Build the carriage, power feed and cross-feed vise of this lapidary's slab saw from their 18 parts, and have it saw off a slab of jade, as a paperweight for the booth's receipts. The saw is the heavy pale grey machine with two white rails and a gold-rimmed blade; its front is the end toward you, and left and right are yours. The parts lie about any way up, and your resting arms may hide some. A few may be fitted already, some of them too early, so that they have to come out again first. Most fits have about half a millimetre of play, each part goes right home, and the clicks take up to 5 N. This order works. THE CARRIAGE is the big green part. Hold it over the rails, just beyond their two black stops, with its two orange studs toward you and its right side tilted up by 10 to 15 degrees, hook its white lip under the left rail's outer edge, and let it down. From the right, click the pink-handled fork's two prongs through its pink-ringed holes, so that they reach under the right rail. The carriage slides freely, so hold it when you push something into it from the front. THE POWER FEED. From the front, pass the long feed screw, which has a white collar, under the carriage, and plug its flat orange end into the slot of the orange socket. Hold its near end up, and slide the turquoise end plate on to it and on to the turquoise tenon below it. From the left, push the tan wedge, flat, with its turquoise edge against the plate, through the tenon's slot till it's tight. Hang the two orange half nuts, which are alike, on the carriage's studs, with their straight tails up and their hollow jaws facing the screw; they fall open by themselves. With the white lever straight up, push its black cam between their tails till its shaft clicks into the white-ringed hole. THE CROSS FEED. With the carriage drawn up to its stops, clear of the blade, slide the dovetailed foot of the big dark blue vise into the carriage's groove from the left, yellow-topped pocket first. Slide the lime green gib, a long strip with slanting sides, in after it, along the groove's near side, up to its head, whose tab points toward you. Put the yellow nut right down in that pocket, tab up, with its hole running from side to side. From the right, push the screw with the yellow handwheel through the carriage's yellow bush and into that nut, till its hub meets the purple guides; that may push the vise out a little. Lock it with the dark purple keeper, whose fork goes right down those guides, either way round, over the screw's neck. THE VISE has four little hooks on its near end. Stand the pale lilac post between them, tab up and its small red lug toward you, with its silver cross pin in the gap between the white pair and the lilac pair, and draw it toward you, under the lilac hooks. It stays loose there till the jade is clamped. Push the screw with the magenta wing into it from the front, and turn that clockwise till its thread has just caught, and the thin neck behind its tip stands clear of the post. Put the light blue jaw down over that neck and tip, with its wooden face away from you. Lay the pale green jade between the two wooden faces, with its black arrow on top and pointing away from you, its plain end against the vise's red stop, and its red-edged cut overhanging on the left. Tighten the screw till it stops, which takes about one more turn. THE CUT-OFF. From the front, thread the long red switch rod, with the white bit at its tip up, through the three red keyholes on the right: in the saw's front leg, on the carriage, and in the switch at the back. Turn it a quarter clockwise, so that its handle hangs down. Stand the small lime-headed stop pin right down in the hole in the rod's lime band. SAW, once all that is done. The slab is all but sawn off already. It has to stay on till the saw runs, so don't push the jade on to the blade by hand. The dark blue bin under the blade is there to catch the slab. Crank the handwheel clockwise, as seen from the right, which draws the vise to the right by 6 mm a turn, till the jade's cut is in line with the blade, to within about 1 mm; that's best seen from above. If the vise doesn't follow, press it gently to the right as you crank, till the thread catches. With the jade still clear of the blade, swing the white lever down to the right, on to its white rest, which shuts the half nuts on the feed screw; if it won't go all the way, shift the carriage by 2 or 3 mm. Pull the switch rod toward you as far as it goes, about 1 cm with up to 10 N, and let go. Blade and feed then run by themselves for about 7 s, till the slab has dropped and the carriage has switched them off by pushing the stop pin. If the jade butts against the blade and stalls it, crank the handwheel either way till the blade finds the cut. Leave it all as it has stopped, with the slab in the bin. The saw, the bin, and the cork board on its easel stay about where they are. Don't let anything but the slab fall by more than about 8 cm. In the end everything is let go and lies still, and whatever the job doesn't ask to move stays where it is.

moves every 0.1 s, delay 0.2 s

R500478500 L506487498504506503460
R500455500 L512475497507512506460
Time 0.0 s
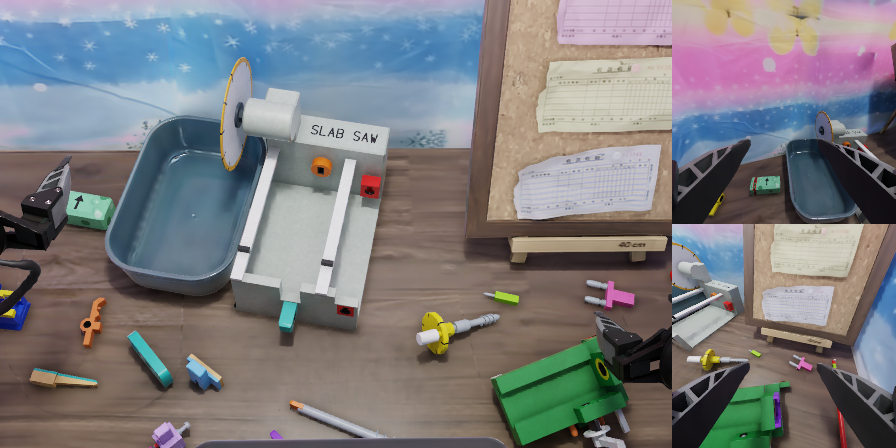C557 R581683340481559578597498525083e568672223 L428650366524526594597502475083e439677246

R506463499 L509480497506509505466
R511485496 L506488498504505503485
R513496493 L506491499503504502494
R513497493 L506490499503504502500
R513498493 L506490498503505503500
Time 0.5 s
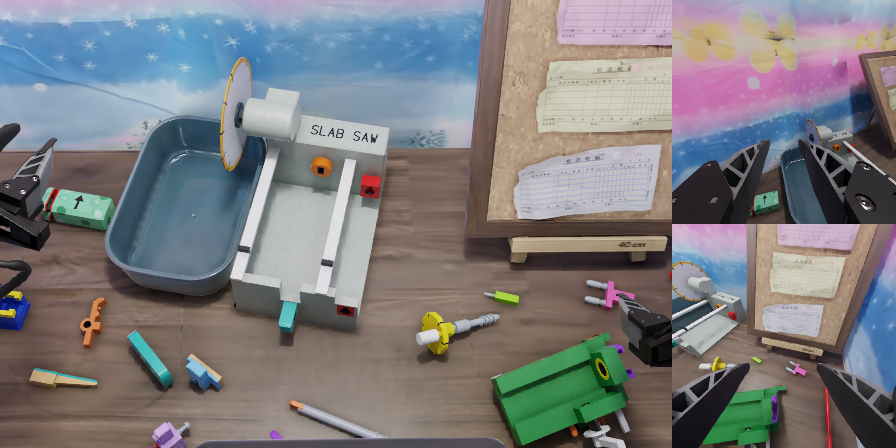C557 R584670339481559578597498525083e574671225 L433642365535520592592511462035e435676247

R512498493e500500500 L505491498503505503500
R511497492e499500499 L505492499503504502500
R510495492 L505493499503503502500
R510495490 L505494499503503502500
R510495489 L506493499502504502500
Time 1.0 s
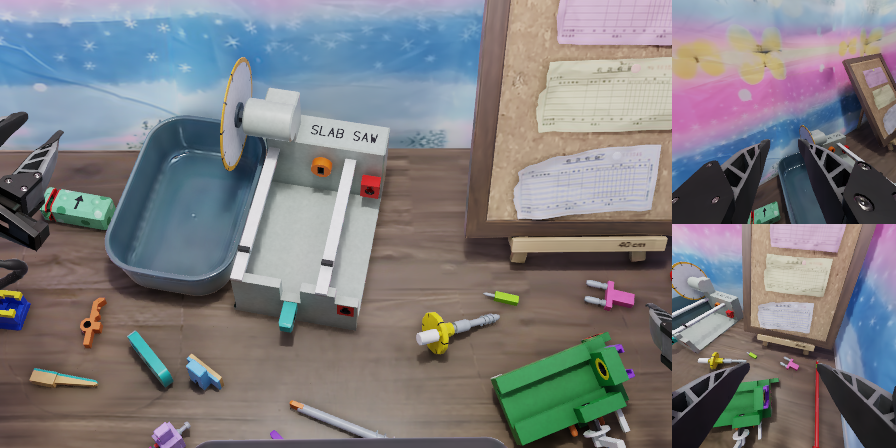C557 R590668334481559578597498525083e575670224 L436637364542516589588517456035e432675248

R510495490 L507493499502504502500
R509494490 L507493499503503502500
R509494490 L507494498503504502500
R507496492 L505495498502503502500
R506493494 L504495499502502502500
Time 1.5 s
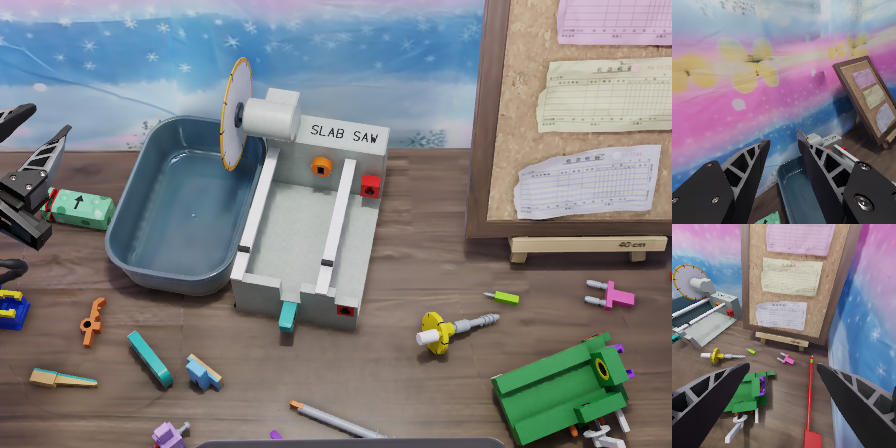C557 R594665329481559578597498525083e577668221 L440634363548513587584523451035e430675249

R505489495e513491493 L507494499503503502500
R506488496e515490493 L508493498503504502500
R506489495 L508494498502504502500
R506488495 L507494499503504502500
R506487496 L508494499503504502500
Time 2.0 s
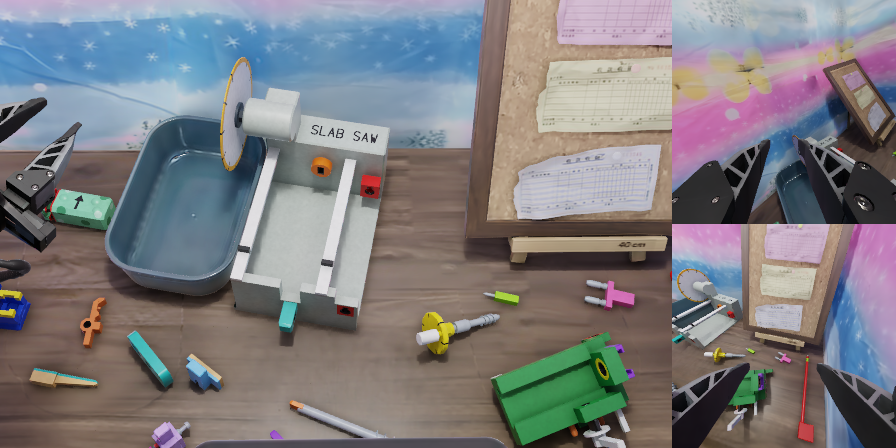C557 R597661327481559578597498525083e581665218 L442632362551512585581527448035e429674249

R505487496 L507494499502504502500
R504492497e517480482 L505495499502503502500
R501493502e528463472 L504497499502502502500
R499495504 L507496498502503502500
R498494505 L508495498503503502500
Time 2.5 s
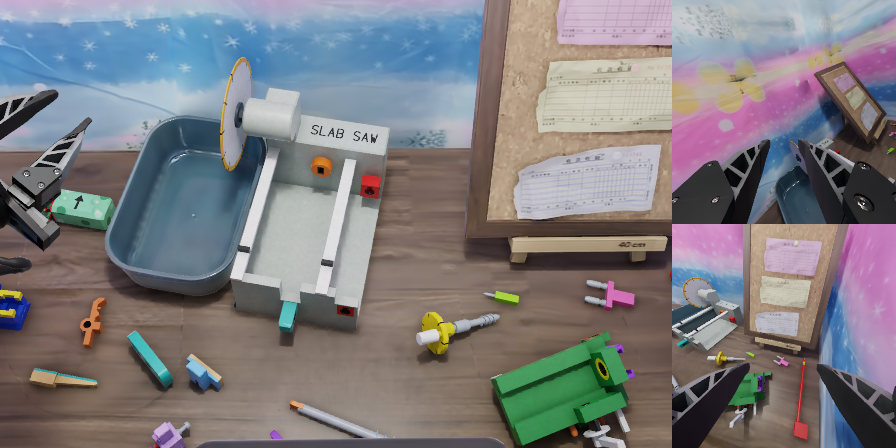C557 R599653327481558579597498525083e589658215 L446629362556510582576533444035e427674251

R497491506 L508494498503504502500
R496491507 L508495498502504502500
R496491507 L508495499503503503500
R497490507 L508495498503503503500
R498493504 L505496498502503502500
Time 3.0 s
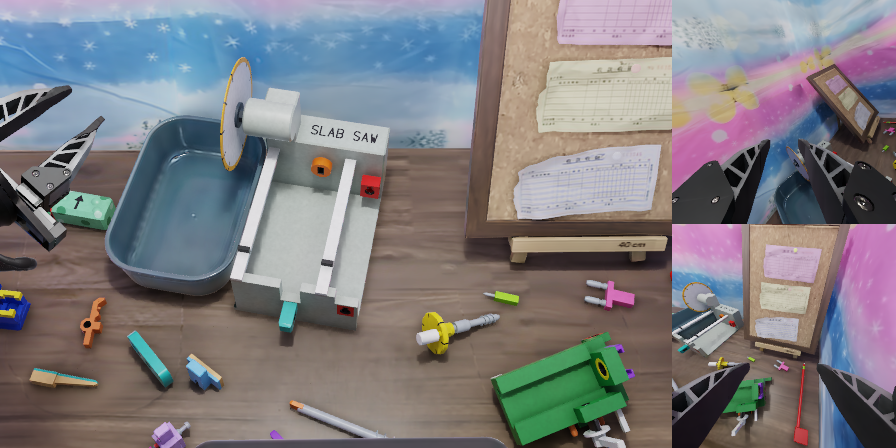C557 R597648330481559579597498525083e600644211 L450627361561508579571538441035e426673252

R497496506 L506496499502503501500
R494497509e512486505 L507497499502503502500
R492497510 L508496498503503502500
R492496510 L508495498503503502500
R490495511e512488509 L509495498503504502500
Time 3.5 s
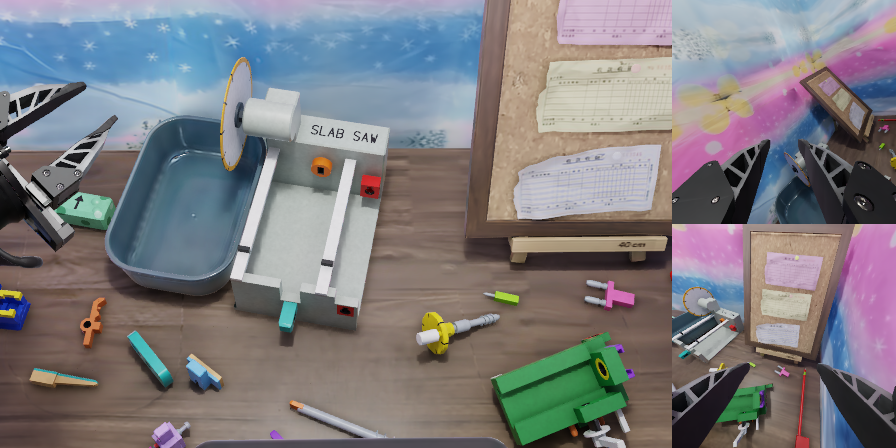C557 R595645334482559578597498524083e607638213 L453625360564507576567543440035e425673253

R490496510 L509495498503504503500
R491496510 L508497498502503503500
R493497508 L506497499502502502500
R492499508e509484505 L506497499502503502500
R491500509e511480506 L507497498503503502500
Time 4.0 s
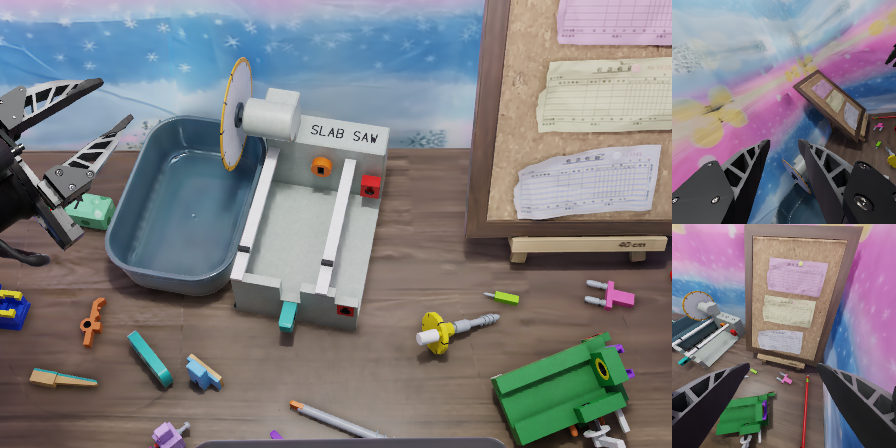C557 R591643339481559578597498525083e612634218 L457623359568507573562548438035e424672254

R490502509 L508496498503503502500
R489501509 L509497498503503502500
R488500510 L508496498503503503500
R488499510e510483511 L508496498503503503500
R489499510e510481511 L508496498503503503500
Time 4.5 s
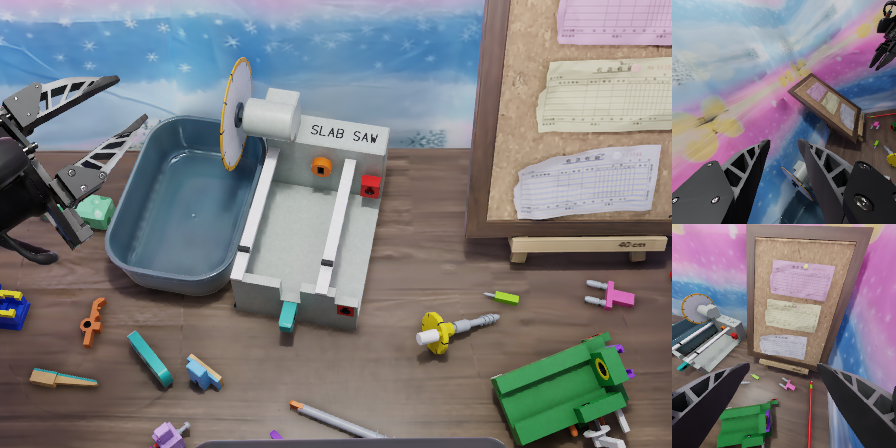C557 R587643344482559578597498525083e616628222 L460622358571506570557553437035e424672255

R493502506 L507498498502503502500
R495504508 L507497498502503502500
R495506511 L509497498503504503500
R496507512 L511497498504504503500
R496508512 L511497498504504503500
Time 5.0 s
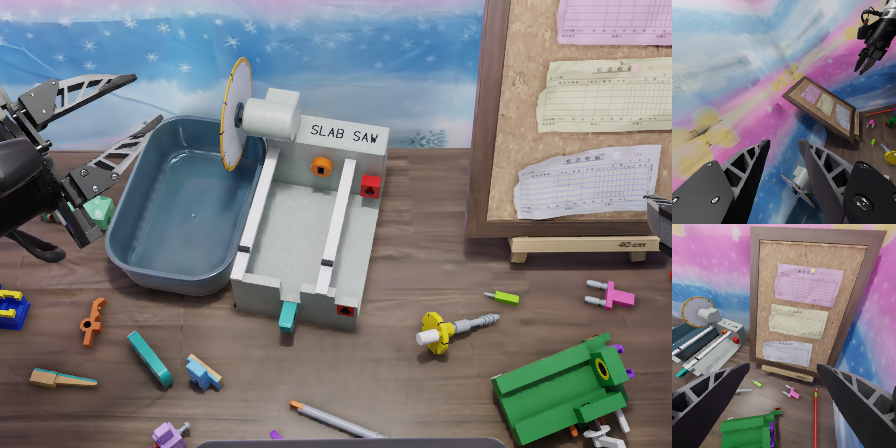C557 R582643349481559579597498525083e620622228 L464620357575506566551559437035e423671257

R496508512 L510497498503504503500
R496507511 L509497498503503503500
R498511506 L508497498503503503500
R500515501 L508498498503503503500
R500517499e501494498 L508498498503503503500
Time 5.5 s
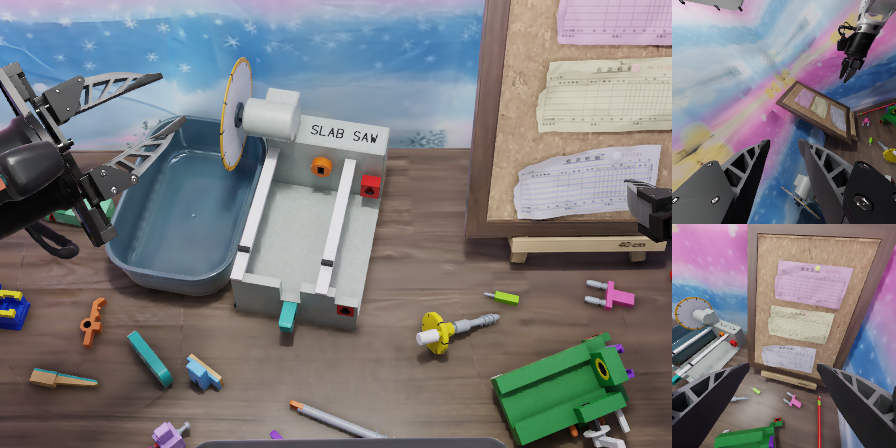C557 R580646356481559579597498525083e623619234 L470619355579506561543566438035e422670259

R500516499e501493498 L508499498503503502500
R500517499 L508498498503503502500
R501516499 L508498498502503503500e494496503
R500517499 L508498498503503503500e493496503
R500514500 L506499499503502502500
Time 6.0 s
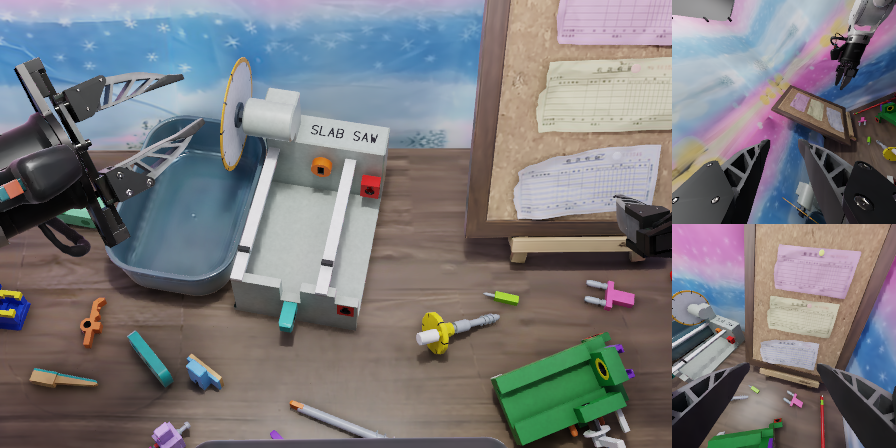C557 R580654356481559579597498525083e623617234 L474618354582507556536571439035e421670261

R500508499 L509499498503503502500
R500503499 L512498498504504504500
L514498497505505505500
L514498497505505504500
L510499498503504503500
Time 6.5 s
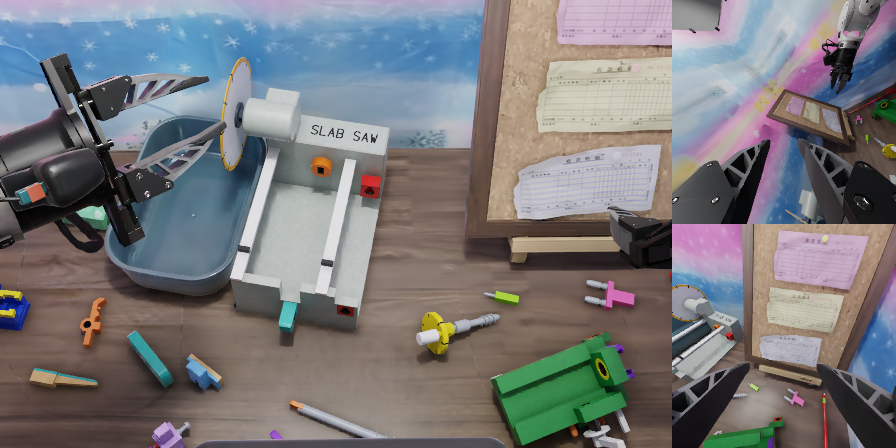C557 R580657356481559578597498525083e623617234 L480617353586508551528577442035e419668263

L510499498503503504500
L512499497505504504500
L514499496506505504500
L514500497505505505500e493494507
L510499498503503504500e493494505
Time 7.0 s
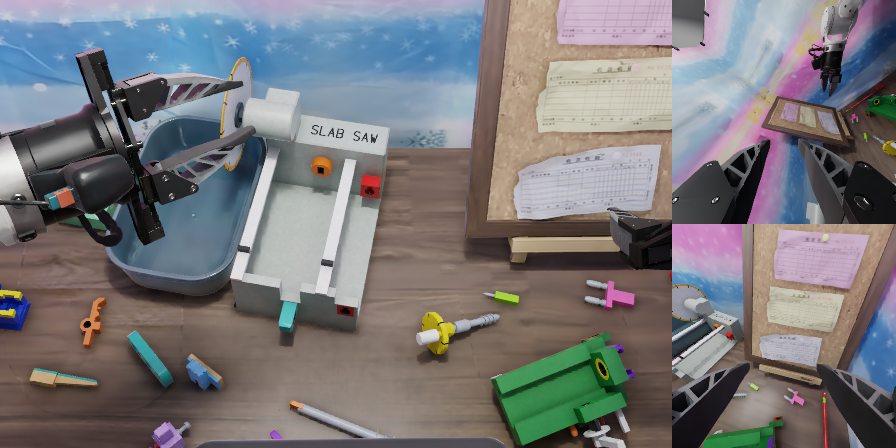C557 R580657356481559578597498525083e623617234 L486616351589509545518583447035e418667267

L509499497503503503500
L512500496505504504500
L514500496505505505500
L514500497505505504500
L509500499504503503500
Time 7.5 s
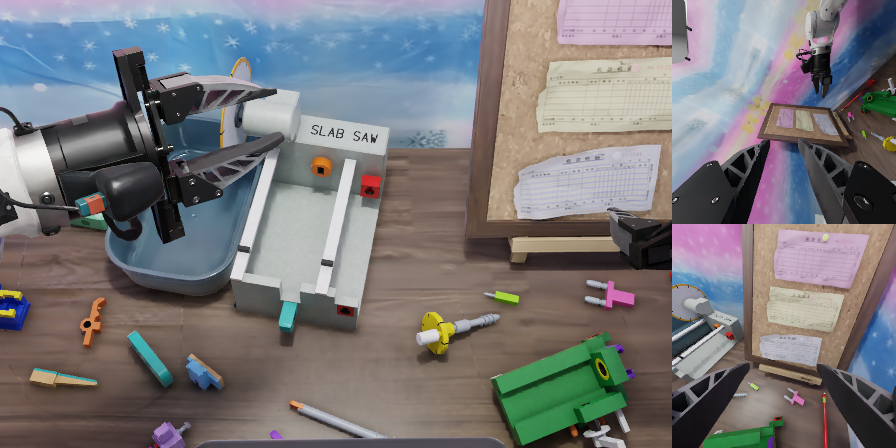C557 R580657356481559578597498525083e623617234 L493616349591513539508588453035e417665270

L509501498504503503500
L512501497505504504500
L514501496505505505500e496494509
L514501496505505505500e496493509
L509501498503503503500
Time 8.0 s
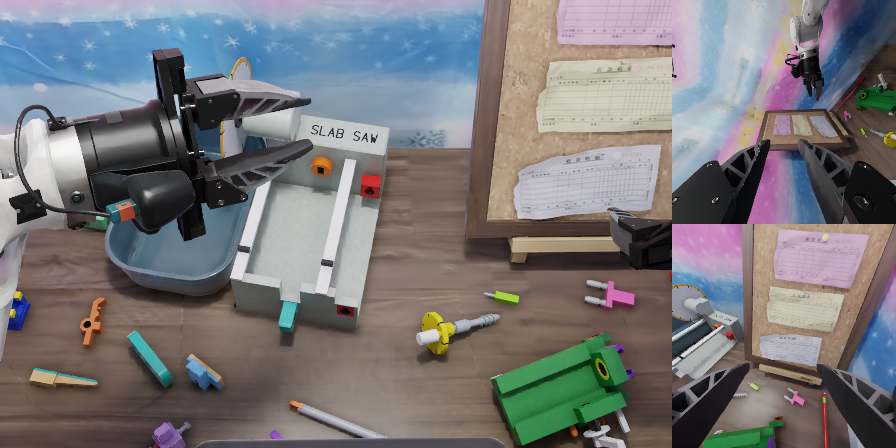C557 R580657356481559578597498525083e623617234 L499617347593516533498592460035e417664274

L509501498503503503500
L512502498505504504500
L514502497506504504500
L513502496505504504500
L509501497503503503500
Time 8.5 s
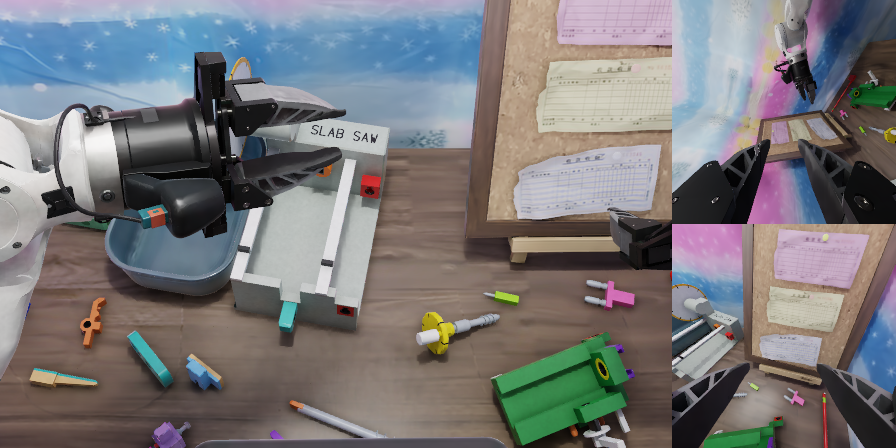C557 R580657356481559578597498525083e623617234 L505618346594520529490594468035e417661278

L508501498504503503500
L510502498504503504500e497494507
L510502498504503504500e496493507
L508502498504503503500
L508502498503503502500
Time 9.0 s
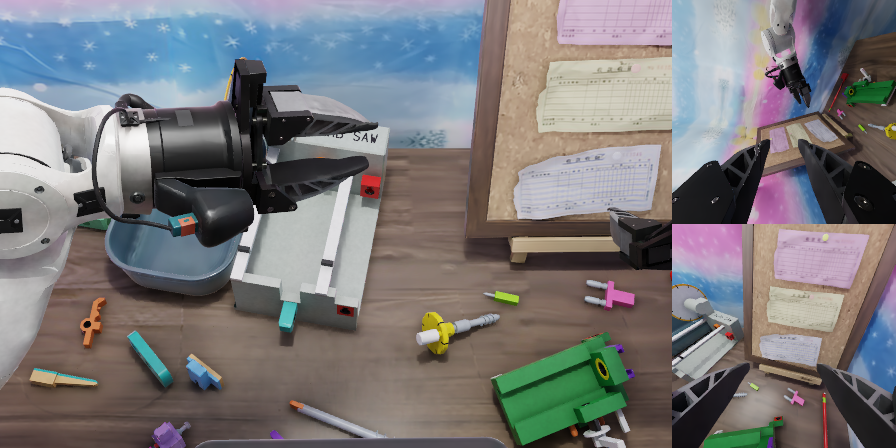C557 R580657356481559578597498525083e623617234 L510619344594524524482595476035e417660281

L507502498503502502500
L505501499502501502500
L505501498502502502500
L506501498502502502500
L505501499502502502500
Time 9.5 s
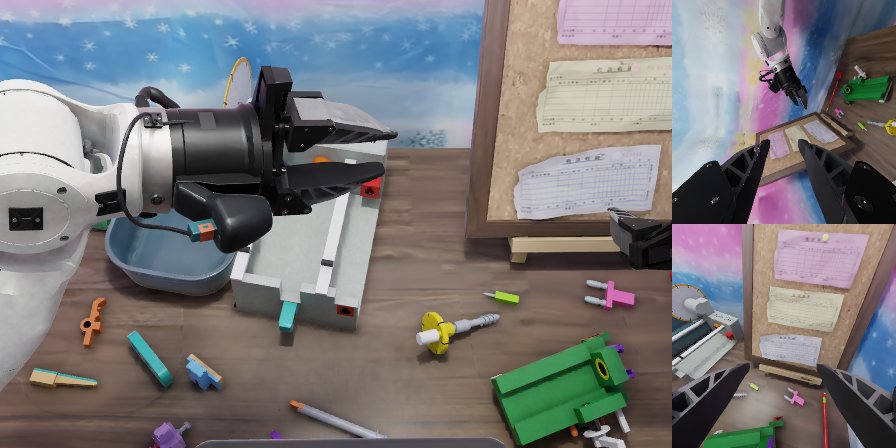C557 R580657356481559578597498525083e623617234 L513620343594526522477596482035e418659284

L505501499502501502500
L504501500502501502500
L505501498502502501500e497496503
L504501499502502501500e496496503
L504502500502501502500
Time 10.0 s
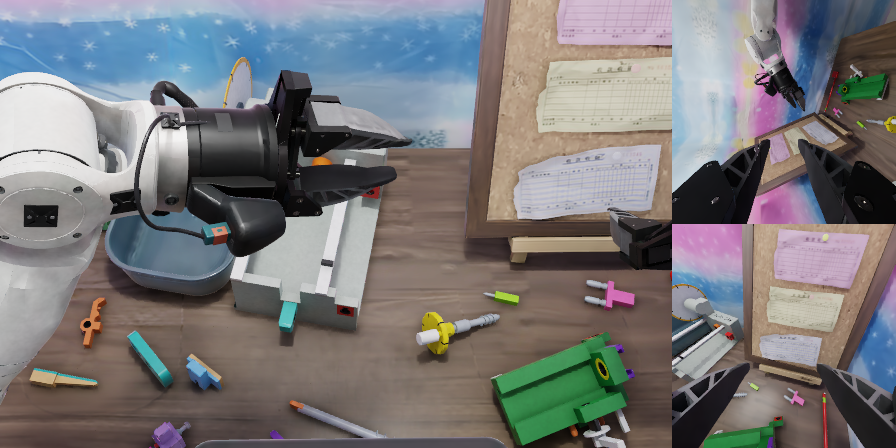C557 R580657356481559578597498525083e623617234 L516620342594528520474596486035e418658285

L504501500502501502500
L504501498502501502500
L504502499502501502500
L505501498502502501500
L504501499
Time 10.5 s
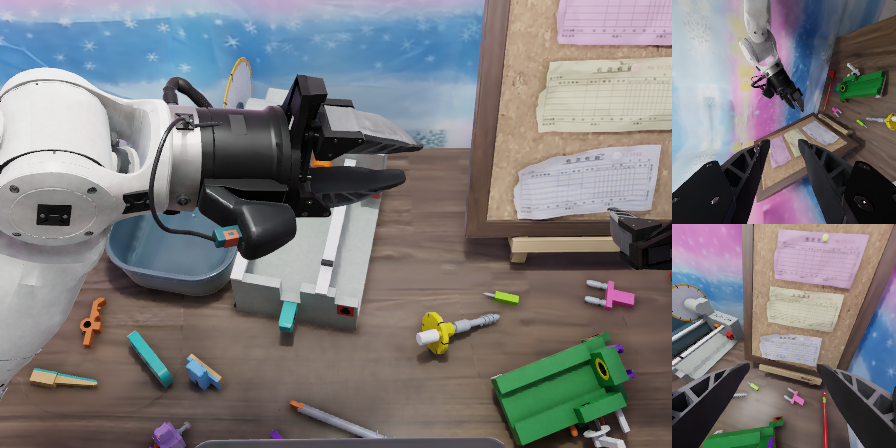C557 R580657356481559578597498525083e623617234 L518621342593531519471595489035e418657287

hold
hold
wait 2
L506502498503502503500
L511504497505504505500
L512504496506504505500
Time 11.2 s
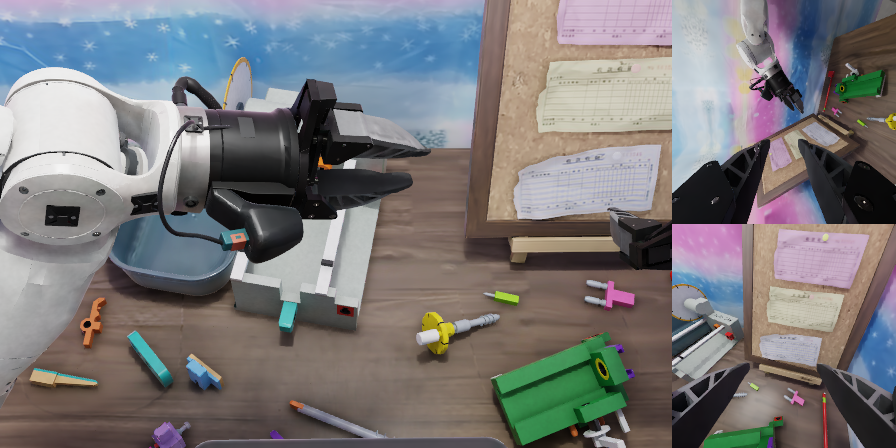C557 R580657356481559578597498525083e623617234 L520622341593532518469595493035e419656288

L512505496506504505500
L508503497503503503500
L508504498503503503500
L510506497505503504500
L512506496506504505500e500493508
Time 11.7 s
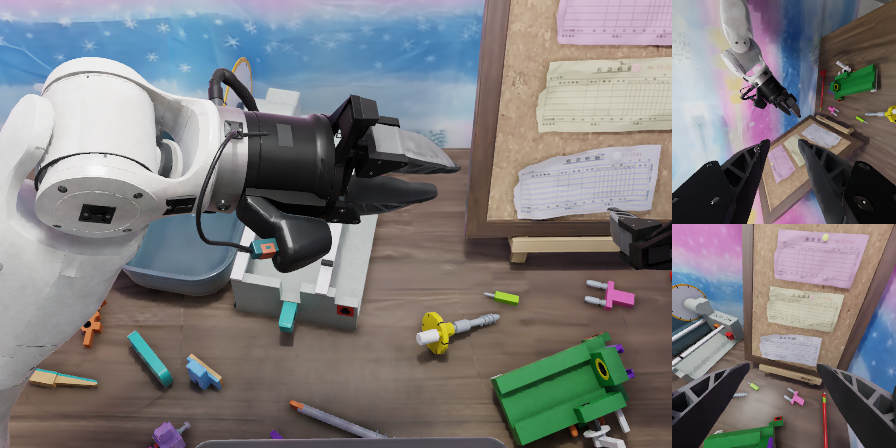C557 R580657356481559578597498525083e623617234 L525624340592537515462592503035e421654292

L512506495506504505500e500491509
L507504498503502503500
L508504497503503503500
L510506497505504504500
L512507496506504505500
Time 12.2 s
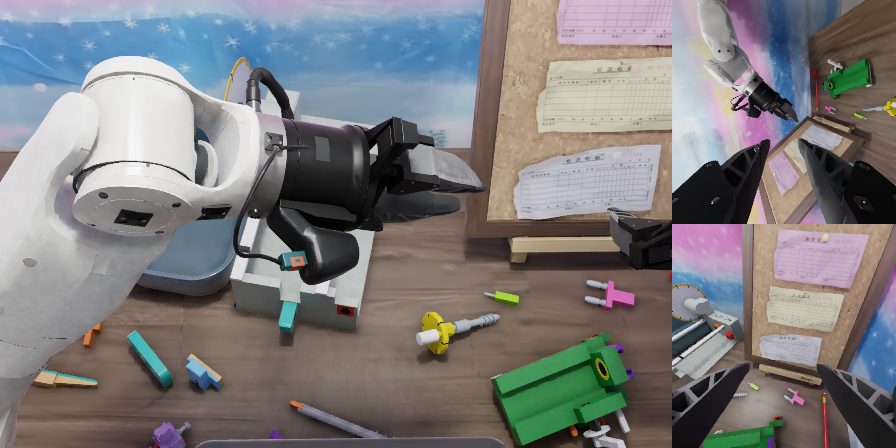C557 R580657356481559578597498525083e623617234 L530627338590543513456589514035e423652295

L511508496506504505500
L507504497503503503500
L507505498503502503500e500493506
L510507497505503504500e501492507
L510509496506504505500
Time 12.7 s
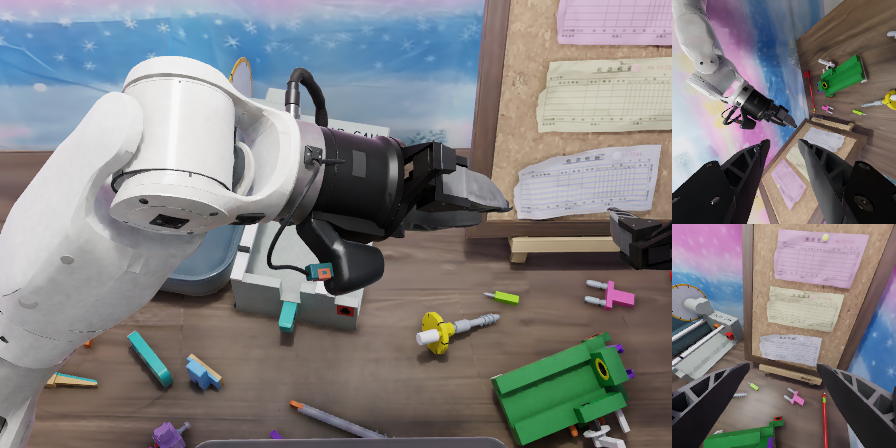C557 R580657356481559578597498525083e623617234 L536630336587548511451584524035e426651299

L511508496506504505500
L507505498503502503500
L507505498503502503500
L509508498505503505500
L510509495506504505500
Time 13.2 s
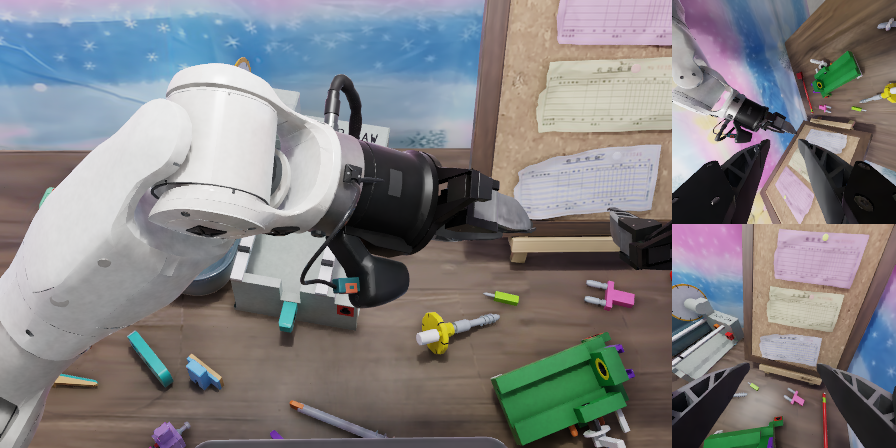C557 R580657356481559578597498525083e623617234 L540634335584553511447577534035e428649302

L510509496506504505500
L507506497504503503500e501493506
L506506498504502503500e500493505
L507509499505502505500
L510510496505504505500
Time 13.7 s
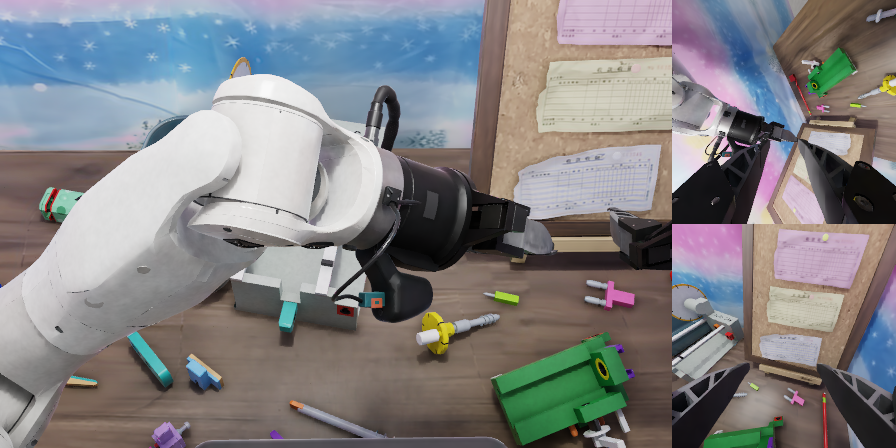C557 R580657356481559578597498525083e623617234 L545638333580558512443569545035e431647304

L509510496505504505500
L506507498504502503500
L506506498504502503500
L508509496505503504500e504493506
L509510496506503505500e504492507
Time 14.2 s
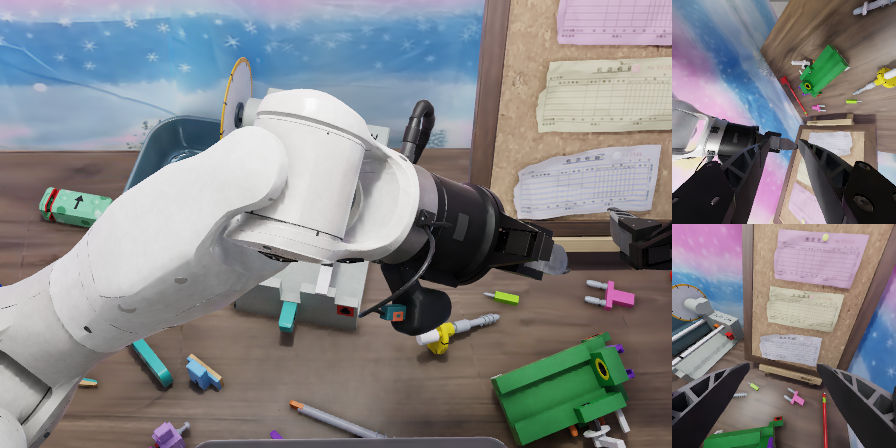C557 R580657356481559578597498525083e623617234 L549642331577563512441561553035e434646306

L508510497506503505500
L506507497504503503500
L506508498503502504500
L507510498505503505500
L508511496506504504500
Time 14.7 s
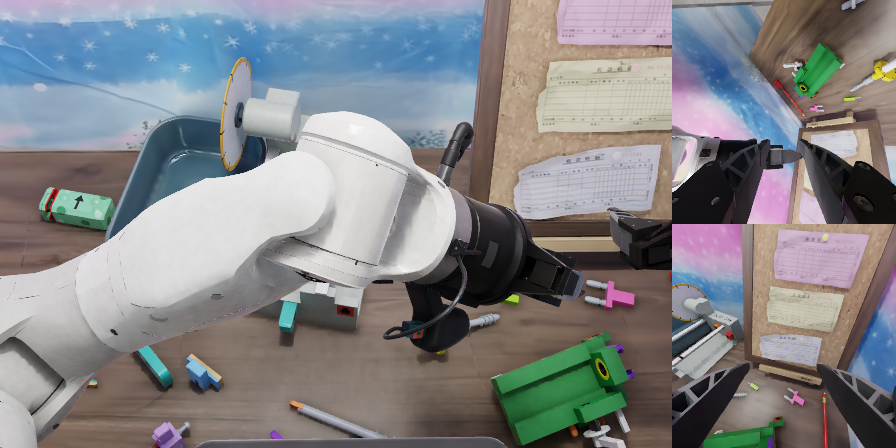C557 R580657356481559578597498525083e623617234 L553647329573567514440552561035e437643309

L508512496505503504500e503491506
L507509496504502504500e502489507
L505508499505502504500
L506510498505503504500
L507512496505503504500
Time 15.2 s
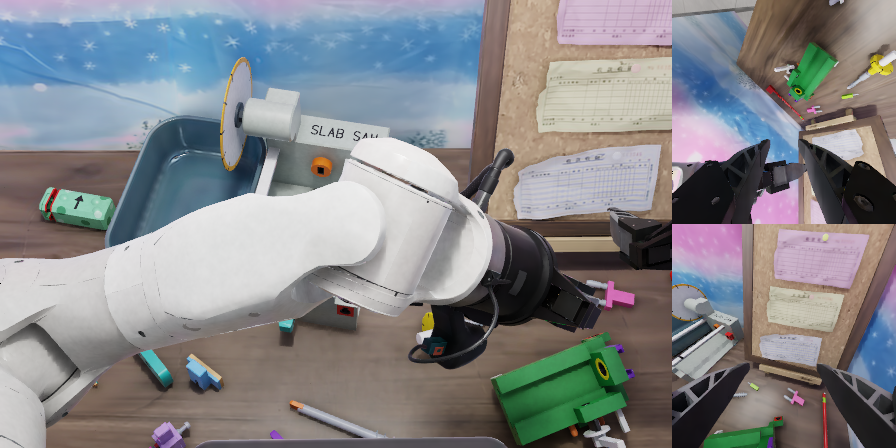C557 R580657356481559578597498525083e623617234 L557652328568571518440540570035e441640311

L507512496505503504500
L505510497504502504500e504490506
L505510498504502504500e503488507
L506510499505503504500
L506512497505503505500
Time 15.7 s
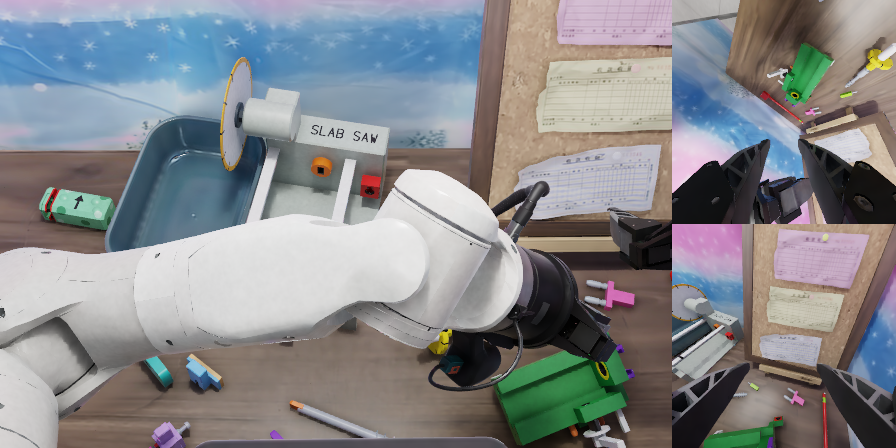C557 R580657356481559578597498525083e623617234 L560658326564574520441530575035e444639313

L506512497506503505500
L505511497505502504500
L505511497504502503500e505490505
L505512497505502504500e505488506
L505512498506503505500
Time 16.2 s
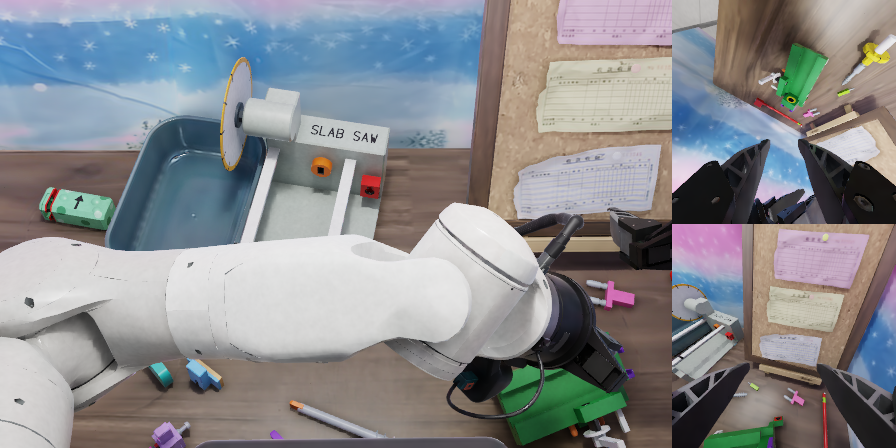C557 R580657356481559578597498525083e623617234 L563664324559577524444518581035e449637314

L506512497505503504500
L504512498504502504500
L504512497505502504500e508492504
L504512498505502504500e508490504
L505512498505503504500
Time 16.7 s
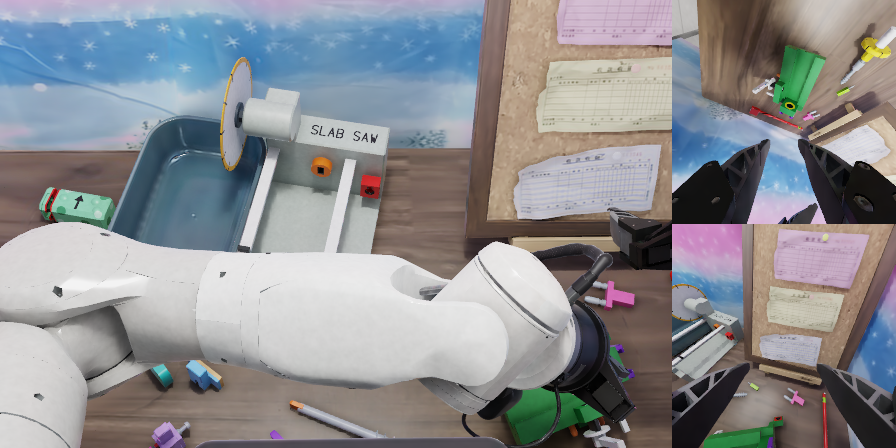C557 R580657356481559578597498525083e623617234 L566671322554579529447505585035e453634315

L505513498505503504500
L504513497505502504500
L504513497505502504500
L504514497505502504500e511492502
L503514497505502504500e511491502
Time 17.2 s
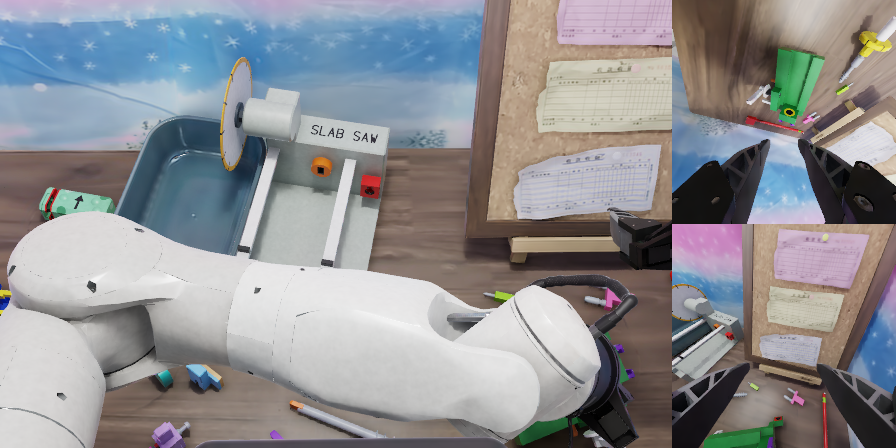C557 R580657356481559578597498525083e623617234 L568677321550579534451493587035e458632316

L503512498505503504500
L504513498505502504500
L502509499503501503500
L502510498503501503500
L502512498504502504500
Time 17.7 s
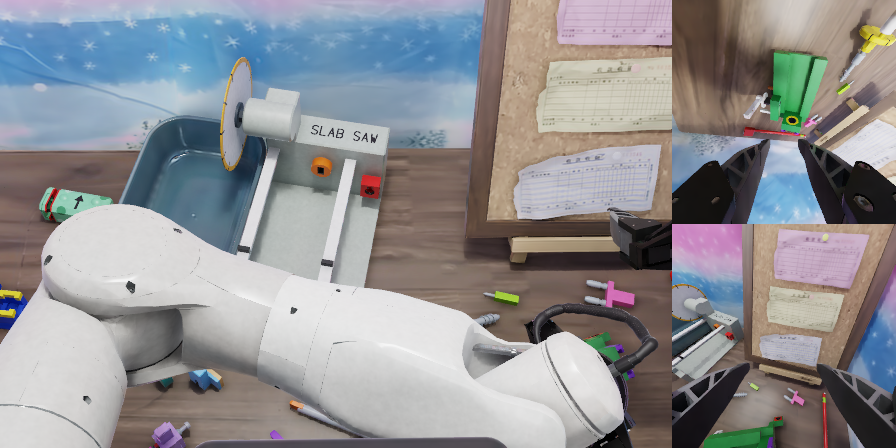C557 R580657356481559578597498525083e623617234 L570683319546580539456483588035e463630316

L503514496504503504500e511495500
L502513498504502503500e510495500
L502511499504501503500
L502510499504501503500
L502506499
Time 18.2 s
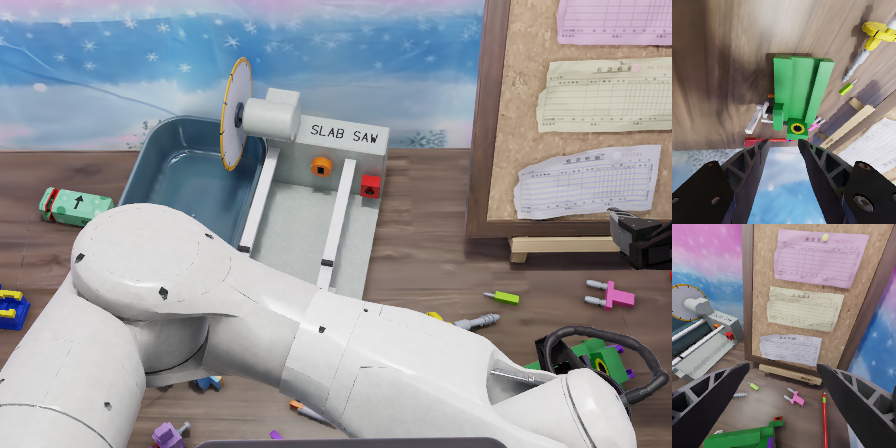C557 R580657356481559578597498525083e623617234 L571690318543579543460474588035e468629316

L502506500
L502507501501501501500
L502508500
L502507501501500501500
L502506501
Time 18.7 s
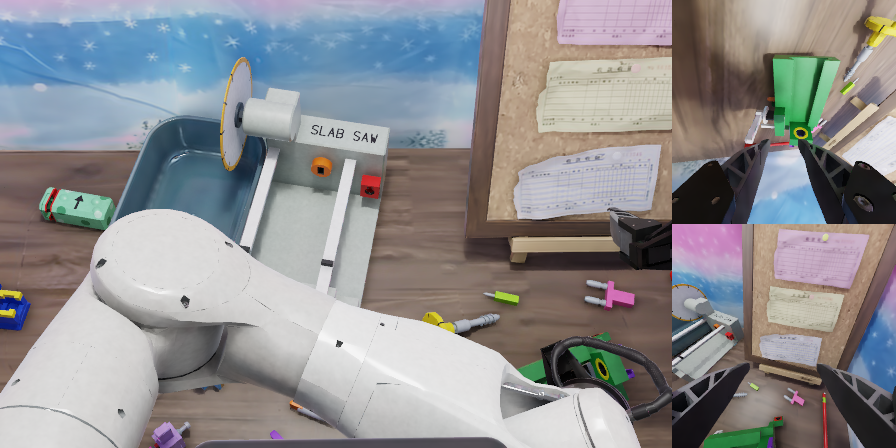C557 R580657356481559578597498525083e623617234 L572693318542579545462470588035e470629315

L502506501501500501500
L501506500
L501505500
L502505500501501501500
L502505500
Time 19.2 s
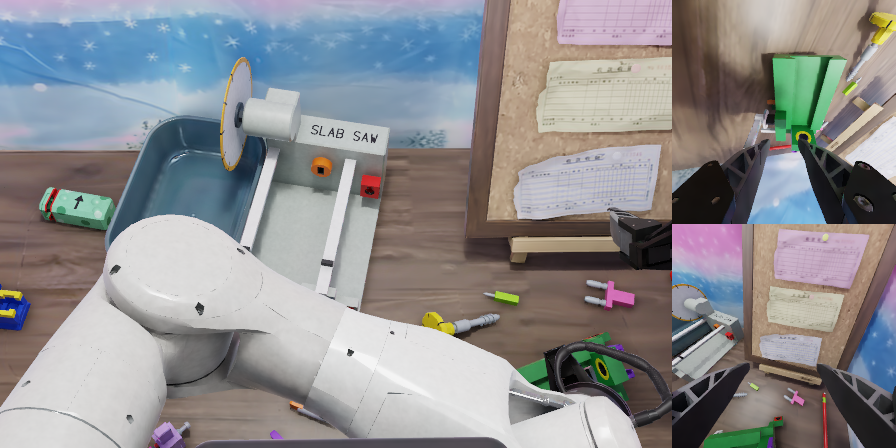C557 R580657356481559578597498525083e623617234 L573696319541579546463468587035e472630314

L501505500
L501505501
L502505500501500500500
L502505500
L501505500501500501500
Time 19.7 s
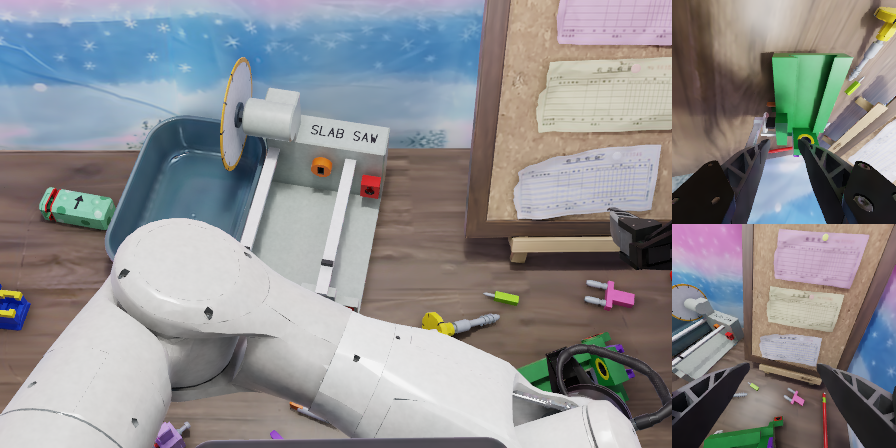C557 R580657356481559578597498525083e623617234 L574698319541578547464466587035e474631314

L501504500
L501502500
hold
hold
hold
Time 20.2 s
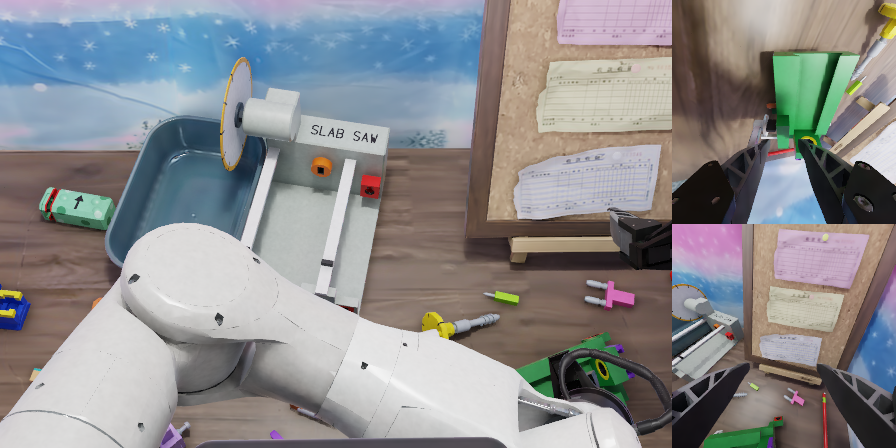C557 R580657356481559578597498525083e623617234 L575699320540578548465465587035e475631313

L501503500
L503505501
L503505502
L502504502
L502504502
L503504502
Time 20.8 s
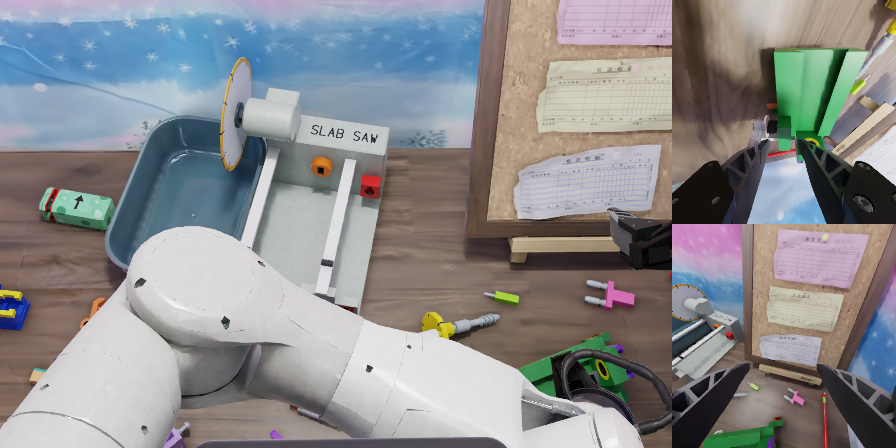C557 R580657356481559578597498525083e623617234 L576701320540578548465465587035e476632313

L503505503
L502505503
L502505503
L502504503e499507497
L502505503e499508497
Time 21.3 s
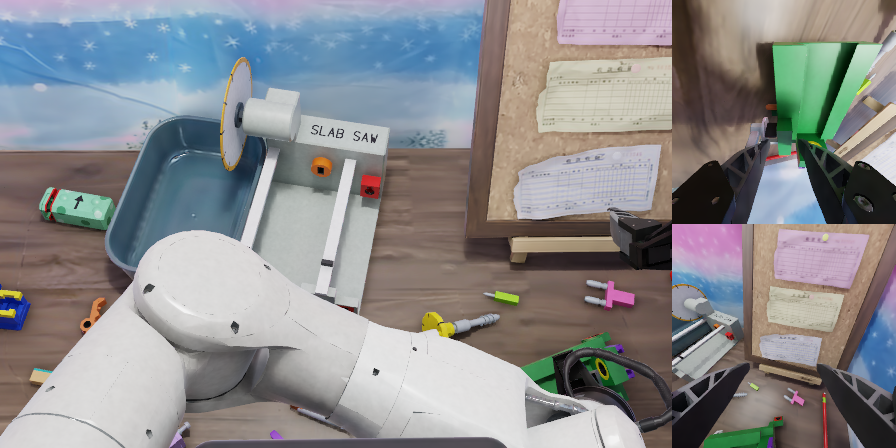C557 R580657356481559578597498525083e623617234 L577703322540578548465465587035e477632312

L501505503
L502504503
L503505502
L502505502
L500503501
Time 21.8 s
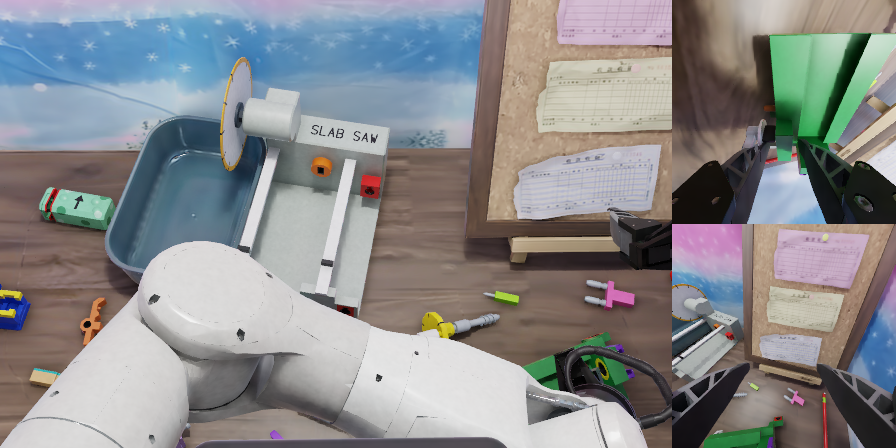C557 R580657356481559578597498525083e623617234 L578706323540578548465465587035e477634311

hold
hold
hold
L500500500500500500466
L500500500500500500466
L500500500500500500481
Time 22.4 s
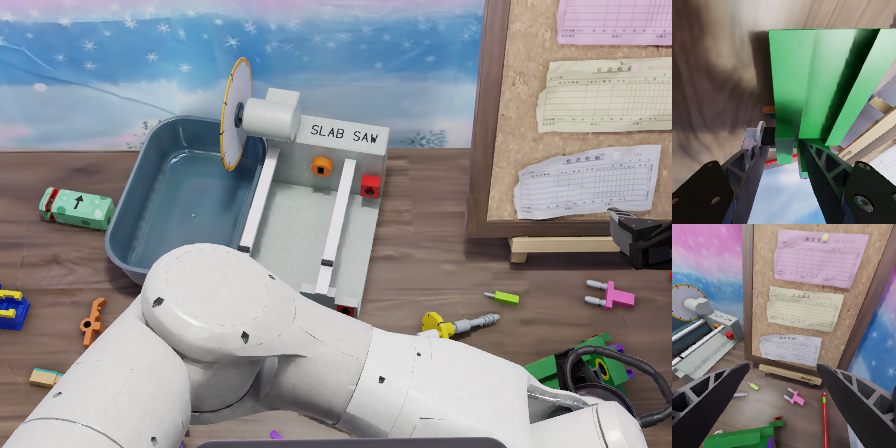C557 R580657356481559578597498525083e623617234 L578706323540578548465465587020e478634311

L500500500500500500485
L500500500500500500485
L500500500500500500485
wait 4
L500493500
L500486500
L489473508
L476466515
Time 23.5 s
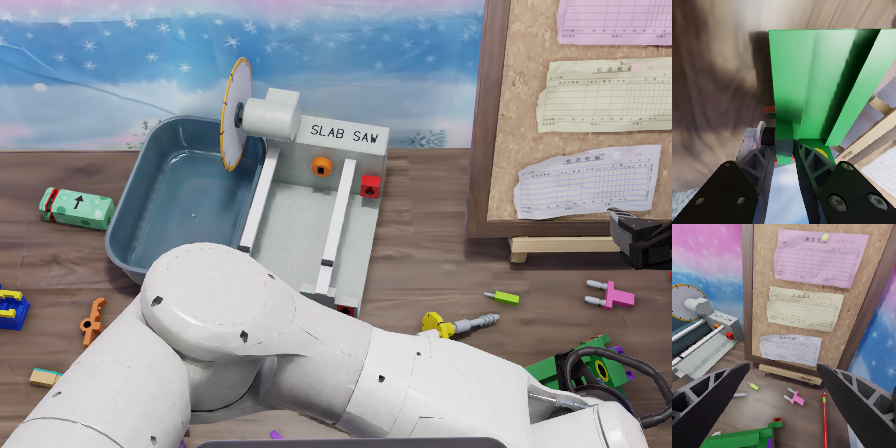C557 R580657356481559578597498525083e623617234 L578704323540579547465465587016e474633312

L472470517499503498490
L474477512497507497490
L473481514497508497490e460470512
L473481514497508497490e461467509
L472482515498507497490
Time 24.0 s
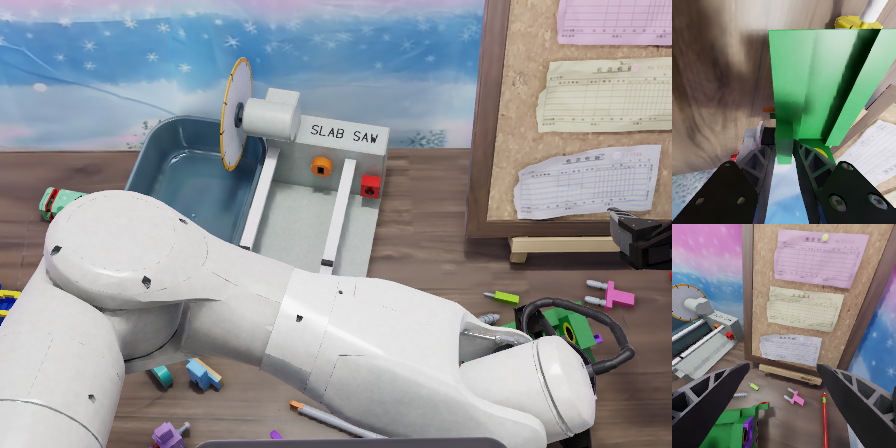C557 R580657356481559578597498525083e623617234 L564693329545580540471471591016e458624318

L472483514497507497490
L472484514497507497490
L471484517498506497490
L471486516497506497490
L471486516497506497490
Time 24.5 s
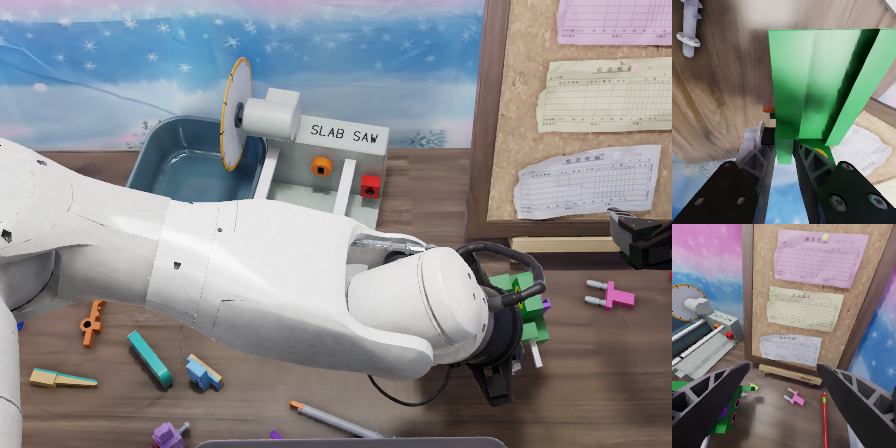C557 R580657356481559578597498525083e623617234 L551686336553580529481478596016e440612319

L471487517498506498490
L471487517498505498490
L471487519498505497490
L470488521498506497490
L470488521497505498490
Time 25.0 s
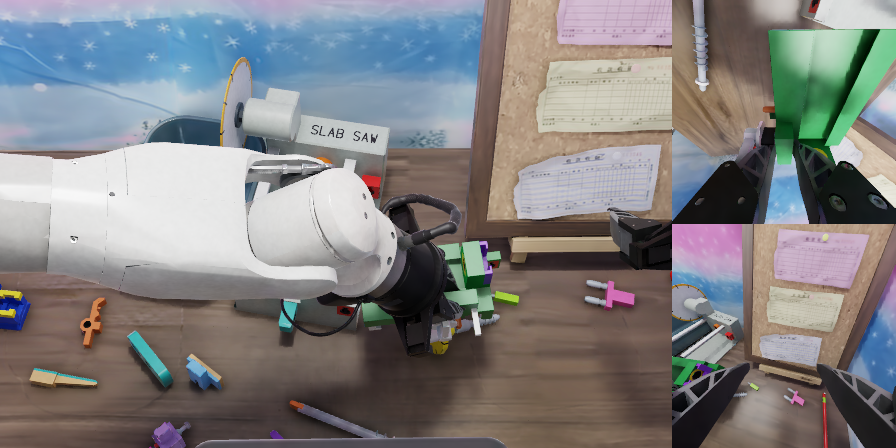C557 R580657356481559578597498525083e623617234 L534680343560579515493486599016e424603314

L471489522497505498490
L471489522498506497490
L470490523498505498490
L470491524497505498490
L471492525497506497490
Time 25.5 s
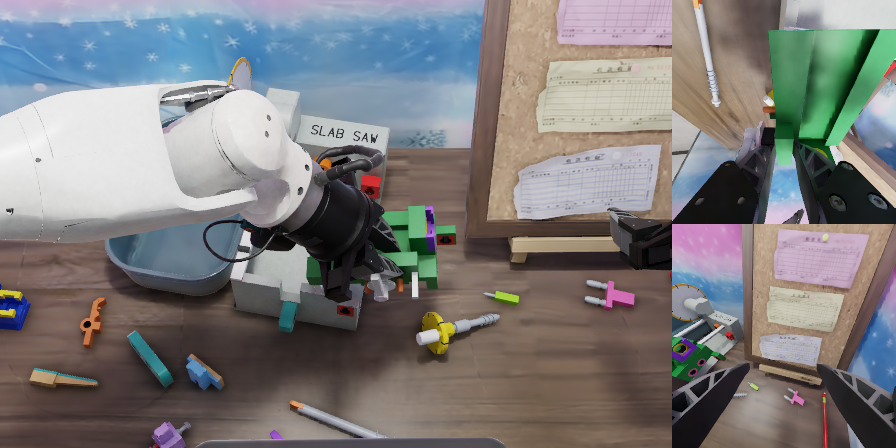C557 R580657356481559578597498525083e623617234 L518676352564577502505493600016e417599310

L471493526498505497490
L472495527498505498490
L474497527497505498490
L474497528498503498490
L484498519
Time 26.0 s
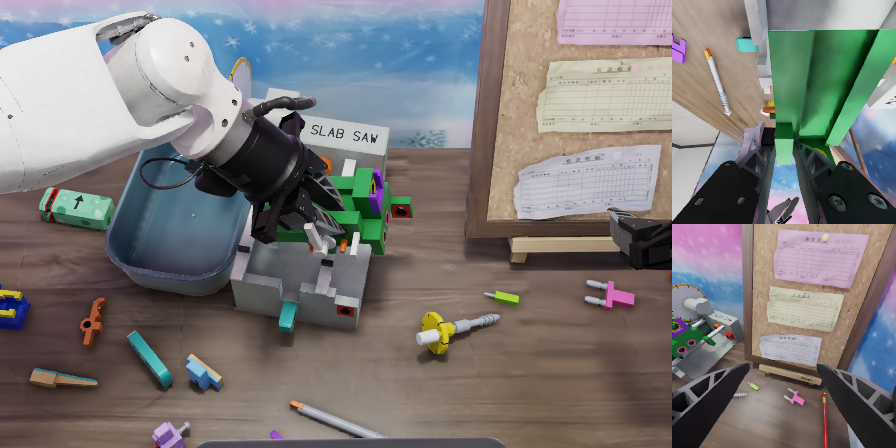C557 R580657356481559578597498525083e623617234 L504673363567573488518500598016e418600311

L490499518
L491501517
L489501519
L492499516
L496498511
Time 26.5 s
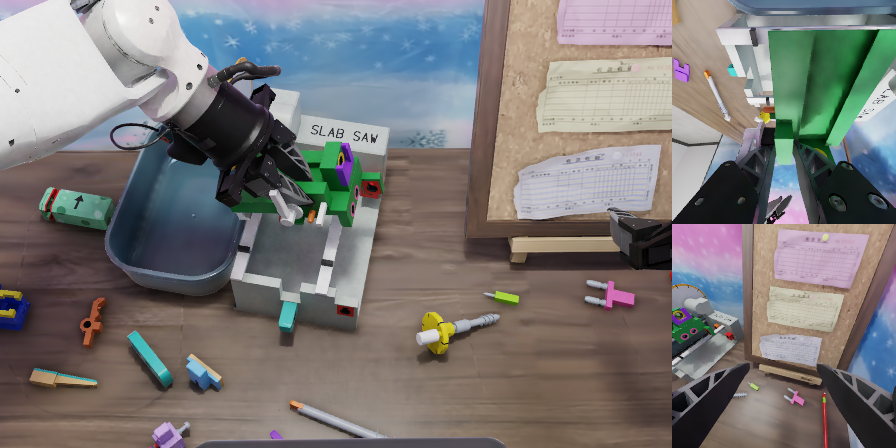C557 R580657356481559578597498525083e623617234 L497674371567573487519500598016e423603313

L499502506
L500505503
L501505502
L500504503
L500504502
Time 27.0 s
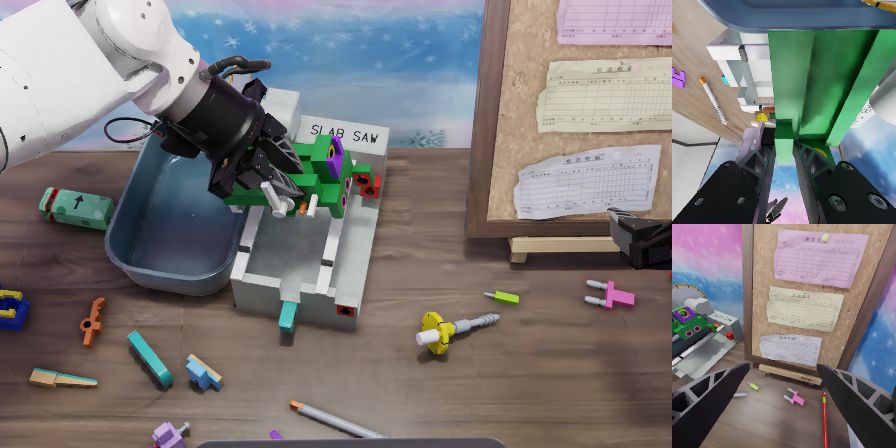C557 R580657356481559578597498525083e623617234 L495677375567573487518500598016e425606315

L500504502
L501504502
L501503502
hold
L500498502
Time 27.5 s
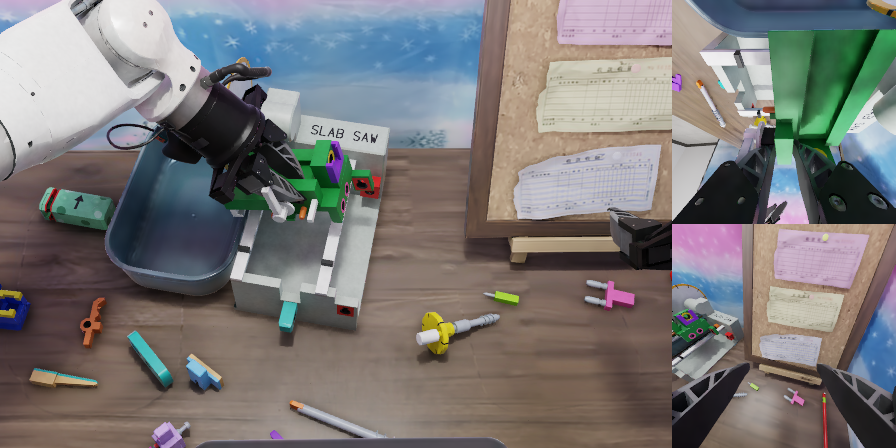C557 R580657356481559578597498525083e623617234 L495680375567573487518500598016e426607315

L500498502
L501498501
L501498501
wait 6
L500502500
L500504500
L500506499
L500507499
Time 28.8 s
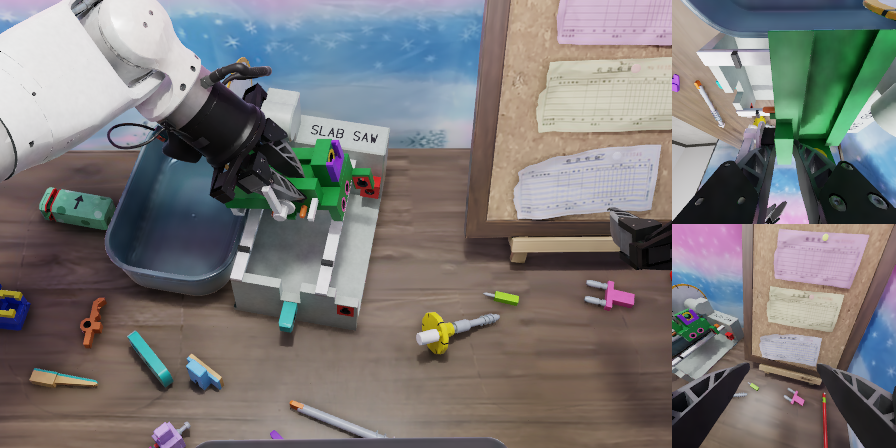C557 R580657356481559578597498525083e623617234 L496680375568573488518500598016e426608315

L500508499
L500508500
L500508500
L499508499
L499508499
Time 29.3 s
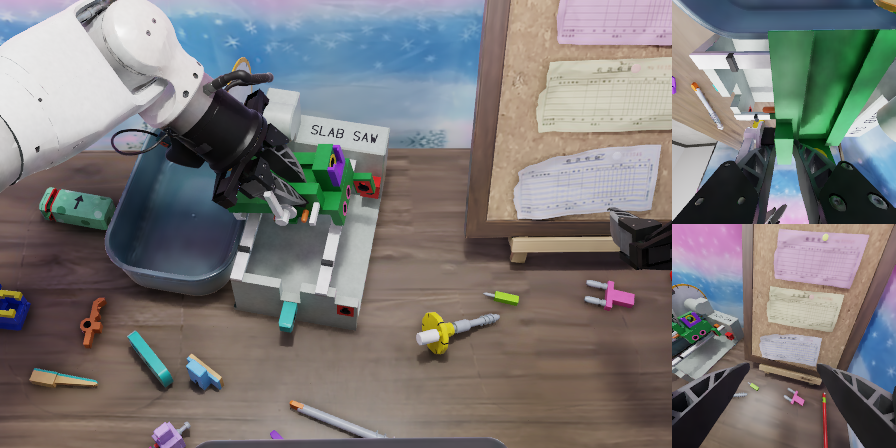C557 R580657356481559578597498525083e623617234 L496682376568573488518500598016e427609315

L499508499
L500507499
L499508499
L499506499
L499504500
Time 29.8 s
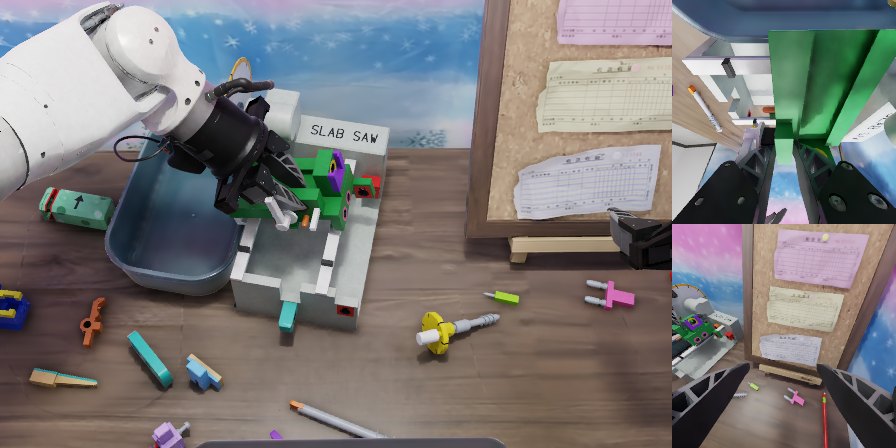C557 R580657356481559578597498525083e623617234 L496685375568573488518500598016e428610316

hold
L500502499
L500502498
L500502498
L499502499
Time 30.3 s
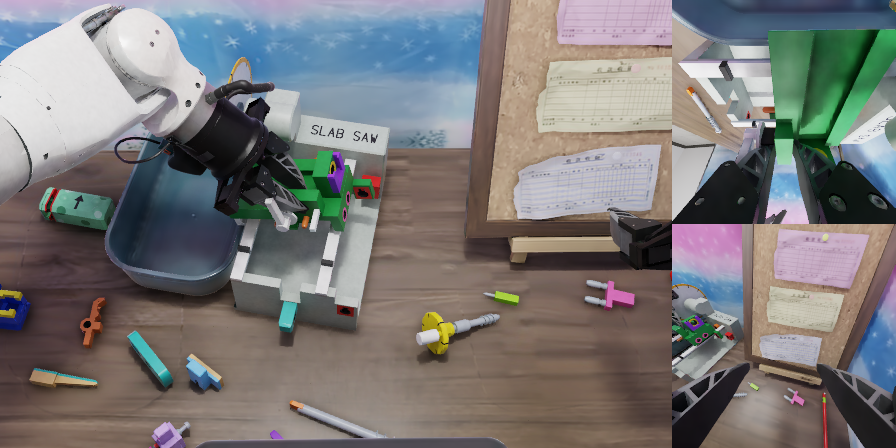C557 R580657356481559578597498525083e623617234 L496685375568573488518500598016e428611316

hold
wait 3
L501500500
L502500500500500501490
L503500500
L504500499501501502490
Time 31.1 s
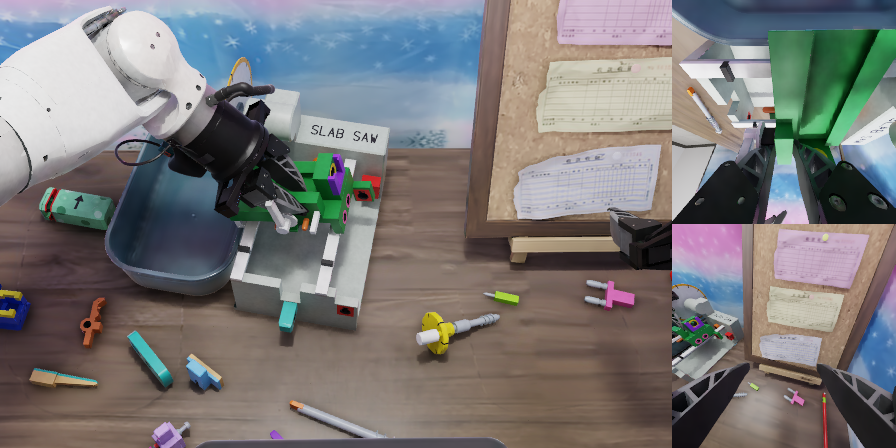C557 R580657356481559578597498525083e623617234 L496686375567573488518500598016e428611316

L504500499
L504500499500501501490
L504500500500500502490
L503500500
L503500500501501502490
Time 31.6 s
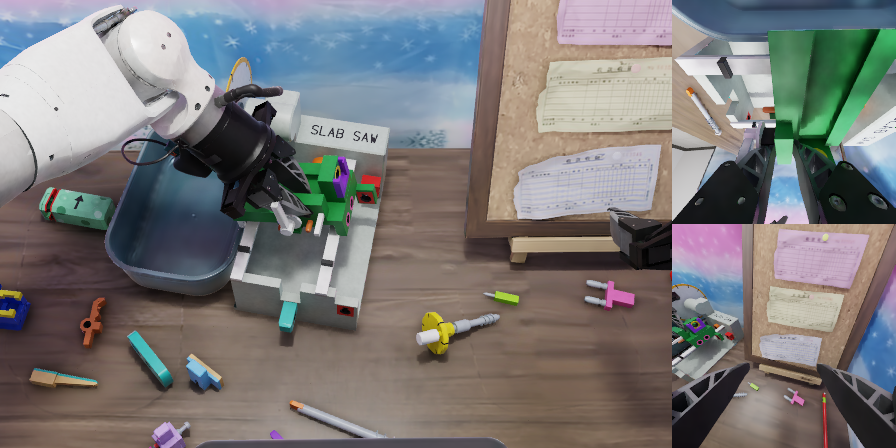C557 R580657356481559578597498525083e623617234 L497686375565575488518500598016e429610316

L503501500501501503490
L503501500501500504490
L502501500501500503490
L501502500501500503490
L501502500501500504490
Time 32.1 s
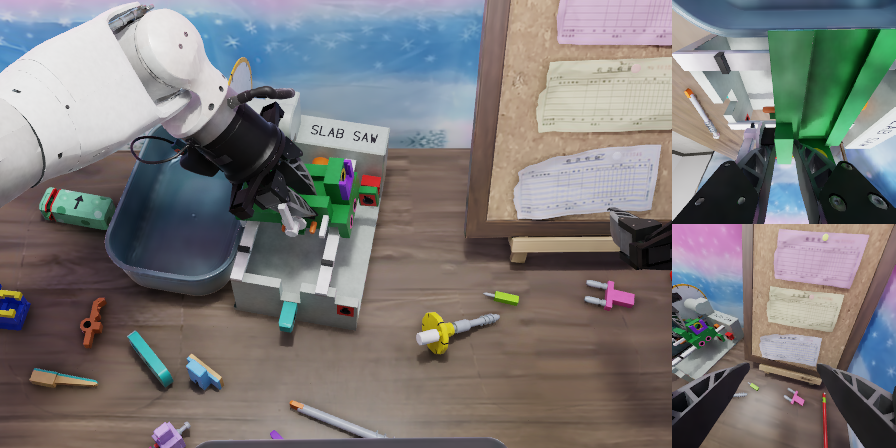C557 R580657356481559578597498525083e623617234 L499687375562578489518500598016e430609316

L502502500501500504490
L502502500501500503490
L501502500501501503490
L501502500500501503490
L501502500500500504490
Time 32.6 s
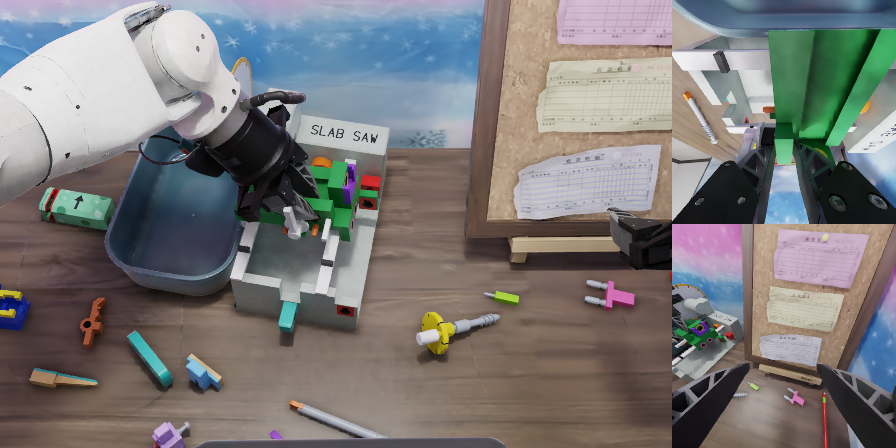C557 R580657356481559578597498525083e623617234 L499689374557582490519499598016e431607317

L501502500501500504490
L501502500501500503490
L501502501501500503490
L501502501501500504490
L501502500501500504490
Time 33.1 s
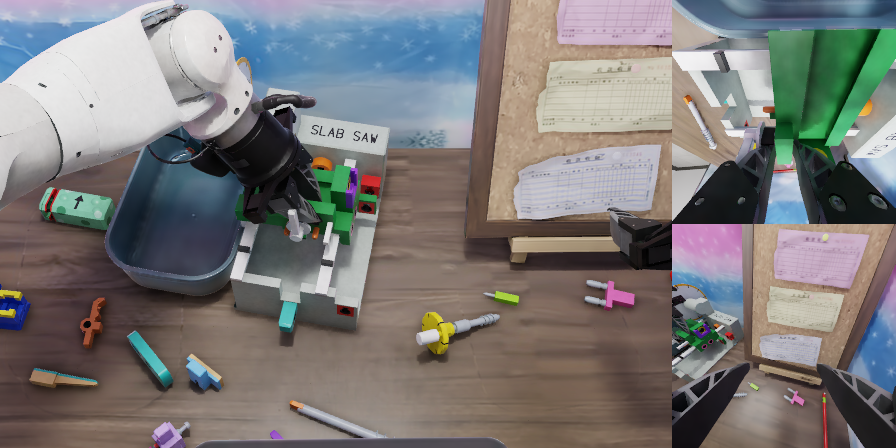C557 R580657356481559578597498525083e623617234 L500690374552585490519500598016e432606317

hold
hold
hold
hold
L500500500500501500514
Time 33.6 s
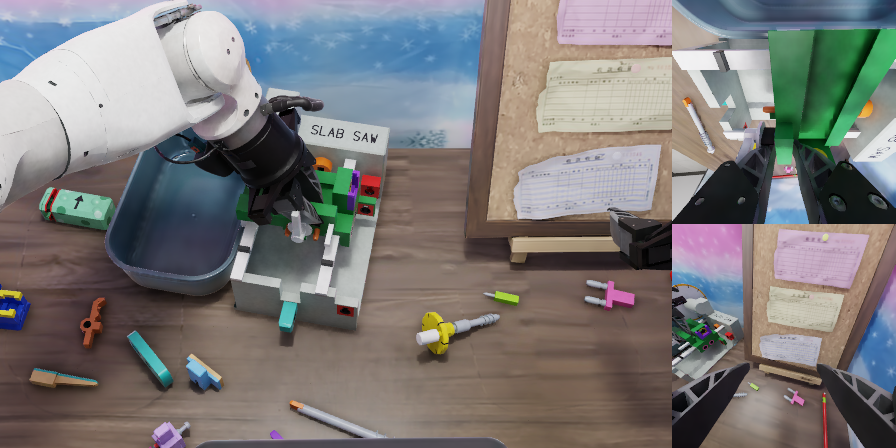C557 R580657356481559578597498525083e623617234 L500691374549587491518500598016e433605318

L500500500500500500510
L500500501500500500507
hold
hold
hold
hold
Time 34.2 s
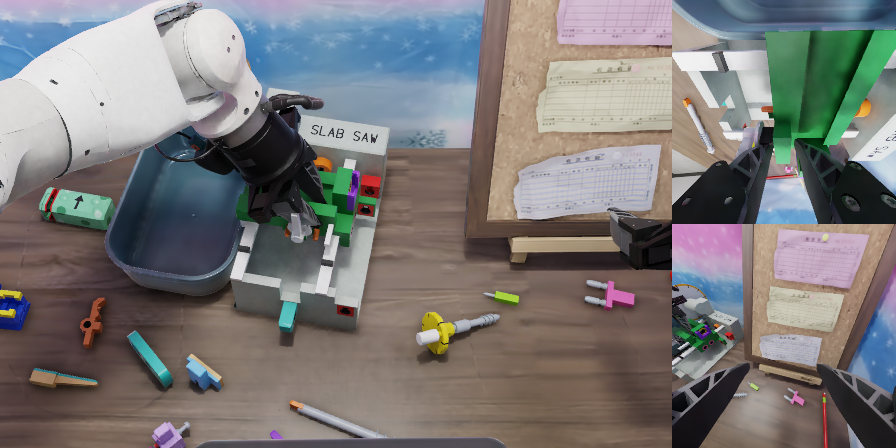C557 R580657356481559578597498525083e623616234 L500690375549587491519499598025e434605318

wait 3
R502504501497494497460 L498497500
R503509501494488494460 L496492500
R508511503494488494460 L494490501
R508513503494489494477 L495491502
R508511502495492495490 L496493501
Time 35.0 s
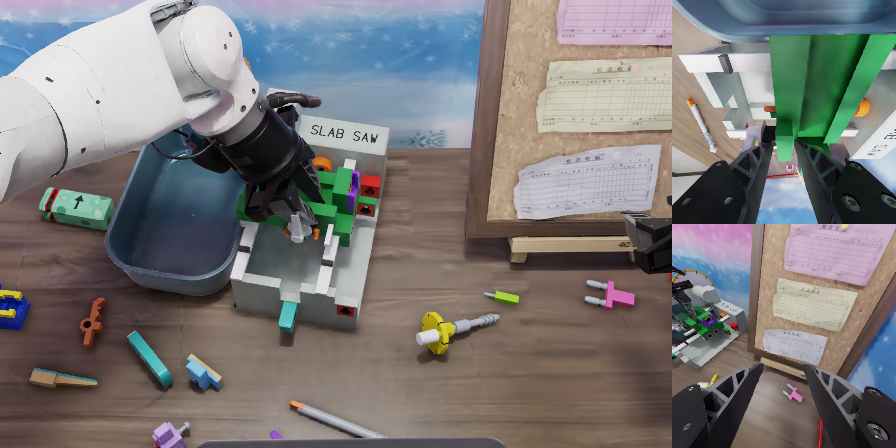C557 R581660356474566571592494539038e624615237 L499688375549587491519499598025e433604317

R507511502496492496500 L497493501
R507513502496492496500 L497493501
R507513502496492496500 L496493501
R505509502497494497500 L497494501
R506509503497495497500 L498495501
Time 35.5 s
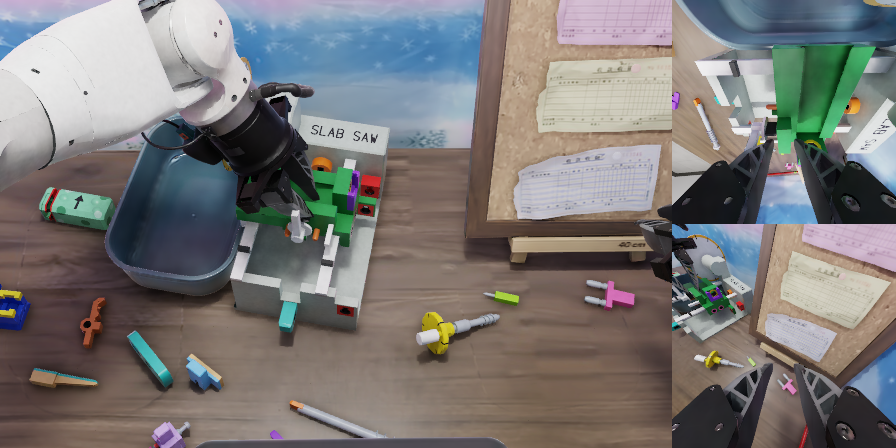C557 R584667356469573560584491554028e625612243 L497685375549587491519500598025e432602317

R506512502497493496500 L498494500
R507513502496493496500 L498493500
R507513502496494497500 L498493500
R507514502497494497500 L498493500
R507515501496493496500 L498493501
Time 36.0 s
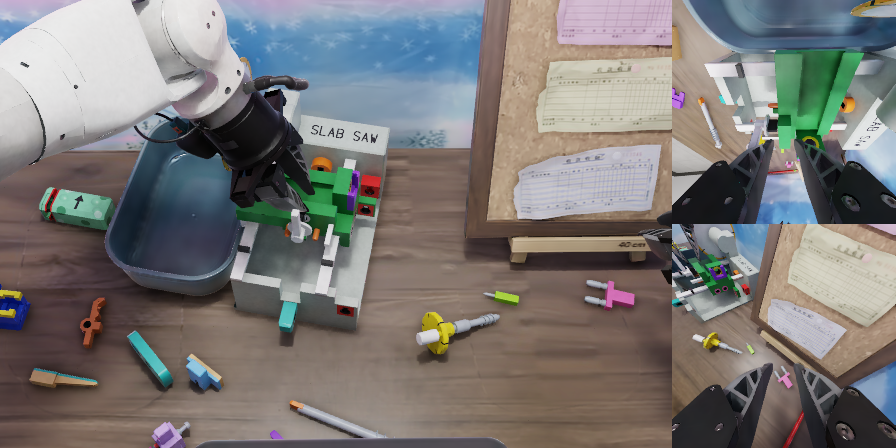C557 R587672357467579552576490564028e625610249 L496683375549587491519500598025e431601316

R506515501496493496500 L498493500
R506514502496494497500 L498493500
R505510501497496498500 L499494500
R505510502498496498500 L499493500
R505513501497494497500 L497491499
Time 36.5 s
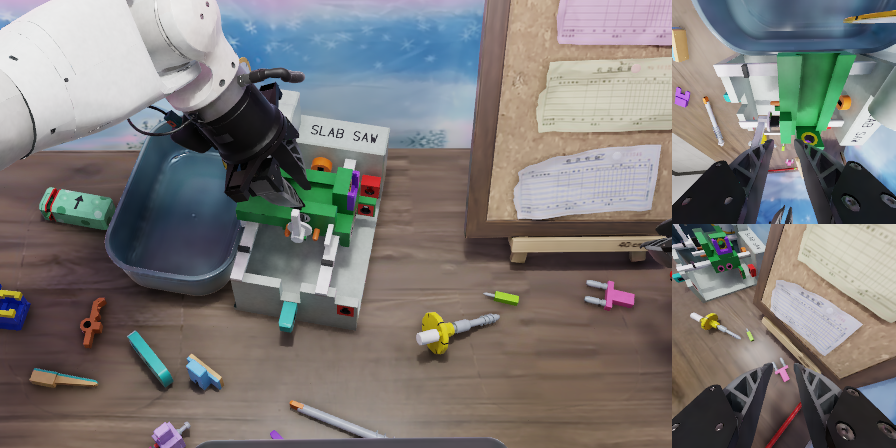C557 R589678358466583544568490573028e625608255 L495681375549587491519500598025e429599316

R506515501496493496500 L496489500
R506515502496493496500 L497490499
R504511501497496498500 L498492499
R504510500498496498500 L496491498
R504511500498495497500e497490513 L494488498
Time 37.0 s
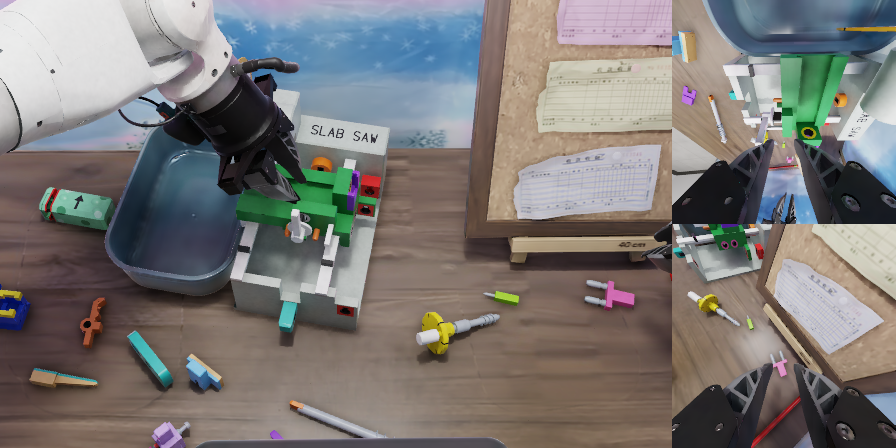C557 R592685359466587535559491580028e624606263 L494676374549587491519500598025e427597315

R504512501497495497500e496489516 L493486498
R506509503497495497500 L493486497
R505510502497495497500 L493487496
R504509500498497498500 L496491498
R502507500498497499500 L494493496
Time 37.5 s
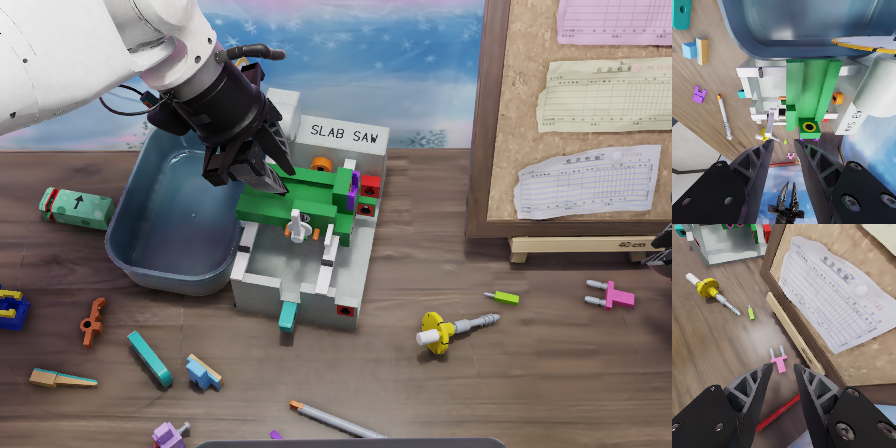C557 R593690360467590528550492586028e623603269 L490670373549587491519499598025e424594313

R502507500498496498500 L491492494
R502508500498496498500 L489491494
R502509500498497498500 L490492494
R503509500498497498500 L489492494
R503508500498496498500 L489491494
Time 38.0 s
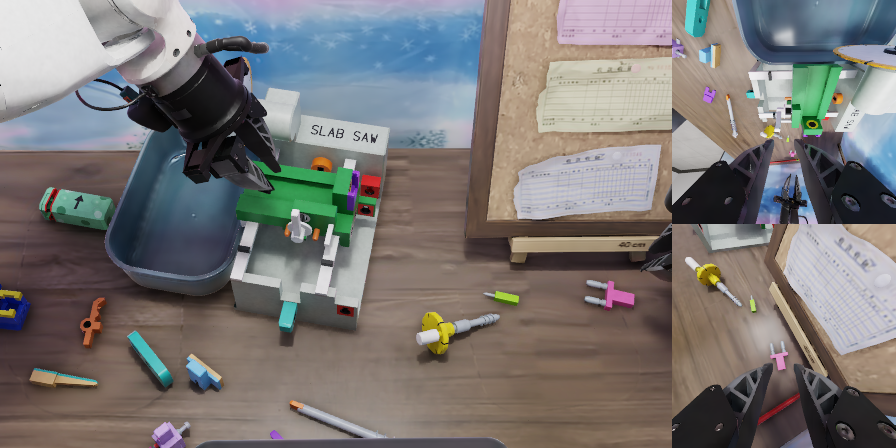C557 R594693360468592523545493589028e621602274 L487666370549587491519499598025e420591310

R503508500498496498500e494492513 L489491493
R502506500498498498500e495492510 L493494495
R503503500499498498500 L493498495
R501503501499498499500 L490500493
R501505500498497498500 L487500492
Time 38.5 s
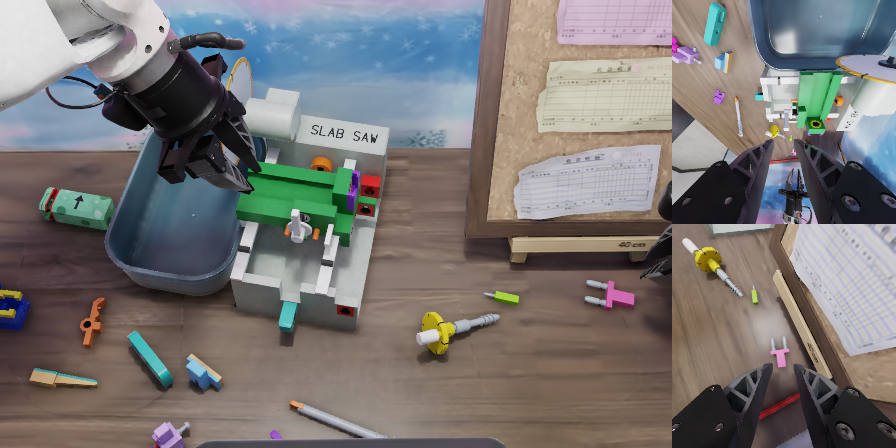C557 R595696360469593519540495592028e619600279 L482663367549587491519500598025e415589306

R501506500498497498500 L488500492
R501506500499498499500 L488500492
R502506499499498499500 L488499491
R502506499498497498500e494494510 L489499491
R501504500e494493509 L493499495
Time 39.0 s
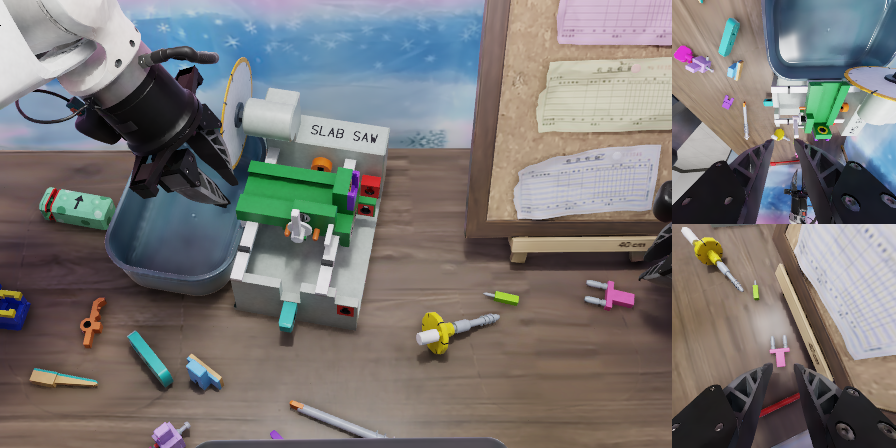C557 R595699360470594516536496593028e617600282 L476663363549587491519500598025e410589303

R502501501 L493503495
R501502501500499499500 L491506493
R500503501499498499500 L490507493
R500503500 L491506493
R501503500499498499500 L490507493
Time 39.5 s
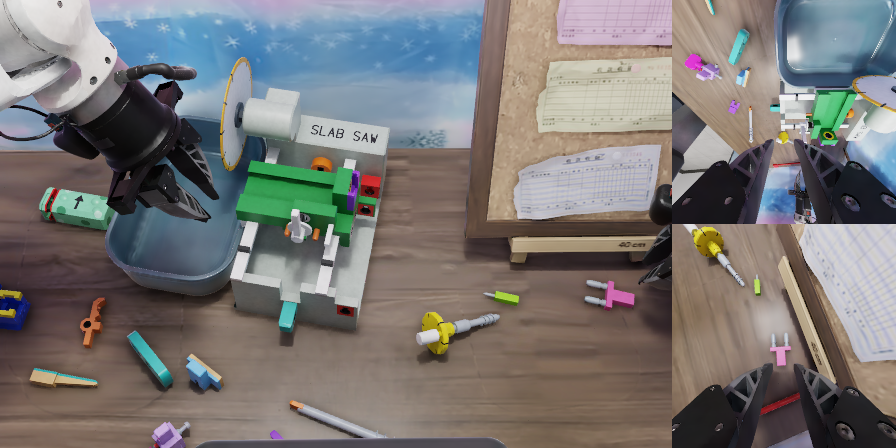C557 R595700360472595513532497595028e616598285 L471666360549587491519500598025e406589299

R501503500 L490507492
R501504500499498499500 L490507492
R501503499e495495506 L494504495
R500503499e495494506 L495506497
R501502500499499499500 L495509497
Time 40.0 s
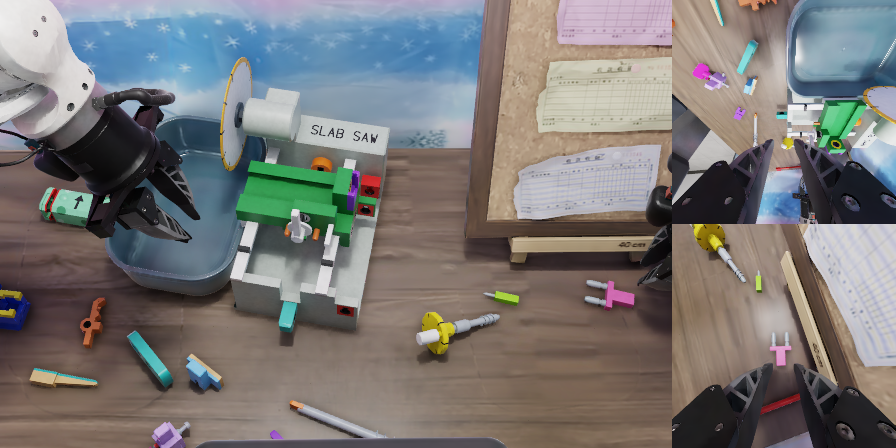C557 R595702360472595511530498595028e614598287 L467669356549587491519500598025e402590296

R501502501 L494512495
R500502501500498499500 L495511495
R500502499 L496510496
R500502499 L496509497
R500502500499499500500 L496508497
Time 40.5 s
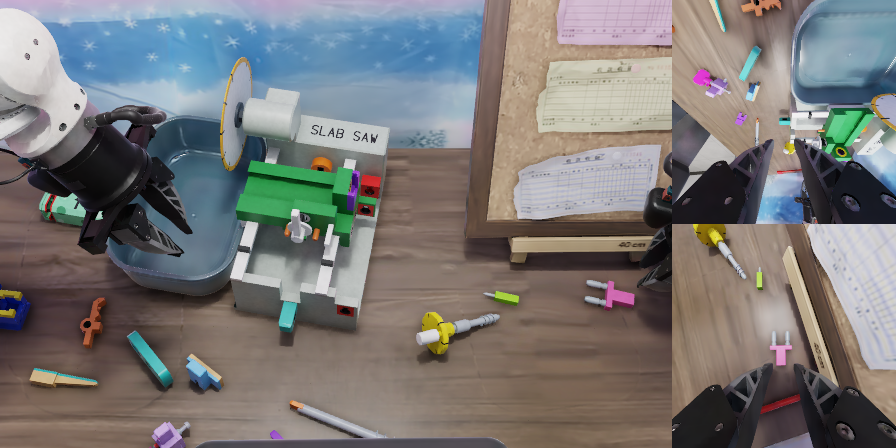C557 R596702360473596510528498596028e613597289 L464674354549587491519499598025e401592295

R500502500e495497506 L496508497
R500502500499499499500 L497507497
L497506497
L497505498
L498504499
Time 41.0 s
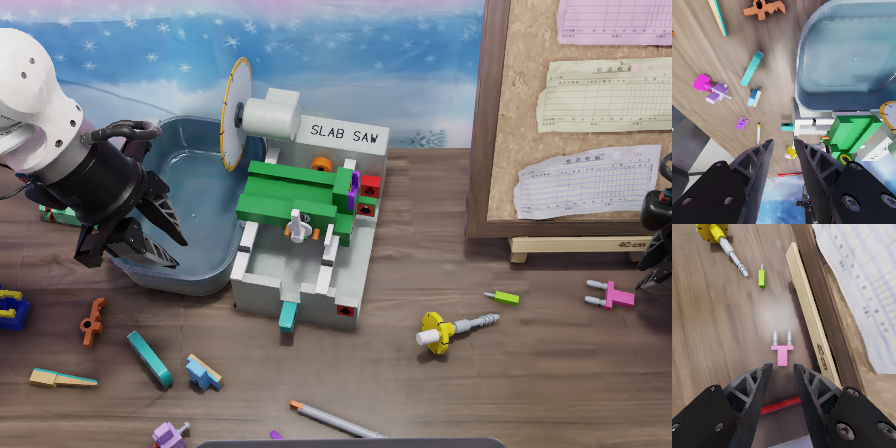C557 R595703360474596508526499596028e611596291 L463677353549587491519499598025e400593294

R500502501 L499502499
R499504501
R498505500
R498505500
R498505501
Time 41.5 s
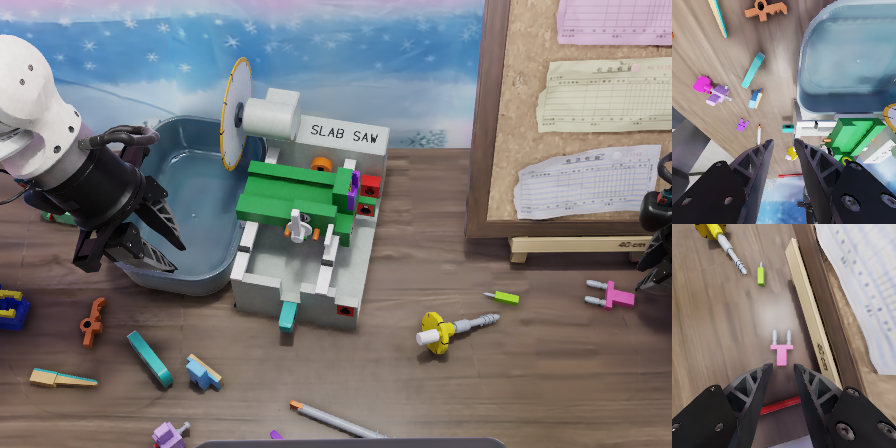C557 R596704360474596508526499596028e611596291 L462678353549587491519500598025e400593294

R498503501e495497506
R498503501e495496506
R500503500
R499504500
R498505500
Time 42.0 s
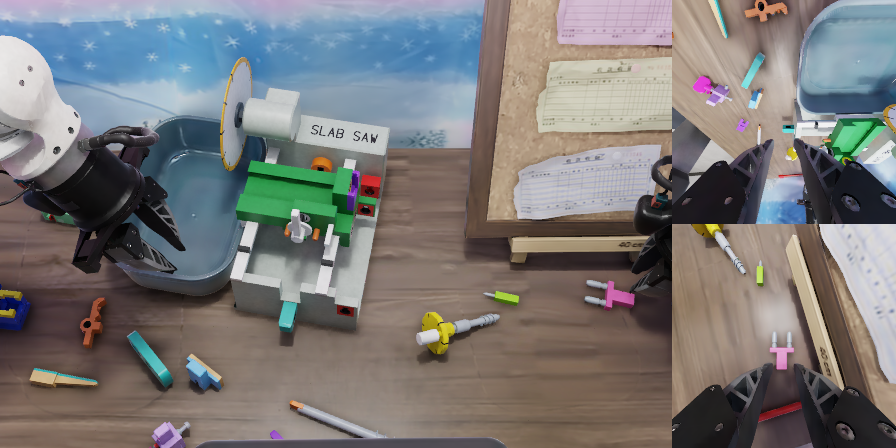C557 R595706361474596508526499596028e609596293 L462678353549587491519500598025e400593294

R498506500
R499503501
hold
hold
hold
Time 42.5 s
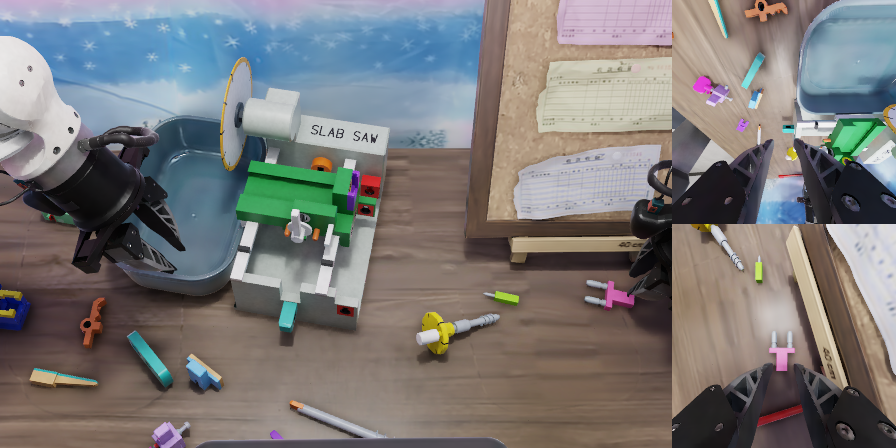C557 R595708361474596508526499596028e609597294 L462678353549587491519500598025e400593294

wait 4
R499502500
R499504500500499502500
R499505500
R501505499500500501500
R499504500
R500505500501501501500
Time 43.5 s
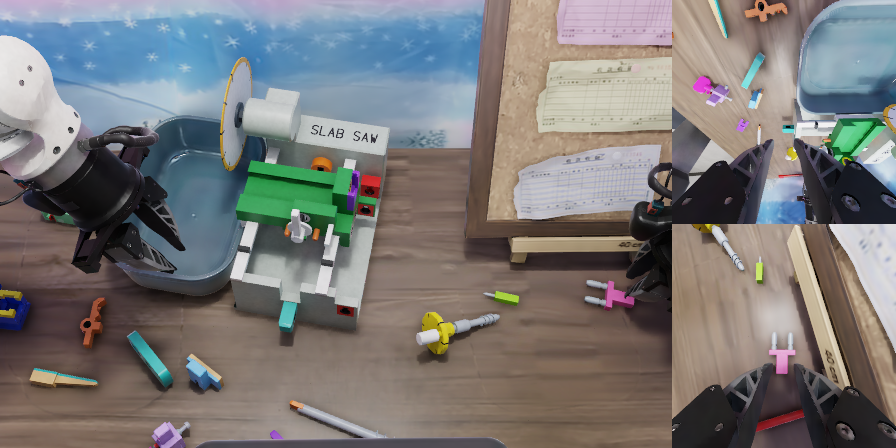C557 R594710361472596507525500597028e609598295 L462678353549587491519500598025e400593294

R499505500501500502500
R500504499e494498506
R500504500e493496508
R502504500
R501505500
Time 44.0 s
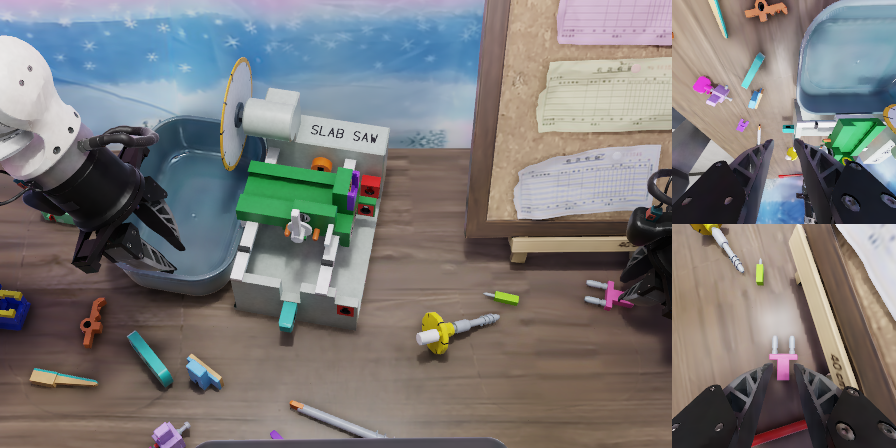C557 R593712361469595508525500597028e608599296 L462678353549587491519500598025e400593294

R500505500
R500505500
R499504501
R499504501e494498506
R499504501e493498507
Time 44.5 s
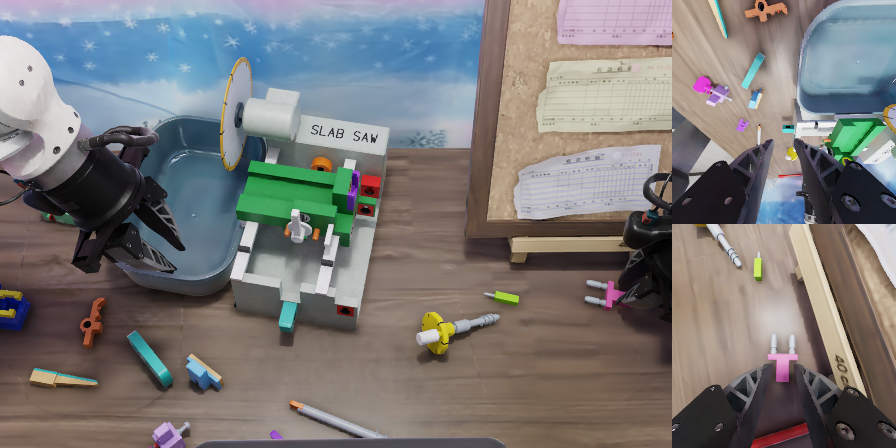C557 R593714361470595508525500597028e606599298 L462678353549587491519500598025e400593294

R502504500
R501504500
R499505500
R499505500
R500503500
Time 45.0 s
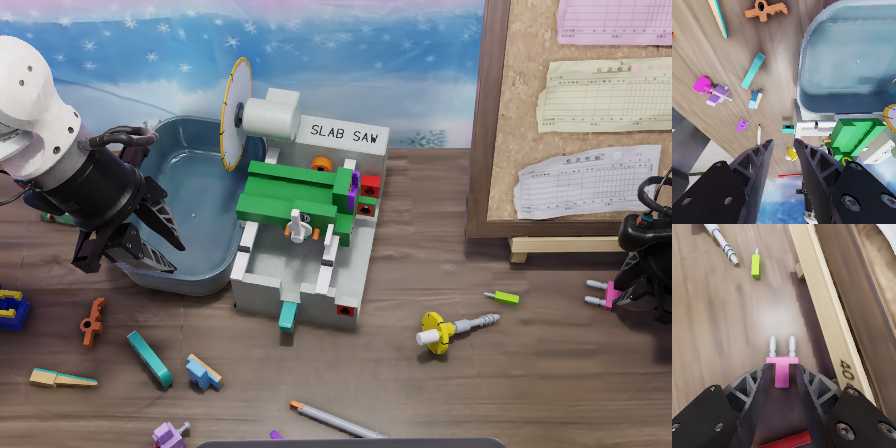C557 R592716361470595508525500597028e604599300 L462678353549587491519500598025e400593294

Re496498503
Re496497503
hold
hold
R501499501500500500472
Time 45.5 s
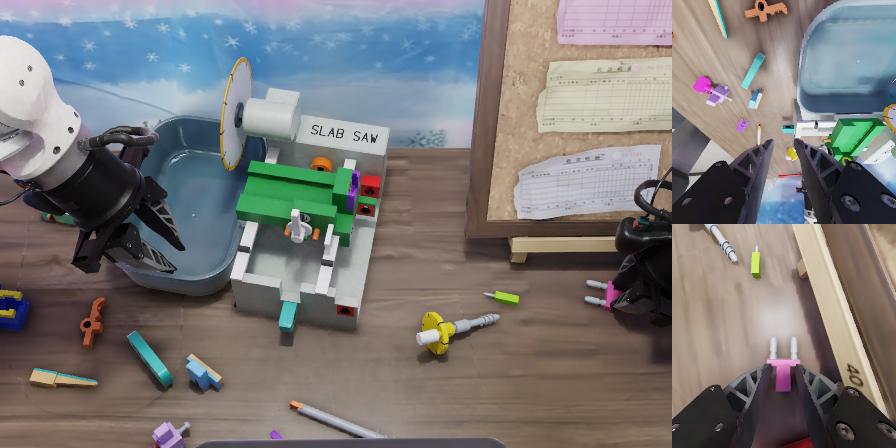C557 R592717361470595508525500597028e603600301 L462678353549587491519500598025e400593294

R501499501500500500472
R500500500500500500486
R499500500500500500486
R499500500500500500486
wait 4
R500493500
R500487500
R499481491
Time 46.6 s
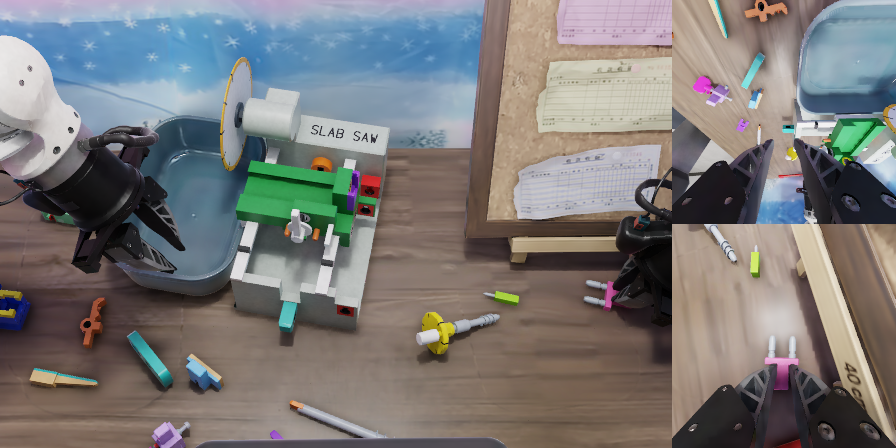C557 R592716361470595508525500597016e604598300 L462678353549587491519500598025e400593294

R497479480
R494483482
R492489488
R494492489
R495493488
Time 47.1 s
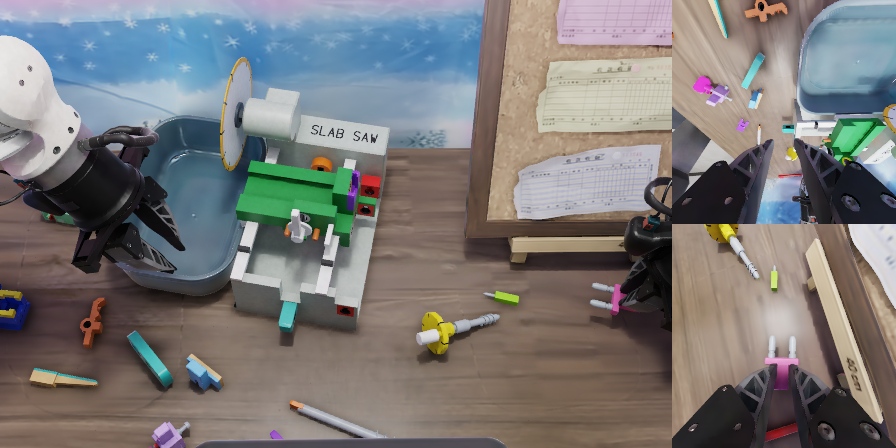C557 R590708355470595508525500597016e608591294 L462678353549587491519500598025e400593294

R494493489
R494492489
R494492489500499499490
R495493490
R492494491
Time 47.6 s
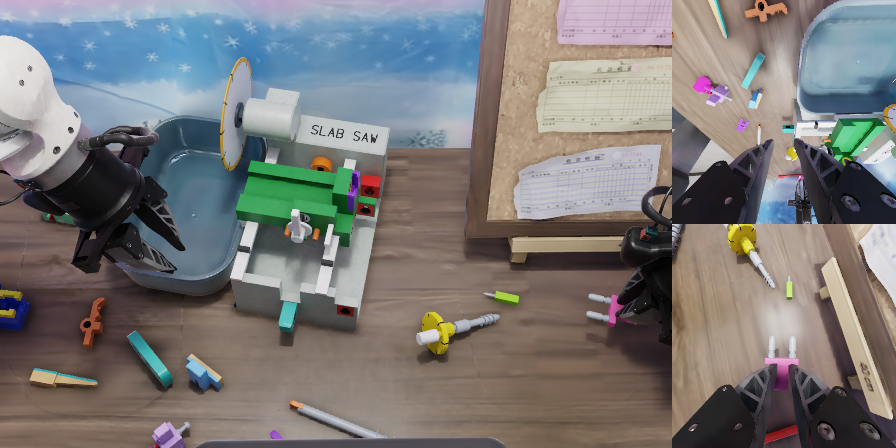C557 R587704349471595508525500597016e610587289 L462678353549587491519500598025e400593294

R491495491
R490494491
R490494491
R490494492
R490494492
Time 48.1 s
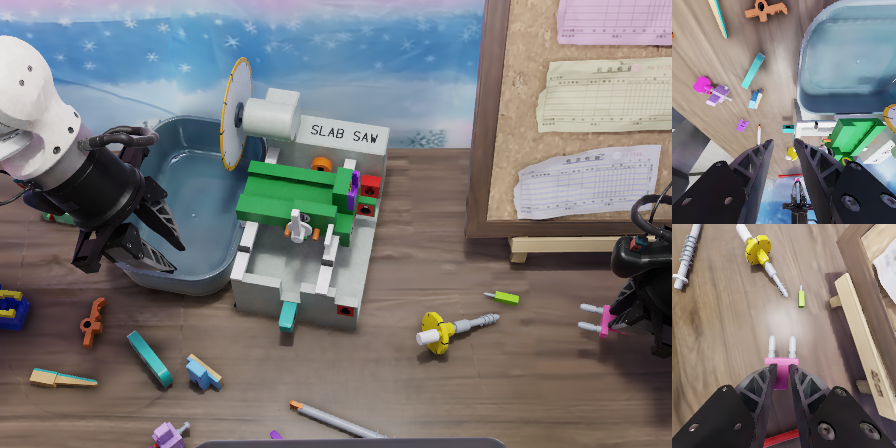C557 R582701344471595508525500597016e611584285 L462678353549587491519500598025e400593294

R490494492500499500490
R490495492
R489496494
R488496496
R486496497
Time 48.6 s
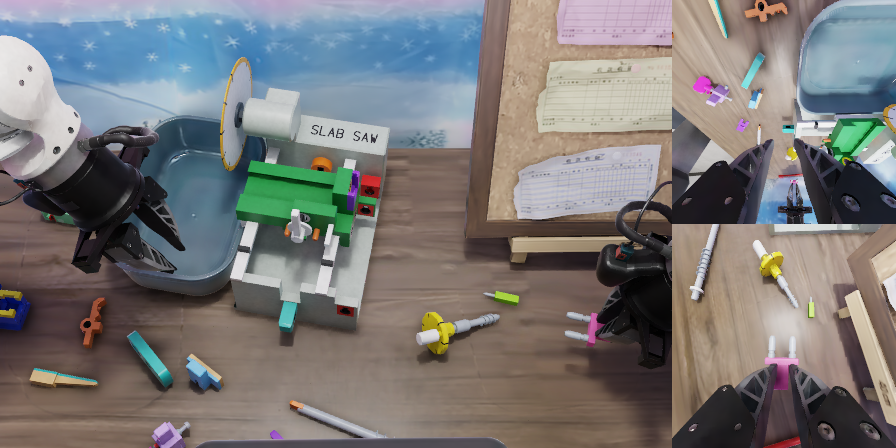C557 R577699340471595507524500597016e612582283 L462678353549587491519500598025e400593294

R485496497500499500490e502502498
R485496496e502502498
R485496496
R485496497
R487496498500499499490
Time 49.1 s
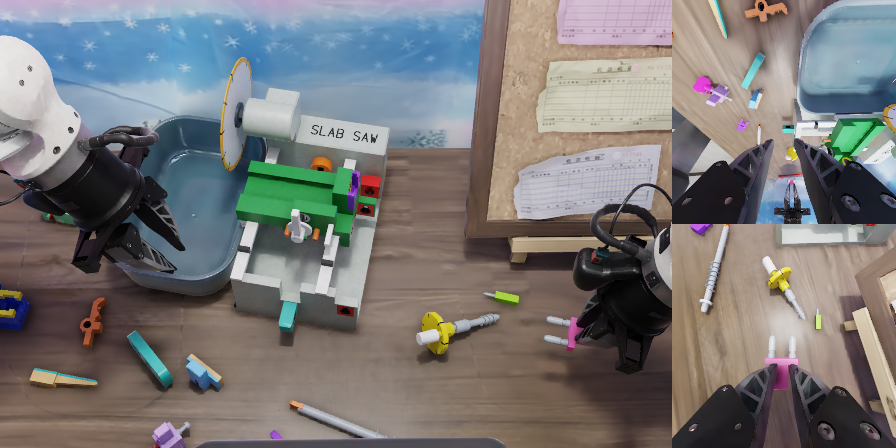C557 R570697338471596507524500597016e612581283 L462678353549587491519500598025e400593294

R487497499
R485498501
R484499501
R485499500
R485499500
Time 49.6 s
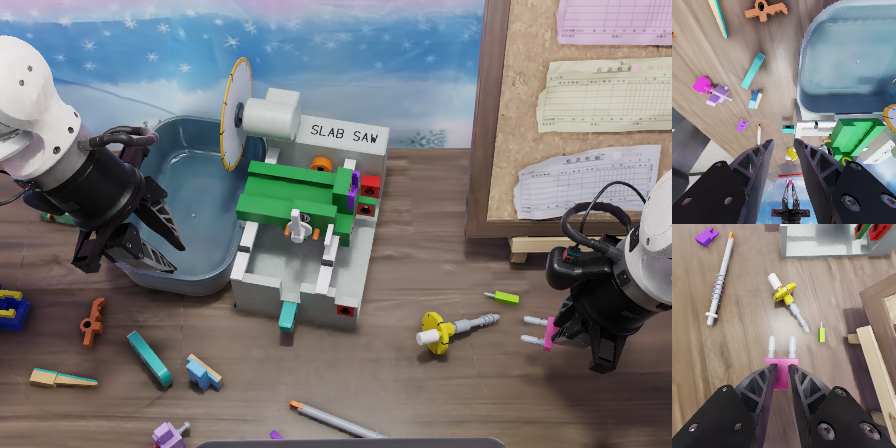C557 R563695338472596507523500597016e610580285 L462678353549587491519500598025e400593294

R485499501500499500490
R485499501
R486499500e499504505
R486499502e498505506
R486500504
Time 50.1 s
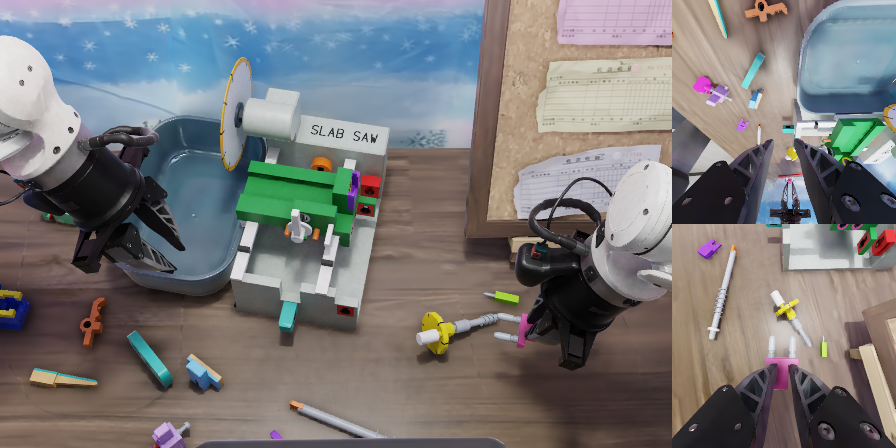C557 R556695339473596507523500597016e607580289 L462678353549587491519500598025e400593294

R486501506500499500490
R486501506
R486500506
R487500506
R487500506500499499490
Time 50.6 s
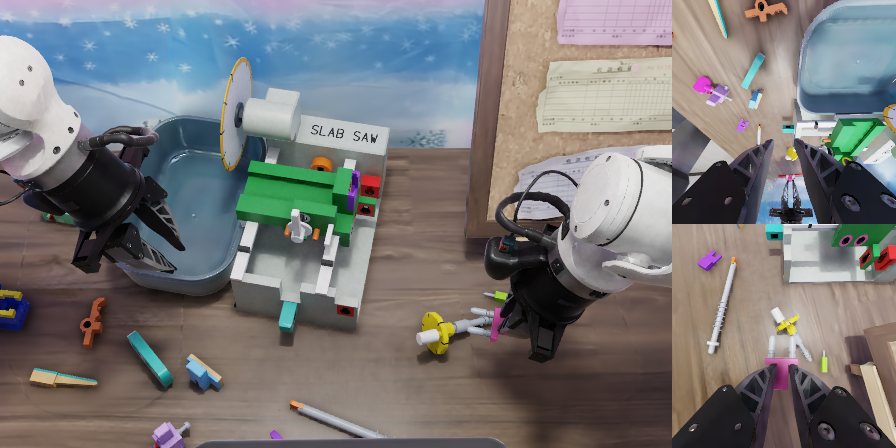C557 R549695341472596506522500598016e605581293 L462678353549587491519500598025e400593294

R488501505
R488501507
R489501508
R488501509
R488502509
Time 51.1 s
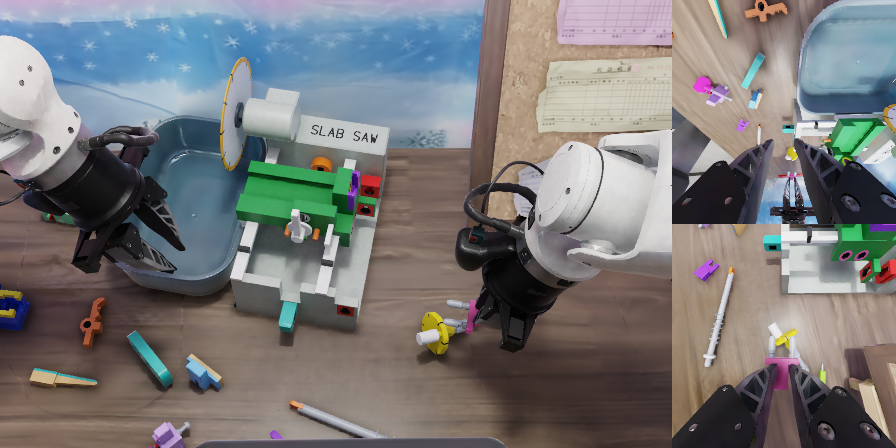C557 R543695344473596506521500598016e600581298 L462678353549587491519500598025e400593294

R488502510
R488501510
R488501509
R489501508500499500490
R490502509
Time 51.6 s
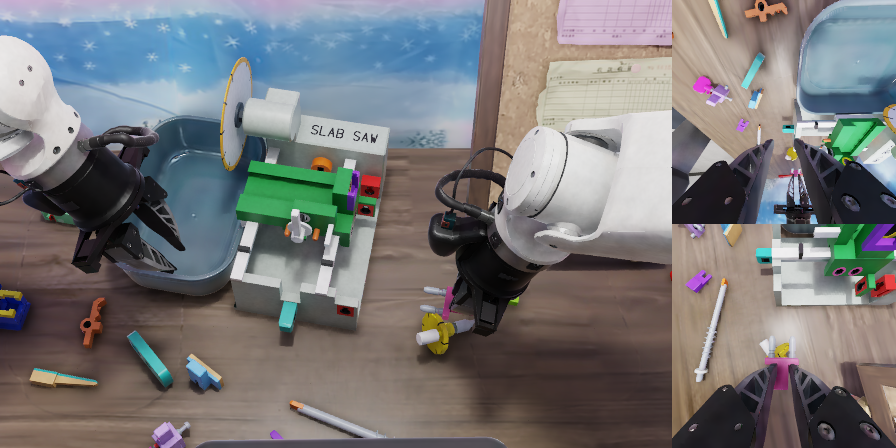C557 R536696349473596506521500598016e595582303 L462678353549587491519500598025e400593294

R490502511e494508508
R490502512e493508508
R490502512
R490502511
R490502511
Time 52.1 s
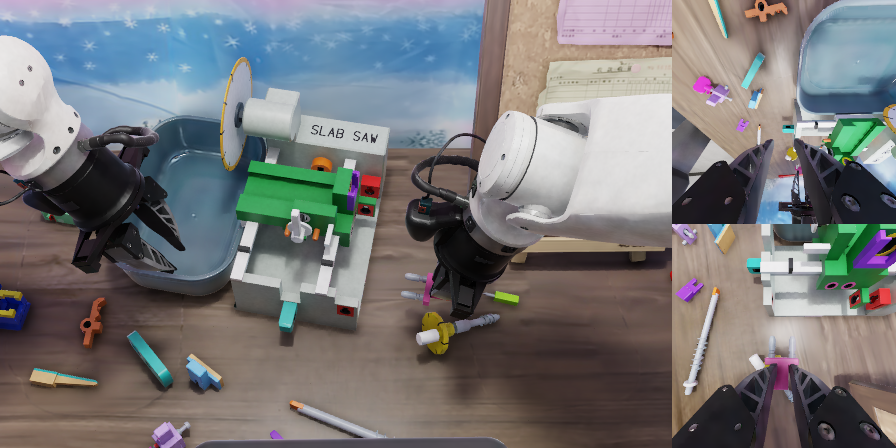C557 R532697354473596505520500598016e590585307 L462678353549587491519500598025e400593294

R490502511500499500490
R491502511
R492502512
R493502513
R493502513
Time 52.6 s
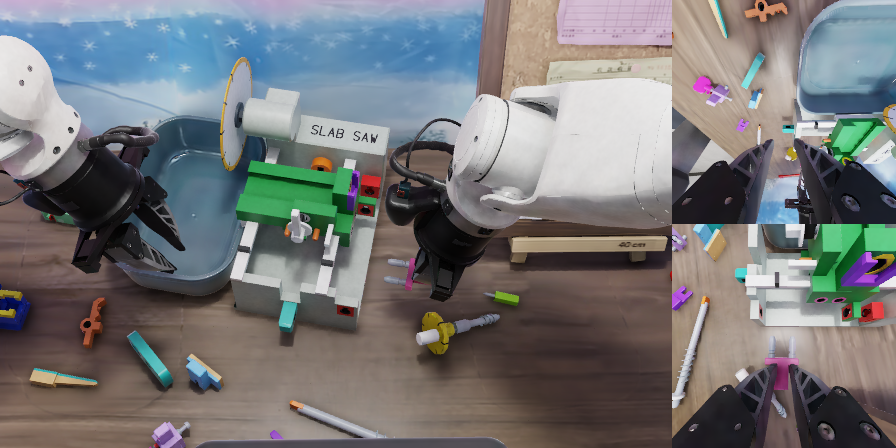C557 R527698359474596505519500598016e585587311 L462678353549587491519500598025e400593294

R493502513
R493502513
R494502512500500499490
R494502510
R495501509
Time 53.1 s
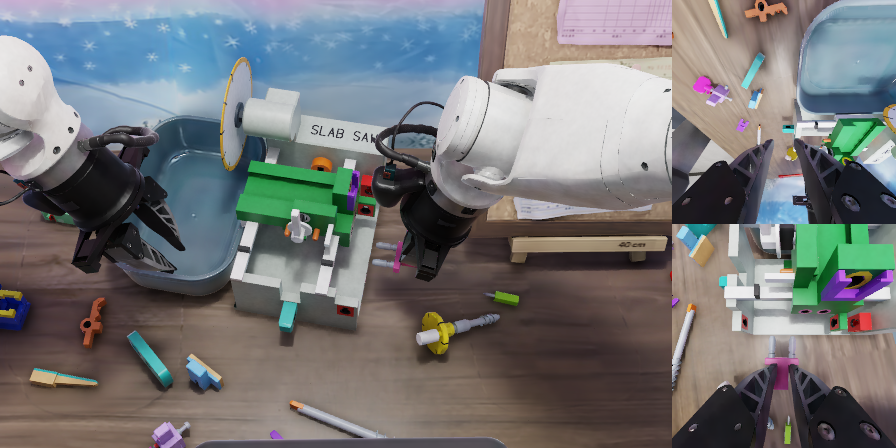C557 R524699366474597505519500598016e580589314 L462678353549587491519500598025e400593294

R496501508
R497501506e490497503
R497501505e489497503
R500501508
R499501508
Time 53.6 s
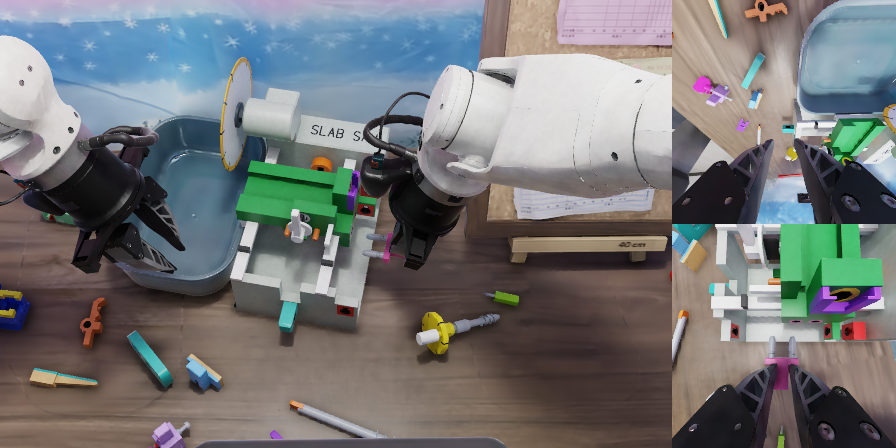C557 R522699369474597505519500598016e575590316 L462678353549587491519500598025e400593294

R499501506
R499501505
R499501505
R499502504e491498502
R499501505e490498502
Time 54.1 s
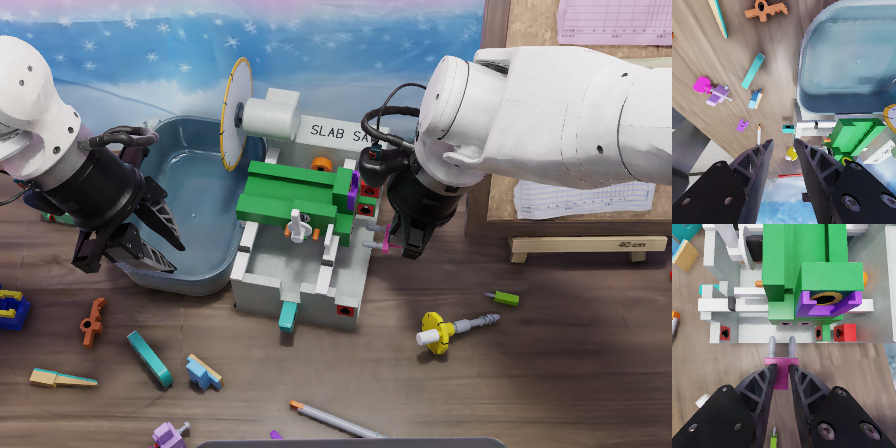C557 R522700372475597505519500598016e572590317 L462678353549587491519500598025e400593294

R500500506
R500500506
R499501505
R499501505500499500490
R498502505
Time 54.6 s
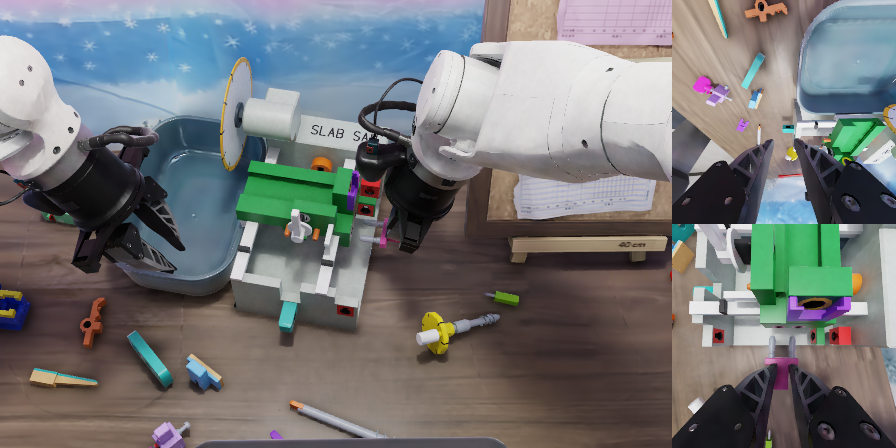C557 R521700374475597505519500598016e569590317 L462678353549587491519500598025e400593294

R499502505
R500501503e491498501
Re493497501
R502500502
R501500502
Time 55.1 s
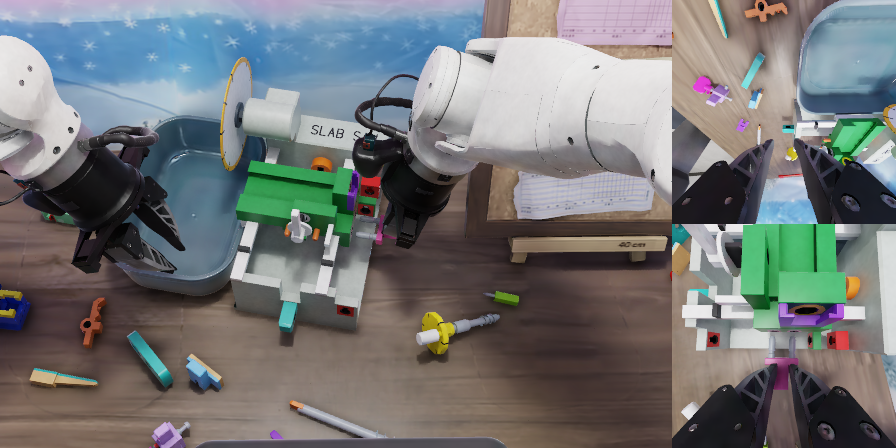C557 R520700376474597505518500598016e567591318 L462678353549587491519500598025e400593294

hold
hold
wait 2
R499500500501499502504
R498500500501499504500
R497500499500500503500
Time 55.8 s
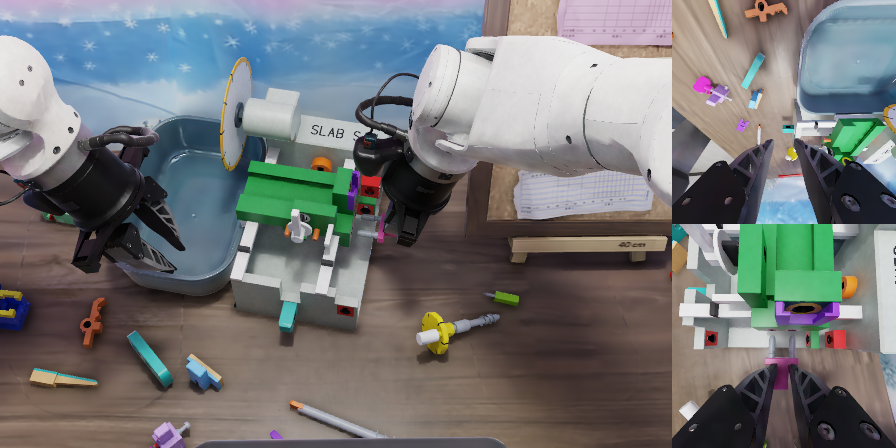C557 R520700376474596506518499598016e567591318 L462678353549587491519500598025e400593294

R495500500
R495500500
R495500501
R495499501e492496501
R494499501e491496501
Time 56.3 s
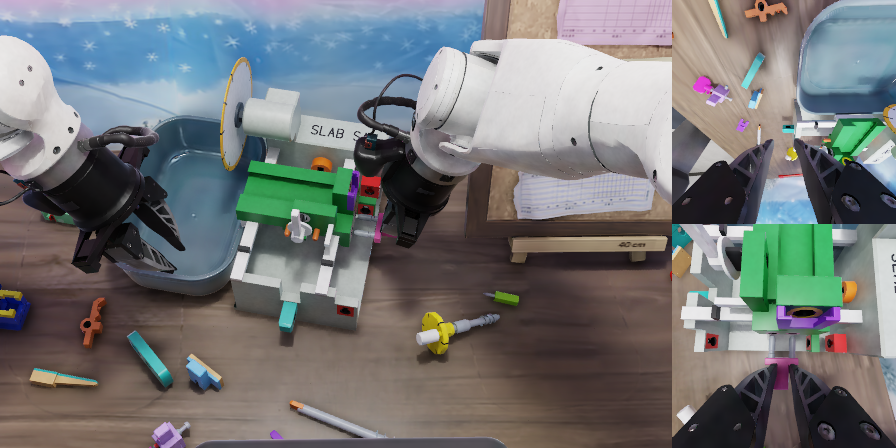C557 R519701376472596505518500598016e567591318 L462678353549587491519499598025e400593294

R495499502
R494499501
R494500501
R494500501
R494500501
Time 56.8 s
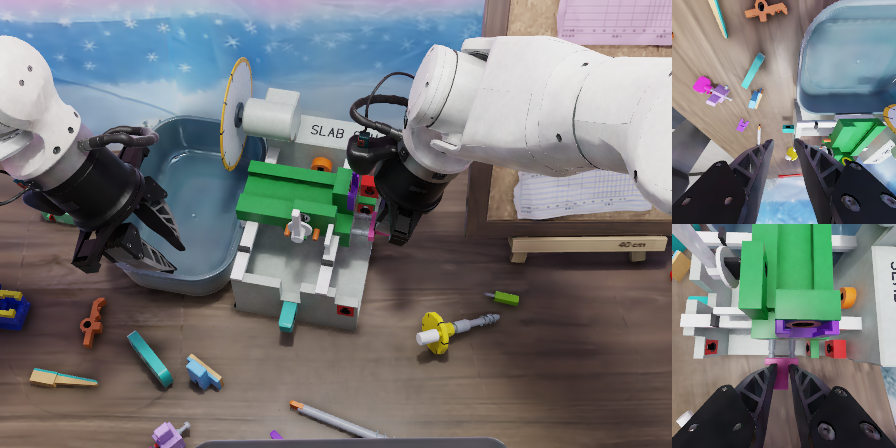C557 R517700377472596505518500598016e564590319 L462678353549587491519499598025e400593294

R494500501
R493500501e491497500
R494500500e491497500
R495500500
R495500500
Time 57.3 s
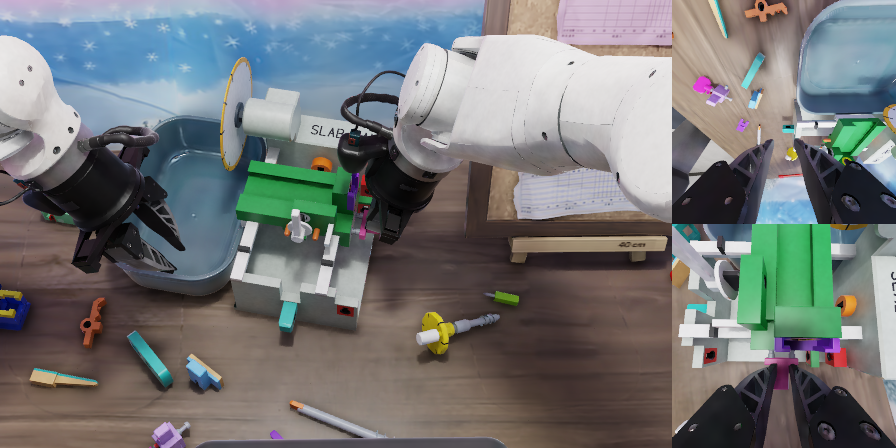C557 R515700377471596506518500598016e562591319 L462678353549587491519499598025e400593294

R495500500
R494500500
R494500501
R494500501
R494500500
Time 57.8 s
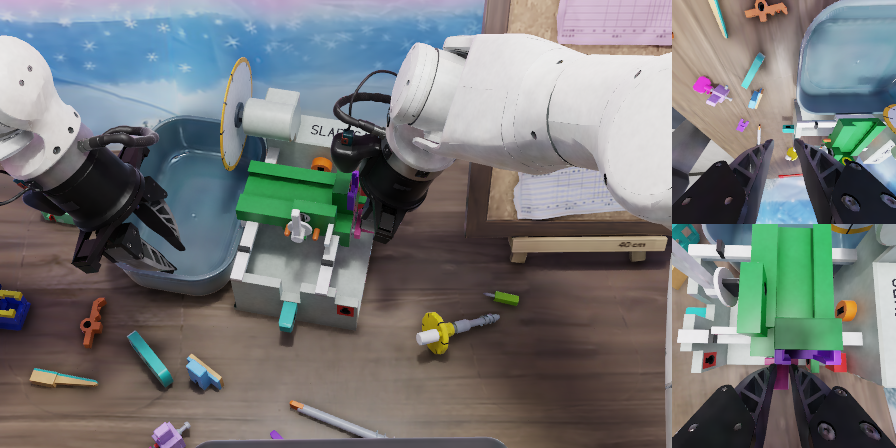C557 R513700378471596506518500598016e560590319 L462678353549587491519499598025e400593294

R493499500e491497500
R494499500e492497500
R500500500500500500500
hold
hold
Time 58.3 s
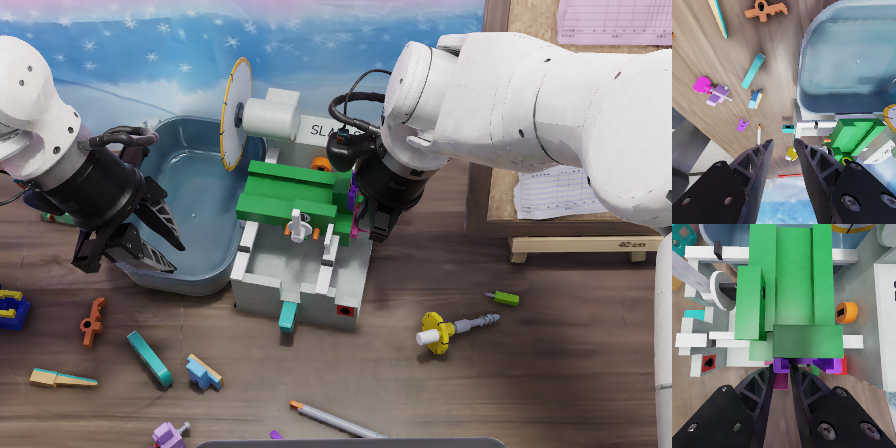C557 R513701378472596505519500598016e558590319 L462678353549587491519499598025e400593294

hold
R500500500
R501500500
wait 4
R501500502
R501500504
R501500503
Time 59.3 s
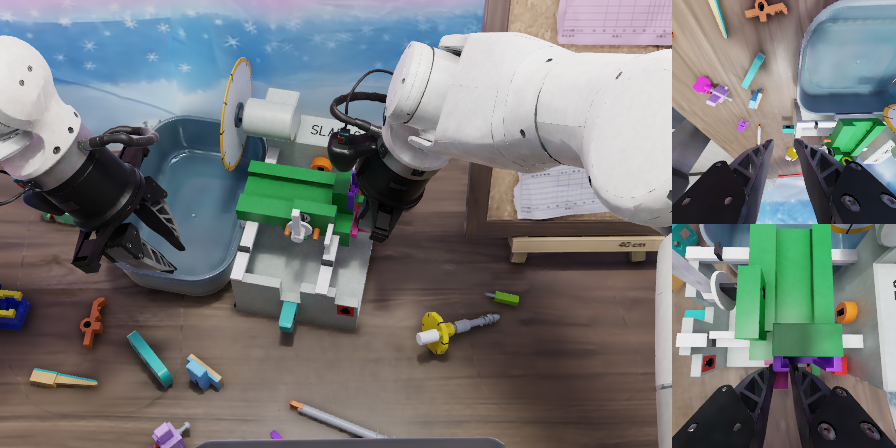C557 R513701378472596505519500598016e558590319 L462678353549587491519499598025e400593294

R501500504
R501500505
R501500506
R501500506
R501500506e492501500
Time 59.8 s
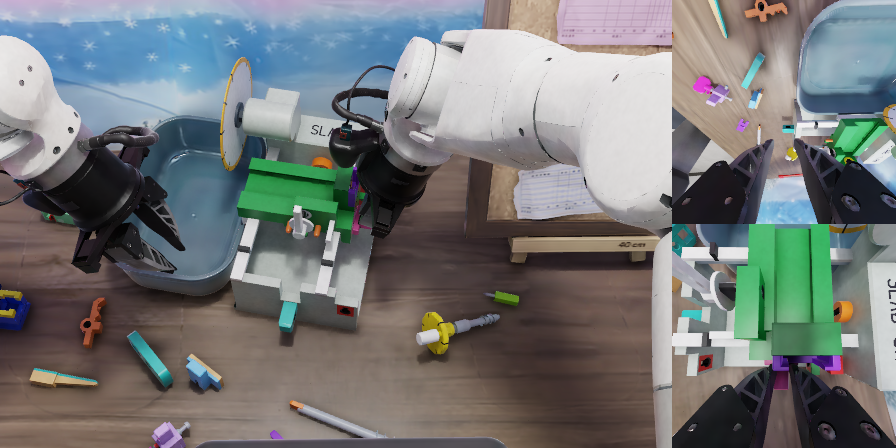C557 R513701379472596505519501598016e557591319 L462678353549587491519499598025e400593294

R501500506e491500500
R502500506
R502500506
R501500504
R500500502
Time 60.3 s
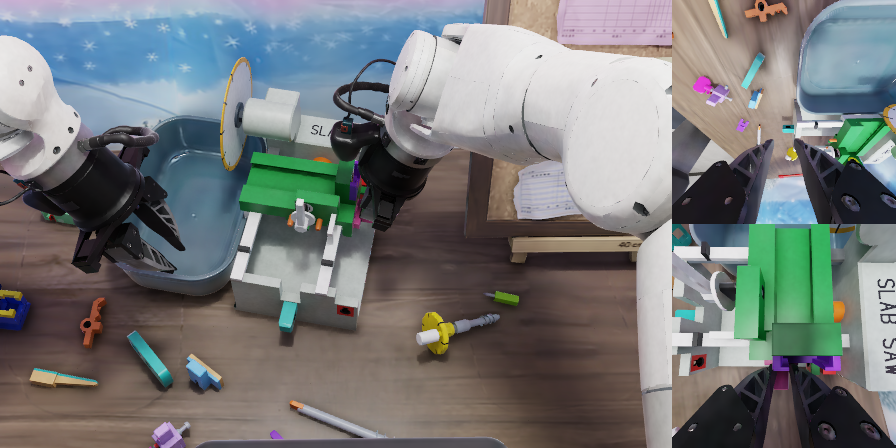C557 R514701382472596505519500598016e555592320 L462678353549587491519499598025e400593294

hold
hold
hold
R500500501500500499514
R500500501500500499510
R500500500500500500505
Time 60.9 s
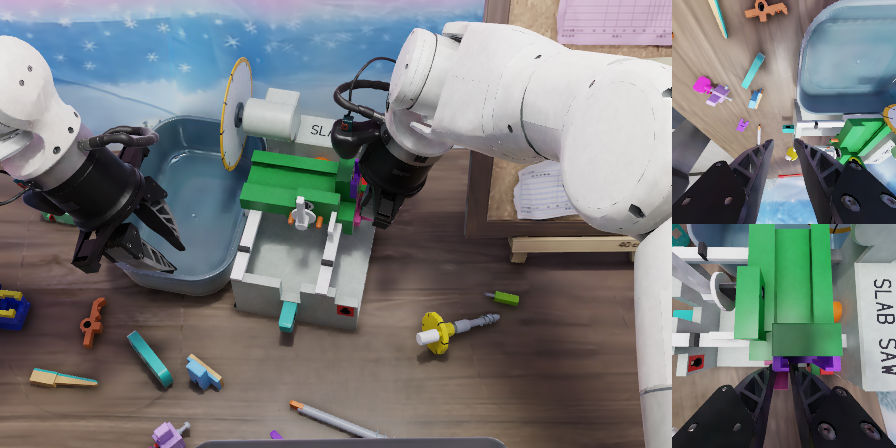C557 R514700382472596505519500598020e555592320 L462678353549587491519499598025e400593294

hold
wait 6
R502493499
R504486499
R508476498
R511471494
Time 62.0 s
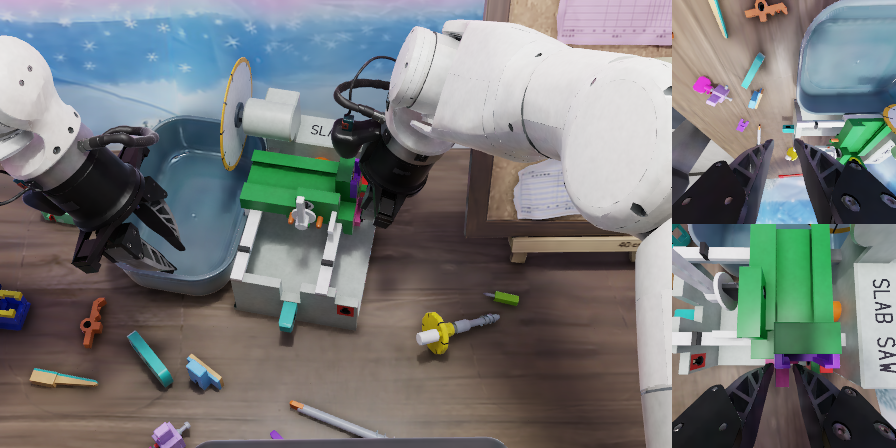C557 R514698382472596505519500598026e556589318 L462678353549587491519499598025e400593294

R518467482
R522467471
R517476477
R509487486
R507492489
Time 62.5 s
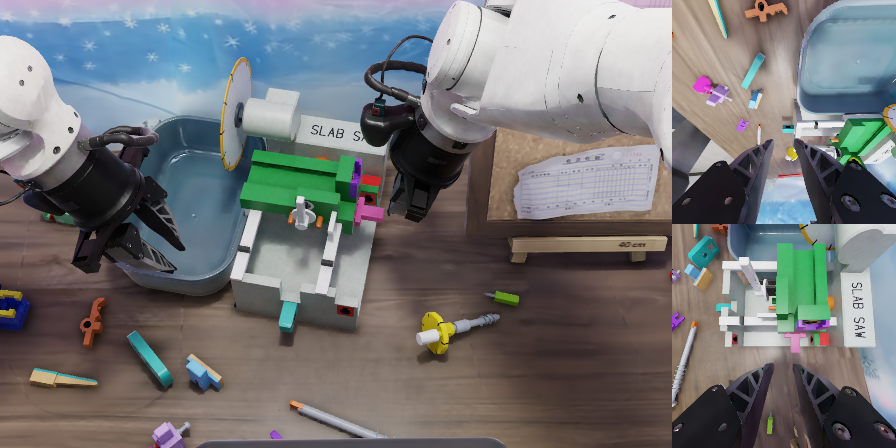C557 R523684373472596505519500598026e564575313 L462678353549587491519499598025e400593294

R507492490
R507492490
R507492490e513492492
R507492490e514493492
R503494493
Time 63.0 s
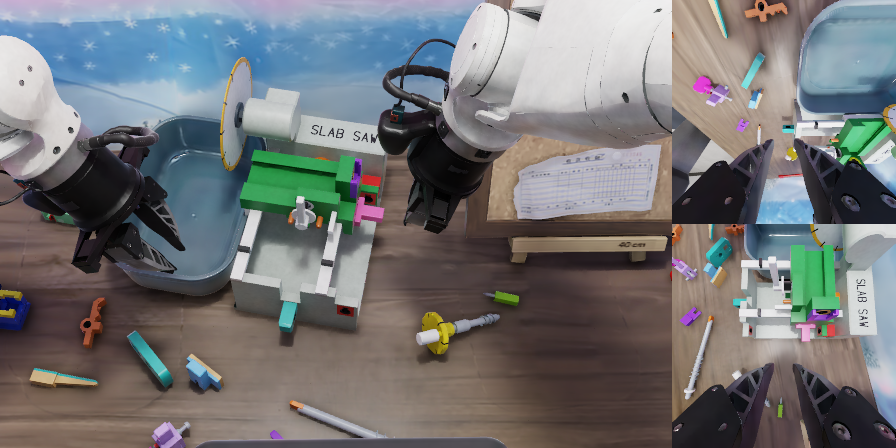C557 R526680367473596505519500598026e568569309 L462678353549587491519499598025e400593294

R504494493
R506493491
R508493490
R507493489
R507493489
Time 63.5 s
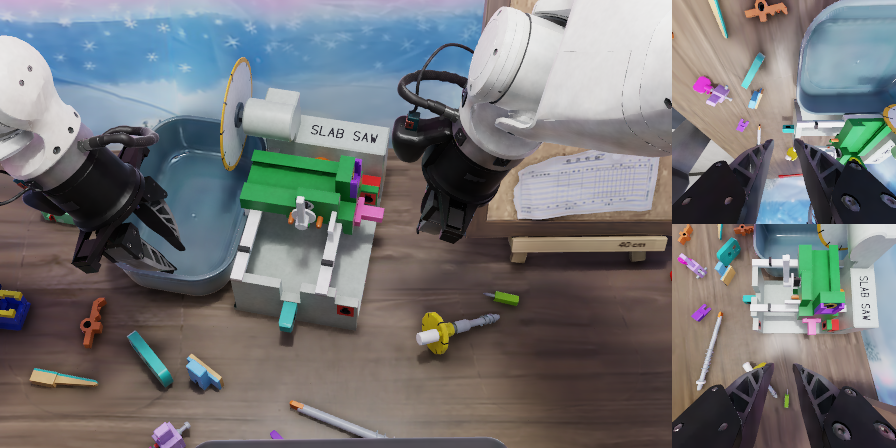C557 R529677362472596505519500598026e573565305 L462678353549587491519499598025e400593294

R507493490
R508493490
R506494493
R505495493
R506494491
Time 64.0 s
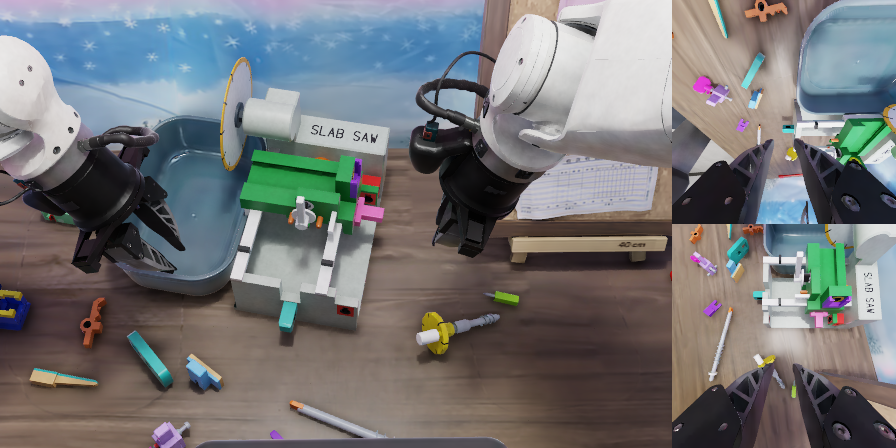C557 R532674357472596505519500598026e576562300 L462678353549587491519499598025e400593294

R508494489
R508493489
R508493489
R507493490e513497489
R507494489e513497489
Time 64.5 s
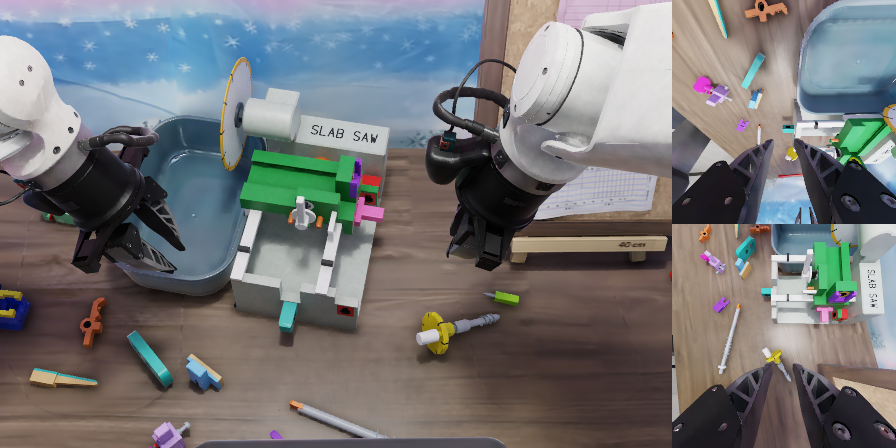C557 R535671351472596505519500598026e580558295 L462678353549587491519499598025e400593294

R503495492
R505495493
R507495491
R508494489
R508494489
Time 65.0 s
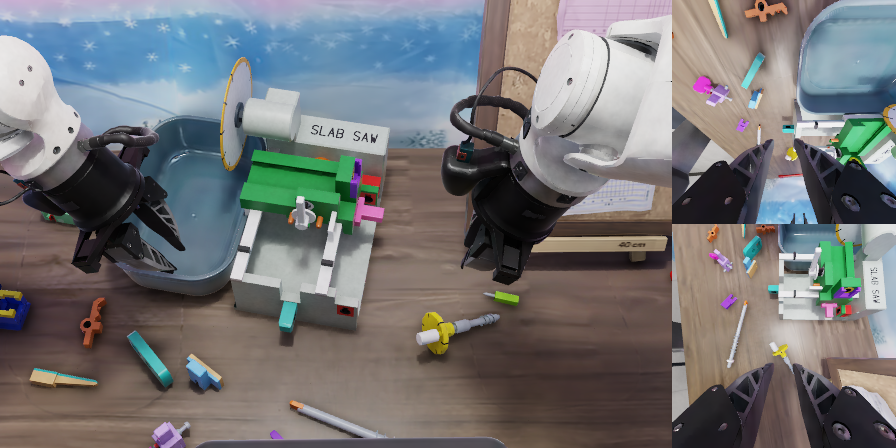C557 R538669347472596505519500598026e584557291 L462678353549587491519499598025e400593294

R507494489
R507494489
R507494489
R506495492
R505496493
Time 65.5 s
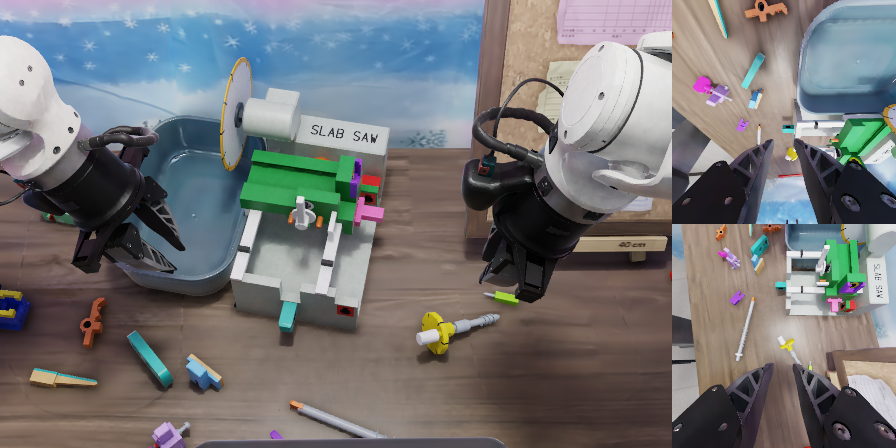C557 R541666341472596505519500598026e588554285 L462678353549587491519499598025e400593294

R505496493e509501491
R505496492e510501491
R503496493
R504496494
R504497495
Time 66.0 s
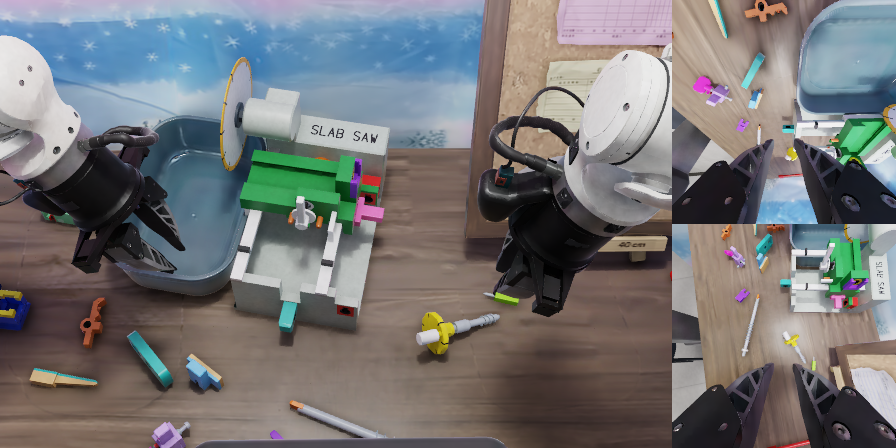C557 R544664337472596505519500598026e591554280 L462678353549587491519499598025e400593294

R503497496
R503497496
R503498496
R503498496
R503498496
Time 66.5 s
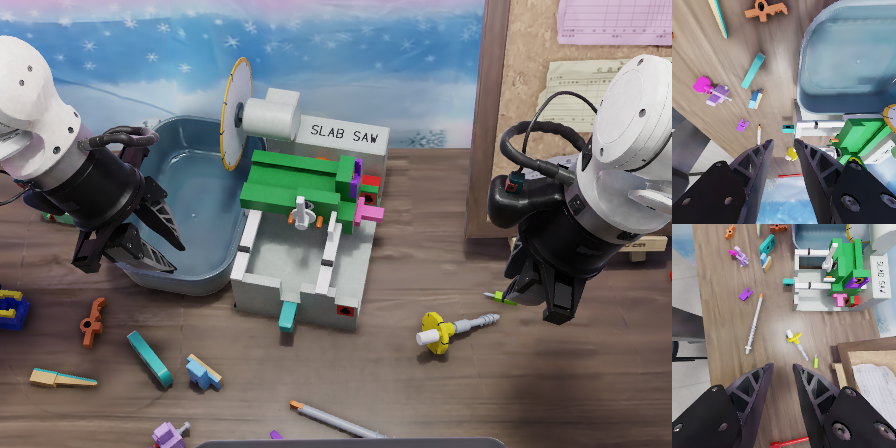C557 R545662335472596505519500598026e592553277 L462678353549587491519499598025e400593294

R503498497
R503498496
R503498496
R502498496
R502497497
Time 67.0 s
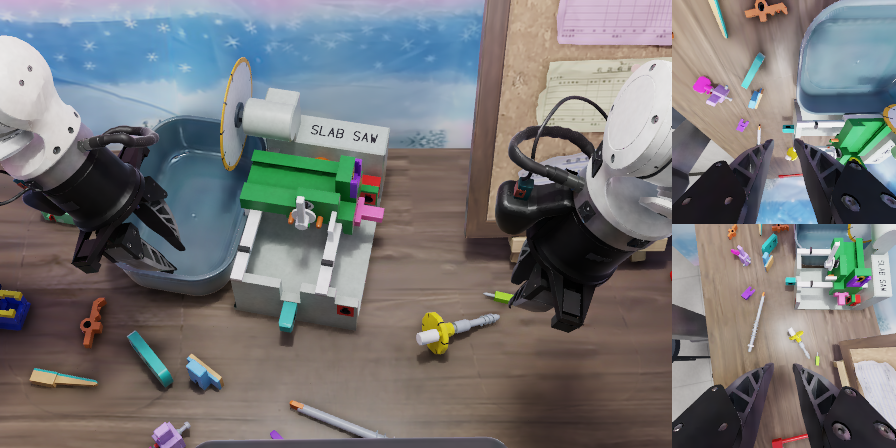C557 R546662333472596505519500598026e593553274 L462678353549587491519499598025e400593294

R503497497
R503498497
R502499498
hold
hold
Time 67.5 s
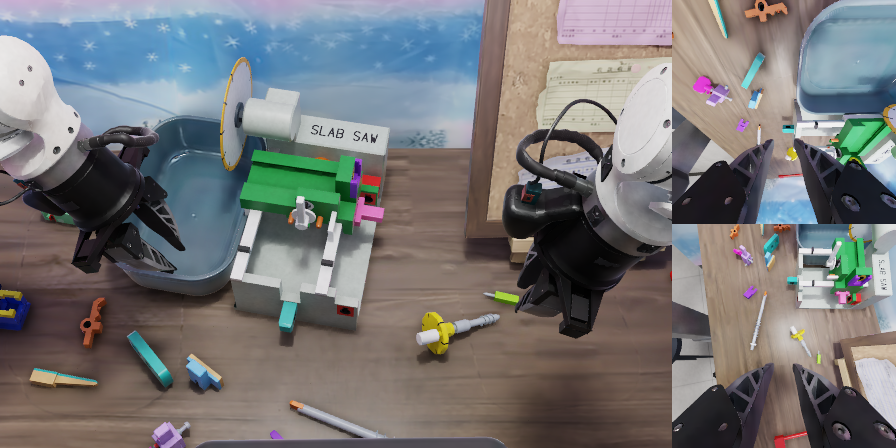C557 R547661331472596505519500598026e594552272 L462678353549587491519499598025e400593294

hold
R502500501e501500499
R506498503502500500500e503501496
R512496508505501500500e507501491
R517494512507501500500e510502486
R522492513508502500500e512504482
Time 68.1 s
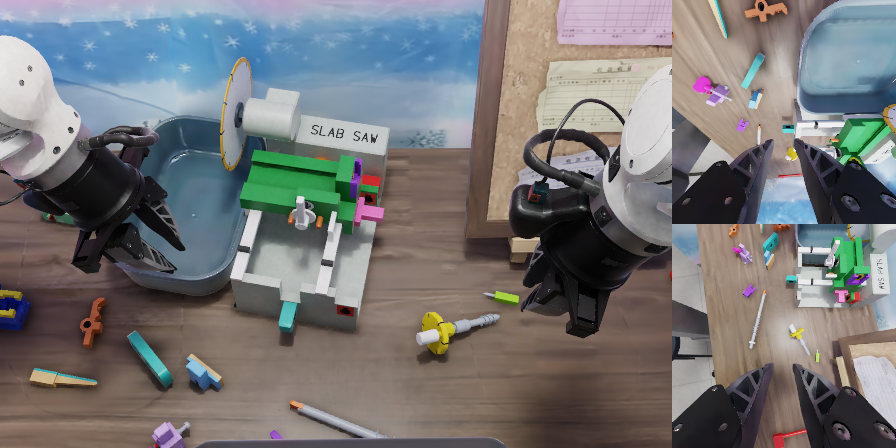C557 R550660333473596508519497598026e596553269 L462678353549587491519499598025e400593294

R527491515510502500500e515506478
R530490516512502500500e518509475
R531490515513502501500e520512473
R530491514513501502500e521516471
R529493513514501502500e522520471
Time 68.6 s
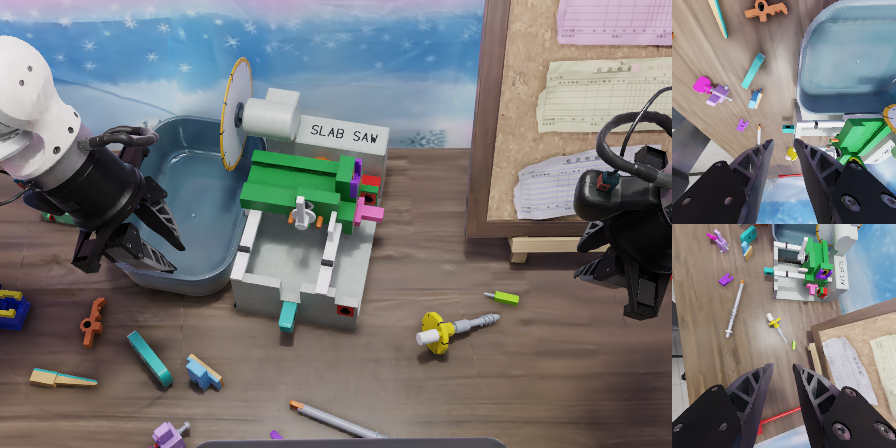C557 R564656340474592527521478595026e604557259 L462678353549587491519499598025e400593294

R525494513515500502500e522525472
R519496511515498503500e522529473
R512499511515496503500e521534477
R503501511515494504500e521538481
R492502511515492505500e519542486
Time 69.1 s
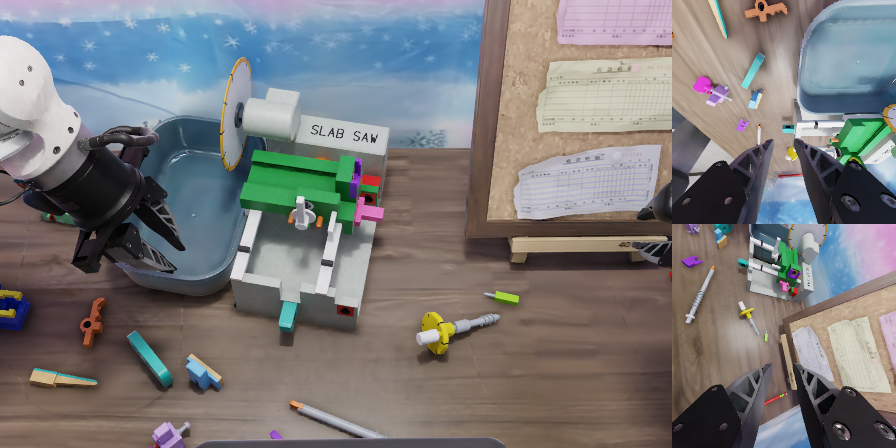C557 R576654346470583548519456588026e614569246 L462678353549587491519499598025e400593294

R482502512515490504500e517544492
R469501512516487504500e515545500
R457499511517484504500e512544507
R446497509517481503500e509542515
R437494506517478501500e506539523
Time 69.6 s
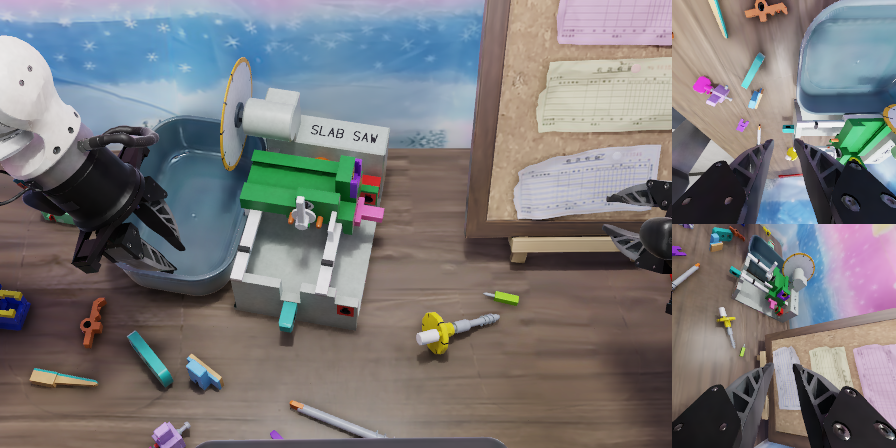C557 R565655353453562562504431572026e623592244 L462678353549587491519499598025e400593294

R430491501518475500500e503534529
R424488494519473499500e500528534
R423488486519472497500e496520538
R423490477520471495500e493513541
R428493469520469493500e491504543
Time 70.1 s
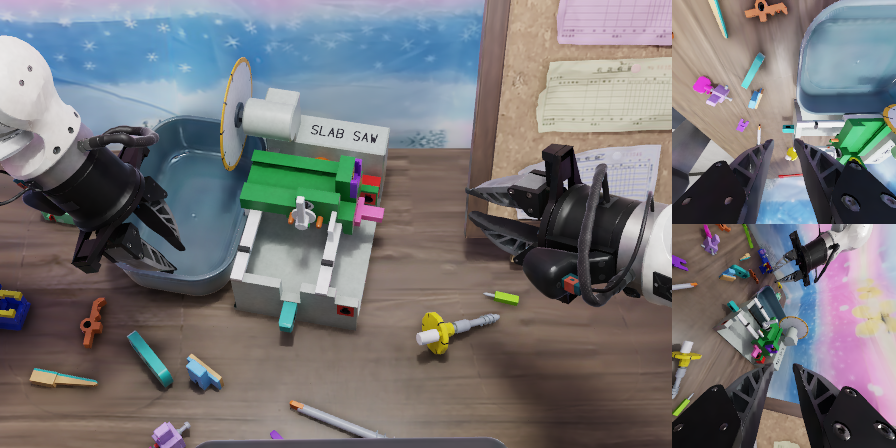C557 R528651352426544552474412539026e624608259 L462678353549587491519499598025e400593294

R435498462520468491500e488495543
R445504459520469489500e486488542
R456512456519469486500e484481539
R469519457519470484500e482476535
R482524460518472483500e481471530
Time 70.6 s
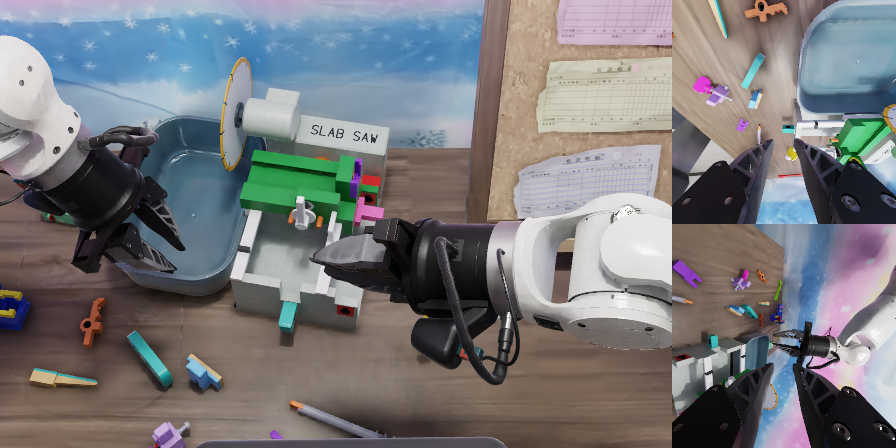C557 R496653332414546520450415482026e618606279 L462678353549587491519499598025e400593294

R495529464517473482500e481467525
R508532471516475480500e480464519
R519534479515477479500e480463514
R527532486514479479500e481463509
R535529493513482480500e481464505
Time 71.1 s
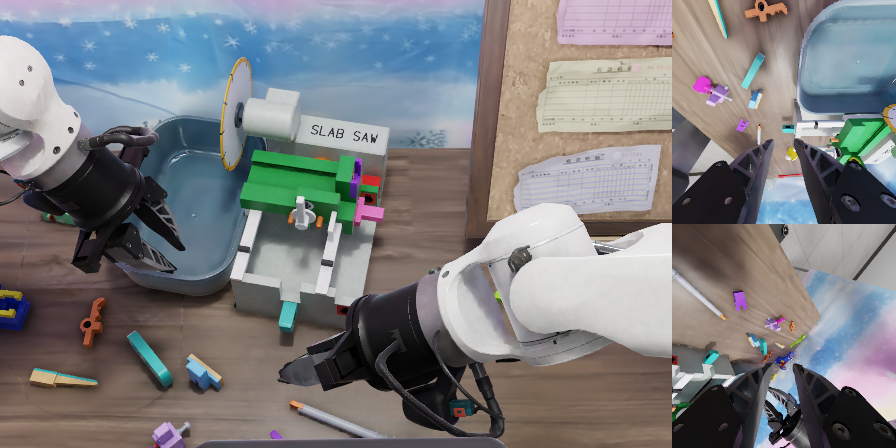C557 R495668315430572499447448433026e608590292 L462678353549587491519499598025e400593294

R539524499511485481500e483466500
R541520503510488481500e484469498
R539516506509489482500e485473497
R537511507507491484500e486476496
R533507509506494487500e489480494
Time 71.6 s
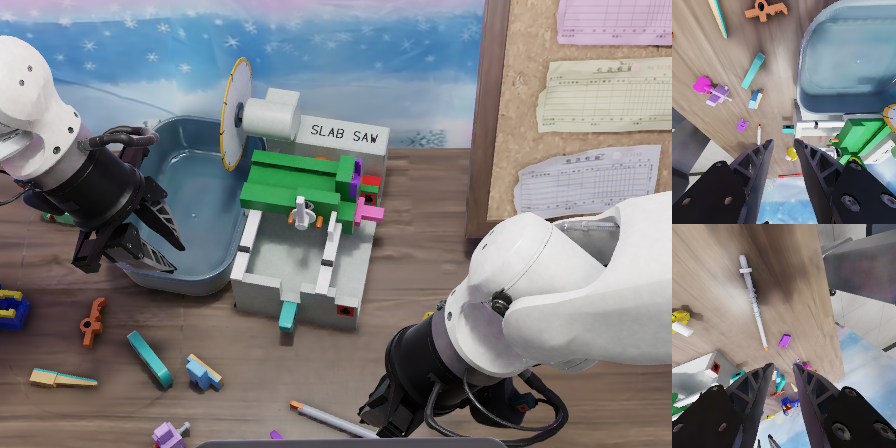C557 R514681314461592500456481412026e600574294 L462678353549587491519499598025e400593294

R528504508505495490500e492484494
R520503505503497493500e494489496
R512501503502499496500e496493498
R505500501e499497499
hold
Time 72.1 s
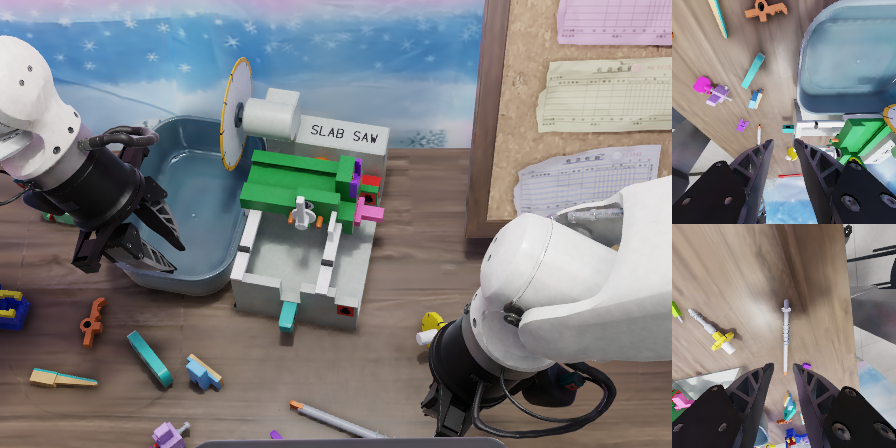C557 R526683317475597504461494408026e595567292 L462678353549587491519499598025e400593294

hold
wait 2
R500506498500500500505
R500512496500500500505
R501515493
R501514493
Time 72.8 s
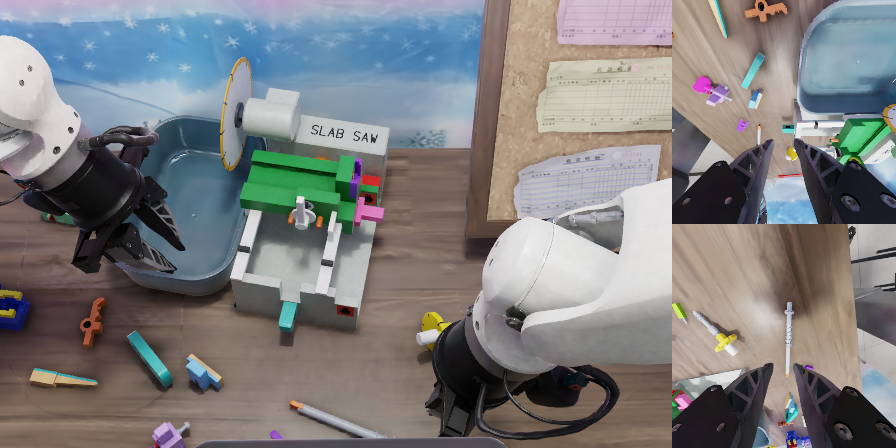C557 R527685317476597505461496408030e595567293 L462678353549587491519499598025e400593294

R501514494
R501512495
R500513495
R500514496
R500514496
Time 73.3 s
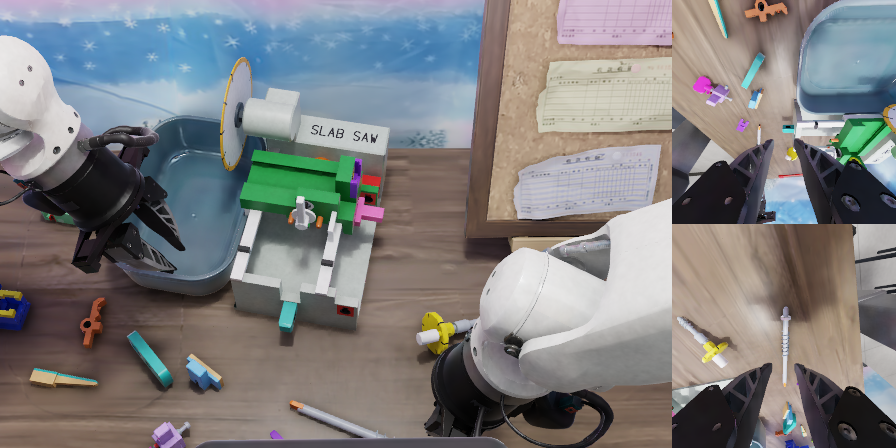C557 R527692314476597505462495408030e594571297 L462678353549587491519499598025e400593294

R500513496
R500512497
R501511497
R501509498
R500508499
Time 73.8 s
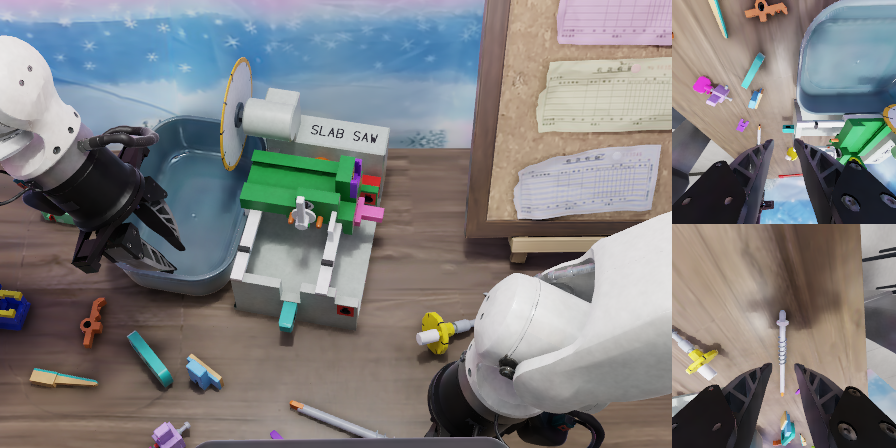C557 R527698313476597505462495408030e593575301 L462678353549587491519499598025e400593294

R499508500
R498508500
R498507500
R498506500
R498505501
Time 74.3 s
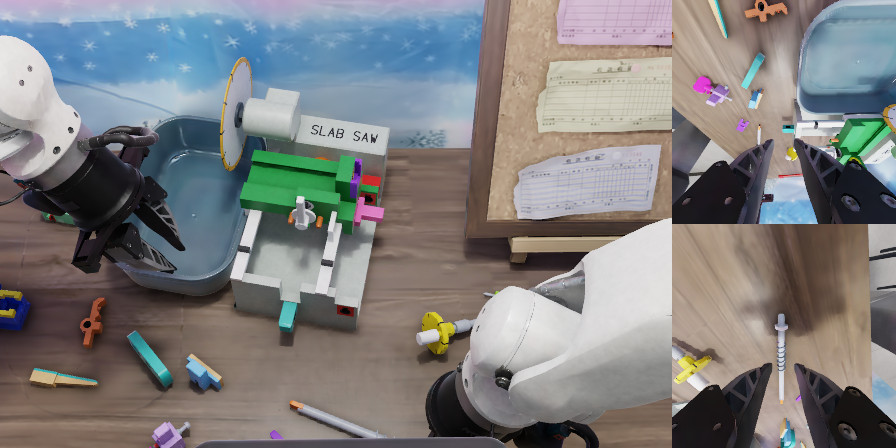C557 R527701312476597505461495408030e591577303 L462678353549587491519499598025e400593294

R498505501
R498505501
R499505500
R499504500
R499505500
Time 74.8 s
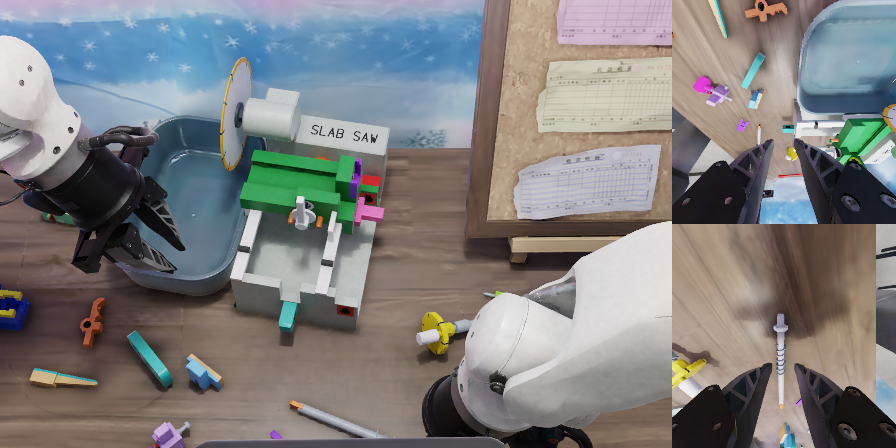C557 R526704312476597505461495408030e590580305 L462678353549587491519499598025e400593294

R498505501
R498505501
R498505501
R499505500
R499503500
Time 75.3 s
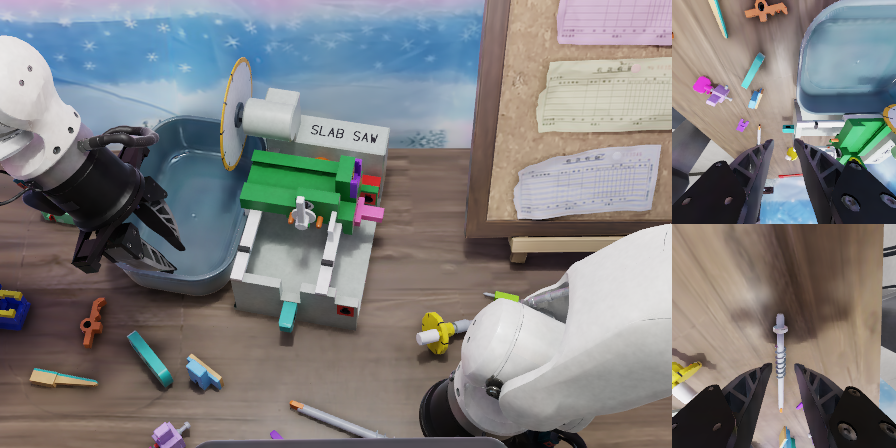C557 R526707312476597505461495408030e589581306 L462678353549587491519499598025e400593294

hold
hold
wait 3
R499502501
R499504501
R500504501
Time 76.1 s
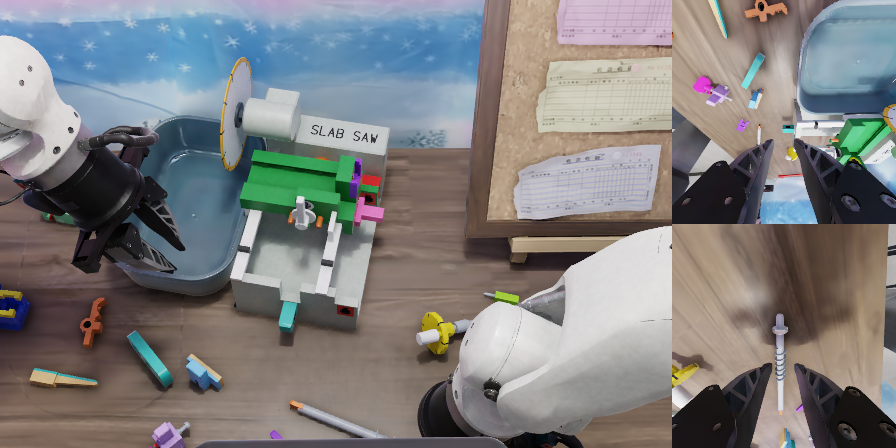C557 R525708312476597505461495408030e589583307 L462678353549587491519499598025e400593294

R500504501
R500504501500499500500
R499504500
R499505500
R499504500
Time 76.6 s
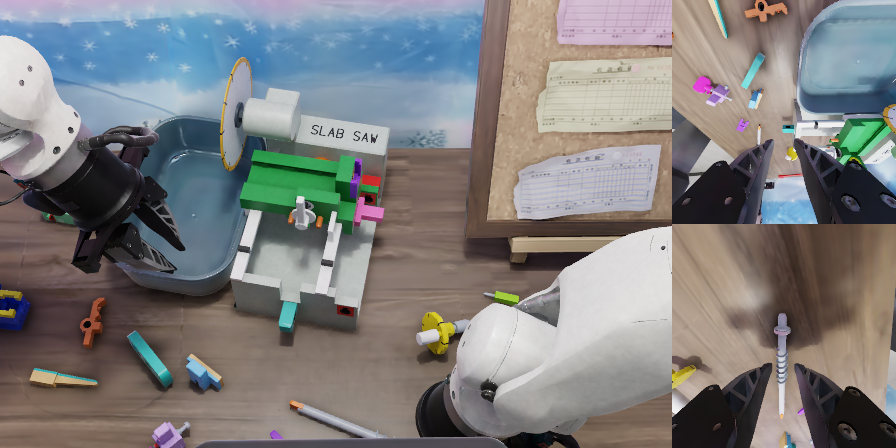C557 R525710313476597505462495408030e588584308 L462678353549587491519499598025e400593294

R500504500
R499504500
R499505500
R499504500
R499504500
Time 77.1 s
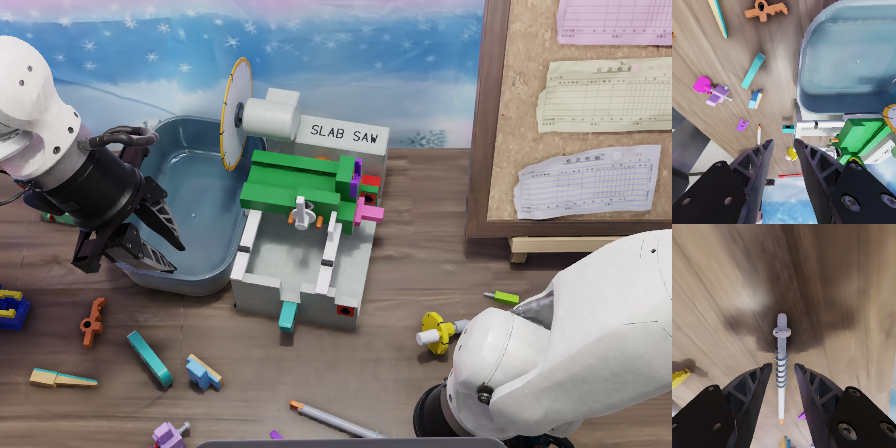C557 R525712313476597505462495408030e587586309 L462678353549587491519499598025e400593294

R499504501
R499505500
R499504500
R499504500
R499504501
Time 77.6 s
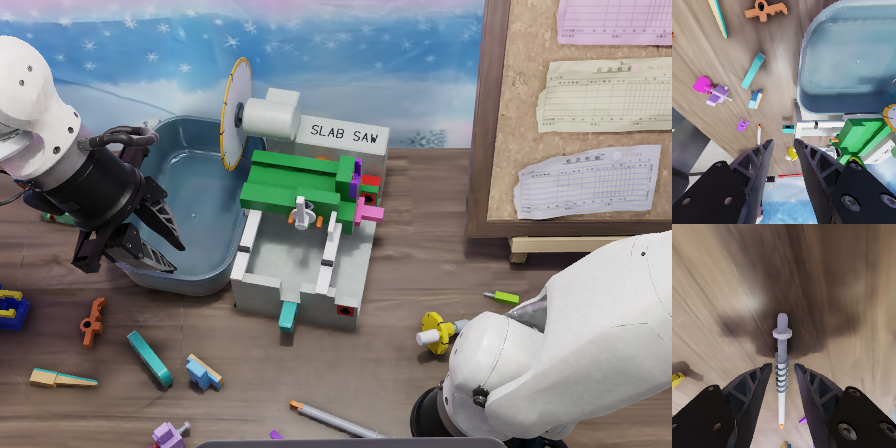C557 R524714313476597504462495408030e586588311 L462678353549587491519499598025e400593294

R499505500
R499504500
R499502500
hold
hold
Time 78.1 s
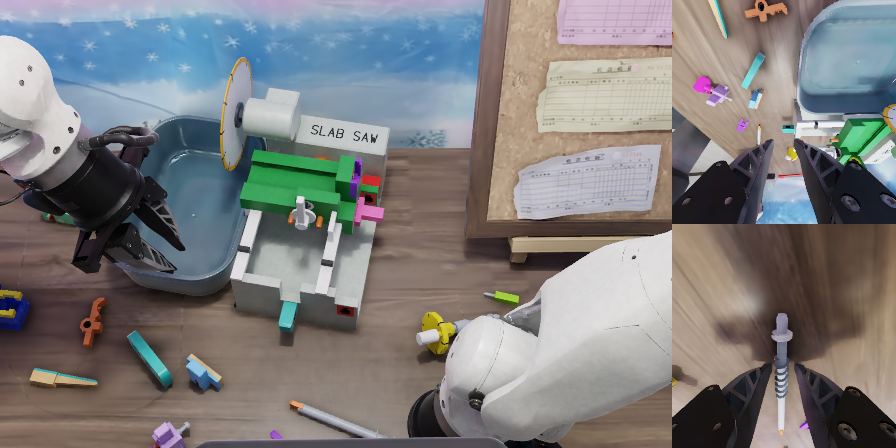C557 R524716313476597504462495408030e585589311 L462678353549587491519499598025e400593294

hold
R500500500500500500471
R500500500500500500470
R500500500500500500484
R500500500500500500486
R500500500500500500486
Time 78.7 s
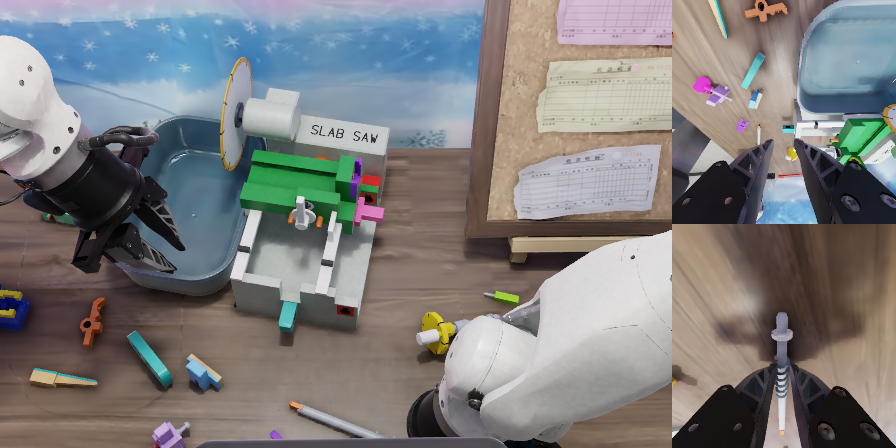C557 R524716313476597504462495408016e585589311 L462678353549587491519499598025e399593294

R500500500500500500486
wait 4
R500497500 L494500500
R500494500 L488500500
R500493499 L485500501
R500493499 L485500501
R500492499 L485500500
R500492500 L484500500
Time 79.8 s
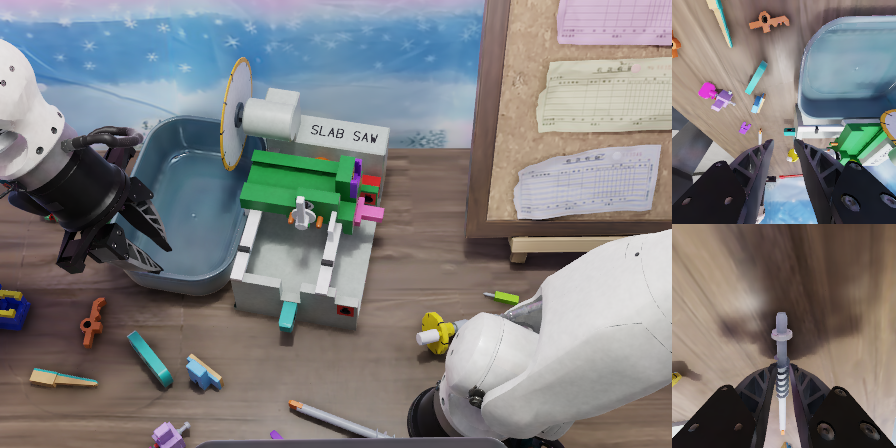C557 R524714313476597505462495407015e586587311 L457678353549587491519500598025e398594292

R500493500 L487499501
R500490499 L488499501
R500486499 L487500501
R500484500 L486500500
R500484500 L486500500
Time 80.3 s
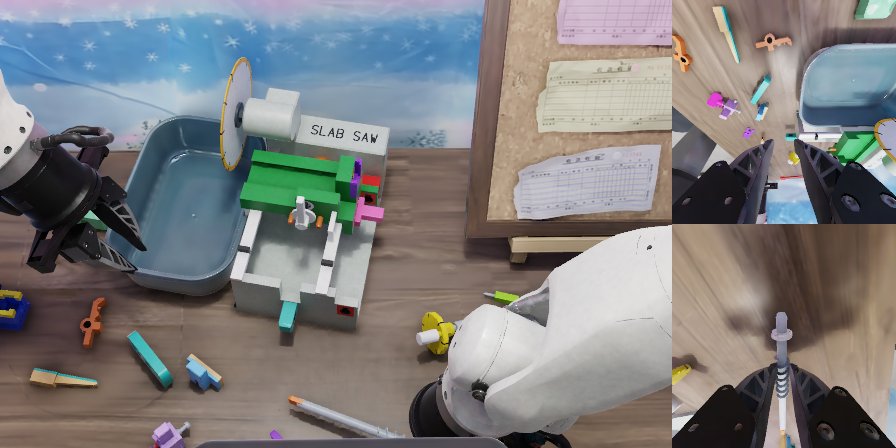C557 R524709313476597504462495408015e587584309 L450678353549587491519500598025e397594290

R499485499 L486500500
R499485499 L486500501
R500484500 L486500501
R500487500 L489500501
R499488500 L494500500
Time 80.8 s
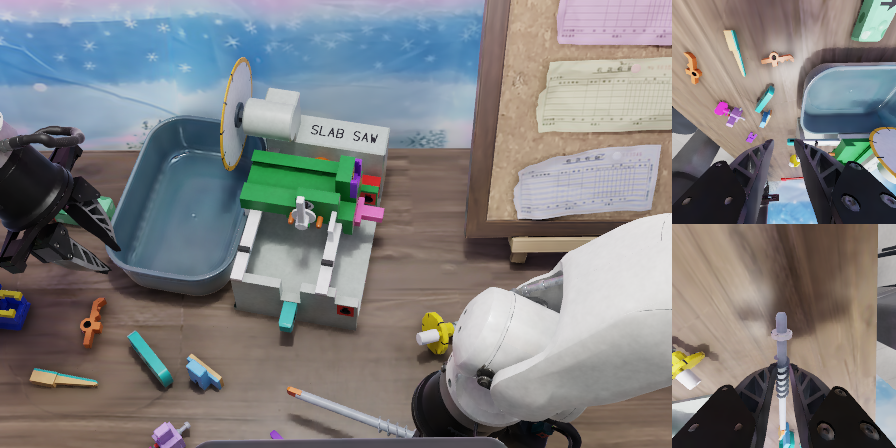C557 R524702313476597504462495408015e589578305 L444678353549587491519499598025e395595289

R498486500
R497484501
R497485501
R497485501
R497485501
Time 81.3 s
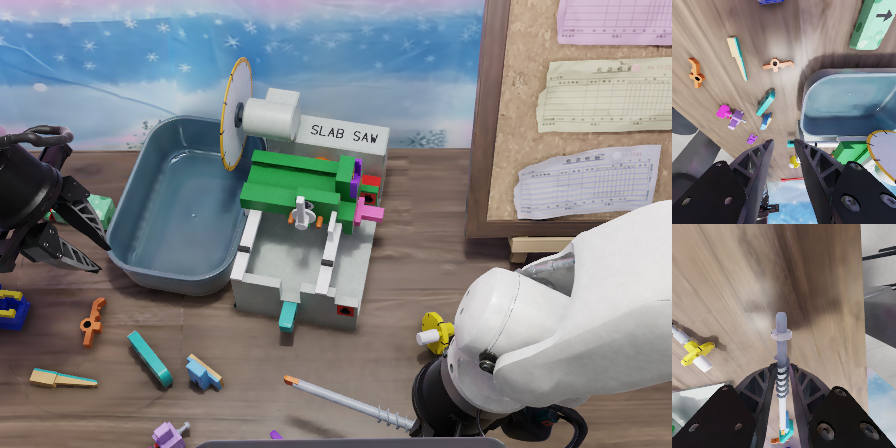C557 R523696313476597505462495408015e590574302 L442678353549587491519500598025e395595288

R497485501
R498487500
R496488501
R494487501
R493486502
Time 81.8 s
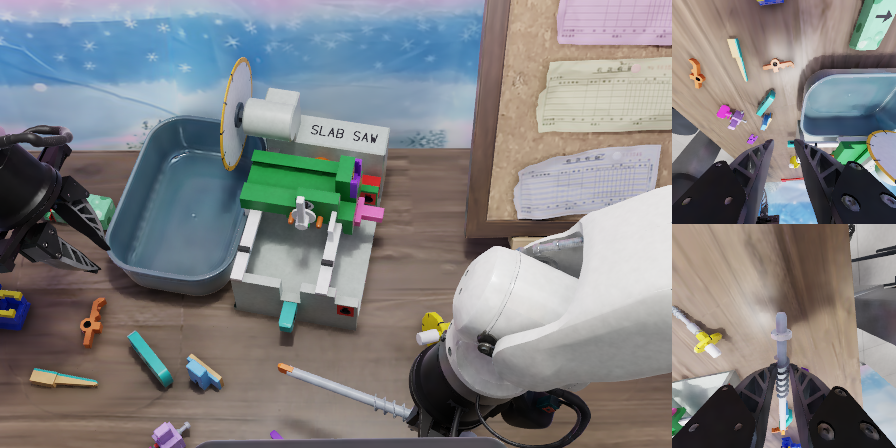C557 R522688314476597504462495408015e591570298 L442678353549587491519500598025e395595288

R493487502
R493487502
R494486502
R494486503 Le502495502
R495489502 Le502494502
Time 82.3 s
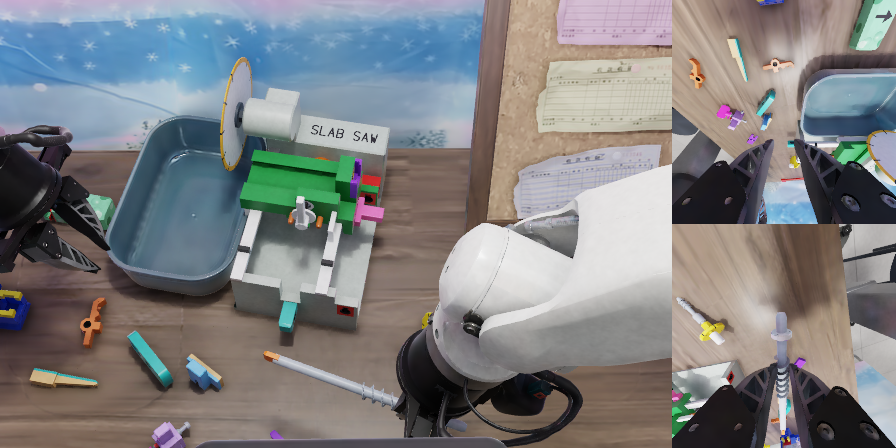C557 R518682315476597504462495408015e590566296 L442678353549587491519500598025e395595288

R492492503
R489492503500501500490
R488492504
R489492505500501500490
R489492505500502499490
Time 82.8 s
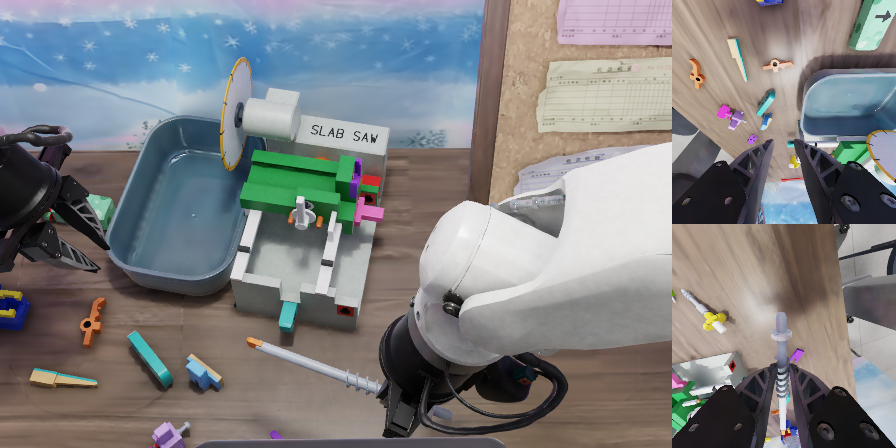C557 R514677316476597504461495408015e587564296 L442678353549587491519500598025e396594289

R488492505
R487494505499508499490
R487496506497515498490
R492498504499509499490
R492499505499508499490
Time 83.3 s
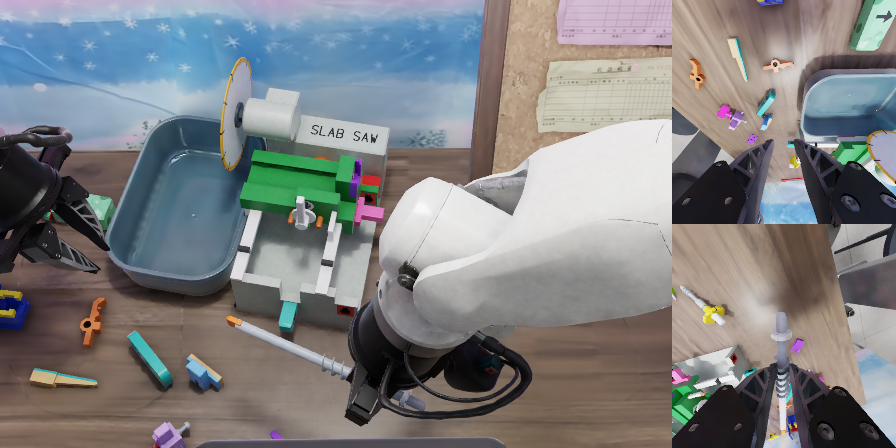C557 R508674318478598504452493413015e581561298 L442678353549587491519500598025e396594289

R490500505497514498490
R492499505499509499490
R492501504499509498490
R489502505497514498490
R491501505499509499490
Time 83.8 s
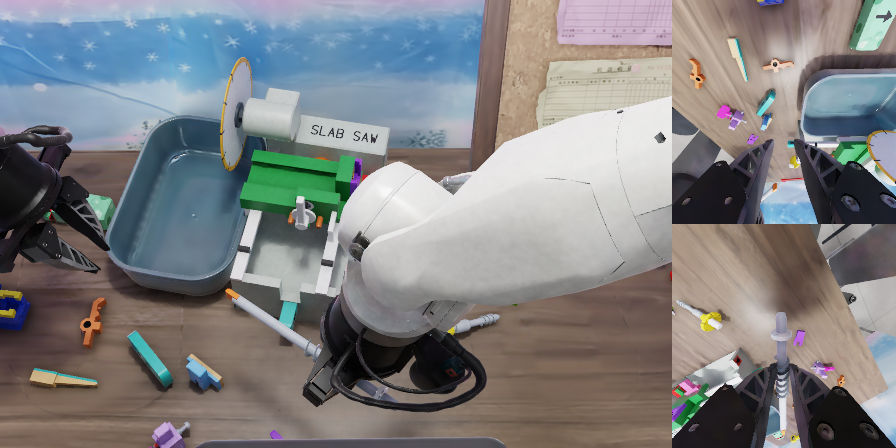C557 R503674320483598505434492426015e572559300 L442678353549587491519500598025e396593289

R493502506499509499490
R490504506497513498490 Le502495502
R492503505498510498490 Le502495502
R492504506499510499490
R491505507498513498490
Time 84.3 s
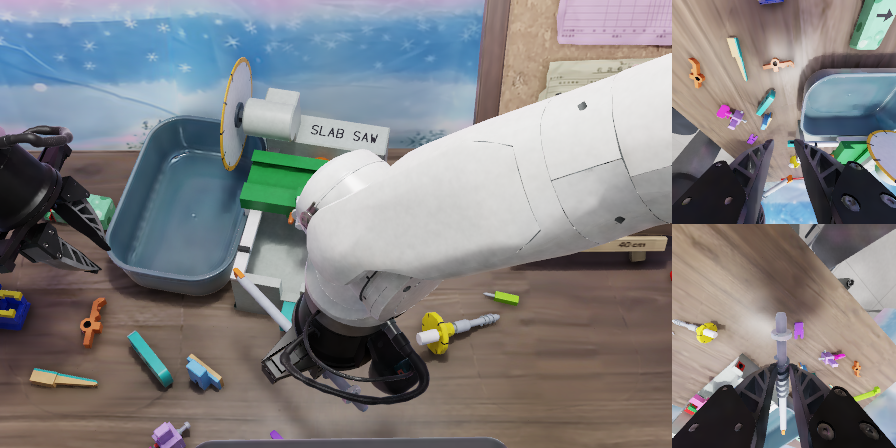C557 R499676323487599504420492441015e563559302 L442678353549587491519499598025e396593289

R493504505498509498490
R492504506498509499490
R491506508498513499490
R493505507498510499490
R494506507498510498490
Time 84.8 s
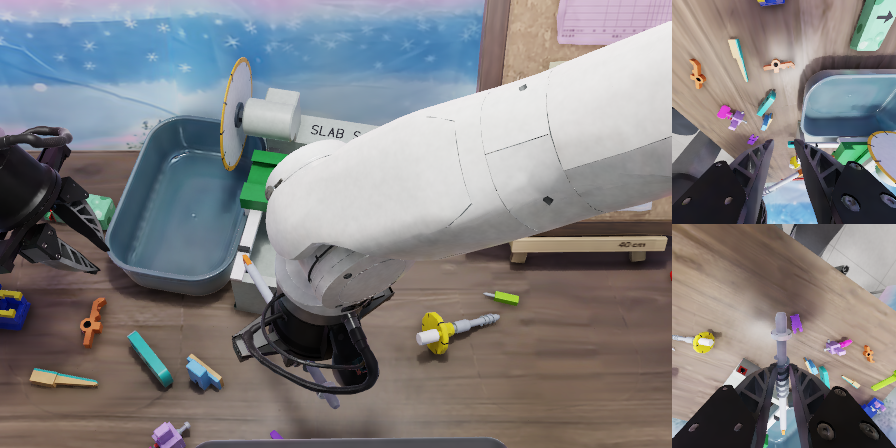C557 R495678326490599503410492457015e557560304 L442678353549587491519500598025e396593289

R493508508498513498490
R494507507498510498490
R496507508498510498490
R495507509498511499490
R495508508498511499490
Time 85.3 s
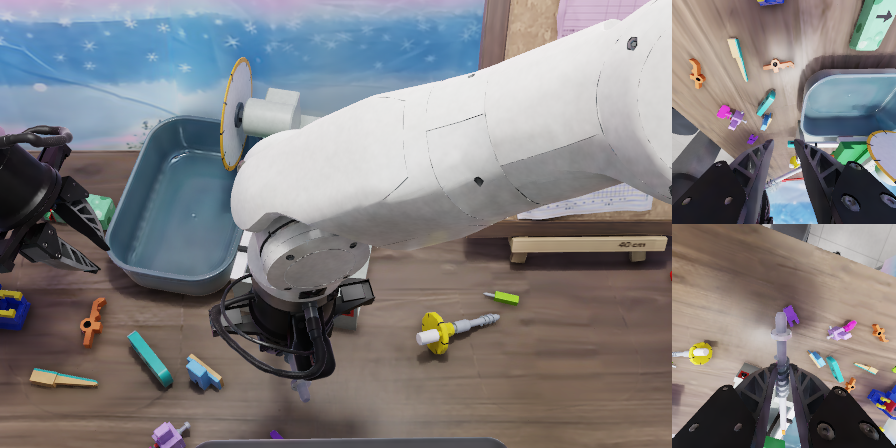C557 R491681330494600501403494478015e550564306 L442678353549587491519500598025e396592289

R498505505499506499490
R498504505499505499490
R498505506499507499490
R498506506499508499490
R498506505498507499490
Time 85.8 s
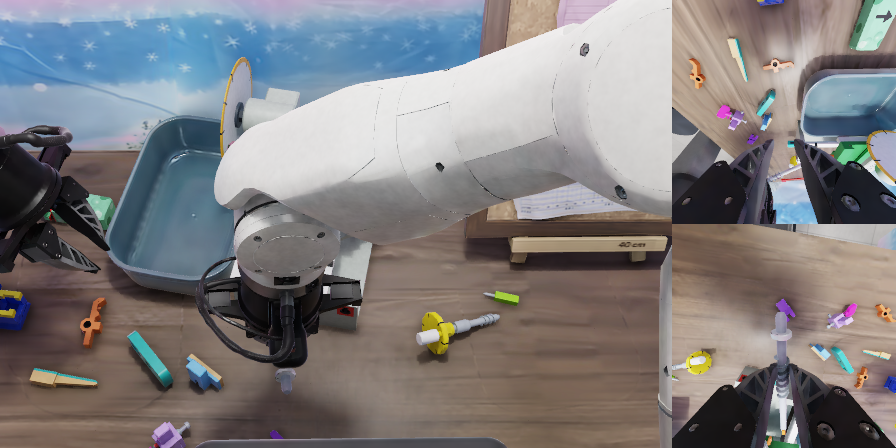C557 R489684333495600499400495493015e546567309 L442678353549587491519500598025e396592289

R499504504499504499490
R499503504499504499490
R499503504499505499490
R499504505500505499490 Le502495502
R500504504499504499490 Le502495502
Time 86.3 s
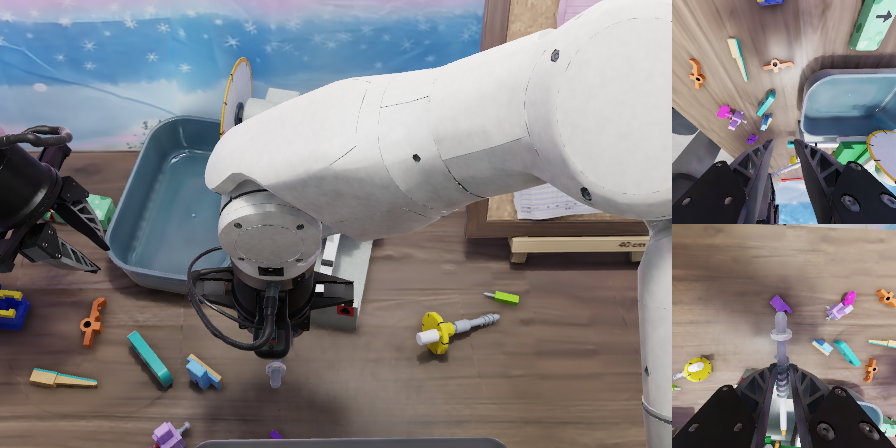C557 R488686335497600497400497502015e544570310 L442678353549587491519500598025e396592289

R500503503499504500490
R500503504499504500490
R500503503499503499490
R500503503500503499490
R499503503500504500490
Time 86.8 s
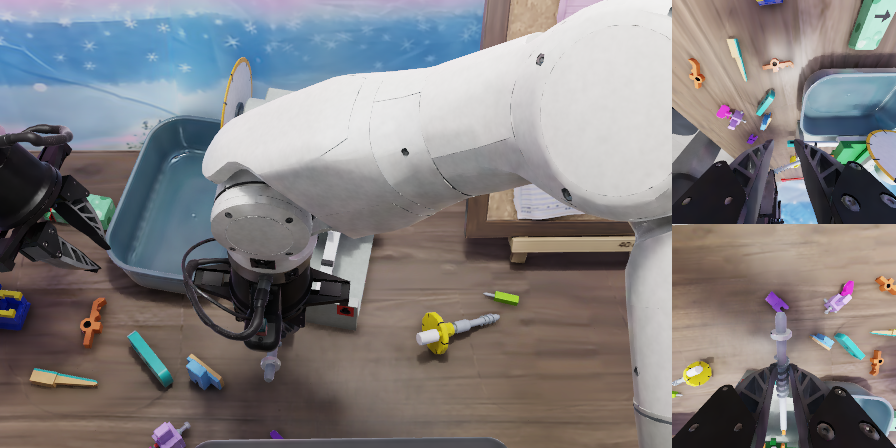C557 R488687337497600496400498509015e543572311 L442678353549587491519499598025e397591289

R500503504499504499490
R500504504499504499490
R499504504499504500490
R500503503499504499490
R501502503
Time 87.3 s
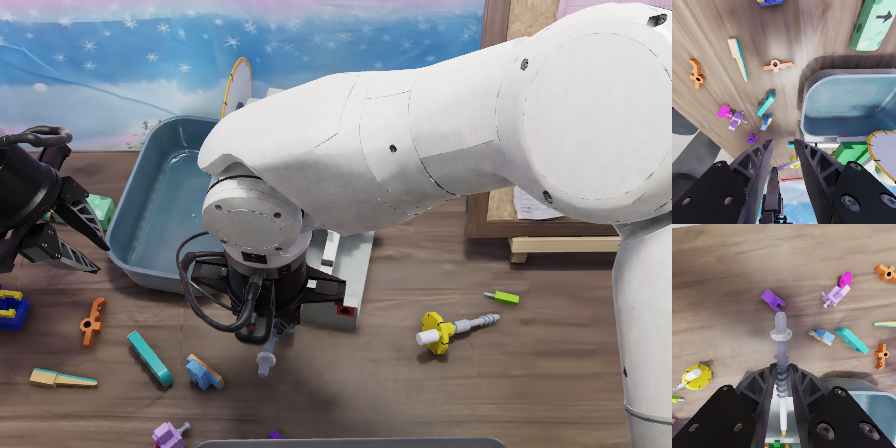C557 R487689338498600495401499516015e542574312 L442678353549587491519500598025e397591289

R500501502
R501501501
hold
hold
R502501501499501498490
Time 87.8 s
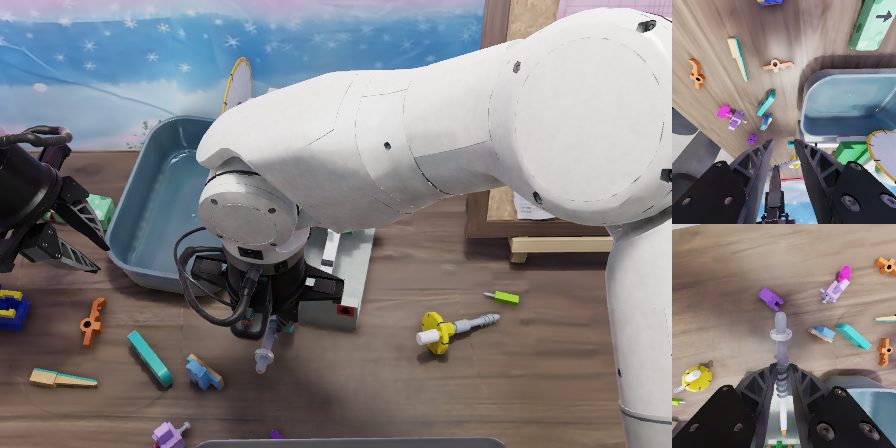C557 R487690339499600495402500518015e541575312 L442678353549587491519500598025e397591289

R502500502499502495490
R501501504500501496490
R500501505
R502501505
R502501505
R502502504e505506504
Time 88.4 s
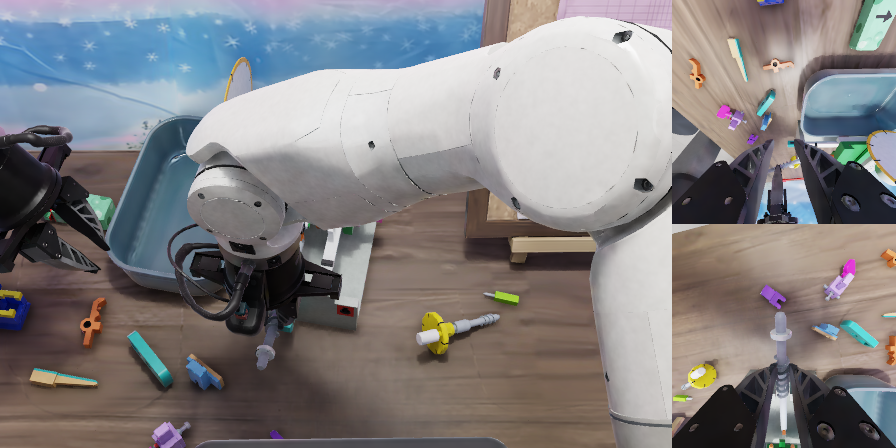C557 R487690341503600494402504519015e539576313 L442678353549587491519500598025e397591289

R502502505e505507504
R500501504
R500501504
R501501505
R502501505
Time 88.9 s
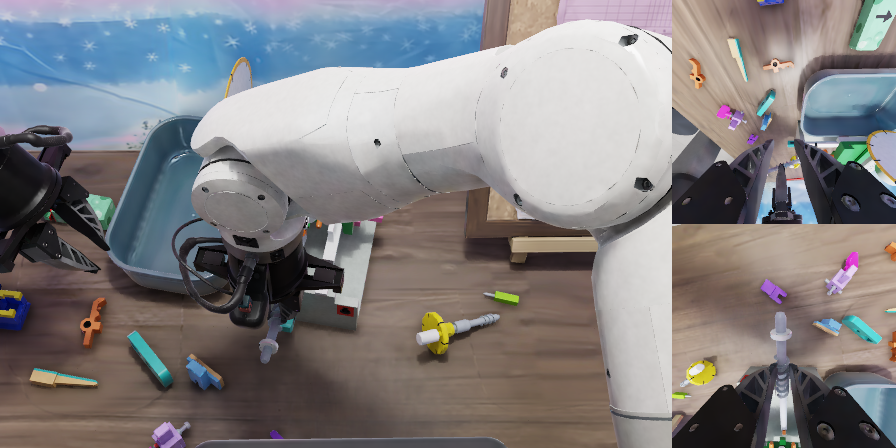C557 R488691343503600494402504519015e540578314 L442678353549587491519500598025e397591289

R502501505
R502502505
R502502505
R502501505
R501501505
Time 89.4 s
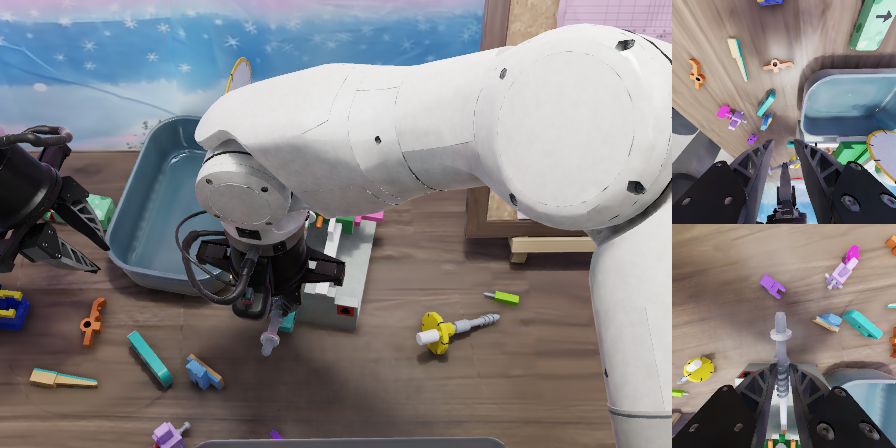C557 R488691345503600494402504519015e540580315 L442678353549587491519500598025e397591289

R501502505e504506503
R502502504e504507504
R500501504
R500501505
R501501505
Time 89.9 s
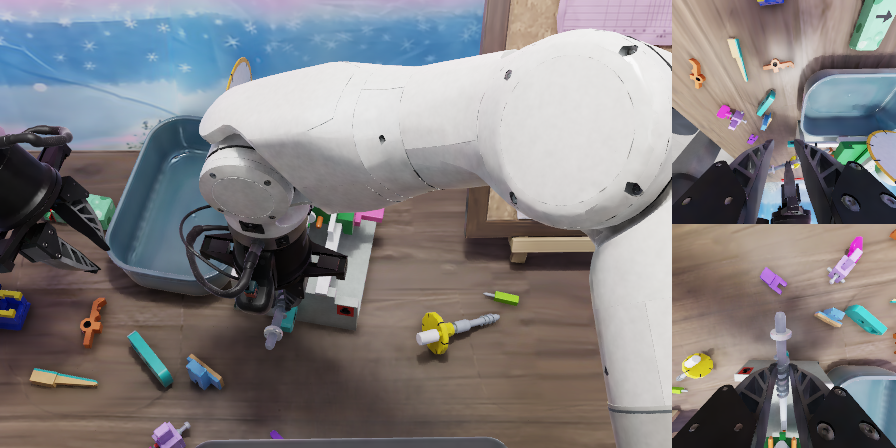C557 R489692347503600494402504519015e541582316 L442678353549587491519500598025e397591289

R502501504
R502501504
R502502505
R502502505
R502501505
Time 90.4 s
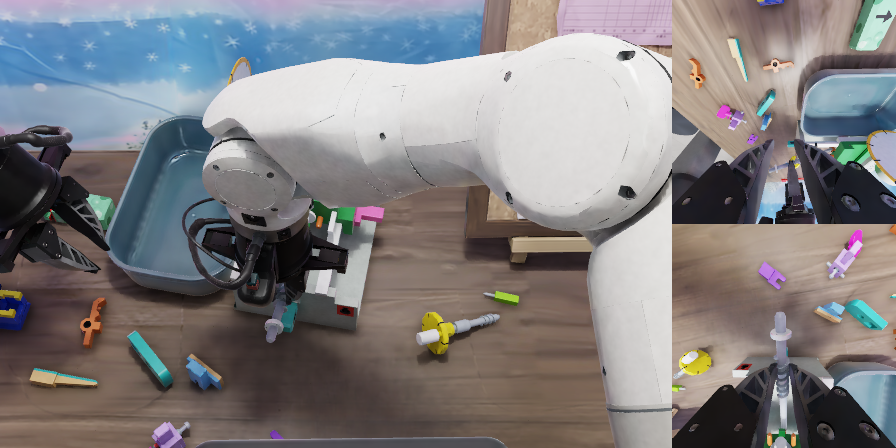C557 R489693350503600494402504519015e541583316 L442678353549587491519500598025e397591289

R501501505
R501502505
R502502504
R502501504
R502501505
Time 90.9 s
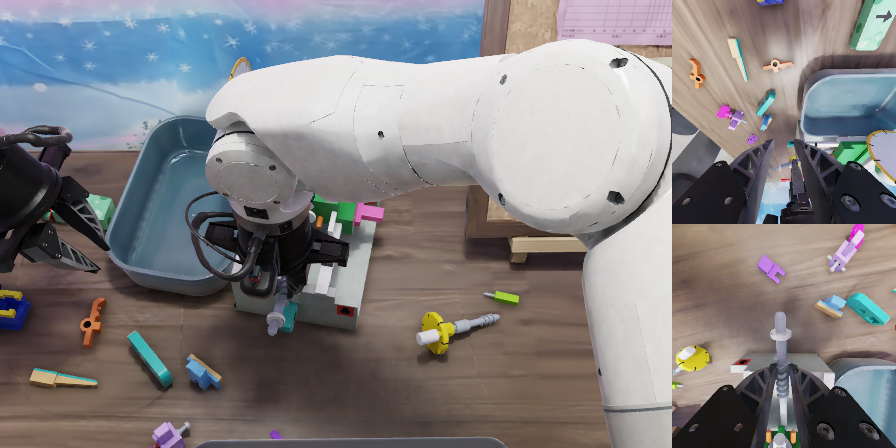C557 R490694352503600494402504519015e540585316 L442678353549587491519500598025e397591289

R502502505
R502502505
R502501504
R502501505e503506503
R502502505e503507503
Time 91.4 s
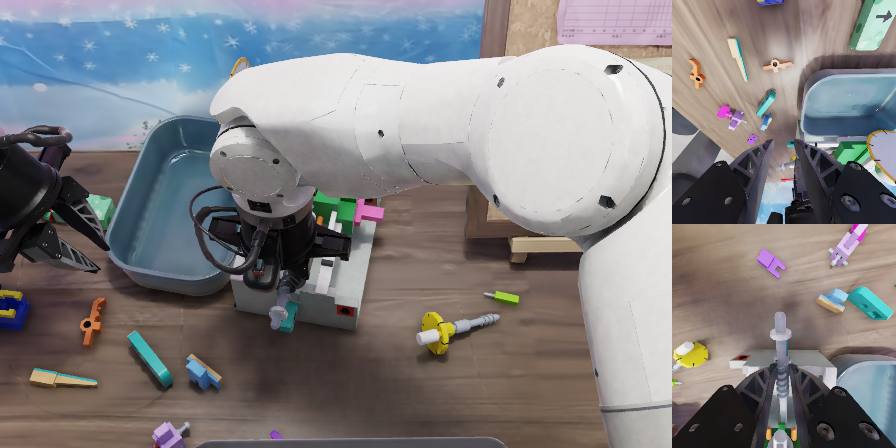C557 R490694354503600494402504519015e540586317 L442678353549587491519500598025e397591289

R500502504
R500501504
R501501505
R501501505
R502501504
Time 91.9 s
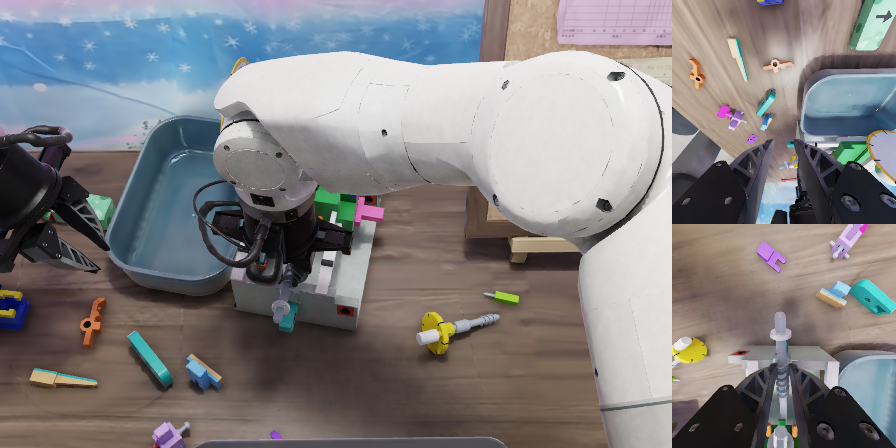C557 R490695356503600494402504519015e541589318 L442678353549587491519500598025e397591289

R502502504
R502502505
R502502505
R501502504501500500490
R501503504502500499490
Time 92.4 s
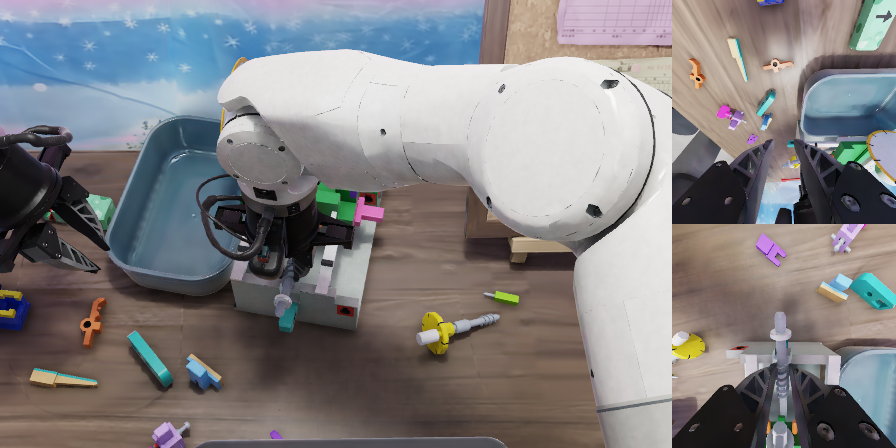C557 R491696359503600494402504519015e540590318 L442678353549587491519500598025e397591289

R502503503503500499490
R502503503504500499490
R502501502
R501502502503500499490
R501503503505500499490
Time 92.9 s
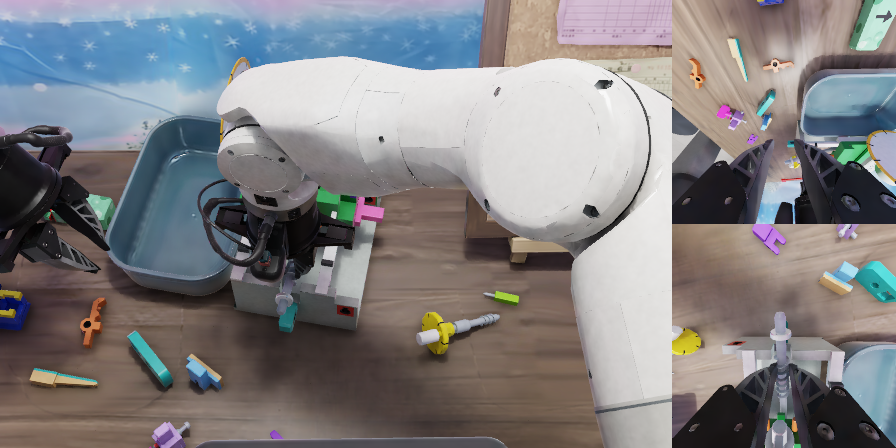C557 R491697360503600499402504519015e540590318 L442678353549587491519500598025e397591289

R501504501505500498490
R501503501506500498490
R501504501506500498490e503500501
R502503501505500498490e503501501
R500504499505500499490
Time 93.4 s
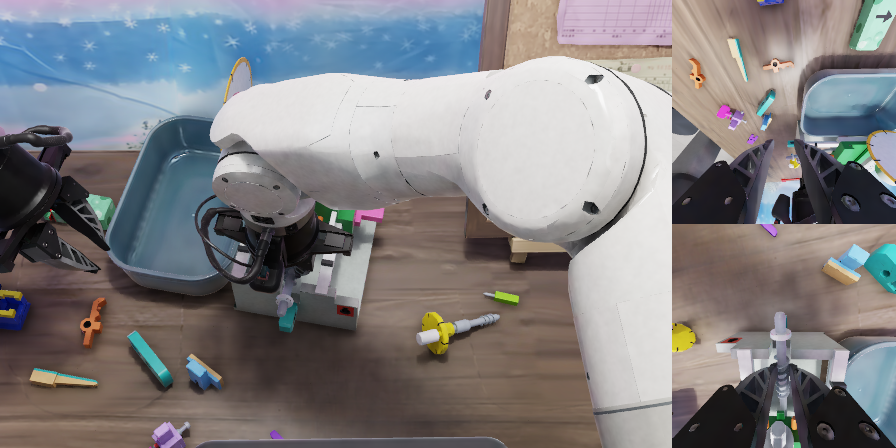C557 R492699362506599510402504520015e539589317 L442678353549587491519500598025e397591289

R500504500507500499490
R501503500505500499490
R502503501505500498490
R501503503507500498490
R501503500505499499490
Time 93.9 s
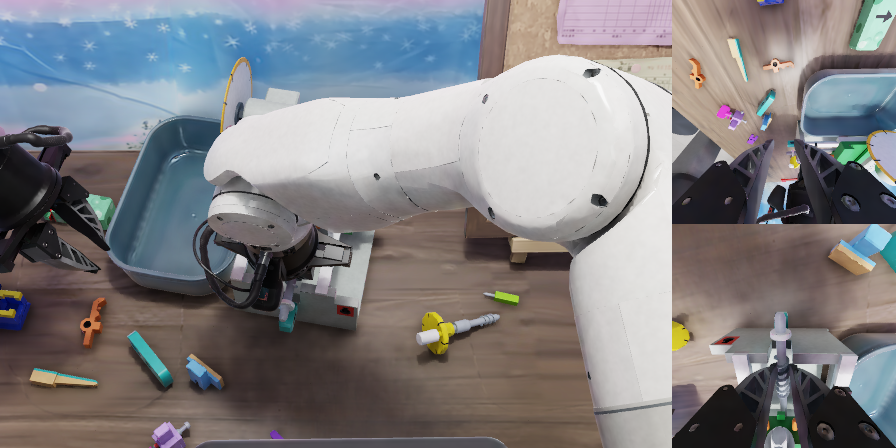C557 R492701363508598520402503521015e539588317 L442678353549587491519500598025e397591289

R501501499
hold
R501499501e503503502
Re503503502
hold
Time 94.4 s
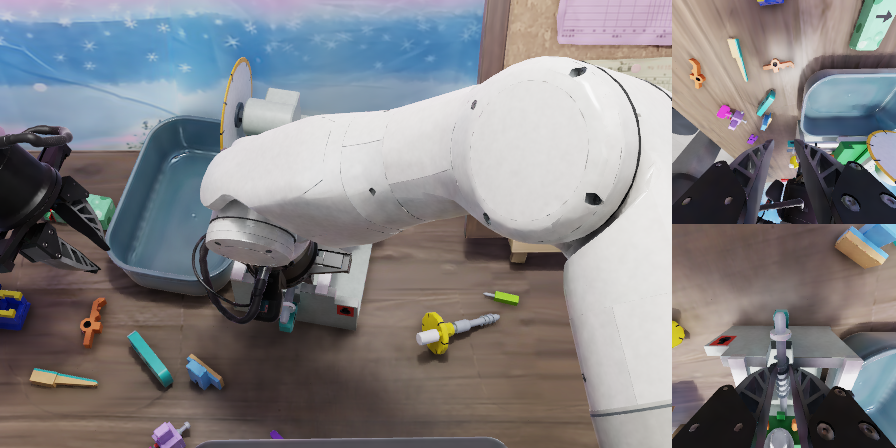C557 R492702363508596525402503520015e538588317 L442678353549587491519500598025e397591289

hold
hold
hold
hold
hold
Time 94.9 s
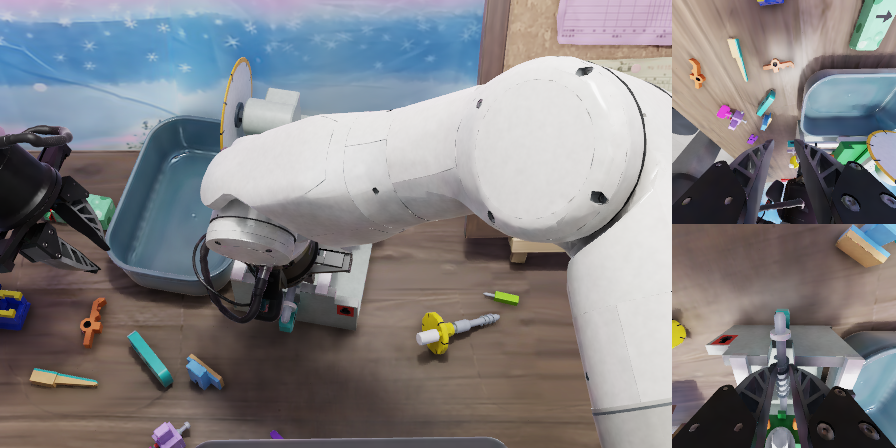C557 R492702362508597525402503520015e539589317 L442678353549587491519500598025e397591289

hold
R501500501500501500504
R501500502
R500500503
R501500504
R501500503
R501501503
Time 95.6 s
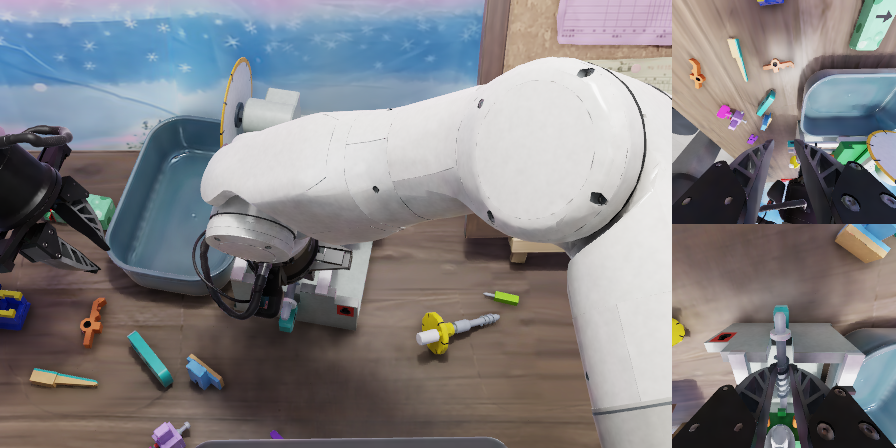C557 R492702364508597525402503521015e539589317 L442678353549587491519500598025e397591289

R502501503
R502500504
R502499505e504505502
R502499506e504506502
R502499508
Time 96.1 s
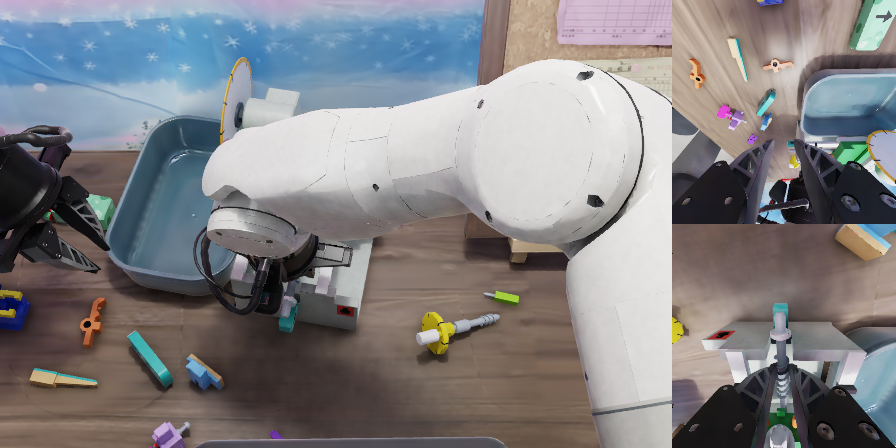C557 R492702364508597524402503520015e539590318 L442678353549587491519500598025e397591289

R502498509
R500500500500500500500
hold
hold
hold
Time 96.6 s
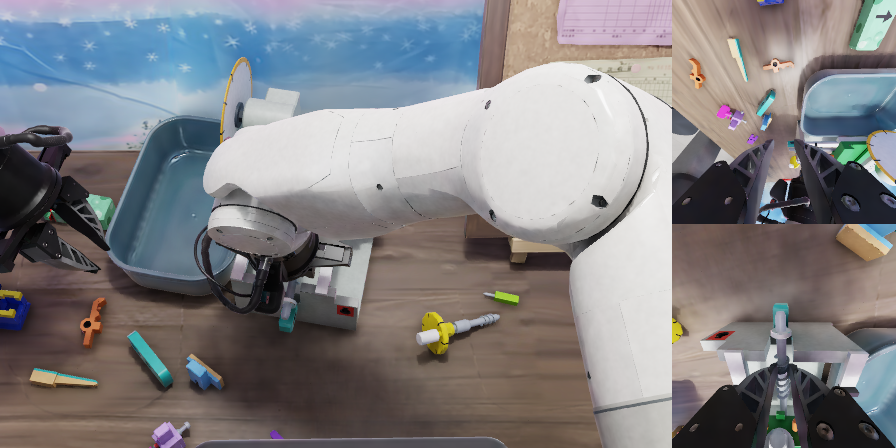C557 R492703364508597523402503520015e540591318 L442678353549587491519500598025e397591289

hold
R500500500
R500500498
R499500497
R499500497
R499500496
R499500496
R499501497
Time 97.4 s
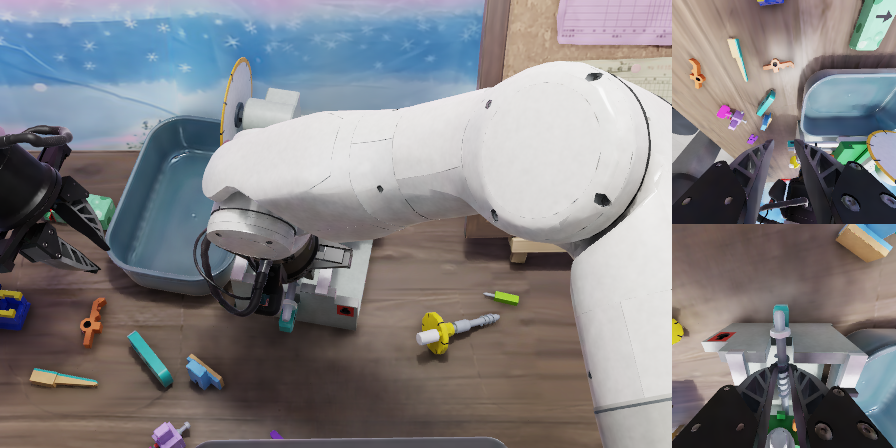C557 R492702364508597523402503520014e540591318 L442678353549587491519500598025e397591289

hold
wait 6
R500499500497502499500
R501497500495503498500
R500496503497503499500
R500498502
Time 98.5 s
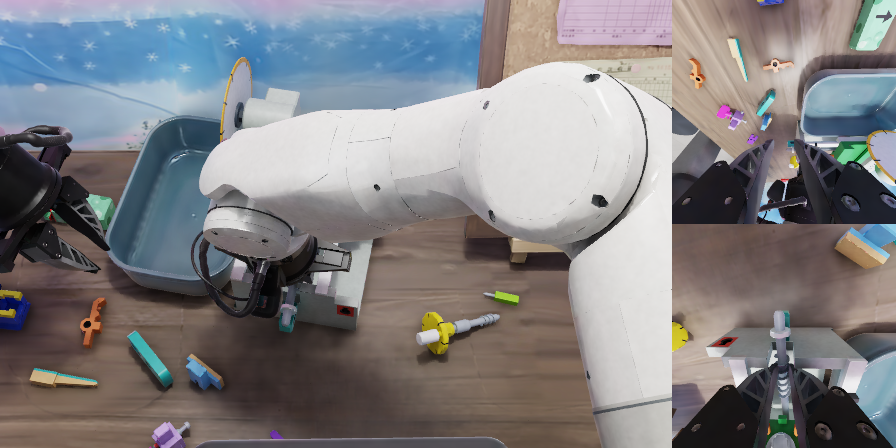C557 R492702362510597520403505522014e540591318 L442678353549587491519500598025e397591289

hold
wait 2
R500499501
R501499502500500499500
R501499504
R501500504
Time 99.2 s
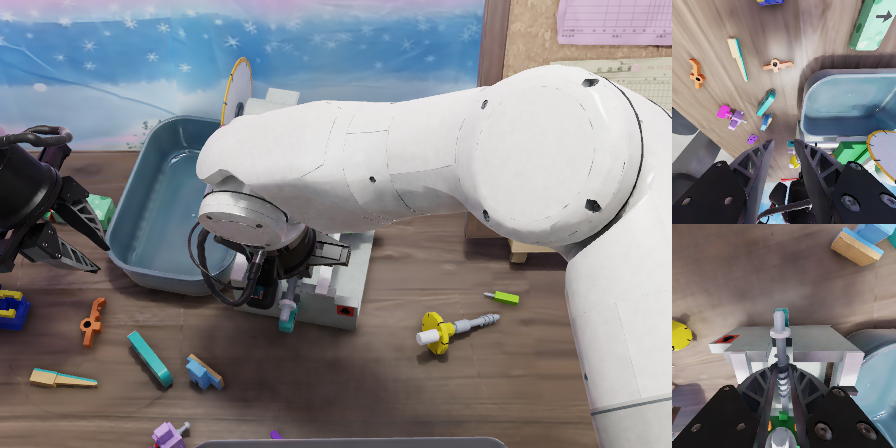C557 R492701363511598518403507524014e539592318 L442678353549587491519500598025e397591289

R502500505
R502500505
R502500505
R502500506
R503499508
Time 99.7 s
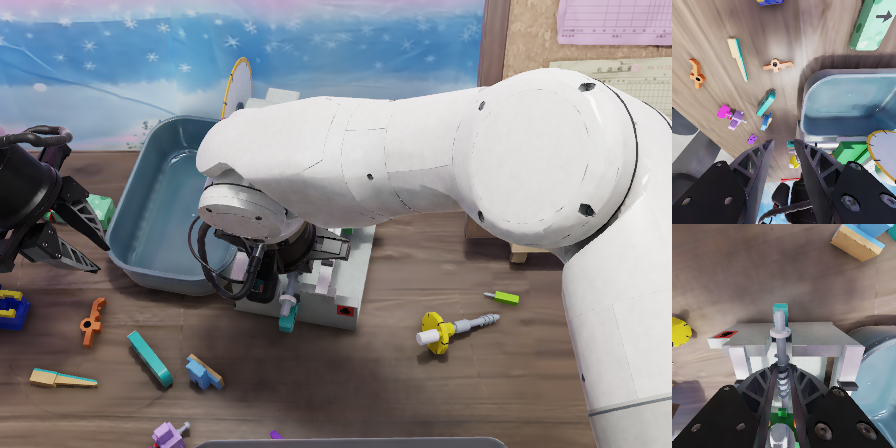C557 R492702364511598517403507523014e539593318 L442678353549587491519500598025e397591289

R503499509
R504498510e505505502
R500500500500500500500
R500500500
hold
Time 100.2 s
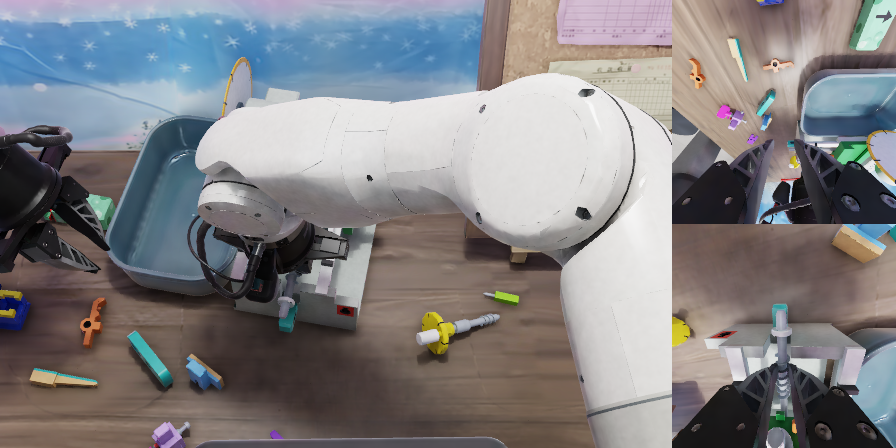C557 R492702364511598516403507523014e539594319 L442678353549587491519500598025e397591289

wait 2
R501500500
R500500499
R500500497
R499499497
R499499497
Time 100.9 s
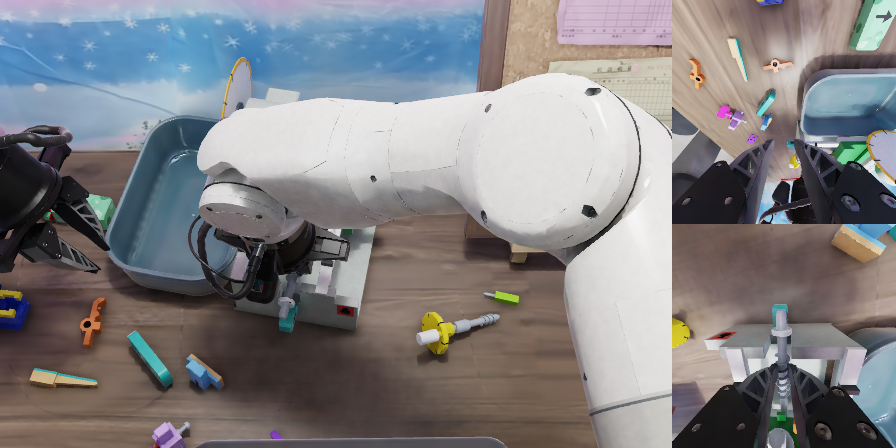C557 R492702364511598516403507523014e540594319 L442678353549587491519500598025e397591289

R499499497
R499500498
hold
hold
hold
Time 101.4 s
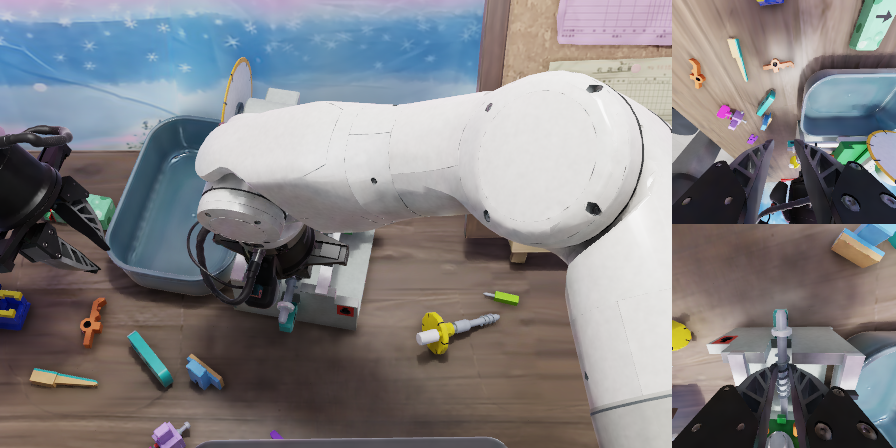C557 R492702363511598516403507523014e540594319 L442678353549587491519500598025e397591289

R501498500499499499500
R502497500
R502496501
R502498500
hold
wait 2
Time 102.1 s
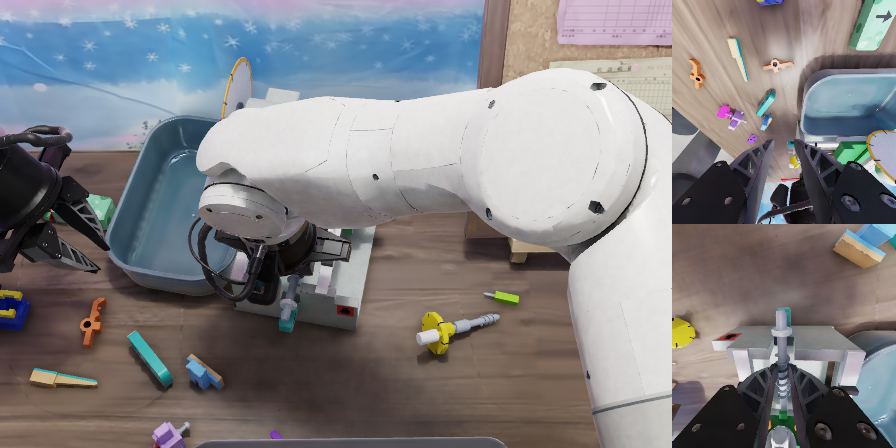C557 R492701363512598516403508522014e540593319 L442678353549587491519500598025e397591289

hold
R501500501499500499500
R501501503
R500502504
R501502503
R501501504
R501500504
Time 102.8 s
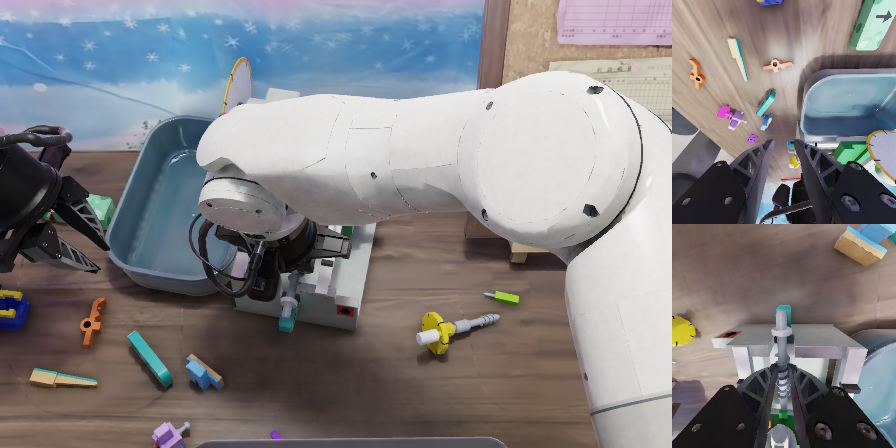C557 R493702364512598515403509522014e540594319 L442678353549587491519500598025e397591289

R501500505
R502501505
R502501505
R503500506
R503499508
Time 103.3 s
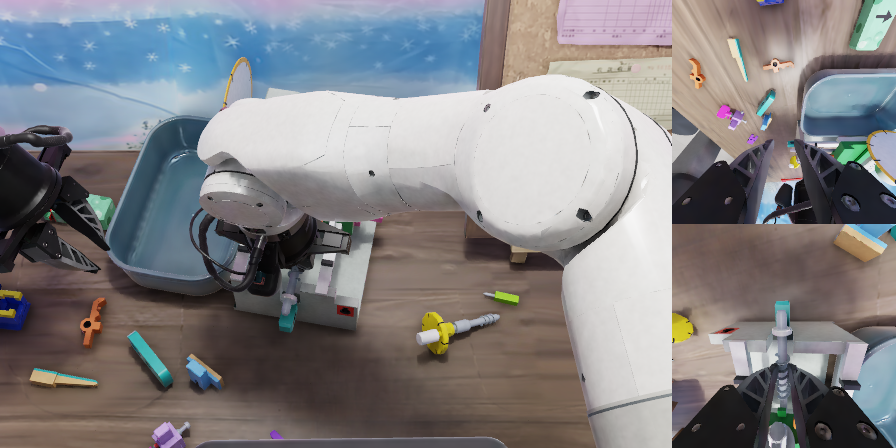C557 R492702365512598514403509521014e539595319 L442678353549587491519500598025e397591289

R504499509
R500500500500500500500
R500500500
hold
hold
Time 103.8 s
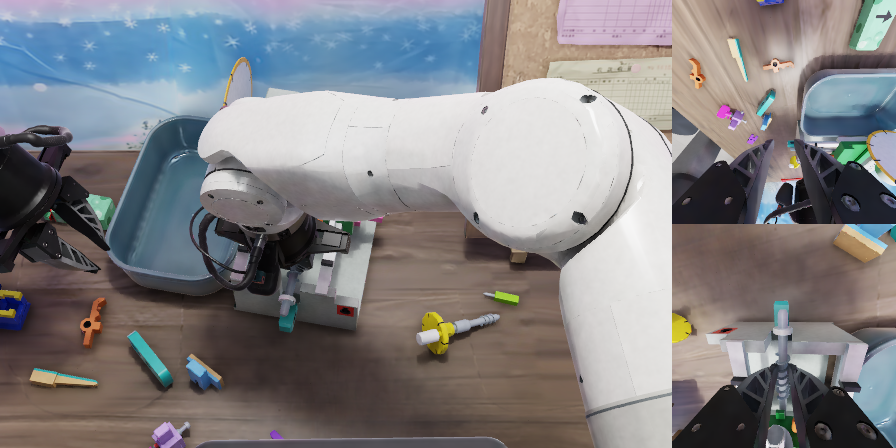C557 R492702365511598514403509521014e539596319 L442678353549587491519500598025e397591289

hold
R501500502
R501500503
R501500504
R501499505
R502499506
R502499507
R503498508
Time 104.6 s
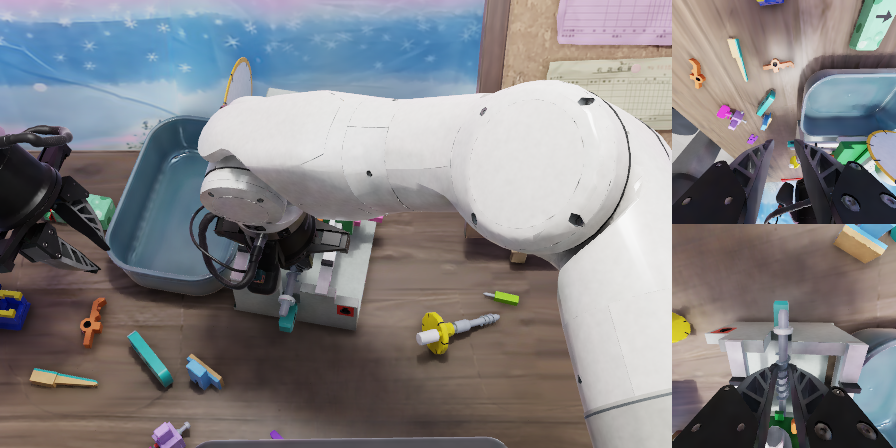C557 R492703365511599513402509520014e539596319 L442678353549587491519500598025e397591289

R500500500500500500500
hold
hold
hold
R501498500498499500500
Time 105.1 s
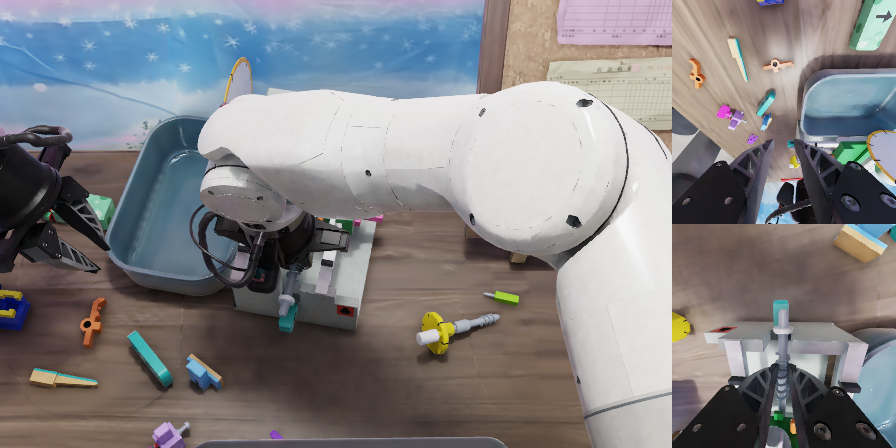C557 R492703366511599512402509520013e539596319 L442678353549587491519500598025e397591289

R502497499497499500500
R502496499496499500504
R502497499
hold
R500500500
R501500502
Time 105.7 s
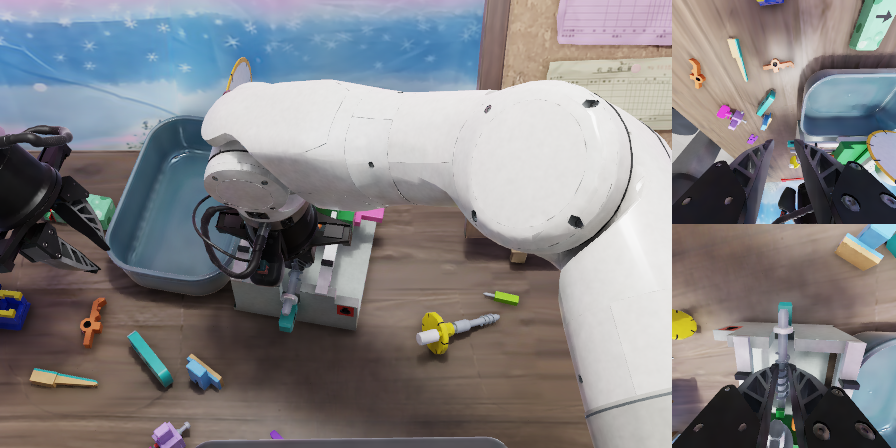C557 R493701365511599508402510518012e539597319 L442678353549587491519500598025e397591289

R501500504
R501500503
R502500504
R502500505501501500504
R502499507
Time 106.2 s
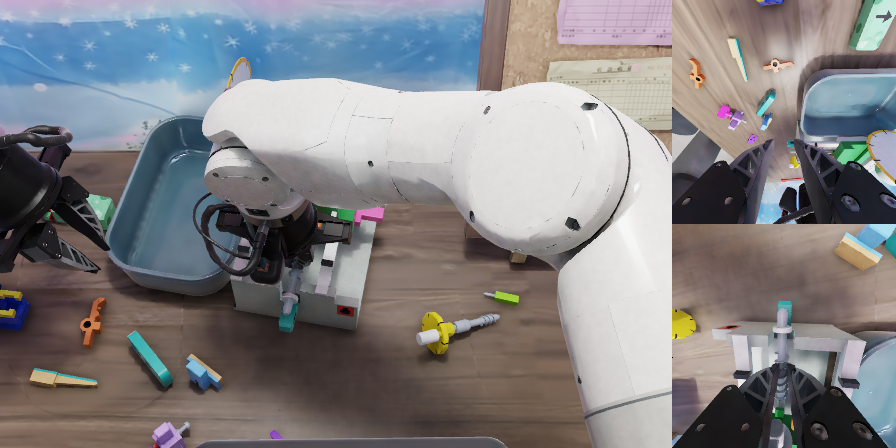C557 R492701365511599507402509517011e539597319 L442678353549587491519500598025e397591289

R503499508
R504498509e503506501
R500500500500500500500
R500500500
hold
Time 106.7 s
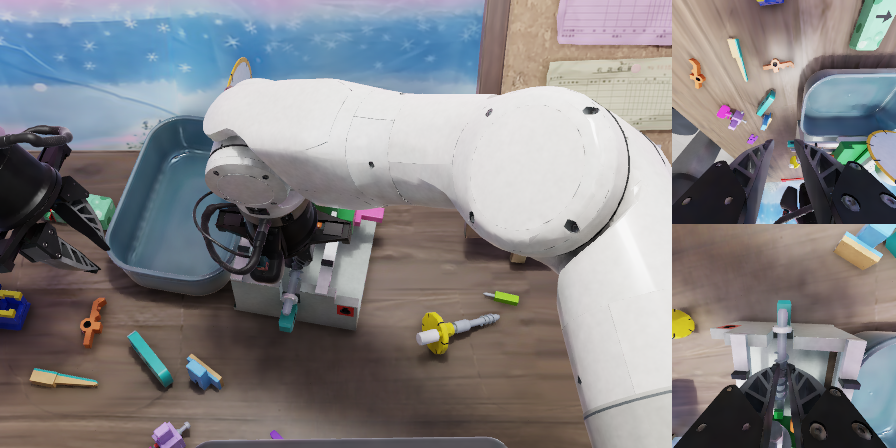C557 R492702366510599507402509517010e540598319 L442678353549587491519500598025e397591289

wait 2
R501500501503499499506
R501500500505499499500
R501499500506499499500
R501499500507499498500
R501499500507500498500
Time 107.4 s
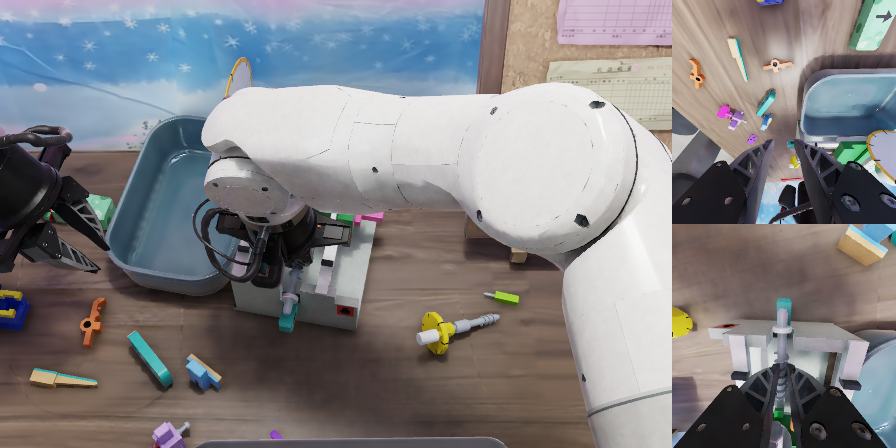C557 R492702366511599513402509517010e540597319 L442678353549587491519500598025e397591289

R501498500506499499500
R501498500506499499500
R502499501506500498500
R500500500500500500500
R500500500500500500500
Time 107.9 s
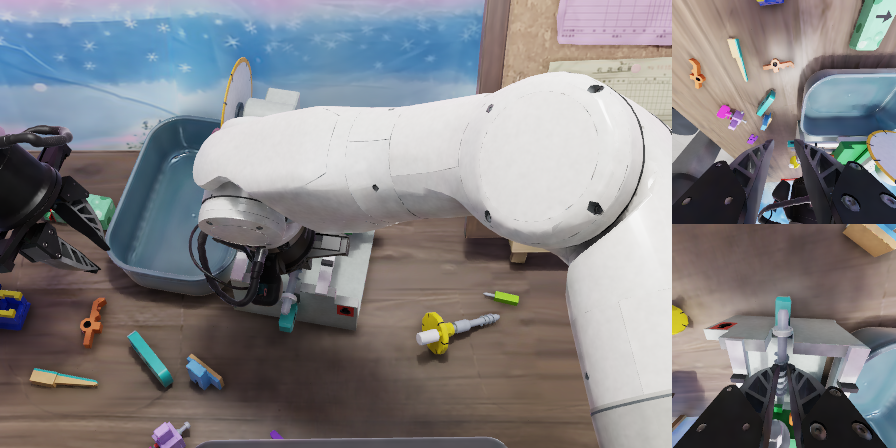C557 R492702366513596524402509517010e540594319 L442678353549587491519500598025e397591289

hold
hold
hold
hold
R501499500
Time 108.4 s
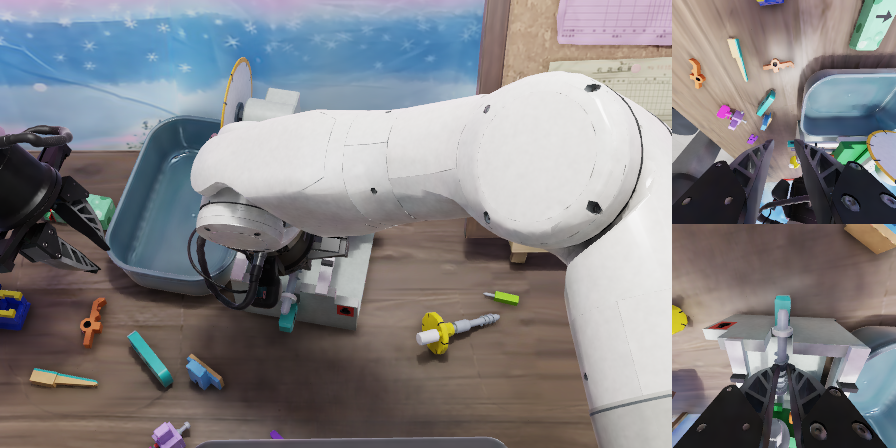C557 R492702366513596524402509517010e540594319 L442678353549587491519500598025e397591289

R502498501
R502498502
R502499503
R501499504
R501500505
R502500504
R502500504
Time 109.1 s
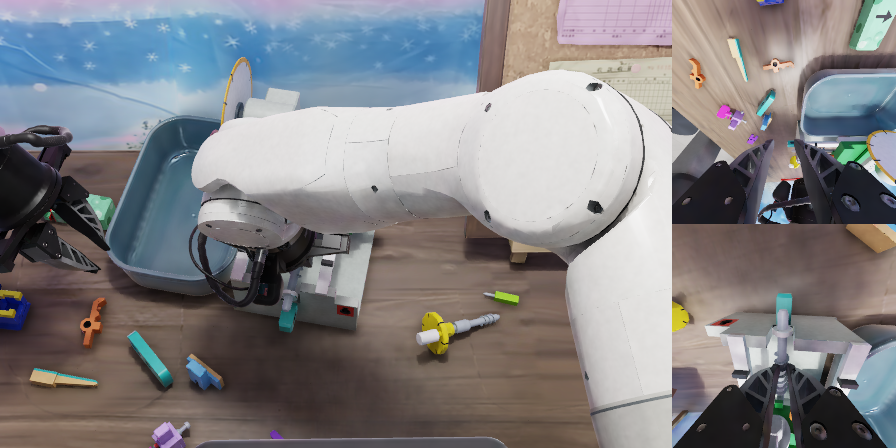C557 R492701367513596524402509517010e540594319 L442678353549587491519500598025e397591289

R501500503
R501500502
R501500502
R501500502
R501500502
R501500502
R501500502
R501499502
R501499502501500500514
R501499502501500500508
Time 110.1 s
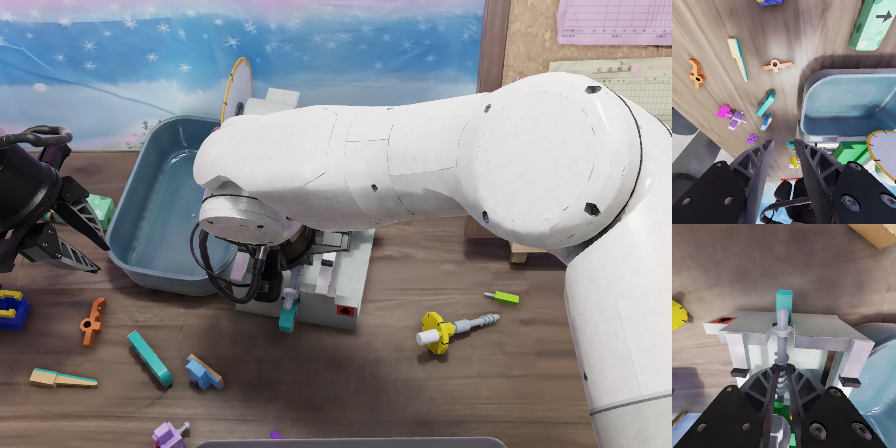C557 R493701367513596524402509517010e540594319 L442678353549587491519500598025e397591289

R501499502
R500498502
R500498502
R500499502
R500499502
R500499502
R500499502
R500499502
R500499502
R500499502
R500499502
R500499502
R500500502501500502500
R500501502502501504500
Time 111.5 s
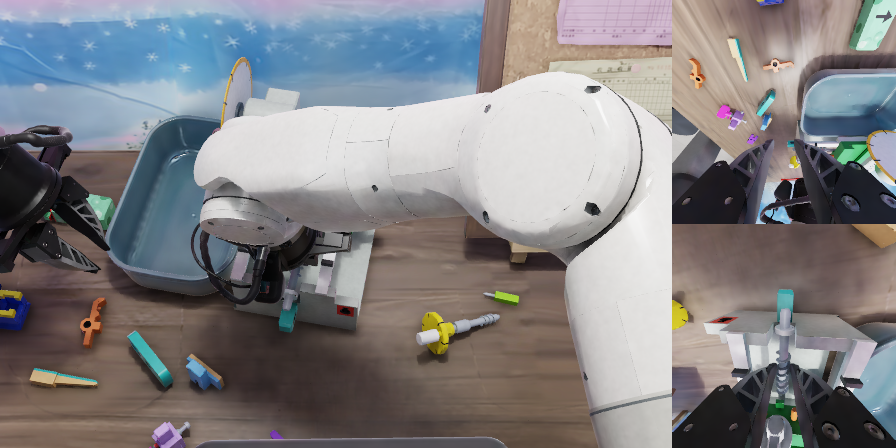C557 R493702367513596524402509517019e540594319 L442678353549587491519500598025e397591289

R501502501502501505500
R500500500500500500500
R500500500500500500500
R495501499
R499501497
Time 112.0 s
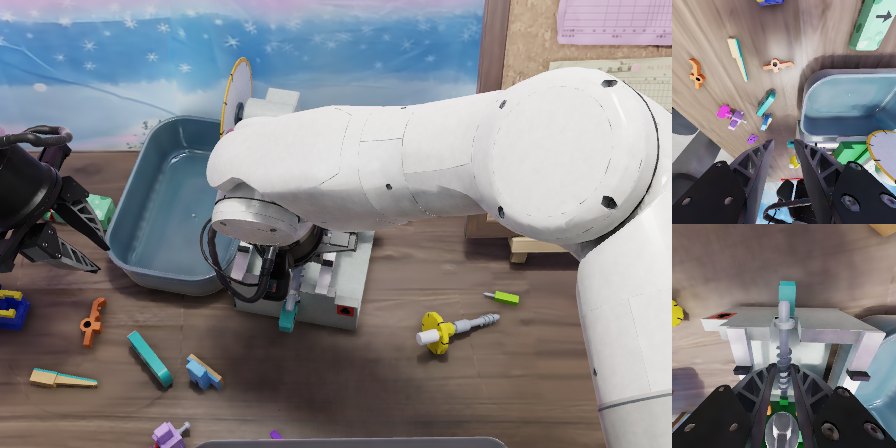C557 R493701369510596527402505519018e542594319 L442678353549587491519500598025e397591289

R498501496
R498501497
R497501497
R497501497499499501494
R498501497499499500494
R499500498500500500492
R499500498500500500493
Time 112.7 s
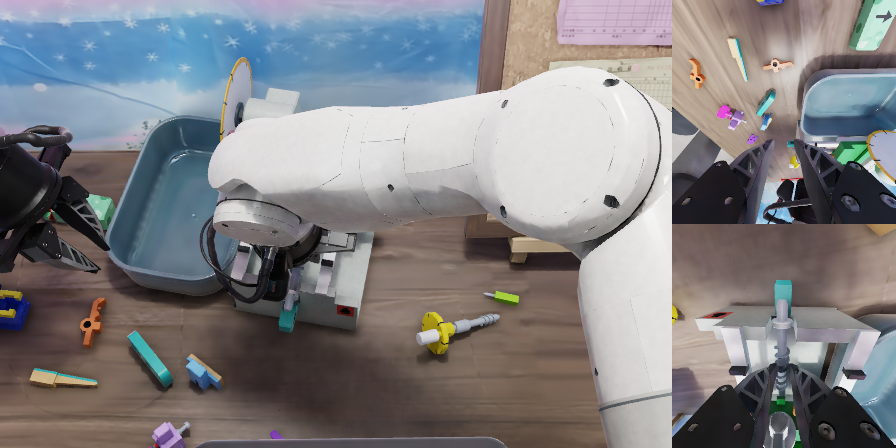C557 R493702369509596527402504519014e542594319 L442678353549587491519500598025e397591289

R499500498499500500495
R499500499499500500495
R499500500500500500504
hold
hold
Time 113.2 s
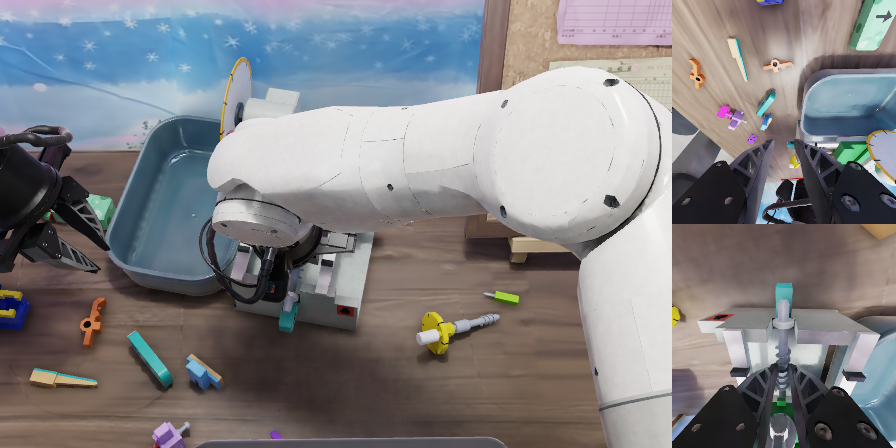C557 R493702369509596527402504519014e542594319 L442678353549587491519500598025e397591289

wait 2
R500499501499500501500
hold
R500498502498500501500
R501498502
R501497502498500500500
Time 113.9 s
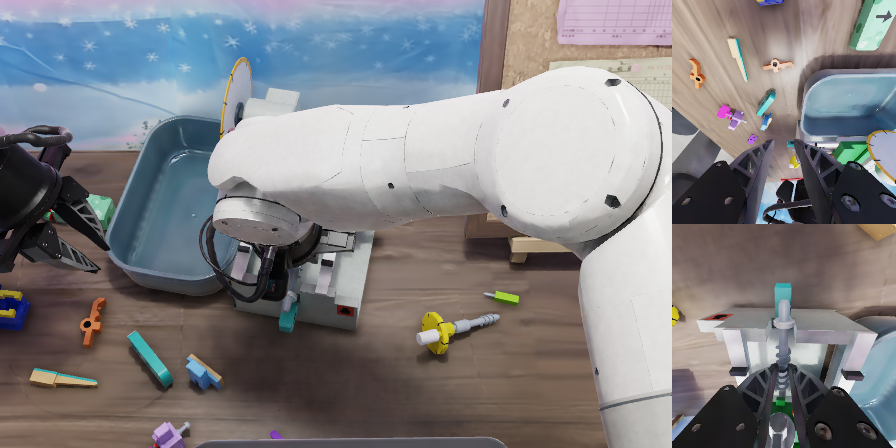C557 R493702369509596526402504518014e543594319 L442678353549587491519500598025e397591289

R501498502
hold
hold
hold
hold
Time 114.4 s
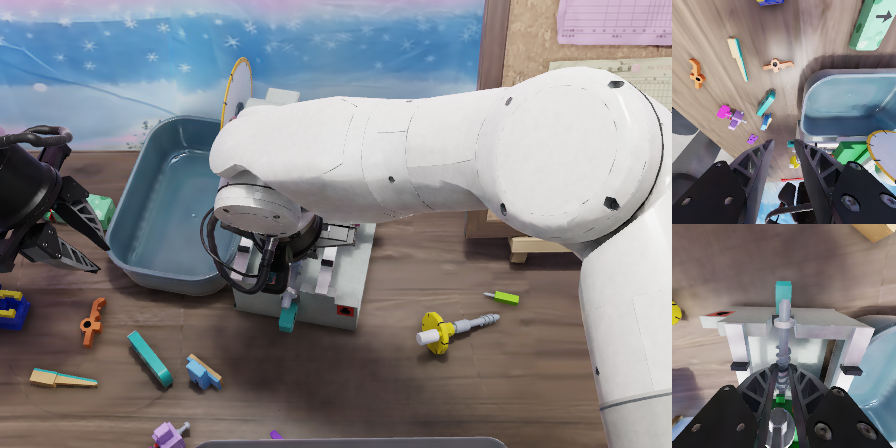C557 R493701369508597524402504518014e543594319 L442678353549587491519500598025e396591288

L501501499499492500505
L502502499498485501505
L502502496497483501500
L504501496498483501500
L504502495498483501500
L505503494498483501500
L505503494498483501500
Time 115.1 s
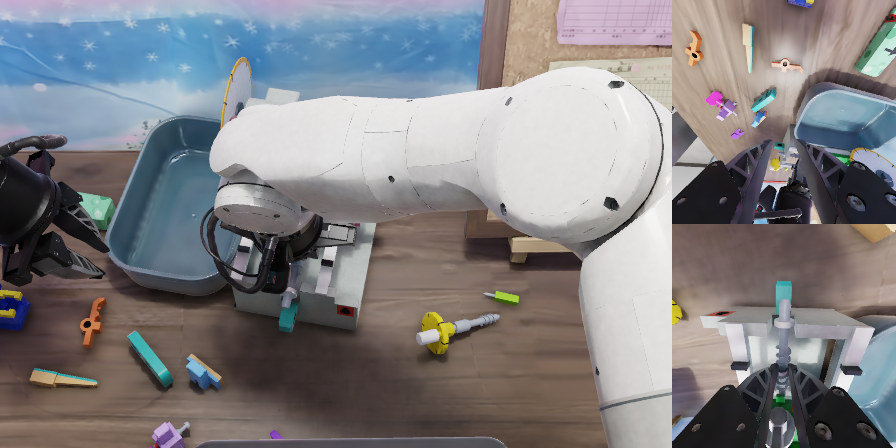C557 R493701369508597523402504518014e543594319 L443679352548588503487503599029e392592282

L506503493497484500500
L506503493497484500500
L505504493498483501500
L506504492498483501500
L508503491498484501500
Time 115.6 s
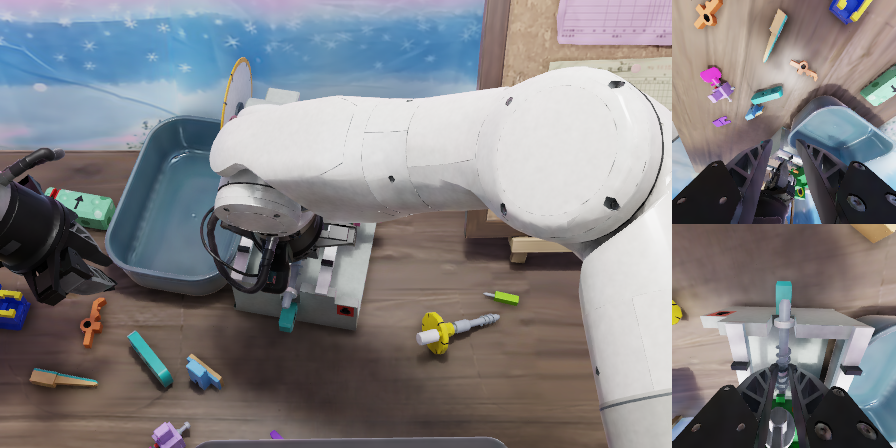C557 R493701369508597523402504518014e543594319 L444682349543589515455507589029e388595274

L508503492498484501500
L507504492498484500500
L507505491497483501500
L507506490497483501500
L508506490498484501500
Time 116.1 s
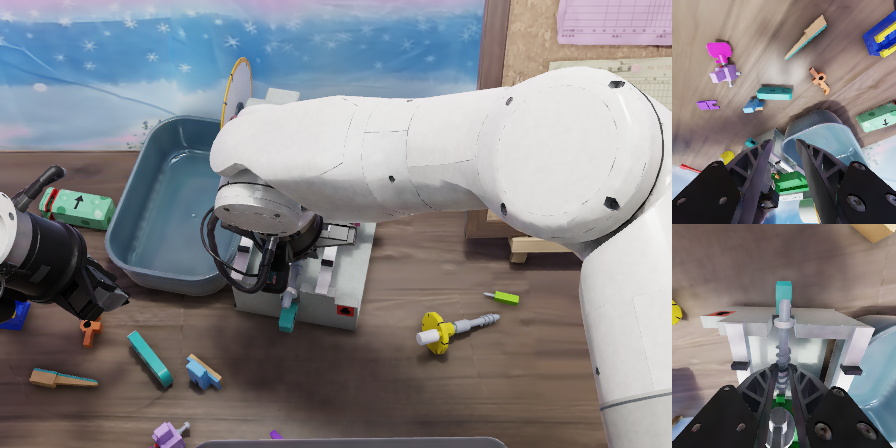C557 R493701369508597523402504518014e543594319 L447684346535591523431509572029e385599268

L507506490497484501500
L507506490497484501500
L506506491498483501500
L507507491498484501500
L507507491498484501500
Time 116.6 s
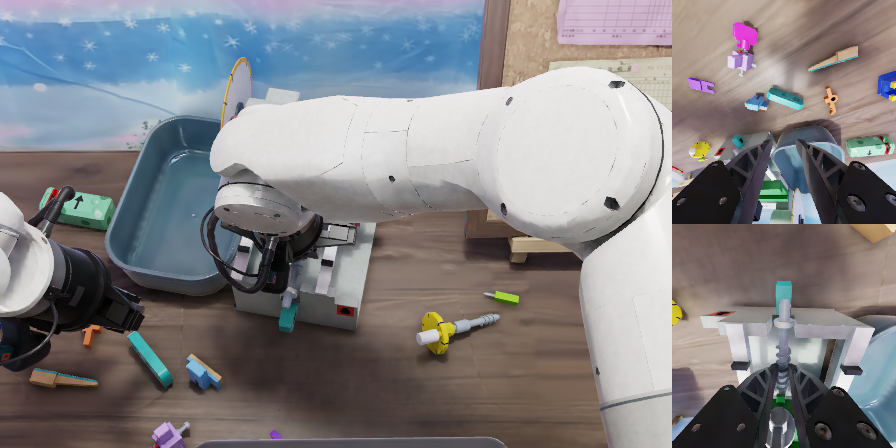C557 R493701369508597523402504518014e543594319 L450687342523593529410510542029e385601267

L506507490497483501500
L506508490497484501500
L506508491497484502500
L506508491497483501500
L506507492498484501500e506502516
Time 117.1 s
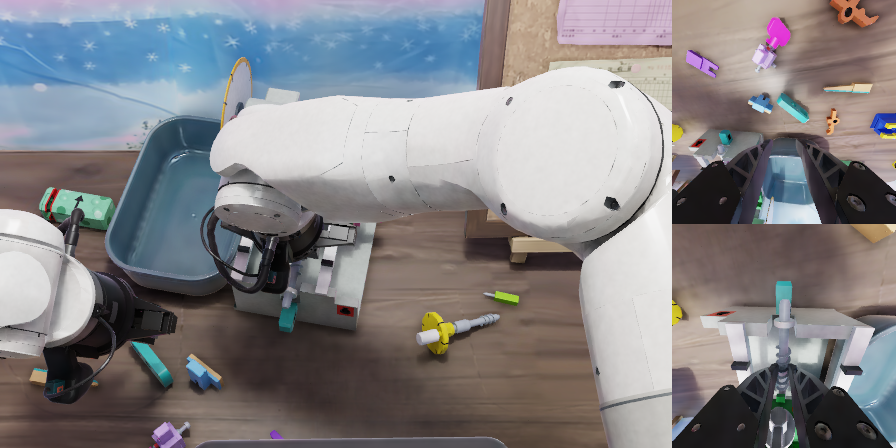C557 R493701369508597523402504518014e543594319 L452690339513594531401509513029e386600271

L505508492497484501500e506503517
L505508492497483501500
L504508494498483502500
L504508494497484501500
L503508494497484501500
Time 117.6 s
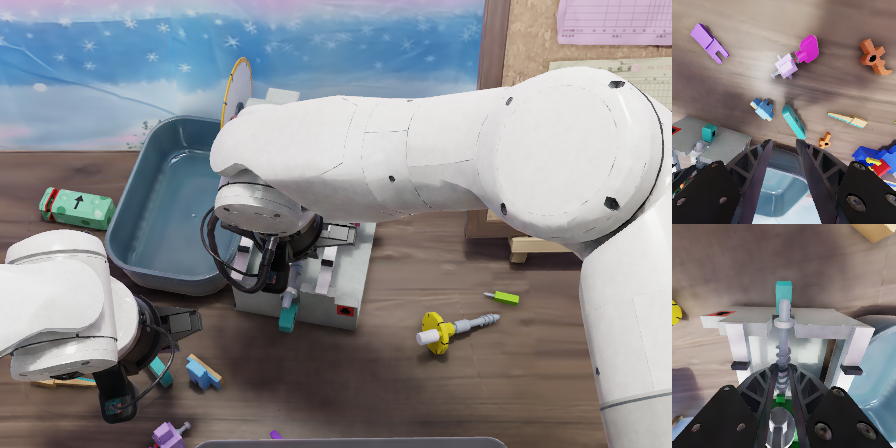C557 R493701369508597523402504518014e543594319 L454694335499596529403506477029e391599282

L502508497498483502500
L503509496498483501500
L501508497498484501500e508509513
L500507498498486501500
L501506499498488501500
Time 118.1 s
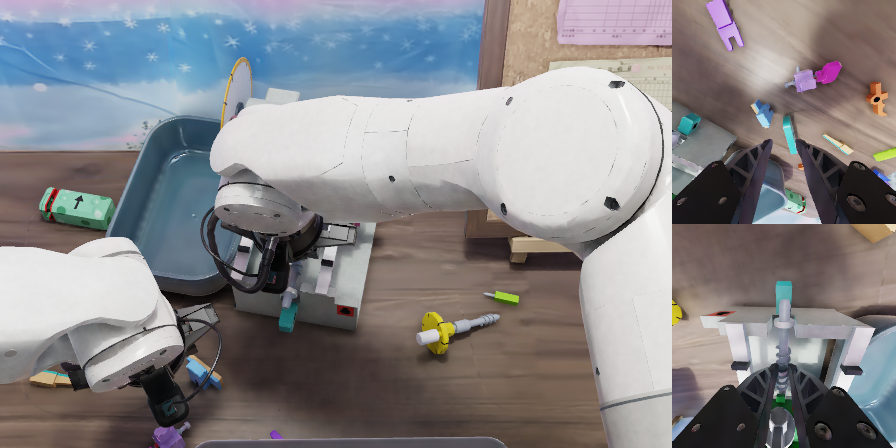C557 R493701369508597523402504518014e543594319 L455698332489597523415502448029e396600291

L500505499498490501500
L500507501499493500500
L499508501499495500500
L499506500
L499505501
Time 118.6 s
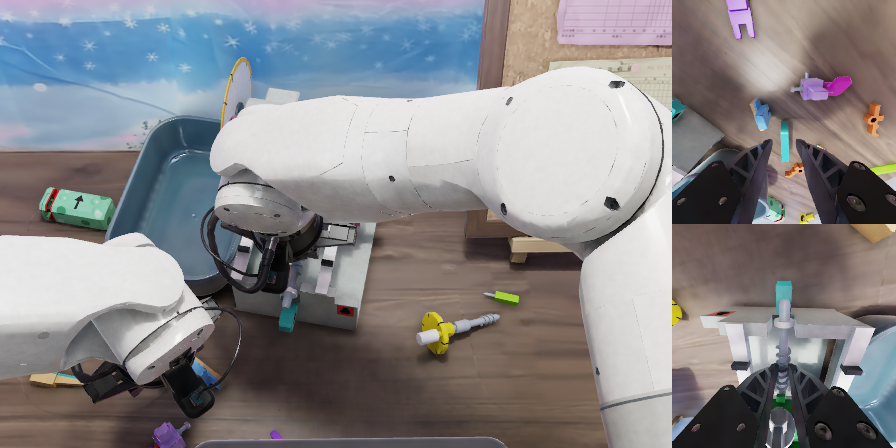C557 R493701369508597523402504518014e543594319 L455702332484597518424500435029e399603295

L499505501
L499506501
L499507501
L499507501
L499505501
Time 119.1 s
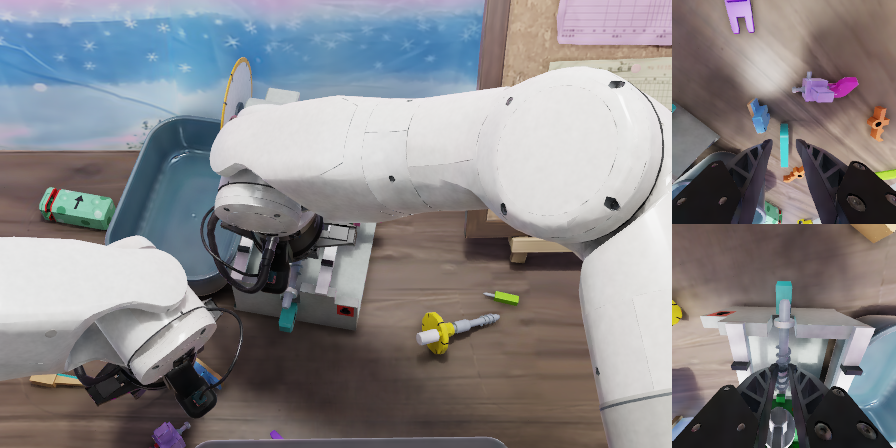C557 R493701369508597523402504518014e543594319 L455704333485597518425500434029e400604296

L499502500
hold
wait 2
L500503500
L500505501
L499506501
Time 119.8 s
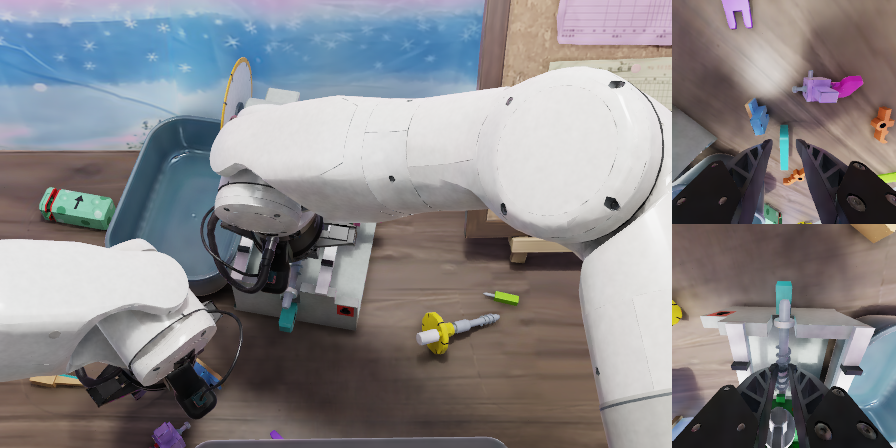C557 R493701369508597523402504518014e543594319 L455706333484597518425500434029e400605296

L499506501
L499506500
L500506501
L500506501
L499506501
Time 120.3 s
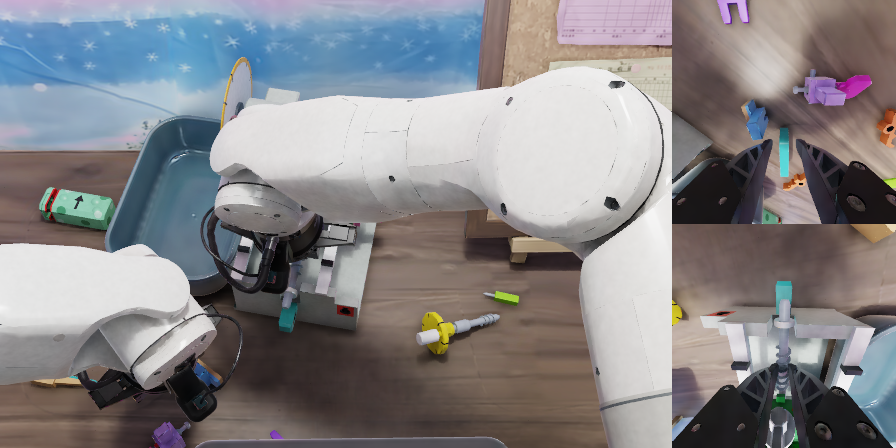C557 R493701369508597523402504518014e543594319 L455709333485597518425500434029e401606297

L498506501
L499506501
L499506501
L499505501
L499506501
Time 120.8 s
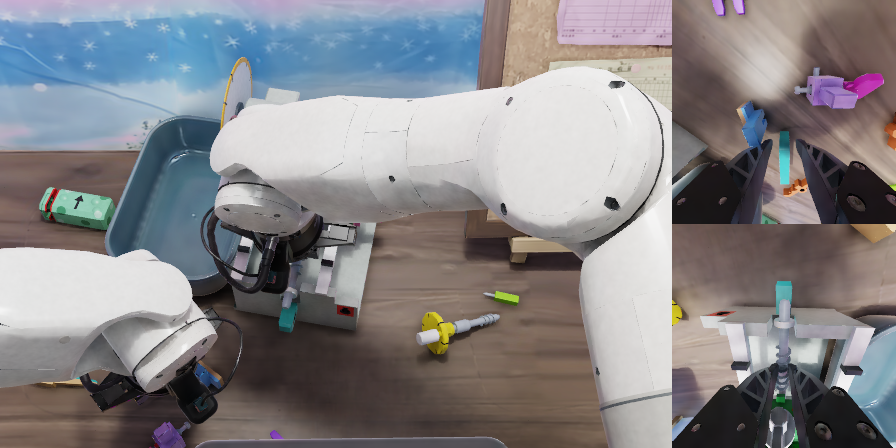C557 R493701369508597523402504518014e543594319 L454712334485597518425500434029e401607298

L499506501
L499506501
L499503501
hold
hold
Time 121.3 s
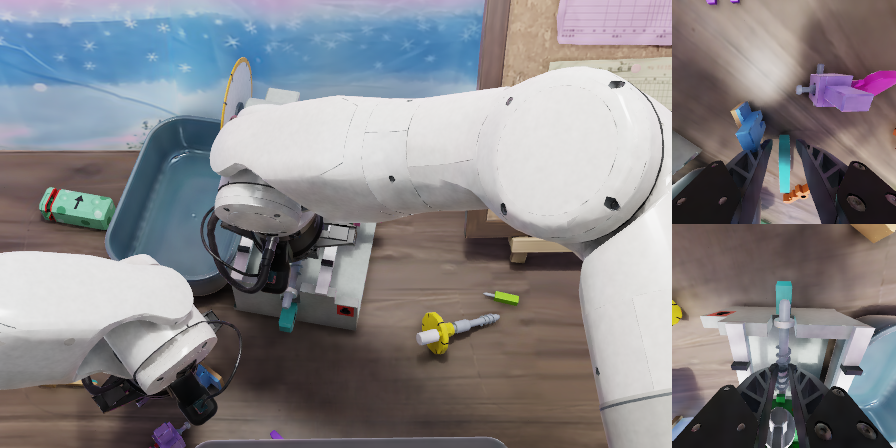C557 R493701369508597523402504518014e543594319 L454714334484597518425500434029e402608298

hold
L500500500500500500471
L500500500500500500471
L500500500500500500485
L500500500500500500489
L500500500500500500489
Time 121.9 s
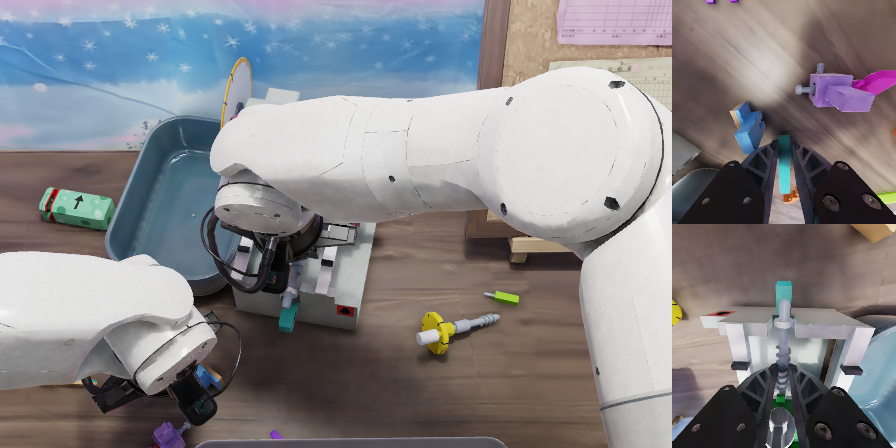C557 R493701369508597523402504518014e543594319 L454714334484597518425500434012e401608298

L500500500500500500489
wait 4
L500494500
L500488500
L501484500
L502483498
L503482495
L504482493
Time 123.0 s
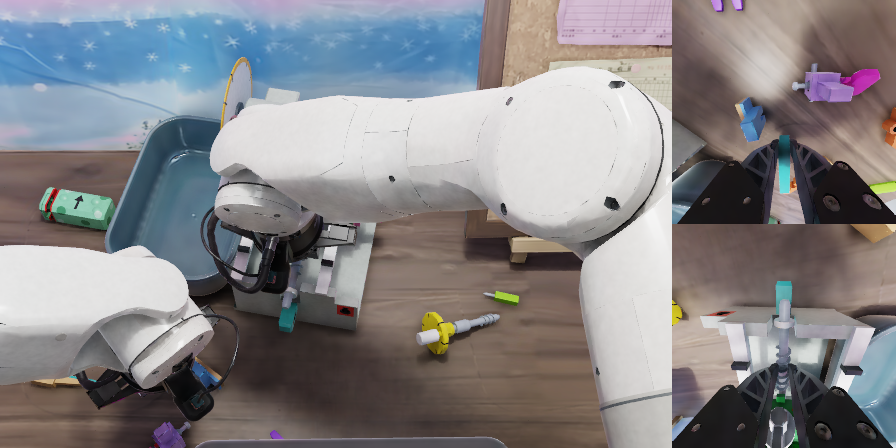C557 R493701369508597523402504518014e543594319 L453709334484597518425500434012e400606296

L505480492
L505477490
L508474488499499498490
L510471486498498496490
L510475489496497491490
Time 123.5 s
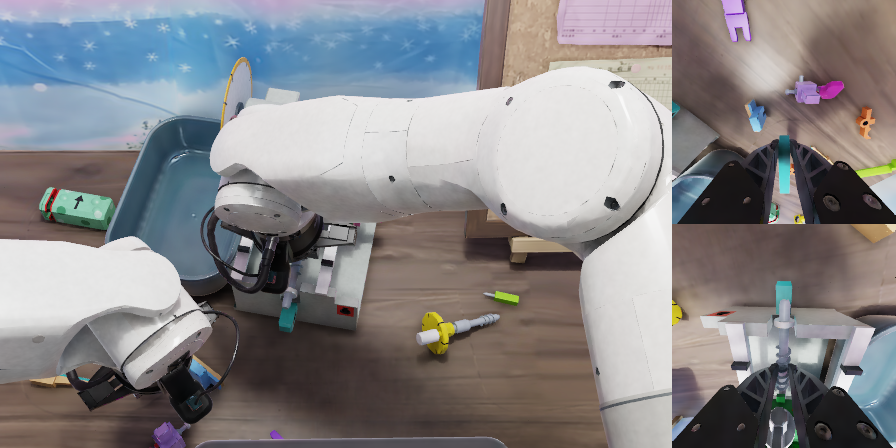C557 R493701369508597523402504518014e543594319 L455698328485598516425499433012e397602292

L510480490493496486490
L510484493493494485490
L510485494493494486490
L510487495493494486490
L510488496493494485490
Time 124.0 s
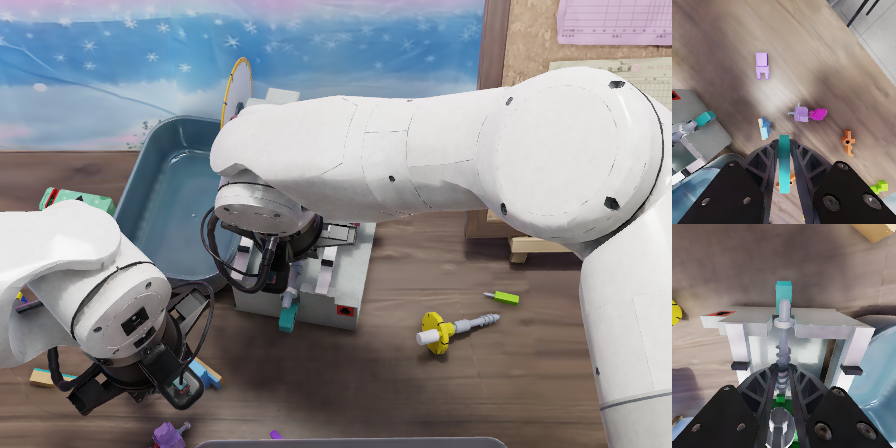C557 R493701369508597523402504518014e543594319 L461688322506600503432506427012e391602282

L511490496493494485490
L511492497492494486490
L511494497492494486490
L510495498493494486490
L510497498492494486490
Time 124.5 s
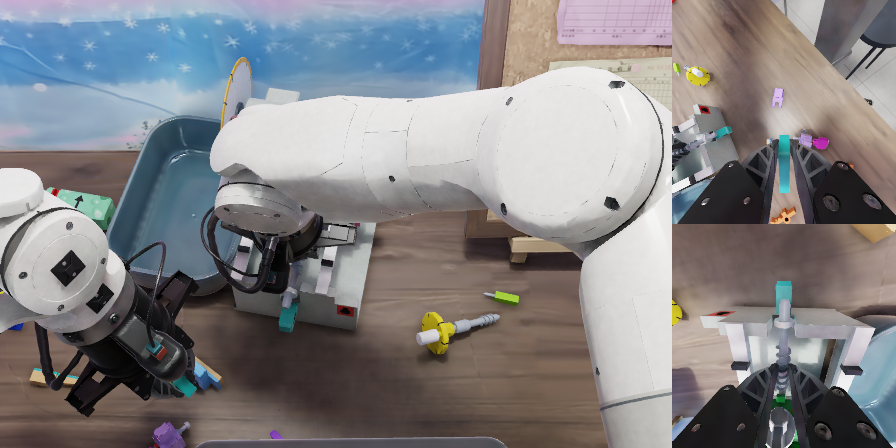C557 R493701369508597523402504518014e543594319 L467683319534594491443512419012e387604275

L511498500492494486490
L511500501492494486490
L511501501492494485490
L510502502492494486490
L510503503492494486490
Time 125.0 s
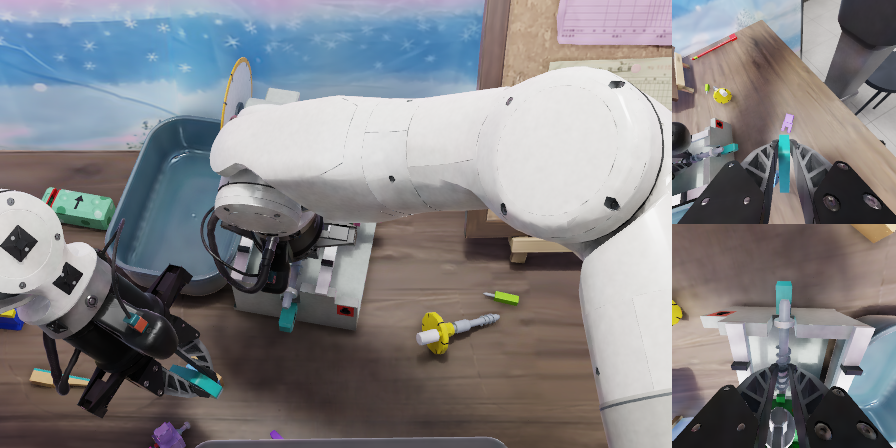C557 R493701369508597523402504518014e543594319 L474682319559579482455514412012e386607273

L511504504491494486490
L510506505491494486490
L509507507492494486490e504515508
L509508507492494486490e505516509
L510508508492495486490
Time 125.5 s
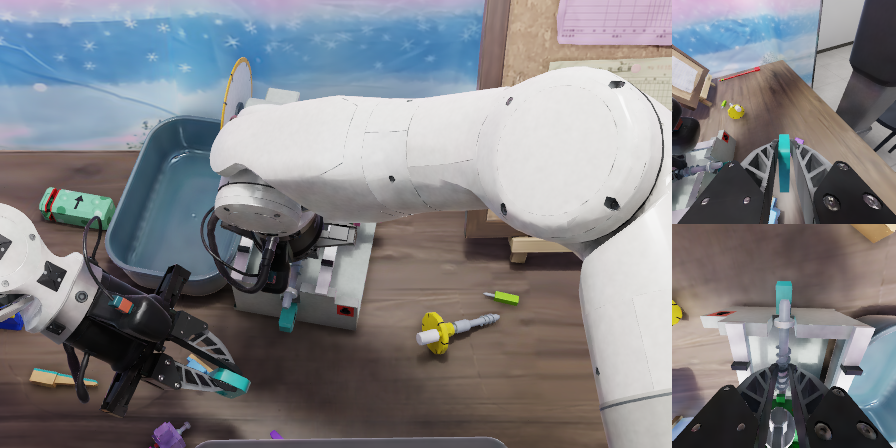C557 R493701369508597523402504518013e543594319 L479684321580557479469510406012e388611276

L509509510491495486490
L507511511491494486490
L506512512492494487490
L508516518495496492490
L508519522498498497490
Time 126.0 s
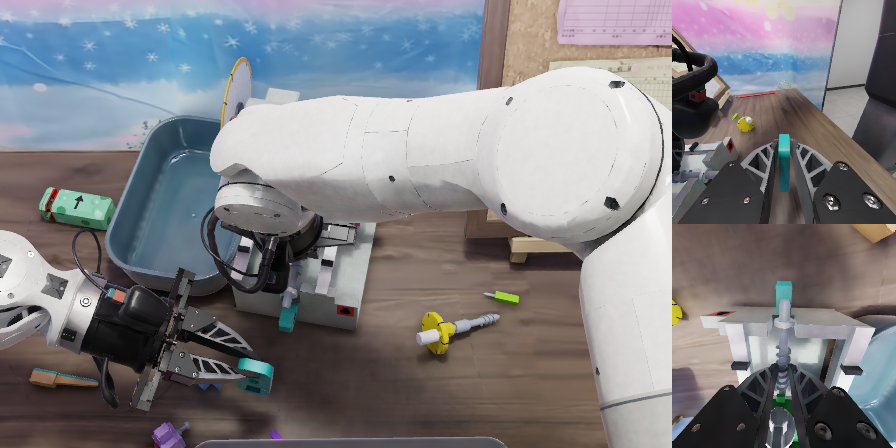C557 R493701369508597523402504518013e543594319 L485687326594530481480502402012e392619283

L507515522
L504510516499500499490
L504505514e509512507
L503504514e507510505
L502502512
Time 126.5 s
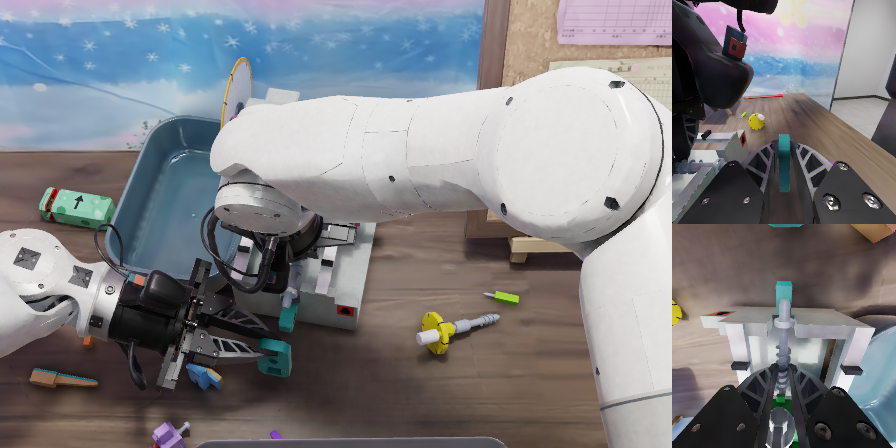C557 R493701369508597523402504518013e543594319 L488694335595526482481500402012e399626291

L502501510
L502501508
L502501506
L502501506
L502500506
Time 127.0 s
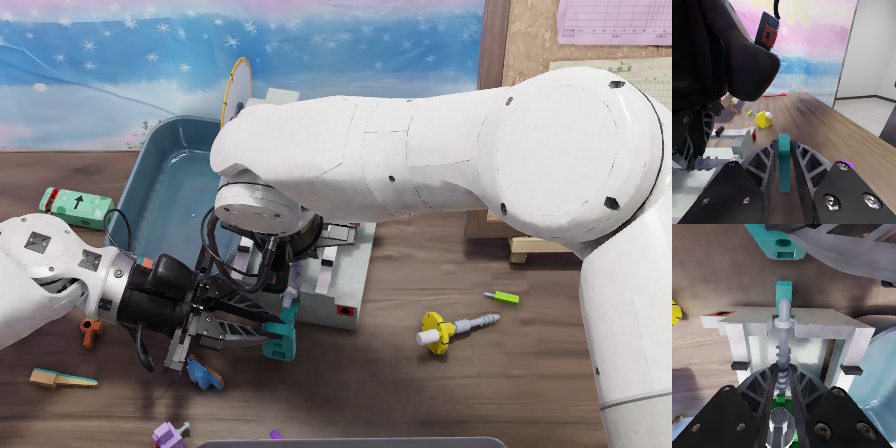C557 R493701369508597523402504518013e543594319 L488695340595526482481500402012e402629294

L502500506
L502500505
L502499502
hold
hold
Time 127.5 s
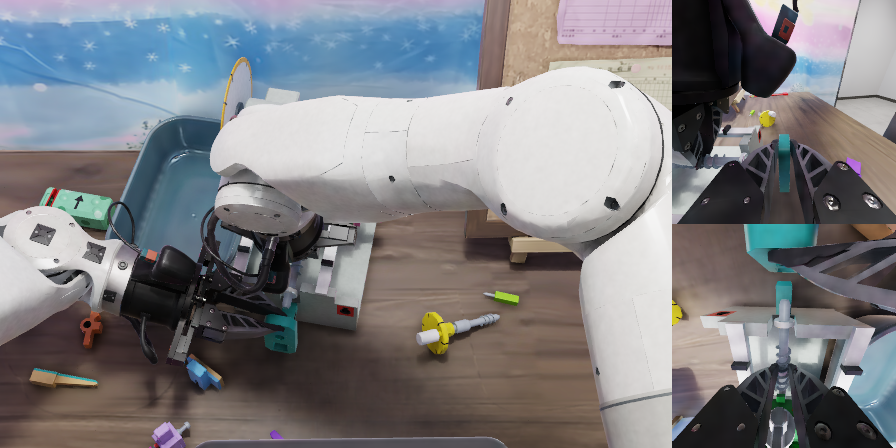C557 R493701369508597523402504518013e543594319 L489696342595526482481500402012e404629295

hold
hold
hold
R500500500500499501500
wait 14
R500500500499499501500
hold
hold
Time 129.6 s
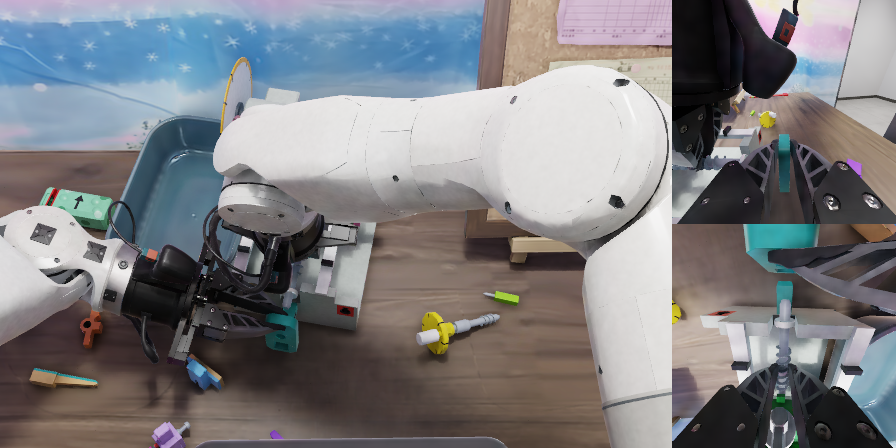C557 R493701369507597523401503516013e543594319 L489695342595526482481500402012e404629295

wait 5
L500500501500499499490
L500500502500499497490
L499501504
L499501506
L500500506
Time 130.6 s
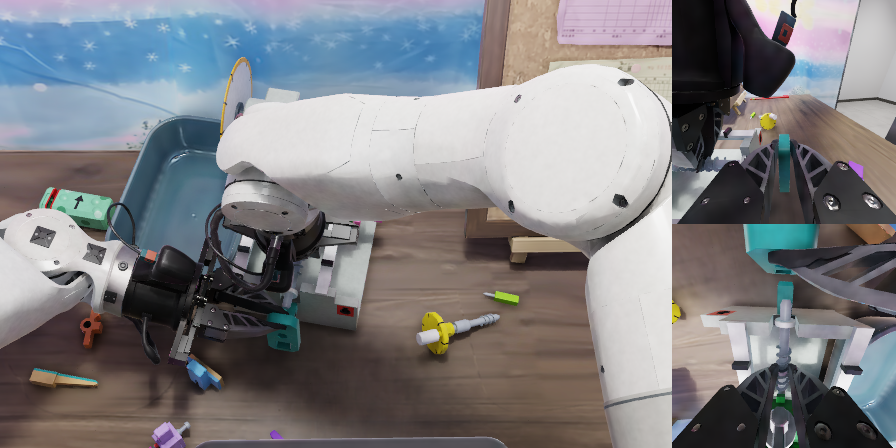C557 R493701369506597523401503516013e544594319 L489696342596523482482500402012e404630296

L500500505
L500500505
L500500505
L500500505
L500500506
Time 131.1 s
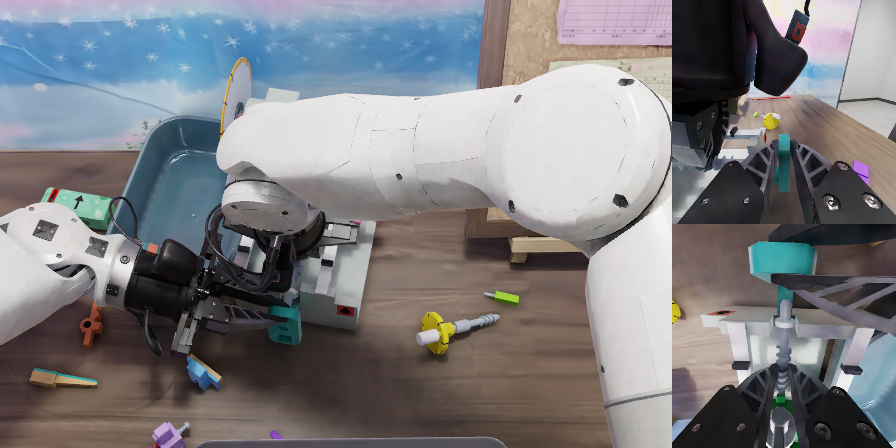C557 R493701369506597523401503516013e544594319 L490696345596524482481500402012e406631297

L501500506
L501500507
L500500500500500500490
hold
hold
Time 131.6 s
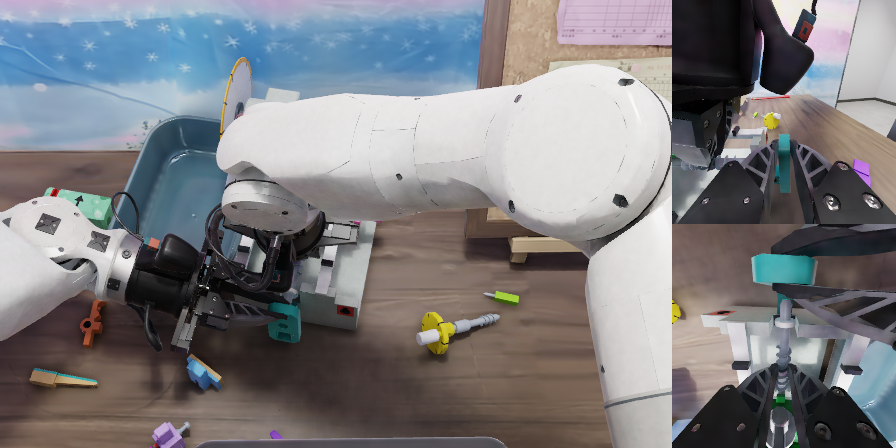C557 R493701369506597523401503516013e544594319 L490696346595523481481500402012e407632298

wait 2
L500500502
L501500504
L501500505
L500498506
L500500500500500500490
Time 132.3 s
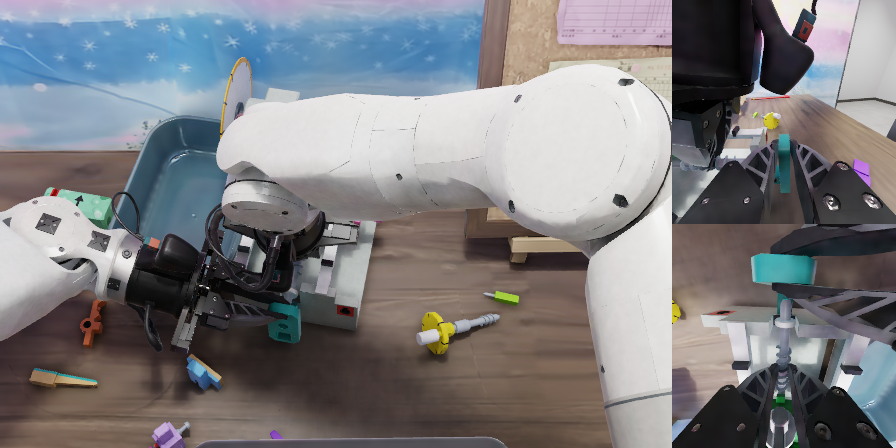C557 R493701369506597523401503516013e544594319 L490696345595523481480500402012e407632298

hold
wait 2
L499500500501499499490
L499500499503499498490
hold
hold
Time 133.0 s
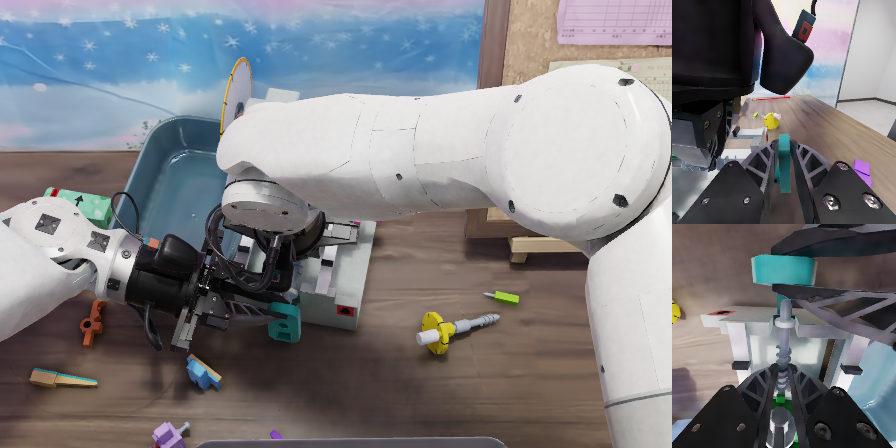C557 R493701369506597523401503516013e544594319 L490696346596523481480501402012e407632298

L500500502
L500500504
L500500506
L501500508
L501500509
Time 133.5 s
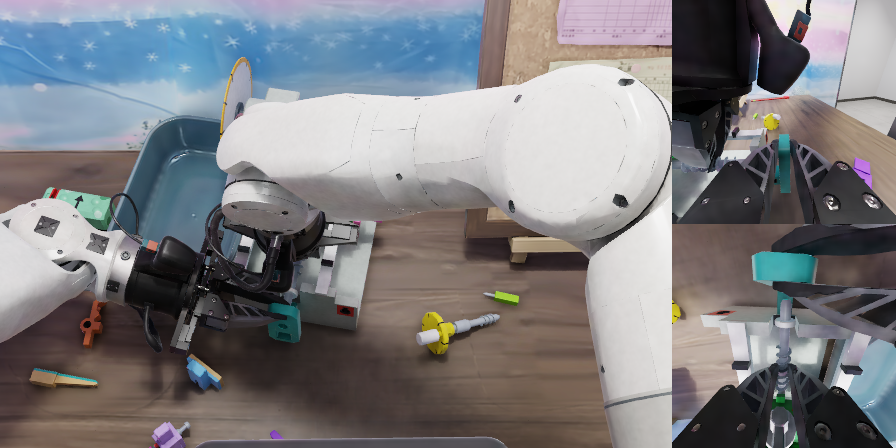C557 R493701369506597523401503516013e544594319 L490696345595522480479502402012e408632298

L500500500500500500490
L500500500
hold
hold
hold
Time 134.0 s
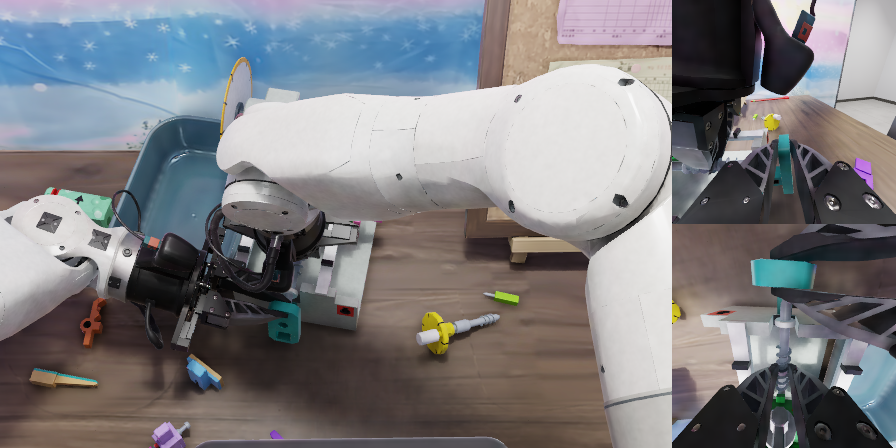C557 R493701369506597523401503516013e544594319 L490696346595522480479502402012e409632299

L500500502
L500499504
L500499504
L500499503
L500499503
L500499503
L500499503
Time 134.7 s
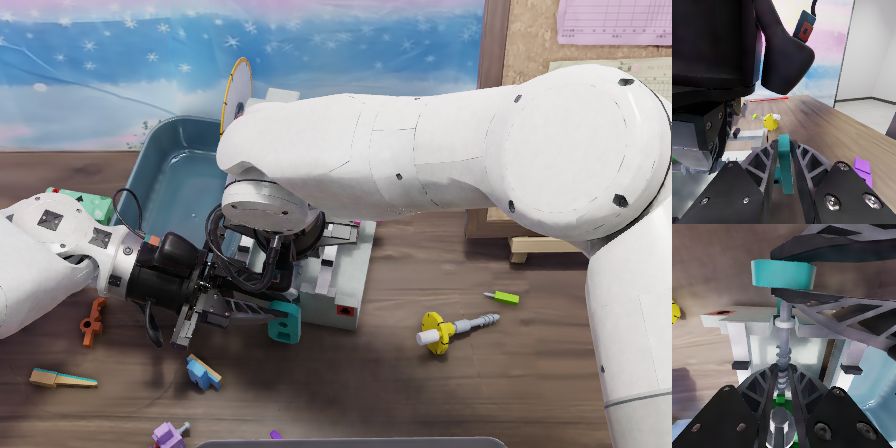C557 R493701369506597523401503516013e544594319 L490695346595522479478502402012e409633299

L500499503
L500499503
L500499503
L500498504
L500497504
L500498504
L500498503
L500498502
L500498502
L500498502
L500498502
L500498502
L500498502
L500498503
L500499504
L501499506
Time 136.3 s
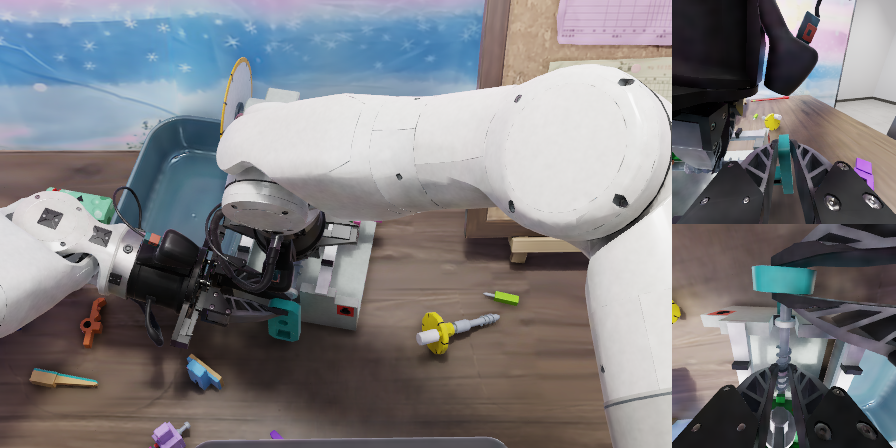C557 R493701369506597523401503516013e544594319 L490695347595523479478502402012e409633299

L501498506
L501498507499499499490
L500498508498499500490
L501498508498499500490
L500498509497499499490
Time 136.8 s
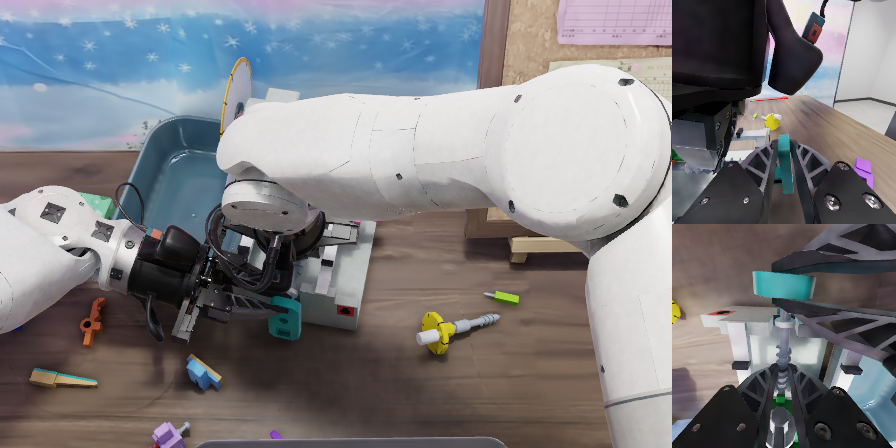C557 R493701369506597523401503516013e544594319 L490695348595522477477499403012e411633300

L500497510497499499490
L500497510498498499490
L500497510498498499490
L500500500500500500490
L500500500500500500490
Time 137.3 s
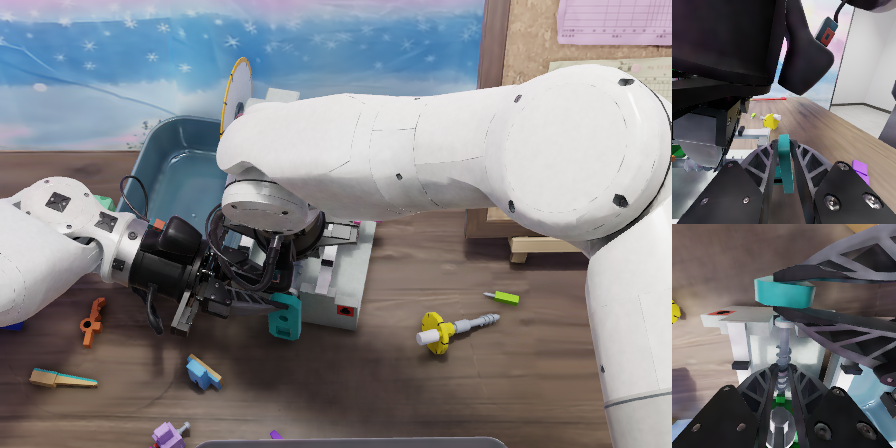C557 R493701369506597523401503516013e544594319 L490695348594521474475493403012e414634302

hold
hold
hold
hold
L500500499501498500490
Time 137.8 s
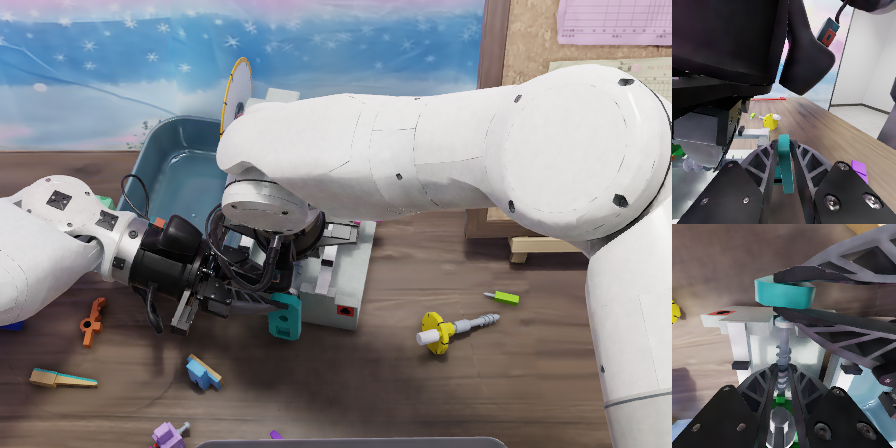C557 R493701369506597523401503516013e544594319 L490695348594521474475494403012e414634302

L500501498502497500490
L499501496503497500490
L499502495503497500490
L499503494503498500490
L499503493503498500490
L499503494
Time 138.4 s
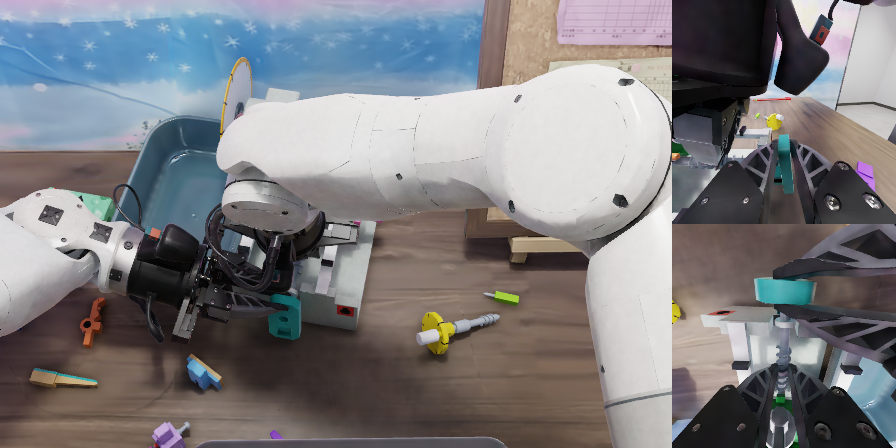C557 R493701369506597523401503516013e544594319 L490695348596521481481499402012e410633299

L499503495
L499503496
L499503495
L499503496
L499503496
L500503497
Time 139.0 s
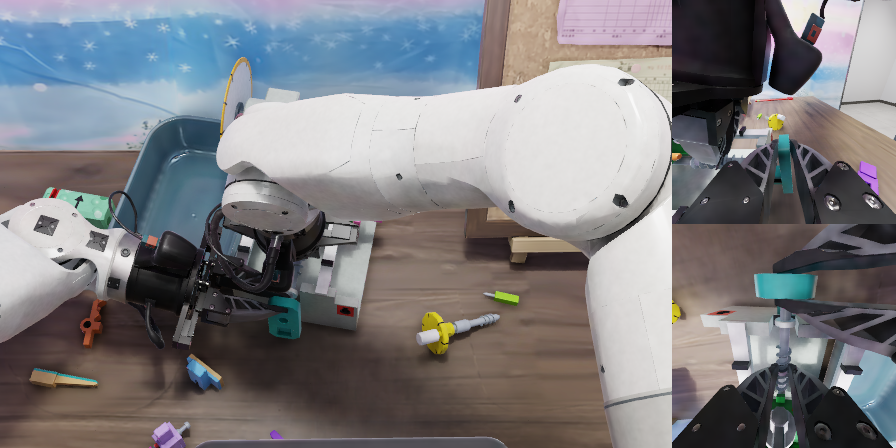C557 R493701369506597523401503516013e544594319 L490695347596521483482501402012e408632298

L500503498
L500503498
L500503498
L500502498501501500490
L499502497503502500490
L499501497504502499490
L499501498505501499490
hold
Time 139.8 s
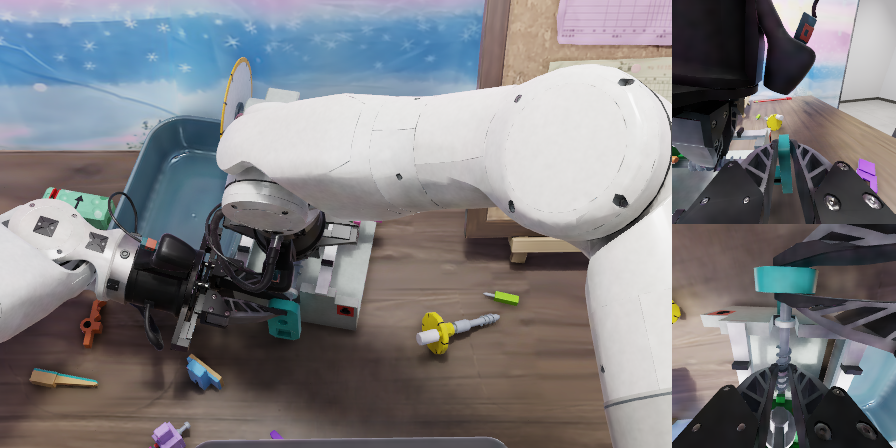C557 R493701369506597523401503516013e544594319 L490695346596521482481505402012e408632298

hold
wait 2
L500500501
L500498502
L500498502
L500499502
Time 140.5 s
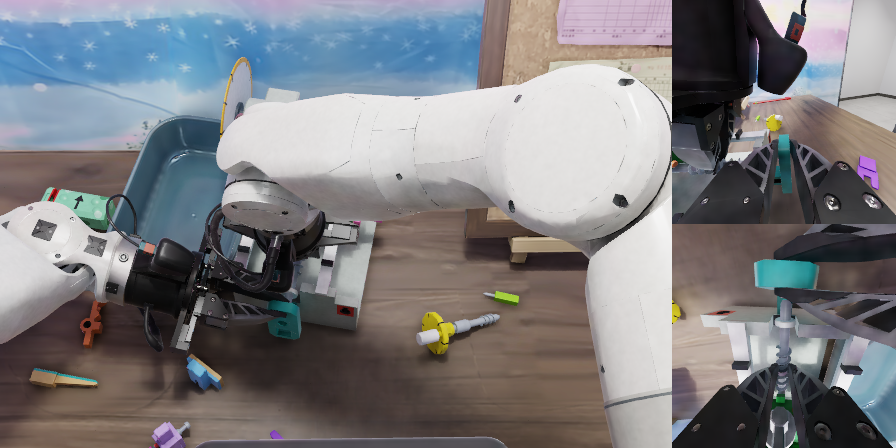C557 R493701369506597523401503516013e544594319 L490695346596521482480507402012e408633298

L500499501
L500499502
L500499502
L500499502
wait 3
L500498502
L501498503
L501498504
L501499504
L501499504
L500499504
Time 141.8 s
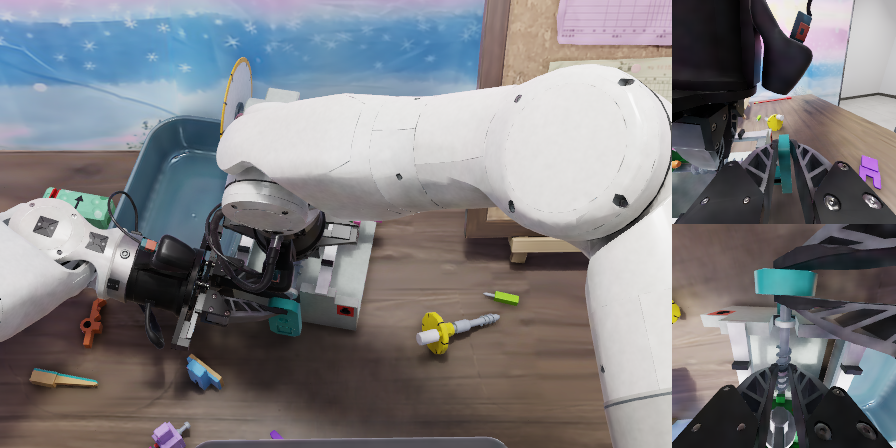C557 R493701369506597523401503516013e544594319 L490695347596522482480507402012e408633298

L500499503
L501499504
L501498504
L501498505
L500500500500500500490
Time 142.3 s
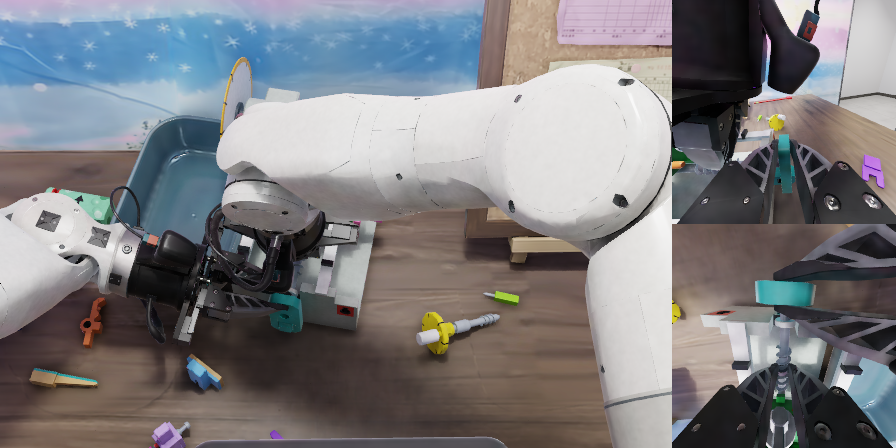C557 R493701369506597523401503516013e544594319 L490695348596522481479507402012e409633299

hold
hold
hold
hold
L500499501
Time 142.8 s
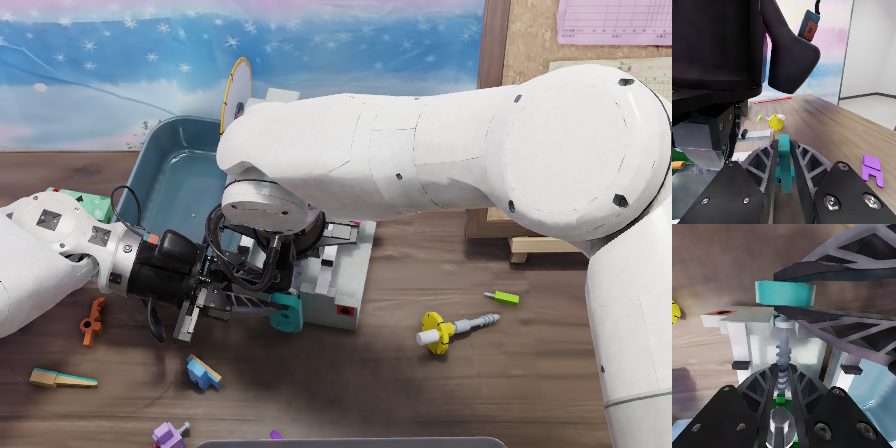C557 R493701369506597523401503516013e544594319 L490695348596522481479507402012e410633299

L500499502
L501499503
L501499504
L501499505
L500500500
L500500500
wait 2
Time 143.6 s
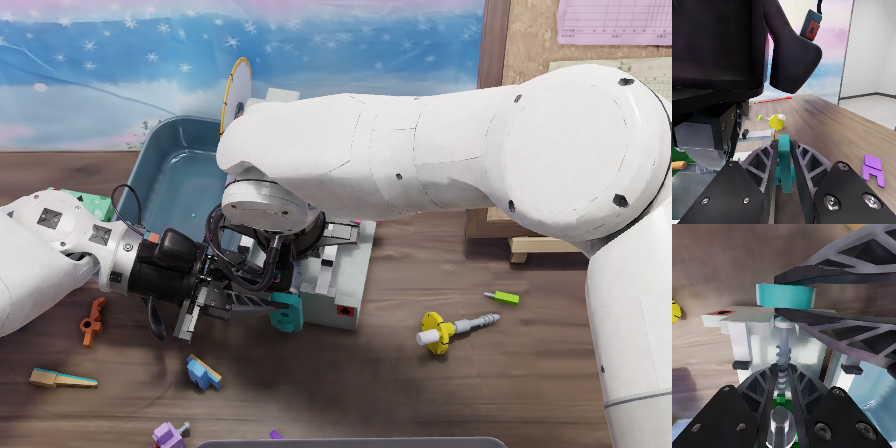C557 R493701369507597523401503516013e544594319 L490695349596522481479507402012e410633300

hold
R500500500500500500514
R500500500500500500508
hold
hold
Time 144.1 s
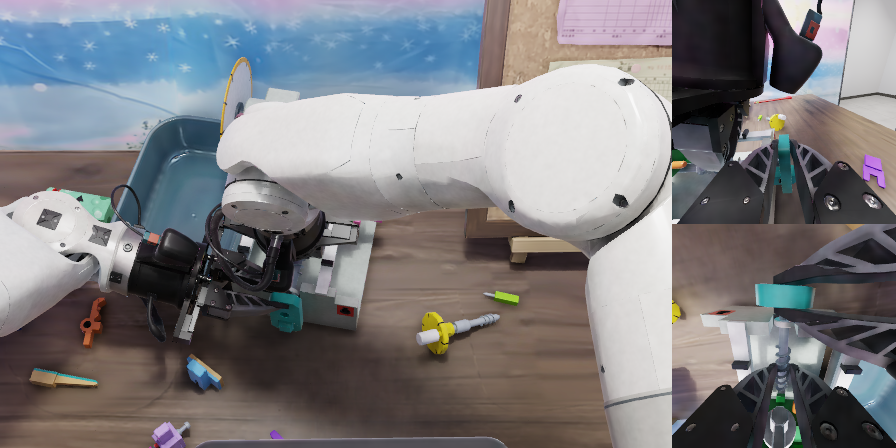C557 R493701369506597523401503516023e544594319 L490695349596522481479507402012e410633299

hold
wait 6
L500500501
hold
L500500502
L501500503
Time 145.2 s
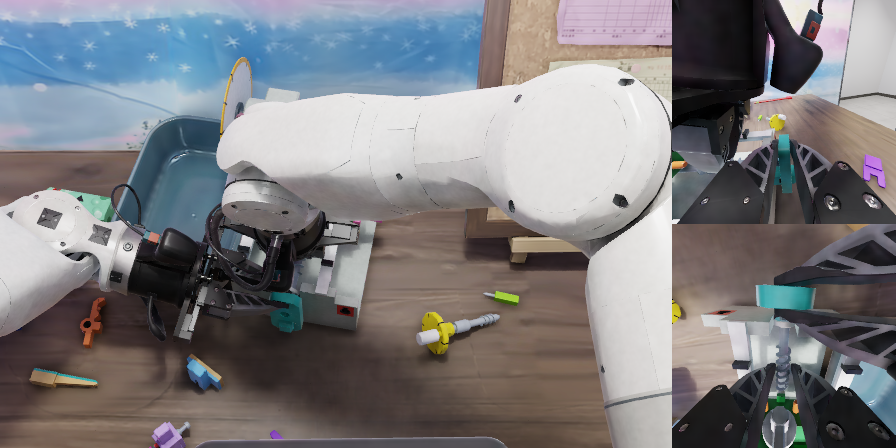C557 R493701369506597523401503516022e544594319 L490695349596522481479507402012e410633300

L501500504
L501500503
L501500503
L501500503
L501500503
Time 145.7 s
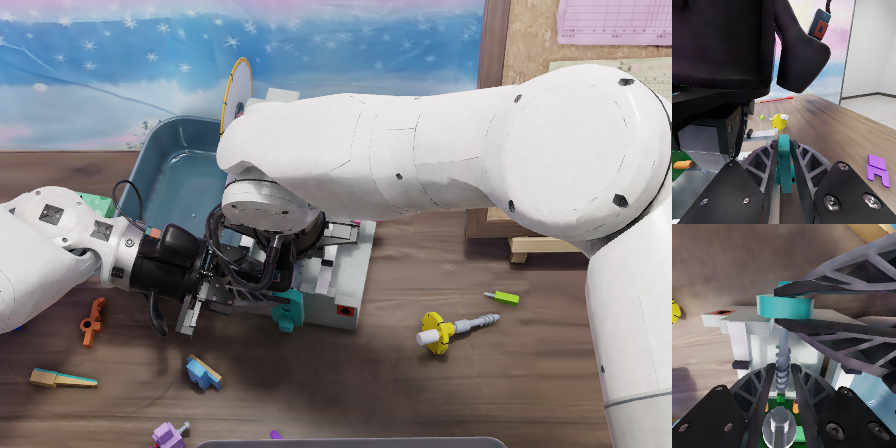C557 R493701369506597523401503516022e544594319 L490695351596522482480507402012e411634300

L501500503
L501500503
L501500503
L501500503
L501500504
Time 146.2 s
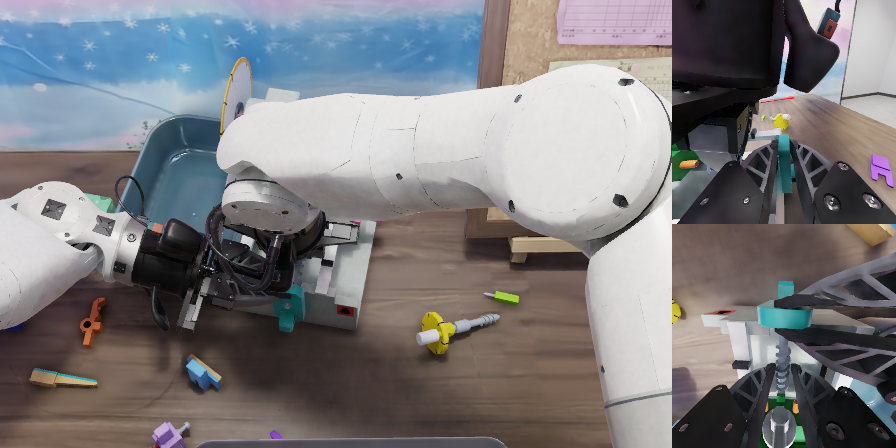C557 R493701369506597523401503516022e544594319 L491695352596522481479507402012e413634301

L500500500
hold
hold
hold
hold
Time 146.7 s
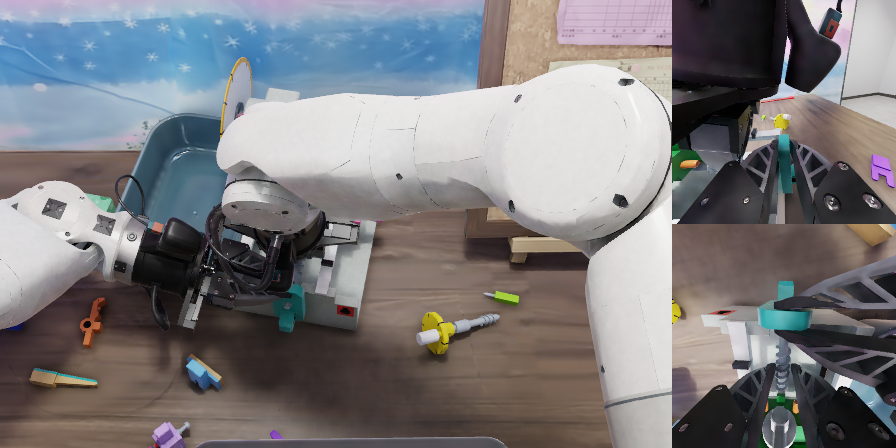C557 R493701369506597523401503516022e544594319 L491695352596522481480507402012e413634301

L500500500500501500514
L500500500500501500508
L500500500500500500505
hold
hold
hold
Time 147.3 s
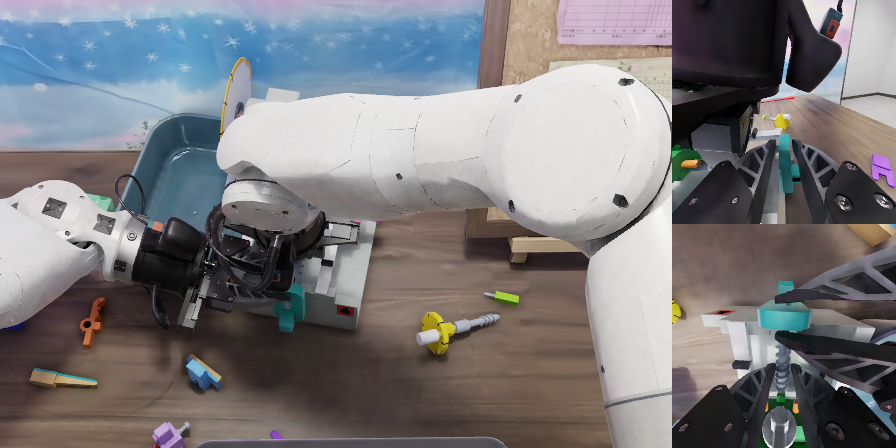C557 R493701369506597523401503516022e544594319 L491695352596522481479507402020e413634301

hold
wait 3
R499496499 L495497501
R499491498 L490494502
R498491498 L490494504
R498486497 L487491503
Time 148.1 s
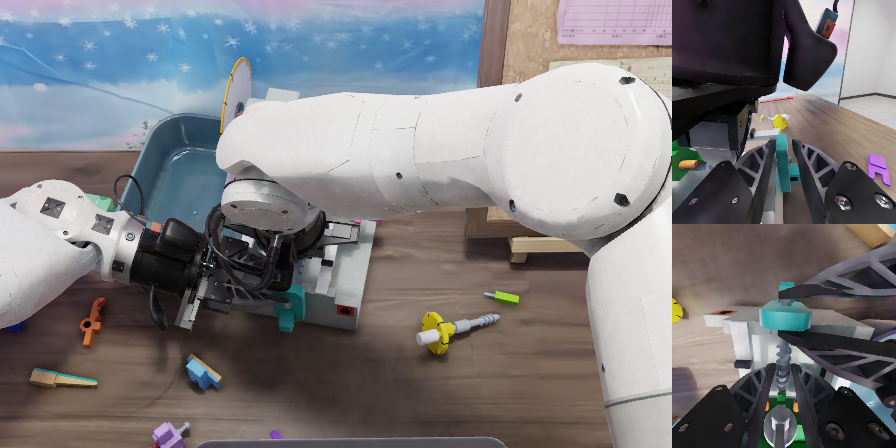C557 R493699369507597523401503516022e544592319 L489694352596522480479507403020e412634301

R498479495 L482487502
R498481496 L482488503
R498487497 L487492501
R498491496500501501500 L487493501
R498490496 L486493502
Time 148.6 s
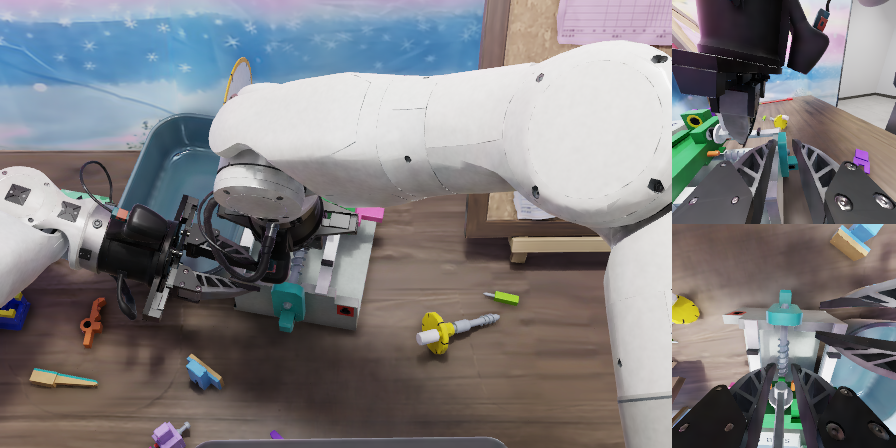C557 R493692367507597523401503516022e546587318 L481690353596522481479507403020e409631300

R498490496500501501500 L486493502
R498493498 L491495502
R497497496499503502500 L491495502500500501500
R497498493498504503500 L489494501501501502500
R496498492498504504500 L486494502501501503500
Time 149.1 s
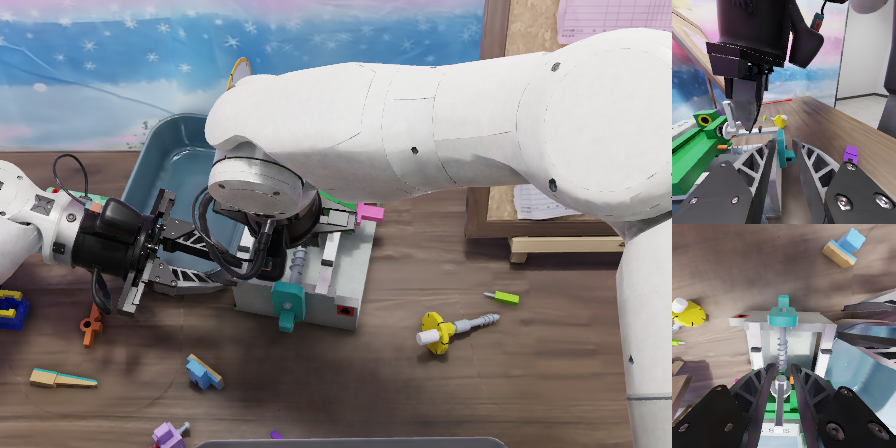C557 R492688365506597523402502518022e547585317 L476688353596522480478507403020e407630298

R496497492498505504500 L486494501501501503500
R496497491498505503500 L486494501501500503500
R497498494499503502500 L490496501
R496499493498503503500 L490497500501501504500
R494499491497506504500 L487498500502502507500
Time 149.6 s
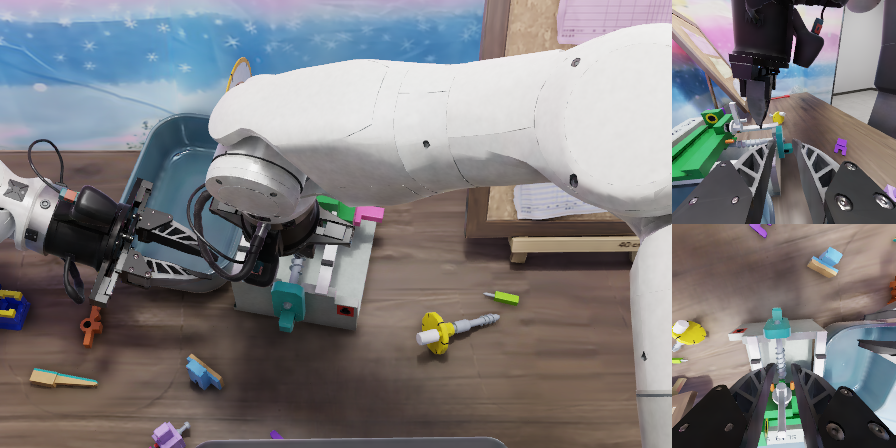C557 R491687361502598519404497527022e550584317 L469685353594527480477508403020e405627298

R493499489498506505500 L485496501502502507500
R494499488498506505500 L487497500502502507500
R495499491498505503500 L489498499502501506500
R494499492498504503500 L490497500502500505500
R493500490497504504500 L488498499502501506500
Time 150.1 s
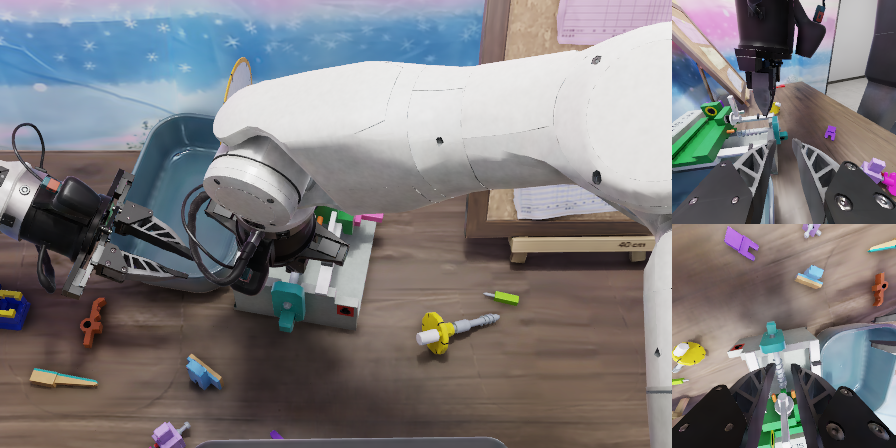C557 R488687357497599515407492537022e552584318 L462684353589539478473508404020e402622297

R493501490497505504500 L486497500502501506500e495485498
R493501491498506504500 L486497500502500506500e495485498
R493500490498505504500 L485497500502500507500
R495500493498503503500 L491498500501500505500
R495501493498503503500 L492498500501500504500
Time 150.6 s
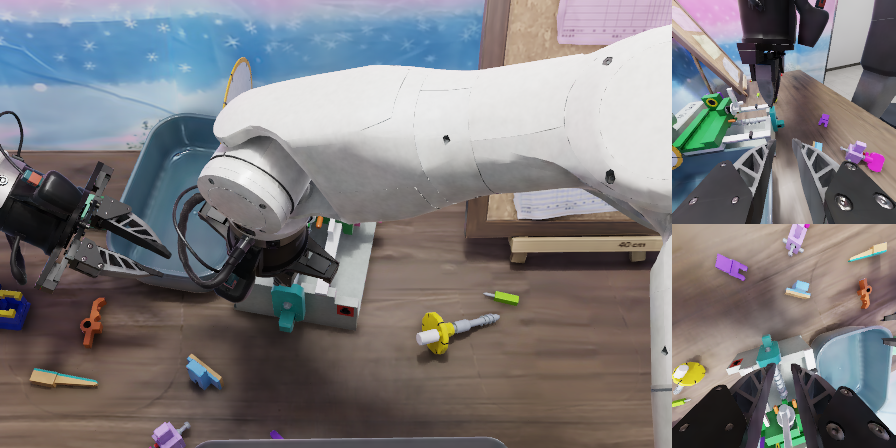C557 R486687353493599512411488545022e553585318 L456683353584549478471508405020e400617295

R494501492498505503500 L488498499501500505500
R493501491498505503500 L485497500502499505500
R492501491498504504500 L486498500502499506500
R492501491498505504500 L486498500502500506500
R494501492498504503500 L489497500502500505500
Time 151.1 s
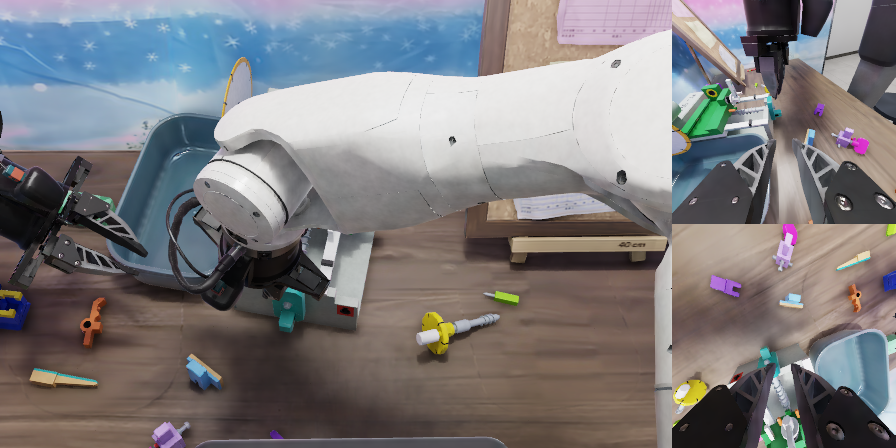C557 R482687349488599510416485553022e555586318 L449682353579559480470508405020e397613293

R493501492498504503500 L488498500502499505500
R493502493498505504500 L486499500502499505500
R492502492498504504500 L486498499502499505500e496488495
R493502492498504503500 L486498499502498505500e496487495
R492502491498505503500 L486497500502499505500
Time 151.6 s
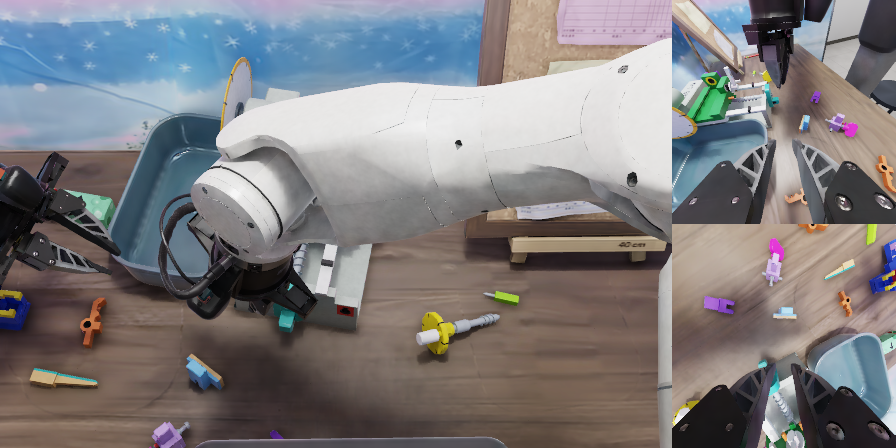C557 R480688345484598508422482559022e556588319 L443682353573566483470508405020e395610290

R492502492498505504500 L486499500501499505500
R492502492498504504500 L487498500502498505500
R493502493498504503500 L486499499502498506500
R492502492497505503500 L487498499502498505500
R492502492497505504500 L487498500502498505500
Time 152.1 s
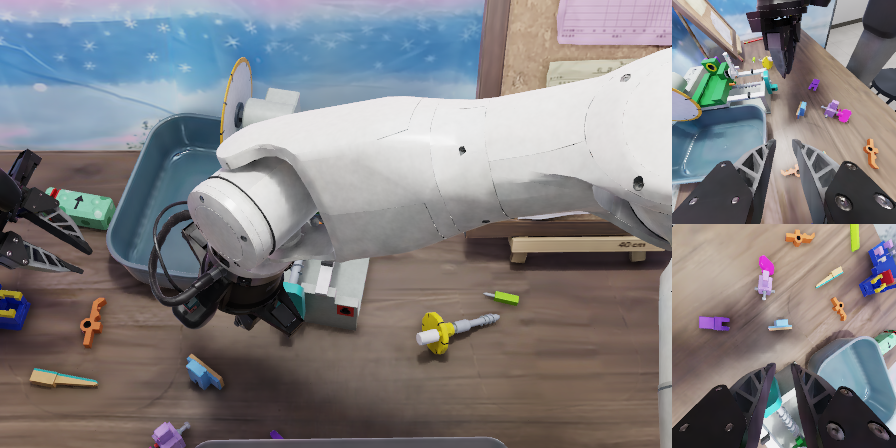C557 R476689342479598507428480566022e557591319 L435681353567574487472509404020e393606287

R492502492498504504500 L486498500502498505500
R492502493498504503500 L488498500502498505500
R491502493498505503500 L487499499502498505500
R491503493498505504500 L487499499503498505500
R491503492498504504500 L486498500503497505500
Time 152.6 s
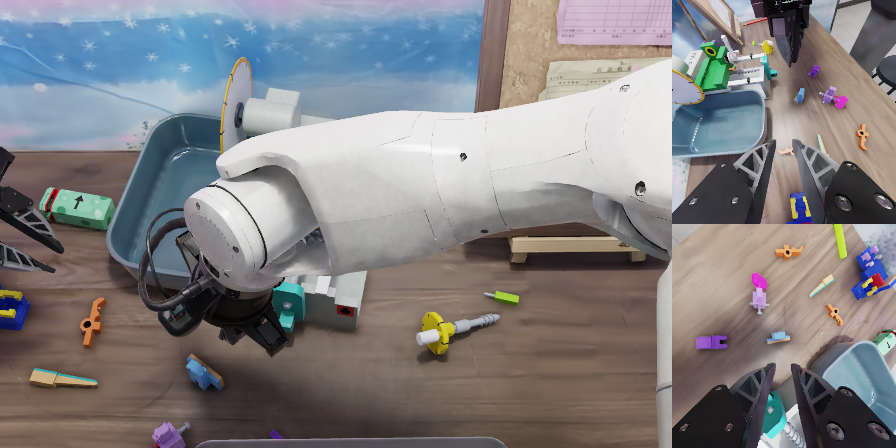C557 R472690338474596505436478574022e558595320 L427680353559581493474510404020e390604282

R492503493498505503500 L487498500502497505500
R491503492497505504500 L486498500502497505500
R492503493498504503500 L489499500502498504500
R492503494498505503500 L489499500502498504500
R490503493498505504500 L487499499502497505500
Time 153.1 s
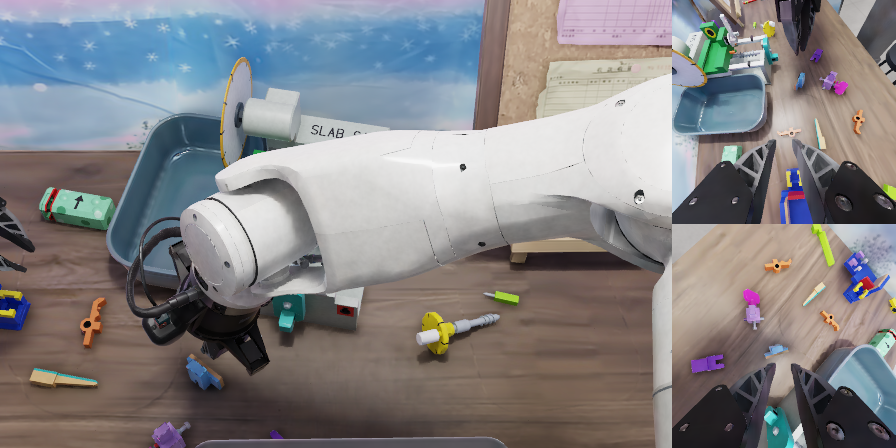C557 R468691335468595505444477580022e559599321 L419680353551586499478512403020e388603276

R490504492497505504500 L486498499503496505500
R490504493497505504500 L487498500503496505500
R490503494497506504500 L487499500503496505500
R495502496498504502500 L493499500502498503500
R493503495498504503500 L493499499502497503500
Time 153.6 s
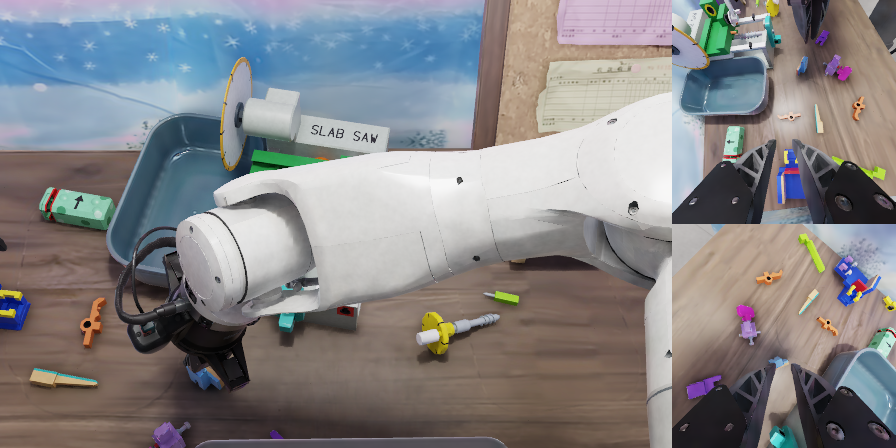C557 R463693332463593504452477585022e559604321 L413679353543590506483514403020e386603272

R489504494498506505500 L489499500503495505500
R488505492497506505500 L487499500504495505500
R488505492497507505500 L487498500504495505500
R493503496498504503500 L493498500502497503500
R493504495497504503500e498506500 L495498501502497503500
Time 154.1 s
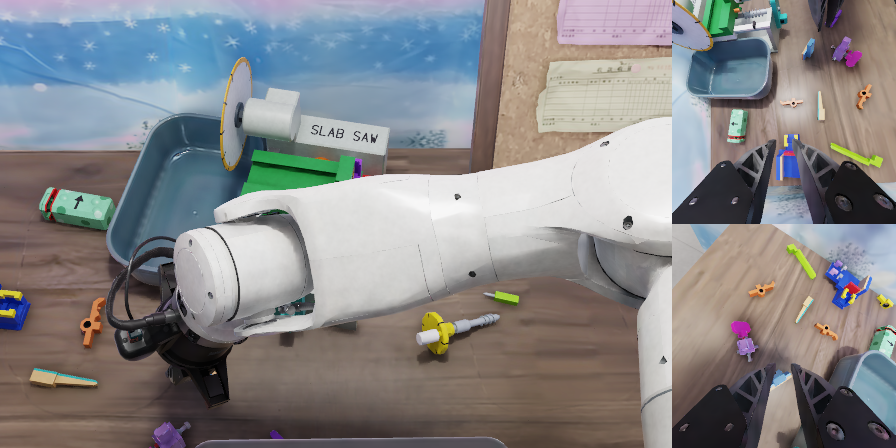C557 R458695330457590506464477591022e560611321 L405679353533593514490518402020e384604266

R489504497497507504500e497509499 L492498501504494505500
R488507495497507505500 L491498500505493505500
R489505495497506505500 L494498500504495504500
R489506496497507504500 L498498501502498502500
R487506497497509505500
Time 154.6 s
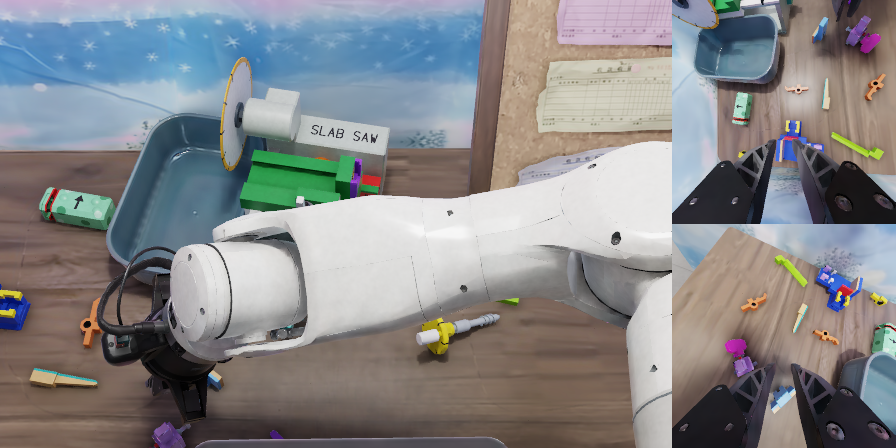C557 R454697328451587506474479594022e559617320 L402679353525594521497523403020e383605261

R486507496496509506500e496513497
R490505496497506504500e496505499
R491506500498506504500
R489507500496508505500
R487508499495509506500
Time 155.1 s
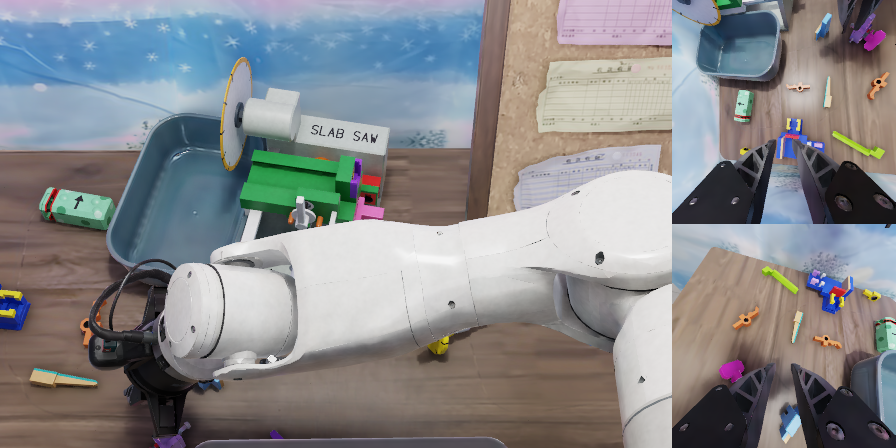C557 R447700327444583509490482598022e558624319 L401679353524594523497524403020e383606260

R490504499498506504500
R491505500497506504500
R489505502496508506500e497511496
R489507503496509506500e497512495
R493505501498505503500
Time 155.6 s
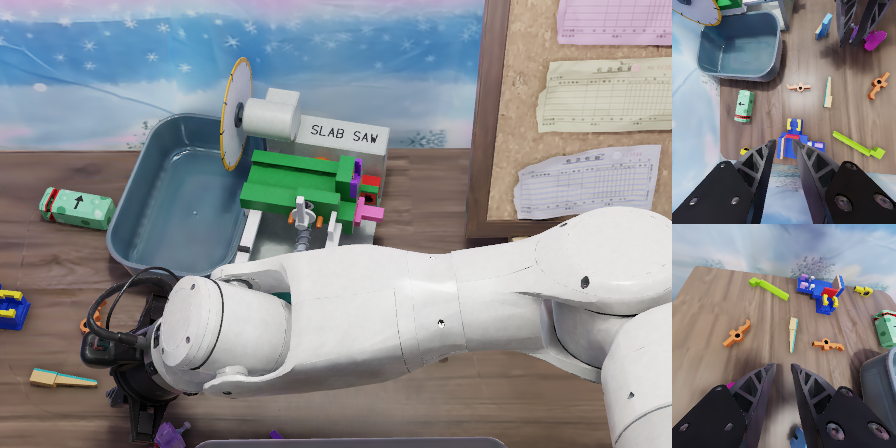C557 R442702327438578512505488599022e557632316 L401678353524594523497524403020e383606260

R494505502498505503500
R492504505498507505500
R492505504497507504500
R493504503497506504500
R494502503498504503500
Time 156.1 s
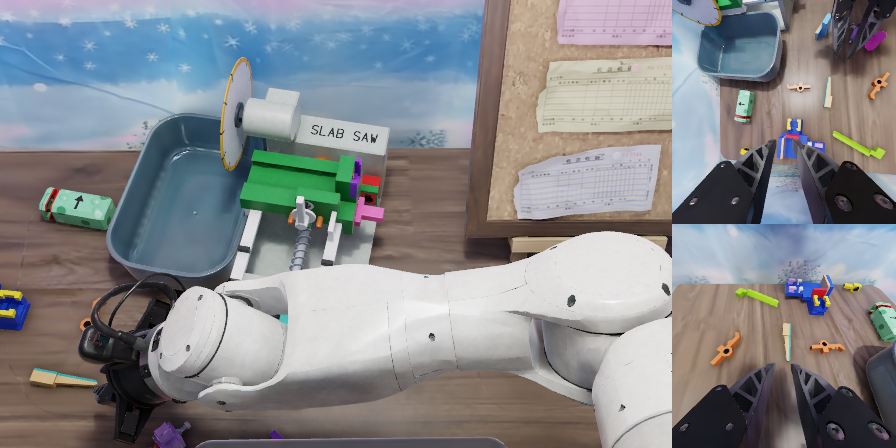C557 R439705329435574516517493598022e556637314 L401678354524594523497524403020e383606260

R496504503498503502500
R495503504
R496505503
R496504502500502501500
R497504502
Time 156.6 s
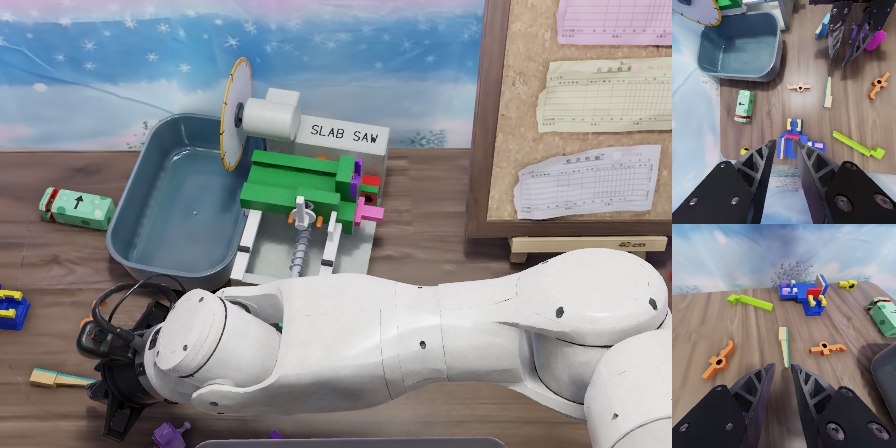C557 R436706330433572518521496598022e555640313 L401678354524594523497524403020e383606260

R496504501
R496503502499501501500
R497504502
R497504502499502501500
R496503502
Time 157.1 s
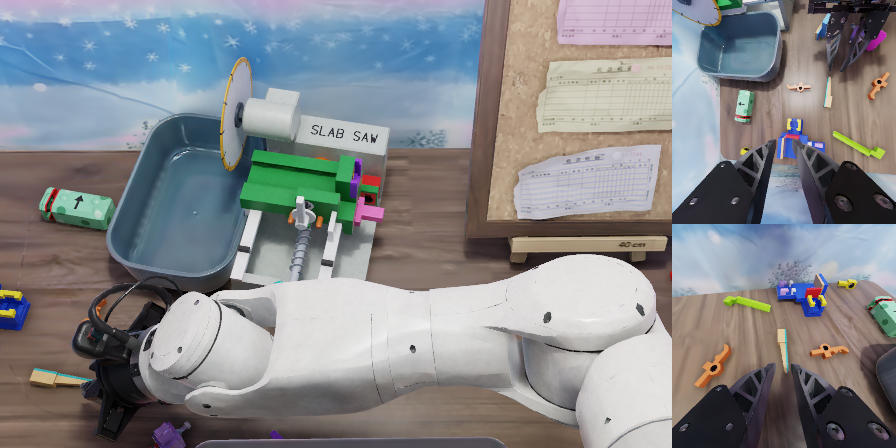C557 R434708331432571519523497597022e553641312 L401678354524594523497524403020e383606260

R496503502
R496503502500501501500
R497503502500502501500
R497503502
R498502501
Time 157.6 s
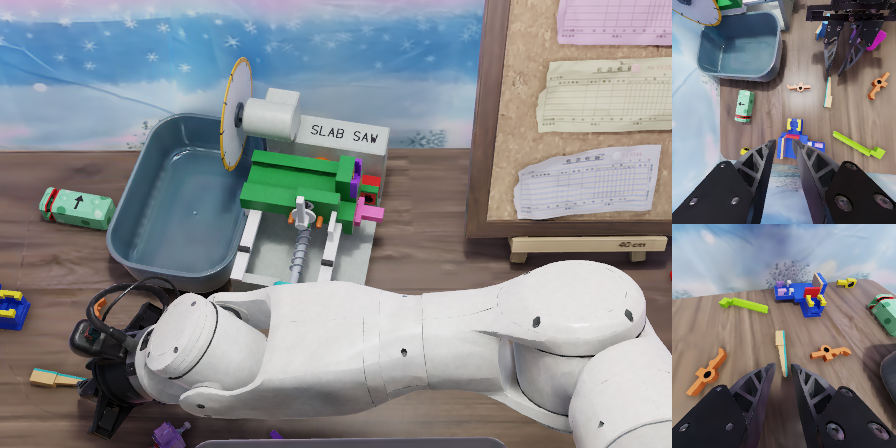C557 R433710332432570520526497597022e551642312 L401678354524594523497524403020e383606260

hold
hold
hold
R498501501499500500507
R497503502499500500507
R496503502
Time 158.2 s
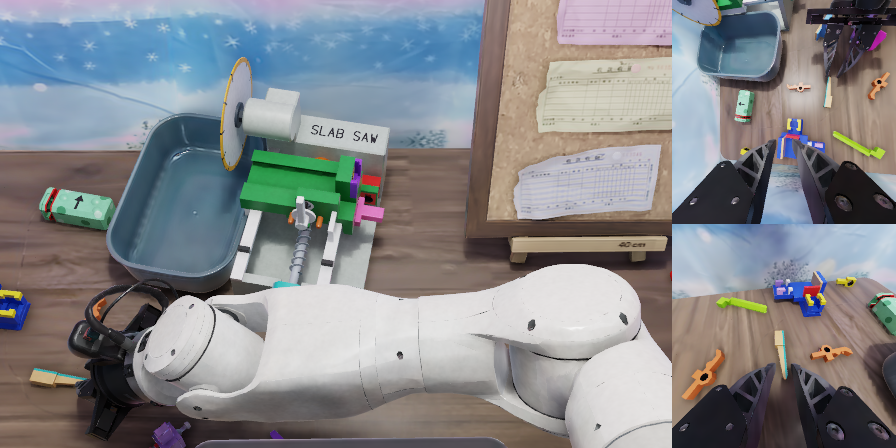C557 R432711332432571520526498597024e550643311 L401678354524594523497524403020e383606260

R497503501500500499500
R497503500
R497503500
R497504501
R497503501500500499500
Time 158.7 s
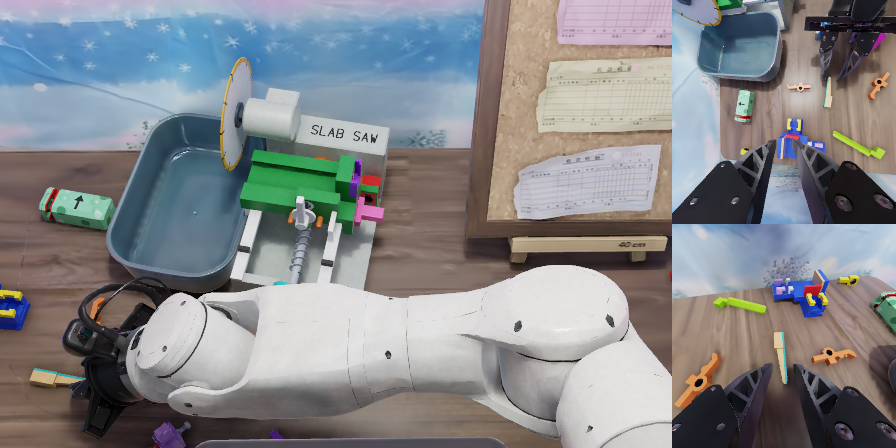C557 R430712333432571519526498597028e548643311 L401678354524594523497524403020e383606260

R498504501
R497504500
R497504501
R497503500
R498504501
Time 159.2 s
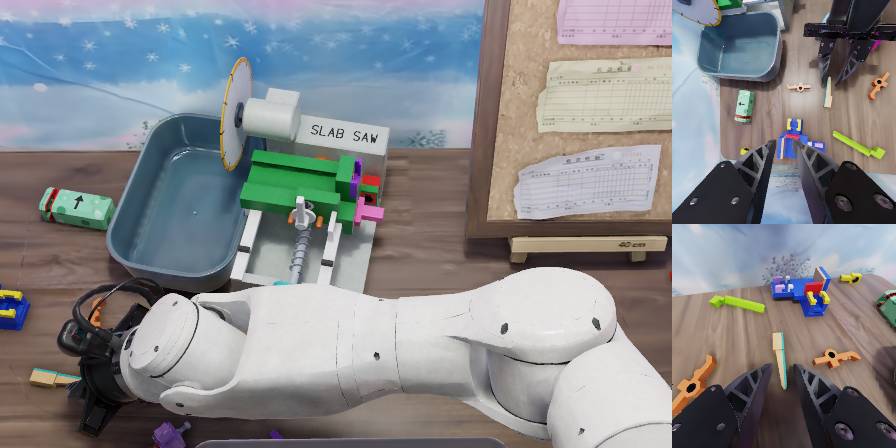C557 R429713333433572519526498597028e545643311 L401678354524594523497524403020e383606260

R497504500
R497504500
R497503500
R498504501
R497504501
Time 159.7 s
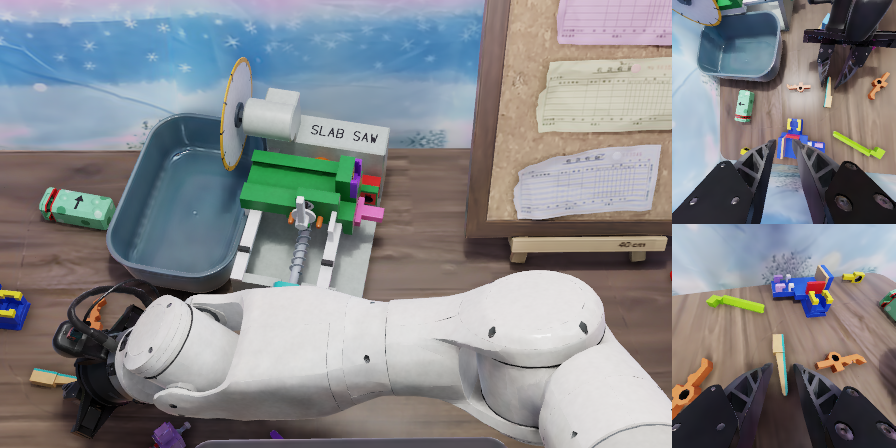C557 R427715334433572519526498597028e543644310 L401678354524594523497524403020e383606260

R497504500
R497504500
R499503500
hold
hold
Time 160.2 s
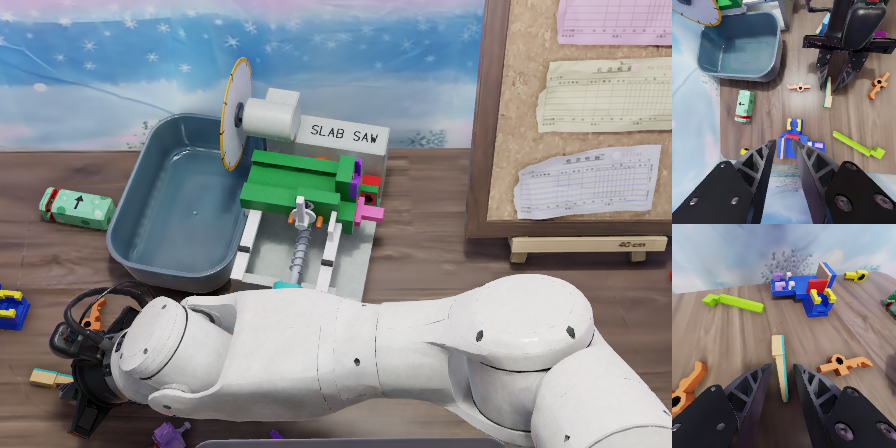C557 R426716334433572519526498597028e542644310 L401678354524594523497524403020e383606260

hold
R500500500500500500473
R500500500500500500473
R500500500500500500486
R500500500500500500491
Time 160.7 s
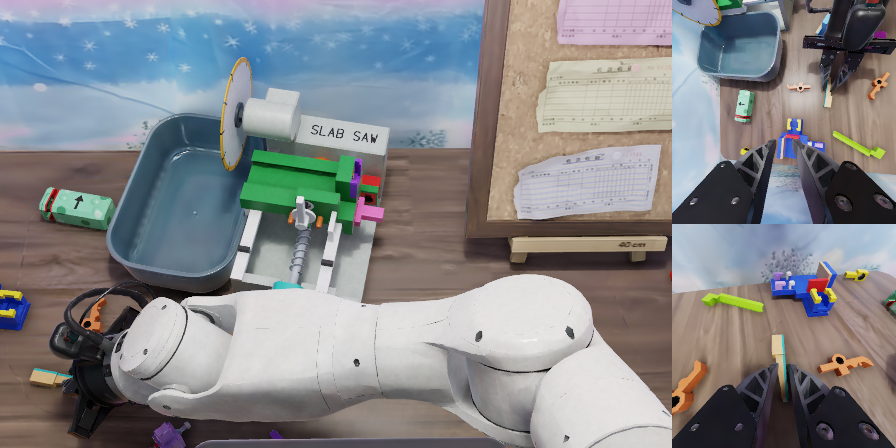C557 R426716334433572519526498597011e542644310 L401678354524594523497524403020e383606260

R500500500500500500491
R500500500500500500491
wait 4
R500493500
R500485500
R513472499
R528464497
R524473497499500501491
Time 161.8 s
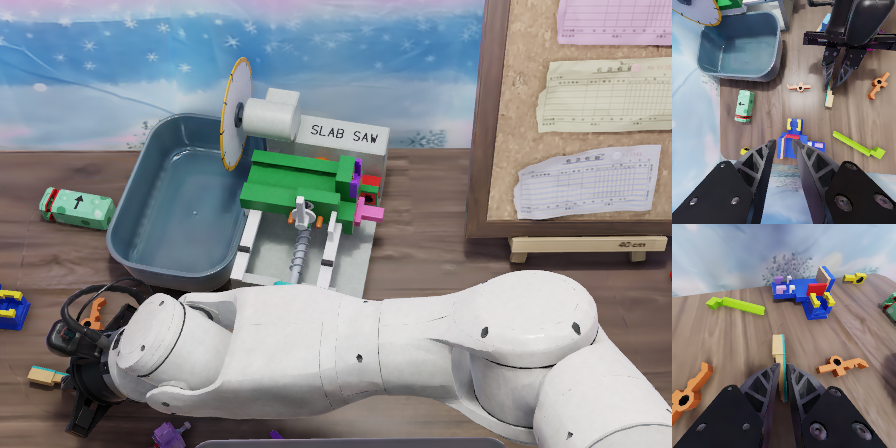C557 R428711333433572519526498597010e545643311 L401678354524594523497524403020e383606260

R513484497498500501491
R511491497497501500491
R512491499497501500491
R512491499497501500491
R512491499497501500491
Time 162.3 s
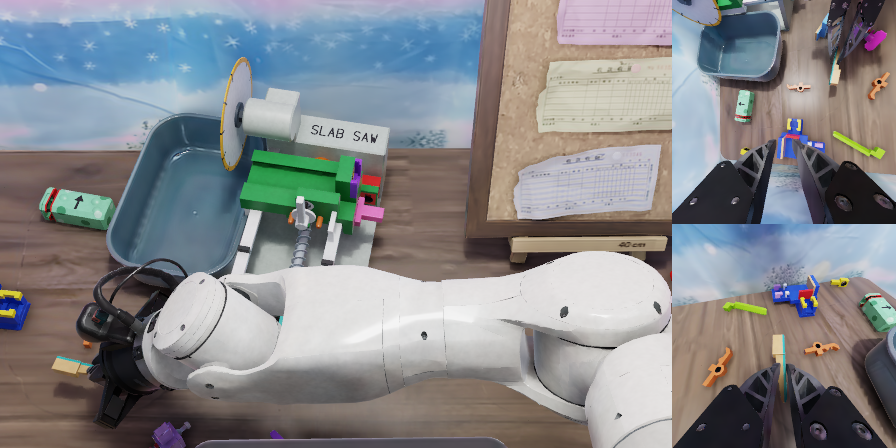C557 R438703332434573517527502596010e556640313 L401678354524594523497524403020e383606260

R512491498497501500491
R511492499497500500491
R511493499497500500491
R512493499498501500491
R512492499498501500491
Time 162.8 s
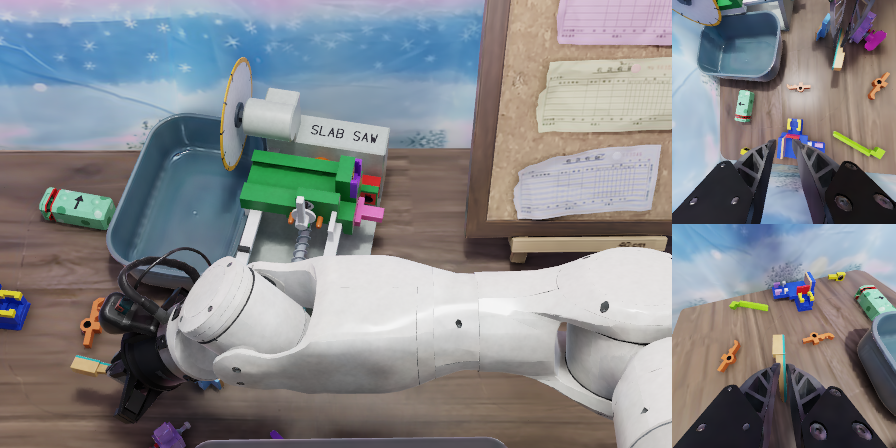C557 R444700331434574513528508596010e563639313 L401678354524594523497524403020e383606260

R513492498497501500491
R513492499497501500491
R513493499497500500491
R512492499497500501491e513489502
R511493499e511489502
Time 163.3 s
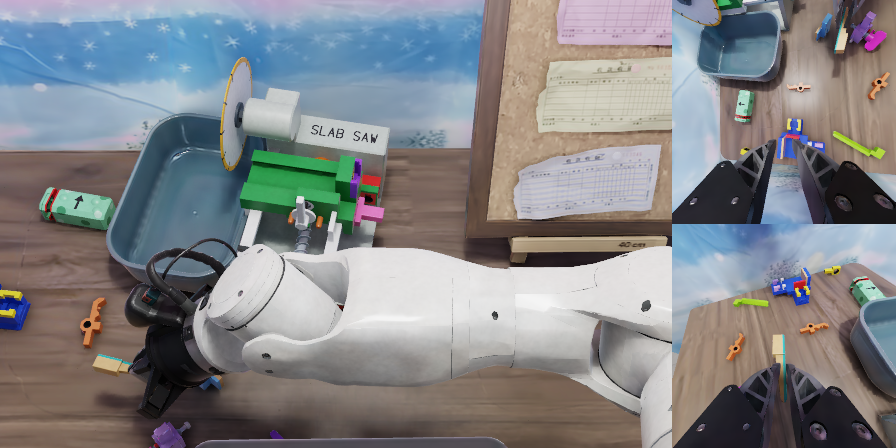C557 R450698329434575511529512595010e569638312 L401678354524594523497524403020e383606260

R512494499499501499491
R512495497497501499491
R512493498
R513493499498500500491
R513493498497501500491
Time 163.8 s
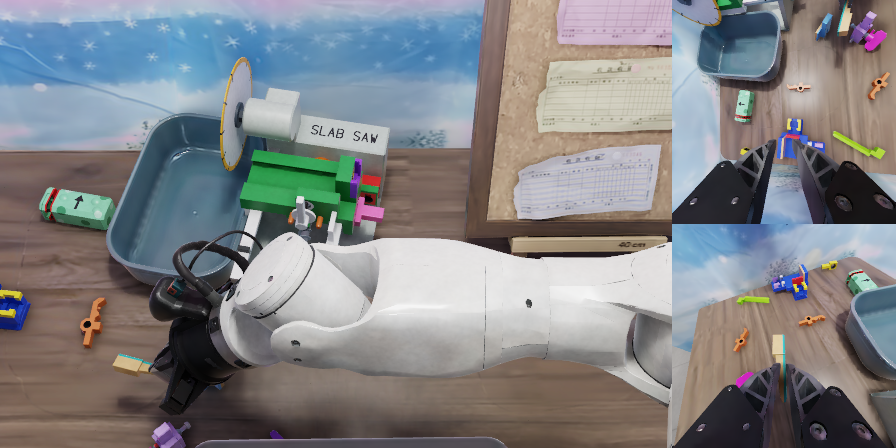C557 R457695328435575508531516594010e575634312 L401678354524594523497524403020e383606260

R513493499497501500491
R513493498498500501491e513486500
R511493499498500501491e511485501
R513495499498501499491
R513495498498501499491
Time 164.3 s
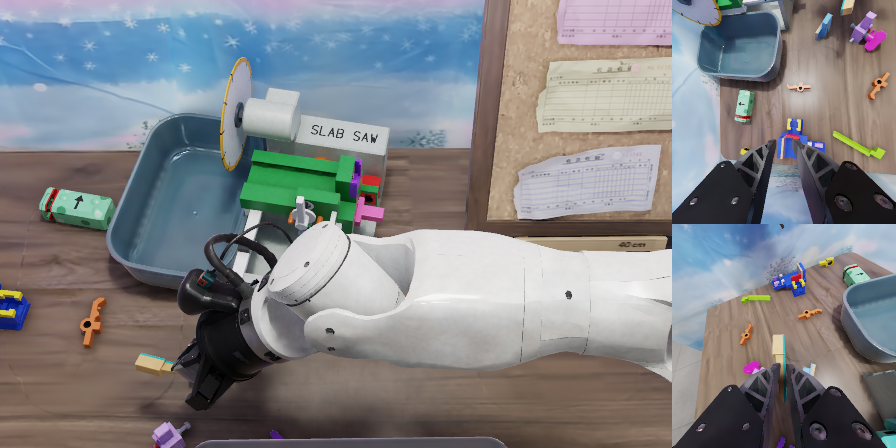C557 R464692327434575505531522592010e582631311 L401678354524594523497524403020e383606260

R513494498498500500491
R513493498497500500491
R514493499497501500491
R513493499e512487498
R513494498498501500491e511486498
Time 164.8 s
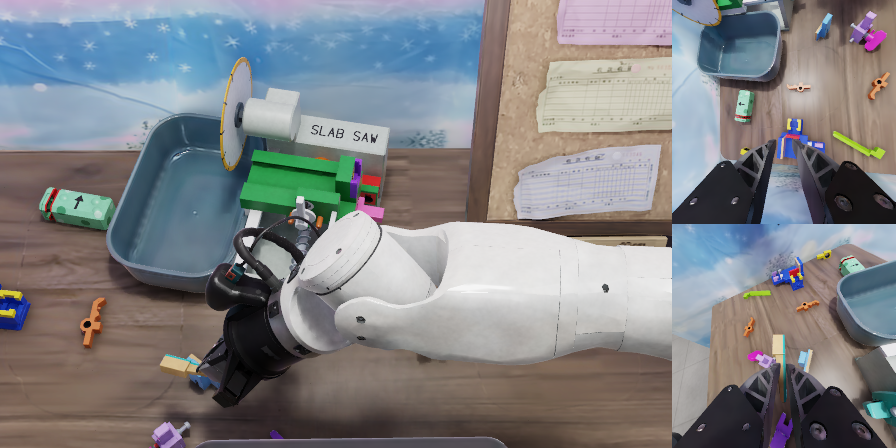C557 R471690326435576502533526591010e587627309 L401678354524594523497524403020e383606260

R512495498
R512495498498500500491
R513495497497500500491
R514495498497501500491
R513494498497501500491
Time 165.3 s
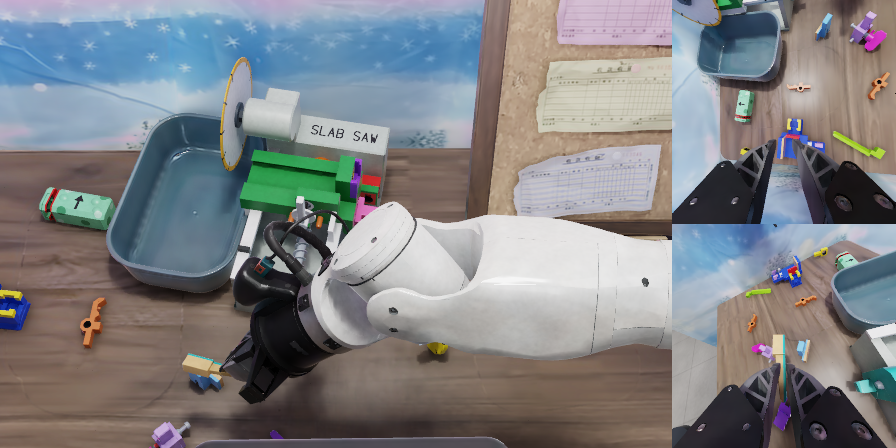C557 R476688325435576500534529590010e593623307 L401678354524594523497524403020e383606260

R513494498497501500491e510487496
R513493498497500500491e510486496
R514495499498500499491
R512496499498501500491
R512495497497501500491
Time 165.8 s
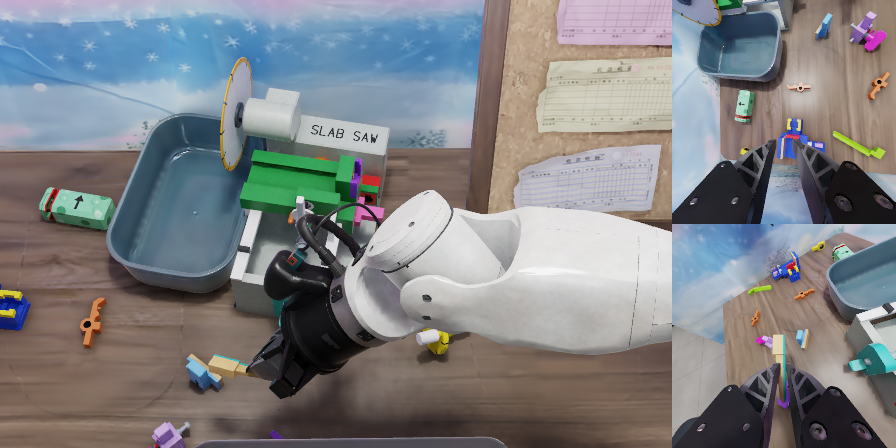C557 R484685324435576496535534587010e598619304 L401678354524594523497524403020e383606260

R513495497497501500491
R513494498497500500491e509487495
R514495498497500500491e508486495
R514495500498501499491
R514495498497501499491
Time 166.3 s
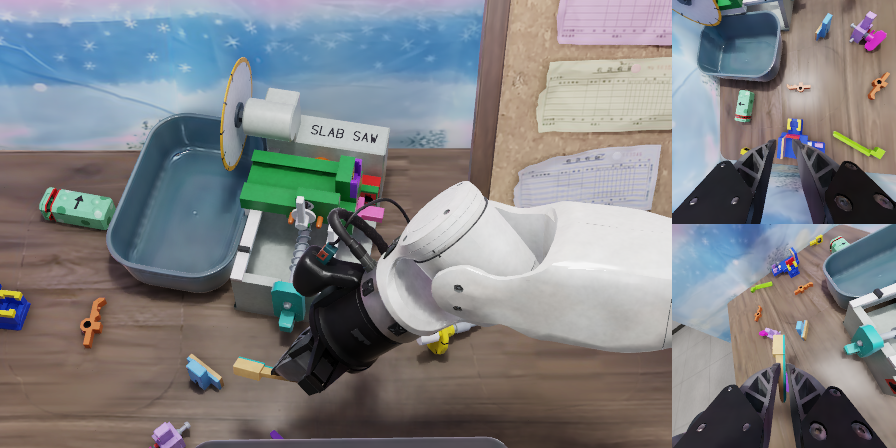C557 R491683322435575492536539585010e603616301 L401678354524594523497524403020e383606260

R513494497497501500491
R511495498497501500491
R510496498
R510496499e505488495
R510497499499500500491e505487496
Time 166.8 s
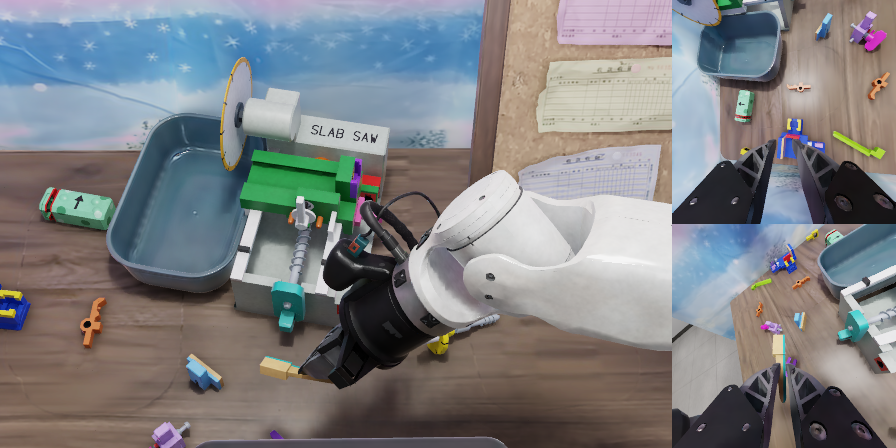C557 R497681321435575490537543582010e607612297 L401678354524594523497524403020e383606260

R509496499
R508497499
R507497499
R506497499499500500491
R505498499
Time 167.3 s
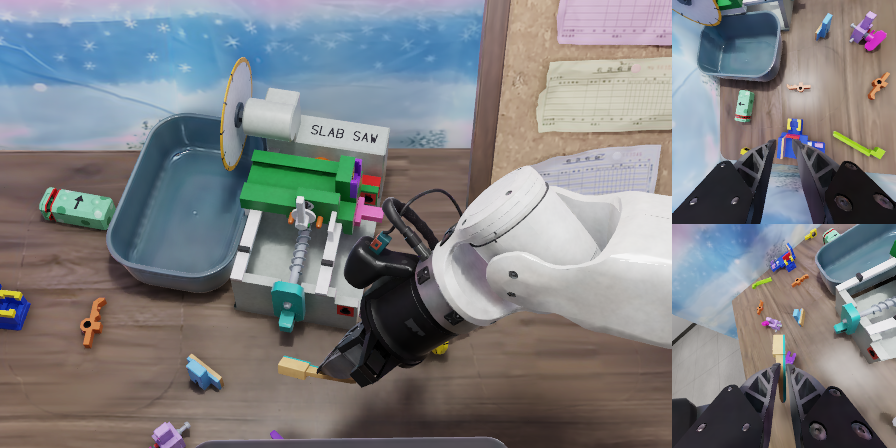C557 R501679321435575489537544582010e610609294 L401678354524594523497524403020e383606260

R505498499e502491498
R505498499e501490498
R505497500499501500491
R504498499
R504498499
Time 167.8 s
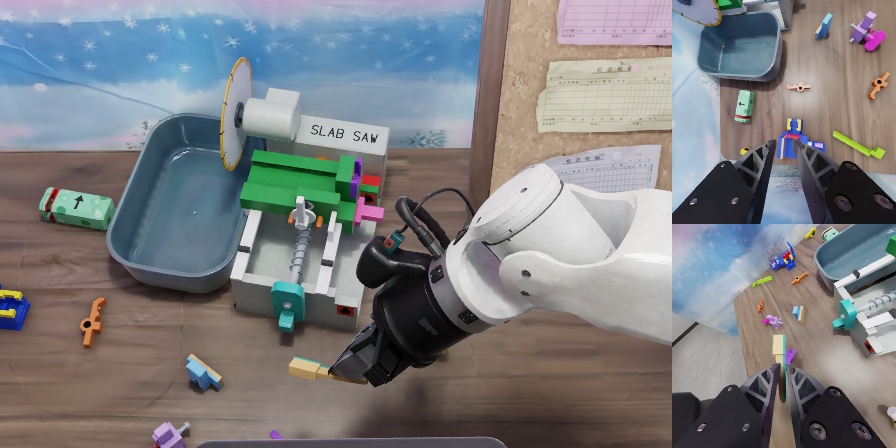C557 R504679321435575489538545581010e611607293 L401678354524594523497524403020e383606260

R505498498
R505498499
R504498499e501492499
R504498499e500490499
R505497499499500499491
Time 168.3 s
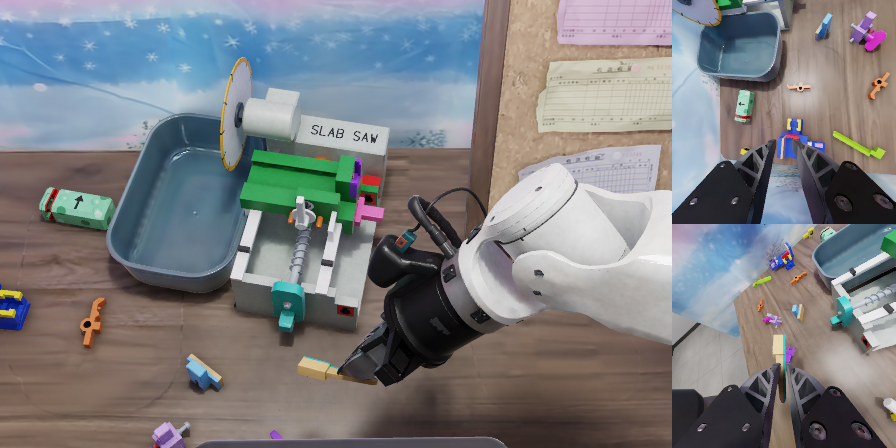C557 R506678320435575488538546580010e612606291 L401678354524594523497524403020e383606260

R503498499
hold
hold
hold
hold
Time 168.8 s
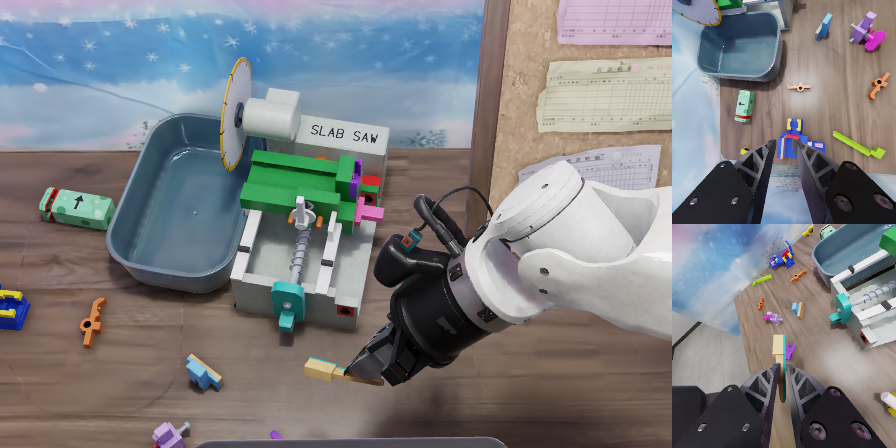C557 R507678320435575488538546580010e612604291 L401678354524594523497524403020e383606259

L514498495499500499511
L528495490499501498511
L534492488499502498507
L534492488498504496500
L535492489498505494500
L533493489498505494500
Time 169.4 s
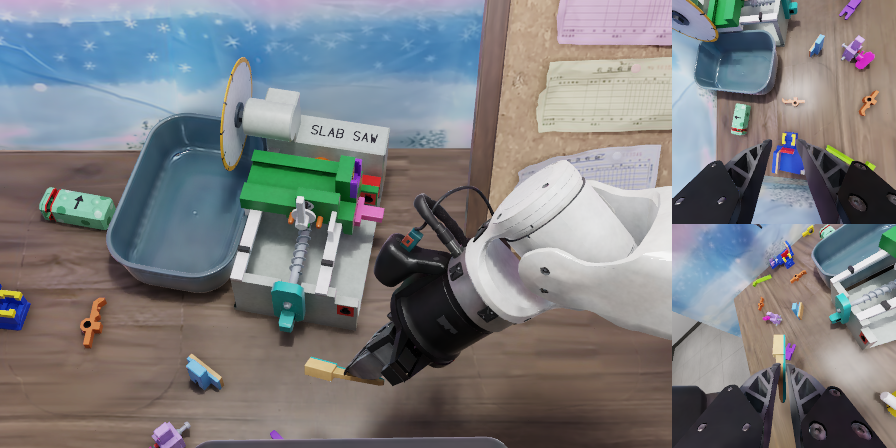C557 R507677320435575488538546580010e612604291 L414676349528594520496522402031e383606258

L533492488498504494500
L533492488497504494500
L533493489497504494500
L533493489498504495500
L533493488498504495500
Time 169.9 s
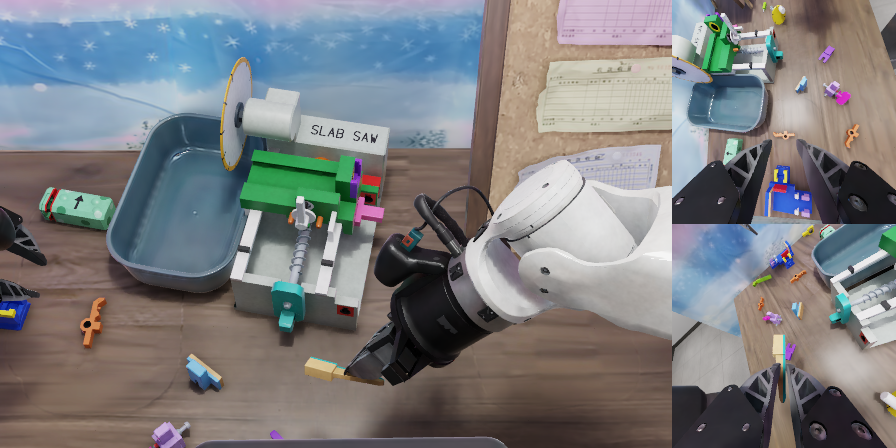C557 R507677320435575488538546580010e612604291 L431672343540591512491517402031e383606259

L534493488498504495500
L533494489498504495500
L534494488498504495500
L533495488498504496500
L533495488497504495500
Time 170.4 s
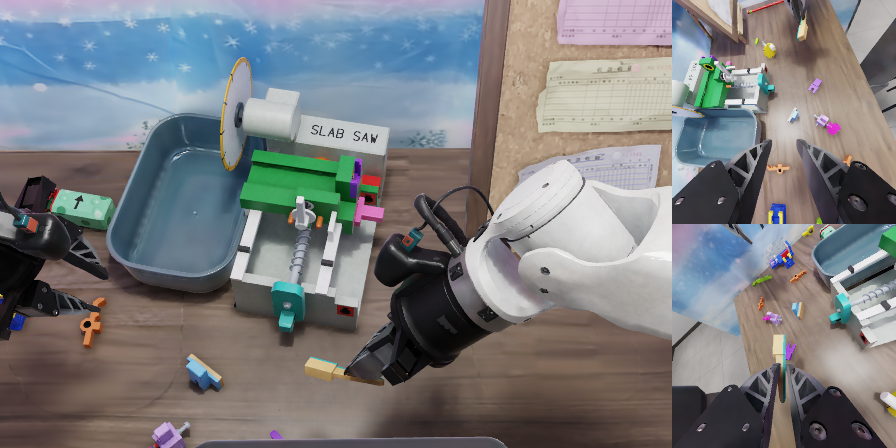C557 R507677320435575488538546580010e612604291 L447669337548588507486515402031e383605261

L533496488497504495500
L533496488498504495500e502504510
L534496488498504495500e502505511
L534498487497504494500
L533498487497505494500
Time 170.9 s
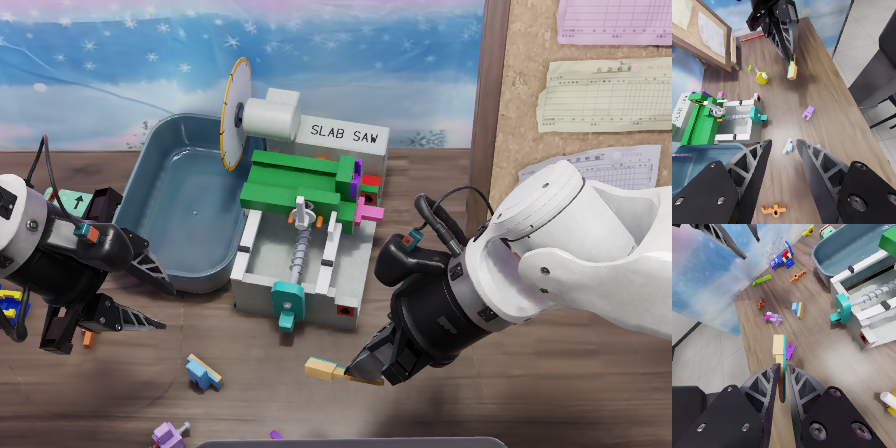C557 R507677320435575488538546580010e612604291 L466666331557582499480512403031e385604267

L533500488497504496500
L533501489498503497500
L530501489498503497500
L519501492
L514505496
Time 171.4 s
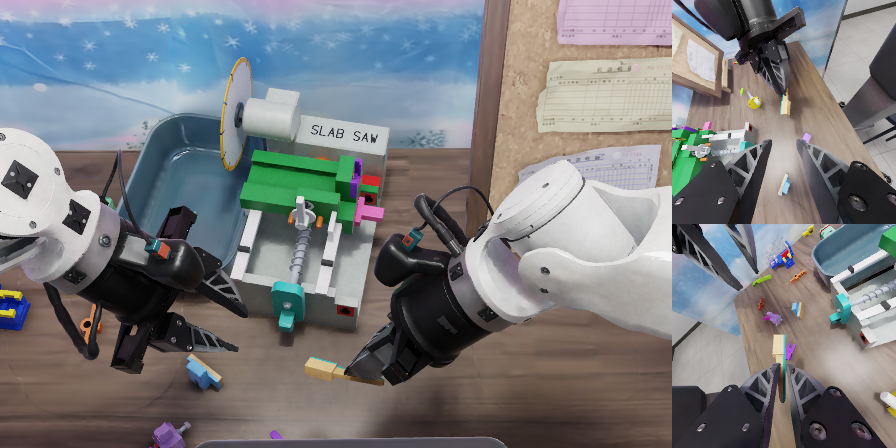C557 R507677320435575488538546580010e612604291 L483666325563577492475510404031e387604274

L514508497
L513509495e503507508
L510508496e502508505
L508506498
L506505498
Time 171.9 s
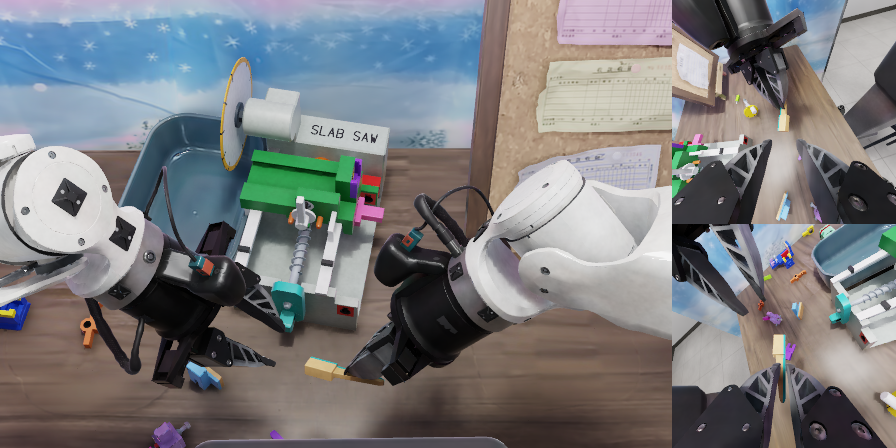C557 R507677320435575488538546580010e612604291 L490669323563577491474510404031e389605279

L505504498
L505504498
L505505498
L505505498
L503503498
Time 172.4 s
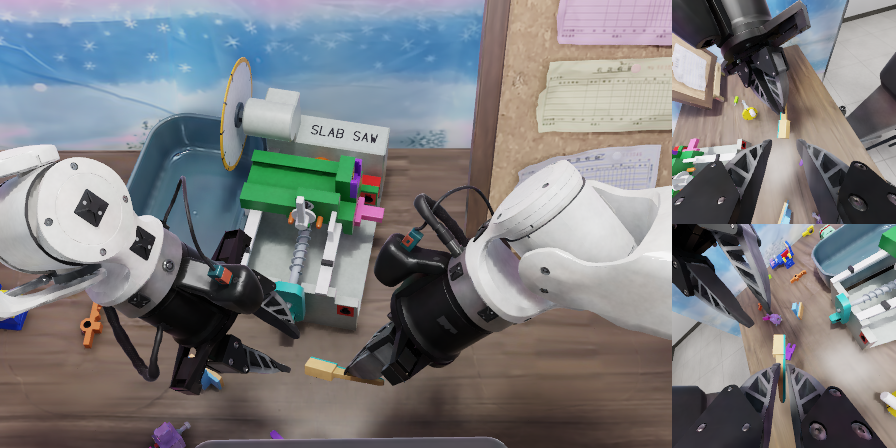C557 R507677320435575488538546580010e612604291 L493671323563577491474510404031e390606281

L501502498
hold
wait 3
L502502500501501499500
L503504501501502498500
L503505501501503498500
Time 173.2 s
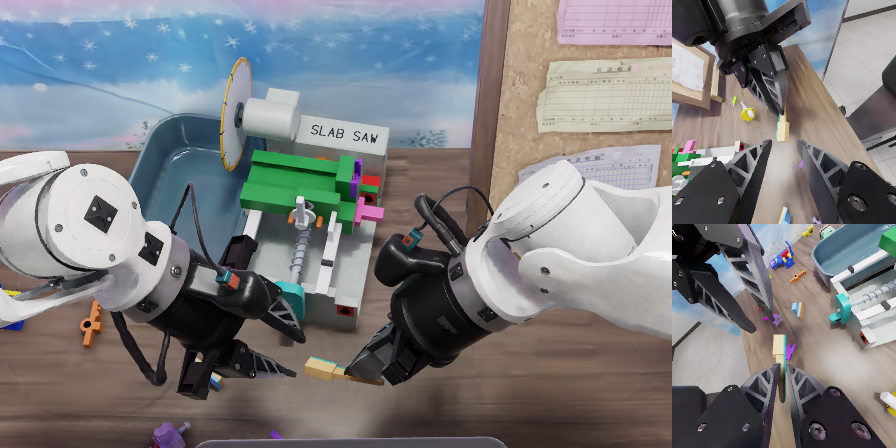C557 R507677320435575488538546580010e612604291 L494672322563577491474510404031e390606282

L502504502
L502503501501501499500
L503504501501502498500
L503505501501503498500
L501504502
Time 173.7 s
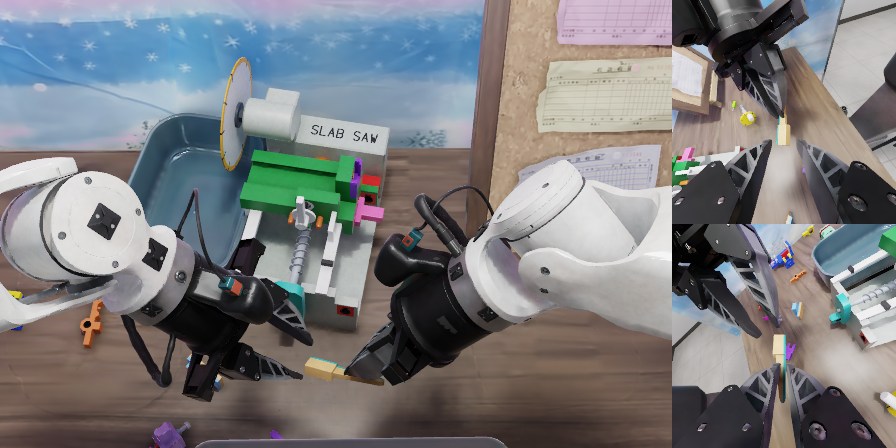C557 R507677320435575488538546580010e612604291 L496674322565575490471513405031e391607283

L502503501
L503504500
L504505500
L502503500
L502503500
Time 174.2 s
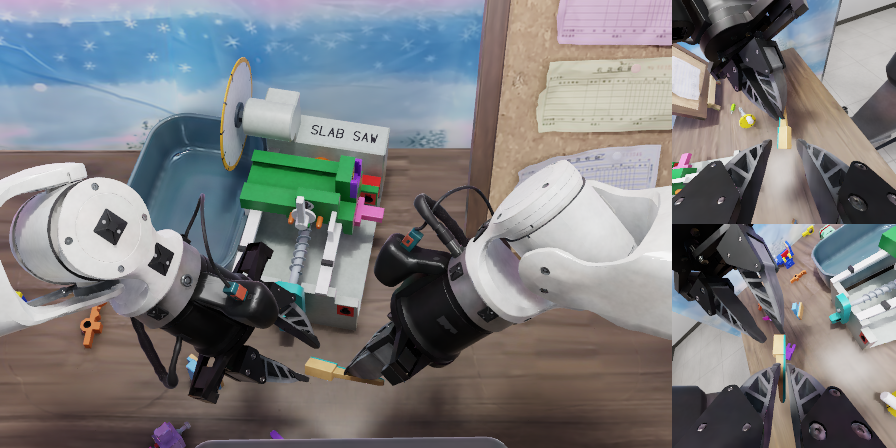C557 R507677320435575488538546580010e612604291 L497676322566574489469514406031e392608285

L503504500
L503505500
L501504501
L502504501
L503504500
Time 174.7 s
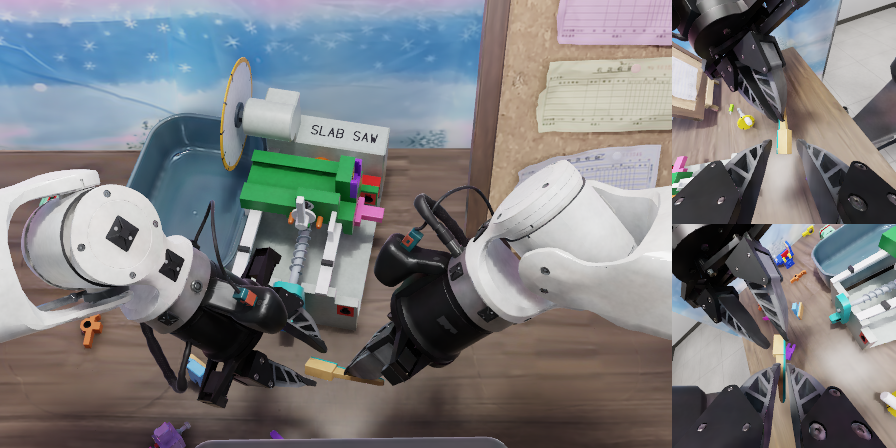C557 R507677320435575488538546580010e612604291 L499678322566574489469513406031e393609286

L504505499
L502503500
hold
hold
hold
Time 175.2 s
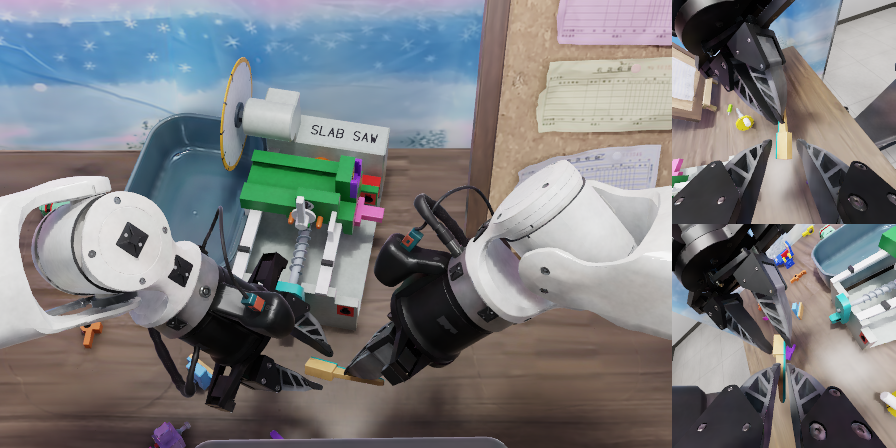C557 R507677320435575488538546580010e612604291 L500679322566574489469514406031e393609287

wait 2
L500500500500500501470
L500500500500500500470
L500499500500500500482
L500500500500500500483
L500500500500500500483
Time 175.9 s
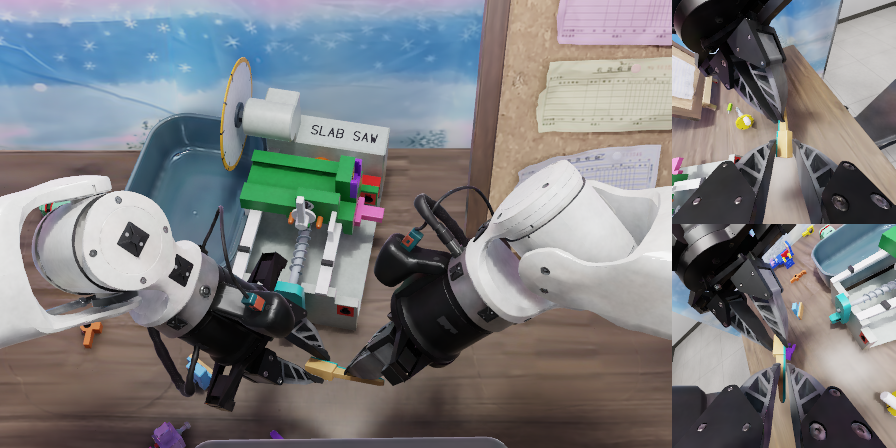C557 R507677320435575488538546580010e612604291 L500679322566575489469513406018e393609287

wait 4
R500500500500500500514
R500500500500500500509
R500500500500500500506
hold
hold
hold
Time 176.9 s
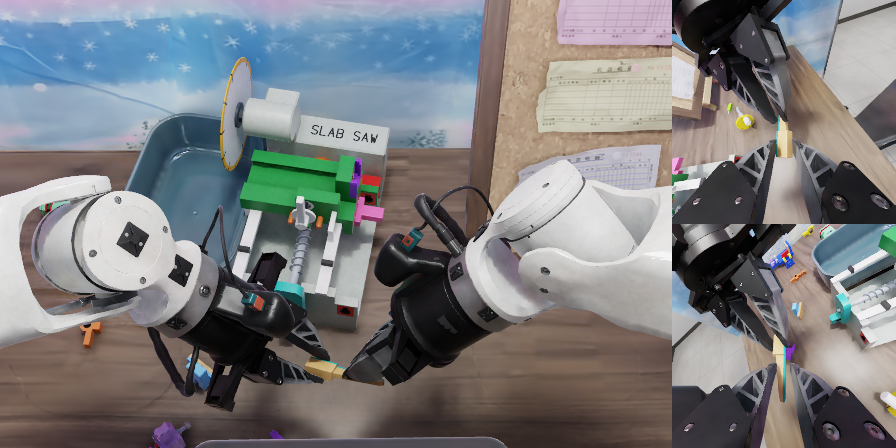C557 R507677320435575488538546580019e613603290 L500679322566575489469513406018e393609287

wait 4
R501498500 L495500503
R503497501 L490500506
R503495501 L486501508
R503495501 L486502507
R503495501 L487502507
R503496500 L487501508
R503496500e500491499 L486501508
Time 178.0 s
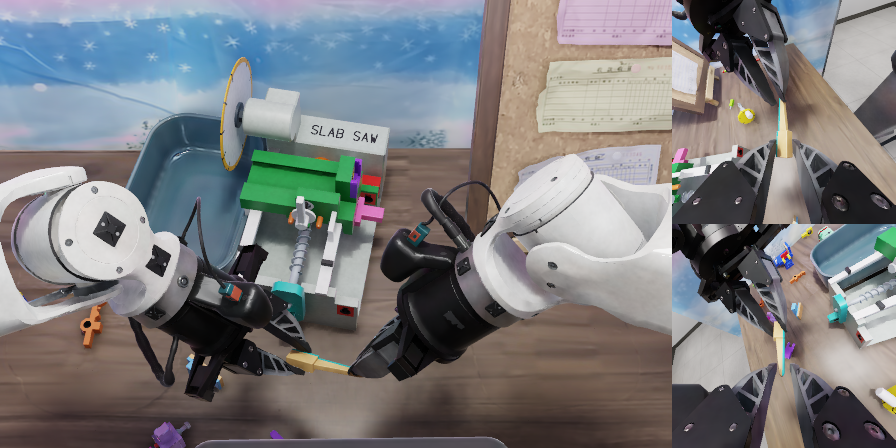C557 R509676320435575488539546580019e613603289 L495679324566575489469513406018e392609285

R501497500e499491500 L490501505
R503495500 L491504505502499500490
R505493500 L490506506503498500490
R507492501 L488507506503497500490
R506492501 L489507506503498500490
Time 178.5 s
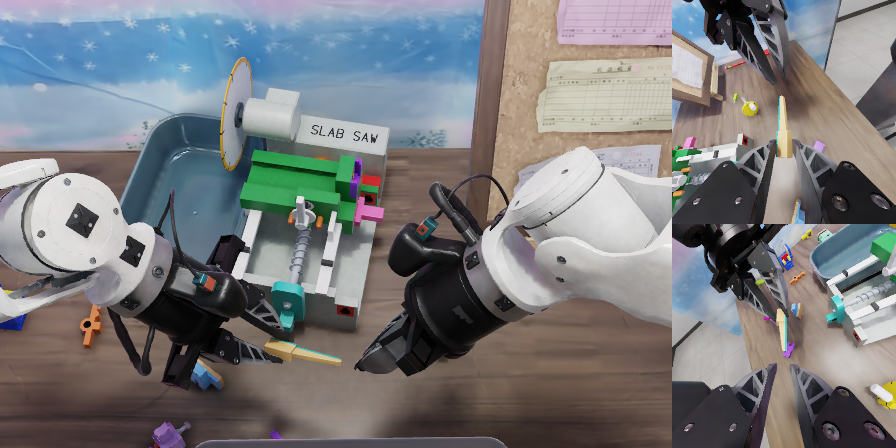C557 R511673320435575488538546580019e614600288 L488681328566575492470516406018e390609282

R506492502 L489508505503498500490
R506492502e502490495 L488508506504498500490
R504494502e500490497 L491506504
R507497505 L493506504502498500490
R509498508501500499500 L492508506504498501490
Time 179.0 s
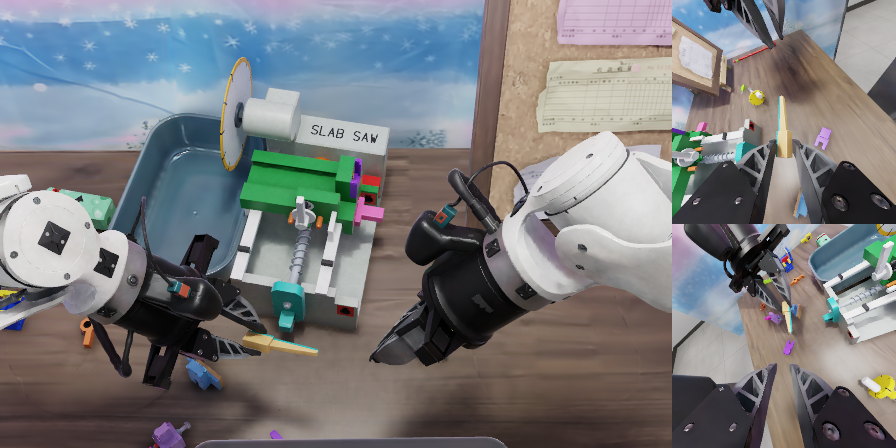C557 R514670321435575488538546580019e615598285 L483683331566575498473522406018e388610277

R511498511 L491509506504498501490
R511497510502501498500 L491508505504498500490
R511498511e500491498 L490509505504498500490
R511498510501501498500e499489499 L491509505504498500490
R512499511 L491509506504498500490
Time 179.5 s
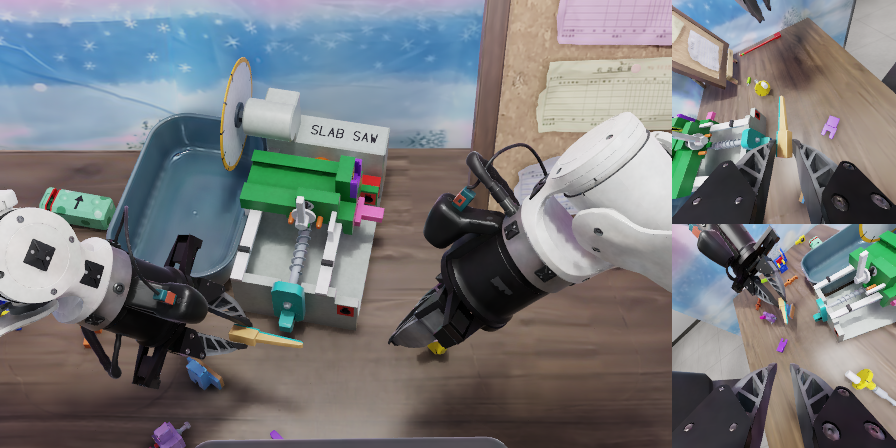C557 R518669325436576489540544580019e616597284 L479687335566575506476528407018e387610275

R510500511502500498500 L491510507504498501490
R509503512502501497500 L492511507504498501490
R508503511502501497500 L493511507504498501490
R509504511502501497500 L492511507504498501490
R509503511502501497500e496489503 L492510507504498501490
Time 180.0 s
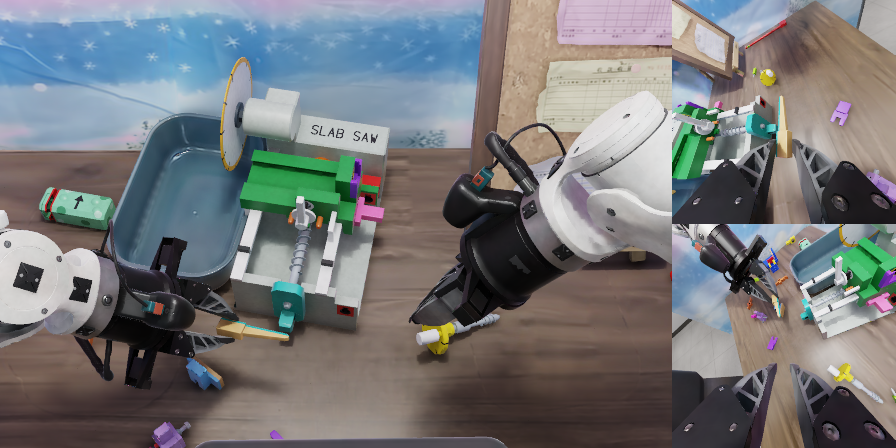C557 R524669331440579493543540581019e615593284 L475692339564575515479537409018e386611273

R508503511501501498500e495488504 L491511507504498501490
R509503512502501497500 L492511507504498501490e500507497
R506503508 L495508504e500507497
R505503508501501498500 L496507505502499500490
R507504510501501498500 L495509508503498501490
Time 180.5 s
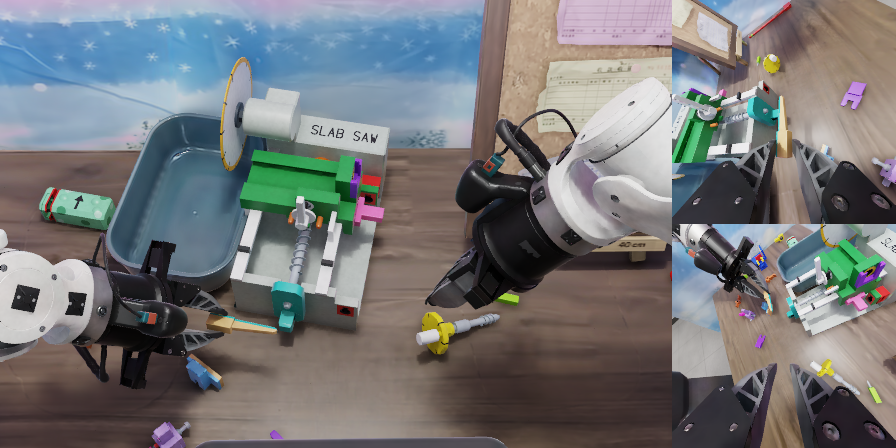C557 R528671336443582496546536581019e614591285 L472696342563575522481543412018e386613272

R508505511502501497500 L495512509504498501490
R508506511502501497500e494491505 L495512508504499501490
R508506511e493490506 L495512507503499501490
R508505512501501497500 L496511508504499501490
R507505511502501497500 L496511507503499501490
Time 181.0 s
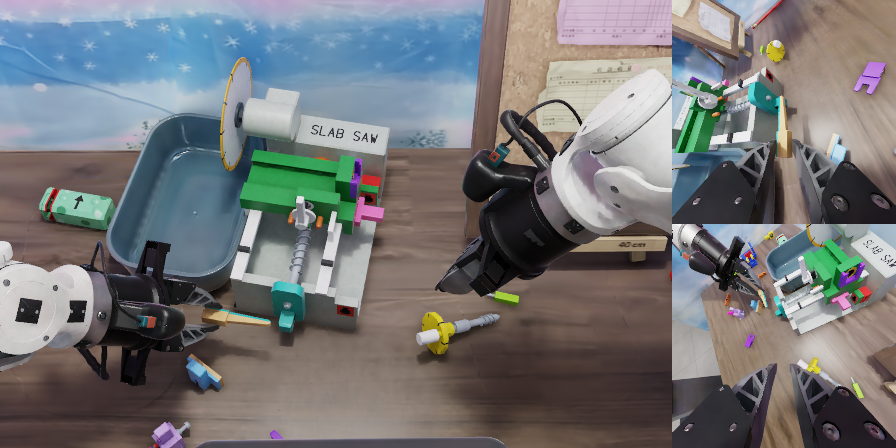C557 R531673341446584499548532581019e612589287 L469700347561573529483548414018e387615273

R505503507 L496509504502499501490
R505504507501501498500 L498506503
R505504507 L499506502501499500490
R504504506 L499505503
R504504506501500499500 L499505502501500501490
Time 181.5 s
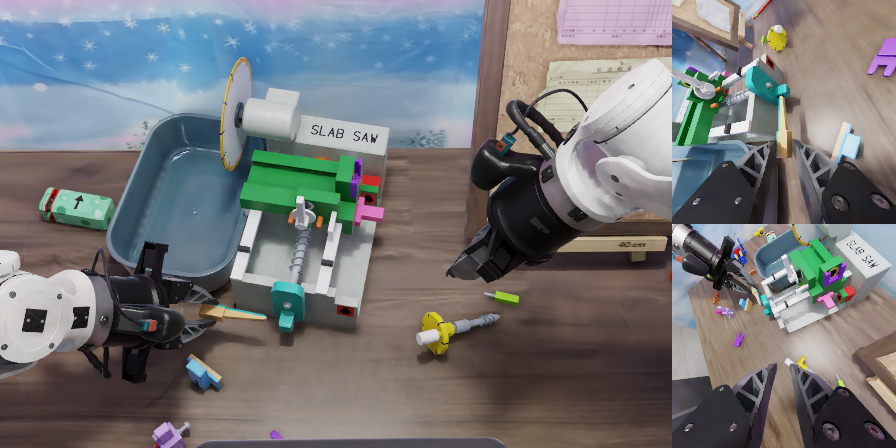C557 R535674347449586502551528581019e611587289 L468704351560572534484553417018e387616275

R504504506e495494504 L499504502
R504503505501500498500e495494504 L499505501
R504502505 L499504501501499500490
R503502504 L500503501
R502502504500501499500 L499504500
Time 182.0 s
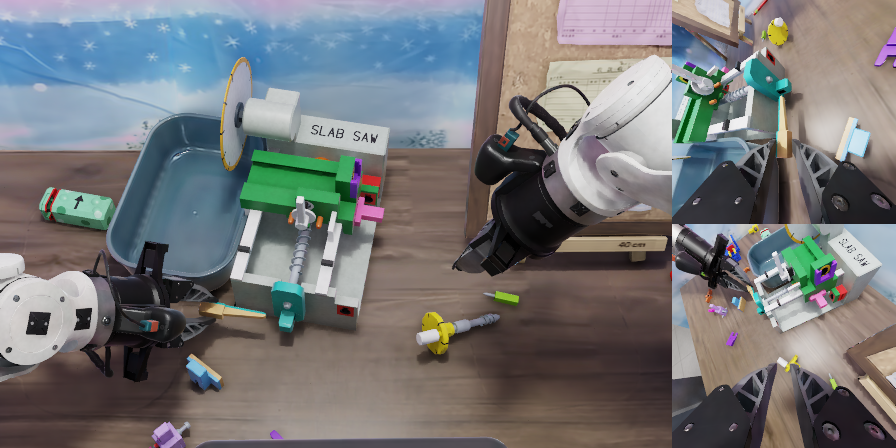C557 R537676349451587504552526582019e609586290 L467706352559572536484554418018e388617275

R502502504 L499504501
R502502503 L500504501501500501490
R502502503501500499500 L500503501
R502503503 L500503500
R502503503 L500503500
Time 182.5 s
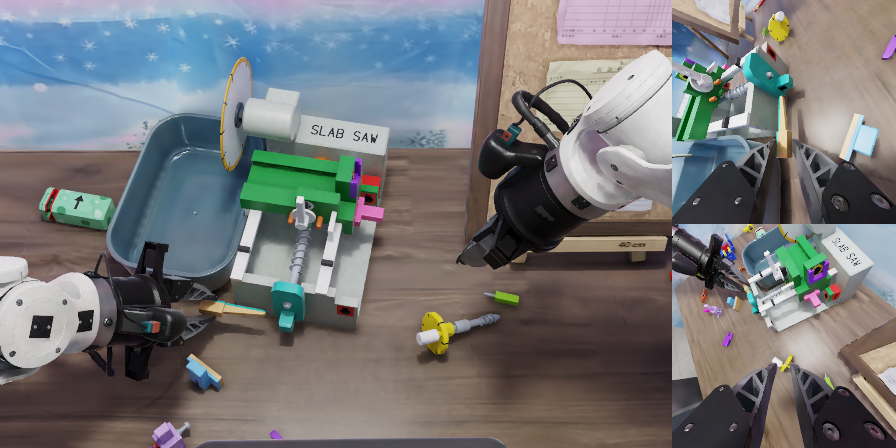C557 R538677352452588505553525581019e609586291 L467707353559572537484555418018e388617276

R503503503 L500503501501500500490
R503502504500500499500 L499504501
R502502504 L499504500
R502502502501500499500 L500503500
hold
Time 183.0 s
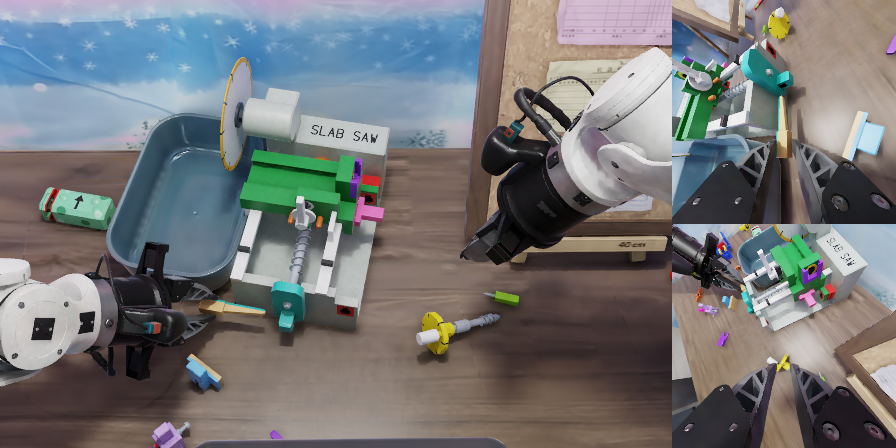C557 R539678354453588505554524581019e608586292 L467708354558572538484556419018e388618277

hold
hold
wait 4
L501500500501498501490
L502499500502497501490
L505499497
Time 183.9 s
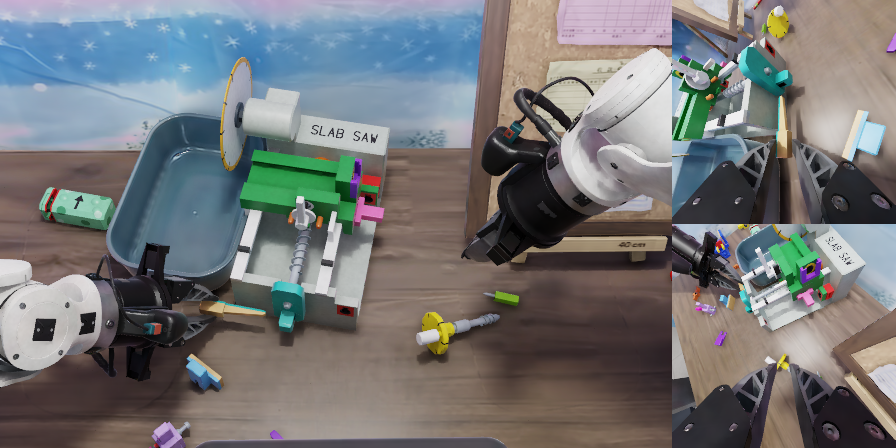C557 R540678354454588506554523581019e608586292 L467708354557572539485556419018e389618277

L504500499
L504500499
L504500500
L504500500
L504499500
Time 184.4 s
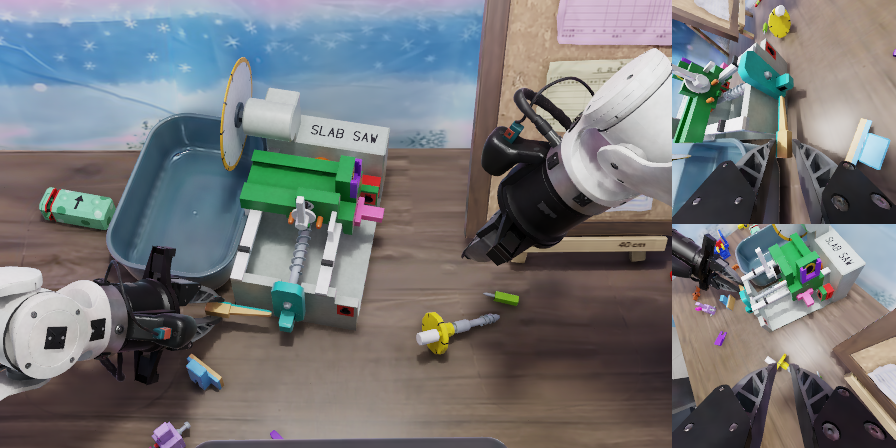C557 R540678354454588506554523581019e608586292 L469708353557572540485557419018e389618277

L505499499
L505499499
L505500500
L504500500
L504499500
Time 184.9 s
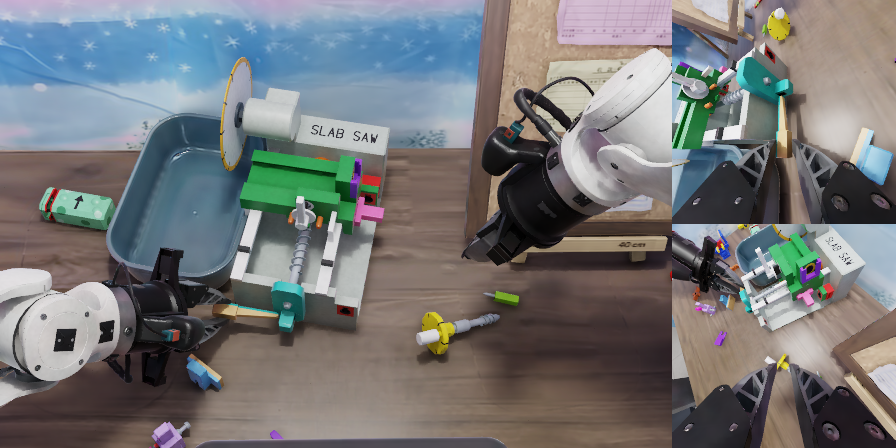C557 R540678354454588506554523581019e608586292 L471708353557572540485557419018e389618278

L504499500
L506499500
L500500500
L500500500
hold
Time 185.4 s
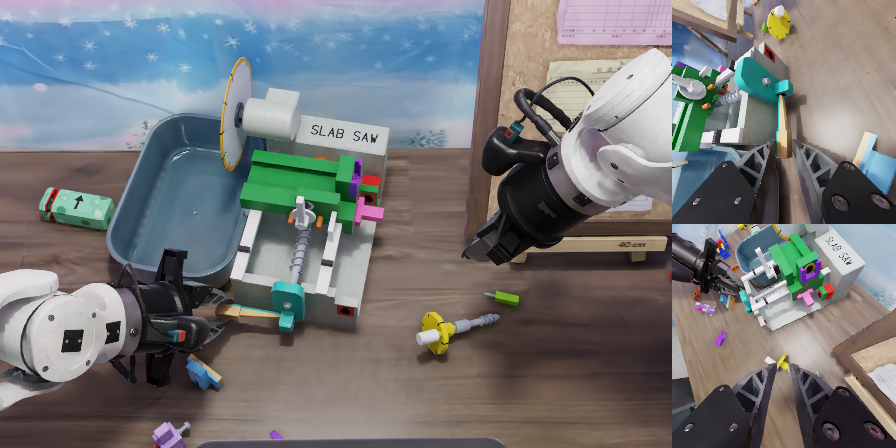C557 R540678354454588506554523581019e608586292 L472708353557572540485557419018e389619278

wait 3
L498500501
L497500501
L495500501
L495500501
L495500501
L495500501
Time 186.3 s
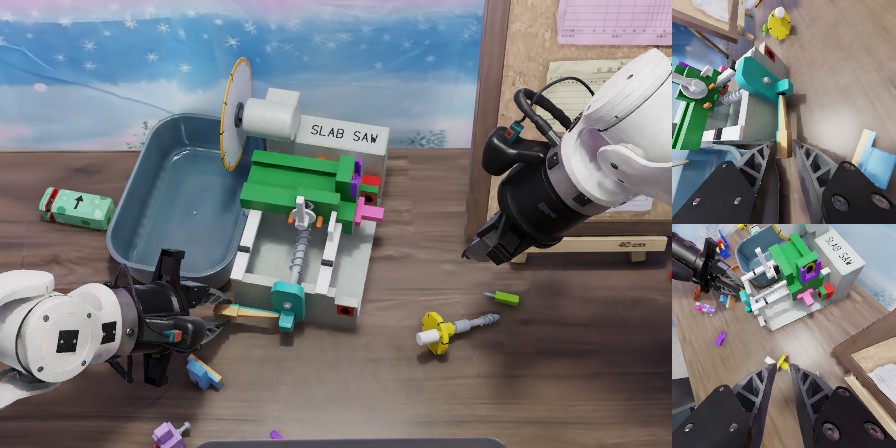C557 R540678354454588506554523581019e608586292 L471709353557572540486557419018e389619278

L495500501
L495499502
L495499502
L495499502
L495499502
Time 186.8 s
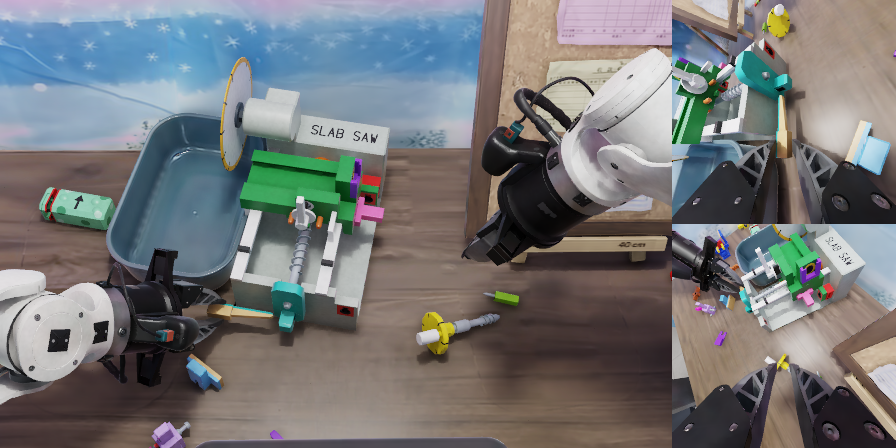C557 R540678354454588506554523581019e608586292 L469709353557572540486557419018e389618277

L495499502
L497499501
hold
hold
hold
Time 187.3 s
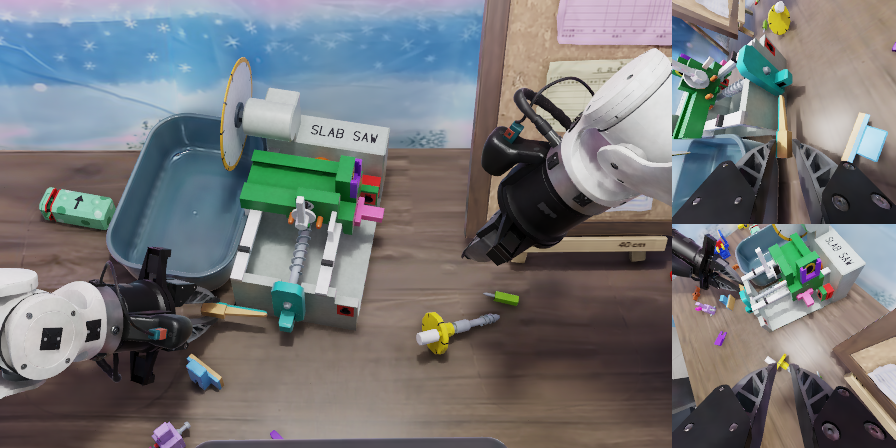C557 R540678354454588506554523581019e608586292 L467709353557572540486557419018e388618276

L500498501500497504490
L501496500500495507490
L504495499501498504490
L503497500
hold
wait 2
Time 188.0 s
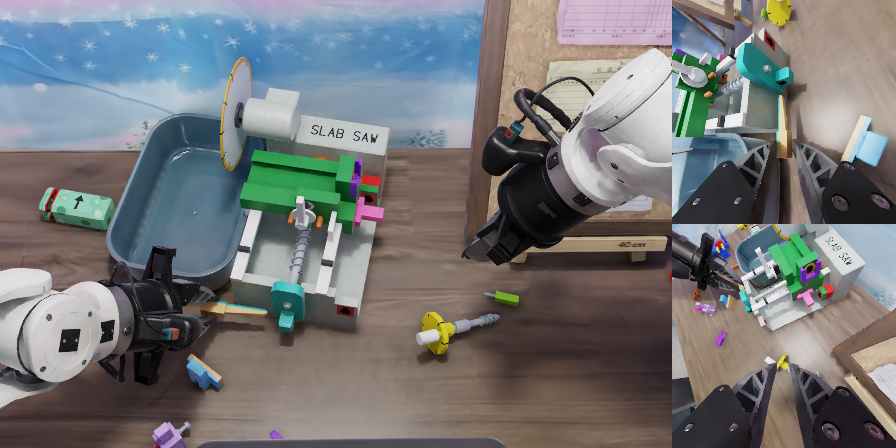C557 R540678354454588506554523581019e608586292 L467708353550575543485557419018e388618277

hold
L501499500
L503499500
L504499499
L505500499
L505500499
L505500499
L505501498
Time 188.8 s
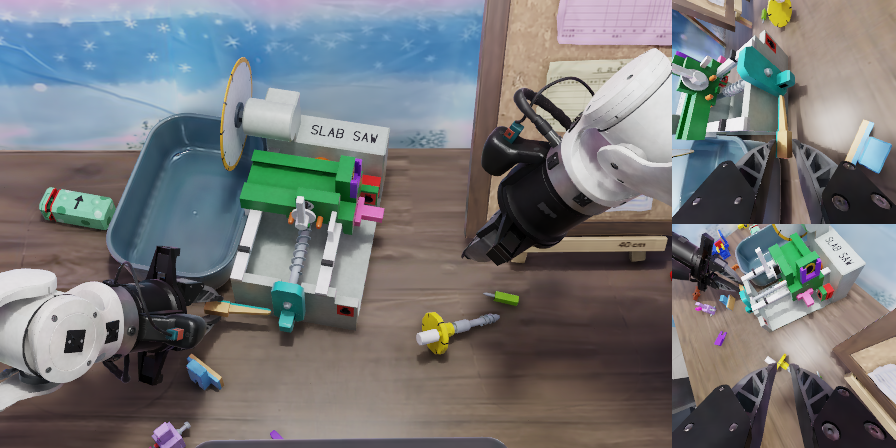C557 R540678354454588506554523581019e608586292 L469708353550575544485557419018e389618277

L505501498
L507500497
L508500497
L500500500500500500490
hold
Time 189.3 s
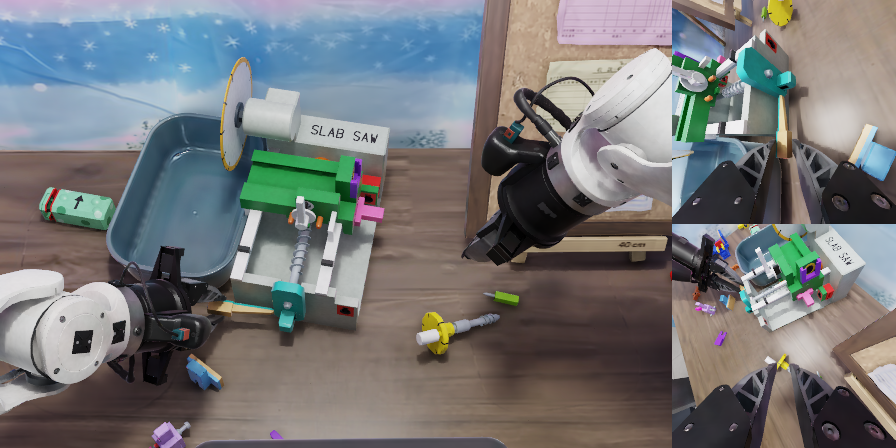C557 R540678354454588506554523581019e608586292 L469708354549575544486557419018e389618278

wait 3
L500500500
L498500500
L497500500
L496501501
L496501502
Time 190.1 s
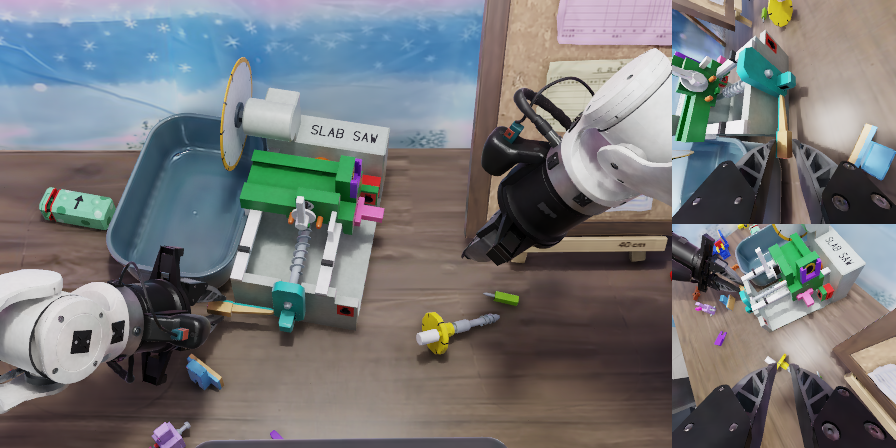C557 R540678354454588506554523581019e608586292 L469708353550575544486557419018e389618278

L495501501
L496500501
L497500501
L498500501
L498501501
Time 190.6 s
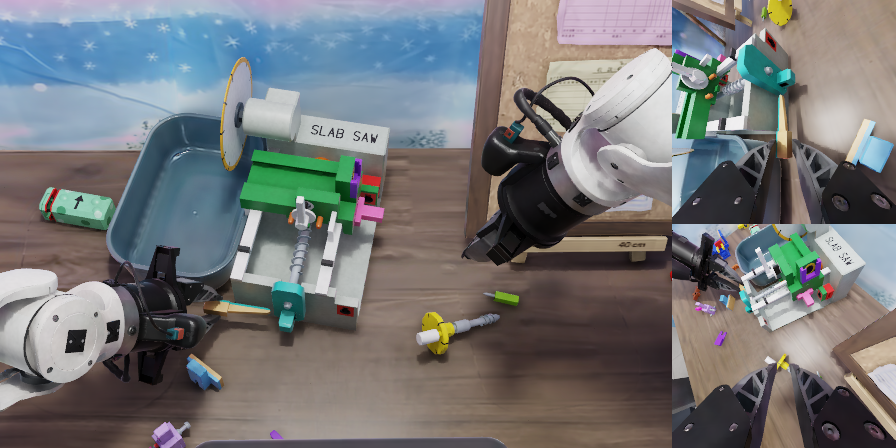C557 R540678354454588506554523581019e608586292 L468708354550575544486557419018e389618277

L498501501
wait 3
L500500499
L500499497
L500499497
hold
hold
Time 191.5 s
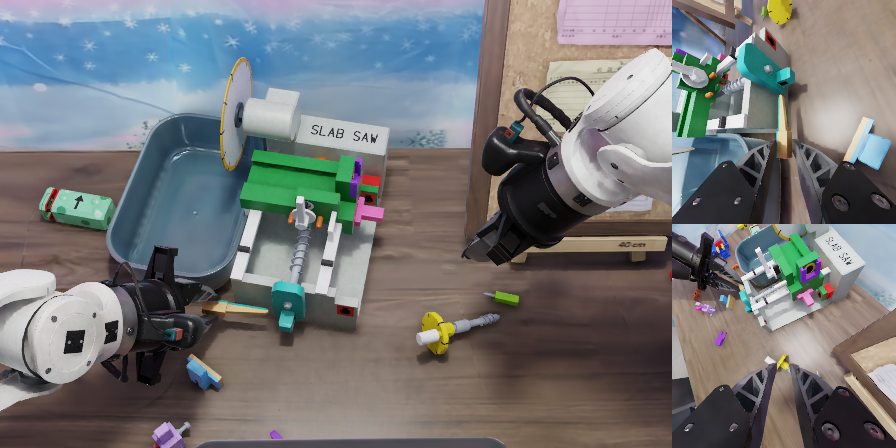C557 R540678354454588506554523581019e608586292 L468708353549575544486557419018e388618277

hold
L501499499
L502499499500499501490
L504499499
L506499498
L506499499
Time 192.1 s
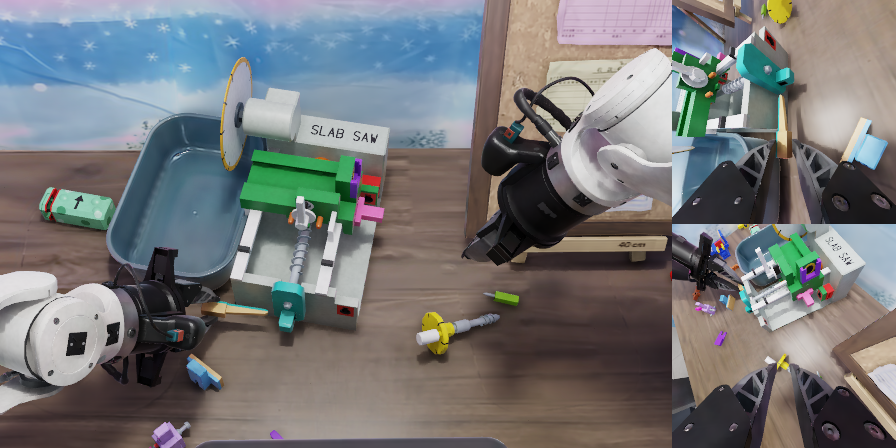C557 R540678354454588506554523581019e608586292 L468708353548576545486557419018e388618277

L505500499
L505500499
L505500499
L507500498
L508500498
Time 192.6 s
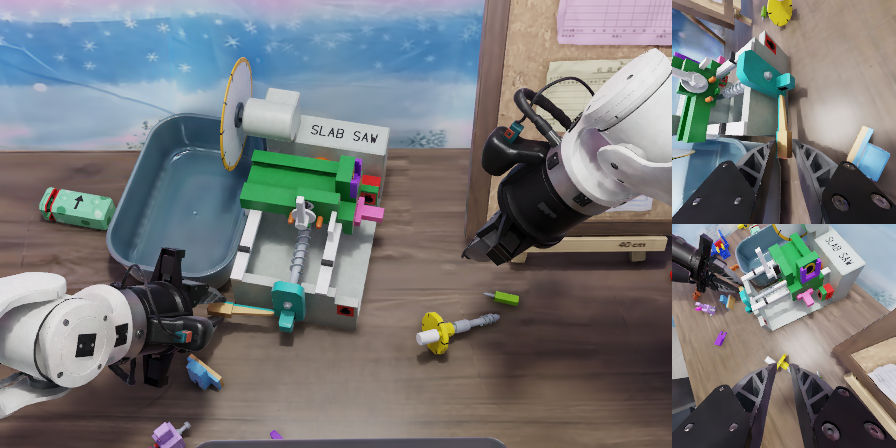C557 R540678354454588506554523581019e608586292 L469707353547576545486557419018e389618277

L500500500500500500490
hold
hold
hold
hold
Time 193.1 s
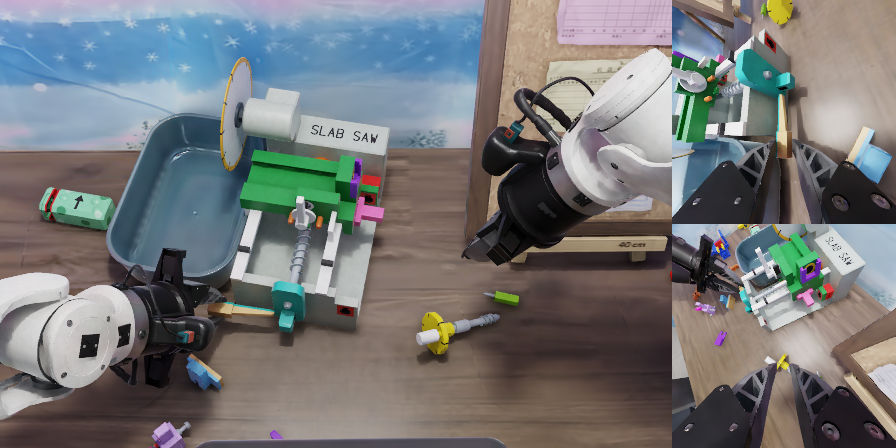C557 R540678354454588506554523581019e608586292 L469708353547576545486557419018e389618278

L499500501
L497500501
L496500501
L496500501
L496500501
L495500502
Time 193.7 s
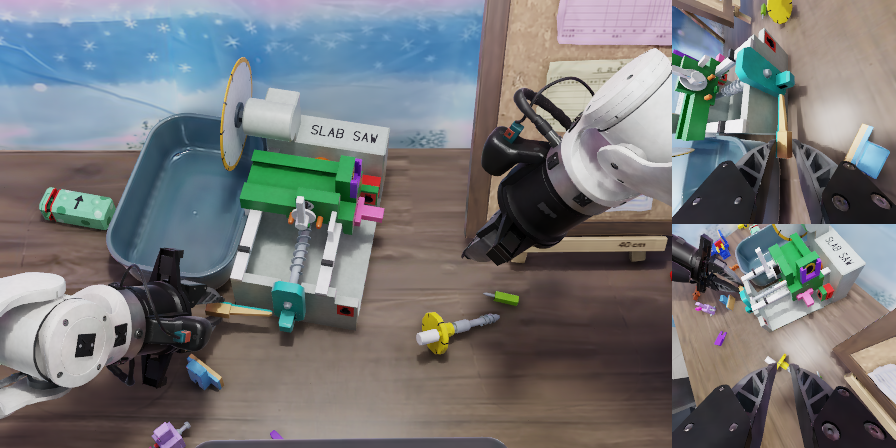C557 R540678354454588506554523581019e608586292 L469708353547576545486557419018e389618277

L497500501
hold
hold
hold
L501501501500499502490
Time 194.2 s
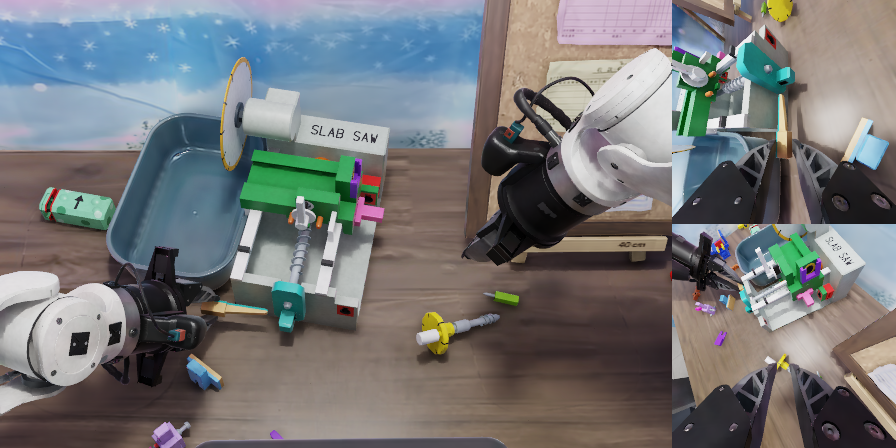C557 R540678354454588506554523581019e608586292 L467707353547576545486557419018e389618277

L502502501501498503490
L506501499
L506501497
L506502497
L506502498
L505501498
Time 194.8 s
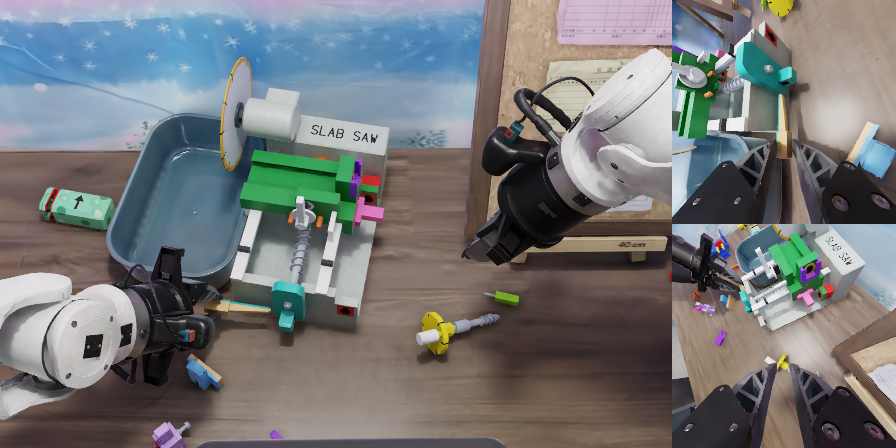C557 R540678354454588506554523581019e608586292 L469708354544576547486558419018e389618278

L505501498
L507501497
L508500497
L500500500500500500490
hold
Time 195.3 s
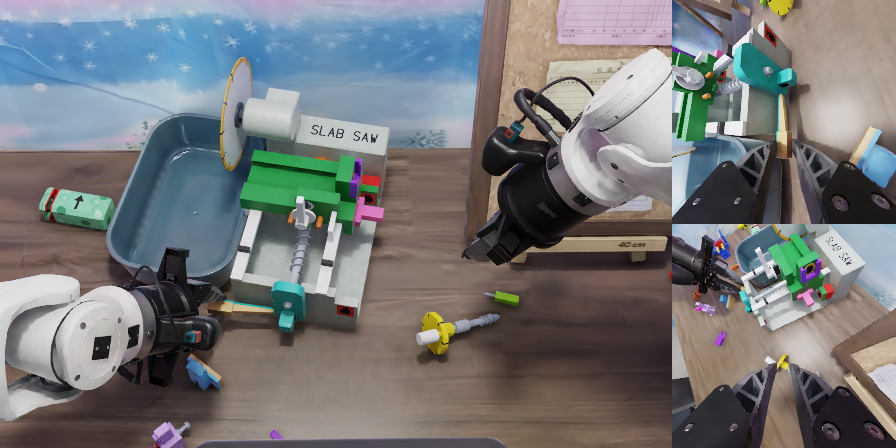C557 R540678354454588506554523581019e608586292 L469708354543577547486557419018e390618279

hold
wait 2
L500500500
L498500500
L497500500
L496500501
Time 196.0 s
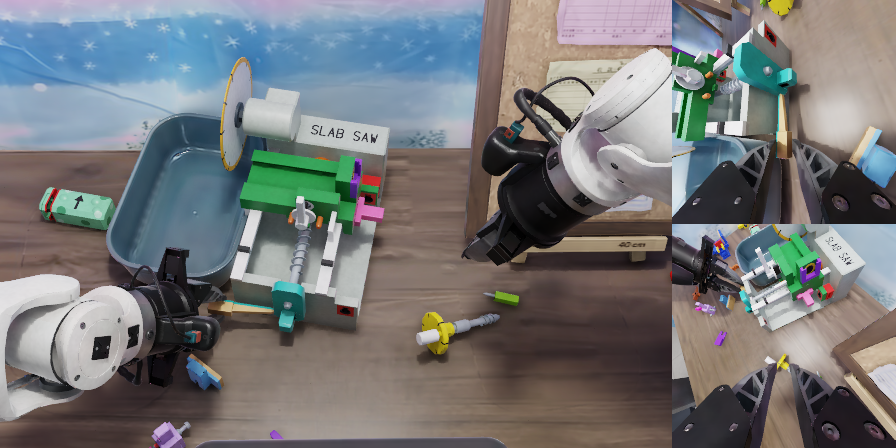C557 R540678354454588506554523581019e608586292 L469708354543577547486557419018e390618279

L496500502
L496500502
L497500501
L498500501
hold
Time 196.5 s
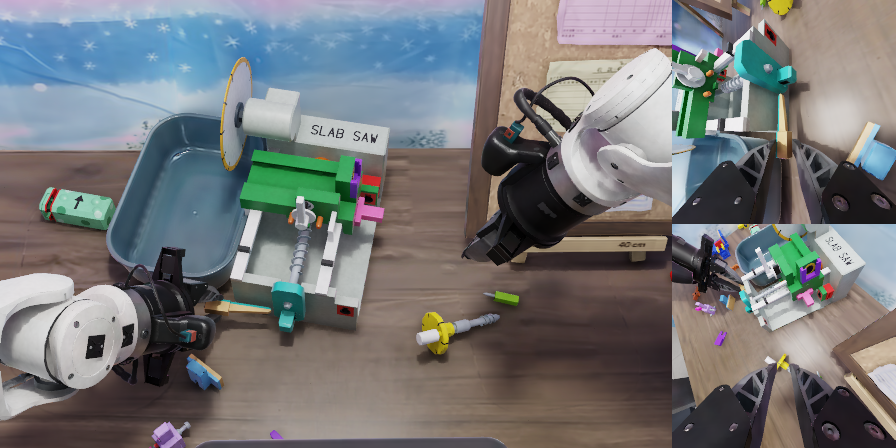C557 R540678354454588506554523581019e608586292 L468708354544577547486557419018e389618278

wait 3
L499500498
L500499496499501500490
L501500496
L501499499
hold
hold
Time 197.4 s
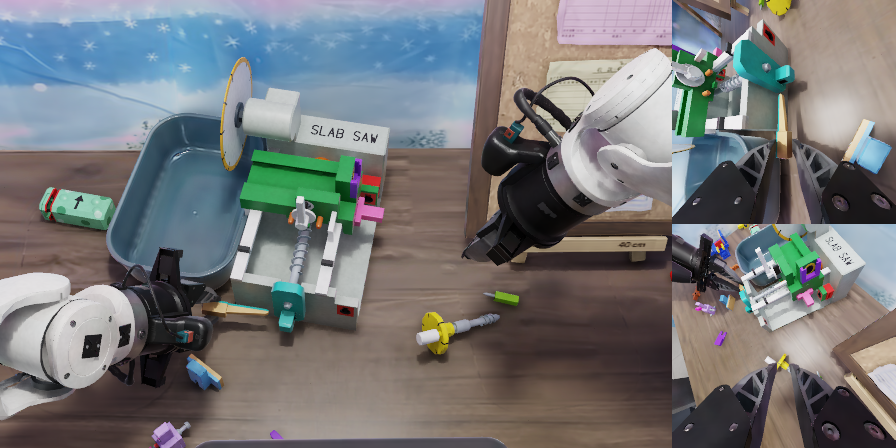C557 R540678354454588506554523581019e608586292 L468708353544577546485557419018e389618278

L501500498
L501499497
L502500498
L502500499
L504500499
L505500498
L506500498
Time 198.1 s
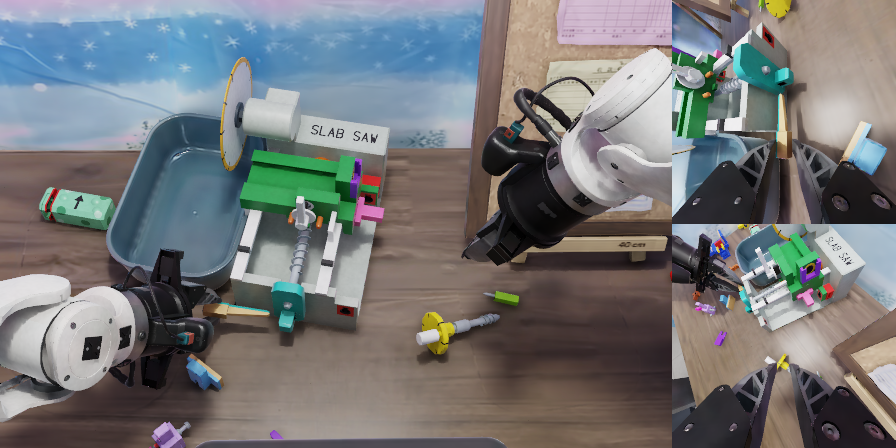C557 R540678354454588506554523581019e608586292 L468707353544577546485557419018e389618278

L506501498
L506501498
L505501498
L503500499
hold
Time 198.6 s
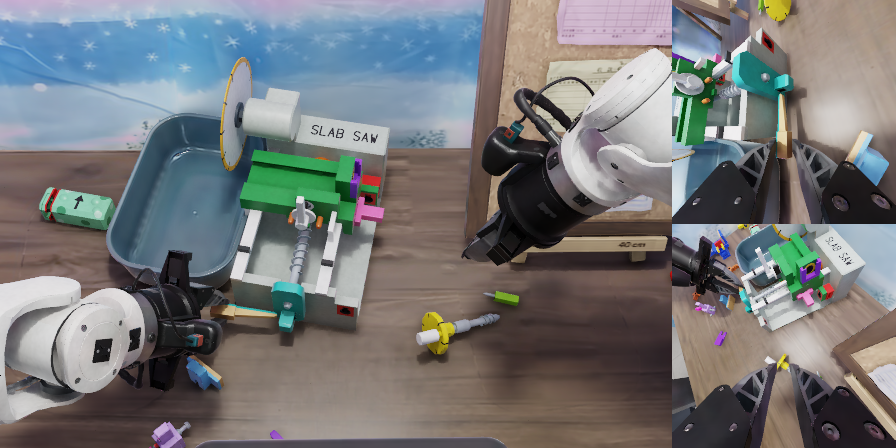C557 R540678354454588506554523581019e608586292 L471708352544577546485557419018e389618279

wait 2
L502500499
L503500499
L503500499
L502500500
L503501500
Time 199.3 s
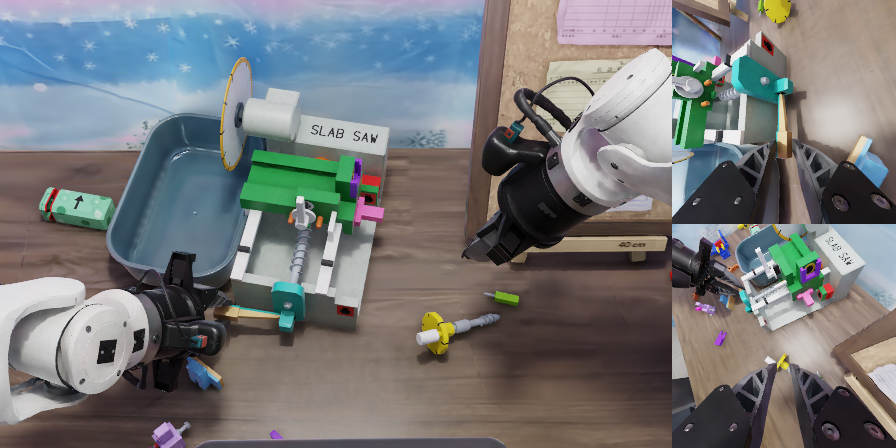C557 R540678354454588506554523581019e608586292 L471707352544577546485557419018e390618279

L503500500
L500500500
hold
hold
hold
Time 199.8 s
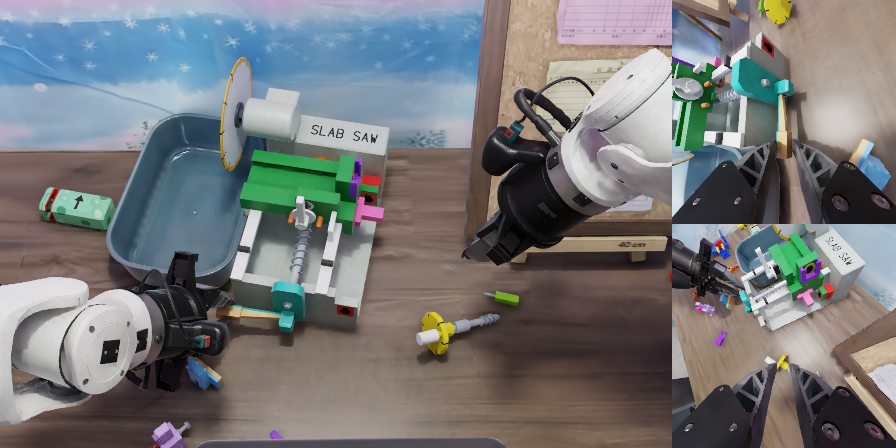C557 R540678354454588506554523581019e608586292 L472708352544577546485557419018e390618279

L499501500
L499502500
hold
L501501500
L502501500
L503501499
L503501499
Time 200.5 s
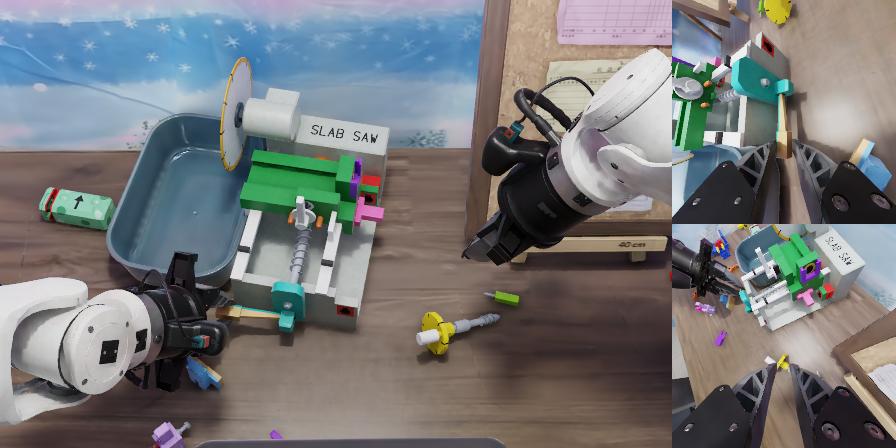C557 R540678354454588506554523581019e608586292 L472708352544577546485557419018e390619279

L500500500
hold
hold
hold
hold
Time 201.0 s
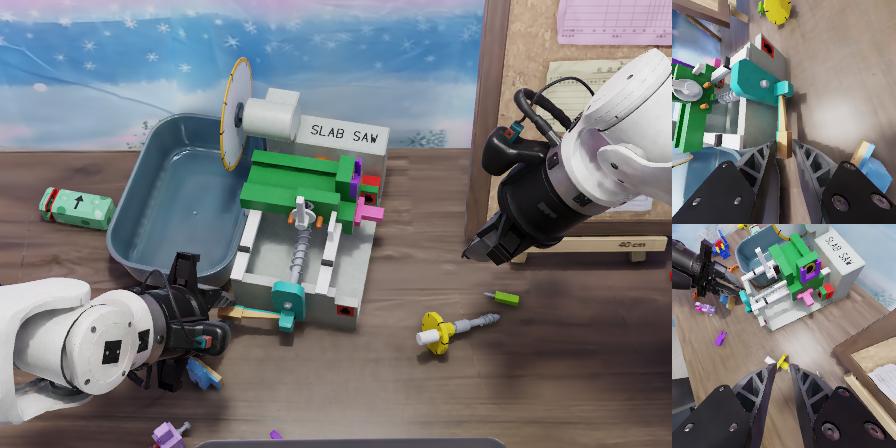C557 R540678354454588506554523581019e608586292 L472708352544577546485557419018e390619280

L501500501
L503499500
L504499500
L506500499
L507500499
L507499499
L507499498
L507499499
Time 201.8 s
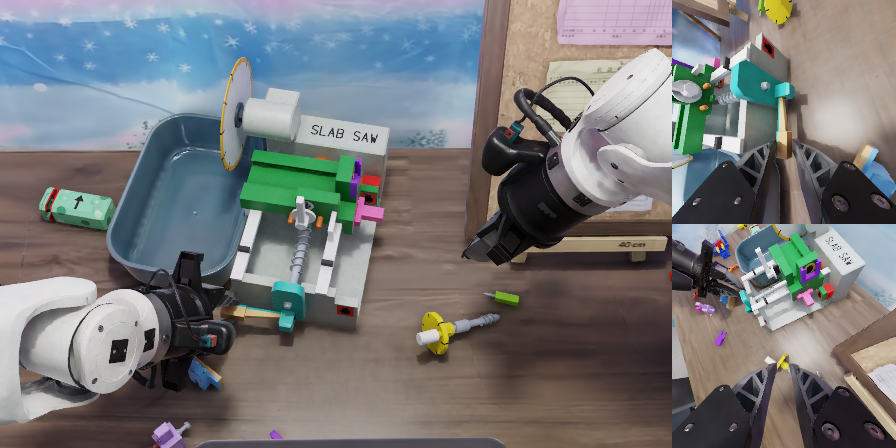C557 R540678354454588506554523581019e608586292 L474708352543577546485557419018e391619281

L508499499
L508499498
L500500500500500500490
L500500500
hold
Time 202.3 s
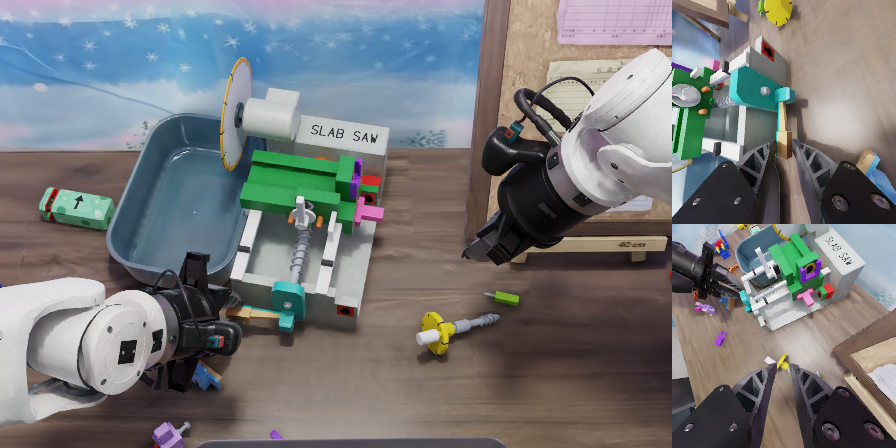C557 R540678354454588506554523581019e608586292 L475708352543578546486557419018e391619282

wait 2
L501499499
L502498499
L503498499
L504498499
L505498499
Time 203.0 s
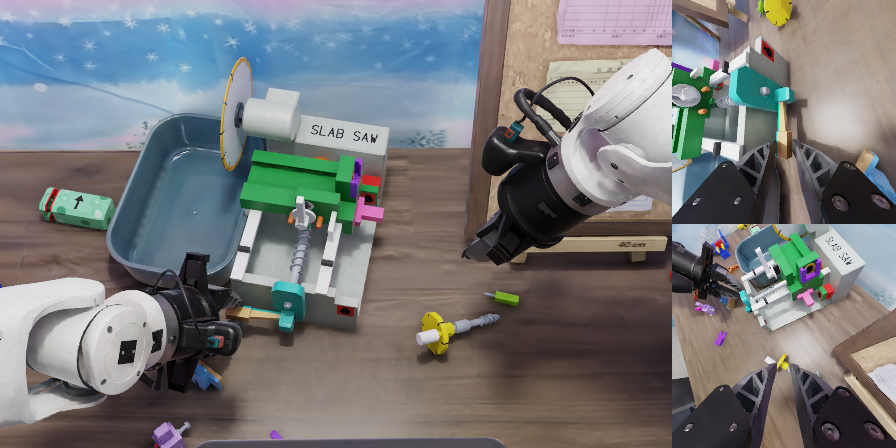C557 R540678354454588506554523581019e608586292 L475708352542578546486556419018e391619282

L507498499
L508498498
L500500500500500500490
hold
hold
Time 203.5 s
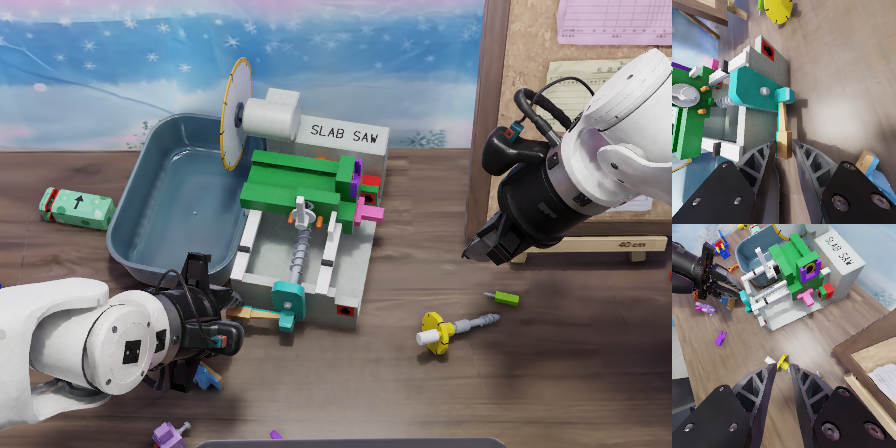C557 R540678354454588506554523581019e608586292 L475708352541578547486556418018e391619282

hold
hold
L500500500500500500509
hold
hold
hold
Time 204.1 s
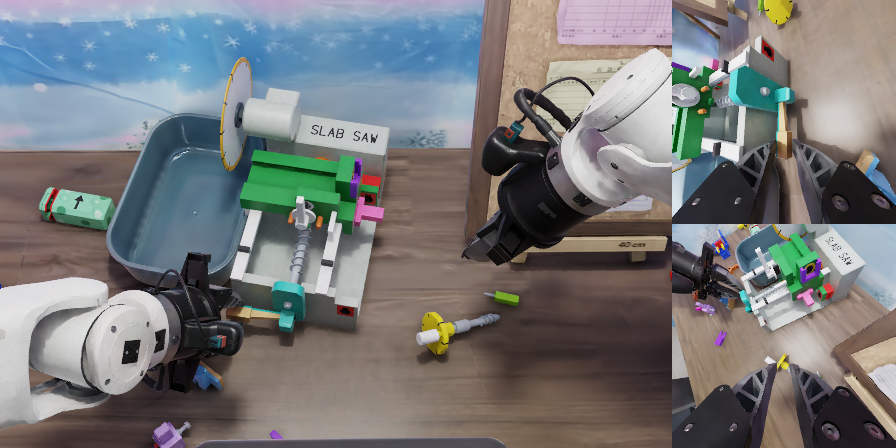C557 R540678354454588506554523581019e608586292 L475708352542578547486556418018e391619282

L501500500
L502500500
L503500499
L504500499
L504500499
L505500499
L506500499
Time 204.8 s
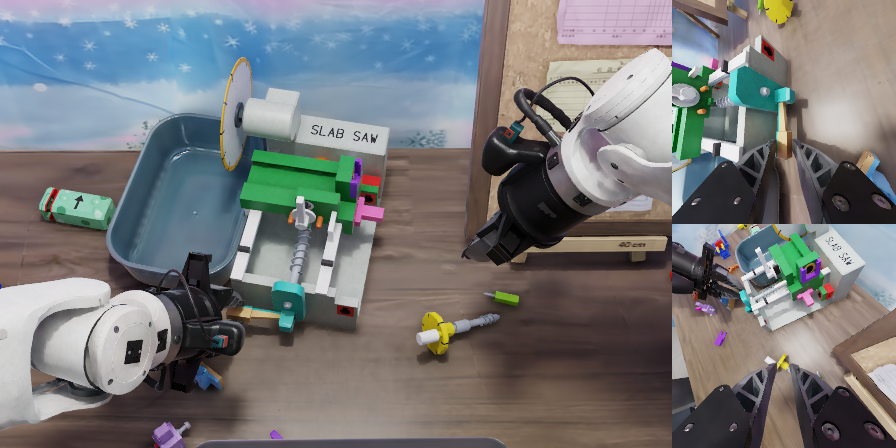C557 R540678354454588506554523581019e608586292 L475708352541578547486556418019e392620282

L506500498
L506499498
L506499498
L506499498
L507499498
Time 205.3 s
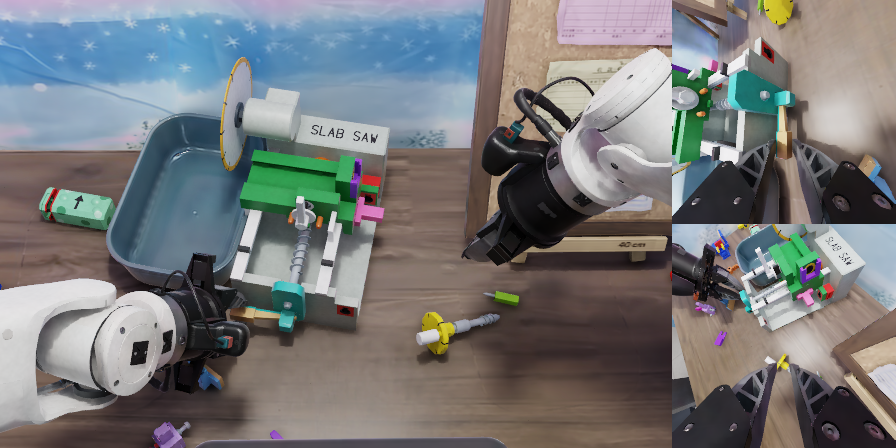C557 R540678354454588506554523581019e608586292 L476708352541578547486556418019e392620283

L508499498
L508499498
L506499499
L506500499
L506500499
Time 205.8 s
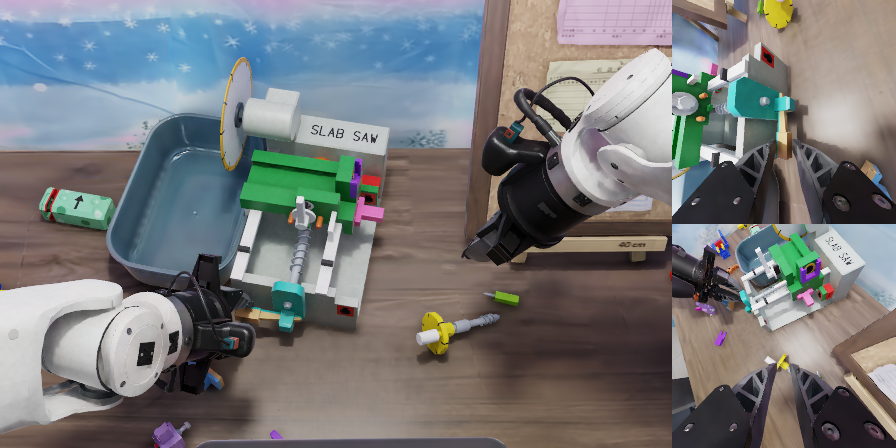C557 R540678354454588506554523581019e608586292 L478708351541578547486556418019e393620284

L505500498
L504500498
L504500498
L504500498
L503500498
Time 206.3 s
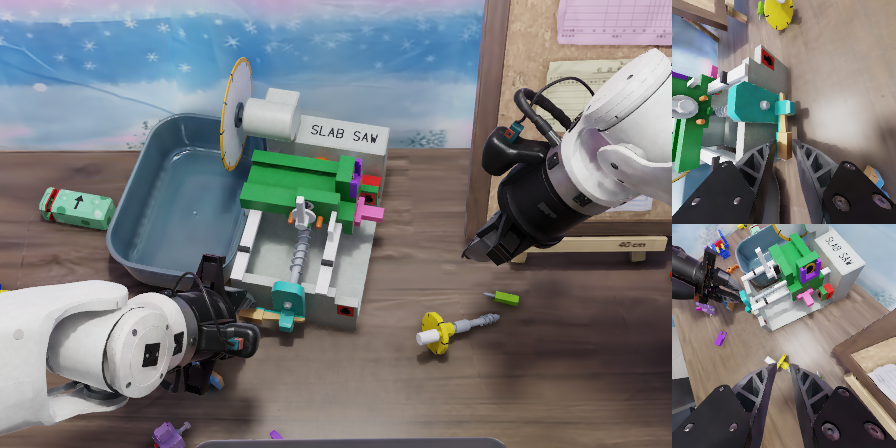C557 R540678354454588506554523581019e608586292 L479708351541578547486556419019e393621284

L503500498
L503500498
L503500498
L503500499
L502499498
L501499498
L502499497
L500500500
hold
L499500500
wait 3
L499500500500500500514
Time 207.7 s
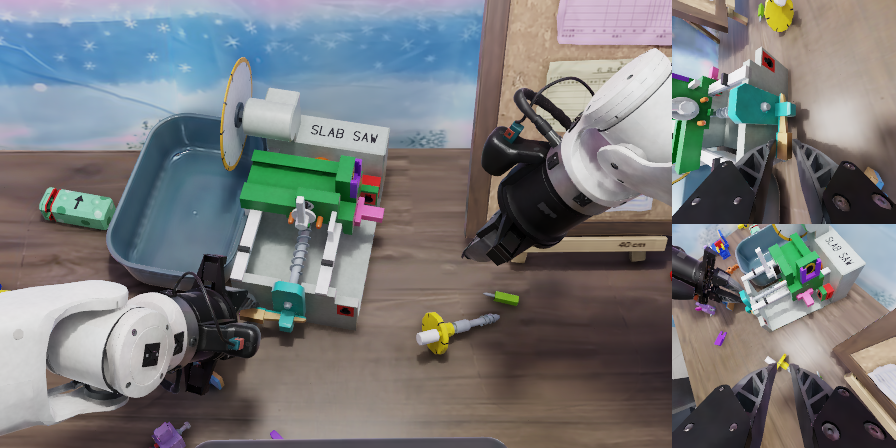C557 R540678354454588506554523581019e608586292 L479708351542578547486556418019e393621284

L499500500500499500509
L498501501
L498501501
hold
hold
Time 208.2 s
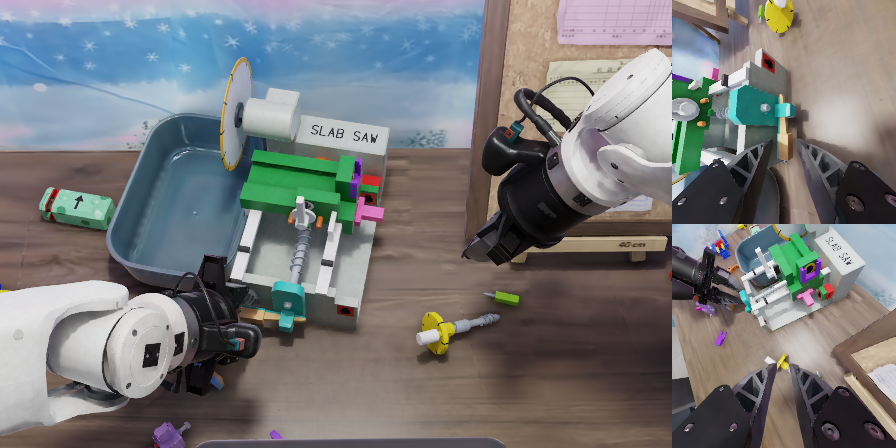C557 R540678354454588506554523581019e608586292 L479708351541578547487556418029e392620283

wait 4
L496492496
L492485492
L493483491497501499500
L494486491492500498500
L495492497489499497500
L496497500487499497500
L494500502486499497500
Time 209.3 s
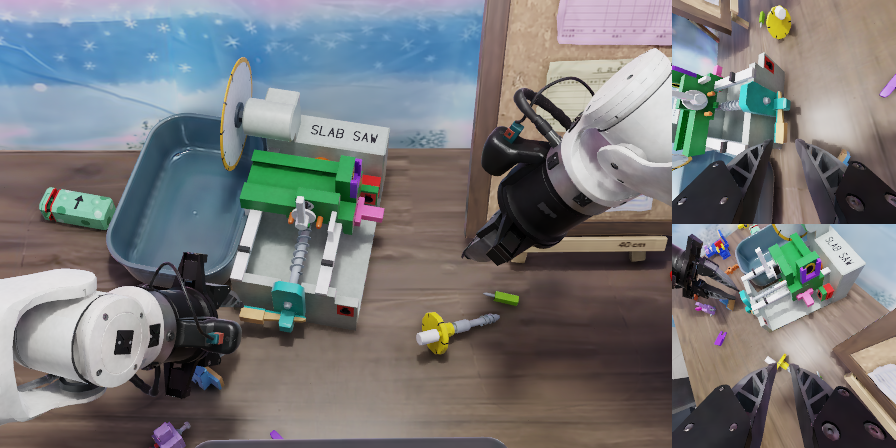C557 R540678354454588506554523581019e608586292 L475703346543582538489546412029e390617280

L494501503486499497500
L490505505488499497500
L489508506490499498500
L492506504495499499500
L500505504
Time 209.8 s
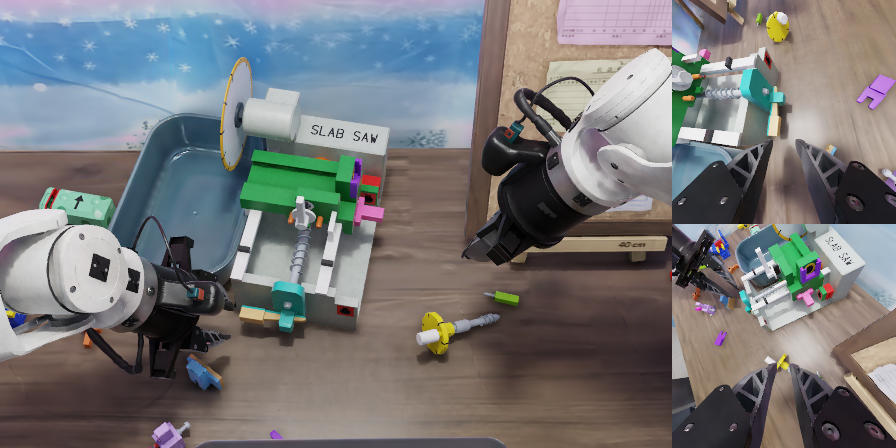C557 R540678354454588506554523581019e608586292 L471705347546587517493523403029e391616283

L504508502
L505508501
L503507500
L503506500
L503506500
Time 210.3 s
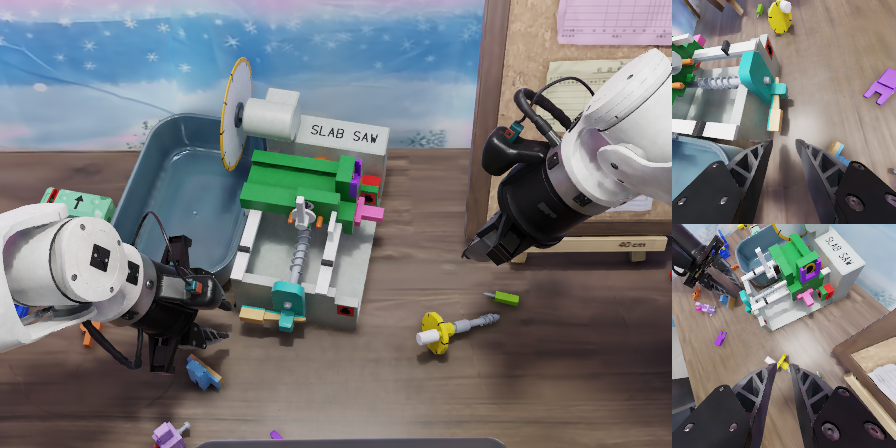C557 R540678354454588506554523581019e608586292 L471708349547587517493523403029e392617285

L503506500e502507501
L502506500e502508501
L502504500
hold
hold
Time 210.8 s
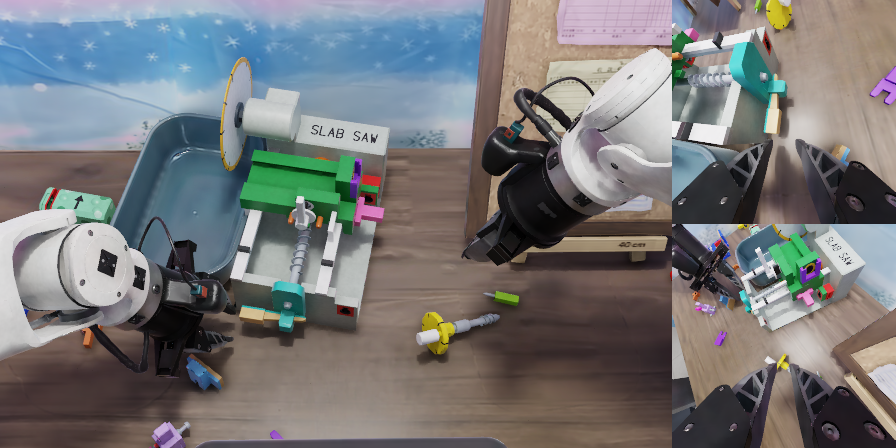C557 R540678354454588506554523581019e608586292 L472711349547587517493523403029e393619285

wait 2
L501499500499500500500
L501499500498499500500
L503499500
L504499500
L505499499
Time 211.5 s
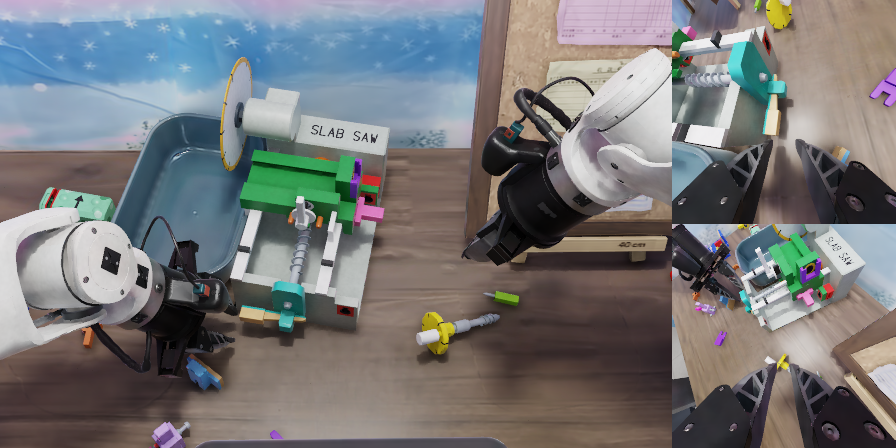C557 R540678354454588506554523581019e608586292 L473711349547587516494522403029e394620286

L505499498
L504498498
L502498499
L501497499
L500496499
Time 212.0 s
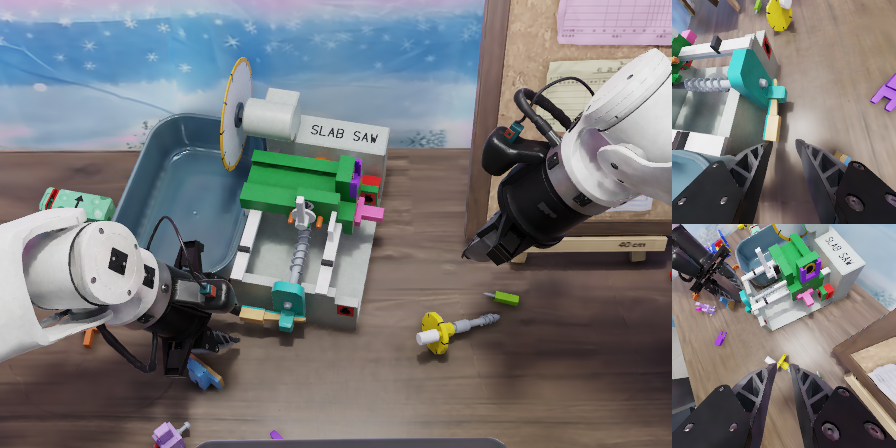C557 R540678354454588506554523581019e608586292 L474711348547587516494522403029e394620286

L500497499
hold
hold
L501499499
L502499499
L502498500
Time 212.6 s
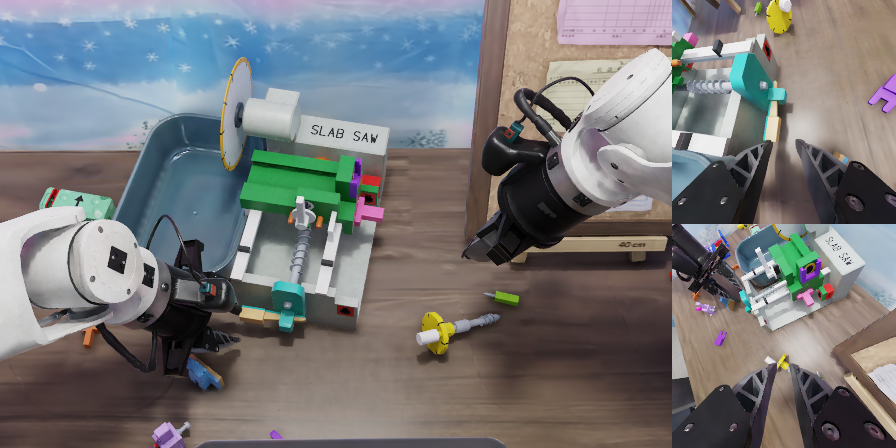C557 R540678354454588506554523581019e608586292 L474710348547587516494521403029e394620286

L502498500
L503498500
L503499499
L503500499
L502500500
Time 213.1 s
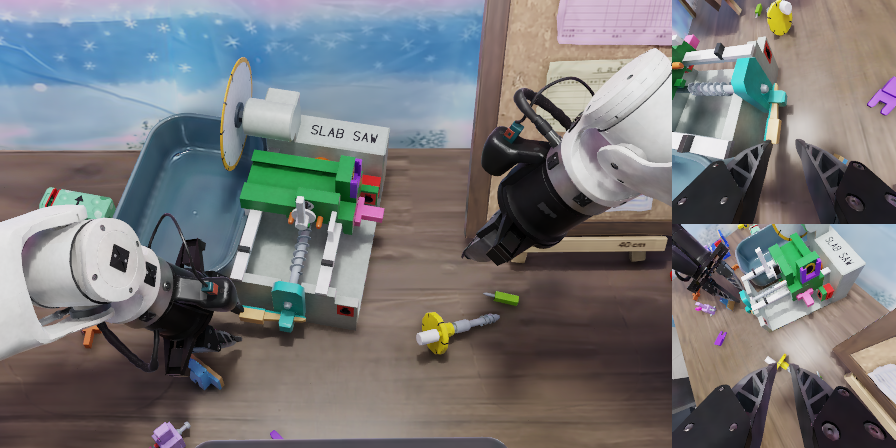C557 R540678354454588506554523581019e608586292 L475709348547587516494521402029e394619286

L503501499
L503500499
L504499499
L504498498
L505497498
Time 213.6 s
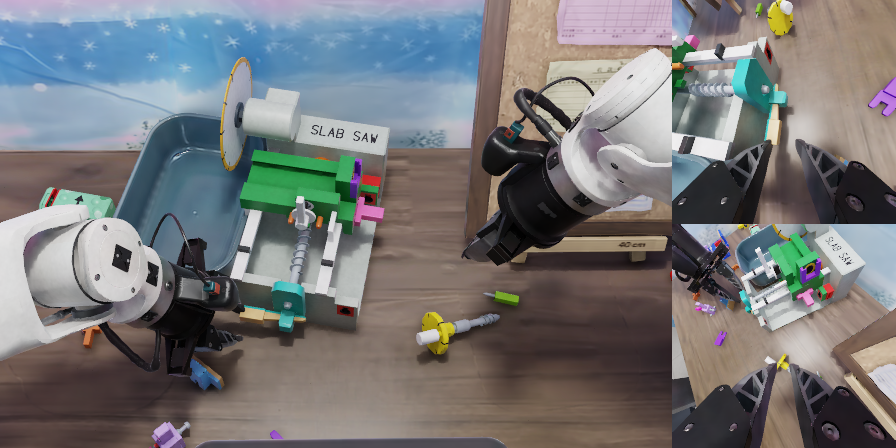C557 R540678354454588506554523581019e608586292 L475709348546587516494521402028e394619287

L504498499
L504499499
L504499499
L503499499
L500500500500500500500
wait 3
R497500501501493498513 L496498500
R494499502503486497513 L492496500
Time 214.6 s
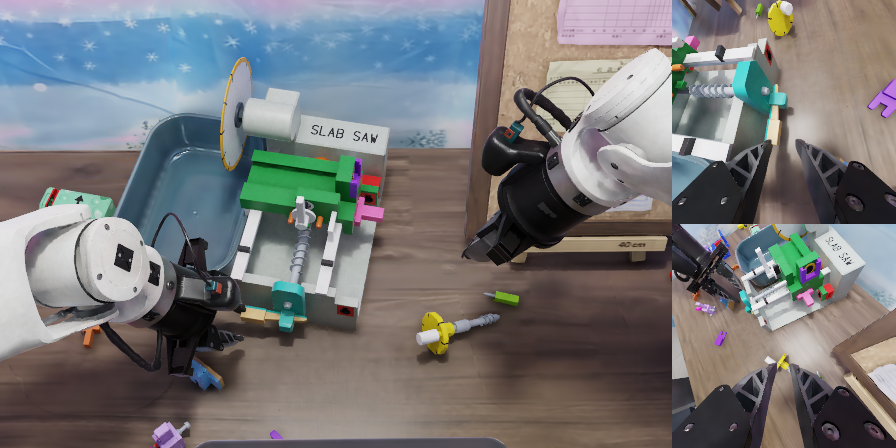C557 R540678354454588506554523581019e607586292 L475709348546587516494521402028e394619286

R495499503503487498507 L491492500
R497500502502492498500 L492489501
R497500502502494498500 L492487501
R496499501501493499500 L491487501
R497499502501493499500 L493488501
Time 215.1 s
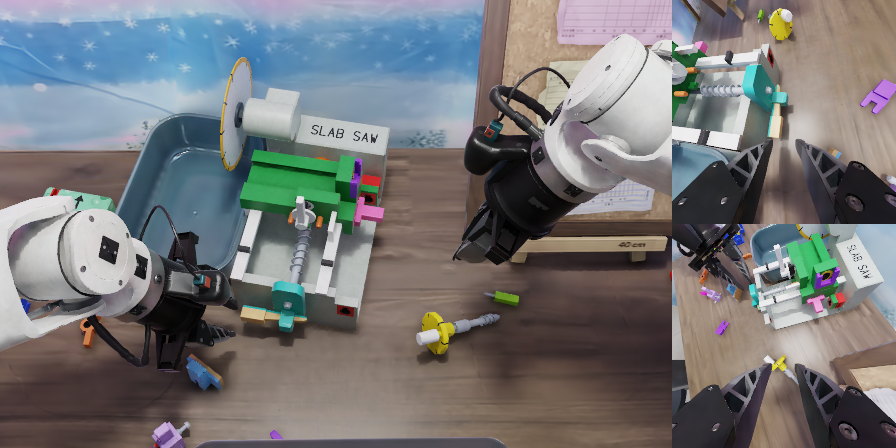C557 R537677354456590501538517591031e604584296 L473704348547587516494521403028e392617284

R498500502502495498500 L494489503
R497500501501495499500 L494488505
R496499501501495499500 L494487507
R497499503501496499500 L494488507
R497499502501495499500 L494488507
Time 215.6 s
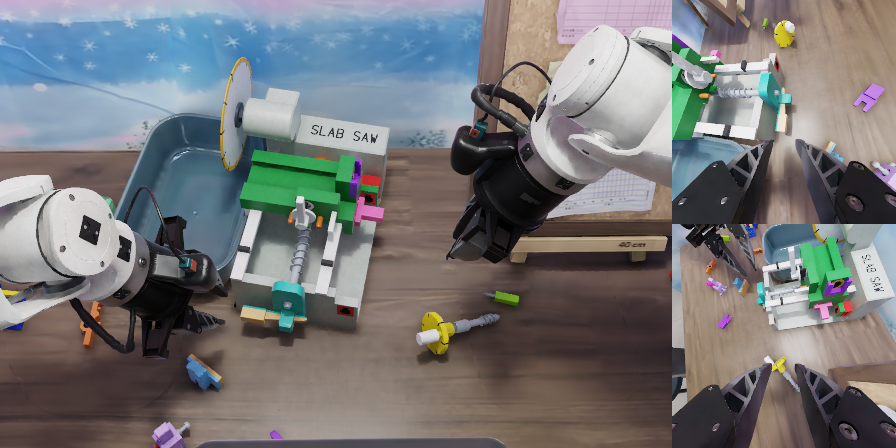C557 R535677355458591499529515595031e601583298 L471698349547587516493521403028e391615283

R497499502501495499500 L494488507
R496499501501495499500 L493488508
R497500501501497499500 L494493505
R497499502501496499500 L495494508
R496499502502495499500 L495493510500498499500
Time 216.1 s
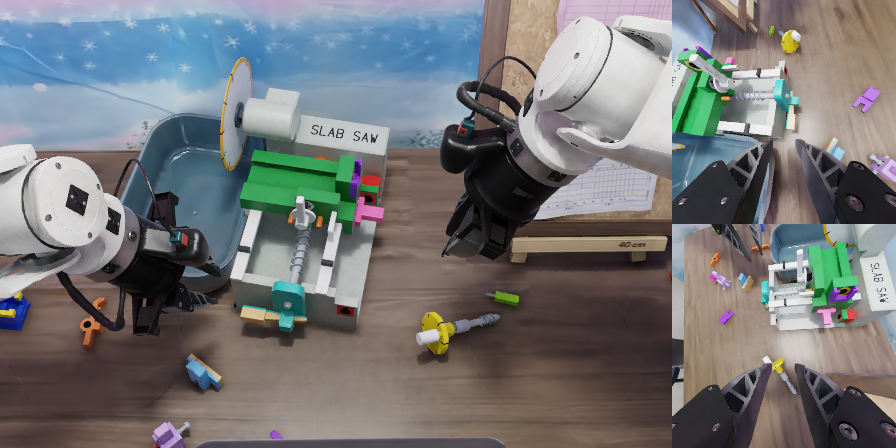C557 R534676356460592497521513597031e598582300 L469691352547587516493522403028e391613283

R495499503502495499500 L495491513501498498500e500503499
R494498502501494499500 L495492512
R494498502501494499500 L494493512501498499500
R495499503502494499500 L495492512
R497500502501497499500 L496495509
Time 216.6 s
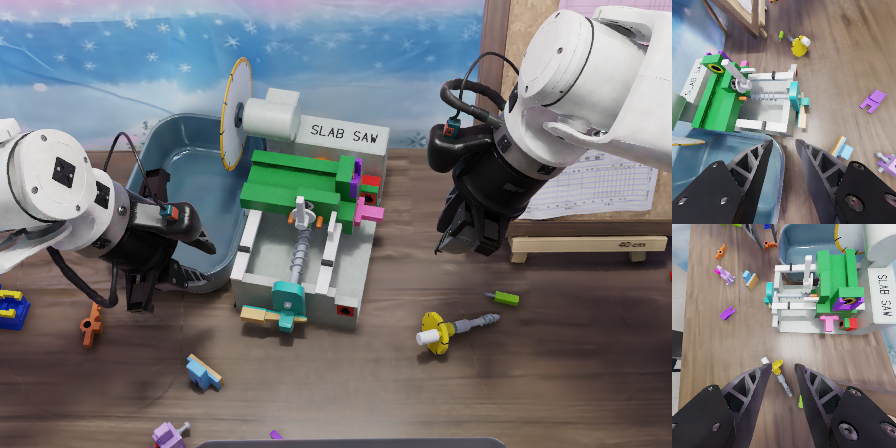C557 R531676357462592495512510599031e595581302 L468687357549585517496522403028e391613283

R495498502501495499500 L497497510502498497500
R492497503502492499500 L497497512504496493500
R490497504502491498500 L495498514504495493500
R492498503502492498500 L496500512503496495500
R491498504502492499500 L497501513503496494500
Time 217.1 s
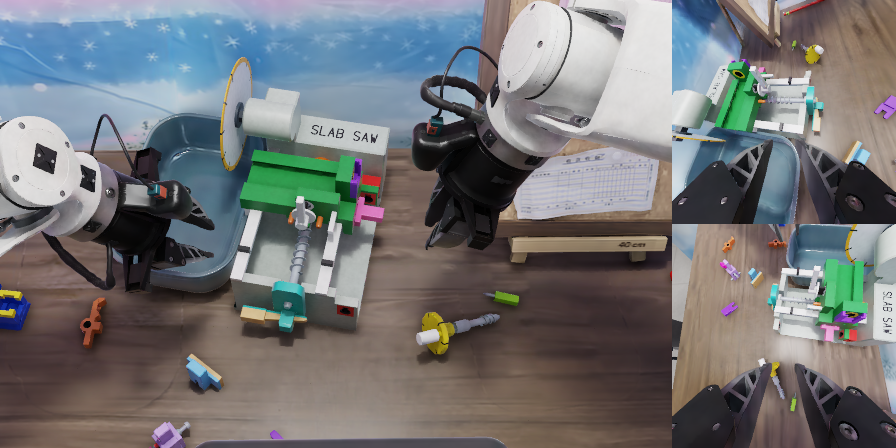C557 R529675358464593494501507600031e591580304 L468684362554581523501527404028e391614283

R490498504502491499500 L497502514503495493500
R489497504502490498500 L496502515503495493500
R492497503502492498500 L497502512503496494500
R491498504502492498500 L498505512503495495500
R490498504502491498500 L499506512503495493500
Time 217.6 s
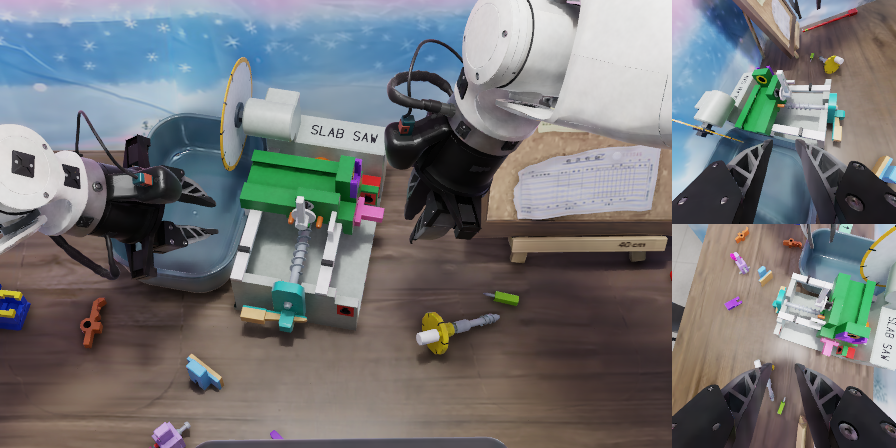C557 R524674359469595492484504599031e584578308 L469683370563571533512533406028e391616282

R488497505502490499500 L500507513504496493500
R491497504502493499500 L498507511503496495500
R491498504502493498500 L500507509502496494500
R490498504502491498500 L501509510503496493500
R488497505502490498500 L501512510503496493500
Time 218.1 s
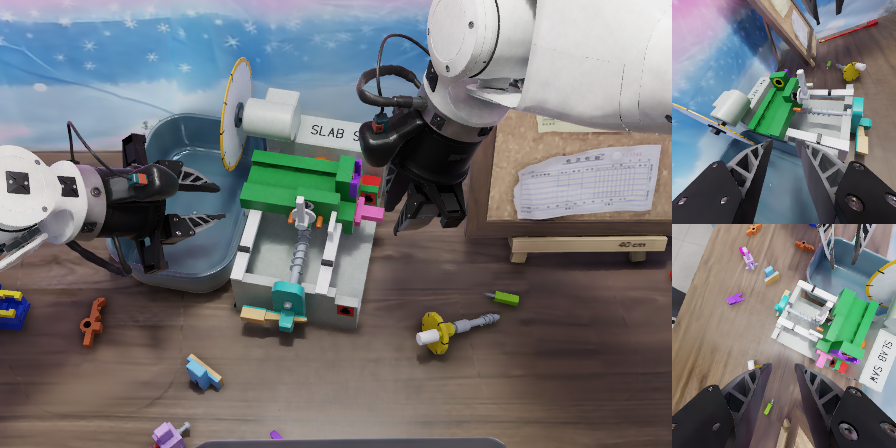C557 R519672361473596490469501595031e578578310 L470685376569559542523537410028e392620282

R491498504502492499500 L500510508502496495500
R492498503502493499500 L502510507501497498500e504512502
R492499503502493498500 L506509508501498499500e506512504
R490498504502492499500 L506511508501498499500
R490498504502492499500 L505511508501499499500
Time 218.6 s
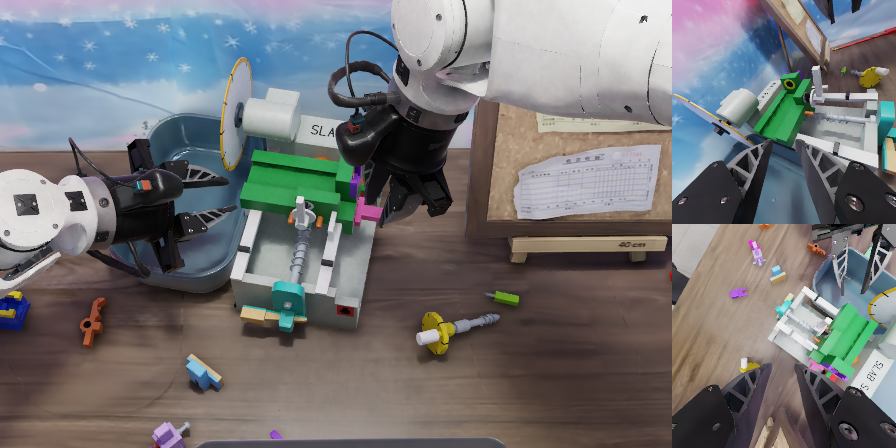C557 R514671363478597490455499589031e572577312 L473689381572551547530538413028e394624284

R493499503501495499500 L503509505
R491499503502493498500 L499506502
R489498505503489498500 L497504500
R487498504502489498500 L497503500
R488499505502489498500 L497503499
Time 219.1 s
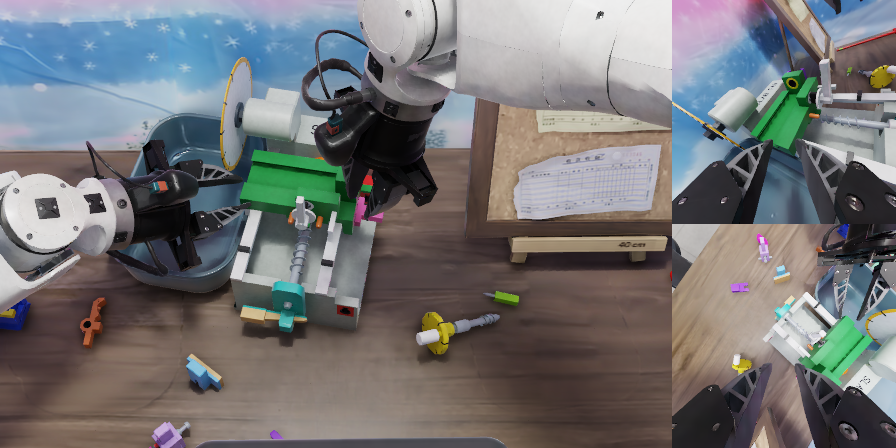C557 R509670365482598490442497581031e566578314 L476691383572550548532539413028e396627286

R486499505503487498500 L497503499
R488499505503489498500 L498503499
R488499505503489498500 L498503500
R487499505503487497500 L498502500
R489500504502490498500
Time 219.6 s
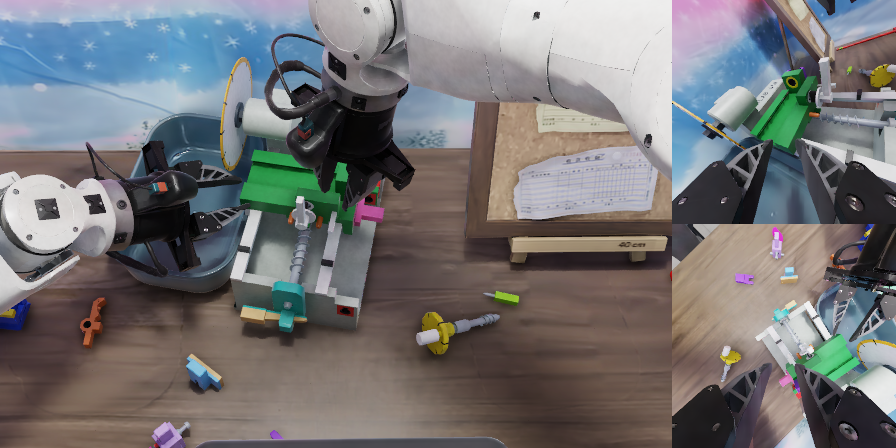C557 R504670368488599492426496567031e558579315 L475691383572550548531539413028e396627286

R489501504503489498500
R489501505503486497500
R491501503502490498500
R492502504503490498500
R490503504504485497500
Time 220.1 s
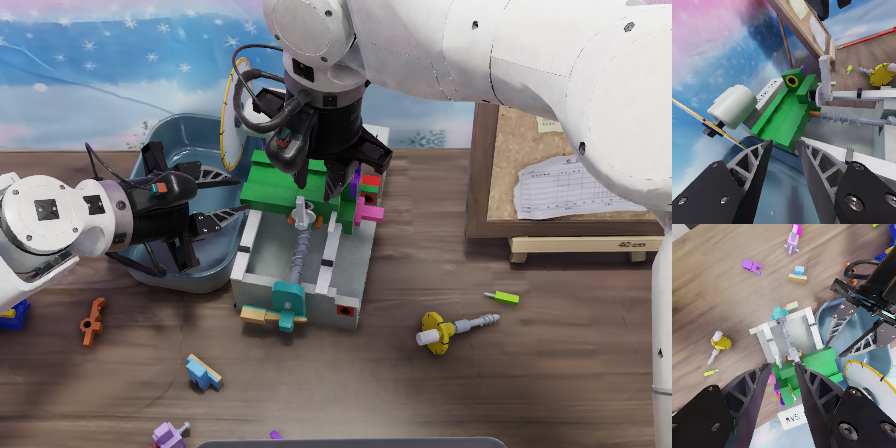C557 R498670369494600495413497550031e550580316 L475692383572550548532539413028e396627286

R489505503503483497500
R492506504503484497500
R495509503503489498500
R497510501502493499500
R499510500501494498500
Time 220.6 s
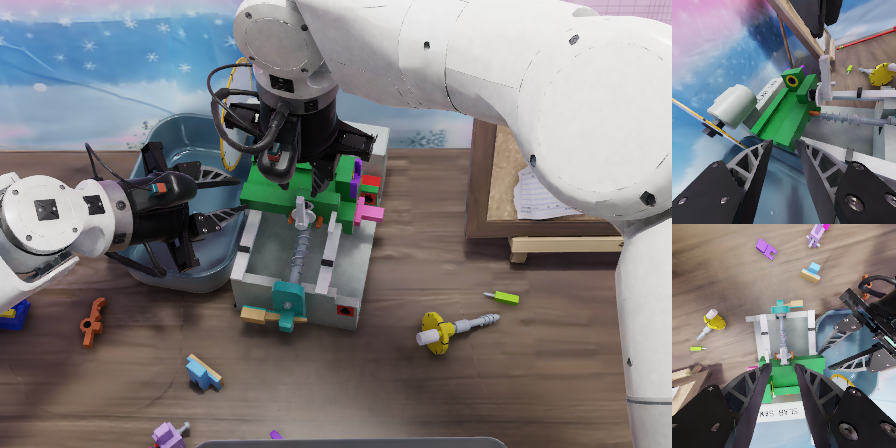C557 R494672372499600500403499525031e545582316 L475692383572550548531539413028e396627286

R498510499501495498500
R499506500
R500506500
R500507500
R500507500
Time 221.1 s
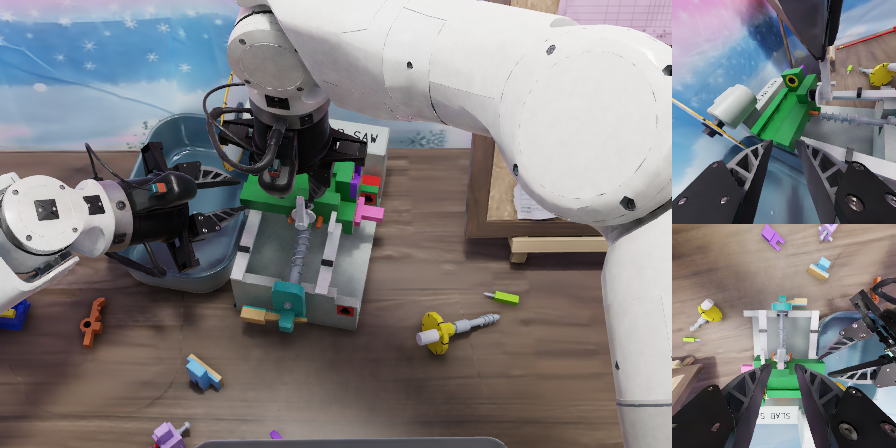C557 R493676372501600502402500519031e543583316 L475692383572550548531539413028e396627286

R500506500
R500506500
R501505500
R501505500
R500506500
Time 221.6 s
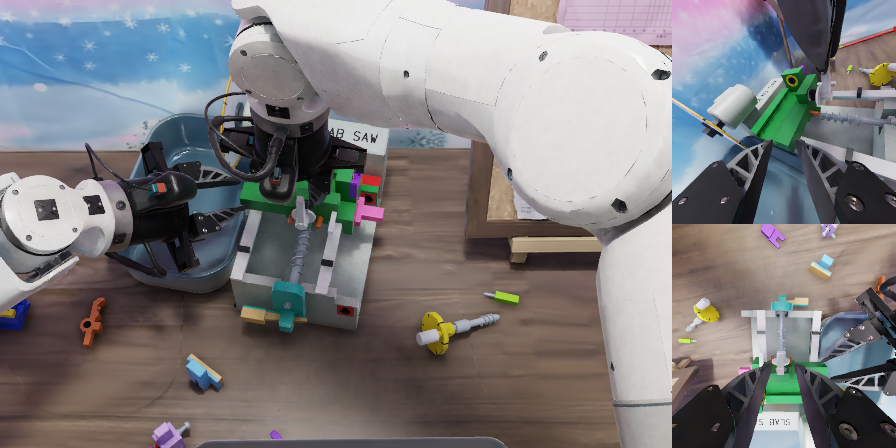C557 R493679372501600502402501518031e543585317 L475692383572550548531539413028e396627286

R500506500
R500505500
R500505501
R500506500
R500506500
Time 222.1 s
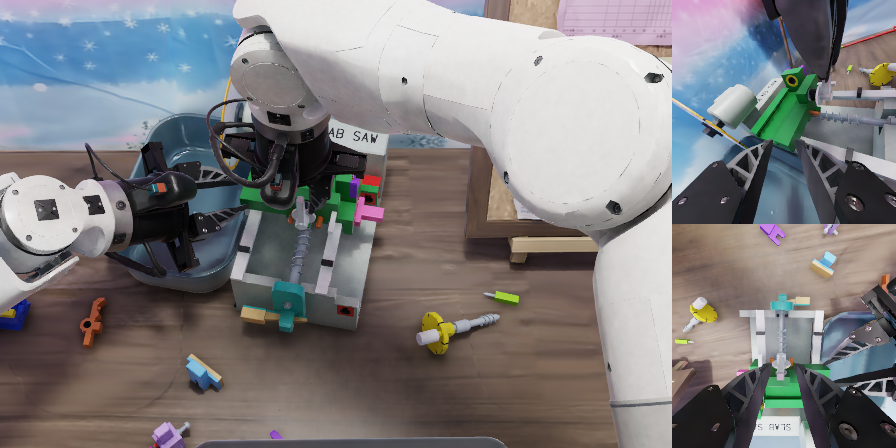C557 R493681372501600502402501518031e543586317 L475692383572550548531539413028e396627286

R500505500
R500503500
hold
hold
hold
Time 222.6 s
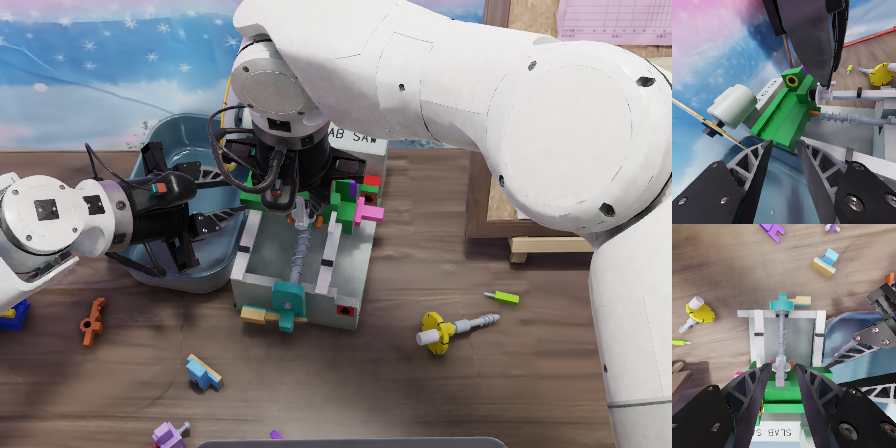C557 R493683372501600501402501518031e542587318 L475692383572550548531539413028e396627286

R500502500
R500504500 L500500501
R501505500
R501505500500499500500
R500504500 L502499501
R500505499 L502499501
R500505499
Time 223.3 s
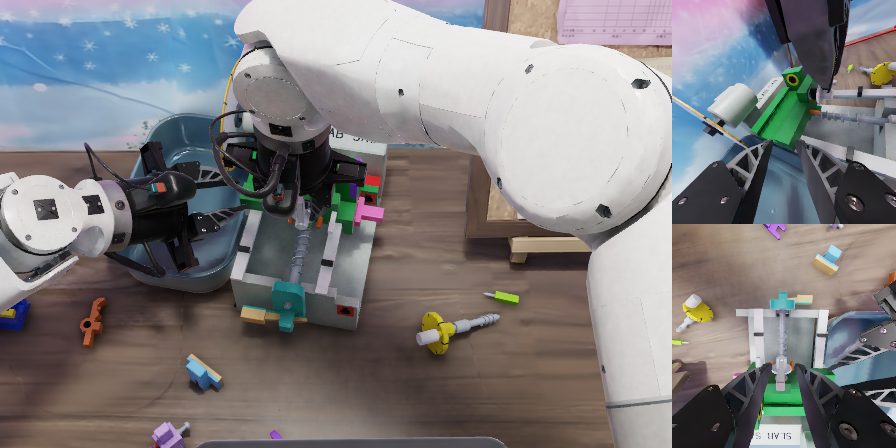C557 R494685372501600502402501518031e542588318 L475692383572550548531539413028e396627286

R500504499
R500504500 L500499502
R500505500 L500499502
R500506500 L501499502
R500505500
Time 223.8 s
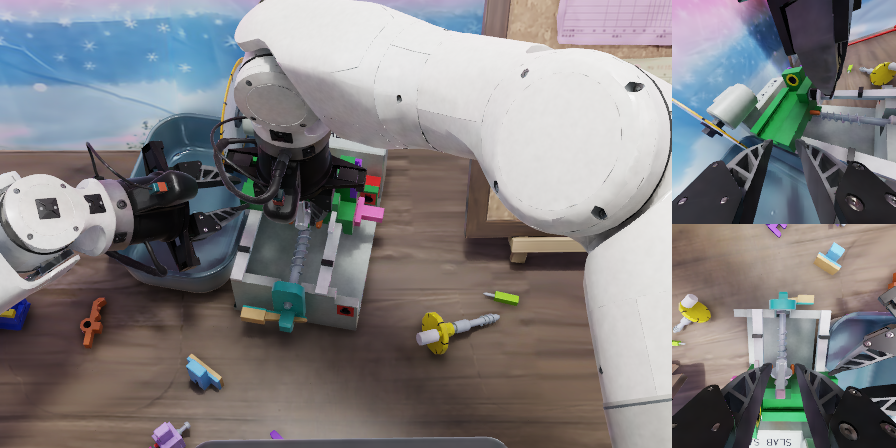C557 R494687372501600502402501518031e542589318 L475692383572550548531539413028e396627287

R500504500
R500504500 L500500501500499499500
R500505500 L500500502
R500504500
R500504500
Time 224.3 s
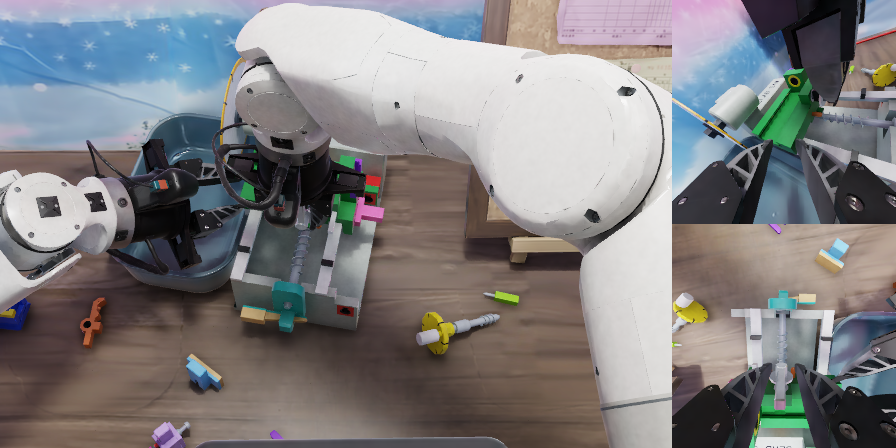C557 R494689372501600502402501518031e542590318 L475692384572550549532539414028e396627287

R500505500
R501505500 L500500501
R500504500
R500502501
hold
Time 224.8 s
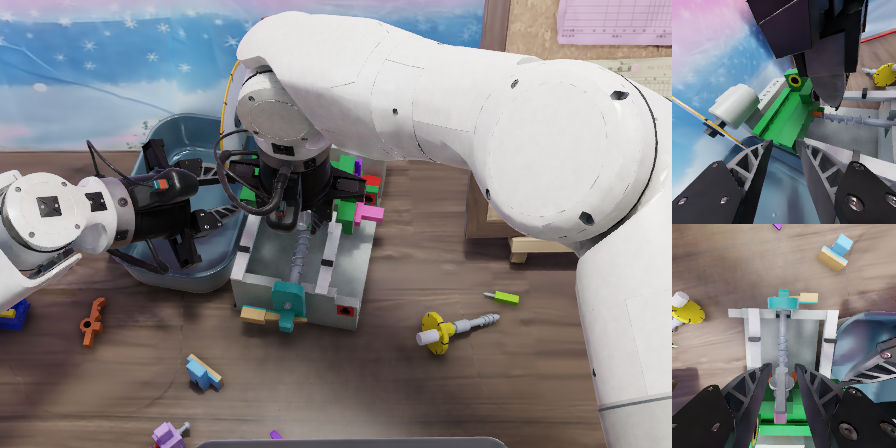C557 R494691372501600502402501518031e541592318 L475692384572550549532538414028e396627287

hold
hold
hold
R500501499500499500470
R500500499500499500470
R500500499500500500484
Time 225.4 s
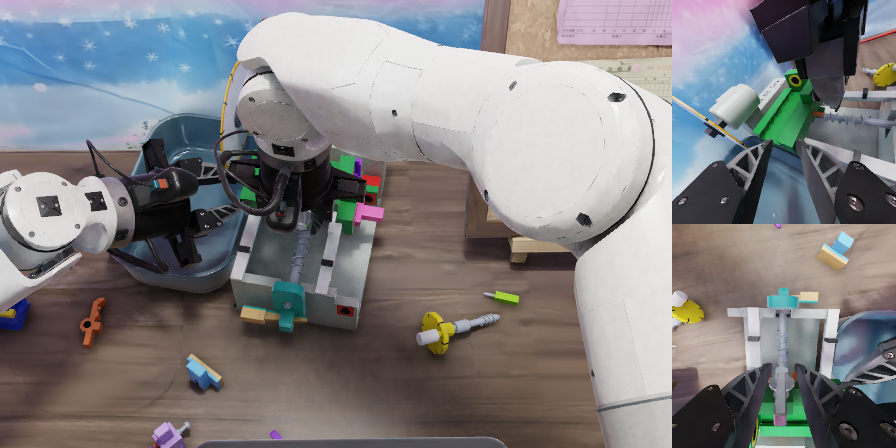C557 R494692372501600502402501517017e541592319 L475692384572550549532538414028e397627287

R500500500500500500488
R500500500500500500488
R500500500500500500488
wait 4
R500500499
R500500498
R499500497
R499500496
R499500495
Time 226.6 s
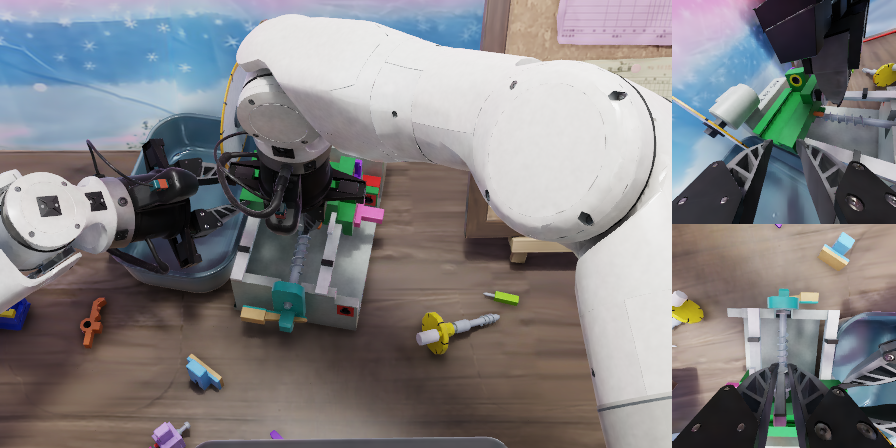C557 R494692371501600502402501517014e541592318 L475692384572550549532538413028e397627287

R500500500
R500500500
hold
hold
hold
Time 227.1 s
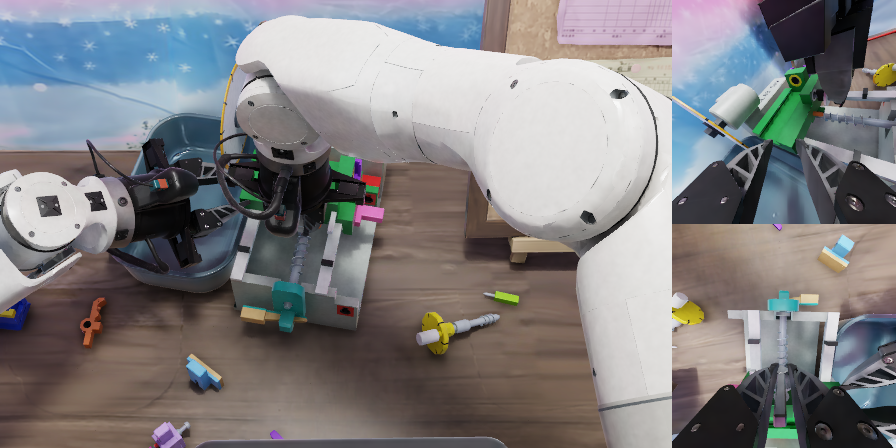C557 R493692371501600502401501517014e542591318 L475692384572550549532538414028e397627287

hold
R500500499
R500500498
R500500497
R500500497
R499499497
R499499497
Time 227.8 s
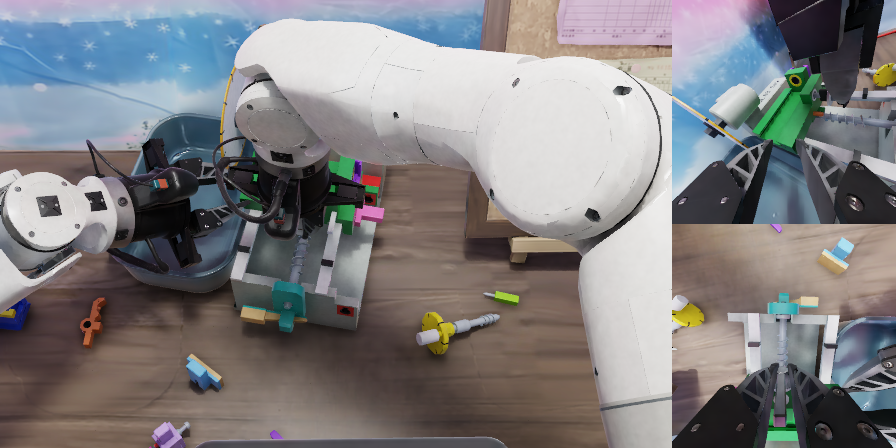C557 R493692370501600502401501517014e542591318 L475692384572550549532538414028e397627287

R499500497
R499500497
R499499497
R499498497
R499499497
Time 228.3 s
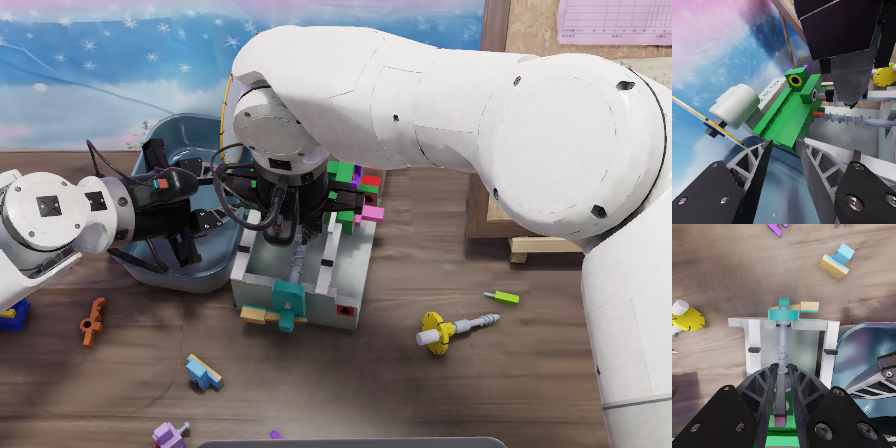C557 R493692368501600502401501517014e542590318 L475692384572550549532538414028e397627287

R499499497
R499499496
R498499496
R498499497
R499499497
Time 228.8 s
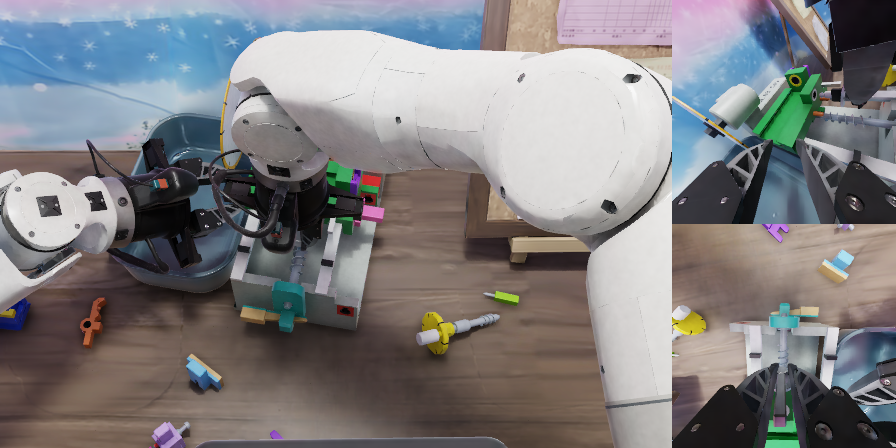C557 R493692366501600502401501517014e543588318 L475692384572550549532538414028e397627287

R499499496
R498499496
R498498497
R499498499
hold
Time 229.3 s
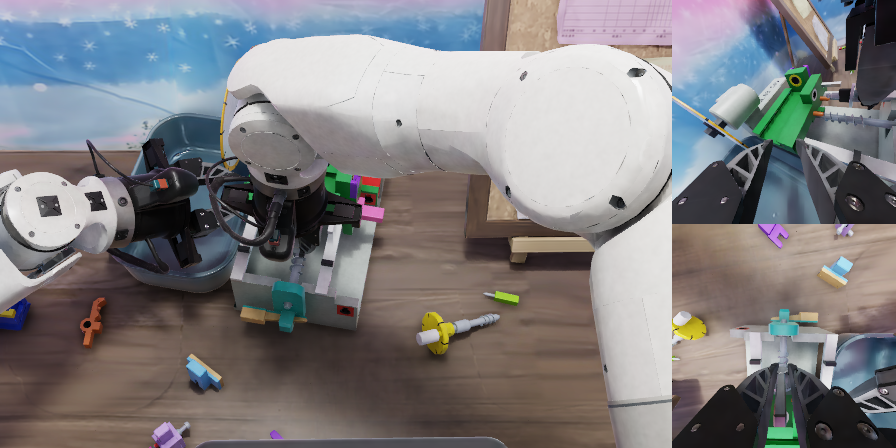C557 R492692364501600502401501517014e543587318 L475692384572550549532538414028e396627287

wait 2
R501494499 L499499498
R503489498 L497498496
R504486498 L496498495
R505486497 L496498495
R505486497 L496498495
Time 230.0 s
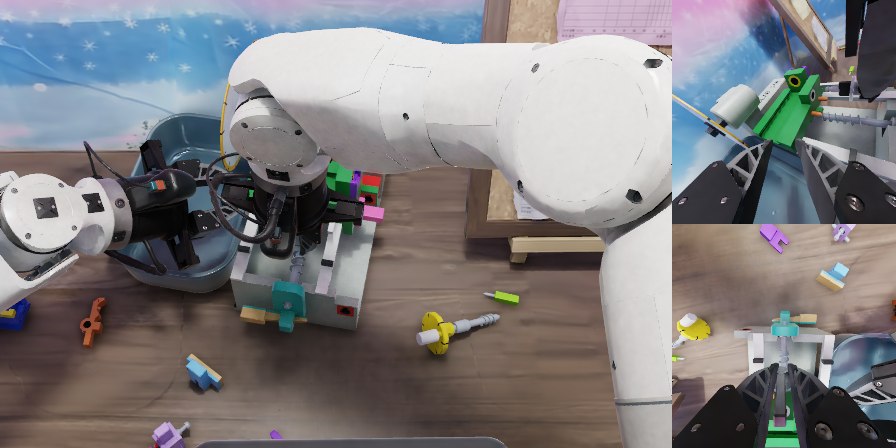C557 R493688363501600502401501517014e545584317 L474691383572550549532538414028e396627286

R505486497 L496498495
R504486497 L497498495
R508490497 L496498495500501501500
R512494497 L495498494501501502500
R514496498 L494497495501502502500
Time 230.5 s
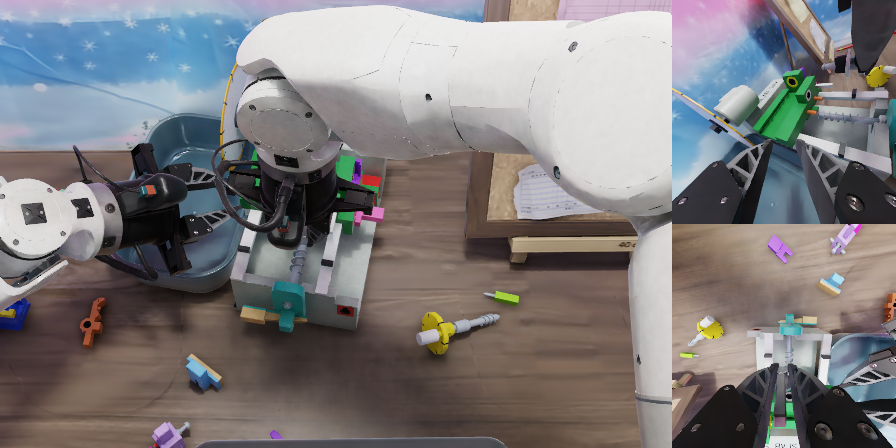C557 R496681361501600502401500517014e548579315 L472690381572550549532538413028e394625284

R515496498 L495497495500502502500
R515496497 L494497495501501502500
R515496497 L494498494501501502500
R515495497 L495498494501502502500
R513496498 L496497495501502502500
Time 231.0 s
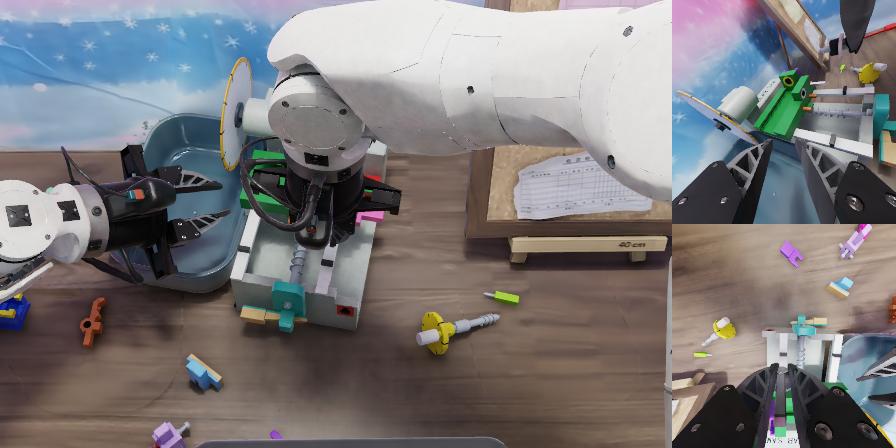C557 R503679360501600502401500517014e554575314 L469688378571552548529541413028e392624281

R513498498 L496498496501502503500
R515499498 L497500496501503503500
R516499498 L497500497501503503500
R515499497 L496501497501503504500
R515500497 L496500497501502504500
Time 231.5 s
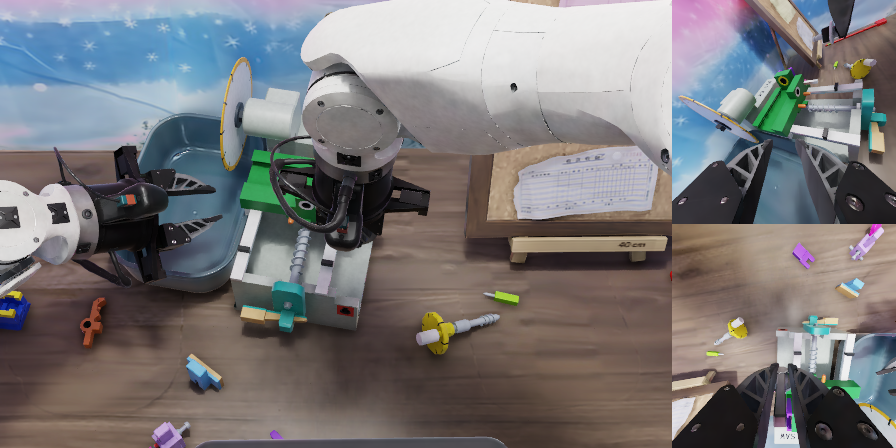C557 R510678359501600502402500517014e559572312 L468688376571554546523544413028e391622280

R516500497 L497500496501502504500
R516500497 L497500496501503504500
R514499498 L497500497501503503500
R514500498 L496501497501503503500
R515500498 L496501496501503503500
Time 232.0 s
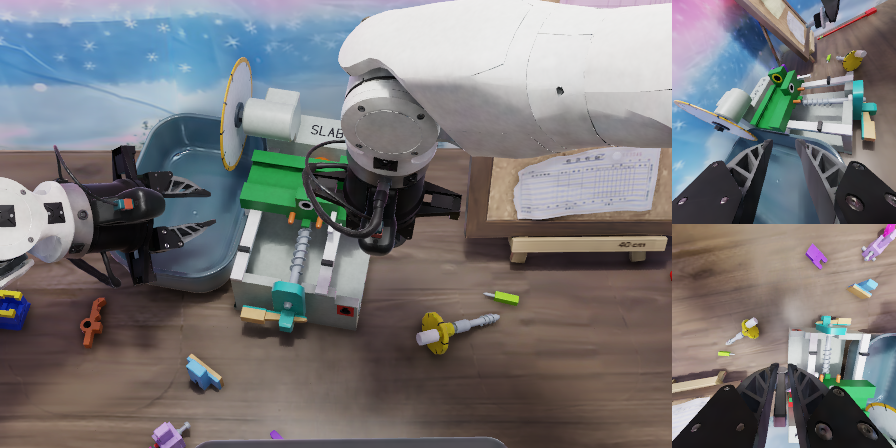C557 R517678357501600502402500517014e565571310 L466687375569557544516547413028e390621279

R516501497 L496500496502502503500
R515501497 L496500496502502504500
R515501497 L497501496501503504500
R515500498 L497500496501503504500
R516501498 L496500496501503503500
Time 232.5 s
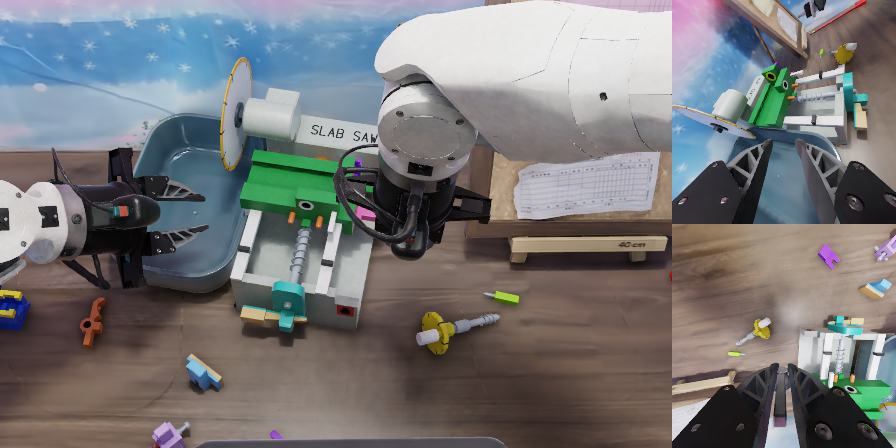C557 R524678356501600502401500517014e570569308 L465688373568560542509550414028e389620278

R515501498 L496501497501502503500
R515501497 L496501497501502503500
R515501497 L496501496501503504500
R515501497 L496501496502503504500
R515501497 L497500495502503503500
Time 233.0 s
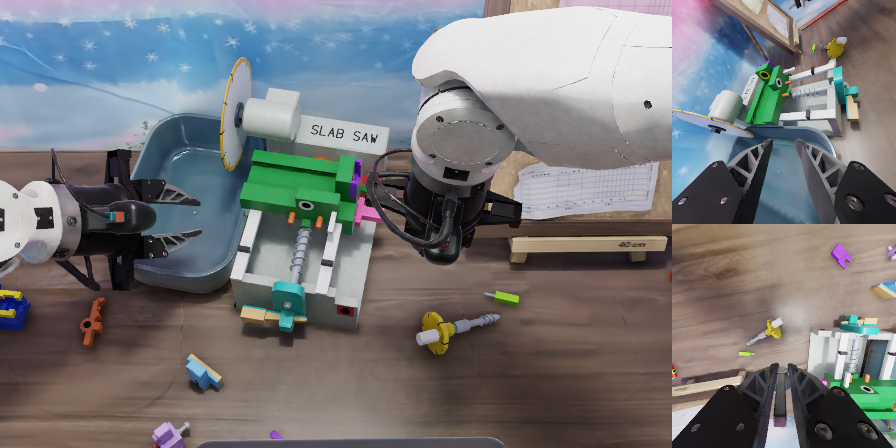C557 R530678355501600502401500517014e575569306 L463688372566563541503552415028e389619277

R515501498 L497501495501503503500
R516501498 L496501496501503504500
R516501497 L496500496501503504500
R514501497 L497500496501502503500
R508500498 L494501493502504505500
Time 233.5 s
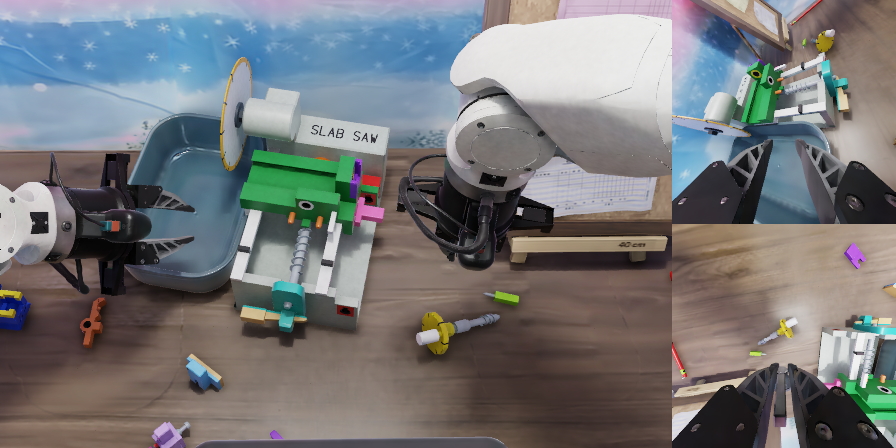C557 R538678354501600502401500517014e580568304 L461688370564566539495554416028e388618276

R503500499 L491502489503507508500
L491502489503507509500
L492502490503506508500
L491502489504507508500
L490502488503507509500
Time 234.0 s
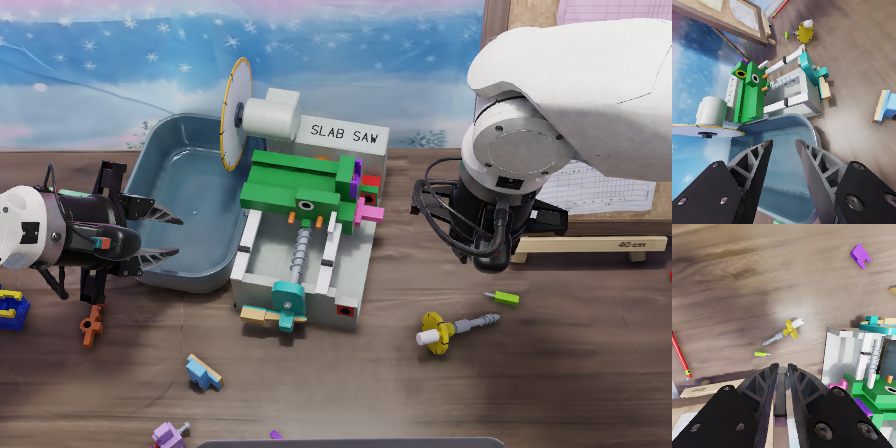C557 R540678353501600502402500517014e582568303 L457689365559572537479557421028e387616273

L491503488503506509500
L492502489504507508500
L491503488503507508500
L494502494501504505500
L495502493502504505500
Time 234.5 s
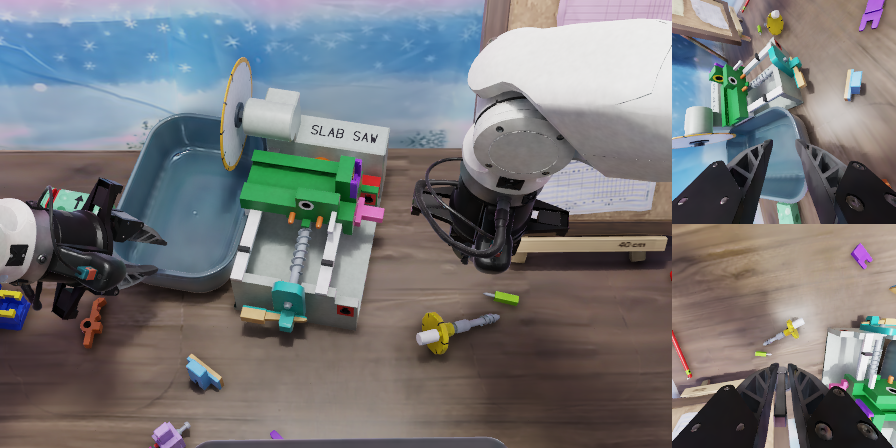C557 R541678353501600502401501517014e582568303 L452690360551579535460558429028e385614269

L492503491503506508500
L491503488503507508500
L495501493502504504500
L494503493502504505500
L492504491503506508500
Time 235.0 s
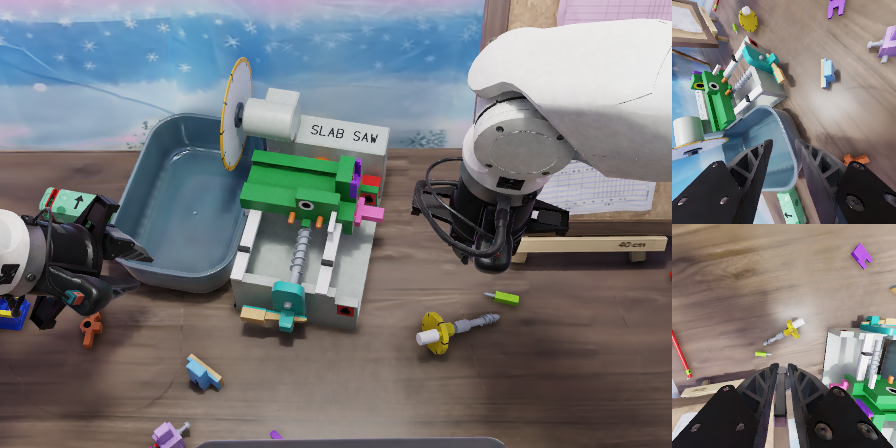C557 R541678353501600502401501517014e582568303 L448691356546582534449556435028e384613266

L491504488503506509500
L495502493501504505500
L495503493501504505500
L492504491503506508500
L491504489503507508500
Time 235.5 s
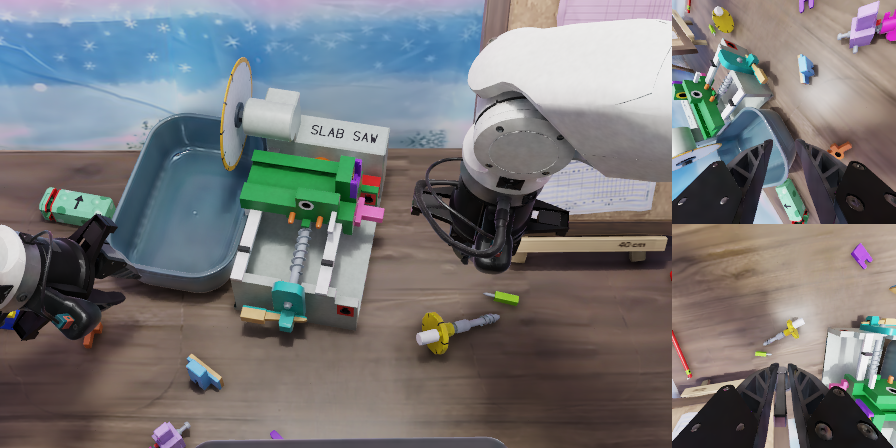C557 R541678353501600502401501517014e582568303 L445693352538586534436552443028e384612263

L492505489503507508500
L491506489503507509500
L493506489503507508500
L492506489503507508500
L491507488503507509500
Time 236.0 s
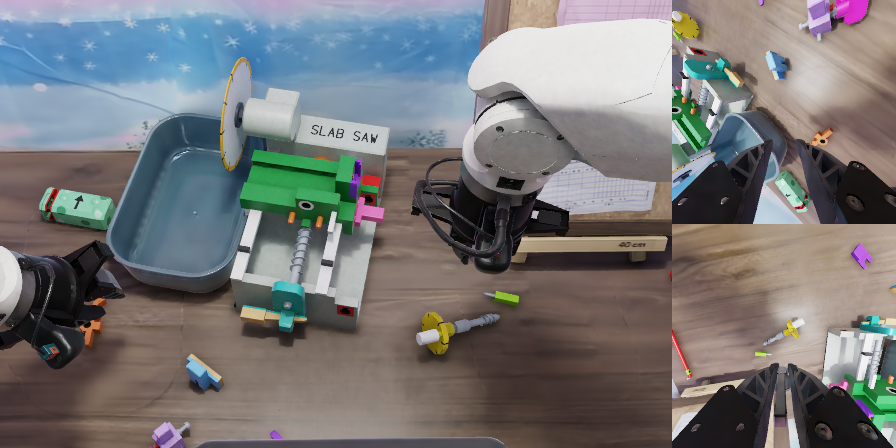C557 R541678353501600502401501517014e582568303 L440695348529589536422544455028e383611259

L493506490503506508500
L494506490503507509500
L492507490503508510500
L494506491502506507500
L494507492502506508500
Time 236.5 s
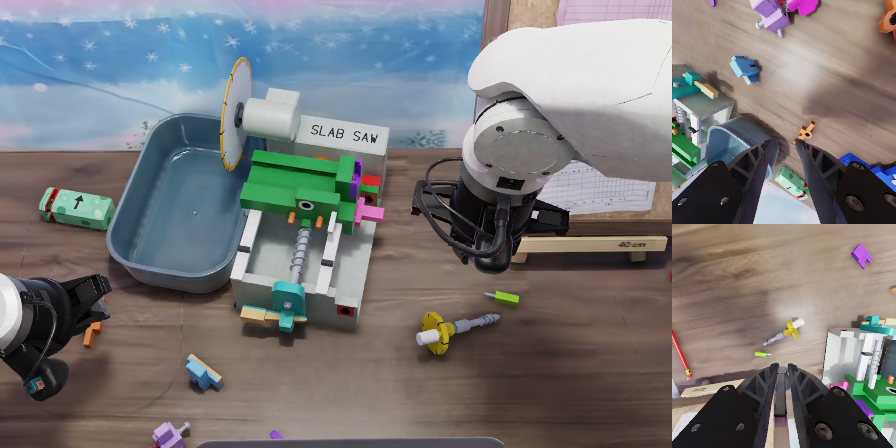C557 R541678353501600502401501517014e582568303 L435697343519590539410532469028e383611255

L493508492503508510500
L495506493502506507500
L495506494503506507500
L494507494504507510500
L496507493502506508500
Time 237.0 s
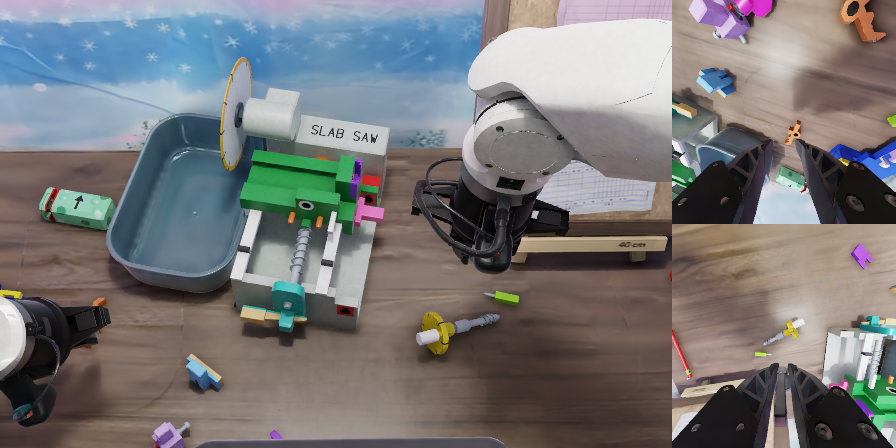C557 R541678353501600502401501517014e582568303 L432700341510589544404520482028e382610254

L497506496502506507500
L496507497503507508500
L497508496502506508500
L499505497501503505500
L500504499
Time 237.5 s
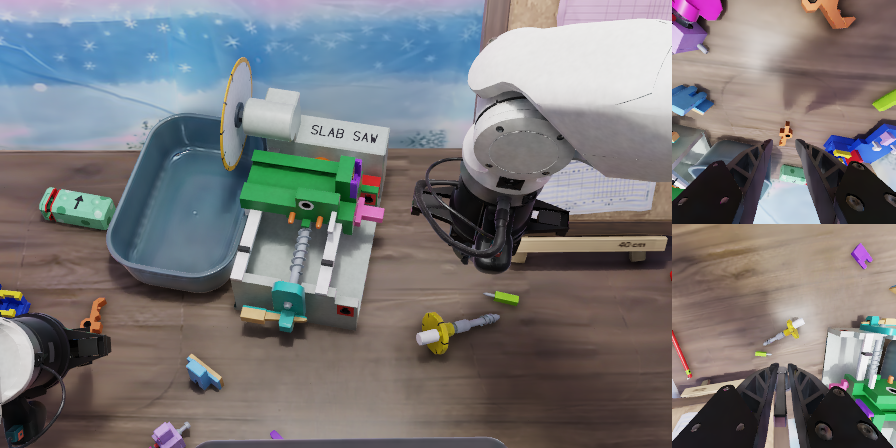C557 R541678353501600502401501517014e582568303 L429703339502588548400505494028e382611254

L500505501500501501500
L499506502500502501500
L498505501501501501500
L498505500500501502500
L499506501
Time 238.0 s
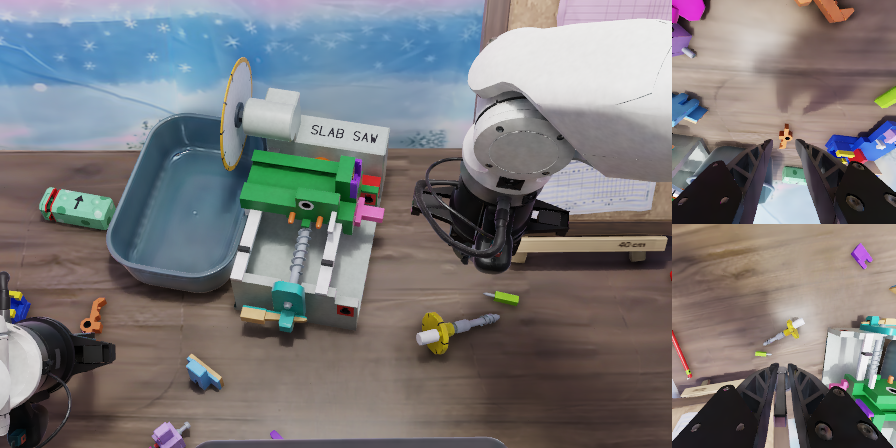C557 R541678353501600502401501517014e582568303 L429705340501587549400503497028e383612255

L499506502500501502500
L498506501
L498505500501501501500
L498505501
L499506501500500502500
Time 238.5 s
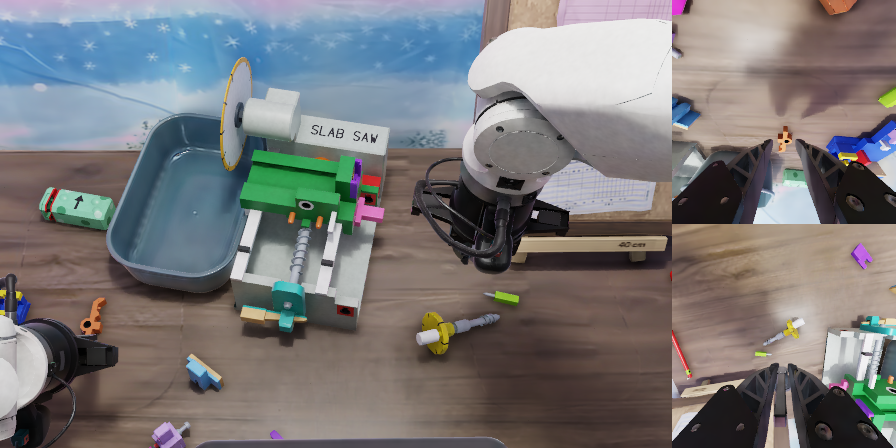C557 R541678353501600502401501517014e582568303 L429707341500587549400501499028e383612257

L499505501
L499504500
L498502500
hold
hold
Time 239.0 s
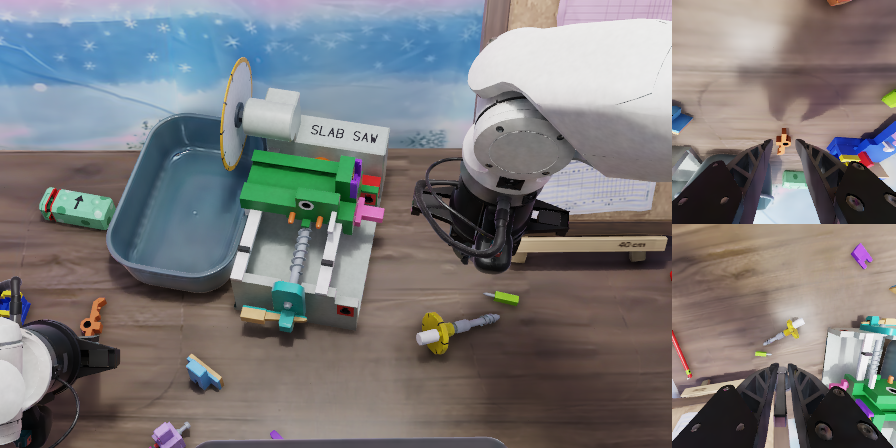C557 R541678353501600502401501517014e582568303 L429709342499587550400499499028e383613258

L499503500
L500505502
L500506502
L500506502
L499506502
L500506502500501499500
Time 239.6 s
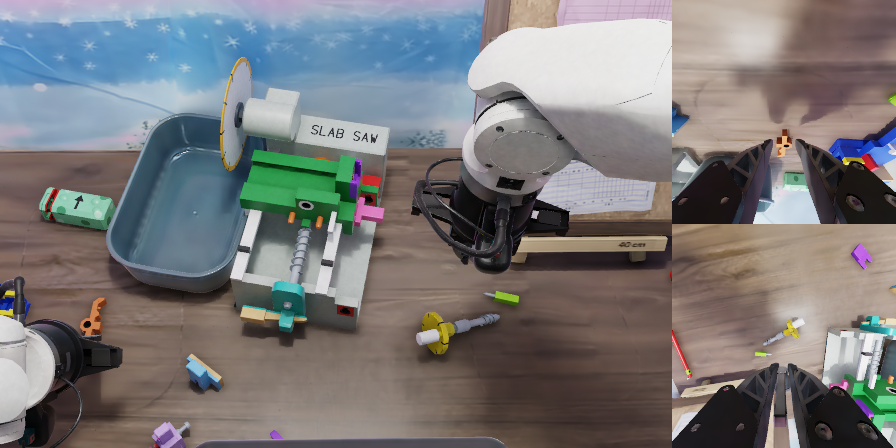C557 R541678353501600502401501517014e582568303 L429711343499587550400499499028e383614260

L499506502
L499506502
L500505502
L499506502
L499506502
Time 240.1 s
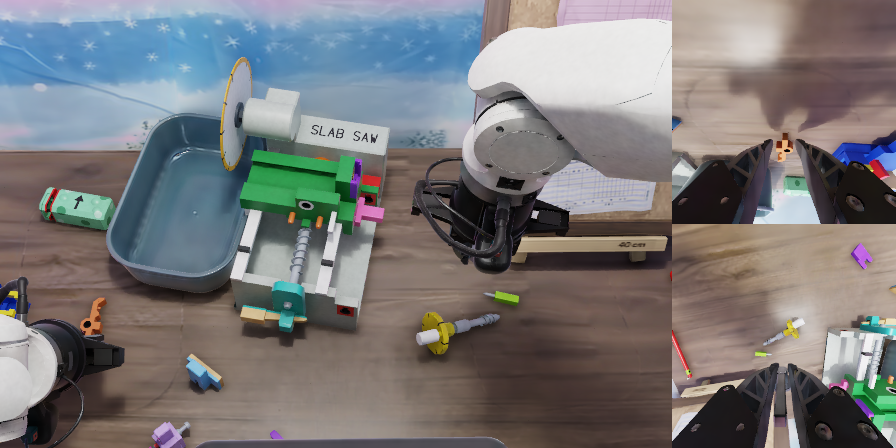C557 R541678353501600502401501517014e582568303 L430713344500587550400500500028e384615262

L499506502
L499506502
L499506502
L499505502
L500503501
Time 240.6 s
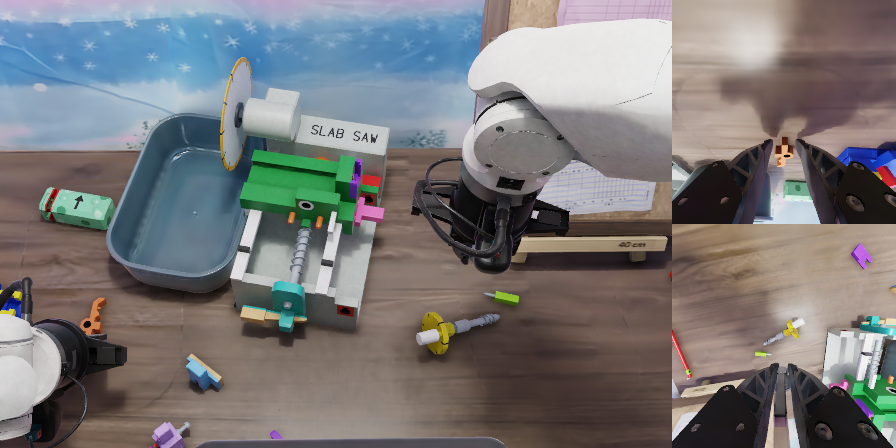C557 R541678353501600502401501517014e582568303 L429716346500587550400500500028e384616263

hold
hold
hold
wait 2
L499501500500500500472
L499501500500500500472
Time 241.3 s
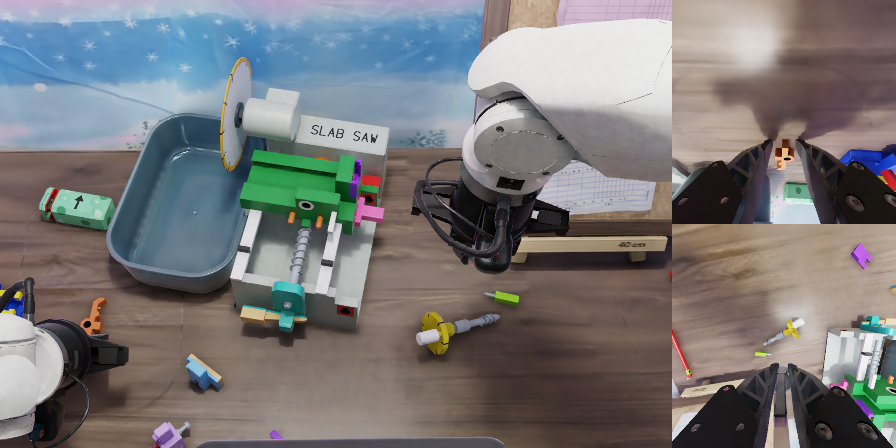C557 R541678353501600502401501517014e582568303 L429717346500587550400500500028e384617264

L500500500500500500486
L500500500500500500494
L500500500500500500494
L500500500500500500494
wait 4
L500491500
L500483500
L502473503502504505494
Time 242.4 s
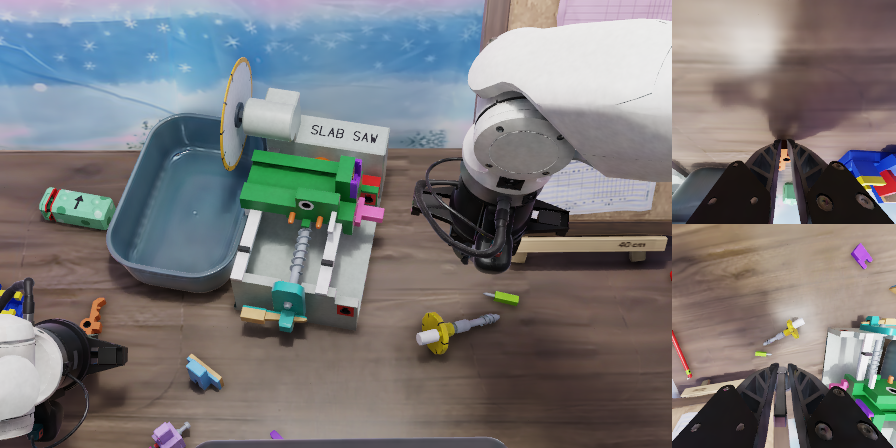C557 R541678353501600502401501517014e582568303 L429716345500587549400500500007e384616264

L505470503503509509494
L508471504503511510494
L506474504503511510494
L507477504503511509494
L507480504502509509494
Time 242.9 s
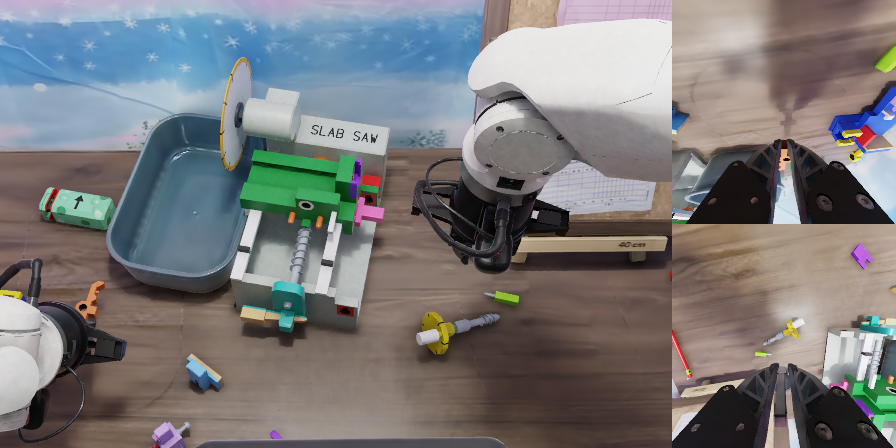C557 R541678353501600502401501517014e582568303 L431703346494585553402485514007e384614261

L508481505502509509494
L509480505503510509494
L510480505503511510494
L512480506503512511494
L514480507503513512494
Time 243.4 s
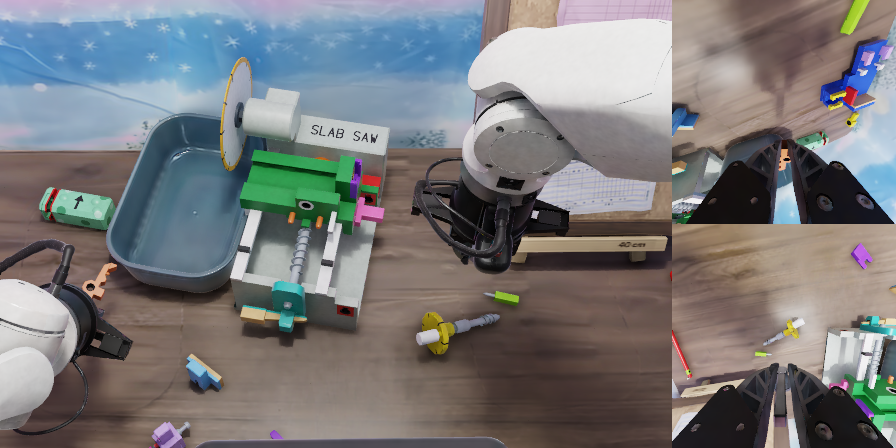C557 R541678353501600502401501517014e582568303 L434694348489581557411467531007e384613263

L514481506503513512494
L515482506504512512494
L515484507503512512494
L517486507503513512494
L516487507503513512494
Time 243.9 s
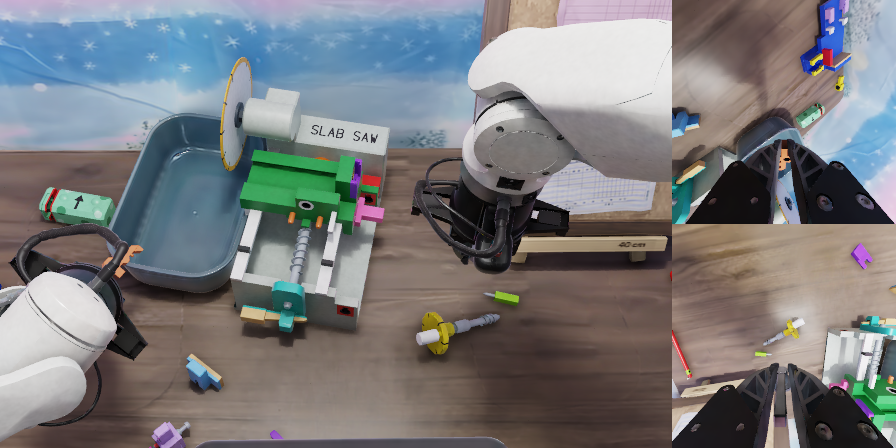C557 R541678353501600502401501517014e582568303 L442685351486575564430446547007e385614269

L517489506502513511494
L517489507503512511494
L517491507503512512494
L517490508503513513494
L516491508503513513494
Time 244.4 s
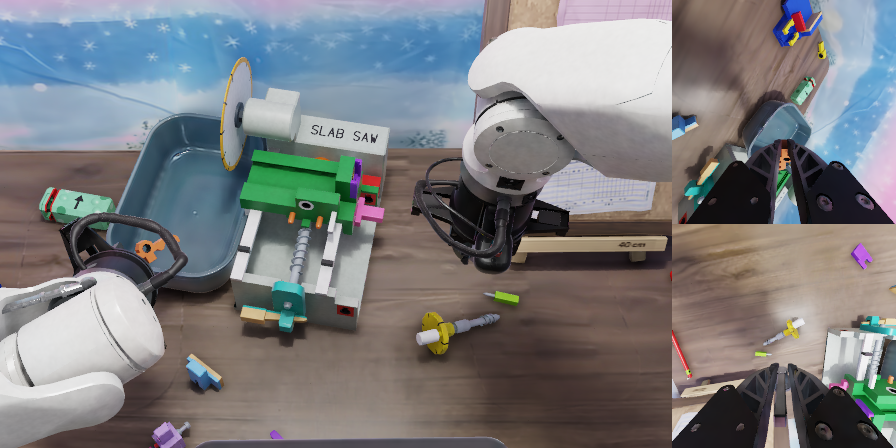C557 R541678353501600502401501517014e582568303 L450680354486569571454432557007e389612278

L516492508503512513494
L509495506502507507494
L507497505502506506494
L509498505502507508494e516482517
L511496506502507508494e519479518
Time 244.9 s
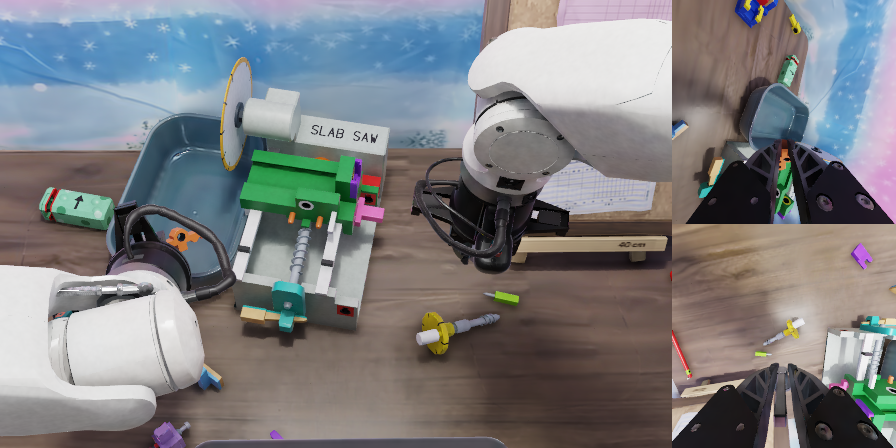C557 R541678353501600502401501517014e582568303 L458678357488563576481423561007e397599292

L505497505502504504494
L503498503501503503494
L504499503501504504494e515482510
L506498504502504504494e519478512
L504497504502504504494
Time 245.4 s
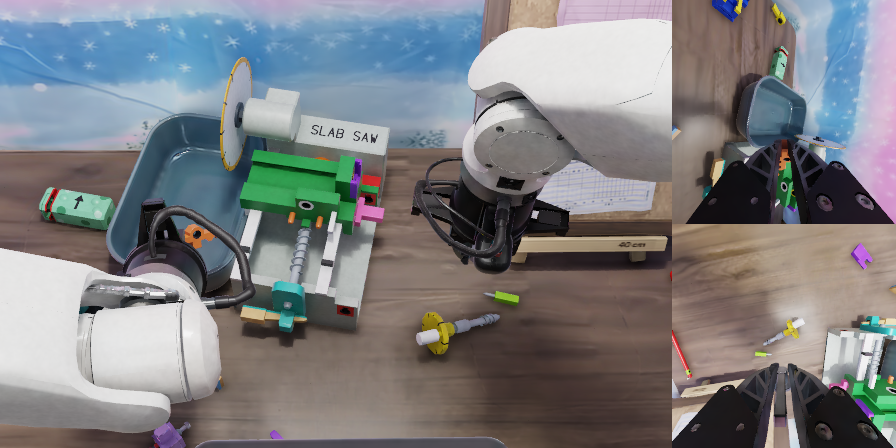C557 R541678353501600502401501517014e582568303 L462677358490561579494420560007e404592298

L504498503501504504494
L505498503501503504494e518483509
L504498503501502503494e521480509
L500497503
L498499502
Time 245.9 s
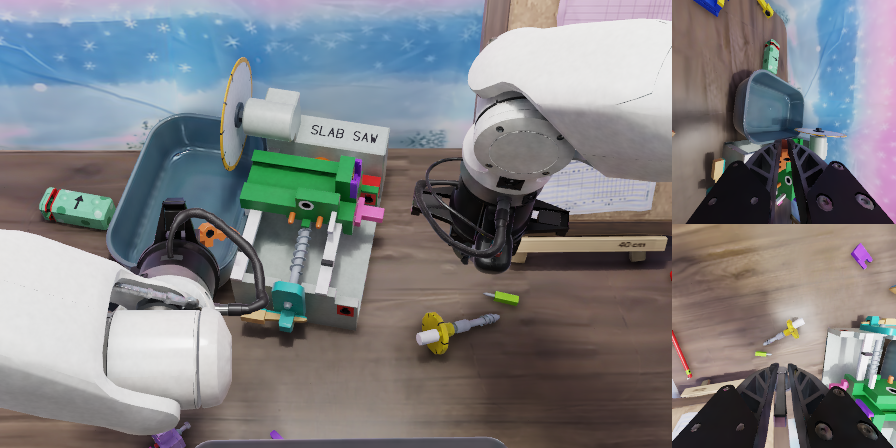C557 R541678353501600502401501517014e582568303 L465677359491558581503419559007e411585302

hold
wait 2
L508499504501505505494
L516500506502511510494
L518501507503513512494e540481515
L516502507503512513494e546479514
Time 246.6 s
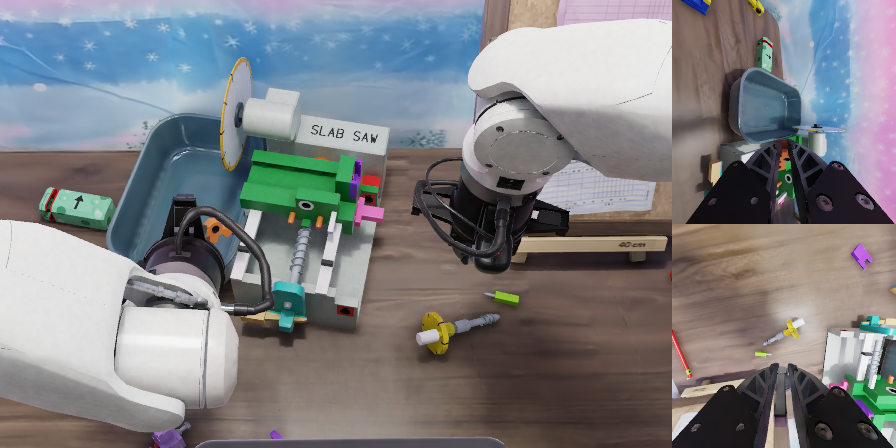C557 R541678353501600502401501517014e582568303 L468677361493556582514419557007e419581305

L516501508503512513494
L516503507503512513494
L515504508503512513494e546487506
L516506506502512512494e552486504
L515503508503512512494
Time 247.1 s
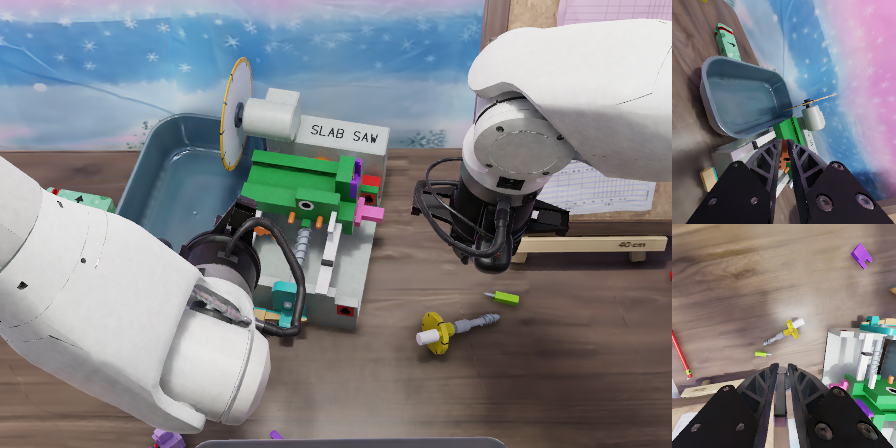C557 R541678353501600502401501517014e582568303 L477679364500551586545423546007e439575310

L514505507503512513494
L513506507503512513494e547496497
L514507505502512512494e551497494
L512504506503512512494
L510505506503511511494
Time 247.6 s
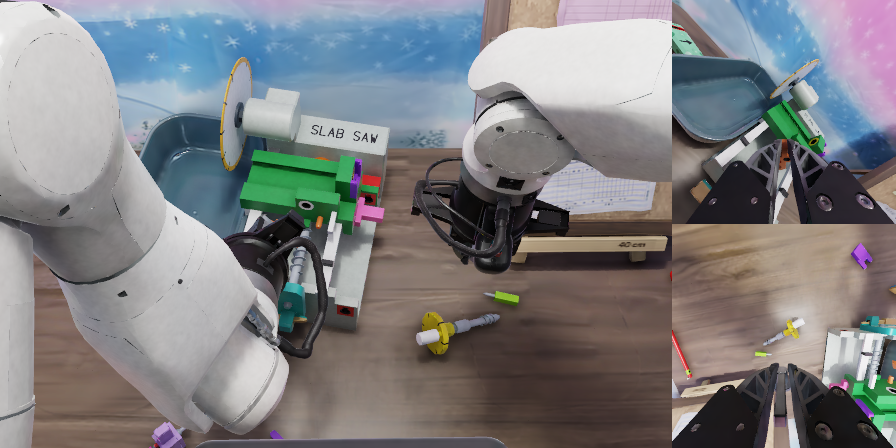C557 R541678353501600502401501517014e582568303 L486682367509548587570434529007e461573311

L508506505502509510494
L508507503502509509494
L507506503502508508494
L506506502502507508494
L506505503502507508494
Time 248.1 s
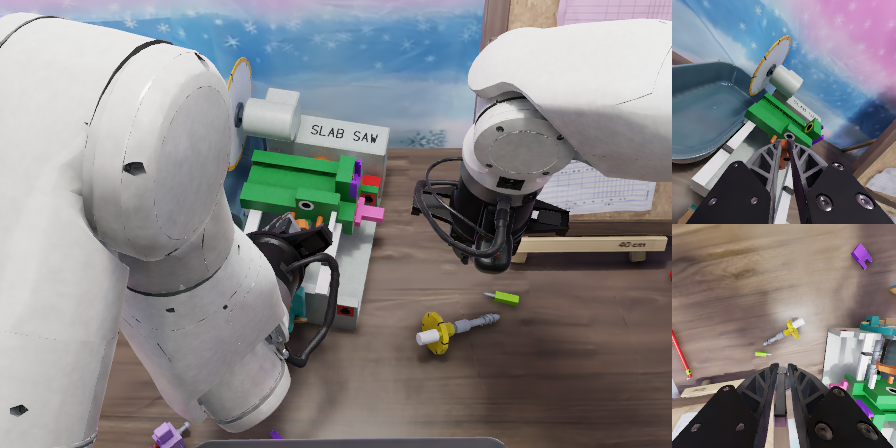C557 R541678353501600502401501517014e582568303 L491684369517547587584447512007e475574309

L505506502501507507494
L505505502501507507494
L504506501501507507494e503506502
L504506501502507507494e500506503
L502506502502506506494
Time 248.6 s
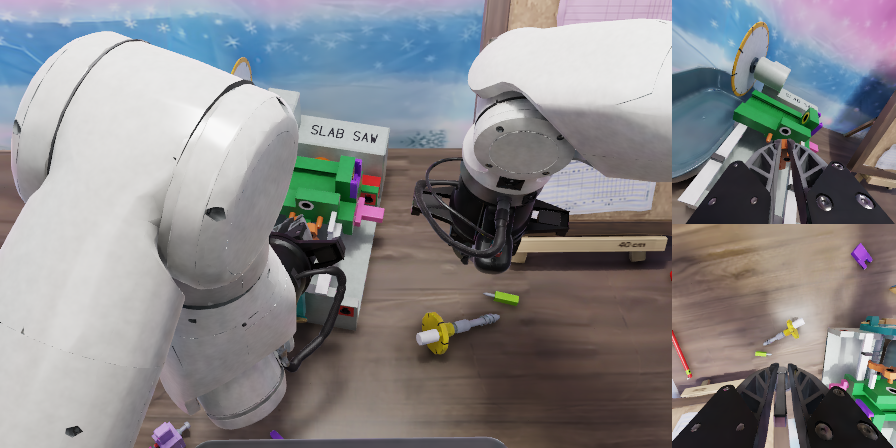C557 R541678353501600502401501517014e582568303 L494687370523547585591459498007e482577307

L503504501500504504494
L502504501500504504494
L503503501502506506494e499504502
L501504501501504504494e494503504
L501504501501503503494
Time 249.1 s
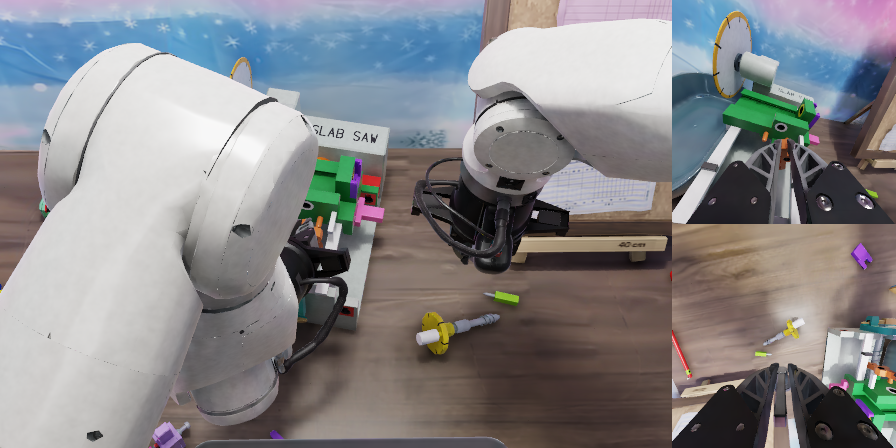C557 R541678353501600502401501517014e582568303 L495689370526547584594468489007e484579307

L502505500501505506494
L502504500501504504494
Le495501503
Le493499503
hold
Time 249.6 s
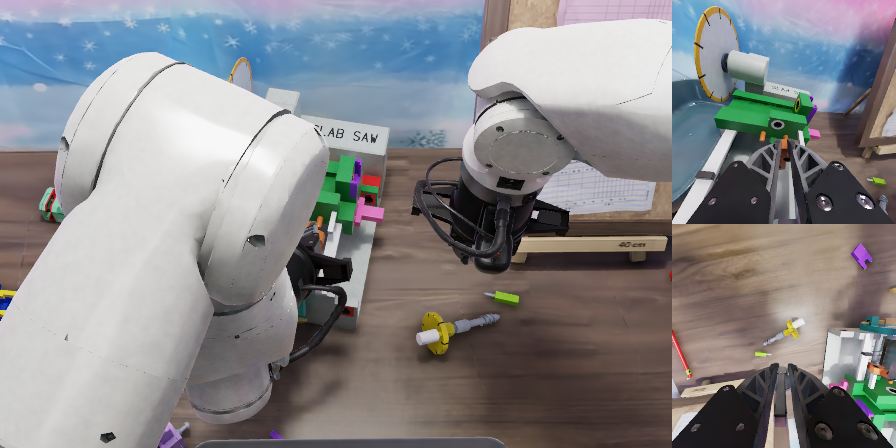C557 R541678353501600502401501517014e582568303 L496691371529547583595475482007e485581308

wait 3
L500500501
L500499502499500500494
L500500503
L500498506e491498503
L500499505e489498504
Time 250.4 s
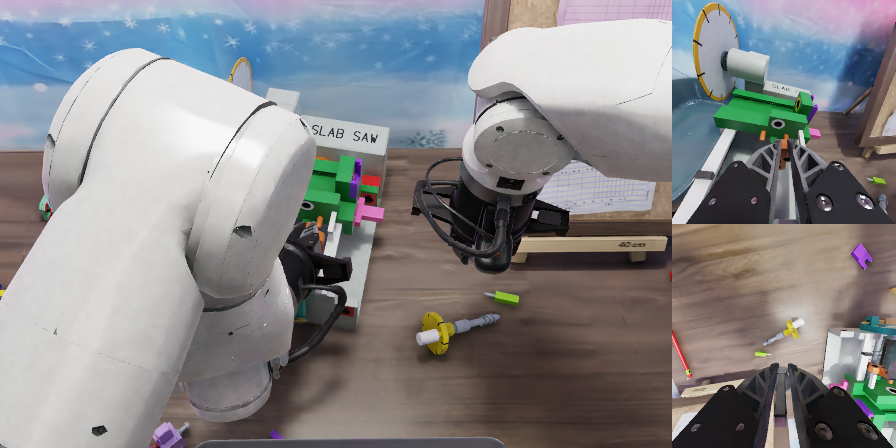C557 R541678353501600502401501517014e582568303 L496691371529548583595474482007e483580308

L500500505
L502500504
L501500504
L501500504e492499503
L501500505e491499504
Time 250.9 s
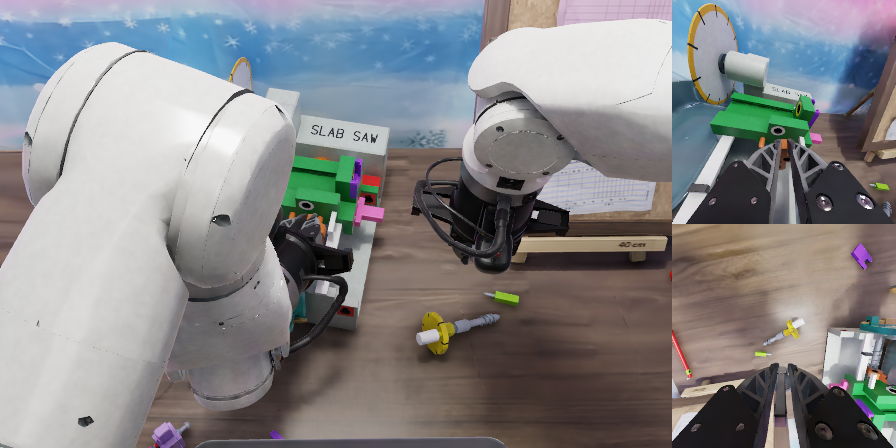C557 R541678353501600502401501517014e582568303 L496690374529548583595474482007e481580309

L501500505
L501500504
L501500504
L501500504
L501500504e492500503
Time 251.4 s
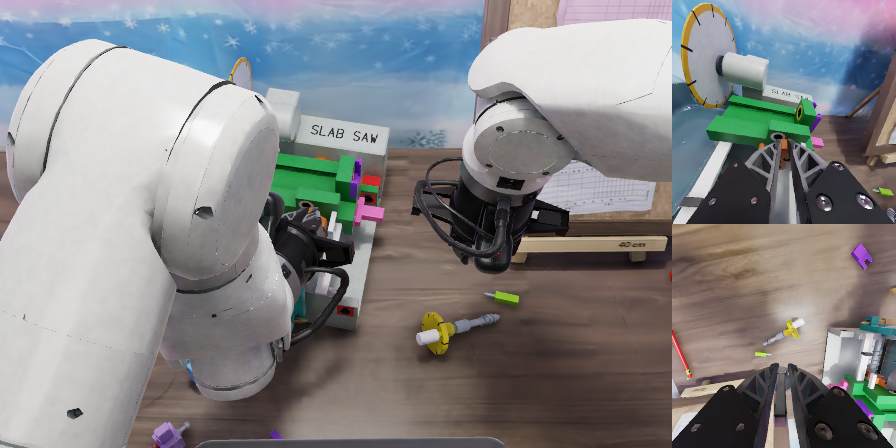C557 R541678353501600502401501517014e582568303 L497690376528548583595474482007e478580310

L501500505e490500503
L501500503
hold
L500500500
hold
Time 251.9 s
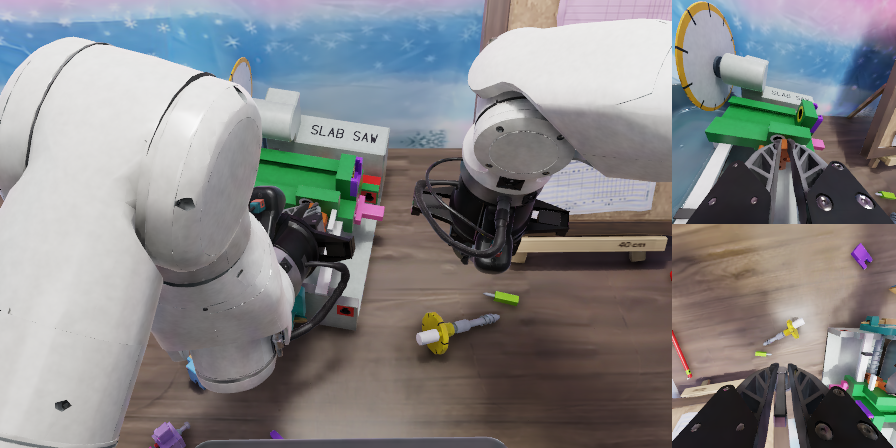C557 R541678353501600502401501517014e582568303 L497690377529548583595474482007e476580311

hold
hold
L500500500500500500514
L500500500500500500510
L500500500500500500507
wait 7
L498496493500500500509
L495492486500500500509
L493489482498496500505
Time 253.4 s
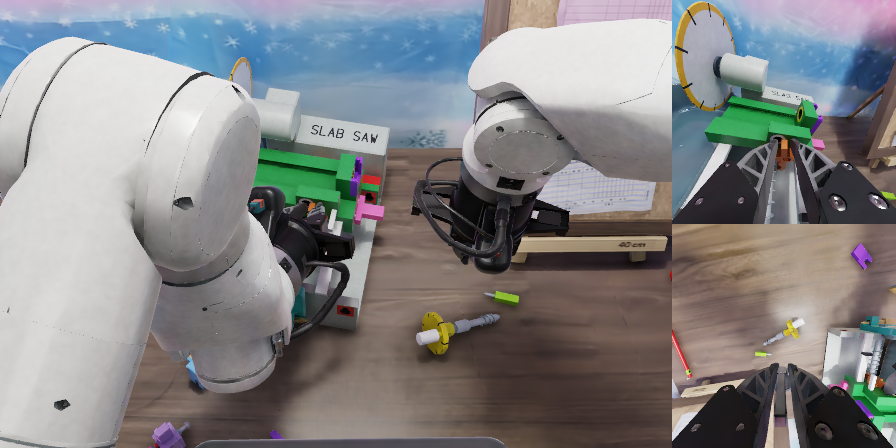C557 R541678353501600502401501517014e582568303 L497690376529548583595474482020e476579311

L493489481496492499500
L496490484495489498500
L495493488493486498500
L497493489492485497500
L497492489493485497500
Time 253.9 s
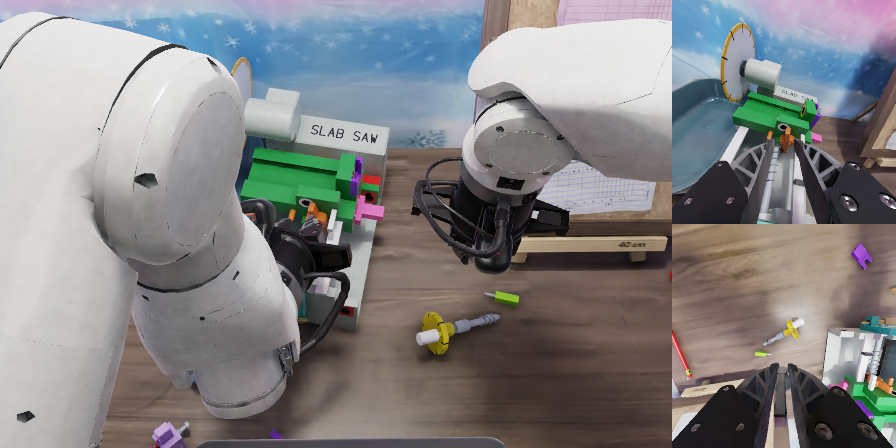C557 R541678353501600502401501517014e582568303 L493686368516554582596472500024e474572307

L497493489493485497500
L497493489493485497500
L496493490493485497500
L496493490493485496500
L497492491493485496500
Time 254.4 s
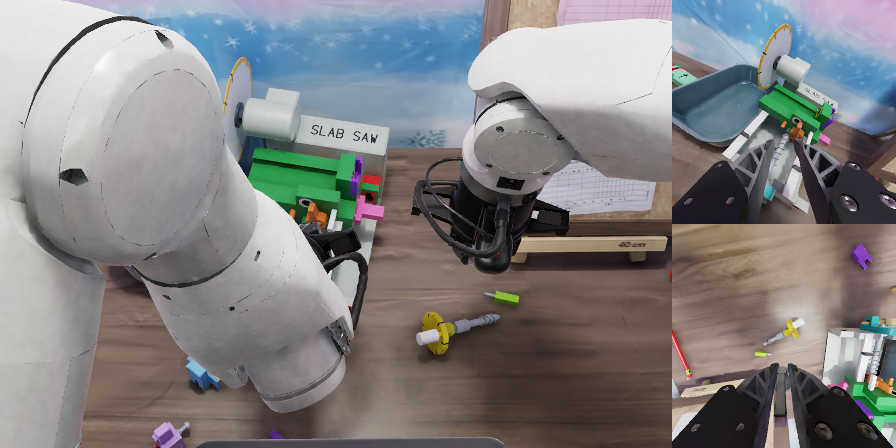C557 R541678353501600502401501517014e582568303 L490683362495565575590469532024e472564303

L497493491493485496500
L496493491494485495500
L496493491494485495500
L496493491493485495500e497492493
L496494491493485495500e498492492
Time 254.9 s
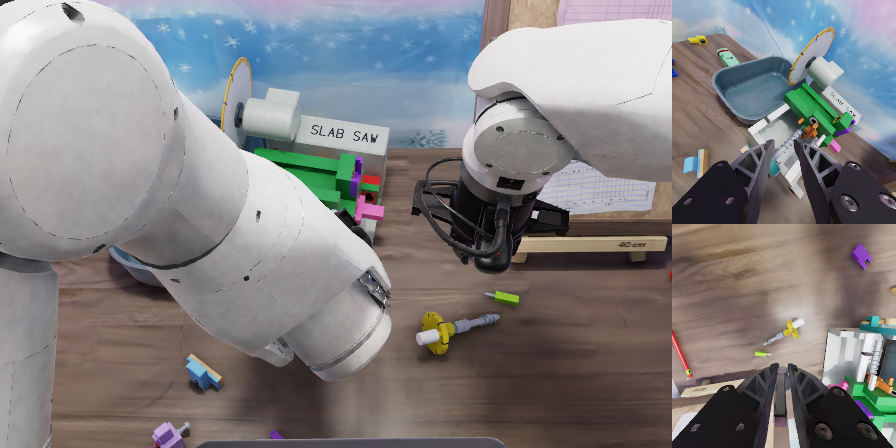C557 R541678353501600502401501517014e582568303 L487680356480576562573470561024e468560301

L495493492494485496500
L495494491494485495500
L495494491495485494500
L495494491495485494500e496493494
L495494491494485494500e499492492
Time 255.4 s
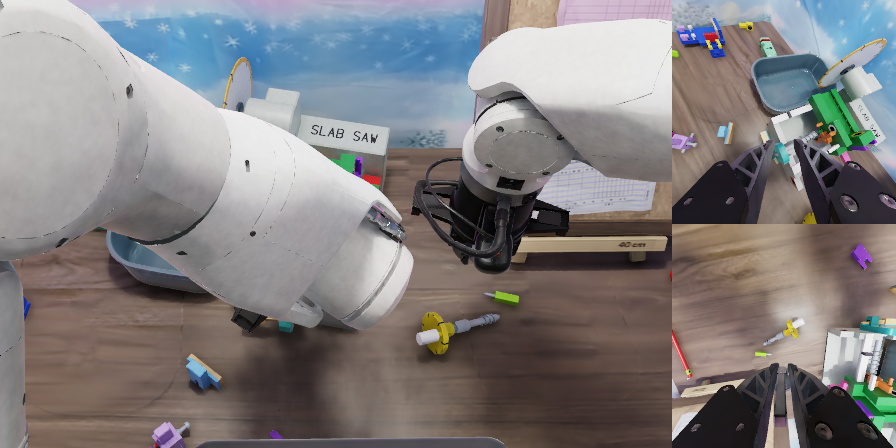C557 R541678353501600502401501517014e582568303 L484677350472585545550473582024e464557299

L493494492495485495500
L493495492495484495500
L493495491494484494500
L493495491495485494500e494494494
L492496491496485494500e497493493
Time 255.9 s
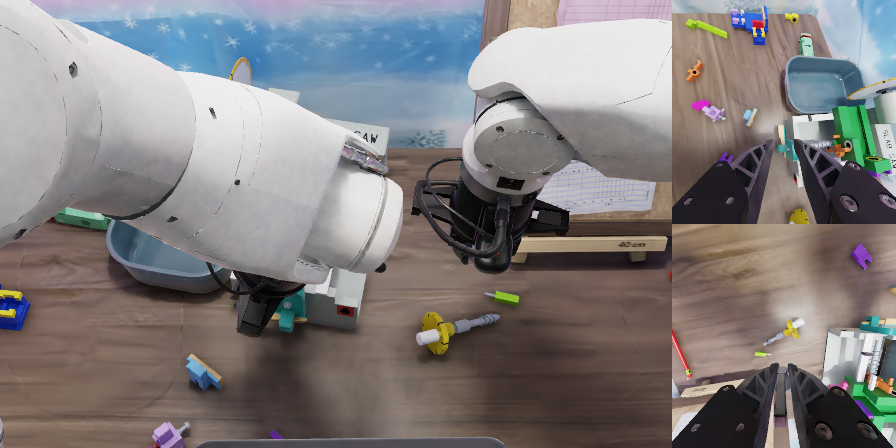C557 R541678353501600502401501517014e582568303 L481675344471592526521480596024e460555297

L492496492496485494500
L492496491495484494500
L492496491496484494500
L492496492496484494500e493494493
L491497491496484494500e496494492
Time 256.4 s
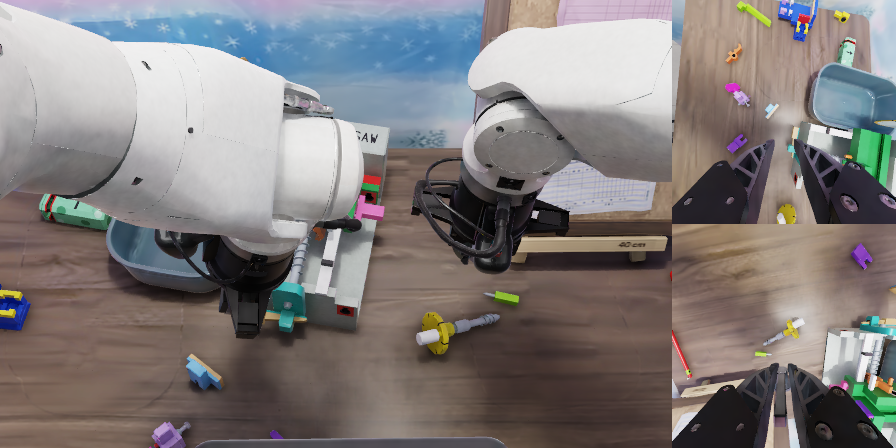C557 R541678353501600502401501517014e582568303 L478674338477597510491488599024e454553295

L492497492497484494500
L491498491497484494500
L491498491497484494500
L494498495499491496500e499495493
L495499495499493497500e503494493
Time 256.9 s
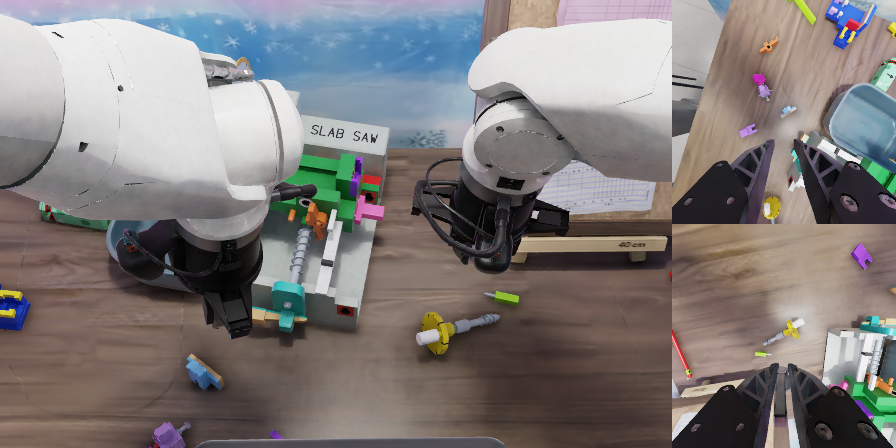C557 R541678353501600502401501517014e582568303 L474673334487599498464497593024e449551293

L495499493499490497500
L494499495499490497500
L496499497499495498500
L496499497500495498500
L496499496500493497500e500496495
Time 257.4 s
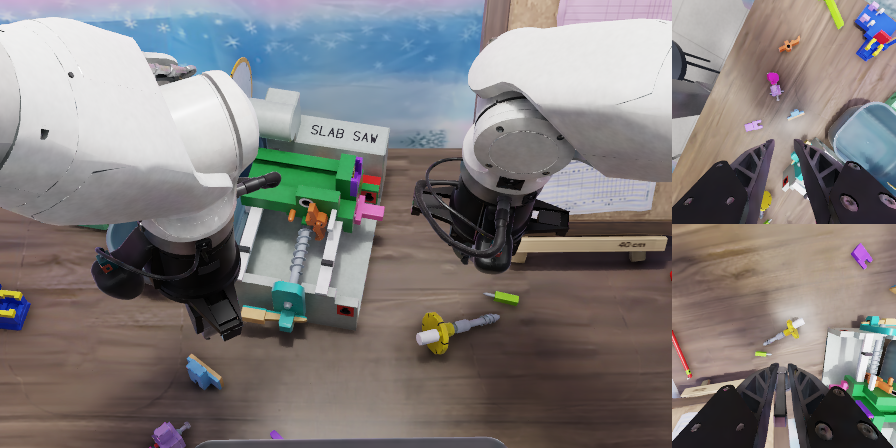C557 R541678353501600502401501517014e582568303 L472672331494600494449502586024e446549290

L495500496499492497500e501496495
L495500496499492498500
L497500497500495498500
L498499499
hold
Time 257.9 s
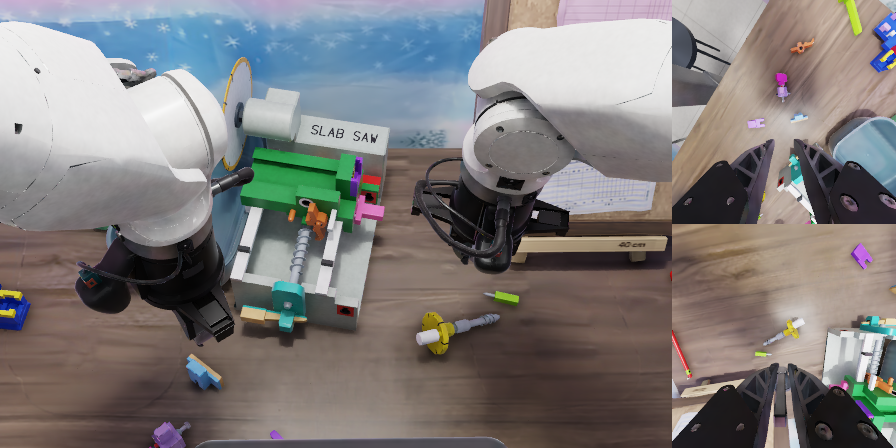C557 R541678353501600502401501517014e582568303 L470672329500600492439506579024e445549289

hold
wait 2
L497500496499492498500
L493500492499485495500
L490500491499484495500
L491501491499484495500
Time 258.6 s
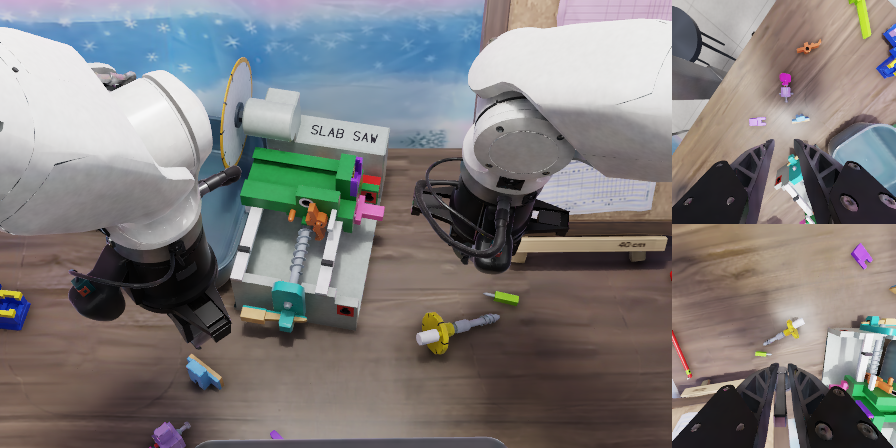C557 R541678353501600502401501517014e582568303 L468672327504600492431509571024e442548287

L492501491500484495500
L491501490500483495500
L491502490500483496500
L490503490500483496500
L491503490500484496500e486499488
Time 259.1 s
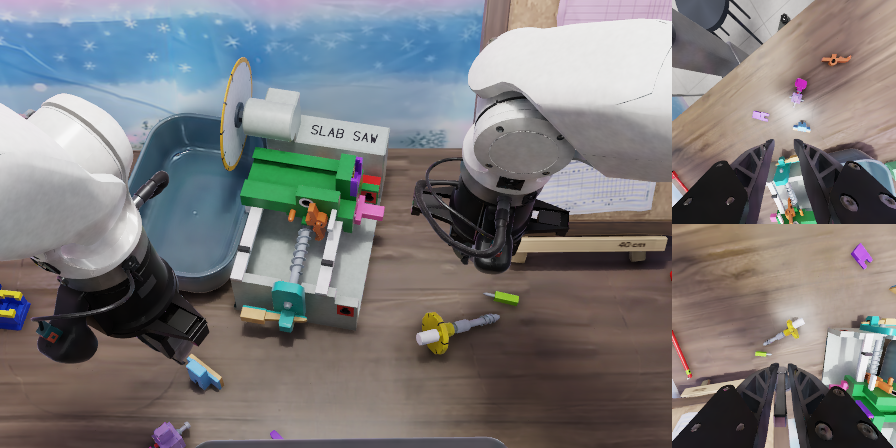C557 R541678353501600502401501517014e582568303 L464672323515599494414516549024e436547282

L491503491501483496500
L491503491501483497500
L490503490501483498500
L490504495501483498500
L489505498501483498500
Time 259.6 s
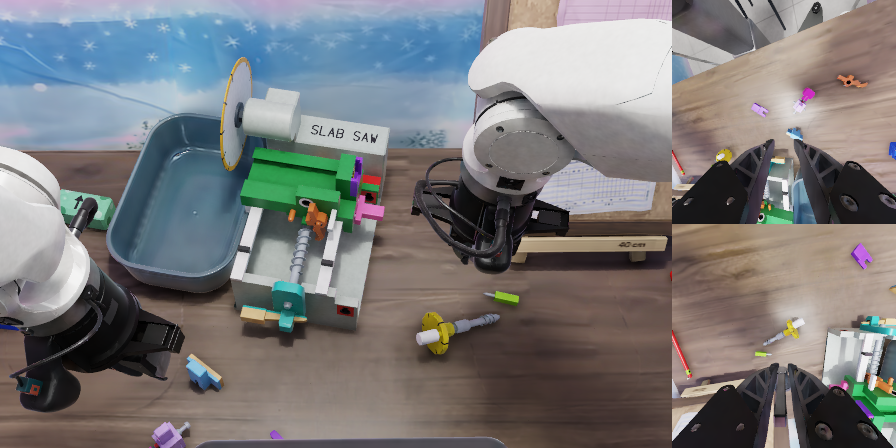C557 R541678353501600502401501517014e582568303 L459674319523597503404522517024e430546276

L487507503502483498500
L486508507502483499500
L485509508502483500500
L485511508502483500500
L485513508502483501500
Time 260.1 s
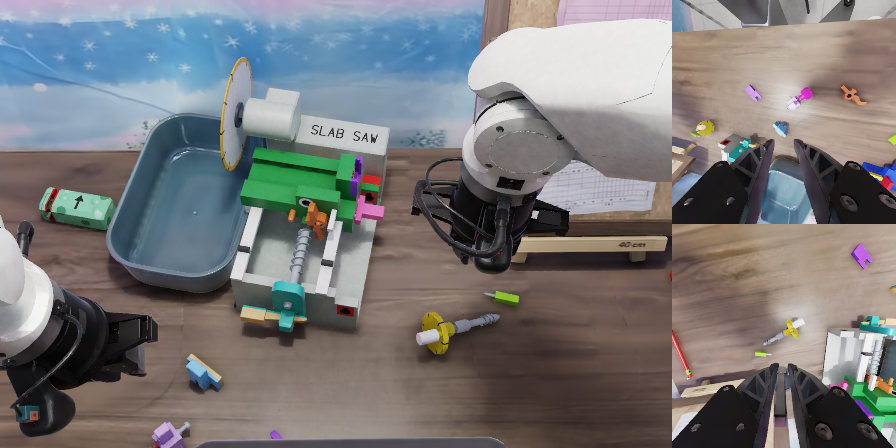C557 R541678353501600502401501517014e582568303 L452677322523596515404525487024e427546275

L485514508502483501500
L486516506501483502500
L486517505501483503500
L490519504502484503500e490514515
L491520502502484503500e489516517
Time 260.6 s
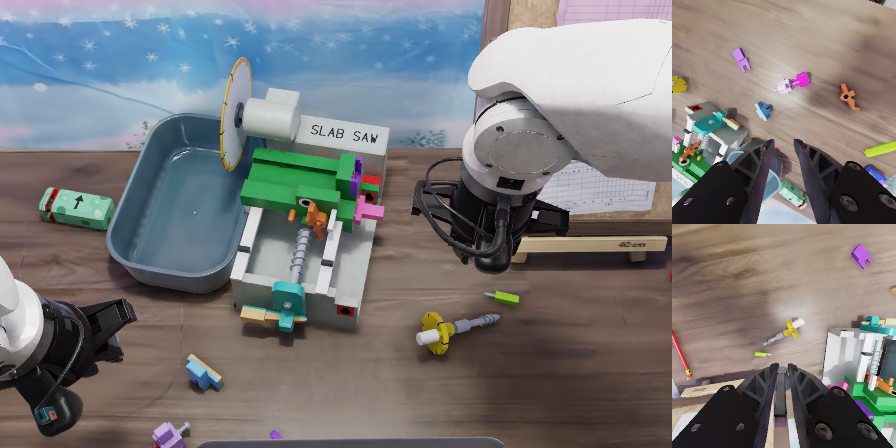C557 R541678353501600502401501517014e582568303 L444685327513596525413524457024e424551281

L494521500501484503500
L496522499500484504500
L499523495500484505500
L500522493501484506500
L503520487500485507500
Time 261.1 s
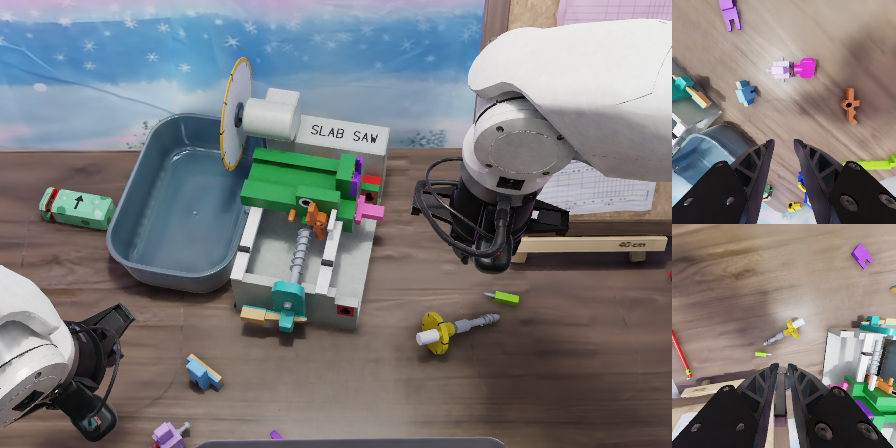C557 R541678353501600502401501517014e582568303 L441694328499595530427520435024e421559290

L504519484499485507500
L504516480499486507500
L502513478499486507500
L501510475498486507500
L499508474498486508500
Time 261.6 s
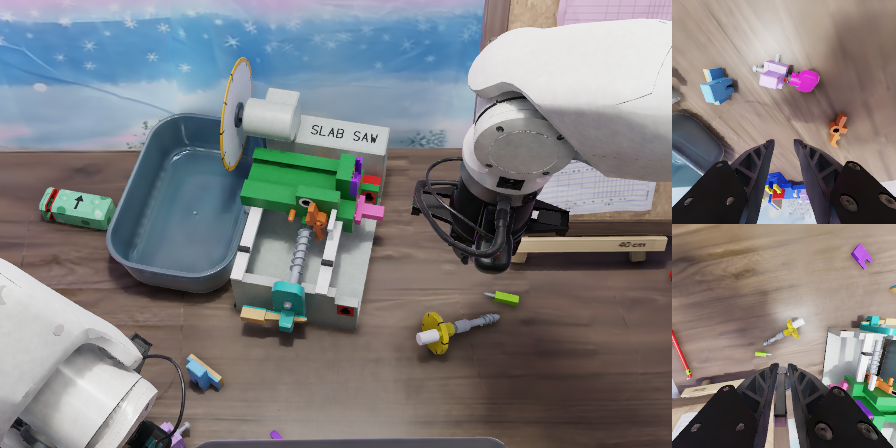C557 R541678353501600502401501517014e582568303 L440704320474593527449511414024e422573303

L497504474498487508500e525510519
L496501478498490507500e536498517
L495499485498494506500
L498500490498497503500
L497504494499498502500e518499506
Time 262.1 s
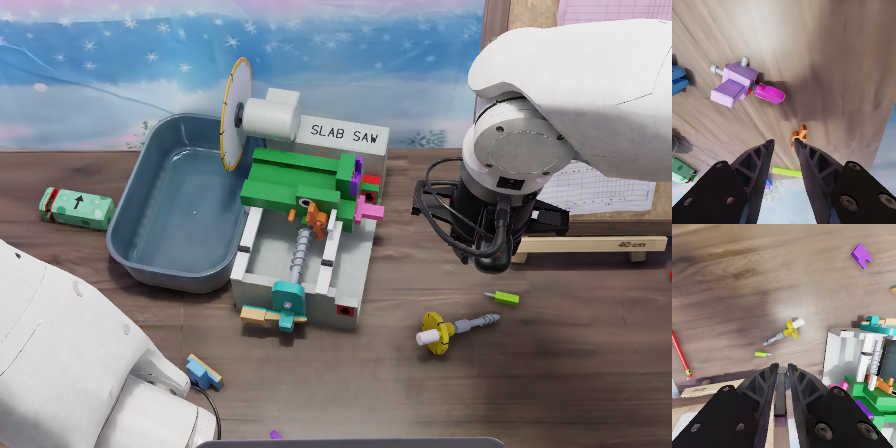C557 R541678353501600502401501517014e582568303 L437705307457589516469502405024e429580310

L495506495500497502500e521499507
L494505497500498502500
L495505497499499501500
L496505496499498501500e519498504
L496504497e525497505
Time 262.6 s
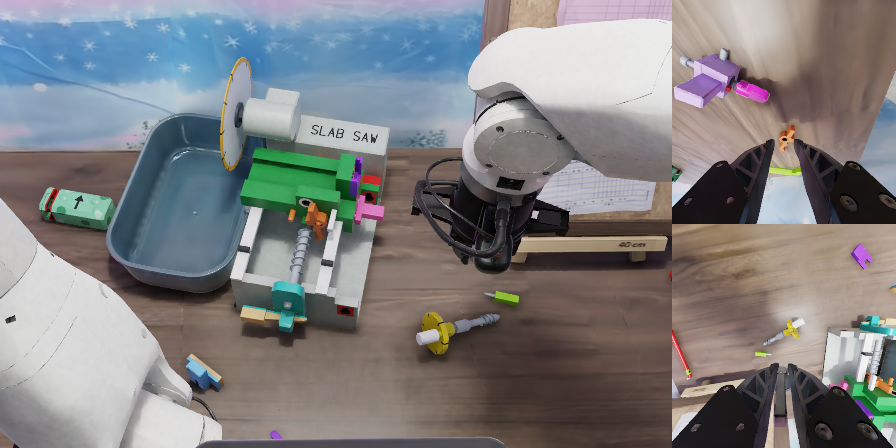C557 R541678353501600502401501517014e582568303 L435707305454588514472500404024e436581313

L496502500500499502500
L496503498
L498503499e522499503
L499502499e521496502
L499499502
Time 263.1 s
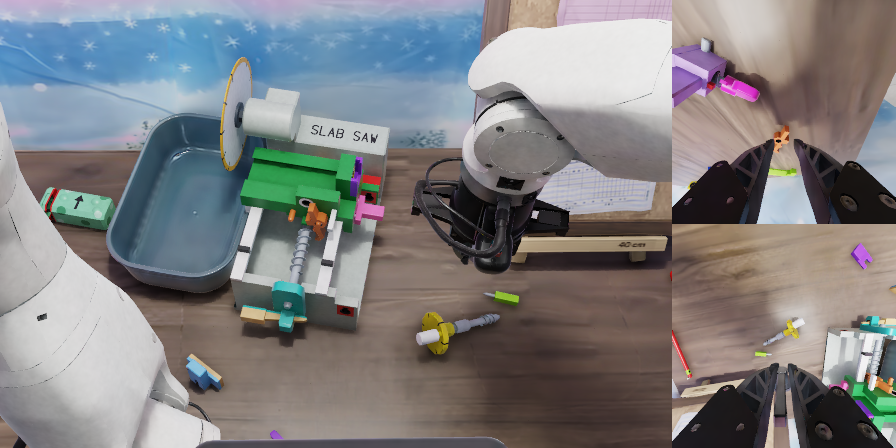C557 R541678353501600502401501517014e582568303 L434709303452587511475498403024e442581314

hold
hold
L499502501501499501500
L498505501
L499506501e520502502
L498506501e525500502
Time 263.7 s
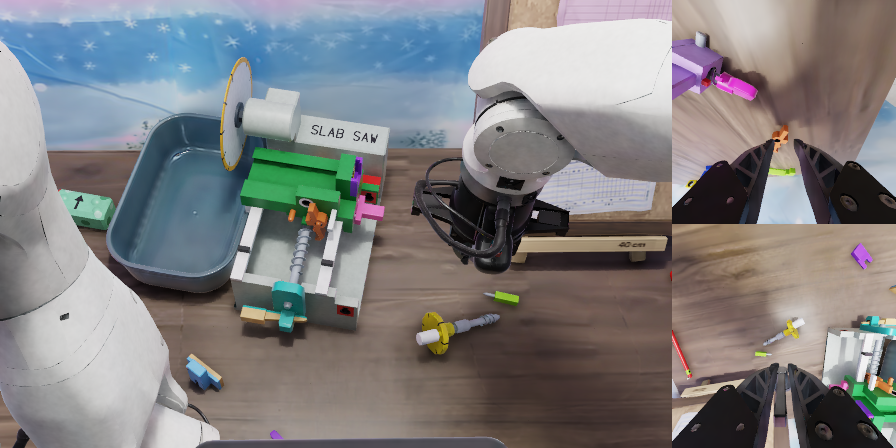C557 R541678353501600502401501517014e582568303 L433710304451586512476500403024e447580315

L497504502
L497505501
L498506500
L498506501e513504502
L498505501e515503501
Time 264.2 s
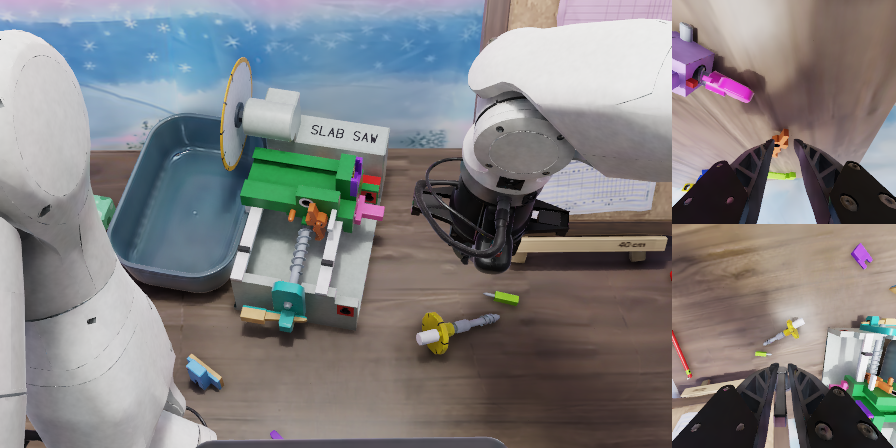C557 R541678353501600502401501517014e582568303 L432712304451586512476499403024e453582316

L497505501
L497506500
L497505500
L498505501
L498506501
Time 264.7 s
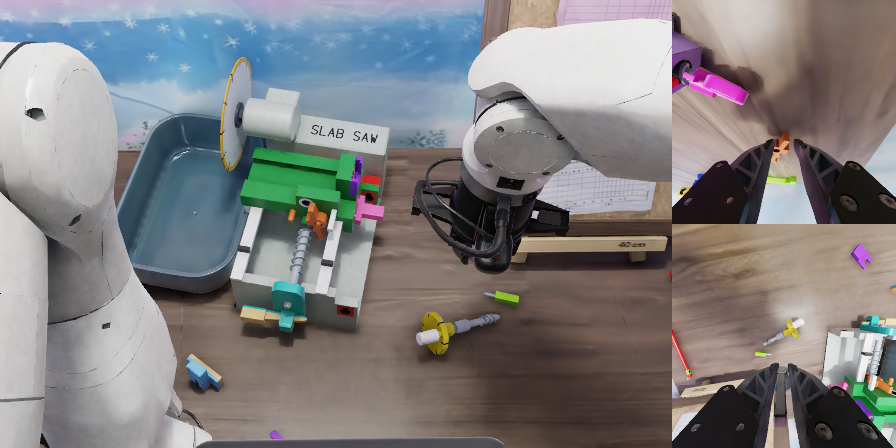C557 R541678353501600502401501517014e582568303 L430715304451586512476499403024e455584317

L498506501
L499503500
hold
hold
hold
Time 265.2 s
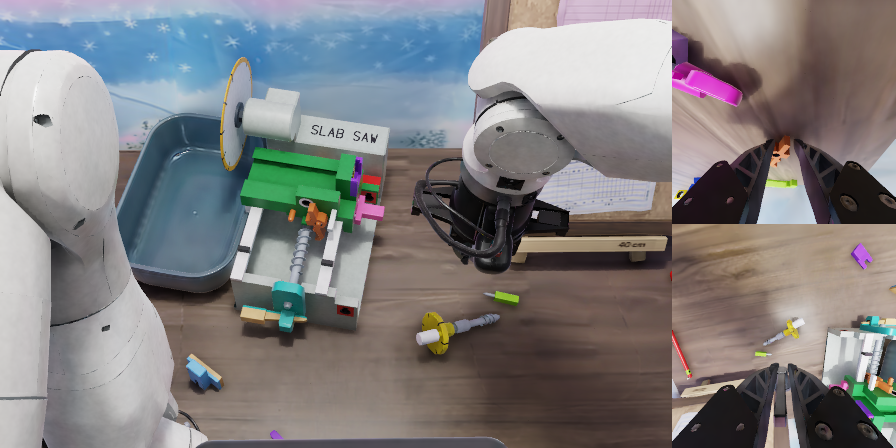C557 R541678353501600502401501517014e582568303 L429716305451586512476499403024e455586317

L500501500501500500476
L500501500501500500476
L500500498500499500489
L500500499500499500494
L500500500500500500494
L500500501500500500494
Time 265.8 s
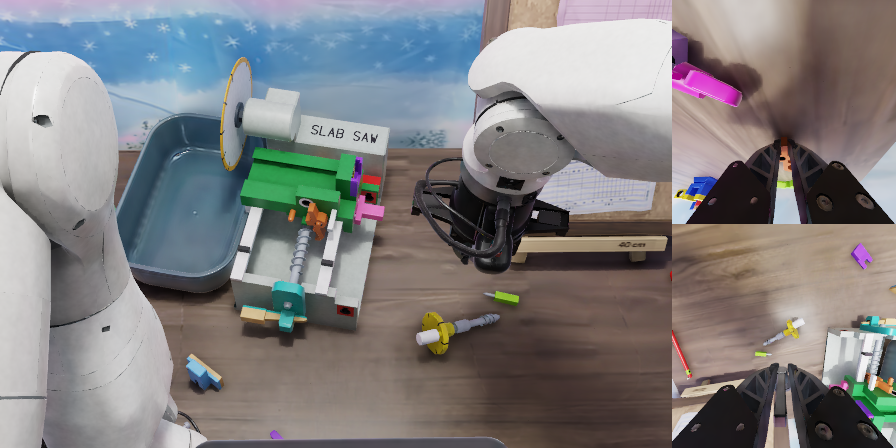C557 R541678353501600502401501517014e582568303 L429717304451586512476500403007e455585317

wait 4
L500492500
L500485500
L503476504503497496494
L505469509506494492494
L506471520509492490494
L506477529510491489494
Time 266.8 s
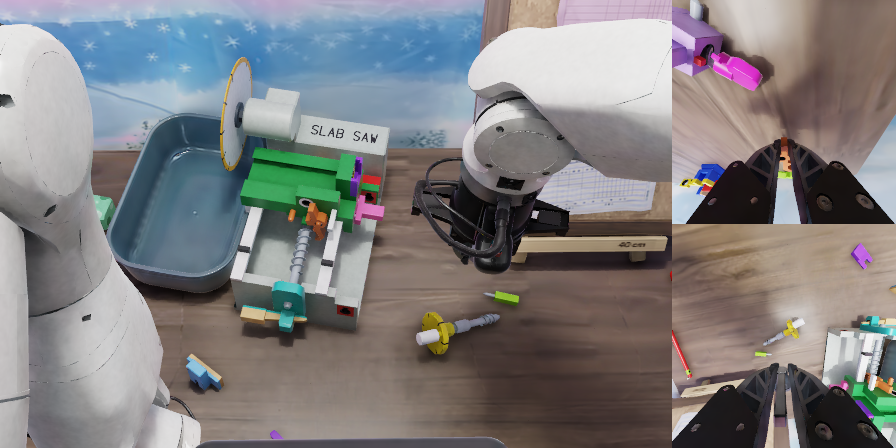C557 R541678353501600502401501517014e582568303 L431707307455588514481506402007e451575312

L506475533510491489494
L505472533510491489494
L505469532510491488494e471471465
L505467530510490489494e471475463
L506465528510490489494
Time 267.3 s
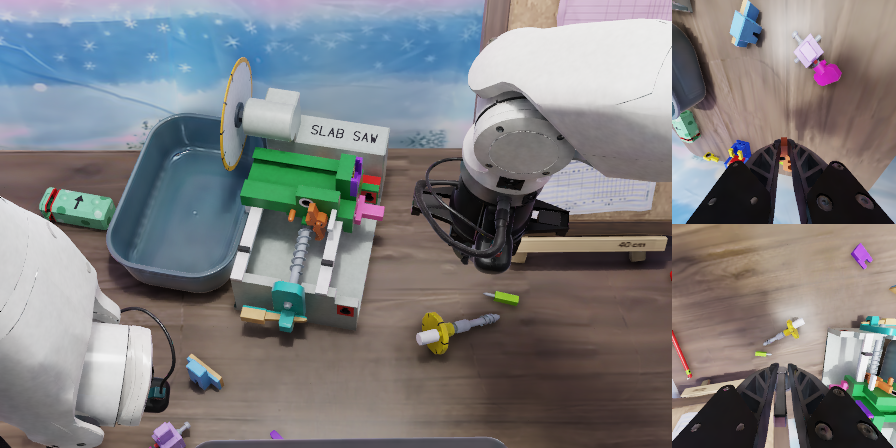C557 R541678353501600502401501517014e582568303 L434695322470593523499524403007e440559299

L506465526510491488494
L506466524510491489494
L506466522510490489494
L508468520510490488494
L509470519510491488494
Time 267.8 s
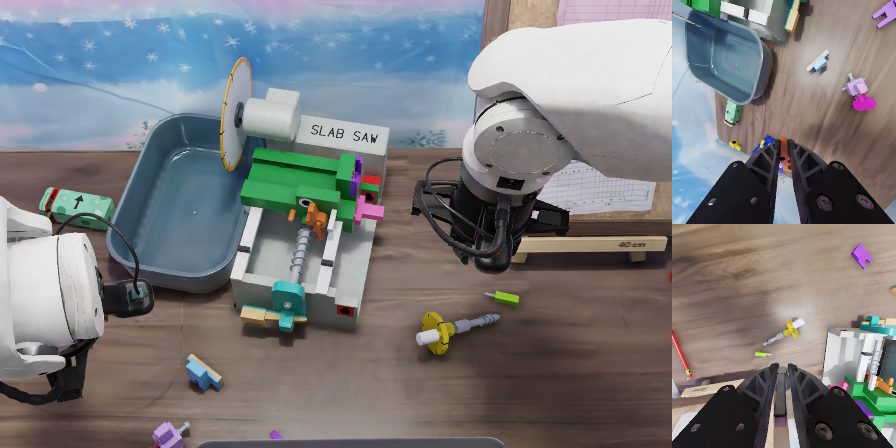C557 R541678353501600502401501517014e582568303 L438676336486592537525539411007e427549280

L511474518510491489494
L511477518510491489494e480505483
L514480518510491489494e480507489
L515483518510491489494
L517487518510492488494
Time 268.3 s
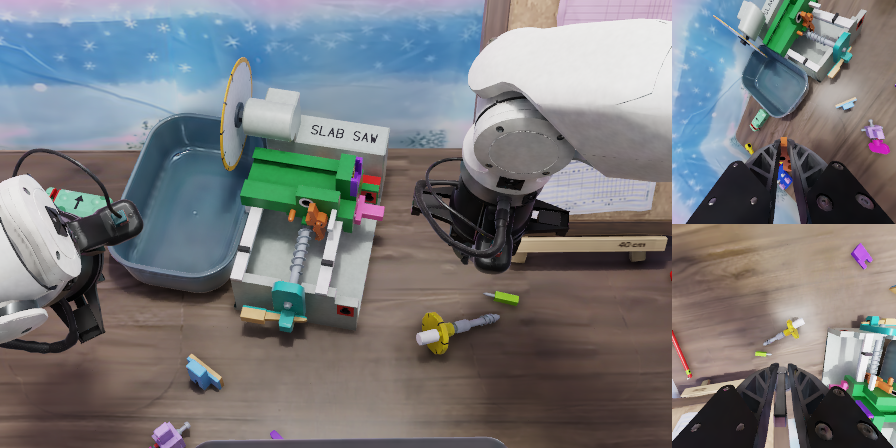C557 R541678353501600502401501517014e582568303 L443662346497585552549547426007e419549269

L518490517509491488494
L520496516509491489494
L522499517510491489494
L523504514509491488494
L525507513508492488494
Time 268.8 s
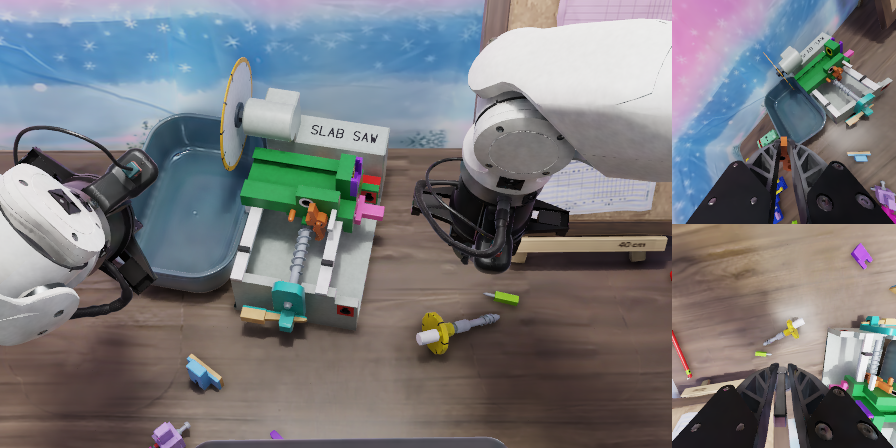C557 R541678353501600502401501517014e582568303 L453657357504573568571546446007e414554274

L526511509508492489494
L526512508509491489494
L526515502508492489494e506527539
L525516500508492489494e509530538
L524515496508491488494
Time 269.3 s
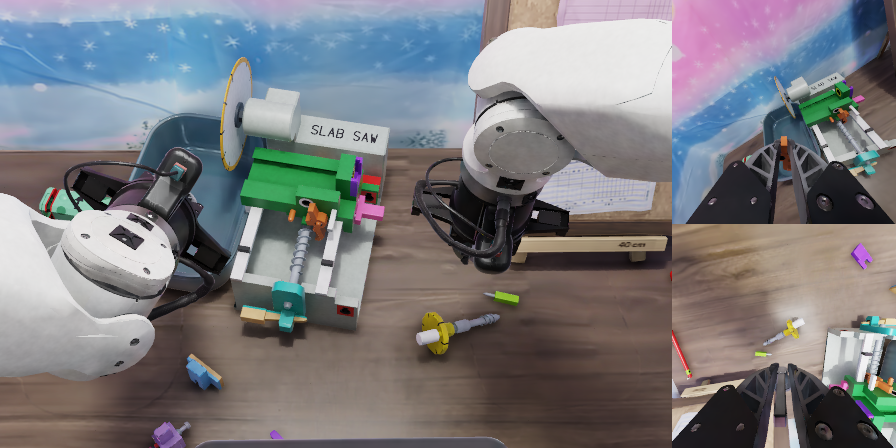C557 R541678353501600502401501517014e582568303 L466661362505559581587537467007e417563291

L523514493509492489494
L525515487505496493494
L528517482
L525513484500500499494
L519519499
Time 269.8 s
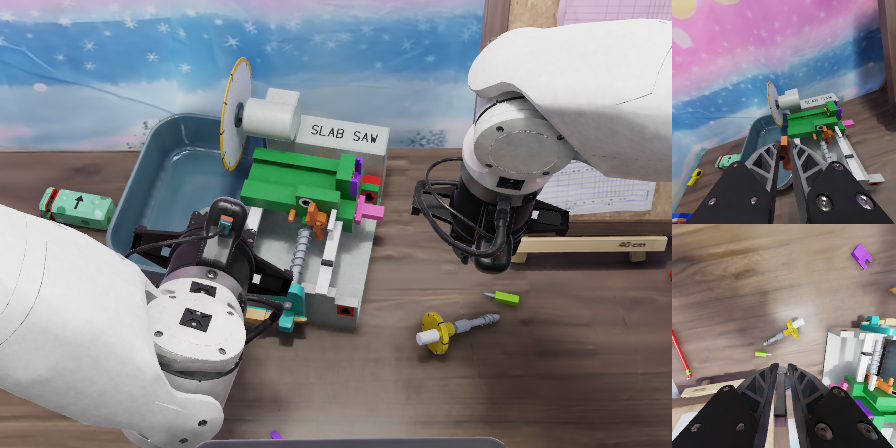C557 R541678353501600502401501517014e582568303 L477667359504548588595526481007e426575306

L516526512
L514528517
L509517511e518510509
L507519510e517511508
L508525513
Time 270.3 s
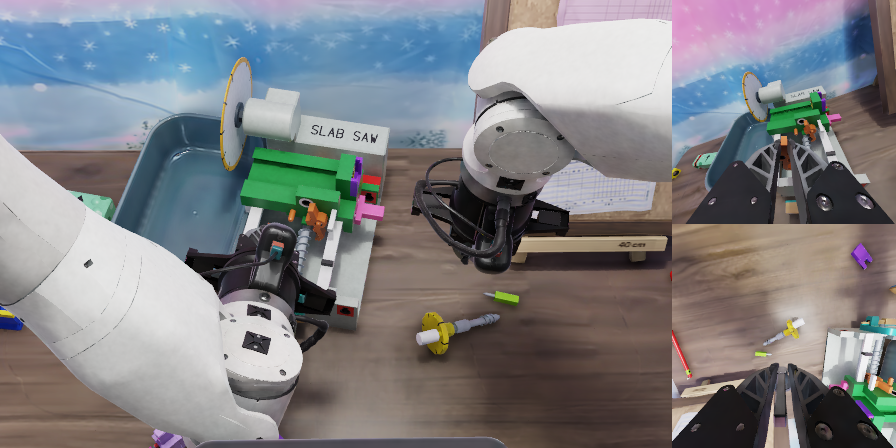C557 R541678353501600502401501517014e582568303 L486678361504548587595525481007e438586315

L507525511
L505520509
L504519507
L503517505
L502510503
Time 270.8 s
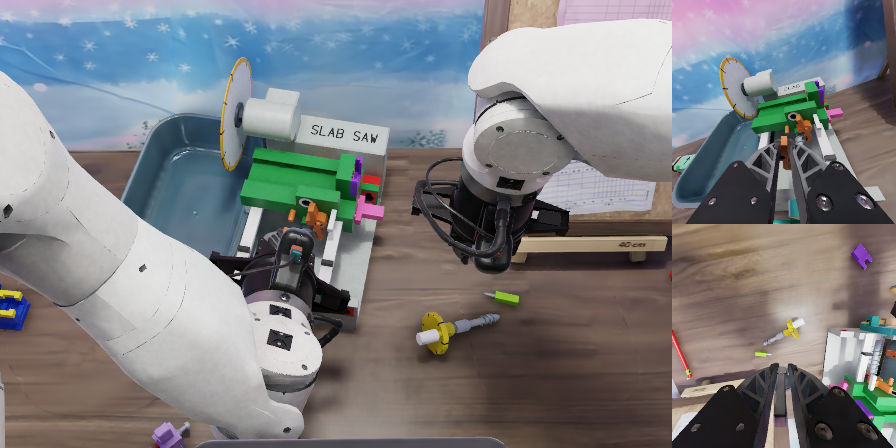C557 R541678353501600502401501517014e582568303 L489689366504548588595526482007e444593318

L502504505
L503502508e505499500
L502501507e505498500
L501499507
L501500506
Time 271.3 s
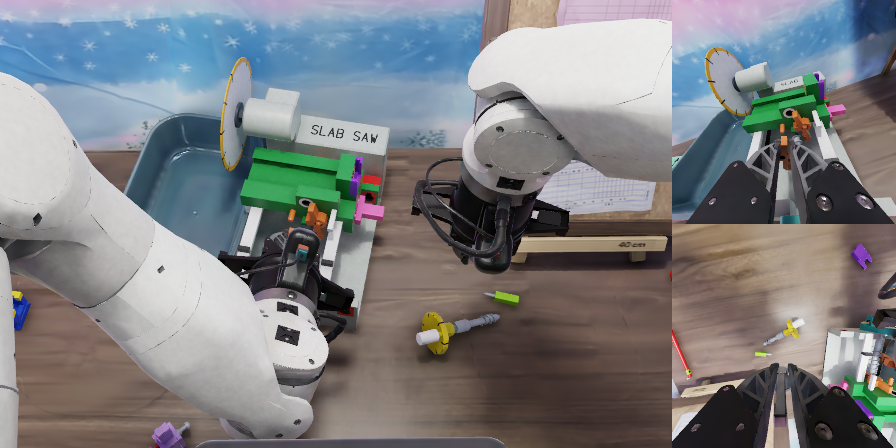C557 R541678353501600502401501517014e582568303 L490692369504548587595525481007e446595319

L501500506
L501501506
L501501504
L500501502
hold
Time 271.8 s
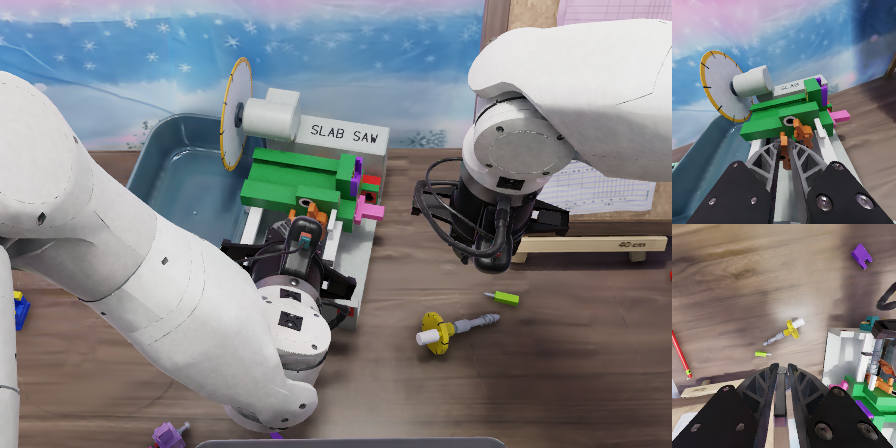C557 R541678353501600502401501517014e582568303 L491692373504548588595526482007e446595319

hold
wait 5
L501500500502501499494
L501500501505502498494
L500501503503501499494
L501500505
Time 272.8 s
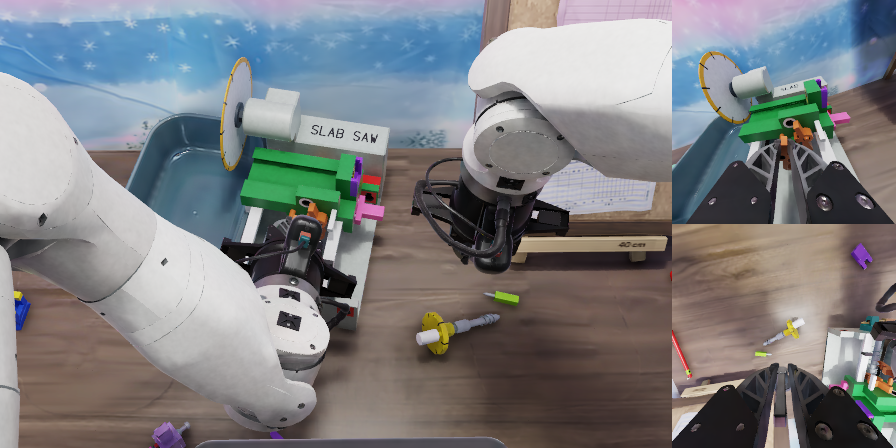C557 R541678353501600502401501517014e582568303 L491692373506545589595525481007e446596319

L502498506
L501499505
L501499504
L501499504
L501499505
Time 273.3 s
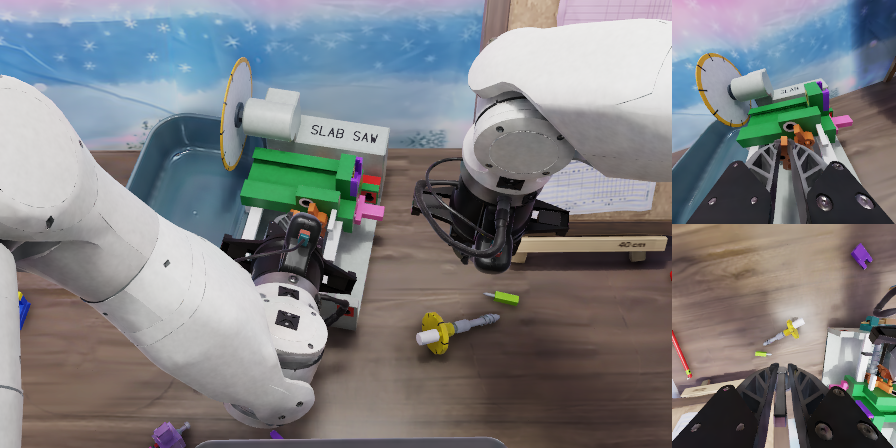C557 R541678353501600502401501517014e582568303 L491692375506545589595525481007e446597319

L501499506
L501500505
L501500505
L501499505
L501499504
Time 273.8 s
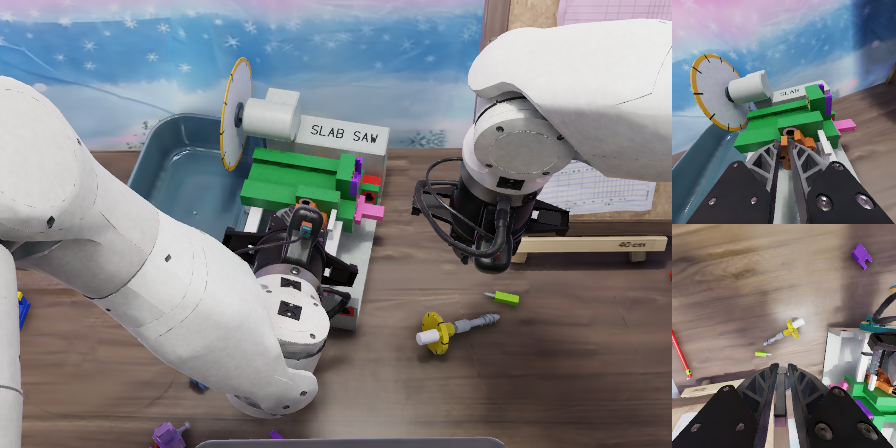C557 R541678353501600502401501517014e582568303 L492692377506545589595525481007e446597319

L501500504
L501500505
L500500500
L500500500500500500494
L500499500
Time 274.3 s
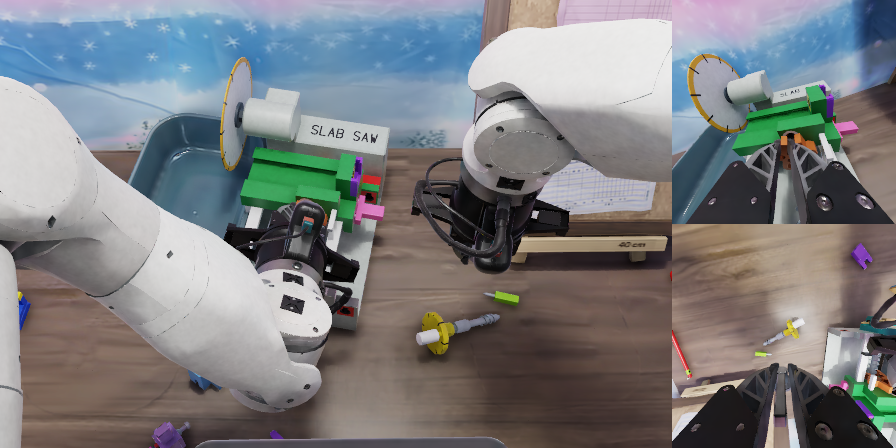C557 R541678353501600502401501517014e582568303 L492692378506545589595525481007e446597319

hold
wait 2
L500500500500500500514
L500500500500500500510
L500499500500500500507
hold
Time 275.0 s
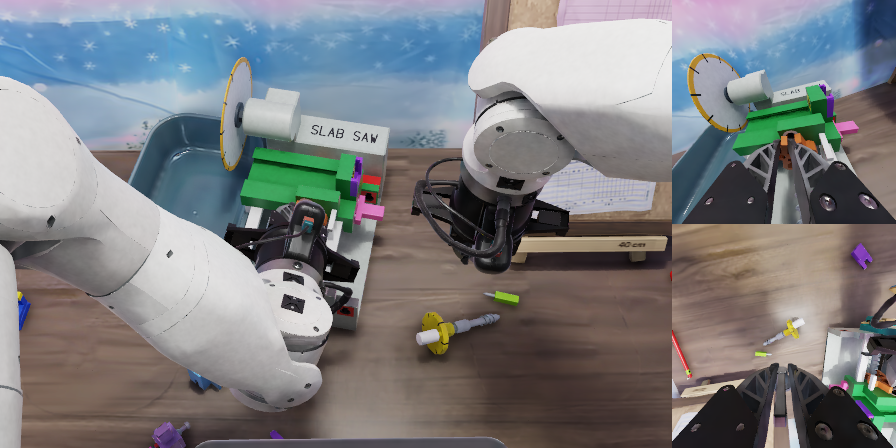C557 R541678353501600502401501517014e582568303 L492692378505546589595525482016e446597319

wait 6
L500498496
L500496492
L500493487
L500492484
L493491478495502499500
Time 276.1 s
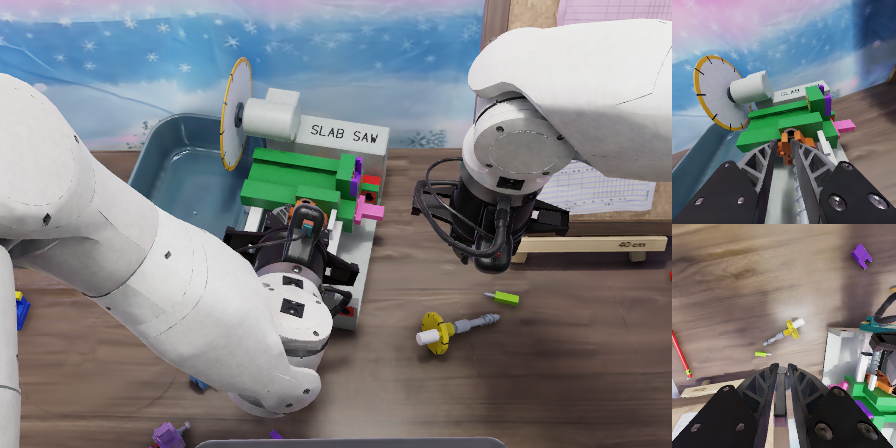C557 R541678353501600502401501517014e582568303 L492691376505546589595525482016e445595319

L487489473489504499500
L479489474487504499500
L477491475488504498500e454479479
L478494480490502499500e460486479
L478494481490502499500
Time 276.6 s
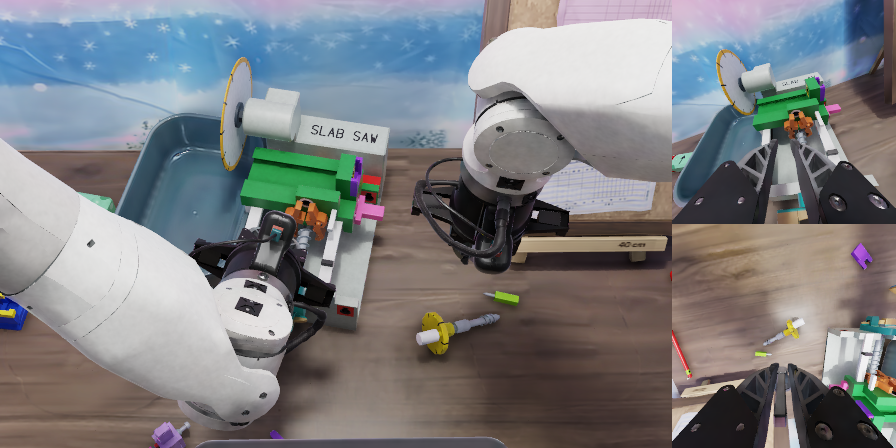C557 R541678353501600502401501517014e582568303 L484685363511560579594519473016e431584312

L474494480490503499500
L471494480490503499500
L471494481490502500500
L470494482490502500500
L470494482490503499500e465496457
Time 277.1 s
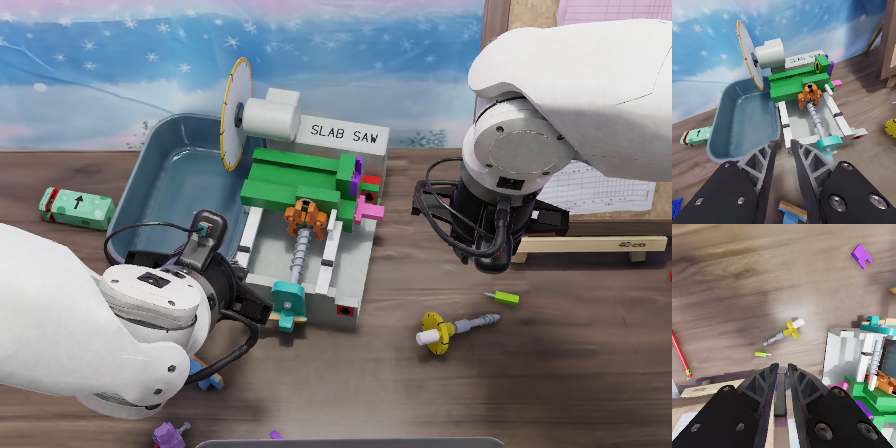C557 R541678353501600502401501517014e582568303 L472683354515573567593513465016e413577299

L469494483490502499500e466500455
L470495484490502499500
L471495486490502499500
L472495488491502499500
L476495491492502499500
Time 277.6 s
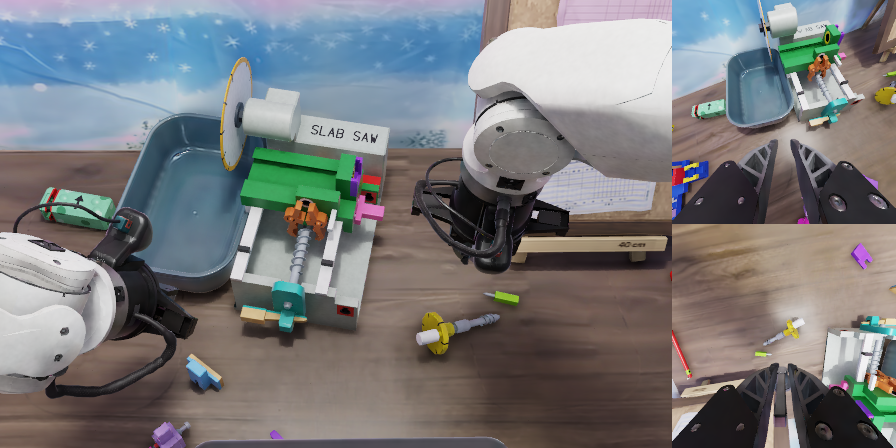C557 R541678353501600502401501517014e582568303 L455681343520586548591502458016e397573277

L481496493493501500500
L484497496495501500500
L489498497496501500500
L490499498496500500500
L491499497495501500500e499500497
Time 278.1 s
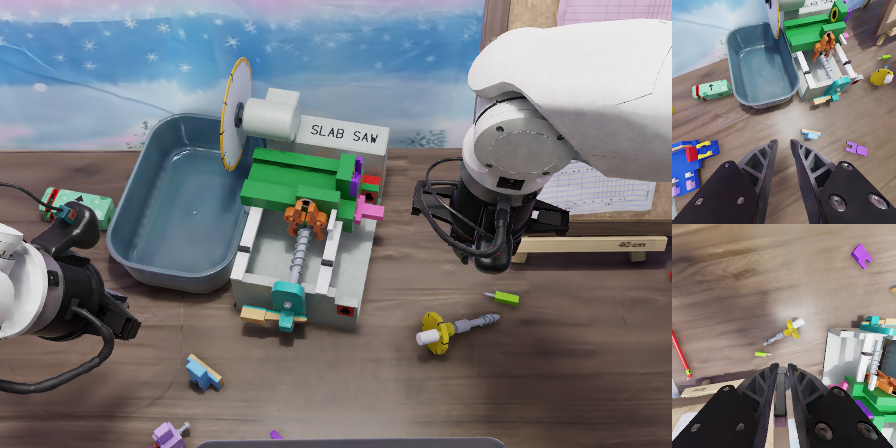C557 R541678353501600502401501517014e582568303 L447679339522590537589496455016e395571267

L491499498495501500500
L493499499496501500500
L493499499497501500500
L493499499497501500500
L493499498496500500500
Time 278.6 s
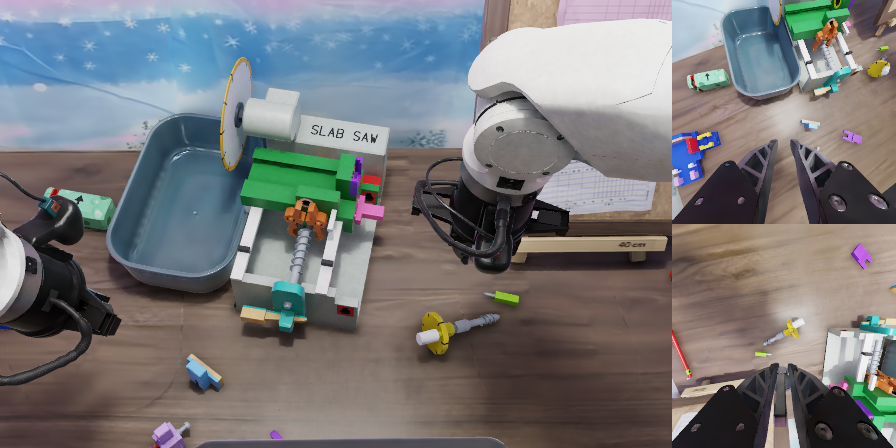C557 R541678353501600502401501517014e582568303 L444679337524593528588491454016e395571266

L494499499
L497500501
L498501500
hold
hold
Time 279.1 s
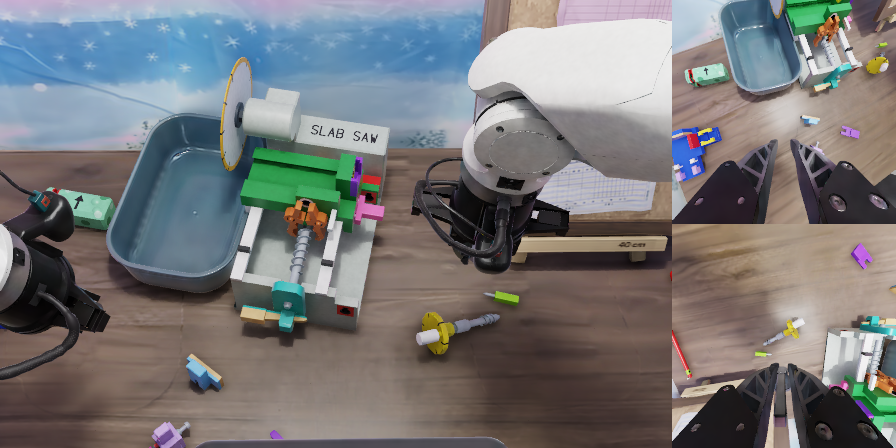C557 R541678353501600502401501517014e582568303 L441678336524594524588489454016e395570266

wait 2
R494499500
R488497500
R485496500
R486496500
R486497499
R485497500
R485496500
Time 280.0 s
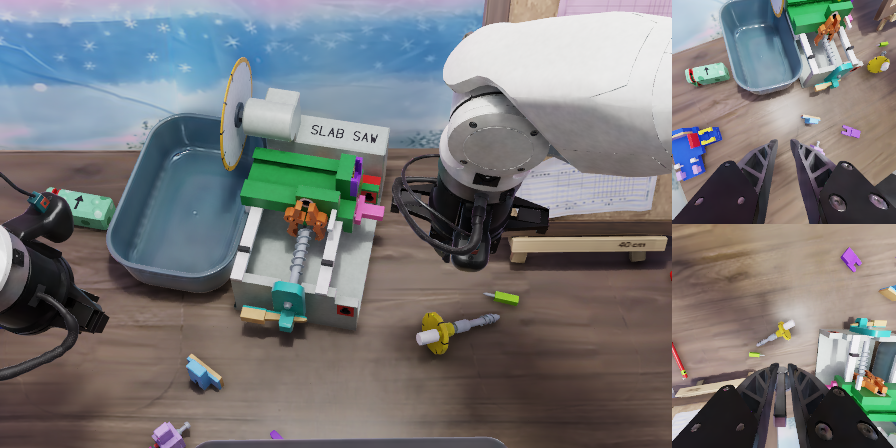C557 R534677353501600502401501517014e578567304 L441678336524594524588489454016e395570266

R491497500
R491500500
R488501500500501500490
R484501499
R485501499
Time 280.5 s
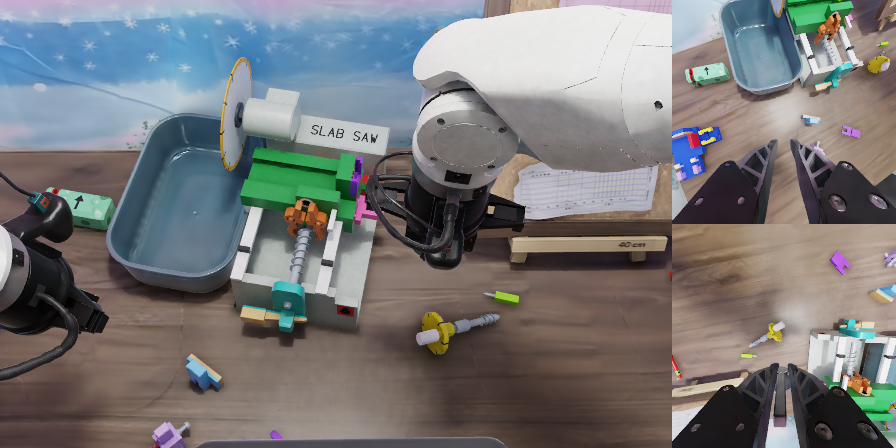C557 R529676353501600502402501518014e575567305 L441678336524594524588489454016e395570266

R485501499
R485501499
R485501500
R490501500
R490501500
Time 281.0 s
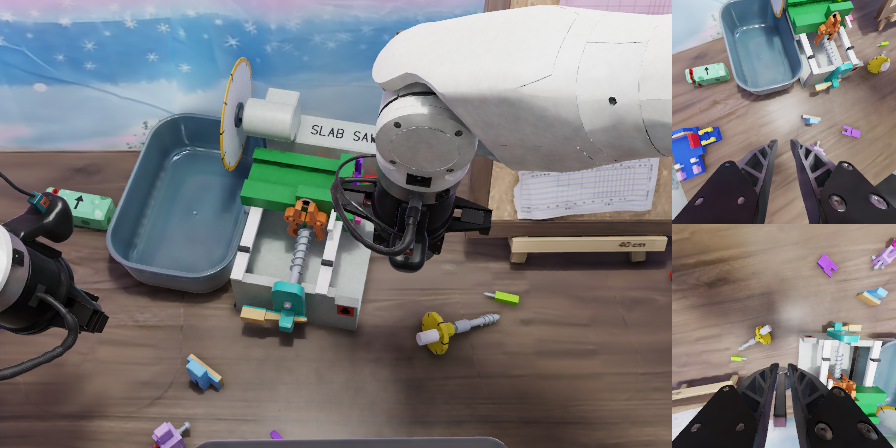C557 R521676352501600502402501518014e570567307 L441678336524594524588489454016e395570266

R487502500
R485503500
R485503500499501500490
R485503500
R485503500
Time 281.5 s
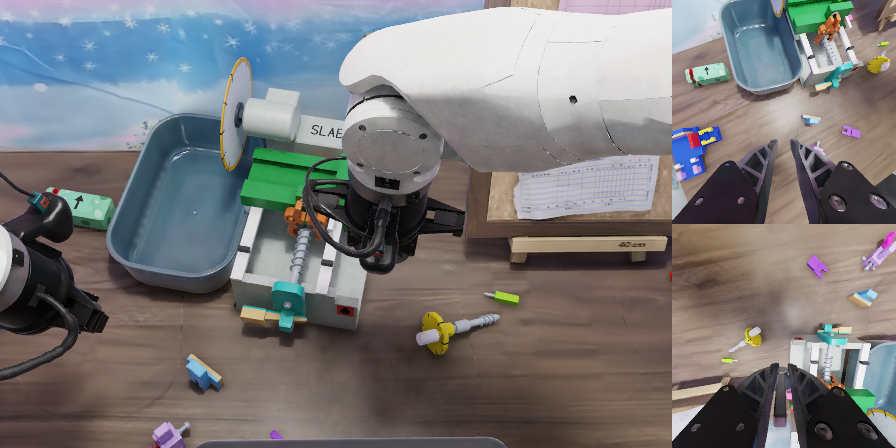C557 R514677352501600501402501519014e564569309 L441678336524594524588490454016e395570266

R485504500
R490503500
R490503500
R488504501
R486505501
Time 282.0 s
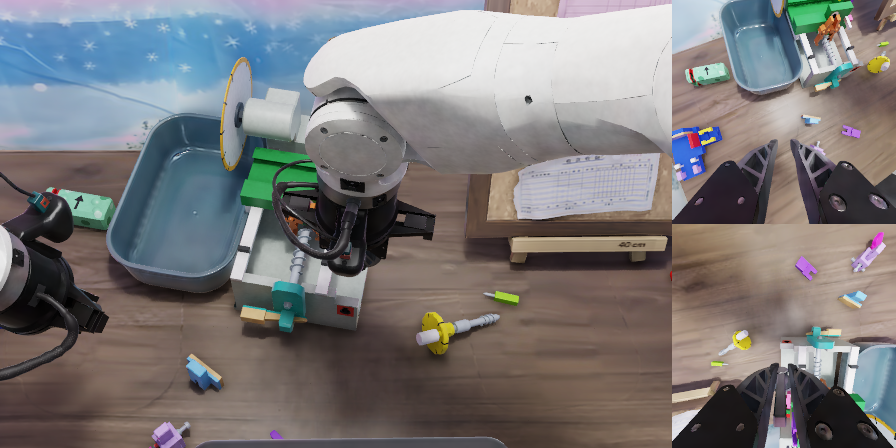C557 R508679352501600501402501519014e559571311 L441678336524594524588490454016e395570266

R486506502
R486506501
R486506501
R486505501
R490504501
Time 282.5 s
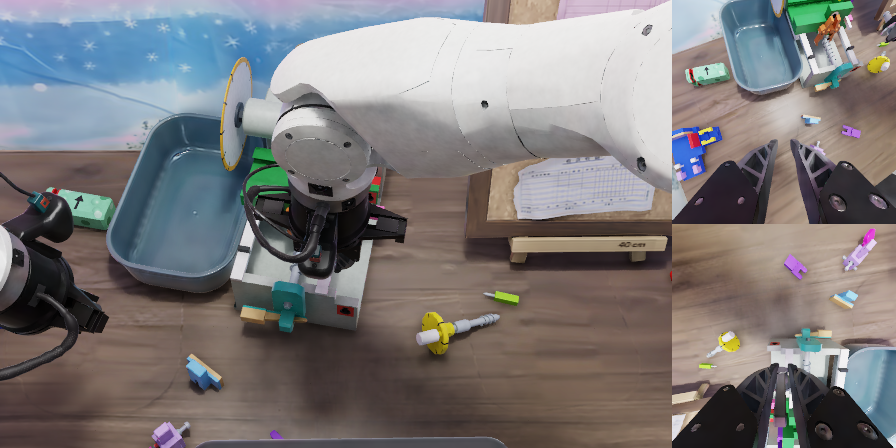C557 R502681353501600501402501519014e554574313 L441678336524594524588490454016e395570266

R491505502
R490508504
R489510504
R490509504
R491508504
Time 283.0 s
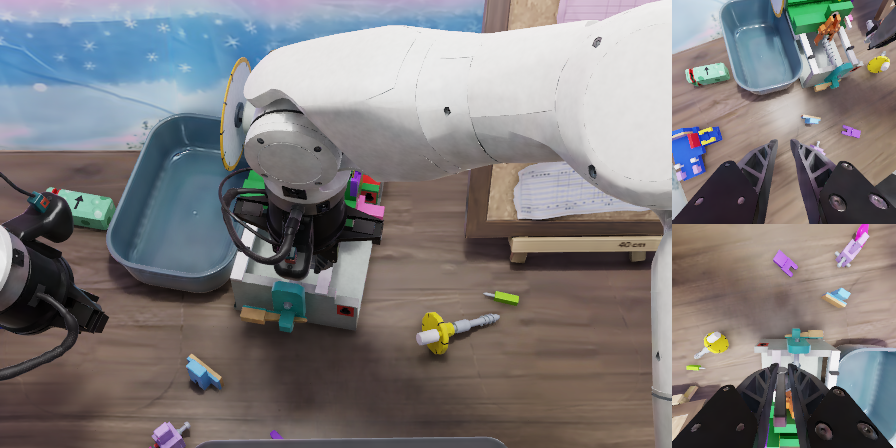C557 R496685355501600501402501519014e549577315 L441678336524594524588490454016e395570266

R492508503
R493507503
R494506503499501500490
R495505502
R497504504
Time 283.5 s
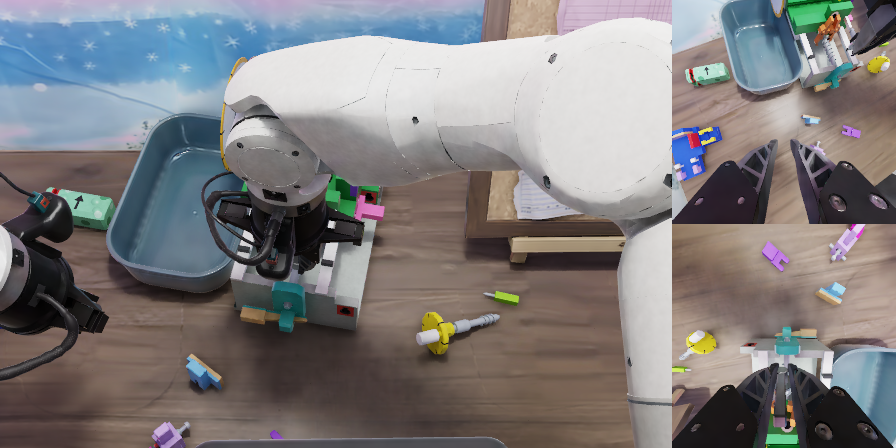C557 R492688356501600501402501519014e546581316 L441678336524594524588490454016e395570266

R500503505
R501503506
R501503505
R500502505
R501502505
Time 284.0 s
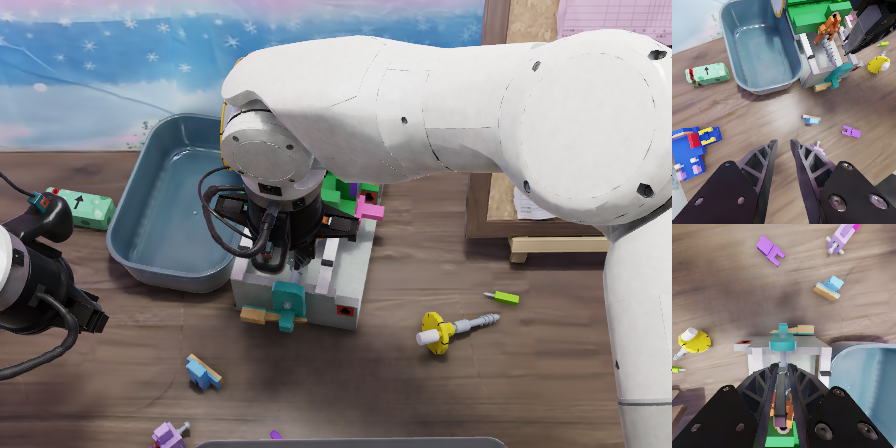C557 R491690359501600500402500520014e544584317 L441678336524594524588490454016e395570266

R501502505
R501502504
R500502504
R500502505
R501502505
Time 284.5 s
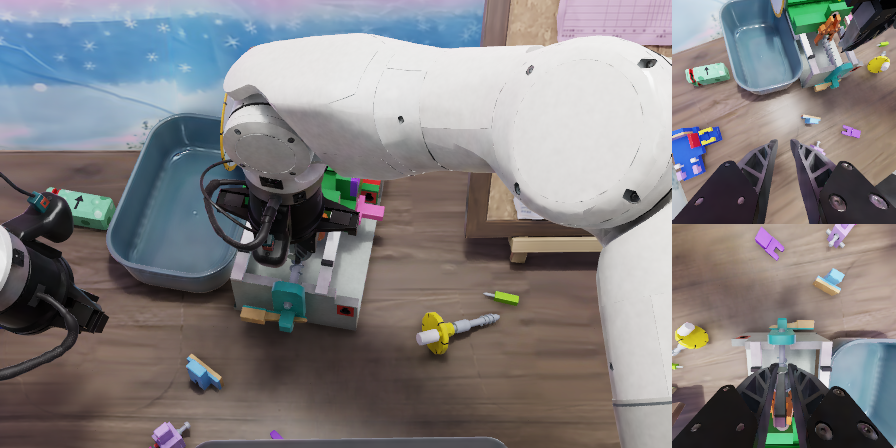C557 R491690361501600500402500520014e543586317 L441678336524594524588490454016e395570266

R501502505
R501502504
R501502504
R501502502
hold
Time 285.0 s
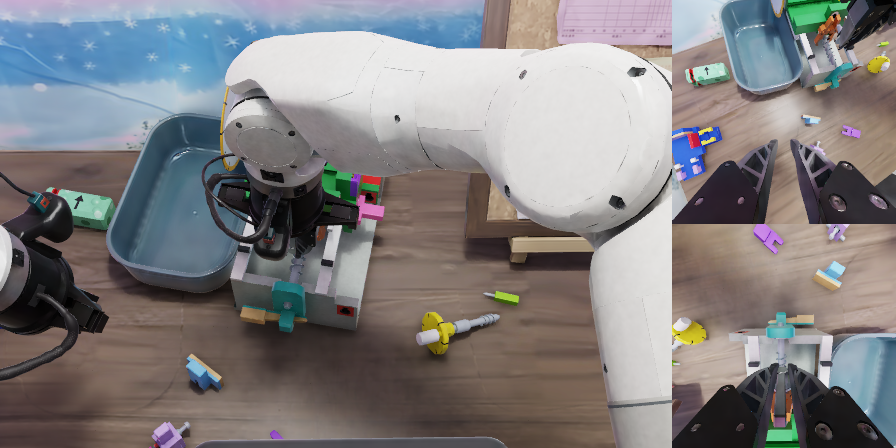C557 R492691364501600500402500520014e543587318 L441678336524594524588490454016e395570266

hold
hold
R500500501
R500500503
R501500504
R501501504
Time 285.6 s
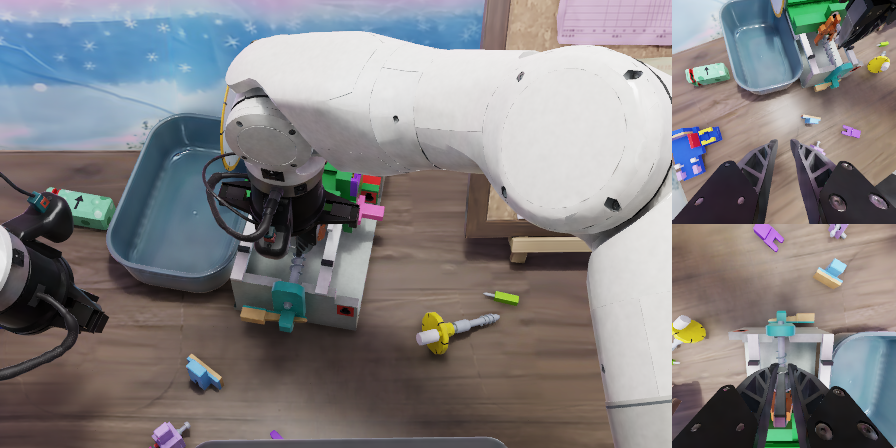C557 R492691364501600500402501520014e542588318 L441678336524594524588490454016e395570266

R501500503
R501500503
R501500504
R501500504
R501500504
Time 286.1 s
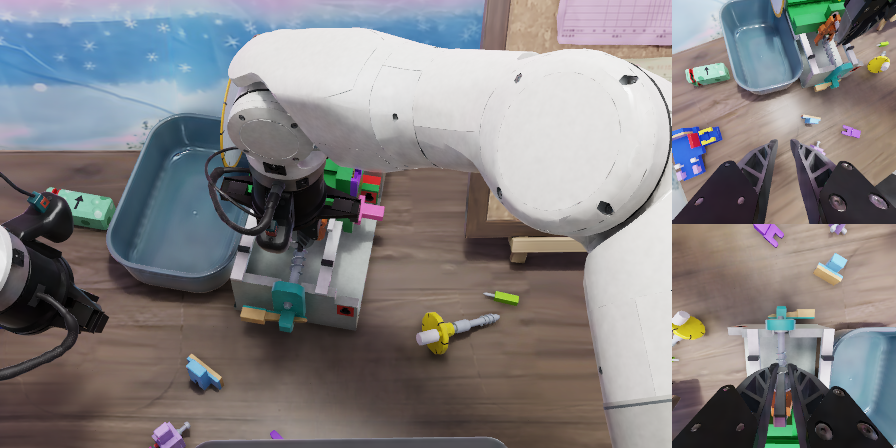C557 R492691366501600500402501520014e542589318 L441678336524594524588490454016e395570266

R501500505
R501500505
R501500505
R501500504
R501500504
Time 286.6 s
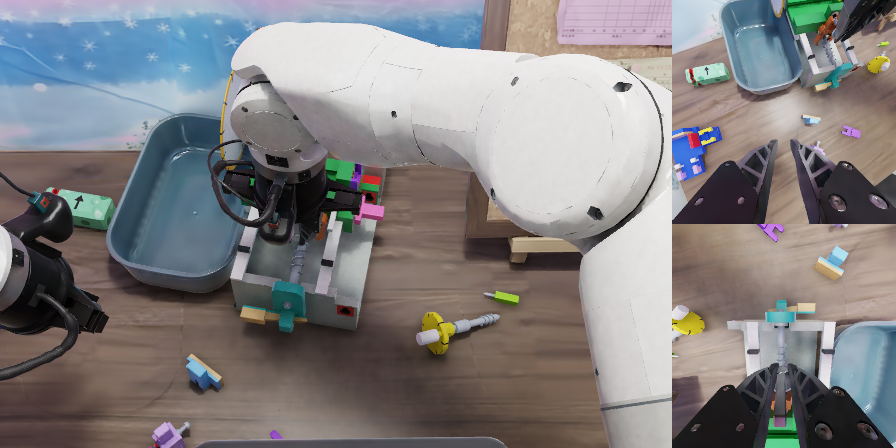C557 R493691368501600500402501520014e541590318 L441678336524594524588490454016e395570266

R501500504
R501500505
R501500505
R501501503
R501500503
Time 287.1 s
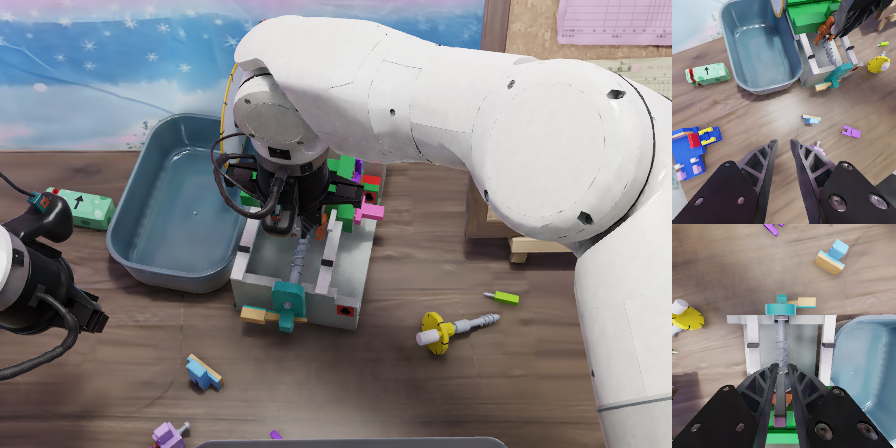C557 R493691370501600500402501520014e541591318 L441678336524594524588490454016e395570266

R501500504
R500500503
R500500503
R501500503
R501500505
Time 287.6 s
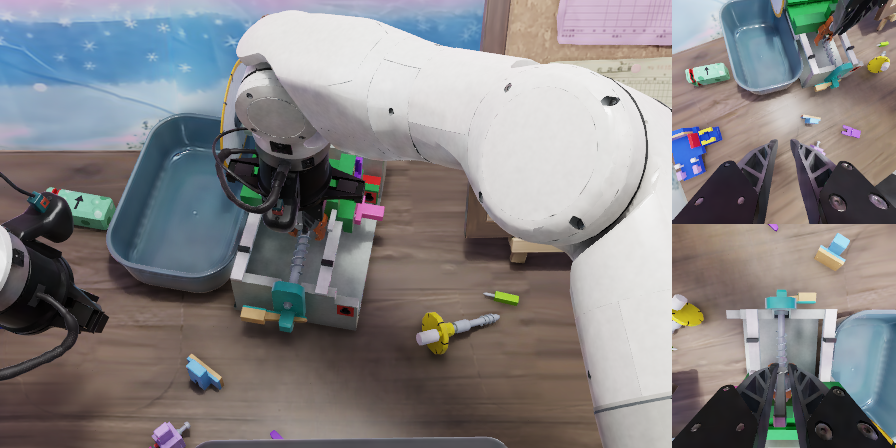C557 R493691372501600500402501519014e540593318 L441678336524594524588490454016e395570266

R501500505
R501500504
R501500506
R500500500500500500490
hold
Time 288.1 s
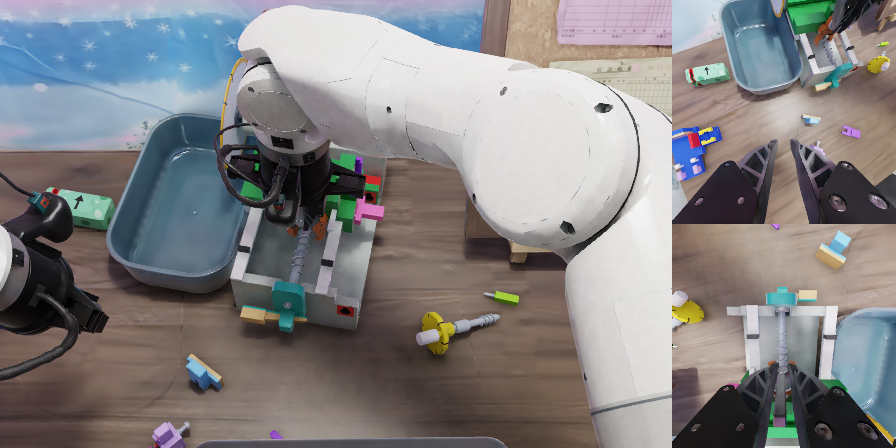C557 R494691373501600499402501518014e540594319 L441678336524594524588490454016e395570266

hold
hold
hold
R500500499
R500500497
R499500496
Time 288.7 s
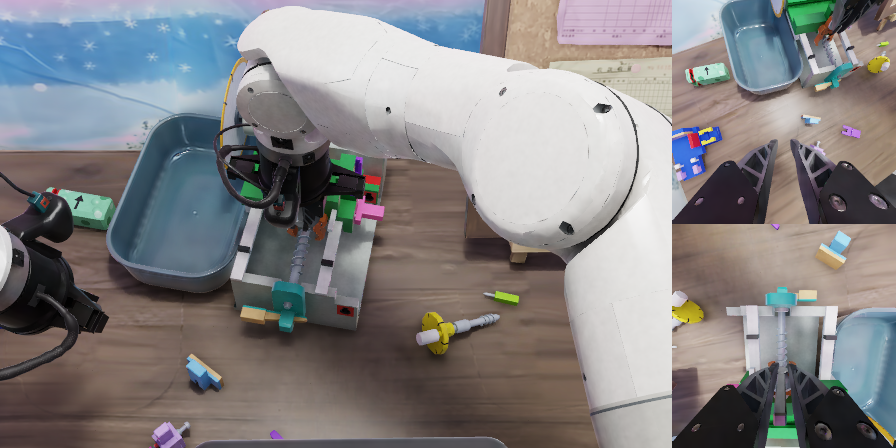C557 R494692373501600500402501519014e540593319 L441678336524594524588490454016e395570266

R499500495
R499500495
R499500495
R499500495
R499500495
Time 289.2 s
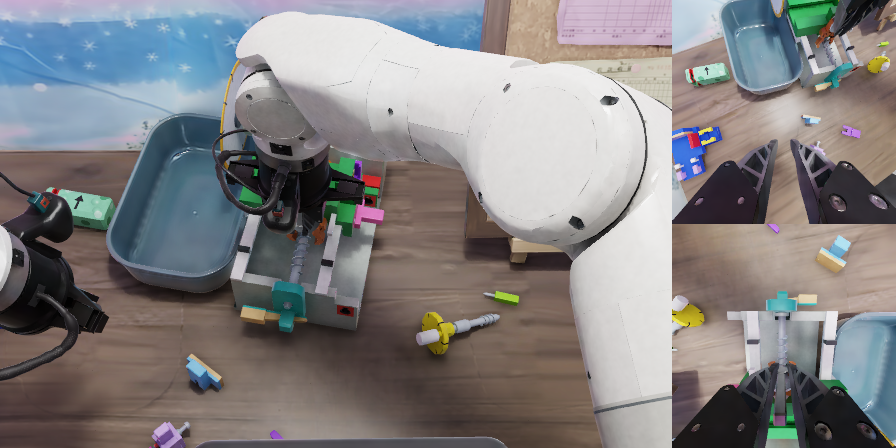C557 R493692371501600500402501519014e541592318 L441678336524594524588490454016e395570266

R499500495
R499500495
R499500495
R498500494
R499500495
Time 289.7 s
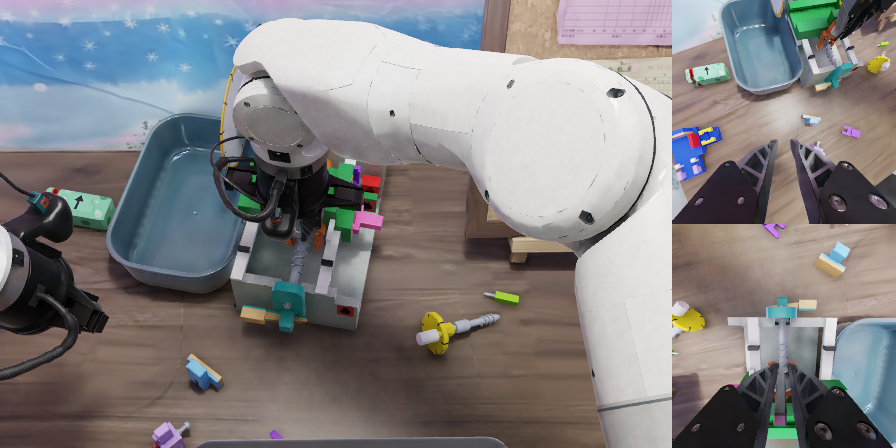C557 R493692369501600500402501519014e541591318 L441678336524594524588490454016e395570266

R499500495
R498500494
R498500494
R499499495
R499499495
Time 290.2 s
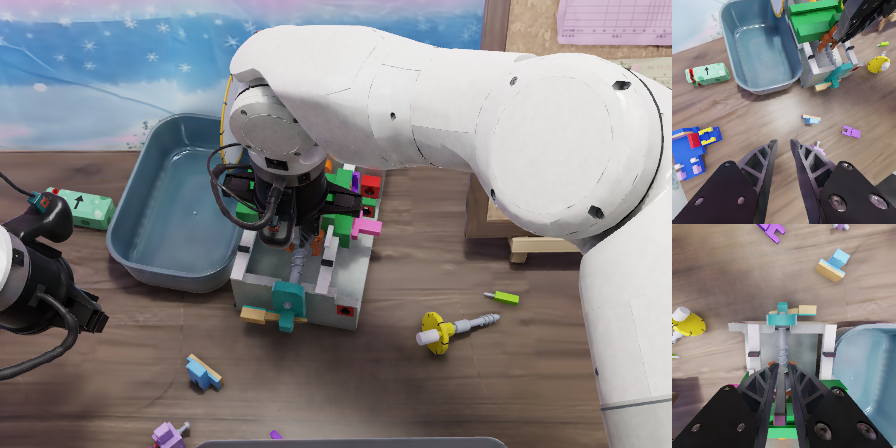C557 R493692367501600500402501519014e541589318 L441678336524594524588490454016e395570266

R498500494
R498500494
R498500495
R498499495
R498499494
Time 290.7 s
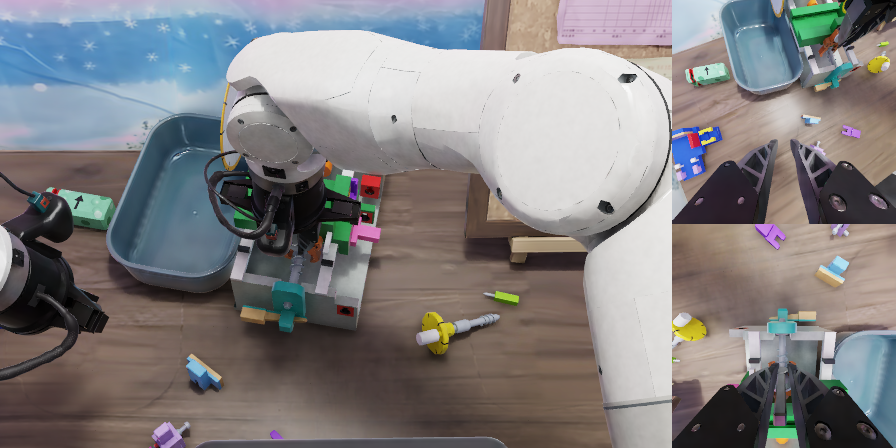C557 R492692364501600500402501519014e542588318 L441678336524594524588490454016e395570266

R498500494
R499500495e504501501
R498500495
R498500495
R498500494
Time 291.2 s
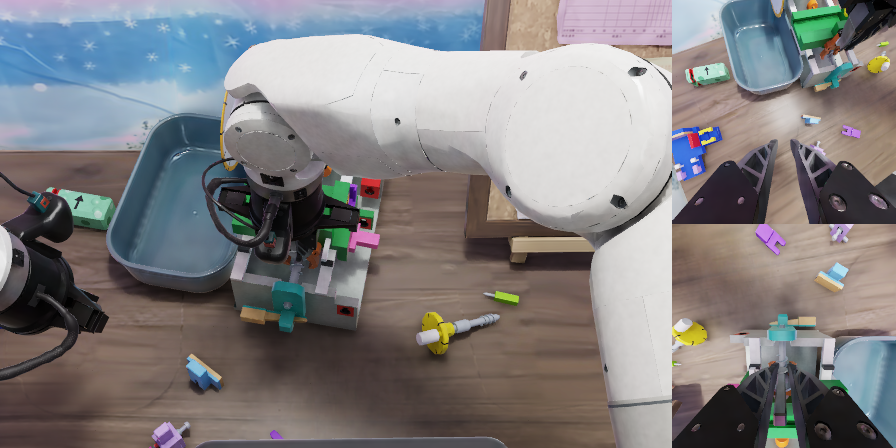C557 R492692362501600500402501519014e543587318 L441678336524594524588490454016e395570266

R498500494
R499499495
R498499495
R498500495
R498500495
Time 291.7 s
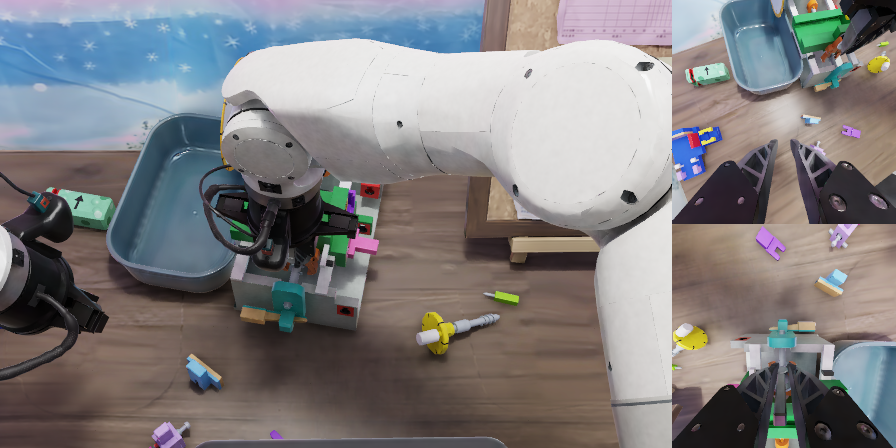C557 R491692360501600500402501519013e543586317 L441678336524594524588490454016e395570266

R498500495
R499499496
R499499497
hold
hold
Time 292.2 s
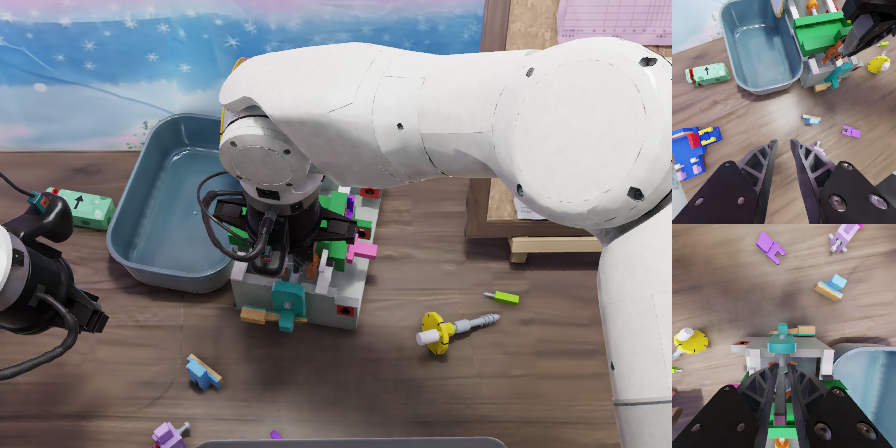C557 R491692358501600500402501519013e544586317 L441678336524594524588490454016e395570266

hold
R499500500499500500514
R499500500499500500509
R499500500500500500506
hold
hold
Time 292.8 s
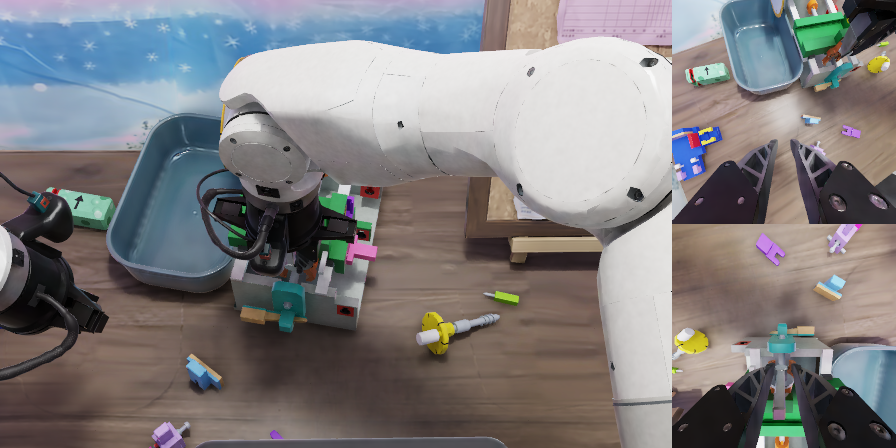C557 R491691359501600499402501519023e544586317 L441678336524594524588490454016e395570266

hold
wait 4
R500499500 L494501502500499501508
R500497500 L489502504500498501508
R500495500 L486503505499497501505
R500494501 L486503504499497501500
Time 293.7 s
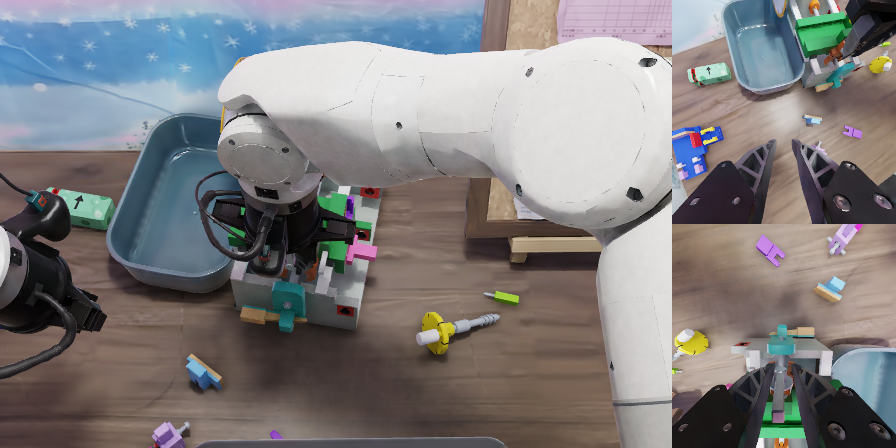C557 R491691358501600499402501519023e544586317 L439679337523594525589490455023e395570266

R501495500 L486504504499497501500
R501495500 L487504504499497501500
R501495500 L487504504500497500500
R501496501 L490503502
R501496500 L490502503500497501500
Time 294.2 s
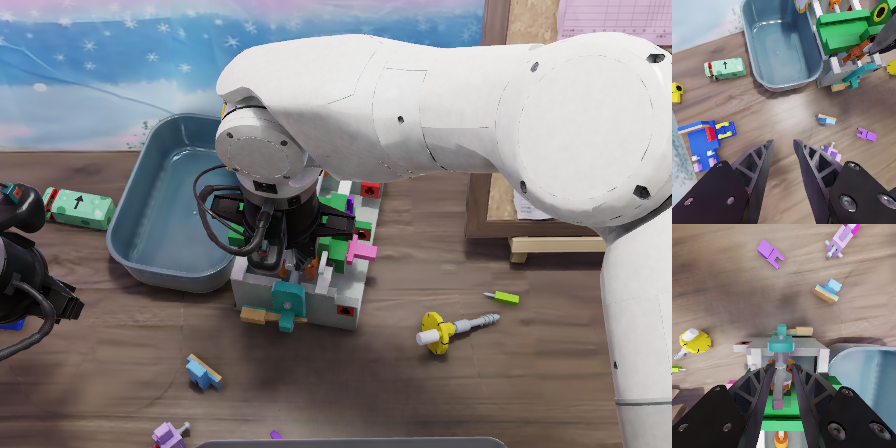C557 R491689358501600499402501519023e544584317 L432680339520595525591491460024e395571267

R501495500 L488502505499496501500
R501494500 L487504505499497501500
R500494501 L487504505500497501500
R500494501 L487503504500496501500
R500494501 L486504504499496501500
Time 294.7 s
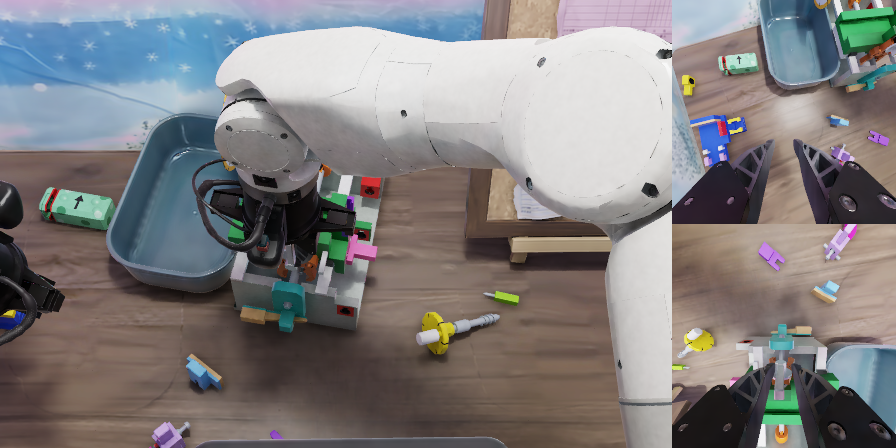C557 R491687358501600499402501519023e544583316 L426682341517595525593493465024e394572267

R501494501 L486504504499496501500
R501495500 L489503504499496501500
R501495500 L489504503499497501500
R501495500 L488504504500497501500
R501494500 L487504504500496501500
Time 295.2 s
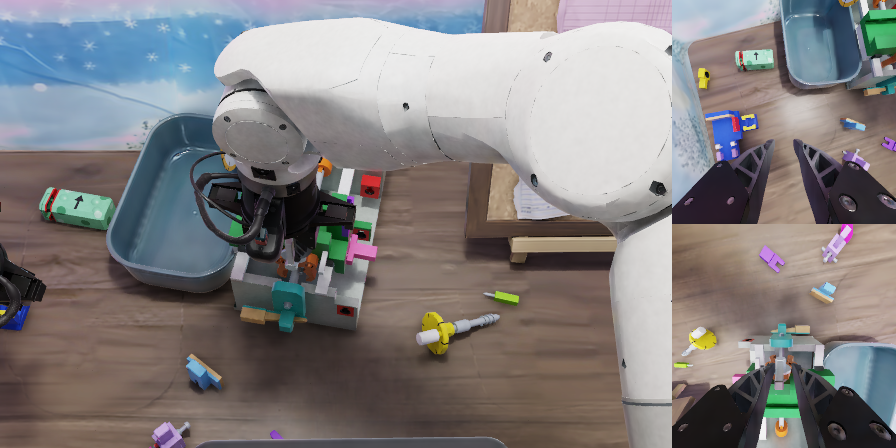C557 R491684358501600499402501519023e545582316 L420683344513596525596494471024e394573268

R500494500 L487505504499496501500
R500494500 L486505504499496501500
R501494501 L487505505499496500500
R501494501 L487505505499497500500
R501495500 L489504504500497501500
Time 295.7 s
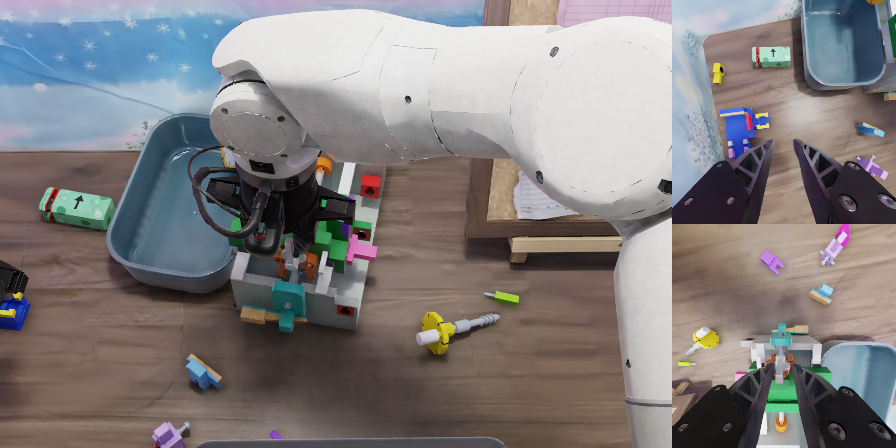C557 R491681358501600499402501519023e545580316 L413686346510596525597496478024e394574270

R500494500 L489505504500497501500
R501494500 L489506504499496501500
R501494500 L488507505499496501500
R501494500 L488506505499496501500
R500494500 L488506504500496501500
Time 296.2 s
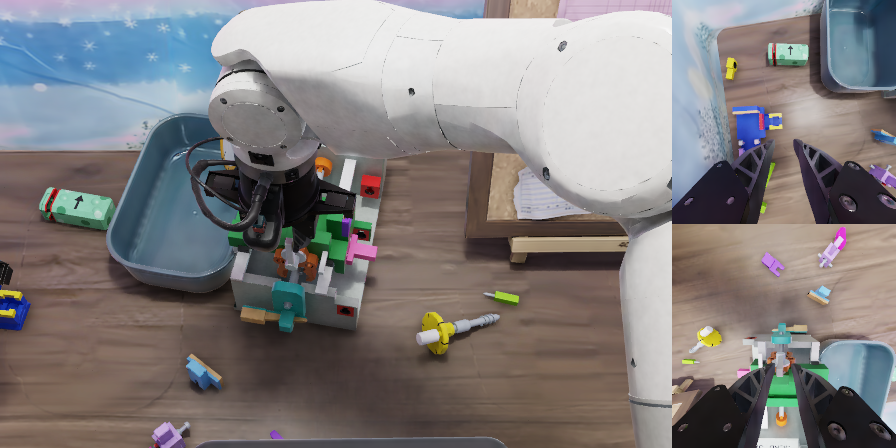C557 R491679358501600499402501519023e545579315 L407688348507597525599498484024e394576273

R500494500 L488506505500496501500
R501494501 L488507505499496501500
R501494501 L489506504499496501500
R504494500 L493508504e498508504
R506493500 L495511504
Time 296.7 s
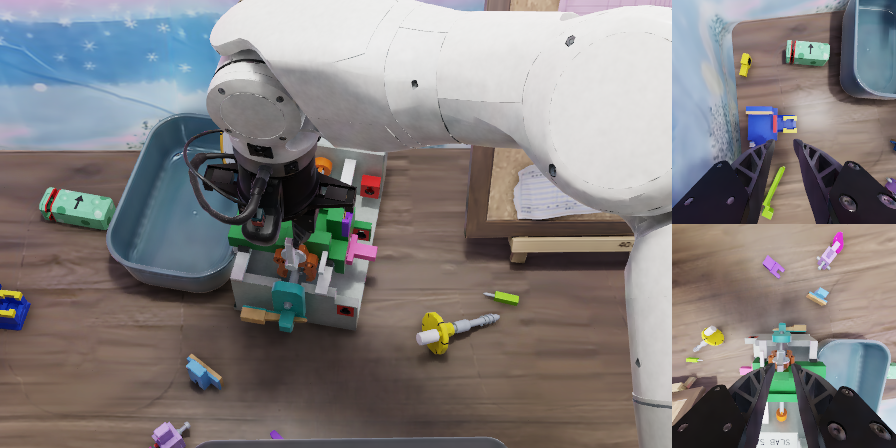C557 R491676358501600499402501519023e546578314 L401691351503597524600499491024e394578276

R508493500 L495514504
R508493499 L495513505
R508493499 L495513504
R507492499 L495513505
R507492499 L495513505
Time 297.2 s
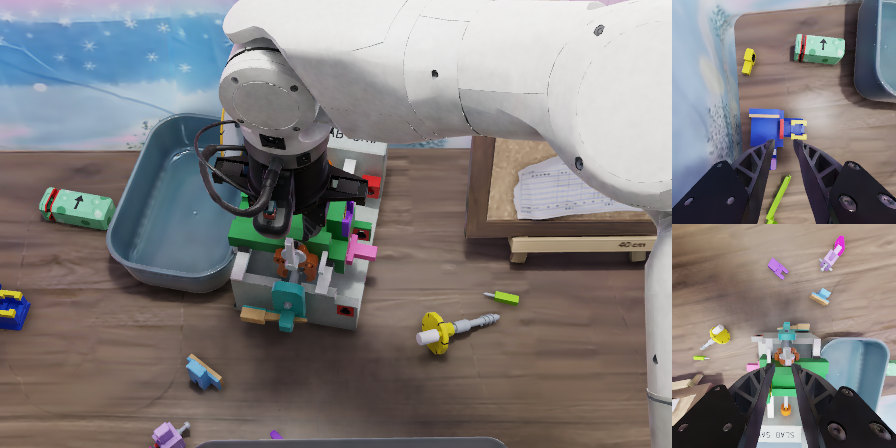C557 R494673358501600499402501519023e549575314 L398698353503597524600499492024e394582279

R505495500 L496508503
R509498500 L498503501
R513500499
R516500499
R516500498
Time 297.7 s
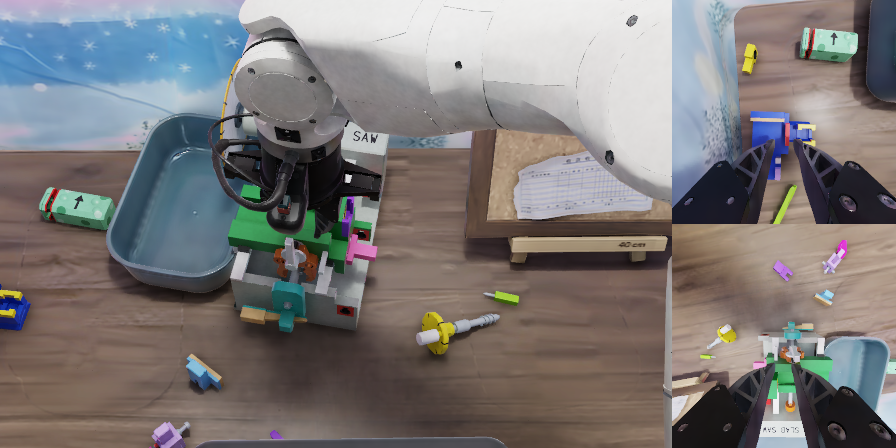C557 R497671358501600499402501519023e552573313 L397701354503597524600499492024e395584282

R516500499
R516500499
R516500499
R514500499
R514501499
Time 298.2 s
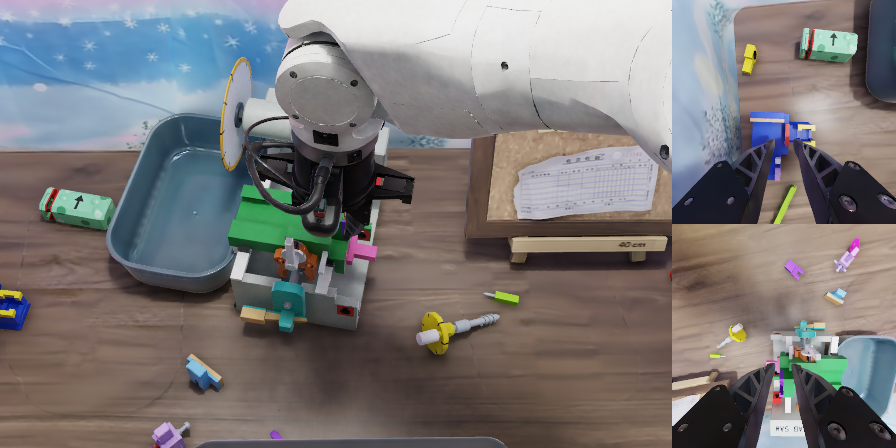C557 R505671357501600499402501519023e558571311 L397701354503597524600499491024e395584282

R515502499
R516502499
R516502499
R515502499
R515503499
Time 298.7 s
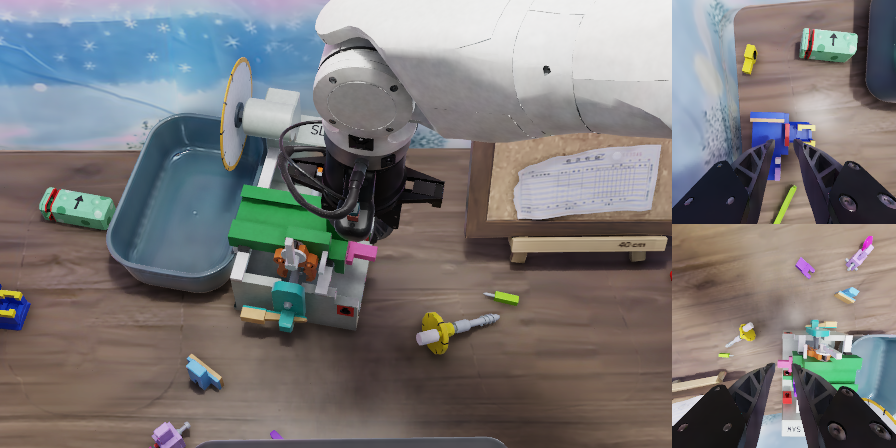C557 R512672356501600499402501519023e563570310 L397701354503597524600499491024e395584282

R516503498
R514502498
R513502499
R514503499
R516504499
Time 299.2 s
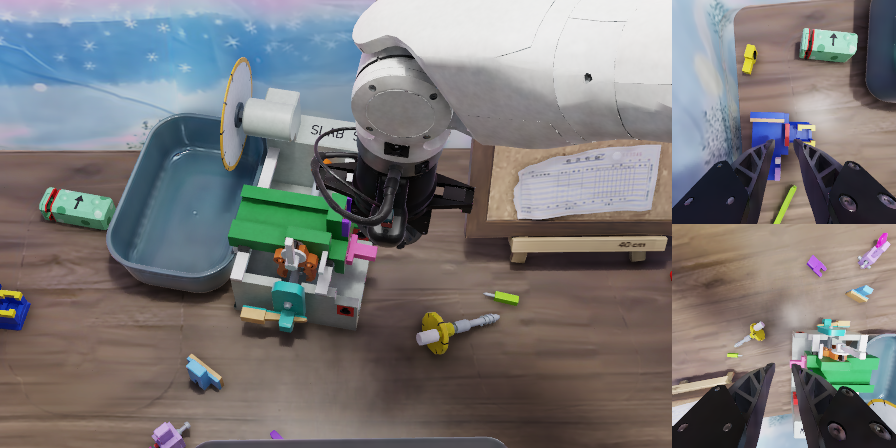C557 R519673356501600499402501519023e569570309 L397701354503597524600499491024e395584282

R516503498
R515503498
R515503499
R515503499
R513503499
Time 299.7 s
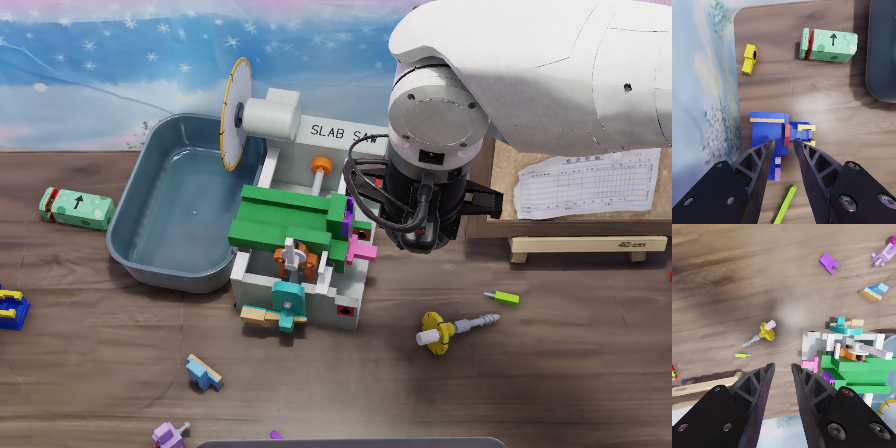C557 R525675355501600499402501519023e573570308 L397701354503597524600499491024e395584282

R512503498
R512503498
R511502499
R509502499
R508502499
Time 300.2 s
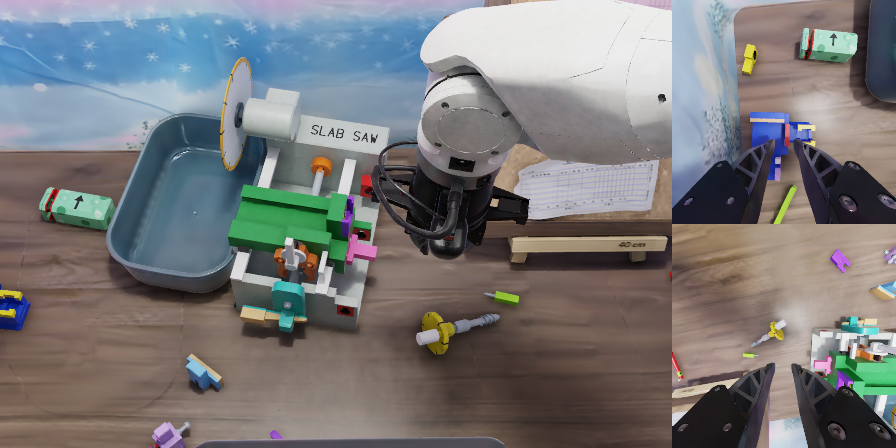C557 R532676354501600499402501519023e577570306 L397701354503597524600499491024e395584282

R508502499
R508501499
R507501499
R506501499
R506501499
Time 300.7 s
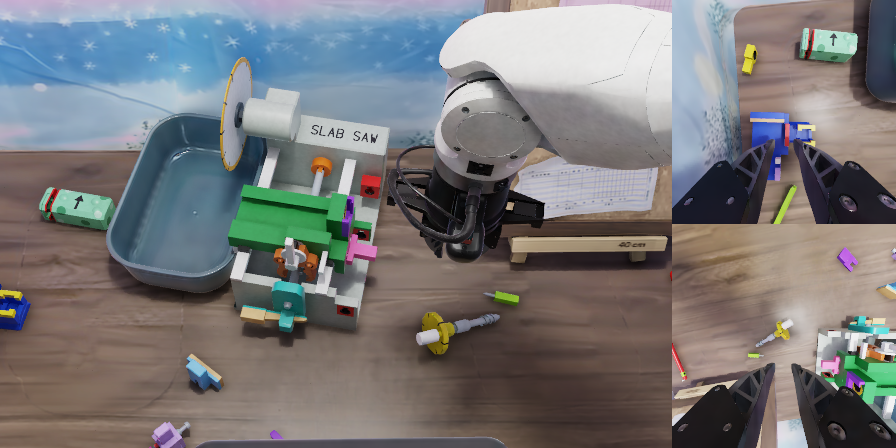C557 R535677354501600499402501519023e580570305 L397701354503597524600499491024e395584282

R506501500
R506501500
R506502499
R505502499
R505501499
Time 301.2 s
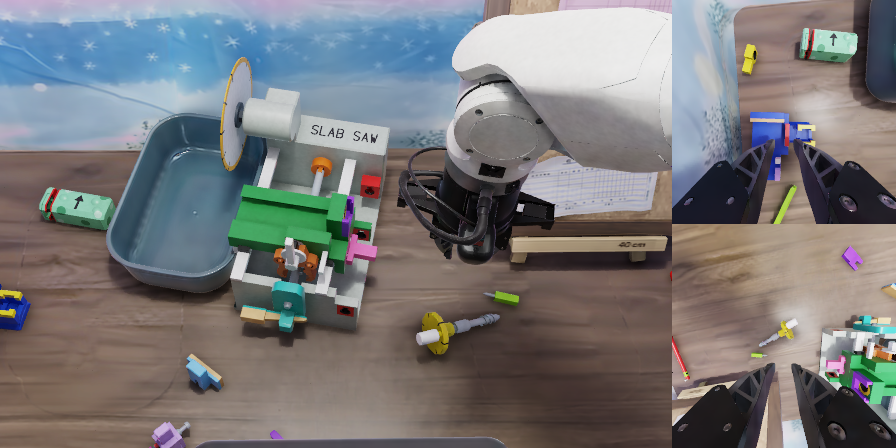C557 R538678354501600499402501519023e581570305 L397701354503597524600499491024e395584282

R506501499
R506501499
R506501499
R504501500
R502500500
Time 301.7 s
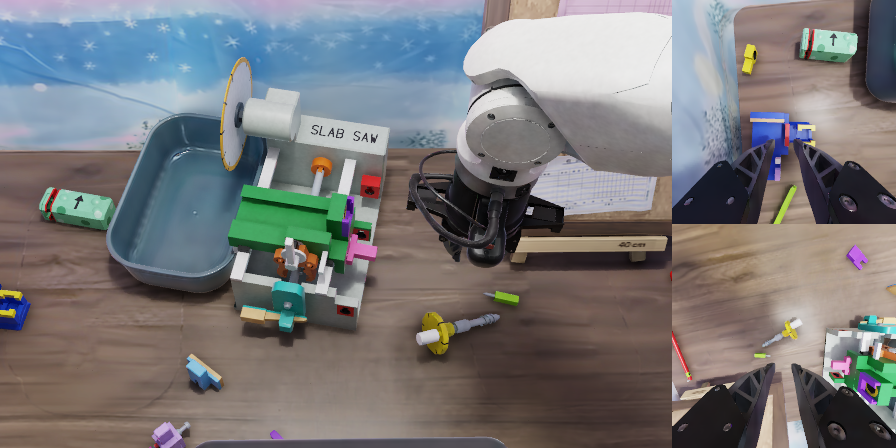C557 R540678353501600499402501519023e583570304 L397701354503597524600499491024e395584282

hold
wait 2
L501502500501501500500
L502505500
L502507499501501500500
L502506500
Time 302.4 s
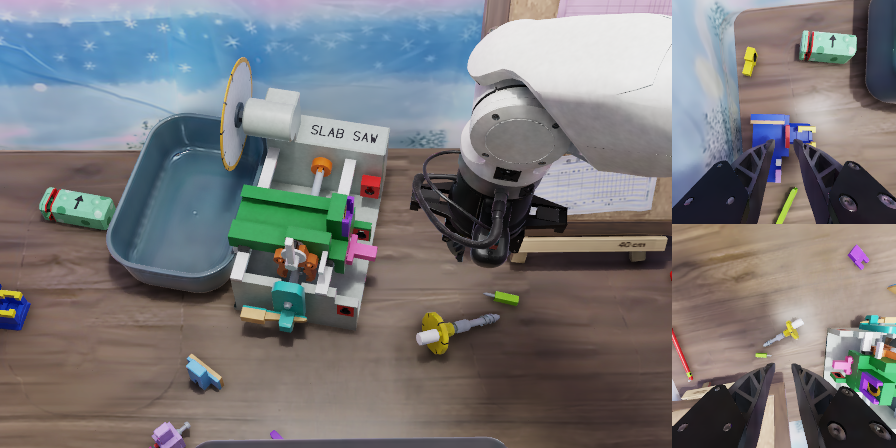C557 R540678353501600499402501519023e583570304 L397702355503597525600499490024e395585282

L502506500
L502506500501501500500
L500505501
L500506500
L500506501
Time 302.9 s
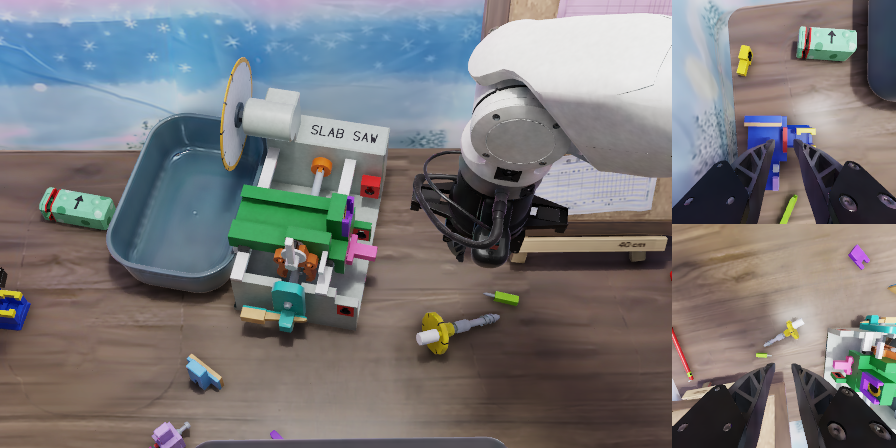C557 R541678353501600499402501519023e583570304 L398705355503596527599500489024e395586284

L500505501
L500506501
L500506501
L501505501
L501505502
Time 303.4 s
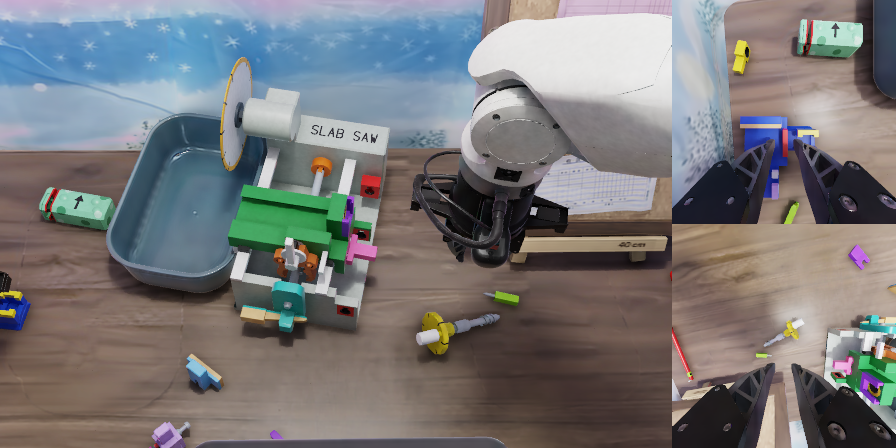C557 R541678353501600499402501519023e583570304 L398708356503596526599500489024e395588285

L500505502
L500503500
hold
hold
hold
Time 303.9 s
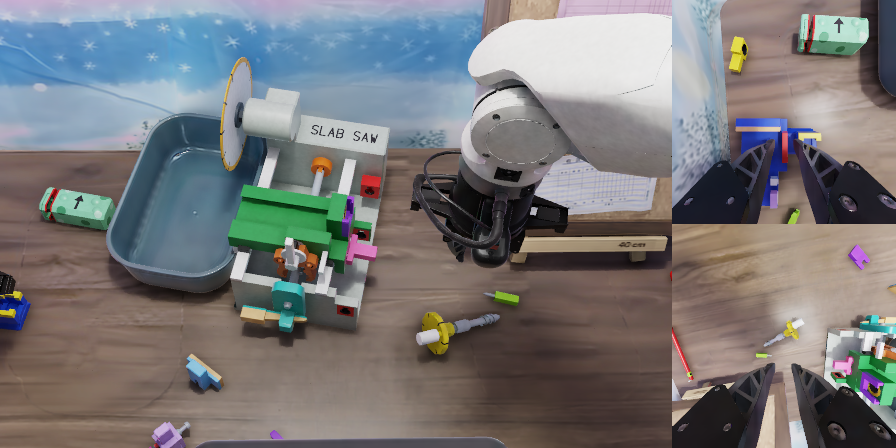C557 R541678353501600499402501519023e583570304 L398710356503596527599500489024e396589287

L500500500500500500477
L500500500500500500477
L500500500500500500489
L500500500500500500495
L500500500500500500495
L500500500500500500495
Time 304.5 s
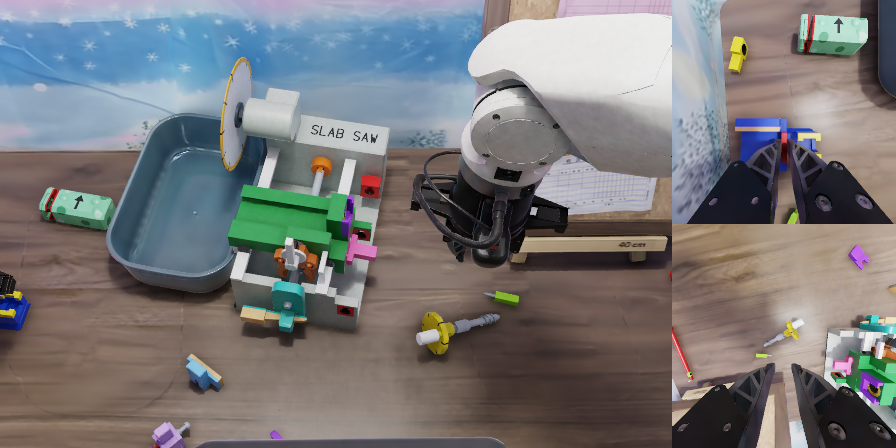C557 R541678353501600499402501519023e583570304 L398710356503596526599500489006e396588286

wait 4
L500494500
L500487500
L505472504
L510460507
L521457514501502500495
L528461517e504487497
L531471518e506492503
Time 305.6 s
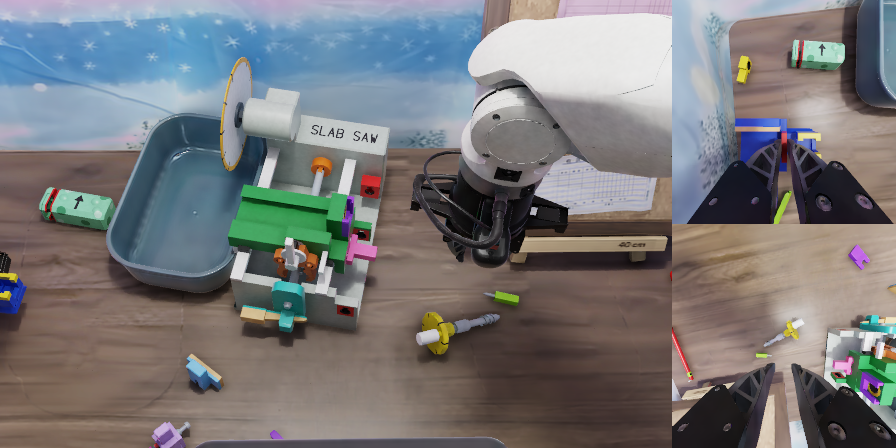C557 R541678353501600499402501519023e583570304 L402695358503597526599500488006e396583283

L529480517501502499495
L526485514
L527489515
L529491517
L527492516500501501495
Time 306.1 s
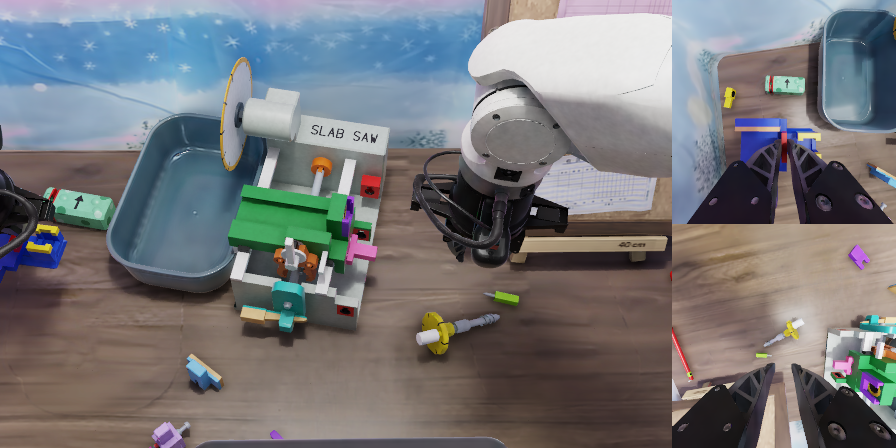C557 R541678353501600499402501519023e583570304 L417685366504596526599499486006e401578287

L527494516500502501495
L530496516
L529497515
L529499516
L531501516501501500495e515506516
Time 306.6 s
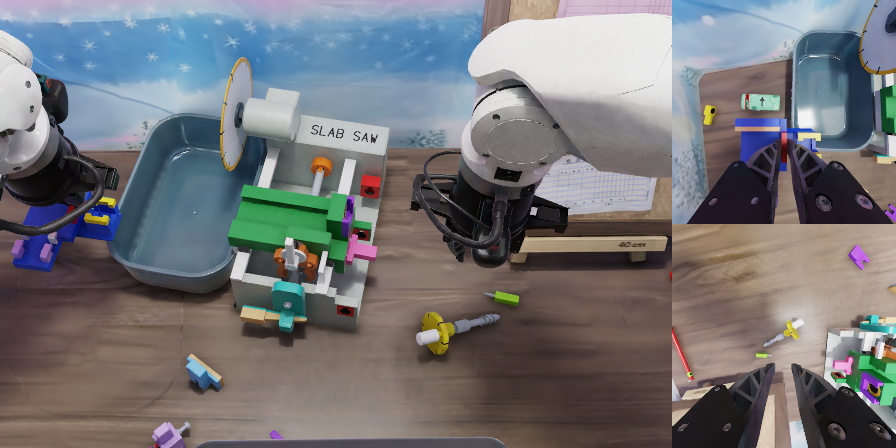C557 R541678353501600499402501519023e583570304 L433682374504597525599500484006e410576296

L530502514e513507515
L530504512501501500495
L529504511
L526504509500502500495
L517503508
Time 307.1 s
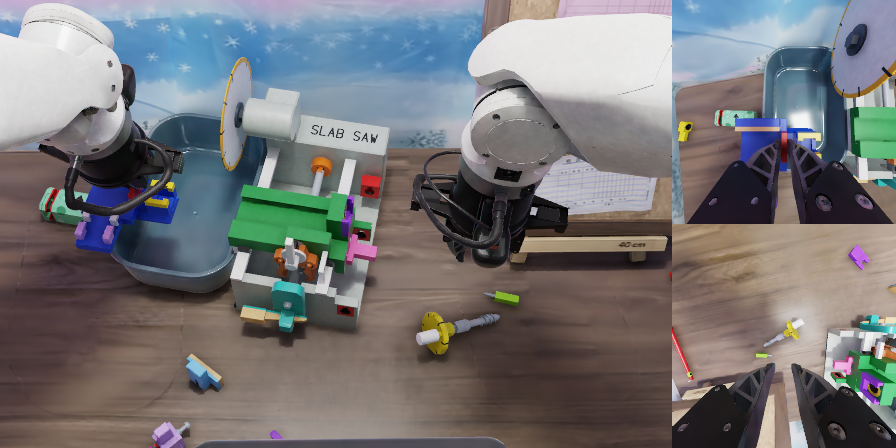C557 R541678353501600499402501519023e583570304 L448684379504596526599500483006e418578303

L515502504
L513501501
L513500500
L511500500
L509500500e499504502
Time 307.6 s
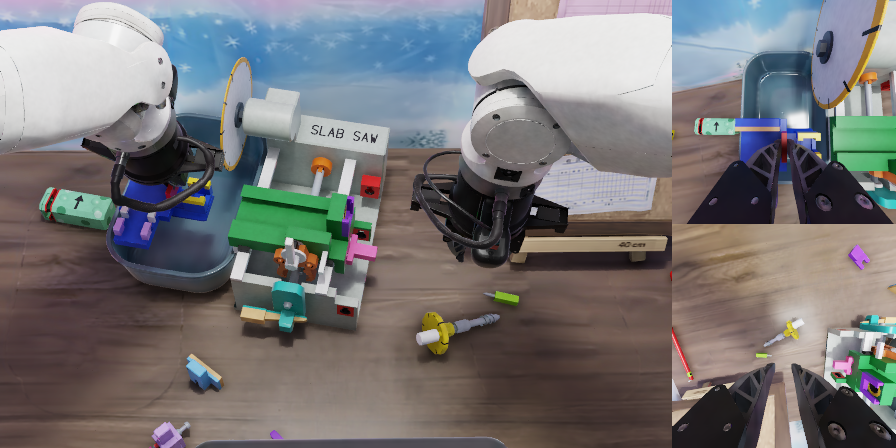C557 R541678353501600499402501519023e583570304 L457686381504596526598500482006e424579308

L507500500e498504501
L506501500
L507500500
L507500501
L505500501
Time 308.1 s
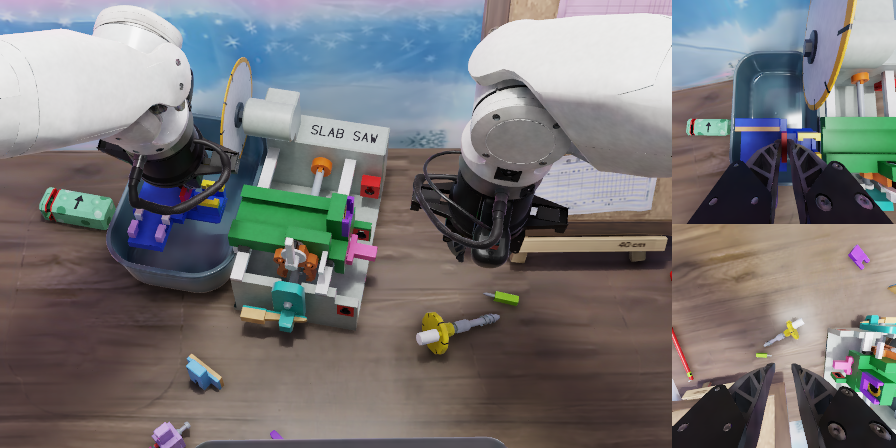C557 R541678353501600499402501519023e583570304 L460686381504596526598500482006e425580309

L503499501
L501499501
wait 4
L502499500
L503499500
L505499499
L505499499
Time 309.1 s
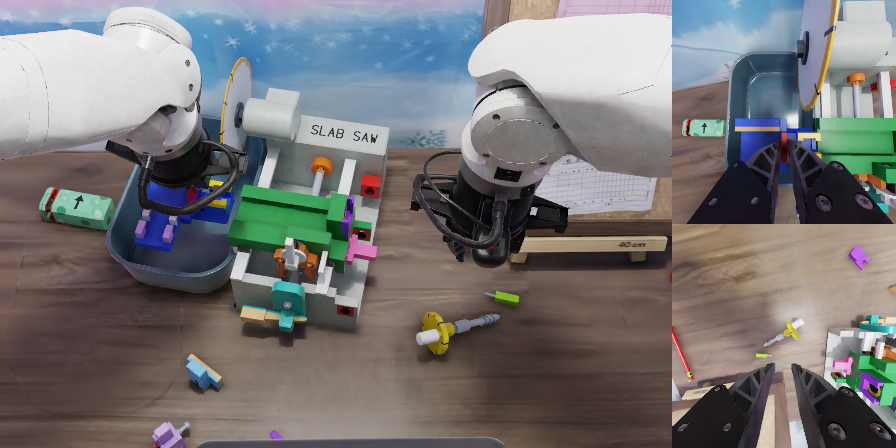C557 R541678353501600499402501519023e583570304 L462686381504596526598500482006e426580309

L505499499
L505499500
L505499500
L504499500
L504500499
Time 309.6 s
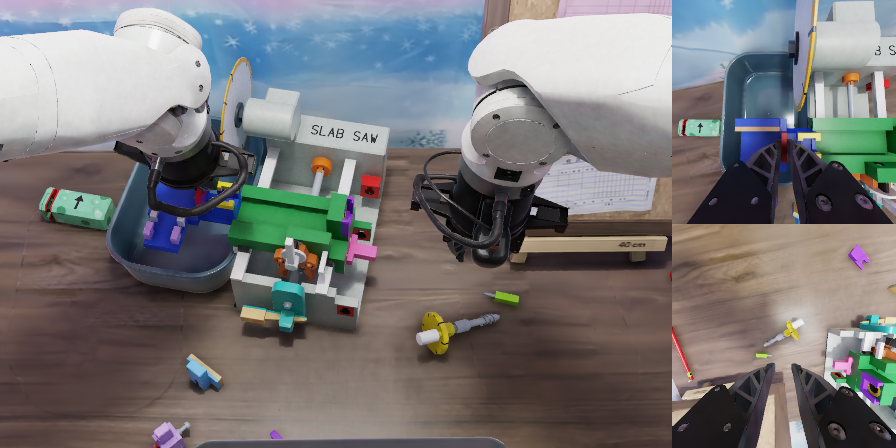C557 R541678353501600499402501519023e583570304 L465686380504596526598500482006e427580309

L505500499
L506500498
L507500498
L506500499
L506500499e498505501
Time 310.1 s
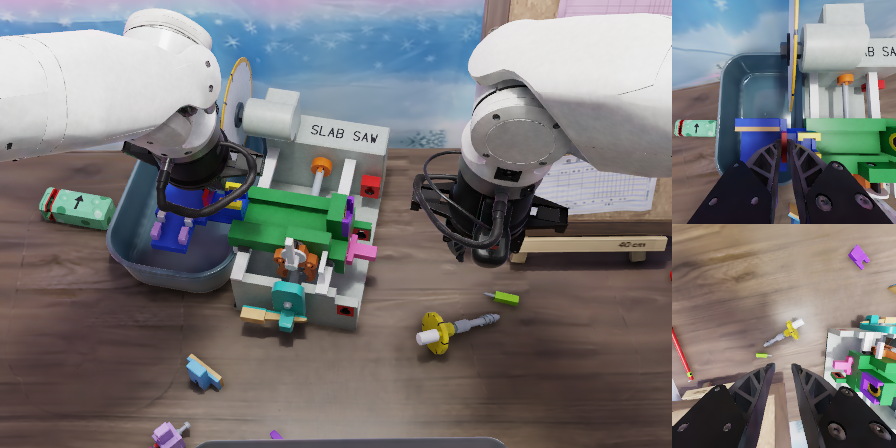C557 R541678353501600499402501519023e583570304 L467686380504596526598500482006e428580310

L505501499e497506502
L505501498
L506501498
L507500498
L506500498
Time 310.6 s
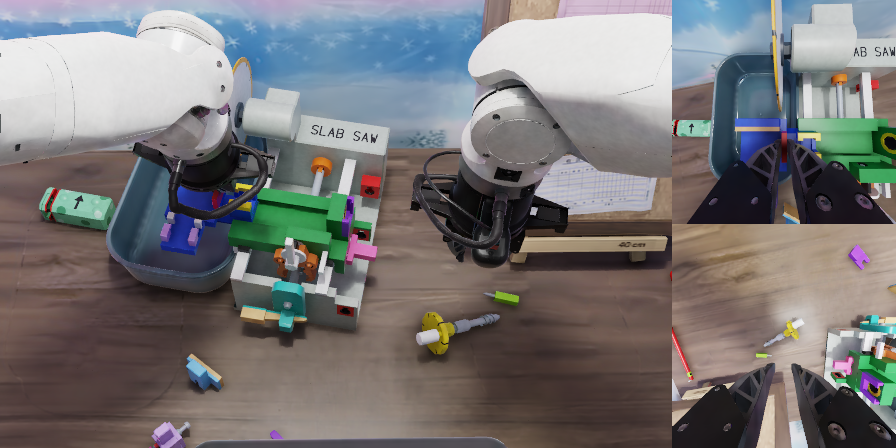C557 R541678353501600499402501519023e583570304 L470686380504596526598501482006e428581310

L506501499
L507501499
L506500499e498506502
L505500499e497507502
L505501498
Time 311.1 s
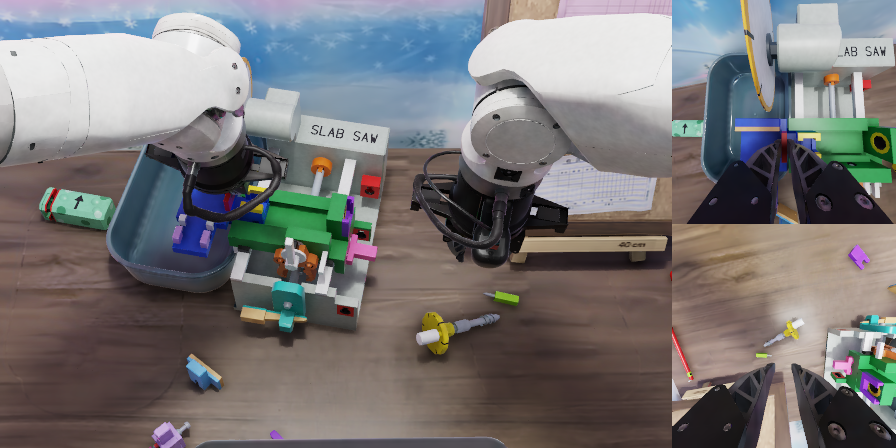C557 R541678353501600499402501519023e583570304 L473686379504596526598501482006e430581311

L506501498
L507500498
L507500498
L506501499
L506501499e498507502
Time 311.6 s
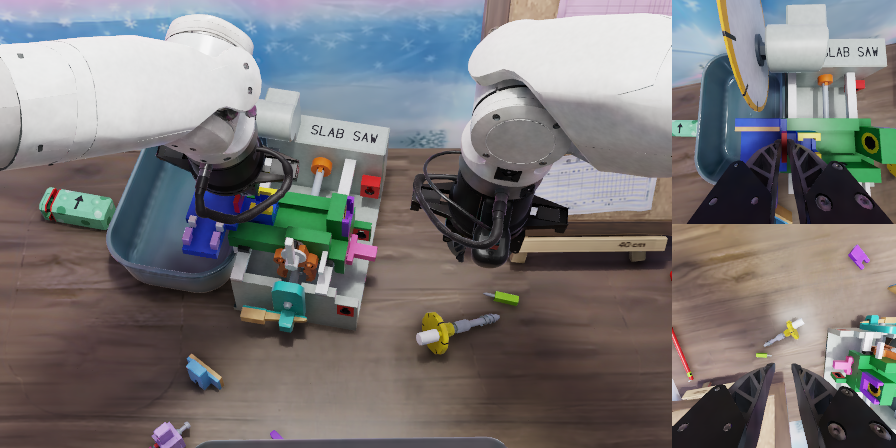C557 R541678353501600499402501519023e583570304 L476686378504596526598500482006e430583312

L506500499e497508502
L506500498
L506500499
L506501499
L506501499
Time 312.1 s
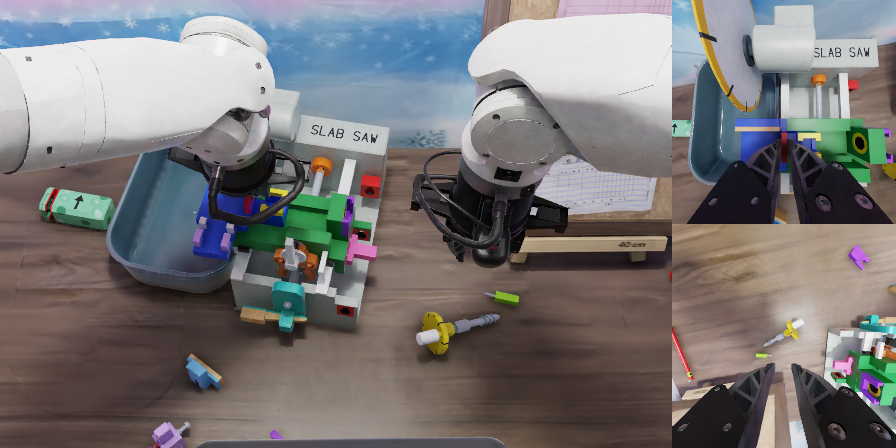C557 R541678353501600499402501519023e583570304 L479686378504596526598500482006e430584313

L506500499
L506500499e498508502
L506500499e497510502
L505501498
L506500499
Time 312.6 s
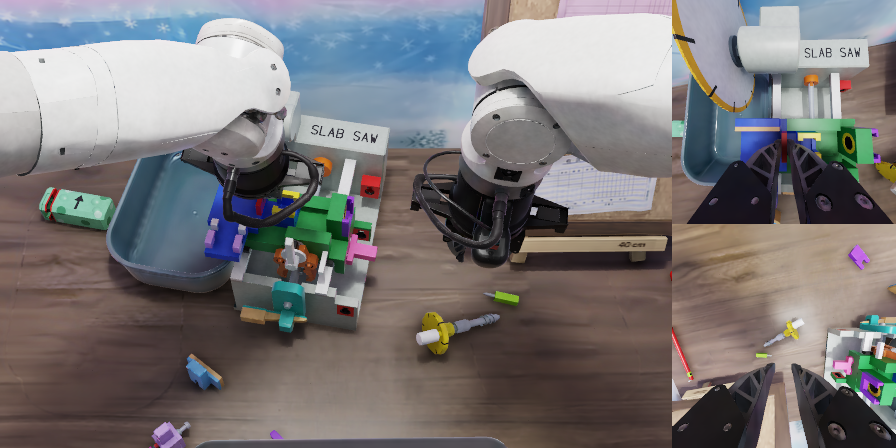C557 R541678353501600499402501519023e583570304 L483686377504596526598501482006e431586313

L506500499
L505500499
L504501499e498508502
L505501499e498509502
L504501499
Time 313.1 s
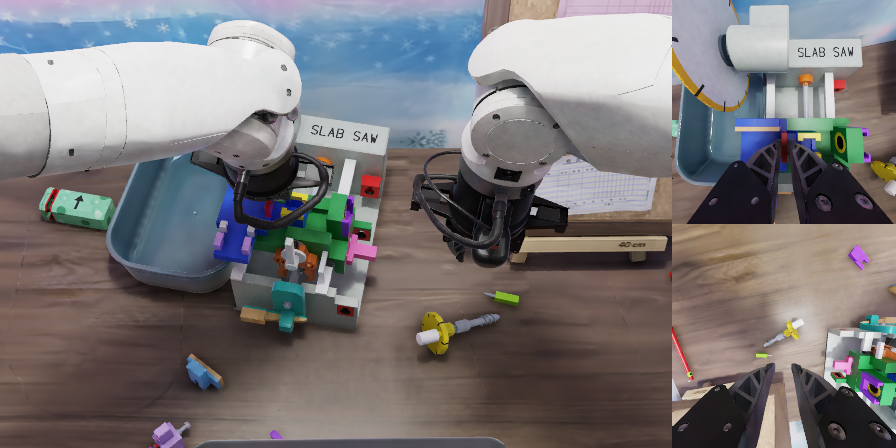C557 R541678353501600499402501519023e583570304 L485686377504596527598501482006e431587314

L502500500
hold
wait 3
L500500500500501501495
L500500501
L500500502
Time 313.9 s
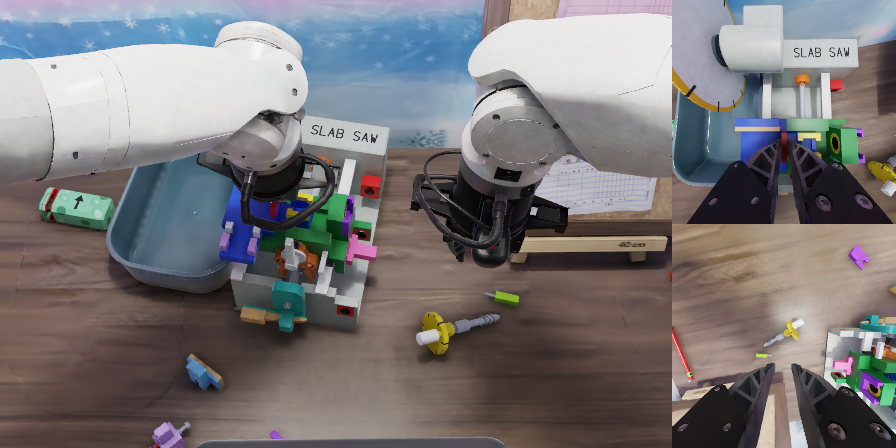C557 R541678353501600499402501519023e583570304 L486686376504596526598501481006e431589314

L500500502
L500500502
L500501502e498508502
Le498508501
hold
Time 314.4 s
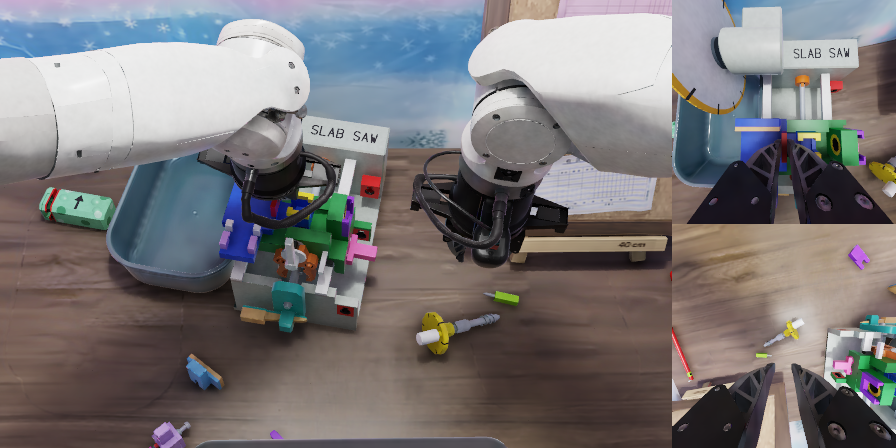C557 R541678353501600499402501519023e583570304 L486686377504596526598501481006e432589315

hold
hold
L500500500
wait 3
L500500500500500500514
L500500500500500500510
L500500500500500500506
hold
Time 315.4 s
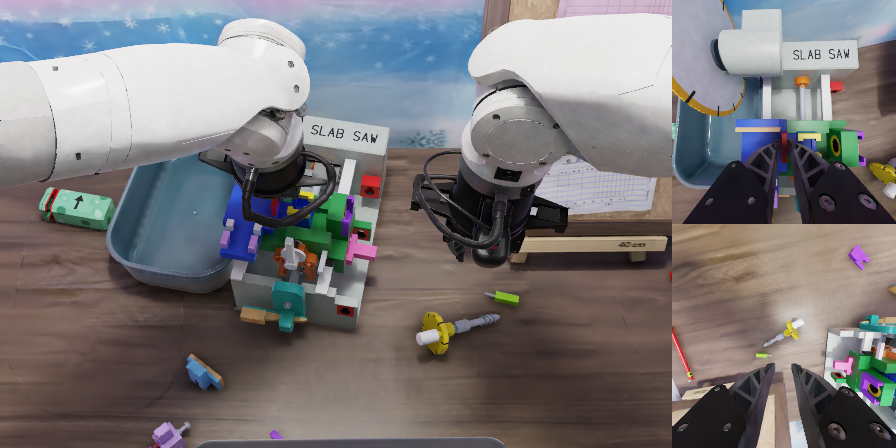C557 R541678353501600499402501519023e583570304 L486686377504596526598501481016e431590315

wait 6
L500492497
L500484495
L494471492500501500500
L488465487500503500500
L477465483501504500500e465491479
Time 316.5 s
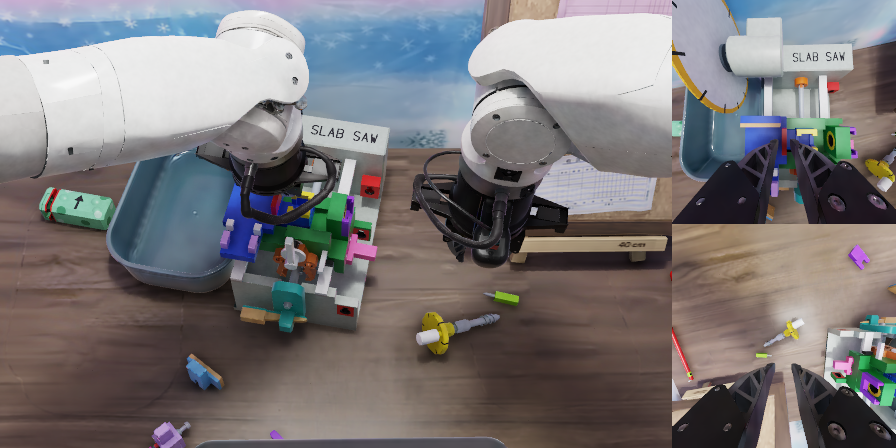C557 R541678353501600499402501519023e583570304 L485680375504597526598501481016e427588312

L468469478500505501500e458495474
L468478479500505500500
L473483483500504500500
L473488483500503500500
L472490484500503501500
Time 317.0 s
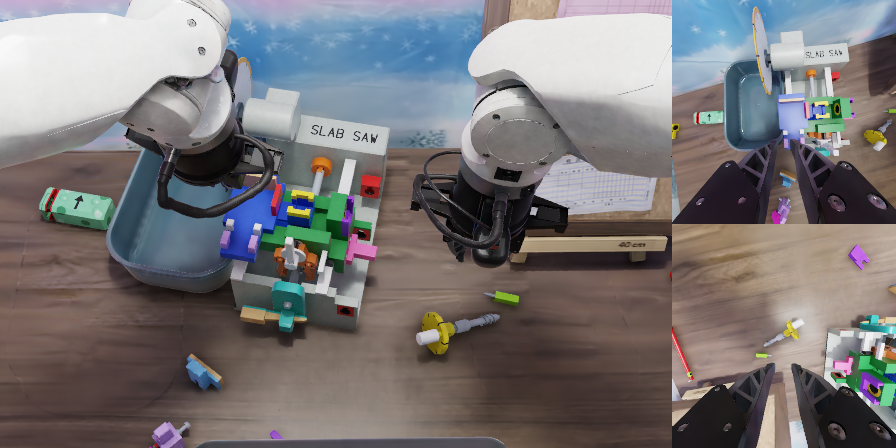C557 R541678353501600499402501519023e583570304 L470666366505597526596502474016e411584301

L471493482500503501500
L471493484500503500500
L471495483500503500500
L471496483500503500500
L472497482
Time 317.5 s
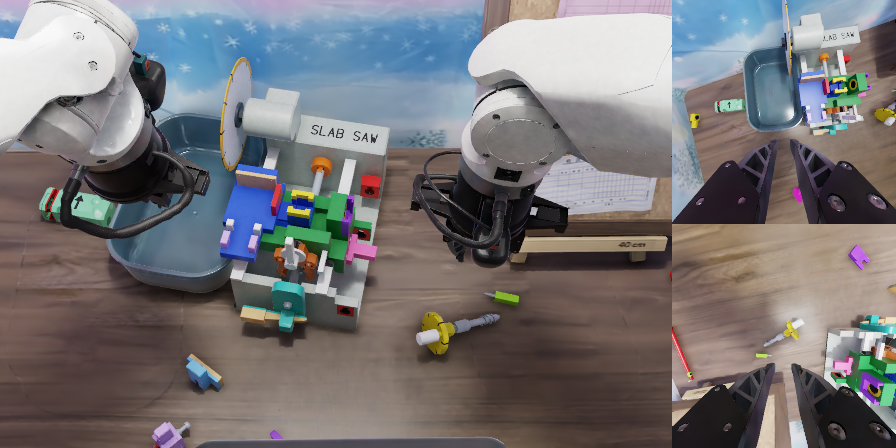C557 R541678353501600499402501519023e583570304 L456662359505596526595503469016e399585289

L471498483500502500500
L470500482500503501500
L472501482500503500500e494480467
L471501482
L469502482501502501500
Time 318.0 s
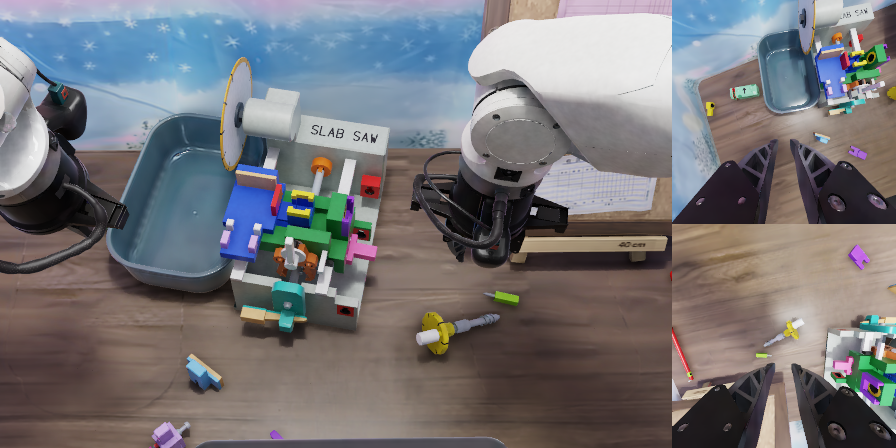C557 R541678353501600499402501519023e583570304 L440662350506597525594503465016e390588274

L471503482e500483470
L472504482500502501500e500488472
L471506482500502501500
L473508481499502500500
L475510482500502499500e502493476
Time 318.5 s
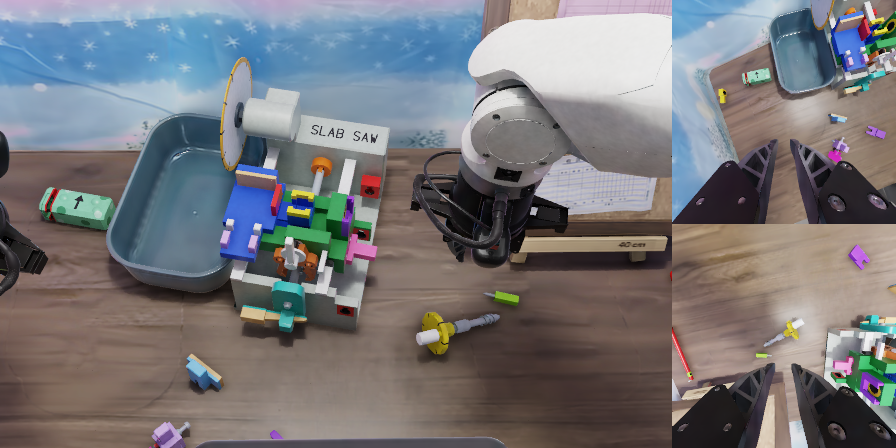C557 R541678353501600499402501519023e583570304 L422664340506597525592505461016e389579256

L474511482500502500500e509480479
L474511481
L475514480500502500500
L476516480e514476493
L477516480499502500500e514477498
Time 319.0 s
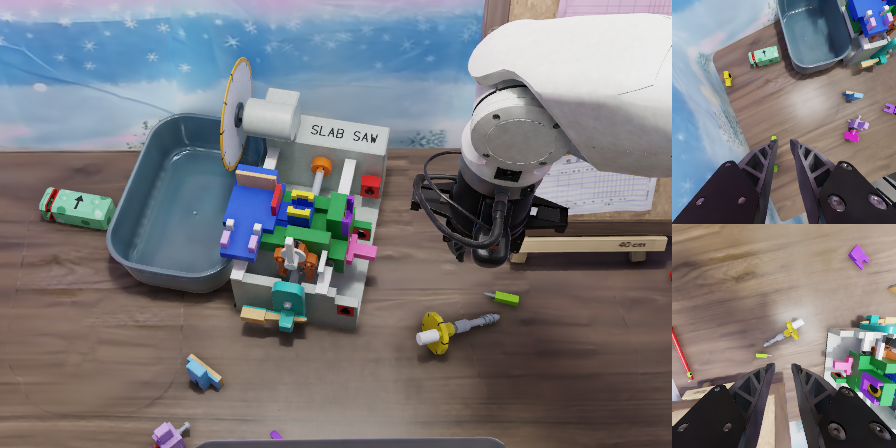C557 R541678353501600499402501519023e583570304 L409670331507597525590505457016e391574246

L477520479499502501500
L478522480499502500500
L480521481
L481522481500501501500
L483525480500502501500
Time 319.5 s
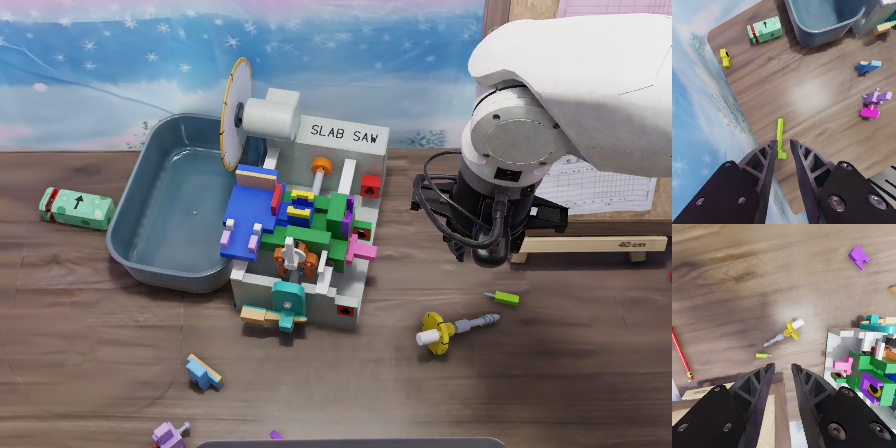C557 R541678353501600499402501519023e583570304 L398679322508597525588505453016e394568244

L484525481
L487527481499502500500e497503510
L489528482e497504512
L490527483499501500500
L494518489
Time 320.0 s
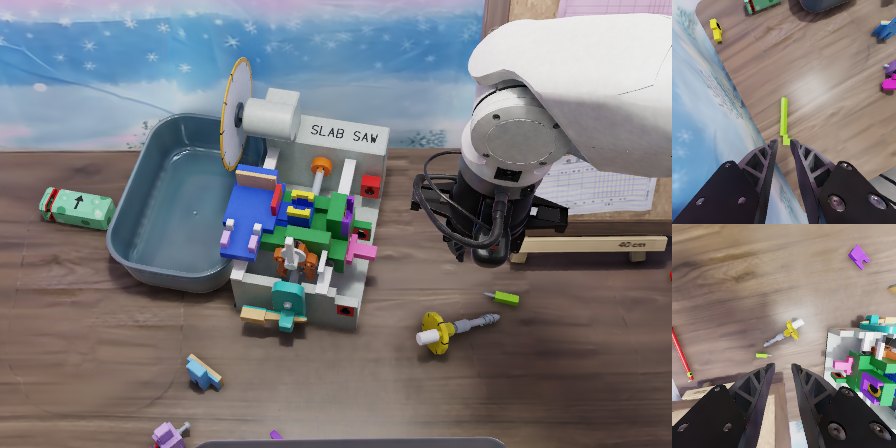C557 R541678353501600499402501519023e583570304 L389694312507597525586506450016e393570246

L497515494
L498516496500501500500
L499515496
L499512497
L499510498
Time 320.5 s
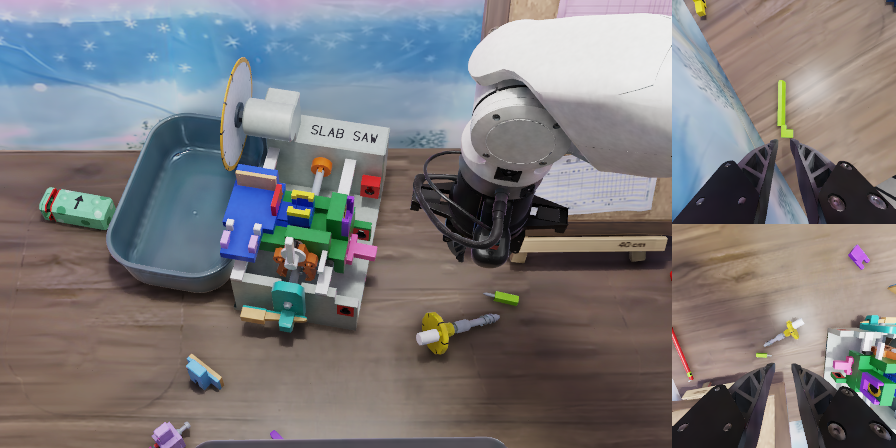C557 R541678353501600499402501519023e583570304 L387702309508597524586506449016e390574249

L499508498
L499507498
L500507498
L500507498e499502506
L500506499500501500500e499502506
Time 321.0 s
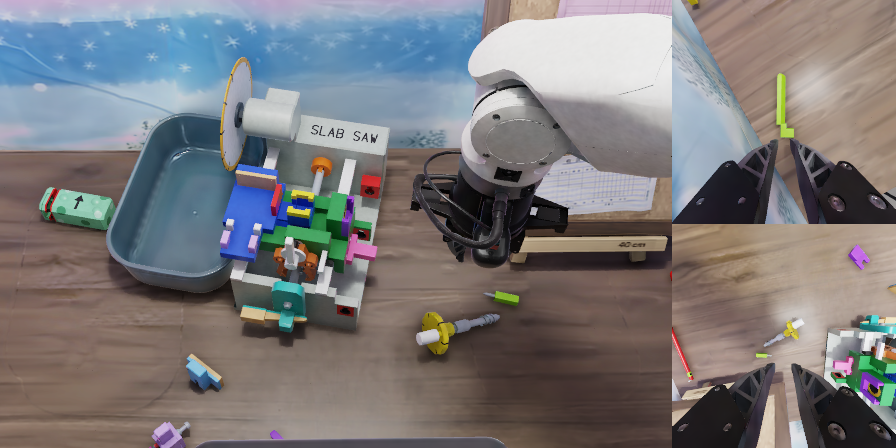C557 R541678353501600499402501519023e583570304 L387706308508597524586506449016e389577250

L500504499
hold
hold
hold
hold
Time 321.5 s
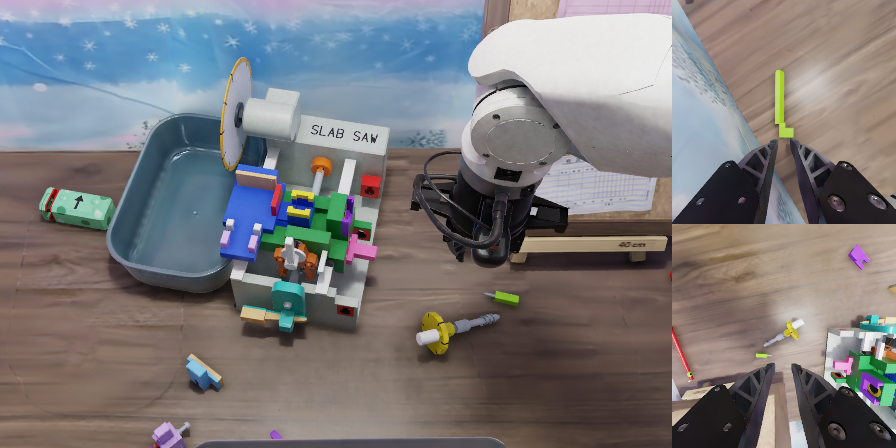C557 R541678353501600499402501519023e583570304 L387708308508597524585506448016e389578251

L500500500500500500524
L500500500500500500524
L500500500500500500513
hold
hold
hold
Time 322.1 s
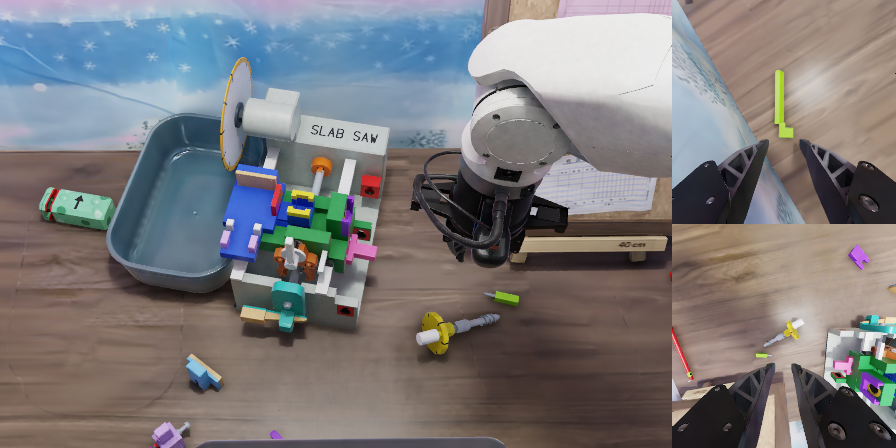C557 R541678353501600499402501519023e583570304 L387708308508597524585506448038e388579251

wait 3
L501503500
L501505501499500499500
L501505501498500498500
L500504502
L501505502499500498500
L502506502
L500505502
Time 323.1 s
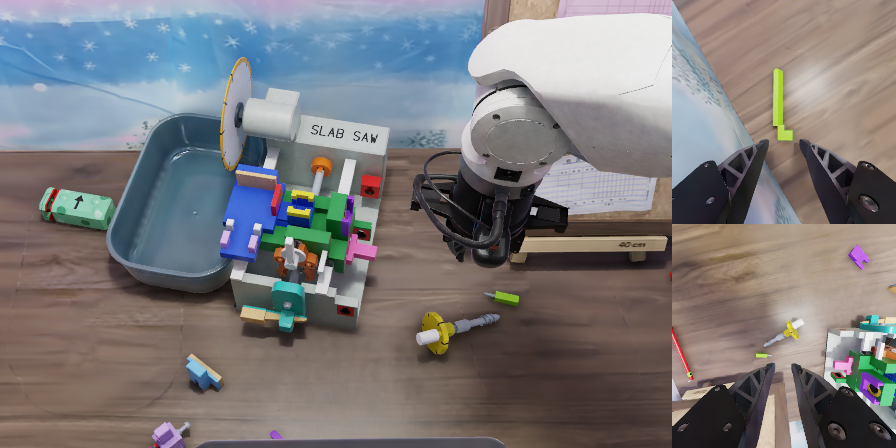C557 R541678353501600499402501519023e583570304 L388711309511597522585503448038e387581252

L500505501
L500505501
L501506501
L500506502
L500505502
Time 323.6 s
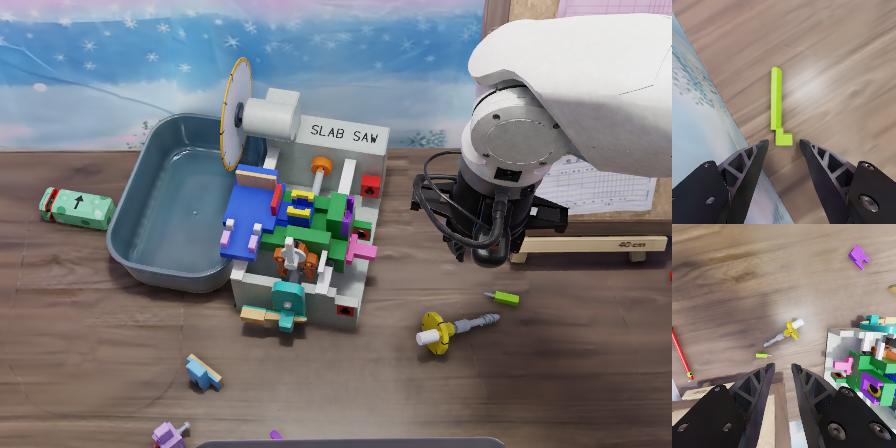C557 R541678353501600499402501519023e583570304 L388714309511597522585502448038e386585252

L500505502
L501505501
L500505501
L500503501
hold
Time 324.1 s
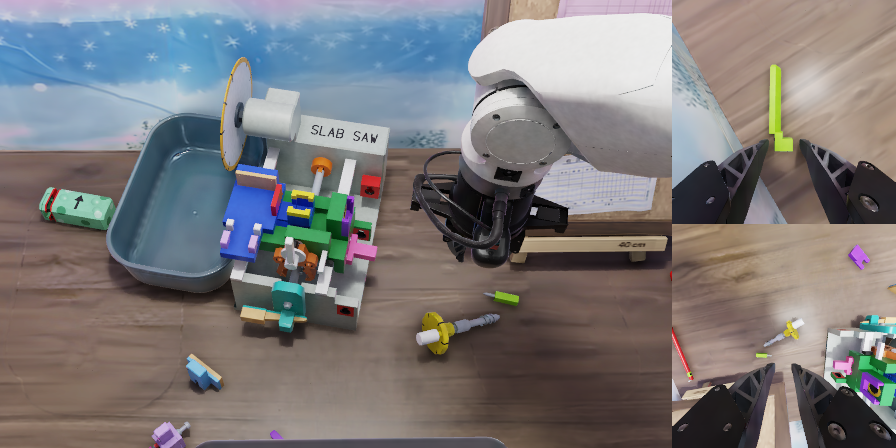C557 R541678353501600499402501519023e583570304 L389716310511597522585502448038e385587252

hold
hold
L500500500500500500462
L500500500500500500462
L500500500500500500477
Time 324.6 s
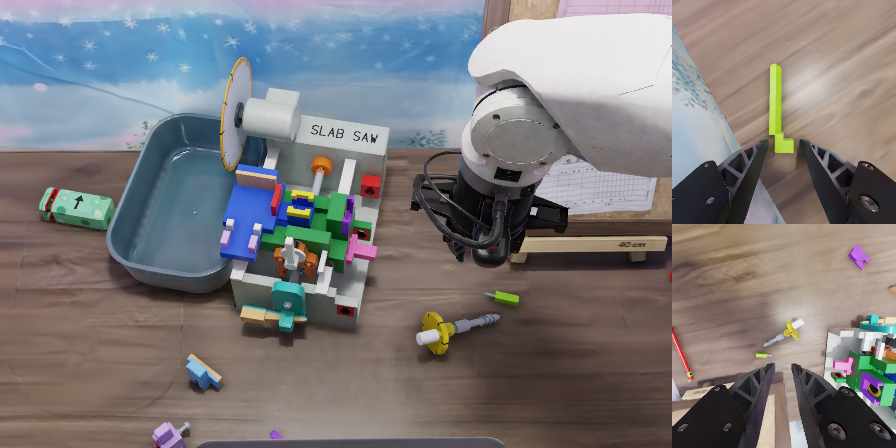C557 R541678353501600499402501519023e583570304 L388717310511597522585502448024e385588252

L500500500500500500480
L500500500500500500480
L500500500500500500480
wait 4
L500493500
L500486500
L504475505500505500490
L508468508500511499490
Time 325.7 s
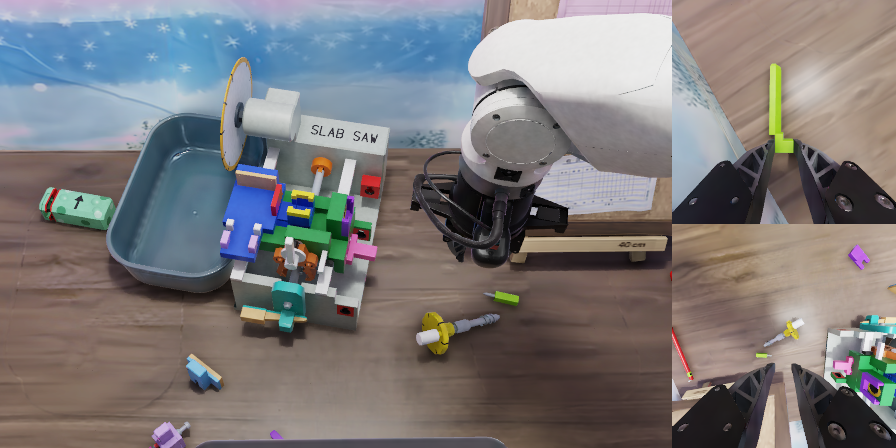C557 R541678353501600499402501519023e583570304 L388714310511597522585502448021e386585253

L511467516501514500490
L515471520501515500490e508482508
L520474525500516499490e506488512
L521478526499517500490
L520483527500515500490
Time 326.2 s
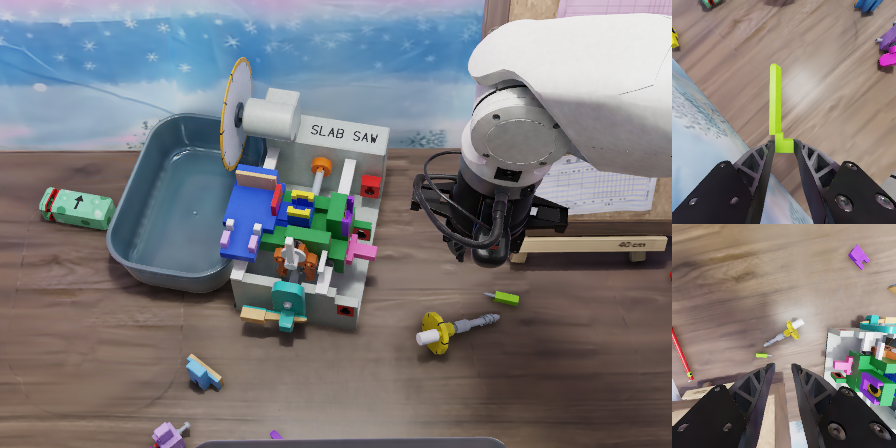C557 R541678353501600499402501519023e583570304 L394700317516597519572502430021e389577254

L520487527500513500490
L516491521500510500490
L516492522500510500490
L519494525500511500490
L518494525500510499490
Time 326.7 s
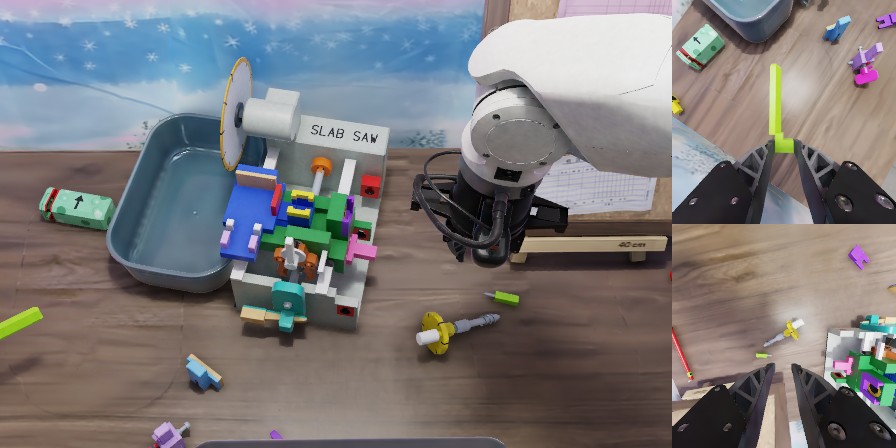C557 R541678353501600499402501519023e583570304 L404692330520597514552501414021e389579260

L518496523500510499490e507500527
L519497527500511500490e511497532
L520498526499511500490
L519500526500511500490
L520500527500511500490
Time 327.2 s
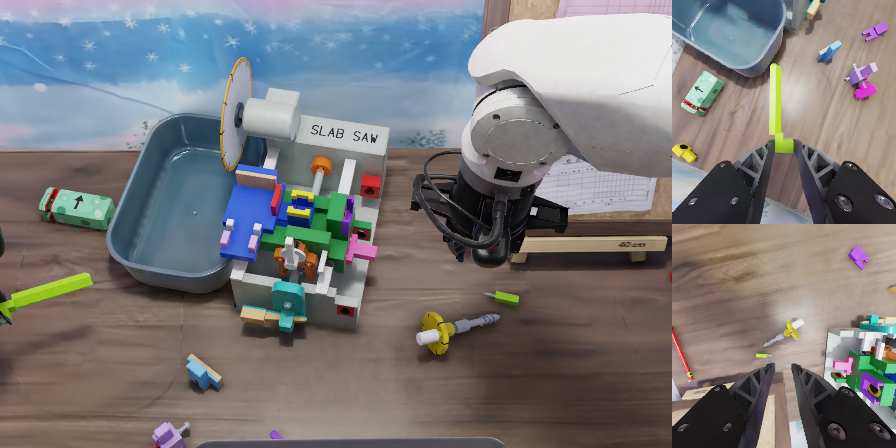C557 R541678353501600499402501519023e583570304 L415690343524597509533501406021e392581273

L520500526500510500490
L519501527500510500490
L519503528499511500490
L518503528500511500490
L518503528500511500490e517514526
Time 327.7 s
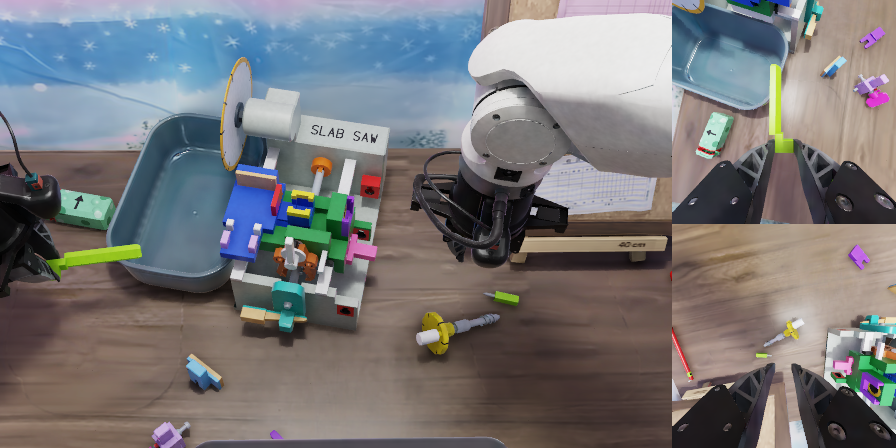C557 R541678353501600499402501519023e583570304 L427690358525597503511500401021e402582291

L519504528500511500490e519517526
L517504526500510500490
L514504524500510500490
L513504522500509500490
L511503519500508500490
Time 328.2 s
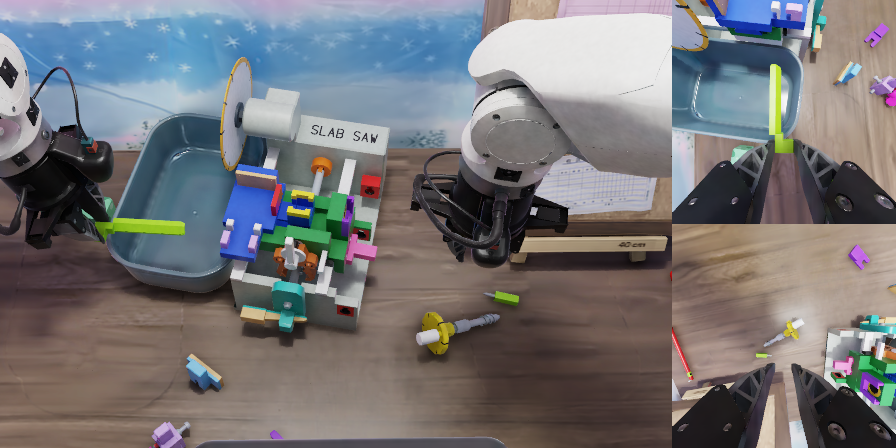C557 R541678353501600499402501519023e583570304 L436692370526597498493500400021e412587303

L509502515501506500490
L505501510501503500490
L506501503
L508500500
L510500499
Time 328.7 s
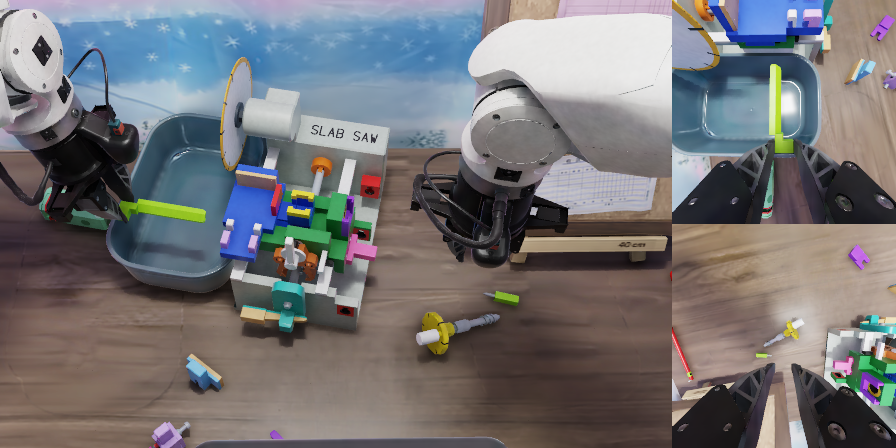C557 R541678353501600499402501519023e583570304 L441693378525597496482501402021e419593310

L509499500
L508498500
L508498500500501500490
L508499500
L507499500e499503500
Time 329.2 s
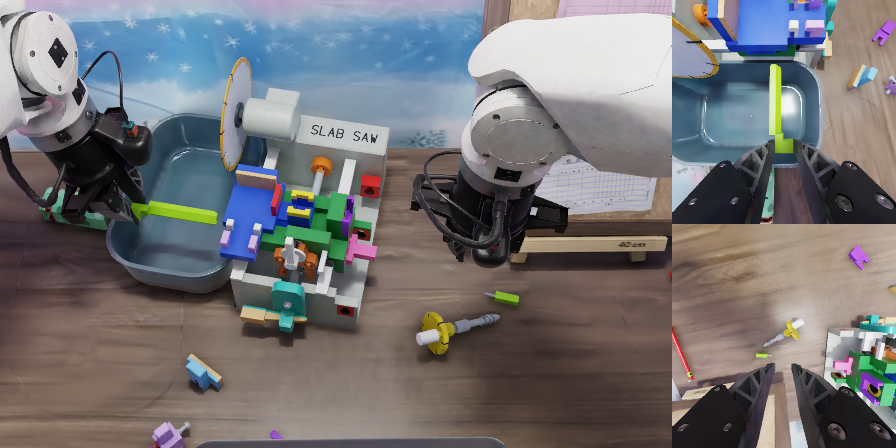C557 R541678353501600499402501519023e583570304 L445694377525597496481500402021e420592311

L504499500e497503499
hold
hold
hold
L501500498499500501490
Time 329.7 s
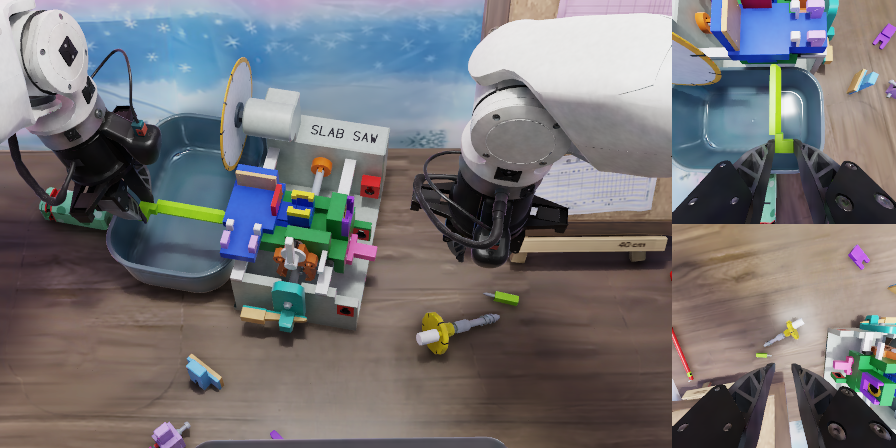C557 R541678353501600499402501519023e583570304 L446693377525597496481501402021e420593311

L501500498498500502490
L503500499
L502500500
L502500499
L503500499
L502499500
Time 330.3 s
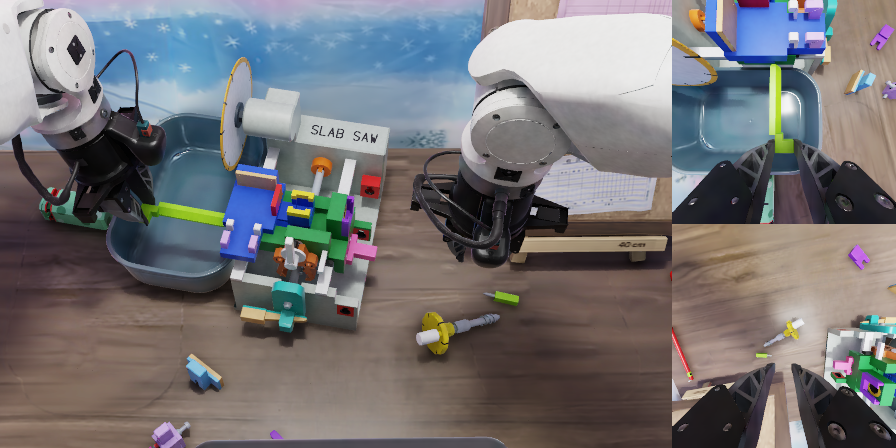C557 R541678353501600499402501519023e583570304 L447694377523597494481498402021e421593311

L501499501
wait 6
L501499501500500500504
L501499501
L502499500
L502499499
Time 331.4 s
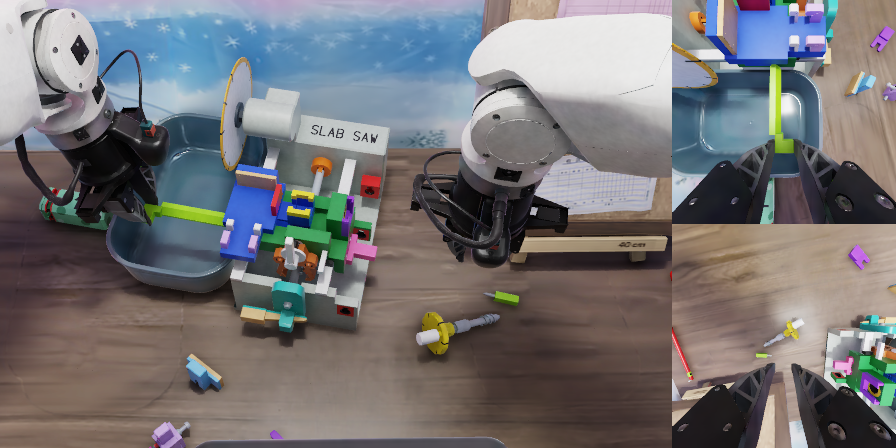C557 R541678353501600499402501519023e583570304 L448693377523597494481499402021e421593311

L503500499
L504500499
L505500499
L505500499
L505500499
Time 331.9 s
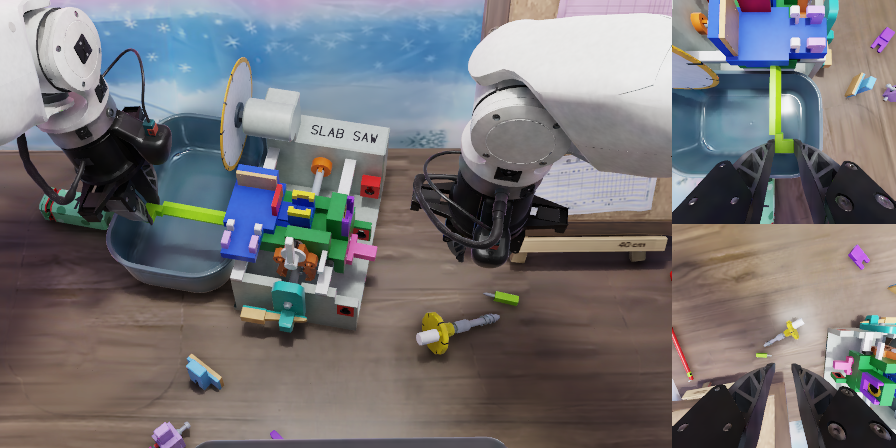C557 R541678353501600499402501519023e583570304 L449693377523597494481498402021e422592311

L505500498
L506500498
L506500498
L500500500500500500500
hold
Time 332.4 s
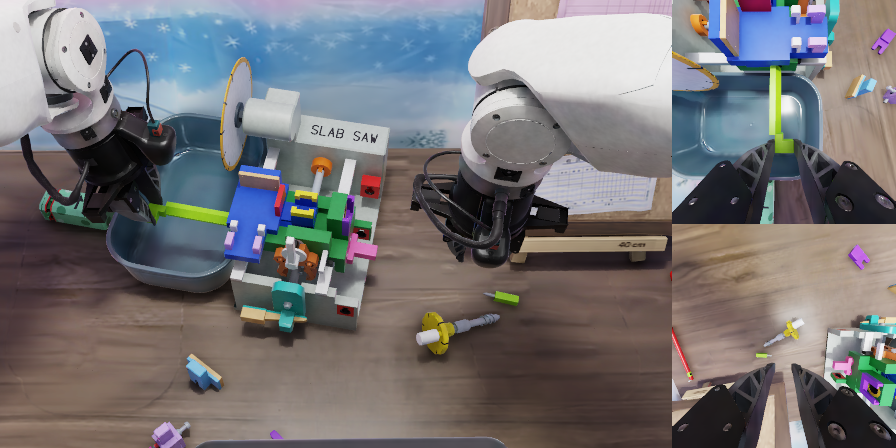C557 R541678353501600499402501519023e583570304 L449693377523597494482498402021e422592311

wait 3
L499501498
L498502497500500498500
L498502498
L498501499
hold
hold
L500501499
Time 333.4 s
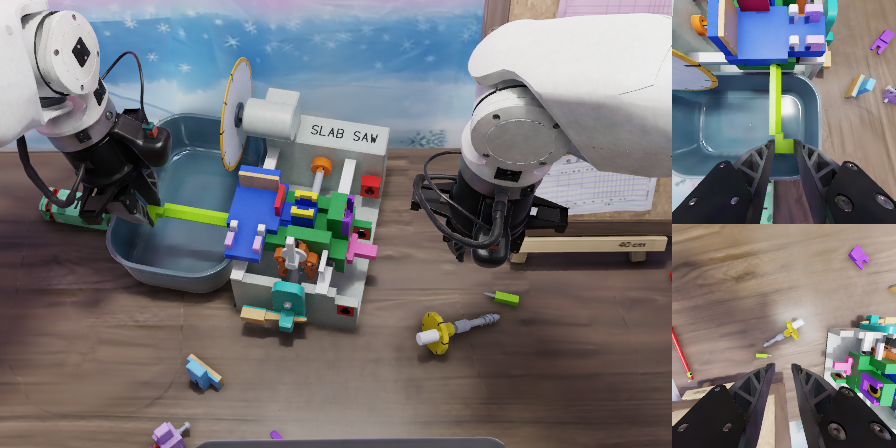C557 R541678353501600499402501519023e583570304 L449694376524597495482499402021e421592311

L501501499
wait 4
L501500500
L502500500
L503500499
L504500499
L504499499
L500500500
hold
hold
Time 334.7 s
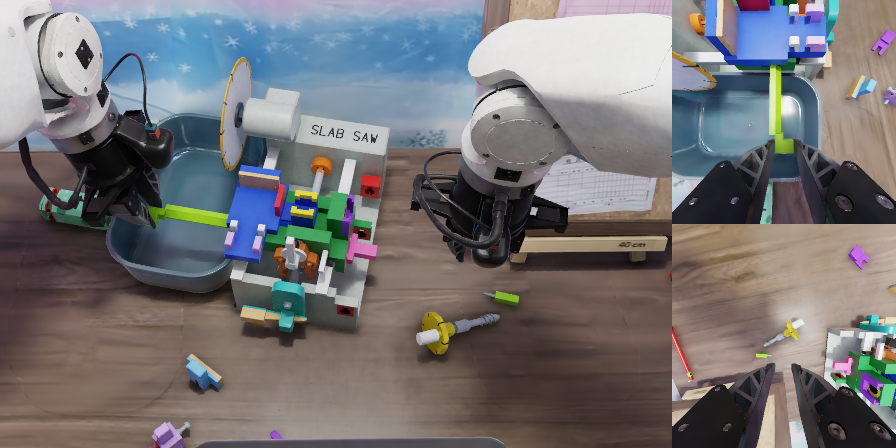C557 R541678353501600499402501519023e583570304 L449694376524597495482499402021e421592311

hold
hold
L500499500
L499498500
hold
hold
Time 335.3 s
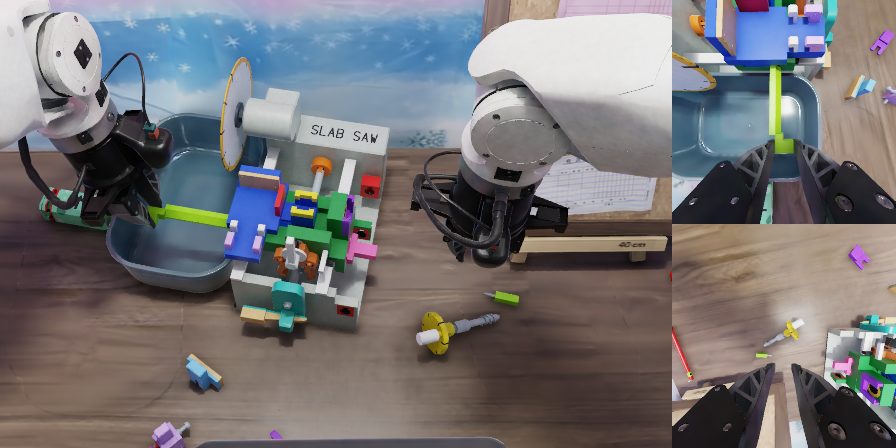C557 R541678353501600499402501519023e583570304 L449694376524597494482499402021e421592311

L501499500
L502499500
L503499500
L504499500
L505500500
L500500500
hold
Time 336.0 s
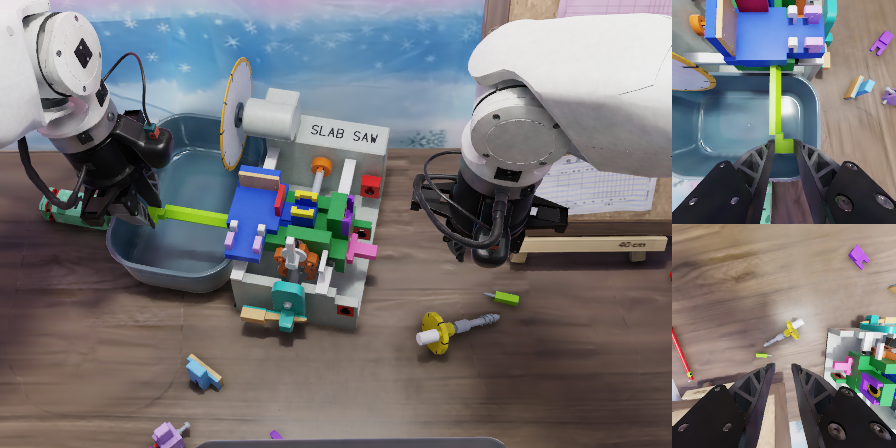C557 R541678353501600499402501519023e583570304 L449693376524597494482499402021e421592311

hold
hold
hold
L499500501
L498499502499500499500
L499500501
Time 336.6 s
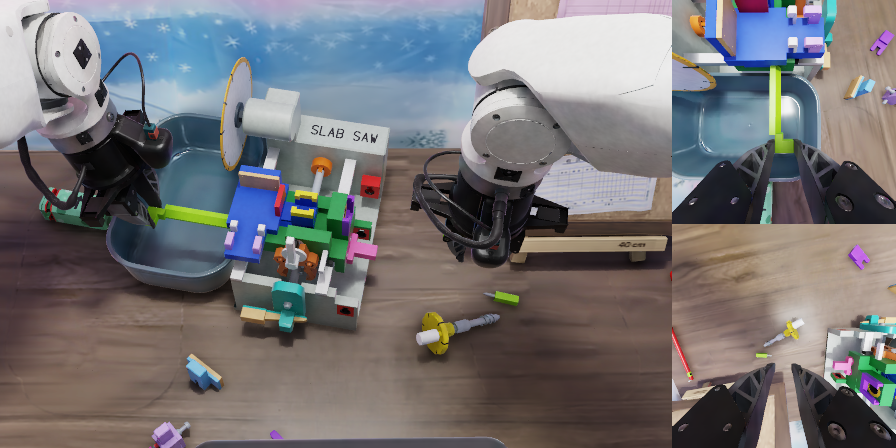C557 R541678353501600499402501519023e583570304 L449693376524597494482499402021e421592311

hold
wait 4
L500500501
L500501501
L500500501
L501500500
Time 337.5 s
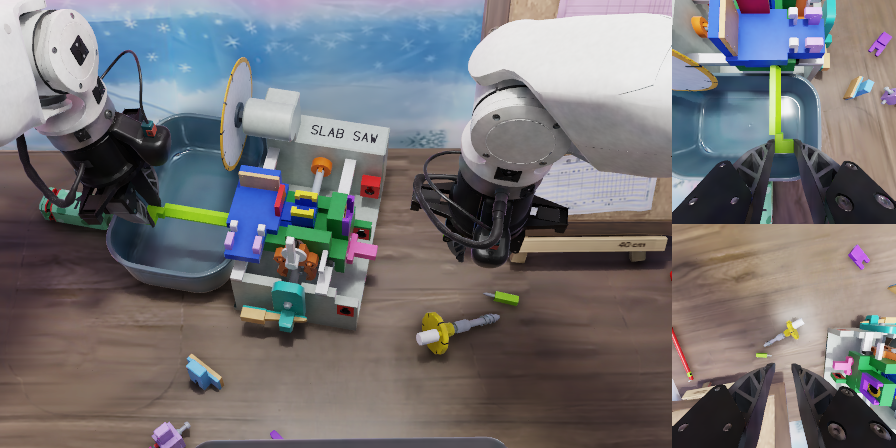C557 R541678353501600499402501519023e583570304 L449693376525597494482498402021e421593311

L503500500
L504500499
L504500499
L504500499
L504500499
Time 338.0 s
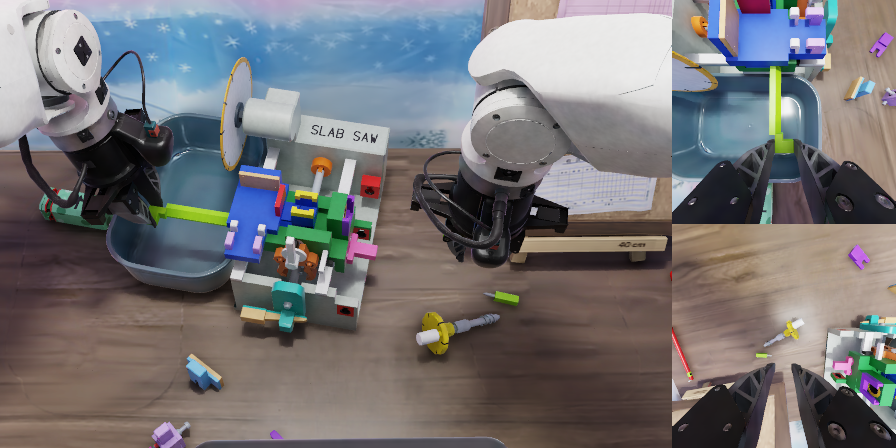C557 R541678353501600499402501519023e583570304 L450694376525597494482498402021e421593311

L505500499
L505500499
L505500499
L503500499
hold
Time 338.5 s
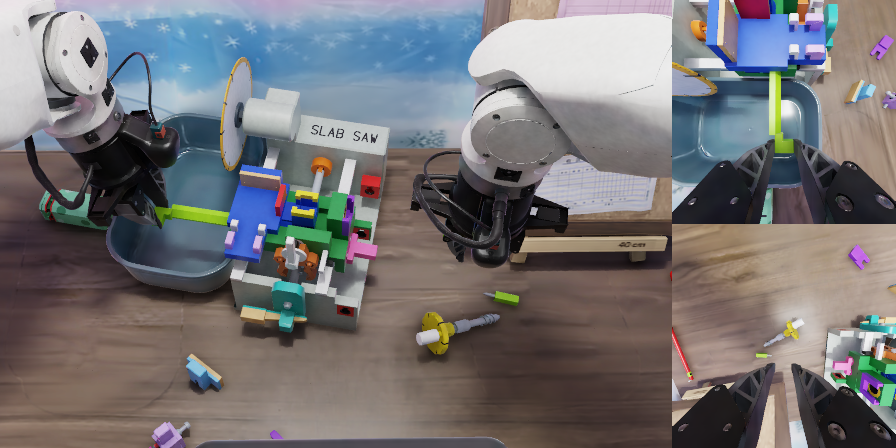C557 R541678353501600499402501519023e583570304 L451694376525597494482498402021e422592311

hold
hold
L501499500500500501508
L501499500500501502500
L502500500
L502500500
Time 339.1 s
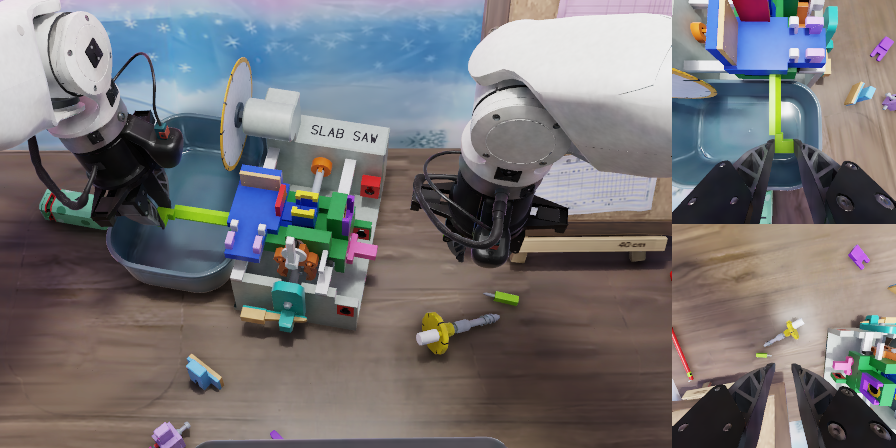C557 R541678353501600499402501519023e583570304 L452693376524597494482498402021e422592311

L503500500
L504500499
L506500499
L507500499
L505500500
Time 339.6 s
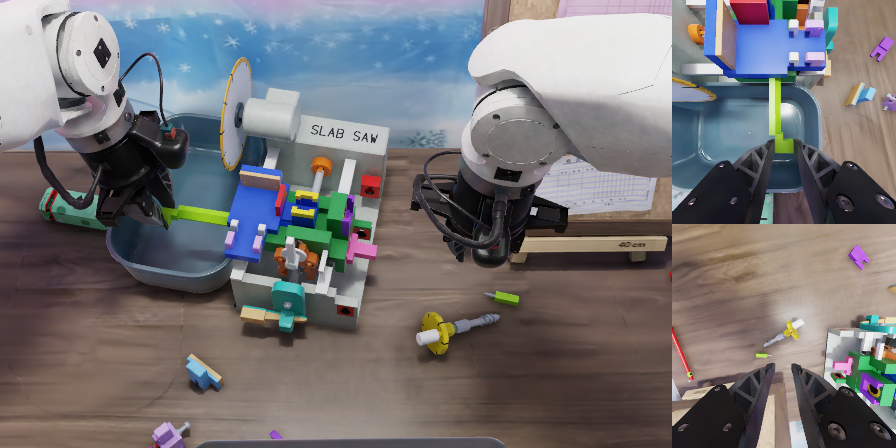C557 R541678353501600499402501519023e583570304 L453694375523597494481498402021e423592312

L505499500
L506499499
L505499500
L505500500
L506500500
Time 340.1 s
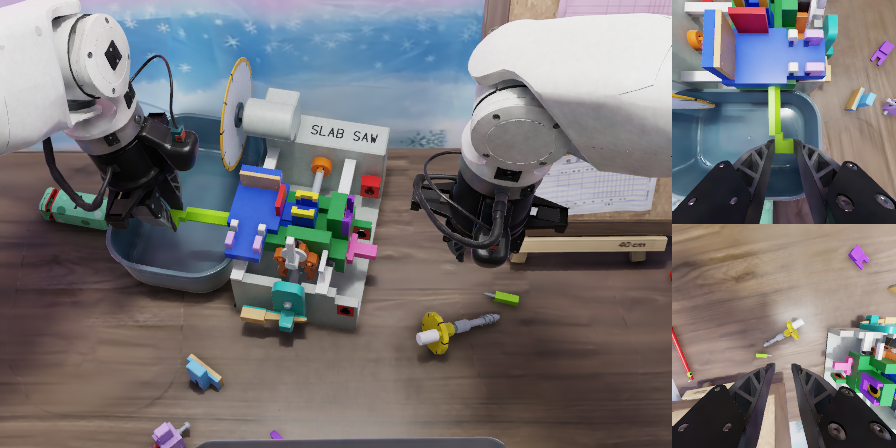C557 R541678353501600499402501519023e583570304 L456694375524597493481498402021e423591312

L504500500
L504500500
L506499499
L505499499
L504499500
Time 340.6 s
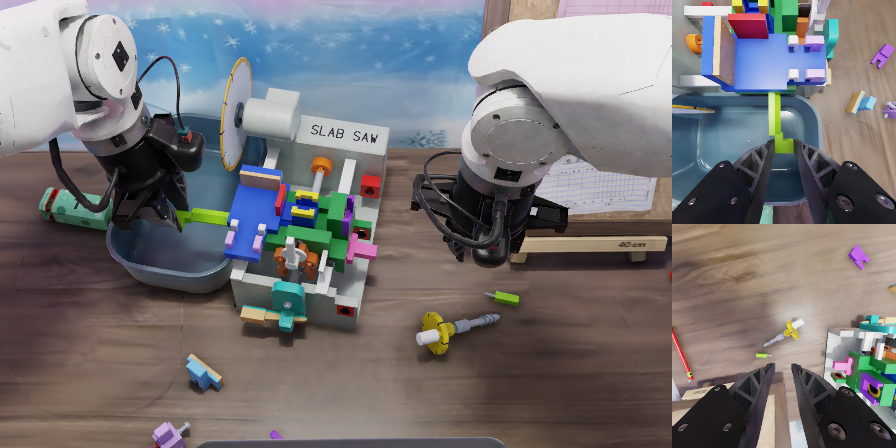C557 R541678353501600499402501519023e583570304 L458694375523597494482498402021e424591312

hold
hold
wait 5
L502500500500500502500
L504499499501500504500
L505499499501501505500
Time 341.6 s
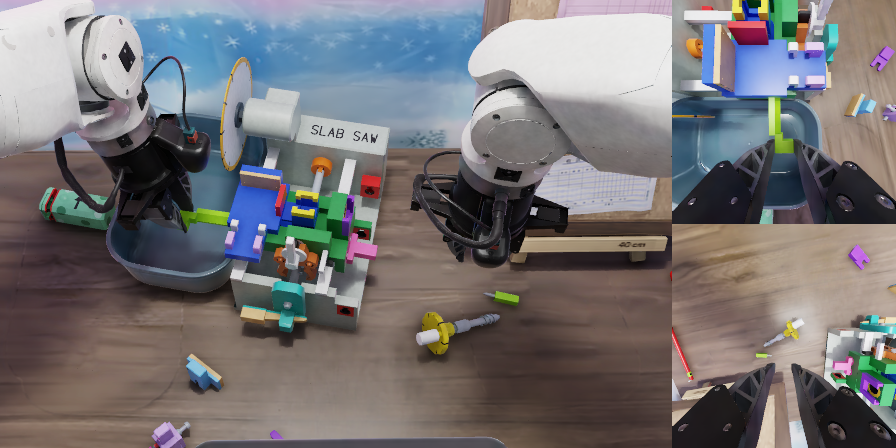C557 R541678353501600499402501519023e583570304 L459694374522597493482498402021e425590312

L502500499501501503500
L504501499
L503501498
L504501498
L505500498
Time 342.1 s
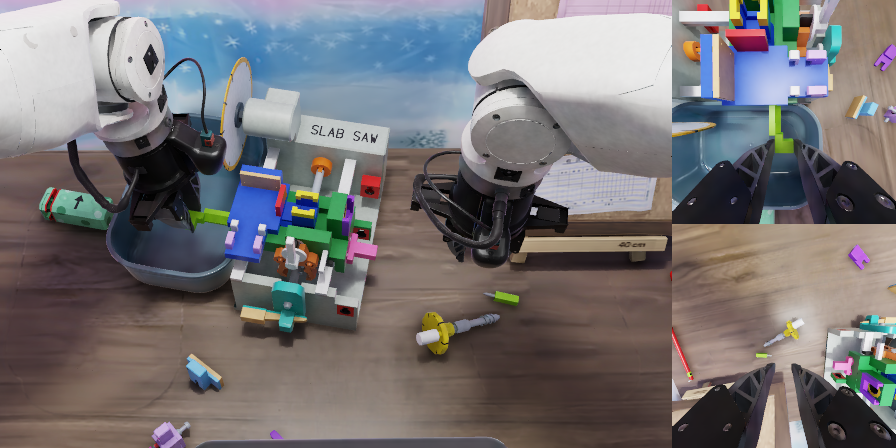C557 R541678353501600499402501519023e583570304 L461693374518598495481499402021e427589313

L506500499
L506500499
L506500499
L506500499
L505500499
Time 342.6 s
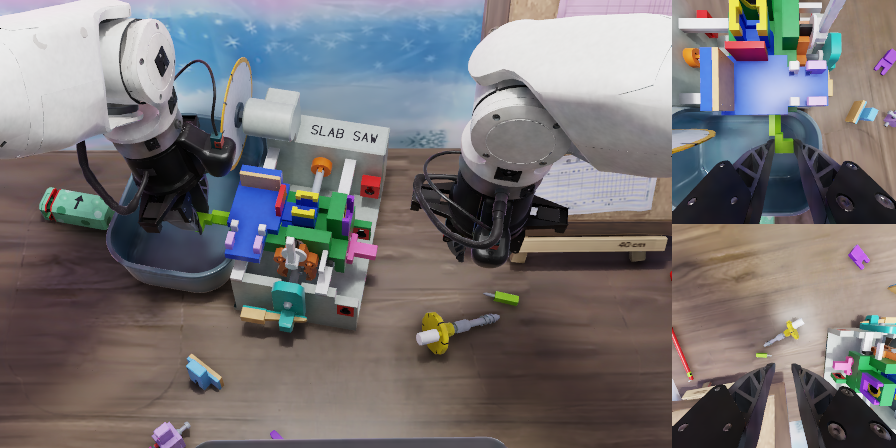C557 R541678353501600499402501519023e583570304 L464693374518598495481498402021e428589313

L505501499
L506501499
L505500499
L505500498
L506500498
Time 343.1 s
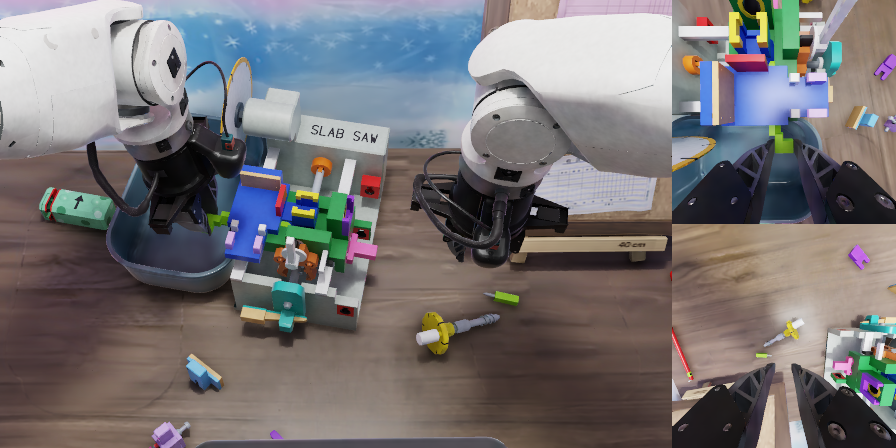C557 R541678353501600499402501519023e583570304 L466693373518598495481498402021e429588313

L505500499
L504500499
L504500499
L505501499
L505500499
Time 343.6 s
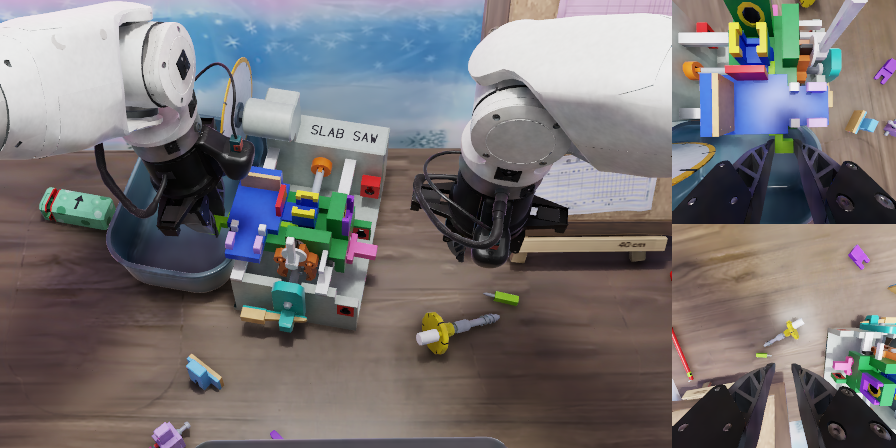C557 R541678353501600499402501519023e583570304 L468693373518598495481498402021e429588313

L504500499
L504501499
L504500499
L504500499
L504500499
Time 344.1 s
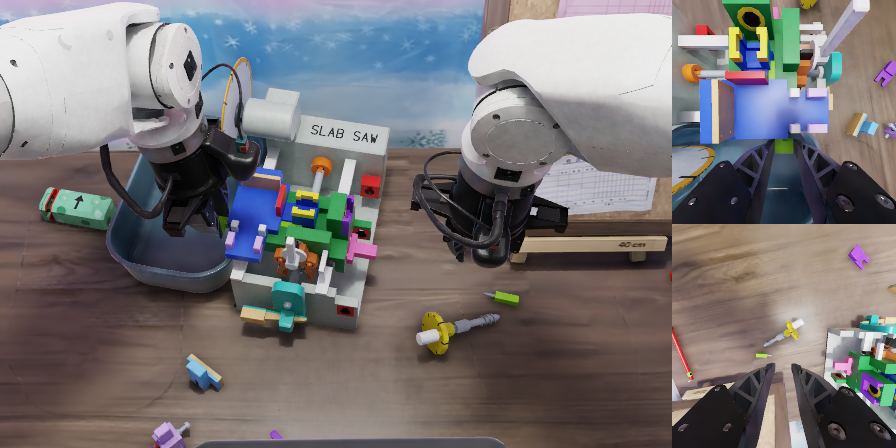C557 R541678353501600499402501519023e583570304 L469693372518598495481498402021e430588314

L504500499
L504500499
L500500500
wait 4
L501500500
L502500499
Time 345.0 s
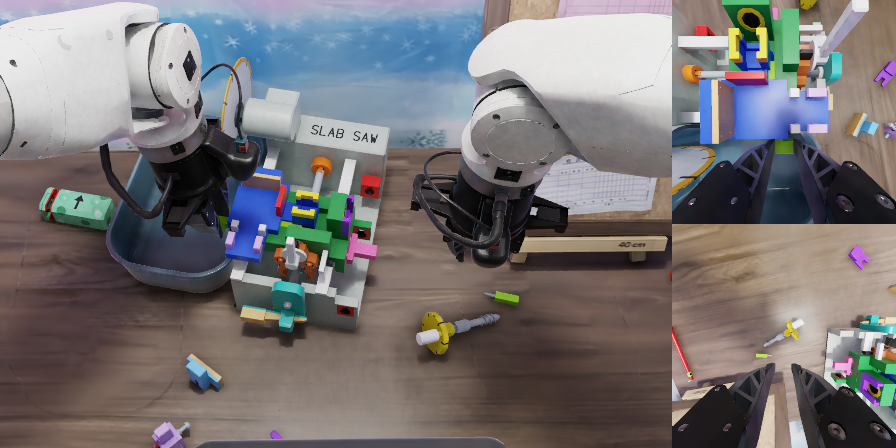C557 R541678353501600499402501519023e583570304 L469693372518598495481498402021e430588314

L503500499
L503500499
L503500499
L503500499
L503500499
L503500499
L503500499
L503500499
L503500499
L503500499
L503500499500500500514
L503500499500500500509
hold
L498501500
hold
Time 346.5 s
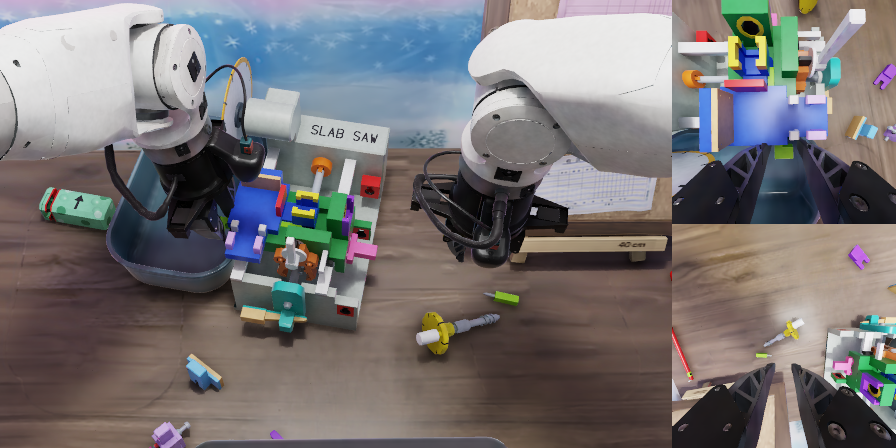C557 R541678353501600499402501519023e583570304 L471693372519598495481498402031e430588314

hold
hold
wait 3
L498491501500500501527
L497482501500500500527
L496480502501497499516
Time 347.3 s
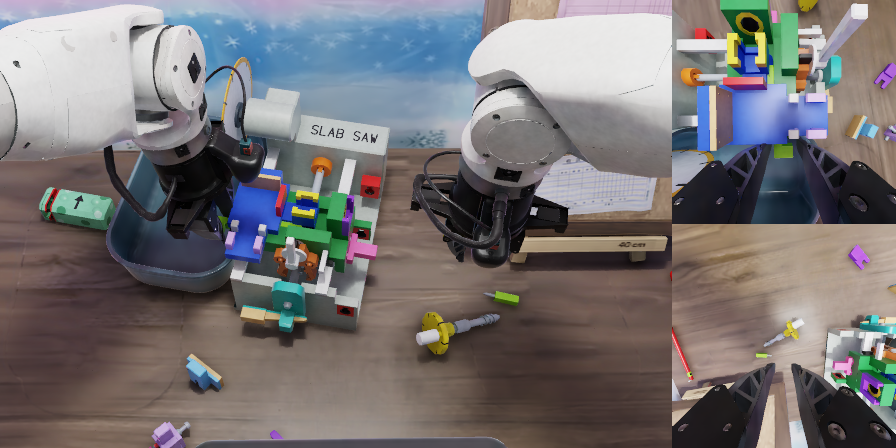C557 R541678353501600499402501519023e583570304 L470692372517598495481498402042e429587313

L495482501502494498500
L492488501503489497500
L490493501504485496500
L487497499504484496500
L485498498504485496500e471504484
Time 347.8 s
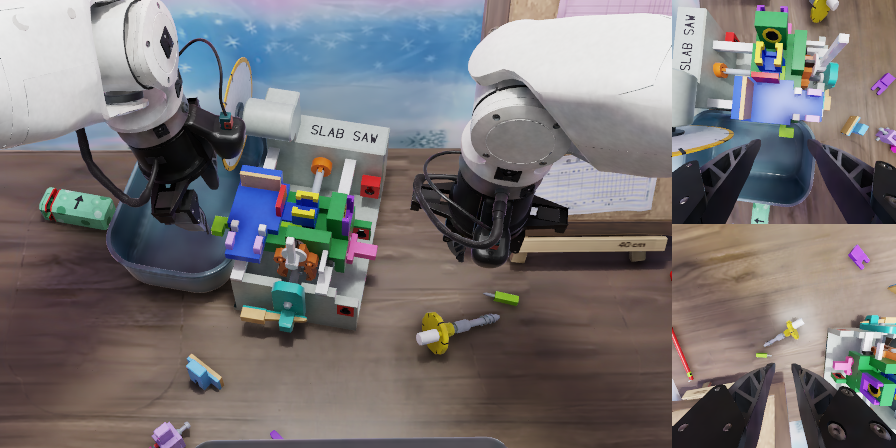C557 R541678353501600499402501519023e583570304 L465685374521598503497504400058e422583308

L482500498504485496500e470507482
L482501498504484495500
L481501498504484495500
L479501499505485496500
L477503498504485496500
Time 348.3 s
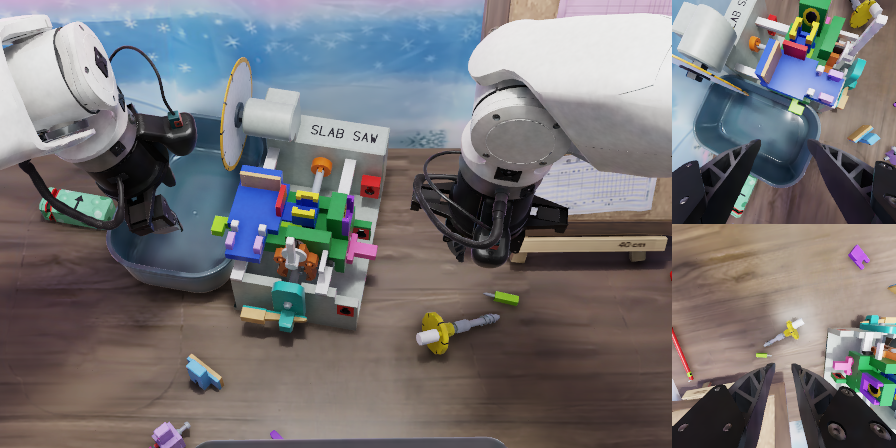C557 R541678353501600499402501519023e583570304 L454685374525595518528511405058e408586299

L475505498504484496500
L473506499504484496500e476518477
L473507498504484495500e477520476
L473508498504484495500
L473508498504484496500
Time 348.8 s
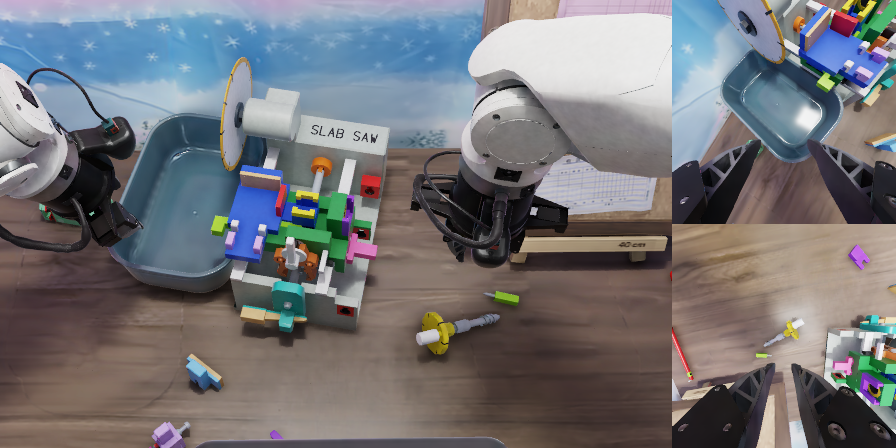C557 R541678353501600499402501519023e583570304 L440687374524591535556516419058e396592288

L472509499504484496500
L471510498504484496500
L471510500505484496500
L472510500504484495500
L472510500504484495500e492516484
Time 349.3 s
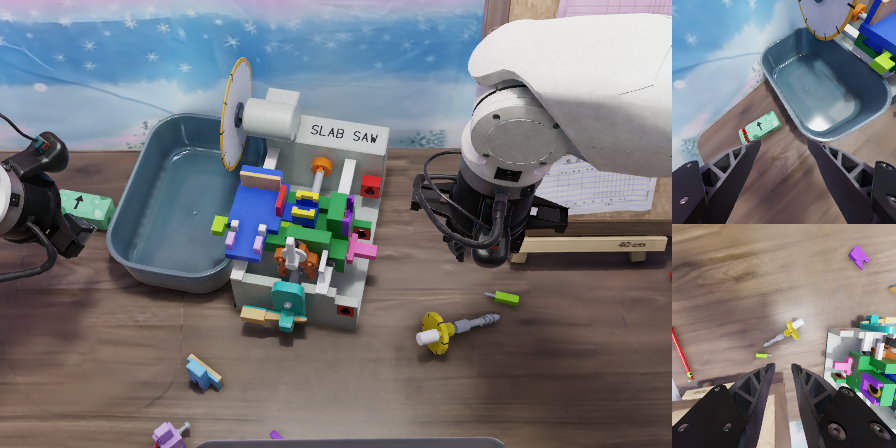C557 R541678353501600499402501519023e583570304 L425691374518586547577517439058e389599279

L470510501505484496500e493516485
L471512501504484496500
L472512501504484496500
L473510502505484496500
L473511501504483496500
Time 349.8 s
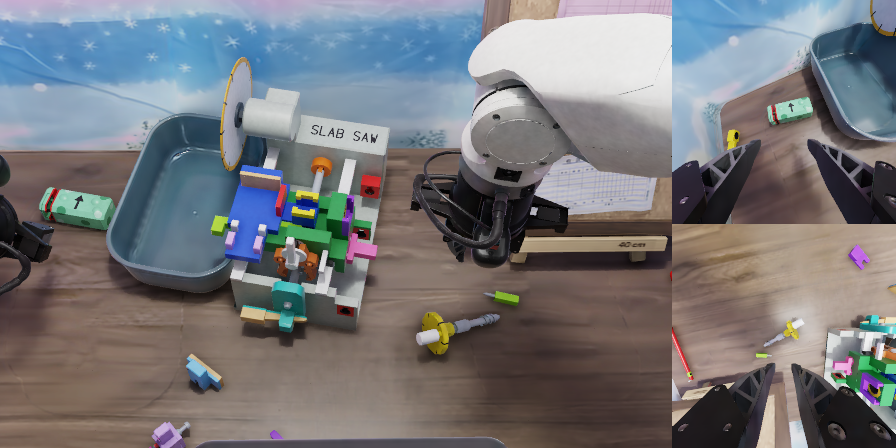C557 R541678353501600499402501519023e583570304 L410696375509581558593514466058e386605272

L475511503504483496500
L476511503505484496500
L478511503505484496500
L480511504504484496500
L483510505504484497500
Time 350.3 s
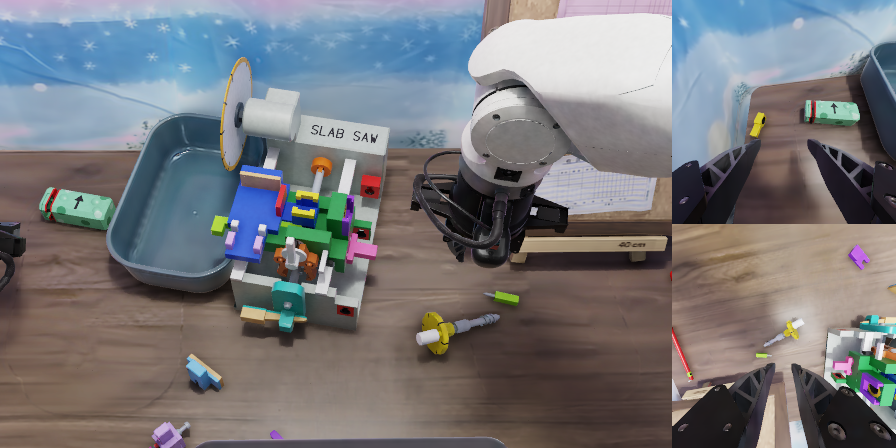C557 R541678353501600499402501519023e583570304 L395702377494574567600507501058e386608272

L485509505504485497500
L492506503502491498500e501508503
L495506505501496499500e502508504
L496508506501497499500
L496507506501497499500
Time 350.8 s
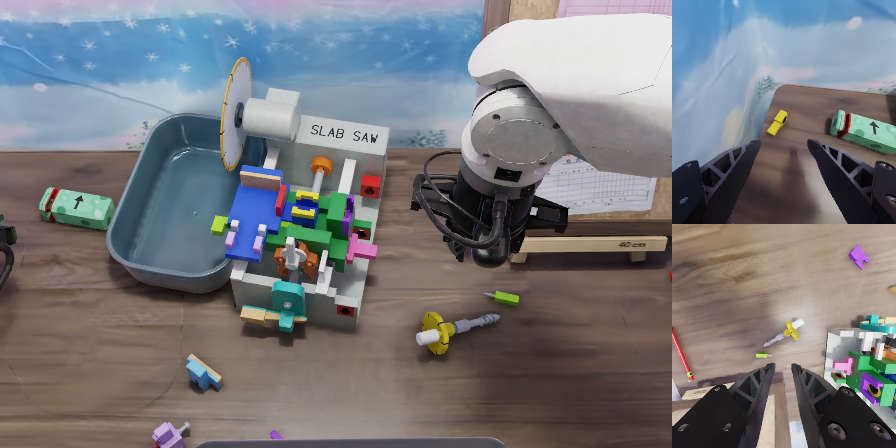C557 R541678353501600499402501519023e583570304 L389706379483571568598502522058e387611275

L497505505
L497505504501498500500
L498505504501497499500
L498505504
L498504505500498500500
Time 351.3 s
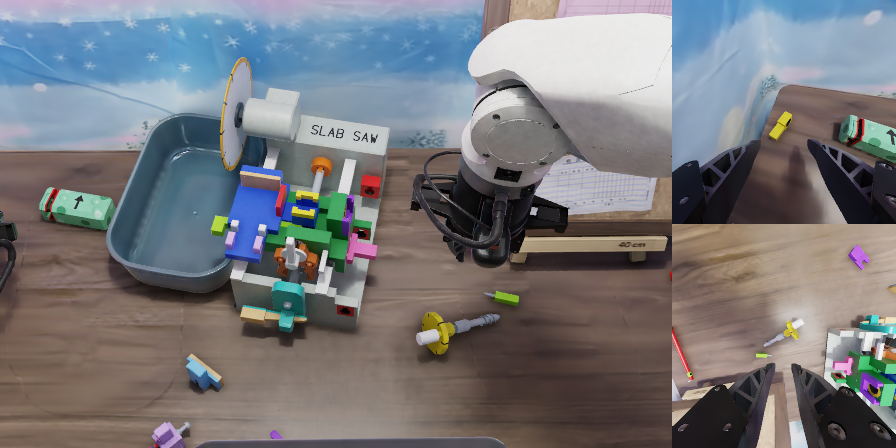C557 R541678353501600499402501519023e583570304 L388709381481570568597501526058e389612278

L499503503
L500501502
hold
hold
hold
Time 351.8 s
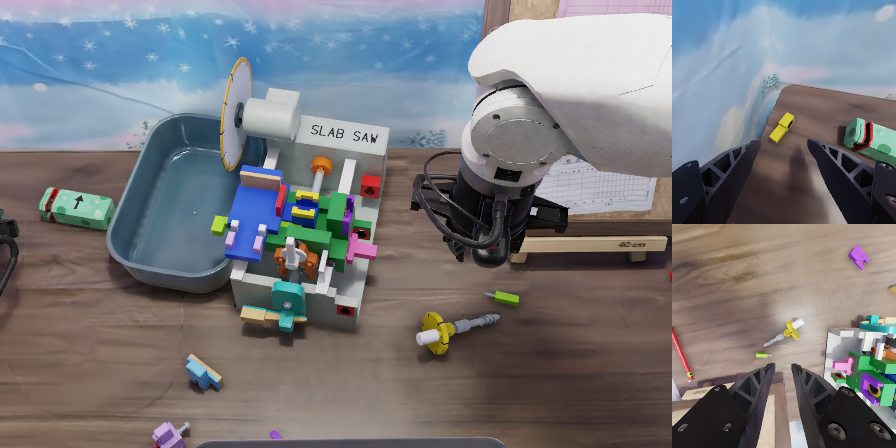C557 R541678353501600499402501519023e583570304 L387710383480570568596501528058e390613280

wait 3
L500502502501500500500
L500504503
L499505503501500500500
L499504503
L499505503501500501500
L499504504
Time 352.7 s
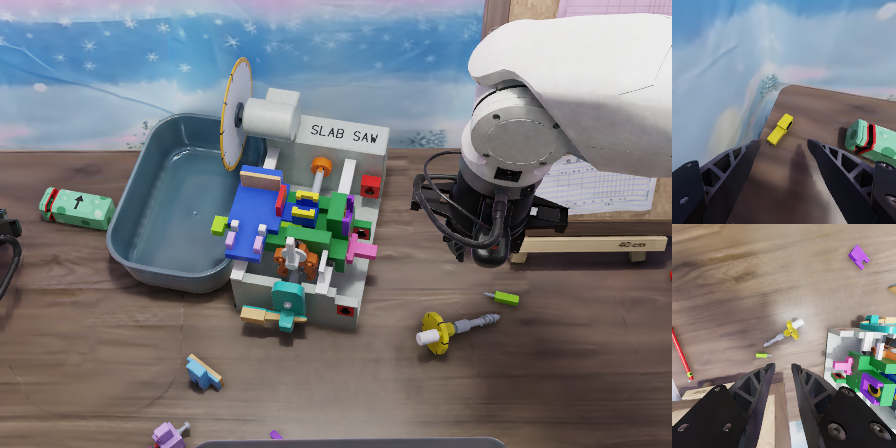C557 R541678353501600499402501519023e583570304 L387711384480569569596500528058e390614281

L498504503
L498504503
L499504503
L498504504
L498504504
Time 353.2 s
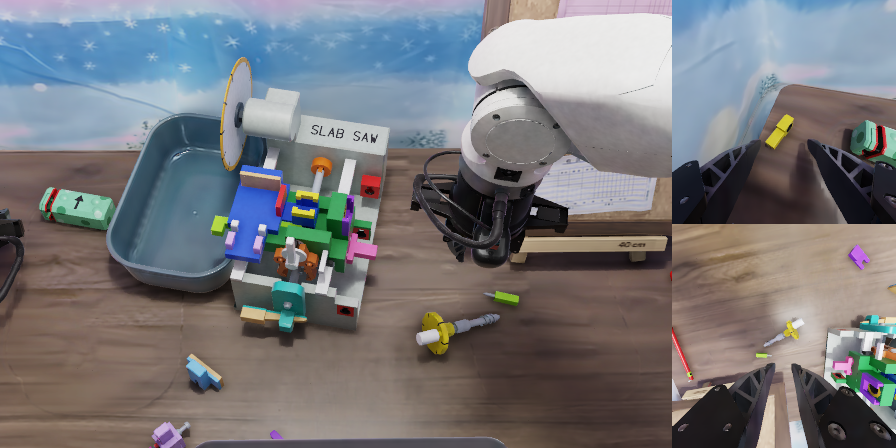C557 R541678353501600499402501519023e583570304 L387714386479569570596501527058e392616284

L498503504
L498503504
L498504504
L498504503
L499502502
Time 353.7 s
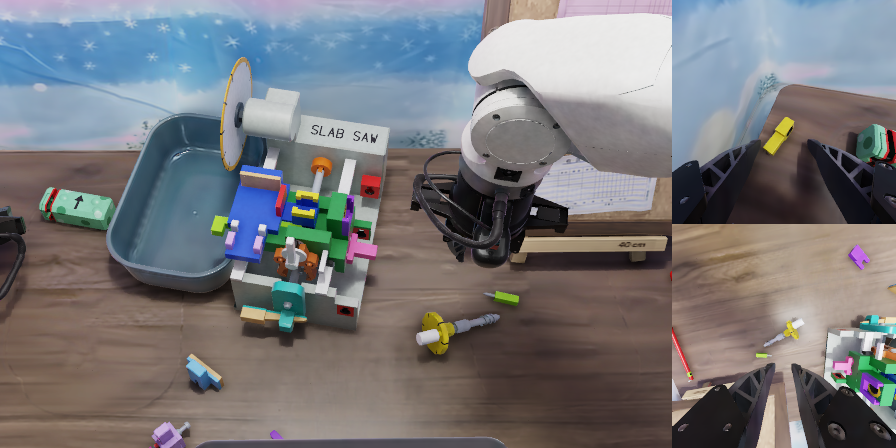C557 R541678353501600499402501519023e583570304 L386716388479569570596501527058e393617286

hold
hold
hold
hold
L499500500501500500460
L499500500501500500460
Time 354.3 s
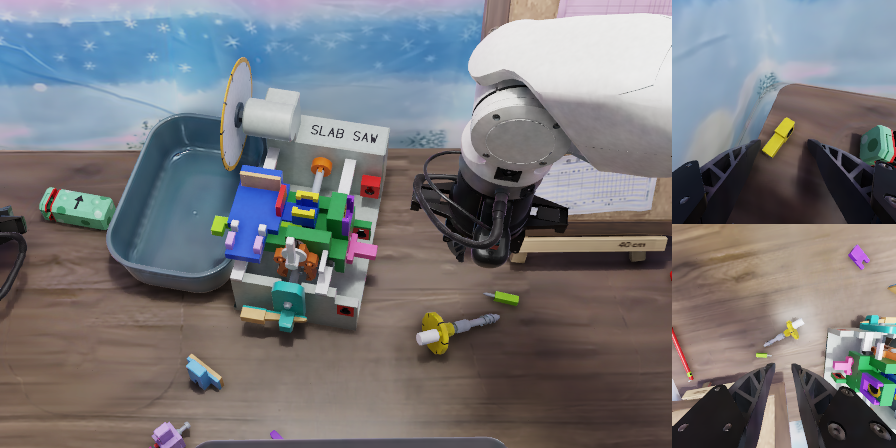C557 R541678353501600499402501519023e583570304 L386716389479569570596501528058e394617287

L500500499500501500460
L499500500500500500476
L499500500500500500485
L500500500500500500485
L501500500500500500485
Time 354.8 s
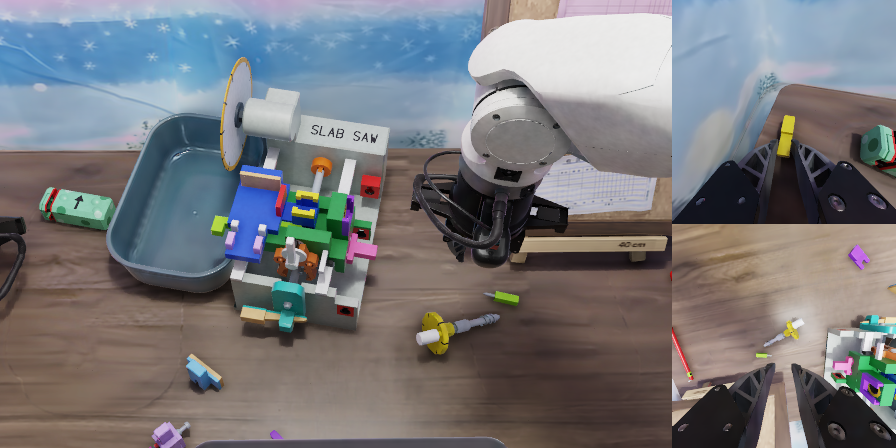C557 R541678353501600499402501519023e584570304 L386716389480568570596501527016e394617287

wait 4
R506500500 L501498500
R512500500 L502496500
R515501500 L501494500
R515500500 L501494500
R515500500 L501495500
R515500500 L501495501
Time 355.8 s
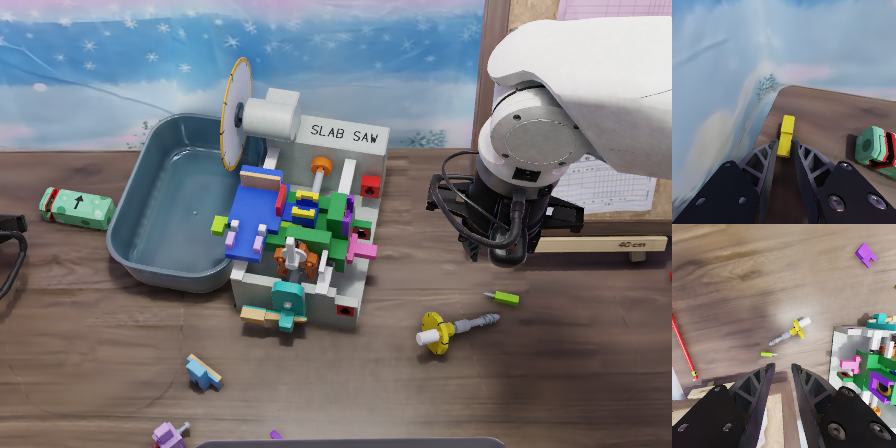C557 R546678353501600499402501519023e587571302 L387714388480568570596501527015e393617286

R513500499 L501495501
R512500499 L502494500500502500490
R513500500 L503494500501503501490
R515500500 L502494500501503501490
R515500500 L503494500500504501490
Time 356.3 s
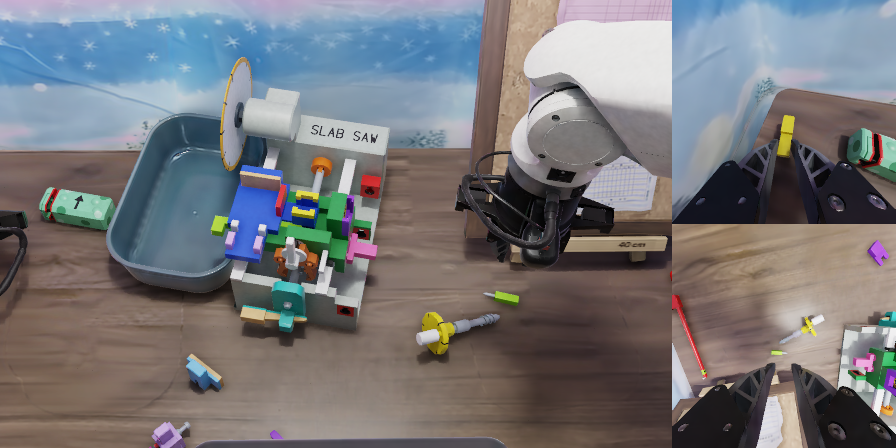C557 R553678353501600499402501519023e591571299 L388712389481568571597501525015e392615285

R515500500 L502493500500503501490
R515500500 L503494500501503501490
R513500500 L503495500501503501490
R507499501 L506494500501509502490
R502499501 L510492500502515503490
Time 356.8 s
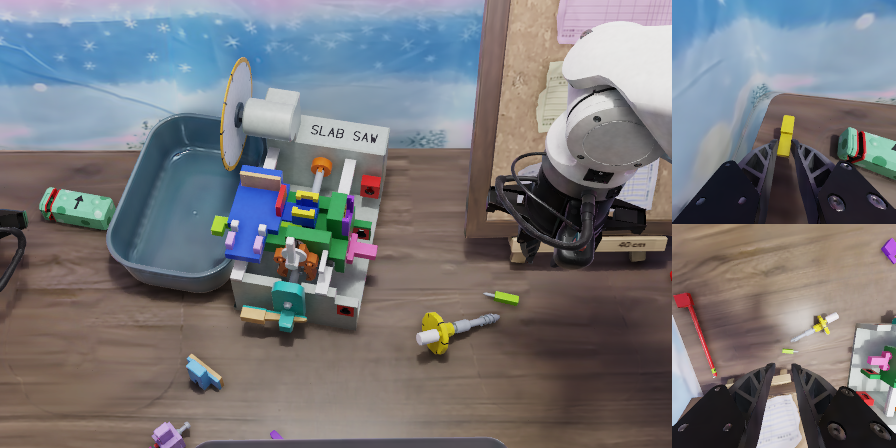C557 R560679353501600499402501519023e595572297 L389709388484567572598503519015e391614283

L509492498502516504490
L511492498502516505490
L507494499501509503490
L507495500501508502490
L510493500502512504490
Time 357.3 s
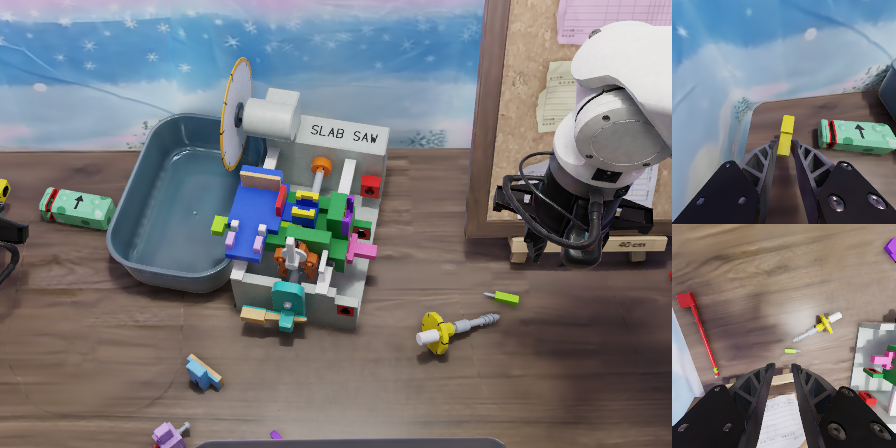C557 R561678353501600499402501519023e595572297 L395706388499564577599509494015e389612279

L507494499502510503490e497502492
L509494499501510503490e497502492
L511494498501511504490
L510494498501510503490
L510493499502510503490
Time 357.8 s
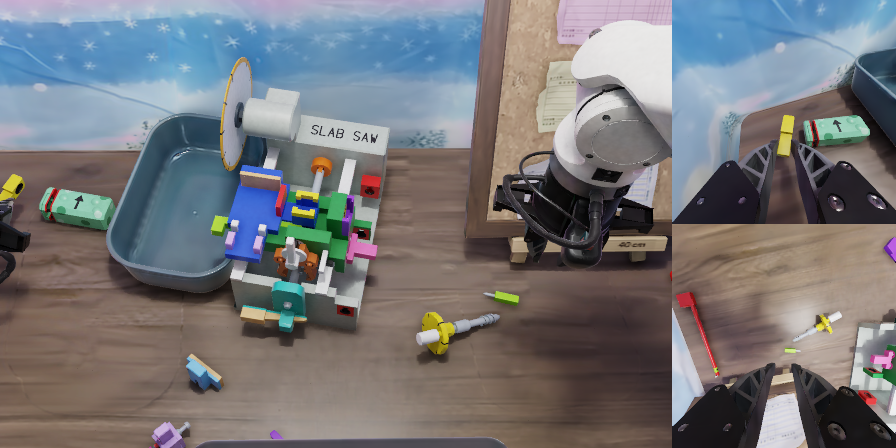C557 R561678353501600499402501519023e595572296 L400702388511563577595517473015e388612277

L511493499502510504490
L511493499502510504490
L512493499502511504490
L512493499501510504490
L512492499501510504490
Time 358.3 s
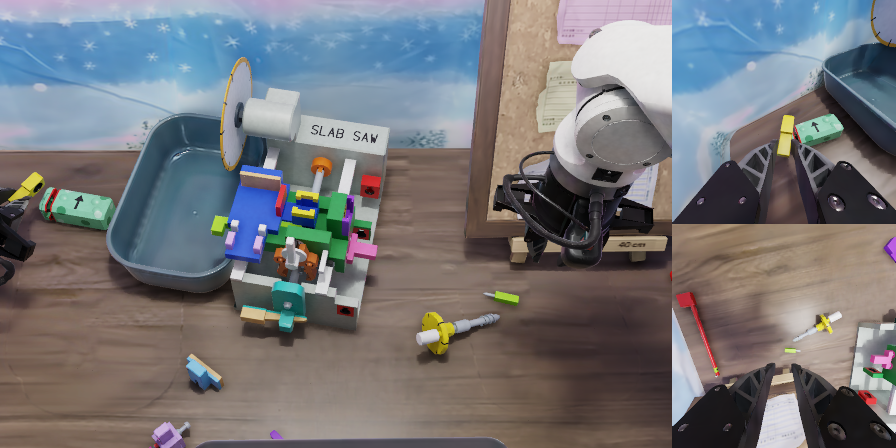C557 R561678353501600499402501519023e595572296 L406699387521561576587523458015e387611275

L507495499501506502490
L506496499501506502490
L511495498502509504490
L512492499502509504490
L509495499501506503490
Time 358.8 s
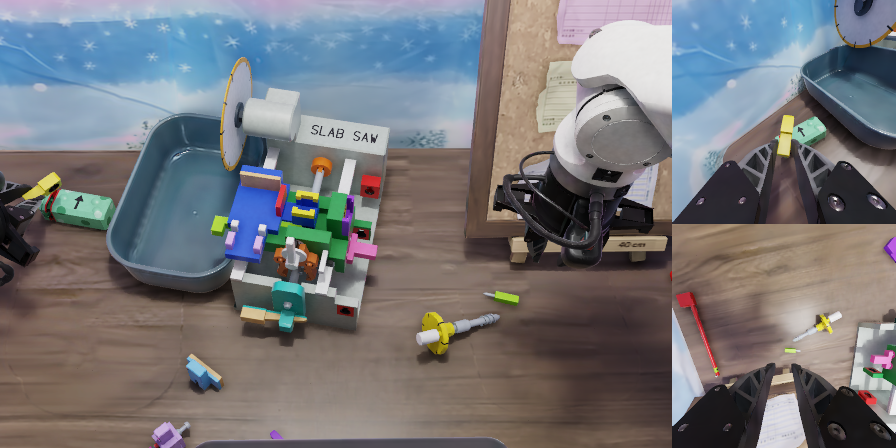C557 R561678353501600499402501519023e595572296 L412696386529561574577531444015e387610275

L508495500501506503490
L511495498501508504490
L513493499502509504490
L511494499502507503490
L510495499501507503490
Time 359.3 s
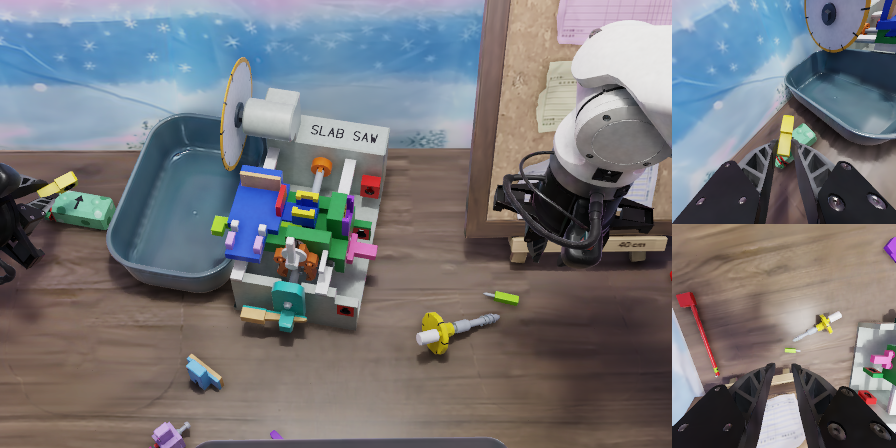C557 R561678353501600499402501519023e595572296 L418693385535562570565537434015e387609275

L513494499501509504490
L513493500502509505490e499502498
L511494499502507504490e499503498
L510496498501506503490
L512495498501508504490
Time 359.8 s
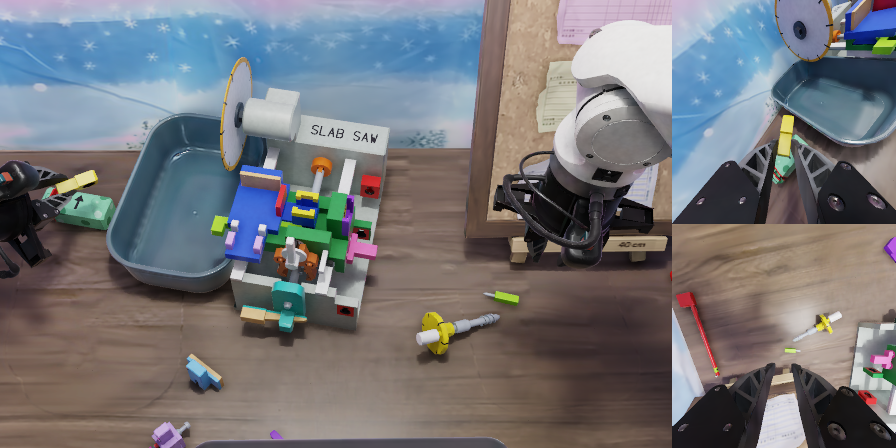C557 R561678353501600499402501519023e595572296 L424690385541563567553544427015e387608275

L514493500502508504490
L512494499502507504490
L511495498501507504490
L510495499501506503490
L510495500502505503490
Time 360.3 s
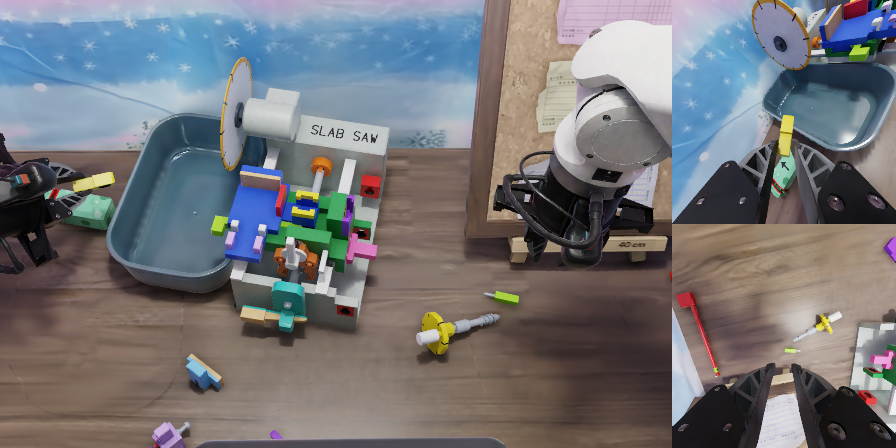C557 R561678353501600499402501519023e595572296 L430688384544564562539549422015e387607275

L509496499501505503490
L508497499501504503490
L506497500501504502490
L505498500500503501490
L503498500501502502490
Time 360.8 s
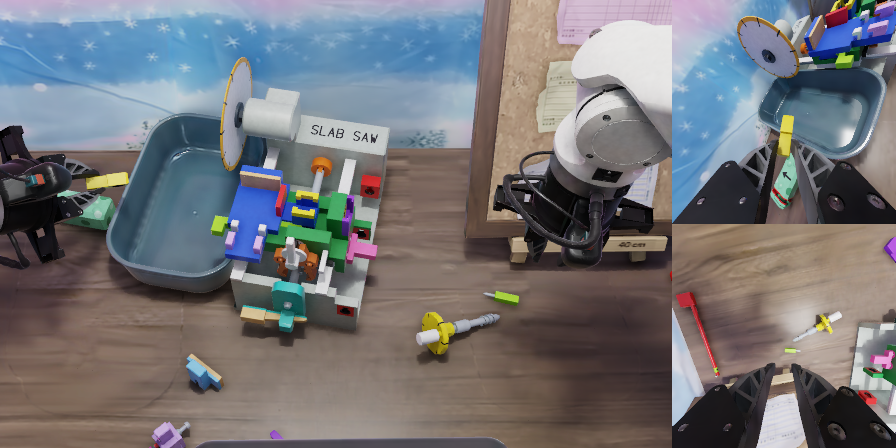C557 R561678353501600499402501519023e595572296 L434686383546565560530552420015e387606276

L503498500501502502490
L505498499501503502490
L504498500501503502490
L505498500500503502490
L505497500500502502490
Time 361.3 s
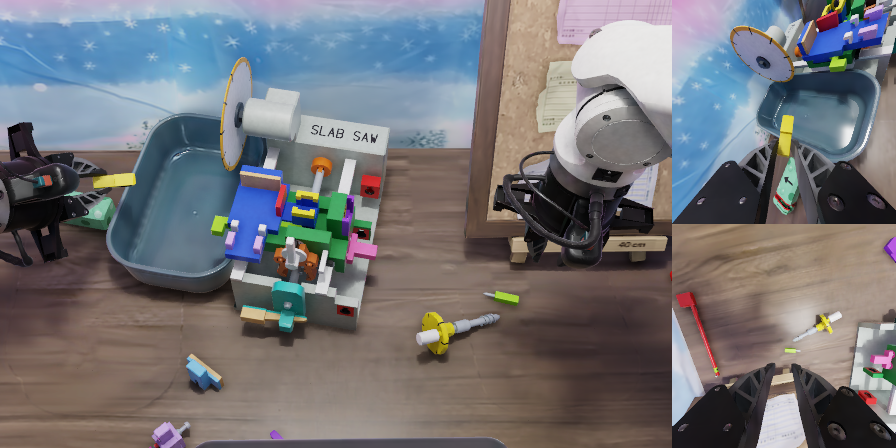C557 R561678353501600499402501519023e595572296 L436685383547566559524554420015e388606277

L504497500501502501490
L504498499501503501490
L504498500501503502490
L505498500501503502490
L505498499
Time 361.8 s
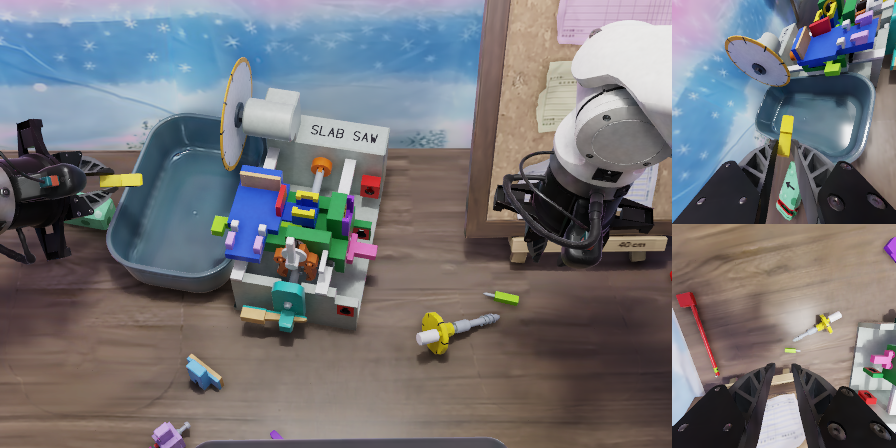C557 R561678353501600499402501519023e595572296 L438684383548567557519556419015e388605277

L504498499500502501490
L502499500
Le499504499
Le499504498
L498501500
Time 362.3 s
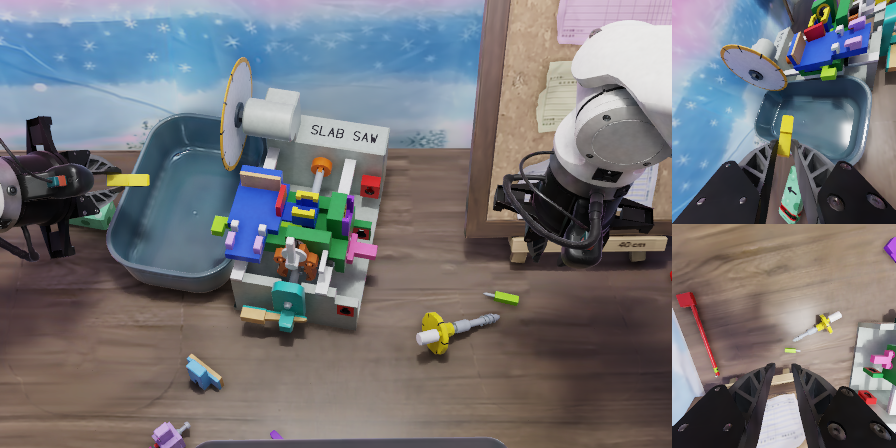C557 R561678353501600499402501519023e595572296 L440683383548567556515557419015e388605278

L498501500
hold
hold
hold
hold
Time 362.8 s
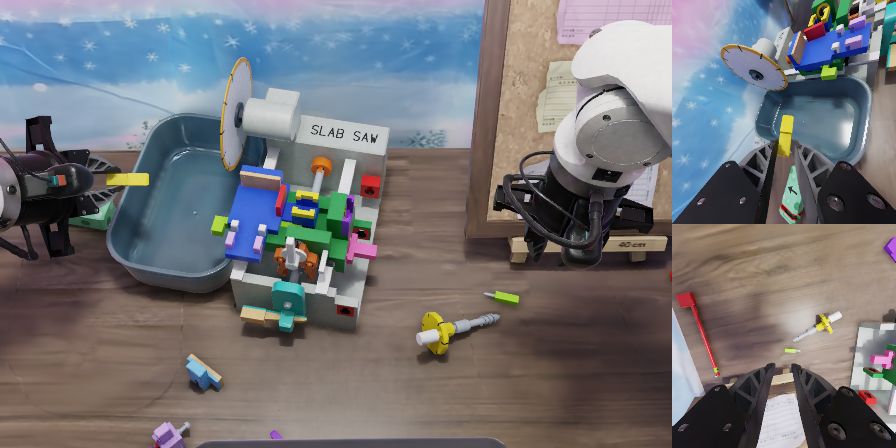C557 R561678353501600499402501519023e595572296 L440684383548567556516557419015e388606277

L505498499501503503490
L511496498502506505490
L516493499502508505490
L514494499502507505490
L514494499503507505490
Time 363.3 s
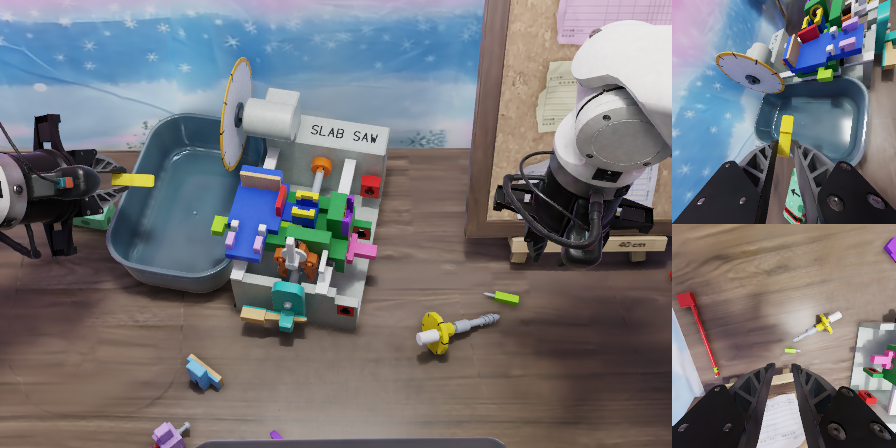C557 R561678353501600499402501519023e595572296 L443683382548569554507559419015e388605278

L515494498502508505490
L515494498502508505490
L514494498503507505490
L515495497502507505490
L515495498502507506490
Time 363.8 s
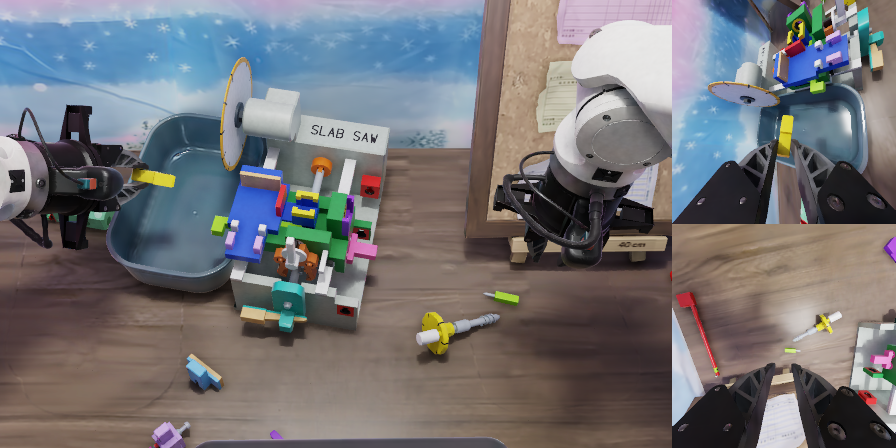C557 R561678353501600499402501519023e595572296 L449680381548571551491563422015e390603281

L515494499503507506490
L514495498503507505490
L513495498502507505490
L514495498502507506490
L515494498503507506490e502501504
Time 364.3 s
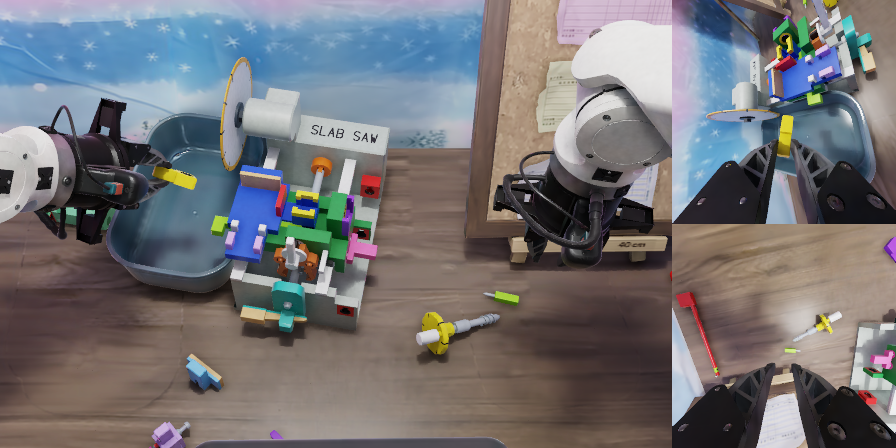C557 R561678353501600499402501519023e595572296 L456678381547574549475564427015e391602283

L513495498503506505490e501502503
L514496498503506505490
L515496497503507506490
L515494498503508506490
L512496498503506505490
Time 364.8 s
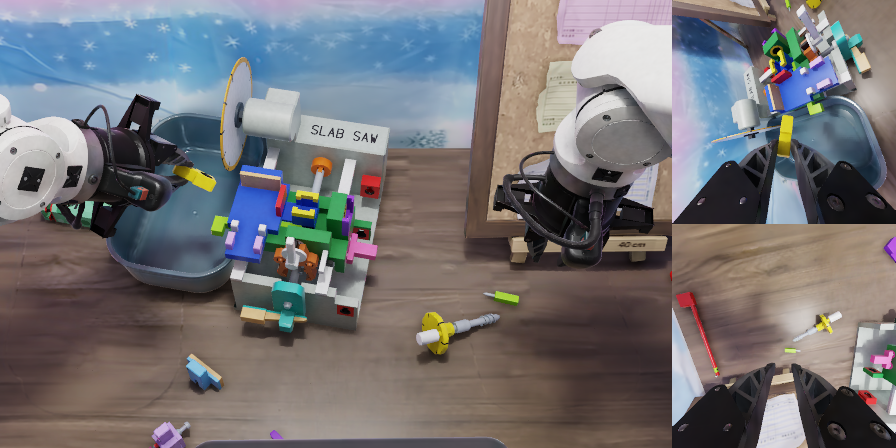C557 R561678353501600499402501519023e595572296 L463675380544576547460564435015e393601286

L513496498503506505490
L514496498504507506490
L515495498504507507490
L511497498503506505490
L512496498503506505490
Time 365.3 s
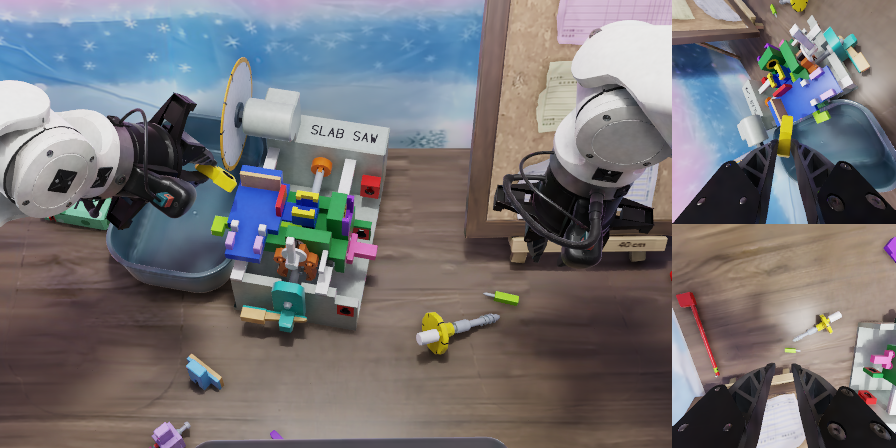C557 R561678353501600499402501519023e595572296 L468673379542577547447563443015e395599289

L513496498504507507490
L516495498505508507490
L510497498503505505490
L510497498503505505490
L512496499505507507490e505500506
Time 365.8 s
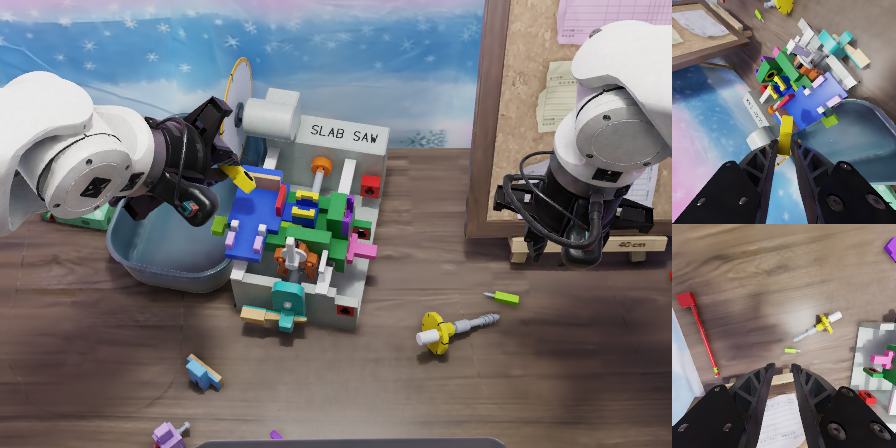C557 R561678353501600499402501519023e595572296 L475671378539579548434560455015e398596292

L515496498505508508490e506500508
L510498498502504504490
L510498498503505504490
L512498498505507507490
L514497497505507508490
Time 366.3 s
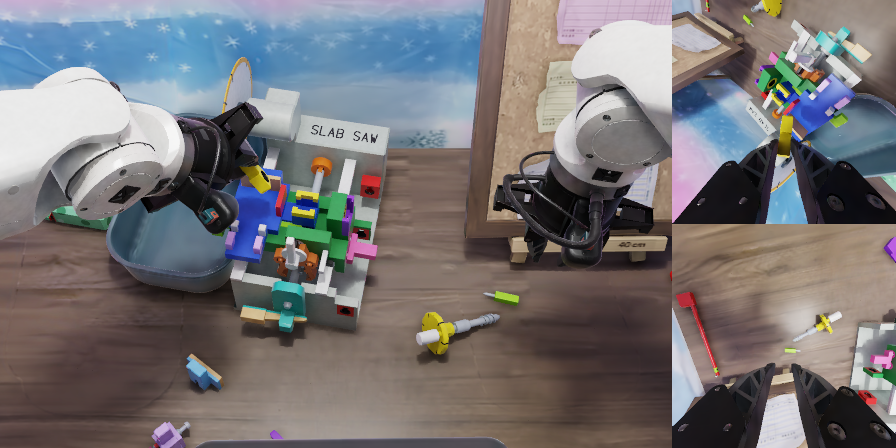C557 R561678353501600499402501519023e595572296 L480670378535579550423555467015e401595295

L514497498506507508490
L514497498507509509490
L511498497505507507490
L511498498506507507490
L512499498508508508490
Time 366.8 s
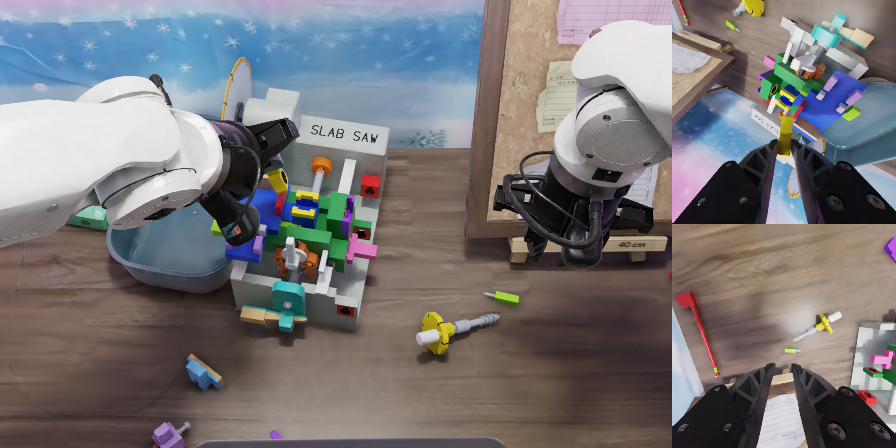C557 R561678353501600499402501519023e595572296 L486668377531578554413546483015e405592299

L510499497506507507490
L508500498505506507490
L509499499507507508490
L509500498506507507490
L508501498506507507490
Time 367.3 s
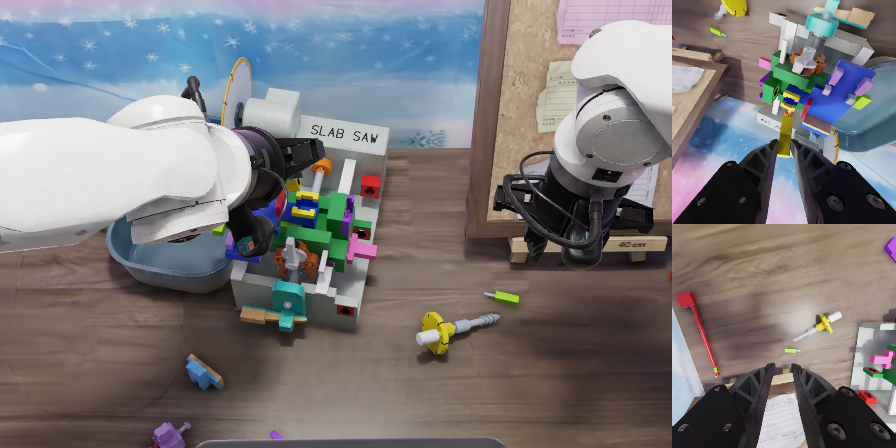C557 R561678353501600499402501519023e595572296 L491668377527575561406534501015e409590302

L507501499507507507490e505501504
L507501498506506506490e504502504
L504504497503504504490
L502506498502502502490
L501506499
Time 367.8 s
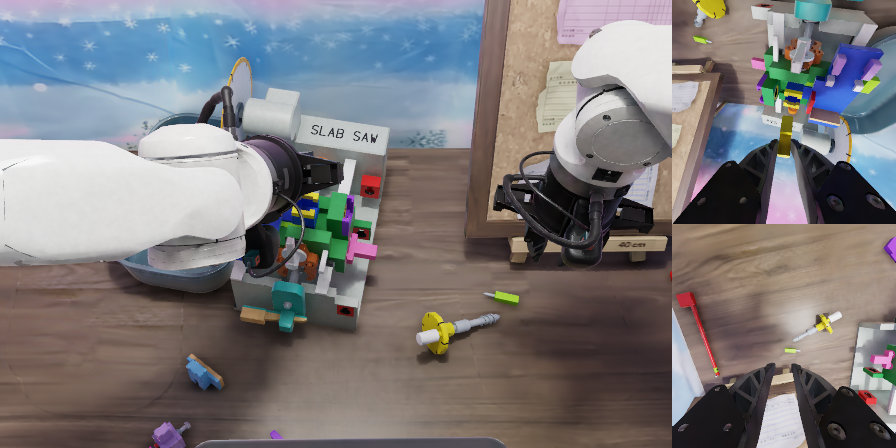C557 R561678353501600499402501519023e595572296 L494668377526571566404523514014e412589304

L502506498
L502505499501501501490
L501506499
L501506499
L501506499500501501490
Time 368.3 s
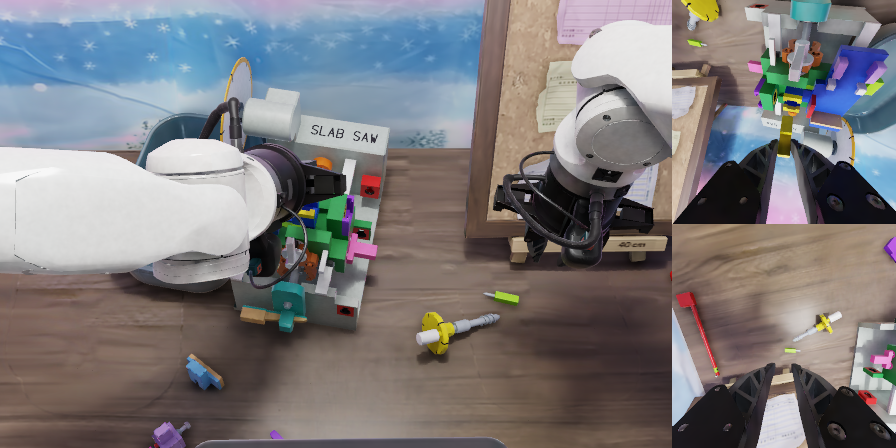C557 R561678353501600499402501519023e595572296 L494671376526570567403521515014e413590305

L501505499
L501505499501502501490
L501505500
L501506499
L501503500
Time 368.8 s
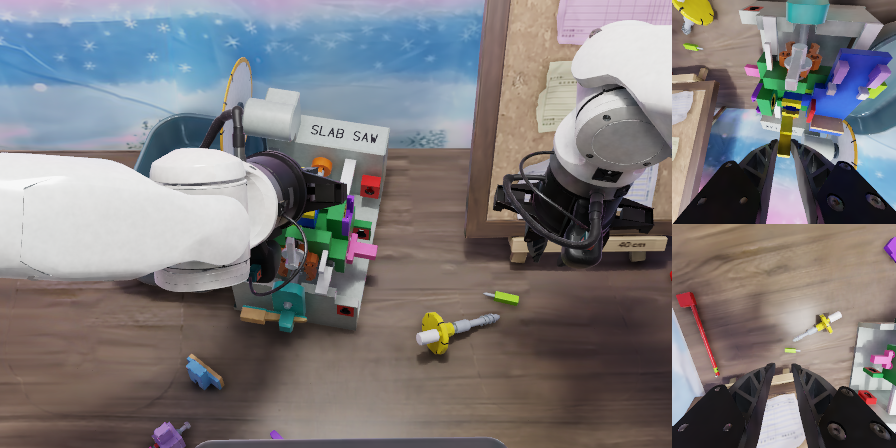C557 R561678353501600499402501519023e595572296 L495673376526570567403520517014e413591306

hold
hold
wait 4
R494499500500500505500
R488498500500500509500
R487497500500500510500
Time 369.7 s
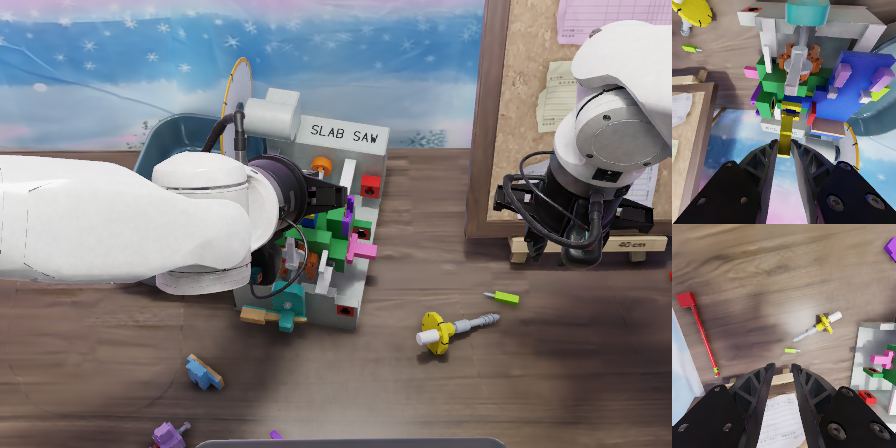C557 R560678353498600499402498519023e596573296 L495674376526570567403520517014e413591306

R489498500500500508500
R491499500500500507500
R491499500500499507500
R492498500500500507500
R492498500500500506500
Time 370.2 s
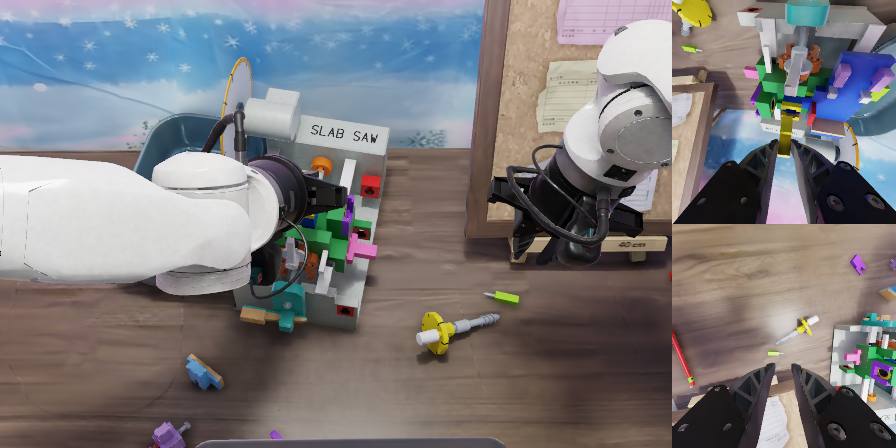C557 R554677353483599499403484518023e600575294 L495674376526570567403520517014e413591306

R493499500500500505500
R494499500500500505500
R495499500500500504500
R495499500500500503500
R495499500500500504500
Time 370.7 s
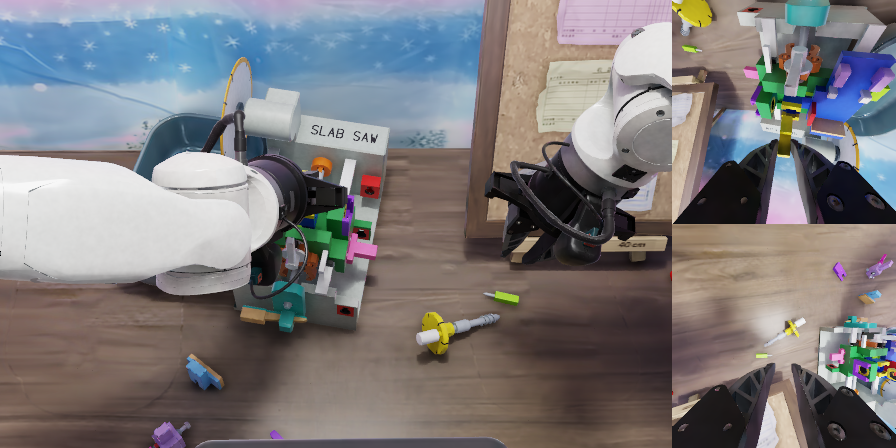C557 R551676353474597499405474519023e603577293 L495674376526570567403520517014e413591306

R495500500500500504500
R496500500499500504500
R495499500499500504500
R495499501500500504500
R494499500500500504500
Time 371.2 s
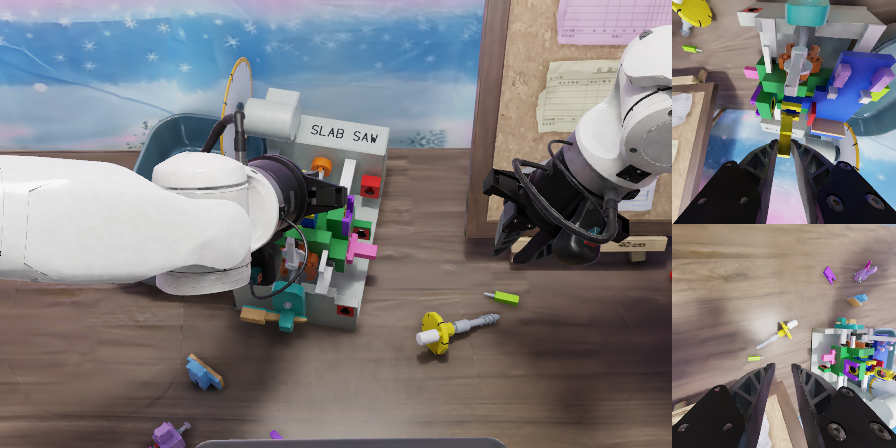C557 R548676353467595499407468519023e604579292 L495674376526570567403520517014e413591306

R495499500500500503500
R495499500500500504500
R495499500500500504500
R498500499
hold
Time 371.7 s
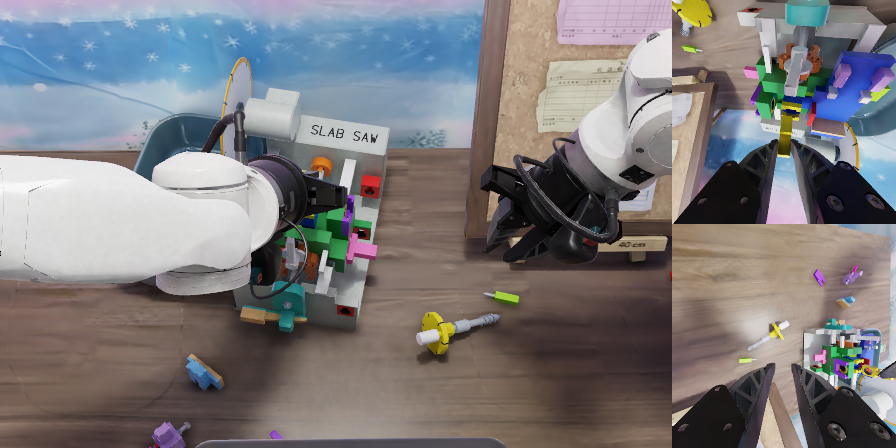C557 R546675353461592499409462519023e605580292 L495674376526570567403520517014e414591306

hold
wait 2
L500501500499499503490
L500501500498497506490
L501499501498497506490
L501498502498497506490
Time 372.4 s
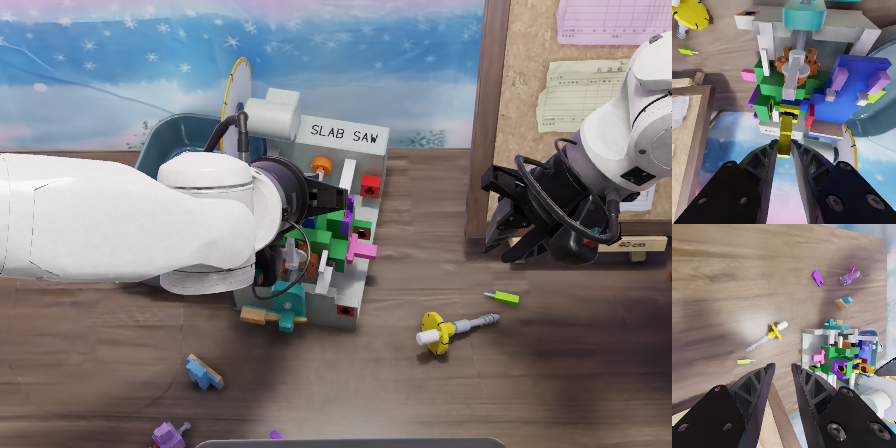C557 R546675353461592499410461519023e605581292 L495675376521572566402515515014e415590307

L500499501498498503490
L501497501
L499498501
L499498501
L499498501
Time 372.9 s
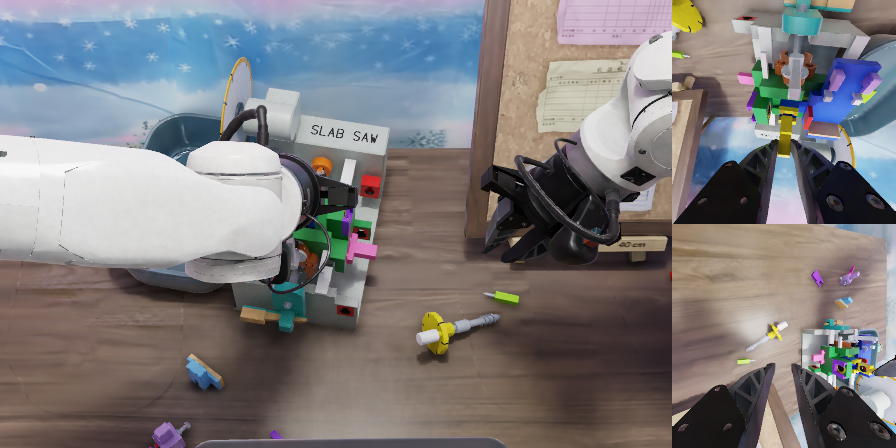C557 R546675353460592499410461519023e605581292 L495675376516575564401511512014e419589309

L500498501
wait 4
L500501500501500500505
L500503500
L500505499
L500506499
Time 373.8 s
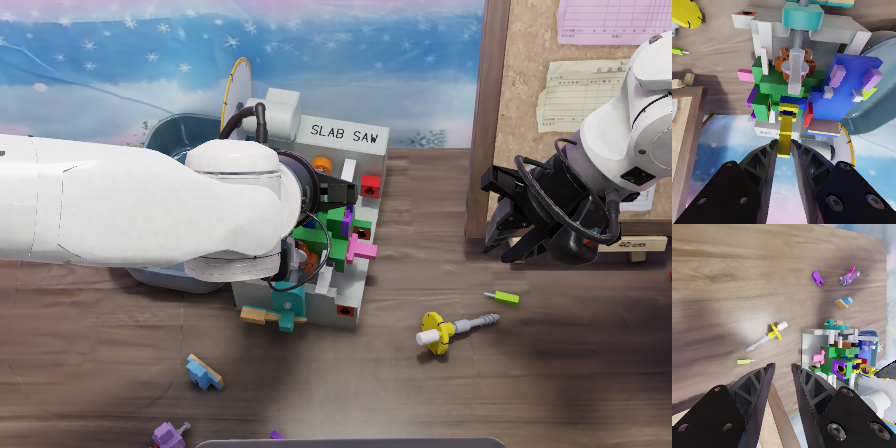C557 R546675353460592499410461519023e605581292 L495675376516574565401511512014e419589309

L500505500
L500505499
L500505500
L500506499
L500506499
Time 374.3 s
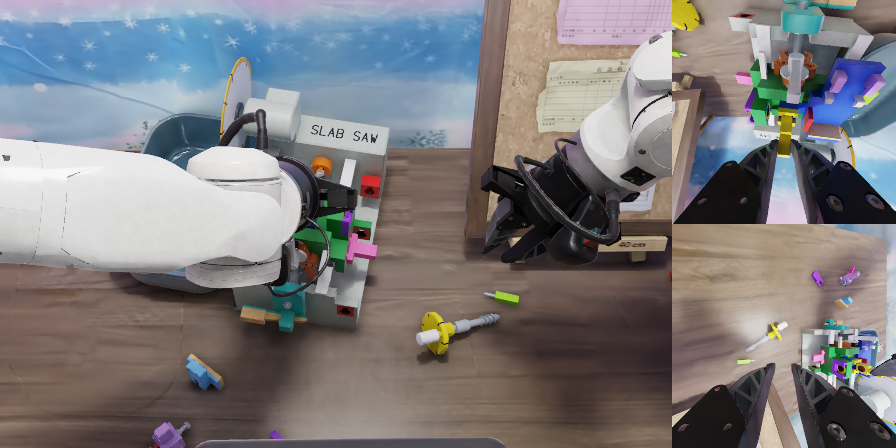C557 R546675353460592499410461519023e605581292 L495677376516574565401511512014e419590309

L500507499
L500508499
L500508499
L500506499
L500506499
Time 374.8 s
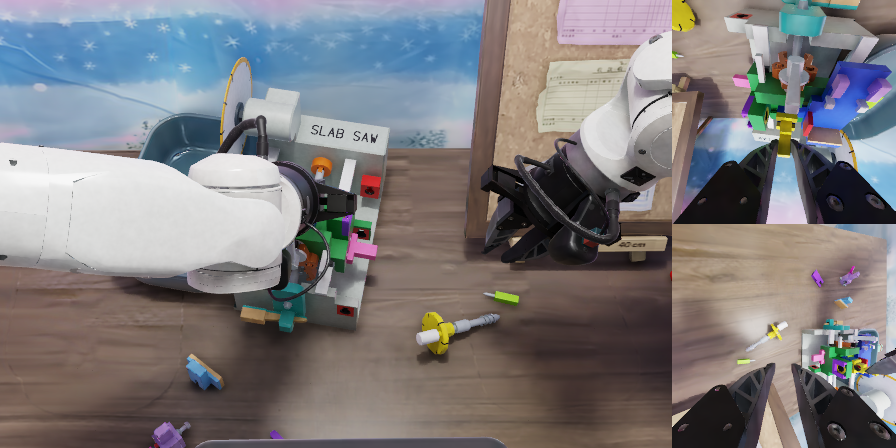C557 R546675353460592499410461519023e605581292 L495679376516574565401511512014e420591310

L500507498
L500508498
L500500500
L500500500500500500500
hold
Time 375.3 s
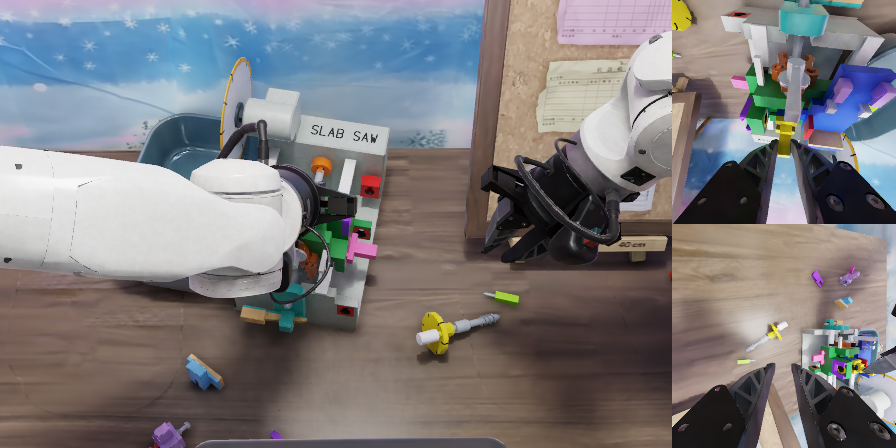C557 R546675353460592499410461519023e605581292 L495680377516574565401511512014e420592310

hold
hold
hold
L500500499498500501500
L500499498496500502500
hold
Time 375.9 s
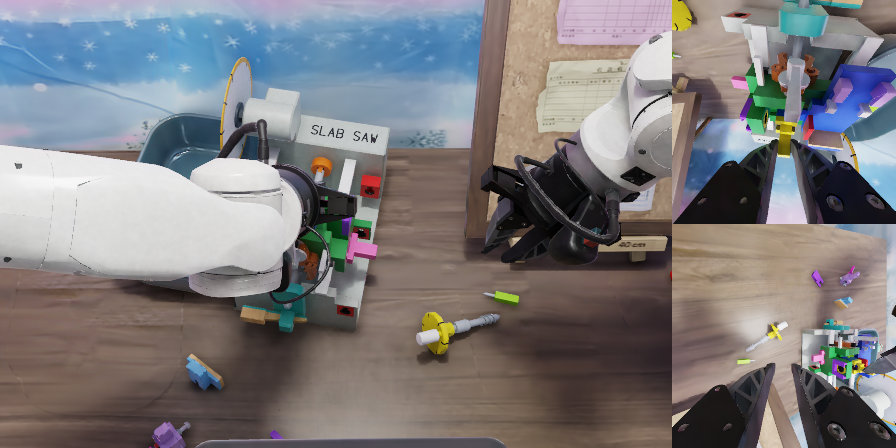C557 R546675353460592499410461519023e605581292 L495680377516574565401511512014e420592310

hold
L500501500
L501503500
L501504500
L500505500
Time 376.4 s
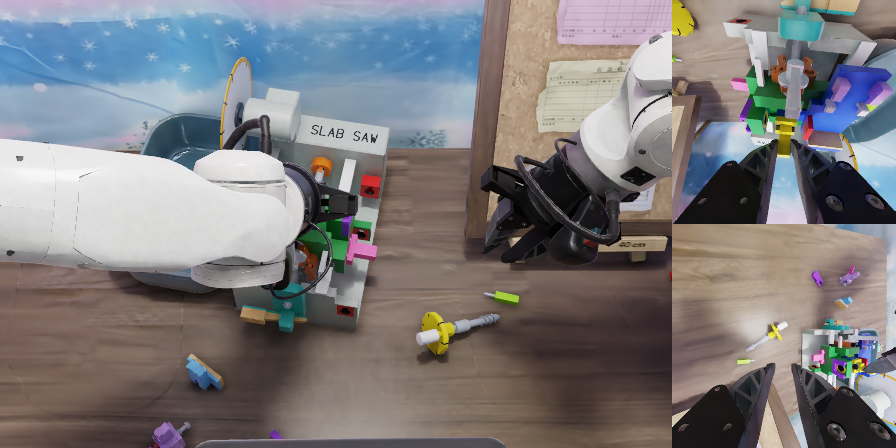C557 R546675353460592499410461519023e605581292 L495680376515576563401510512014e421591310

L500506499
L500507498
L500500500500500500500
L500500500
hold
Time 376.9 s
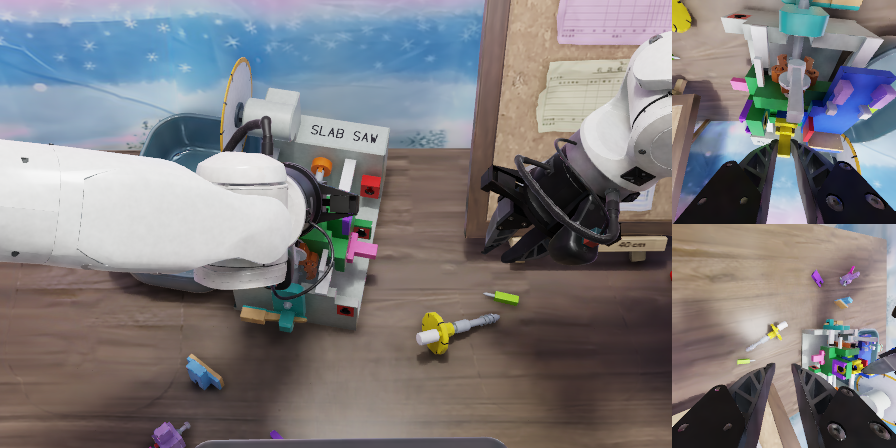C557 R546675353460592499410461519023e605581292 L495680377515575564401510511014e421592311

hold
L500500499498501501500
L500499498496502501500
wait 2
L500501500
L500503500
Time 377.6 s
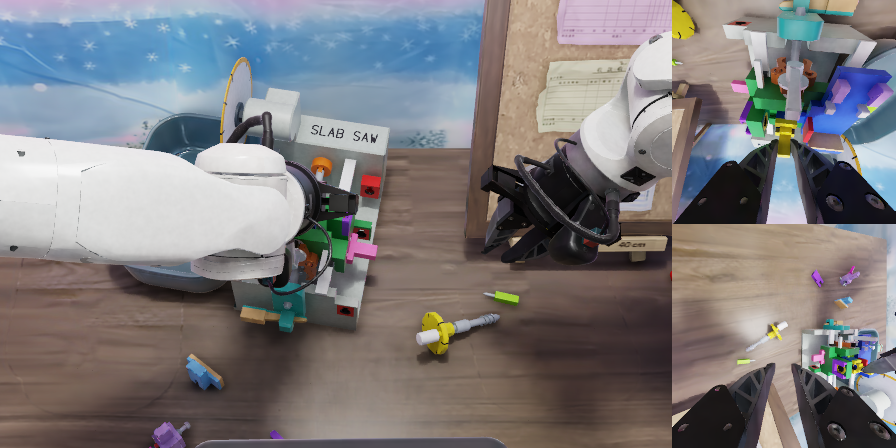C557 R546675353460592499410461519023e605581292 L495680377515577562401509513014e421591311

L500504500
L500505499
L500506499
L500507498
L500500500500500500500
L500500500
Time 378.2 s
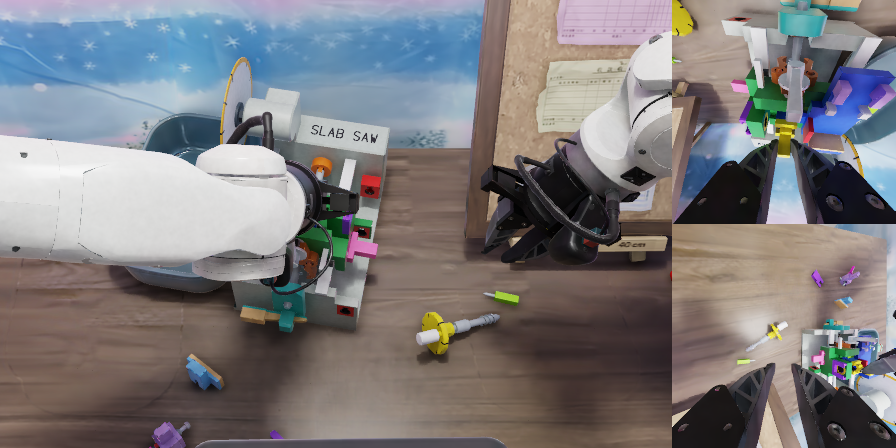C557 R546675353460592499410461519023e605581292 L495681377516577562401510513014e421591311

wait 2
L500500499497500501500
L500499498495501501500
L500499499497501501500
hold
L500502500
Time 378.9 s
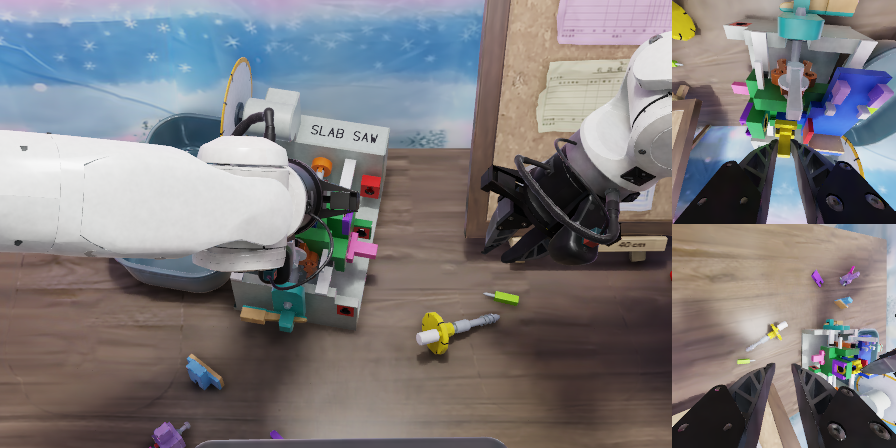C557 R546675353460592499410461519023e605581292 L495681377515579559401509513014e421591311

L500504500
L500505500
L500506499
L499506498
L500500500500500500500
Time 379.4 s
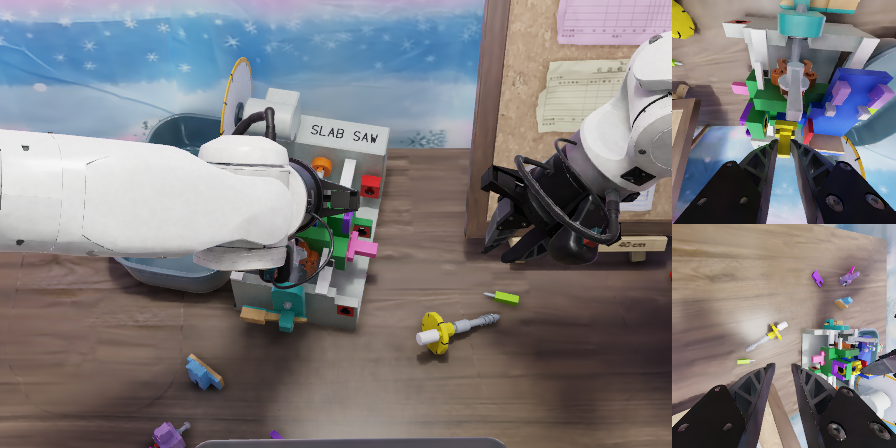C557 R546675353460592499410461519023e605581292 L495681377515579560401509513014e422591311

hold
hold
hold
L500500499497501501500
L500499498494501501500
L500499499496500501500
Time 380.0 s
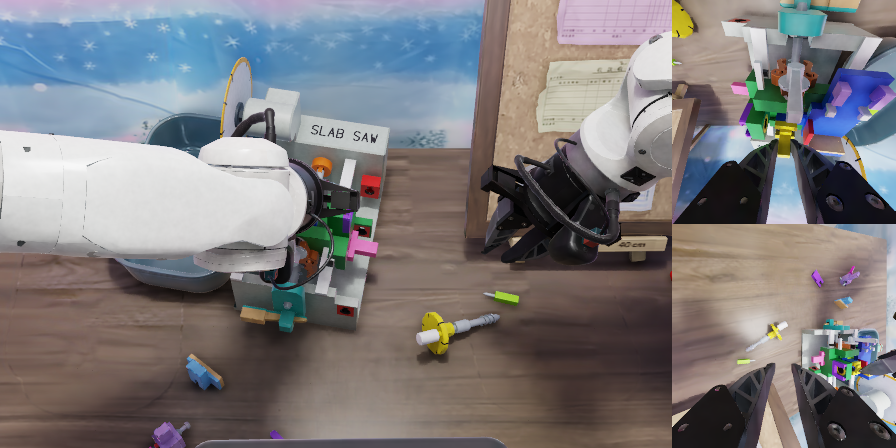C557 R546675353460592499410461519023e605581292 L495681377515579559401509513014e422591311

hold
L500501500
L500503500
L500504500
L500505500
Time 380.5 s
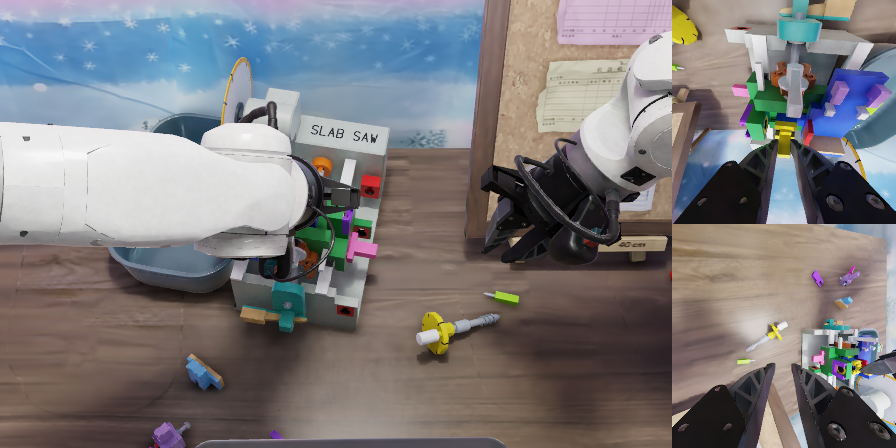C557 R546675353460592499410461519023e605581292 L495681377515581557401509513014e422591311

L500504499
L500504499
L499503498
L499503498
L500503498
L500502499
L499502499
L499502498
L500502498499500500514
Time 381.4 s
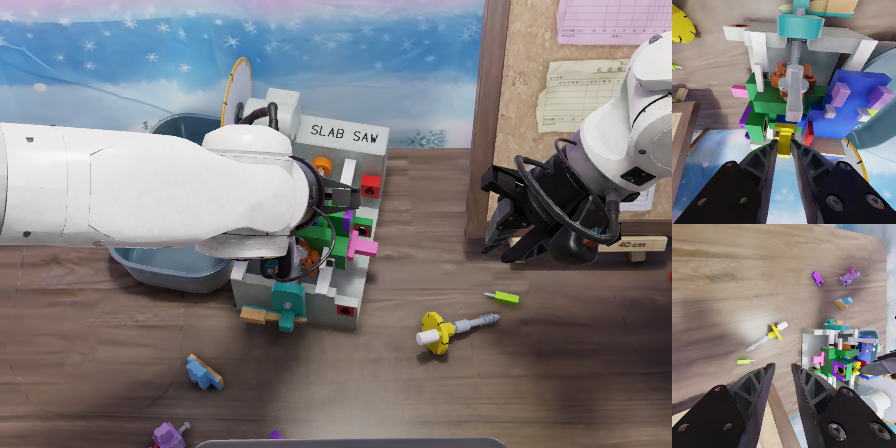C557 R546675353460592499410461519023e605581292 L496682377515581557401509513014e422591311

L500502499499500500509
hold
L500498502
L500498501
L500498501
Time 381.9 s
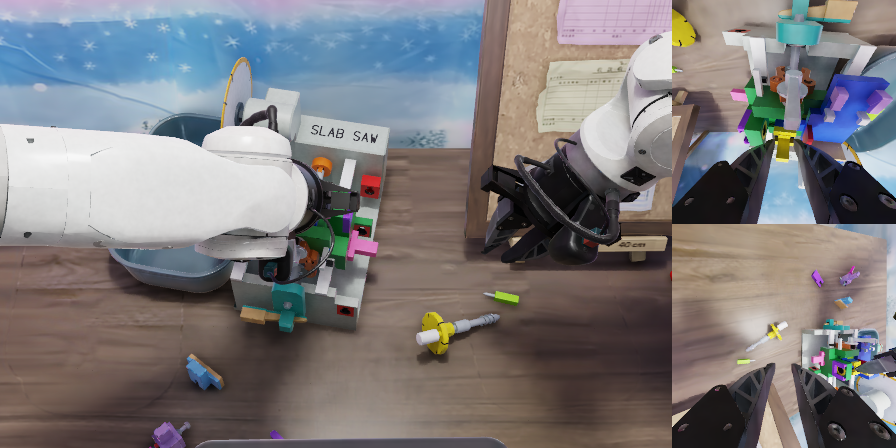C557 R546675353460592499410461519023e605581292 L495683377514582556401509513024e422591311

L500498501
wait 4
R498502500499506498540 L499495497
R497505499498511495540 L499490493
R498504498498508496531 L499492494
R498504498498507497512 L499492493
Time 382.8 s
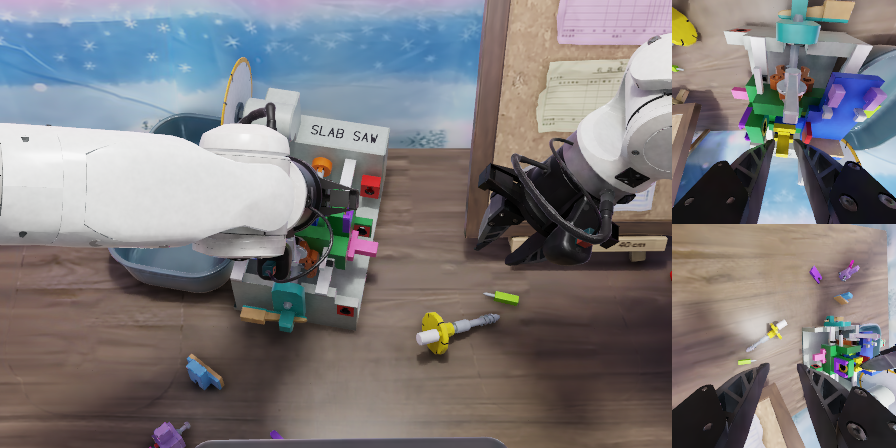C557 R545676353463593501411465527055e604580292 L495680376514581556401509513024e421590311

R497505498498509496500 L497491491
R495506497498509495500 L498489491
R497504498499506497500 L499494494
R498503498499504498500 L496496494498501499500
R499503498499504498500 L491497492496501499500
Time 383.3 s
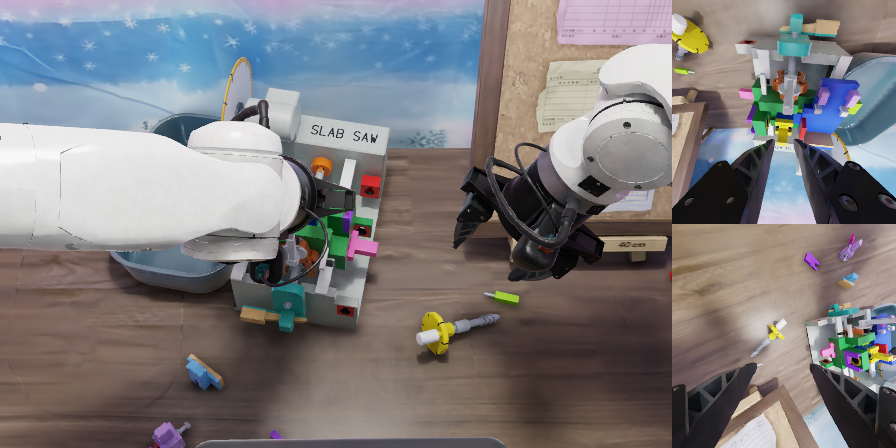C557 R543678353469595503413470540067e601577294 L494676373515581556401509513024e418588308

R498503498499504498500 L489496491496501500500
R498504498499505498500 L489497490496501500500
R497504498499505497500 L489497491496501499500
R497505497499504497500 L489498491496501499500
R498504497499503498500 L492498492
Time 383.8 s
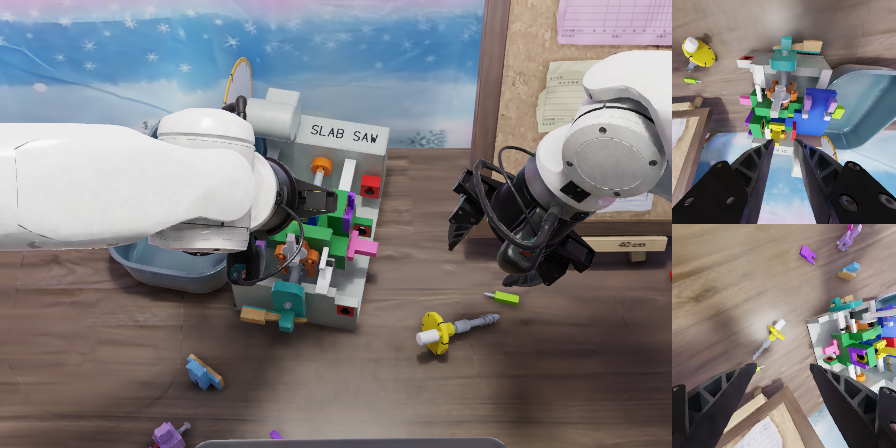C557 R542680352473596504417474549067e600576295 L489674368517585550402511515024e413586304

R498503497499503499500 L491500493498501500500
R497504498499504498500 L489502492497501500500
R496505498499504498500 L487502493497500500500e487506491
R496504498499504498500 L488502492497501499500e487507490
R497504498499505498500 L488503492496501499500
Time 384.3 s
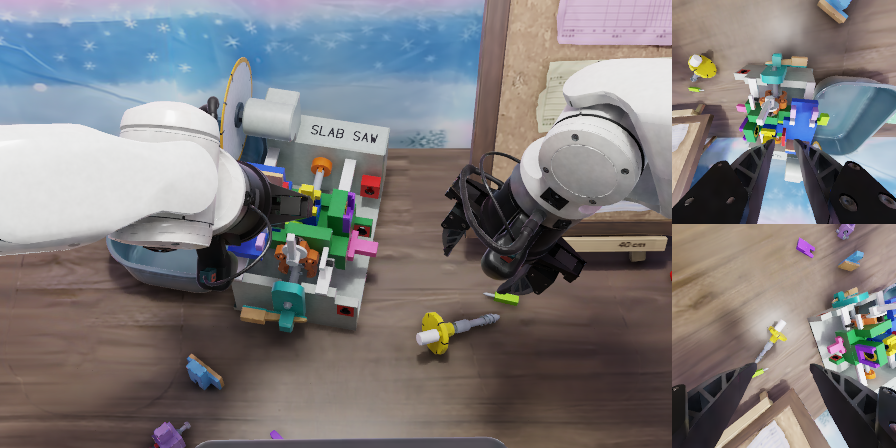C557 R541682351476597505419478555067e597576297 L483674365518587545402512515024e407586299

R496504498499504498500 L487503492496501500500
R497504497499503498500 L489502494
R497504497499504498500 L489503494498500500500
R497505497499505498500 L488503493497501500500
R496505498499504498500 L487503494497501499500
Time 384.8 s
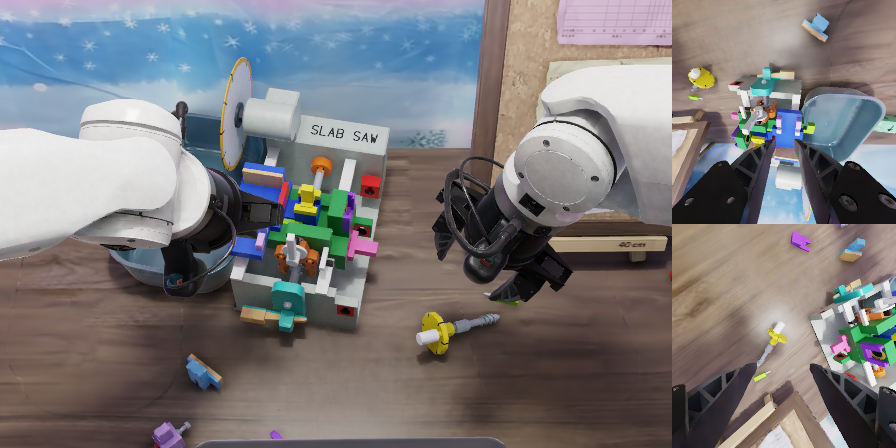C557 R540684351480598505424481562067e595576299 L477675361519589540402514516024e402588294

R496505498498504498500 L487504494497501499500
R497505498499504498500 L487504493497501500500
R497505499499504498500 L487503494497501500500
R496504498499504499500 L489503495497500500500
R497505499499505498500 L488504495496500500500
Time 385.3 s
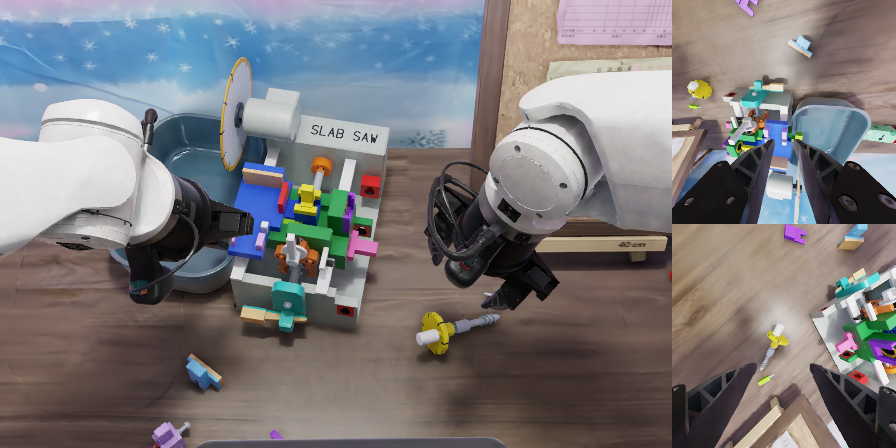C557 R538686350484599505428485568067e593576301 L471676358521591535403516517024e398589290

R497506498499505498500 L487504494495501499500e492508491
R496506498499505498500 L486503495495501499500e492509491
R496506498499505498500 L487504495495501499500
R496506498499505497500 L487504495495501499500
R497505499499505498500 L488504495496501500500
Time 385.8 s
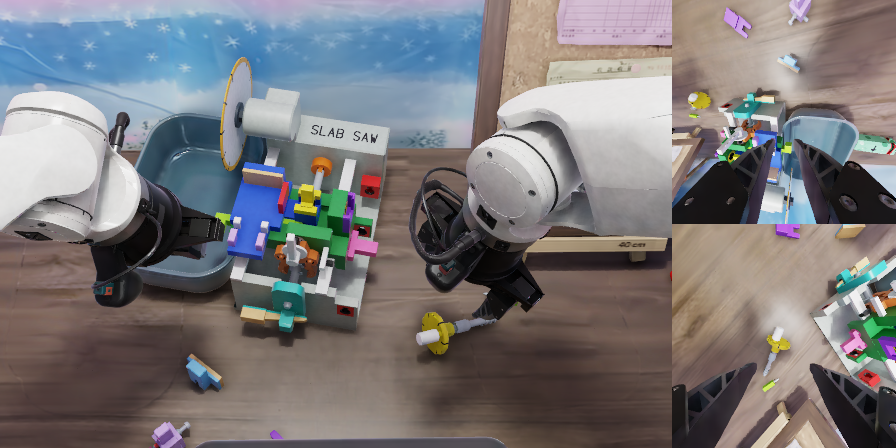C557 R537689349488599504435489575067e589577304 L464677355523594527403518518024e394592286

R495507498499507497500 L493503498
R495510498498510496500
R494511497498509496500
R497507499499505498500
R497506499499505498500
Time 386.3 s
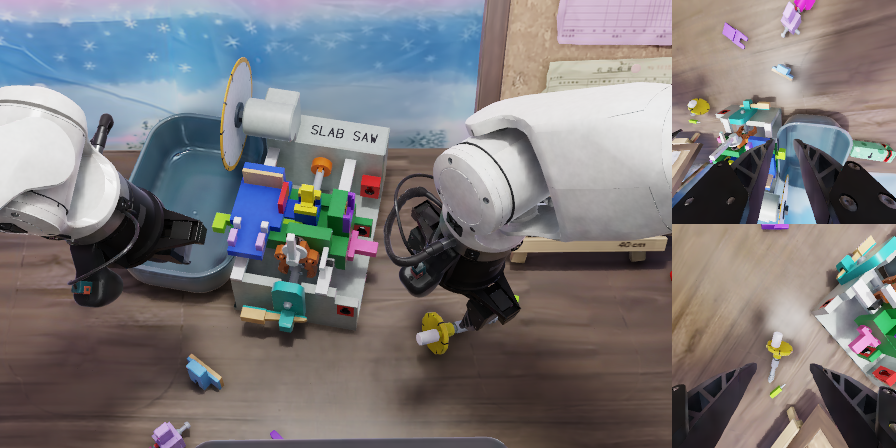C557 R535694348495600503446495584067e585579308 L461678354523594523404519519024e393593284

R497507500499508497500
R496509499498507497500
R497508499498506497500
R499505500499504498500
R499504500
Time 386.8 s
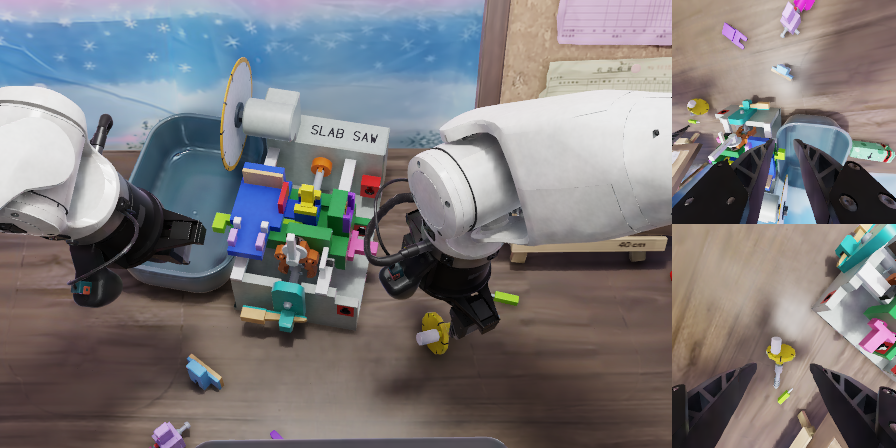C557 R533697347500600500456499590067e581581311 L461679354523594523404519519024e393593284

R499505500500502499500
R499506500
R499505500
R500505500500502500500
R500505500
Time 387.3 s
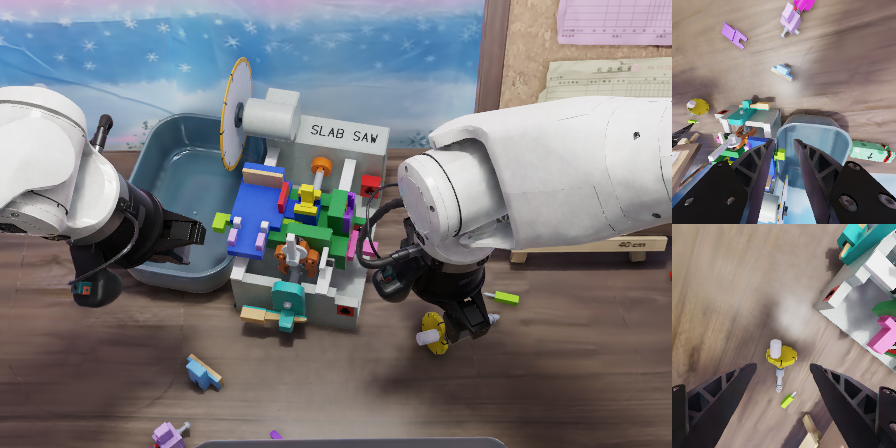C557 R533699347501600500458500591067e579583312 L461679354523595523404519518024e393593284

R500505500500501499500
R500505500500501499500
R499505500499502499500
R499505500
R499504501
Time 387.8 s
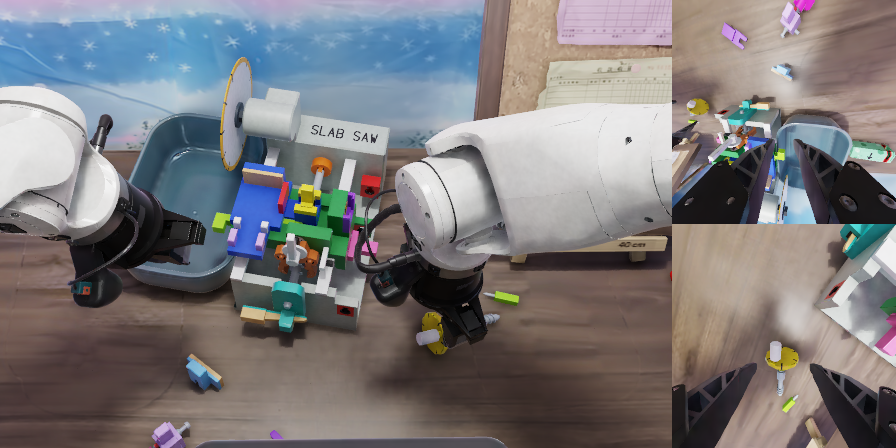C557 R533702347502600500461501592067e579585313 L461679354523595523404519518024e393593284

R500505500500501500500
R500505500500502500500
R500504500
hold
hold
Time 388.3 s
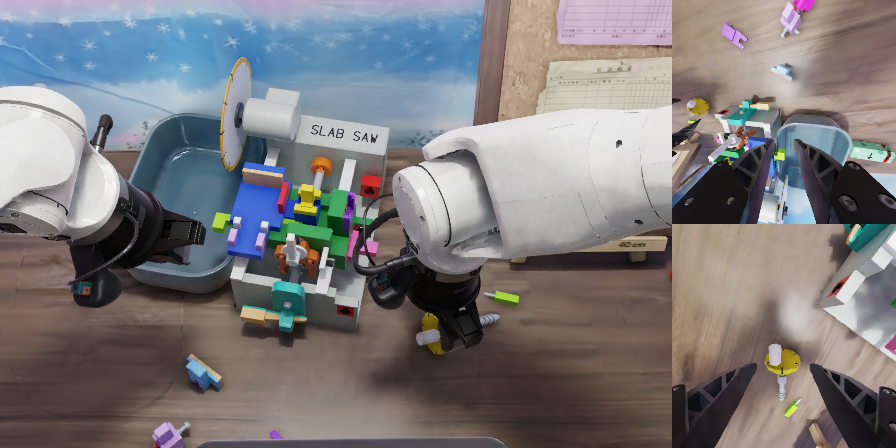C557 R533704347502600499462502593067e578586314 L461679354523595523404519518024e393593284

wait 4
R500501500
R500503500
R500505499501500500500
R500505499
R501505498
R501505499501501500500
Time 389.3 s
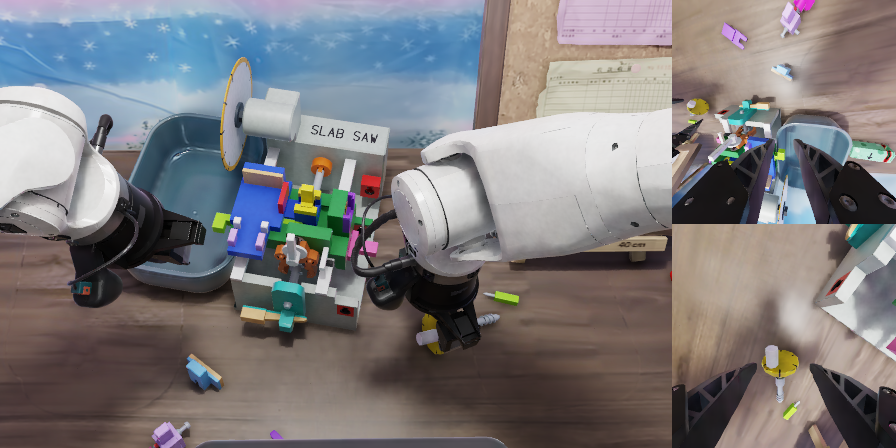C557 R533706347502600500463501593067e578587314 L461679354523595523404519518024e393593284

R501505500
R501504498
R501504499
R501505500
R501505500
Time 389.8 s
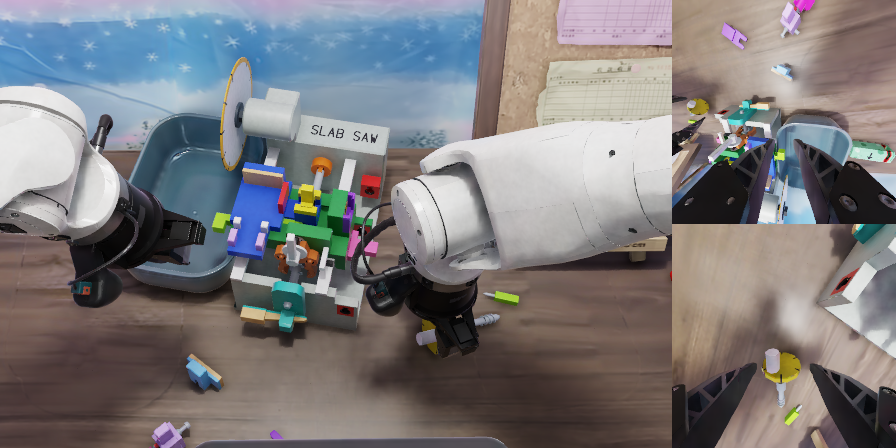C557 R533708347502600501464500593067e578589315 L461679354523595523404519518024e393593284

R501505499
R501505500
R501505500
R501505500
R501505500
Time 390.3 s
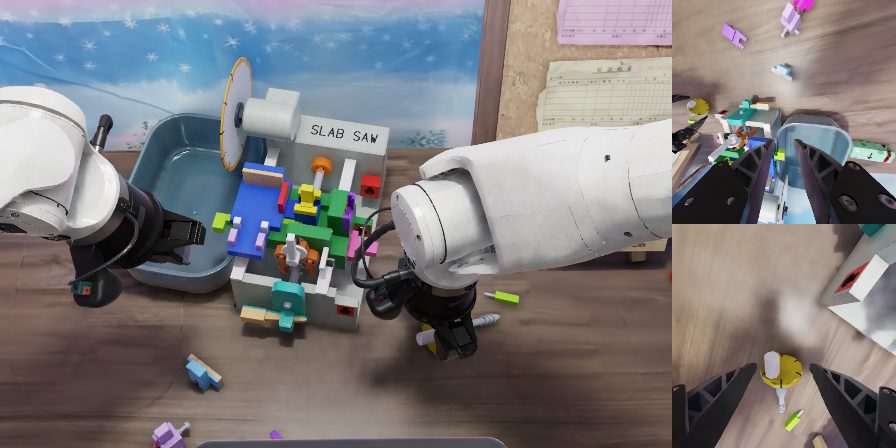C557 R533710347502600501464500593067e577590315 L461679354523595523404519518024e393593284

R501505500
R501505500
R501505500
R501504500
R501503500
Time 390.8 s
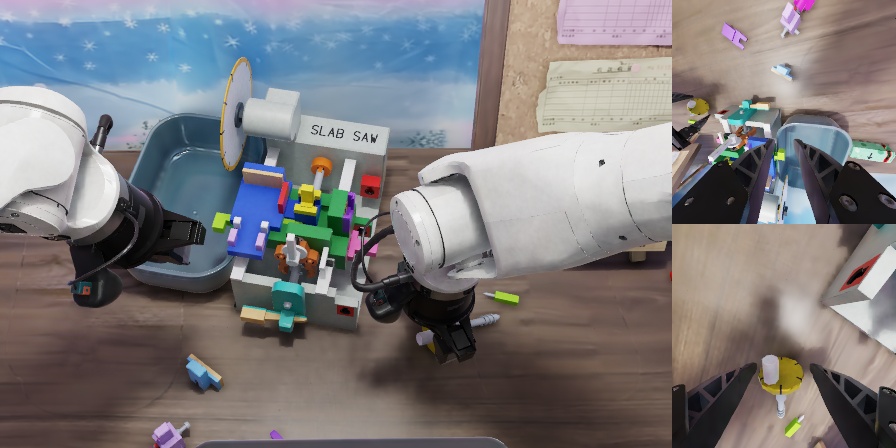C557 R533712347502600501464500593067e577592316 L461679354523595523404519518024e393593284

R501501500
hold
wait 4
R501500500500500500460
R501500500500500500460
R500500500500500500460
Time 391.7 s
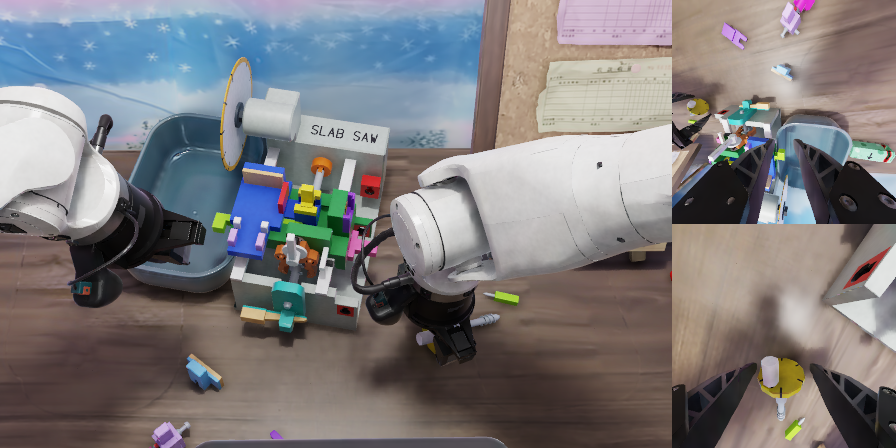C557 R533713347502600501464500593053e577592316 L461679354523595523404519518024e393593284

R500500500500500501460
R500500500500500501460
R500500500500500500460
hold
hold
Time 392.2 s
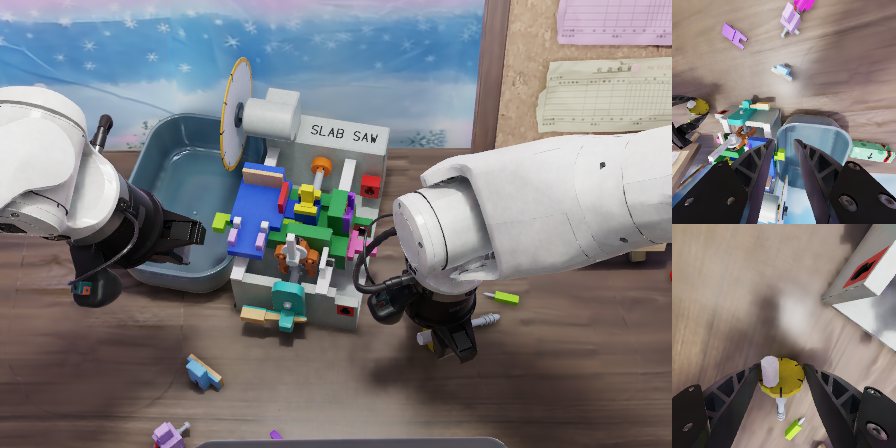C557 R533713347501600501464500593050e577591315 L461679354523595523404519518024e393593284

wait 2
R500493500
R500486500
R500484497501494499490
R500486494502488497490
R501490491502485496490
R501492492502484496490
R502493492502483495490
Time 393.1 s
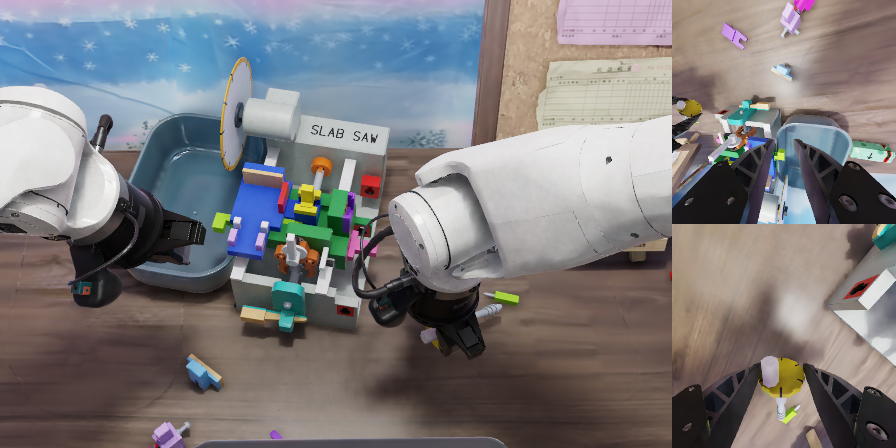C557 R533707345505600504450499587050e576586314 L461679354523595523404519518024e393593284

R502493493503483495490
R503493494503483496490
R503493495502483496490
R503493496502483495490
R503493497503483495490
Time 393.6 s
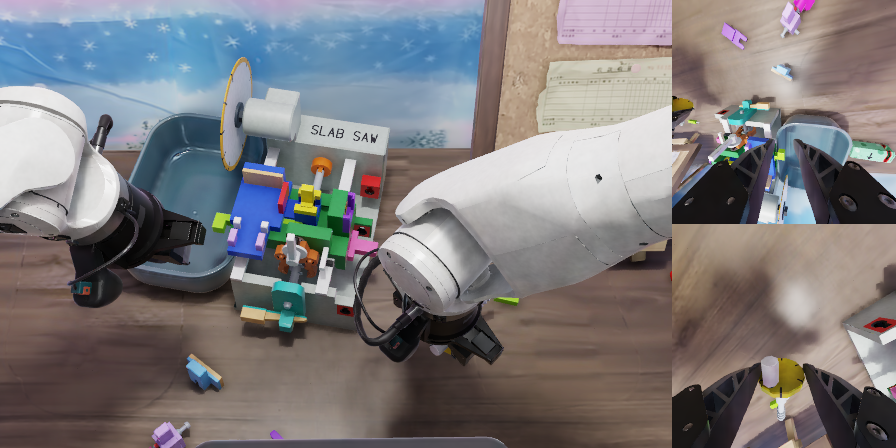C557 R535704342511599511426501567050e572579313 L461679354523595523404519518024e393593284

R504494498503484495490
R504494499502484496490
R503494500502483496490
R504493501503483495490
R504494501503483495490
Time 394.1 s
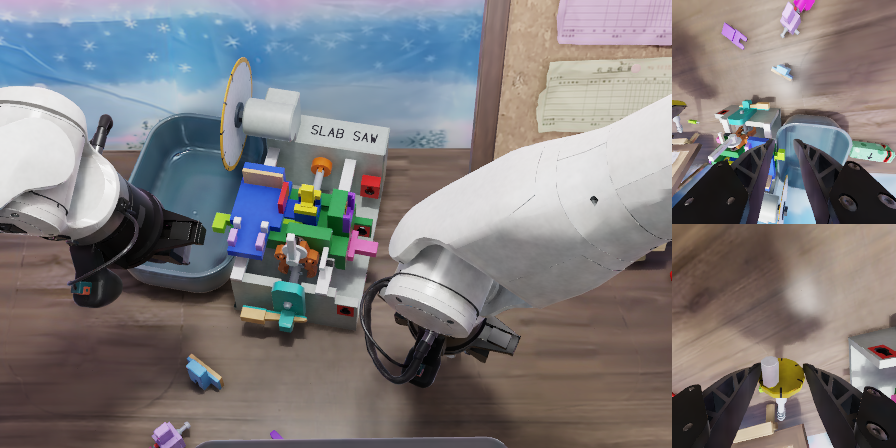C557 R536701341514597520409505541050e567573311 L461679354523595523404519518024e393593284

R504494501502484495490
R504494502502484495490
R504494504503483496490
R504495504502484496490e497493496
R505495504502484495490
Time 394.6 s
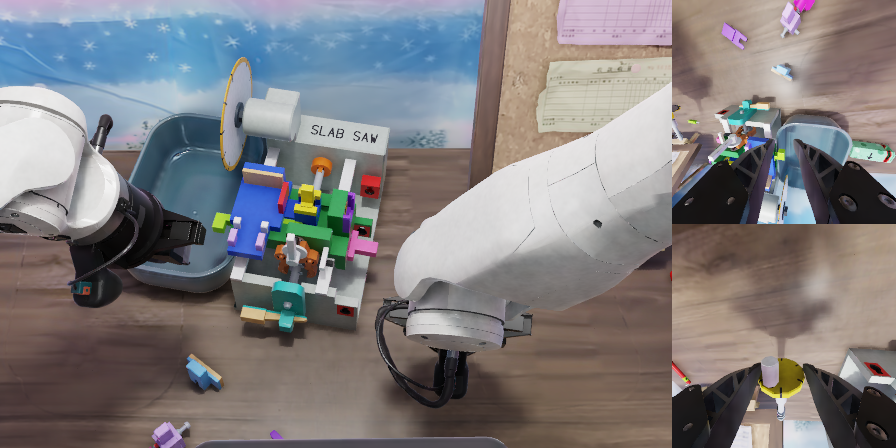C557 R538698343514594530401512511050e563568309 L461679354523595523404519518024e393593284

R504495506503484495490
R504495506503484495490
R504495507502483495490
R504495507502484495490
R504495508503484496490
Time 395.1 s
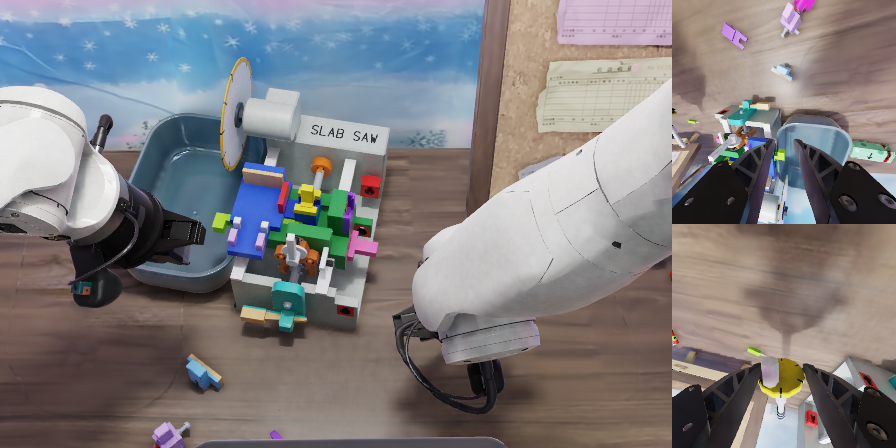C557 R539695346512592537403519484050e560565307 L461679354523595523404519518024e393593284

R504496508502484496490
R505496509502484495490
R503495510503484495490
R503496510503484495490
R502496511503484495490
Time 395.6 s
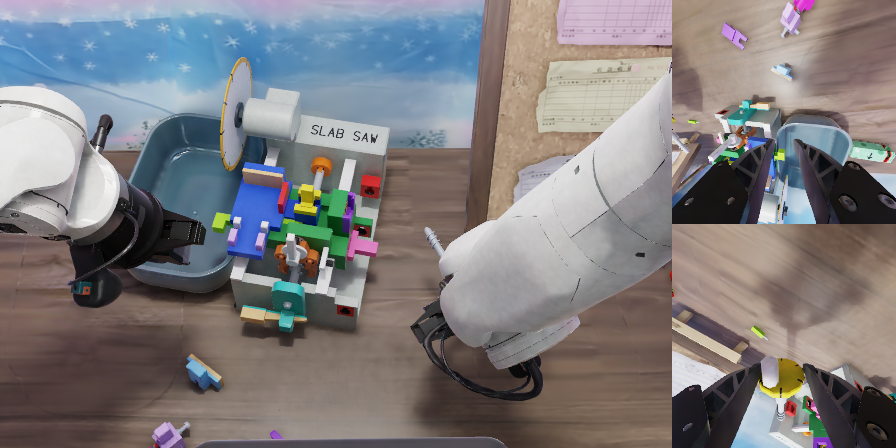C557 R540693350507589545415528456050e556562305 L461679354523595523404519518024e393593284

R503496512503484495490
R502495514503484495490
R502496514503484495490
R501496515503484496490e498500500
R501497514503484496490e499501501
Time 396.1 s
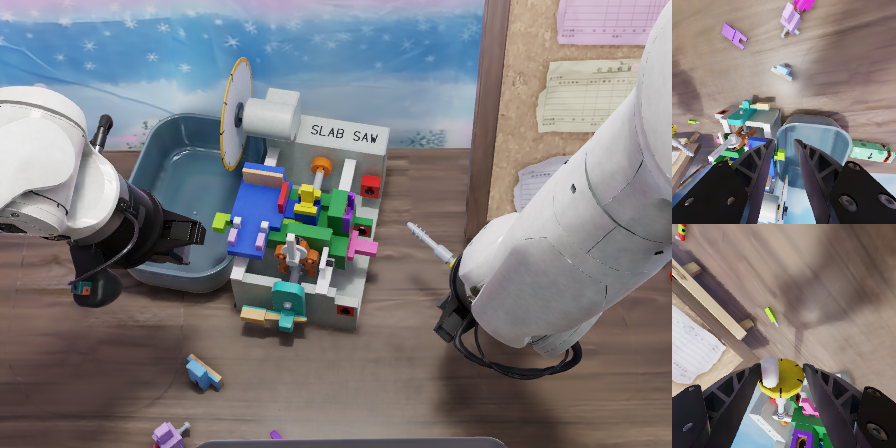C557 R541692356499587550435538434050e552560304 L461679354523595523404519518024e393593284

R500497514503485496490
R500499508501492497490
R500498509501492497490
R499499510502488497490
R500498510502490497490
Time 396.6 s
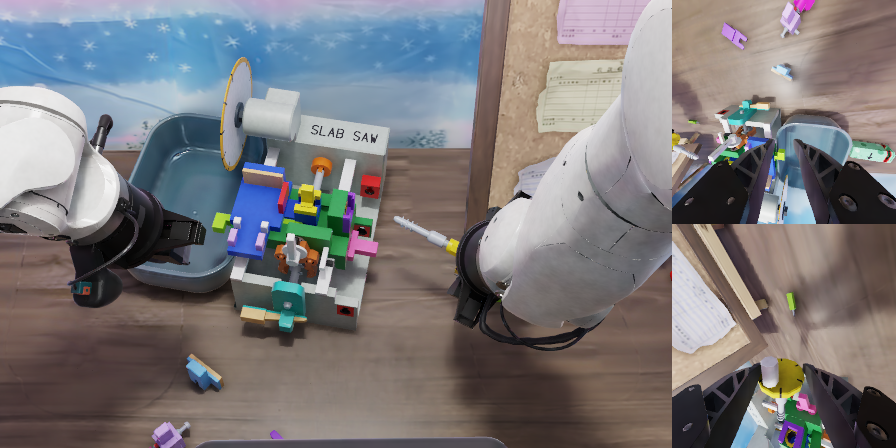C557 R540690362492585552456544422050e550561304 L461679354523595523404519518024e393593284

R500499508501492497490
R498499509502491498490
R498499509502491498490
R499500507501493498490
R497499505501496499490
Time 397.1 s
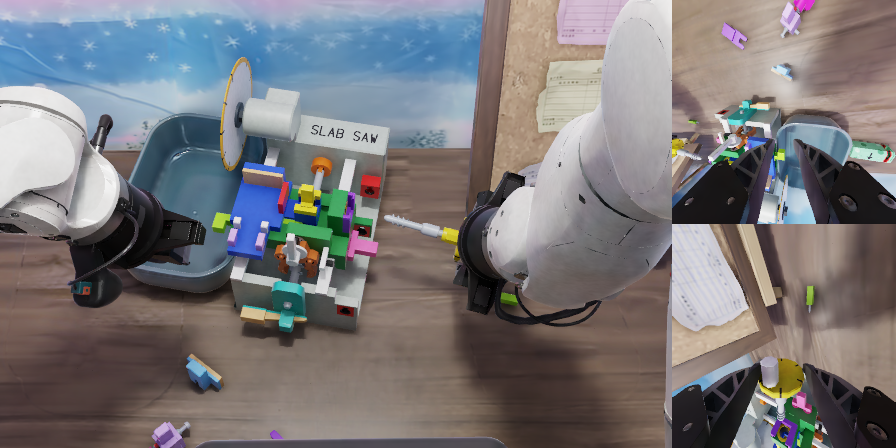C557 R540690367486584553475548416050e548562305 L461679354523595523404519518024e393593284

R496500503
R495500503500499499490
R494500502500498499490
R494500502
R495500502
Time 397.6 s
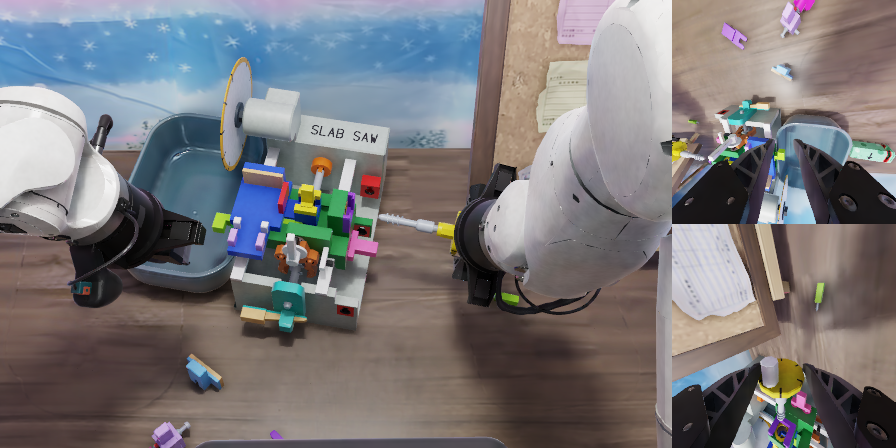C557 R538689368485584552480549415050e546563305 L461679354523595523404519518024e393593284

R495500502501499500490
R495500502
R494500502500498500490
R494499503
R494499503500499499490
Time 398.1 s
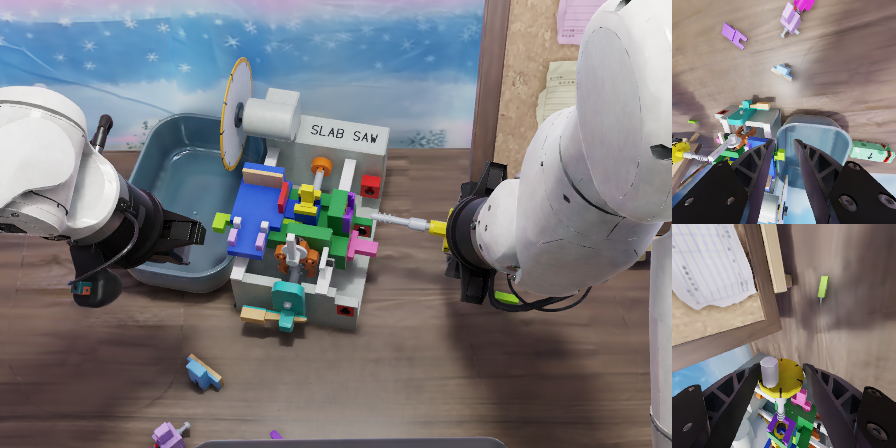C557 R536689369484584553482550415050e545563306 L461679354523595523404519518024e393593284

R494500502500499499490
R495500502
R498500501
hold
hold
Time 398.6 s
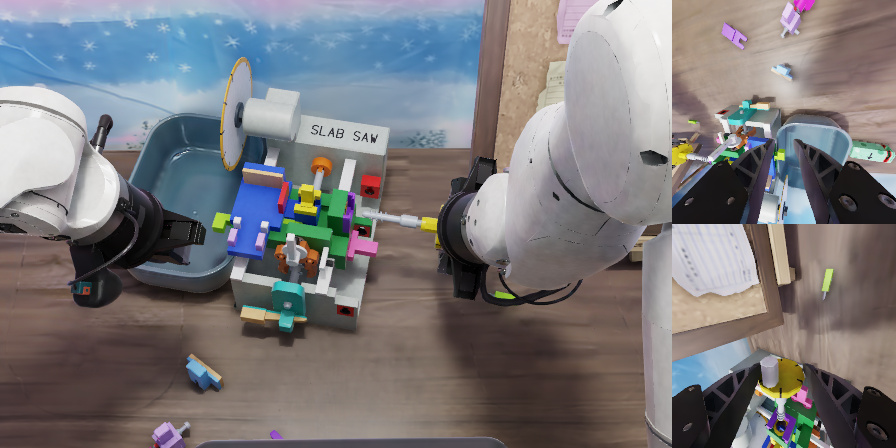C557 R534689370484584552483550415050e544563306 L461679354523595523404519518024e393593284

hold
R498500500502499500506
R498500501504498500500
R497502499
R497501500
R497500501
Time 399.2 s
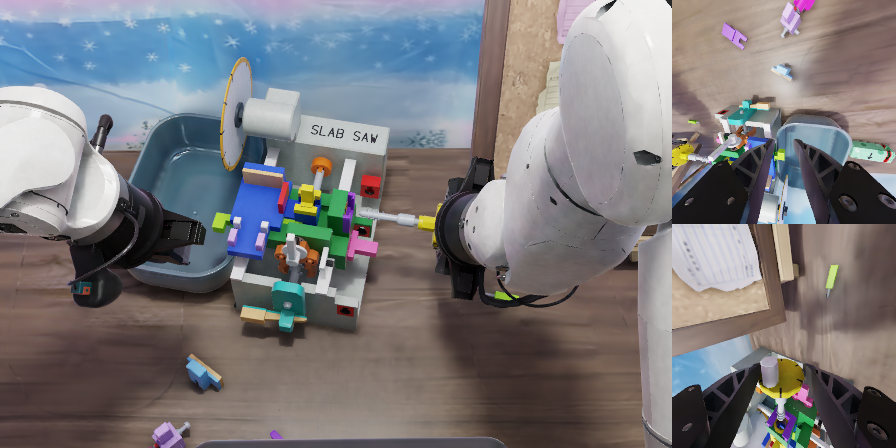C557 R533689370483582555485553416050e544564306 L461679354523595523404519518024e393593284

R497499501
R496499501
R495499501e505500501
R495499502e505500501
R495498503
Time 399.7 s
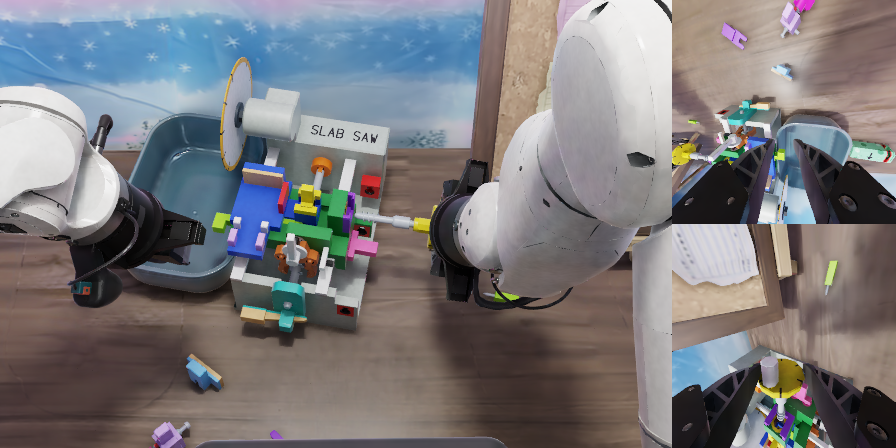C557 R532690370483582554485552416050e543564306 L461679354523595523404519518024e393593284

R496499502
R496499502
R496500502
R495500502
R495500501
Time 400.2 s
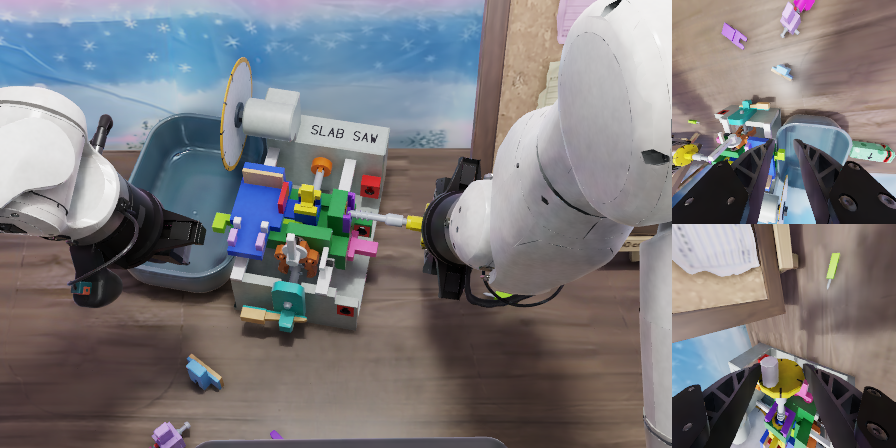C557 R529689371483582555485553416050e544564306 L461679354523595523404519518024e393593284

R495499501
R495499502
R496499502
R496499502e504501501
R496500501e505501501
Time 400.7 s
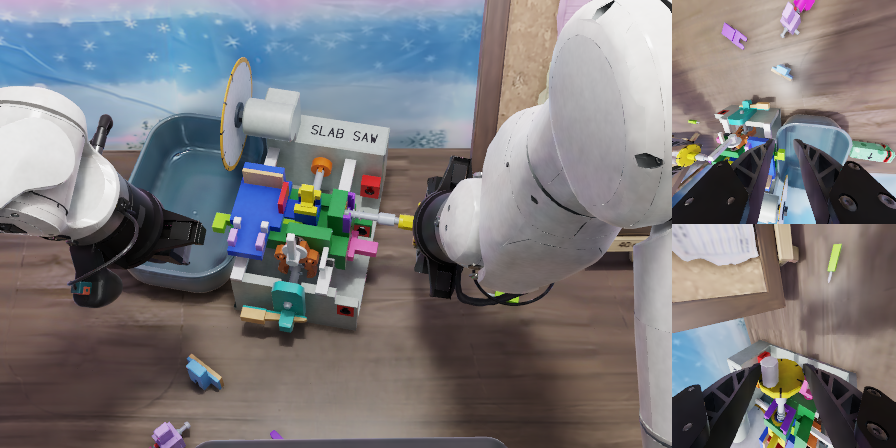C557 R527689371483582555485553416050e543564306 L461679354523595523404519518024e393593284

R495499502
R495499502
R495499502
R494500501
R494500501
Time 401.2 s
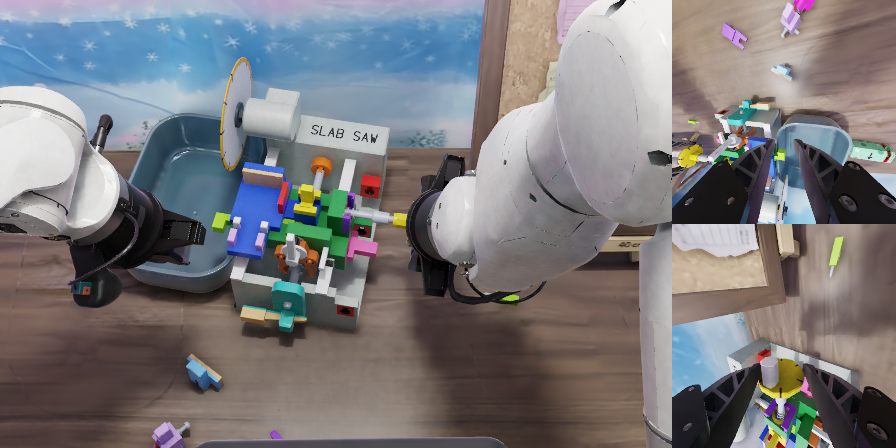C557 R525689372483582555485553416050e544564306 L461679354523595523404519518024e393593284

R495500501
R495500502
R495500502
R495499502
R496499501
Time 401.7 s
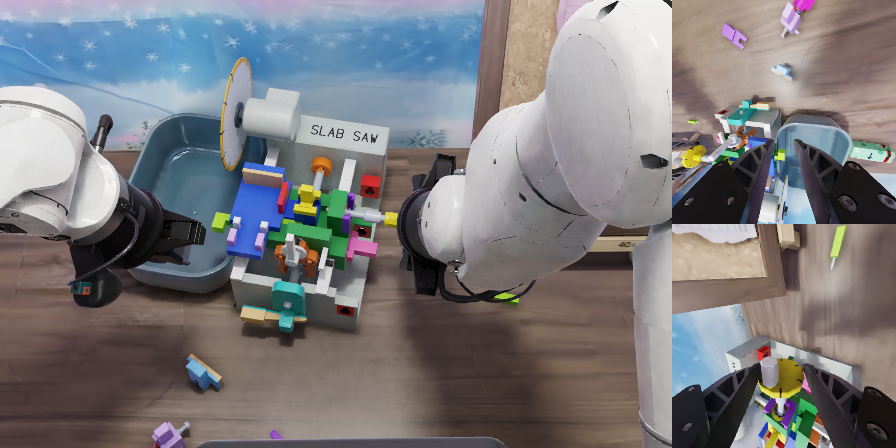C557 R523689372483582555485553416050e543565306 L461679354523595523404519518024e393593284

R495499501e504501501
R495499502e505501502
R494500502
R496500502
R496499501
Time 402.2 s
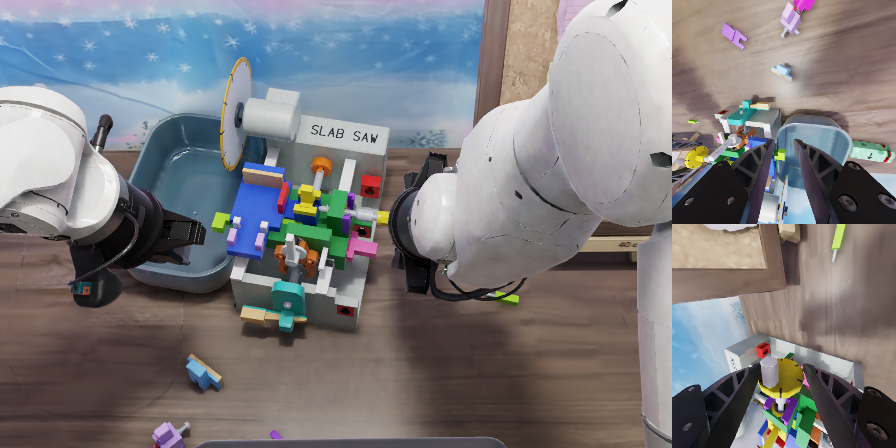C557 R521689372483582555485553416050e544565307 L461679354523595523404519518024e393593284

R495499501
R496499501
R496500502
R496500502
R495500501
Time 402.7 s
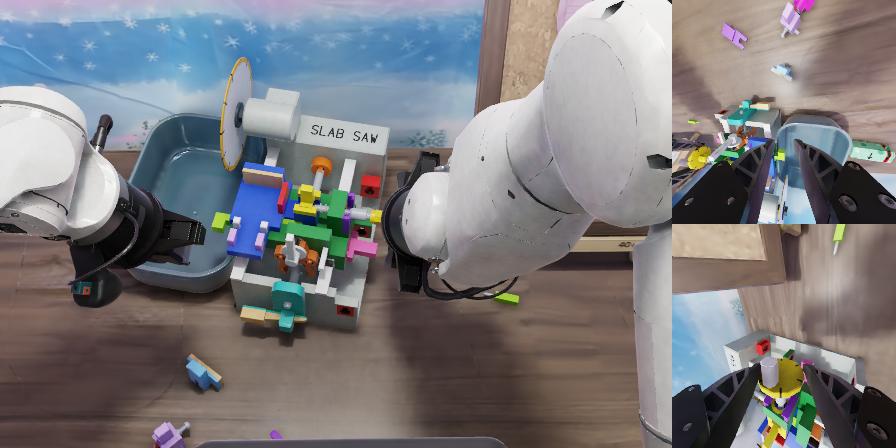C557 R519689373483582555485553416050e543565307 L461679354523595523404519518024e393593284

R496499501
R495499502
R495499502e504502502
R496500501e505501502
R496500501
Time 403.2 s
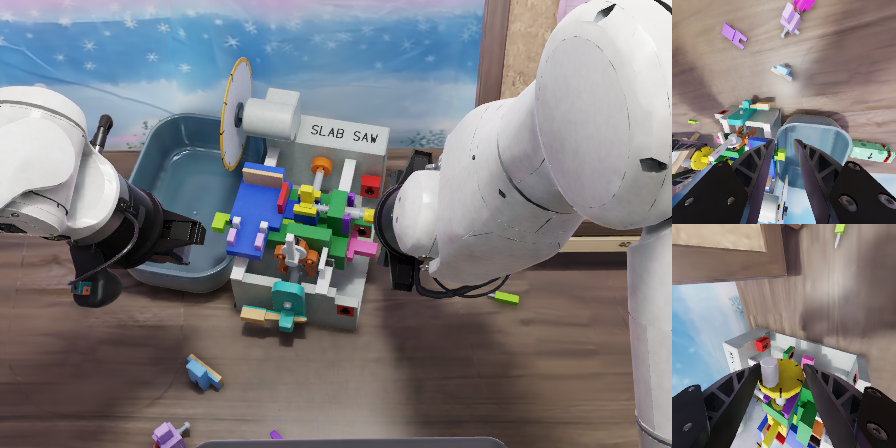C557 R517689373484582555485553416050e543566307 L461679354523595523404519518024e393593284

R494500501
R493500501
R494500501
R494500501
R495500501
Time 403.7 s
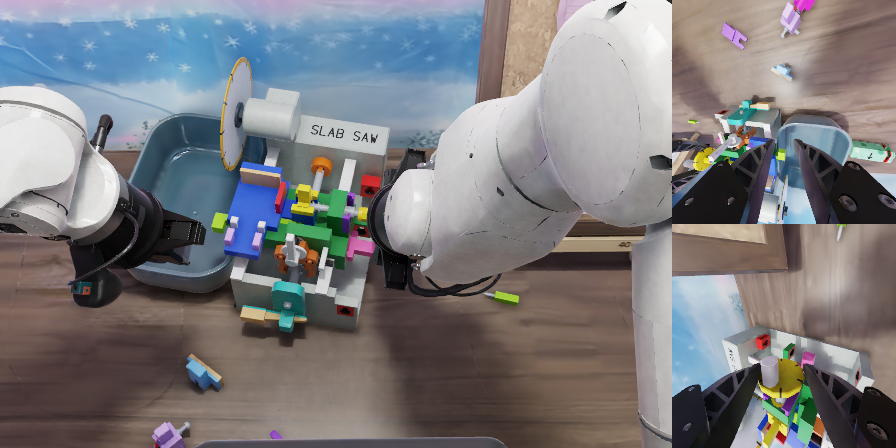C557 R515689374484582555485553416050e543566307 L461679354523595523404519518024e393593284

R495500501
R495500501
R496500500
R498500500
hold
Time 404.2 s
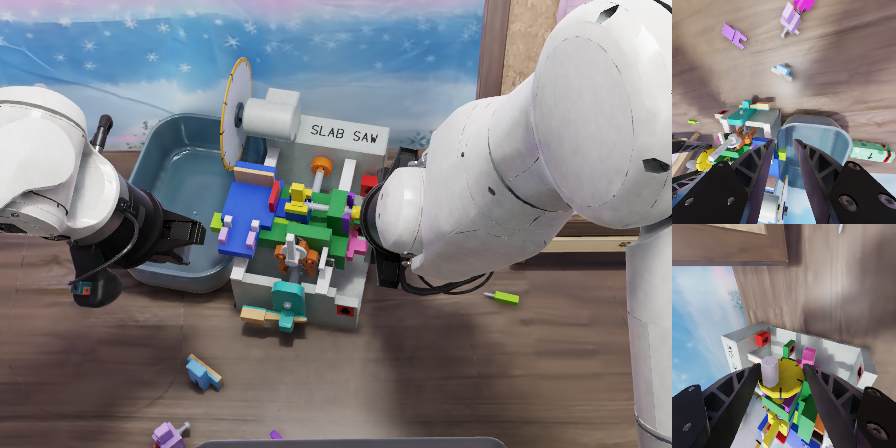C557 R514689374484582555485553416050e542566308 L461679354523595523404519518024e393593284

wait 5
R498500500
R498500500
hold
hold
hold
hold
R499500500500500500514
R499500500500500500509
hold
R503499501
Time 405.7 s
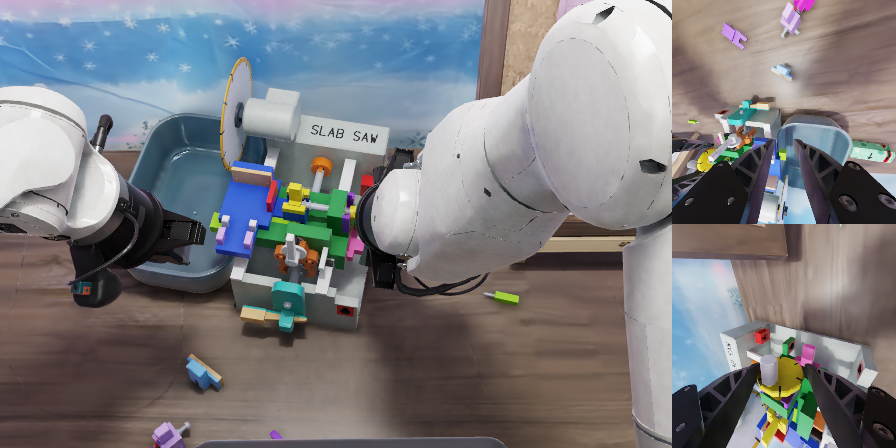C557 R512689374483582555485553416060e542566307 L461679354523595523404519518024e393593284

R502500501
R502500501
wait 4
R502492495
R503485490
R502480482499502501500
R501480476497503502500
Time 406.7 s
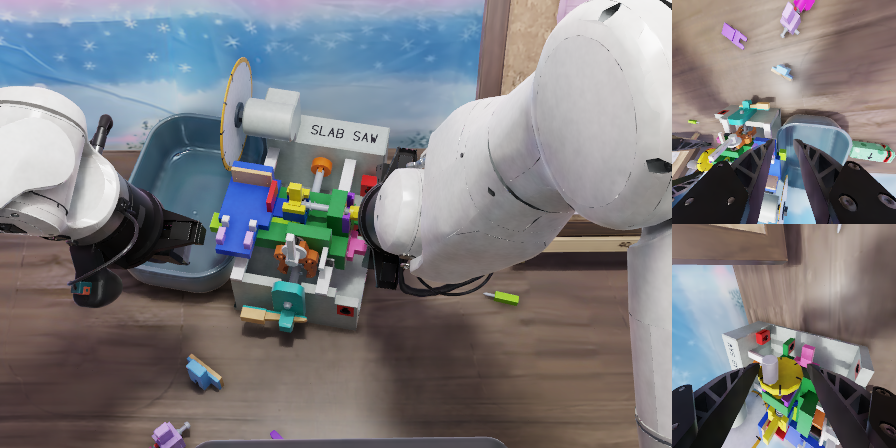C557 R514686372483582555485553417060e543564306 L461679354523595523404519518024e393593284

R499486479497502501500
R498492483498502501500
R497495484498503501500
R498495485497503501500
R497495486497502501500
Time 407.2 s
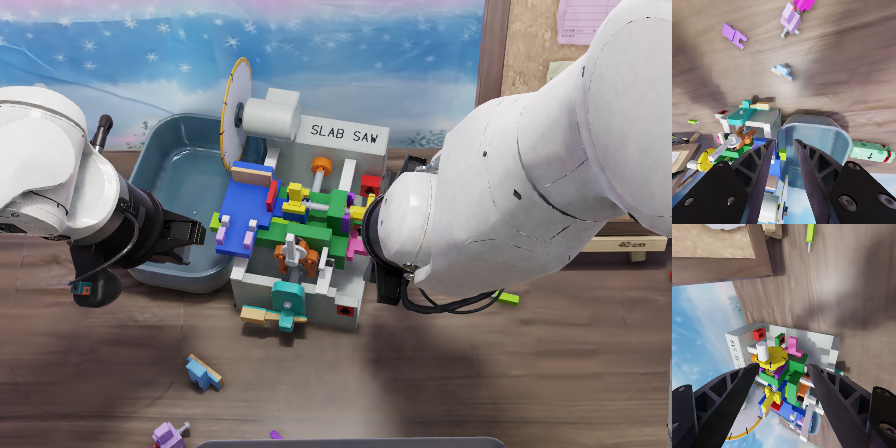C557 R514681363485584553479549416060e545557300 L461679354523595523404519518024e393593284

R497495486498502501500
R497495485498502501500
R498497489
R497497490498501501500e506497498
R496498487497502501500e507497497
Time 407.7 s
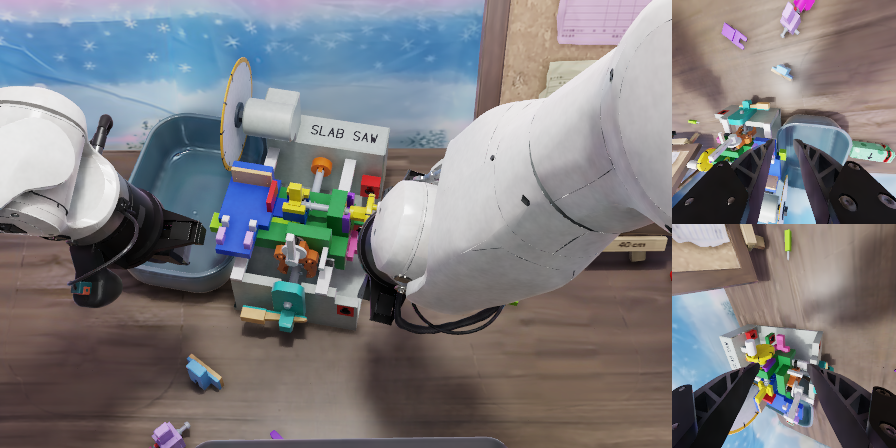C557 R513678356486586550474545415060e547553296 L461679354523595523404519518024e393593284

R495497485497503502500
R495497485498503501500
R496497485498502501500
R496498484497502501500
R497498485497503501500
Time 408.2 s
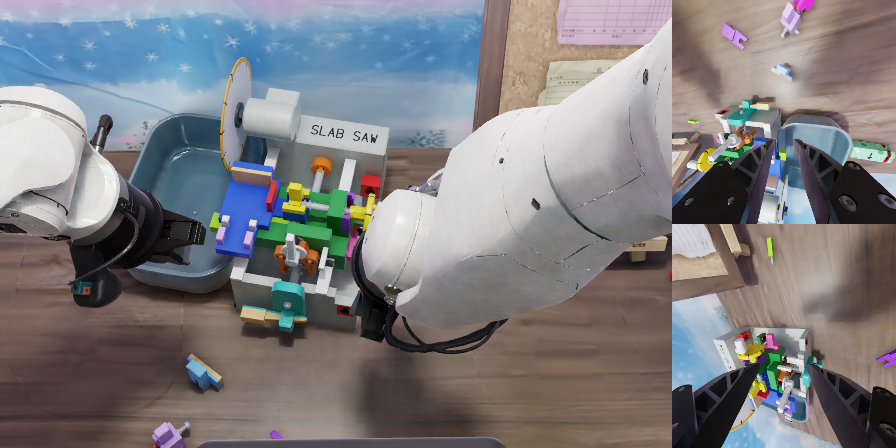C557 R512677350486587547469541414060e548552295 L461679354523595523404519518024e393593284

R496498487
R495499487498502501500
R495500485497503501500
R494500485497502501500
R494500485497502501500
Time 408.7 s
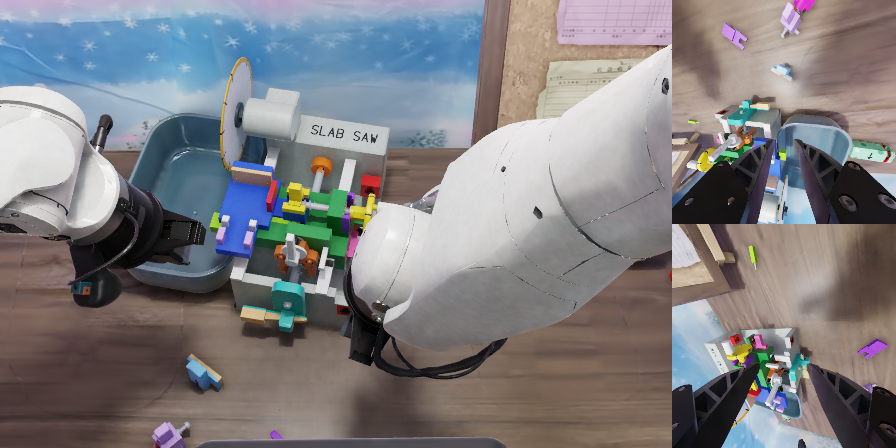C557 R510677343487589543464537414060e549550293 L461679354523595523404519518024e393593284

R495500486498503502500
R495500485498503502500
R494501484497502501500
R494501487497502501500
R495502487497502501500
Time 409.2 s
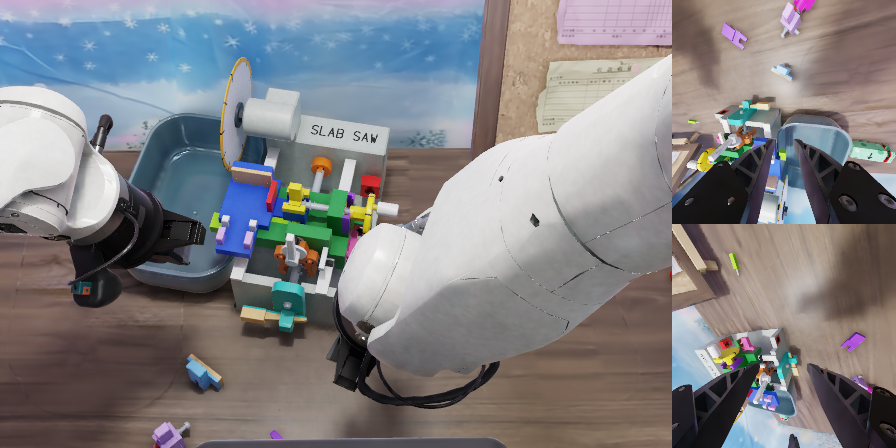C557 R507677335487591539458531415060e549549292 L461679354523595523404519518024e393593284

R495503486497502501500
R494505486497503501500
R493505486497503501500
R493505485497502501500
R494505485497502501500
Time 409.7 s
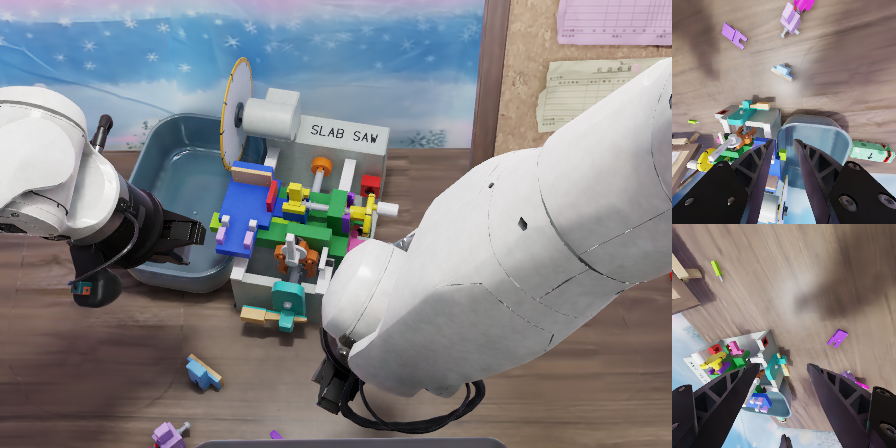C557 R505678329487593535452525416060e549550292 L461679354523595523404519518024e393593284

R494506485497503501500
R494505487497503501500
R494506487497502501500
R494508488497502501500
R494510487497503501500
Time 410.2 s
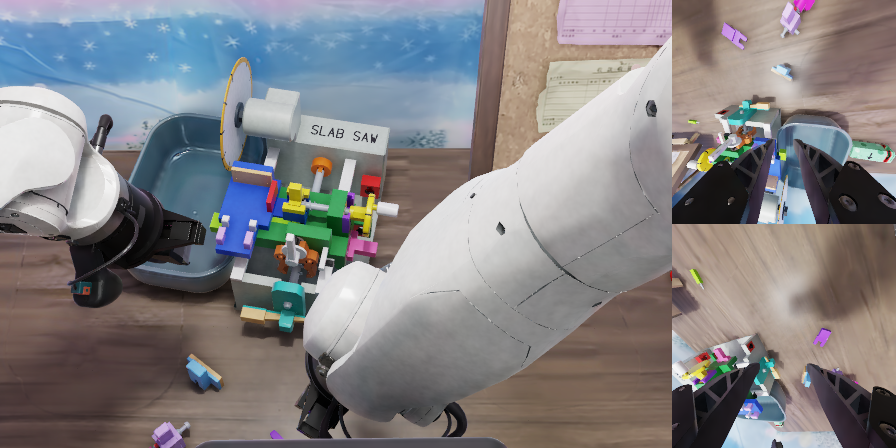C557 R502681323487594531447520418060e547551294 L461679354523595523404519518024e393593284

R494510488497503501500
R494509488497502501500
R493509489497503502500
R493509488496503502500e499509510
R495508490497502501500
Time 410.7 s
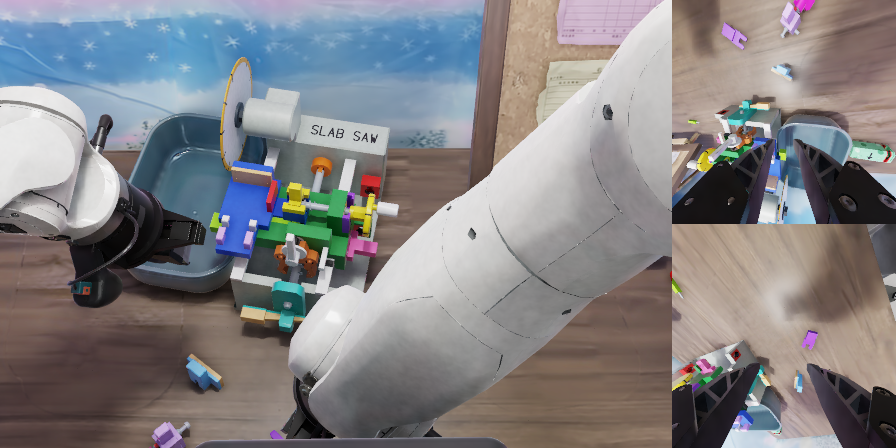C557 R499685318487595528442515420060e545554297 L461679354523595523404519518024e393593284

R495509492497503501500
R494511492497503501500
R494512492497503501500
R495513492497503501500
R495513492497503502500
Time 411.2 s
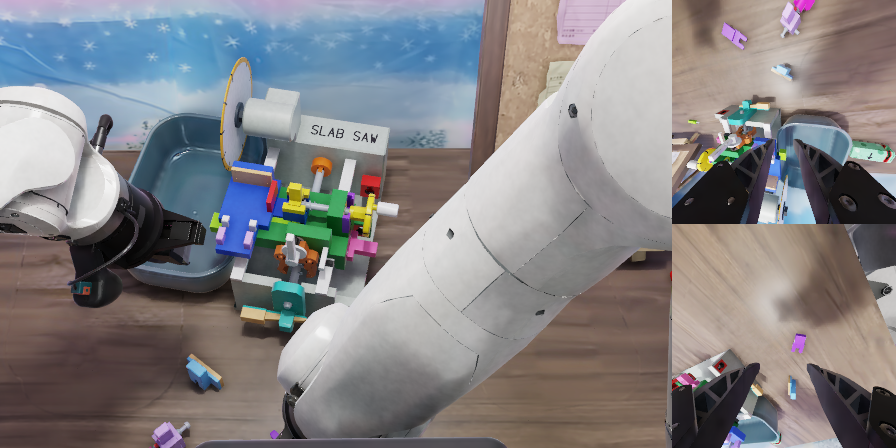C557 R497690313487597522436509423060e543559302 L461679354523595523404519518024e393593284

R496513492497503501500
R497512493497503501500
R496511494498502501500
R497511495498502501500
R498511497e500513509
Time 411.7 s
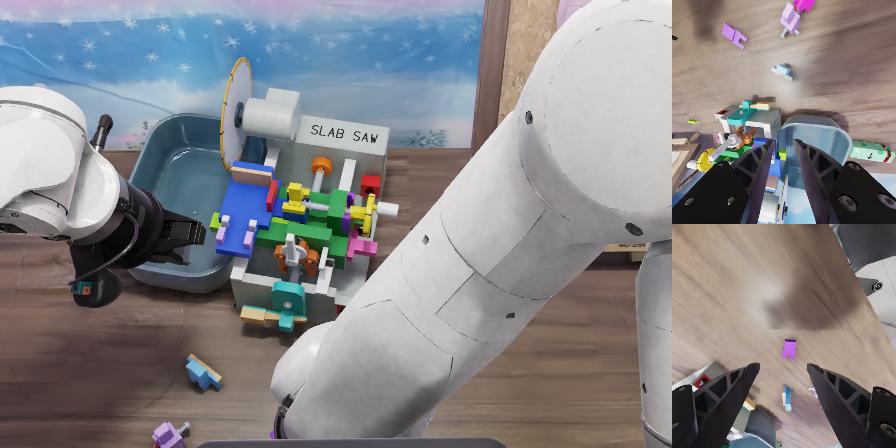C557 R494696310485597519432504426060e541564306 L461679354523595523404519518024e393593284

R499511499499501500500e502513509
R498509499498501500500
R498508499
R498508499499501501500
R498507498
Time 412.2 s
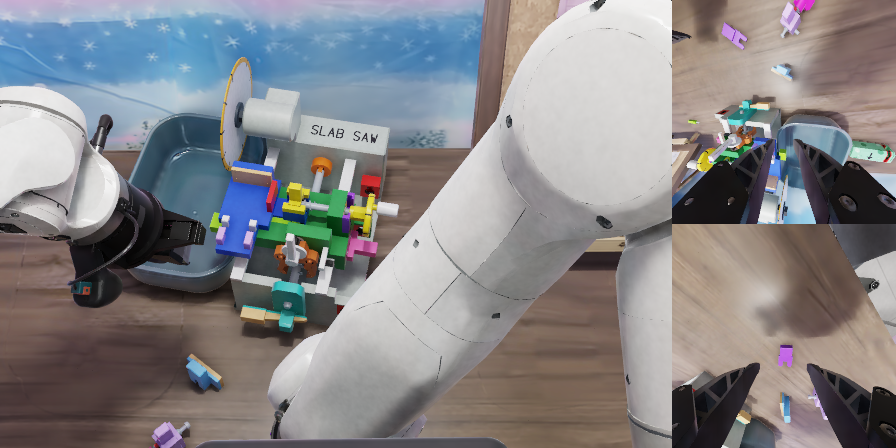C557 R494701309485597517431502428060e540569309 L461679354523595523404519518024e393593284

R499506499
R499505499
R499505499499501500500e504509506
R498505499e505510507
R497505499
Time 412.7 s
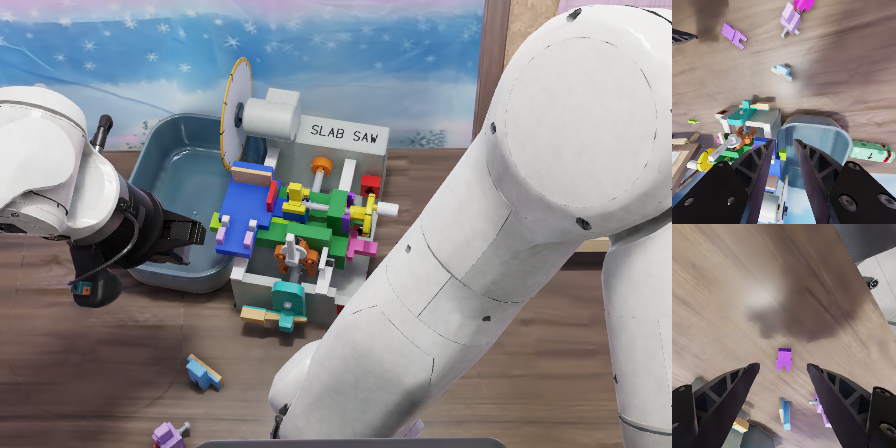C557 R494704309485598516430501429060e539572311 L461679354523595523404519518024e393593284

R498505499
R499505499
R499505499499501501500
R499505499
R499505500
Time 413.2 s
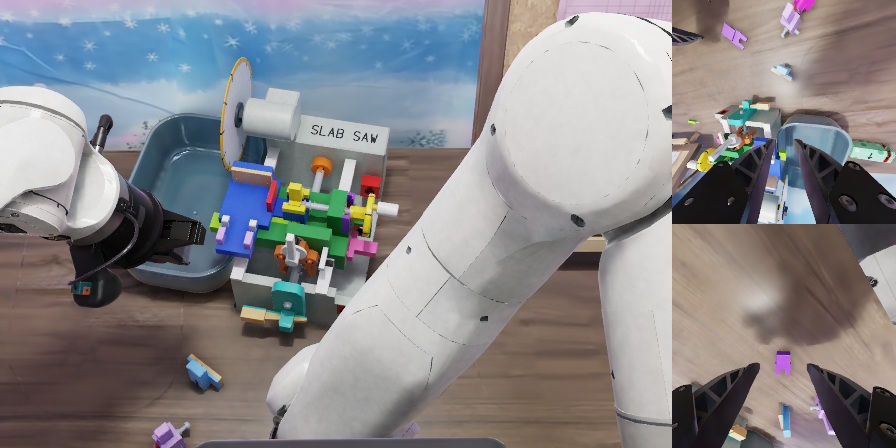C557 R493707308484598515429499430060e540576313 L461679354523595523404519518024e393593284

R498505499
R498503499e504507504
Re505505504
hold
hold
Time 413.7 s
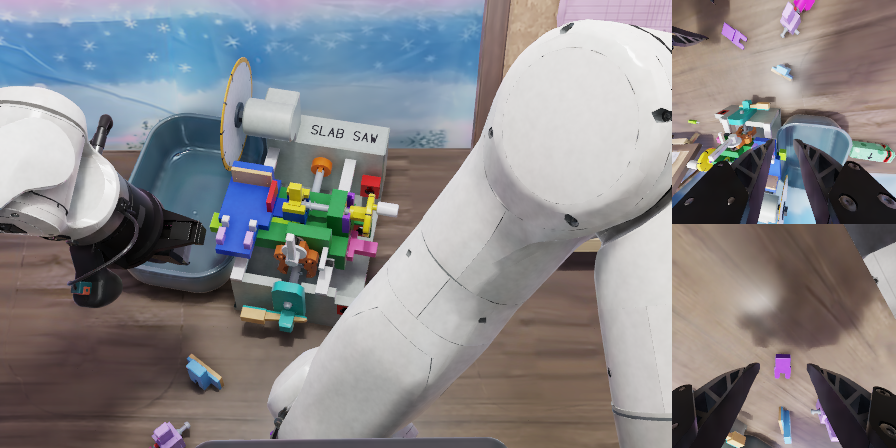C557 R493708308484598515428499430060e541578314 L461679354523595523404519518024e393593284

hold
R499500500500500500481
R500500500500500500481
R500500499500500500490
hold
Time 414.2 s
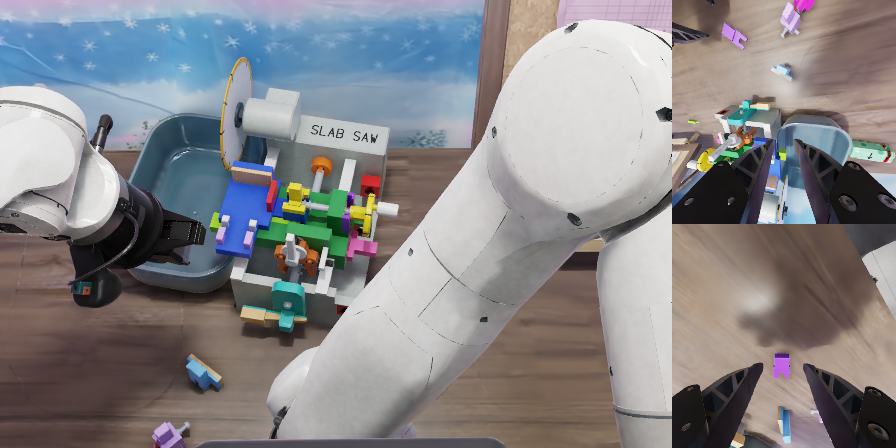C557 R492708308484598515429499430047e541578314 L461679354523595523404519518024e393593284

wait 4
R500502501499500499500
R499504501
R498504502499501499500
R499504501
R499504502499501498500
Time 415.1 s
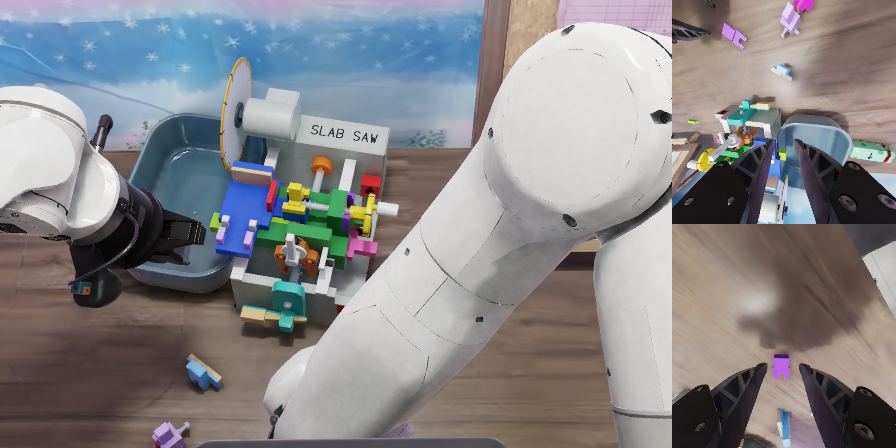C557 R492709308485598514428499430041e540579314 L461679354523595523404519518024e393593284

R499505502
R498504503499500499500e502508504
R499504501e504508504
R498504502
R499504501
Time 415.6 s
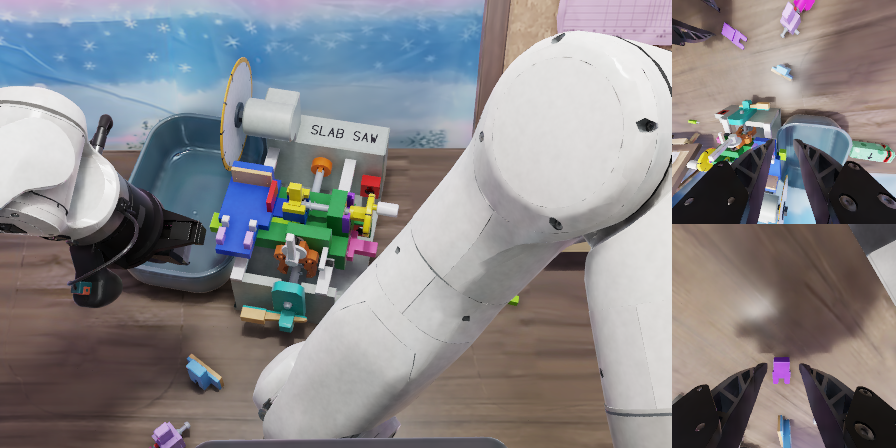C557 R492711309488599512428499431041e540582315 L461679354523595523404519518024e393593284

R500505502
R500505501
R499504502
R499504502
R500505502e504509504
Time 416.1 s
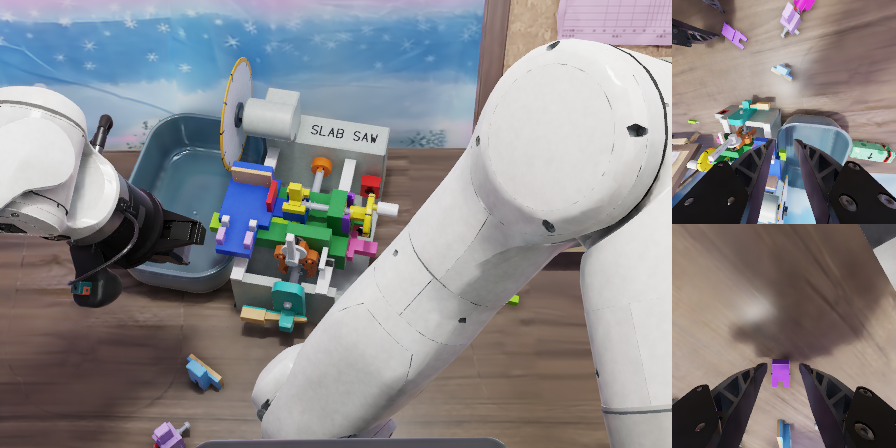C557 R491713309488599512428499431041e540584316 L461679354523595523404519518024e393593284

R500505501e504509504
R499505500
R499504501
R500505502
R500504502
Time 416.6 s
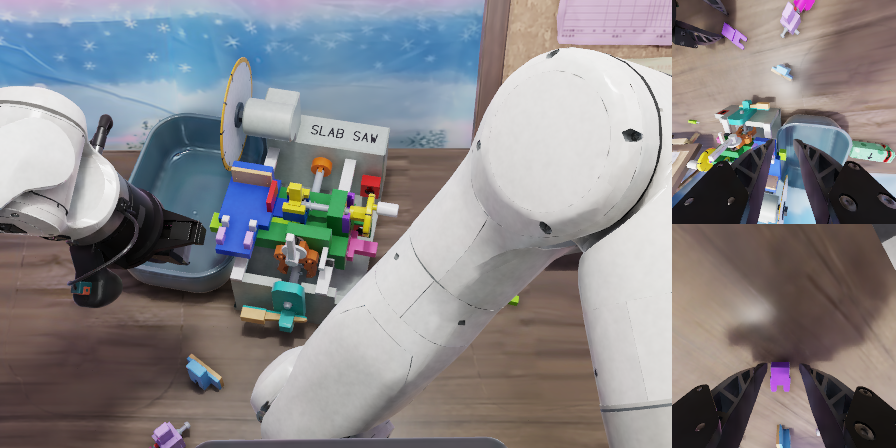C557 R491716309487599512428499431041e540587317 L461679354523595523404519518024e393593284

R500503501
hold
hold
hold
hold
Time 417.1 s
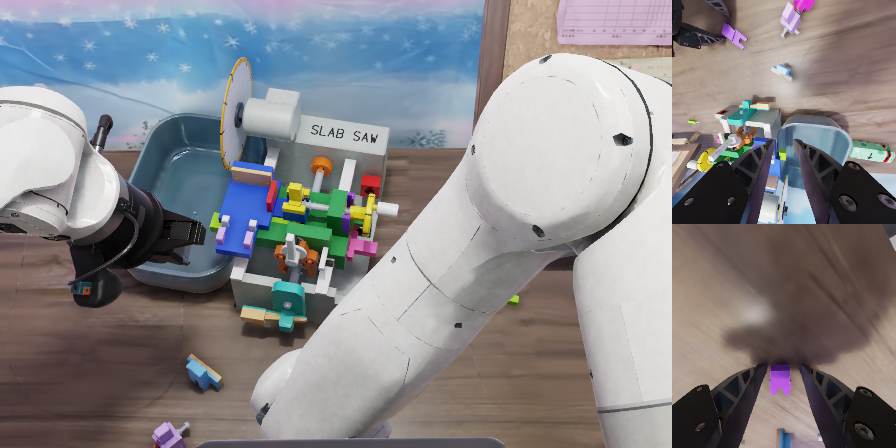C557 R491717310488599512428499431041e540588317 L461679354523595523404519518024e393593284

R500500501500501499460
R500500501500501499460
R500500500500500500474
R500500499500500500480
R500500499500500500480
R501500500500500500480
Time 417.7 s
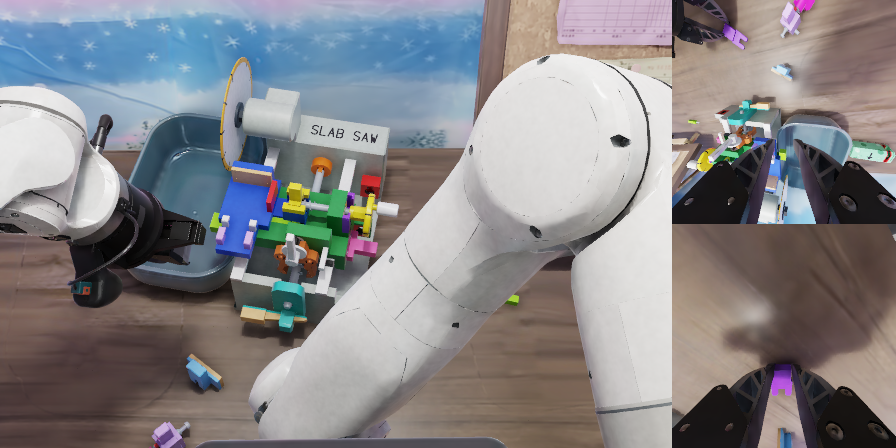C557 R491717310488599512428500431021e540587317 L461679354523595523404519518024e393593284

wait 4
R500492500
R500484500
R499482503496505502490
R500484505492509504490
R500485508491512505490
R500486509490513506490
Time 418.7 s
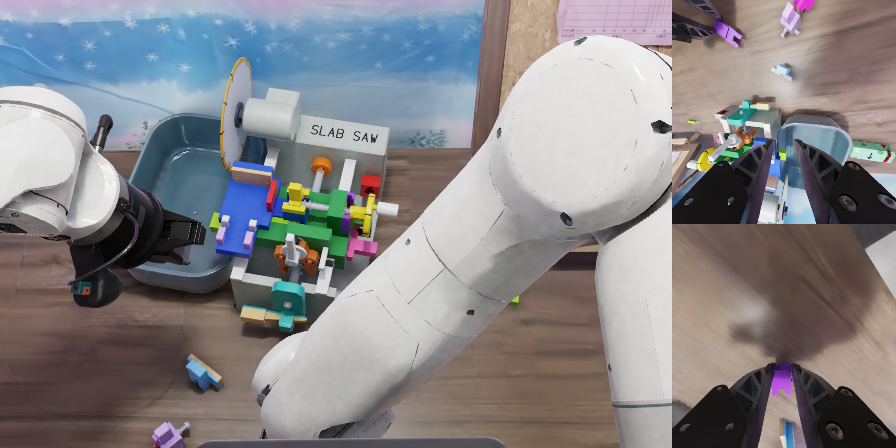C557 R491712310487599508425495435021e544584317 L461679354523595523404519518024e393593284

R500487511490513506490
R502487513490513506490
R502485515490513506490
R502485516490513506490
R502485517490513506490
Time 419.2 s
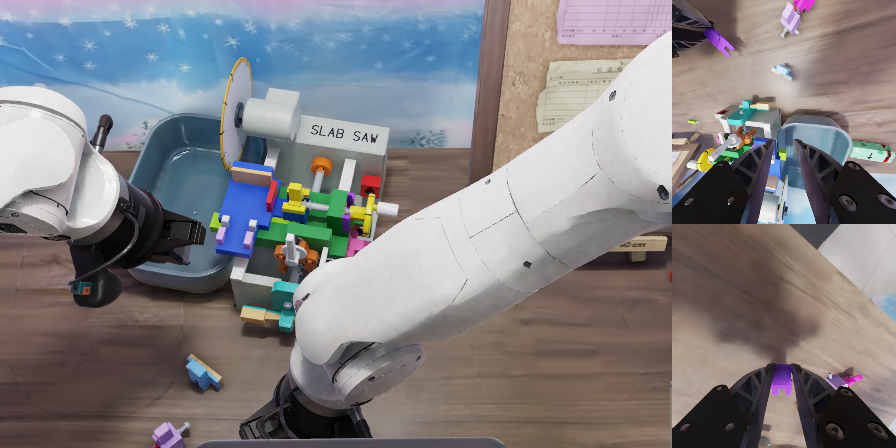C557 R492705314477597493413476456021e559583317 L461679354523595523404519518024e393593284

R503485517490513506490
R504485519490513506490
R504485520490513505490
R504485521490514505490
R504484521490514506490
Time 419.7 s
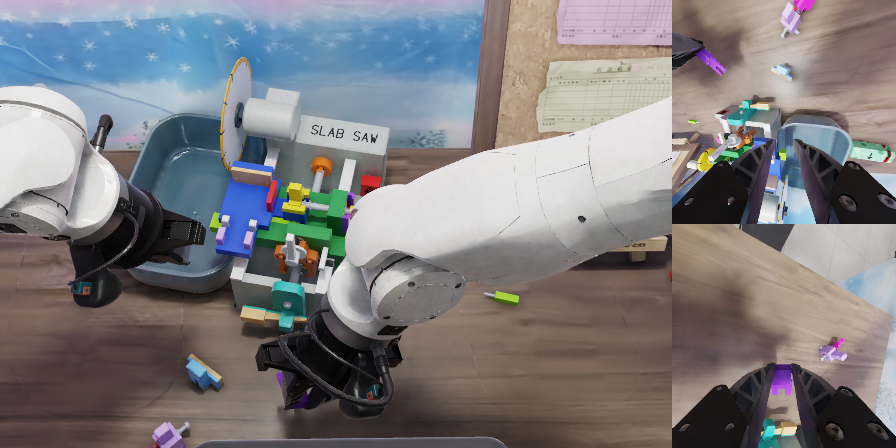C557 R493697321463591481410460484021e571583315 L461679354523595523404519518024e393593284

R505485521490513506490
R505485521490513506490
R505485522490513505490
R506486522490513505490
R506486522490513506490
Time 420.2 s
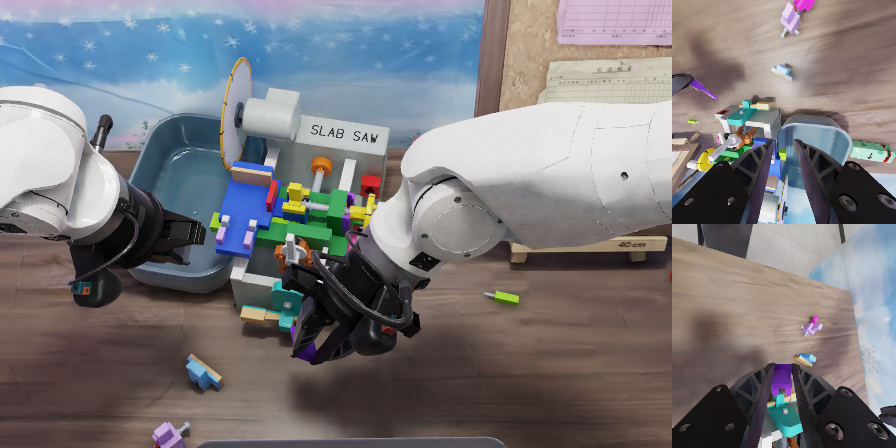C557 R496687332447581474415450518021e579585313 L461679354523595523404519518024e393593284

R506486522489513506490
R506487523490513505490
R506487523490513505490
R506487522490513505490
R506488522490513505490e510512499
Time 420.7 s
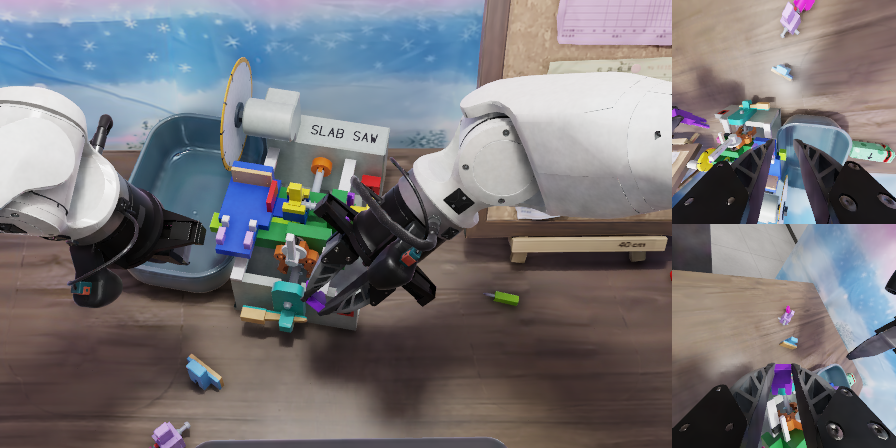C557 R498679343432569474429448547021e583587312 L461679354523595523404519518024e393593284

R506488521489513506490e511514498
R504488522490513507490
R504490518492511505490
R504492515493509504490
R503493514493508504490
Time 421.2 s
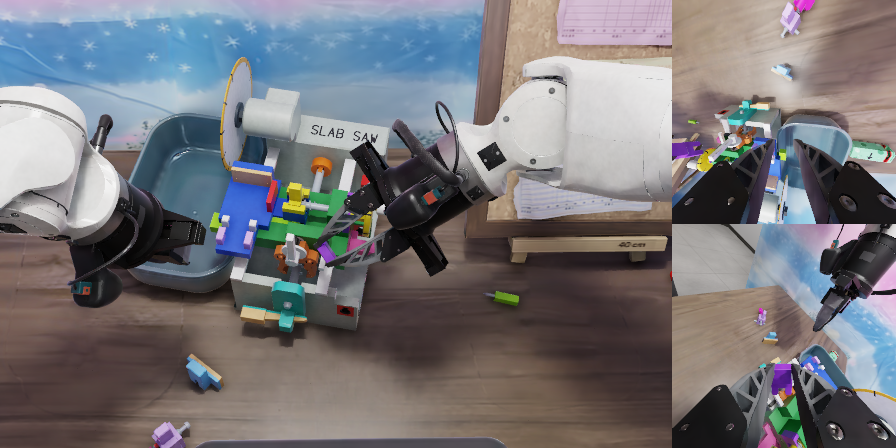C557 R501673353420557479448453571021e587592311 L461679354523595523404519518024e393593284

R502496509496505502490e508511498
R502496509496505502490e509512497
R501492511494508505490
R502493513493509504490
R503494513492509504490
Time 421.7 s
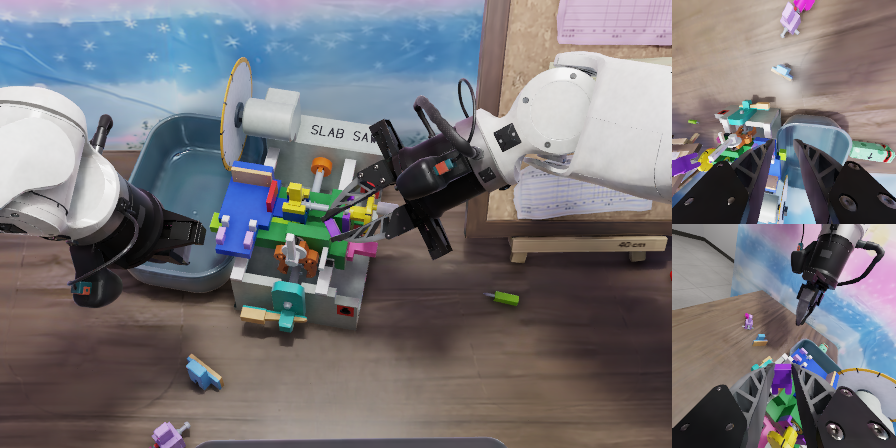C557 R502670359415550484460458582021e590596310 L461679354523595523404519518024e393593284

R503494514492510505490
R504496511494508503490
R503495511493508504490
R502493513492510505490
R503497510494508503490
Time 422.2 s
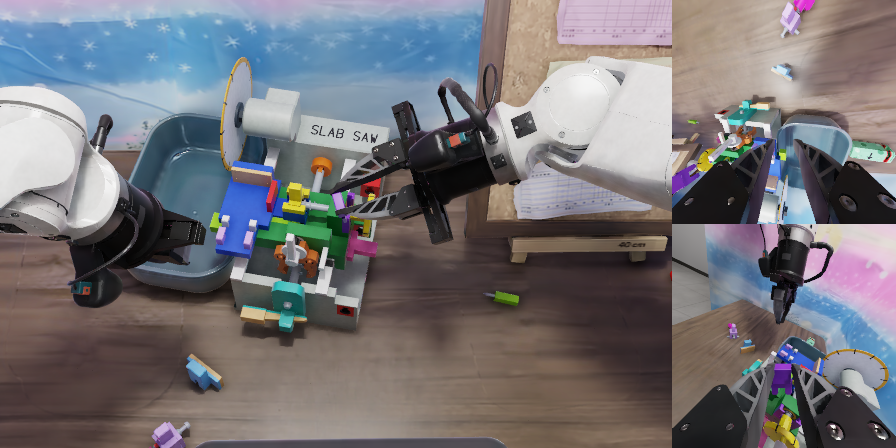C557 R503667365409541492477468592021e592598310 L461679354523595523404519518024e393593284

R502497509493508504490
R502496510492510505490
R502498508494508503490
R501498507493508504490
R501498508492509505490
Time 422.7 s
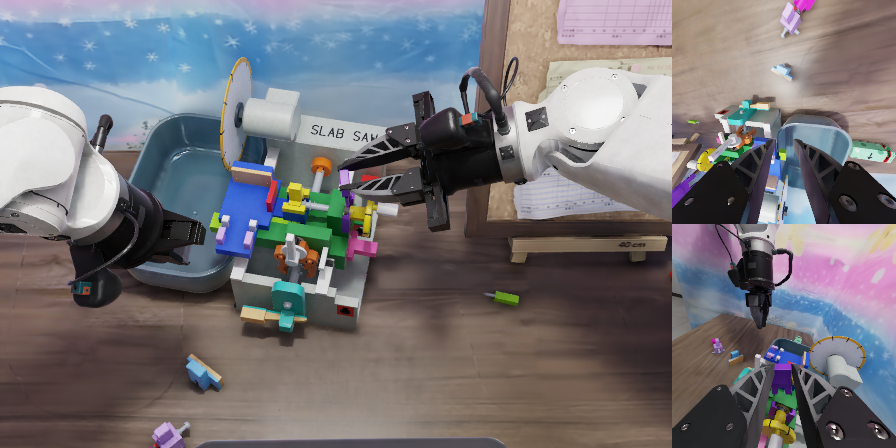C557 R505666370406535502495480598021e594601308 L461679354523595523404519518024e393593284

R501500506494507504490
R500499505493508504490
R501500506491511505490
R501501503494508504490
R499503500497503502490
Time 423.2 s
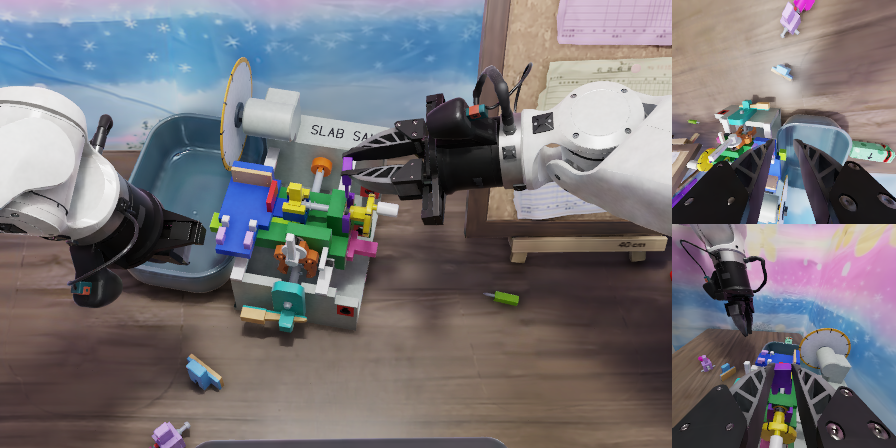C557 R506666374405528514513494599021e596602307 L461679354523595523404519518024e393593284

R499503500
R500504501
R499504502
R499504501499501501490
R499503501
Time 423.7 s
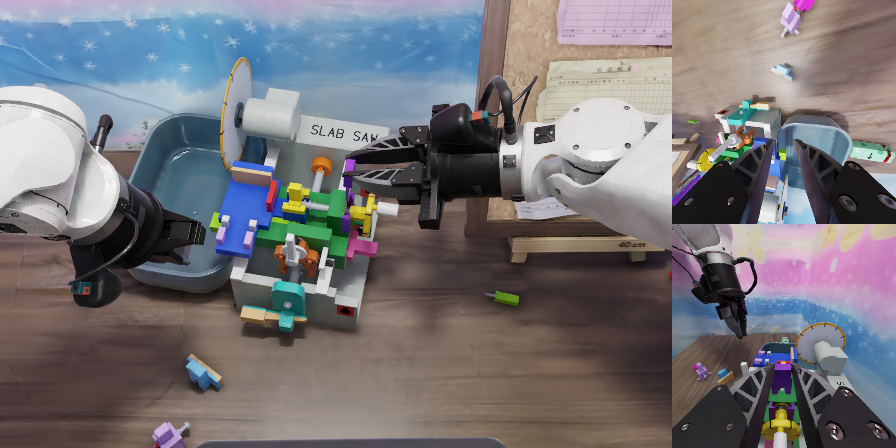C557 R506668374405527516516497599021e597604306 L461679354523595523404519518024e393593284

R500503501
R499503501500501501490
R499504501
R499504501499501501490
R499504501
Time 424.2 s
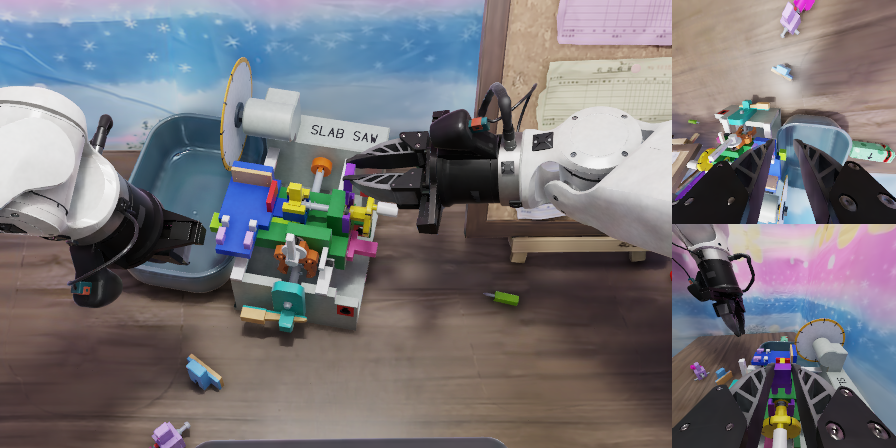C557 R506670374405527517517498598021e597605307 L461679354523595523404519518024e393593284

R499503501
hold
hold
hold
hold
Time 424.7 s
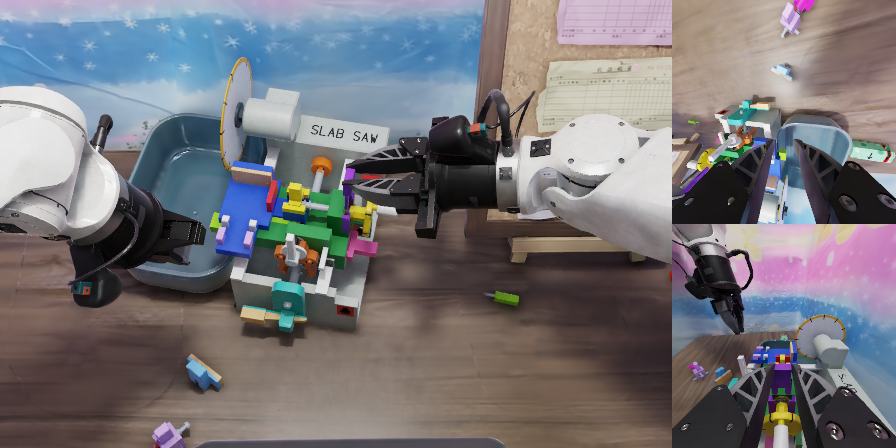C557 R506671374405526518518499598021e596606307 L461679354523595523404519518024e393593284

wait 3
R500502500499501499504
R500504499499501497500
R500504499
R500504499
R500505499
R501506500
R501505500
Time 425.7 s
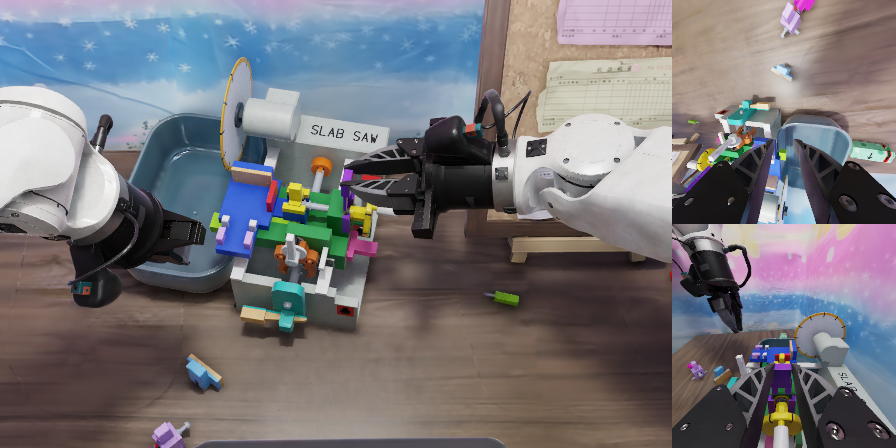C557 R506673374406528518519500598022e596606307 L461679354523595523404519518024e393593284

R501505499
R501506499
R501507500
R500507499
R500504499
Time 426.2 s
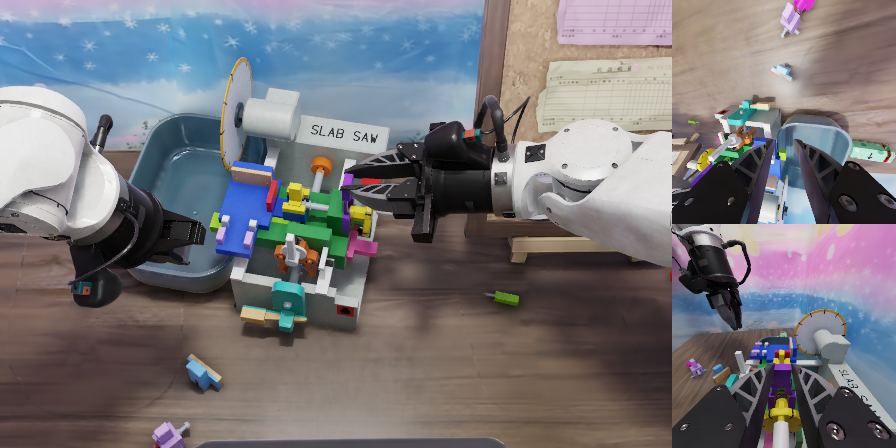C557 R506675374406528519519499598022e596607308 L461679354523595523404519518024e393593284

R500505499
R500506499
R500506499
R500505499
R500505499
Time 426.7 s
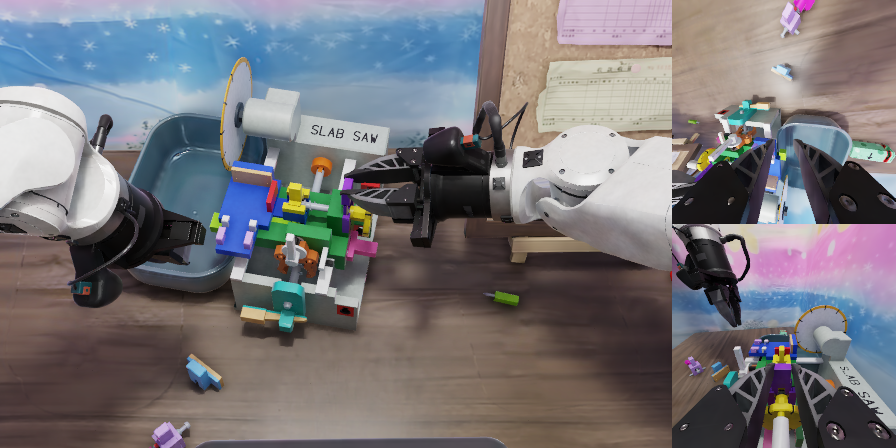C557 R506677374406528519519499598022e595608308 L461679354523595523404519518024e393593284

R500506499
R500505499
R500505499
R500505499
R500506499
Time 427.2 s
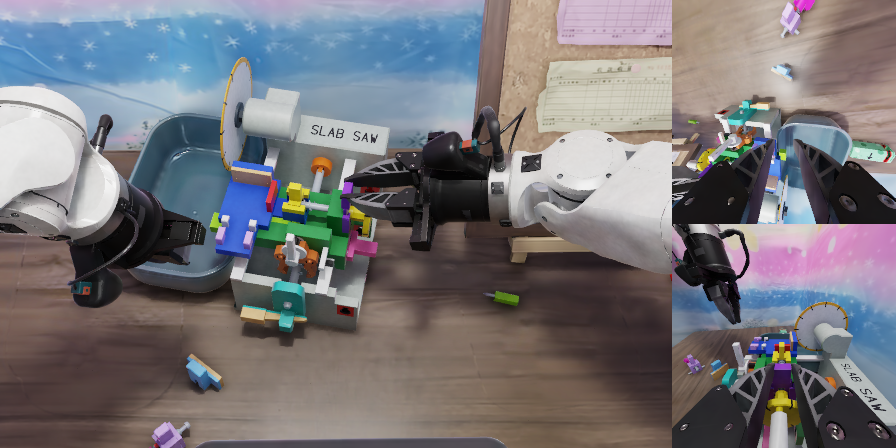C557 R506679375406528519519499598022e594610309 L461679354523595523404519518024e393593284

R500506499
R500504499
R500500500
hold
hold
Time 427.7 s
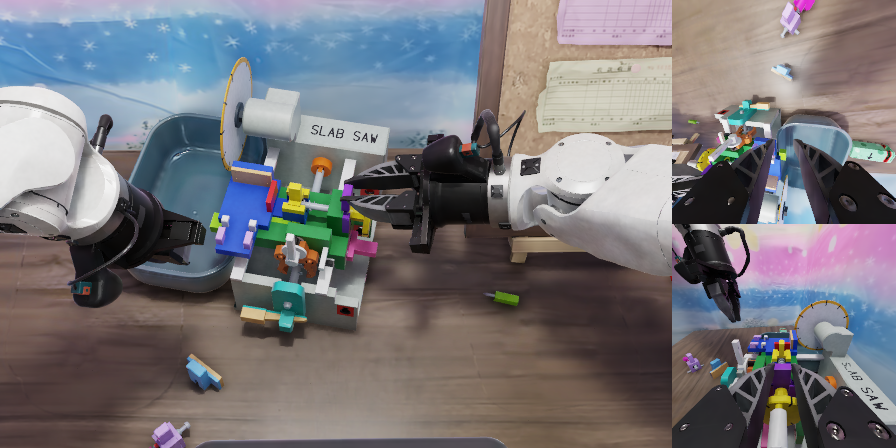C557 R506680375406528519519499598022e594610309 L461679354523595523404519518024e393593284

hold
hold
R500500500500500501514
R500500500501500501510
R500501500500500500506
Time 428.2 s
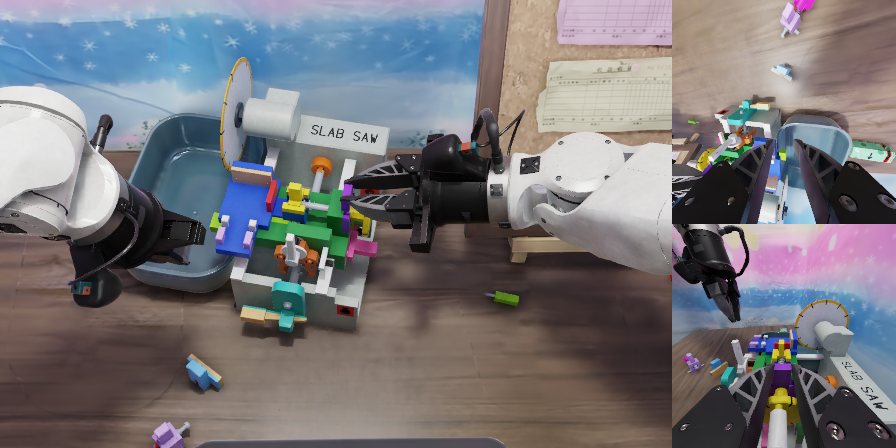C557 R506680375406528518519499598026e594610309 L461679354523595523404519518024e393593284

hold
hold
hold
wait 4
R506498499 L500501502499497496477
R511496498 L500502504497494493477
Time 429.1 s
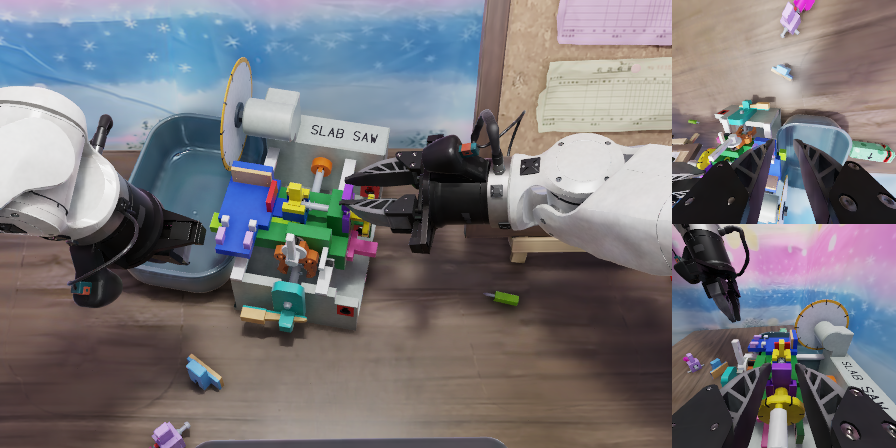C557 R506680375406528518519499598032e594610308 L461679354523595523404519518024e393593284

R515496498 L499503505497493492490
R509498498 L499501504498496495500
R509498497 L498502505498496495500
R512497496500500498500 L500504508497495493500
R515497496500501497500 L498505509496493492500
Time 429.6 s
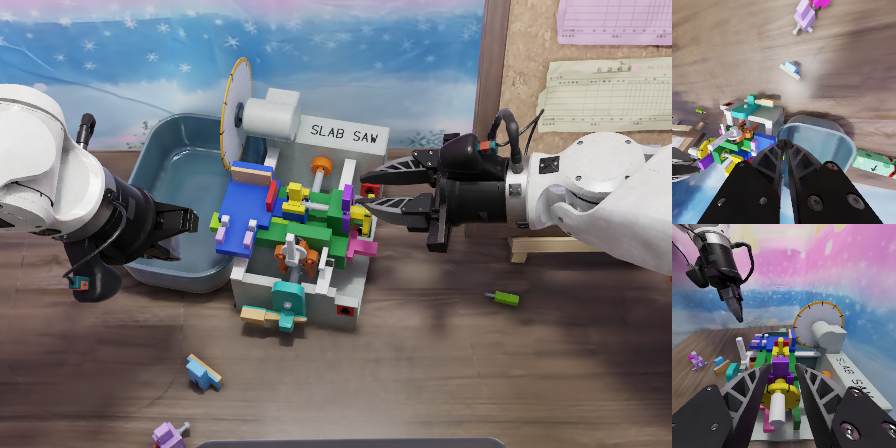C557 R511678374406528518519500598032e597609306 L461679356532592521405531509000e392595283

R513497495500501496500 L498504509497494493500
R513499493499501495500 L498504509498495494500
R513498493499501495500 L498505509498495495500
R513498493500501494500 L498505509498496495500
R509499495500501496500 L499503506498497496500
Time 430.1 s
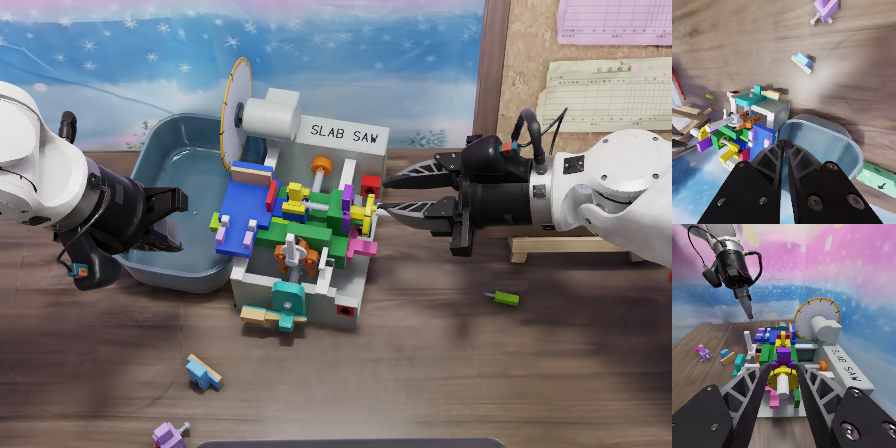C557 R517677371408534520520499598032e601605303 L461682360541589520409542499000e392597284

R508499494499501497500 L499502504498497497500
R511501492499501495500 L500502505499497496500
R512499491500501495500 L499503506499497496500
R512499491500501495500 L499503506498497497500
R512500491499501495500 L500503506498497496500
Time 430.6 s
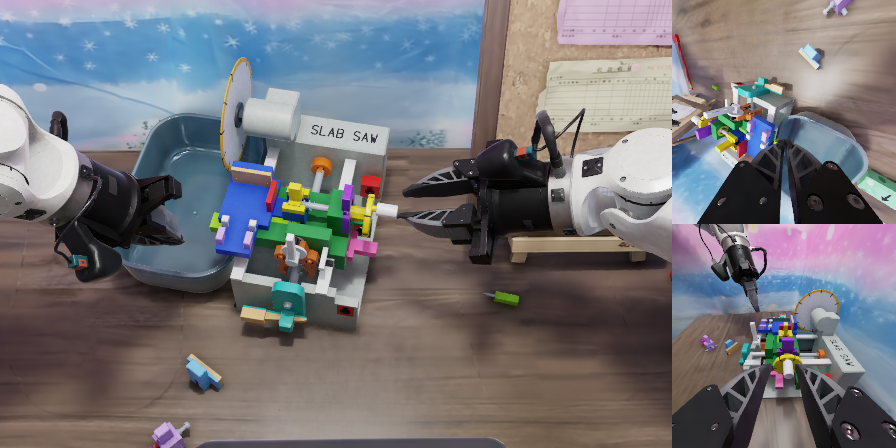C557 R523677367412543521522498597032e606600298 L460683363547586520413549491000e393598286

R512499491499501495500 L499503505498497496500
R510499492500501496500 L498503504499498497500
R509500492500501495500 L500502505499498497500
R510501491499501494500 L500503505498497497500
R510499491499501495500 L499503505498497496500
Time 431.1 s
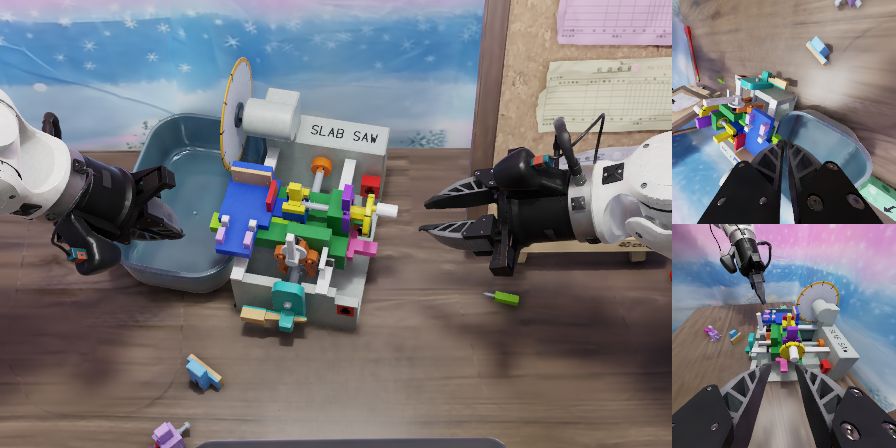C557 R529677363417551522524497597032e610596293 L460684366551584520417554486000e394599287

R510500492500501496500 L499503505499498496500
R509500492500501496500 L499503505499498497500
R508500492499501496500 L500502504499498498500
R506500494499501496500 L500502503499498498500
R506500495500501497500 L500501503499498497500
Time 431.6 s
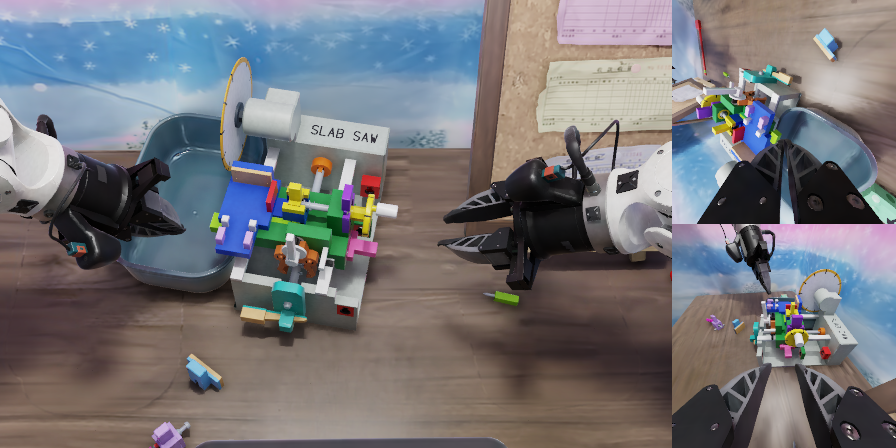C557 R533677359422558523525496597032e613594288 L460686368555581520421558481000e394601288

R505500495500501496500 L500502504499498497500
R505501495499501495500 L500502504498498497500
R504500495500500496500 L500502503498498497500
R505500496500501497500 L499501503499498498500
R504500496500501497500 L500501502499498498500
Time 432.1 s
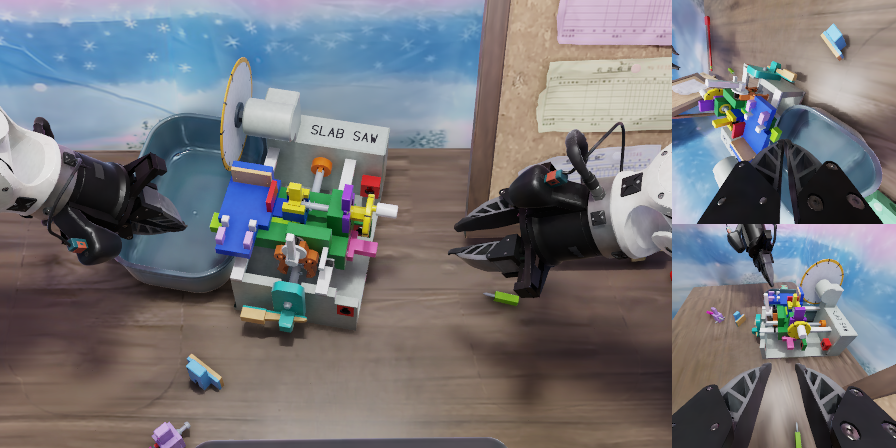C557 R536677357426564523526495596032e615592284 L460686370558579520425562477000e395602289

R504500496500501497500 L500501503499498497500
R504500496499501497500 L500502503499498497500
R504501497499501496500 L500502502
R503500497500500496500 L500501502499498498500
R503500496 L500501503499498497500
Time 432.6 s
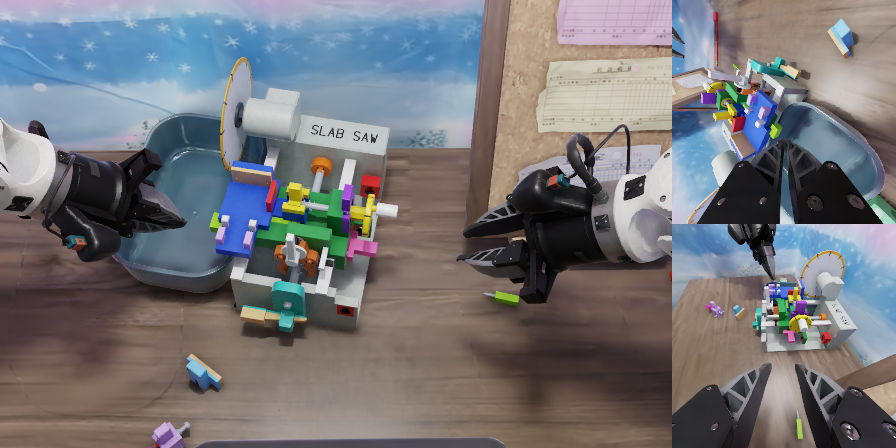C557 R538678355431568524528495596032e616591282 L459687371560577521428564473000e395603290

R502500498 L500502503498497496500
R501501499 L500502504497496494500
L499502504498495494500
L499502504498495495500
L500501502499497497500
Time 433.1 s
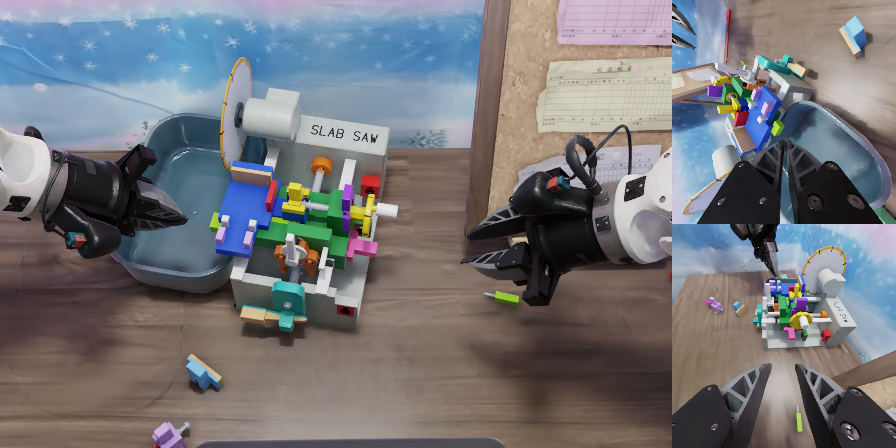C557 R539677354432569524527494596032e616591281 L460688373565572522436569466000e396604291

hold
hold
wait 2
L501502501
L503504502500501499500
L504505502
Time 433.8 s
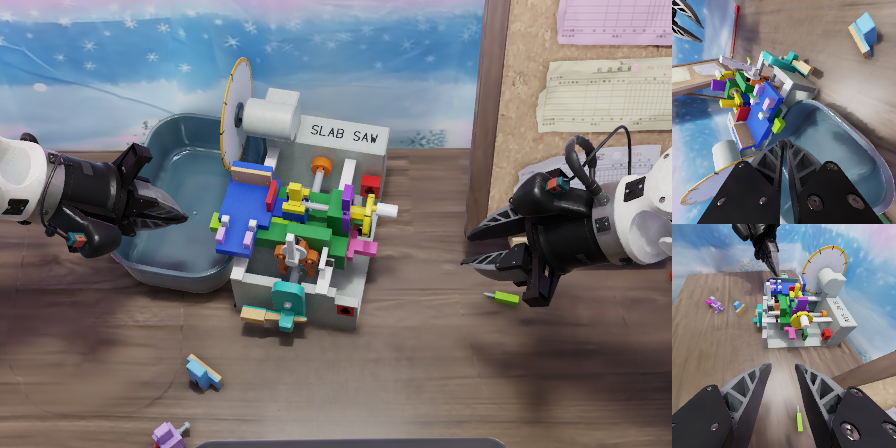C557 R539678354432569524527494596032e616591281 L460688373567571524439570464000e396605291

L502503501
L502503501
L503503502501500500500
L504504502
L503503501
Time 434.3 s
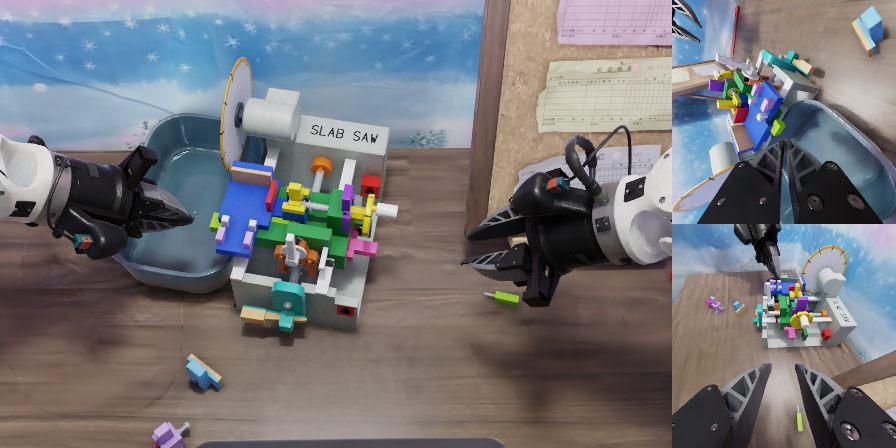C557 R539678354432569524527494596032e616591281 L461690374568570523439571465000e397606292

L503503501
L503504502
L504504502
L502503502
L502503502
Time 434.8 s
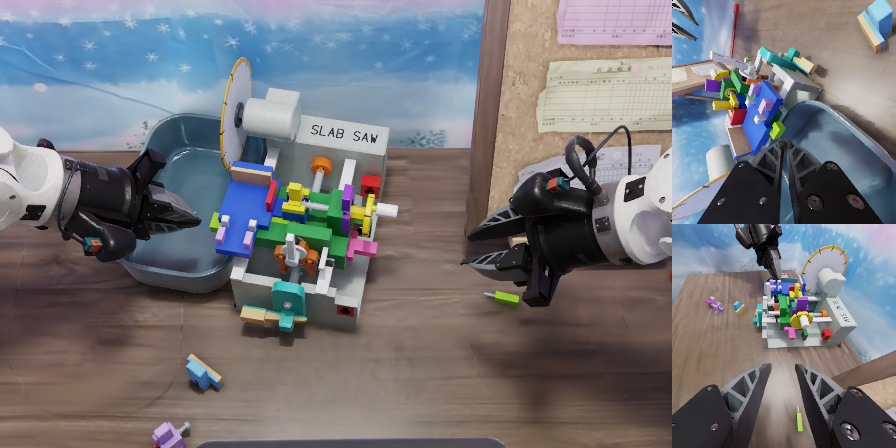C557 R539678354432569524527494596032e616591281 L463692374568570523439571465000e398607293

L503503502
L504504501
L503503501
hold
hold
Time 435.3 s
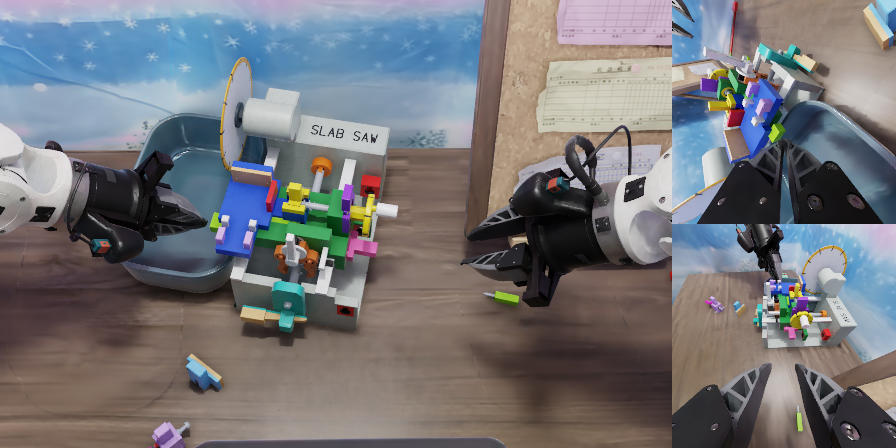C557 R539678354432569524527494596032e616591281 L465694375568570523439571465000e399608295

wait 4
L502500500
L503499500
L504499499
L505499499
L505499499
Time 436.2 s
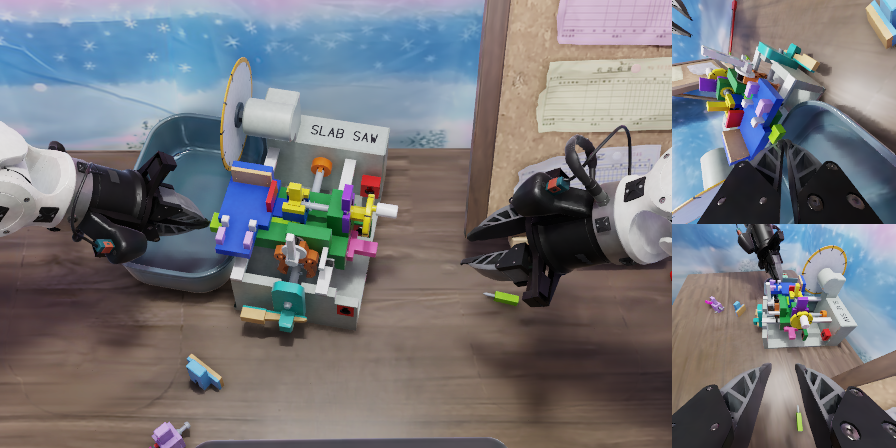C557 R539678354432569524527494596032e616591281 L465694375567570524439571465000e399608295

L504499499
L503499500
L503499500
L503499499
L504499499
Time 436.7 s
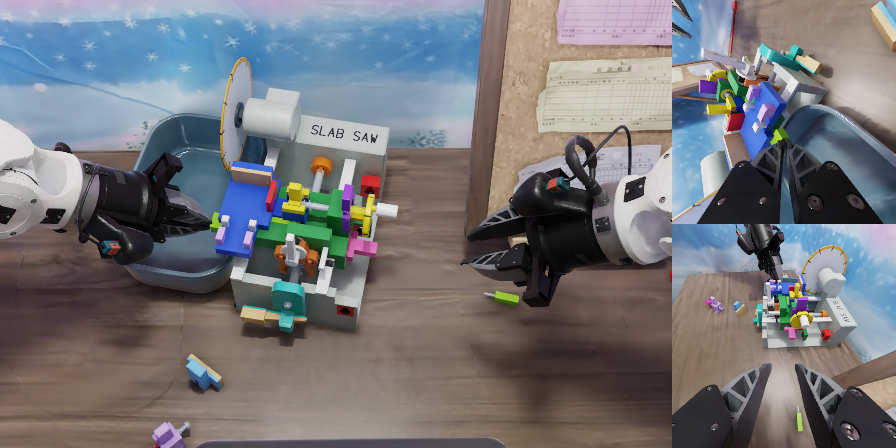C557 R539678354432569524527494596032e616591281 L467694375568570524439571465000e399608295

L503499500
L502498500
L502498500
L502498500
L502498500
L501499500
L501499499
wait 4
L496497499
L491495499
L481489492498500503500
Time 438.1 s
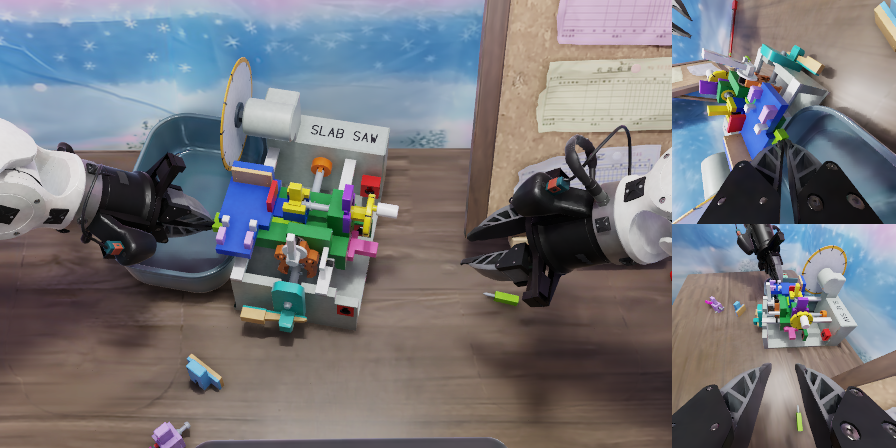C557 R539678354432569524527494596032e616591281 L467693374568570523439571465000e398607294

L472484484496500507500
L477486476493499510500
L485492469490498511500
L491496476493499508500
L493499475493498508500
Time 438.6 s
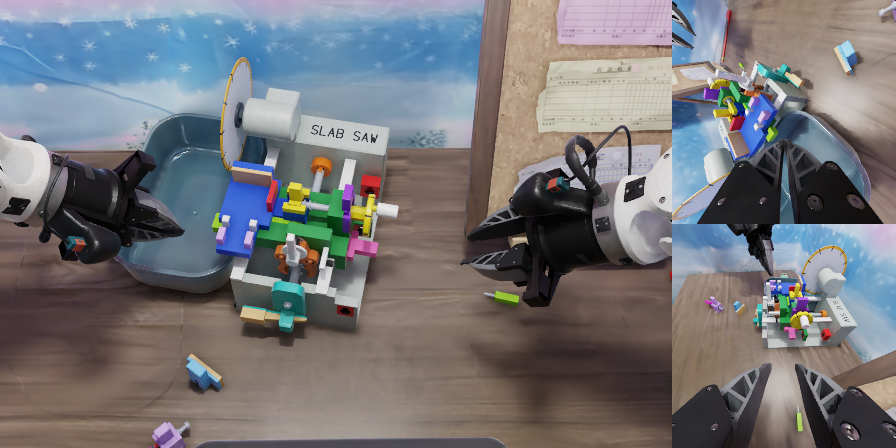C557 R539678354432569524527494596032e616591281 L458686364559579516431559458000e394602287

L492501468490497511500
L495501474493498509500e494501489
L496503475493498508500e494504490
L496506467490497509500
L497504472492497508500
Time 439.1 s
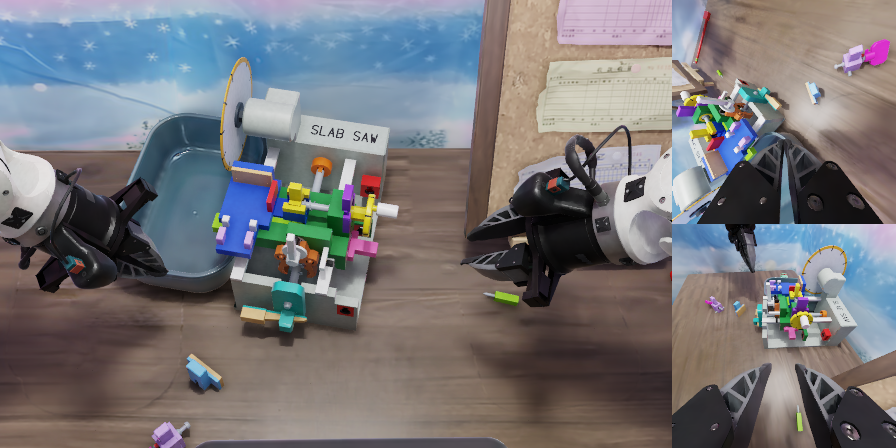C557 R539678354432569524527494596032e616591281 L456686351545589506425542449000e391599282

L497506472493497508500
L497509467491497509500
L499508469492497508500
L498508470492497508500
L498509468491497509500
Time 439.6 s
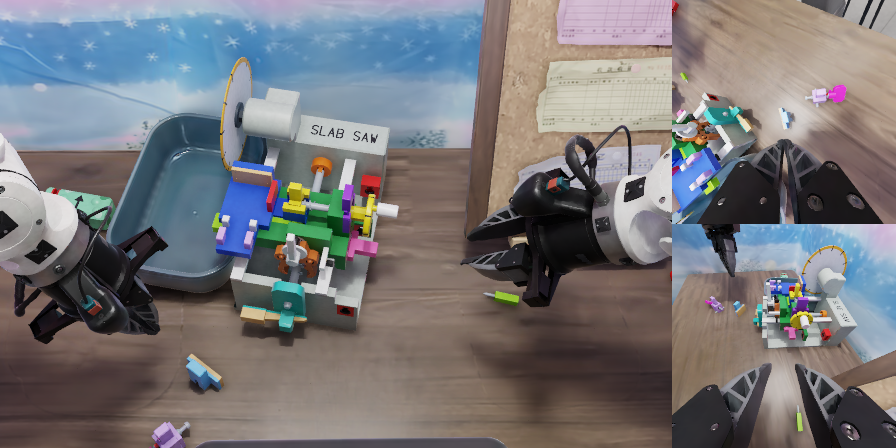C557 R539678354432569524527494596032e616591281 L456689336533594495423524441000e390599279

L498509471492497508500e499506500
L499506481495498505500e498507498
L499510486497498503500
L498512488497498503500
L498512488497498503500
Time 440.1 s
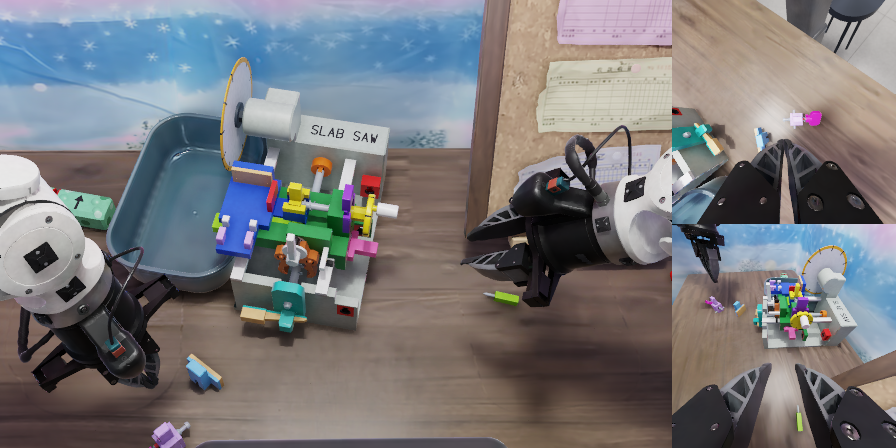C557 R539678354432569524527494596032e616591281 L456692323522596486424508436000e389600280

L498510491498499503500
L498508492498499502500
L498507494
L498507494498499502500
L497507494498499502500
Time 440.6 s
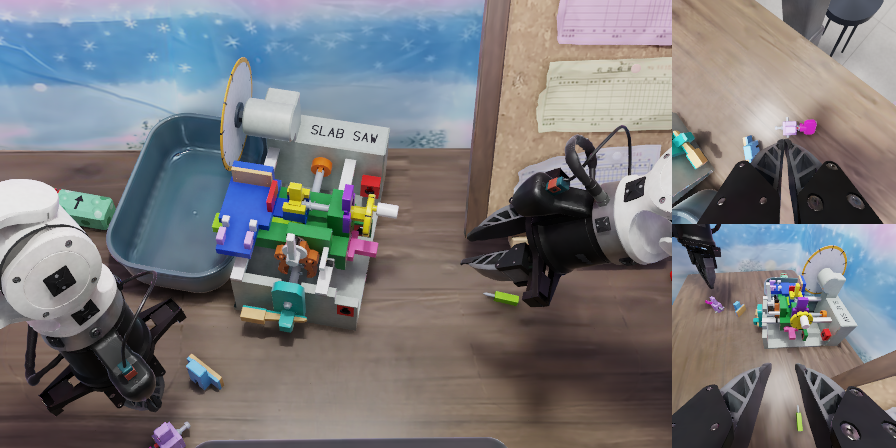C557 R539678354432569524527494596032e616591281 L457696319520597483425504434000e390600281

L497506494
L497506495499499502500
L497505497
L497503498
L497503499
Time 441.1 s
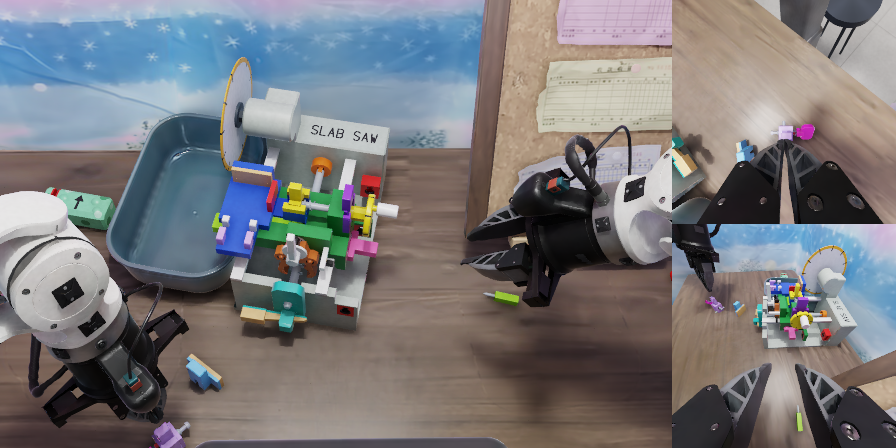C557 R539678354432569524527494596032e616591281 L457698316518597482425502434000e390601281

L497502499
L497502499
L496502499
L497502500
L498501500
hold
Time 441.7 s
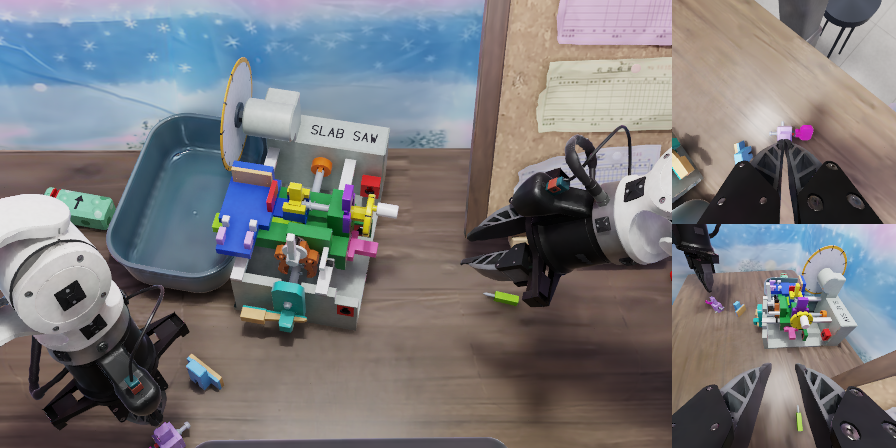C557 R539678354432569524527494596032e616591281 L456699316518597482425501434000e390601281

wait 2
L500500500500500500533
L500500500500500500533
L500500500500500500523
L500500500500500500505
hold
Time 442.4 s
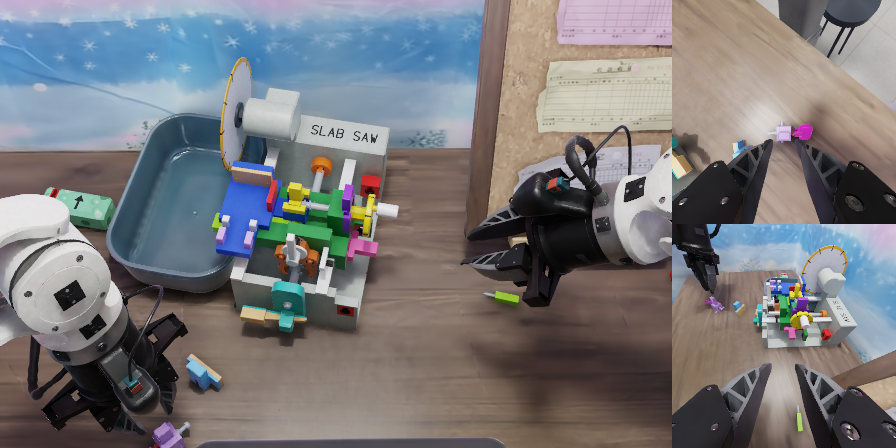C557 R539678354432569524527494596032e616591281 L456699316517597481425501434032e390601282

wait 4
L500503500
L501505499
L502505499
L502505499
L501506499500500501500
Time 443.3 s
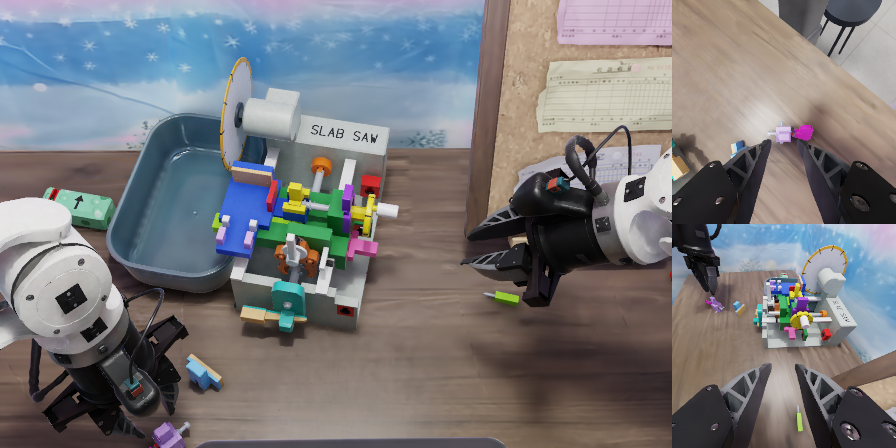C557 R539678354432569524527494596032e616591281 L456700316517597481425501433032e391601282

L501506499
L502505500
L502506499
L501506499
L501506499
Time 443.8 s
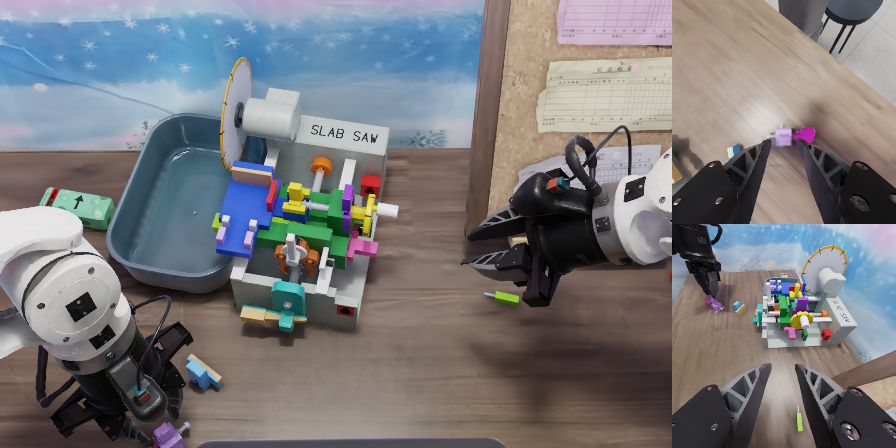C557 R539678354432569524527494596032e616591281 L457703315517597482425500433032e391602284

L501506500
L501505499
L501505499
L502506499
L502506499
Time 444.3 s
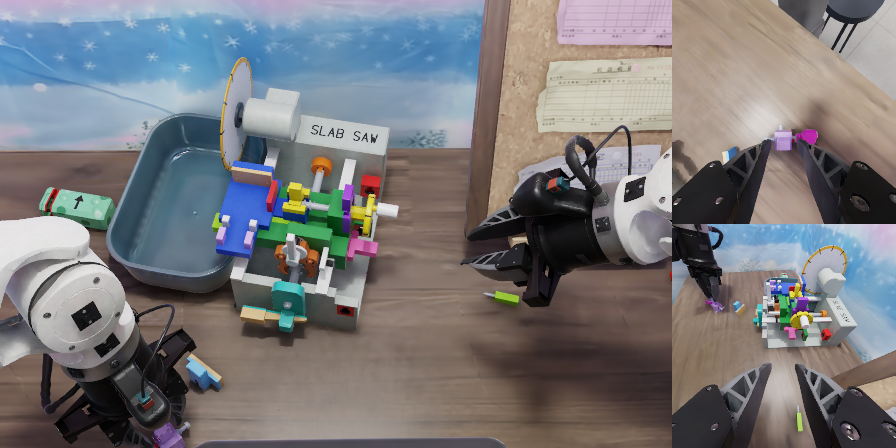C557 R539678354432569524527494596032e616591281 L457706315517597481425500433032e392603285

L501503499
hold
hold
hold
L500500500500501500468
L500500500500501500468
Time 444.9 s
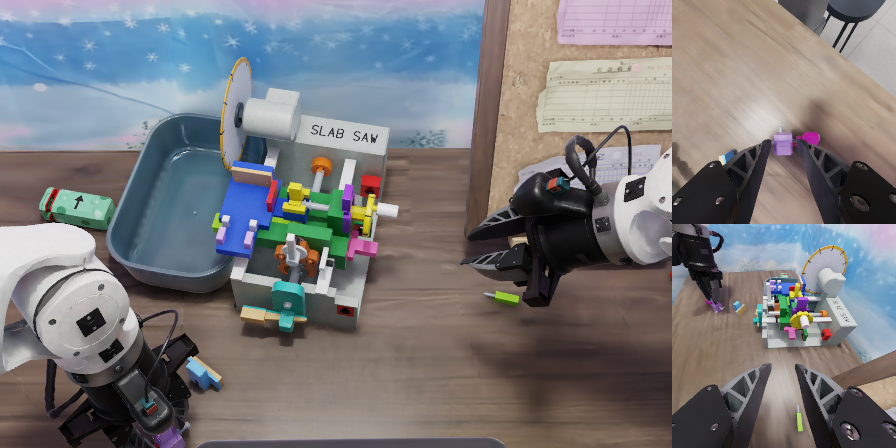C557 R539678354432569524527494596032e616591281 L458707314516597481425500433032e392603286

L501500500500500500483
L500500501500500500485
L500500501500500500485
L500500500500500500485
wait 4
L500492500
L500485500
L505471509500494498490
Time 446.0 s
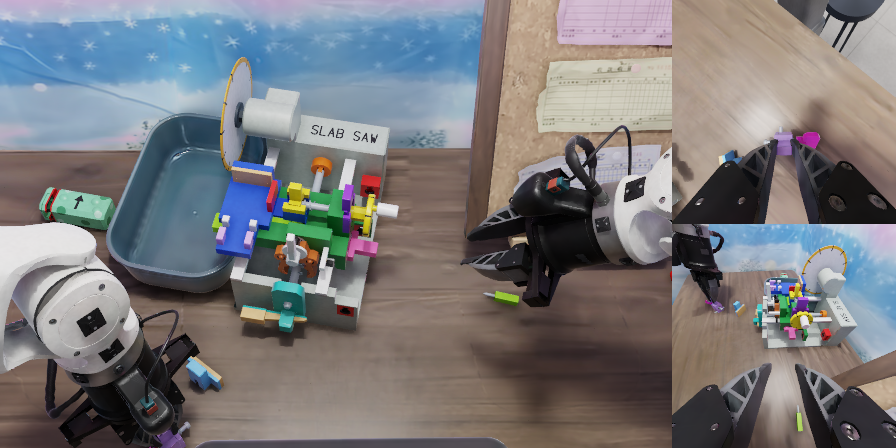C557 R539678354432569524527494596032e616591281 L457707314516597481425499434016e392602285

L508461516498488496490
L510457527499486495490
L511459533499486496490
L513460537499486496490
L514462539499487496490e508496513
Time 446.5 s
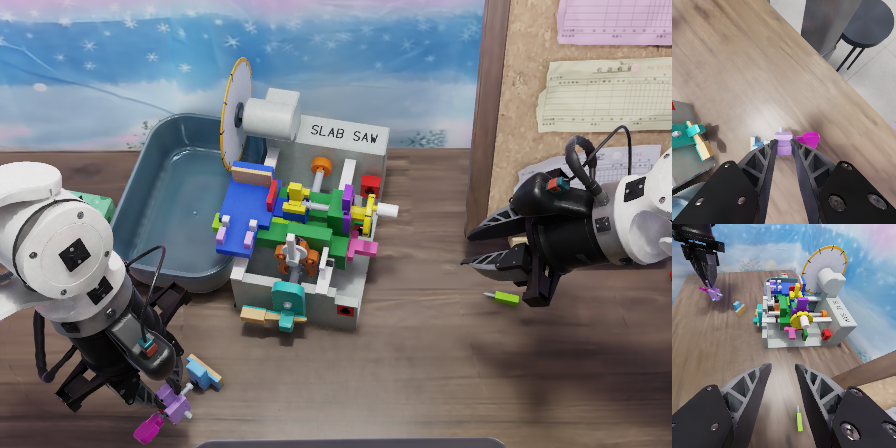C557 R539678354432569524527494596032e616591281 L462688323526595481440501420016e392599284

L513465542499487496490e510498516
L514469542498487496490
L511477539498489497490
L509483535499490497490
L507486533499490497490
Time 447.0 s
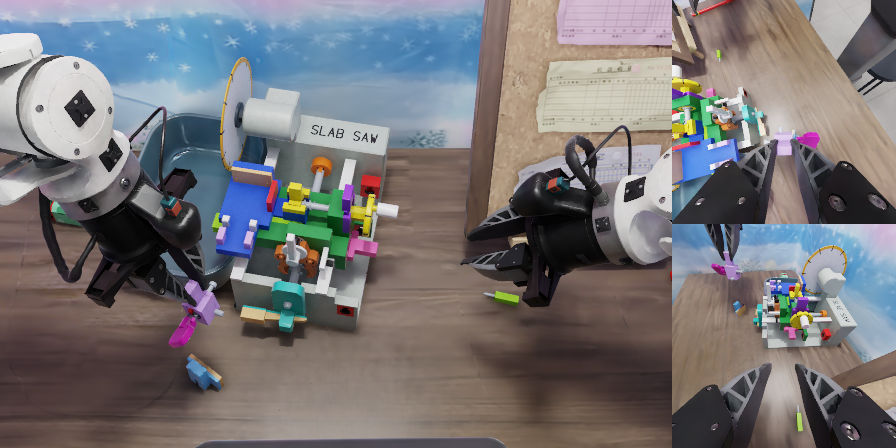C557 R539678354432569524527494596032e616591281 L469671343536592486460501409016e397596291

L504491520499495498490
L504495521499495498490
L506497526499493498490
L505497528499492498490
L503497523499493498490
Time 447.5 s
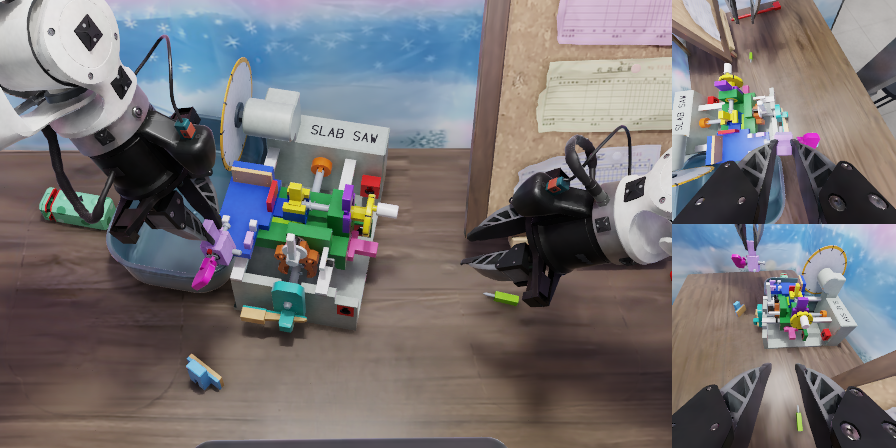C557 R539678354432569524527494596032e616591281 L473667357541590489472501404016e403595298

L501498513500497499490
L501504508500498499490
L502509506
L502509506499499499490
L501506505
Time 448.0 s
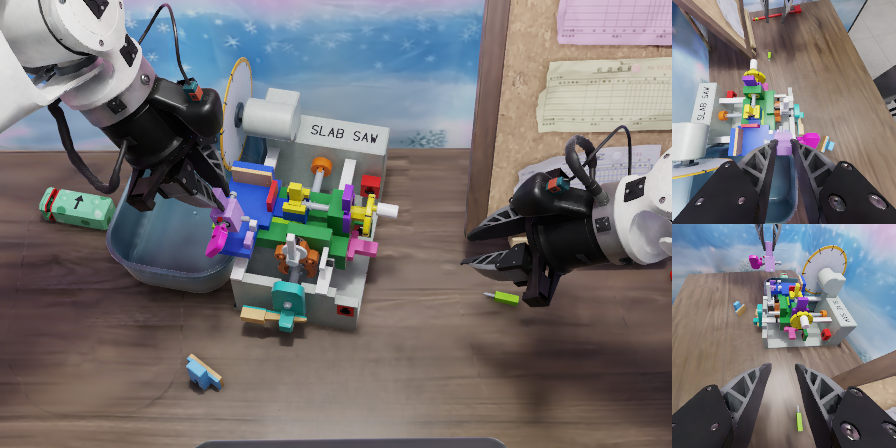C557 R539678354432569524527494596032e616591281 L474669364543590491479500402016e407596302

L501505504500499499490
L501505504
L501505503500499500490
L501505503
L501505503499499499490
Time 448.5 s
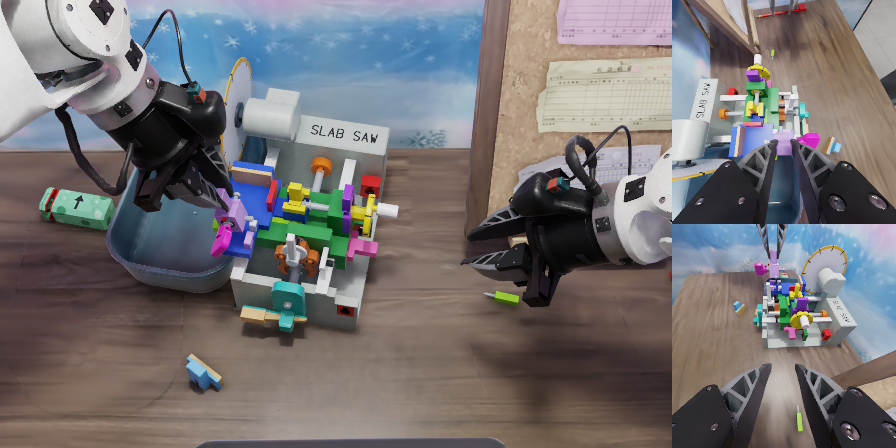C557 R539678354432569524527494596032e616591281 L474672366544589492481500402016e408598303

L501503502
hold
hold
hold
hold
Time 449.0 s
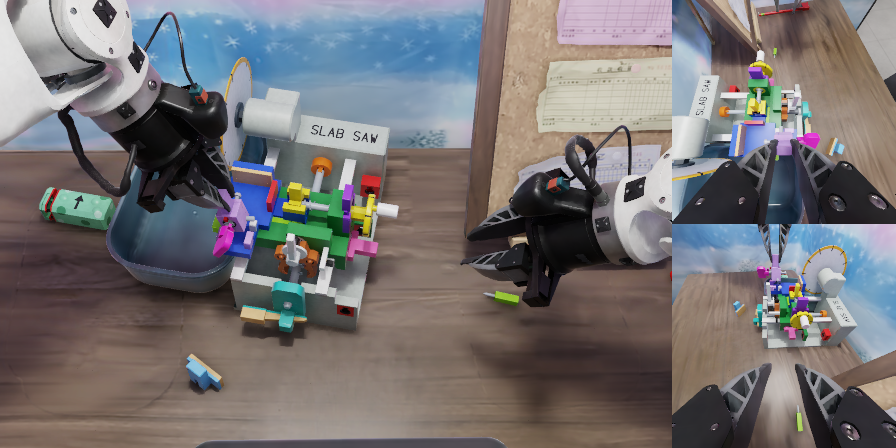C557 R539678354432569524527494596032e616591281 L474673367545589491482500402016e409599304

hold
L500502500500500501507
L500504500
L500505500499499501500
L499506499
L499506499
L499505500
L499504500
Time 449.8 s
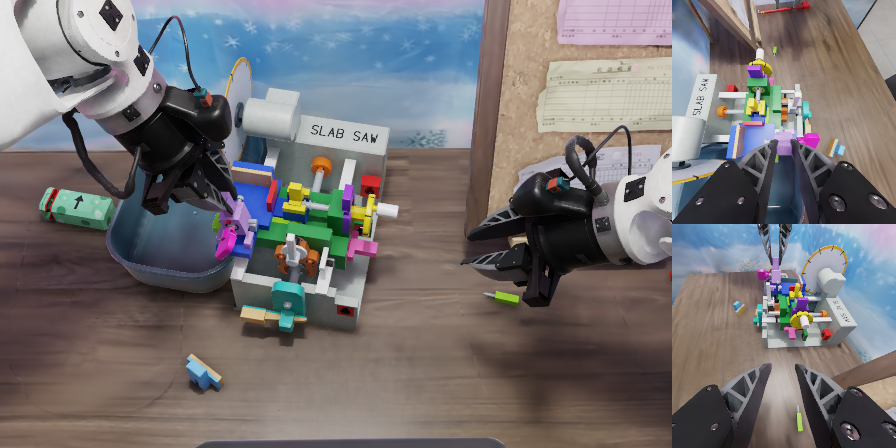C557 R539678354432569524527494596032e616591281 L475675367544589491482499402016e409599305

L498503500501500502500
L498502500
L500500500501500504500
L500500500501500507500
L502500500501501508500
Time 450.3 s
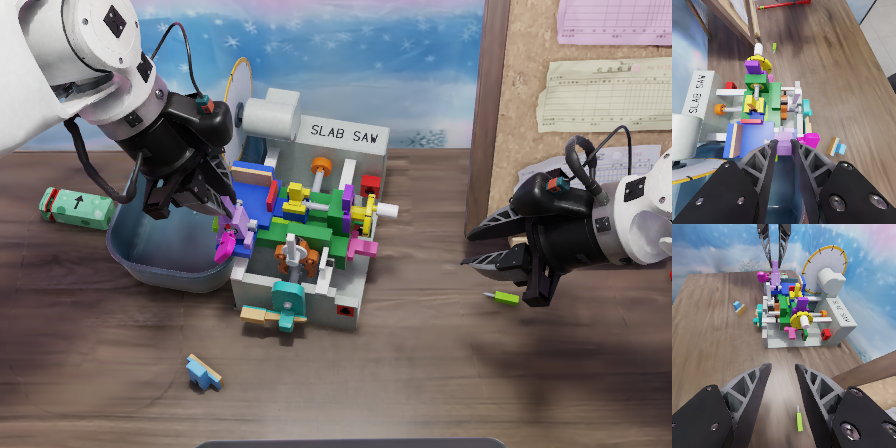C557 R539678354432569524527494596032e616591281 L474676367542590492483499402016e410599305

L502500500501500508500
L503501499502500509500
L503502499502500509500
L502502499501500505500
L500502500
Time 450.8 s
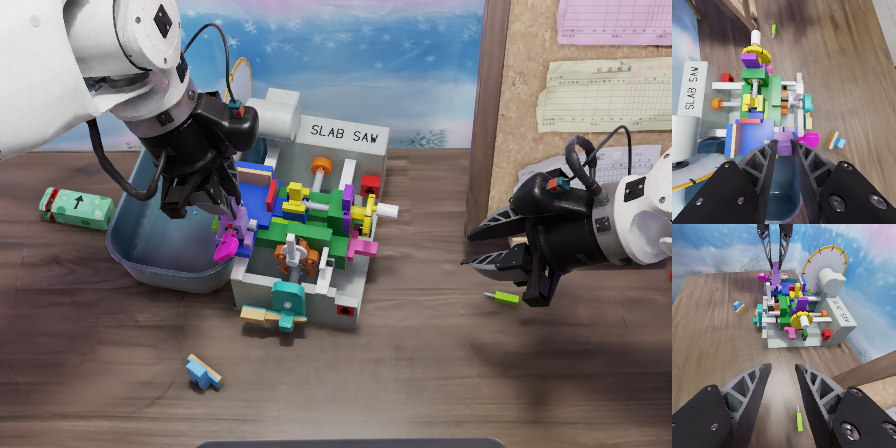C557 R539678354432569524527494596032e616591281 L476677367527596494483499401016e413596307

L500503500
L500504500
L500504500
L499503500
L499502500
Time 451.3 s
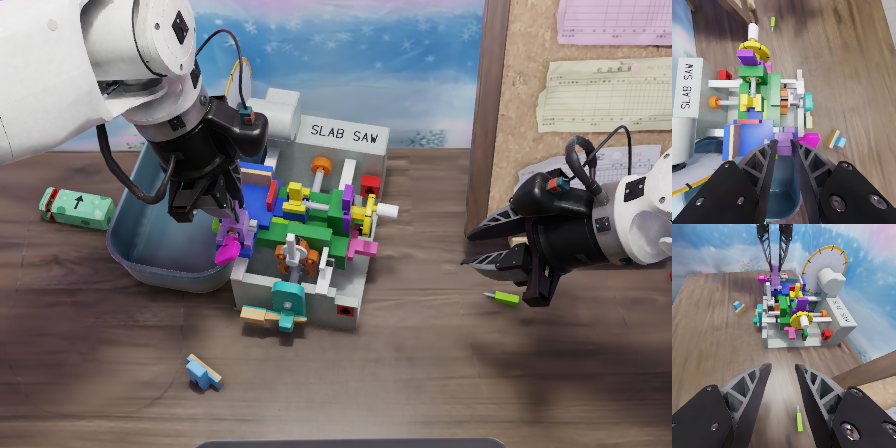C557 R539678354432569524527494596032e616591281 L476678367526596494483499401016e414595308

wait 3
L499501499500501500508
L499501498
L499500497
L499500496
L499500496
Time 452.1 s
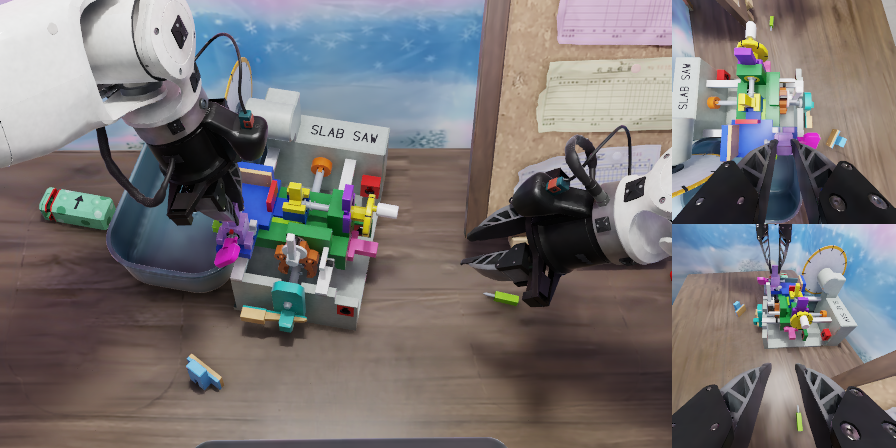C557 R539678354432569524527494596032e616591281 L476678366526596494482499402016e414596307

L499499496
L499499496
L499500496
L499500496
L499500496
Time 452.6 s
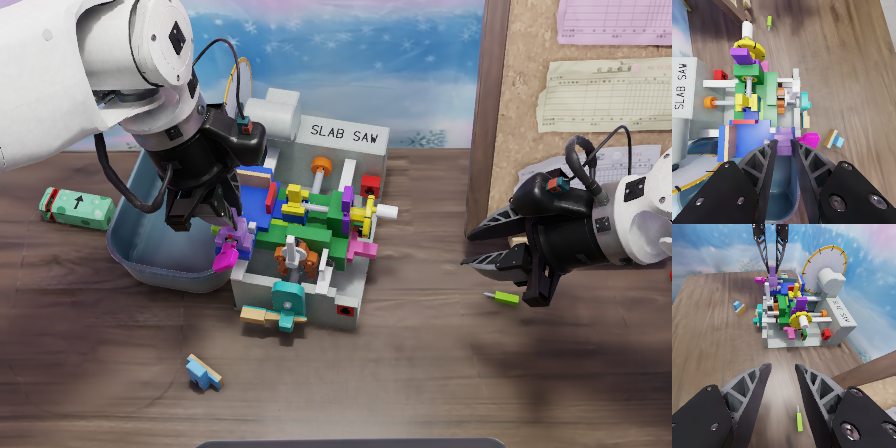C557 R539678354432569524527494596032e616591281 L475678365526596494482499402016e413596307

L499499497
L500499498
hold
hold
L499500498
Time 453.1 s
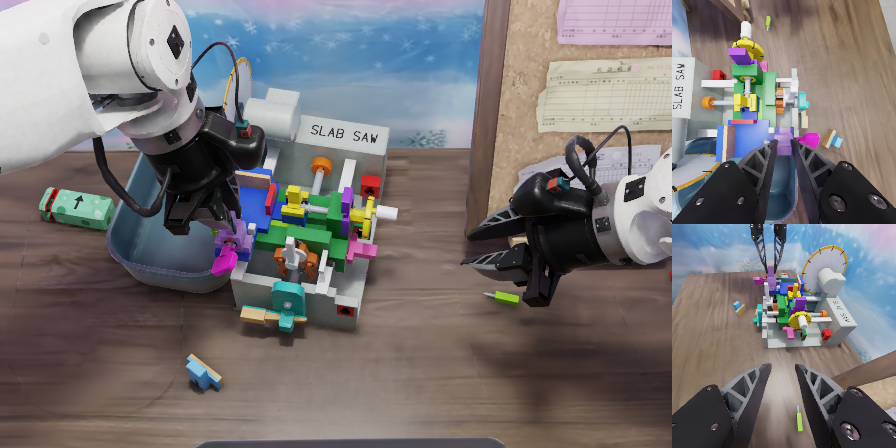C557 R539678354432569524527494596032e616591281 L475678364526596494482499402016e412595306

L499500498
L500500498
L500500497
L500500498
hold
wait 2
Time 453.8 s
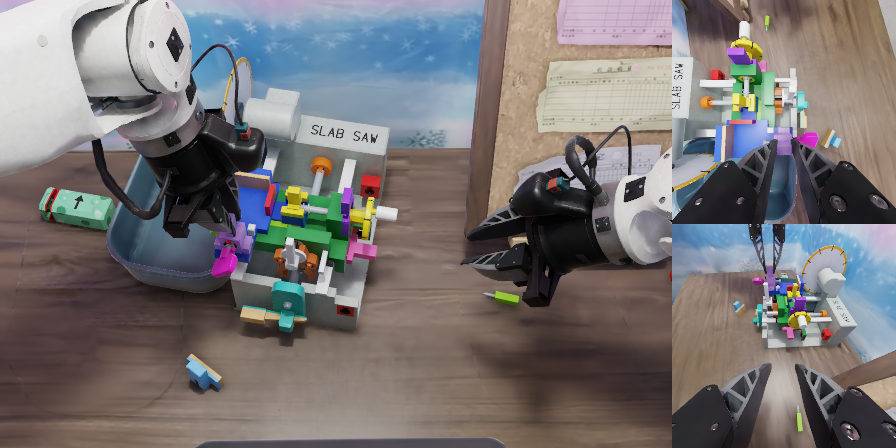C557 R539678354432569524527494596032e616591281 L475678363526596494482499402017e412595306

L500500499500500500514
L500500499500500500508
hold
hold
hold
hold
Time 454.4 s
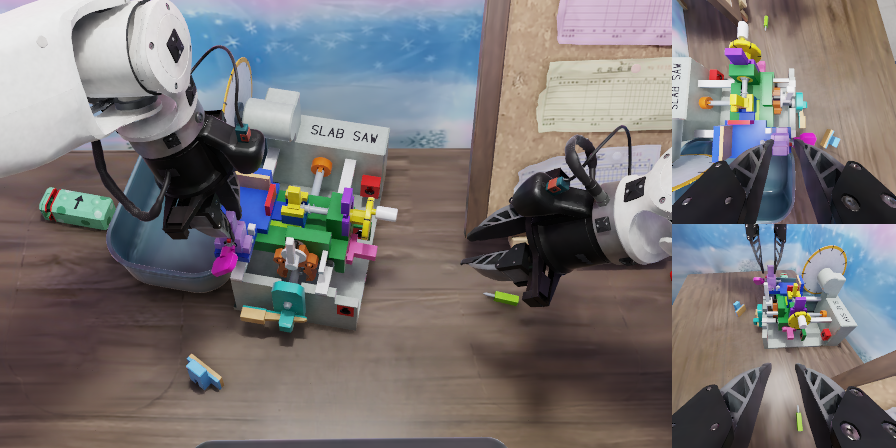C557 R539678354432569524527494596032e616591281 L475678363526596494482499402025e411595305

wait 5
L496487501500500500515
L493475502500500500515
L493477499500494500509
L494485495500488500500
L494495489500485500500
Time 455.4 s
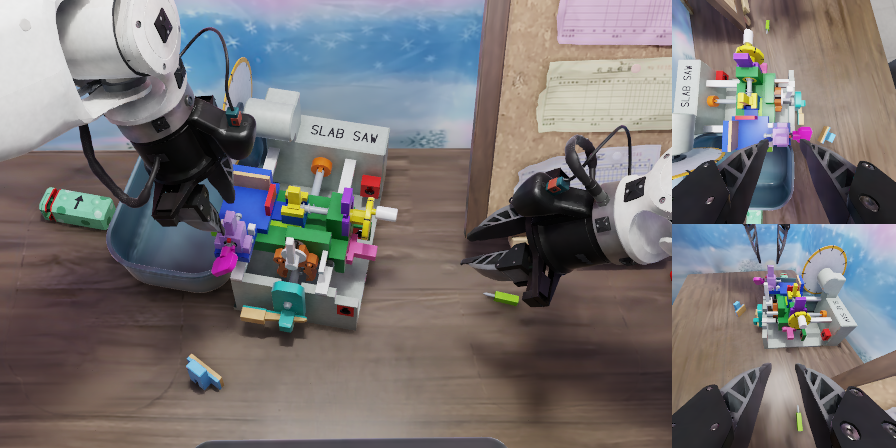C557 R539678354432569524527494596032e616591281 L473671363526596495487499401039e409593303

L495499485501484500500
L494505479500484500500
L495508476500484500500
L495514474500484500500
L495516472499485500500
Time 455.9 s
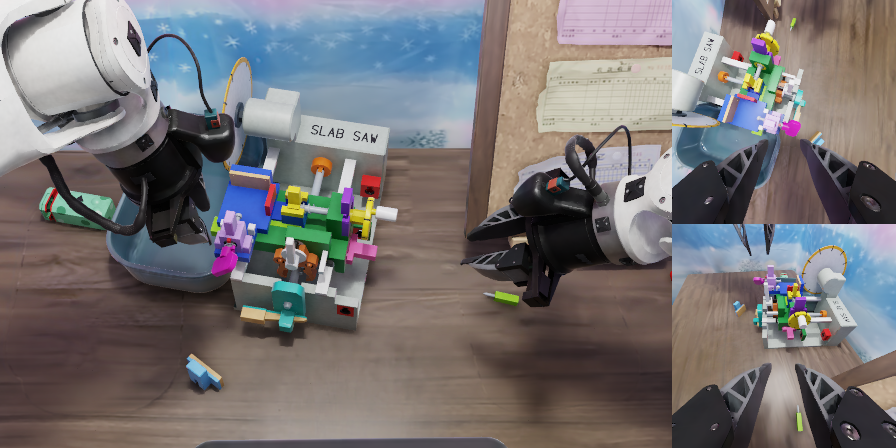C557 R539678354432569524527494596032e616591281 L468671356526597505519500402040e401594295

L495519471499485500500
L496520471500484500500
L495523471500484500500
L494522474500485501500
L495525474499484501500e493507489
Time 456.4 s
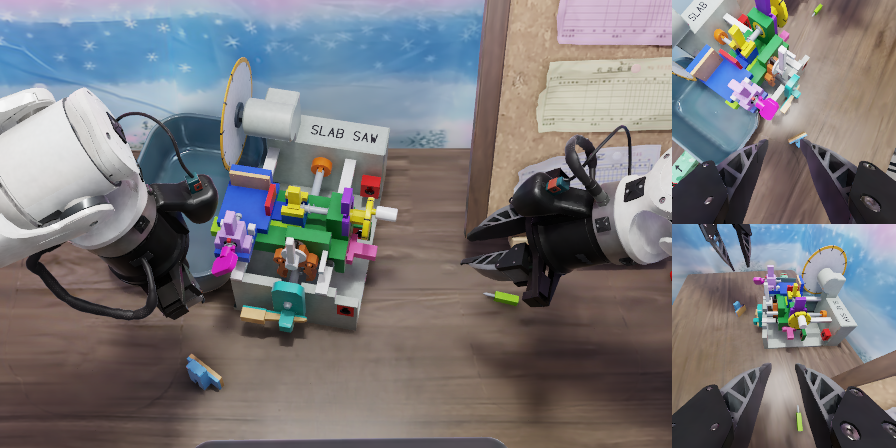C557 R539678354432569524527494596032e616591281 L465681343523596514549500413040e393599286

L497525476499484500500
L499515485499492500500
L500514489499492500500
L499517491500487500500
L500516489499490500500e502496504
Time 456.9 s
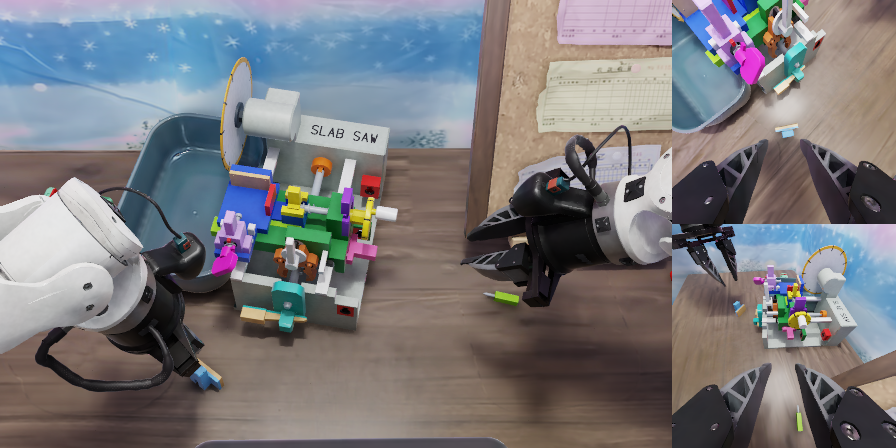C557 R539678354432569524527494596032e616591281 L462691335519596519569501428040e390602282

L501513495500495500500e504493507
L501511501501497500500
L501511500
L501510499499498500500
L501508500
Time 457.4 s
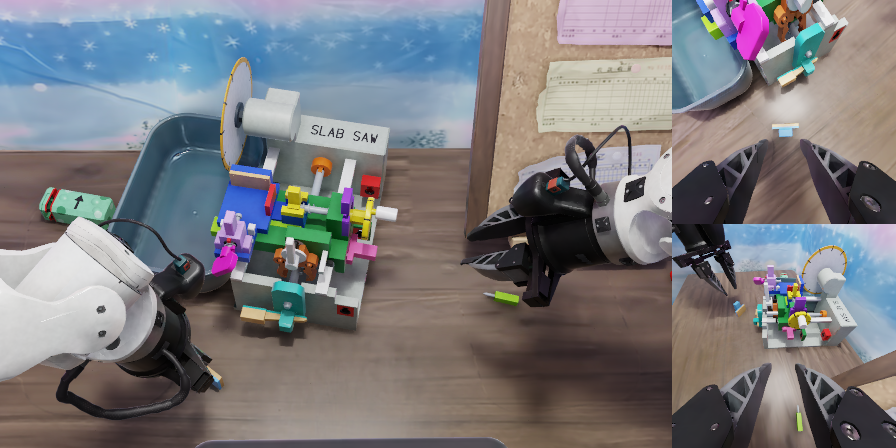C557 R539678354432569524527494596032e616591281 L463698332517596521577500436040e391602284

L501507500500498500500
L501507500
L501508499499498500500e504497507
L501507500e505496507
L500503501
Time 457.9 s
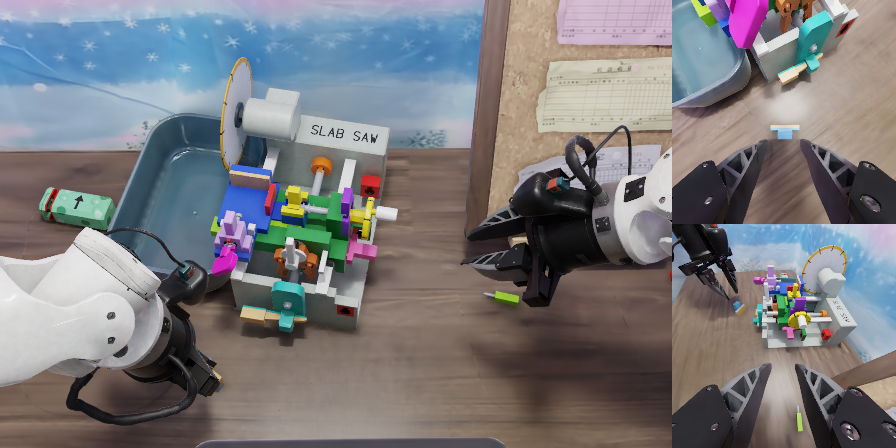C557 R539678354432569524527494596032e616591281 L463701332516597520579500439040e393602286

hold
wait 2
L501503501
L501505501
L501506500
L501506500500500501500
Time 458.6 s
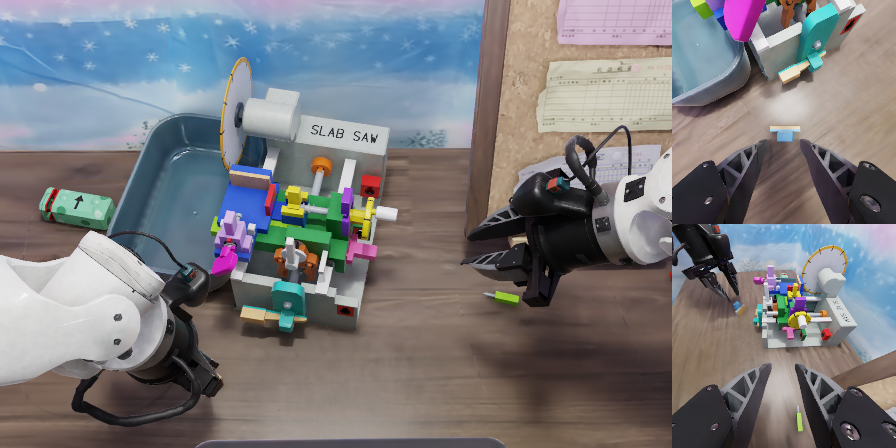C557 R539678354432569524527494596032e616591281 L463703333516597521579500439040e394602288

L501507501
L501507500
L501506500
L501506500
L501507500
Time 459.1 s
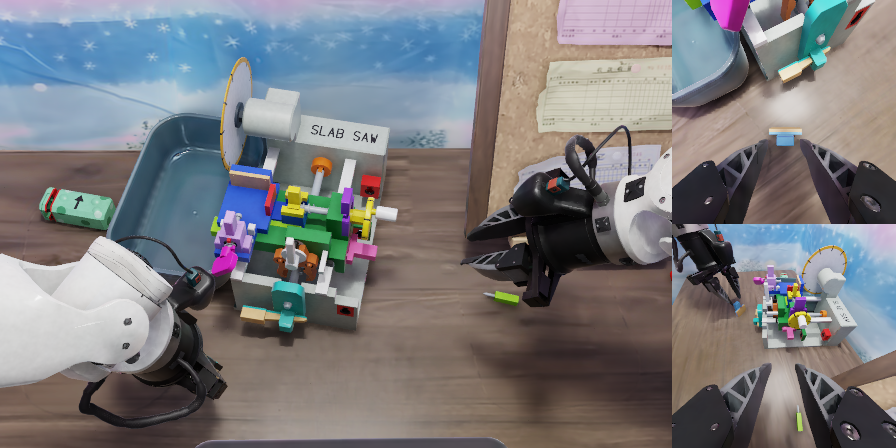C557 R539678354432569524527494596032e616591281 L464706333515597521579501439040e395603290

L501507500
L501507500
L501506500
L501506500
L501507501
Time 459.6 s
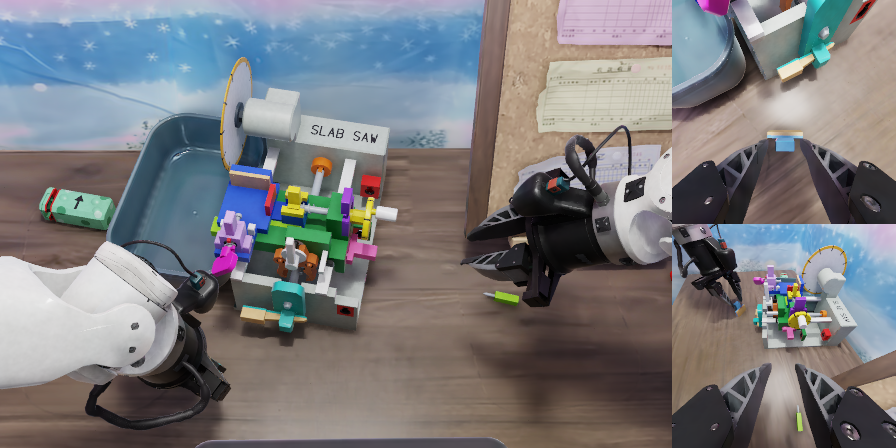C557 R539678354432569524527494596032e616591281 L464708334515597521579501439040e396604292

L501507500
L500504499
hold
hold
hold
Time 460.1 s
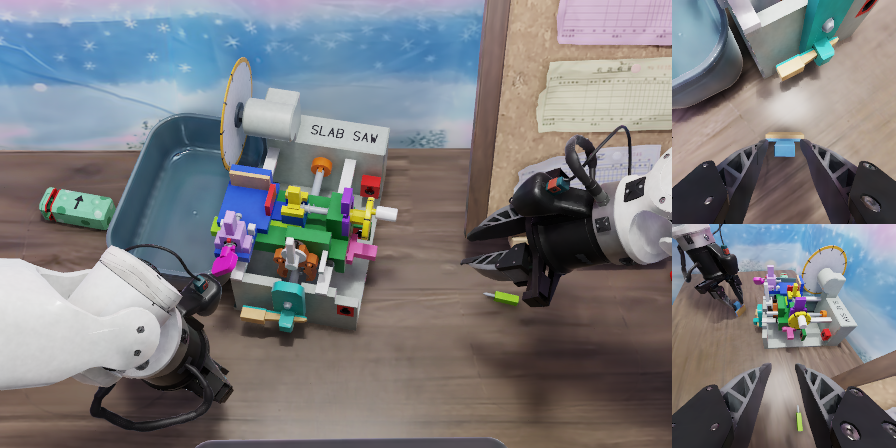C557 R539678354432569524527494596032e616591281 L464710334515597521579501439040e397604293

L500501500500500500460
L500501500500500500461
L500500500500500500475
L500501499500500500479
L500501499500500500479
L500501499500500500479
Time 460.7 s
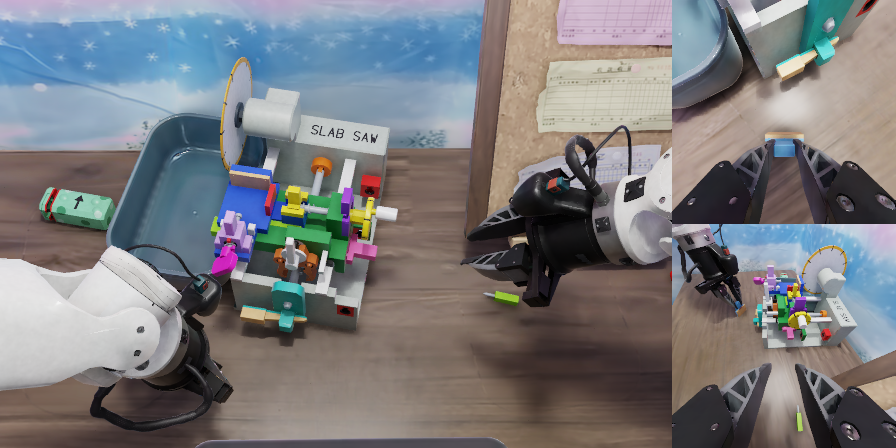C557 R539678354432569524527494596032e616591281 L464710334515597521579501439022e397604292

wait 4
L500494499
L500487499
L501468502500499500490
L502453504500498500490
L504446509501497500490
L504445509501497499490
L504444512502496499490e497482490
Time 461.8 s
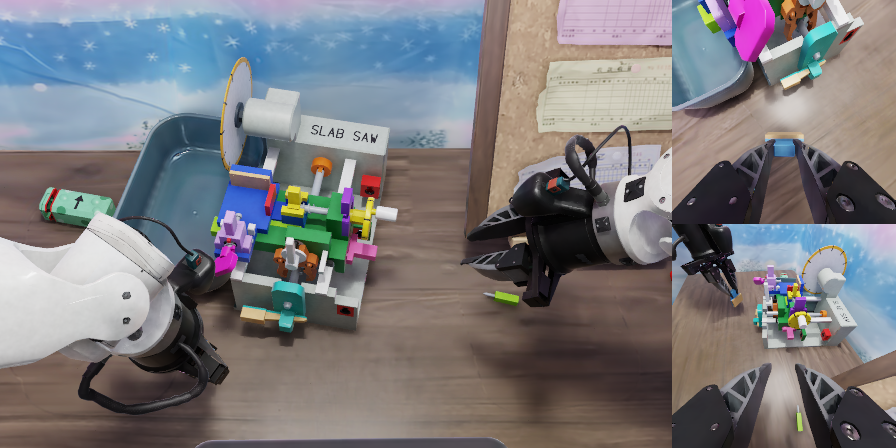C557 R539678354432569524527494596032e616591281 L464694334513597519582500442022e395598288

L504445513502495500490
L505446516502495500490
L505447521502495500490
L506450528501493500490
L508453533501491499490
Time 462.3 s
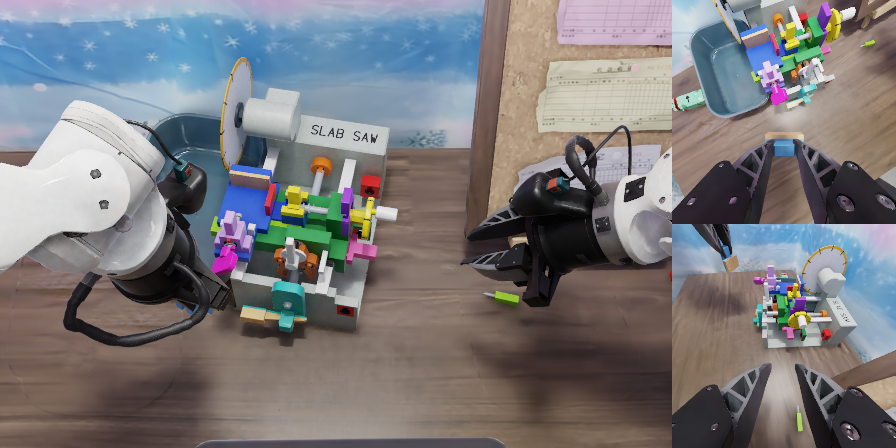C557 R539678354432569524527494596032e616591281 L467666341512597521587500450022e397587287

L509468535502491499490
L509482536502491500490
L508490533500490500490e525483517
L507504531500490499490e523491518
L507515529501491499490
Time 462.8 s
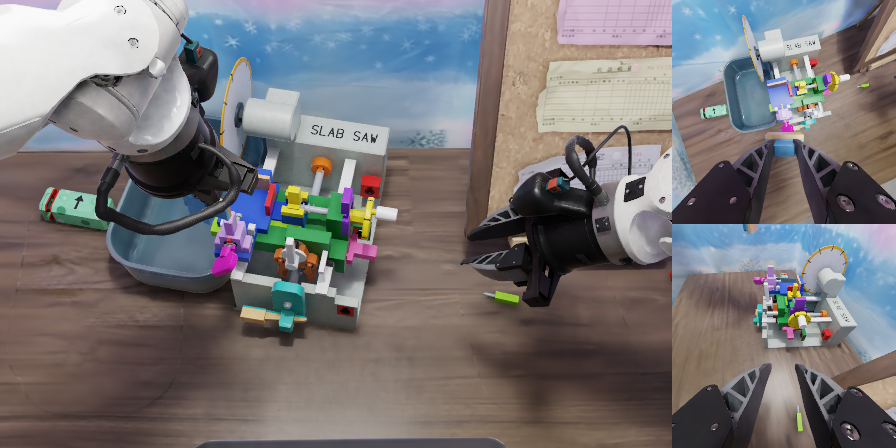C557 R539678354432569524527494596032e616591281 L472653357510597523594499465022e407577294

L507523526500491500490
L505524519500492500490
L503524512500494500490
L502521508500495500490
L502517505500496499490
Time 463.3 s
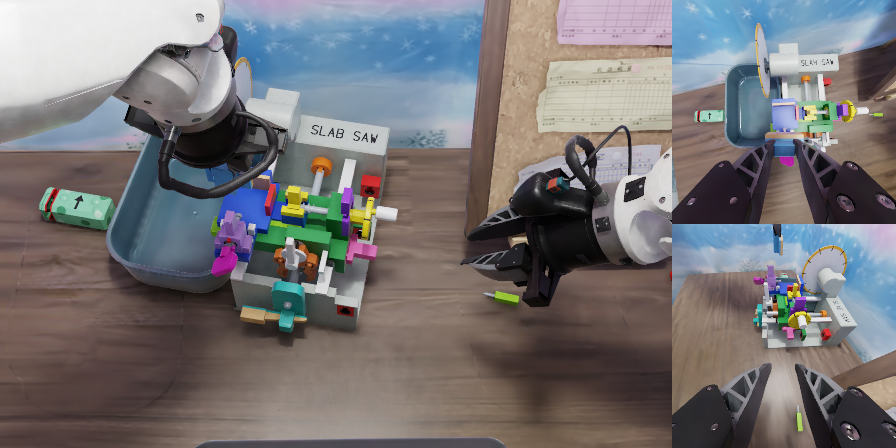C557 R539678354432569524527494596032e616591281 L475663369507596526598499479022e416578302

L501514503e499513505
L500511501e498513504
L501508500
L501506501
L501506500
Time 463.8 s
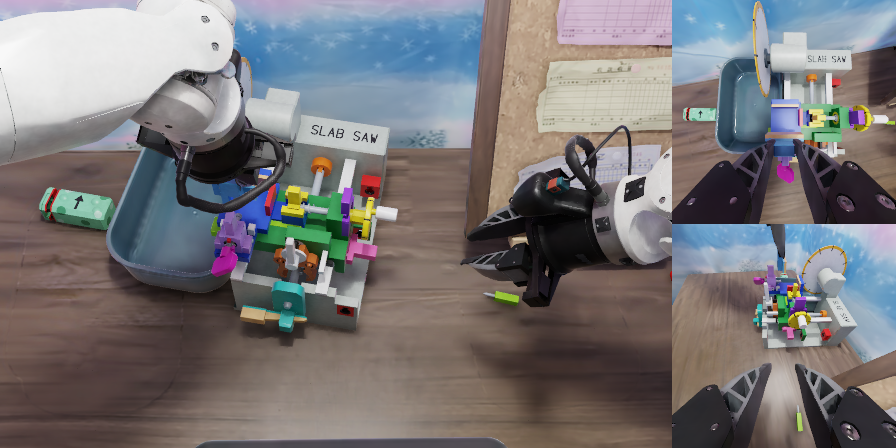C557 R539678354432569524527494596032e616591281 L475670370506596526598498483022e417583305

L501506500
L501506500
L501506500
L501503500e498509502
Le498508501
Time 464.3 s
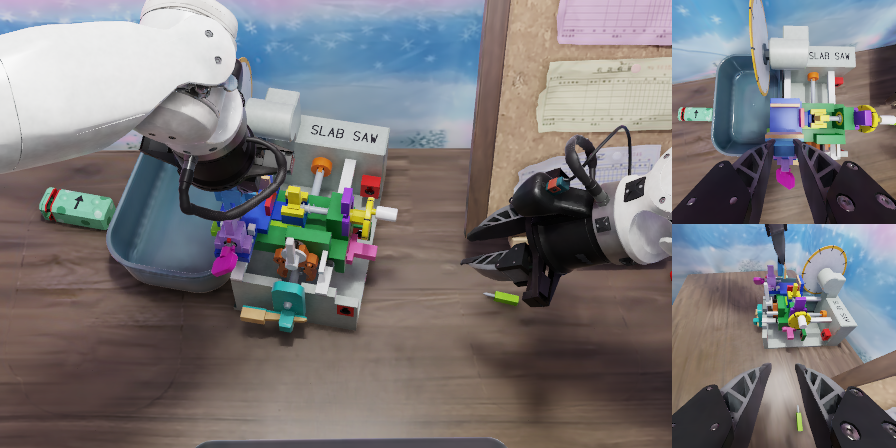C557 R539678354432569524527494596032e616591281 L476673370506596526598498483022e417585306

hold
hold
hold
L500501500499499500507
L499503500497499500500
L500505499
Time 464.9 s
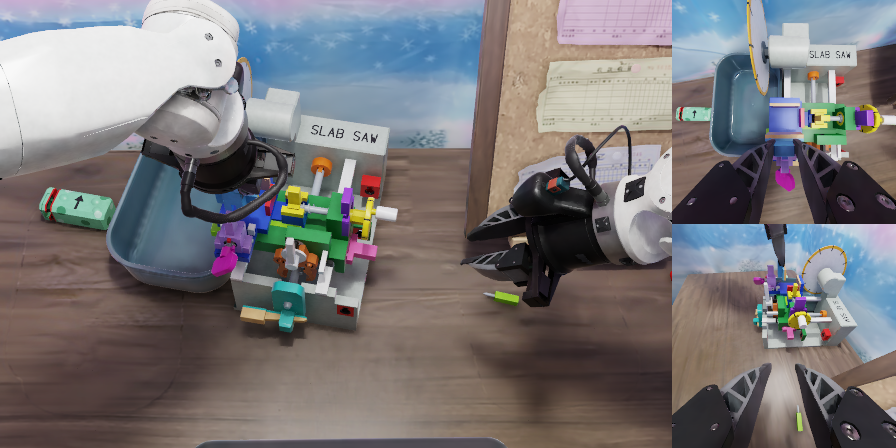C557 R539678354432569524527494596032e616591281 L476674370506597525599498483022e416587306

L500506500
L500506500
L500505500
L500504500e497509501
L500505500e496510501
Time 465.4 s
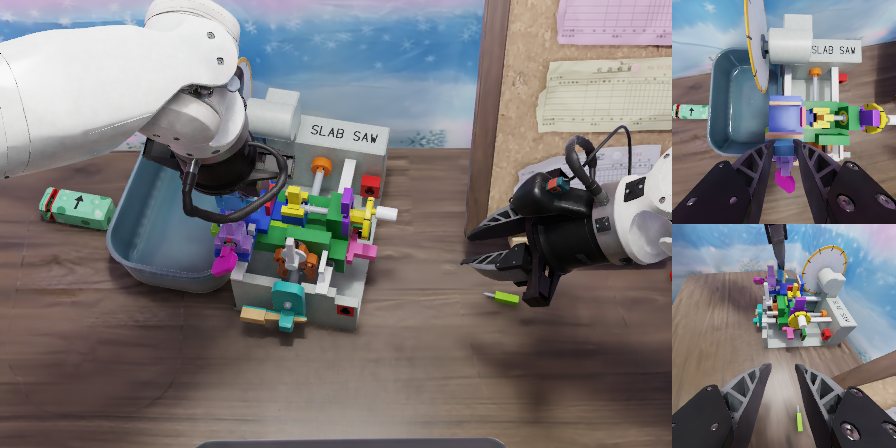C557 R539678354432569524527494596032e616591281 L476676370506597523599498484022e417588307

L500505499
L500504500
L501504500
L501504500
L501505500
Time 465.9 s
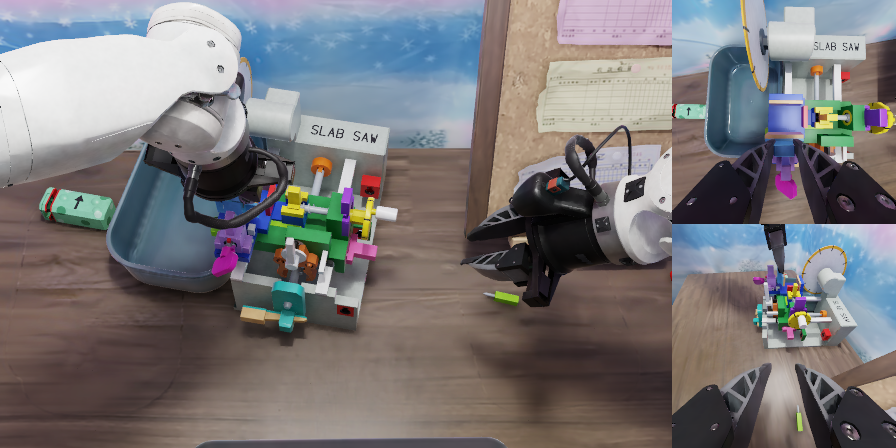C557 R539678354432569524527494596032e616591281 L476678370506597523599498484022e416590308

L500506500
L500505500
L500504500
L500504500e497508500
L500505500e497509501
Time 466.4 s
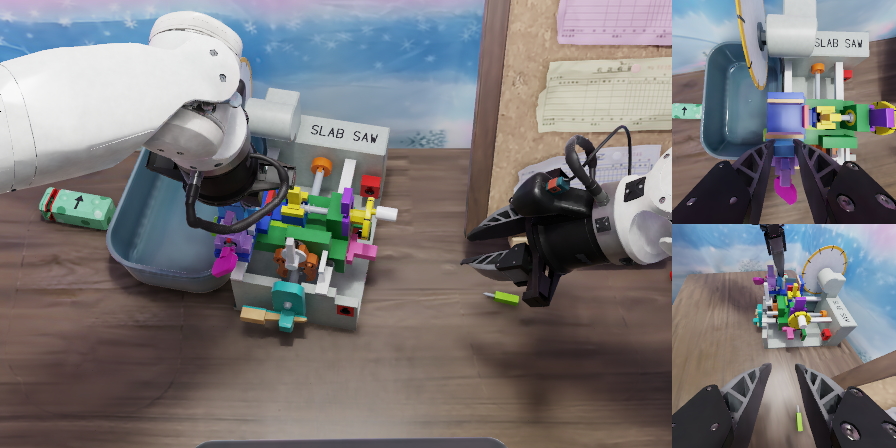C557 R539678354432569524527494596032e616591281 L476680370506597523599498484022e416592308

L500505500
L500502500
L500502499
L500500500
hold
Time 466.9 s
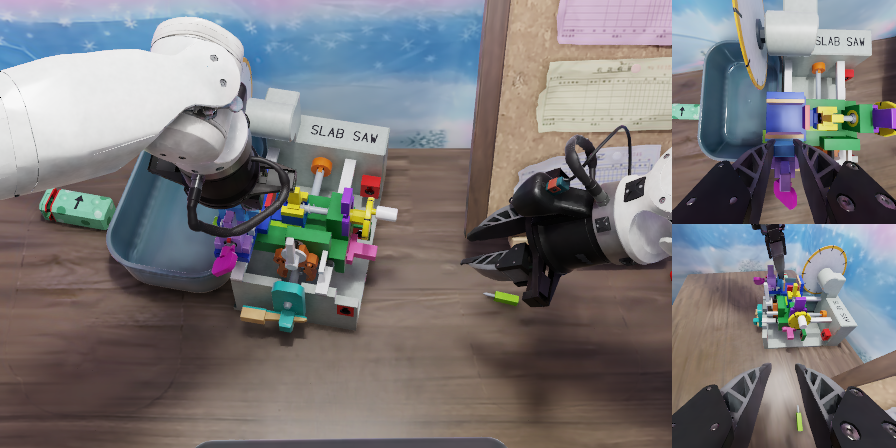C557 R539678354432569524527494596032e616591281 L476681370506597523599498484022e416594308

hold
hold
hold
L500500500500500500514
L500500500500500500509
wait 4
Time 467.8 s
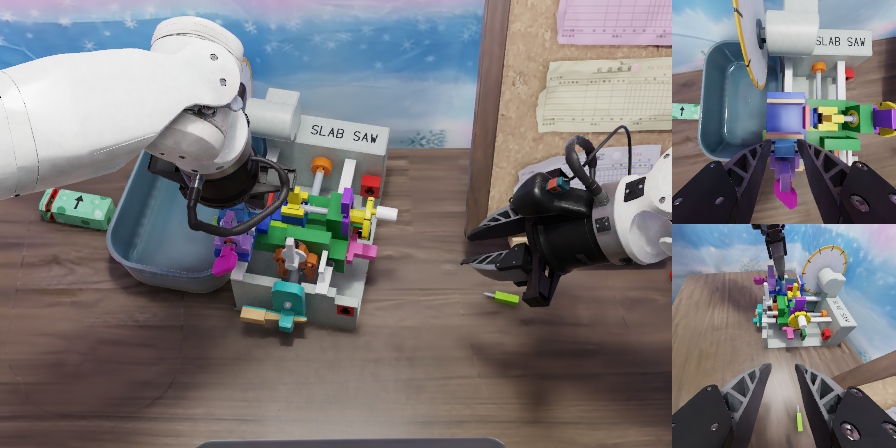C557 R539678354432569524527494596032e616590281 L476681370506597523599498484032e416593308

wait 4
R504501498502495497540 L500494498
R508502495503489494540 L499489497
R507502497502491495532 L500489498
R508502498502493496514 L500489498
R510502496503491496505 L500486497
R511502496503490496500 L499484497
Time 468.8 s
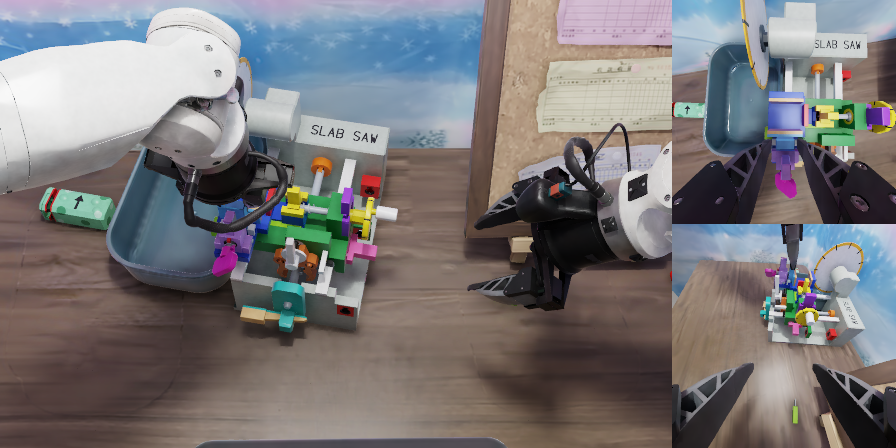C557 R542679352434573517513489599077e615589282 L475678369506597523599498484032e415592307

R507502498502494497500 L500490498e495501497
R506501499501496497500 L497492496e493503496
R507501497501495497500 L495492492
R508501497502495497500 L494490492
R508502496502495498500 L495489492
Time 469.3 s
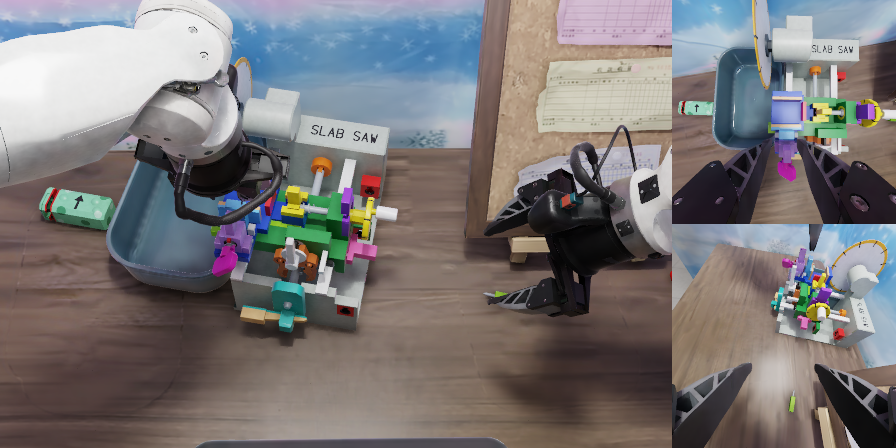C557 R546679350437577511500485599078e615588282 L474672367506597523599498484032e412591305

R508502496502494498500 L494489492
R508502498501495498500 L495490493
R507501498501496498500 L494497492
R508502497501496497500 L492502490
R508501496501495498500 L490504490
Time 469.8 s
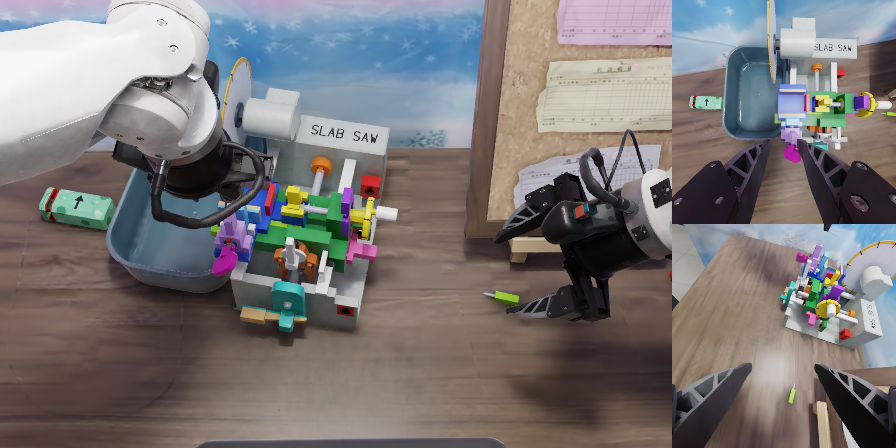C557 R549680348439579508490483598078e615588282 L470668363506597523599497484032e408590301

R509501496502495498500 L491504490
R509502497502496497500 L492504490
R508502496501496498500 L492504490e489508491
R505501496501496499500 L494502493e491507493
R507501497501497498500 L495507493
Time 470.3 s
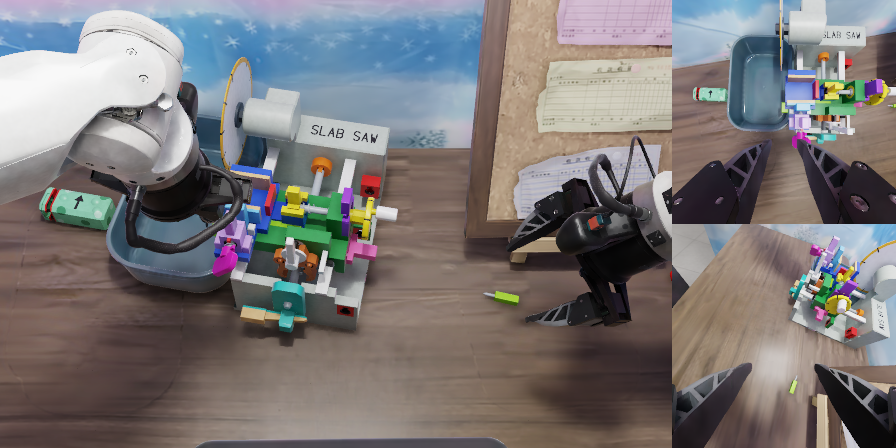C557 R553681346442581504481481596078e615587280 L465670358506597524599498484032e403591297

R509501496501496498500 L495510494
R509502496501495498500 L495513493
R510503496501495498500 L496513493
R510502496502495498500 L495513493
R510502496502496497500 L495513493
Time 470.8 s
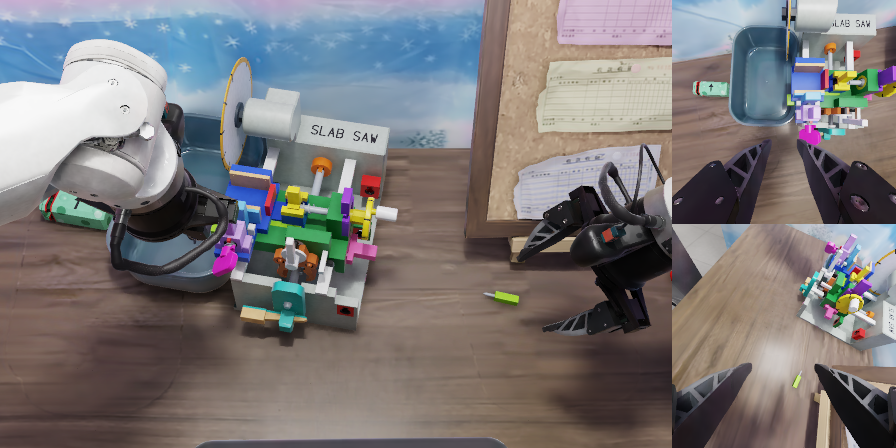C557 R557682344444583501473480594078e616587279 L463674356506597524599498484032e400594294

R507501497501497498500 L496509495
R507501495501495498500 L499504497
R512503494501494497500
R513503494502494497500
R513503494502494497500
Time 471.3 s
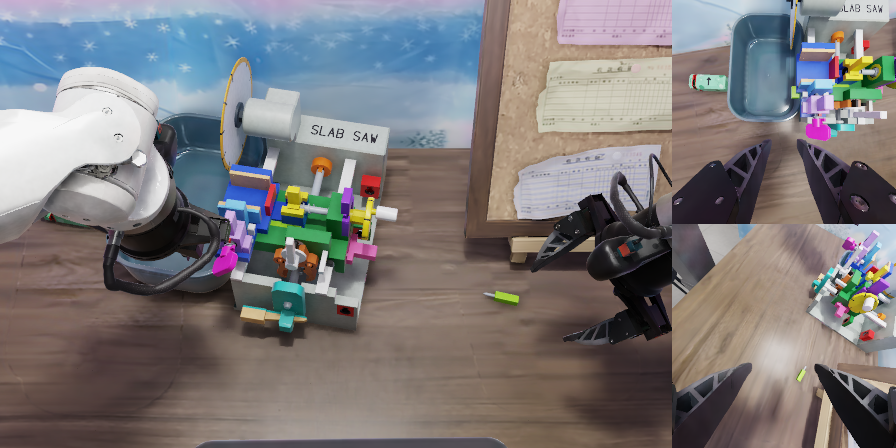C557 R562683341448586498463479590078e617588278 L461678354506597523599498484032e398596293

R511502494501494498500
R512503494501494498500
R514503494502495497500
R513503494502495497500
R511503493502494498500
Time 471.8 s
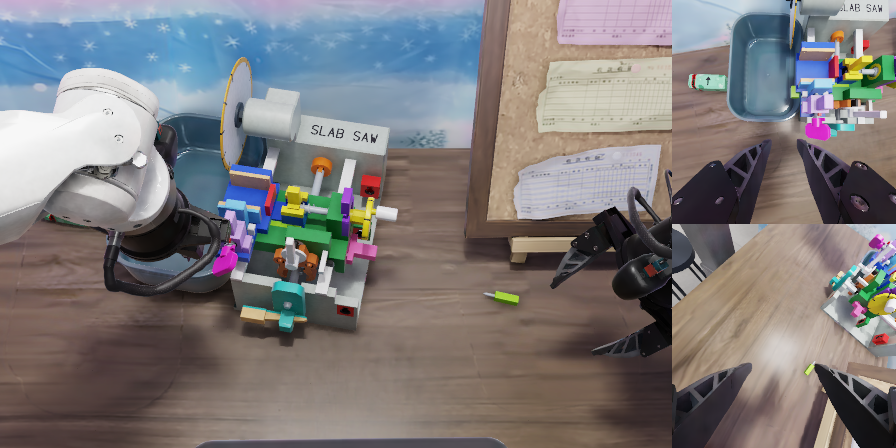C557 R569685338453588496452479585078e618588275 L461678354506597523599498484032e398596293

R512503493502494497500
R507502496501496498500
R506501496501496499500
R511503494501495498500
R513503493501494497500
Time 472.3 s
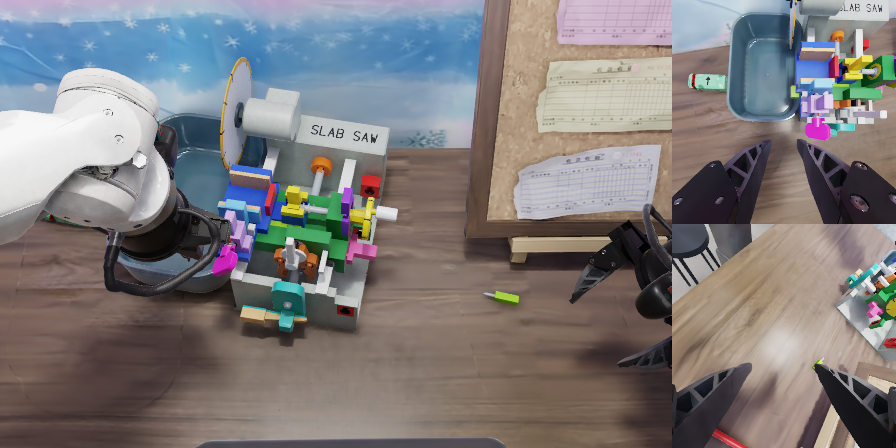C557 R574686335457590494443478579078e620590272 L461678354506597523599498484032e398596293

R513503494502494497500
R512503494502494498500
R507502496501497499500
R507502496501497498500
R511503494501494497500
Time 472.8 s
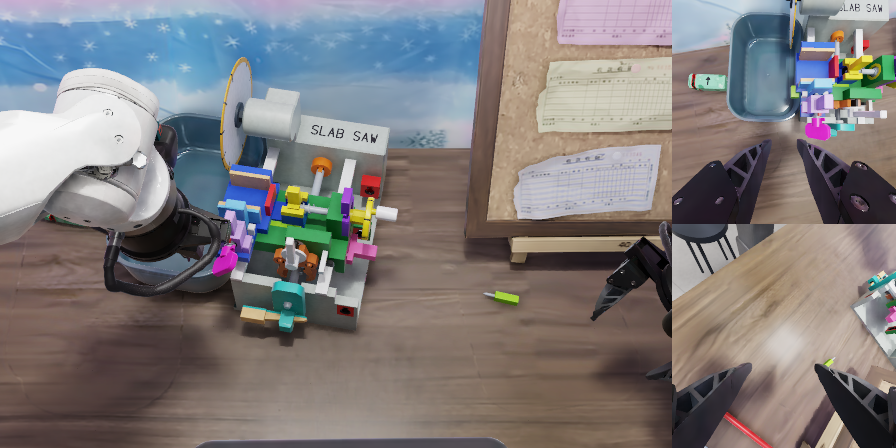C557 R580688332462592493435479573078e621592268 L461678354506597523599498484032e398596293

R512504493501494497500
R512504494502494497500
R511503493502494498500
R506501496501497499500
R506502497501496499500
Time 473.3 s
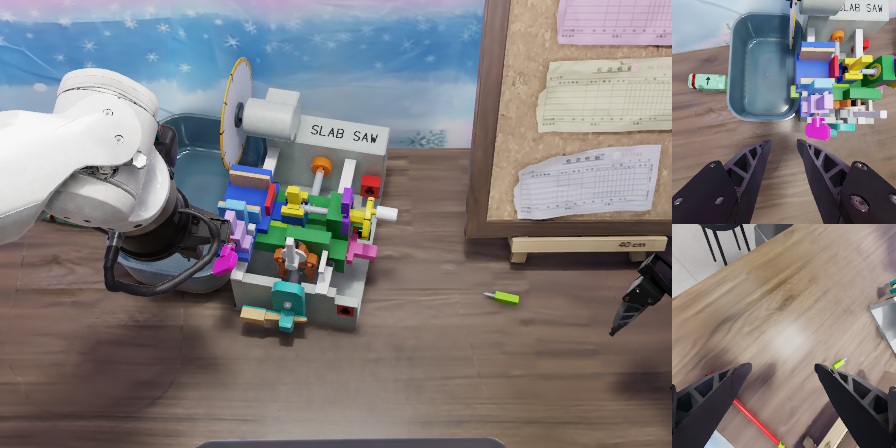C557 R586690329468594491426481565078e622594265 L461678354506597523599498484032e398596293

R510503495501494497500
R512504493501494497500
R512504494502494498500
R511504494502494498500
R510504494502494497500
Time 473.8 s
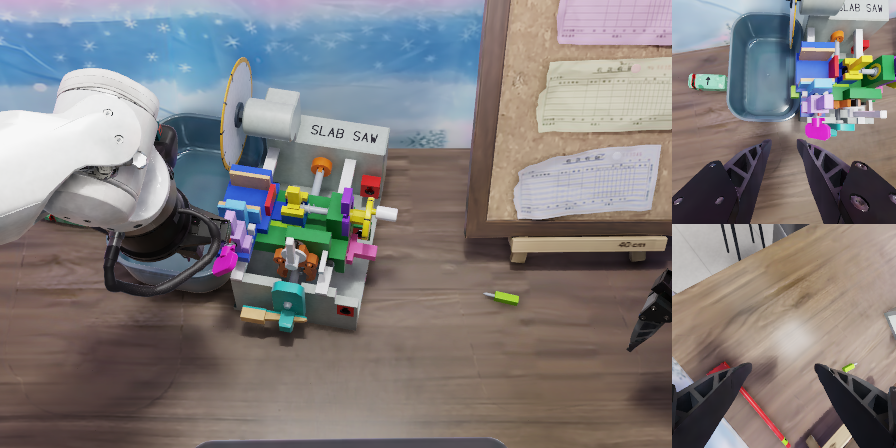C557 R591692326473596491420483557078e624599261 L461678354506597523599498484032e398596293

R510504495502493497500
R510504495502493498500
R511504495502493497500
R506502498502495499500
R506501498503495499500
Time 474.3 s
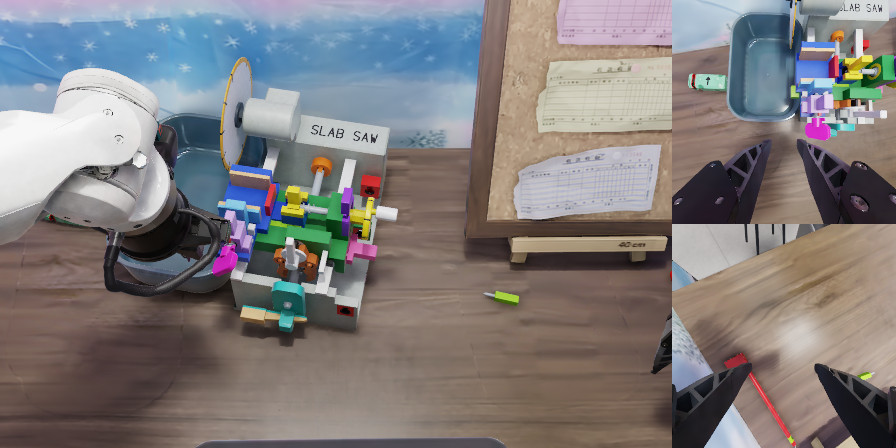C557 R598695322480598490412487546078e625609254 L461678354506597523599498484032e398596293

R510504495503493497500
R510506494502493497500e500504491
R511505495502493497500e501497493
R512506493502491496500
R510507493502491496500
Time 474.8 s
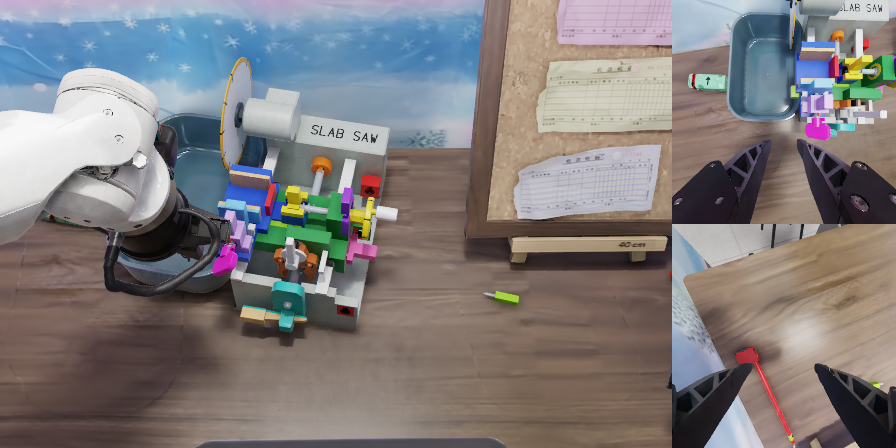C557 R602696321485599492407489536078e624617249 L461678354506597523599498484032e398596293

R510508491501490496500
R508508490500491497500
R508508491500490497500
R508508492500490498500e500479502
R507508491499491498500e500480504
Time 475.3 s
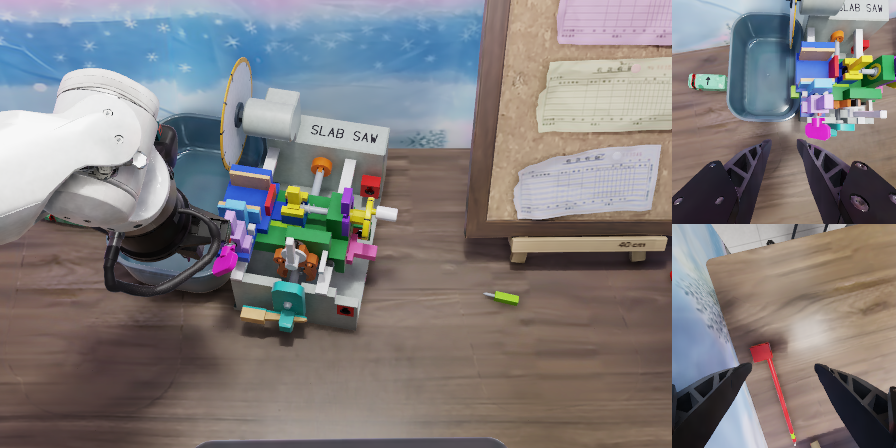C557 R608699319495600497403496522078e625608247 L461678354506597523599498484032e398596293

R508508492500491497500e500484503
R506507493500492497500
R503507494499496499500
R501506498500498499500
R501506498
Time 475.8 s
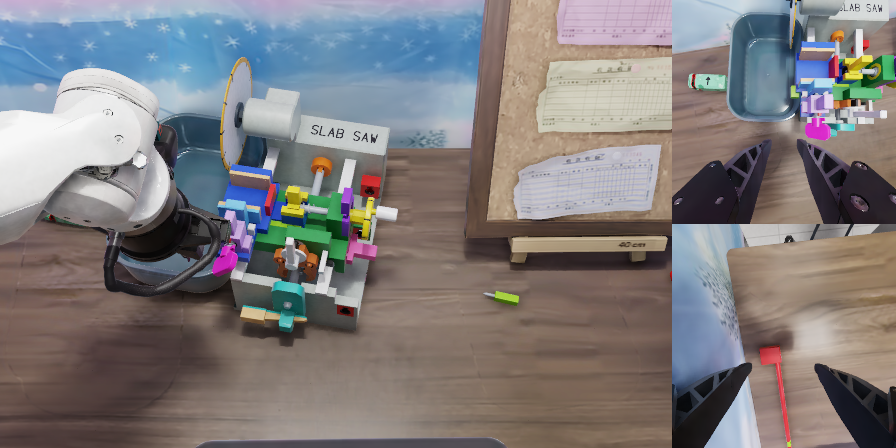C557 R610702316499600497401499510078e625603248 L461678354506597523599498484032e398596293

R500506498500498500500
R500505499
R501505499500499499500
R500506499
R500506498500498500500
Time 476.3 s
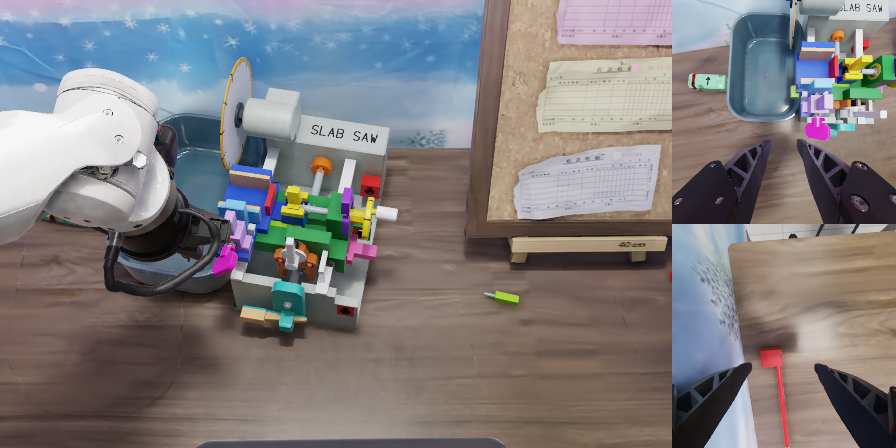C557 R611704316500600498400500508078e625603248 L461678354506597523599498484032e398596293

R500506498
R501505498500499499500
R501505499
R500506499500498499500
R500506499
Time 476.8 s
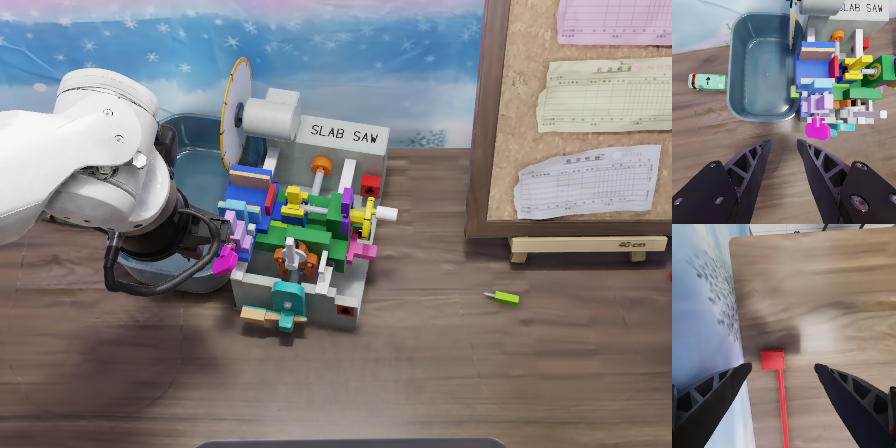C557 R612706316501600498400501505078e625604249 L461678354506597523599498484032e398596293

R500503499
hold
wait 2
R499503500
R499505499
R499505499
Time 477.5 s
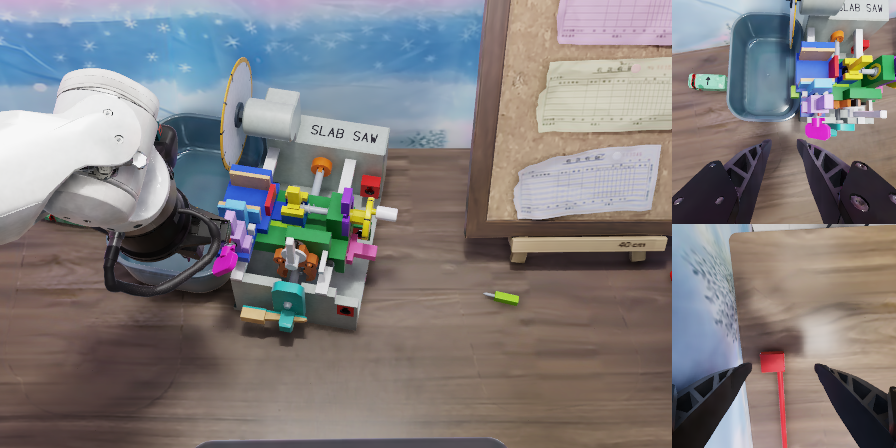C557 R611708316502600499400502504078e625604249 L461678354506597523599498484032e398596293

R500504499500501501500
R499505500
R500505499
R499505499
R500505500
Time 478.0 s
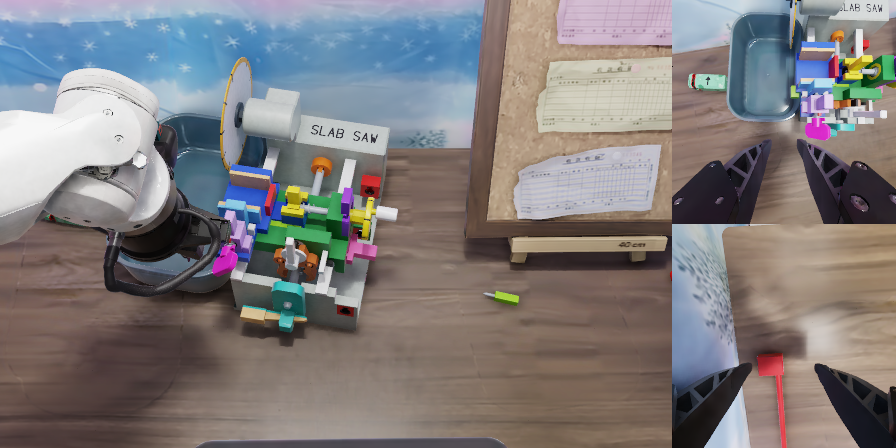C557 R611710315501600499400501505078e625605250 L461678354506597523599498484032e398596293

R500505500
R500505500
R500505499
R500505499
R500505499
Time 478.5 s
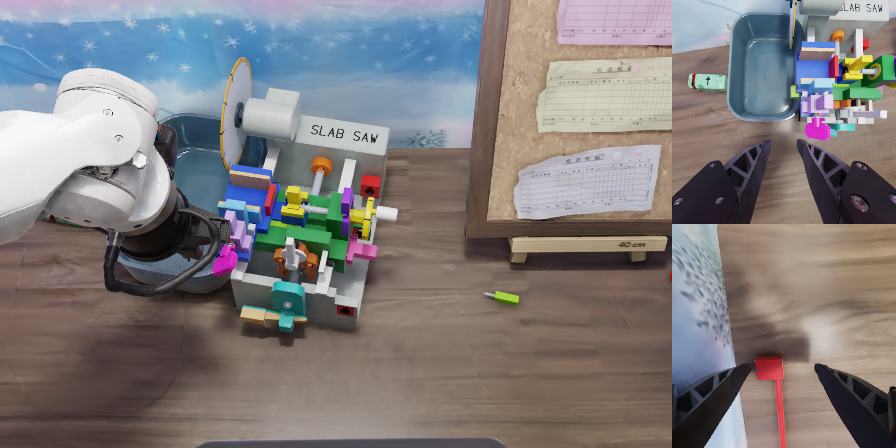C557 R611713316501600499400501505078e625606251 L461678354506597523599498484032e398596293

R499505500
R499505500
R500505500
R500505499
R500505499
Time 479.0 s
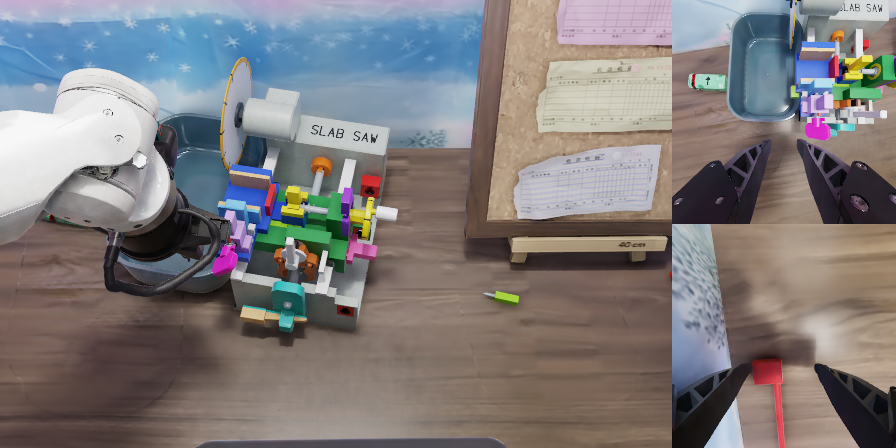C557 R611715316501600499400501505078e625607252 L461678354506597523599498484032e398596293

R500505500
R500505500
R500503500
hold
hold
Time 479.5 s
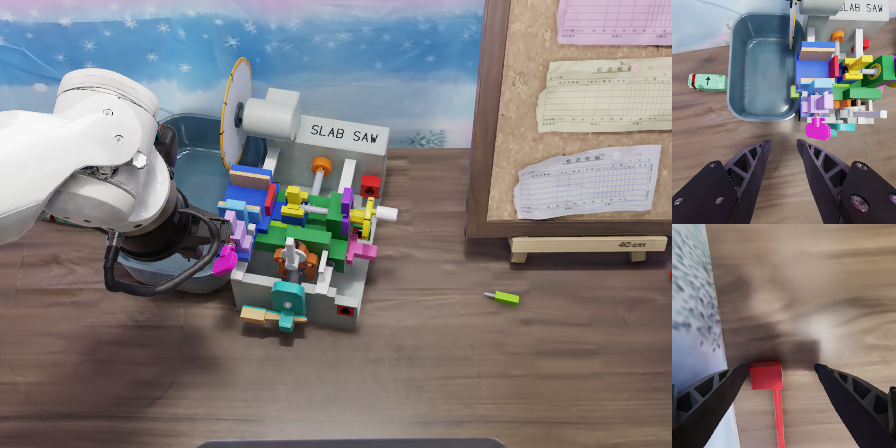C557 R611717315501600499400501505078e625608252 L461678354506597523599498484032e398596293

hold
R500500500500500501460
R500500500500500501460
R501500499500500500460
R500500499500500500460
R500500499500500500465
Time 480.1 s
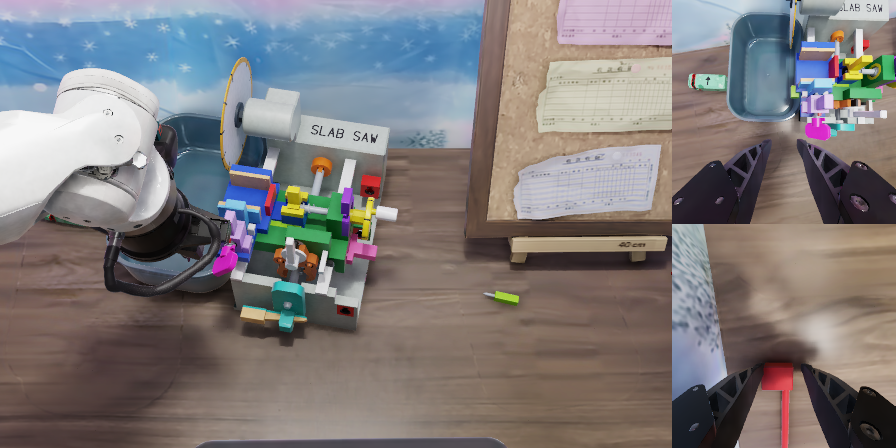C557 R611717316500600499400500505041e625608252 L461678354506597523599498484032e398596293

R500500500500500500466
R500500500500500500466
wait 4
R499498499 L494500500
R498496498 L488500500
R498495498 L485500500
R498495499 L486500500
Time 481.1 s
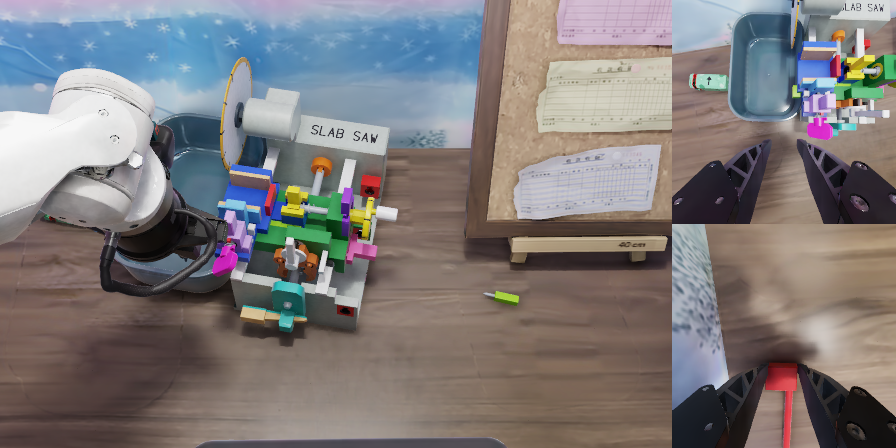C557 R611717315500600499400501505036e625607252 L459679353506597523599498484032e397597292

R498494500 L486500500
R498494500 L485499500
R498495501 L487499500
R497494500 L487499500
R497492499 L486500500
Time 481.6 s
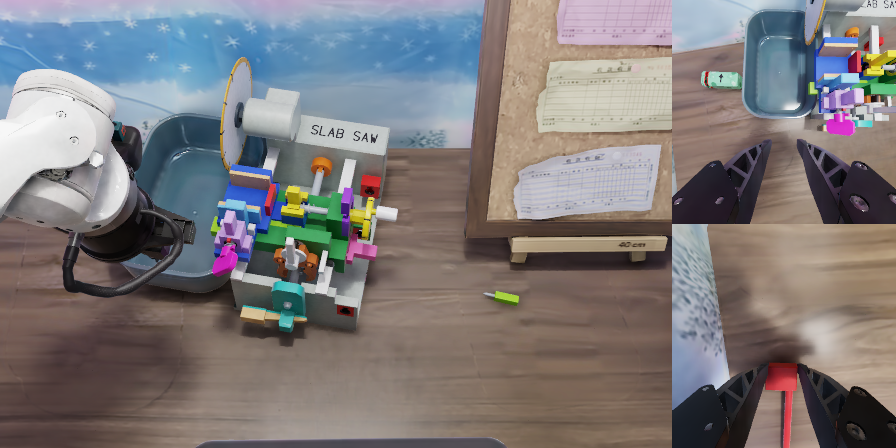C557 R610715314500600498400501505036e625606250 L451679353506597523599498484032e393598286

R497490499 L485500501
R496490499 L485499501
R496491499 L485499500
R496491498 L485499500
R497492499 L487500501
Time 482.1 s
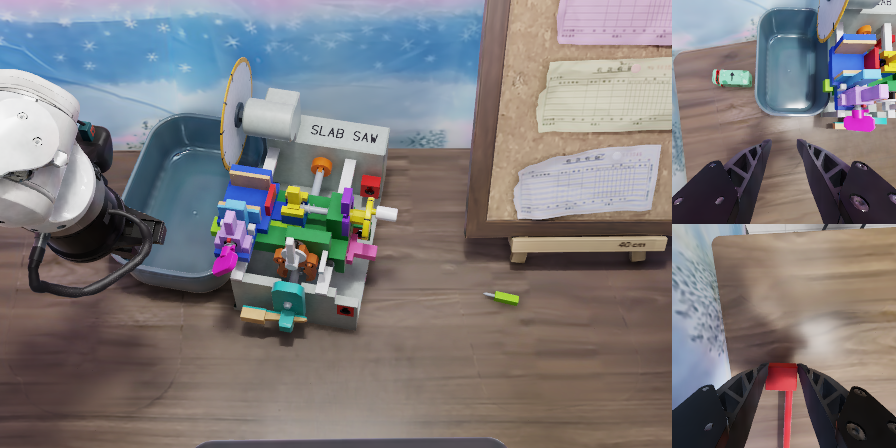C557 R608711312500600498400500505036e625603248 L444679353506597523599498483032e391599282

R496490498 L493500501
R495487497 L498500500
R495486497
R494486497
R494486497
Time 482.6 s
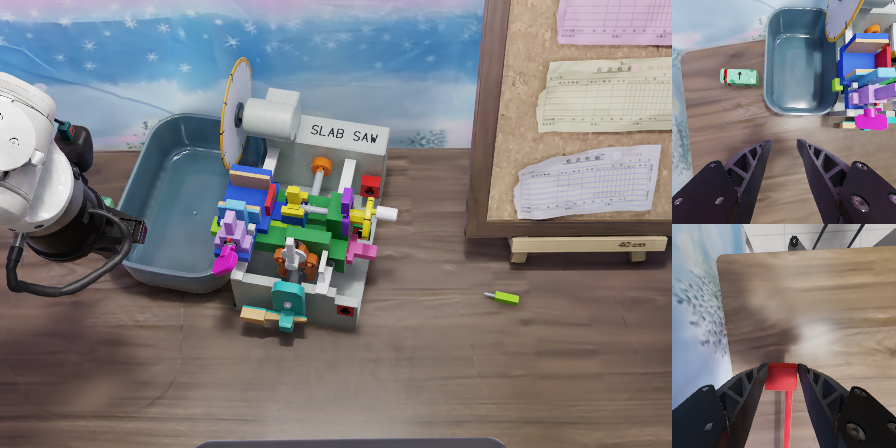C557 R606706310500600498400500505036e625600246 L441679353506597523599498484032e390600280

R496491499 Le501493501
R494493499e499491500 Le501492501
R489493497e499491501 L500498501
R488494496
R487494496
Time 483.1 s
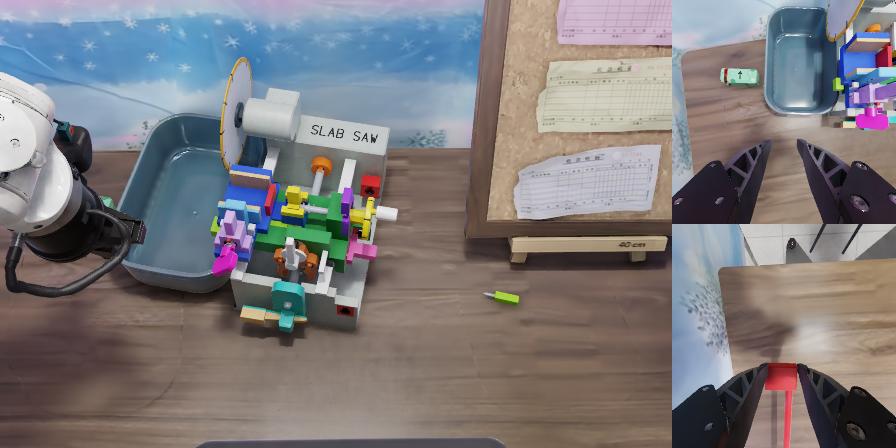C557 R603701308500600499400501505036e624597244 L441678354506597524599498484032e390598280

R487493497
R487493497
R488493497
R487495498
R486497498 Le502493501
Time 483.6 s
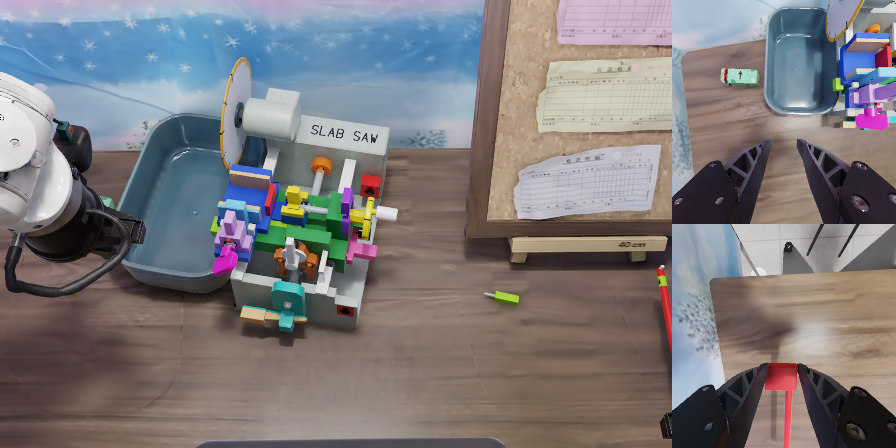C557 R596698306500600498400501505036e624595244 L441679353506597523599498484032e390598280

R484499498 Le502492501
R484499499
R484499499500501501490
R485499499
R485499498
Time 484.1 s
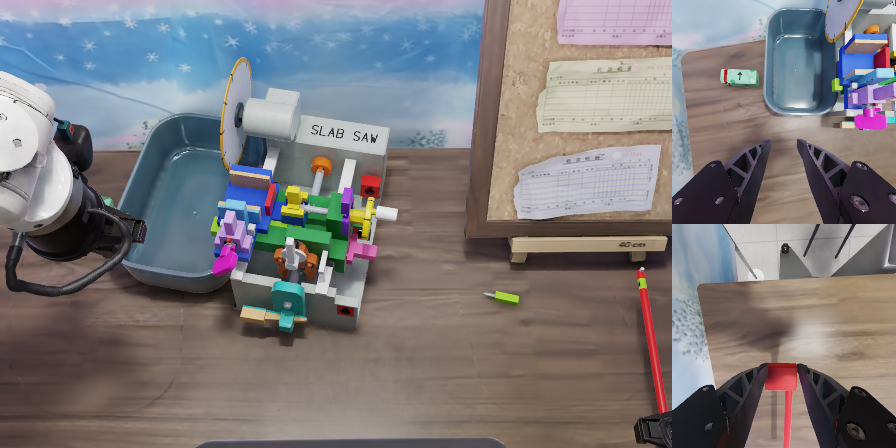C557 R589697304500600498400500506036e624596245 L441678353506597523599498484032e390596280

R487499499
R487500500
R486501502
R484502502501501500490 Le502493501
R484502502 Le502492501
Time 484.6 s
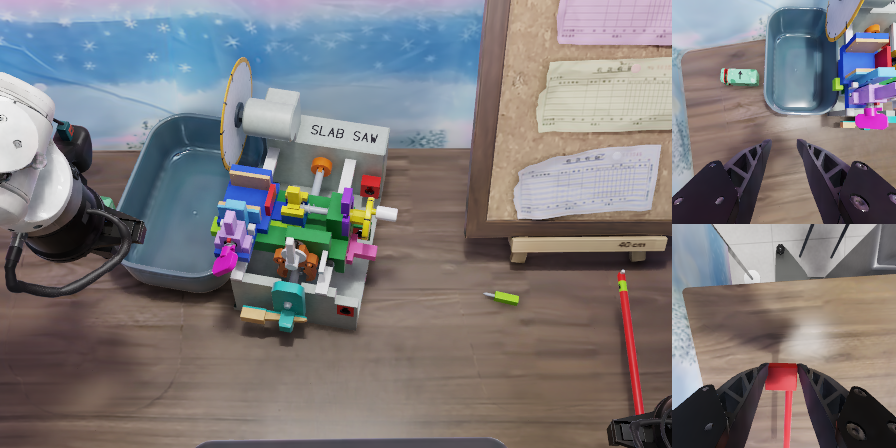C557 R584698304500600498400500507036e625599247 L441679353506597523599498484032e390596280

R484502501
R484501502
R484501502
R489501501
R489501501500501501490
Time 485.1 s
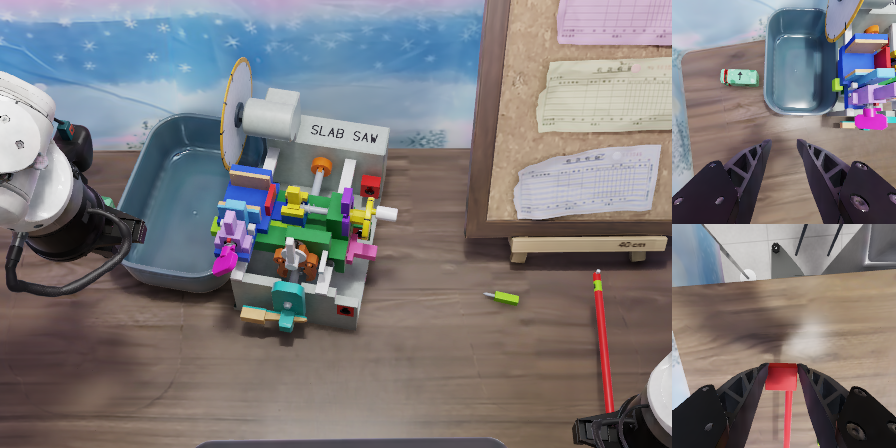C557 R576699305501600499400501508036e625605251 L441679353506597523599498484032e391594280

R487502502
R484503503
R484503503 Le502492501
R484502502 Le503492501
R485502502
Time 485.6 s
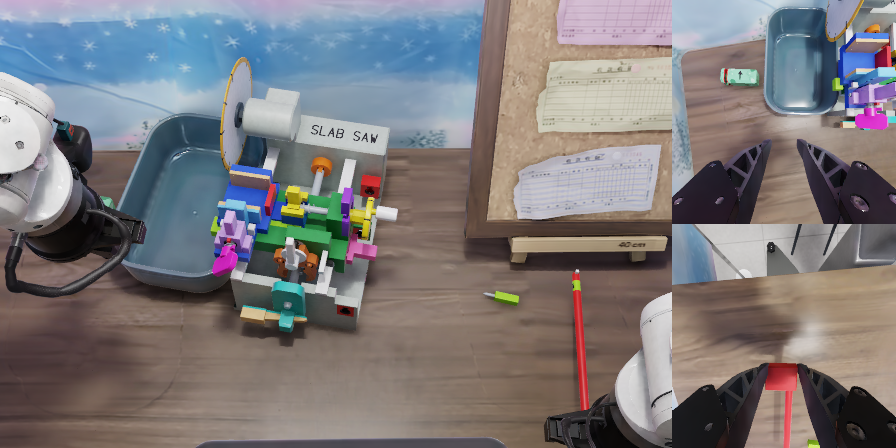C557 R569700305500600499400500509036e625611256 L441679353507597523599497484032e391594280

R485502502
R488502502500501500490
R488502501
R486502501
R485501500
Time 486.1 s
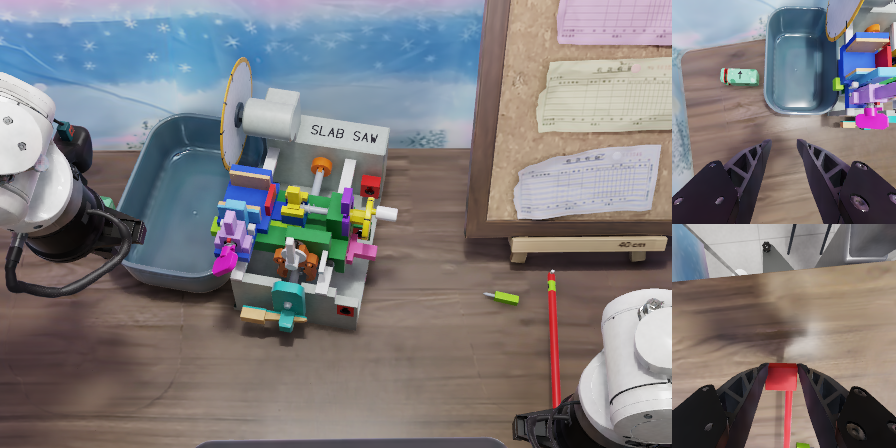C557 R562702306500600499400501510036e623618261 L441679353506597523599498484032e391592281

R485501500 Le503493501
R484501500 Le503492501
R484501500
R485502500500501501490
R488501501
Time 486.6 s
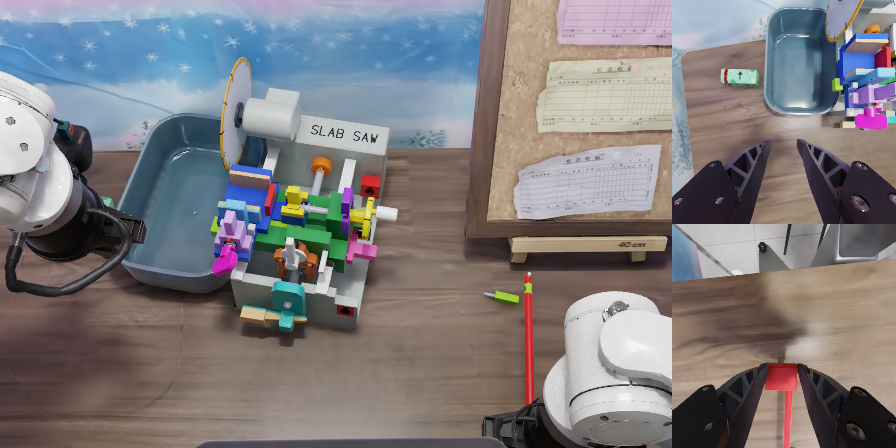C557 R556702306500600499401501510036e621624265 L441678353506597523599498484032e392590281

R489501500e496501513
R487501499e495501515
R486500499
R485500499
R485500498 Le503493501
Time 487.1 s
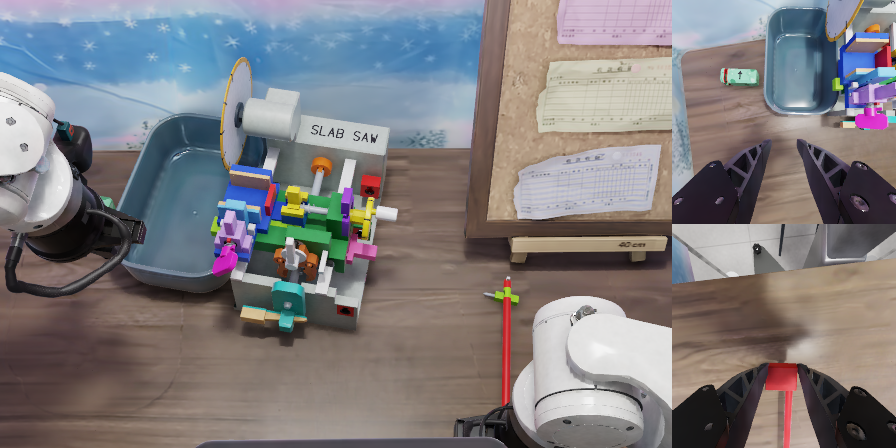C557 R548703305500600498401500511036e619627272 L441679353506597523599498484032e392590281

R485500498501501500490e493502516 Le503492502
R485500498e493499518
R489499500
R489499498
R487500497
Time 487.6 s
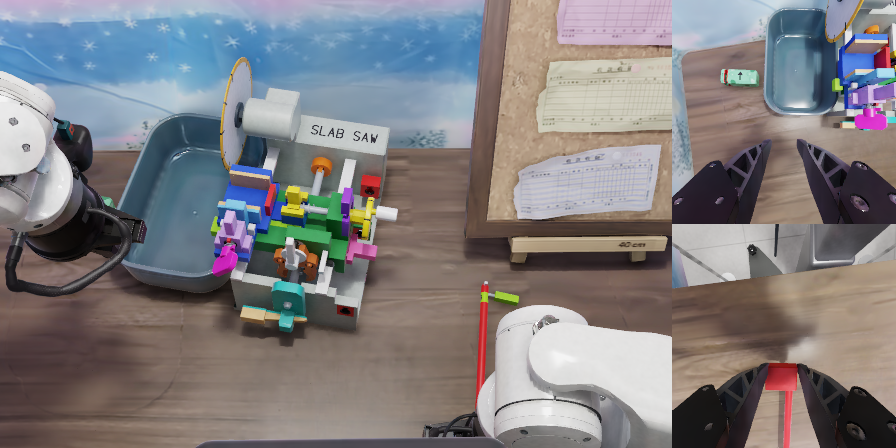C557 R542704304500600499401500512036e615630278 L441678353506597524599498484032e393588281

R485500496e491498518
R486500495e491494519
R487498497500500500490
R486498496 Le503493501
R486499496 Le503492502
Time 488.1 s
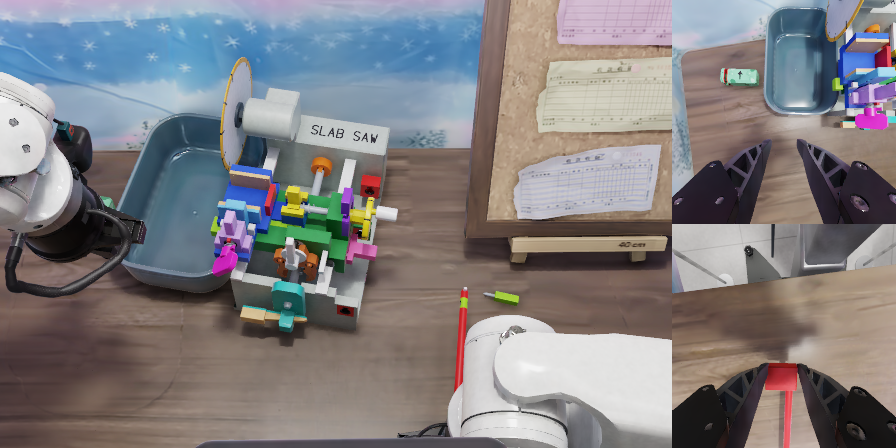C557 R535704302500600499401500513036e611630285 L441679353506597523599498484032e393588281

R489500497e491491518
R489500497500501500490e490487521
R490499499
R487499496
R487500496
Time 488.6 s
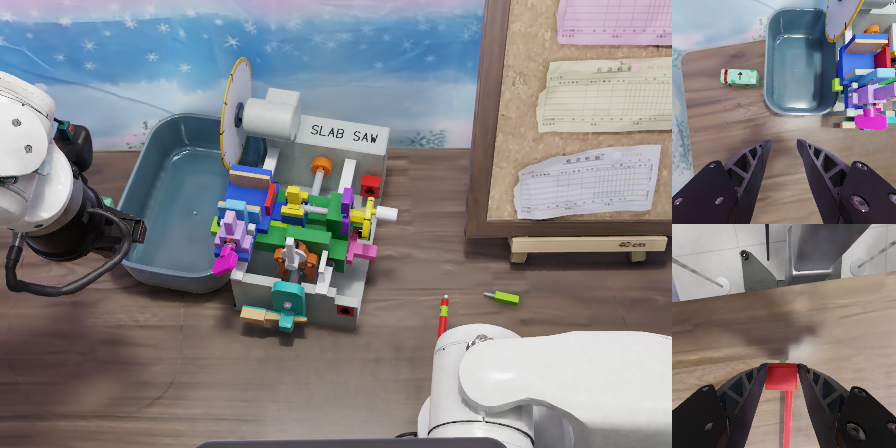C557 R528704299499600498401499514036e606629293 L441679353506597523599498484032e393587281

R486500496e484489521
R487500495500501500490e483484523
R489499499 Le503493501
R491499498 Le504492502
R490500499e485490515
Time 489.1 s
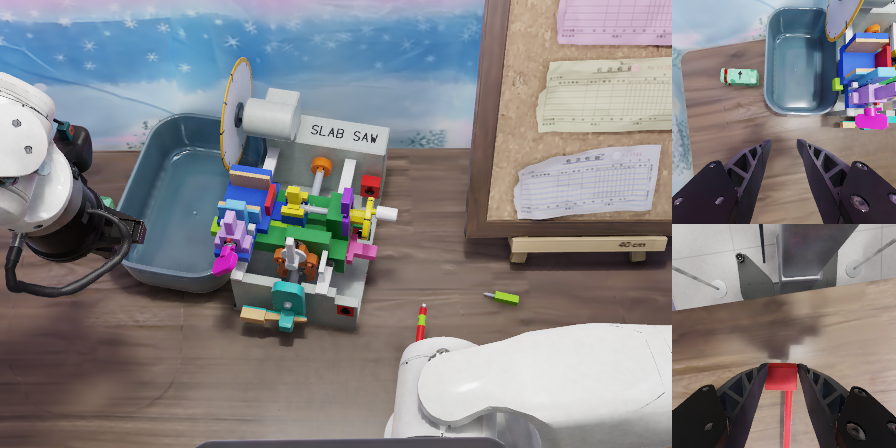C557 R521704296499600498401499515036e599627302 L441679353506597523599497484032e394586281

R487501499500501500490e481486519
R487501502
R486502501
R486502500e479492515
R486502499500501500490e478488515
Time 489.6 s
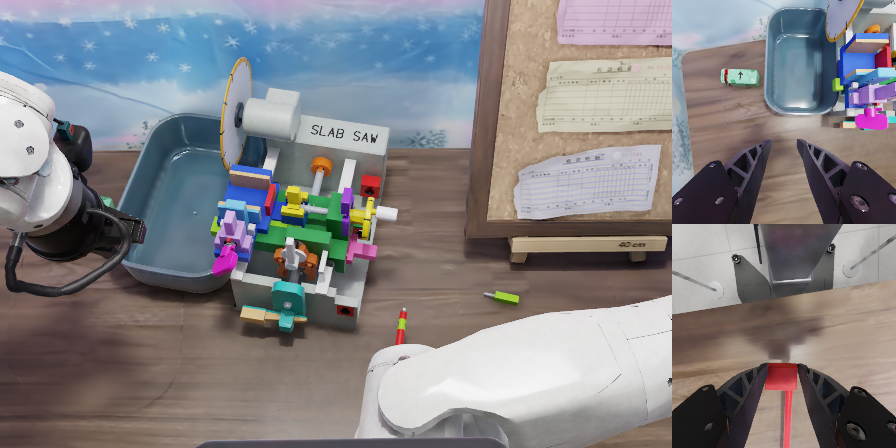C557 R515704295499600498401499516036e591624308 L441679353506597523599498484032e394585282

R488501502
R489501501
R490501500 Le503494501
R490501499e483490509 Le504493502
R490501499e483487510
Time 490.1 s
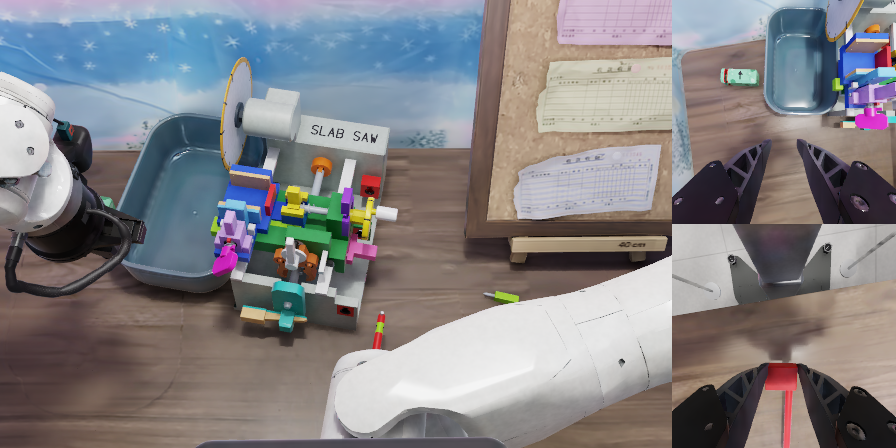C557 R508705295499600498401499516036e583622313 L441679353506597523599497484032e395584282

R493500503
R493501501
R493501501
R493500500500501500490e488494505
R493500500e488492505
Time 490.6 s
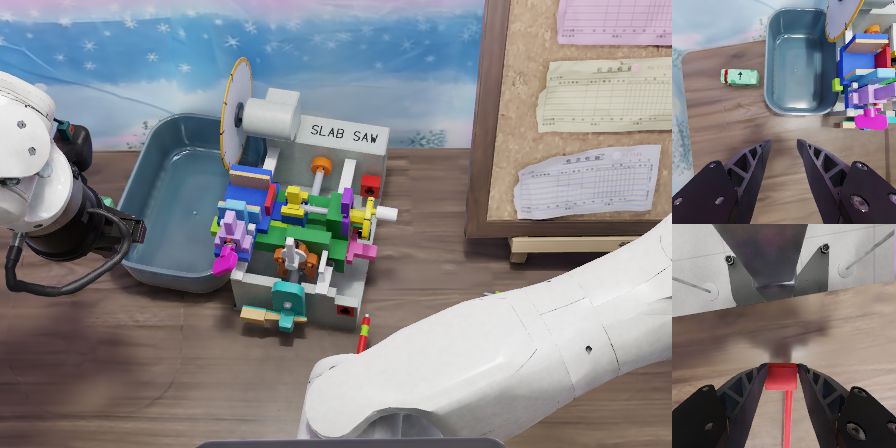C557 R504706294499600498401499516036e577619316 L441679353506597523599498484032e395583282

R497500503
R497500501
R496500500
R495500500 Le503494501
R494500500e491495503 Le504493502
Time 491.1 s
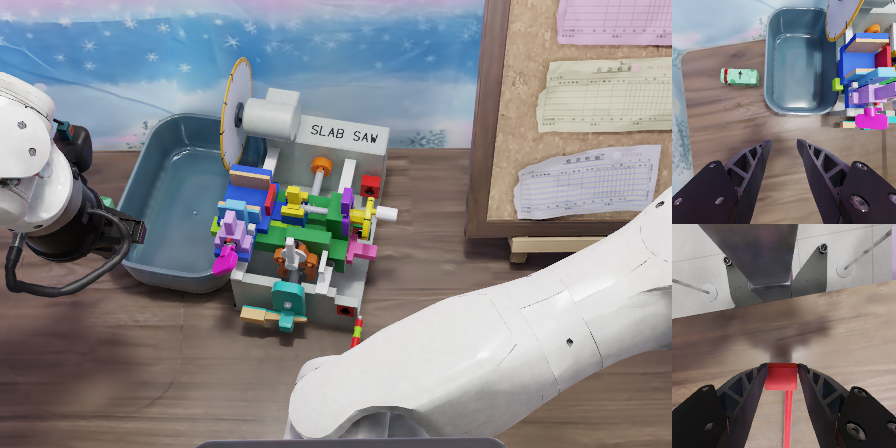C557 R502706294499600498401500517036e573618318 L441679353506597523599498484032e395582282

R494500500e490494503
R495500502
R495500501
R495500501
R495500500
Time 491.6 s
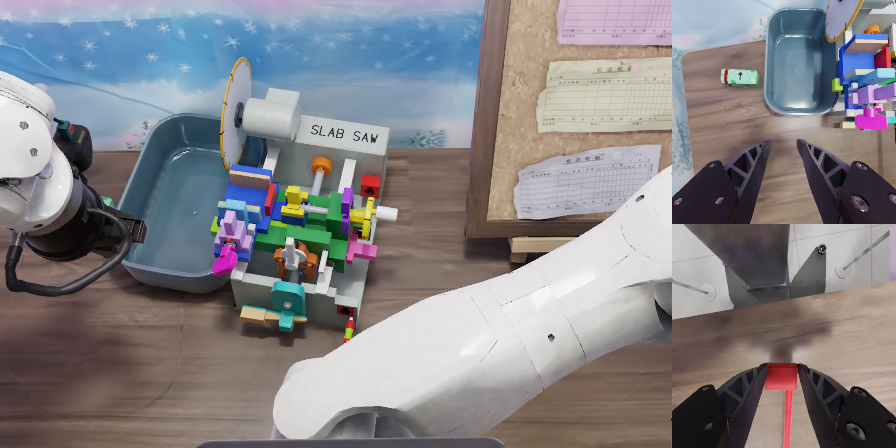C557 R500706294499600498401500517036e570617319 L441678353506597524599498484032e396581282

R495500500
R497500500
hold
hold
hold
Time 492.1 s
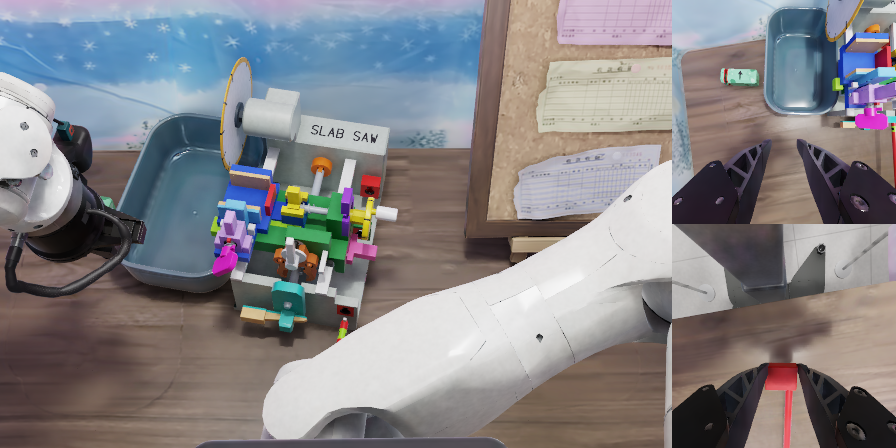C557 R498707294499600498401499517036e569617319 L441679353506597523599498484032e396581282

R499499501501500500490
R499499502
R499499502
R500499502
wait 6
R500500500500500499490
R500500502
R500500504
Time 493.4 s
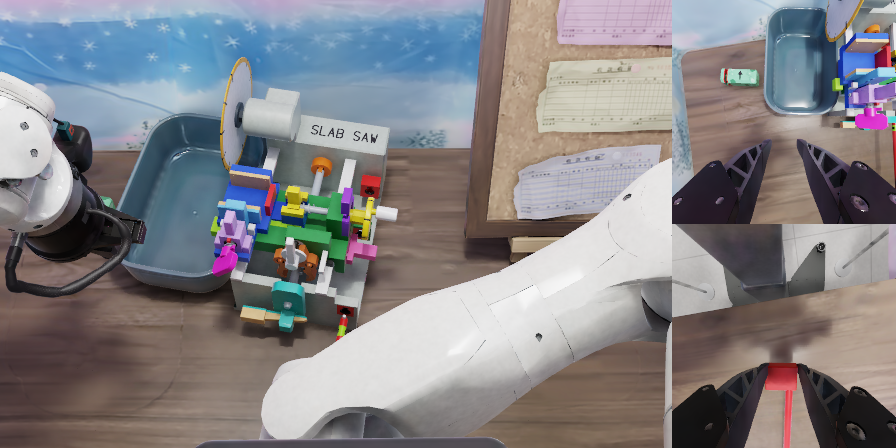C557 R498706294500600499401500517036e568617319 L441679353506597523599498484032e396581282

R501500505
R501501505
R500501504
R501500504e498493501
R501500504e499492501
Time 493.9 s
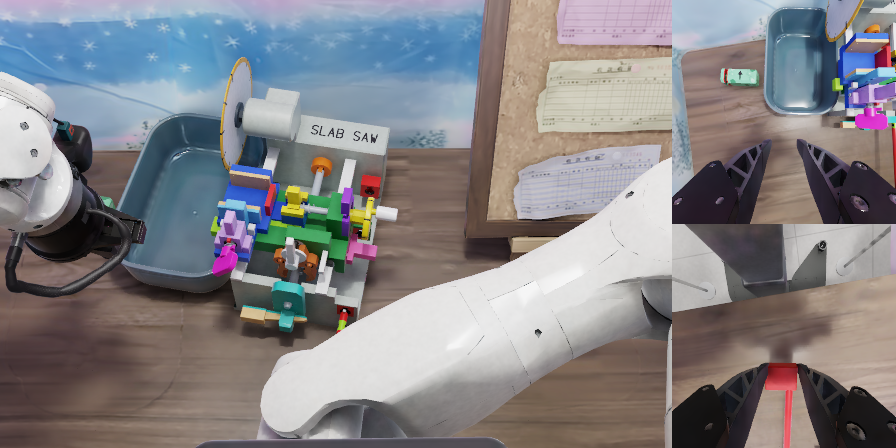C557 R498706296500600499401500517036e569616319 L441679353506597523599498484032e396581282

R502501506
R501501504
R500500503
R501500504
R501500505
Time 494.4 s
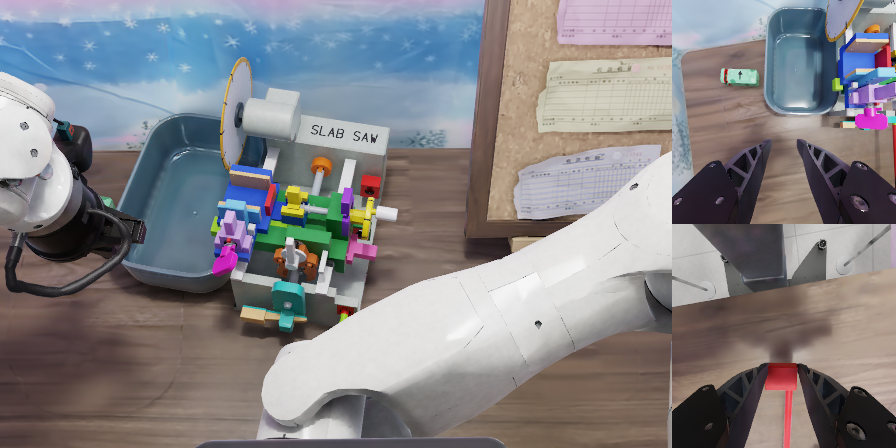C557 R499706298500600499401500517036e569614319 L441679353506597523599498484032e396581282

R500500504
R500501504
R501500505
R501500505
R500500505
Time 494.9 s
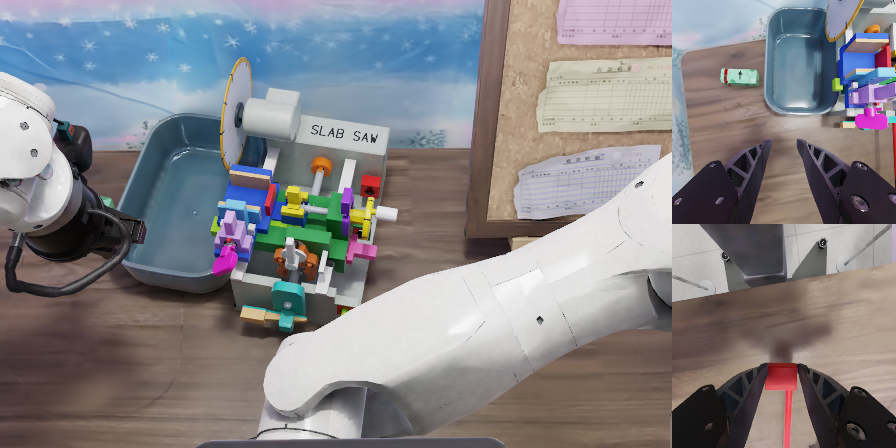C557 R499706300500600499401500517036e570614319 L441679353506597523599498484032e396581282

R500500505
R501500505
R501500505
R500500505
R500500505
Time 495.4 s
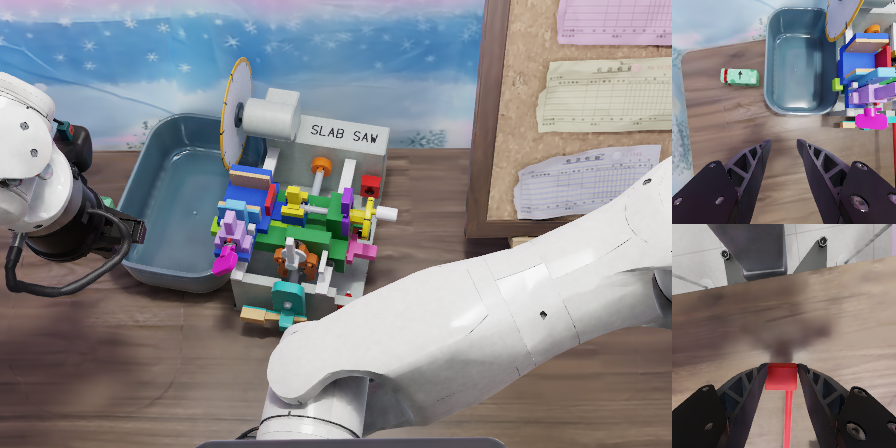C557 R500706302500600499401500517036e571613319 L441679353506597523599498484032e396581282

R501500505
R501500505
R500500505
R500500505
R501500505
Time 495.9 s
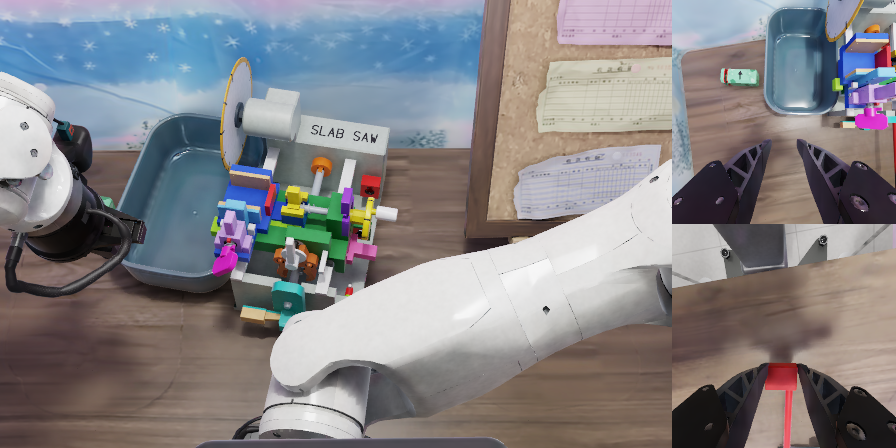C557 R500706304500600499401500517036e571613319 L441679353506597523599498484032e396581282

R501500505
R500500505
R500500505
R501500505
R501500505
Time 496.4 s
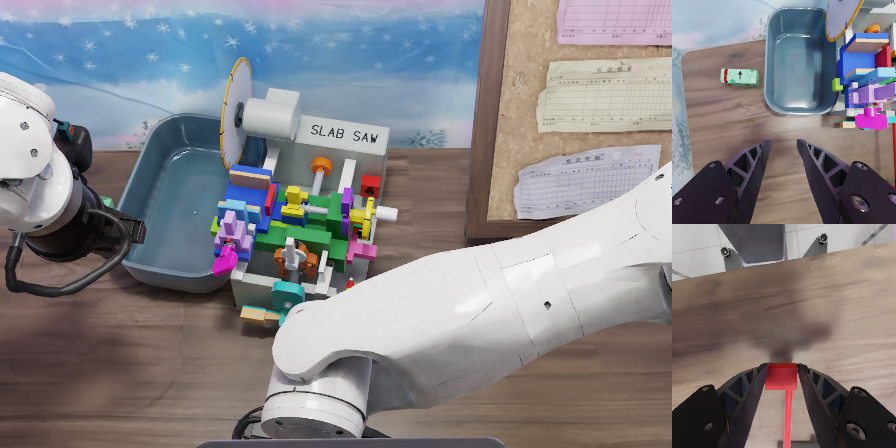C557 R500706307500600499401500517036e572613319 L441679353506597523599498484032e396581282

R500500505
R500500505
R501500505
R501500505
R500500505
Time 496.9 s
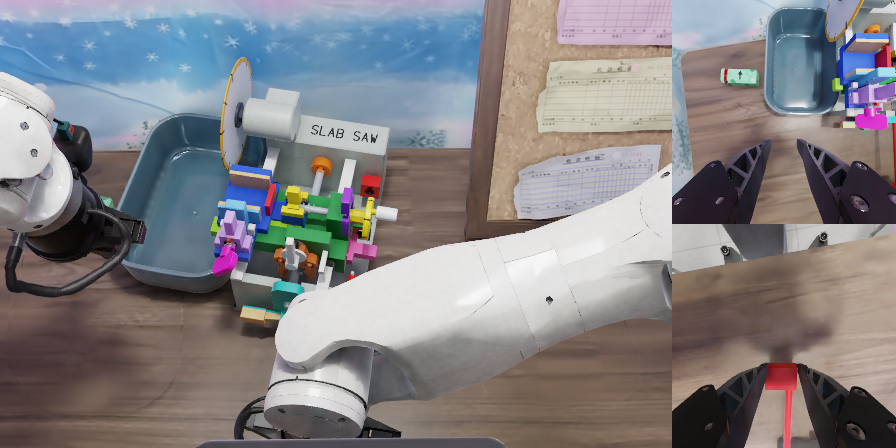C557 R501706309500600499401500517036e573612318 L441679353506597523599498484032e396581282

R500500505
R501500505
R501500505
R500500505
R500500505
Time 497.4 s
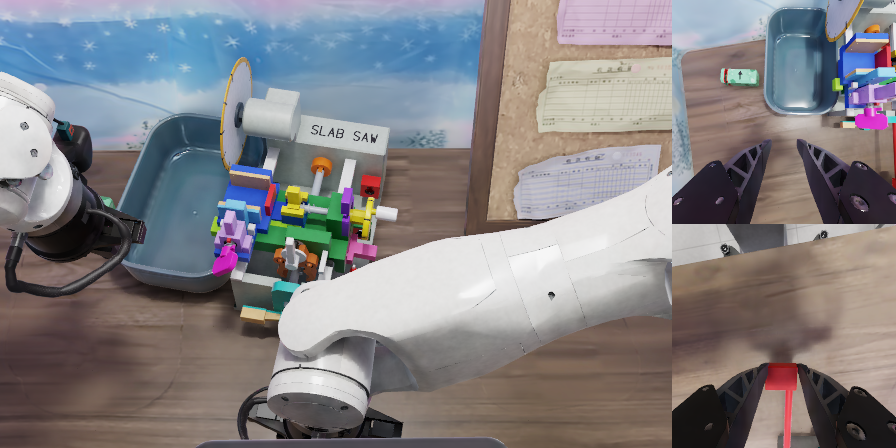C557 R501706311500600499401500517036e573612318 L441679353506597523599498484032e396581282

R501500505
R501500505
R500500505
R500500505
R501500505
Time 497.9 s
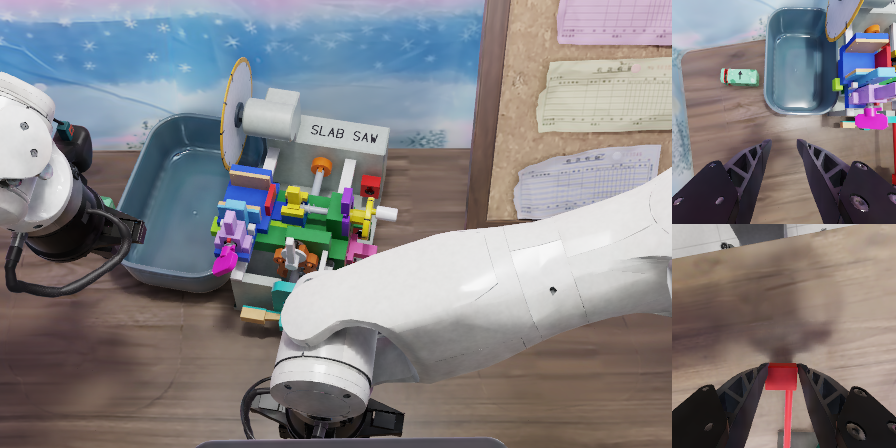C557 R502706313500600499401500517036e574612318 L441679353506597523599498484032e396581282

R501500505
R500500504
R500500504
R501500505
R501500506
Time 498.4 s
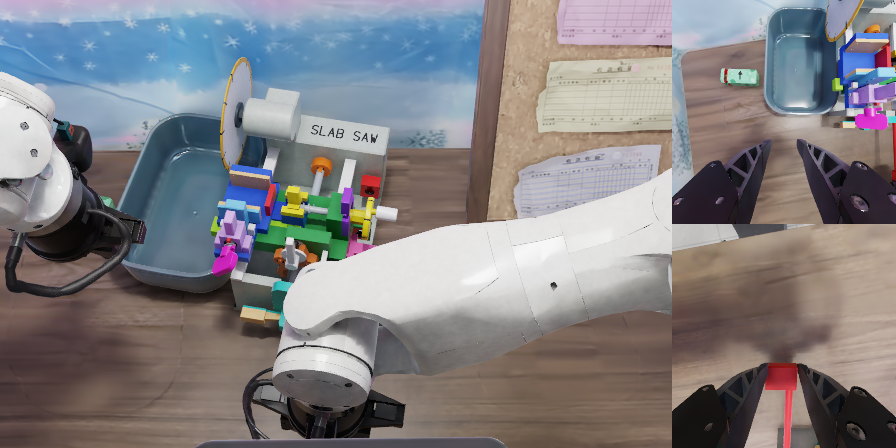C557 R502706315500600499401500517036e574611318 L441679353506597523599498484032e396581282

R500500505
R500500504
R501500505
R501500505
R500500504
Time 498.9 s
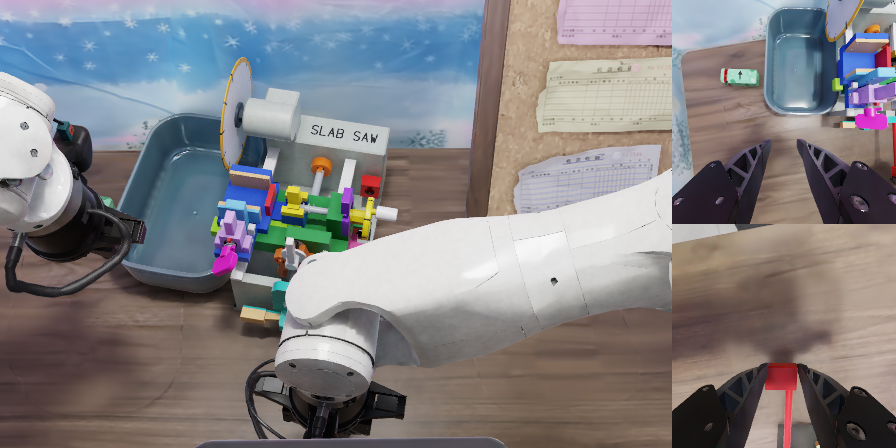C557 R503706318500600499401500517036e575611318 L441679353506597523599498484032e396581282

R500500504
R501500505
R500500503
R500500503
R500500504
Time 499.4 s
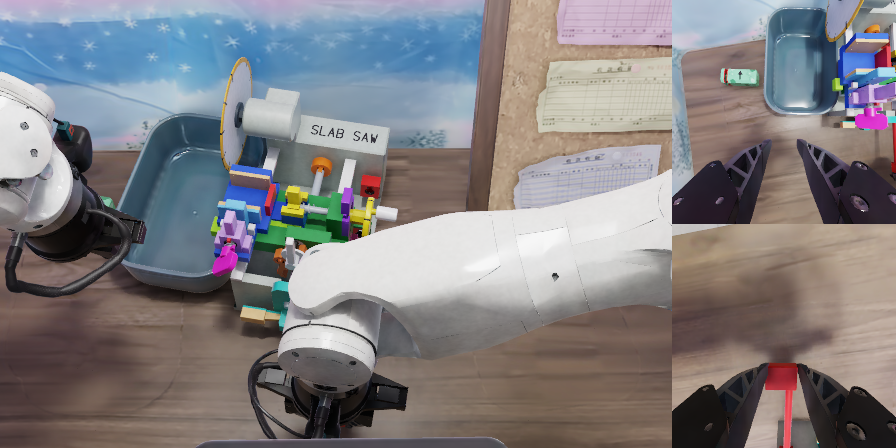C557 R503706320500600499401500517036e575611318 L441679353506597523599498484032e396581282

R500500503
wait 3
R500500501
R501500501
R501500503
R501501504
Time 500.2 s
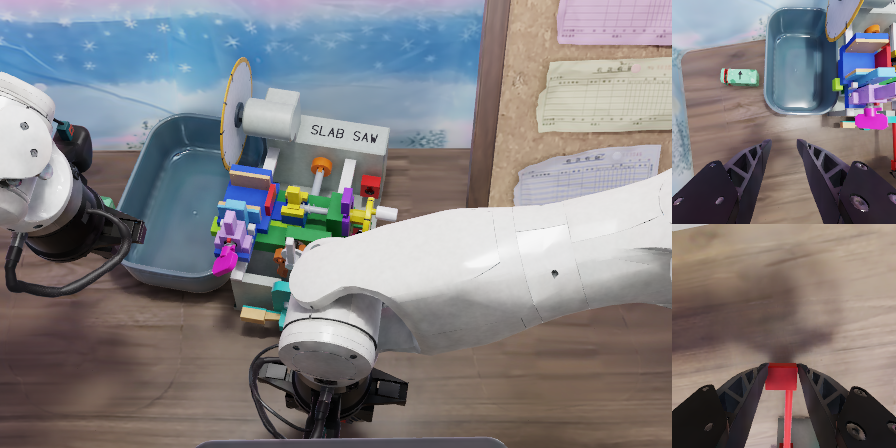C557 R503706321500600499401500517036e575611318 L441679353506597523599498484032e396581282

R501501503
R501500503
R501500504
R501500504
R501500504
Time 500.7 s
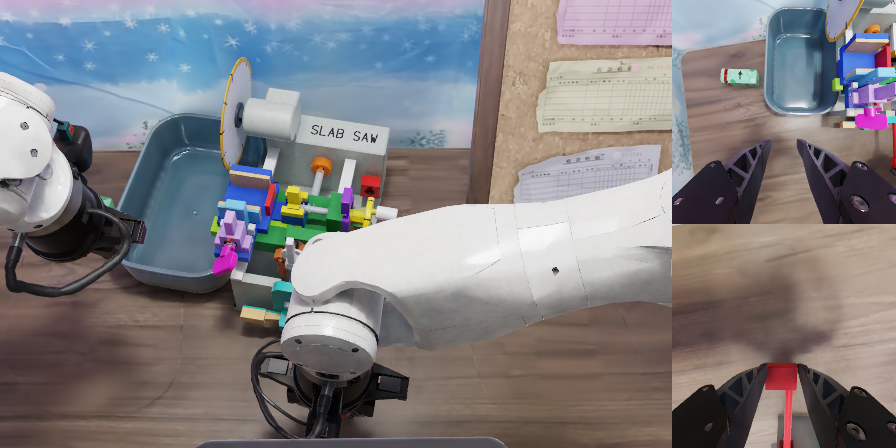C557 R503706323500600499401500517036e575611318 L441679353506597523599498484032e396581282

R501500504
R501500504
R501500505
R501500505
R501500504
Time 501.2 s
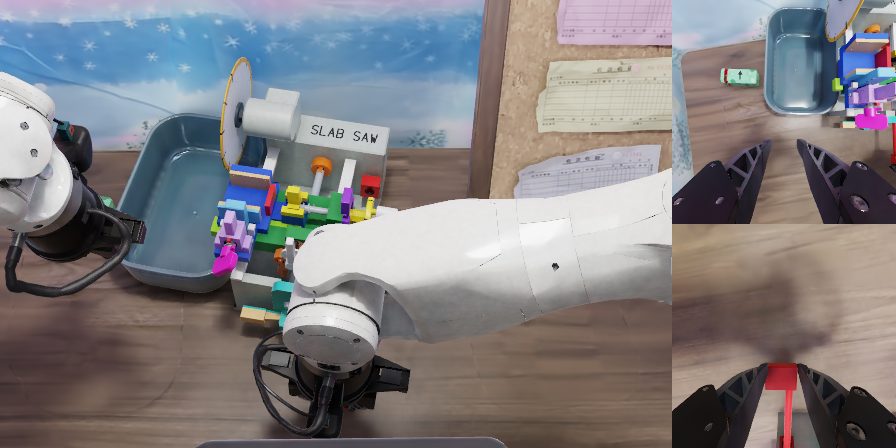C557 R504706324500600499401500517036e575611318 L441679353506597523599498484032e396581282

R501500502
hold
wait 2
R500500502500500499506
R501500504
R501500504
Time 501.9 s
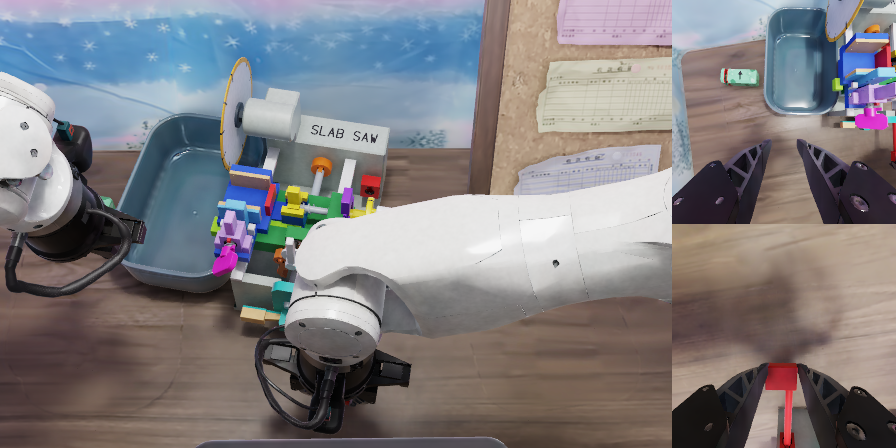C557 R504706326501600499401501517036e575610318 L441679353506597523599498484032e396581282

R501500504
R501500505
R501500505
R501500505
R501500504
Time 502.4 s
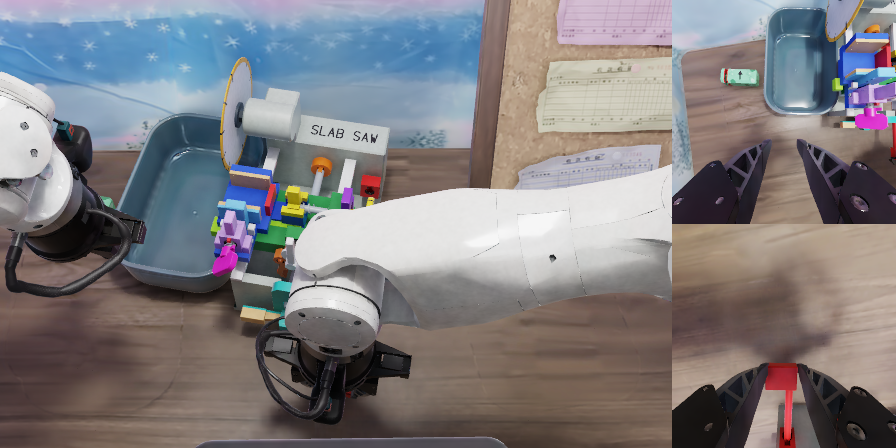C557 R504706328501600499401501517036e575610318 L441679353506597523599498484032e396581282

R501500504
R501500505
R501500505
R501500505
R501500505
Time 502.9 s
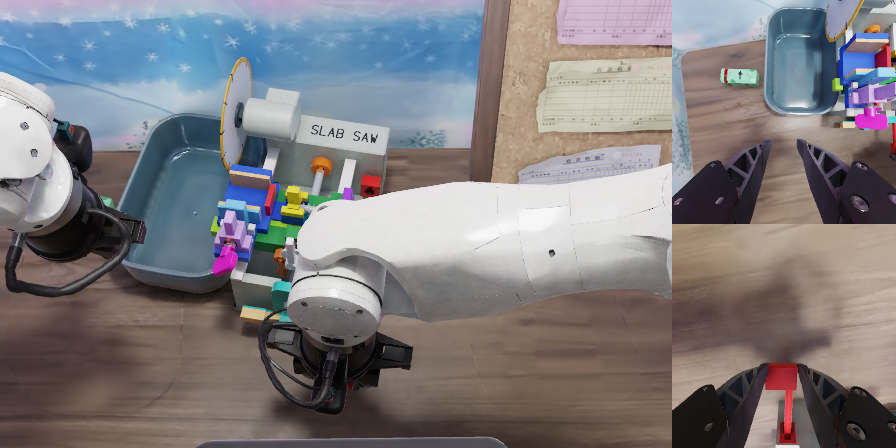C557 R505706331501600499401501517036e575610318 L441679353506597523599498484032e396581282

R501500505
R501500504499500500500
R501500504
R501500505
R501500505
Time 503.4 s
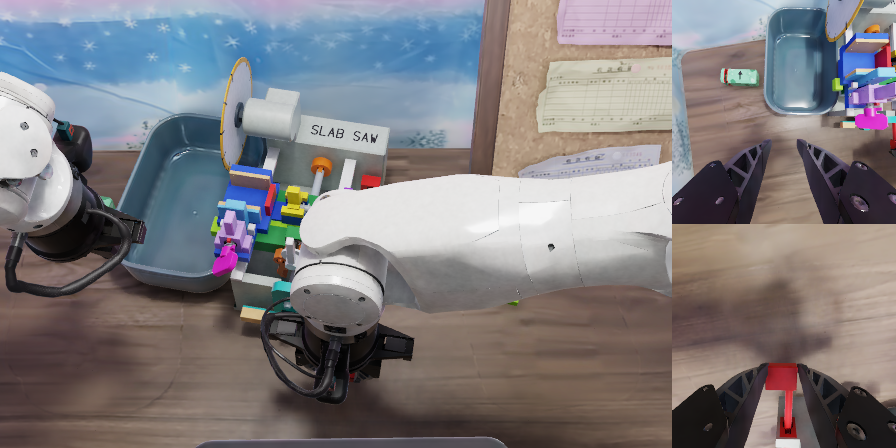C557 R505706333501600498401501517036e575610318 L441679353506597523599498484032e396581282

R500500505
R500500504
R500500504
R501500504
R501500504
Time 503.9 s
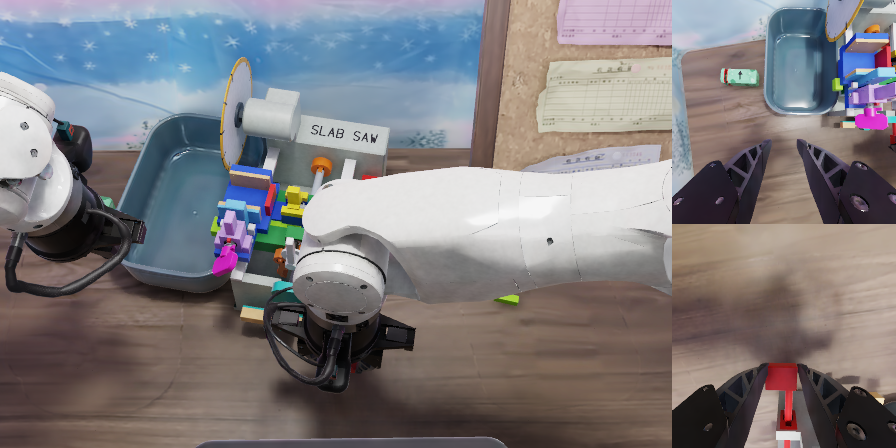C557 R506706335501600498401501517036e575610318 L441679353506597523599498484032e396581282

R500500504
R500500505
R500500503
R500500503
R500500503
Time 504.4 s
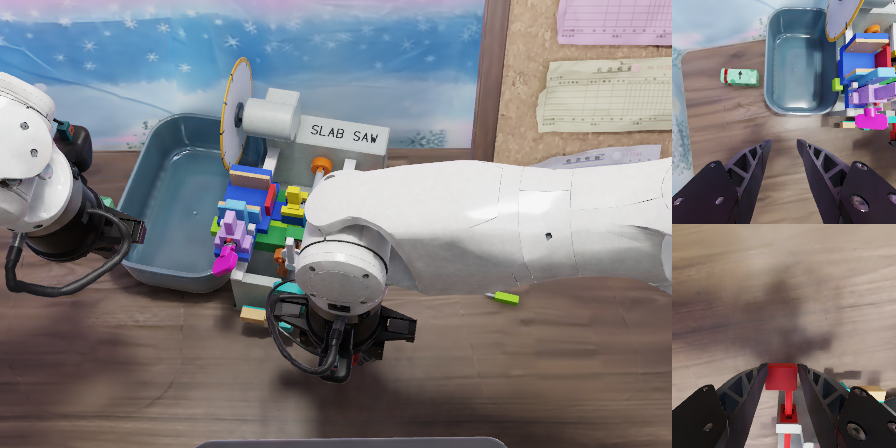C557 R506706338501600498401501517036e575610318 L441679353506597523599498484032e396581282

R500500503
R500500503
R500500503
R500500503
R500500503
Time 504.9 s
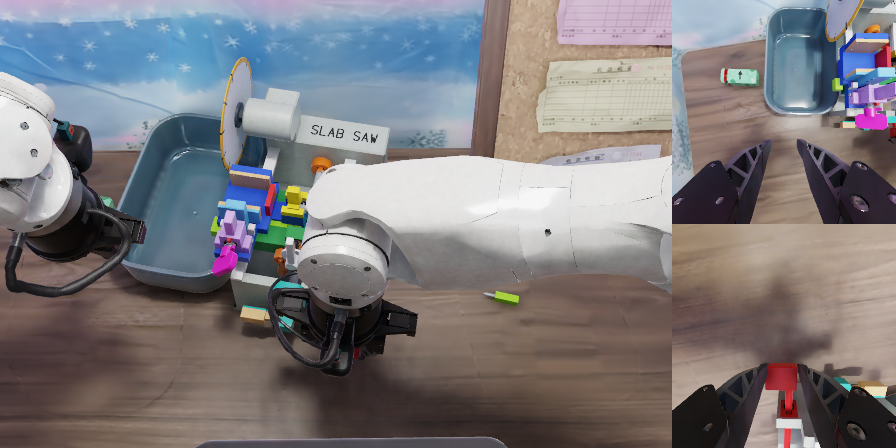C557 R507706339501600498401501517036e575610318 L441679353506597523599498484032e396581282

R500500503
R500500504
R500500504
R500500503
R500501503
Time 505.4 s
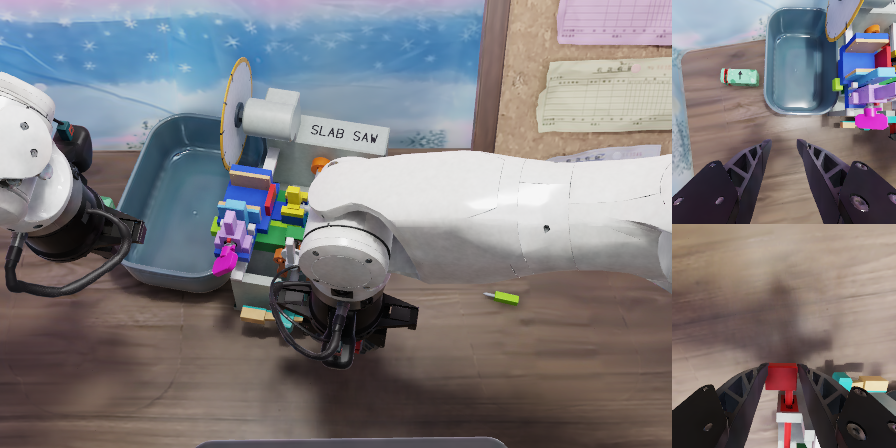C557 R507706341501600498401501517036e574610318 L441679353506597523599498484032e396581282

R501501504
R500500500
hold
hold
hold
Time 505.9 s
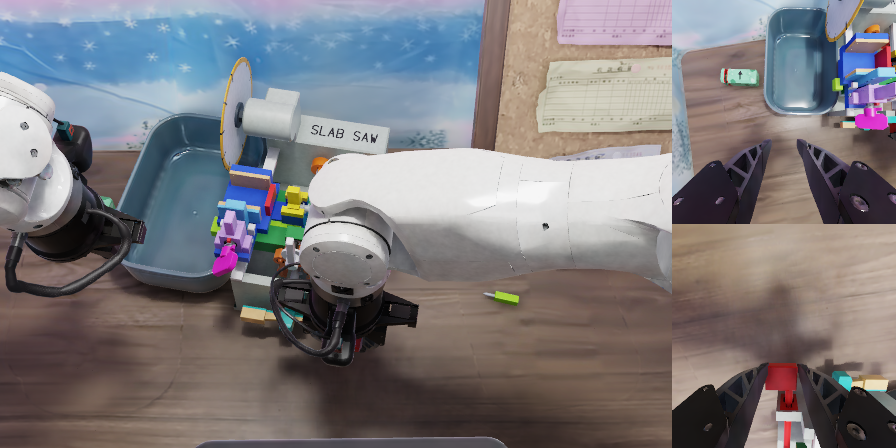C557 R507706341501600498401501517036e576610318 L441679353506597523599498484032e396581282

hold
R500501500501500507500
R500501499502500515500
R500501499503500518500
R500501499503500517500
R500501499502500517500
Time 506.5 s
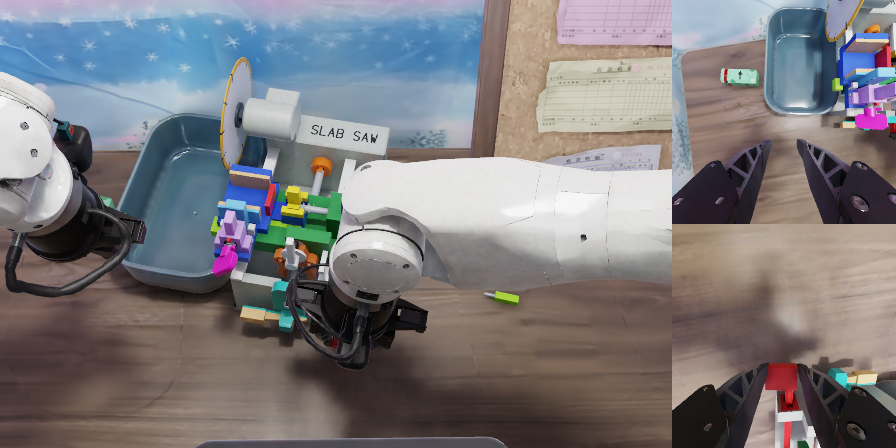C557 R507707341483599501403483516036e584611314 L441679353506597523599498484032e396581282

R499501499502500517500
R499502499503500517500
R499501499503500517500
R499501499503500517500
R499501499503500517500
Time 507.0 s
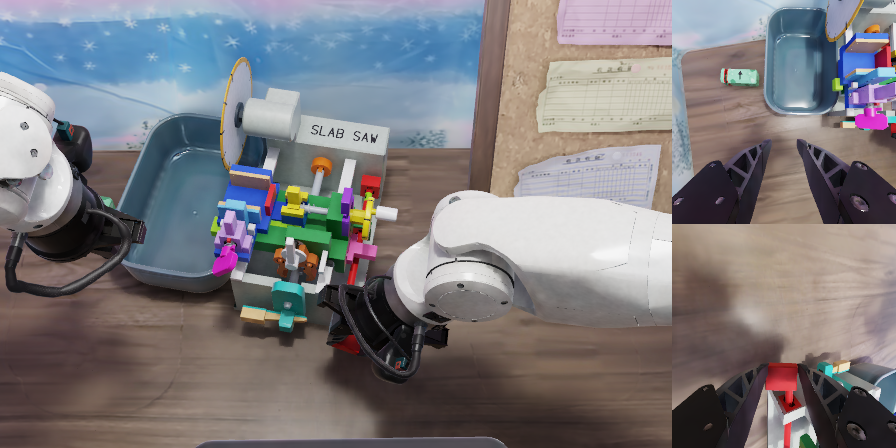C557 R506707341453588507413453514036e599616304 L441679353506597523599498484032e396581282

R499501499502500517500
R499501499502500517500
R499501499502500517500
R500500500500500500500
R500500500500500500500
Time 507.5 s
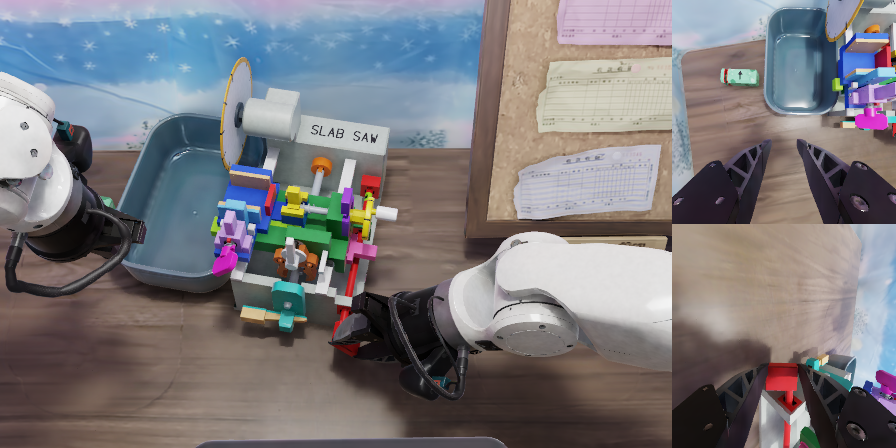C557 R506708341430571511430429510036e606620297 L441679353506597523599498484032e396581282

R499499500501499504500
hold
hold
R500500500500500500522
R500500500500500500522
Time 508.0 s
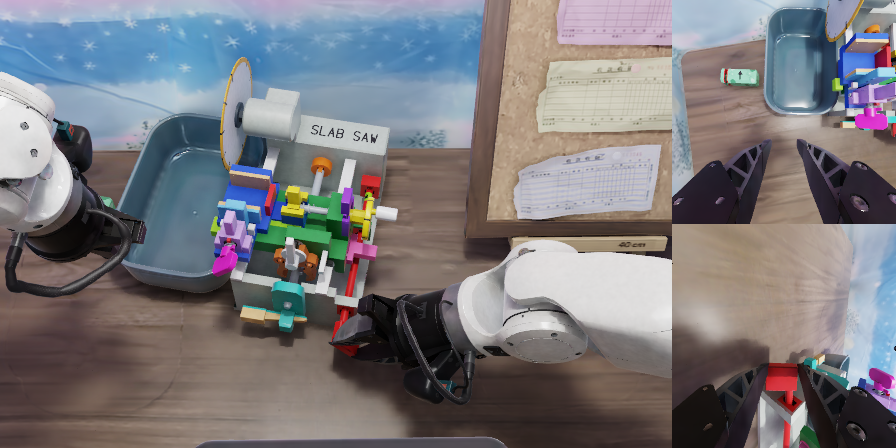C557 R506708341428569511432427510036e607621296 L441679353506597523599498484032e396581282

R500500500500500500513
hold
hold
hold
hold
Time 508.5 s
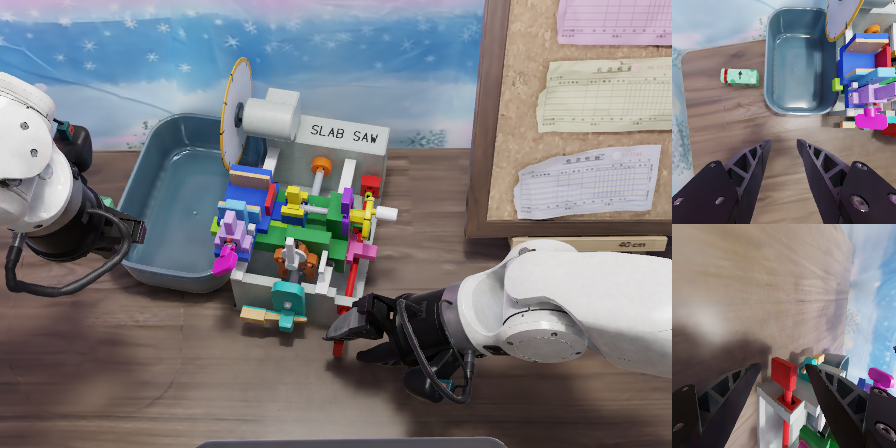C557 R506707342428569511432427510056e608620294 L441679353506597523599498484032e396581282

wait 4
R512489498
R524477496
R521479499498504503500
R513488500495506505500
R510493499494506504500
R511495501493508505500
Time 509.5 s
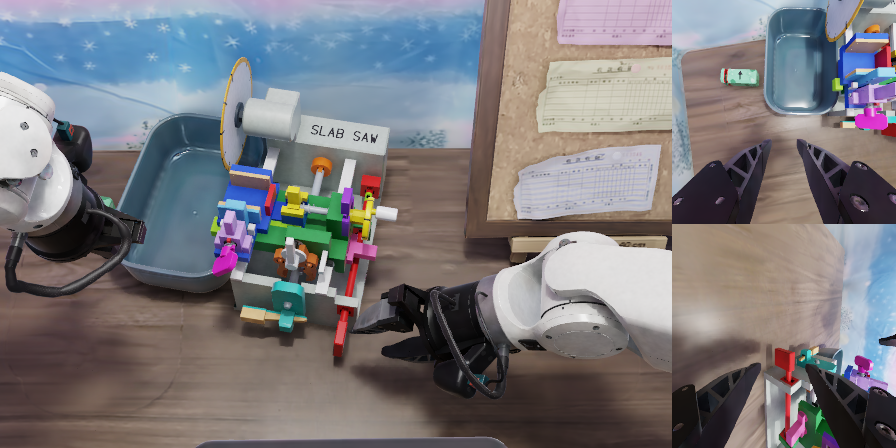C557 R513701341427567512434426514056e613617289 L441679353506597523599498484032e396581282

R512496500492509507500
R511499500494507505500
R511500500494507504500
R512500500493508505500
R514501501493508505500
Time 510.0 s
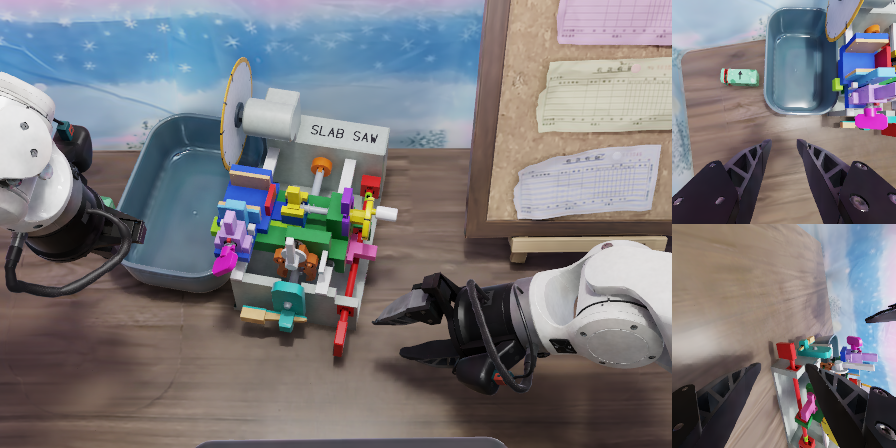C557 R519699341422561514446423533057e616617283 L441679353506597523599498484032e396581282

R514501500493508505500
R514502501494508505500
R515503500493508505500
R509502500495505503500
R509502501496504503500
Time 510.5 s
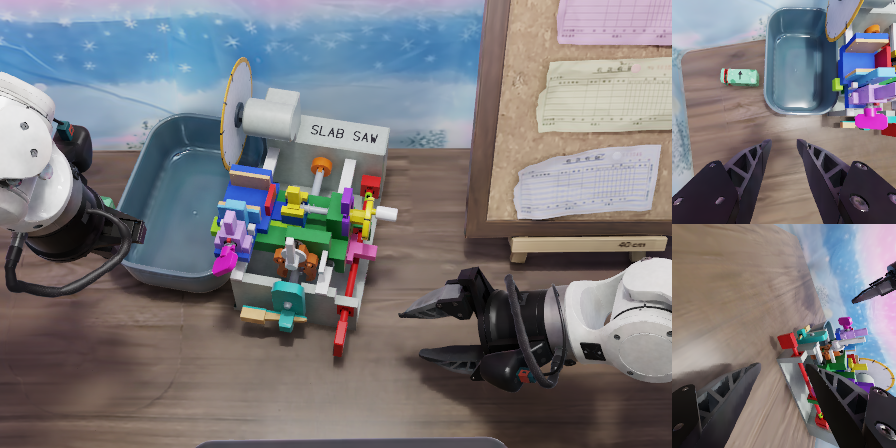C557 R527699341419555519459423550057e619617278 L441679353506597523599498484032e396581282

R512501501495506505500
R516503501494508504500
R511503500495505503500
R510503500495505503500
R513503501494507504500
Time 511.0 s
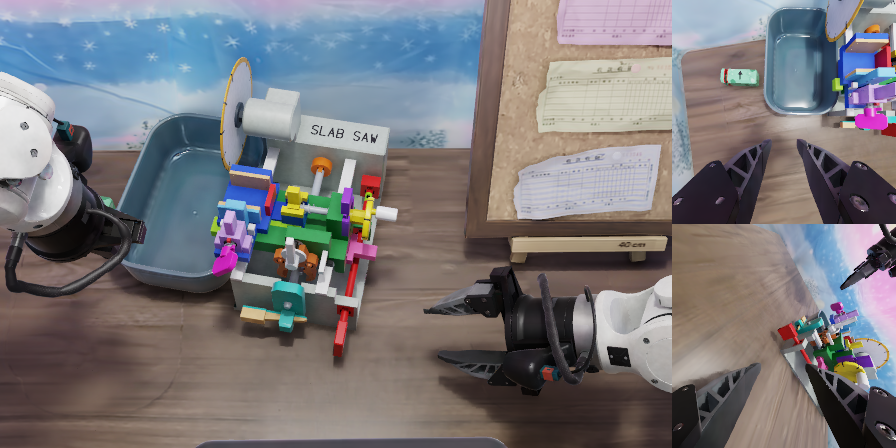C557 R532699341417551522470425559057e620617275 L441679353506597523599498484032e396581282

R515503500494507505500
R511503501496505503500
R511504501495505503500
R513503501494507504500
R516505501494507504500
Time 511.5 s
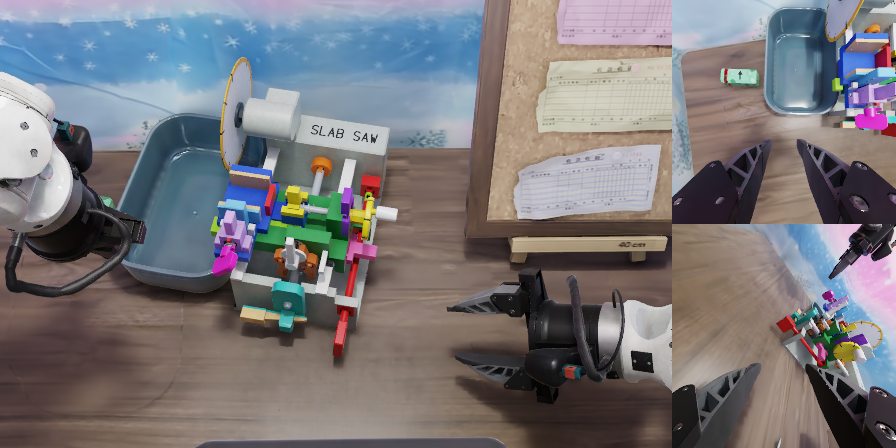C557 R538700342416547526482429569057e621617273 L441679353506597523599498484032e396581282

R511504500495505504500
R511504501495506503500
R513504501494507504500
R515505501494507504500
R512505501495505503500
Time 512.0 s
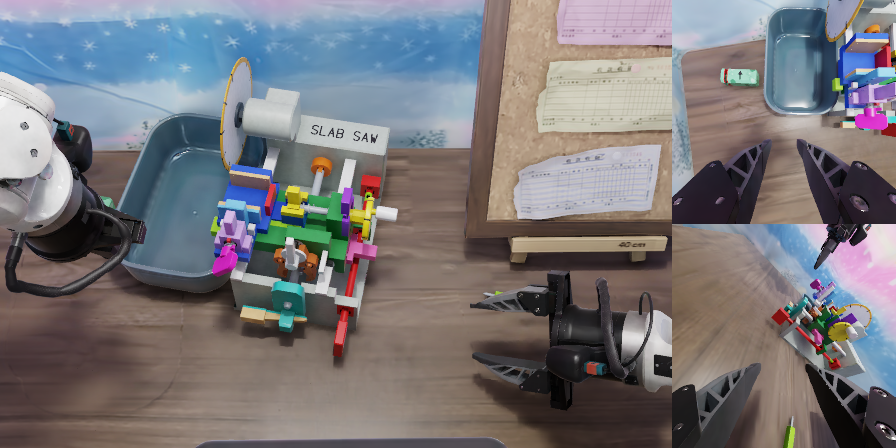C557 R544701343416543532496436577057e621617271 L441679353506597523599498484032e396581282

R511504501495505504500
R513505501494507504500
R514506501493507504500
R510504500495505503500
R510505501496505503500
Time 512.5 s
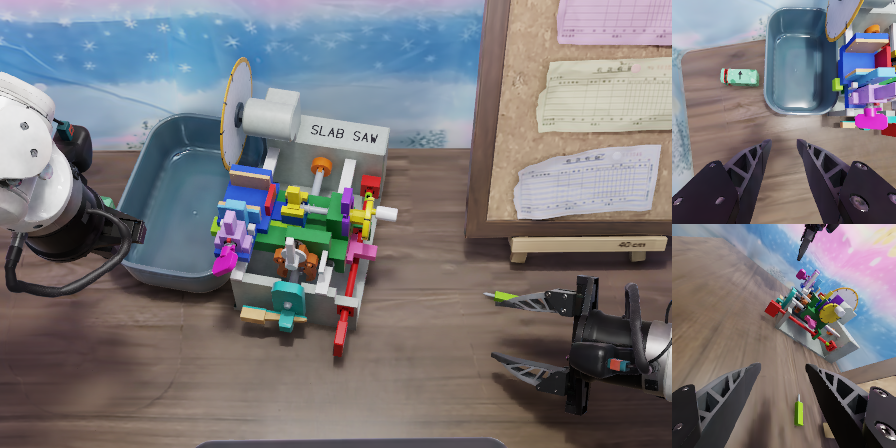C557 R551703344416540537510444583057e622617270 L441679353506597523599498484032e396581282

R512505502494507505500
R514507502493508505500
R508505500496504503500
R508505500495504503500
R511505503493507505500
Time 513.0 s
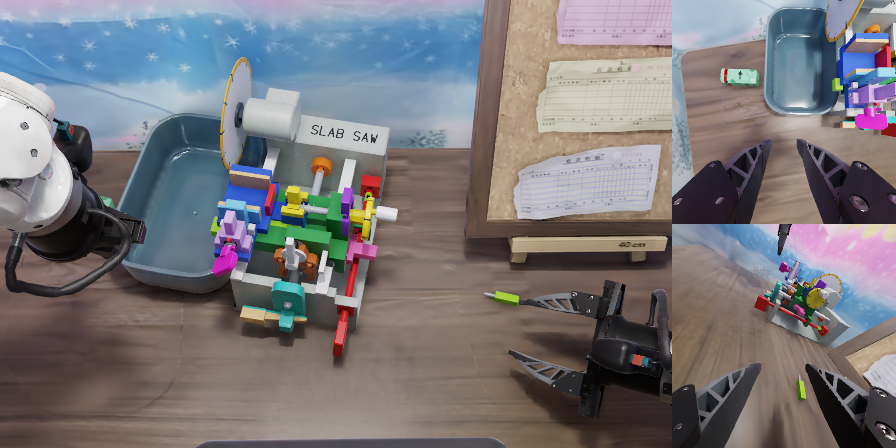C557 R557705345418538542522453585057e622618270 L441679353506597523599498484032e396581282

R512506502493508504500
R511507502492508505500
R511507503492509506500
R509506502494507504500
R507506501493506505500
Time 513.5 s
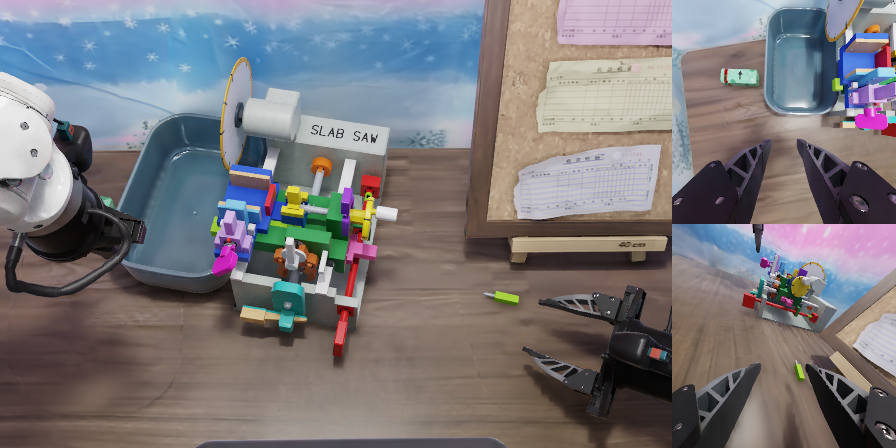C557 R563707347421535550540467586057e621619270 L441679353506597523599498484032e396581282

R508506503492508506500
R506505501495506503500
R504505502495506503500
R505505504493508505500
R503505501494505504500
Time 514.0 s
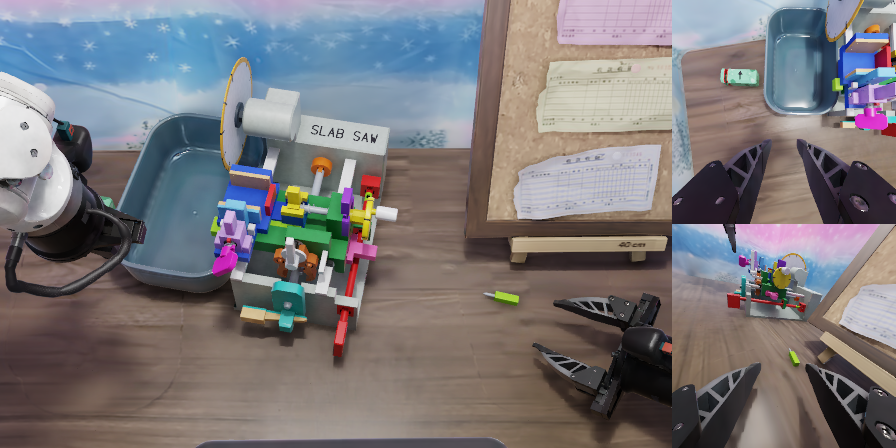C557 R566709348425534556552480583057e621620270 L441679353506597523599498484032e396581282

R502505502494506504500
R502505504493508505500
R499504501494505504500
R497503501497502502500
R496503502
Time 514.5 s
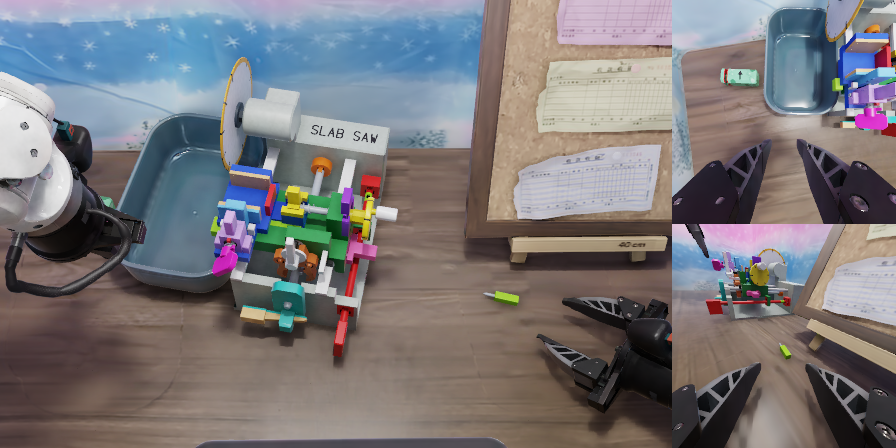C557 R568711350429535561563494577057e621620270 L441679353506597523599498484032e396581282

R496503503499501501500
R497502504
R496502504499501501500
R496502504
R497503503499501501500
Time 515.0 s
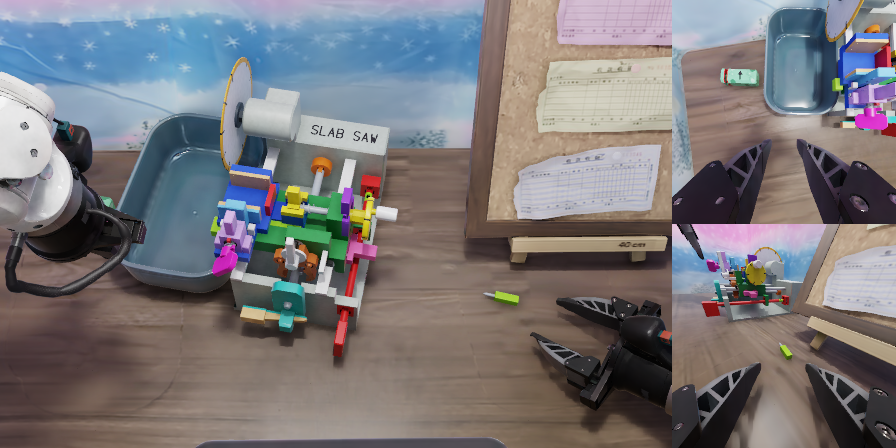C557 R566711351429535561564496577057e620621271 L441679353506597523599498484031e396581282

R497503504
R497502503499501500500
R497502504499502500500
R496501504499501501500
R495501503
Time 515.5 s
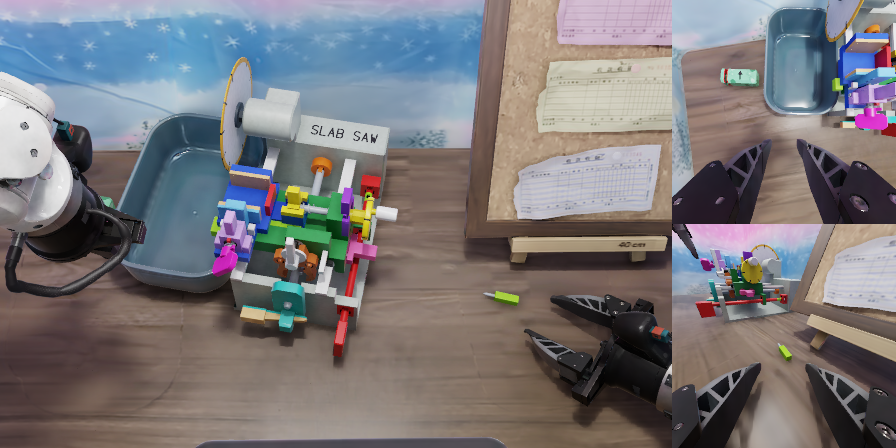C557 R565713353430535563566497575057e620622273 L441679353506597523599498484031e396581282

R498501501
hold
hold
hold
R500501501499501500486
R500501501499501500486
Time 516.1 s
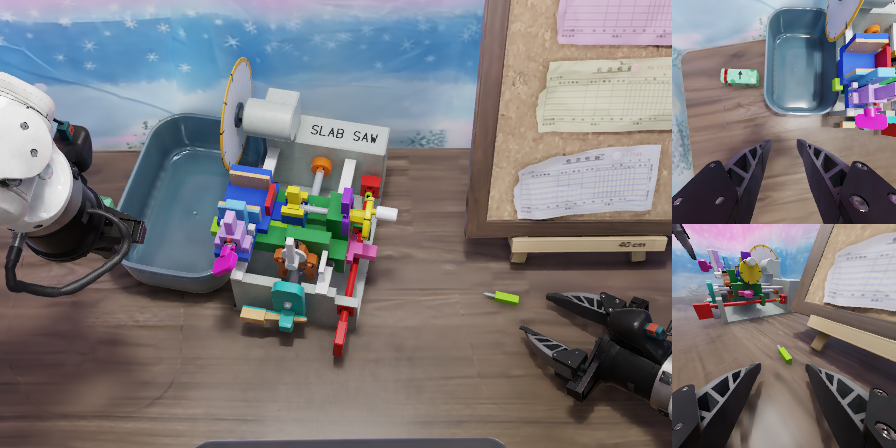C557 R564713353430535562566498575057e619623273 L441679353506597523599498484031e396581282

R499499500500500500492
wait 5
R499501501
R497502502
R496502503
R497502503
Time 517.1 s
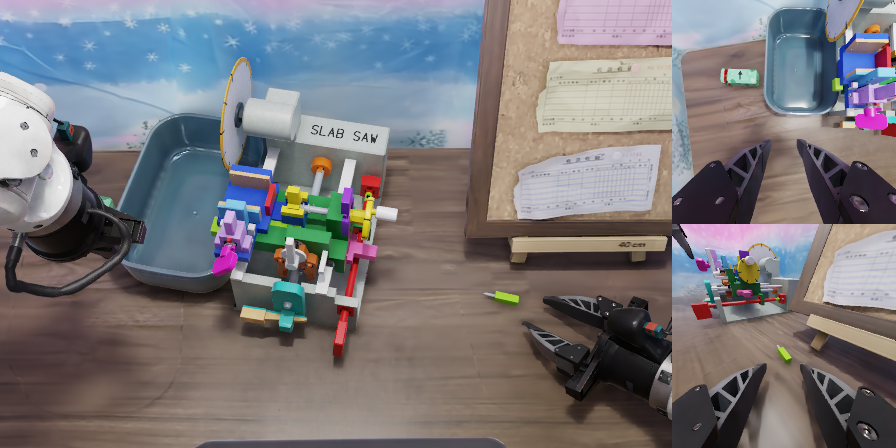C557 R563713354430535563566499575044e619623274 L441679353506597523599498484031e396581282

R497502503
R497502503500501499500
R497503502
R496502501
R496502502
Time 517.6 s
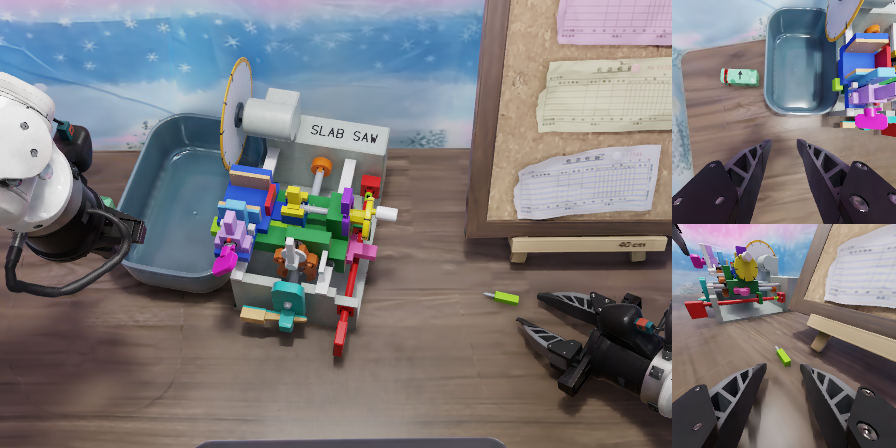C557 R562714355431536563567498574044e619623275 L441679353506597523599498484031e396581282

R497502503
R496502503
R497502502
R497503502
R497503503
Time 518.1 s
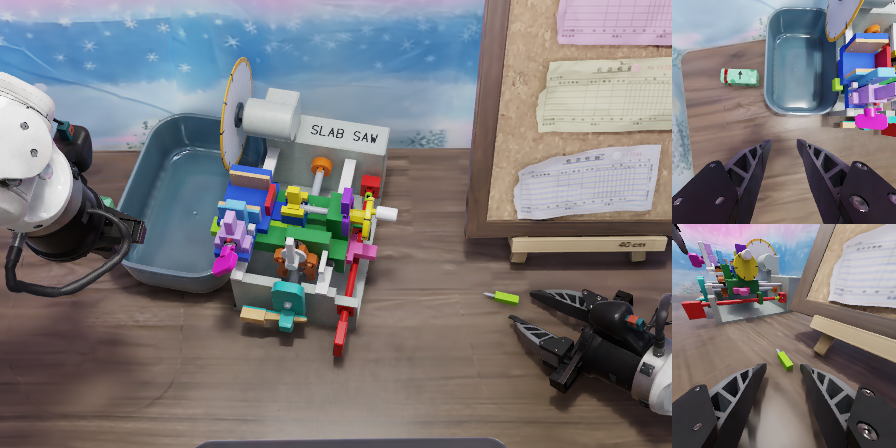C557 R560714357431535563567498575044e618624276 L441679353506597523599498484031e396581282

R497503503
R498502503
R497502503
R497502503
R497503503
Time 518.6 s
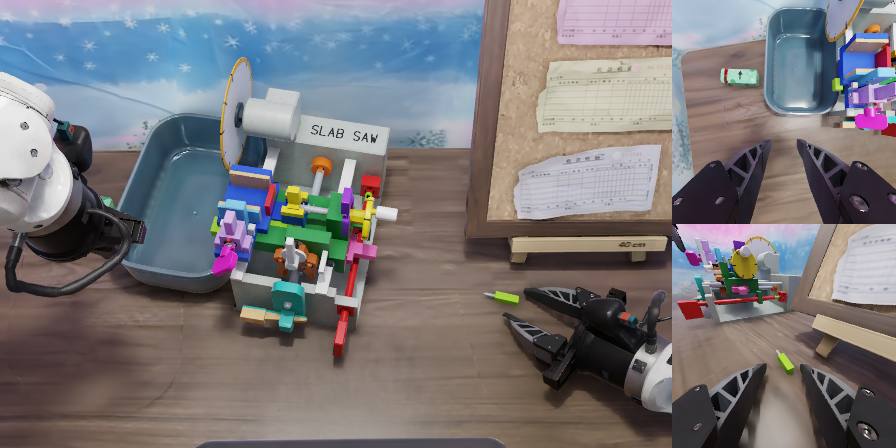C557 R559715358431536563567498574044e617625278 L441679353506597523599498484031e396581282

R498503502
R498502501
hold
hold
hold
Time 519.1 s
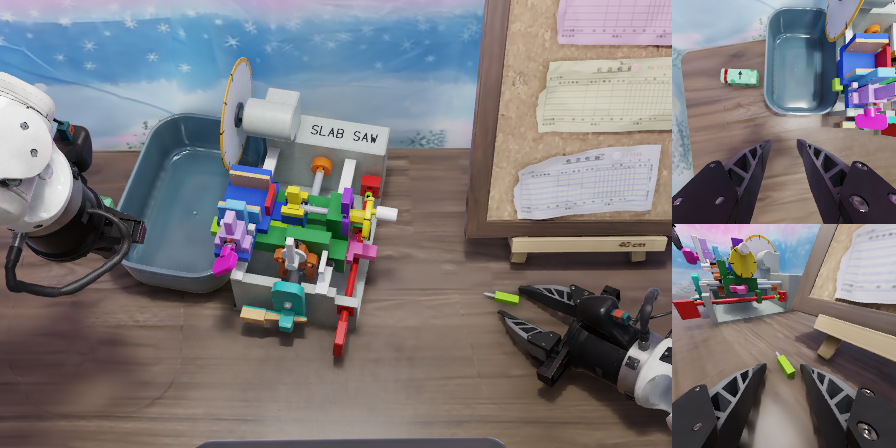C557 R558716359431536563567498574044e616626279 L441679353506597523599498484031e396581282

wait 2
R500500500499500500460
R500500500500500500460
R500499500500500500472
R500500500500500500491
R500500500500500500491
R500500500500500500491
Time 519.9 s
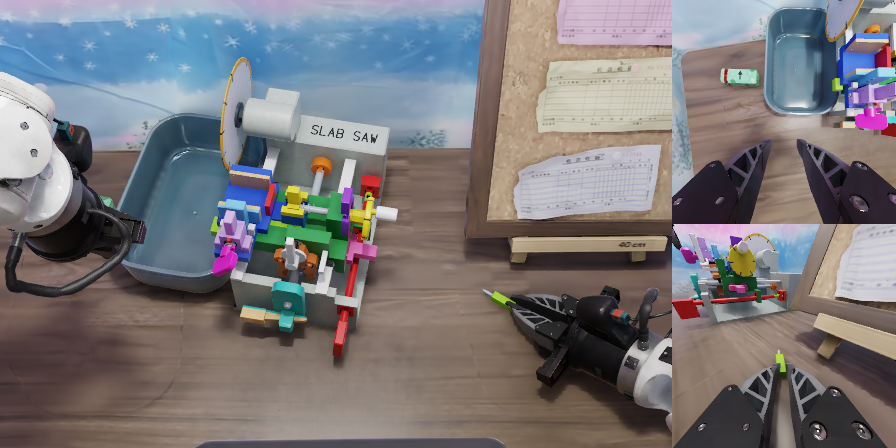C557 R558716359431536563567498574010e617625278 L441679353506597523599498484031e396581282

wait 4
R500487497
R500475495
R500480498
R499492501
hold
hold
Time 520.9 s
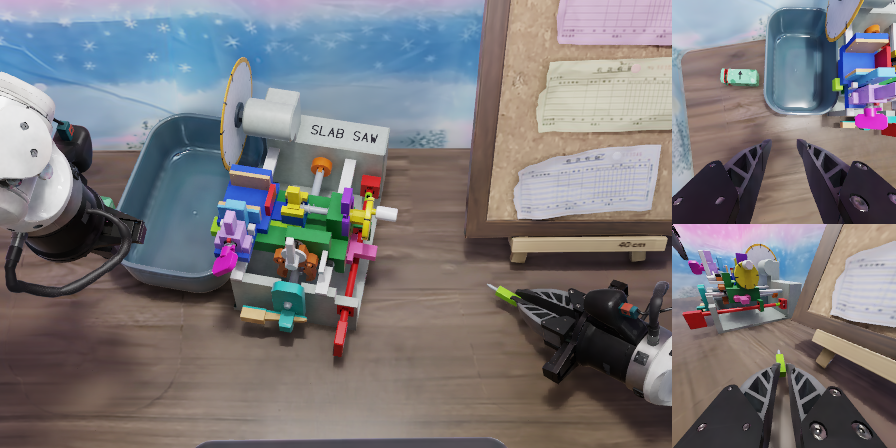C557 R558710358431536563567498574010e620620273 L441679353506597523599498484031e396581282

hold
R497477496
R495456491
R489443493
R485443494
R487458497506494498491
R490474499510488495491
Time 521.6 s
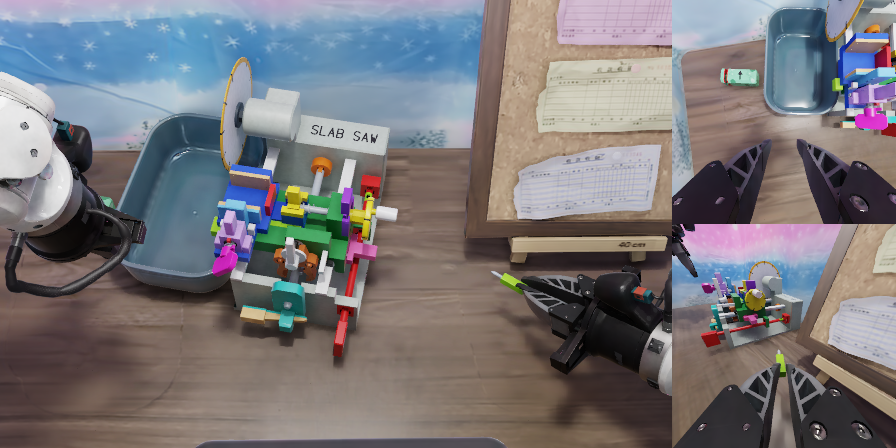C557 R555691354432537563567499574010e623614264 L441679353506597523599498484031e396581282

R494482500510487493491
R496482502510488493491
R495483503510489493491
R494484503510489493491
R494485502510488493491
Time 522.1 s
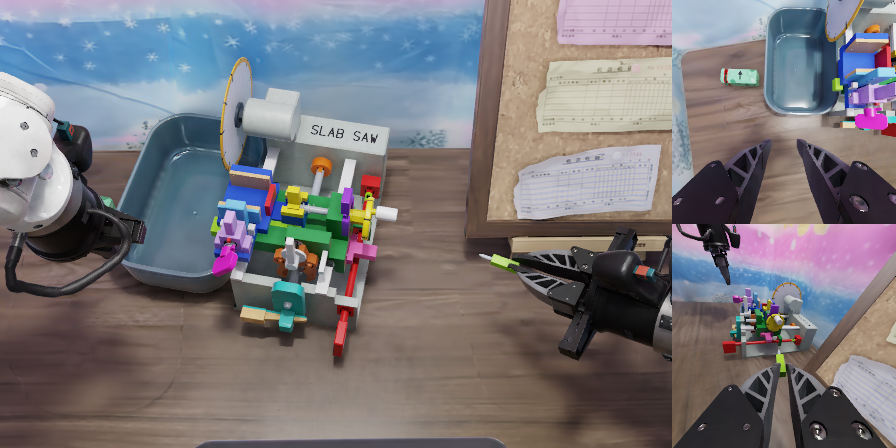C557 R551681353423536552547477585010e624611260 L441679353506597523599498484031e396581282

R493485503511487493491
R493486504511487493491
R493487504510488494491
R493487504510488494491
R492488504510488493491
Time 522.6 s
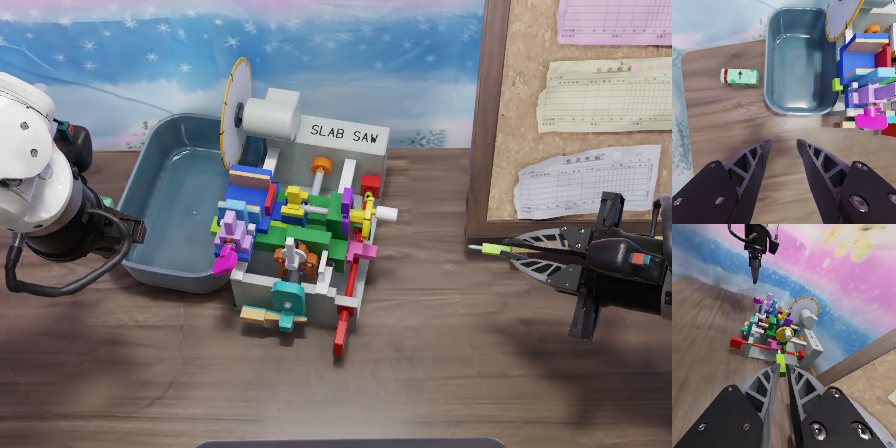C557 R547674354417538541525458588010e624611263 L441679353506597523599498484031e396581282

R492489505510488493491
R492489505510488493491
R492490505510488493491
R492490505511487493491
R492491505510487493491
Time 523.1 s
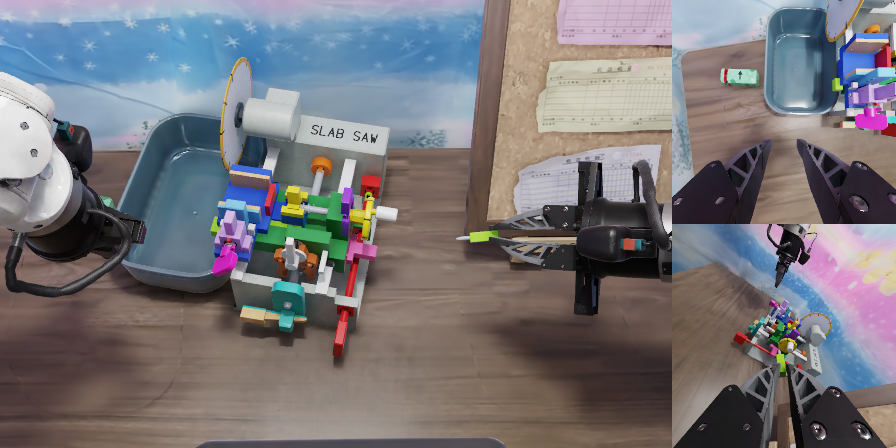C557 R543669356414543528496440580010e623610269 L441679353506597523599498484031e396581282

R492491506510488493491
R492492507510488493491
R492493506510488493491
R493494506509490494491
R494496505506492496491
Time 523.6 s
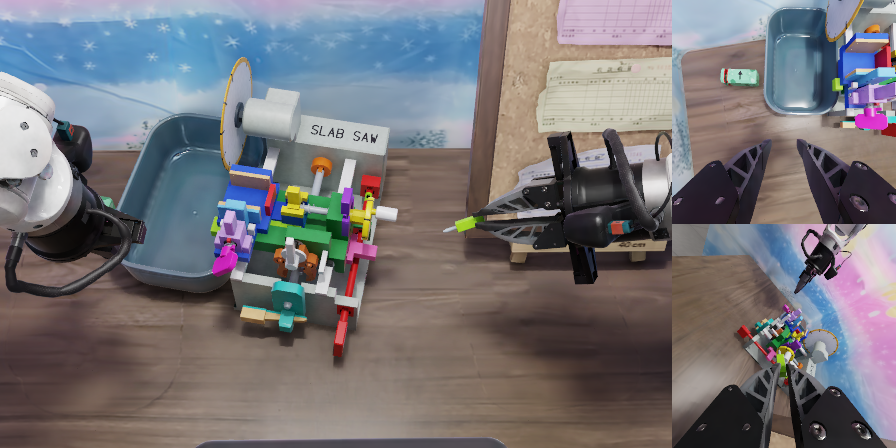C557 R539665358416551517470429564010e620609276 L441679353506597523599498484031e396581282

R495497503505493497491
R496497503505494497491
R496497503504495497491
R496498503504495497491
R497498503505495497491
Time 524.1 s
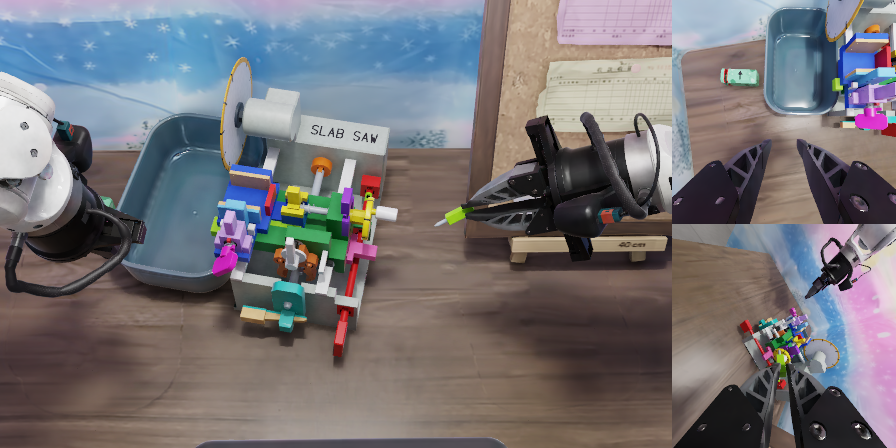C557 R537664360418556511458426553010e618608281 L441679353506597523599498484031e396581282

R497498503505495497491
R496498503504495498491
R496498503504495498491
R496498504504495497491
R496498504504495497491
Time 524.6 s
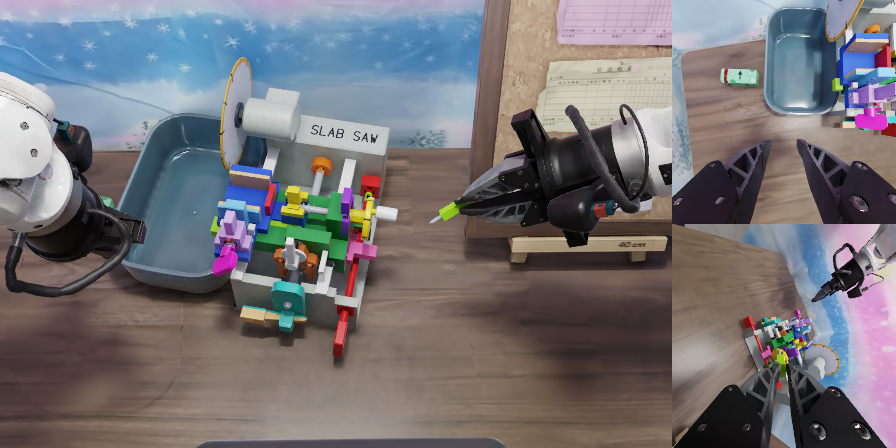C557 R535664361420559509450425544010e617608284 L441679353506597523599498484031e396581282

R496498503504494497491
R496499503504495497491
R498499502502498499491
hold
hold
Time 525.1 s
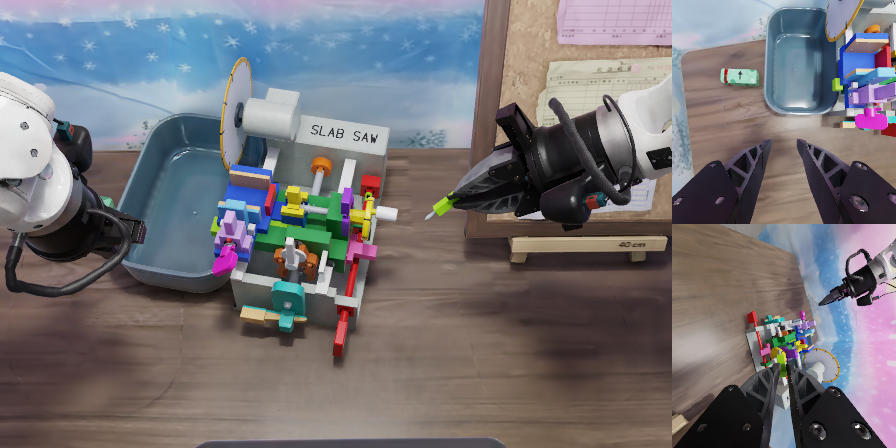C557 R533663362422563506442426534010e614607288 L441679353506597523599498484031e396581282

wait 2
R496499503504494497491
R493499506509489494491
R490498508511487493491
R491499508510488493491
R491499509510488493491
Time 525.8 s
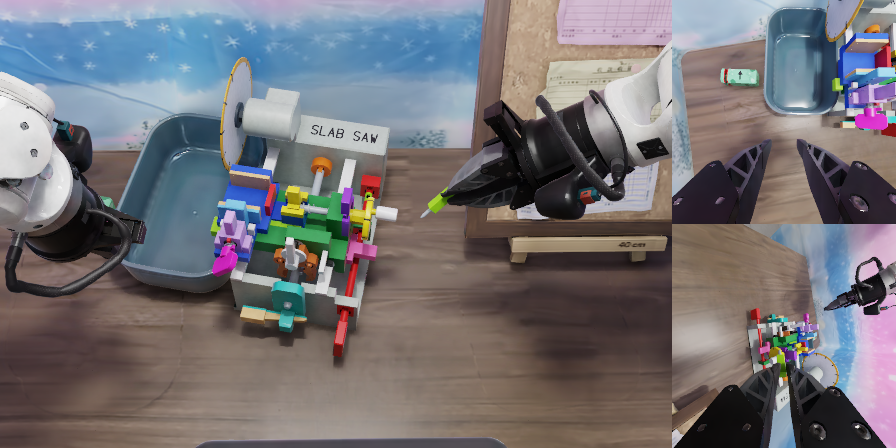C557 R532663364426567503435427521010e612607291 L441679353506597523599498484031e396581282

R491499509510488493491
R491500508509488493491
R491502508509487493491e477452518
R497504509510487491491e476458516
R500504510510488490491
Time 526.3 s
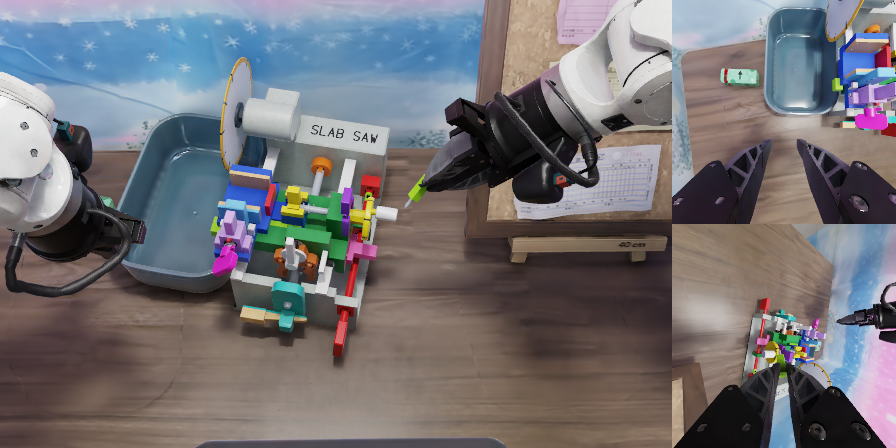C557 R525663368434575499425435489010e605601299 L441679353506597523599498484031e396581282

R496505509510488492491
R493505509510488493491
R492505509509488493491
R491506508509488493491e482489510
R493506509510488493491e481487509
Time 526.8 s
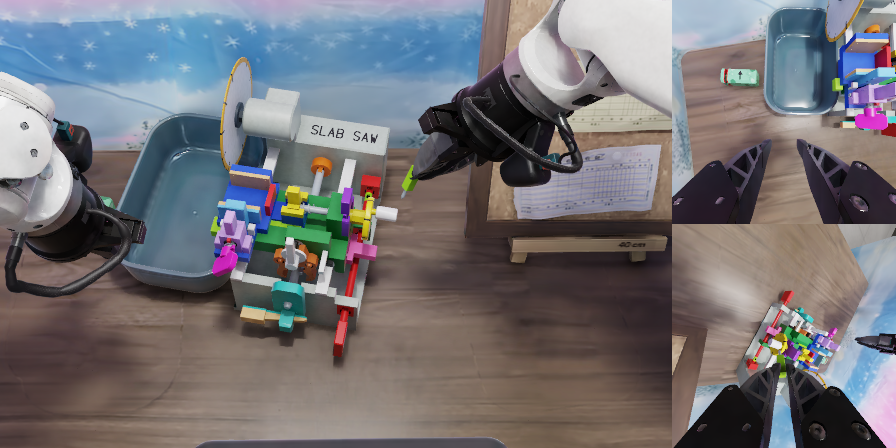C557 R524666373447585500422451461010e596591305 L441679353506597523599498484031e396581282

R496507509510488492491
R495507509510488492491
R493508509509488493491
R493509509509488493491e477485507
R494510509510487492491e476483506
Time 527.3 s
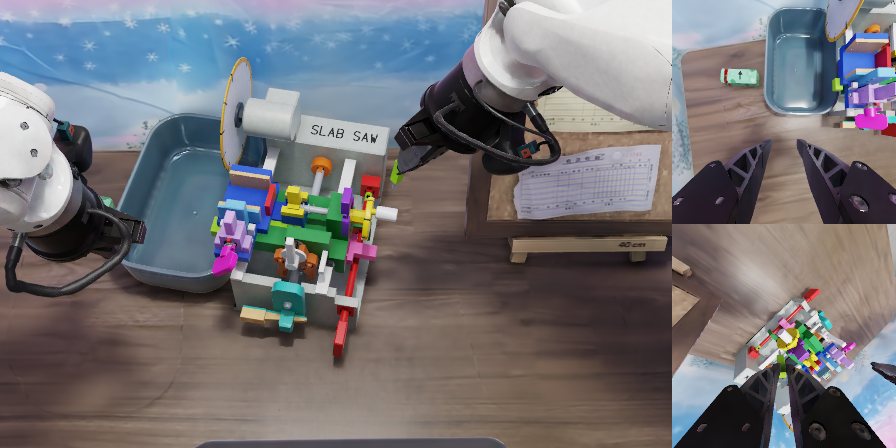C557 R520669378458591506429471436010e587587310 L441679353506597523599498484031e396581282

R499509510509489492491
R497510509507492495491
R497510507505493496491
R497510506502496497491e484498505
R497511508e484500506
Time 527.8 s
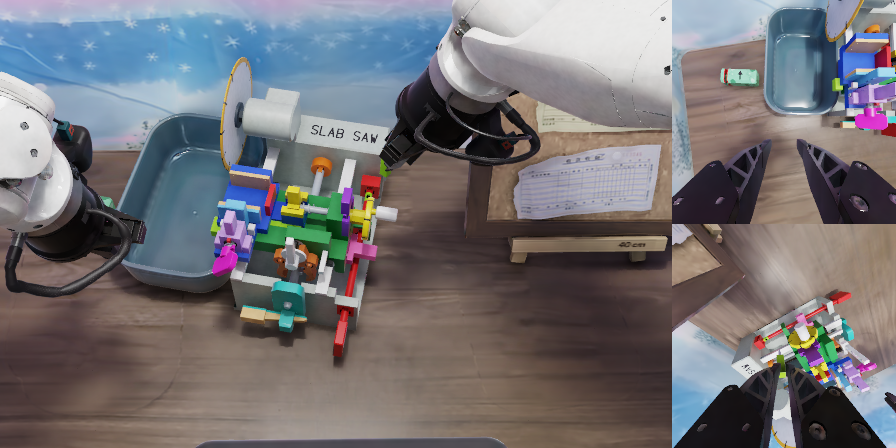C557 R517674382466593512440488421010e579584313 L441679353506597523599498484031e396581282

R498512509
R497513509
R496513508
R498508505
R499509505
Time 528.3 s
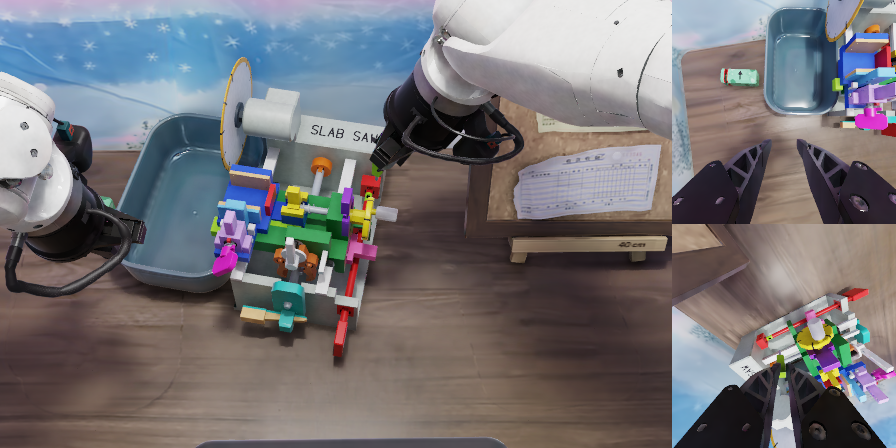C557 R515679387467594512440489421010e573587316 L441679353506597523599498484031e396581282

R499510507
R498512506
R499511505
R499510504
R499509504e490503503
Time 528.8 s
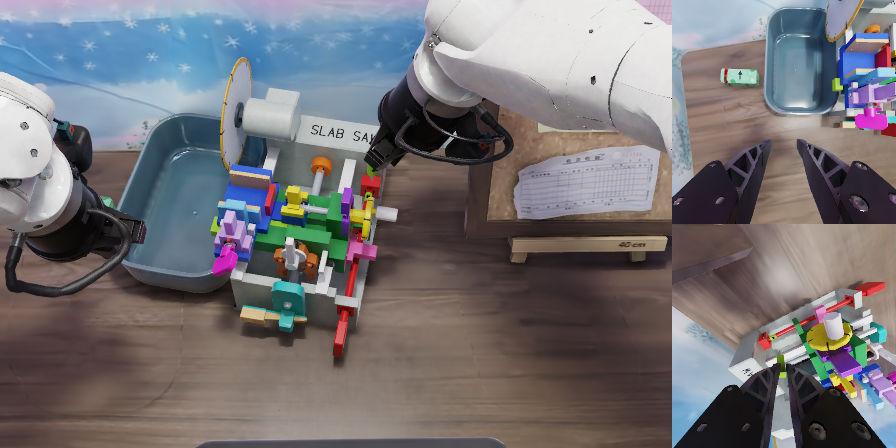C557 R514684389467594512440489421010e569591318 L441679353506597523599498484031e396581282

R499507504e491502502
R501506502
R501507501
R500508500
R500507501
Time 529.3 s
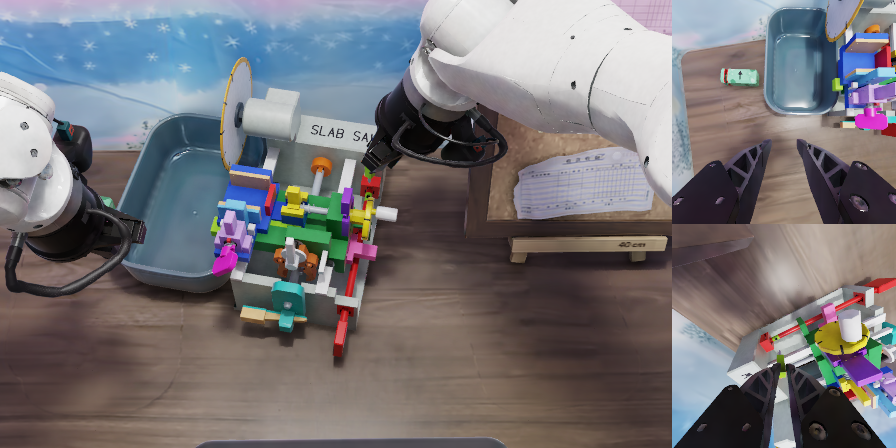C557 R514687391467594512440489421010e566593319 L441679353506597523599498484031e396581282

R500506501
R500506500
R500506500
R501506501
R501506501
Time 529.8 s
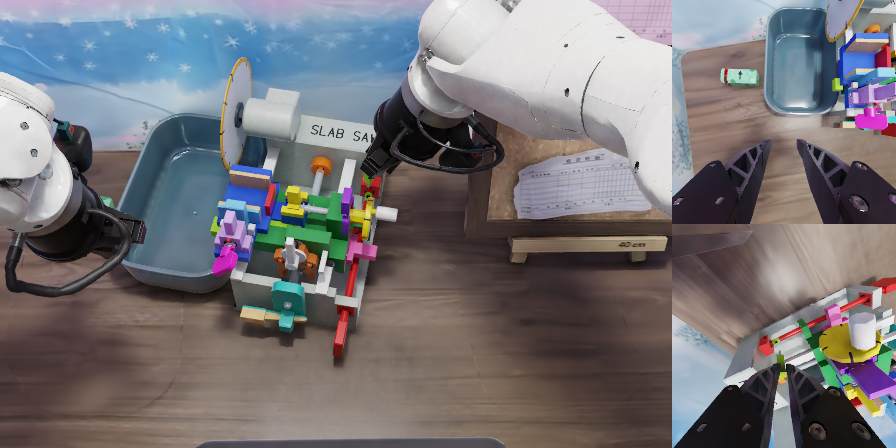C557 R514690391467594512440489421010e566595319 L441679353506597523599498484031e396581282

R500506500
R499506500
R500506500
R500506500
R501505501
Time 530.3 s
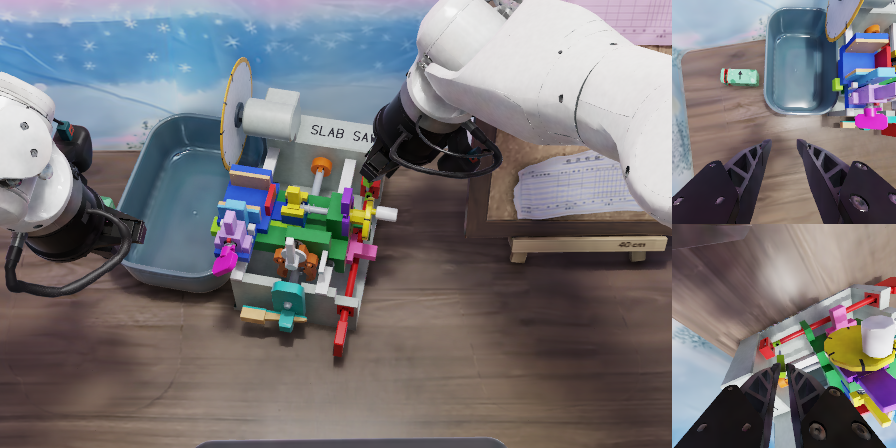C557 R514692391467594512440489421010e565596320 L441679353506597523599498484031e396581282

R500503501
R500502500
hold
hold
hold
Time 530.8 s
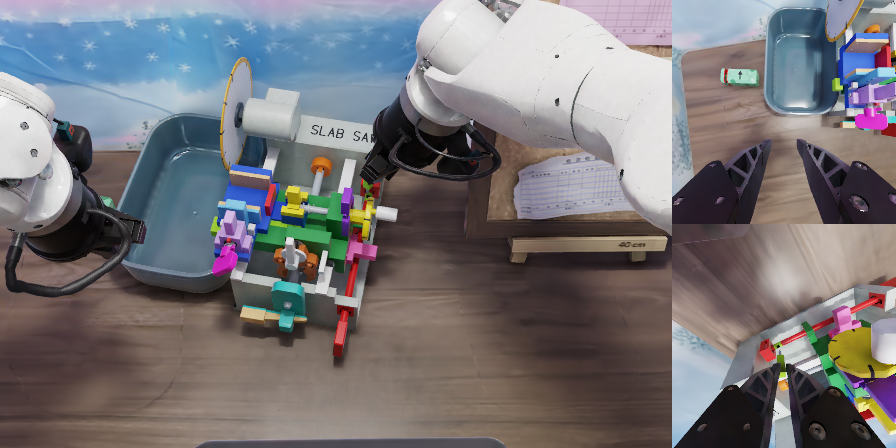C557 R514693392467594512440489421010e565597320 L441679353506597523599498484031e396581282

R501502499501500500492
R501503500502501500492
R500502499
R499501500502500500492
hold
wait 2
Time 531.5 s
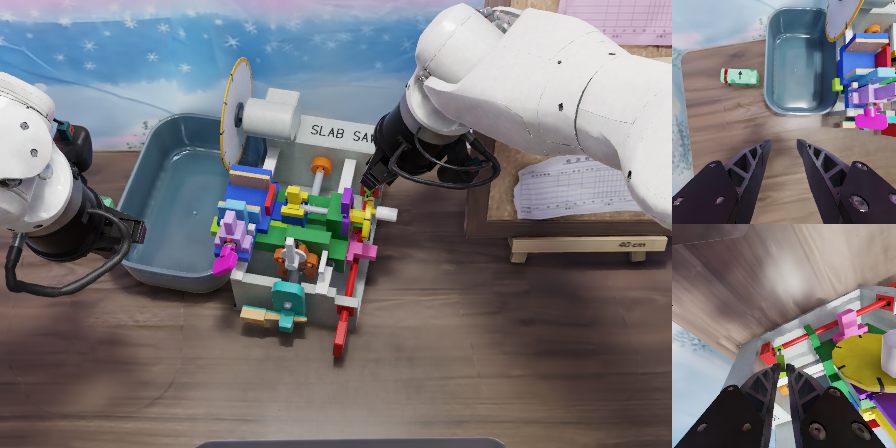C557 R514695391468594514440491421010e566597320 L441679353506597523599498484031e396581282

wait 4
R500501500
R500502500
R500503500
R500504500
R500504500
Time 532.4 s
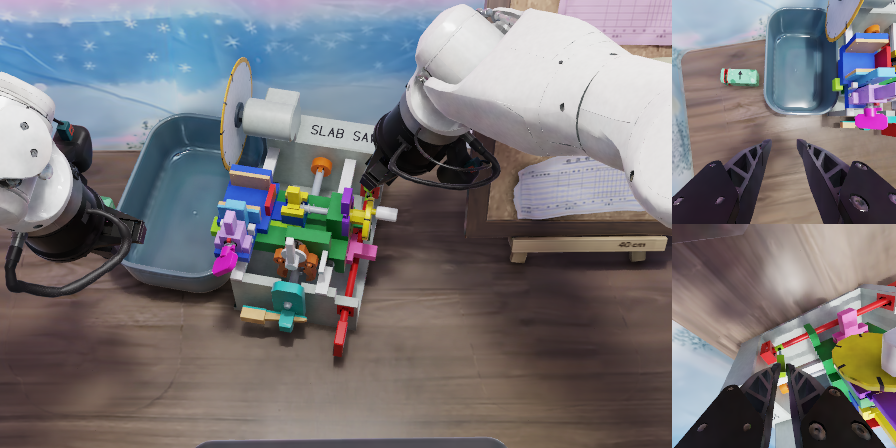C557 R514695392468593515440492421010e566597319 L441679353506597523599498484031e396581282

R500505500
R500505500
R500504500
R500504500
R500505500
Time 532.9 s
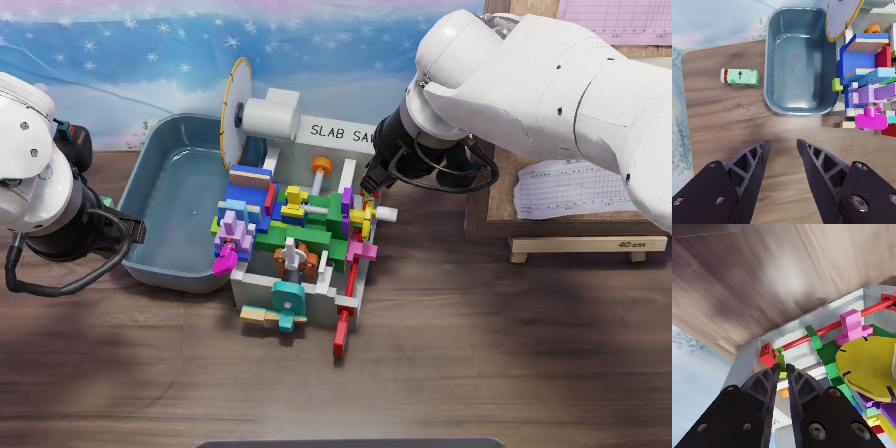C557 R514696392467593515439491421010e566598320 L441679353506597523599498484031e396581282

R501505500
R501505500
R500505499
R500505499
R500504500
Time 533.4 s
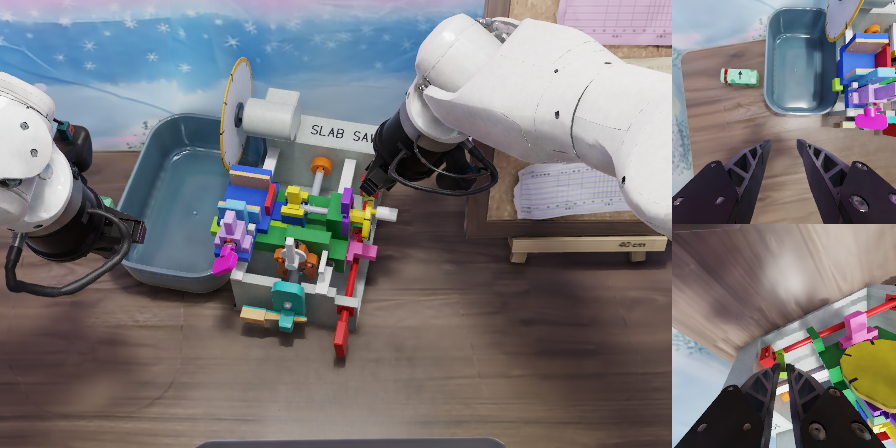C557 R514698392467593515439491421010e566599320 L441679353506597523599498484031e396581282

R500503500
R500502500
hold
hold
hold
R500500500
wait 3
R500500500500500500514
R500500500500500500512
R500500500500500500508
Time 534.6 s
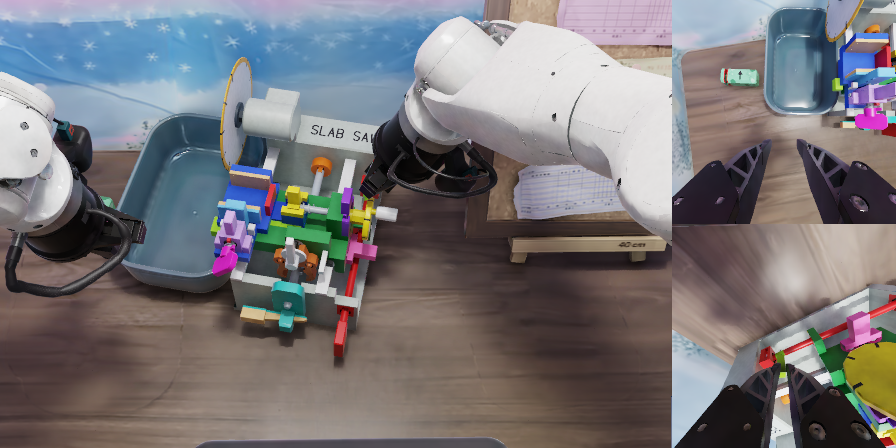C557 R514699392467593515439492421012e565600320 L441679353506597523599498484031e396581282

hold
hold
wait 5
R500497500 L496504501500500500523
R500494500 L491508501500500500523
R500491500 L488511500500500500513
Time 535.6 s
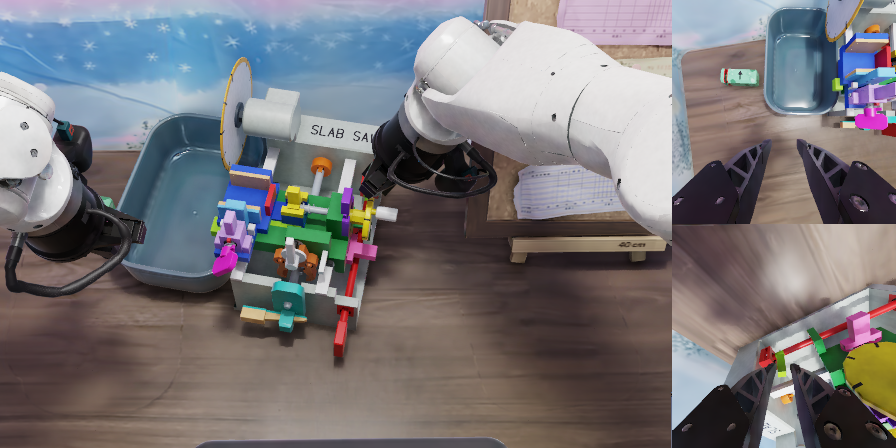C557 R514698392467593515440492421020e565599320 L441679354506597524599498483041e396581282

R500491500 L488510500
R500491500 L489510500
R499494499 L493506500
R499492498 L496504501499502501500
R500488496 L497503504498505502500
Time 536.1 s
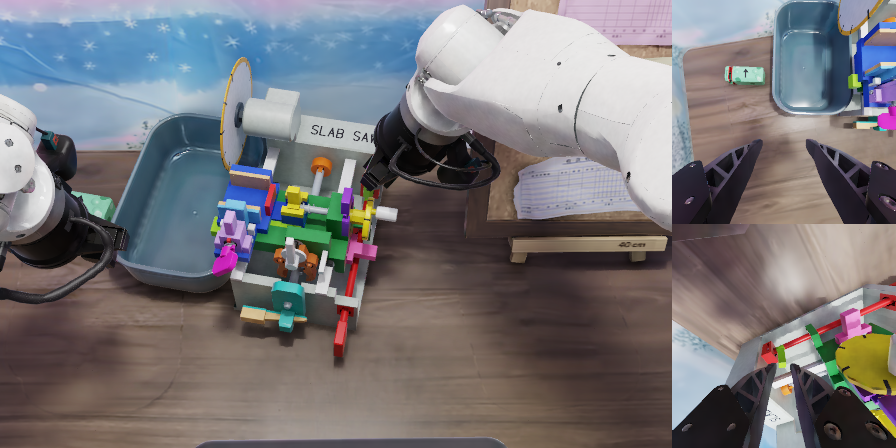C557 R514695392468593515439492421020e566597319 L435683354506597524599498483054e395584282

R501484497 L497503505498506503500
R500484496500500499500 L496502506499506503500
R499487497 L497502505499505502500e508492508
R499488495 L498502504498505502500e510490509
R502488493 L496501505499506503500
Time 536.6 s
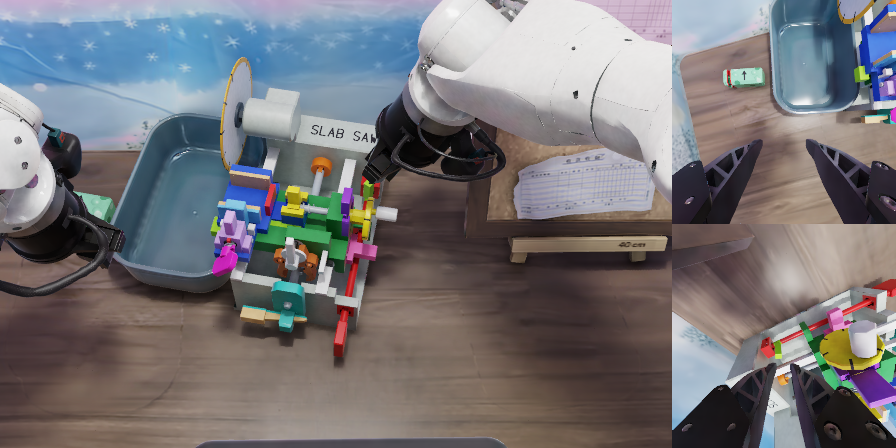C557 R514688390469594515439492421020e568592318 L434685356505598520596501473054e397583285

R501486492501500499500 L496502505499506503500
R501486492 L497503504498506503500
R500487492 L498502504498506502500e511491509
R502488492500500499500 L498502504499505502500e512489509
R501488491 L496500505499504503500
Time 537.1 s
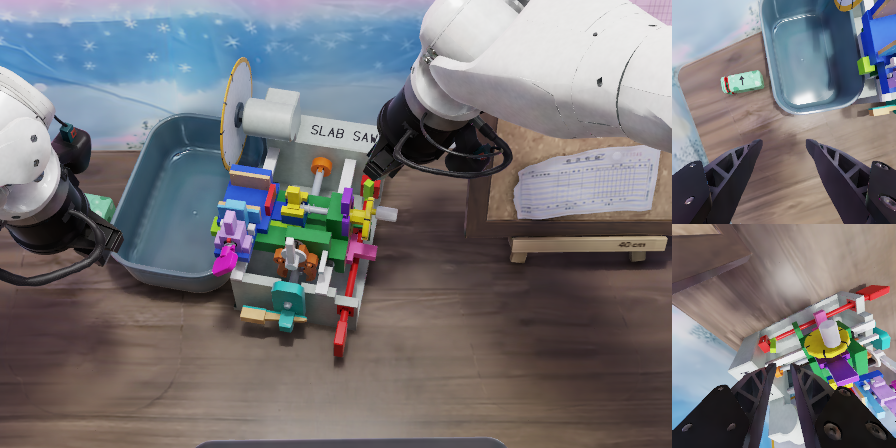C557 R515683387470594516439494421020e571587316 L433686358502598517593504463054e400581288

R501488491 L497501504499504502500
R502488491500500499500 L497502504499505502500
R502488491e501484493 L498502503498505502500e513491509
R501487491e501484493 L499501504499505502500e516488510
R503492494 L496500504500503502500
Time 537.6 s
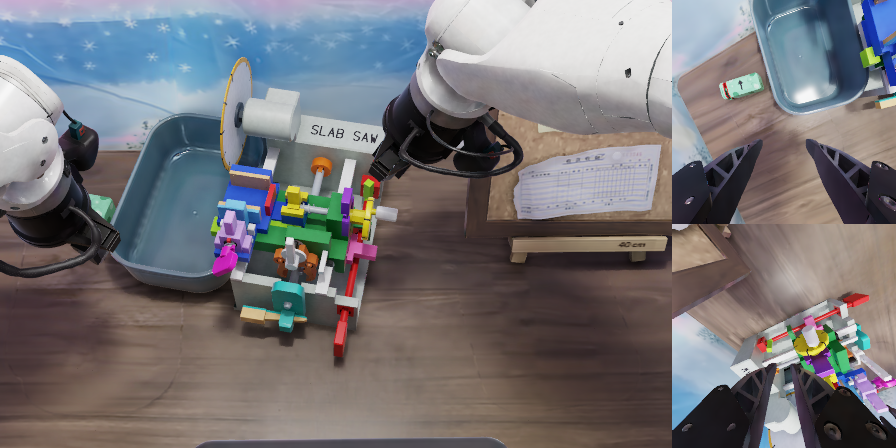C557 R516676382471594516439494421020e575581313 L432687360500599514589506454054e405578292

R503493493500501499500 L497501503499503502500
R505492490 L498501503499504502500
R504490489 L498501503499504502500e513492507
R504490489 L498501503499504502500e516491508
R504491489e502486491 L497500505499504502500
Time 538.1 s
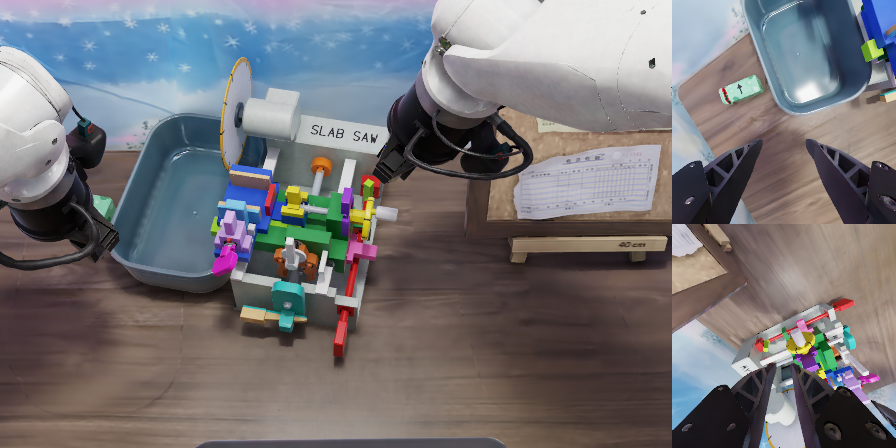C557 R518672378472595516439495421020e576575310 L431687361498599513585508447054e410575295

R505491489e501485491 L496501504499504502500
R505490489500500498500 L497502504499504502500
R505492489 L498502503499504502500e513496507
R506493488 L498502503499504502500e514495508
R507494487 L497501504499505502500
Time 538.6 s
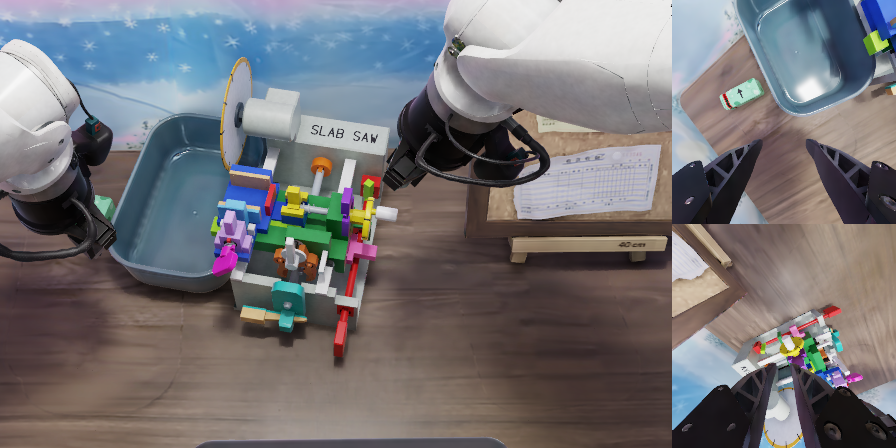C557 R520667372473595516438496421020e579569305 L430688363496599512580510441054e415573299

R506494488 L496501505499505502500
R506494488500500501500 L497502504499504502500
R507494487 L498502504499504502500
R507494488e504489489 L498502503499504502500e511499506
R507497488500500501500e504490490 L498502504499504502500e512499506
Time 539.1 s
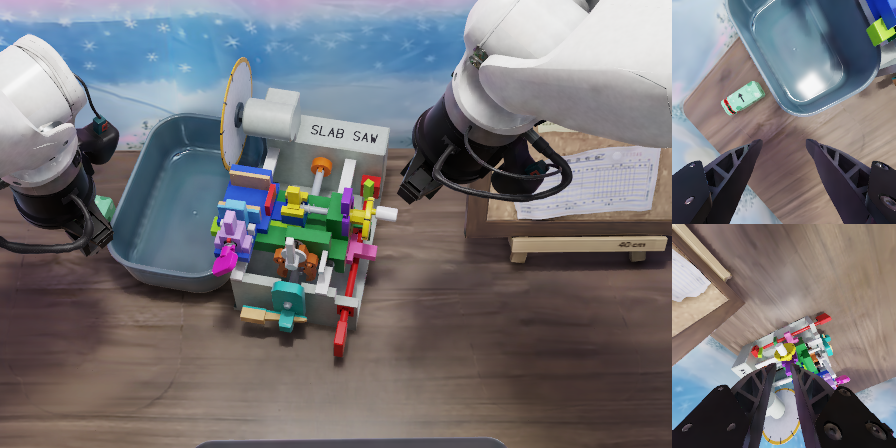C557 R523665367473595516438496421020e583566301 L429688365493599510575512435054e419572301

R508499488 L497502504499504502500
R509500487499500502500 L497502504499504502500
R508499488 L497502504499505502500
R508500487500500502500 L498502505499505502500
R507500487 L498503504498504502500
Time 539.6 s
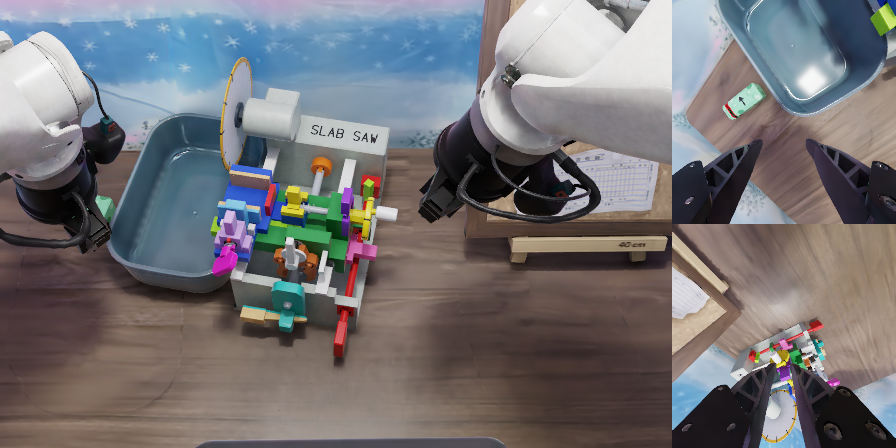C557 R527664361471594516439494421020e587564296 L429689367491599509569513428054e423573304

R508500488499499502500 L498502504499504502500
R508503490 L497502504499504502500
R510506492 L498502503499504502500
R510508492 L498502504499505502500
R509508492 L498502504499505502500
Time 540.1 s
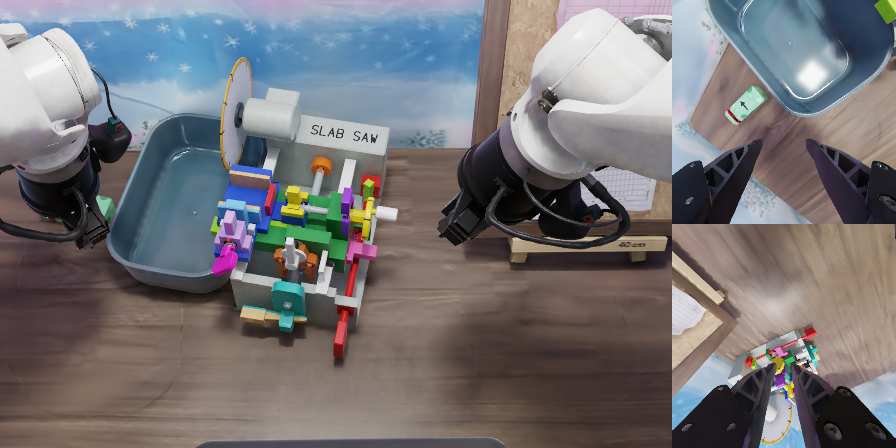C557 R532665354468594515440492421020e594564291 L428690369488599508562514422054e427574306

R509508491 L497502505499504502500
R509508492 L497502504498504502500
R508508493 L497502504499504502500
R507510498 L498502504499504502500
R506511502 L498503504499505502500
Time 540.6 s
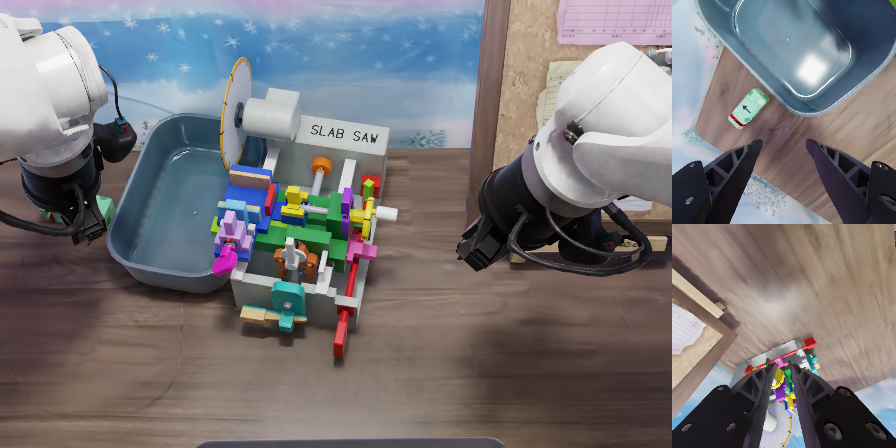C557 R536669351468594515439492421020e597566289 L427691372485599507554514417054e430575308

R505513504 L498502505499505502500
R505514504 L497502504499504502500
R505514504 L498502505499504502500
R505514504 L498503504498505502500
R505512504 L498502504499504502500
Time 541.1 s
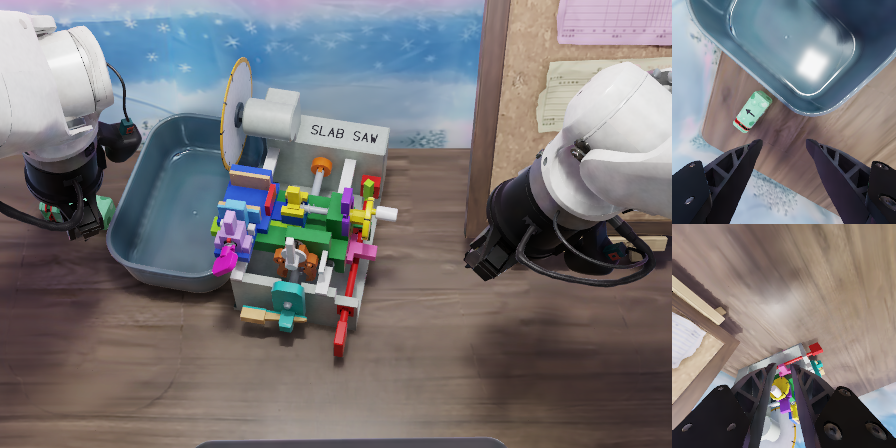C557 R538674352468593515440492421020e598568291 L426692373482598506547514413054e432577310

R503507502 L496503507498507503500
R501502501 L495505511497512505500
L496504510498509504500
L496504509498509504500
L494505511497512505500
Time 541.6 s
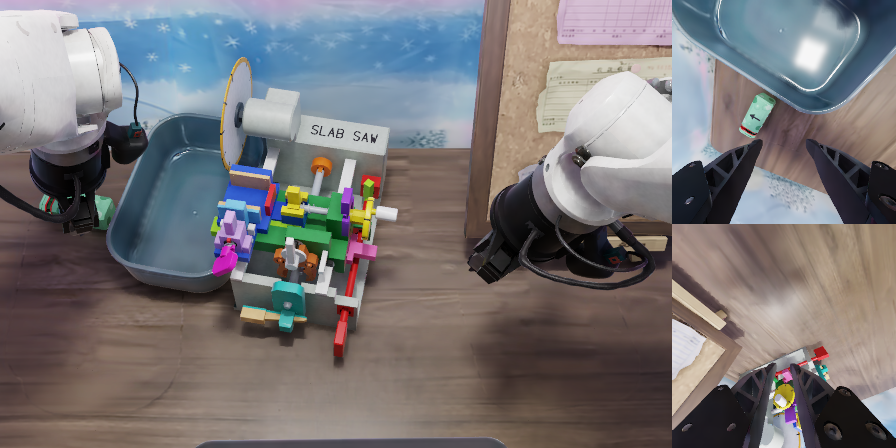C557 R540678354468593515439492421020e598570293 L425694377477597505533513406054e437580313

L497505509497509504500
L496504510498509504500
L495505512498512505500e504513505
L496504509498509504500e502511504
L498505509498508503500
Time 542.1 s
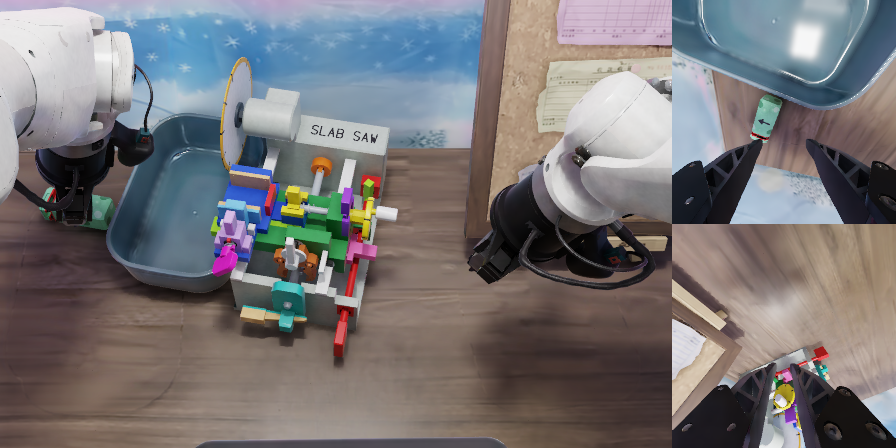C557 R540678354468594515439492421020e597570293 L422696383469595506511510401054e441585316

L497504511497510504500
L496505509497510504500
L496504509498509504500
L497504508498508504500
L498503508498507503500
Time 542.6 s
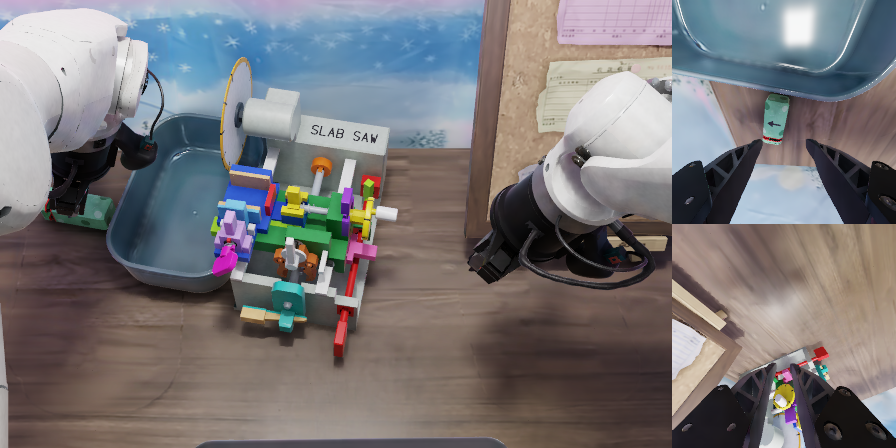C557 R540678354468594515439492421020e597570293 L421698388465593508494506400054e444591318

L497503507498507503500
L498502504499504502500
L498503502500502501500
L497504502
L497506501499502501500
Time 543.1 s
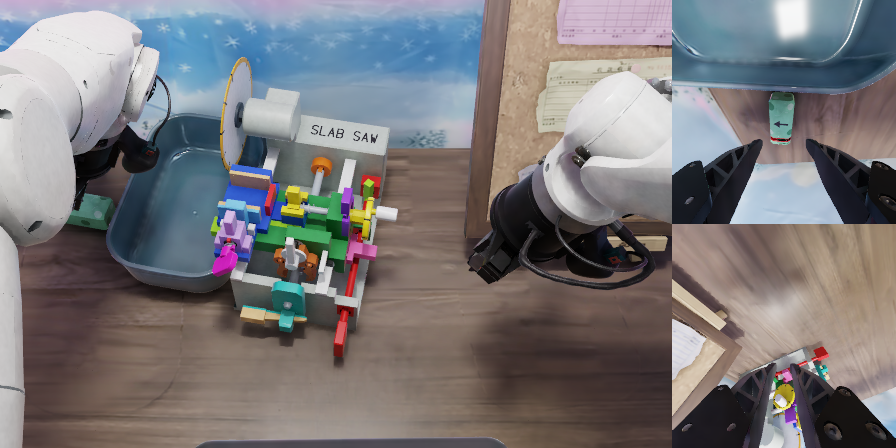C557 R540678354468594515439492421020e597570293 L420699391462592509485503401054e446595319

L498505501
L498504502
L498504502500502501500
L497504501
L498505501
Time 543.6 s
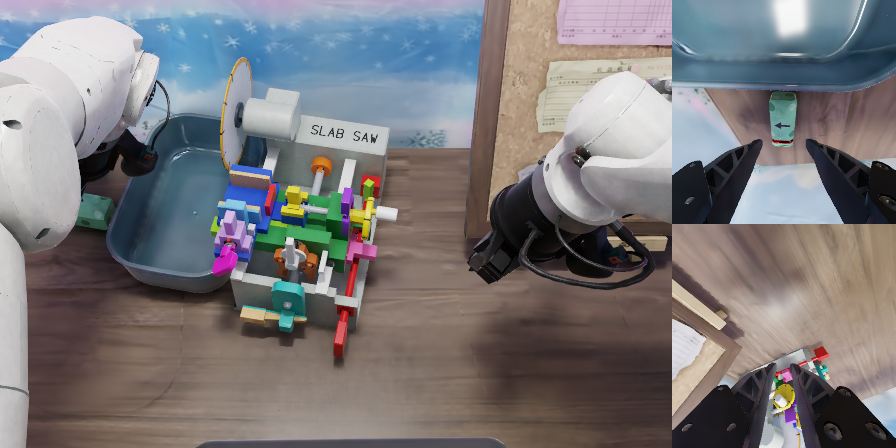C557 R540678354468594515439492421020e597570293 L419701391461592509482503402054e446597319

L498505502499502501500
L498504501
L498504501
L497504502500501500500
L498503501500502501500
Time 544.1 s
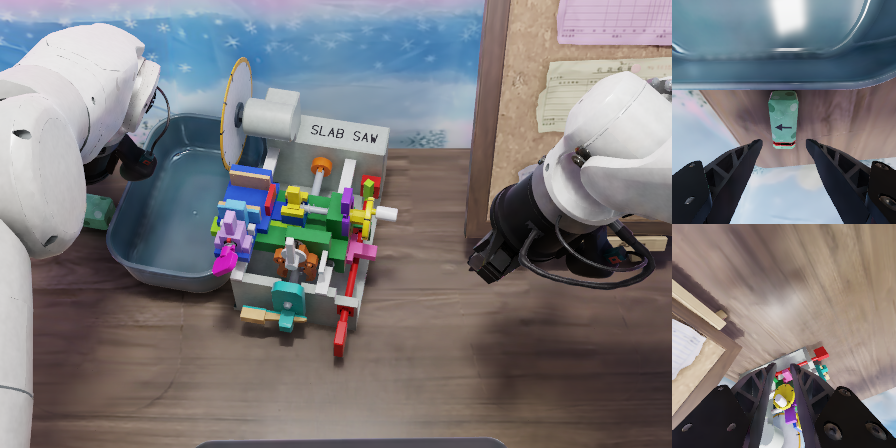C557 R540678354468594515439492421020e597570293 L418704392460591510480502402054e446600320

L498502500
Le496502500
hold
hold
hold
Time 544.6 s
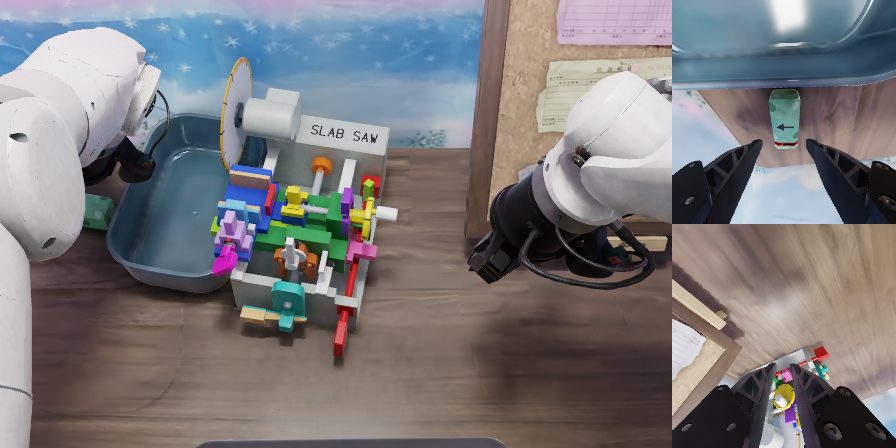C557 R540678354468594515439492421020e597570293 L417704393460591511478502403054e446600320

hold
hold
hold
hold
hold
L499502500499499499500
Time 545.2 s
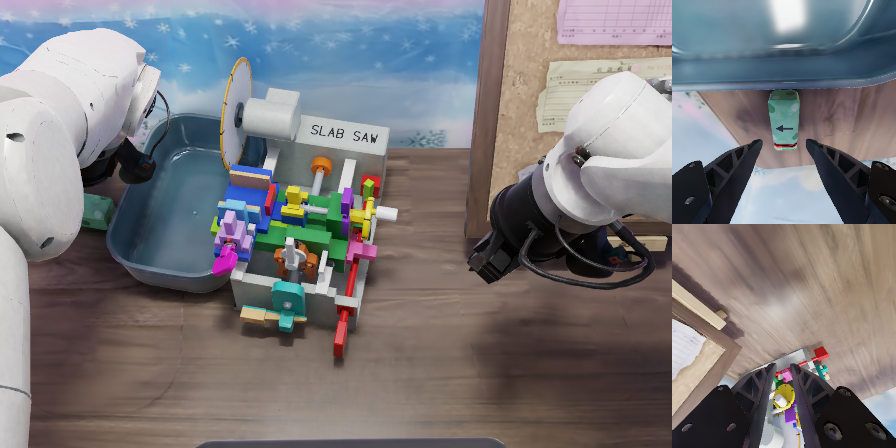C557 R540678354468594515439492421020e597570293 L418705392460591511478502402054e446601320

L498504501
L498504502
L498505502500499499500
L498505502
L498504501500498500500
L499504501
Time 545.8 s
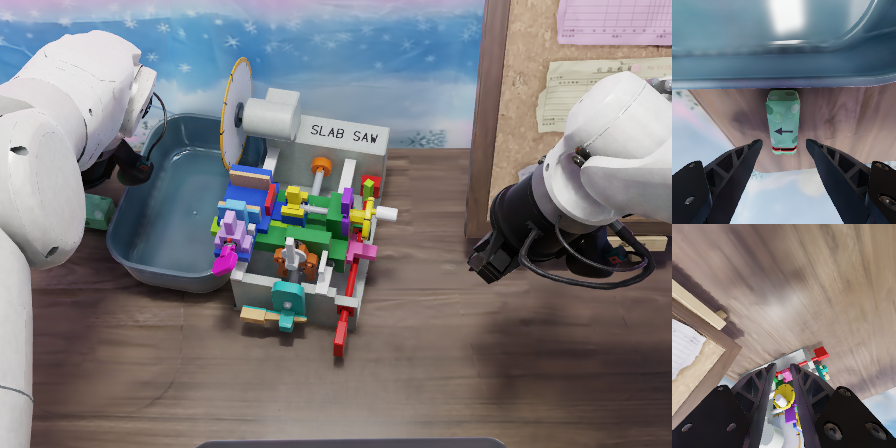C557 R540678354468594515439492421020e597570293 L416707393461592509480500402054e445605320

L499505502
L499505502
L499505502
L499504502
L499504501
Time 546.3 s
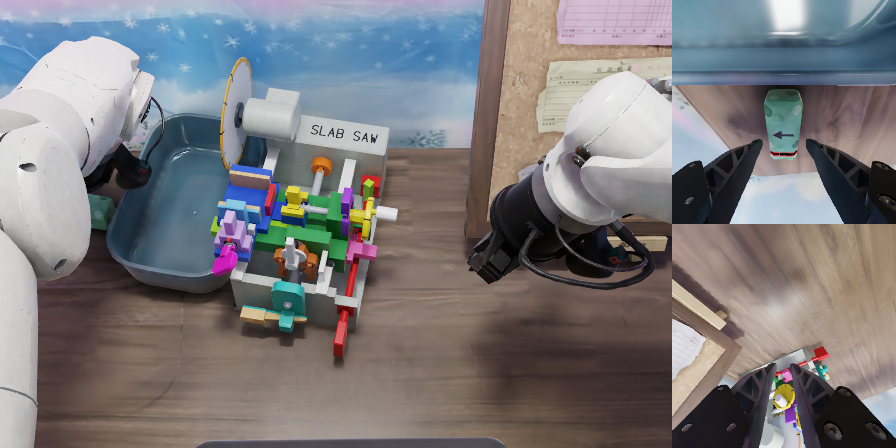C557 R540678354468594515439492421020e597570293 L415710393460591508481500402054e445608320

L498504501
L498505502
L498505502
L499502501
hold
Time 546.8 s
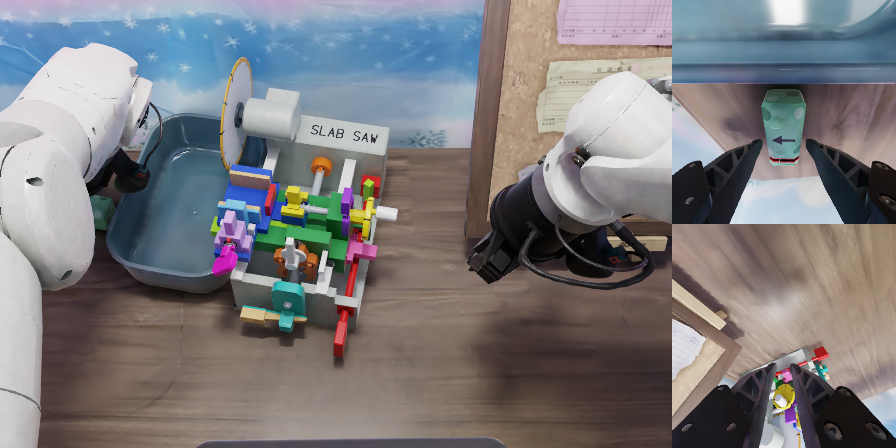C557 R540678354468594515439492421020e597570293 L414713393460591508481500402054e445611320

hold
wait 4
L500500501500500499460
L500500500500500499460
L500500499500500500460
L500501499500500500465
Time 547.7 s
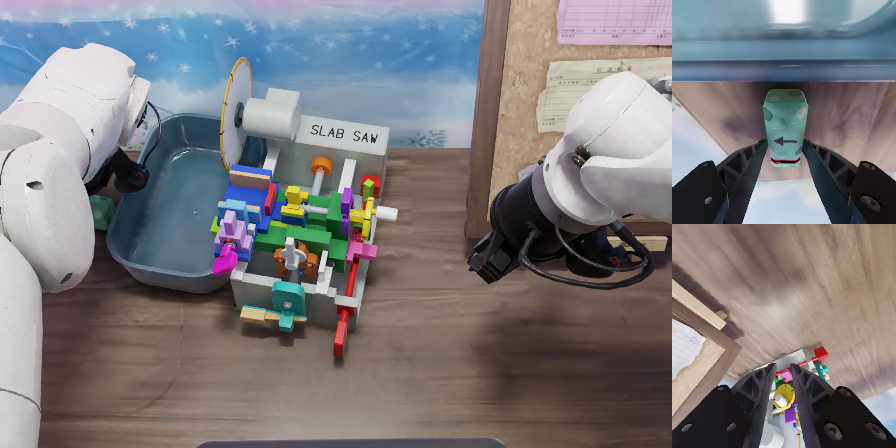C557 R540678354468594515439492421020e597570293 L414712393461592508481501402036e445612320

L500501500500500500465
L500501500500500500465
hold
hold
hold
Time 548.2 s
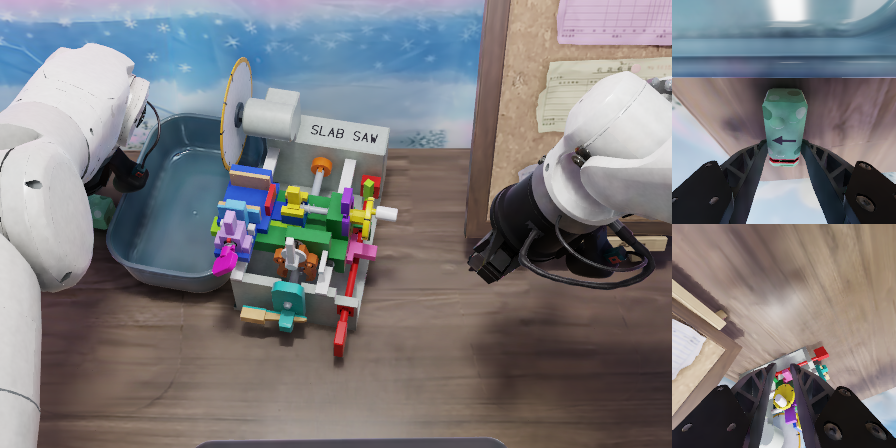C557 R540678354468594515439492421020e597570293 L414712393461592508481501402036e444610320

hold
L500494499
L500487499
L501468501
L502453502
L504446502
L506447499
L509446498e494460490
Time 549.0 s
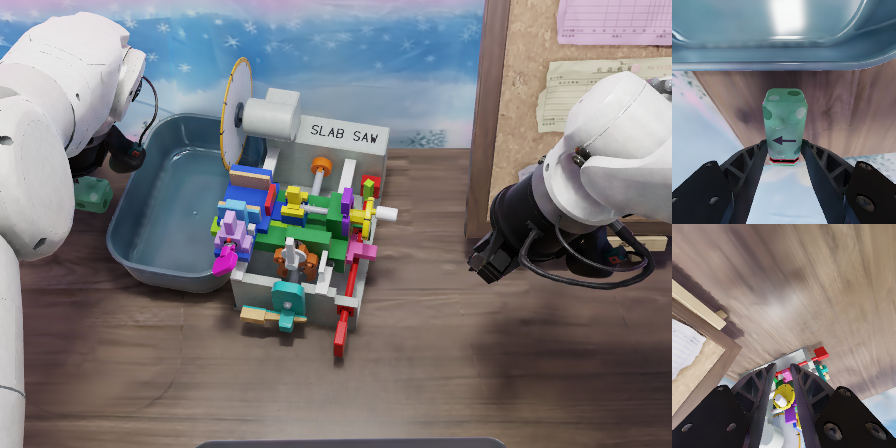C557 R540678354468594515439492421020e597570293 L416699393461592508481500402036e444599319

L513446498e494463488
L519448498
L521450497
L526452496
L530455494
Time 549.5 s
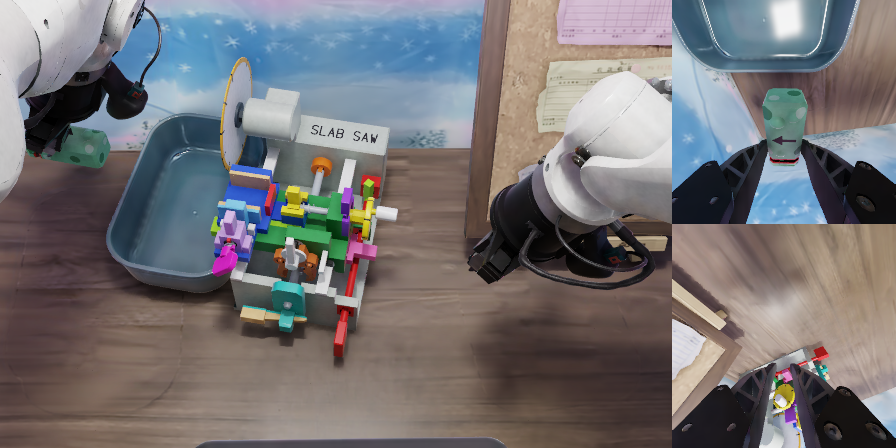C557 R540678354468594515439492421020e597570293 L424671390461592508481500402036e444579314

L537462493e508479489
L541468492500499499490e509484491
L540481492
L536490494
L532495492
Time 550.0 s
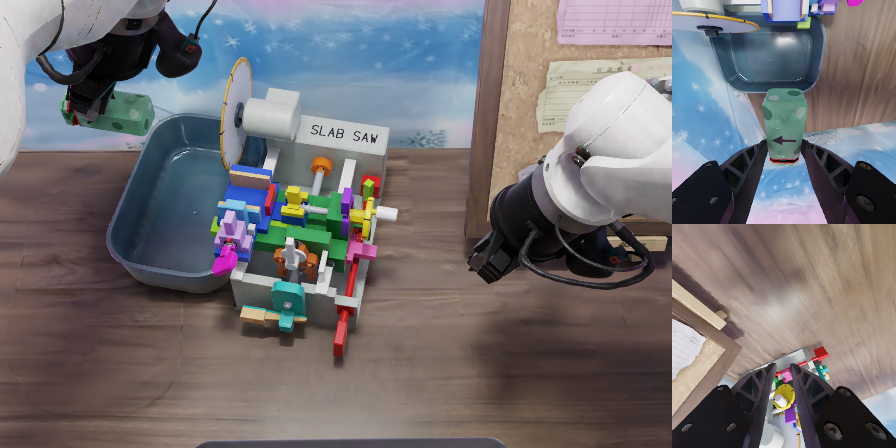C557 R540678354468594515439492421020e597570293 L443654386462592507482500402036e450569309

L531502493
L530509494
L530513493
L525519494
L520523496
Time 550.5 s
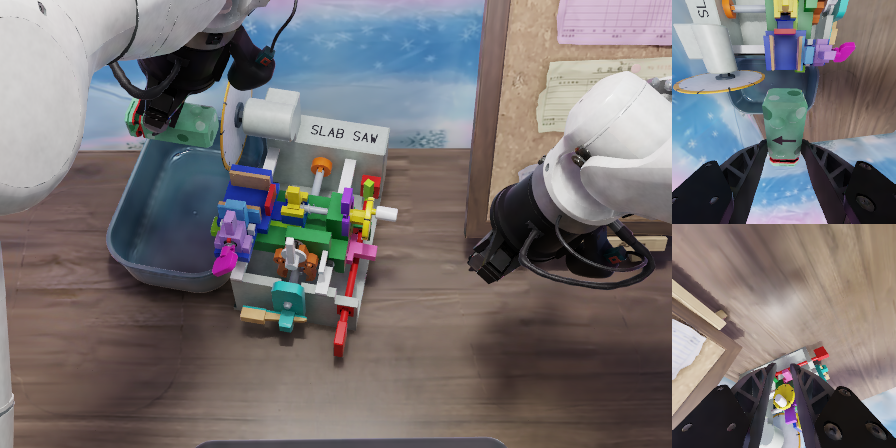C557 R540678354468594515439492421020e597570293 L459658382462592507482500402036e457569309

L515522496
L512515498e501510506
L506513499e497509505
L503512500
L501510501
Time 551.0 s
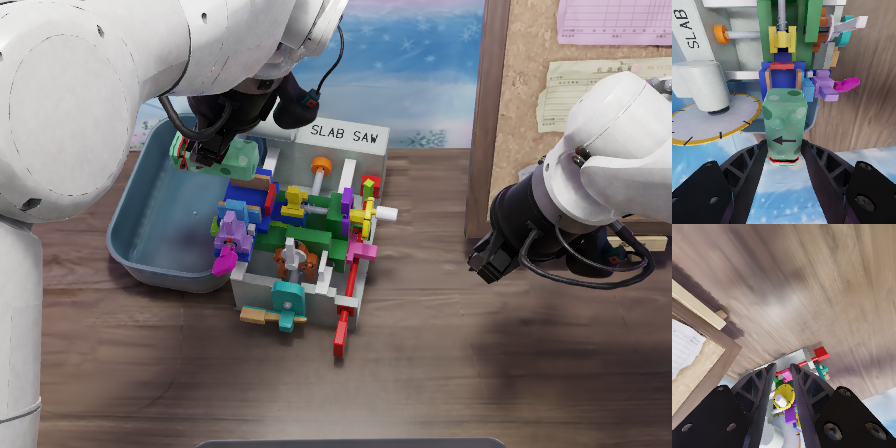C557 R540678354468594515439492421020e597570293 L467668380462592507482500402036e460573311

L501507502
L501505502
L500504502
L500503501
L500503501
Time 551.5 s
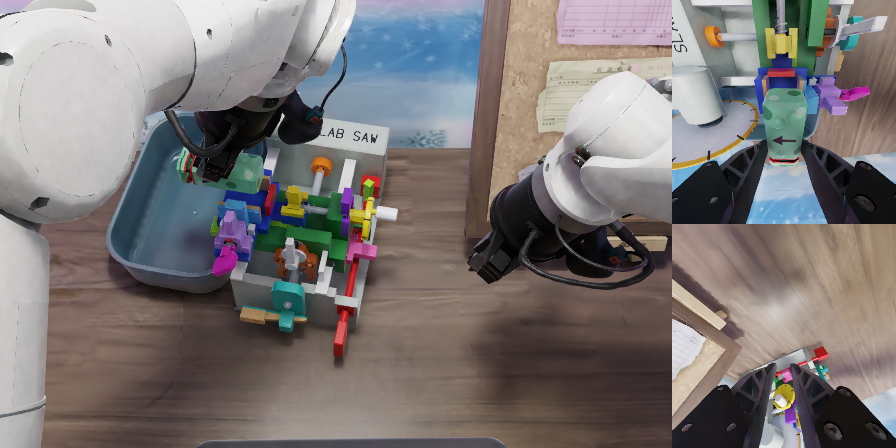C557 R540678354468594515439492421020e597570293 L467673380462592507482500402036e460576313

L501504501
L501503501
hold
L500498502
L500498502
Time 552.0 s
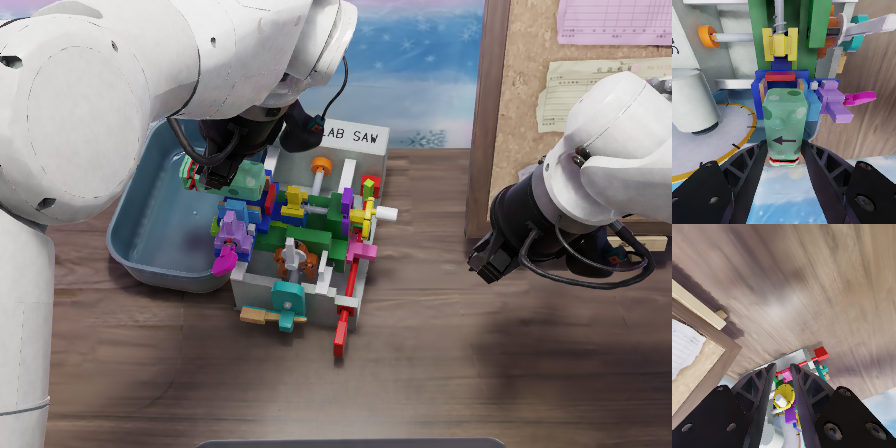C557 R540678354468594515439492421020e597570293 L467675380462592507482500402036e460577314

L500498502
L500498501
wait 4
L500501499500498499490
L500503498501497498490
L500505499
L500505499
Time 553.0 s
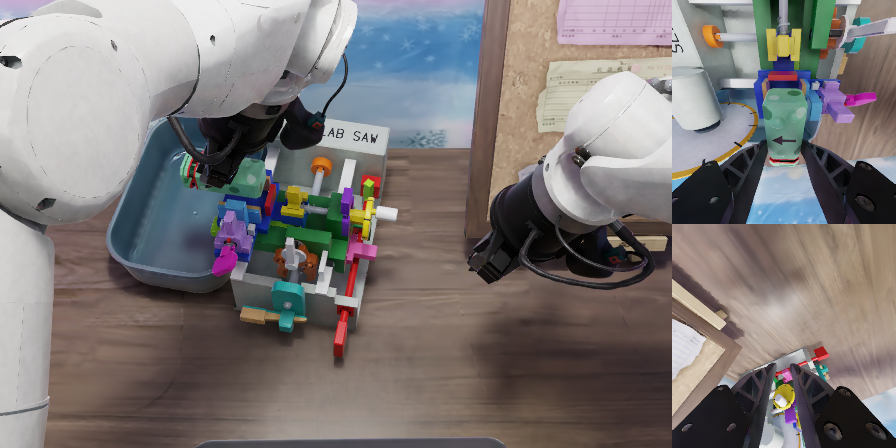C557 R540678354468594515439492421020e597570293 L467675380462592507483501401036e460577314

L501505500
L500505500
L500504500
L501504500
L501506500
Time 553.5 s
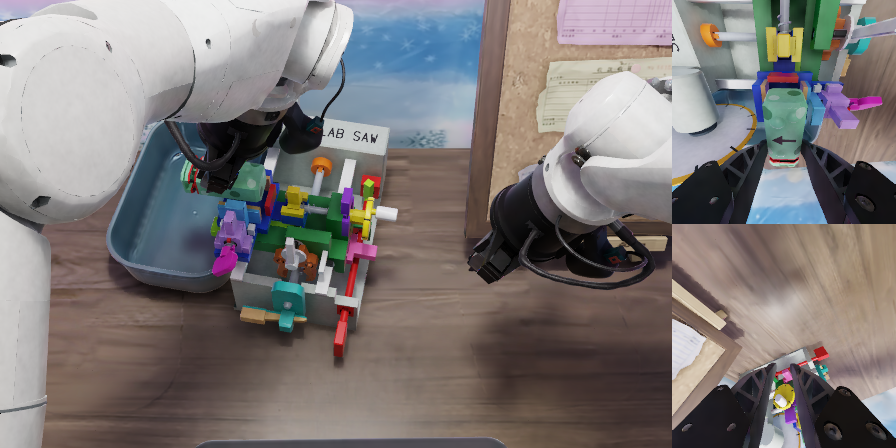C557 R540678354468594515439492421020e597570293 L467677380463593507484501401036e459578314

L501506500
L500506500
L500506500
L500506500
L500506500
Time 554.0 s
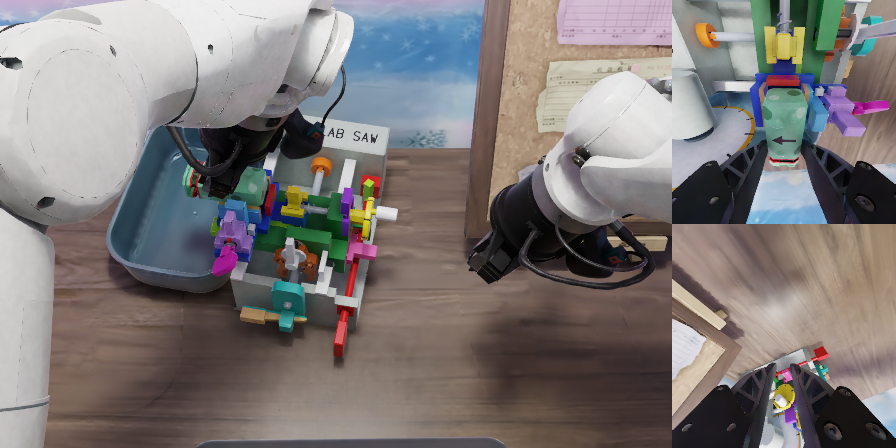C557 R540678354468594515439492421020e597570293 L467680380463593507484501401036e459580315

L500506500
L500505500
L500504500
L500504500
L500505500
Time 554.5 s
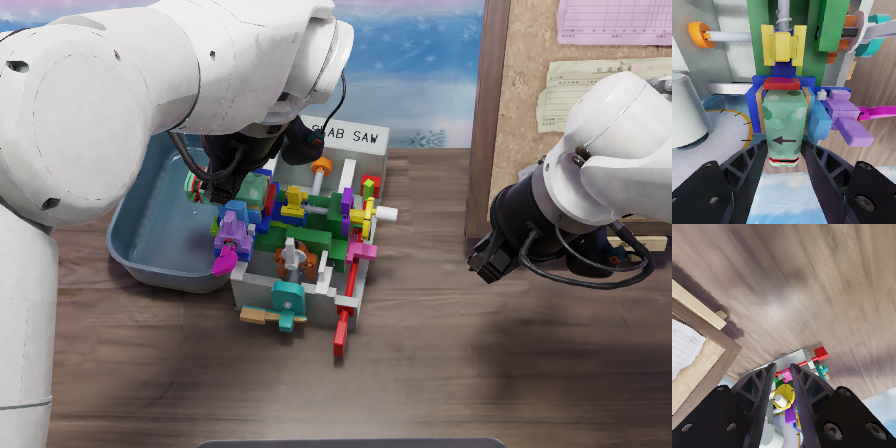C557 R540678354468594515439492421020e597570293 L468682380463593507484501401036e460581315

L500505500
L500503500
hold
hold
hold
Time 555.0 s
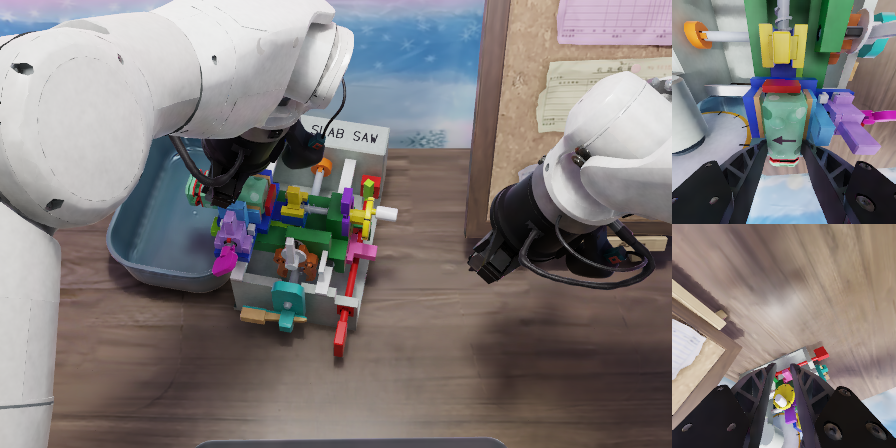C557 R540678354468594515439492421020e597570293 L468683380463593507484501401036e460582315

hold
L501500500
L502500500
L503500500
L503500499
L503501499
L502501499
L502500499
L502500499
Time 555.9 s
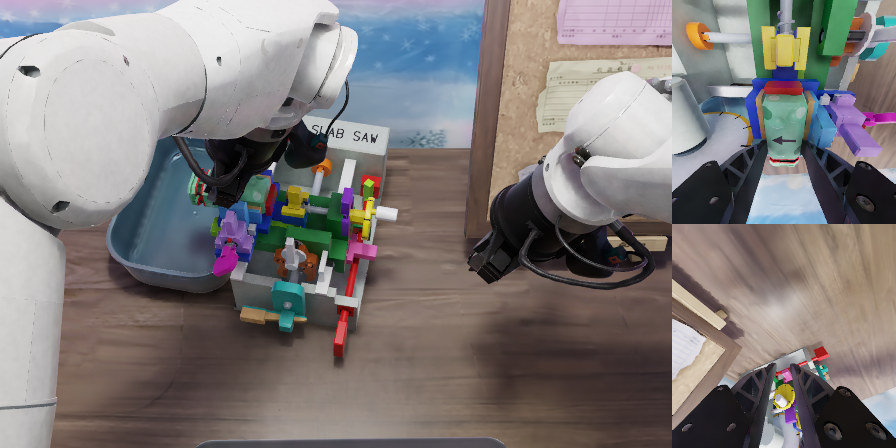C557 R540678354468594515439492421020e597570293 L468683380463593507485502401036e460582316

L502500499
L502500499
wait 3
L501500499499500500514
L501500499499500500510
L501501501500500500508
L497500502
L497500501
L497500501
L498500501
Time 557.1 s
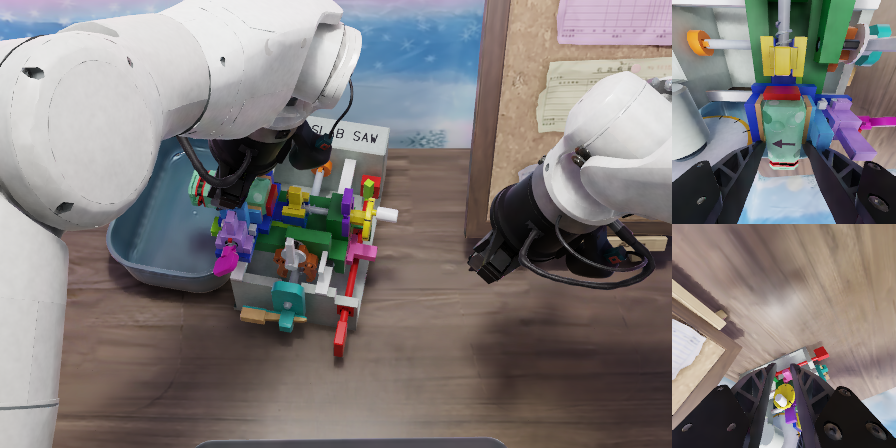C557 R540678354468594515439492421020e597570293 L469684379464593506484501401045e461582316

hold
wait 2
L500493500
L500487500
L500476499
L499470496
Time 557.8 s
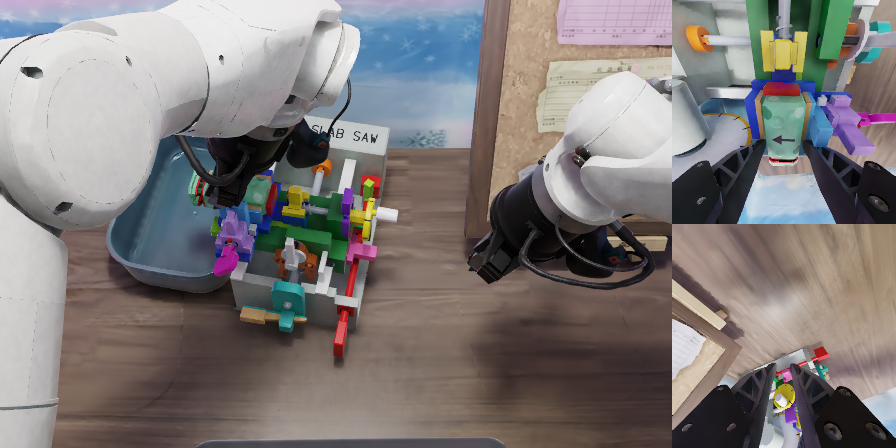C557 R540678354468594515439492421020e597570293 L469681379463593506485501401045e460579314

L497470481
L494474465
L493482460e473470481
L494488463e474478484
L496492468
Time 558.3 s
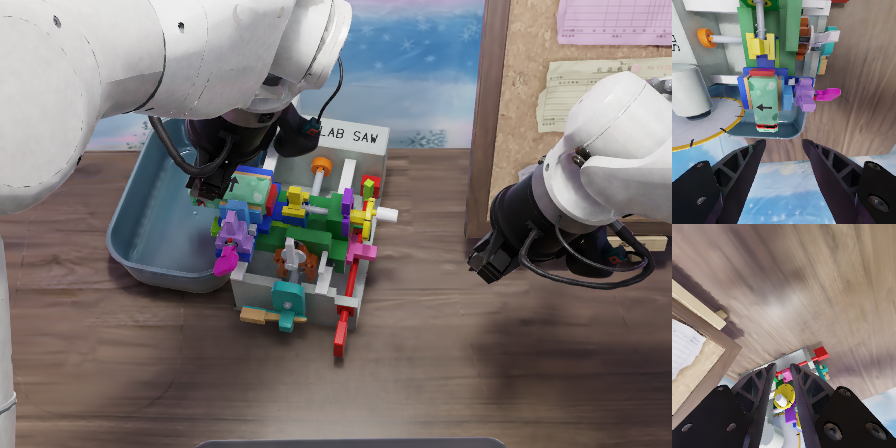C557 R540678354468594515439492421020e597570293 L465667368463593507485502401045e454567308

L496492468
L494493466
L494494468
L494495468
L495495467
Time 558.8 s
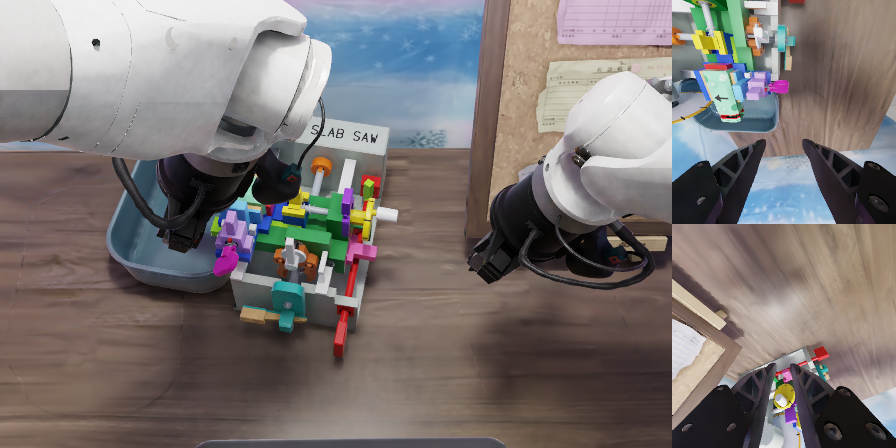C557 R540678354468594515439492421020e597570293 L462664352463593507485501401045e444558300

L495496469
L497498481
L498498485e503490488
L498497485e505488486
L496497486
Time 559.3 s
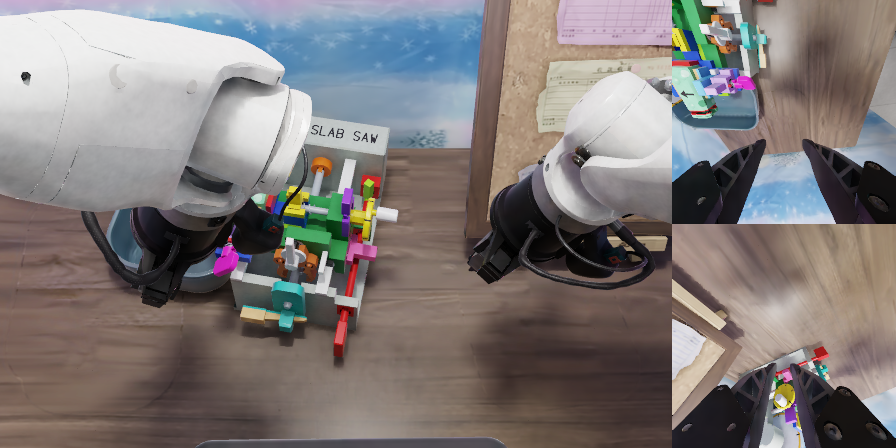C557 R540678354468594515439492421020e597570293 L459662340463593506485501401045e438554294

L497498488
L498498490
L499498492e508491490
L500499493e511490490
L498498495
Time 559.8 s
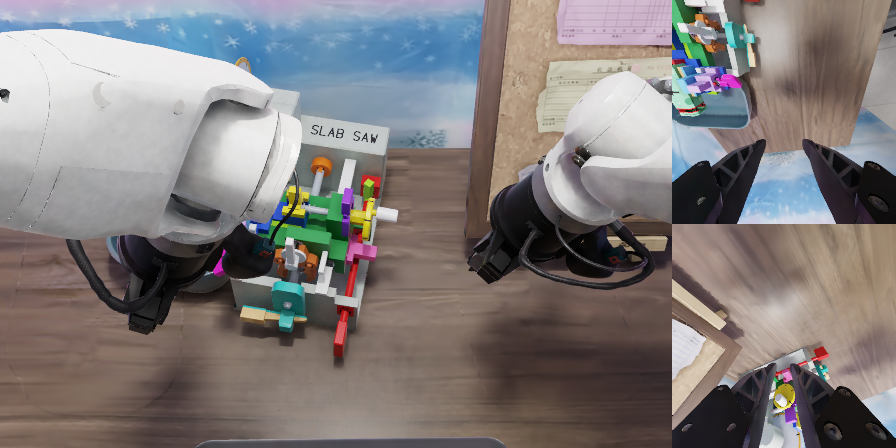C557 R540678354468594515439492421020e597570293 L458661333464593506485501401045e438550289

L499499494
L499499494
L499499495e508493492
L500499498e509494493
hold
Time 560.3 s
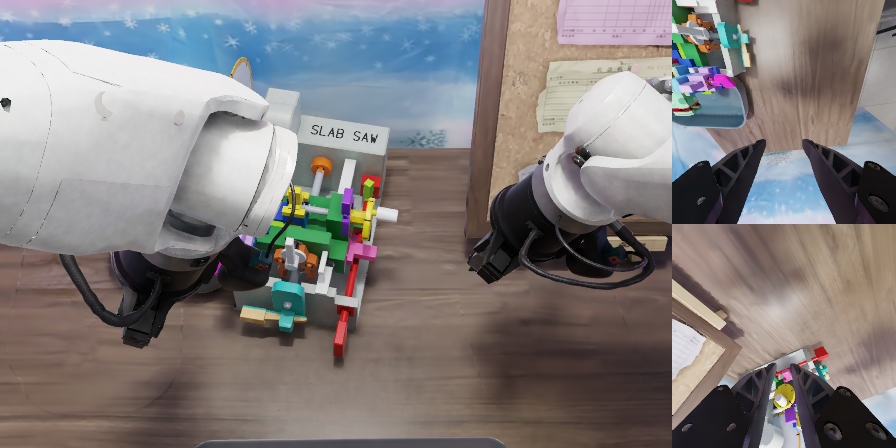C557 R540678354468594515439492421020e597570293 L457661331464593506485501401045e440548286

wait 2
L501500500500500499500e498500499
L501502498499498497500e493501499
L501504496498496493500e486502498
L502507494497494489500e480504498
L503508493496492486500e474506497
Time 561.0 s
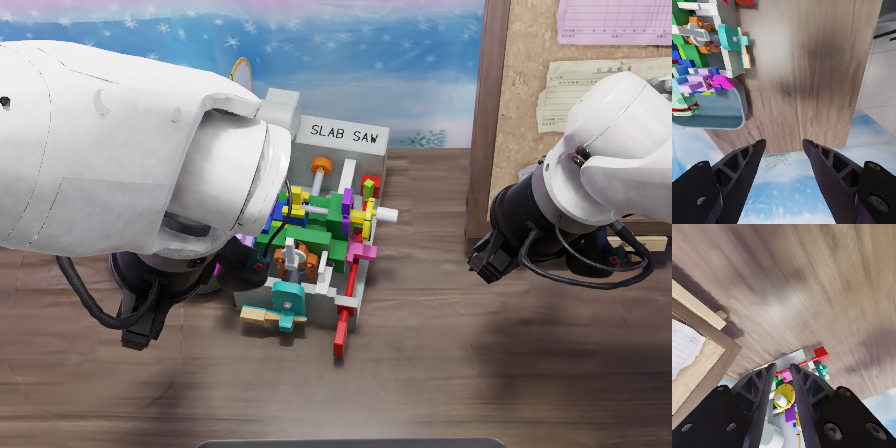C557 R540678354468594515439492421020e597570293 L458662330468595504488500401045e438547284

L505509492496490483500e469509496
L508510491495488480500e464512495
L511509490494487478500e461516494
L514508492495486475500e458521492
L518507494495484472500e456525489
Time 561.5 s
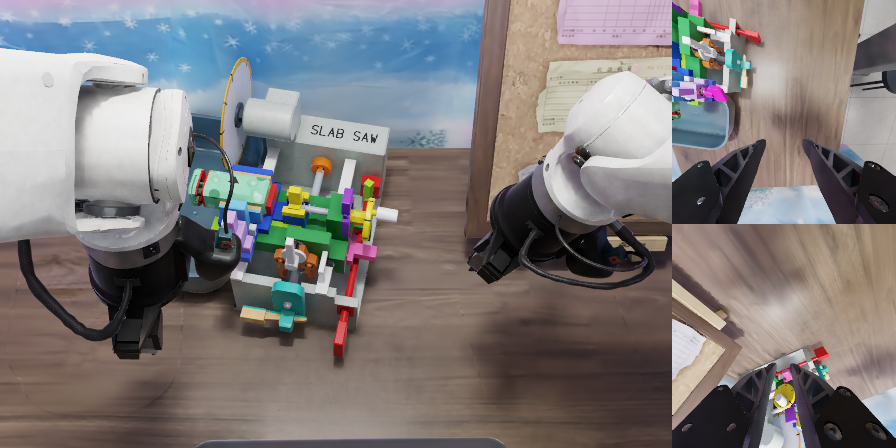C557 R540678354468594515439492421020e597570293 L461666326497600493504493400045e424552282

L520505495494482470500e456530487
L522501498495481469500e456535484
L522497502495479468500e458540481
L522494505495478466500e461544478
L519492509495477465500e465548476
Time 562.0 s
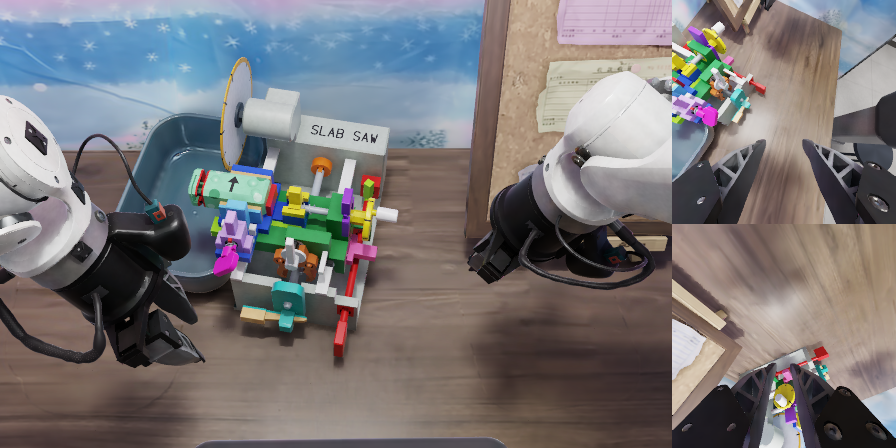C557 R540678354468594515439492421020e597570293 L473667324558581494529473408045e400570274

L515489513495475465500e470552473
L509488517495473466500e475555470
L504489518494473467500e481557469
L499490520493472467500e488558469
L494494521492472468500e495558468
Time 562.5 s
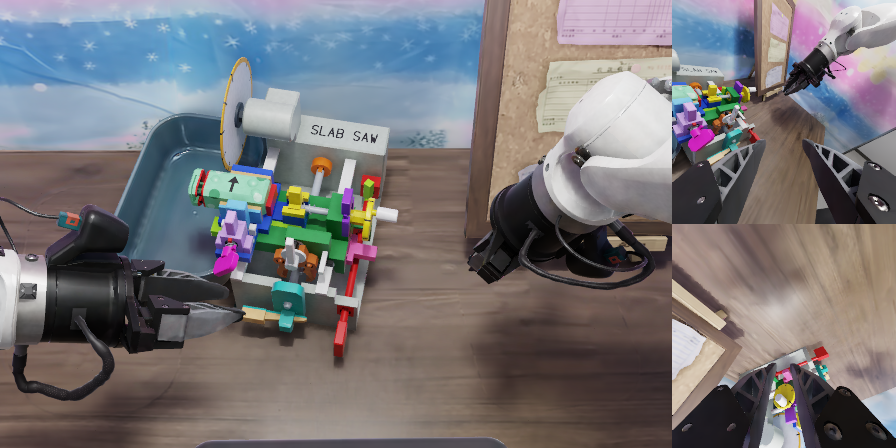C557 R540678354468594515439492421020e597570293 L480661332590537523541444428045e385594261

L490500519491472469500e501559467
L488501518491473470500e508557468
L484511514488474472500e513552468
L486515511487475474500e518548471
L488519507487477475500e521544473
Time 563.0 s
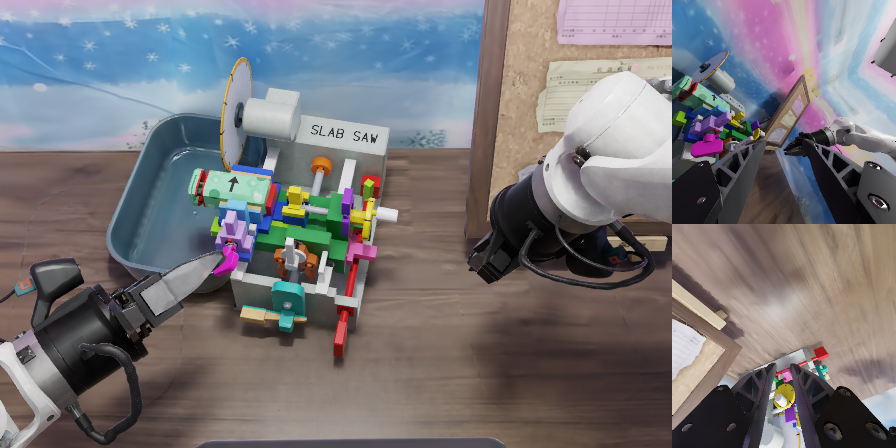C557 R540678354468594515439492421020e597570293 L474661343571492570526411463045e386626243

L492522503487479477500e524540475
L495524501487481479500e526536478
L498523499487484480500e526531480
L501523497488487482500e525526483
L504521496489488485500e523522486
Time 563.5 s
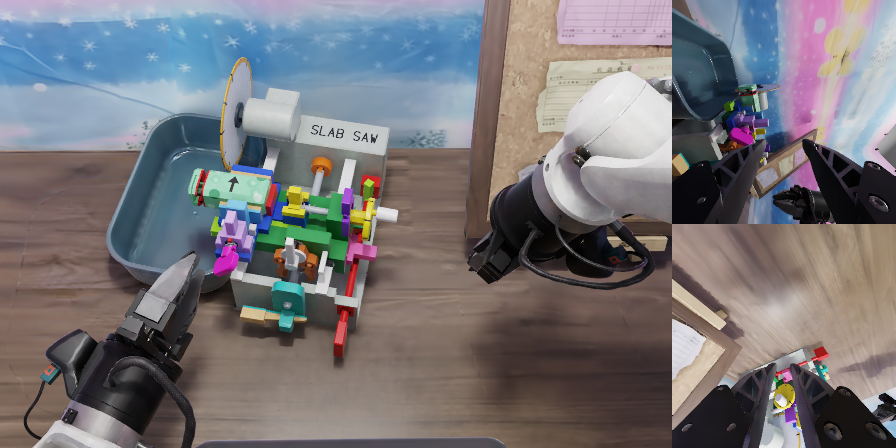C557 R540678354468594515439492421020e597570293 L469672346535490593495401491045e397647231

L505519495490490488500e521517488
L505513496493493490500e517513491
L504510497495495493500e512509494
L503507498497498496500e507505496
L501503499e503502498
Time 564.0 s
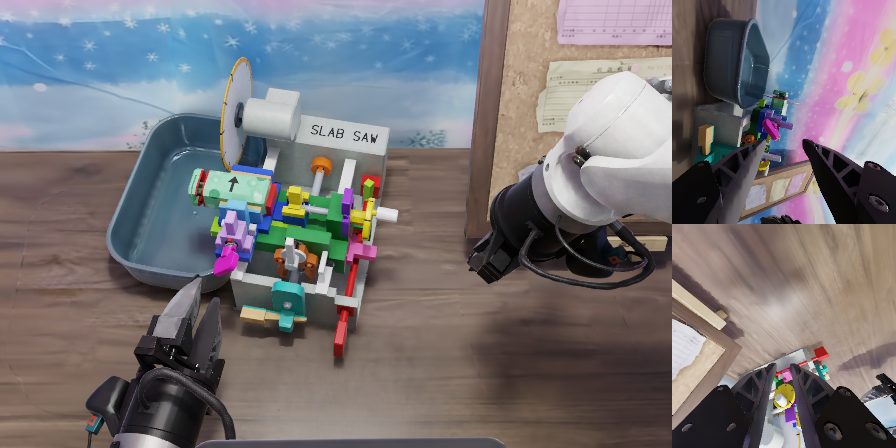C557 R540678354468594515439492421020e597570293 L471680344518499598475403504045e407656225

hold
hold
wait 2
L500503504
L501505507499499500500
L501505507
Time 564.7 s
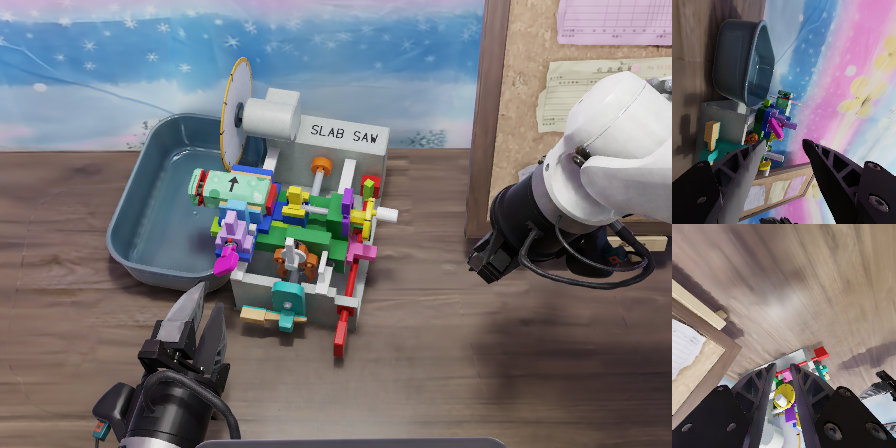C557 R540678354468594515439492421020e597570293 L472681344518500598473404505045e409657225

L501504506
L501504506
L501503505
L501503505
L501503505
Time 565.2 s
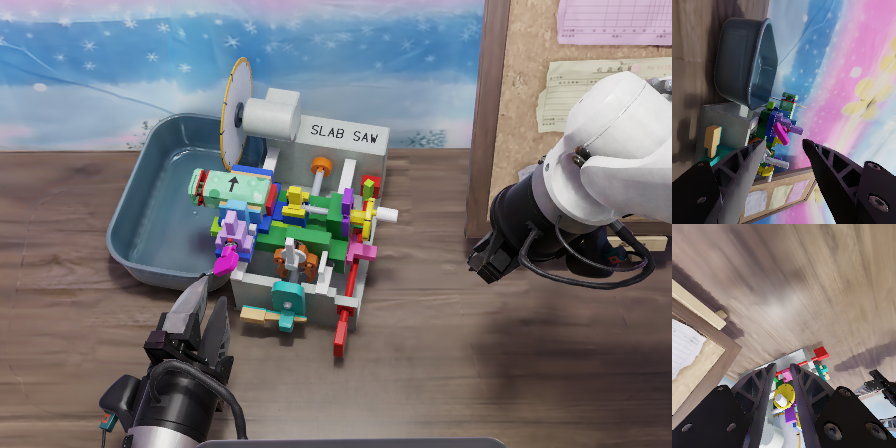C557 R540678354468594515439492421020e597570293 L472684347517501599473404506045e410659226

L501502503
hold
hold
hold
hold
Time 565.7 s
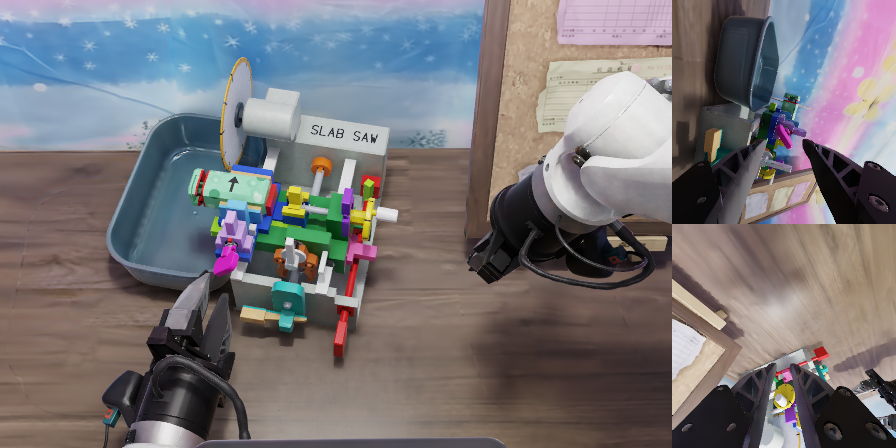C557 R540678354468594515439492421020e597570293 L472684348517501599473404506045e412660227

L501499500497500483500
L501499500495500467500
L498500500494499464500
L497501500494499464500
L498500500497499480500
L498501499499499496500
L498501500
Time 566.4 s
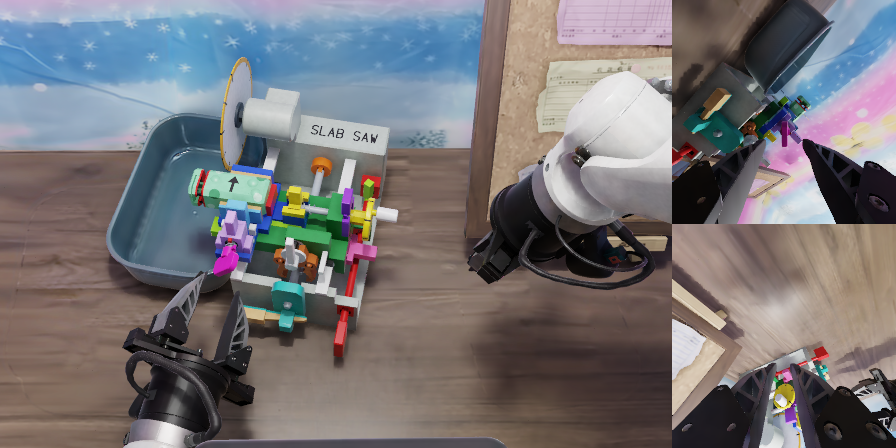C557 R540678354468594515439492421020e597570293 L473684349518501598427433514045e417662223

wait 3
L499500502
L500500505
L501500506500500499500
L501501504
L501501504
L502500505
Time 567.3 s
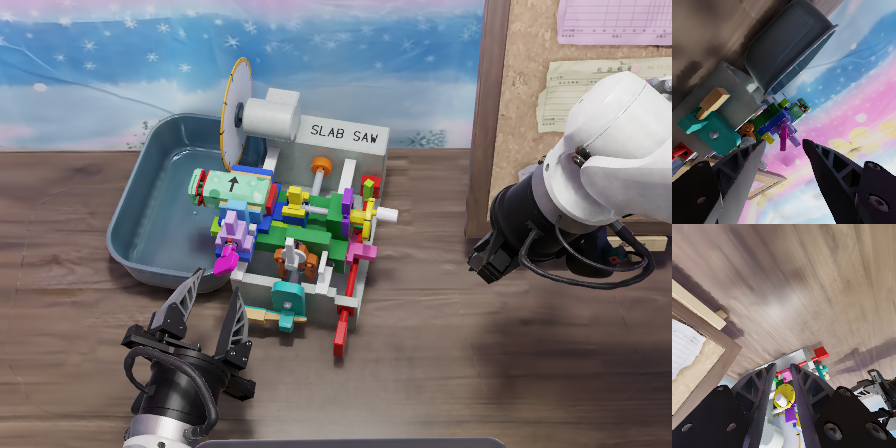C557 R540678354468594515439492421020e597570293 L472684350517501599425435514045e418664223

L502500506
L501500504
L501500504
L501500505e507504501
L502501506e508505501
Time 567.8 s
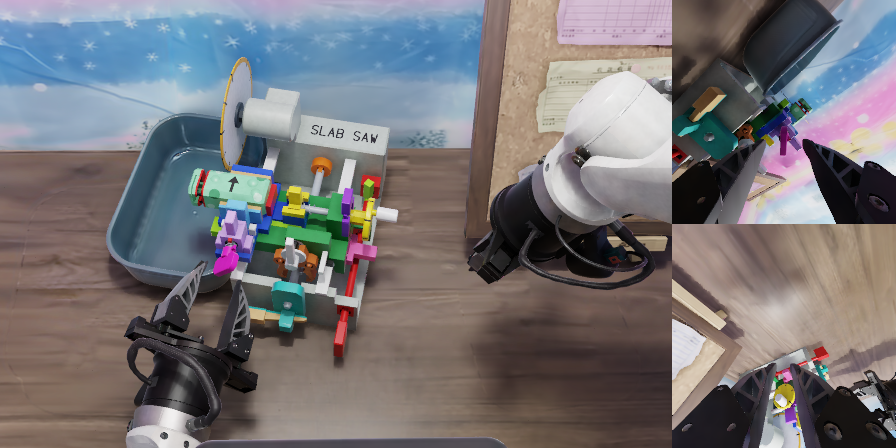C557 R540678354468594515439492421020e597570293 L473684353517501599425435514045e419665225

L500500504
L500499504
L501499505
L501500507
L501501504
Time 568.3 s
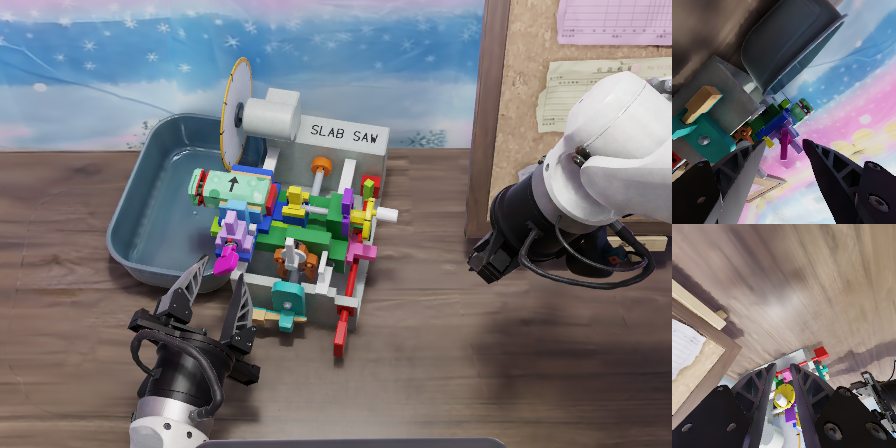C557 R540678354468594515439492421020e597570293 L473684355517501599425435514045e421666225

hold
hold
hold
hold
L500500500501500500460
L500499500501500500460
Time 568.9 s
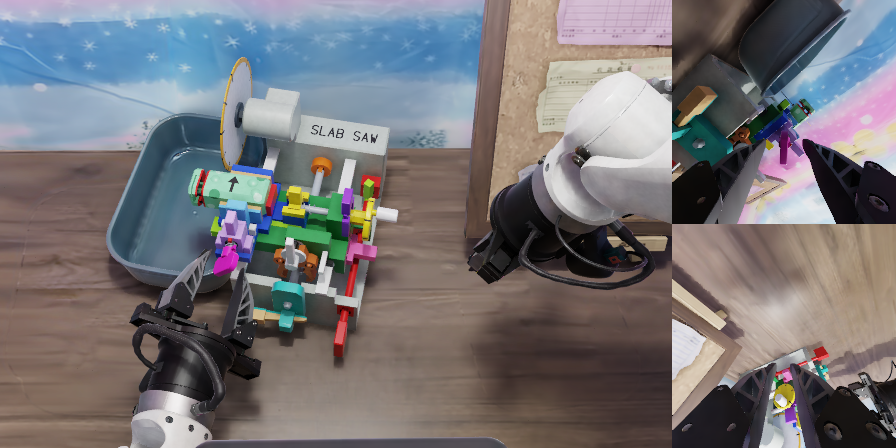C557 R540678354468594515439492421020e597570293 L474684356517501599425435514045e421667226

L501499500500501500470
L501499500500501500489
L500499500500500500493
L500500500500500500493
L500500500500500500493
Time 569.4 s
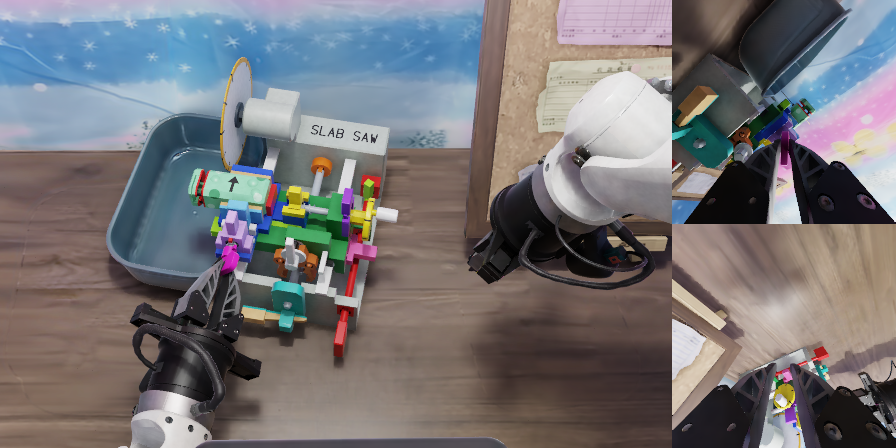C557 R540678354468594515439492421020e597570293 L474685356517501598425435514008e420666228

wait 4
L500500501504500521493
L500499501508500543493
L500499501509499548493
L500499501509499548493
L500499500508500548493
L500499501508500548493
L501498501509499548493
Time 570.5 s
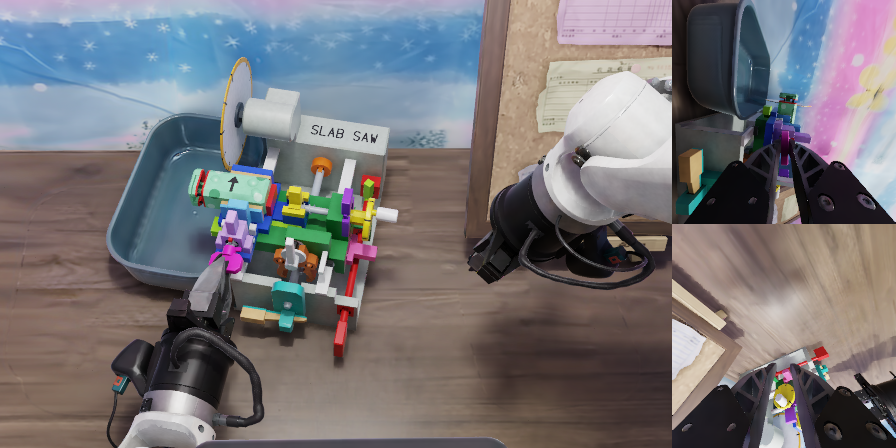C557 R540678354468594515439492421020e597570293 L474684356516499599504400499008e412663236

L501499501509499548493
L500499501509500548493
L500499501509500549493e499499505
L501499501509499550493e502502500
L501499500509499550493
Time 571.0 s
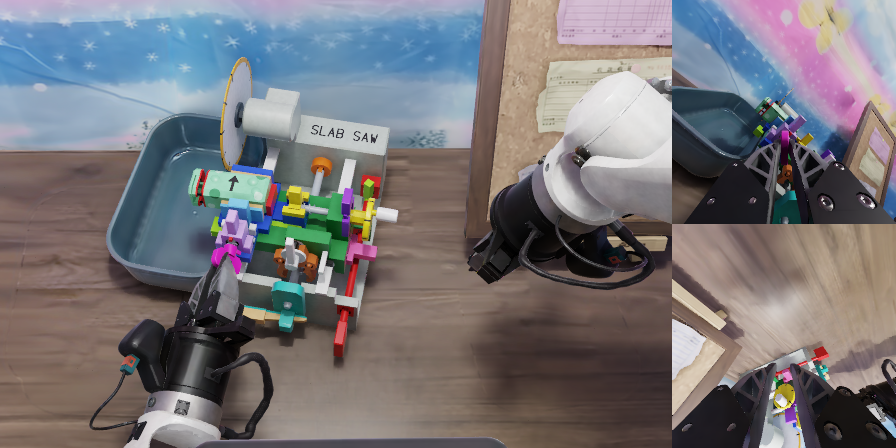C557 R540678354468594515439492421020e597570293 L474684357517497598581444484008e404659247

L501499500509499549493
L501499500509499548493
L501500500508500548493
L501499501508500548493
L501499501509500548493
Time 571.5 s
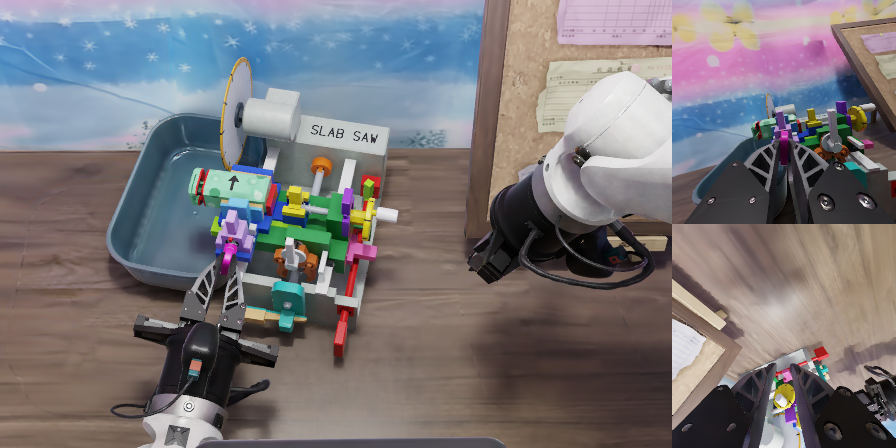C557 R540678354468594515439492421020e597570293 L474684357519497598592537484008e404658250

L501500501509500548493
L501500501509500548493
L501500501509499548493
L501500501508499548493
L501500501508500548493
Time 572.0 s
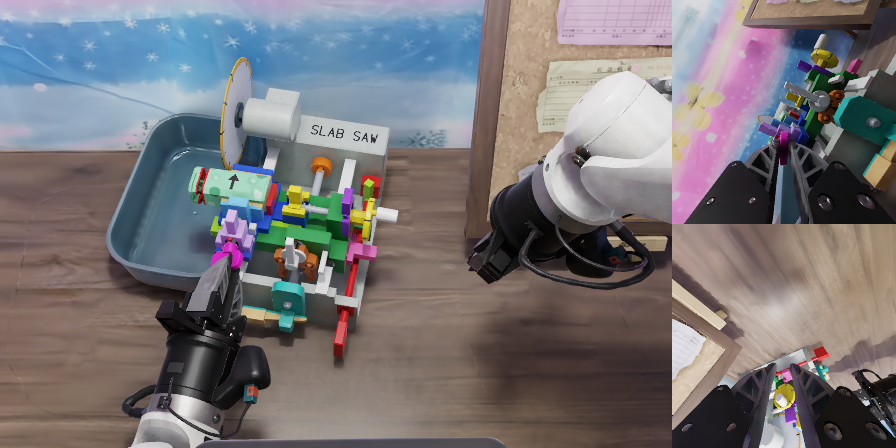C557 R540678354468594515439492421020e597570293 L474684357520498598533594496008e401655256

L501499501508500548493e494486521
L501499501509500548493e497494507
L501500500509500551493
L500499501511499559493
L499499500510499552493
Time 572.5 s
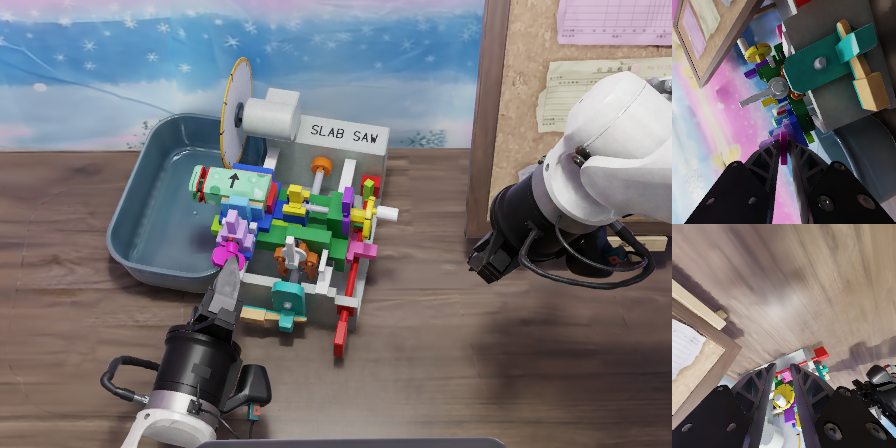C557 R540678354468594515439492421020e597570293 L474685358521500598449585511008e398650264

L498498499509499544493e501505487
L498498499508498535493e502510480
L498498498506498525493e503509483
L499498499503499517493
L500498500503500515493
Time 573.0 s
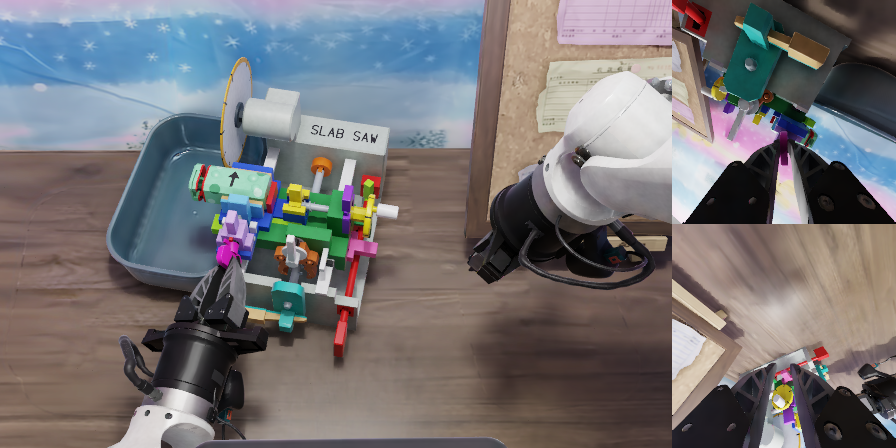C557 R540678354468594515439492421020e597570293 L474685358519501598409538518008e398650263

L500498501503500515493
L500498501503500516493e502505490
L500500500500500500493
L500500500500500500493
L500499501501500505493
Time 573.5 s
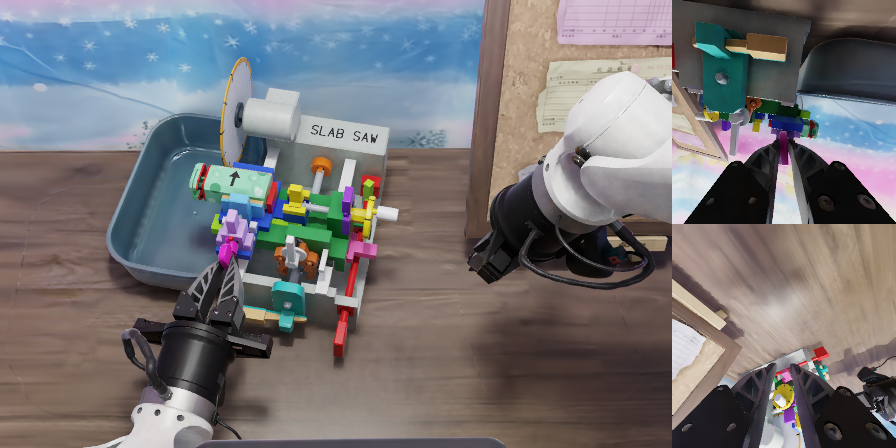C557 R540678354468594515439492421020e597570293 L474685358519501598404519518008e399651260

hold
hold
hold
L500499499
hold
L500500498
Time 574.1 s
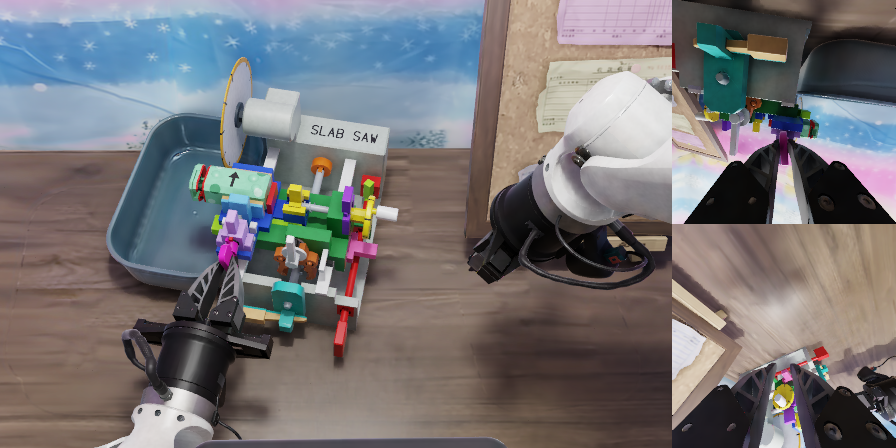C557 R540678354468594515439492421020e597570293 L474685358519501598403515518008e399652259

L500500497
L500500498
Le501502495
Le501502495
hold
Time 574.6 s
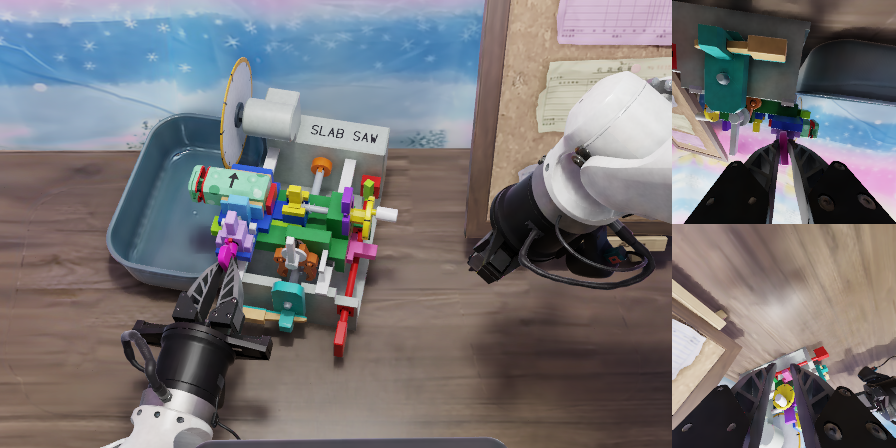C557 R540678354468594515439492421020e597570293 L474685357519501598403515518008e399652259

hold
hold
R496498503501496499512
R492496507501491498512
R491495509501491498507
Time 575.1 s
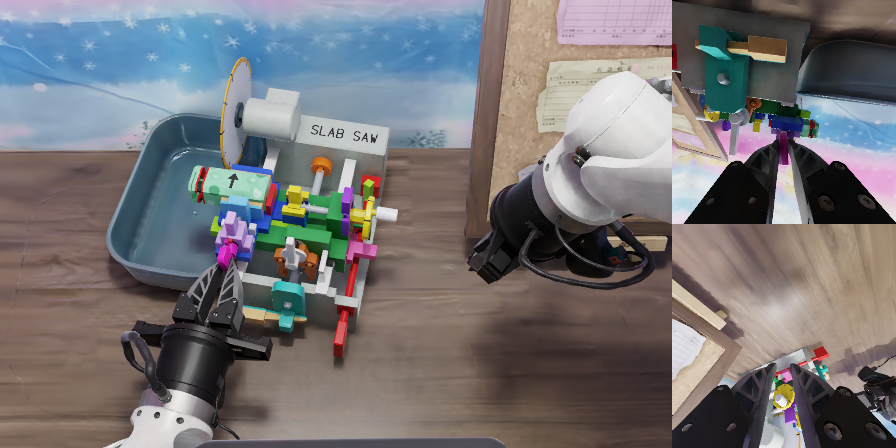C557 R540678354468594514441492419025e596570294 L474685357519501598403515518008e399652258

R492495509501493498500
R491494509501493499500
R490494510501494499500
R490494510501494498500
R492495508501495498500
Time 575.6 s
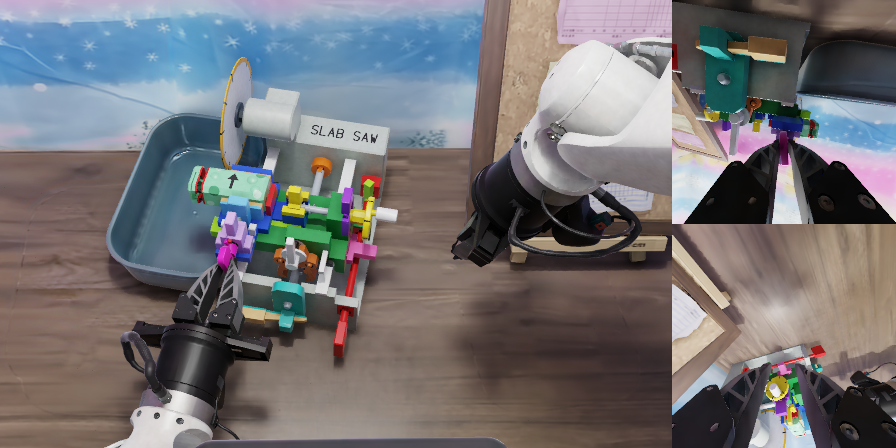C557 R535675358469594511453495412031e591569298 L474685357519501598403515518008e399652258

R492496509501495499500
R491496509500494499500
R489495510501494498500
R489495510501494498500
R489496509501494499500
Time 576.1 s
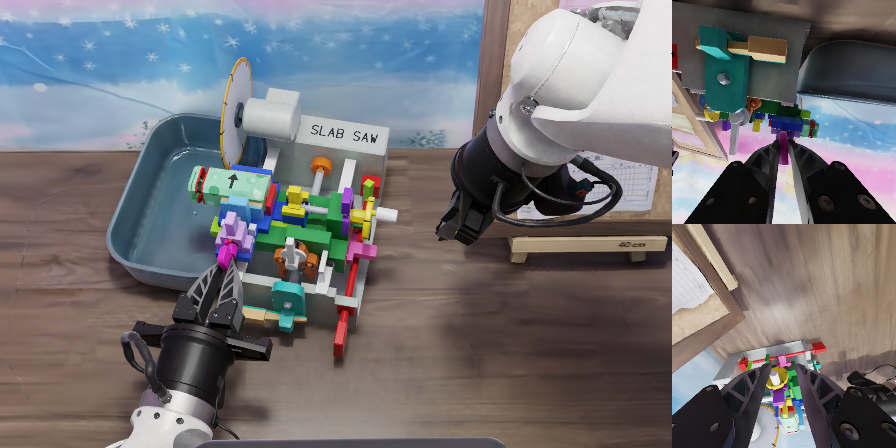C557 R530673363471595509462497407031e585568301 L474685357519501598403515518008e399652258

R491498510501495499500
R491500508501495499500
R491500507501494499500
R492500506500495498500
R493500507500496498500
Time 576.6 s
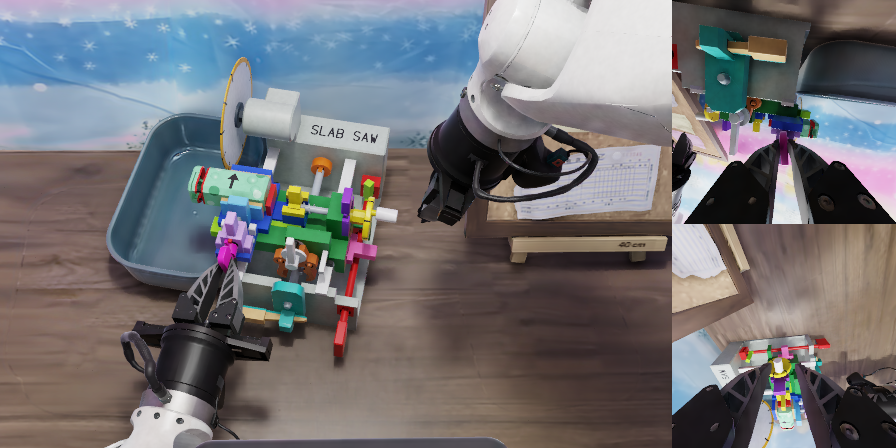C557 R526672367472596507472499404031e579568305 L474685357519501598403515518008e399652258

R495500505501496499500
R496502503
R497504502500498500500
R497506502
R498505501
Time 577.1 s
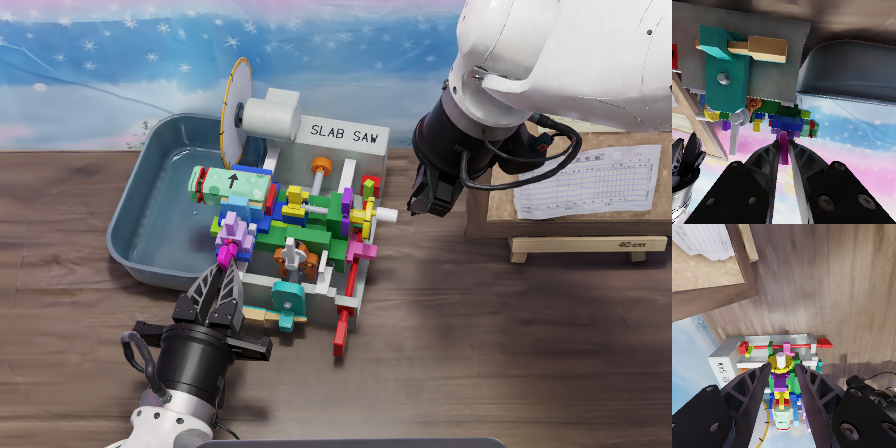C557 R523672369474596506477500403031e575569307 L474685357519501598403515518008e399652258

R497505501500499500500
R497504501
R498504501500498499500
R498504501
R497505501
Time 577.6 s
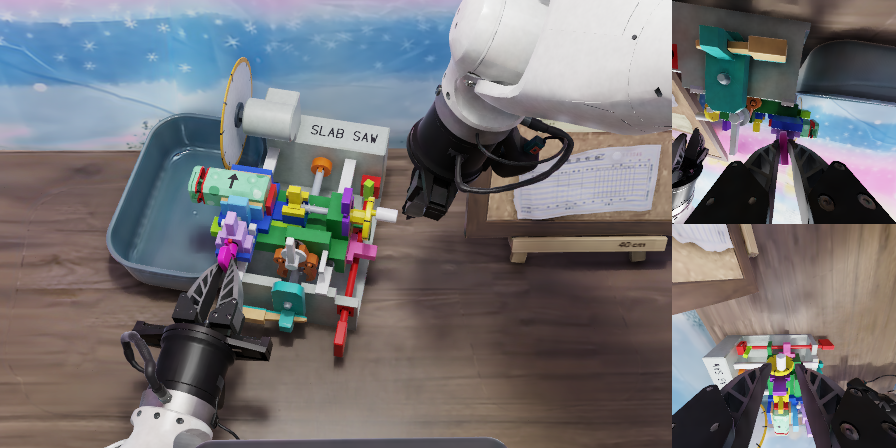C557 R522675369474596505480500402031e574571308 L474685357519501598403515518008e399652258

R498505501
R497504501500499500500
R497504501
R497504501500498500500
R499503501
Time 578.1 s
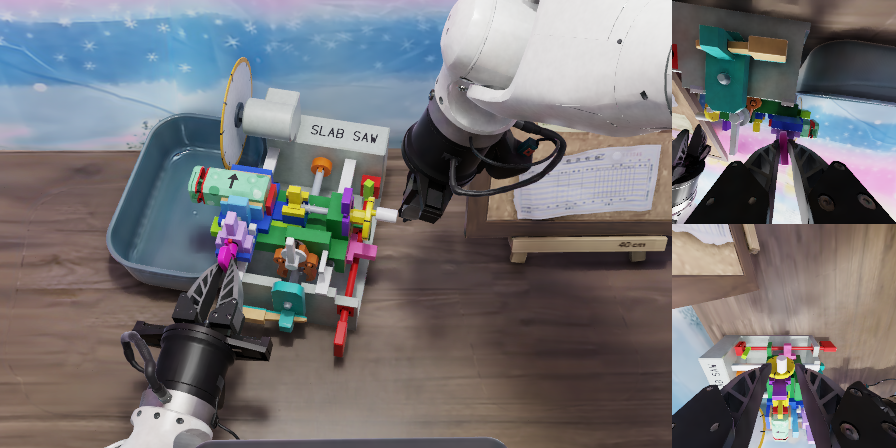C557 R521677369475597505481500402031e572572309 L474685357519501598403515518008e399652258

hold
hold
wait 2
R499502500
R499504500
R498505500
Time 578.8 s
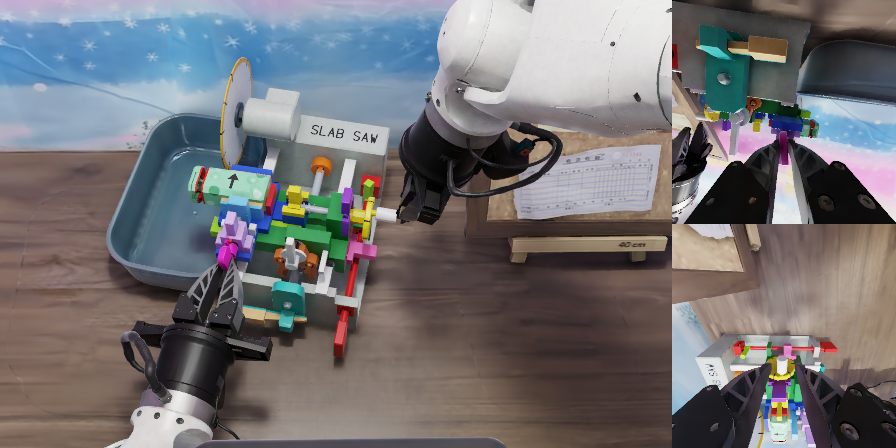C557 R521678370475597505482500402031e572573310 L474685357519501598403515518008e399652258

R498504501
R498504501
R498504501
R498504500
R498504500
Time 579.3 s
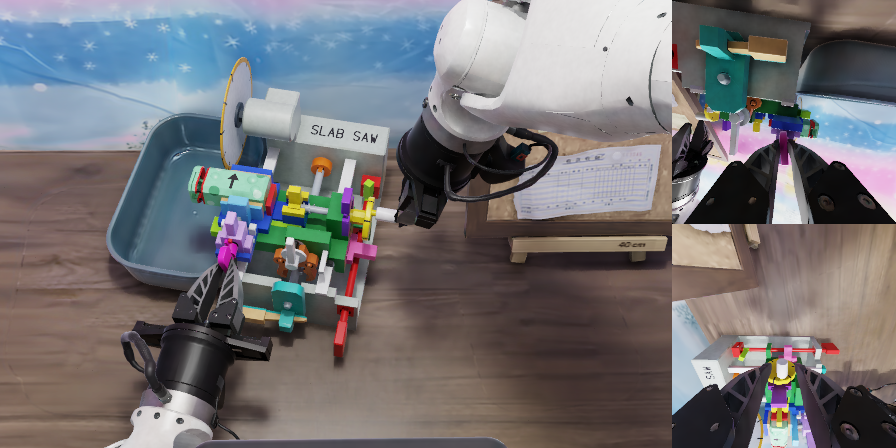C557 R520680370475597505482500402031e571574311 L474685357519501598403515518008e399652258

R498504500
R497504500
R497504500
R498504500
R498504501
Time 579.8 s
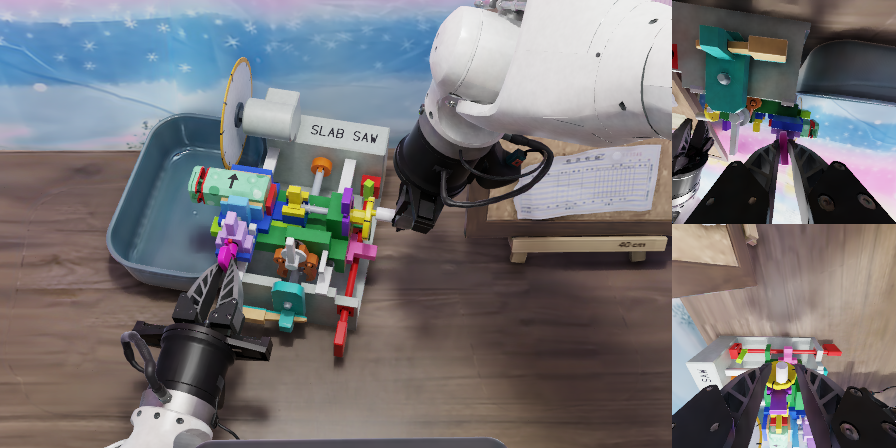C557 R520682370475597505482500402031e571576312 L474685357519501598403515518008e399652258

R498505501
R498505500
R498504500
R498502500
hold
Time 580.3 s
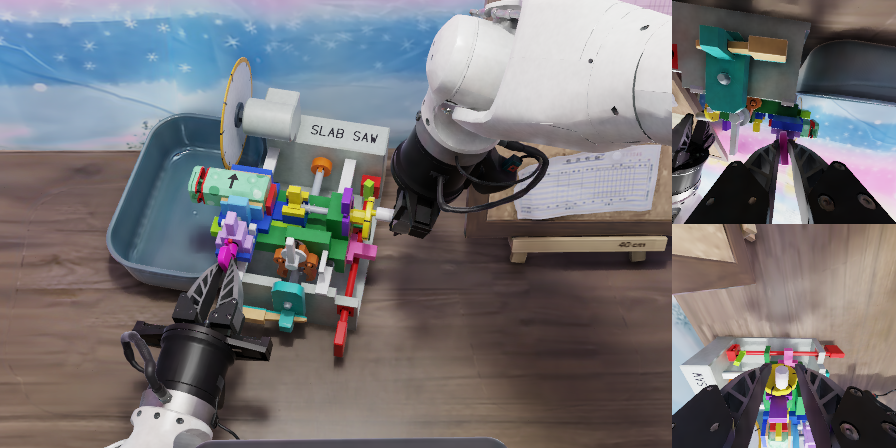C557 R519685370475597505482500402031e570577313 L474685357519501598403515518008e399652258

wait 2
R499500500501500500494
R499500500501500500494
R499499499500500500488
R500499501500500500488
R500500501500500500488
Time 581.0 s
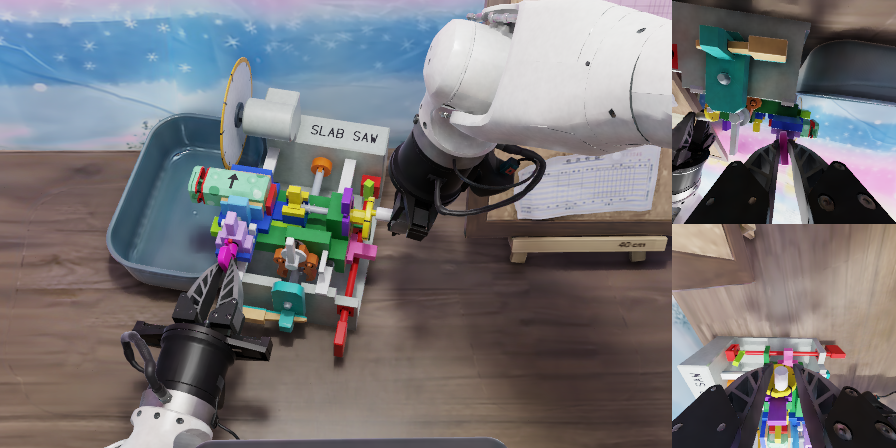C557 R519685370475597505482501402023e570577313 L474685357519501598403515518008e399652258

R500500501500500500491
R500500500500500500492
R500500500500500500495
R500500500500500500495
R500500500500500500504
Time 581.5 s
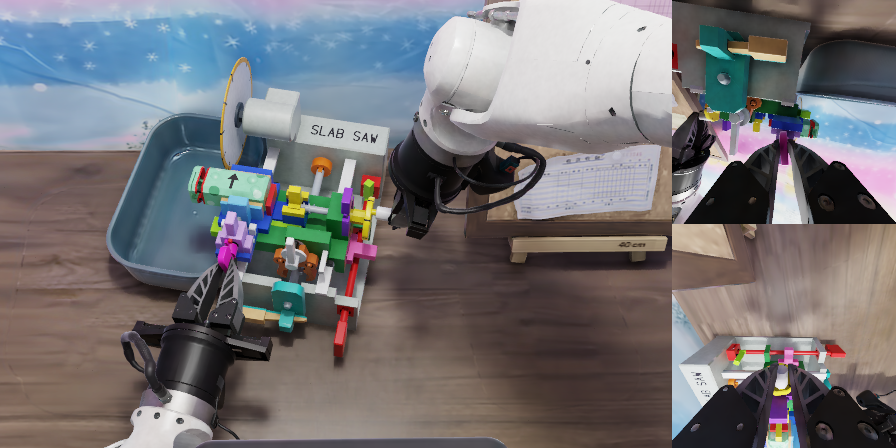C557 R519685370475597505482500402014e570577313 L474685357519501598403515518008e399652258

hold
hold
hold
R501501504
R502501508 L501500499
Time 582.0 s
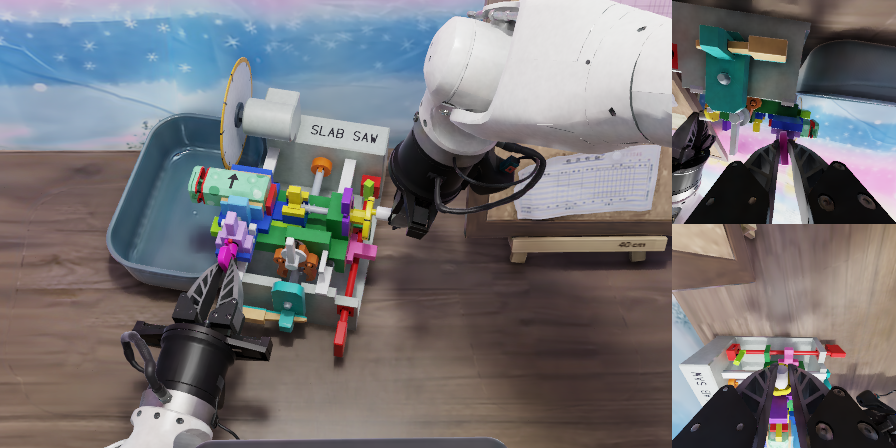C557 R519685370475597505482500402014e570577313 L474685357519501598403515518008e399652258

R502503510
R502505509 L502500499
R501508508
R501509506
R501510503
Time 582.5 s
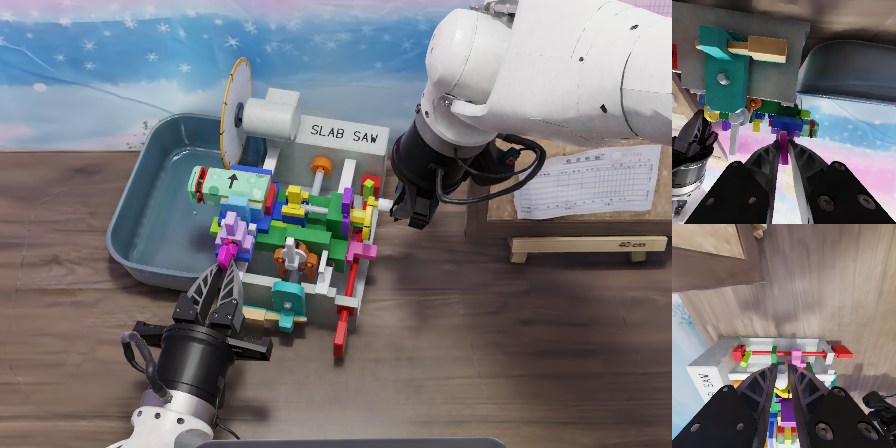C557 R520686374475597505482501402014e569580314 L474685357518501598403515518008e399653258

R501511501
R500511498 L502500499
R500511496 L502500499
R499510493 L502500499
R499509490 L502500499
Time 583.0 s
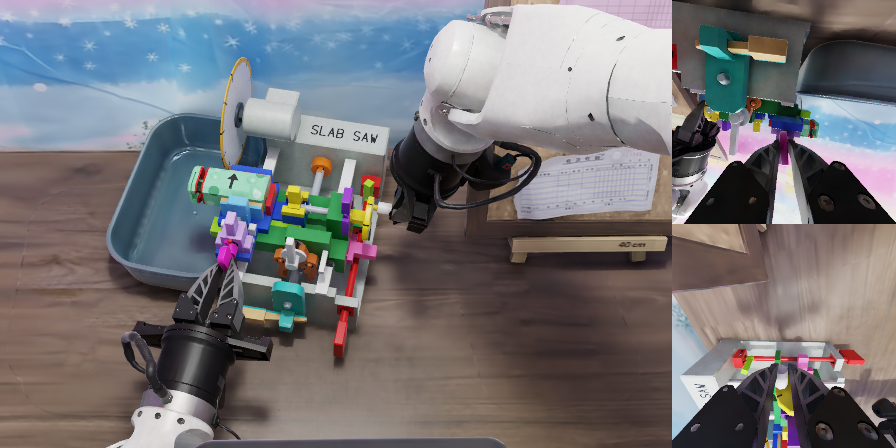C557 R520691375474597506482501402014e568583316 L474685357518501598403515518008e399653258

R499506488 L502500499
R499504487 L502500499
R499499490 L502500499
R499497491 L502500499
R499495491 L502500499
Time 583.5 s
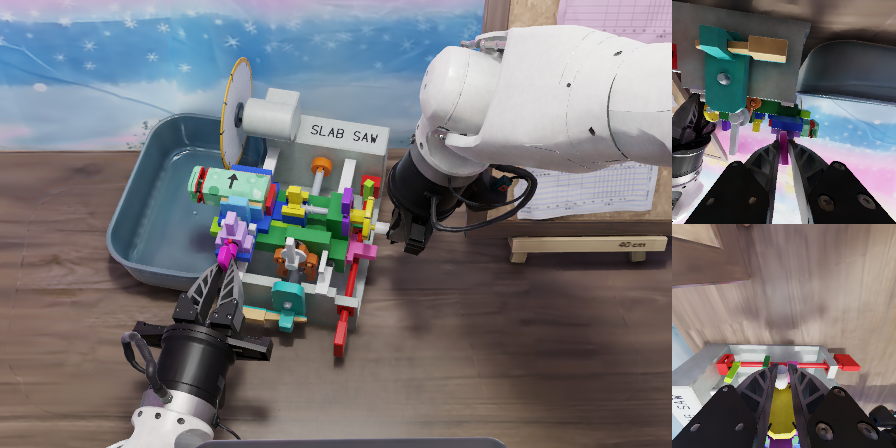C557 R519694370475597505483501402014e569582315 L474685357518501598403515518008e399653258

R499493492 L502500499
R499491494 L502500499
R499490496 L502500499
R500493498 L502500499
R500494500 L502500499
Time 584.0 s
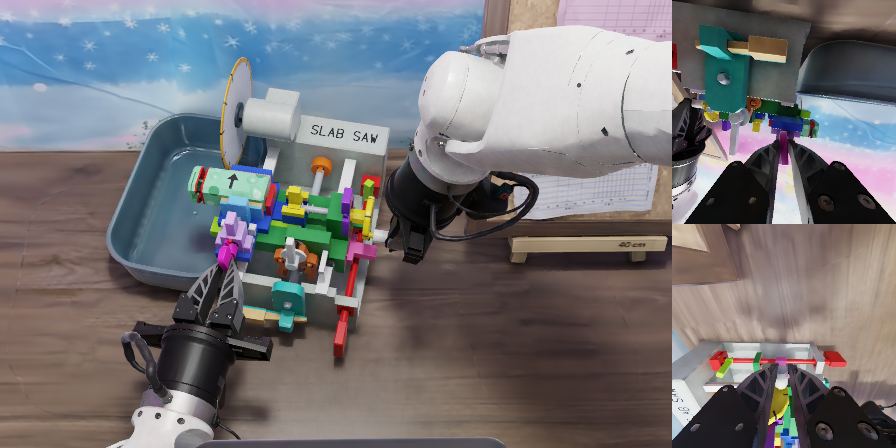C557 R518691367475597505483500402014e570579314 L474685357518501598403515518008e399653258

R501493501 L502500499
R501492501 L502500499
R501493503 L503500499
R501494503 L503500499
R501494504 L502500499
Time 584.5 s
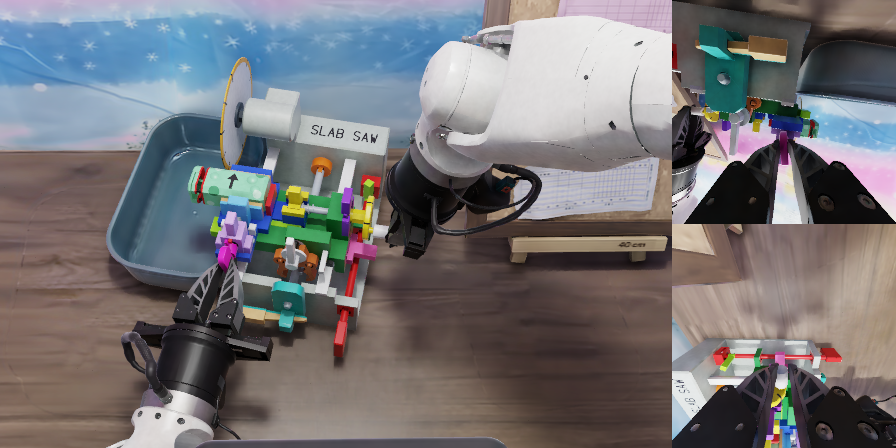C557 R518688367475597505483500402014e571577313 L474685357518501598403515518008e399653258

R501495504 L502500499
R501496505 L502500499
R501496505 L503500499
R502497506 L503500499
R502497506 L502500499
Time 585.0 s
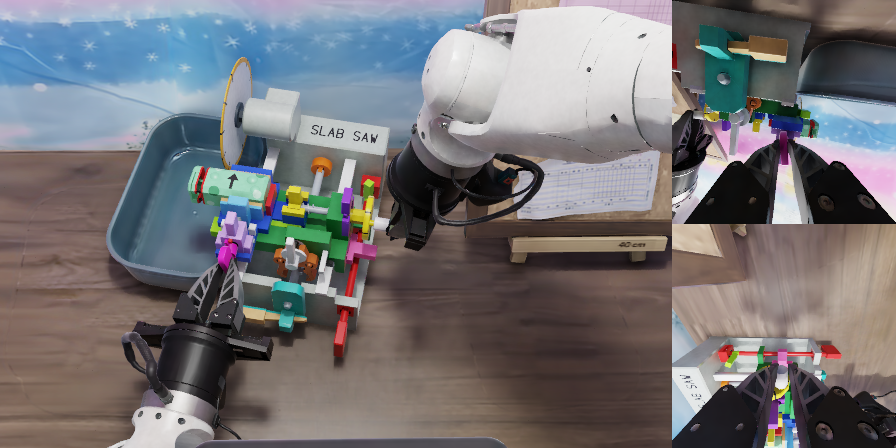C557 R518686368474597504482500402014e570577312 L474685357518501598403515518008e399653258

R502498505 L502500499
R502499504 L503500499
R502500505 L503500499
R502500506 L502500499
R502501506 L502500500
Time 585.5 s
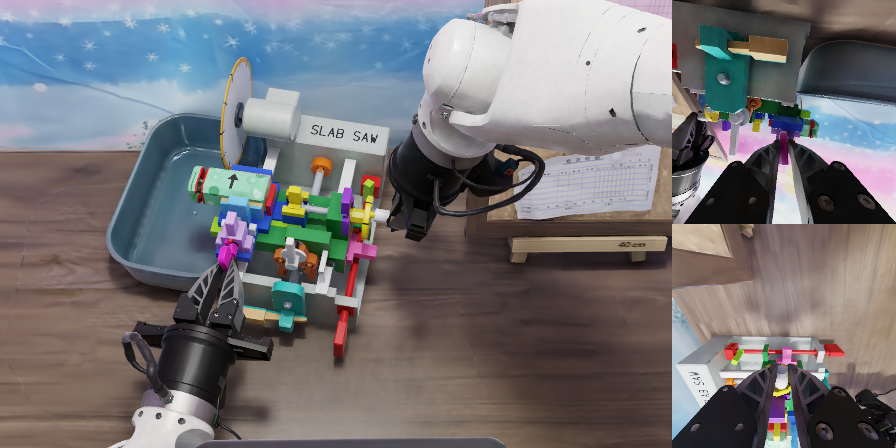C557 R518685370474597505482500402014e570577313 L474685357518501598403515518008e399653258

R502501504 L502500500
R501501501
hold
hold
hold
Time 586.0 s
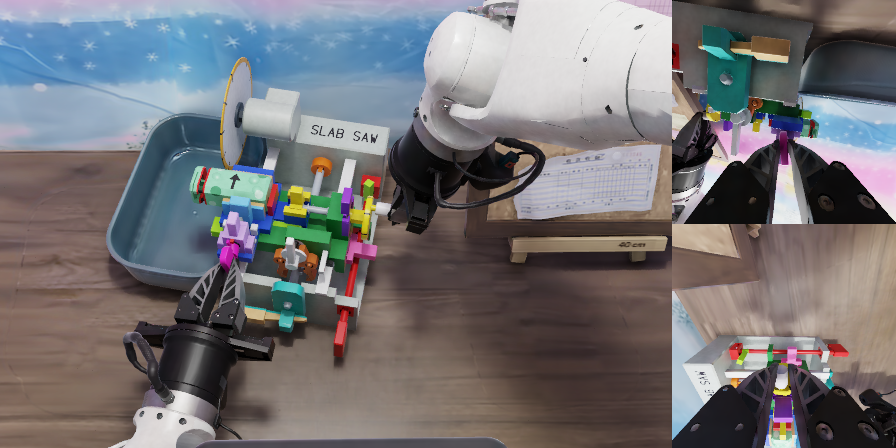C557 R519685372474597505482501402014e569578313 L475685357519501598403515518008e399653258

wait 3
L500500500500500500517
L499500500500500500517
L498500500500500500512
L497501501
L498501501
L498501500
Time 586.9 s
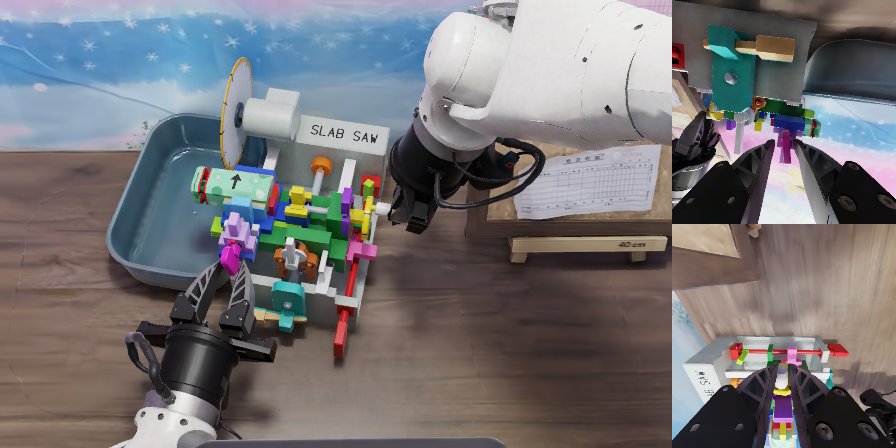C557 R519685372475597505482501402014e569578313 L475684357519501598403515519023e399653258

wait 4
R501501504 L499500495
R502503508 L498500490
R502506509 L499500488
R501507508 L500500487
R500509505 L500500487
R500510503 L500500487
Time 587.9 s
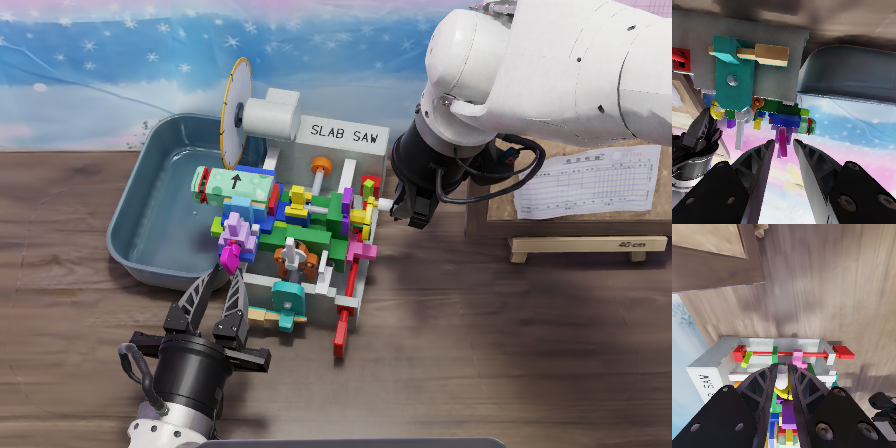C557 R520687375475597505482500402014e568580314 L474685353519501598403515519023e398651256

R500511500 L500500492
R500511498 L501500497e501502494
R499509495 Le502503494
R499508493
R498506491
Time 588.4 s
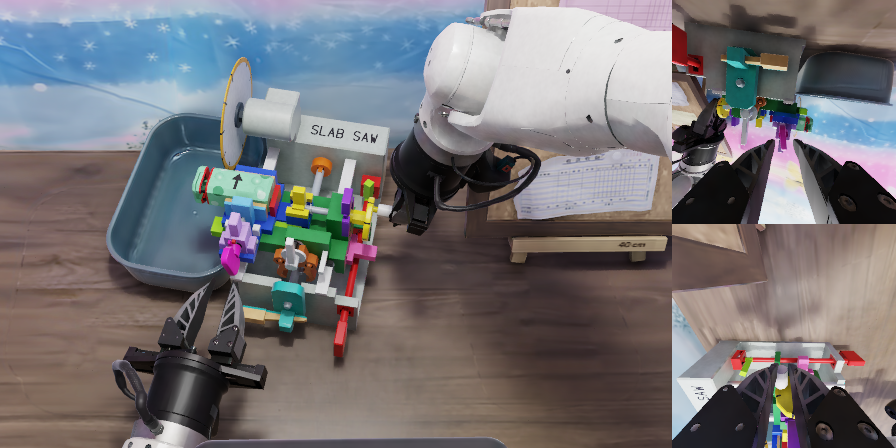C557 R520692375475597505482501402014e568583316 L473685350519501598403515519023e397651254

R498505489 L502499500
R498501488
R498497490
R498494491
R498493492
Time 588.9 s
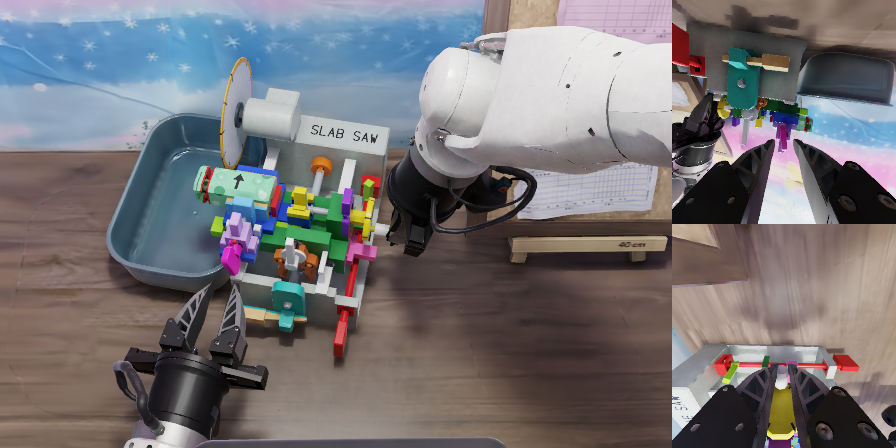C557 R519694370475597505483500402014e569583315 L473685350519501598403515519023e397651253

R499490495
R499489496
R499488499
R500487501
R500487505
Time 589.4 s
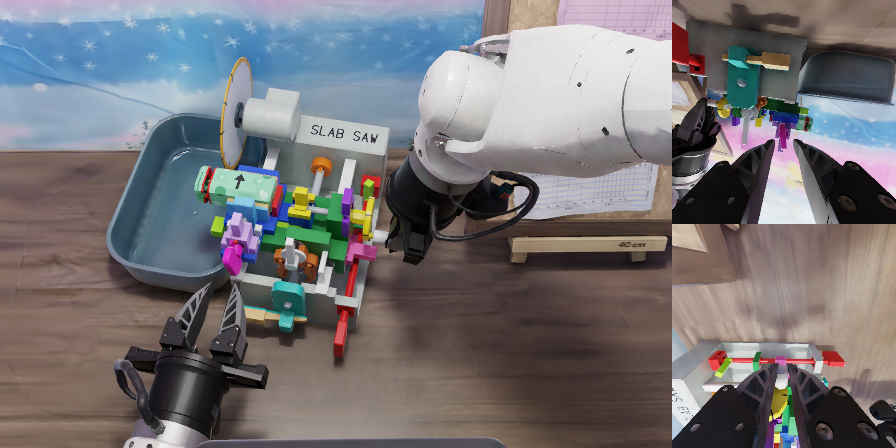C557 R518690366475597504483500401014e570579313 L473685350519501598403515519023e397651253

R501488507
R501490510
R502491512
R502493514
R502496515
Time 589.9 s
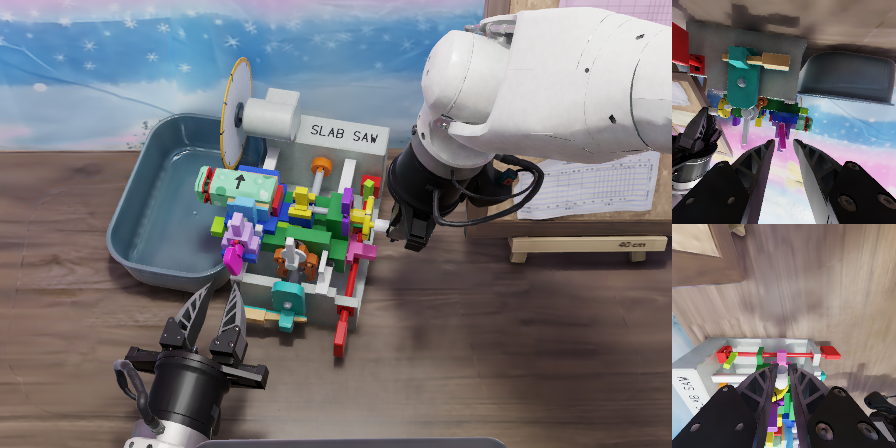C557 R518686368474597504483499402014e570577313 L474685350519501598403515519023e397651253

R502500513
R502503510
R501503507
R501504505
R501505505
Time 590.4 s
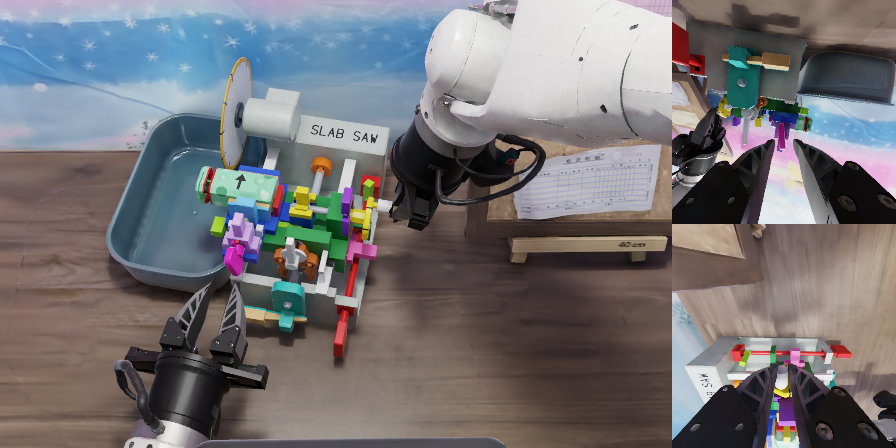C557 R519686374475597505482500402014e568579314 L474685350519501598403515519023e397651253

R501505504
R500505502
R500506501
R500506501
R500505501
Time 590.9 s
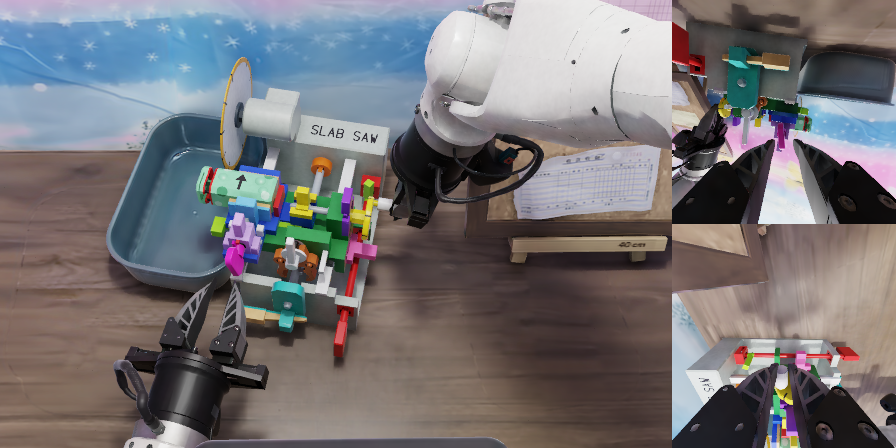C557 R520688375475597505482501402014e568581315 L474685350519501598403515519023e397651253

R500505500
R500505499
R500505498
R500505498
R500504498
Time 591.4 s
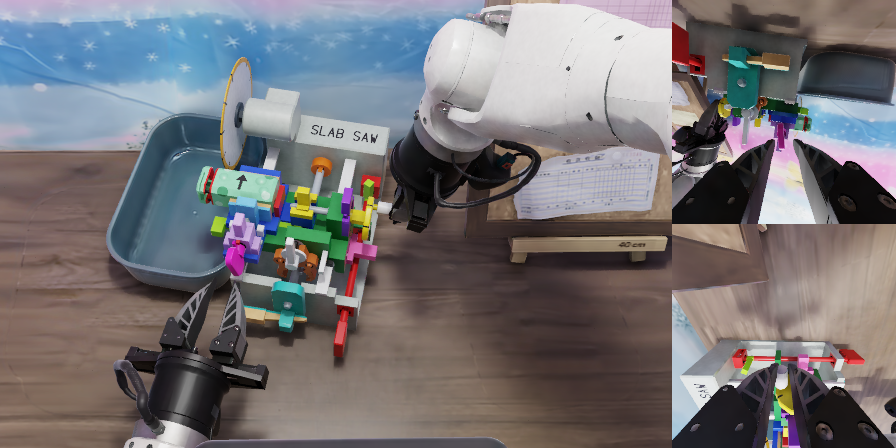C557 R520690376475597505482501402014e567583316 L474685350519501598403515519023e397651253

R500504497
R500504496
R499504495
R499503495
R500503496
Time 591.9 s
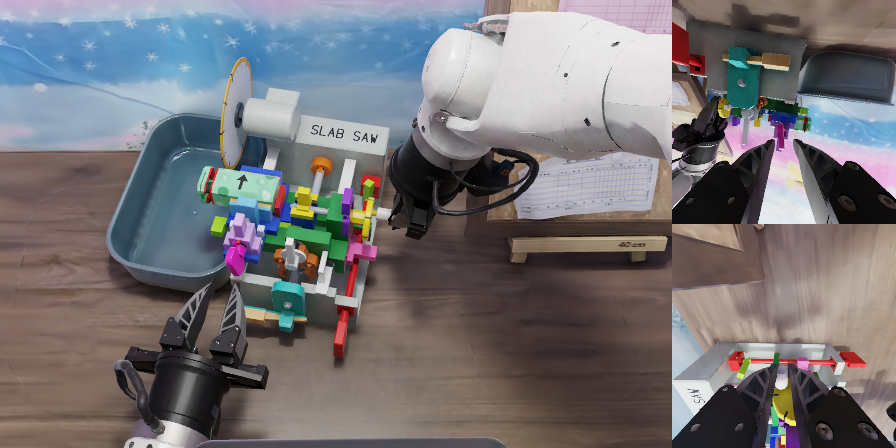C557 R519692374475597506482501402014e567583316 L474685350519501598403515519023e397651253

R500501497
hold
hold
hold
hold
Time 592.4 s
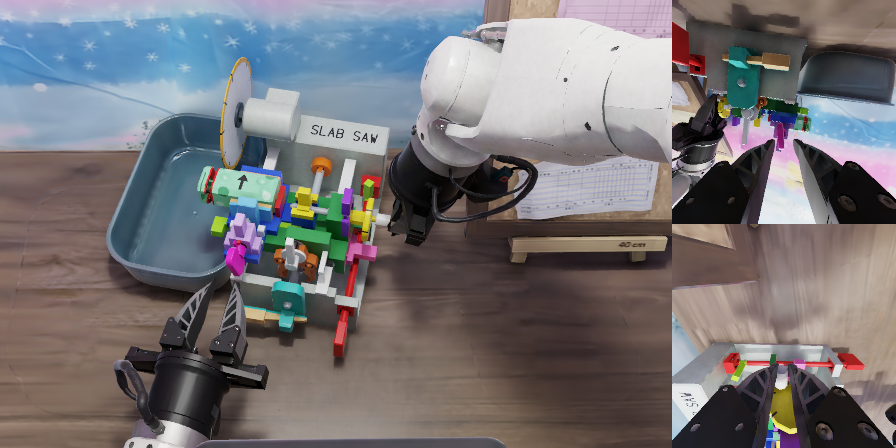C557 R519693373475597505483501402014e568583316 L474685350519501598403515519023e397651253

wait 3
R499500499
R499501497
R499502496
R499502496
R498501496
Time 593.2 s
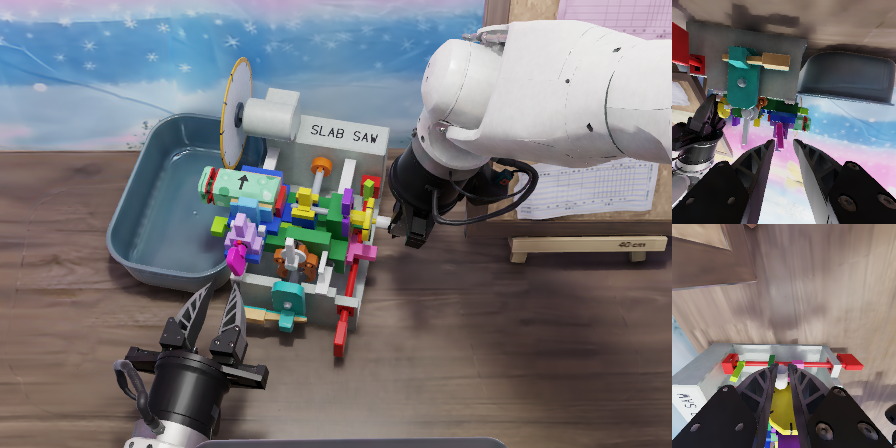C557 R519694372475597505482501402014e568583316 L474685350519501598403515519023e397651253

R498500496
R498500495
R499499496
R499499496
R499498497
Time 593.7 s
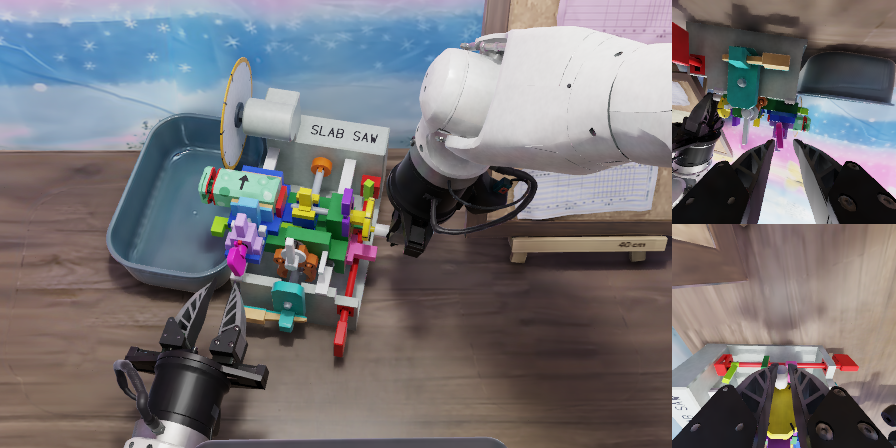C557 R519694370475597505482500402014e569582315 L474685350519501598403515519023e397651253

R499498497
R499498497
R499498499
hold
hold
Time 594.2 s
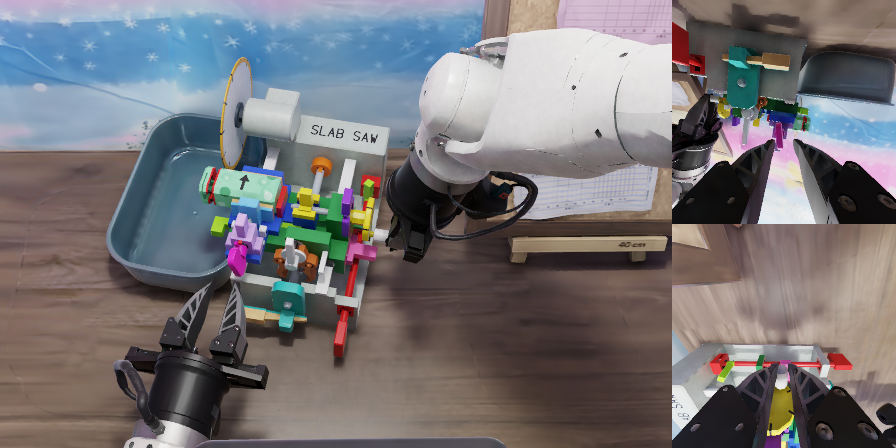C557 R519693368475597505482500402014e569581315 L474685350519501598403515519023e397651253

hold
R499499501501500500517
R499500501501500500517
R499500500500500500511
hold
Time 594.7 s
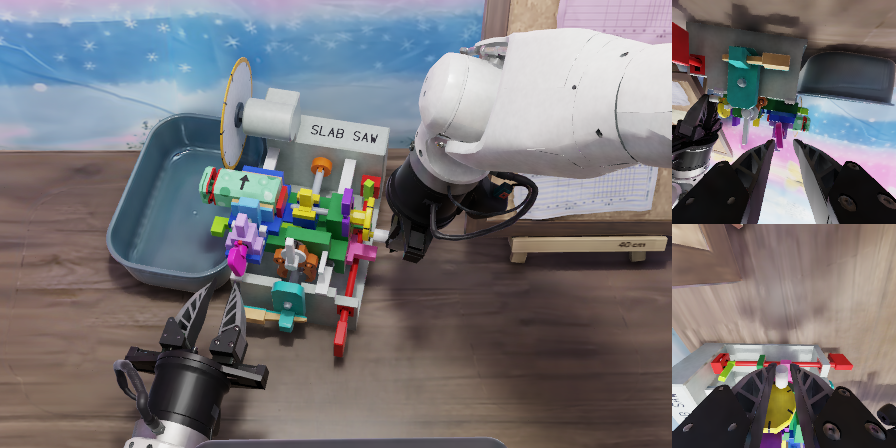C557 R519693368475597506482501402029e569581315 L474685350519501598403515519023e397651253

hold
hold
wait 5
R501495500 L501499494500502503477
R503489499 L502499488500503506477
R504486499 L501500485500504507490
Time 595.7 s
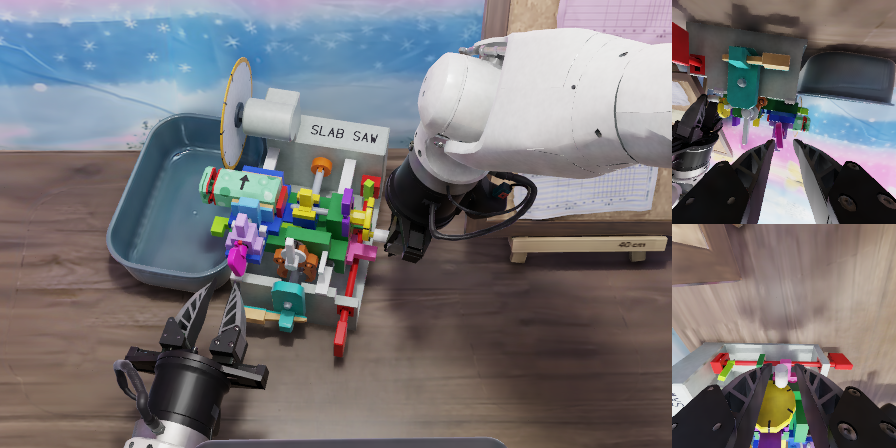C557 R518693368475597505482501402030e570580314 L474684349520501598403513520010e397650253

R504487499 L502499485500504507500
R506488498 L502499489500504506500
R509488496 L502499492500503505500
R510488496 L502499493500503505500
R510488496 L502499493500503505500
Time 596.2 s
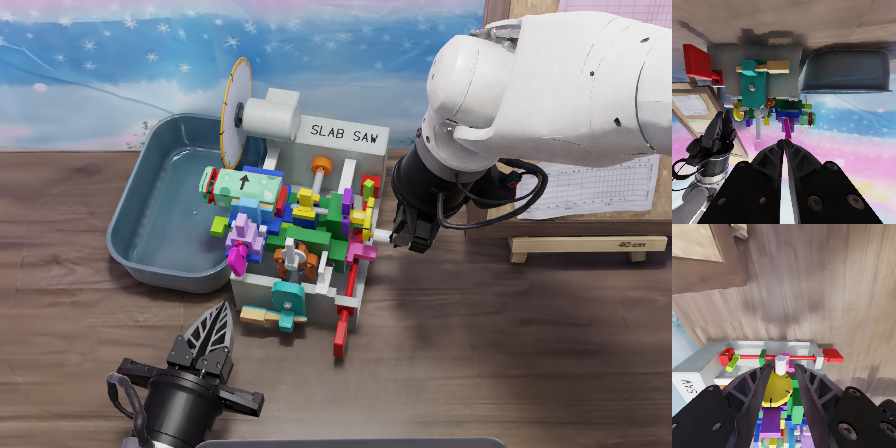C557 R520686367475597505482501402030e572576312 L475683343527503596404501527000e393645251

R510488495 L502499493500503505500
R509490495 L502499493500503504500
R510493494 L503499495500503504500
R512496492 L503499497500503505500
R513497491 L503498497500503505500
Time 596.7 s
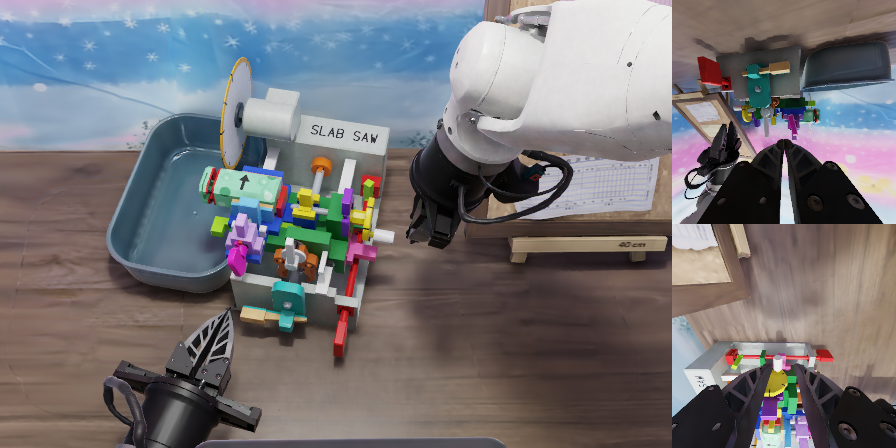C557 R525681365475597505482501402030e576572308 L476683340531505595405493532000e391642251

R513496492 L502497498500503504500
R513496492 L502497498500503504500
R512497491 L502498498500503505500
R511497492 L502498498500502504500
R511498492 L502498500501502503500e499498497
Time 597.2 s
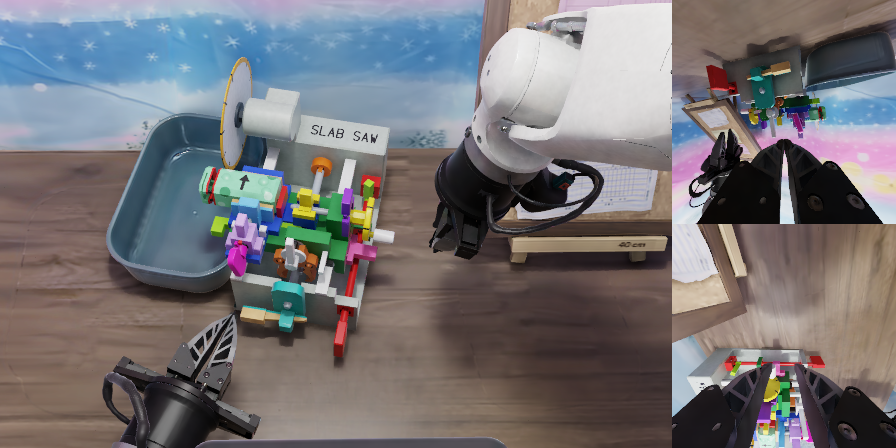C557 R531679361475597505482501402030e580569304 L477682338536508593408485537000e390639251

R512498492 L502497501501503504500
R512499491 L502498501500503505500
R512499491 L502497501500502504500
R513499490 L502497502500502504500
R513498491 L502497502500503504500
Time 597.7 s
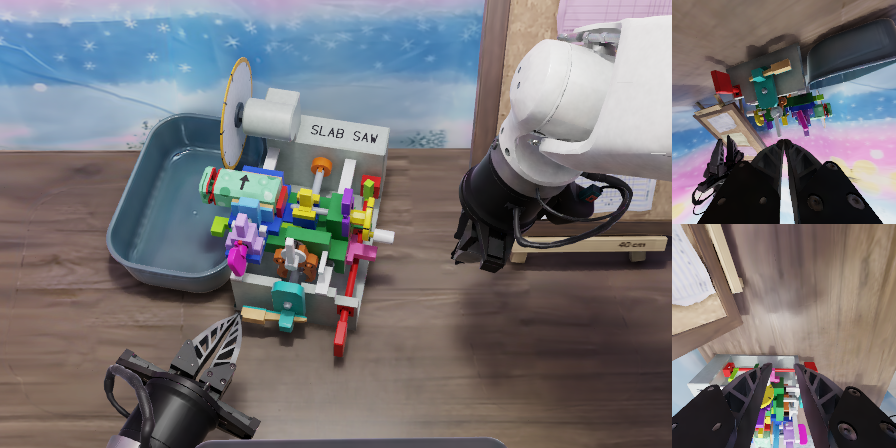C557 R536679356475597505482501402030e585567301 L479681338539511591411479541000e389637251

R511498492 L501497502501502504500
R506499496 L503496506501504507500
R502500498 L505494510501507510500
L503493511501505509500
L502495510501504507500
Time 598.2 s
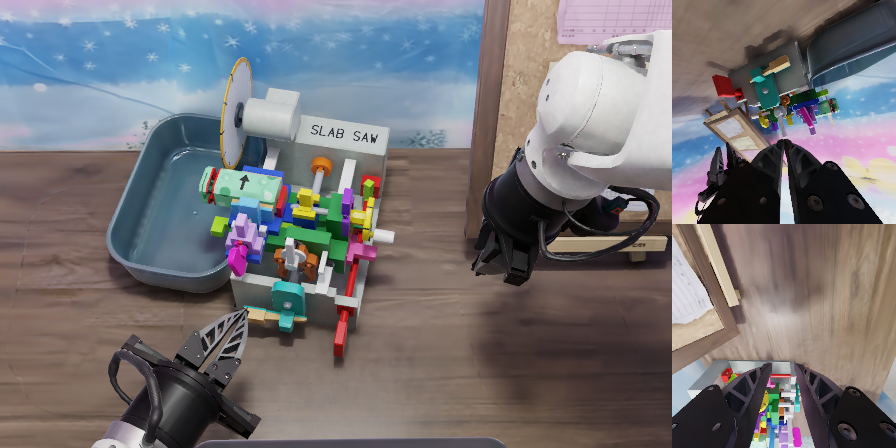C557 R540678354475597505482501402030e588566298 L481680340545515588418468548000e388635253

L503496510501504506500
L501497511501503506500
L500498510500503505500
L500498509500502504500
L499498507501501504500
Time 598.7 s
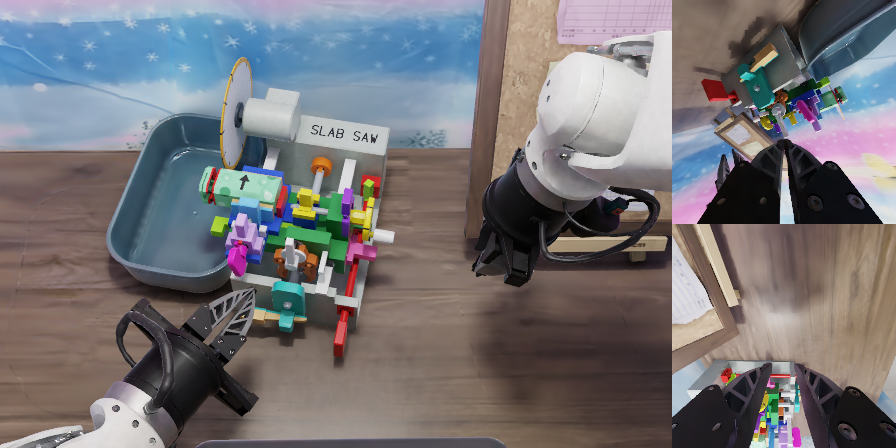C557 R540678353475597505482501402030e588566298 L483678345550520584426459553000e387633255

L500499506500502503500
L500499507500502503500
L498499508
L499499506501501502500
L500499506
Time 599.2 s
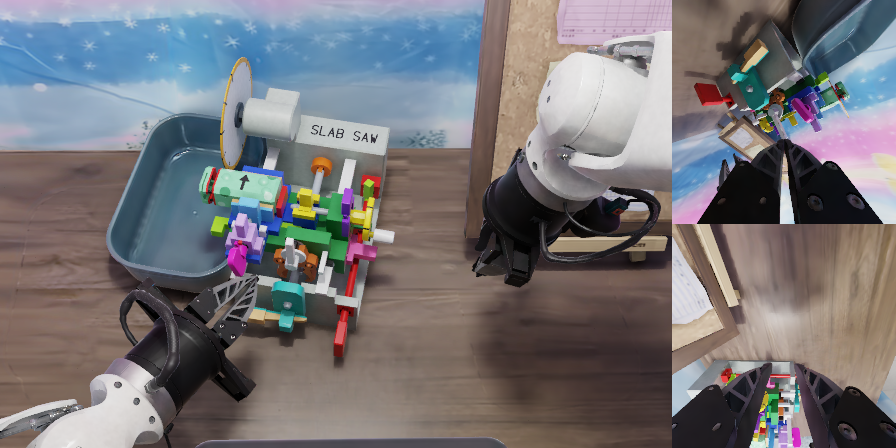C557 R540678353475597505482501402030e588566298 L483678348551522583430455555000e387632256

L499499506500501502500
L499499506500501503500
L499499506
L499499506501501502500
L500499506500502502500
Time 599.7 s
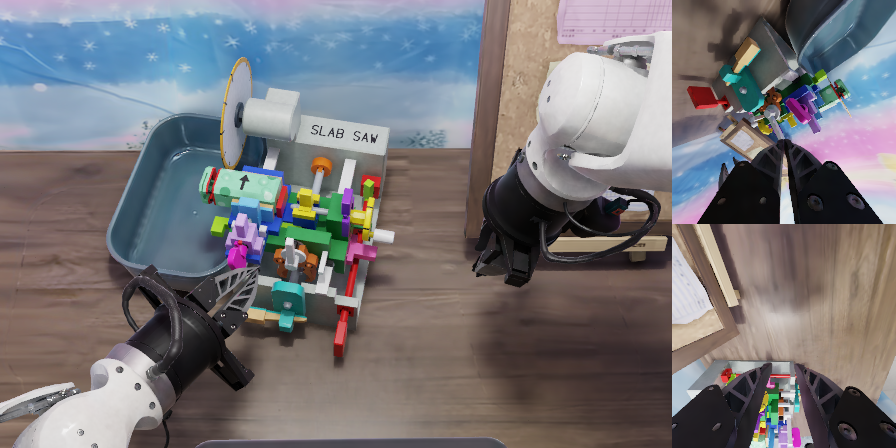C557 R540678353475597505482501402030e588566298 L483677350552524582433452556000e387633257

L499499506500501503500
L499499506
L500499506501501502500
L499500504
L499499502
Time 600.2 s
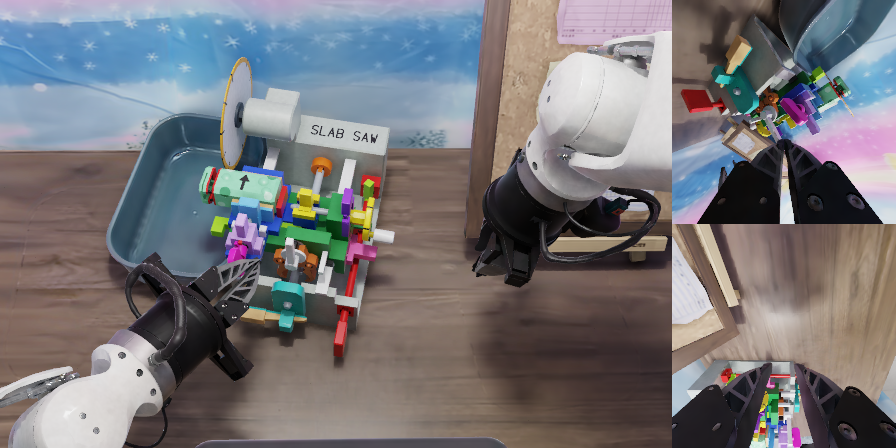C557 R540678353475597505482501402030e588566298 L484677352553526581436450558000e388633258

hold
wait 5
L501501503
L502502505
L502502505499500500500
L501501503
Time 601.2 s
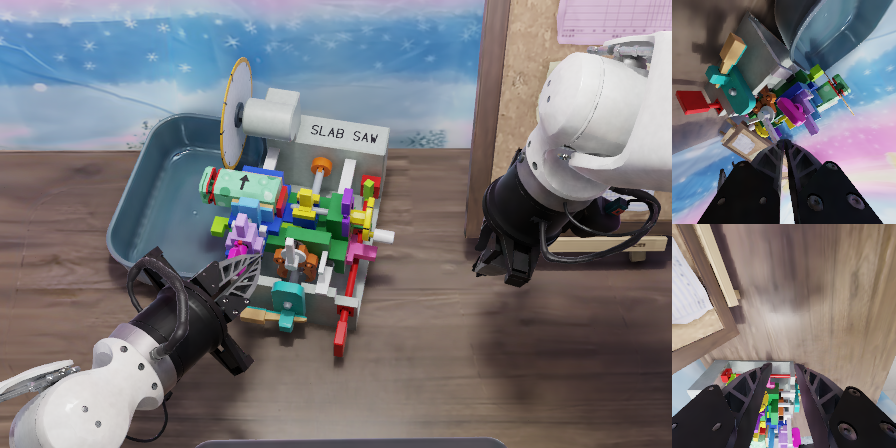C557 R540678353475597505482501402030e588566298 L484677354553526581436449558000e388634259

L501501503
L502503504
L502503505
L501502504
L501502504
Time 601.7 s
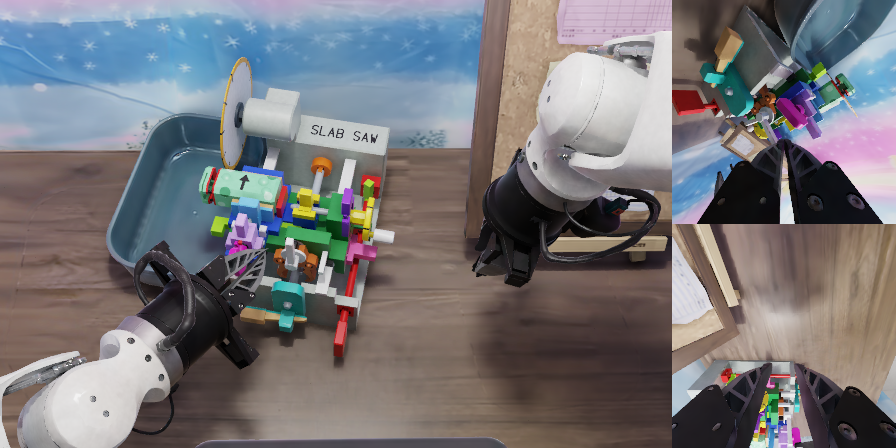C557 R540678353475597505482501402030e588566298 L485678356553526581436449558000e389636260

L503502504
L503502505
L501502503
L501503503
L503503504
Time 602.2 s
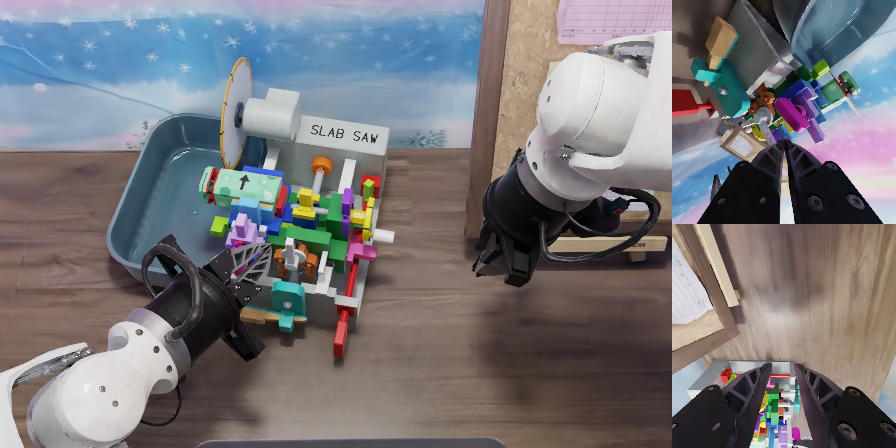C557 R540678353475597505482501402030e588566298 L486678358553526581436449558000e390638262

L503503504
L501502503
L500502501
hold
hold
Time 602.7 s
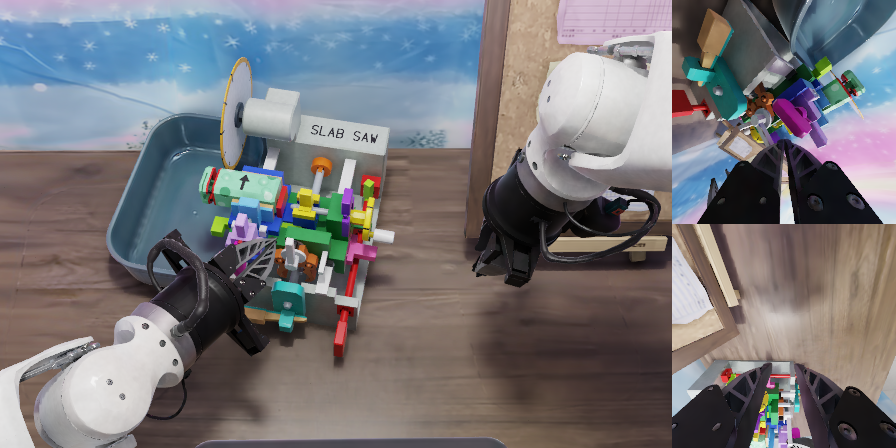C557 R540678353475597505482501402030e588566298 L487679360553526581436449558000e391640262

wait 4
L502500499
L504500499
L504500499
L504499499
L505499499
L506498499
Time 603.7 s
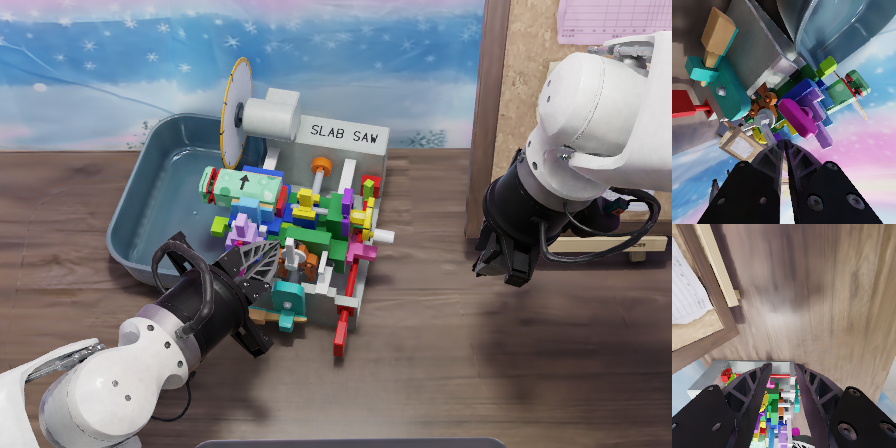C557 R540678353475597505482501402030e588566298 L489680359553527581437449558000e392641263

L505498499
L505498499
L505498499
L504498500
L505499500
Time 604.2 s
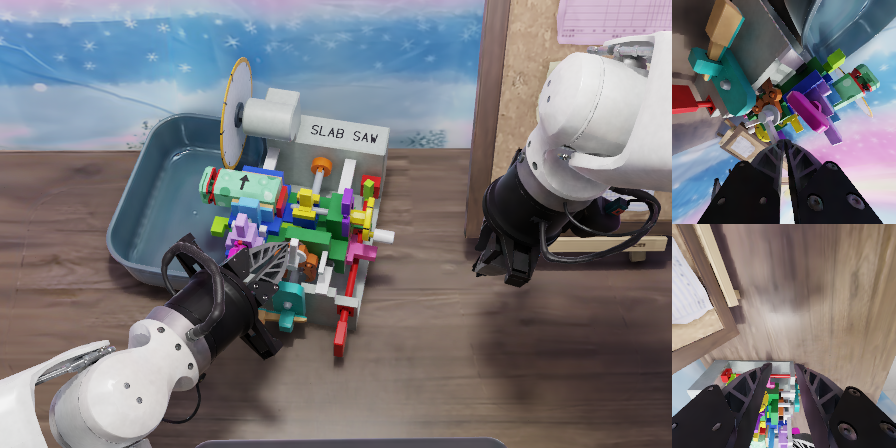C557 R540678353475597505482501402030e588566298 L491679359553527581437449558000e393642264

L506500499e501499506
L504500499e500498505
L503499500
L504500500
L504500499
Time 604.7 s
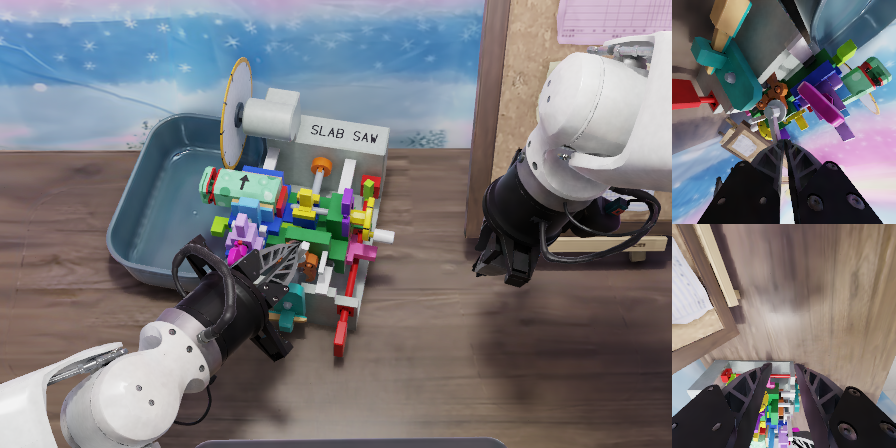C557 R540678353475597505482501402030e588566298 L493679358553527581437449558000e394643265

L504501499
L505501499
L504501499
L503502500
L504503500
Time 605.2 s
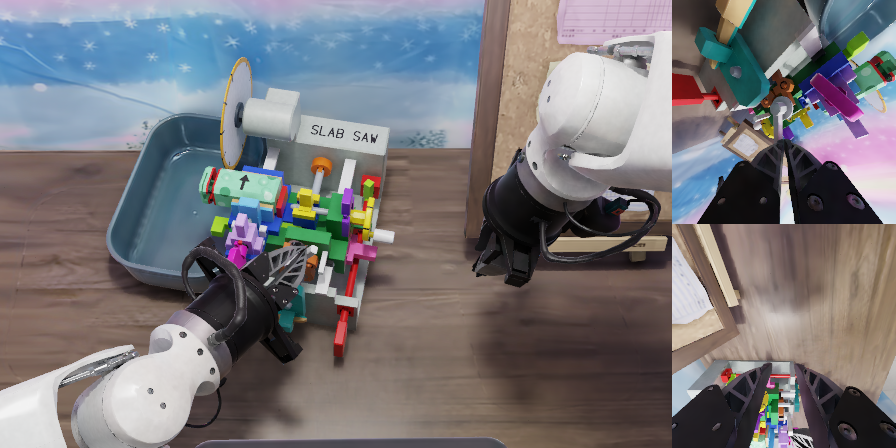C557 R540678353475597505482501402030e588566298 L496680358553527580437449558000e395644266

L503502499
L503502499
L504503499
L503503499
L502504499
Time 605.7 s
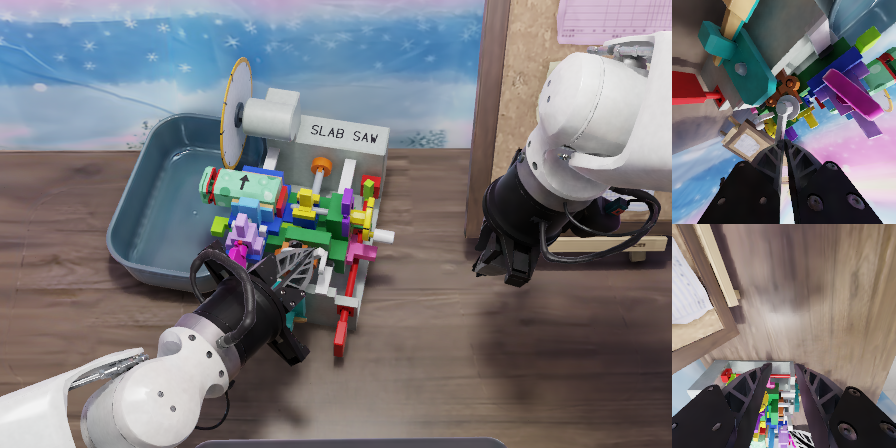C557 R540678353475597505482501402030e588566298 L498681357553526581437449558000e396646267

L503505499
L503504499
L502504499
L503505499
L502505499
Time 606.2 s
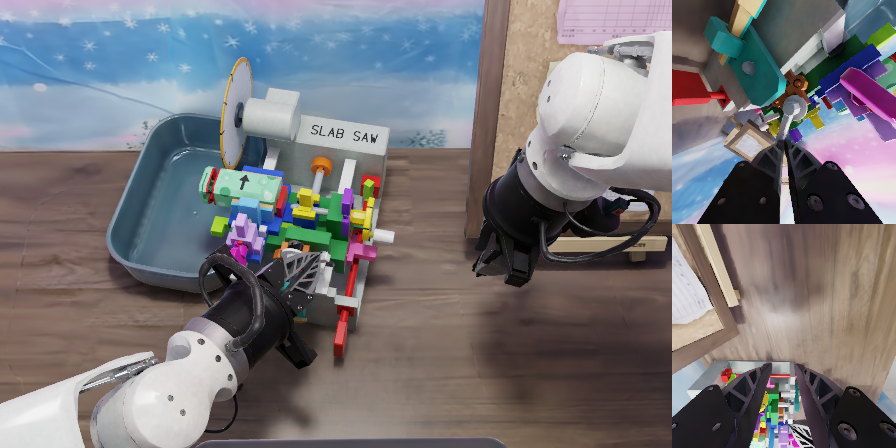C557 R540678353475597505482501402030e588566298 L500682357553526581437449558000e397648267

L502505499
L502505500
L502504499
L501504499
L502506499
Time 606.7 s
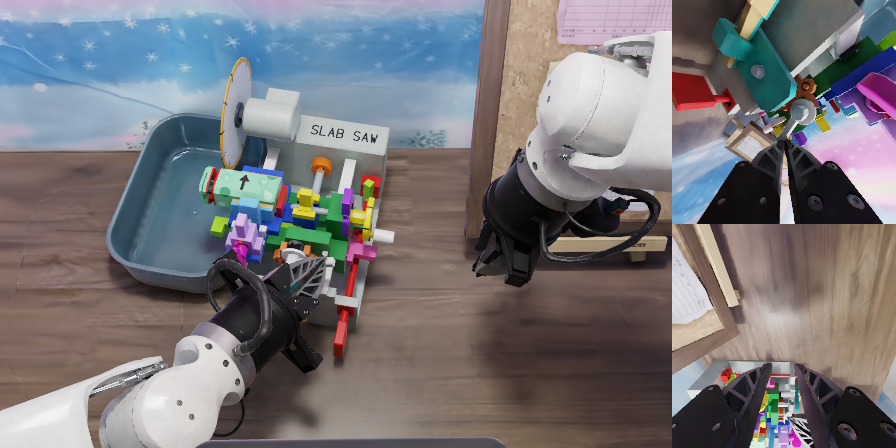C557 R540678353475597505482501402030e588566298 L501684357553527581437449558000e399649267

L502505499
L501505499
L501505500
L501505500
L500505499
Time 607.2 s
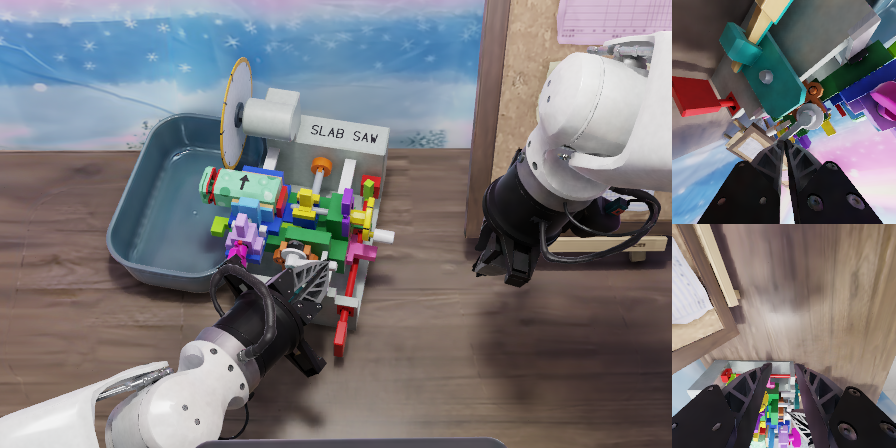C557 R540678353475597505482501402030e588566298 L502687357553527581437449558000e399650267

L500506499
L501505499
L500503499
L500503499
L500503499
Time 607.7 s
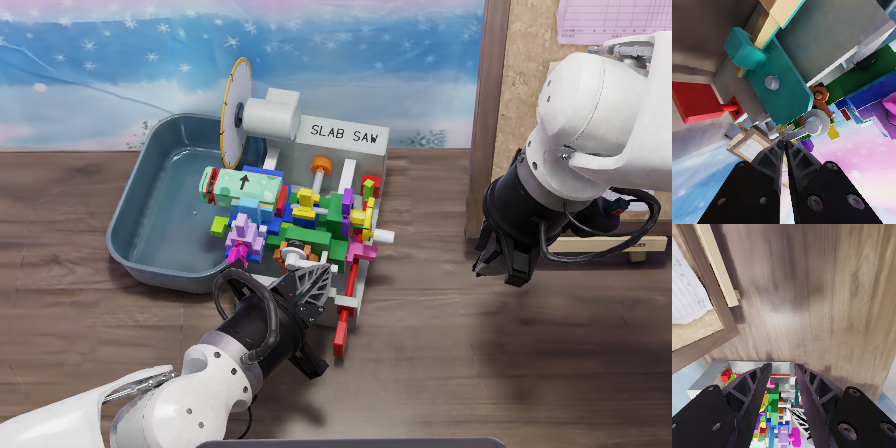C557 R540678353475597505482501402030e588566298 L502688357553526581436449558000e400651267

L499503499
L499503499
L499502499
L499502499
L499502499
L499497499
L499493498
L493487490
L487480481
L479482482
L474485486
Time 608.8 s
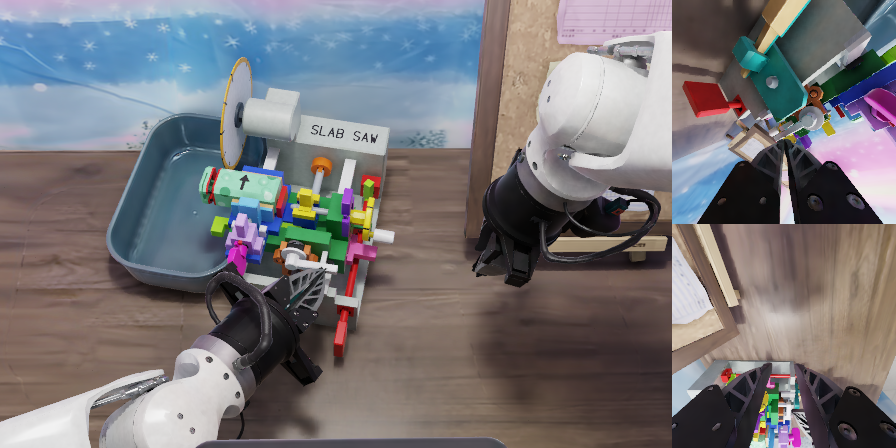C557 R540678353475597505482501402030e588566298 L498685352552528581437449559000e396646265

L469488488
L469489490
L468491492
L468491493
L468493494
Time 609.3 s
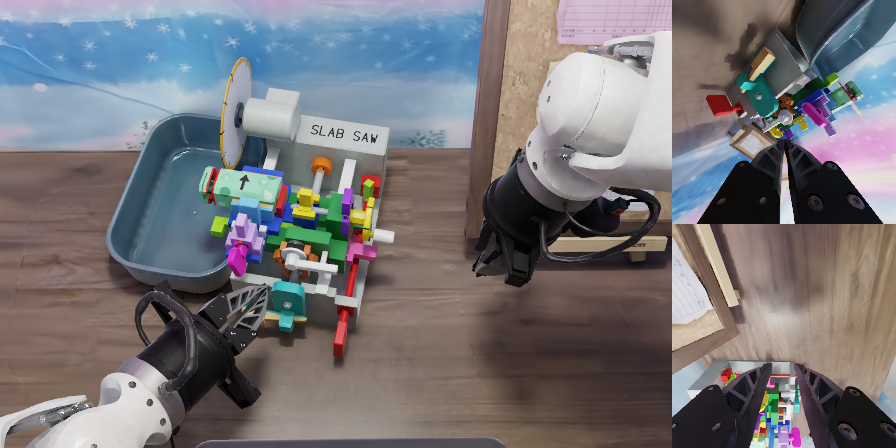C557 R540678353475597505482501402030e588566298 L482681346553527580437450559000e387629257

L467493495
L466494495
L466496495
L466497495
L466497496
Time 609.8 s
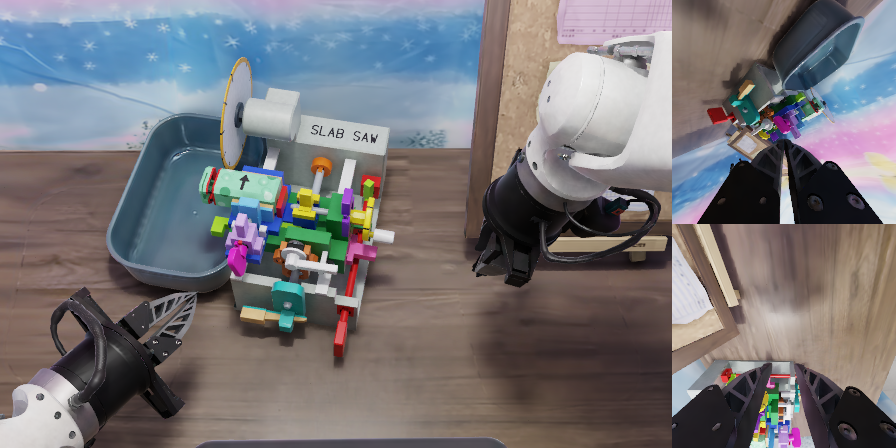C557 R540678353475597505482501402030e588566298 L464678342553527581436450558000e383611252

L466497496
L465497496
L465497497
L465498497
L465498497
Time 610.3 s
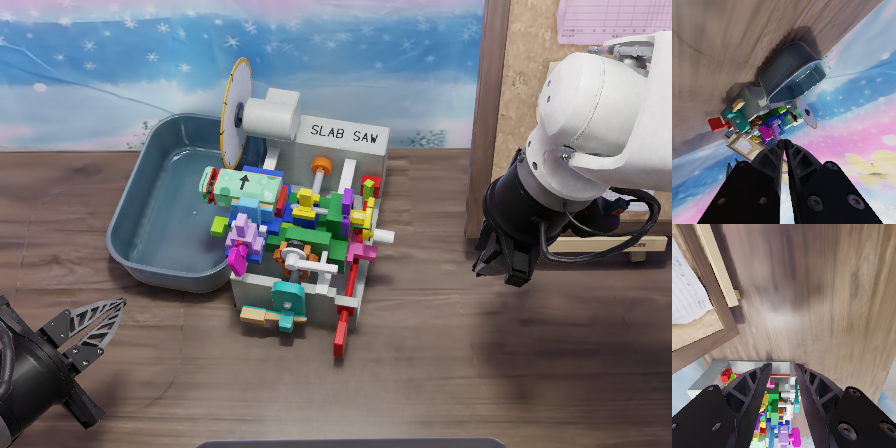C557 R540678353475597505482501402030e588566298 L446678340553527580436450559000e383599249

L468498498
L480498499
L484498499e502492504
L484497499e502492504
L483498500
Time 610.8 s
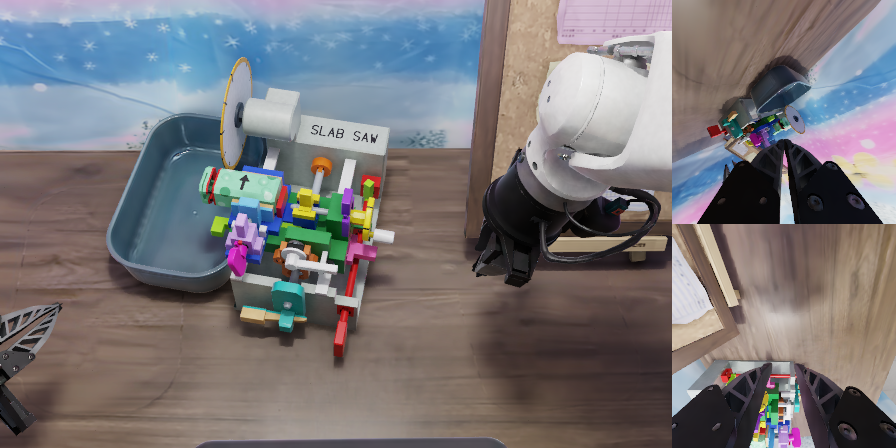C557 R540678353475597505482501402030e588566298 L432677338553527580436450559000e384593248

L488498500
L490498500
L493497500
L494498500
L495498500
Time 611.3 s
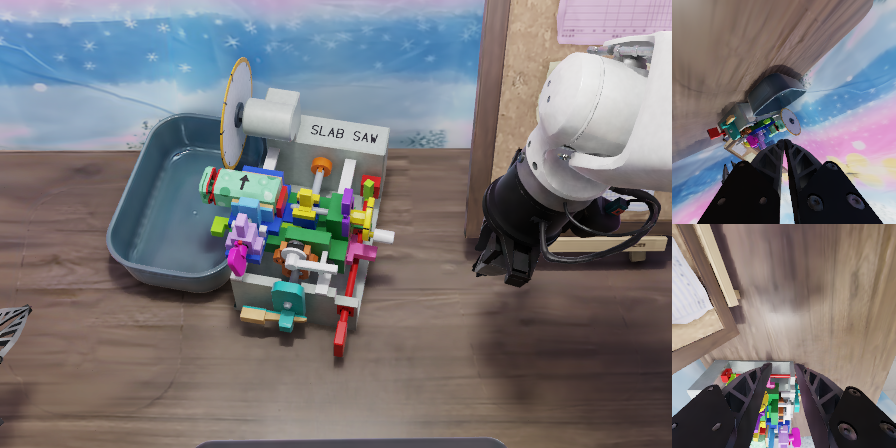C557 R540678353475597505482501402030e588566298 L426677338553527581437449558000e384591249

L495498500
L495497500
L496497500
L498498501
hold
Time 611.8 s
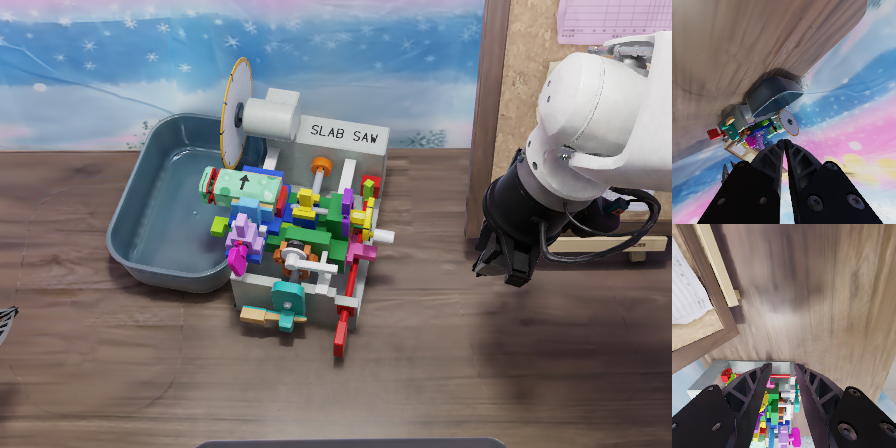C557 R540678353475597505482501402030e588566298 L422677337553527581437449558000e384590249

L501498501
L502498501
L502498501
L502498501
L501498501
L501498501
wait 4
R497501499501507501500
R494502498502514502500
R490502494502516502500
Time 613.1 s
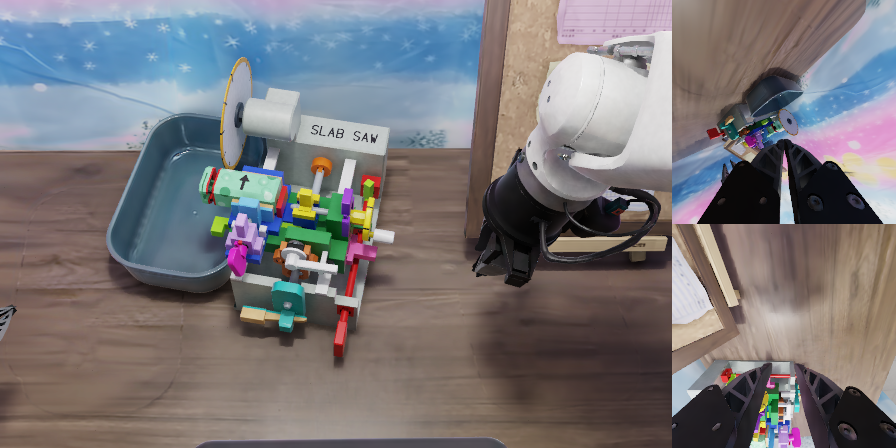C557 R540679354475596508477502403030e589566297 L422677337553527581436449558000e384590249

R489502492502516502500
R487503491502514502500
R487503491502513502500
R490503492501509501500
R490503492501508501500
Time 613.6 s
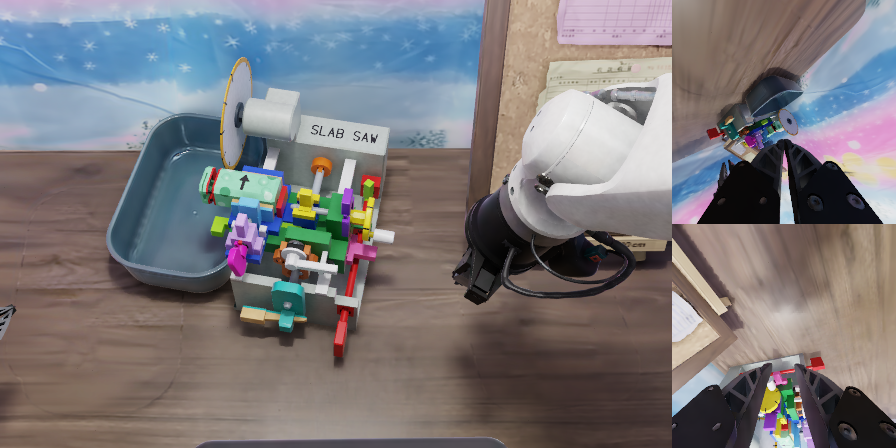C557 R535680351475595520450505414030e592567295 L422676338553527581436449558000e384590249

R488503492502511501500
R487504491501510502500
R487504491501509502500
R488504492501510501500
R487504490501510501500
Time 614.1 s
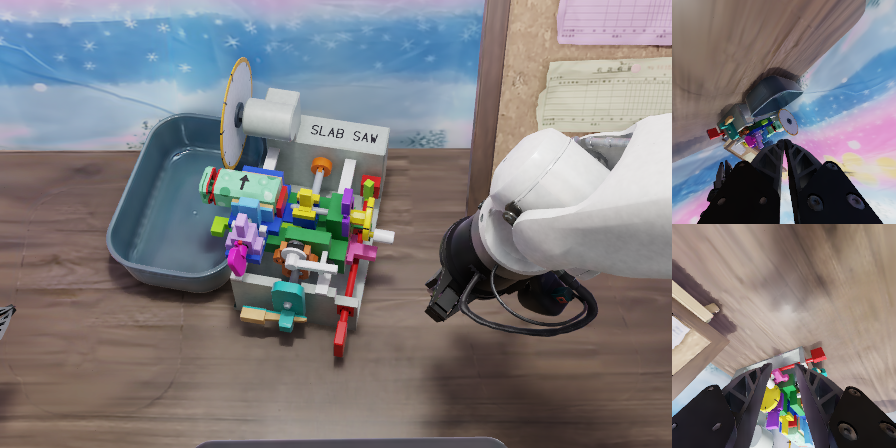C557 R530681349478594526436506424030e592569296 L422676338553527581436449558000e384590249

R491503493501505501500
R491504493500505501500
R489504494501509501500
R486505491501509501500
R490503492501505501500
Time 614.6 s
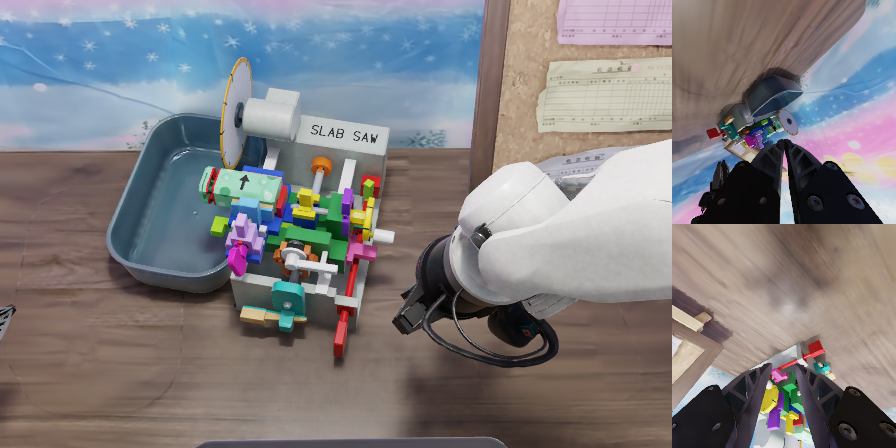C557 R525683346481593533423507437030e590570299 L422676338553527581436449558000e384590249

R490503493501506501500
R489505493501509501500
R487506491501509501500
R491504493500506501500
R490504493500506501500
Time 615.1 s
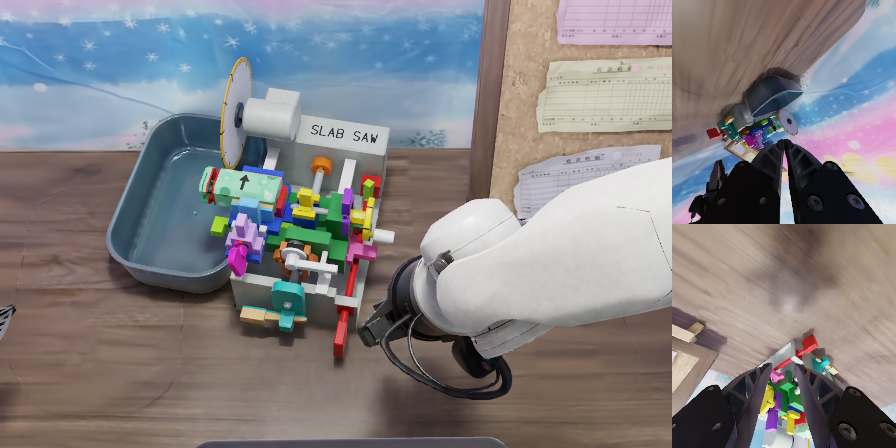C557 R519685343485591538413507450030e585572304 L422676338553527581436449558000e384590249

R489505494502509501500
R486506491501509501500
R491505492500506500500
R490504494501506501500
R489505494501509501500
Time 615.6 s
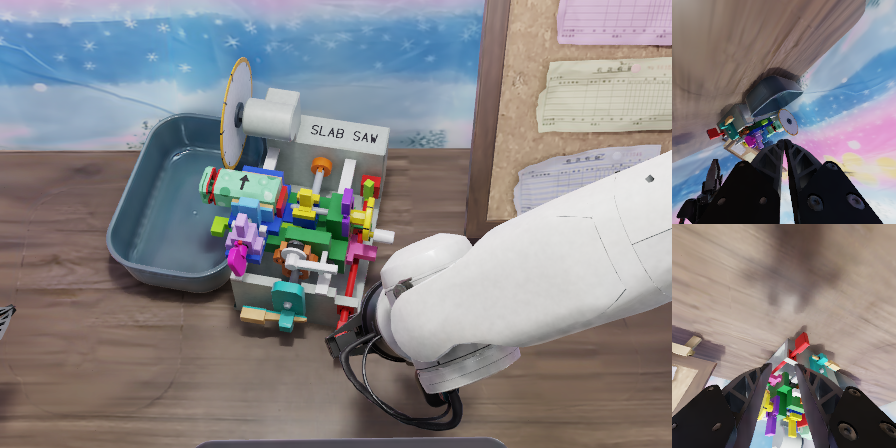C557 R515687340490590542407506463030e578575309 L422676338553527581436449558000e384590249

R487507492501510501500
R487507494502511502500
R487508494501512502500
R489507495501510501500
R489507496502510501500
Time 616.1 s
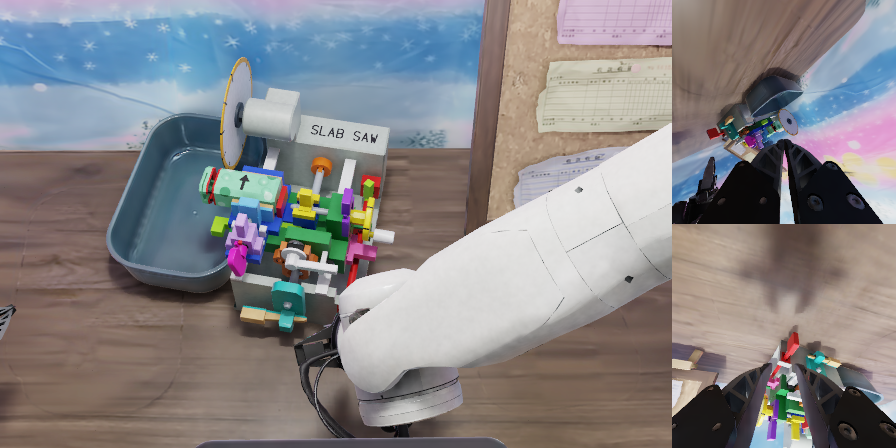C557 R510689338496589546402505481030e571580313 L422676338553527581436449558000e384590249

R491508496501511501500
R491508496501510502500
R492507498502510502500
R494508498501509501500
R494507499501509501500
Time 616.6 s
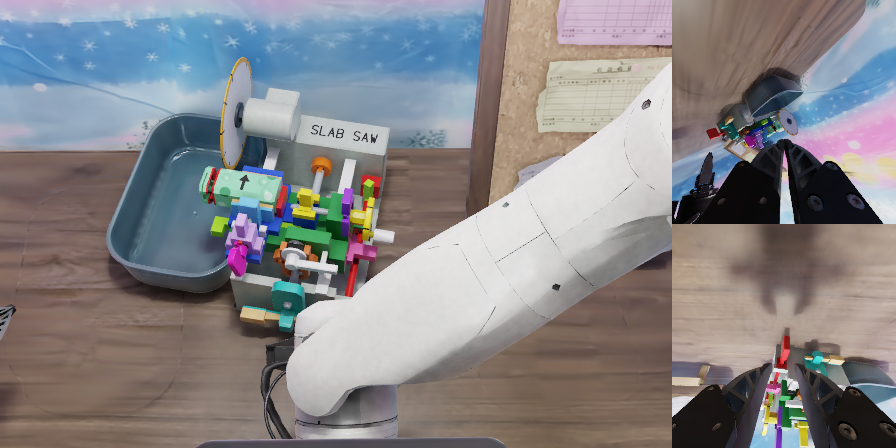C557 R505693336504587549400503503030e561586318 L422676338553527581436449558000e384590249

R496505500501507501500
R497505500500504500500
R499505502
R499505502500501501500
R500505502500501501500
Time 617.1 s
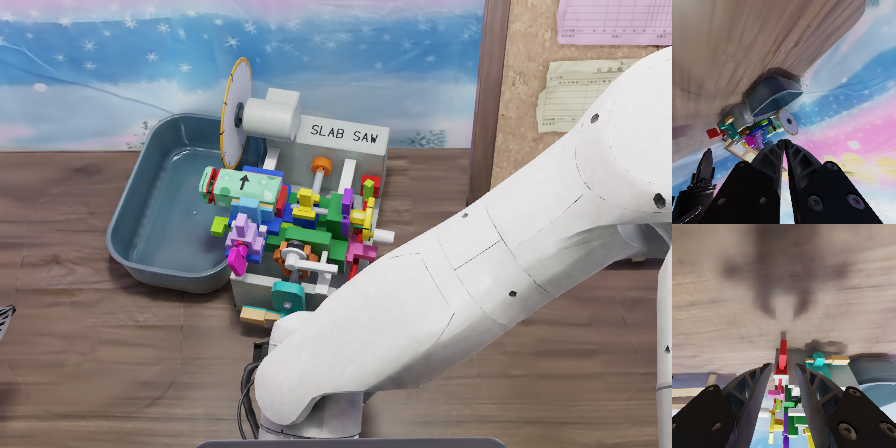C557 R504696336508586550401502513030e557591319 L422676338553527581436449558000e384590249

R500505502500502500500
R500505503
R500505502500502500500
R500505502
R500505501
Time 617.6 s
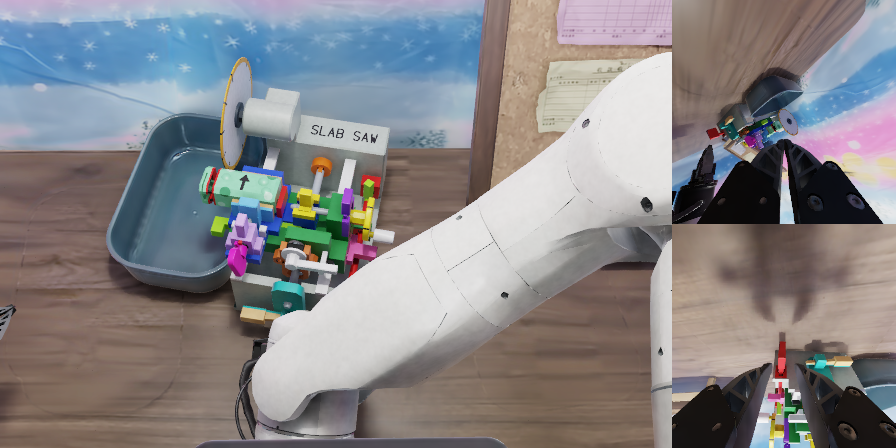C557 R504698338509586550401501516030e556593320 L422676338553527581436449558000e384590249

R500505502500501500500
R500505502501502500500
R500505502
R500504501
R499502501
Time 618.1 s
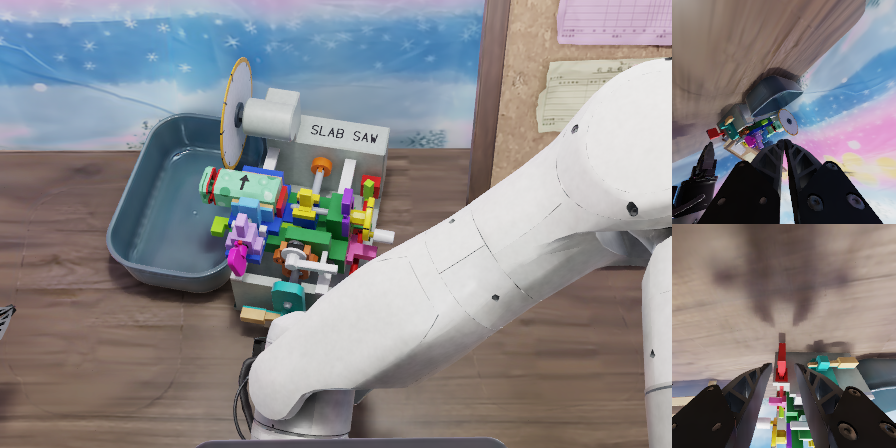C557 R504700338510586550402501518030e555594320 L422676338553527581436449558000e384590249

hold
Re503504501
Re503504501
hold
hold
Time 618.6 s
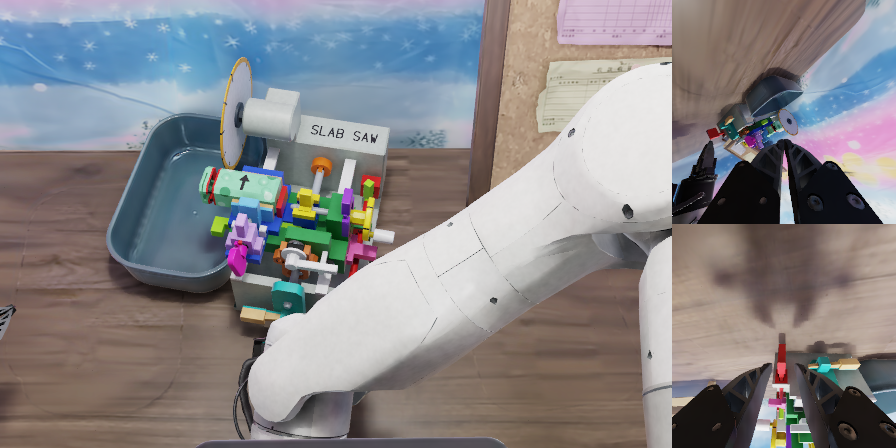C557 R504701338510586550402501518030e555596320 L422676338553527581436449558000e384590249

hold
R500501501
R501503503500501499500
R501504503500501498500
R500504502
R501504501499500498500
R502505502
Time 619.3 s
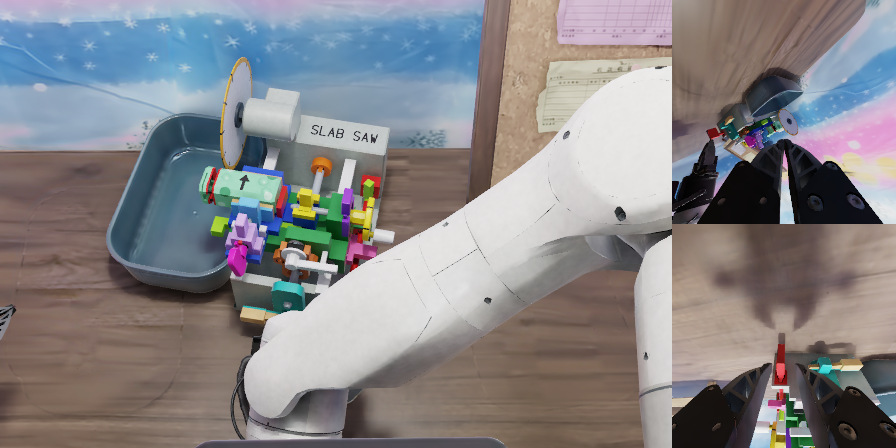C557 R504702340512586550402502519030e554597320 L422676338553527581436449558000e384590249

R501505502500500498500
R501504502
R501504502
R501505502
R501505502
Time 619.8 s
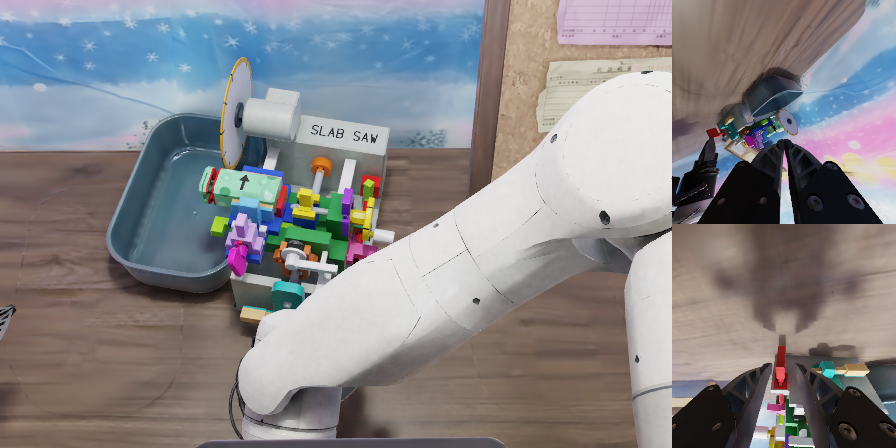C557 R504704341514586550402505519030e553598321 L422676338553527581436449558000e384590249

R501504502
R501504502
R501505502
R501505502
R501504502
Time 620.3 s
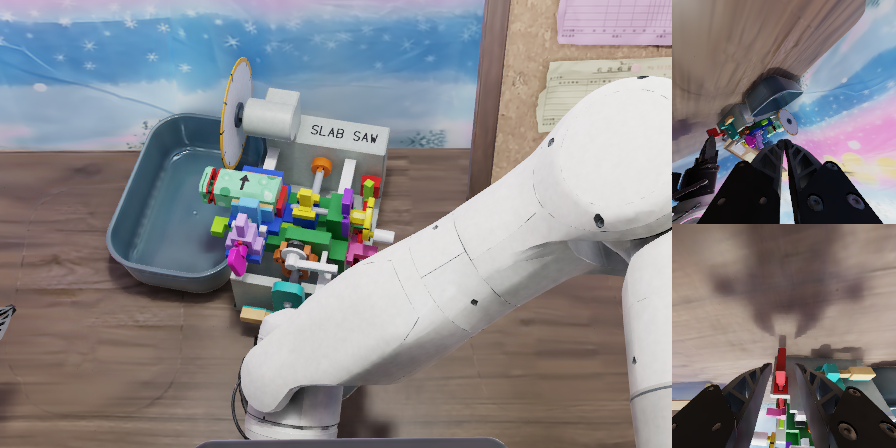C557 R504706342514586550402505519030e553599321 L422676338553527581436449558000e384590249

R501504502
R501504502
R501505502
R501504502
R500503501
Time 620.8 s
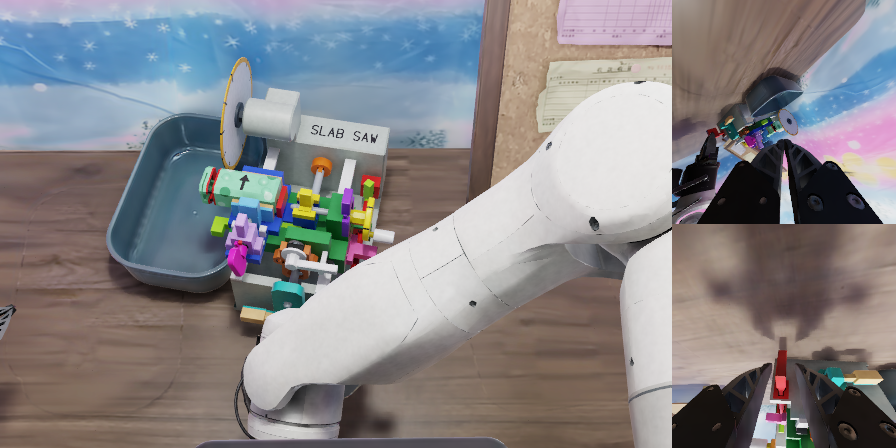C557 R505708343514586550402505519030e553600321 L422676338553527581436449558000e384590249

hold
hold
hold
hold
R500500500500500499470
R500500500500500500470
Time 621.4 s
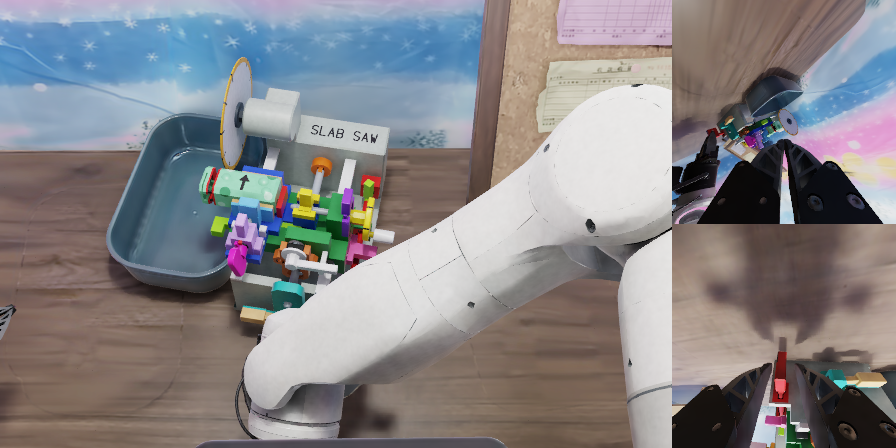C557 R505708343514586550402505519030e553601321 L422676338553527581436449558000e384590249

R501500500500500500484
R500500500500500500490
R500500500500500500490
R500500500500500500490
hold
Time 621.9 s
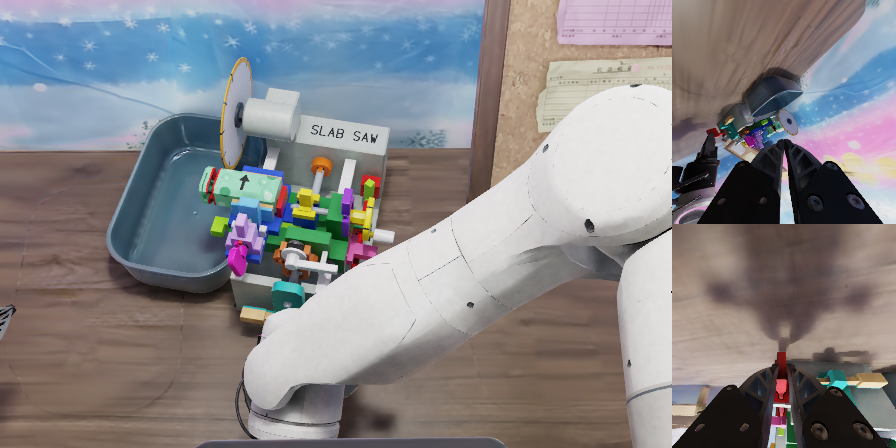C557 R505708343514586550402505519011e553601321 L422676338553527581436449558000e384590249

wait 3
R500500498500500500506
R499500497
R499500496
R499500496
R499500494
R499500494
R499500494
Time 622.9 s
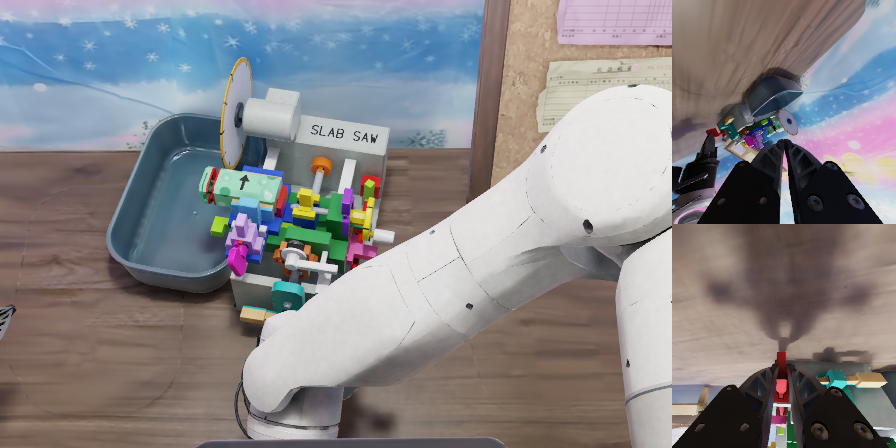C557 R505708343514585550402505520011e552601321 L422676338553527581436449558000e384590249

R499501494
R498501494
R499500494
R499500494
R499500494
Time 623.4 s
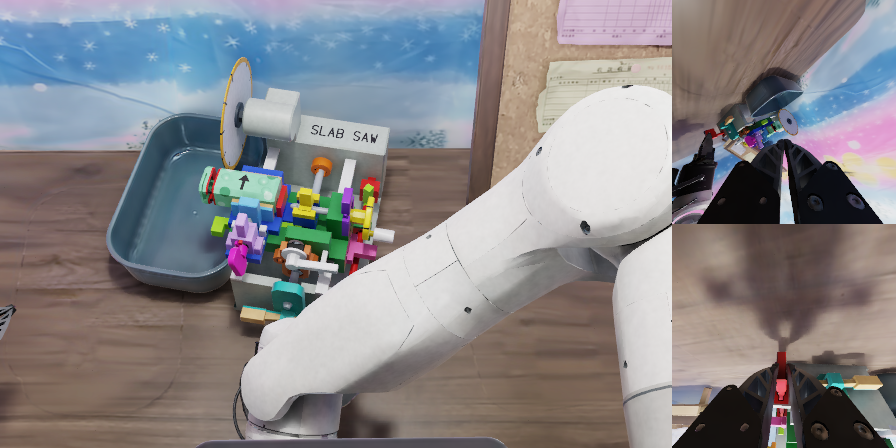C557 R504708341514585550402505519011e552601321 L422676338553527581436449558000e384590249

R499500496
R499500498
R500500498
R500500497
R499500497
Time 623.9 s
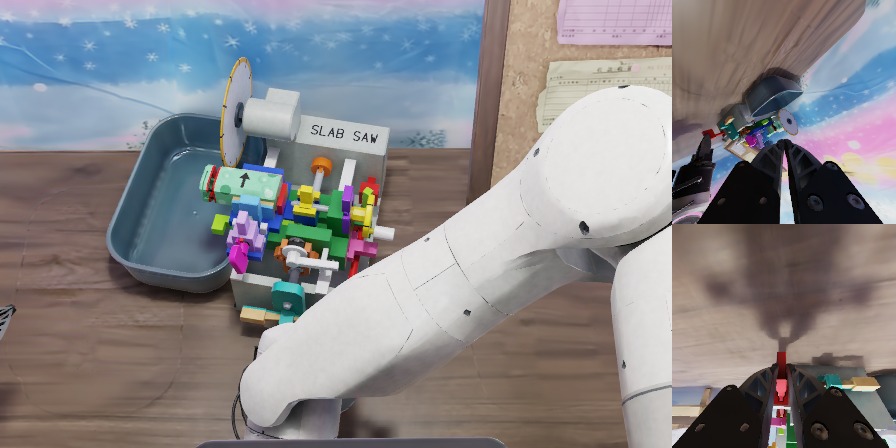C557 R504708340514585550402505519011e551601321 L422676338553527581436449558000e384590249

R499500498
R500500498
R500501498
R499501498
R499500498499500500516
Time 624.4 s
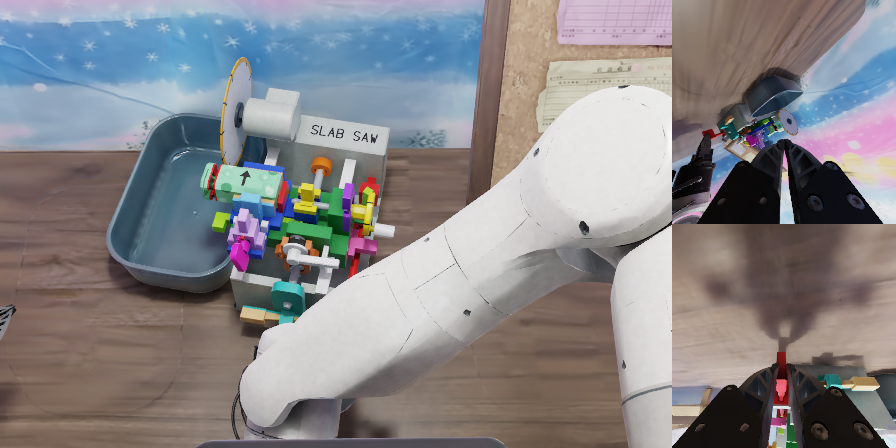C557 R504708340514585550402505519011e551601321 L422676338553527581436449558000e384590249

R500500498499500500516
R500500499500500500510
hold
hold
hold
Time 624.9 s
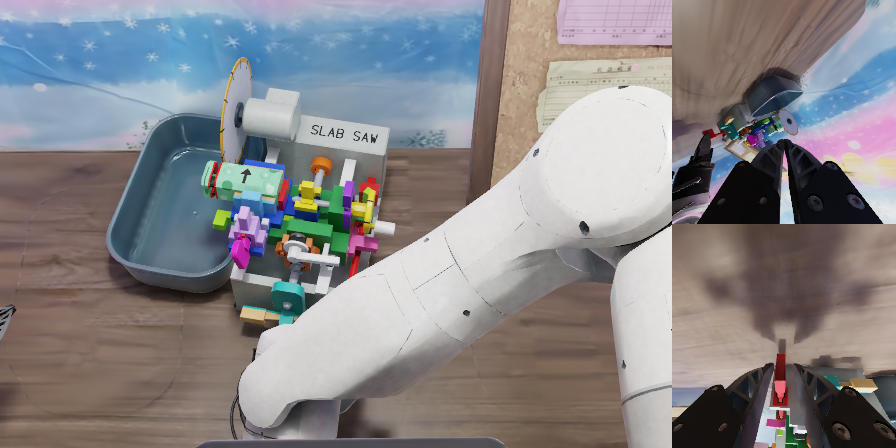C557 R504708339514586549402505519026e551601321 L422676338553527581436449558000e384590249

hold
hold
hold
hold
hold
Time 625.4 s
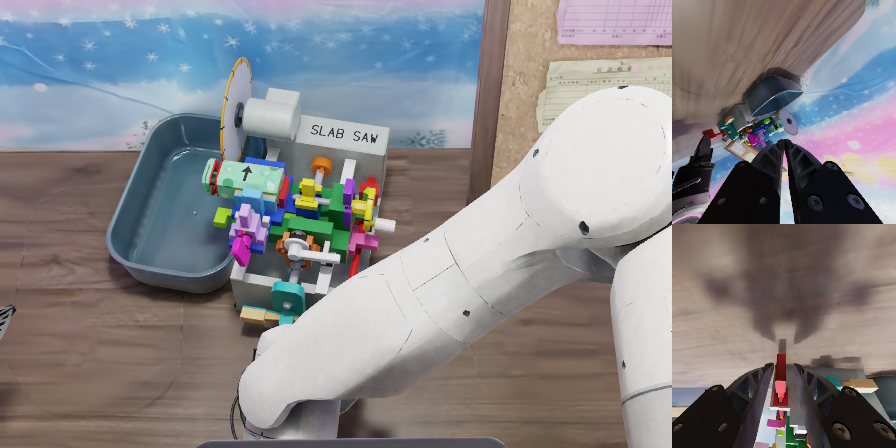C557 R504708339514586549402505519026e551601321 L422676338553527581436449558000e384590249

hold
R499495498 L500500500500500500540
R499490495 L500500500500500500540
R497486493 L500500500500500500529
R497486493 L500500500500500500509
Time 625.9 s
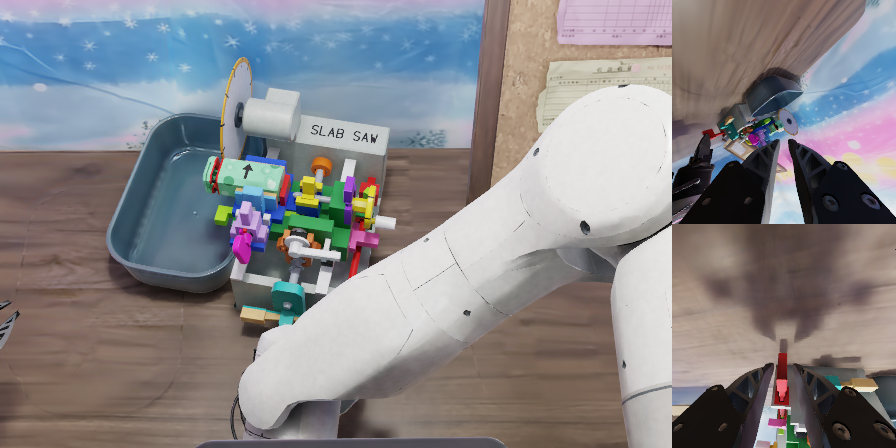C557 R504707339515586549402506519026e551600321 L422676338553527581436449558021e384590249

R499486495
R501486496
R502485497
R502487497
R503487499
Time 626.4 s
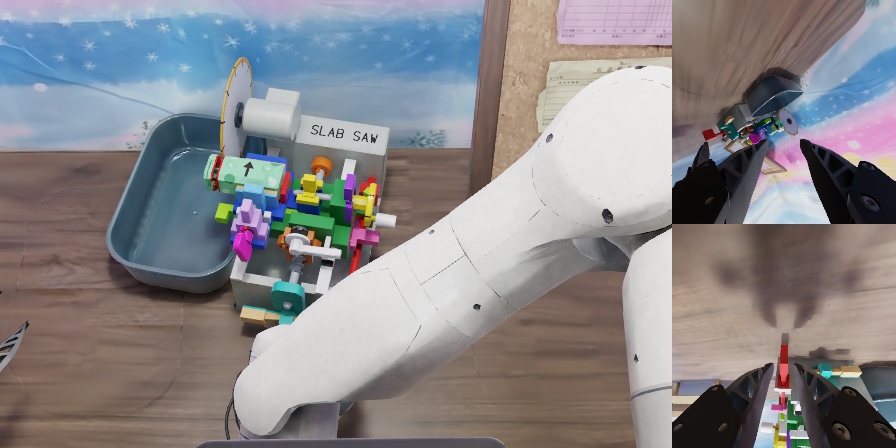C557 R504700335514586549402506519026e553595320 L422676338553527581436449558039e384590249

R505487499
R506486500
R506486500
R508488501
R511491500
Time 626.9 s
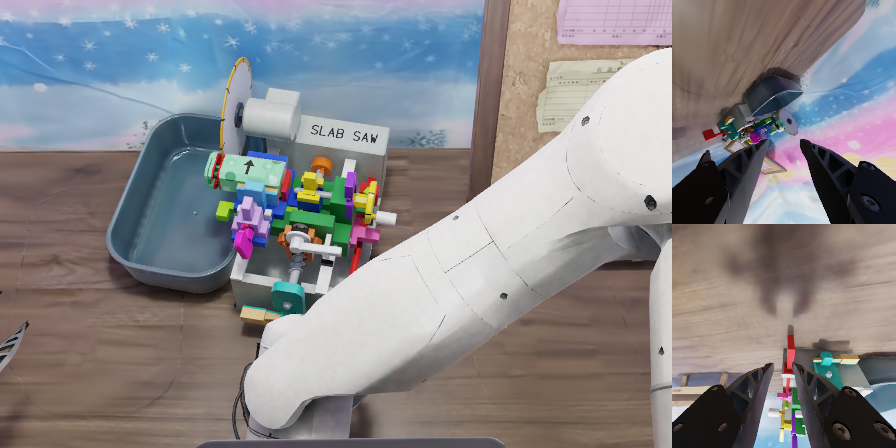C557 R507694335514586549402506519026e556591319 L422676338553527581436449558039e384590249

R512493500
R511494500
R511495501
R513497501
R514497500
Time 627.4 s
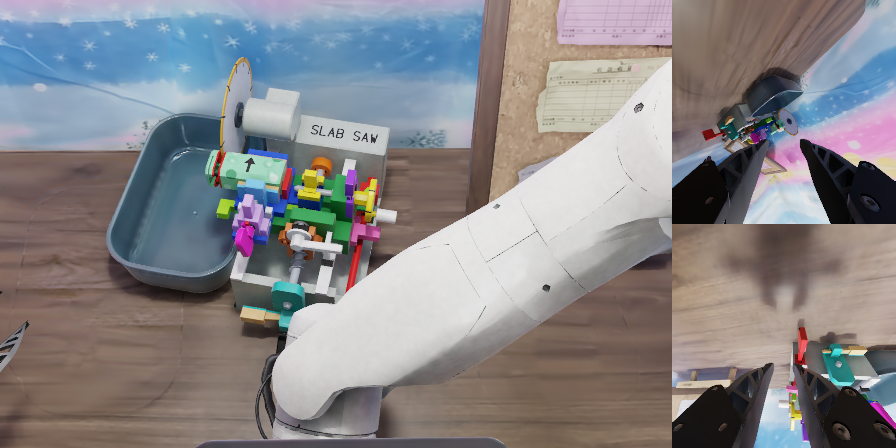C557 R513690335514586549402505519026e563587318 L422676338553527581436449558039e384590249

R514497500
R514497500
R514497500
R514497500
R514497501
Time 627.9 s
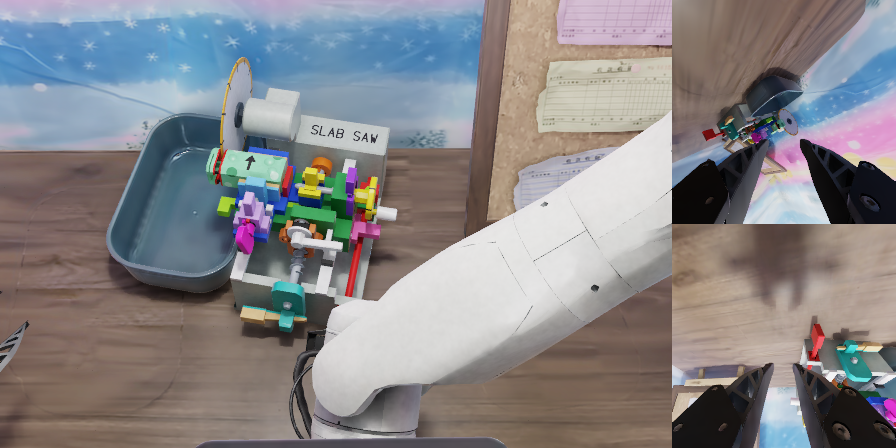C557 R519689335514586549402505519026e569585316 L422676338553527581436449558039e384590249

R509498500
R507498500
R508497500
R510497501
R509498501
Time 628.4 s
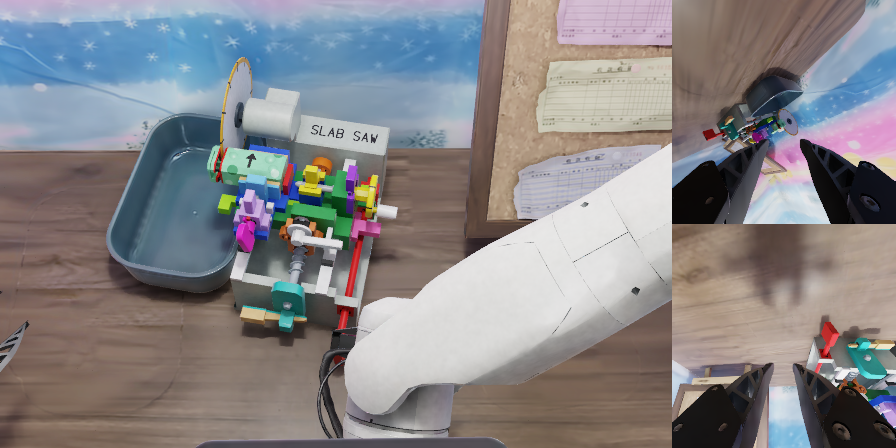C557 R525688335514586549402505519026e575582314 L422676338553527581436449558039e384590249

R508498500
R507498500
R505499500
R505499500
R505498500
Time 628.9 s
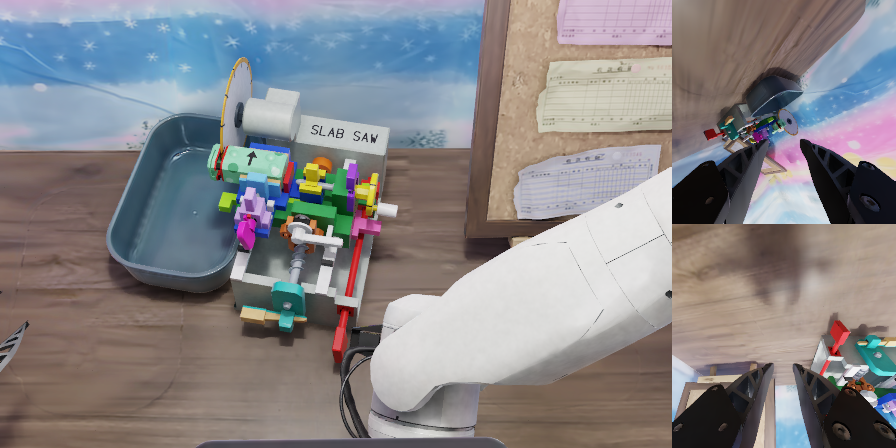C557 R529687335515586549402505519026e579581312 L422676338553527581436449558039e384590249

R505498500
R504499500
R504499500
R504499500
R504499501
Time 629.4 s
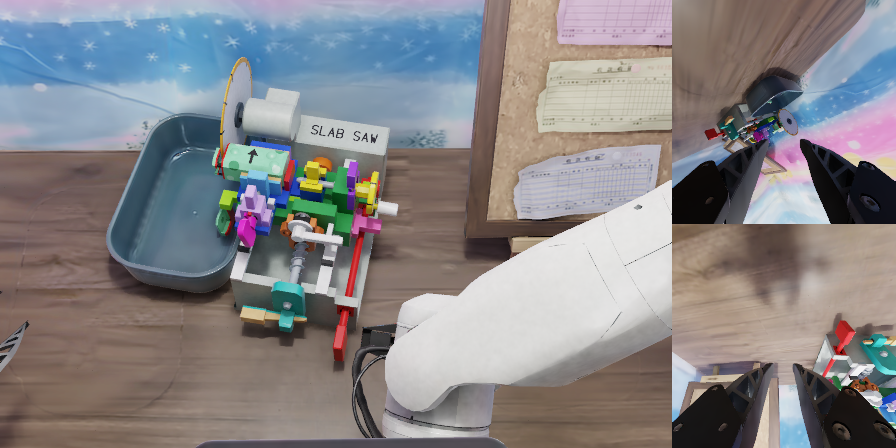C557 R532687335515586549402505519026e581580310 L422676338553527581436449558039e384590249

R505499500
R505498500
R504498500
R504498501
R504499500
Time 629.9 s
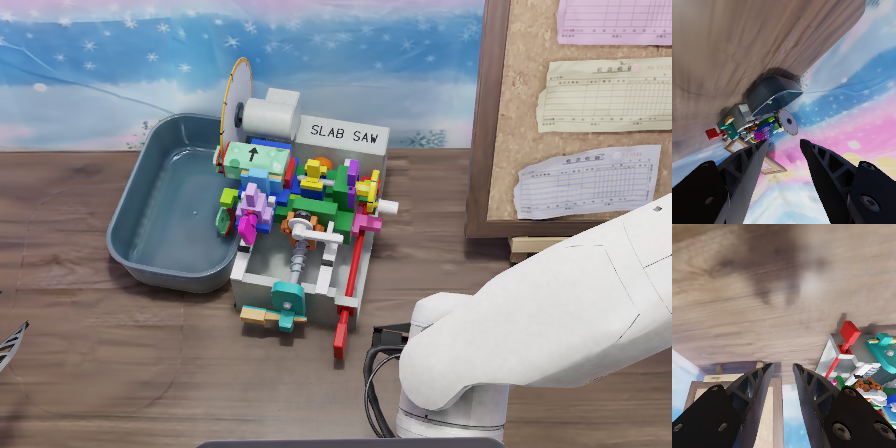C557 R534686335515586549402506519026e583580309 L422676338553527581436449558039e384590249

R503499500
hold
hold
hold
hold
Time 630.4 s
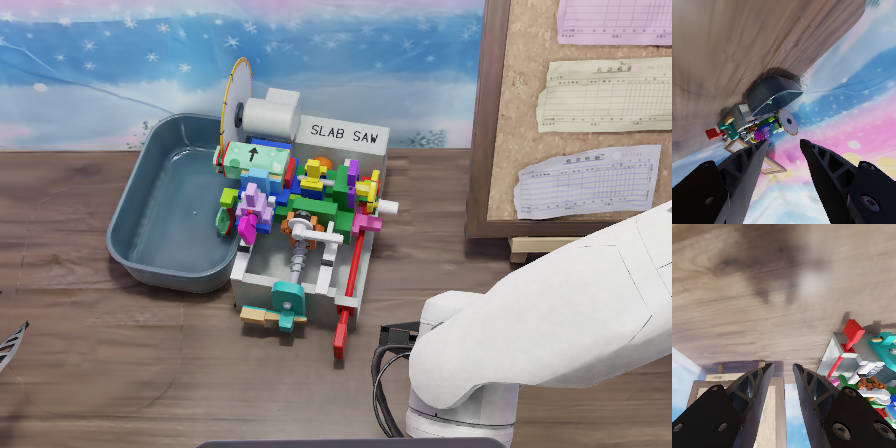C557 R536686335514586549402505519026e585579308 L422676338553527581436449558039e385588249

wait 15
L507489500
L515478500
L520472501
L520472500
L520472500
L520473500
L520473500
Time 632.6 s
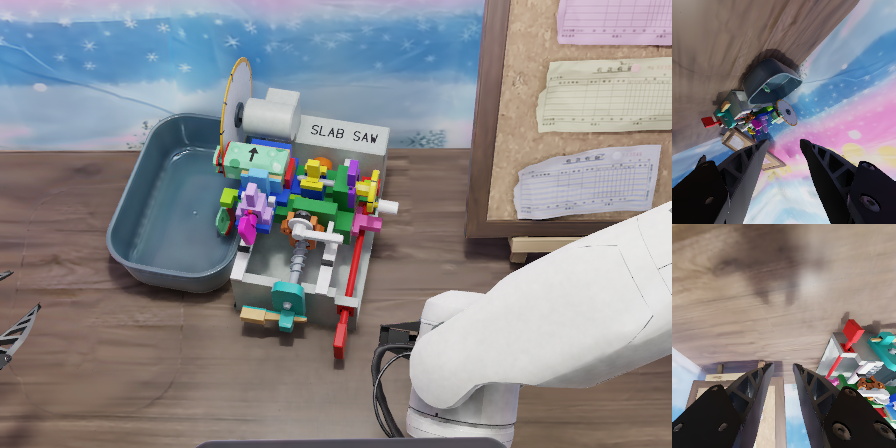C557 R536686335514586549402505519026e585579308 L430664338552527581436449558039e388579247

L520473500
L513484500
L505495500
hold
Le499502496
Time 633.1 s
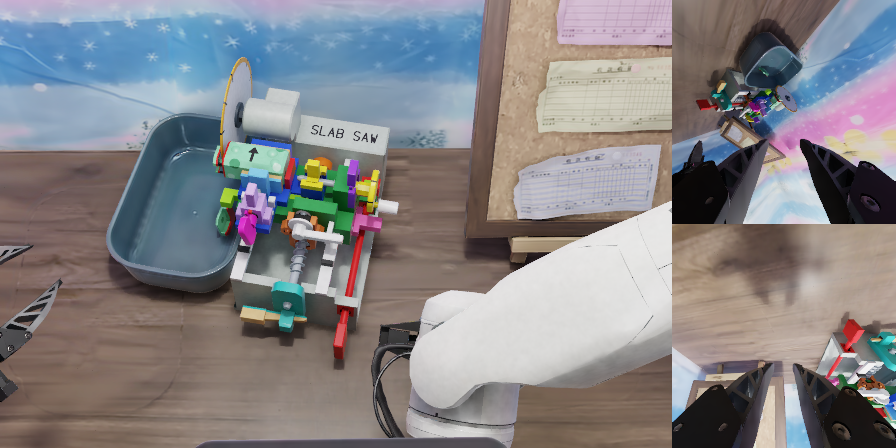C557 R536686335514586549402505519026e585579308 L437654338553527581436449558039e392571245

Le499502496
hold
hold
hold
hold
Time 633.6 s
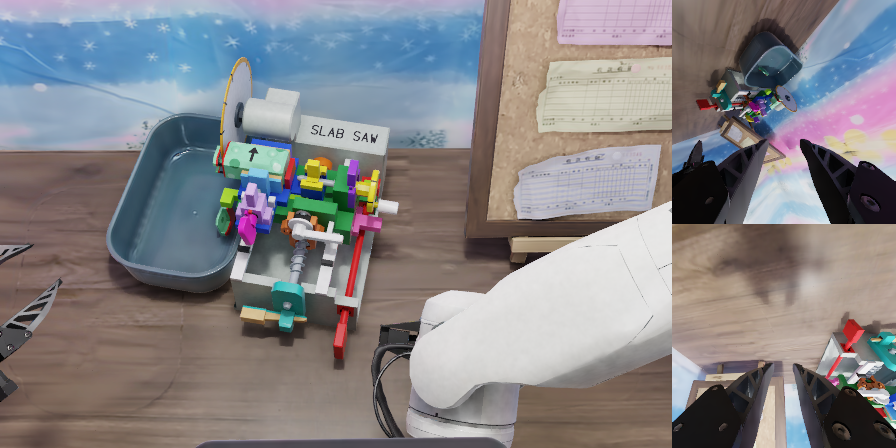C557 R536686335514586549402505519026e585579308 L437654338553526581437449558039e392571244

hold
hold
hold
hold
hold
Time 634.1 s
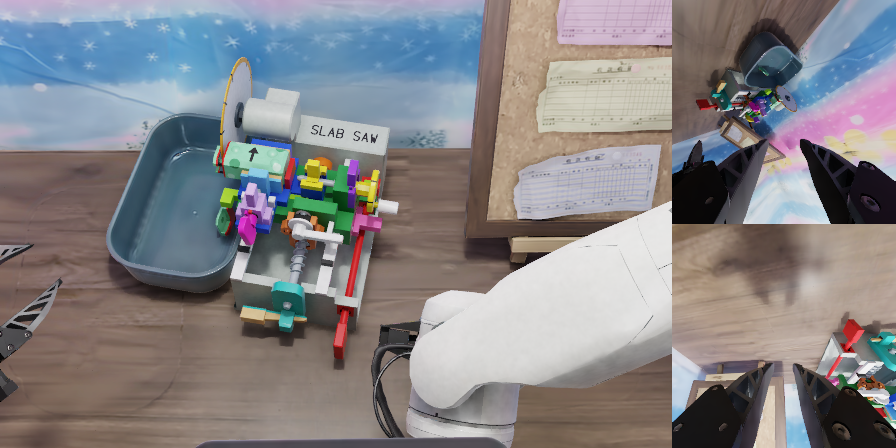C557 R536686335514586549402505519026e585579308 L437654338553526581436449558039e392571244

done
